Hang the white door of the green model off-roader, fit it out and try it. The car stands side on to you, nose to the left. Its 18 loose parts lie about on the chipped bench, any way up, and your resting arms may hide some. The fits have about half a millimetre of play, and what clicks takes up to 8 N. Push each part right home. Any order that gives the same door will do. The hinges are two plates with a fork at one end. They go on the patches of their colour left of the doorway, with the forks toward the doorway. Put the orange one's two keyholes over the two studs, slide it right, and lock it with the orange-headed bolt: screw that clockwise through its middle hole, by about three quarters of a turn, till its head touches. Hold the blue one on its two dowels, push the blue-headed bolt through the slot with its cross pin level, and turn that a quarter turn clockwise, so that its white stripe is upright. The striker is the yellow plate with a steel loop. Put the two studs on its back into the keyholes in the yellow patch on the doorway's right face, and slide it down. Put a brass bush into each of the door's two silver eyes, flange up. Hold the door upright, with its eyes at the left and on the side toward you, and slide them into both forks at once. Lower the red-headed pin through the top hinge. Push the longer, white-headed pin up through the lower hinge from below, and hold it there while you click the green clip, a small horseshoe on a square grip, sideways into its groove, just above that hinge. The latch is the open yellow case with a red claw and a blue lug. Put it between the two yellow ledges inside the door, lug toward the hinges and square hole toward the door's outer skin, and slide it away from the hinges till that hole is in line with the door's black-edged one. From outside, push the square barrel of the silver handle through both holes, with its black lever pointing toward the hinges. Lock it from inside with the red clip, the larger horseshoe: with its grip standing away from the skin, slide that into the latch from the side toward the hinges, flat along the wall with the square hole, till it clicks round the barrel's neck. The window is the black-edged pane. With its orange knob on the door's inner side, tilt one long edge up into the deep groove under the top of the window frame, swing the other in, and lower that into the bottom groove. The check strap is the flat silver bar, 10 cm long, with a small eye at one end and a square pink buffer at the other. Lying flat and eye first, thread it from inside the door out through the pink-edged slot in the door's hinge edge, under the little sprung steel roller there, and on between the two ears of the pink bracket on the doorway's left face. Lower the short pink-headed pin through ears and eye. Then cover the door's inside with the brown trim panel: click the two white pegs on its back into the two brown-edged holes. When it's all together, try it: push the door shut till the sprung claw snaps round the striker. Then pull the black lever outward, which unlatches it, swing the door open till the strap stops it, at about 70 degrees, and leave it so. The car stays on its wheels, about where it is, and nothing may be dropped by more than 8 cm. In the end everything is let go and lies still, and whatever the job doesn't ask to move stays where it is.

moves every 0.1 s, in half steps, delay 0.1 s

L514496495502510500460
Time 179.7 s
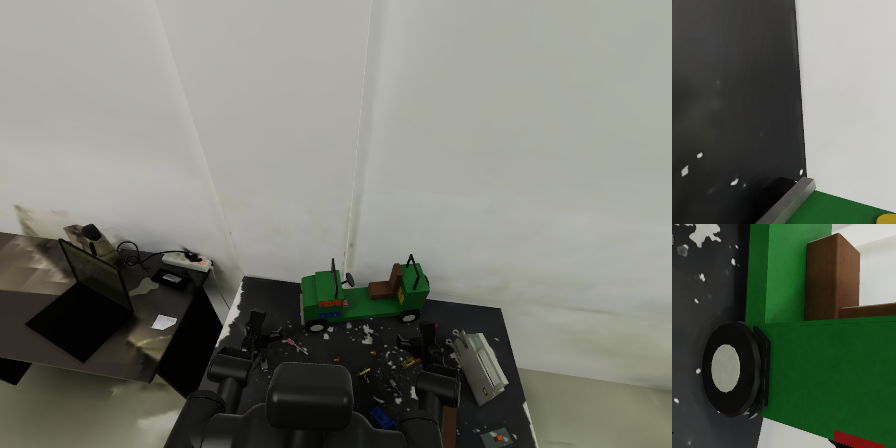C546 R586789383484557581598501519107e567755259 L447795391517561577597501478107e426756267

L525494490504520502460
L537494481504530502460
L546494477504534502470e430480501
L546494473504536504483e428478503
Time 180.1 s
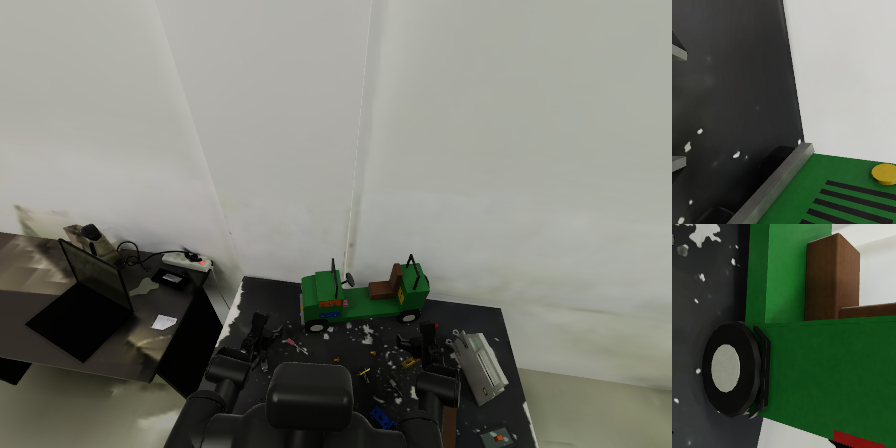C546 R586789383484557581598501519107e567755259 L453793389529559575593502462062e420755267

L546496467504538504492
L545500461502536502500
L543504455500536504500
L540506449498538504500
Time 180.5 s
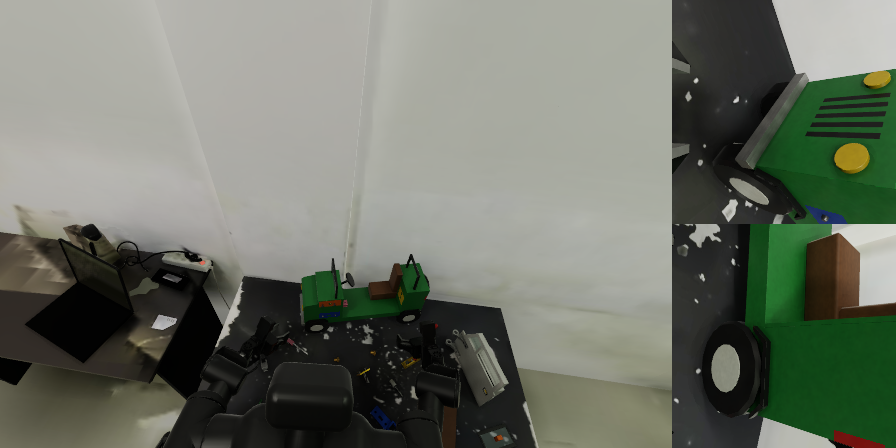C546 R586789383484557581598501519107e567755259 L463792382547558567579505439050e408751267

L538506445498538502500
L536508441498536504500
L533512437496536504500
L531512432494536502500
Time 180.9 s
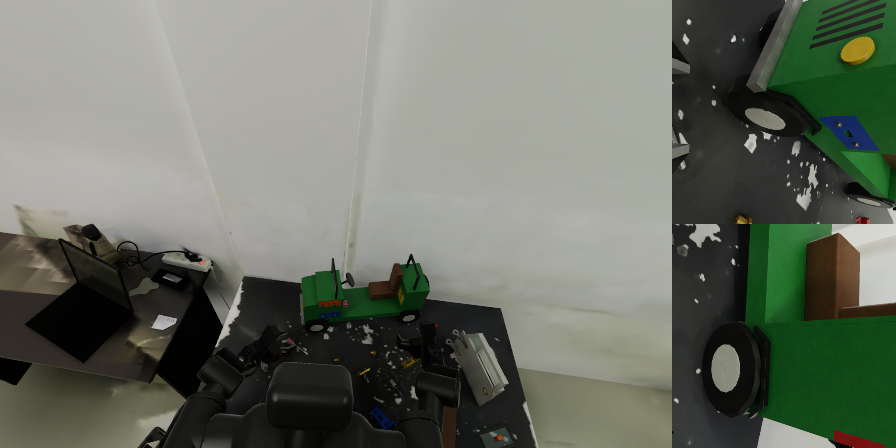C546 R586789383484557581598501519107e567755259 L472793369564560549557505418050e399745268

L523514430494536504500
L513510455496522502500
L509508459496518502500
L512510449496522502500
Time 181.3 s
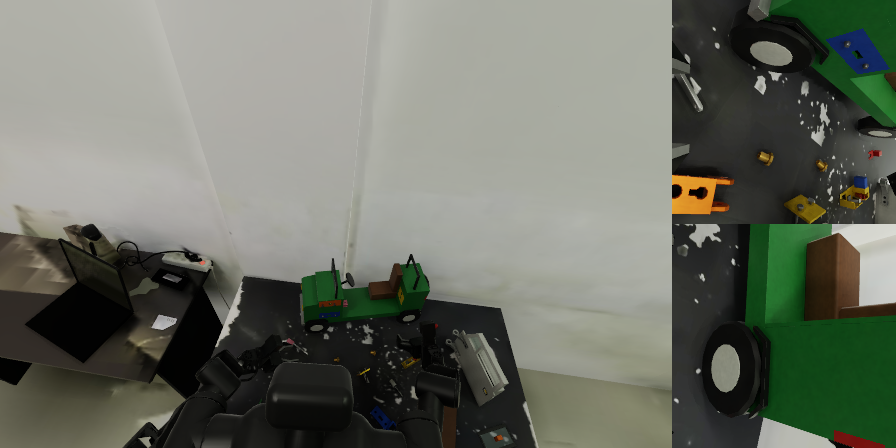C546 R586789383484557581598501519107e567755259 L475795359571562534541503409050e393742269

L512510451496522502500
L506506471496512502500
L502504478498510502500
L504504476498512502500
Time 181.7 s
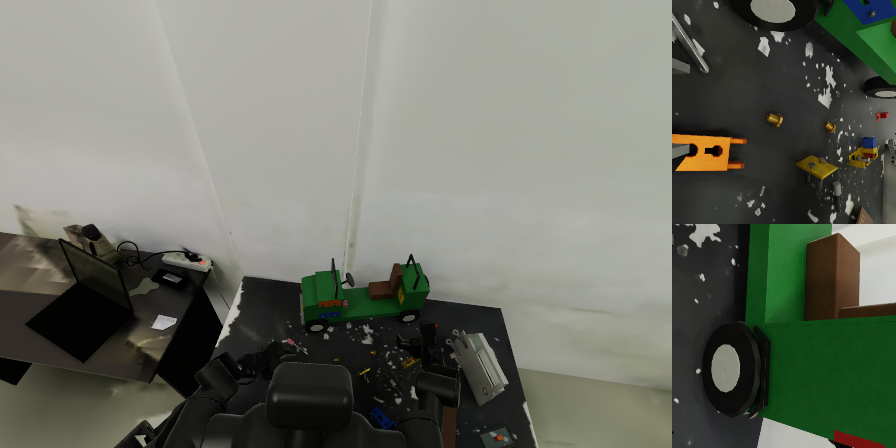C546 R586789383484557581598501519107e567755259 L477796352573563525531502405050e391740270

L504506474498512502500
L505504480498510500500
L505502482498508500500
L503504484498506502500
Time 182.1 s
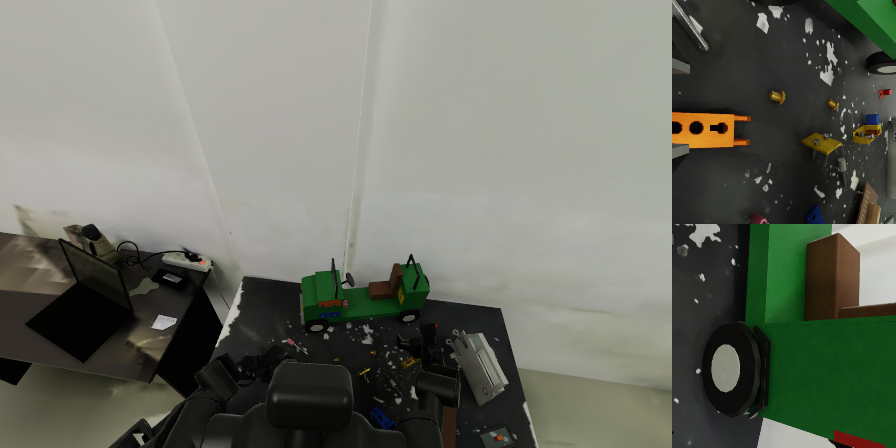C546 R586789383484557581598501519107e567755259 L478797348574564519524501403050e389738270

L503504484498506502500
L503504484498508500500
L501502488498506500500
L500502496
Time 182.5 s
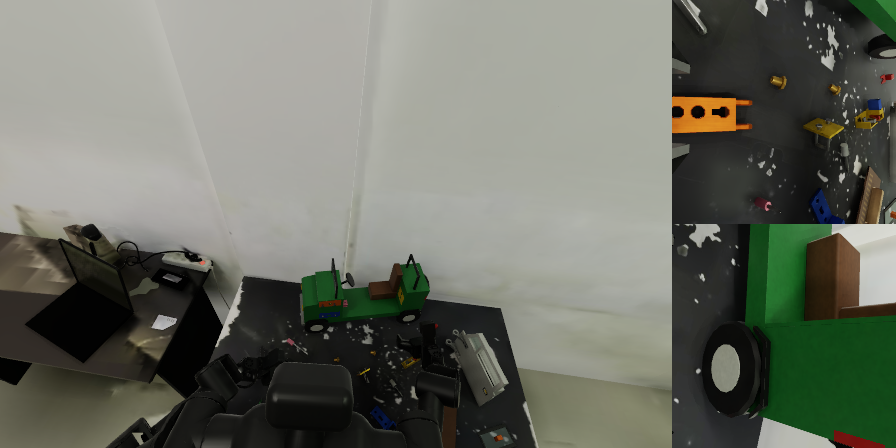C546 R586789383484557581598501519107e567755259 L478797345575565515519500402050e388738271

hold
hold
hold
L522520500
L540536503
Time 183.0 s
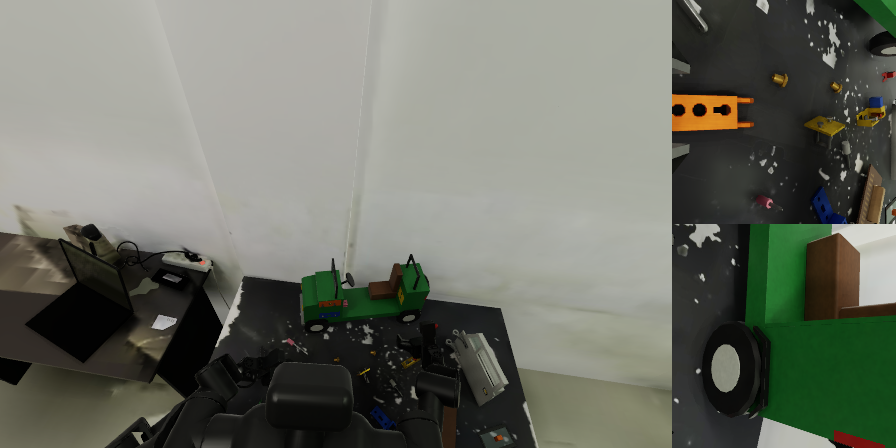C546 R586789383484557581598501519107e567755259 L480799345574565514519500402050e390739271

L540532501
L532526504
L529524506
L526520504500498498500
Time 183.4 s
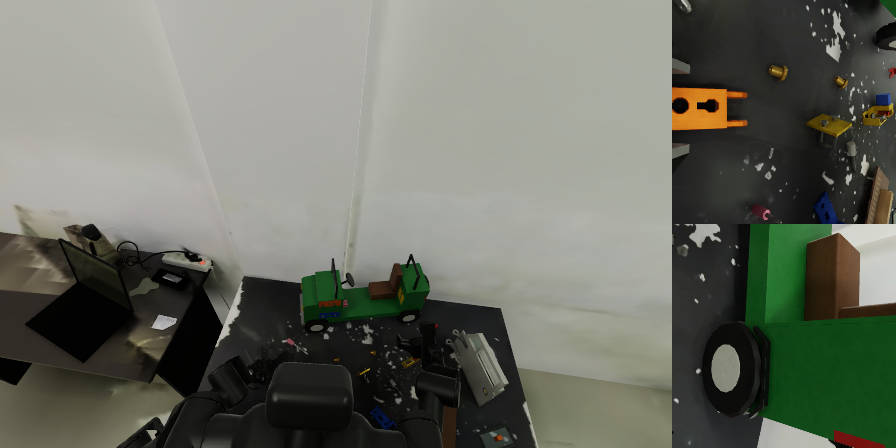C546 R586789383484557581598501519107e567755259 L486804345574565514519499402050e394743273

L520516505
L514512503
L512510503
L512510503
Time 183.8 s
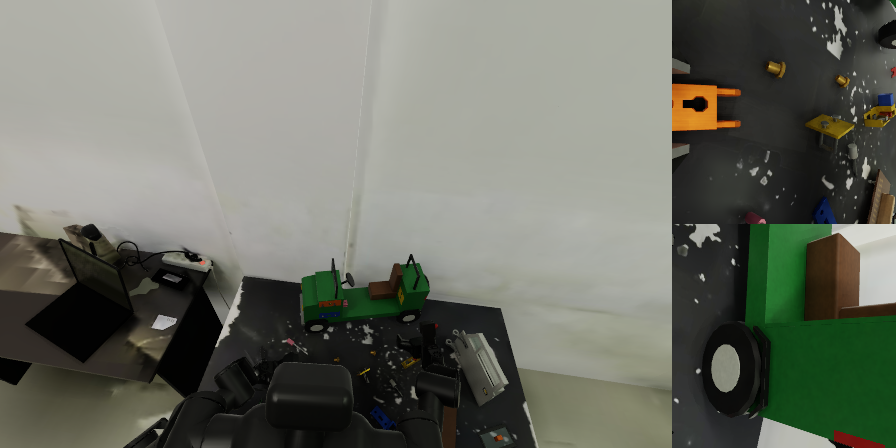C546 R586789383484557581598501519107e567755259 L490807345575565514519499402050e398745274

L512510503
L510508503
L510506503
L510506501
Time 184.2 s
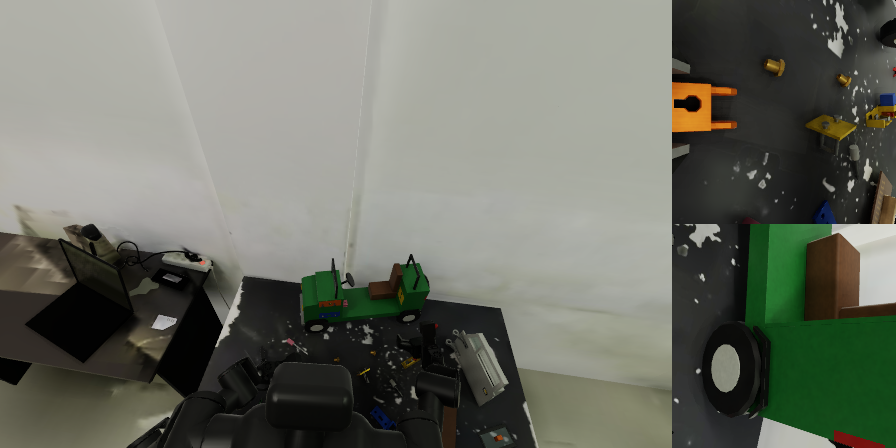C546 R586789383484557581598501519107e567755259 L492809346575565514519499402050e399746275

L506504502500500500460
L502502502500500500460
L500500502500500500462
L500500500500500498466
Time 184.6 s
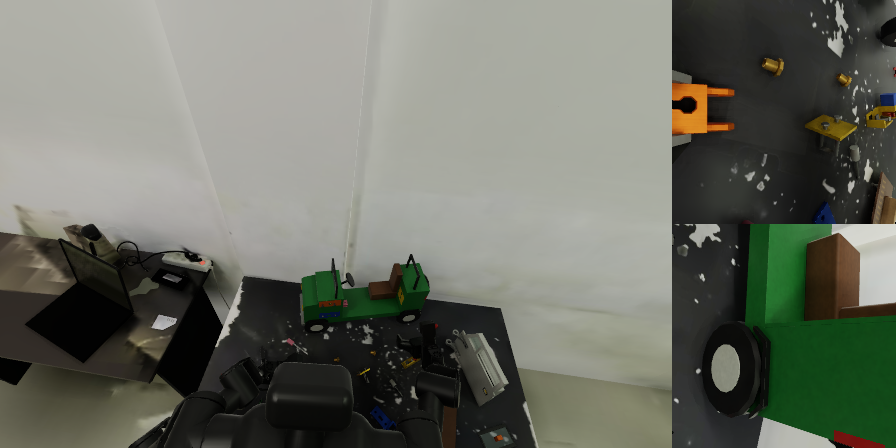C546 R586789383484557581598501519107e567755259 L493810346575565514519499402035e400747275

L500500500500500498466
L500502500500500500466
hold
hold
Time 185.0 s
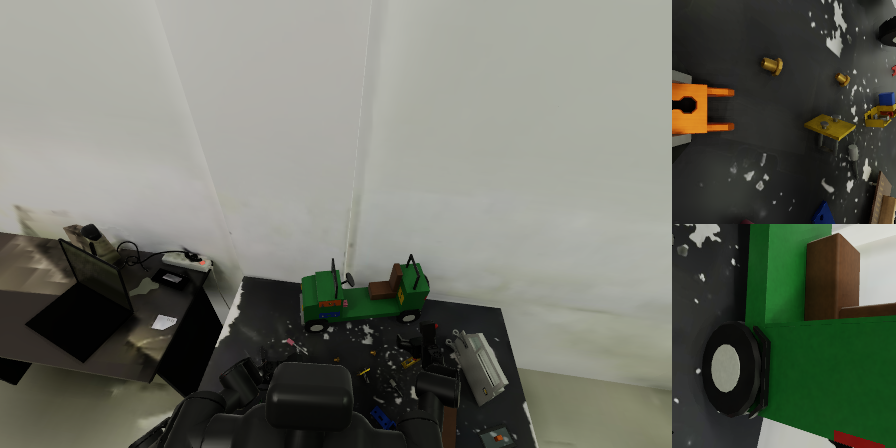C546 R586789383484557581598501519107e567755259 L493809346575564514519499402035e400747275

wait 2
R491486487503494508460 L500488500
R480474473503486514460 L500474500
R479462461505482518460e541484459 L504440502498500498490
R475454454506478522467e547480454 L508418503498500496490
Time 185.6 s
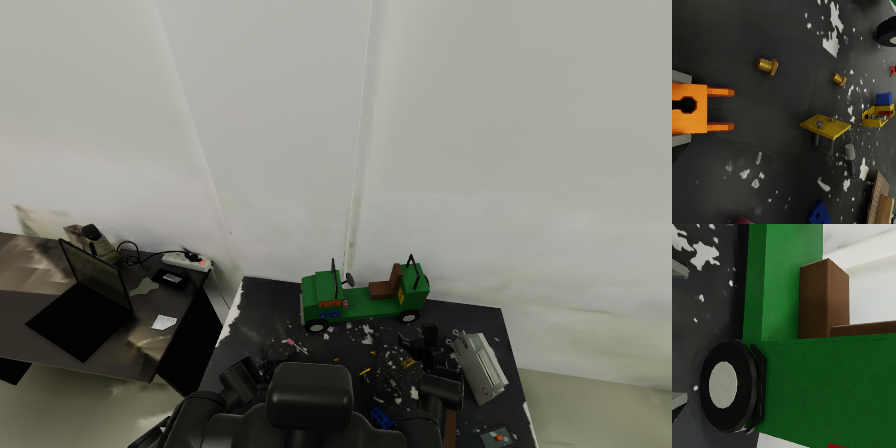C546 R581784379470552580595511528065e569754255 L493805346575565513519497402035e400747276

R476454448506476522480 L537422513489504487490
R472452450506476524490 L557440518480508477490
R474454452506476524500e530480466 L568452525480508475490
R477456454506478524500e532480470 L566464521478508478490
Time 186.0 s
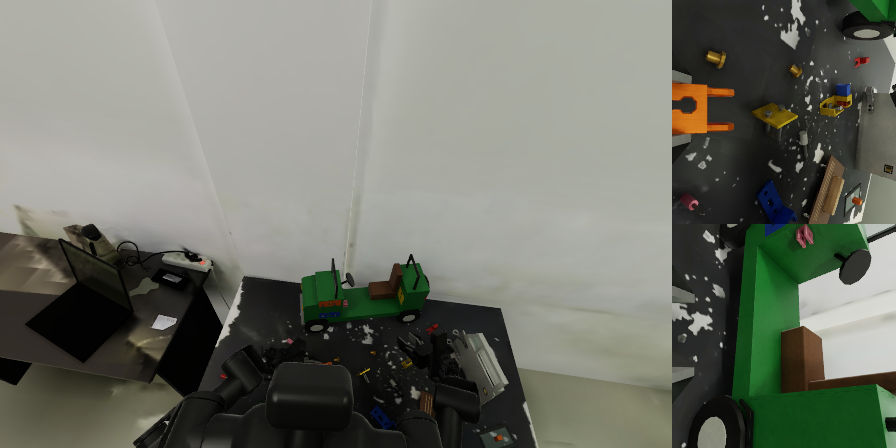C546 R574773368447540574585526546046e575751248 L503792348583556502513483402035e404749281

R488476469503486512500 L545476515487506485490
R484472467505484514500 L547470513487508483490
R471456458506476524500 L563456507480512477490
R472452452506476524500 L573442511480514473490
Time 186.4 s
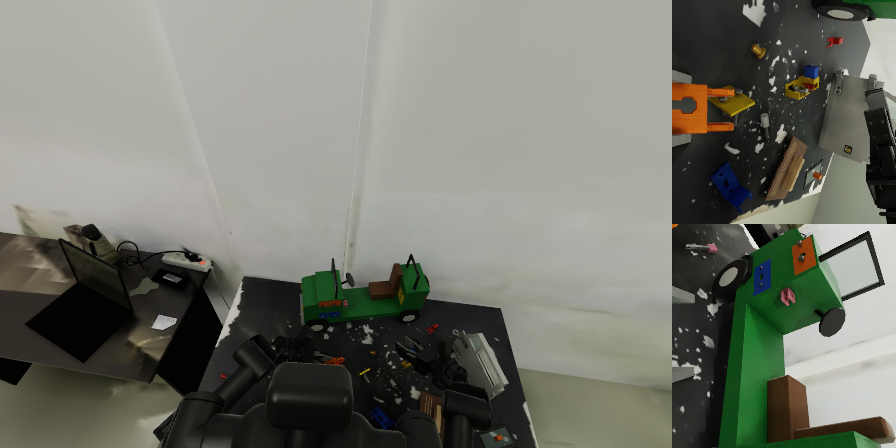C546 R570767361433531568574534557045e578748244 L512787349589545491505471404035e412752288

R472452452506476524500e518484479 L571438511482516473490
R470452450506476526500e518484479 L567432507482518475490
R472454450506476524500 L565426505484518475490
R470454450506476526500 L562422503484518475490
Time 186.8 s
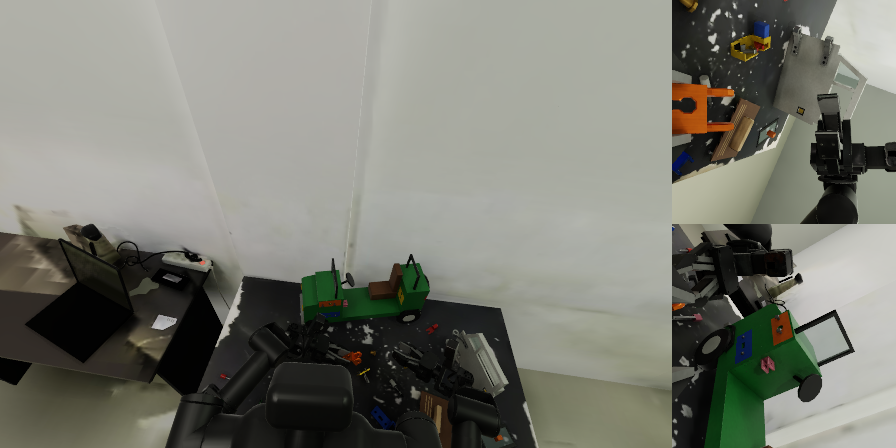C546 R563756351418513555555544571045e581746241 L526774350593526475487459410035e424753298

R468452450506476526500 L562420497484520475490
R482474471503486514500 L546438499489516481490e528486548
R497494492 L528460500495510486490e507484538
L514478501498506494490
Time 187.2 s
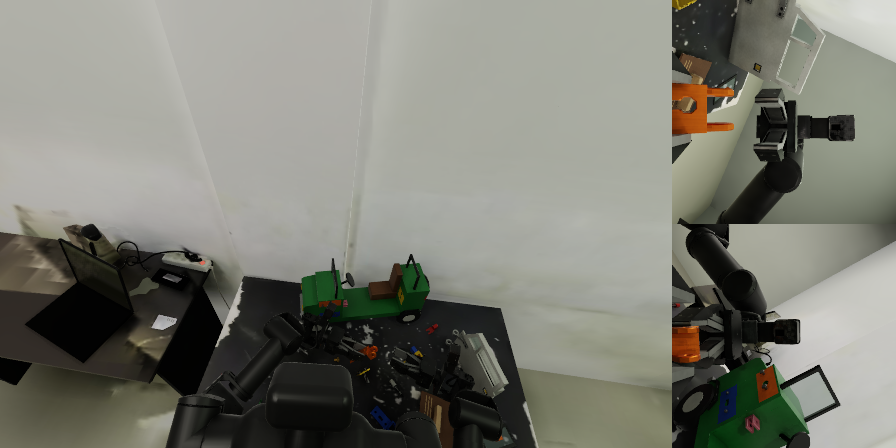C546 R559749343410500544539547579045e581745239 L537760350592508462469453417035e433752306

L512480499496506494490
L512480499498506494490
Re510492495 L510484499498504494490
Re512492495 L510482499498502494490e491488521
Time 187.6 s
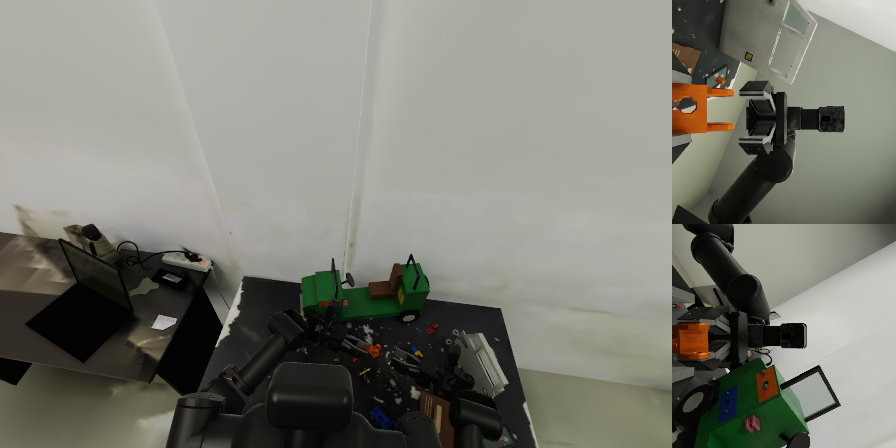C546 R559749343410500544539548579045e582745239 L539757350591504458465453419035e434750310

L510484499498502494490e488486523
L506490500500504498490
L506490500
L504492500
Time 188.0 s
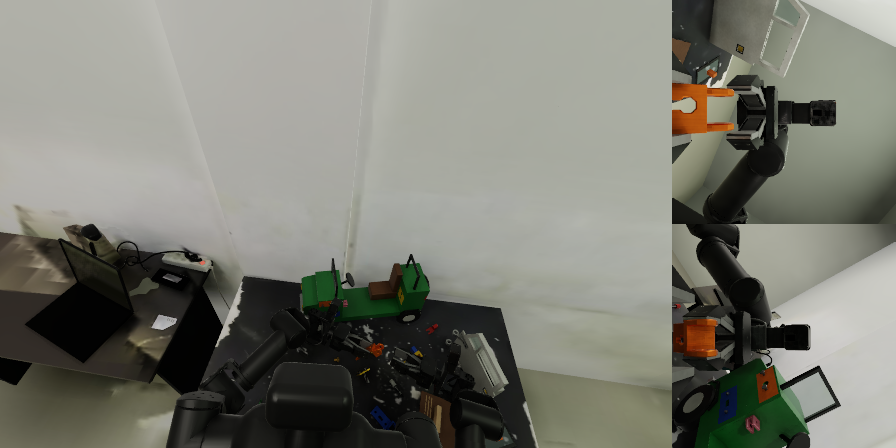C546 R559749343410500544539548579045e583744239 L541754349590501456462452421035e433748313

L502494498
L500496498
hold
hold
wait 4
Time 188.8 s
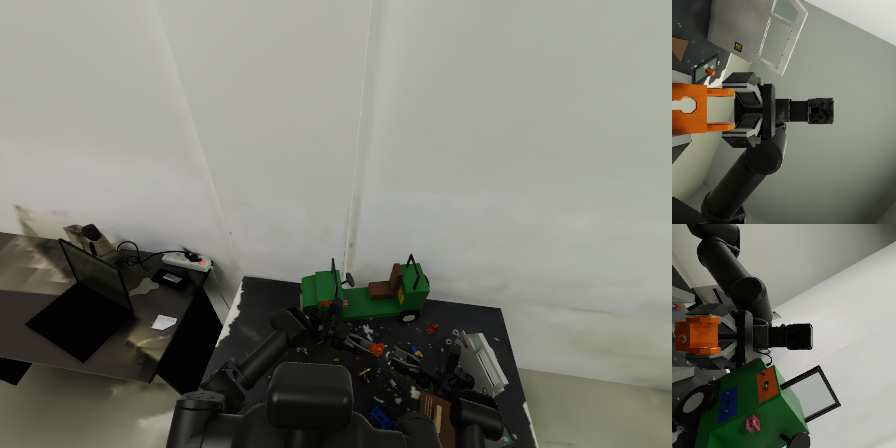C546 R559749343410500544539548579045e583744239 L541754349590501456462453421035e433748313

hold
R478502508502500500500
R461502515
R457500515504500502500
R467498512
R473498512
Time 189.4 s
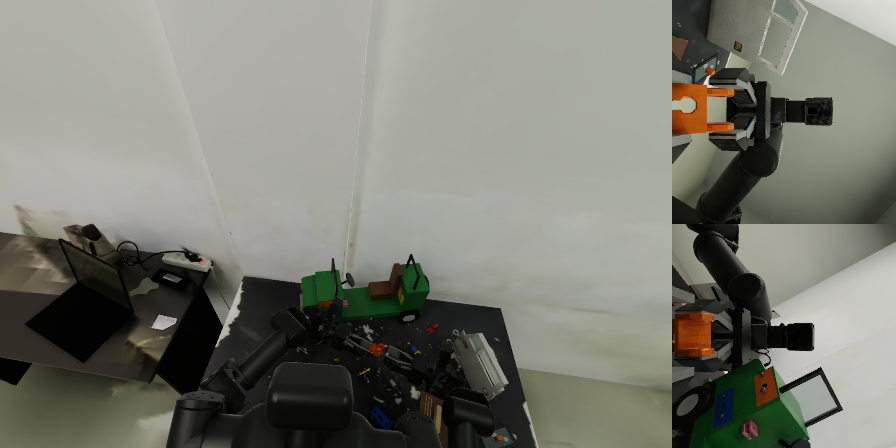C546 R553750346410499544539547579045e581745240 L541754349590501456462453421035e433748313

R477496510
R480498507e506498502
R490498505e510496499
R492500503
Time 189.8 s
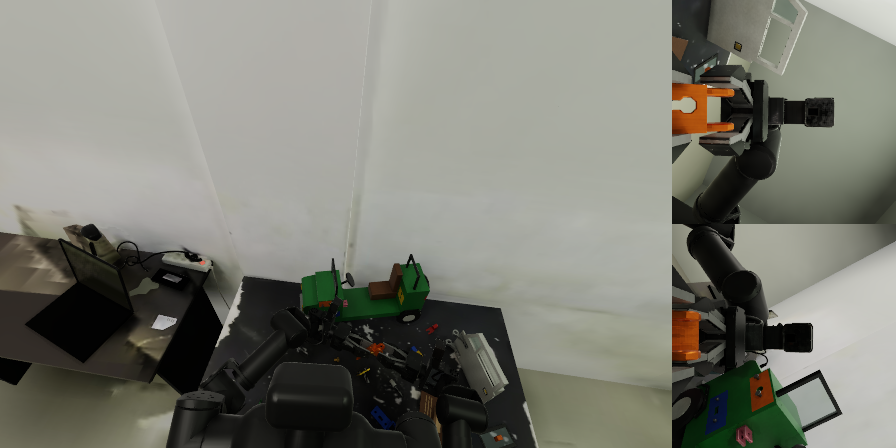C546 R548749348410499544539546580045e580746241 L541754349590501456462453421035e433748313

R488500505
R486498505
R488498505
R490498505
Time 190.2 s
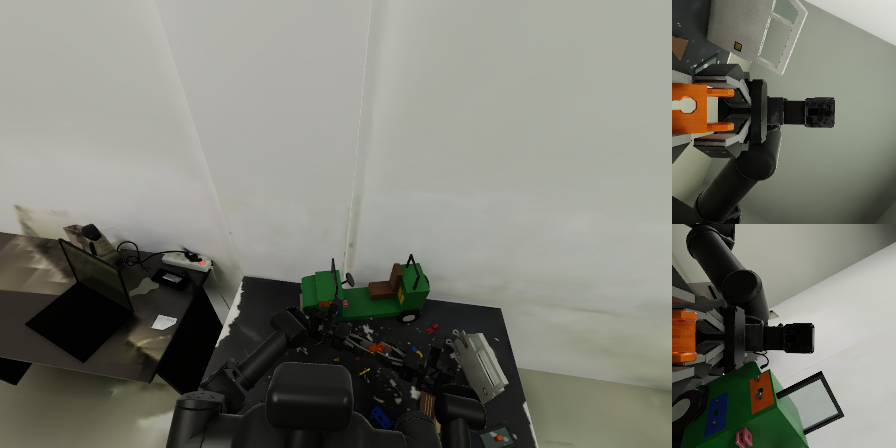C546 R546749348410499544539546580045e581746241 L541754349590501456462453421035e433748313

R494498504500500500460
R496498502500500500460e508496499
R498498500500500500467e508496497
R498500498500500500466
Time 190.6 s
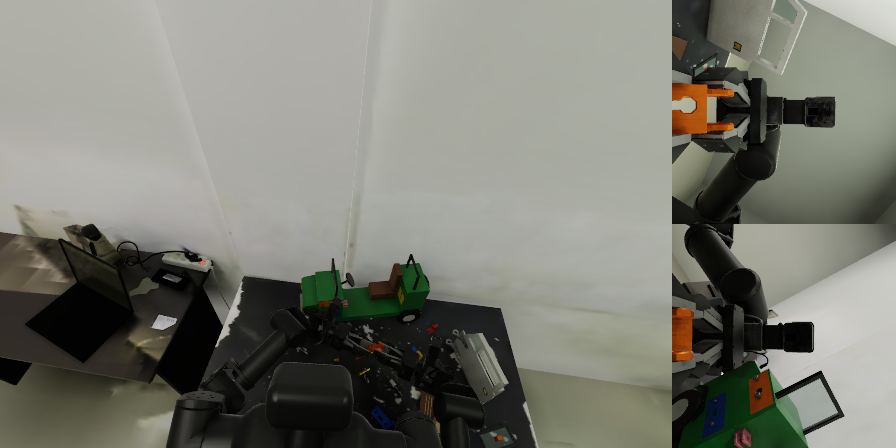C546 R546749349410499545539546580034e581746241 L541753349590500456462453421035e433748313

R498500500500500500466
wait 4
L500500500500502500514
L500500500500502500510
L502500500500500500508
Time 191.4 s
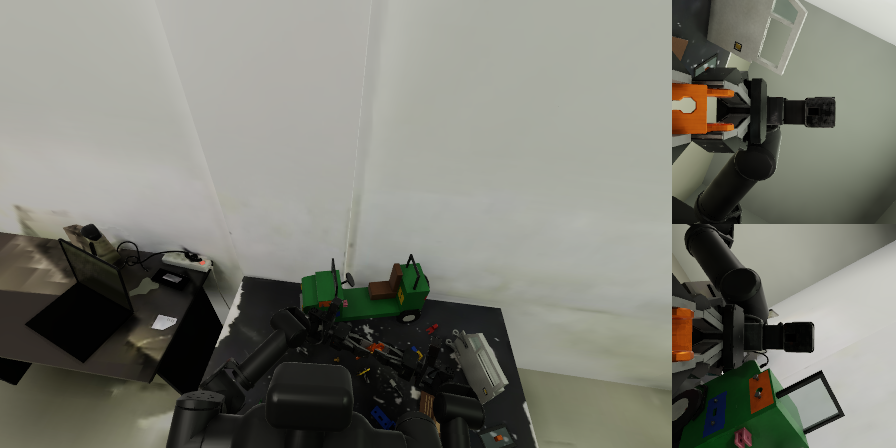C546 R545749349410499545539546579034e581746241 L541754349590501456461452421043e433748313

hold
hold
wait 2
L492498503
L482498507
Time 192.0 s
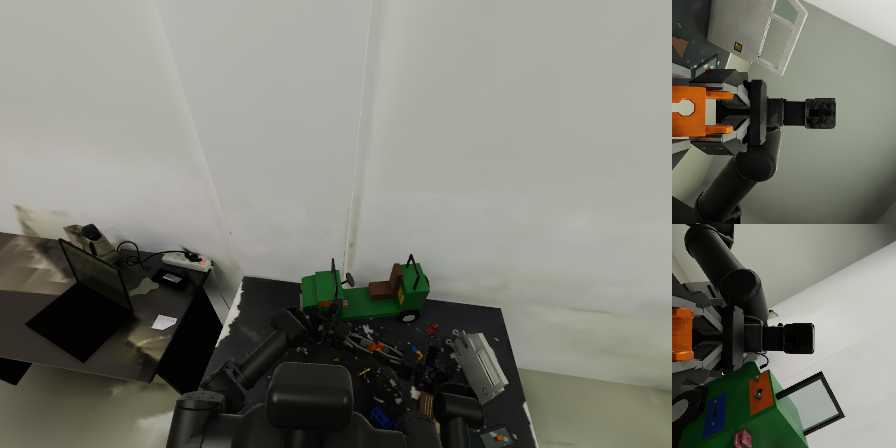C546 R545749349410499545539546580034e581746241 L541754349590501456461453421044e433748313

L469500516
L461500521
L473500516e473488514
L477500514e473486516
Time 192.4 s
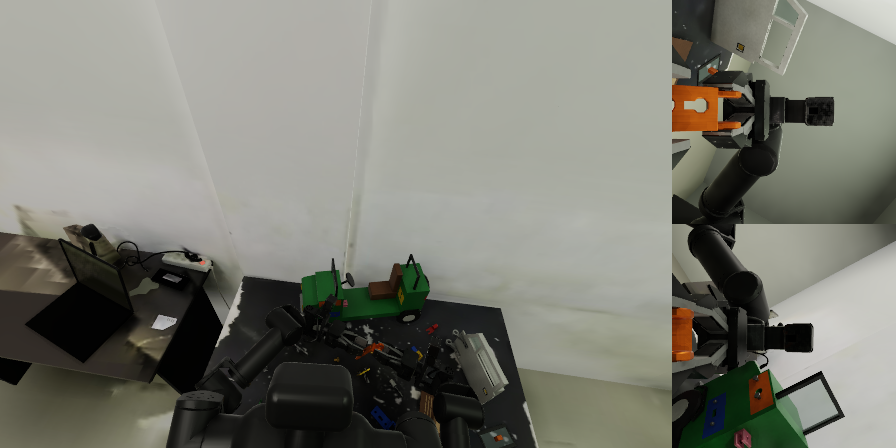C546 R545749349410499545539546580034e581746241 L536753352590500456461453421044e430747314

L475504512
L477502514
L481500511
L483498511
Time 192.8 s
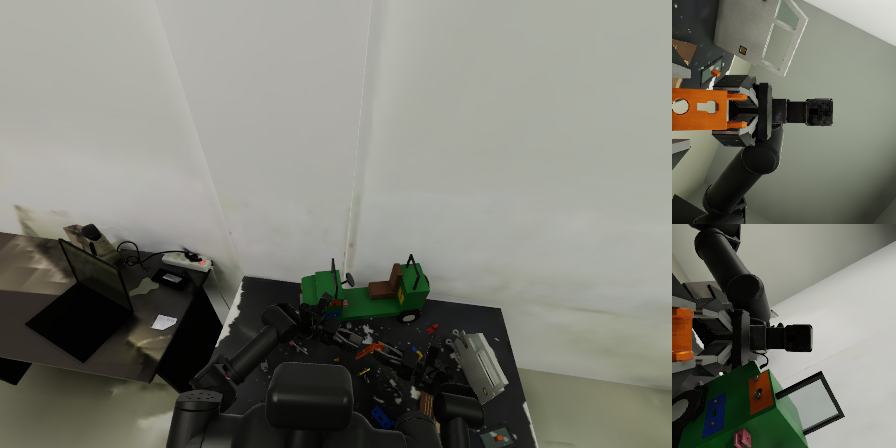C546 R545749349410499545539546580034e581746241 L532754354590501456461452421044e426746316

L483498511
L483498509
L483500509
L489500509
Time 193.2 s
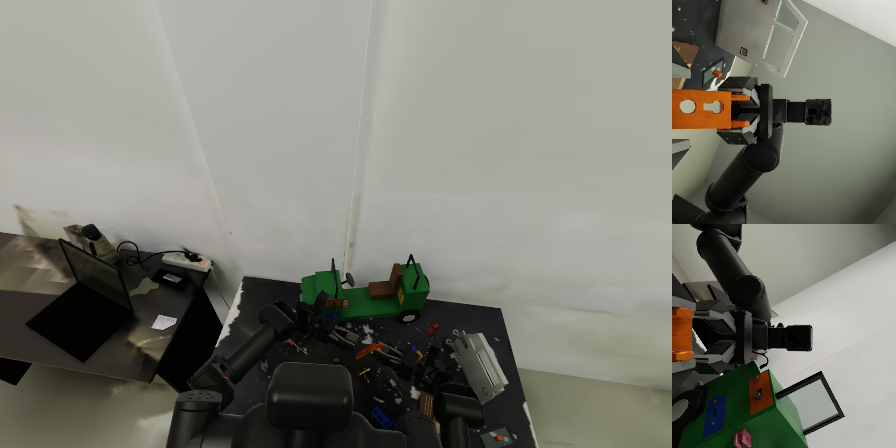C546 R545749349410499545539546580034e581746241 L529754355590501456461453421044e425745316

L492498507
L496498504e493492509
L496498502
hold
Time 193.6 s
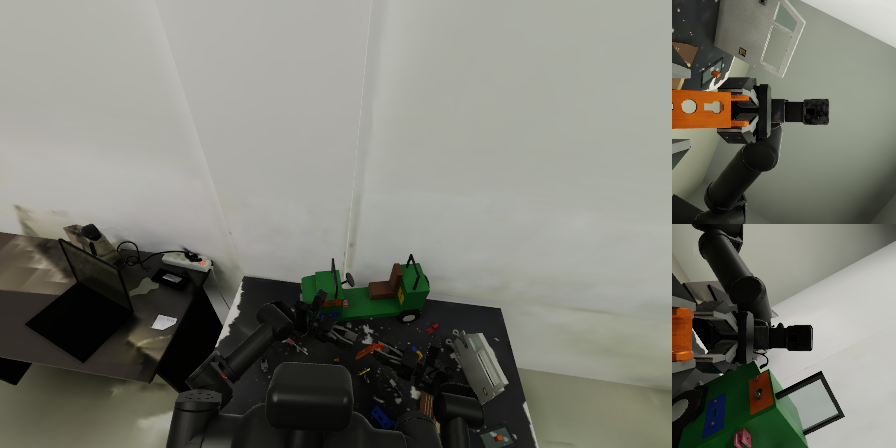C546 R545749349410499545539546580034e581746241 L528753356590500456461453421044e423745316

hold
hold
R491494511497506510490 L470504506500494504500
R482490521495512518490 L442506508501488508500
R474488526493514521490 L426510509501484510500
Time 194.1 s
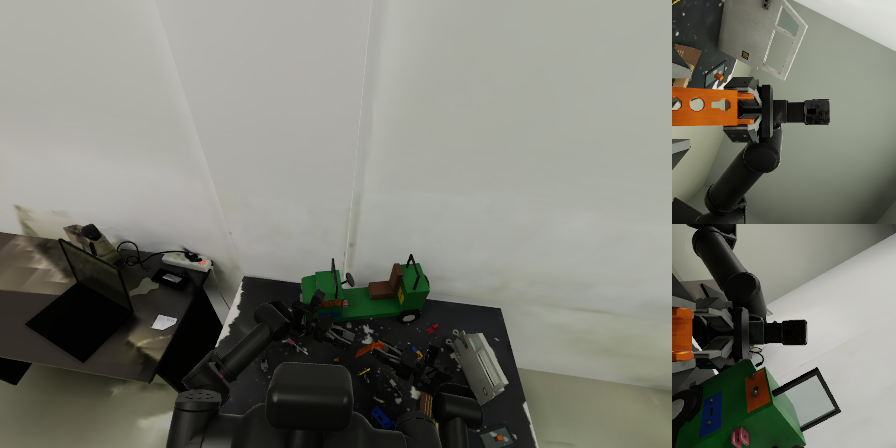C546 R544748351413494549540550577034e578747241 L523754357591503460466452419044e418744315

R472488526491516521490 L428508507501482508500
R474488524493514521490e482504495 L432508507501484508500
R476492522491512521490e496500496 L432508507501484508500
R477504520487510517490 L430508507501484510500
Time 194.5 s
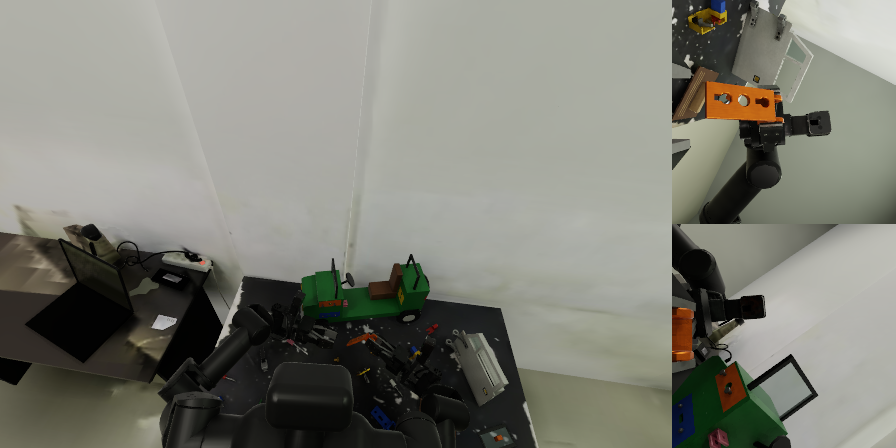C546 R539746357420485559540560569034e571750242 L509755359595509471479451415044e406742308

R476502522489512519490 L426510507499484510500
R483498515493508513490 L452506506500488506500
R483502515491506513490e518494497 L452508506500488506500
R482502521489508517490e522494498 L438506505501486508500
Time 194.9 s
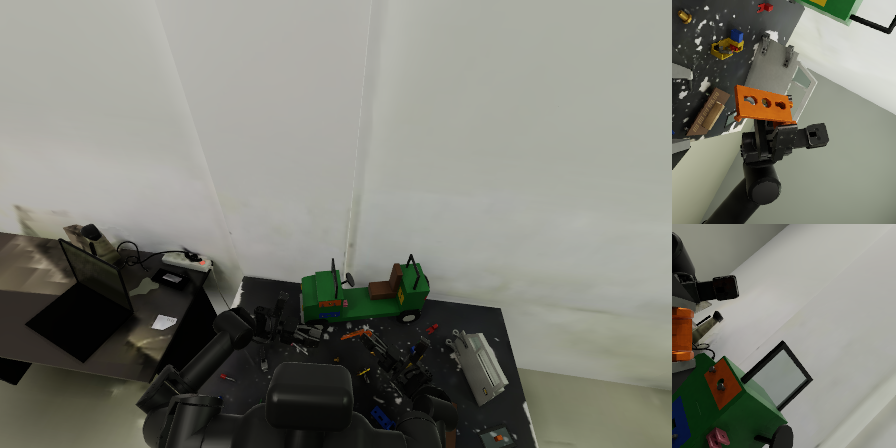C546 R536745361426481565538568563034e567751242 L498757360597514479489450414044e398740302

R475514518485506517490 L424508510501482510500
R485508511491504511490 L454504505500488506500e476492470
R485502513489504511490 L454506503500490506500e478492470
R482504521483508515490e514498503 L440506504501486508500
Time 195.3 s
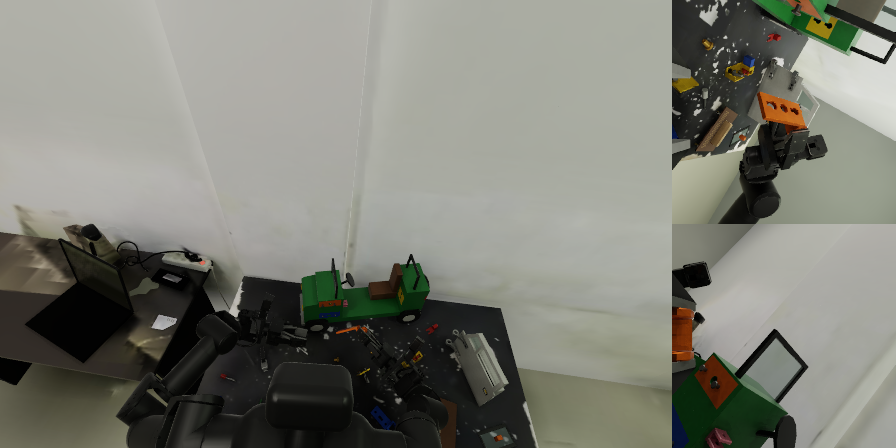C546 R532747365432480570533578554034e568751242 L486758361597520490501450413044e389735295

R476504522483508517490e520496505 L424510510501482510500
R481510509489502509490 L452506506500488506500
R483508511489502511490 L452508504499488508500
R483506519483504513490e509502511 L438506505501486508500
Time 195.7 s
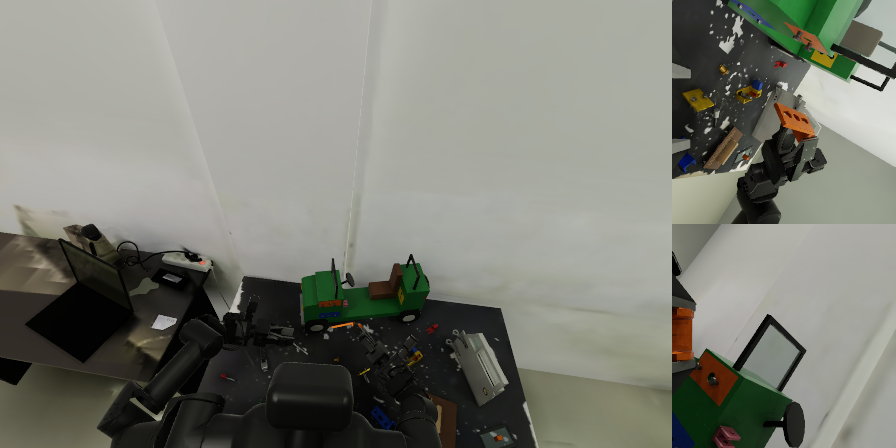C546 R529747368437481575527585544034e569751243 L474760363597525500513451414044e383731289

R478506522481502515490e515500513 L424508510501484510500
R485506511489500509490 L452508504500488506500
R485508513487500509490 L452506504500488506500
R483512519481502511490e511502515 L438508505501486508500
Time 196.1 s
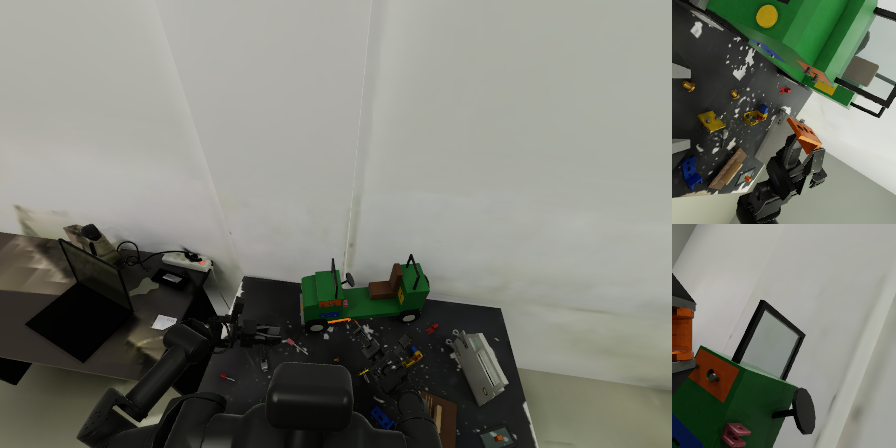C546 R526749372440485578520592533034e570751245 L463761364595530509523452415044e378725283

R478512522481502513490e515502519 L424508510501484512500
R483512511488500507490 L452506504499488508500
R483512511487498509490 L452506504500488506500e494492474
R483516519481498511490 L438508505501486508500e494490468
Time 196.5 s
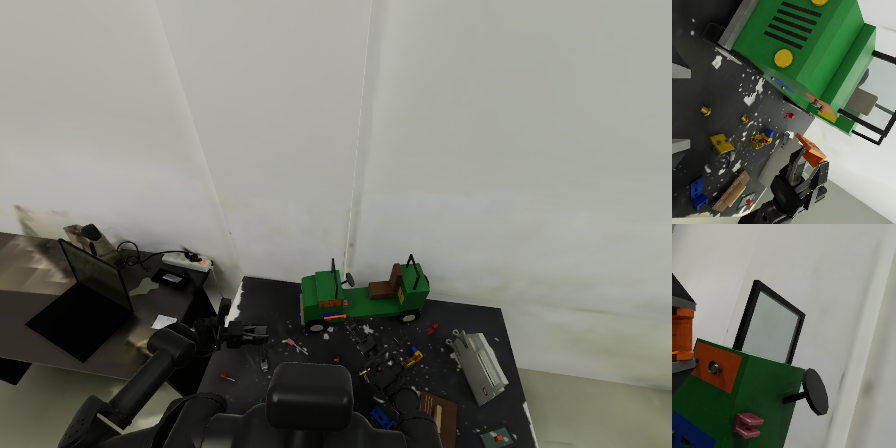C546 R523750375441489580514596524034e571752248 L452762365592536518534454418044e375721278

R479514520481498511490e514502525 L430510507501484508500
R487510513487498509490e525498518 L450508506500488506500
R487514509488498505490 L460506505498490506500
R489514511488498505490 L462504505500492506500
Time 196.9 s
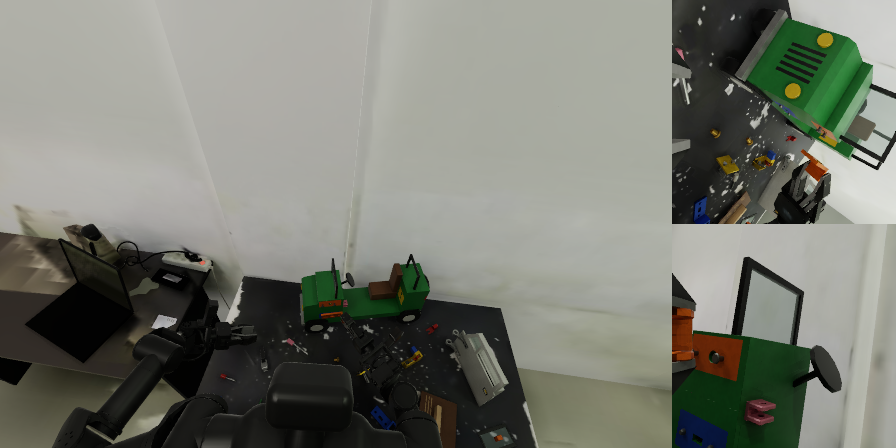C546 R520752378441494580507599513034e572752251 L441763367588540526543457421044e374719273

R491508511490498507490 L464504505500492504500
R493508509490500505490e517498513 L468504502500492504500
R490508505492500503490e521496510 L474504502500494504500
R490508503494498500490 L480504501
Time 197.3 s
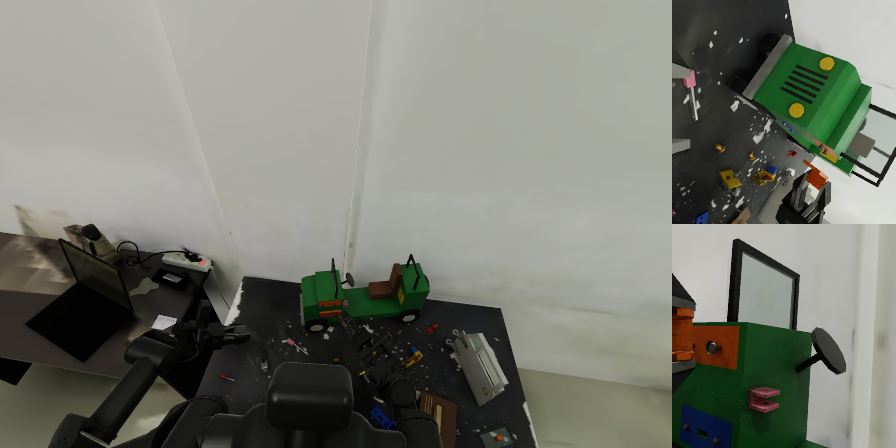C546 R518754381441498581503600505034e573753254 L434764367585543531549459423044e373717270

R494506502494498502490 L482504501500496502500
R498506504 L482502501
R496508504496500502490 L482502501500496502500
R494508504494498504490 L482502503500496502500
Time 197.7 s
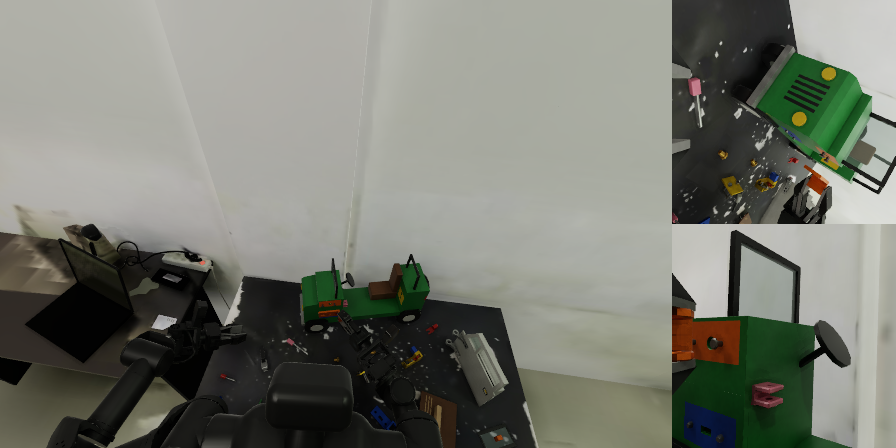C546 R517755381440499580501600502034e575752255 L431764368584544533551459424044e373717269

R494504502e517496507 L488502501
R498502500e518494505 L494502500
hold
hold
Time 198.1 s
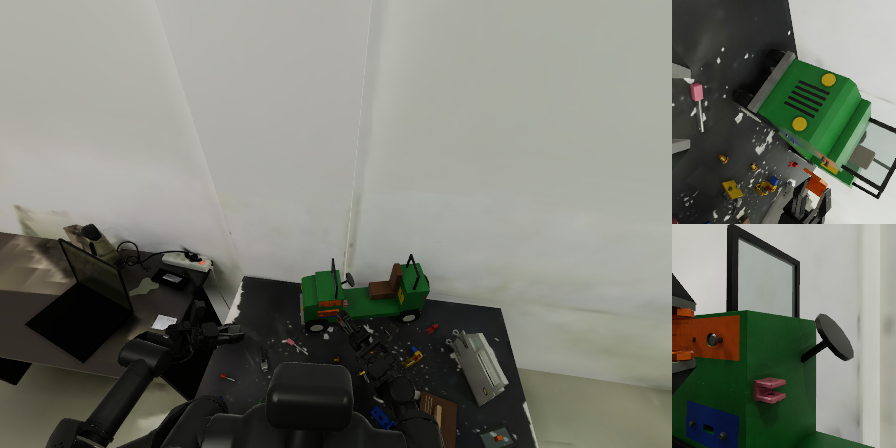C546 R517755382440499580500600501034e576752257 L430764368583544533552459425044e373717269

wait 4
R499502510
R499502516
R499500518
R499500516
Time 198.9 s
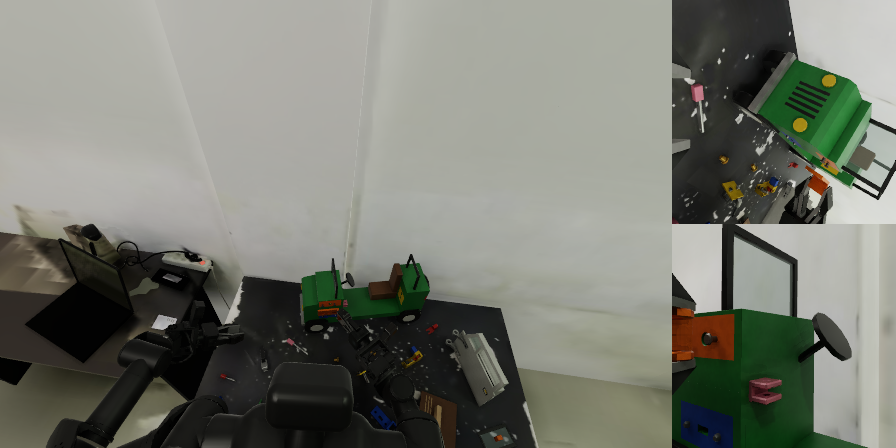C546 R517756384440499580500600501034e576752258 L430764368583544534552459425044e373717269

R499502516
R499502510
R497502508
R497502510e509498513
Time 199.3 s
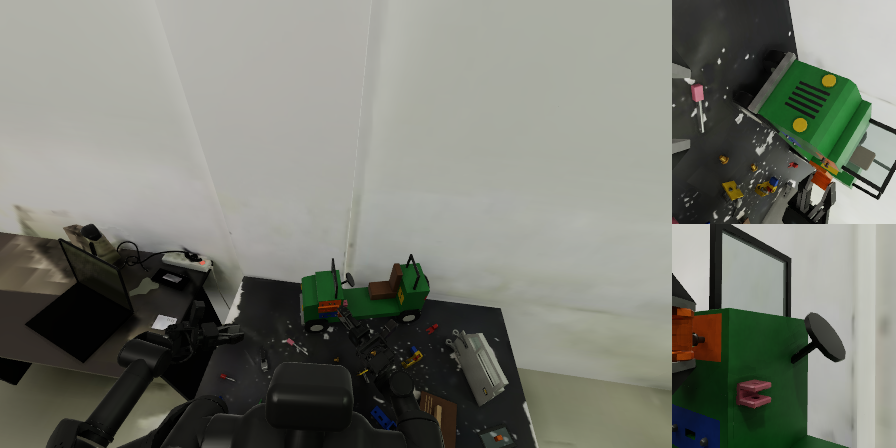C546 R517755386440499580500600501034e576753261 L430764368583544534552459425044e373717269

R497502508e511498511
hold
hold
hold
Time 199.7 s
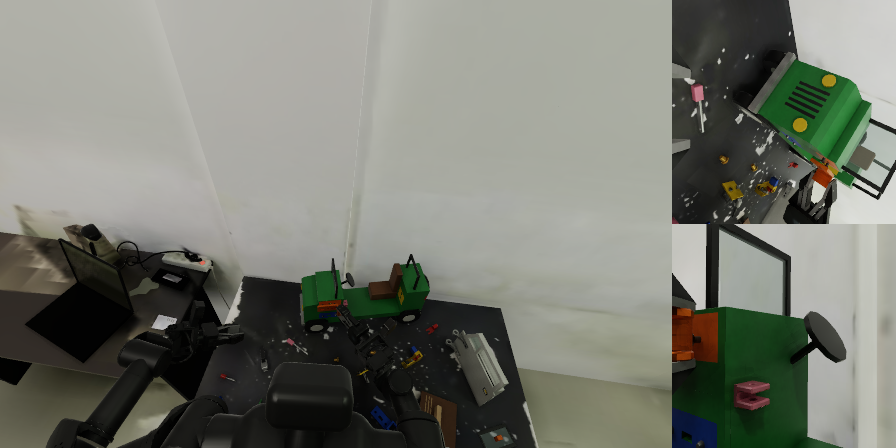C546 R516755387440499580500600501034e577752262 L430764368583544534552459425044e373717269

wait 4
R502500500
R504500498
R502500502
R501500508
R501500510
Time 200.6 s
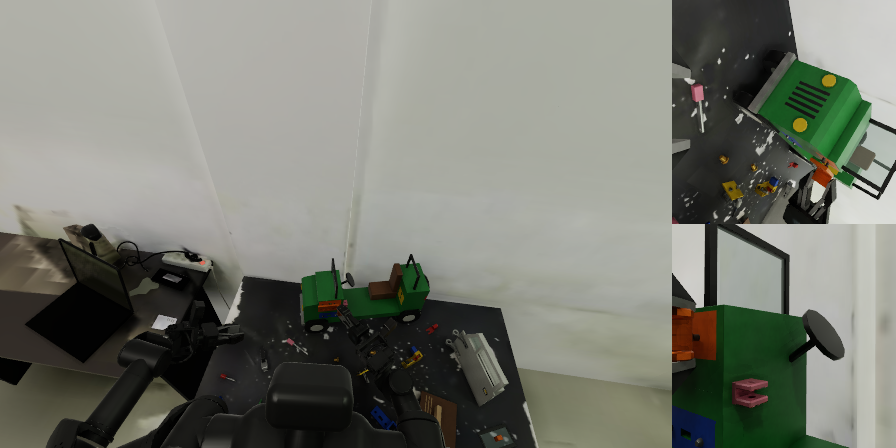C546 R517756388440500580500600500034e577752263 L430764368583544534552459425044e373717269

R497500510
R496498506
R500498506
R502498504
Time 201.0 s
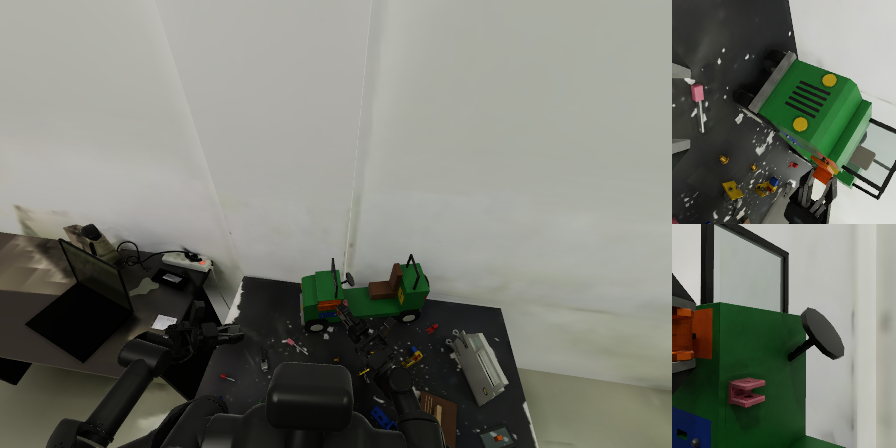C546 R516756389439500579500600500034e577753264 L430764368583544534552459425044e373717269

R502498504
R502498504
R502498504
R502498504
R502498504
R502498504
R502498504
R502498504
R502498504
R502498504
R502498500
R502498498
hold
R500498500
hold
R498498500
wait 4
R500498502
R502500502e510496503
Re512496503
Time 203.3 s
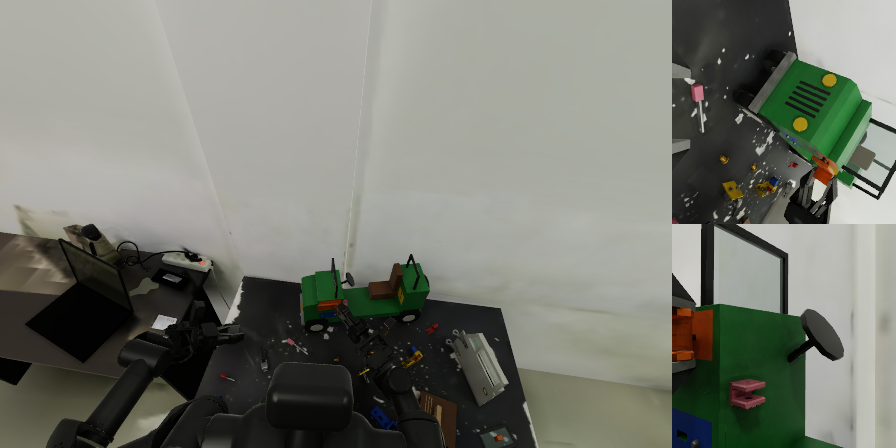C546 R516756389440499580500600500034e577753264 L430764368583544534552459425044e373717269

R502500500
R504500500
hold
hold
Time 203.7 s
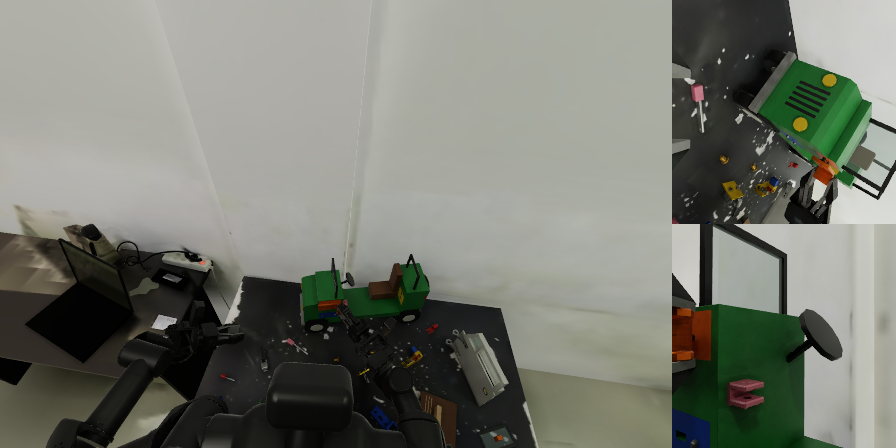C546 R517756389440499580500600501034e578752264 L430764368583544534552459425044e373717269

hold
R500500500
hold
R498500500
R496500500
R498500502
hold
R500500504
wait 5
R500502504
R501502508
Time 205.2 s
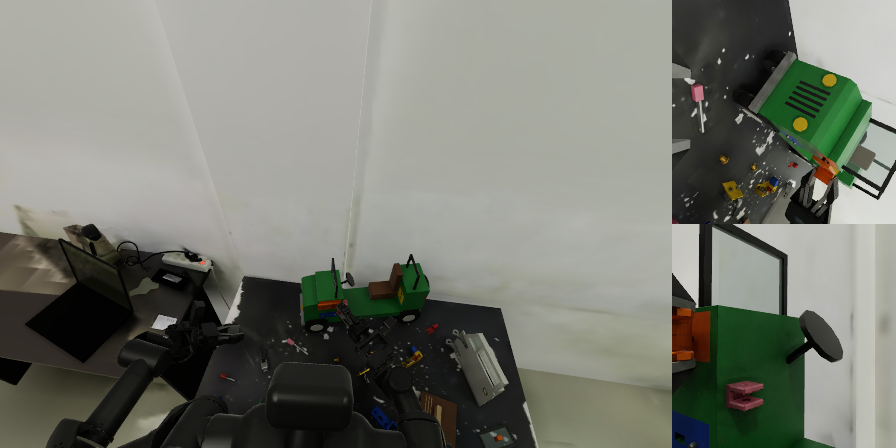C546 R516756389439499580500600501034e578752265 L430764368583544534552459425044e373717269

R500502506
hold
hold
hold
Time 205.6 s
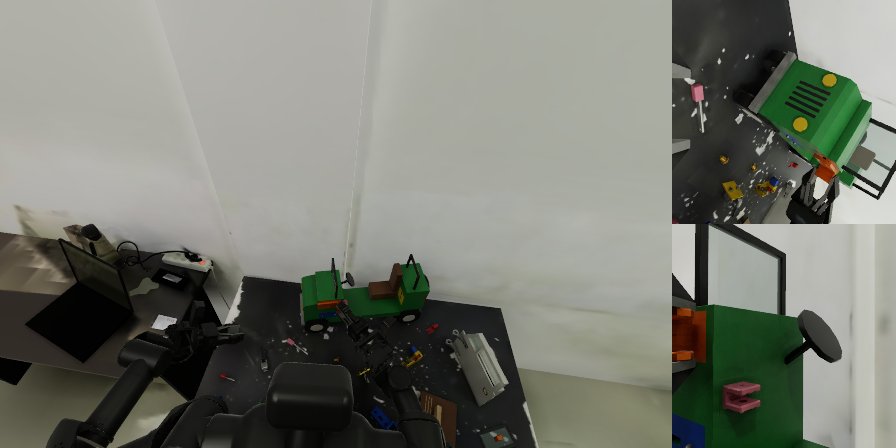C546 R516756390439499580500600501034e578752266 L430764368583544534552459425044e373717269

R502502502498502500508
R500502506
R500502506
R502502506
hold
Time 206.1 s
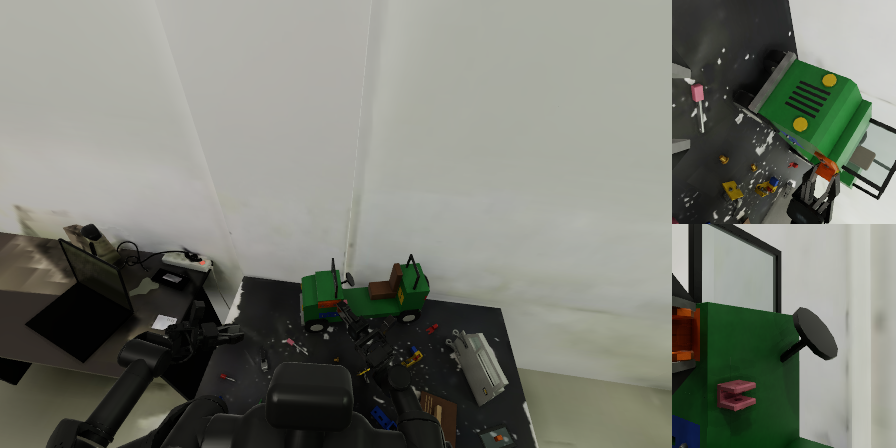C546 R517756391440500580499600500034e578752266 L430764368583544534552459425044e373717269

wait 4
R500498498
R504498498
R506498500
R508500499
R510500499
R506502500
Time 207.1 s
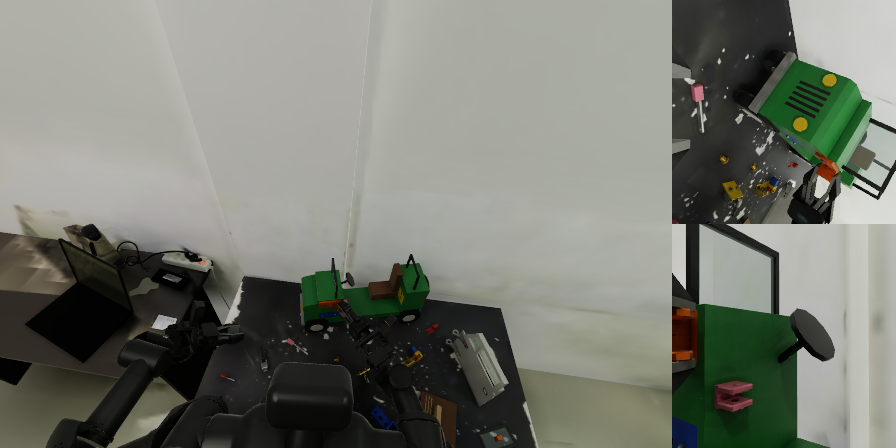C546 R518756391440500580499600500034e578752266 L430764368583544534552459425044e373717269

hold
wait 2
R504502500
R506502500
R508502501
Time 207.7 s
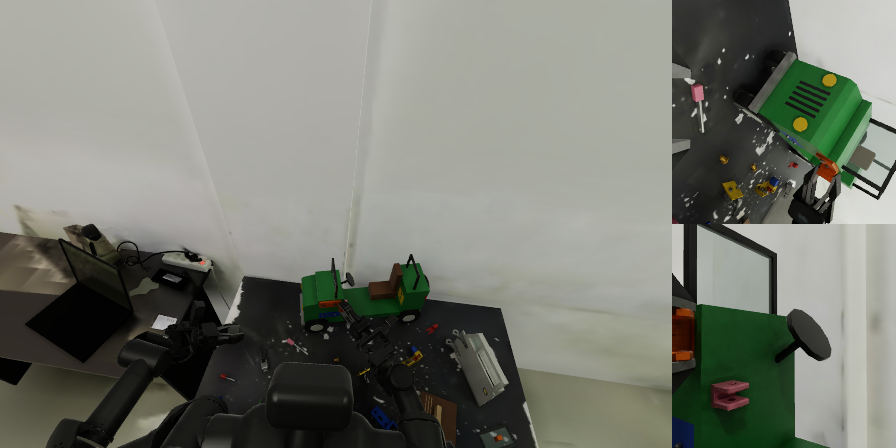C546 R518756391440500580499600500034e579752266 L430764368583544534552459425044e373717269

R510502501
R510502501
R508502503
R508502503
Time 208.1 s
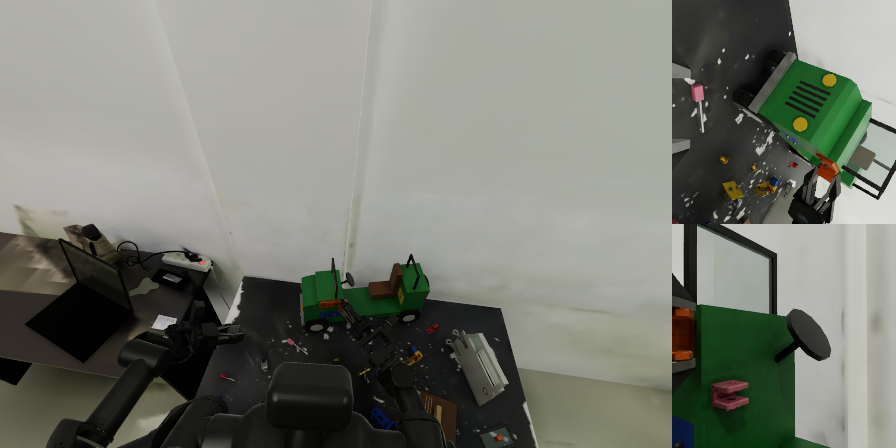C546 R519756391440500580499600500034e579752266 L430764368583544534552459425044e373717269

R508502501
R508502501
R508500501
R508500501
R506502502
R506502502
R506500502
R508500501
R508502501
R506502502
R510502501
R514502503
R512502503
R510502503
R510502501
R510502501
R508502501
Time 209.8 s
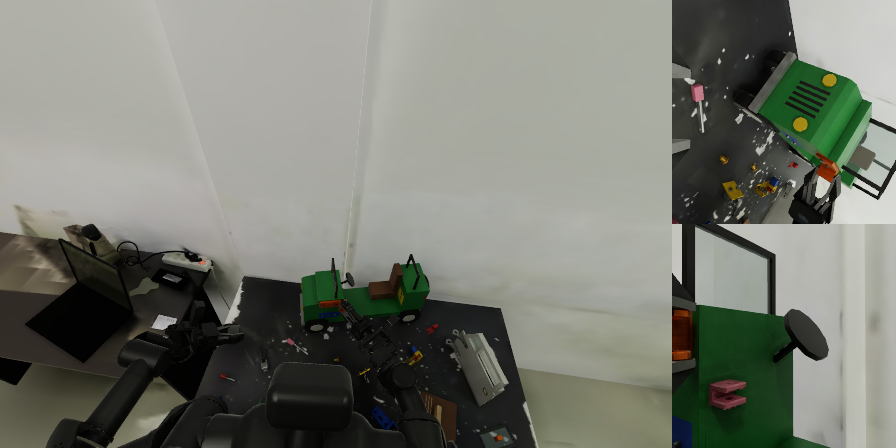C546 R519756391439500580499600500034e580752266 L430764368583544534552459425044e373717269

R506502502
R506502502
R506502502
R506502502
R506502502
R506502502
R506502502
R506502502
R506502502
R506502502
R504502502
R504502502
R506504502
R506506502
R506506502
R506506502
R506506502
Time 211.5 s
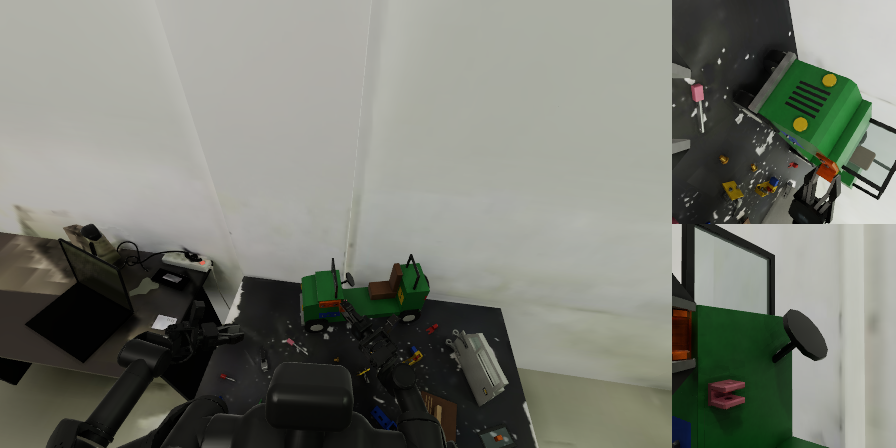C546 R520756391439499580499600500034e580752266 L430764368583544534552459425044e373717269

R506506502
R506504502
R506502502
R506502502
R506500502
R506498502
R508498501
R508498501
R506498502
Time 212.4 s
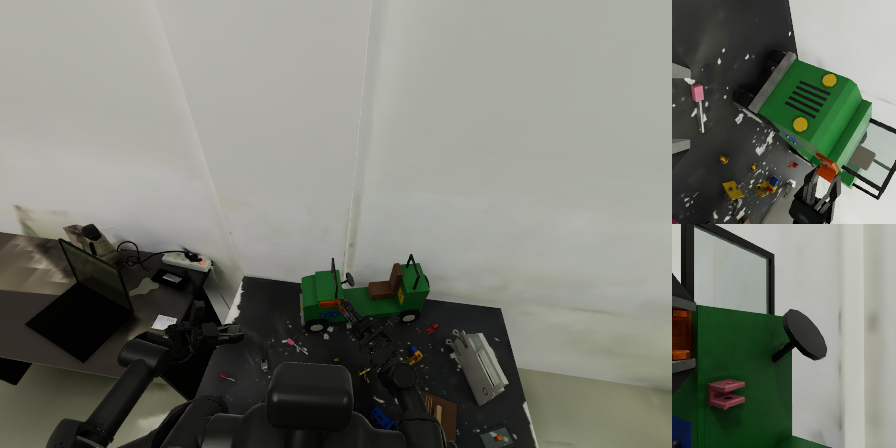C546 R520756391440500580499600500034e580752266 L430764368583544534552459425044e373717269

R506498502
R506498502
R508500501
R508502501
R508502501
R506502502
R506502502
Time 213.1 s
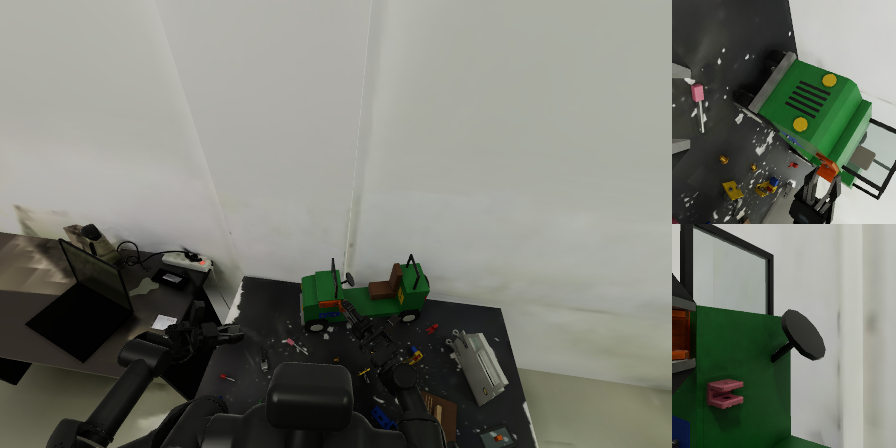C546 R520756391440500580499600500034e580751266 L430764368583544534552459425044e373717269

R506502502
R506502502
R506502502
R506502502
R506502502
R506502502
R506502502
R506502502
R506502502
R506502502
R506502502
R508502501
R510502501
R510502501
R508502501
R506502502
R506502502
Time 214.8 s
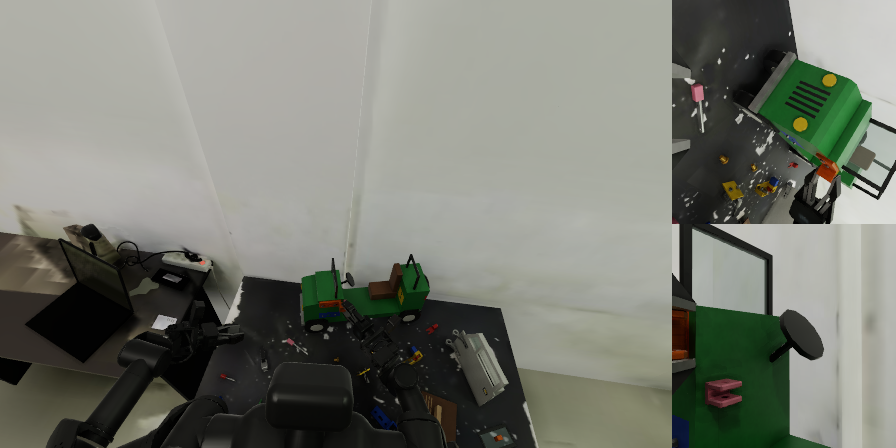C546 R521756391439500580499600500034e580751266 L430764368583544534552459425044e373717269

R506502502
R506502502
R506502502
R506502502
R506502502
R506502502
R506502502
R506502502
R506502502
R510502501
R512502501
R510502503
R506502502
R506502502
R506502502
R506502502
R506502502
R506502502
R506502502
R506502502
R506502502
R506502502
R506502502
R506502502
R504502502
R504502502
R504500502
R506498502
R506496502
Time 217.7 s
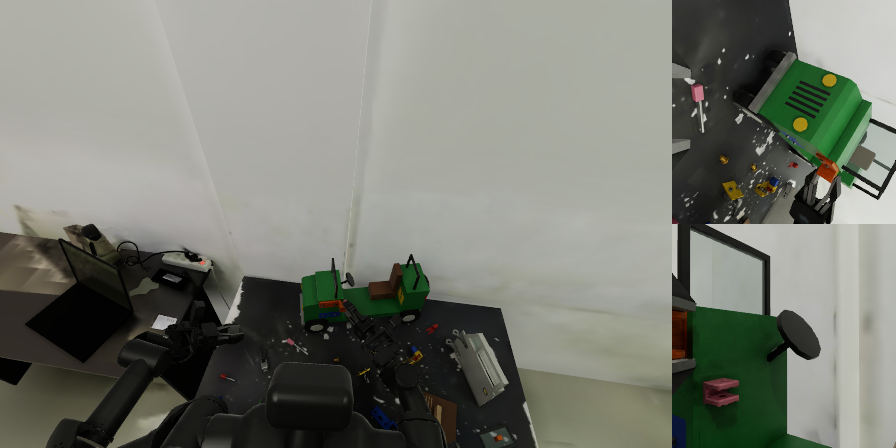C546 R522756391440500580499600500034e581751266 L430764368583544534552459425044e373717269

R506496502
R506496502
R504496502
R504498502
R504500502
R504500502
R504502502
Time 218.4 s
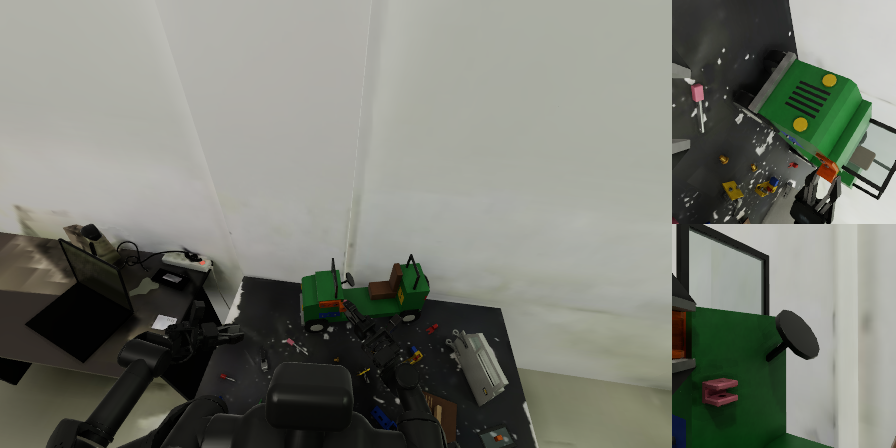C546 R522756391440500580499600500034e581751266 L430764368583544534552459425044e373717269

R504504502
R504506502
R504506502
R504508502
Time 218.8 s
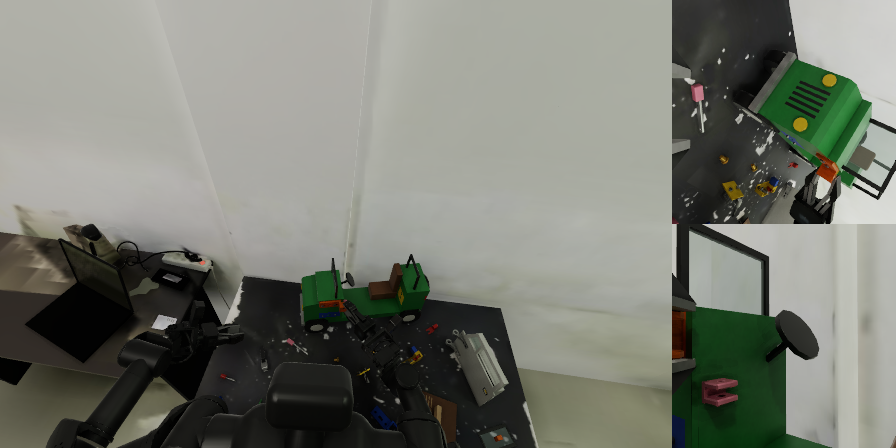C546 R522756391440499580499600500034e581751266 L430764368583544534552459425044e373717269

R506508502
R506508502
R506506502
R506504502
R506502502
R508502501
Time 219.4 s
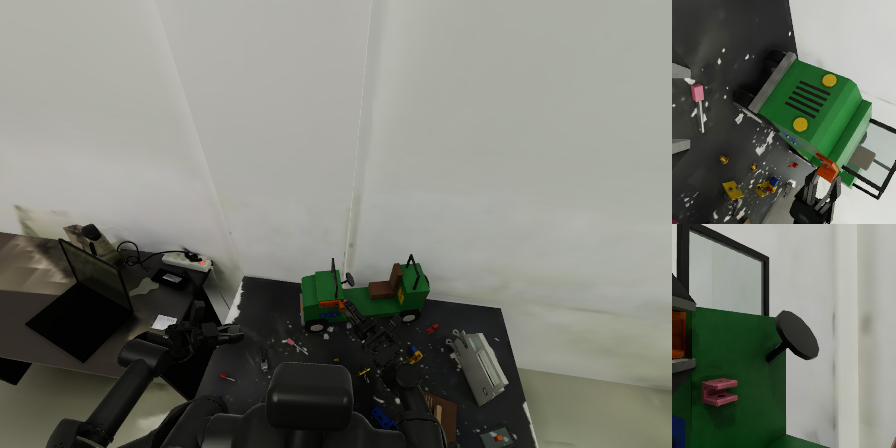C546 R522756391440499580499600500034e581751266 L430764368583544534552459425044e373717269

R506502502
R506502502
R504502502
R504502502
R504502502
R504502502
R504502502
R504502502
R504502502
R504502502
R504502502
R504502502
R504502502
R508502501
R510502501
R508502501
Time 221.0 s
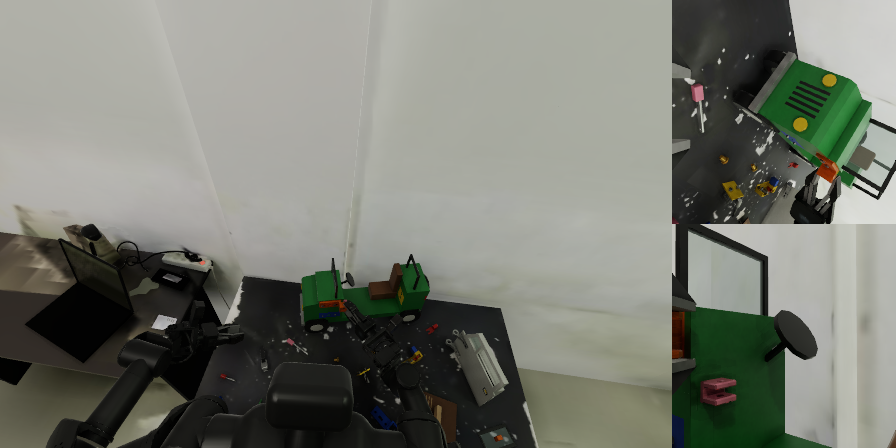C546 R523756391440499580499600500034e581751266 L430764368583544534552459425044e373717269

R504502502
R504502502
R504502502
R504502502
R504502502
R504502502
R504502502
R504502502
R504502502
R504502502
R504502502
R504502502
R508502501
R512502501
R512502503
R508502501
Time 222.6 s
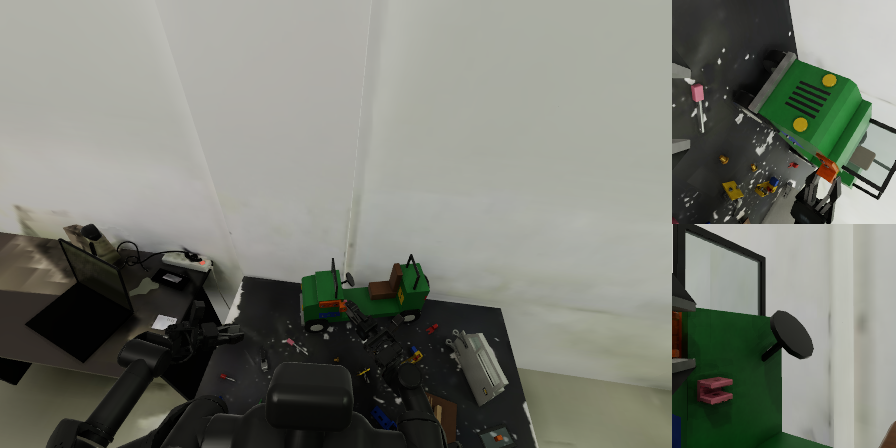C546 R524756391440500580499600500034e582751266 L430764368583544534552459425044e373717269

R506502502
R506502502
R506502502
R504502502
R504502502
R504502502
R504502502
R504502502
R504502502
R504502502
R504502502
R504502502
R504502502
R504504502
R506506502
R506508502
R506510502
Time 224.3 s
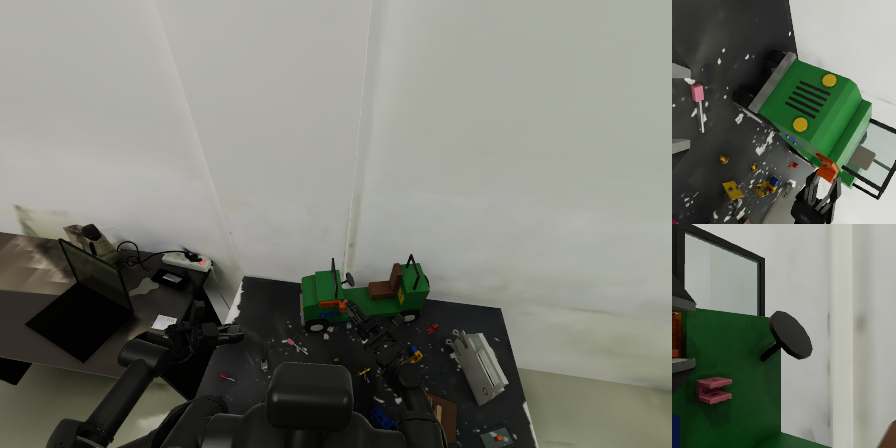C546 R524756391440499580499600500034e582751266 L430764368583544534552459425044e373717269

R506510502
R506510502
R506506502
R506504502
R506502502
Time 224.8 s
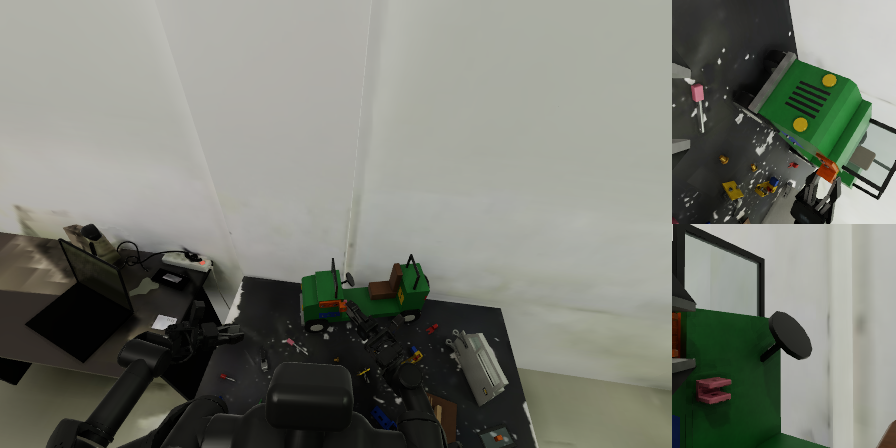C546 R524756391440499580499600501034e582751266 L430764368583544534552459425044e373717269

R506502502
R506500502
R506498502
R506496502
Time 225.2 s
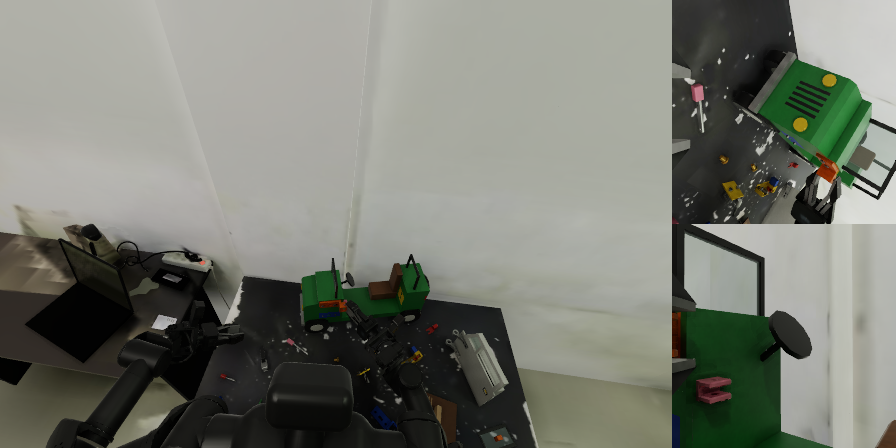C546 R524756391439500580499600500034e583750266 L430764368583544534552459425044e373717269

R506494502
R506494504
R506494504
R508496503
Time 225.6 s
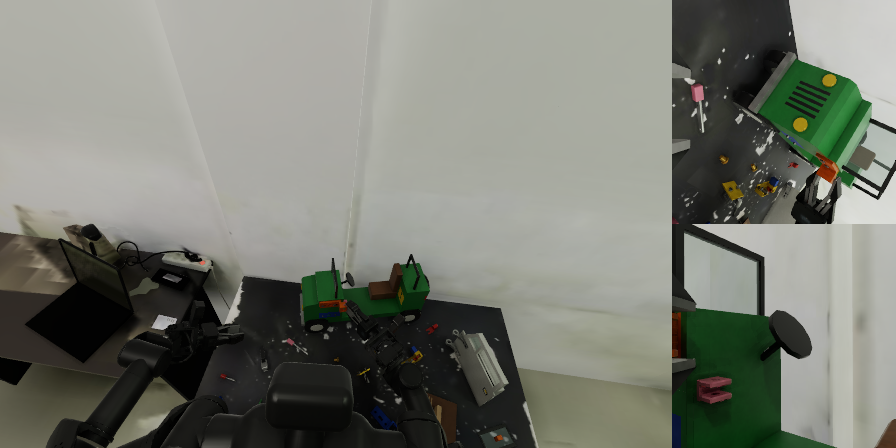C546 R525756391439500580499600499034e583750266 L430764368583544534552459425044e373717269

R508498503
R508500503
R506504502
R506502504
R506502504
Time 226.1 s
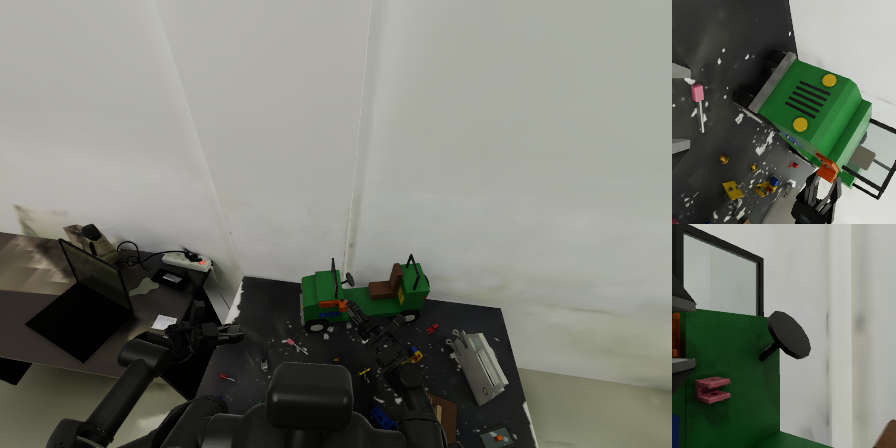C546 R525756391439500580499600500034e583750266 L430764368583544534552459425044e373717269

R506502502
R506502502
R504502502
R504502502
R506502502
R506502502
R504502502
R504502502
R504502502
R504502502
R504502502
R508502501
R512502501
R510502501
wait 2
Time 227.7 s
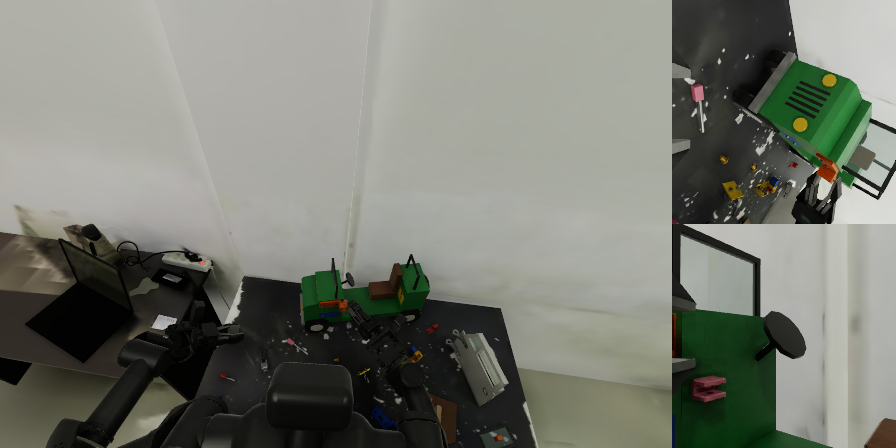C546 R526756392440500580499600500034e583750266 L430764368583544534552459425044e373717269

hold
R506502502
R508502501
R510502501
R502498498
R492494495
R490494495500496502508
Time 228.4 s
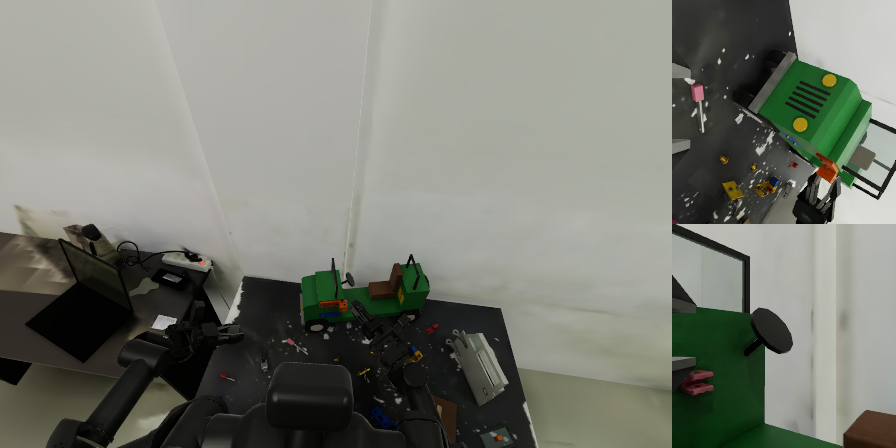C546 R530757393441501581500600499032e584750266 L430764368583544534552459425044e373717269

R488494495
R488494495
R486494495
R486494495502496500508
R486494495
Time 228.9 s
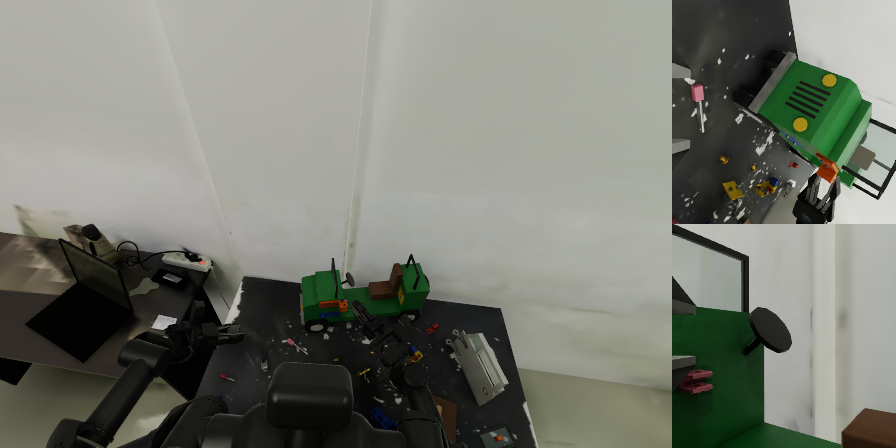C546 R530757393441501581500600499030e585750266 L430764368583544534552459425044e373717269

R486494495
R486494495
R486494495500498502508
R490494497
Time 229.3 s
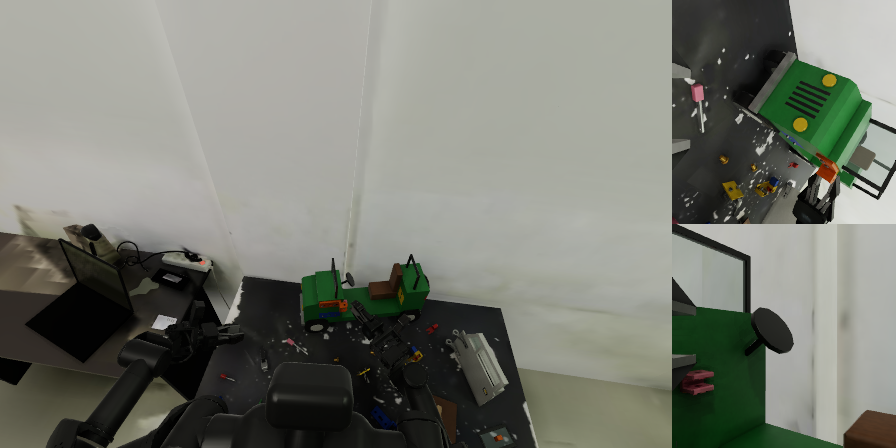C546 R529757392441501581500600499028e584750266 L430764368583544534552459425044e373717269

R494496496
R494498496
R494498498500498502508
R496496498
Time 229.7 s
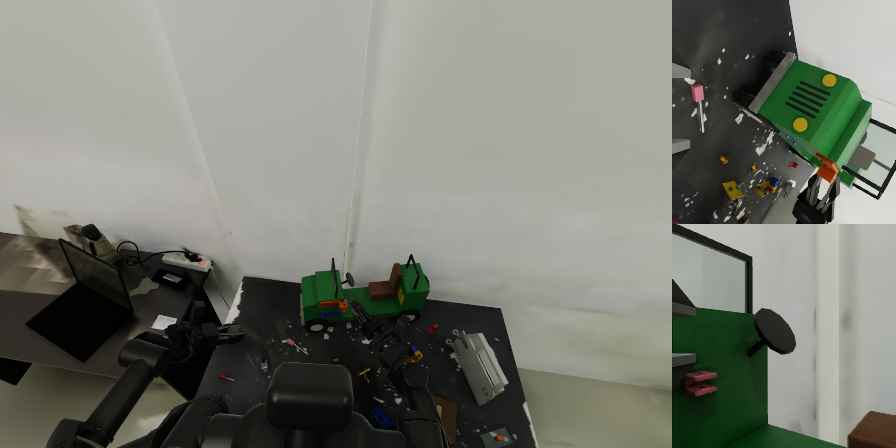C546 R529756392441501581500600499026e584750266 L430764368583544534552459425044e373717269

R496496498
R496498498
R494498498502498500508
R496498498
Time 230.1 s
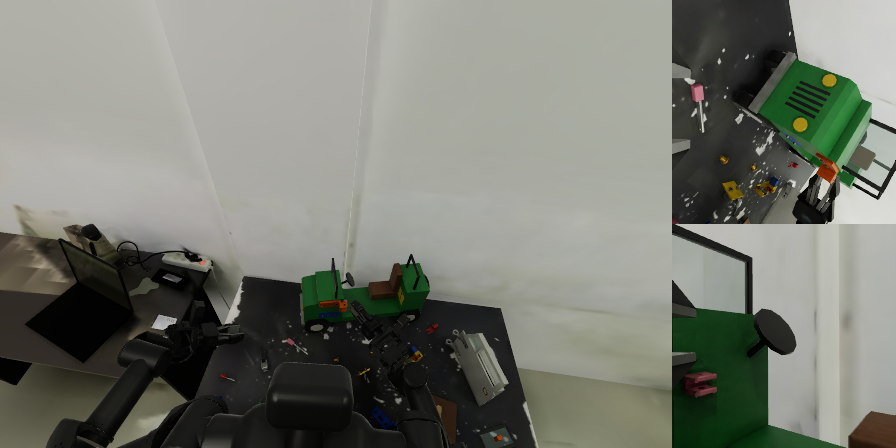C546 R529756392441500580499600499025e584750266 L430764368583544534552459425044e373717269

R496498498
R496498498
R494498498500500500508
R494498496500500500514
R496498498500500502510
R496500498500500502506
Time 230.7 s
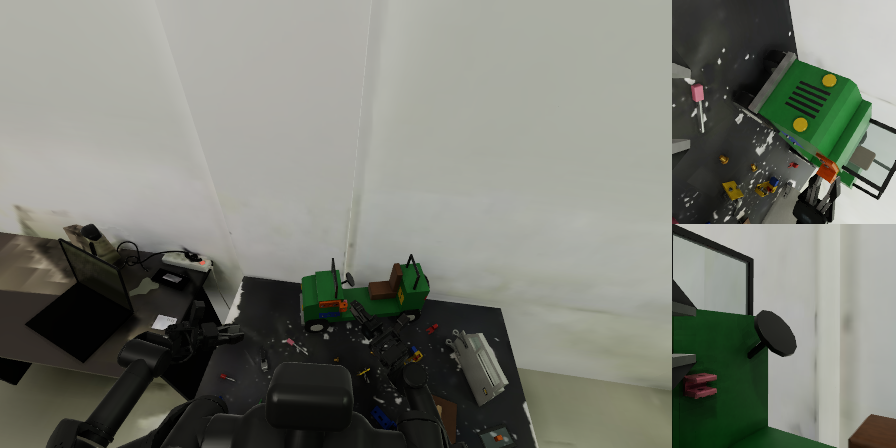C546 R529756392441500580500600500031e584750266 L430764368583544534552459425044e373717269

hold
R496498498
hold
R505498488 L505498514499494508480
R514498475 L510494527499488514480
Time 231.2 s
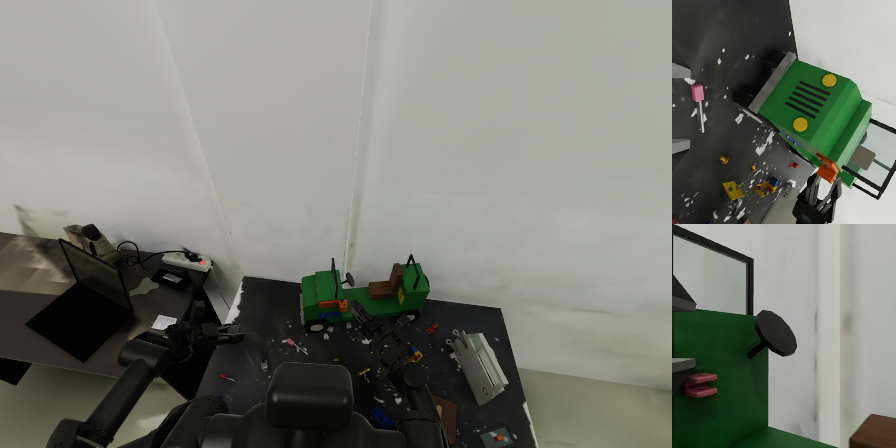C546 R529756392441500580500600500034e585749265 L430765368582545534553460426041e373717269

R533502459 L521486537501486518487
R544504449 L525488540500484522500
R541506455 L526490532499488518500
R543508457 L538498523497492516500
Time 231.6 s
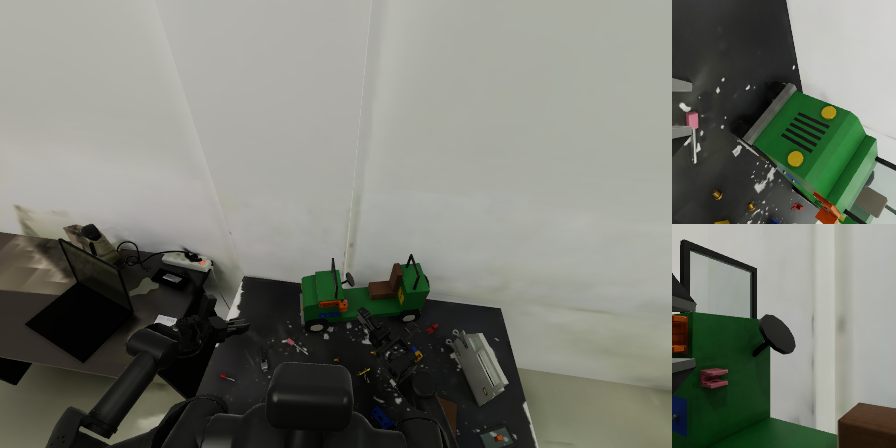C546 R537757383441500581499600500034e590746257 L433764376569557544568468434025e373717274

R551506456 L549512516493490519500
R559510456 L559512514493490519500
R534508471 L541504507497494510500
R534508471 L544510495495496508500
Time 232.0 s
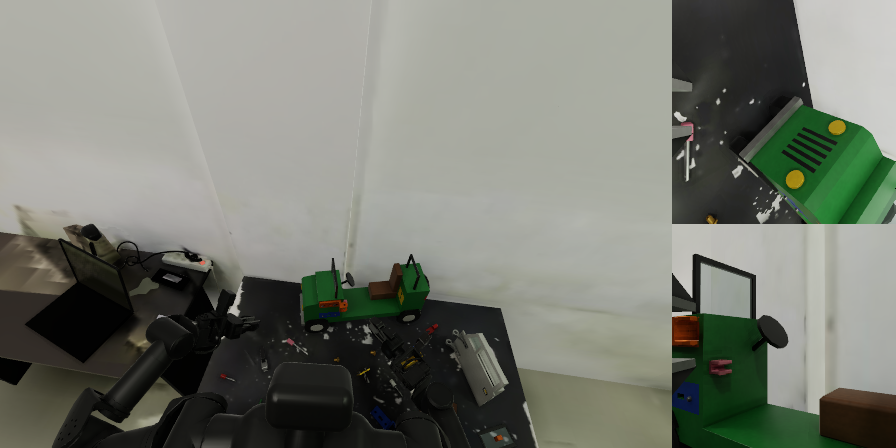C546 R546758376441499581499600500034e595741250 L441767379559567546576473441025e374719282

R548508464 L553526484489492513500
R561514459 L569528479487494513500
R538512473 L545512489493498509500
R536510473 L541514481492498507500e534540522
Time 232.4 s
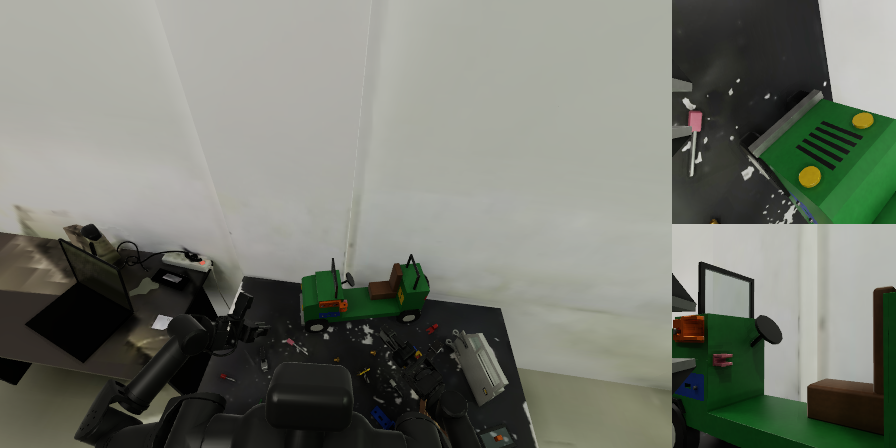C546 R555759370441499580499600500034e599736246 L451772376550575543582476447025e379726287

R548508466 L544526469489496513500e542546521
R561514461e512476475 L559532458485498511500
R540510473e503488484 L538516477492498507500
R540510475 L532518472490498507500
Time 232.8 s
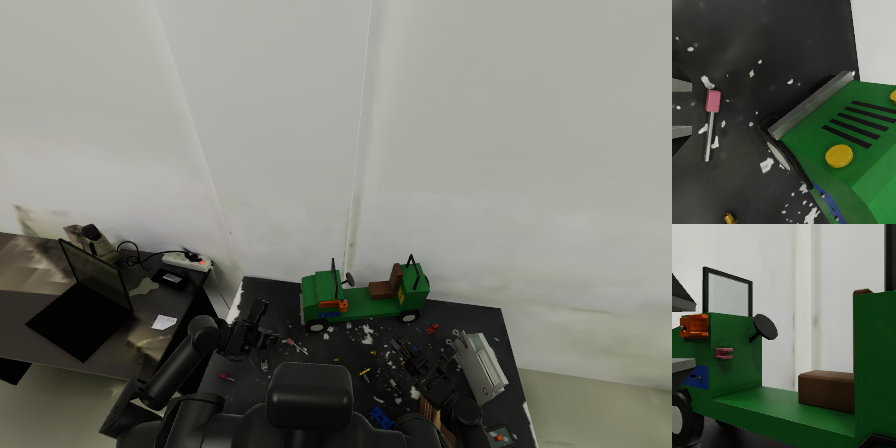C546 R566761363441500580499600500034e603731241 L460777369542583538585479452025e387734292

R548510466 L535526457487498513500e513508517
R561516461 L546530446485500513500e515508519
R538512473 L526520466491500509500
R513506491 L525518462490500507500
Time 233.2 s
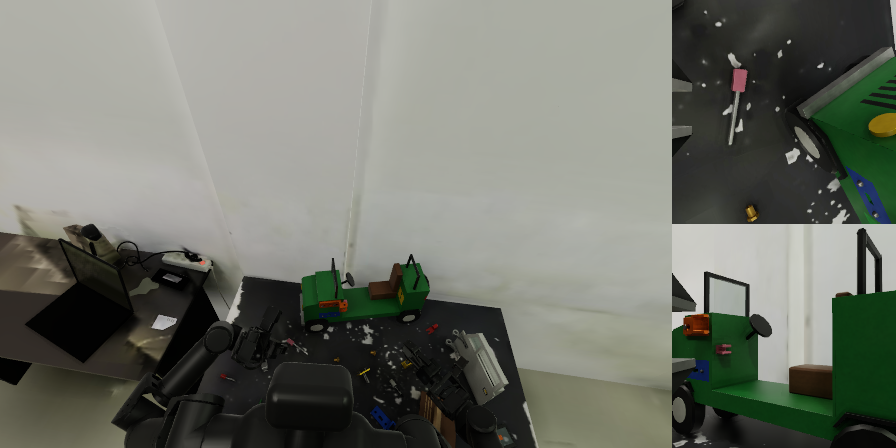C546 R574763358441499580499600500034e604728239 L466782361534588532587482455025e390737294

R500500498 L526520450489500513500
L537524435485502513500
L525514460491502509500
L521512456491502509500
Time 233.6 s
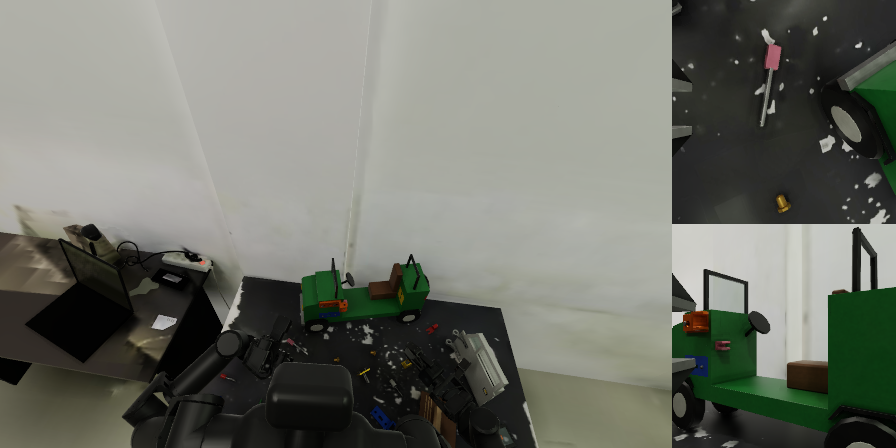C546 R575763357441500581499600500034e605727239 L471786351526594524589486456025e394739296

L518514445487502513500e501494516
L527518428485504513500e501494520
L513510457493504511500
L515508453491504511500
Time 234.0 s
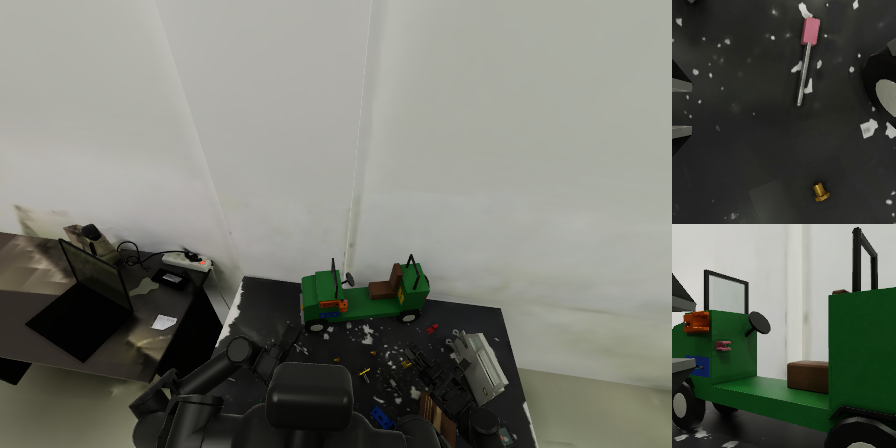C546 R575763357441500580499600500034e605727239 L475789340518597516589490456025e395739299

L516510443489502515500e506496522
L523512430487504513500e493474545
L511508453491504511500
L505506464493506509500
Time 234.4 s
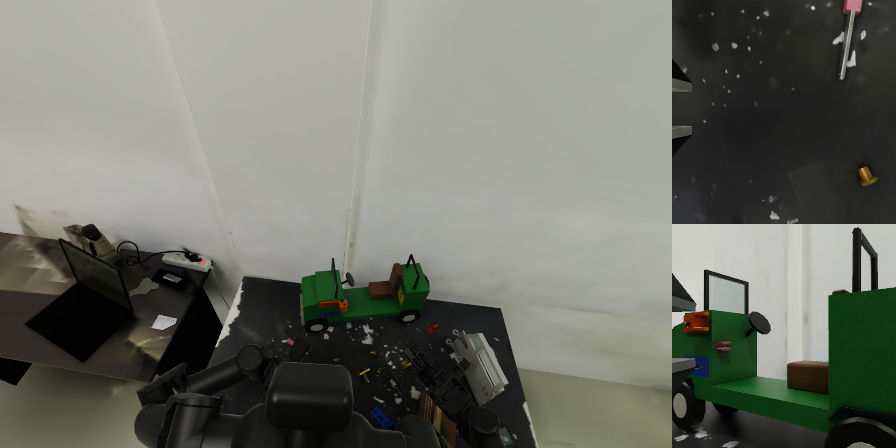C546 R575763357441500580499600500034e605727239 L478791330510599508590494457025e395737303

L507506465493504509500
L506506467495502508500e499472544
L502506474497502508500
L500504478496504506500
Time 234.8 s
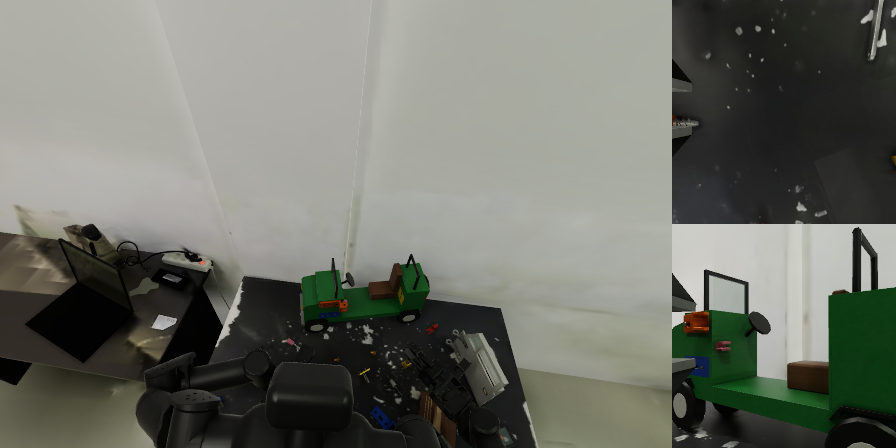C546 R575763357441500580499600500034e605727239 L479792323505600503590497456025e396733310

L503502482
L505502486498502502500
L505502486496500504500e506484528
L503502488e506482530
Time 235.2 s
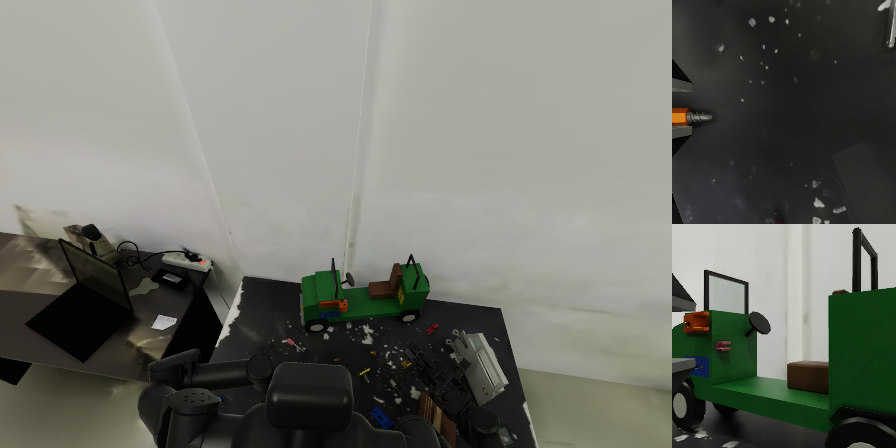C546 R575763357441500580499600500034e605727239 L480793319502600501589499455025e396732314

L503500488498502504500
L501500492
hold
Le499488512
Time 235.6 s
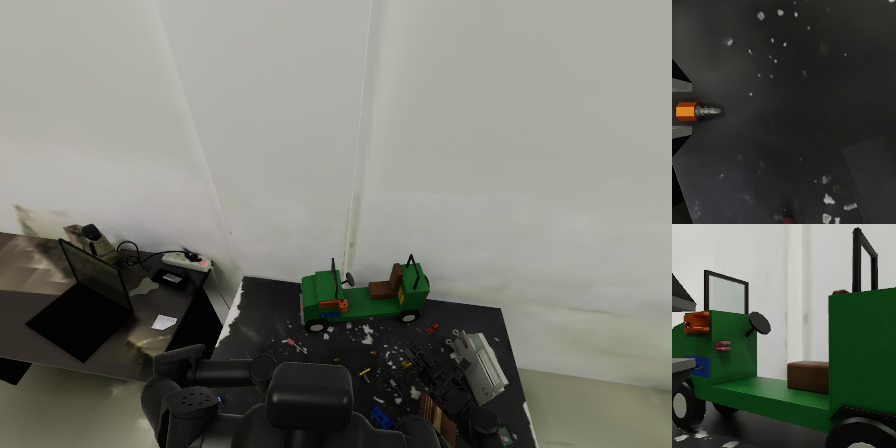C546 R575763357441500580499600500034e605727239 L481793317500600499589500454025e398730317

Le499488512
hold
hold
hold
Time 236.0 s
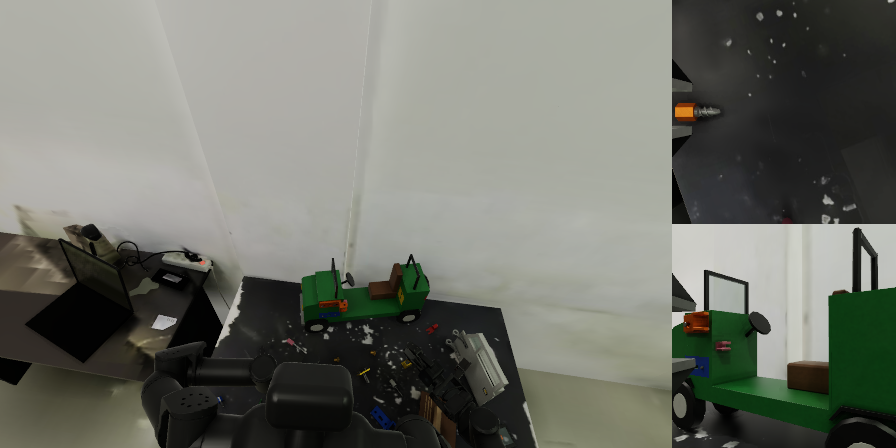C546 R575763357441500580499600500034e605727238 L481793317500600500589500454025e397728318

R489502487496498496500 L483492513504498498500
R480504475491496493500 L470486528508498497500
R467504460487494487500 L459480543510496499500
R458506449485494483500 L457476545510496497500e458444505
R460504449487494485500 L461478541510496497500e460442505
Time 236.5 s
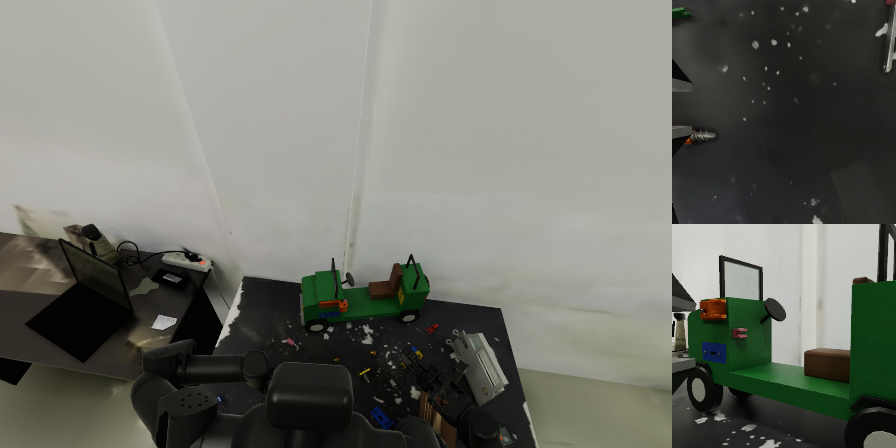C546 R569764350438512577508599491034e605723233 L473790323502600504590500456025e390722317

R458508451485494485500 L457476545512496499500
R454508453483492483500 L453474548512496497500
R455506455483492483500 L454474550512496497500
R457508465483494483500 L454474550512494499500
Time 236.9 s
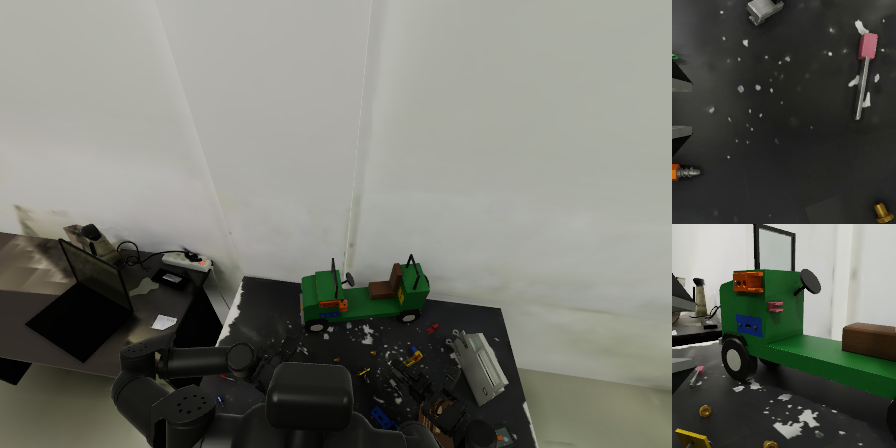C546 R560766340436529571521596480034e603717226 L464785332504599512591501459025e382712315

R454510469483494483500 L452474550514494497500
R456508473485494485500 L453474548514496497500
R454508479485492485500 L451474548512496499500
R453512483483492483500 L452472552512494497500
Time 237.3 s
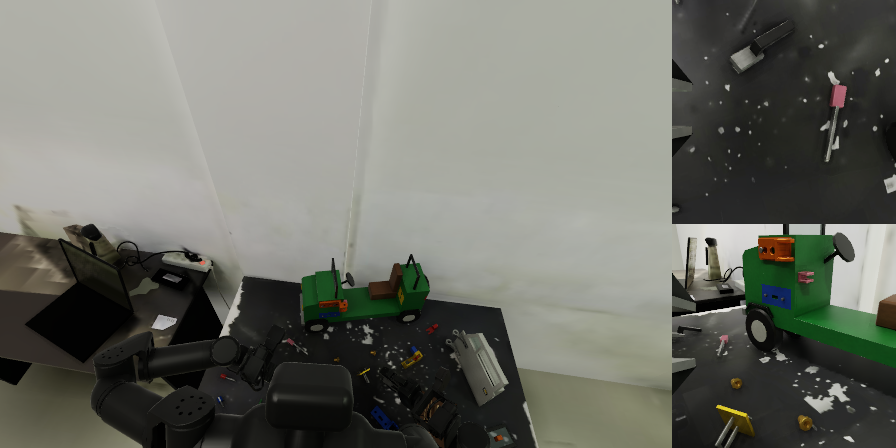C546 R552768335437544564533590471034e603715223 L456781340505598519592502462025e376705310

R453510485483492485500 L452474550512494497500
R453510491485492485500 L450474550512494499500
R454512495485492483500 L450474552512494499500
R456510497485492485500 L452474552512494499500
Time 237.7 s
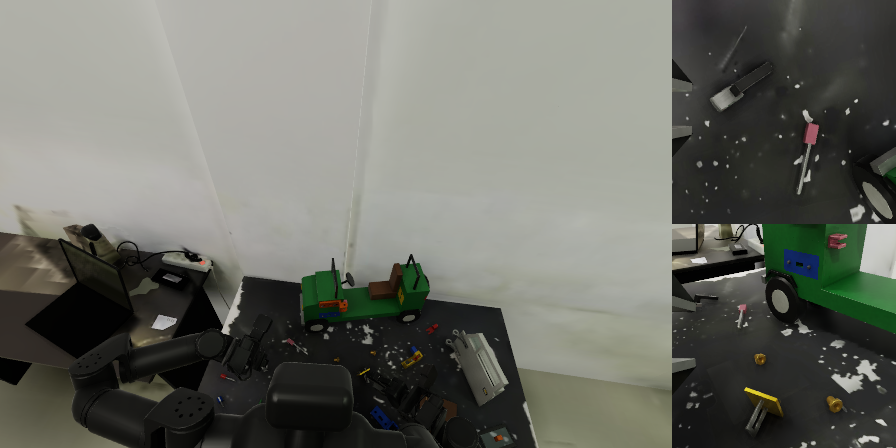C546 R543771332441560554546580462034e606715227 L447776349507596526594503465025e371698304

R454510499485490485500 L452474550512494499500
R452512502483490483500 L448472550514494497500
R454508503485492485500e498546552 L449474548512496497500
R454508505485492485500e488554553 L449474548512494499500
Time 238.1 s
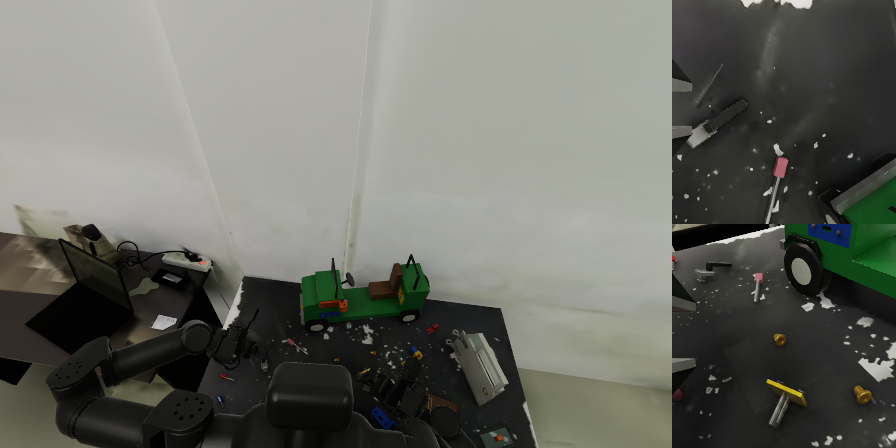C546 R534775331446573542558568455034e608721237 L437771358508594534595503469025e368692298

R450512508485492485500 L450472552512494499500
R451510510487492487500 L449474548512494499500
R446514508483490483500 L470484528508496499500
R438520507478490478500 L489494509
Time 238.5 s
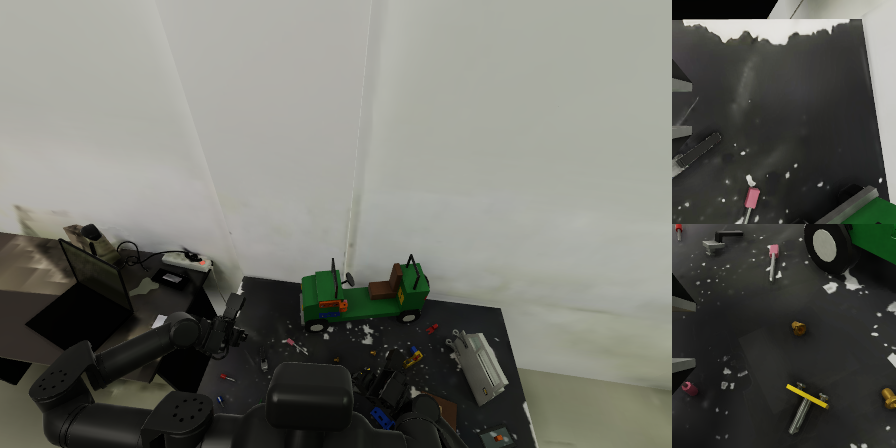C546 R525779331456586526570551450034e602735251 L428766367508591541596504473025e367688294

R428522507478488478500 L498498504
R426524503476488478500e436556605 L498498504
R428526501476488478500e490504657 L498498504
R430528497478486476500 L498498504
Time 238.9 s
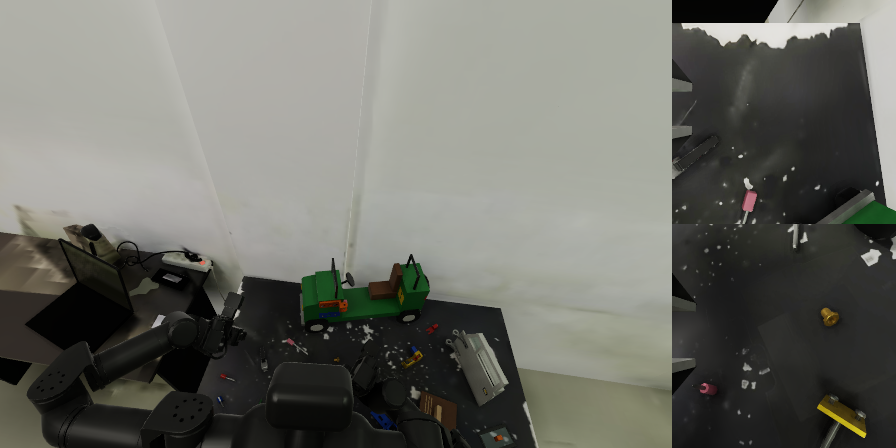C546 R512784330468594508579531448034e592745268 L428766367508591541596504473025e367688293

R468520500489488481500 L498498504
R468518496491490483500
R451526484485492481500e463460627
R449522486489488483500
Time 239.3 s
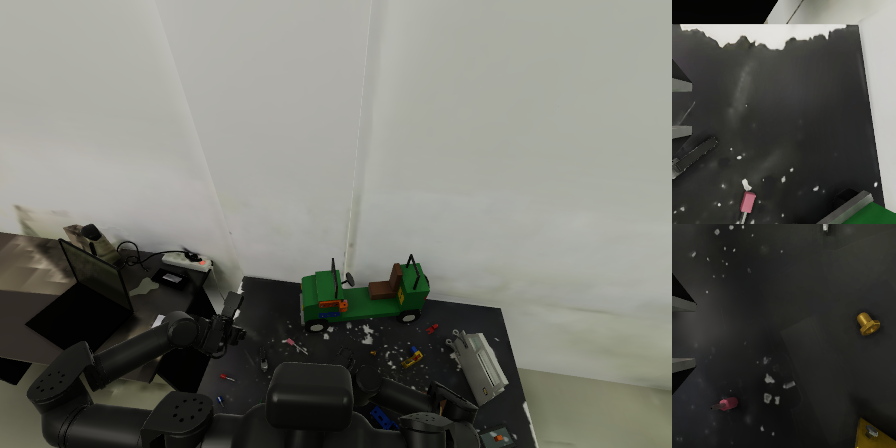C546 R500789327482598492586512451034e589739298 L428766368508591542596504473025e367688293

R453518481493492486500
R448514470491496489500e441484565
R445512464493494490500e436486559
R462508481498496494500
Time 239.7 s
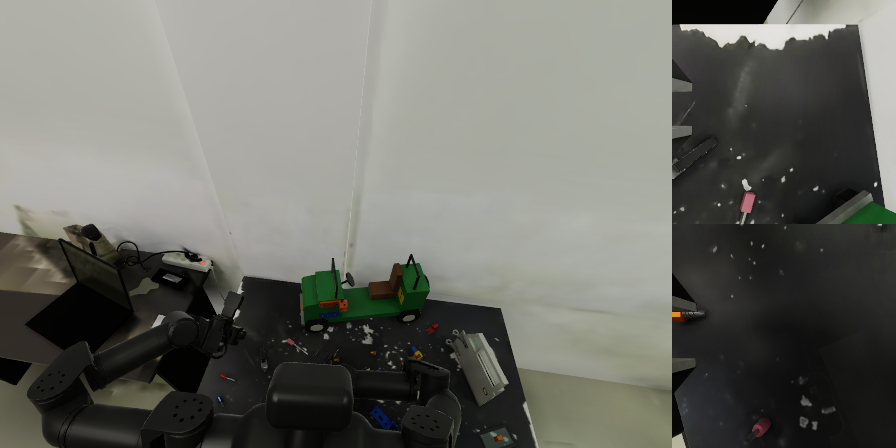C546 R490792322490598485589502454034e579735313 L428766368508591542596504473025e367688293

R470504480
R472502478e470490524
R472502474e470484530
R481500485
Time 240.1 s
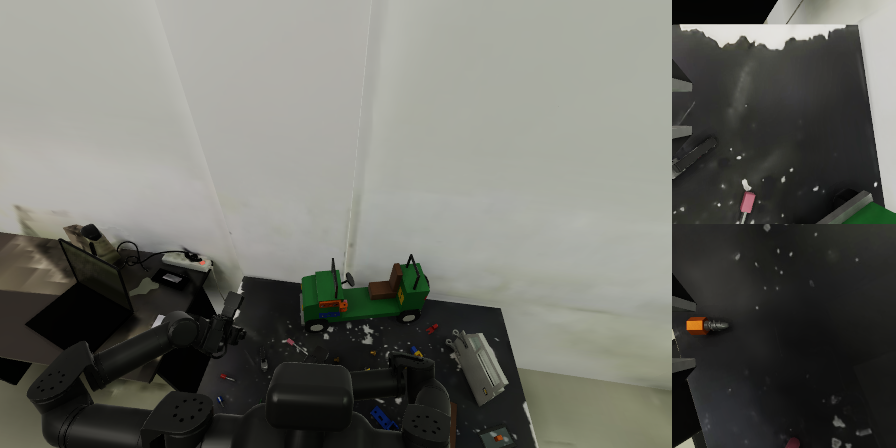C546 R484793317491598484589501454034e572734317 L428766368508591542596504473025e367688293

R485500487
R487500489
R487502489e480476530
R487502491e479470536
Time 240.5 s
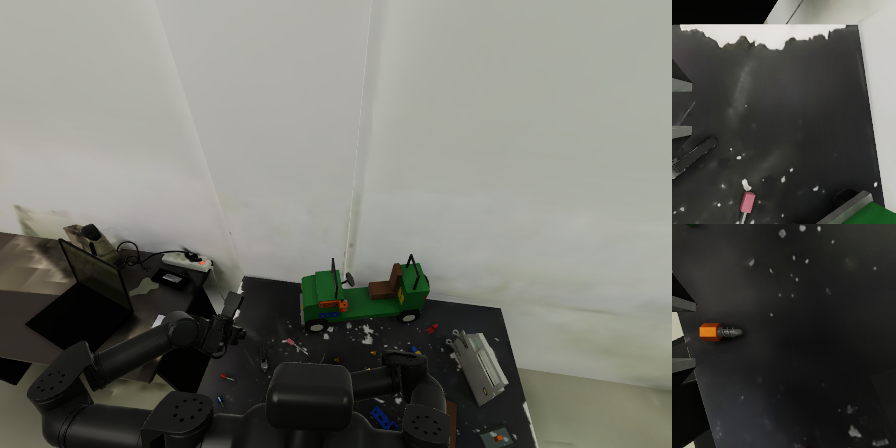C546 R481793314491598483589500454034e568733320 L428766368508591542596504473025e367688293

R492498499
R491500493
R493500492e484480521
R496500496e488478521
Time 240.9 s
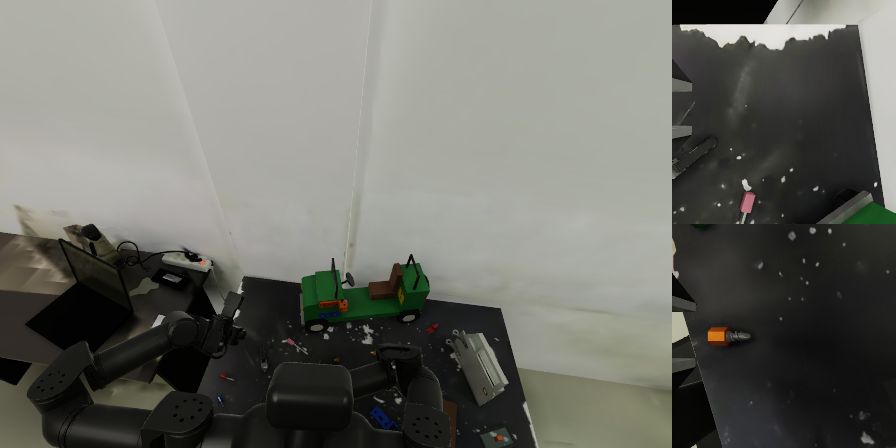C546 R479793313491598484589500454034e566730324 L428766368508591542596504473025e367688293

R500498506
hold
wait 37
R500530496
R498554494502500498500
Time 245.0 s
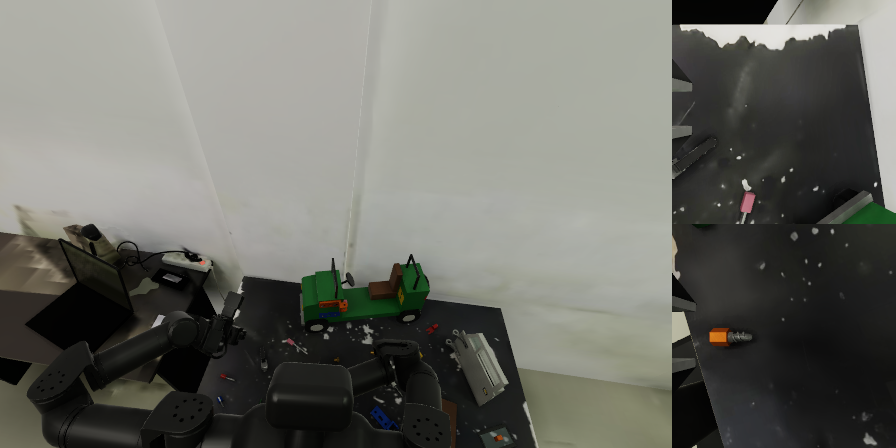C546 R479794313491598485589501454034e564728326 L428766368508590542596504473025e367688293

R501552490
R499540492
R500536494e494502498
R499532492e492502501
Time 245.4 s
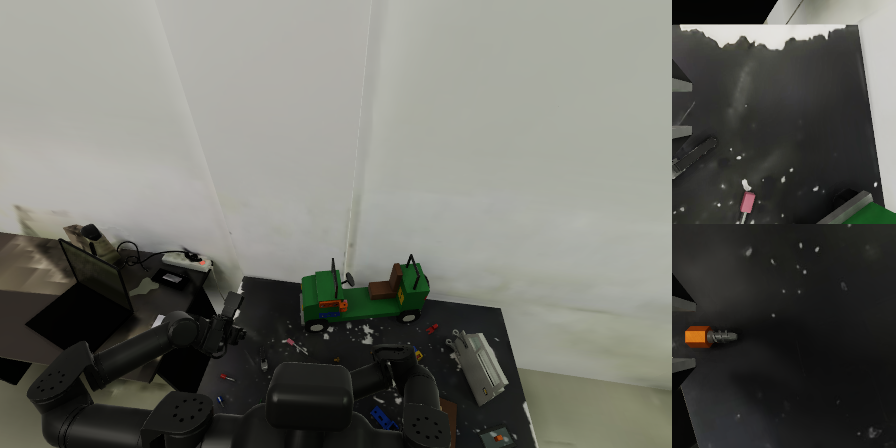C546 R478803312492599485589500454034e563731324 L428766368508590542596504473025e367688293

R500526496
R500518498
R500514494
R498514494
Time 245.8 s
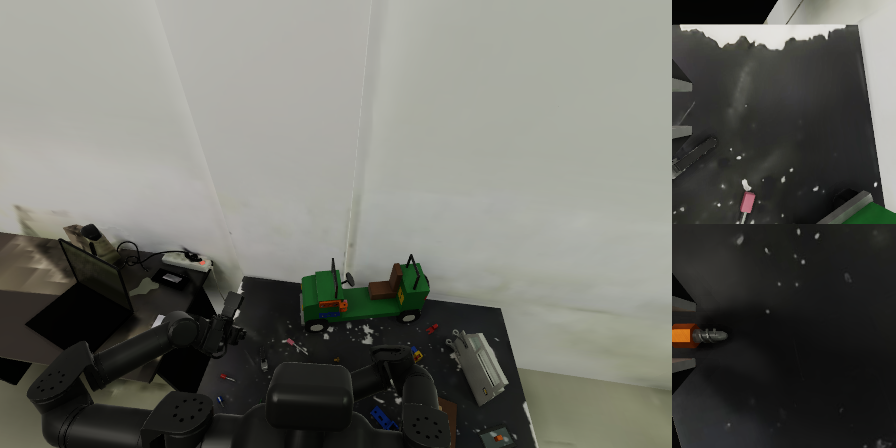C546 R478808312492599486589500454034e562731323 L428766368508590542596504473025e367688293

R498516494
R500514496
R500512496
R500510494
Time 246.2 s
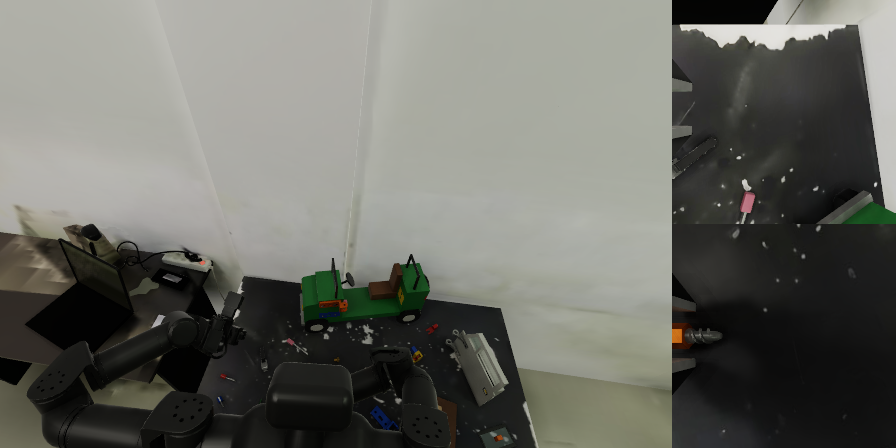C546 R478811311492599485589500454034e561732323 L428766368508590542596504473025e367688293

R498506496500498500466
R498502496500498500466
R500500498500500500479
R500500500500500500482
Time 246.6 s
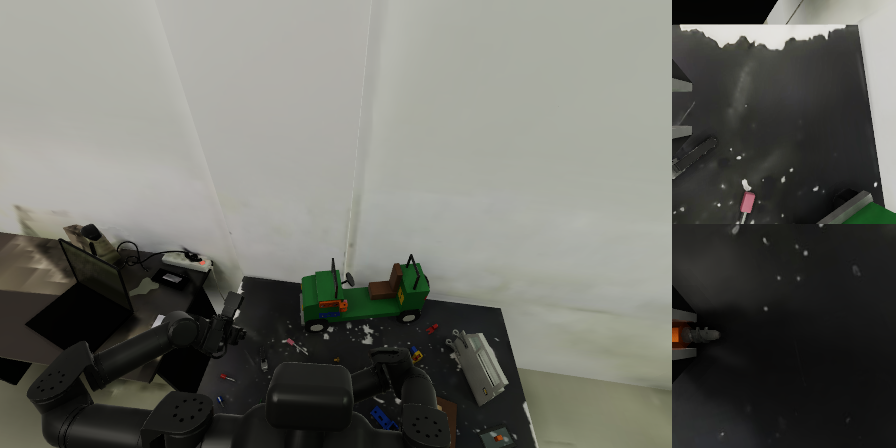C546 R478812311493599485589500455019e561733322 L428766368508590542596504473025e367688293

R500500500500500500482
R500500498500500500482
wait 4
R500486498
R500470498
R499448508502496504490 L510504493498500494495
R497432516504496504490 L517506489495502490495
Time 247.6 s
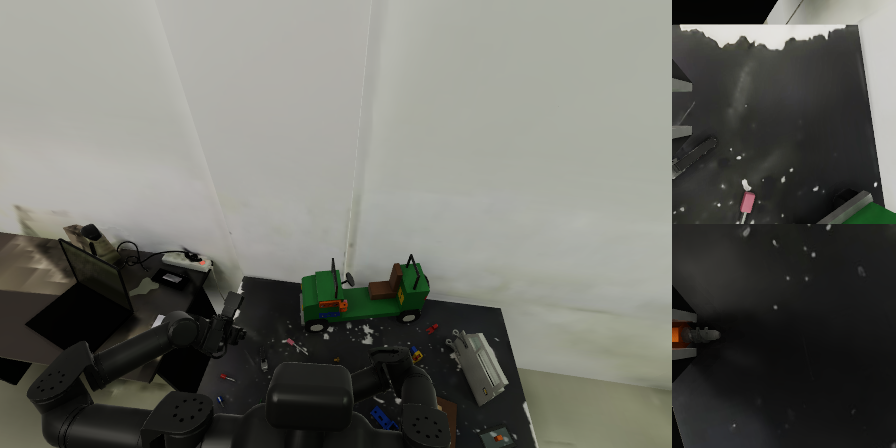C546 R478806310493599485590500456019e561731324 L428766368509590542596503473024e366688293

R497436516506496504490 L517508485495502490500
R494442529513486509490 L530512474493502480500
R495444544519478513490 L545516463490502471500
R497462538515486509490 L528514472493502480500
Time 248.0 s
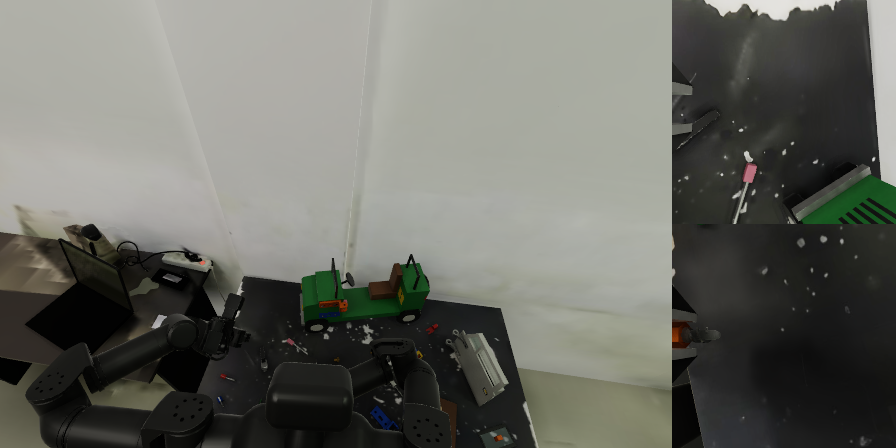C546 R477794315488599492593508465019e564725328 L436767364524590537595487471021e366687292

R497468534517484509490 L530512472493502480500
R495466540521476512490 L548510464490502471500
R499460546523472510490e524446526 L553510456488504467500
R503460544523472510490e524444524 L551504458489504465500
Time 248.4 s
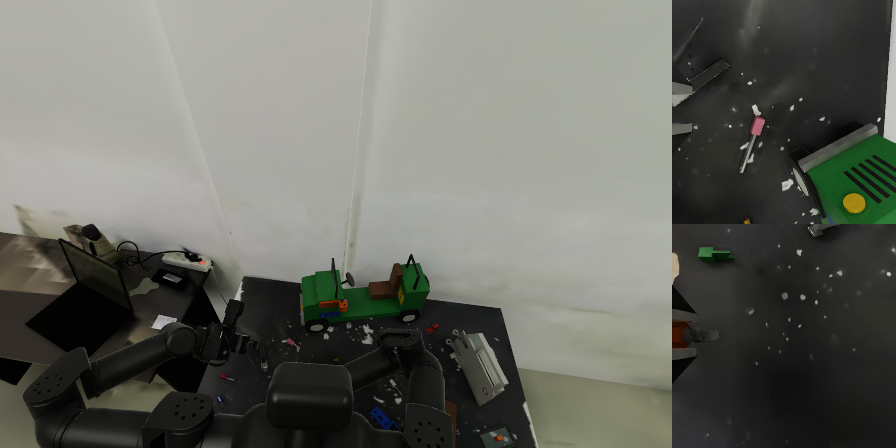C546 R476788321482598501596518479019e567718331 L443768359539586532591470470021e366687290

R503456540525470510490 L547498460491502465500
R505458538523472506490 L545494459490502467500
R504458532523470506490 L543488459492502467500
R508458529523470506490 L543482461491502465500
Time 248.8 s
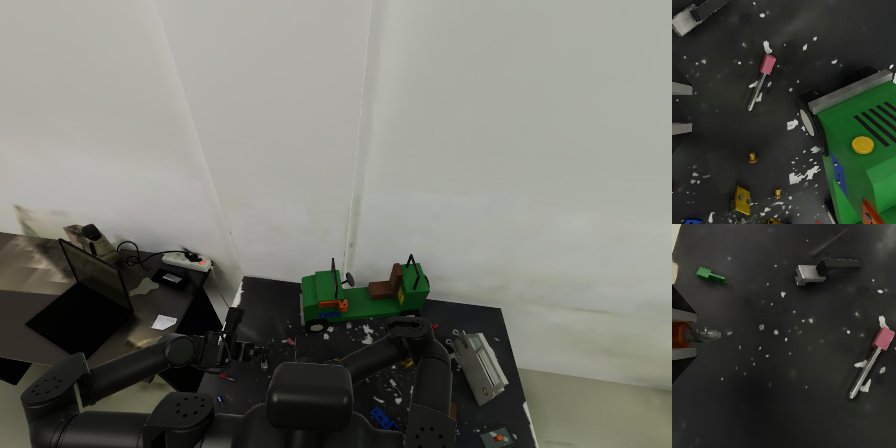C546 R476780328474596512596526503019e572708335 L454766351562574526578446470021e365686287

R512458523522470504490e532462502 L539478461494504466500
R514458523522470502490e530462500 L537474463494504466500
R515460519522470500490 L533470463493502464500
R515458519522470500490 L529466464495502464500
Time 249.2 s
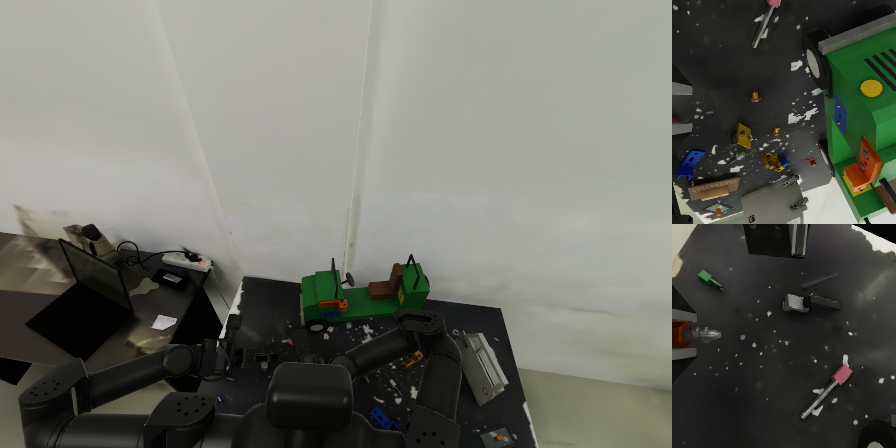C546 R478772332467592520592526529019e578699336 L463760344580556521560426471021e365685285

R521462512522468498490 L525464462495504464500
R525462514522468496490 L525460464495504464500
R521472510516478497490 L512480479497500482500
R513480509512486499490e516482495 L503498490
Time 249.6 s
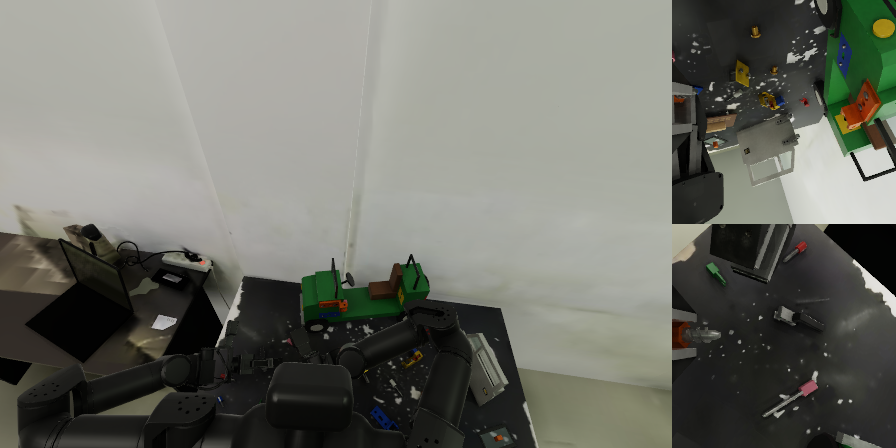C546 R481764334463589526583519552019e582689336 L469752338592535518539413471021e365684283

R510486503508488497490
R508486503508490497490
R508484505508490499490
R508486503506490500490
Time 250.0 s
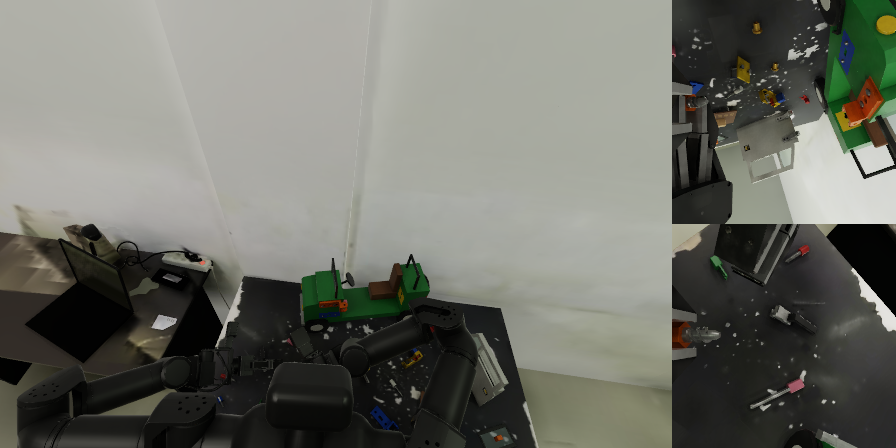C546 R483761335461588528578514561019e584685336 L469752337592535518539412472021e365684282

R506492504504496500490
R502498502
hold
hold
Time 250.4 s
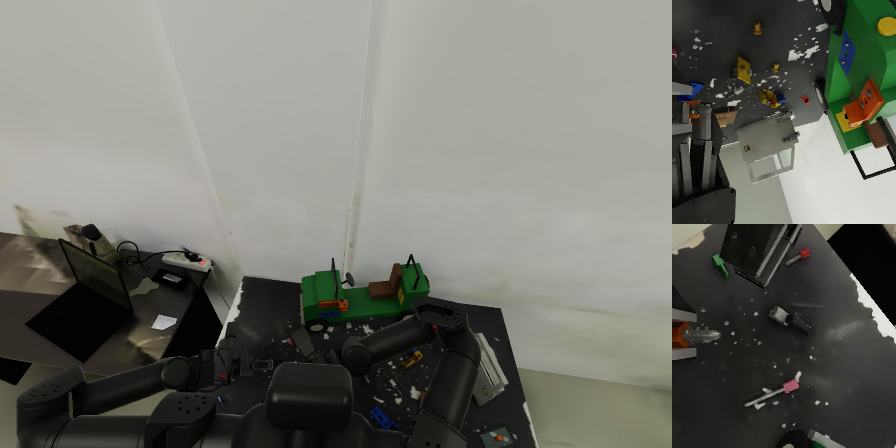C546 R484761335461588529576513563019e585684335 L469752337592535518539412472021e365685283

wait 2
L520510505500500498500
L539518507498500496500
L540518503
L533514506
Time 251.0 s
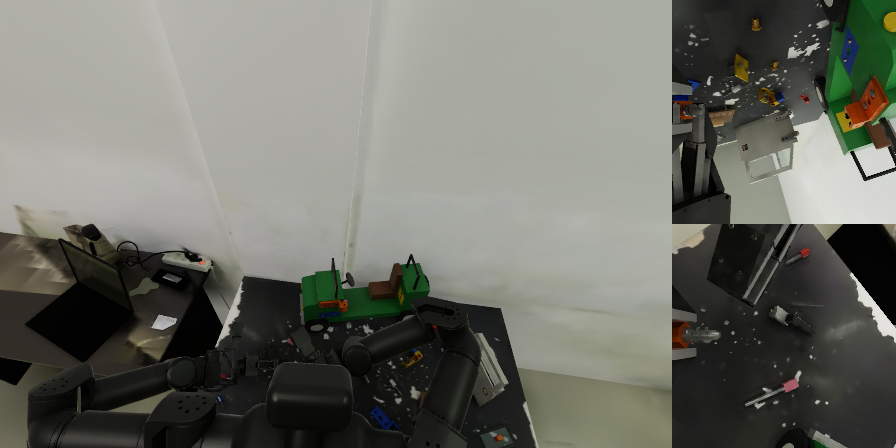C546 R484761335461587529577513563019e585684335 L474754338592534518538412472021e365688286

L528510504
L524508504
L518506503
L510504501
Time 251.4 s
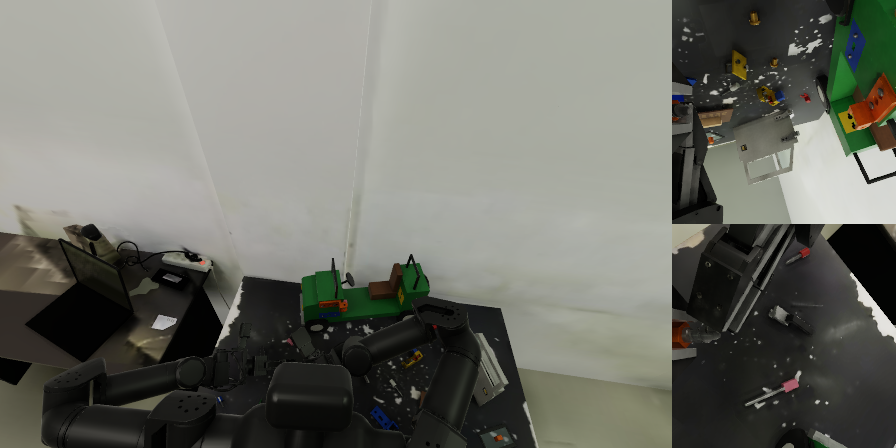C546 R484761335461587529577513563019e585684335 L479756339592534518538412473021e366692290

L510504501
L512506503
L514504503
L512504503
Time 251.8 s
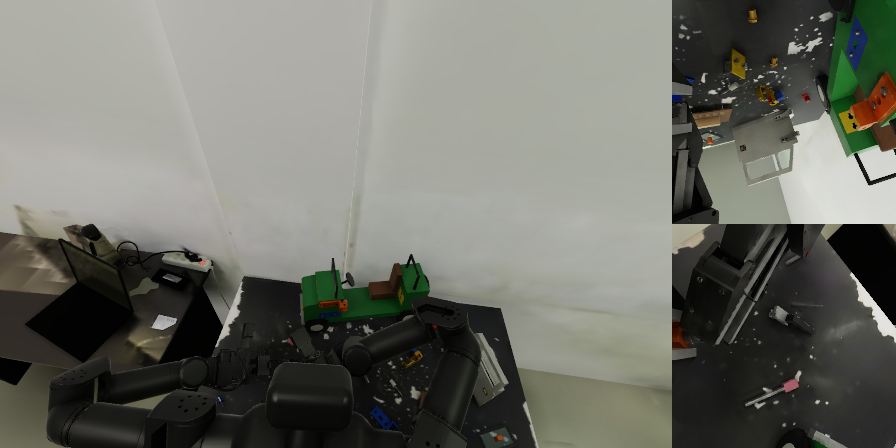C546 R484761335461587529577513563019e585684335 L481757339592534518538412473021e367694292

L510504503
L506504502500500498479
L502502500500500498479
L500502500500500500489
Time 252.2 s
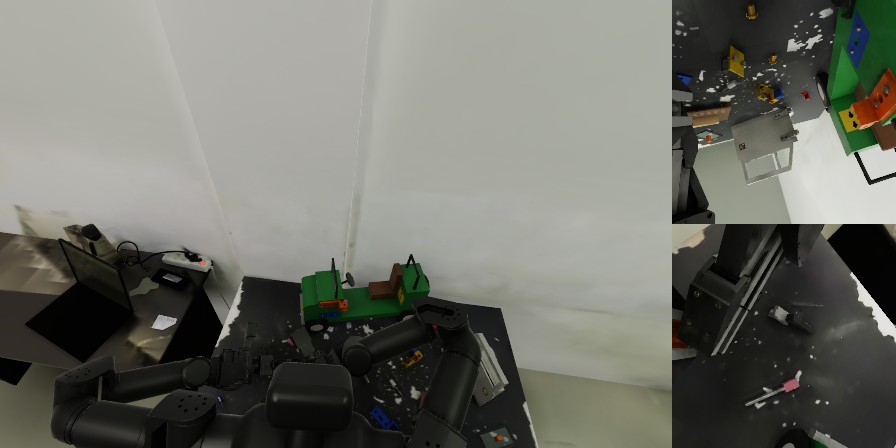C546 R484761335461588529577513563019e585684335 L483758340593533518537411473011e367695293

L500502500500500500490
L500502500500500500490
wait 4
R500498500500500500514
R500498500500500500510
R500500500500500500507
hold
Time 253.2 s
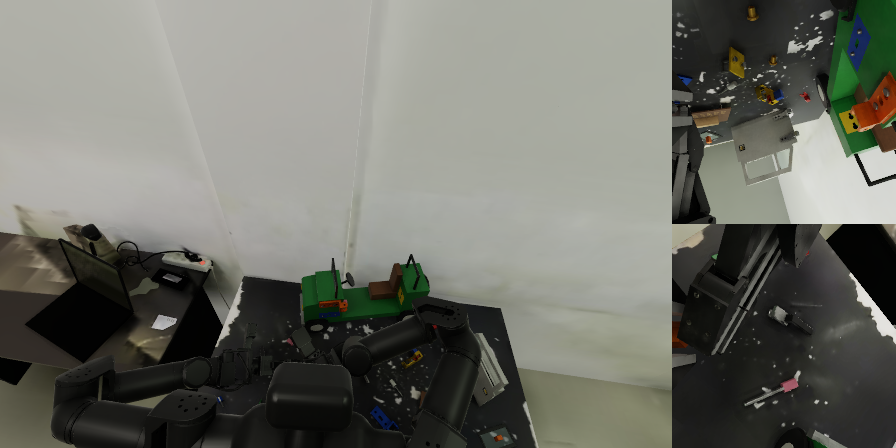C546 R484760336461587529577513563028e586684335 L482758340593533518537411473011e368696293

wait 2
R504494498
R508486495
R513470491
R517462487
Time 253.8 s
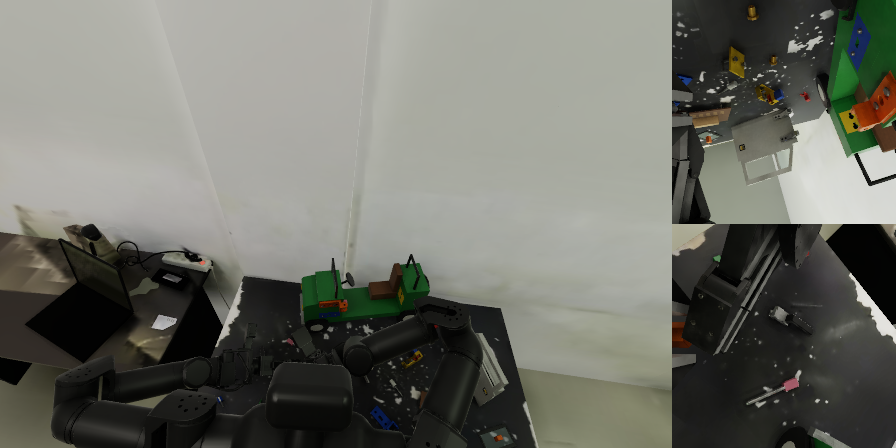C546 R485758335461588529577514563028e587683334 L483758340593533518537411473011e368696293

R523446484
R529436480
R515456489
R504484498
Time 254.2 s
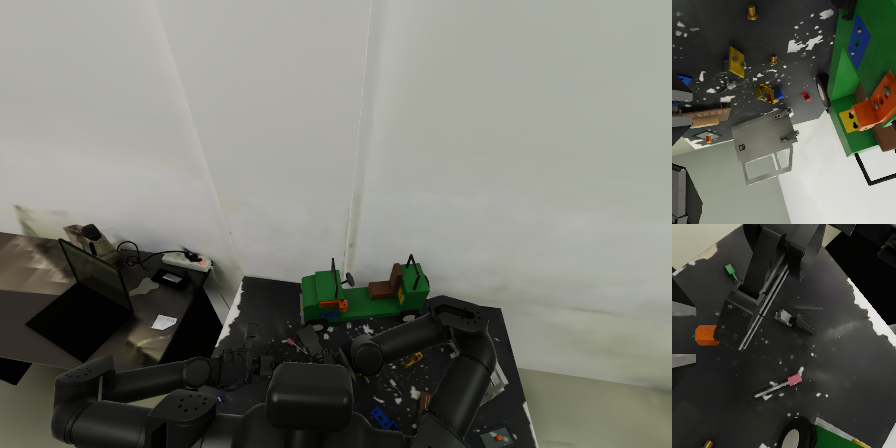C546 R490748331461588529577514562028e592677331 L483758340593533518537411473011e368696293

Re502508500
Re502510500
hold
hold
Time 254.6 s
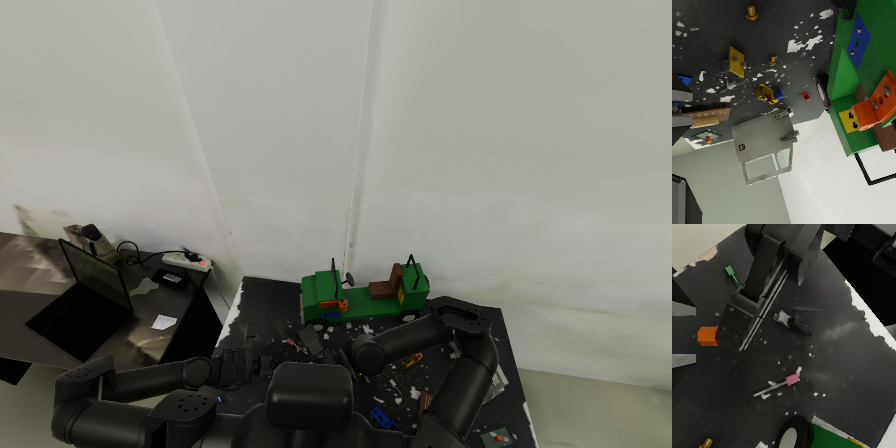C546 R490747331461587529577513563028e593677330 L483758340593533518537411473011e368696294

hold
R497504510511494507500 L501494512499496488490
R493506519523490516500 L502488524498494474490
R497512510523490518500 L498494530496492468490
R494512506522492520500 L497494534497492464490
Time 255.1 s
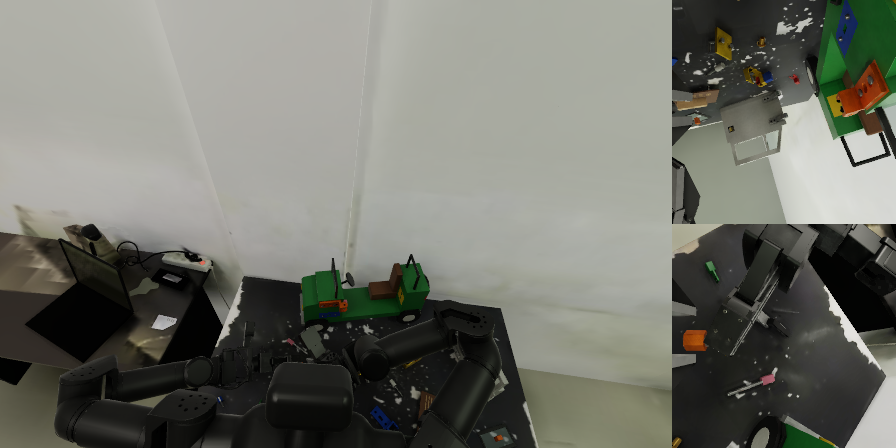C546 R488747335452580537572511568028e596680328 L483755343596521521526407473011e368698295

R495512508522492520500 L493496535499490464490
R497514508522490520500 L488498533499490466490
R497514510521490518500 L480500530501490466490
R497514512521492518500 L476500530503488466490
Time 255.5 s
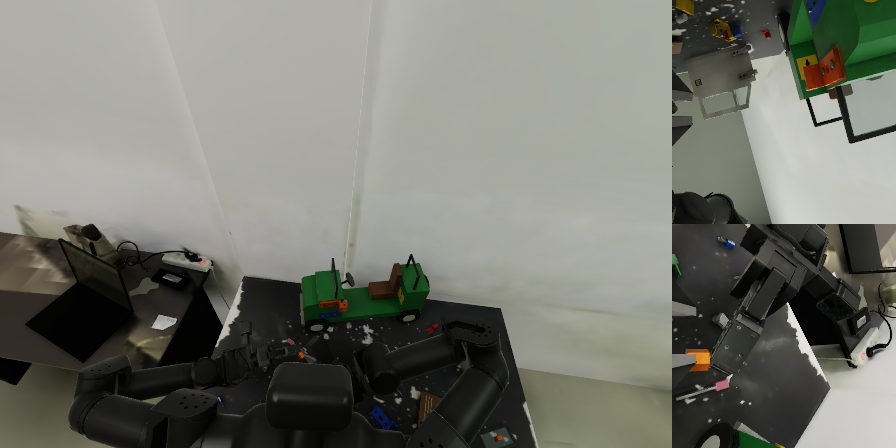C546 R486748338436560548564508576028e603690322 L481751351596490527498404472011e371705299

R495512514522492520500e525550462 L470504526504486468490
R497516512521492518500e523550462 L466504523506486467490
R497516514521492518500 L461508517508486469490
R497514512519492519500 L461512511510486471490
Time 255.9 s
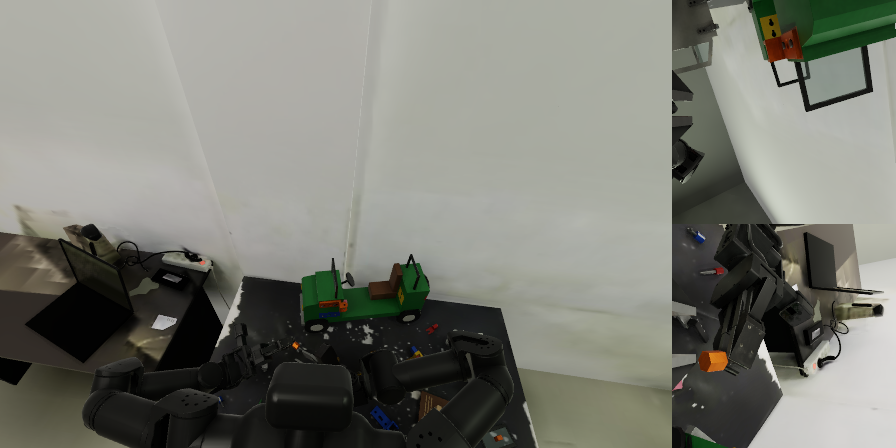C546 R484748342424540552557502582028e607698316 L474750356587465534476409466011e375712301

R501514508511496511500 L474512506505492484490
R500512504509498507500 L478510504505494488490
R496506506511496509500 L474504502507492485490
R498510506509496509500 L478510502505492488490
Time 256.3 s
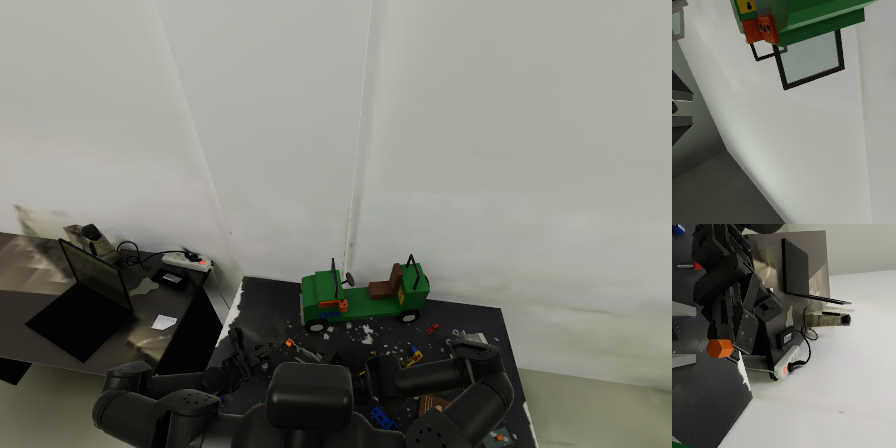C546 R484750344420528553555498584028e608703313 L469751357579452537467415459011e377717301

R498508504509496507500 L482508501503494490490
R496506502506496506500 L484506501503494492490
R496504500 L488504501502496496490
R496504504509496507500 L494504500
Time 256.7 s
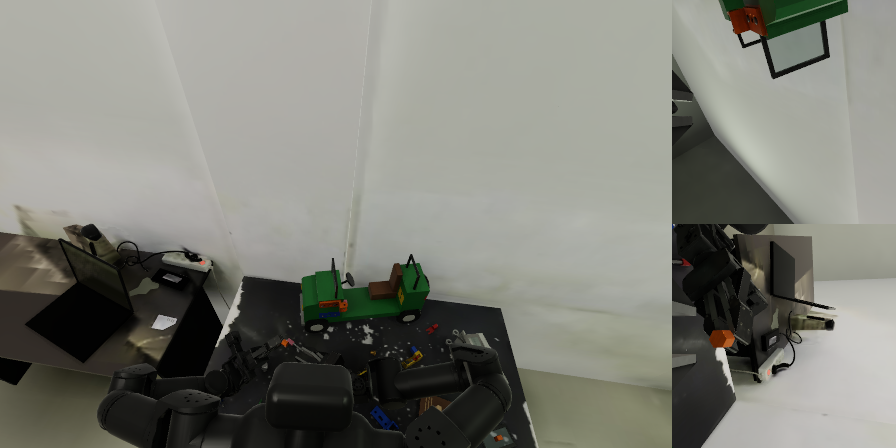C546 R484751345418522553553496585028e608705312 L467752357575446538464418456011e379719301

R492502507515494513500 L496502500e501506492
R495512510515494513500 L498504500e501506492
R496508504509496507500 L496504500
R498506502
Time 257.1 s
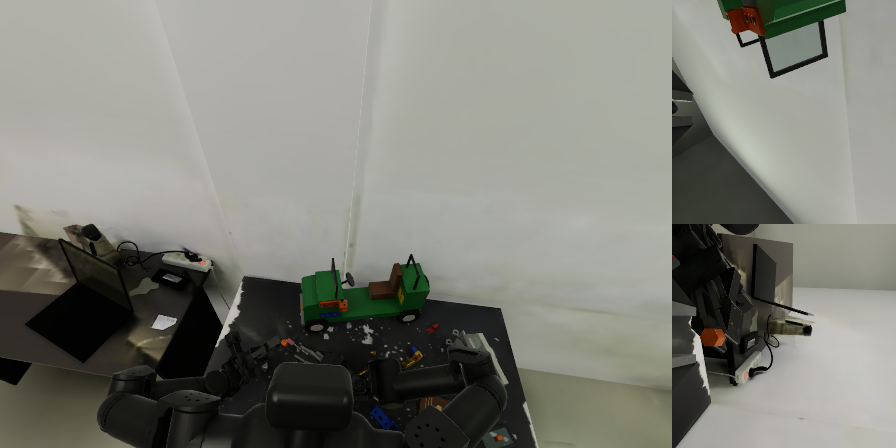C546 R483751346415511551550492586028e606709312 L466752358575446538463418456011e379720300

hold
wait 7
R481502511
R466504523
R464504523502500502500
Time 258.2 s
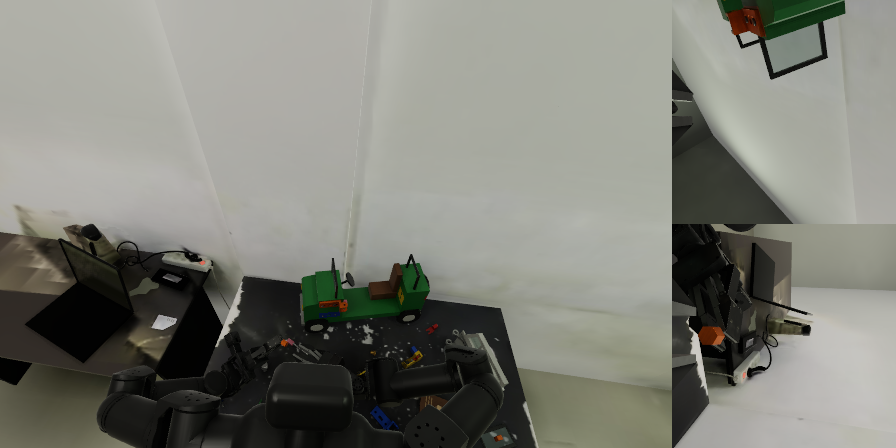C546 R479751348414510551550492586028e603711314 L466752357575446538464418456011e379720300

R473504518
R477504514
R481502511
R485504509
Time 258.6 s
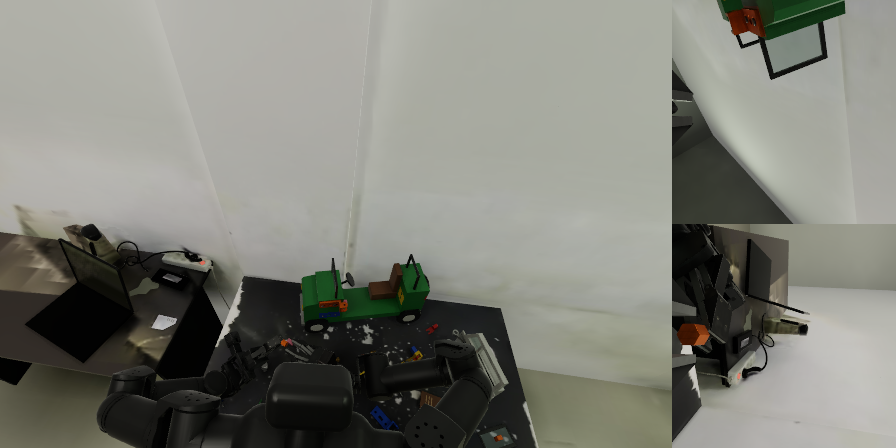C546 R475752351414509551550492586028e599713318 L466752357575446538464418456011e379720300

R492504505
R492502505
R490504507
R488502507e494510498
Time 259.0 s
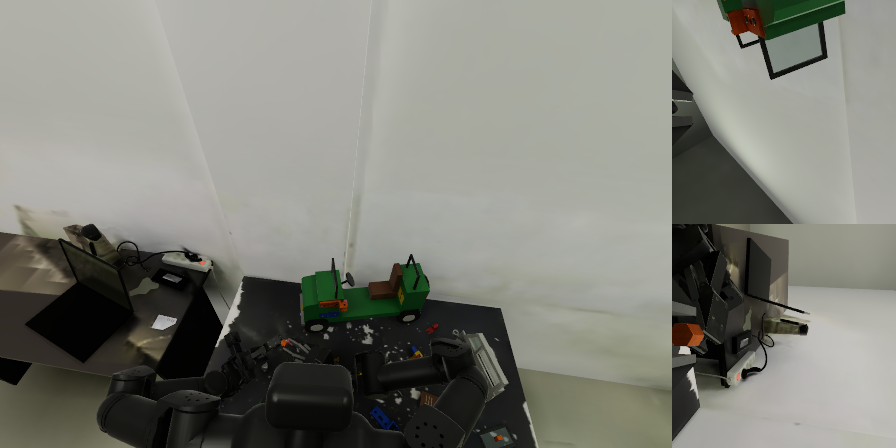C546 R473752352414509551550492586028e597713319 L466752357575446538464418456011e379720300

R490504507e496510498
R492502505
R496502502498500500472
R498502500498500500472
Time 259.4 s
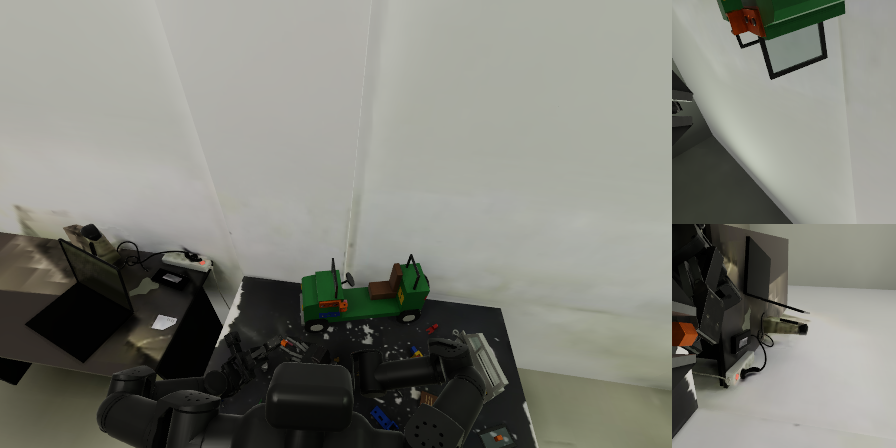C546 R471752354414509551551492586022e596715319 L466752357575446538464418456011e379720300

R500502500500500500484
R500502500500500500484
R500502500500500500484
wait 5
L500500500
L500500500500500500514
L500500500500500500510
L500500500500500500507
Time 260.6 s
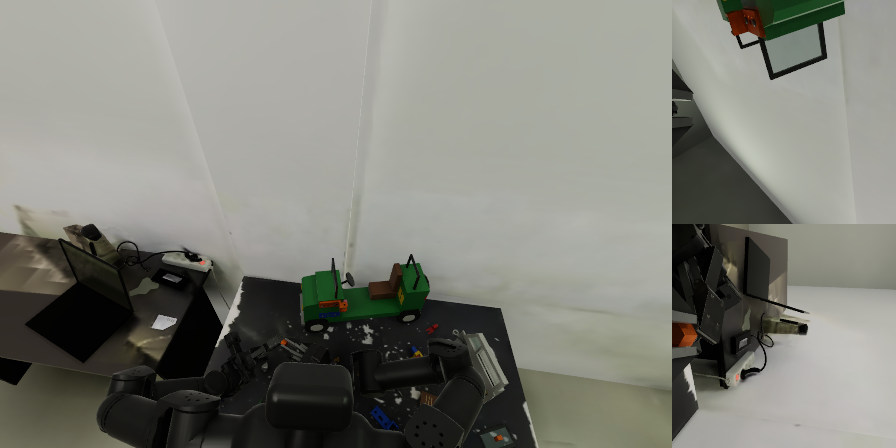C546 R471753354415509551551492586017e595715319 L466752358575446539464418456016e379720300

hold
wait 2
L494506496
L485510493
L475522488
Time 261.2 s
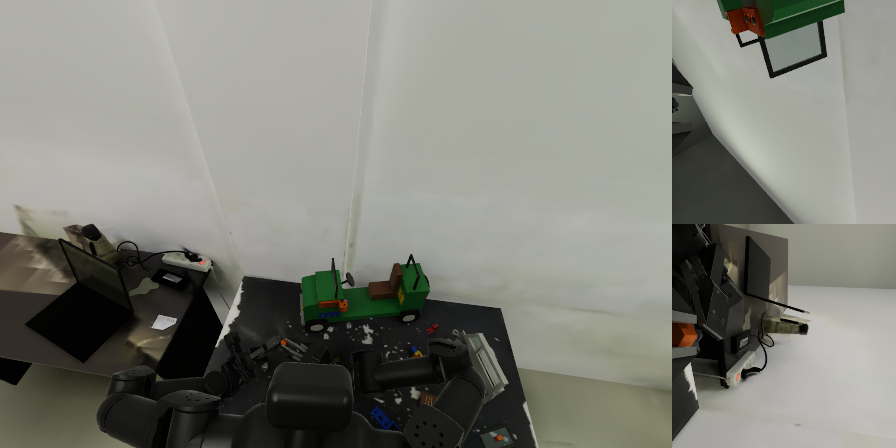C546 R471753354415509551551492586017e595715319 L465752357575446538463418455020e378720300

L469526484
L479520490
L483518491
L481516489
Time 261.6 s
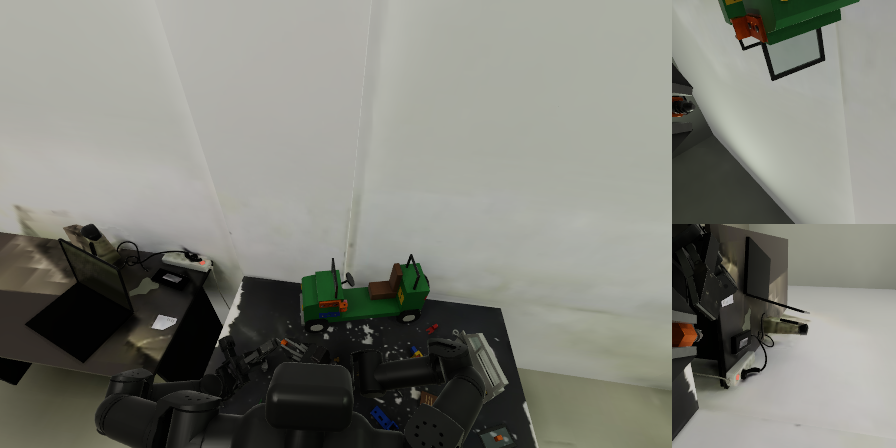C546 R471753354415509551551492586017e595715319 L460756355575446538464418455020e378720299

L481518489
L483514493
L487512493
L487512493
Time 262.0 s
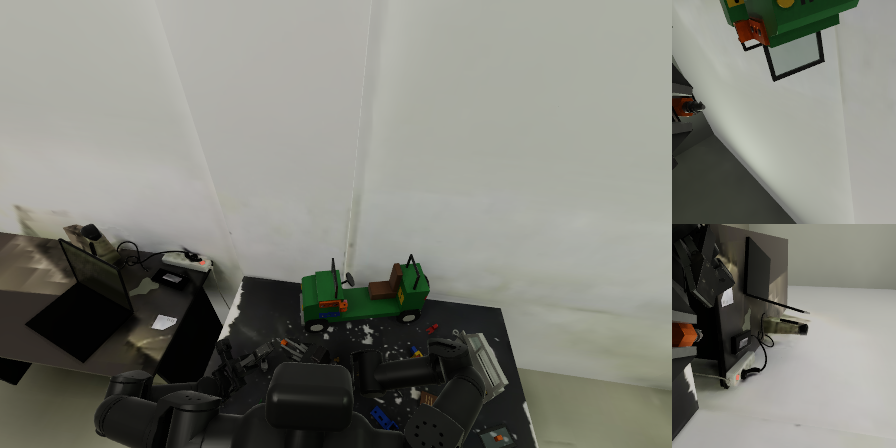C546 R471753354414509551551492586017e595715319 L457758353575446538463418455020e378720298

L487512493
L488512495
L490510497
L496506498
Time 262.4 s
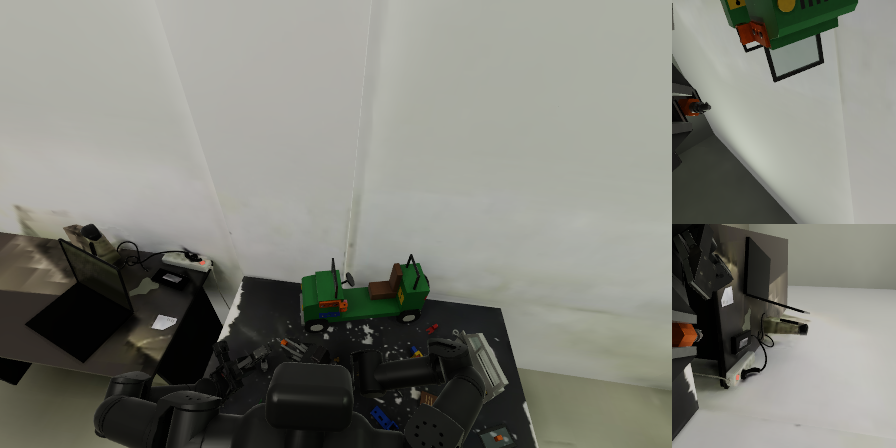C546 R471753354414509551551492586017e596715319 L455760352575446538463418455020e378720298

L498504498
L500504498
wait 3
R513494509510498497490 L488494503
R525490516520494497490 L476486506
R540486529530494496490 L457470513
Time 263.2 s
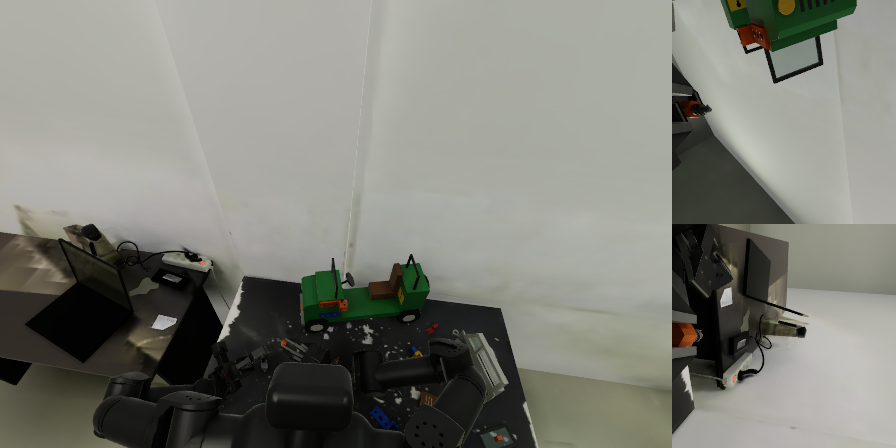C546 R472751354413506549548486587017e597714319 L452759352575447539464418456020e377718297

R545486533534496496490 L447460518
R532492526522500498490 L461470515
R530498522518504497490 L461470513
R534496522524506494490 L451462516
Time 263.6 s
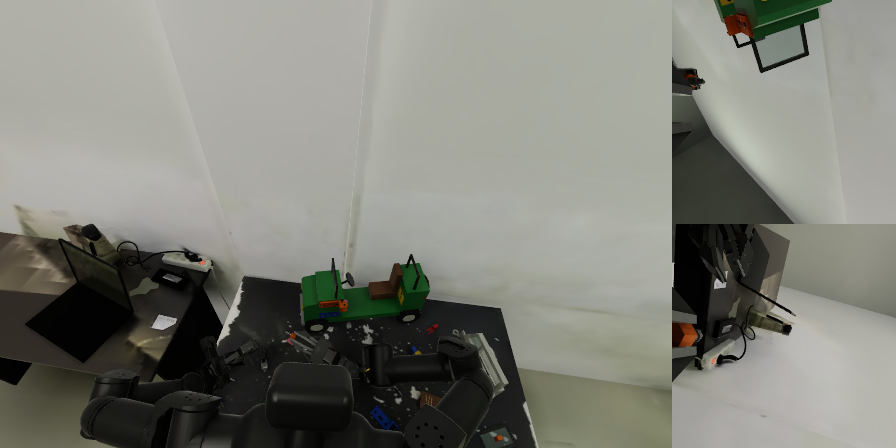C546 R478749359412500548546470584017e600711317 L444754354575446539464418456020e373712296

R536498525524506494490 L447460518
R534500524522510492490e515502483 L449460518
R534502526522516492490e515504481 L445458518
R530500522518516495490 L449462518
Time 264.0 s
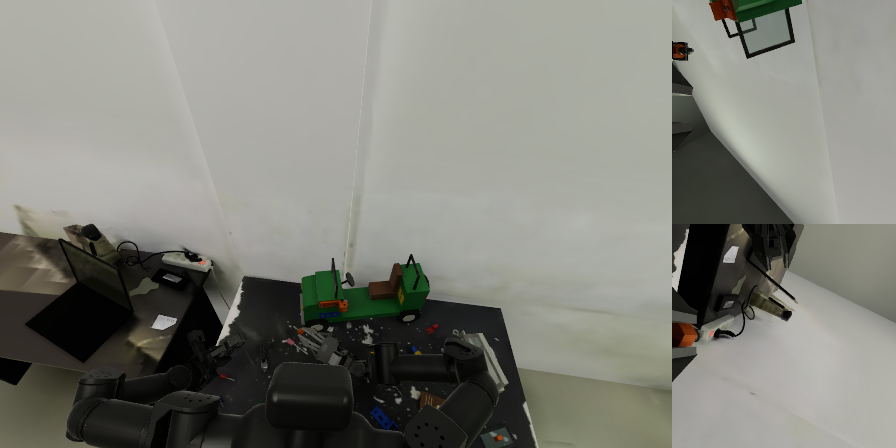C546 R485749363415495553548454574017e603711315 L434746357575446539463418457020e370705294

R527502518516516493490 L449462518
R529502518515520489490 L445460518
R525502516513520491490 L447462518
R525500516513524491490 L473478512
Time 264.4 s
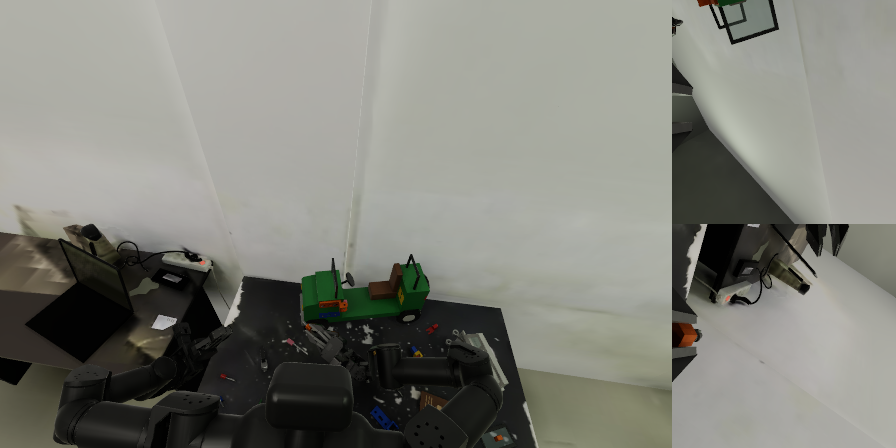C546 R491750367423494564555441559017e605711313 L422738360575446539464418457020e368699292

R532504520513530487490 L492492505
R531502518511530485490
R529504518511532483490
R527506518509534483490e495522492
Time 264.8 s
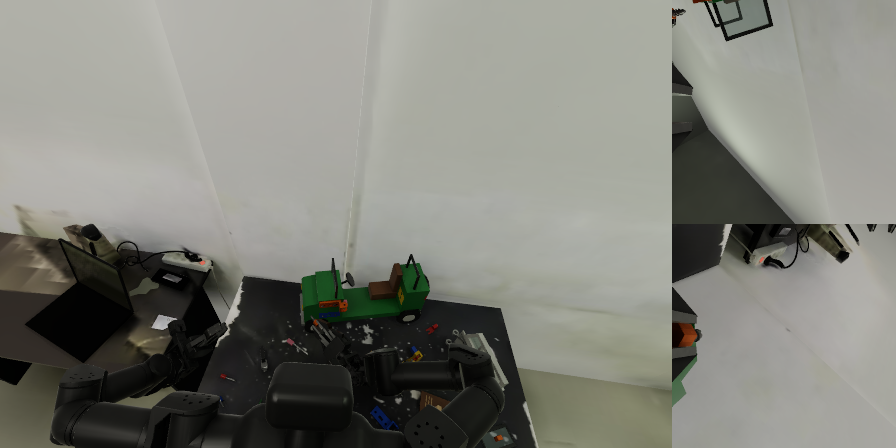C546 R499751372440495580559429539017e605712312 L421738361575446539464418456020e368698292

R523508514505532486490e489528493
R523510512503532486490
R523510514503532484490
R509504507501518492490
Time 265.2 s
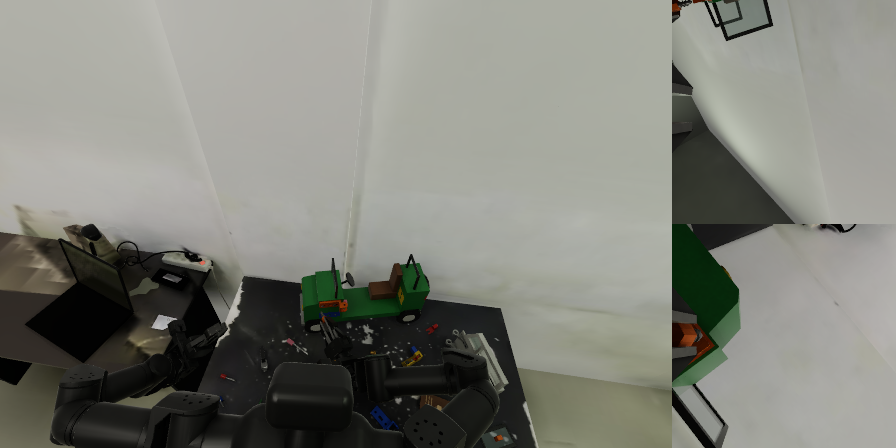C546 R504754376459498591557422524017e602716312 L421738361575446539464418456020e368698292

R506504506502516494490
R517508509501522490490
R511506507501520492490
R504502506502510496490
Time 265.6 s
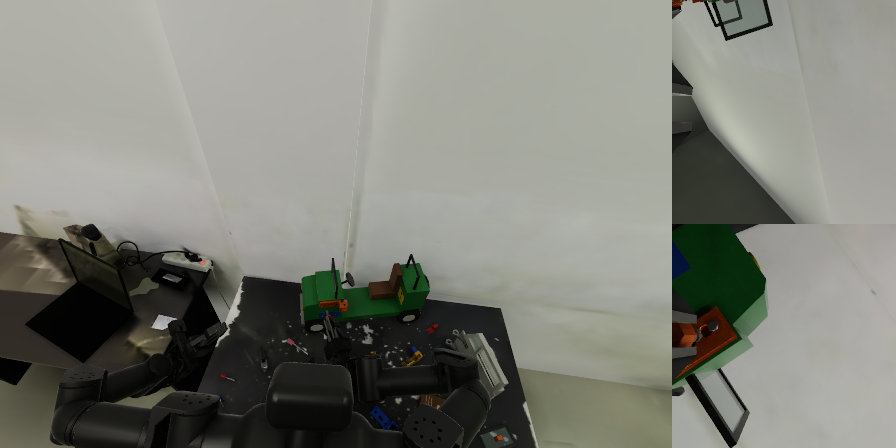C546 R507755377474499596554417514017e598720313 L421737361575446539464418456020e368698292

R504504506500510496490
R513506507499514492490e485528489
R509506507502514494490e483536483
R510508505500516494490
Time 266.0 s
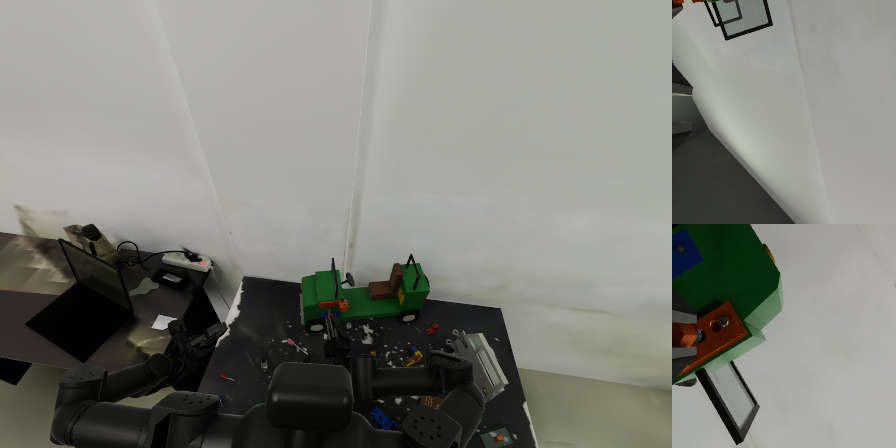C546 R509756379481500598551415510017e595724313 L421737361575446539464418456020e368698292

R508508505500514494490
R502502504500506498490
hold
hold
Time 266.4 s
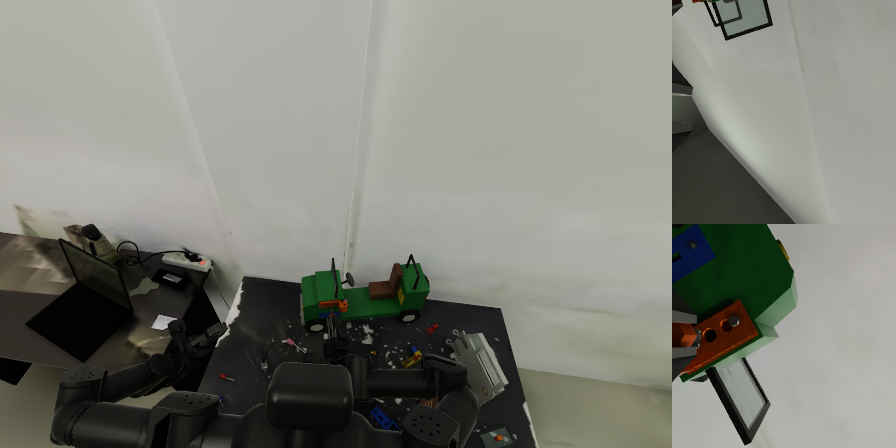C546 R510757379487501599549413507017e592727312 L421737361575446539464418456020e368698292

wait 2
R501500508
R499500512502502502490
R497498516
R495498514504502502490
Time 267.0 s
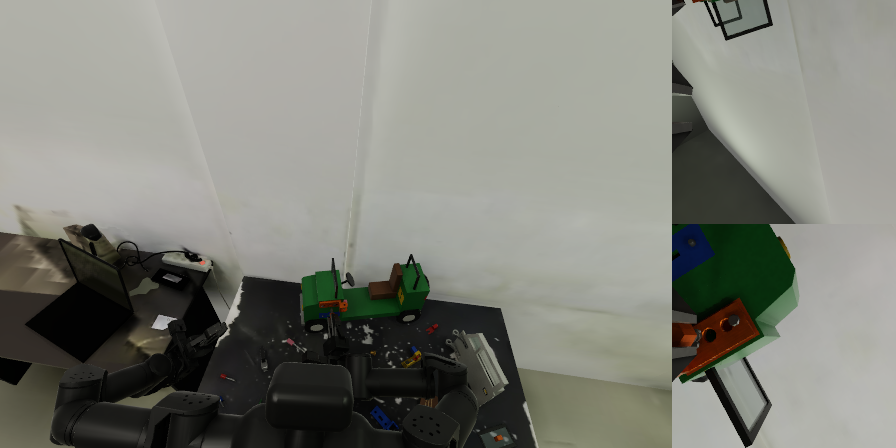C546 R510757381488500599550413506017e592728312 L421737361575446539464418456020e368698292

R497498510e495516486
R498498504e499514486
R502504498
hold
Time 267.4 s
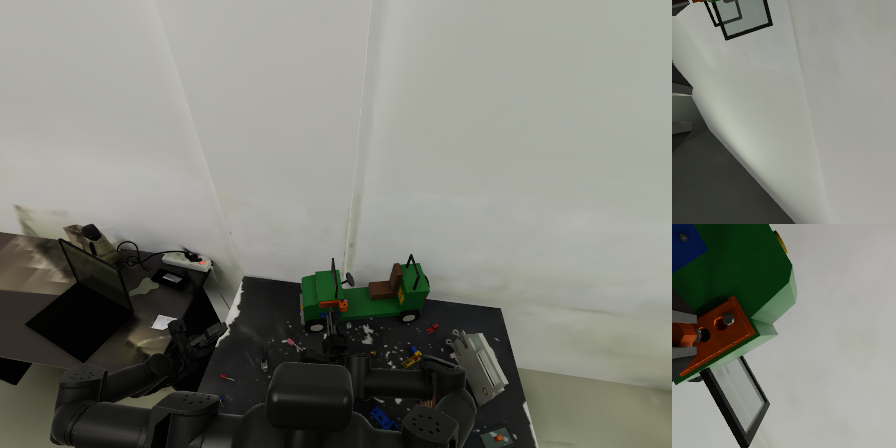C546 R509757383489499599550414505017e591730311 L421737361575446539464418456020e368698292

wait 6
R500500504498498500490
R498500506498496500490
R499496510
R499498510498496498490
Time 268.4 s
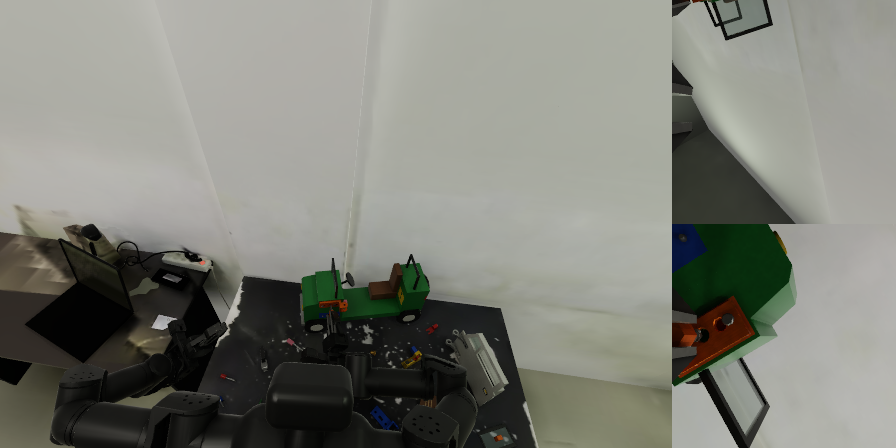C546 R509757383487500599550414506017e591729311 L421737361575446539464418456020e368698292

R501500508
hold
hold
hold
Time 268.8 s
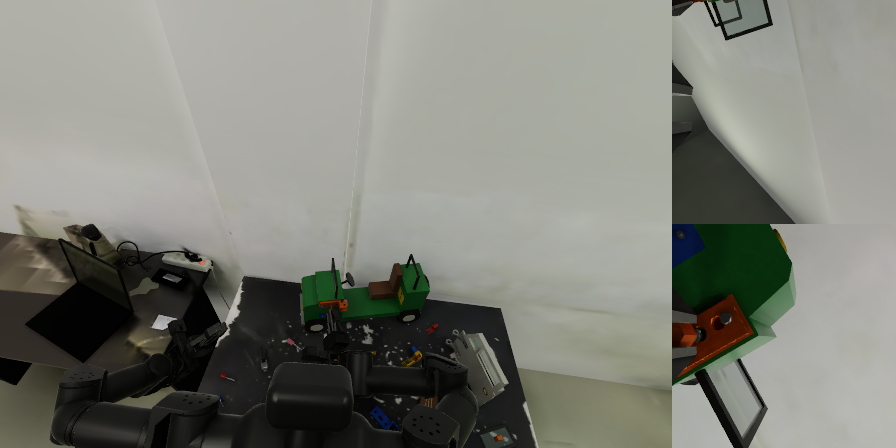C546 R509757384486501599549413508017e592728312 L421737361575446539464418456020e368698292

R498500502
R498500506
R499500510
R499500512
R501498510
R502498504
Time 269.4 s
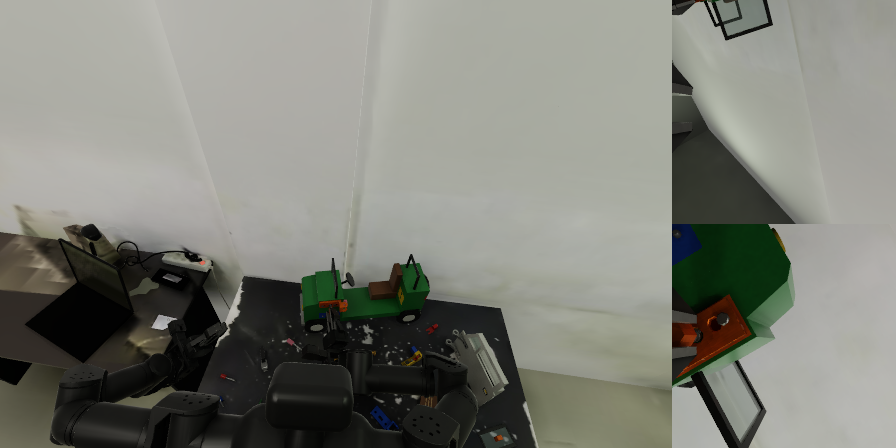C546 R509757386485501599550414508017e592727312 L421737361575446539464418456020e368698292

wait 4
R500500506
R501500508
R501500508
R501500508
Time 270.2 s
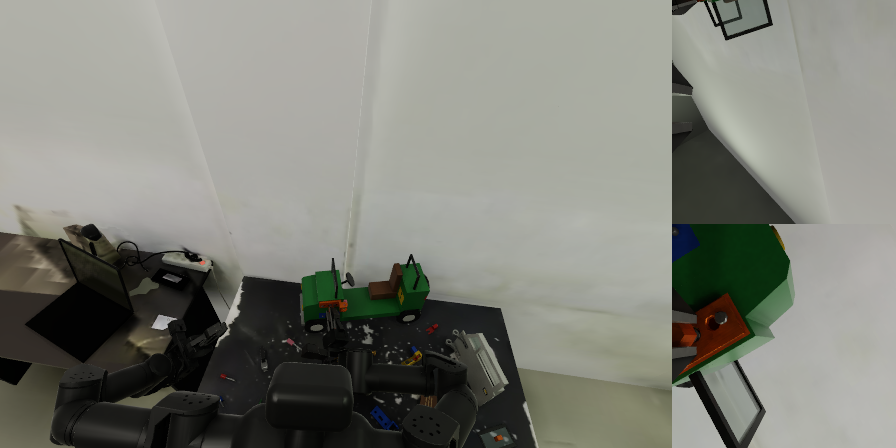C546 R509757386485501599550414508017e591727313 L421737361575446539464418456020e368698292

R501500508
R500500504
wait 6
R502500504
R501500508
R500500506
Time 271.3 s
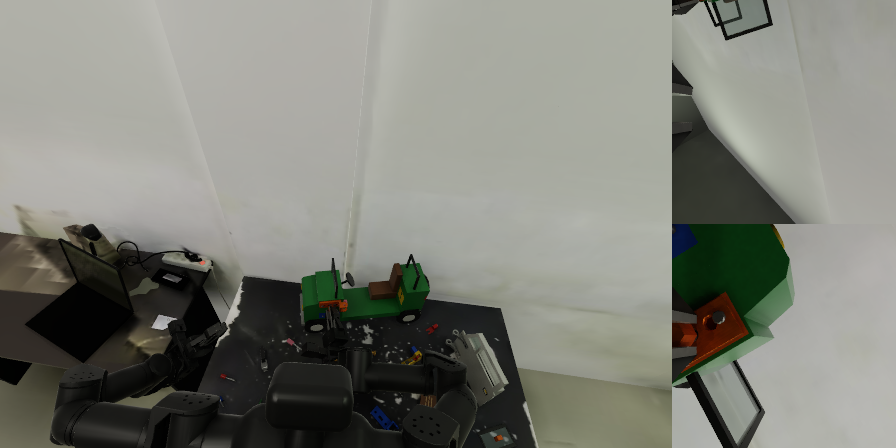C546 R509757388486501599550413508017e591727313 L421737361575446539464418456020e367698292

R502500504
R502500504
R502500504
R502500504
R502500504
R502500504
R502500504
R502500504
R502500504
R502500504
R502500504
R502500504
R502500504499500516490
R502500504497500534490
R502500504495502538490
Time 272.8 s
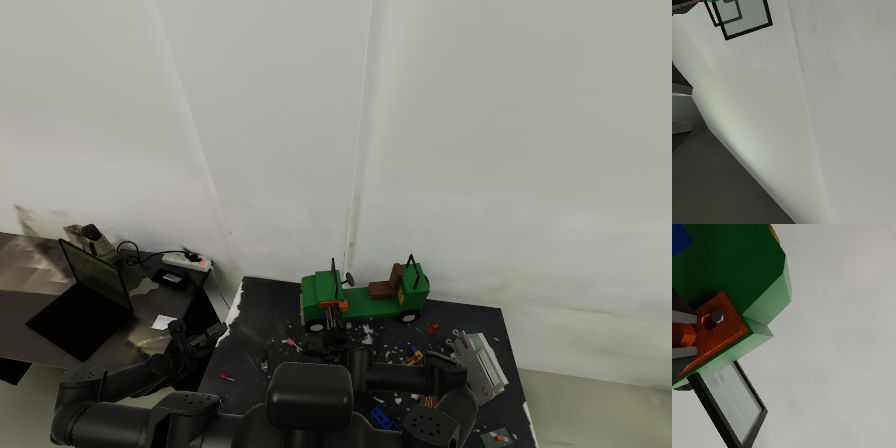C546 R508757388485500599560420509017e592728311 L421737361575446539464418456020e367698292

R502500504495502538490
R502500504495500538490
R502500502495500538490
R502500504495500538490e502524468
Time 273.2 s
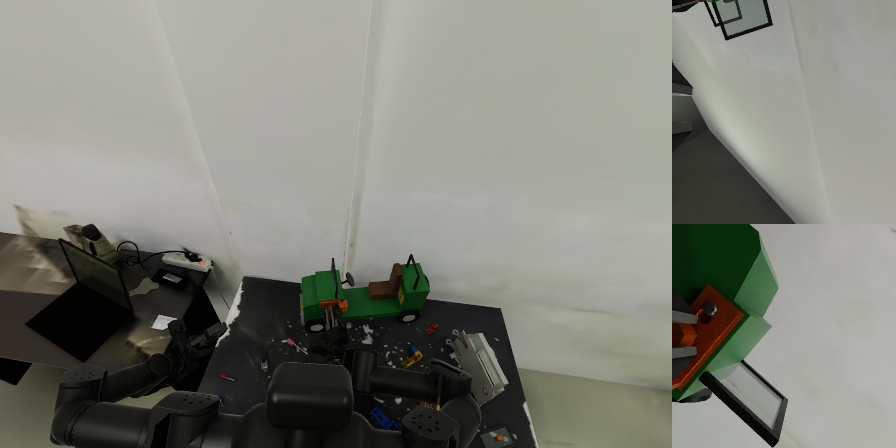C546 R508757388486500599580441512017e594731306 L421737361575446539464418456020e367698292

R502502504495500538490e498526468
R502502504495502538490
R500500502495502538490
R500500502495500538490
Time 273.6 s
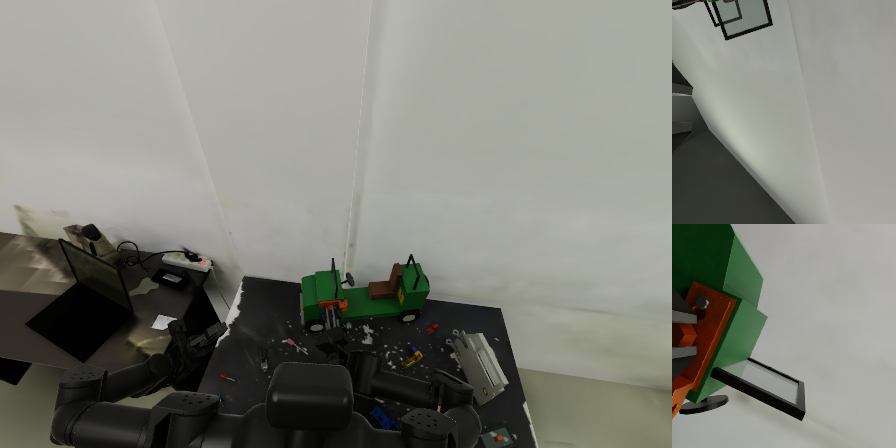C546 R508757388486500599593466513017e593735301 L421737361575446539464418456020e367698292

R500502502495500540490
R500502502495500538490
R500500502495502538490
R500500502495502538490
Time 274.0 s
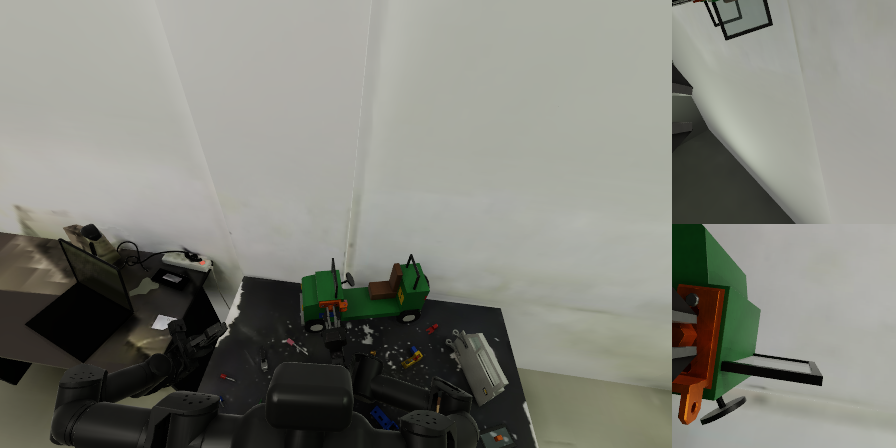C546 R508756388486499599599491514017e591738297 L421737361575446539464418456020e367698292

R500500502495500538490e480526471
R500500502495500538490e478526470
R500500502495502540490
R500500502495500540490
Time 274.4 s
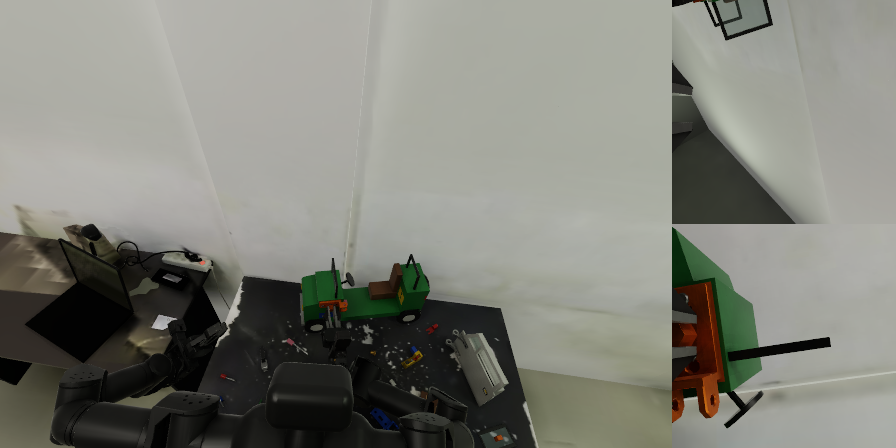C546 R508756388487499599596523513017e587743292 L421737361575446539464418456020e367698292

R500500502495500538490
R500500502495502538490
R500500502495502540490
R500500502495500540490
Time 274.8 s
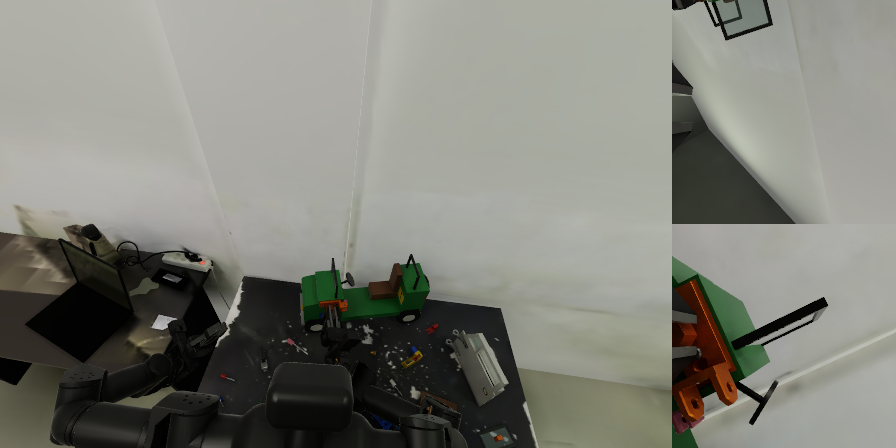C546 R508756388487499599586550512017e583747288 L421737361575446539464418456020e367698292

R498500502495500538490
R498500502495500538490e470520474
R498500502495500538490e470520472
R500500500495502538490
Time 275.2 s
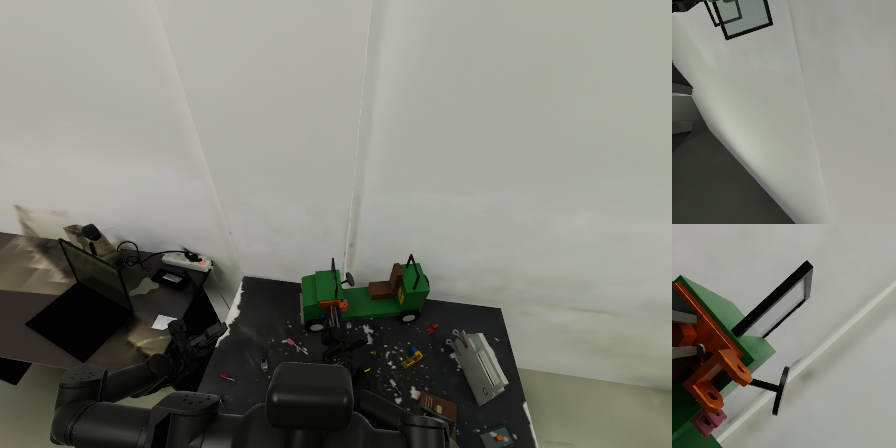C546 R508756389487499599571570510017e578750285 L421737361575446539464418456020e367698292

R500498500495502540490
R500498500495502540490
R500498500495500538490
R500498500495500538490
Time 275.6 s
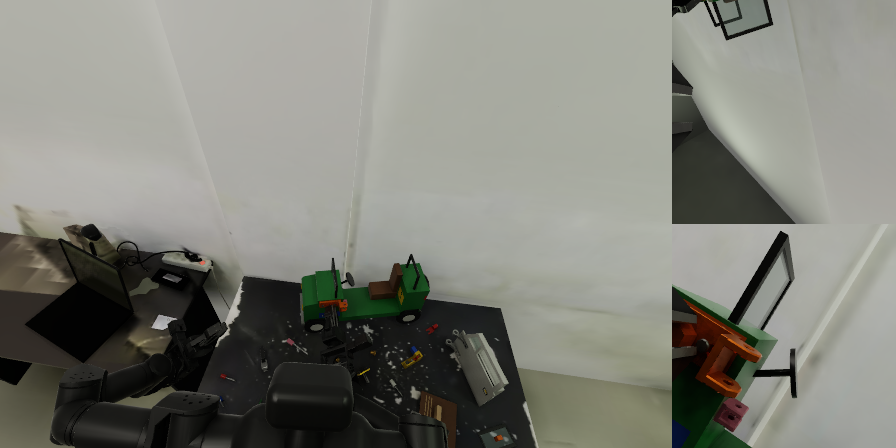C546 R508756389488499599548587507017e573753281 L421737361575446539464418456020e367698292

R500498500495502540490
R500498500495502540490
R500498500495500538490
R500498500495500538490
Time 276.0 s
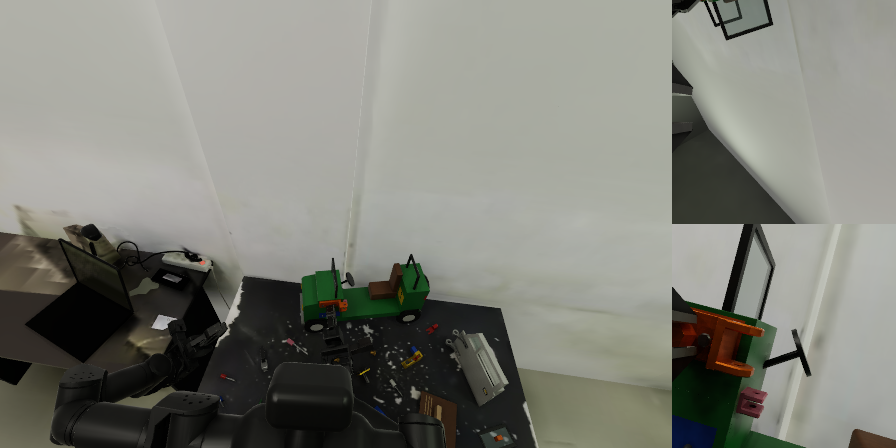C546 R509756389488499599518598503017e570754278 L421737361575446539464418456020e367698292

R500496500495500540490
R500496500495502540490
R500496500495502538490
R500496500495500538490
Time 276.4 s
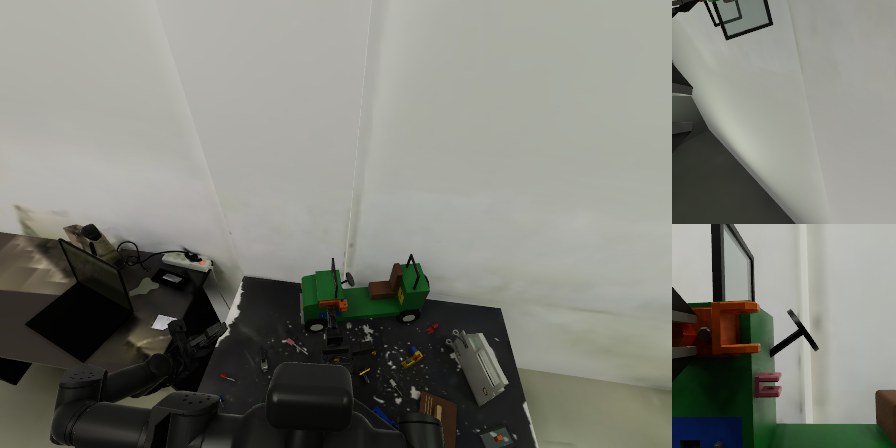C546 R509756389489500599493600500017e567755274 L421737361575446539464418456020e367698292

R500496500495500540490
R500496500495500540490
R500496500495502538490
R500496500495502538490
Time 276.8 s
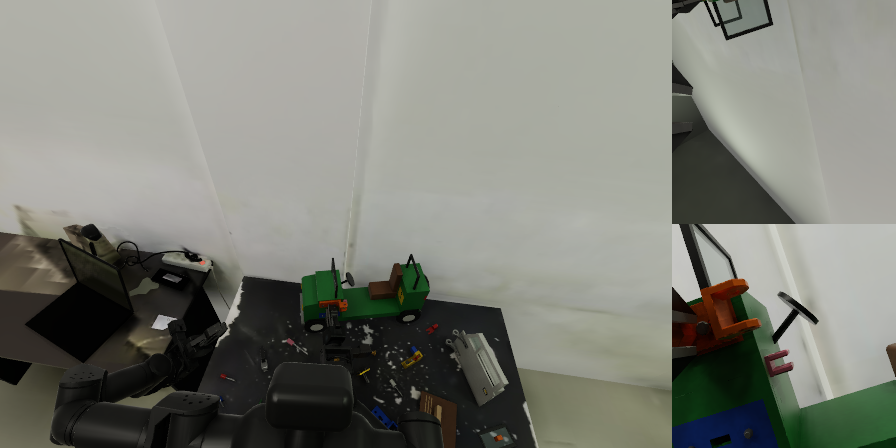C546 R509756389489500599465594496017e565756270 L421737361575446539464418456020e367698292

R500496500495500540490
R502496500497500540490e499500490
R502496500497502538490e502500494
R500496500495500536490
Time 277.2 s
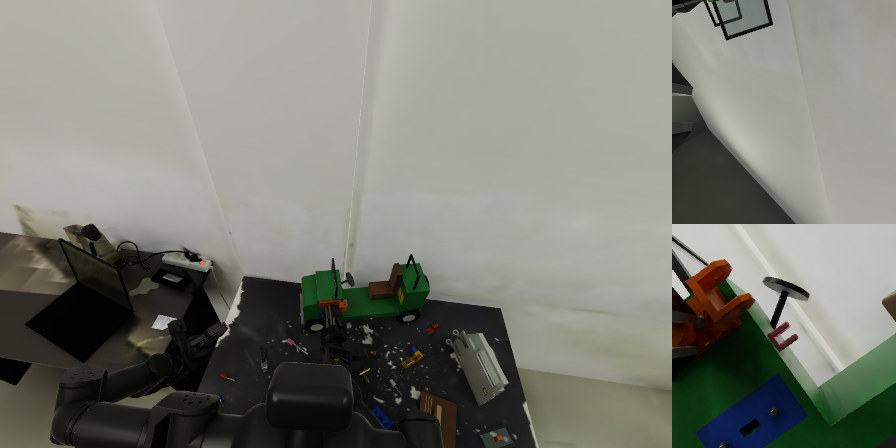C546 R509757389489501599437577492017e562756266 L421737361575446539464418456020e367698292

R500496500495500538490
R502496500497502540490
R502496500495502540490e500500494
R502496502495500538490e508500499
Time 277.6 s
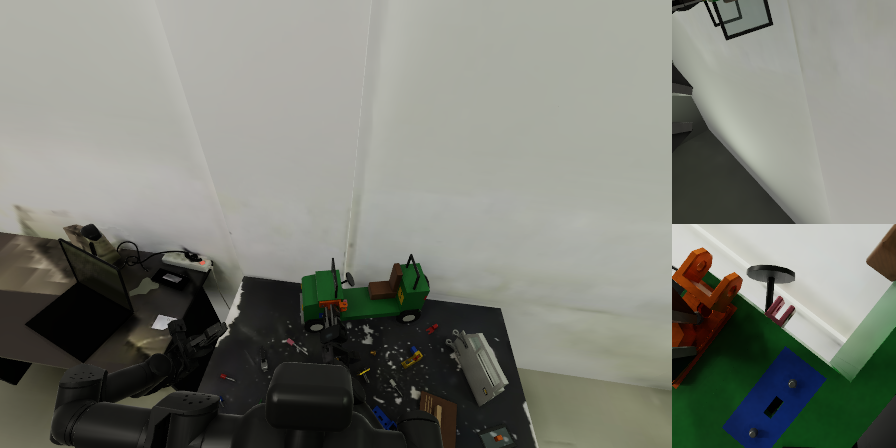C546 R509757389489501599419558490017e560756263 L421737361575446539464418456020e367698292

R502494502497500536490
R502496502497502538490
R502496502497502538490
R502496502495500538490
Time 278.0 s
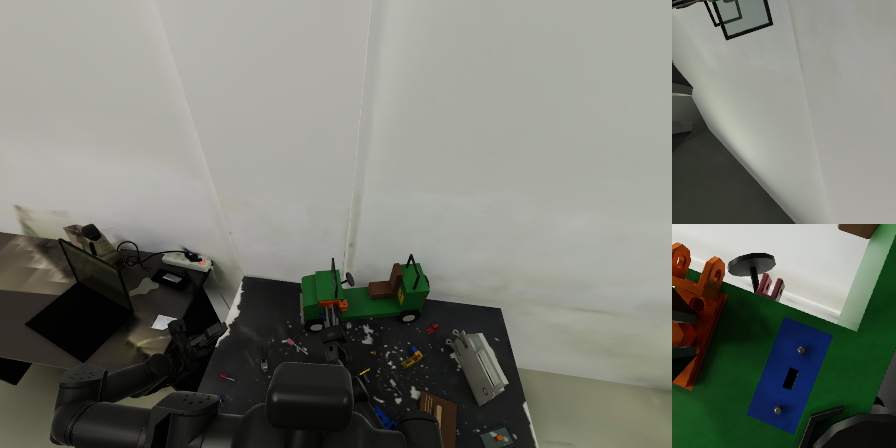C546 R509757389488502599406533488017e559756261 L421737361575446539464418456020e367698292

R502496502495500538490
R502496502498502522490
R502496502
R502496502
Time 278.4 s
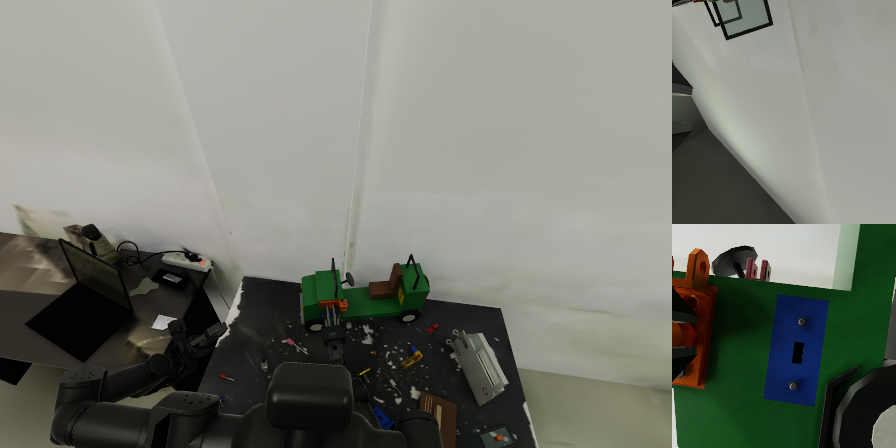C546 R509757389488502599402513488017e555756258 L421737361575446539464418456020e367698292

R502496502
R502496502
R502496502
R502496502
R502496502
R502496502
R502496502
R502496502
R502496502
R502496502
R502496502500500500514
R502496502500500500509
R502496502502502500506
hold
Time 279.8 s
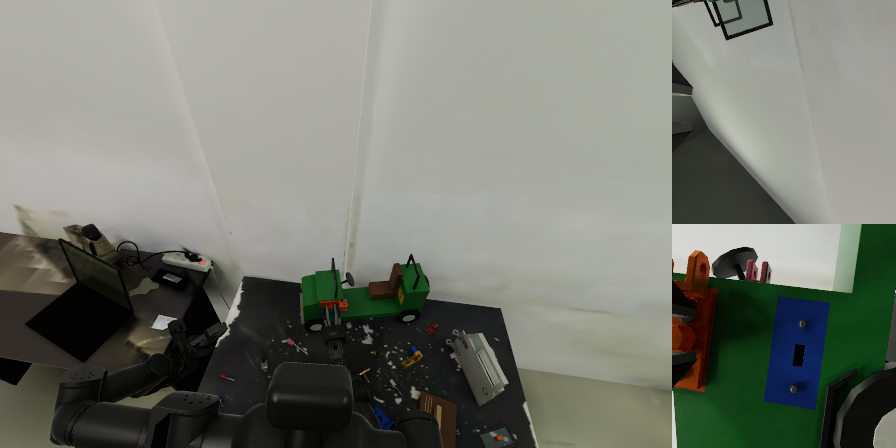C546 R509756390488502599402513488025e555756259 L421737361575446539464418456020e367698292

hold
R498496498
R499498492501500492500
R501500486501500482500
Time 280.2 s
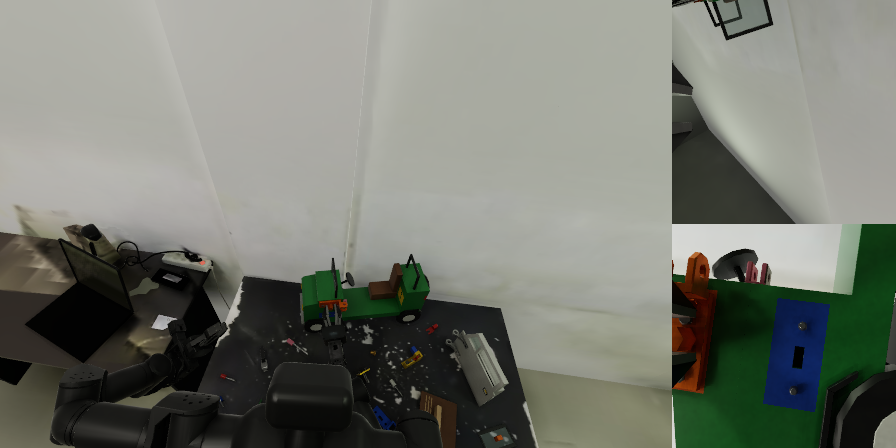C546 R509756390489501599402514489025e556756258 L421737361575446539464418456020e367698292

R501504484501500482500
R499500486502498476500
R499502486503498466500
R497498488505498464500
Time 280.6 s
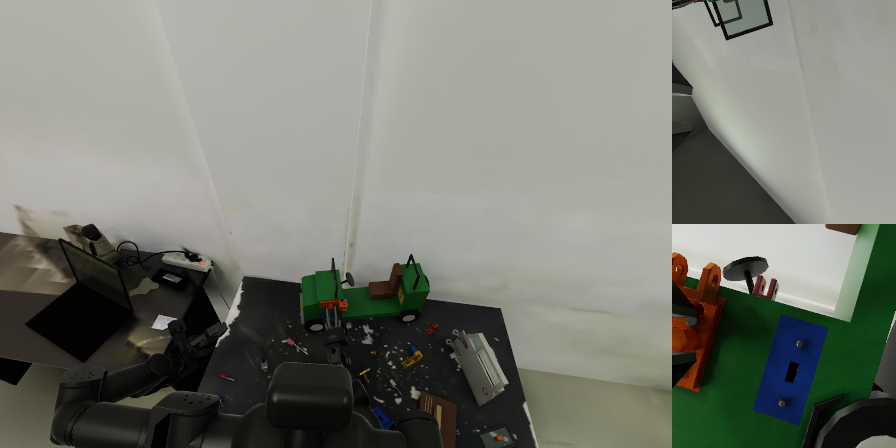C546 R510757387489502599406531489025e559756258 L421737361575446539464418456020e367698292

R497498490505500464500
R498496494505500462500
R496496496505498462500e537496535
R496496498505498464500e537496539
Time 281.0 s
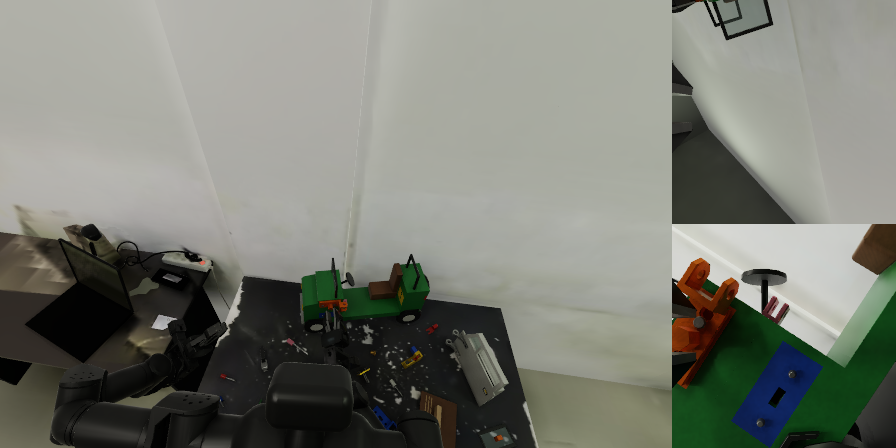C546 R510757385489502599420560490025e565756262 L421737361575446539464418456020e367698292

R496496500505498464500
R494498498505498464500
R496498498505498462500
R496500498503498462500
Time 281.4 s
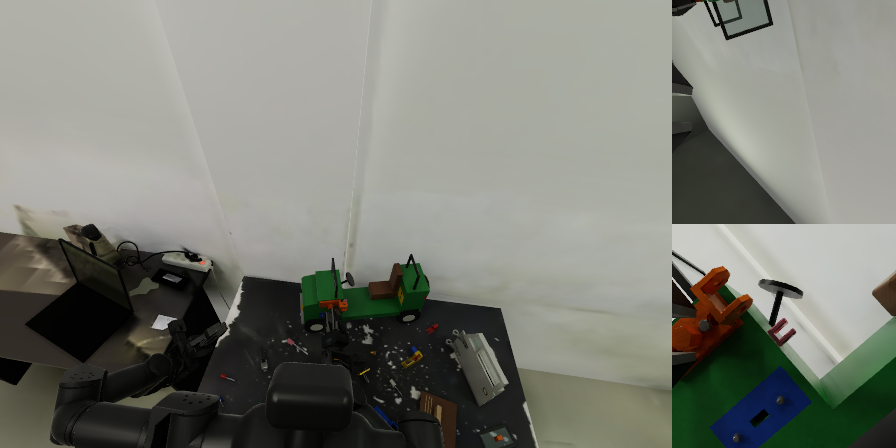C546 R510757386489501599440580493025e570755269 L421737361575446539464418456020e367698292

R496500500505498464500
R496500498505498464500
R498502498505498462500
R498500498505498462500
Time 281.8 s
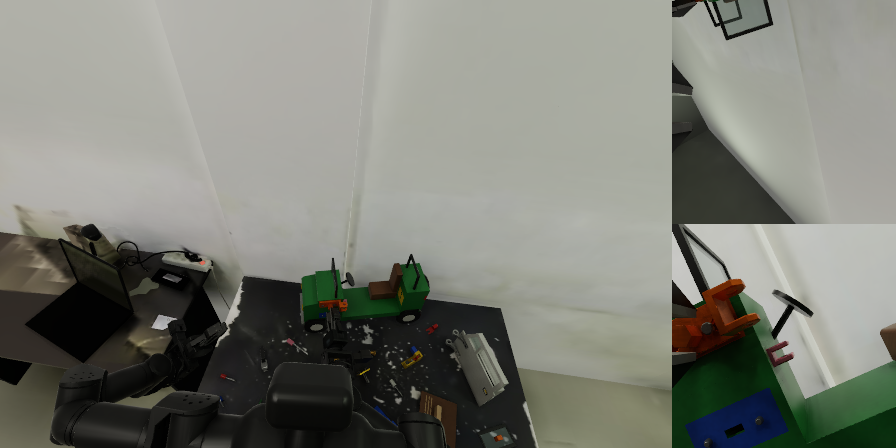C546 R510756386488500599464593496025e573753276 L421737361575446539464418456020e367698292

R498502500503500462500
R498500500505500462500
R498500498505498462500
R500502498505498462500e508492522
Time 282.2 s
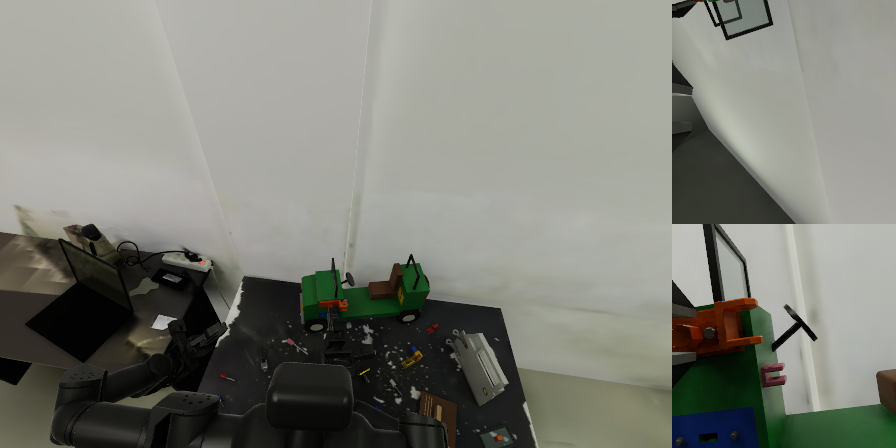C546 R510756386488500599489599498025e575752282 L421737361575446539464418456020e367698292

R498500500505498462500e505494518
R498506498503500462500
R500502500505500464500
R500502500505498464500
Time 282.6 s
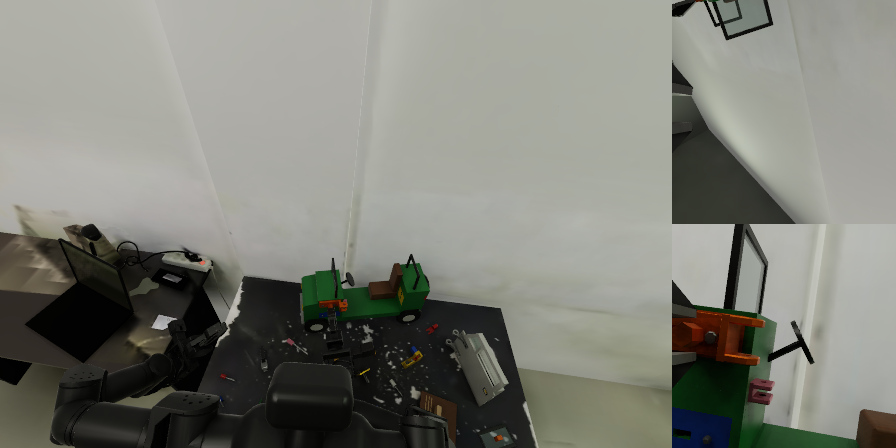C546 R509756386488500599520598502025e577750287 L421737361575446539464418456020e367698292

R502500500505500462500
R500502500505500462500
R500502500505498462500
R502502500503498462500
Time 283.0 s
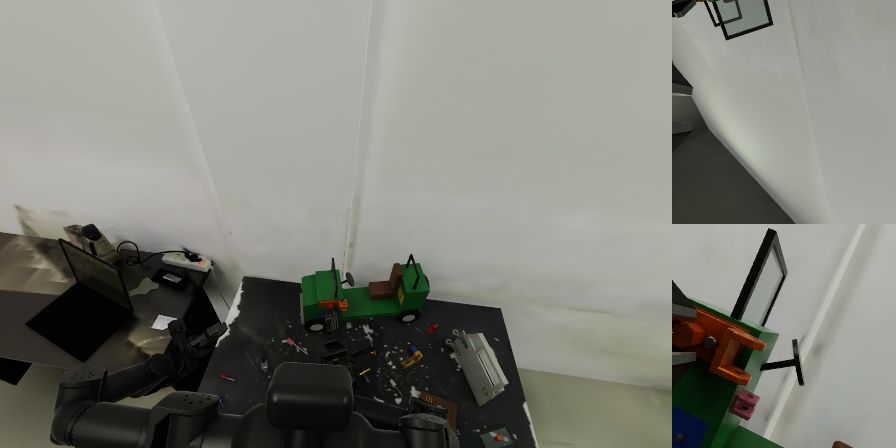C546 R509756386488500599543590505025e579748290 L421737361575446539464418456020e367698292

R502500500505500462500e516492501
R500498500505500480500e508498495
R504504500
hold
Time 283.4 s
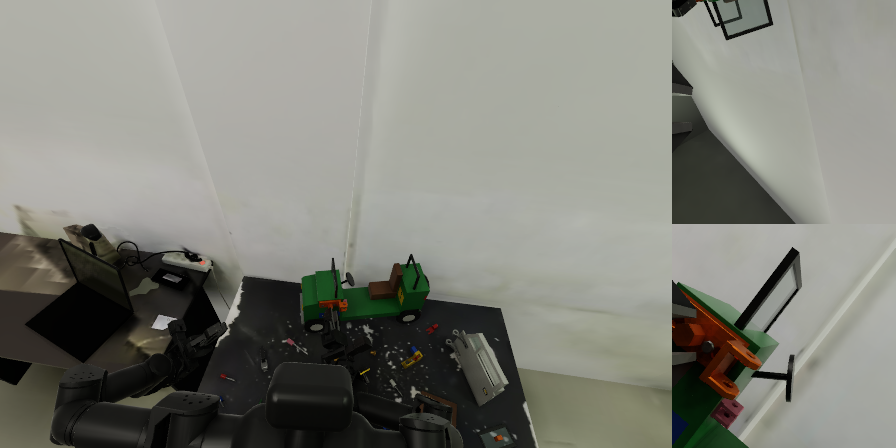C546 R509756386487500599561579508025e581747291 L421737361575446539464418456020e367698292

hold
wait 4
R500498506
R501498512
R499496516
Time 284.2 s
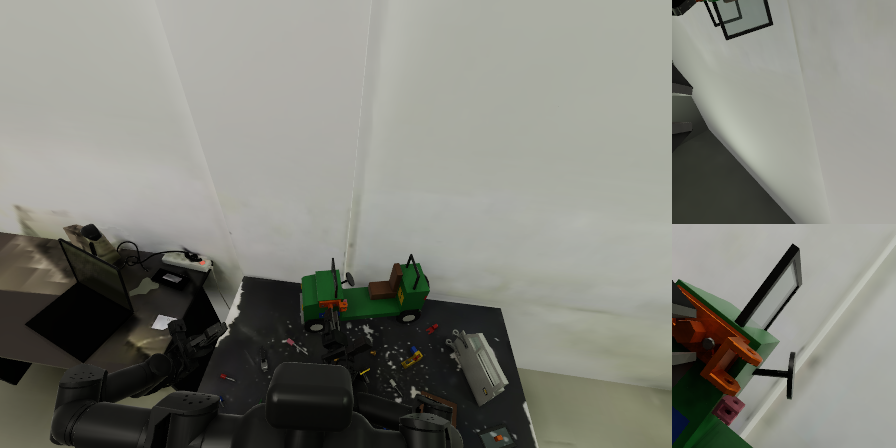C546 R509757386488501599560580507025e581747292 L421737361575446539464418456020e367698292

R497496516
R495496514
R495496514
R497496508500500500475
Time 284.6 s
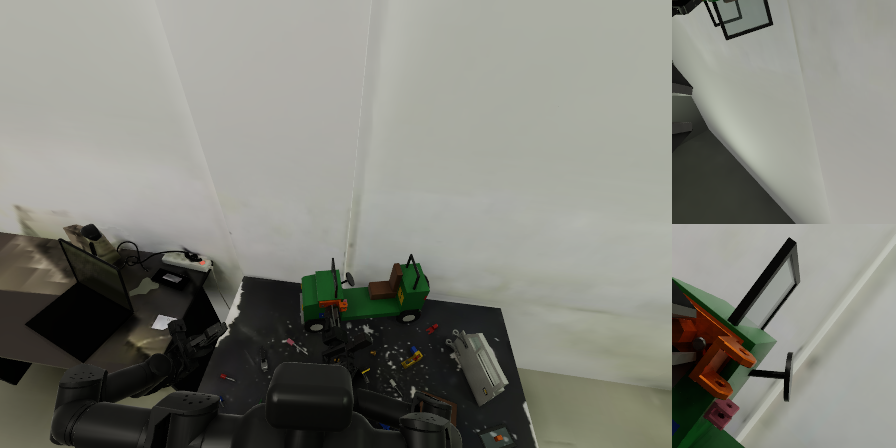C546 R509757389488501599560579507025e580747293 L421737361575446539464418456020e367698292

R498496504500500500475
R500502502500500500484
R500502502500500500484
R500502502500500500484
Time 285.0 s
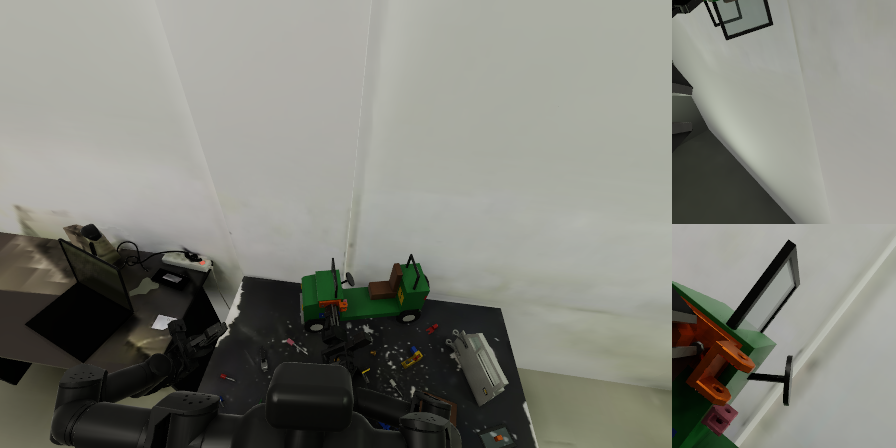C546 R509756389487500599560580508017e580747293 L421737361575446539464418456020e367698292

hold
hold
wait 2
R500502502497500514490
R500502502494500531490
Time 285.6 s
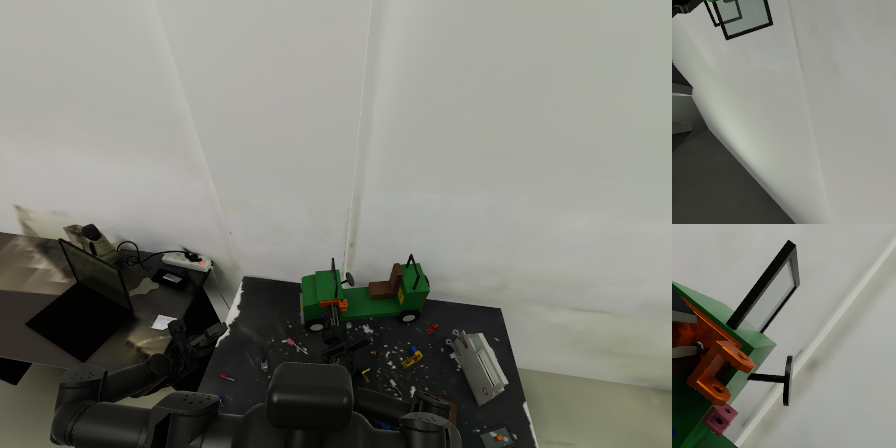C546 R509756389487499599557582508017e579747293 L421737361575446539464418456020e367698292

R500500502493502535490
R500500502495502534490
R502500502495500536490
R502500502495500536490
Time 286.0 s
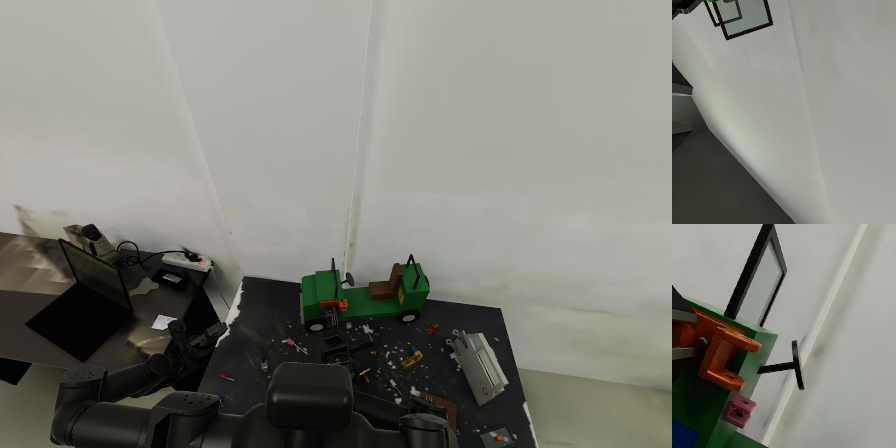C546 R509756389487500599534594505019e577749290 L421737361575446539464418456020e367698292

R502498502495502534490e484514471
R502498502495502536490e482516467
R502500502495502536490
R502498500495502534490
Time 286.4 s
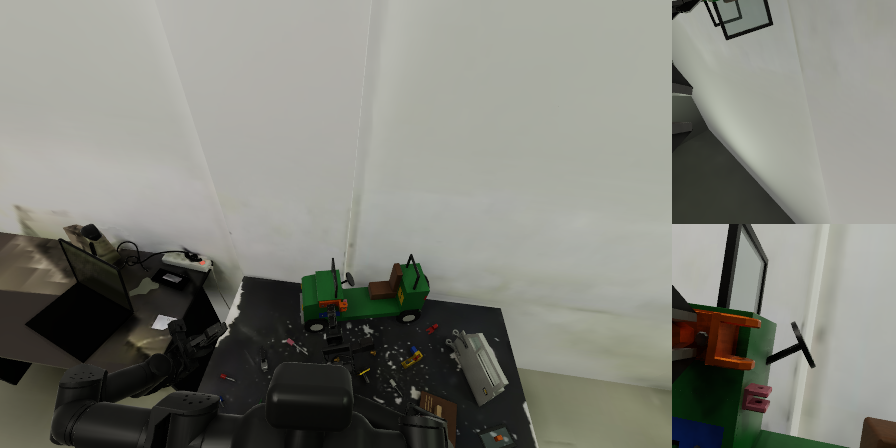C546 R509756390487500599511599502019e575751285 L421737361575446539464418456020e367698292

R502498500495502536490
R502498500495500536490
R502498500495500536490
R502498500497502536490
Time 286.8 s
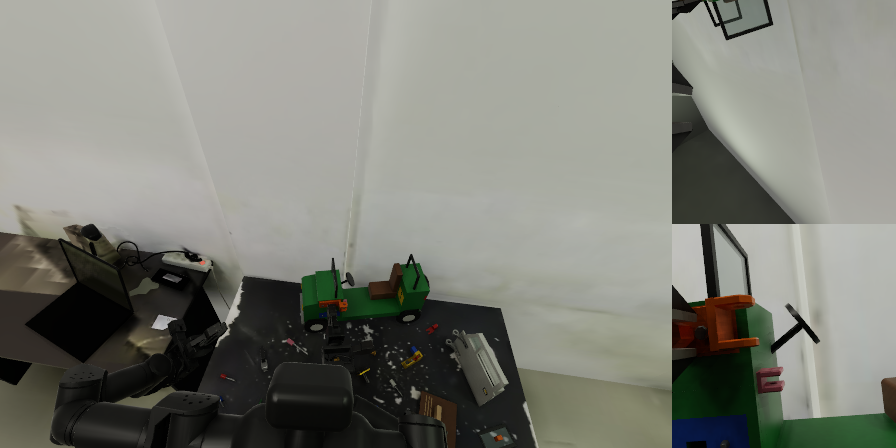C546 R509756390487500599485599498019e573753281 L421737361575446539464418456020e367698292

R502498500497502520490
hold
hold
hold
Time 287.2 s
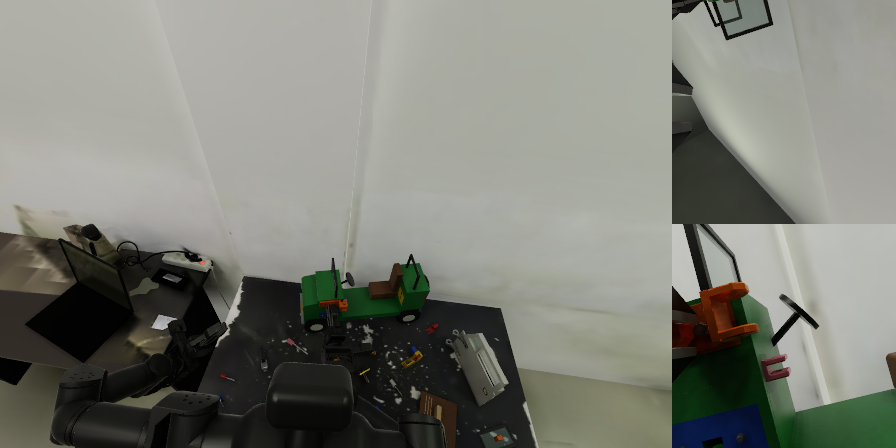C546 R509756390487501599473596496018e571754278 L421737361575446539464418456020e367698292

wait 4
R502500500
R502500500502500500514
R502500500502500500507
hold
hold
hold
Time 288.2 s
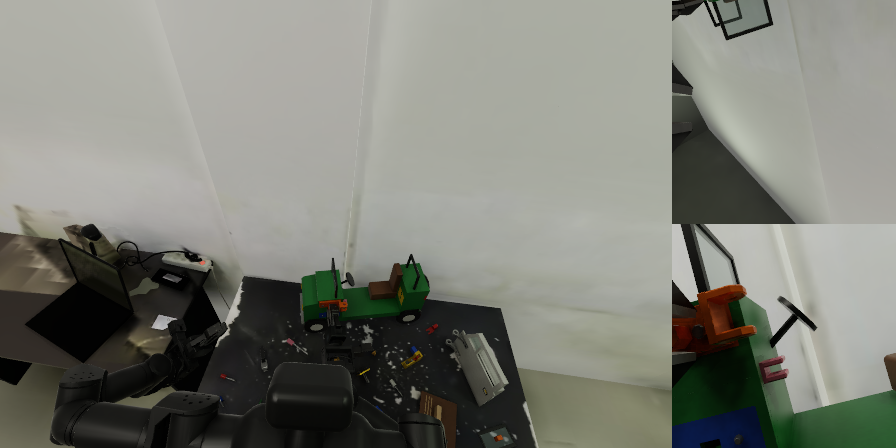C546 R509756390488500599473596497024e572754277 L421737361575446539464418456020e367698292

hold
R499502486499500492500
R502502472501500484500
R501502462502498474500
R501502462503498466500
R505500464503498464525
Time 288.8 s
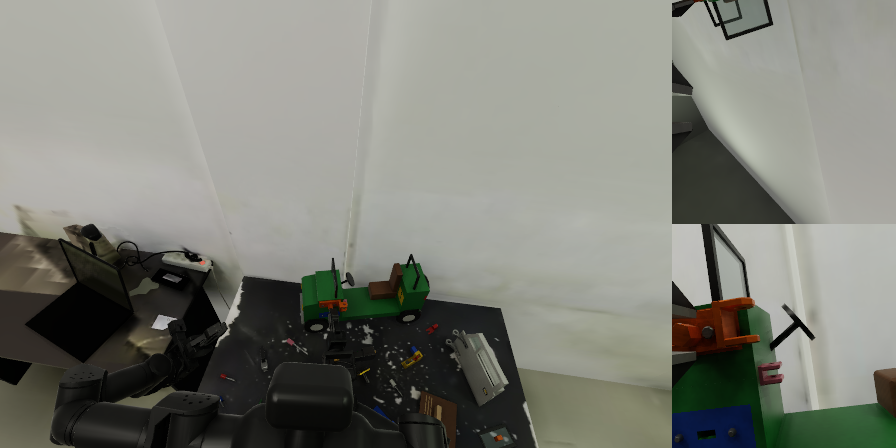C546 R510756384488500599488599498024e575753277 L421737361575446539464418456020e367698292

R509502463503500464525
R529504462504500472516
R547504458503498482500
R555502460501500484500e555478460
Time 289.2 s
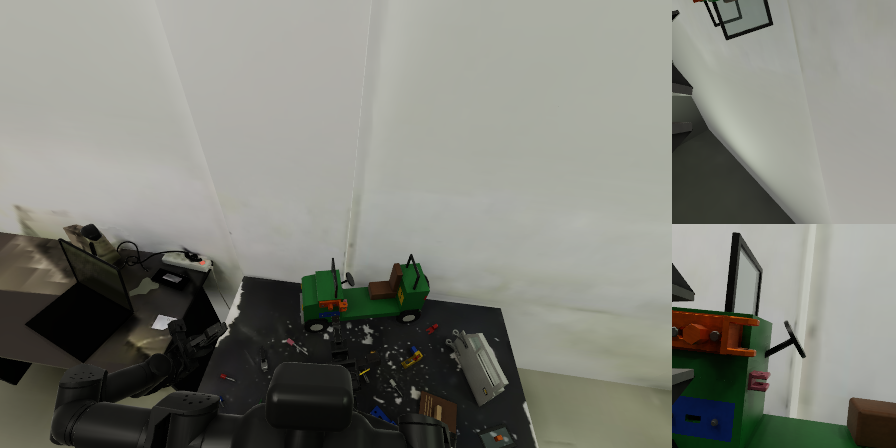C546 R515756376488500599511599502048e581750276 L421737361575446539464418456020e367698292

R553506460499500488500e551476456
R557510460499498492500
R561510459501498490500
R538506473500498494500
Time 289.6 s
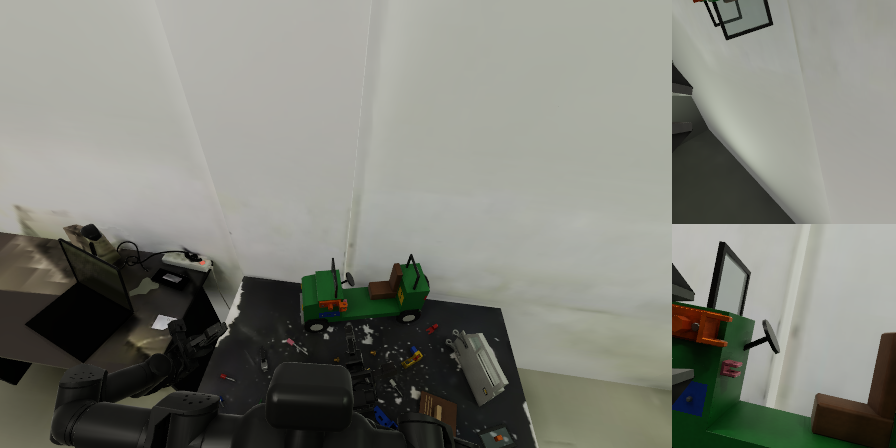C546 R527757368487500599520598503048e593745269 L421737361575446539464418456020e367698292

R532512468501496486500
R537516455504494478500
R537526455502496478500
R531530454504494474500e528472468
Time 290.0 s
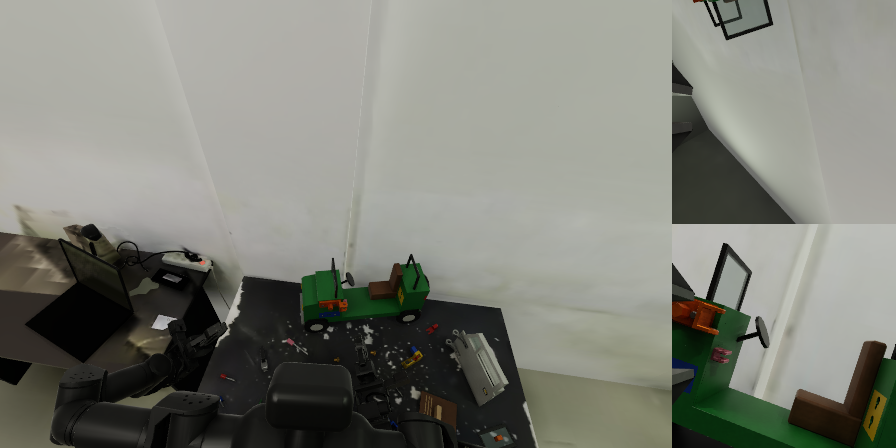C546 R535760360483499599533594506048e602738263 L421737361575446539464418456020e367698292

R532532447506492467500
R523528464500496478500
R521524464501494480500
R527526452504488472500
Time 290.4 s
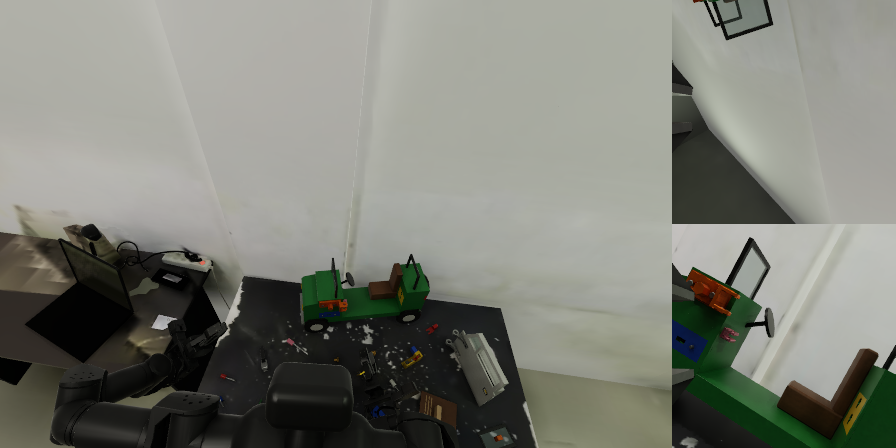C546 R539764353479499598548587511048e606733259 L421737361575446539464418456020e367698292

R523528462500492478500
R523526462500492478500
R527526452504488472500
R523526464501492480500
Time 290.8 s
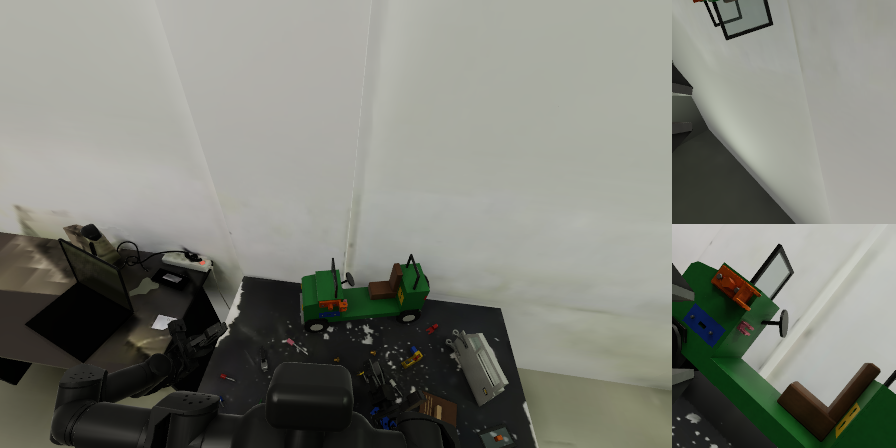C546 R545770343470502596564575519048e611726257 L421737361575446539464418456020e367698292

R521524464501490480500
R529526452502486472500
R525526464500492478500
R521524464501490480500
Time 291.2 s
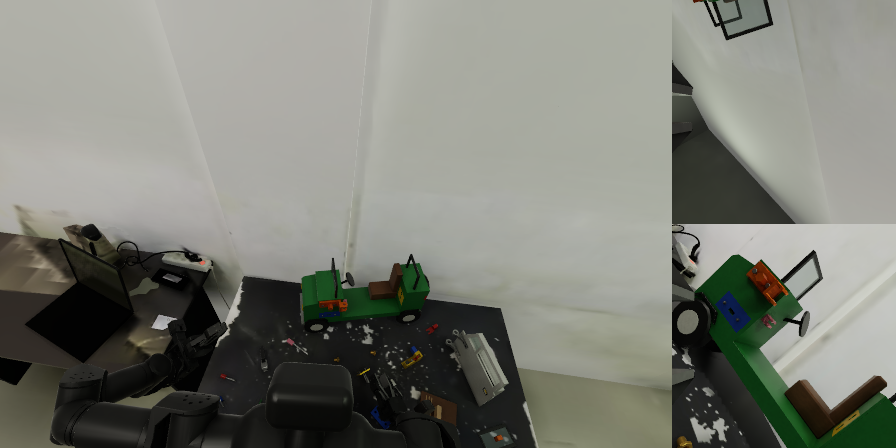C546 R549774336464505593572565524048e615721256 L421737361575446539464418456020e367698292

R527526452502486472500
R525524464499490480500
R523524464499490480500
R527526452502486472500
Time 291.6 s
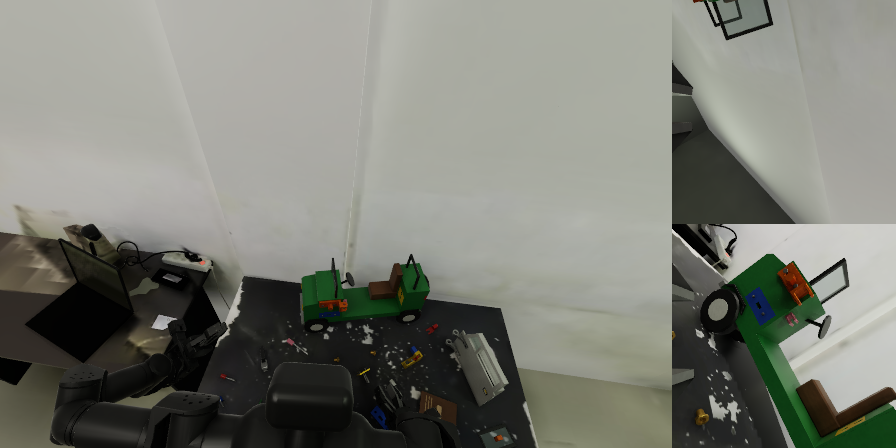C546 R553778327457511590580551532048e618716255 L421737361575446539464418456020e367698292

R524524466501490480500
R524522466499490482500
R529526452500486474500
R525522464499490480500
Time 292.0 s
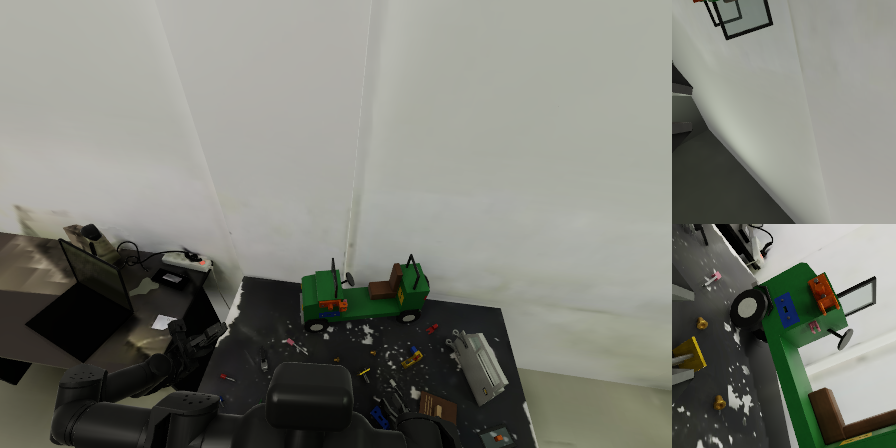C546 R559784319451519585584536540048e620712255 L421737361575446539464418456020e367698292

R523522464499488480500
R527528452500484474500
R525524464499490480500
R523524464497488480500
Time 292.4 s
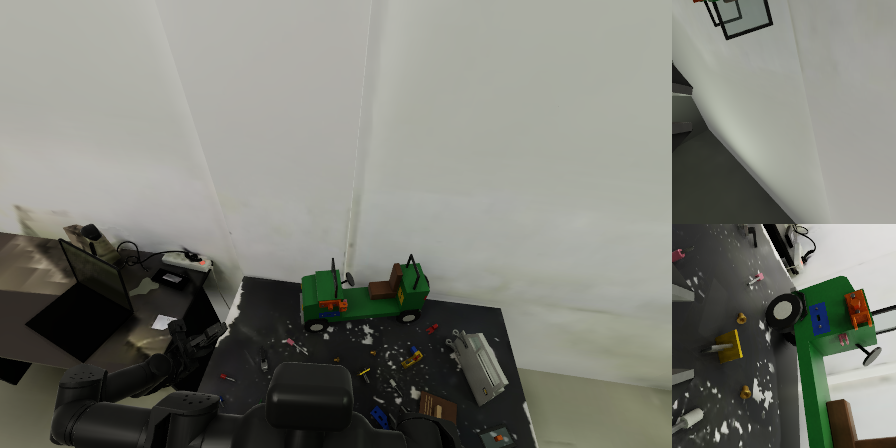C546 R563788312448526581585525547048e621708255 L421737361575446539464418456020e367698292

R529528452498482474500
R526522466499488480500
R522520468497488484500
R521522464495486482500
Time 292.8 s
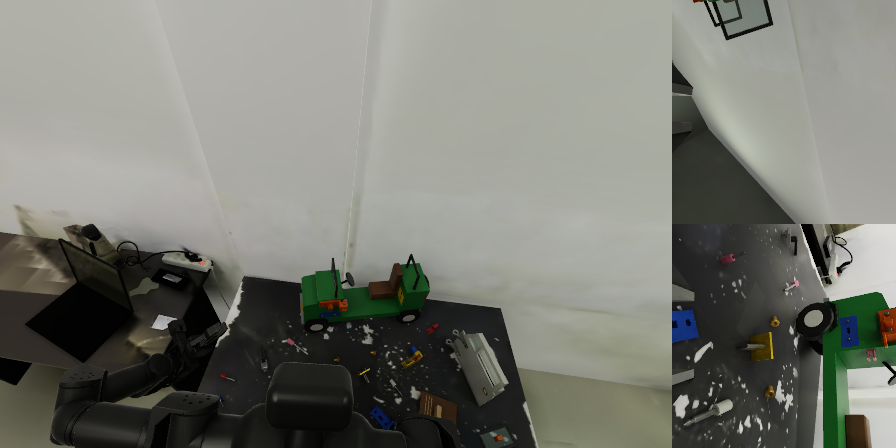C546 R567792304444534575582514555048e623705255 L421737361575446539464418456020e367698292

R525524464495488480500
R512512479497492490500
R511510481497494492500
R513512481497494490500
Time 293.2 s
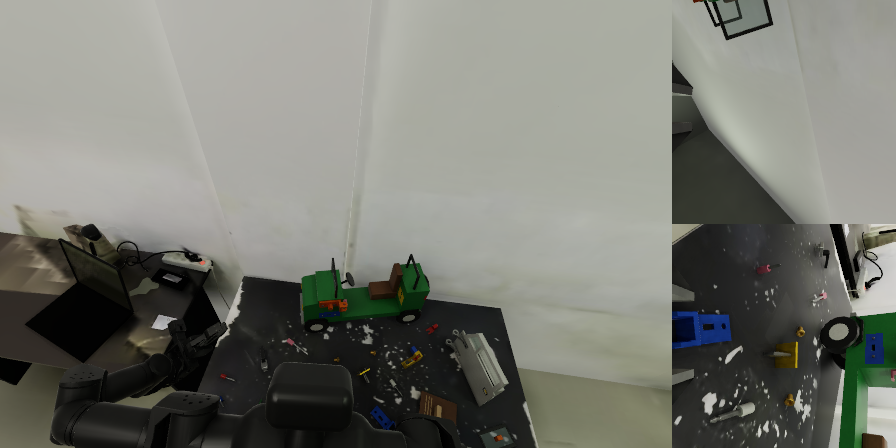C546 R571796298442542570579507561048e624702256 L421737361575446539464418456020e367698292

R512512479497494490500
R509510483497494492500
R507508485498494494500
R507506487498496494500
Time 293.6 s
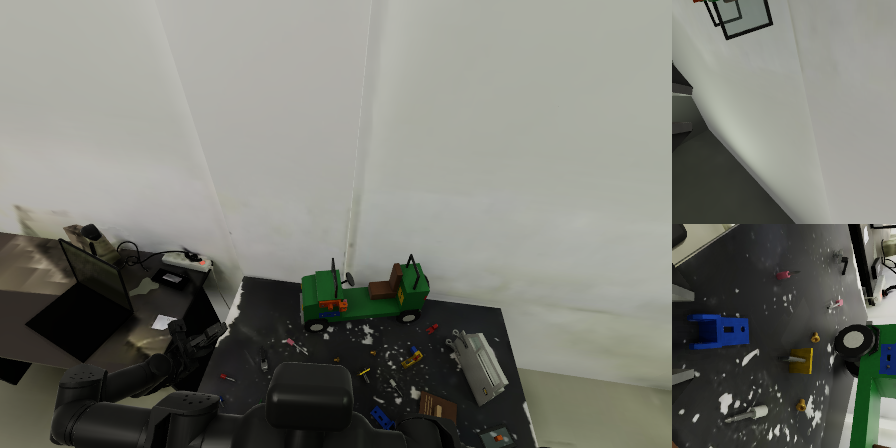C546 R573798295442547567576503565048e624700257 L421737361575446539464418456020e367698292

R507508487498496494500
R505506488498496494500
R505506490
R502502494
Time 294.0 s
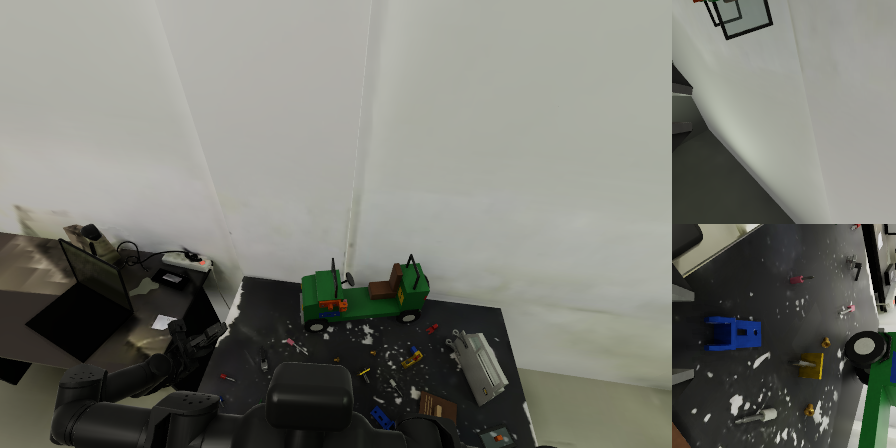C546 R574799293442550564574501567048e624699257 L421737361575446539464418456020e367698292

hold
hold
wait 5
R481514519500498500500
R466524535
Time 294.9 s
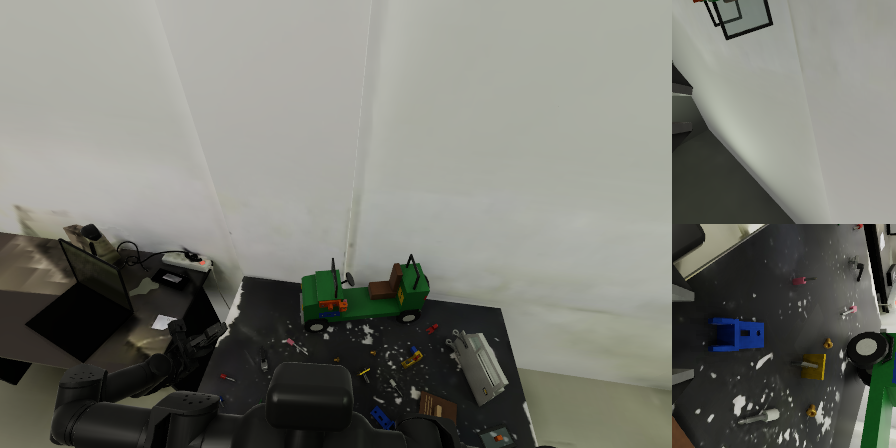C546 R573801292442551563574501568048e624700257 L421737361575446539464418456020e367698292

R469518540
R476516532
R480518528
R480514526
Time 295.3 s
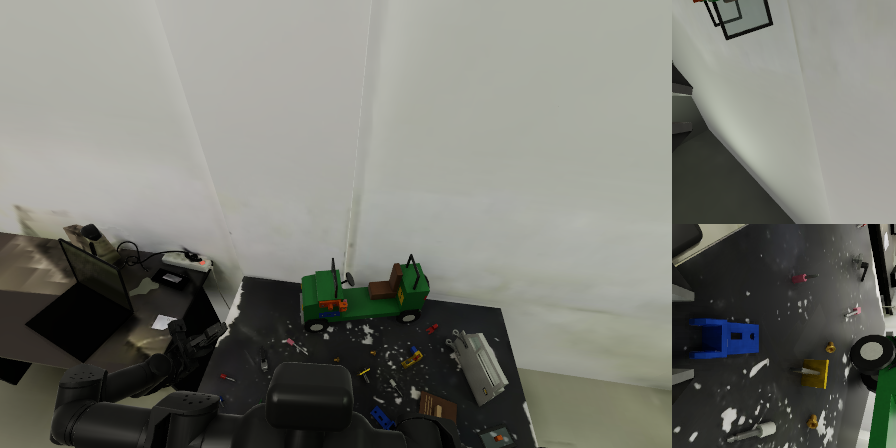C546 R568804298441551563574501568048e623703257 L421737361575446539464418456020e367698292

R486510523502500502500
R491506517
R495508514
R495508512
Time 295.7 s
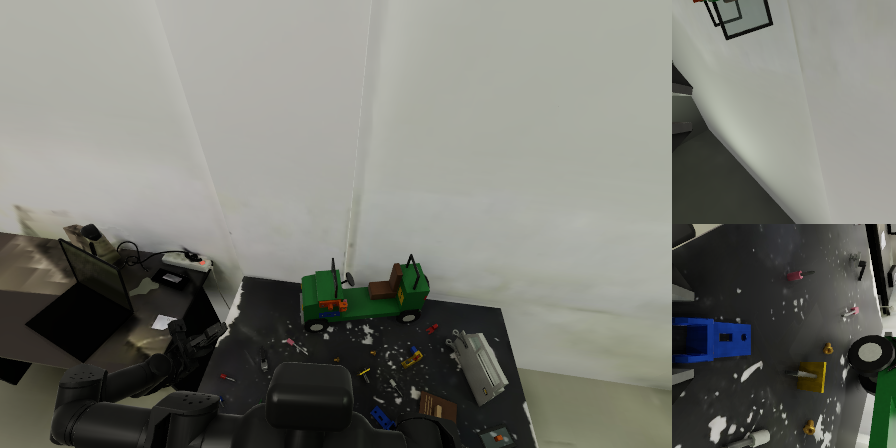C546 R565806301441549563574501568048e622706257 L421737361575446539464418456020e367698292

R495508514
R495508512
R495506512
R497506510
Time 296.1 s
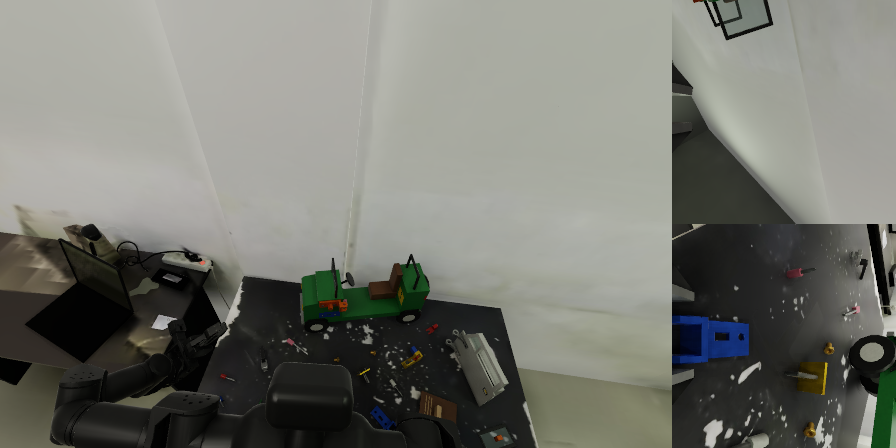C546 R563808303441549563574501568048e622708257 L421737361575446539464418456020e367698292

R499504508500500498460
R500502506500500498460
R502498504502500500464
R504498504502500500465
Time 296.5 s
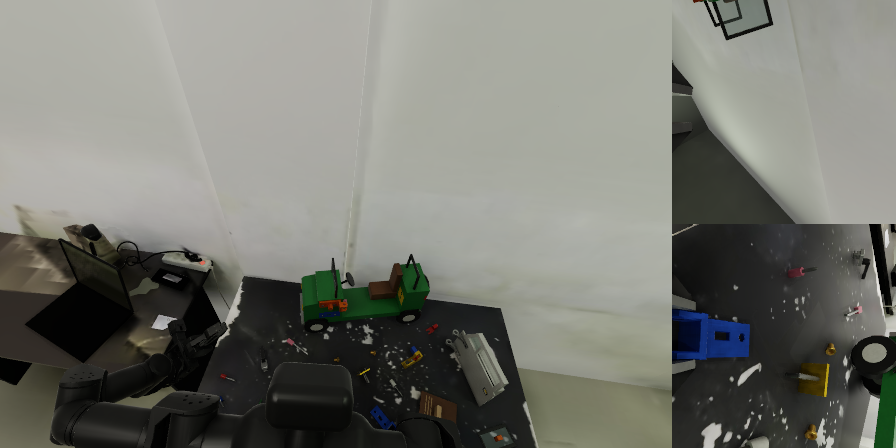C546 R562808304441550563573501568035e622708257 L421737361575446539464418456020e367698292

R502500504500500500465
R500500504500500500465
R502500504
R502500504
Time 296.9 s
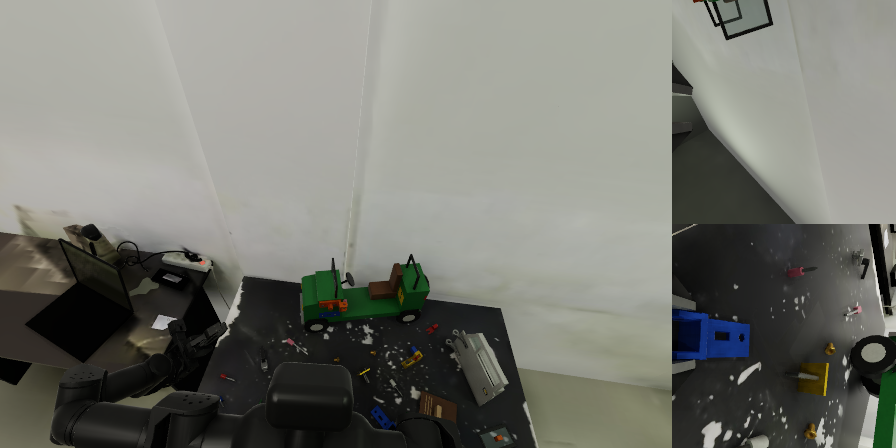C546 R563808304441550563573501568035e622707257 L421737361575446539464418456020e367698292

R502500504
R500500504
R500500504
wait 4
R500484502
R500470500
R495442512506496498490
R488424523514492495490
R477434544523490492490
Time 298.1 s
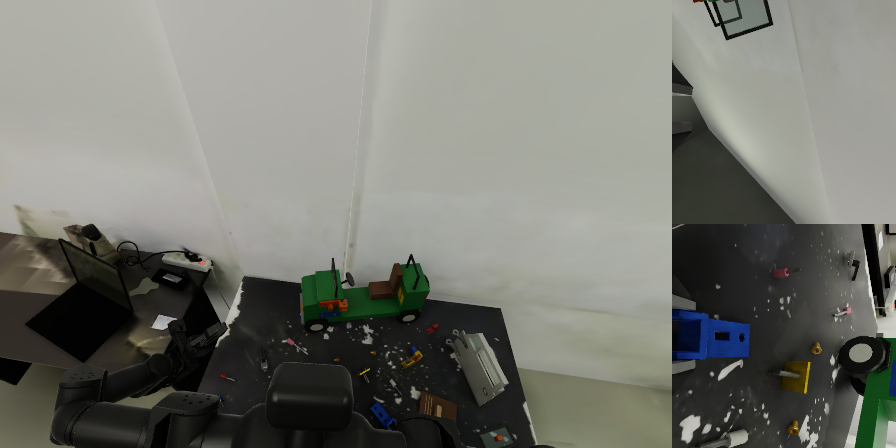C546 R562800306440548564572498569035e624702259 L421737361575446539464418456020e367698292

R472456554527486490490
R479472542520490493490
R479480546522490492490
R472482552529486490490
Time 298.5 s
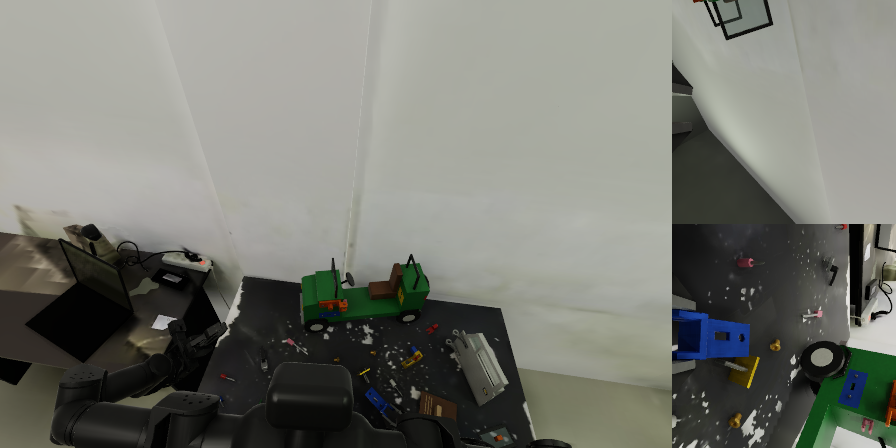C546 R557792314438542566566482573035e625699261 L421737361575446539464418456020e367698292

R469480566535486489490
R471484564533486488490
R471484564533486488490
R471484564535484489490
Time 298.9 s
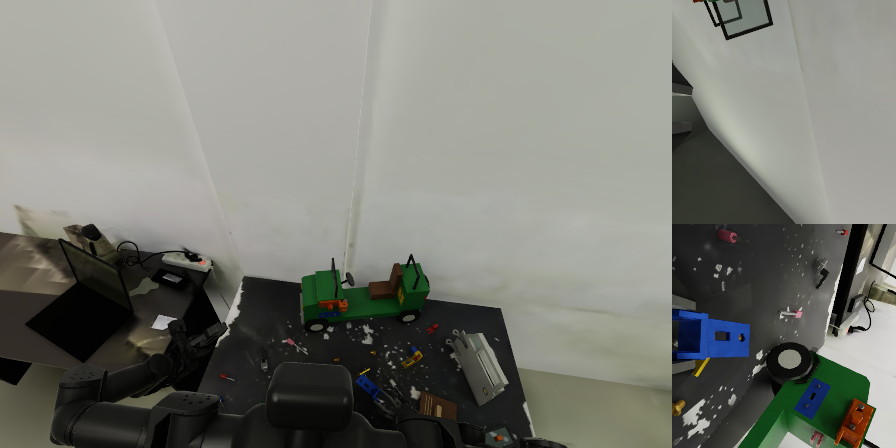C546 R550789326433531567555459573035e624704263 L421737361575446539464418456020e367698292

R472486562535484489490
R472486560533486488490
R472486560533486488490
R470484560533484490490
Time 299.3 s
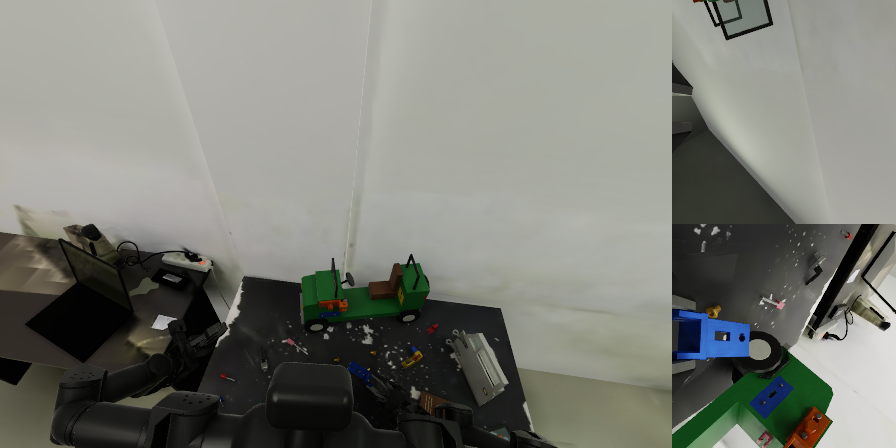C546 R544786338427521565542438566035e621712266 L421737361575446539464418456020e367698292

R472486562533486490490
R472484562533486490490e475546520
R470484560533484490490e472544524
R472484562535486489490
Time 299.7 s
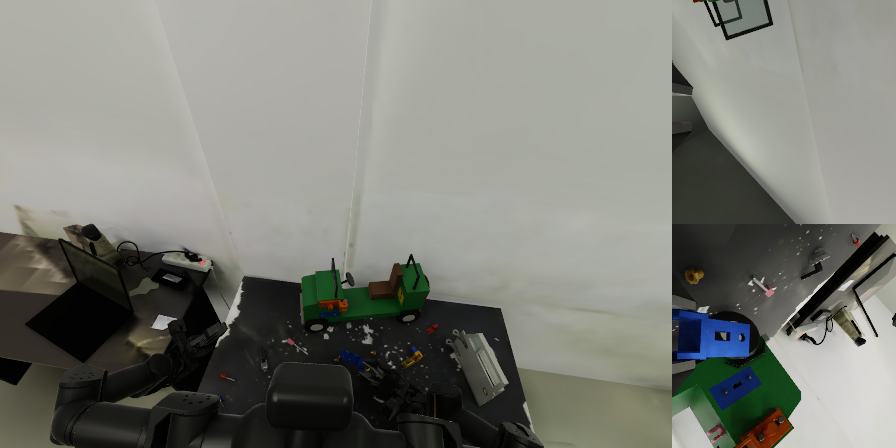C546 R537784351420511559527418551035e616721271 L421737361575446539464418456020e367698292

R472484562535486489490
R471482564533486490490
R471484564533486488490
R469482564533484490490
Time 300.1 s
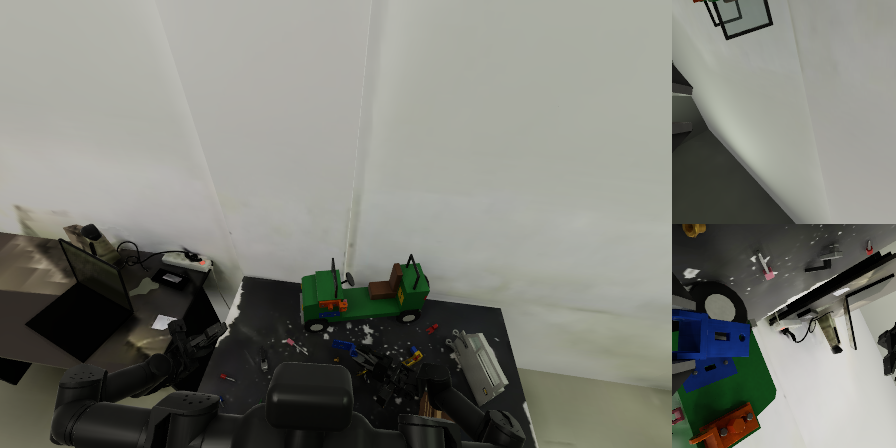C546 R530782362415505552513406531035e609728280 L421737361575446539464418456020e367698292

R470482562531486490490
R474484556525490492490
R479490542520490495490
R484492531516492495490
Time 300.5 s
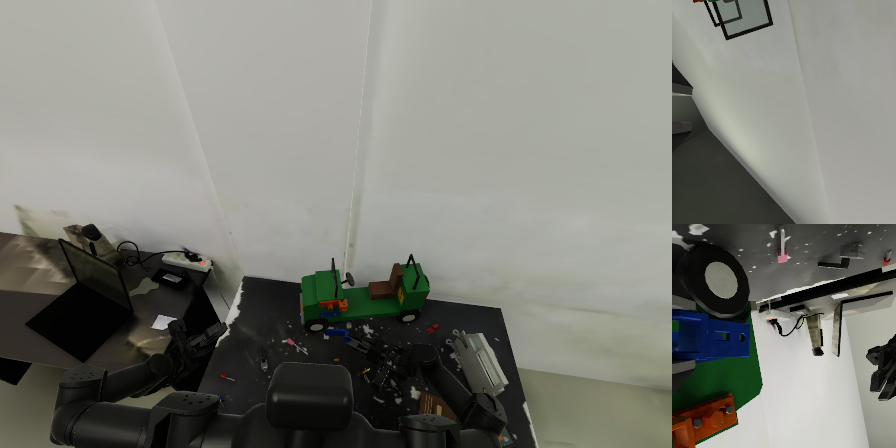C546 R525779372411501545506401515035e604731290 L421737361575446539464418456020e367698292

R488494527514494495490
R490496521510494495490
R489496515508496497490
R493496513508496497490
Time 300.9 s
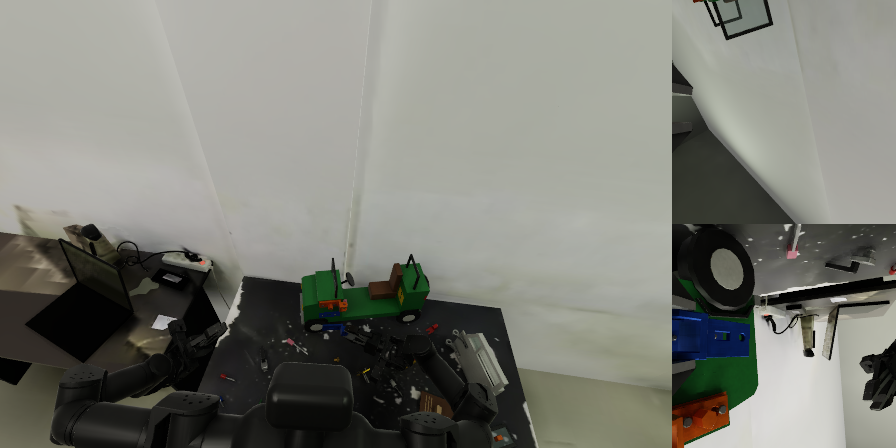C546 R523778378409500541502400505035e600732296 L421737361575446539464418456020e367698292

R493500513506496498490
R493496513506498498490
R493498511506498498490
R495498508
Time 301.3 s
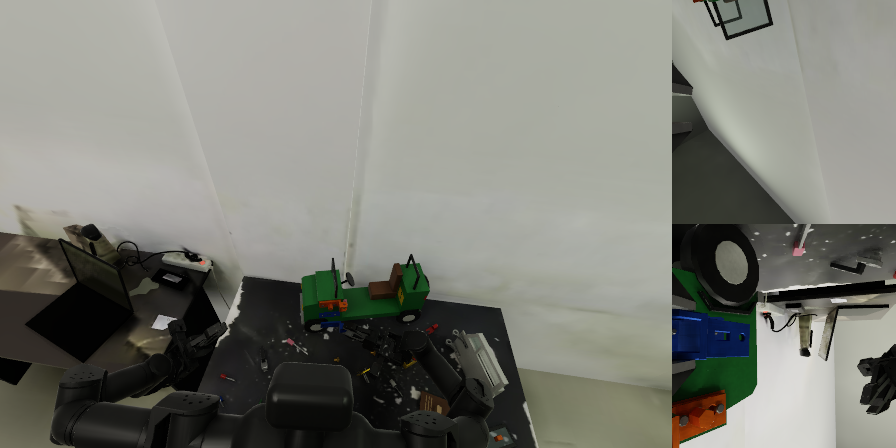C546 R521778380408500539500400501035e599732299 L421737361575446539464418456020e367698292

R496498504
R500502500
hold
hold
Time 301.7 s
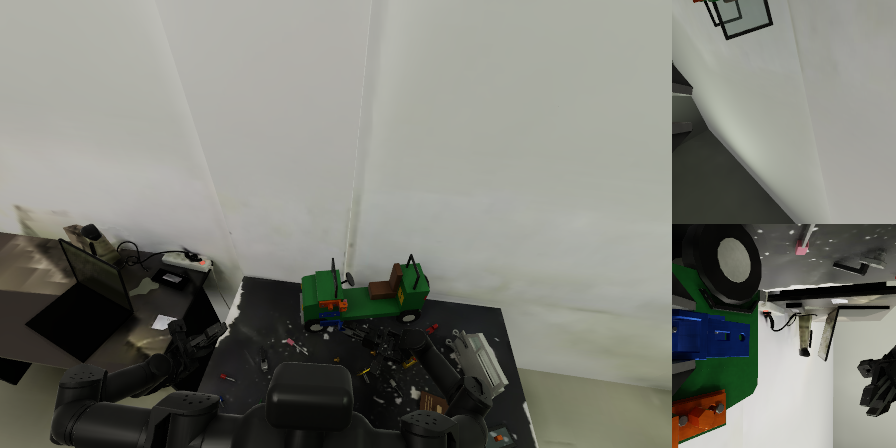C546 R521777381408500539500400500035e598732300 L421737361575446539464418456020e367698292

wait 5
R499500510500500498490
R499502518500500496490
R500500522
R499500518502500496490
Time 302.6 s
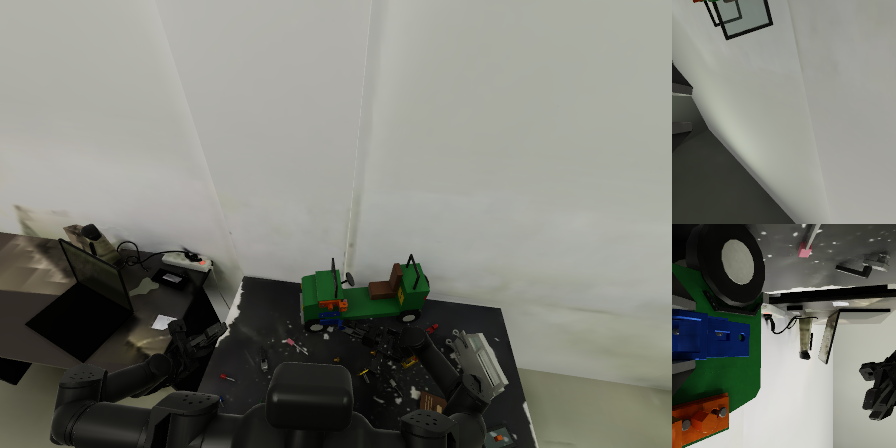C546 R521778383408502539499400501035e597731301 L421737361575446539464418456020e367698292

R499500516
R499500512
R499502512500500498490
R499502512500500496490
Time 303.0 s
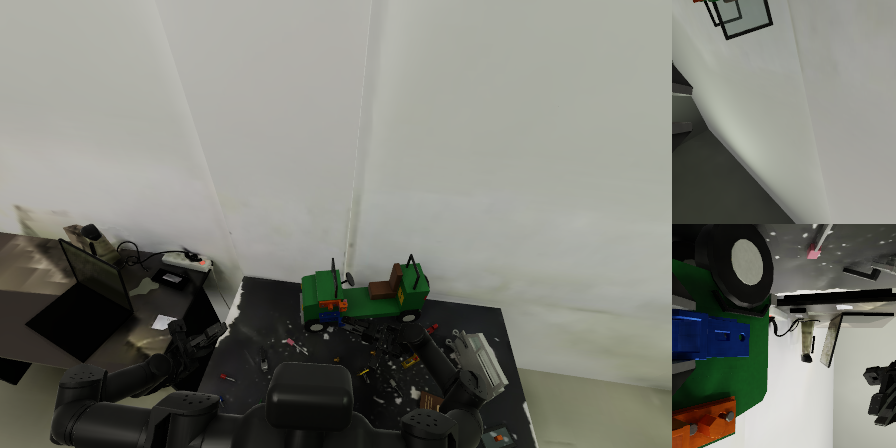C546 R520778386408503539497400500035e596731304 L421737361575446539464418456020e367698292

R501500510
R500500504
hold
hold
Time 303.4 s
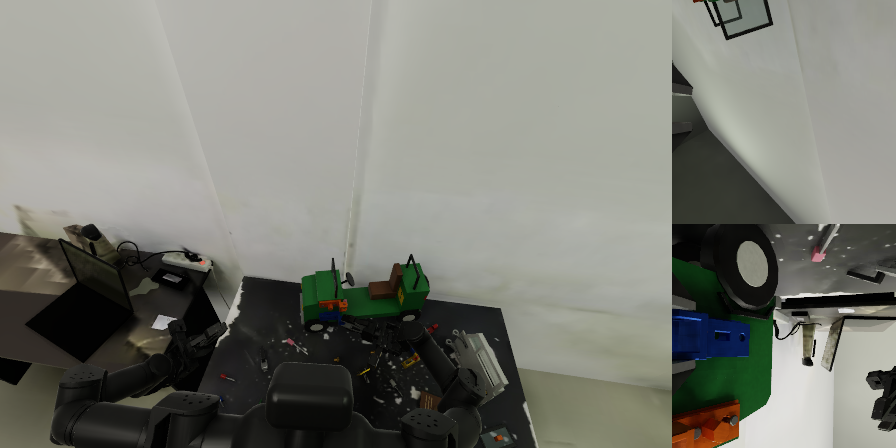C546 R520778387408504539495400500035e595731305 L421737361575446539464418456020e367698292

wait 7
R500500502
R500500504498502500490
R500500506
R499500508
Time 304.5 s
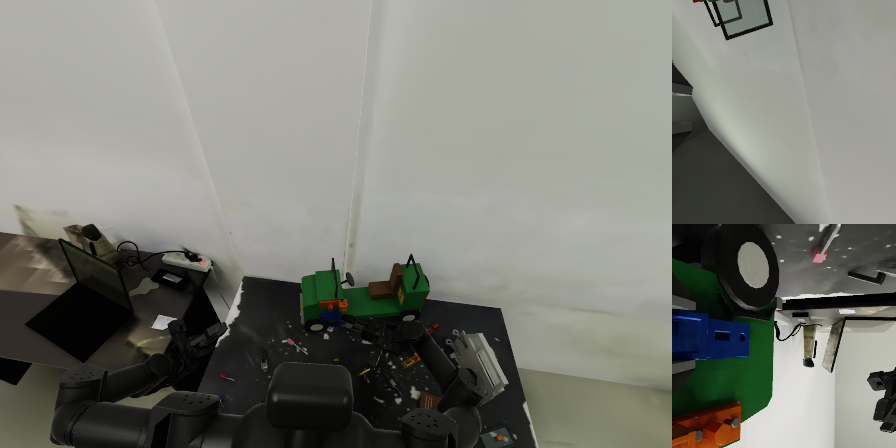C546 R521778388408505539495400501035e595731306 L421737361575446539464418456020e367698292

R499498512
R499498512
R501500508
hold
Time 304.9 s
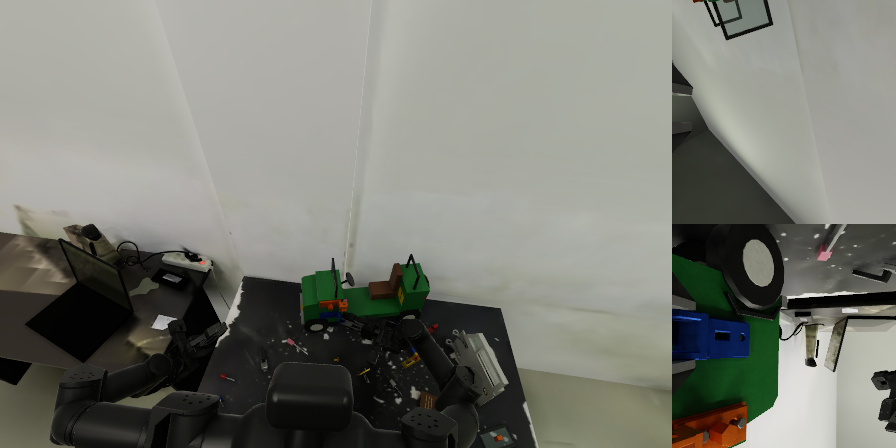C546 R520778390408505540495400501035e594731307 L421737361575446539464418456020e367698292

hold
hold
L504510498511504509511
L508522493522508520511
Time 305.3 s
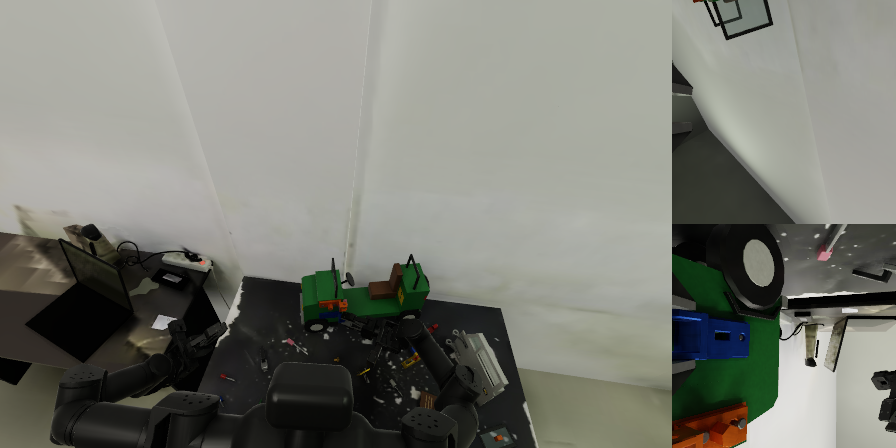C546 R520778390408505539495400501035e593731307 L421738360577447536466418454023e368698292

L510526495526510524508
L510526493526510524500
L510526493526510524500
L508526493526510524500
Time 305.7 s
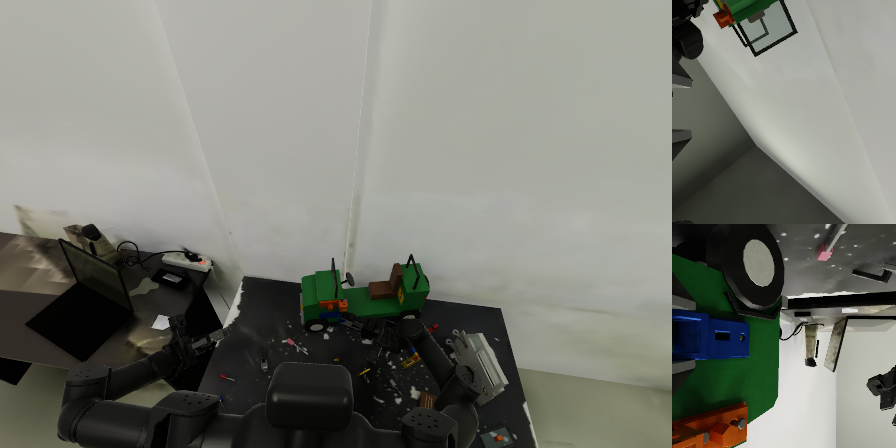C546 R520778390408505539495400501035e593731307 L423743358587456522475422443030e369700294

L508526495528510524500
L508526495528510524500
L506528496528510524500
L504528496528510524500
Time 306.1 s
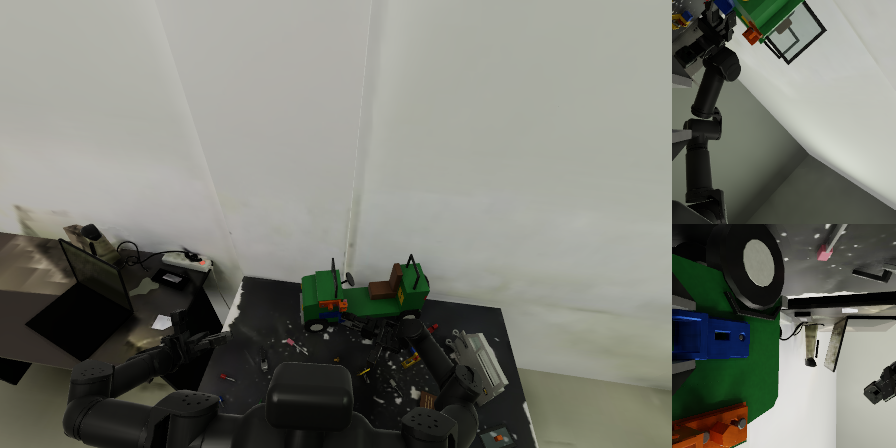C546 R520778390408505539495400501035e593731307 L425750356596472506485432428031e370702296

L504530494528512524500
L504530494528512524500
L502530496528512522500
L500530496528514522500
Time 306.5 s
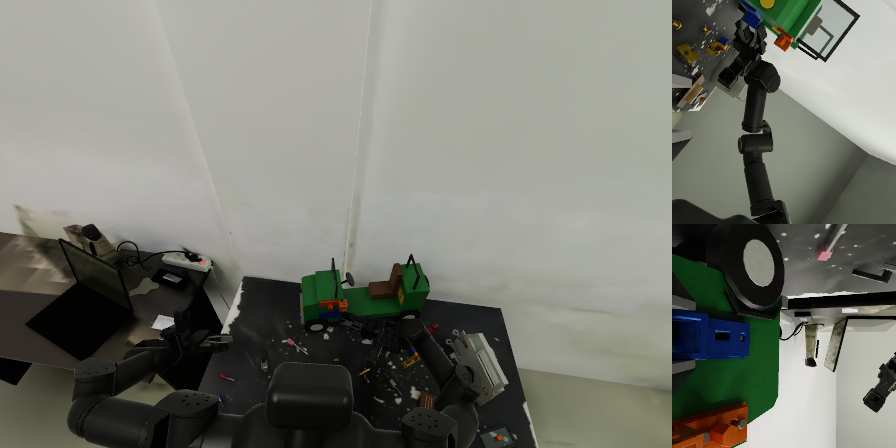C546 R520778390408505539495400501035e593731307 L425757354599490493488446417031e371704298

L498530494528514522500
L496530494528514520500
L496532494528516520500
L496532494528518520500
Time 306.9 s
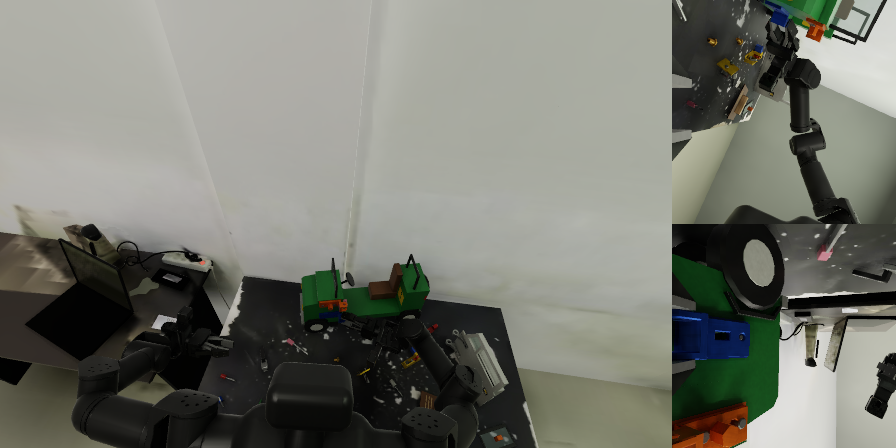C546 R520778390408505539495400501035e593731307 L424764352598508481485462409031e372705299

L492532495527518518500
L490534495527518518500
L487534493527520518500
L487534493525520518500
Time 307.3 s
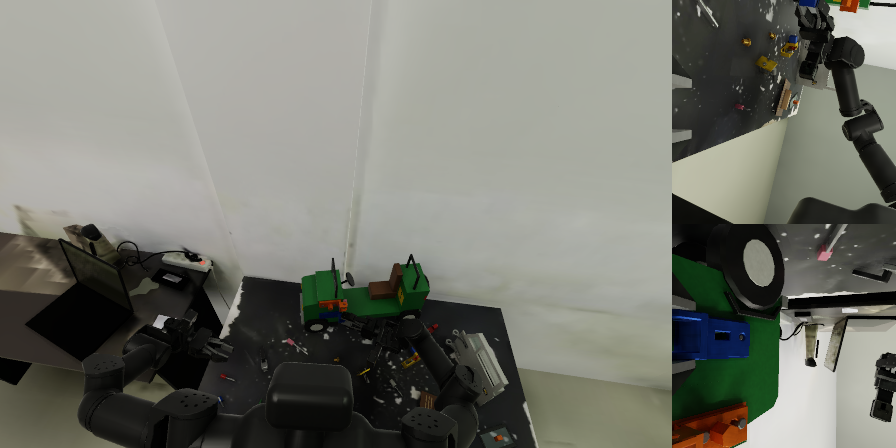C546 R520778390408505539495400501035e593731307 L422770350593524471477476406031e373707301

L485534491525520518500
L483534491525522518500
L481534489523524516500
L479534490523524516500
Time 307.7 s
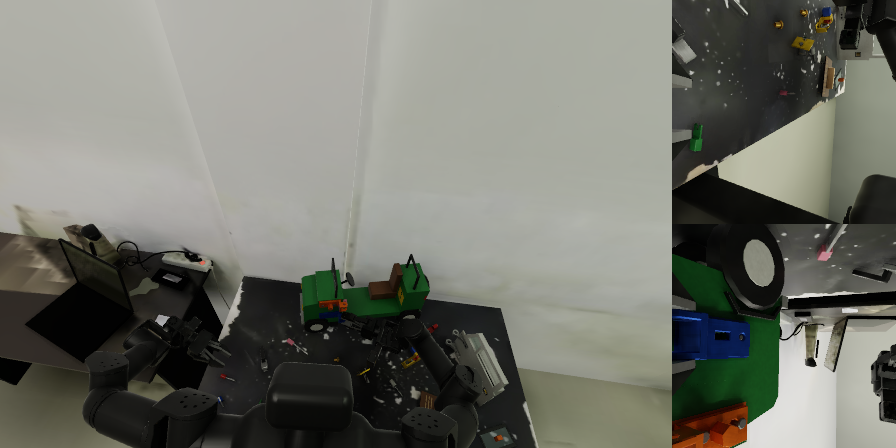C546 R520778390408505539495400501035e593731307 L419778347582543463464489407031e374708304

L475536486521526516500
L473536486521526516500
L473536486519528515500
L469534486519528515500
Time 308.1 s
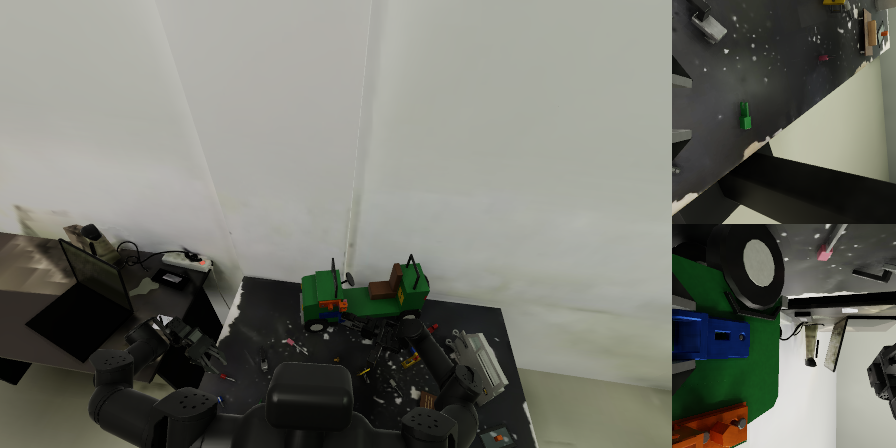C546 R520778390408505539495400501035e593731307 L413785343568559456447498415031e376710306

L471530486517528515500
L475524488513522511500
L481520493511518507500
L490512497504510506500
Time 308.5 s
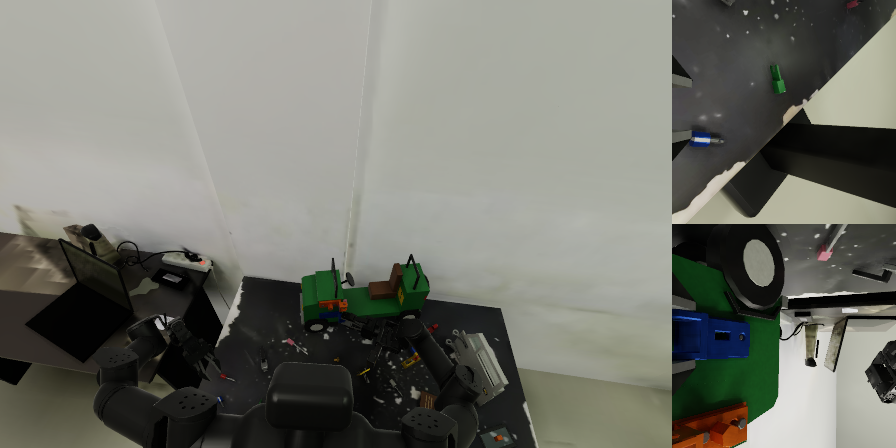C546 R520778390408505539495400501035e593731307 L406792340552570451431500428031e378711308

L494508498504508504500
L492510497506510504500
L490510497506508504500
L492508497504508504500
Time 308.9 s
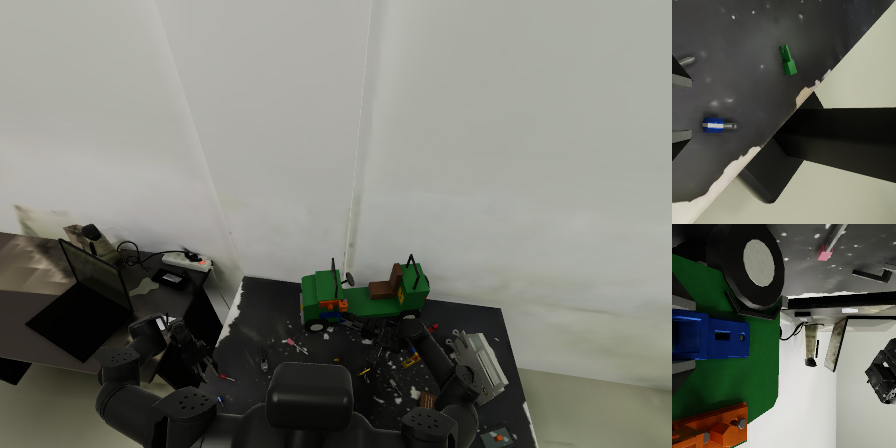C546 R520778390408505539495400501035e593731307 L404794339546573450427500432031e378712309

L492508497504508504500
L494510498504508504500
L494508498504508504500
L498504500
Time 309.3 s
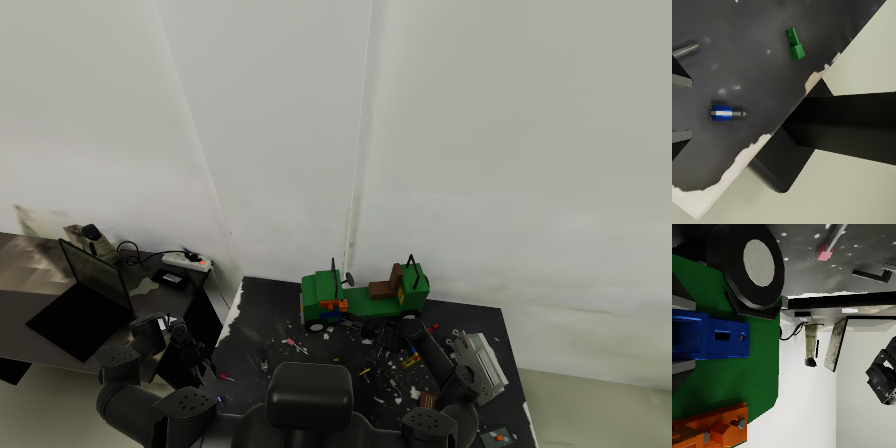C546 R520778390408505539495400501035e593731307 L402796337541576450423500436031e378712309

hold
hold
hold
L515520483
L526536468
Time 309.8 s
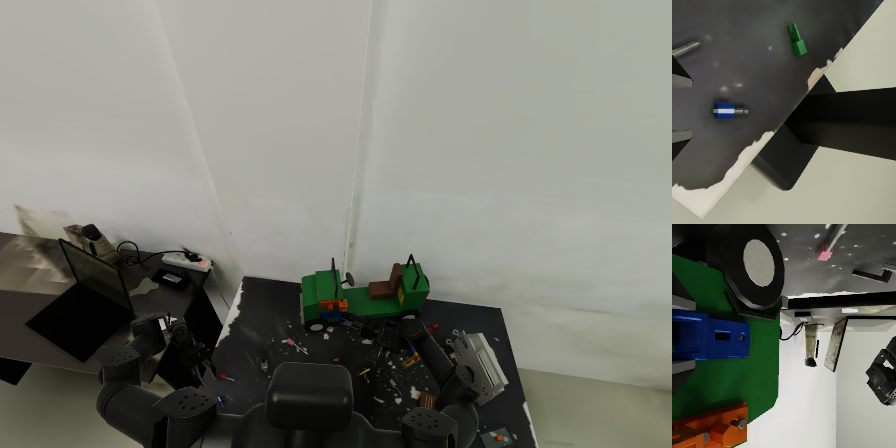C546 R520778390408505539495400501035e593731307 L403797337541577450422500437031e378712309

L521532464
L516528473
L514528477
L514524479
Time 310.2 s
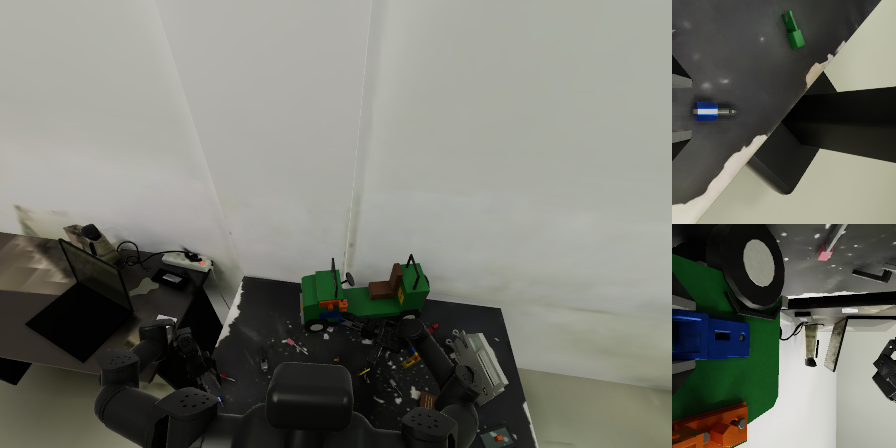C546 R520778390408505539495400501035e593731307 L407803332541577450422500437031e378713307

L515520483
L509514489
L507512491
L507512491
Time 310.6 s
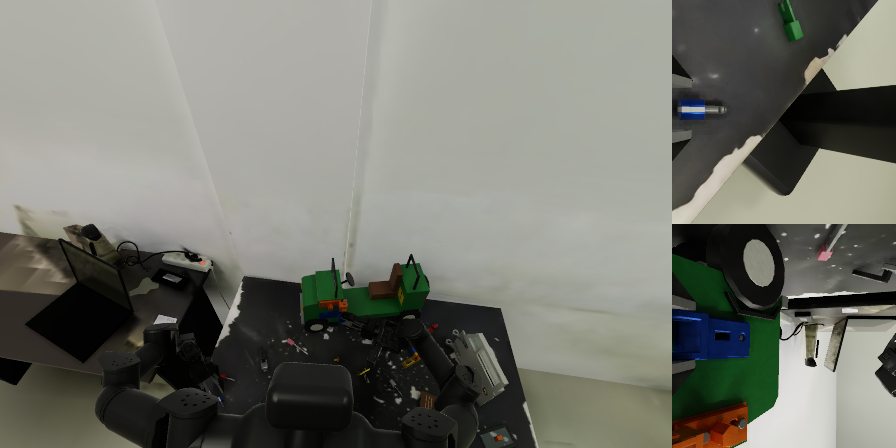C546 R520778390408505539495400501035e593731307 L409807329541577450422500437031e378714306

L507514489
L507512491
L508510493
L508510493
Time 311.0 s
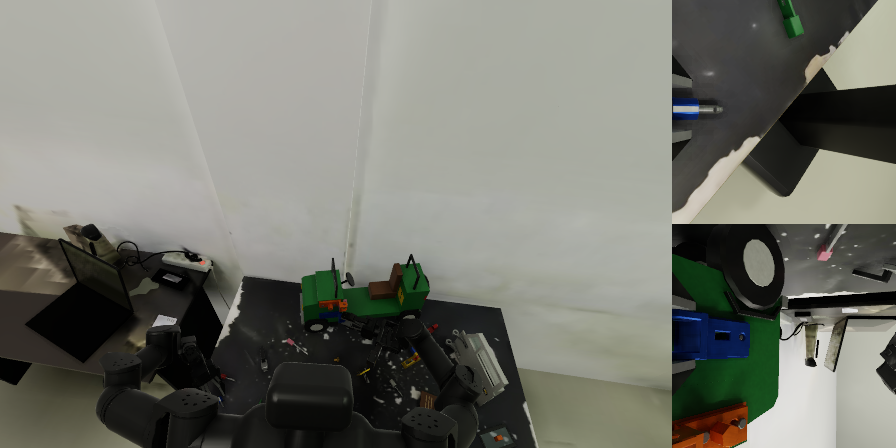C546 R520778390408505540495400501035e593731307 L410809327541577450422500437031e378715306

L506506494500502502469
L504502496500502500469
L500500500500500500481
L498502500500500500484
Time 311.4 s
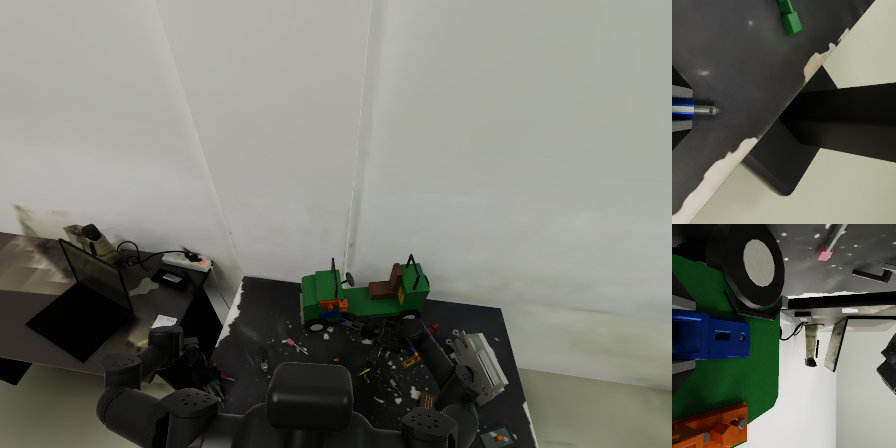C546 R520778390408505540495400501035e593731307 L410810327540577450422500438017e378715306

L500500500500500500484
L502500500500500500484
hold
hold
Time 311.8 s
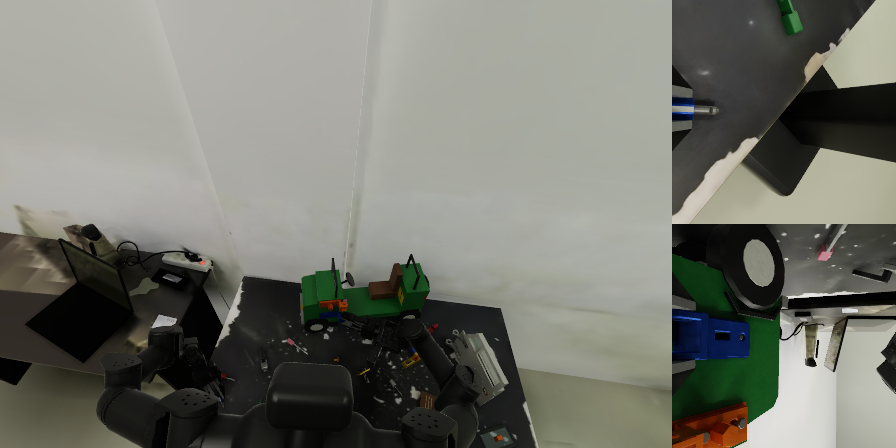C546 R520778390408505540495400501035e593731307 L411810327540577450422500438017e378715306

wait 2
L498486500
L498470500
L506438502496496498490
L516412503492492497490
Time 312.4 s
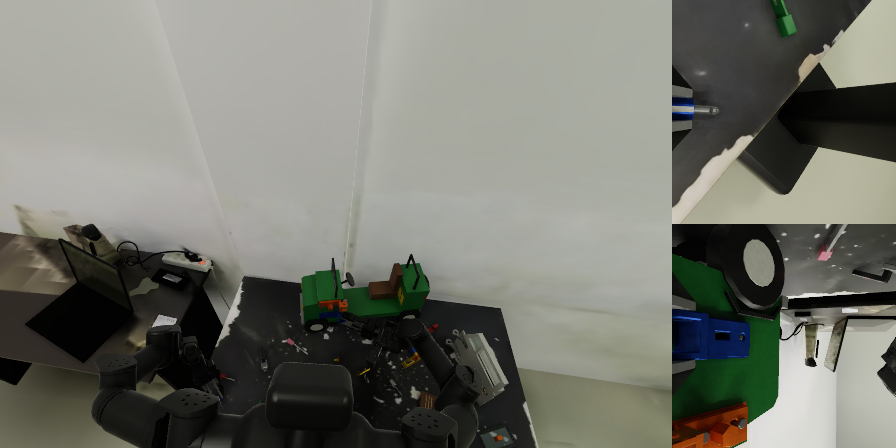C546 R520778390408505540495400501035e593731307 L411805327540576449422499437017e376712304

L530406502485484493490
L542408501479478490490
L546420499475476490490
L546428501475474490490
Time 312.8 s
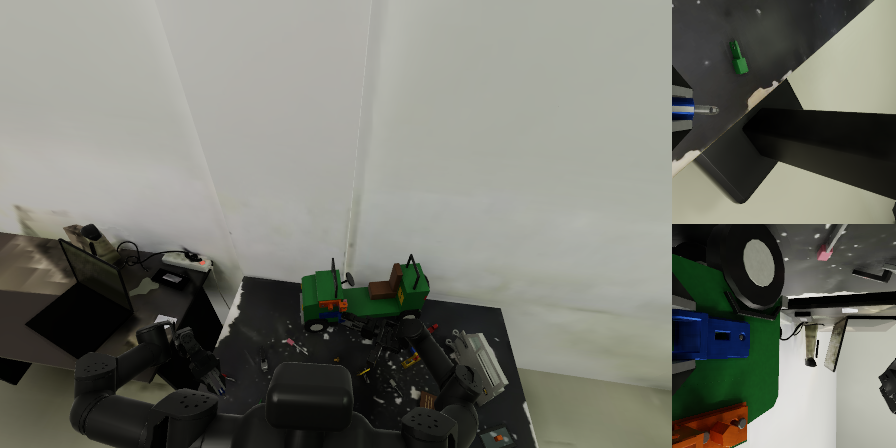C546 R520778390408505540495400501035e593731307 L418787328552567447432495427017e371703299

L548436502475476490490
L546442503475476490490
L549448506475474488490
L549452508475474488490
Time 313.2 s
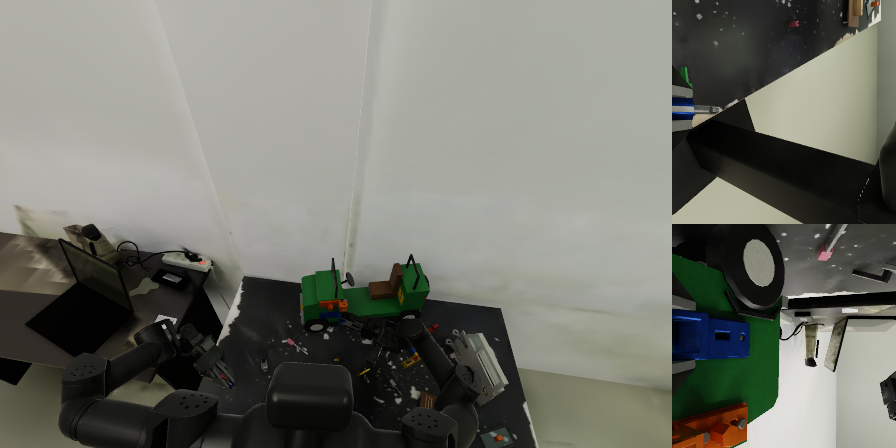C546 R520778390408505540495400501035e593731307 L429772329569551448449484416017e369698296

L549460510475476490490
L549464512475476490490
L549468516475474488490
L549474516475474488490
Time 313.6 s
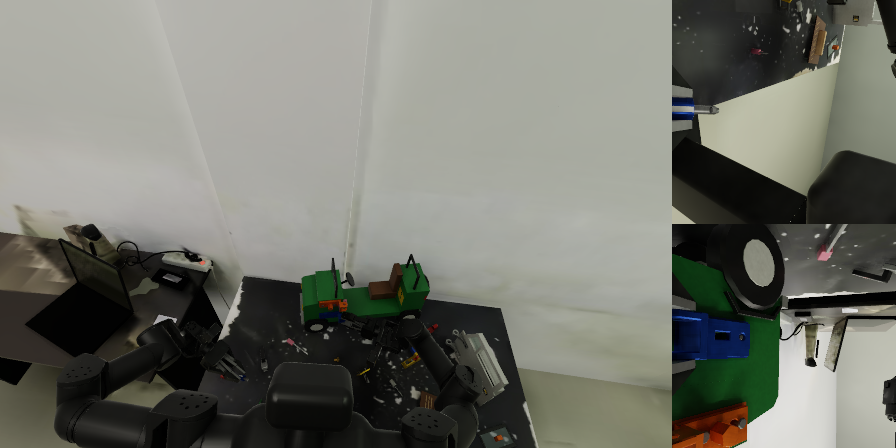C546 R520778390408505540495400501035e593731307 L438765332580537454462473412017e368697295

L549480516473476490490
L549484516473476490490
L549488518475476488490
L549492518473474488490
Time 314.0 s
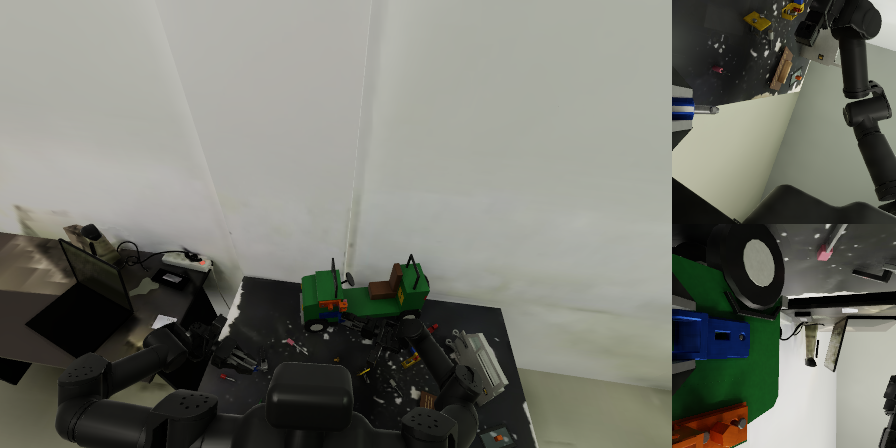C546 R520778390408505540495400501035e593731307 L448760337591523465476459412017e368697295

L549494518473474490490
L547492519473476490490
L547492519473476488490
L549494518475476488490
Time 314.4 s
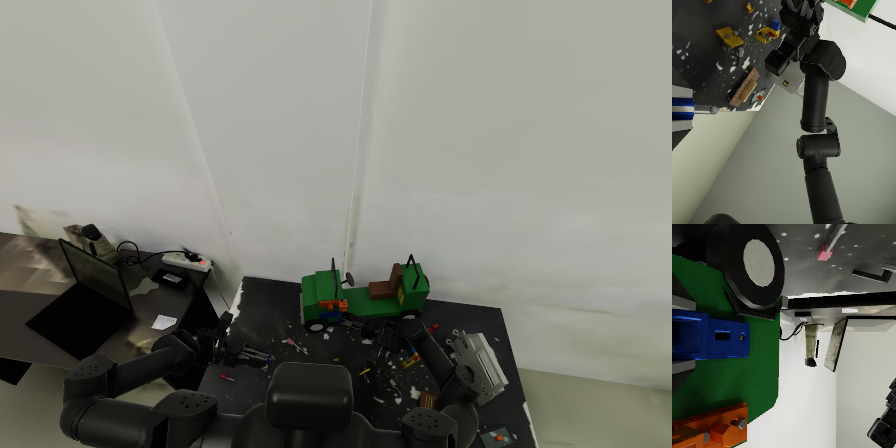C546 R520778390408505540495400501035e593731307 L458758342598510481490444418017e369700296

L549494516473476488490
L549494518473476488490
L549496518473476488490
L549496518473476488490e508528497
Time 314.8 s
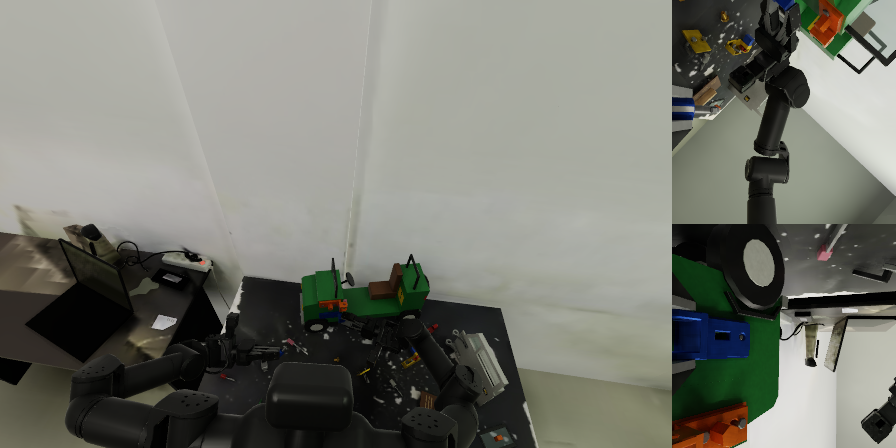C546 R520778390408505540495400501035e593731307 L469757349600499502501428431017e370704297

L550500520475476488490e510534497
L550502524475474488490
L552506526473474488490
L552508528475476488490
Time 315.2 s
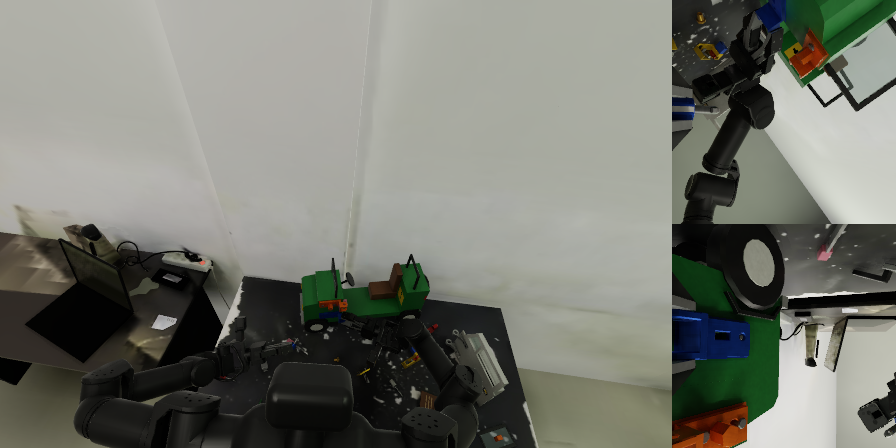C546 R520778390408505540495400501035e593731307 L477757354598494520506417444017e373709297

L552516530475476488490
L552520530473474488490
L554526530473474488490
L555530532475474488490
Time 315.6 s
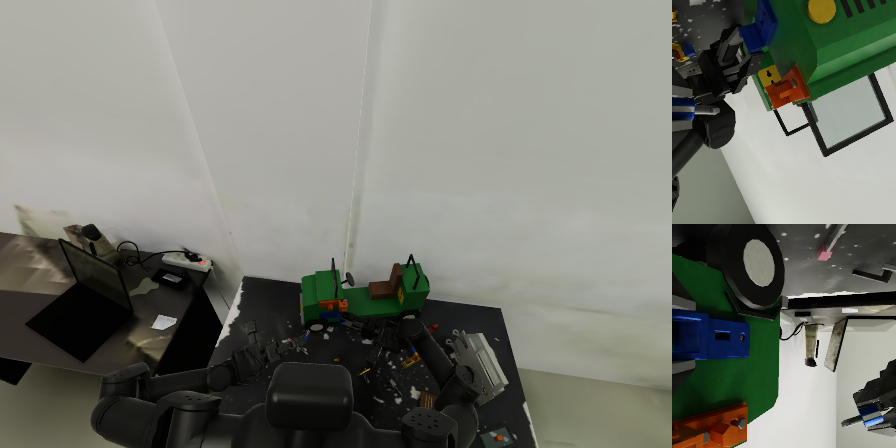C546 R520778390408505540495400501035e593731307 L488760362591492540509408462017e378719299

L551538534475476488490
L547542537475476488490
L532526526485484493490
L530526522485486493490
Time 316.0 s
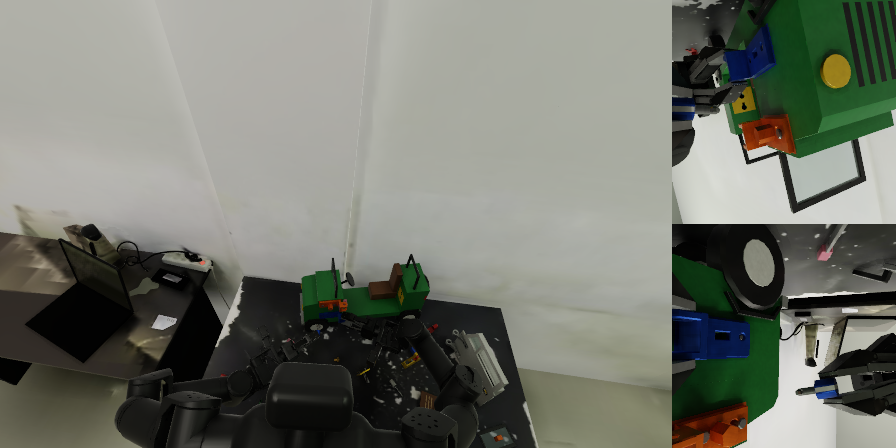C546 R520778390408505540495400501035e593731307 L497767369582493556506402479017e387731301

L528532532483482493490
L534530526483484493490e545546491
L519516515492492497490e527528490
L513514511494492496490
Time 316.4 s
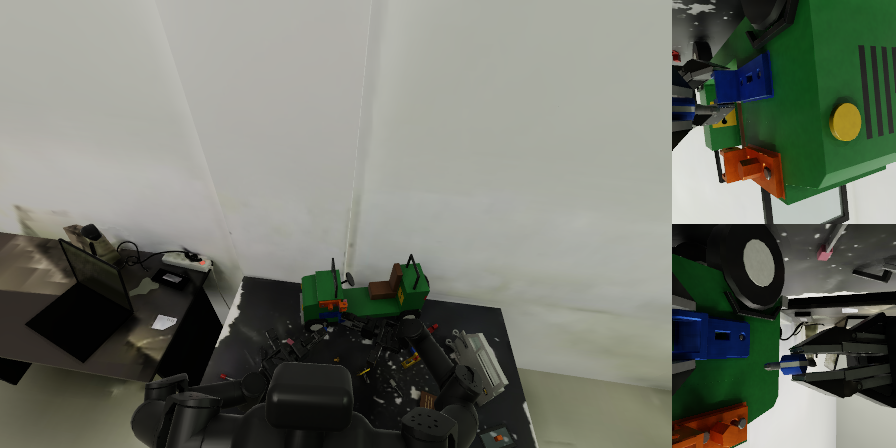C546 R520778390408505540495400501035e593731307 L503773374576496565504401490017e395738301

L513516515492490497490
L517516513492492495490
L513514511494494496490
L511512509494494498490
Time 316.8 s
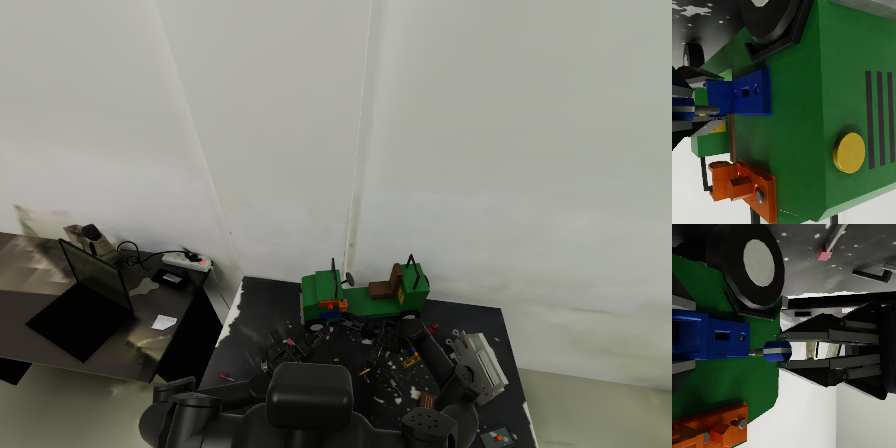C546 R520778390408505540495400501035e593731307 L505775377572498569502400495017e399742300

L511510507494494498490
L509508507496494496490
L509510509496496496490
L509510507496496498490
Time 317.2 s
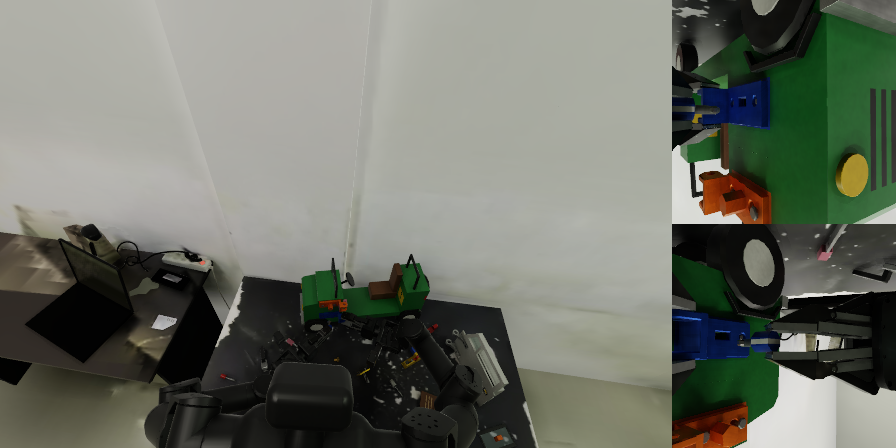C546 R520778390408505540495400501035e593731307 L507777378569499572500400499017e402744300

L504504504
hold
hold
hold
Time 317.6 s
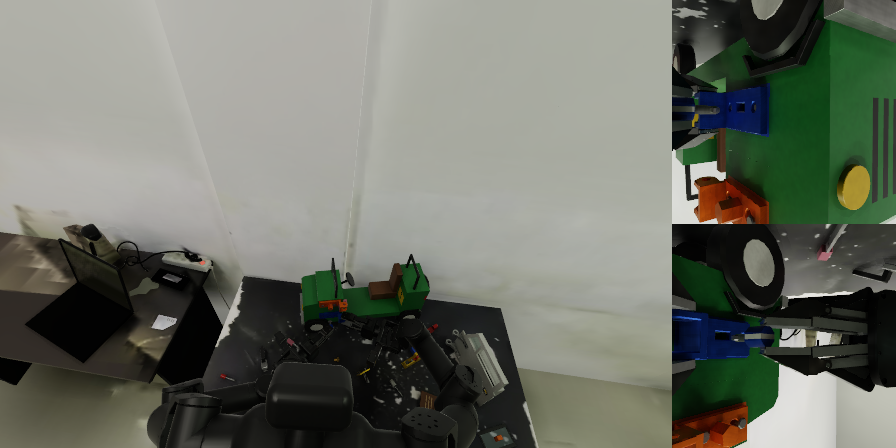C546 R520778390408505540495400501035e593731307 L508778379568500573500400500017e404744300

L498502506498500500490
L499502512496502500490
L497500516
L493498519498504500490
L495500512
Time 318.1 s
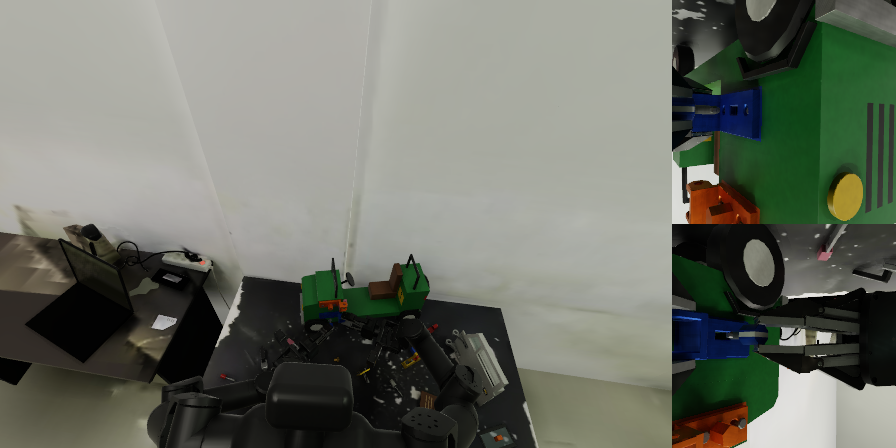C546 R520778390408505540495400501035e593731307 L508778381569501572500400502017e404744301

L495498514
L498500506
hold
hold
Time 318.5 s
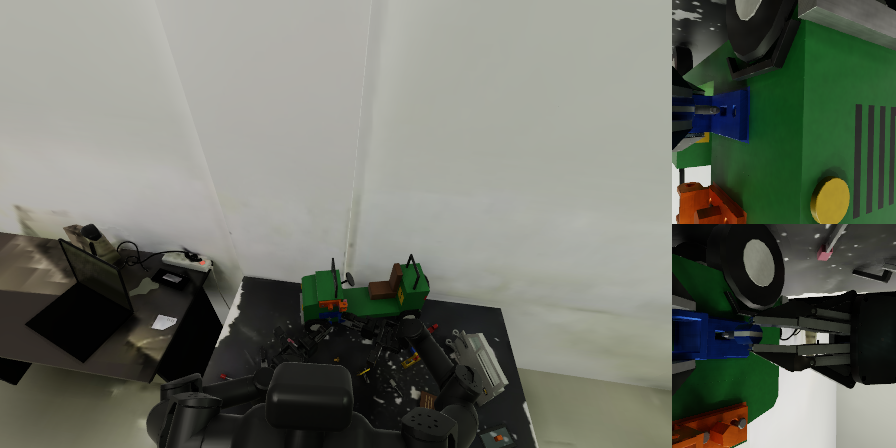C546 R520778390408505540495400501035e593731307 L507778383570502571500400503017e403743303

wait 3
L498498504
L499498510
L497500512
L497500512
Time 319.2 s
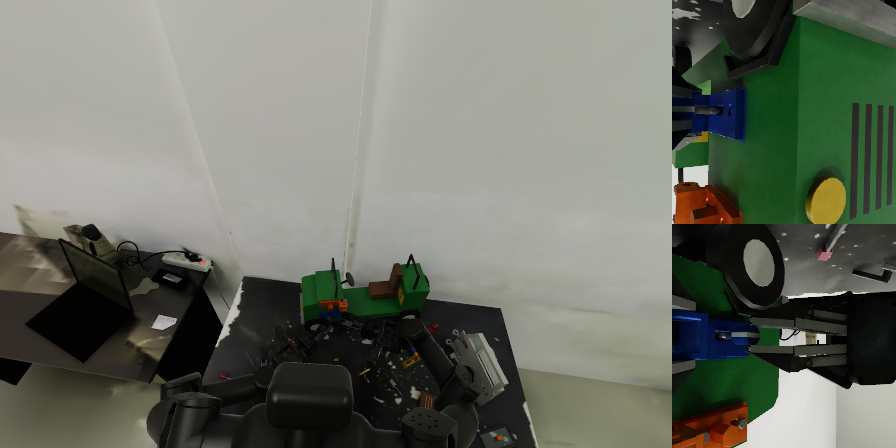C546 R520778390408505540495400501035e593731307 L507778384570502571500400503017e403743303

L501498508
L500500504
hold
hold
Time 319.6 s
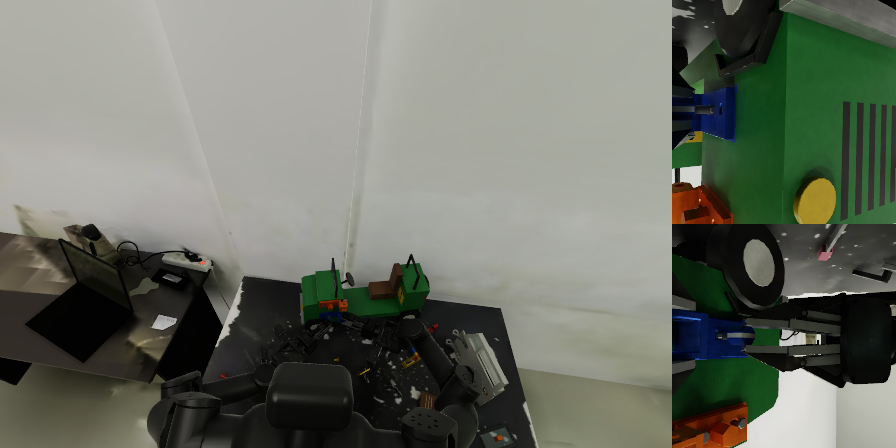C546 R520778390408505540495400501035e593731307 L507778385570502571500400503017e403743304

hold
L500500504
L501500510
L499500512
L499500512
L498500506
hold
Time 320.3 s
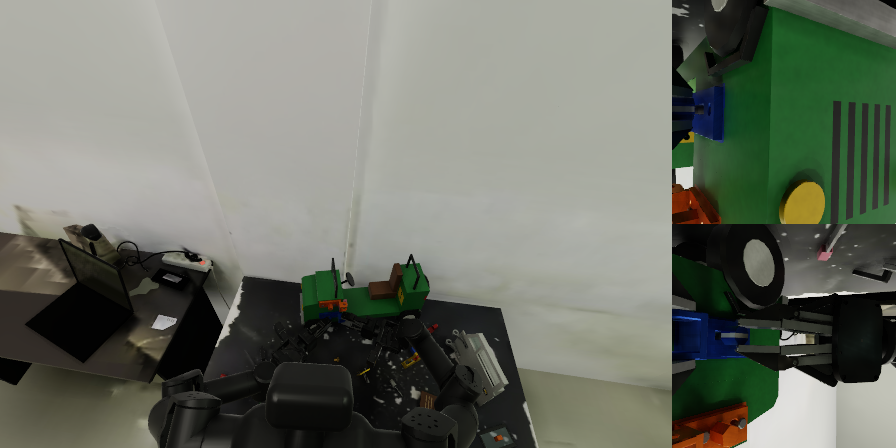C546 R520778390408505540495400501035e593731307 L507778387570502571500400503017e404743305

hold
hold
L500500504
L500500506
L499500508
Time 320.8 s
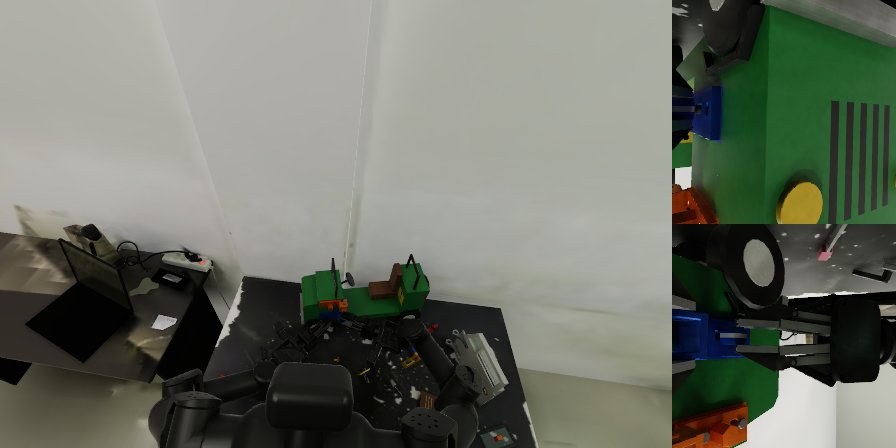C546 R520778390408505540495400501035e593731307 L506778388570502571500400503017e404742305

L499500508
L500500506
hold
hold
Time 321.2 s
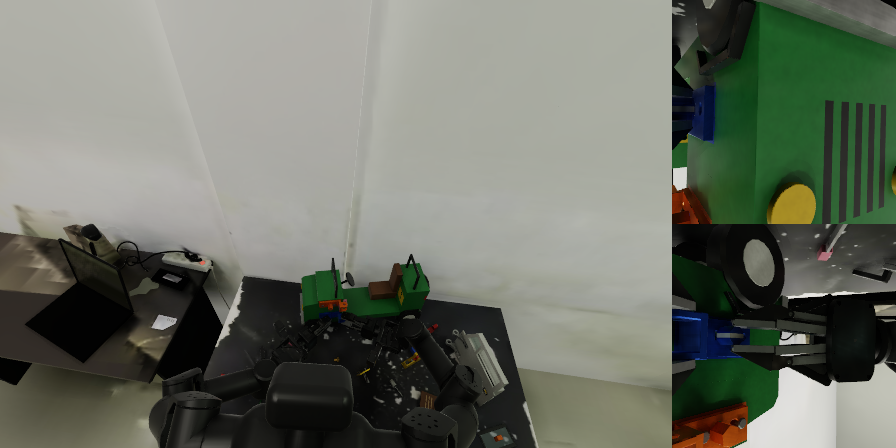C546 R520778390408505540495400501035e593731307 L507778388570502571500400503017e404742306

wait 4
L498500502499498514490
L498498502498498528490
L498498502496500532490
L496498502496500532490
L496498502497500534490
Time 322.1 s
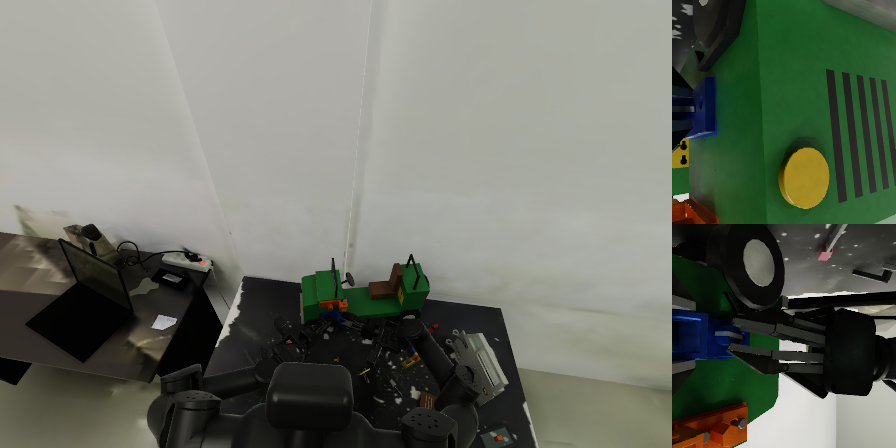C546 R520778390408505540495400501035e593731307 L507778389568516571519402505017e402740308

L496498502496500532490
L496498502496500532490
L496498502496500532490
L496498502496500532490e505494514
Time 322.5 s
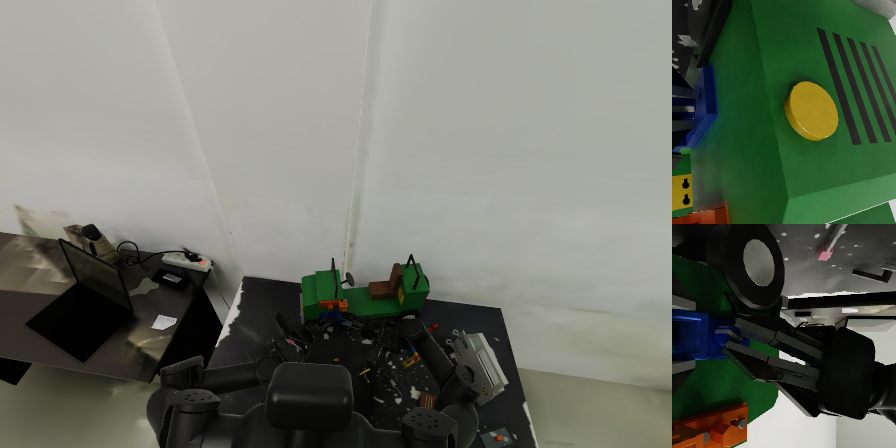C546 R520778390408505540495400501035e593731307 L507778389562535570542410508017e402737312

L496498502498498532490e507496514
L496498502496498532490
L498498502496500532490
L498498502498500532490
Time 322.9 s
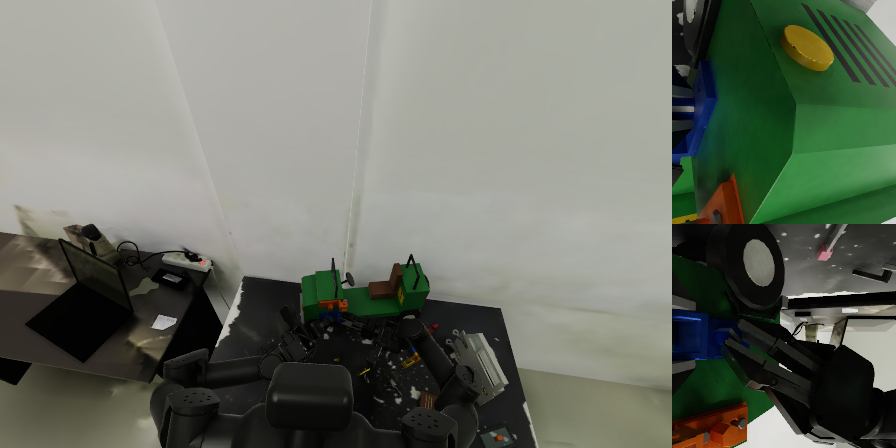C546 R520778390408505540495400501035e593731307 L507778389550553569565425511017e404735317

L500498502498500532490
L500498502496500532490
L500498502496500532490
L500498502499502534490
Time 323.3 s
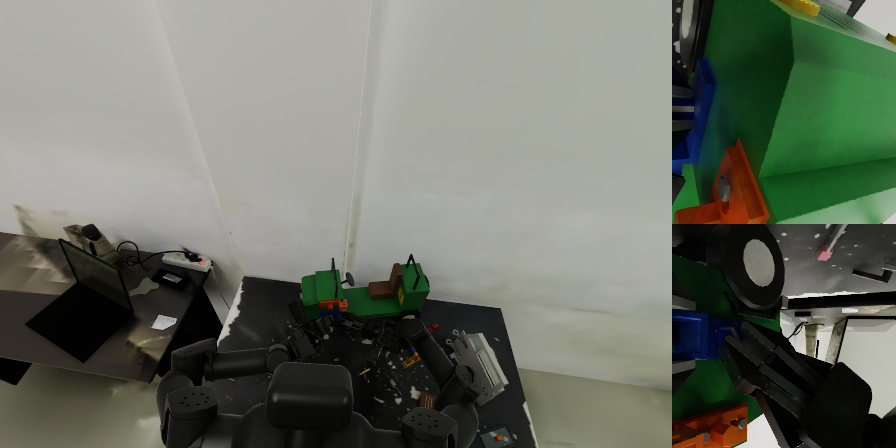C546 R520778390408505540495400501035e593731307 L507778388537564567579440513017e408733323

L502498502499502534490
L502498504498502532490e534496522
L502498504498502532490e536496521
L502498502496500530490
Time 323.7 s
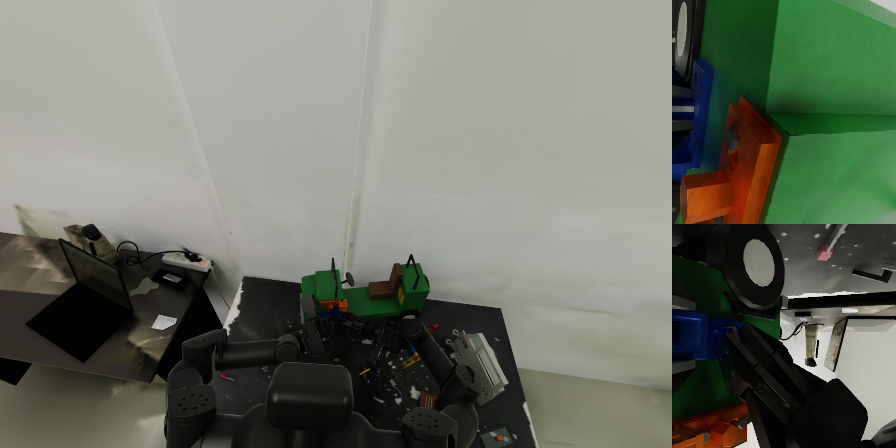C546 R520778390408505540495400501035e593731307 L507778388520573565592462514017e415731329

L502498504496500532490
L504498504498500532490
L504498504498500532490
L504498504496502532490
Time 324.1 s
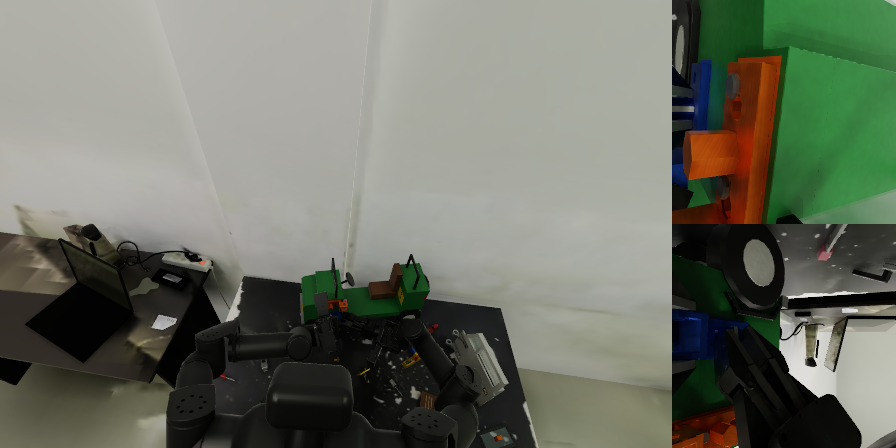C546 R520778390408505540495400501035e593731307 L507778388502578563598486515017e423728334

L502498504496502532490
L502498504499502518490
L500498504505504508490
hold
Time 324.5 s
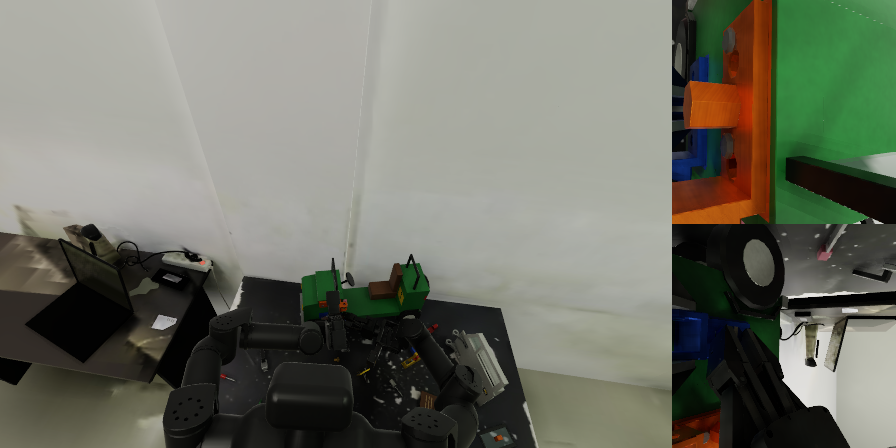C546 R520778390408505540495400501035e593731307 L507778389489579561599503515017e430721341

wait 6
L500500500
R500500500500500500514 L500500500500500500514
R500500500500500500512 L500500502500500500509e502492504
R500500500500500500510 L500500500500500500507
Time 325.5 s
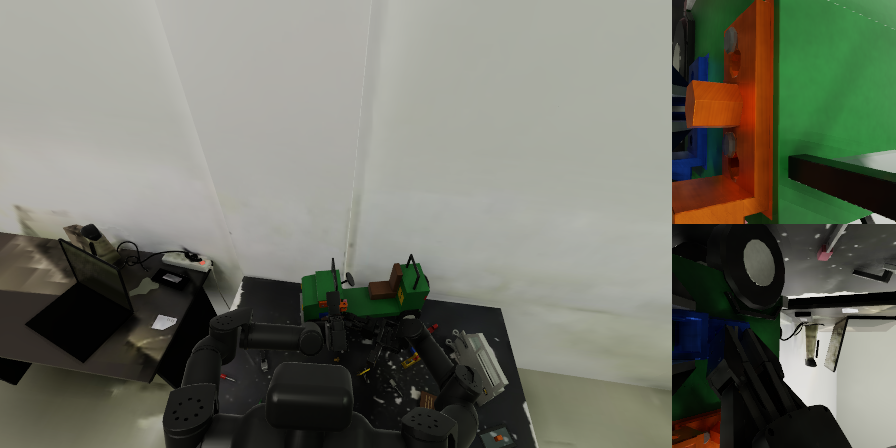C546 R521778390408505540495400501044e593731307 L507778389489578561599503515024e430721341

hold
hold
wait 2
R512498493 L503490490
R523498488 L505478482
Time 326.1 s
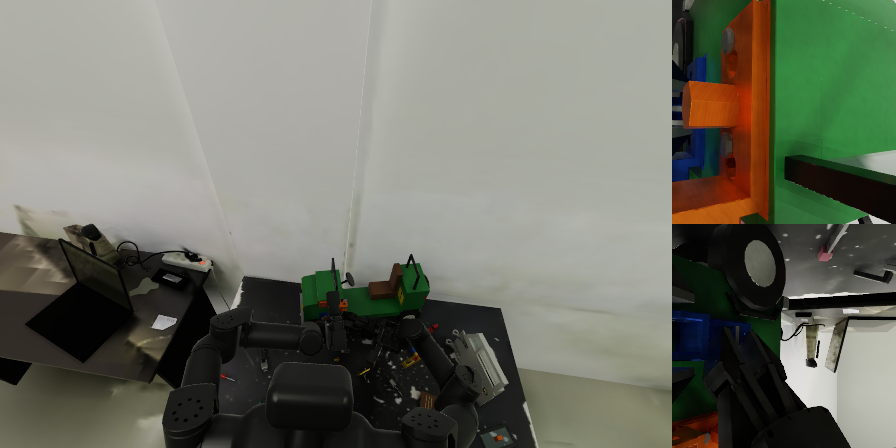C546 R521778390408505540495400501046e594730307 L507777389489578561599503515024e431718342

R546502475502500494474 L496462468
R557504462503498490474 L483452459
R550504468503500492483 L484460467
R532506470507500487500 L464474477
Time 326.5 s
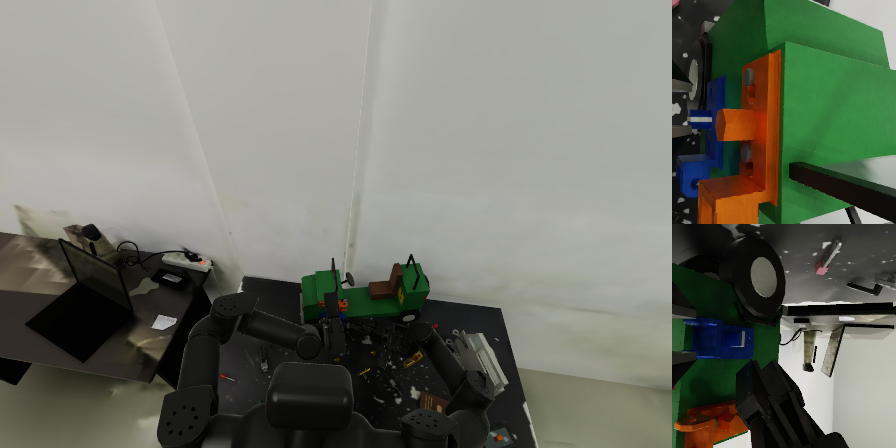C546 R530778385408508539491400499023e600728302 L506770383489578561599502516024e430704348

R523510464511498481500 L440486476
R527512460510498479500 L426490477
R521512460510498479500 L428494479e445462494
R515512463510498479500 L427498483e445462492
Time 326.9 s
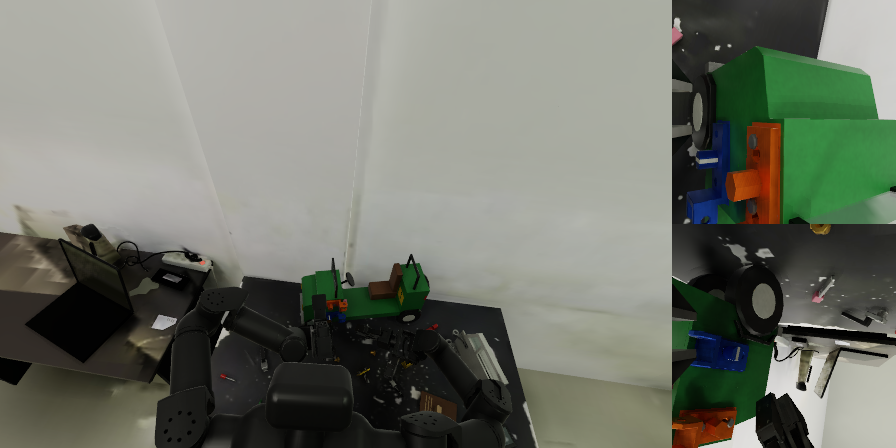C546 R535780378410517539478403492021e608725295 L495766378489578562599502515024e422696348

R511510465510498479500 L425500487
R506506477505498488500 L453502491
R504506478505498488500 L453502489
R508510473511498481500 L441502488e457466485
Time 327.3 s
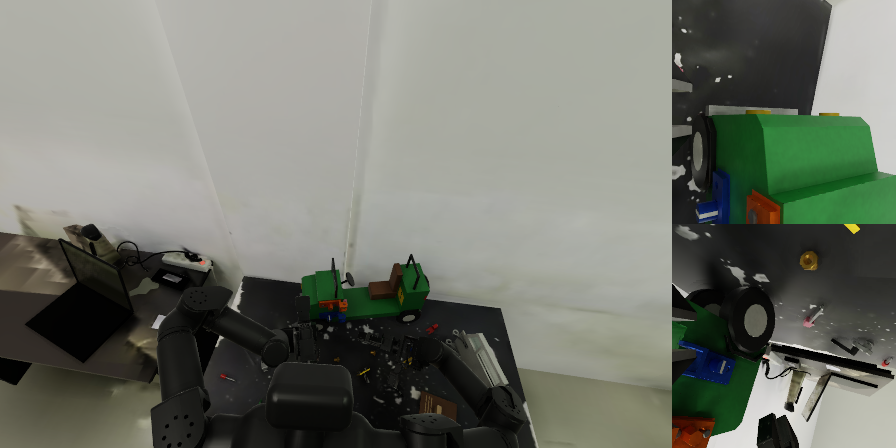C546 R537782373412527540465408485021e613721288 L482765376489578562599502514024e411690345

R512510467510498479500 L425504487e446462478
R505506480505500488500 L451502492
R503506480505500488500 L451502492
R506510475509498481500 L441502488
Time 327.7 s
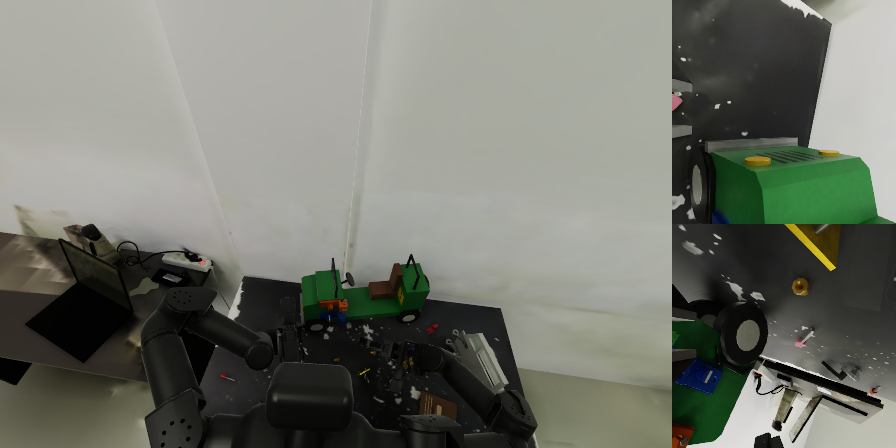C546 R539784368415534541455413480021e616718284 L471765375489578562599502515024e403686342

R510510469510498479500 L425504487e439476460
R505506480507498489500 L453504489e468476478
R502506478505498490500 L453500491
R506510475509498481500 L439500488
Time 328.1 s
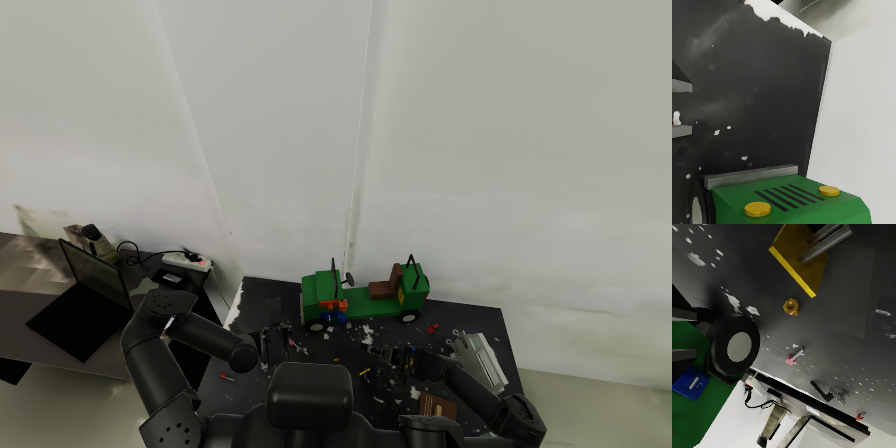C546 R540785364419541542446420474021e619714280 L460765374489578562599503514024e393682336

R508512467510498479500 L423504486
R502508476505500488500 L453504489
R502508476503498488500 L453502491
R506508475509498481500 L441500490
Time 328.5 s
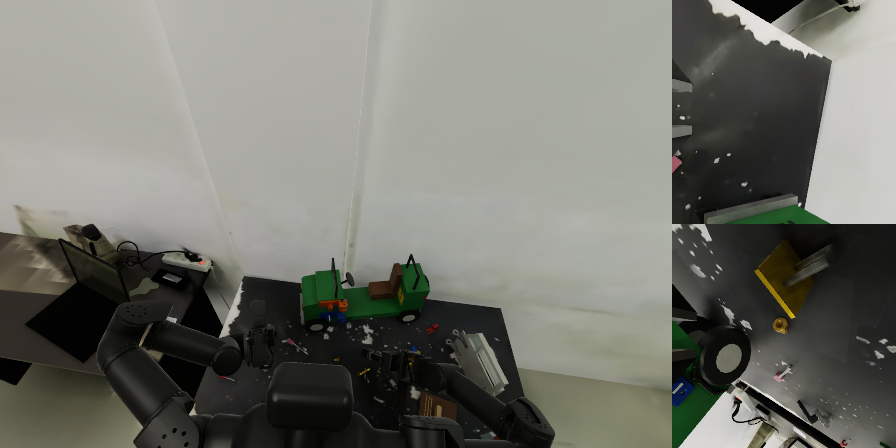C546 R541787360424548545437429469021e621711277 L449765372489578562599503514024e383681326

R508510469510498479500 L425502487
R502508476505498490500 L455502491
R502508476505498490500 L455500491
R506510473509498481500 L441500488
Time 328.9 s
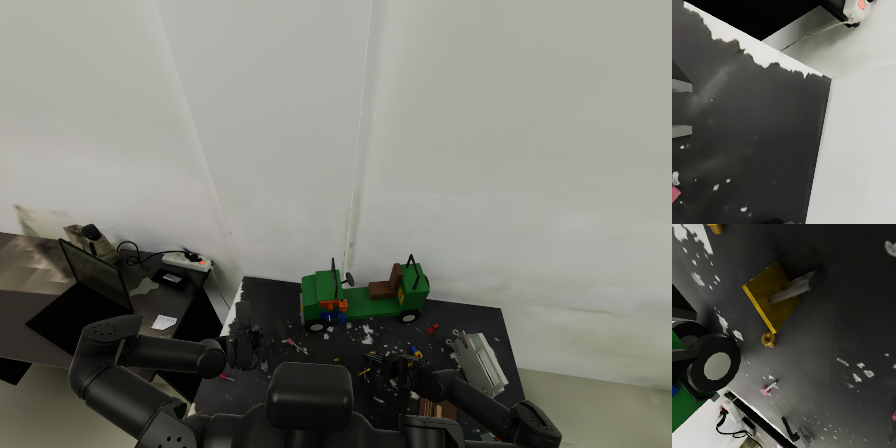C546 R543788356431554548428441463021e622707274 L437765370489578562599503513024e373682309

R507510465509498479500 L425502487
R502506478505500490500 L456500495
R504510472507498483500 L486498501
R509514461514498473500
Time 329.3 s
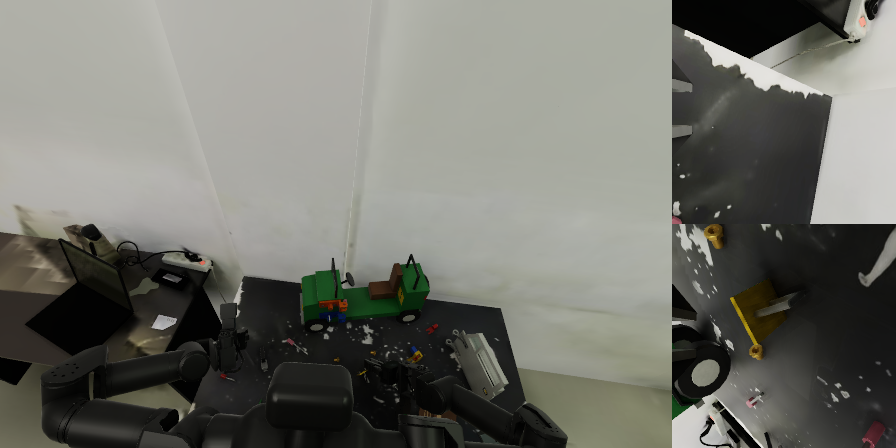C546 R545790352437559550422452460021e624705272 L427765369489578562599503515024e367687294

R508514451514498471500 L500504496
R508518447512498469500 L500504496
R508514451512496473500 L500504496
R505512456510496477500 L500504496
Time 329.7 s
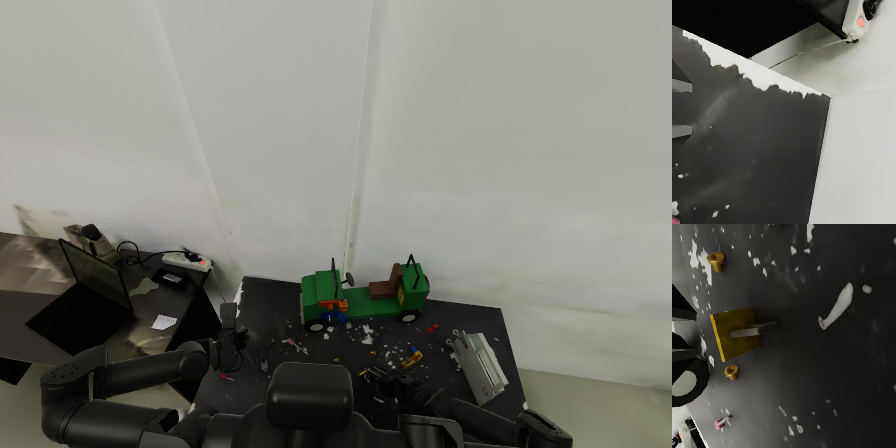C546 R547793344451566557415476454021e625701269 L427765369489578562599503515024e367688294

R505512466509498481500 L500504496
R500506478503500492500 L500504496
R503506482502500494500 L502502498
R505504484503498490500
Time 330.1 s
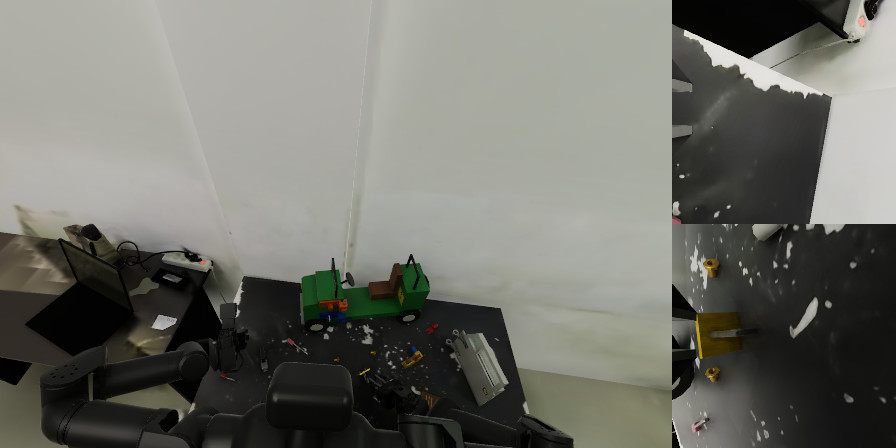C546 R548794339458568560413488452021e625700268 L427765369489578562599503515024e367688294

R503506480503498490500
R503506480503500492500
R503506480503500492500
R503506482503500492500
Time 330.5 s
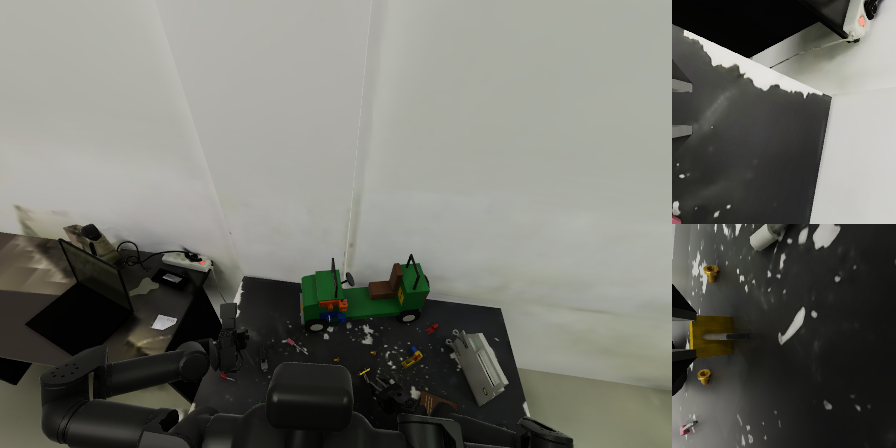C546 R550795336463568563413497451021e625700267 L427765369489578562599503515024e367688294

R503504484502500494500
R499504488
R500502494 Le500508494
Le500508494
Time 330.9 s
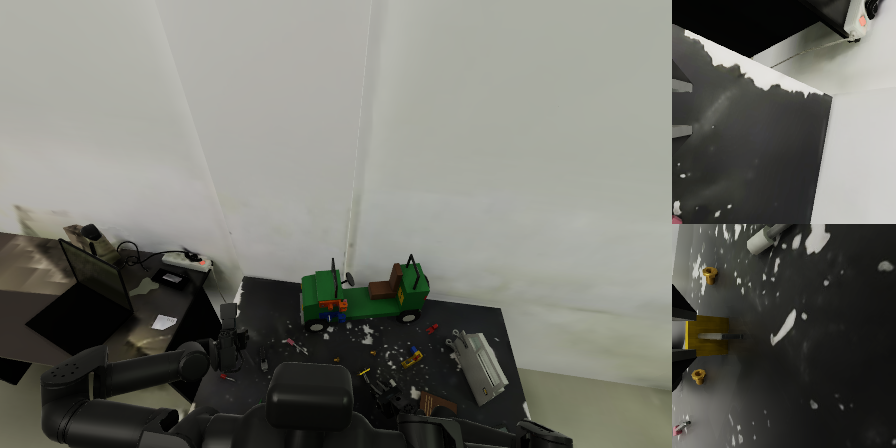C546 R550796334465569564413500452021e625700267 L428765369489578561599503514024e367688294

hold
hold
L496498502
L496498502
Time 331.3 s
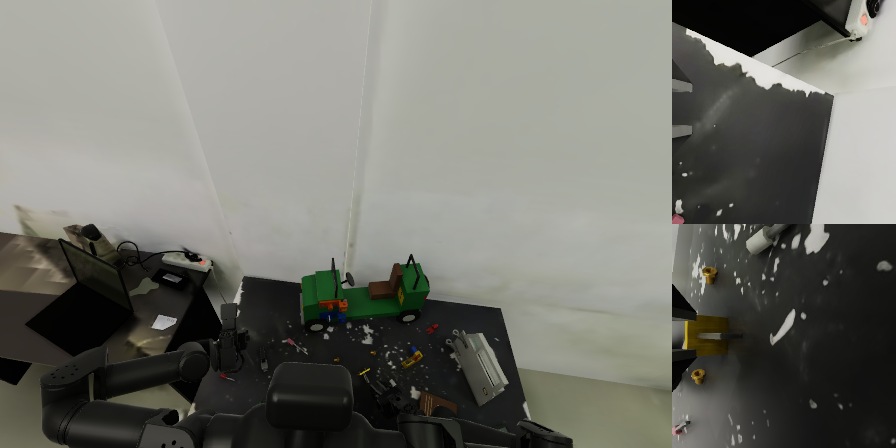C546 R550796334465569563413500452021e625701267 L428765368489578561599503514024e367688293

hold
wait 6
R489522519
R482538533500502500500
R483530535
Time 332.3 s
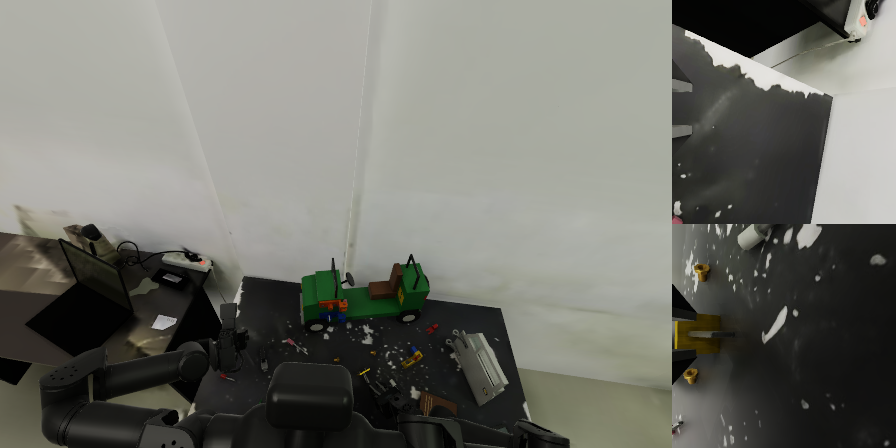C546 R548800336465570563412500452021e624705267 L427765369489578561599503514024e367689293

R486524531
R488524527500502500500
R490520525
R491516521
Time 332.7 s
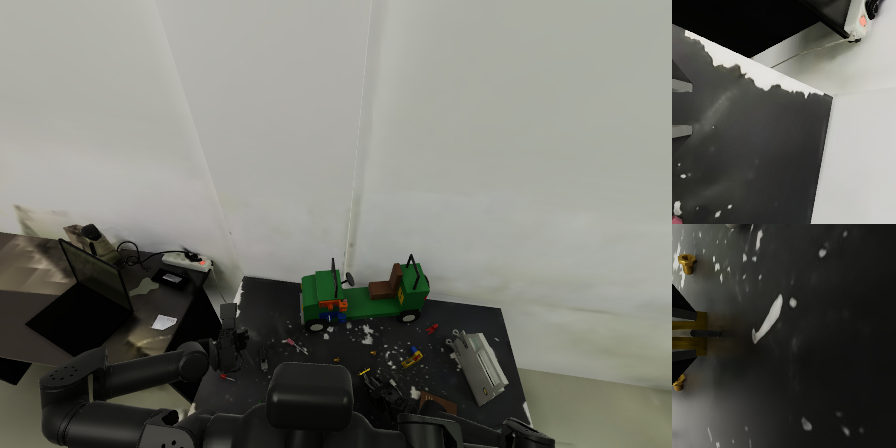C546 R546805340466570563412500452021e621712269 L427765369489578561599503514024e367689293

R493510517
R495506514
R495508514
R495508514
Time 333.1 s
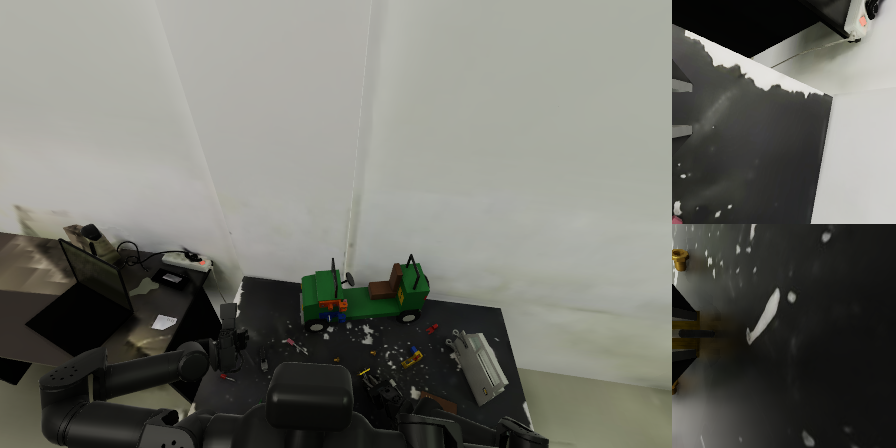C546 R545807343466570563412500453021e619715270 L427765369489578561599503514024e367689293

R495506512
R497506510
R495506510
R497504508500502500479
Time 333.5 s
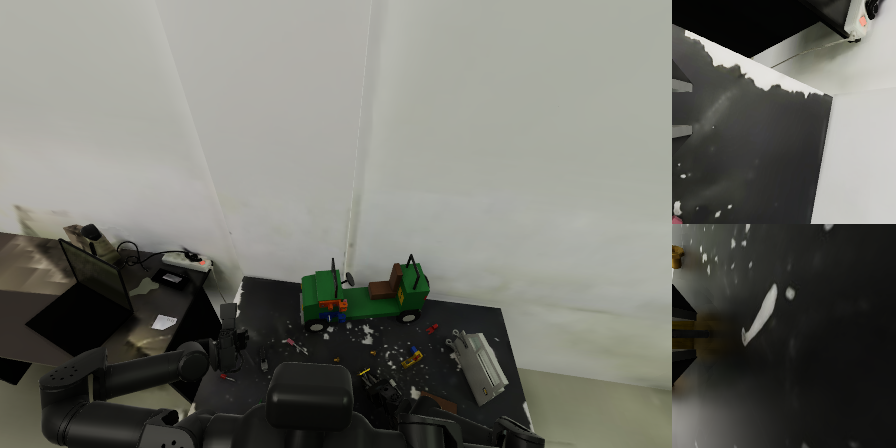C546 R544809344466570563412500453021e618717270 L427765369489578561599503514024e367689293

R498500506502502500479
R500498504502500500490
R498498504500500502495
R498498504500500502494
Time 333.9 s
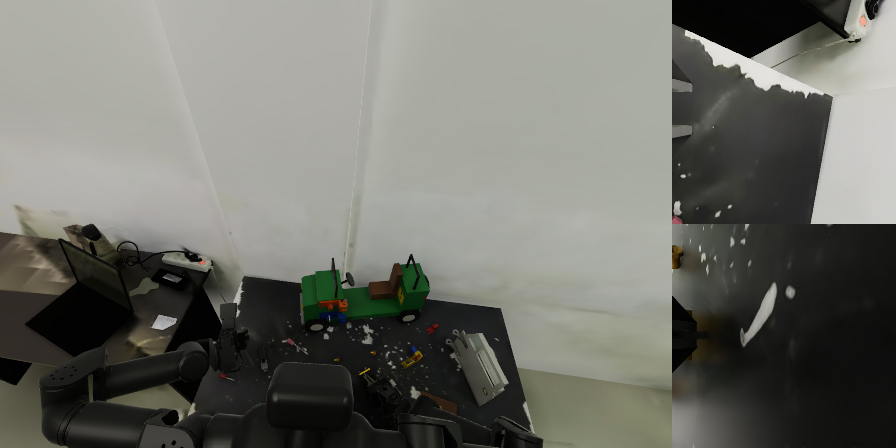C546 R544809345466570563412500453006e618718271 L427765369489578561599503514024e367689293

R500498504500500500494
R500498504
R500498504
R500498504
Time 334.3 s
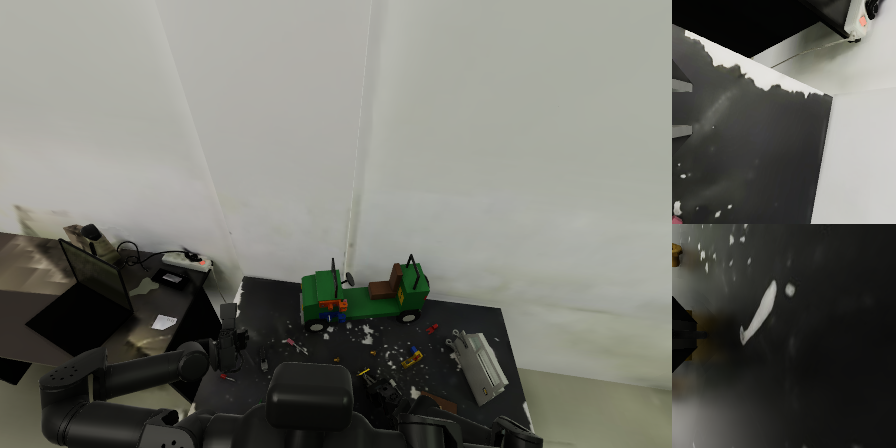C546 R544809345466570563412500453006e618718271 L427765369489578561599503514024e367689293

R500498504
R500498504
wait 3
R500486500
R500472500
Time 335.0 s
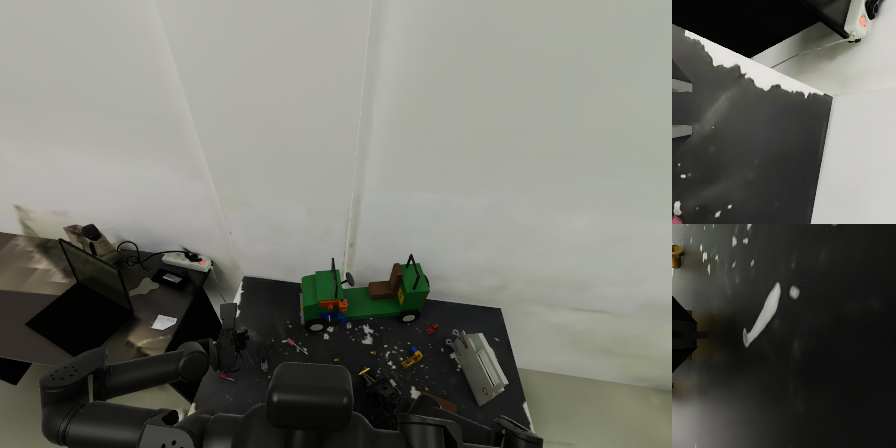C546 R544809345466570563412500453006e618717271 L427765369489578561599503514024e367689293

R503442510502504506494
R505420518505508512494
R510428533509516519494
R513448541512520525494
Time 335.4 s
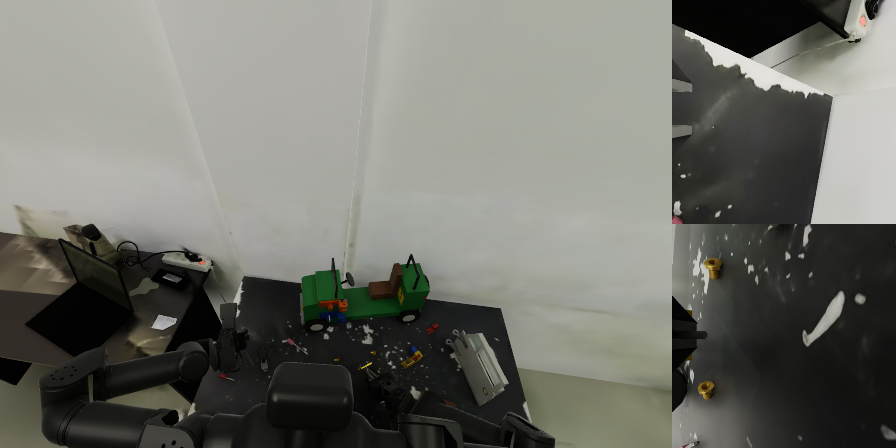C546 R544797348465566567410495458006e621711270 L427765369489578561599503514024e367689293

R517470539510522527494
R519478537508522527494
R517484535508522527494
R515486535510522527494
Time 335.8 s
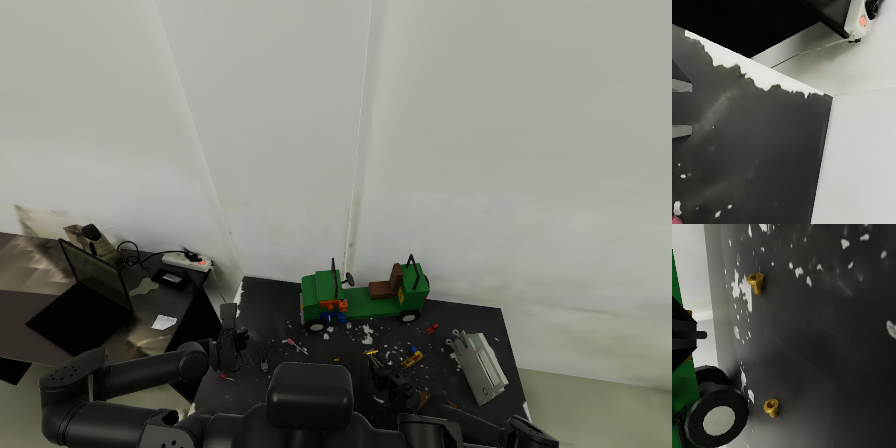C546 R548788358465552578407477473006e621711269 L427765369489578561599503514024e367689293

R515488535510522527494
R515488535510522527494
R514488533510522527494
R512490531508522527494
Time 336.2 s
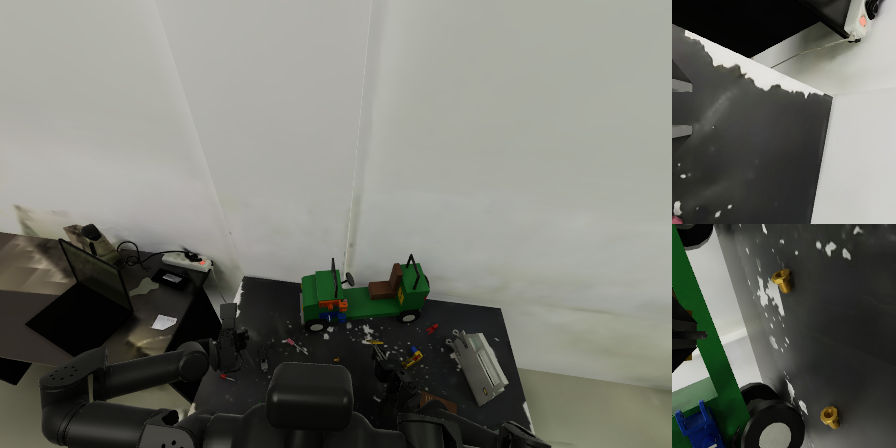C546 R550786364468540586409462484006e619716267 L427765369489578561599503514024e367689293

R512490533508522529494
R512488533510522529494
R514488533510524527494
R514488531510524527494
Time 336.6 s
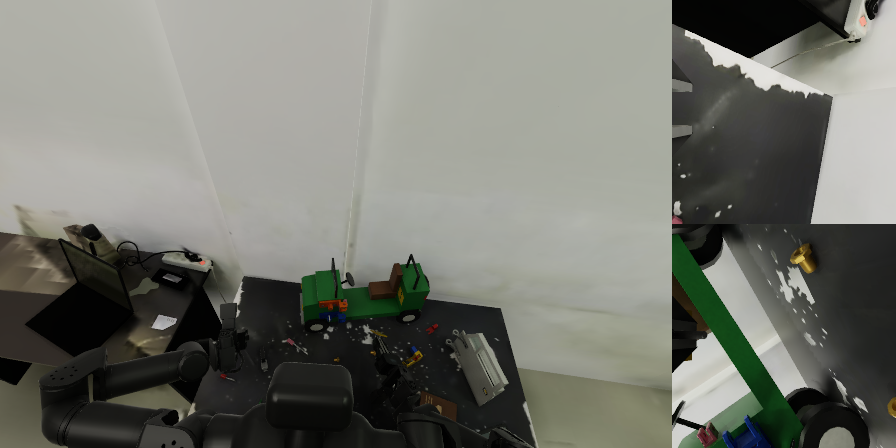C546 R553783372476528593417444495006e614724266 L427765369489578561599503514024e367689293

R512486533510522527494
R512488533510522527494
R514486533510522529494
R514488531510522529494
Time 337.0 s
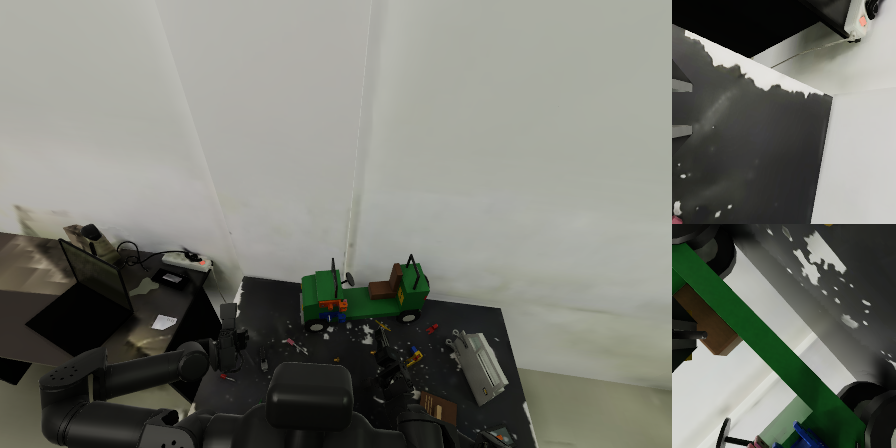C546 R556779380488516598433426504006e606734266 L427765369489578561599503514024e367689293

R514486533510524527494e454544495
R512488533510524527494
R516486533510522529494
R517486535510522529494
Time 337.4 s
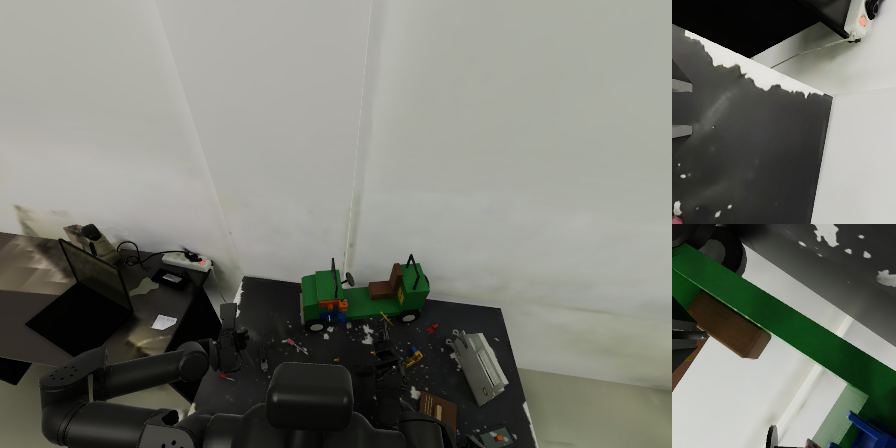C546 R559777386502508600451413508006e597742266 L427765369489578561599503514024e367689293

R517482537512524527494
R515482537512524527494
R515484537510522527494
R517482539510522529494
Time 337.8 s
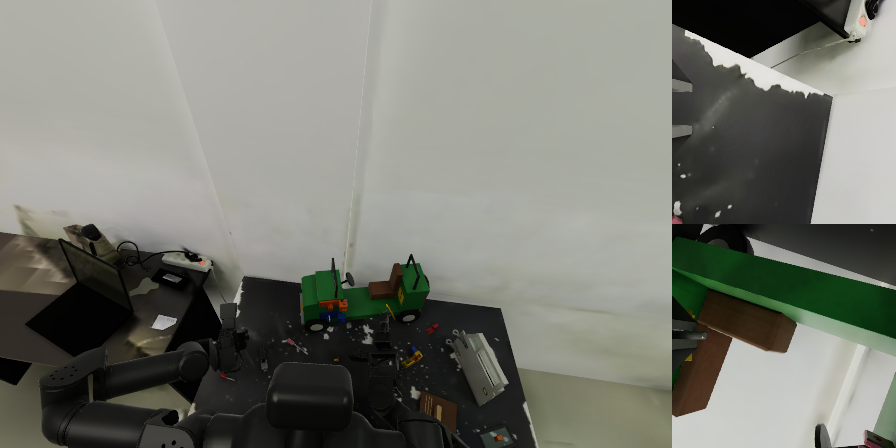C546 R562774393516503599468405508006e588748269 L427765369489578561599503514024e367689293

R517482537510522527494
R514484533510520521494
R512488527507516518494
R510490521505512514494
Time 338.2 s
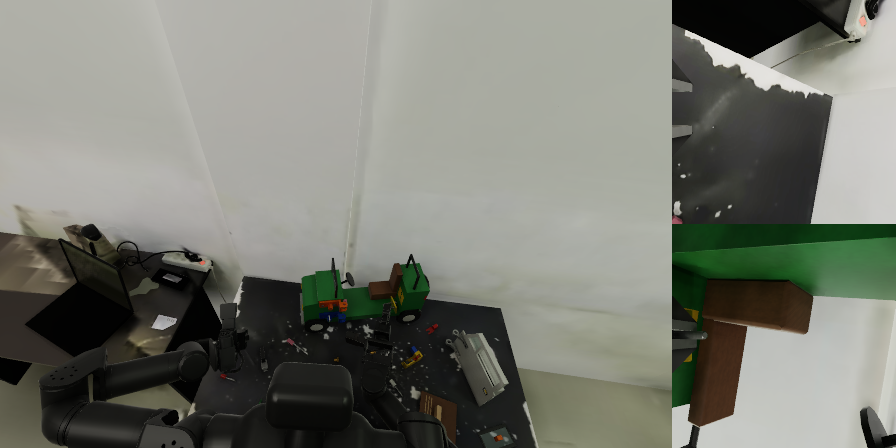C546 R565771400529500596487401505006e578752274 L427765369489578561599503514024e367689293

R507490518505508510494
R507492514505508508494
R507494512503508508494
R505494512503506510494
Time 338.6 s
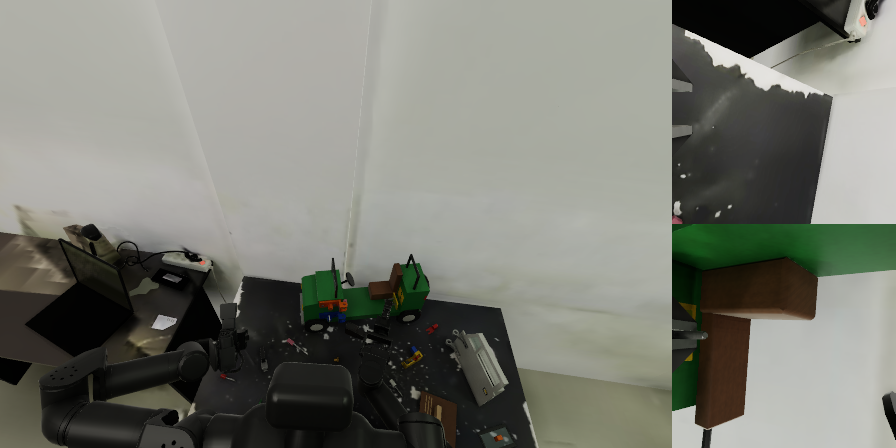C546 R566770403535500594494400502006e573753277 L427765369489578561599503514024e367689293

R507494514505506508494
R505494510502506506494
R500498504
Re507498508
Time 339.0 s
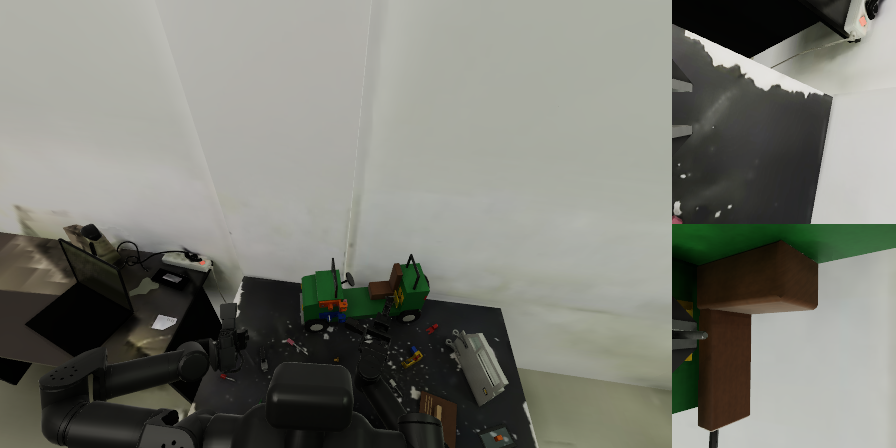C546 R567769406539501592500400501006e570754279 L427765369489578561599503514024e367689293

Re508498505
R498496502
hold
hold
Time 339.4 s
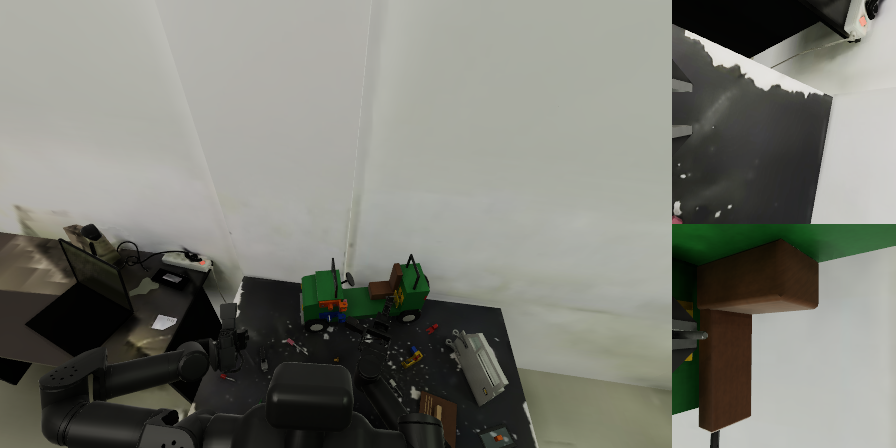C546 R567769406539501592500400501006e571753280 L427765369489578561599503514024e367689293

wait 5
R504500506
R507500512
R507500516
R507500516502502500494
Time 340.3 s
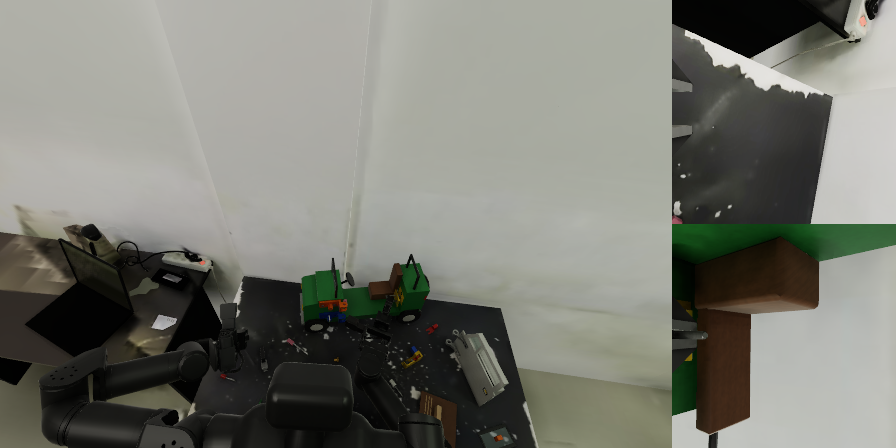C546 R568769407539501592500400501006e571753281 L427765369489578561599503514024e367689293

R505500512
R501500510e507494516
R503500512e511494515
R503496508
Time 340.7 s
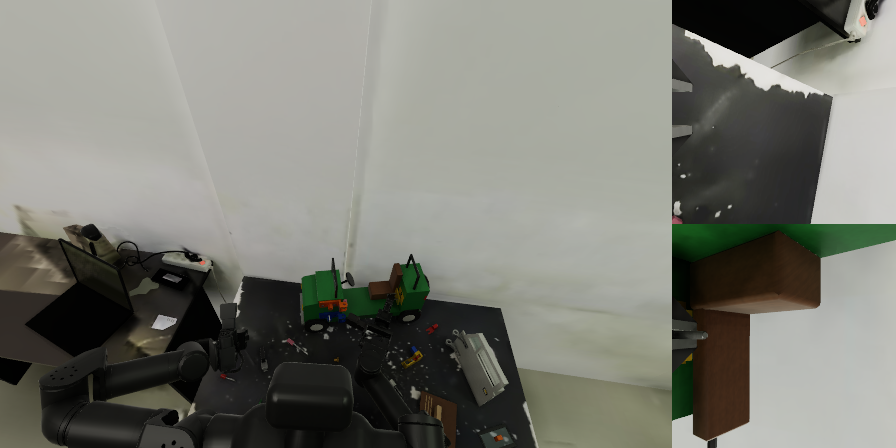C546 R569769409540500592500400500006e571753283 L427765369489578561599503514024e367689293

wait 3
R498502500
hold
R500502500
R504502500
R508502501
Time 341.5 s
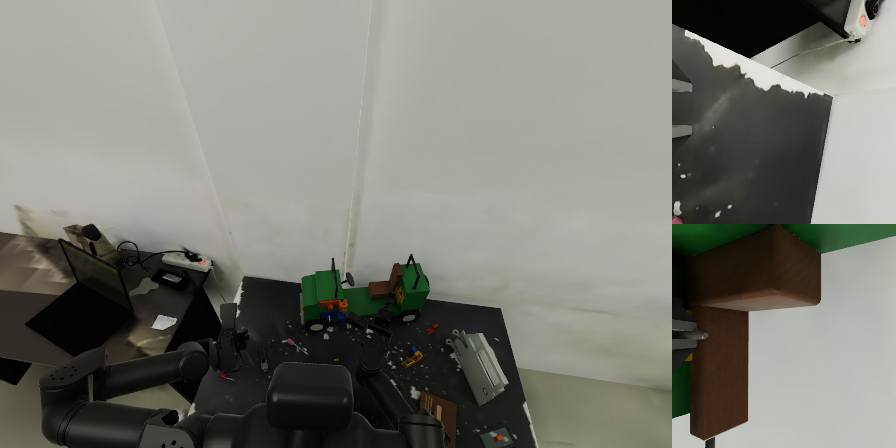C546 R569769410540500592500400500006e572752284 L427765369489578561599503514024e367689293

R510500501
R508500499
Re510496503
Re510496503
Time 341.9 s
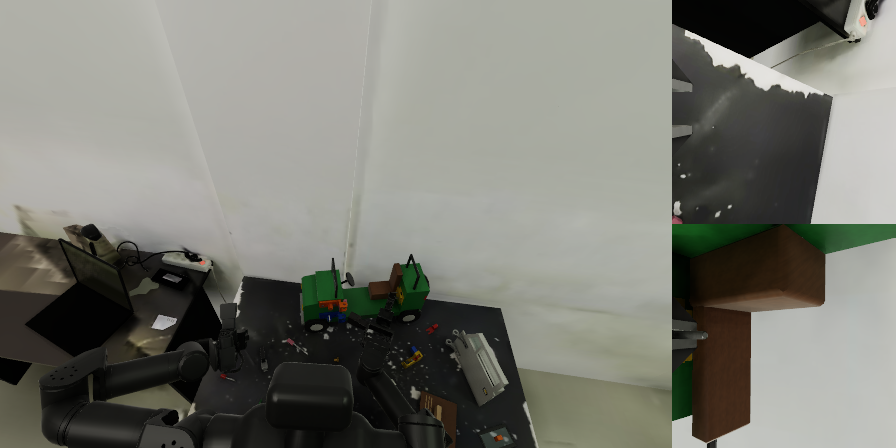C546 R570769410540500592500400500006e572752284 L427765369489578561599503514024e367689293

hold
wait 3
R506500502
R508500501
R508500501
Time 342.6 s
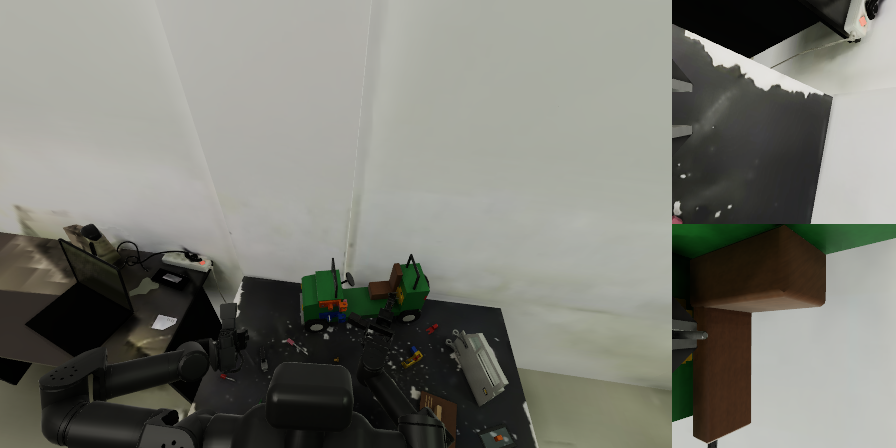C546 R570769410540500592500400500006e573752285 L427765369489578561599503514025e367689293

R508500501
R508500501
R506500500
R508500499
R508500501
R506500502
R506500502
R508500501
R508500499
R506500500
R506500502
R508500501
R502500500
R496500500
R498500500
hold
R500500500
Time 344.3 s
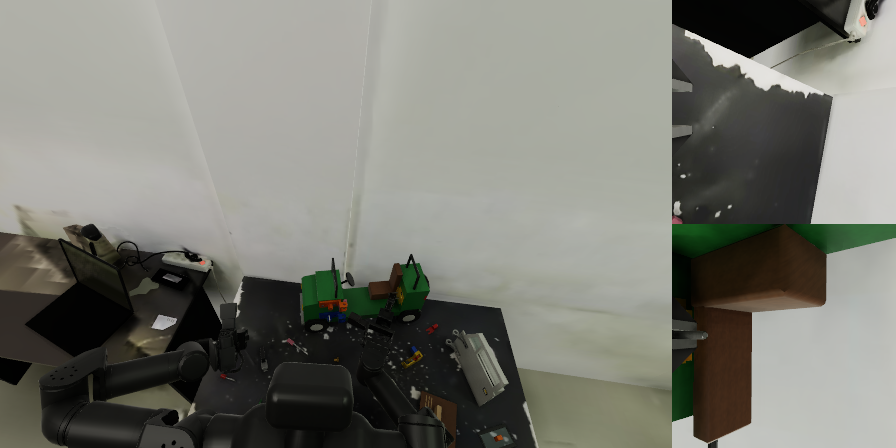C546 R570769410540500592500400500006e574752285 L427765369489578561599503514025e367689293

R500500502
hold
R498500502
hold
R500500502
Re510496505
R500500500e510496503
R500500498
hold
R502500498
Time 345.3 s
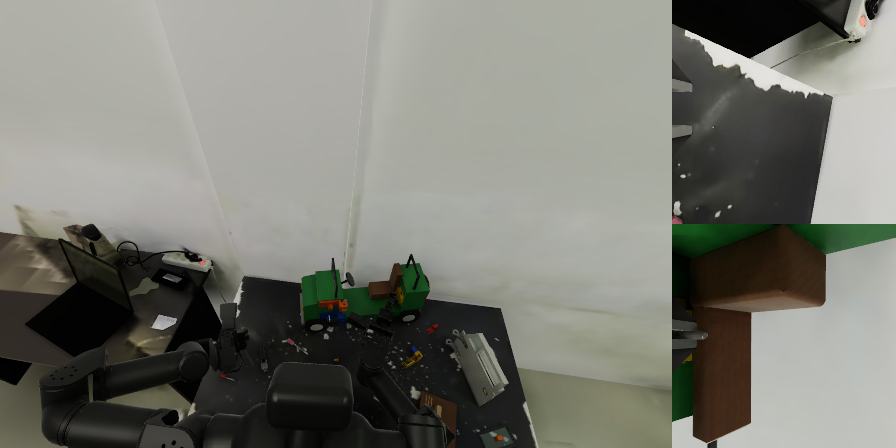C546 R570769410540500592500400500006e574751285 L427765369489578561599503514025e367689293

R502500496
R500502498
hold
R500500500
R500502502
R498502502
R498500504
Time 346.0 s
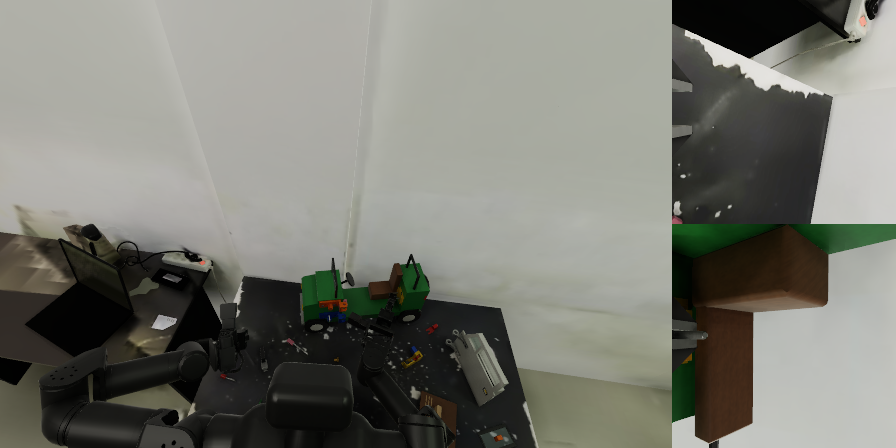C546 R571769410540500592499400500006e575751285 L427765369489578561599503514025e367689293

R498500502
hold
R500500500
R502500500
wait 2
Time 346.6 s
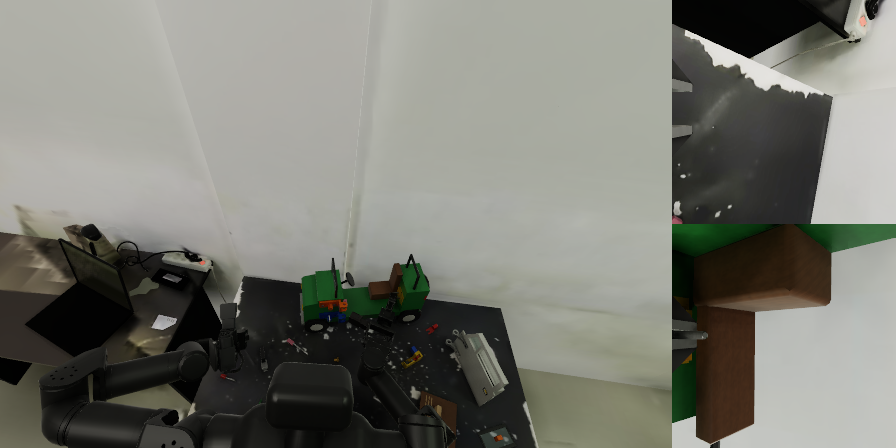C546 R572769410540500592499400500006e575751285 L427765369489578561599503514025e367689293

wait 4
R502500500500498500508
R504500502
R508500501
R508500501
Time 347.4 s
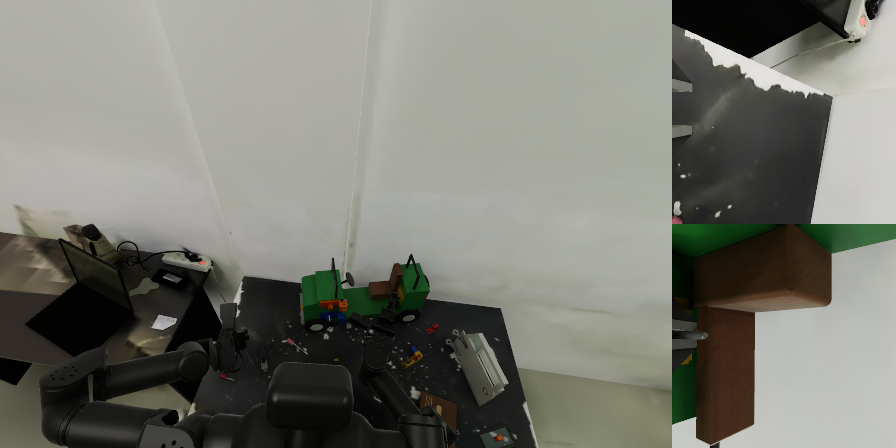C546 R572769410539500592500400500006e576751285 L427765369489578561599503514025e367689293

R506500500
R504500500
R504500500
R504500500
R504500500
R504500500
R504500500
R504500500
R504500500
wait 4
R502500500
R500500500
R500504500
R500506500
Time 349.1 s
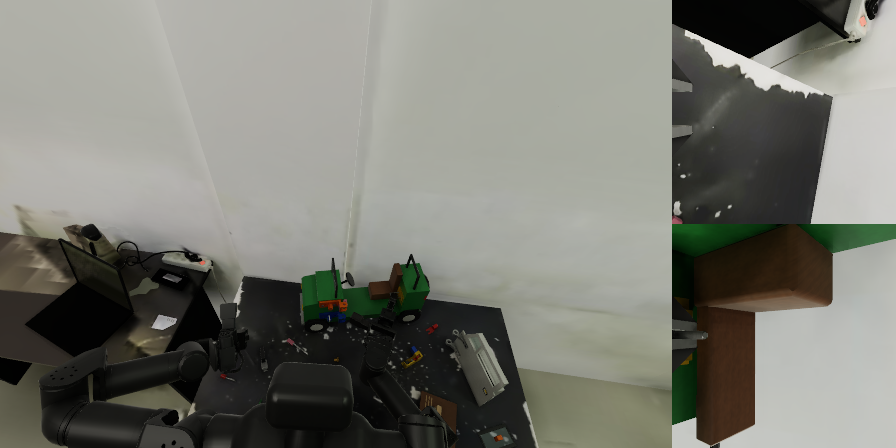C546 R572769410539500592500400500006e576751285 L427765369489578561599503514025e367689293

R500510500
R500512500
R500508500
R500508498
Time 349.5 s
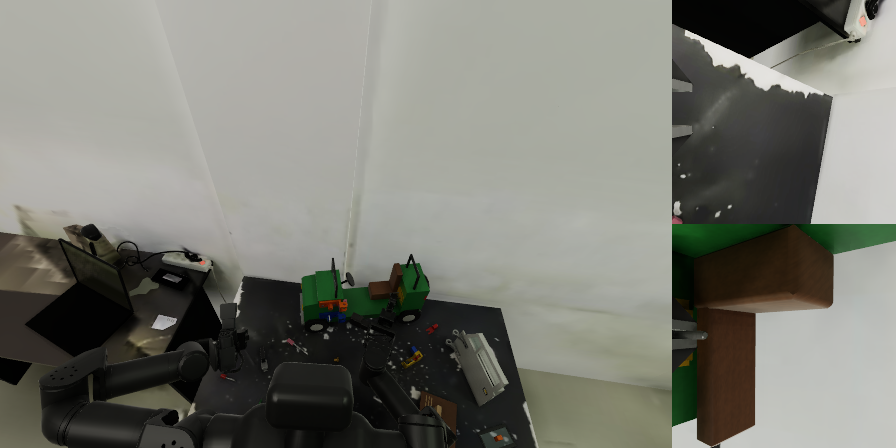C546 R572770410539499592499400499006e575751285 L427765369489578561599503514025e367689293

R500508498
R500508500
R500508500
R500508498
R500508498
R500508500
R500508500
R498508498
R498508498
R500508498
R500508498
R500506500
R500504500500500500500
R500504498
R500504498
R500506496
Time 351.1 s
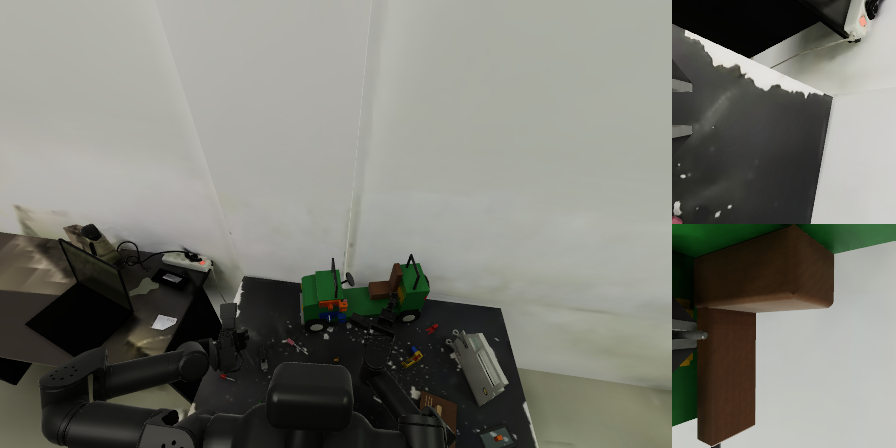C546 R572770410539498592499400498006e575751285 L427765369489578561599503514025e367689293

R500506494
R500506496
R500504498
R500504498
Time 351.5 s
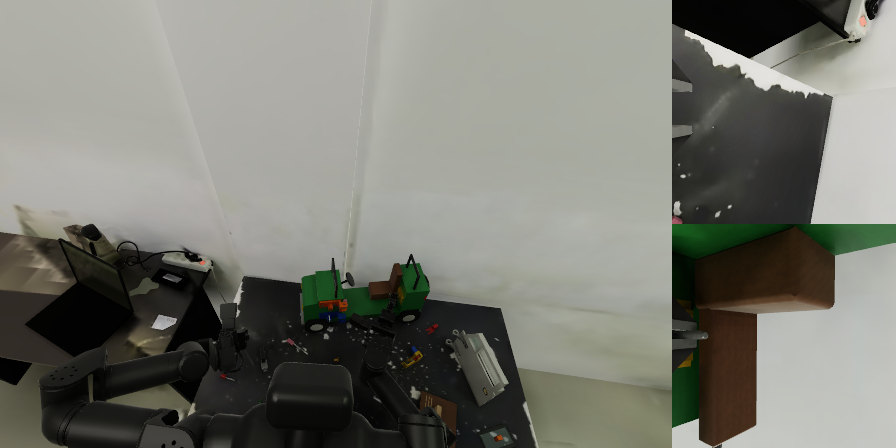C546 R572770410539498592499400498006e575751285 L427765369489578561599503514025e367689293

R500504500
R500504502
R498504502
R498506504
R498506504
R498506504
R498506504
R496506504
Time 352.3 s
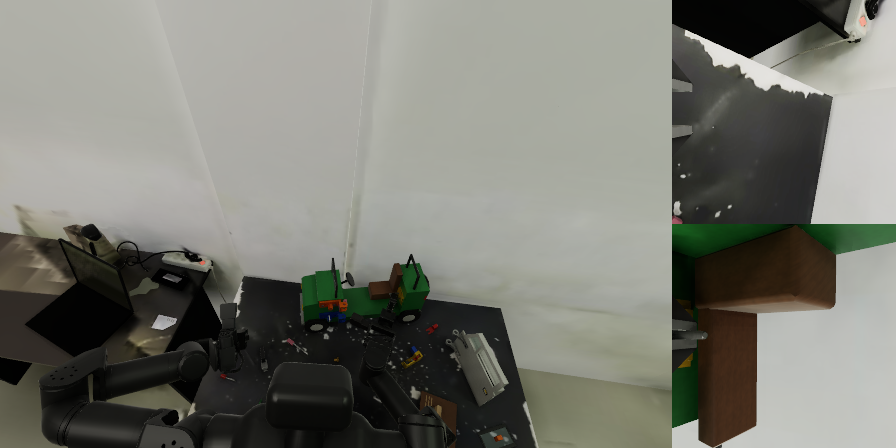C546 R573770411540498592498400498006e575751285 L427765369489578561599503514025e367689293

R496506502
R496506500
R496508500
R496508498
R496508498
R496508498
R496508498
R496508498
R496508498
R496508498
R496508498
R496508498
R496508498
R496508498
R496508498
R496506498
R496506498
R496506498
R498504498
R500504500500500500500
R500504502
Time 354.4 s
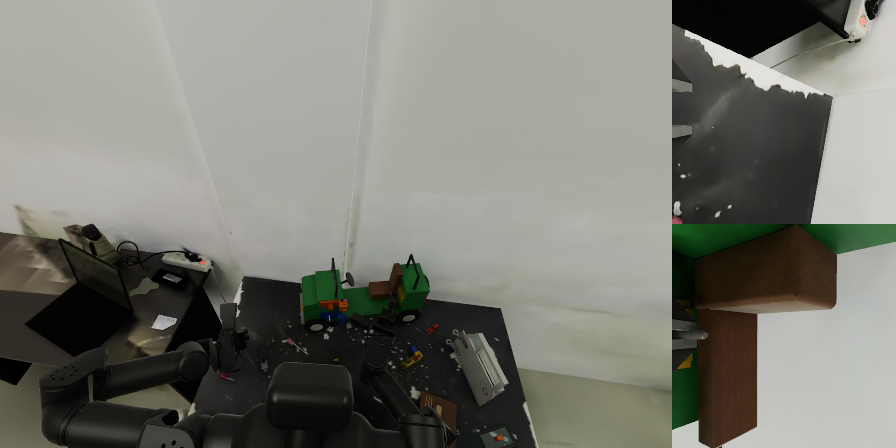C546 R573770411540498592499400498006e575751285 L427765369489578561599503514025e367689293

R498502504
R498504506
R498504506
R498504504
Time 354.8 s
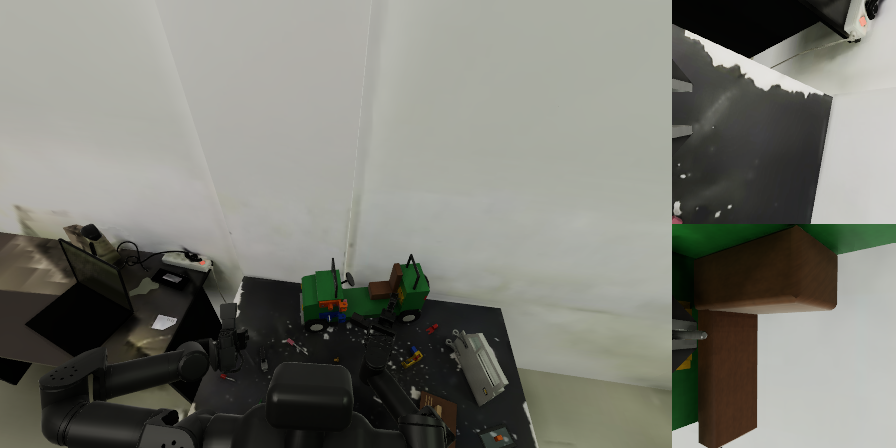C546 R573771411540498592498400498006e575751285 L427765369489578561599503514025e367689293

R498500504
R498500502
R498500500
R498502498
hold
R498502496
R498502494
R497502492
R497502492
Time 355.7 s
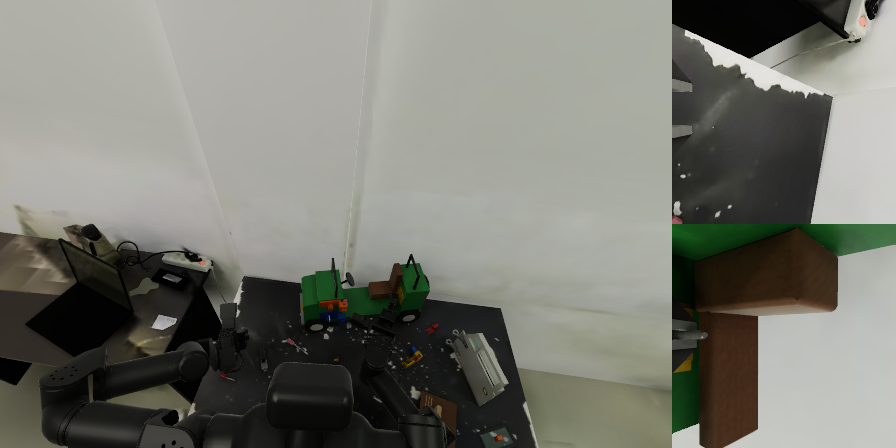C546 R573771411540498592499400498007e575751285 L427765369489578561599503514025e367689293

R498502496
Re508496503
hold
R496502502
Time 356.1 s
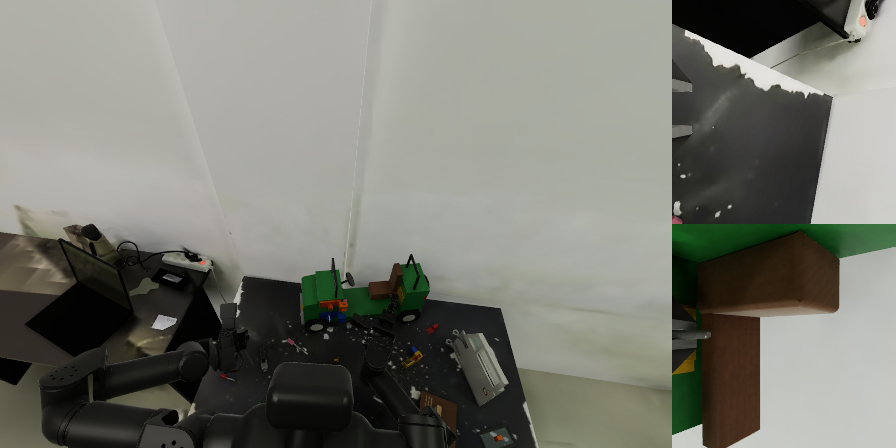C546 R573771410540498592499400498006e575751285 L427765369489578561599503514025e367689293

R496502502
R496502504
R496500504
R496500504
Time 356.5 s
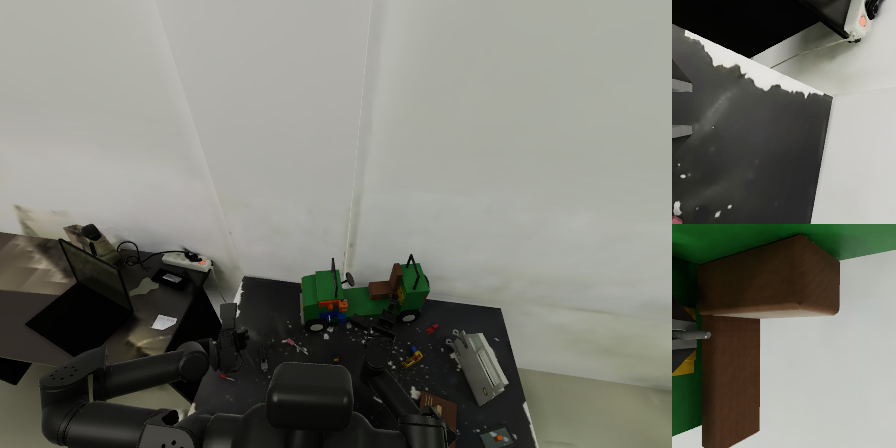C546 R573771410540498592498400498006e576751286 L427765369489578561599503514025e367689293

R496500502
R496500502
R496500502
R496500502
R496500502
R496500502
R496500502
R496500502
R496500502
R496500502
R496500502
R498502502
R500506500
R500506500
R498504500
R498504500
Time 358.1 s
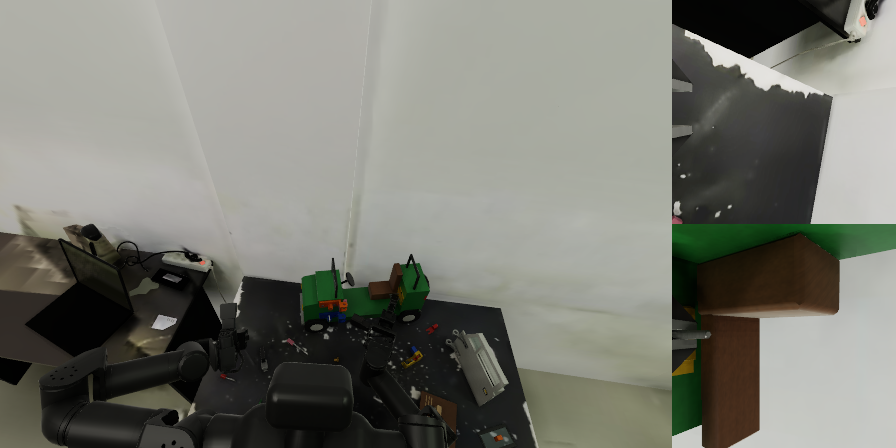C546 R573771410540497592498400497006e576751286 L427765369489578561599503514025e367689293

R498504500
R498504500
R498504500
R498504500
R498504500
R498504500
R498504500
R498504500
R498504500
R498504500
R498502500500500500490
R498500500
R498500500500500500514
R498500500500500500511
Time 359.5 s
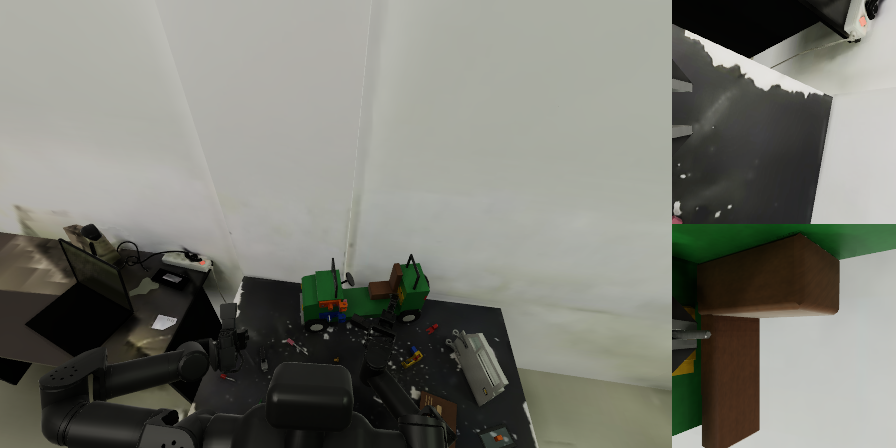C546 R573772410540497592498400498007e575751286 L427765369489578561599503514025e367689293

R498500500500500500508
R494494502
R494494502
R494494502
R489496489
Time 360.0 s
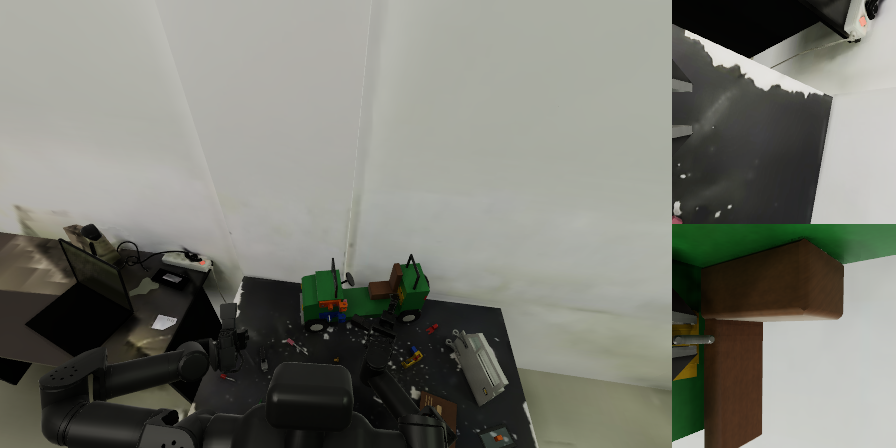C546 R574772410540498591498400498016e576751285 L427765369489578561599503514025e367689293

R486498475
R478506451496498502517
R473506438492496505517
R474506442492494505511
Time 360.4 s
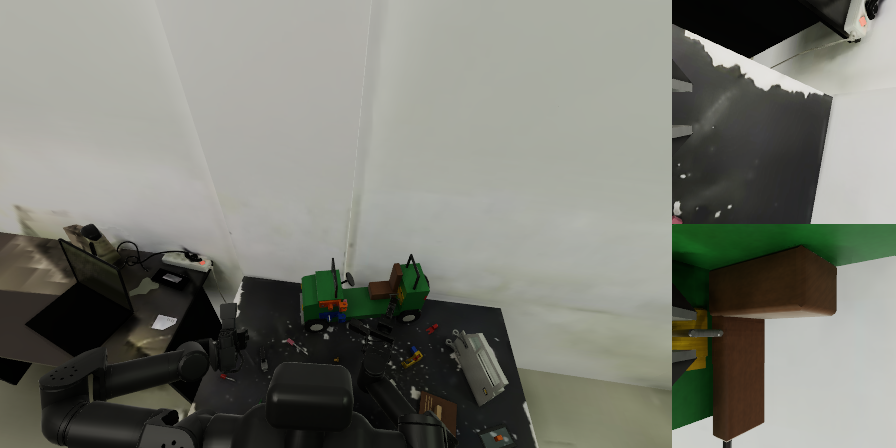C546 R570771404540499592500400499026e577751281 L427765369489578561599503514025e367689293

R478506451487490511500
R481506457477486518500
R483502465475484520500
R486500473475484520500
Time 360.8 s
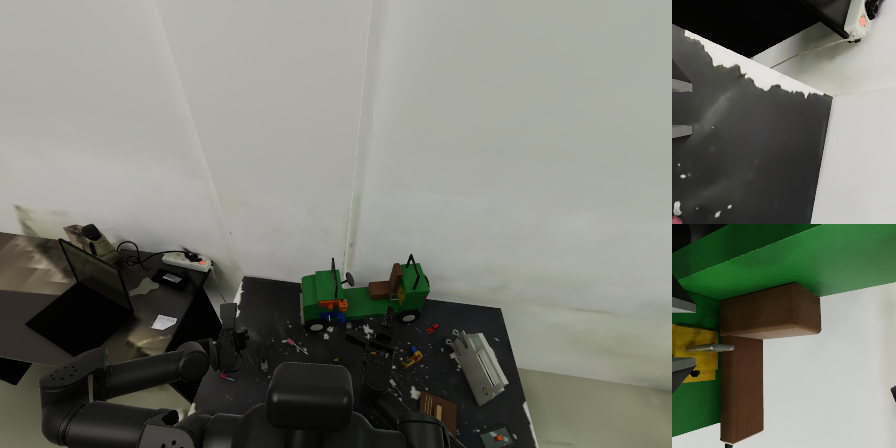C546 R565773393530518594511402515032e585749273 L427765369489578561599503514025e367689293

R488502479473484518500
R491500481473484516500
R491504481471486512500
R490506479471486510500
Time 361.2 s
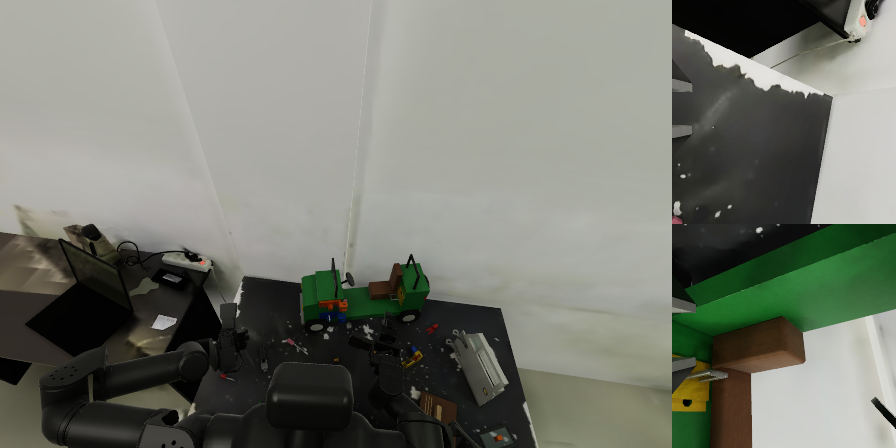C546 R563775388516541590520410538032e595743271 L427765369489578561599503514025e367689293

R491508481469488510500
R493510482469488508500
R493506484468490506500
R493508484468490504500
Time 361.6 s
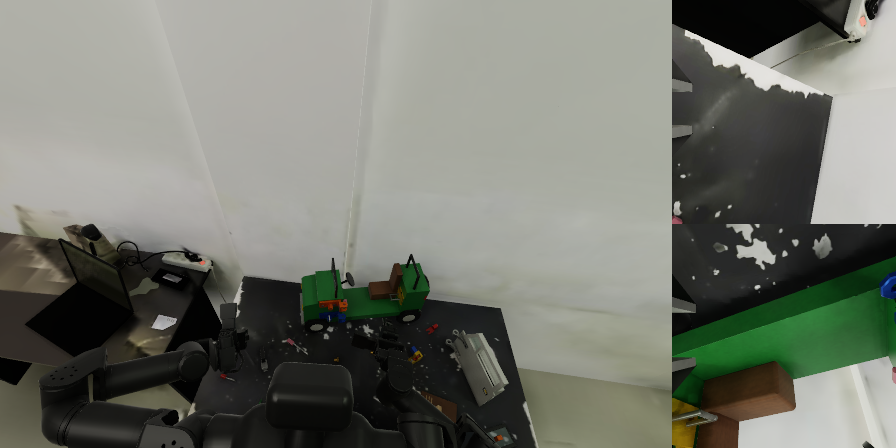C546 R560779383506564577522424561032e601738275 L427765369489578561599503514025e367689293

R491508485468492502500
R493510482466494501500
R491510485466496501500
R495512486466498501500
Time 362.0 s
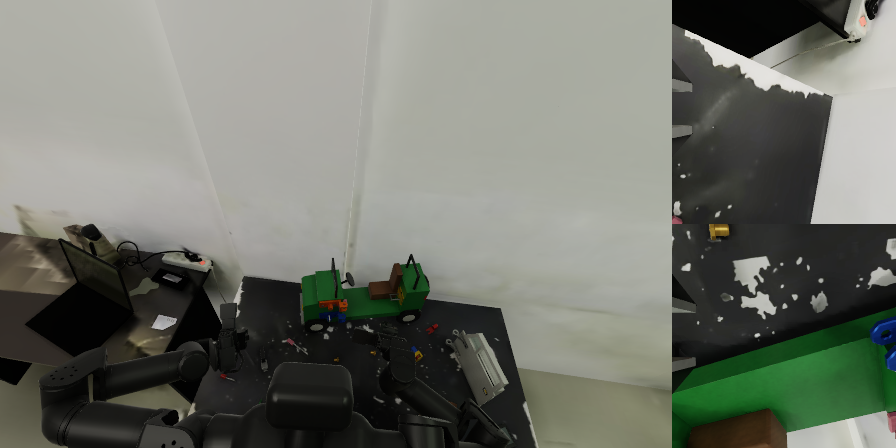C546 R558781379501580560520441578032e603735281 L427765369489578561599503514025e367689293

R495516484466500501500
R493518486466502499500
R491520485466504499500
R491520487466504501500
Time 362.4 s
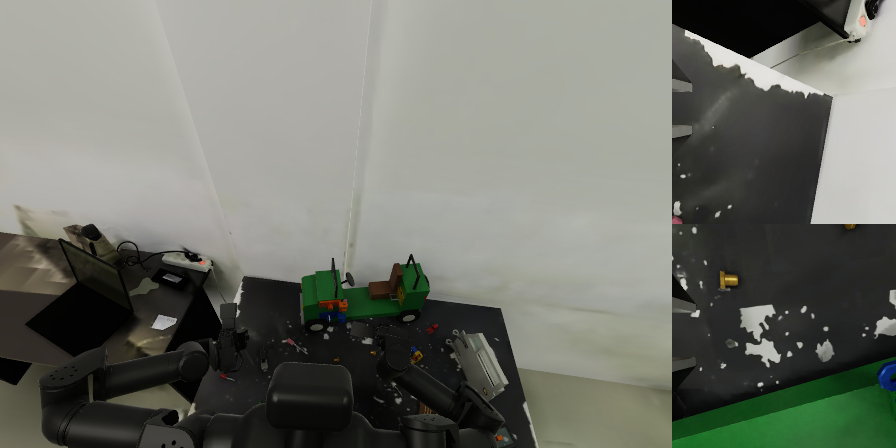C546 R556786374501594533521467592032e602732292 L427765369489578561599503514025e367689293

R493522488468504500500
R495518492474506498500
R495516492480506499500
R498508498490502499500e489502513
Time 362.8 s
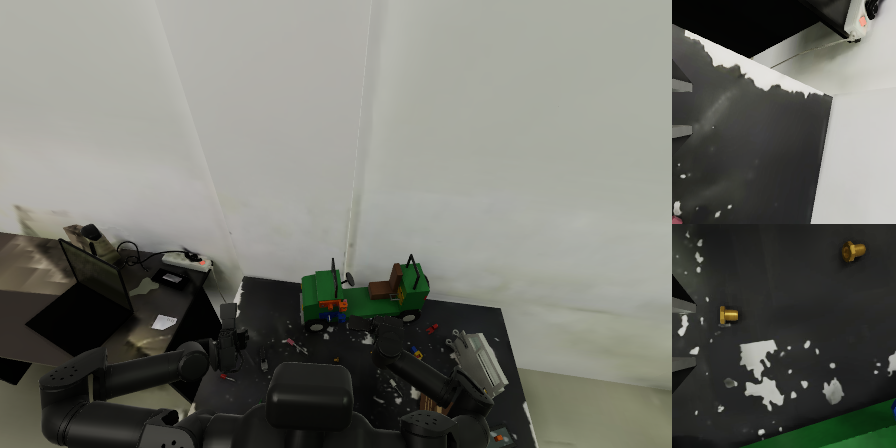C546 R555790371502599513525487596032e599731300 L427765369489578561599503514025e367689293

R500508496490502499500
R496512494488502501500
R498512494486504501500
R497512492484504499500
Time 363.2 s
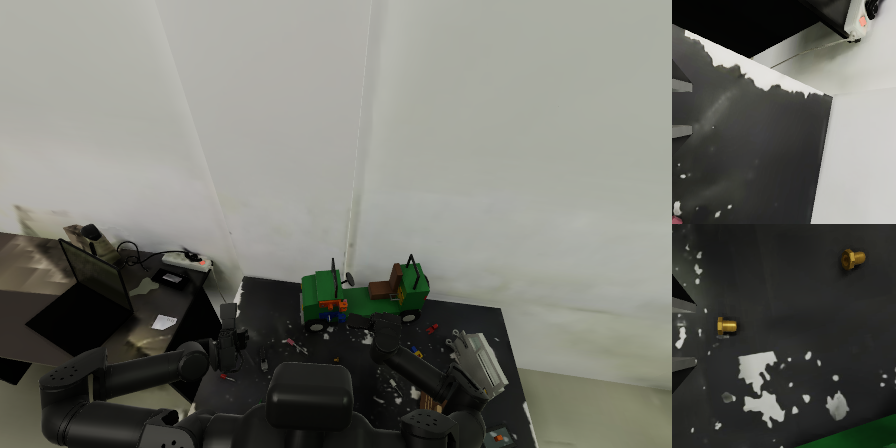C546 R554792370502600506527494596032e597731302 L427765369489578561599503514025e367689293

R498512494486502499500
R498506498494502500500e499488516
Re505488510
R504498502
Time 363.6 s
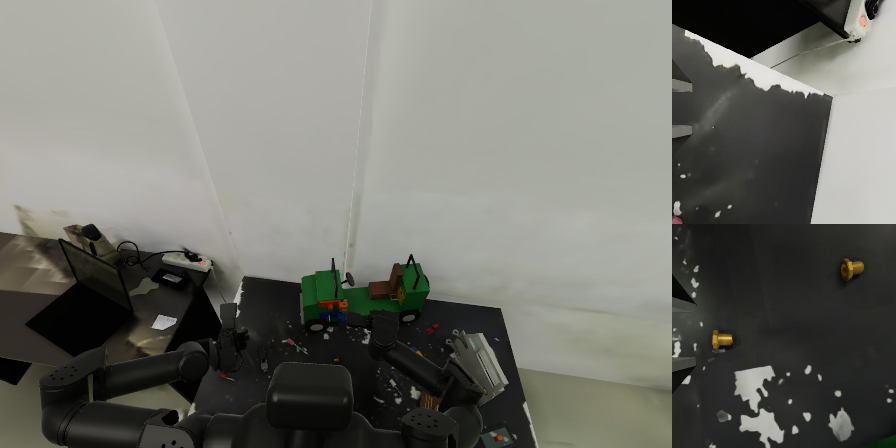C546 R553794369501600499528501596032e595731305 L427765369489578561599503514025e367689293

hold
hold
R502530500
R502554500500502498500
R500552496
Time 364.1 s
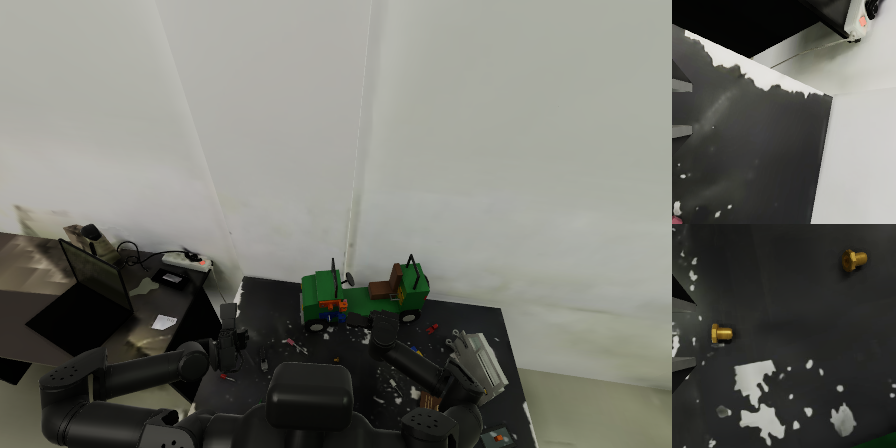C546 R554797370502600500529500596032e595731305 L427765369489578561599503514025e367689293

R500542498
R502536500
R500534496
R498526498
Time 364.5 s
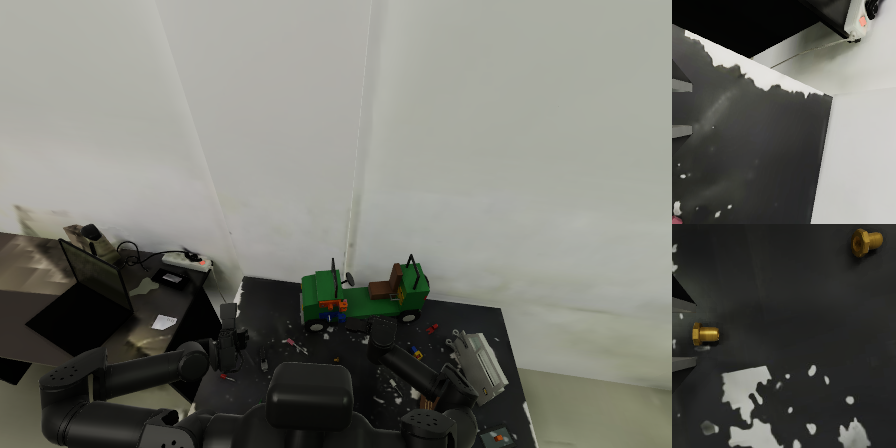C546 R554805369503600499529500596032e592734303 L427765369489578561599503514025e367689293

R500518498
R500514500
R500516500
R498516498
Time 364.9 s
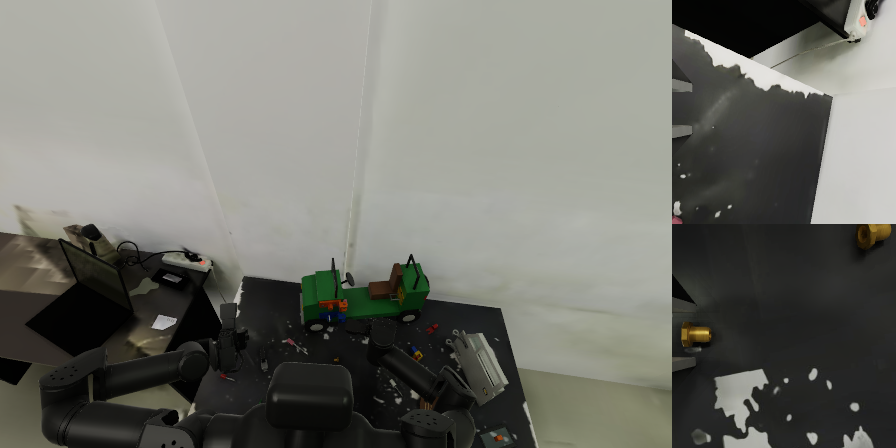C546 R554809369503600499529500596032e591736303 L427765369489578561599503514025e367689293

R500514498
R500512498
R500512500
R498508500498500498467
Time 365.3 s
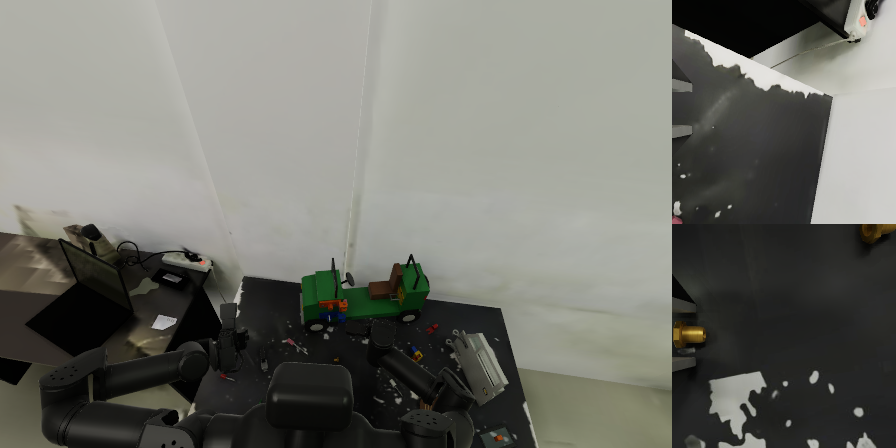C546 R555812369503600499529500596032e590737302 L427765369489578561599503514025e367689293

R498504500498500498467
R498500500500500500480
R500500500500500500482
R500500500500500500482
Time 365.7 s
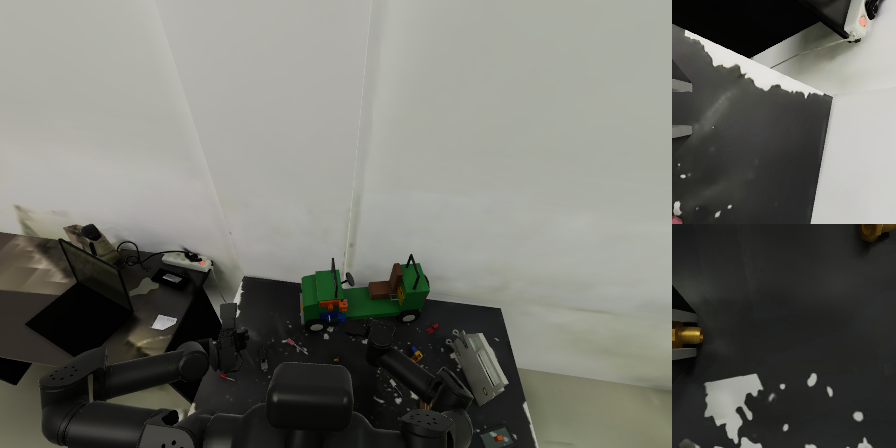C546 R554812369503600498529501596019e589737303 L427765369489578561599503514025e367689293

R502500500500500500482
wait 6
R500486500
R500470500
R488440503502496500490
R476418504502492500490
R452440504504482502490
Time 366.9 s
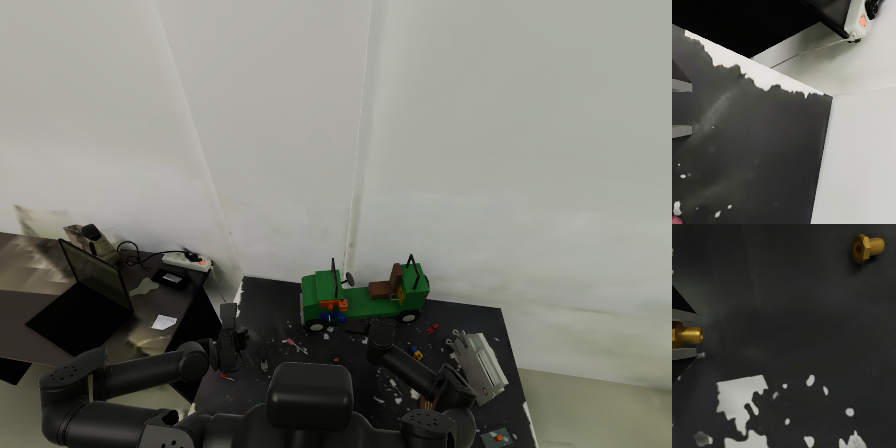C546 R553804368503600497528502596019e591735304 L427765369489578561599503514025e367689293

R436472503506476504490
R427486495502474504490
R425490493502474504490
R425496493502472504490
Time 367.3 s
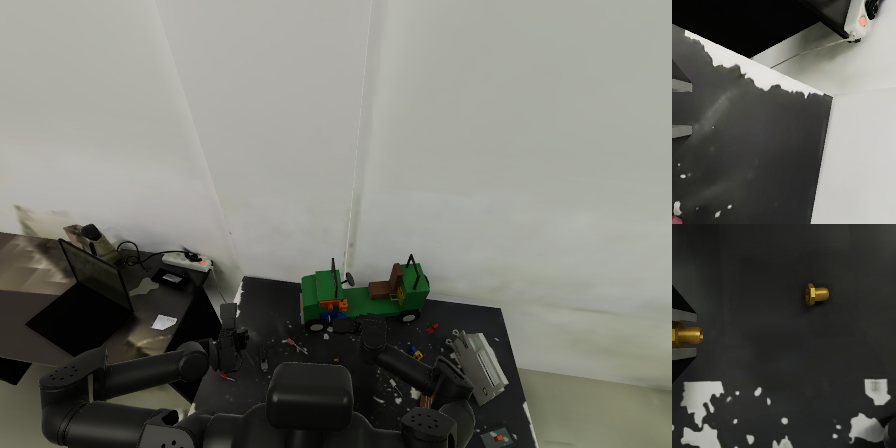C546 R539797368501600501510499600019e590733308 L427765369489578561599503514025e367689293

R431500489502474502490e482494523
R433500487504474502490e482492523
R431500483504472502490
R438502480500474502490
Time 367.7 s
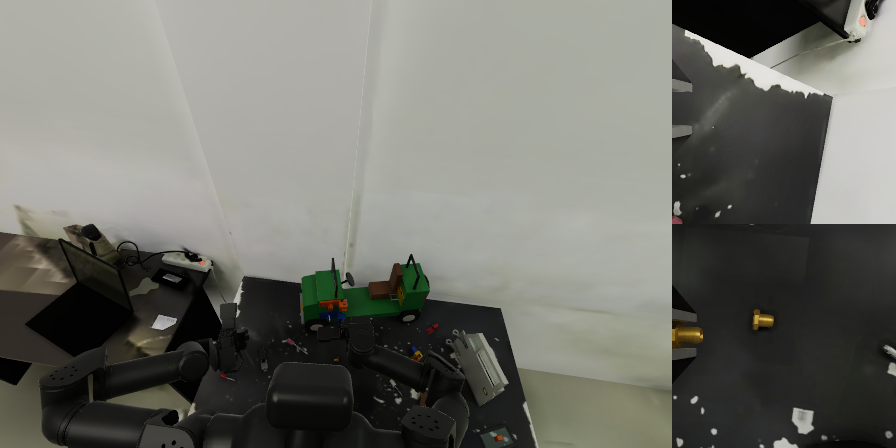C546 R527798366499600502493498600019e586732311 L427765369489578561599503514025e367689293

R442502476502474502490
R440502472502470500490
R448504474500474500490
R454506469502474500490
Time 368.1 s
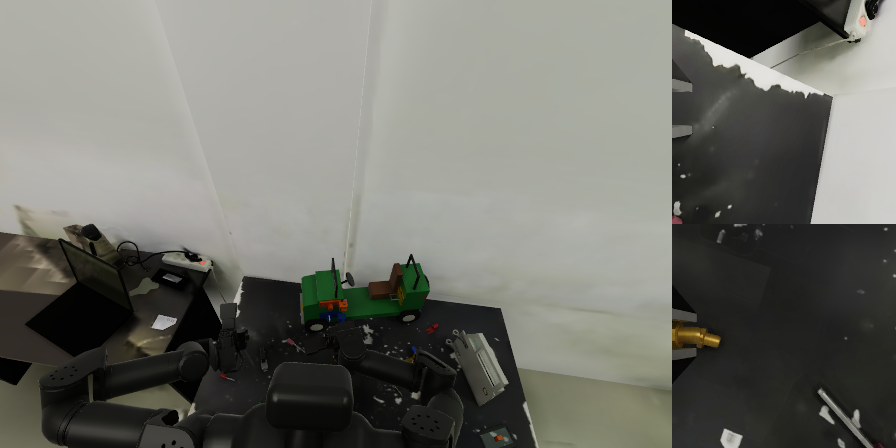C546 R514798360497600502472497596019e582733314 L427765369489578561599503514025e367689293

R451508461502468498490
R461508467500476498490e487494515
R474508470500480498490e493492515
R480508467500476496490
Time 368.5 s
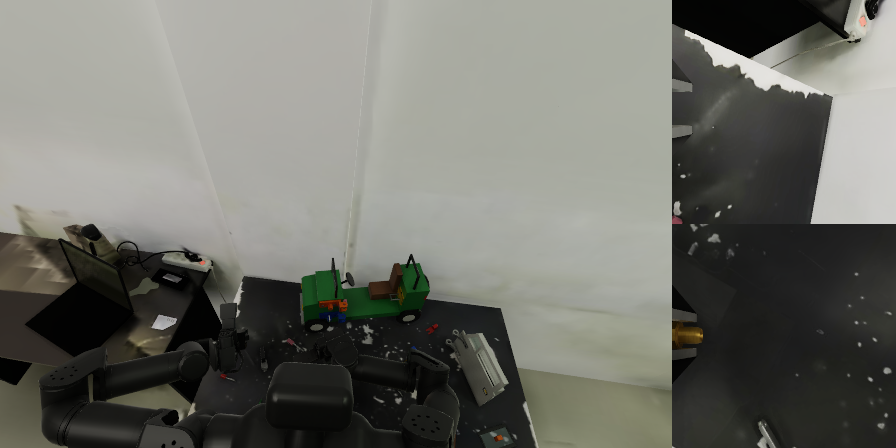C546 R507800354498600502457497590019e580733315 L427765369489578561599503514025e367689293

R477510464500476496490
R487504481500486498490
R493504482500488498490
R495506480500488498490
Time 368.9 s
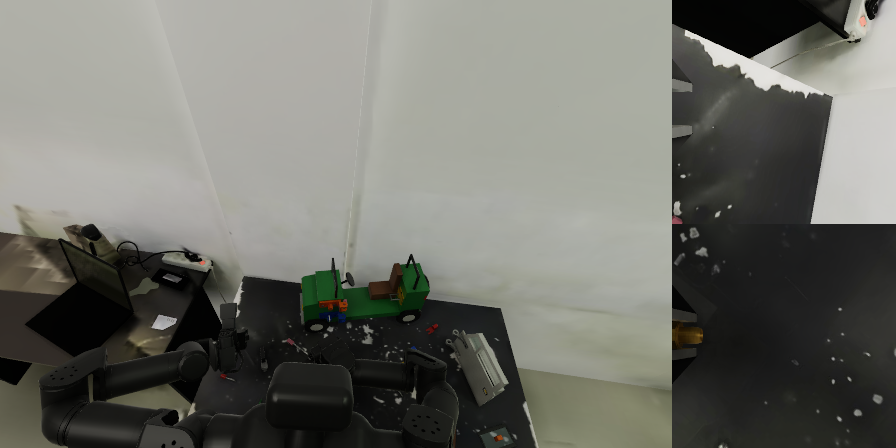C546 R504802348500600502444498583019e579733316 L427765369489578561599503514025e367689293

R496508478500488498490
R499506484500490498490
R499504488500492496490
R497504488500492496490
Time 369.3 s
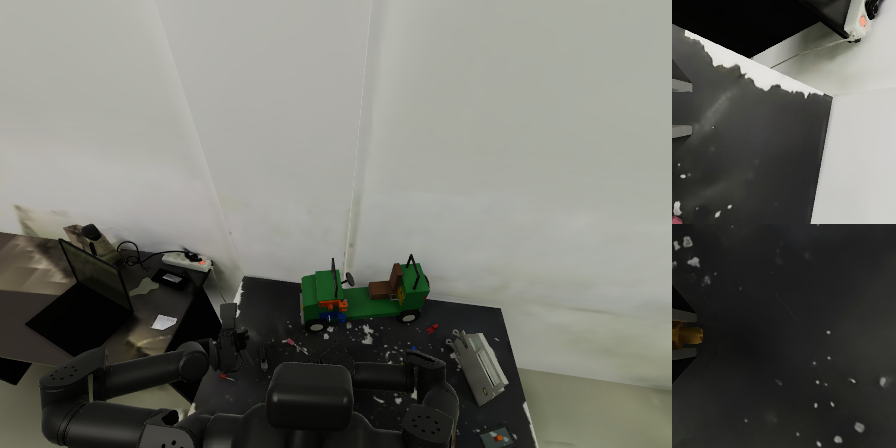C546 R504803344502600501439500579019e579733316 L427765369489578561599503514025e367689293

R495504486500492498490
R495504488500492498490
R498502494e499490510
Re499490510
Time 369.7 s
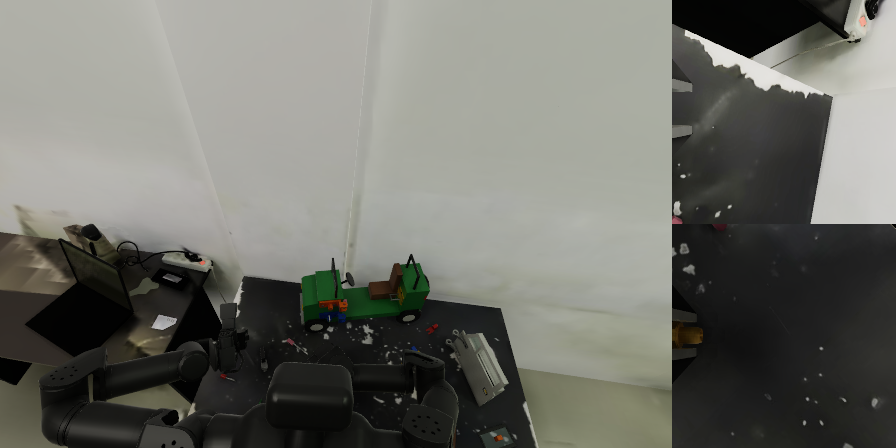C546 R503804342503600501435501576019e579732316 L427765369489578561599503514025e367689293

hold
hold
hold
R498512500
R498524500
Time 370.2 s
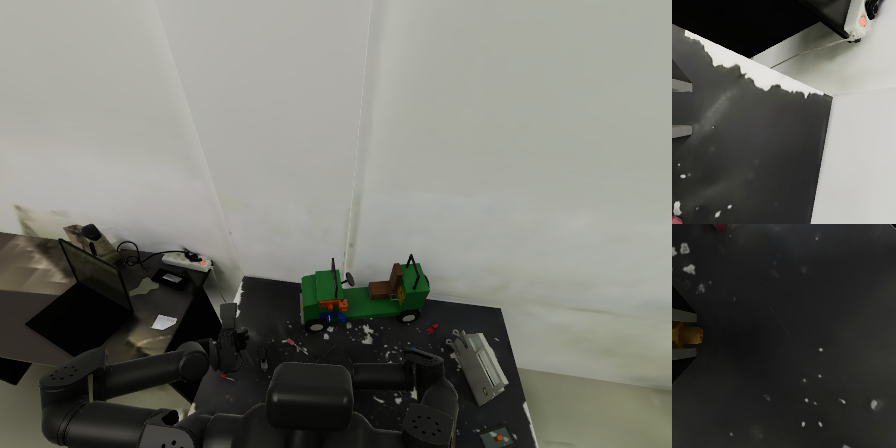C546 R503804342503600501435501576019e579731317 L427765369489578561599503514025e367689293

R502528498
R502524498
R502520498498498500490
R502518498
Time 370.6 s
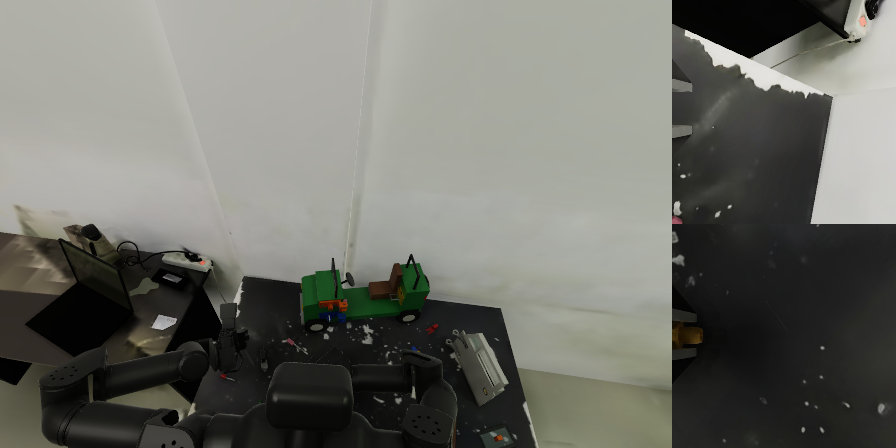C546 R503808342503600501435501576019e578733317 L427765369489578561599503514025e367689293

R502516500
R502510500
R500510498
R500512498
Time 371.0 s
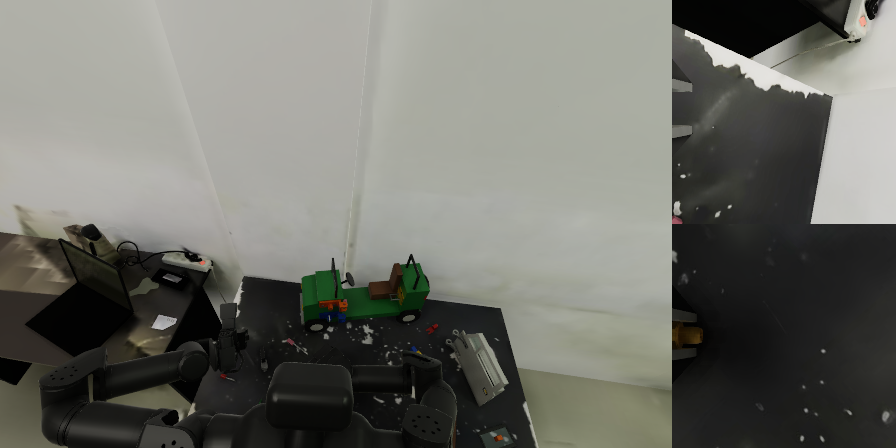C546 R503811342503600501434501575019e578733316 L427765369489578561599503514025e367689293

R500508498
R500504498
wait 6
R502502500
R502502498
R504502500498500500514
R504502500498500500510
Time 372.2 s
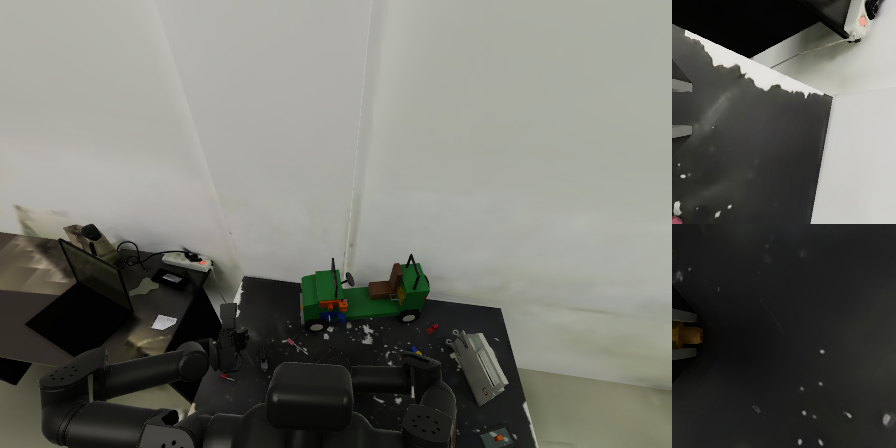C546 R503812342502600500434501575020e577734316 L427765369489578561599503514025e367689293

R504500500500502500508
hold
hold
R502500504
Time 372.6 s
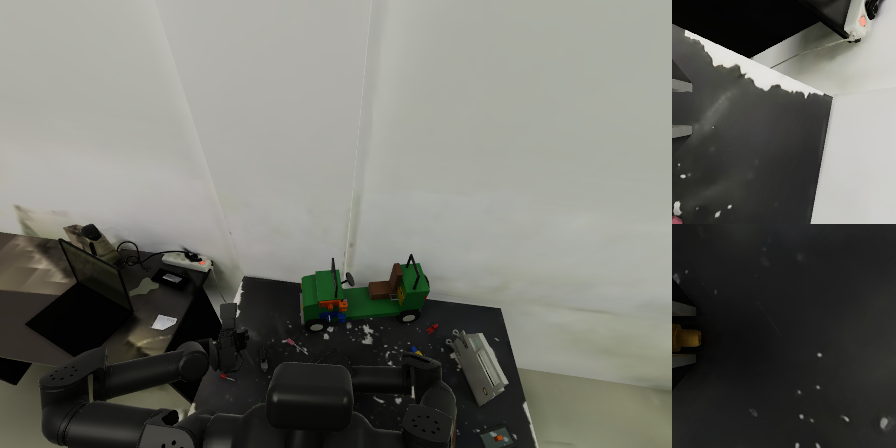C546 R503812341502600500434502575028e578734316 L427765369489578561599503514025e367689293

R502484504
R502468502
R493440509503506508500
R487422513505510514500
R481440519508516523500
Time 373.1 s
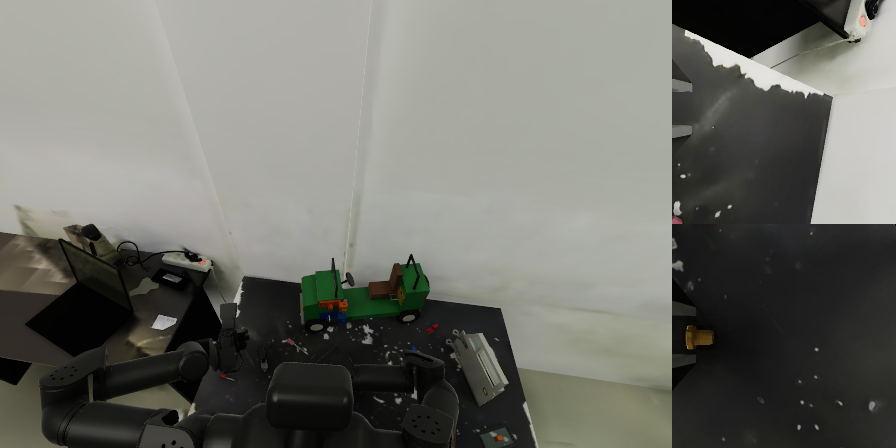C546 R502804341499600500436499577028e580733315 L427765369489578561599503514025e367689293

R476466522510522529500
R479488516506524530500
R477494514506522530500
R483498517506524530500
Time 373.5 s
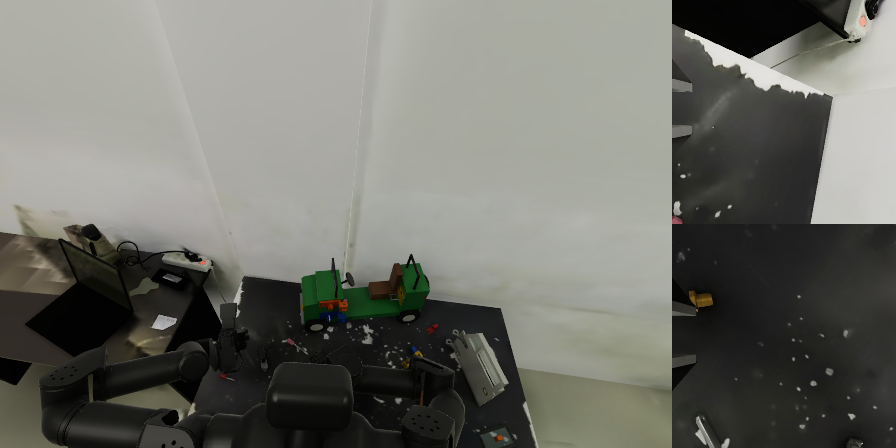C546 R497798346479597509450482585028e584735310 L427765369489578561599503514025e367689293

R487500515506526530500
R499504516508528527500
R507504516510528525500
R521506516510530521500
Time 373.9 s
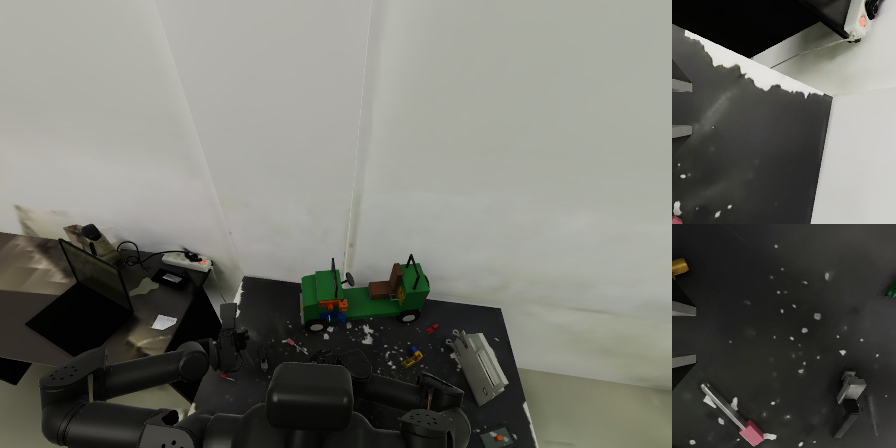C546 R495798351461589523475465590028e588740298 L427765369489578561599503514025e367689293

R531508516509530519500
R545510517511532517500
R555510518511534515500
R565512515511534511500
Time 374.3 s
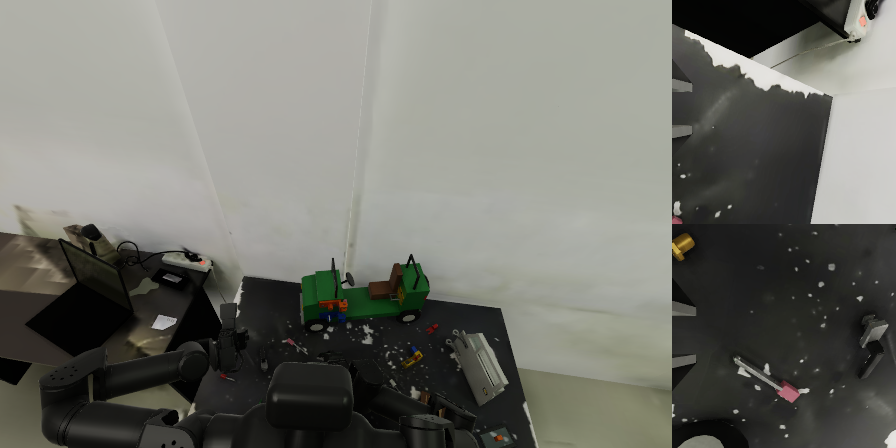C546 R501799355457581539498456590028e592743287 L427765369489578561599503514025e367689293

R571512515511532507500
R549510506506520506500
R548506504506520504500
R563504509510526503500
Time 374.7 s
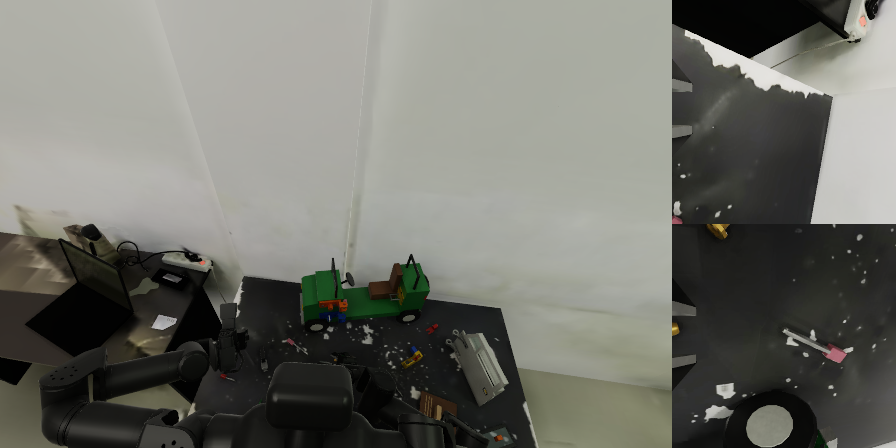C546 R513800358461576553518450585028e595743275 L427765369489578561599503514025e367689293

R563508505508524501500
R562506499508520499500
R568500499510522499500
R576502498508524499500e508490445
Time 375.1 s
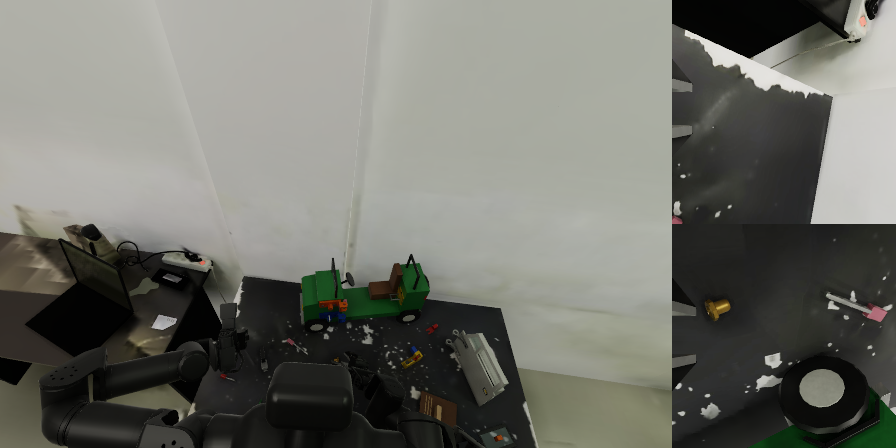C546 R528801360472570566534443575028e598741265 L427765369489578561599503514025e367689293

R574502493508522497500
R575500488510520495500
R573498487510518495500
R550500492506512496500
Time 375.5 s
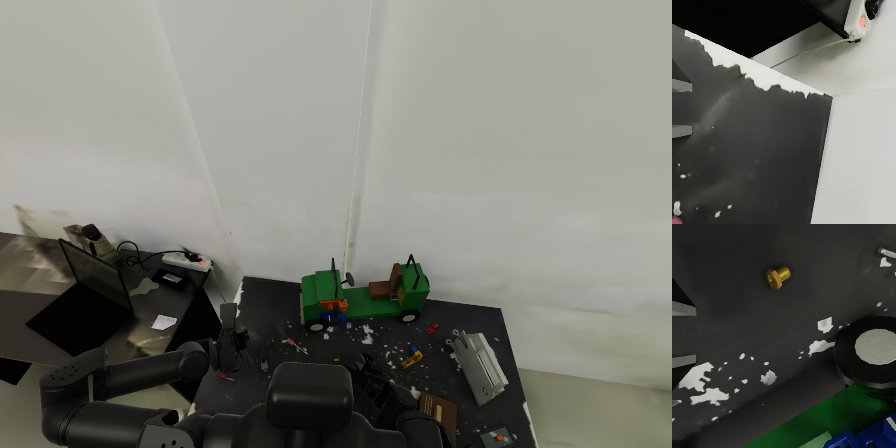C546 R543801359485565574543437565028e600738256 L427765369489578561599503514025e367689293

R547498488504512494500
R563492485507514491500
R573494481507516491500
R547498487506510496500
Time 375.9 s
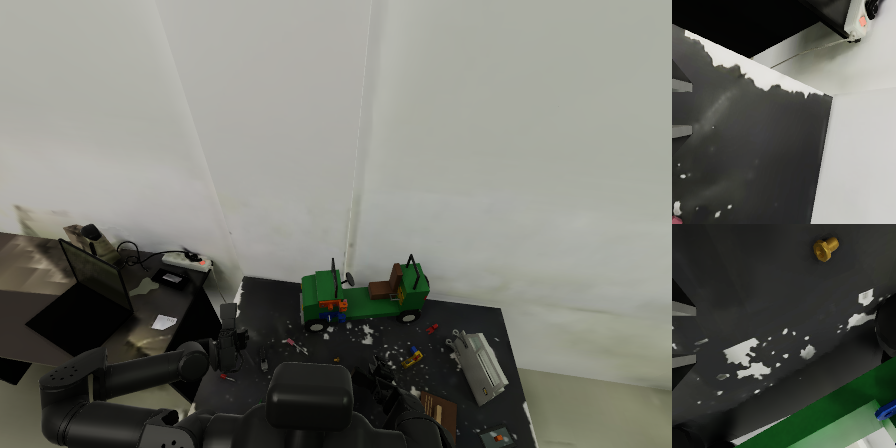C546 R553800357494563578546433558028e602736251 L427765369489578561599503514025e367689293

R547496487506510494500
R563494483507514491500
R573494481507516491500
R549498486504510494500
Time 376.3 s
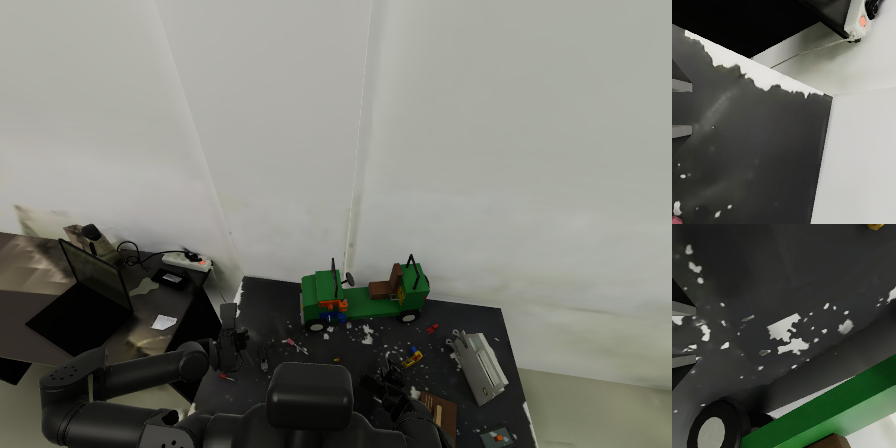C546 R565799354504559581547427550028e603732245 L427765369489578561599503514025e367689293

R549494486504510494500
R563490483507512491500
R571488479509514489500
R547494485505510492500e494490474
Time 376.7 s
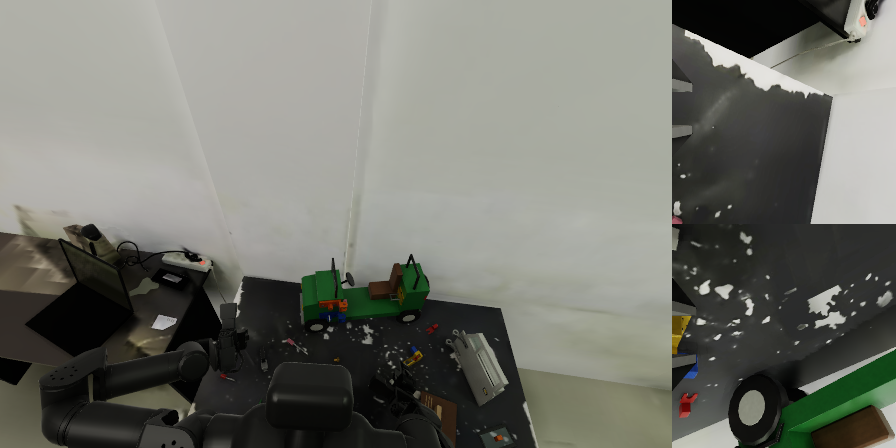C546 R578797350516553583547422541028e604728240 L427765369489578561599503514025e367689293

R547492483503508492500
R559482480507512489500
R566478477509512487500
R543486483505508492500
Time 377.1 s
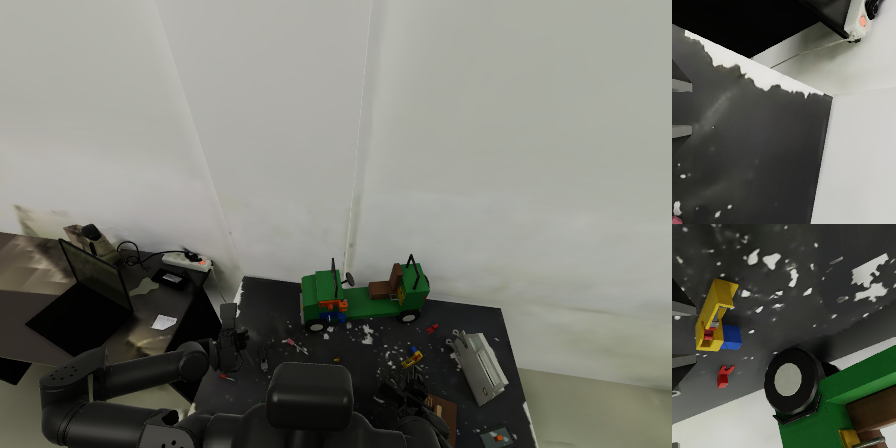C546 R589794347526547584543416533028e604725235 L427765369489578561599503514025e367689293

R543482481505506492500
R555470478509508487500
R560466474509510485500
R539478483505506490500
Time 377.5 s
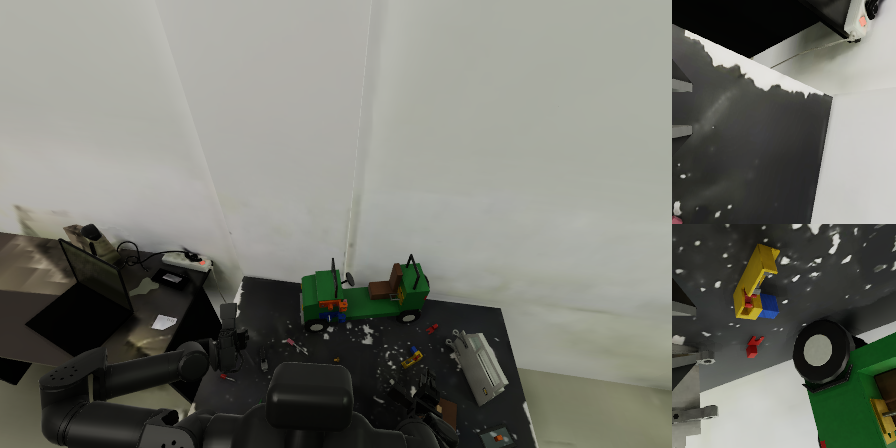C546 R600789342535540585538411526028e605720230 L427765369489578561599503514025e367689293

R550464474509506485500
R573440463514508477500
R585434454514510473500
R583432454514510473500e485458453
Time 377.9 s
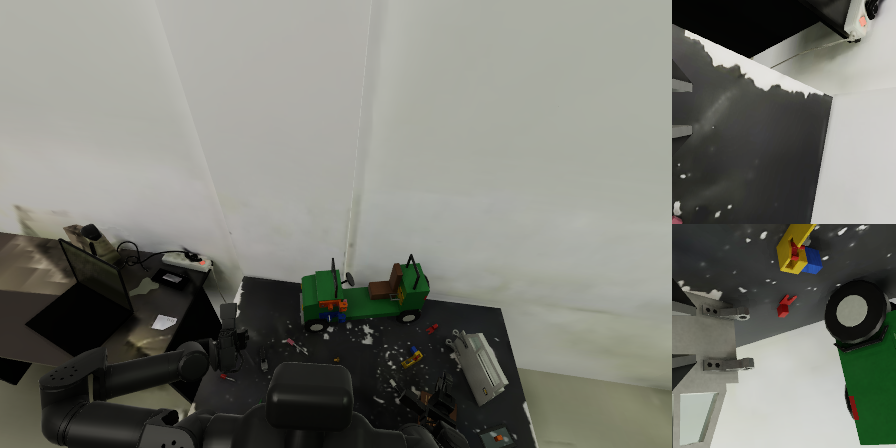C546 R611780337543529586528406518028e605714224 L427765369489578561599503514025e367689293

R583430452514510473500
R585430450514512473500
R585432452512512471500
R585432454512510471500
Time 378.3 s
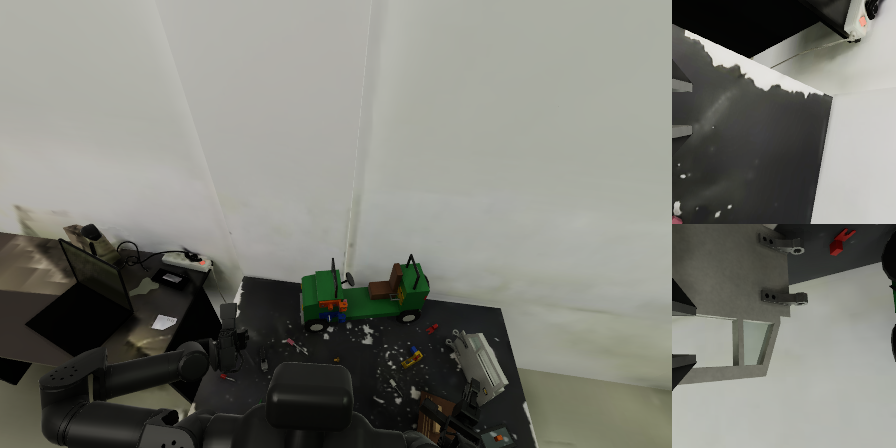C546 R630763327554507584507400504028e601706216 L427765369489578561599503514025e367689293

R550460472507506483500
R517488489
hold
hold
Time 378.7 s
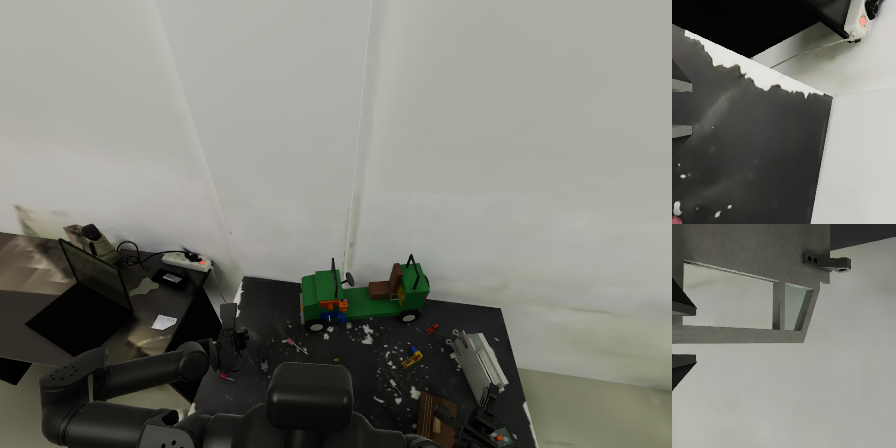C546 R636758323556501583500400501028e600703214 L427765369489578561599503514025e367689293

hold
R518500525
R531500544502500502500
R529496544
R521496537
R518498533
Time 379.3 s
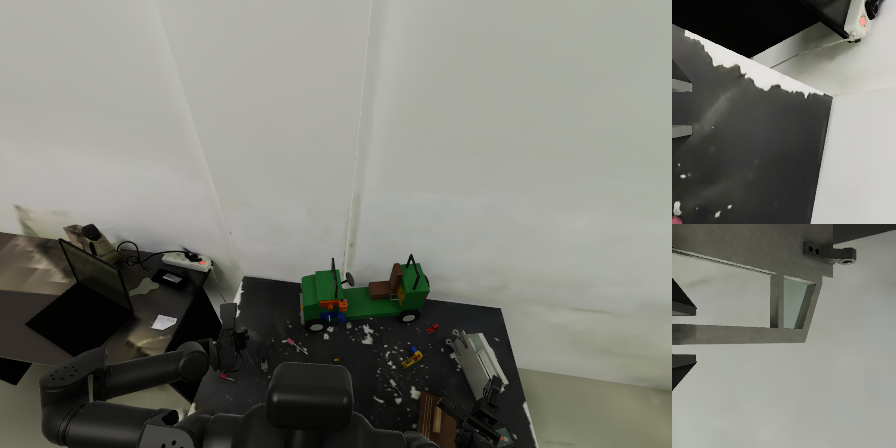C546 R641759330557501582500400501028e603706218 L427765369489578561599503514025e367689293

R518498529
R516500521
R509500515
R507500514
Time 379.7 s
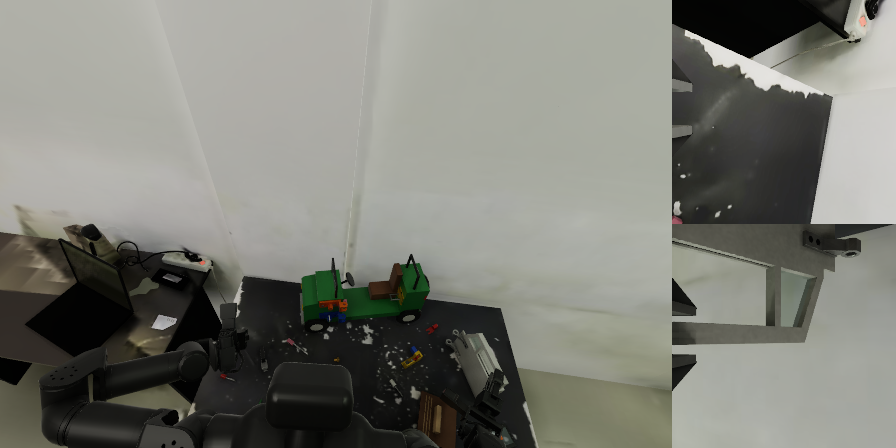C546 R644758335557500583500400500028e605708221 L427765369489578561599503514025e367689293

R507500514
R509500513
R507500512
R505500512
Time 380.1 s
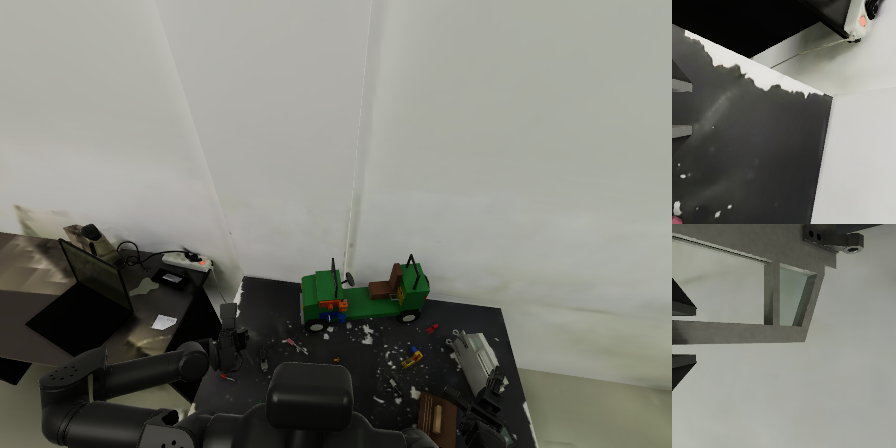C546 R646758336557500582500400500028e606708222 L427765369489578561599503514025e367689293

R505500512
R503502508500500500471
R500502504500500500471
R500500502500500500483
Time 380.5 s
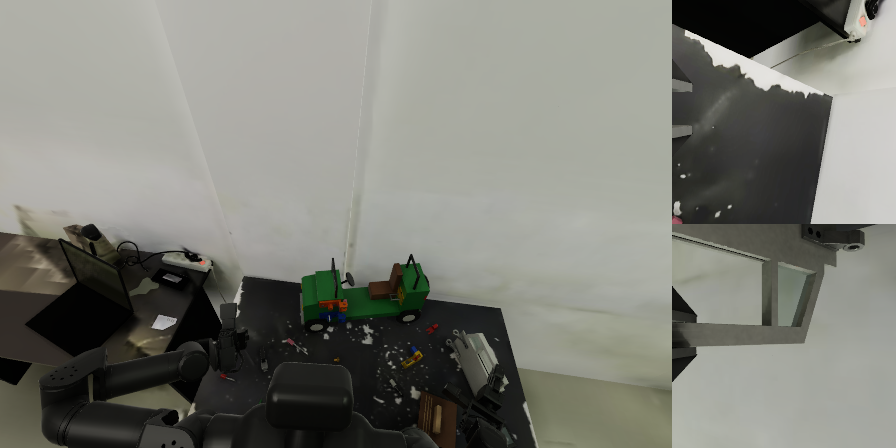C546 R646759338557500582500400500017e607709223 L427765369489578561599503514025e367689293

R500498502500500500483
R500498502500500500483
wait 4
R500484502
R500470502
R486438505502494498490
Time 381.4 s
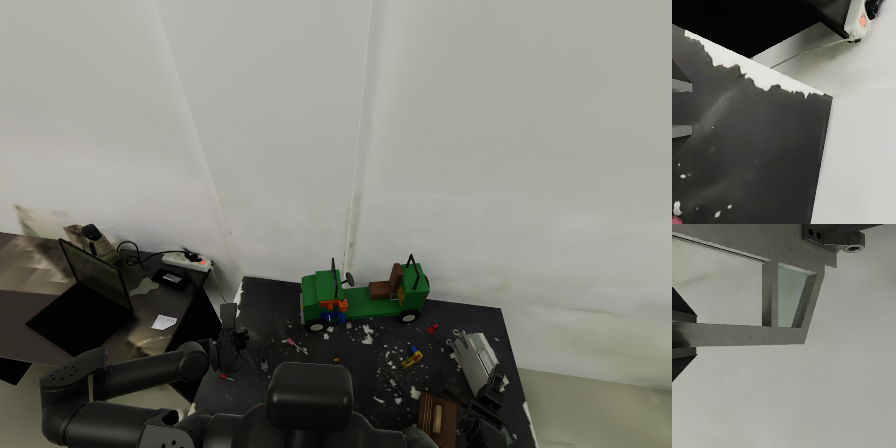C546 R646757338557501582501400501017e607707223 L427765369489578561599503514025e367689293

R477418508502488498490
R447418518502476500490
R424432526502468500490
R422450526502466498490
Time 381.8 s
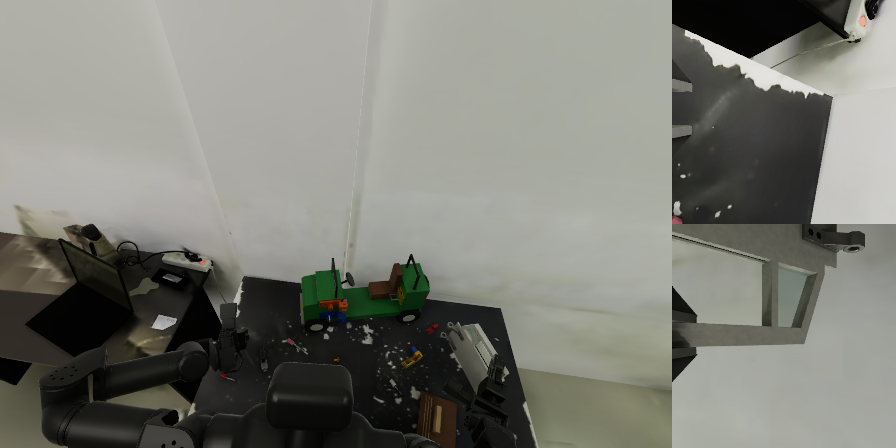C546 R636742342543501590501400501017e607699219 L427765369489578561599503514025e367689293

R434464523500470498490
R449476518500476500490
R443474520502474500490e500488496
R437474523500472498490e502490500
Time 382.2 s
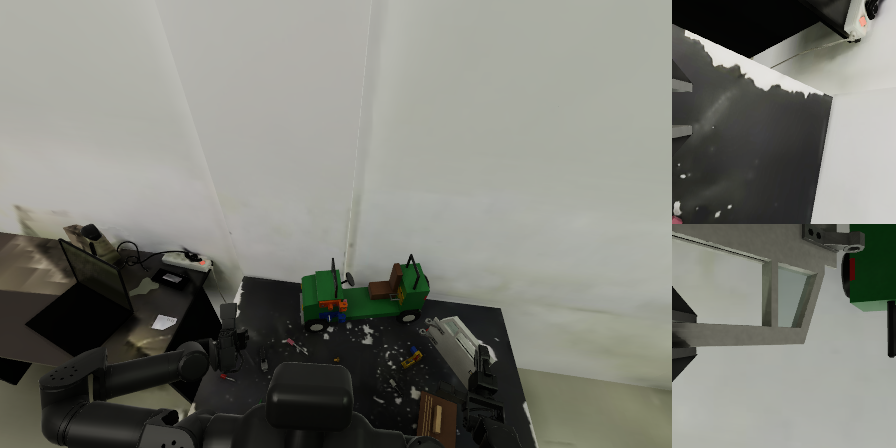C546 R625736346526501596501400501017e607693218 L427765369489578561599503514025e367689293

R451476518502478500490
R449476518502476500490
R439476521500472500490
R447480518500476498490
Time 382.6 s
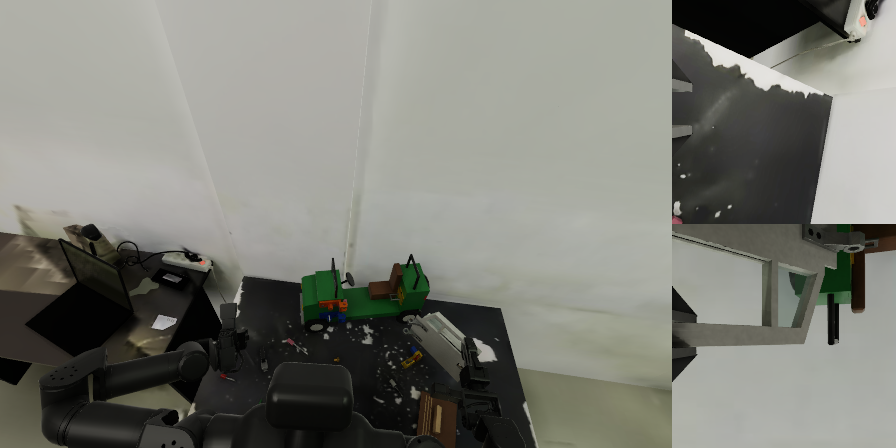C546 R613732350508501600501400501017e608691218 L427765369489578561599503514025e367689293

R447478520502476498490
R437476523502470500490
R449478518502476500490
R451478518500476500490
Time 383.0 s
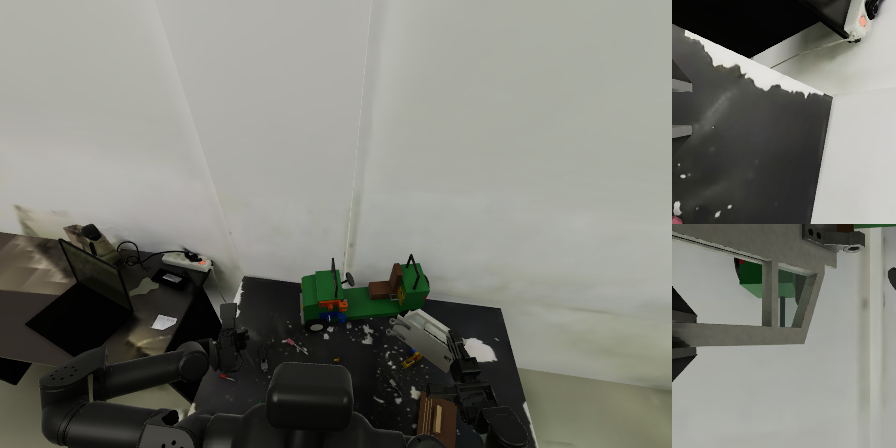C546 R600727354487500599500400500017e612689223 L427765369489578561599503514025e367689293

R441476520500472500490
R447476520502476500490e516508523
R449478520502476500490e516510525
R445476520502476500490
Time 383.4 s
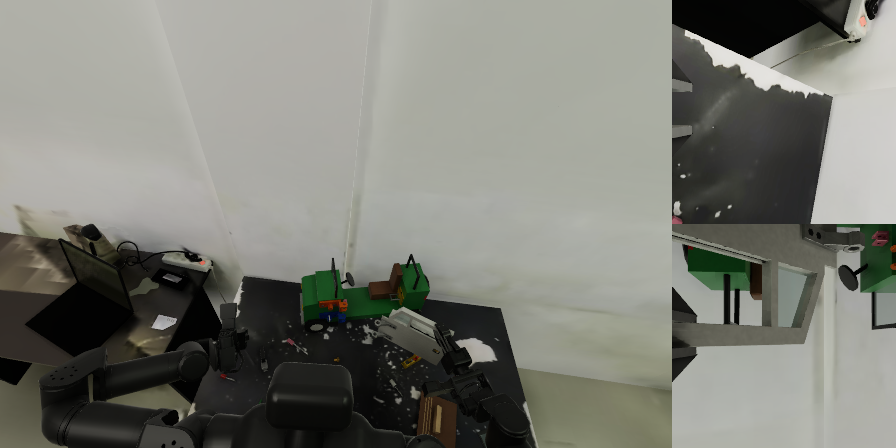C546 R590724357471501596500400501017e615689227 L427765369489578561599503514025e367689293

R447476520502476500490
R473484512502486500490
R479488510502490500490
R475488510500490500490
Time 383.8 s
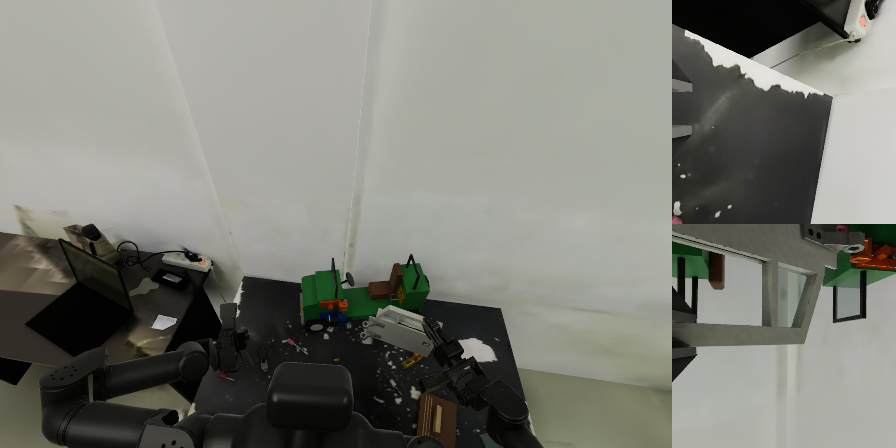C546 R581721361459501591499400500017e618689232 L427765369489578561599503514025e367689293

R471486510500488500490
R478486508502490500490
R484490507502492502490
R486492505500494502490
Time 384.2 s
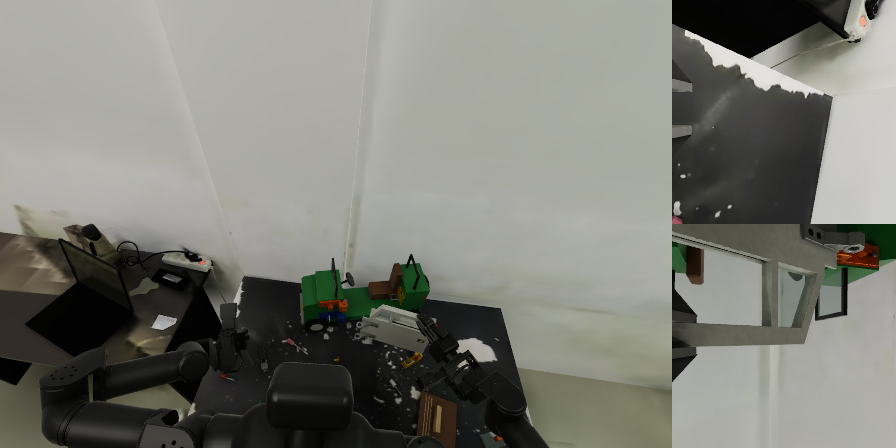C546 R576719362452501588499400500017e620689236 L427765369489578561599503514025e367689293

R486492505500494500490
R486490505502494500490
R486490505502494500490
R490492505
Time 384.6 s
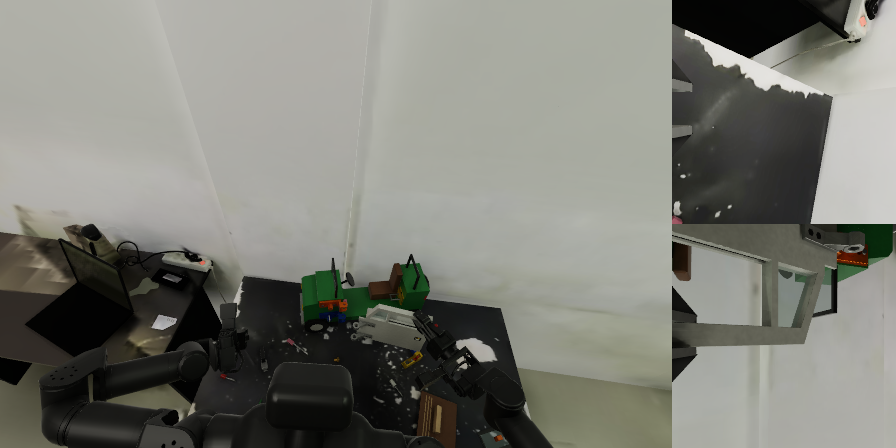C546 R573718363448501586499400500017e621689238 L427765369489578561599503514025e367689293

R496496502
hold
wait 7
L509496491506512502508
L519490481514524503508
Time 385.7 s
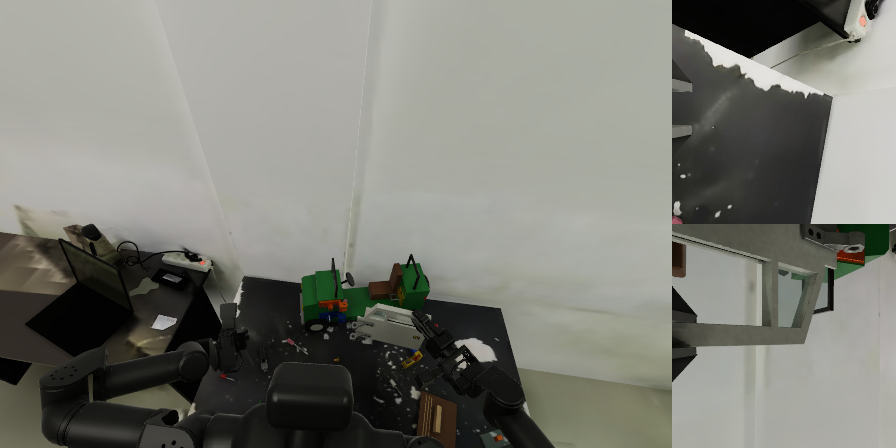C546 R573717363448500585499400500017e621689239 L428765369490577563599503513026e366690291

L524488472516530503506
L524486472516532503500
L522484474516532503500
L522484474516532503500
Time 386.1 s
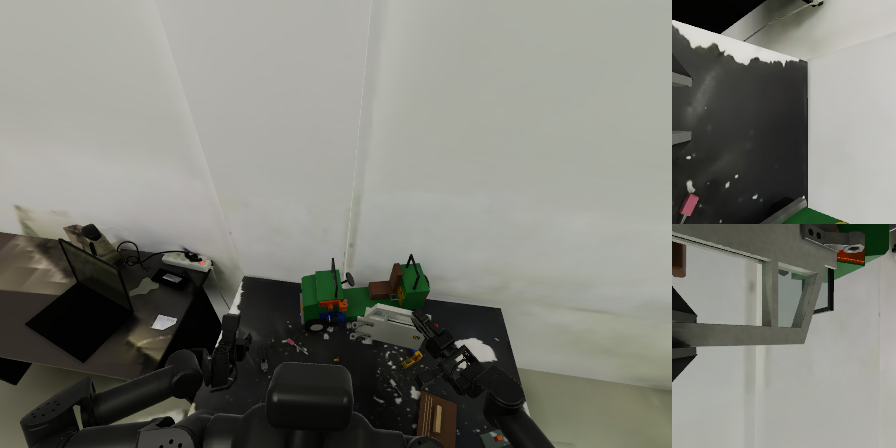C546 R573717363448500585499400500017e621689239 L433762364503569573599506490032e366696276

L522484472516532505500
L522486470516532505500
L522488470516532505500e508482443
L520490470516532505500e505472454
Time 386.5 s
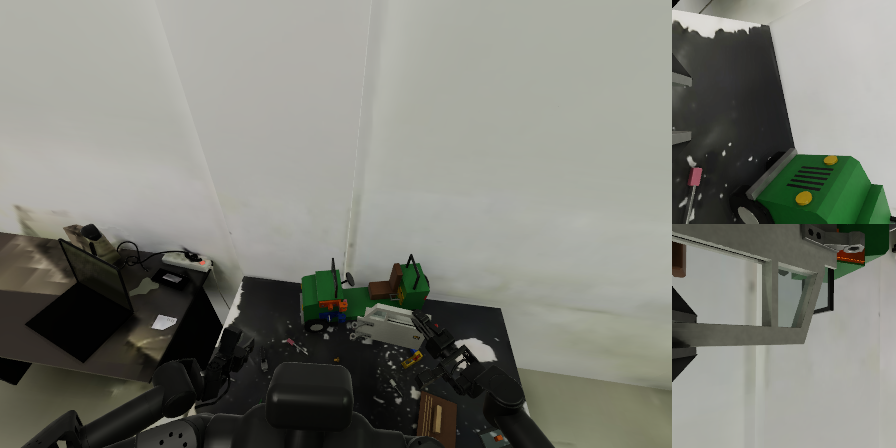C546 R573717363448500585499400500017e621689239 L438758359522557579592513464033e368698260

L522494470514534505500
L522496472512532505500
L520496476513532507500
L520498476513534507500
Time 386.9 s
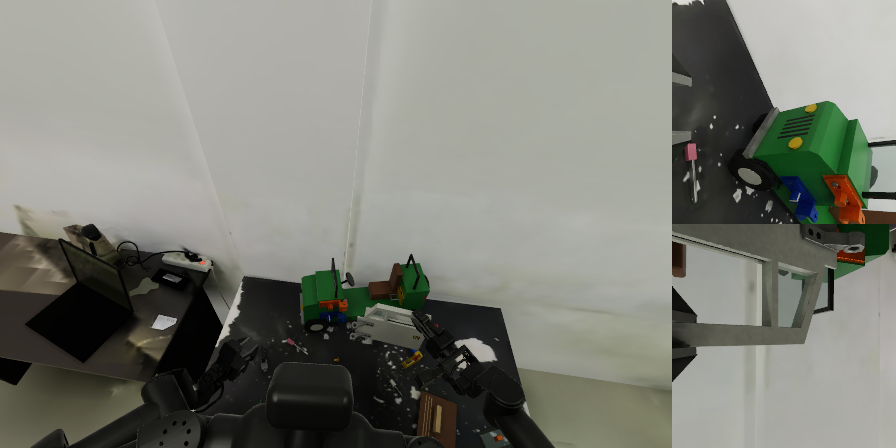C546 R573717363448500585499400500017e621689239 L443756354539550577581521446033e369694254

L520500478513534507500
L519504481513532507500e493480513
L521504484513534509500e490482525
L523508482511536509500
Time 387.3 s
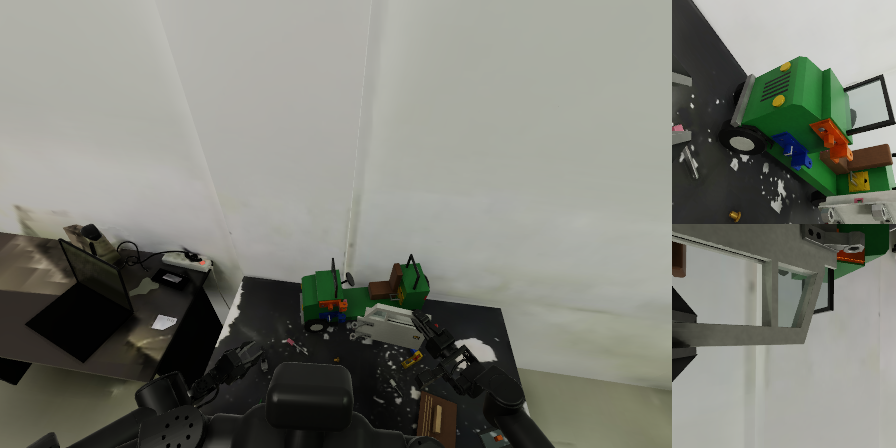C546 R573717363448500585499400500017e621689239 L449755349557545569561533428033e368690254

L521506486513536509500
L521508488511534511500
L521510490511534511500
L523508490511536511500
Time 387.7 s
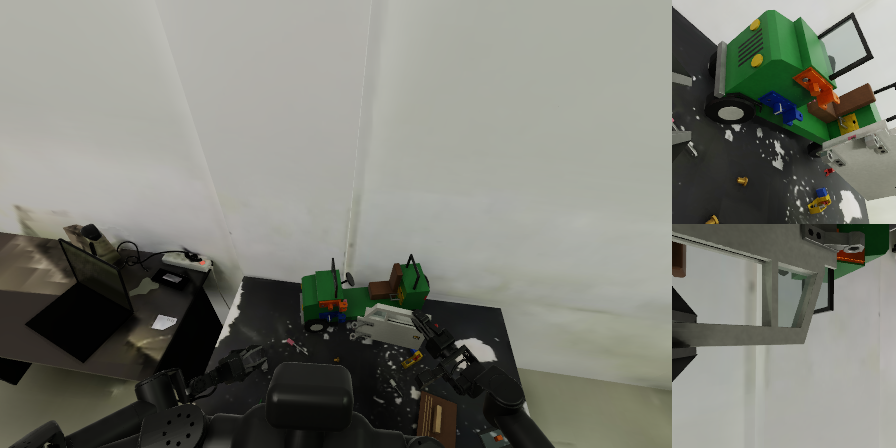C546 R573717363448500585499400500017e621689239 L454756346570544556538543418033e367690260

L522512492511536511500
L524508494513536511500
L522510494511536511500
L522508494511536511500
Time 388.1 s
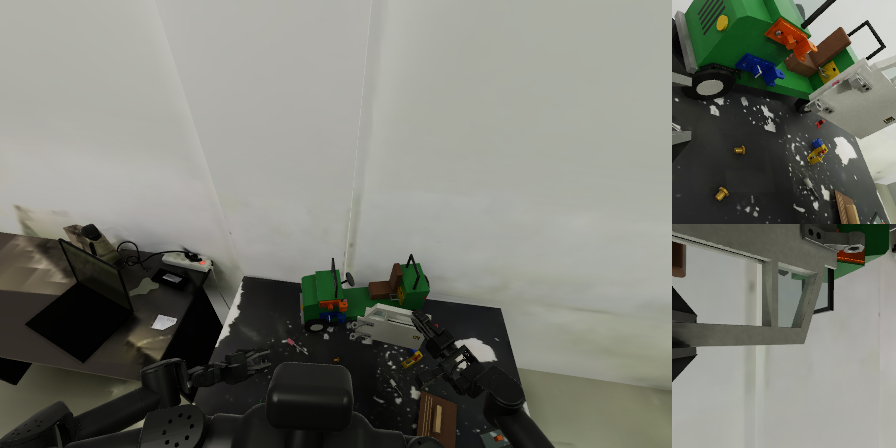C546 R573717363448500585499400500017e621689239 L458758344579546541515551415033e365690268

L522508494513534513500
L523508492513534513500
L525508492513536513500
L524508494513536513500
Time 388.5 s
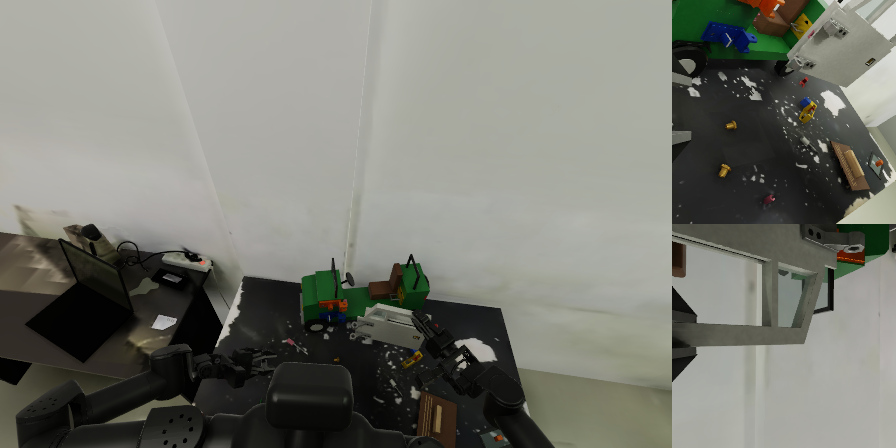C546 R573717363448500585499400500017e621689239 L464761342583551522485558420033e365691280

L524508494513534513500
L523508492515534515500
L523508492515534515500
L524506494515534515500
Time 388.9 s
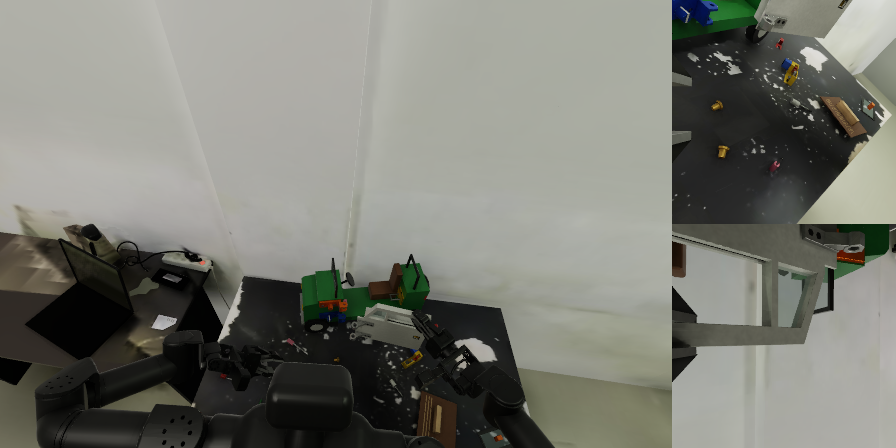C546 R573717363448500585499400500017e621689239 L468763339581559507460563433033e366690291

L524506494515534515500
L525506492515532515500
L523508492515532515500
L523508492515534515500
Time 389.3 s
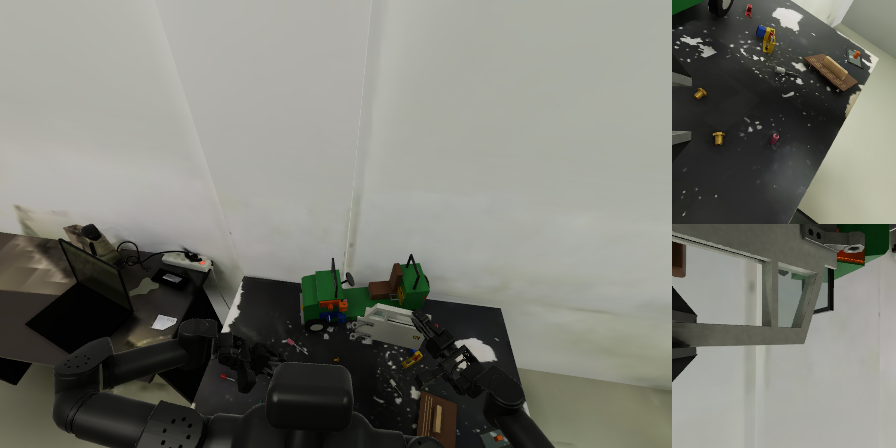C546 R573717363448500585499400500017e621689239 L473765337574568495439563452033e369690302

L524508494515534517500e522508549
L524508494517532517500e523512546
L528512494517532513500
L528514494517532515500
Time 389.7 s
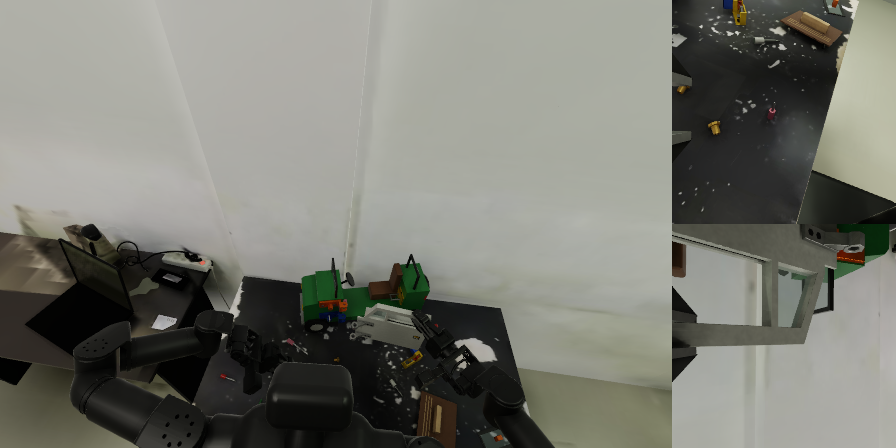C546 R573717363448500585499400500017e621689239 L478767336563577487423559476033e374690313

L526516498517532515500
L526516498519532515500
L526520500521530514500
L528520502521530512500
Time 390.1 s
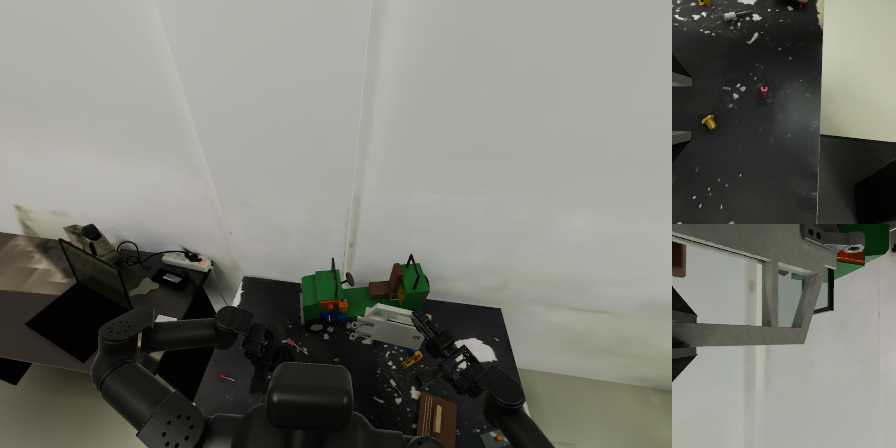C546 R573717363448500585499400500017e621689239 L482771336552584485415552499033e381690323

L528524502521530512500
L526526504523530514500
L527528506523528512500
L527530506523528512500e547516537
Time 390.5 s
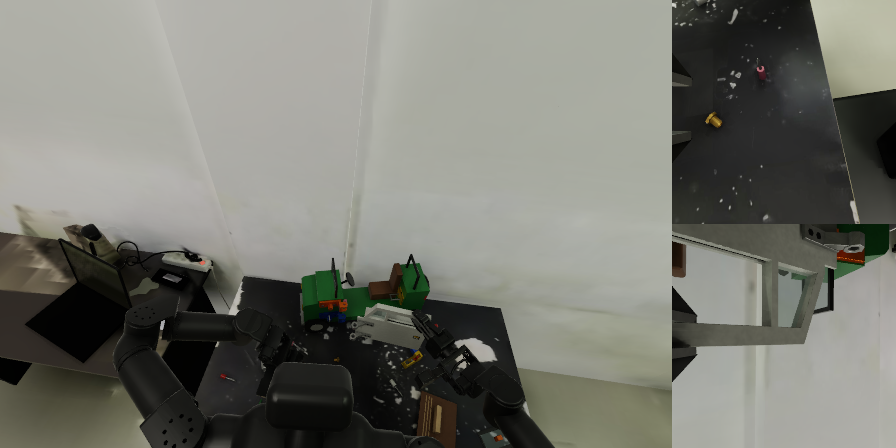C546 R573717363448500585499400500017e621689239 L487776336540591490413541526033e390691332

L525534506523528512500e549518535
L530532502523528510500
L526532504525528512500
L524534504523528512500
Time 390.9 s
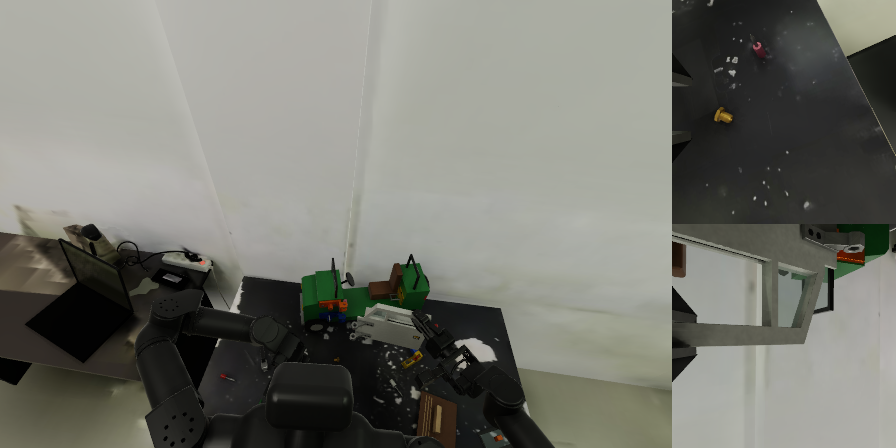C546 R573717363448500585499400500017e621689239 L493783339530595502418525552033e402693340

L524532504521526510500
L520528503519522509500
L514524501515518507500
L508514499506510506500
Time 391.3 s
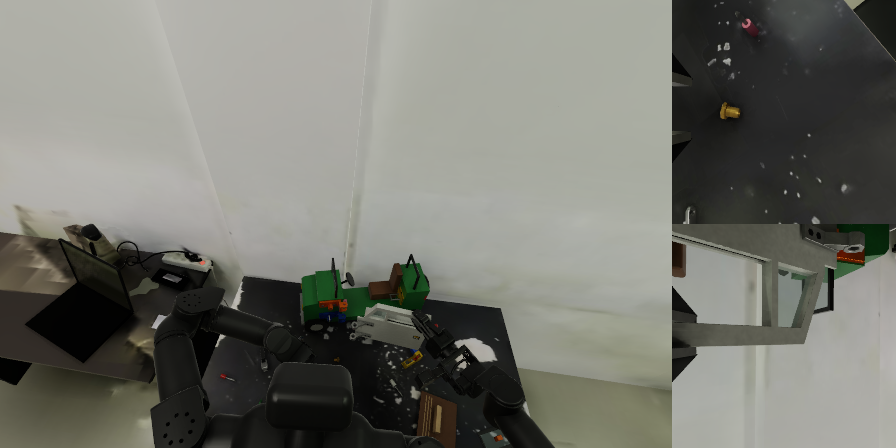C546 R573717363448500585499400500017e621689239 L497789340525596511427511567033e411695345

L506512500506508504500
L508514501508510503500
L508514499508510505500
L508512499508508505500
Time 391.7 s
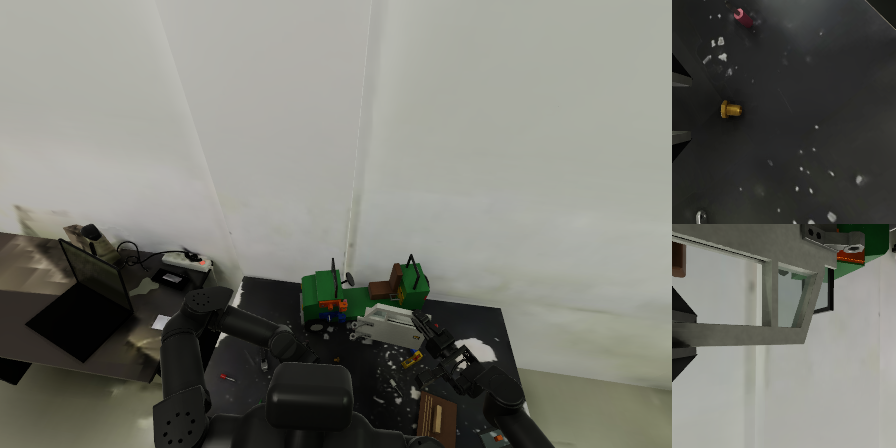C546 R573717363448500585499400500017e621689239 L499790341523596514430506572033e415696346

L508514499506510504500
L508514499506510504500
L504508500504506504500
L500504498
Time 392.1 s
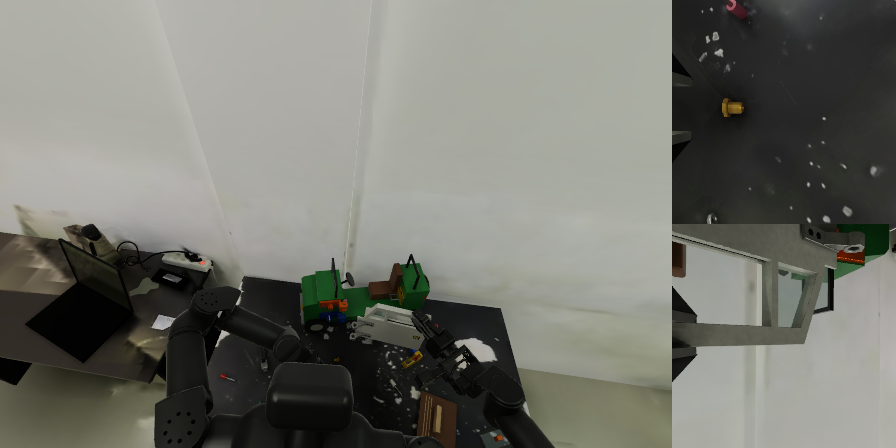C546 R573717363448500585499400500017e621689239 L500793341522596518435500576033e419696348

hold
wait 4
L506530502500498500500
L510554505500496502500
L508550499
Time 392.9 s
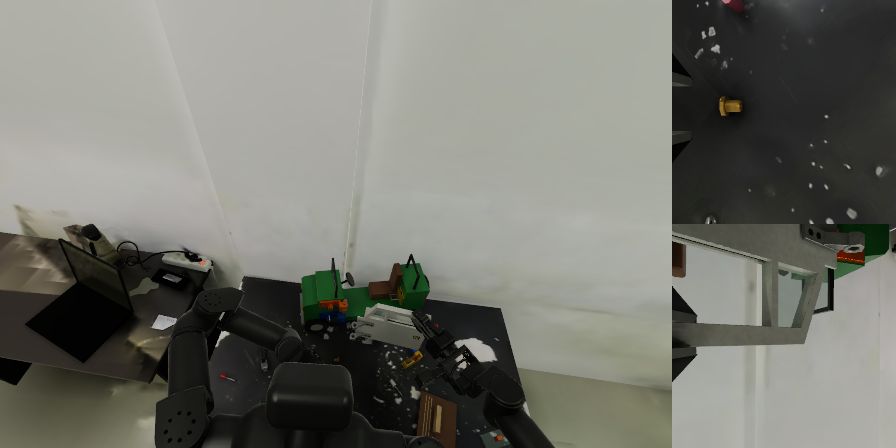C546 R573717363448500585499400500017e621689239 L501796342521596519435499576033e421698348

L508540501
L506534504
L504532502
L506524502
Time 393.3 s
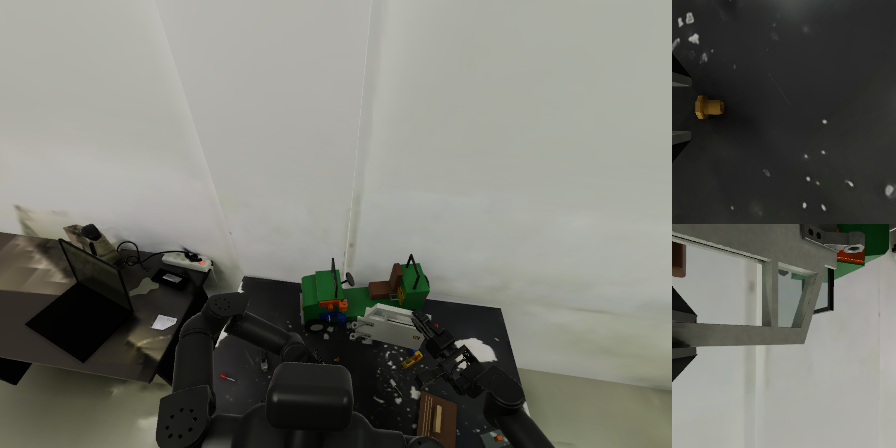C546 R573717363448500585499400500017e621689239 L502805342520596519434499575033e425703347

L504518500
L504514502
L504514502
L504514502
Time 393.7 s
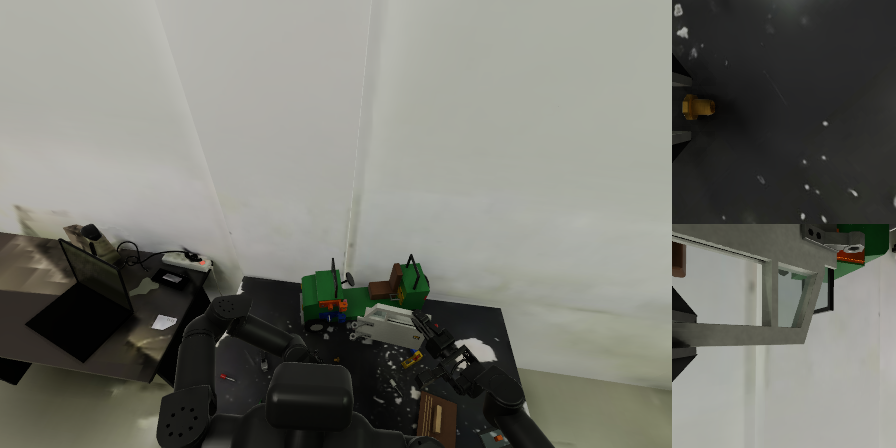C546 R573717363448500585499400500017e621689239 L503809343520596519434499575033e427705347

L504512500
L504510500
L504510502e500516494
L502506500498500500467e498514494
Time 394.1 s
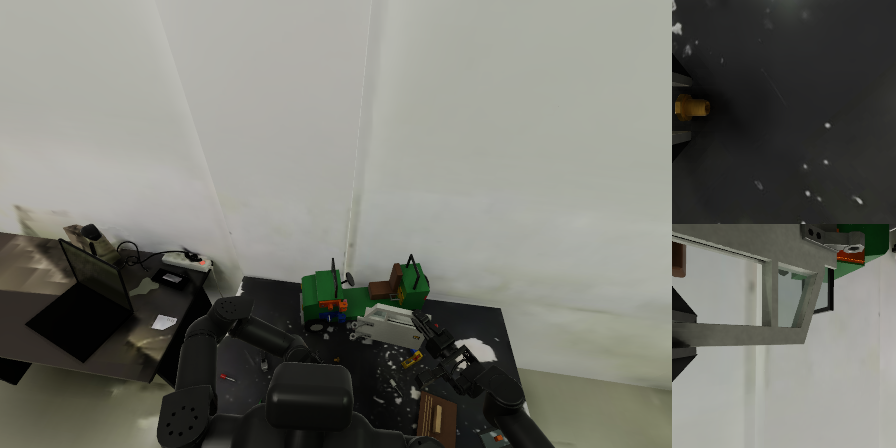C546 R573717363448500585499400500017e621689239 L503811343520596518434499575033e427706347

L502502500498498500467
L502498502500498500480
L500500502500498500482
L502498500500500498482
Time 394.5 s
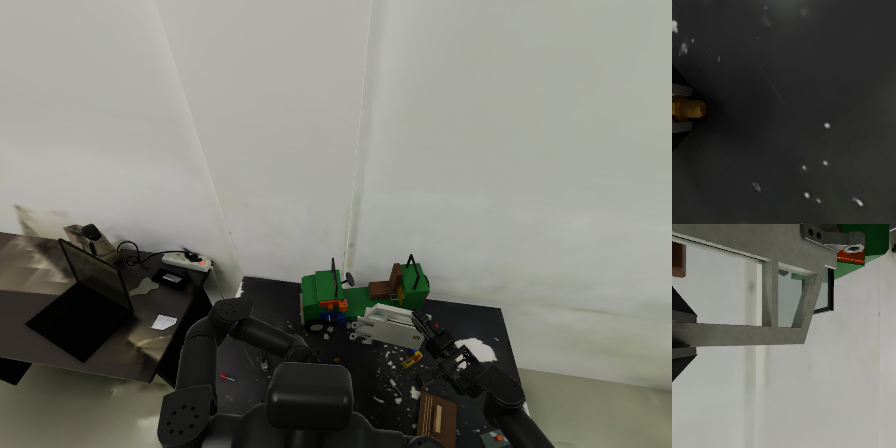C546 R573717363448500585499400500017e621689239 L503811343519596518434499575019e427708346

L502498500500500498482
hold
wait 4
L502486500
L500472500
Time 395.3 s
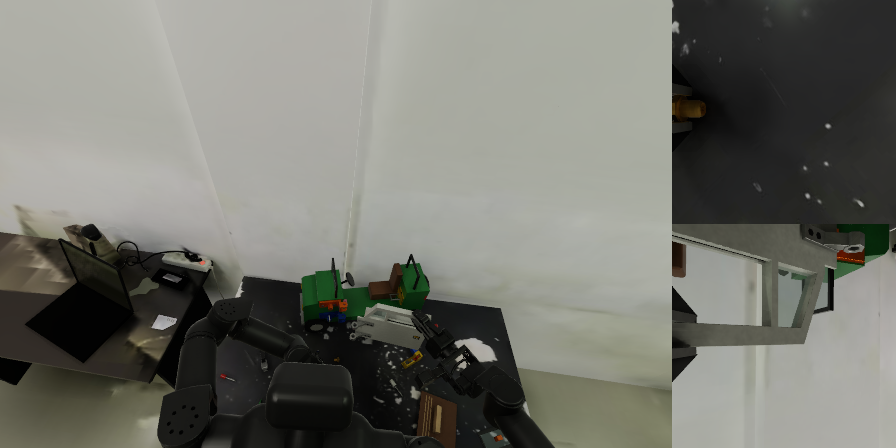C546 R573717363448500585499400500017e621689239 L503811343520596518434500575019e427707346

L502440504
L502416506504500498490
L513398515509502487490
L515392517513502481490
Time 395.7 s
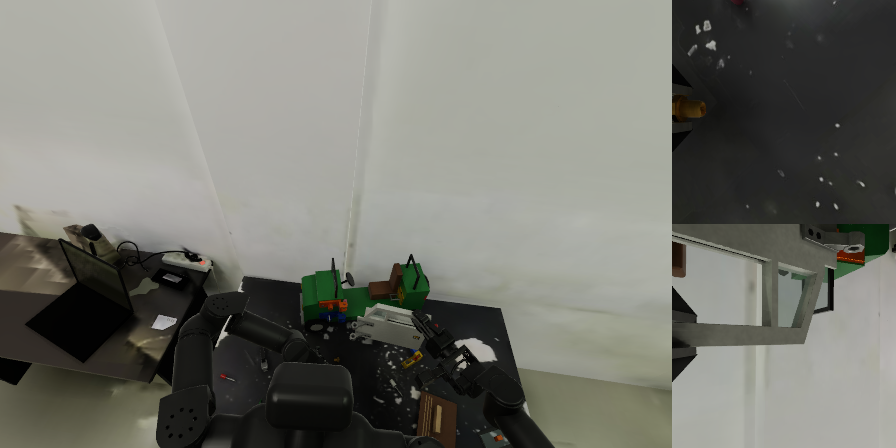C546 R573717363448500585499400500017e621689239 L504795343523595520434501575019e422701347

L520390525518502477490
L524392524522504474490
L524400524522504472490e449482484
L526406524522504470490e448492480
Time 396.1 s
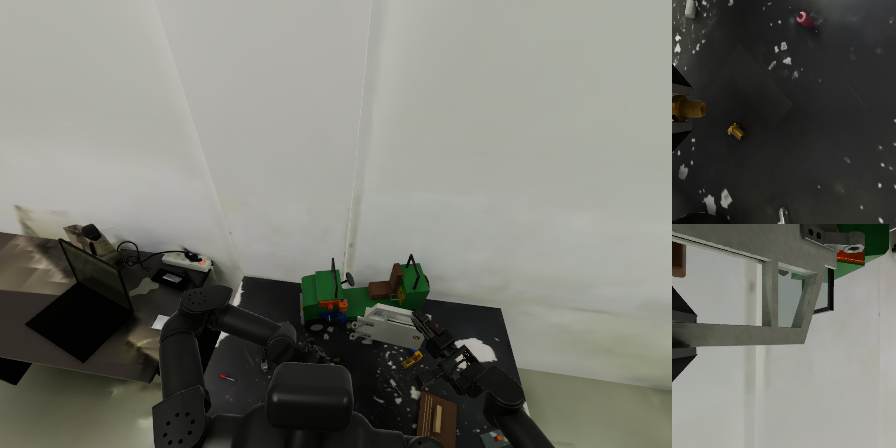C546 R573717363448500585499400500017e621689239 L508776348538587531436501577019e413694346

L526418522520504470490
L526424520520504470490
L524428522522504470490
L524430520522504470490
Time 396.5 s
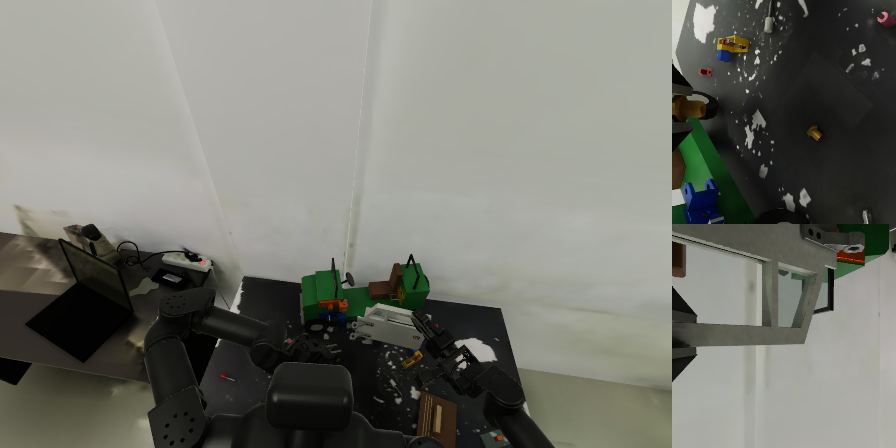C546 R573717363448500585499400500017e621689239 L514759353557571542439503579019e404693342

L521438518520504472490
L521440518520504472490
L524446520520504470490
L524450520520504470490
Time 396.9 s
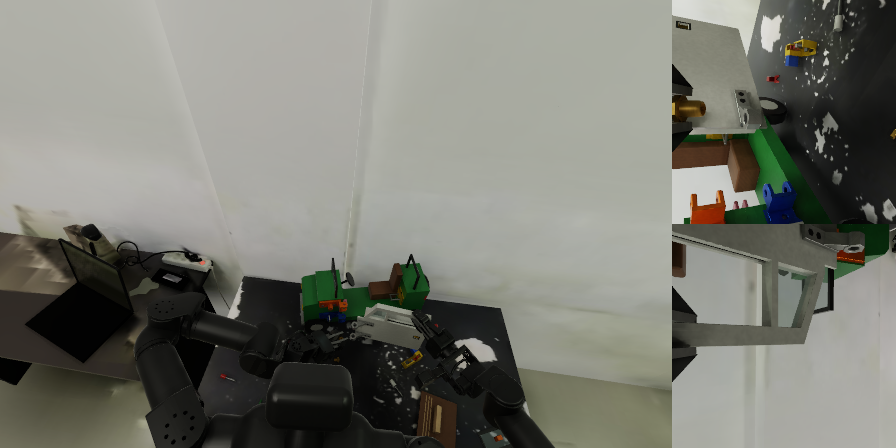C546 R573717363448500585499400500017e621689239 L519745357572549550442502582019e399694338

L522458520518502473490
L520462523518502473490
L522470522520504472490
L520478525520502472490
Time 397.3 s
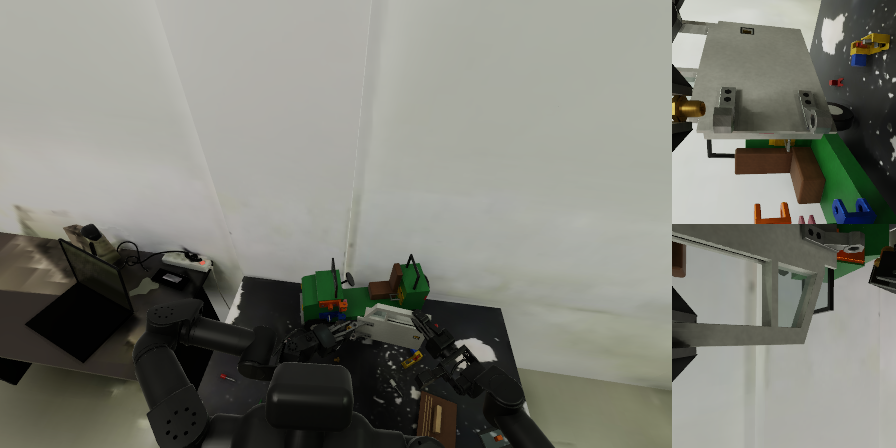C546 R573717363448500585499400500017e621689239 L525734362582523553445502584019e397699336

L515494515513502481490e507544491
L513504509507502487490e507536491
L511498511507500487490
L511498509507502487490
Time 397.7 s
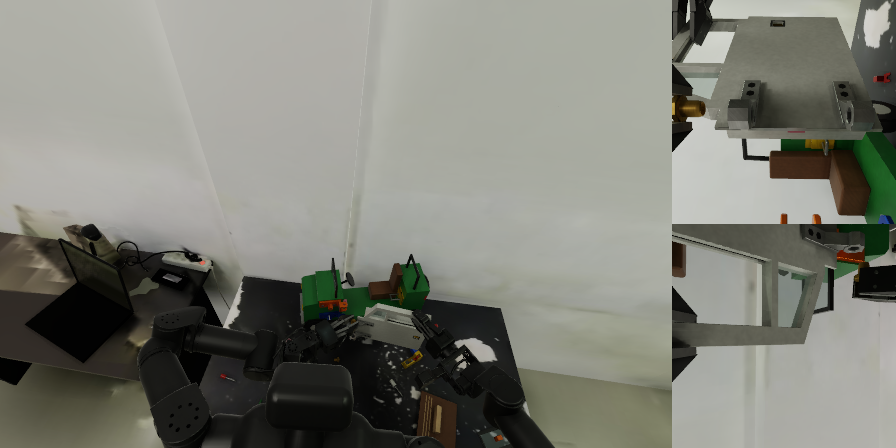C546 R573717363448500585499400500017e621689239 L528732365585505553447501585019e398707334

L511498507507502489490
L506502506504500496490
hold
hold
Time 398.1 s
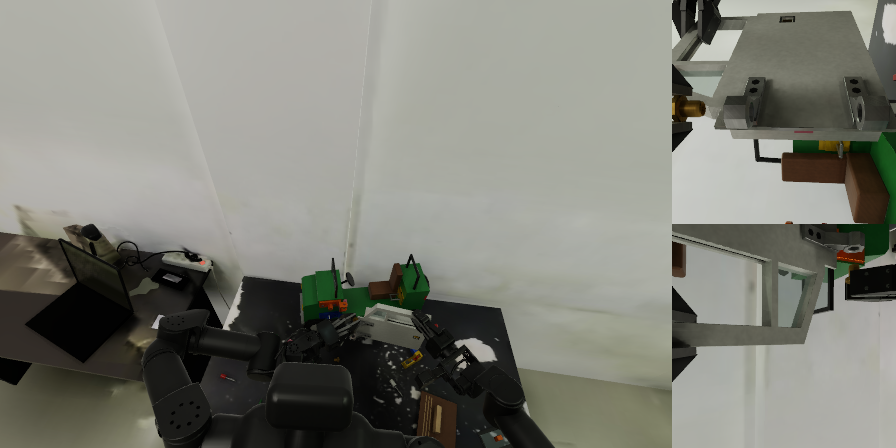C546 R573717363448500585499400500017e621689239 L529731366585499552448500585019e400710334

hold
L500506502
L500512502
L500516502
L500518500
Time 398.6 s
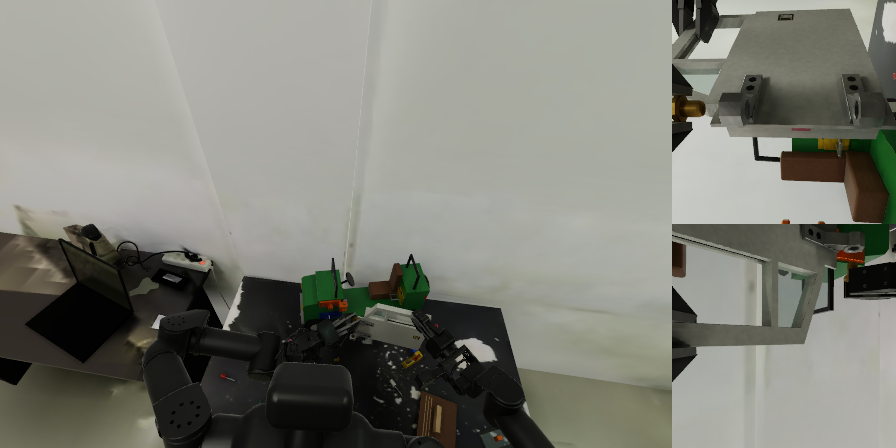C546 R573717363448500585499400500017e621689239 L529732367585499552448500585019e400710334

L500516500498500502490
L500514500
L500508498
L500506498
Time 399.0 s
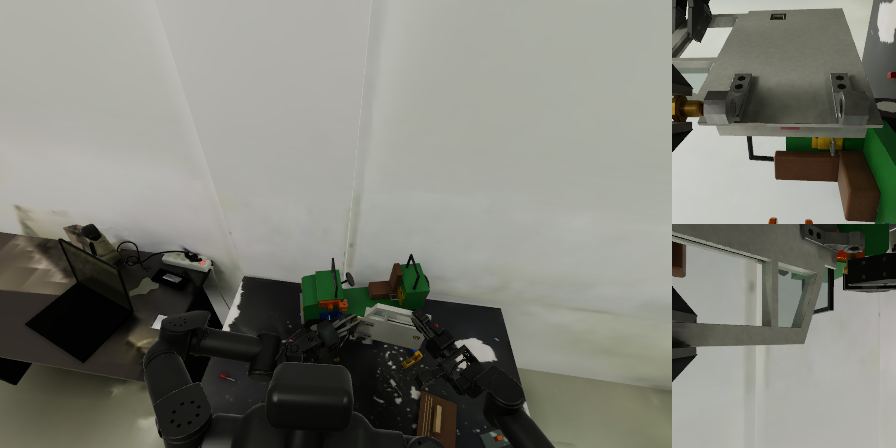C546 R573717363448500585499400500017e621689239 L529735367585500553447500585019e400711334

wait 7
L500504500
L500508500
L500512500
L500514498
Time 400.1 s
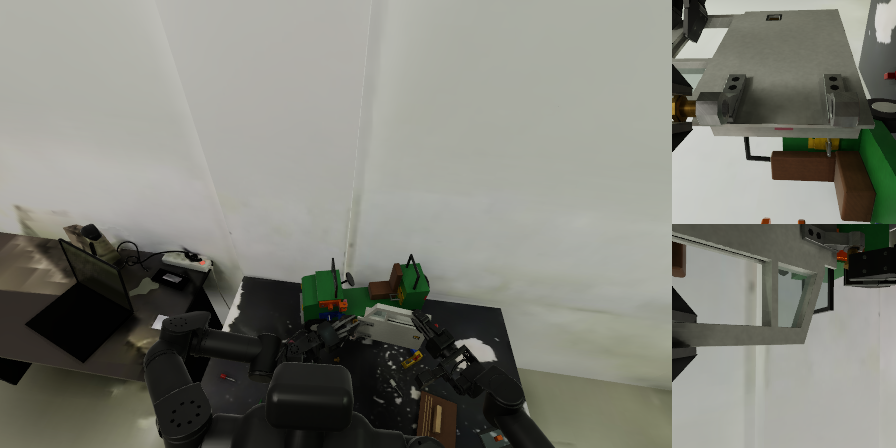C546 R573717363448500585499400500017e621689239 L529736367585500553447500585019e401712334

L500510498
L500506500
hold
hold
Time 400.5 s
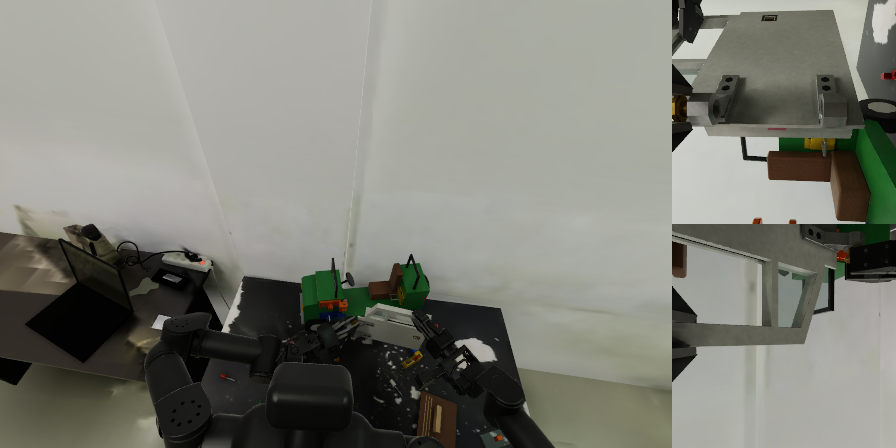C546 R573718364448501585499400500017e621689239 L529738367585500552448501585019e401712334

L500502500
L500506500
L500510500
L500512500
L500506500
L500506500
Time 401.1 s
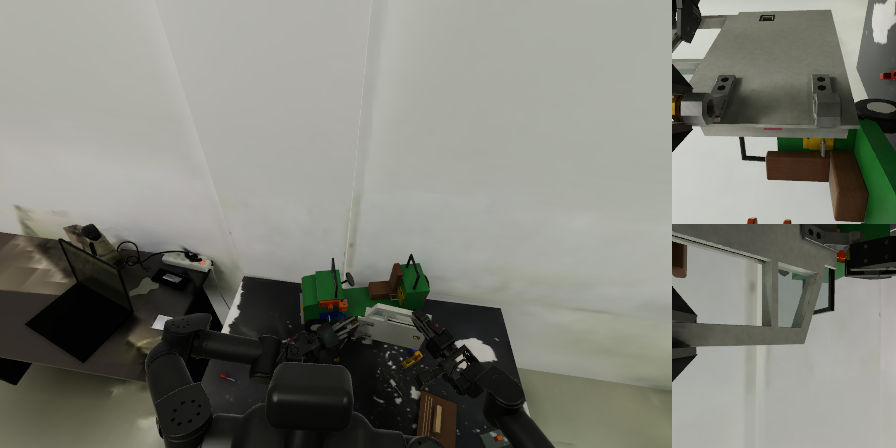C546 R573718364448501585499400500017e621689239 L529739367585500552448501585019e401713334

L500504500
L500504500
L500504500
L500504500
L500504500
L500504500
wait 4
L500500500
L500500500500498500514
L500498500500498500508
L500498500500500500505
L500496500
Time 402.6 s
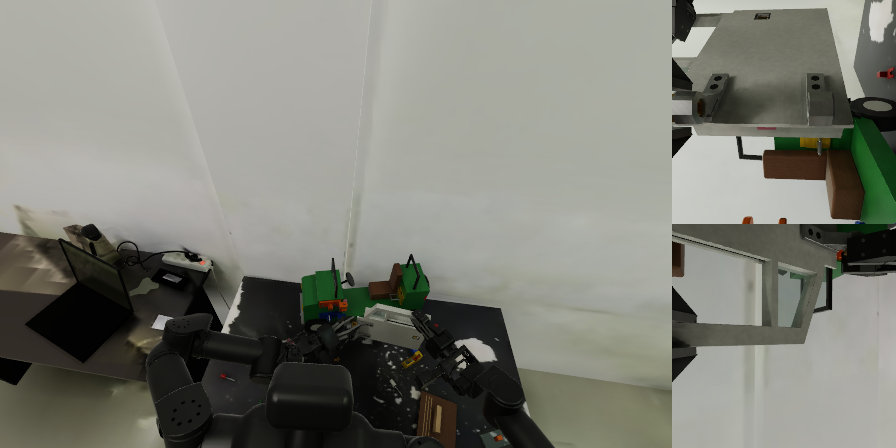C546 R572717363447500585500400500017e621689239 L529740367585501553447500585026e401713334

R506502502 L500492500
R506502502 L500492500
R504502502 L487492493
R504502502 L475492486
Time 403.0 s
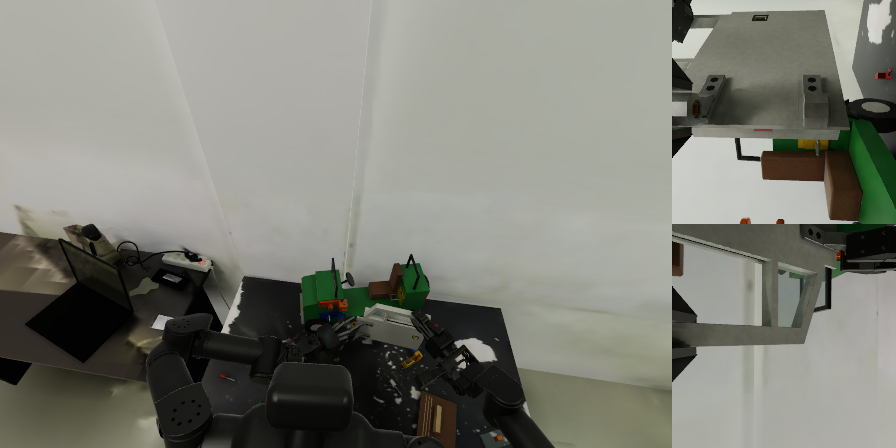C546 R572717363447500585500400500017e621689239 L529740366585501553447500585026e400713333

R504502502 L456496475502500502507
R504502502 L443498466502504506507
R504502502 L452498471500504506505
R504502502 L469506486501508516500
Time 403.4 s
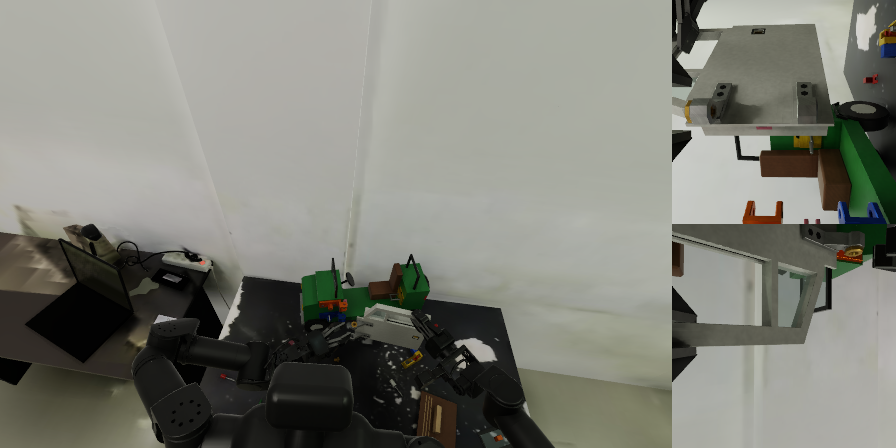C546 R572717363447500585499400500017e621689239 L519741361586505551449498586032e393709329

L479514491504514526500
L486514503504516530500
L496516504502516530500
L501518508502516530500
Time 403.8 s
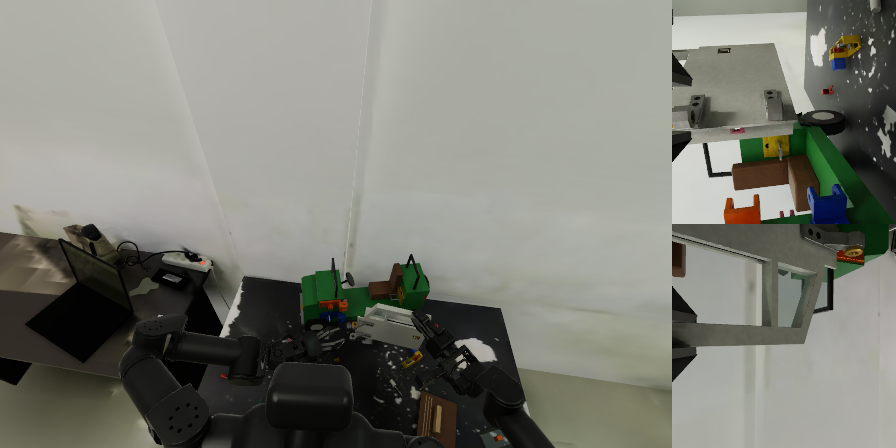C546 R573717363448500585499400500017e621689239 L516748359588525541461488591032e389702329

L503524508502516530500
L503528510502514530500
L501532508500514532500
L503534508498514532500
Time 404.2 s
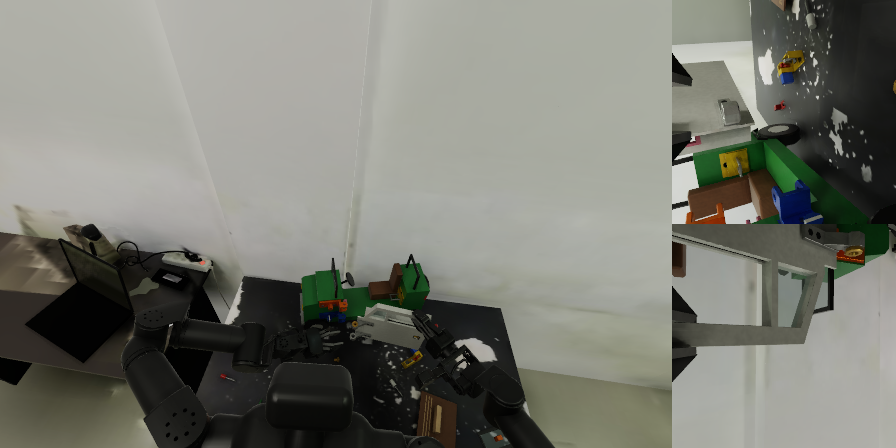C546 R573717363448500585499400500017e621689239 L516756360584544532473483595032e392697333

L503534510496514532500e536484531
L505536510496512530500e542486531
L507532512496510528500
L505538510494510531500
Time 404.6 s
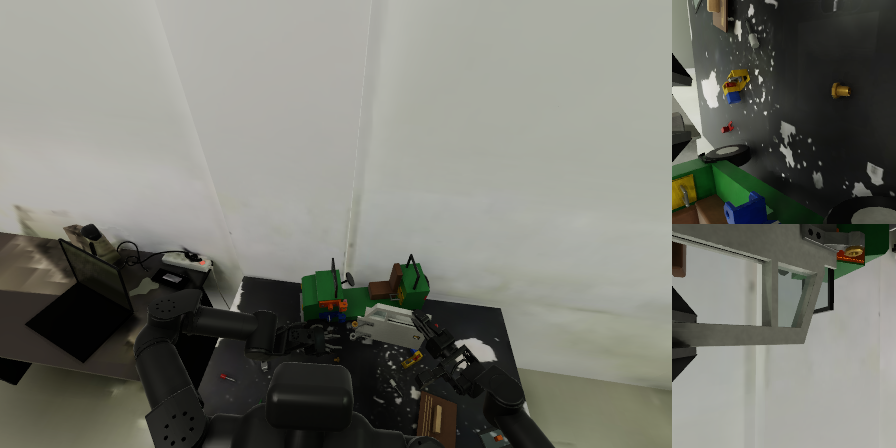C546 R573717363448500585499400500017e621689239 L515767360571567520489483598032e402692341

L503540512492510533500
L505546510490510533500
L505548512492508531500
L503550510492506529500
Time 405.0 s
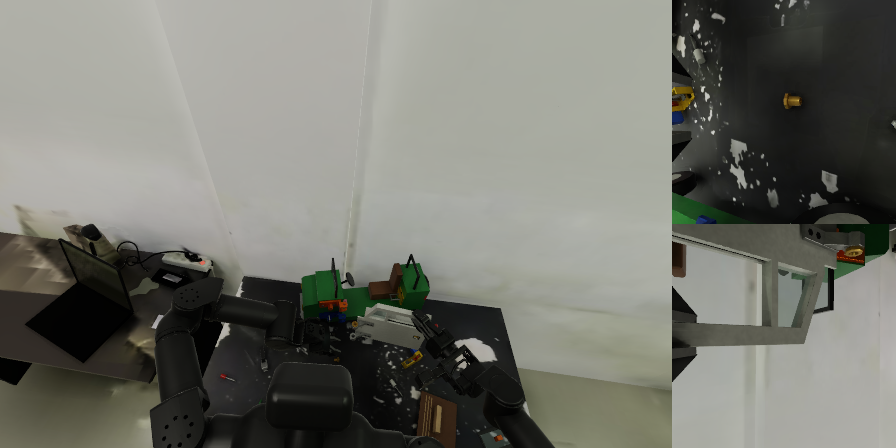C546 R573717363448500585499400500017e621689239 L515777361555583511498489599032e414689347

L505544508492504525500
L505536508493502521500
L504516506499502510500
L504514504498502506500
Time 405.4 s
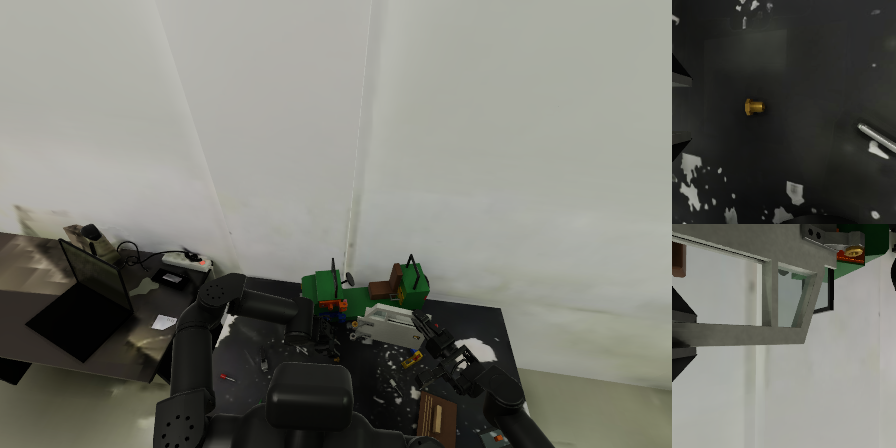C546 R573717363448500585499400500017e621689239 L514786362540591504502495600032e427689350

L504518504497500508500
L504518504497500508500
L504514502496502506500
L504512504498502506500e516516499
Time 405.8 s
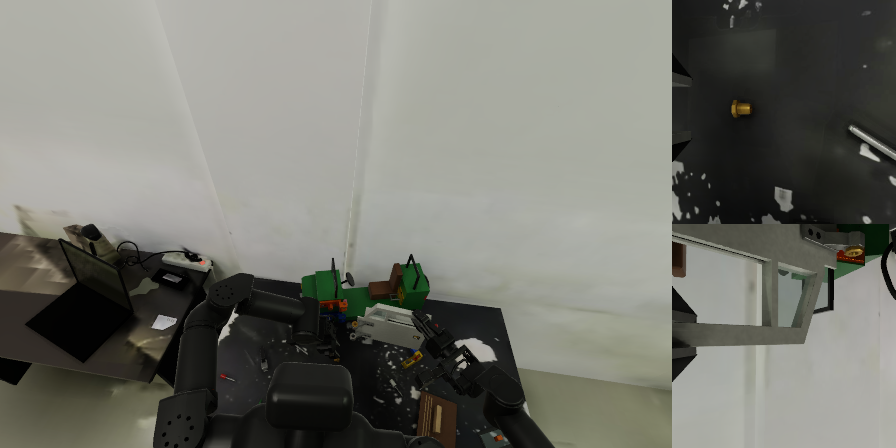C546 R573717363448500585499400500017e621689239 L514790362534594501503498600032e433691351

L504512504498502506500e514518499
L510510501498500504500
L508508503498500504500
L508502503
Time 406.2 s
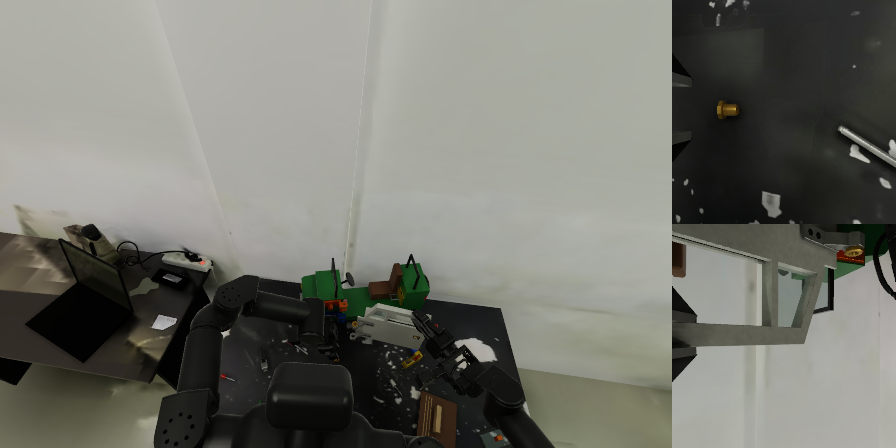C546 R573717363448500585499400500017e621689239 L514793362529596499503500600032e436693351

L506498504
L504498502
L504498502
L504498502
L504498502
L504498502
L504498502
L504498500
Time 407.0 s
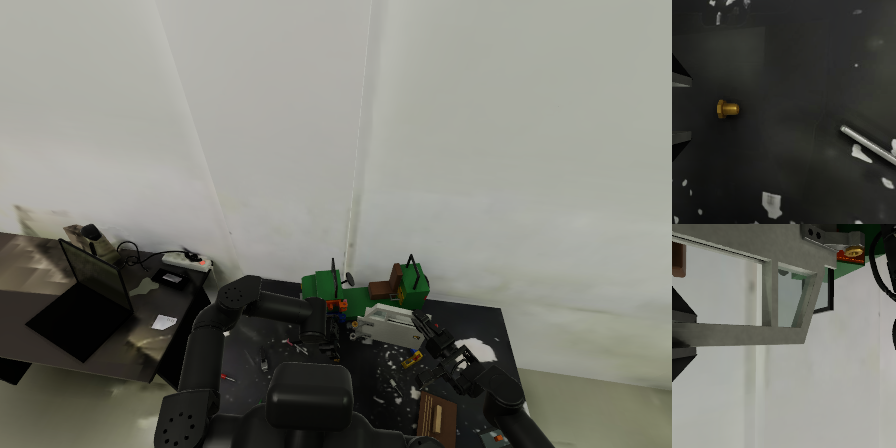C546 R573717363448500585499400500017e621689239 L514793363528596499503501600032e437693351

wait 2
L510526499
L516550499
L510552495500502502500
L508542495
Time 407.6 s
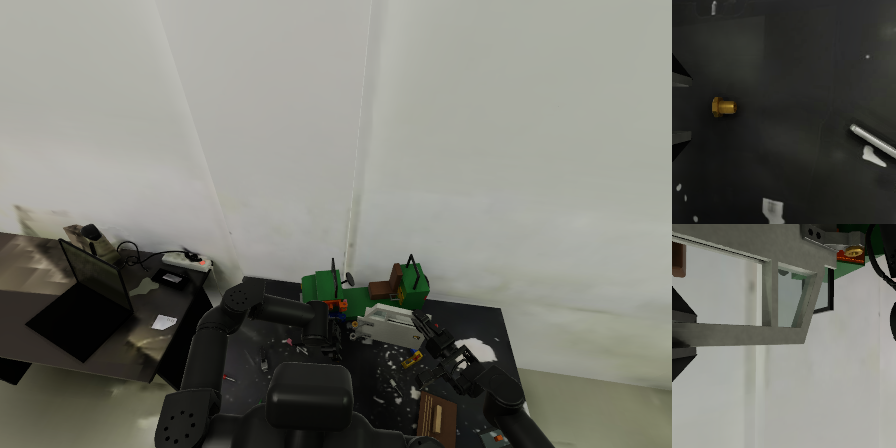C546 R573717363448500585499400500017e621689239 L517799363529596499504500600032e440697350

L510534499
L508530497e507536491
L506524500e503536490
L506518496
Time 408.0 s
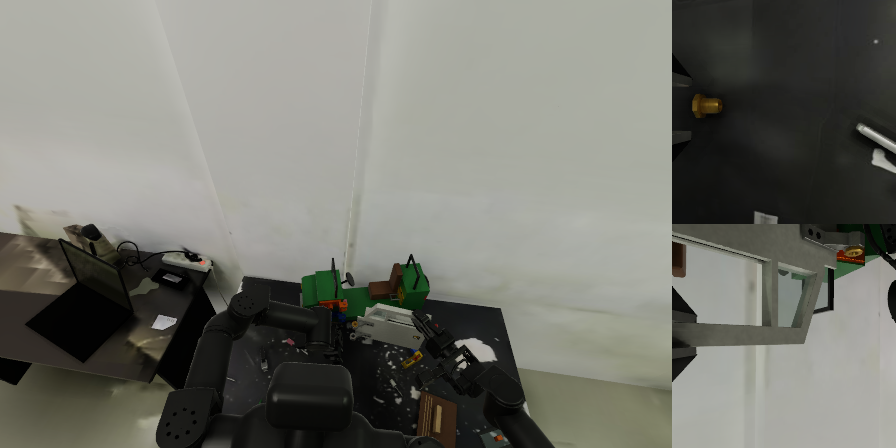C546 R573717363448500585499400500017e621689239 L518806363528596499505499600032e443702349

L502514500
L506512500
L506514500
L502512500
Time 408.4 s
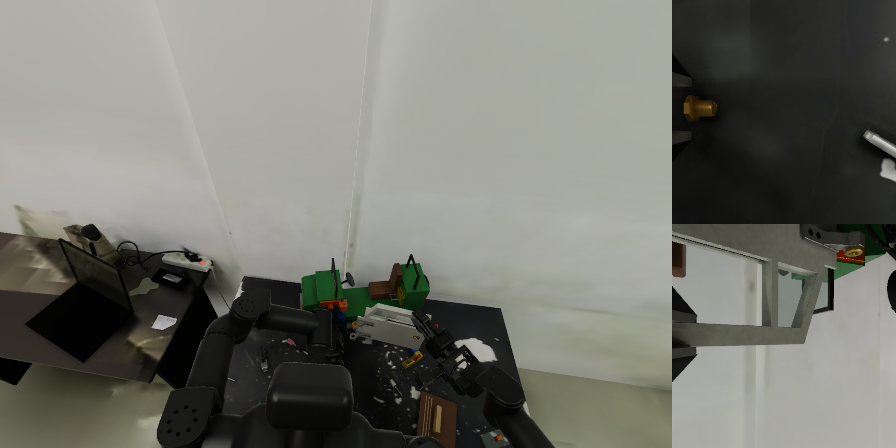C546 R573717363448500585499400500017e621689239 L519809362528596499504500600032e443706348

L502510500e499522492
L502510502e499524492
L504506498498498500467
L500502502500498500467
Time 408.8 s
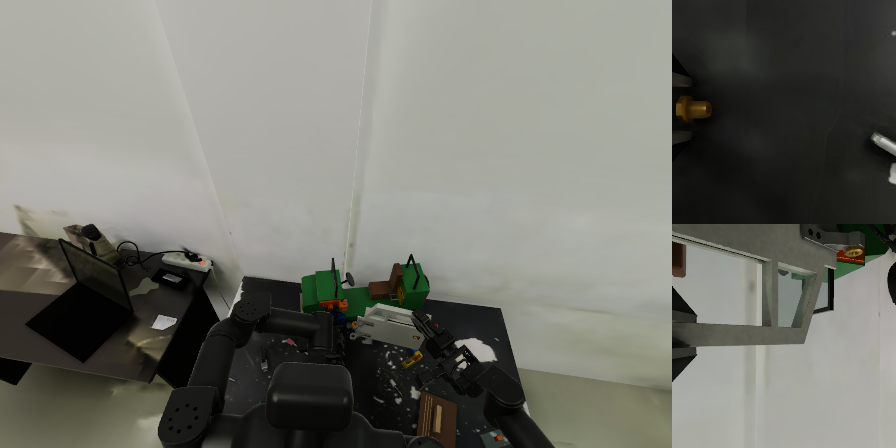C546 R573717363448500585499400500017e621689239 L519811362528596499504500600021e444709347

L502498502500500500480
L500498500500500500482
L500498502500500500482
L500498502502500500482
hold
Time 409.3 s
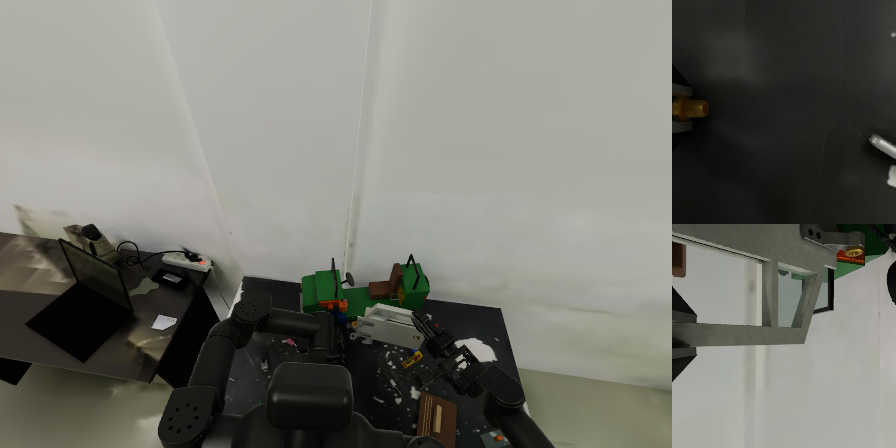C546 R573717363448500585499400500017e621689239 L520811362528596499504500600019e444709347

hold
hold
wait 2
L500484502
L500472502
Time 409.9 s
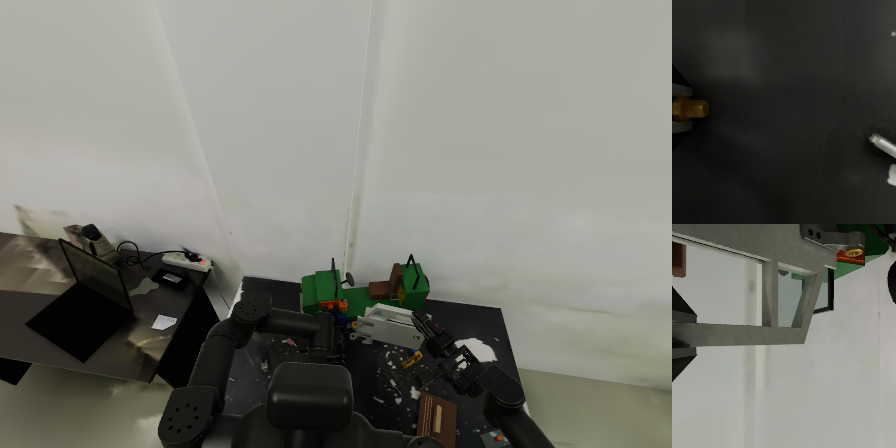C546 R573717363448500585499400500017e621689239 L520811362527596499504500600019e443708347

L504440500502498494490
L504416496501496490490
L507408489505492480490
L511412481510488469490
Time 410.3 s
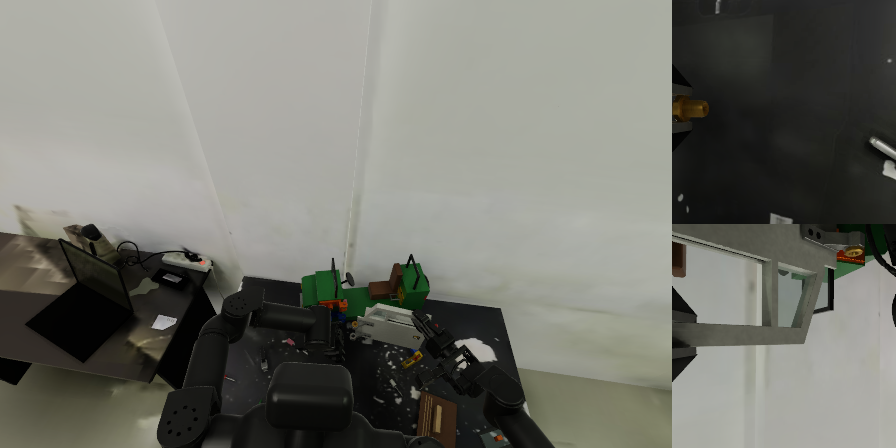C546 R573717363448500585499400500017e621689239 L520798361533595501502498600019e437704348

L508426473507488465490e406516481
L510436469505488466490
L508444471505488466490
L508448471507488465490
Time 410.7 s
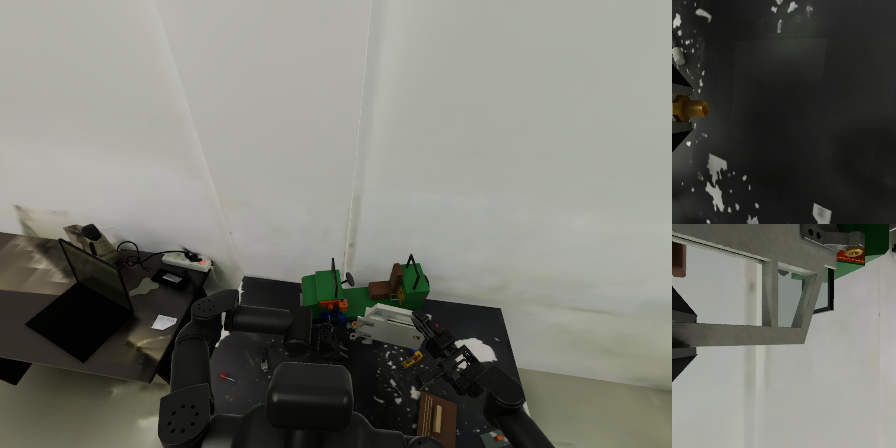C546 R573717363448500585499400500017e621689239 L522781357556582513490492599019e418707344

L507454479508488467490
L509456481505488466490
L507458491507486465490
L506462494506488467490
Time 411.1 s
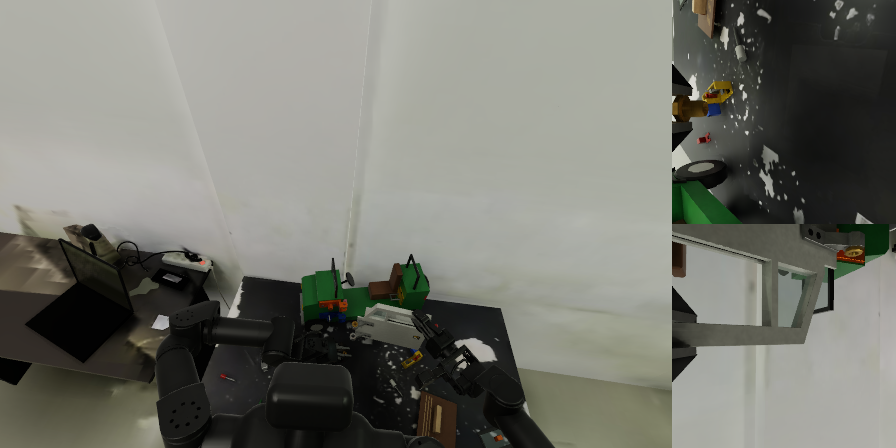C546 R573717363448500585499400500017e621689239 L524772355571566523479489597019e407710338

L508466497506488467490
L506468506508486467490
L507472508506488467490
L507474512506488467490
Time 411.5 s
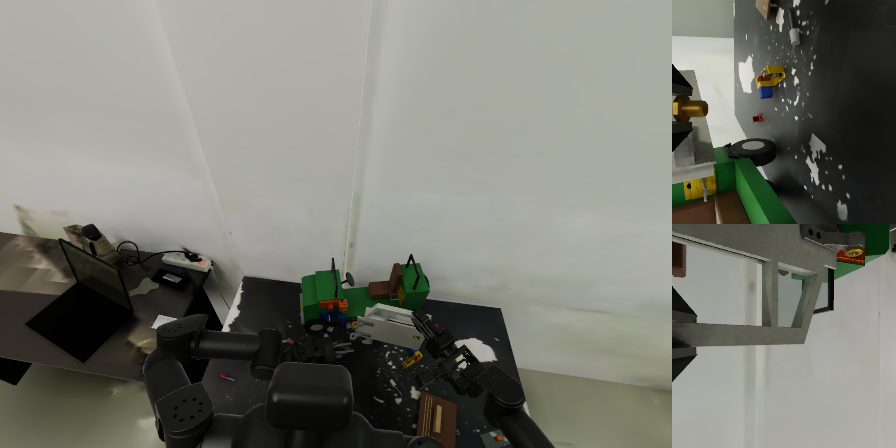C546 R573717363448500585499400500017e621689239 L526764356583545533468490594019e399716331

L507478520506486467490
L506482524506486467490
L506482528508486467490
L508482529506486469490
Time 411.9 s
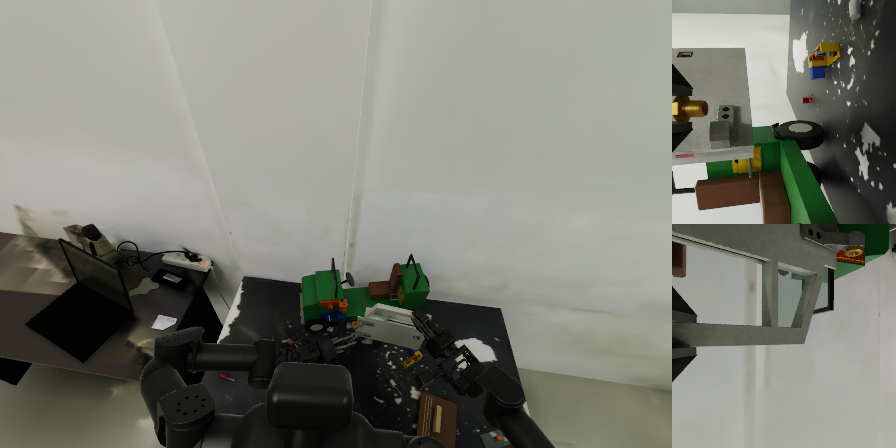C546 R573717363448500585499400500017e621689239 L527758360587522544457494590019e398722325

L510482529506488467490
L510480529508488467490
L505496516503492482490
L504502502
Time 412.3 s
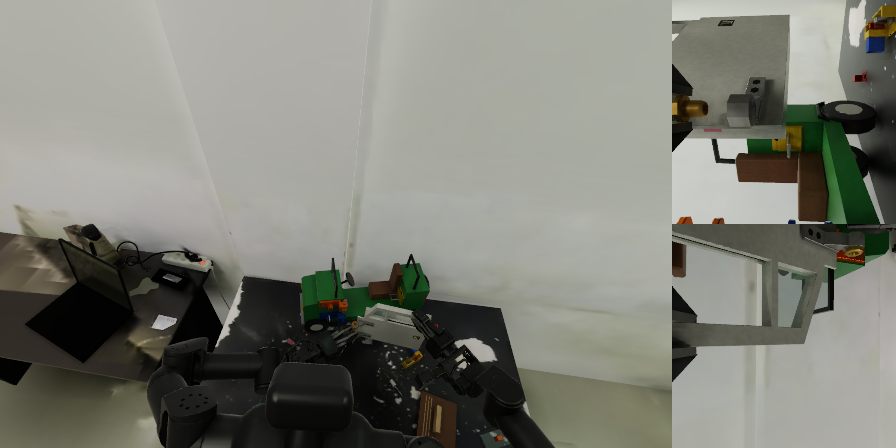C546 R573717363448500585499400500017e621689239 L529753366585499552448500585019e401729322

hold
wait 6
L500506500
L498512500502500502490
L498518500
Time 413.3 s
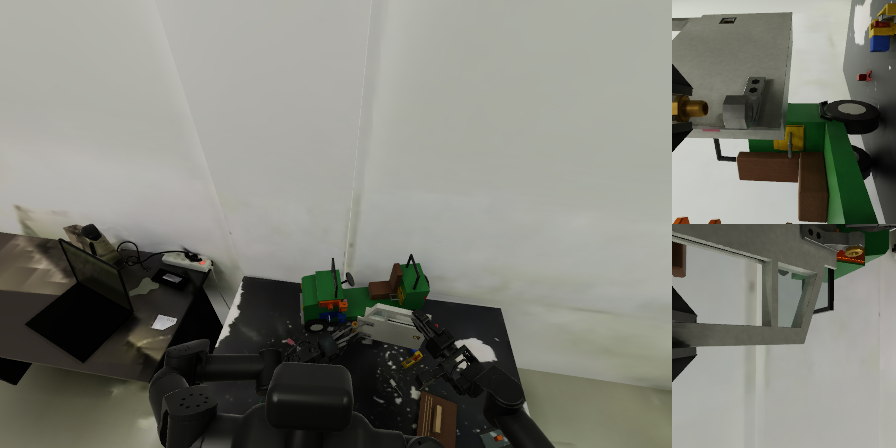C546 R573717363448500585499400500017e621689239 L529754367585499552448500585019e402730321

L500518500500498502490
L500516498
L500508498
L500506498
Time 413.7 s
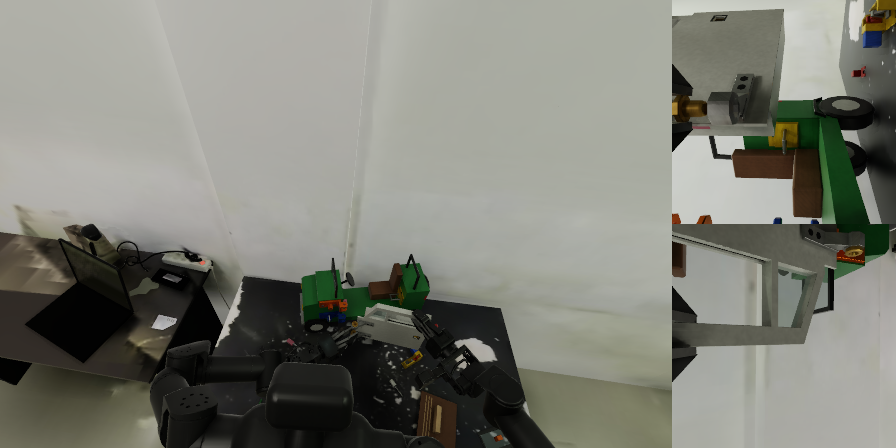C546 R573717363448500585499400500017e621689239 L529756367585499553447499585019e403731321

L500504498
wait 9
L500504500
L500510500
L502512500
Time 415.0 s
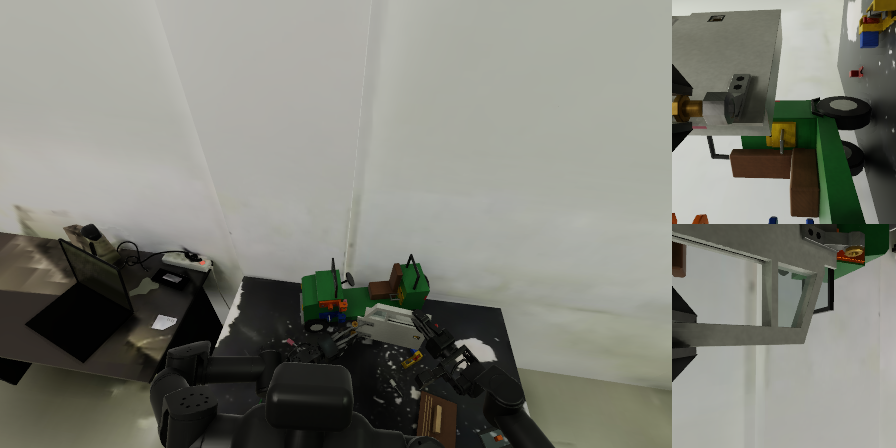C546 R573717363448500585499400500017e621689239 L529757367585499553447499585019e403731321

L502512498
L502506498
hold
hold
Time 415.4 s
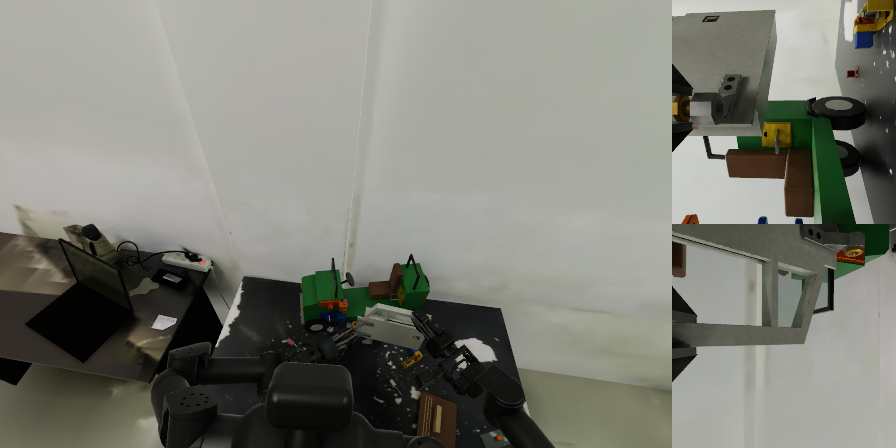C546 R573717363448500585499400500017e622689239 L529759367585499553447499585019e404732320

hold
L500504500
L500508500
L500510500
L500510500
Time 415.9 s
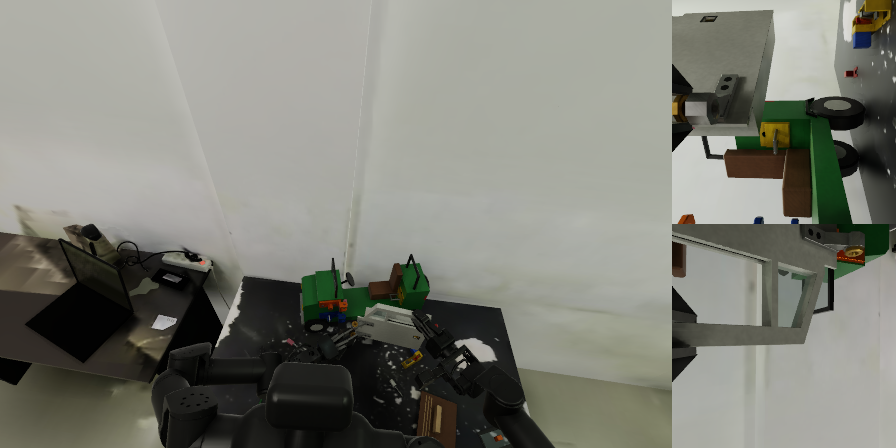C546 R573717363448500585499400500017e622689239 L529760367585499553447499585019e404733320

L500506500
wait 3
L500500500
hold
L500500500498502500514
L500500500498502500508
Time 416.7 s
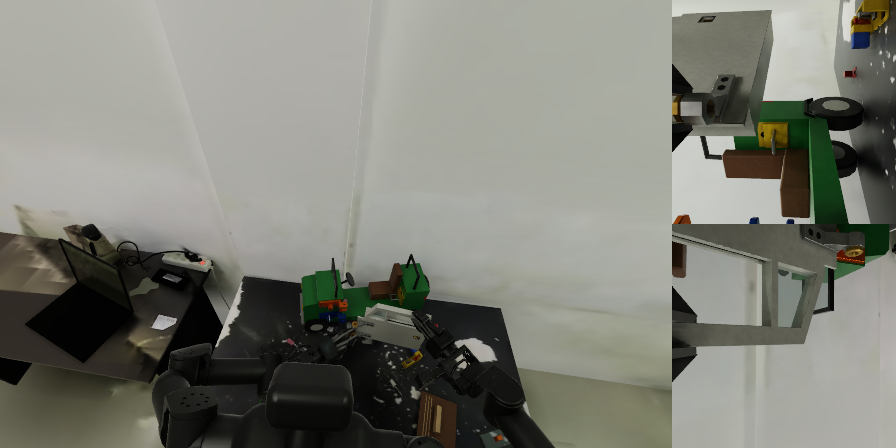C546 R573718363448501585499400500017e622689239 L529761367585499553447500585019e404733320

L500498500500500500505
hold
hold
hold
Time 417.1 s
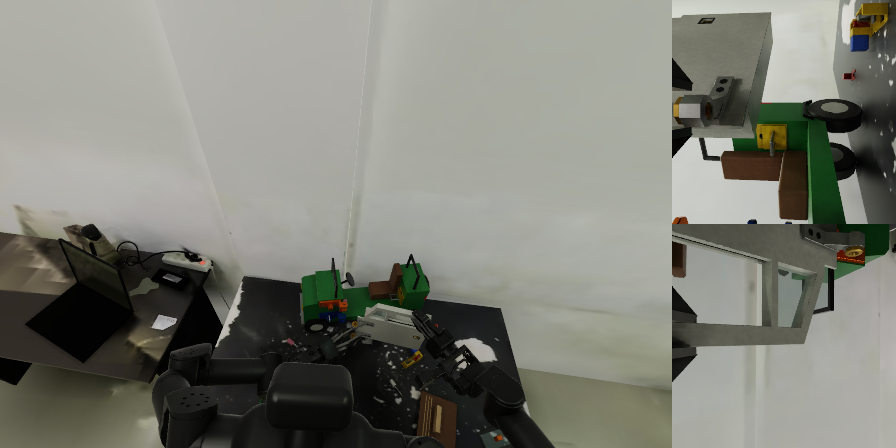C546 R573717363448500585499400500017e622689239 L529761366585500552448500585026e404733320

L487498493
L475498486
L451502484498496500500
L435504483494492498500
L443506484494494498500
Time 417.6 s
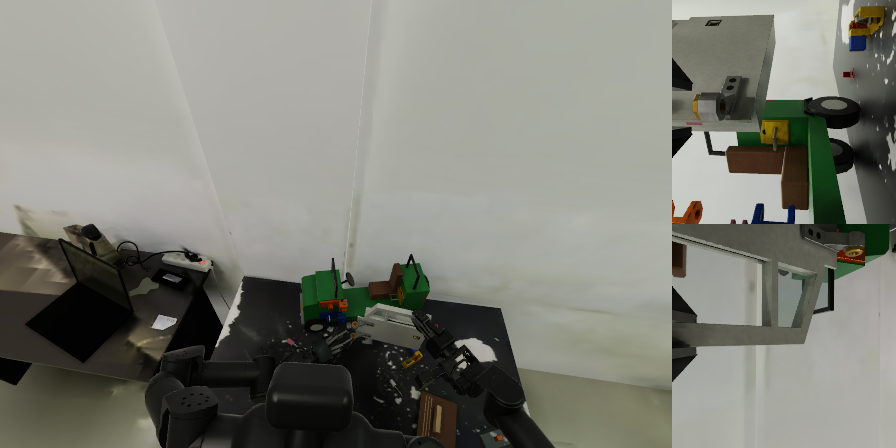C546 R573717363448500585499400500017e622689239 L522761364584500554446501584026e399731317

L444506502488488497500
L435506519483480493500
L445506520485482493500
L448508526484480495500
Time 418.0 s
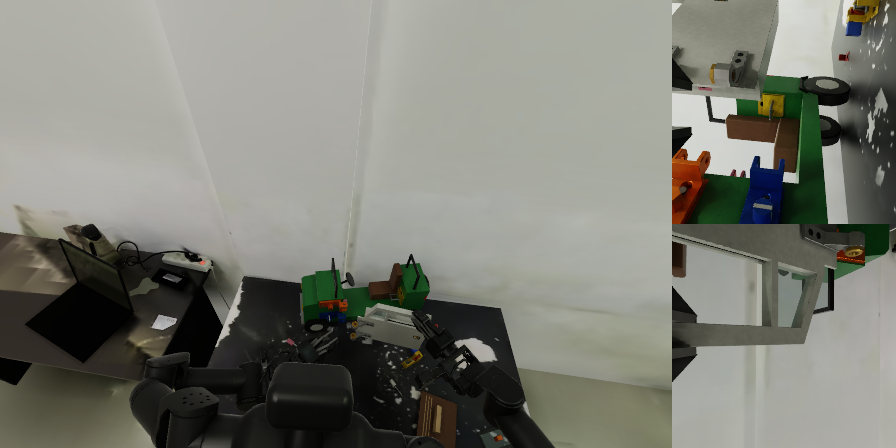C546 R573717363448500585499400500017e622689239 L510762365578503562438510578026e391728312

L441508536481476493500
L458504527488484495500
L458506527486482495500
L447506538481474491500
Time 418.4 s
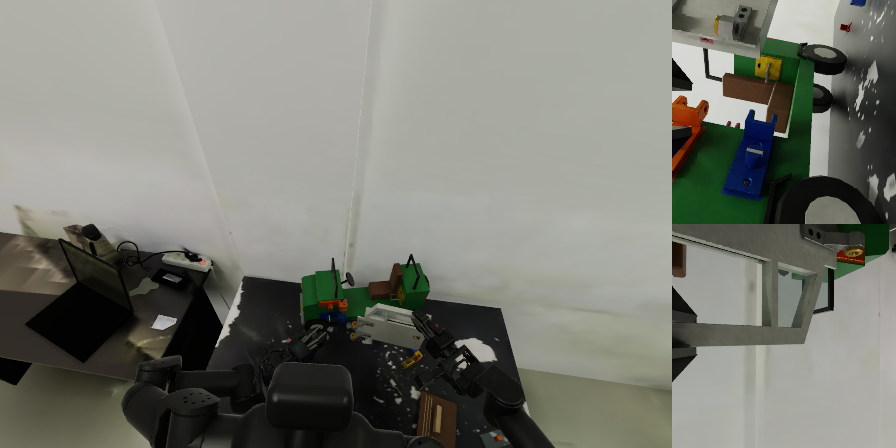C546 R573717363448500585499400500017e622689239 L500764370569508572428521567026e388727309

L462504527488482495500
L462506523488484495500
L444510532481476493500
L458506523488484495500
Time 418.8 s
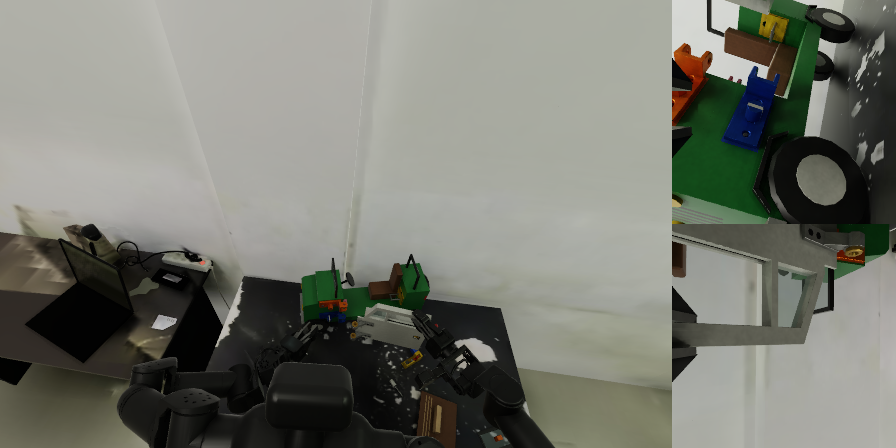C546 R573717363448500585499400500017e622689239 L489767377556516581419533549026e386726307

L459504521488484495500e489498483
L444512526479476493500e487496481
L457508519488482495500
L457508517488484495500
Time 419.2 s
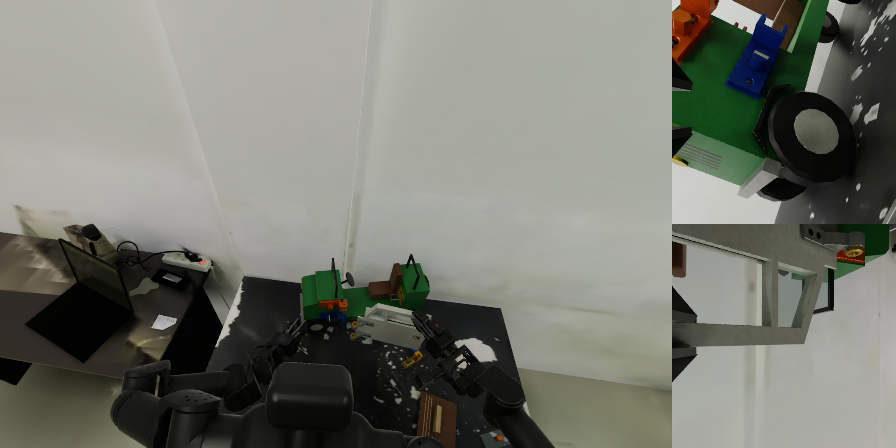C546 R573717363448500585499400500017e622689239 L481769381547522586416540536026e383724304

L441518520479476493500
L455508515488482497500
L459508511488484497500
L439518513481478493500
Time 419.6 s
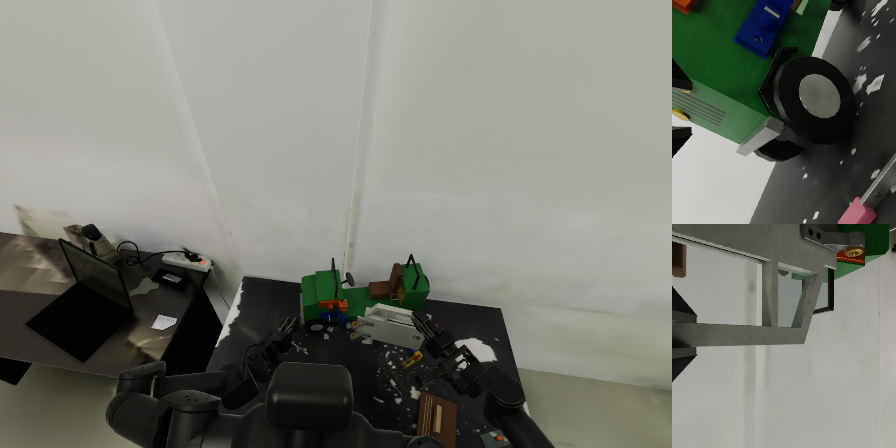C546 R573717363448500585499400500017e622689239 L471772384535532588413546518026e381723303

L455510511488484495500
L454512507486482497500
L440518506479476493500
L452510506488484495500
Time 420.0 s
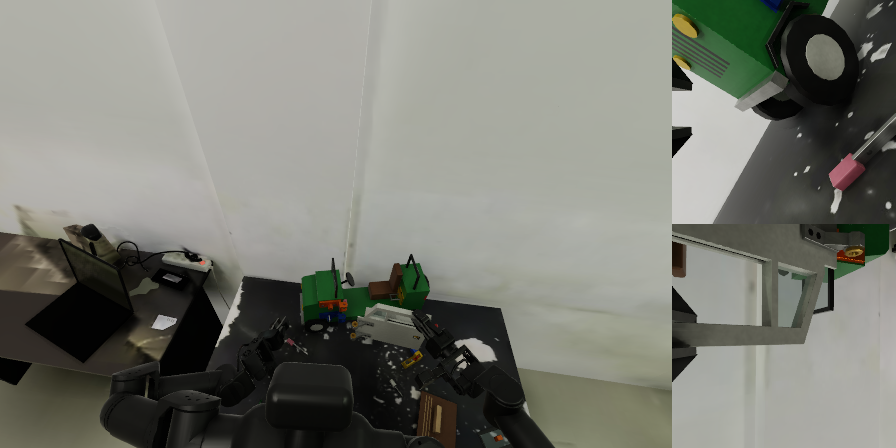C546 R573717363448500585499400500017e622689239 L460777385524542587414551499026e379720301

L454512501488484497500
L440520498480478495500
L456512501486484497500
L456510499486484497500
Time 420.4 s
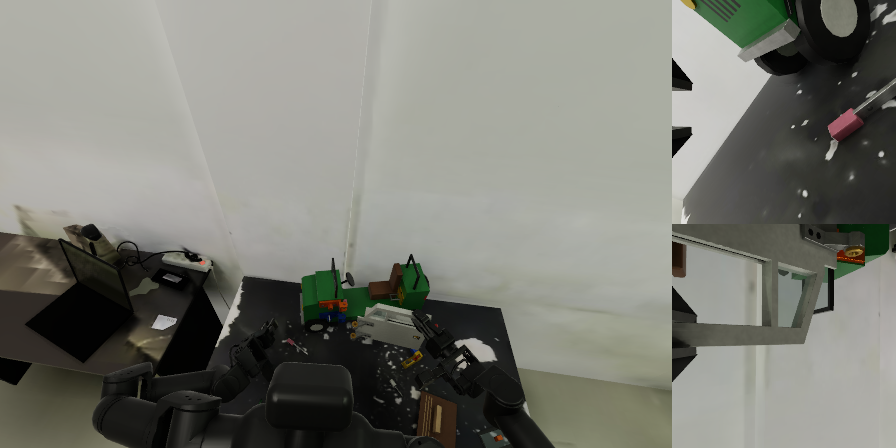C546 R573717363448500585499400500017e622689239 L451780385515551585416552484026e377717300

L439518492479476493500
L456508497488484497500
L461510491486484497500
L445518484477478494500
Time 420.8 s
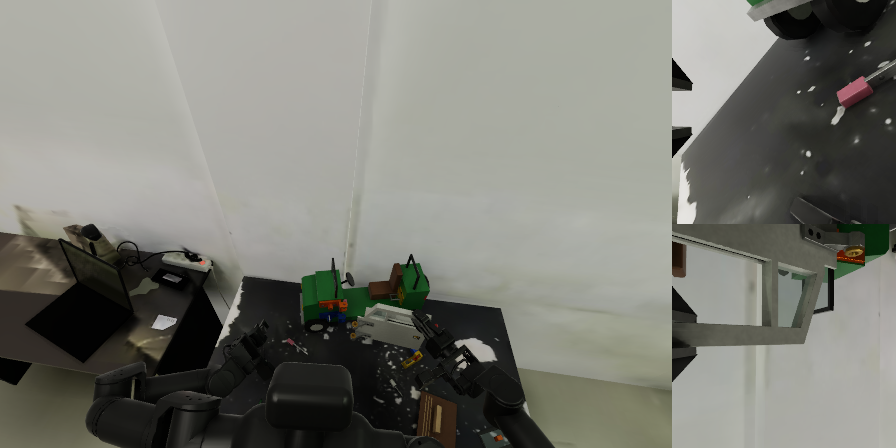C546 R573717363448500585499400500017e622689239 L442783384506560580420551468026e375714298

L434518481475474494500
L436516477476474496500
L444516470475476494500
L445514468473476494500
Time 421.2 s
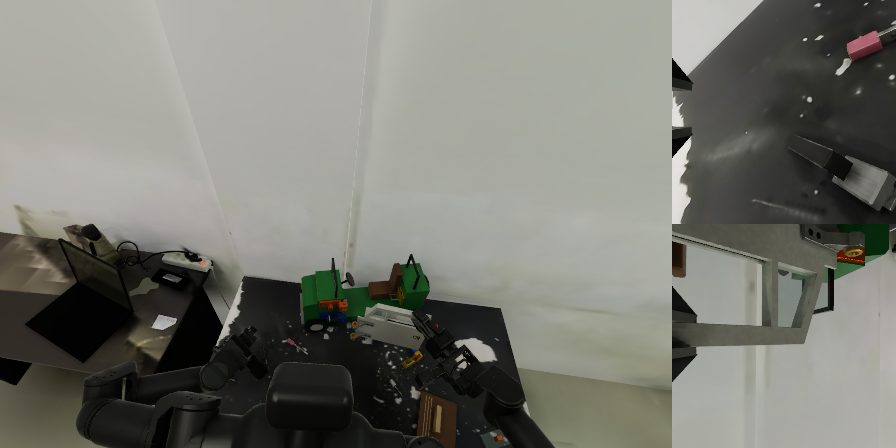C546 R573717363448500585499400500017e622689239 L428789377495576565432545442026e372709296

L449512464473476494500
L453508463473476494500
L457506459474478496500
L463502459474480496500
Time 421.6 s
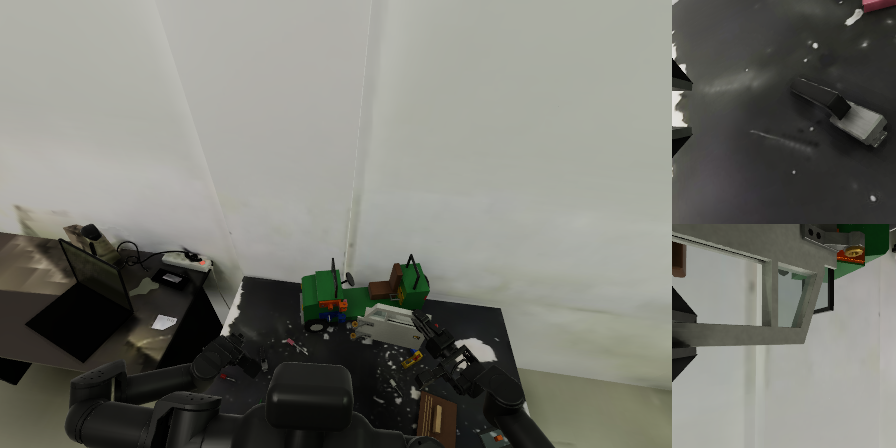C546 R573717363448500585499400500017e622689239 L418792368489588545445533423026e370703294

L469500456471480494500
L471498456471480494500
L477496458475482494500
L483494463480484495500
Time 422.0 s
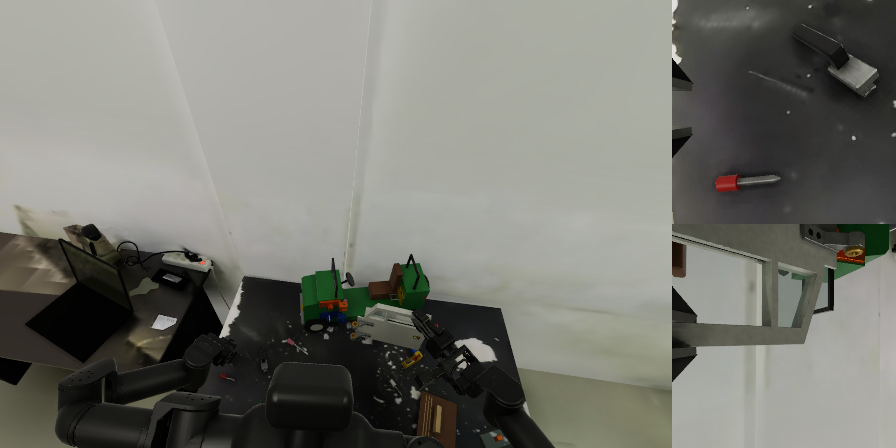C546 R573717363448500585499400500017e622689239 L413793358488596526457518412026e368699293

L488494469484488495500
L493494488492494497500
L493494490494494498500
L493496486492494499500
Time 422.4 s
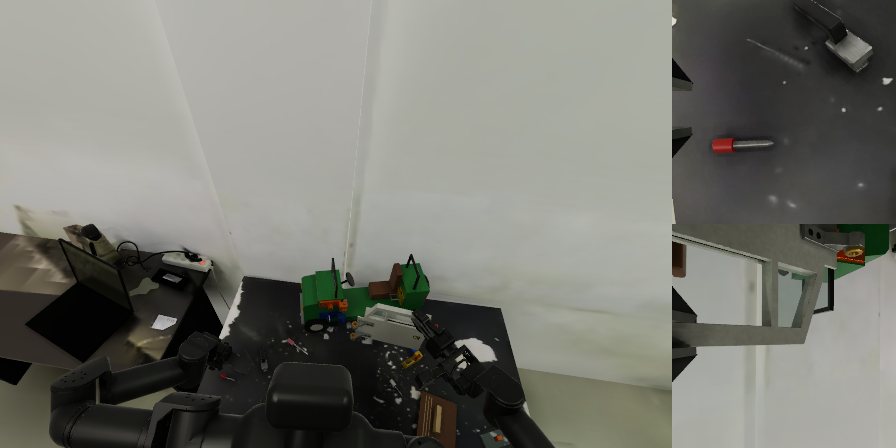C546 R573717363448500585499400500017e622689239 L411793352489598514464509407026e367696292

L493496486492494499500
L493496488492494499500
L493496490494494498500
L493496492494496498500
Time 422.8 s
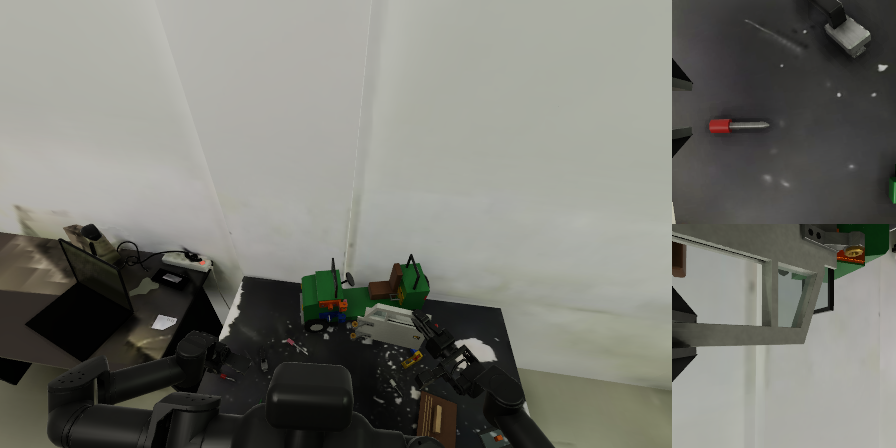C546 R573717363448500585499400500017e622689239 L410793348490599506468503405026e367694291

L493496490494496498500
L494496494
L496498500
hold
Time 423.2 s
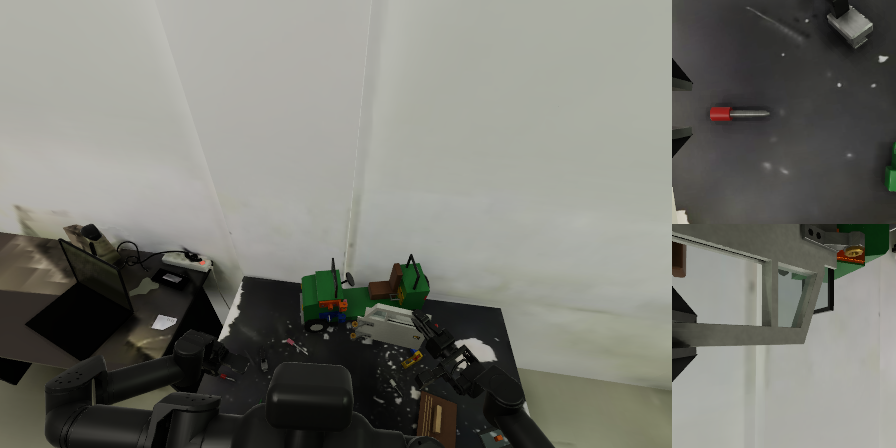C546 R573717363448500585499400500017e622689239 L409793347491599503470500405026e367694291

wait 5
L498528498500498502500
L498552494502496502500
L501552484
L497542488
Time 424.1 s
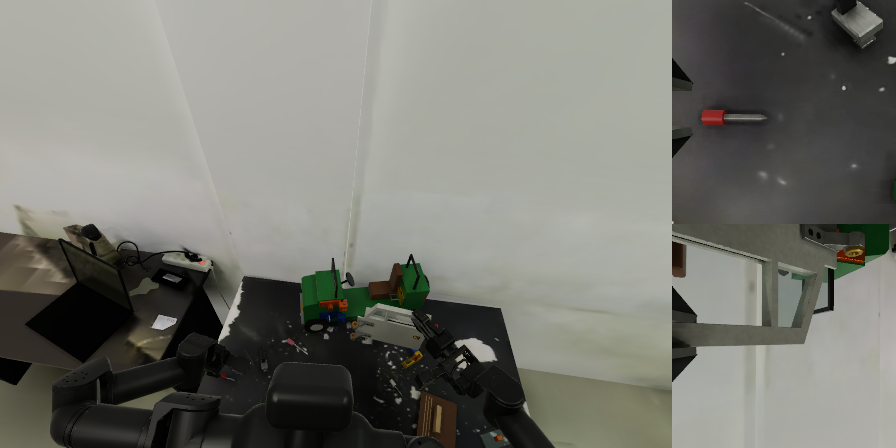C546 R573717363448500585499400500017e622689239 L409798347490599505472502404026e367697292

L496538496
L498534496
L498528496
L500520496
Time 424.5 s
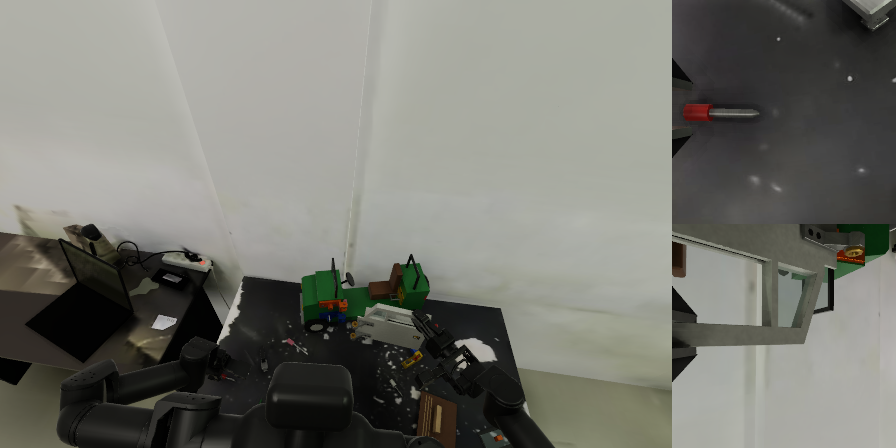C546 R573717363448500585499400500017e622689239 L408805347490599505472502404026e368701293

L500516496
L500516498
L498518498
L500516496
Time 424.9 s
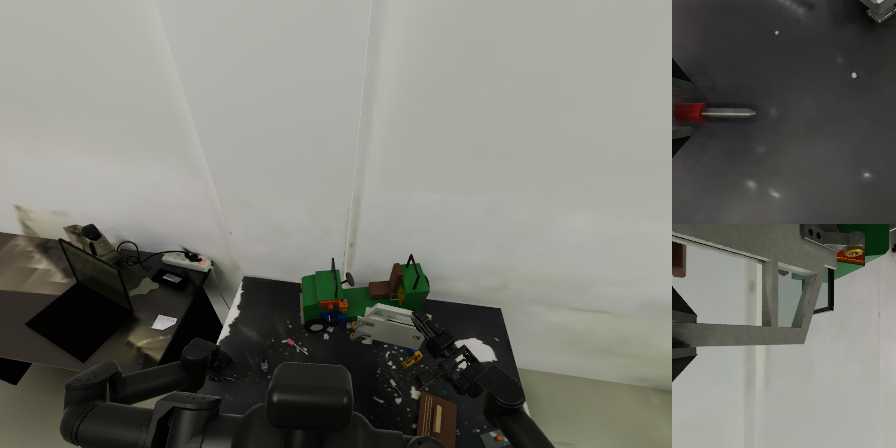C546 R573717363448500585499400500017e622689239 L408808347490599505472502404026e369702293

L500514496
L500512496
L500508498500500502474
L502504496500502502474
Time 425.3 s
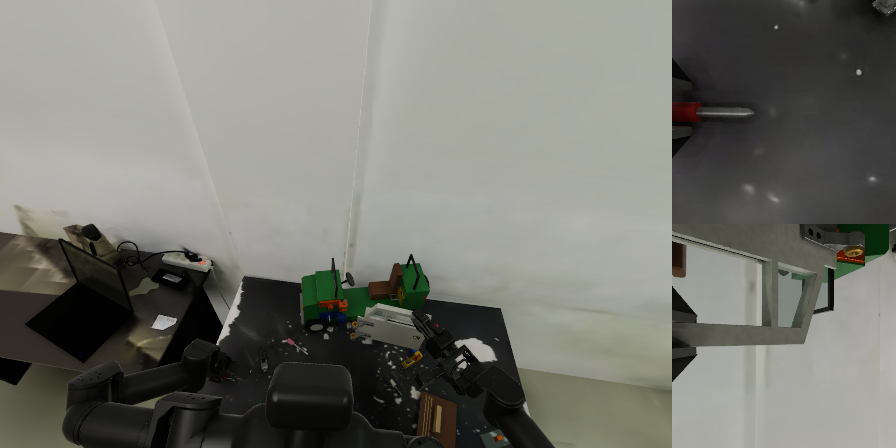C546 R573717363448500585499400500017e622689239 L407810347490599505472502404021e369704294

L504504496498502500485
L502502494498500500487
L502502496498500500487
L502502496498500500487
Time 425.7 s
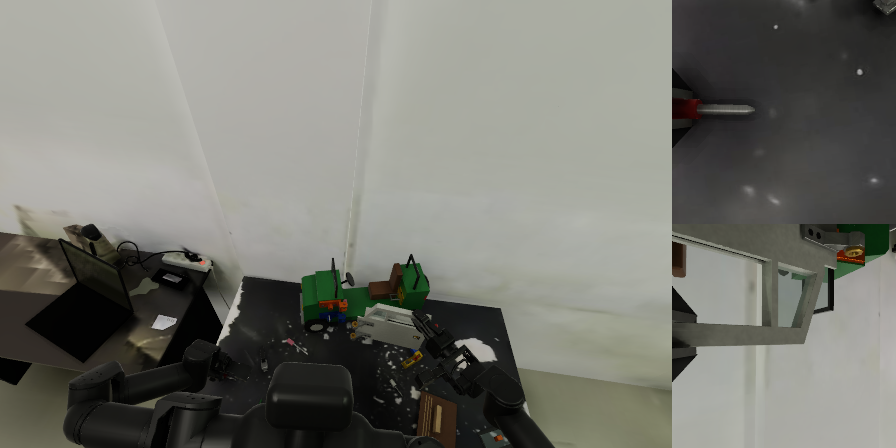C546 R573717363448500585499400500017e622689239 L407811347489599505472502404014e370704294

L502502496
L502502496
L502502496
L502502496
L502502496
L502502498
L502502498
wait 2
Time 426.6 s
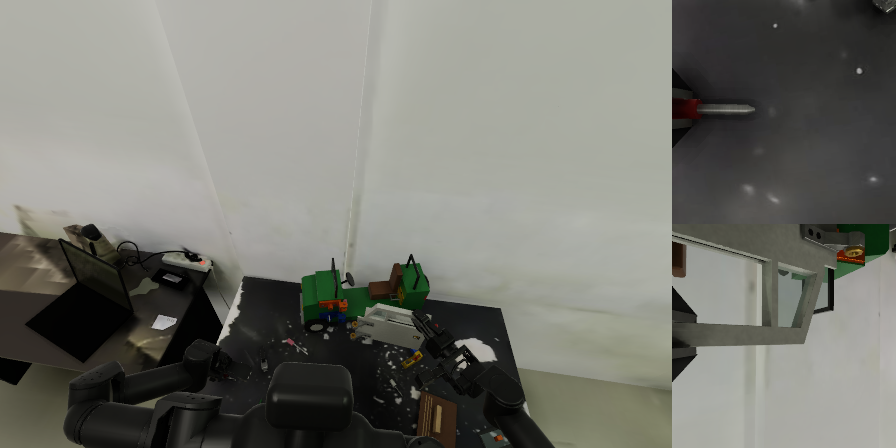C546 R573717363448500585499400500017e622689241 L407811347489599504472501404014e369704294

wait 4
R501506510 L502488498
R501514520 L502472498
R502526534 L504448506504502500490
R501532544 L509430513508506499490
R501530540 L511434515508506499490
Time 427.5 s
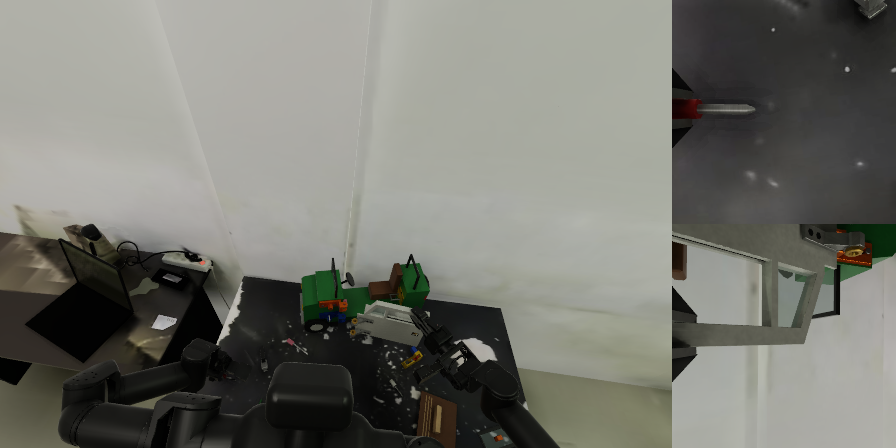C546 R573722370448500585499400500017e624688248 L409802346490599505470502405014e368700293

R501534542 L524440520514510501490
R504540550 L538442525518516503490
R504540552 L546444523518518501490
R502524530 L548450525520518501490
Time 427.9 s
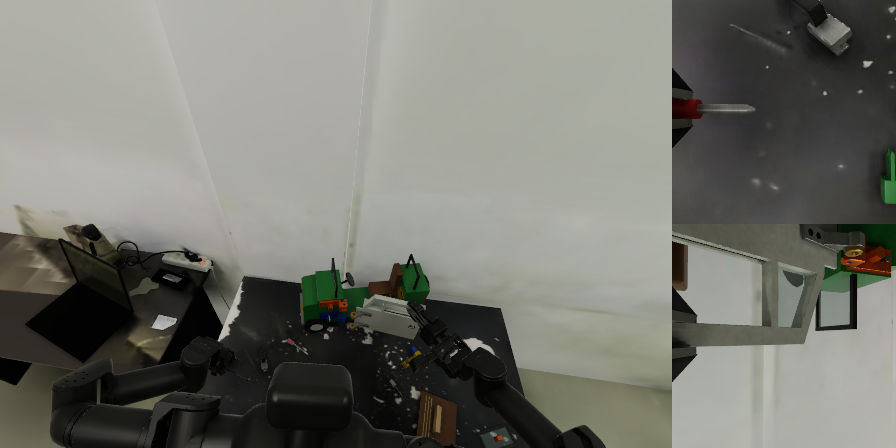C546 R573727378448500585500400500017e627687258 L415793349490598514462509408014e367697292

R501510508 L550452526522520500490
R502504500 L545464519518518499490
L545466519518518501490
L552462524520520501490
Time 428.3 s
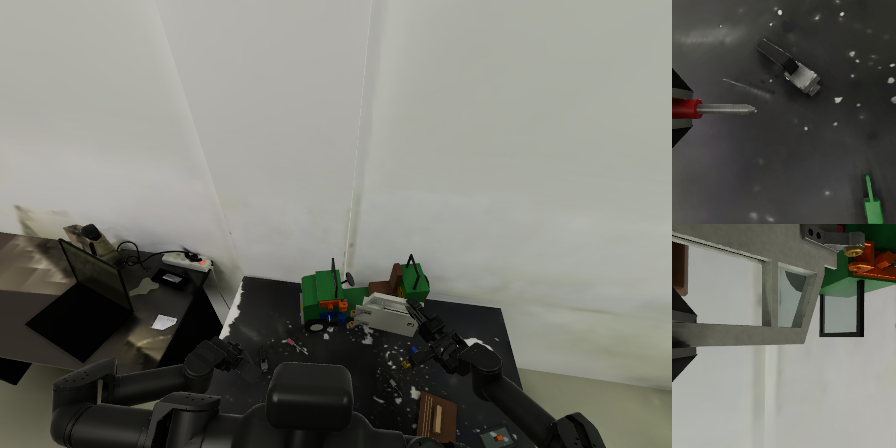C546 R574729380448500585499400500017e627687263 L425783354492595531448523418014e368698292

L545470519516516499490
L545468519518518501490
L554464522522522502490
L545472517516516501490
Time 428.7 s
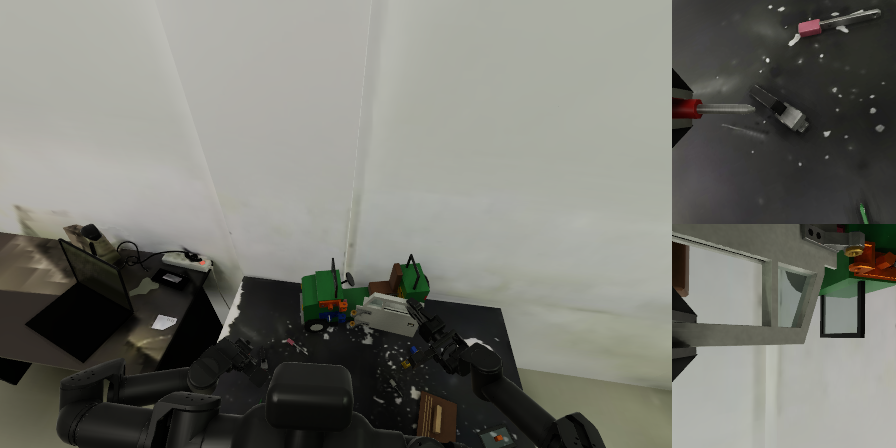C546 R574729380448500585499400500017e627687263 L434778357496590543439532428014e369700294

L543472517516516501490
L554464524522522502490
L543474517516518503490
L543476517516516503490
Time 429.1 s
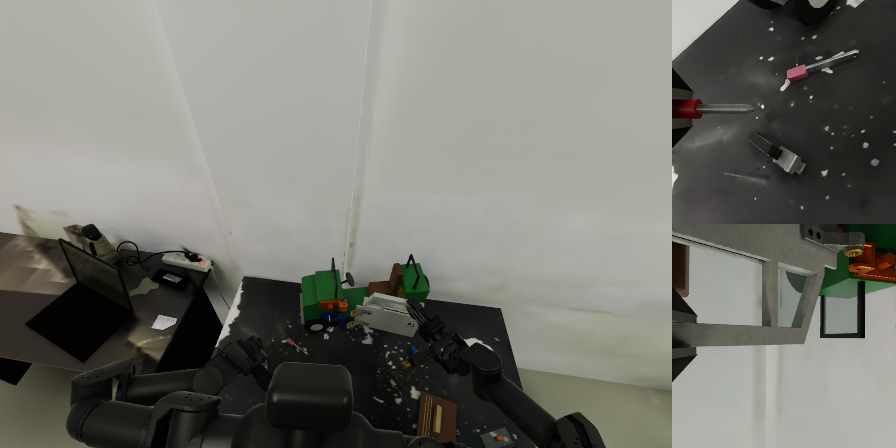C546 R574729380448500585499400500017e627687263 L445771361502583555428539443014e371706296

L554468524522520502490
L542476519516516501490
L538476519518516503490
L550466526525520506490e517532509
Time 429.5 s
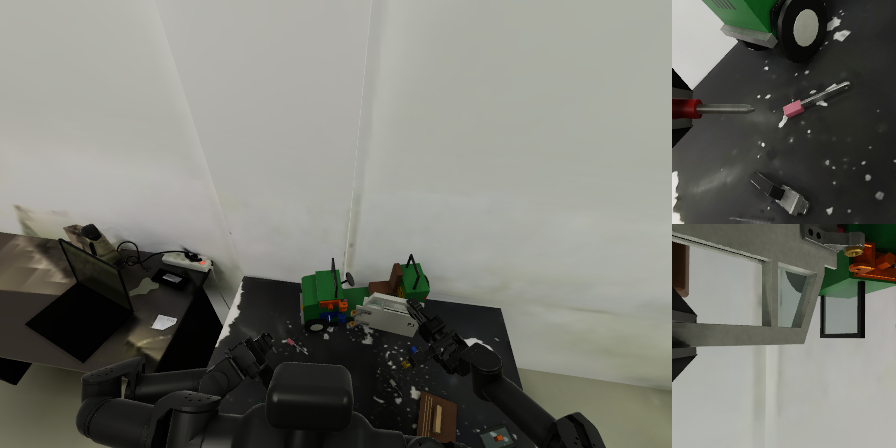C546 R574729380448500585499400500017e627687263 L454766365508575566421545458014e373710298

L541476517516514503490e514528505
L540476519516514503490
L550468524524520504490
L540474519518514503490
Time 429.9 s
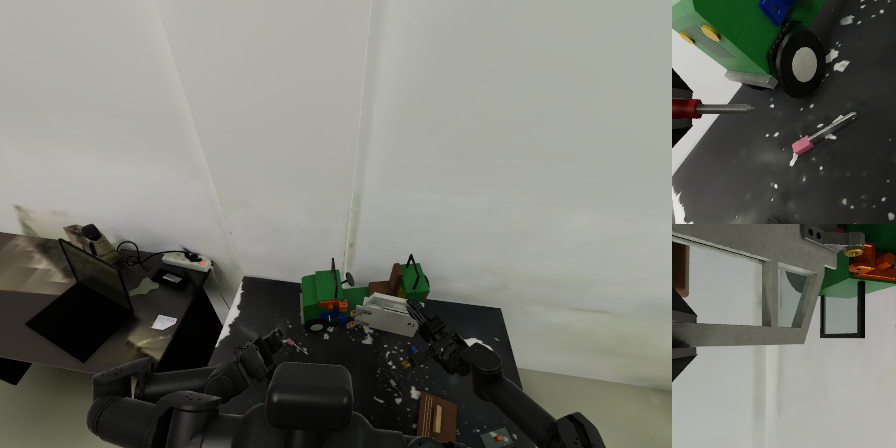C546 R574729380448500585499400500017e627687263 L464760369515565575415547476014e376715301

L540478519516514505490
L552468524525520506490
L540474519518516503490
L540476519518514505490
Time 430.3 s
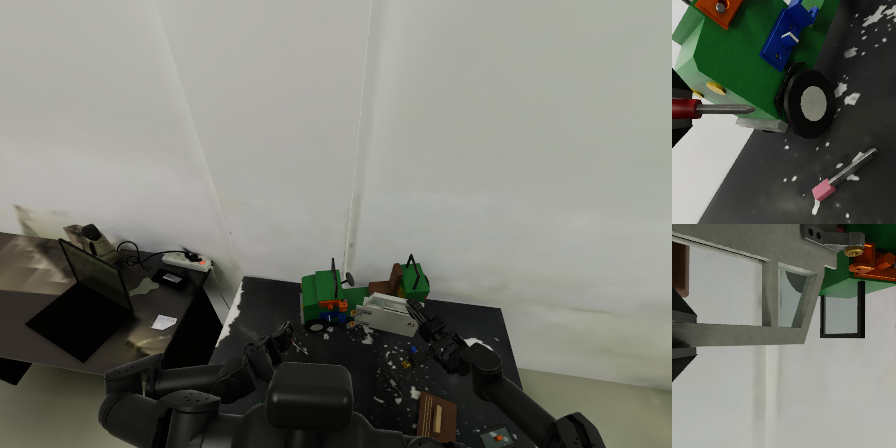C546 R574729380448500585499400500017e627687263 L472756372521557580412546490014e380719304

L552468524525518506490
L539476517516514503490
L538474519518514505490
L552468524527520508490
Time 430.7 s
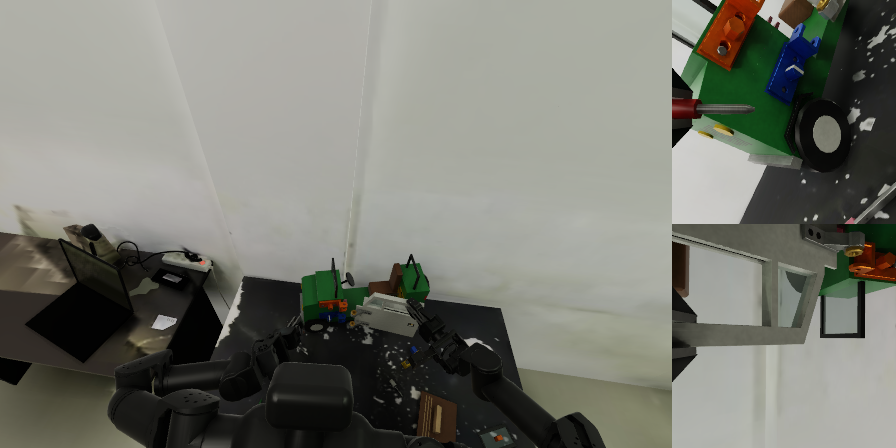C546 R574729380448500585499400500017e627687263 L481752375528547584410543506014e383721308

L537476517518514505490
L538478519518512505490
L554472524527518508490
L537480517518512505490
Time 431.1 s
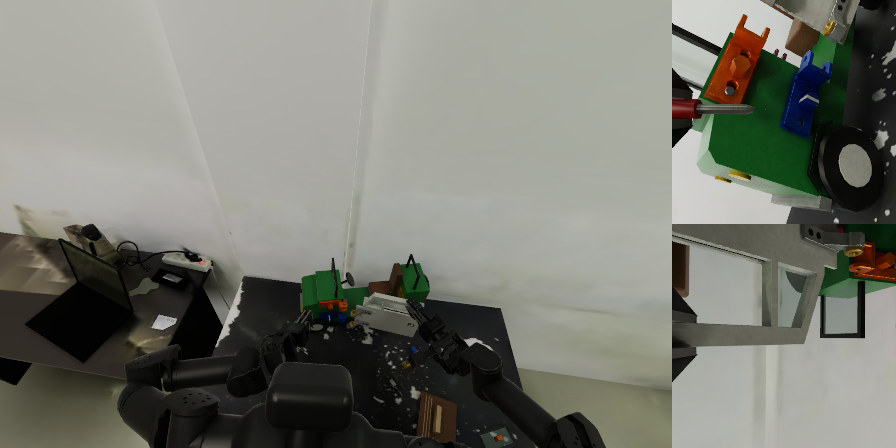C546 R574729380448500585499400500017e627687263 L491747379537535586410537523014e387723312

L535480517518512505490
L554472522527518508490
L535480517519512507490
L536482519519512507490
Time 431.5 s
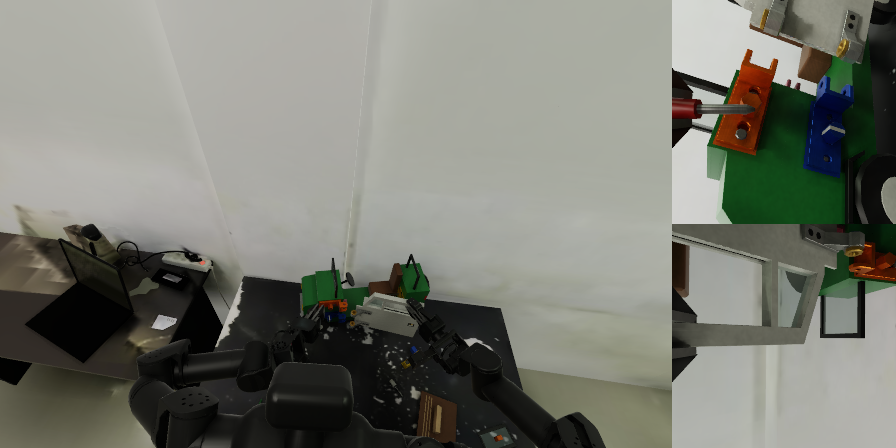C546 R574730380448500585499400500017e627687263 L500743382544524586412528538014e392725316

L552476524527516508490e529514518
L535480517518510505490e521512510
L529484516516508503490
L537482517521512507490
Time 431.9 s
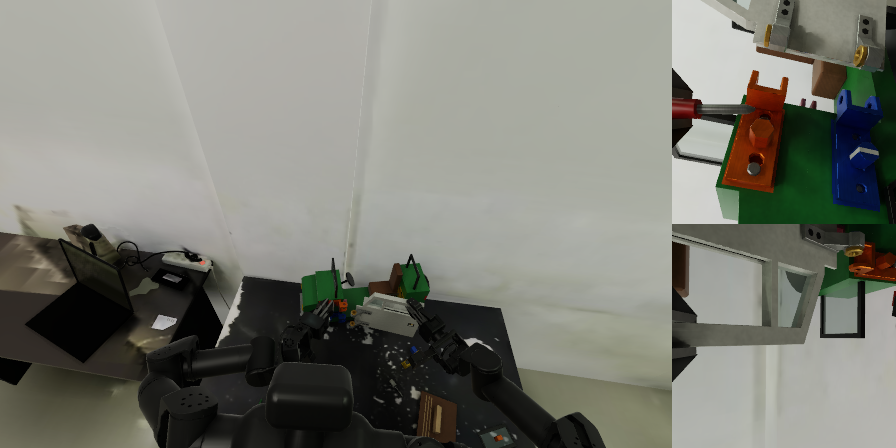C546 R574730380448500585499400500017e627687263 L508739385551514585415518549014e396727319

L537484517519512507490
L519488513512506503490
L515492511510504503490
L519490509510506503490
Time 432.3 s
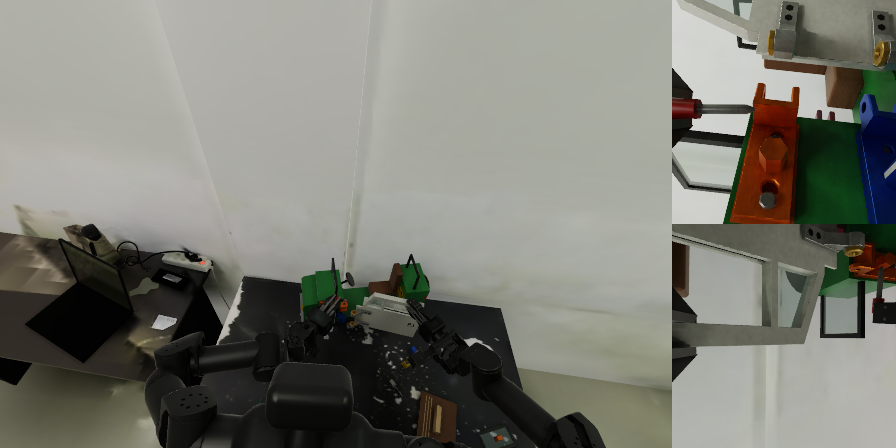C546 R574730380448500585499400500017e627687263 L514737388556507582417510556014e400727322

L519488509510506503490
L517490507508506503490
L515492507508506501490
L511492509508504501490
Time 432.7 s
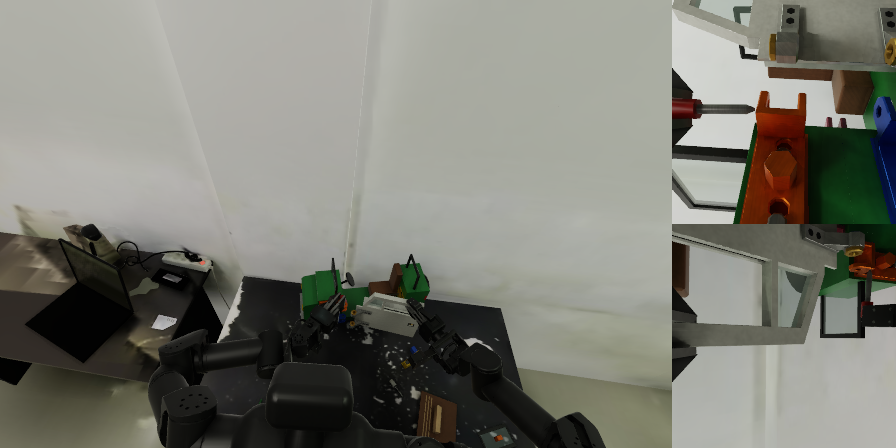C546 R574730380448500585499400500017e627687263 L518736389560503580420504560014e402727324

L513494507506504502490
L513492507508504501490
L506494506506502502490
L502496504
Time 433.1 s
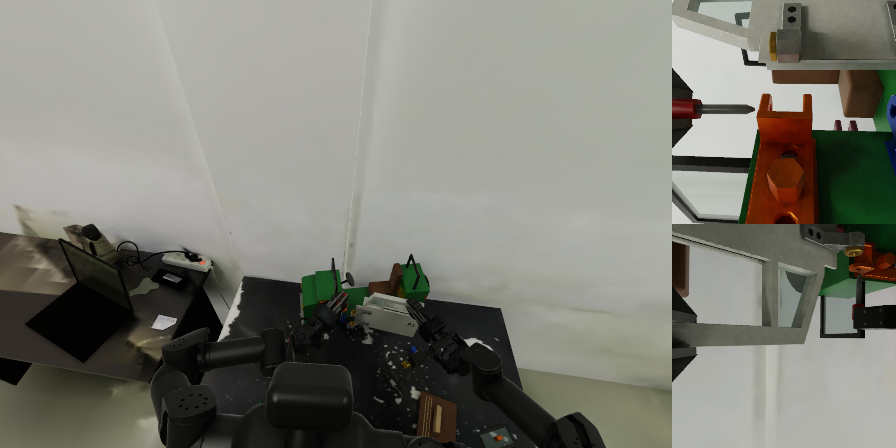C546 R574730380448500585499400500017e627687263 L520735390562500579421501562014e403727325

L500494502
L498496502
L498496502
L498496502
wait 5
R494500504
R489502509
R487502509
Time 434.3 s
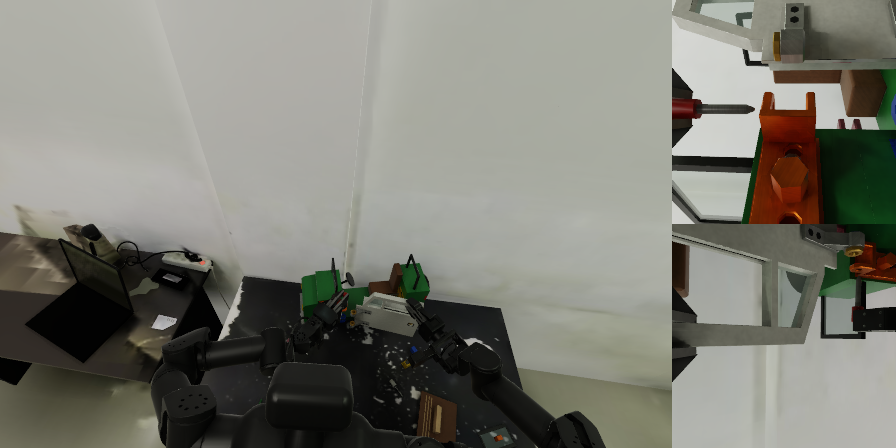C546 R573730381448500585499400500017e627687264 L520735390562500578422500562014e403727325

R486502507
R490500505
R490500505
R490500507500498502490
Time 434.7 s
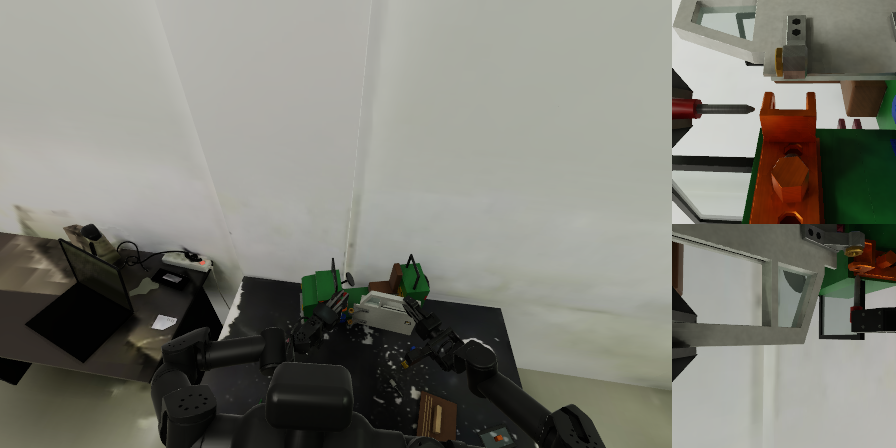C546 R571730383448501585499400500017e627687267 L520735390562500578422500562014e403727325

R494500504
hold
hold
hold
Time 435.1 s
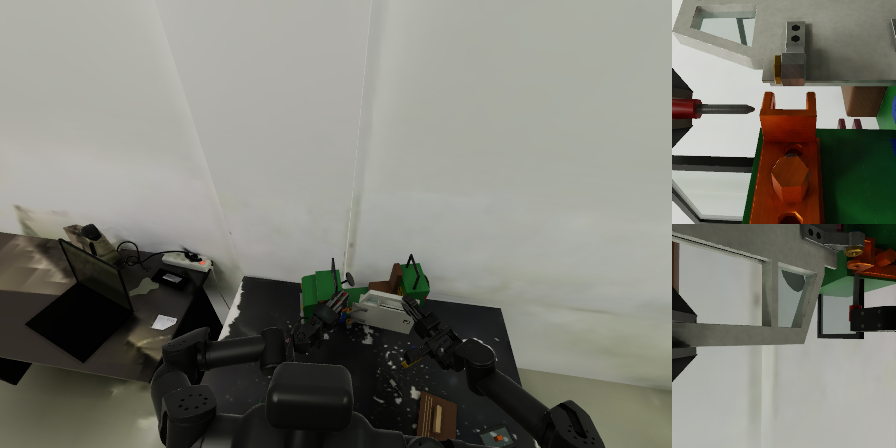C546 R570730383447500585500400500017e627686268 L520735390562500578422500562014e403727325

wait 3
R496500504
R493502509
R493502511
R493500509
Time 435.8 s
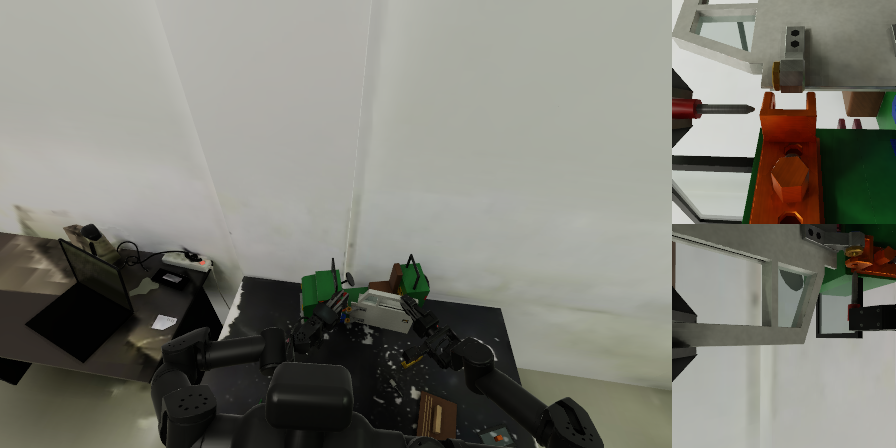C546 R569730384447500585500400500017e627686270 L520735390562500578422500562014e403727325

R492500507
R490500507
R494500502
hold
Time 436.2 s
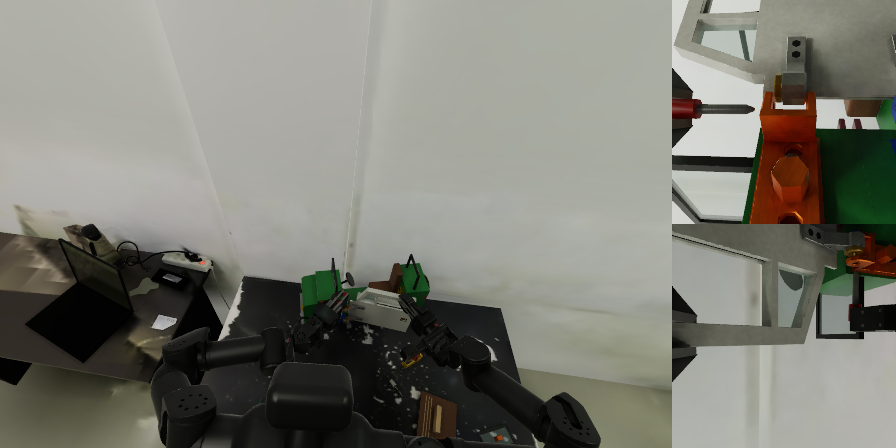C546 R568730386447500585500400500017e627686272 L520735390562500578422500562014e403727325

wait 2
R494500502
R488500507
R490500507
R490500505
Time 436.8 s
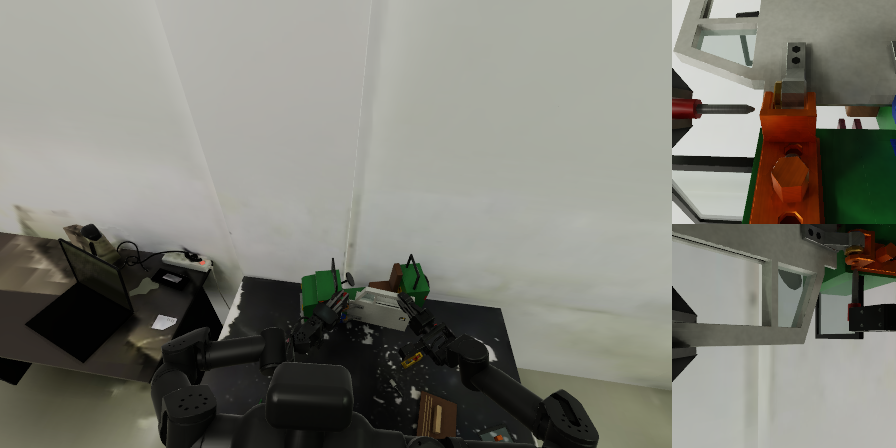C546 R567730387447500585500400500017e627686273 L520735390562500578422500562014e403727325

R488500507
R488498505
R494500502
hold
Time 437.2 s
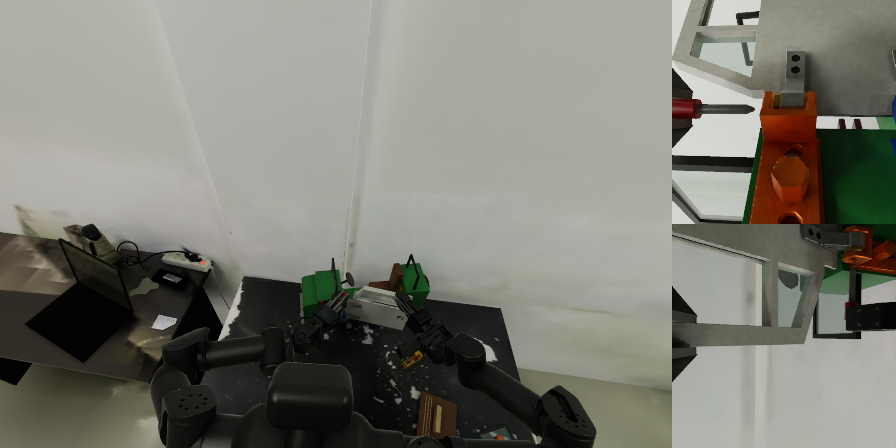C546 R565730387447500585500400500017e627686274 L520735390562500578422500562014e403727325

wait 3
L500504498
L500508498498498500490
L500508498
L502508498
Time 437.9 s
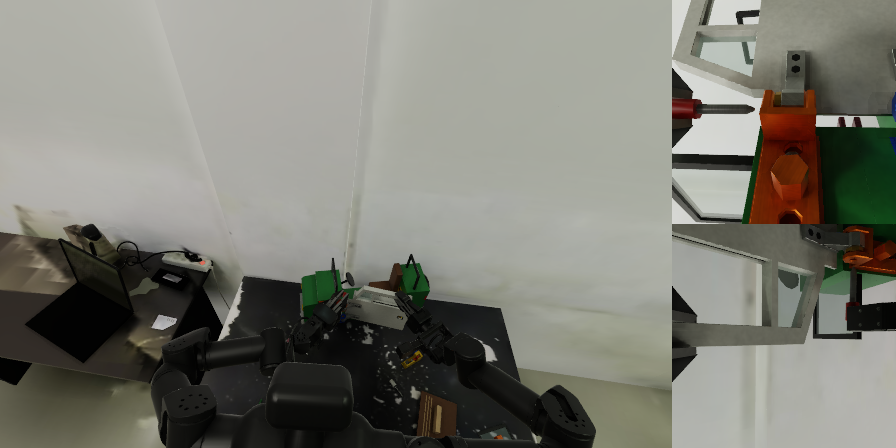C546 R565730388447500585500400500017e627686275 L520735391561500579421500561014e403727325

L502506498
L502504498
L502504498
L502504498
L502504498
L502504498
L500504498
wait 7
L500500500
L500502498502500500490
L500506498
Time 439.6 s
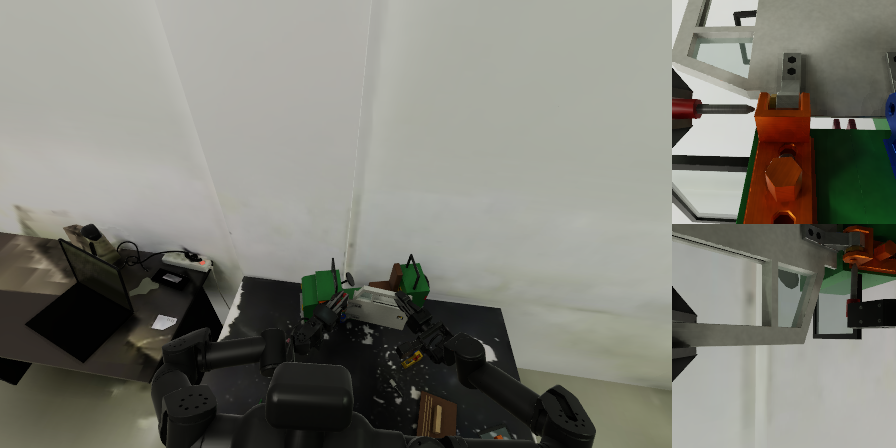C546 R565730388447500585500400500017e627686275 L520735390561500579421501561014e404727325

L500512500
L500512502
L502512500
L502510500
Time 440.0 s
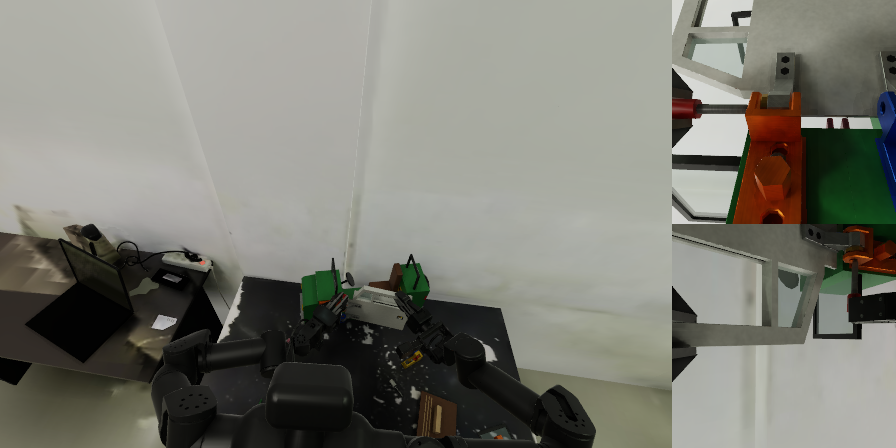C546 R565730388447500585500400500017e627686275 L520737390561499579421500561014e404728325

L502506500
L500506500
L500504500
L502504500
L502504500
L500504500
L500504500
L500504500
L500504500
L500504500
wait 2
L500508500
L500512500
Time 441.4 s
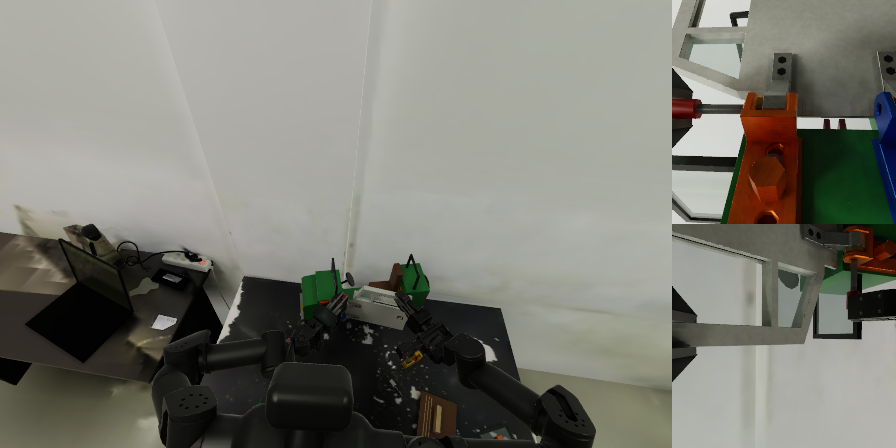C546 R565730388447500585500400500017e627686275 L520738390561499579421500561014e404729324

L500514500
L500516500
L500510500
hold
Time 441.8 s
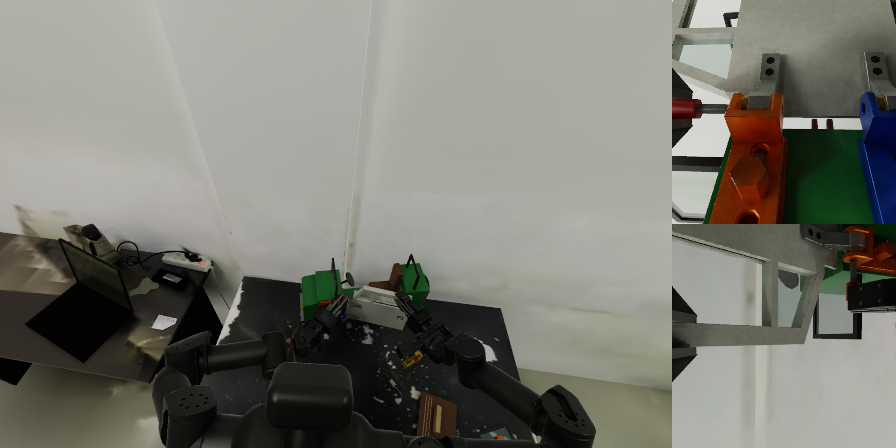C546 R565730388447500585500400500017e627686275 L520740390561500579421500561014e404729324

hold
hold
L500504500
L500510500
L500514500
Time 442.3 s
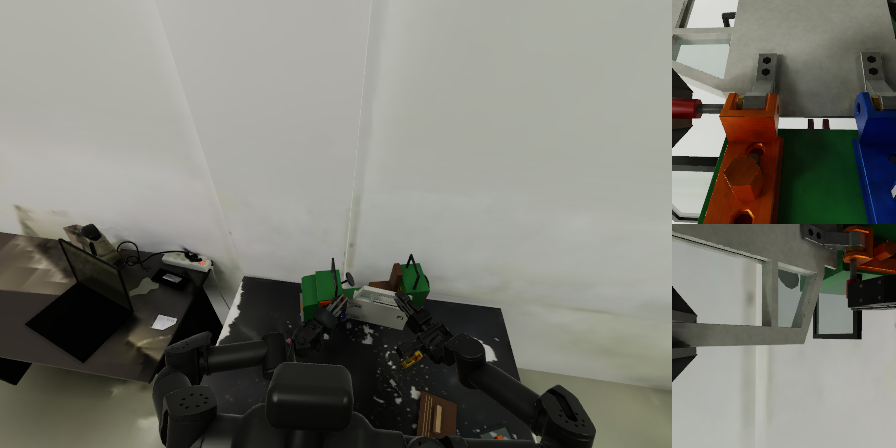C546 R565730388447500585500400500017e627686275 L520742390561500579421500561014e405730324

L500514500
L500508500
hold
hold
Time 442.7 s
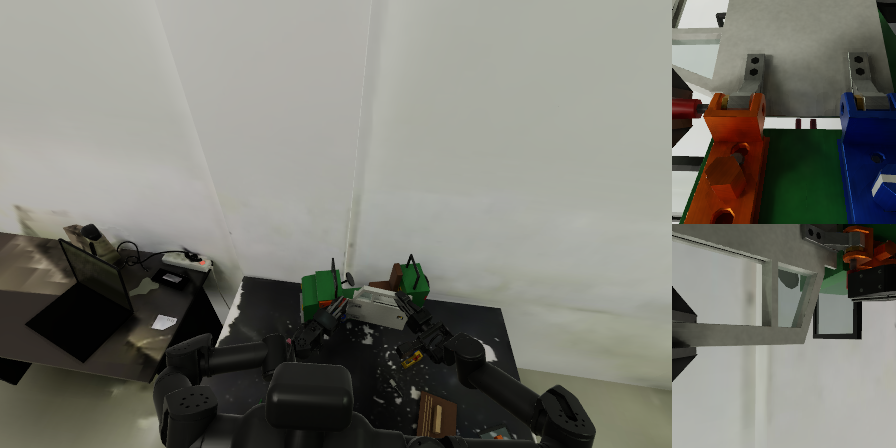C546 R565730388447500585500400500017e627686275 L520743390561500579421500561014e405731323

hold
L500504500
L500510500
L500512500
L500512500
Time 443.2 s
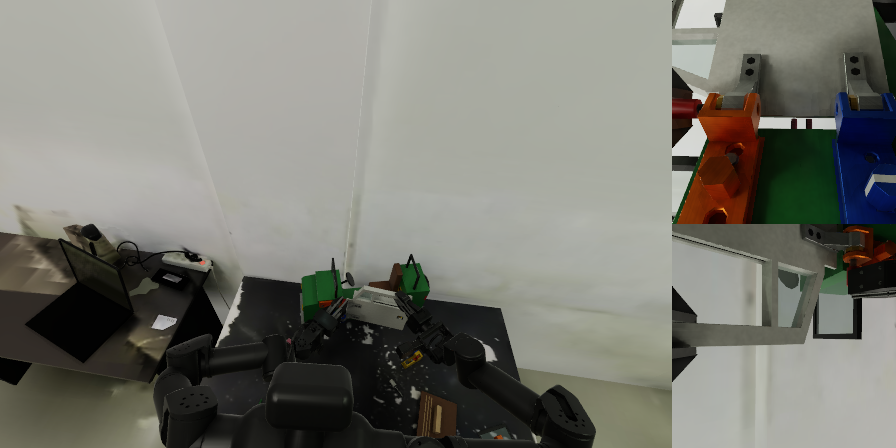C546 R565730388447500585500400500017e627686275 L520745390561500579421500561014e405731323

L500508500
L500504500
hold
hold
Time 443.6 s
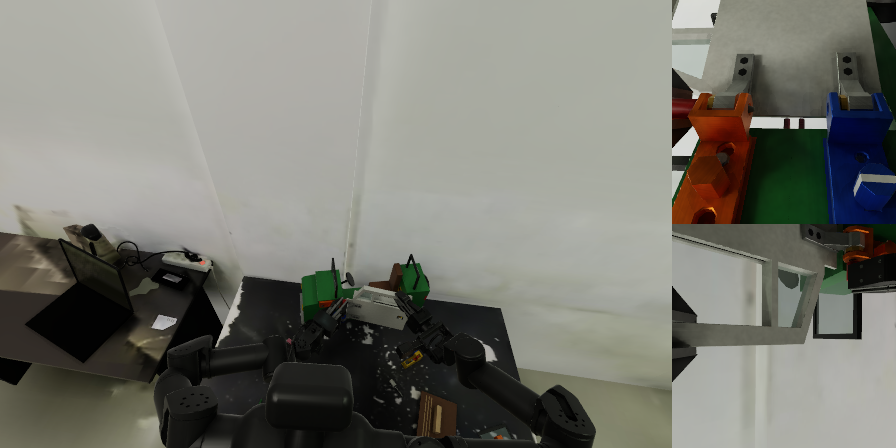C546 R565730388447500585500400500017e627686275 L520746390561499579421500561014e405731322

L500504500
L500508500
L500506500
hold
hold
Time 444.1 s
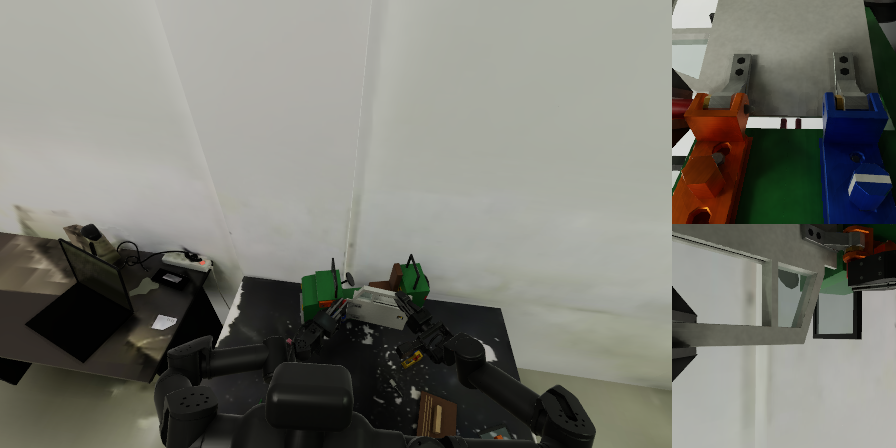C546 R565730388447500585500400500017e627685276 L520747390561499579421500561014e406732322

hold
R501500512500492500490
R500500524500484500490
R498498530500482500490
R498498528500482500490
R498498524500484500490
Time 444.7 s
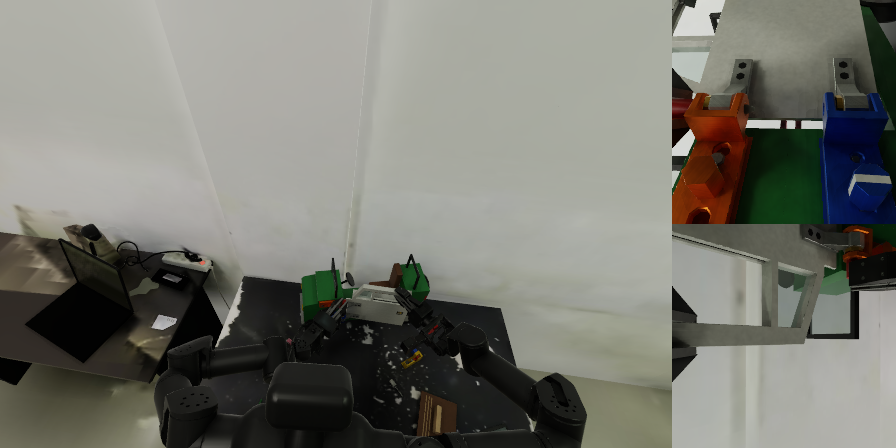C546 R565730393437500578500400500017e626684283 L520747390561499579421500561014e406732322

R497498520500488500490
R499498510
R499500510500494500490
R499500512500492500490
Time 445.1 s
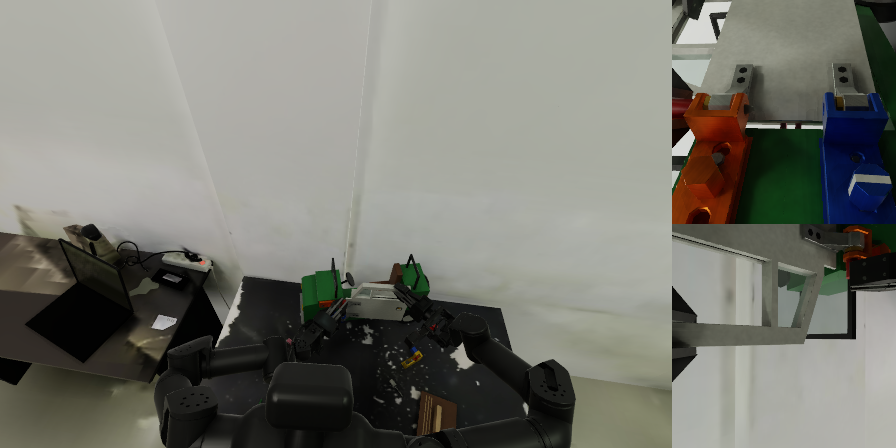C546 R565730396432500574500400500017e624683289 L520747390561499579421500561014e406732322

R499500514500492500490
R499500512500494500490
R499500510500494500490
R500498506
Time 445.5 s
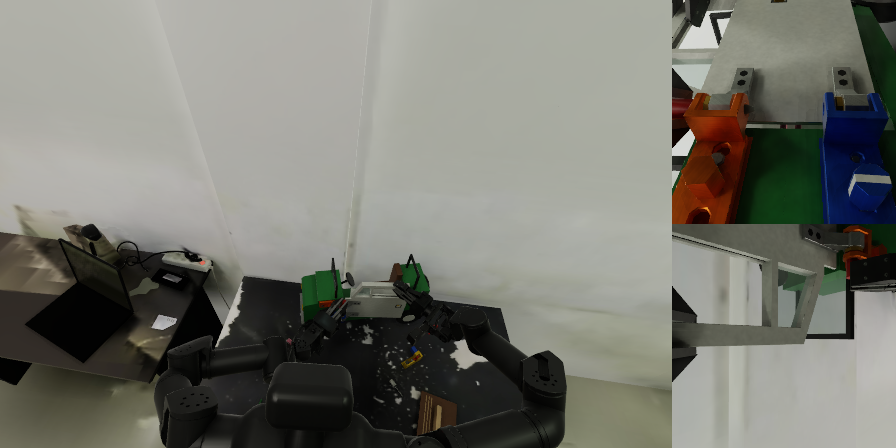C546 R564730398429500571500400500017e623683293 L520747390561499579421500561014e406732322

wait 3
R500500500
R498500500
R498500500500500500514 L500500500500500500514
R500500500500500500512 L500500500500500500508
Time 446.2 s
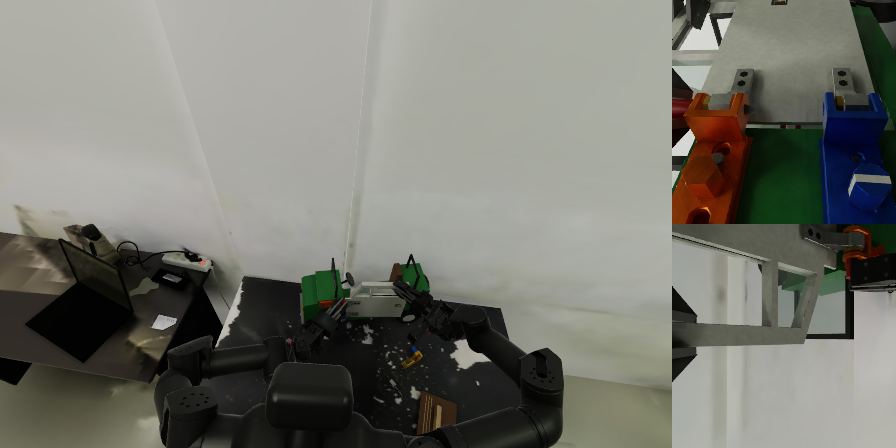C546 R564730398428500570500400500018e622683294 L520747390561499579421500561014e406732322

R500500500500500500509 L500500500500500500505
R504502500 L500492502
R504502500 L500492502
R504502502 L500492502
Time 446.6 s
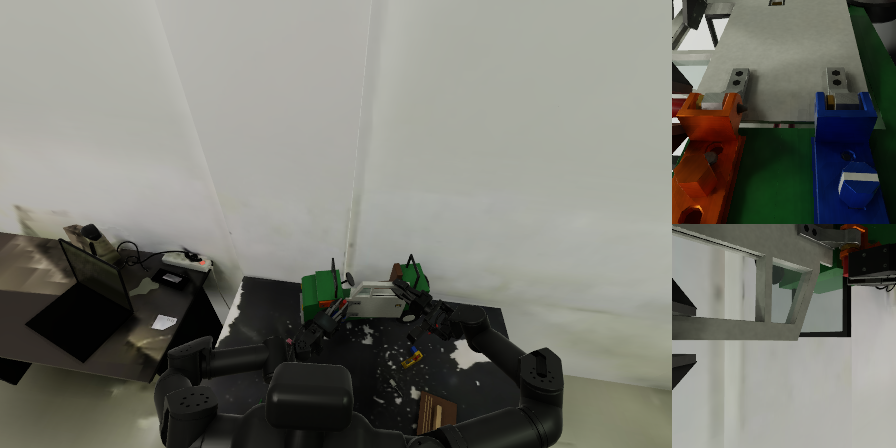C546 R563730398428500569500400500027e623683293 L520748390561500579421500561021e404732322

R506502502 L500492502
R517504491 L491492489
R529504480 L482492477
R541510461500500496500 L461502463
R542516447498498494500 L448506454
R542518449496498494500 L449510458
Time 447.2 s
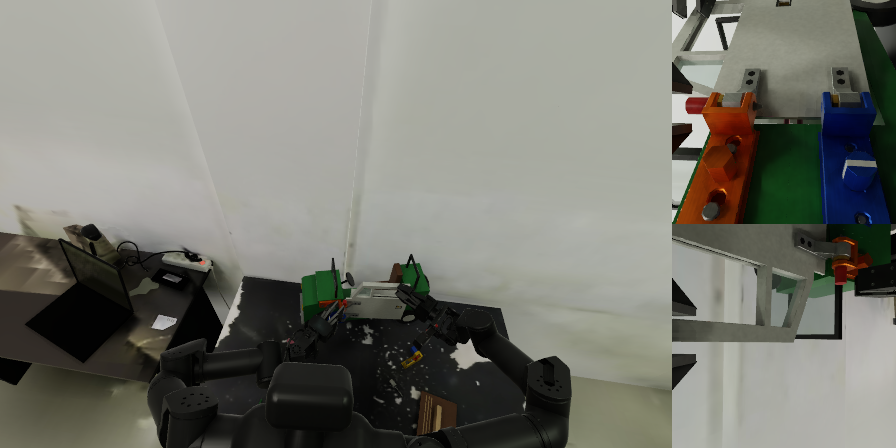C546 R569731390426501567498400500027e624683288 L513747384561499579421500561021e399730318

R524526448495494488500 L444510468
R510538445495490482500 L434512475
R502540442493488482500 L430516477
R503526464495492488500 L455510483
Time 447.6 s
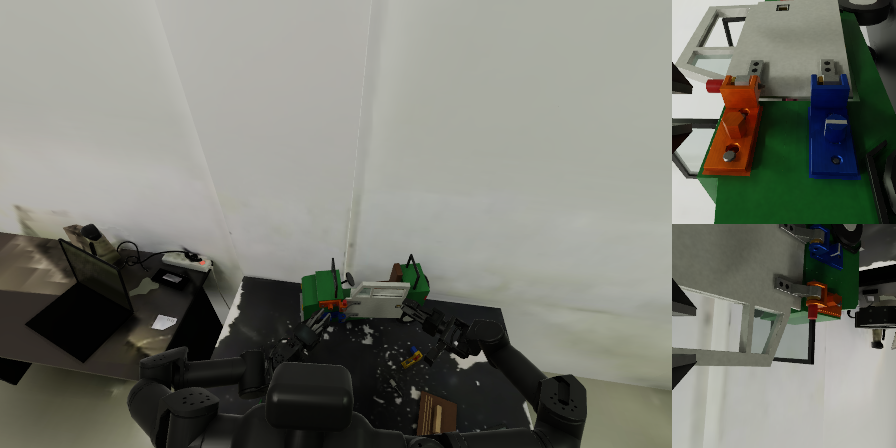C546 R571736380422510562489401503027e626684281 L502748379561499579421500561021e390726312

R500526468497492488500 L455512487
R495536458495490482500 L441510488
R492542450493488482500 L427520489
R496526468495492488500 L451514492
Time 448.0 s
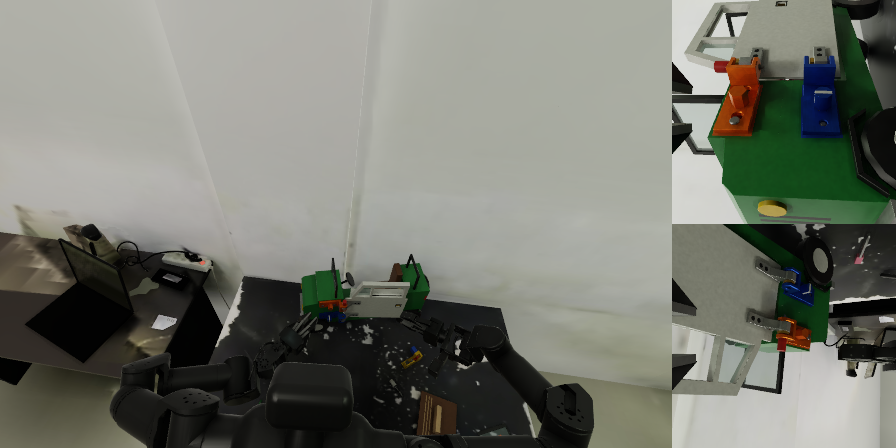C546 R569743372419521555478403505027e627684278 L491750376562499579421501562021e383721307

R498528470497492488500 L451514492
R497536460497488482500 L439512490
R494542452495488480500 L425520491
R498526470497492488500 L451516494
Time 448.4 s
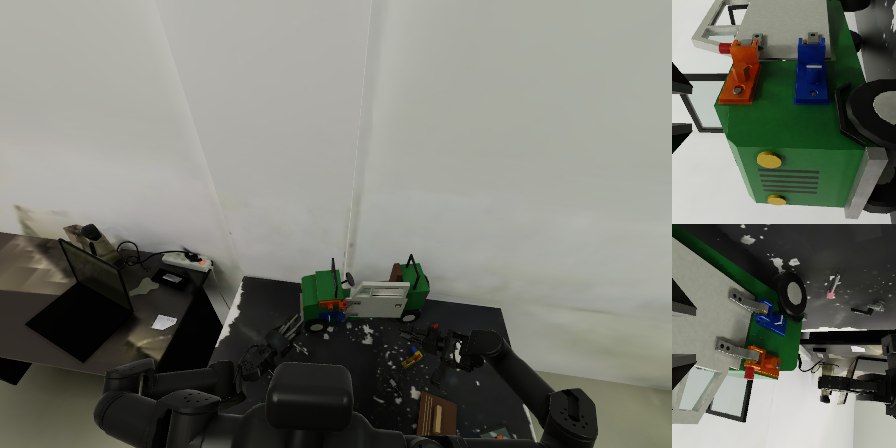C546 R567750362417534545465406506027e627685275 L478753375562499579421501562021e377716301

R498526470497492488500 L451516494
R499538460497490482500 L439514490
R497540454497488482500 L425520491
R500526470497492488500 L451514494
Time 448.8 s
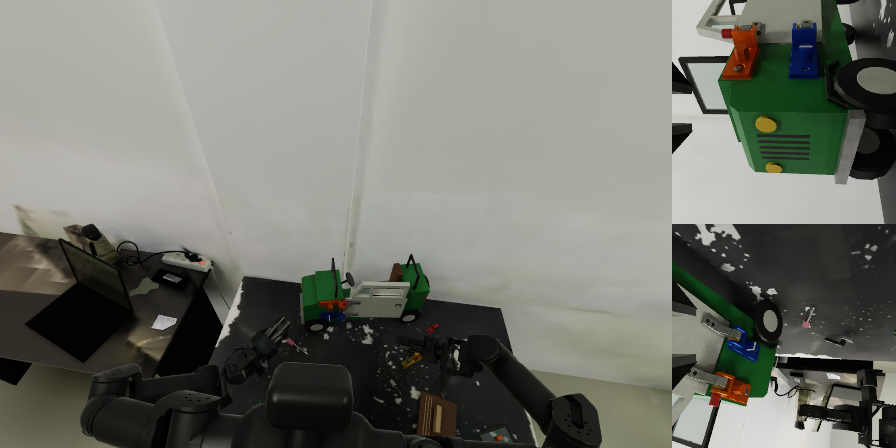C546 R566756356418542539456410504027e627685273 L468755373562499579421500562021e373711297

R500528472497492488500 L451514494
R501538462497488482500 L439514490
R501542454497486480500 L423522492
R502528470499492488500 L449516494
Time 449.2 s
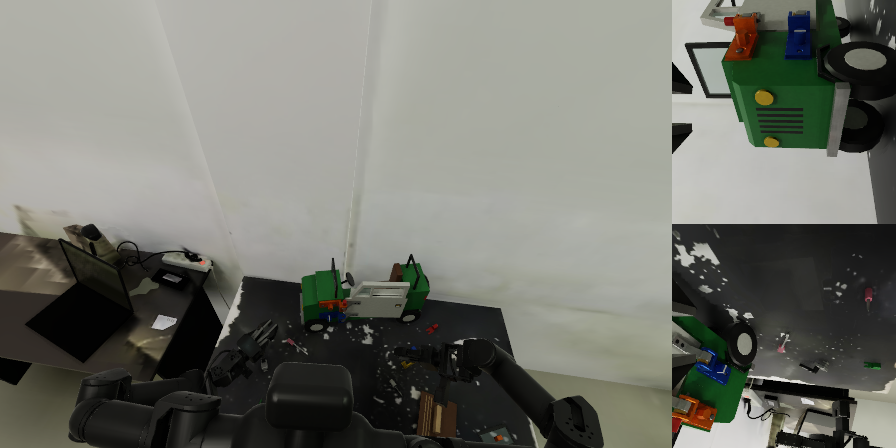C546 R565762349420552530446416501027e627685271 L457757372562499579421500562021e371707294

R502528474499492488500 L449516494
R503538466499490482500 L439514490
R503540460499488482500 L425520491
R502526472499492488500 L451514494
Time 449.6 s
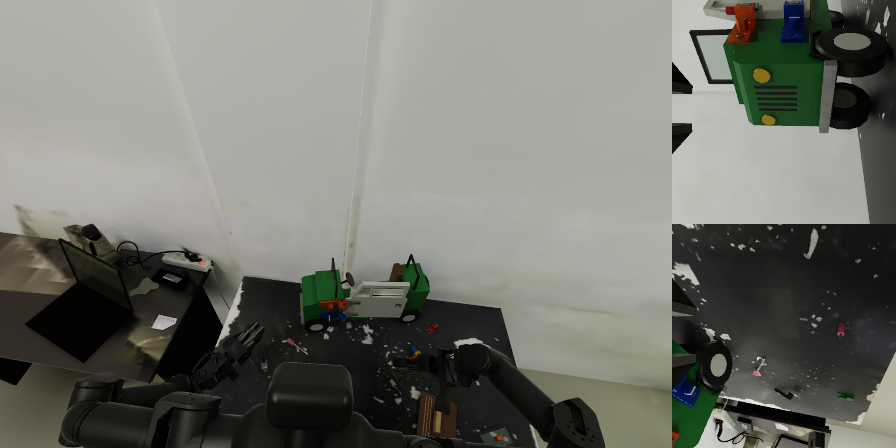C546 R565769342424561524437423497027e627686270 L445759371562499579421500562021e369704291

R502526476499492488500 L449514494
R506534473501488482500 L437514491
R506538467503488480500 L425520489
R502524478501492488500 L451516492
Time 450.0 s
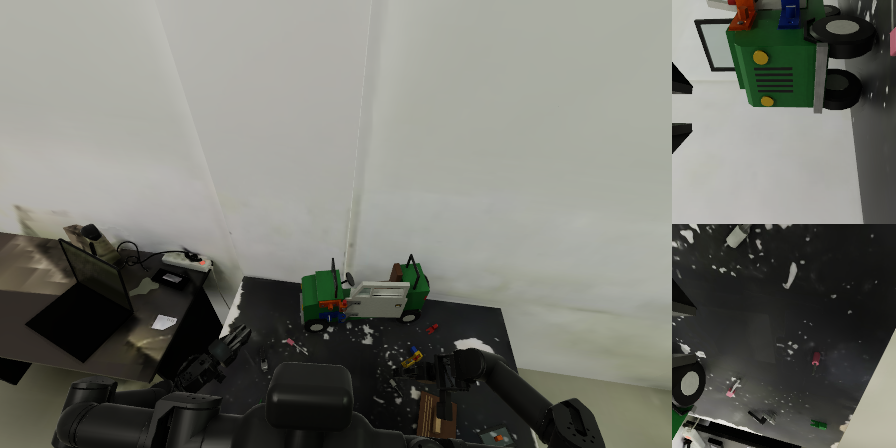C546 R566775336431571517427432489027e627686270 L431762369562499579421500562021e368703289

R504530478503488484500 L480510495
R510546471506482473500 L498502498
R506546471508480471500
R506544477510480471500
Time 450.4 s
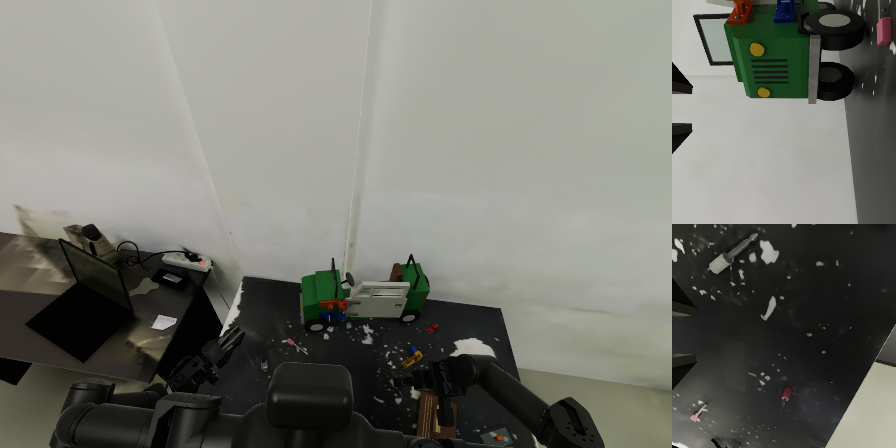C546 R568782332440579513420443479027e627686270 L429763369561499579421500561021e368702289

R505536490512480471500
R506532496514480471500
R505526508516480473500
R503522510516482473500
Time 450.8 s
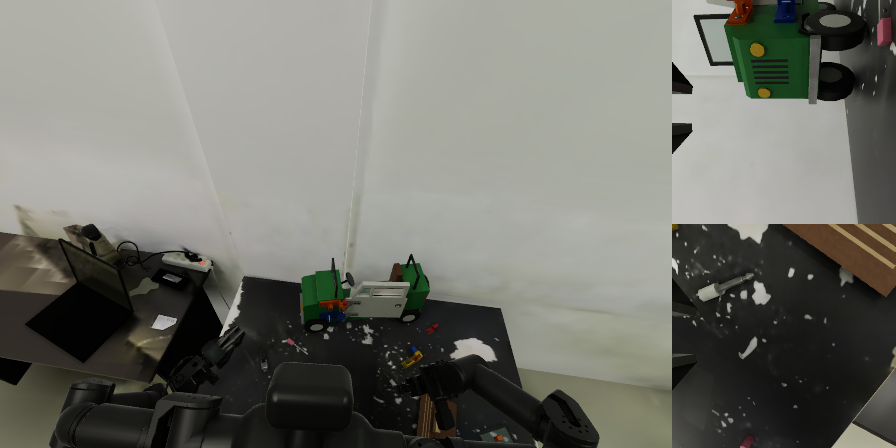C546 R570789331457589514414465462027e627686273 L429763369561499579421500561021e368702289

R503516516516484475500
R501512514515486481500
R503510514513488485500
R503510510511492487500
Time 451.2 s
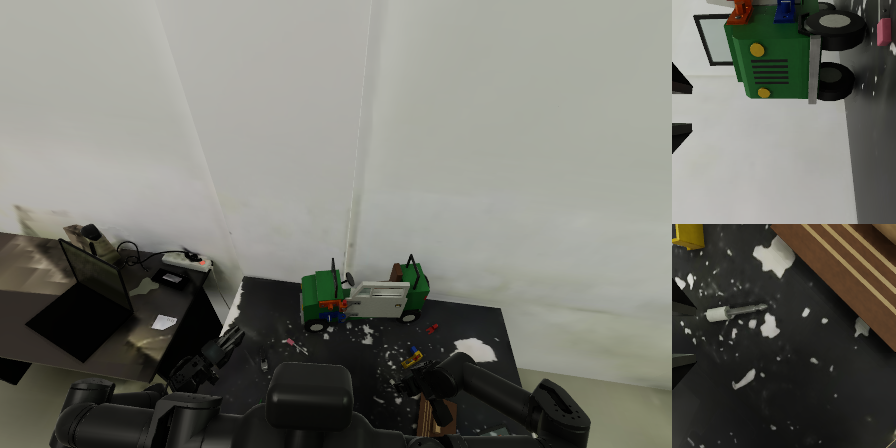C546 R571792334471594520415485449027e627685278 L429763369561499579421500561021e368702289

R503508512509492487500
R501508510509492487500e496492522
R503508512509492487500
R503504508507494491500
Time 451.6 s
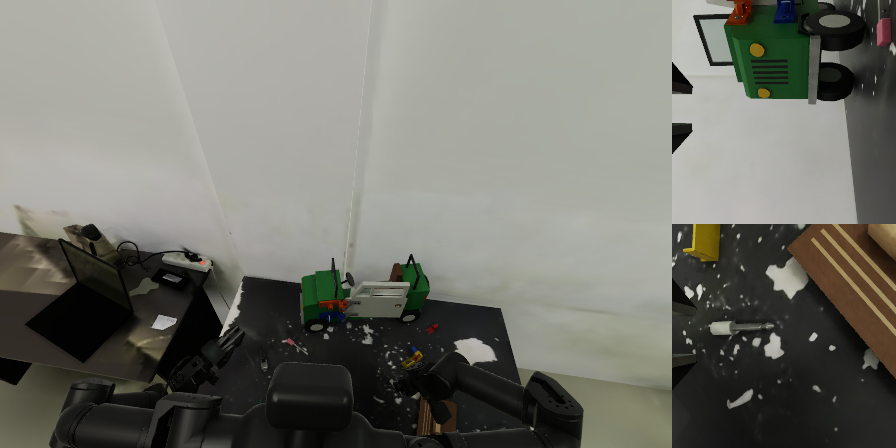C546 R571793337480594526418498442027e626685281 L429763369561500579421500561021e368702289

R500502504
hold
hold
hold
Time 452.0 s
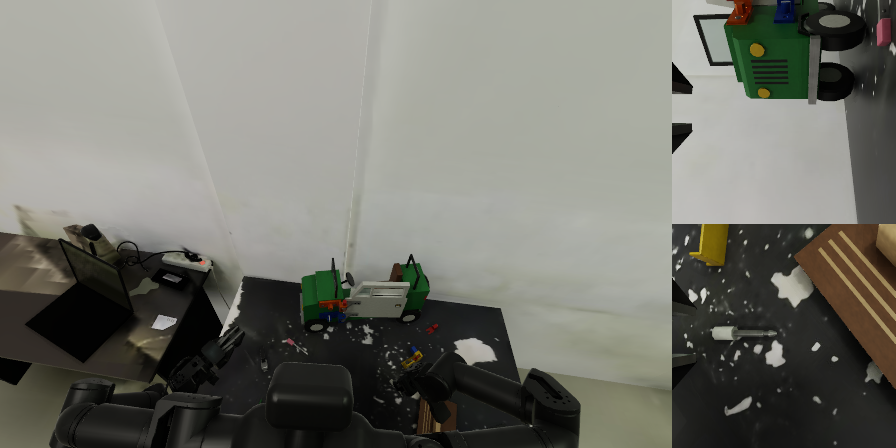C546 R571793338481594527419501441027e626685284 L429763369561500579421500561021e368702289

R499530508
R495554514
R499552508
R498542504
R496536506
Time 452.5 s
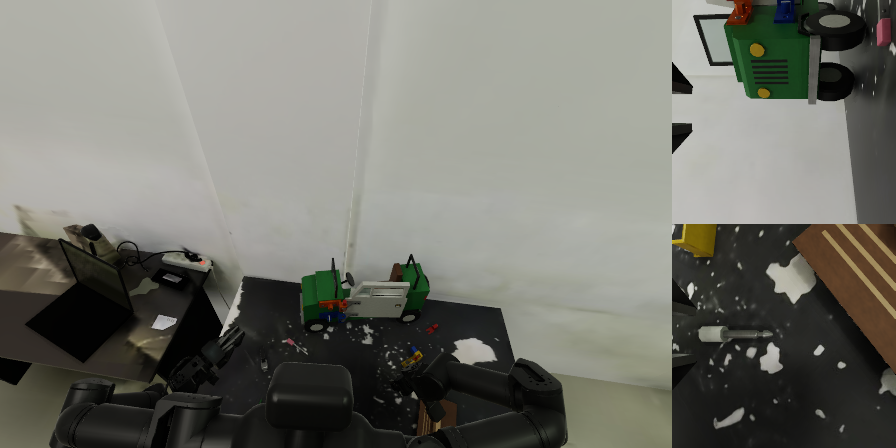C546 R570801340481594528419501441027e623686291 L429763369561500579421500561021e368702289

R498534506
R498528506
R500518504
R500514504
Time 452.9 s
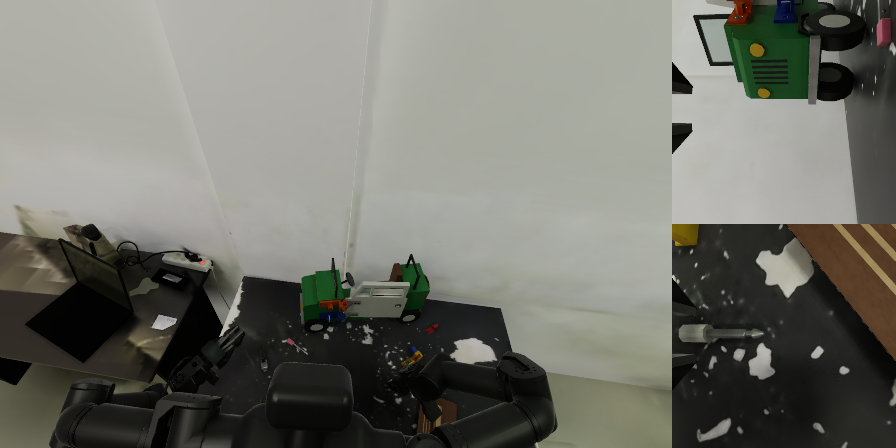C546 R569807341481594527419501441027e621688296 L429763369561500579421500561021e368702289

R500514506
R498514506
R500512504
R500510504
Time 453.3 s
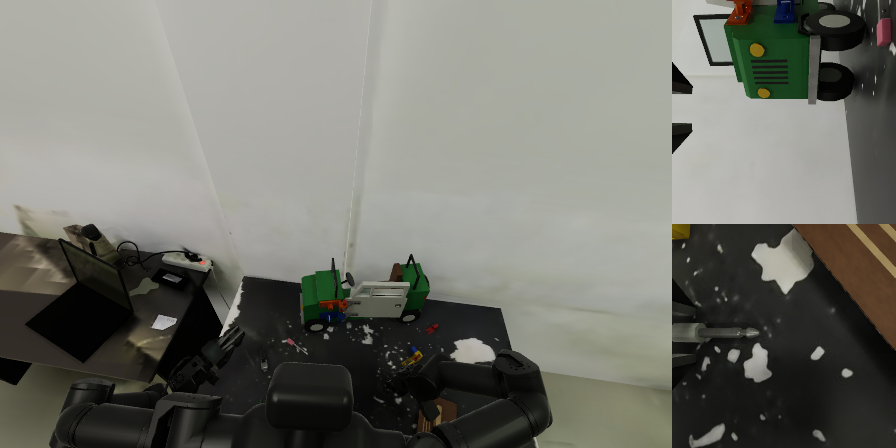C546 R568810342481594527419501441027e620689299 L429763369561500579421500561021e368702289

R500510506
R500506504500502500472
R502502502500502500472
R502500502500502500484
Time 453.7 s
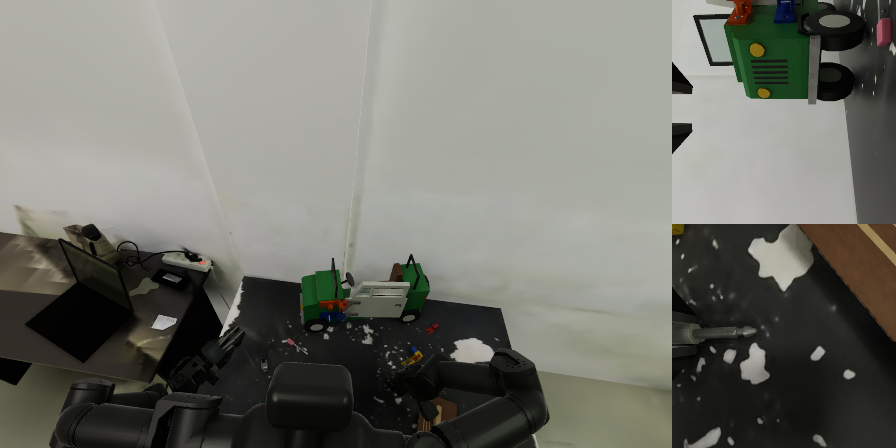C546 R568811342481594527419501441014e619690300 L429763369561500579421500561021e368702289

R502500502500502500487
R502500504500502500487
R502500504500500500487
hold
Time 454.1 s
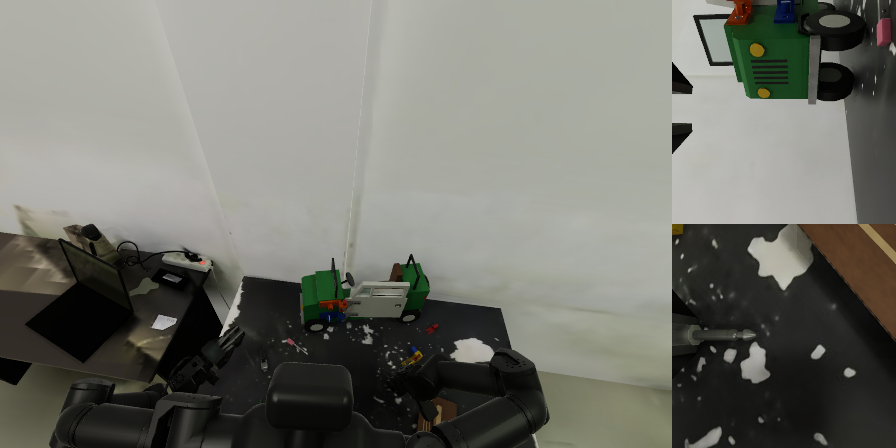C546 R568811342481594527419500442014e619690300 L429763369561500579421500561021e368702289

hold
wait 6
R500486500
R500470500
R490438501
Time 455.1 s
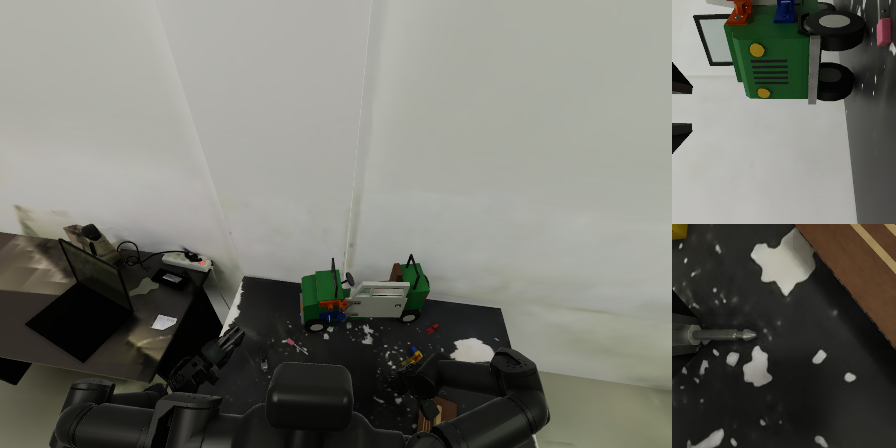C546 R569809343481594527419501441014e620688299 L429763369561500579421500561021e368702289

R480414503
R449414510500504504490
R423426512498508506490
R438412503495510510490
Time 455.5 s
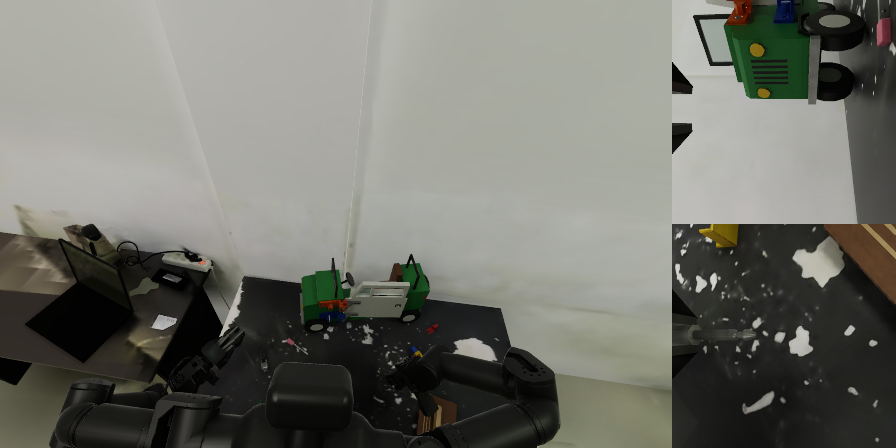C546 R562795343481595526417499444014e622684295 L429763369561500579421500561021e368702289

R464394499491512515490
R486384505491516515490
R492380507491518513490
R494380504491518513490
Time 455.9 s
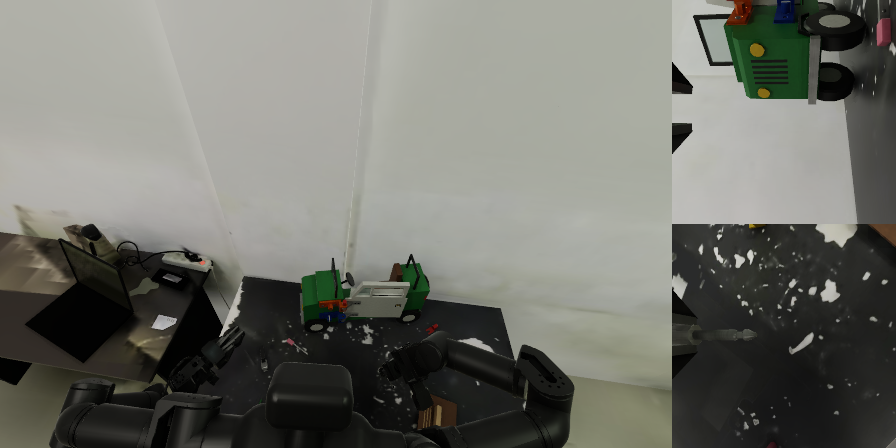C546 R555774341475595519412486454014e623678291 L429763369561500579421500561021e368702289

R494382504493516515490
R498384504493518515490
R500384506491518515490
R498384506491518515490e502480478
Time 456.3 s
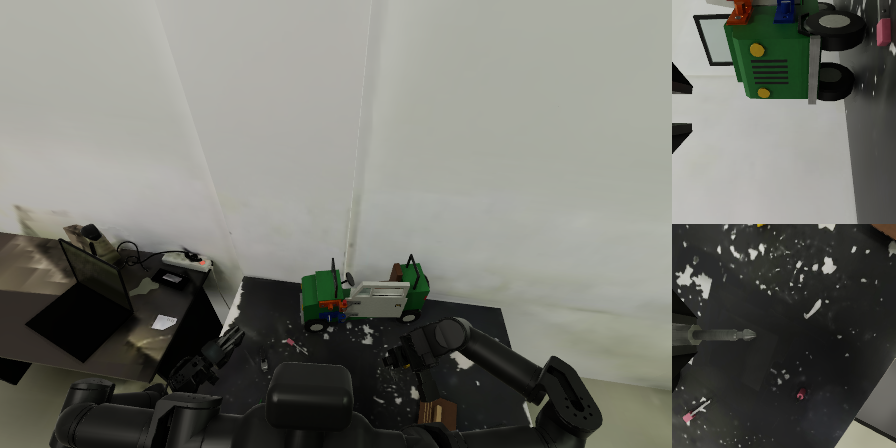C546 R554748340466593514409472469014e625674283 L429763369561500579421500561021e368702289

R498384504491520513490
R500386502489520513490
R498386502489520515490
R498400502487522519490
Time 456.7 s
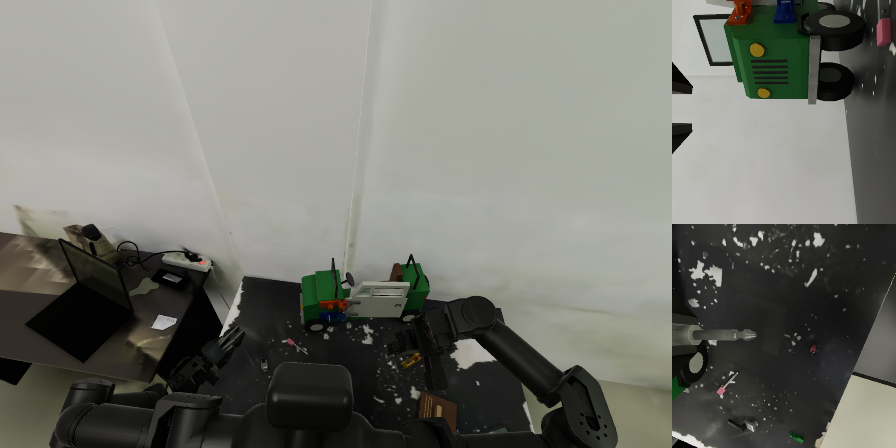C546 R553727339460591510409462483014e626672280 L429763369561500579421500561021e368702289

R498412500484526521490
R498436500481528519490
R496454500483526519490
R494470500482526521490
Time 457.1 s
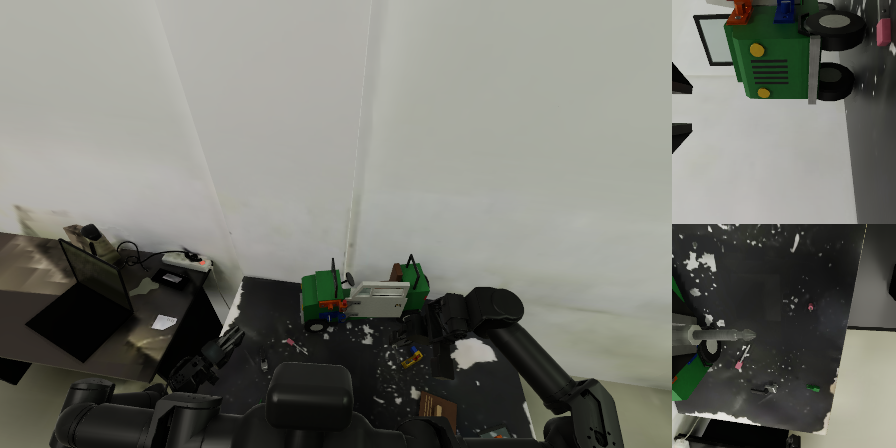C546 R552710339449585508415448505014e626674276 L429763369561500579421500561021e368702289

R494480498480526522490
R496488496480526522490
R494494498482526521490
R494498498482526521490
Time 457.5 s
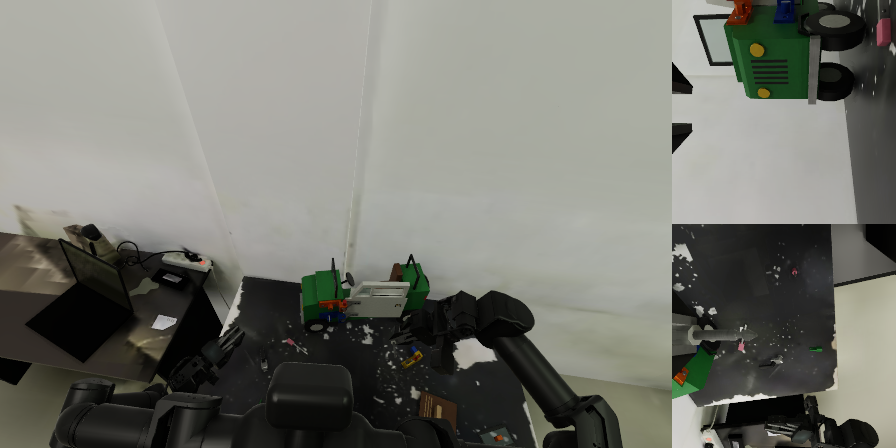C546 R551706339437578508427438528014e627680271 L429763369561500579421500561021e368702289

R494500496480524522490
R494502496480524522490
R494502496479526520490
R494502496480526522490
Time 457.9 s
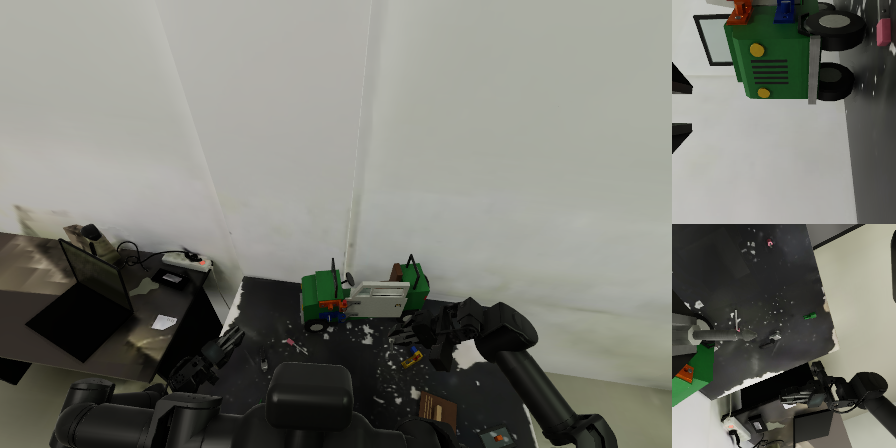C546 R550705339428569510444434550014e627688264 L429763369561500579421500561021e368702289

R494500496480526522490
R496500498480526522490
R494498498482524521490
R494502498480524522490
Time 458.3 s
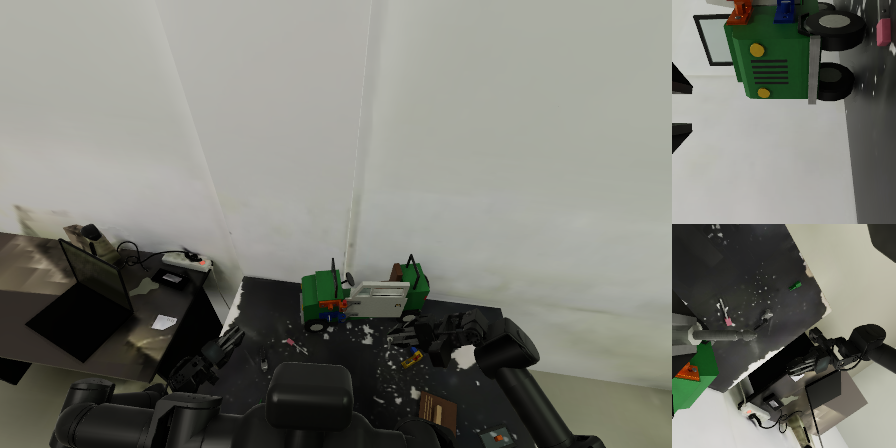C546 R549705339421559515465435568014e625695257 L429763369561500579421500561021e368702289

R494504498479526520490
R494510502479526520490
R494516502482524521490e481538465
R496528506480526522490e480538467
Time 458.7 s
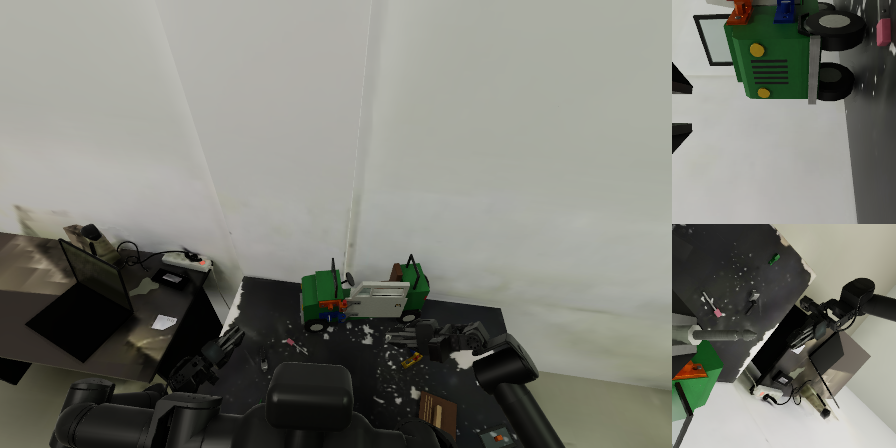C546 R548707341416548524492444582014e622702249 L429763369561500579421500561021e368702289

R493534511480526522490
R493552515482522521490
R495566518481522519490
R499552514485516513490
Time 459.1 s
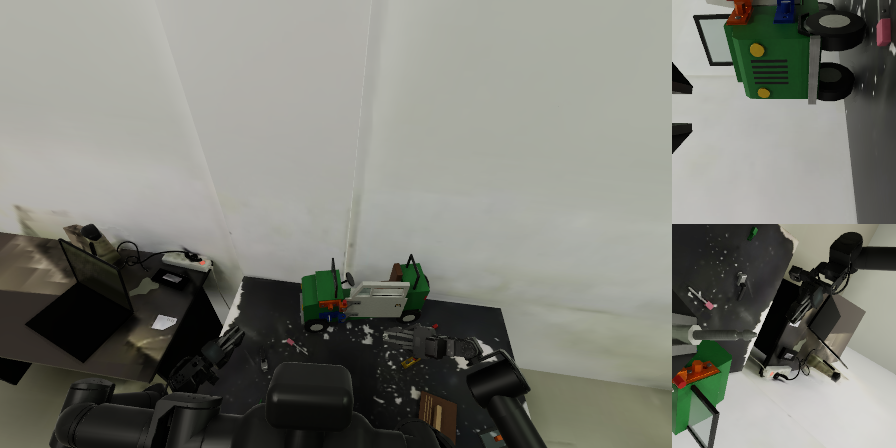C546 R548714344415540533512453588014e619707245 L429763369561500579421500561021e368702289

R499550514489510511490
R500560522489512511490
R498572522487512511490
R497546512492506507490
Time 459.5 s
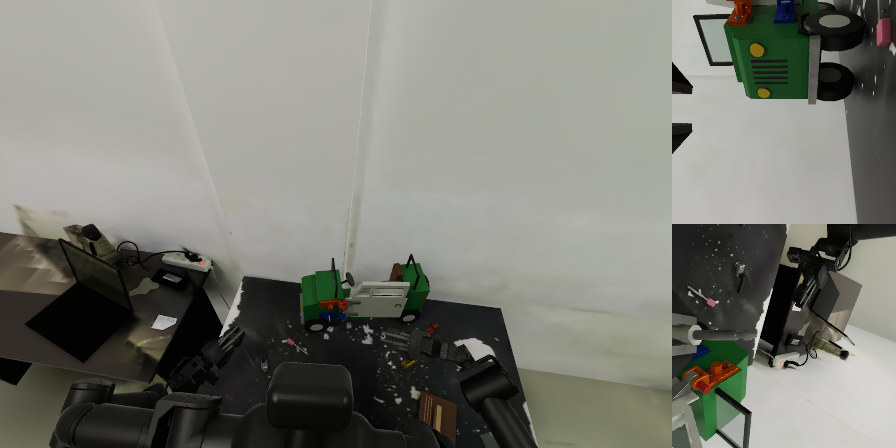C546 R548726349415536539525462589014e619708245 L429763369561500579421500561021e368702289

R499546512492506507490
R498556522493510509490
R500572524489510509490
R497546514492506505490e495520512
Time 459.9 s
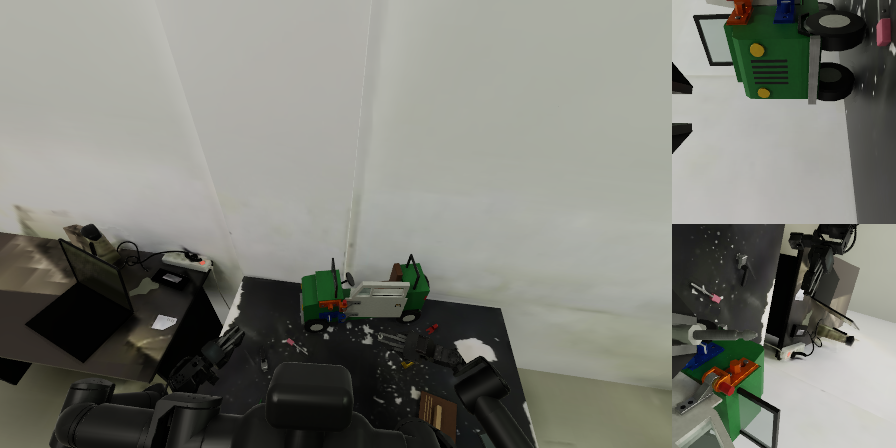C546 R548738353416533543534470589014e619710248 L429763369561500579421500561021e368702289

R499546514492506507490e491528509
R498554522493510511490
R500570526491512509490
R497542514494506506490
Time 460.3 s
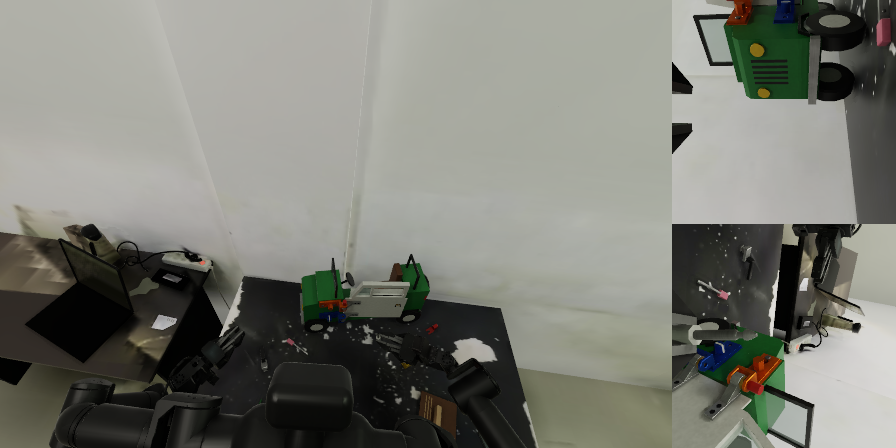C546 R548748357417532546540475588014e618714251 L429763369561500579421500561021e368702289

R497542516495508508490
R498556522493510509490
R498570524489512511490
R497542518494508506490
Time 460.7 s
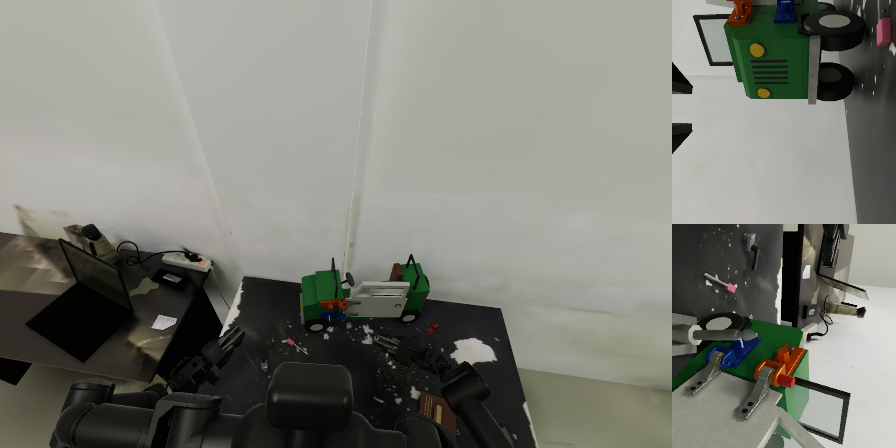C546 R548761361419530551548483586014e614722253 L429763369561500579421500561021e368702289

R495542518494506506490
R496554524493508509490
R494568527491512511490
R495542518494508506490e468538506
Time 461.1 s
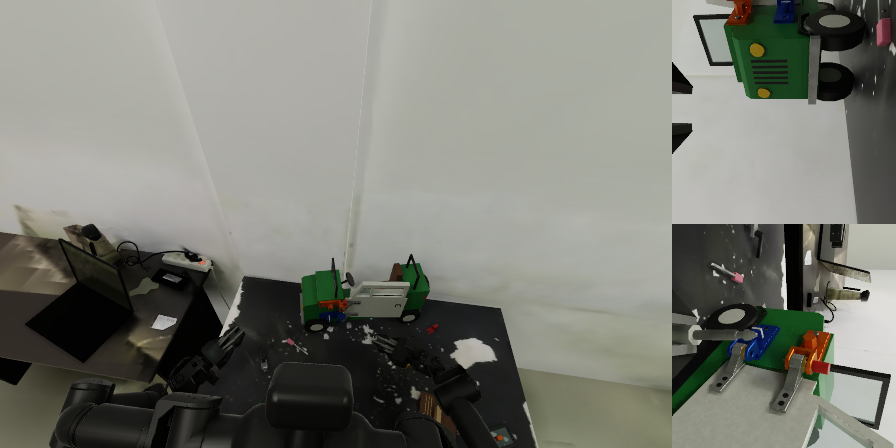C546 R548770365421529554553488584014e609729255 L429763369561500579421500561021e368702289

R488540521494506506490
R484550529495508508490
R478562532493508509490
R484538521496506504490
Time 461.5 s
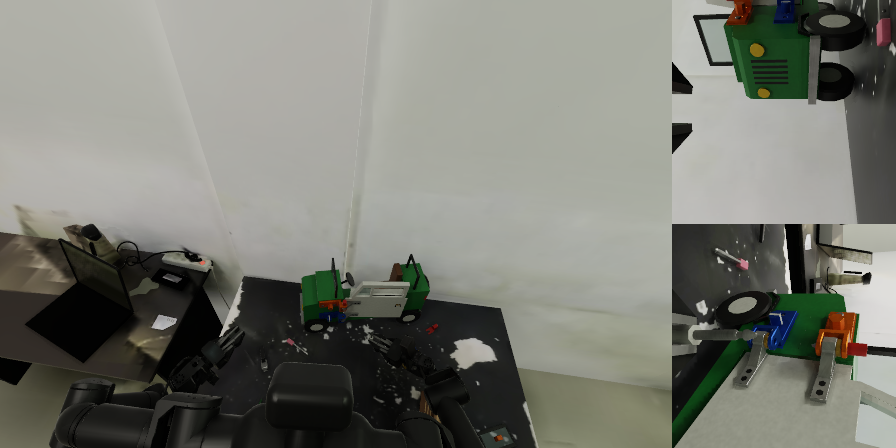C546 R546780370422527557558494581014e601738259 L429763369561500579421500561021e368702289

R476530524498504504490
R464540533496504504490
R454550535494504506490
R472530524498502504490
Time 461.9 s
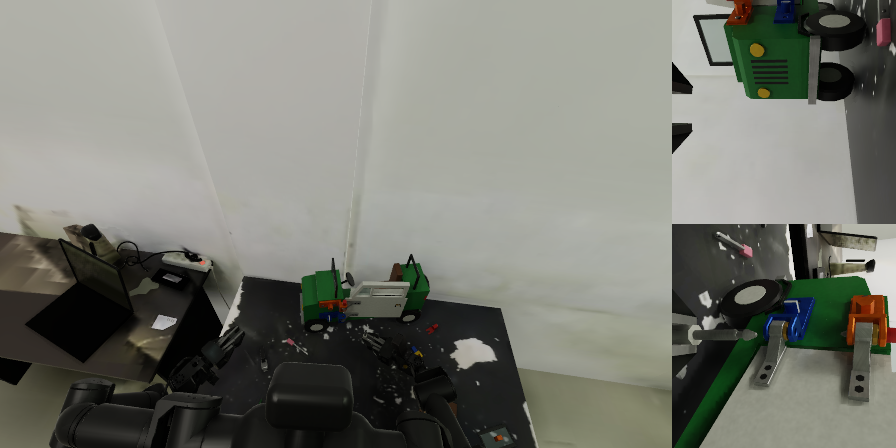C546 R541789376424527559561498579014e595744264 L429763369561500579421500561021e368702289

R466522525500502502490
R454526533
R442528532498500504490
R462518525
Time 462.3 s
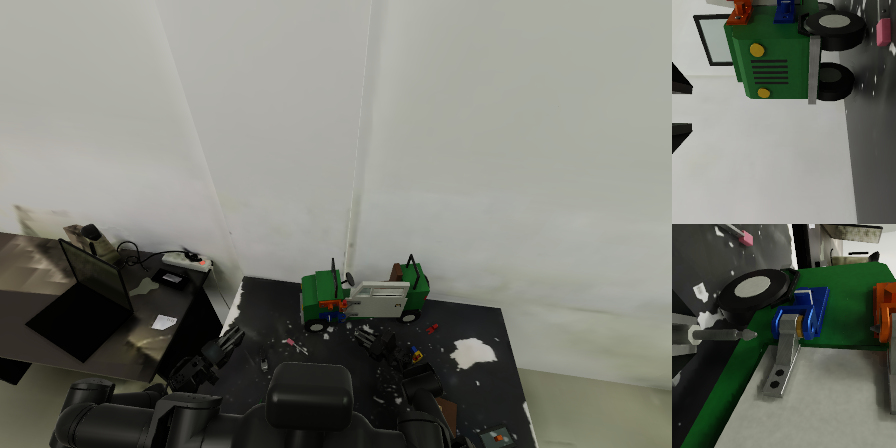C546 R533795382424527560562499578014e587748270 L429763369561500579421500561021e368702289

R467512520
R467512520
R465510517
R473508514
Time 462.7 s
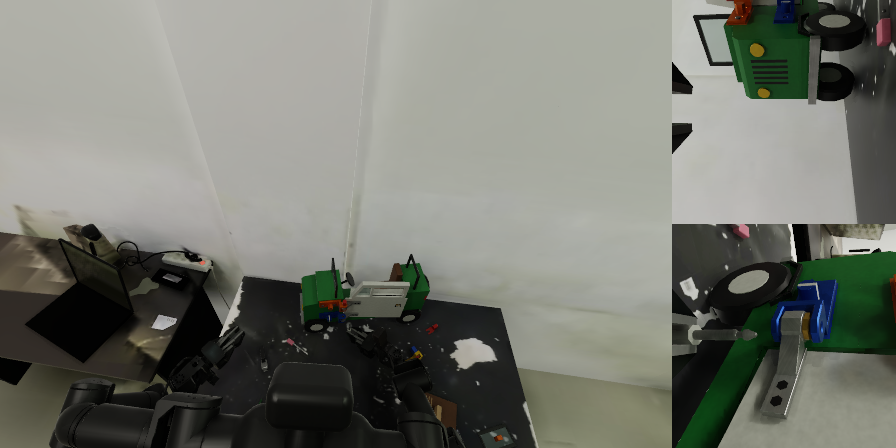C546 R526799386424526560562500578014e582750276 L429763369561500579421500561021e368702289

R479508512
R483506509
R483504509
R482504507
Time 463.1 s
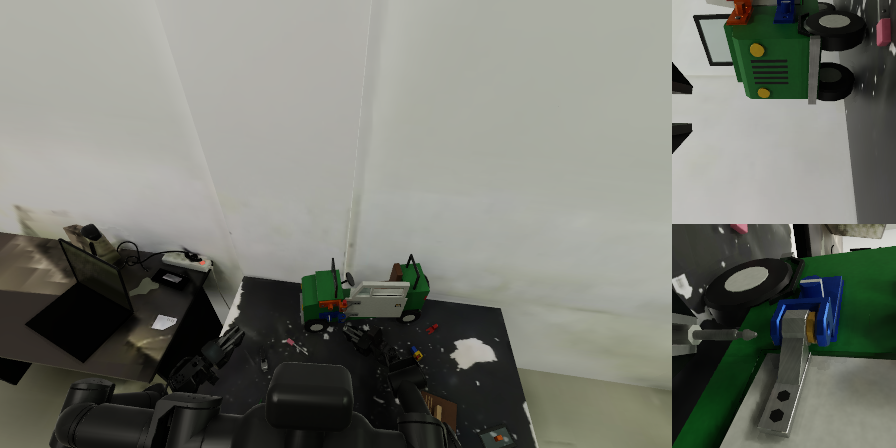C546 R524800388424526560562500578014e579751279 L429763369561500579421500561021e368702289

R482504507
R484504507
R488502505
R492500503
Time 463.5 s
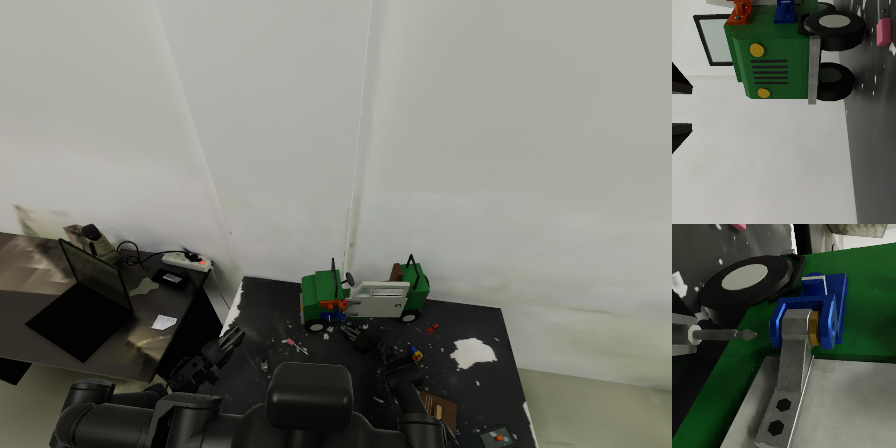C546 R521801390424526560562500578014e577751280 L429763369561500579421500561021e368702289

R496500500
R496498500
R496498498
R496498498
R496498498
R496500498
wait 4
L503510480494498504507
L507522461488494507507
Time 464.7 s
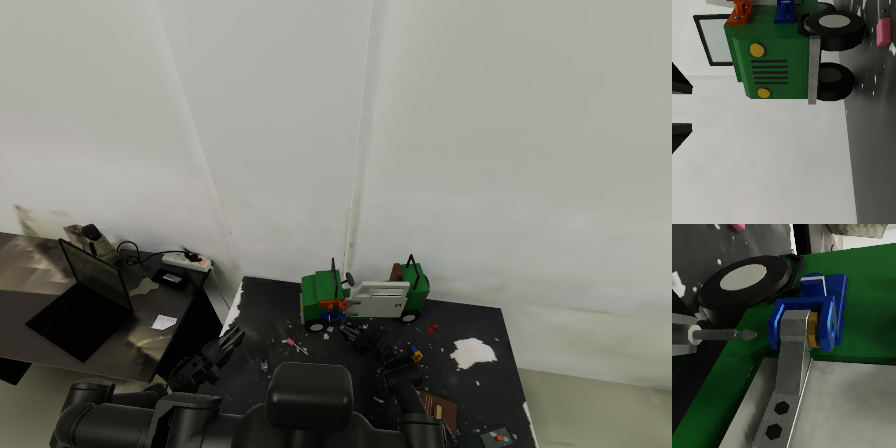C546 R521801390424526560562500578014e577752281 L429763368561500579421500561022e368702289

L512532443484492507505
L513534437482492507500
L512532441482494507500
L514532441482494507500
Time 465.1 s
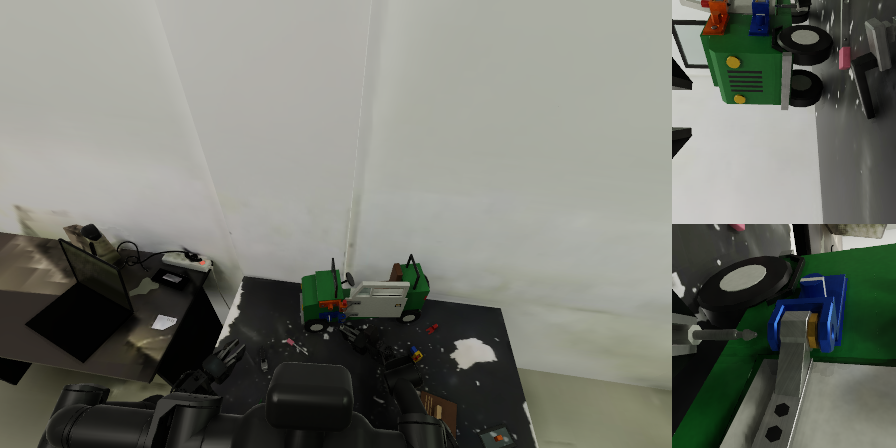C546 R521801390424526560562500578014e577752281 L431769358556512582417501556027e367698286

L513534437483492509500
L515534433483492509500
L509520459488496505500
L509520459488494503500
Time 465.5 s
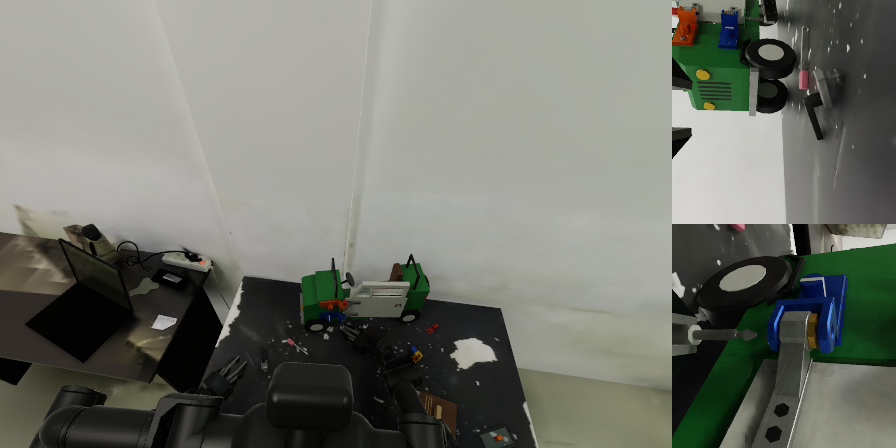C546 R521801390424526560562500578014e577752281 L433776346550525583414502551027e366696284

L510530447484492507500
L517536433481492509500
L509520461488496505500
L511520459488496503500
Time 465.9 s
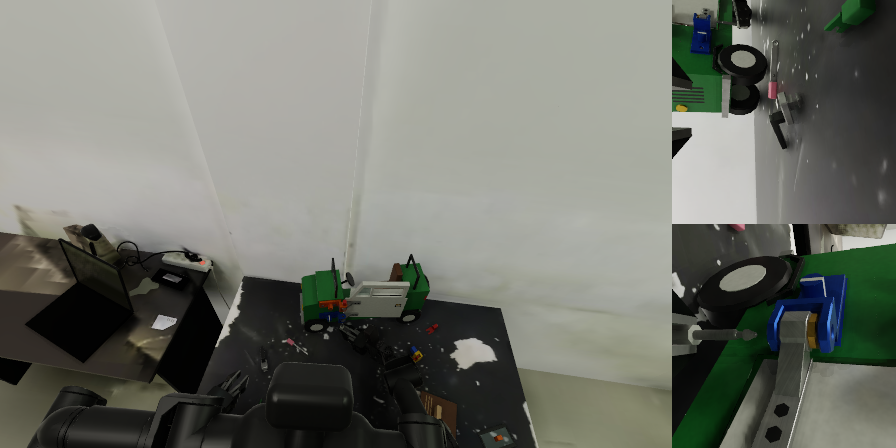C546 R521801390424526560562500578014e577752281 L436782335544536582412503547027e366696283

L510530447484492507500
L517534433482492507500
L513520459490496505500
L513520459488496505500
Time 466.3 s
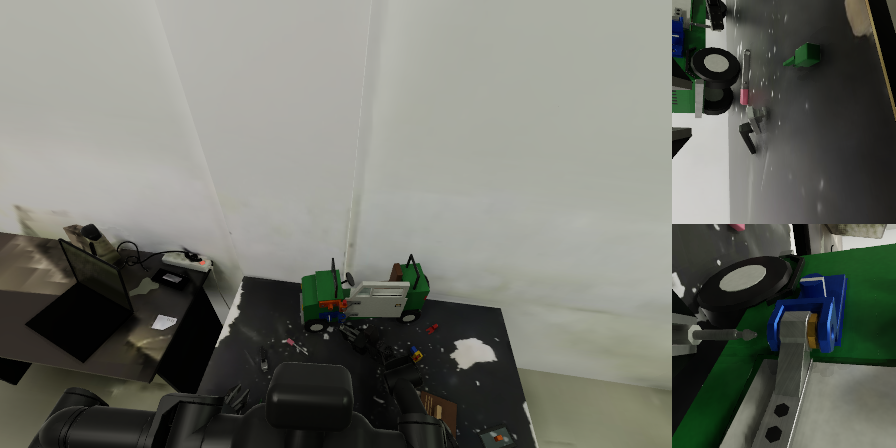C546 R521801390424526560562500578014e577752281 L437787327538546581409502542027e366697282

L512528447484492507500
L517532437482492505500
L513520457488496503500
L512516467490496503500
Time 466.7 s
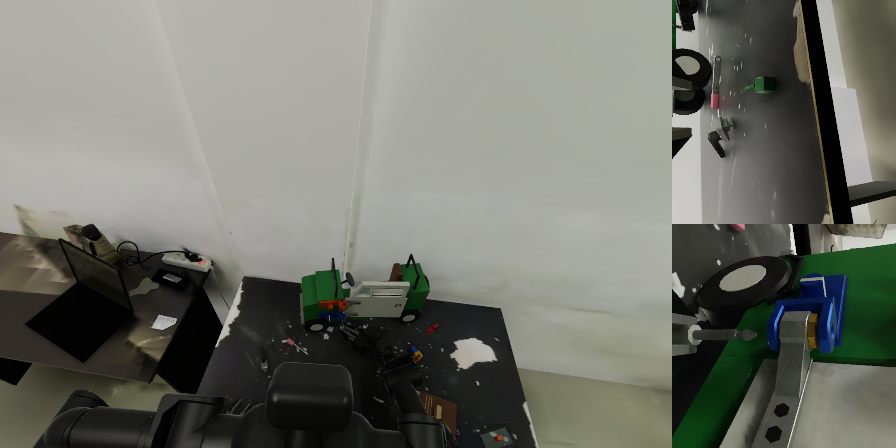C546 R521801390424526560562500578014e577752281 L439792316531556577407501537027e367701281

L510516469492496505500
L512516467492496503500
L508514473492496503500
L509510479494498502500
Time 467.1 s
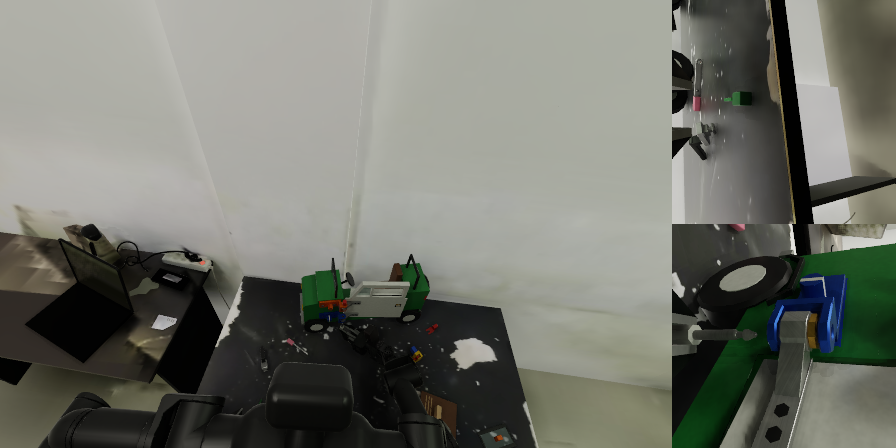C546 R521801390424526560562500578014e577752281 L440795311527560575406500534027e367703281

L507508483496498502500
L505508484496498500500
L507508485496498500500
L505508486496498502500
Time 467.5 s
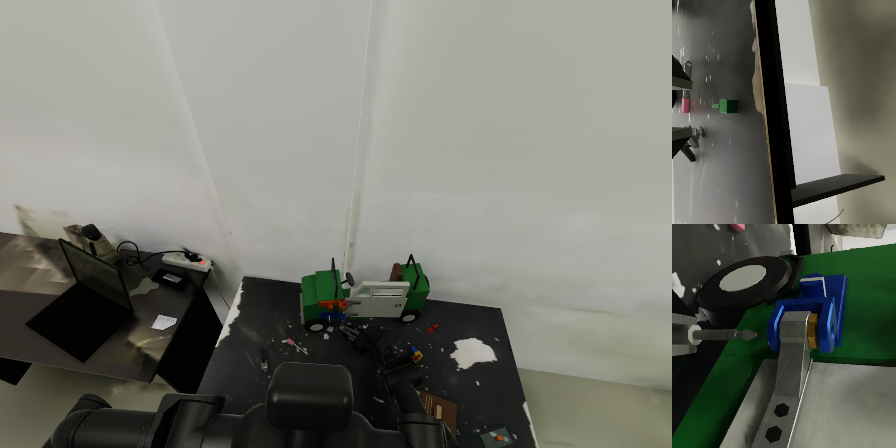C546 R521801390424526560562500578014e577752281 L441797308525563574405499532027e368705281

L505508486
L503504490
L502502496
hold
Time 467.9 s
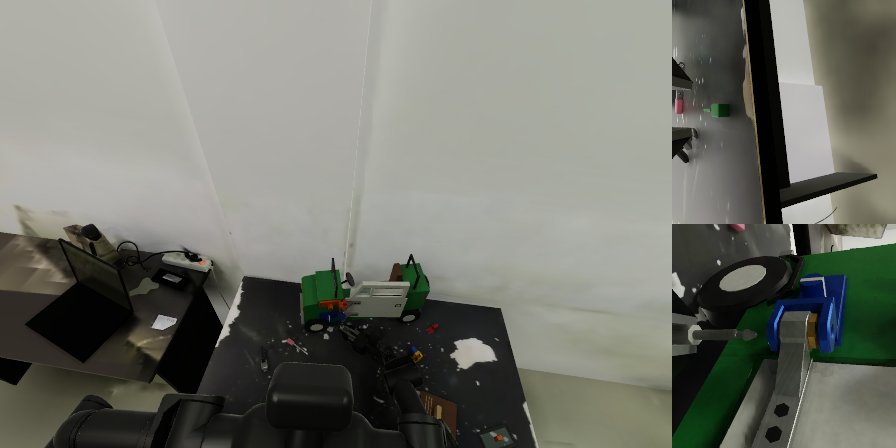C546 R521801390424526560562500578014e577752281 L441798306524564573405499532027e368707281

hold
L508520522496502500500
L513534539
L512526547
L509522537500502500500
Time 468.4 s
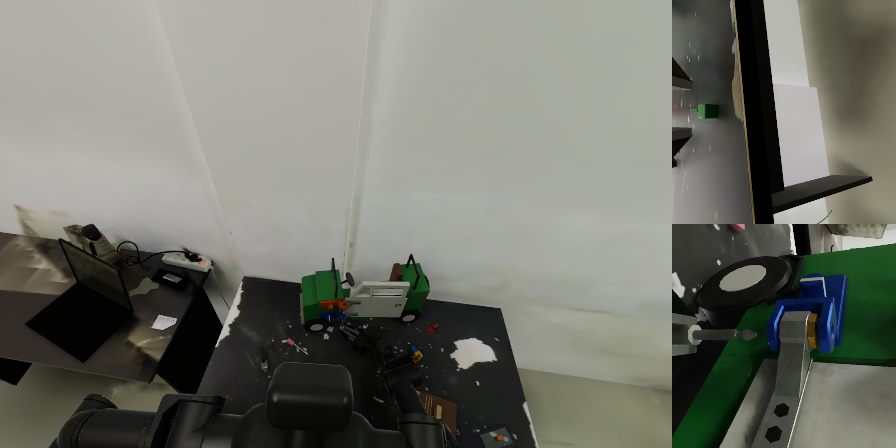C546 R521801390424526560562500578014e577752281 L442802310525566571406500533027e369708282

L508522529
L508518529
L508514523
L505508518
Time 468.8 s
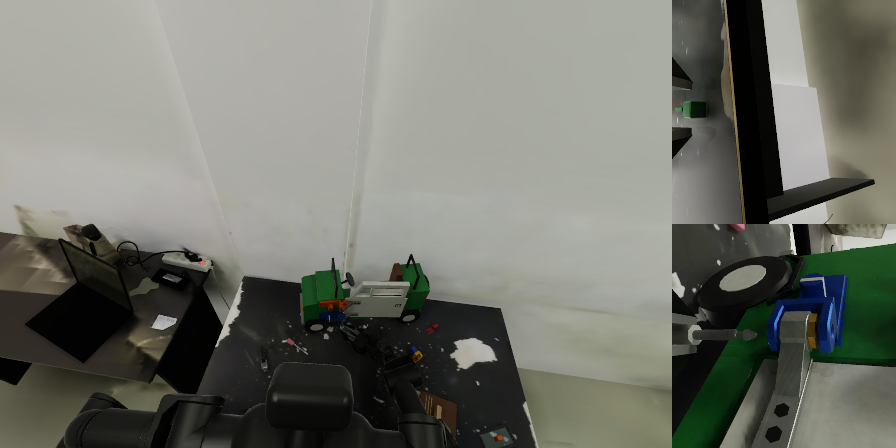C546 R521801390424526560562500578014e577752281 L444807315525566571406500534027e370711283

L505508514
L505510514
L505510516
L505508514
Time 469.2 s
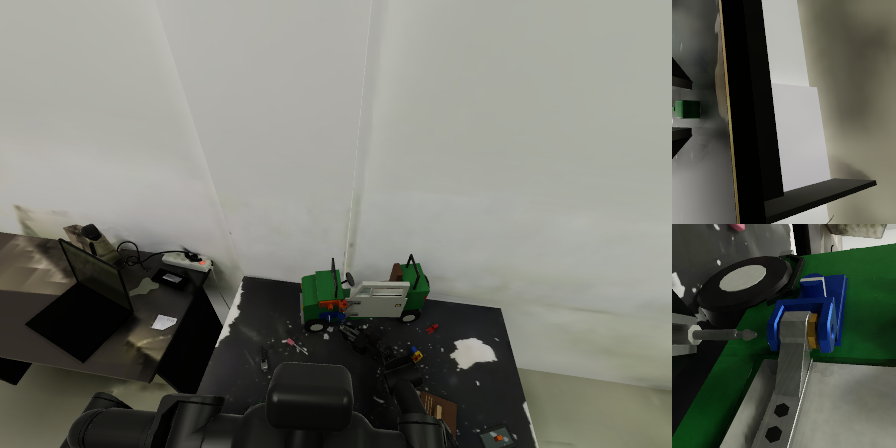C546 R521801390424526560562500578014e577752281 L445809317525566571406500534027e371713284

L503506512
L503506510
L503504508500500500472
L502500506500500500472
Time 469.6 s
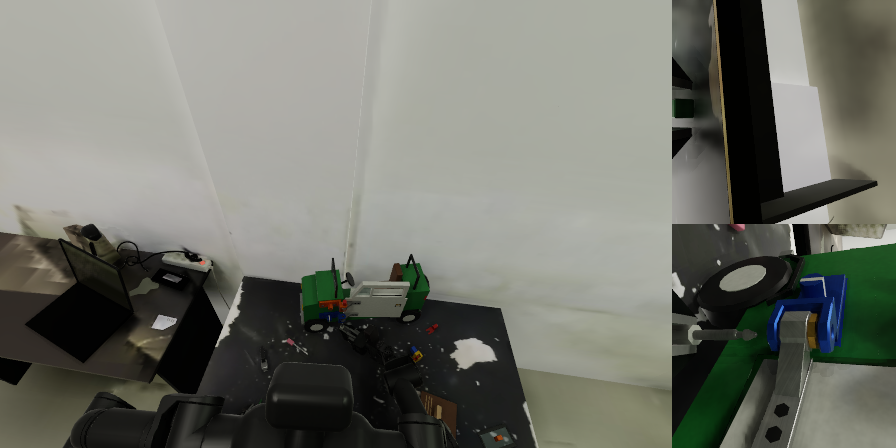C546 R521801390424526560562500578014e577752281 L445810319525566571406500534017e372714285

L502498504500500500484
L502498504500500500488
L500500504500500500488
L500500504502500500488
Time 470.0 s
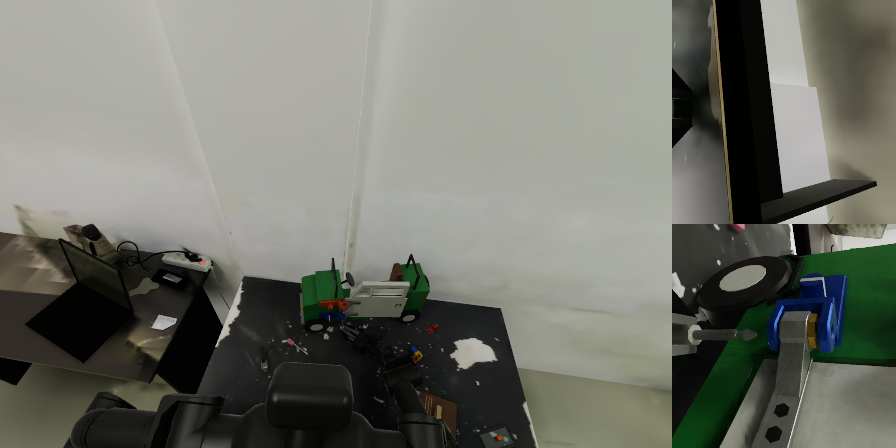C546 R521801390424526560562500578014e577752281 L445810319525566570406500534013e372714285

L500498504
hold
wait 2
L500484502
L500468502
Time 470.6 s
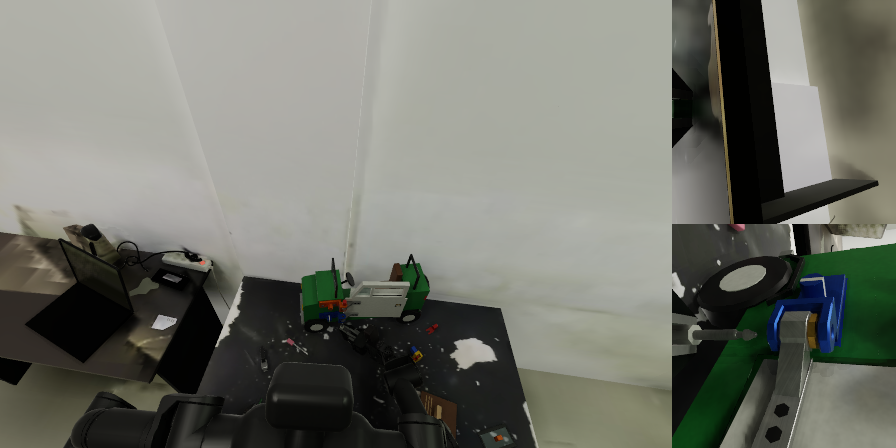C546 R521801390424526560562500578014e577752281 L445809319525566571406500534013e371713285

L517444509498500494490
L533426516495502486490
L554452524495502480490
L562490528492500478490
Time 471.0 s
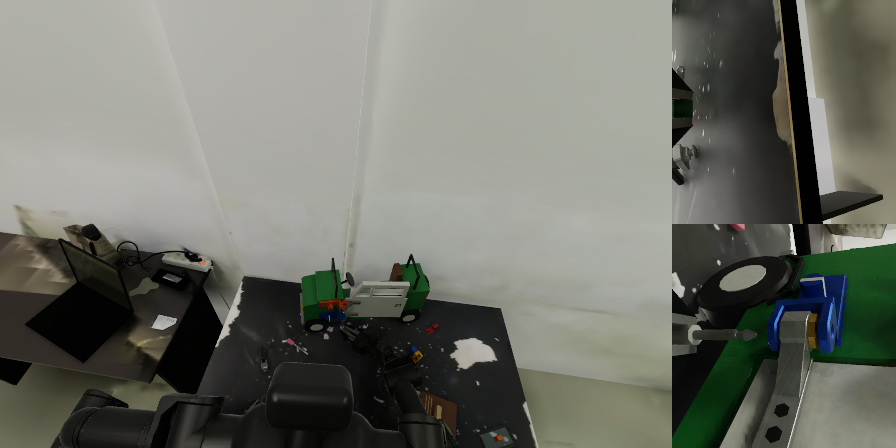C546 R521801390424526560562500578014e577752281 L451798321531566568406508534013e370709285

L572506527492500475490
L568508529492500475490
L566510531492500477490
L565508533494498476490
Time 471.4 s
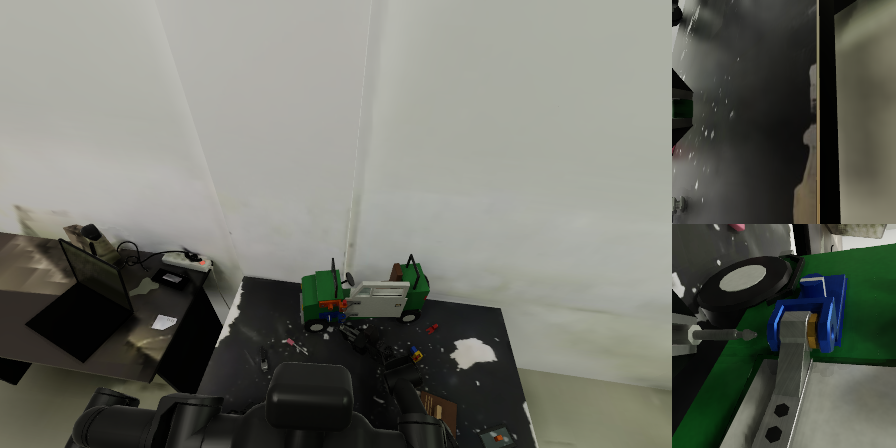C546 R521801390424526560562500578014e577752281 L466800326543564563410528533013e373716288

L567502533494498474490
L567500533494498474490
L561498534494498476490
L561494534494498474490
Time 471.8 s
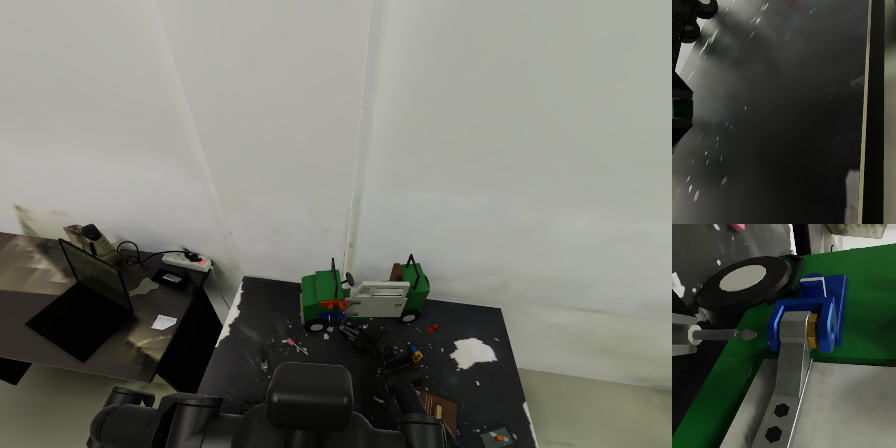C546 R521801390424526560562500578014e577752281 L479801332553559561416545529013e378724291

L563488537494496472490e526536504
L557488534496496476490e526534502
L553488532494494476490
L555484536494494472490
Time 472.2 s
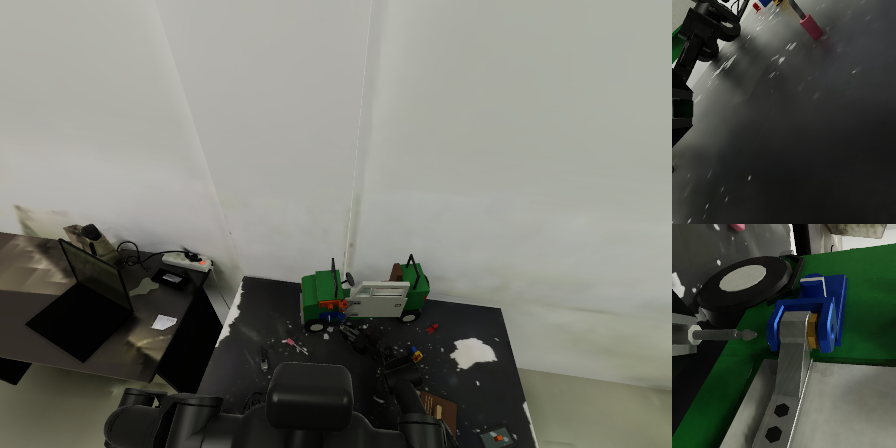C546 R521801390424526560562500578014e577752281 L490799338561552560424560525013e383730293

L549482535496494476490
L545480539496494476490
L549476542494492472490
L541478539496494478490
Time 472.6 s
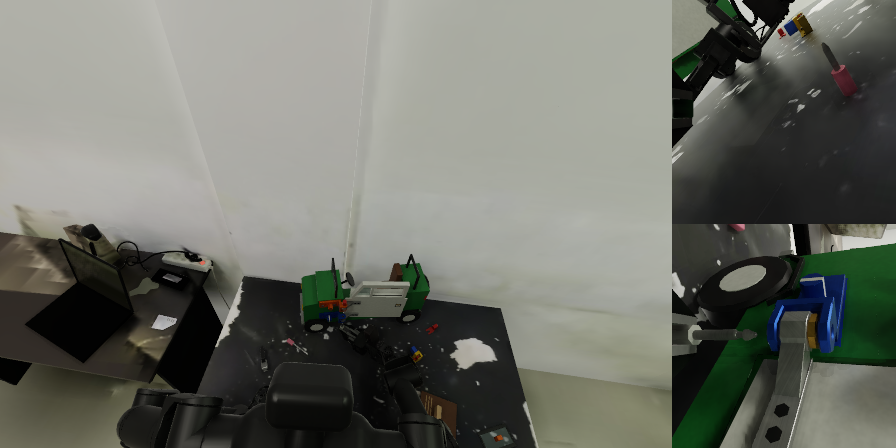C546 R521801390424526560562500578014e577752281 L500795344567542561436574519013e389735294

L539474539498494476490
L541470545496490470490
L533474536496492478490
L529474536496492478490
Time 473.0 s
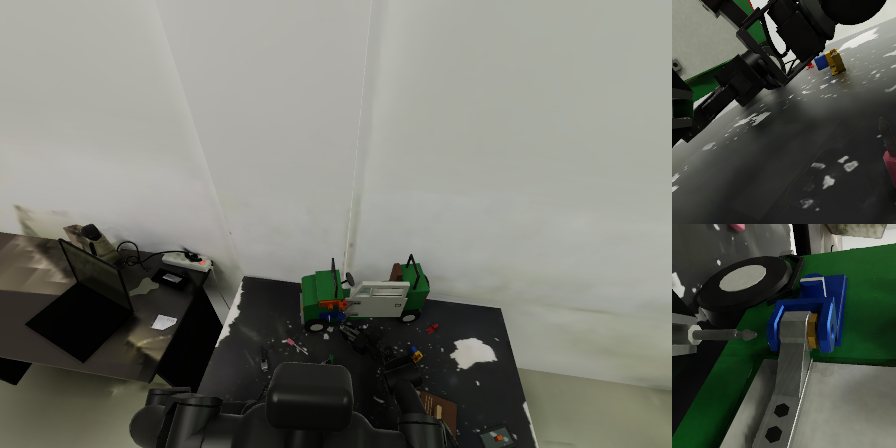C546 R521801390424526560562500578014e577752281 L509789353571531564451586513013e396740296

L532468548496488470490
L525476536498490478490
L521476537496490478490
L523468546494488468490
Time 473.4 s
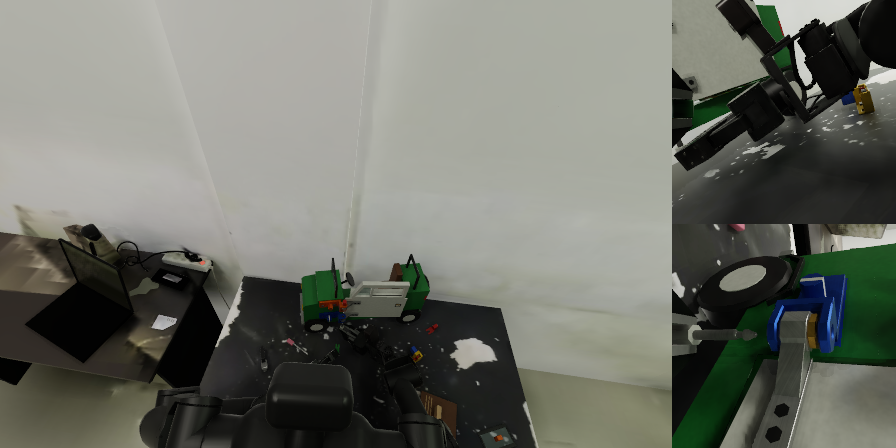C546 R521801390424526560562500578014e577752281 L514784360571521568464593508014e401744297

L526458558495484464490
L522460557496482466490
L520460557496482466490
L518460557494484466490
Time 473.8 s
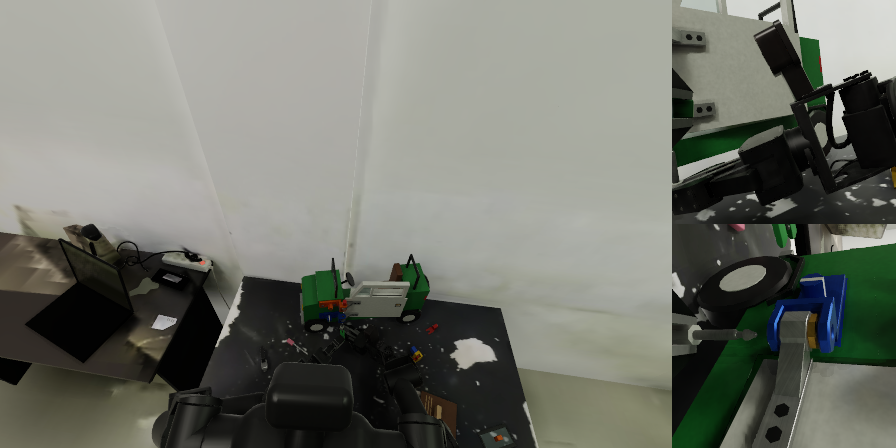C546 R521801390424526560562500578014e577752281 L519776371566507575488599502014e408748297

L509476535497490480490
L503492512500496494490
hold
hold
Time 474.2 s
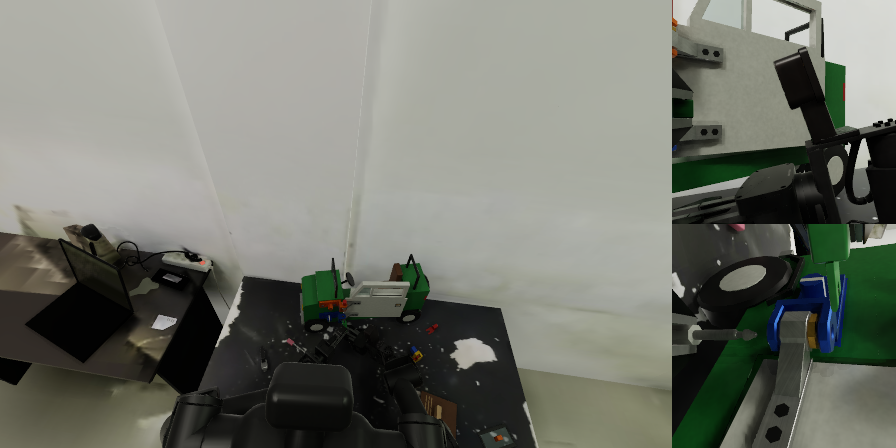C546 R521801390424526560562500578014e577752281 L521772376562501578500600499014e414750297

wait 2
R500492500
R500484500498500498490
R502488502
R504494502
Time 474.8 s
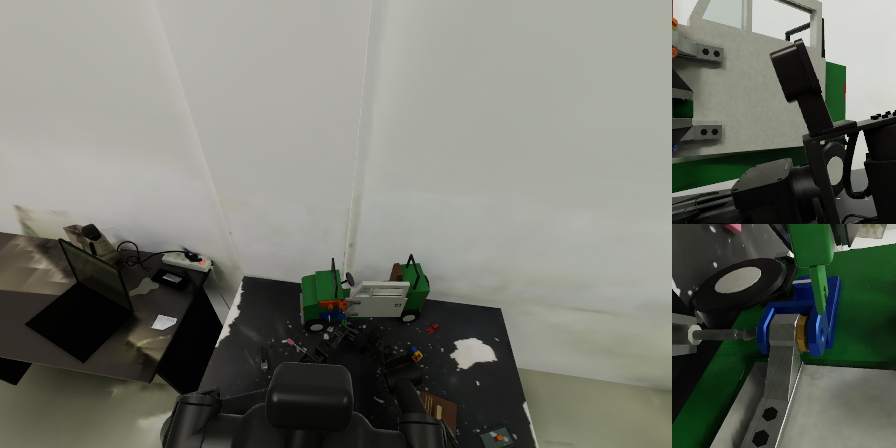C546 R520799390424527559562501579014e577751280 L521772376562501579500600499014e414751297

R504502500
R504500500
R504500500
R504500502
R504502502
R504502502
R504500502
hold
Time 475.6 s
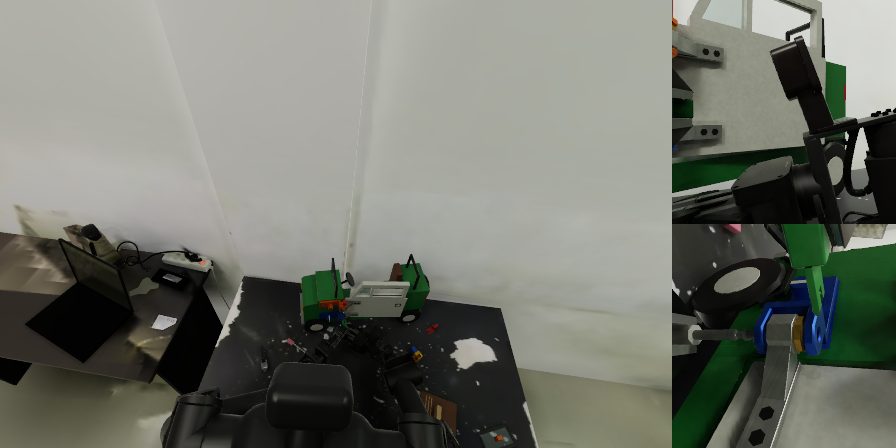C546 R520799390424527560562501579014e578751280 L521772376562500579500600499014e414751297

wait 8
R500494500
R500490500
R500488500
R500490498
R500492500
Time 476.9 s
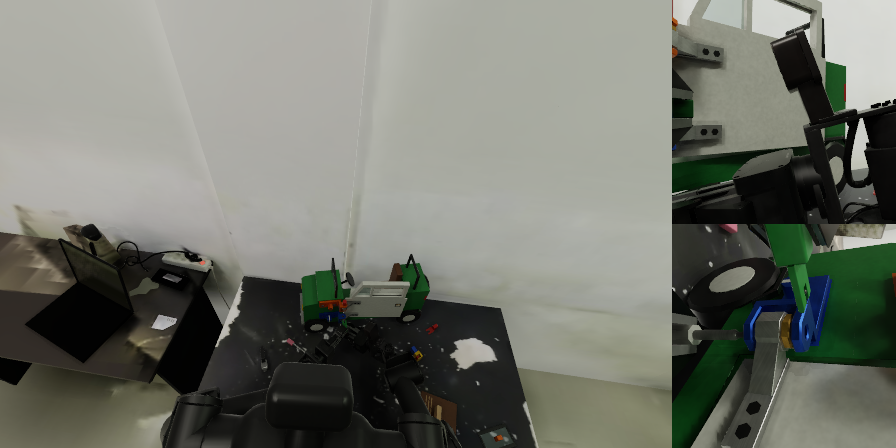C546 R520797390424527559562500579014e579751279 L521772376562500579500600499014e414751297

hold
hold
hold
R500494500
R500490500
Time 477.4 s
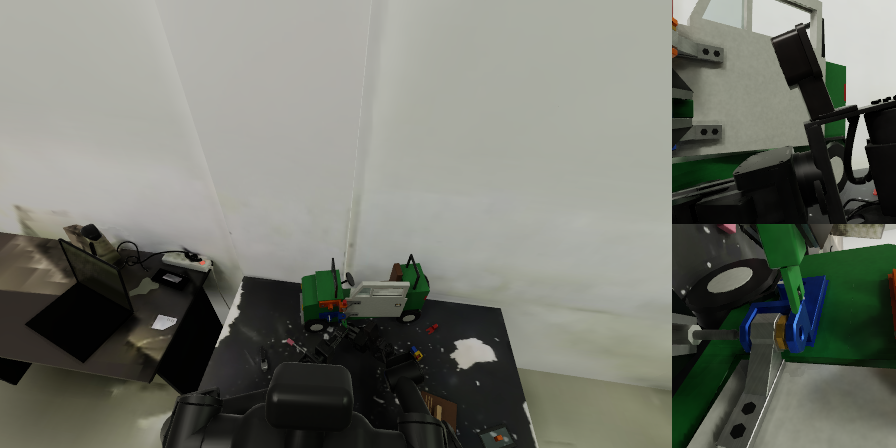C546 R521797390424527559562501579014e579751279 L521772376562500579500600499014e414751297

R500488500
R500488502
R500492502
hold
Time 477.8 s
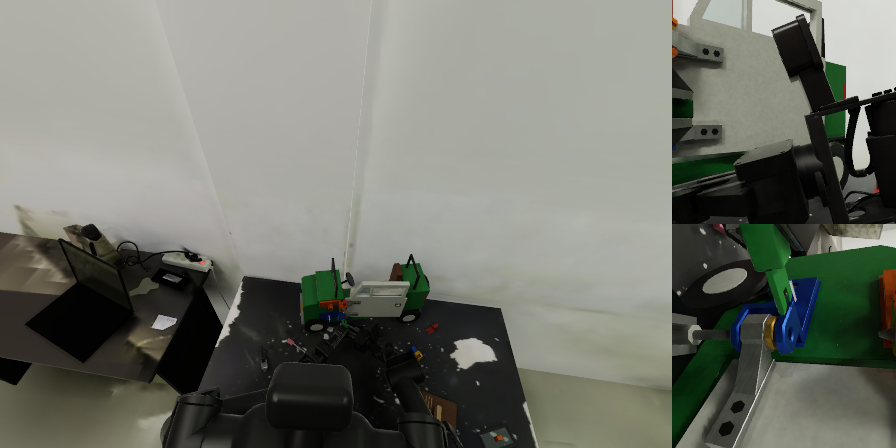C546 R521795390424527559562501579014e580751278 L521772376562500579500600499014e414751297

hold
hold
hold
hold
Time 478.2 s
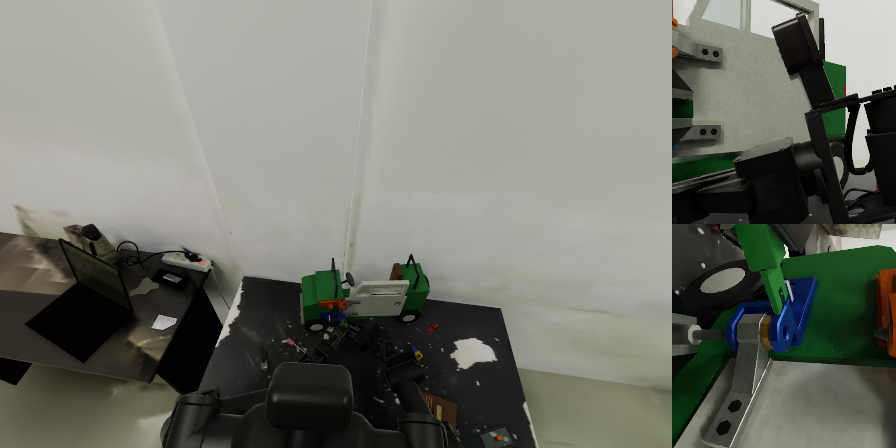C546 R521795390424527559562500579014e580751278 L521772376562500579500600499014e414751297

hold
R500496500
R500492500
R500488500
R500486500
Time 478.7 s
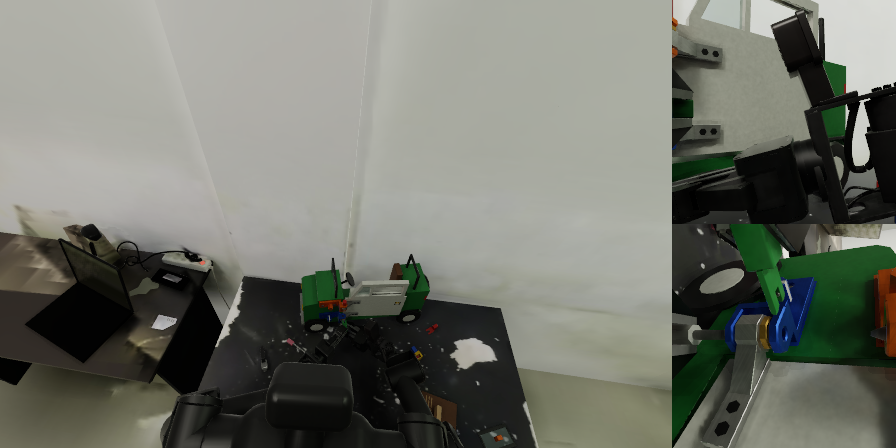C546 R521794390424528559562501579014e580751278 L521772376562500579500600499014e414751297

R500488502
R500494502
hold
hold
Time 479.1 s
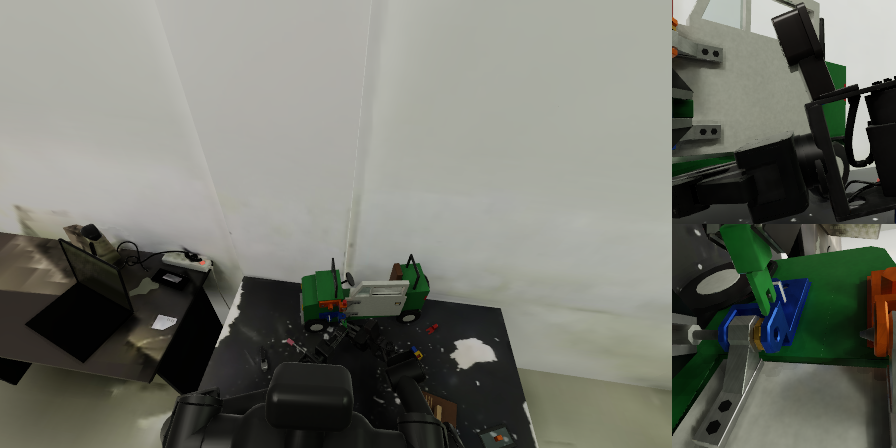C546 R521793390424527559562501579014e581750277 L521772376562500579500600499014e414751297

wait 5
R500494500
R500490500
R500488500
R500490500
R500494500
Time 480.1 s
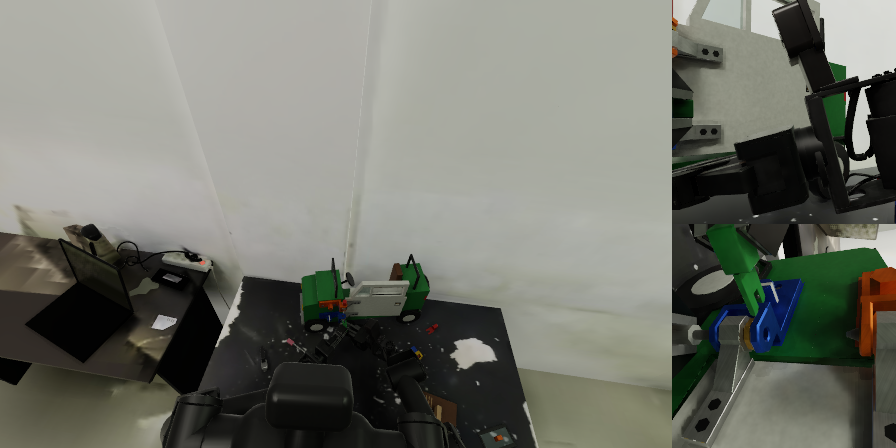C546 R521791390424527559562500579014e582750277 L521772376562500579500600499014e414751297

hold
hold
hold
R500496500
R500490500502498500490
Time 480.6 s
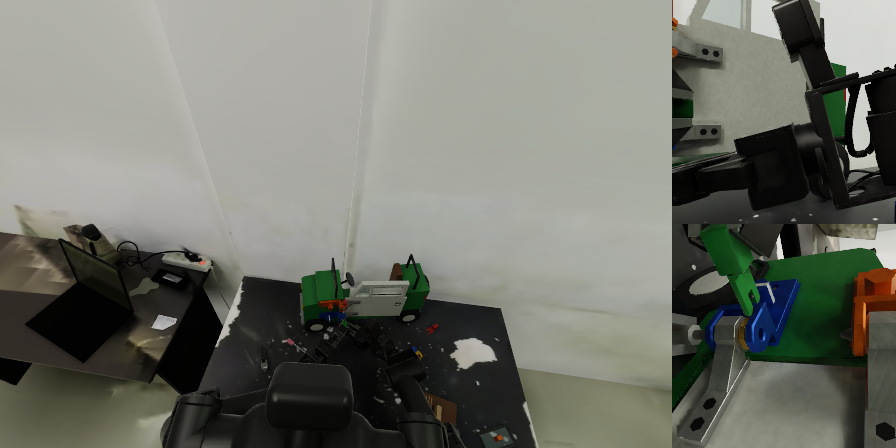C546 R521790390424527559562501579014e582750277 L521772376562500579500600499014e414751297

R500488500
R500488500500498502490
R500494500
hold
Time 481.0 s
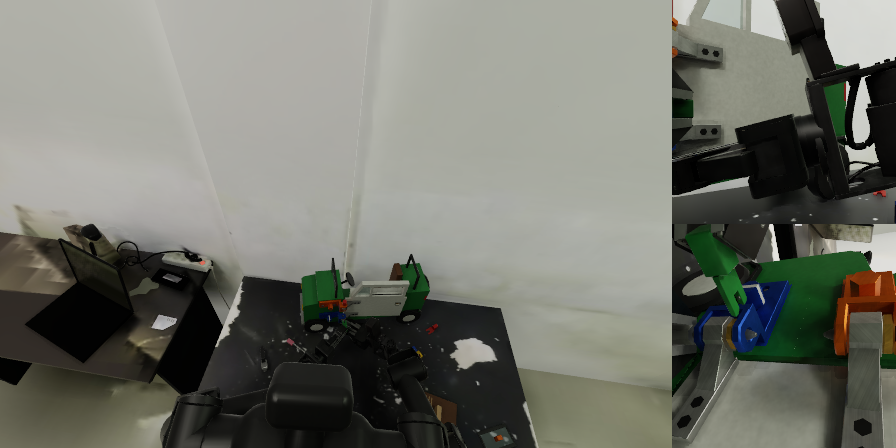C546 R521788390424526559561501579014e583750277 L521772376562500579500600499014e414751297

hold
hold
R500496500
R500490500
R500486500
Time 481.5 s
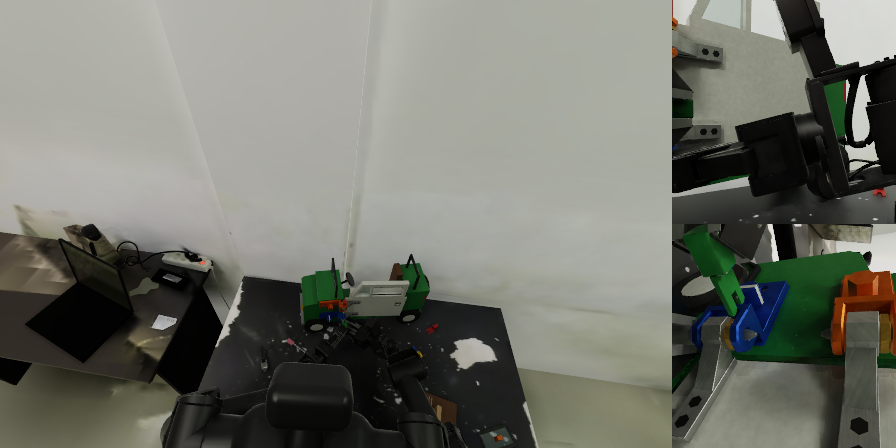C546 R521787390423526559561501579014e583750277 L521772376562500579500600499014e414751297

R500486500
R500492500
R500496500
R500496500
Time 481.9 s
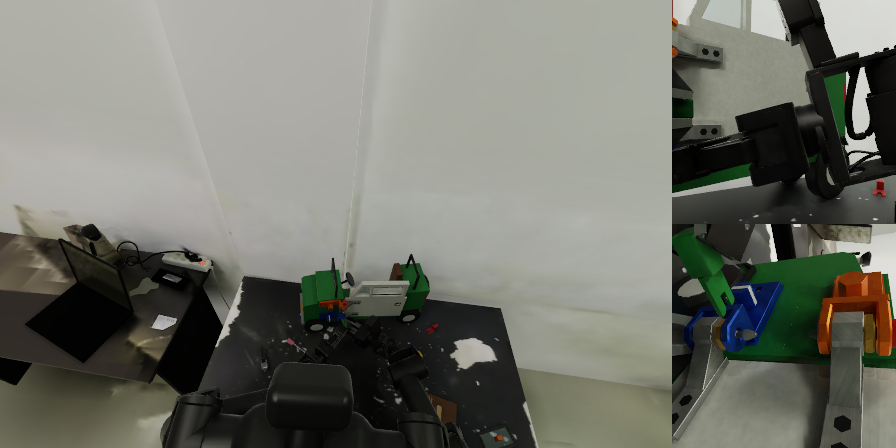C546 R521786390423527559561501579014e584749277 L521772376562500579500600499014e414751297

R500496500
R500496500
R500496500
R500496500
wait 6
L498500506
L499500512502502500490
L497498516
L495498518
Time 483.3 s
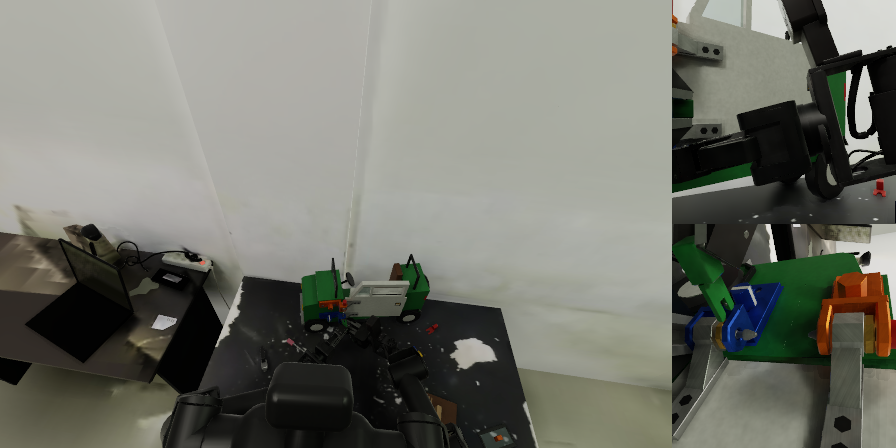C546 R521786389423527559561501579014e584749276 L521773378562500578500600500014e414750297

L497498514
L497498512
L498498506
L498498504
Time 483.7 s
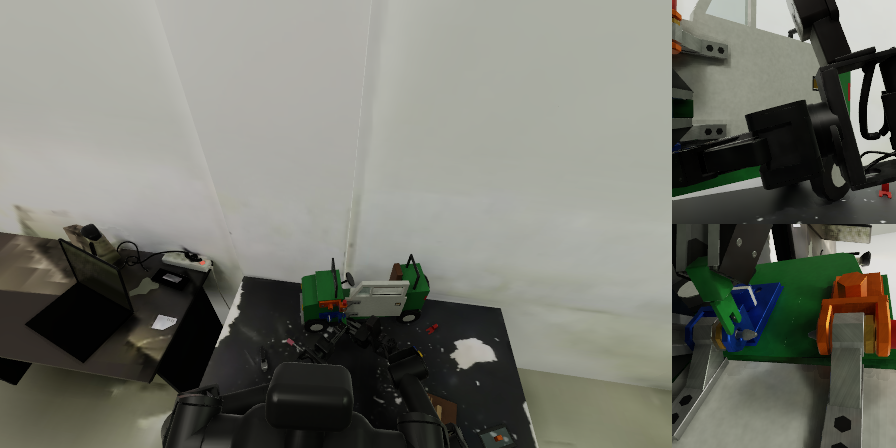C546 R521786389423527559561501579014e584749276 L520773380562500578500600500014e414750299

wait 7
L500502500502498500490
L500504500506494498490
L502504502
L502506502
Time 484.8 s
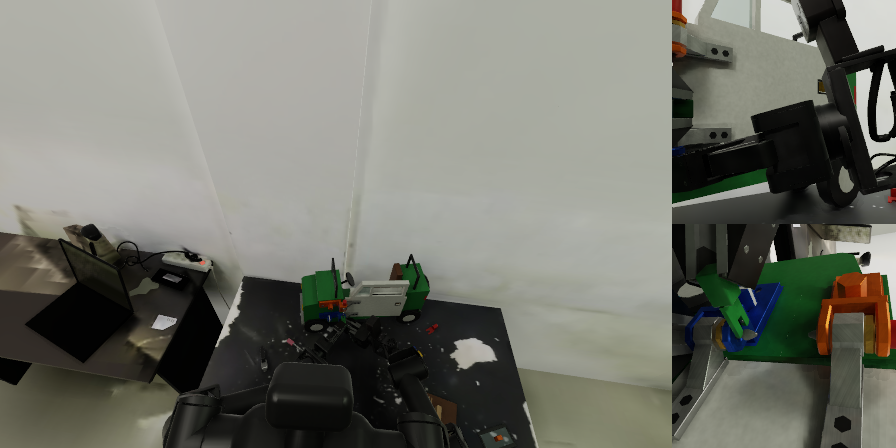C546 R521786389423527559561501579014e584749276 L520772381561497579501600503014e415750298

L500500506
L501500508
L501500508
L501500510
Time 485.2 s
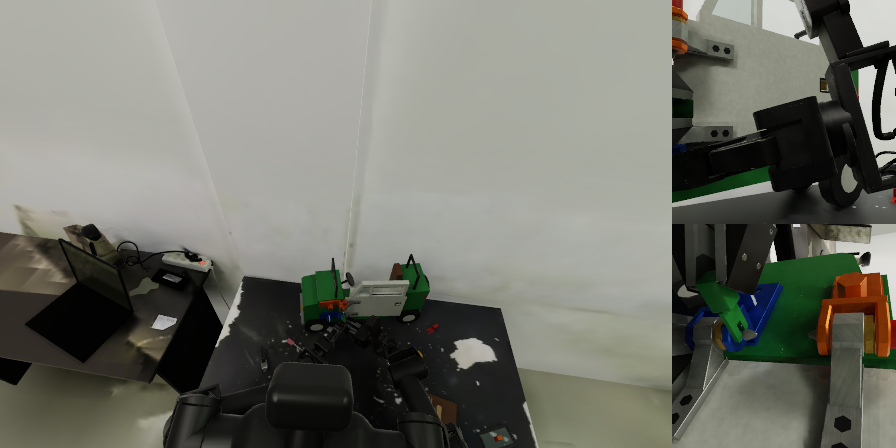C546 R521786389423527559561501579014e584749276 L520773382561497580501600503014e416751299

L499500510
L499500510
L499500508
hold
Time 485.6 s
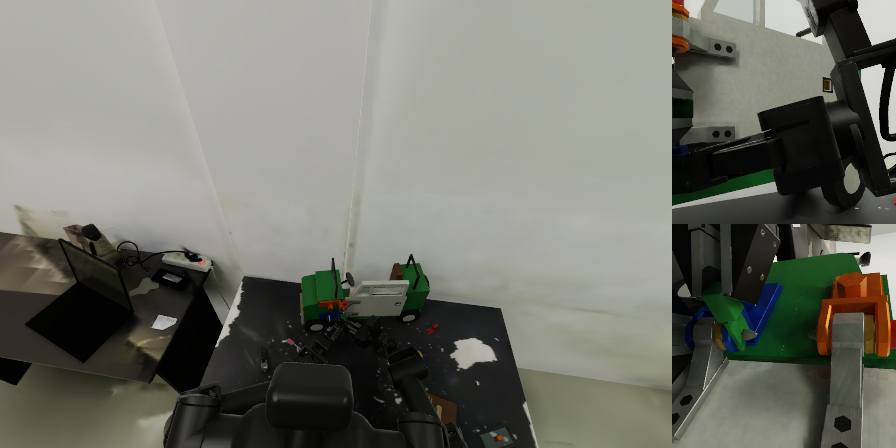C546 R521786389423527559561501579014e584749276 L520773384561497579501600503014e416750300

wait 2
L500502500
L500502498
L500502498500500500514
L500500498500500500508
L500500498500500500505
hold
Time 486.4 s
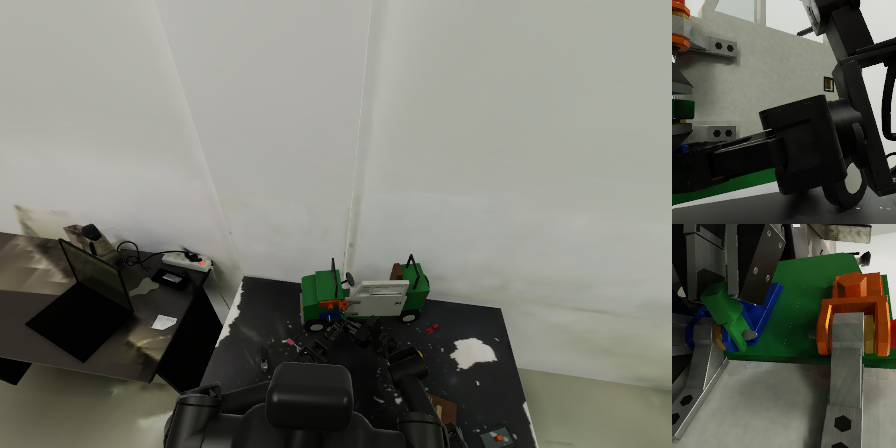C546 R521786389423527559561501579014e584749276 L520773384561497580501600503021e416750300

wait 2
L495500490
L491502483
L482504471
L477502466
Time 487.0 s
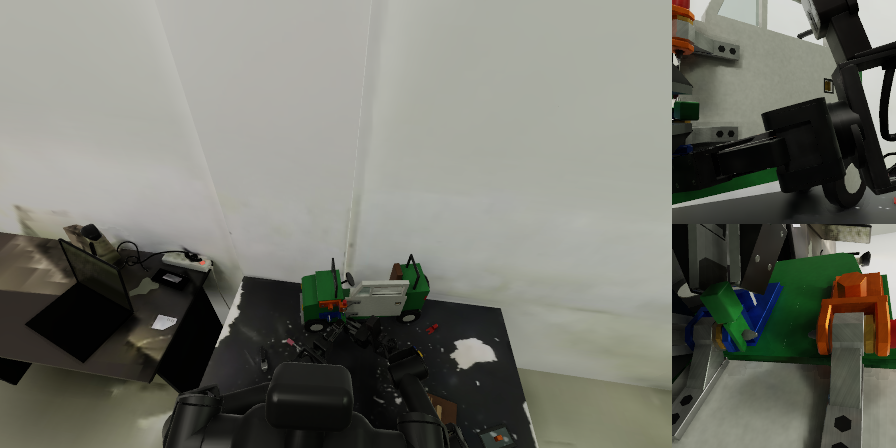C546 R521786389423527559561501579014e584749276 L518773382560497580501600503021e414750298

L484504473
L488502477
L486502477
L486504477
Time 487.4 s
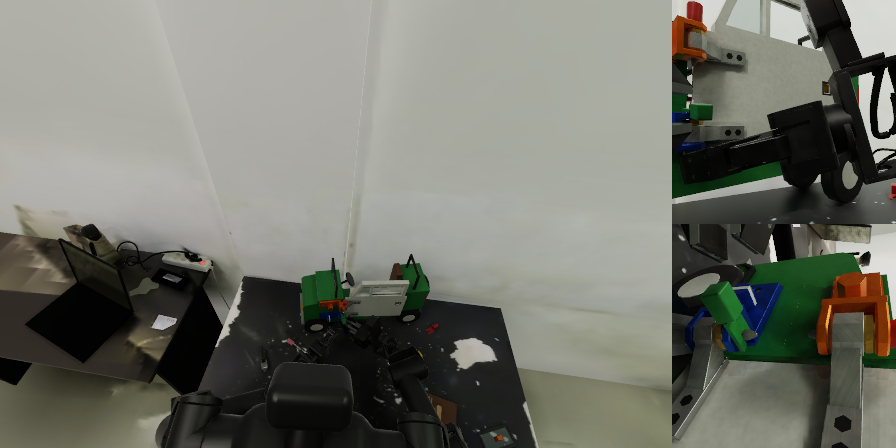C546 R521786389423527559561501579014e584749276 L514773377560497580501600503021e410750295

L489502481
L493502482
L493502484
L493502484
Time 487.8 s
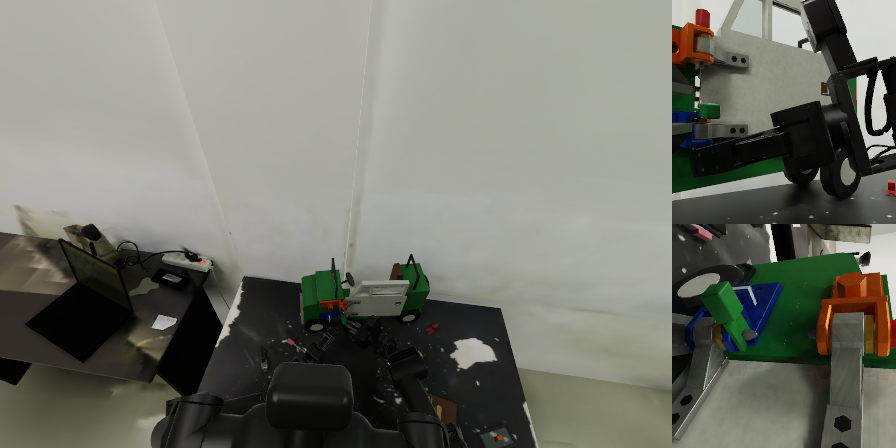C546 R521786389423527559561501579014e584749276 L512773374560497580501600503021e407749293

L491502485
L495502486
L497502492
L500500496
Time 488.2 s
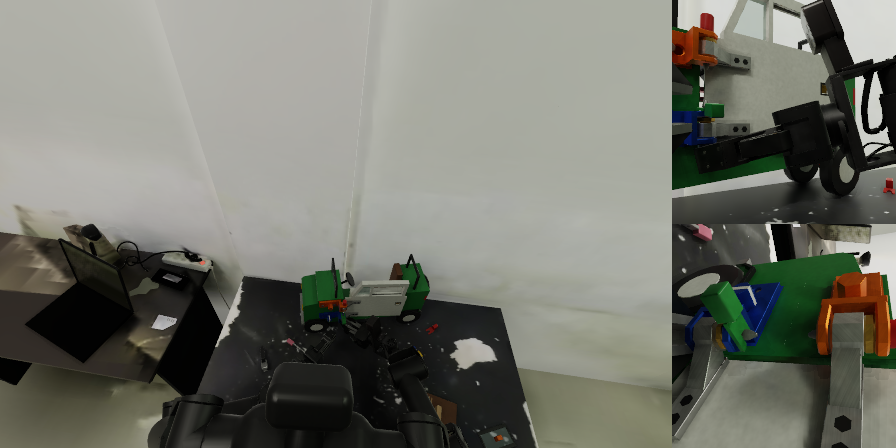C546 R521786389423527559561501579014e584749276 L511773372560497580501600503021e406748292

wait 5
R500504500
R500508500
R500510500
R500514500
R500514500
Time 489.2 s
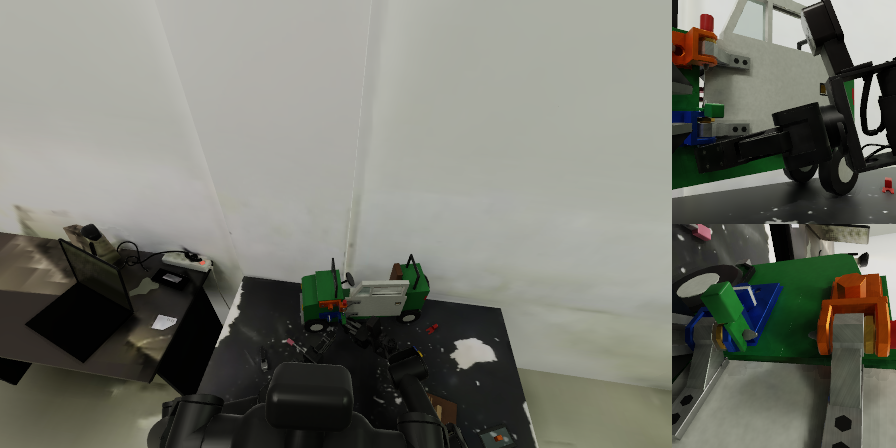C546 R521786390423525559561500579014e583750276 L510773372561497580501600503021e406748292

R500512500
R500512500
R500512500
R500512500
R500512500
R500512500
R500512498
R500512498
R500512500
R500512500
R500512498
R500512498
R500508500
R500504498
R500504498498500498514
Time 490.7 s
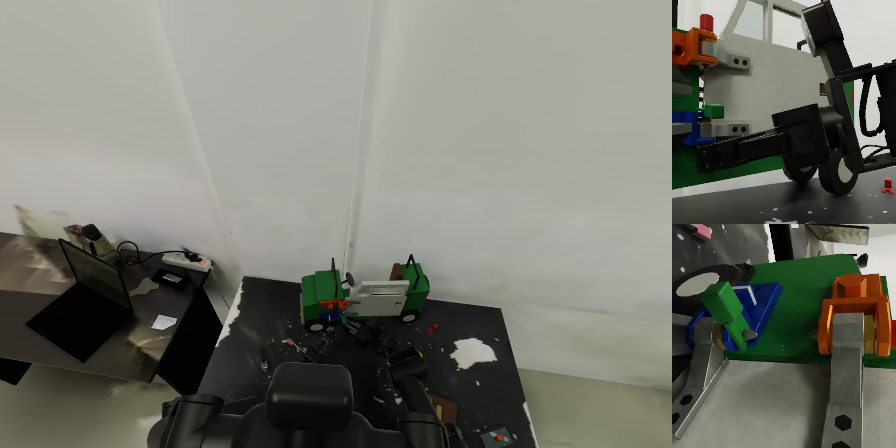C546 R521786390423526559561500580014e583750277 L510773372561497579501600503021e406748292

R500504500500500498508
R500506498498500498505
R498506496
R498506496
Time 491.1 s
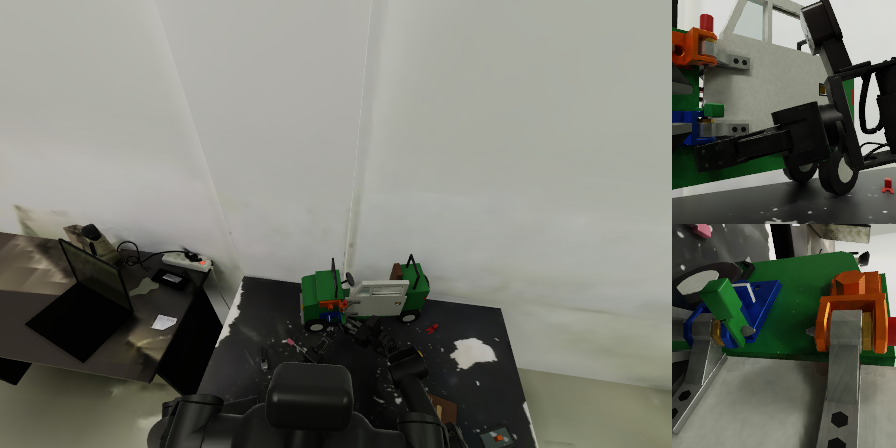C546 R521786390423526559561500579021e584749277 L510773372561497579501600503021e406748292

R498506496
R509502487 L478498500
R520498478 L454494499
R537498459500496500500 L434494501
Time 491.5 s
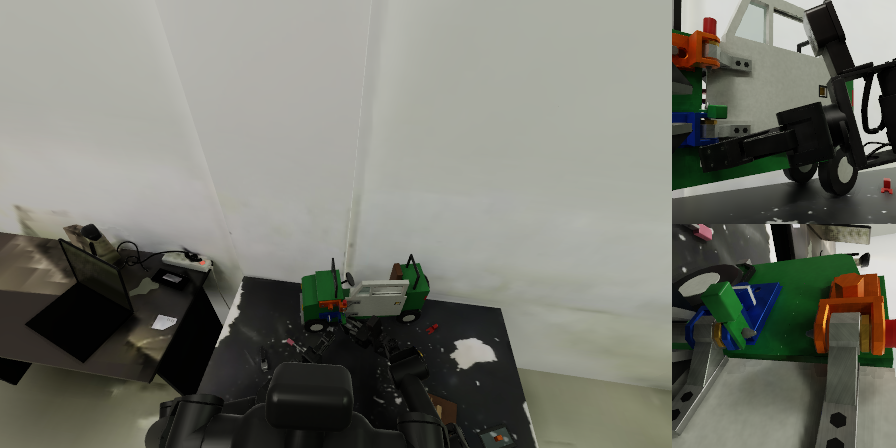C546 R522785389423526558561500580021e585749275 L508773371561497579502600503021e403747291

R546500446500494500500 L430490501
R544516441496494498500 L436492501
R531540430492488495500 L438492503
R520548420492482495500 L436492501
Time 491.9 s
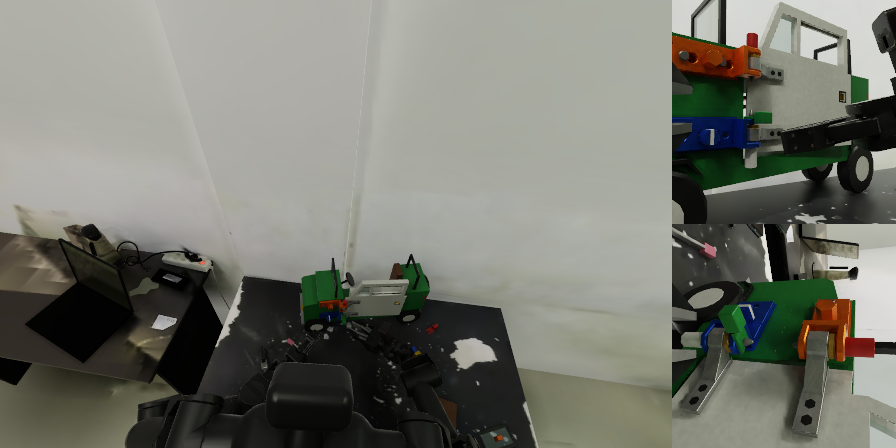C546 R529781380420523555557498582021e591746269 L495771371561497579501600503021e393740289

R520552418492480497500 L430492501
R516548441492488497500 L454494501
R514550441490488495500 L454494501
R509550425492480497500 L444490500
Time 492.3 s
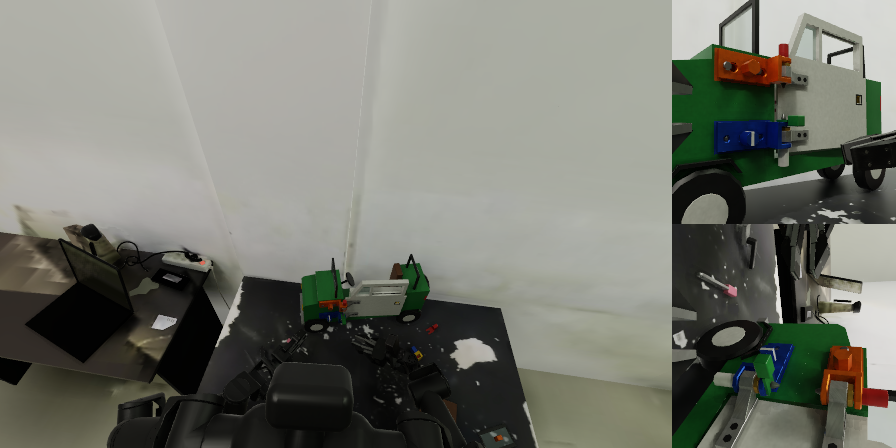C546 R531784367413523544545497589021e595743264 L482770370561497579502600503021e384732288

R512560417492478495500 L430492503
R508552439490486495500 L454494501
R508550439490484495500e497502486 L454494501
R507552425492478497500e495502486 L444492500
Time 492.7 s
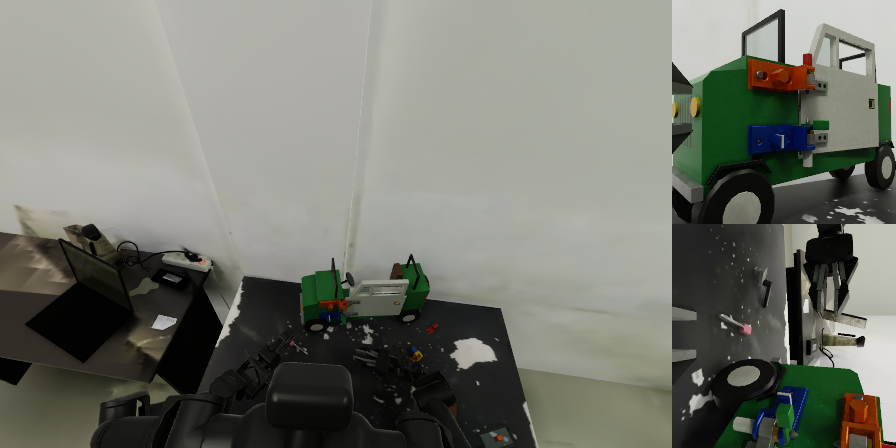C546 R532788357409524533533497594021e596742262 L472768370561497579502600503021e378725287

R508556419492480497500 L430492503
R506548439492486497500 L454494501
R505548437492484497500 L454494501
R507550425492478497500 L444492500
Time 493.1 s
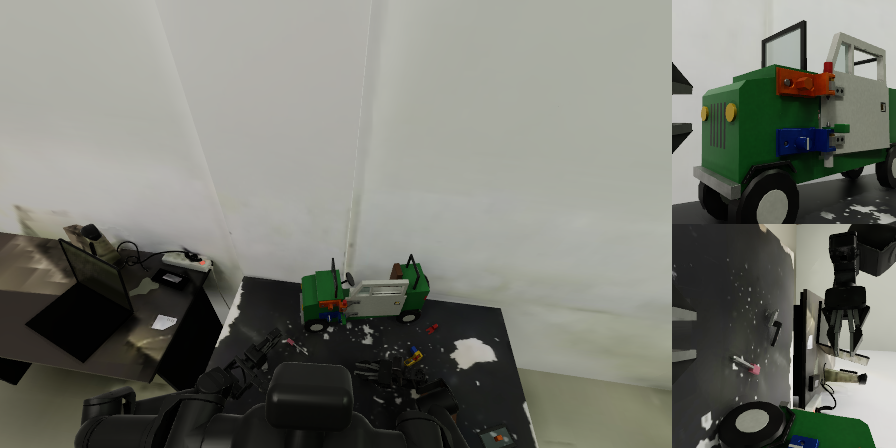C546 R533793344405523519518496598021e596742261 L460767370561497579502600503021e373715286

R506554417492478495500 L430492501
R506544441492486495500 L454496501
R507544437492484495500 L454496503
R506546423492480497500 L442492500
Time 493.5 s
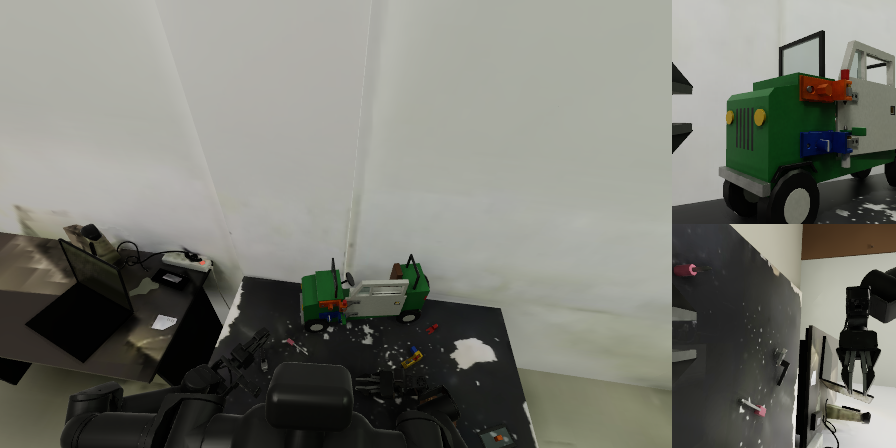C546 R533797335403524507507496600021e596743261 L451765369561497579502600503021e369708286

R506548419490480497500 L432494503
R505540437492484497500 L452498502
R503530464492492497500 L460498503
R503524480492498497500 L462496503
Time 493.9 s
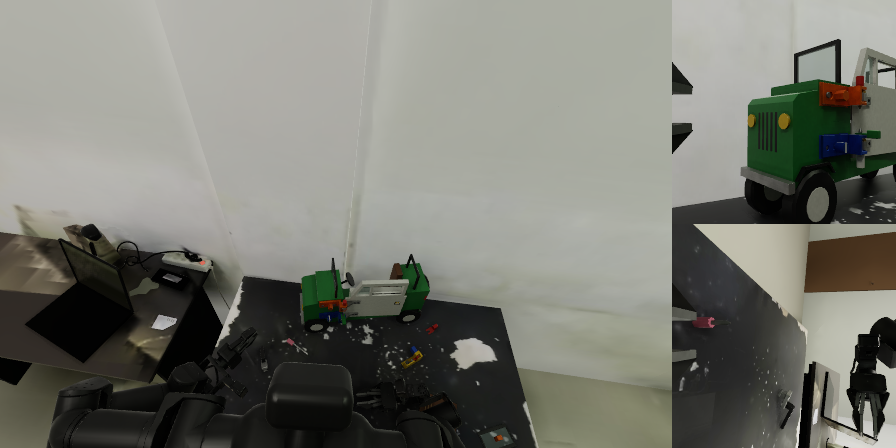C546 R534801324403524496494496600021e595743261 L440764369561497579502600503021e367700287

R501520482492500497500 L464496503
R503520482492500497500 L470498502
R503520482492500497500 L476498502
R503522482492500495500 L480500503
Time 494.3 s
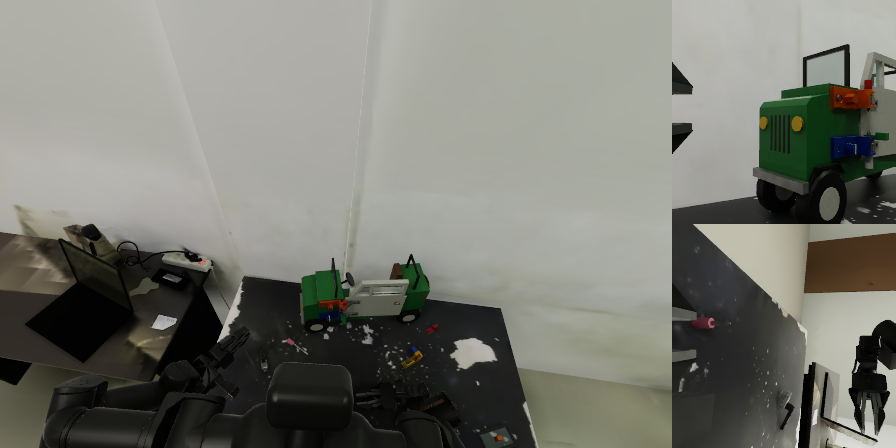C546 R534801324403524496495496600021e595743261 L434763369561497579502600503021e366696287

R503522482492500495500 L482500501
R505520482492498497500 L482498501
R507520481492498497500 L482500501
R505520484492500497500 L484500501
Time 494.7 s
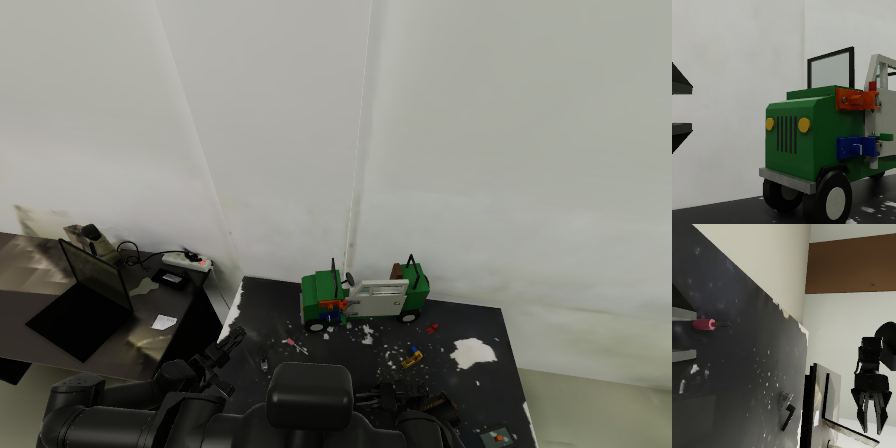C546 R534802324403525495494497600021e595743261 L431763369561497579502600503021e366695287

R503520484492500497500 L490502501
R503520484492500497500 L496502502
R503520482492500497500
R503520482492500497500
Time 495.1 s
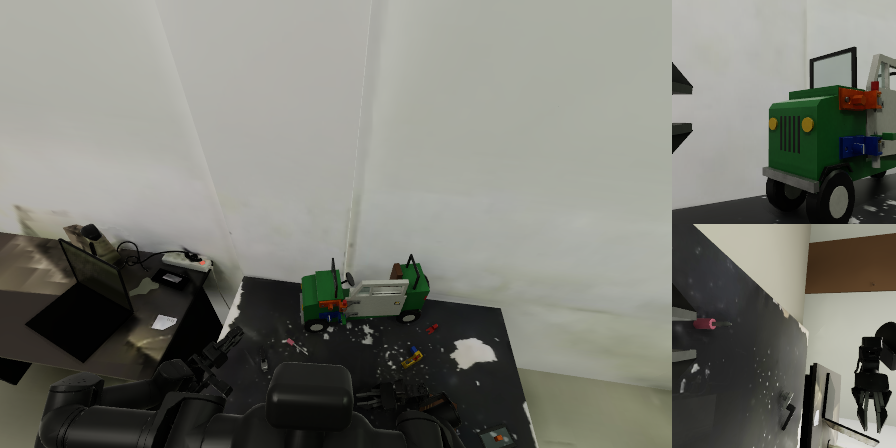C546 R534802324403525496495497600021e595743261 L429763369561497579501600503021e366694287

R503520482492500497500
R505520484492500497500
R505520482492498497500
R505520482492498497500
R503520484494500496500
R503520484494500496500
R503520482492500497500
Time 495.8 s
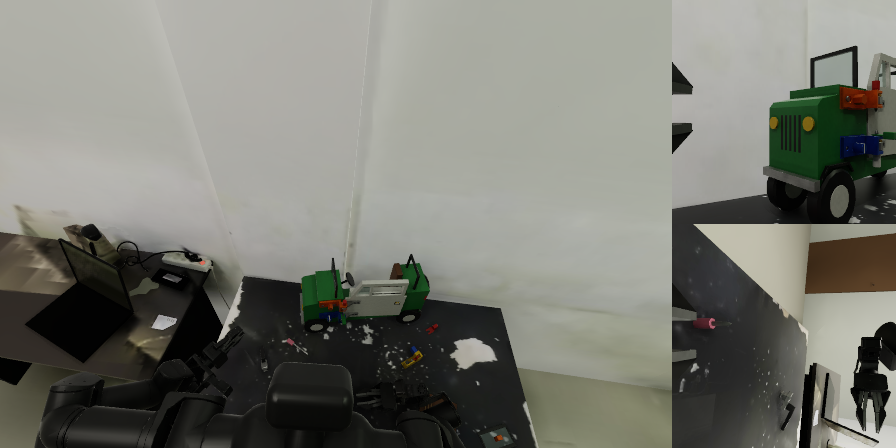C546 R534802324403525495494496600021e595743261 L429763369561497579501600503021e366694287

R503520482492500497500
R503520482492500497500
R505520484492500497500
R505520484492500497500
R505520484492500497500
R505522482492500497500
R505522482492500497500
R501514486494498496500
R499512488494498496500
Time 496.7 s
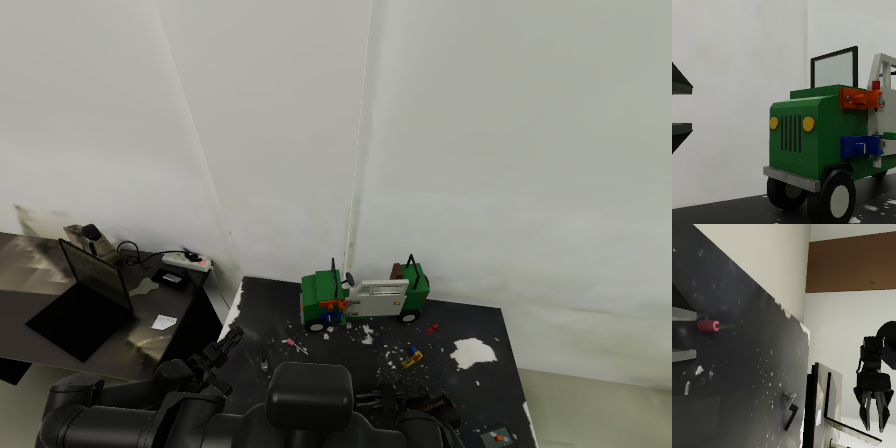C546 R534803323403525495495498600021e595743261 L429763369561497579501600503021e366694287

R501512488
R503514488
R503514488
R503514488
R501512488
R501512488
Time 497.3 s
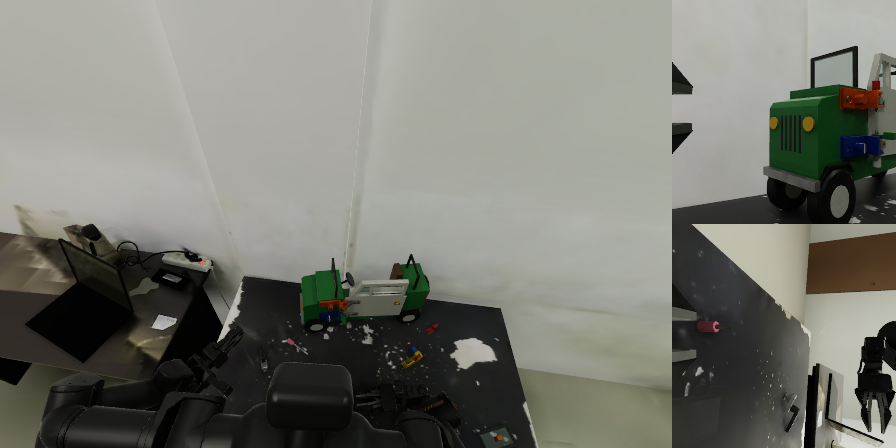C546 R534803323403526495494499600021e595743261 L429763369561497579501600503021e366694287

R501510492
R501508492
R501508492
R501508492
R501508492
R501508492
R502506494
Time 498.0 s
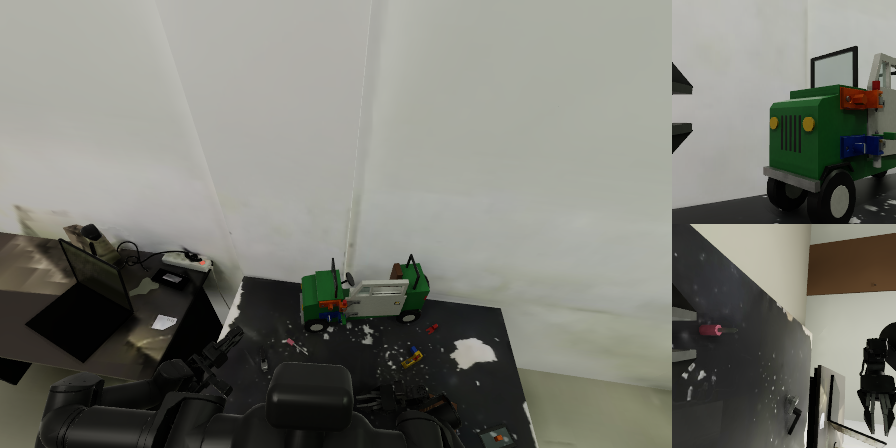C546 R534804322404526494494500600021e595743261 L429763369561497579501600503021e366694287

R502504498
hold
hold
hold
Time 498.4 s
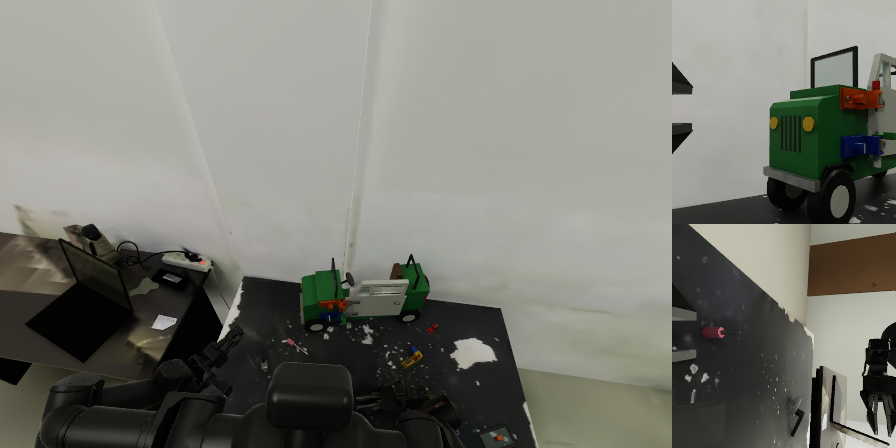C546 R534804322404526494494500600021e595743260 L429763369561497579501600503021e366694287

hold
R472508496
R449514492
R447508492
R460506495
R466506497
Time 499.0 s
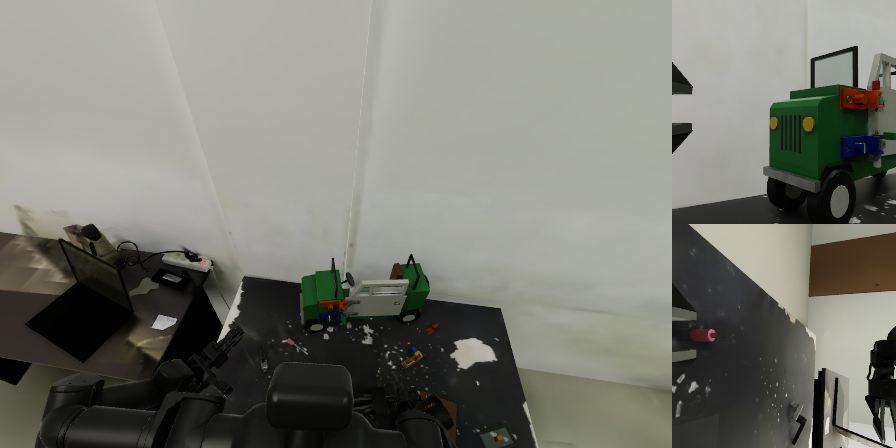C546 R526807321404527494494501600021e592745260 L429763369561497579501600503021e366694287

R468504496
R474504498
R480502499
R482502501
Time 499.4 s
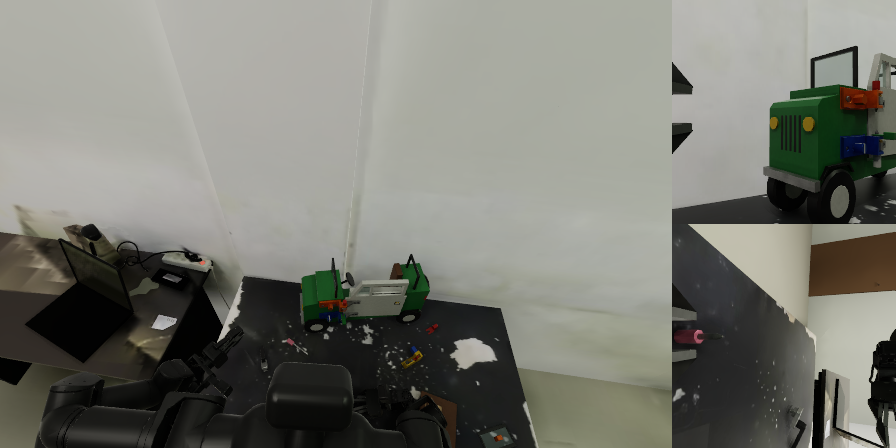C546 R521808320404527494494501600021e590746260 L429763369561497579501600503021e366694287

R484502501
R484502501
R486502501
R488500501
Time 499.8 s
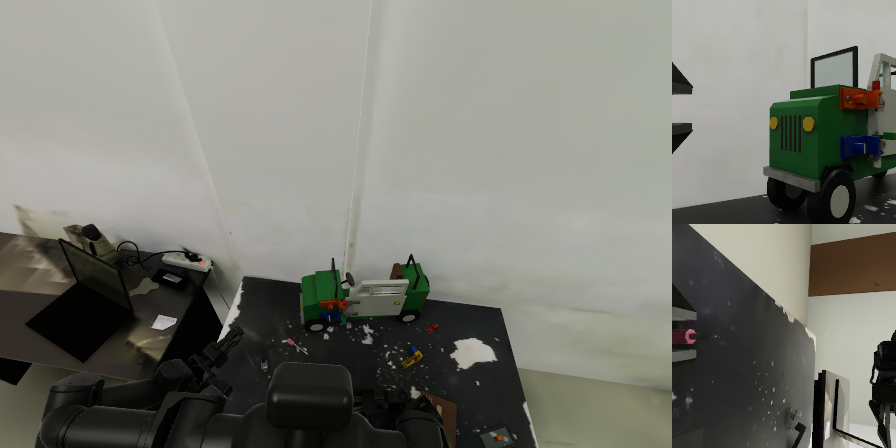C546 R518809320404527494494500600021e589747260 L429763369561497579501600503021e366694287

R488500501
R492500501502502500478
R494498500502502502478
R498498498500500502489
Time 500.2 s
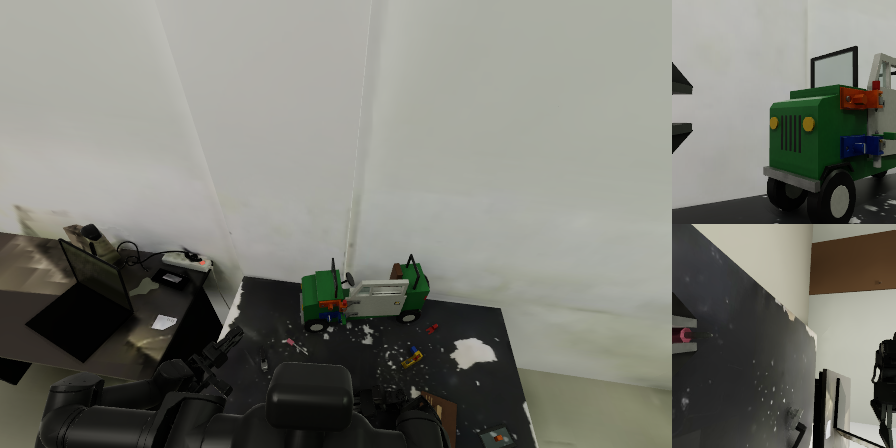C546 R517809320404527495494500600011e588747260 L429763369561497579501600503021e366694287

R498498500500500500490
R498498502500500500490
R498498502500500502490
hold
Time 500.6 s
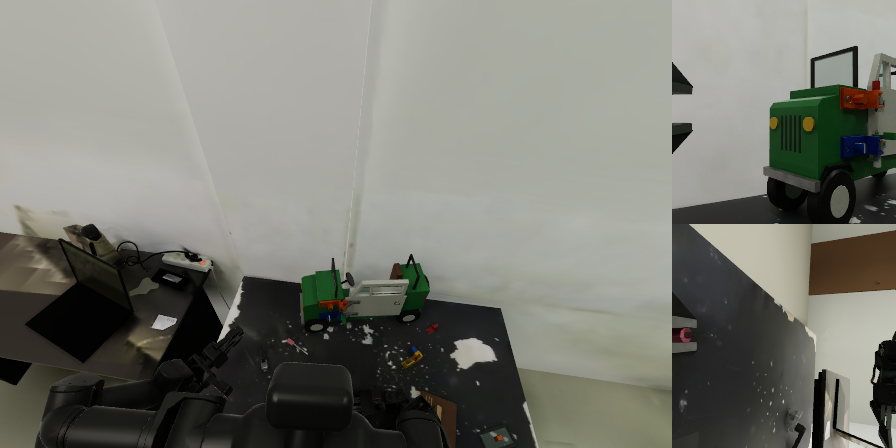C546 R517809320404527494494500600010e588747260 L429763369561497579501600503021e366694287

hold
hold
hold
R498484500
R498468500
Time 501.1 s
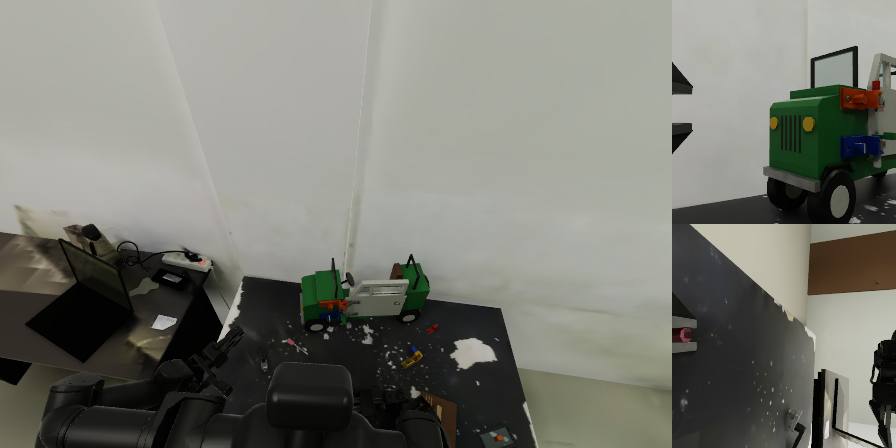C546 R517809320404526494494500600010e589747259 L429763369561497579501600503021e366694287

R506440498498506502490
R512418495496512504490
R517424489493520511490
R521436484489526515490
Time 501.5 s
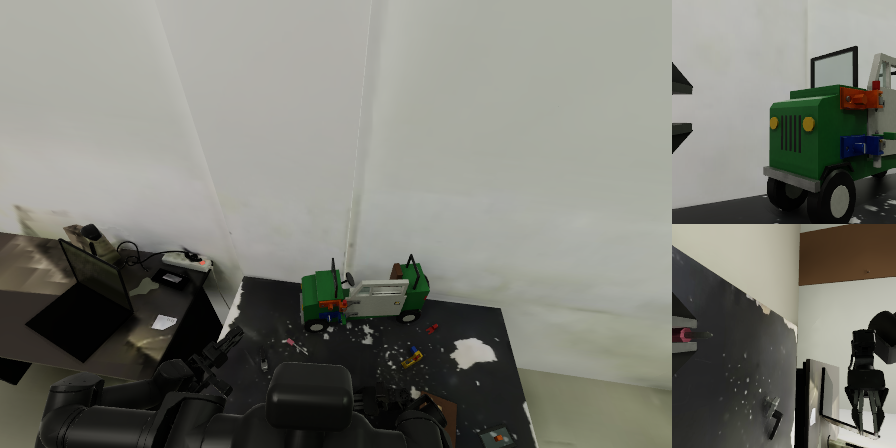C546 R518793321402521503504503600010e595741251 L429763369561497579501600503021e366694287

R525456480487528515490
R525464482487530515490
R523470484485530517490
R523472484485530517490
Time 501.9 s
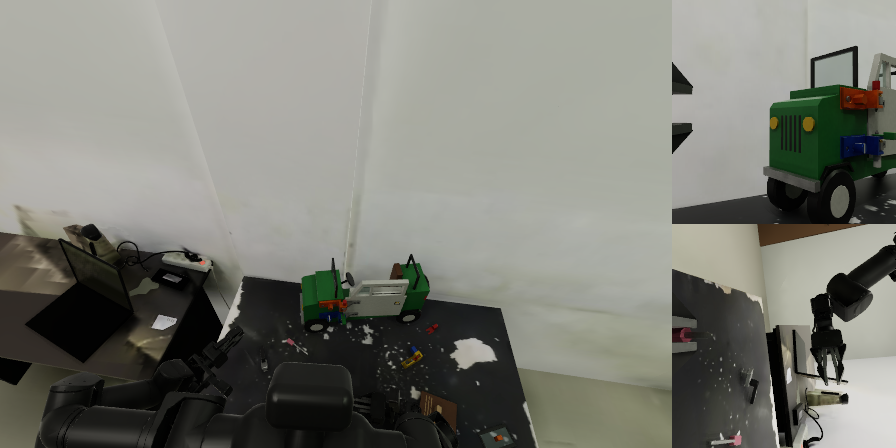C546 R522786319403512521522513597010e599734241 L429763369561497579501600503021e366694287

R525476488485530513490
R525478488483528511490
R525482492481528511490e492470448
R524486494481528509490e488470451
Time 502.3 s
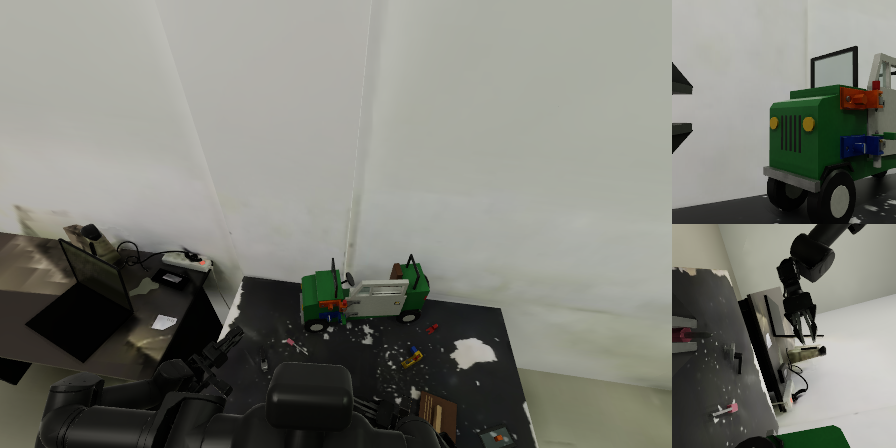C546 R528780317410505543543529586010e599727230 L429763369561497579501600503021e366694287

R524488498479530510490
R524490500477528508490
R524496502474526506490
R524498502474526506490
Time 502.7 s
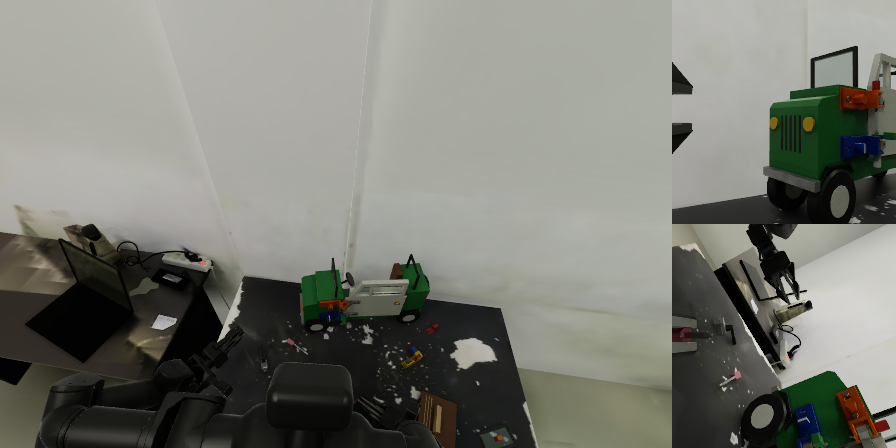C546 R533779318420508559556543571010e598722223 L429763369561497579501600503021e366694287

R522500504474524504490
R521502507472522502490
R523500508472522502490
R523500508472522502490
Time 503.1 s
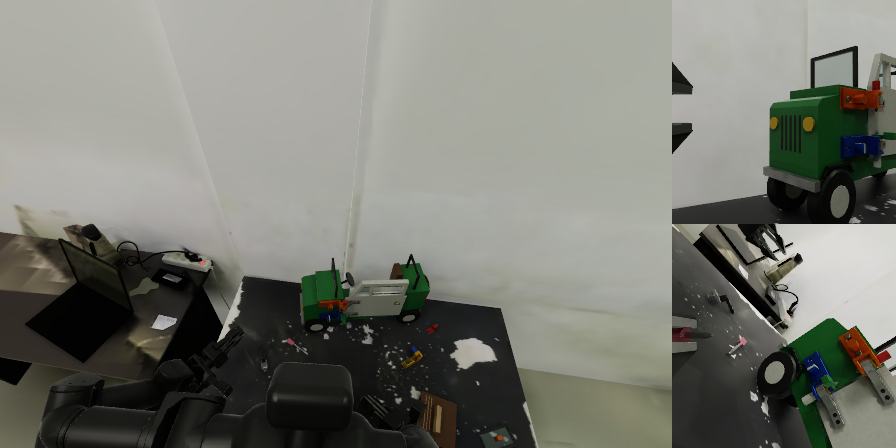C546 R539779321433521572567558546010e599715219 L429763369561497579501600503021e366694287

R523502508470520500490
R521500509470520498490
R521500509472518498490e508474493
R519500507472518498490
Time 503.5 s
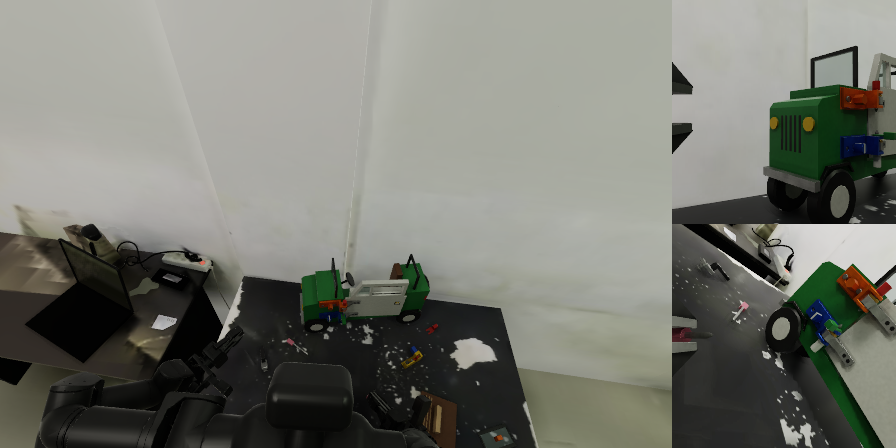C546 R543781322444536575572565523010e602709218 L429763369561497579501600503021e366694287

R523500510470518496490
R519498511470516498490
R521498510470514496490
R519498511469514494490
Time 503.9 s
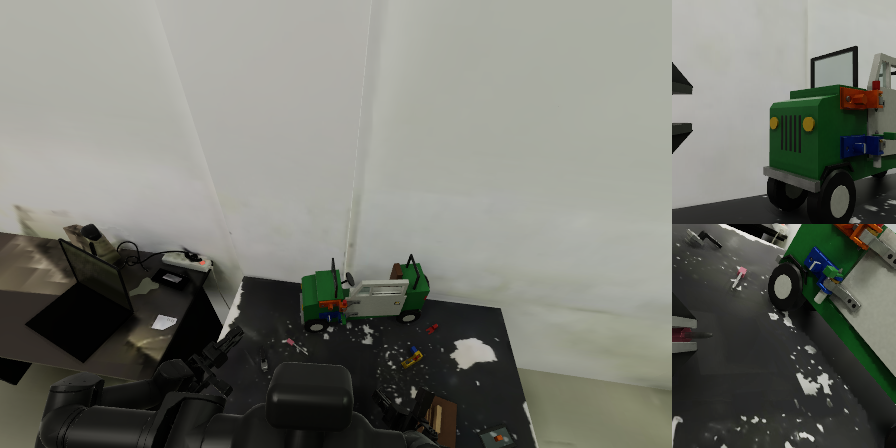C546 R548782324455554571575566496010e604706219 L429763369561497579501600503021e366694287

R519500513469512494490
R519502517470512496490
R522504520469512494490
R520506523469510494490
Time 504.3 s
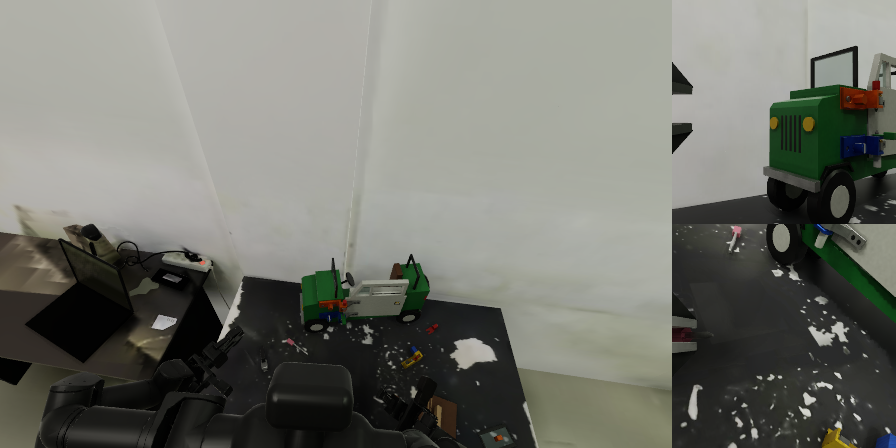C546 R553784326465573559575559471010e609707225 L429763369561497579501600503021e366694287

R520508527469510494490
R524514528467510494490e523530563
R522518530470508496490e521530569
R522518532470508496490
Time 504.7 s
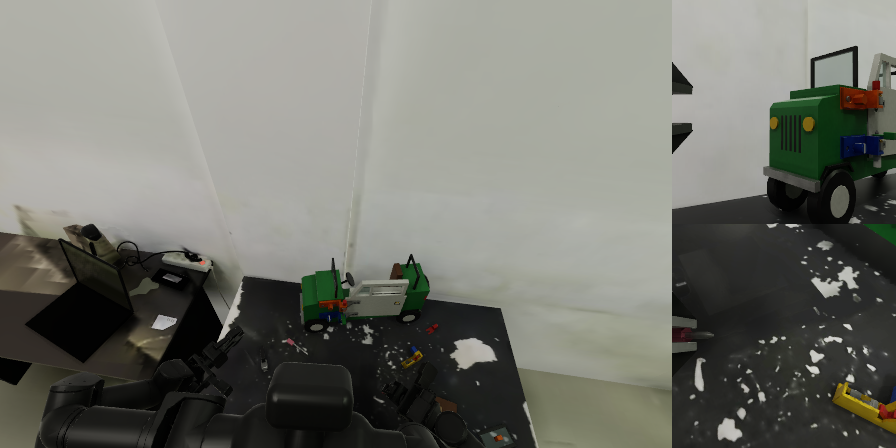C546 R558788330472587541573547451010e614712237 L429763369561497579501600503021e366694287

R524522532467508494490
R525524536467508494490
R525526538468508496490
R525526540468508496490
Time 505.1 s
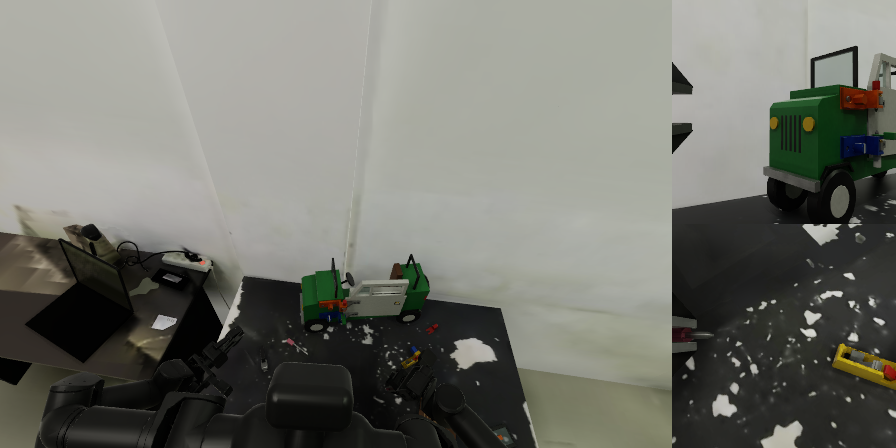C546 R563794335477596515570527434010e616719254 L429763369561497579501600503021e366694287

R523524538470508496490
R517520535476506498490
R512516529482504499490
R505508518490502501490e503496536
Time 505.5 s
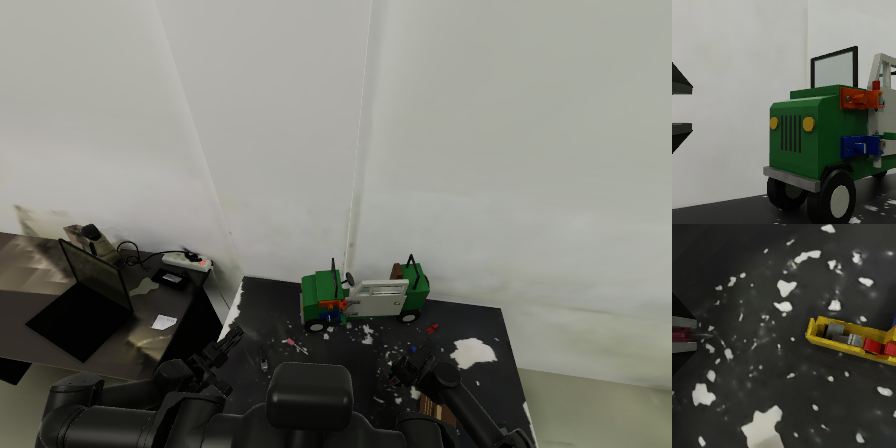C546 R568799341479598497567512427010e613725266 L429763369561497579501600503021e366694287

R505506512492502499490e508488533
R513510509490502497490
R509510511490502499490
R507508512490502499490
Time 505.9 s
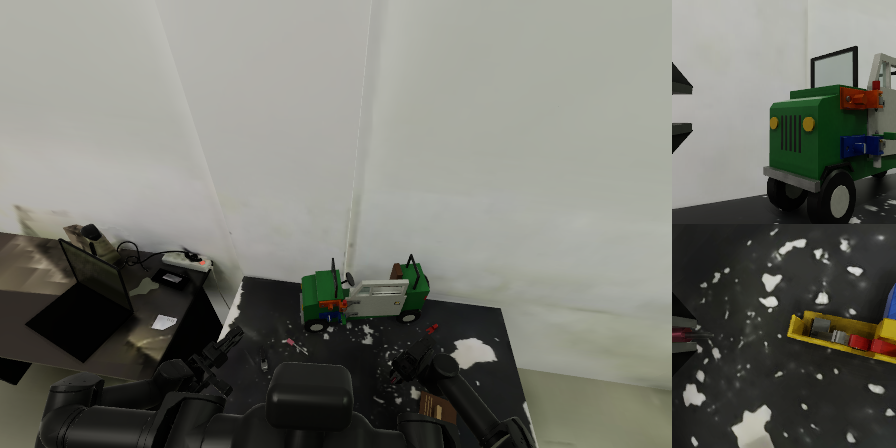C546 R569801343480597491566506425010e613725272 L429763369561497579501600503021e366694287

R505508512490502499490e504490534
R505508510490502501490e507484536
R513506509492500497490
R508502505
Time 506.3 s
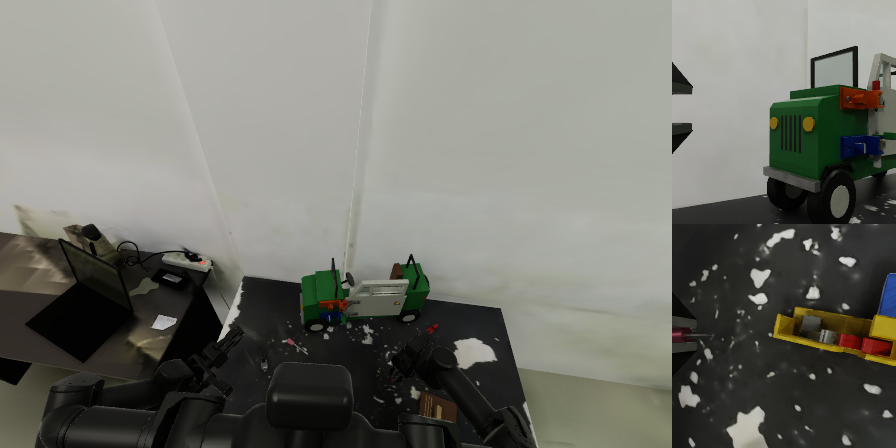C546 R570803344480597484565501424010e613725277 L429763369561497579501600503021e366694287

R498500502
hold
hold
R500514500
R498524500500502502490
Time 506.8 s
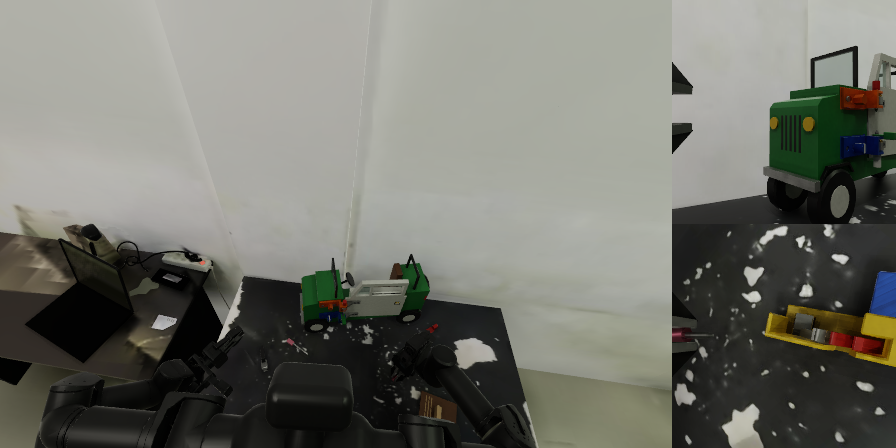C546 R570803345480597484565500424010e612725279 L429763369561497579501600503021e366694287

R498526498
R500520498e505490514
R500518498e507486516
R506514500
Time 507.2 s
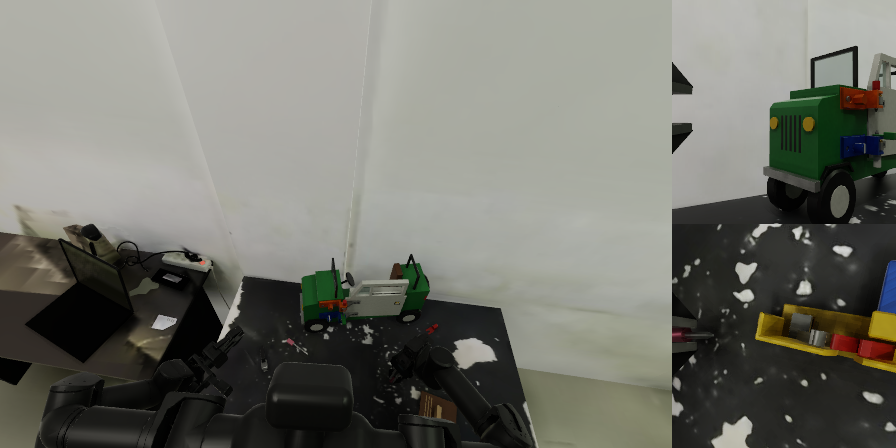C546 R570808345479596484564501423010e612726280 L429763369561497579501600503021e366694287

R504514500498502500490
R502510500
R500508500
R498508500e505490512
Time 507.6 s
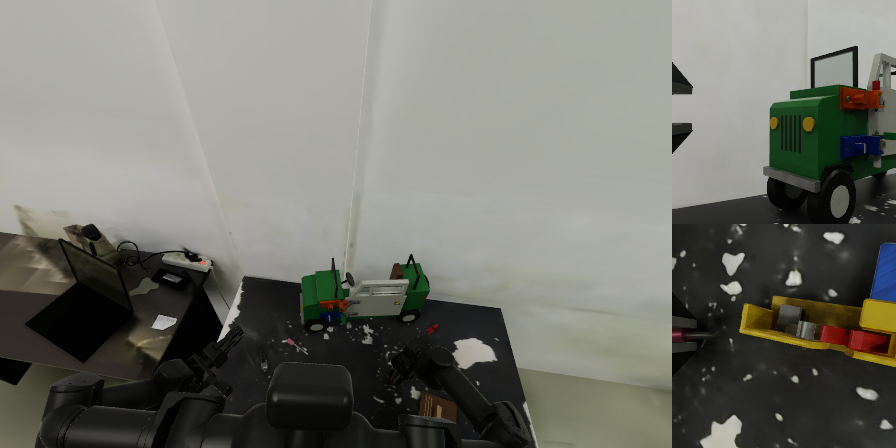C546 R570810345479596483563500423010e612725281 L429763369561497579501600503021e366694287

R498506500e505490512
R506502500
R504500500
hold
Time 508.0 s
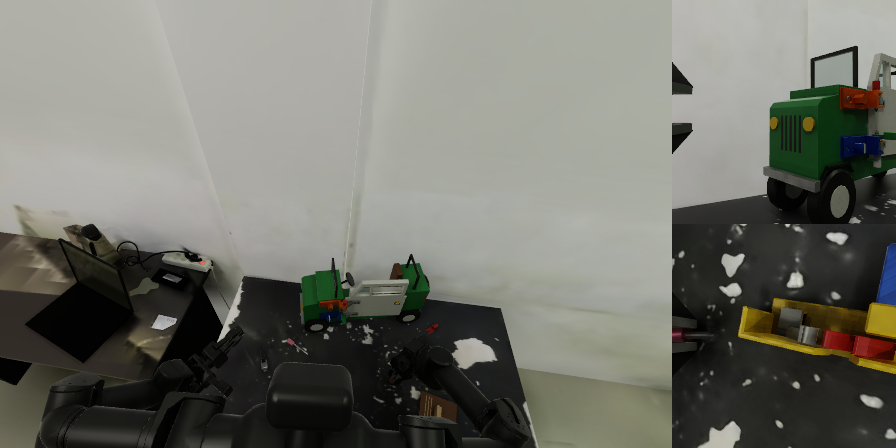C546 R570811345479596483564501423010e612724282 L429763369561497579501600503021e366694287

hold
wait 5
R500500500500500500514
R500500500500500500510
R500500500500500500507
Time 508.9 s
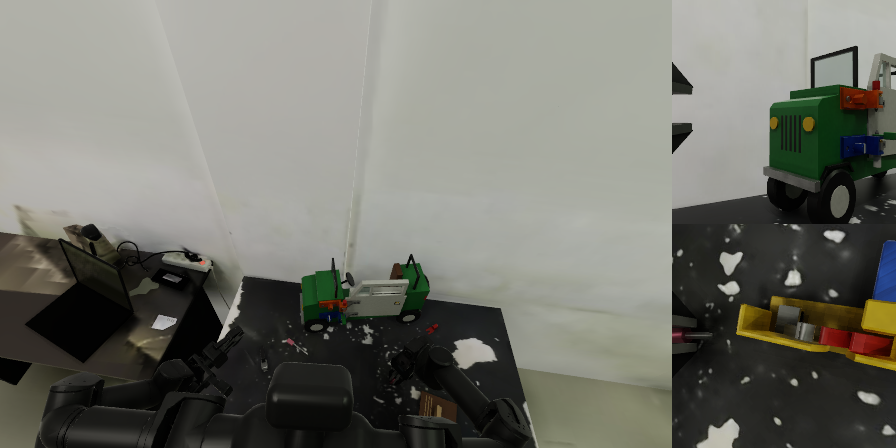C546 R570811345479596483564501423015e612724282 L429763369561497579501600503021e366694287

hold
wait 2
R502488504 L504512506494498504500
R506474506 L511526513490498507500
R511454511504498498500 L520538525485496509500
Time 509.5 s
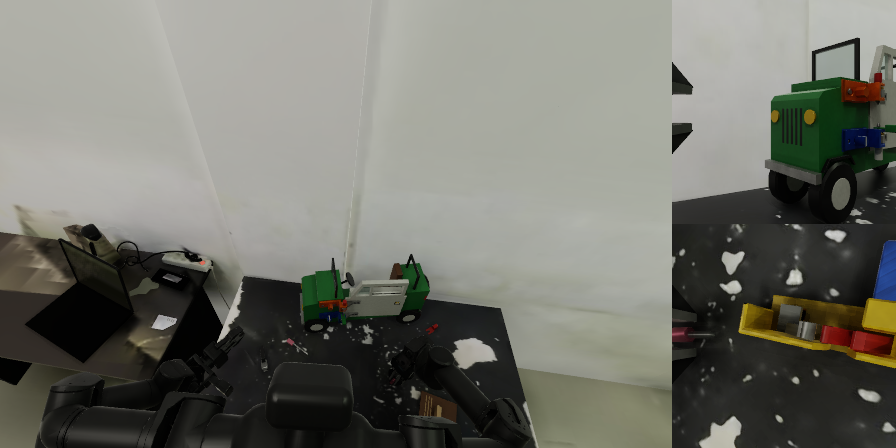C546 R570810345479596483564500423019e613723282 L430765370560501580499600500021e366695287

R513440515506496498500 L524552532481494513500
R509444513506496498500 L522542530485494511500
R509444515512494495500e524458500 L524542528483496511500
R509438517518488493500e528450496 L526550532479496516500
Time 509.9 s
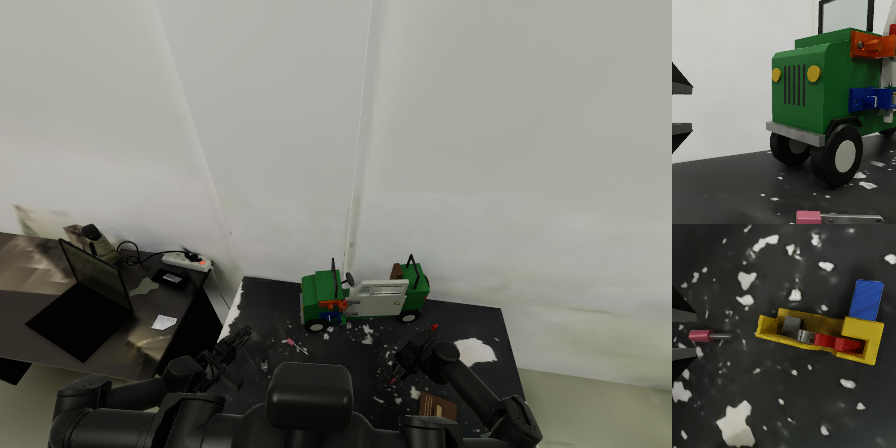C546 R573799347481597486566502425019e616718281 L434776375556517581490598485021e368701287

R511442515517488491500 L524540530485496513500
R507446514519488491500 L528540530483494513500
R507446516521486488500 L532550530477494516500
R505458512515488491500 L530534524483498509500
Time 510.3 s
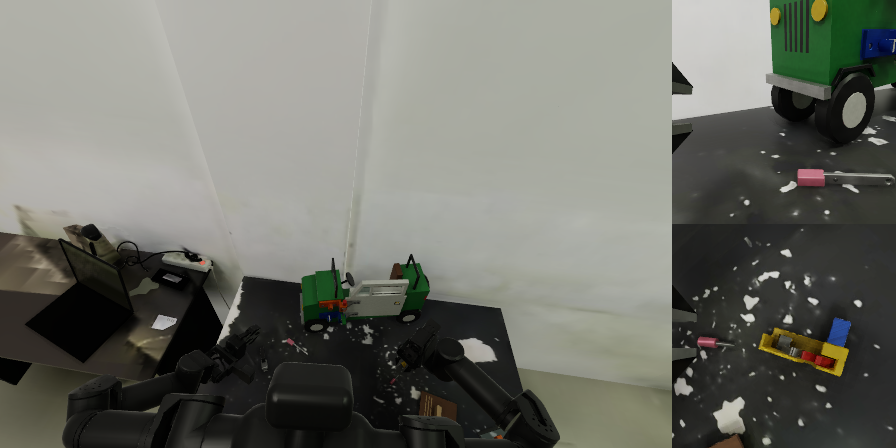C546 R575786350490600500573507432019e621708279 L441788382549539578479592467021e371710290

R503458512517486491500 L530534522481498511500
R505448516525484488500 L536548521473496516500
R503462510518490493500 L531526516483498509500
R505464508515488491500 L531522512483498509500
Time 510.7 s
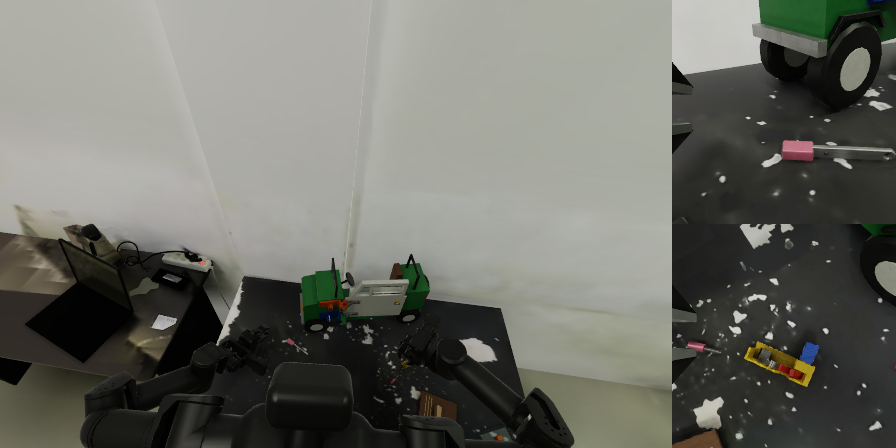C546 R576778353496599512579511440019e624701277 L447796385544554571472584453021e376718293

R507452512523484488500 L539536511473498516500
R505440516527482486500 L555528508469500516500
R507442514525482486500 L551520508469500518500
R501466508514488493500 L550512502469500518500
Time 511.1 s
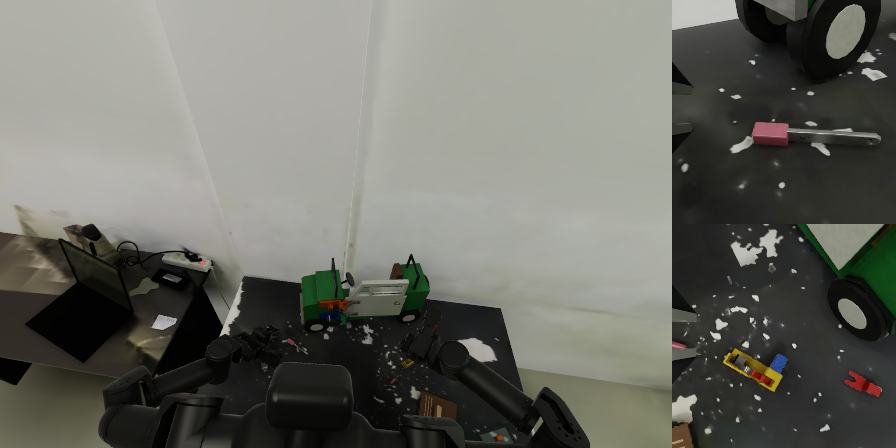C546 R577767356503595530587512453019e626694274 L455803386534575556462566435021e382725299

R502488500 L554506498469502516500
L552496492471502518500
L547490488471502520500e549526542
L549482482471504518500
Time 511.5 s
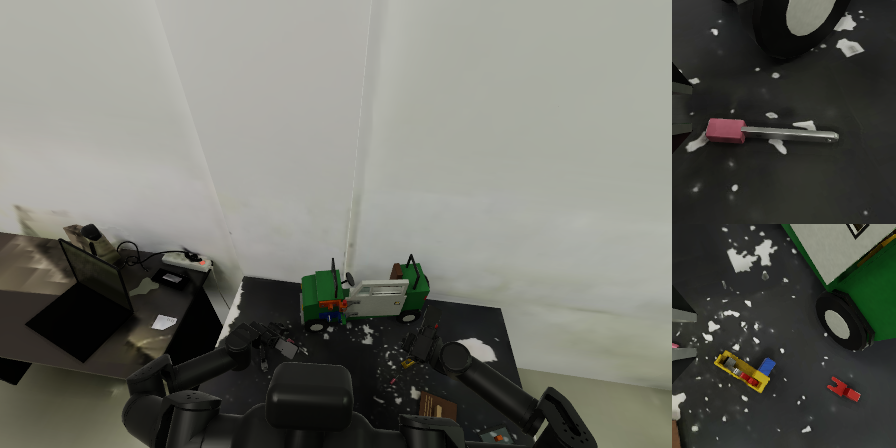C546 R577766356503595531588512454019e626691273 L463804384524589538454545423021e390730308

L547476483471504518500
L539470481473504518500
L535470481479504516500
L525476486483504513500
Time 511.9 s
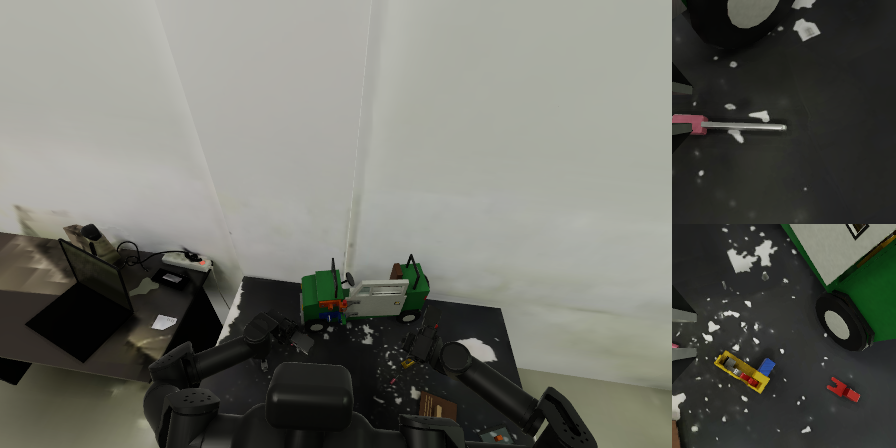C546 R577766356503595531588512454019e626691273 L472799378510598516447519417021e400732317

L514488493492502507500
L510490495494500504500
L511490487490502507500
L513486491490502507500
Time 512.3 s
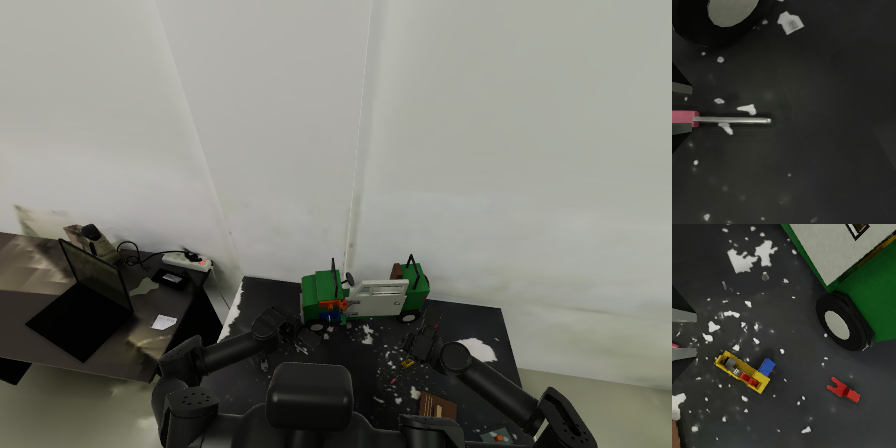C546 R577766356503595531588512454019e626691273 L475797376506599509446511417021e404732321

L510490493492502507500
L510492493494502506500
L509492491494500504500
L508492493492500505500
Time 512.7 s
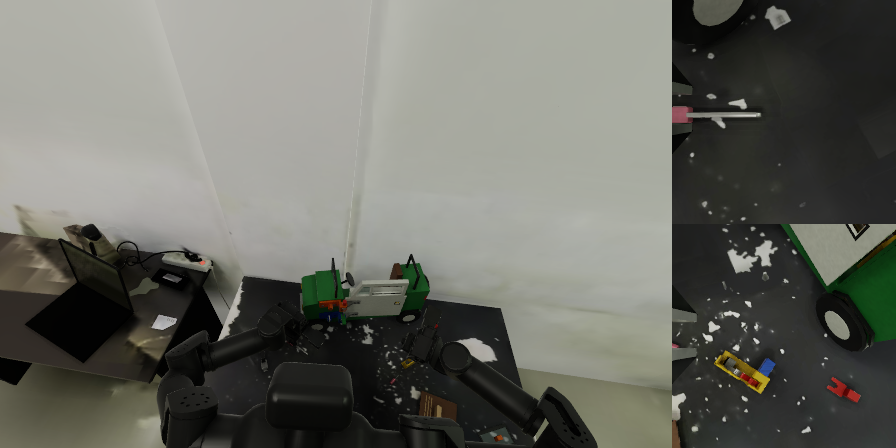C546 R577766356503595531588512454019e626691273 L477794375502600504444504417021e407731324

L506494494494502504500e507484520
L504498498e501486516
hold
hold
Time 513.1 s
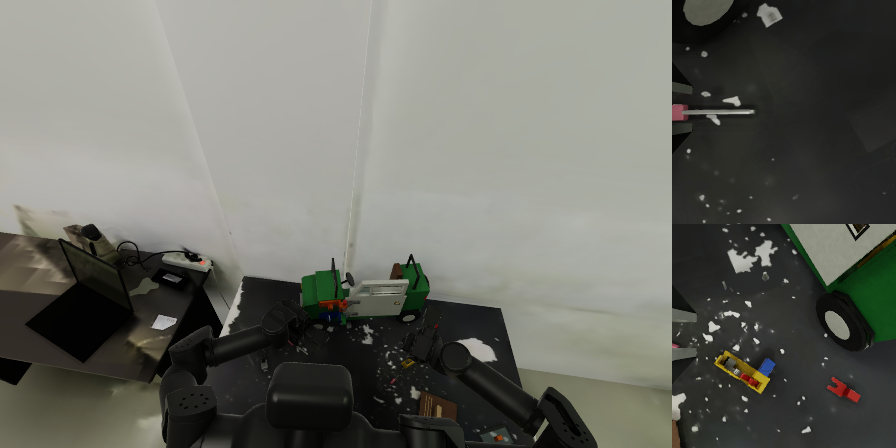C546 R577766356503595531588512454019e626691273 L478793374500600501443500418021e409730326

hold
hold
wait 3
L498530500
L498554500500498500500
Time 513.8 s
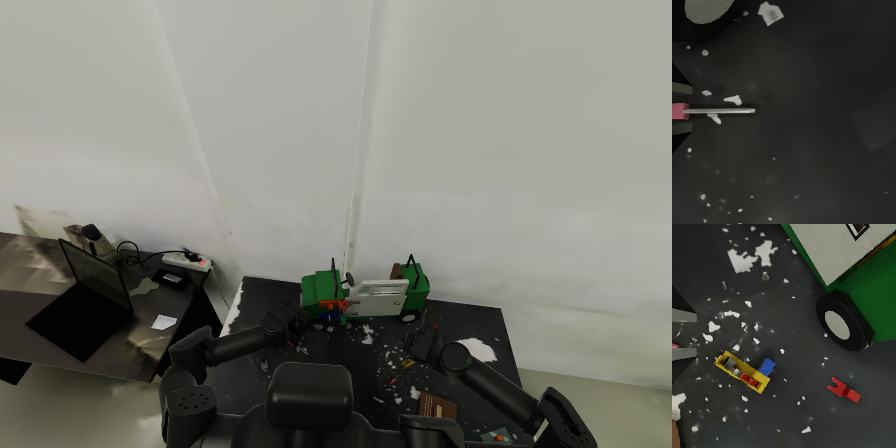C546 R577766356503595531588512454019e626691273 L478794374500600501444501417021e409730326

L497552492
L501542492
L502536496
L502534494
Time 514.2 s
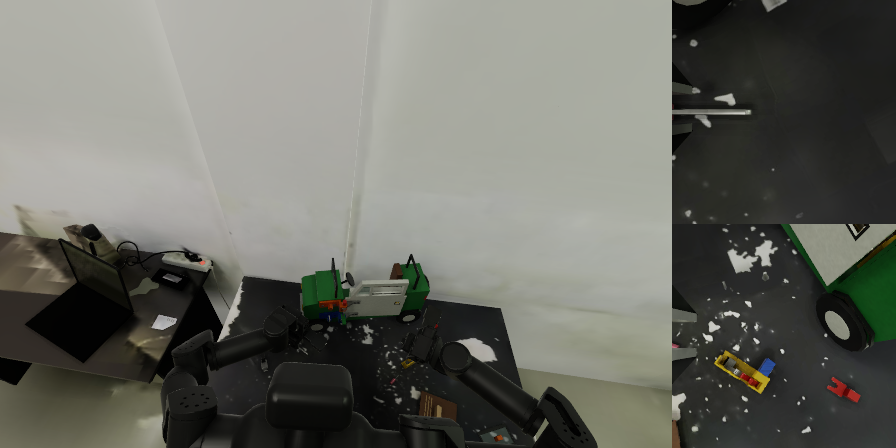C546 R577766356503595531588512454019e626691273 L477804374499600501445501417021e410732325

L502528496
L504520496
L504516496
L504514496
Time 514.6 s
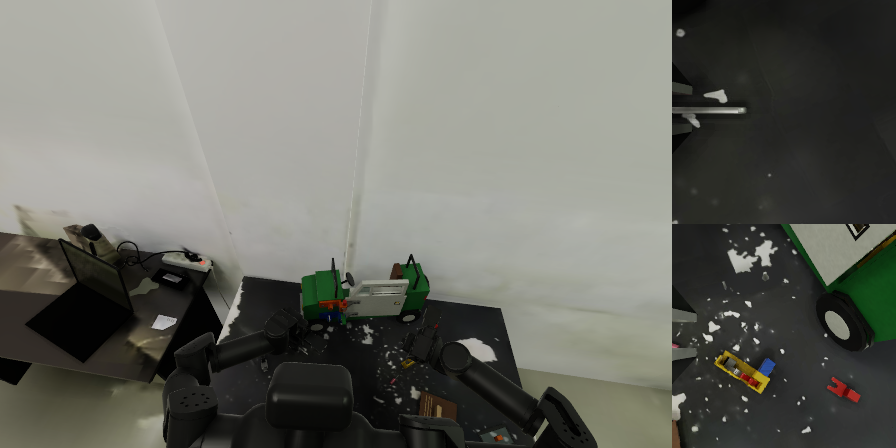C546 R577766356503595531588512454019e626691273 L477808374499600501445500417021e411733324

L504516496
L504514496
L504514496
L504512496
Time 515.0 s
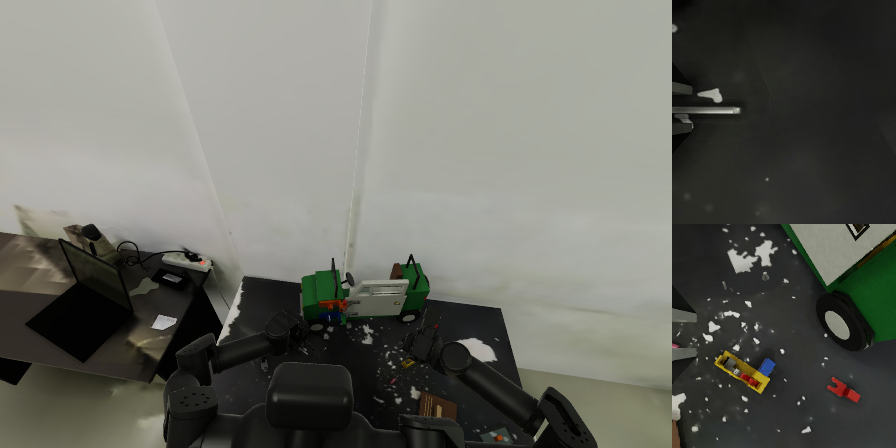C546 R577766356503595531588512454019e626691273 L477811374499600501445500417021e412734324

L504508496498500500479
L504504496498500500479
L504502496500500500489
L502502496500500500495
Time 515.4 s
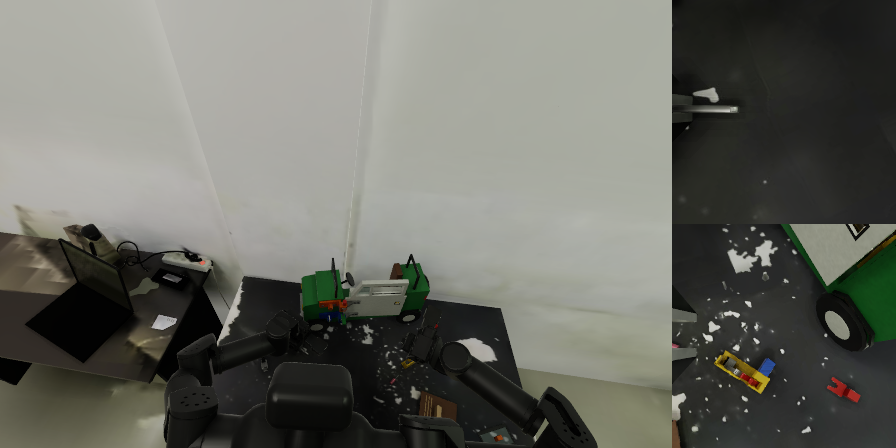C546 R577766356503595531588512454019e626691273 L477812374499600501445500417006e412734324

L502502496500500500495
L502502496500500500495
L502502496
hold
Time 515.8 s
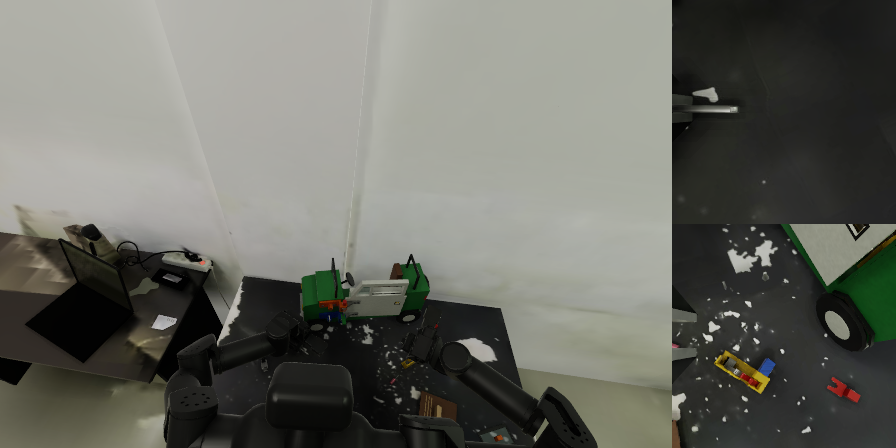C546 R577766356503595531588512454019e627688272 L477812374499600501445500416006e412734324

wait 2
R492500495511496511506 L502486498
R485498489522492524506 L502470498
R494502478520494523500 L508446501498498496495
R494504476515494519500 L512430503495494490495
R495506480511494515500 L514434505497494490495
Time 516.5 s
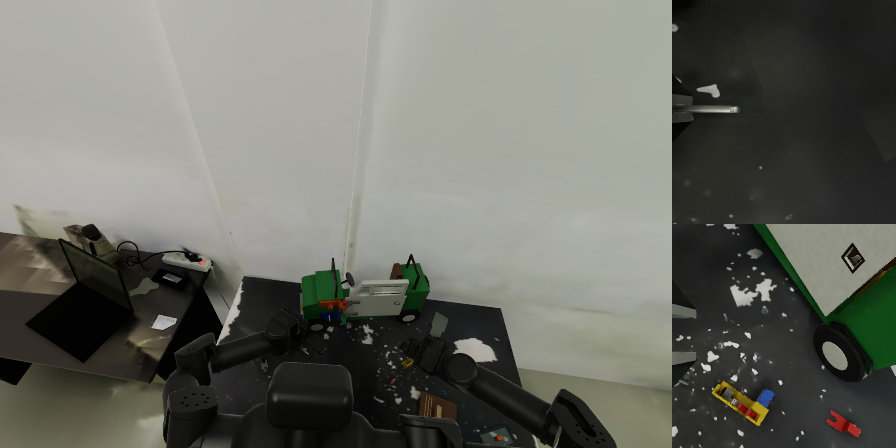C546 R574764355486588545587533462025e627677268 L478805372501600498446499416006e411734324

R495504482515494517500 L524444498493488484495
R489500485520494525500 L537446489484482477495
R490504479520494525500 L539454491482478473495
R490504479522492524500 L543462491484478471495
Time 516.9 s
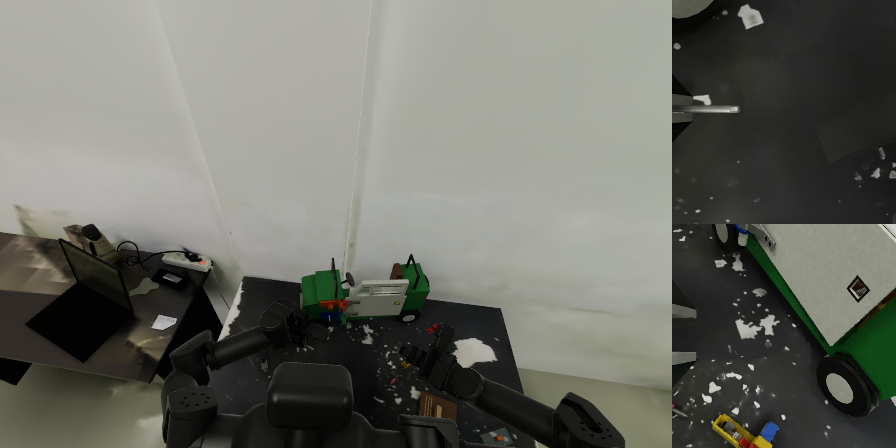C546 R571764352469577555581552473025e626668265 L484794371514599490455498411006e410733324

R488504477520492527500 L539468489484478473495
R493506480520494527500 L539472489482478473495e501510490
R495506482522494526500 L537474491482478471495e501512488
R493506480522492526500 L533472492484480473495
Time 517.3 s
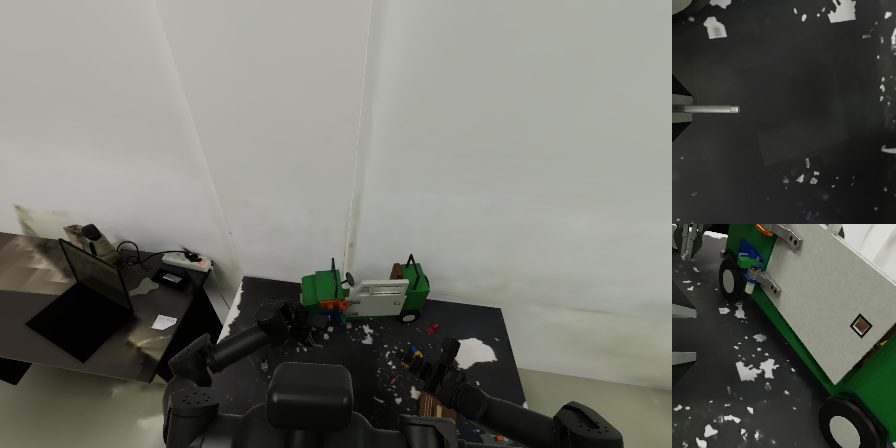C546 R567762349449556566568573491025e626668264 L492788368538591481470492405006e411736321

R491506481520492527500 L533474490482478473495
R491506483520494527500 L535474489482478471495
R489504485522492526500 L533476492482478471495
R489504483522492526500 L531476492482478473495
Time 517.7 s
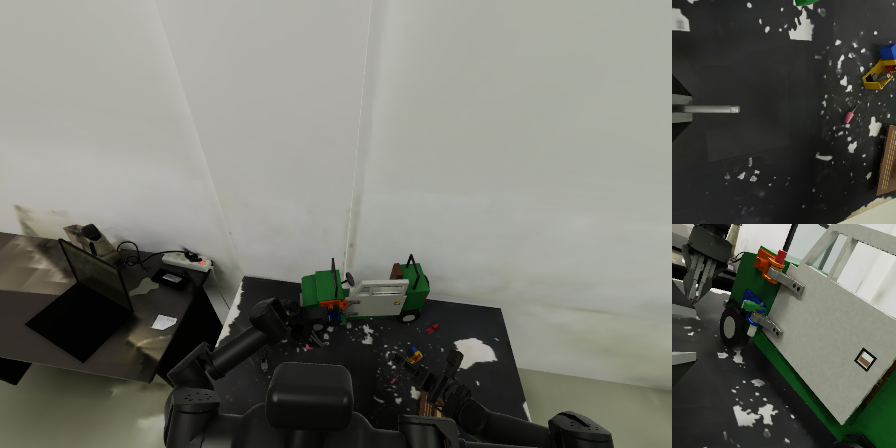C546 R565762346437535569554584507025e627674264 L499783365555580477482485403006e412740317

R491504485522494526500 L531476492482478473495
R489506483522492526500 L531476492482478473495
R487504483522492526500 L529478492482478473495
R487504485522492526500 L529478492482478471495
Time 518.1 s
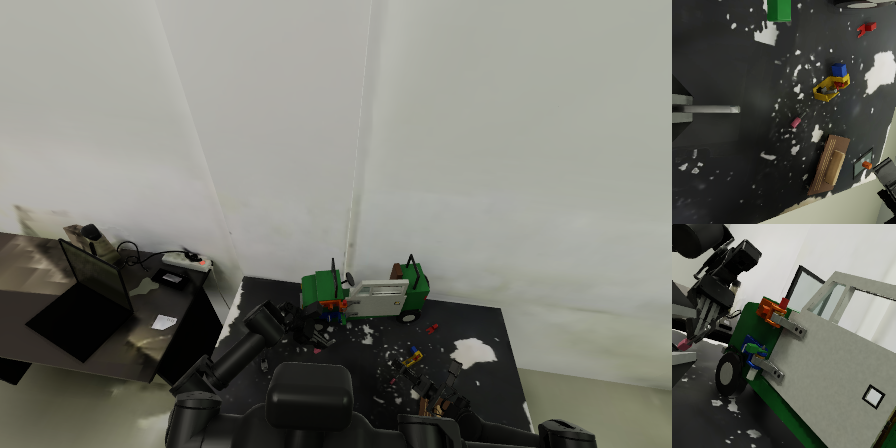C546 R562761342427508568534590525025e627685265 L505779363573565478493474404006e416746310

R487504483524492526500 L527478492482478471495
R487504483524492526500 L527478492482478473495
R485504483522492526500 L528476494482478473495
R485502483522492526500 L529476492482478471495
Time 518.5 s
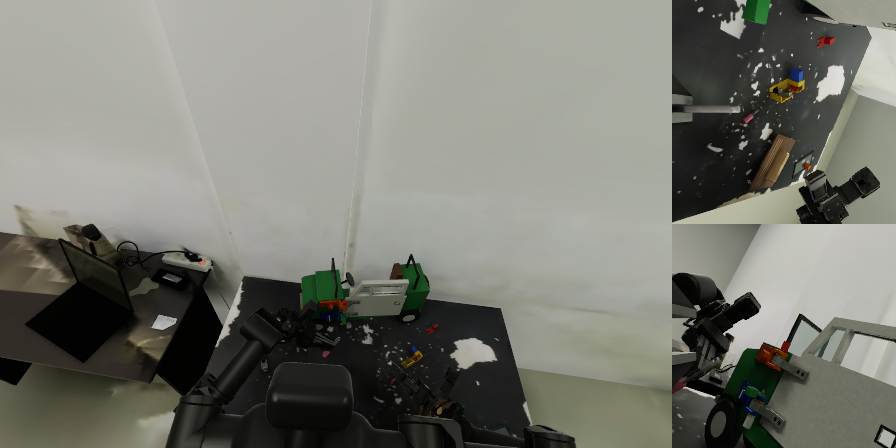C546 R559760338424478561510589545025e625699266 L512774361588544484503461408006e422752299

R491504491513496515500 L527478492482478471495
R498506498 L527478492480478473495e525516454
L527476492480478473495e521512456
L525478492482480473495
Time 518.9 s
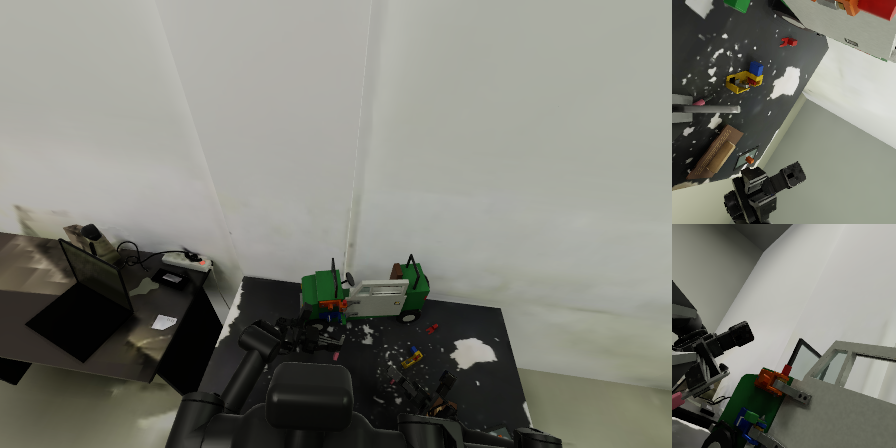C546 R557760337425469558504586550025e623706266 L518770359597524494508447415006e429756289

L527478492482478471495
L527478492482478471495
L527476492482478473495e518504451
L527476492482478473495e511502455
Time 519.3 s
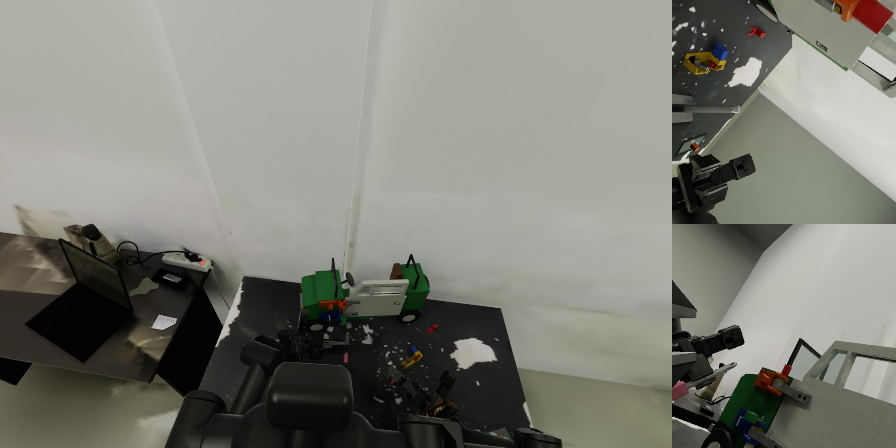C546 R558760337425469558504586550025e623706266 L524766358600507506509437423006e436758279

L527480488482480475495
L533478488480480473495
L531474490480478471495
L531476490482478471495e501496458
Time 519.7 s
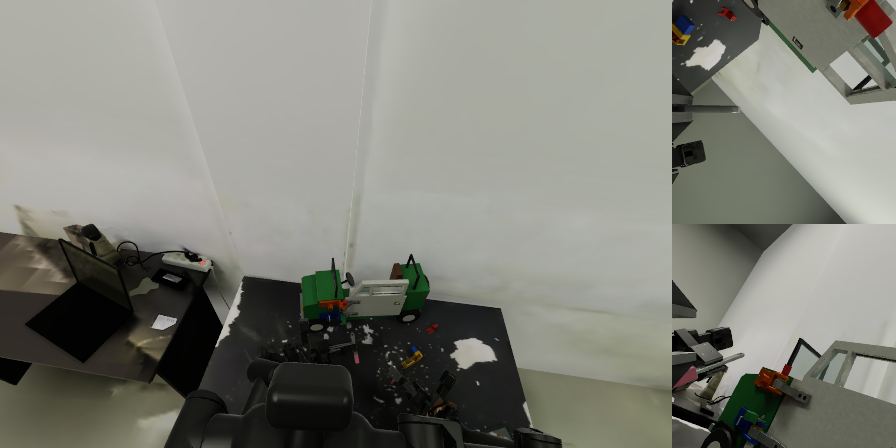C546 R558760337425469558504586550025e623706266 L530760356597490521506425434006e441758269

L533482486482482475495e496496466
L531486484485486481495
L525486486489488485495
L521486490491490487495e499498486
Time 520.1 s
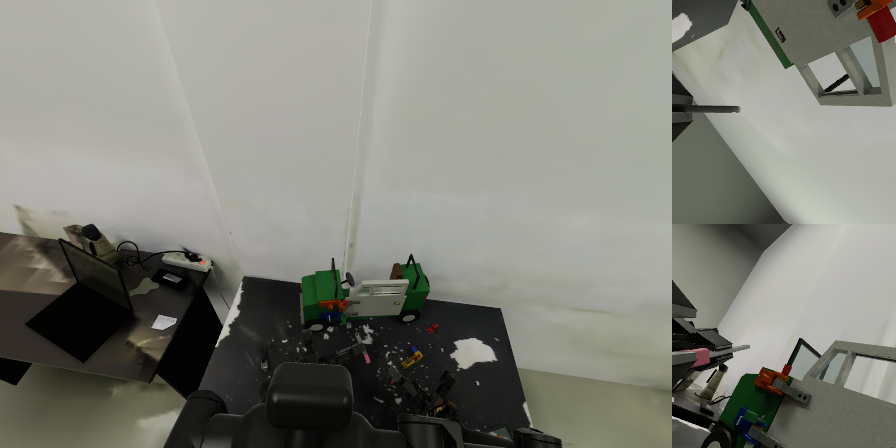C546 R558760337425469558504586550025e623706266 L536756354590476537501417444006e442757262

L518490493493492488495e494500496
L514494493493494492495
L512494495493496492495
L512490497495494490495e494500502
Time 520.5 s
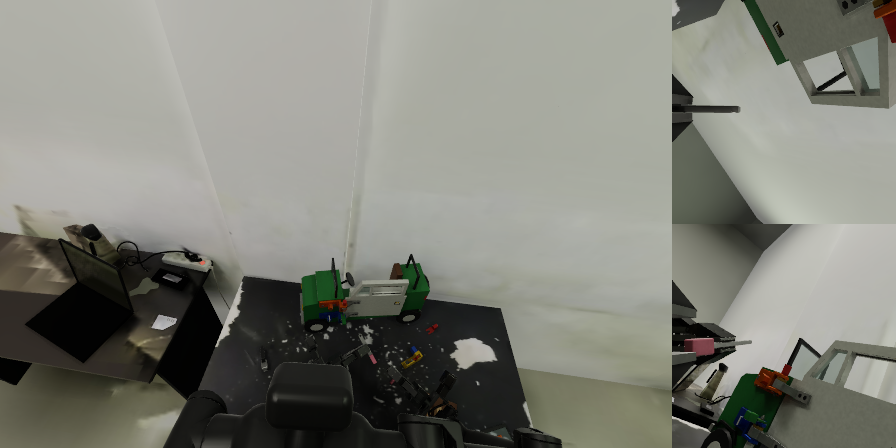C546 R558760337425469558504586550025e623706266 L539754353586473543498414448006e442757260

L512490497495494492495e486502507
L512494493498498496495
L506494500
hold
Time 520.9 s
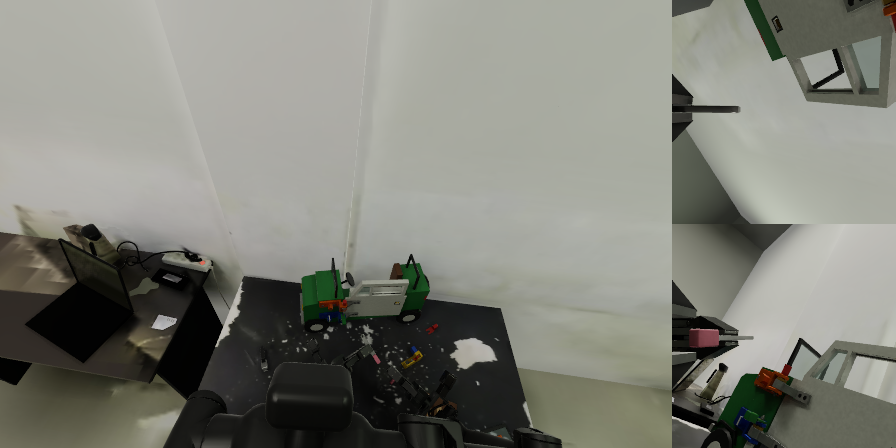C546 R558760337425469558504586550025e623706266 L541753352584470546497413450006e442757260

hold
L500496502
L500496502
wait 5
R483494515
R468490528
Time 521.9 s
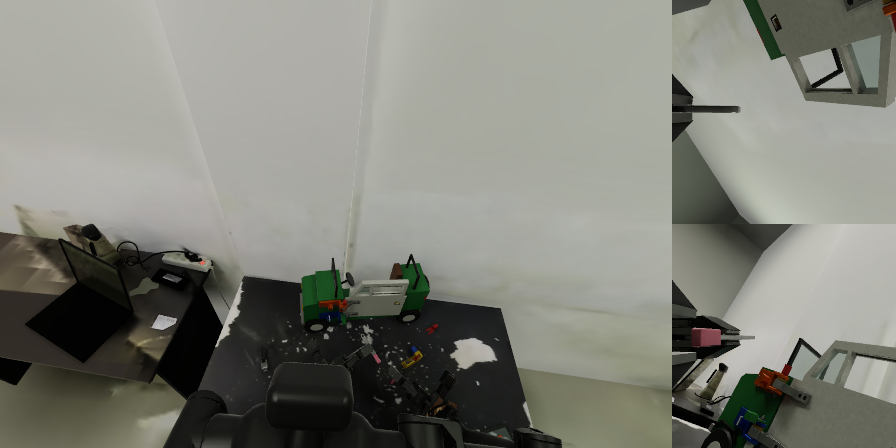C546 R557760337425470559504586550025e623706266 L541753352584470546496413450006e442757260

R466484529504498504500
R474484522
R477488520
R481488515
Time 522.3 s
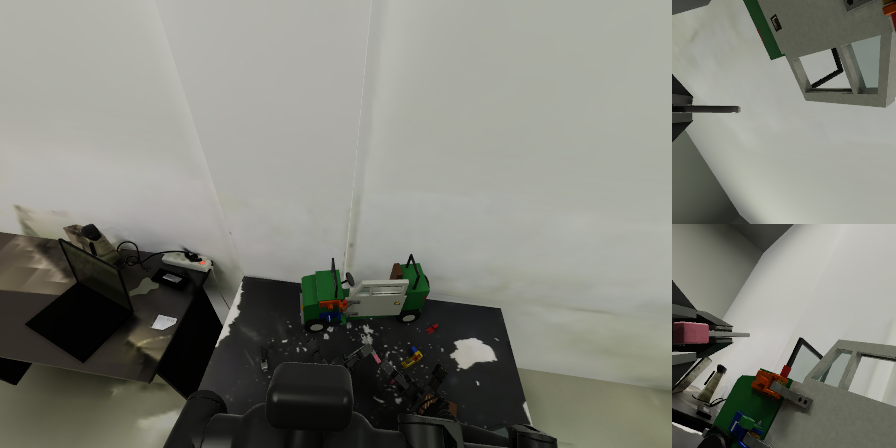C546 R551758342425469558503586551025e622709268 L541753352584470546496413450006e442757260

R485490513
R491494509
R491492509
R489492509
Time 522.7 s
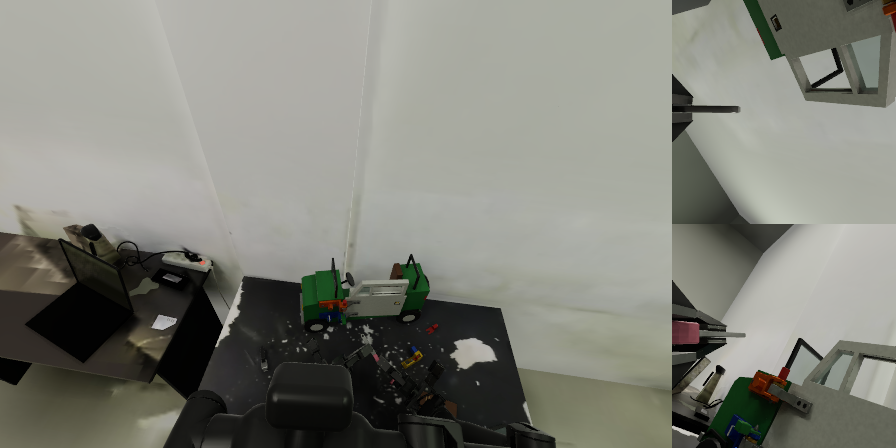C546 R549757344425468558503586551025e622710268 L541753352584470546496413450006e442757260

R487492509
R489492509
R491492509
R494494504500500500475
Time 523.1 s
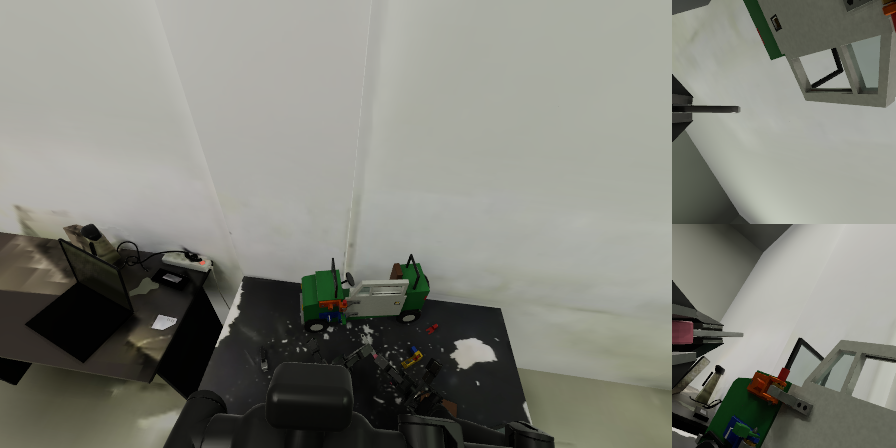C546 R547756346425468558503586551025e622710269 L541753352584470546496413450006e442757260

R496496502500500500475
R500498502500500500484
R500498500500500500484
R500498500500500500484
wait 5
L500500502
L500500502498500500514
L500500500498500500510e485502511
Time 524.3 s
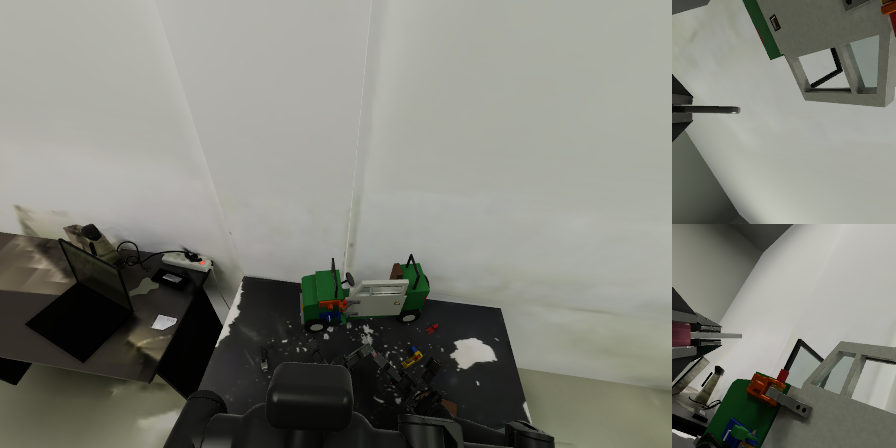C546 R546756346425468558503586551017e622710269 L541753352584470546496413450008e442757261

L498500500500498500507e485502511
L498504502
L498506502
L496506502
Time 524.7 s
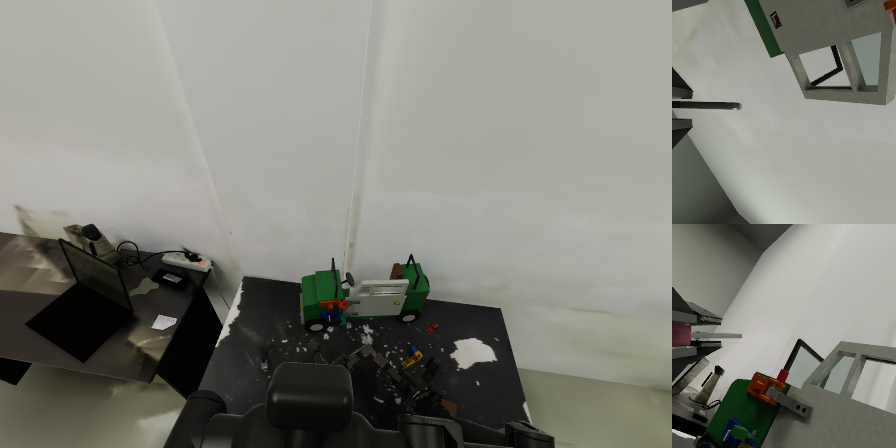C546 R546756346425468558503586551017e622710269 L541752352583469546496413450015e440757262

L490508499
L482510495
L469514488e450498504
L461518485e438498507
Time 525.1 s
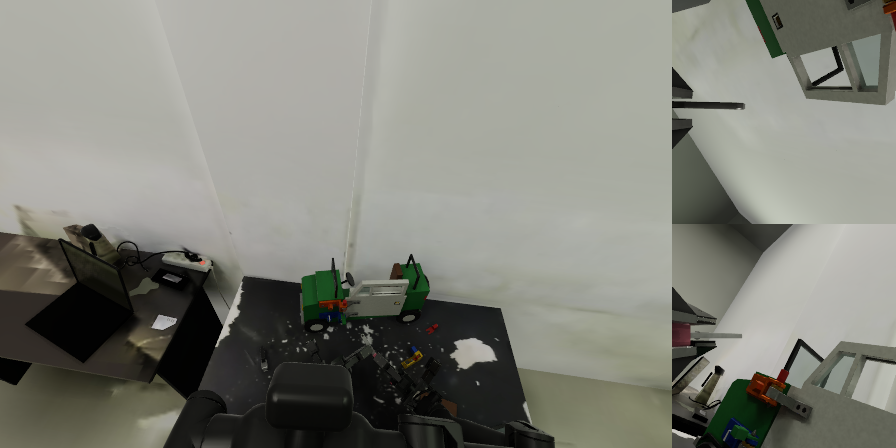C546 R546756346425468558503586551017e622710269 L538753351583469547495413451015e437757261

L477516486
L481508489
L477508490e464496505
L475514492e459496509
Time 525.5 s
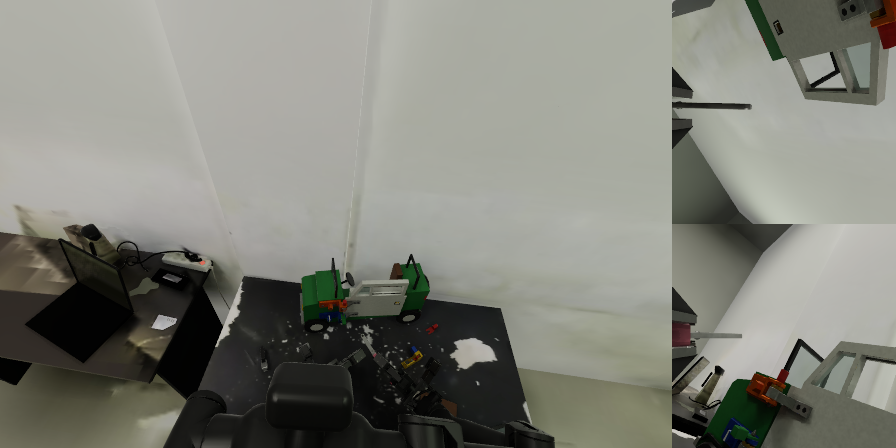C546 R546756346425468558503586551017e622710269 L533755348583469547496413451015e430756262

L483512491
L485508493
L484506495
L484508495
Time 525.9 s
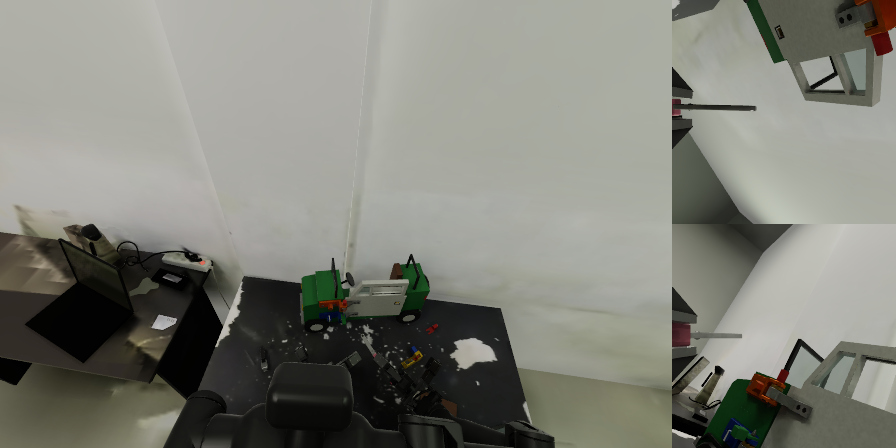C546 R546756346425468558503586551017e622710269 L531756346583470546496413450015e425755262

L482508497e475496508
L484508499e475496512
L494506498
L498502502
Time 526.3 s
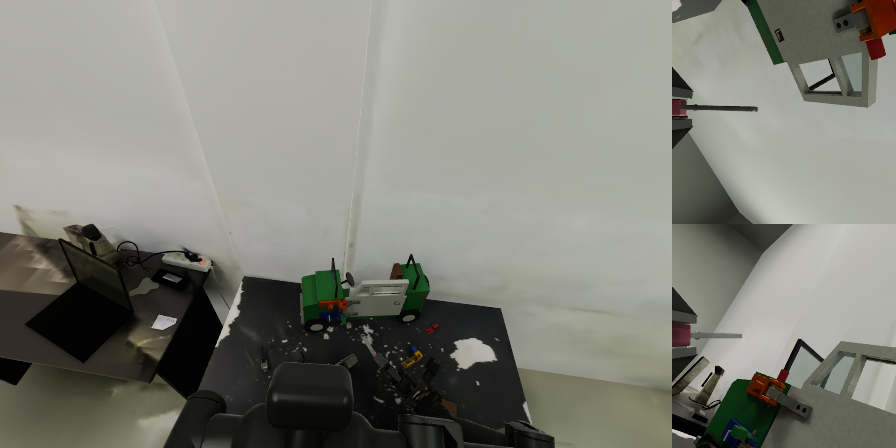C546 R546756346425468558503586551017e622710269 L529757345583469546496413450015e421755263

L496502504
L496502504
L496504504
L496504504
L496504502
L496504502
L496504502
L496504502
L496504502
L498502502
hold
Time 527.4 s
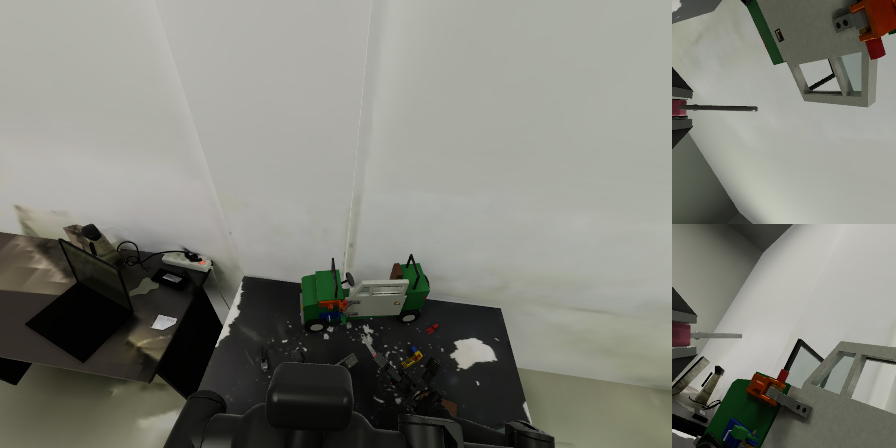C546 R546756346425468558503586551017e622709269 L529757345583470546496413450015e421755263

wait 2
R497498512495498486490 L501490508509498507516
R496494522488496473490 L503478514517496517516
R498484528490494467490 L507462520526494520511
R498482528490494467490 L510458521530494522500
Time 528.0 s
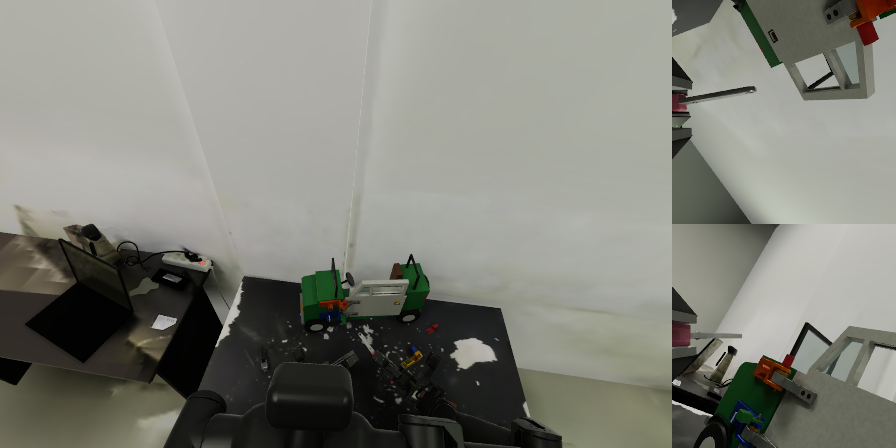C546 R546756349420486558516588545017e624703269 L529754348585474546507419441030e420755265

R502484526489496465490 L510458521530494522500
R506484524489498465490 L508458522528494522500
R511484519491500465490 L510460521528494524500
R515486513493500464490 L510460521530494524500
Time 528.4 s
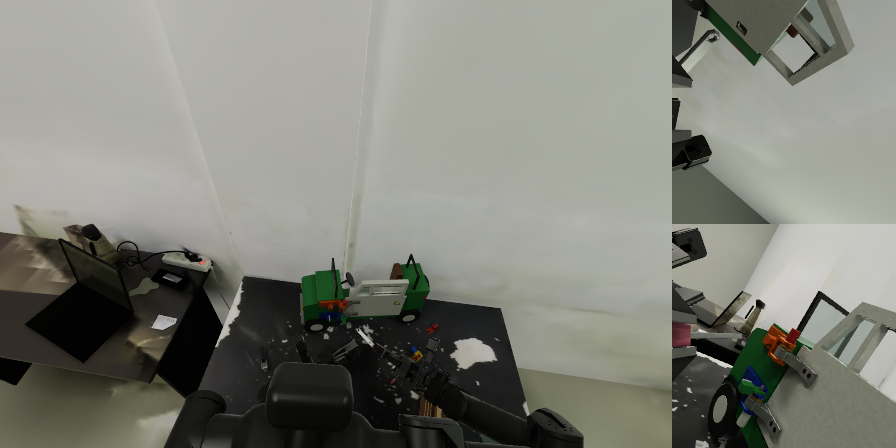C546 R547755354419513557539585536017e627691268 L531746352587480546524436427031e418755271

R523488508493502464490 L510462521530496522500
R527490506493506462490 L509466519530496524500
R530490504495508462490 L510468521530494524500
R532488500497508464490 L512468521528494524500
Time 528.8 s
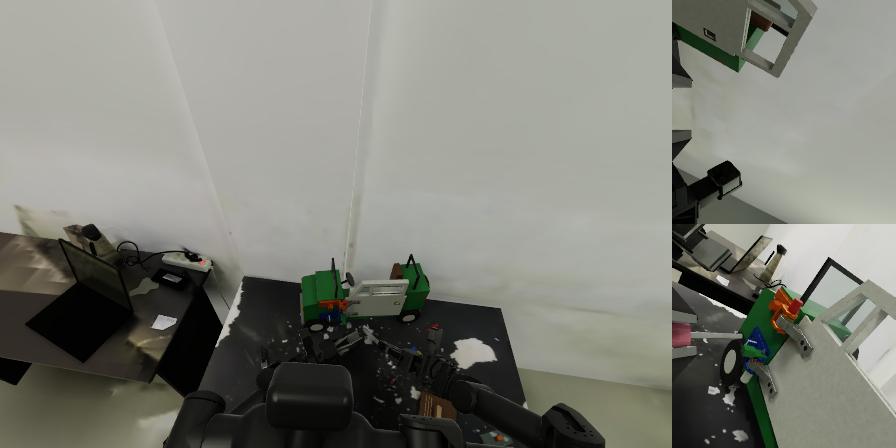C546 R552755355427535558560574530017e627681266 L533741356588485546535455418031e417755278

R538488497497510464490 L512474521528494524500
R540486495497510464490 L509472519530494522500
R542484493499512466490 L509478519530494524500
R546482493499514466490 L509478519530494524500
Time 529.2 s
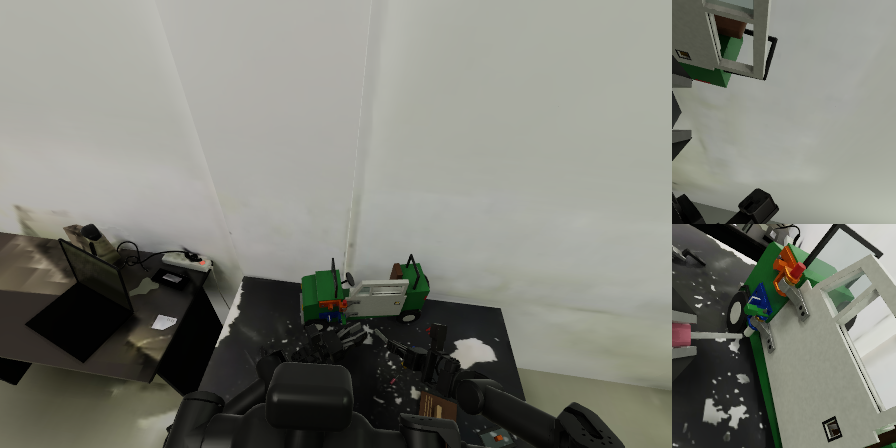C546 R560753354444554562579556523017e626670262 L534736361587492548546479413031e416754286

R545480491501516466490 L510478521528494524500
R545476491503516466490 L511482519528496524500
R543474489504516468490 L511480519530496524500
R543472489506518467490e481448487 L509484519530494524500
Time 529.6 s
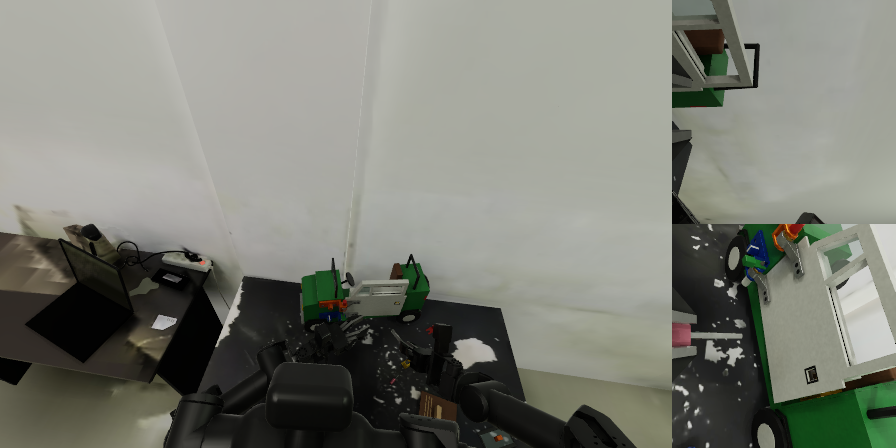C546 R572749352471566569594531511017e623658258 L536733366586498551551510415031e416752295

R541468487508520467490e481452489 L509482519530494524500
R539468483506518469490 L509484519528494524500
R539466485506518471490 L509480519528494524500
R541464487508520469490 L511482517528494524500
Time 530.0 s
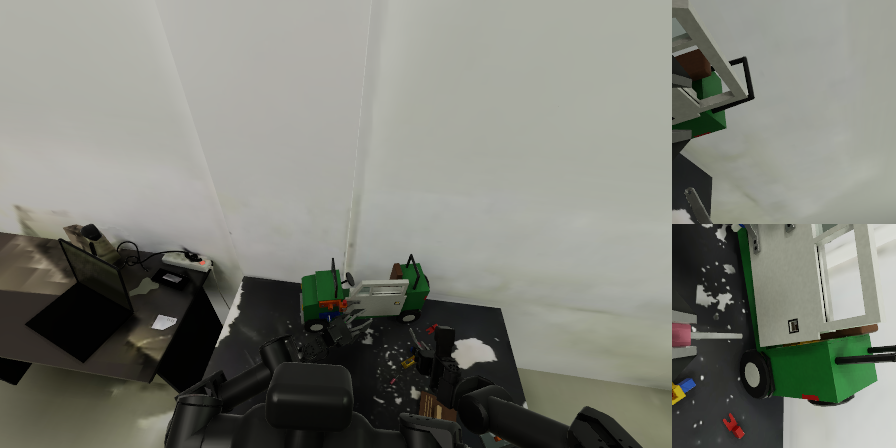C546 R582743350497566575600507497017e620650255 L538731370583503556551536422031e417749304

R520478493507512483490 L511482519530496524500
R500492498 L511484519530496524500
L511486519528494524500
L511490519528494524500
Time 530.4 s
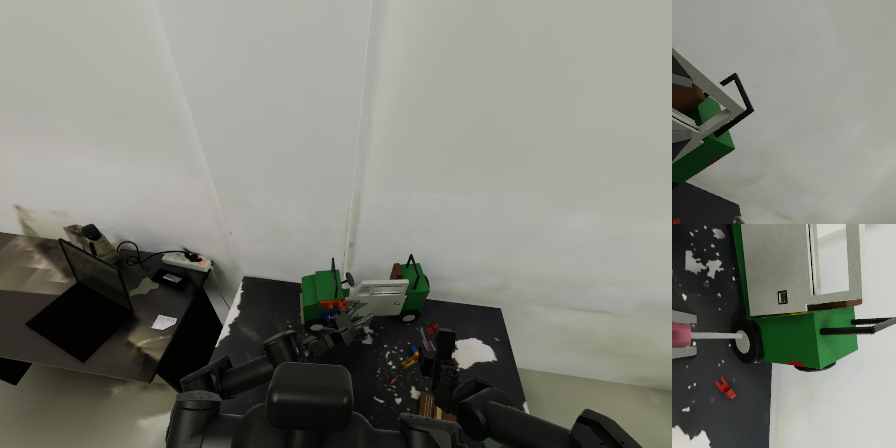C546 R584740349506564576600500492017e618648254 L539728374580505560547557433031e418745312

L513488517530496524500
L513494519528496526500
L513496519528494524500
L513496519528494524500
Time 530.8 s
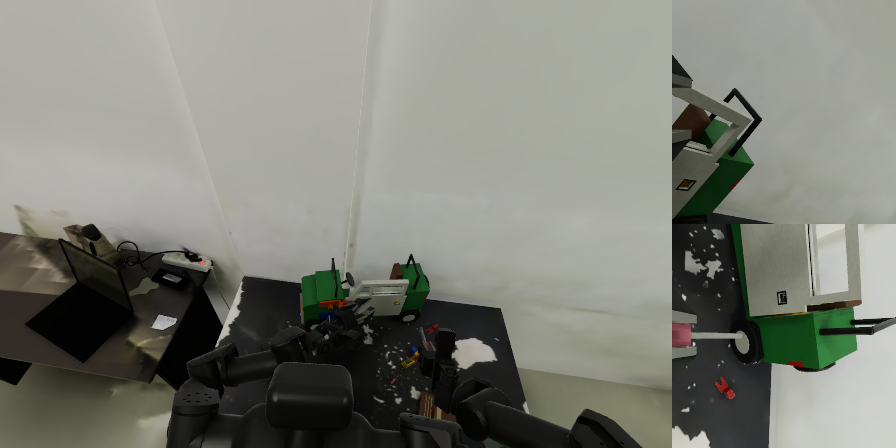C546 R584740349506564576600500492017e618648254 L541726379575506565536580452031e421740322

L513502519528494526500
L513500519530496526500
L513504519528496524500
L512508521528494524500e520478529
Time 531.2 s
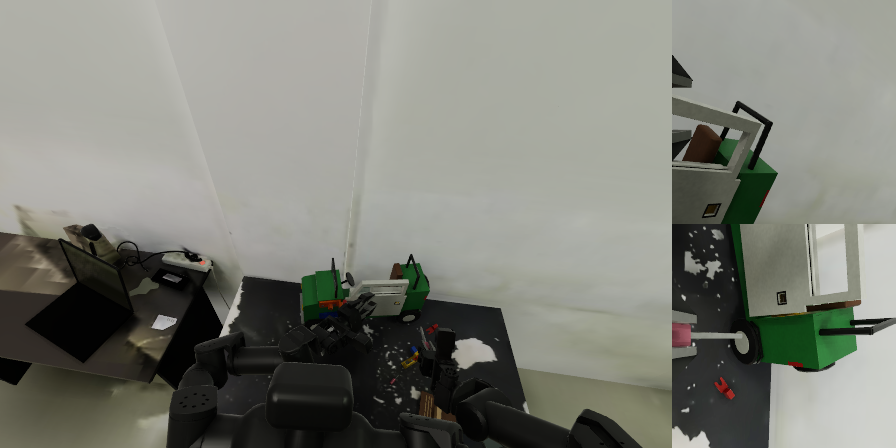C546 R584740349506564576600500492017e618648254 L543727384571505570522593471031e424734329

L511510517526494524500
L511510513522496520500
L509506511517496517500
L507506512515496515500
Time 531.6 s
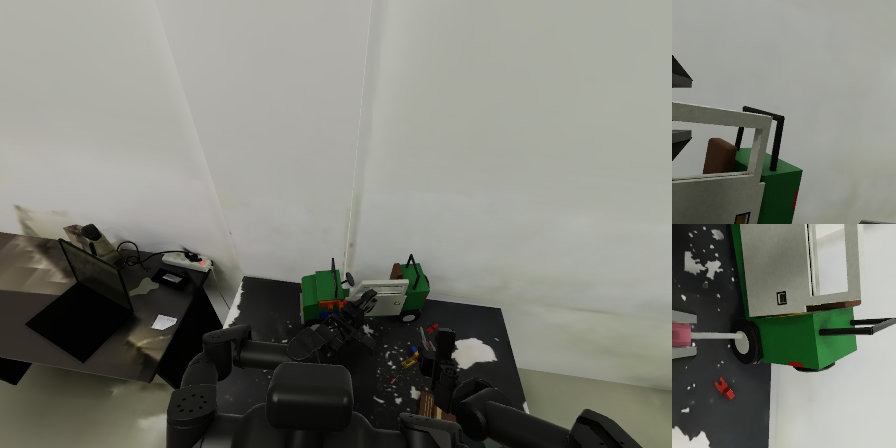C546 R584740349506564576600500492017e618648254 L544729387568504573510598486031e427730333

L509504509517498513500
L507506512517498515500
L507506510513496513500
L504500506506498506500
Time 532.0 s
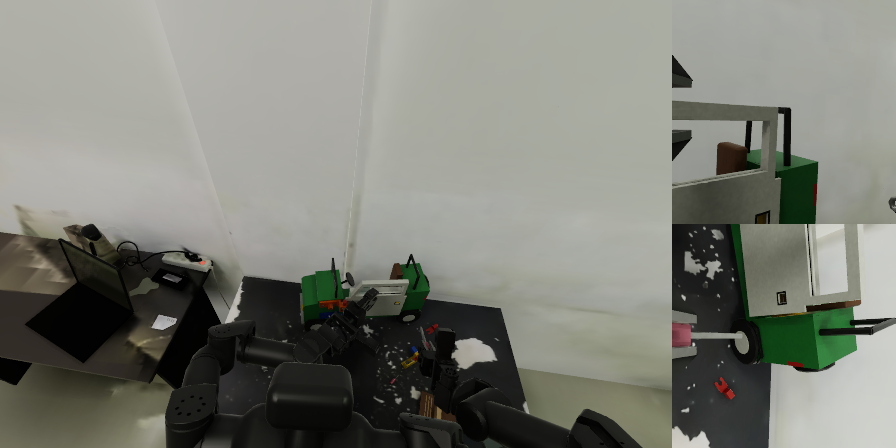C546 R584740349506564576600500492017e618648254 L545730389565502576500600498031e429727336

L504500500
hold
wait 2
L515500519
L528502532500500502500
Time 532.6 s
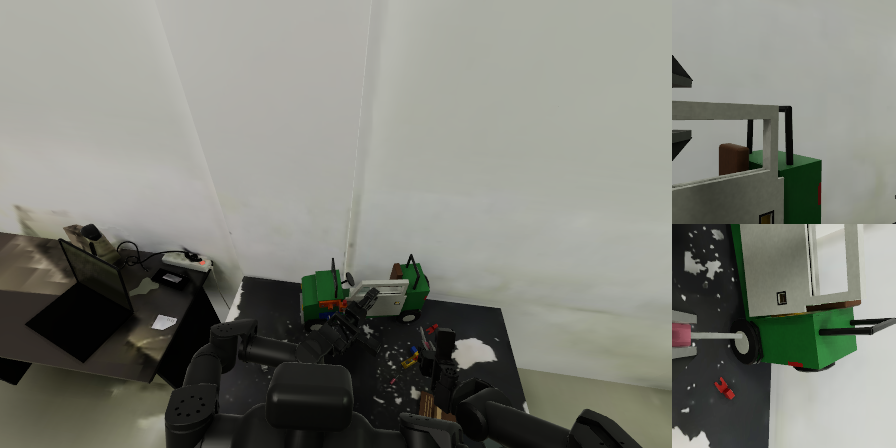C546 R584740349506564576600500492017e618648254 L546731390566502575499600499031e431727337

L526496532
L522496526
L520496523
L517496519
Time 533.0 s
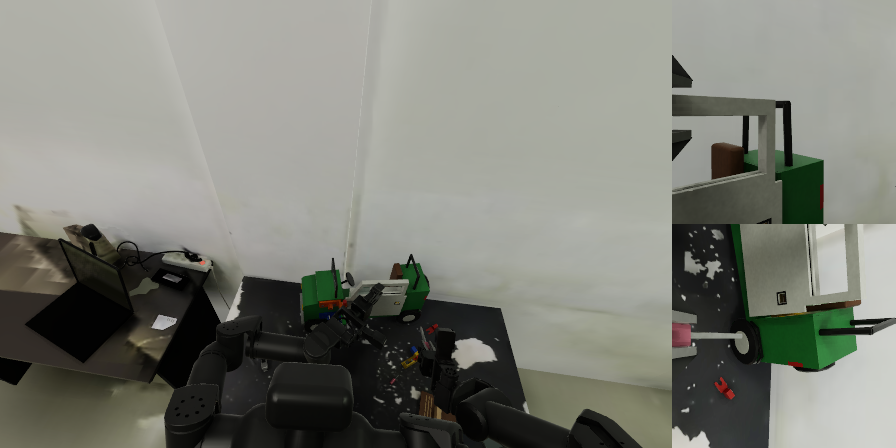C546 R584740349506564576600500492017e618648254 L551731395566502575498600499031e435726338

L513496515
L509496511
L509496509
L511496509
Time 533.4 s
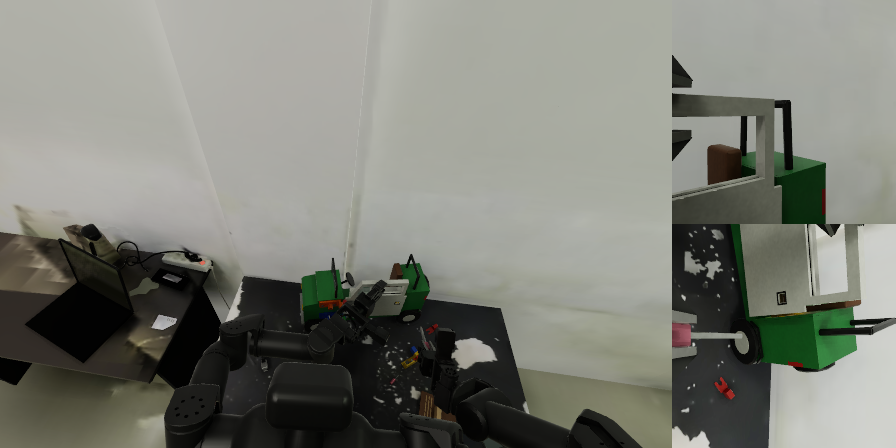C546 R584740349506564576600500492017e618648254 L553731398566502575498600499031e438725339

L511496511
L507496508
L504496506
L506496506
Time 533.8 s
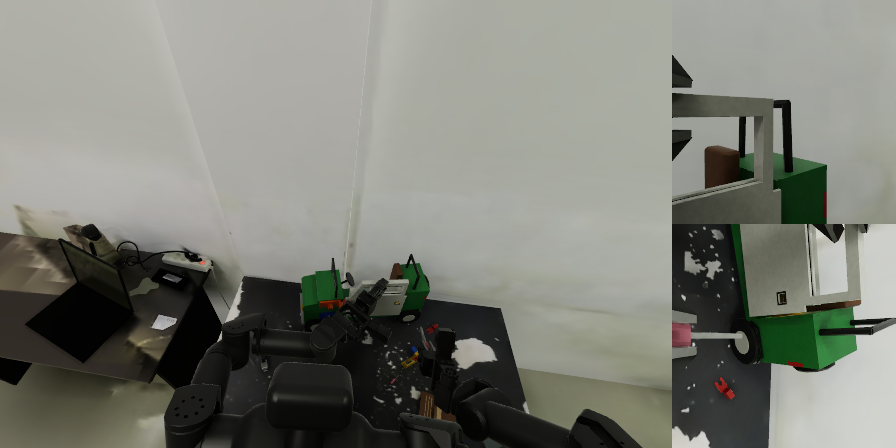C546 R584740349506564576600500492017e618648254 L555731400566502576498600499031e439725339

L506496506500500500469
L504494502500500500469
L502498500500500500481
L502500500500500500484
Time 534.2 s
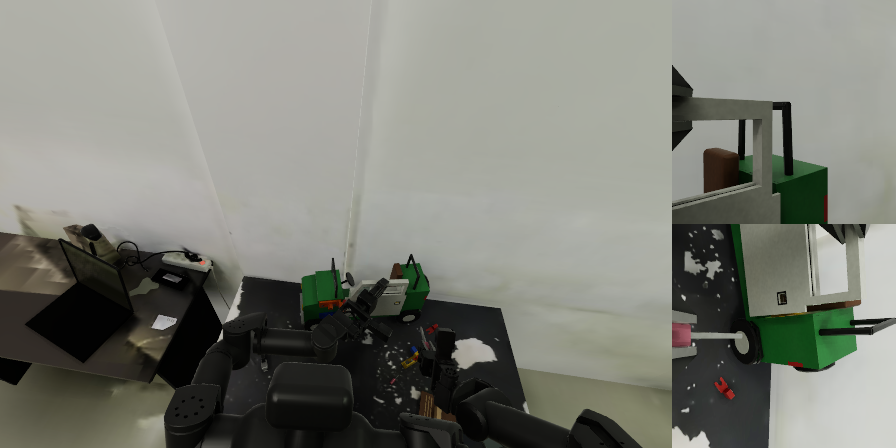C546 R584740349506564576600500492017e618648254 L555731401565502576498600499017e440725339

L502500500498500500484
L502500498498500500484
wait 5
L507500483500514500490
L509500465500528500490
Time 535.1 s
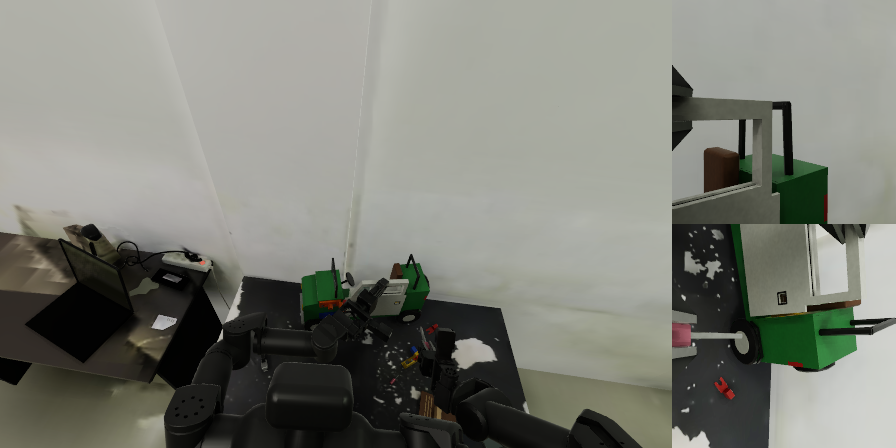C546 R584740349506564576600500492017e618648254 L556731400566503575498600498017e439724339

L509498455500536500490
L506500451500538500490
L502500450502538500490
L500500448502538500490
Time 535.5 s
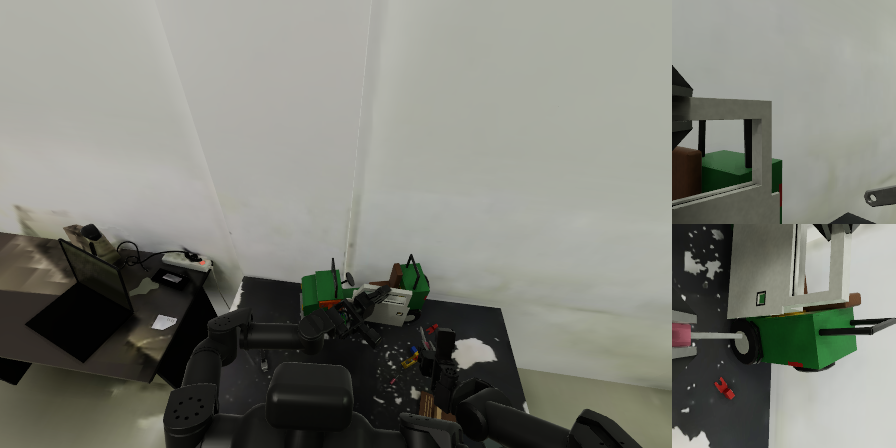C546 R584740349506564576600500492017e618648254 L557730392583502556498600498017e429721340

L496502448502538502490
L494502448500538502490
L490502451500538502490
L486502451502538500490
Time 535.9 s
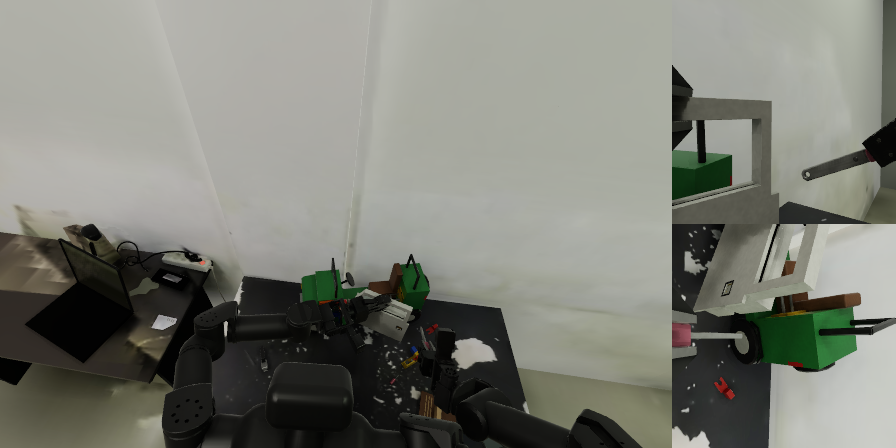C546 R584740349506564576600500492017e618648254 L556730381595502532498600499017e422716341

L483500453502538500490
L479500455500538500490
L477500460500536500490
L480500467500532500490
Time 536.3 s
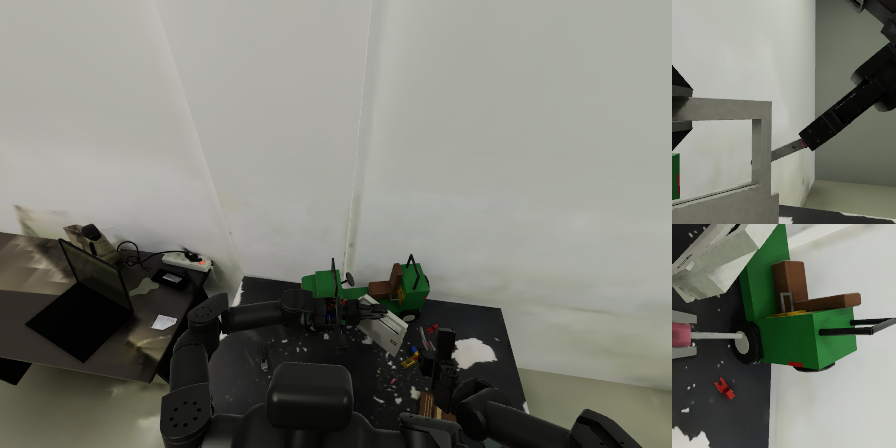C546 R584740349506564576600500492017e618648254 L552731372600502504498600500017e419711343

L484502477502524500490
L487502483502518500490
L487500485500516502490
L489500487500514502490
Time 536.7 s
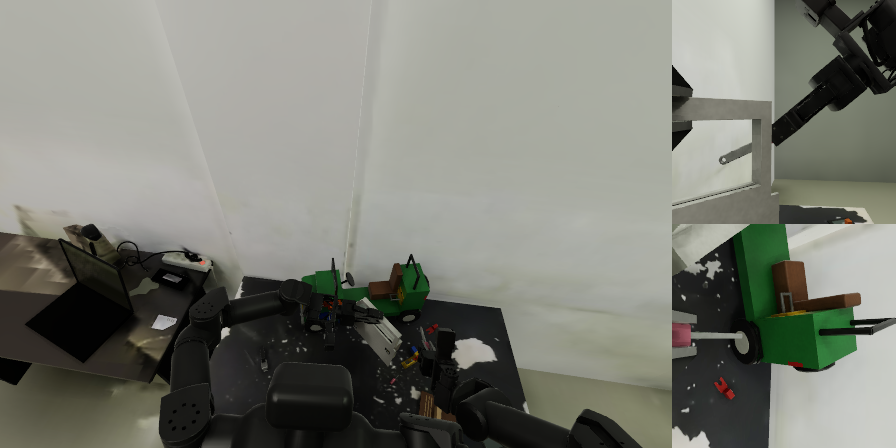C546 R584740349506564576600500492017e618648254 L549730367599502487498600500017e421708345

L489500489502512500490e506502502
L491502489502510500490e508502501
L491500491500510500490
L489500489500512500490
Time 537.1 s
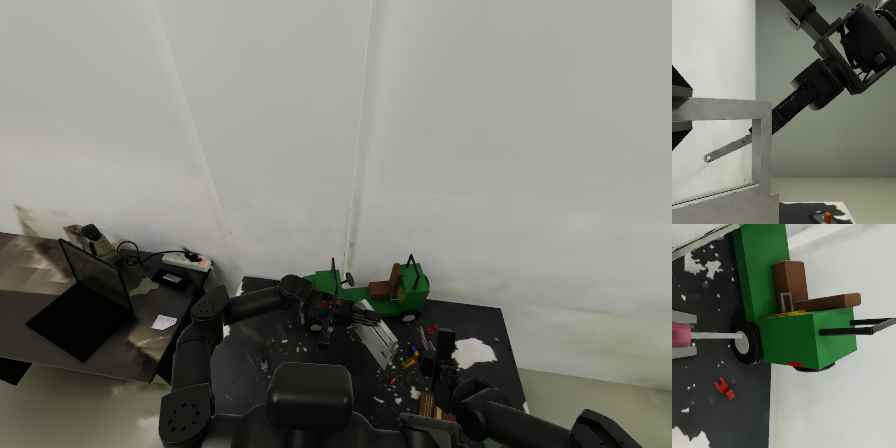C546 R584740349506564576600500492017e618648254 L546730364598502479498600500017e422707346

L493500492502508500490
hold
hold
hold
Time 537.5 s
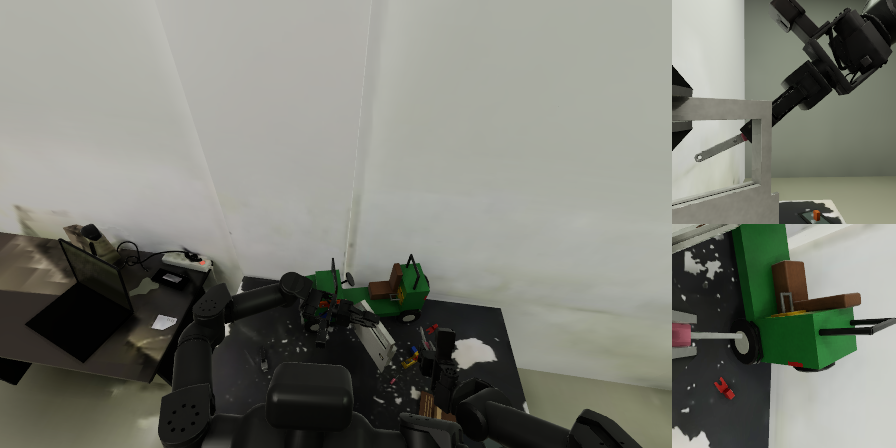C546 R584740349506564576600500492017e618649254 L545730363597502475498600501017e423706346

R492508507495498512490
R485516513490494527490
R486516521490494531490
R486518525490494533490
R482518525493494535490
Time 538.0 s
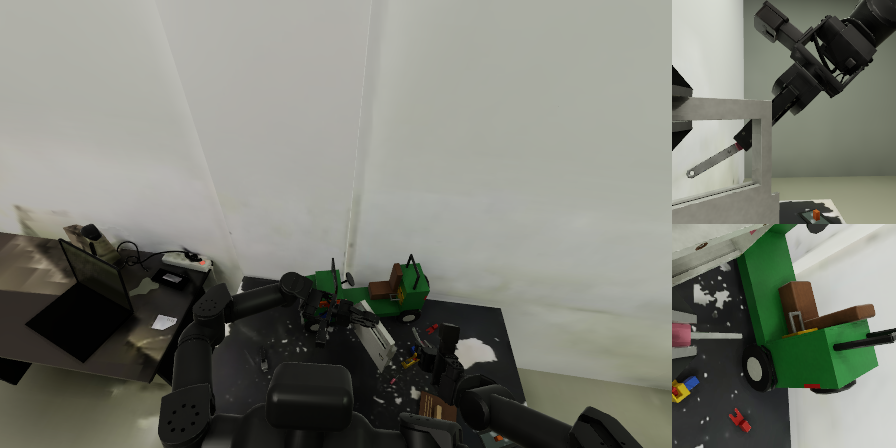C546 R580743352490569572598520495017e619650255 L545731363597502475498600501017e424706346

R486518523493494535490
R484518521493494537490
R488518521493494535490
R485520519493494535490
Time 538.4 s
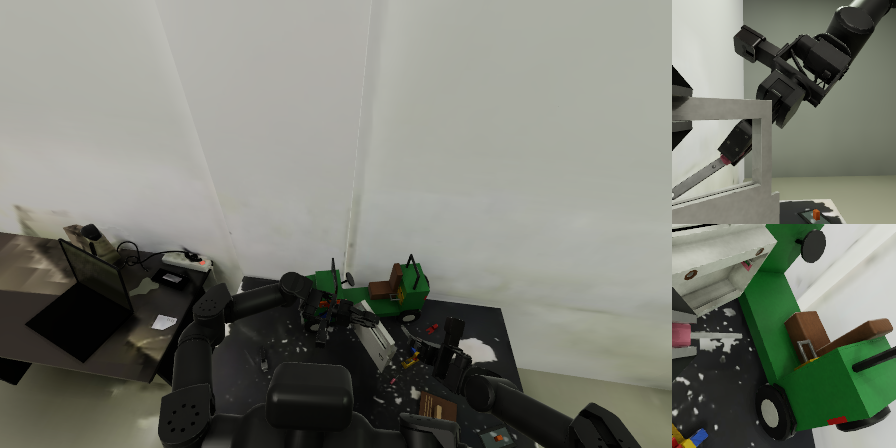C546 R575747356464566566587549498017e623657258 L545731363597502475498600501017e424706346

R488520521495494536490
R485520519495494536490
R487520519495496536490
R486518521495494536490
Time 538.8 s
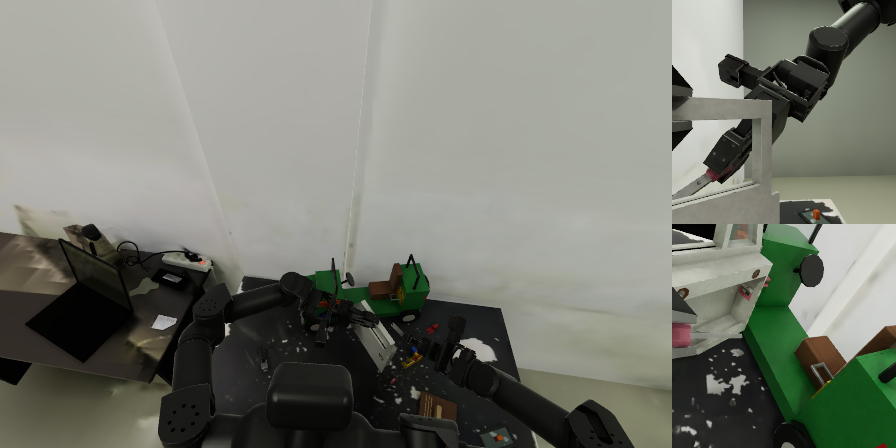C546 R572750360446557562573568500017e625666262 L545731363597502475498600501017e424706346

R488520521495494536490
R488518521495496536490
R487520519495496536490
R486520521497496538490
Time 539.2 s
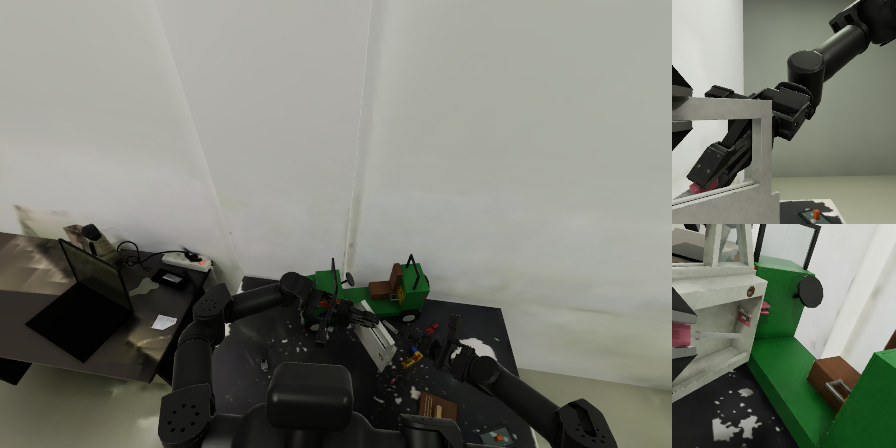C546 R567754364428540556548588500017e627681268 L545731363597502475498600501017e424706346

R486520521497496538490
R486520521497496538490
R486518523499498538490
R480522522501500538490
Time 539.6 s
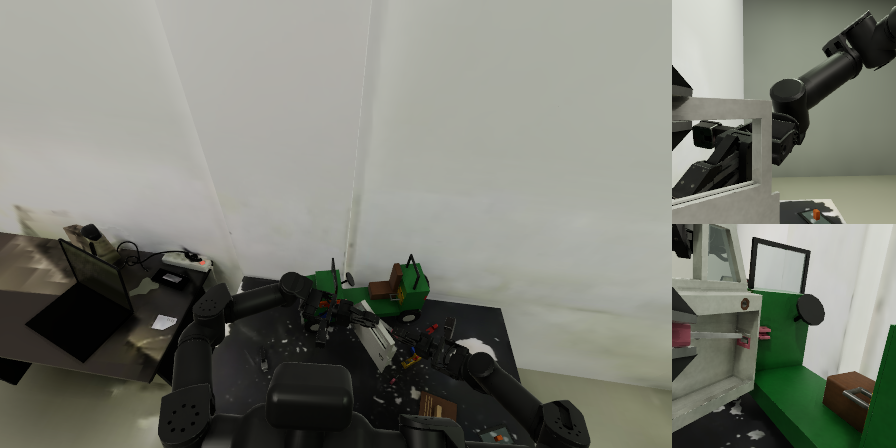C546 R563757368417518554521598500017e625697274 L545731363597502475498600501017e424706346

R473530520501500538490
R469534508498498524490
R470530502499500508490
R476520500500500504490
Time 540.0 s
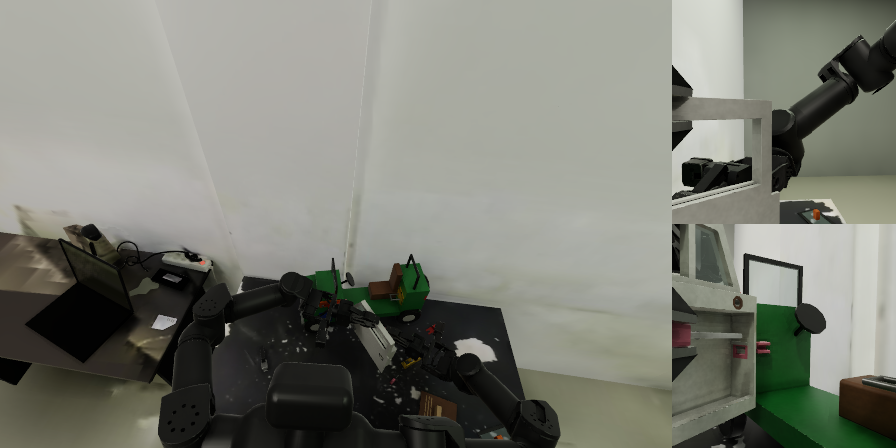C546 R558762371415503553504600500017e621709278 L545731363597502475498600501017e424706346

R478518498
R482516497
R488512499498500502490
R488512497
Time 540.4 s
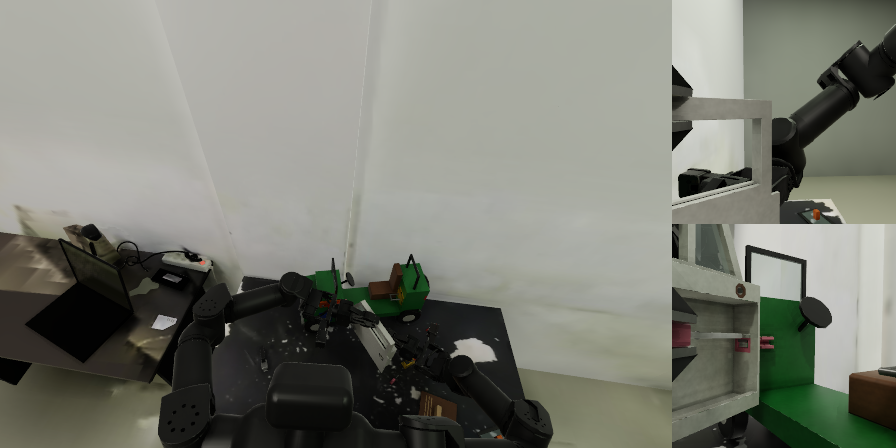C546 R554765371415501553502600500017e620712279 L545731363597502475498600501017e424706346

R488512497
R490512497500500502490
R490512497
R494510498
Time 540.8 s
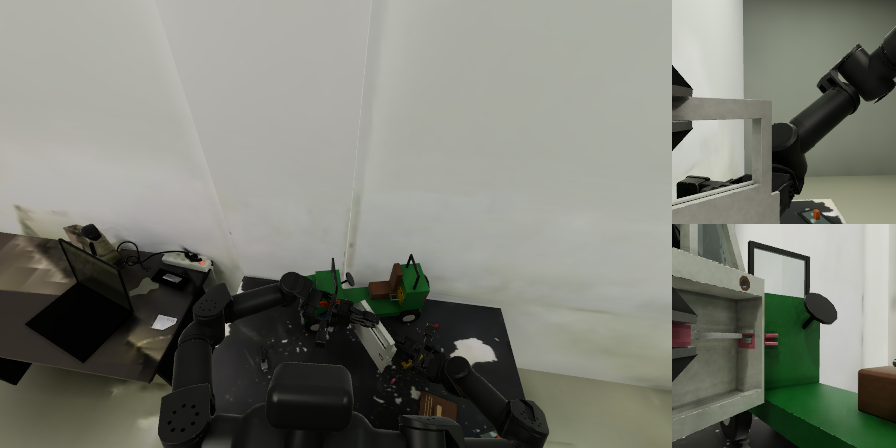C546 R551767370415500553500600500017e619714279 L545731363597502475498600501017e424706346

R500504498
hold
Re498508494
Re498508494
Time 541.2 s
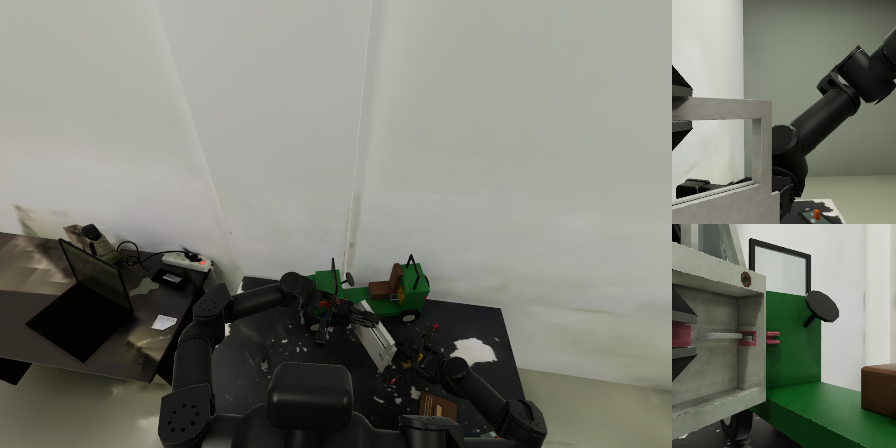C546 R551767370415500553500600500017e618715279 L545731363597502475498600501017e424706346

hold
hold
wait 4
R496502506
R493502511
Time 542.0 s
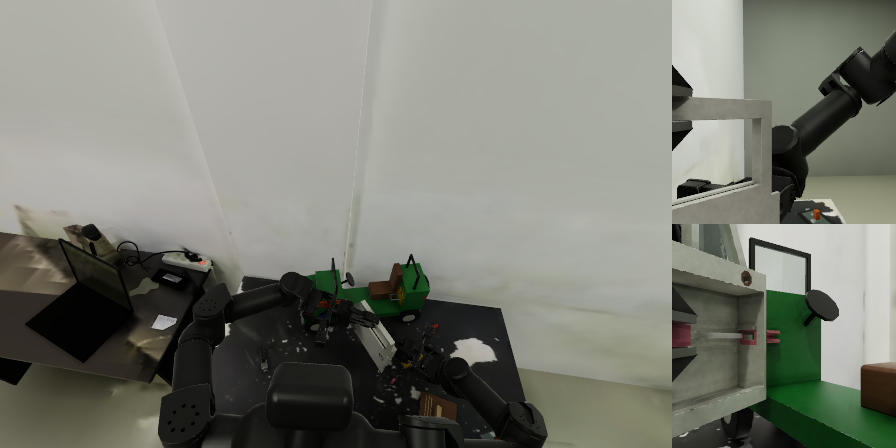C546 R551768370415500553500600500017e618716279 L545731363597502475498600501017e424706346

R489500513
R493500511
R495500508502498502490
R496500506
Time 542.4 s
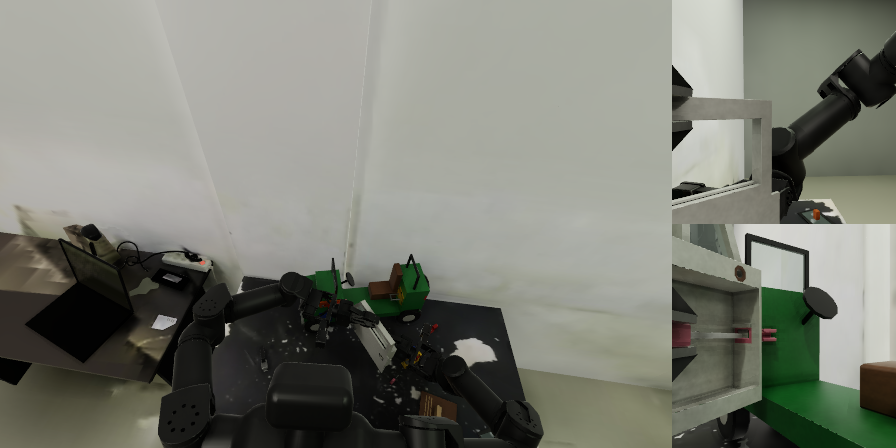C546 R549768372415500552500600500017e617718280 L545731363597502475498600501017e424706346

R496500504
hold
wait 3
R498498504
R494498506500502500490
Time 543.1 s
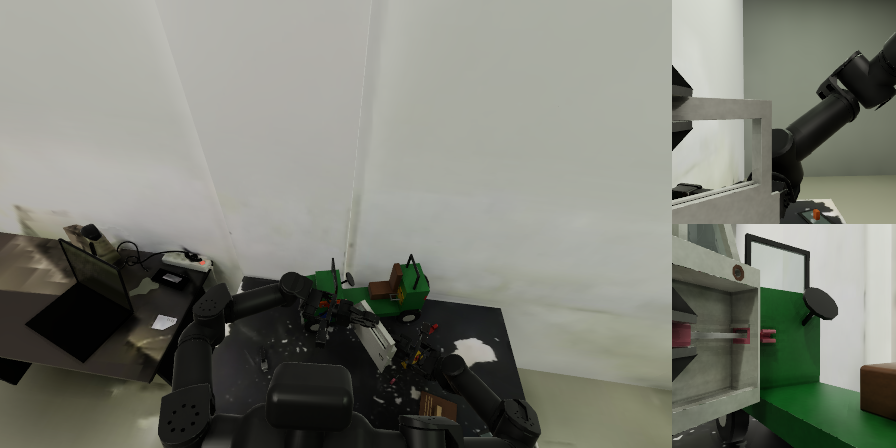C546 R549768373415499552500600501017e616718281 L545731363597502475498600501017e424706346

R493498509500504500490
R490498507500504500490
R494498504
hold
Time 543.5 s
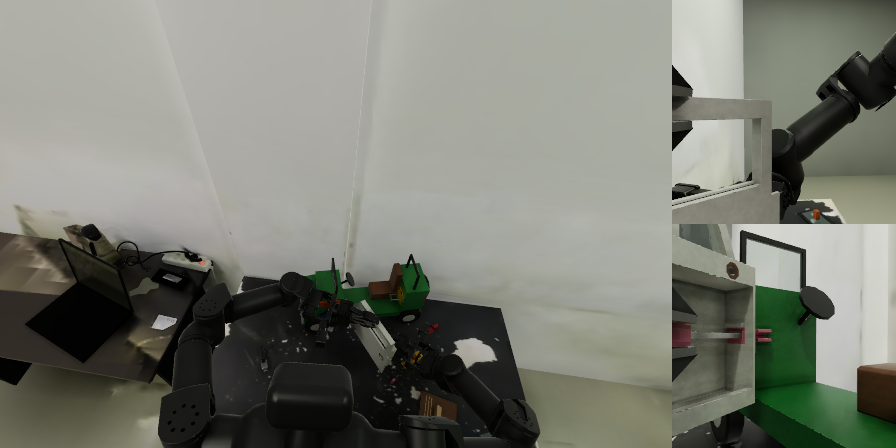C546 R547768374416500554500600501017e616719281 L545731363597502475498600501017e424706346

hold
hold
R496500504
R494500506
R493500509
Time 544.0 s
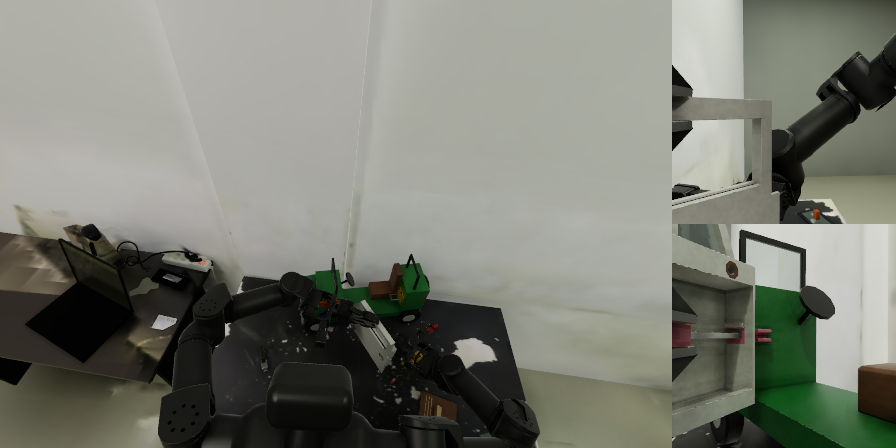C546 R546768375416500554500600500017e616719281 L545731363597502475498600501017e424706346

R495500510
R496500506
hold
hold
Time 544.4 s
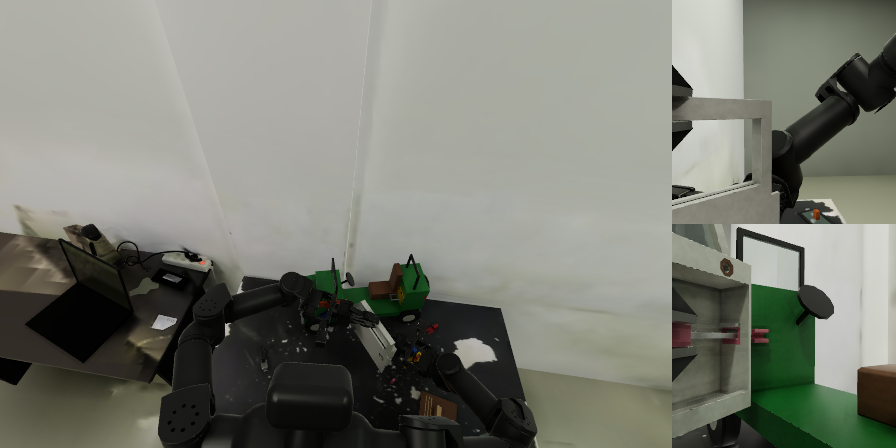C546 R546768376416500554500600501017e615720282 L545731363597502475498600501017e424706346

hold
R496500504
R495500508
R493500509
R492500507
R494500504
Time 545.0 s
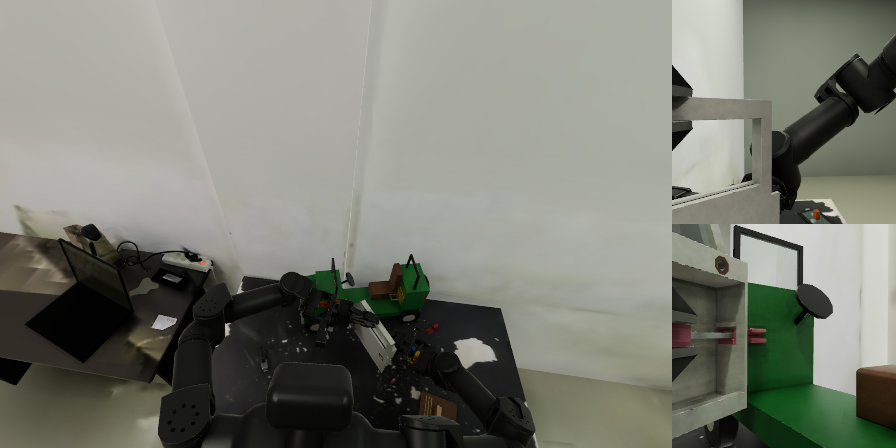C546 R545768377416500554500600501017e615721283 L545731363597502475498600501017e424706346

hold
hold
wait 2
R494500506
R489500511
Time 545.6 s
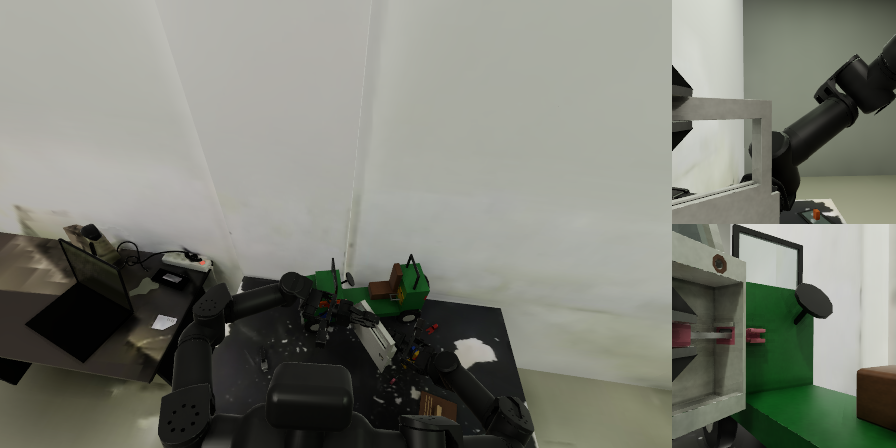C546 R544768378416500554500600501017e614721283 L545731363597502475498600501017e424706346

R487500511
R494500506
R494498506
R493500509
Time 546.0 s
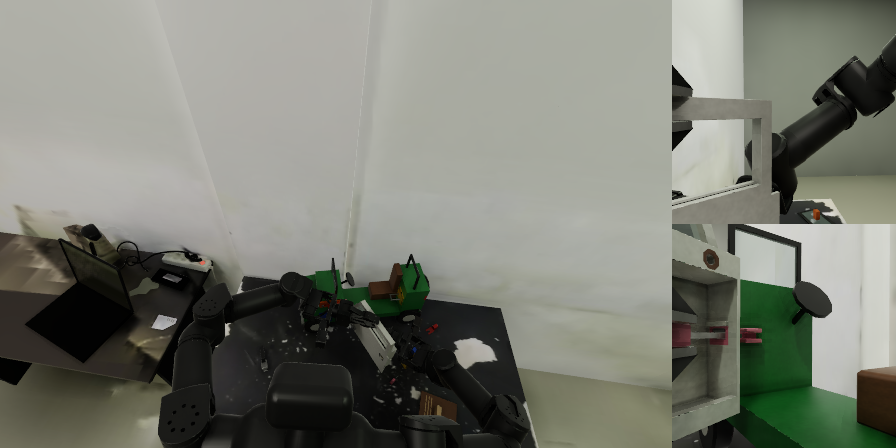C546 R542768380416500554500600501017e613722285 L545731363597502475498600501017e424706346

R489500511
R491500511
R494498504
hold
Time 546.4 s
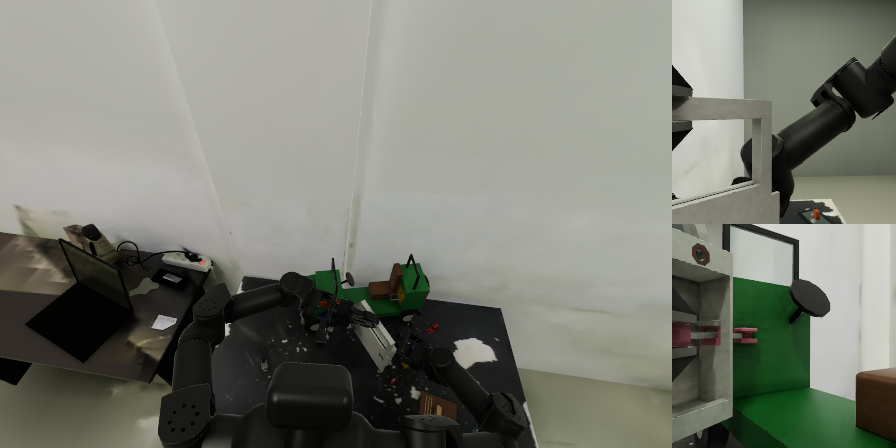C546 R540768382416500554500600501017e612723286 L545731363597502475498600501017e424706346

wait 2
R496500504
R493500509
R491500511
R493500509
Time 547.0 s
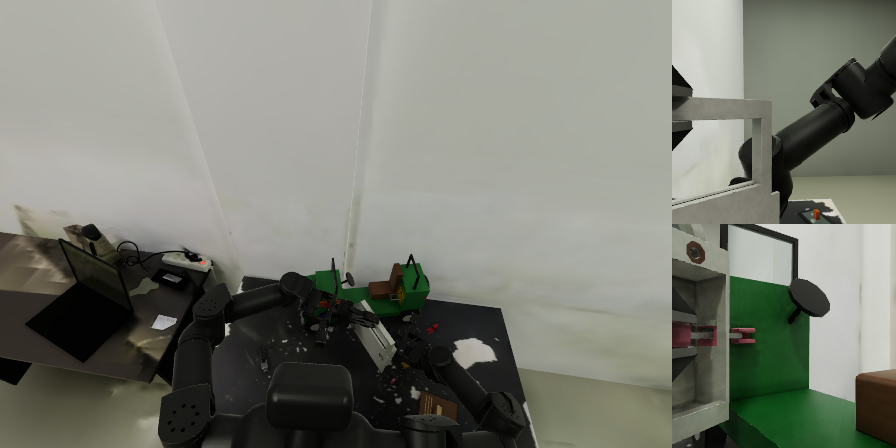C546 R539768383416500554500600501017e611724287 L545731363597502475498600501017e424706346

R493500509
R493500509
R494500504
hold
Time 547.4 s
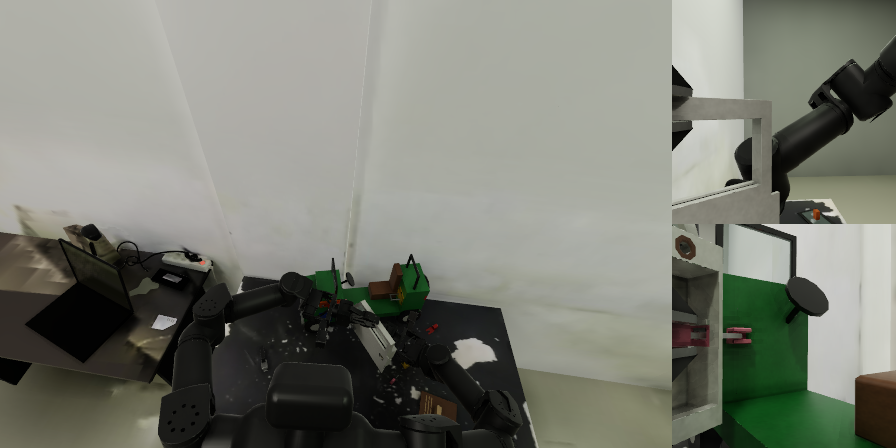C546 R538768385416500554500600501017e610725288 L545731363597502475498600501017e424706346

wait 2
R496500504
R494500506
R492500507
R493500509
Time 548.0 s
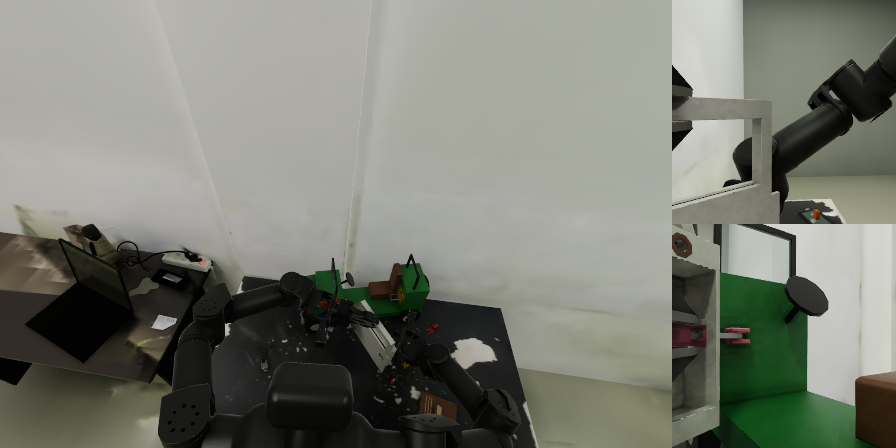C546 R537767385416500554500600501017e610725289 L545731363597502475498600501017e424706346

R496500506
hold
hold
hold
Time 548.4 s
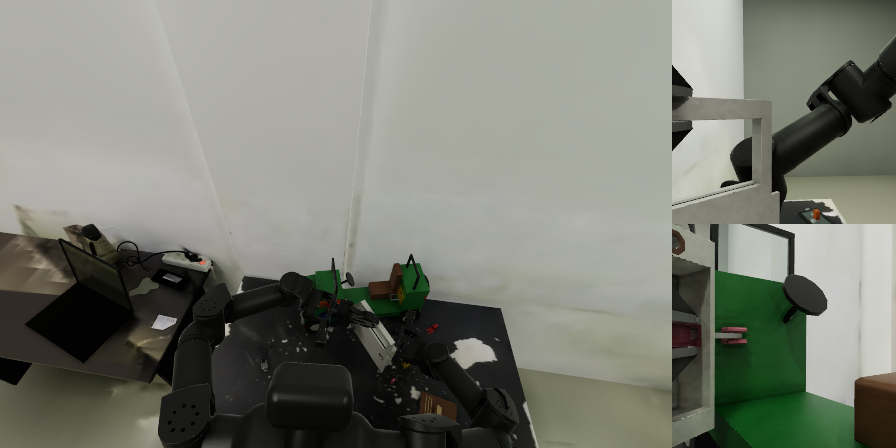C546 R537768386416500554500600501017e609726289 L545731363597502475498600501017e424706346

hold
R500500500498502500514
R500500500498502500508
R500500498500500500505
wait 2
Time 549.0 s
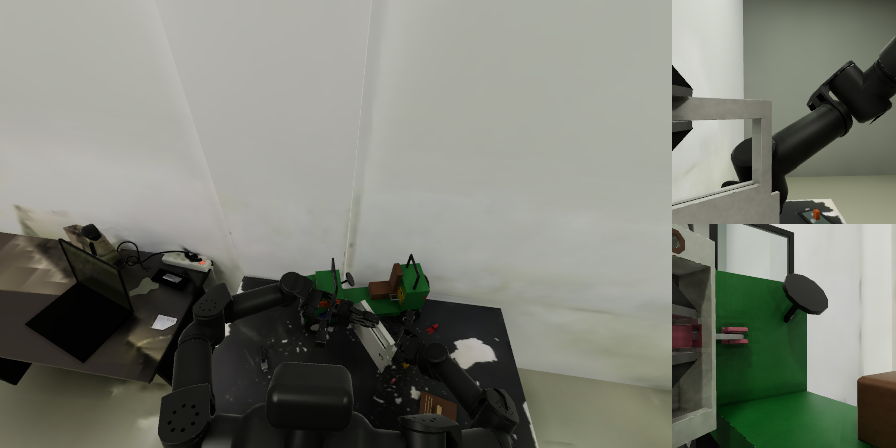C546 R536767386416500555500600500024e609725289 L545731363597502475498600501017e424706346

hold
R516500493
R527500484
R549502488
R566502495
R566502503
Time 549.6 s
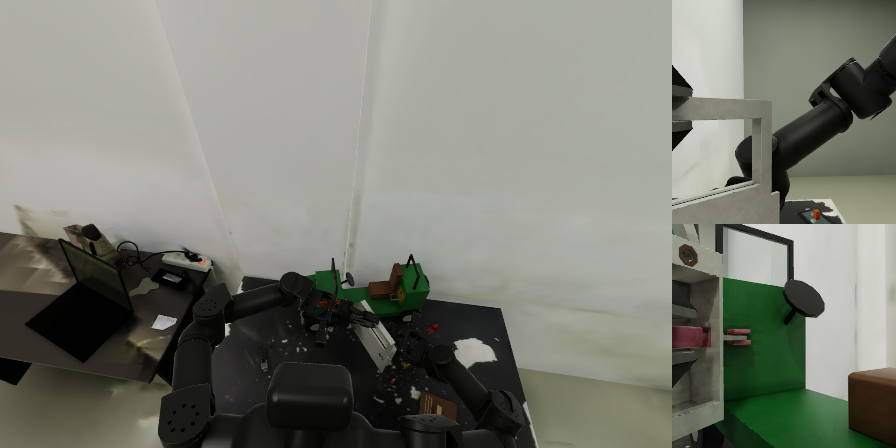C546 R545767384416499554499600500024e611723288 L545731363597502475498600501017e424706346

R563500513
R566500519
R572500527
R544500519
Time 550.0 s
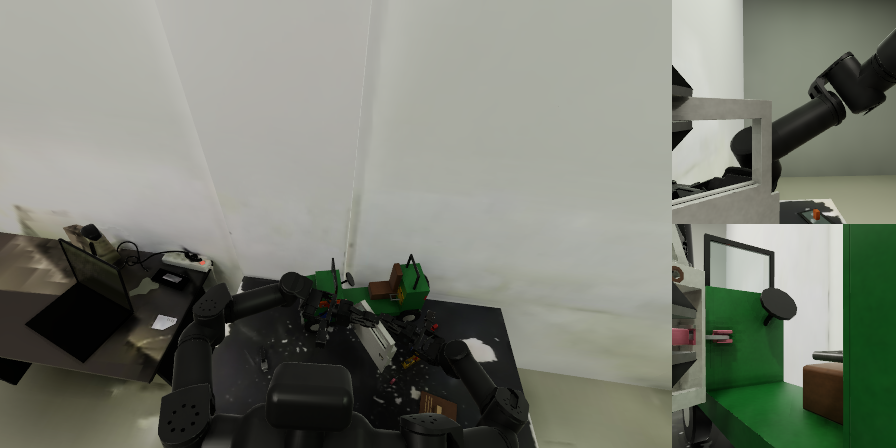C546 R559768387416500554500600500024e612721291 L545731363597502475498600501017e424706346

R543498515500504496500
R555498512500504494500
R573498515499506492500
R549496510500504494500
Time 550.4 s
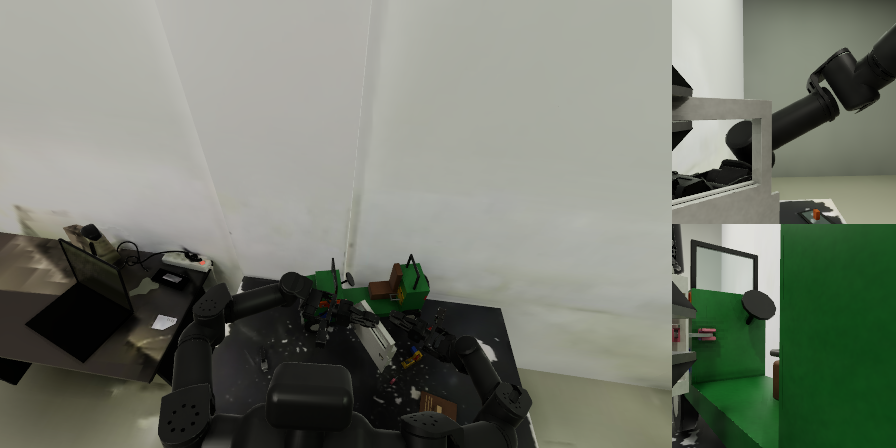C546 R568767389417502556502600500024e613718292 L545731363597502475498600501017e424706346

R539492489497510484500
R544488469496516472500
R538486449496520468500e558436395
R512488441494520470500e549420404
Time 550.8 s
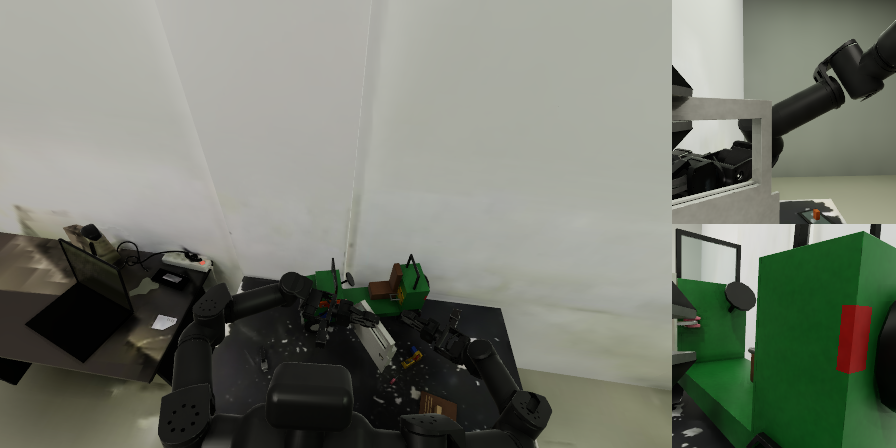C546 R578765387425515564517598497024e619710284 L545731363597502475498600501017e424706346

R499494436494518470500
R499504434492516469500
R499510438492516471500
R500514440492518471500
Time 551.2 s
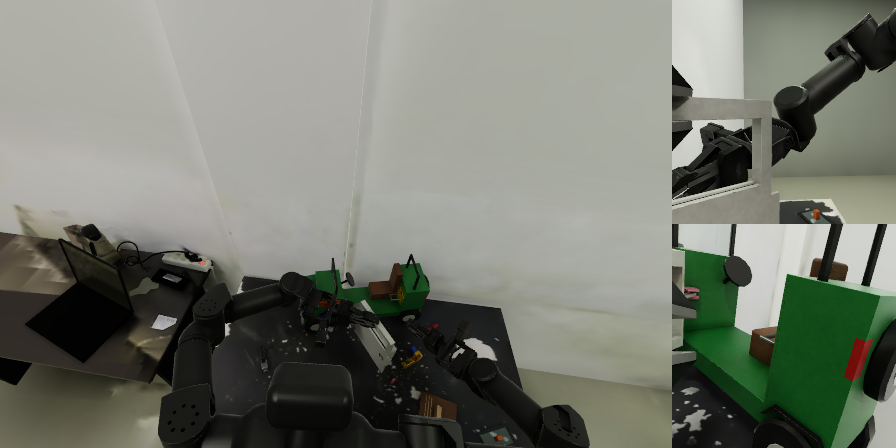C546 R581763377441533574538592490024e626692270 L545731363597502475498600501017e424706346

R500518442492520471500
R500518442492518471500
R500522444492518471500
R502522448494520470500
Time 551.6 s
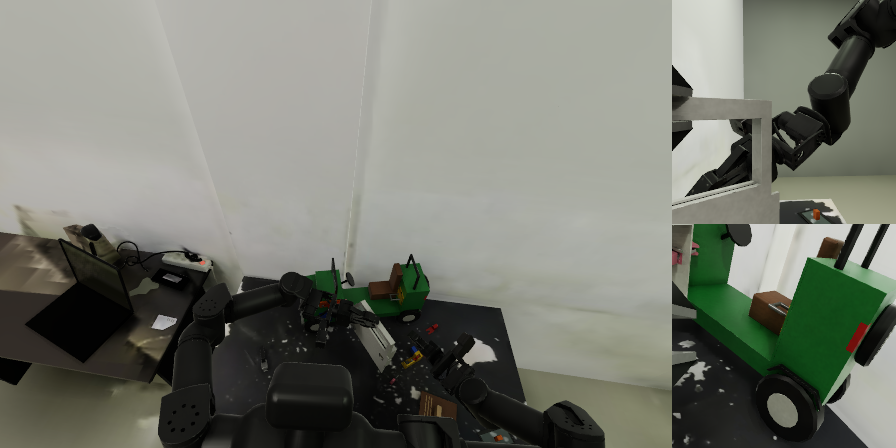C546 R583766367463547580556580479024e627679268 L545731363597502475498600501017e424706346

R500524448494520472500
R500526450492520473500
R500528452492520473500
R500528452494520472500
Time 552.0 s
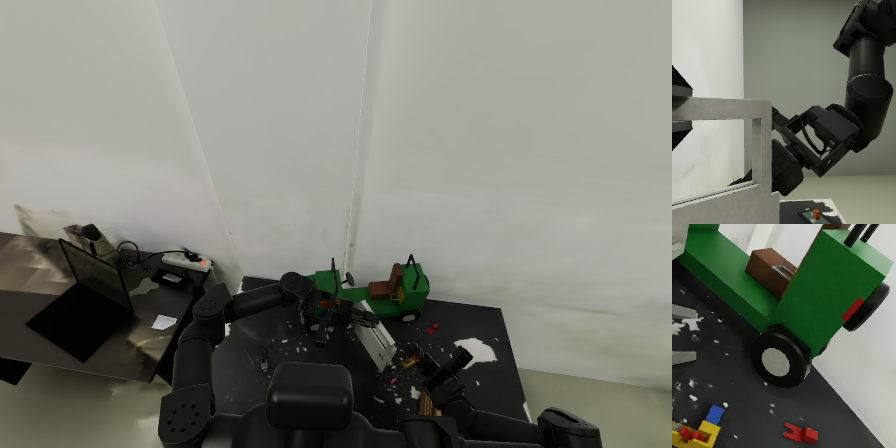C546 R585771357491557582571561465024e627683266 L545731363597502475498600501017e424706346

R504532452494520472500
R504534452492522475500
R507538453494522472500
R507538455494520472500
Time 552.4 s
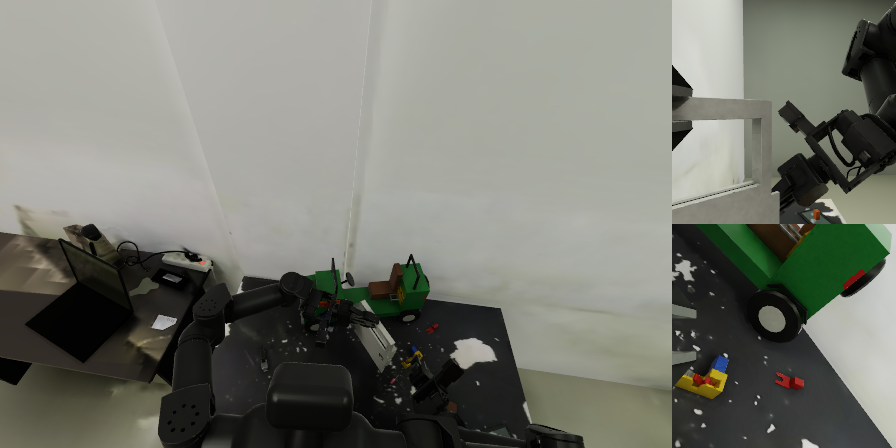C546 R586776349513559579576546453024e626694264 L545731363597502475498600501017e424706346

R509544457494522472500
R507544461494522470500
R505554462494520472500
R507556463494520472500
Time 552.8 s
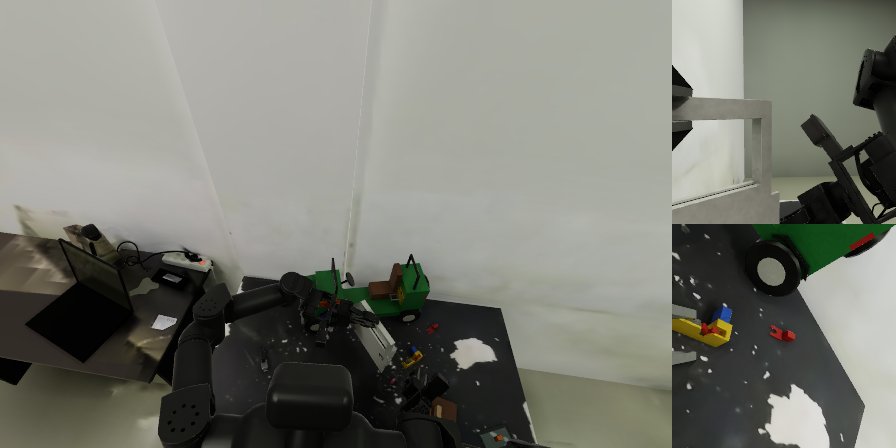C546 R589785340541555573575524439024e619714260 L545731363597502475498600501017e424706346

R503562464494522470500
R494564468494520470500e431592463
R468556478494516476500e421590458
R450544480497516482500
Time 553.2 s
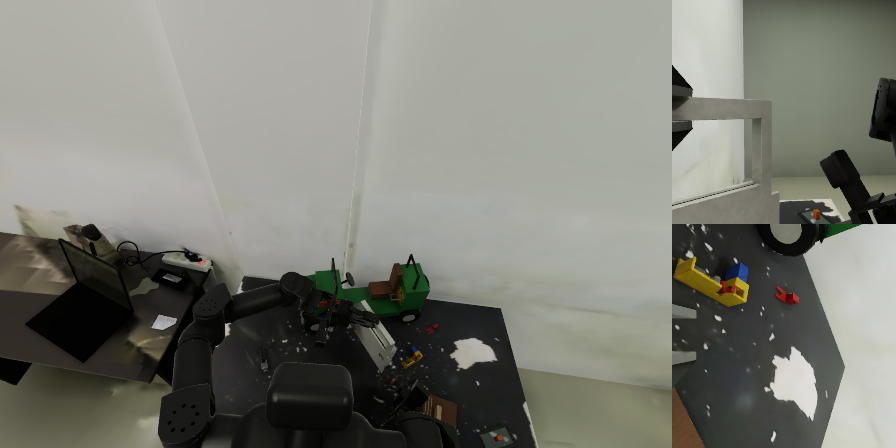C546 R588795334560548565571508430024e609729256 L545731363597502475498600501017e424706346

R445534486497512486500
R439522494497508492500
R434512499500506498500e421546462
R434508499
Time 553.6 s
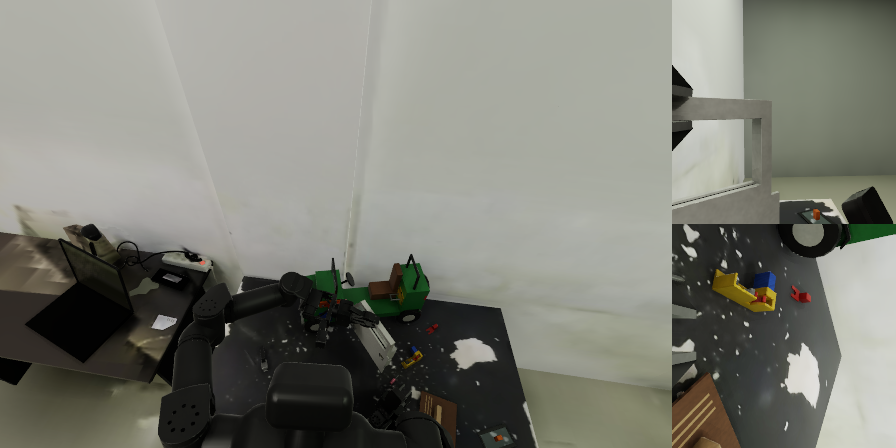C546 R576801333568542560566501425024e594742250 L545731363597502475498600501017e424706346

R458506497498502500500
R464502501e450516474
R464500503e441516466
R467504494
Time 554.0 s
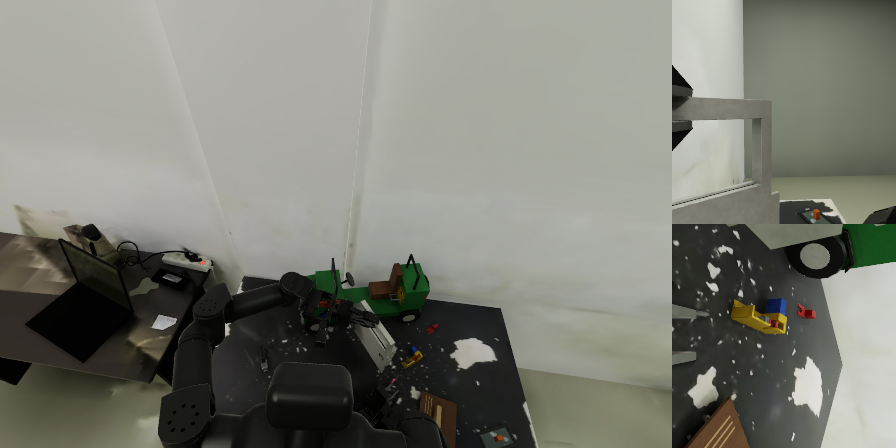C546 R566801333568542560566500425024e583747246 L545731363597502475498600501017e424706346

R476502498
R478502500e456508477
R480500501e450506470
R488504495
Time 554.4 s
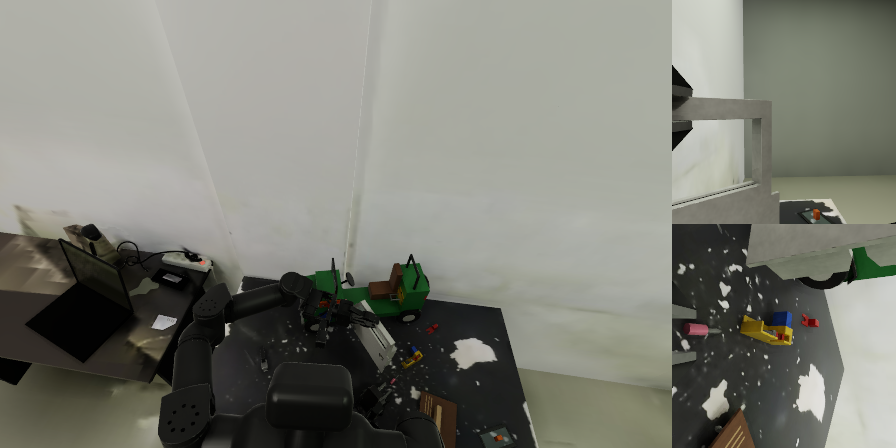C546 R560801334568542560566500425024e575749242 L545731363597502475498600501017e424706346

R488500499
R486500499e458502479
R484500501e452500473
R493504492
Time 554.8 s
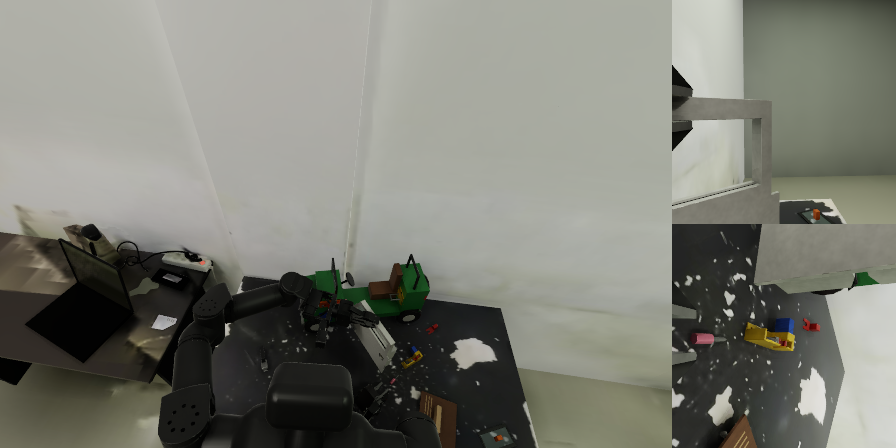C546 R557801334568542560566500425024e568749238 L545731363597502475498600501017e424706346

hold
hold
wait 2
R521514516500502500500
R536524529502502498500
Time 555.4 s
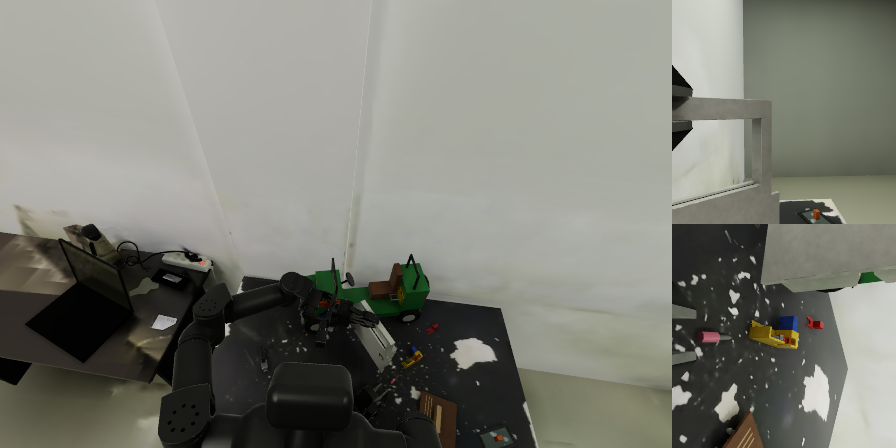C546 R557802334568543559565500424024e565749237 L545731363597502475498600501017e424706346

R536520529
R530516524e491506511
R528514522502502500500e493506509
R525514514
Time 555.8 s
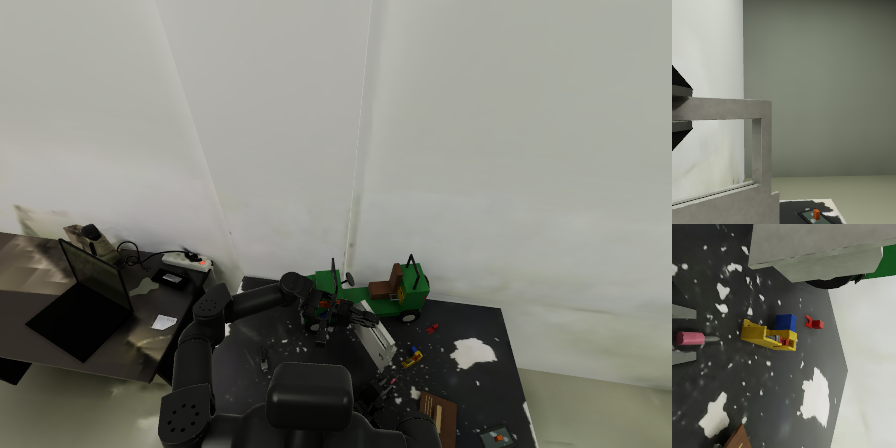C546 R564807340569541559565500424024e565751240 L545731363597502475498600501017e424706346

R519512515
R513506511
R511504509
R511504509
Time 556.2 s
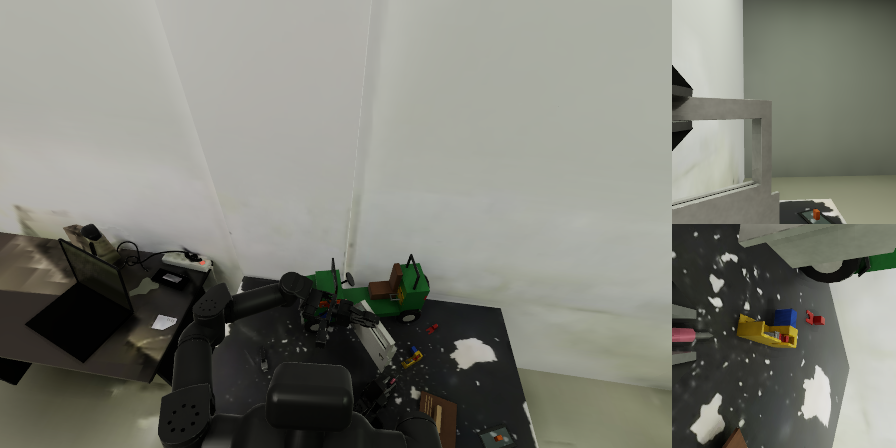C546 R567808342570541559564500423024e565751242 L545731363597502475498600501017e424706346

R513506511
R513504509
R513504507
R511504507
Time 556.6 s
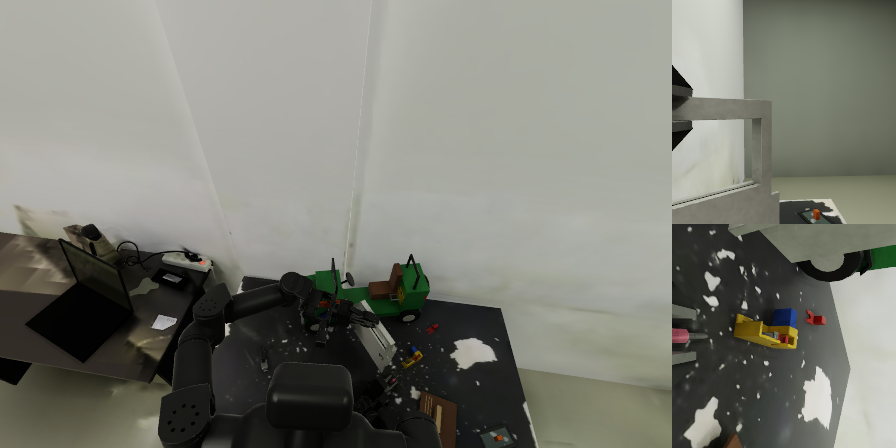C546 R569810343570541559564500423024e565752243 L545731363597502475498600501017e424706346

R506502506500502500476
R504500504500502500476
R502500502500500500487e508500505
R502500500500500500490e510500505
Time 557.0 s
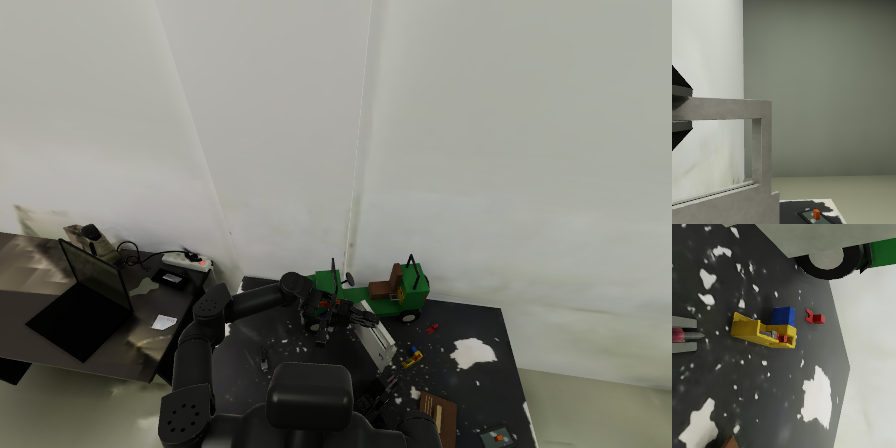C546 R570810344570541558564500423011e566752244 L545731363597502475498600501017e424706346

R500500500500500500490
R500500500500500500490
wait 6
R500484500
R500470500
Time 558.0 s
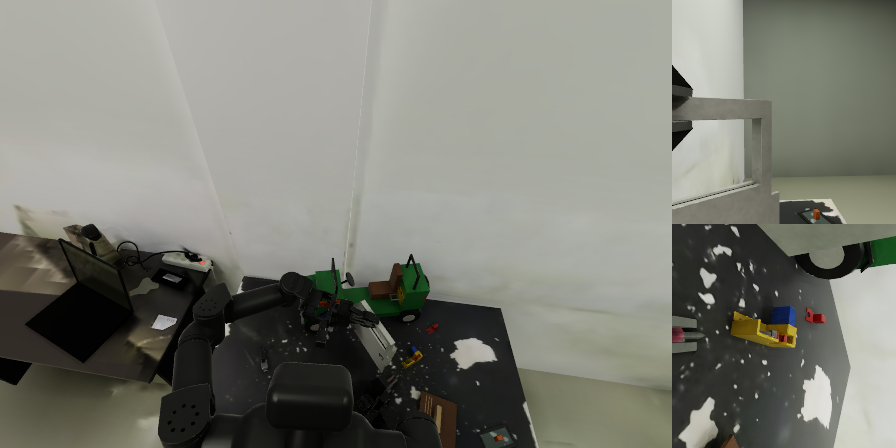C546 R570809344570541558564500423011e568751243 L545731363597502475498600501017e424706346

R509442489
R520422474
R535442459e523466436
R542474449e509464431
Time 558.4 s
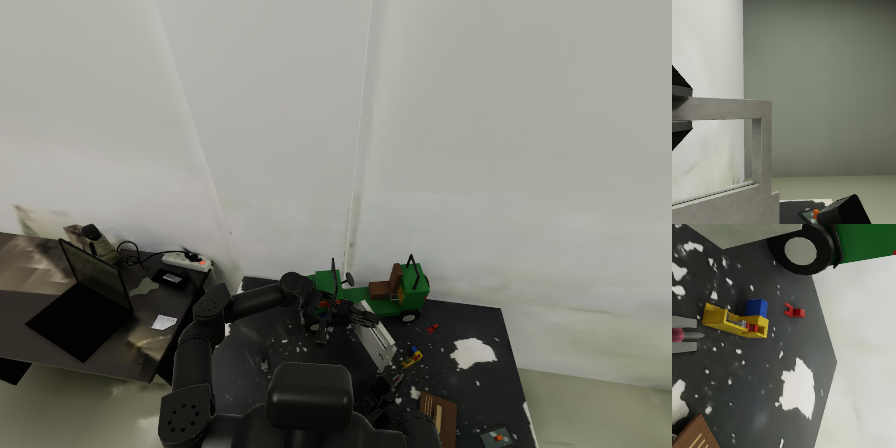C546 R573796341570541559564501424011e574747237 L545731363597502475498600501017e424706346

R549490436
R533490459
R534490465500498496490
R543486457499496492490e511464455
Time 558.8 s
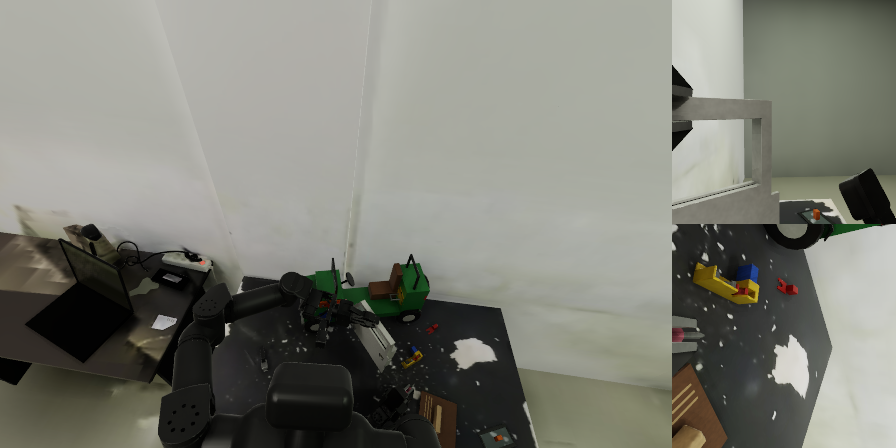C546 R580795332570541558564500423011e577741228 L545731363597502475498600501017e424706346

R552486448497496488490e512456449
R544474465494492478490
R535460489494486468490
R521454512494484466490
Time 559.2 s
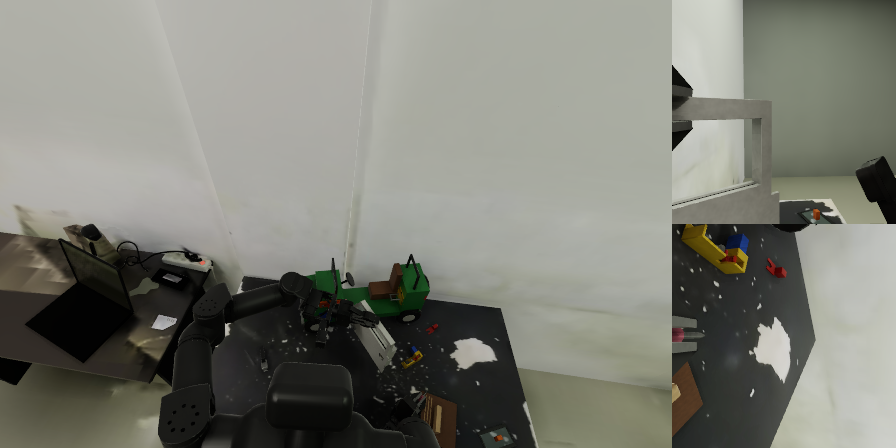C546 R589790325571533562568490427011e581734222 L545731363597502475498600501017e424706346

R510454523494484466490e512492499
R502452532496484466490e504500502
R500456532496486466490
R499454538496484466490
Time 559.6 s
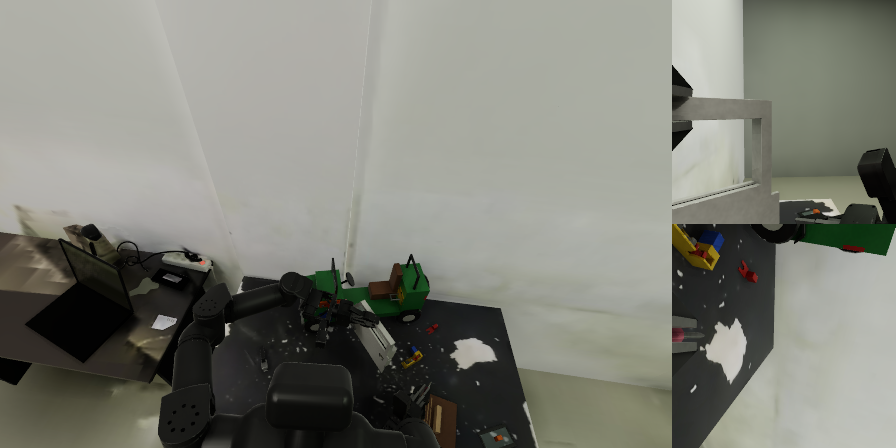C546 R591780330570516570570466437011e586732223 L545731363597502475498600501017e424706346

R497454540496484466490
R495456538496484466490e515500513
R495458536496482466490e515498511
R498460532498482466490
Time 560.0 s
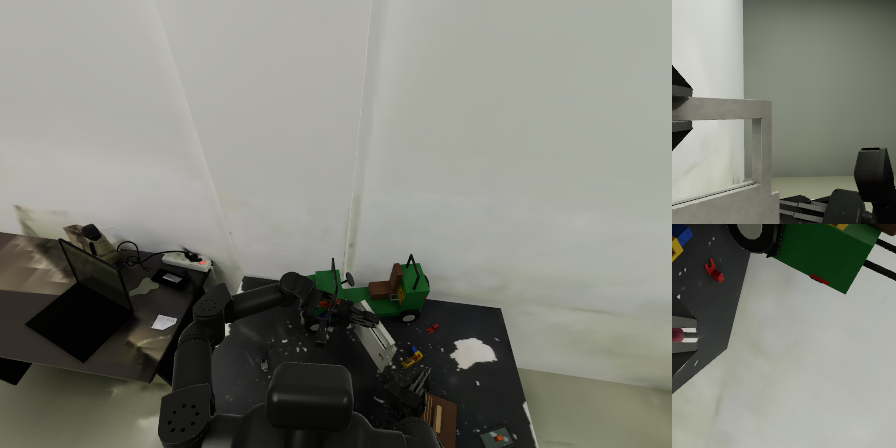C546 R590772337564504577567449447011e591731226 L545731363597502475498600501017e424706346

R498460532498480466490
R496464530496480468490
R496466528496480468490
R496470526496478468490
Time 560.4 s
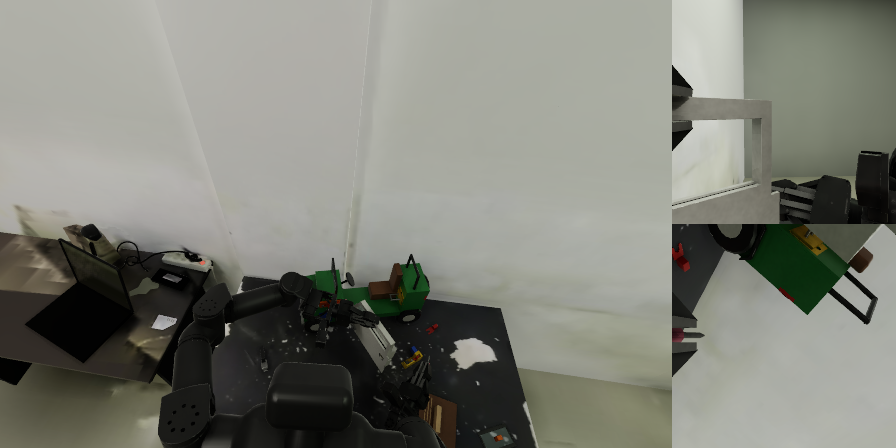C546 R589764344550491586558430459011e599727231 L545731363597502475498600501017e424706346

R496472524498476468490
R497474520498476468490
R499480518496478468490
R499482516496476470490
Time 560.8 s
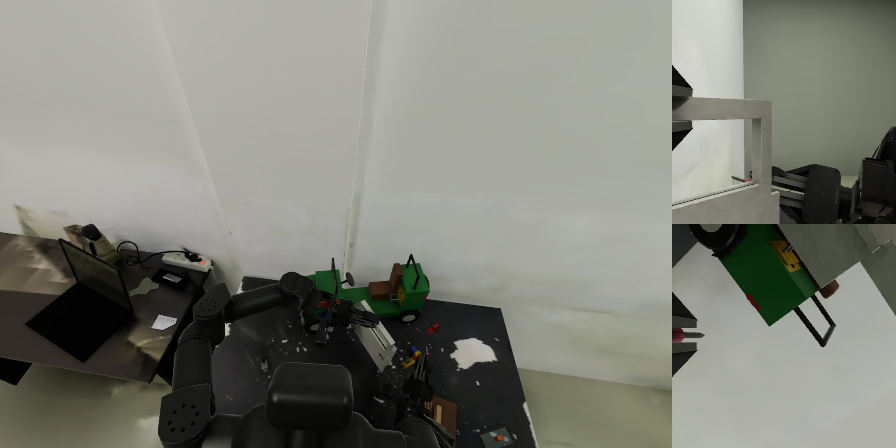C546 R588759348534484593549419468011e607721235 L545731363597502475498600501017e424706346

R499482514496476470490
R499484514496476470490e536452523
R497486514496476470490e534450526
R499484512496474468490
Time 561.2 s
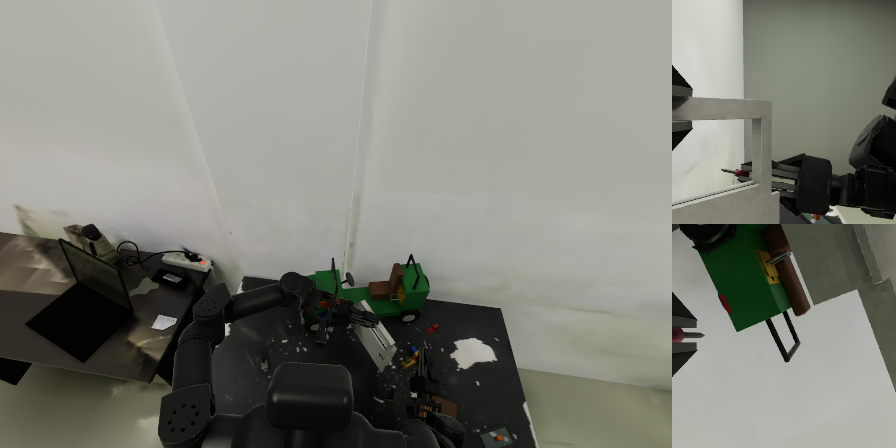C546 R588756352513482597535409478011e616711241 L545731363597502475498600501017e424706346

R497484514496474468490
R497486514496474470490
R497486512496474470490
R497484512496474470490
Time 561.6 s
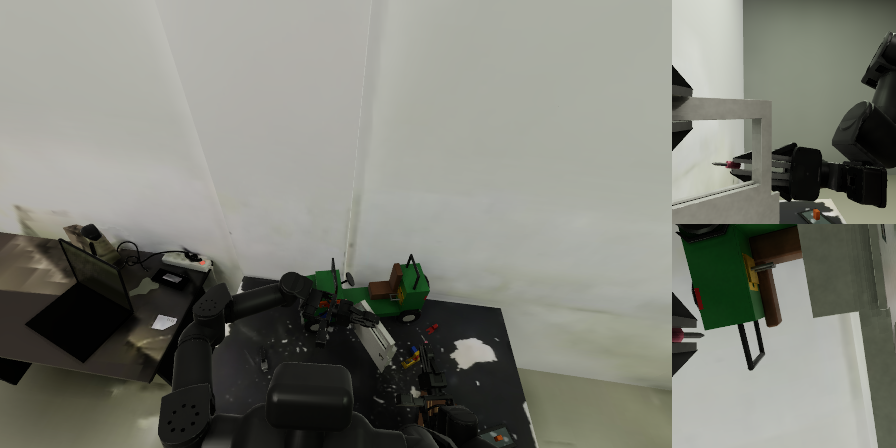C546 R587752355491484598517403486011e623699249 L545731363597502475498600501017e424706346

R497488512496476470490e501472486
R501486512498478470490
R505484512498478470490
R505482516498476470490
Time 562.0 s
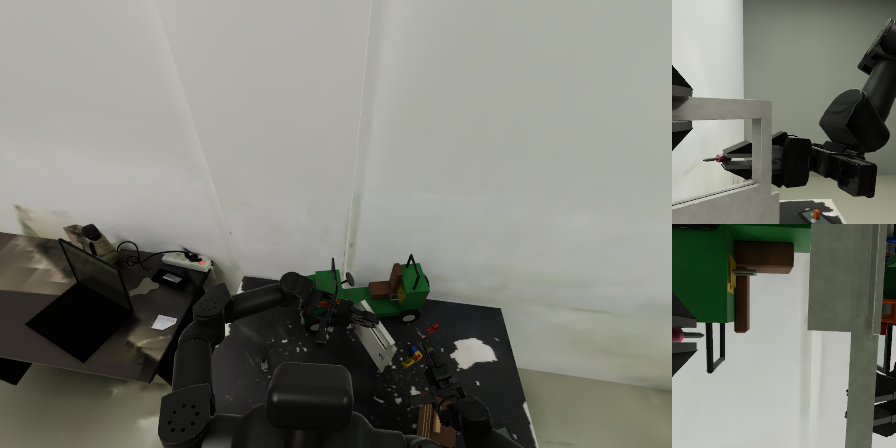C546 R585749358467492594496401490011e624692249 L545731363597502475498600501017e424706346

R505482516500476470490
R501484518500476472490
R501486518500476472490
R501488512501486484490
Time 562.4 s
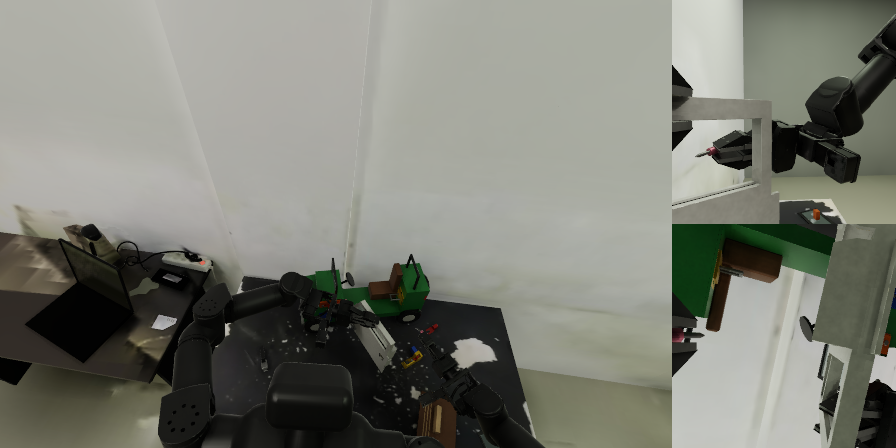C546 R585747360451501587479403489011e624690248 L545731363597502475498600501017e424706346

R505492508
hold
hold
R496496506501488488490
R493492515502476476490
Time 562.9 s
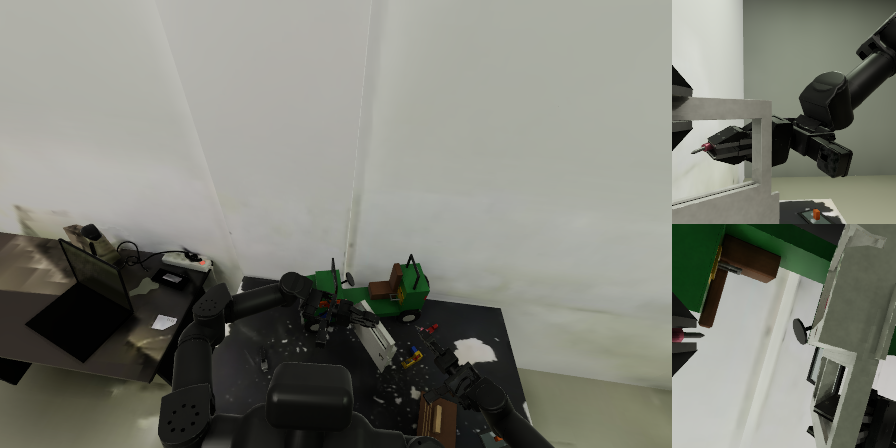C546 R585746361446503584474404488011e625690250 L545731363597502475498600501017e424706346

R496488522504474472490
R496486522504474474490
R493488521504472474490
R492488523504472474490
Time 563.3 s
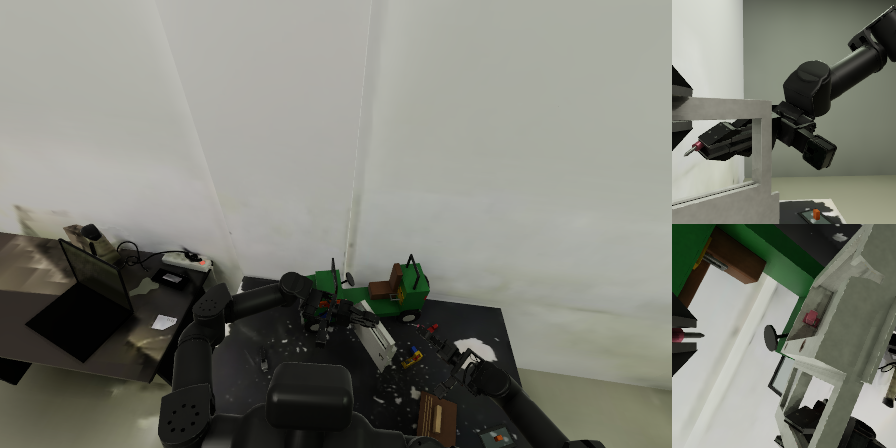C546 R583745365430516570458412478011e626688257 L545731363597502475498600501017e424706346

R492490523504472476490
R492490523504470476490
R492490523504470476490
R492490523506472475490
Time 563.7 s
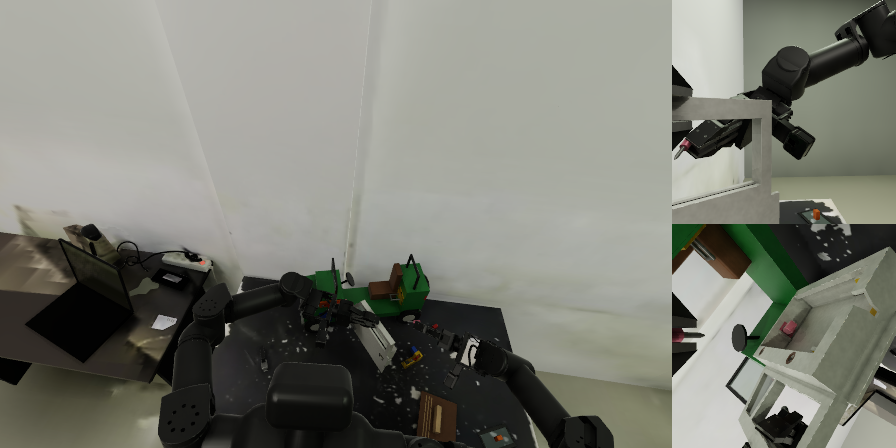C546 R581744368421526556450419468011e627686266 L545731363597502475498600501017e424706346

R491492521506472475490
R490490521504470476490
R490490521504470476490
R490490523506470475490
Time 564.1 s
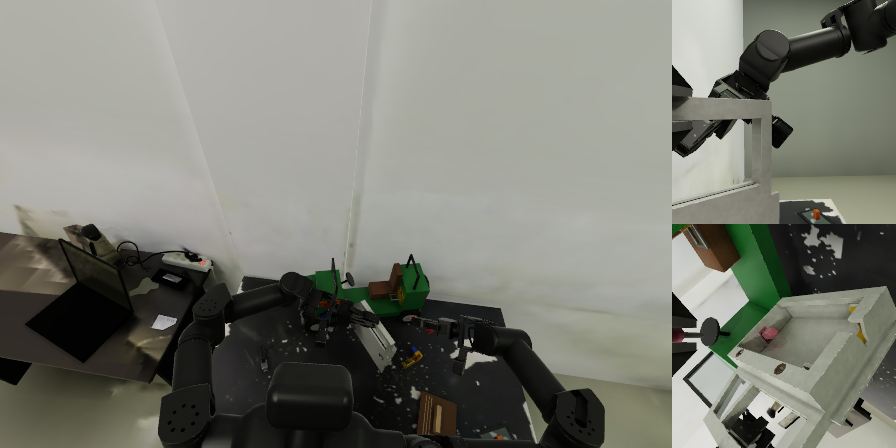C546 R579743371417540539445430454010e627682277 L545731363597502475498600501017e424706346

R491492521504470476490
R490492521504472478490
R488490523506472477490
R488490521506470475490
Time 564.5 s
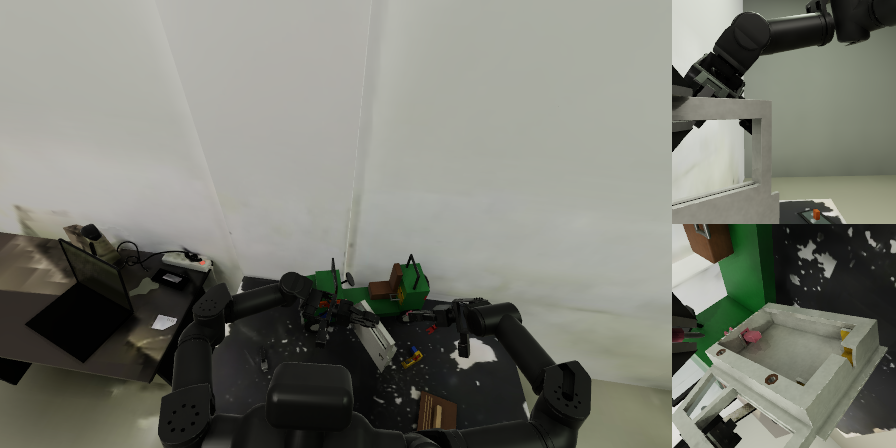C546 R577742375418553522446441440010e624678289 L545731363597502475498600501017e424706346

R484488523508468477490
R480488526509468479490
R476488528509468481490
R474486528511468481490
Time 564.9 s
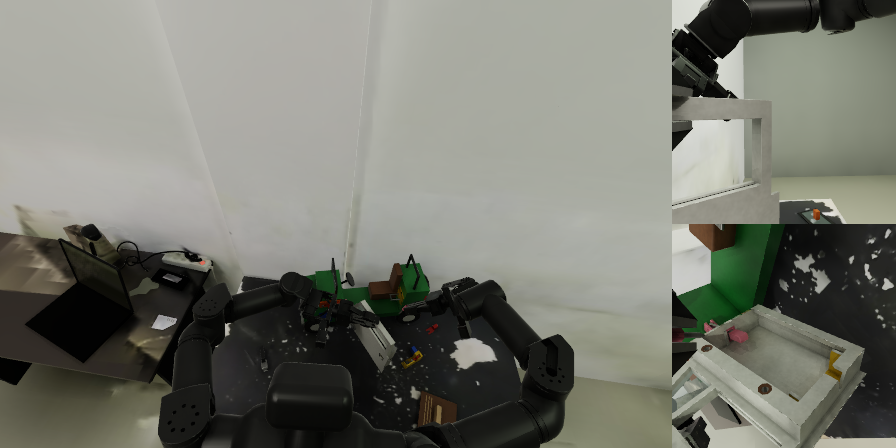C546 R573740380425565507453453425011e620673299 L545731363597502475498600501017e424706346

R472486528513468483490
R470486528513468483490
R468484528515468485490
R464482531515466487490
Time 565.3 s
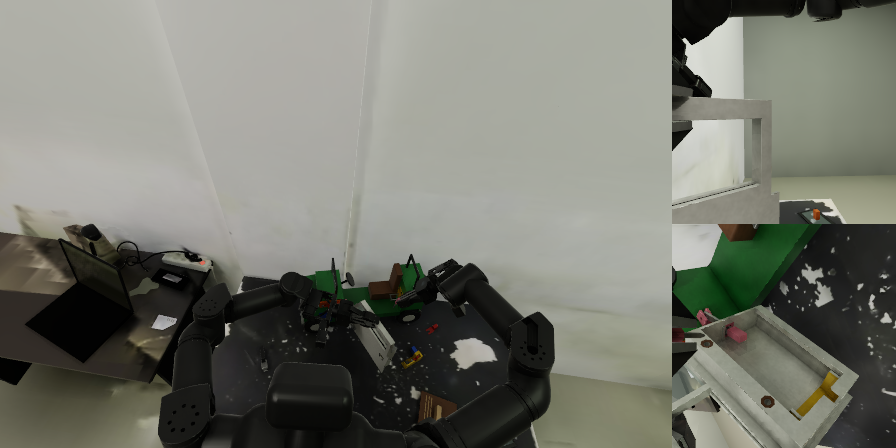C546 R567737385433574496467465412011e614669309 L545731363597502475498600501017e424706346

R462482531515466489490
R460482531515466489490
R460480531515466491490
R458478531517466491490
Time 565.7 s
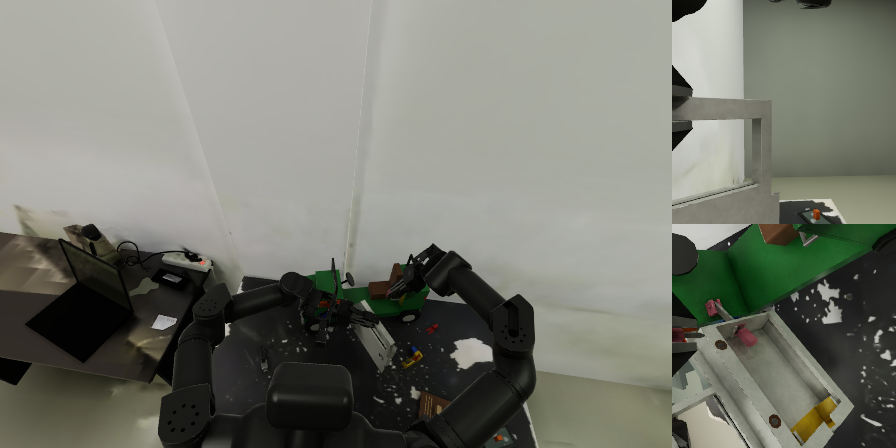C546 R558733392443581488491479403011e605665318 L545731363597502475498600501017e424706346

R458484531517466491490e456480535
R456486531517466491490e452480536
R456492529515468491490
R450500530515466491490
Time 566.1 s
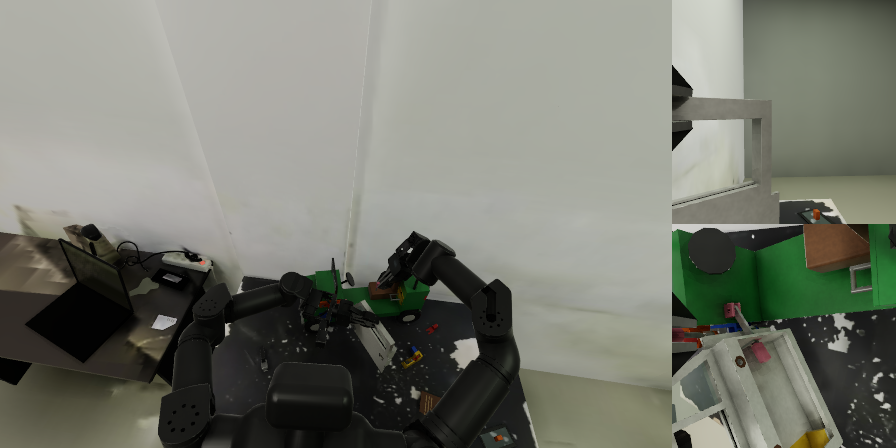C546 R550730398450586485512490401011e597663325 L545731363597502475498600501017e424706346

R444520524514470493490
R439534519512474493490
R451534512510480495490
R456542503506488498490e467504518
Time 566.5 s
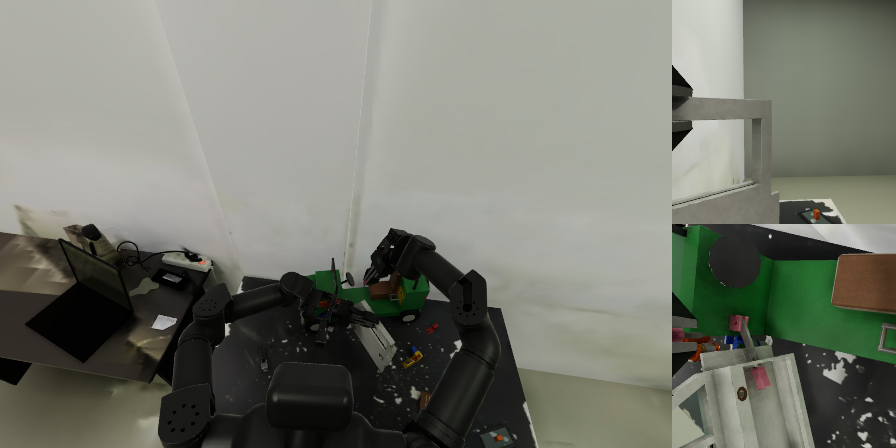C546 R538735403459590484533499406011e588665332 L545731363597502475498600501017e424706346

R462554499502494498490e471508516
R467560494500494496490
R476542496
R482536495
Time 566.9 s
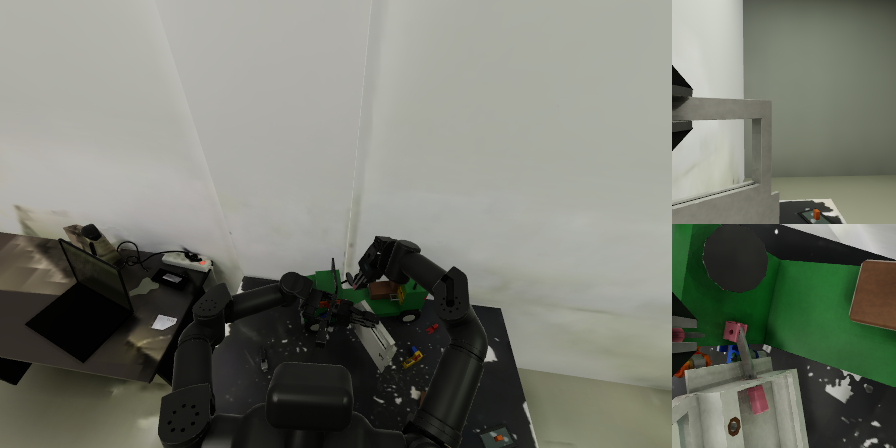C546 R531744402460590484536500407011e583667335 L545731363597502475498600501017e424706346

R484534495
R485534493
R488528495
R488524495
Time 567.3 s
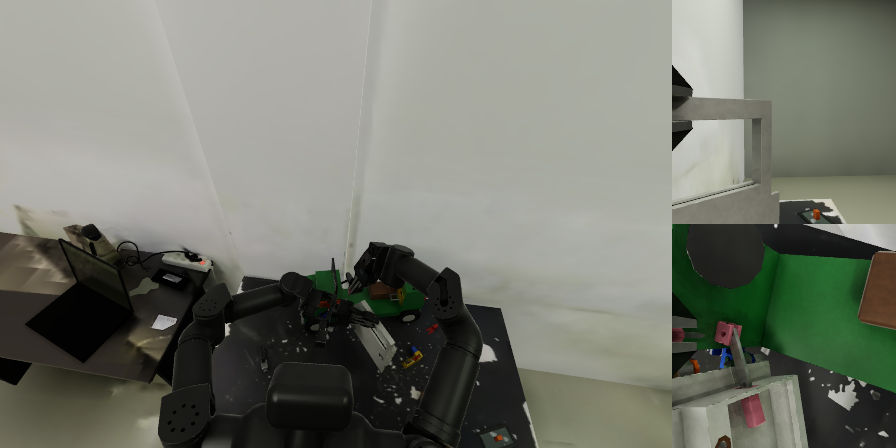C546 R528749402460590484536500407011e581670336 L545731363597502475498600501017e424706346

R492520497
R494516496
R494516496
R494516498
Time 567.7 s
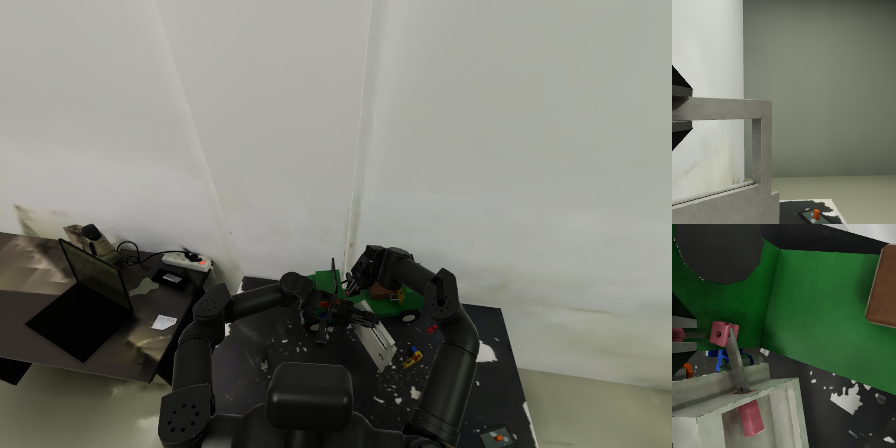C546 R526753402460590484536500407011e580671337 L545731363597502475498600501017e424706346

R494516496
R498510498
R500506498
R500504498
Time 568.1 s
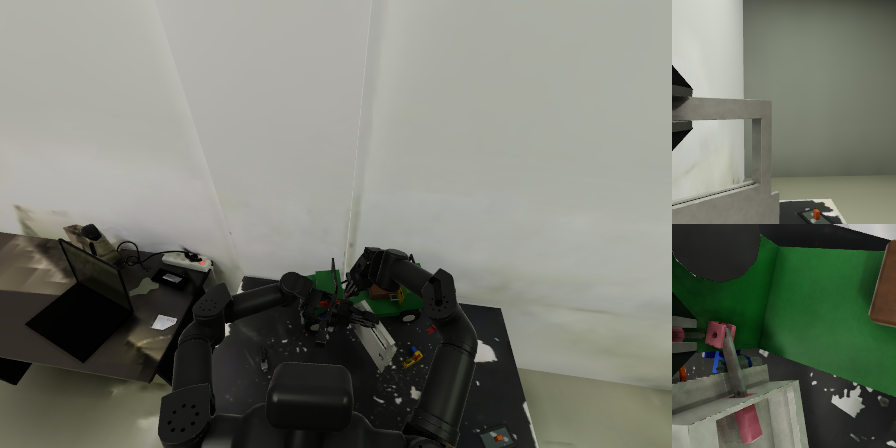C546 R525755401460590484536500407011e579672337 L545731363597502475498600501017e424706346

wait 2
R500508500502498500490
R500514500
R498516498
R498510498
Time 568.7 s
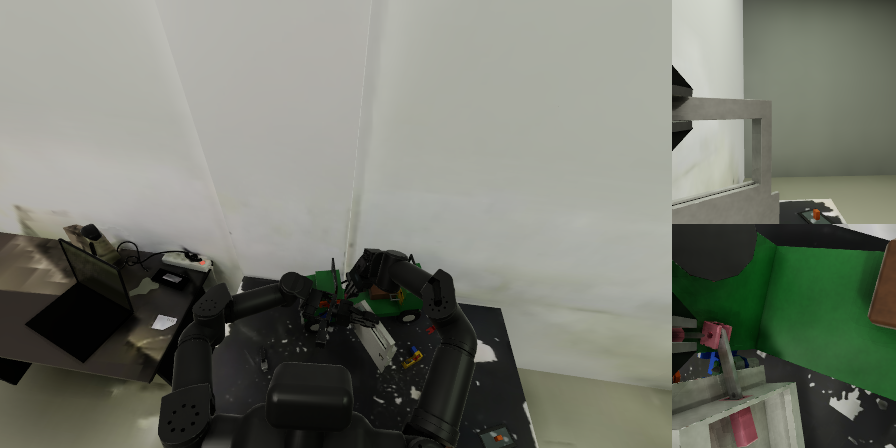C546 R525756401460591485537500407011e579673337 L545731363597502475498600501017e424706346

hold
hold
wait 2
R500500498502498500490
R500504500
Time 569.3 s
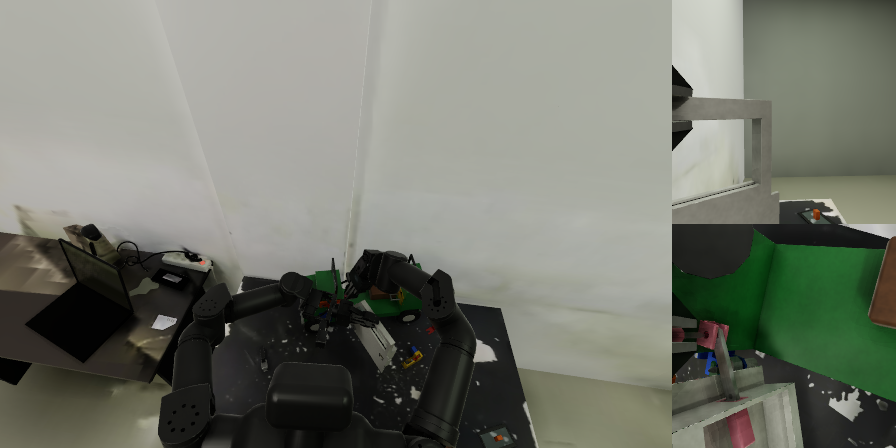C546 R524758401461591485537501407011e579673337 L545731363597502475498600501017e424706346

R502506500
R502510502
R502512500
R500508500
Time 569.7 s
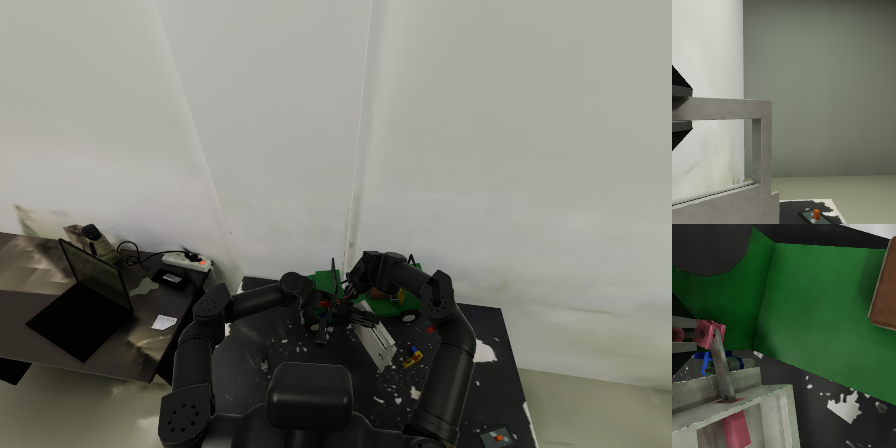C546 R524759401461591485538501407011e579674337 L545731363597502475498600501017e424706346

hold
hold
hold
R500504500
R500506500
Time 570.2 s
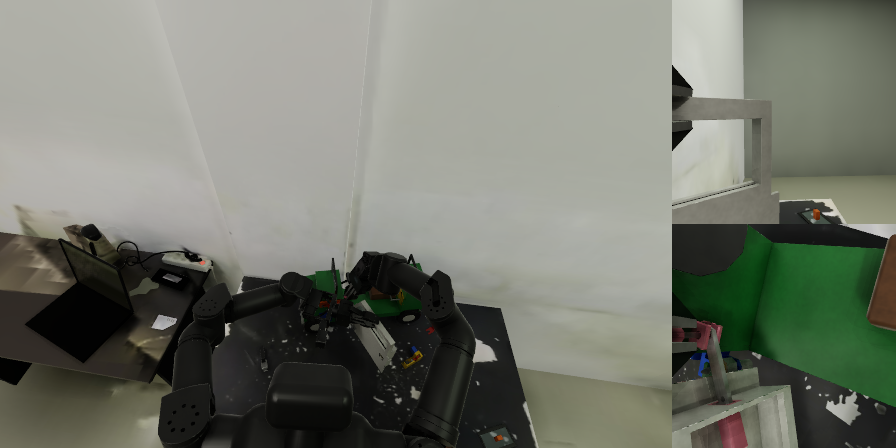C546 R524760401461591485537501407011e579675338 L545731363597502475498600501017e424706346

R500508500
R500508500
R500506500
hold
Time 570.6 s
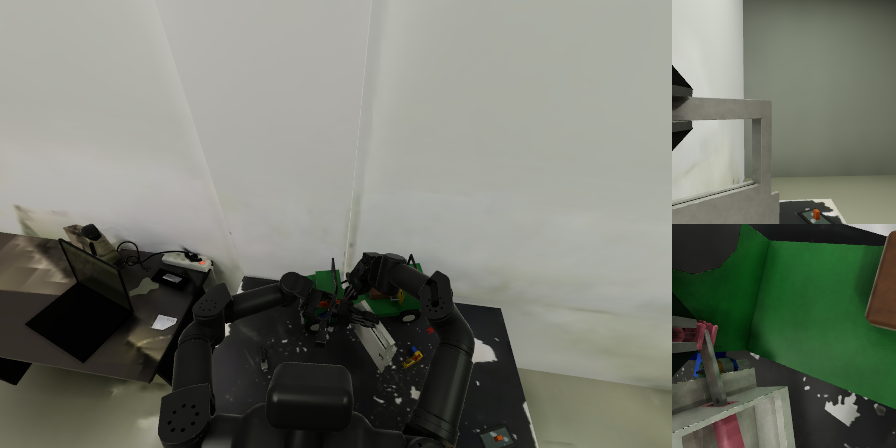C546 R524761401461591485537501407011e579675338 L545731363597502475498600501017e424706346

hold
hold
R500504500
R500506500
R500508500
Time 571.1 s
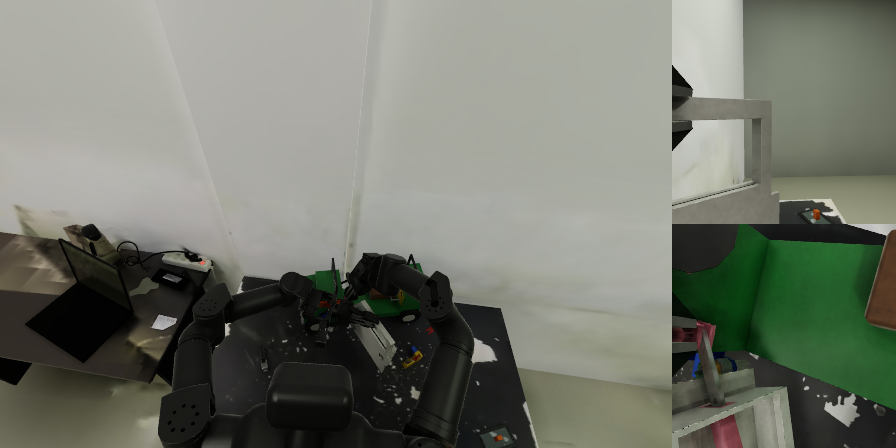C546 R524761401461591485538501407011e579676338 L545731363597502475498600501017e424706346

R500508500
R500506500
hold
hold
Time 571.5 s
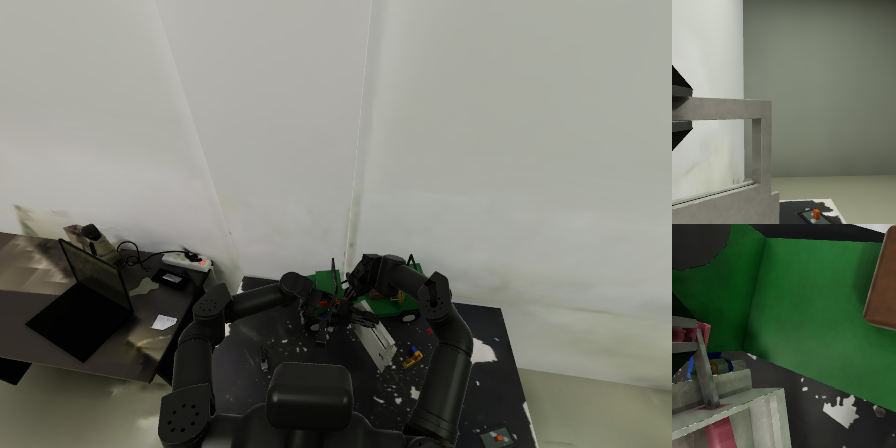C546 R524763401461591485537501407011e578676338 L545731363597502475498600501017e424706346

hold
R500504500
R500510500
R500508500
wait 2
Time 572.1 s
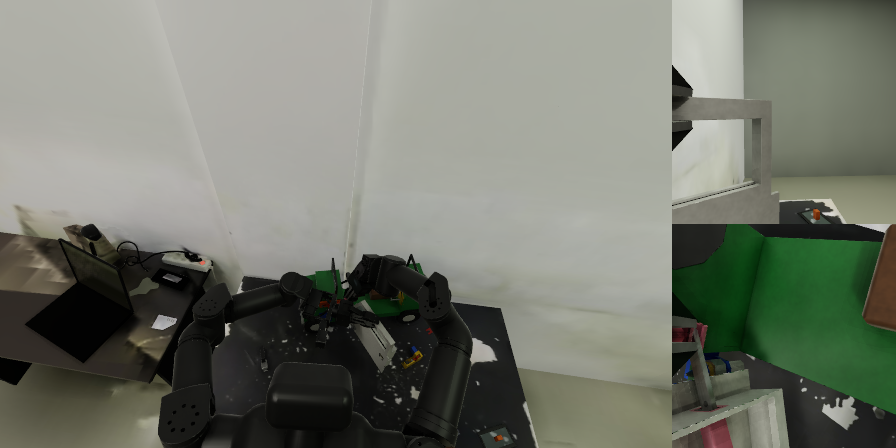C546 R524763401460591485538501407011e578677338 L545731363597502475498600501017e424706346

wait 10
R500502498500500500514
R500502498500500500507
R502502498
hold
hold
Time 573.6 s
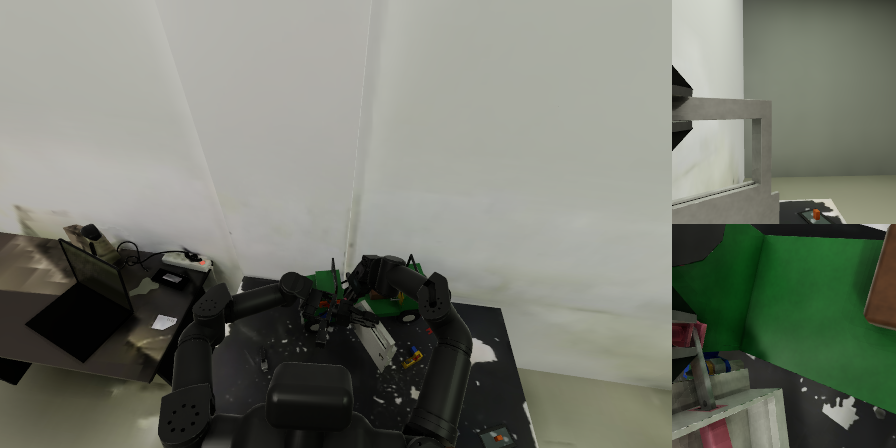C546 R524764401461591485538501407017e578677338 L545731363597502475498600501017e424706346

hold
R504492504
R508484505
R515468507
R519456511
R521440512
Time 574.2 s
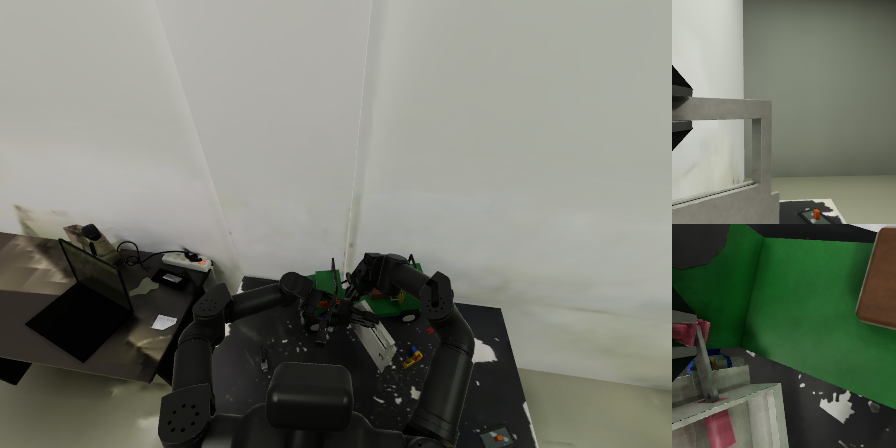C546 R527760401461591485538501408017e579675338 L545731363597502475498600501017e424706346

R525428514
R517452513
R505482508
hold
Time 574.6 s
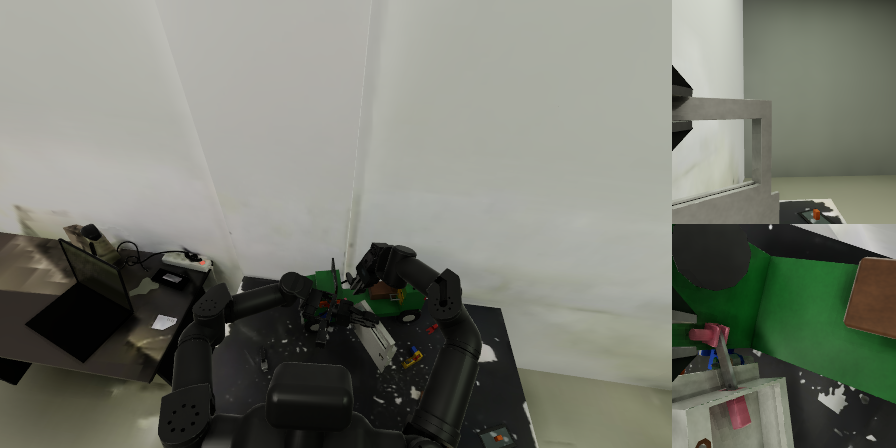C546 R531751403461591485538501407017e581671336 L545731363597502475498600501017e424706346

hold
L496500496500504500490
L491500493500508500490
L491500493500510500490
L491500493500510500490
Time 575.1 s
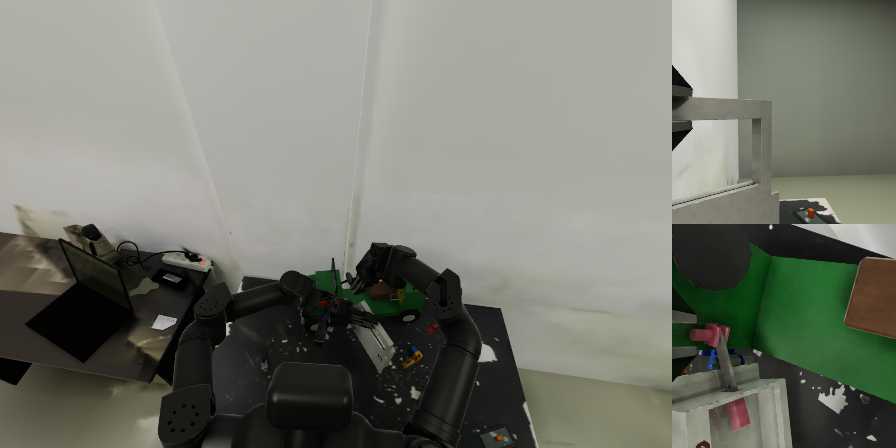C546 R530751403461591485538501407017e581671336 L544731362596502471498600501017e424705347

L494500494500506500490
L494502496500506500490
L496500496
hold
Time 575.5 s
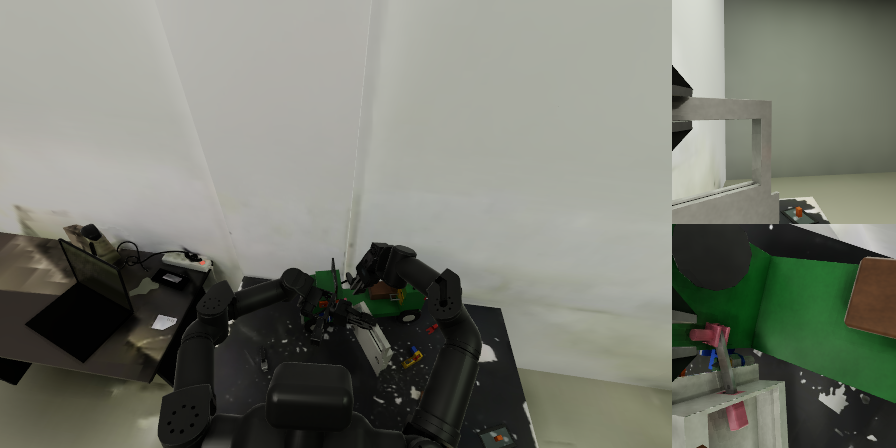C546 R530750403461591485538501407017e582671336 L543731361594502466498600501017e426704347

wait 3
L500498500
L500498500500500500514
L500500500500500500512
L500500502500500500509
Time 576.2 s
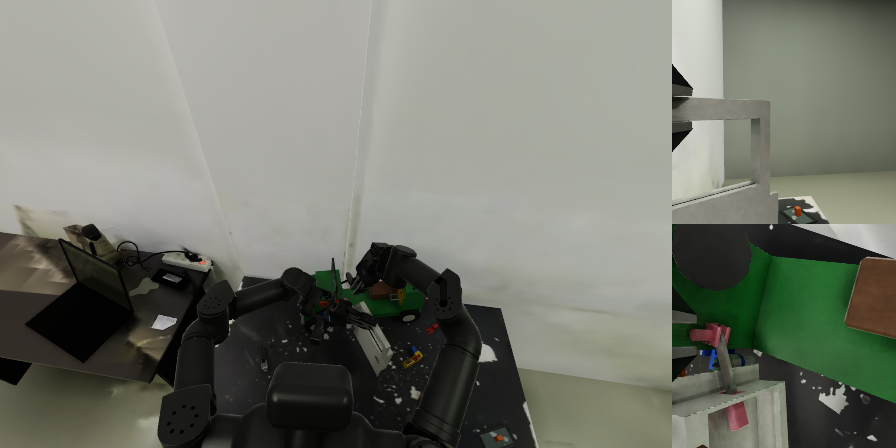C546 R530750403461591485538501407017e582671336 L543730361594502465498600502022e427704347

L498502506
L499502508
L496502506
L496502506
R507490491500506500512 L483502511
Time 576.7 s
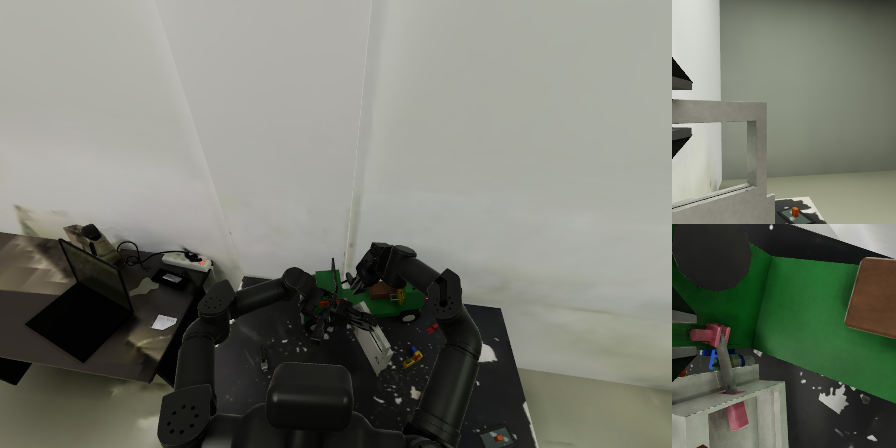C546 R530750403461591485538501407017e583670335 L543730360594502465498600502027e426704347

R515482481500510500512 L467502518
R528472470500516500508 L446504528496494500500
R533466459500520500500 L432506533494492498500
R533464459500520500500 L432506533492492497500
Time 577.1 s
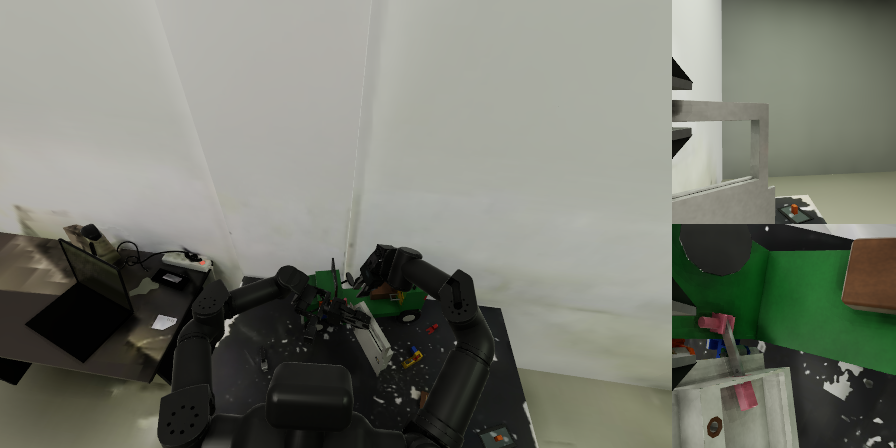C546 R534746399459590489529501404028e589665331 L536730362594502466498600500027e422704347

R535466457500522502500 L434514529486488495500
R541468453500526502500 L432522529479484493500
R539474459500522502500 L439524523479484493500
R541482459500524502500 L443526520475482492500
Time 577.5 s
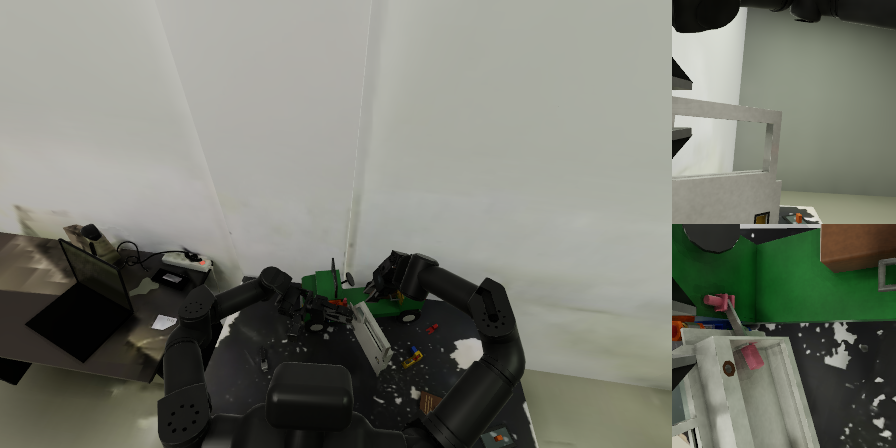C546 R542740391456590496511502401029e600658320 L523732367596494473503599490027e414706343

R551490454500530500500 L439528521471480490500
R538496467500522500500 L453528515480486495500
R534502471500520502500 L451528512480486495500
R546510465500528502500 L439528517475480492500e457530461
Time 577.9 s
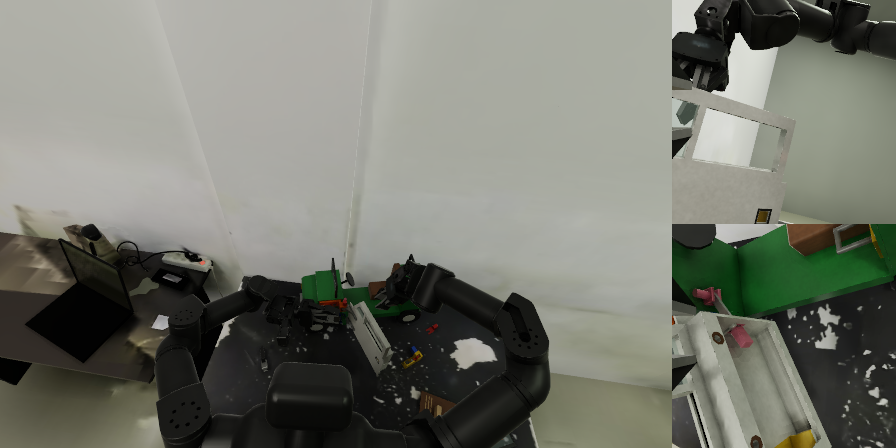C546 R550738383455589505493502400029e609657310 L514735370598485484511596475027e407710338

R540510471500524500500e529498456 L445532512480482497500e463528465
R532512474500520500500e521500462 L447528510482484495500
R540518473500524500500 L437526515479482493500
R540520473500524502500 L437534513480482495500
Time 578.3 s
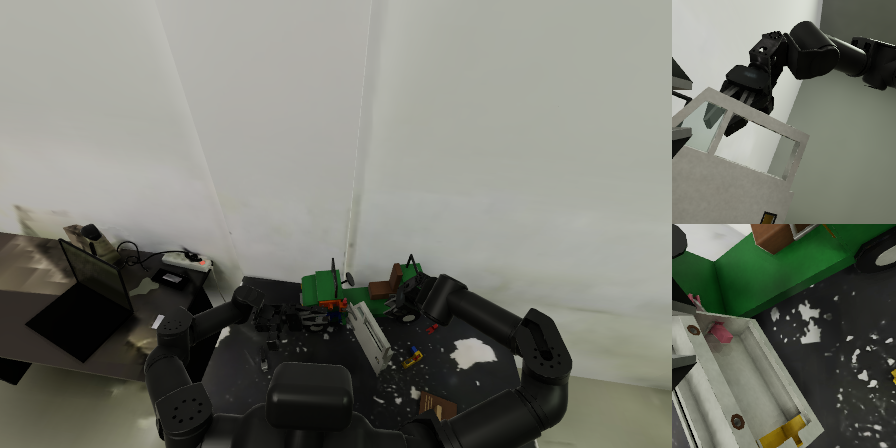C546 R560740377456589515473502404029e616658300 L501740373598478500520590461027e399714331

R536520475500522502500 L437534511480482497500
R538524475500524502500 L432534507478482498500
R540528475500524502500 L428536507480480497500
R538532477498524502500 L428536503480480497500
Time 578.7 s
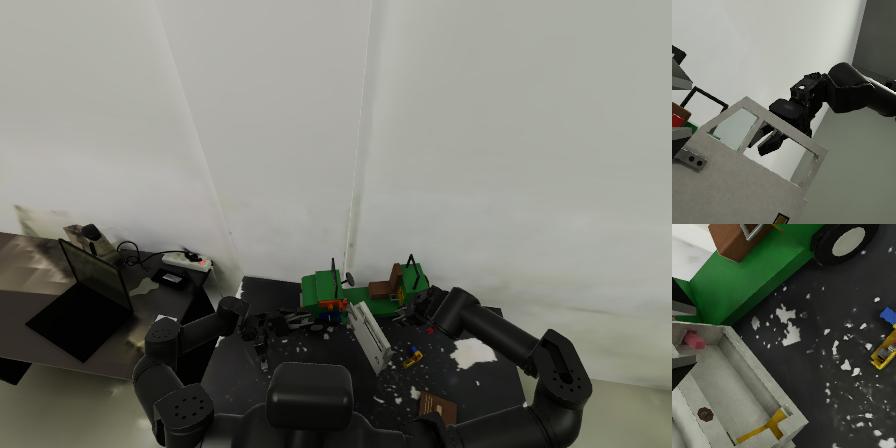C546 R568745373458588523457503410029e621664291 L489745374596476515528583452027e392715325

R537534479498524502500 L426536501480482499500
R539536479500522502500 L424536502482482499500
R525524484500514500500 L448526502488486499500
R525530486498516500500 L448526498488486501500
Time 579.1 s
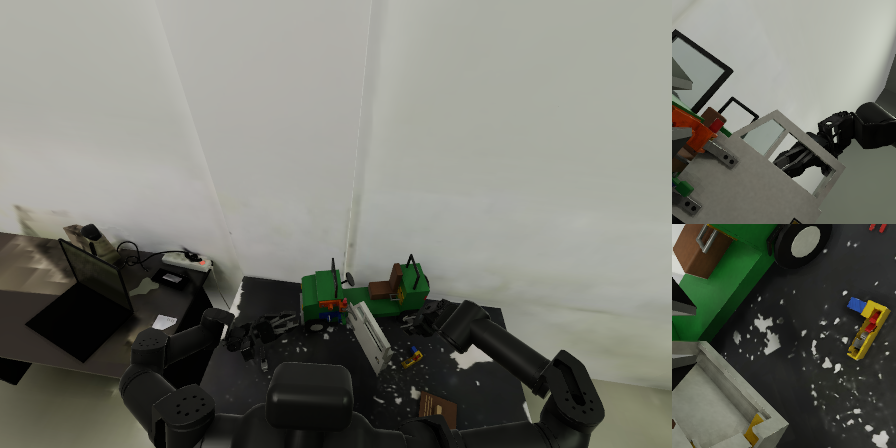C546 R575751369461588529444502417029e625671284 L477750374593477528535577446027e386715318

R533538488500520502500 L434528499484484501500
R541550481498524502500 L422536498482482501500
R527536486498516500500 L448526498488488501500e482502467
R523540488498514500500 L446524496488488503500e479500465
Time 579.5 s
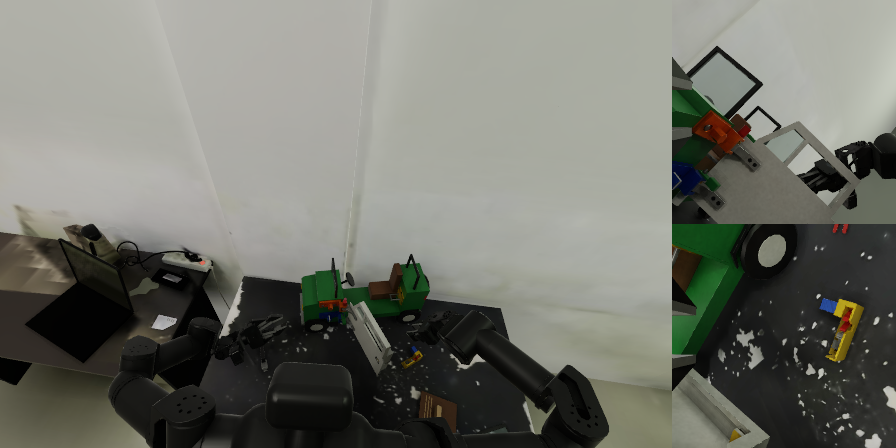C546 R581758367465587534433502426029e626676279 L466754374590480538540571442027e382714313

R533554492500518502500 L429520495486484503500
R537566487498522502500 L419526492484482503500
R527546490498516500500 L447522492490488503500
R522546492498512500500 L447522490490488503500
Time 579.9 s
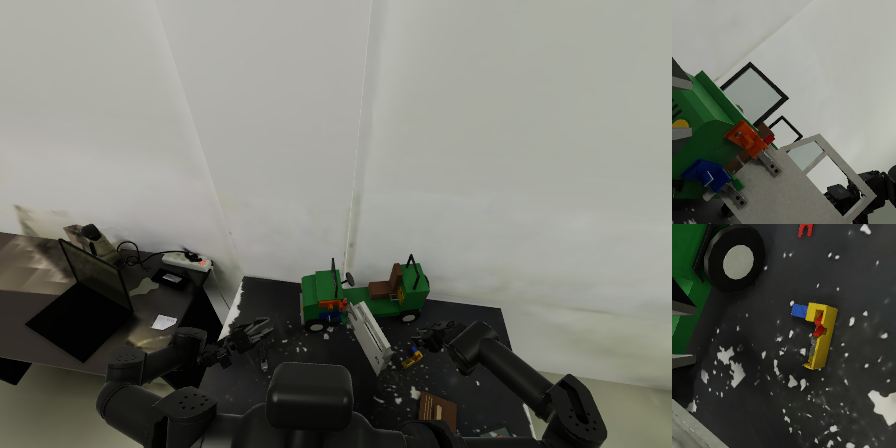C546 R586767366468587539425502434029e627679277 L455757373587483547545567441027e378712307

R528556498498516502500 L431520491488486503500
R531568492496516500500 L423524488486484505500
R523550492498512498500 L443518492488488505500
R518542493498510500500 L453514491490490505500
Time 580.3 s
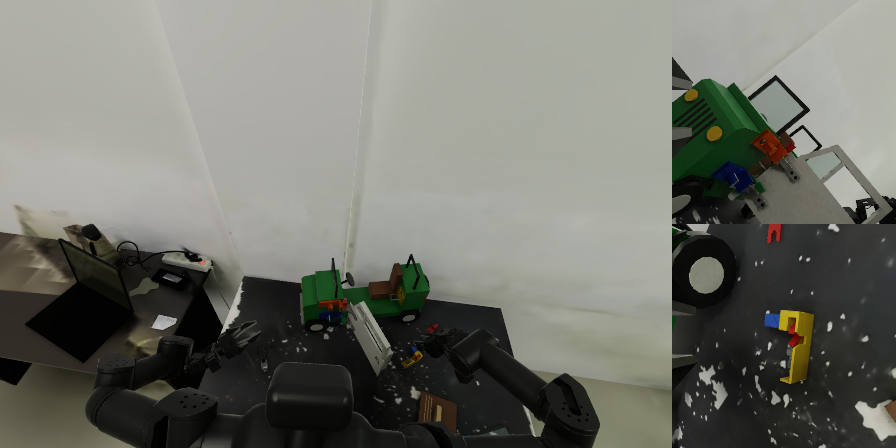C546 R592778366472586542418501443029e626680279 L442760371582489556549563440027e374709302

R516538497498508500500 L455512491492490503500
R518538495498508500500 L455514491492492503500
R514530495498506500500 L463514493494492504500
R512526493498504498500 L467512494494494504500
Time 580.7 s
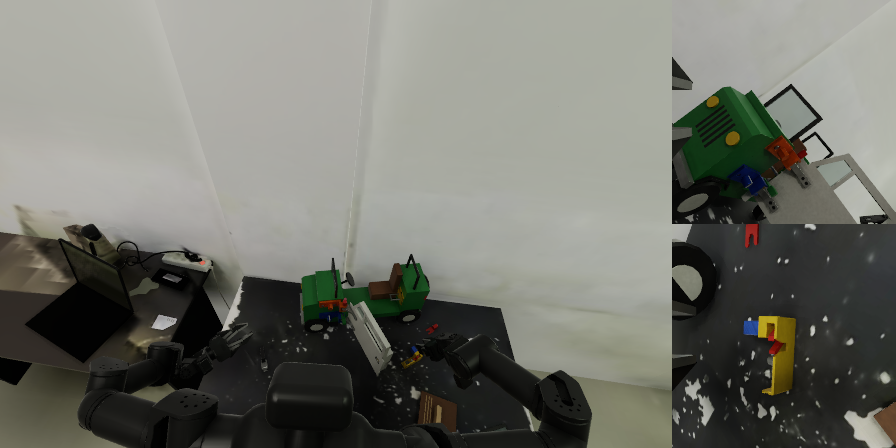C546 R594783366473586544415500448029e626680281 L436761370580492560551561440027e373708300

R510520497500504498500 L473510494494494502500
R508518495 L476510496496494502500
R508516495498504500500 L476510496496496502500
R506516498 L476508498496496502500
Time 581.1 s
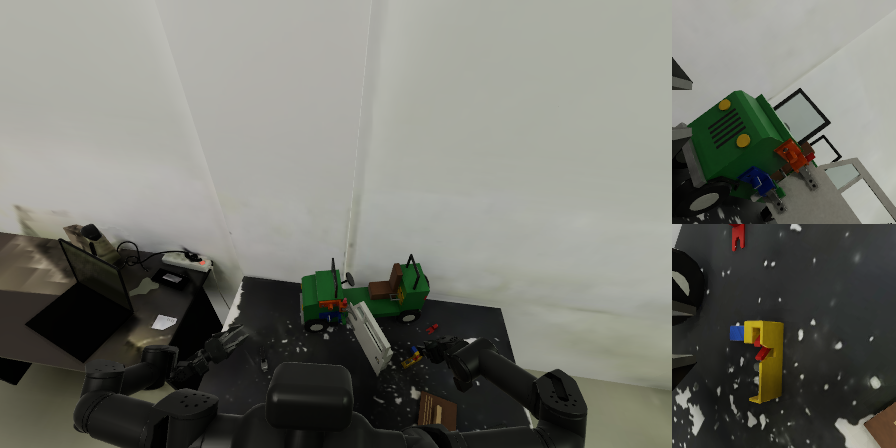C546 R596786366475586544413500450029e626681282 L433762369578494562553560439027e372706298

R508516499498502500500 L476510496496494504500
R506514498 L480510495498496504500
R504508496 L486508497
R500504496 L490506499
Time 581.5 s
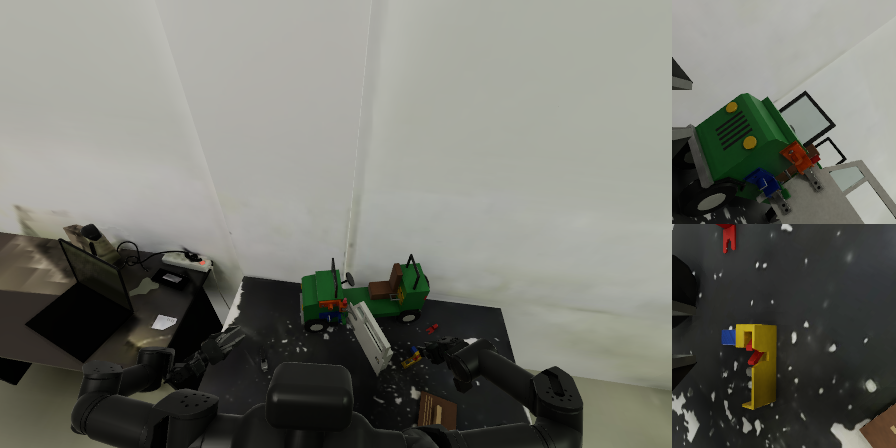C546 R597789366475586544412499452029e626681283 L430762368577495563553559440027e371706298

L494504498
L494504500
L492506501
L492506501
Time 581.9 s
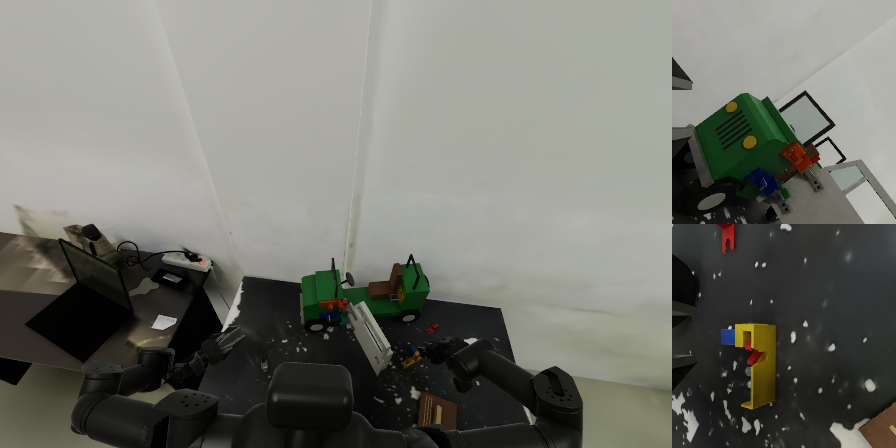C546 R597789366475586544412499452029e626681283 L430762368577495563553559440027e371706297

L492504501
L492504501
L492504501
L492504501
L492504501
L492504501
L494504498
L496504498
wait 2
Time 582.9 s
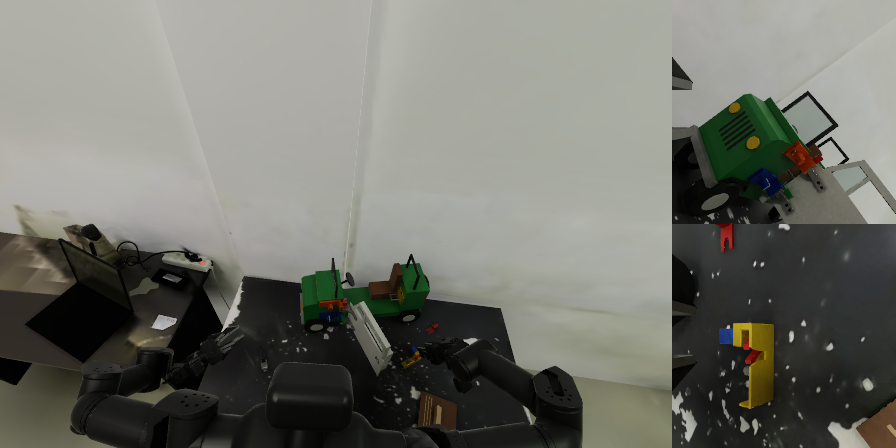C546 R597789365475586544412499452029e625681286 L429763368577496564553560440027e371706297

hold
R493526513502502500500
R488548523
R491546515
R495538512
R493532517
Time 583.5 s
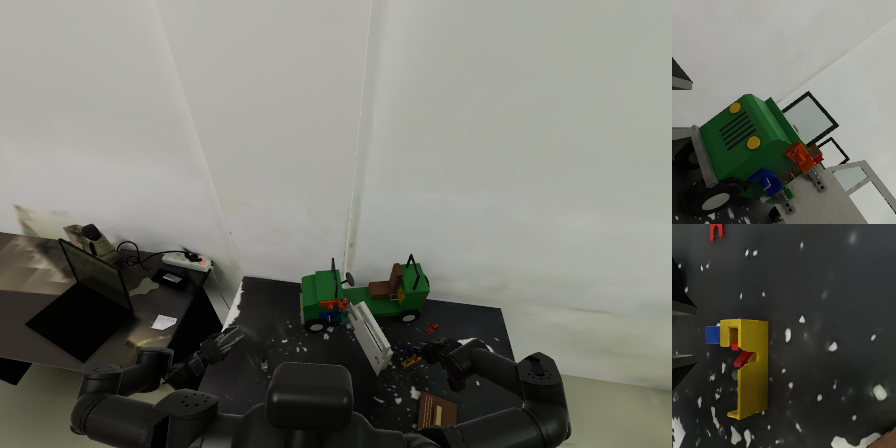C546 R595796369476586545412500452029e623682293 L429763368577496564553560440027e371706297

R493526515
R497522512
R499514510
R499510508
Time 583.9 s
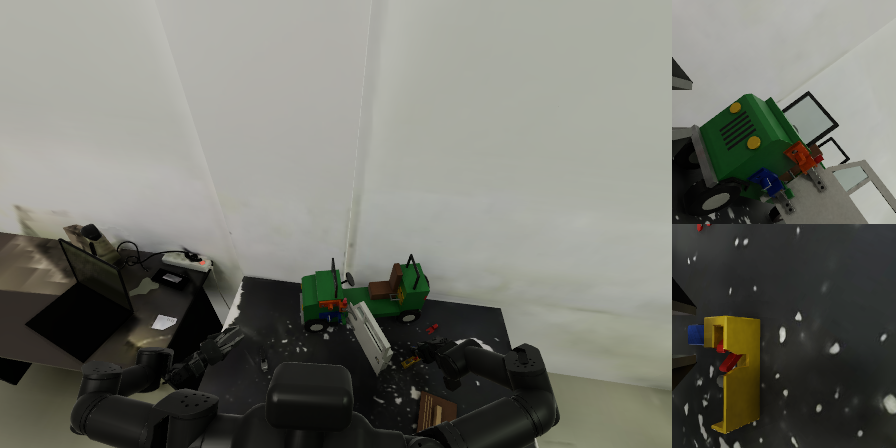C546 R594802371476586544412500452029e621684299 L429763368577496564553560440027e371706297

R497510510
R497512510
R499508510
R499506508
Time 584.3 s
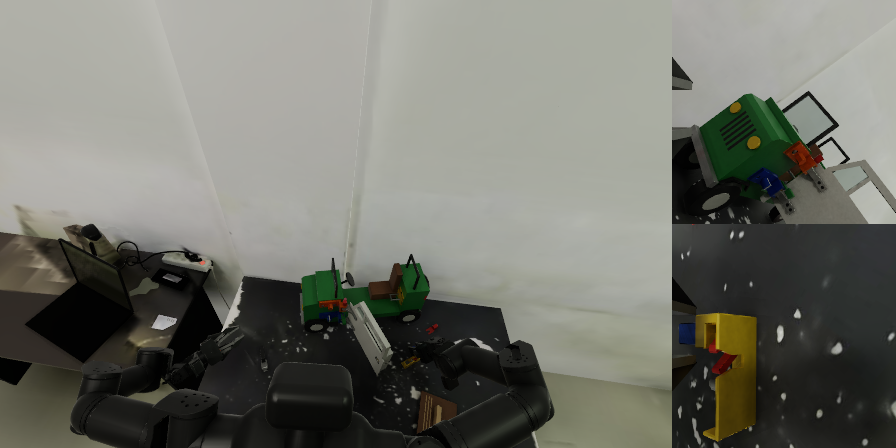C546 R593804372476586544412500452029e619685301 L429763368577496564553560440027e371706297

R499506510
R498504506502500500471
R500500504502500500471
R500498504502500502483
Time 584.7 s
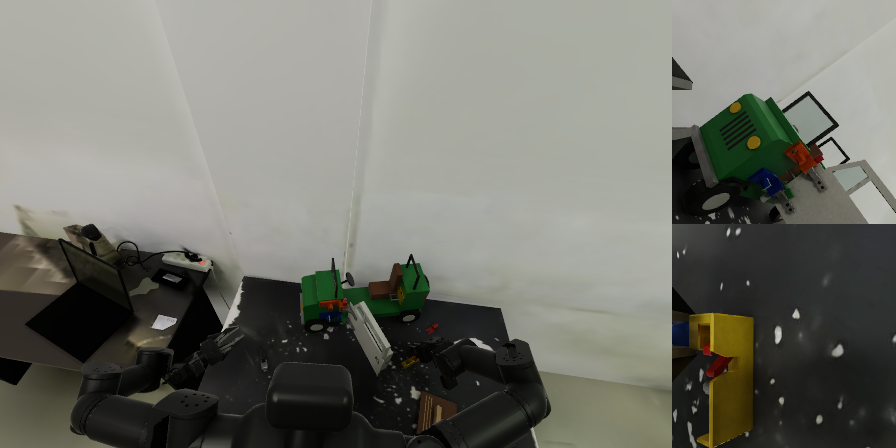C546 R593806373476586545412500452016e619686302 L429763368577496564553560440027e371706297

R500498504502500502485
R502498502500502500485
R502498502500502500485
hold
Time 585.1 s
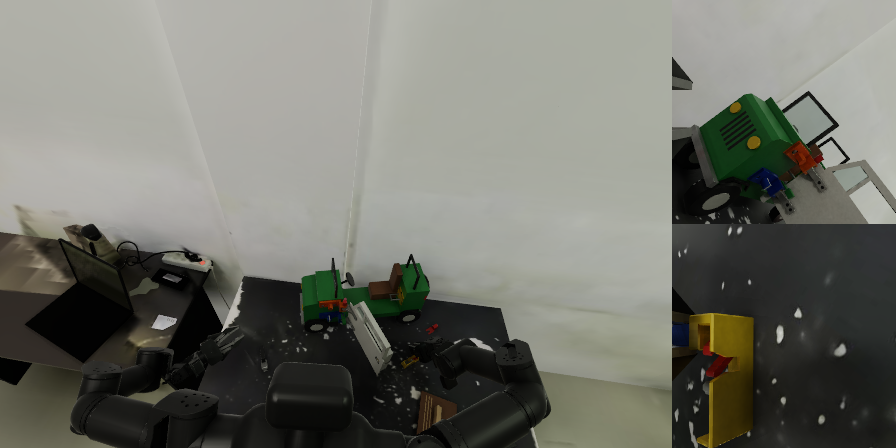C546 R592805373476586545412500452016e619686302 L429763368577496564553560440027e371706297

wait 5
R500484502
R500472502
R498440504
R496418504
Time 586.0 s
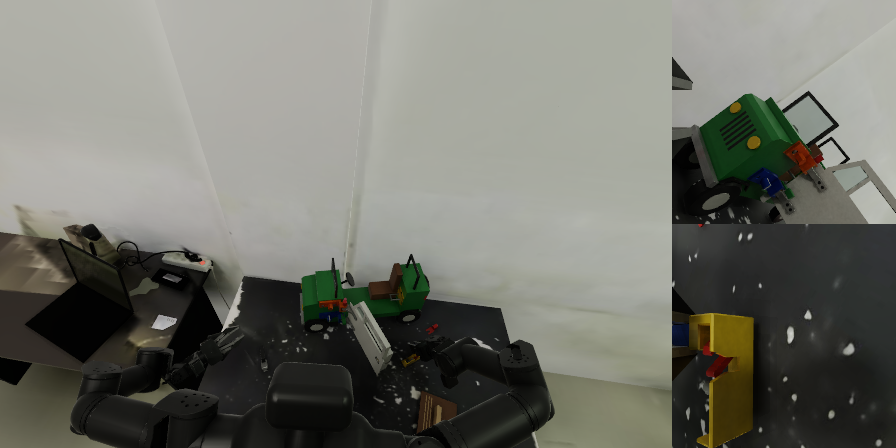C546 R593800373476586544412500453016e620683299 L429763368577496564553560440027e371706297

R483398517
R474392524
R460398527499498508490
R452408526495500516490
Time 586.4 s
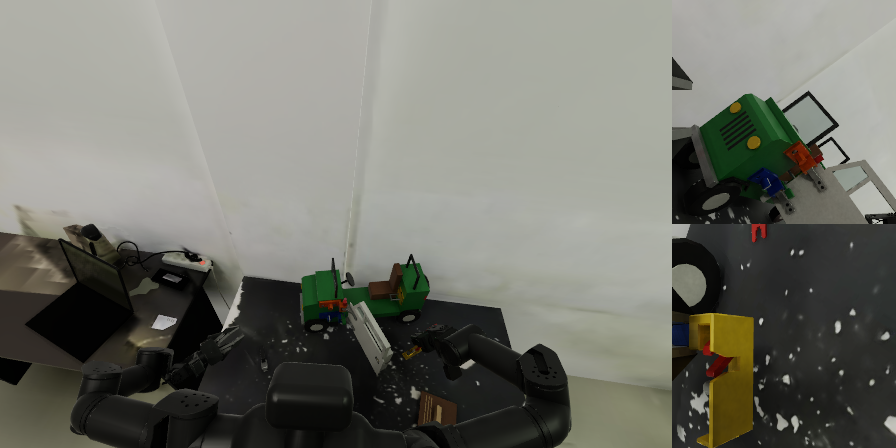C546 R589783375475586543412498453016e623677293 L429763368577496564553560440027e371706297

R457442515492500525490
R462470507488498529490
R474492498484500529490
R476498496484500529490
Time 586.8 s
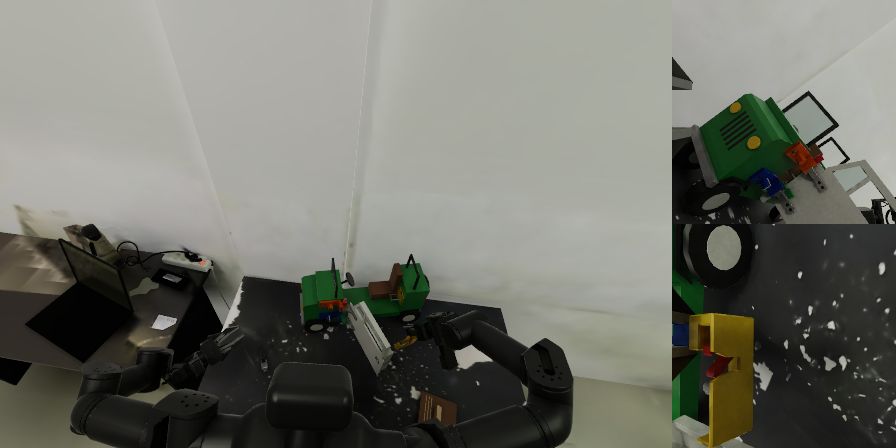C546 R579772376455582535415473454016e622674295 L429763368577496564553560440027e371706297

R479504493484502529490
R477506494484502531490
R479510491484500531490
R481512491484500529490
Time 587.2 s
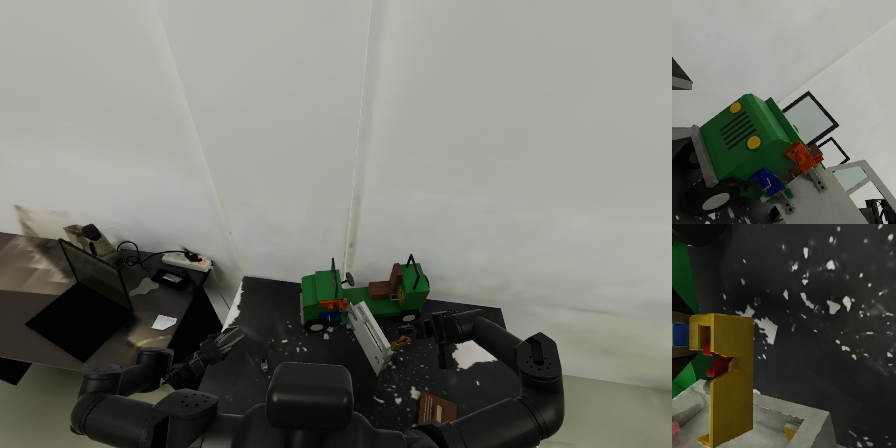C546 R574772375438574527423451458016e620675299 L429763368577496564553560440027e371706297

R479510491482500529490e481512538
R477510492482500529490e479514540
R481514491482500529490
R483516489482500529490
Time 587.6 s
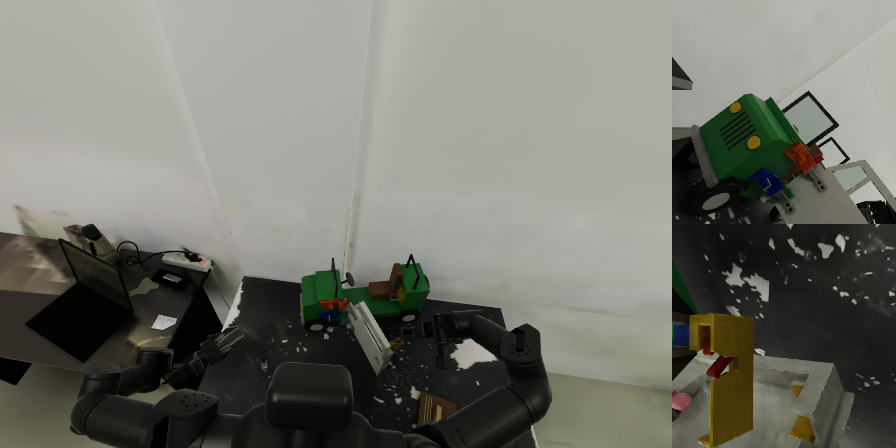C546 R569772373422560519438430465016e617678306 L429763368577496564553560440027e371706297

R481514489484500529490
R477512490482500529490
R477514490482500529490
R477514490482500529490
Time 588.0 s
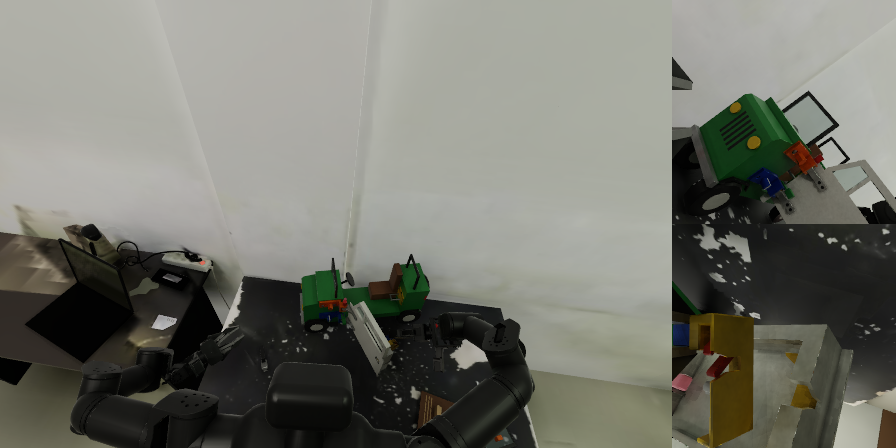C546 R563773371409539512459412476016e611686314 L429763368577496564553560440027e371706297

R479514488482500529490
R477514488482500531490
R477514490484500527490
R479516490486500521490
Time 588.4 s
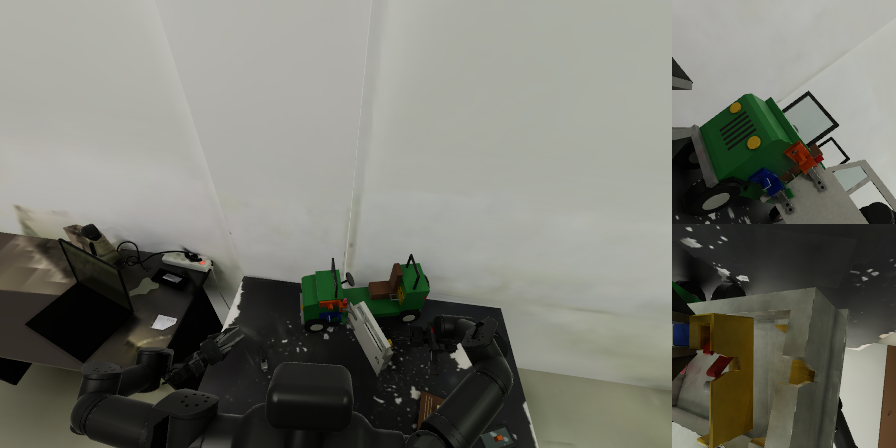C546 R559774369403521509478403486016e606694319 L429763368577496564553560440027e371706297

R483510493489500519490
R492508495493500511490
R492508495495500508490
R488504497493500513490
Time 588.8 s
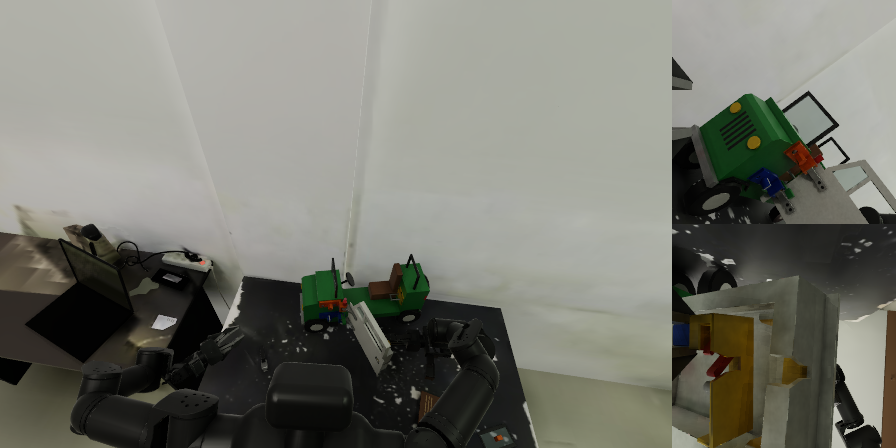C546 R557775368401509509491401493016e601703321 L429763368577496564553560440027e371706297

R483508493491500515490
R483508493491500515490e487552489
R492506495495500508490e495538486
R498498506498504506490
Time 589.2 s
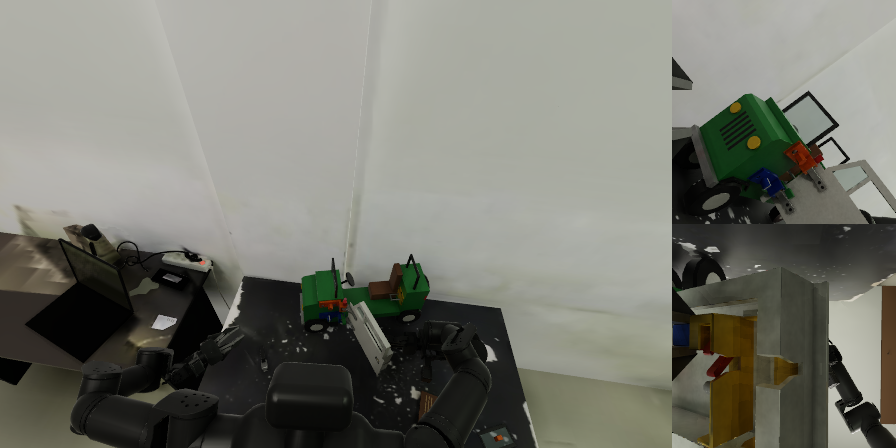C546 R554776367400501507499400498016e598708321 L429763368577496564553560440027e371706297

hold
hold
hold
hold
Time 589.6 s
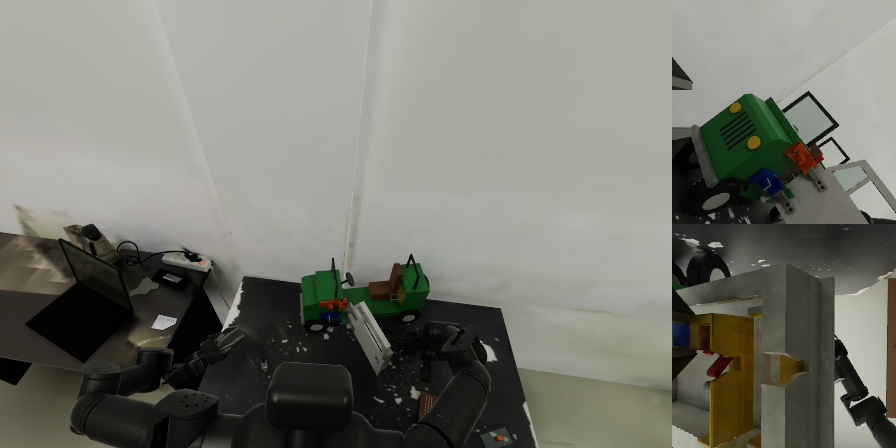C546 R554776367400499508501400499016e598709320 L429763368577496564553560440027e371706297

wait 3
R494500494502498500490
R487500491
R487498491500498500490
R489496493
R489496493502498500490
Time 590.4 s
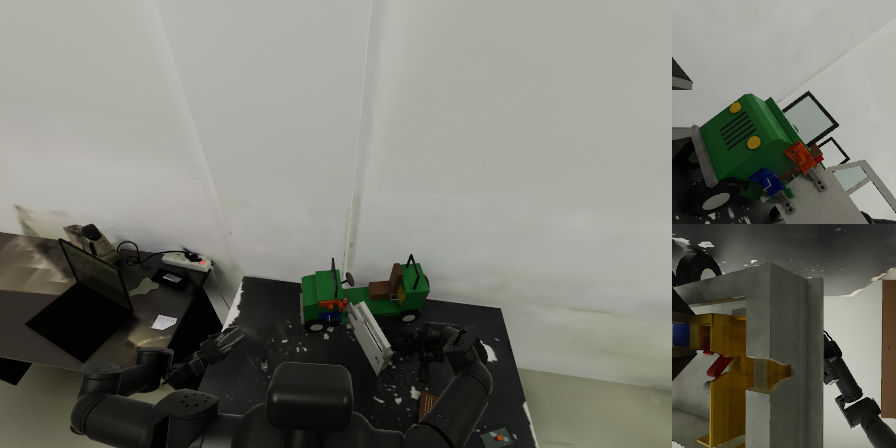C546 R551777365400500506500400499016e599709320 L429763368577496564553560440027e371706297

R492496495
R492496495
R496498496e509506487
Re507508489
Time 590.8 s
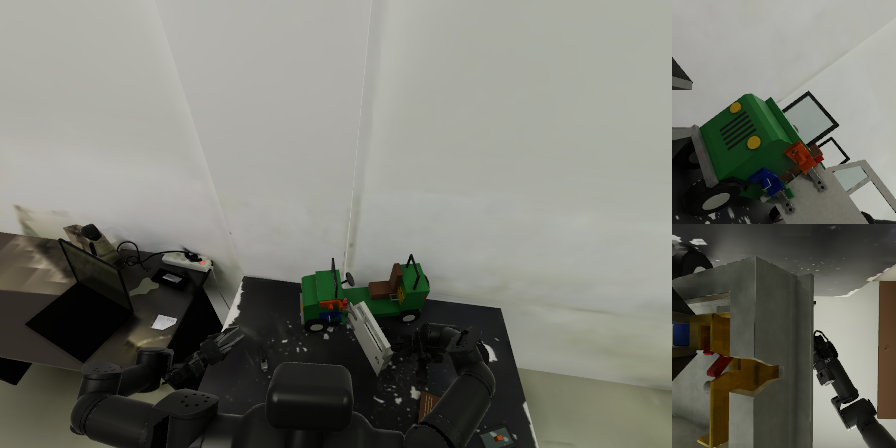C546 R549776364400500505500400498016e600708319 L429763368577496564553560440027e371706297

R502498502
hold
hold
hold
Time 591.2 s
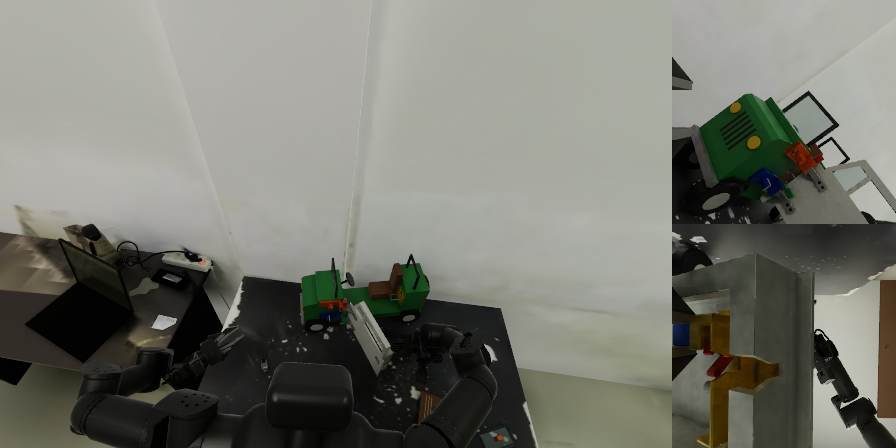C546 R549776364400499506500400498016e601708318 L429763368577496564553560440027e371706297

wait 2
R502500502498502500490
R502498502498506500490
R504498498
R503498492
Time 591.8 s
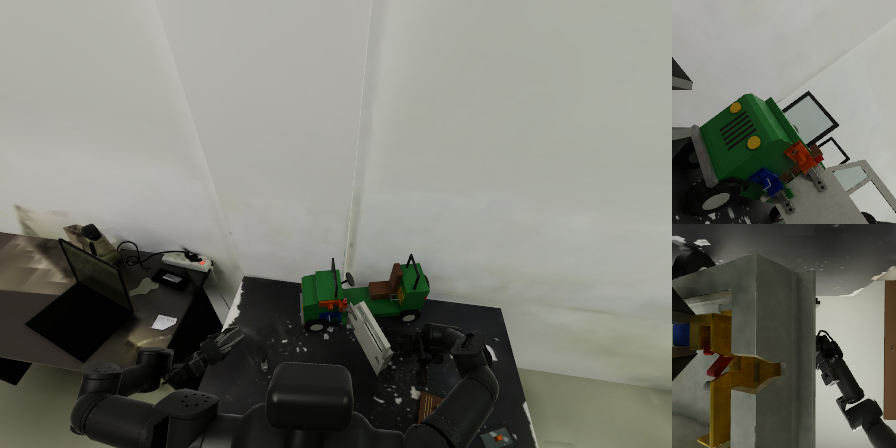C546 R550776364400500508500400499016e602708317 L429763368577496564553560440027e371706297

R501498492
R501500490
R502500494
hold
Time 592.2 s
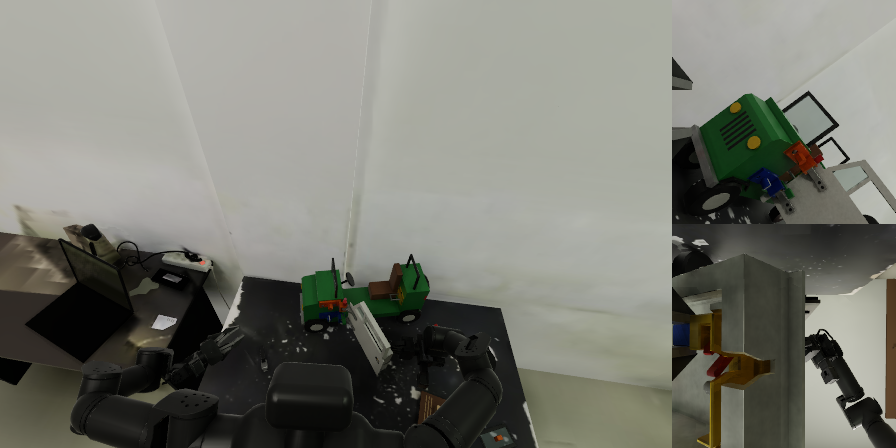C546 R550776362400500508500400499016e604707316 L429763368577496564553560440027e371706297

hold
hold
R500500498
R504500494
R505500492
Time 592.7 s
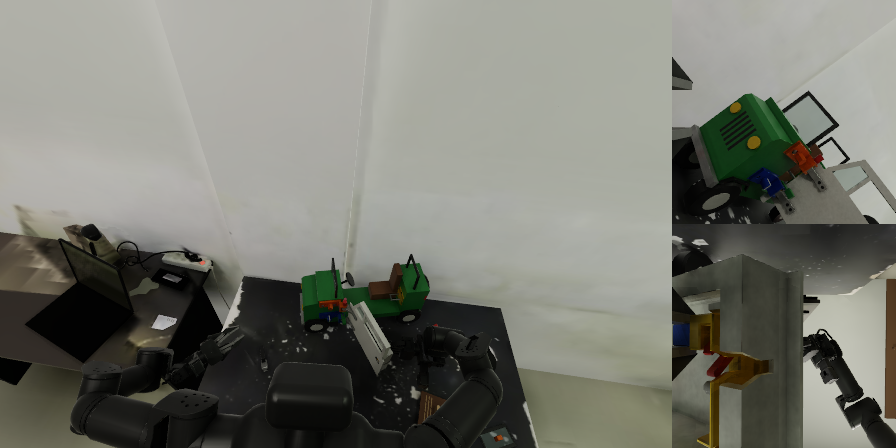C546 R551776362400499508500400499016e604707315 L429763368577496564553560440027e371706297

R505500490
R502500494
hold
hold
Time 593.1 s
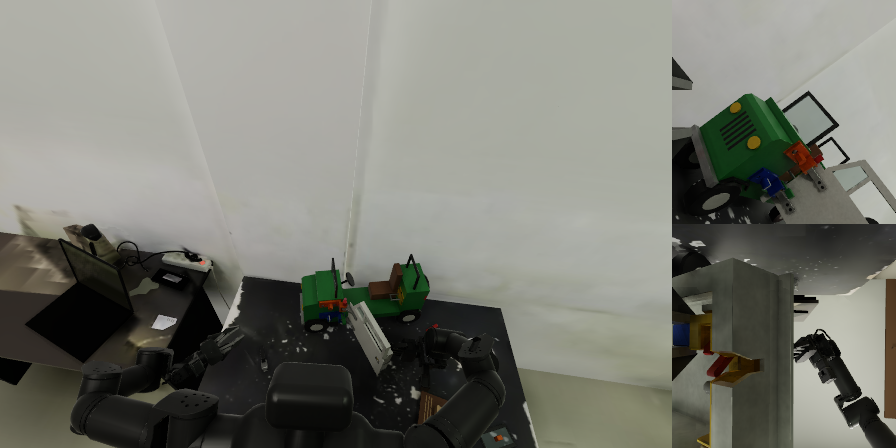C546 R552776361400500508500400499016e605707314 L429763368577496564553560440027e371706297

hold
R502500498
R504500494
R505500492
R505500490
R504502494
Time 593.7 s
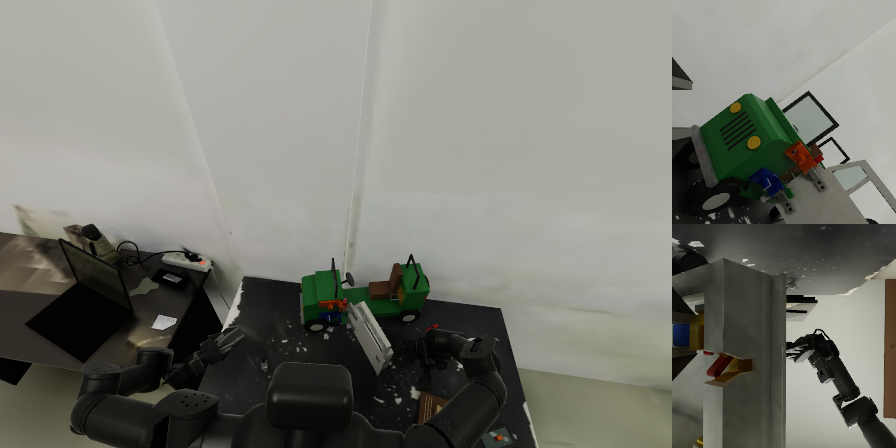C546 R552776359400499508500400499016e606707314 L429763368577496564553560440027e371706297

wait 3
R502500496
R503500492
R507500487
R507500487
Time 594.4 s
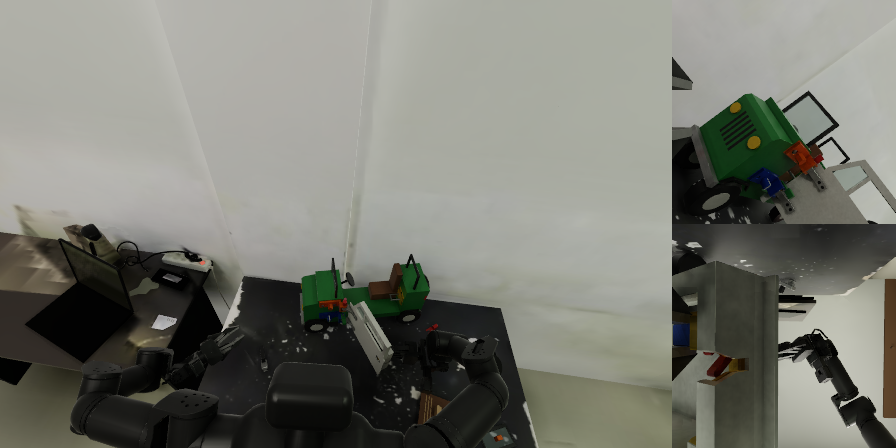C546 R553776358400499508501400499016e607706313 L429763368577496564553560440027e371706297

R504500494
R504502496
R504504496
R504504496
R504504496
R504504496
R504504496
R504502496
R504502496
R504504496
R504504496
R504502496
R502502496
R504504496 L506512500497510510508
R504504496 L510522499494522523508
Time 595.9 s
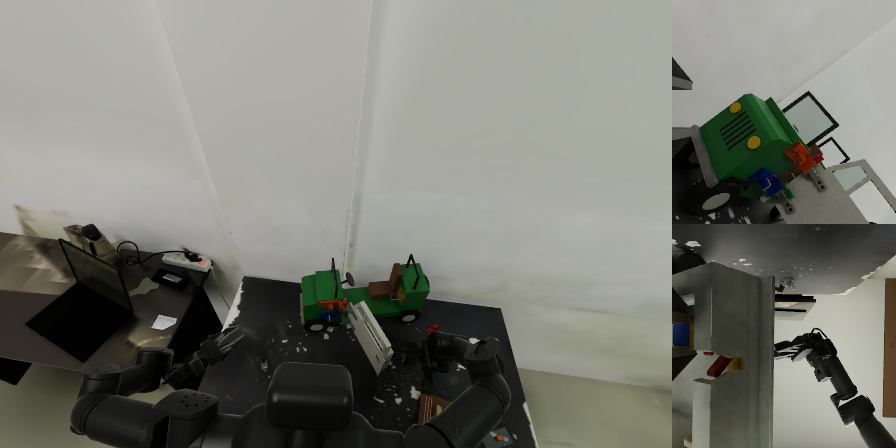C546 R553775357400499508501400498016e608706312 L430764368578498562551560438029e371705297

R504502496 L508520505496526528506
R502502496 L508518505496526528500
R502504496 L508518505496524526500
R504504496 L508518505496524526500
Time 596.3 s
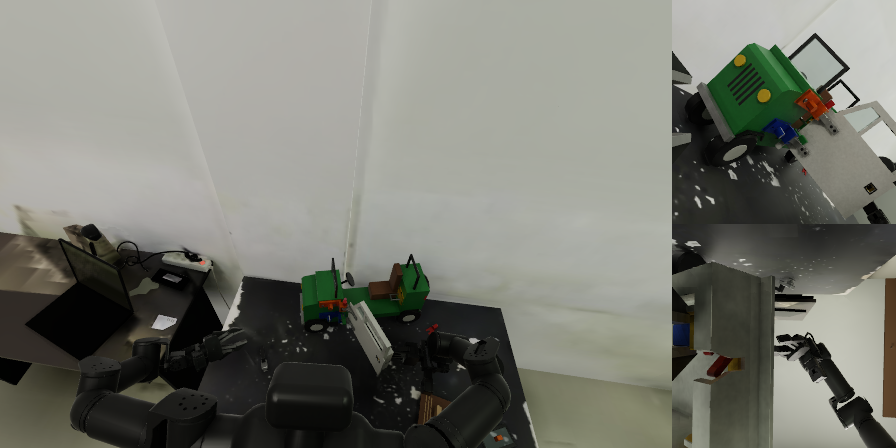C546 R553775357400499508501400498016e608706312 L432769367587517546525564428035e371704299

R504502496 L509518507496526526500
R504504496 L511516507496526524500
R504504496 L511516507496526526500
R504502496 L512516505496526526500
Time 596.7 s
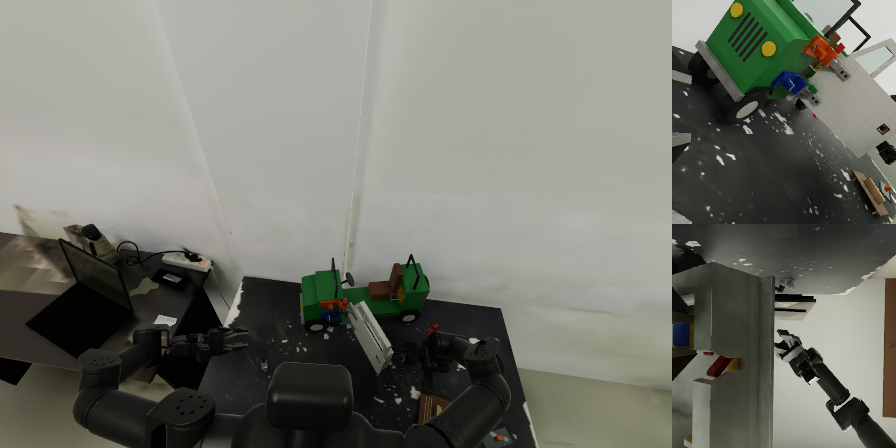C546 R553775357400499508501400498016e608706312 L434775367589539524493563422035e372702303

R504504496 L513514507496526524500
R504504496 L514514505496526524500
R504504496 L513516507496526526500
R502504496 L512516505496528526500
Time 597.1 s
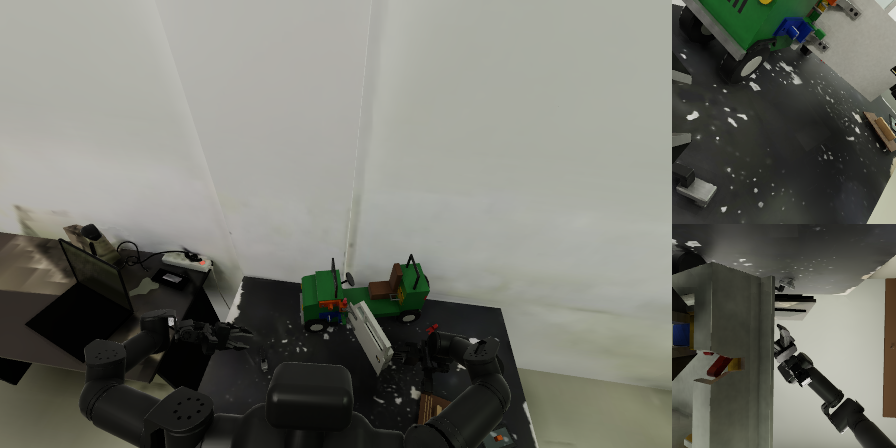C546 R553775357400499508501400498016e608706312 L436779367582557505467555424035e374702308

R502504496 L514516505496528526500
R502504496 L512516505496526526500
R502504496 L512516503496526526500
R502504496 L512516503496528526500
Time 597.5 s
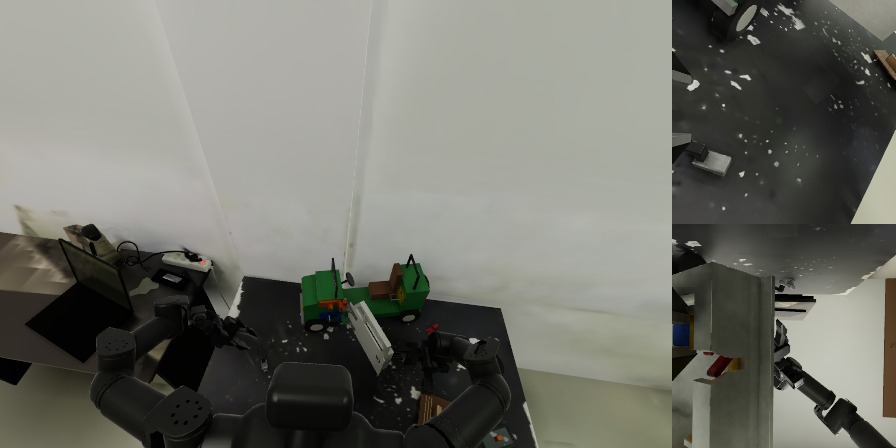C546 R553775357400499508501400498016e608706312 L437783367570570489445544429035e378702314

R502504496 L512518503496528526500
R502504496 L512518505496528526500e531514538
R502504496 L512518503494528527500e535514538
R502504496 L516518505496526524500
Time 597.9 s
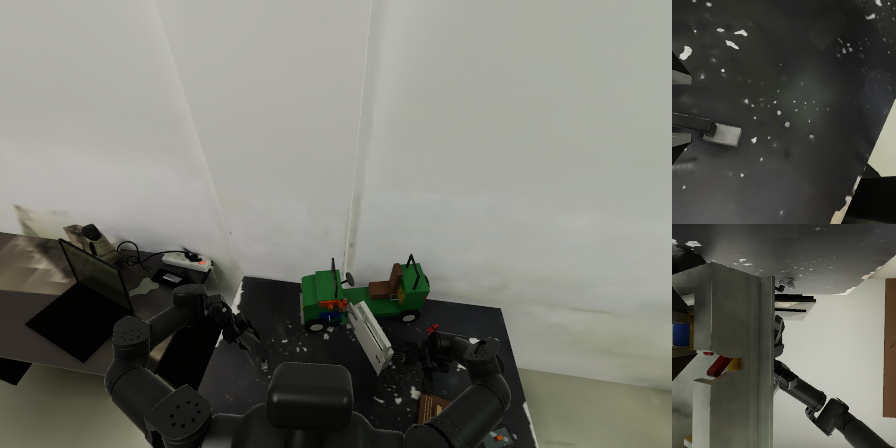C546 R553775357400499508501400498016e608706312 L439787366548583472422526443035e384704323

R502504496 L512518505496524524500
R502504496 L510516505495520520500
R504504496 L508514503497518516500
R502504496 L506512502497516516500
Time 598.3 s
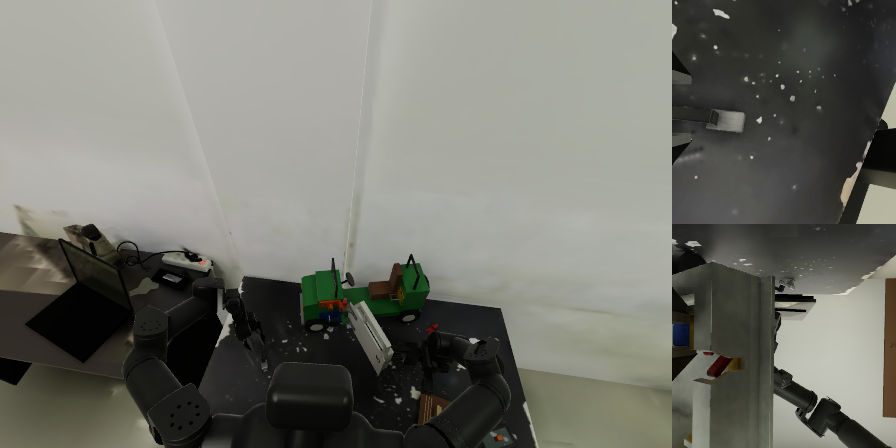C546 R553775357400499508501400498016e608706312 L441791367530588463411511456035e392705330

R502504496 L508510501497516516500
R502504496 L508512503499516514500
R502504496 L506510504499512512500
R502504496 L504504502498506506500
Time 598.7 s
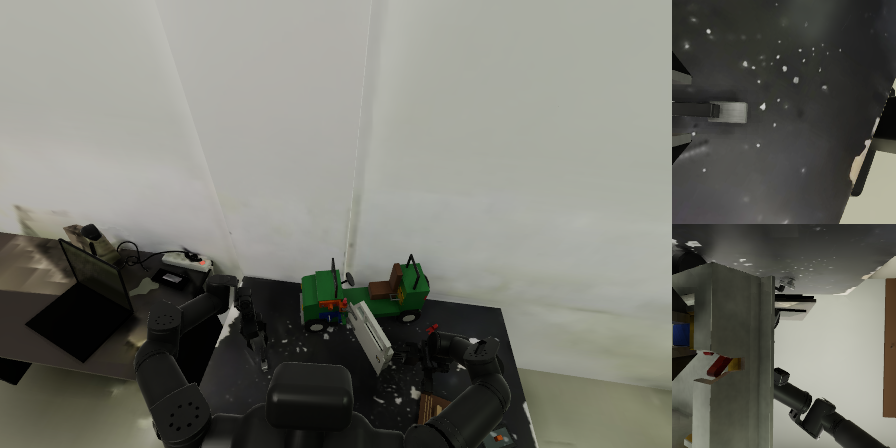C546 R553775357400499508501400498016e608706312 L442793367517590459407502464035e396706333

R502504496
R502504496
R502504496
R502504496
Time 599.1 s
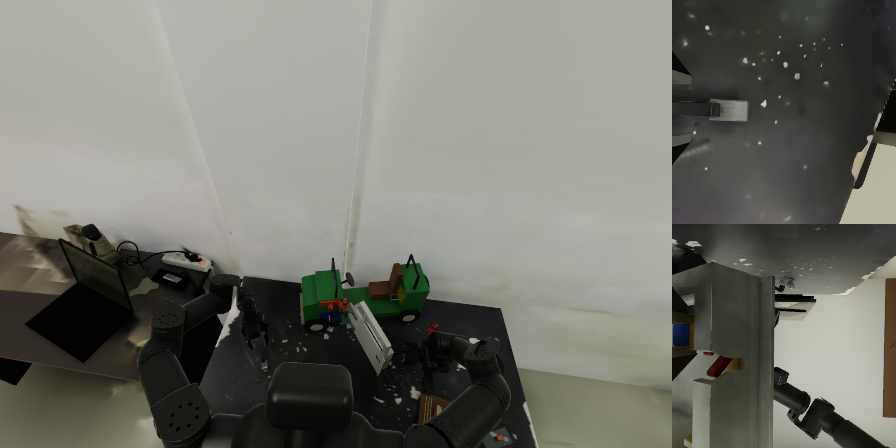C546 R553775357400499508501400498016e608706312 L442794367515590459406500466035e398707334

R502504496
R502504496
R502504496
R502504496
R502502496
R502502496
R502504496
R504504496
R504502496 L505526486500504500500
R502504496 L508546471500506502500
R502504496 L508546467498506502500
R502502496 L508538475
R502504496 L507534481
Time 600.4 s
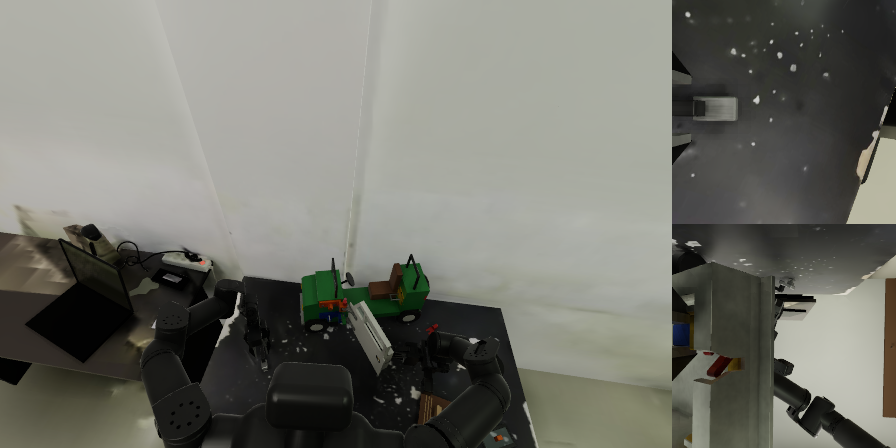C546 R553775357400499508501400498016e608706312 L444801363513590458405500469035e399709334

R504504496 L503532482
R504502496 L501526486
R502504496 L501518490
R502504496 L501516492
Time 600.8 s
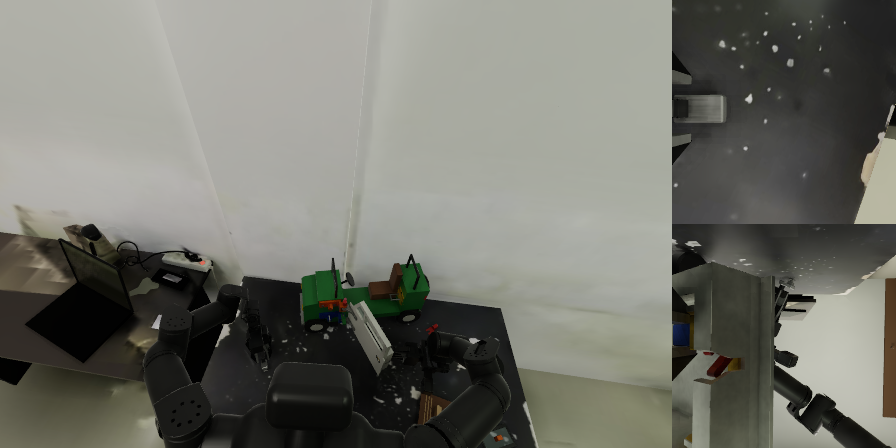C546 R553775357400499508501400498016e608706312 L444806360513590458405500469035e400711334

R504504496 L502516494
R504504496 L501516492
R502504496 L501514492
R502504496 L501514492
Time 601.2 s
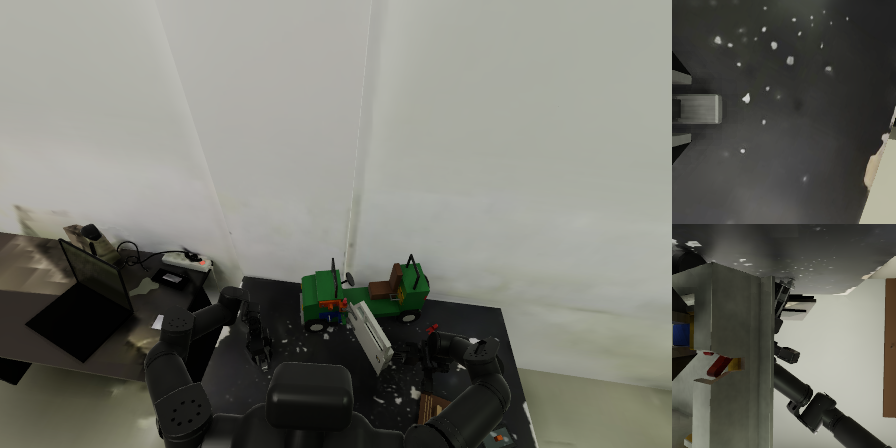C546 R553775357400499508501400498016e608706312 L445809359513590458405500469035e401713334

R502504496 L502514494
R502504496 L500510496500500500464
R502504496 L500504498500500500464
R502504496 L500502498500500500477
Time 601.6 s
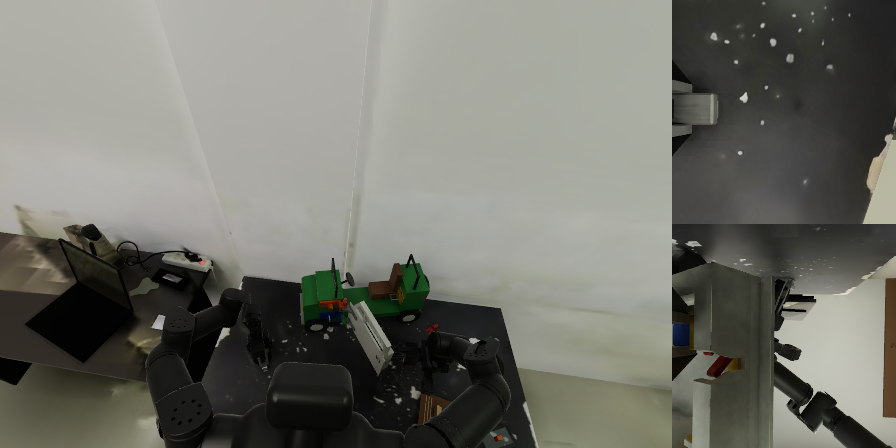C546 R553775357400499508501400498016e608706312 L445810358513590458405500469023e401713333

R502504496 L500502498500500500479
R502502496 L500502498500500500479
R502504496 L500502498500500500479
R502504496
R502502496
R502502496
R504504496
R504504496
R502504496
R502504496
R502504496
R502502496
R502504496
R504504496
R504502496
R502504496
R502504496 L500486500
R502502496 L498470500
R502504496 L520442505502496496490
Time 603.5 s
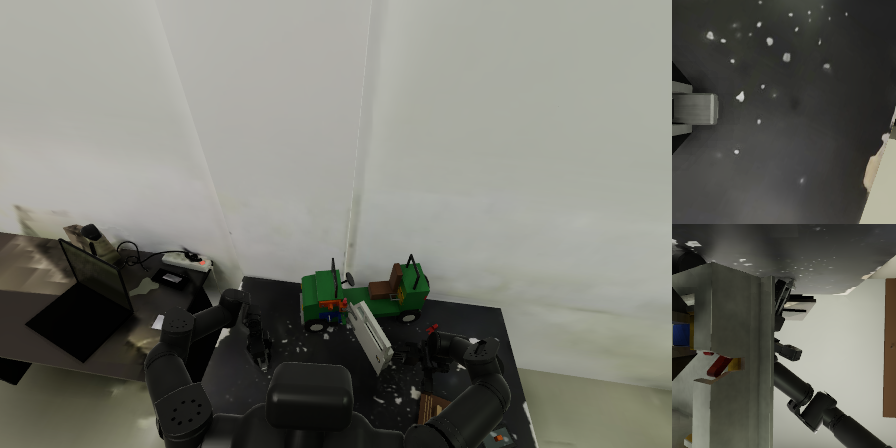C546 R553775357400499508501400498016e608706312 L445808357513590458405499469022e399712333

R504504496 L543424507505494492490
R504502496 L565446507509492485490
R502504496 L573476509509490483490
R502504496 L573492505507490485490
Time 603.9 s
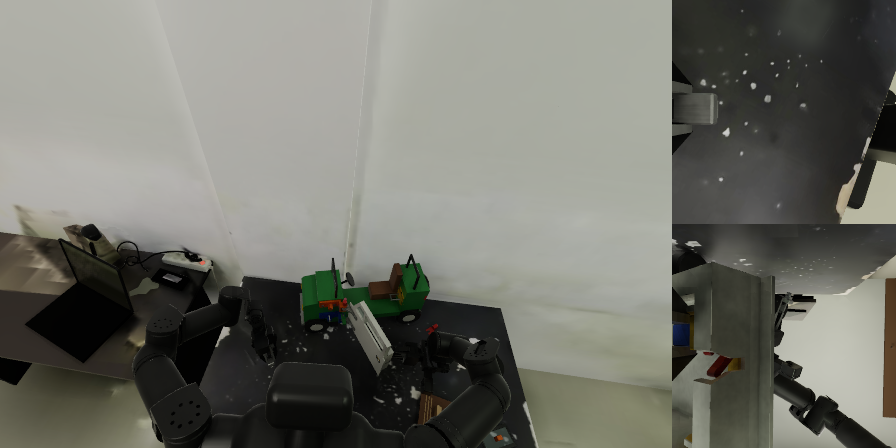C546 R553775357400499508501400498016e608706312 L454799358521590462407507464022e395708331

R502502496 L548494502503494492490
R502502496 L552500500505494490490
R504504496 L567504505507490485490
R504504496 L576506500507490485490
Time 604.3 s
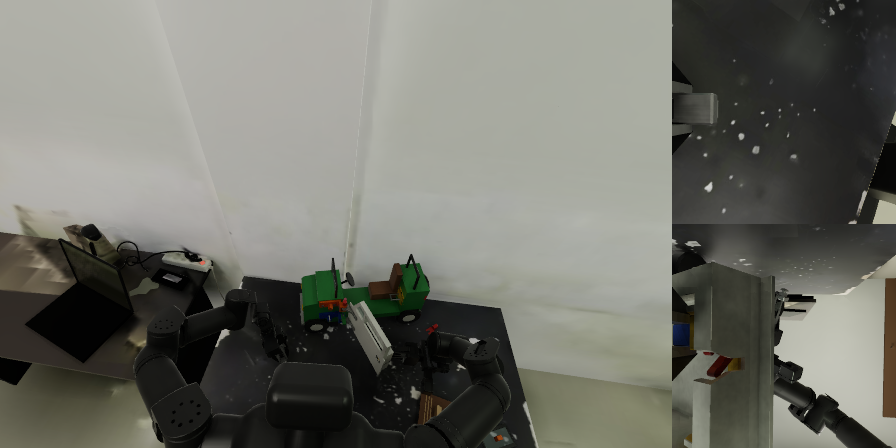C546 R553775357400499508501400498016e608706312 L468800359533589469411518457022e396710331

R504504496 L550502502505494490490e506520494
R502504496 L552500500505494490490e505522492
R502504496 L566502503509488485490
R502504496 L578500500509490483490
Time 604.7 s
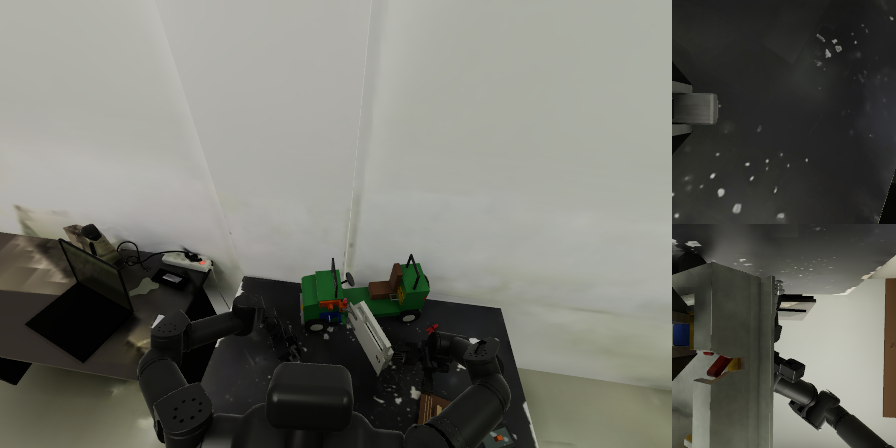C546 R553775357400499508501400498016e608706312 L478801360541588475416526453022e397714330

R502504496 L550500498505494490490
R502502496 L552498500507492487490
R502504496 L566496503511488483490
R504504496 L578496498513490483490
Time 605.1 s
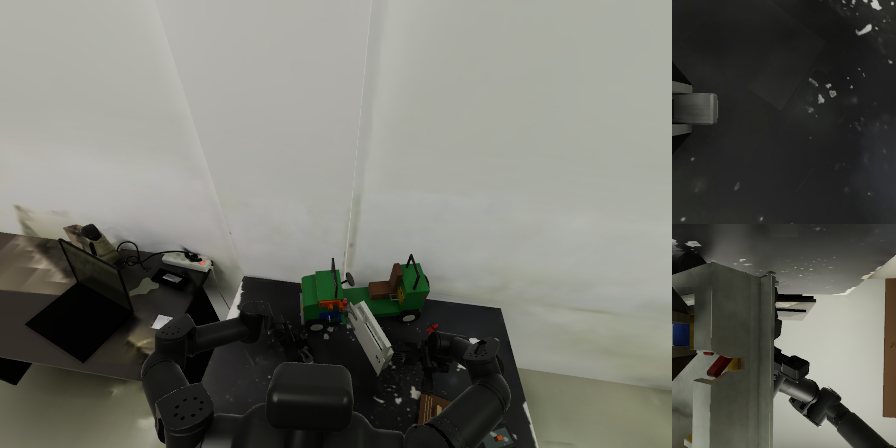C546 R553775357400499508501400498016e608706312 L492802360552584486424539448022e399717329

R504502496 L550496498507494489490
R502504496 L550492498507494487490
R502504496 L563490505515488483490
R502502496 L568488497515490481490
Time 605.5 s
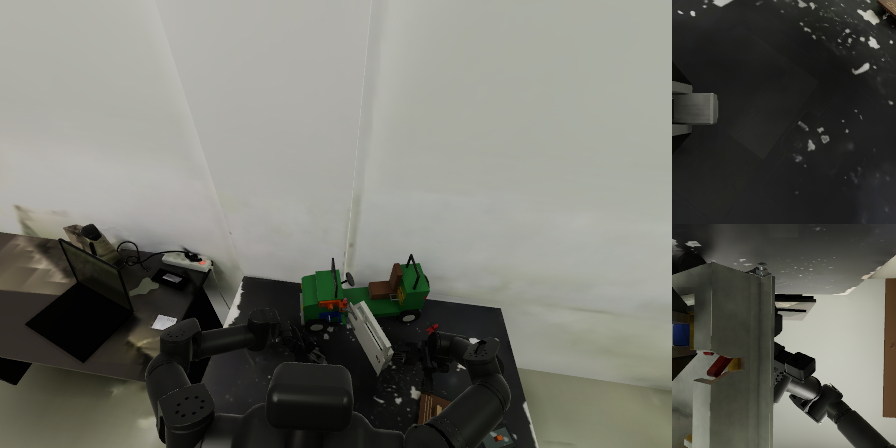C546 R553775357400499508501400498016e608706312 L504801361561579498432551447022e401721328

R502504496 L566484493515490481490
R504504496 L570480497518488479490
R504502496 L556482492513494483490e513530483
R502504496 L551478490515494483490e509530479
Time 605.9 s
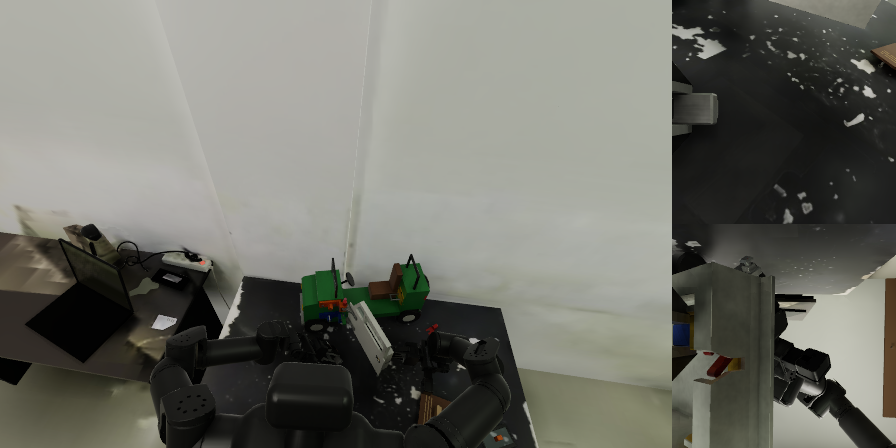C546 R553775357400499508501400498016e608706312 L517798360571570510443565449022e403726326

R502504496 L560466496522488476490
R504502496 L543476487513494483490
R504502496 L533474486513496485490
R502504496 L540458493524492478490
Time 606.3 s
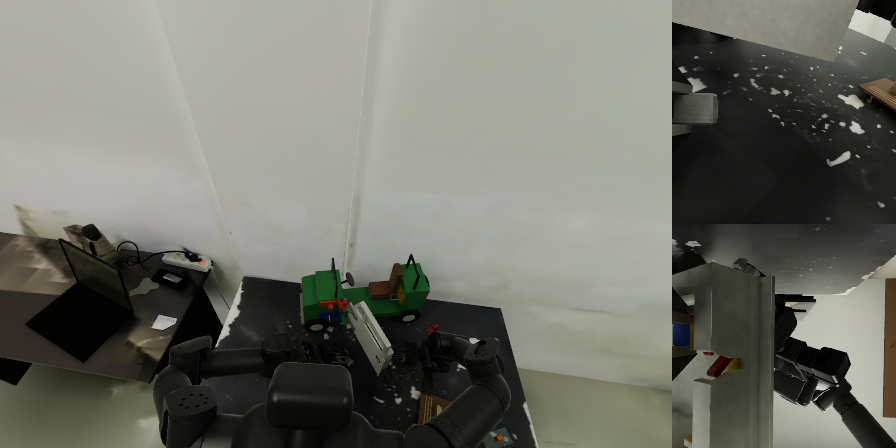C546 R553775357400499508501400498016e608706312 L524794360578559523455577455022e405731322

R502504496 L546448477526494474490
R502502496 L540448469526494474490
R504502496 L532444468526496474490
R504504496 L527442462526498474490
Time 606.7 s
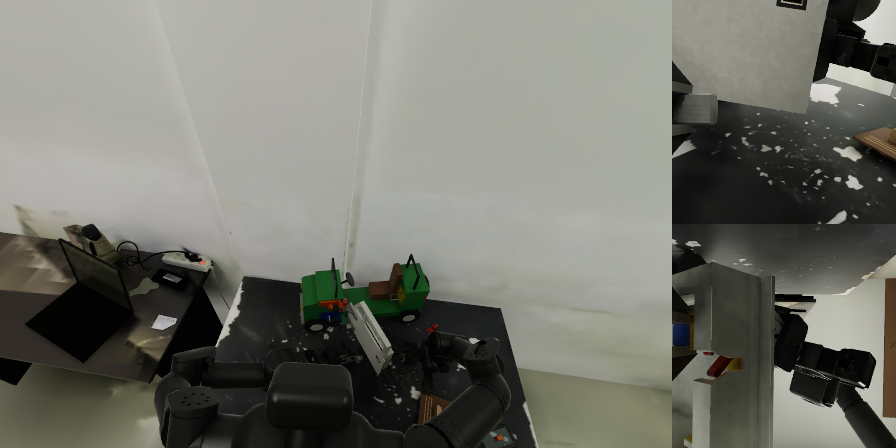C546 R553775357400499508501400498016e608706312 L533781356586534539475593473022e406736318

R504504496 L521438462526498476490
R504504496 L517436459526500476490
R502504496 L515432459526500476490
R502504496 L513434461526500476490
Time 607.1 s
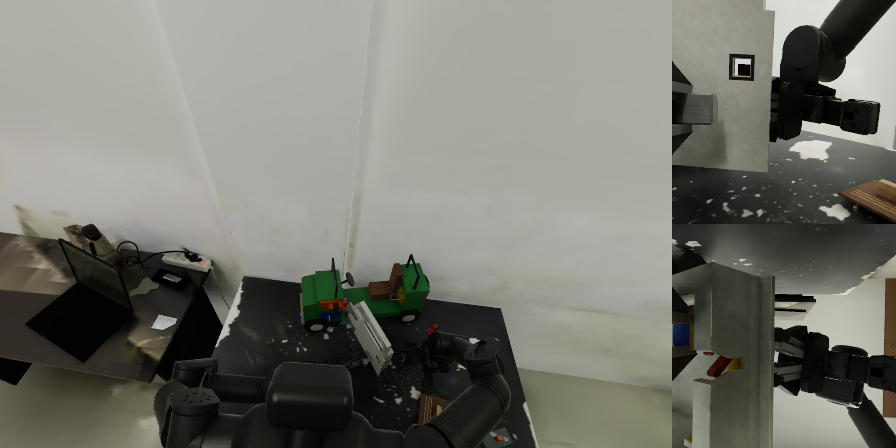C546 R553775357400499508501400498016e608706312 L536769350589512544491599491022e406739314

R502504496 L510462473515500485490
R502502496 L505494490e503508490
R502502496
R504504496
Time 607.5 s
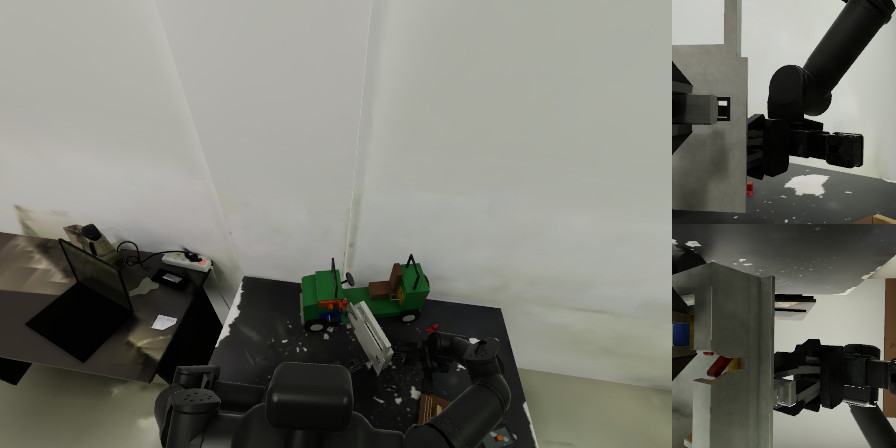C546 R553775357400499508501400498016e608706312 L537762345589500545500600500022e406741311

R504504496
R504502496
R504504496
R504504496
R502504496
R502504496
R502502496
R502504496
R504504496
R504502496 L504500504500504500490
R502504496 L511500507500506500490
R502504496 L511498513500506500490
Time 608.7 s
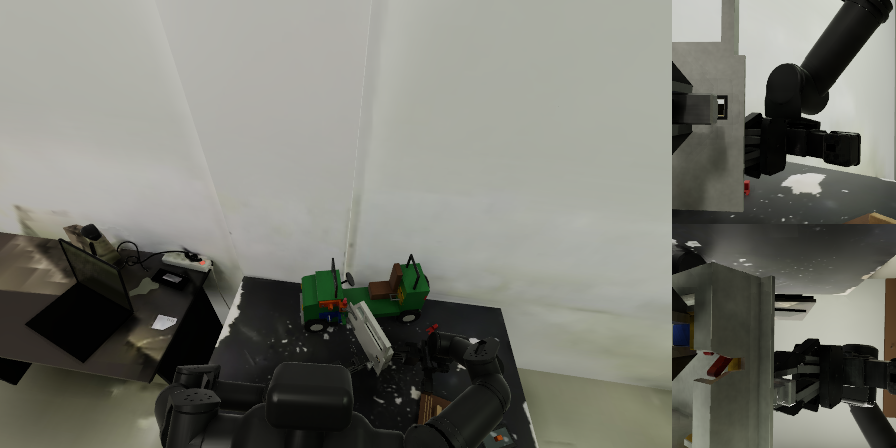C546 R553775357400499508501400498016e608706312 L538763346590501543499600500022e407741311

R504502496 L513498509500506500490
R504502496 L509498507
R502504496 L506498506502504500490
R502504496 L506500506
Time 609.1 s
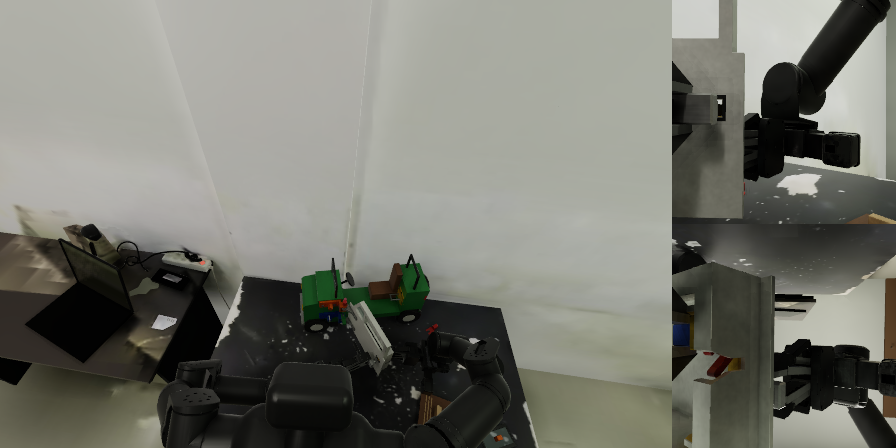C546 R553775357400499508501400498016e608706312 L540763347592501540499600500022e408740314

R504502496 L504498506
R504502496
R502504496
R502504496
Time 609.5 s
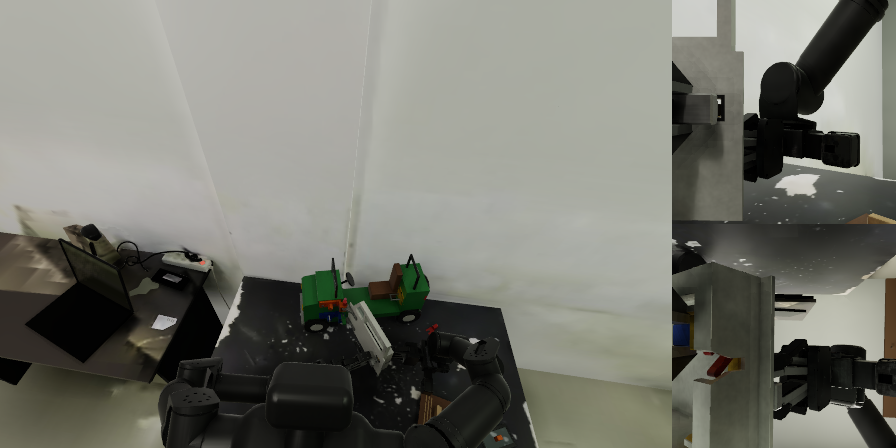C546 R553775357400499508501400498016e608706312 L541762348592500539499600501022e409740314

R504504496
R504502496
R502504496
R502504496
R502502496
R502504496
R502504496
R504502496
R504502496
R502504496 L498500500500494498490
R502504496 L498500500500486498490
R504502496 L504502498498490500490
R504502496 L510504497
R502504496 L508502503
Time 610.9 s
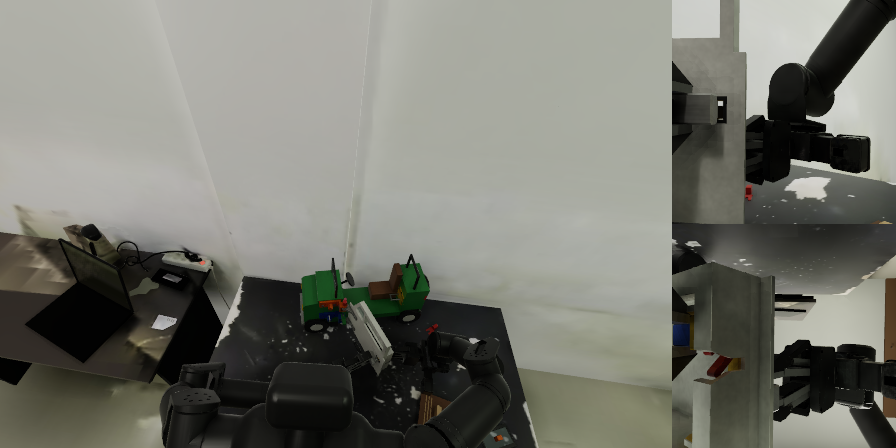C546 R553775357400499508501400498016e608706312 L541762348589500545500600500022e410742313

R502504496 L508502505
R504502496 L504502506
R502502496
R502504496
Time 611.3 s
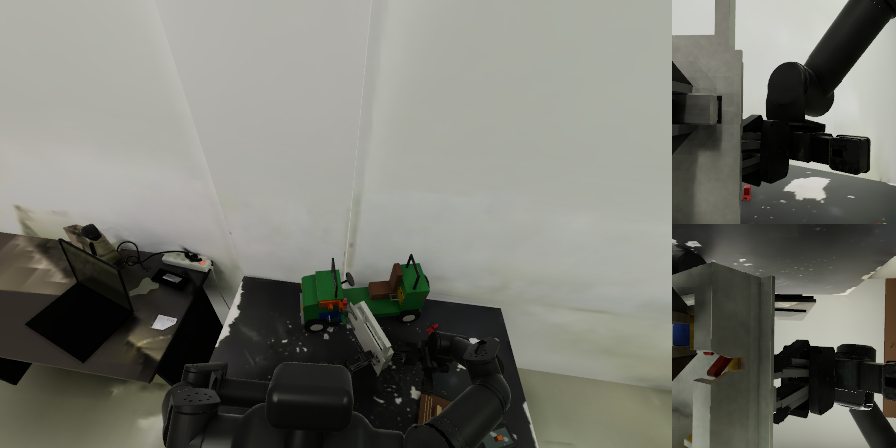C546 R553775357400499508501400498016e608706312 L543762348589500545500600500022e412742313

R504504496
R504502496
R502502496
R502504496
R504504496
R504502496
R502502496
R502504496
R502504496
R502502496
R502502496 L502500502
R502504496 L504500504
R502502496 L506500504
R502502496 L506500504
R502502496 L504500502
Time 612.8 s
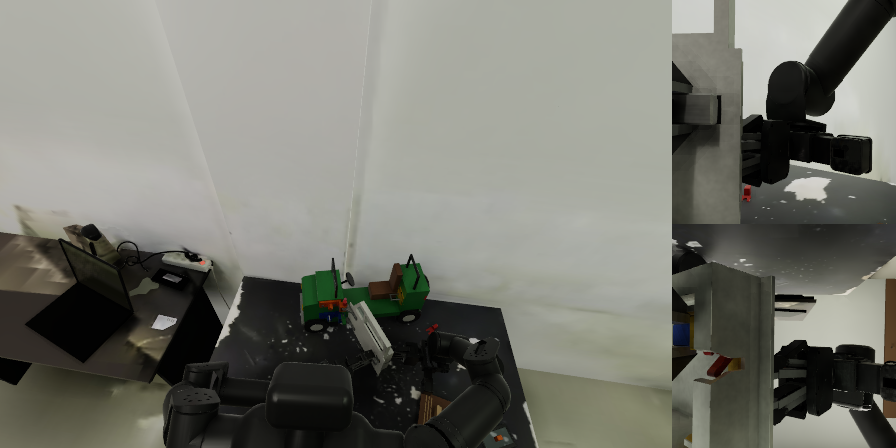C546 R553776357400499509501400498016e608706312 L544762349589500545500600500022e412742313

R502502496
R502502496
R502502496
R502502496
R502502496
R502502496
R502502496
R502502496
R502502496
R502502496
R502502496
R502502496
R502502496 L506500504
R502502496 L510500505
R502502496 L506500504
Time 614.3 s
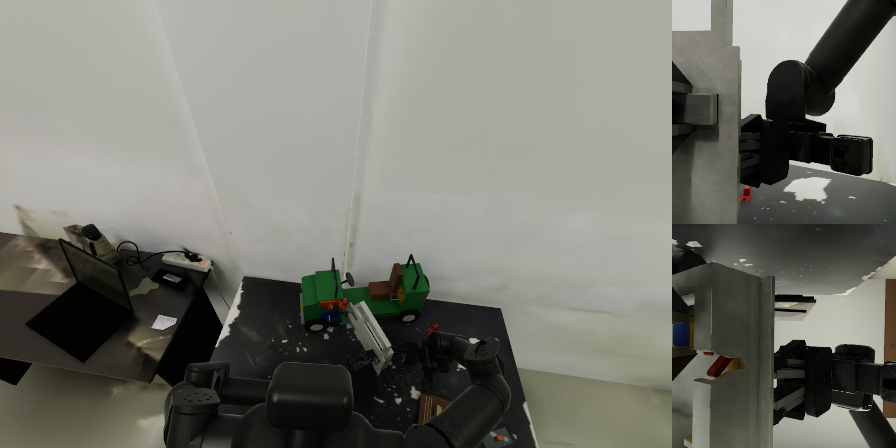C546 R553776357400499509501400498016e608706312 L545762350589500545500600500022e413743314

R502502496
R502502496
R502502496
R502504496
R502504496
R502502496
R502502496
R502502496
R502502496
R502504496
R502502496
R502502494
R500502496
R500502498
R500502498498500500514
R500502498498500500507
R500504498500500500505
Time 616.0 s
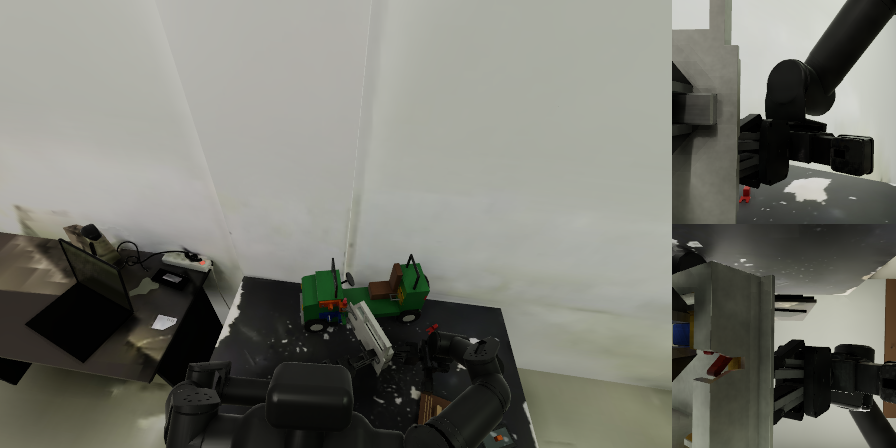C546 R553775358400499509501400498019e608706312 L545762350589500545499600500022e414743314

R500506496
R500506496
R500506496
R512506495
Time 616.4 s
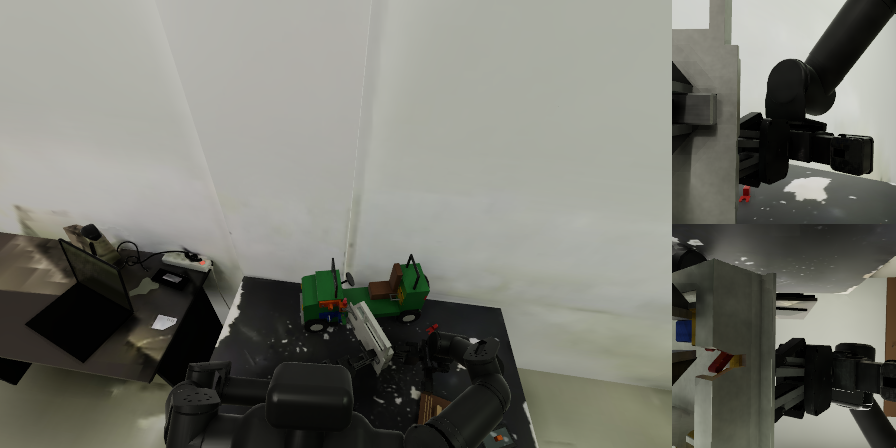C546 R553775358400498509501400498022e608706312 L545763350589500545499600500022e414743314

R526508494
R534508494
R532508494
R524500500
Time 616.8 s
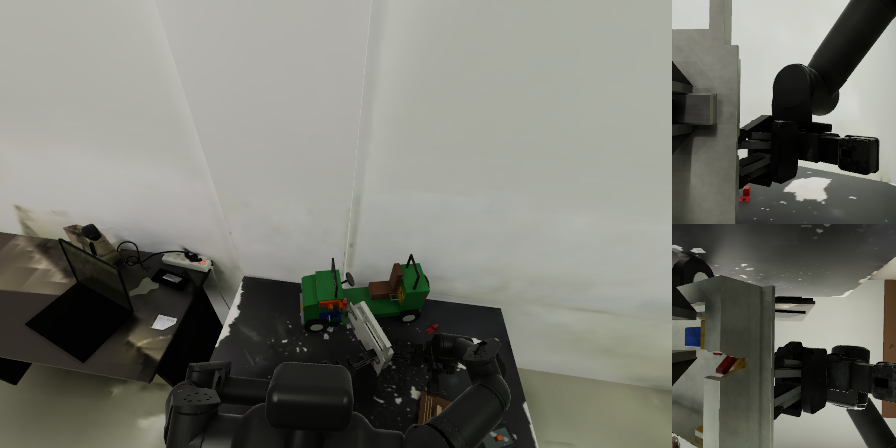C546 R559776356400499508501400498022e608707312 L545762350589500545499600500022e414743314

R518500503
R514500501
R512500501
R512500501e501514488
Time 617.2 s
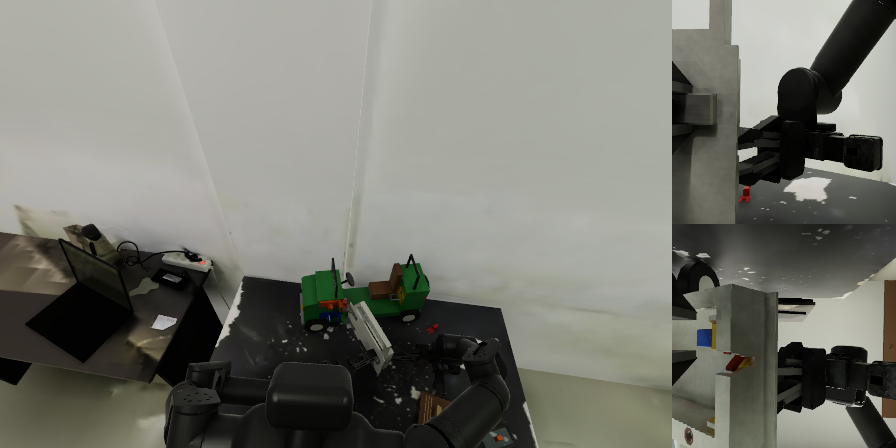C546 R564777356400500508500400499022e608708311 L545762350589500545499600500022e414743314

R512498503e505520482
R513494507
R507494508
R502496506
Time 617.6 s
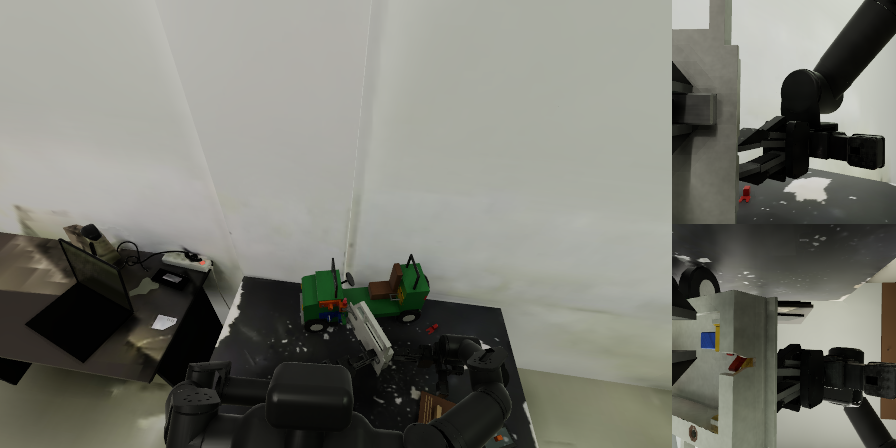C546 R566777356400500508500400499022e608710308 L545762350589500545499600500022e414743314

R500496504
R500496504
R498496504
R498496504
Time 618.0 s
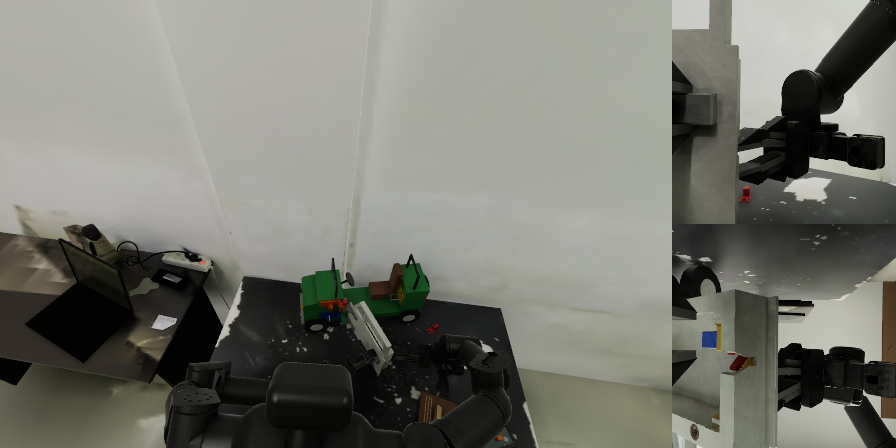C546 R566777356400500508500400499022e609711307 L545762350589500545500600500022e414743314

R500498504
R500498504
R500496504
R498496504
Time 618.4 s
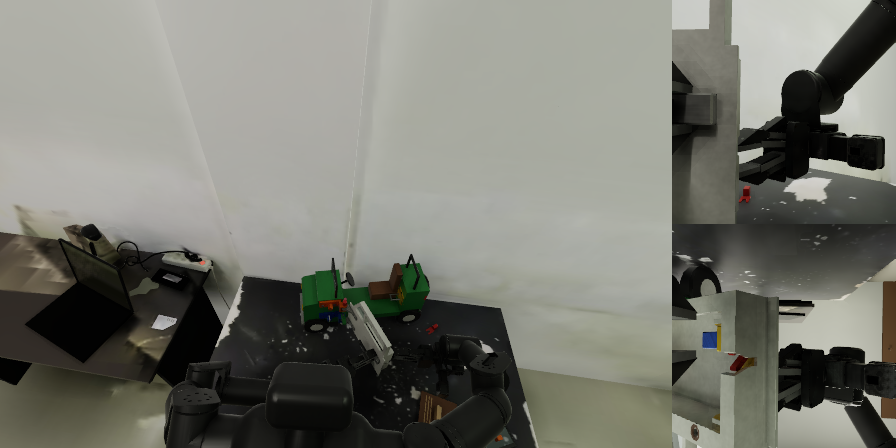C546 R566777356400500508500400499022e609712307 L545762350589500545500600500022e414743314

R498496504
R498496504
R500496504
R500496504
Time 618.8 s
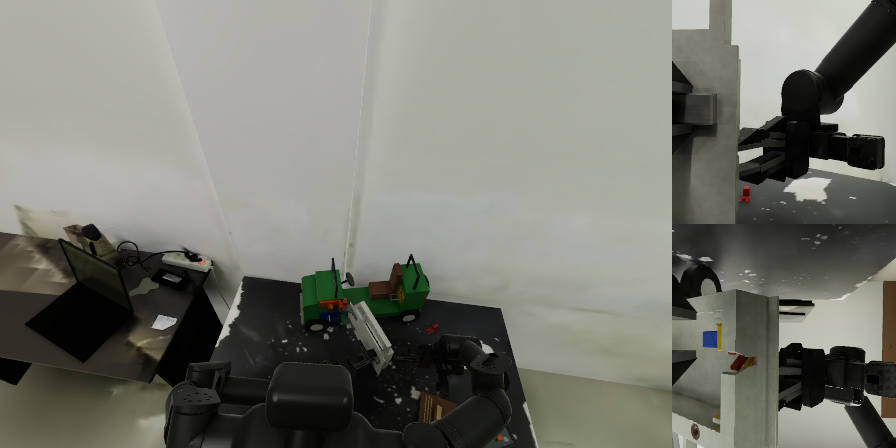C546 R566777356400500508500400499022e609712307 L545762350589500545500600500022e414743314

R500498502
hold
hold
hold
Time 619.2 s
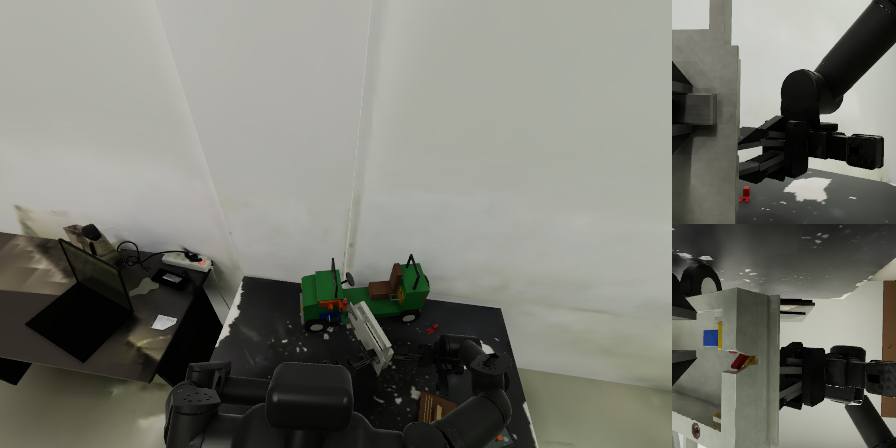C546 R566777356400499508500400498022e609712306 L545762350589500545500600500022e414743314

R516482505502506502505
R533466508504514502506
R557444514508524503500
R571426517511532507500
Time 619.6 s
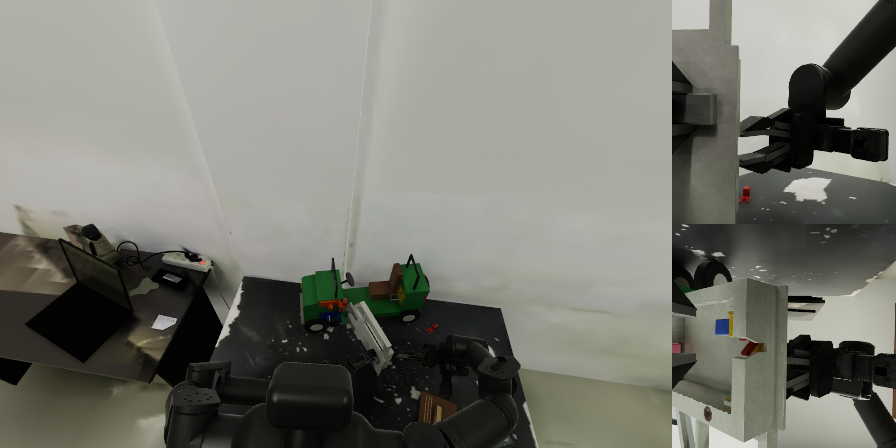C546 R572770357402498518502400496027e614708301 L545762350589500545500600500022e414743314

R579418516512536505500
R579418514512534505500
R581416516513534507500
R581416516514536505500
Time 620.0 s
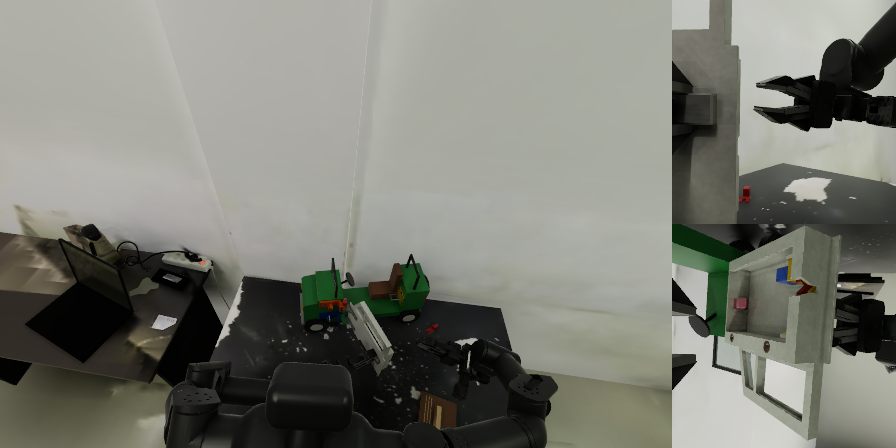C546 R589754361410491542504401487028e622699288 L545762350589500545500600500022e414743314

R581418516514536505500
R581418514513536507500
R579420514512536505500
R581418514512536505500
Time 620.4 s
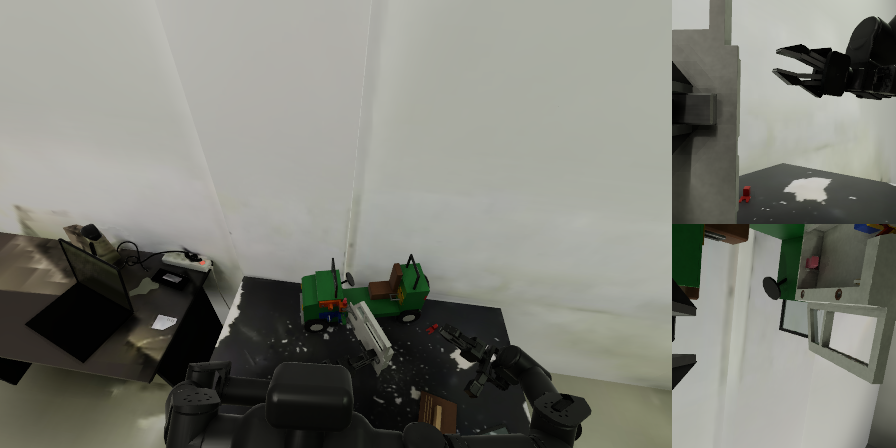C546 R604739364423484561504402478028e626692278 L545762350589500545500600500022e414743314

R581416512512536505500
R581418512514536505500
R579424504517534509500
R574430497517532513500
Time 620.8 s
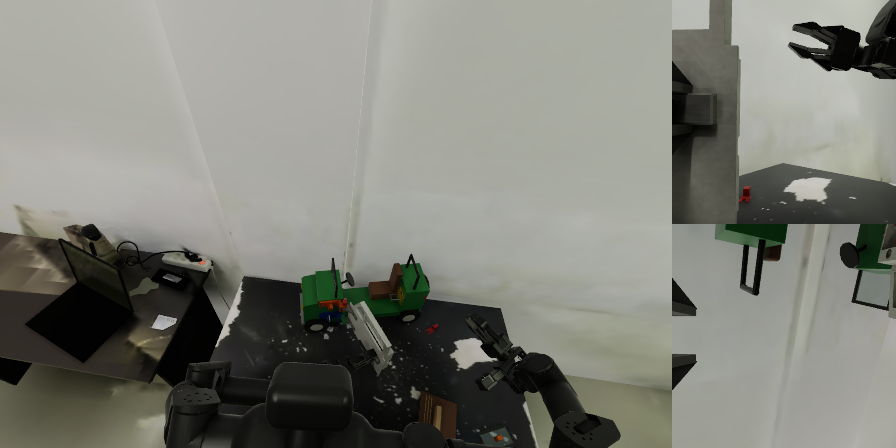C546 R623721366445472579501406467028e627685267 L545762350589500545500600500022e414743314

R569442485517530515500
R565452477519528515500
R558464472519526517500
R556468470519526519500
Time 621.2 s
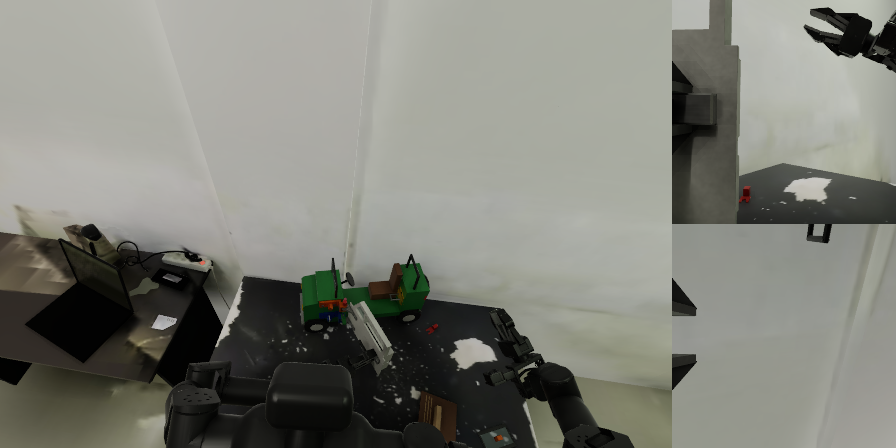C546 R638709362467455583503412453028e627682262 L545762350589500545500600500022e414743314

R552476466520524521500
R547480462522522520500
R543484461522522520500
R541486459524522520500e499512484
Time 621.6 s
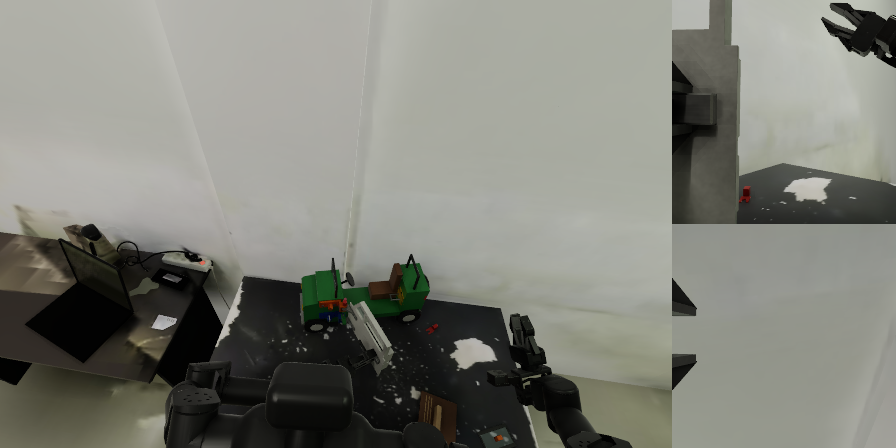C546 R647704356486440579507420440028e627681259 L545762350589500545500600500022e414743314

R541486459524520520500e496528474
R543480461526520522500
R543476461528522522500
R541476461528522522500
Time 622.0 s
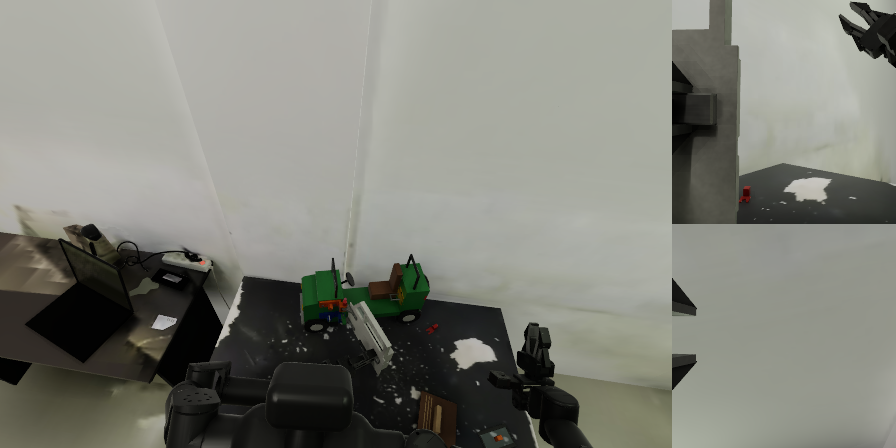C546 R656702347508427568507432427028e626686253 L545762350589500545500600500022e414743314

R541476461528522522500
R543478461528522522500
R543480461526522522500
R541482459526520522500
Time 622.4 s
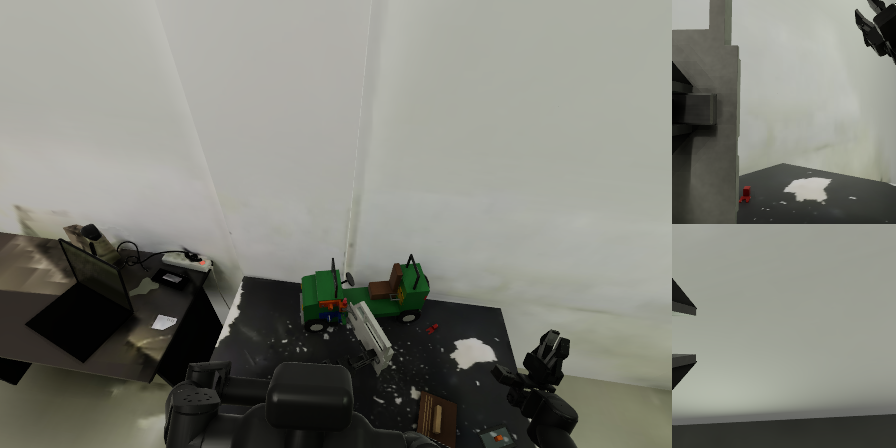C546 R665698338530419551504448415028e623695247 L545762350589500545500600500022e414743314

R539488463526520522500e482548479
R540494465526520524500e481554483
R534500471526518528500
R532506476524516528500
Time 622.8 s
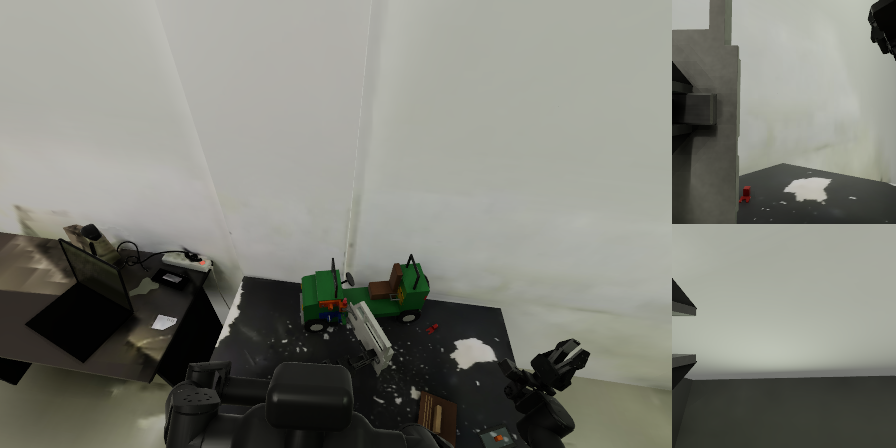C546 R674696331550419531499464407028e620704244 L545762350589500545500600500022e414743314

R525516484520514529500e476558498
R523526486520514531500e468574498
R519534491522514532500
R514536501520510533500
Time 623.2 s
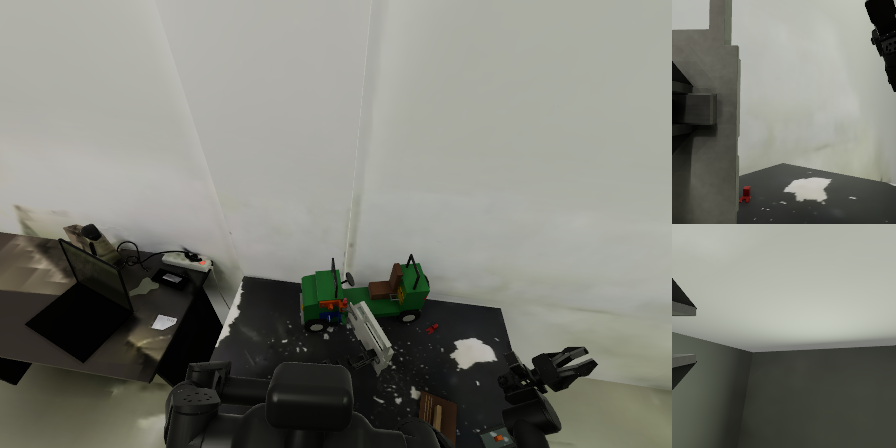C546 R680701327569429513494477403028e615715243 L545762350589500545500600500022e414743314

R509544507518508533500e463570519
R507552510519506535500e451582522
R503558512521506537500
R499556518519504535500
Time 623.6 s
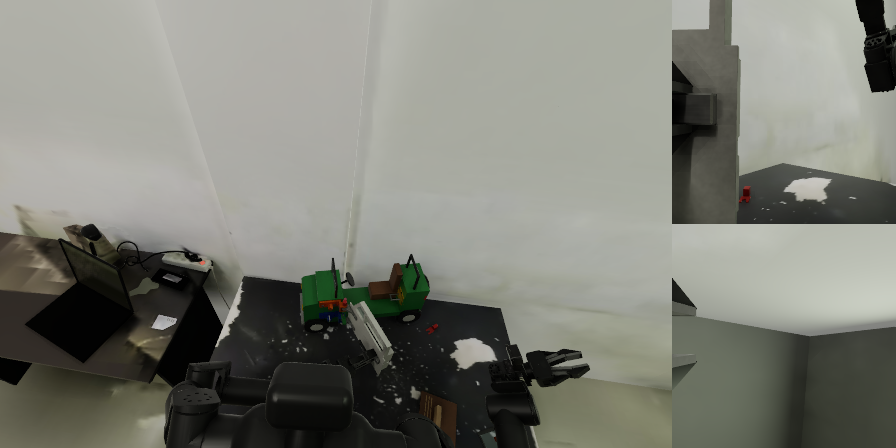C546 R682713328587450499493489401028e607729248 L545762350589500545500600500022e414743314

R498560522517504537500e450566536
R498560522515504537500e439572541
R499560518519504537500
R501556518519504535500
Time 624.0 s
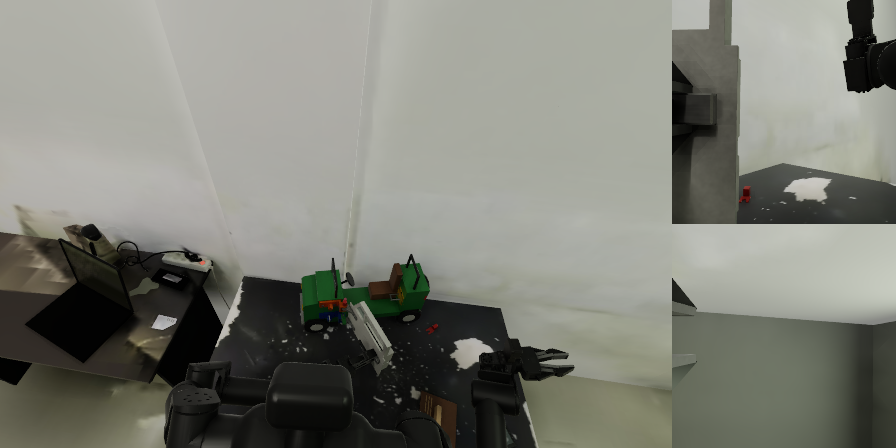C546 R682726332597475493492498400028e598740256 L545762350589500545500600500022e414743314

R499558520517504535500e451542546
R497562520517504537500e444544550
R495562518519504537500
R496558522517502535500
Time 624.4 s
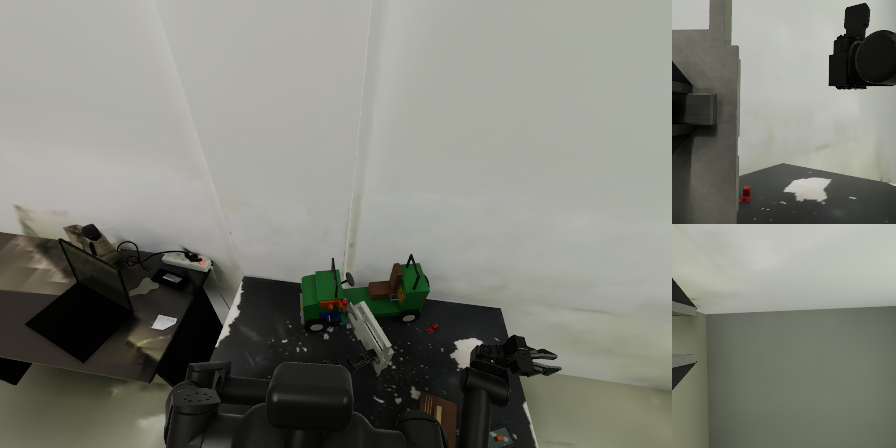C546 R681740336599502489489507401028e590746264 L545762350589500545500600500022e414743314

R490562525513500537500
R484562527513500537500e458520549
R476556532511498535500e456520549
R468554534511496535500
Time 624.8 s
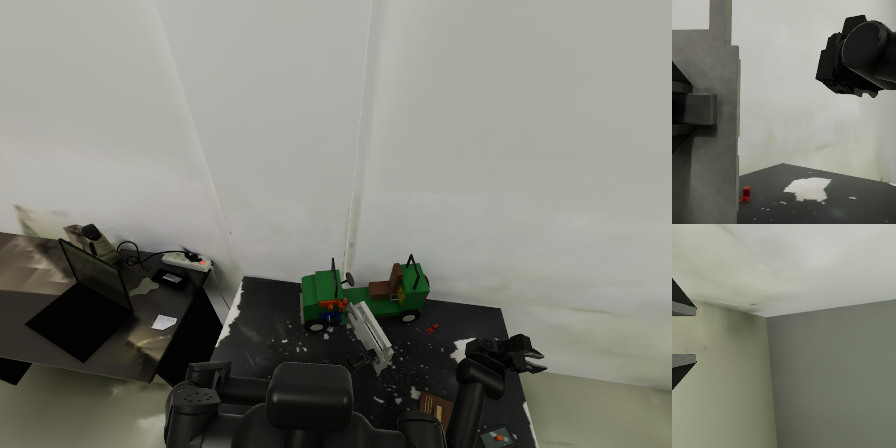C546 R679752341596526490487510401028e585749271 L545762350589500545500600500022e414743314

R480530524506496522500
R472526526503494520500
R460534533502490524500
R460532533502490522500
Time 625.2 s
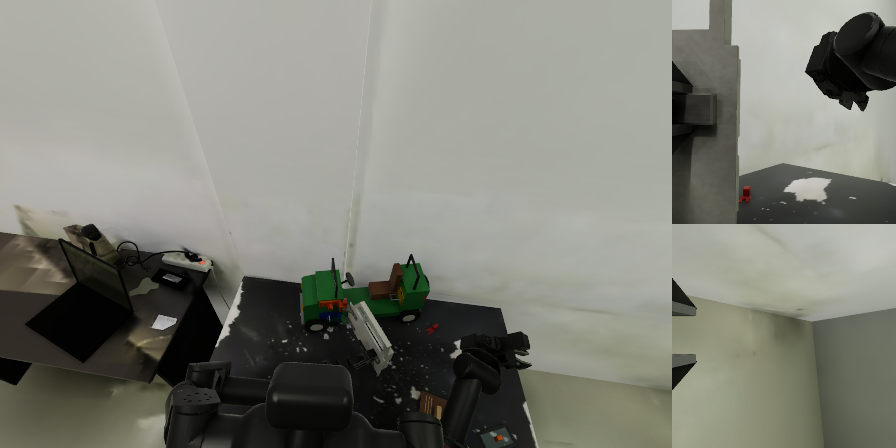C546 R672760347590544495489511401028e581751276 L545762350589500545500600500022e414743314

R456524533499488520500
R447520538497484520500
R445518540499482518500
R443518540497482518500
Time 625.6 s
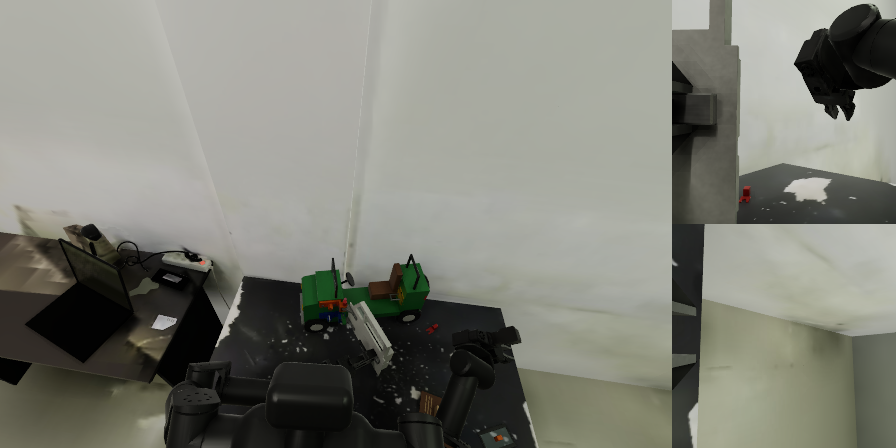C546 R662766354582557503498509400028e578751278 L545762350589500545500600500022e414743314

R441516538495482518500
R441514542497482516500
R441516540497482516500
R439516541497480518500
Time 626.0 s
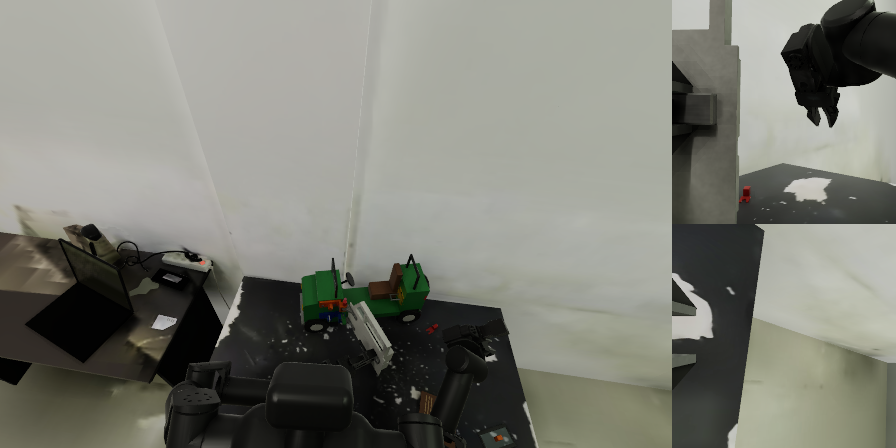C546 R650771361573567511510506401028e576752281 L545762350589500545500600500022e414743314

R443514540497482518500
R443514540497482518500
R439516543495480518500
R441518540495482516500
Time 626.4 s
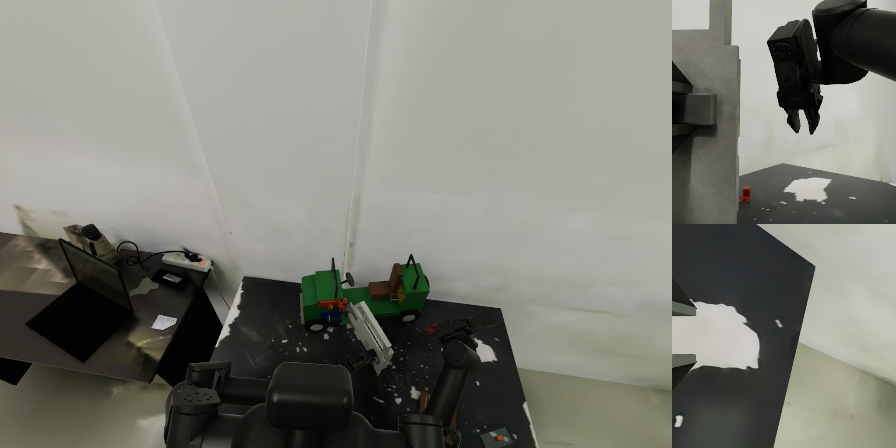C546 R638774369561577518522505403028e574752285 L545762350589500545500600500022e414743314

R441518540497482518500
R439518541497482518500
R441516540495482518500
R441520544495480518500
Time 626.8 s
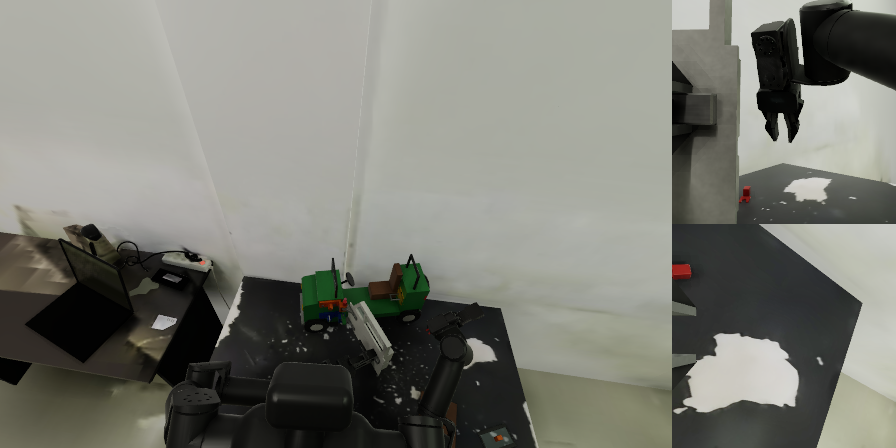C546 R626779377548585522534505406028e572750290 L545762350589500545500600500022e414743314

R447524548497482516500
R453522544497484516500e516486523
R466514531497488512500e521488512
R498514524498494504500
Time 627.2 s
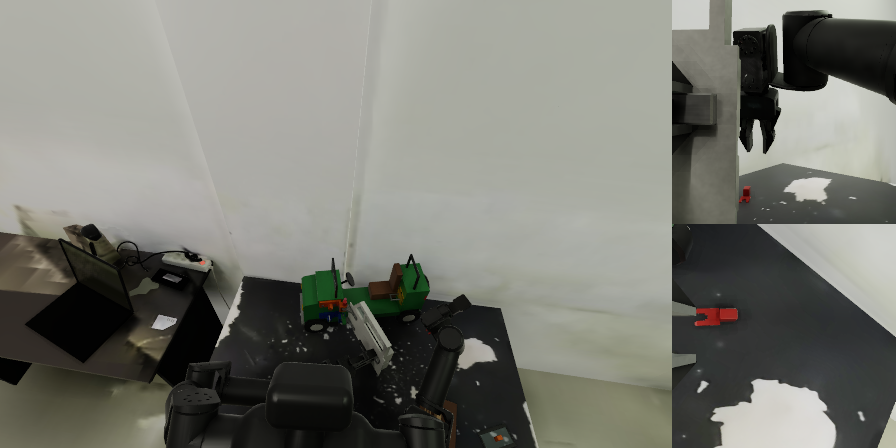C546 R615784385535590525545508411028e573748296 L545762350589500545500600500022e414743314

R506520526500496504500
R510518523
R509514519498498502500
R507510516e523488508
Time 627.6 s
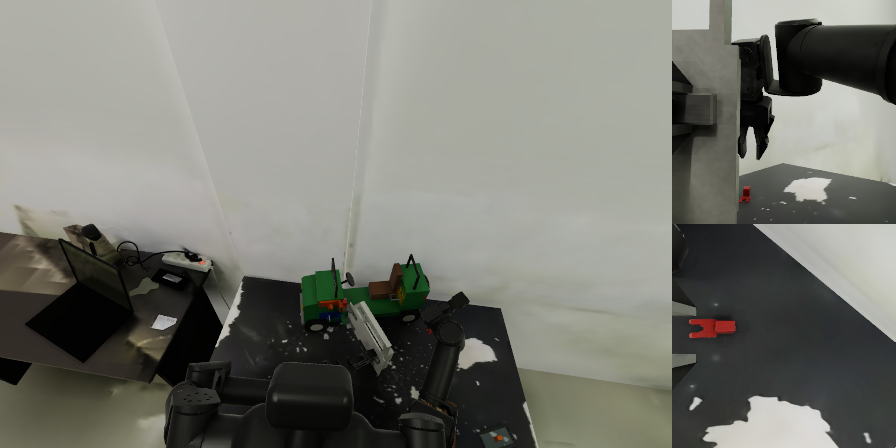C546 R615788390532591525547508412028e576746298 L545762350589500545500600500022e414743314

R507506514e522488504
R505506512500498500500
R503508512
R505506512500498502500
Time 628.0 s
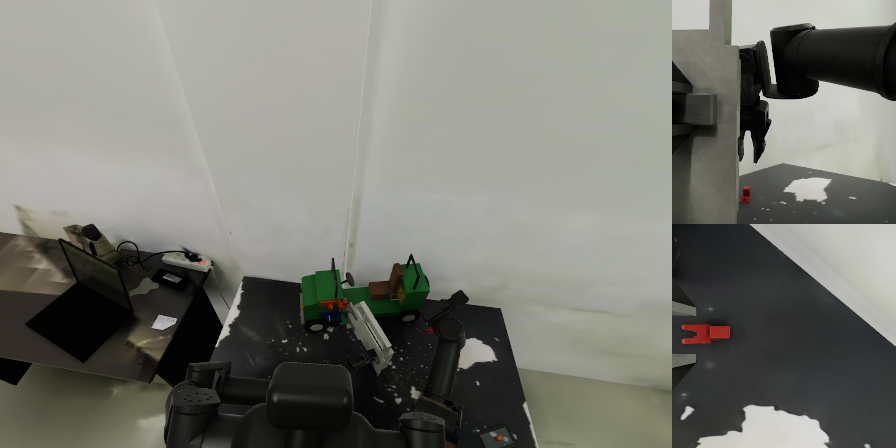C546 R616790392531592525548508412028e579744300 L545762350589500545500600500022e414743314

R507506510
R504500506
hold
hold
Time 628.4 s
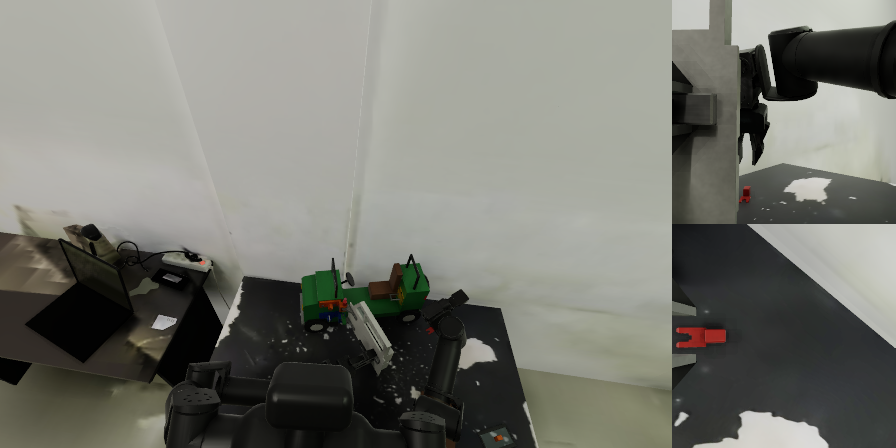C546 R617791394530592525548508413028e580743301 L545762350589500545500600500022e414743314

R502498502
R502498502
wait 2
R511524509500498500500
R517548517498496502500
R517544511
R515532509
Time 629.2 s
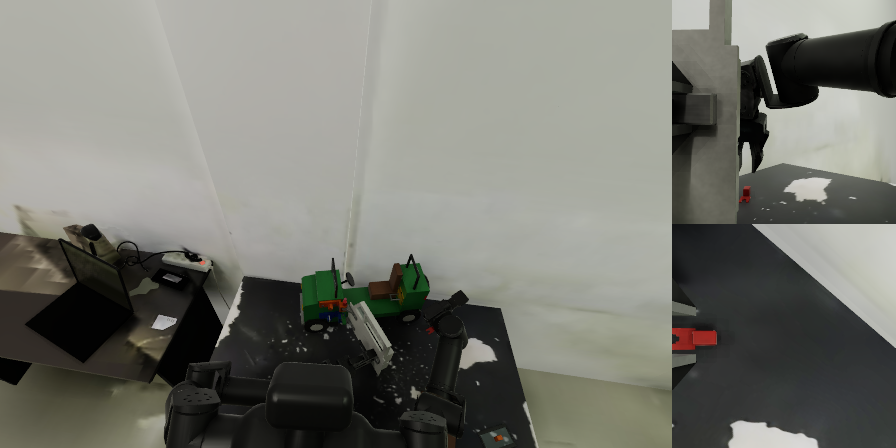C546 R619798396528593525550508414028e582741303 L545762350589500545500600500022e414743314

R513530509
R511528507
R506522506500498500500
R504514504
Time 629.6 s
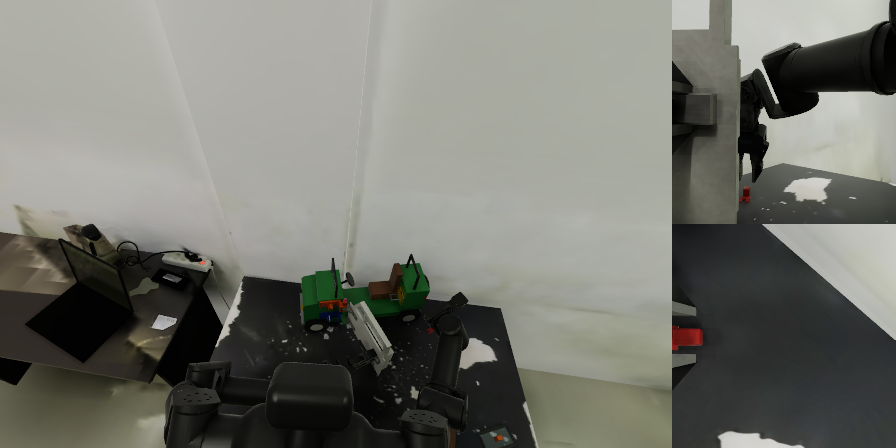C546 R621804398528592526550509414028e584738306 L545762350589500545500600500022e414743314

R506512502
R506512506
R506512504
R504510504
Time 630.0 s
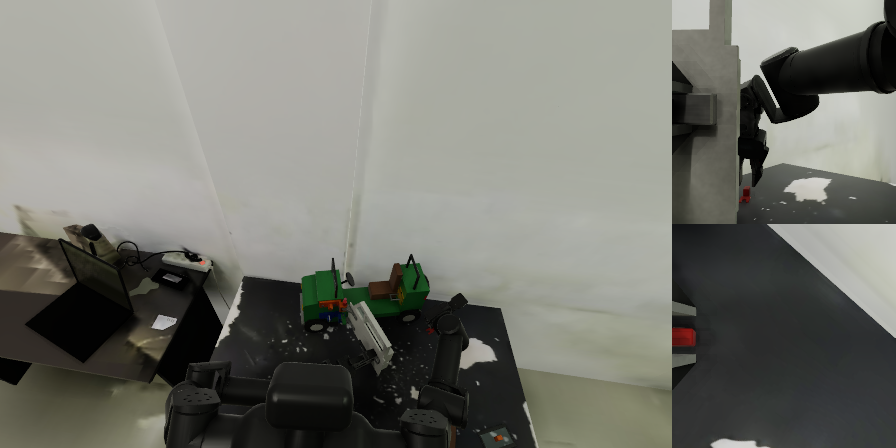C546 R622806398528592526551509414028e584737307 L545762350589500545500600500022e414743314

R504508504
R504508504
R504504502500500500472
R502502500500500500472
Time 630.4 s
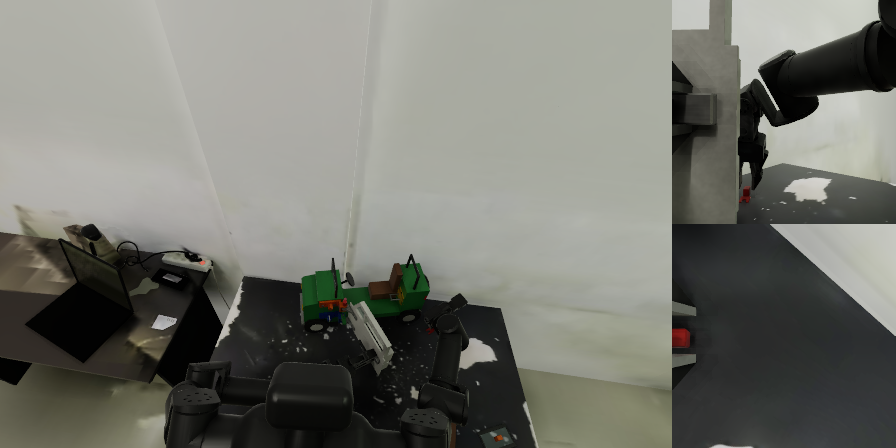C546 R622808399528593526551509414022e584736308 L545762350589500545500600500022e414743314

R502500500500500500484
R500500500500500500487
R500500500500500500487
R500500500500500500487
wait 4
R500484500
R500470500
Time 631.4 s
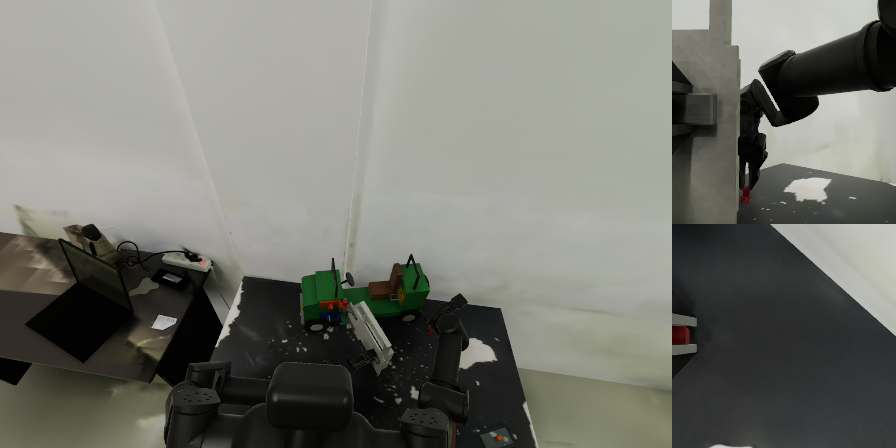C546 R623807399528593525551508414013e585736308 L545762350589500545500600500022e414743314

R515444491
R528428476504500500490
R550448464506502498490
R557482456506500500490
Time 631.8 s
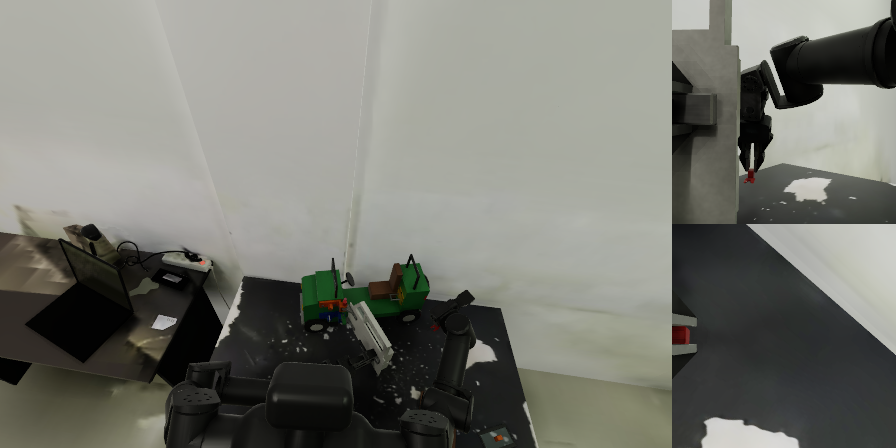C546 R627795395528592528551510414013e588738303 L545762350589500545500600500022e414743314

R558496450504500500490
R540496465
R536500467504500500490
R543504461506498502490
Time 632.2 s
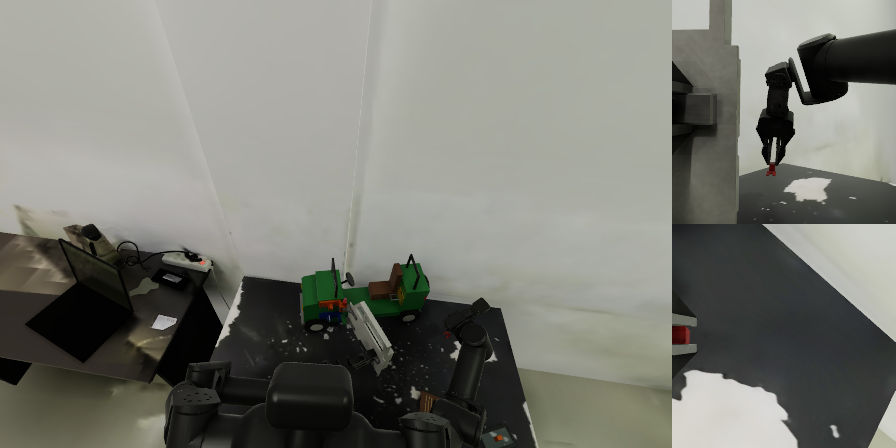C546 R636795388528591531551513415013e593738296 L545762350589500545500600500022e414743314

R562506447504500500490
R540504465
R538506465502500500490
R543506461506498500490
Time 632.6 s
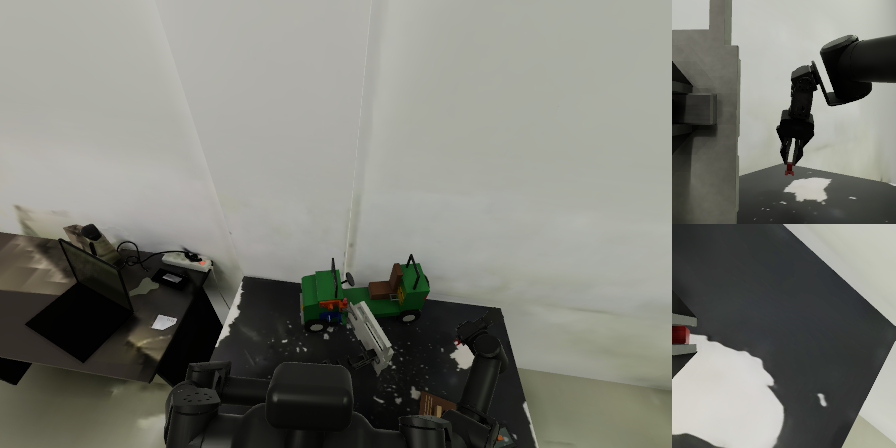C546 R645796381528590533552515416013e597738290 L545762350589500545500600500022e414743314

R560508447
R538506465
R538504465502500500490
R545504459506498502490
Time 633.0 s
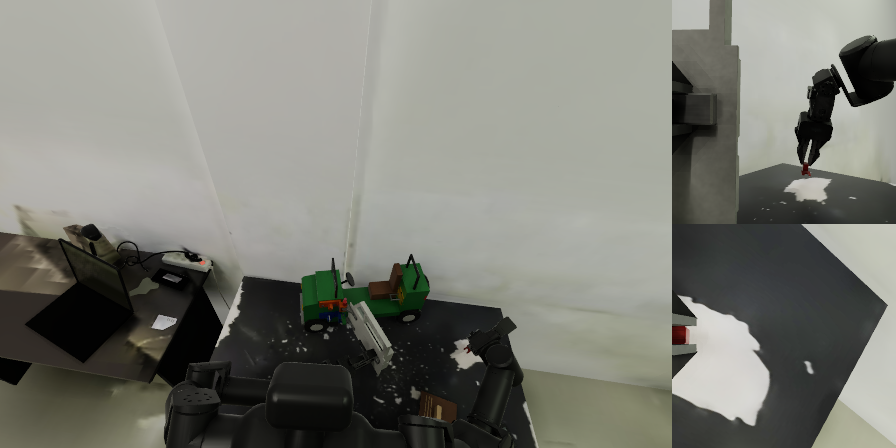C546 R653796374528589536552517417013e601736284 L545762350589500545500600500022e414743314

R562504445504500500490
R539504463
R538494465504496500490
R545484463508490499490
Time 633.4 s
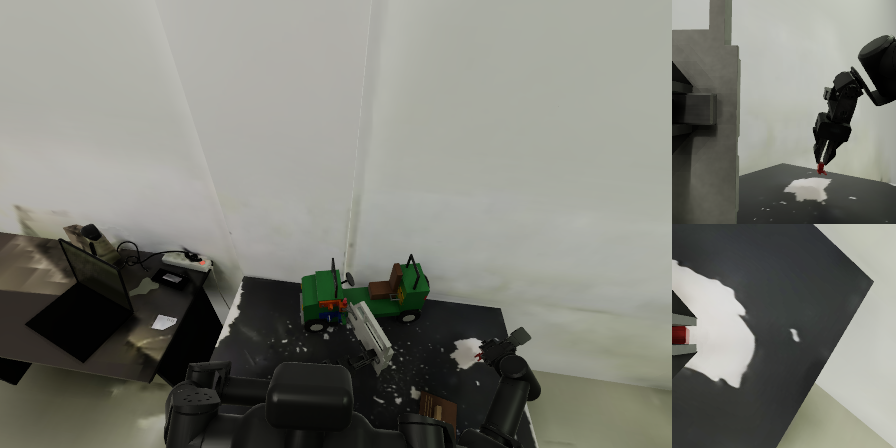C546 R662797367526588540554521418013e606733278 L545762350589500545500600500022e414743314

R564480449506492498490
R540490467e517484485
R538462471506486500490
R542426477514472503490
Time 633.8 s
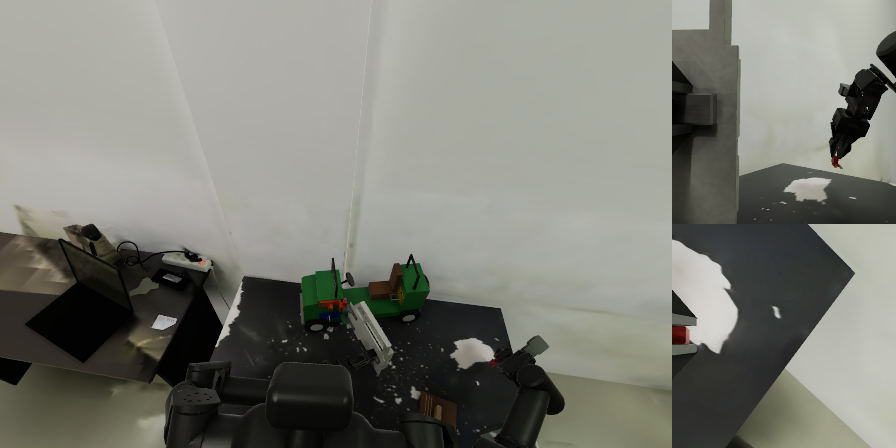C546 R670792360521585548561527426013e613726272 L545762350589500545500600500022e414743314

R550404476512470497490
R525408488510468499490
R492422501508466505490
R478432508507466508490
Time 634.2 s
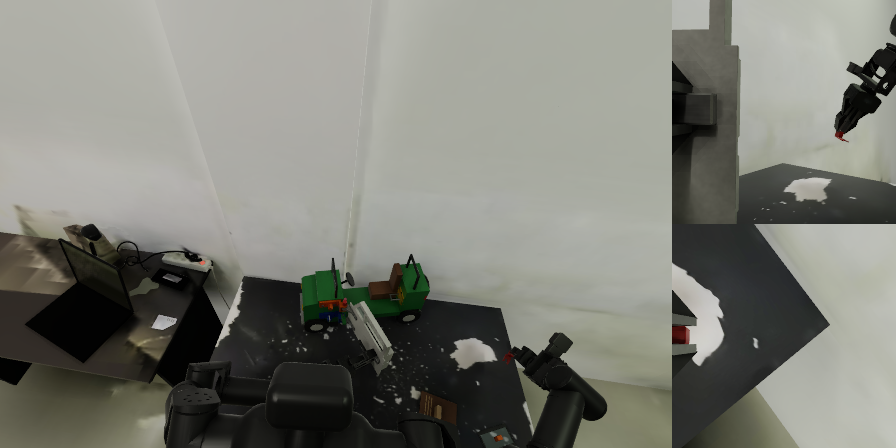C546 R676774358509580560575534443013e620714268 L545762350589500545500600500022e414743314

R459454515505468510490
R449466518503470510490
R457480515501478508490
R457484519499482508490
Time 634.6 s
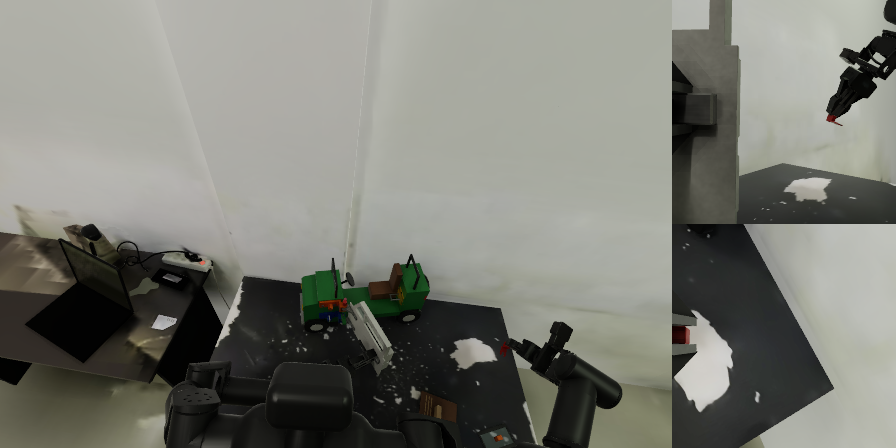C546 R667764362489577563582542463013e624704269 L545762350589500545500600500022e414743314

R442486524499478512490
R442484526501478512490
R444484526501480510490
R438486527501478512490
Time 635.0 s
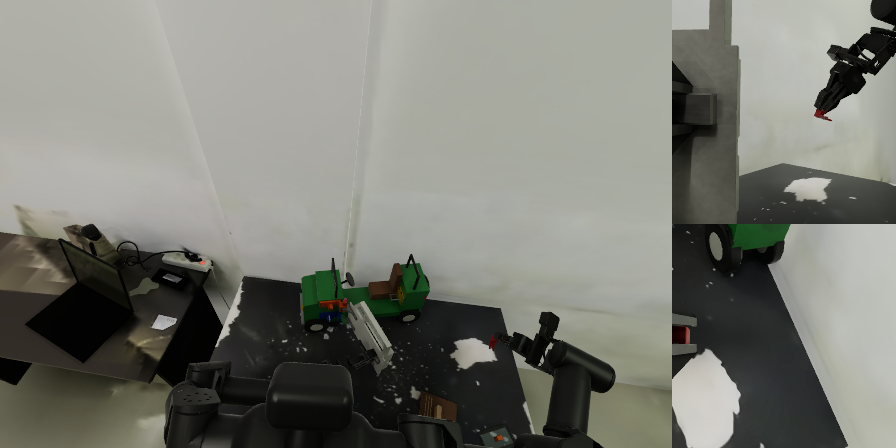C546 R656761366473575560583549475013e624701274 L545762350589500545500600500022e414743314

R436486529501478512490
R436486527501478512490
R430488525501478514490
R430490525499480514490
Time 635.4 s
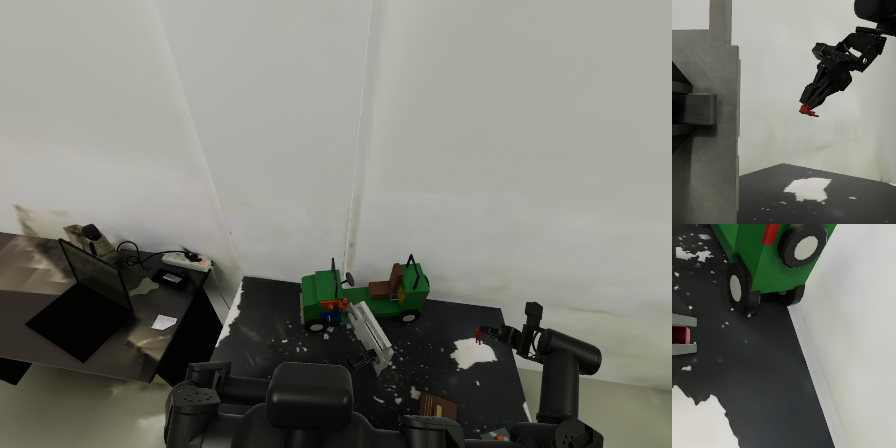C546 R641758371455572554581558490013e624701280 L545762350589500545500600500022e414743314

R429492521499480516490
R427492517499480518490
R429494513497482516490
R429496511497482518490
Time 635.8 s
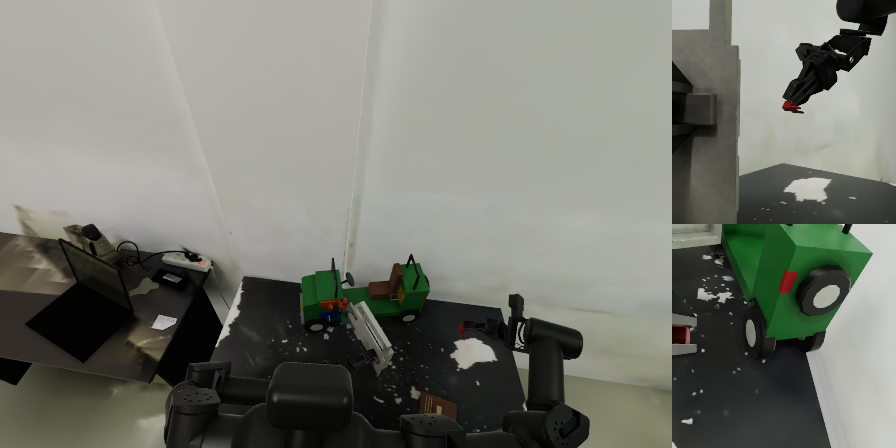C546 R627757374440566545574567500013e622702286 L545762350589500545500600500022e414743314

R424498508497482520490
R428502503495484518490
R430504499495484518490
R428504497494484523490
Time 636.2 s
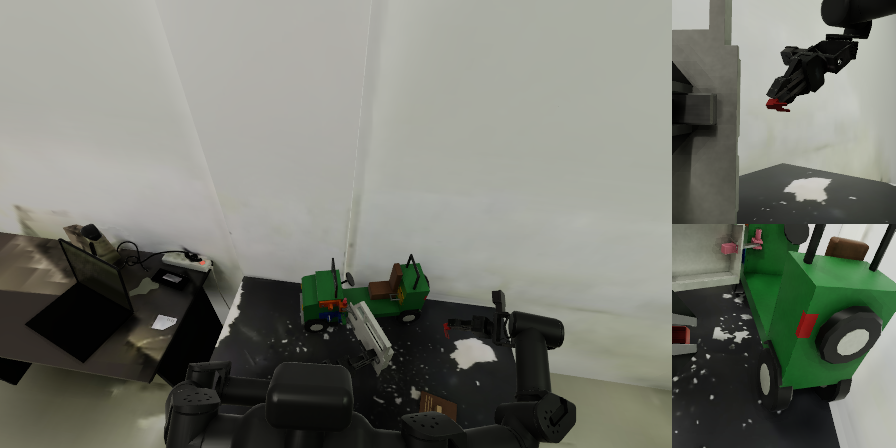C546 R612757375426557536563577506013e620705291 L545762350589500545500600500022e414743314

R431506495493486521490
R431508493493486521490
R427506489494486523490e491506515
R431510491493486521490e491506515
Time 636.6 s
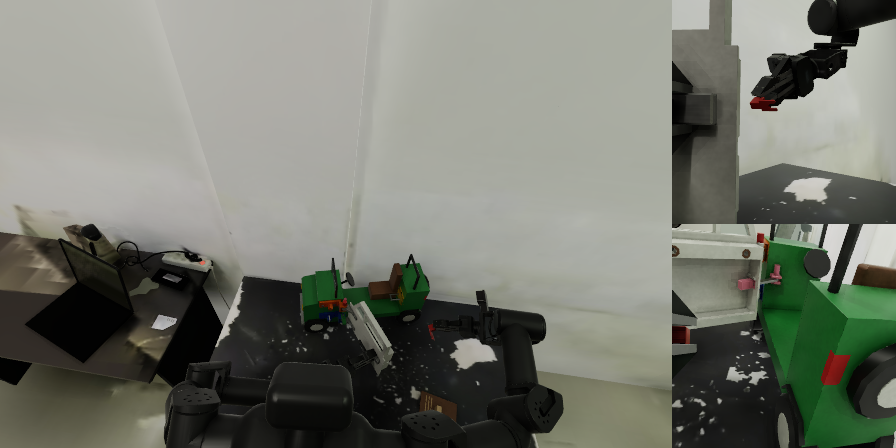C546 R597757373414545525548587508013e617707295 L545762350589500545500600500022e414743314

R439510490493486519490
R431508491493486521490
R433508491493488521490
R433508489493488521490
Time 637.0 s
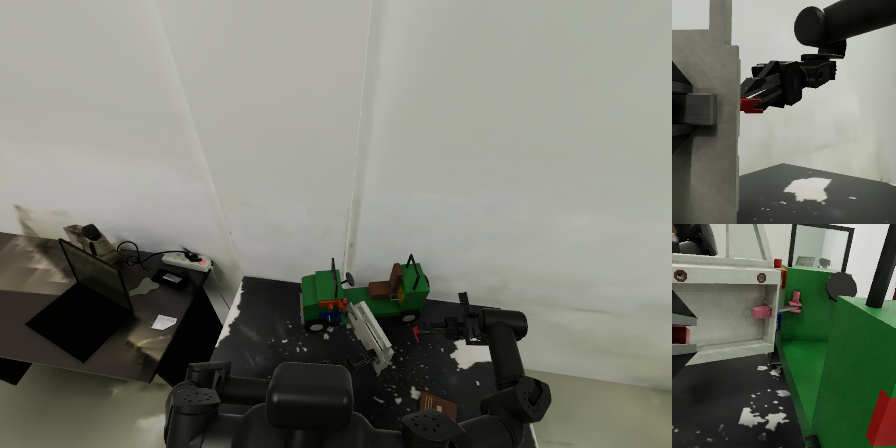C546 R584759372407533515535593508013e615710298 L545762350589500545500600500022e414743314

R427508487492486523490
R431508489491486521490
R433508491493486521490
R433506491493488521490
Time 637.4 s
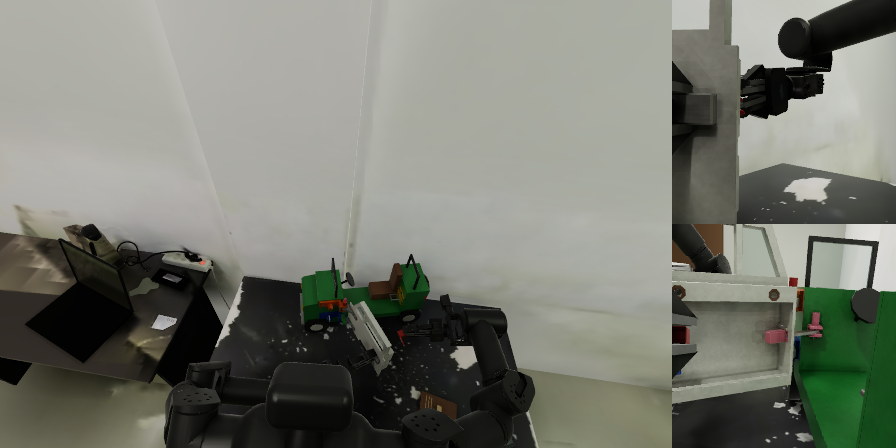C546 R572760369402520506521598506013e611714302 L545762350589500545500600500022e414743314

R435510491493488519490e480510524
R461506493495492512490e489500517
R471506494496494506490
R468502496499494510490
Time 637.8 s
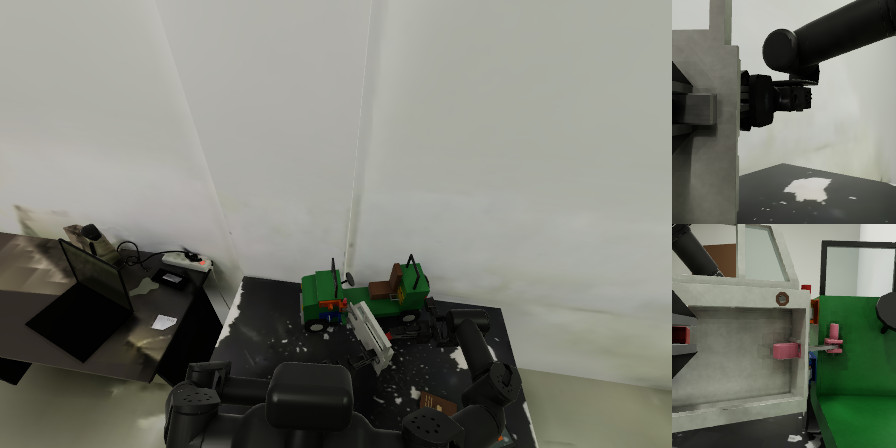C546 R562761368400510499509599503013e607716305 L545762350589500545500600500022e414743314

R464504495497492510490
R471506494497494508490
R478500498498496506490
R482502499498498506490e497494510
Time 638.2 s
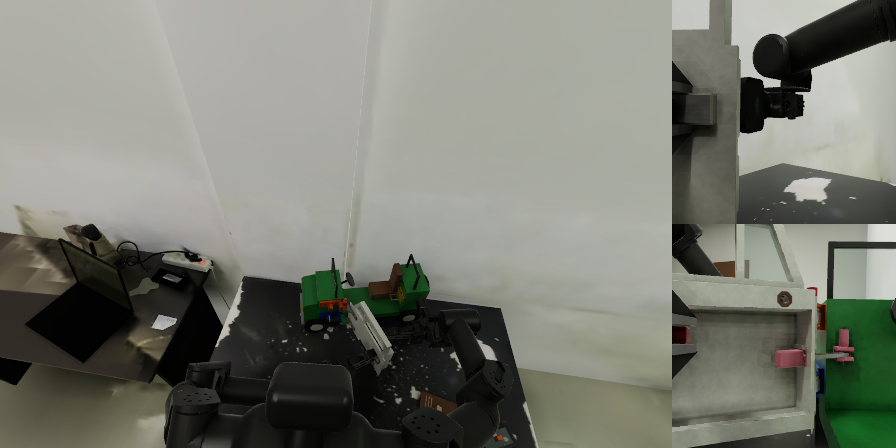C546 R556761367400503494503600502013e605718307 L545762350589500545500600500022e414743314

R484502497498498506490e497492510
R488506497498496502490
R488502499
R484500499498498504490
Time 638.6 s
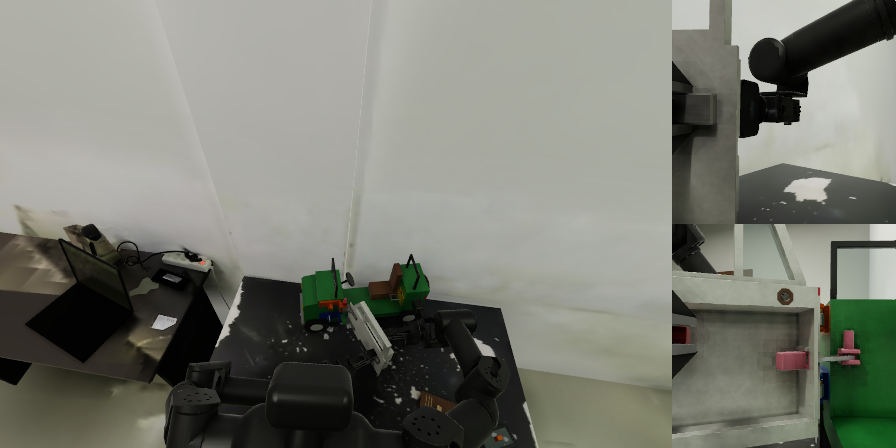C546 R553762366400500493499600501013e604717309 L545762350589500545500600500022e414743314

R490498499
R494500498
R498502500
hold
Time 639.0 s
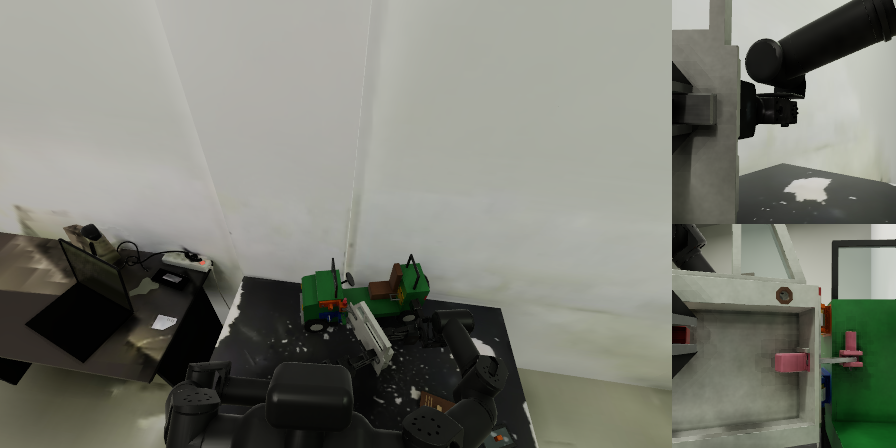C546 R552762366400498492498600500013e603718309 L545762350589500545500600500022e414743314

hold
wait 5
R498500494
R497500488502500498490
R497498484
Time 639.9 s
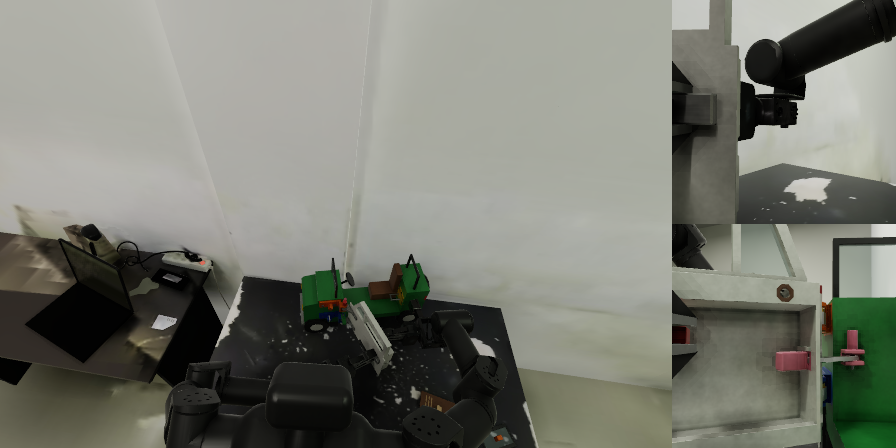C546 R551762365400499492498600501013e604718309 L545762350589500545500600500022e414743314

R499498484
R499500490
R499500492
R499498492
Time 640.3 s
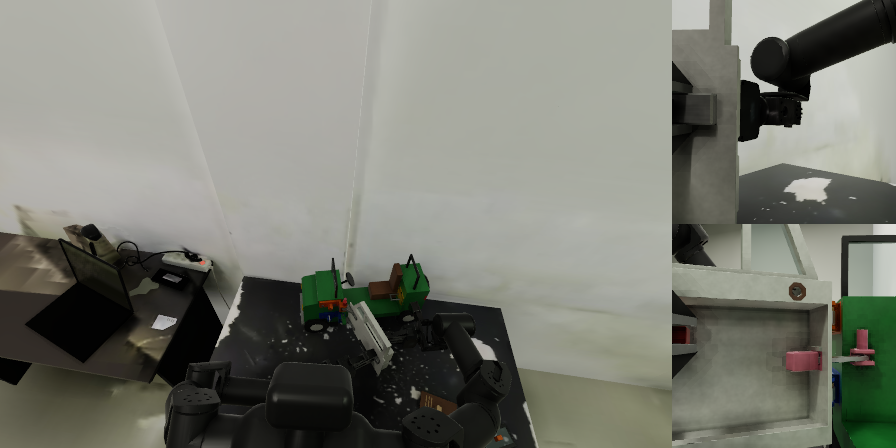C546 R550762363400499492499600501013e605718306 L545762350589500545500600500022e414743314

R502498494e508488497
Re506488502
R504502498
hold
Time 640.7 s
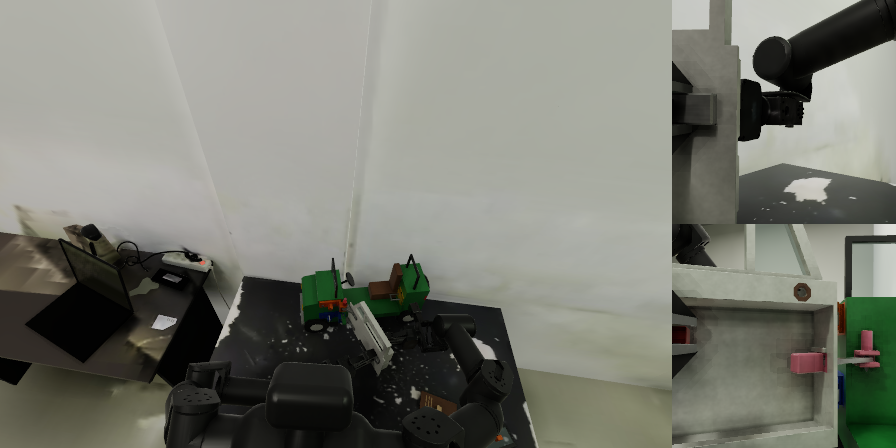C546 R550762362400498492498600501013e606717306 L545762350589500545500600500022e414743314

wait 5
R496500498
R494500498
R494498496
R494498496
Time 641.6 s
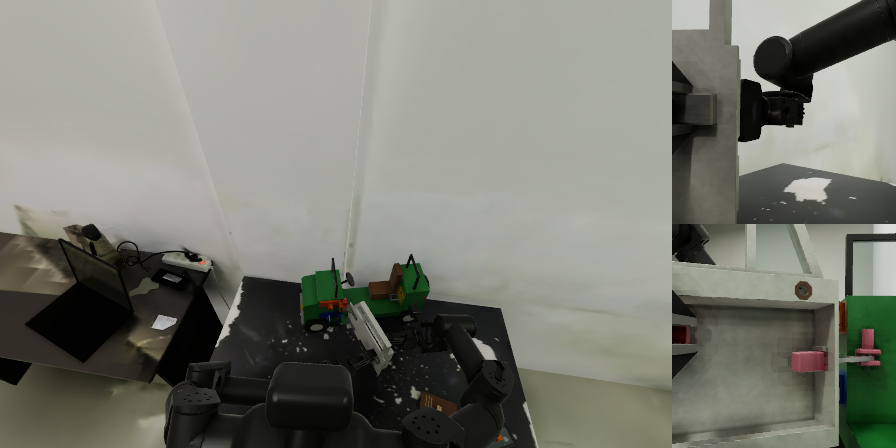C546 R549762362400499492499600501013e607717305 L545762350589500545500600500022e414743314

R500500494
R501500492
R501500490
R501500490
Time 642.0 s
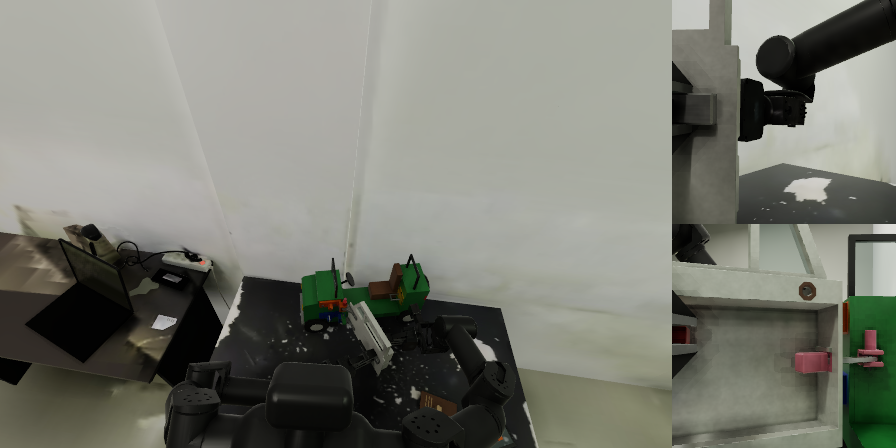C546 R550762361400499492499600501013e608717304 L545762350589500545500600500022e414743314

R501500490
R501500490
R499500492e506490500
R498500496e502492504
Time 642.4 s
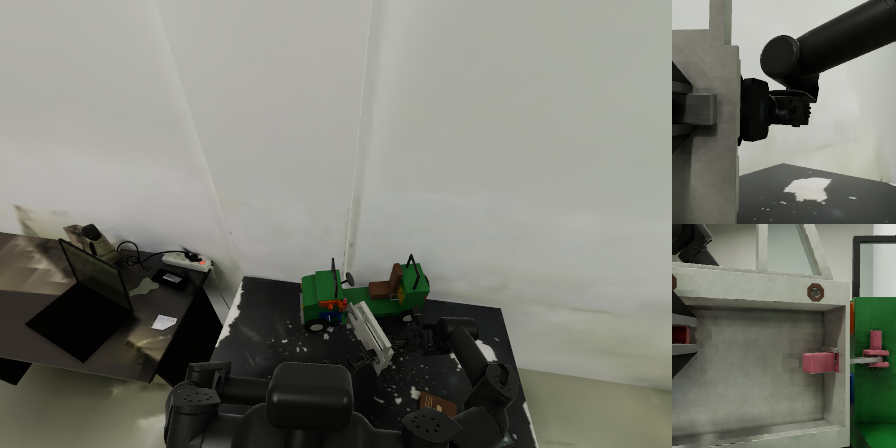C546 R551762360400499493499600501013e608717303 L545762350589500545500600500022e414743314

hold
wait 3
R500500494
R503500490
R507500487
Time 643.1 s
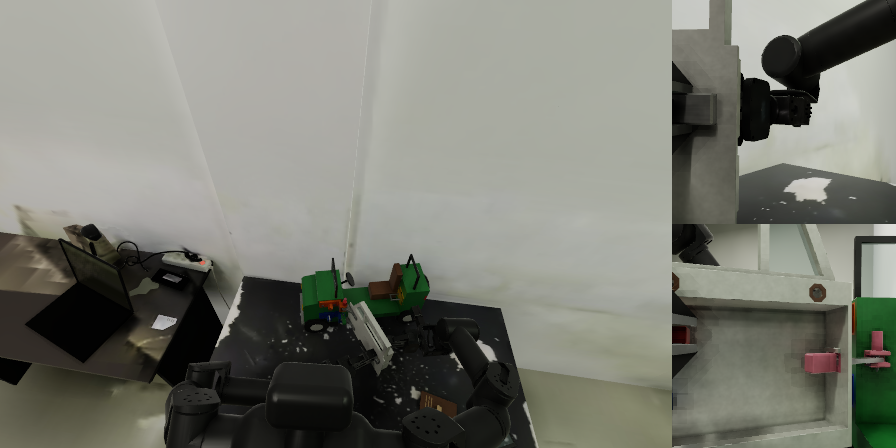C546 R551762359400499492499600501013e609715303 L545762350589500545500600500022e414743314

R507500487
R506500494
R504500498
hold
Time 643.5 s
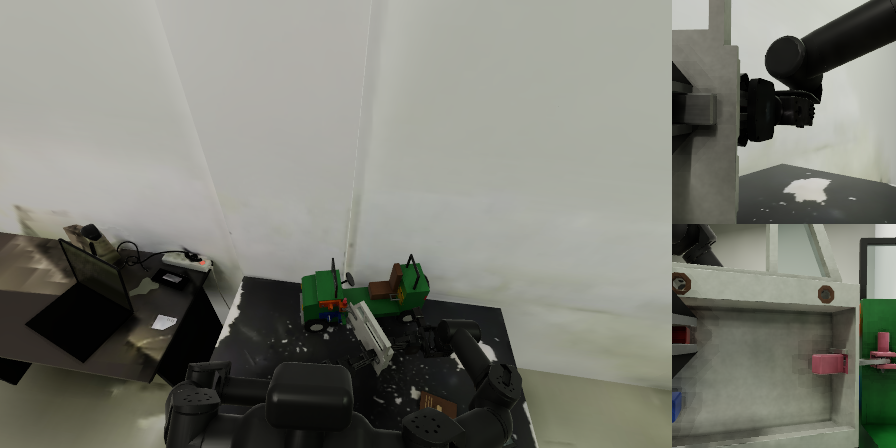C546 R552762358400499492499600501013e610715302 L545762350589500545500600500022e414743314

R502502498
R502502498
R502502498
R502502498
R502502498
R502502498
R502502498
R502502498
R504502498
R502502498
R502500498
R502500500
R502500500498500498514
R502500500498500498506
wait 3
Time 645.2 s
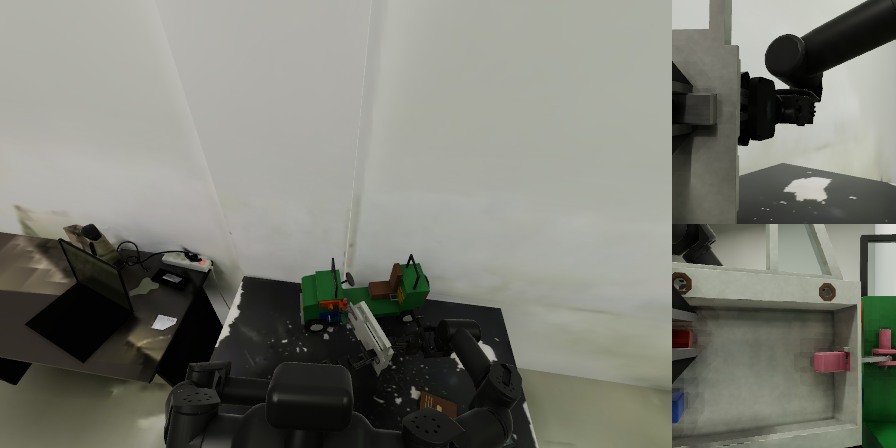C546 R552762357400499492499600500019e610715302 L545762350589500545499600500022e414743314

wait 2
R510500501
R518500503
R532502504
R540502505
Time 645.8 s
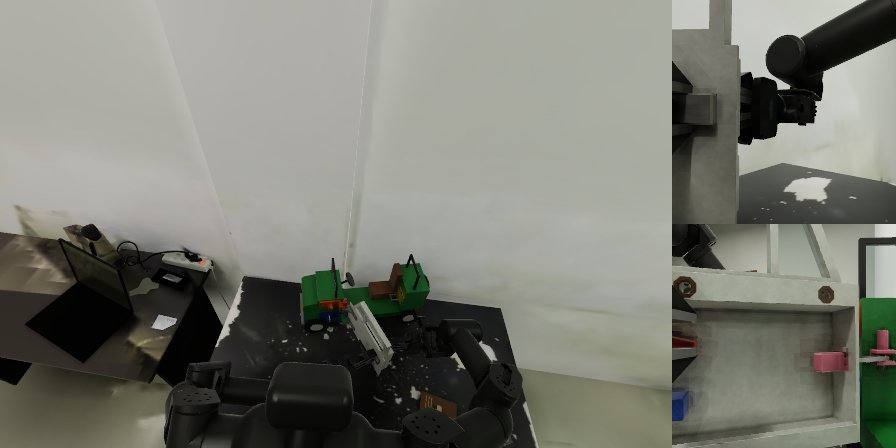C546 R554762358400499492499600500019e610715302 L545762350589500545499600500022e414743314

R528502504
R524500502
R526500502
R526502502
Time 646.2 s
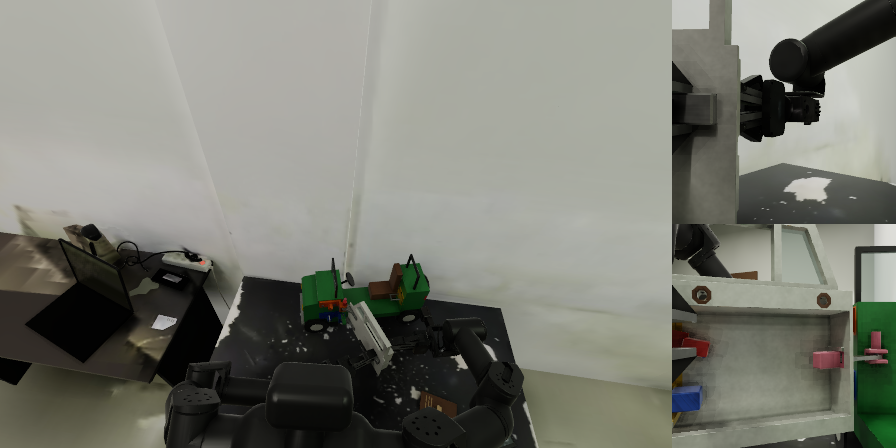C546 R561762358400499492499600500019e610713303 L545762350589500545499600500022e414743314

R520502503
R516502503
R514502503
R512502501
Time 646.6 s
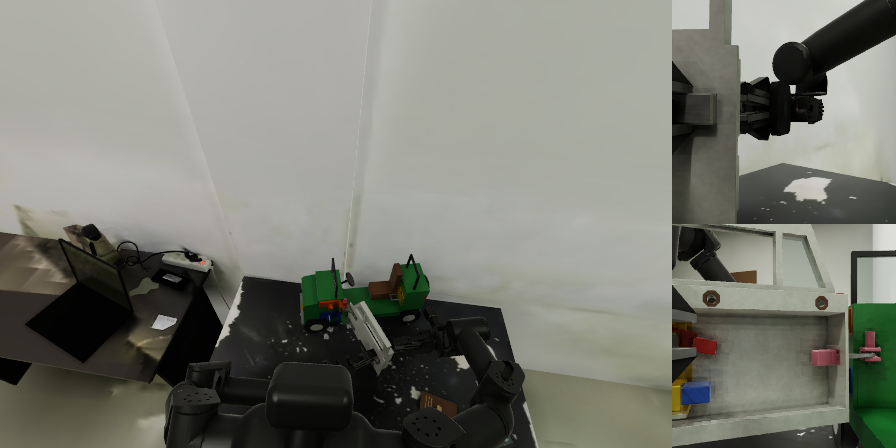C546 R565762359400499492499600500019e610713304 L545762350589500545499600500022e414743314

R512502501
R510502501
R504500502
Re501492508
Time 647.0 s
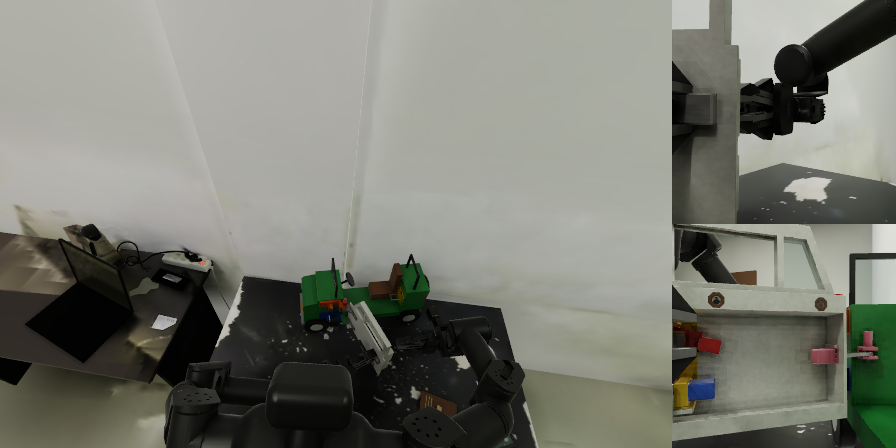C546 R567762359400499492499600500019e610712304 L545762350589500545499600500022e414743314

hold
R502504498
R502502500
hold
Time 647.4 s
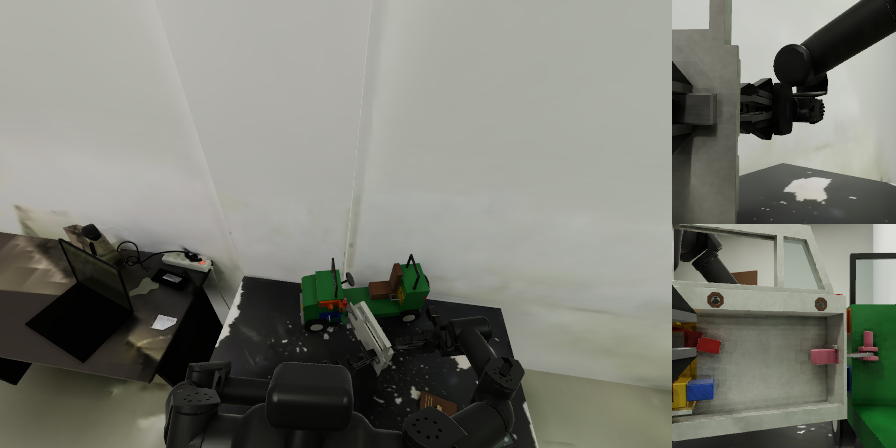C546 R567762359400499492499600500019e610711305 L545762350589500545499600500022e414743314

hold
R509510491500498494513
R517522483501498488513
R530536472500498478509
R537544461498496472500
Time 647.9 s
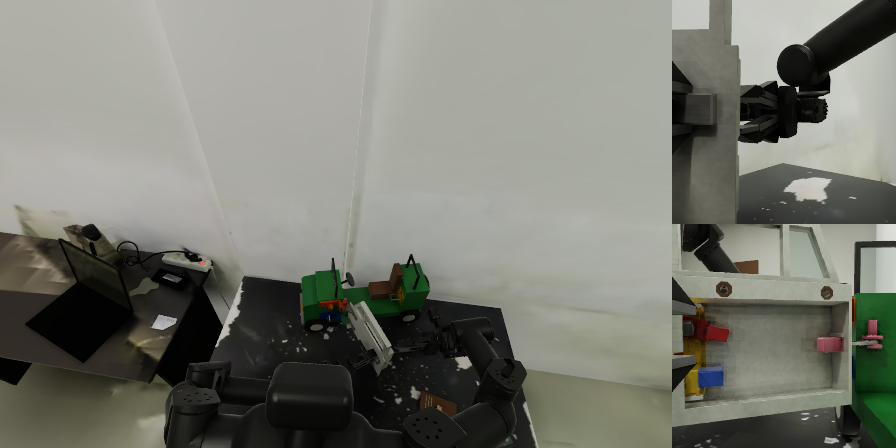C546 R570766356401509491509600501031e612710303 L545762350589500545500600500022e414743314

R530536468498498478500
R530536468498498478500
R535542461500496474500
R536536465500496476500
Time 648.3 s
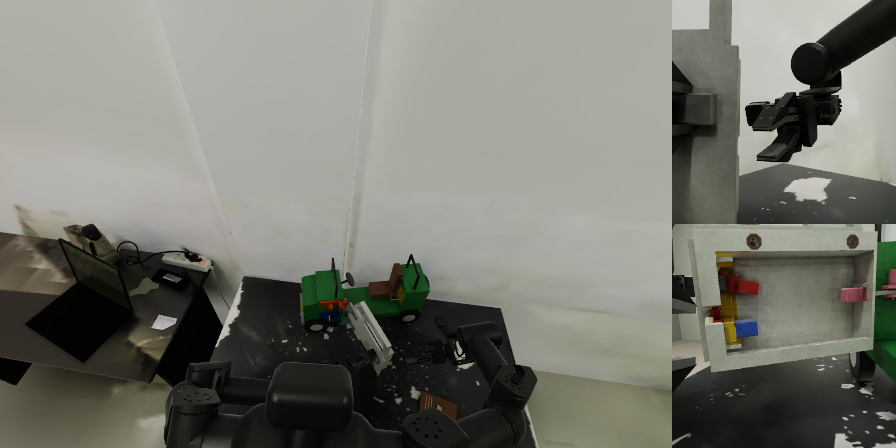C546 R576774350404525489525597500031e615708299 L545762350589500545500600500022e414743314

R535534463498496478500
R541538461498496474500
R539534463498496476500
R539530463500496476500
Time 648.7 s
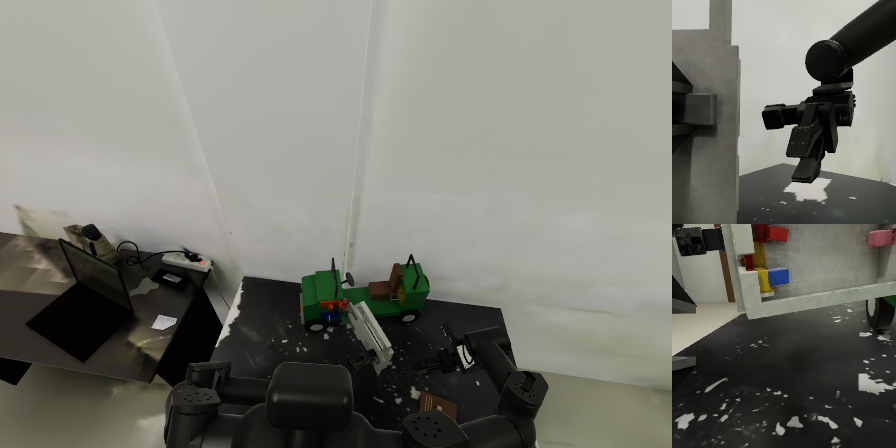C546 R584781343410542487542591501031e618705294 L545762350589500545500600500022e414743314

R545534461500496474500
R544528465498496476500
R544526465500494476500
R549526460500494474500
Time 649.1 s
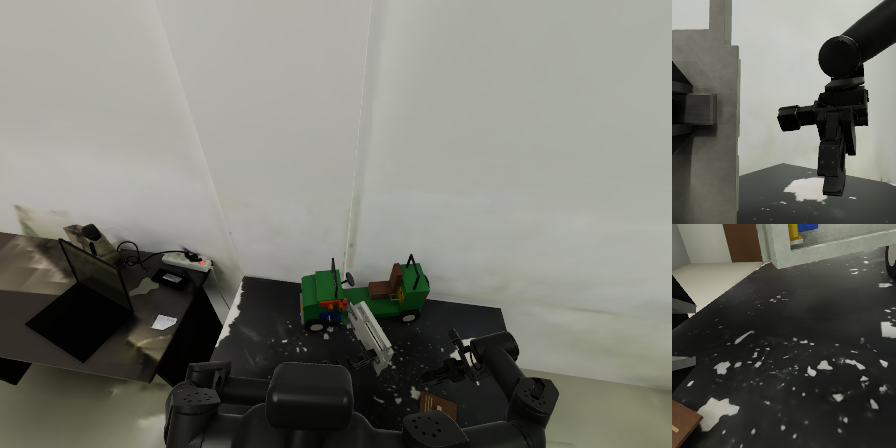C546 R593788336420558484558581502031e621702289 L545762350589500545500600500022e414743314

R547524462498496476500
R548520464498494476500
R553520460500494474500
R550518464500494478500
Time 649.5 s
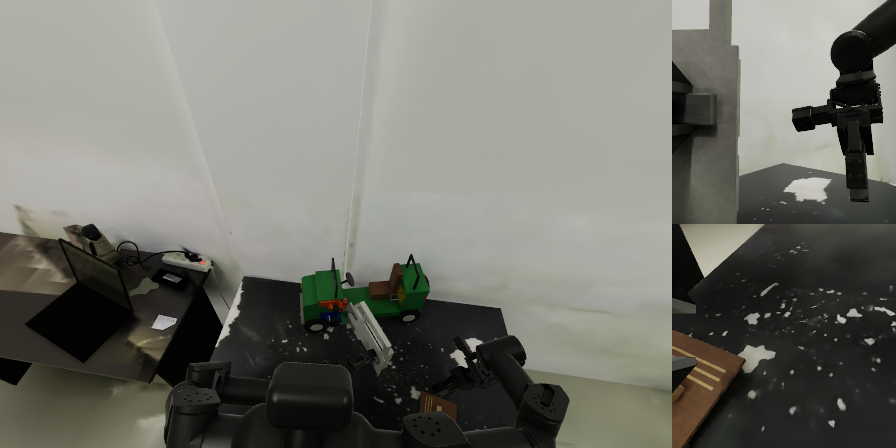C546 R604793328433572481572569505031e623699284 L545762350589500545500600500022e414743314

R550514464498494478500
R553514464500492474500
R552510464500494476500
R552506466498494476500
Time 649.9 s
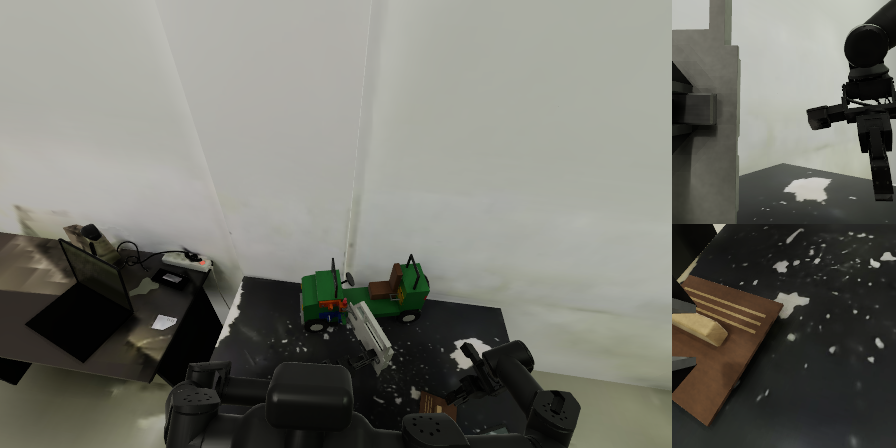C546 R616796320450584478584553509031e625695279 L545762350589500545500600500022e414743314

R557504464500492474500
R552502468500494478500
R554498468498492476500
R558498468500490474500
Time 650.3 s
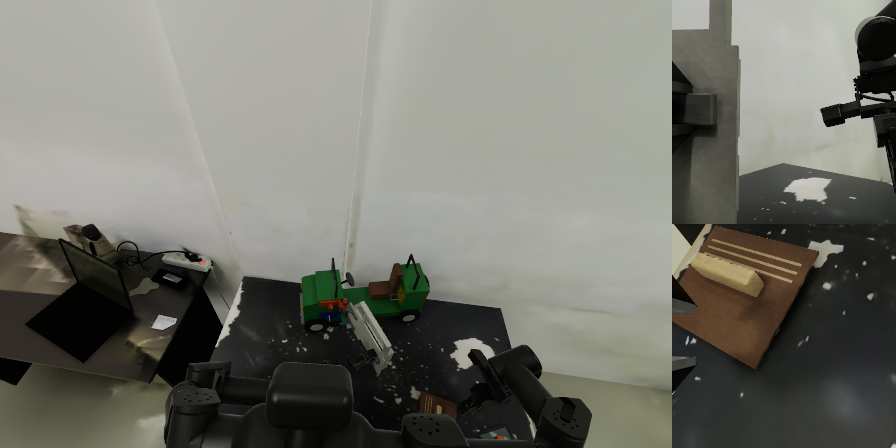C546 R627797315465591477591539513031e626691275 L545762350589500545500600500022e414743314

R550496472500494478500
R552492470500492478500
R554490472500490476500
R550490472498492478500
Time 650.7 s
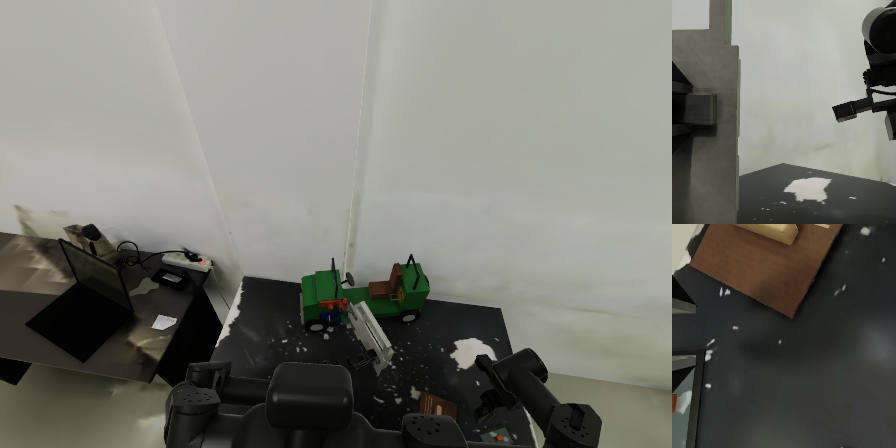C546 R639795309483596476596521519031e627687271 L545762350589500545500600500022e414743314

R525494484499496488500
R521496486499498490500
R525496486499496490500
R527494484499496490500
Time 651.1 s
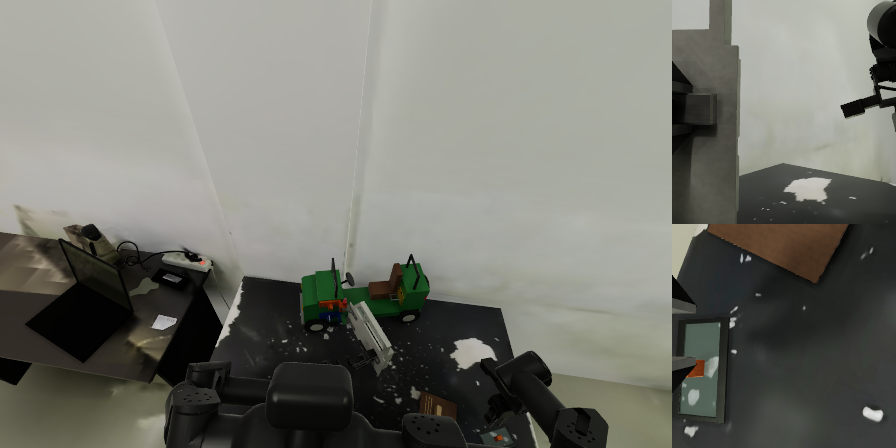C546 R645794306494597475597511522031e627685268 L545762350589500545500600500022e414743314

R521496488499496490500
R515496491499496492500
R511498491500498494500
R513498491500498494500
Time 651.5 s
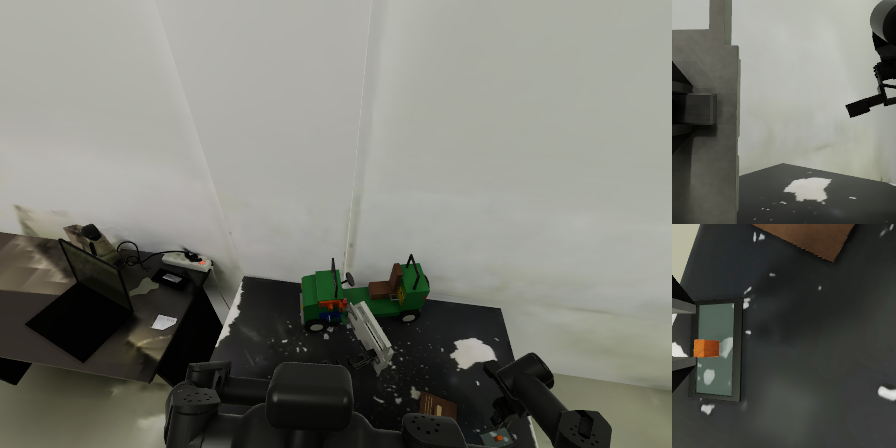C546 R650793304502597475597504524031e627683267 L545762350589500545500600500022e414743314

R511498491500498496500
R513496491500498494500
R510498495
hold
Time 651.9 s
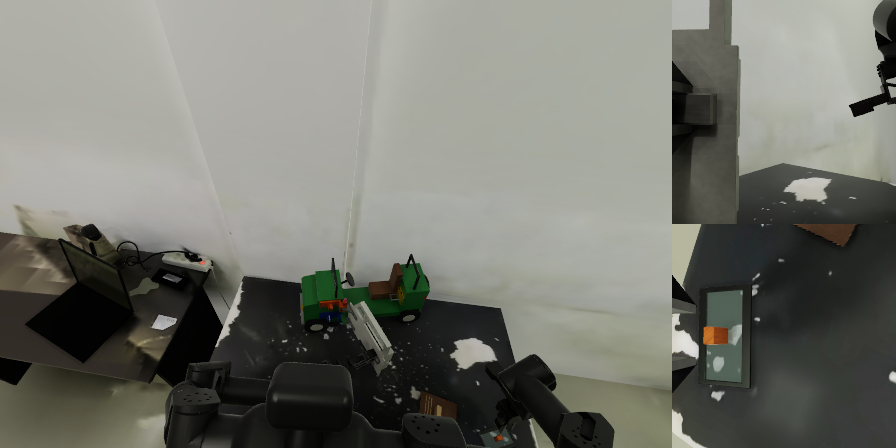C546 R652792303505597475597501525031e627683266 L545762350589500545500600500022e414743314

hold
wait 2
R501530492
R503552486
R501550484
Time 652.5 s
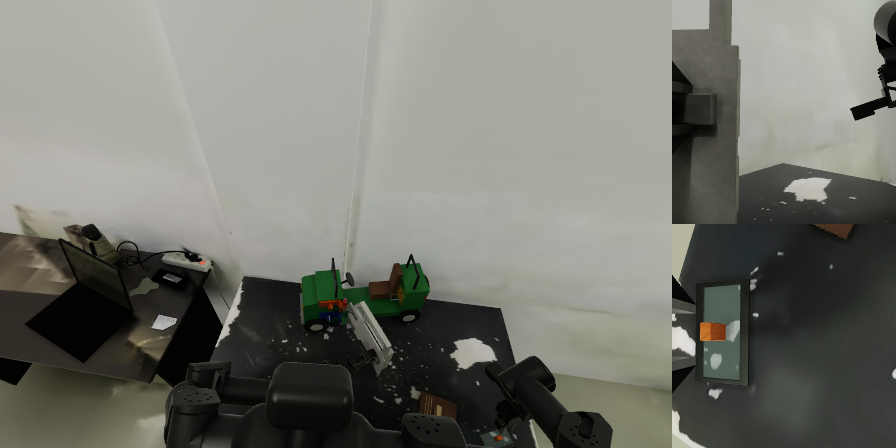C546 R653796302506597475597500525031e627684267 L545762350589500545500600500022e414743314

R503540488
R501536492
R501532490
R501524492502502500500
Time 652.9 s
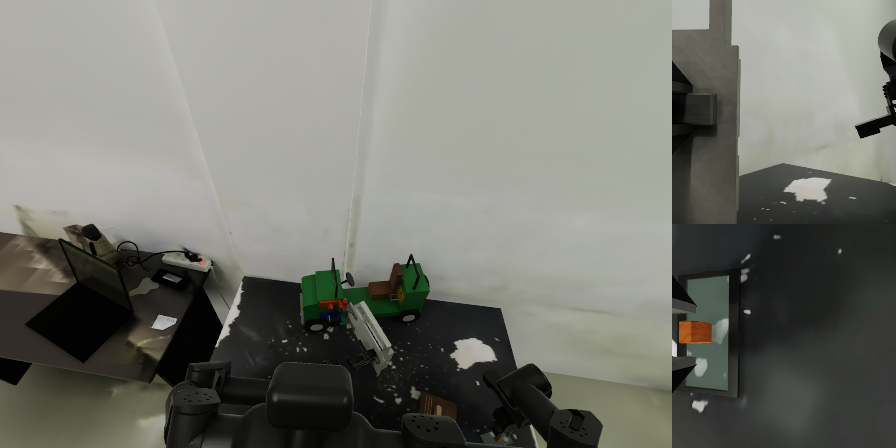C546 R654805300506597475597501525031e627688269 L545762350589500545500600500022e414743314

R500516496
R500514496
R500516498
R500516496
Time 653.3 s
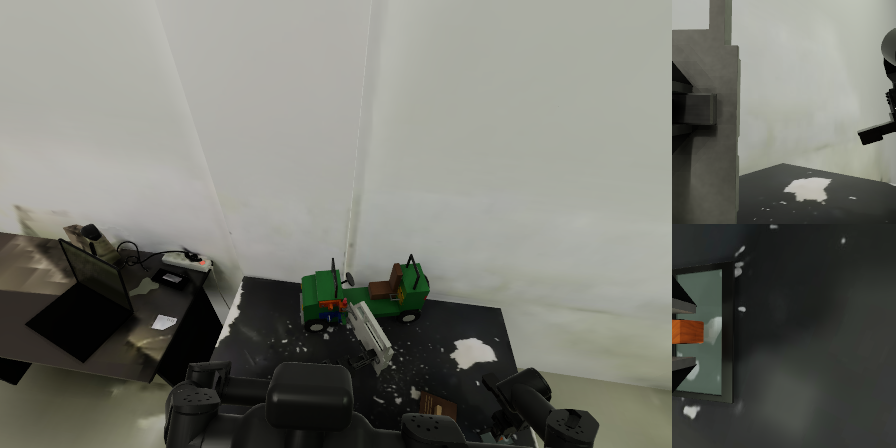C546 R654808299506597476597500524031e627689270 L545762350589500545500600500022e414743314

R500514498
R500512498
R500510498
R498506500500500500468
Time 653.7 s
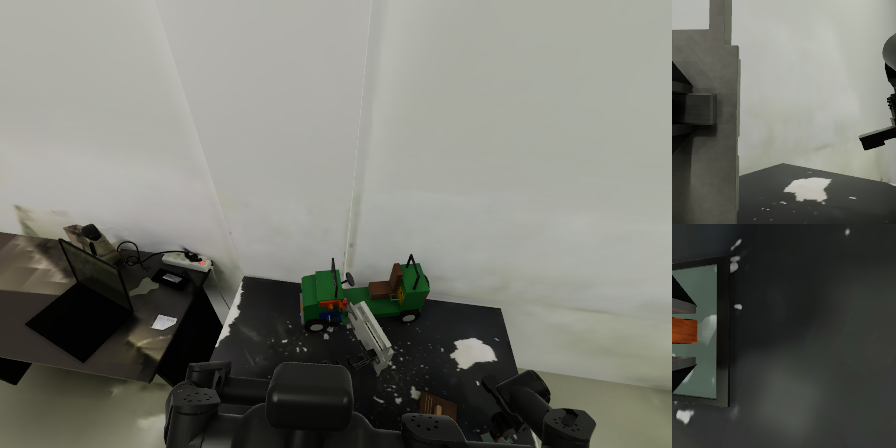C546 R654810298506597476597500524031e627691270 L545762350589500545500600500022e414743314

R498504500500500500468
R498502500500500500481
R500502500500500500483
R500502502500500500483
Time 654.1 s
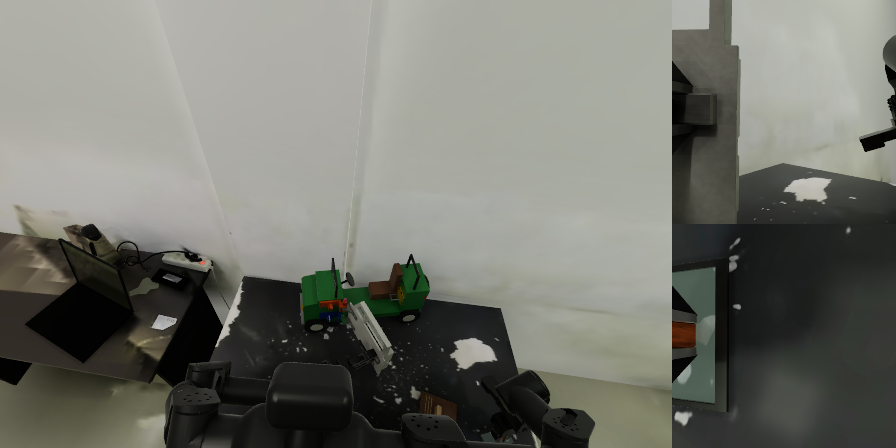C546 R654811298506597475597500524018e627690270 L545762350589500545500600500022e414743314

R498502502500500500483
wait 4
R498486500
R498470500
R493436511504498506490
R483412519509496509490
R466412535515492517490
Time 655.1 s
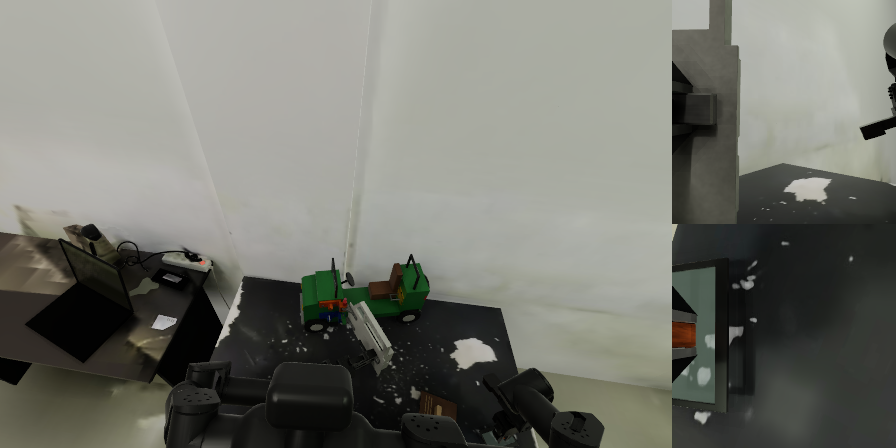C546 R652802298503597476597503525018e627685267 L545762350589500545500600500022e414743314

R447422544520488527490
R439436549522486530490
R443444546522486528490
R443452544522486528490
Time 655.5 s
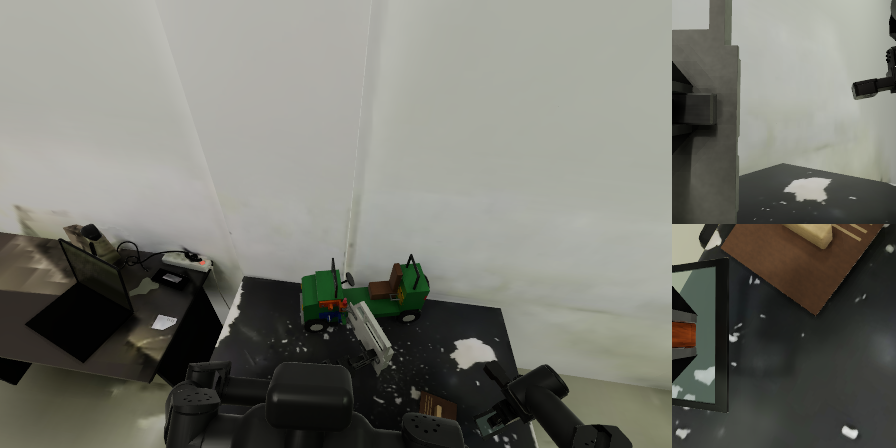C546 R641787306485598489592518535018e627675258 L545762350589500545500600500022e414743314

R443454544522486528490
R445458542520484527490
R447462540518484525490
R464474527513490517490
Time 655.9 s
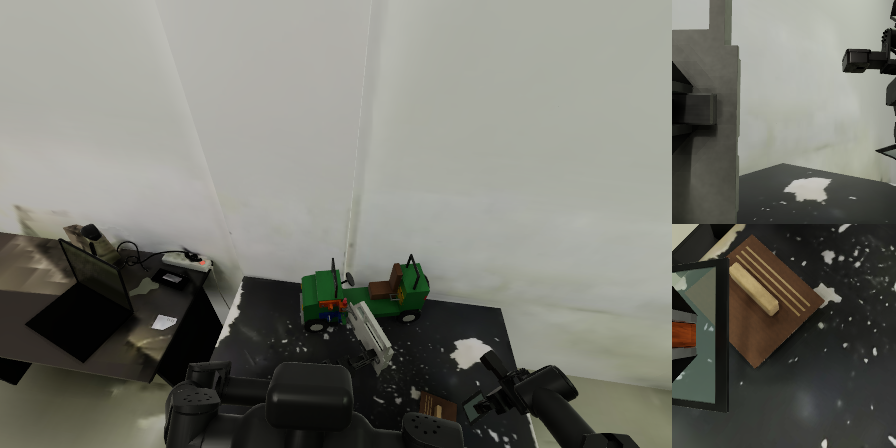C546 R629778315466594500582530548018e626672255 L545762350589500545500600500022e414743314

R464474529513488517490
R452468534516484523490
R466476529511488515490e501494508
R464478527511488515490e501498512
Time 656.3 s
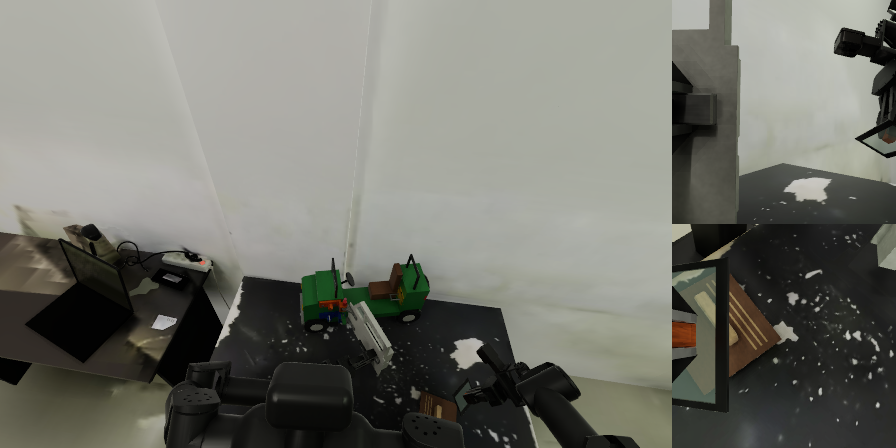C546 R620773321453588505573536559018e626671254 L545762350589500545500600500022e414743314

R450472534514482521490
R464480527511486517490
R464478531513486515490
R454470535515482519490
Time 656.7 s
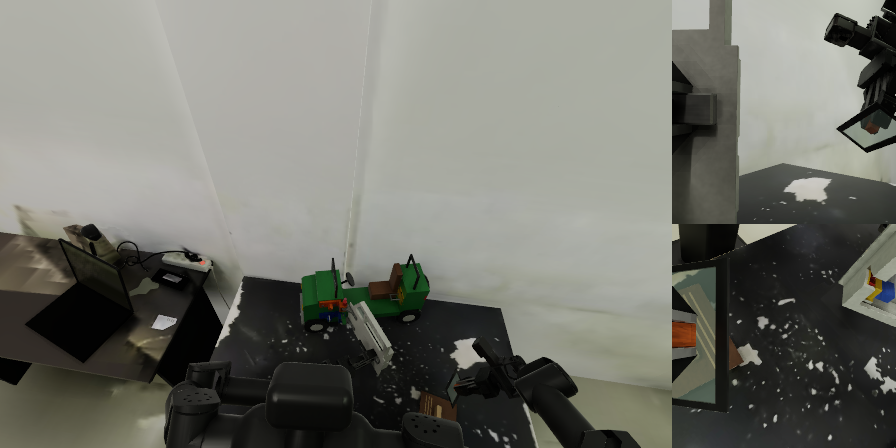C546 R611768326440580506560539570018e626673257 L545762350589500545500600500022e414743314

R462478529511486515490
R464478531511484515490
R453470538515478519490
R462476531513484515490
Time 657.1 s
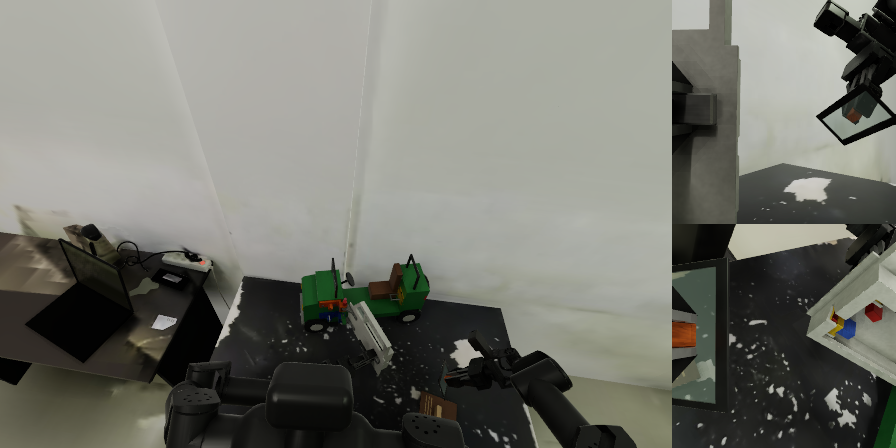C546 R603763332431572504546540579018e627675259 L545762350589500545500600500022e414743314

R462476529511484513490
R452470536513478517490
R462476533513482513490
R464478531513482511490
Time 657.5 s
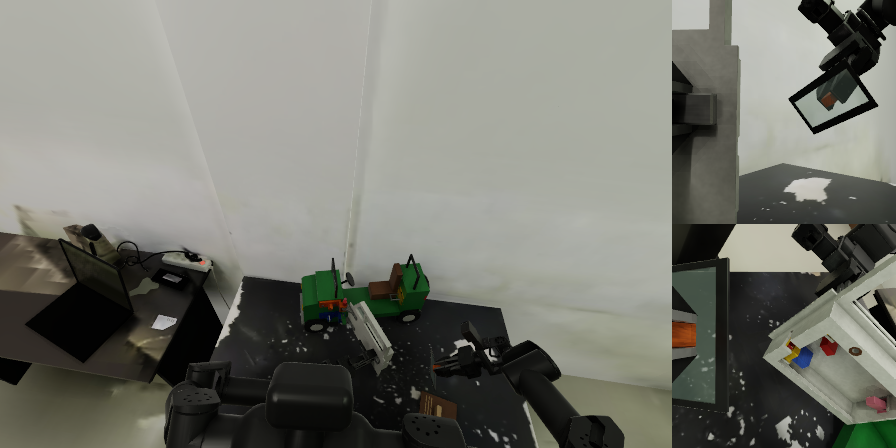C546 R594758338422563499529537588018e627681265 L545762350589500545500600500022e414743314

R454470535515476515490
R462476531513482511490
R464478531513482511490
R452474534515476513490
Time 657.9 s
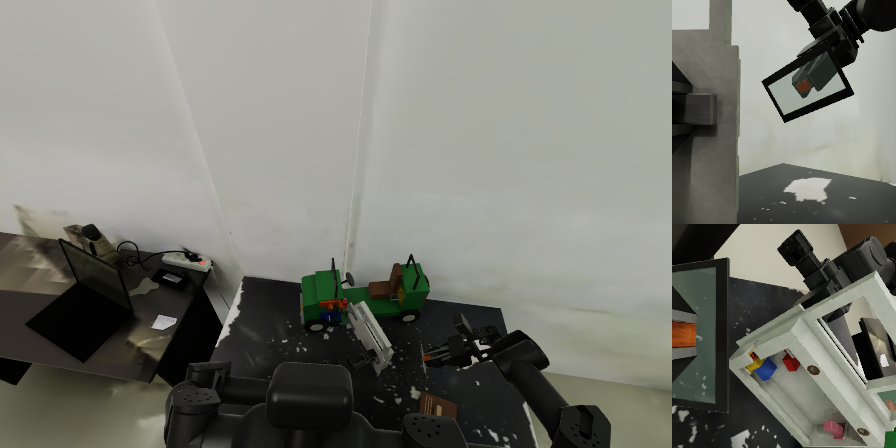C546 R586753343418556493513531594018e627685271 L545762350589500545500600500022e414743314

R460480529511482509490
R464478531511480509490
R455474537515474513490
R460480531513480509490
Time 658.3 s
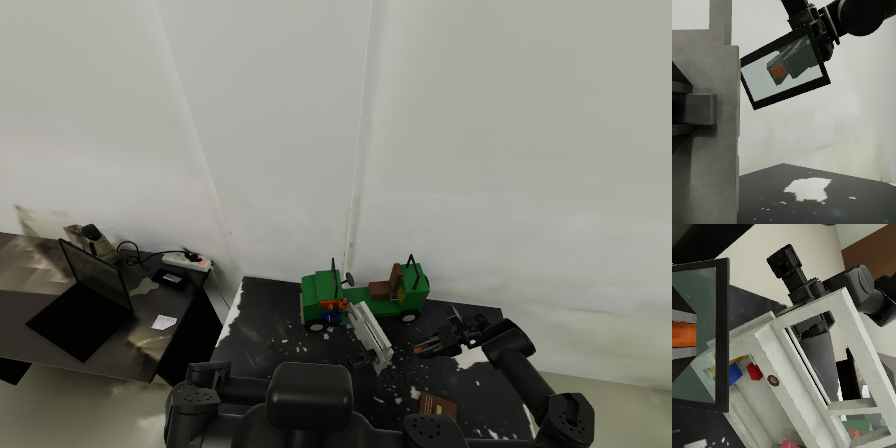C546 R576749349415550483494523597018e626691278 L545762350589500545500600500022e414743314

R462482529513480507490
R454478535517474511490
R462482529513480509490
R468484526511484507490
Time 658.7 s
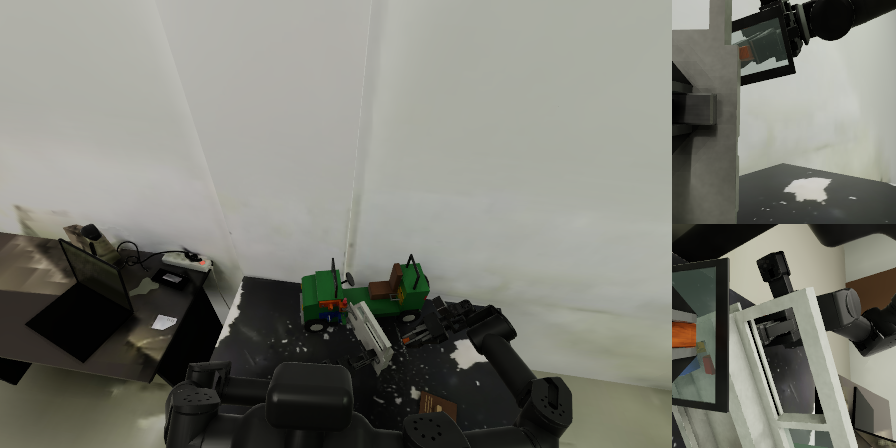C546 R569746354416548474479515597018e623696287 L545762350589500545500600500022e414743314

R466482529513480507490
R460482529515478507490
R479490520508490503490
R483490515506492504490
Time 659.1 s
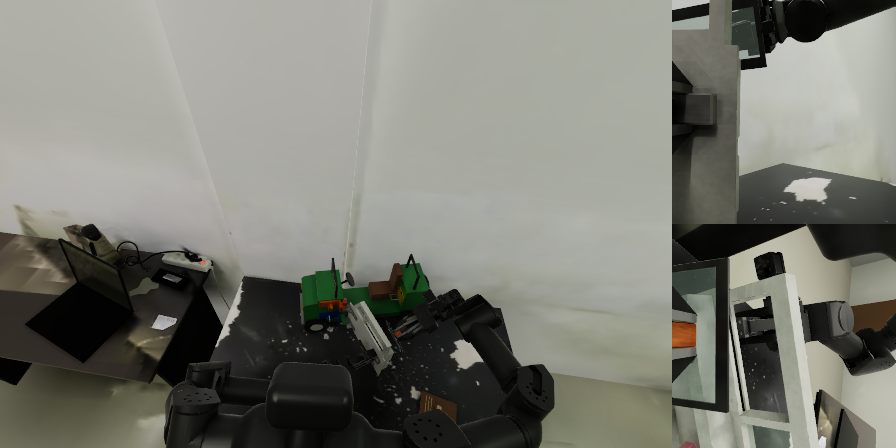C546 R562744359418546467466507594018e619701296 L545762350589500545500600500022e414743314

R483490515506490504490
R479490516506490504490
R487492513506492504490
R489492511506492504490
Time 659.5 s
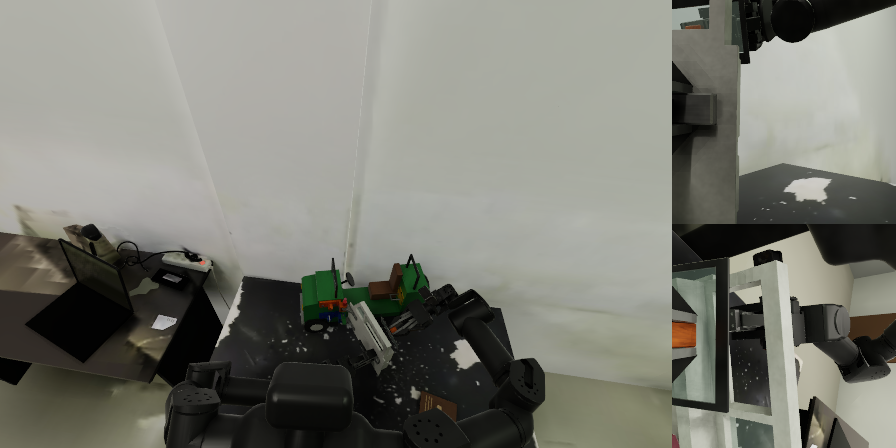C546 R559743361419545463460503591018e617702300 L545762350589500545500600500022e414743314

R489492511506494502490
R487492511504494502490
R489492511504494502490
R491494509504496502490
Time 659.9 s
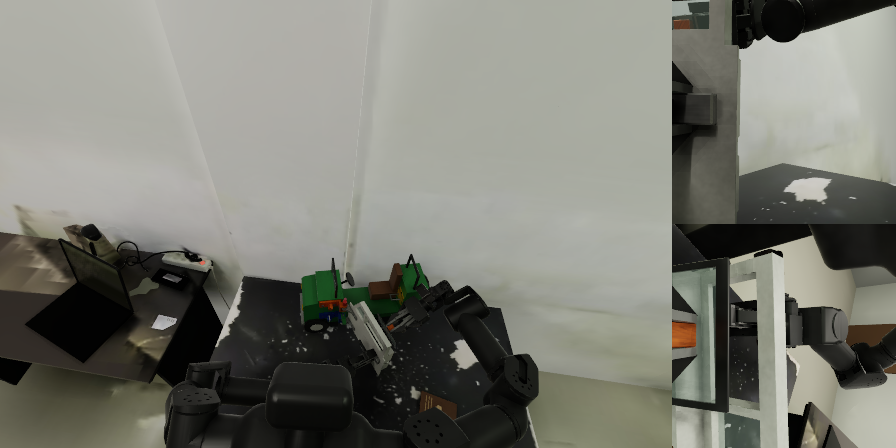C546 R557742363420546461456501590018e615703302 L545762350589500545500600500022e414743314

R496496504
hold
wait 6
R494498498
R490498495502500498490
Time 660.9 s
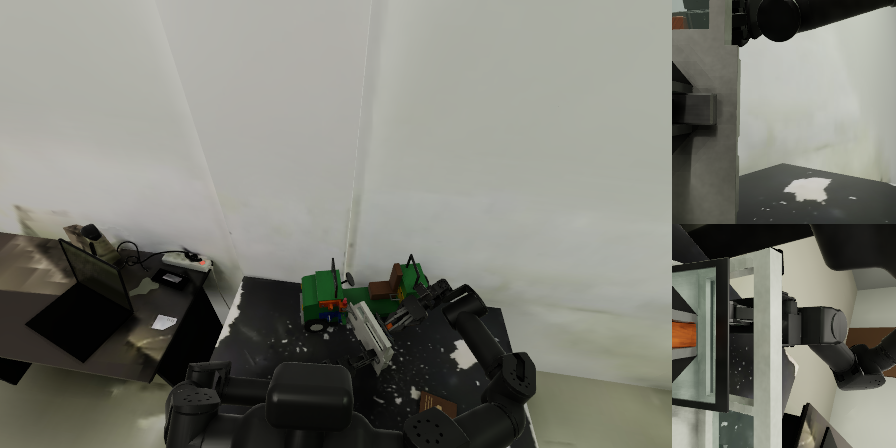C546 R556741363420546460455499589018e615704303 L545762350589500545500600500022e414743314

R487498493
R489498493502500496490
R494500494
R496500494
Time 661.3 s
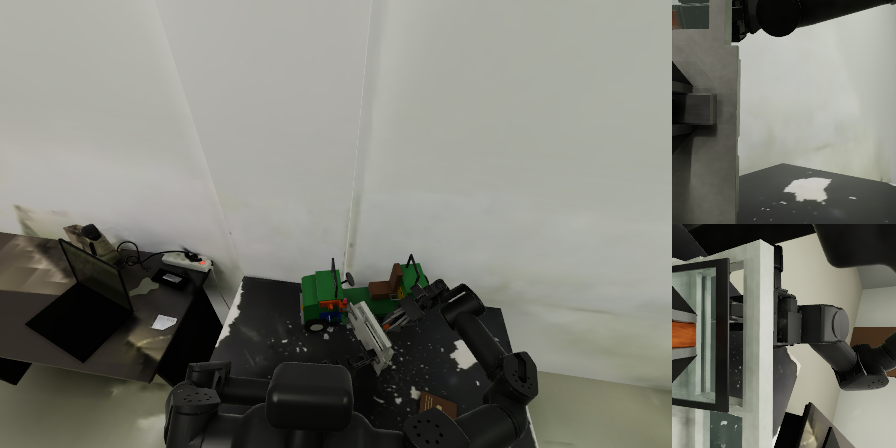C546 R554741362421548461455498589018e615703303 L545762350589500545500600500022e414743314

R494502494502500498490
R496502496e504486500
Re504488502
hold
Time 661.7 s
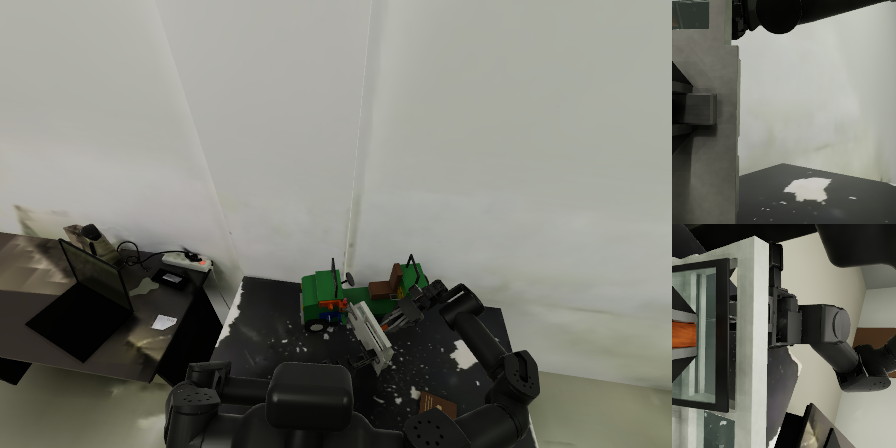C546 R552741362422549461454497589018e616702302 L545762350589500545500600500022e414743314

hold
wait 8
R496500496
R492500495
R489500493498500500490
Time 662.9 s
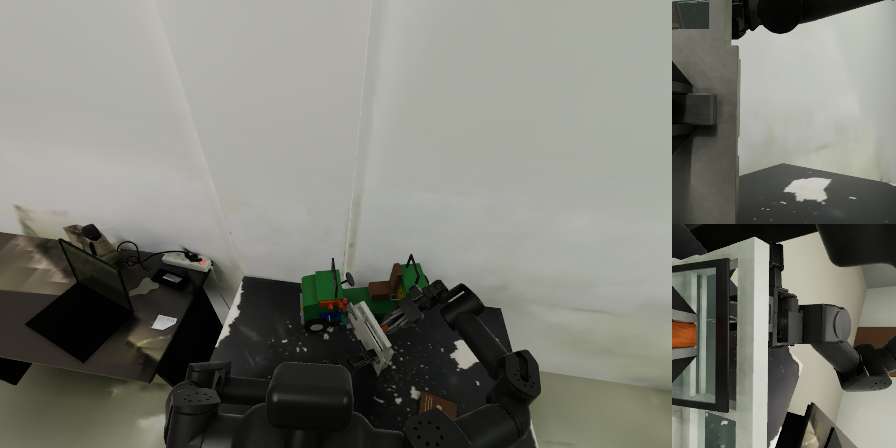C546 R552741362422549462455497589018e616701302 L545762350589500545500600500022e414743314

R489500493
R489500493
R489502493
R492502495
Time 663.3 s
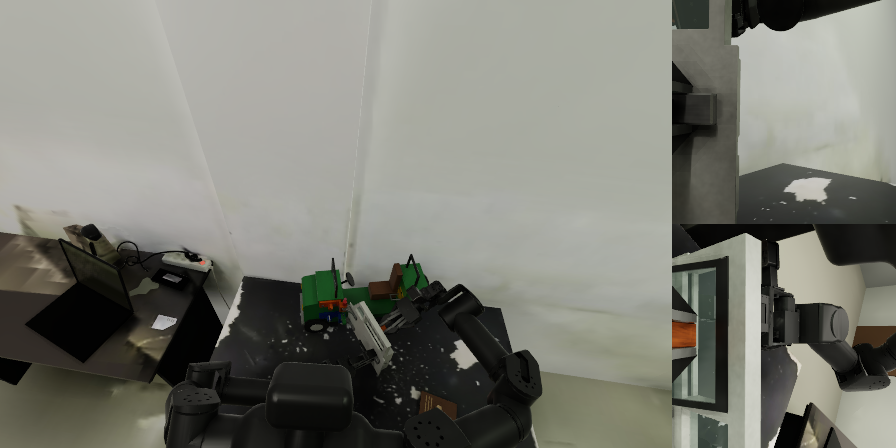C546 R551741361422549462455498589018e616701302 L545762350589500545500600500022e414743314

R496502496
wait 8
R500498500
hold
R500496500498500502490
R500492500496500504490
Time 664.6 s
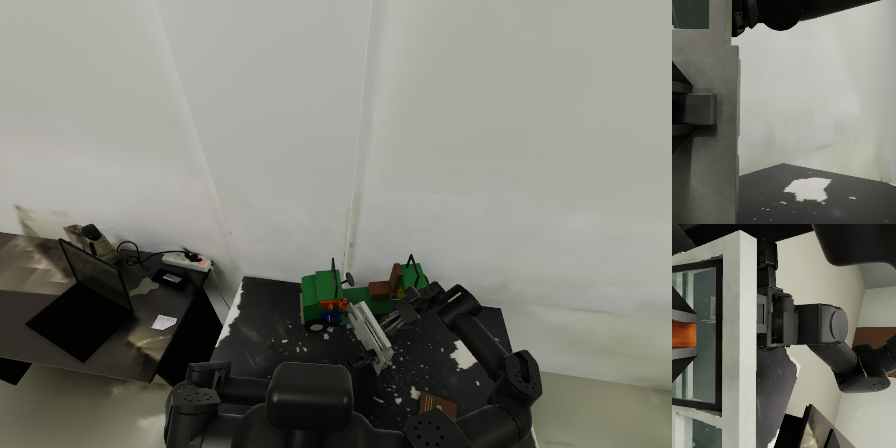C546 R550741360422548461455498589018e616701301 L545762350589500545500600500022e414743314

R500492500496500504490
R498492500498500504490
R498492500
R500496500
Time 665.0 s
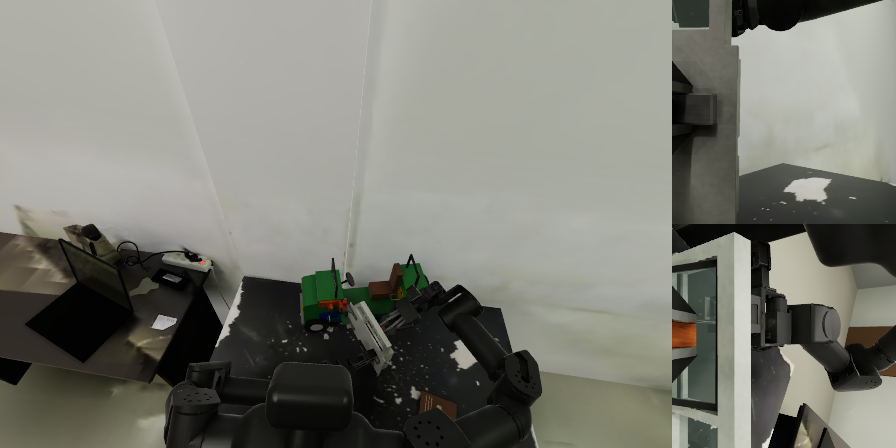C546 R550740360420546461455499589018e616701302 L545762350589500545500600500022e414743314

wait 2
R498492500498500506490
R498486498497500508490
R500490500
R500494500
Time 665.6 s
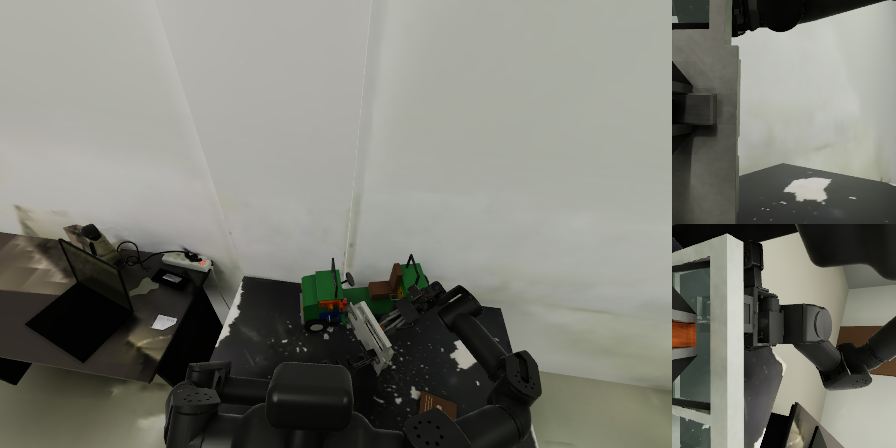C546 R549738360419542460455499590018e616701301 L545762350589500545500600500022e414743314

hold
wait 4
R500498500498500506490
R498500500495500510490
R498504498495500510490
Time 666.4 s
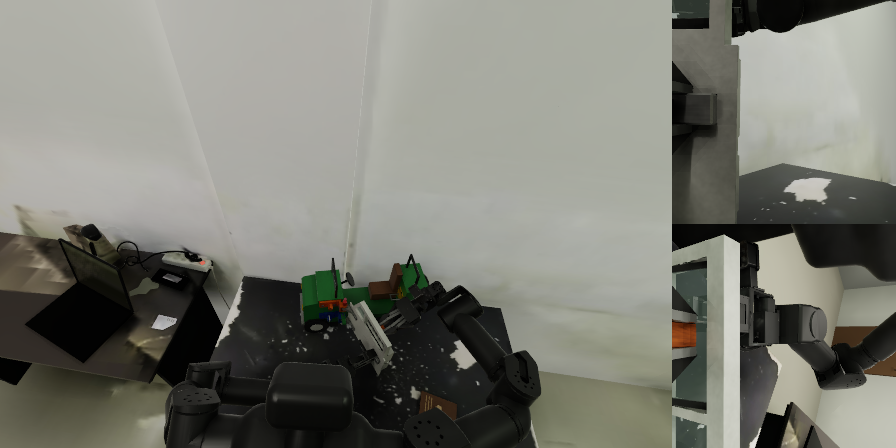C546 R549738360418540460455499590018e616702302 L545762350589500545500600500022e414743314

R498504498495500510490
R498504498495500510490
R498504498497498508490
R498504498497498508490
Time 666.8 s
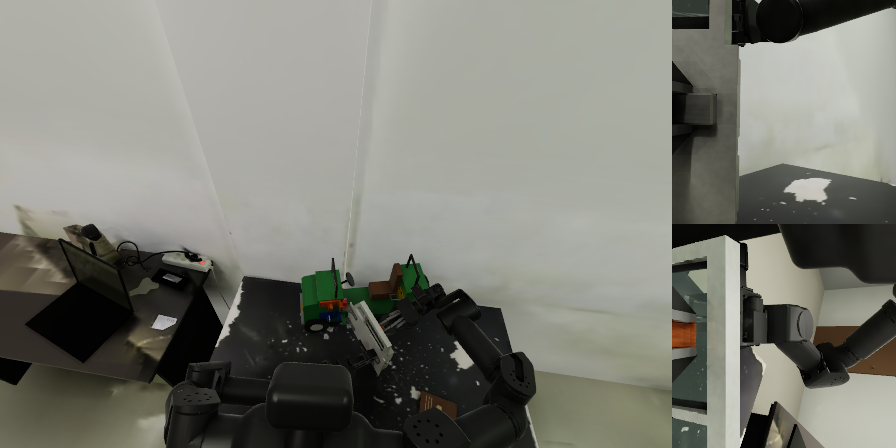C546 R548738359415531458455499589018e615704302 L545762350589500545500600500022e414743314

R498504498495500508490
R496504498495500508490
R496504498497500508490
R498504498e498496506
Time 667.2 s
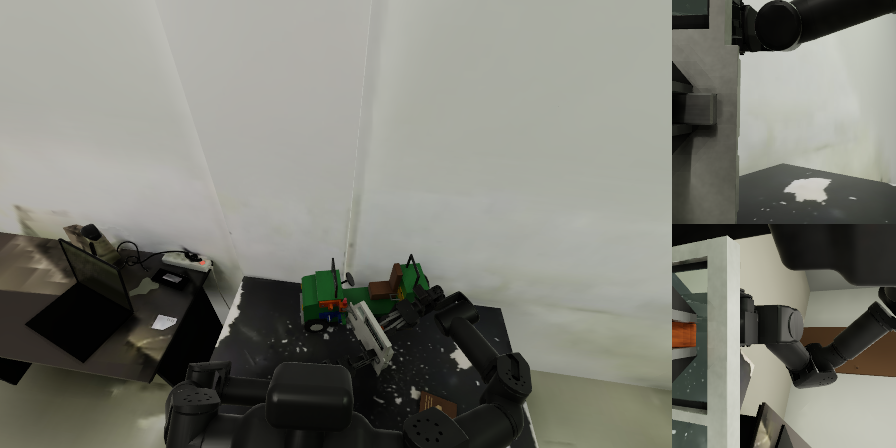C546 R548738359413525457455499589018e614706303 L545762350589500545500600500022e414743314

Re500492504
hold
hold
hold
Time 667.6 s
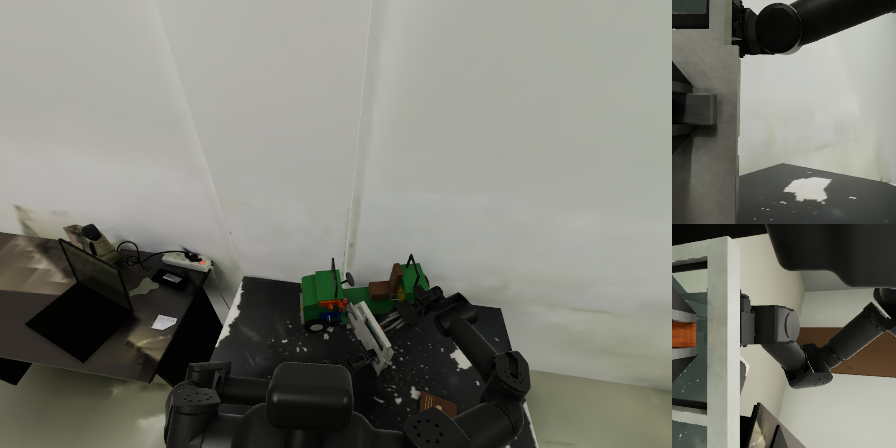C546 R548739359413524457455498589018e614706304 L545762350589500545499600500022e414743314

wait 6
R502500500
R502502500
R500506500
R500508500
R500510500
R500510500
R500510500
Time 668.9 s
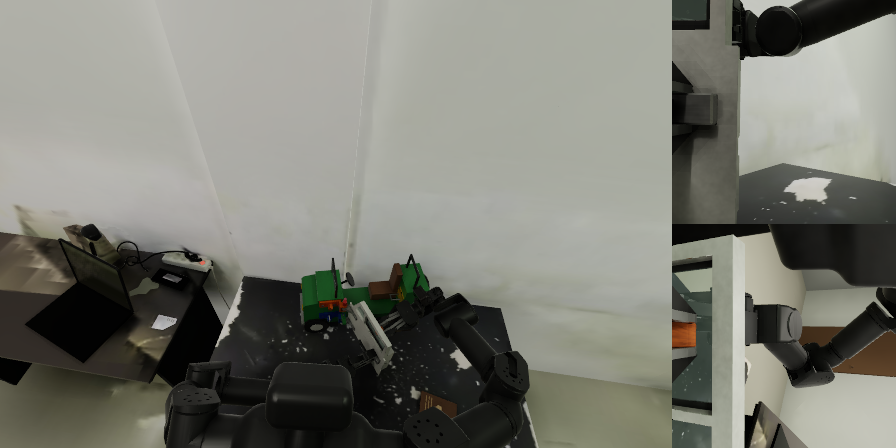C546 R548740359413524457455498589018e613706304 L545762350589500545500600500022e414743314

R500508500
R500506498
R500506500
R500506500
R500506500
R502506500
R502504500
R500504500
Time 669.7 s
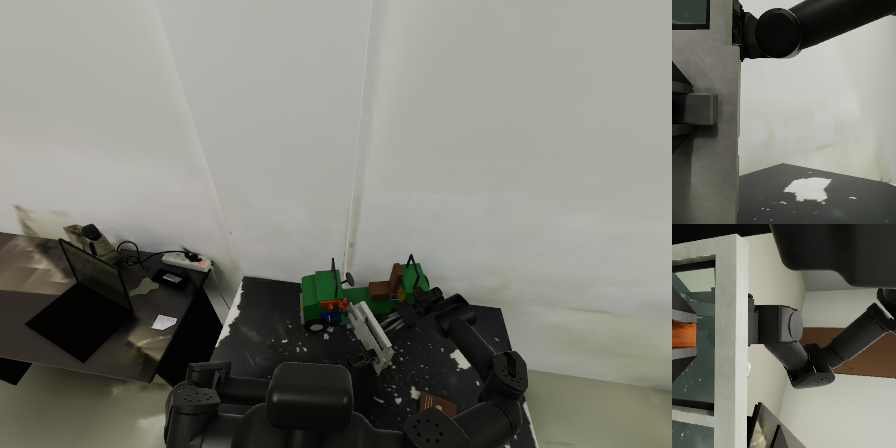C546 R548740359413524457455498589018e613706304 L545762350589500545500600500022e414743314

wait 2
R502500500
R502498500
R500498500498500500514
R500498500498500500510
R500498500500500502507
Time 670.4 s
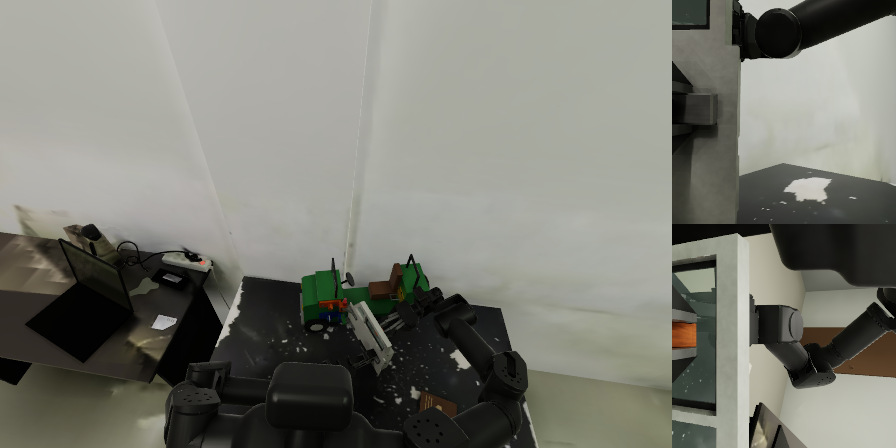C546 R548740359413524457455499589023e613706304 L545762350589500545500600500022e414743314

hold
hold
R498496500
R512492505
R525490512
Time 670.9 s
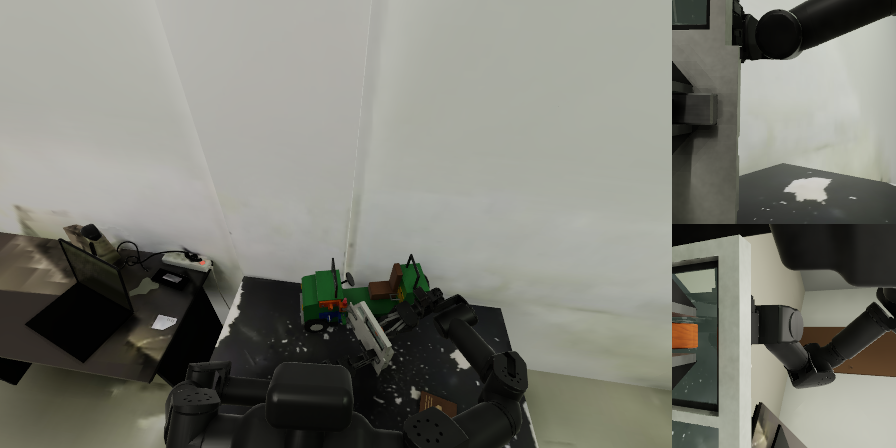C546 R549741359413523457455499589027e613706304 L545762350589500545500600500022e414743314

R547488517500506500505
R561488518498512500505
R559492514498512498500
R545506489496522498500
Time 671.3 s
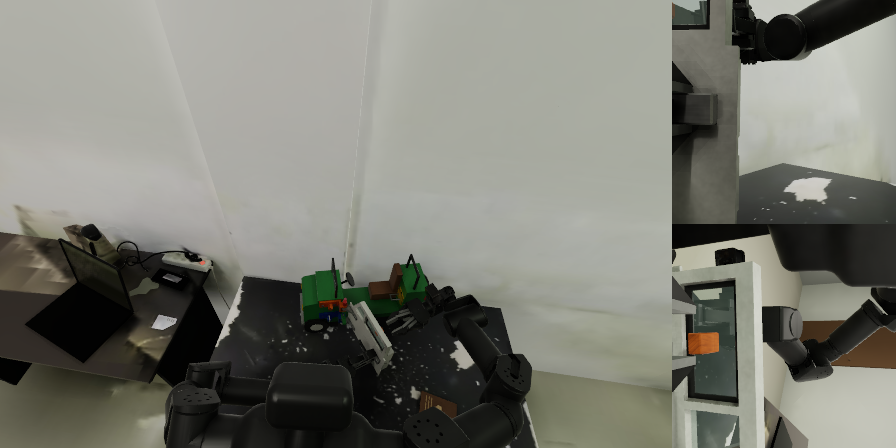C546 R560739362411523461460500592031e616705300 L545762350589500545500600500022e414743314

R542516467494534498500
R542526447492536497500
R532528442492534497500
R526530442490536497500
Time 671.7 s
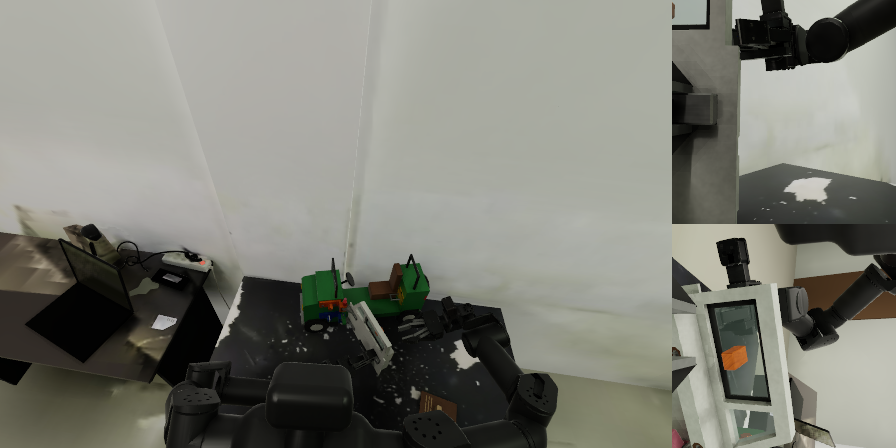C546 R567743355404524485486504599031e622699286 L545762350589500545500600500022e414743314

R526532444490536499500
R524534442490536499500
R524536444488536499500
R524536446488534499500
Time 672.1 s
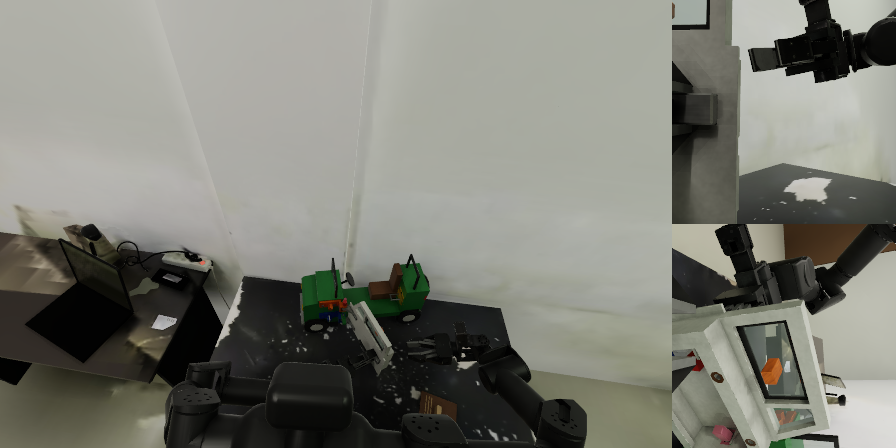C546 R572748346403525508510509599031e626691273 L545762350589500545500600500022e414743314

R522536446488536499500
R522536448488536499500
R522538448488536499500
R520536450488536499500
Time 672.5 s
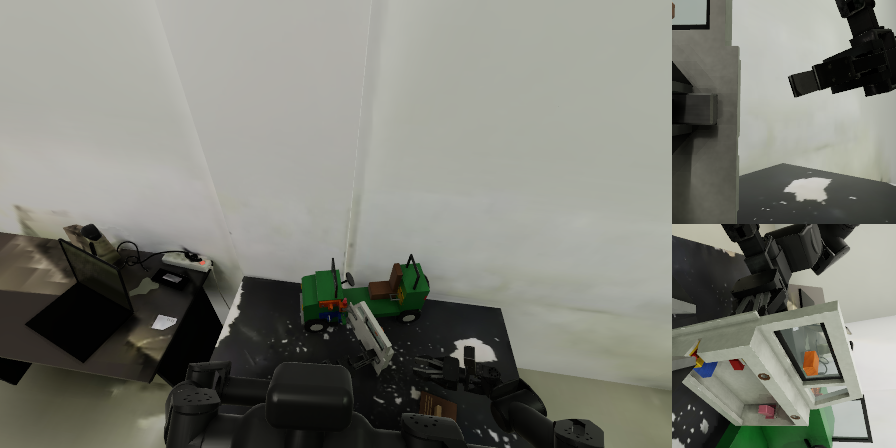C546 R577756337409527532537515592031e627683263 L545762350589500545500600500022e414743314

R520534450486536497500
R521534452486536497500
R521532452488534497500
R519532453488534497500
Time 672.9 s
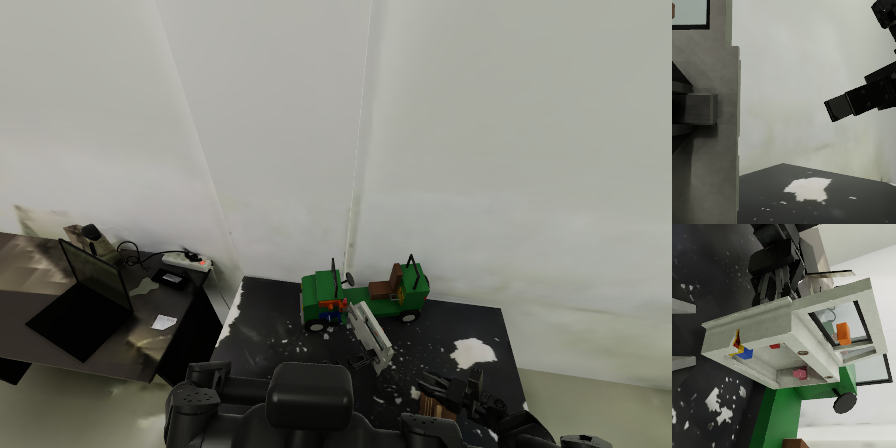C546 R583763327424534555563522574031e627677258 L545762350589500545500600500022e414743314

R519532456486536497500
R517532457486536497500
R515532457486534497500
R515532457486534497500
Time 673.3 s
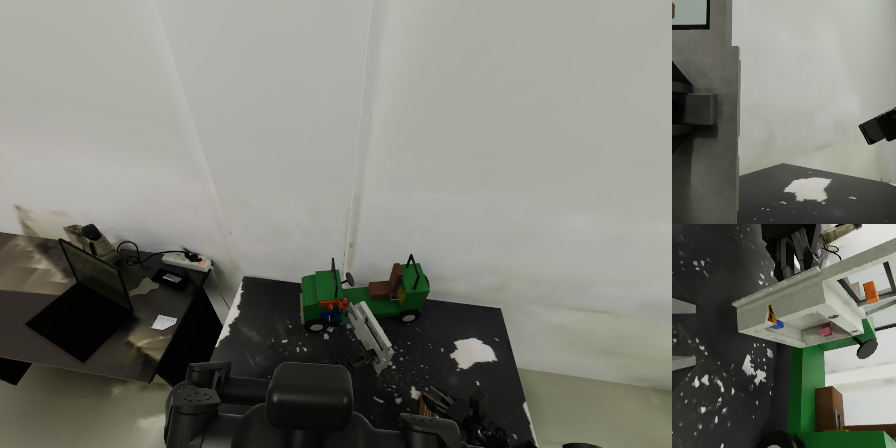C546 R588770320442542570581525553031e626675255 L545762350589500545500600500022e414743314

R517532459486534495500
R515534459486534495500
R513532461486534495500
R511534461486534497500
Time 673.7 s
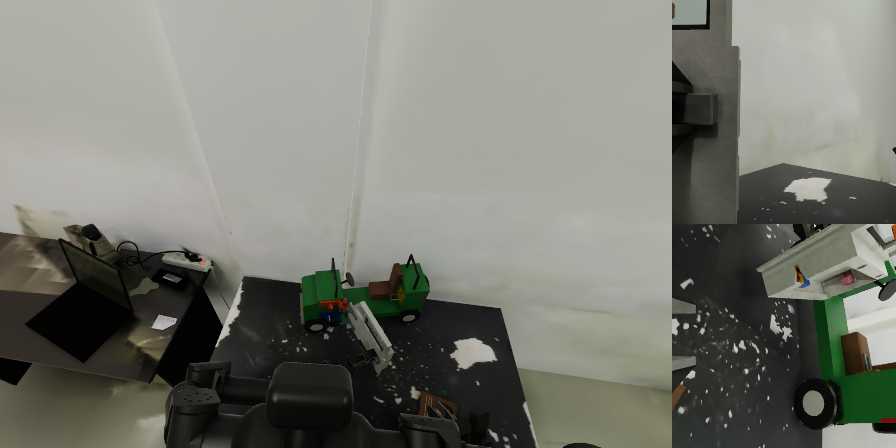C546 R593777312464551578593524527031e626675255 L545762350589500545500600500022e414743314

R513534463486534497500
R511536463484534495500
R509534463484534495500
R506530467486530497500
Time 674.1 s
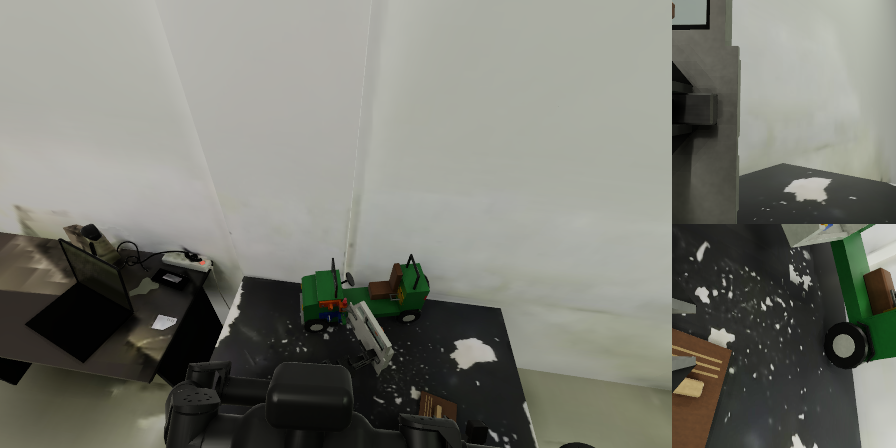C546 R597784306485560579598521503031e626678255 L545762350589500545500600500022e414743314

R506526473488524497500
R507522479492520497500
R501512488496512498500
R497510490496508500500
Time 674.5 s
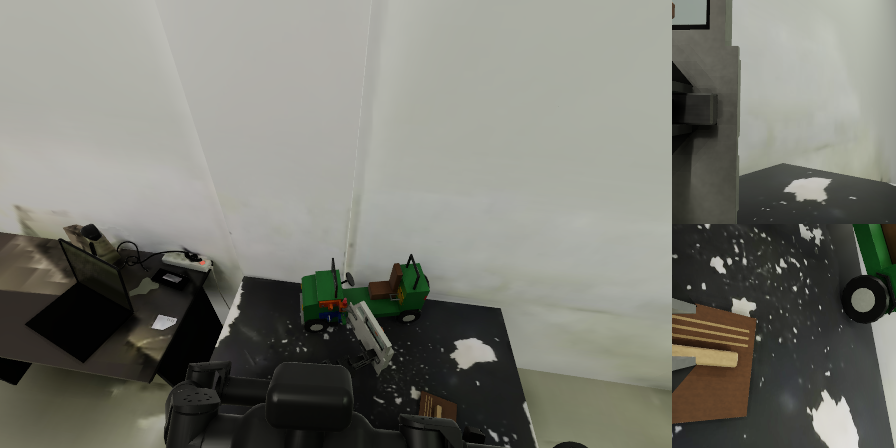C546 R599789301500566575597518485031e626682256 L545762350589500545500600500022e414743314

R503510490496512498500
R501512490494512500500
R499510490494508500500
R501510490496508498500
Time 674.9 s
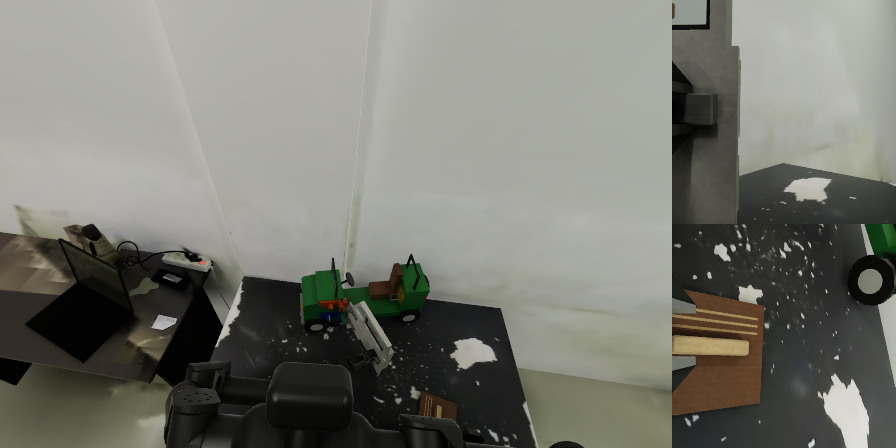C546 R600791299506568573596516477031e627684256 L545762350589500545500600500022e414743314

R499510488496510498500
R499508492496508500500
R498504496
hold
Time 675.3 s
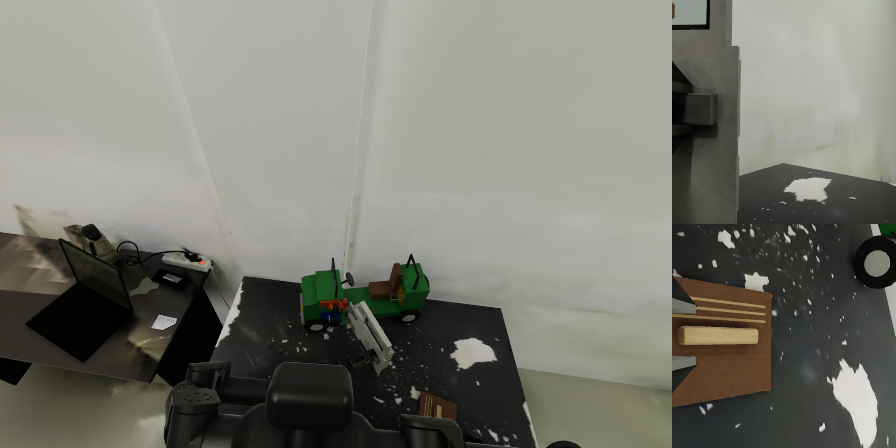C546 R601792297511570570595514471031e626686257 L545762350589500545500600500022e414743314

hold
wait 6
R504522522
R507538540
R505530544
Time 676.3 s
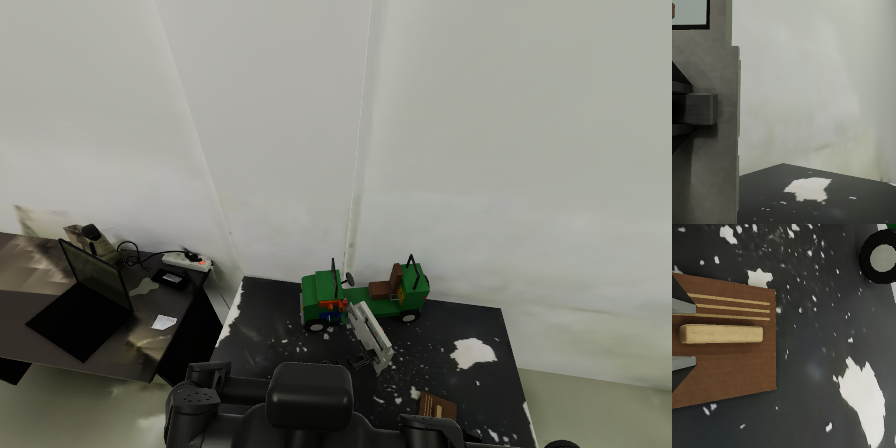C546 R601796299511571569594514470031e626688258 L545762350589500545500600500022e414743314

R504524534
R506522530
R504520528
R504516524
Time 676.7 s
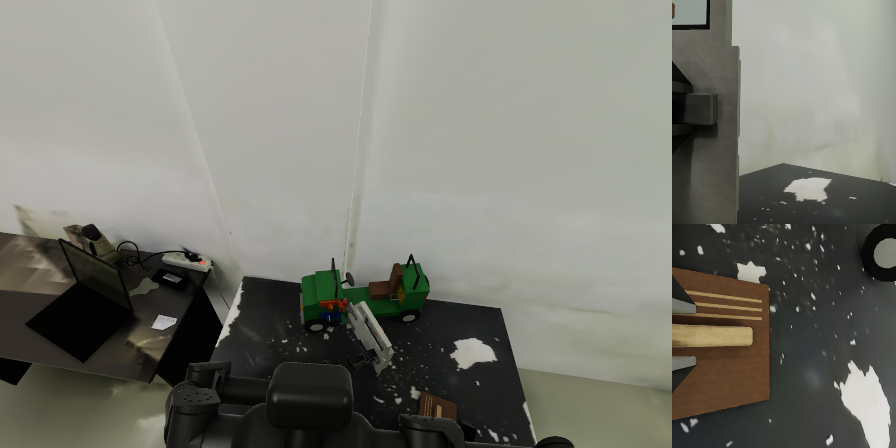C546 R602802305511571570594514470031e626693260 L545762350589500545500600500022e414743314

R503510518
R503508514
R503508514
R503510514
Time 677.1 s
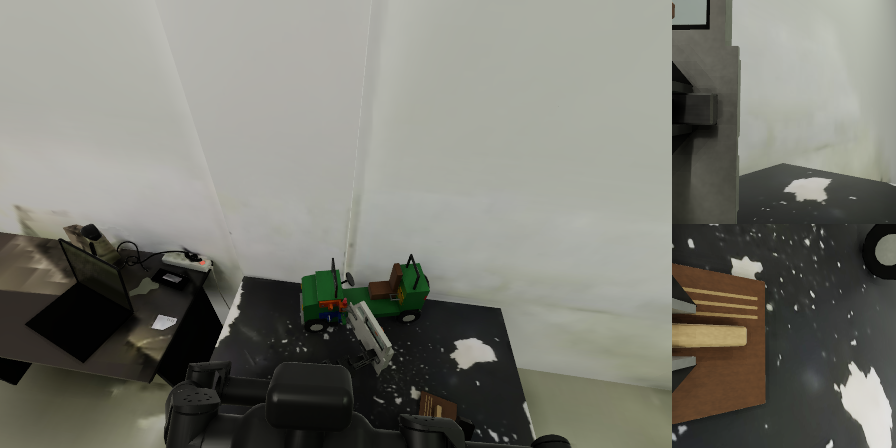C546 R602804308511571570594514470031e626695261 L545762350589500545500600500022e414743314

R503508514
R503506512
R503506512
R503504508500500498468
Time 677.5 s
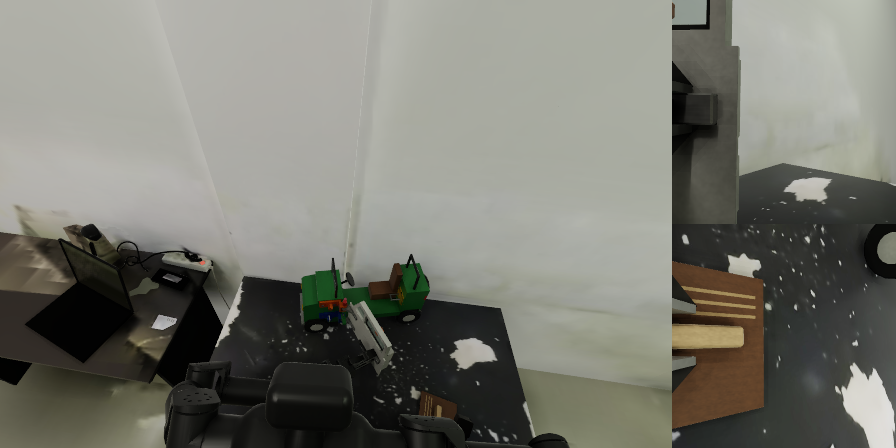C546 R602805310511571570594514470031e626696262 L545762350589500545500600500022e414743314

R500500506500500498468
R500498506502500500481
R500498504502500500483
R502498504502500500483
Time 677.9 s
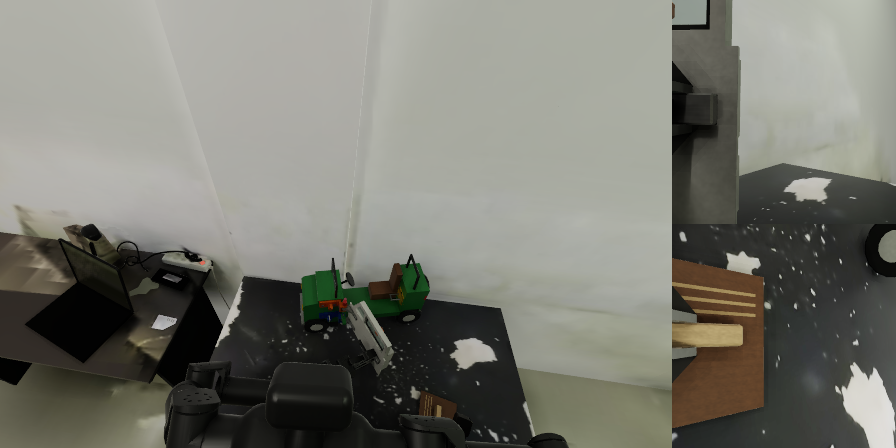C546 R602806310512571570594514470018e626696262 L545762350589500545500600500022e414743314

R502498502500500500483
hold
hold
R502498504
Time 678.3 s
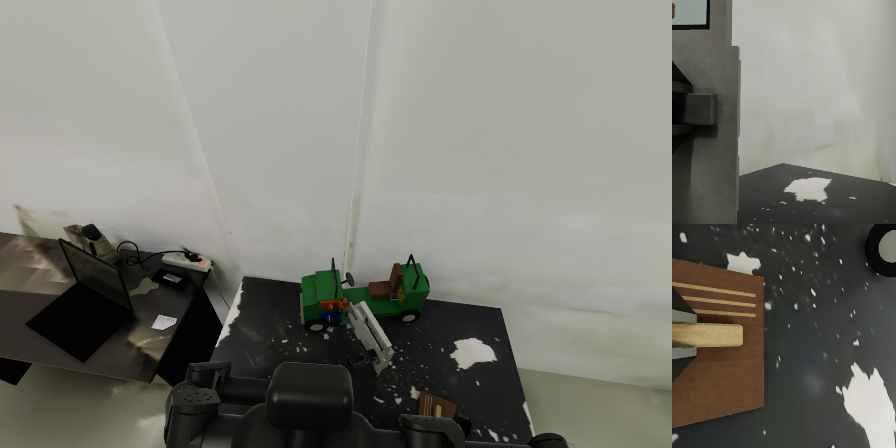C546 R602806310512571569594514470018e626696262 L545762350589500545500600500022e414743314

R502498504
R502498502
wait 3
R500486502
R500472502
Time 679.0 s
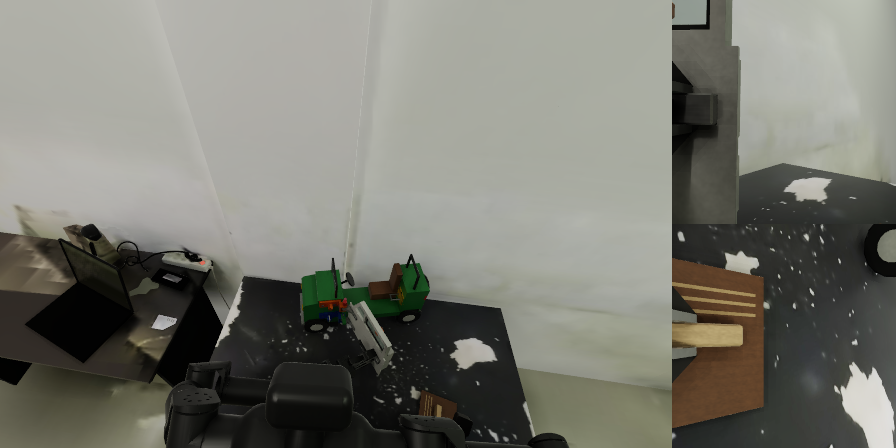C546 R602805310512571570594514470018e626694261 L545762350589500545500600500022e414743314

R499442508500496502490
R495418512498492504490
R488422531493484509490
R477440546489474513490
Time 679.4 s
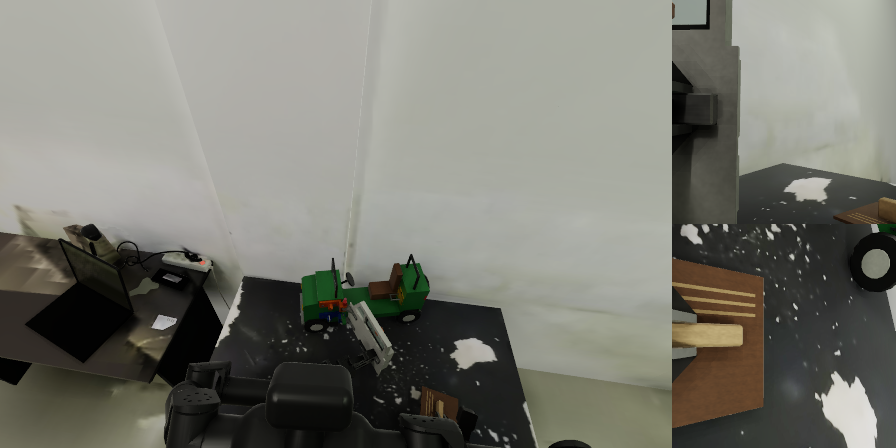C546 R601794311506573568595516475018e626682257 L545762350589500545500600500022e414743314

R476452560489472517490
R476462560489474519490
R474464562491476521490
R474468562492478523490
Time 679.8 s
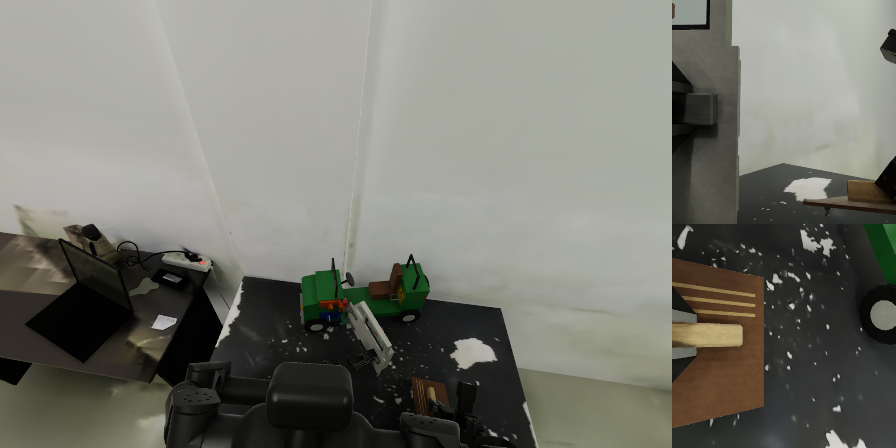C546 R595786320482579559595528491018e625668252 L545762350589500545500600500022e414743314

R478468562492480527490
R478470562492482529490
R476472562492486529490
R476472562492488529490
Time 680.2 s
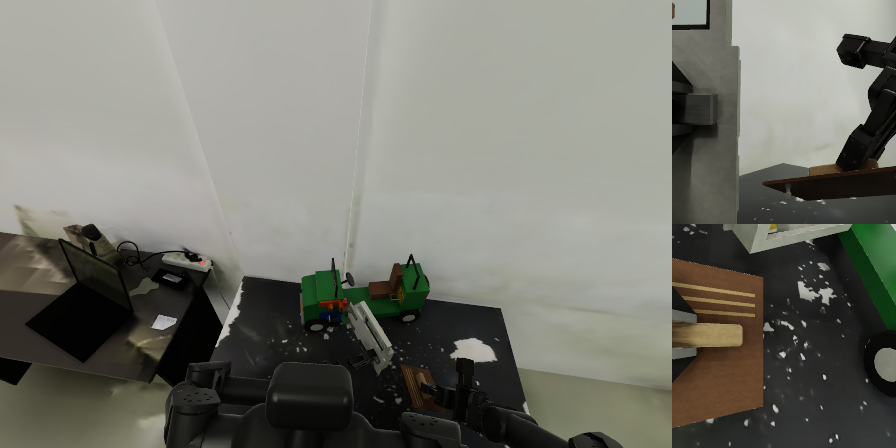C546 R589780331457577548588548501018e625669255 L545762350589500545500600500022e414743314

R476472560492488531490
R478472558492490533490
R478474558492490533490
R478474558492492533490
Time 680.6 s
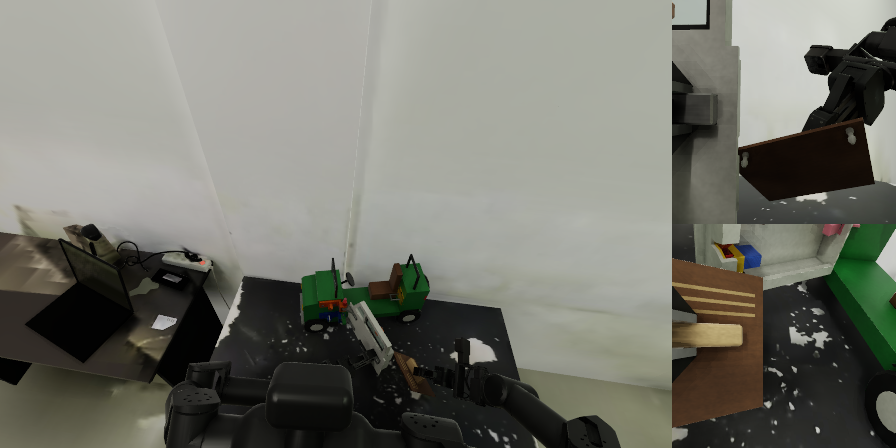C546 R582774343434565536571570503018e627679263 L545762350589500545500600500022e414743314

R476474558492494533490
R476474556494494533490
R476474556497494534490
R478476554497496534490
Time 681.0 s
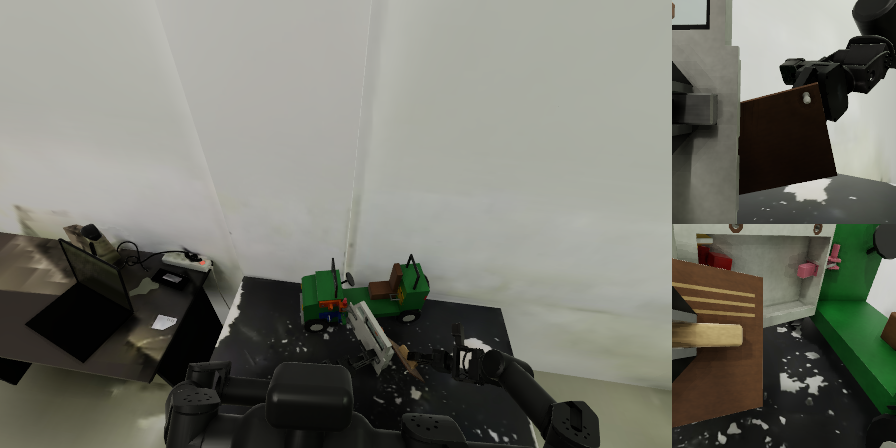C546 R577769351419550530553584503018e627689273 L545762350589500545500600500022e414743314

R478480552497498534490
R480480550497500536490
R479482548499502536490
R479482546501504534490e473556544
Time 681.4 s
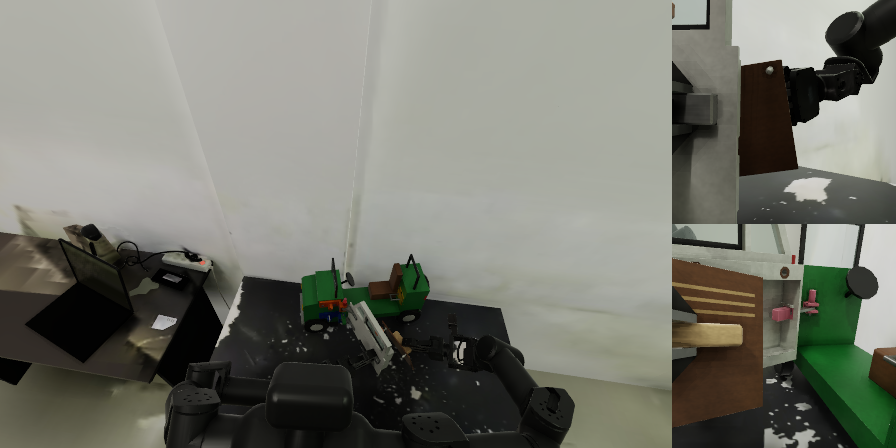C546 R572763363407524528525597501018e622701285 L545762350589500545500600500022e414743314

R475490548499504534490e465560547
R472494550499504536490
R480502532500502522490
R484510525501502508490
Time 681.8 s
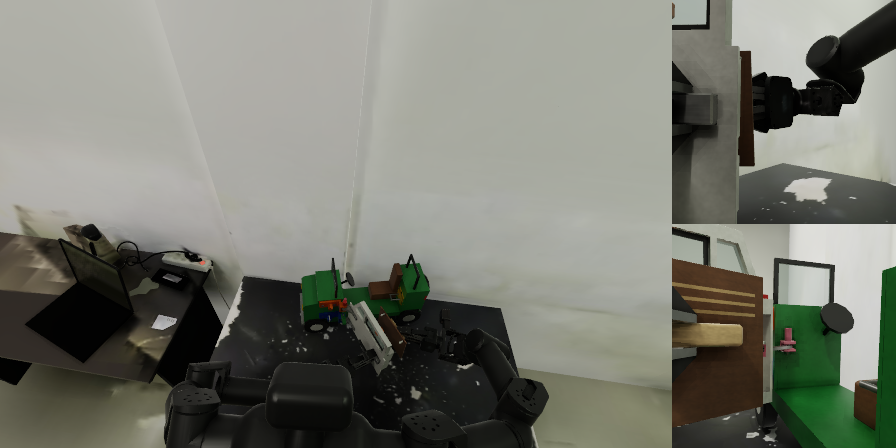C546 R567761371404503529503600501018e616711294 L545762350589500545500600500022e414743314

R486518523
R480516522500500504490
R483514519
R487512517500500502490
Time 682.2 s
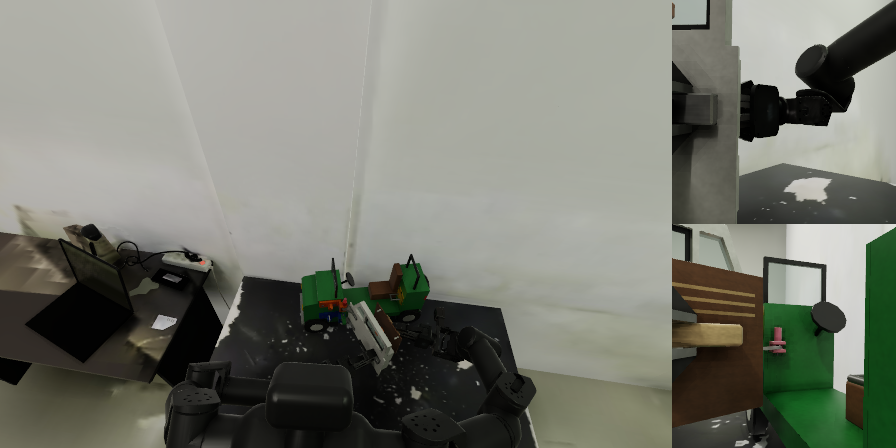C546 R564763375405501530501600501018e613714298 L545762350589500545500600500022e414743314

R489510515
R491508513498500502490
R491508511
R491510509
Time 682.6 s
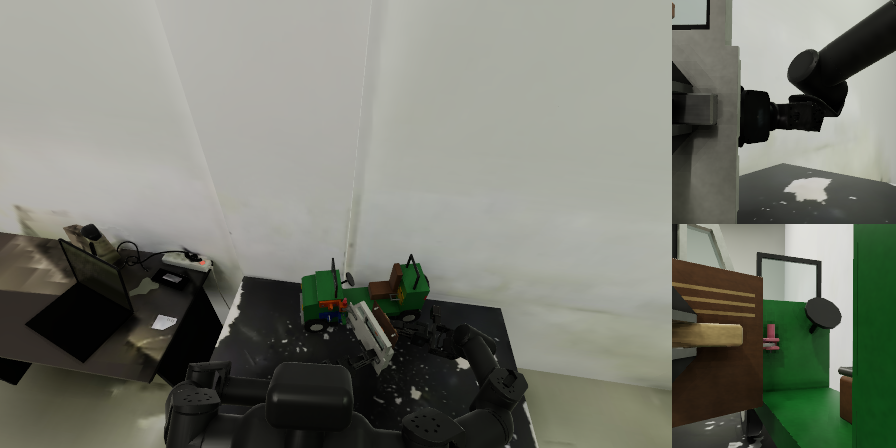C546 R562765378405499530499600500018e610716301 L545762350589500545500600500022e414743314

R491508509500500502490
R494506506
R498504502
hold
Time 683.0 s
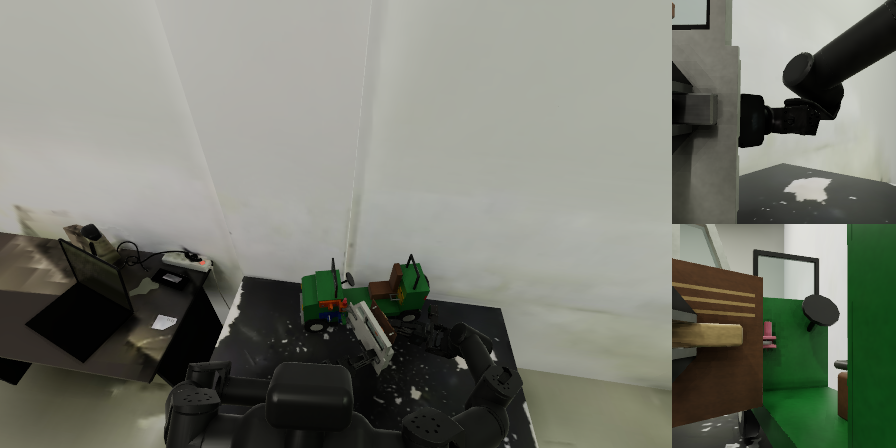C546 R561766379405498530498600500018e609717303 L545762350589500545500600500022e414743314

hold
R494502496
R488502495500498500490
R487502491
R487502493500496500490
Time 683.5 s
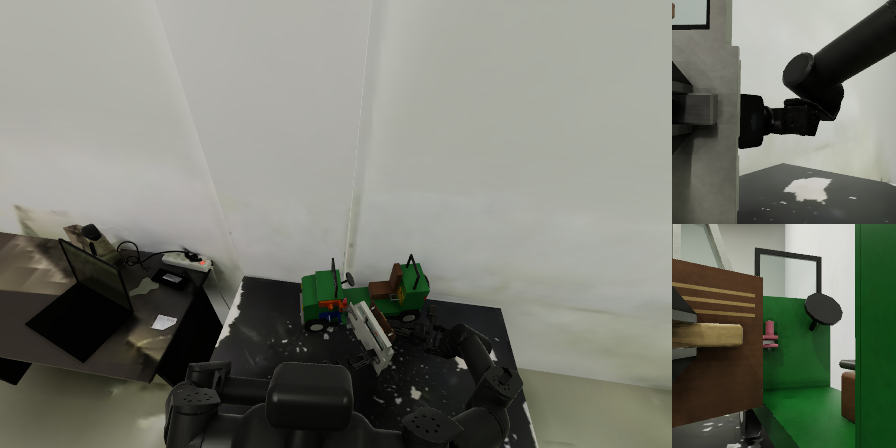C546 R559766378404498529498600500018e609717302 L545762350589500545500600500022e414743314

R492500495
R492500497
R490500495
R496502496
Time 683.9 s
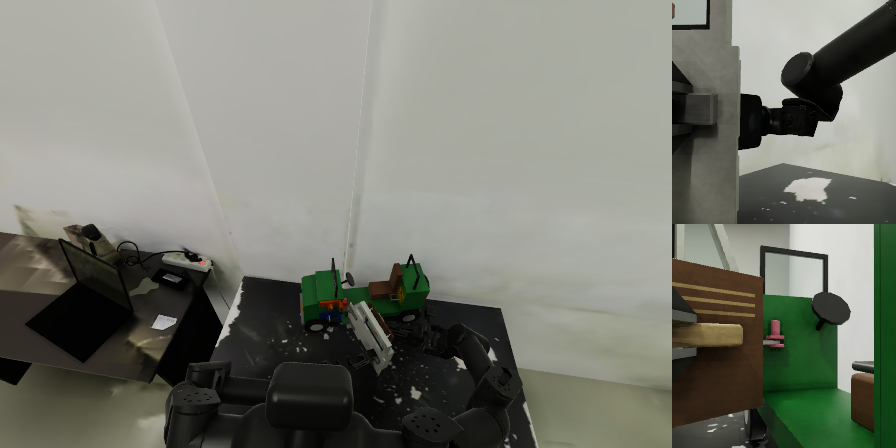C546 R558766377404499528499600500018e609717302 L545762350589500545500600500022e414743314

hold
hold
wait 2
R502502502502502500490
R496502498
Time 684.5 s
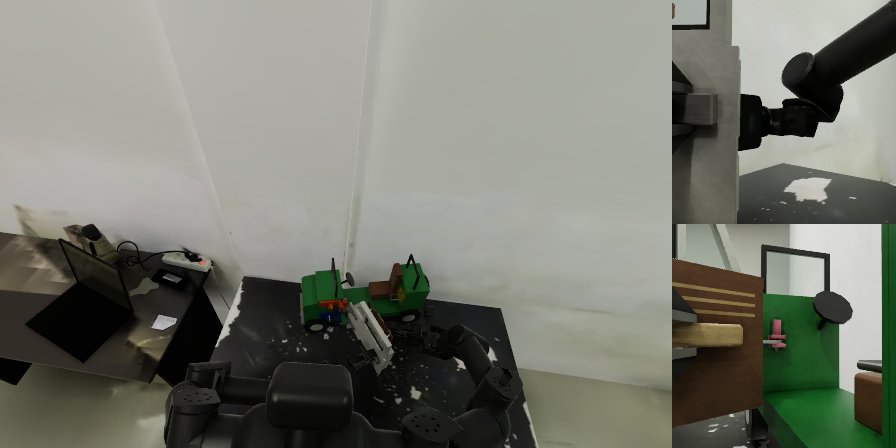C546 R558766377404498528499600501018e609717301 L545762350589500545500600500022e414743314

R492500495
R487500493
R489500493
R494500494
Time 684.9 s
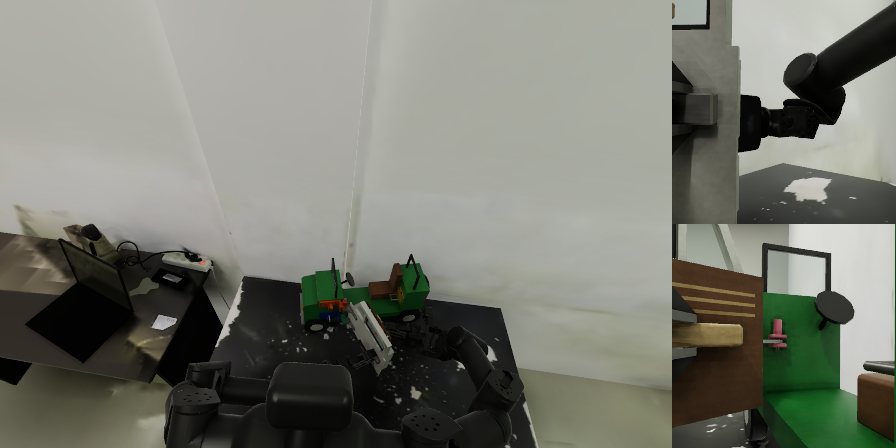C546 R556766376404498529499600501018e610717300 L545762350589500545500600500022e414743314

R496502498
hold
hold
R494500496
R490500495
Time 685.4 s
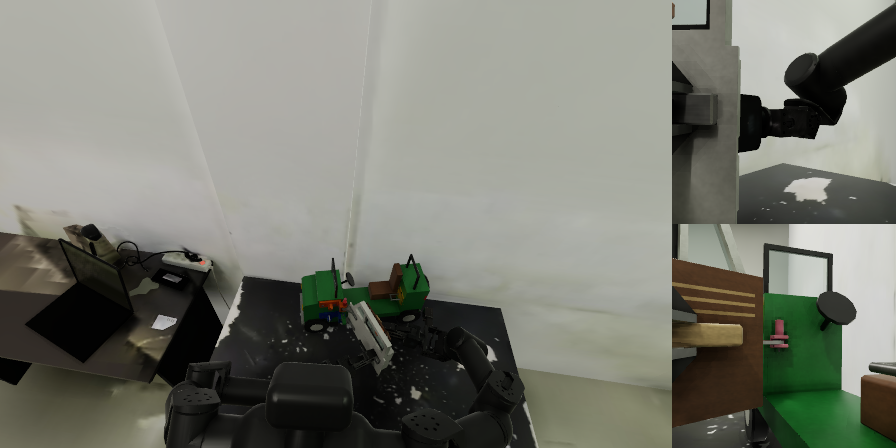C546 R556766376404498529498600501018e610718299 L545762350589500545500600500022e414743314

R487502493
R485502493
R483502491
R479500491
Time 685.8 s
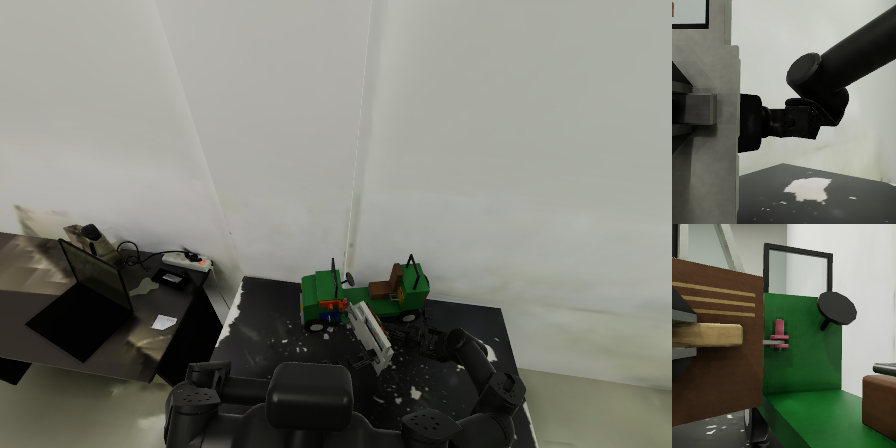C546 R555766375405498530499600501018e611717298 L545762350589500545500600500022e414743314

R483502493
R492500497
R492500497
R492500497
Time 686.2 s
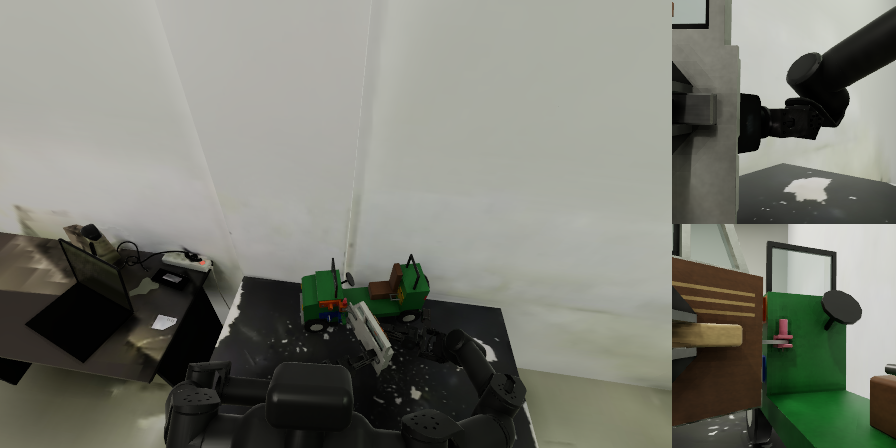C546 R554766374404498529499600501018e611718297 L545762350589500545500600500022e414743314

R492500499
R492500499
R492500497
R492500499
R492500499
R492500497
R492500499
R492500499
R492500499
R490500497
R488500495
R488500495
R488500495
R488500497
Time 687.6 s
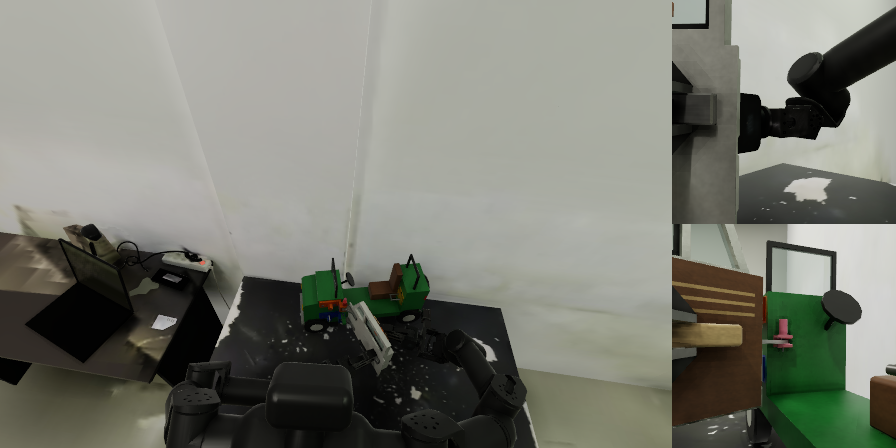C546 R553766374405499530499600501018e612717296 L545762350589500545500600500022e414743314

R490500497
R490500497
R488500497
R488502497
R490500497
R490500497
R488500497
R488500497
R490500497
R490500497
R486500495502498498490
R483500493506500494490
R485500493504500496490
R488502495
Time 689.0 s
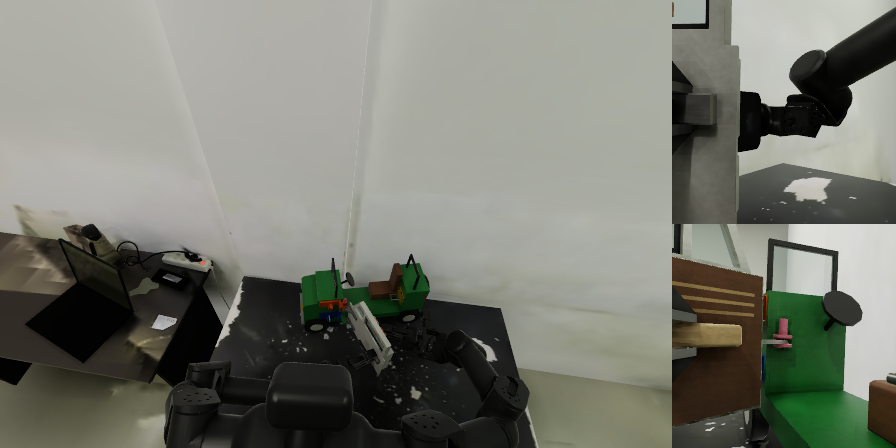C546 R553766374405501531502600503018e612717295 L545762350589500545500600500022e414743314

R488502495
R488502495
R488502495
R488502495
R488502495
R488502495
R488502495
R488502495
R488502495
R488502495
R488502495
R496502498496496504490
R502502502495494508490
R502502502496496506514
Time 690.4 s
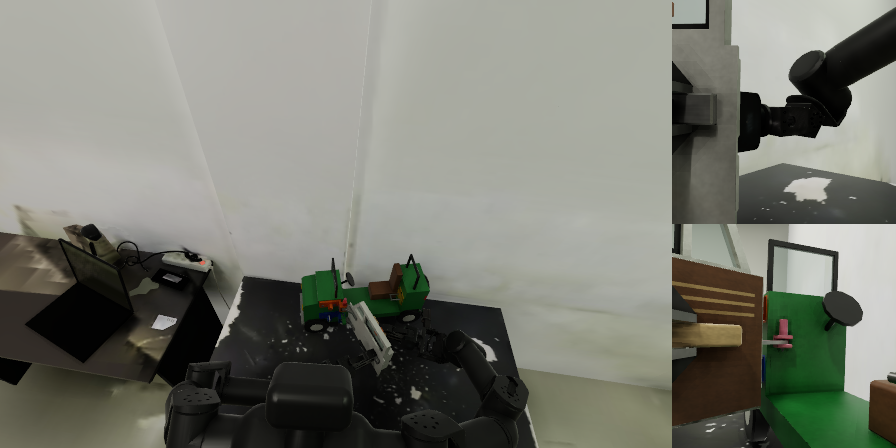C546 R553766374404498529499600502018e612717296 L545762350589500545499600500022e414743314

R502502502498500502510
R500502502500500500508
hold
hold
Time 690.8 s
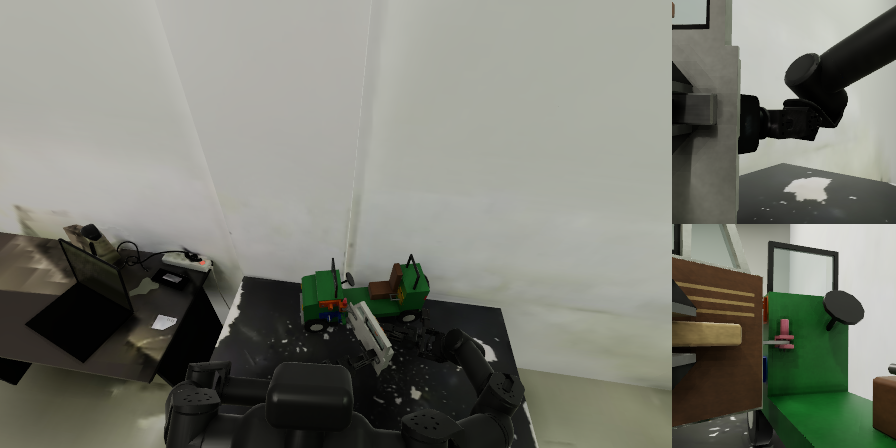C546 R553766375404498528498600502027e611718298 L545762350589500545499600500022e414743314

hold
R514500495
R525500492
R549498484
R565494477
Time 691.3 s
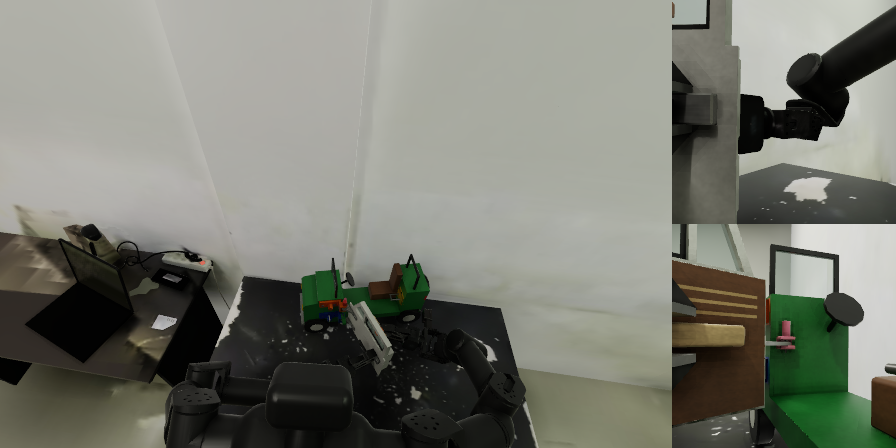C546 R557766373404497528497600502027e612717297 L545762350589500545499600500022e414743314

R547496485
R544478473
R553456454
R562442445
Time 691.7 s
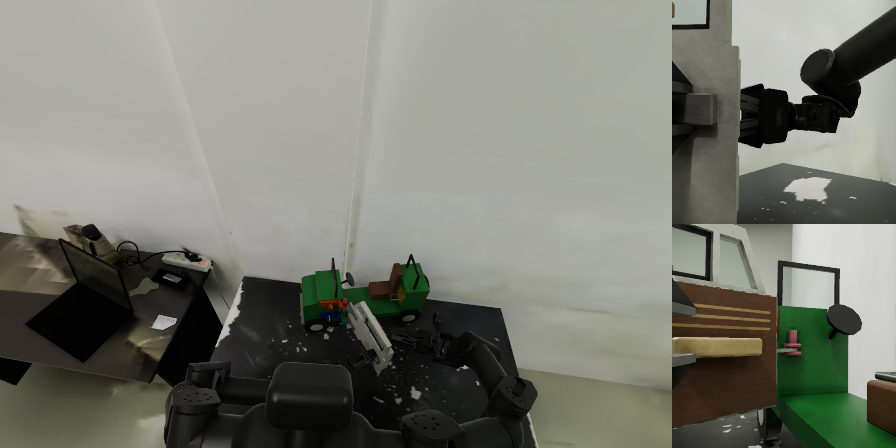C546 R566763368404497528498600502027e615713293 L545762350589500545499600500022e414743314

R548434444
R542430441
R540430441
R538430441
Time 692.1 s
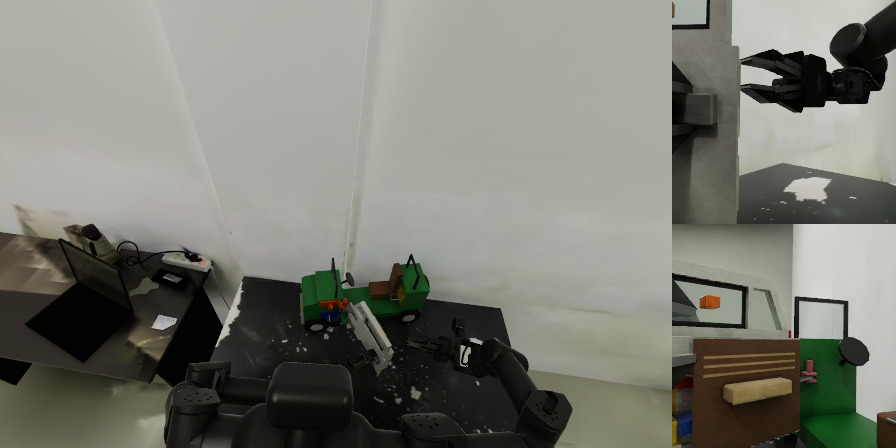C546 R577747355404498529498600502027e624699280 L545762350589500545499600500022e414743314

R536428441
R519458464
R505488488
hold
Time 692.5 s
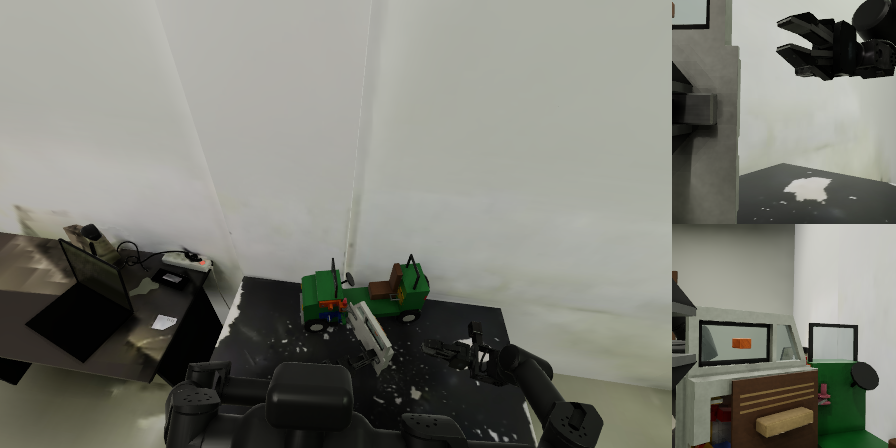C546 R582738348404498529498600502027e627689273 L545762350589500545499600500022e414743314

hold
hold
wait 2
R493506509500498500472
R483514517500494500472
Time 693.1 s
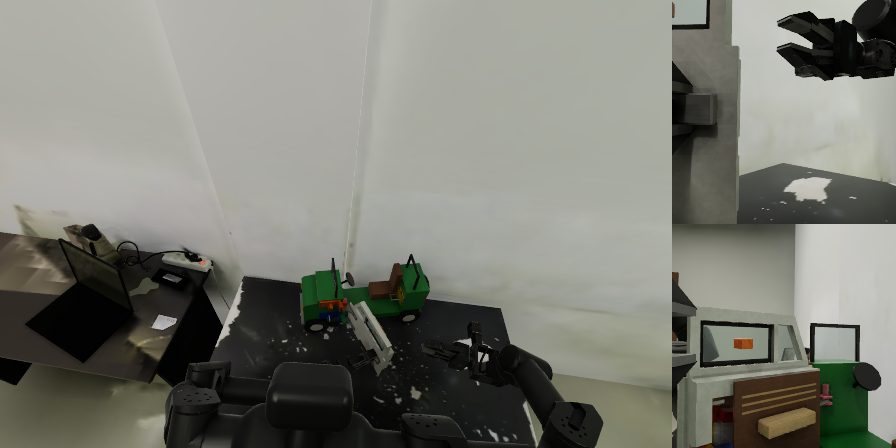C546 R582738348404498528498600501021e626690274 L545762350589500545499600500022e414743314

R466524531500490500484
R455530541502488498500
R466520533502490500500
R468518532502490500500
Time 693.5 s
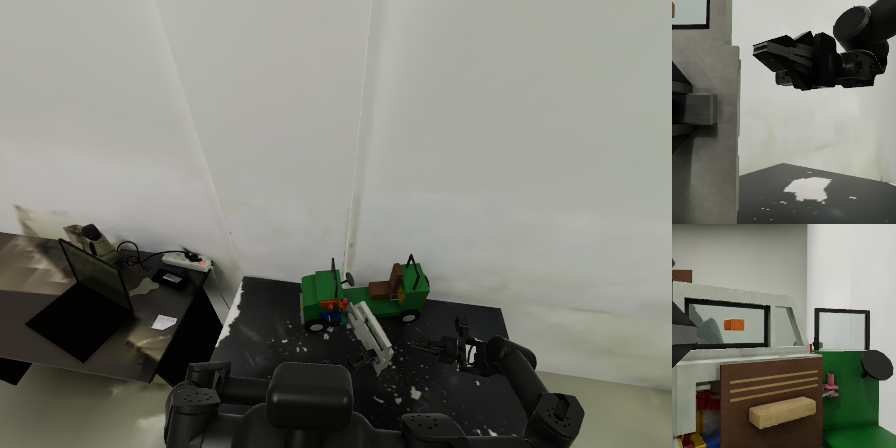C546 R575744353402499521499600501000e624698281 L545762350589500545499600500022e414743314

R463526537502488498500
R457524539502488500500
R476512526500494502500
R481510519500494500500
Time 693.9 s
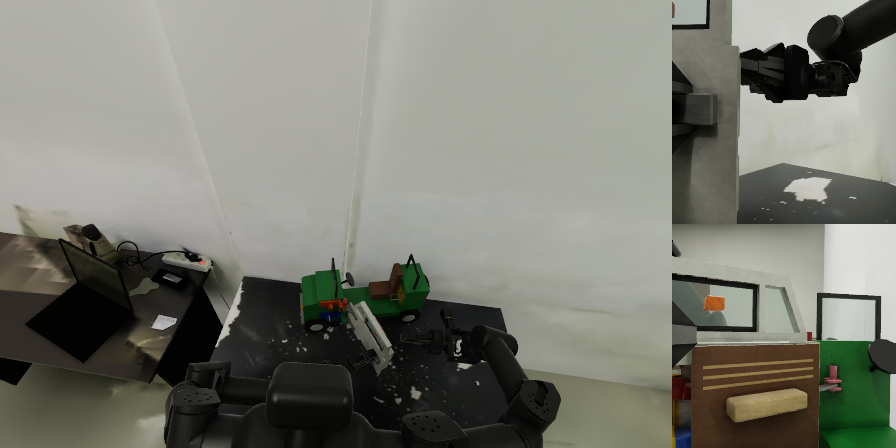C546 R568749359401500514500600501000e620705290 L545762350589500545499600500022e414743314

R481516519500494498500
R477512520502494502500
R483512515500496500500
R485510513500496500500
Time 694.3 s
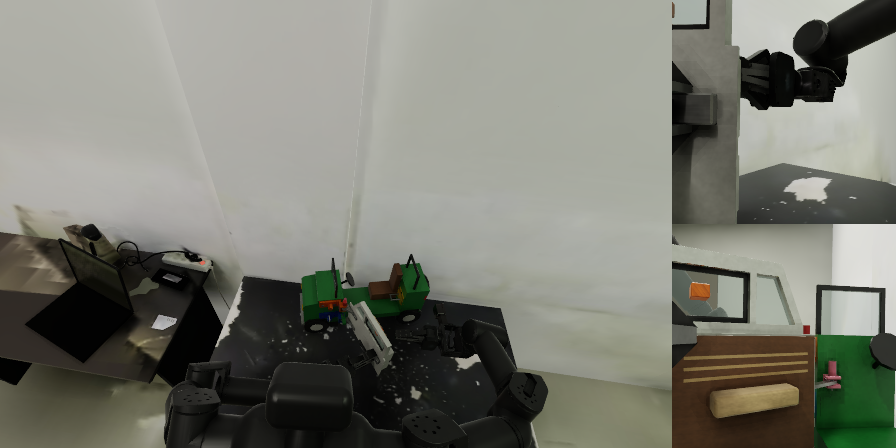C546 R564752363400500510500600502000e617708295 L545762350589500545499600500022e414743314

R489506511
R489506511500498500500
R491508511500496498500
R489508511
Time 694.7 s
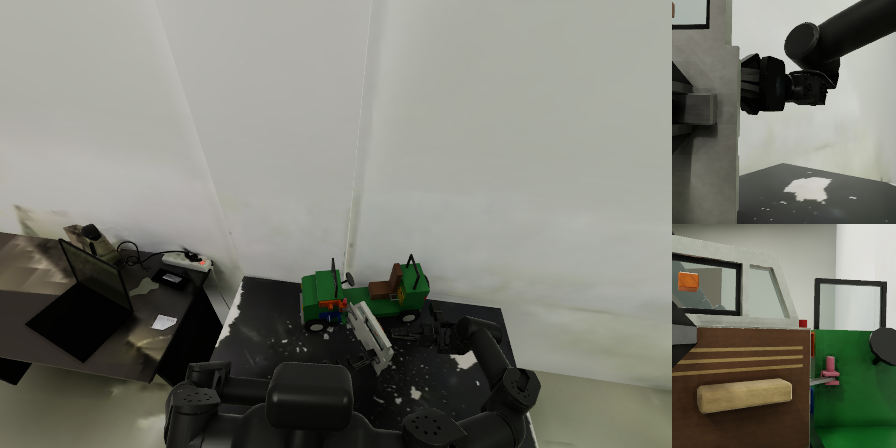C546 R562754365400500507500600502000e615710299 L545762350589500545499600500022e414743314

R491504509
R496502504
hold
hold
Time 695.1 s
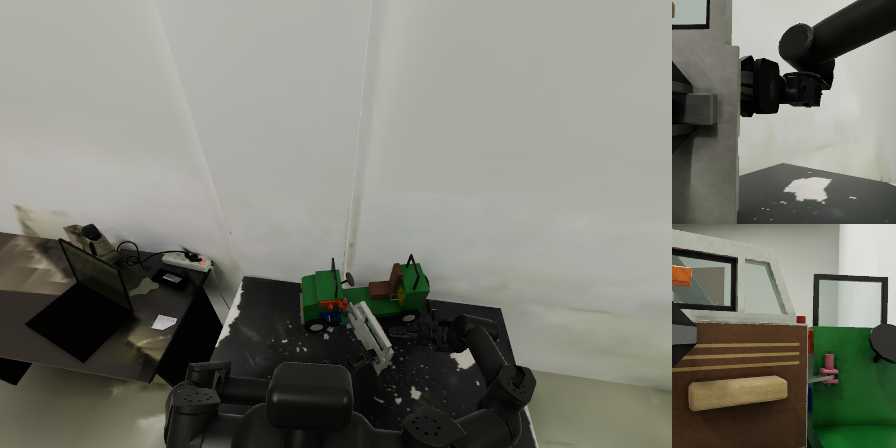C546 R561754366400500507500600502000e613710300 L545762350589500545499600500022e414743314

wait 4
R494502496500498502500
R488502495
R483502493500496502500
R483502493
R488502495
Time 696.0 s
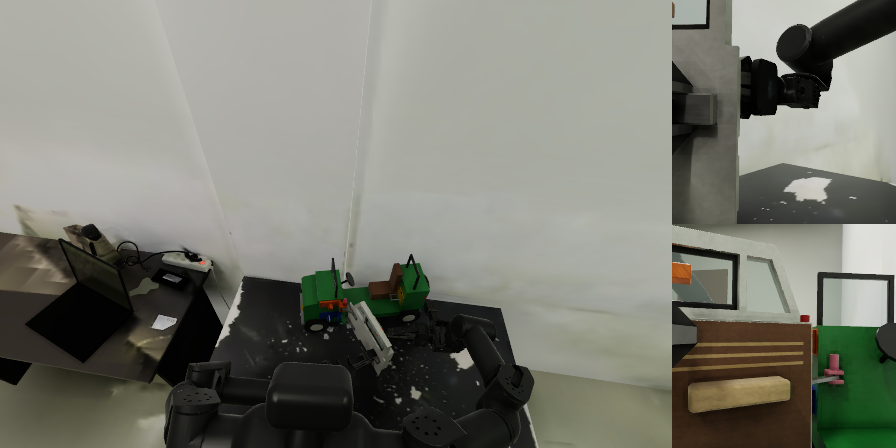C546 R558755365400499504499600501000e613711301 L545762350589500545499600500022e414743314

R490500495
R490498497
R490498495
R492498495
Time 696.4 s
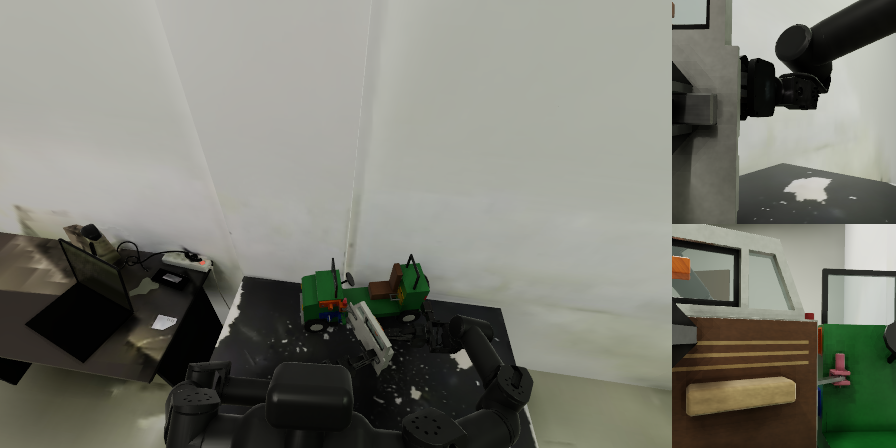C546 R556755364400499504499600501000e613711300 L545762350589500545500600500022e414743314

R494498494
R498500498
R498500498
hold
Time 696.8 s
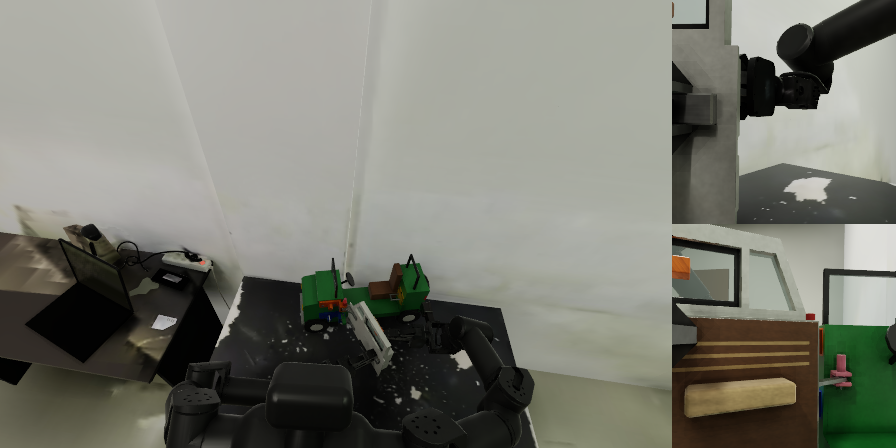C546 R555755364400499505499600502000e614711299 L545762350589500545500600500022e414743314

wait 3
R496500496
R494500496
R494500496
R494500496
R494500496
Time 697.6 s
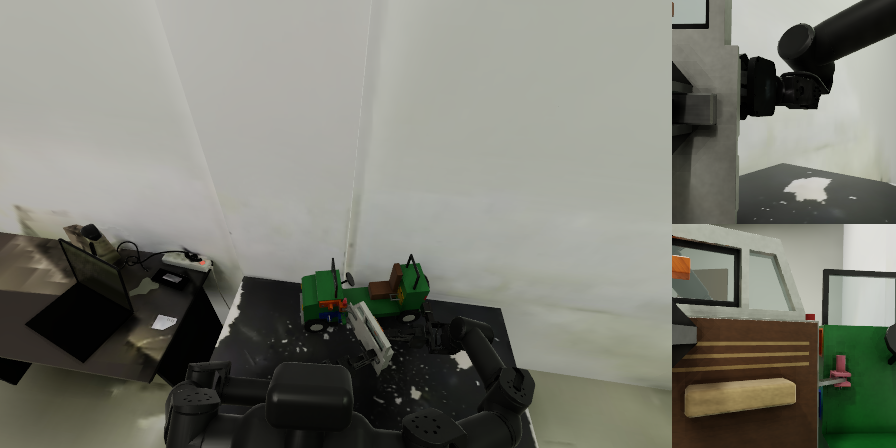C546 R555755364400499505499600502000e614711299 L545762350589500545499600500022e414743314

R494500496
R494500496
R494500496
R494500496
R494500496
R494500496
R494500496
R494500496
R494500496
R494500496
R494500496
R494500496
R494500496
R494500496
R494500496
R510500499
R526500502
R548492498
R564482491
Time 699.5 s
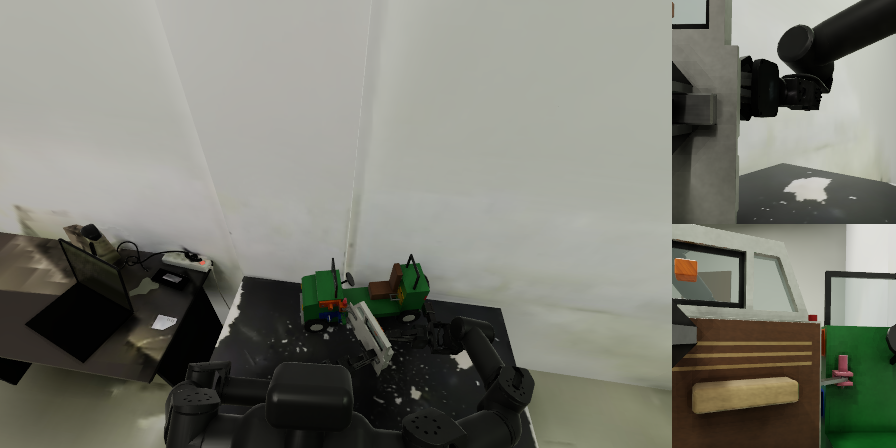C546 R558754363400498504498600502000e614710299 L545762350589500545500600500022e414743314

R565482489
R568464469
R572446447
R575436434
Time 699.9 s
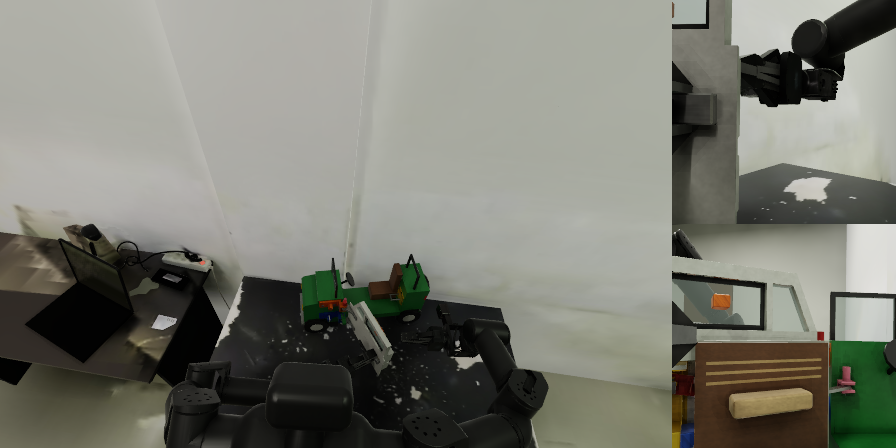C546 R573746356400498504498600502000e619704293 L545762350589500545500600500022e414743314

R565436429
R539462457
R513490487
hold
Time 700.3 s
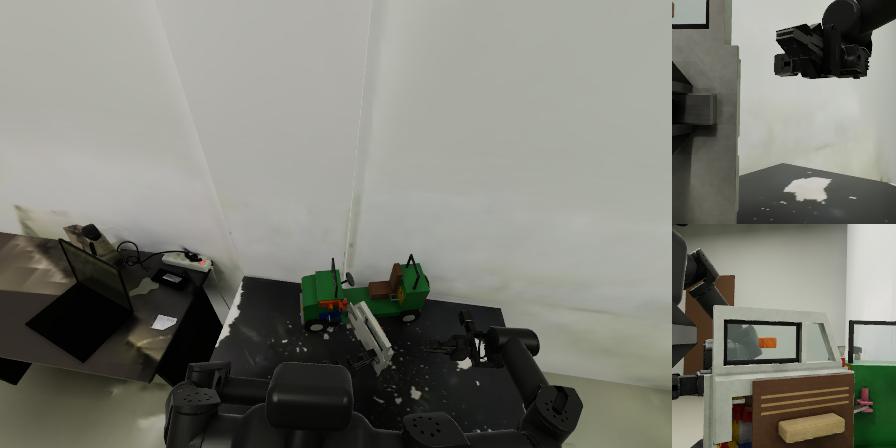C546 R582738347400499504499600502000e624696284 L545762350589500545500600500022e414743314

hold
hold
L515500511500490500490
L528500520500480500490
L536502527500472500490
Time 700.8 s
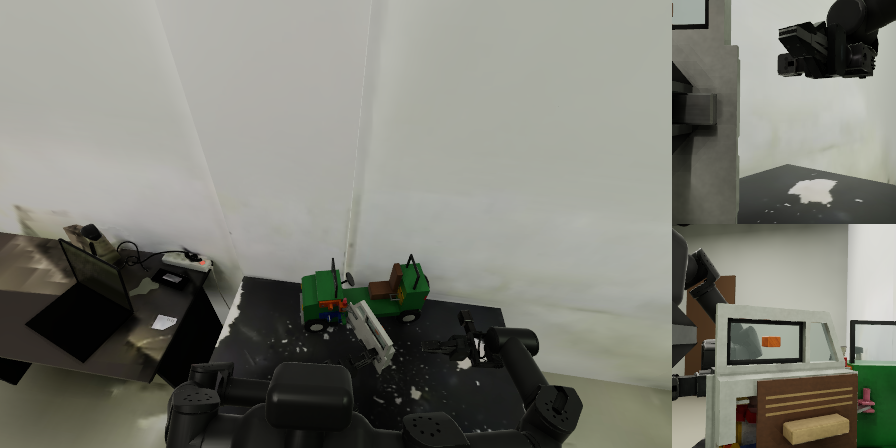C546 R582738347400499504499600502000e624696284 L547762351587500549499600500022e417744313

L540502531500470500490
L526502520500482498490
L519502519500484498490
L522502522500480500490
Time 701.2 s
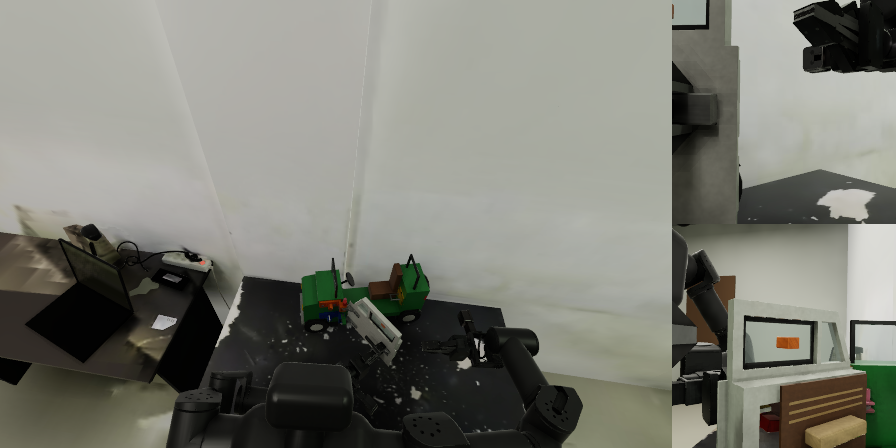C546 R582738347400499504499600502000e624696284 L554762357577500563500600501022e430749310

L522502522498480500490
L515502515500486500490
L511500513500490500490
L511500511500490500490
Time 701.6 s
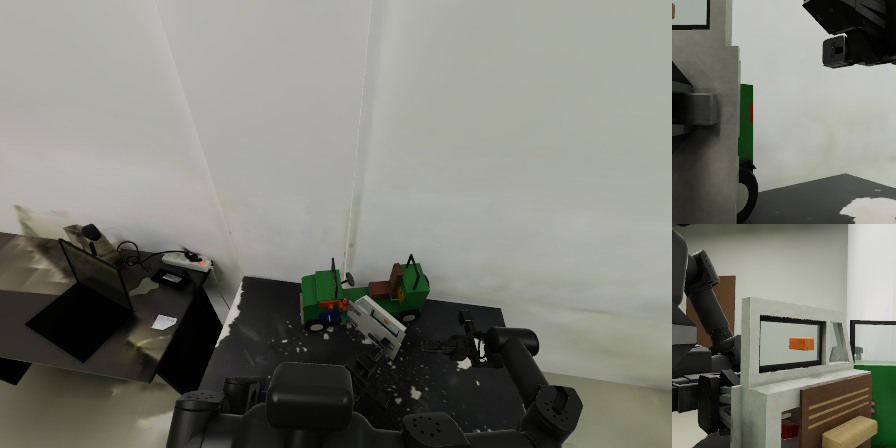C546 R582738347400499504499600502000e624696284 L558762361569500573500600500022e440752307

L509500511500490500490
L509502511500492500490
L509502509500494500490
L507500510500492500490
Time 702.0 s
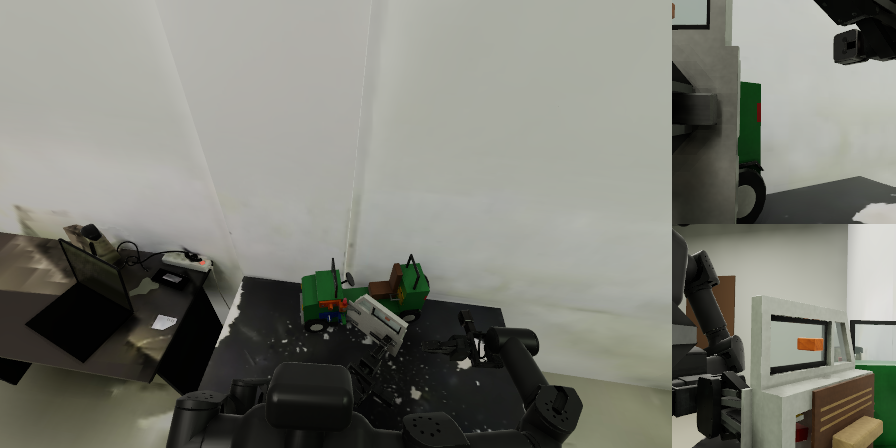C546 R582738347400499504499600502000e624696284 L559762363564500577500600500022e445752306

L507500508500492500490
L504500504
hold
hold
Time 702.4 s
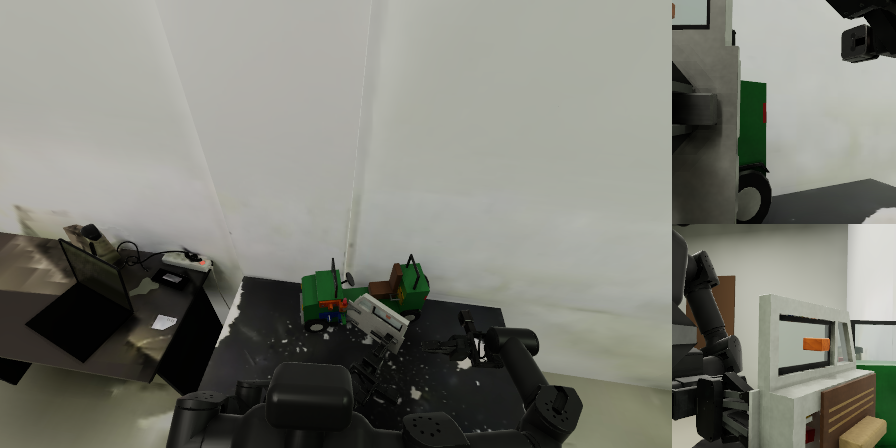C546 R582738347400499504499600502000e624696284 L560762365561500579500600500022e448752305

hold
L500500500500500500514
L500500500500500500510
L500500500500500500508
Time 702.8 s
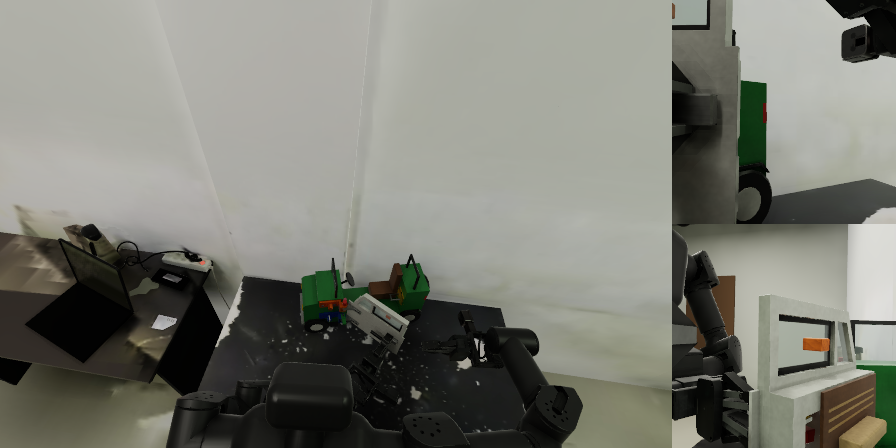C546 R582738347400499504499600502000e624696284 L560762365561500579500600501026e448752305

hold
hold
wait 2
L480502497498516502500
L464502495498530502500
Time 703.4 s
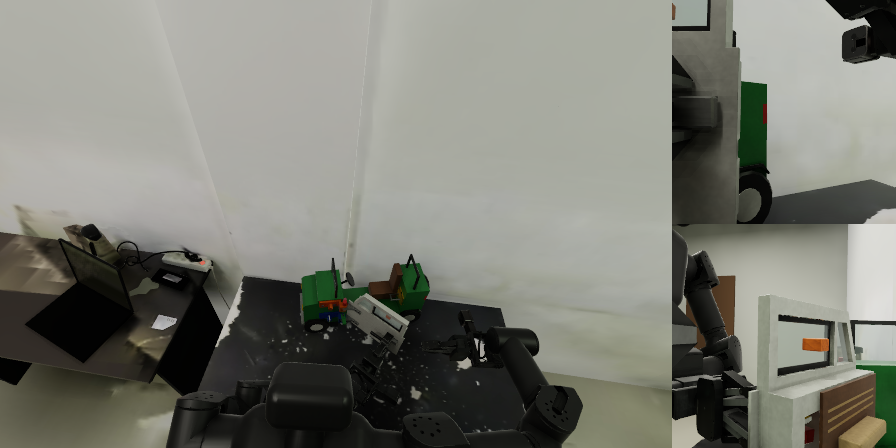C546 R582738347400499504499600502000e624696284 L560762364563500578500600500031e446752306

L462500507502520502500
L481492509502522500500
L490496505500534500500
L481496517502534500500
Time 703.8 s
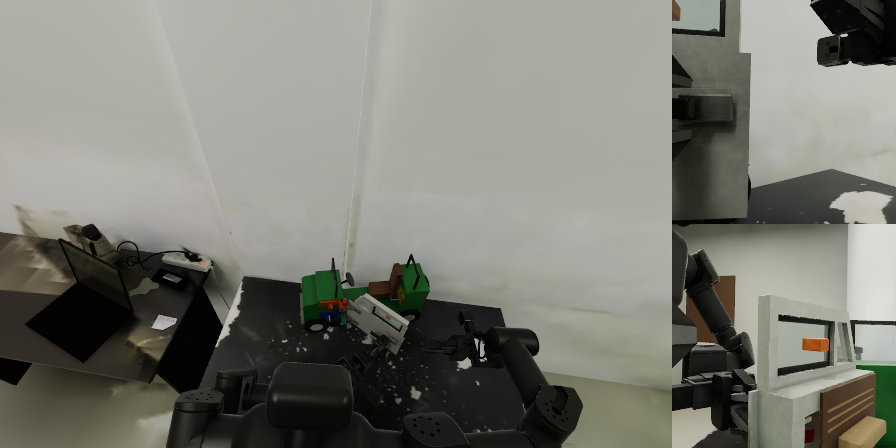C546 R582738347400499504499600502000e624696284 L555763363578501563499600499031e432748312

L483492517502534500500
L485494515500536502500
L483496519502536502500
L483496519502534500500
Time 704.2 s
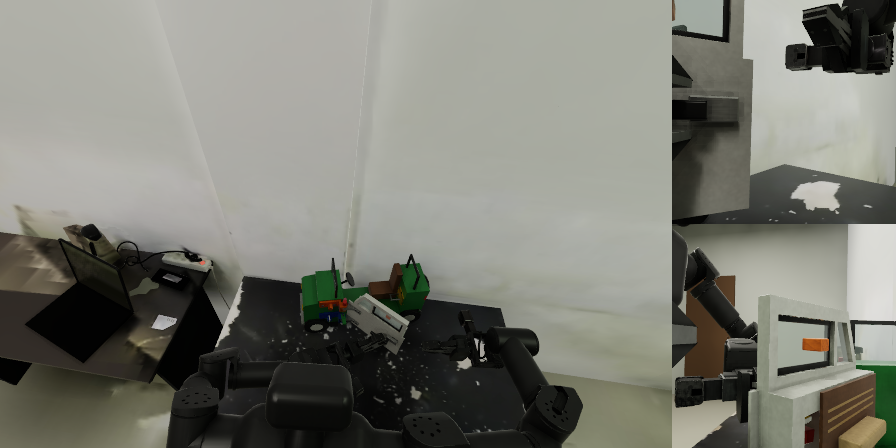C546 R582738347400499504499600502000e624696284 L553762364593501536500600498031e422739323

L483500519502534502500
L483500517502536502500
L483500517502536502500
L487500517500534502500
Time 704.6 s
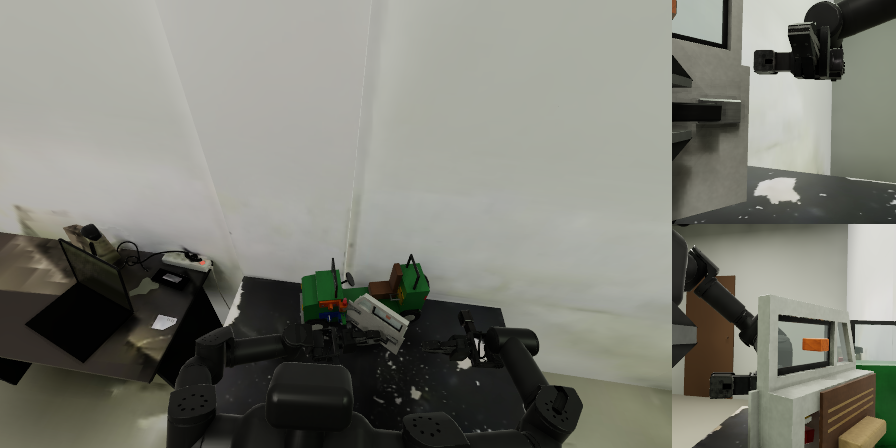C546 R582738347400499504499600502000e624696284 L550762365600501509499600499031e423730332

L489500515500534502500
L493500513502520502500
L497502512502504504500
L500504500500500502493
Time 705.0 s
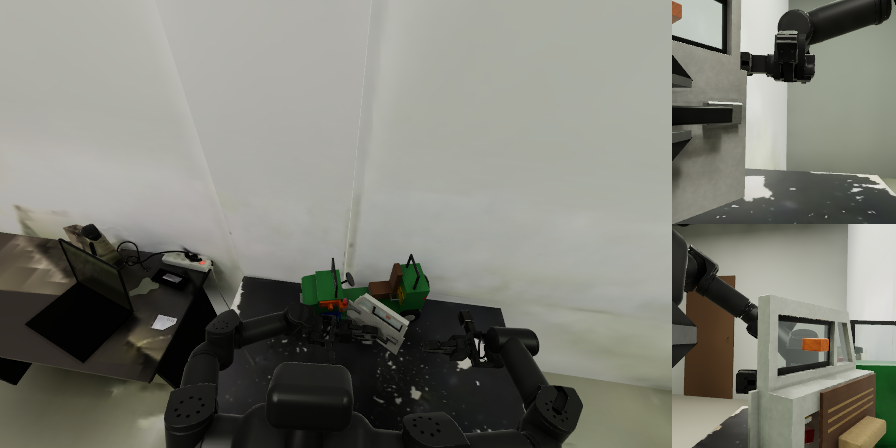C546 R582738347400499504499600502000e624696284 L549762368600501495499600499031e428725338

L500502498500500500493
L500500498500500500486
L500500498500500500486
L498502500500500500487
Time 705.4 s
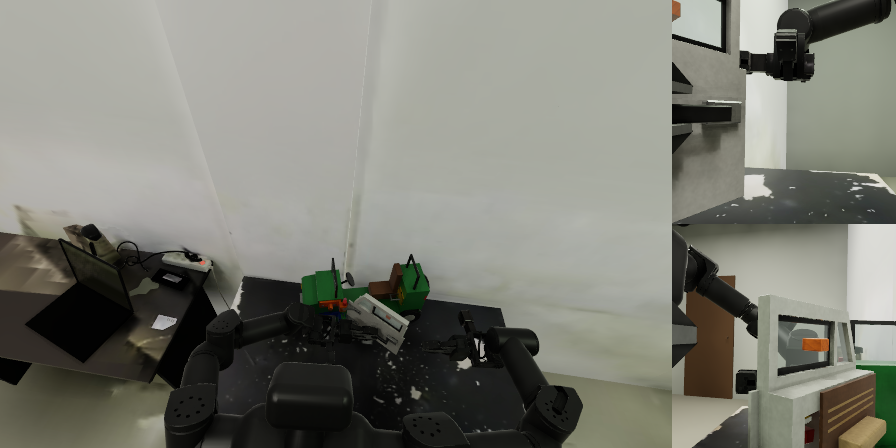C546 R582738347400499504499600502000e624696284 L549762367600501494499600499016e428725338

L498502500500500500490
L498502500500500500491
L498502500500500500495
L498500500500500500495
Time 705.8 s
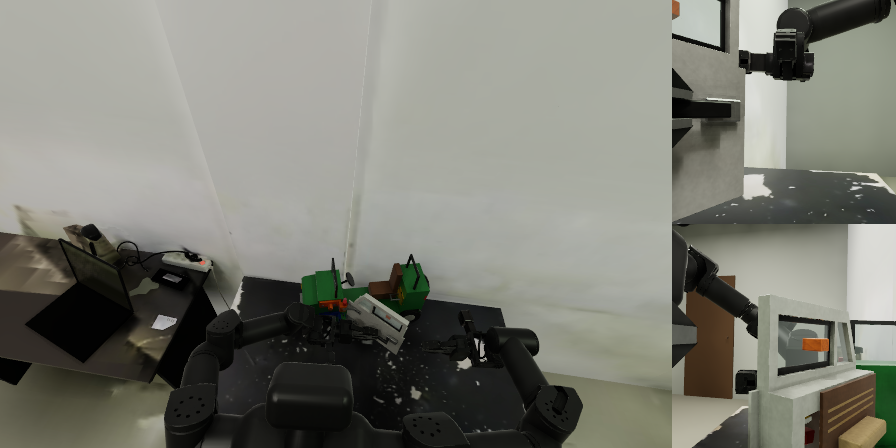C546 R582738347400499504499600502000e624696284 L549762367600501494498600499014e428725338

L498500500500500500495
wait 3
L507500514500488500490
L516500525500478500490
L518500531500470500490
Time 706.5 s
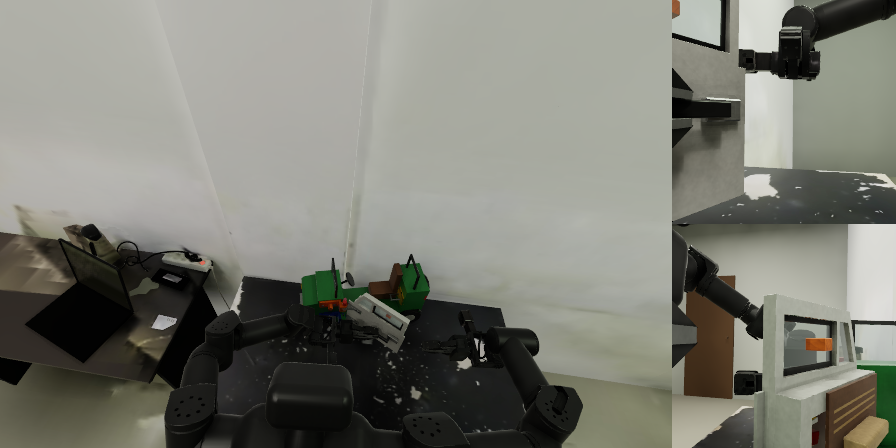C546 R582738347400499504499600502000e624696284 L550762370600502502498600499014e427726336

L519500535500468500490
L517500537498468500490
L517500539498466500490
L513502537498468500490
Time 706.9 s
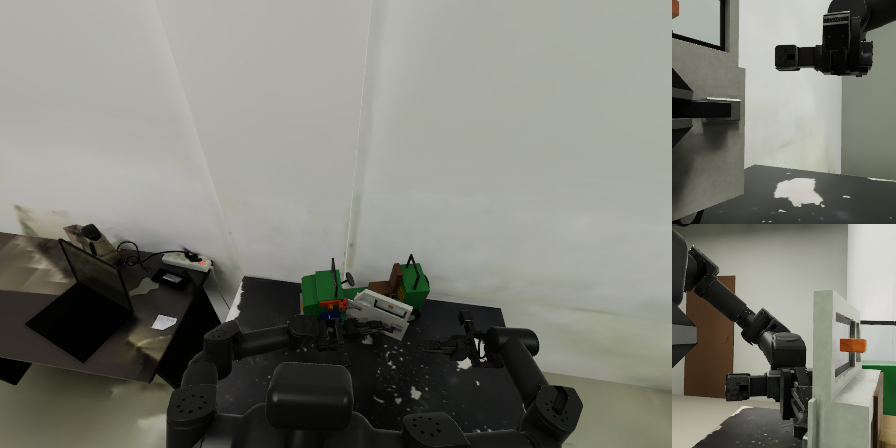C546 R582738347400499504499600502000e624696284 L554762377597502526498600499014e427731333

L508502531500474498490
L506502526500478500490
L504502522498482500490
L503500518498486500490
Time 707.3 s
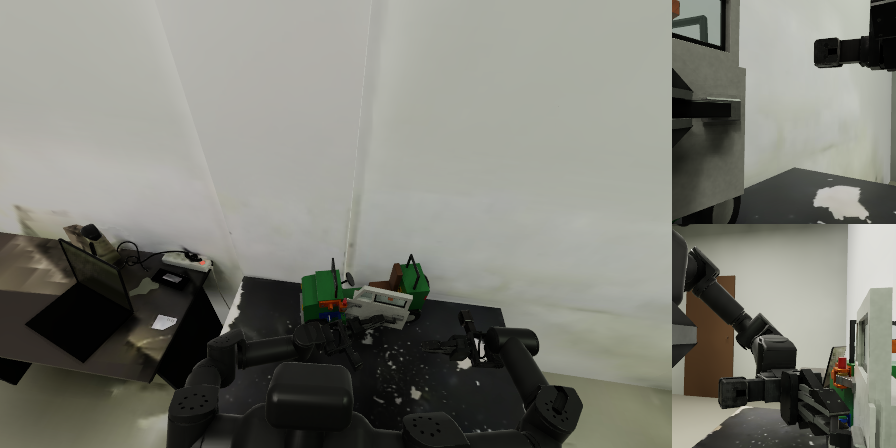C546 R582738347400499504499600502000e624696284 L556762382592502540499600499014e429735330

L503500518500488500490
L501500518500488500490
L501502514500490500490
L501500512500492500490
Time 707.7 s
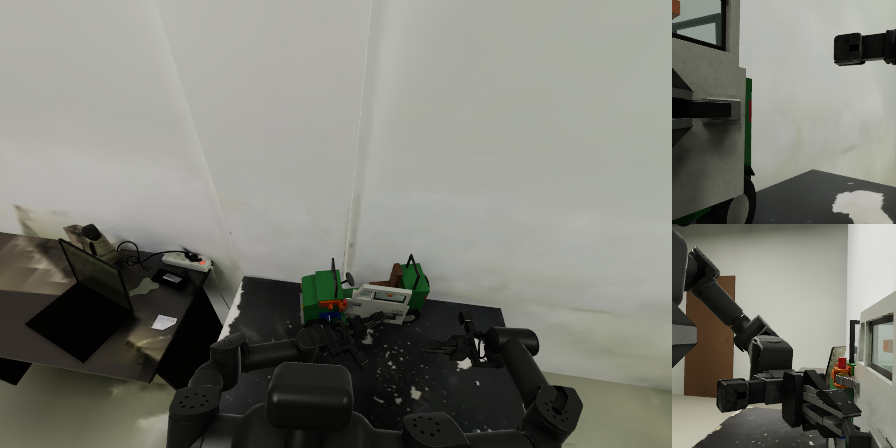C546 R582738347400499504499600502000e624696284 L556762385588502548499600499014e431737328

L501500512500490500490
L501500510500494500490
hold
hold
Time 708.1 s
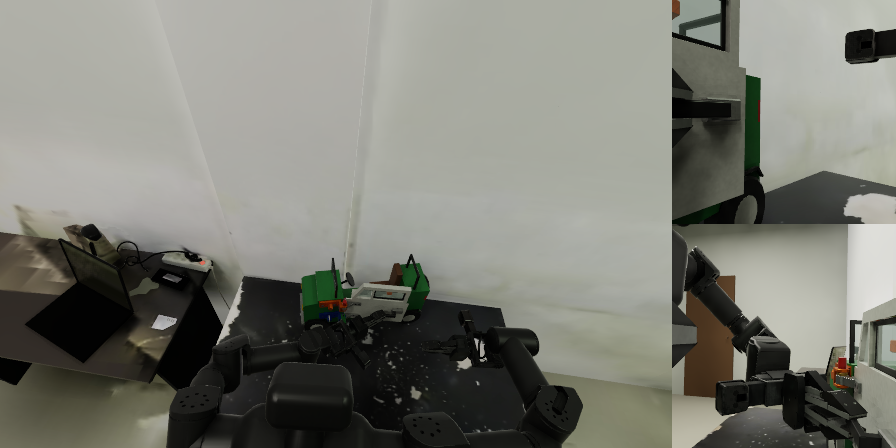C546 R582738347400499504499600502000e624696284 L556762387586502551499600499014e433738327

hold
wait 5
L500500506500494500490
L501500512500488500490
L501500512500488500490
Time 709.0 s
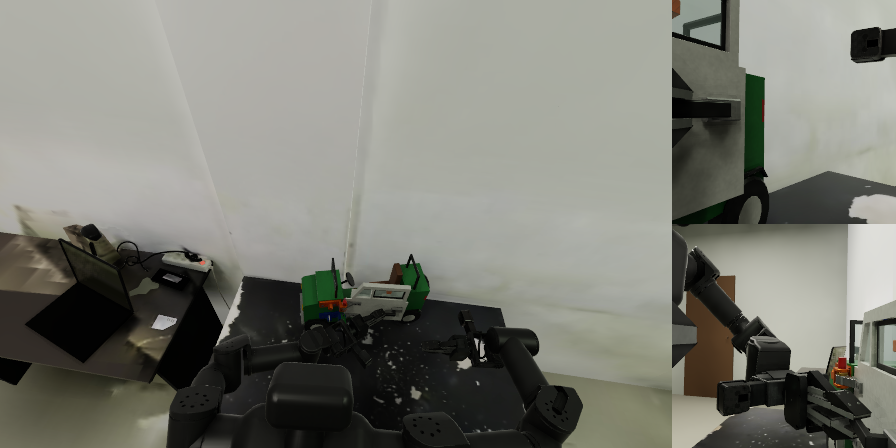C546 R582738347400499504499600502000e624696284 L557762389584502555499600498014e434738327

L501500512500488500490
L501500514500488500490
L501500512500490500490
L501500510500492500490
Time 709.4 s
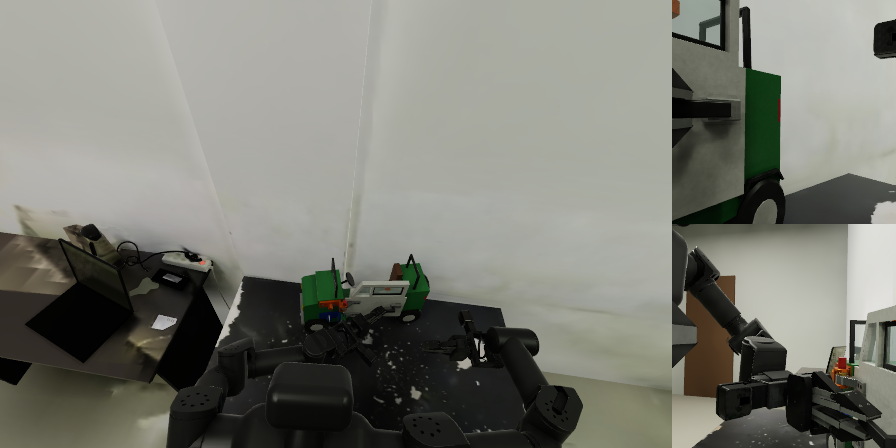C546 R582738347400499504499600502000e624696284 L557762392579502561499600498014e437740326

L501500508500492500490
L501500508500492500490
L500500506500492500490
L500500506500494500490
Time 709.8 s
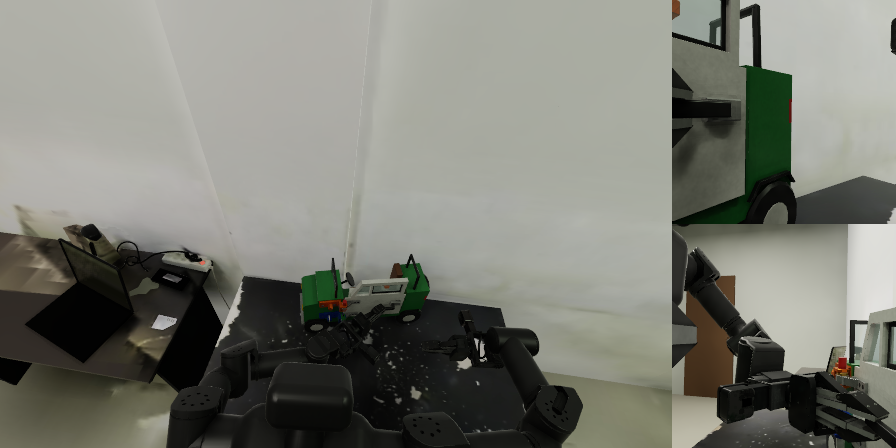C546 R582738347400499504499600502000e624696284 L557762393576502565499600498014e438740325

L500500506500494500490
L500500504
hold
hold
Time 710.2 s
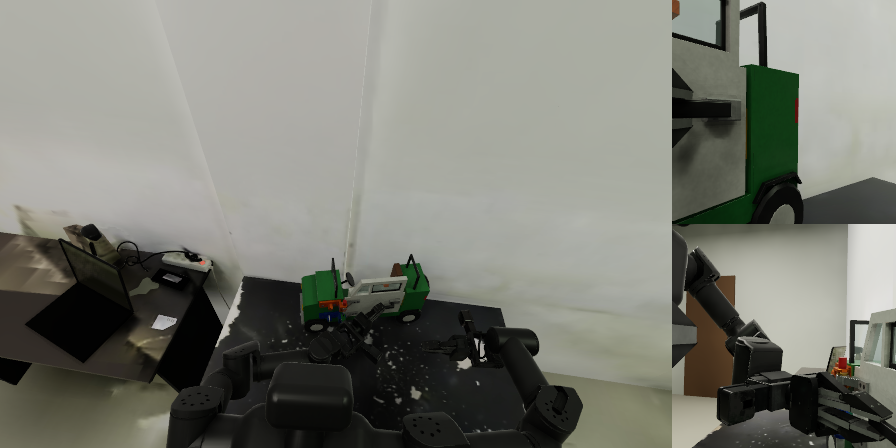C546 R582738347400499504499600502000e624696284 L556762394574502568499600498014e440741324

hold
L500500498500502500490
L500500496500504500490
L500500494502506500490
L501498492502506500490
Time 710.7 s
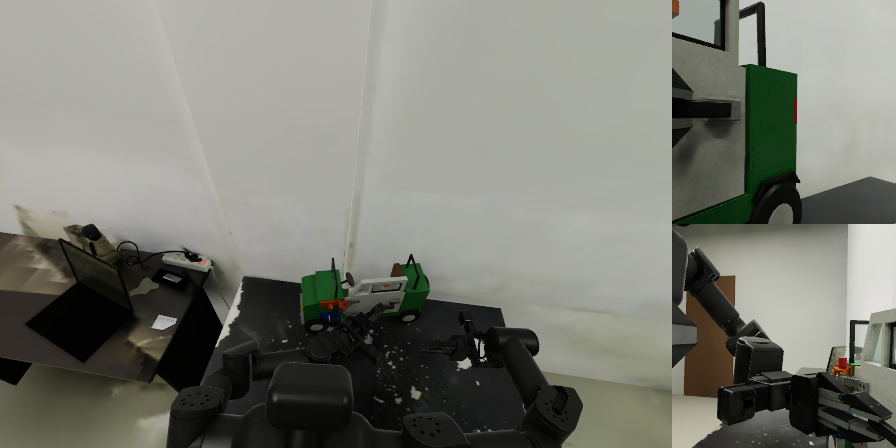C546 R582738347400499504499600502000e624696284 L556762394575502567499600498014e439741325

L501500492500506500490
L501500490
L501500492
L501500492
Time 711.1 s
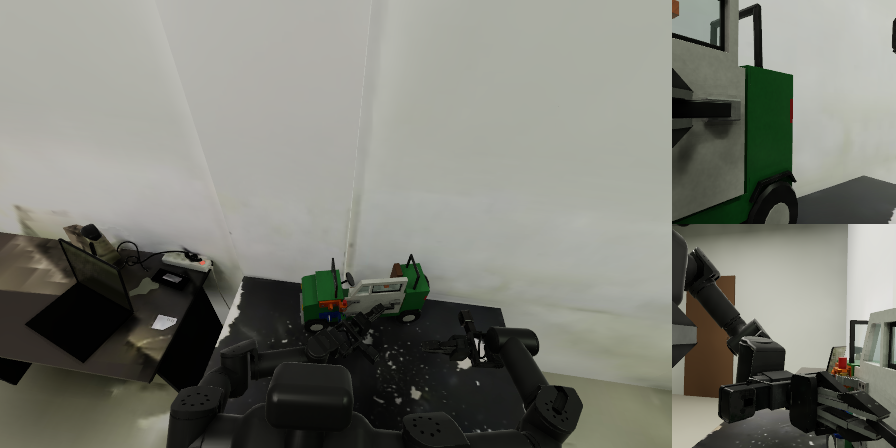C546 R582738347400499504499600502000e624696284 L556762393576502565499600498014e438740325

L501500492
L501500492
L503502492
L504502494
L504502494
L501502492
L501502492
L503502492
L503502492
L503502492
L502502494
L502502496
L502502498500498500490
L502502500
L502500500500496500490
hold
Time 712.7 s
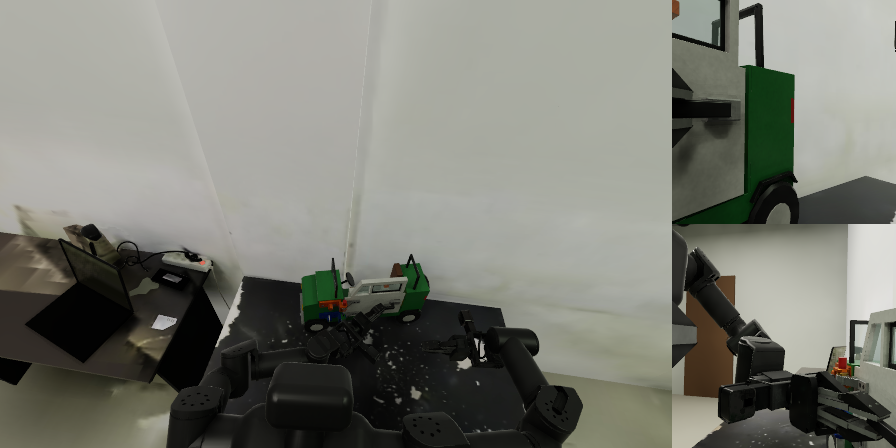C546 R582738347400499504499600502000e624696284 L556762394575502566499600498014e439740325

hold
hold
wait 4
L504500494500492500490
L507500489500482500490
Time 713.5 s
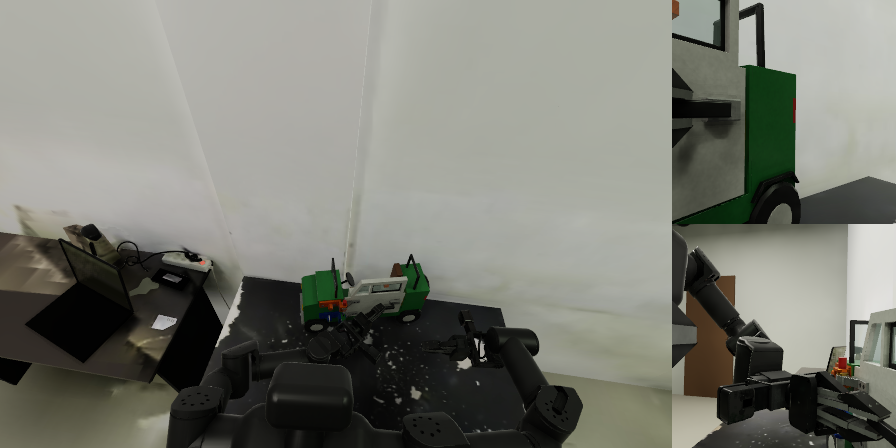C546 R582738347400499504499600502000e624696284 L556762394573502568499600498014e440741324

L507502489500488498490
L507504489500488498490
L507500491500482500490
L509502489500488500490
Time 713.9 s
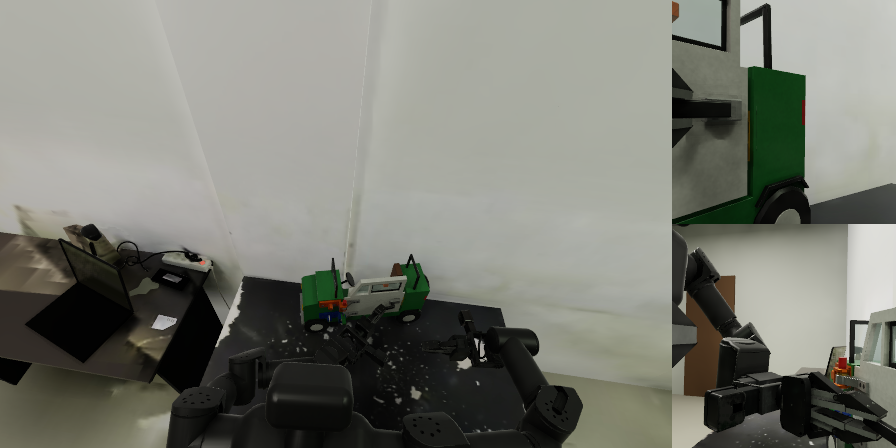C546 R582738347400499504499600502000e624696284 L557762392564502577499600498014e446744320

L509502491500488500490
L509502491500482500490
L511502489500490500490
L508502493
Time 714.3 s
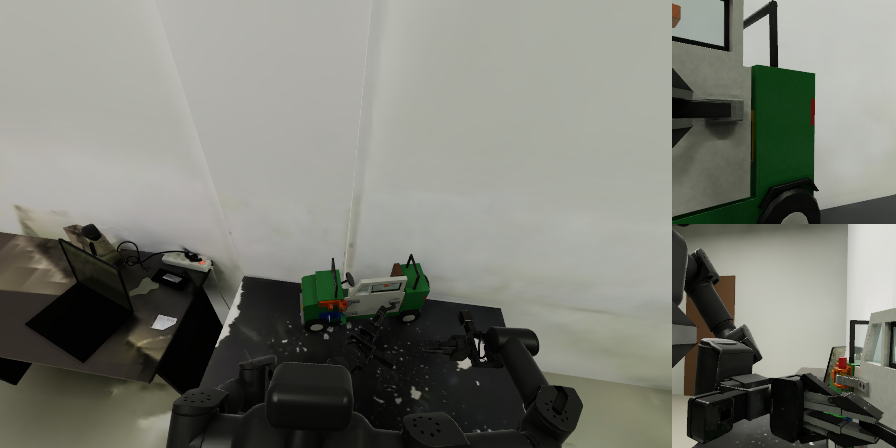C546 R582738347400499504499600502000e624696284 L558762391556502583500600498014e451745317

L506500496
L506500496
L506500496
L506500496
L506500496
L506498496
L504498496
L504498498
L504500498
L504500498
L504498498
L504498498
L503498492500504500490
L505498488500508500490
L503498486500510500490
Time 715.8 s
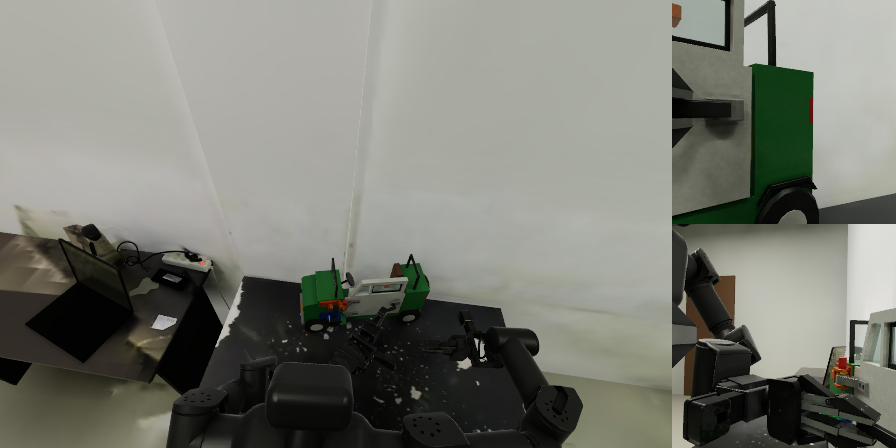C546 R582738347400499504499600502000e624696284 L558763391557502582499600499014e452745317

L503498486498510500490
L503498488498508500490
L503500490500506500490
L503500492
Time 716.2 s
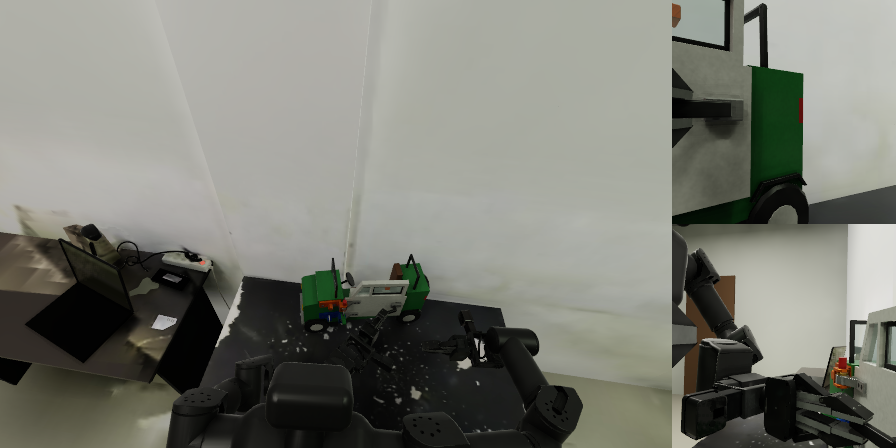C546 R582738347400499504499600502000e624696284 L558762389561502579499600498014e448745318

L504500494
L504500496
L504500496
L504500496
L504500496
L504500496
L504500496
L504500496
L504500496
L504500496
L504500496
L504500496
L501500480500516500490
L499498462500528500490
L494498452498534500490
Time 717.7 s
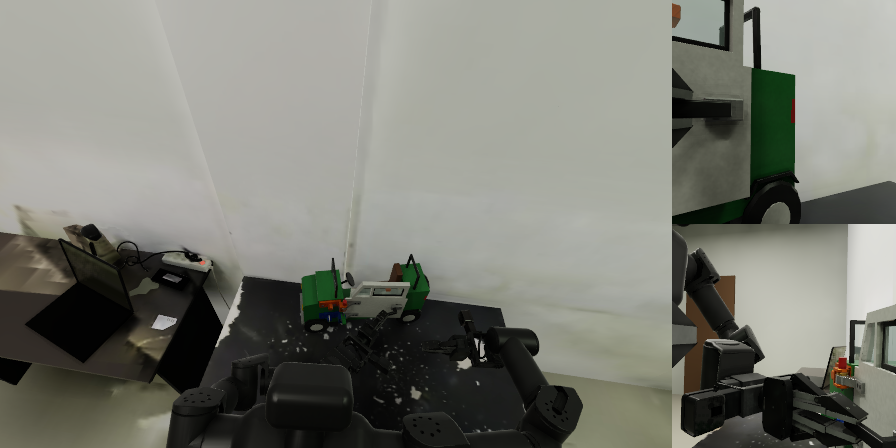C546 R582738347400499504499600502000e624696284 L558762385569502573499600499014e442744319

L490500447498538500490
L486500447500540500490
L482502447500538500490
L478502449500538500490
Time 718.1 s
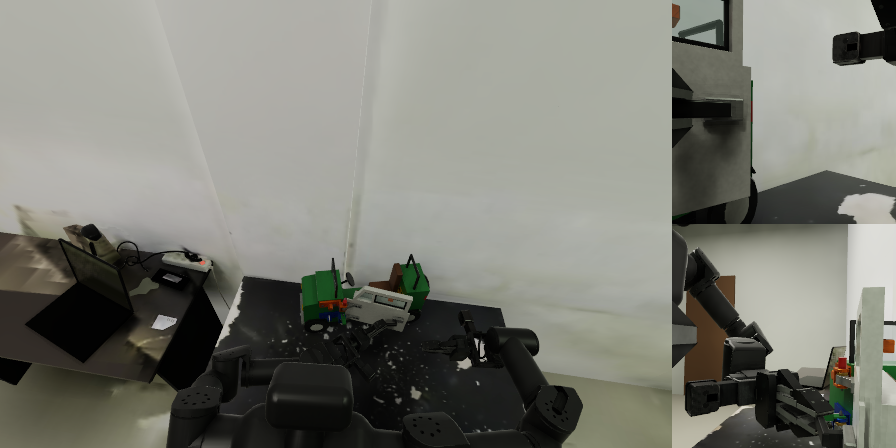C546 R582738347400499504499600502000e624696284 L556762376584501554499600499014e430741323

L476502452498538500490
L473502456498538502490
L469500456500538502490
L467502460500538500490
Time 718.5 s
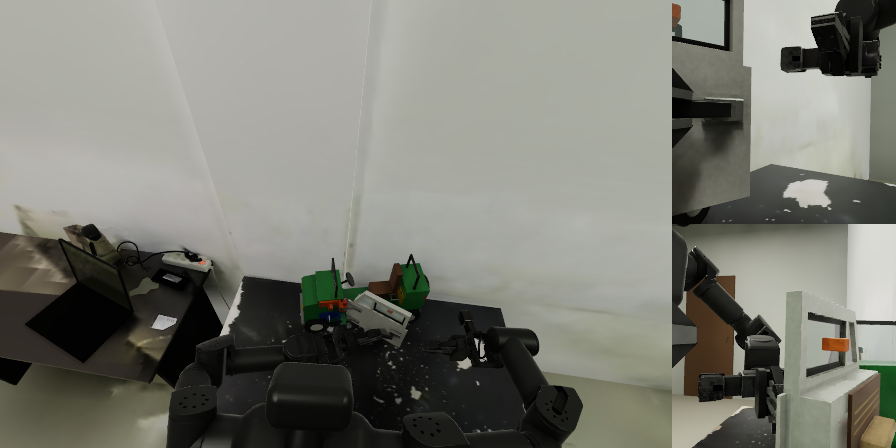C546 R582738347400499504499600502000e624696284 L550762366597502526498600499014e419734328

L465500462500538500490
L464500469500534500490
L468500474500530500490
L475500482500522502490
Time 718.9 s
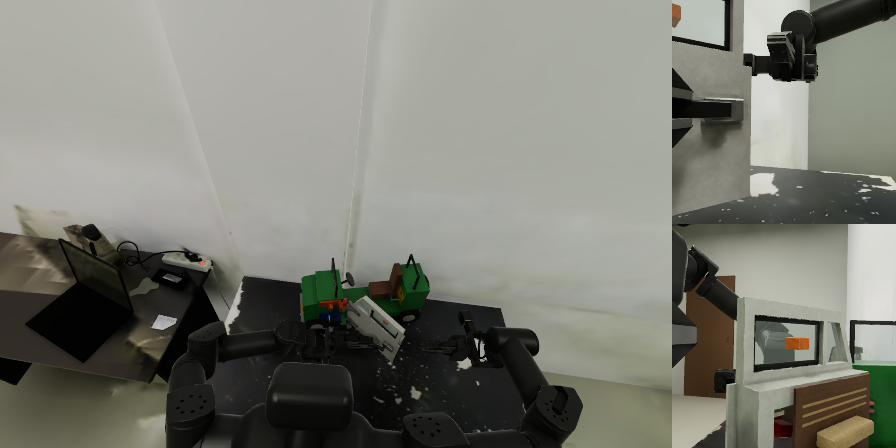C546 R582738347400499504499600502000e624696284 L543762359600501503499600499014e416728332

L479500486500518502490
L481500487500516500490
L485502491500514500490
L487502493500512500490
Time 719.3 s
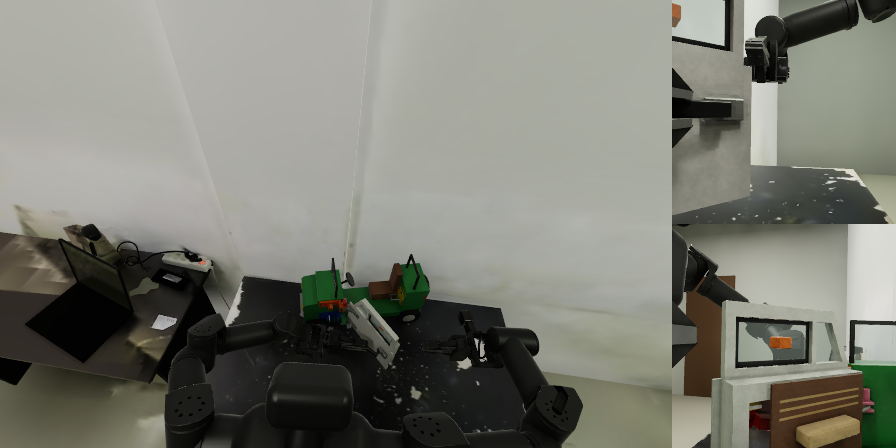C546 R582738347400499504499600502000e624696284 L539762356599502490498600499014e416724335

L487500493500510500490
L487500493500510500490
L487500493500510500490
L494500496500506500490
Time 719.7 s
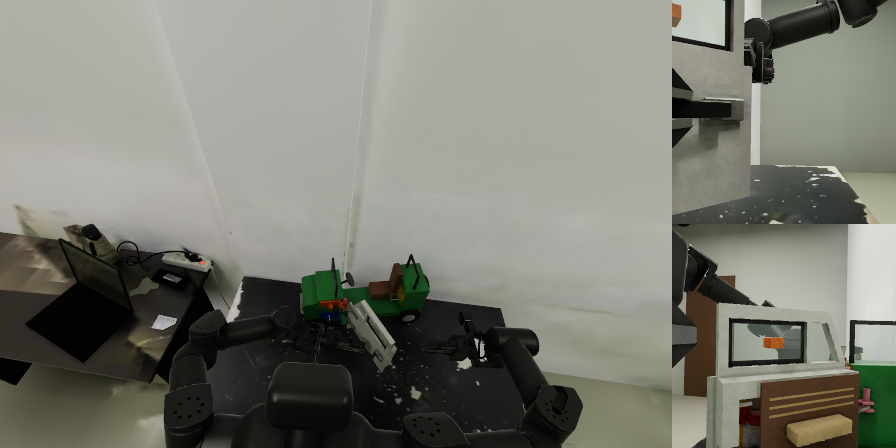C546 R582738347400499504499600502000e624696284 L536762355598501482498600499014e417722337

hold
hold
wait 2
L496500496500504500490
L492500497500506500490
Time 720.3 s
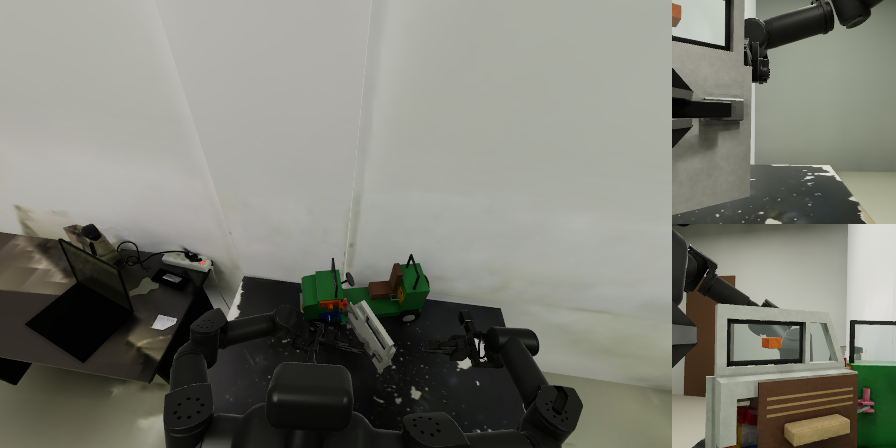C546 R582738347400499504499600502000e624696284 L536762355598501480498600499014e418721337

L492500497500508500490
L494500496500506500490
L496500498500504500490
L494498496500504500490
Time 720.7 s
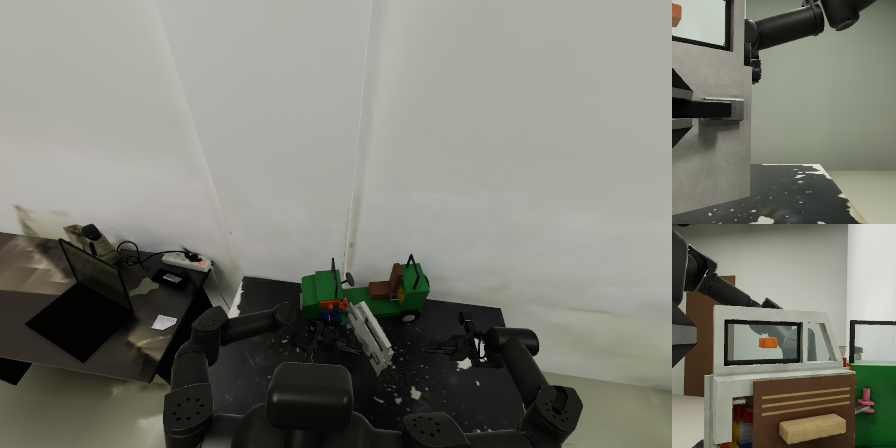C546 R582738347400499504499600502000e624696284 L534762354597501476498600499014e419720338

L496498498
hold
hold
hold
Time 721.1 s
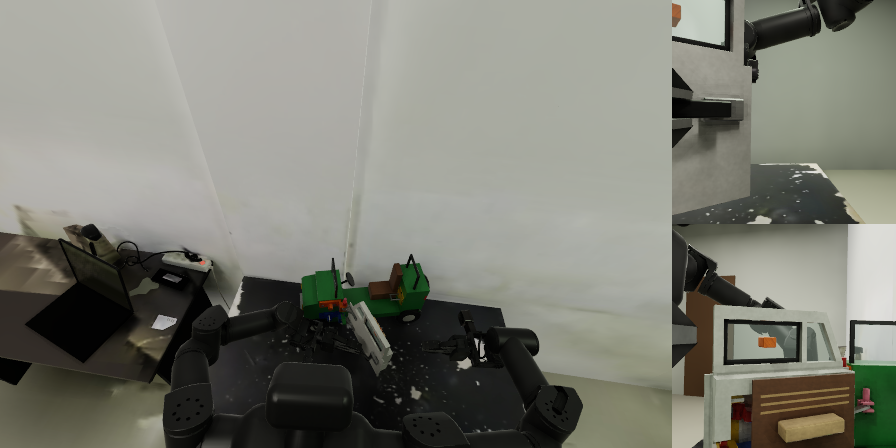C546 R582738347400499504499600502000e624696284 L533762354597502475498600500014e419720339

L498500498500504500490
L496500496
L496502496500504500490
L496502496
L498502496
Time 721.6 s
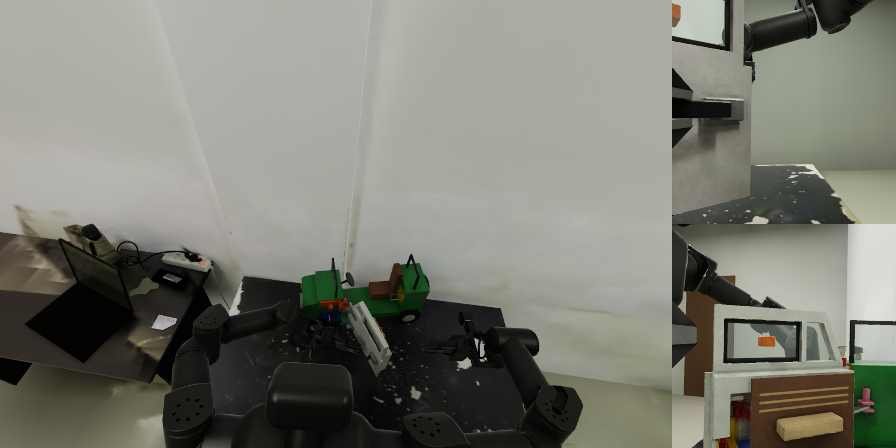C546 R582738347400499504499600502000e624696284 L533762354596501473499600500014e420719339

L498502496
L498502496
L500502496
L500502498
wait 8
L496502496500504502490
L494502496
L494502496500506500490
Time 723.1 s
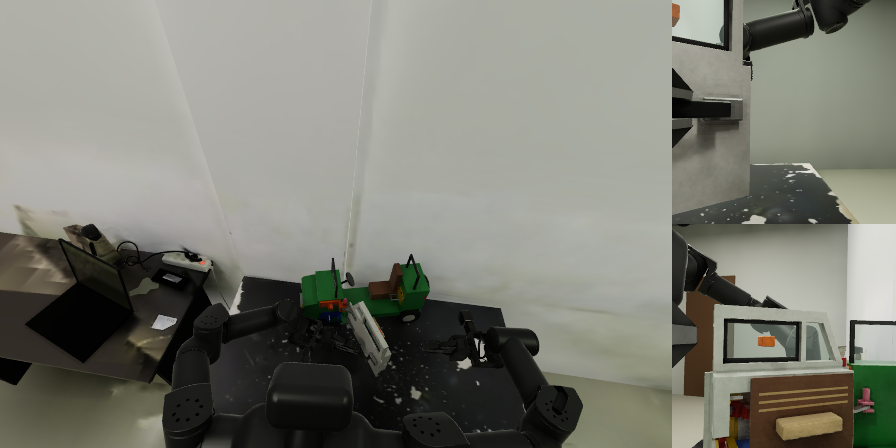C546 R582738347400499504499600502000e624696284 L532762354596502471498600500014e420719340

L494502496
L496502500
L496502500
L496502500
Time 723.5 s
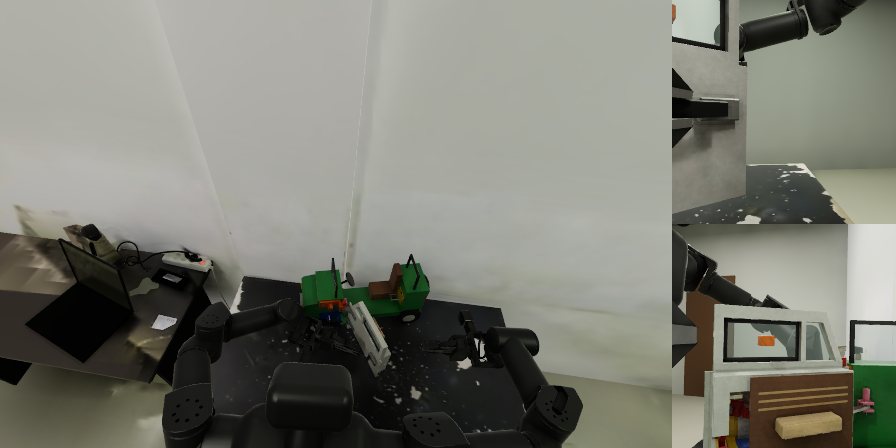C546 R582738347400499504499600502000e624696284 L532762353595501469499600500014e421719340

L496502502
L496502502
L496502502
L496502502
L496502502
L498502502
hold
L498502502
L498502502
L498502502
L502502504
L506502506500496500490
L509502509500502500490
L509500511500508500490
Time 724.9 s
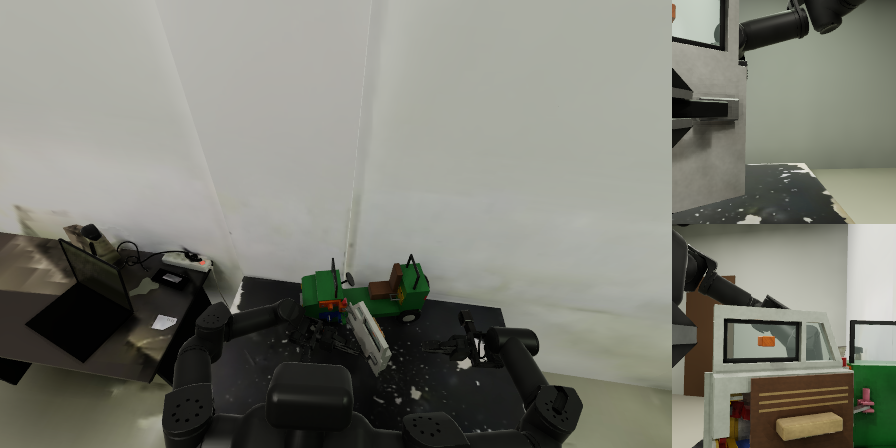C546 R582738347400499504499600502000e624696284 L532762353595501468499600499014e422718340

L509500511
L505498510
L502498506
L502498506
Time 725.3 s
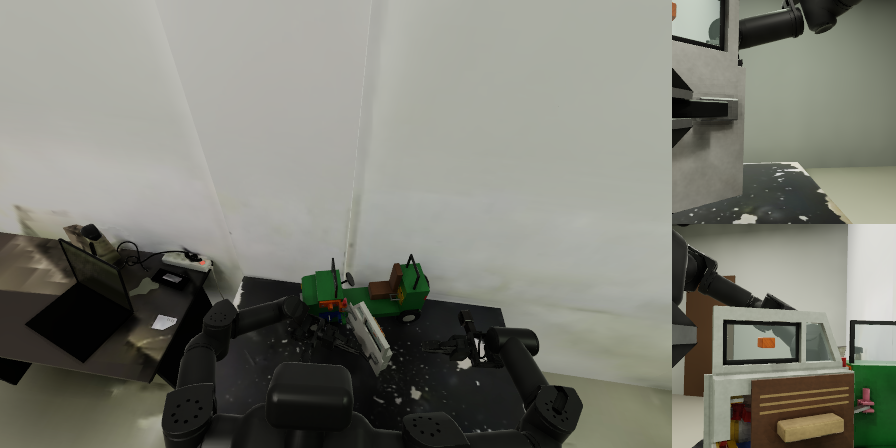C546 R582738347400499504499600502000e624696284 L533762354594502465498600499014e426718342

L502498506
L502498506
L502496506
L500498506
L500498506
L500498506
L500498506
L500498506
L500498506
L500498504500498500507
L500498504
L500498504500500500508
L500498504
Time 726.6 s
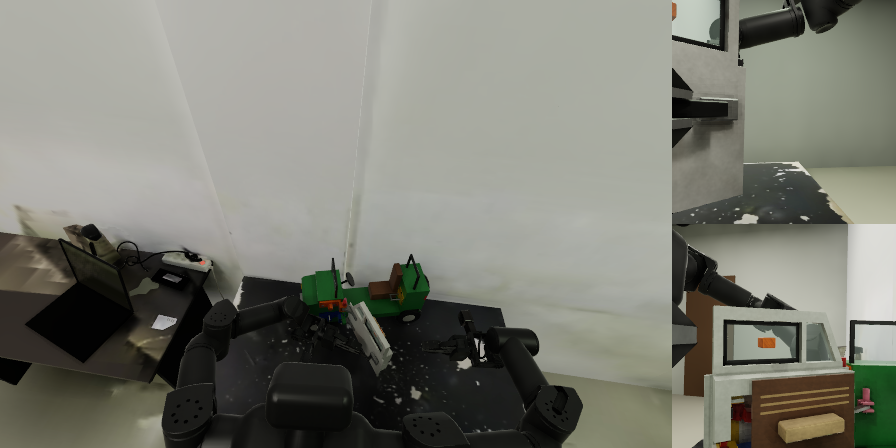C546 R582738347400499504499600502000e624696284 L533762354594502465498600499014e426718342

hold
hold
hold
L500498500500500500514
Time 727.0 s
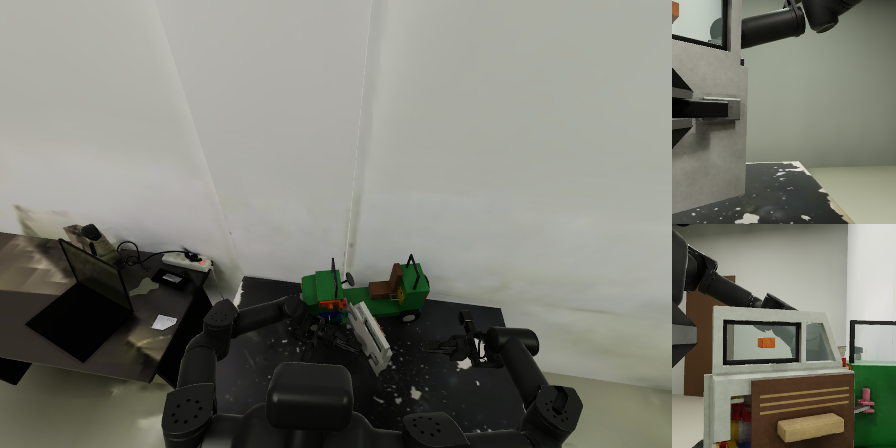C546 R582738347400499504499600502000e624696284 L533762354594502465498600499014e426718342

hold
L500498498500500500495
L500498498500500500488
L500498498500500498491
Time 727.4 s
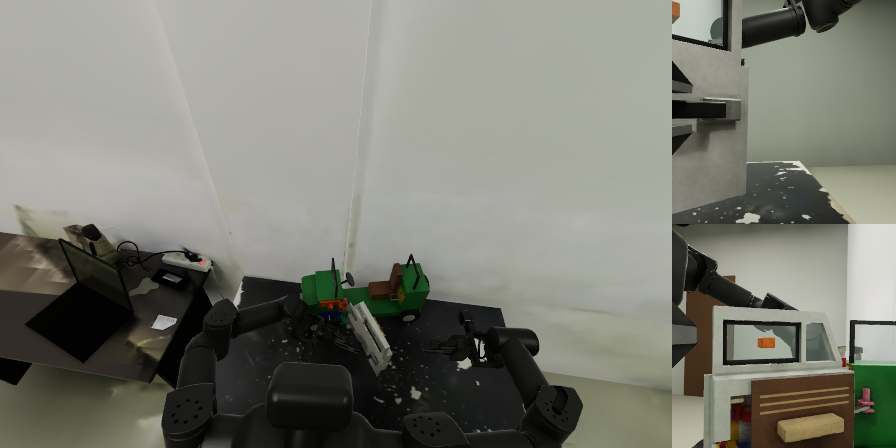C546 R582738347400499504499600502000e624696284 L533762355594502465498600500016e426718342

hold
hold
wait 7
L500500500500500500506
L500500500500500500506
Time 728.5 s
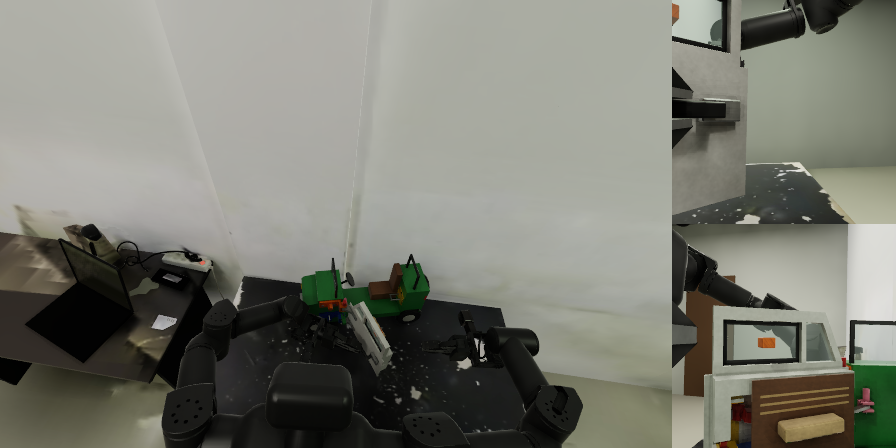C546 R582738347400499504499600502000e624696284 L533762354594501465498600500015e426718342

hold
hold
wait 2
L500500500500500500507
L500500500500500500507
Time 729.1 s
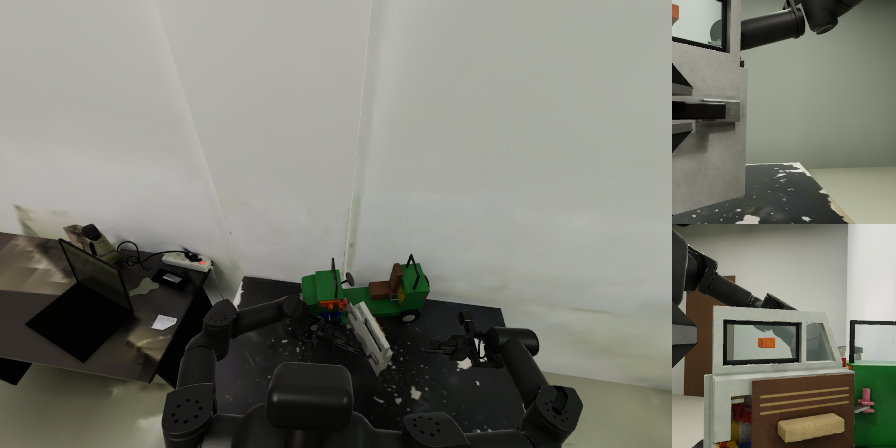C546 R582738347400499504499600502000e624696284 L533762354594501465498600500021e426718342

L500500500500500500505
hold
hold
hold
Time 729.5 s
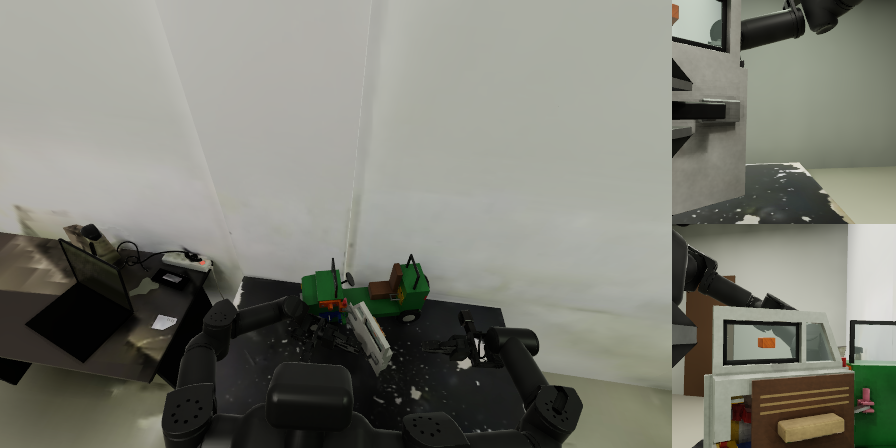C546 R582738347400499504499600502000e624696284 L533762354594501465498600500026e425718342

hold
L492500495
L483500489
L468502476
L455500465
L447496460
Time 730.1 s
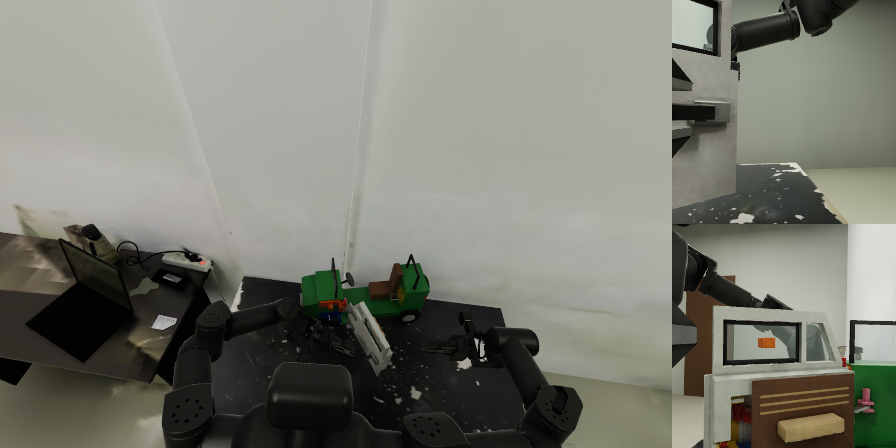C546 R582738347400499504499600502000e624696284 L529762351594501465499600500026e420718340

L449490462
L457490467
L476494480
L483494483
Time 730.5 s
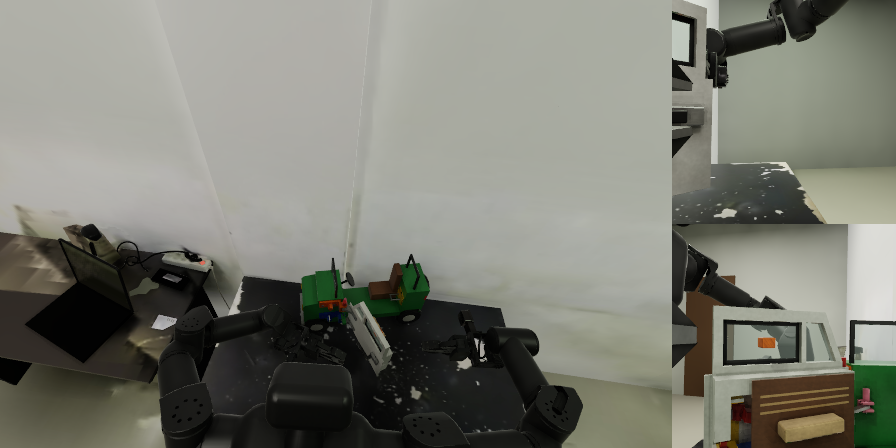C546 R582738347400499504499600502000e624696284 L519760344594501465499600500026e408717336

L481492483
L479492486
L483492487
L487494491
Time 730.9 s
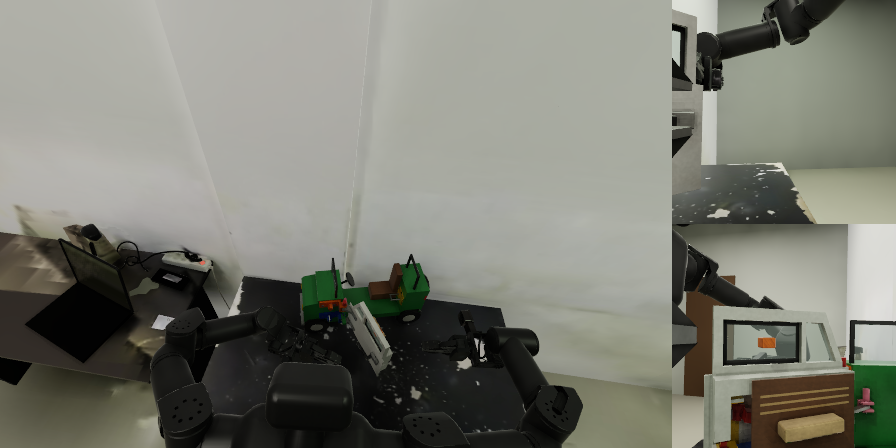C546 R582738347400499504499600502000e624696284 L516759341594501465499600500026e403716334

L489496493
L489496493
L487496491
L487496491
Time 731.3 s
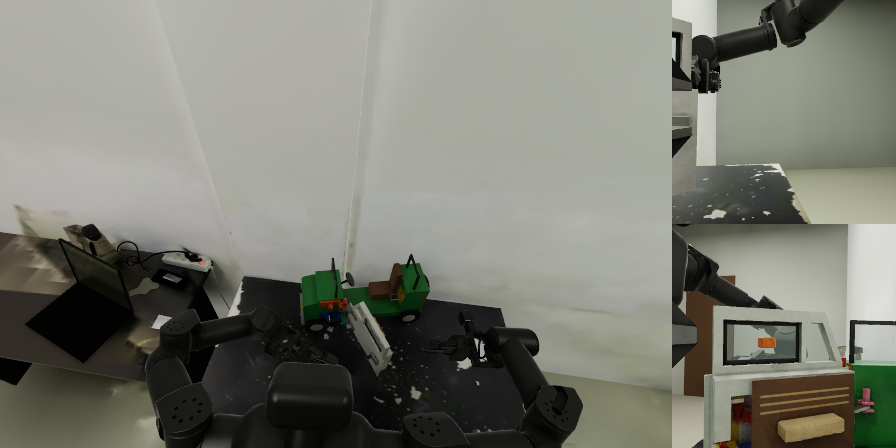C546 R582738347400499504499600502000e624696284 L513757339594501465499600500026e401715332

L494498494
hold
hold
hold
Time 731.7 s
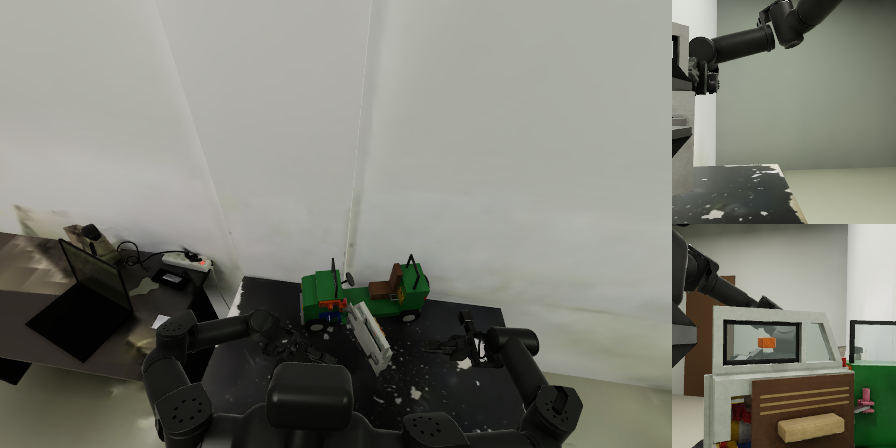C546 R582738347400499504499600502000e624696284 L512757339594501465499600500026e399714331

hold
R500500500500500500530
R500500500500500500530
R500500500500500500522
R500500500500500500506
hold
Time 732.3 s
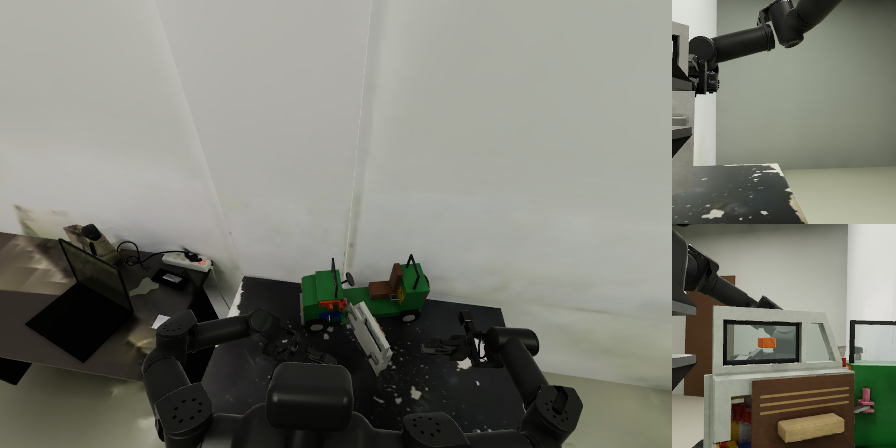C546 R582738347400499504499600502029e624696284 L512757339594501465499600500026e399714331

hold
hold
hold
hold
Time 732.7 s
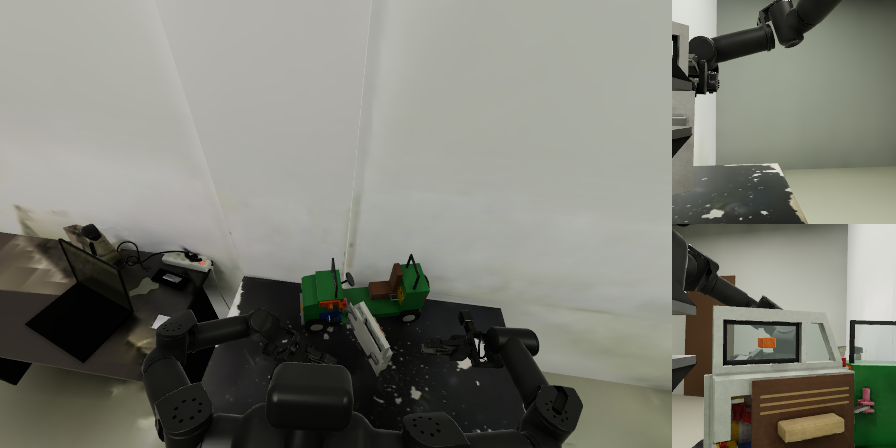C546 R582738347400499504499600502029e624696284 L512757339594501465499600500026e399714331

hold
hold
hold
hold
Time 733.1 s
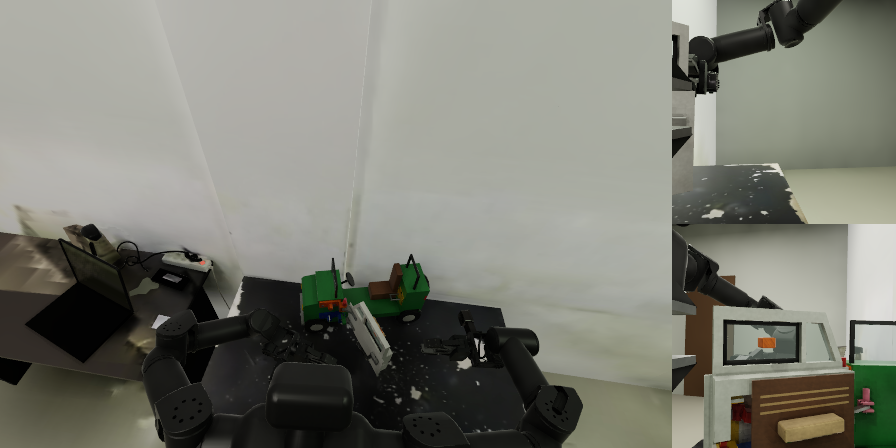C546 R582738347400499504499600502029e624696284 L512757339594501465499600500026e399714331

hold
hold
hold
hold
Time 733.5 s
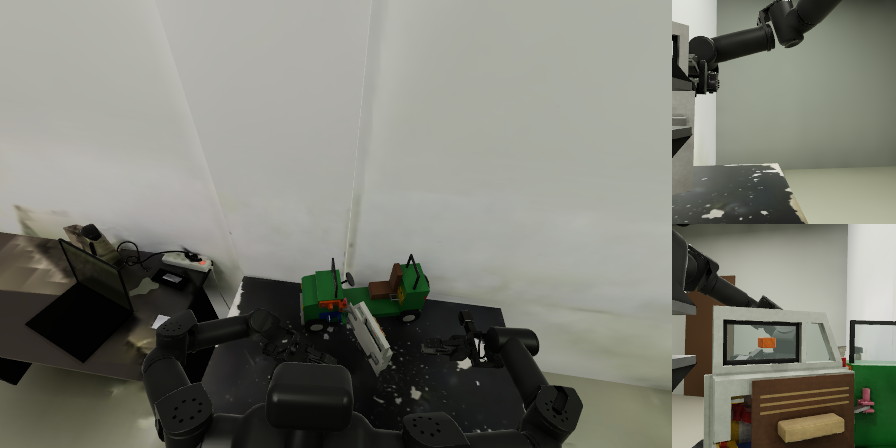C546 R582738347400499504499600502029e624696284 L512757339594501465499600500026e399714331

done
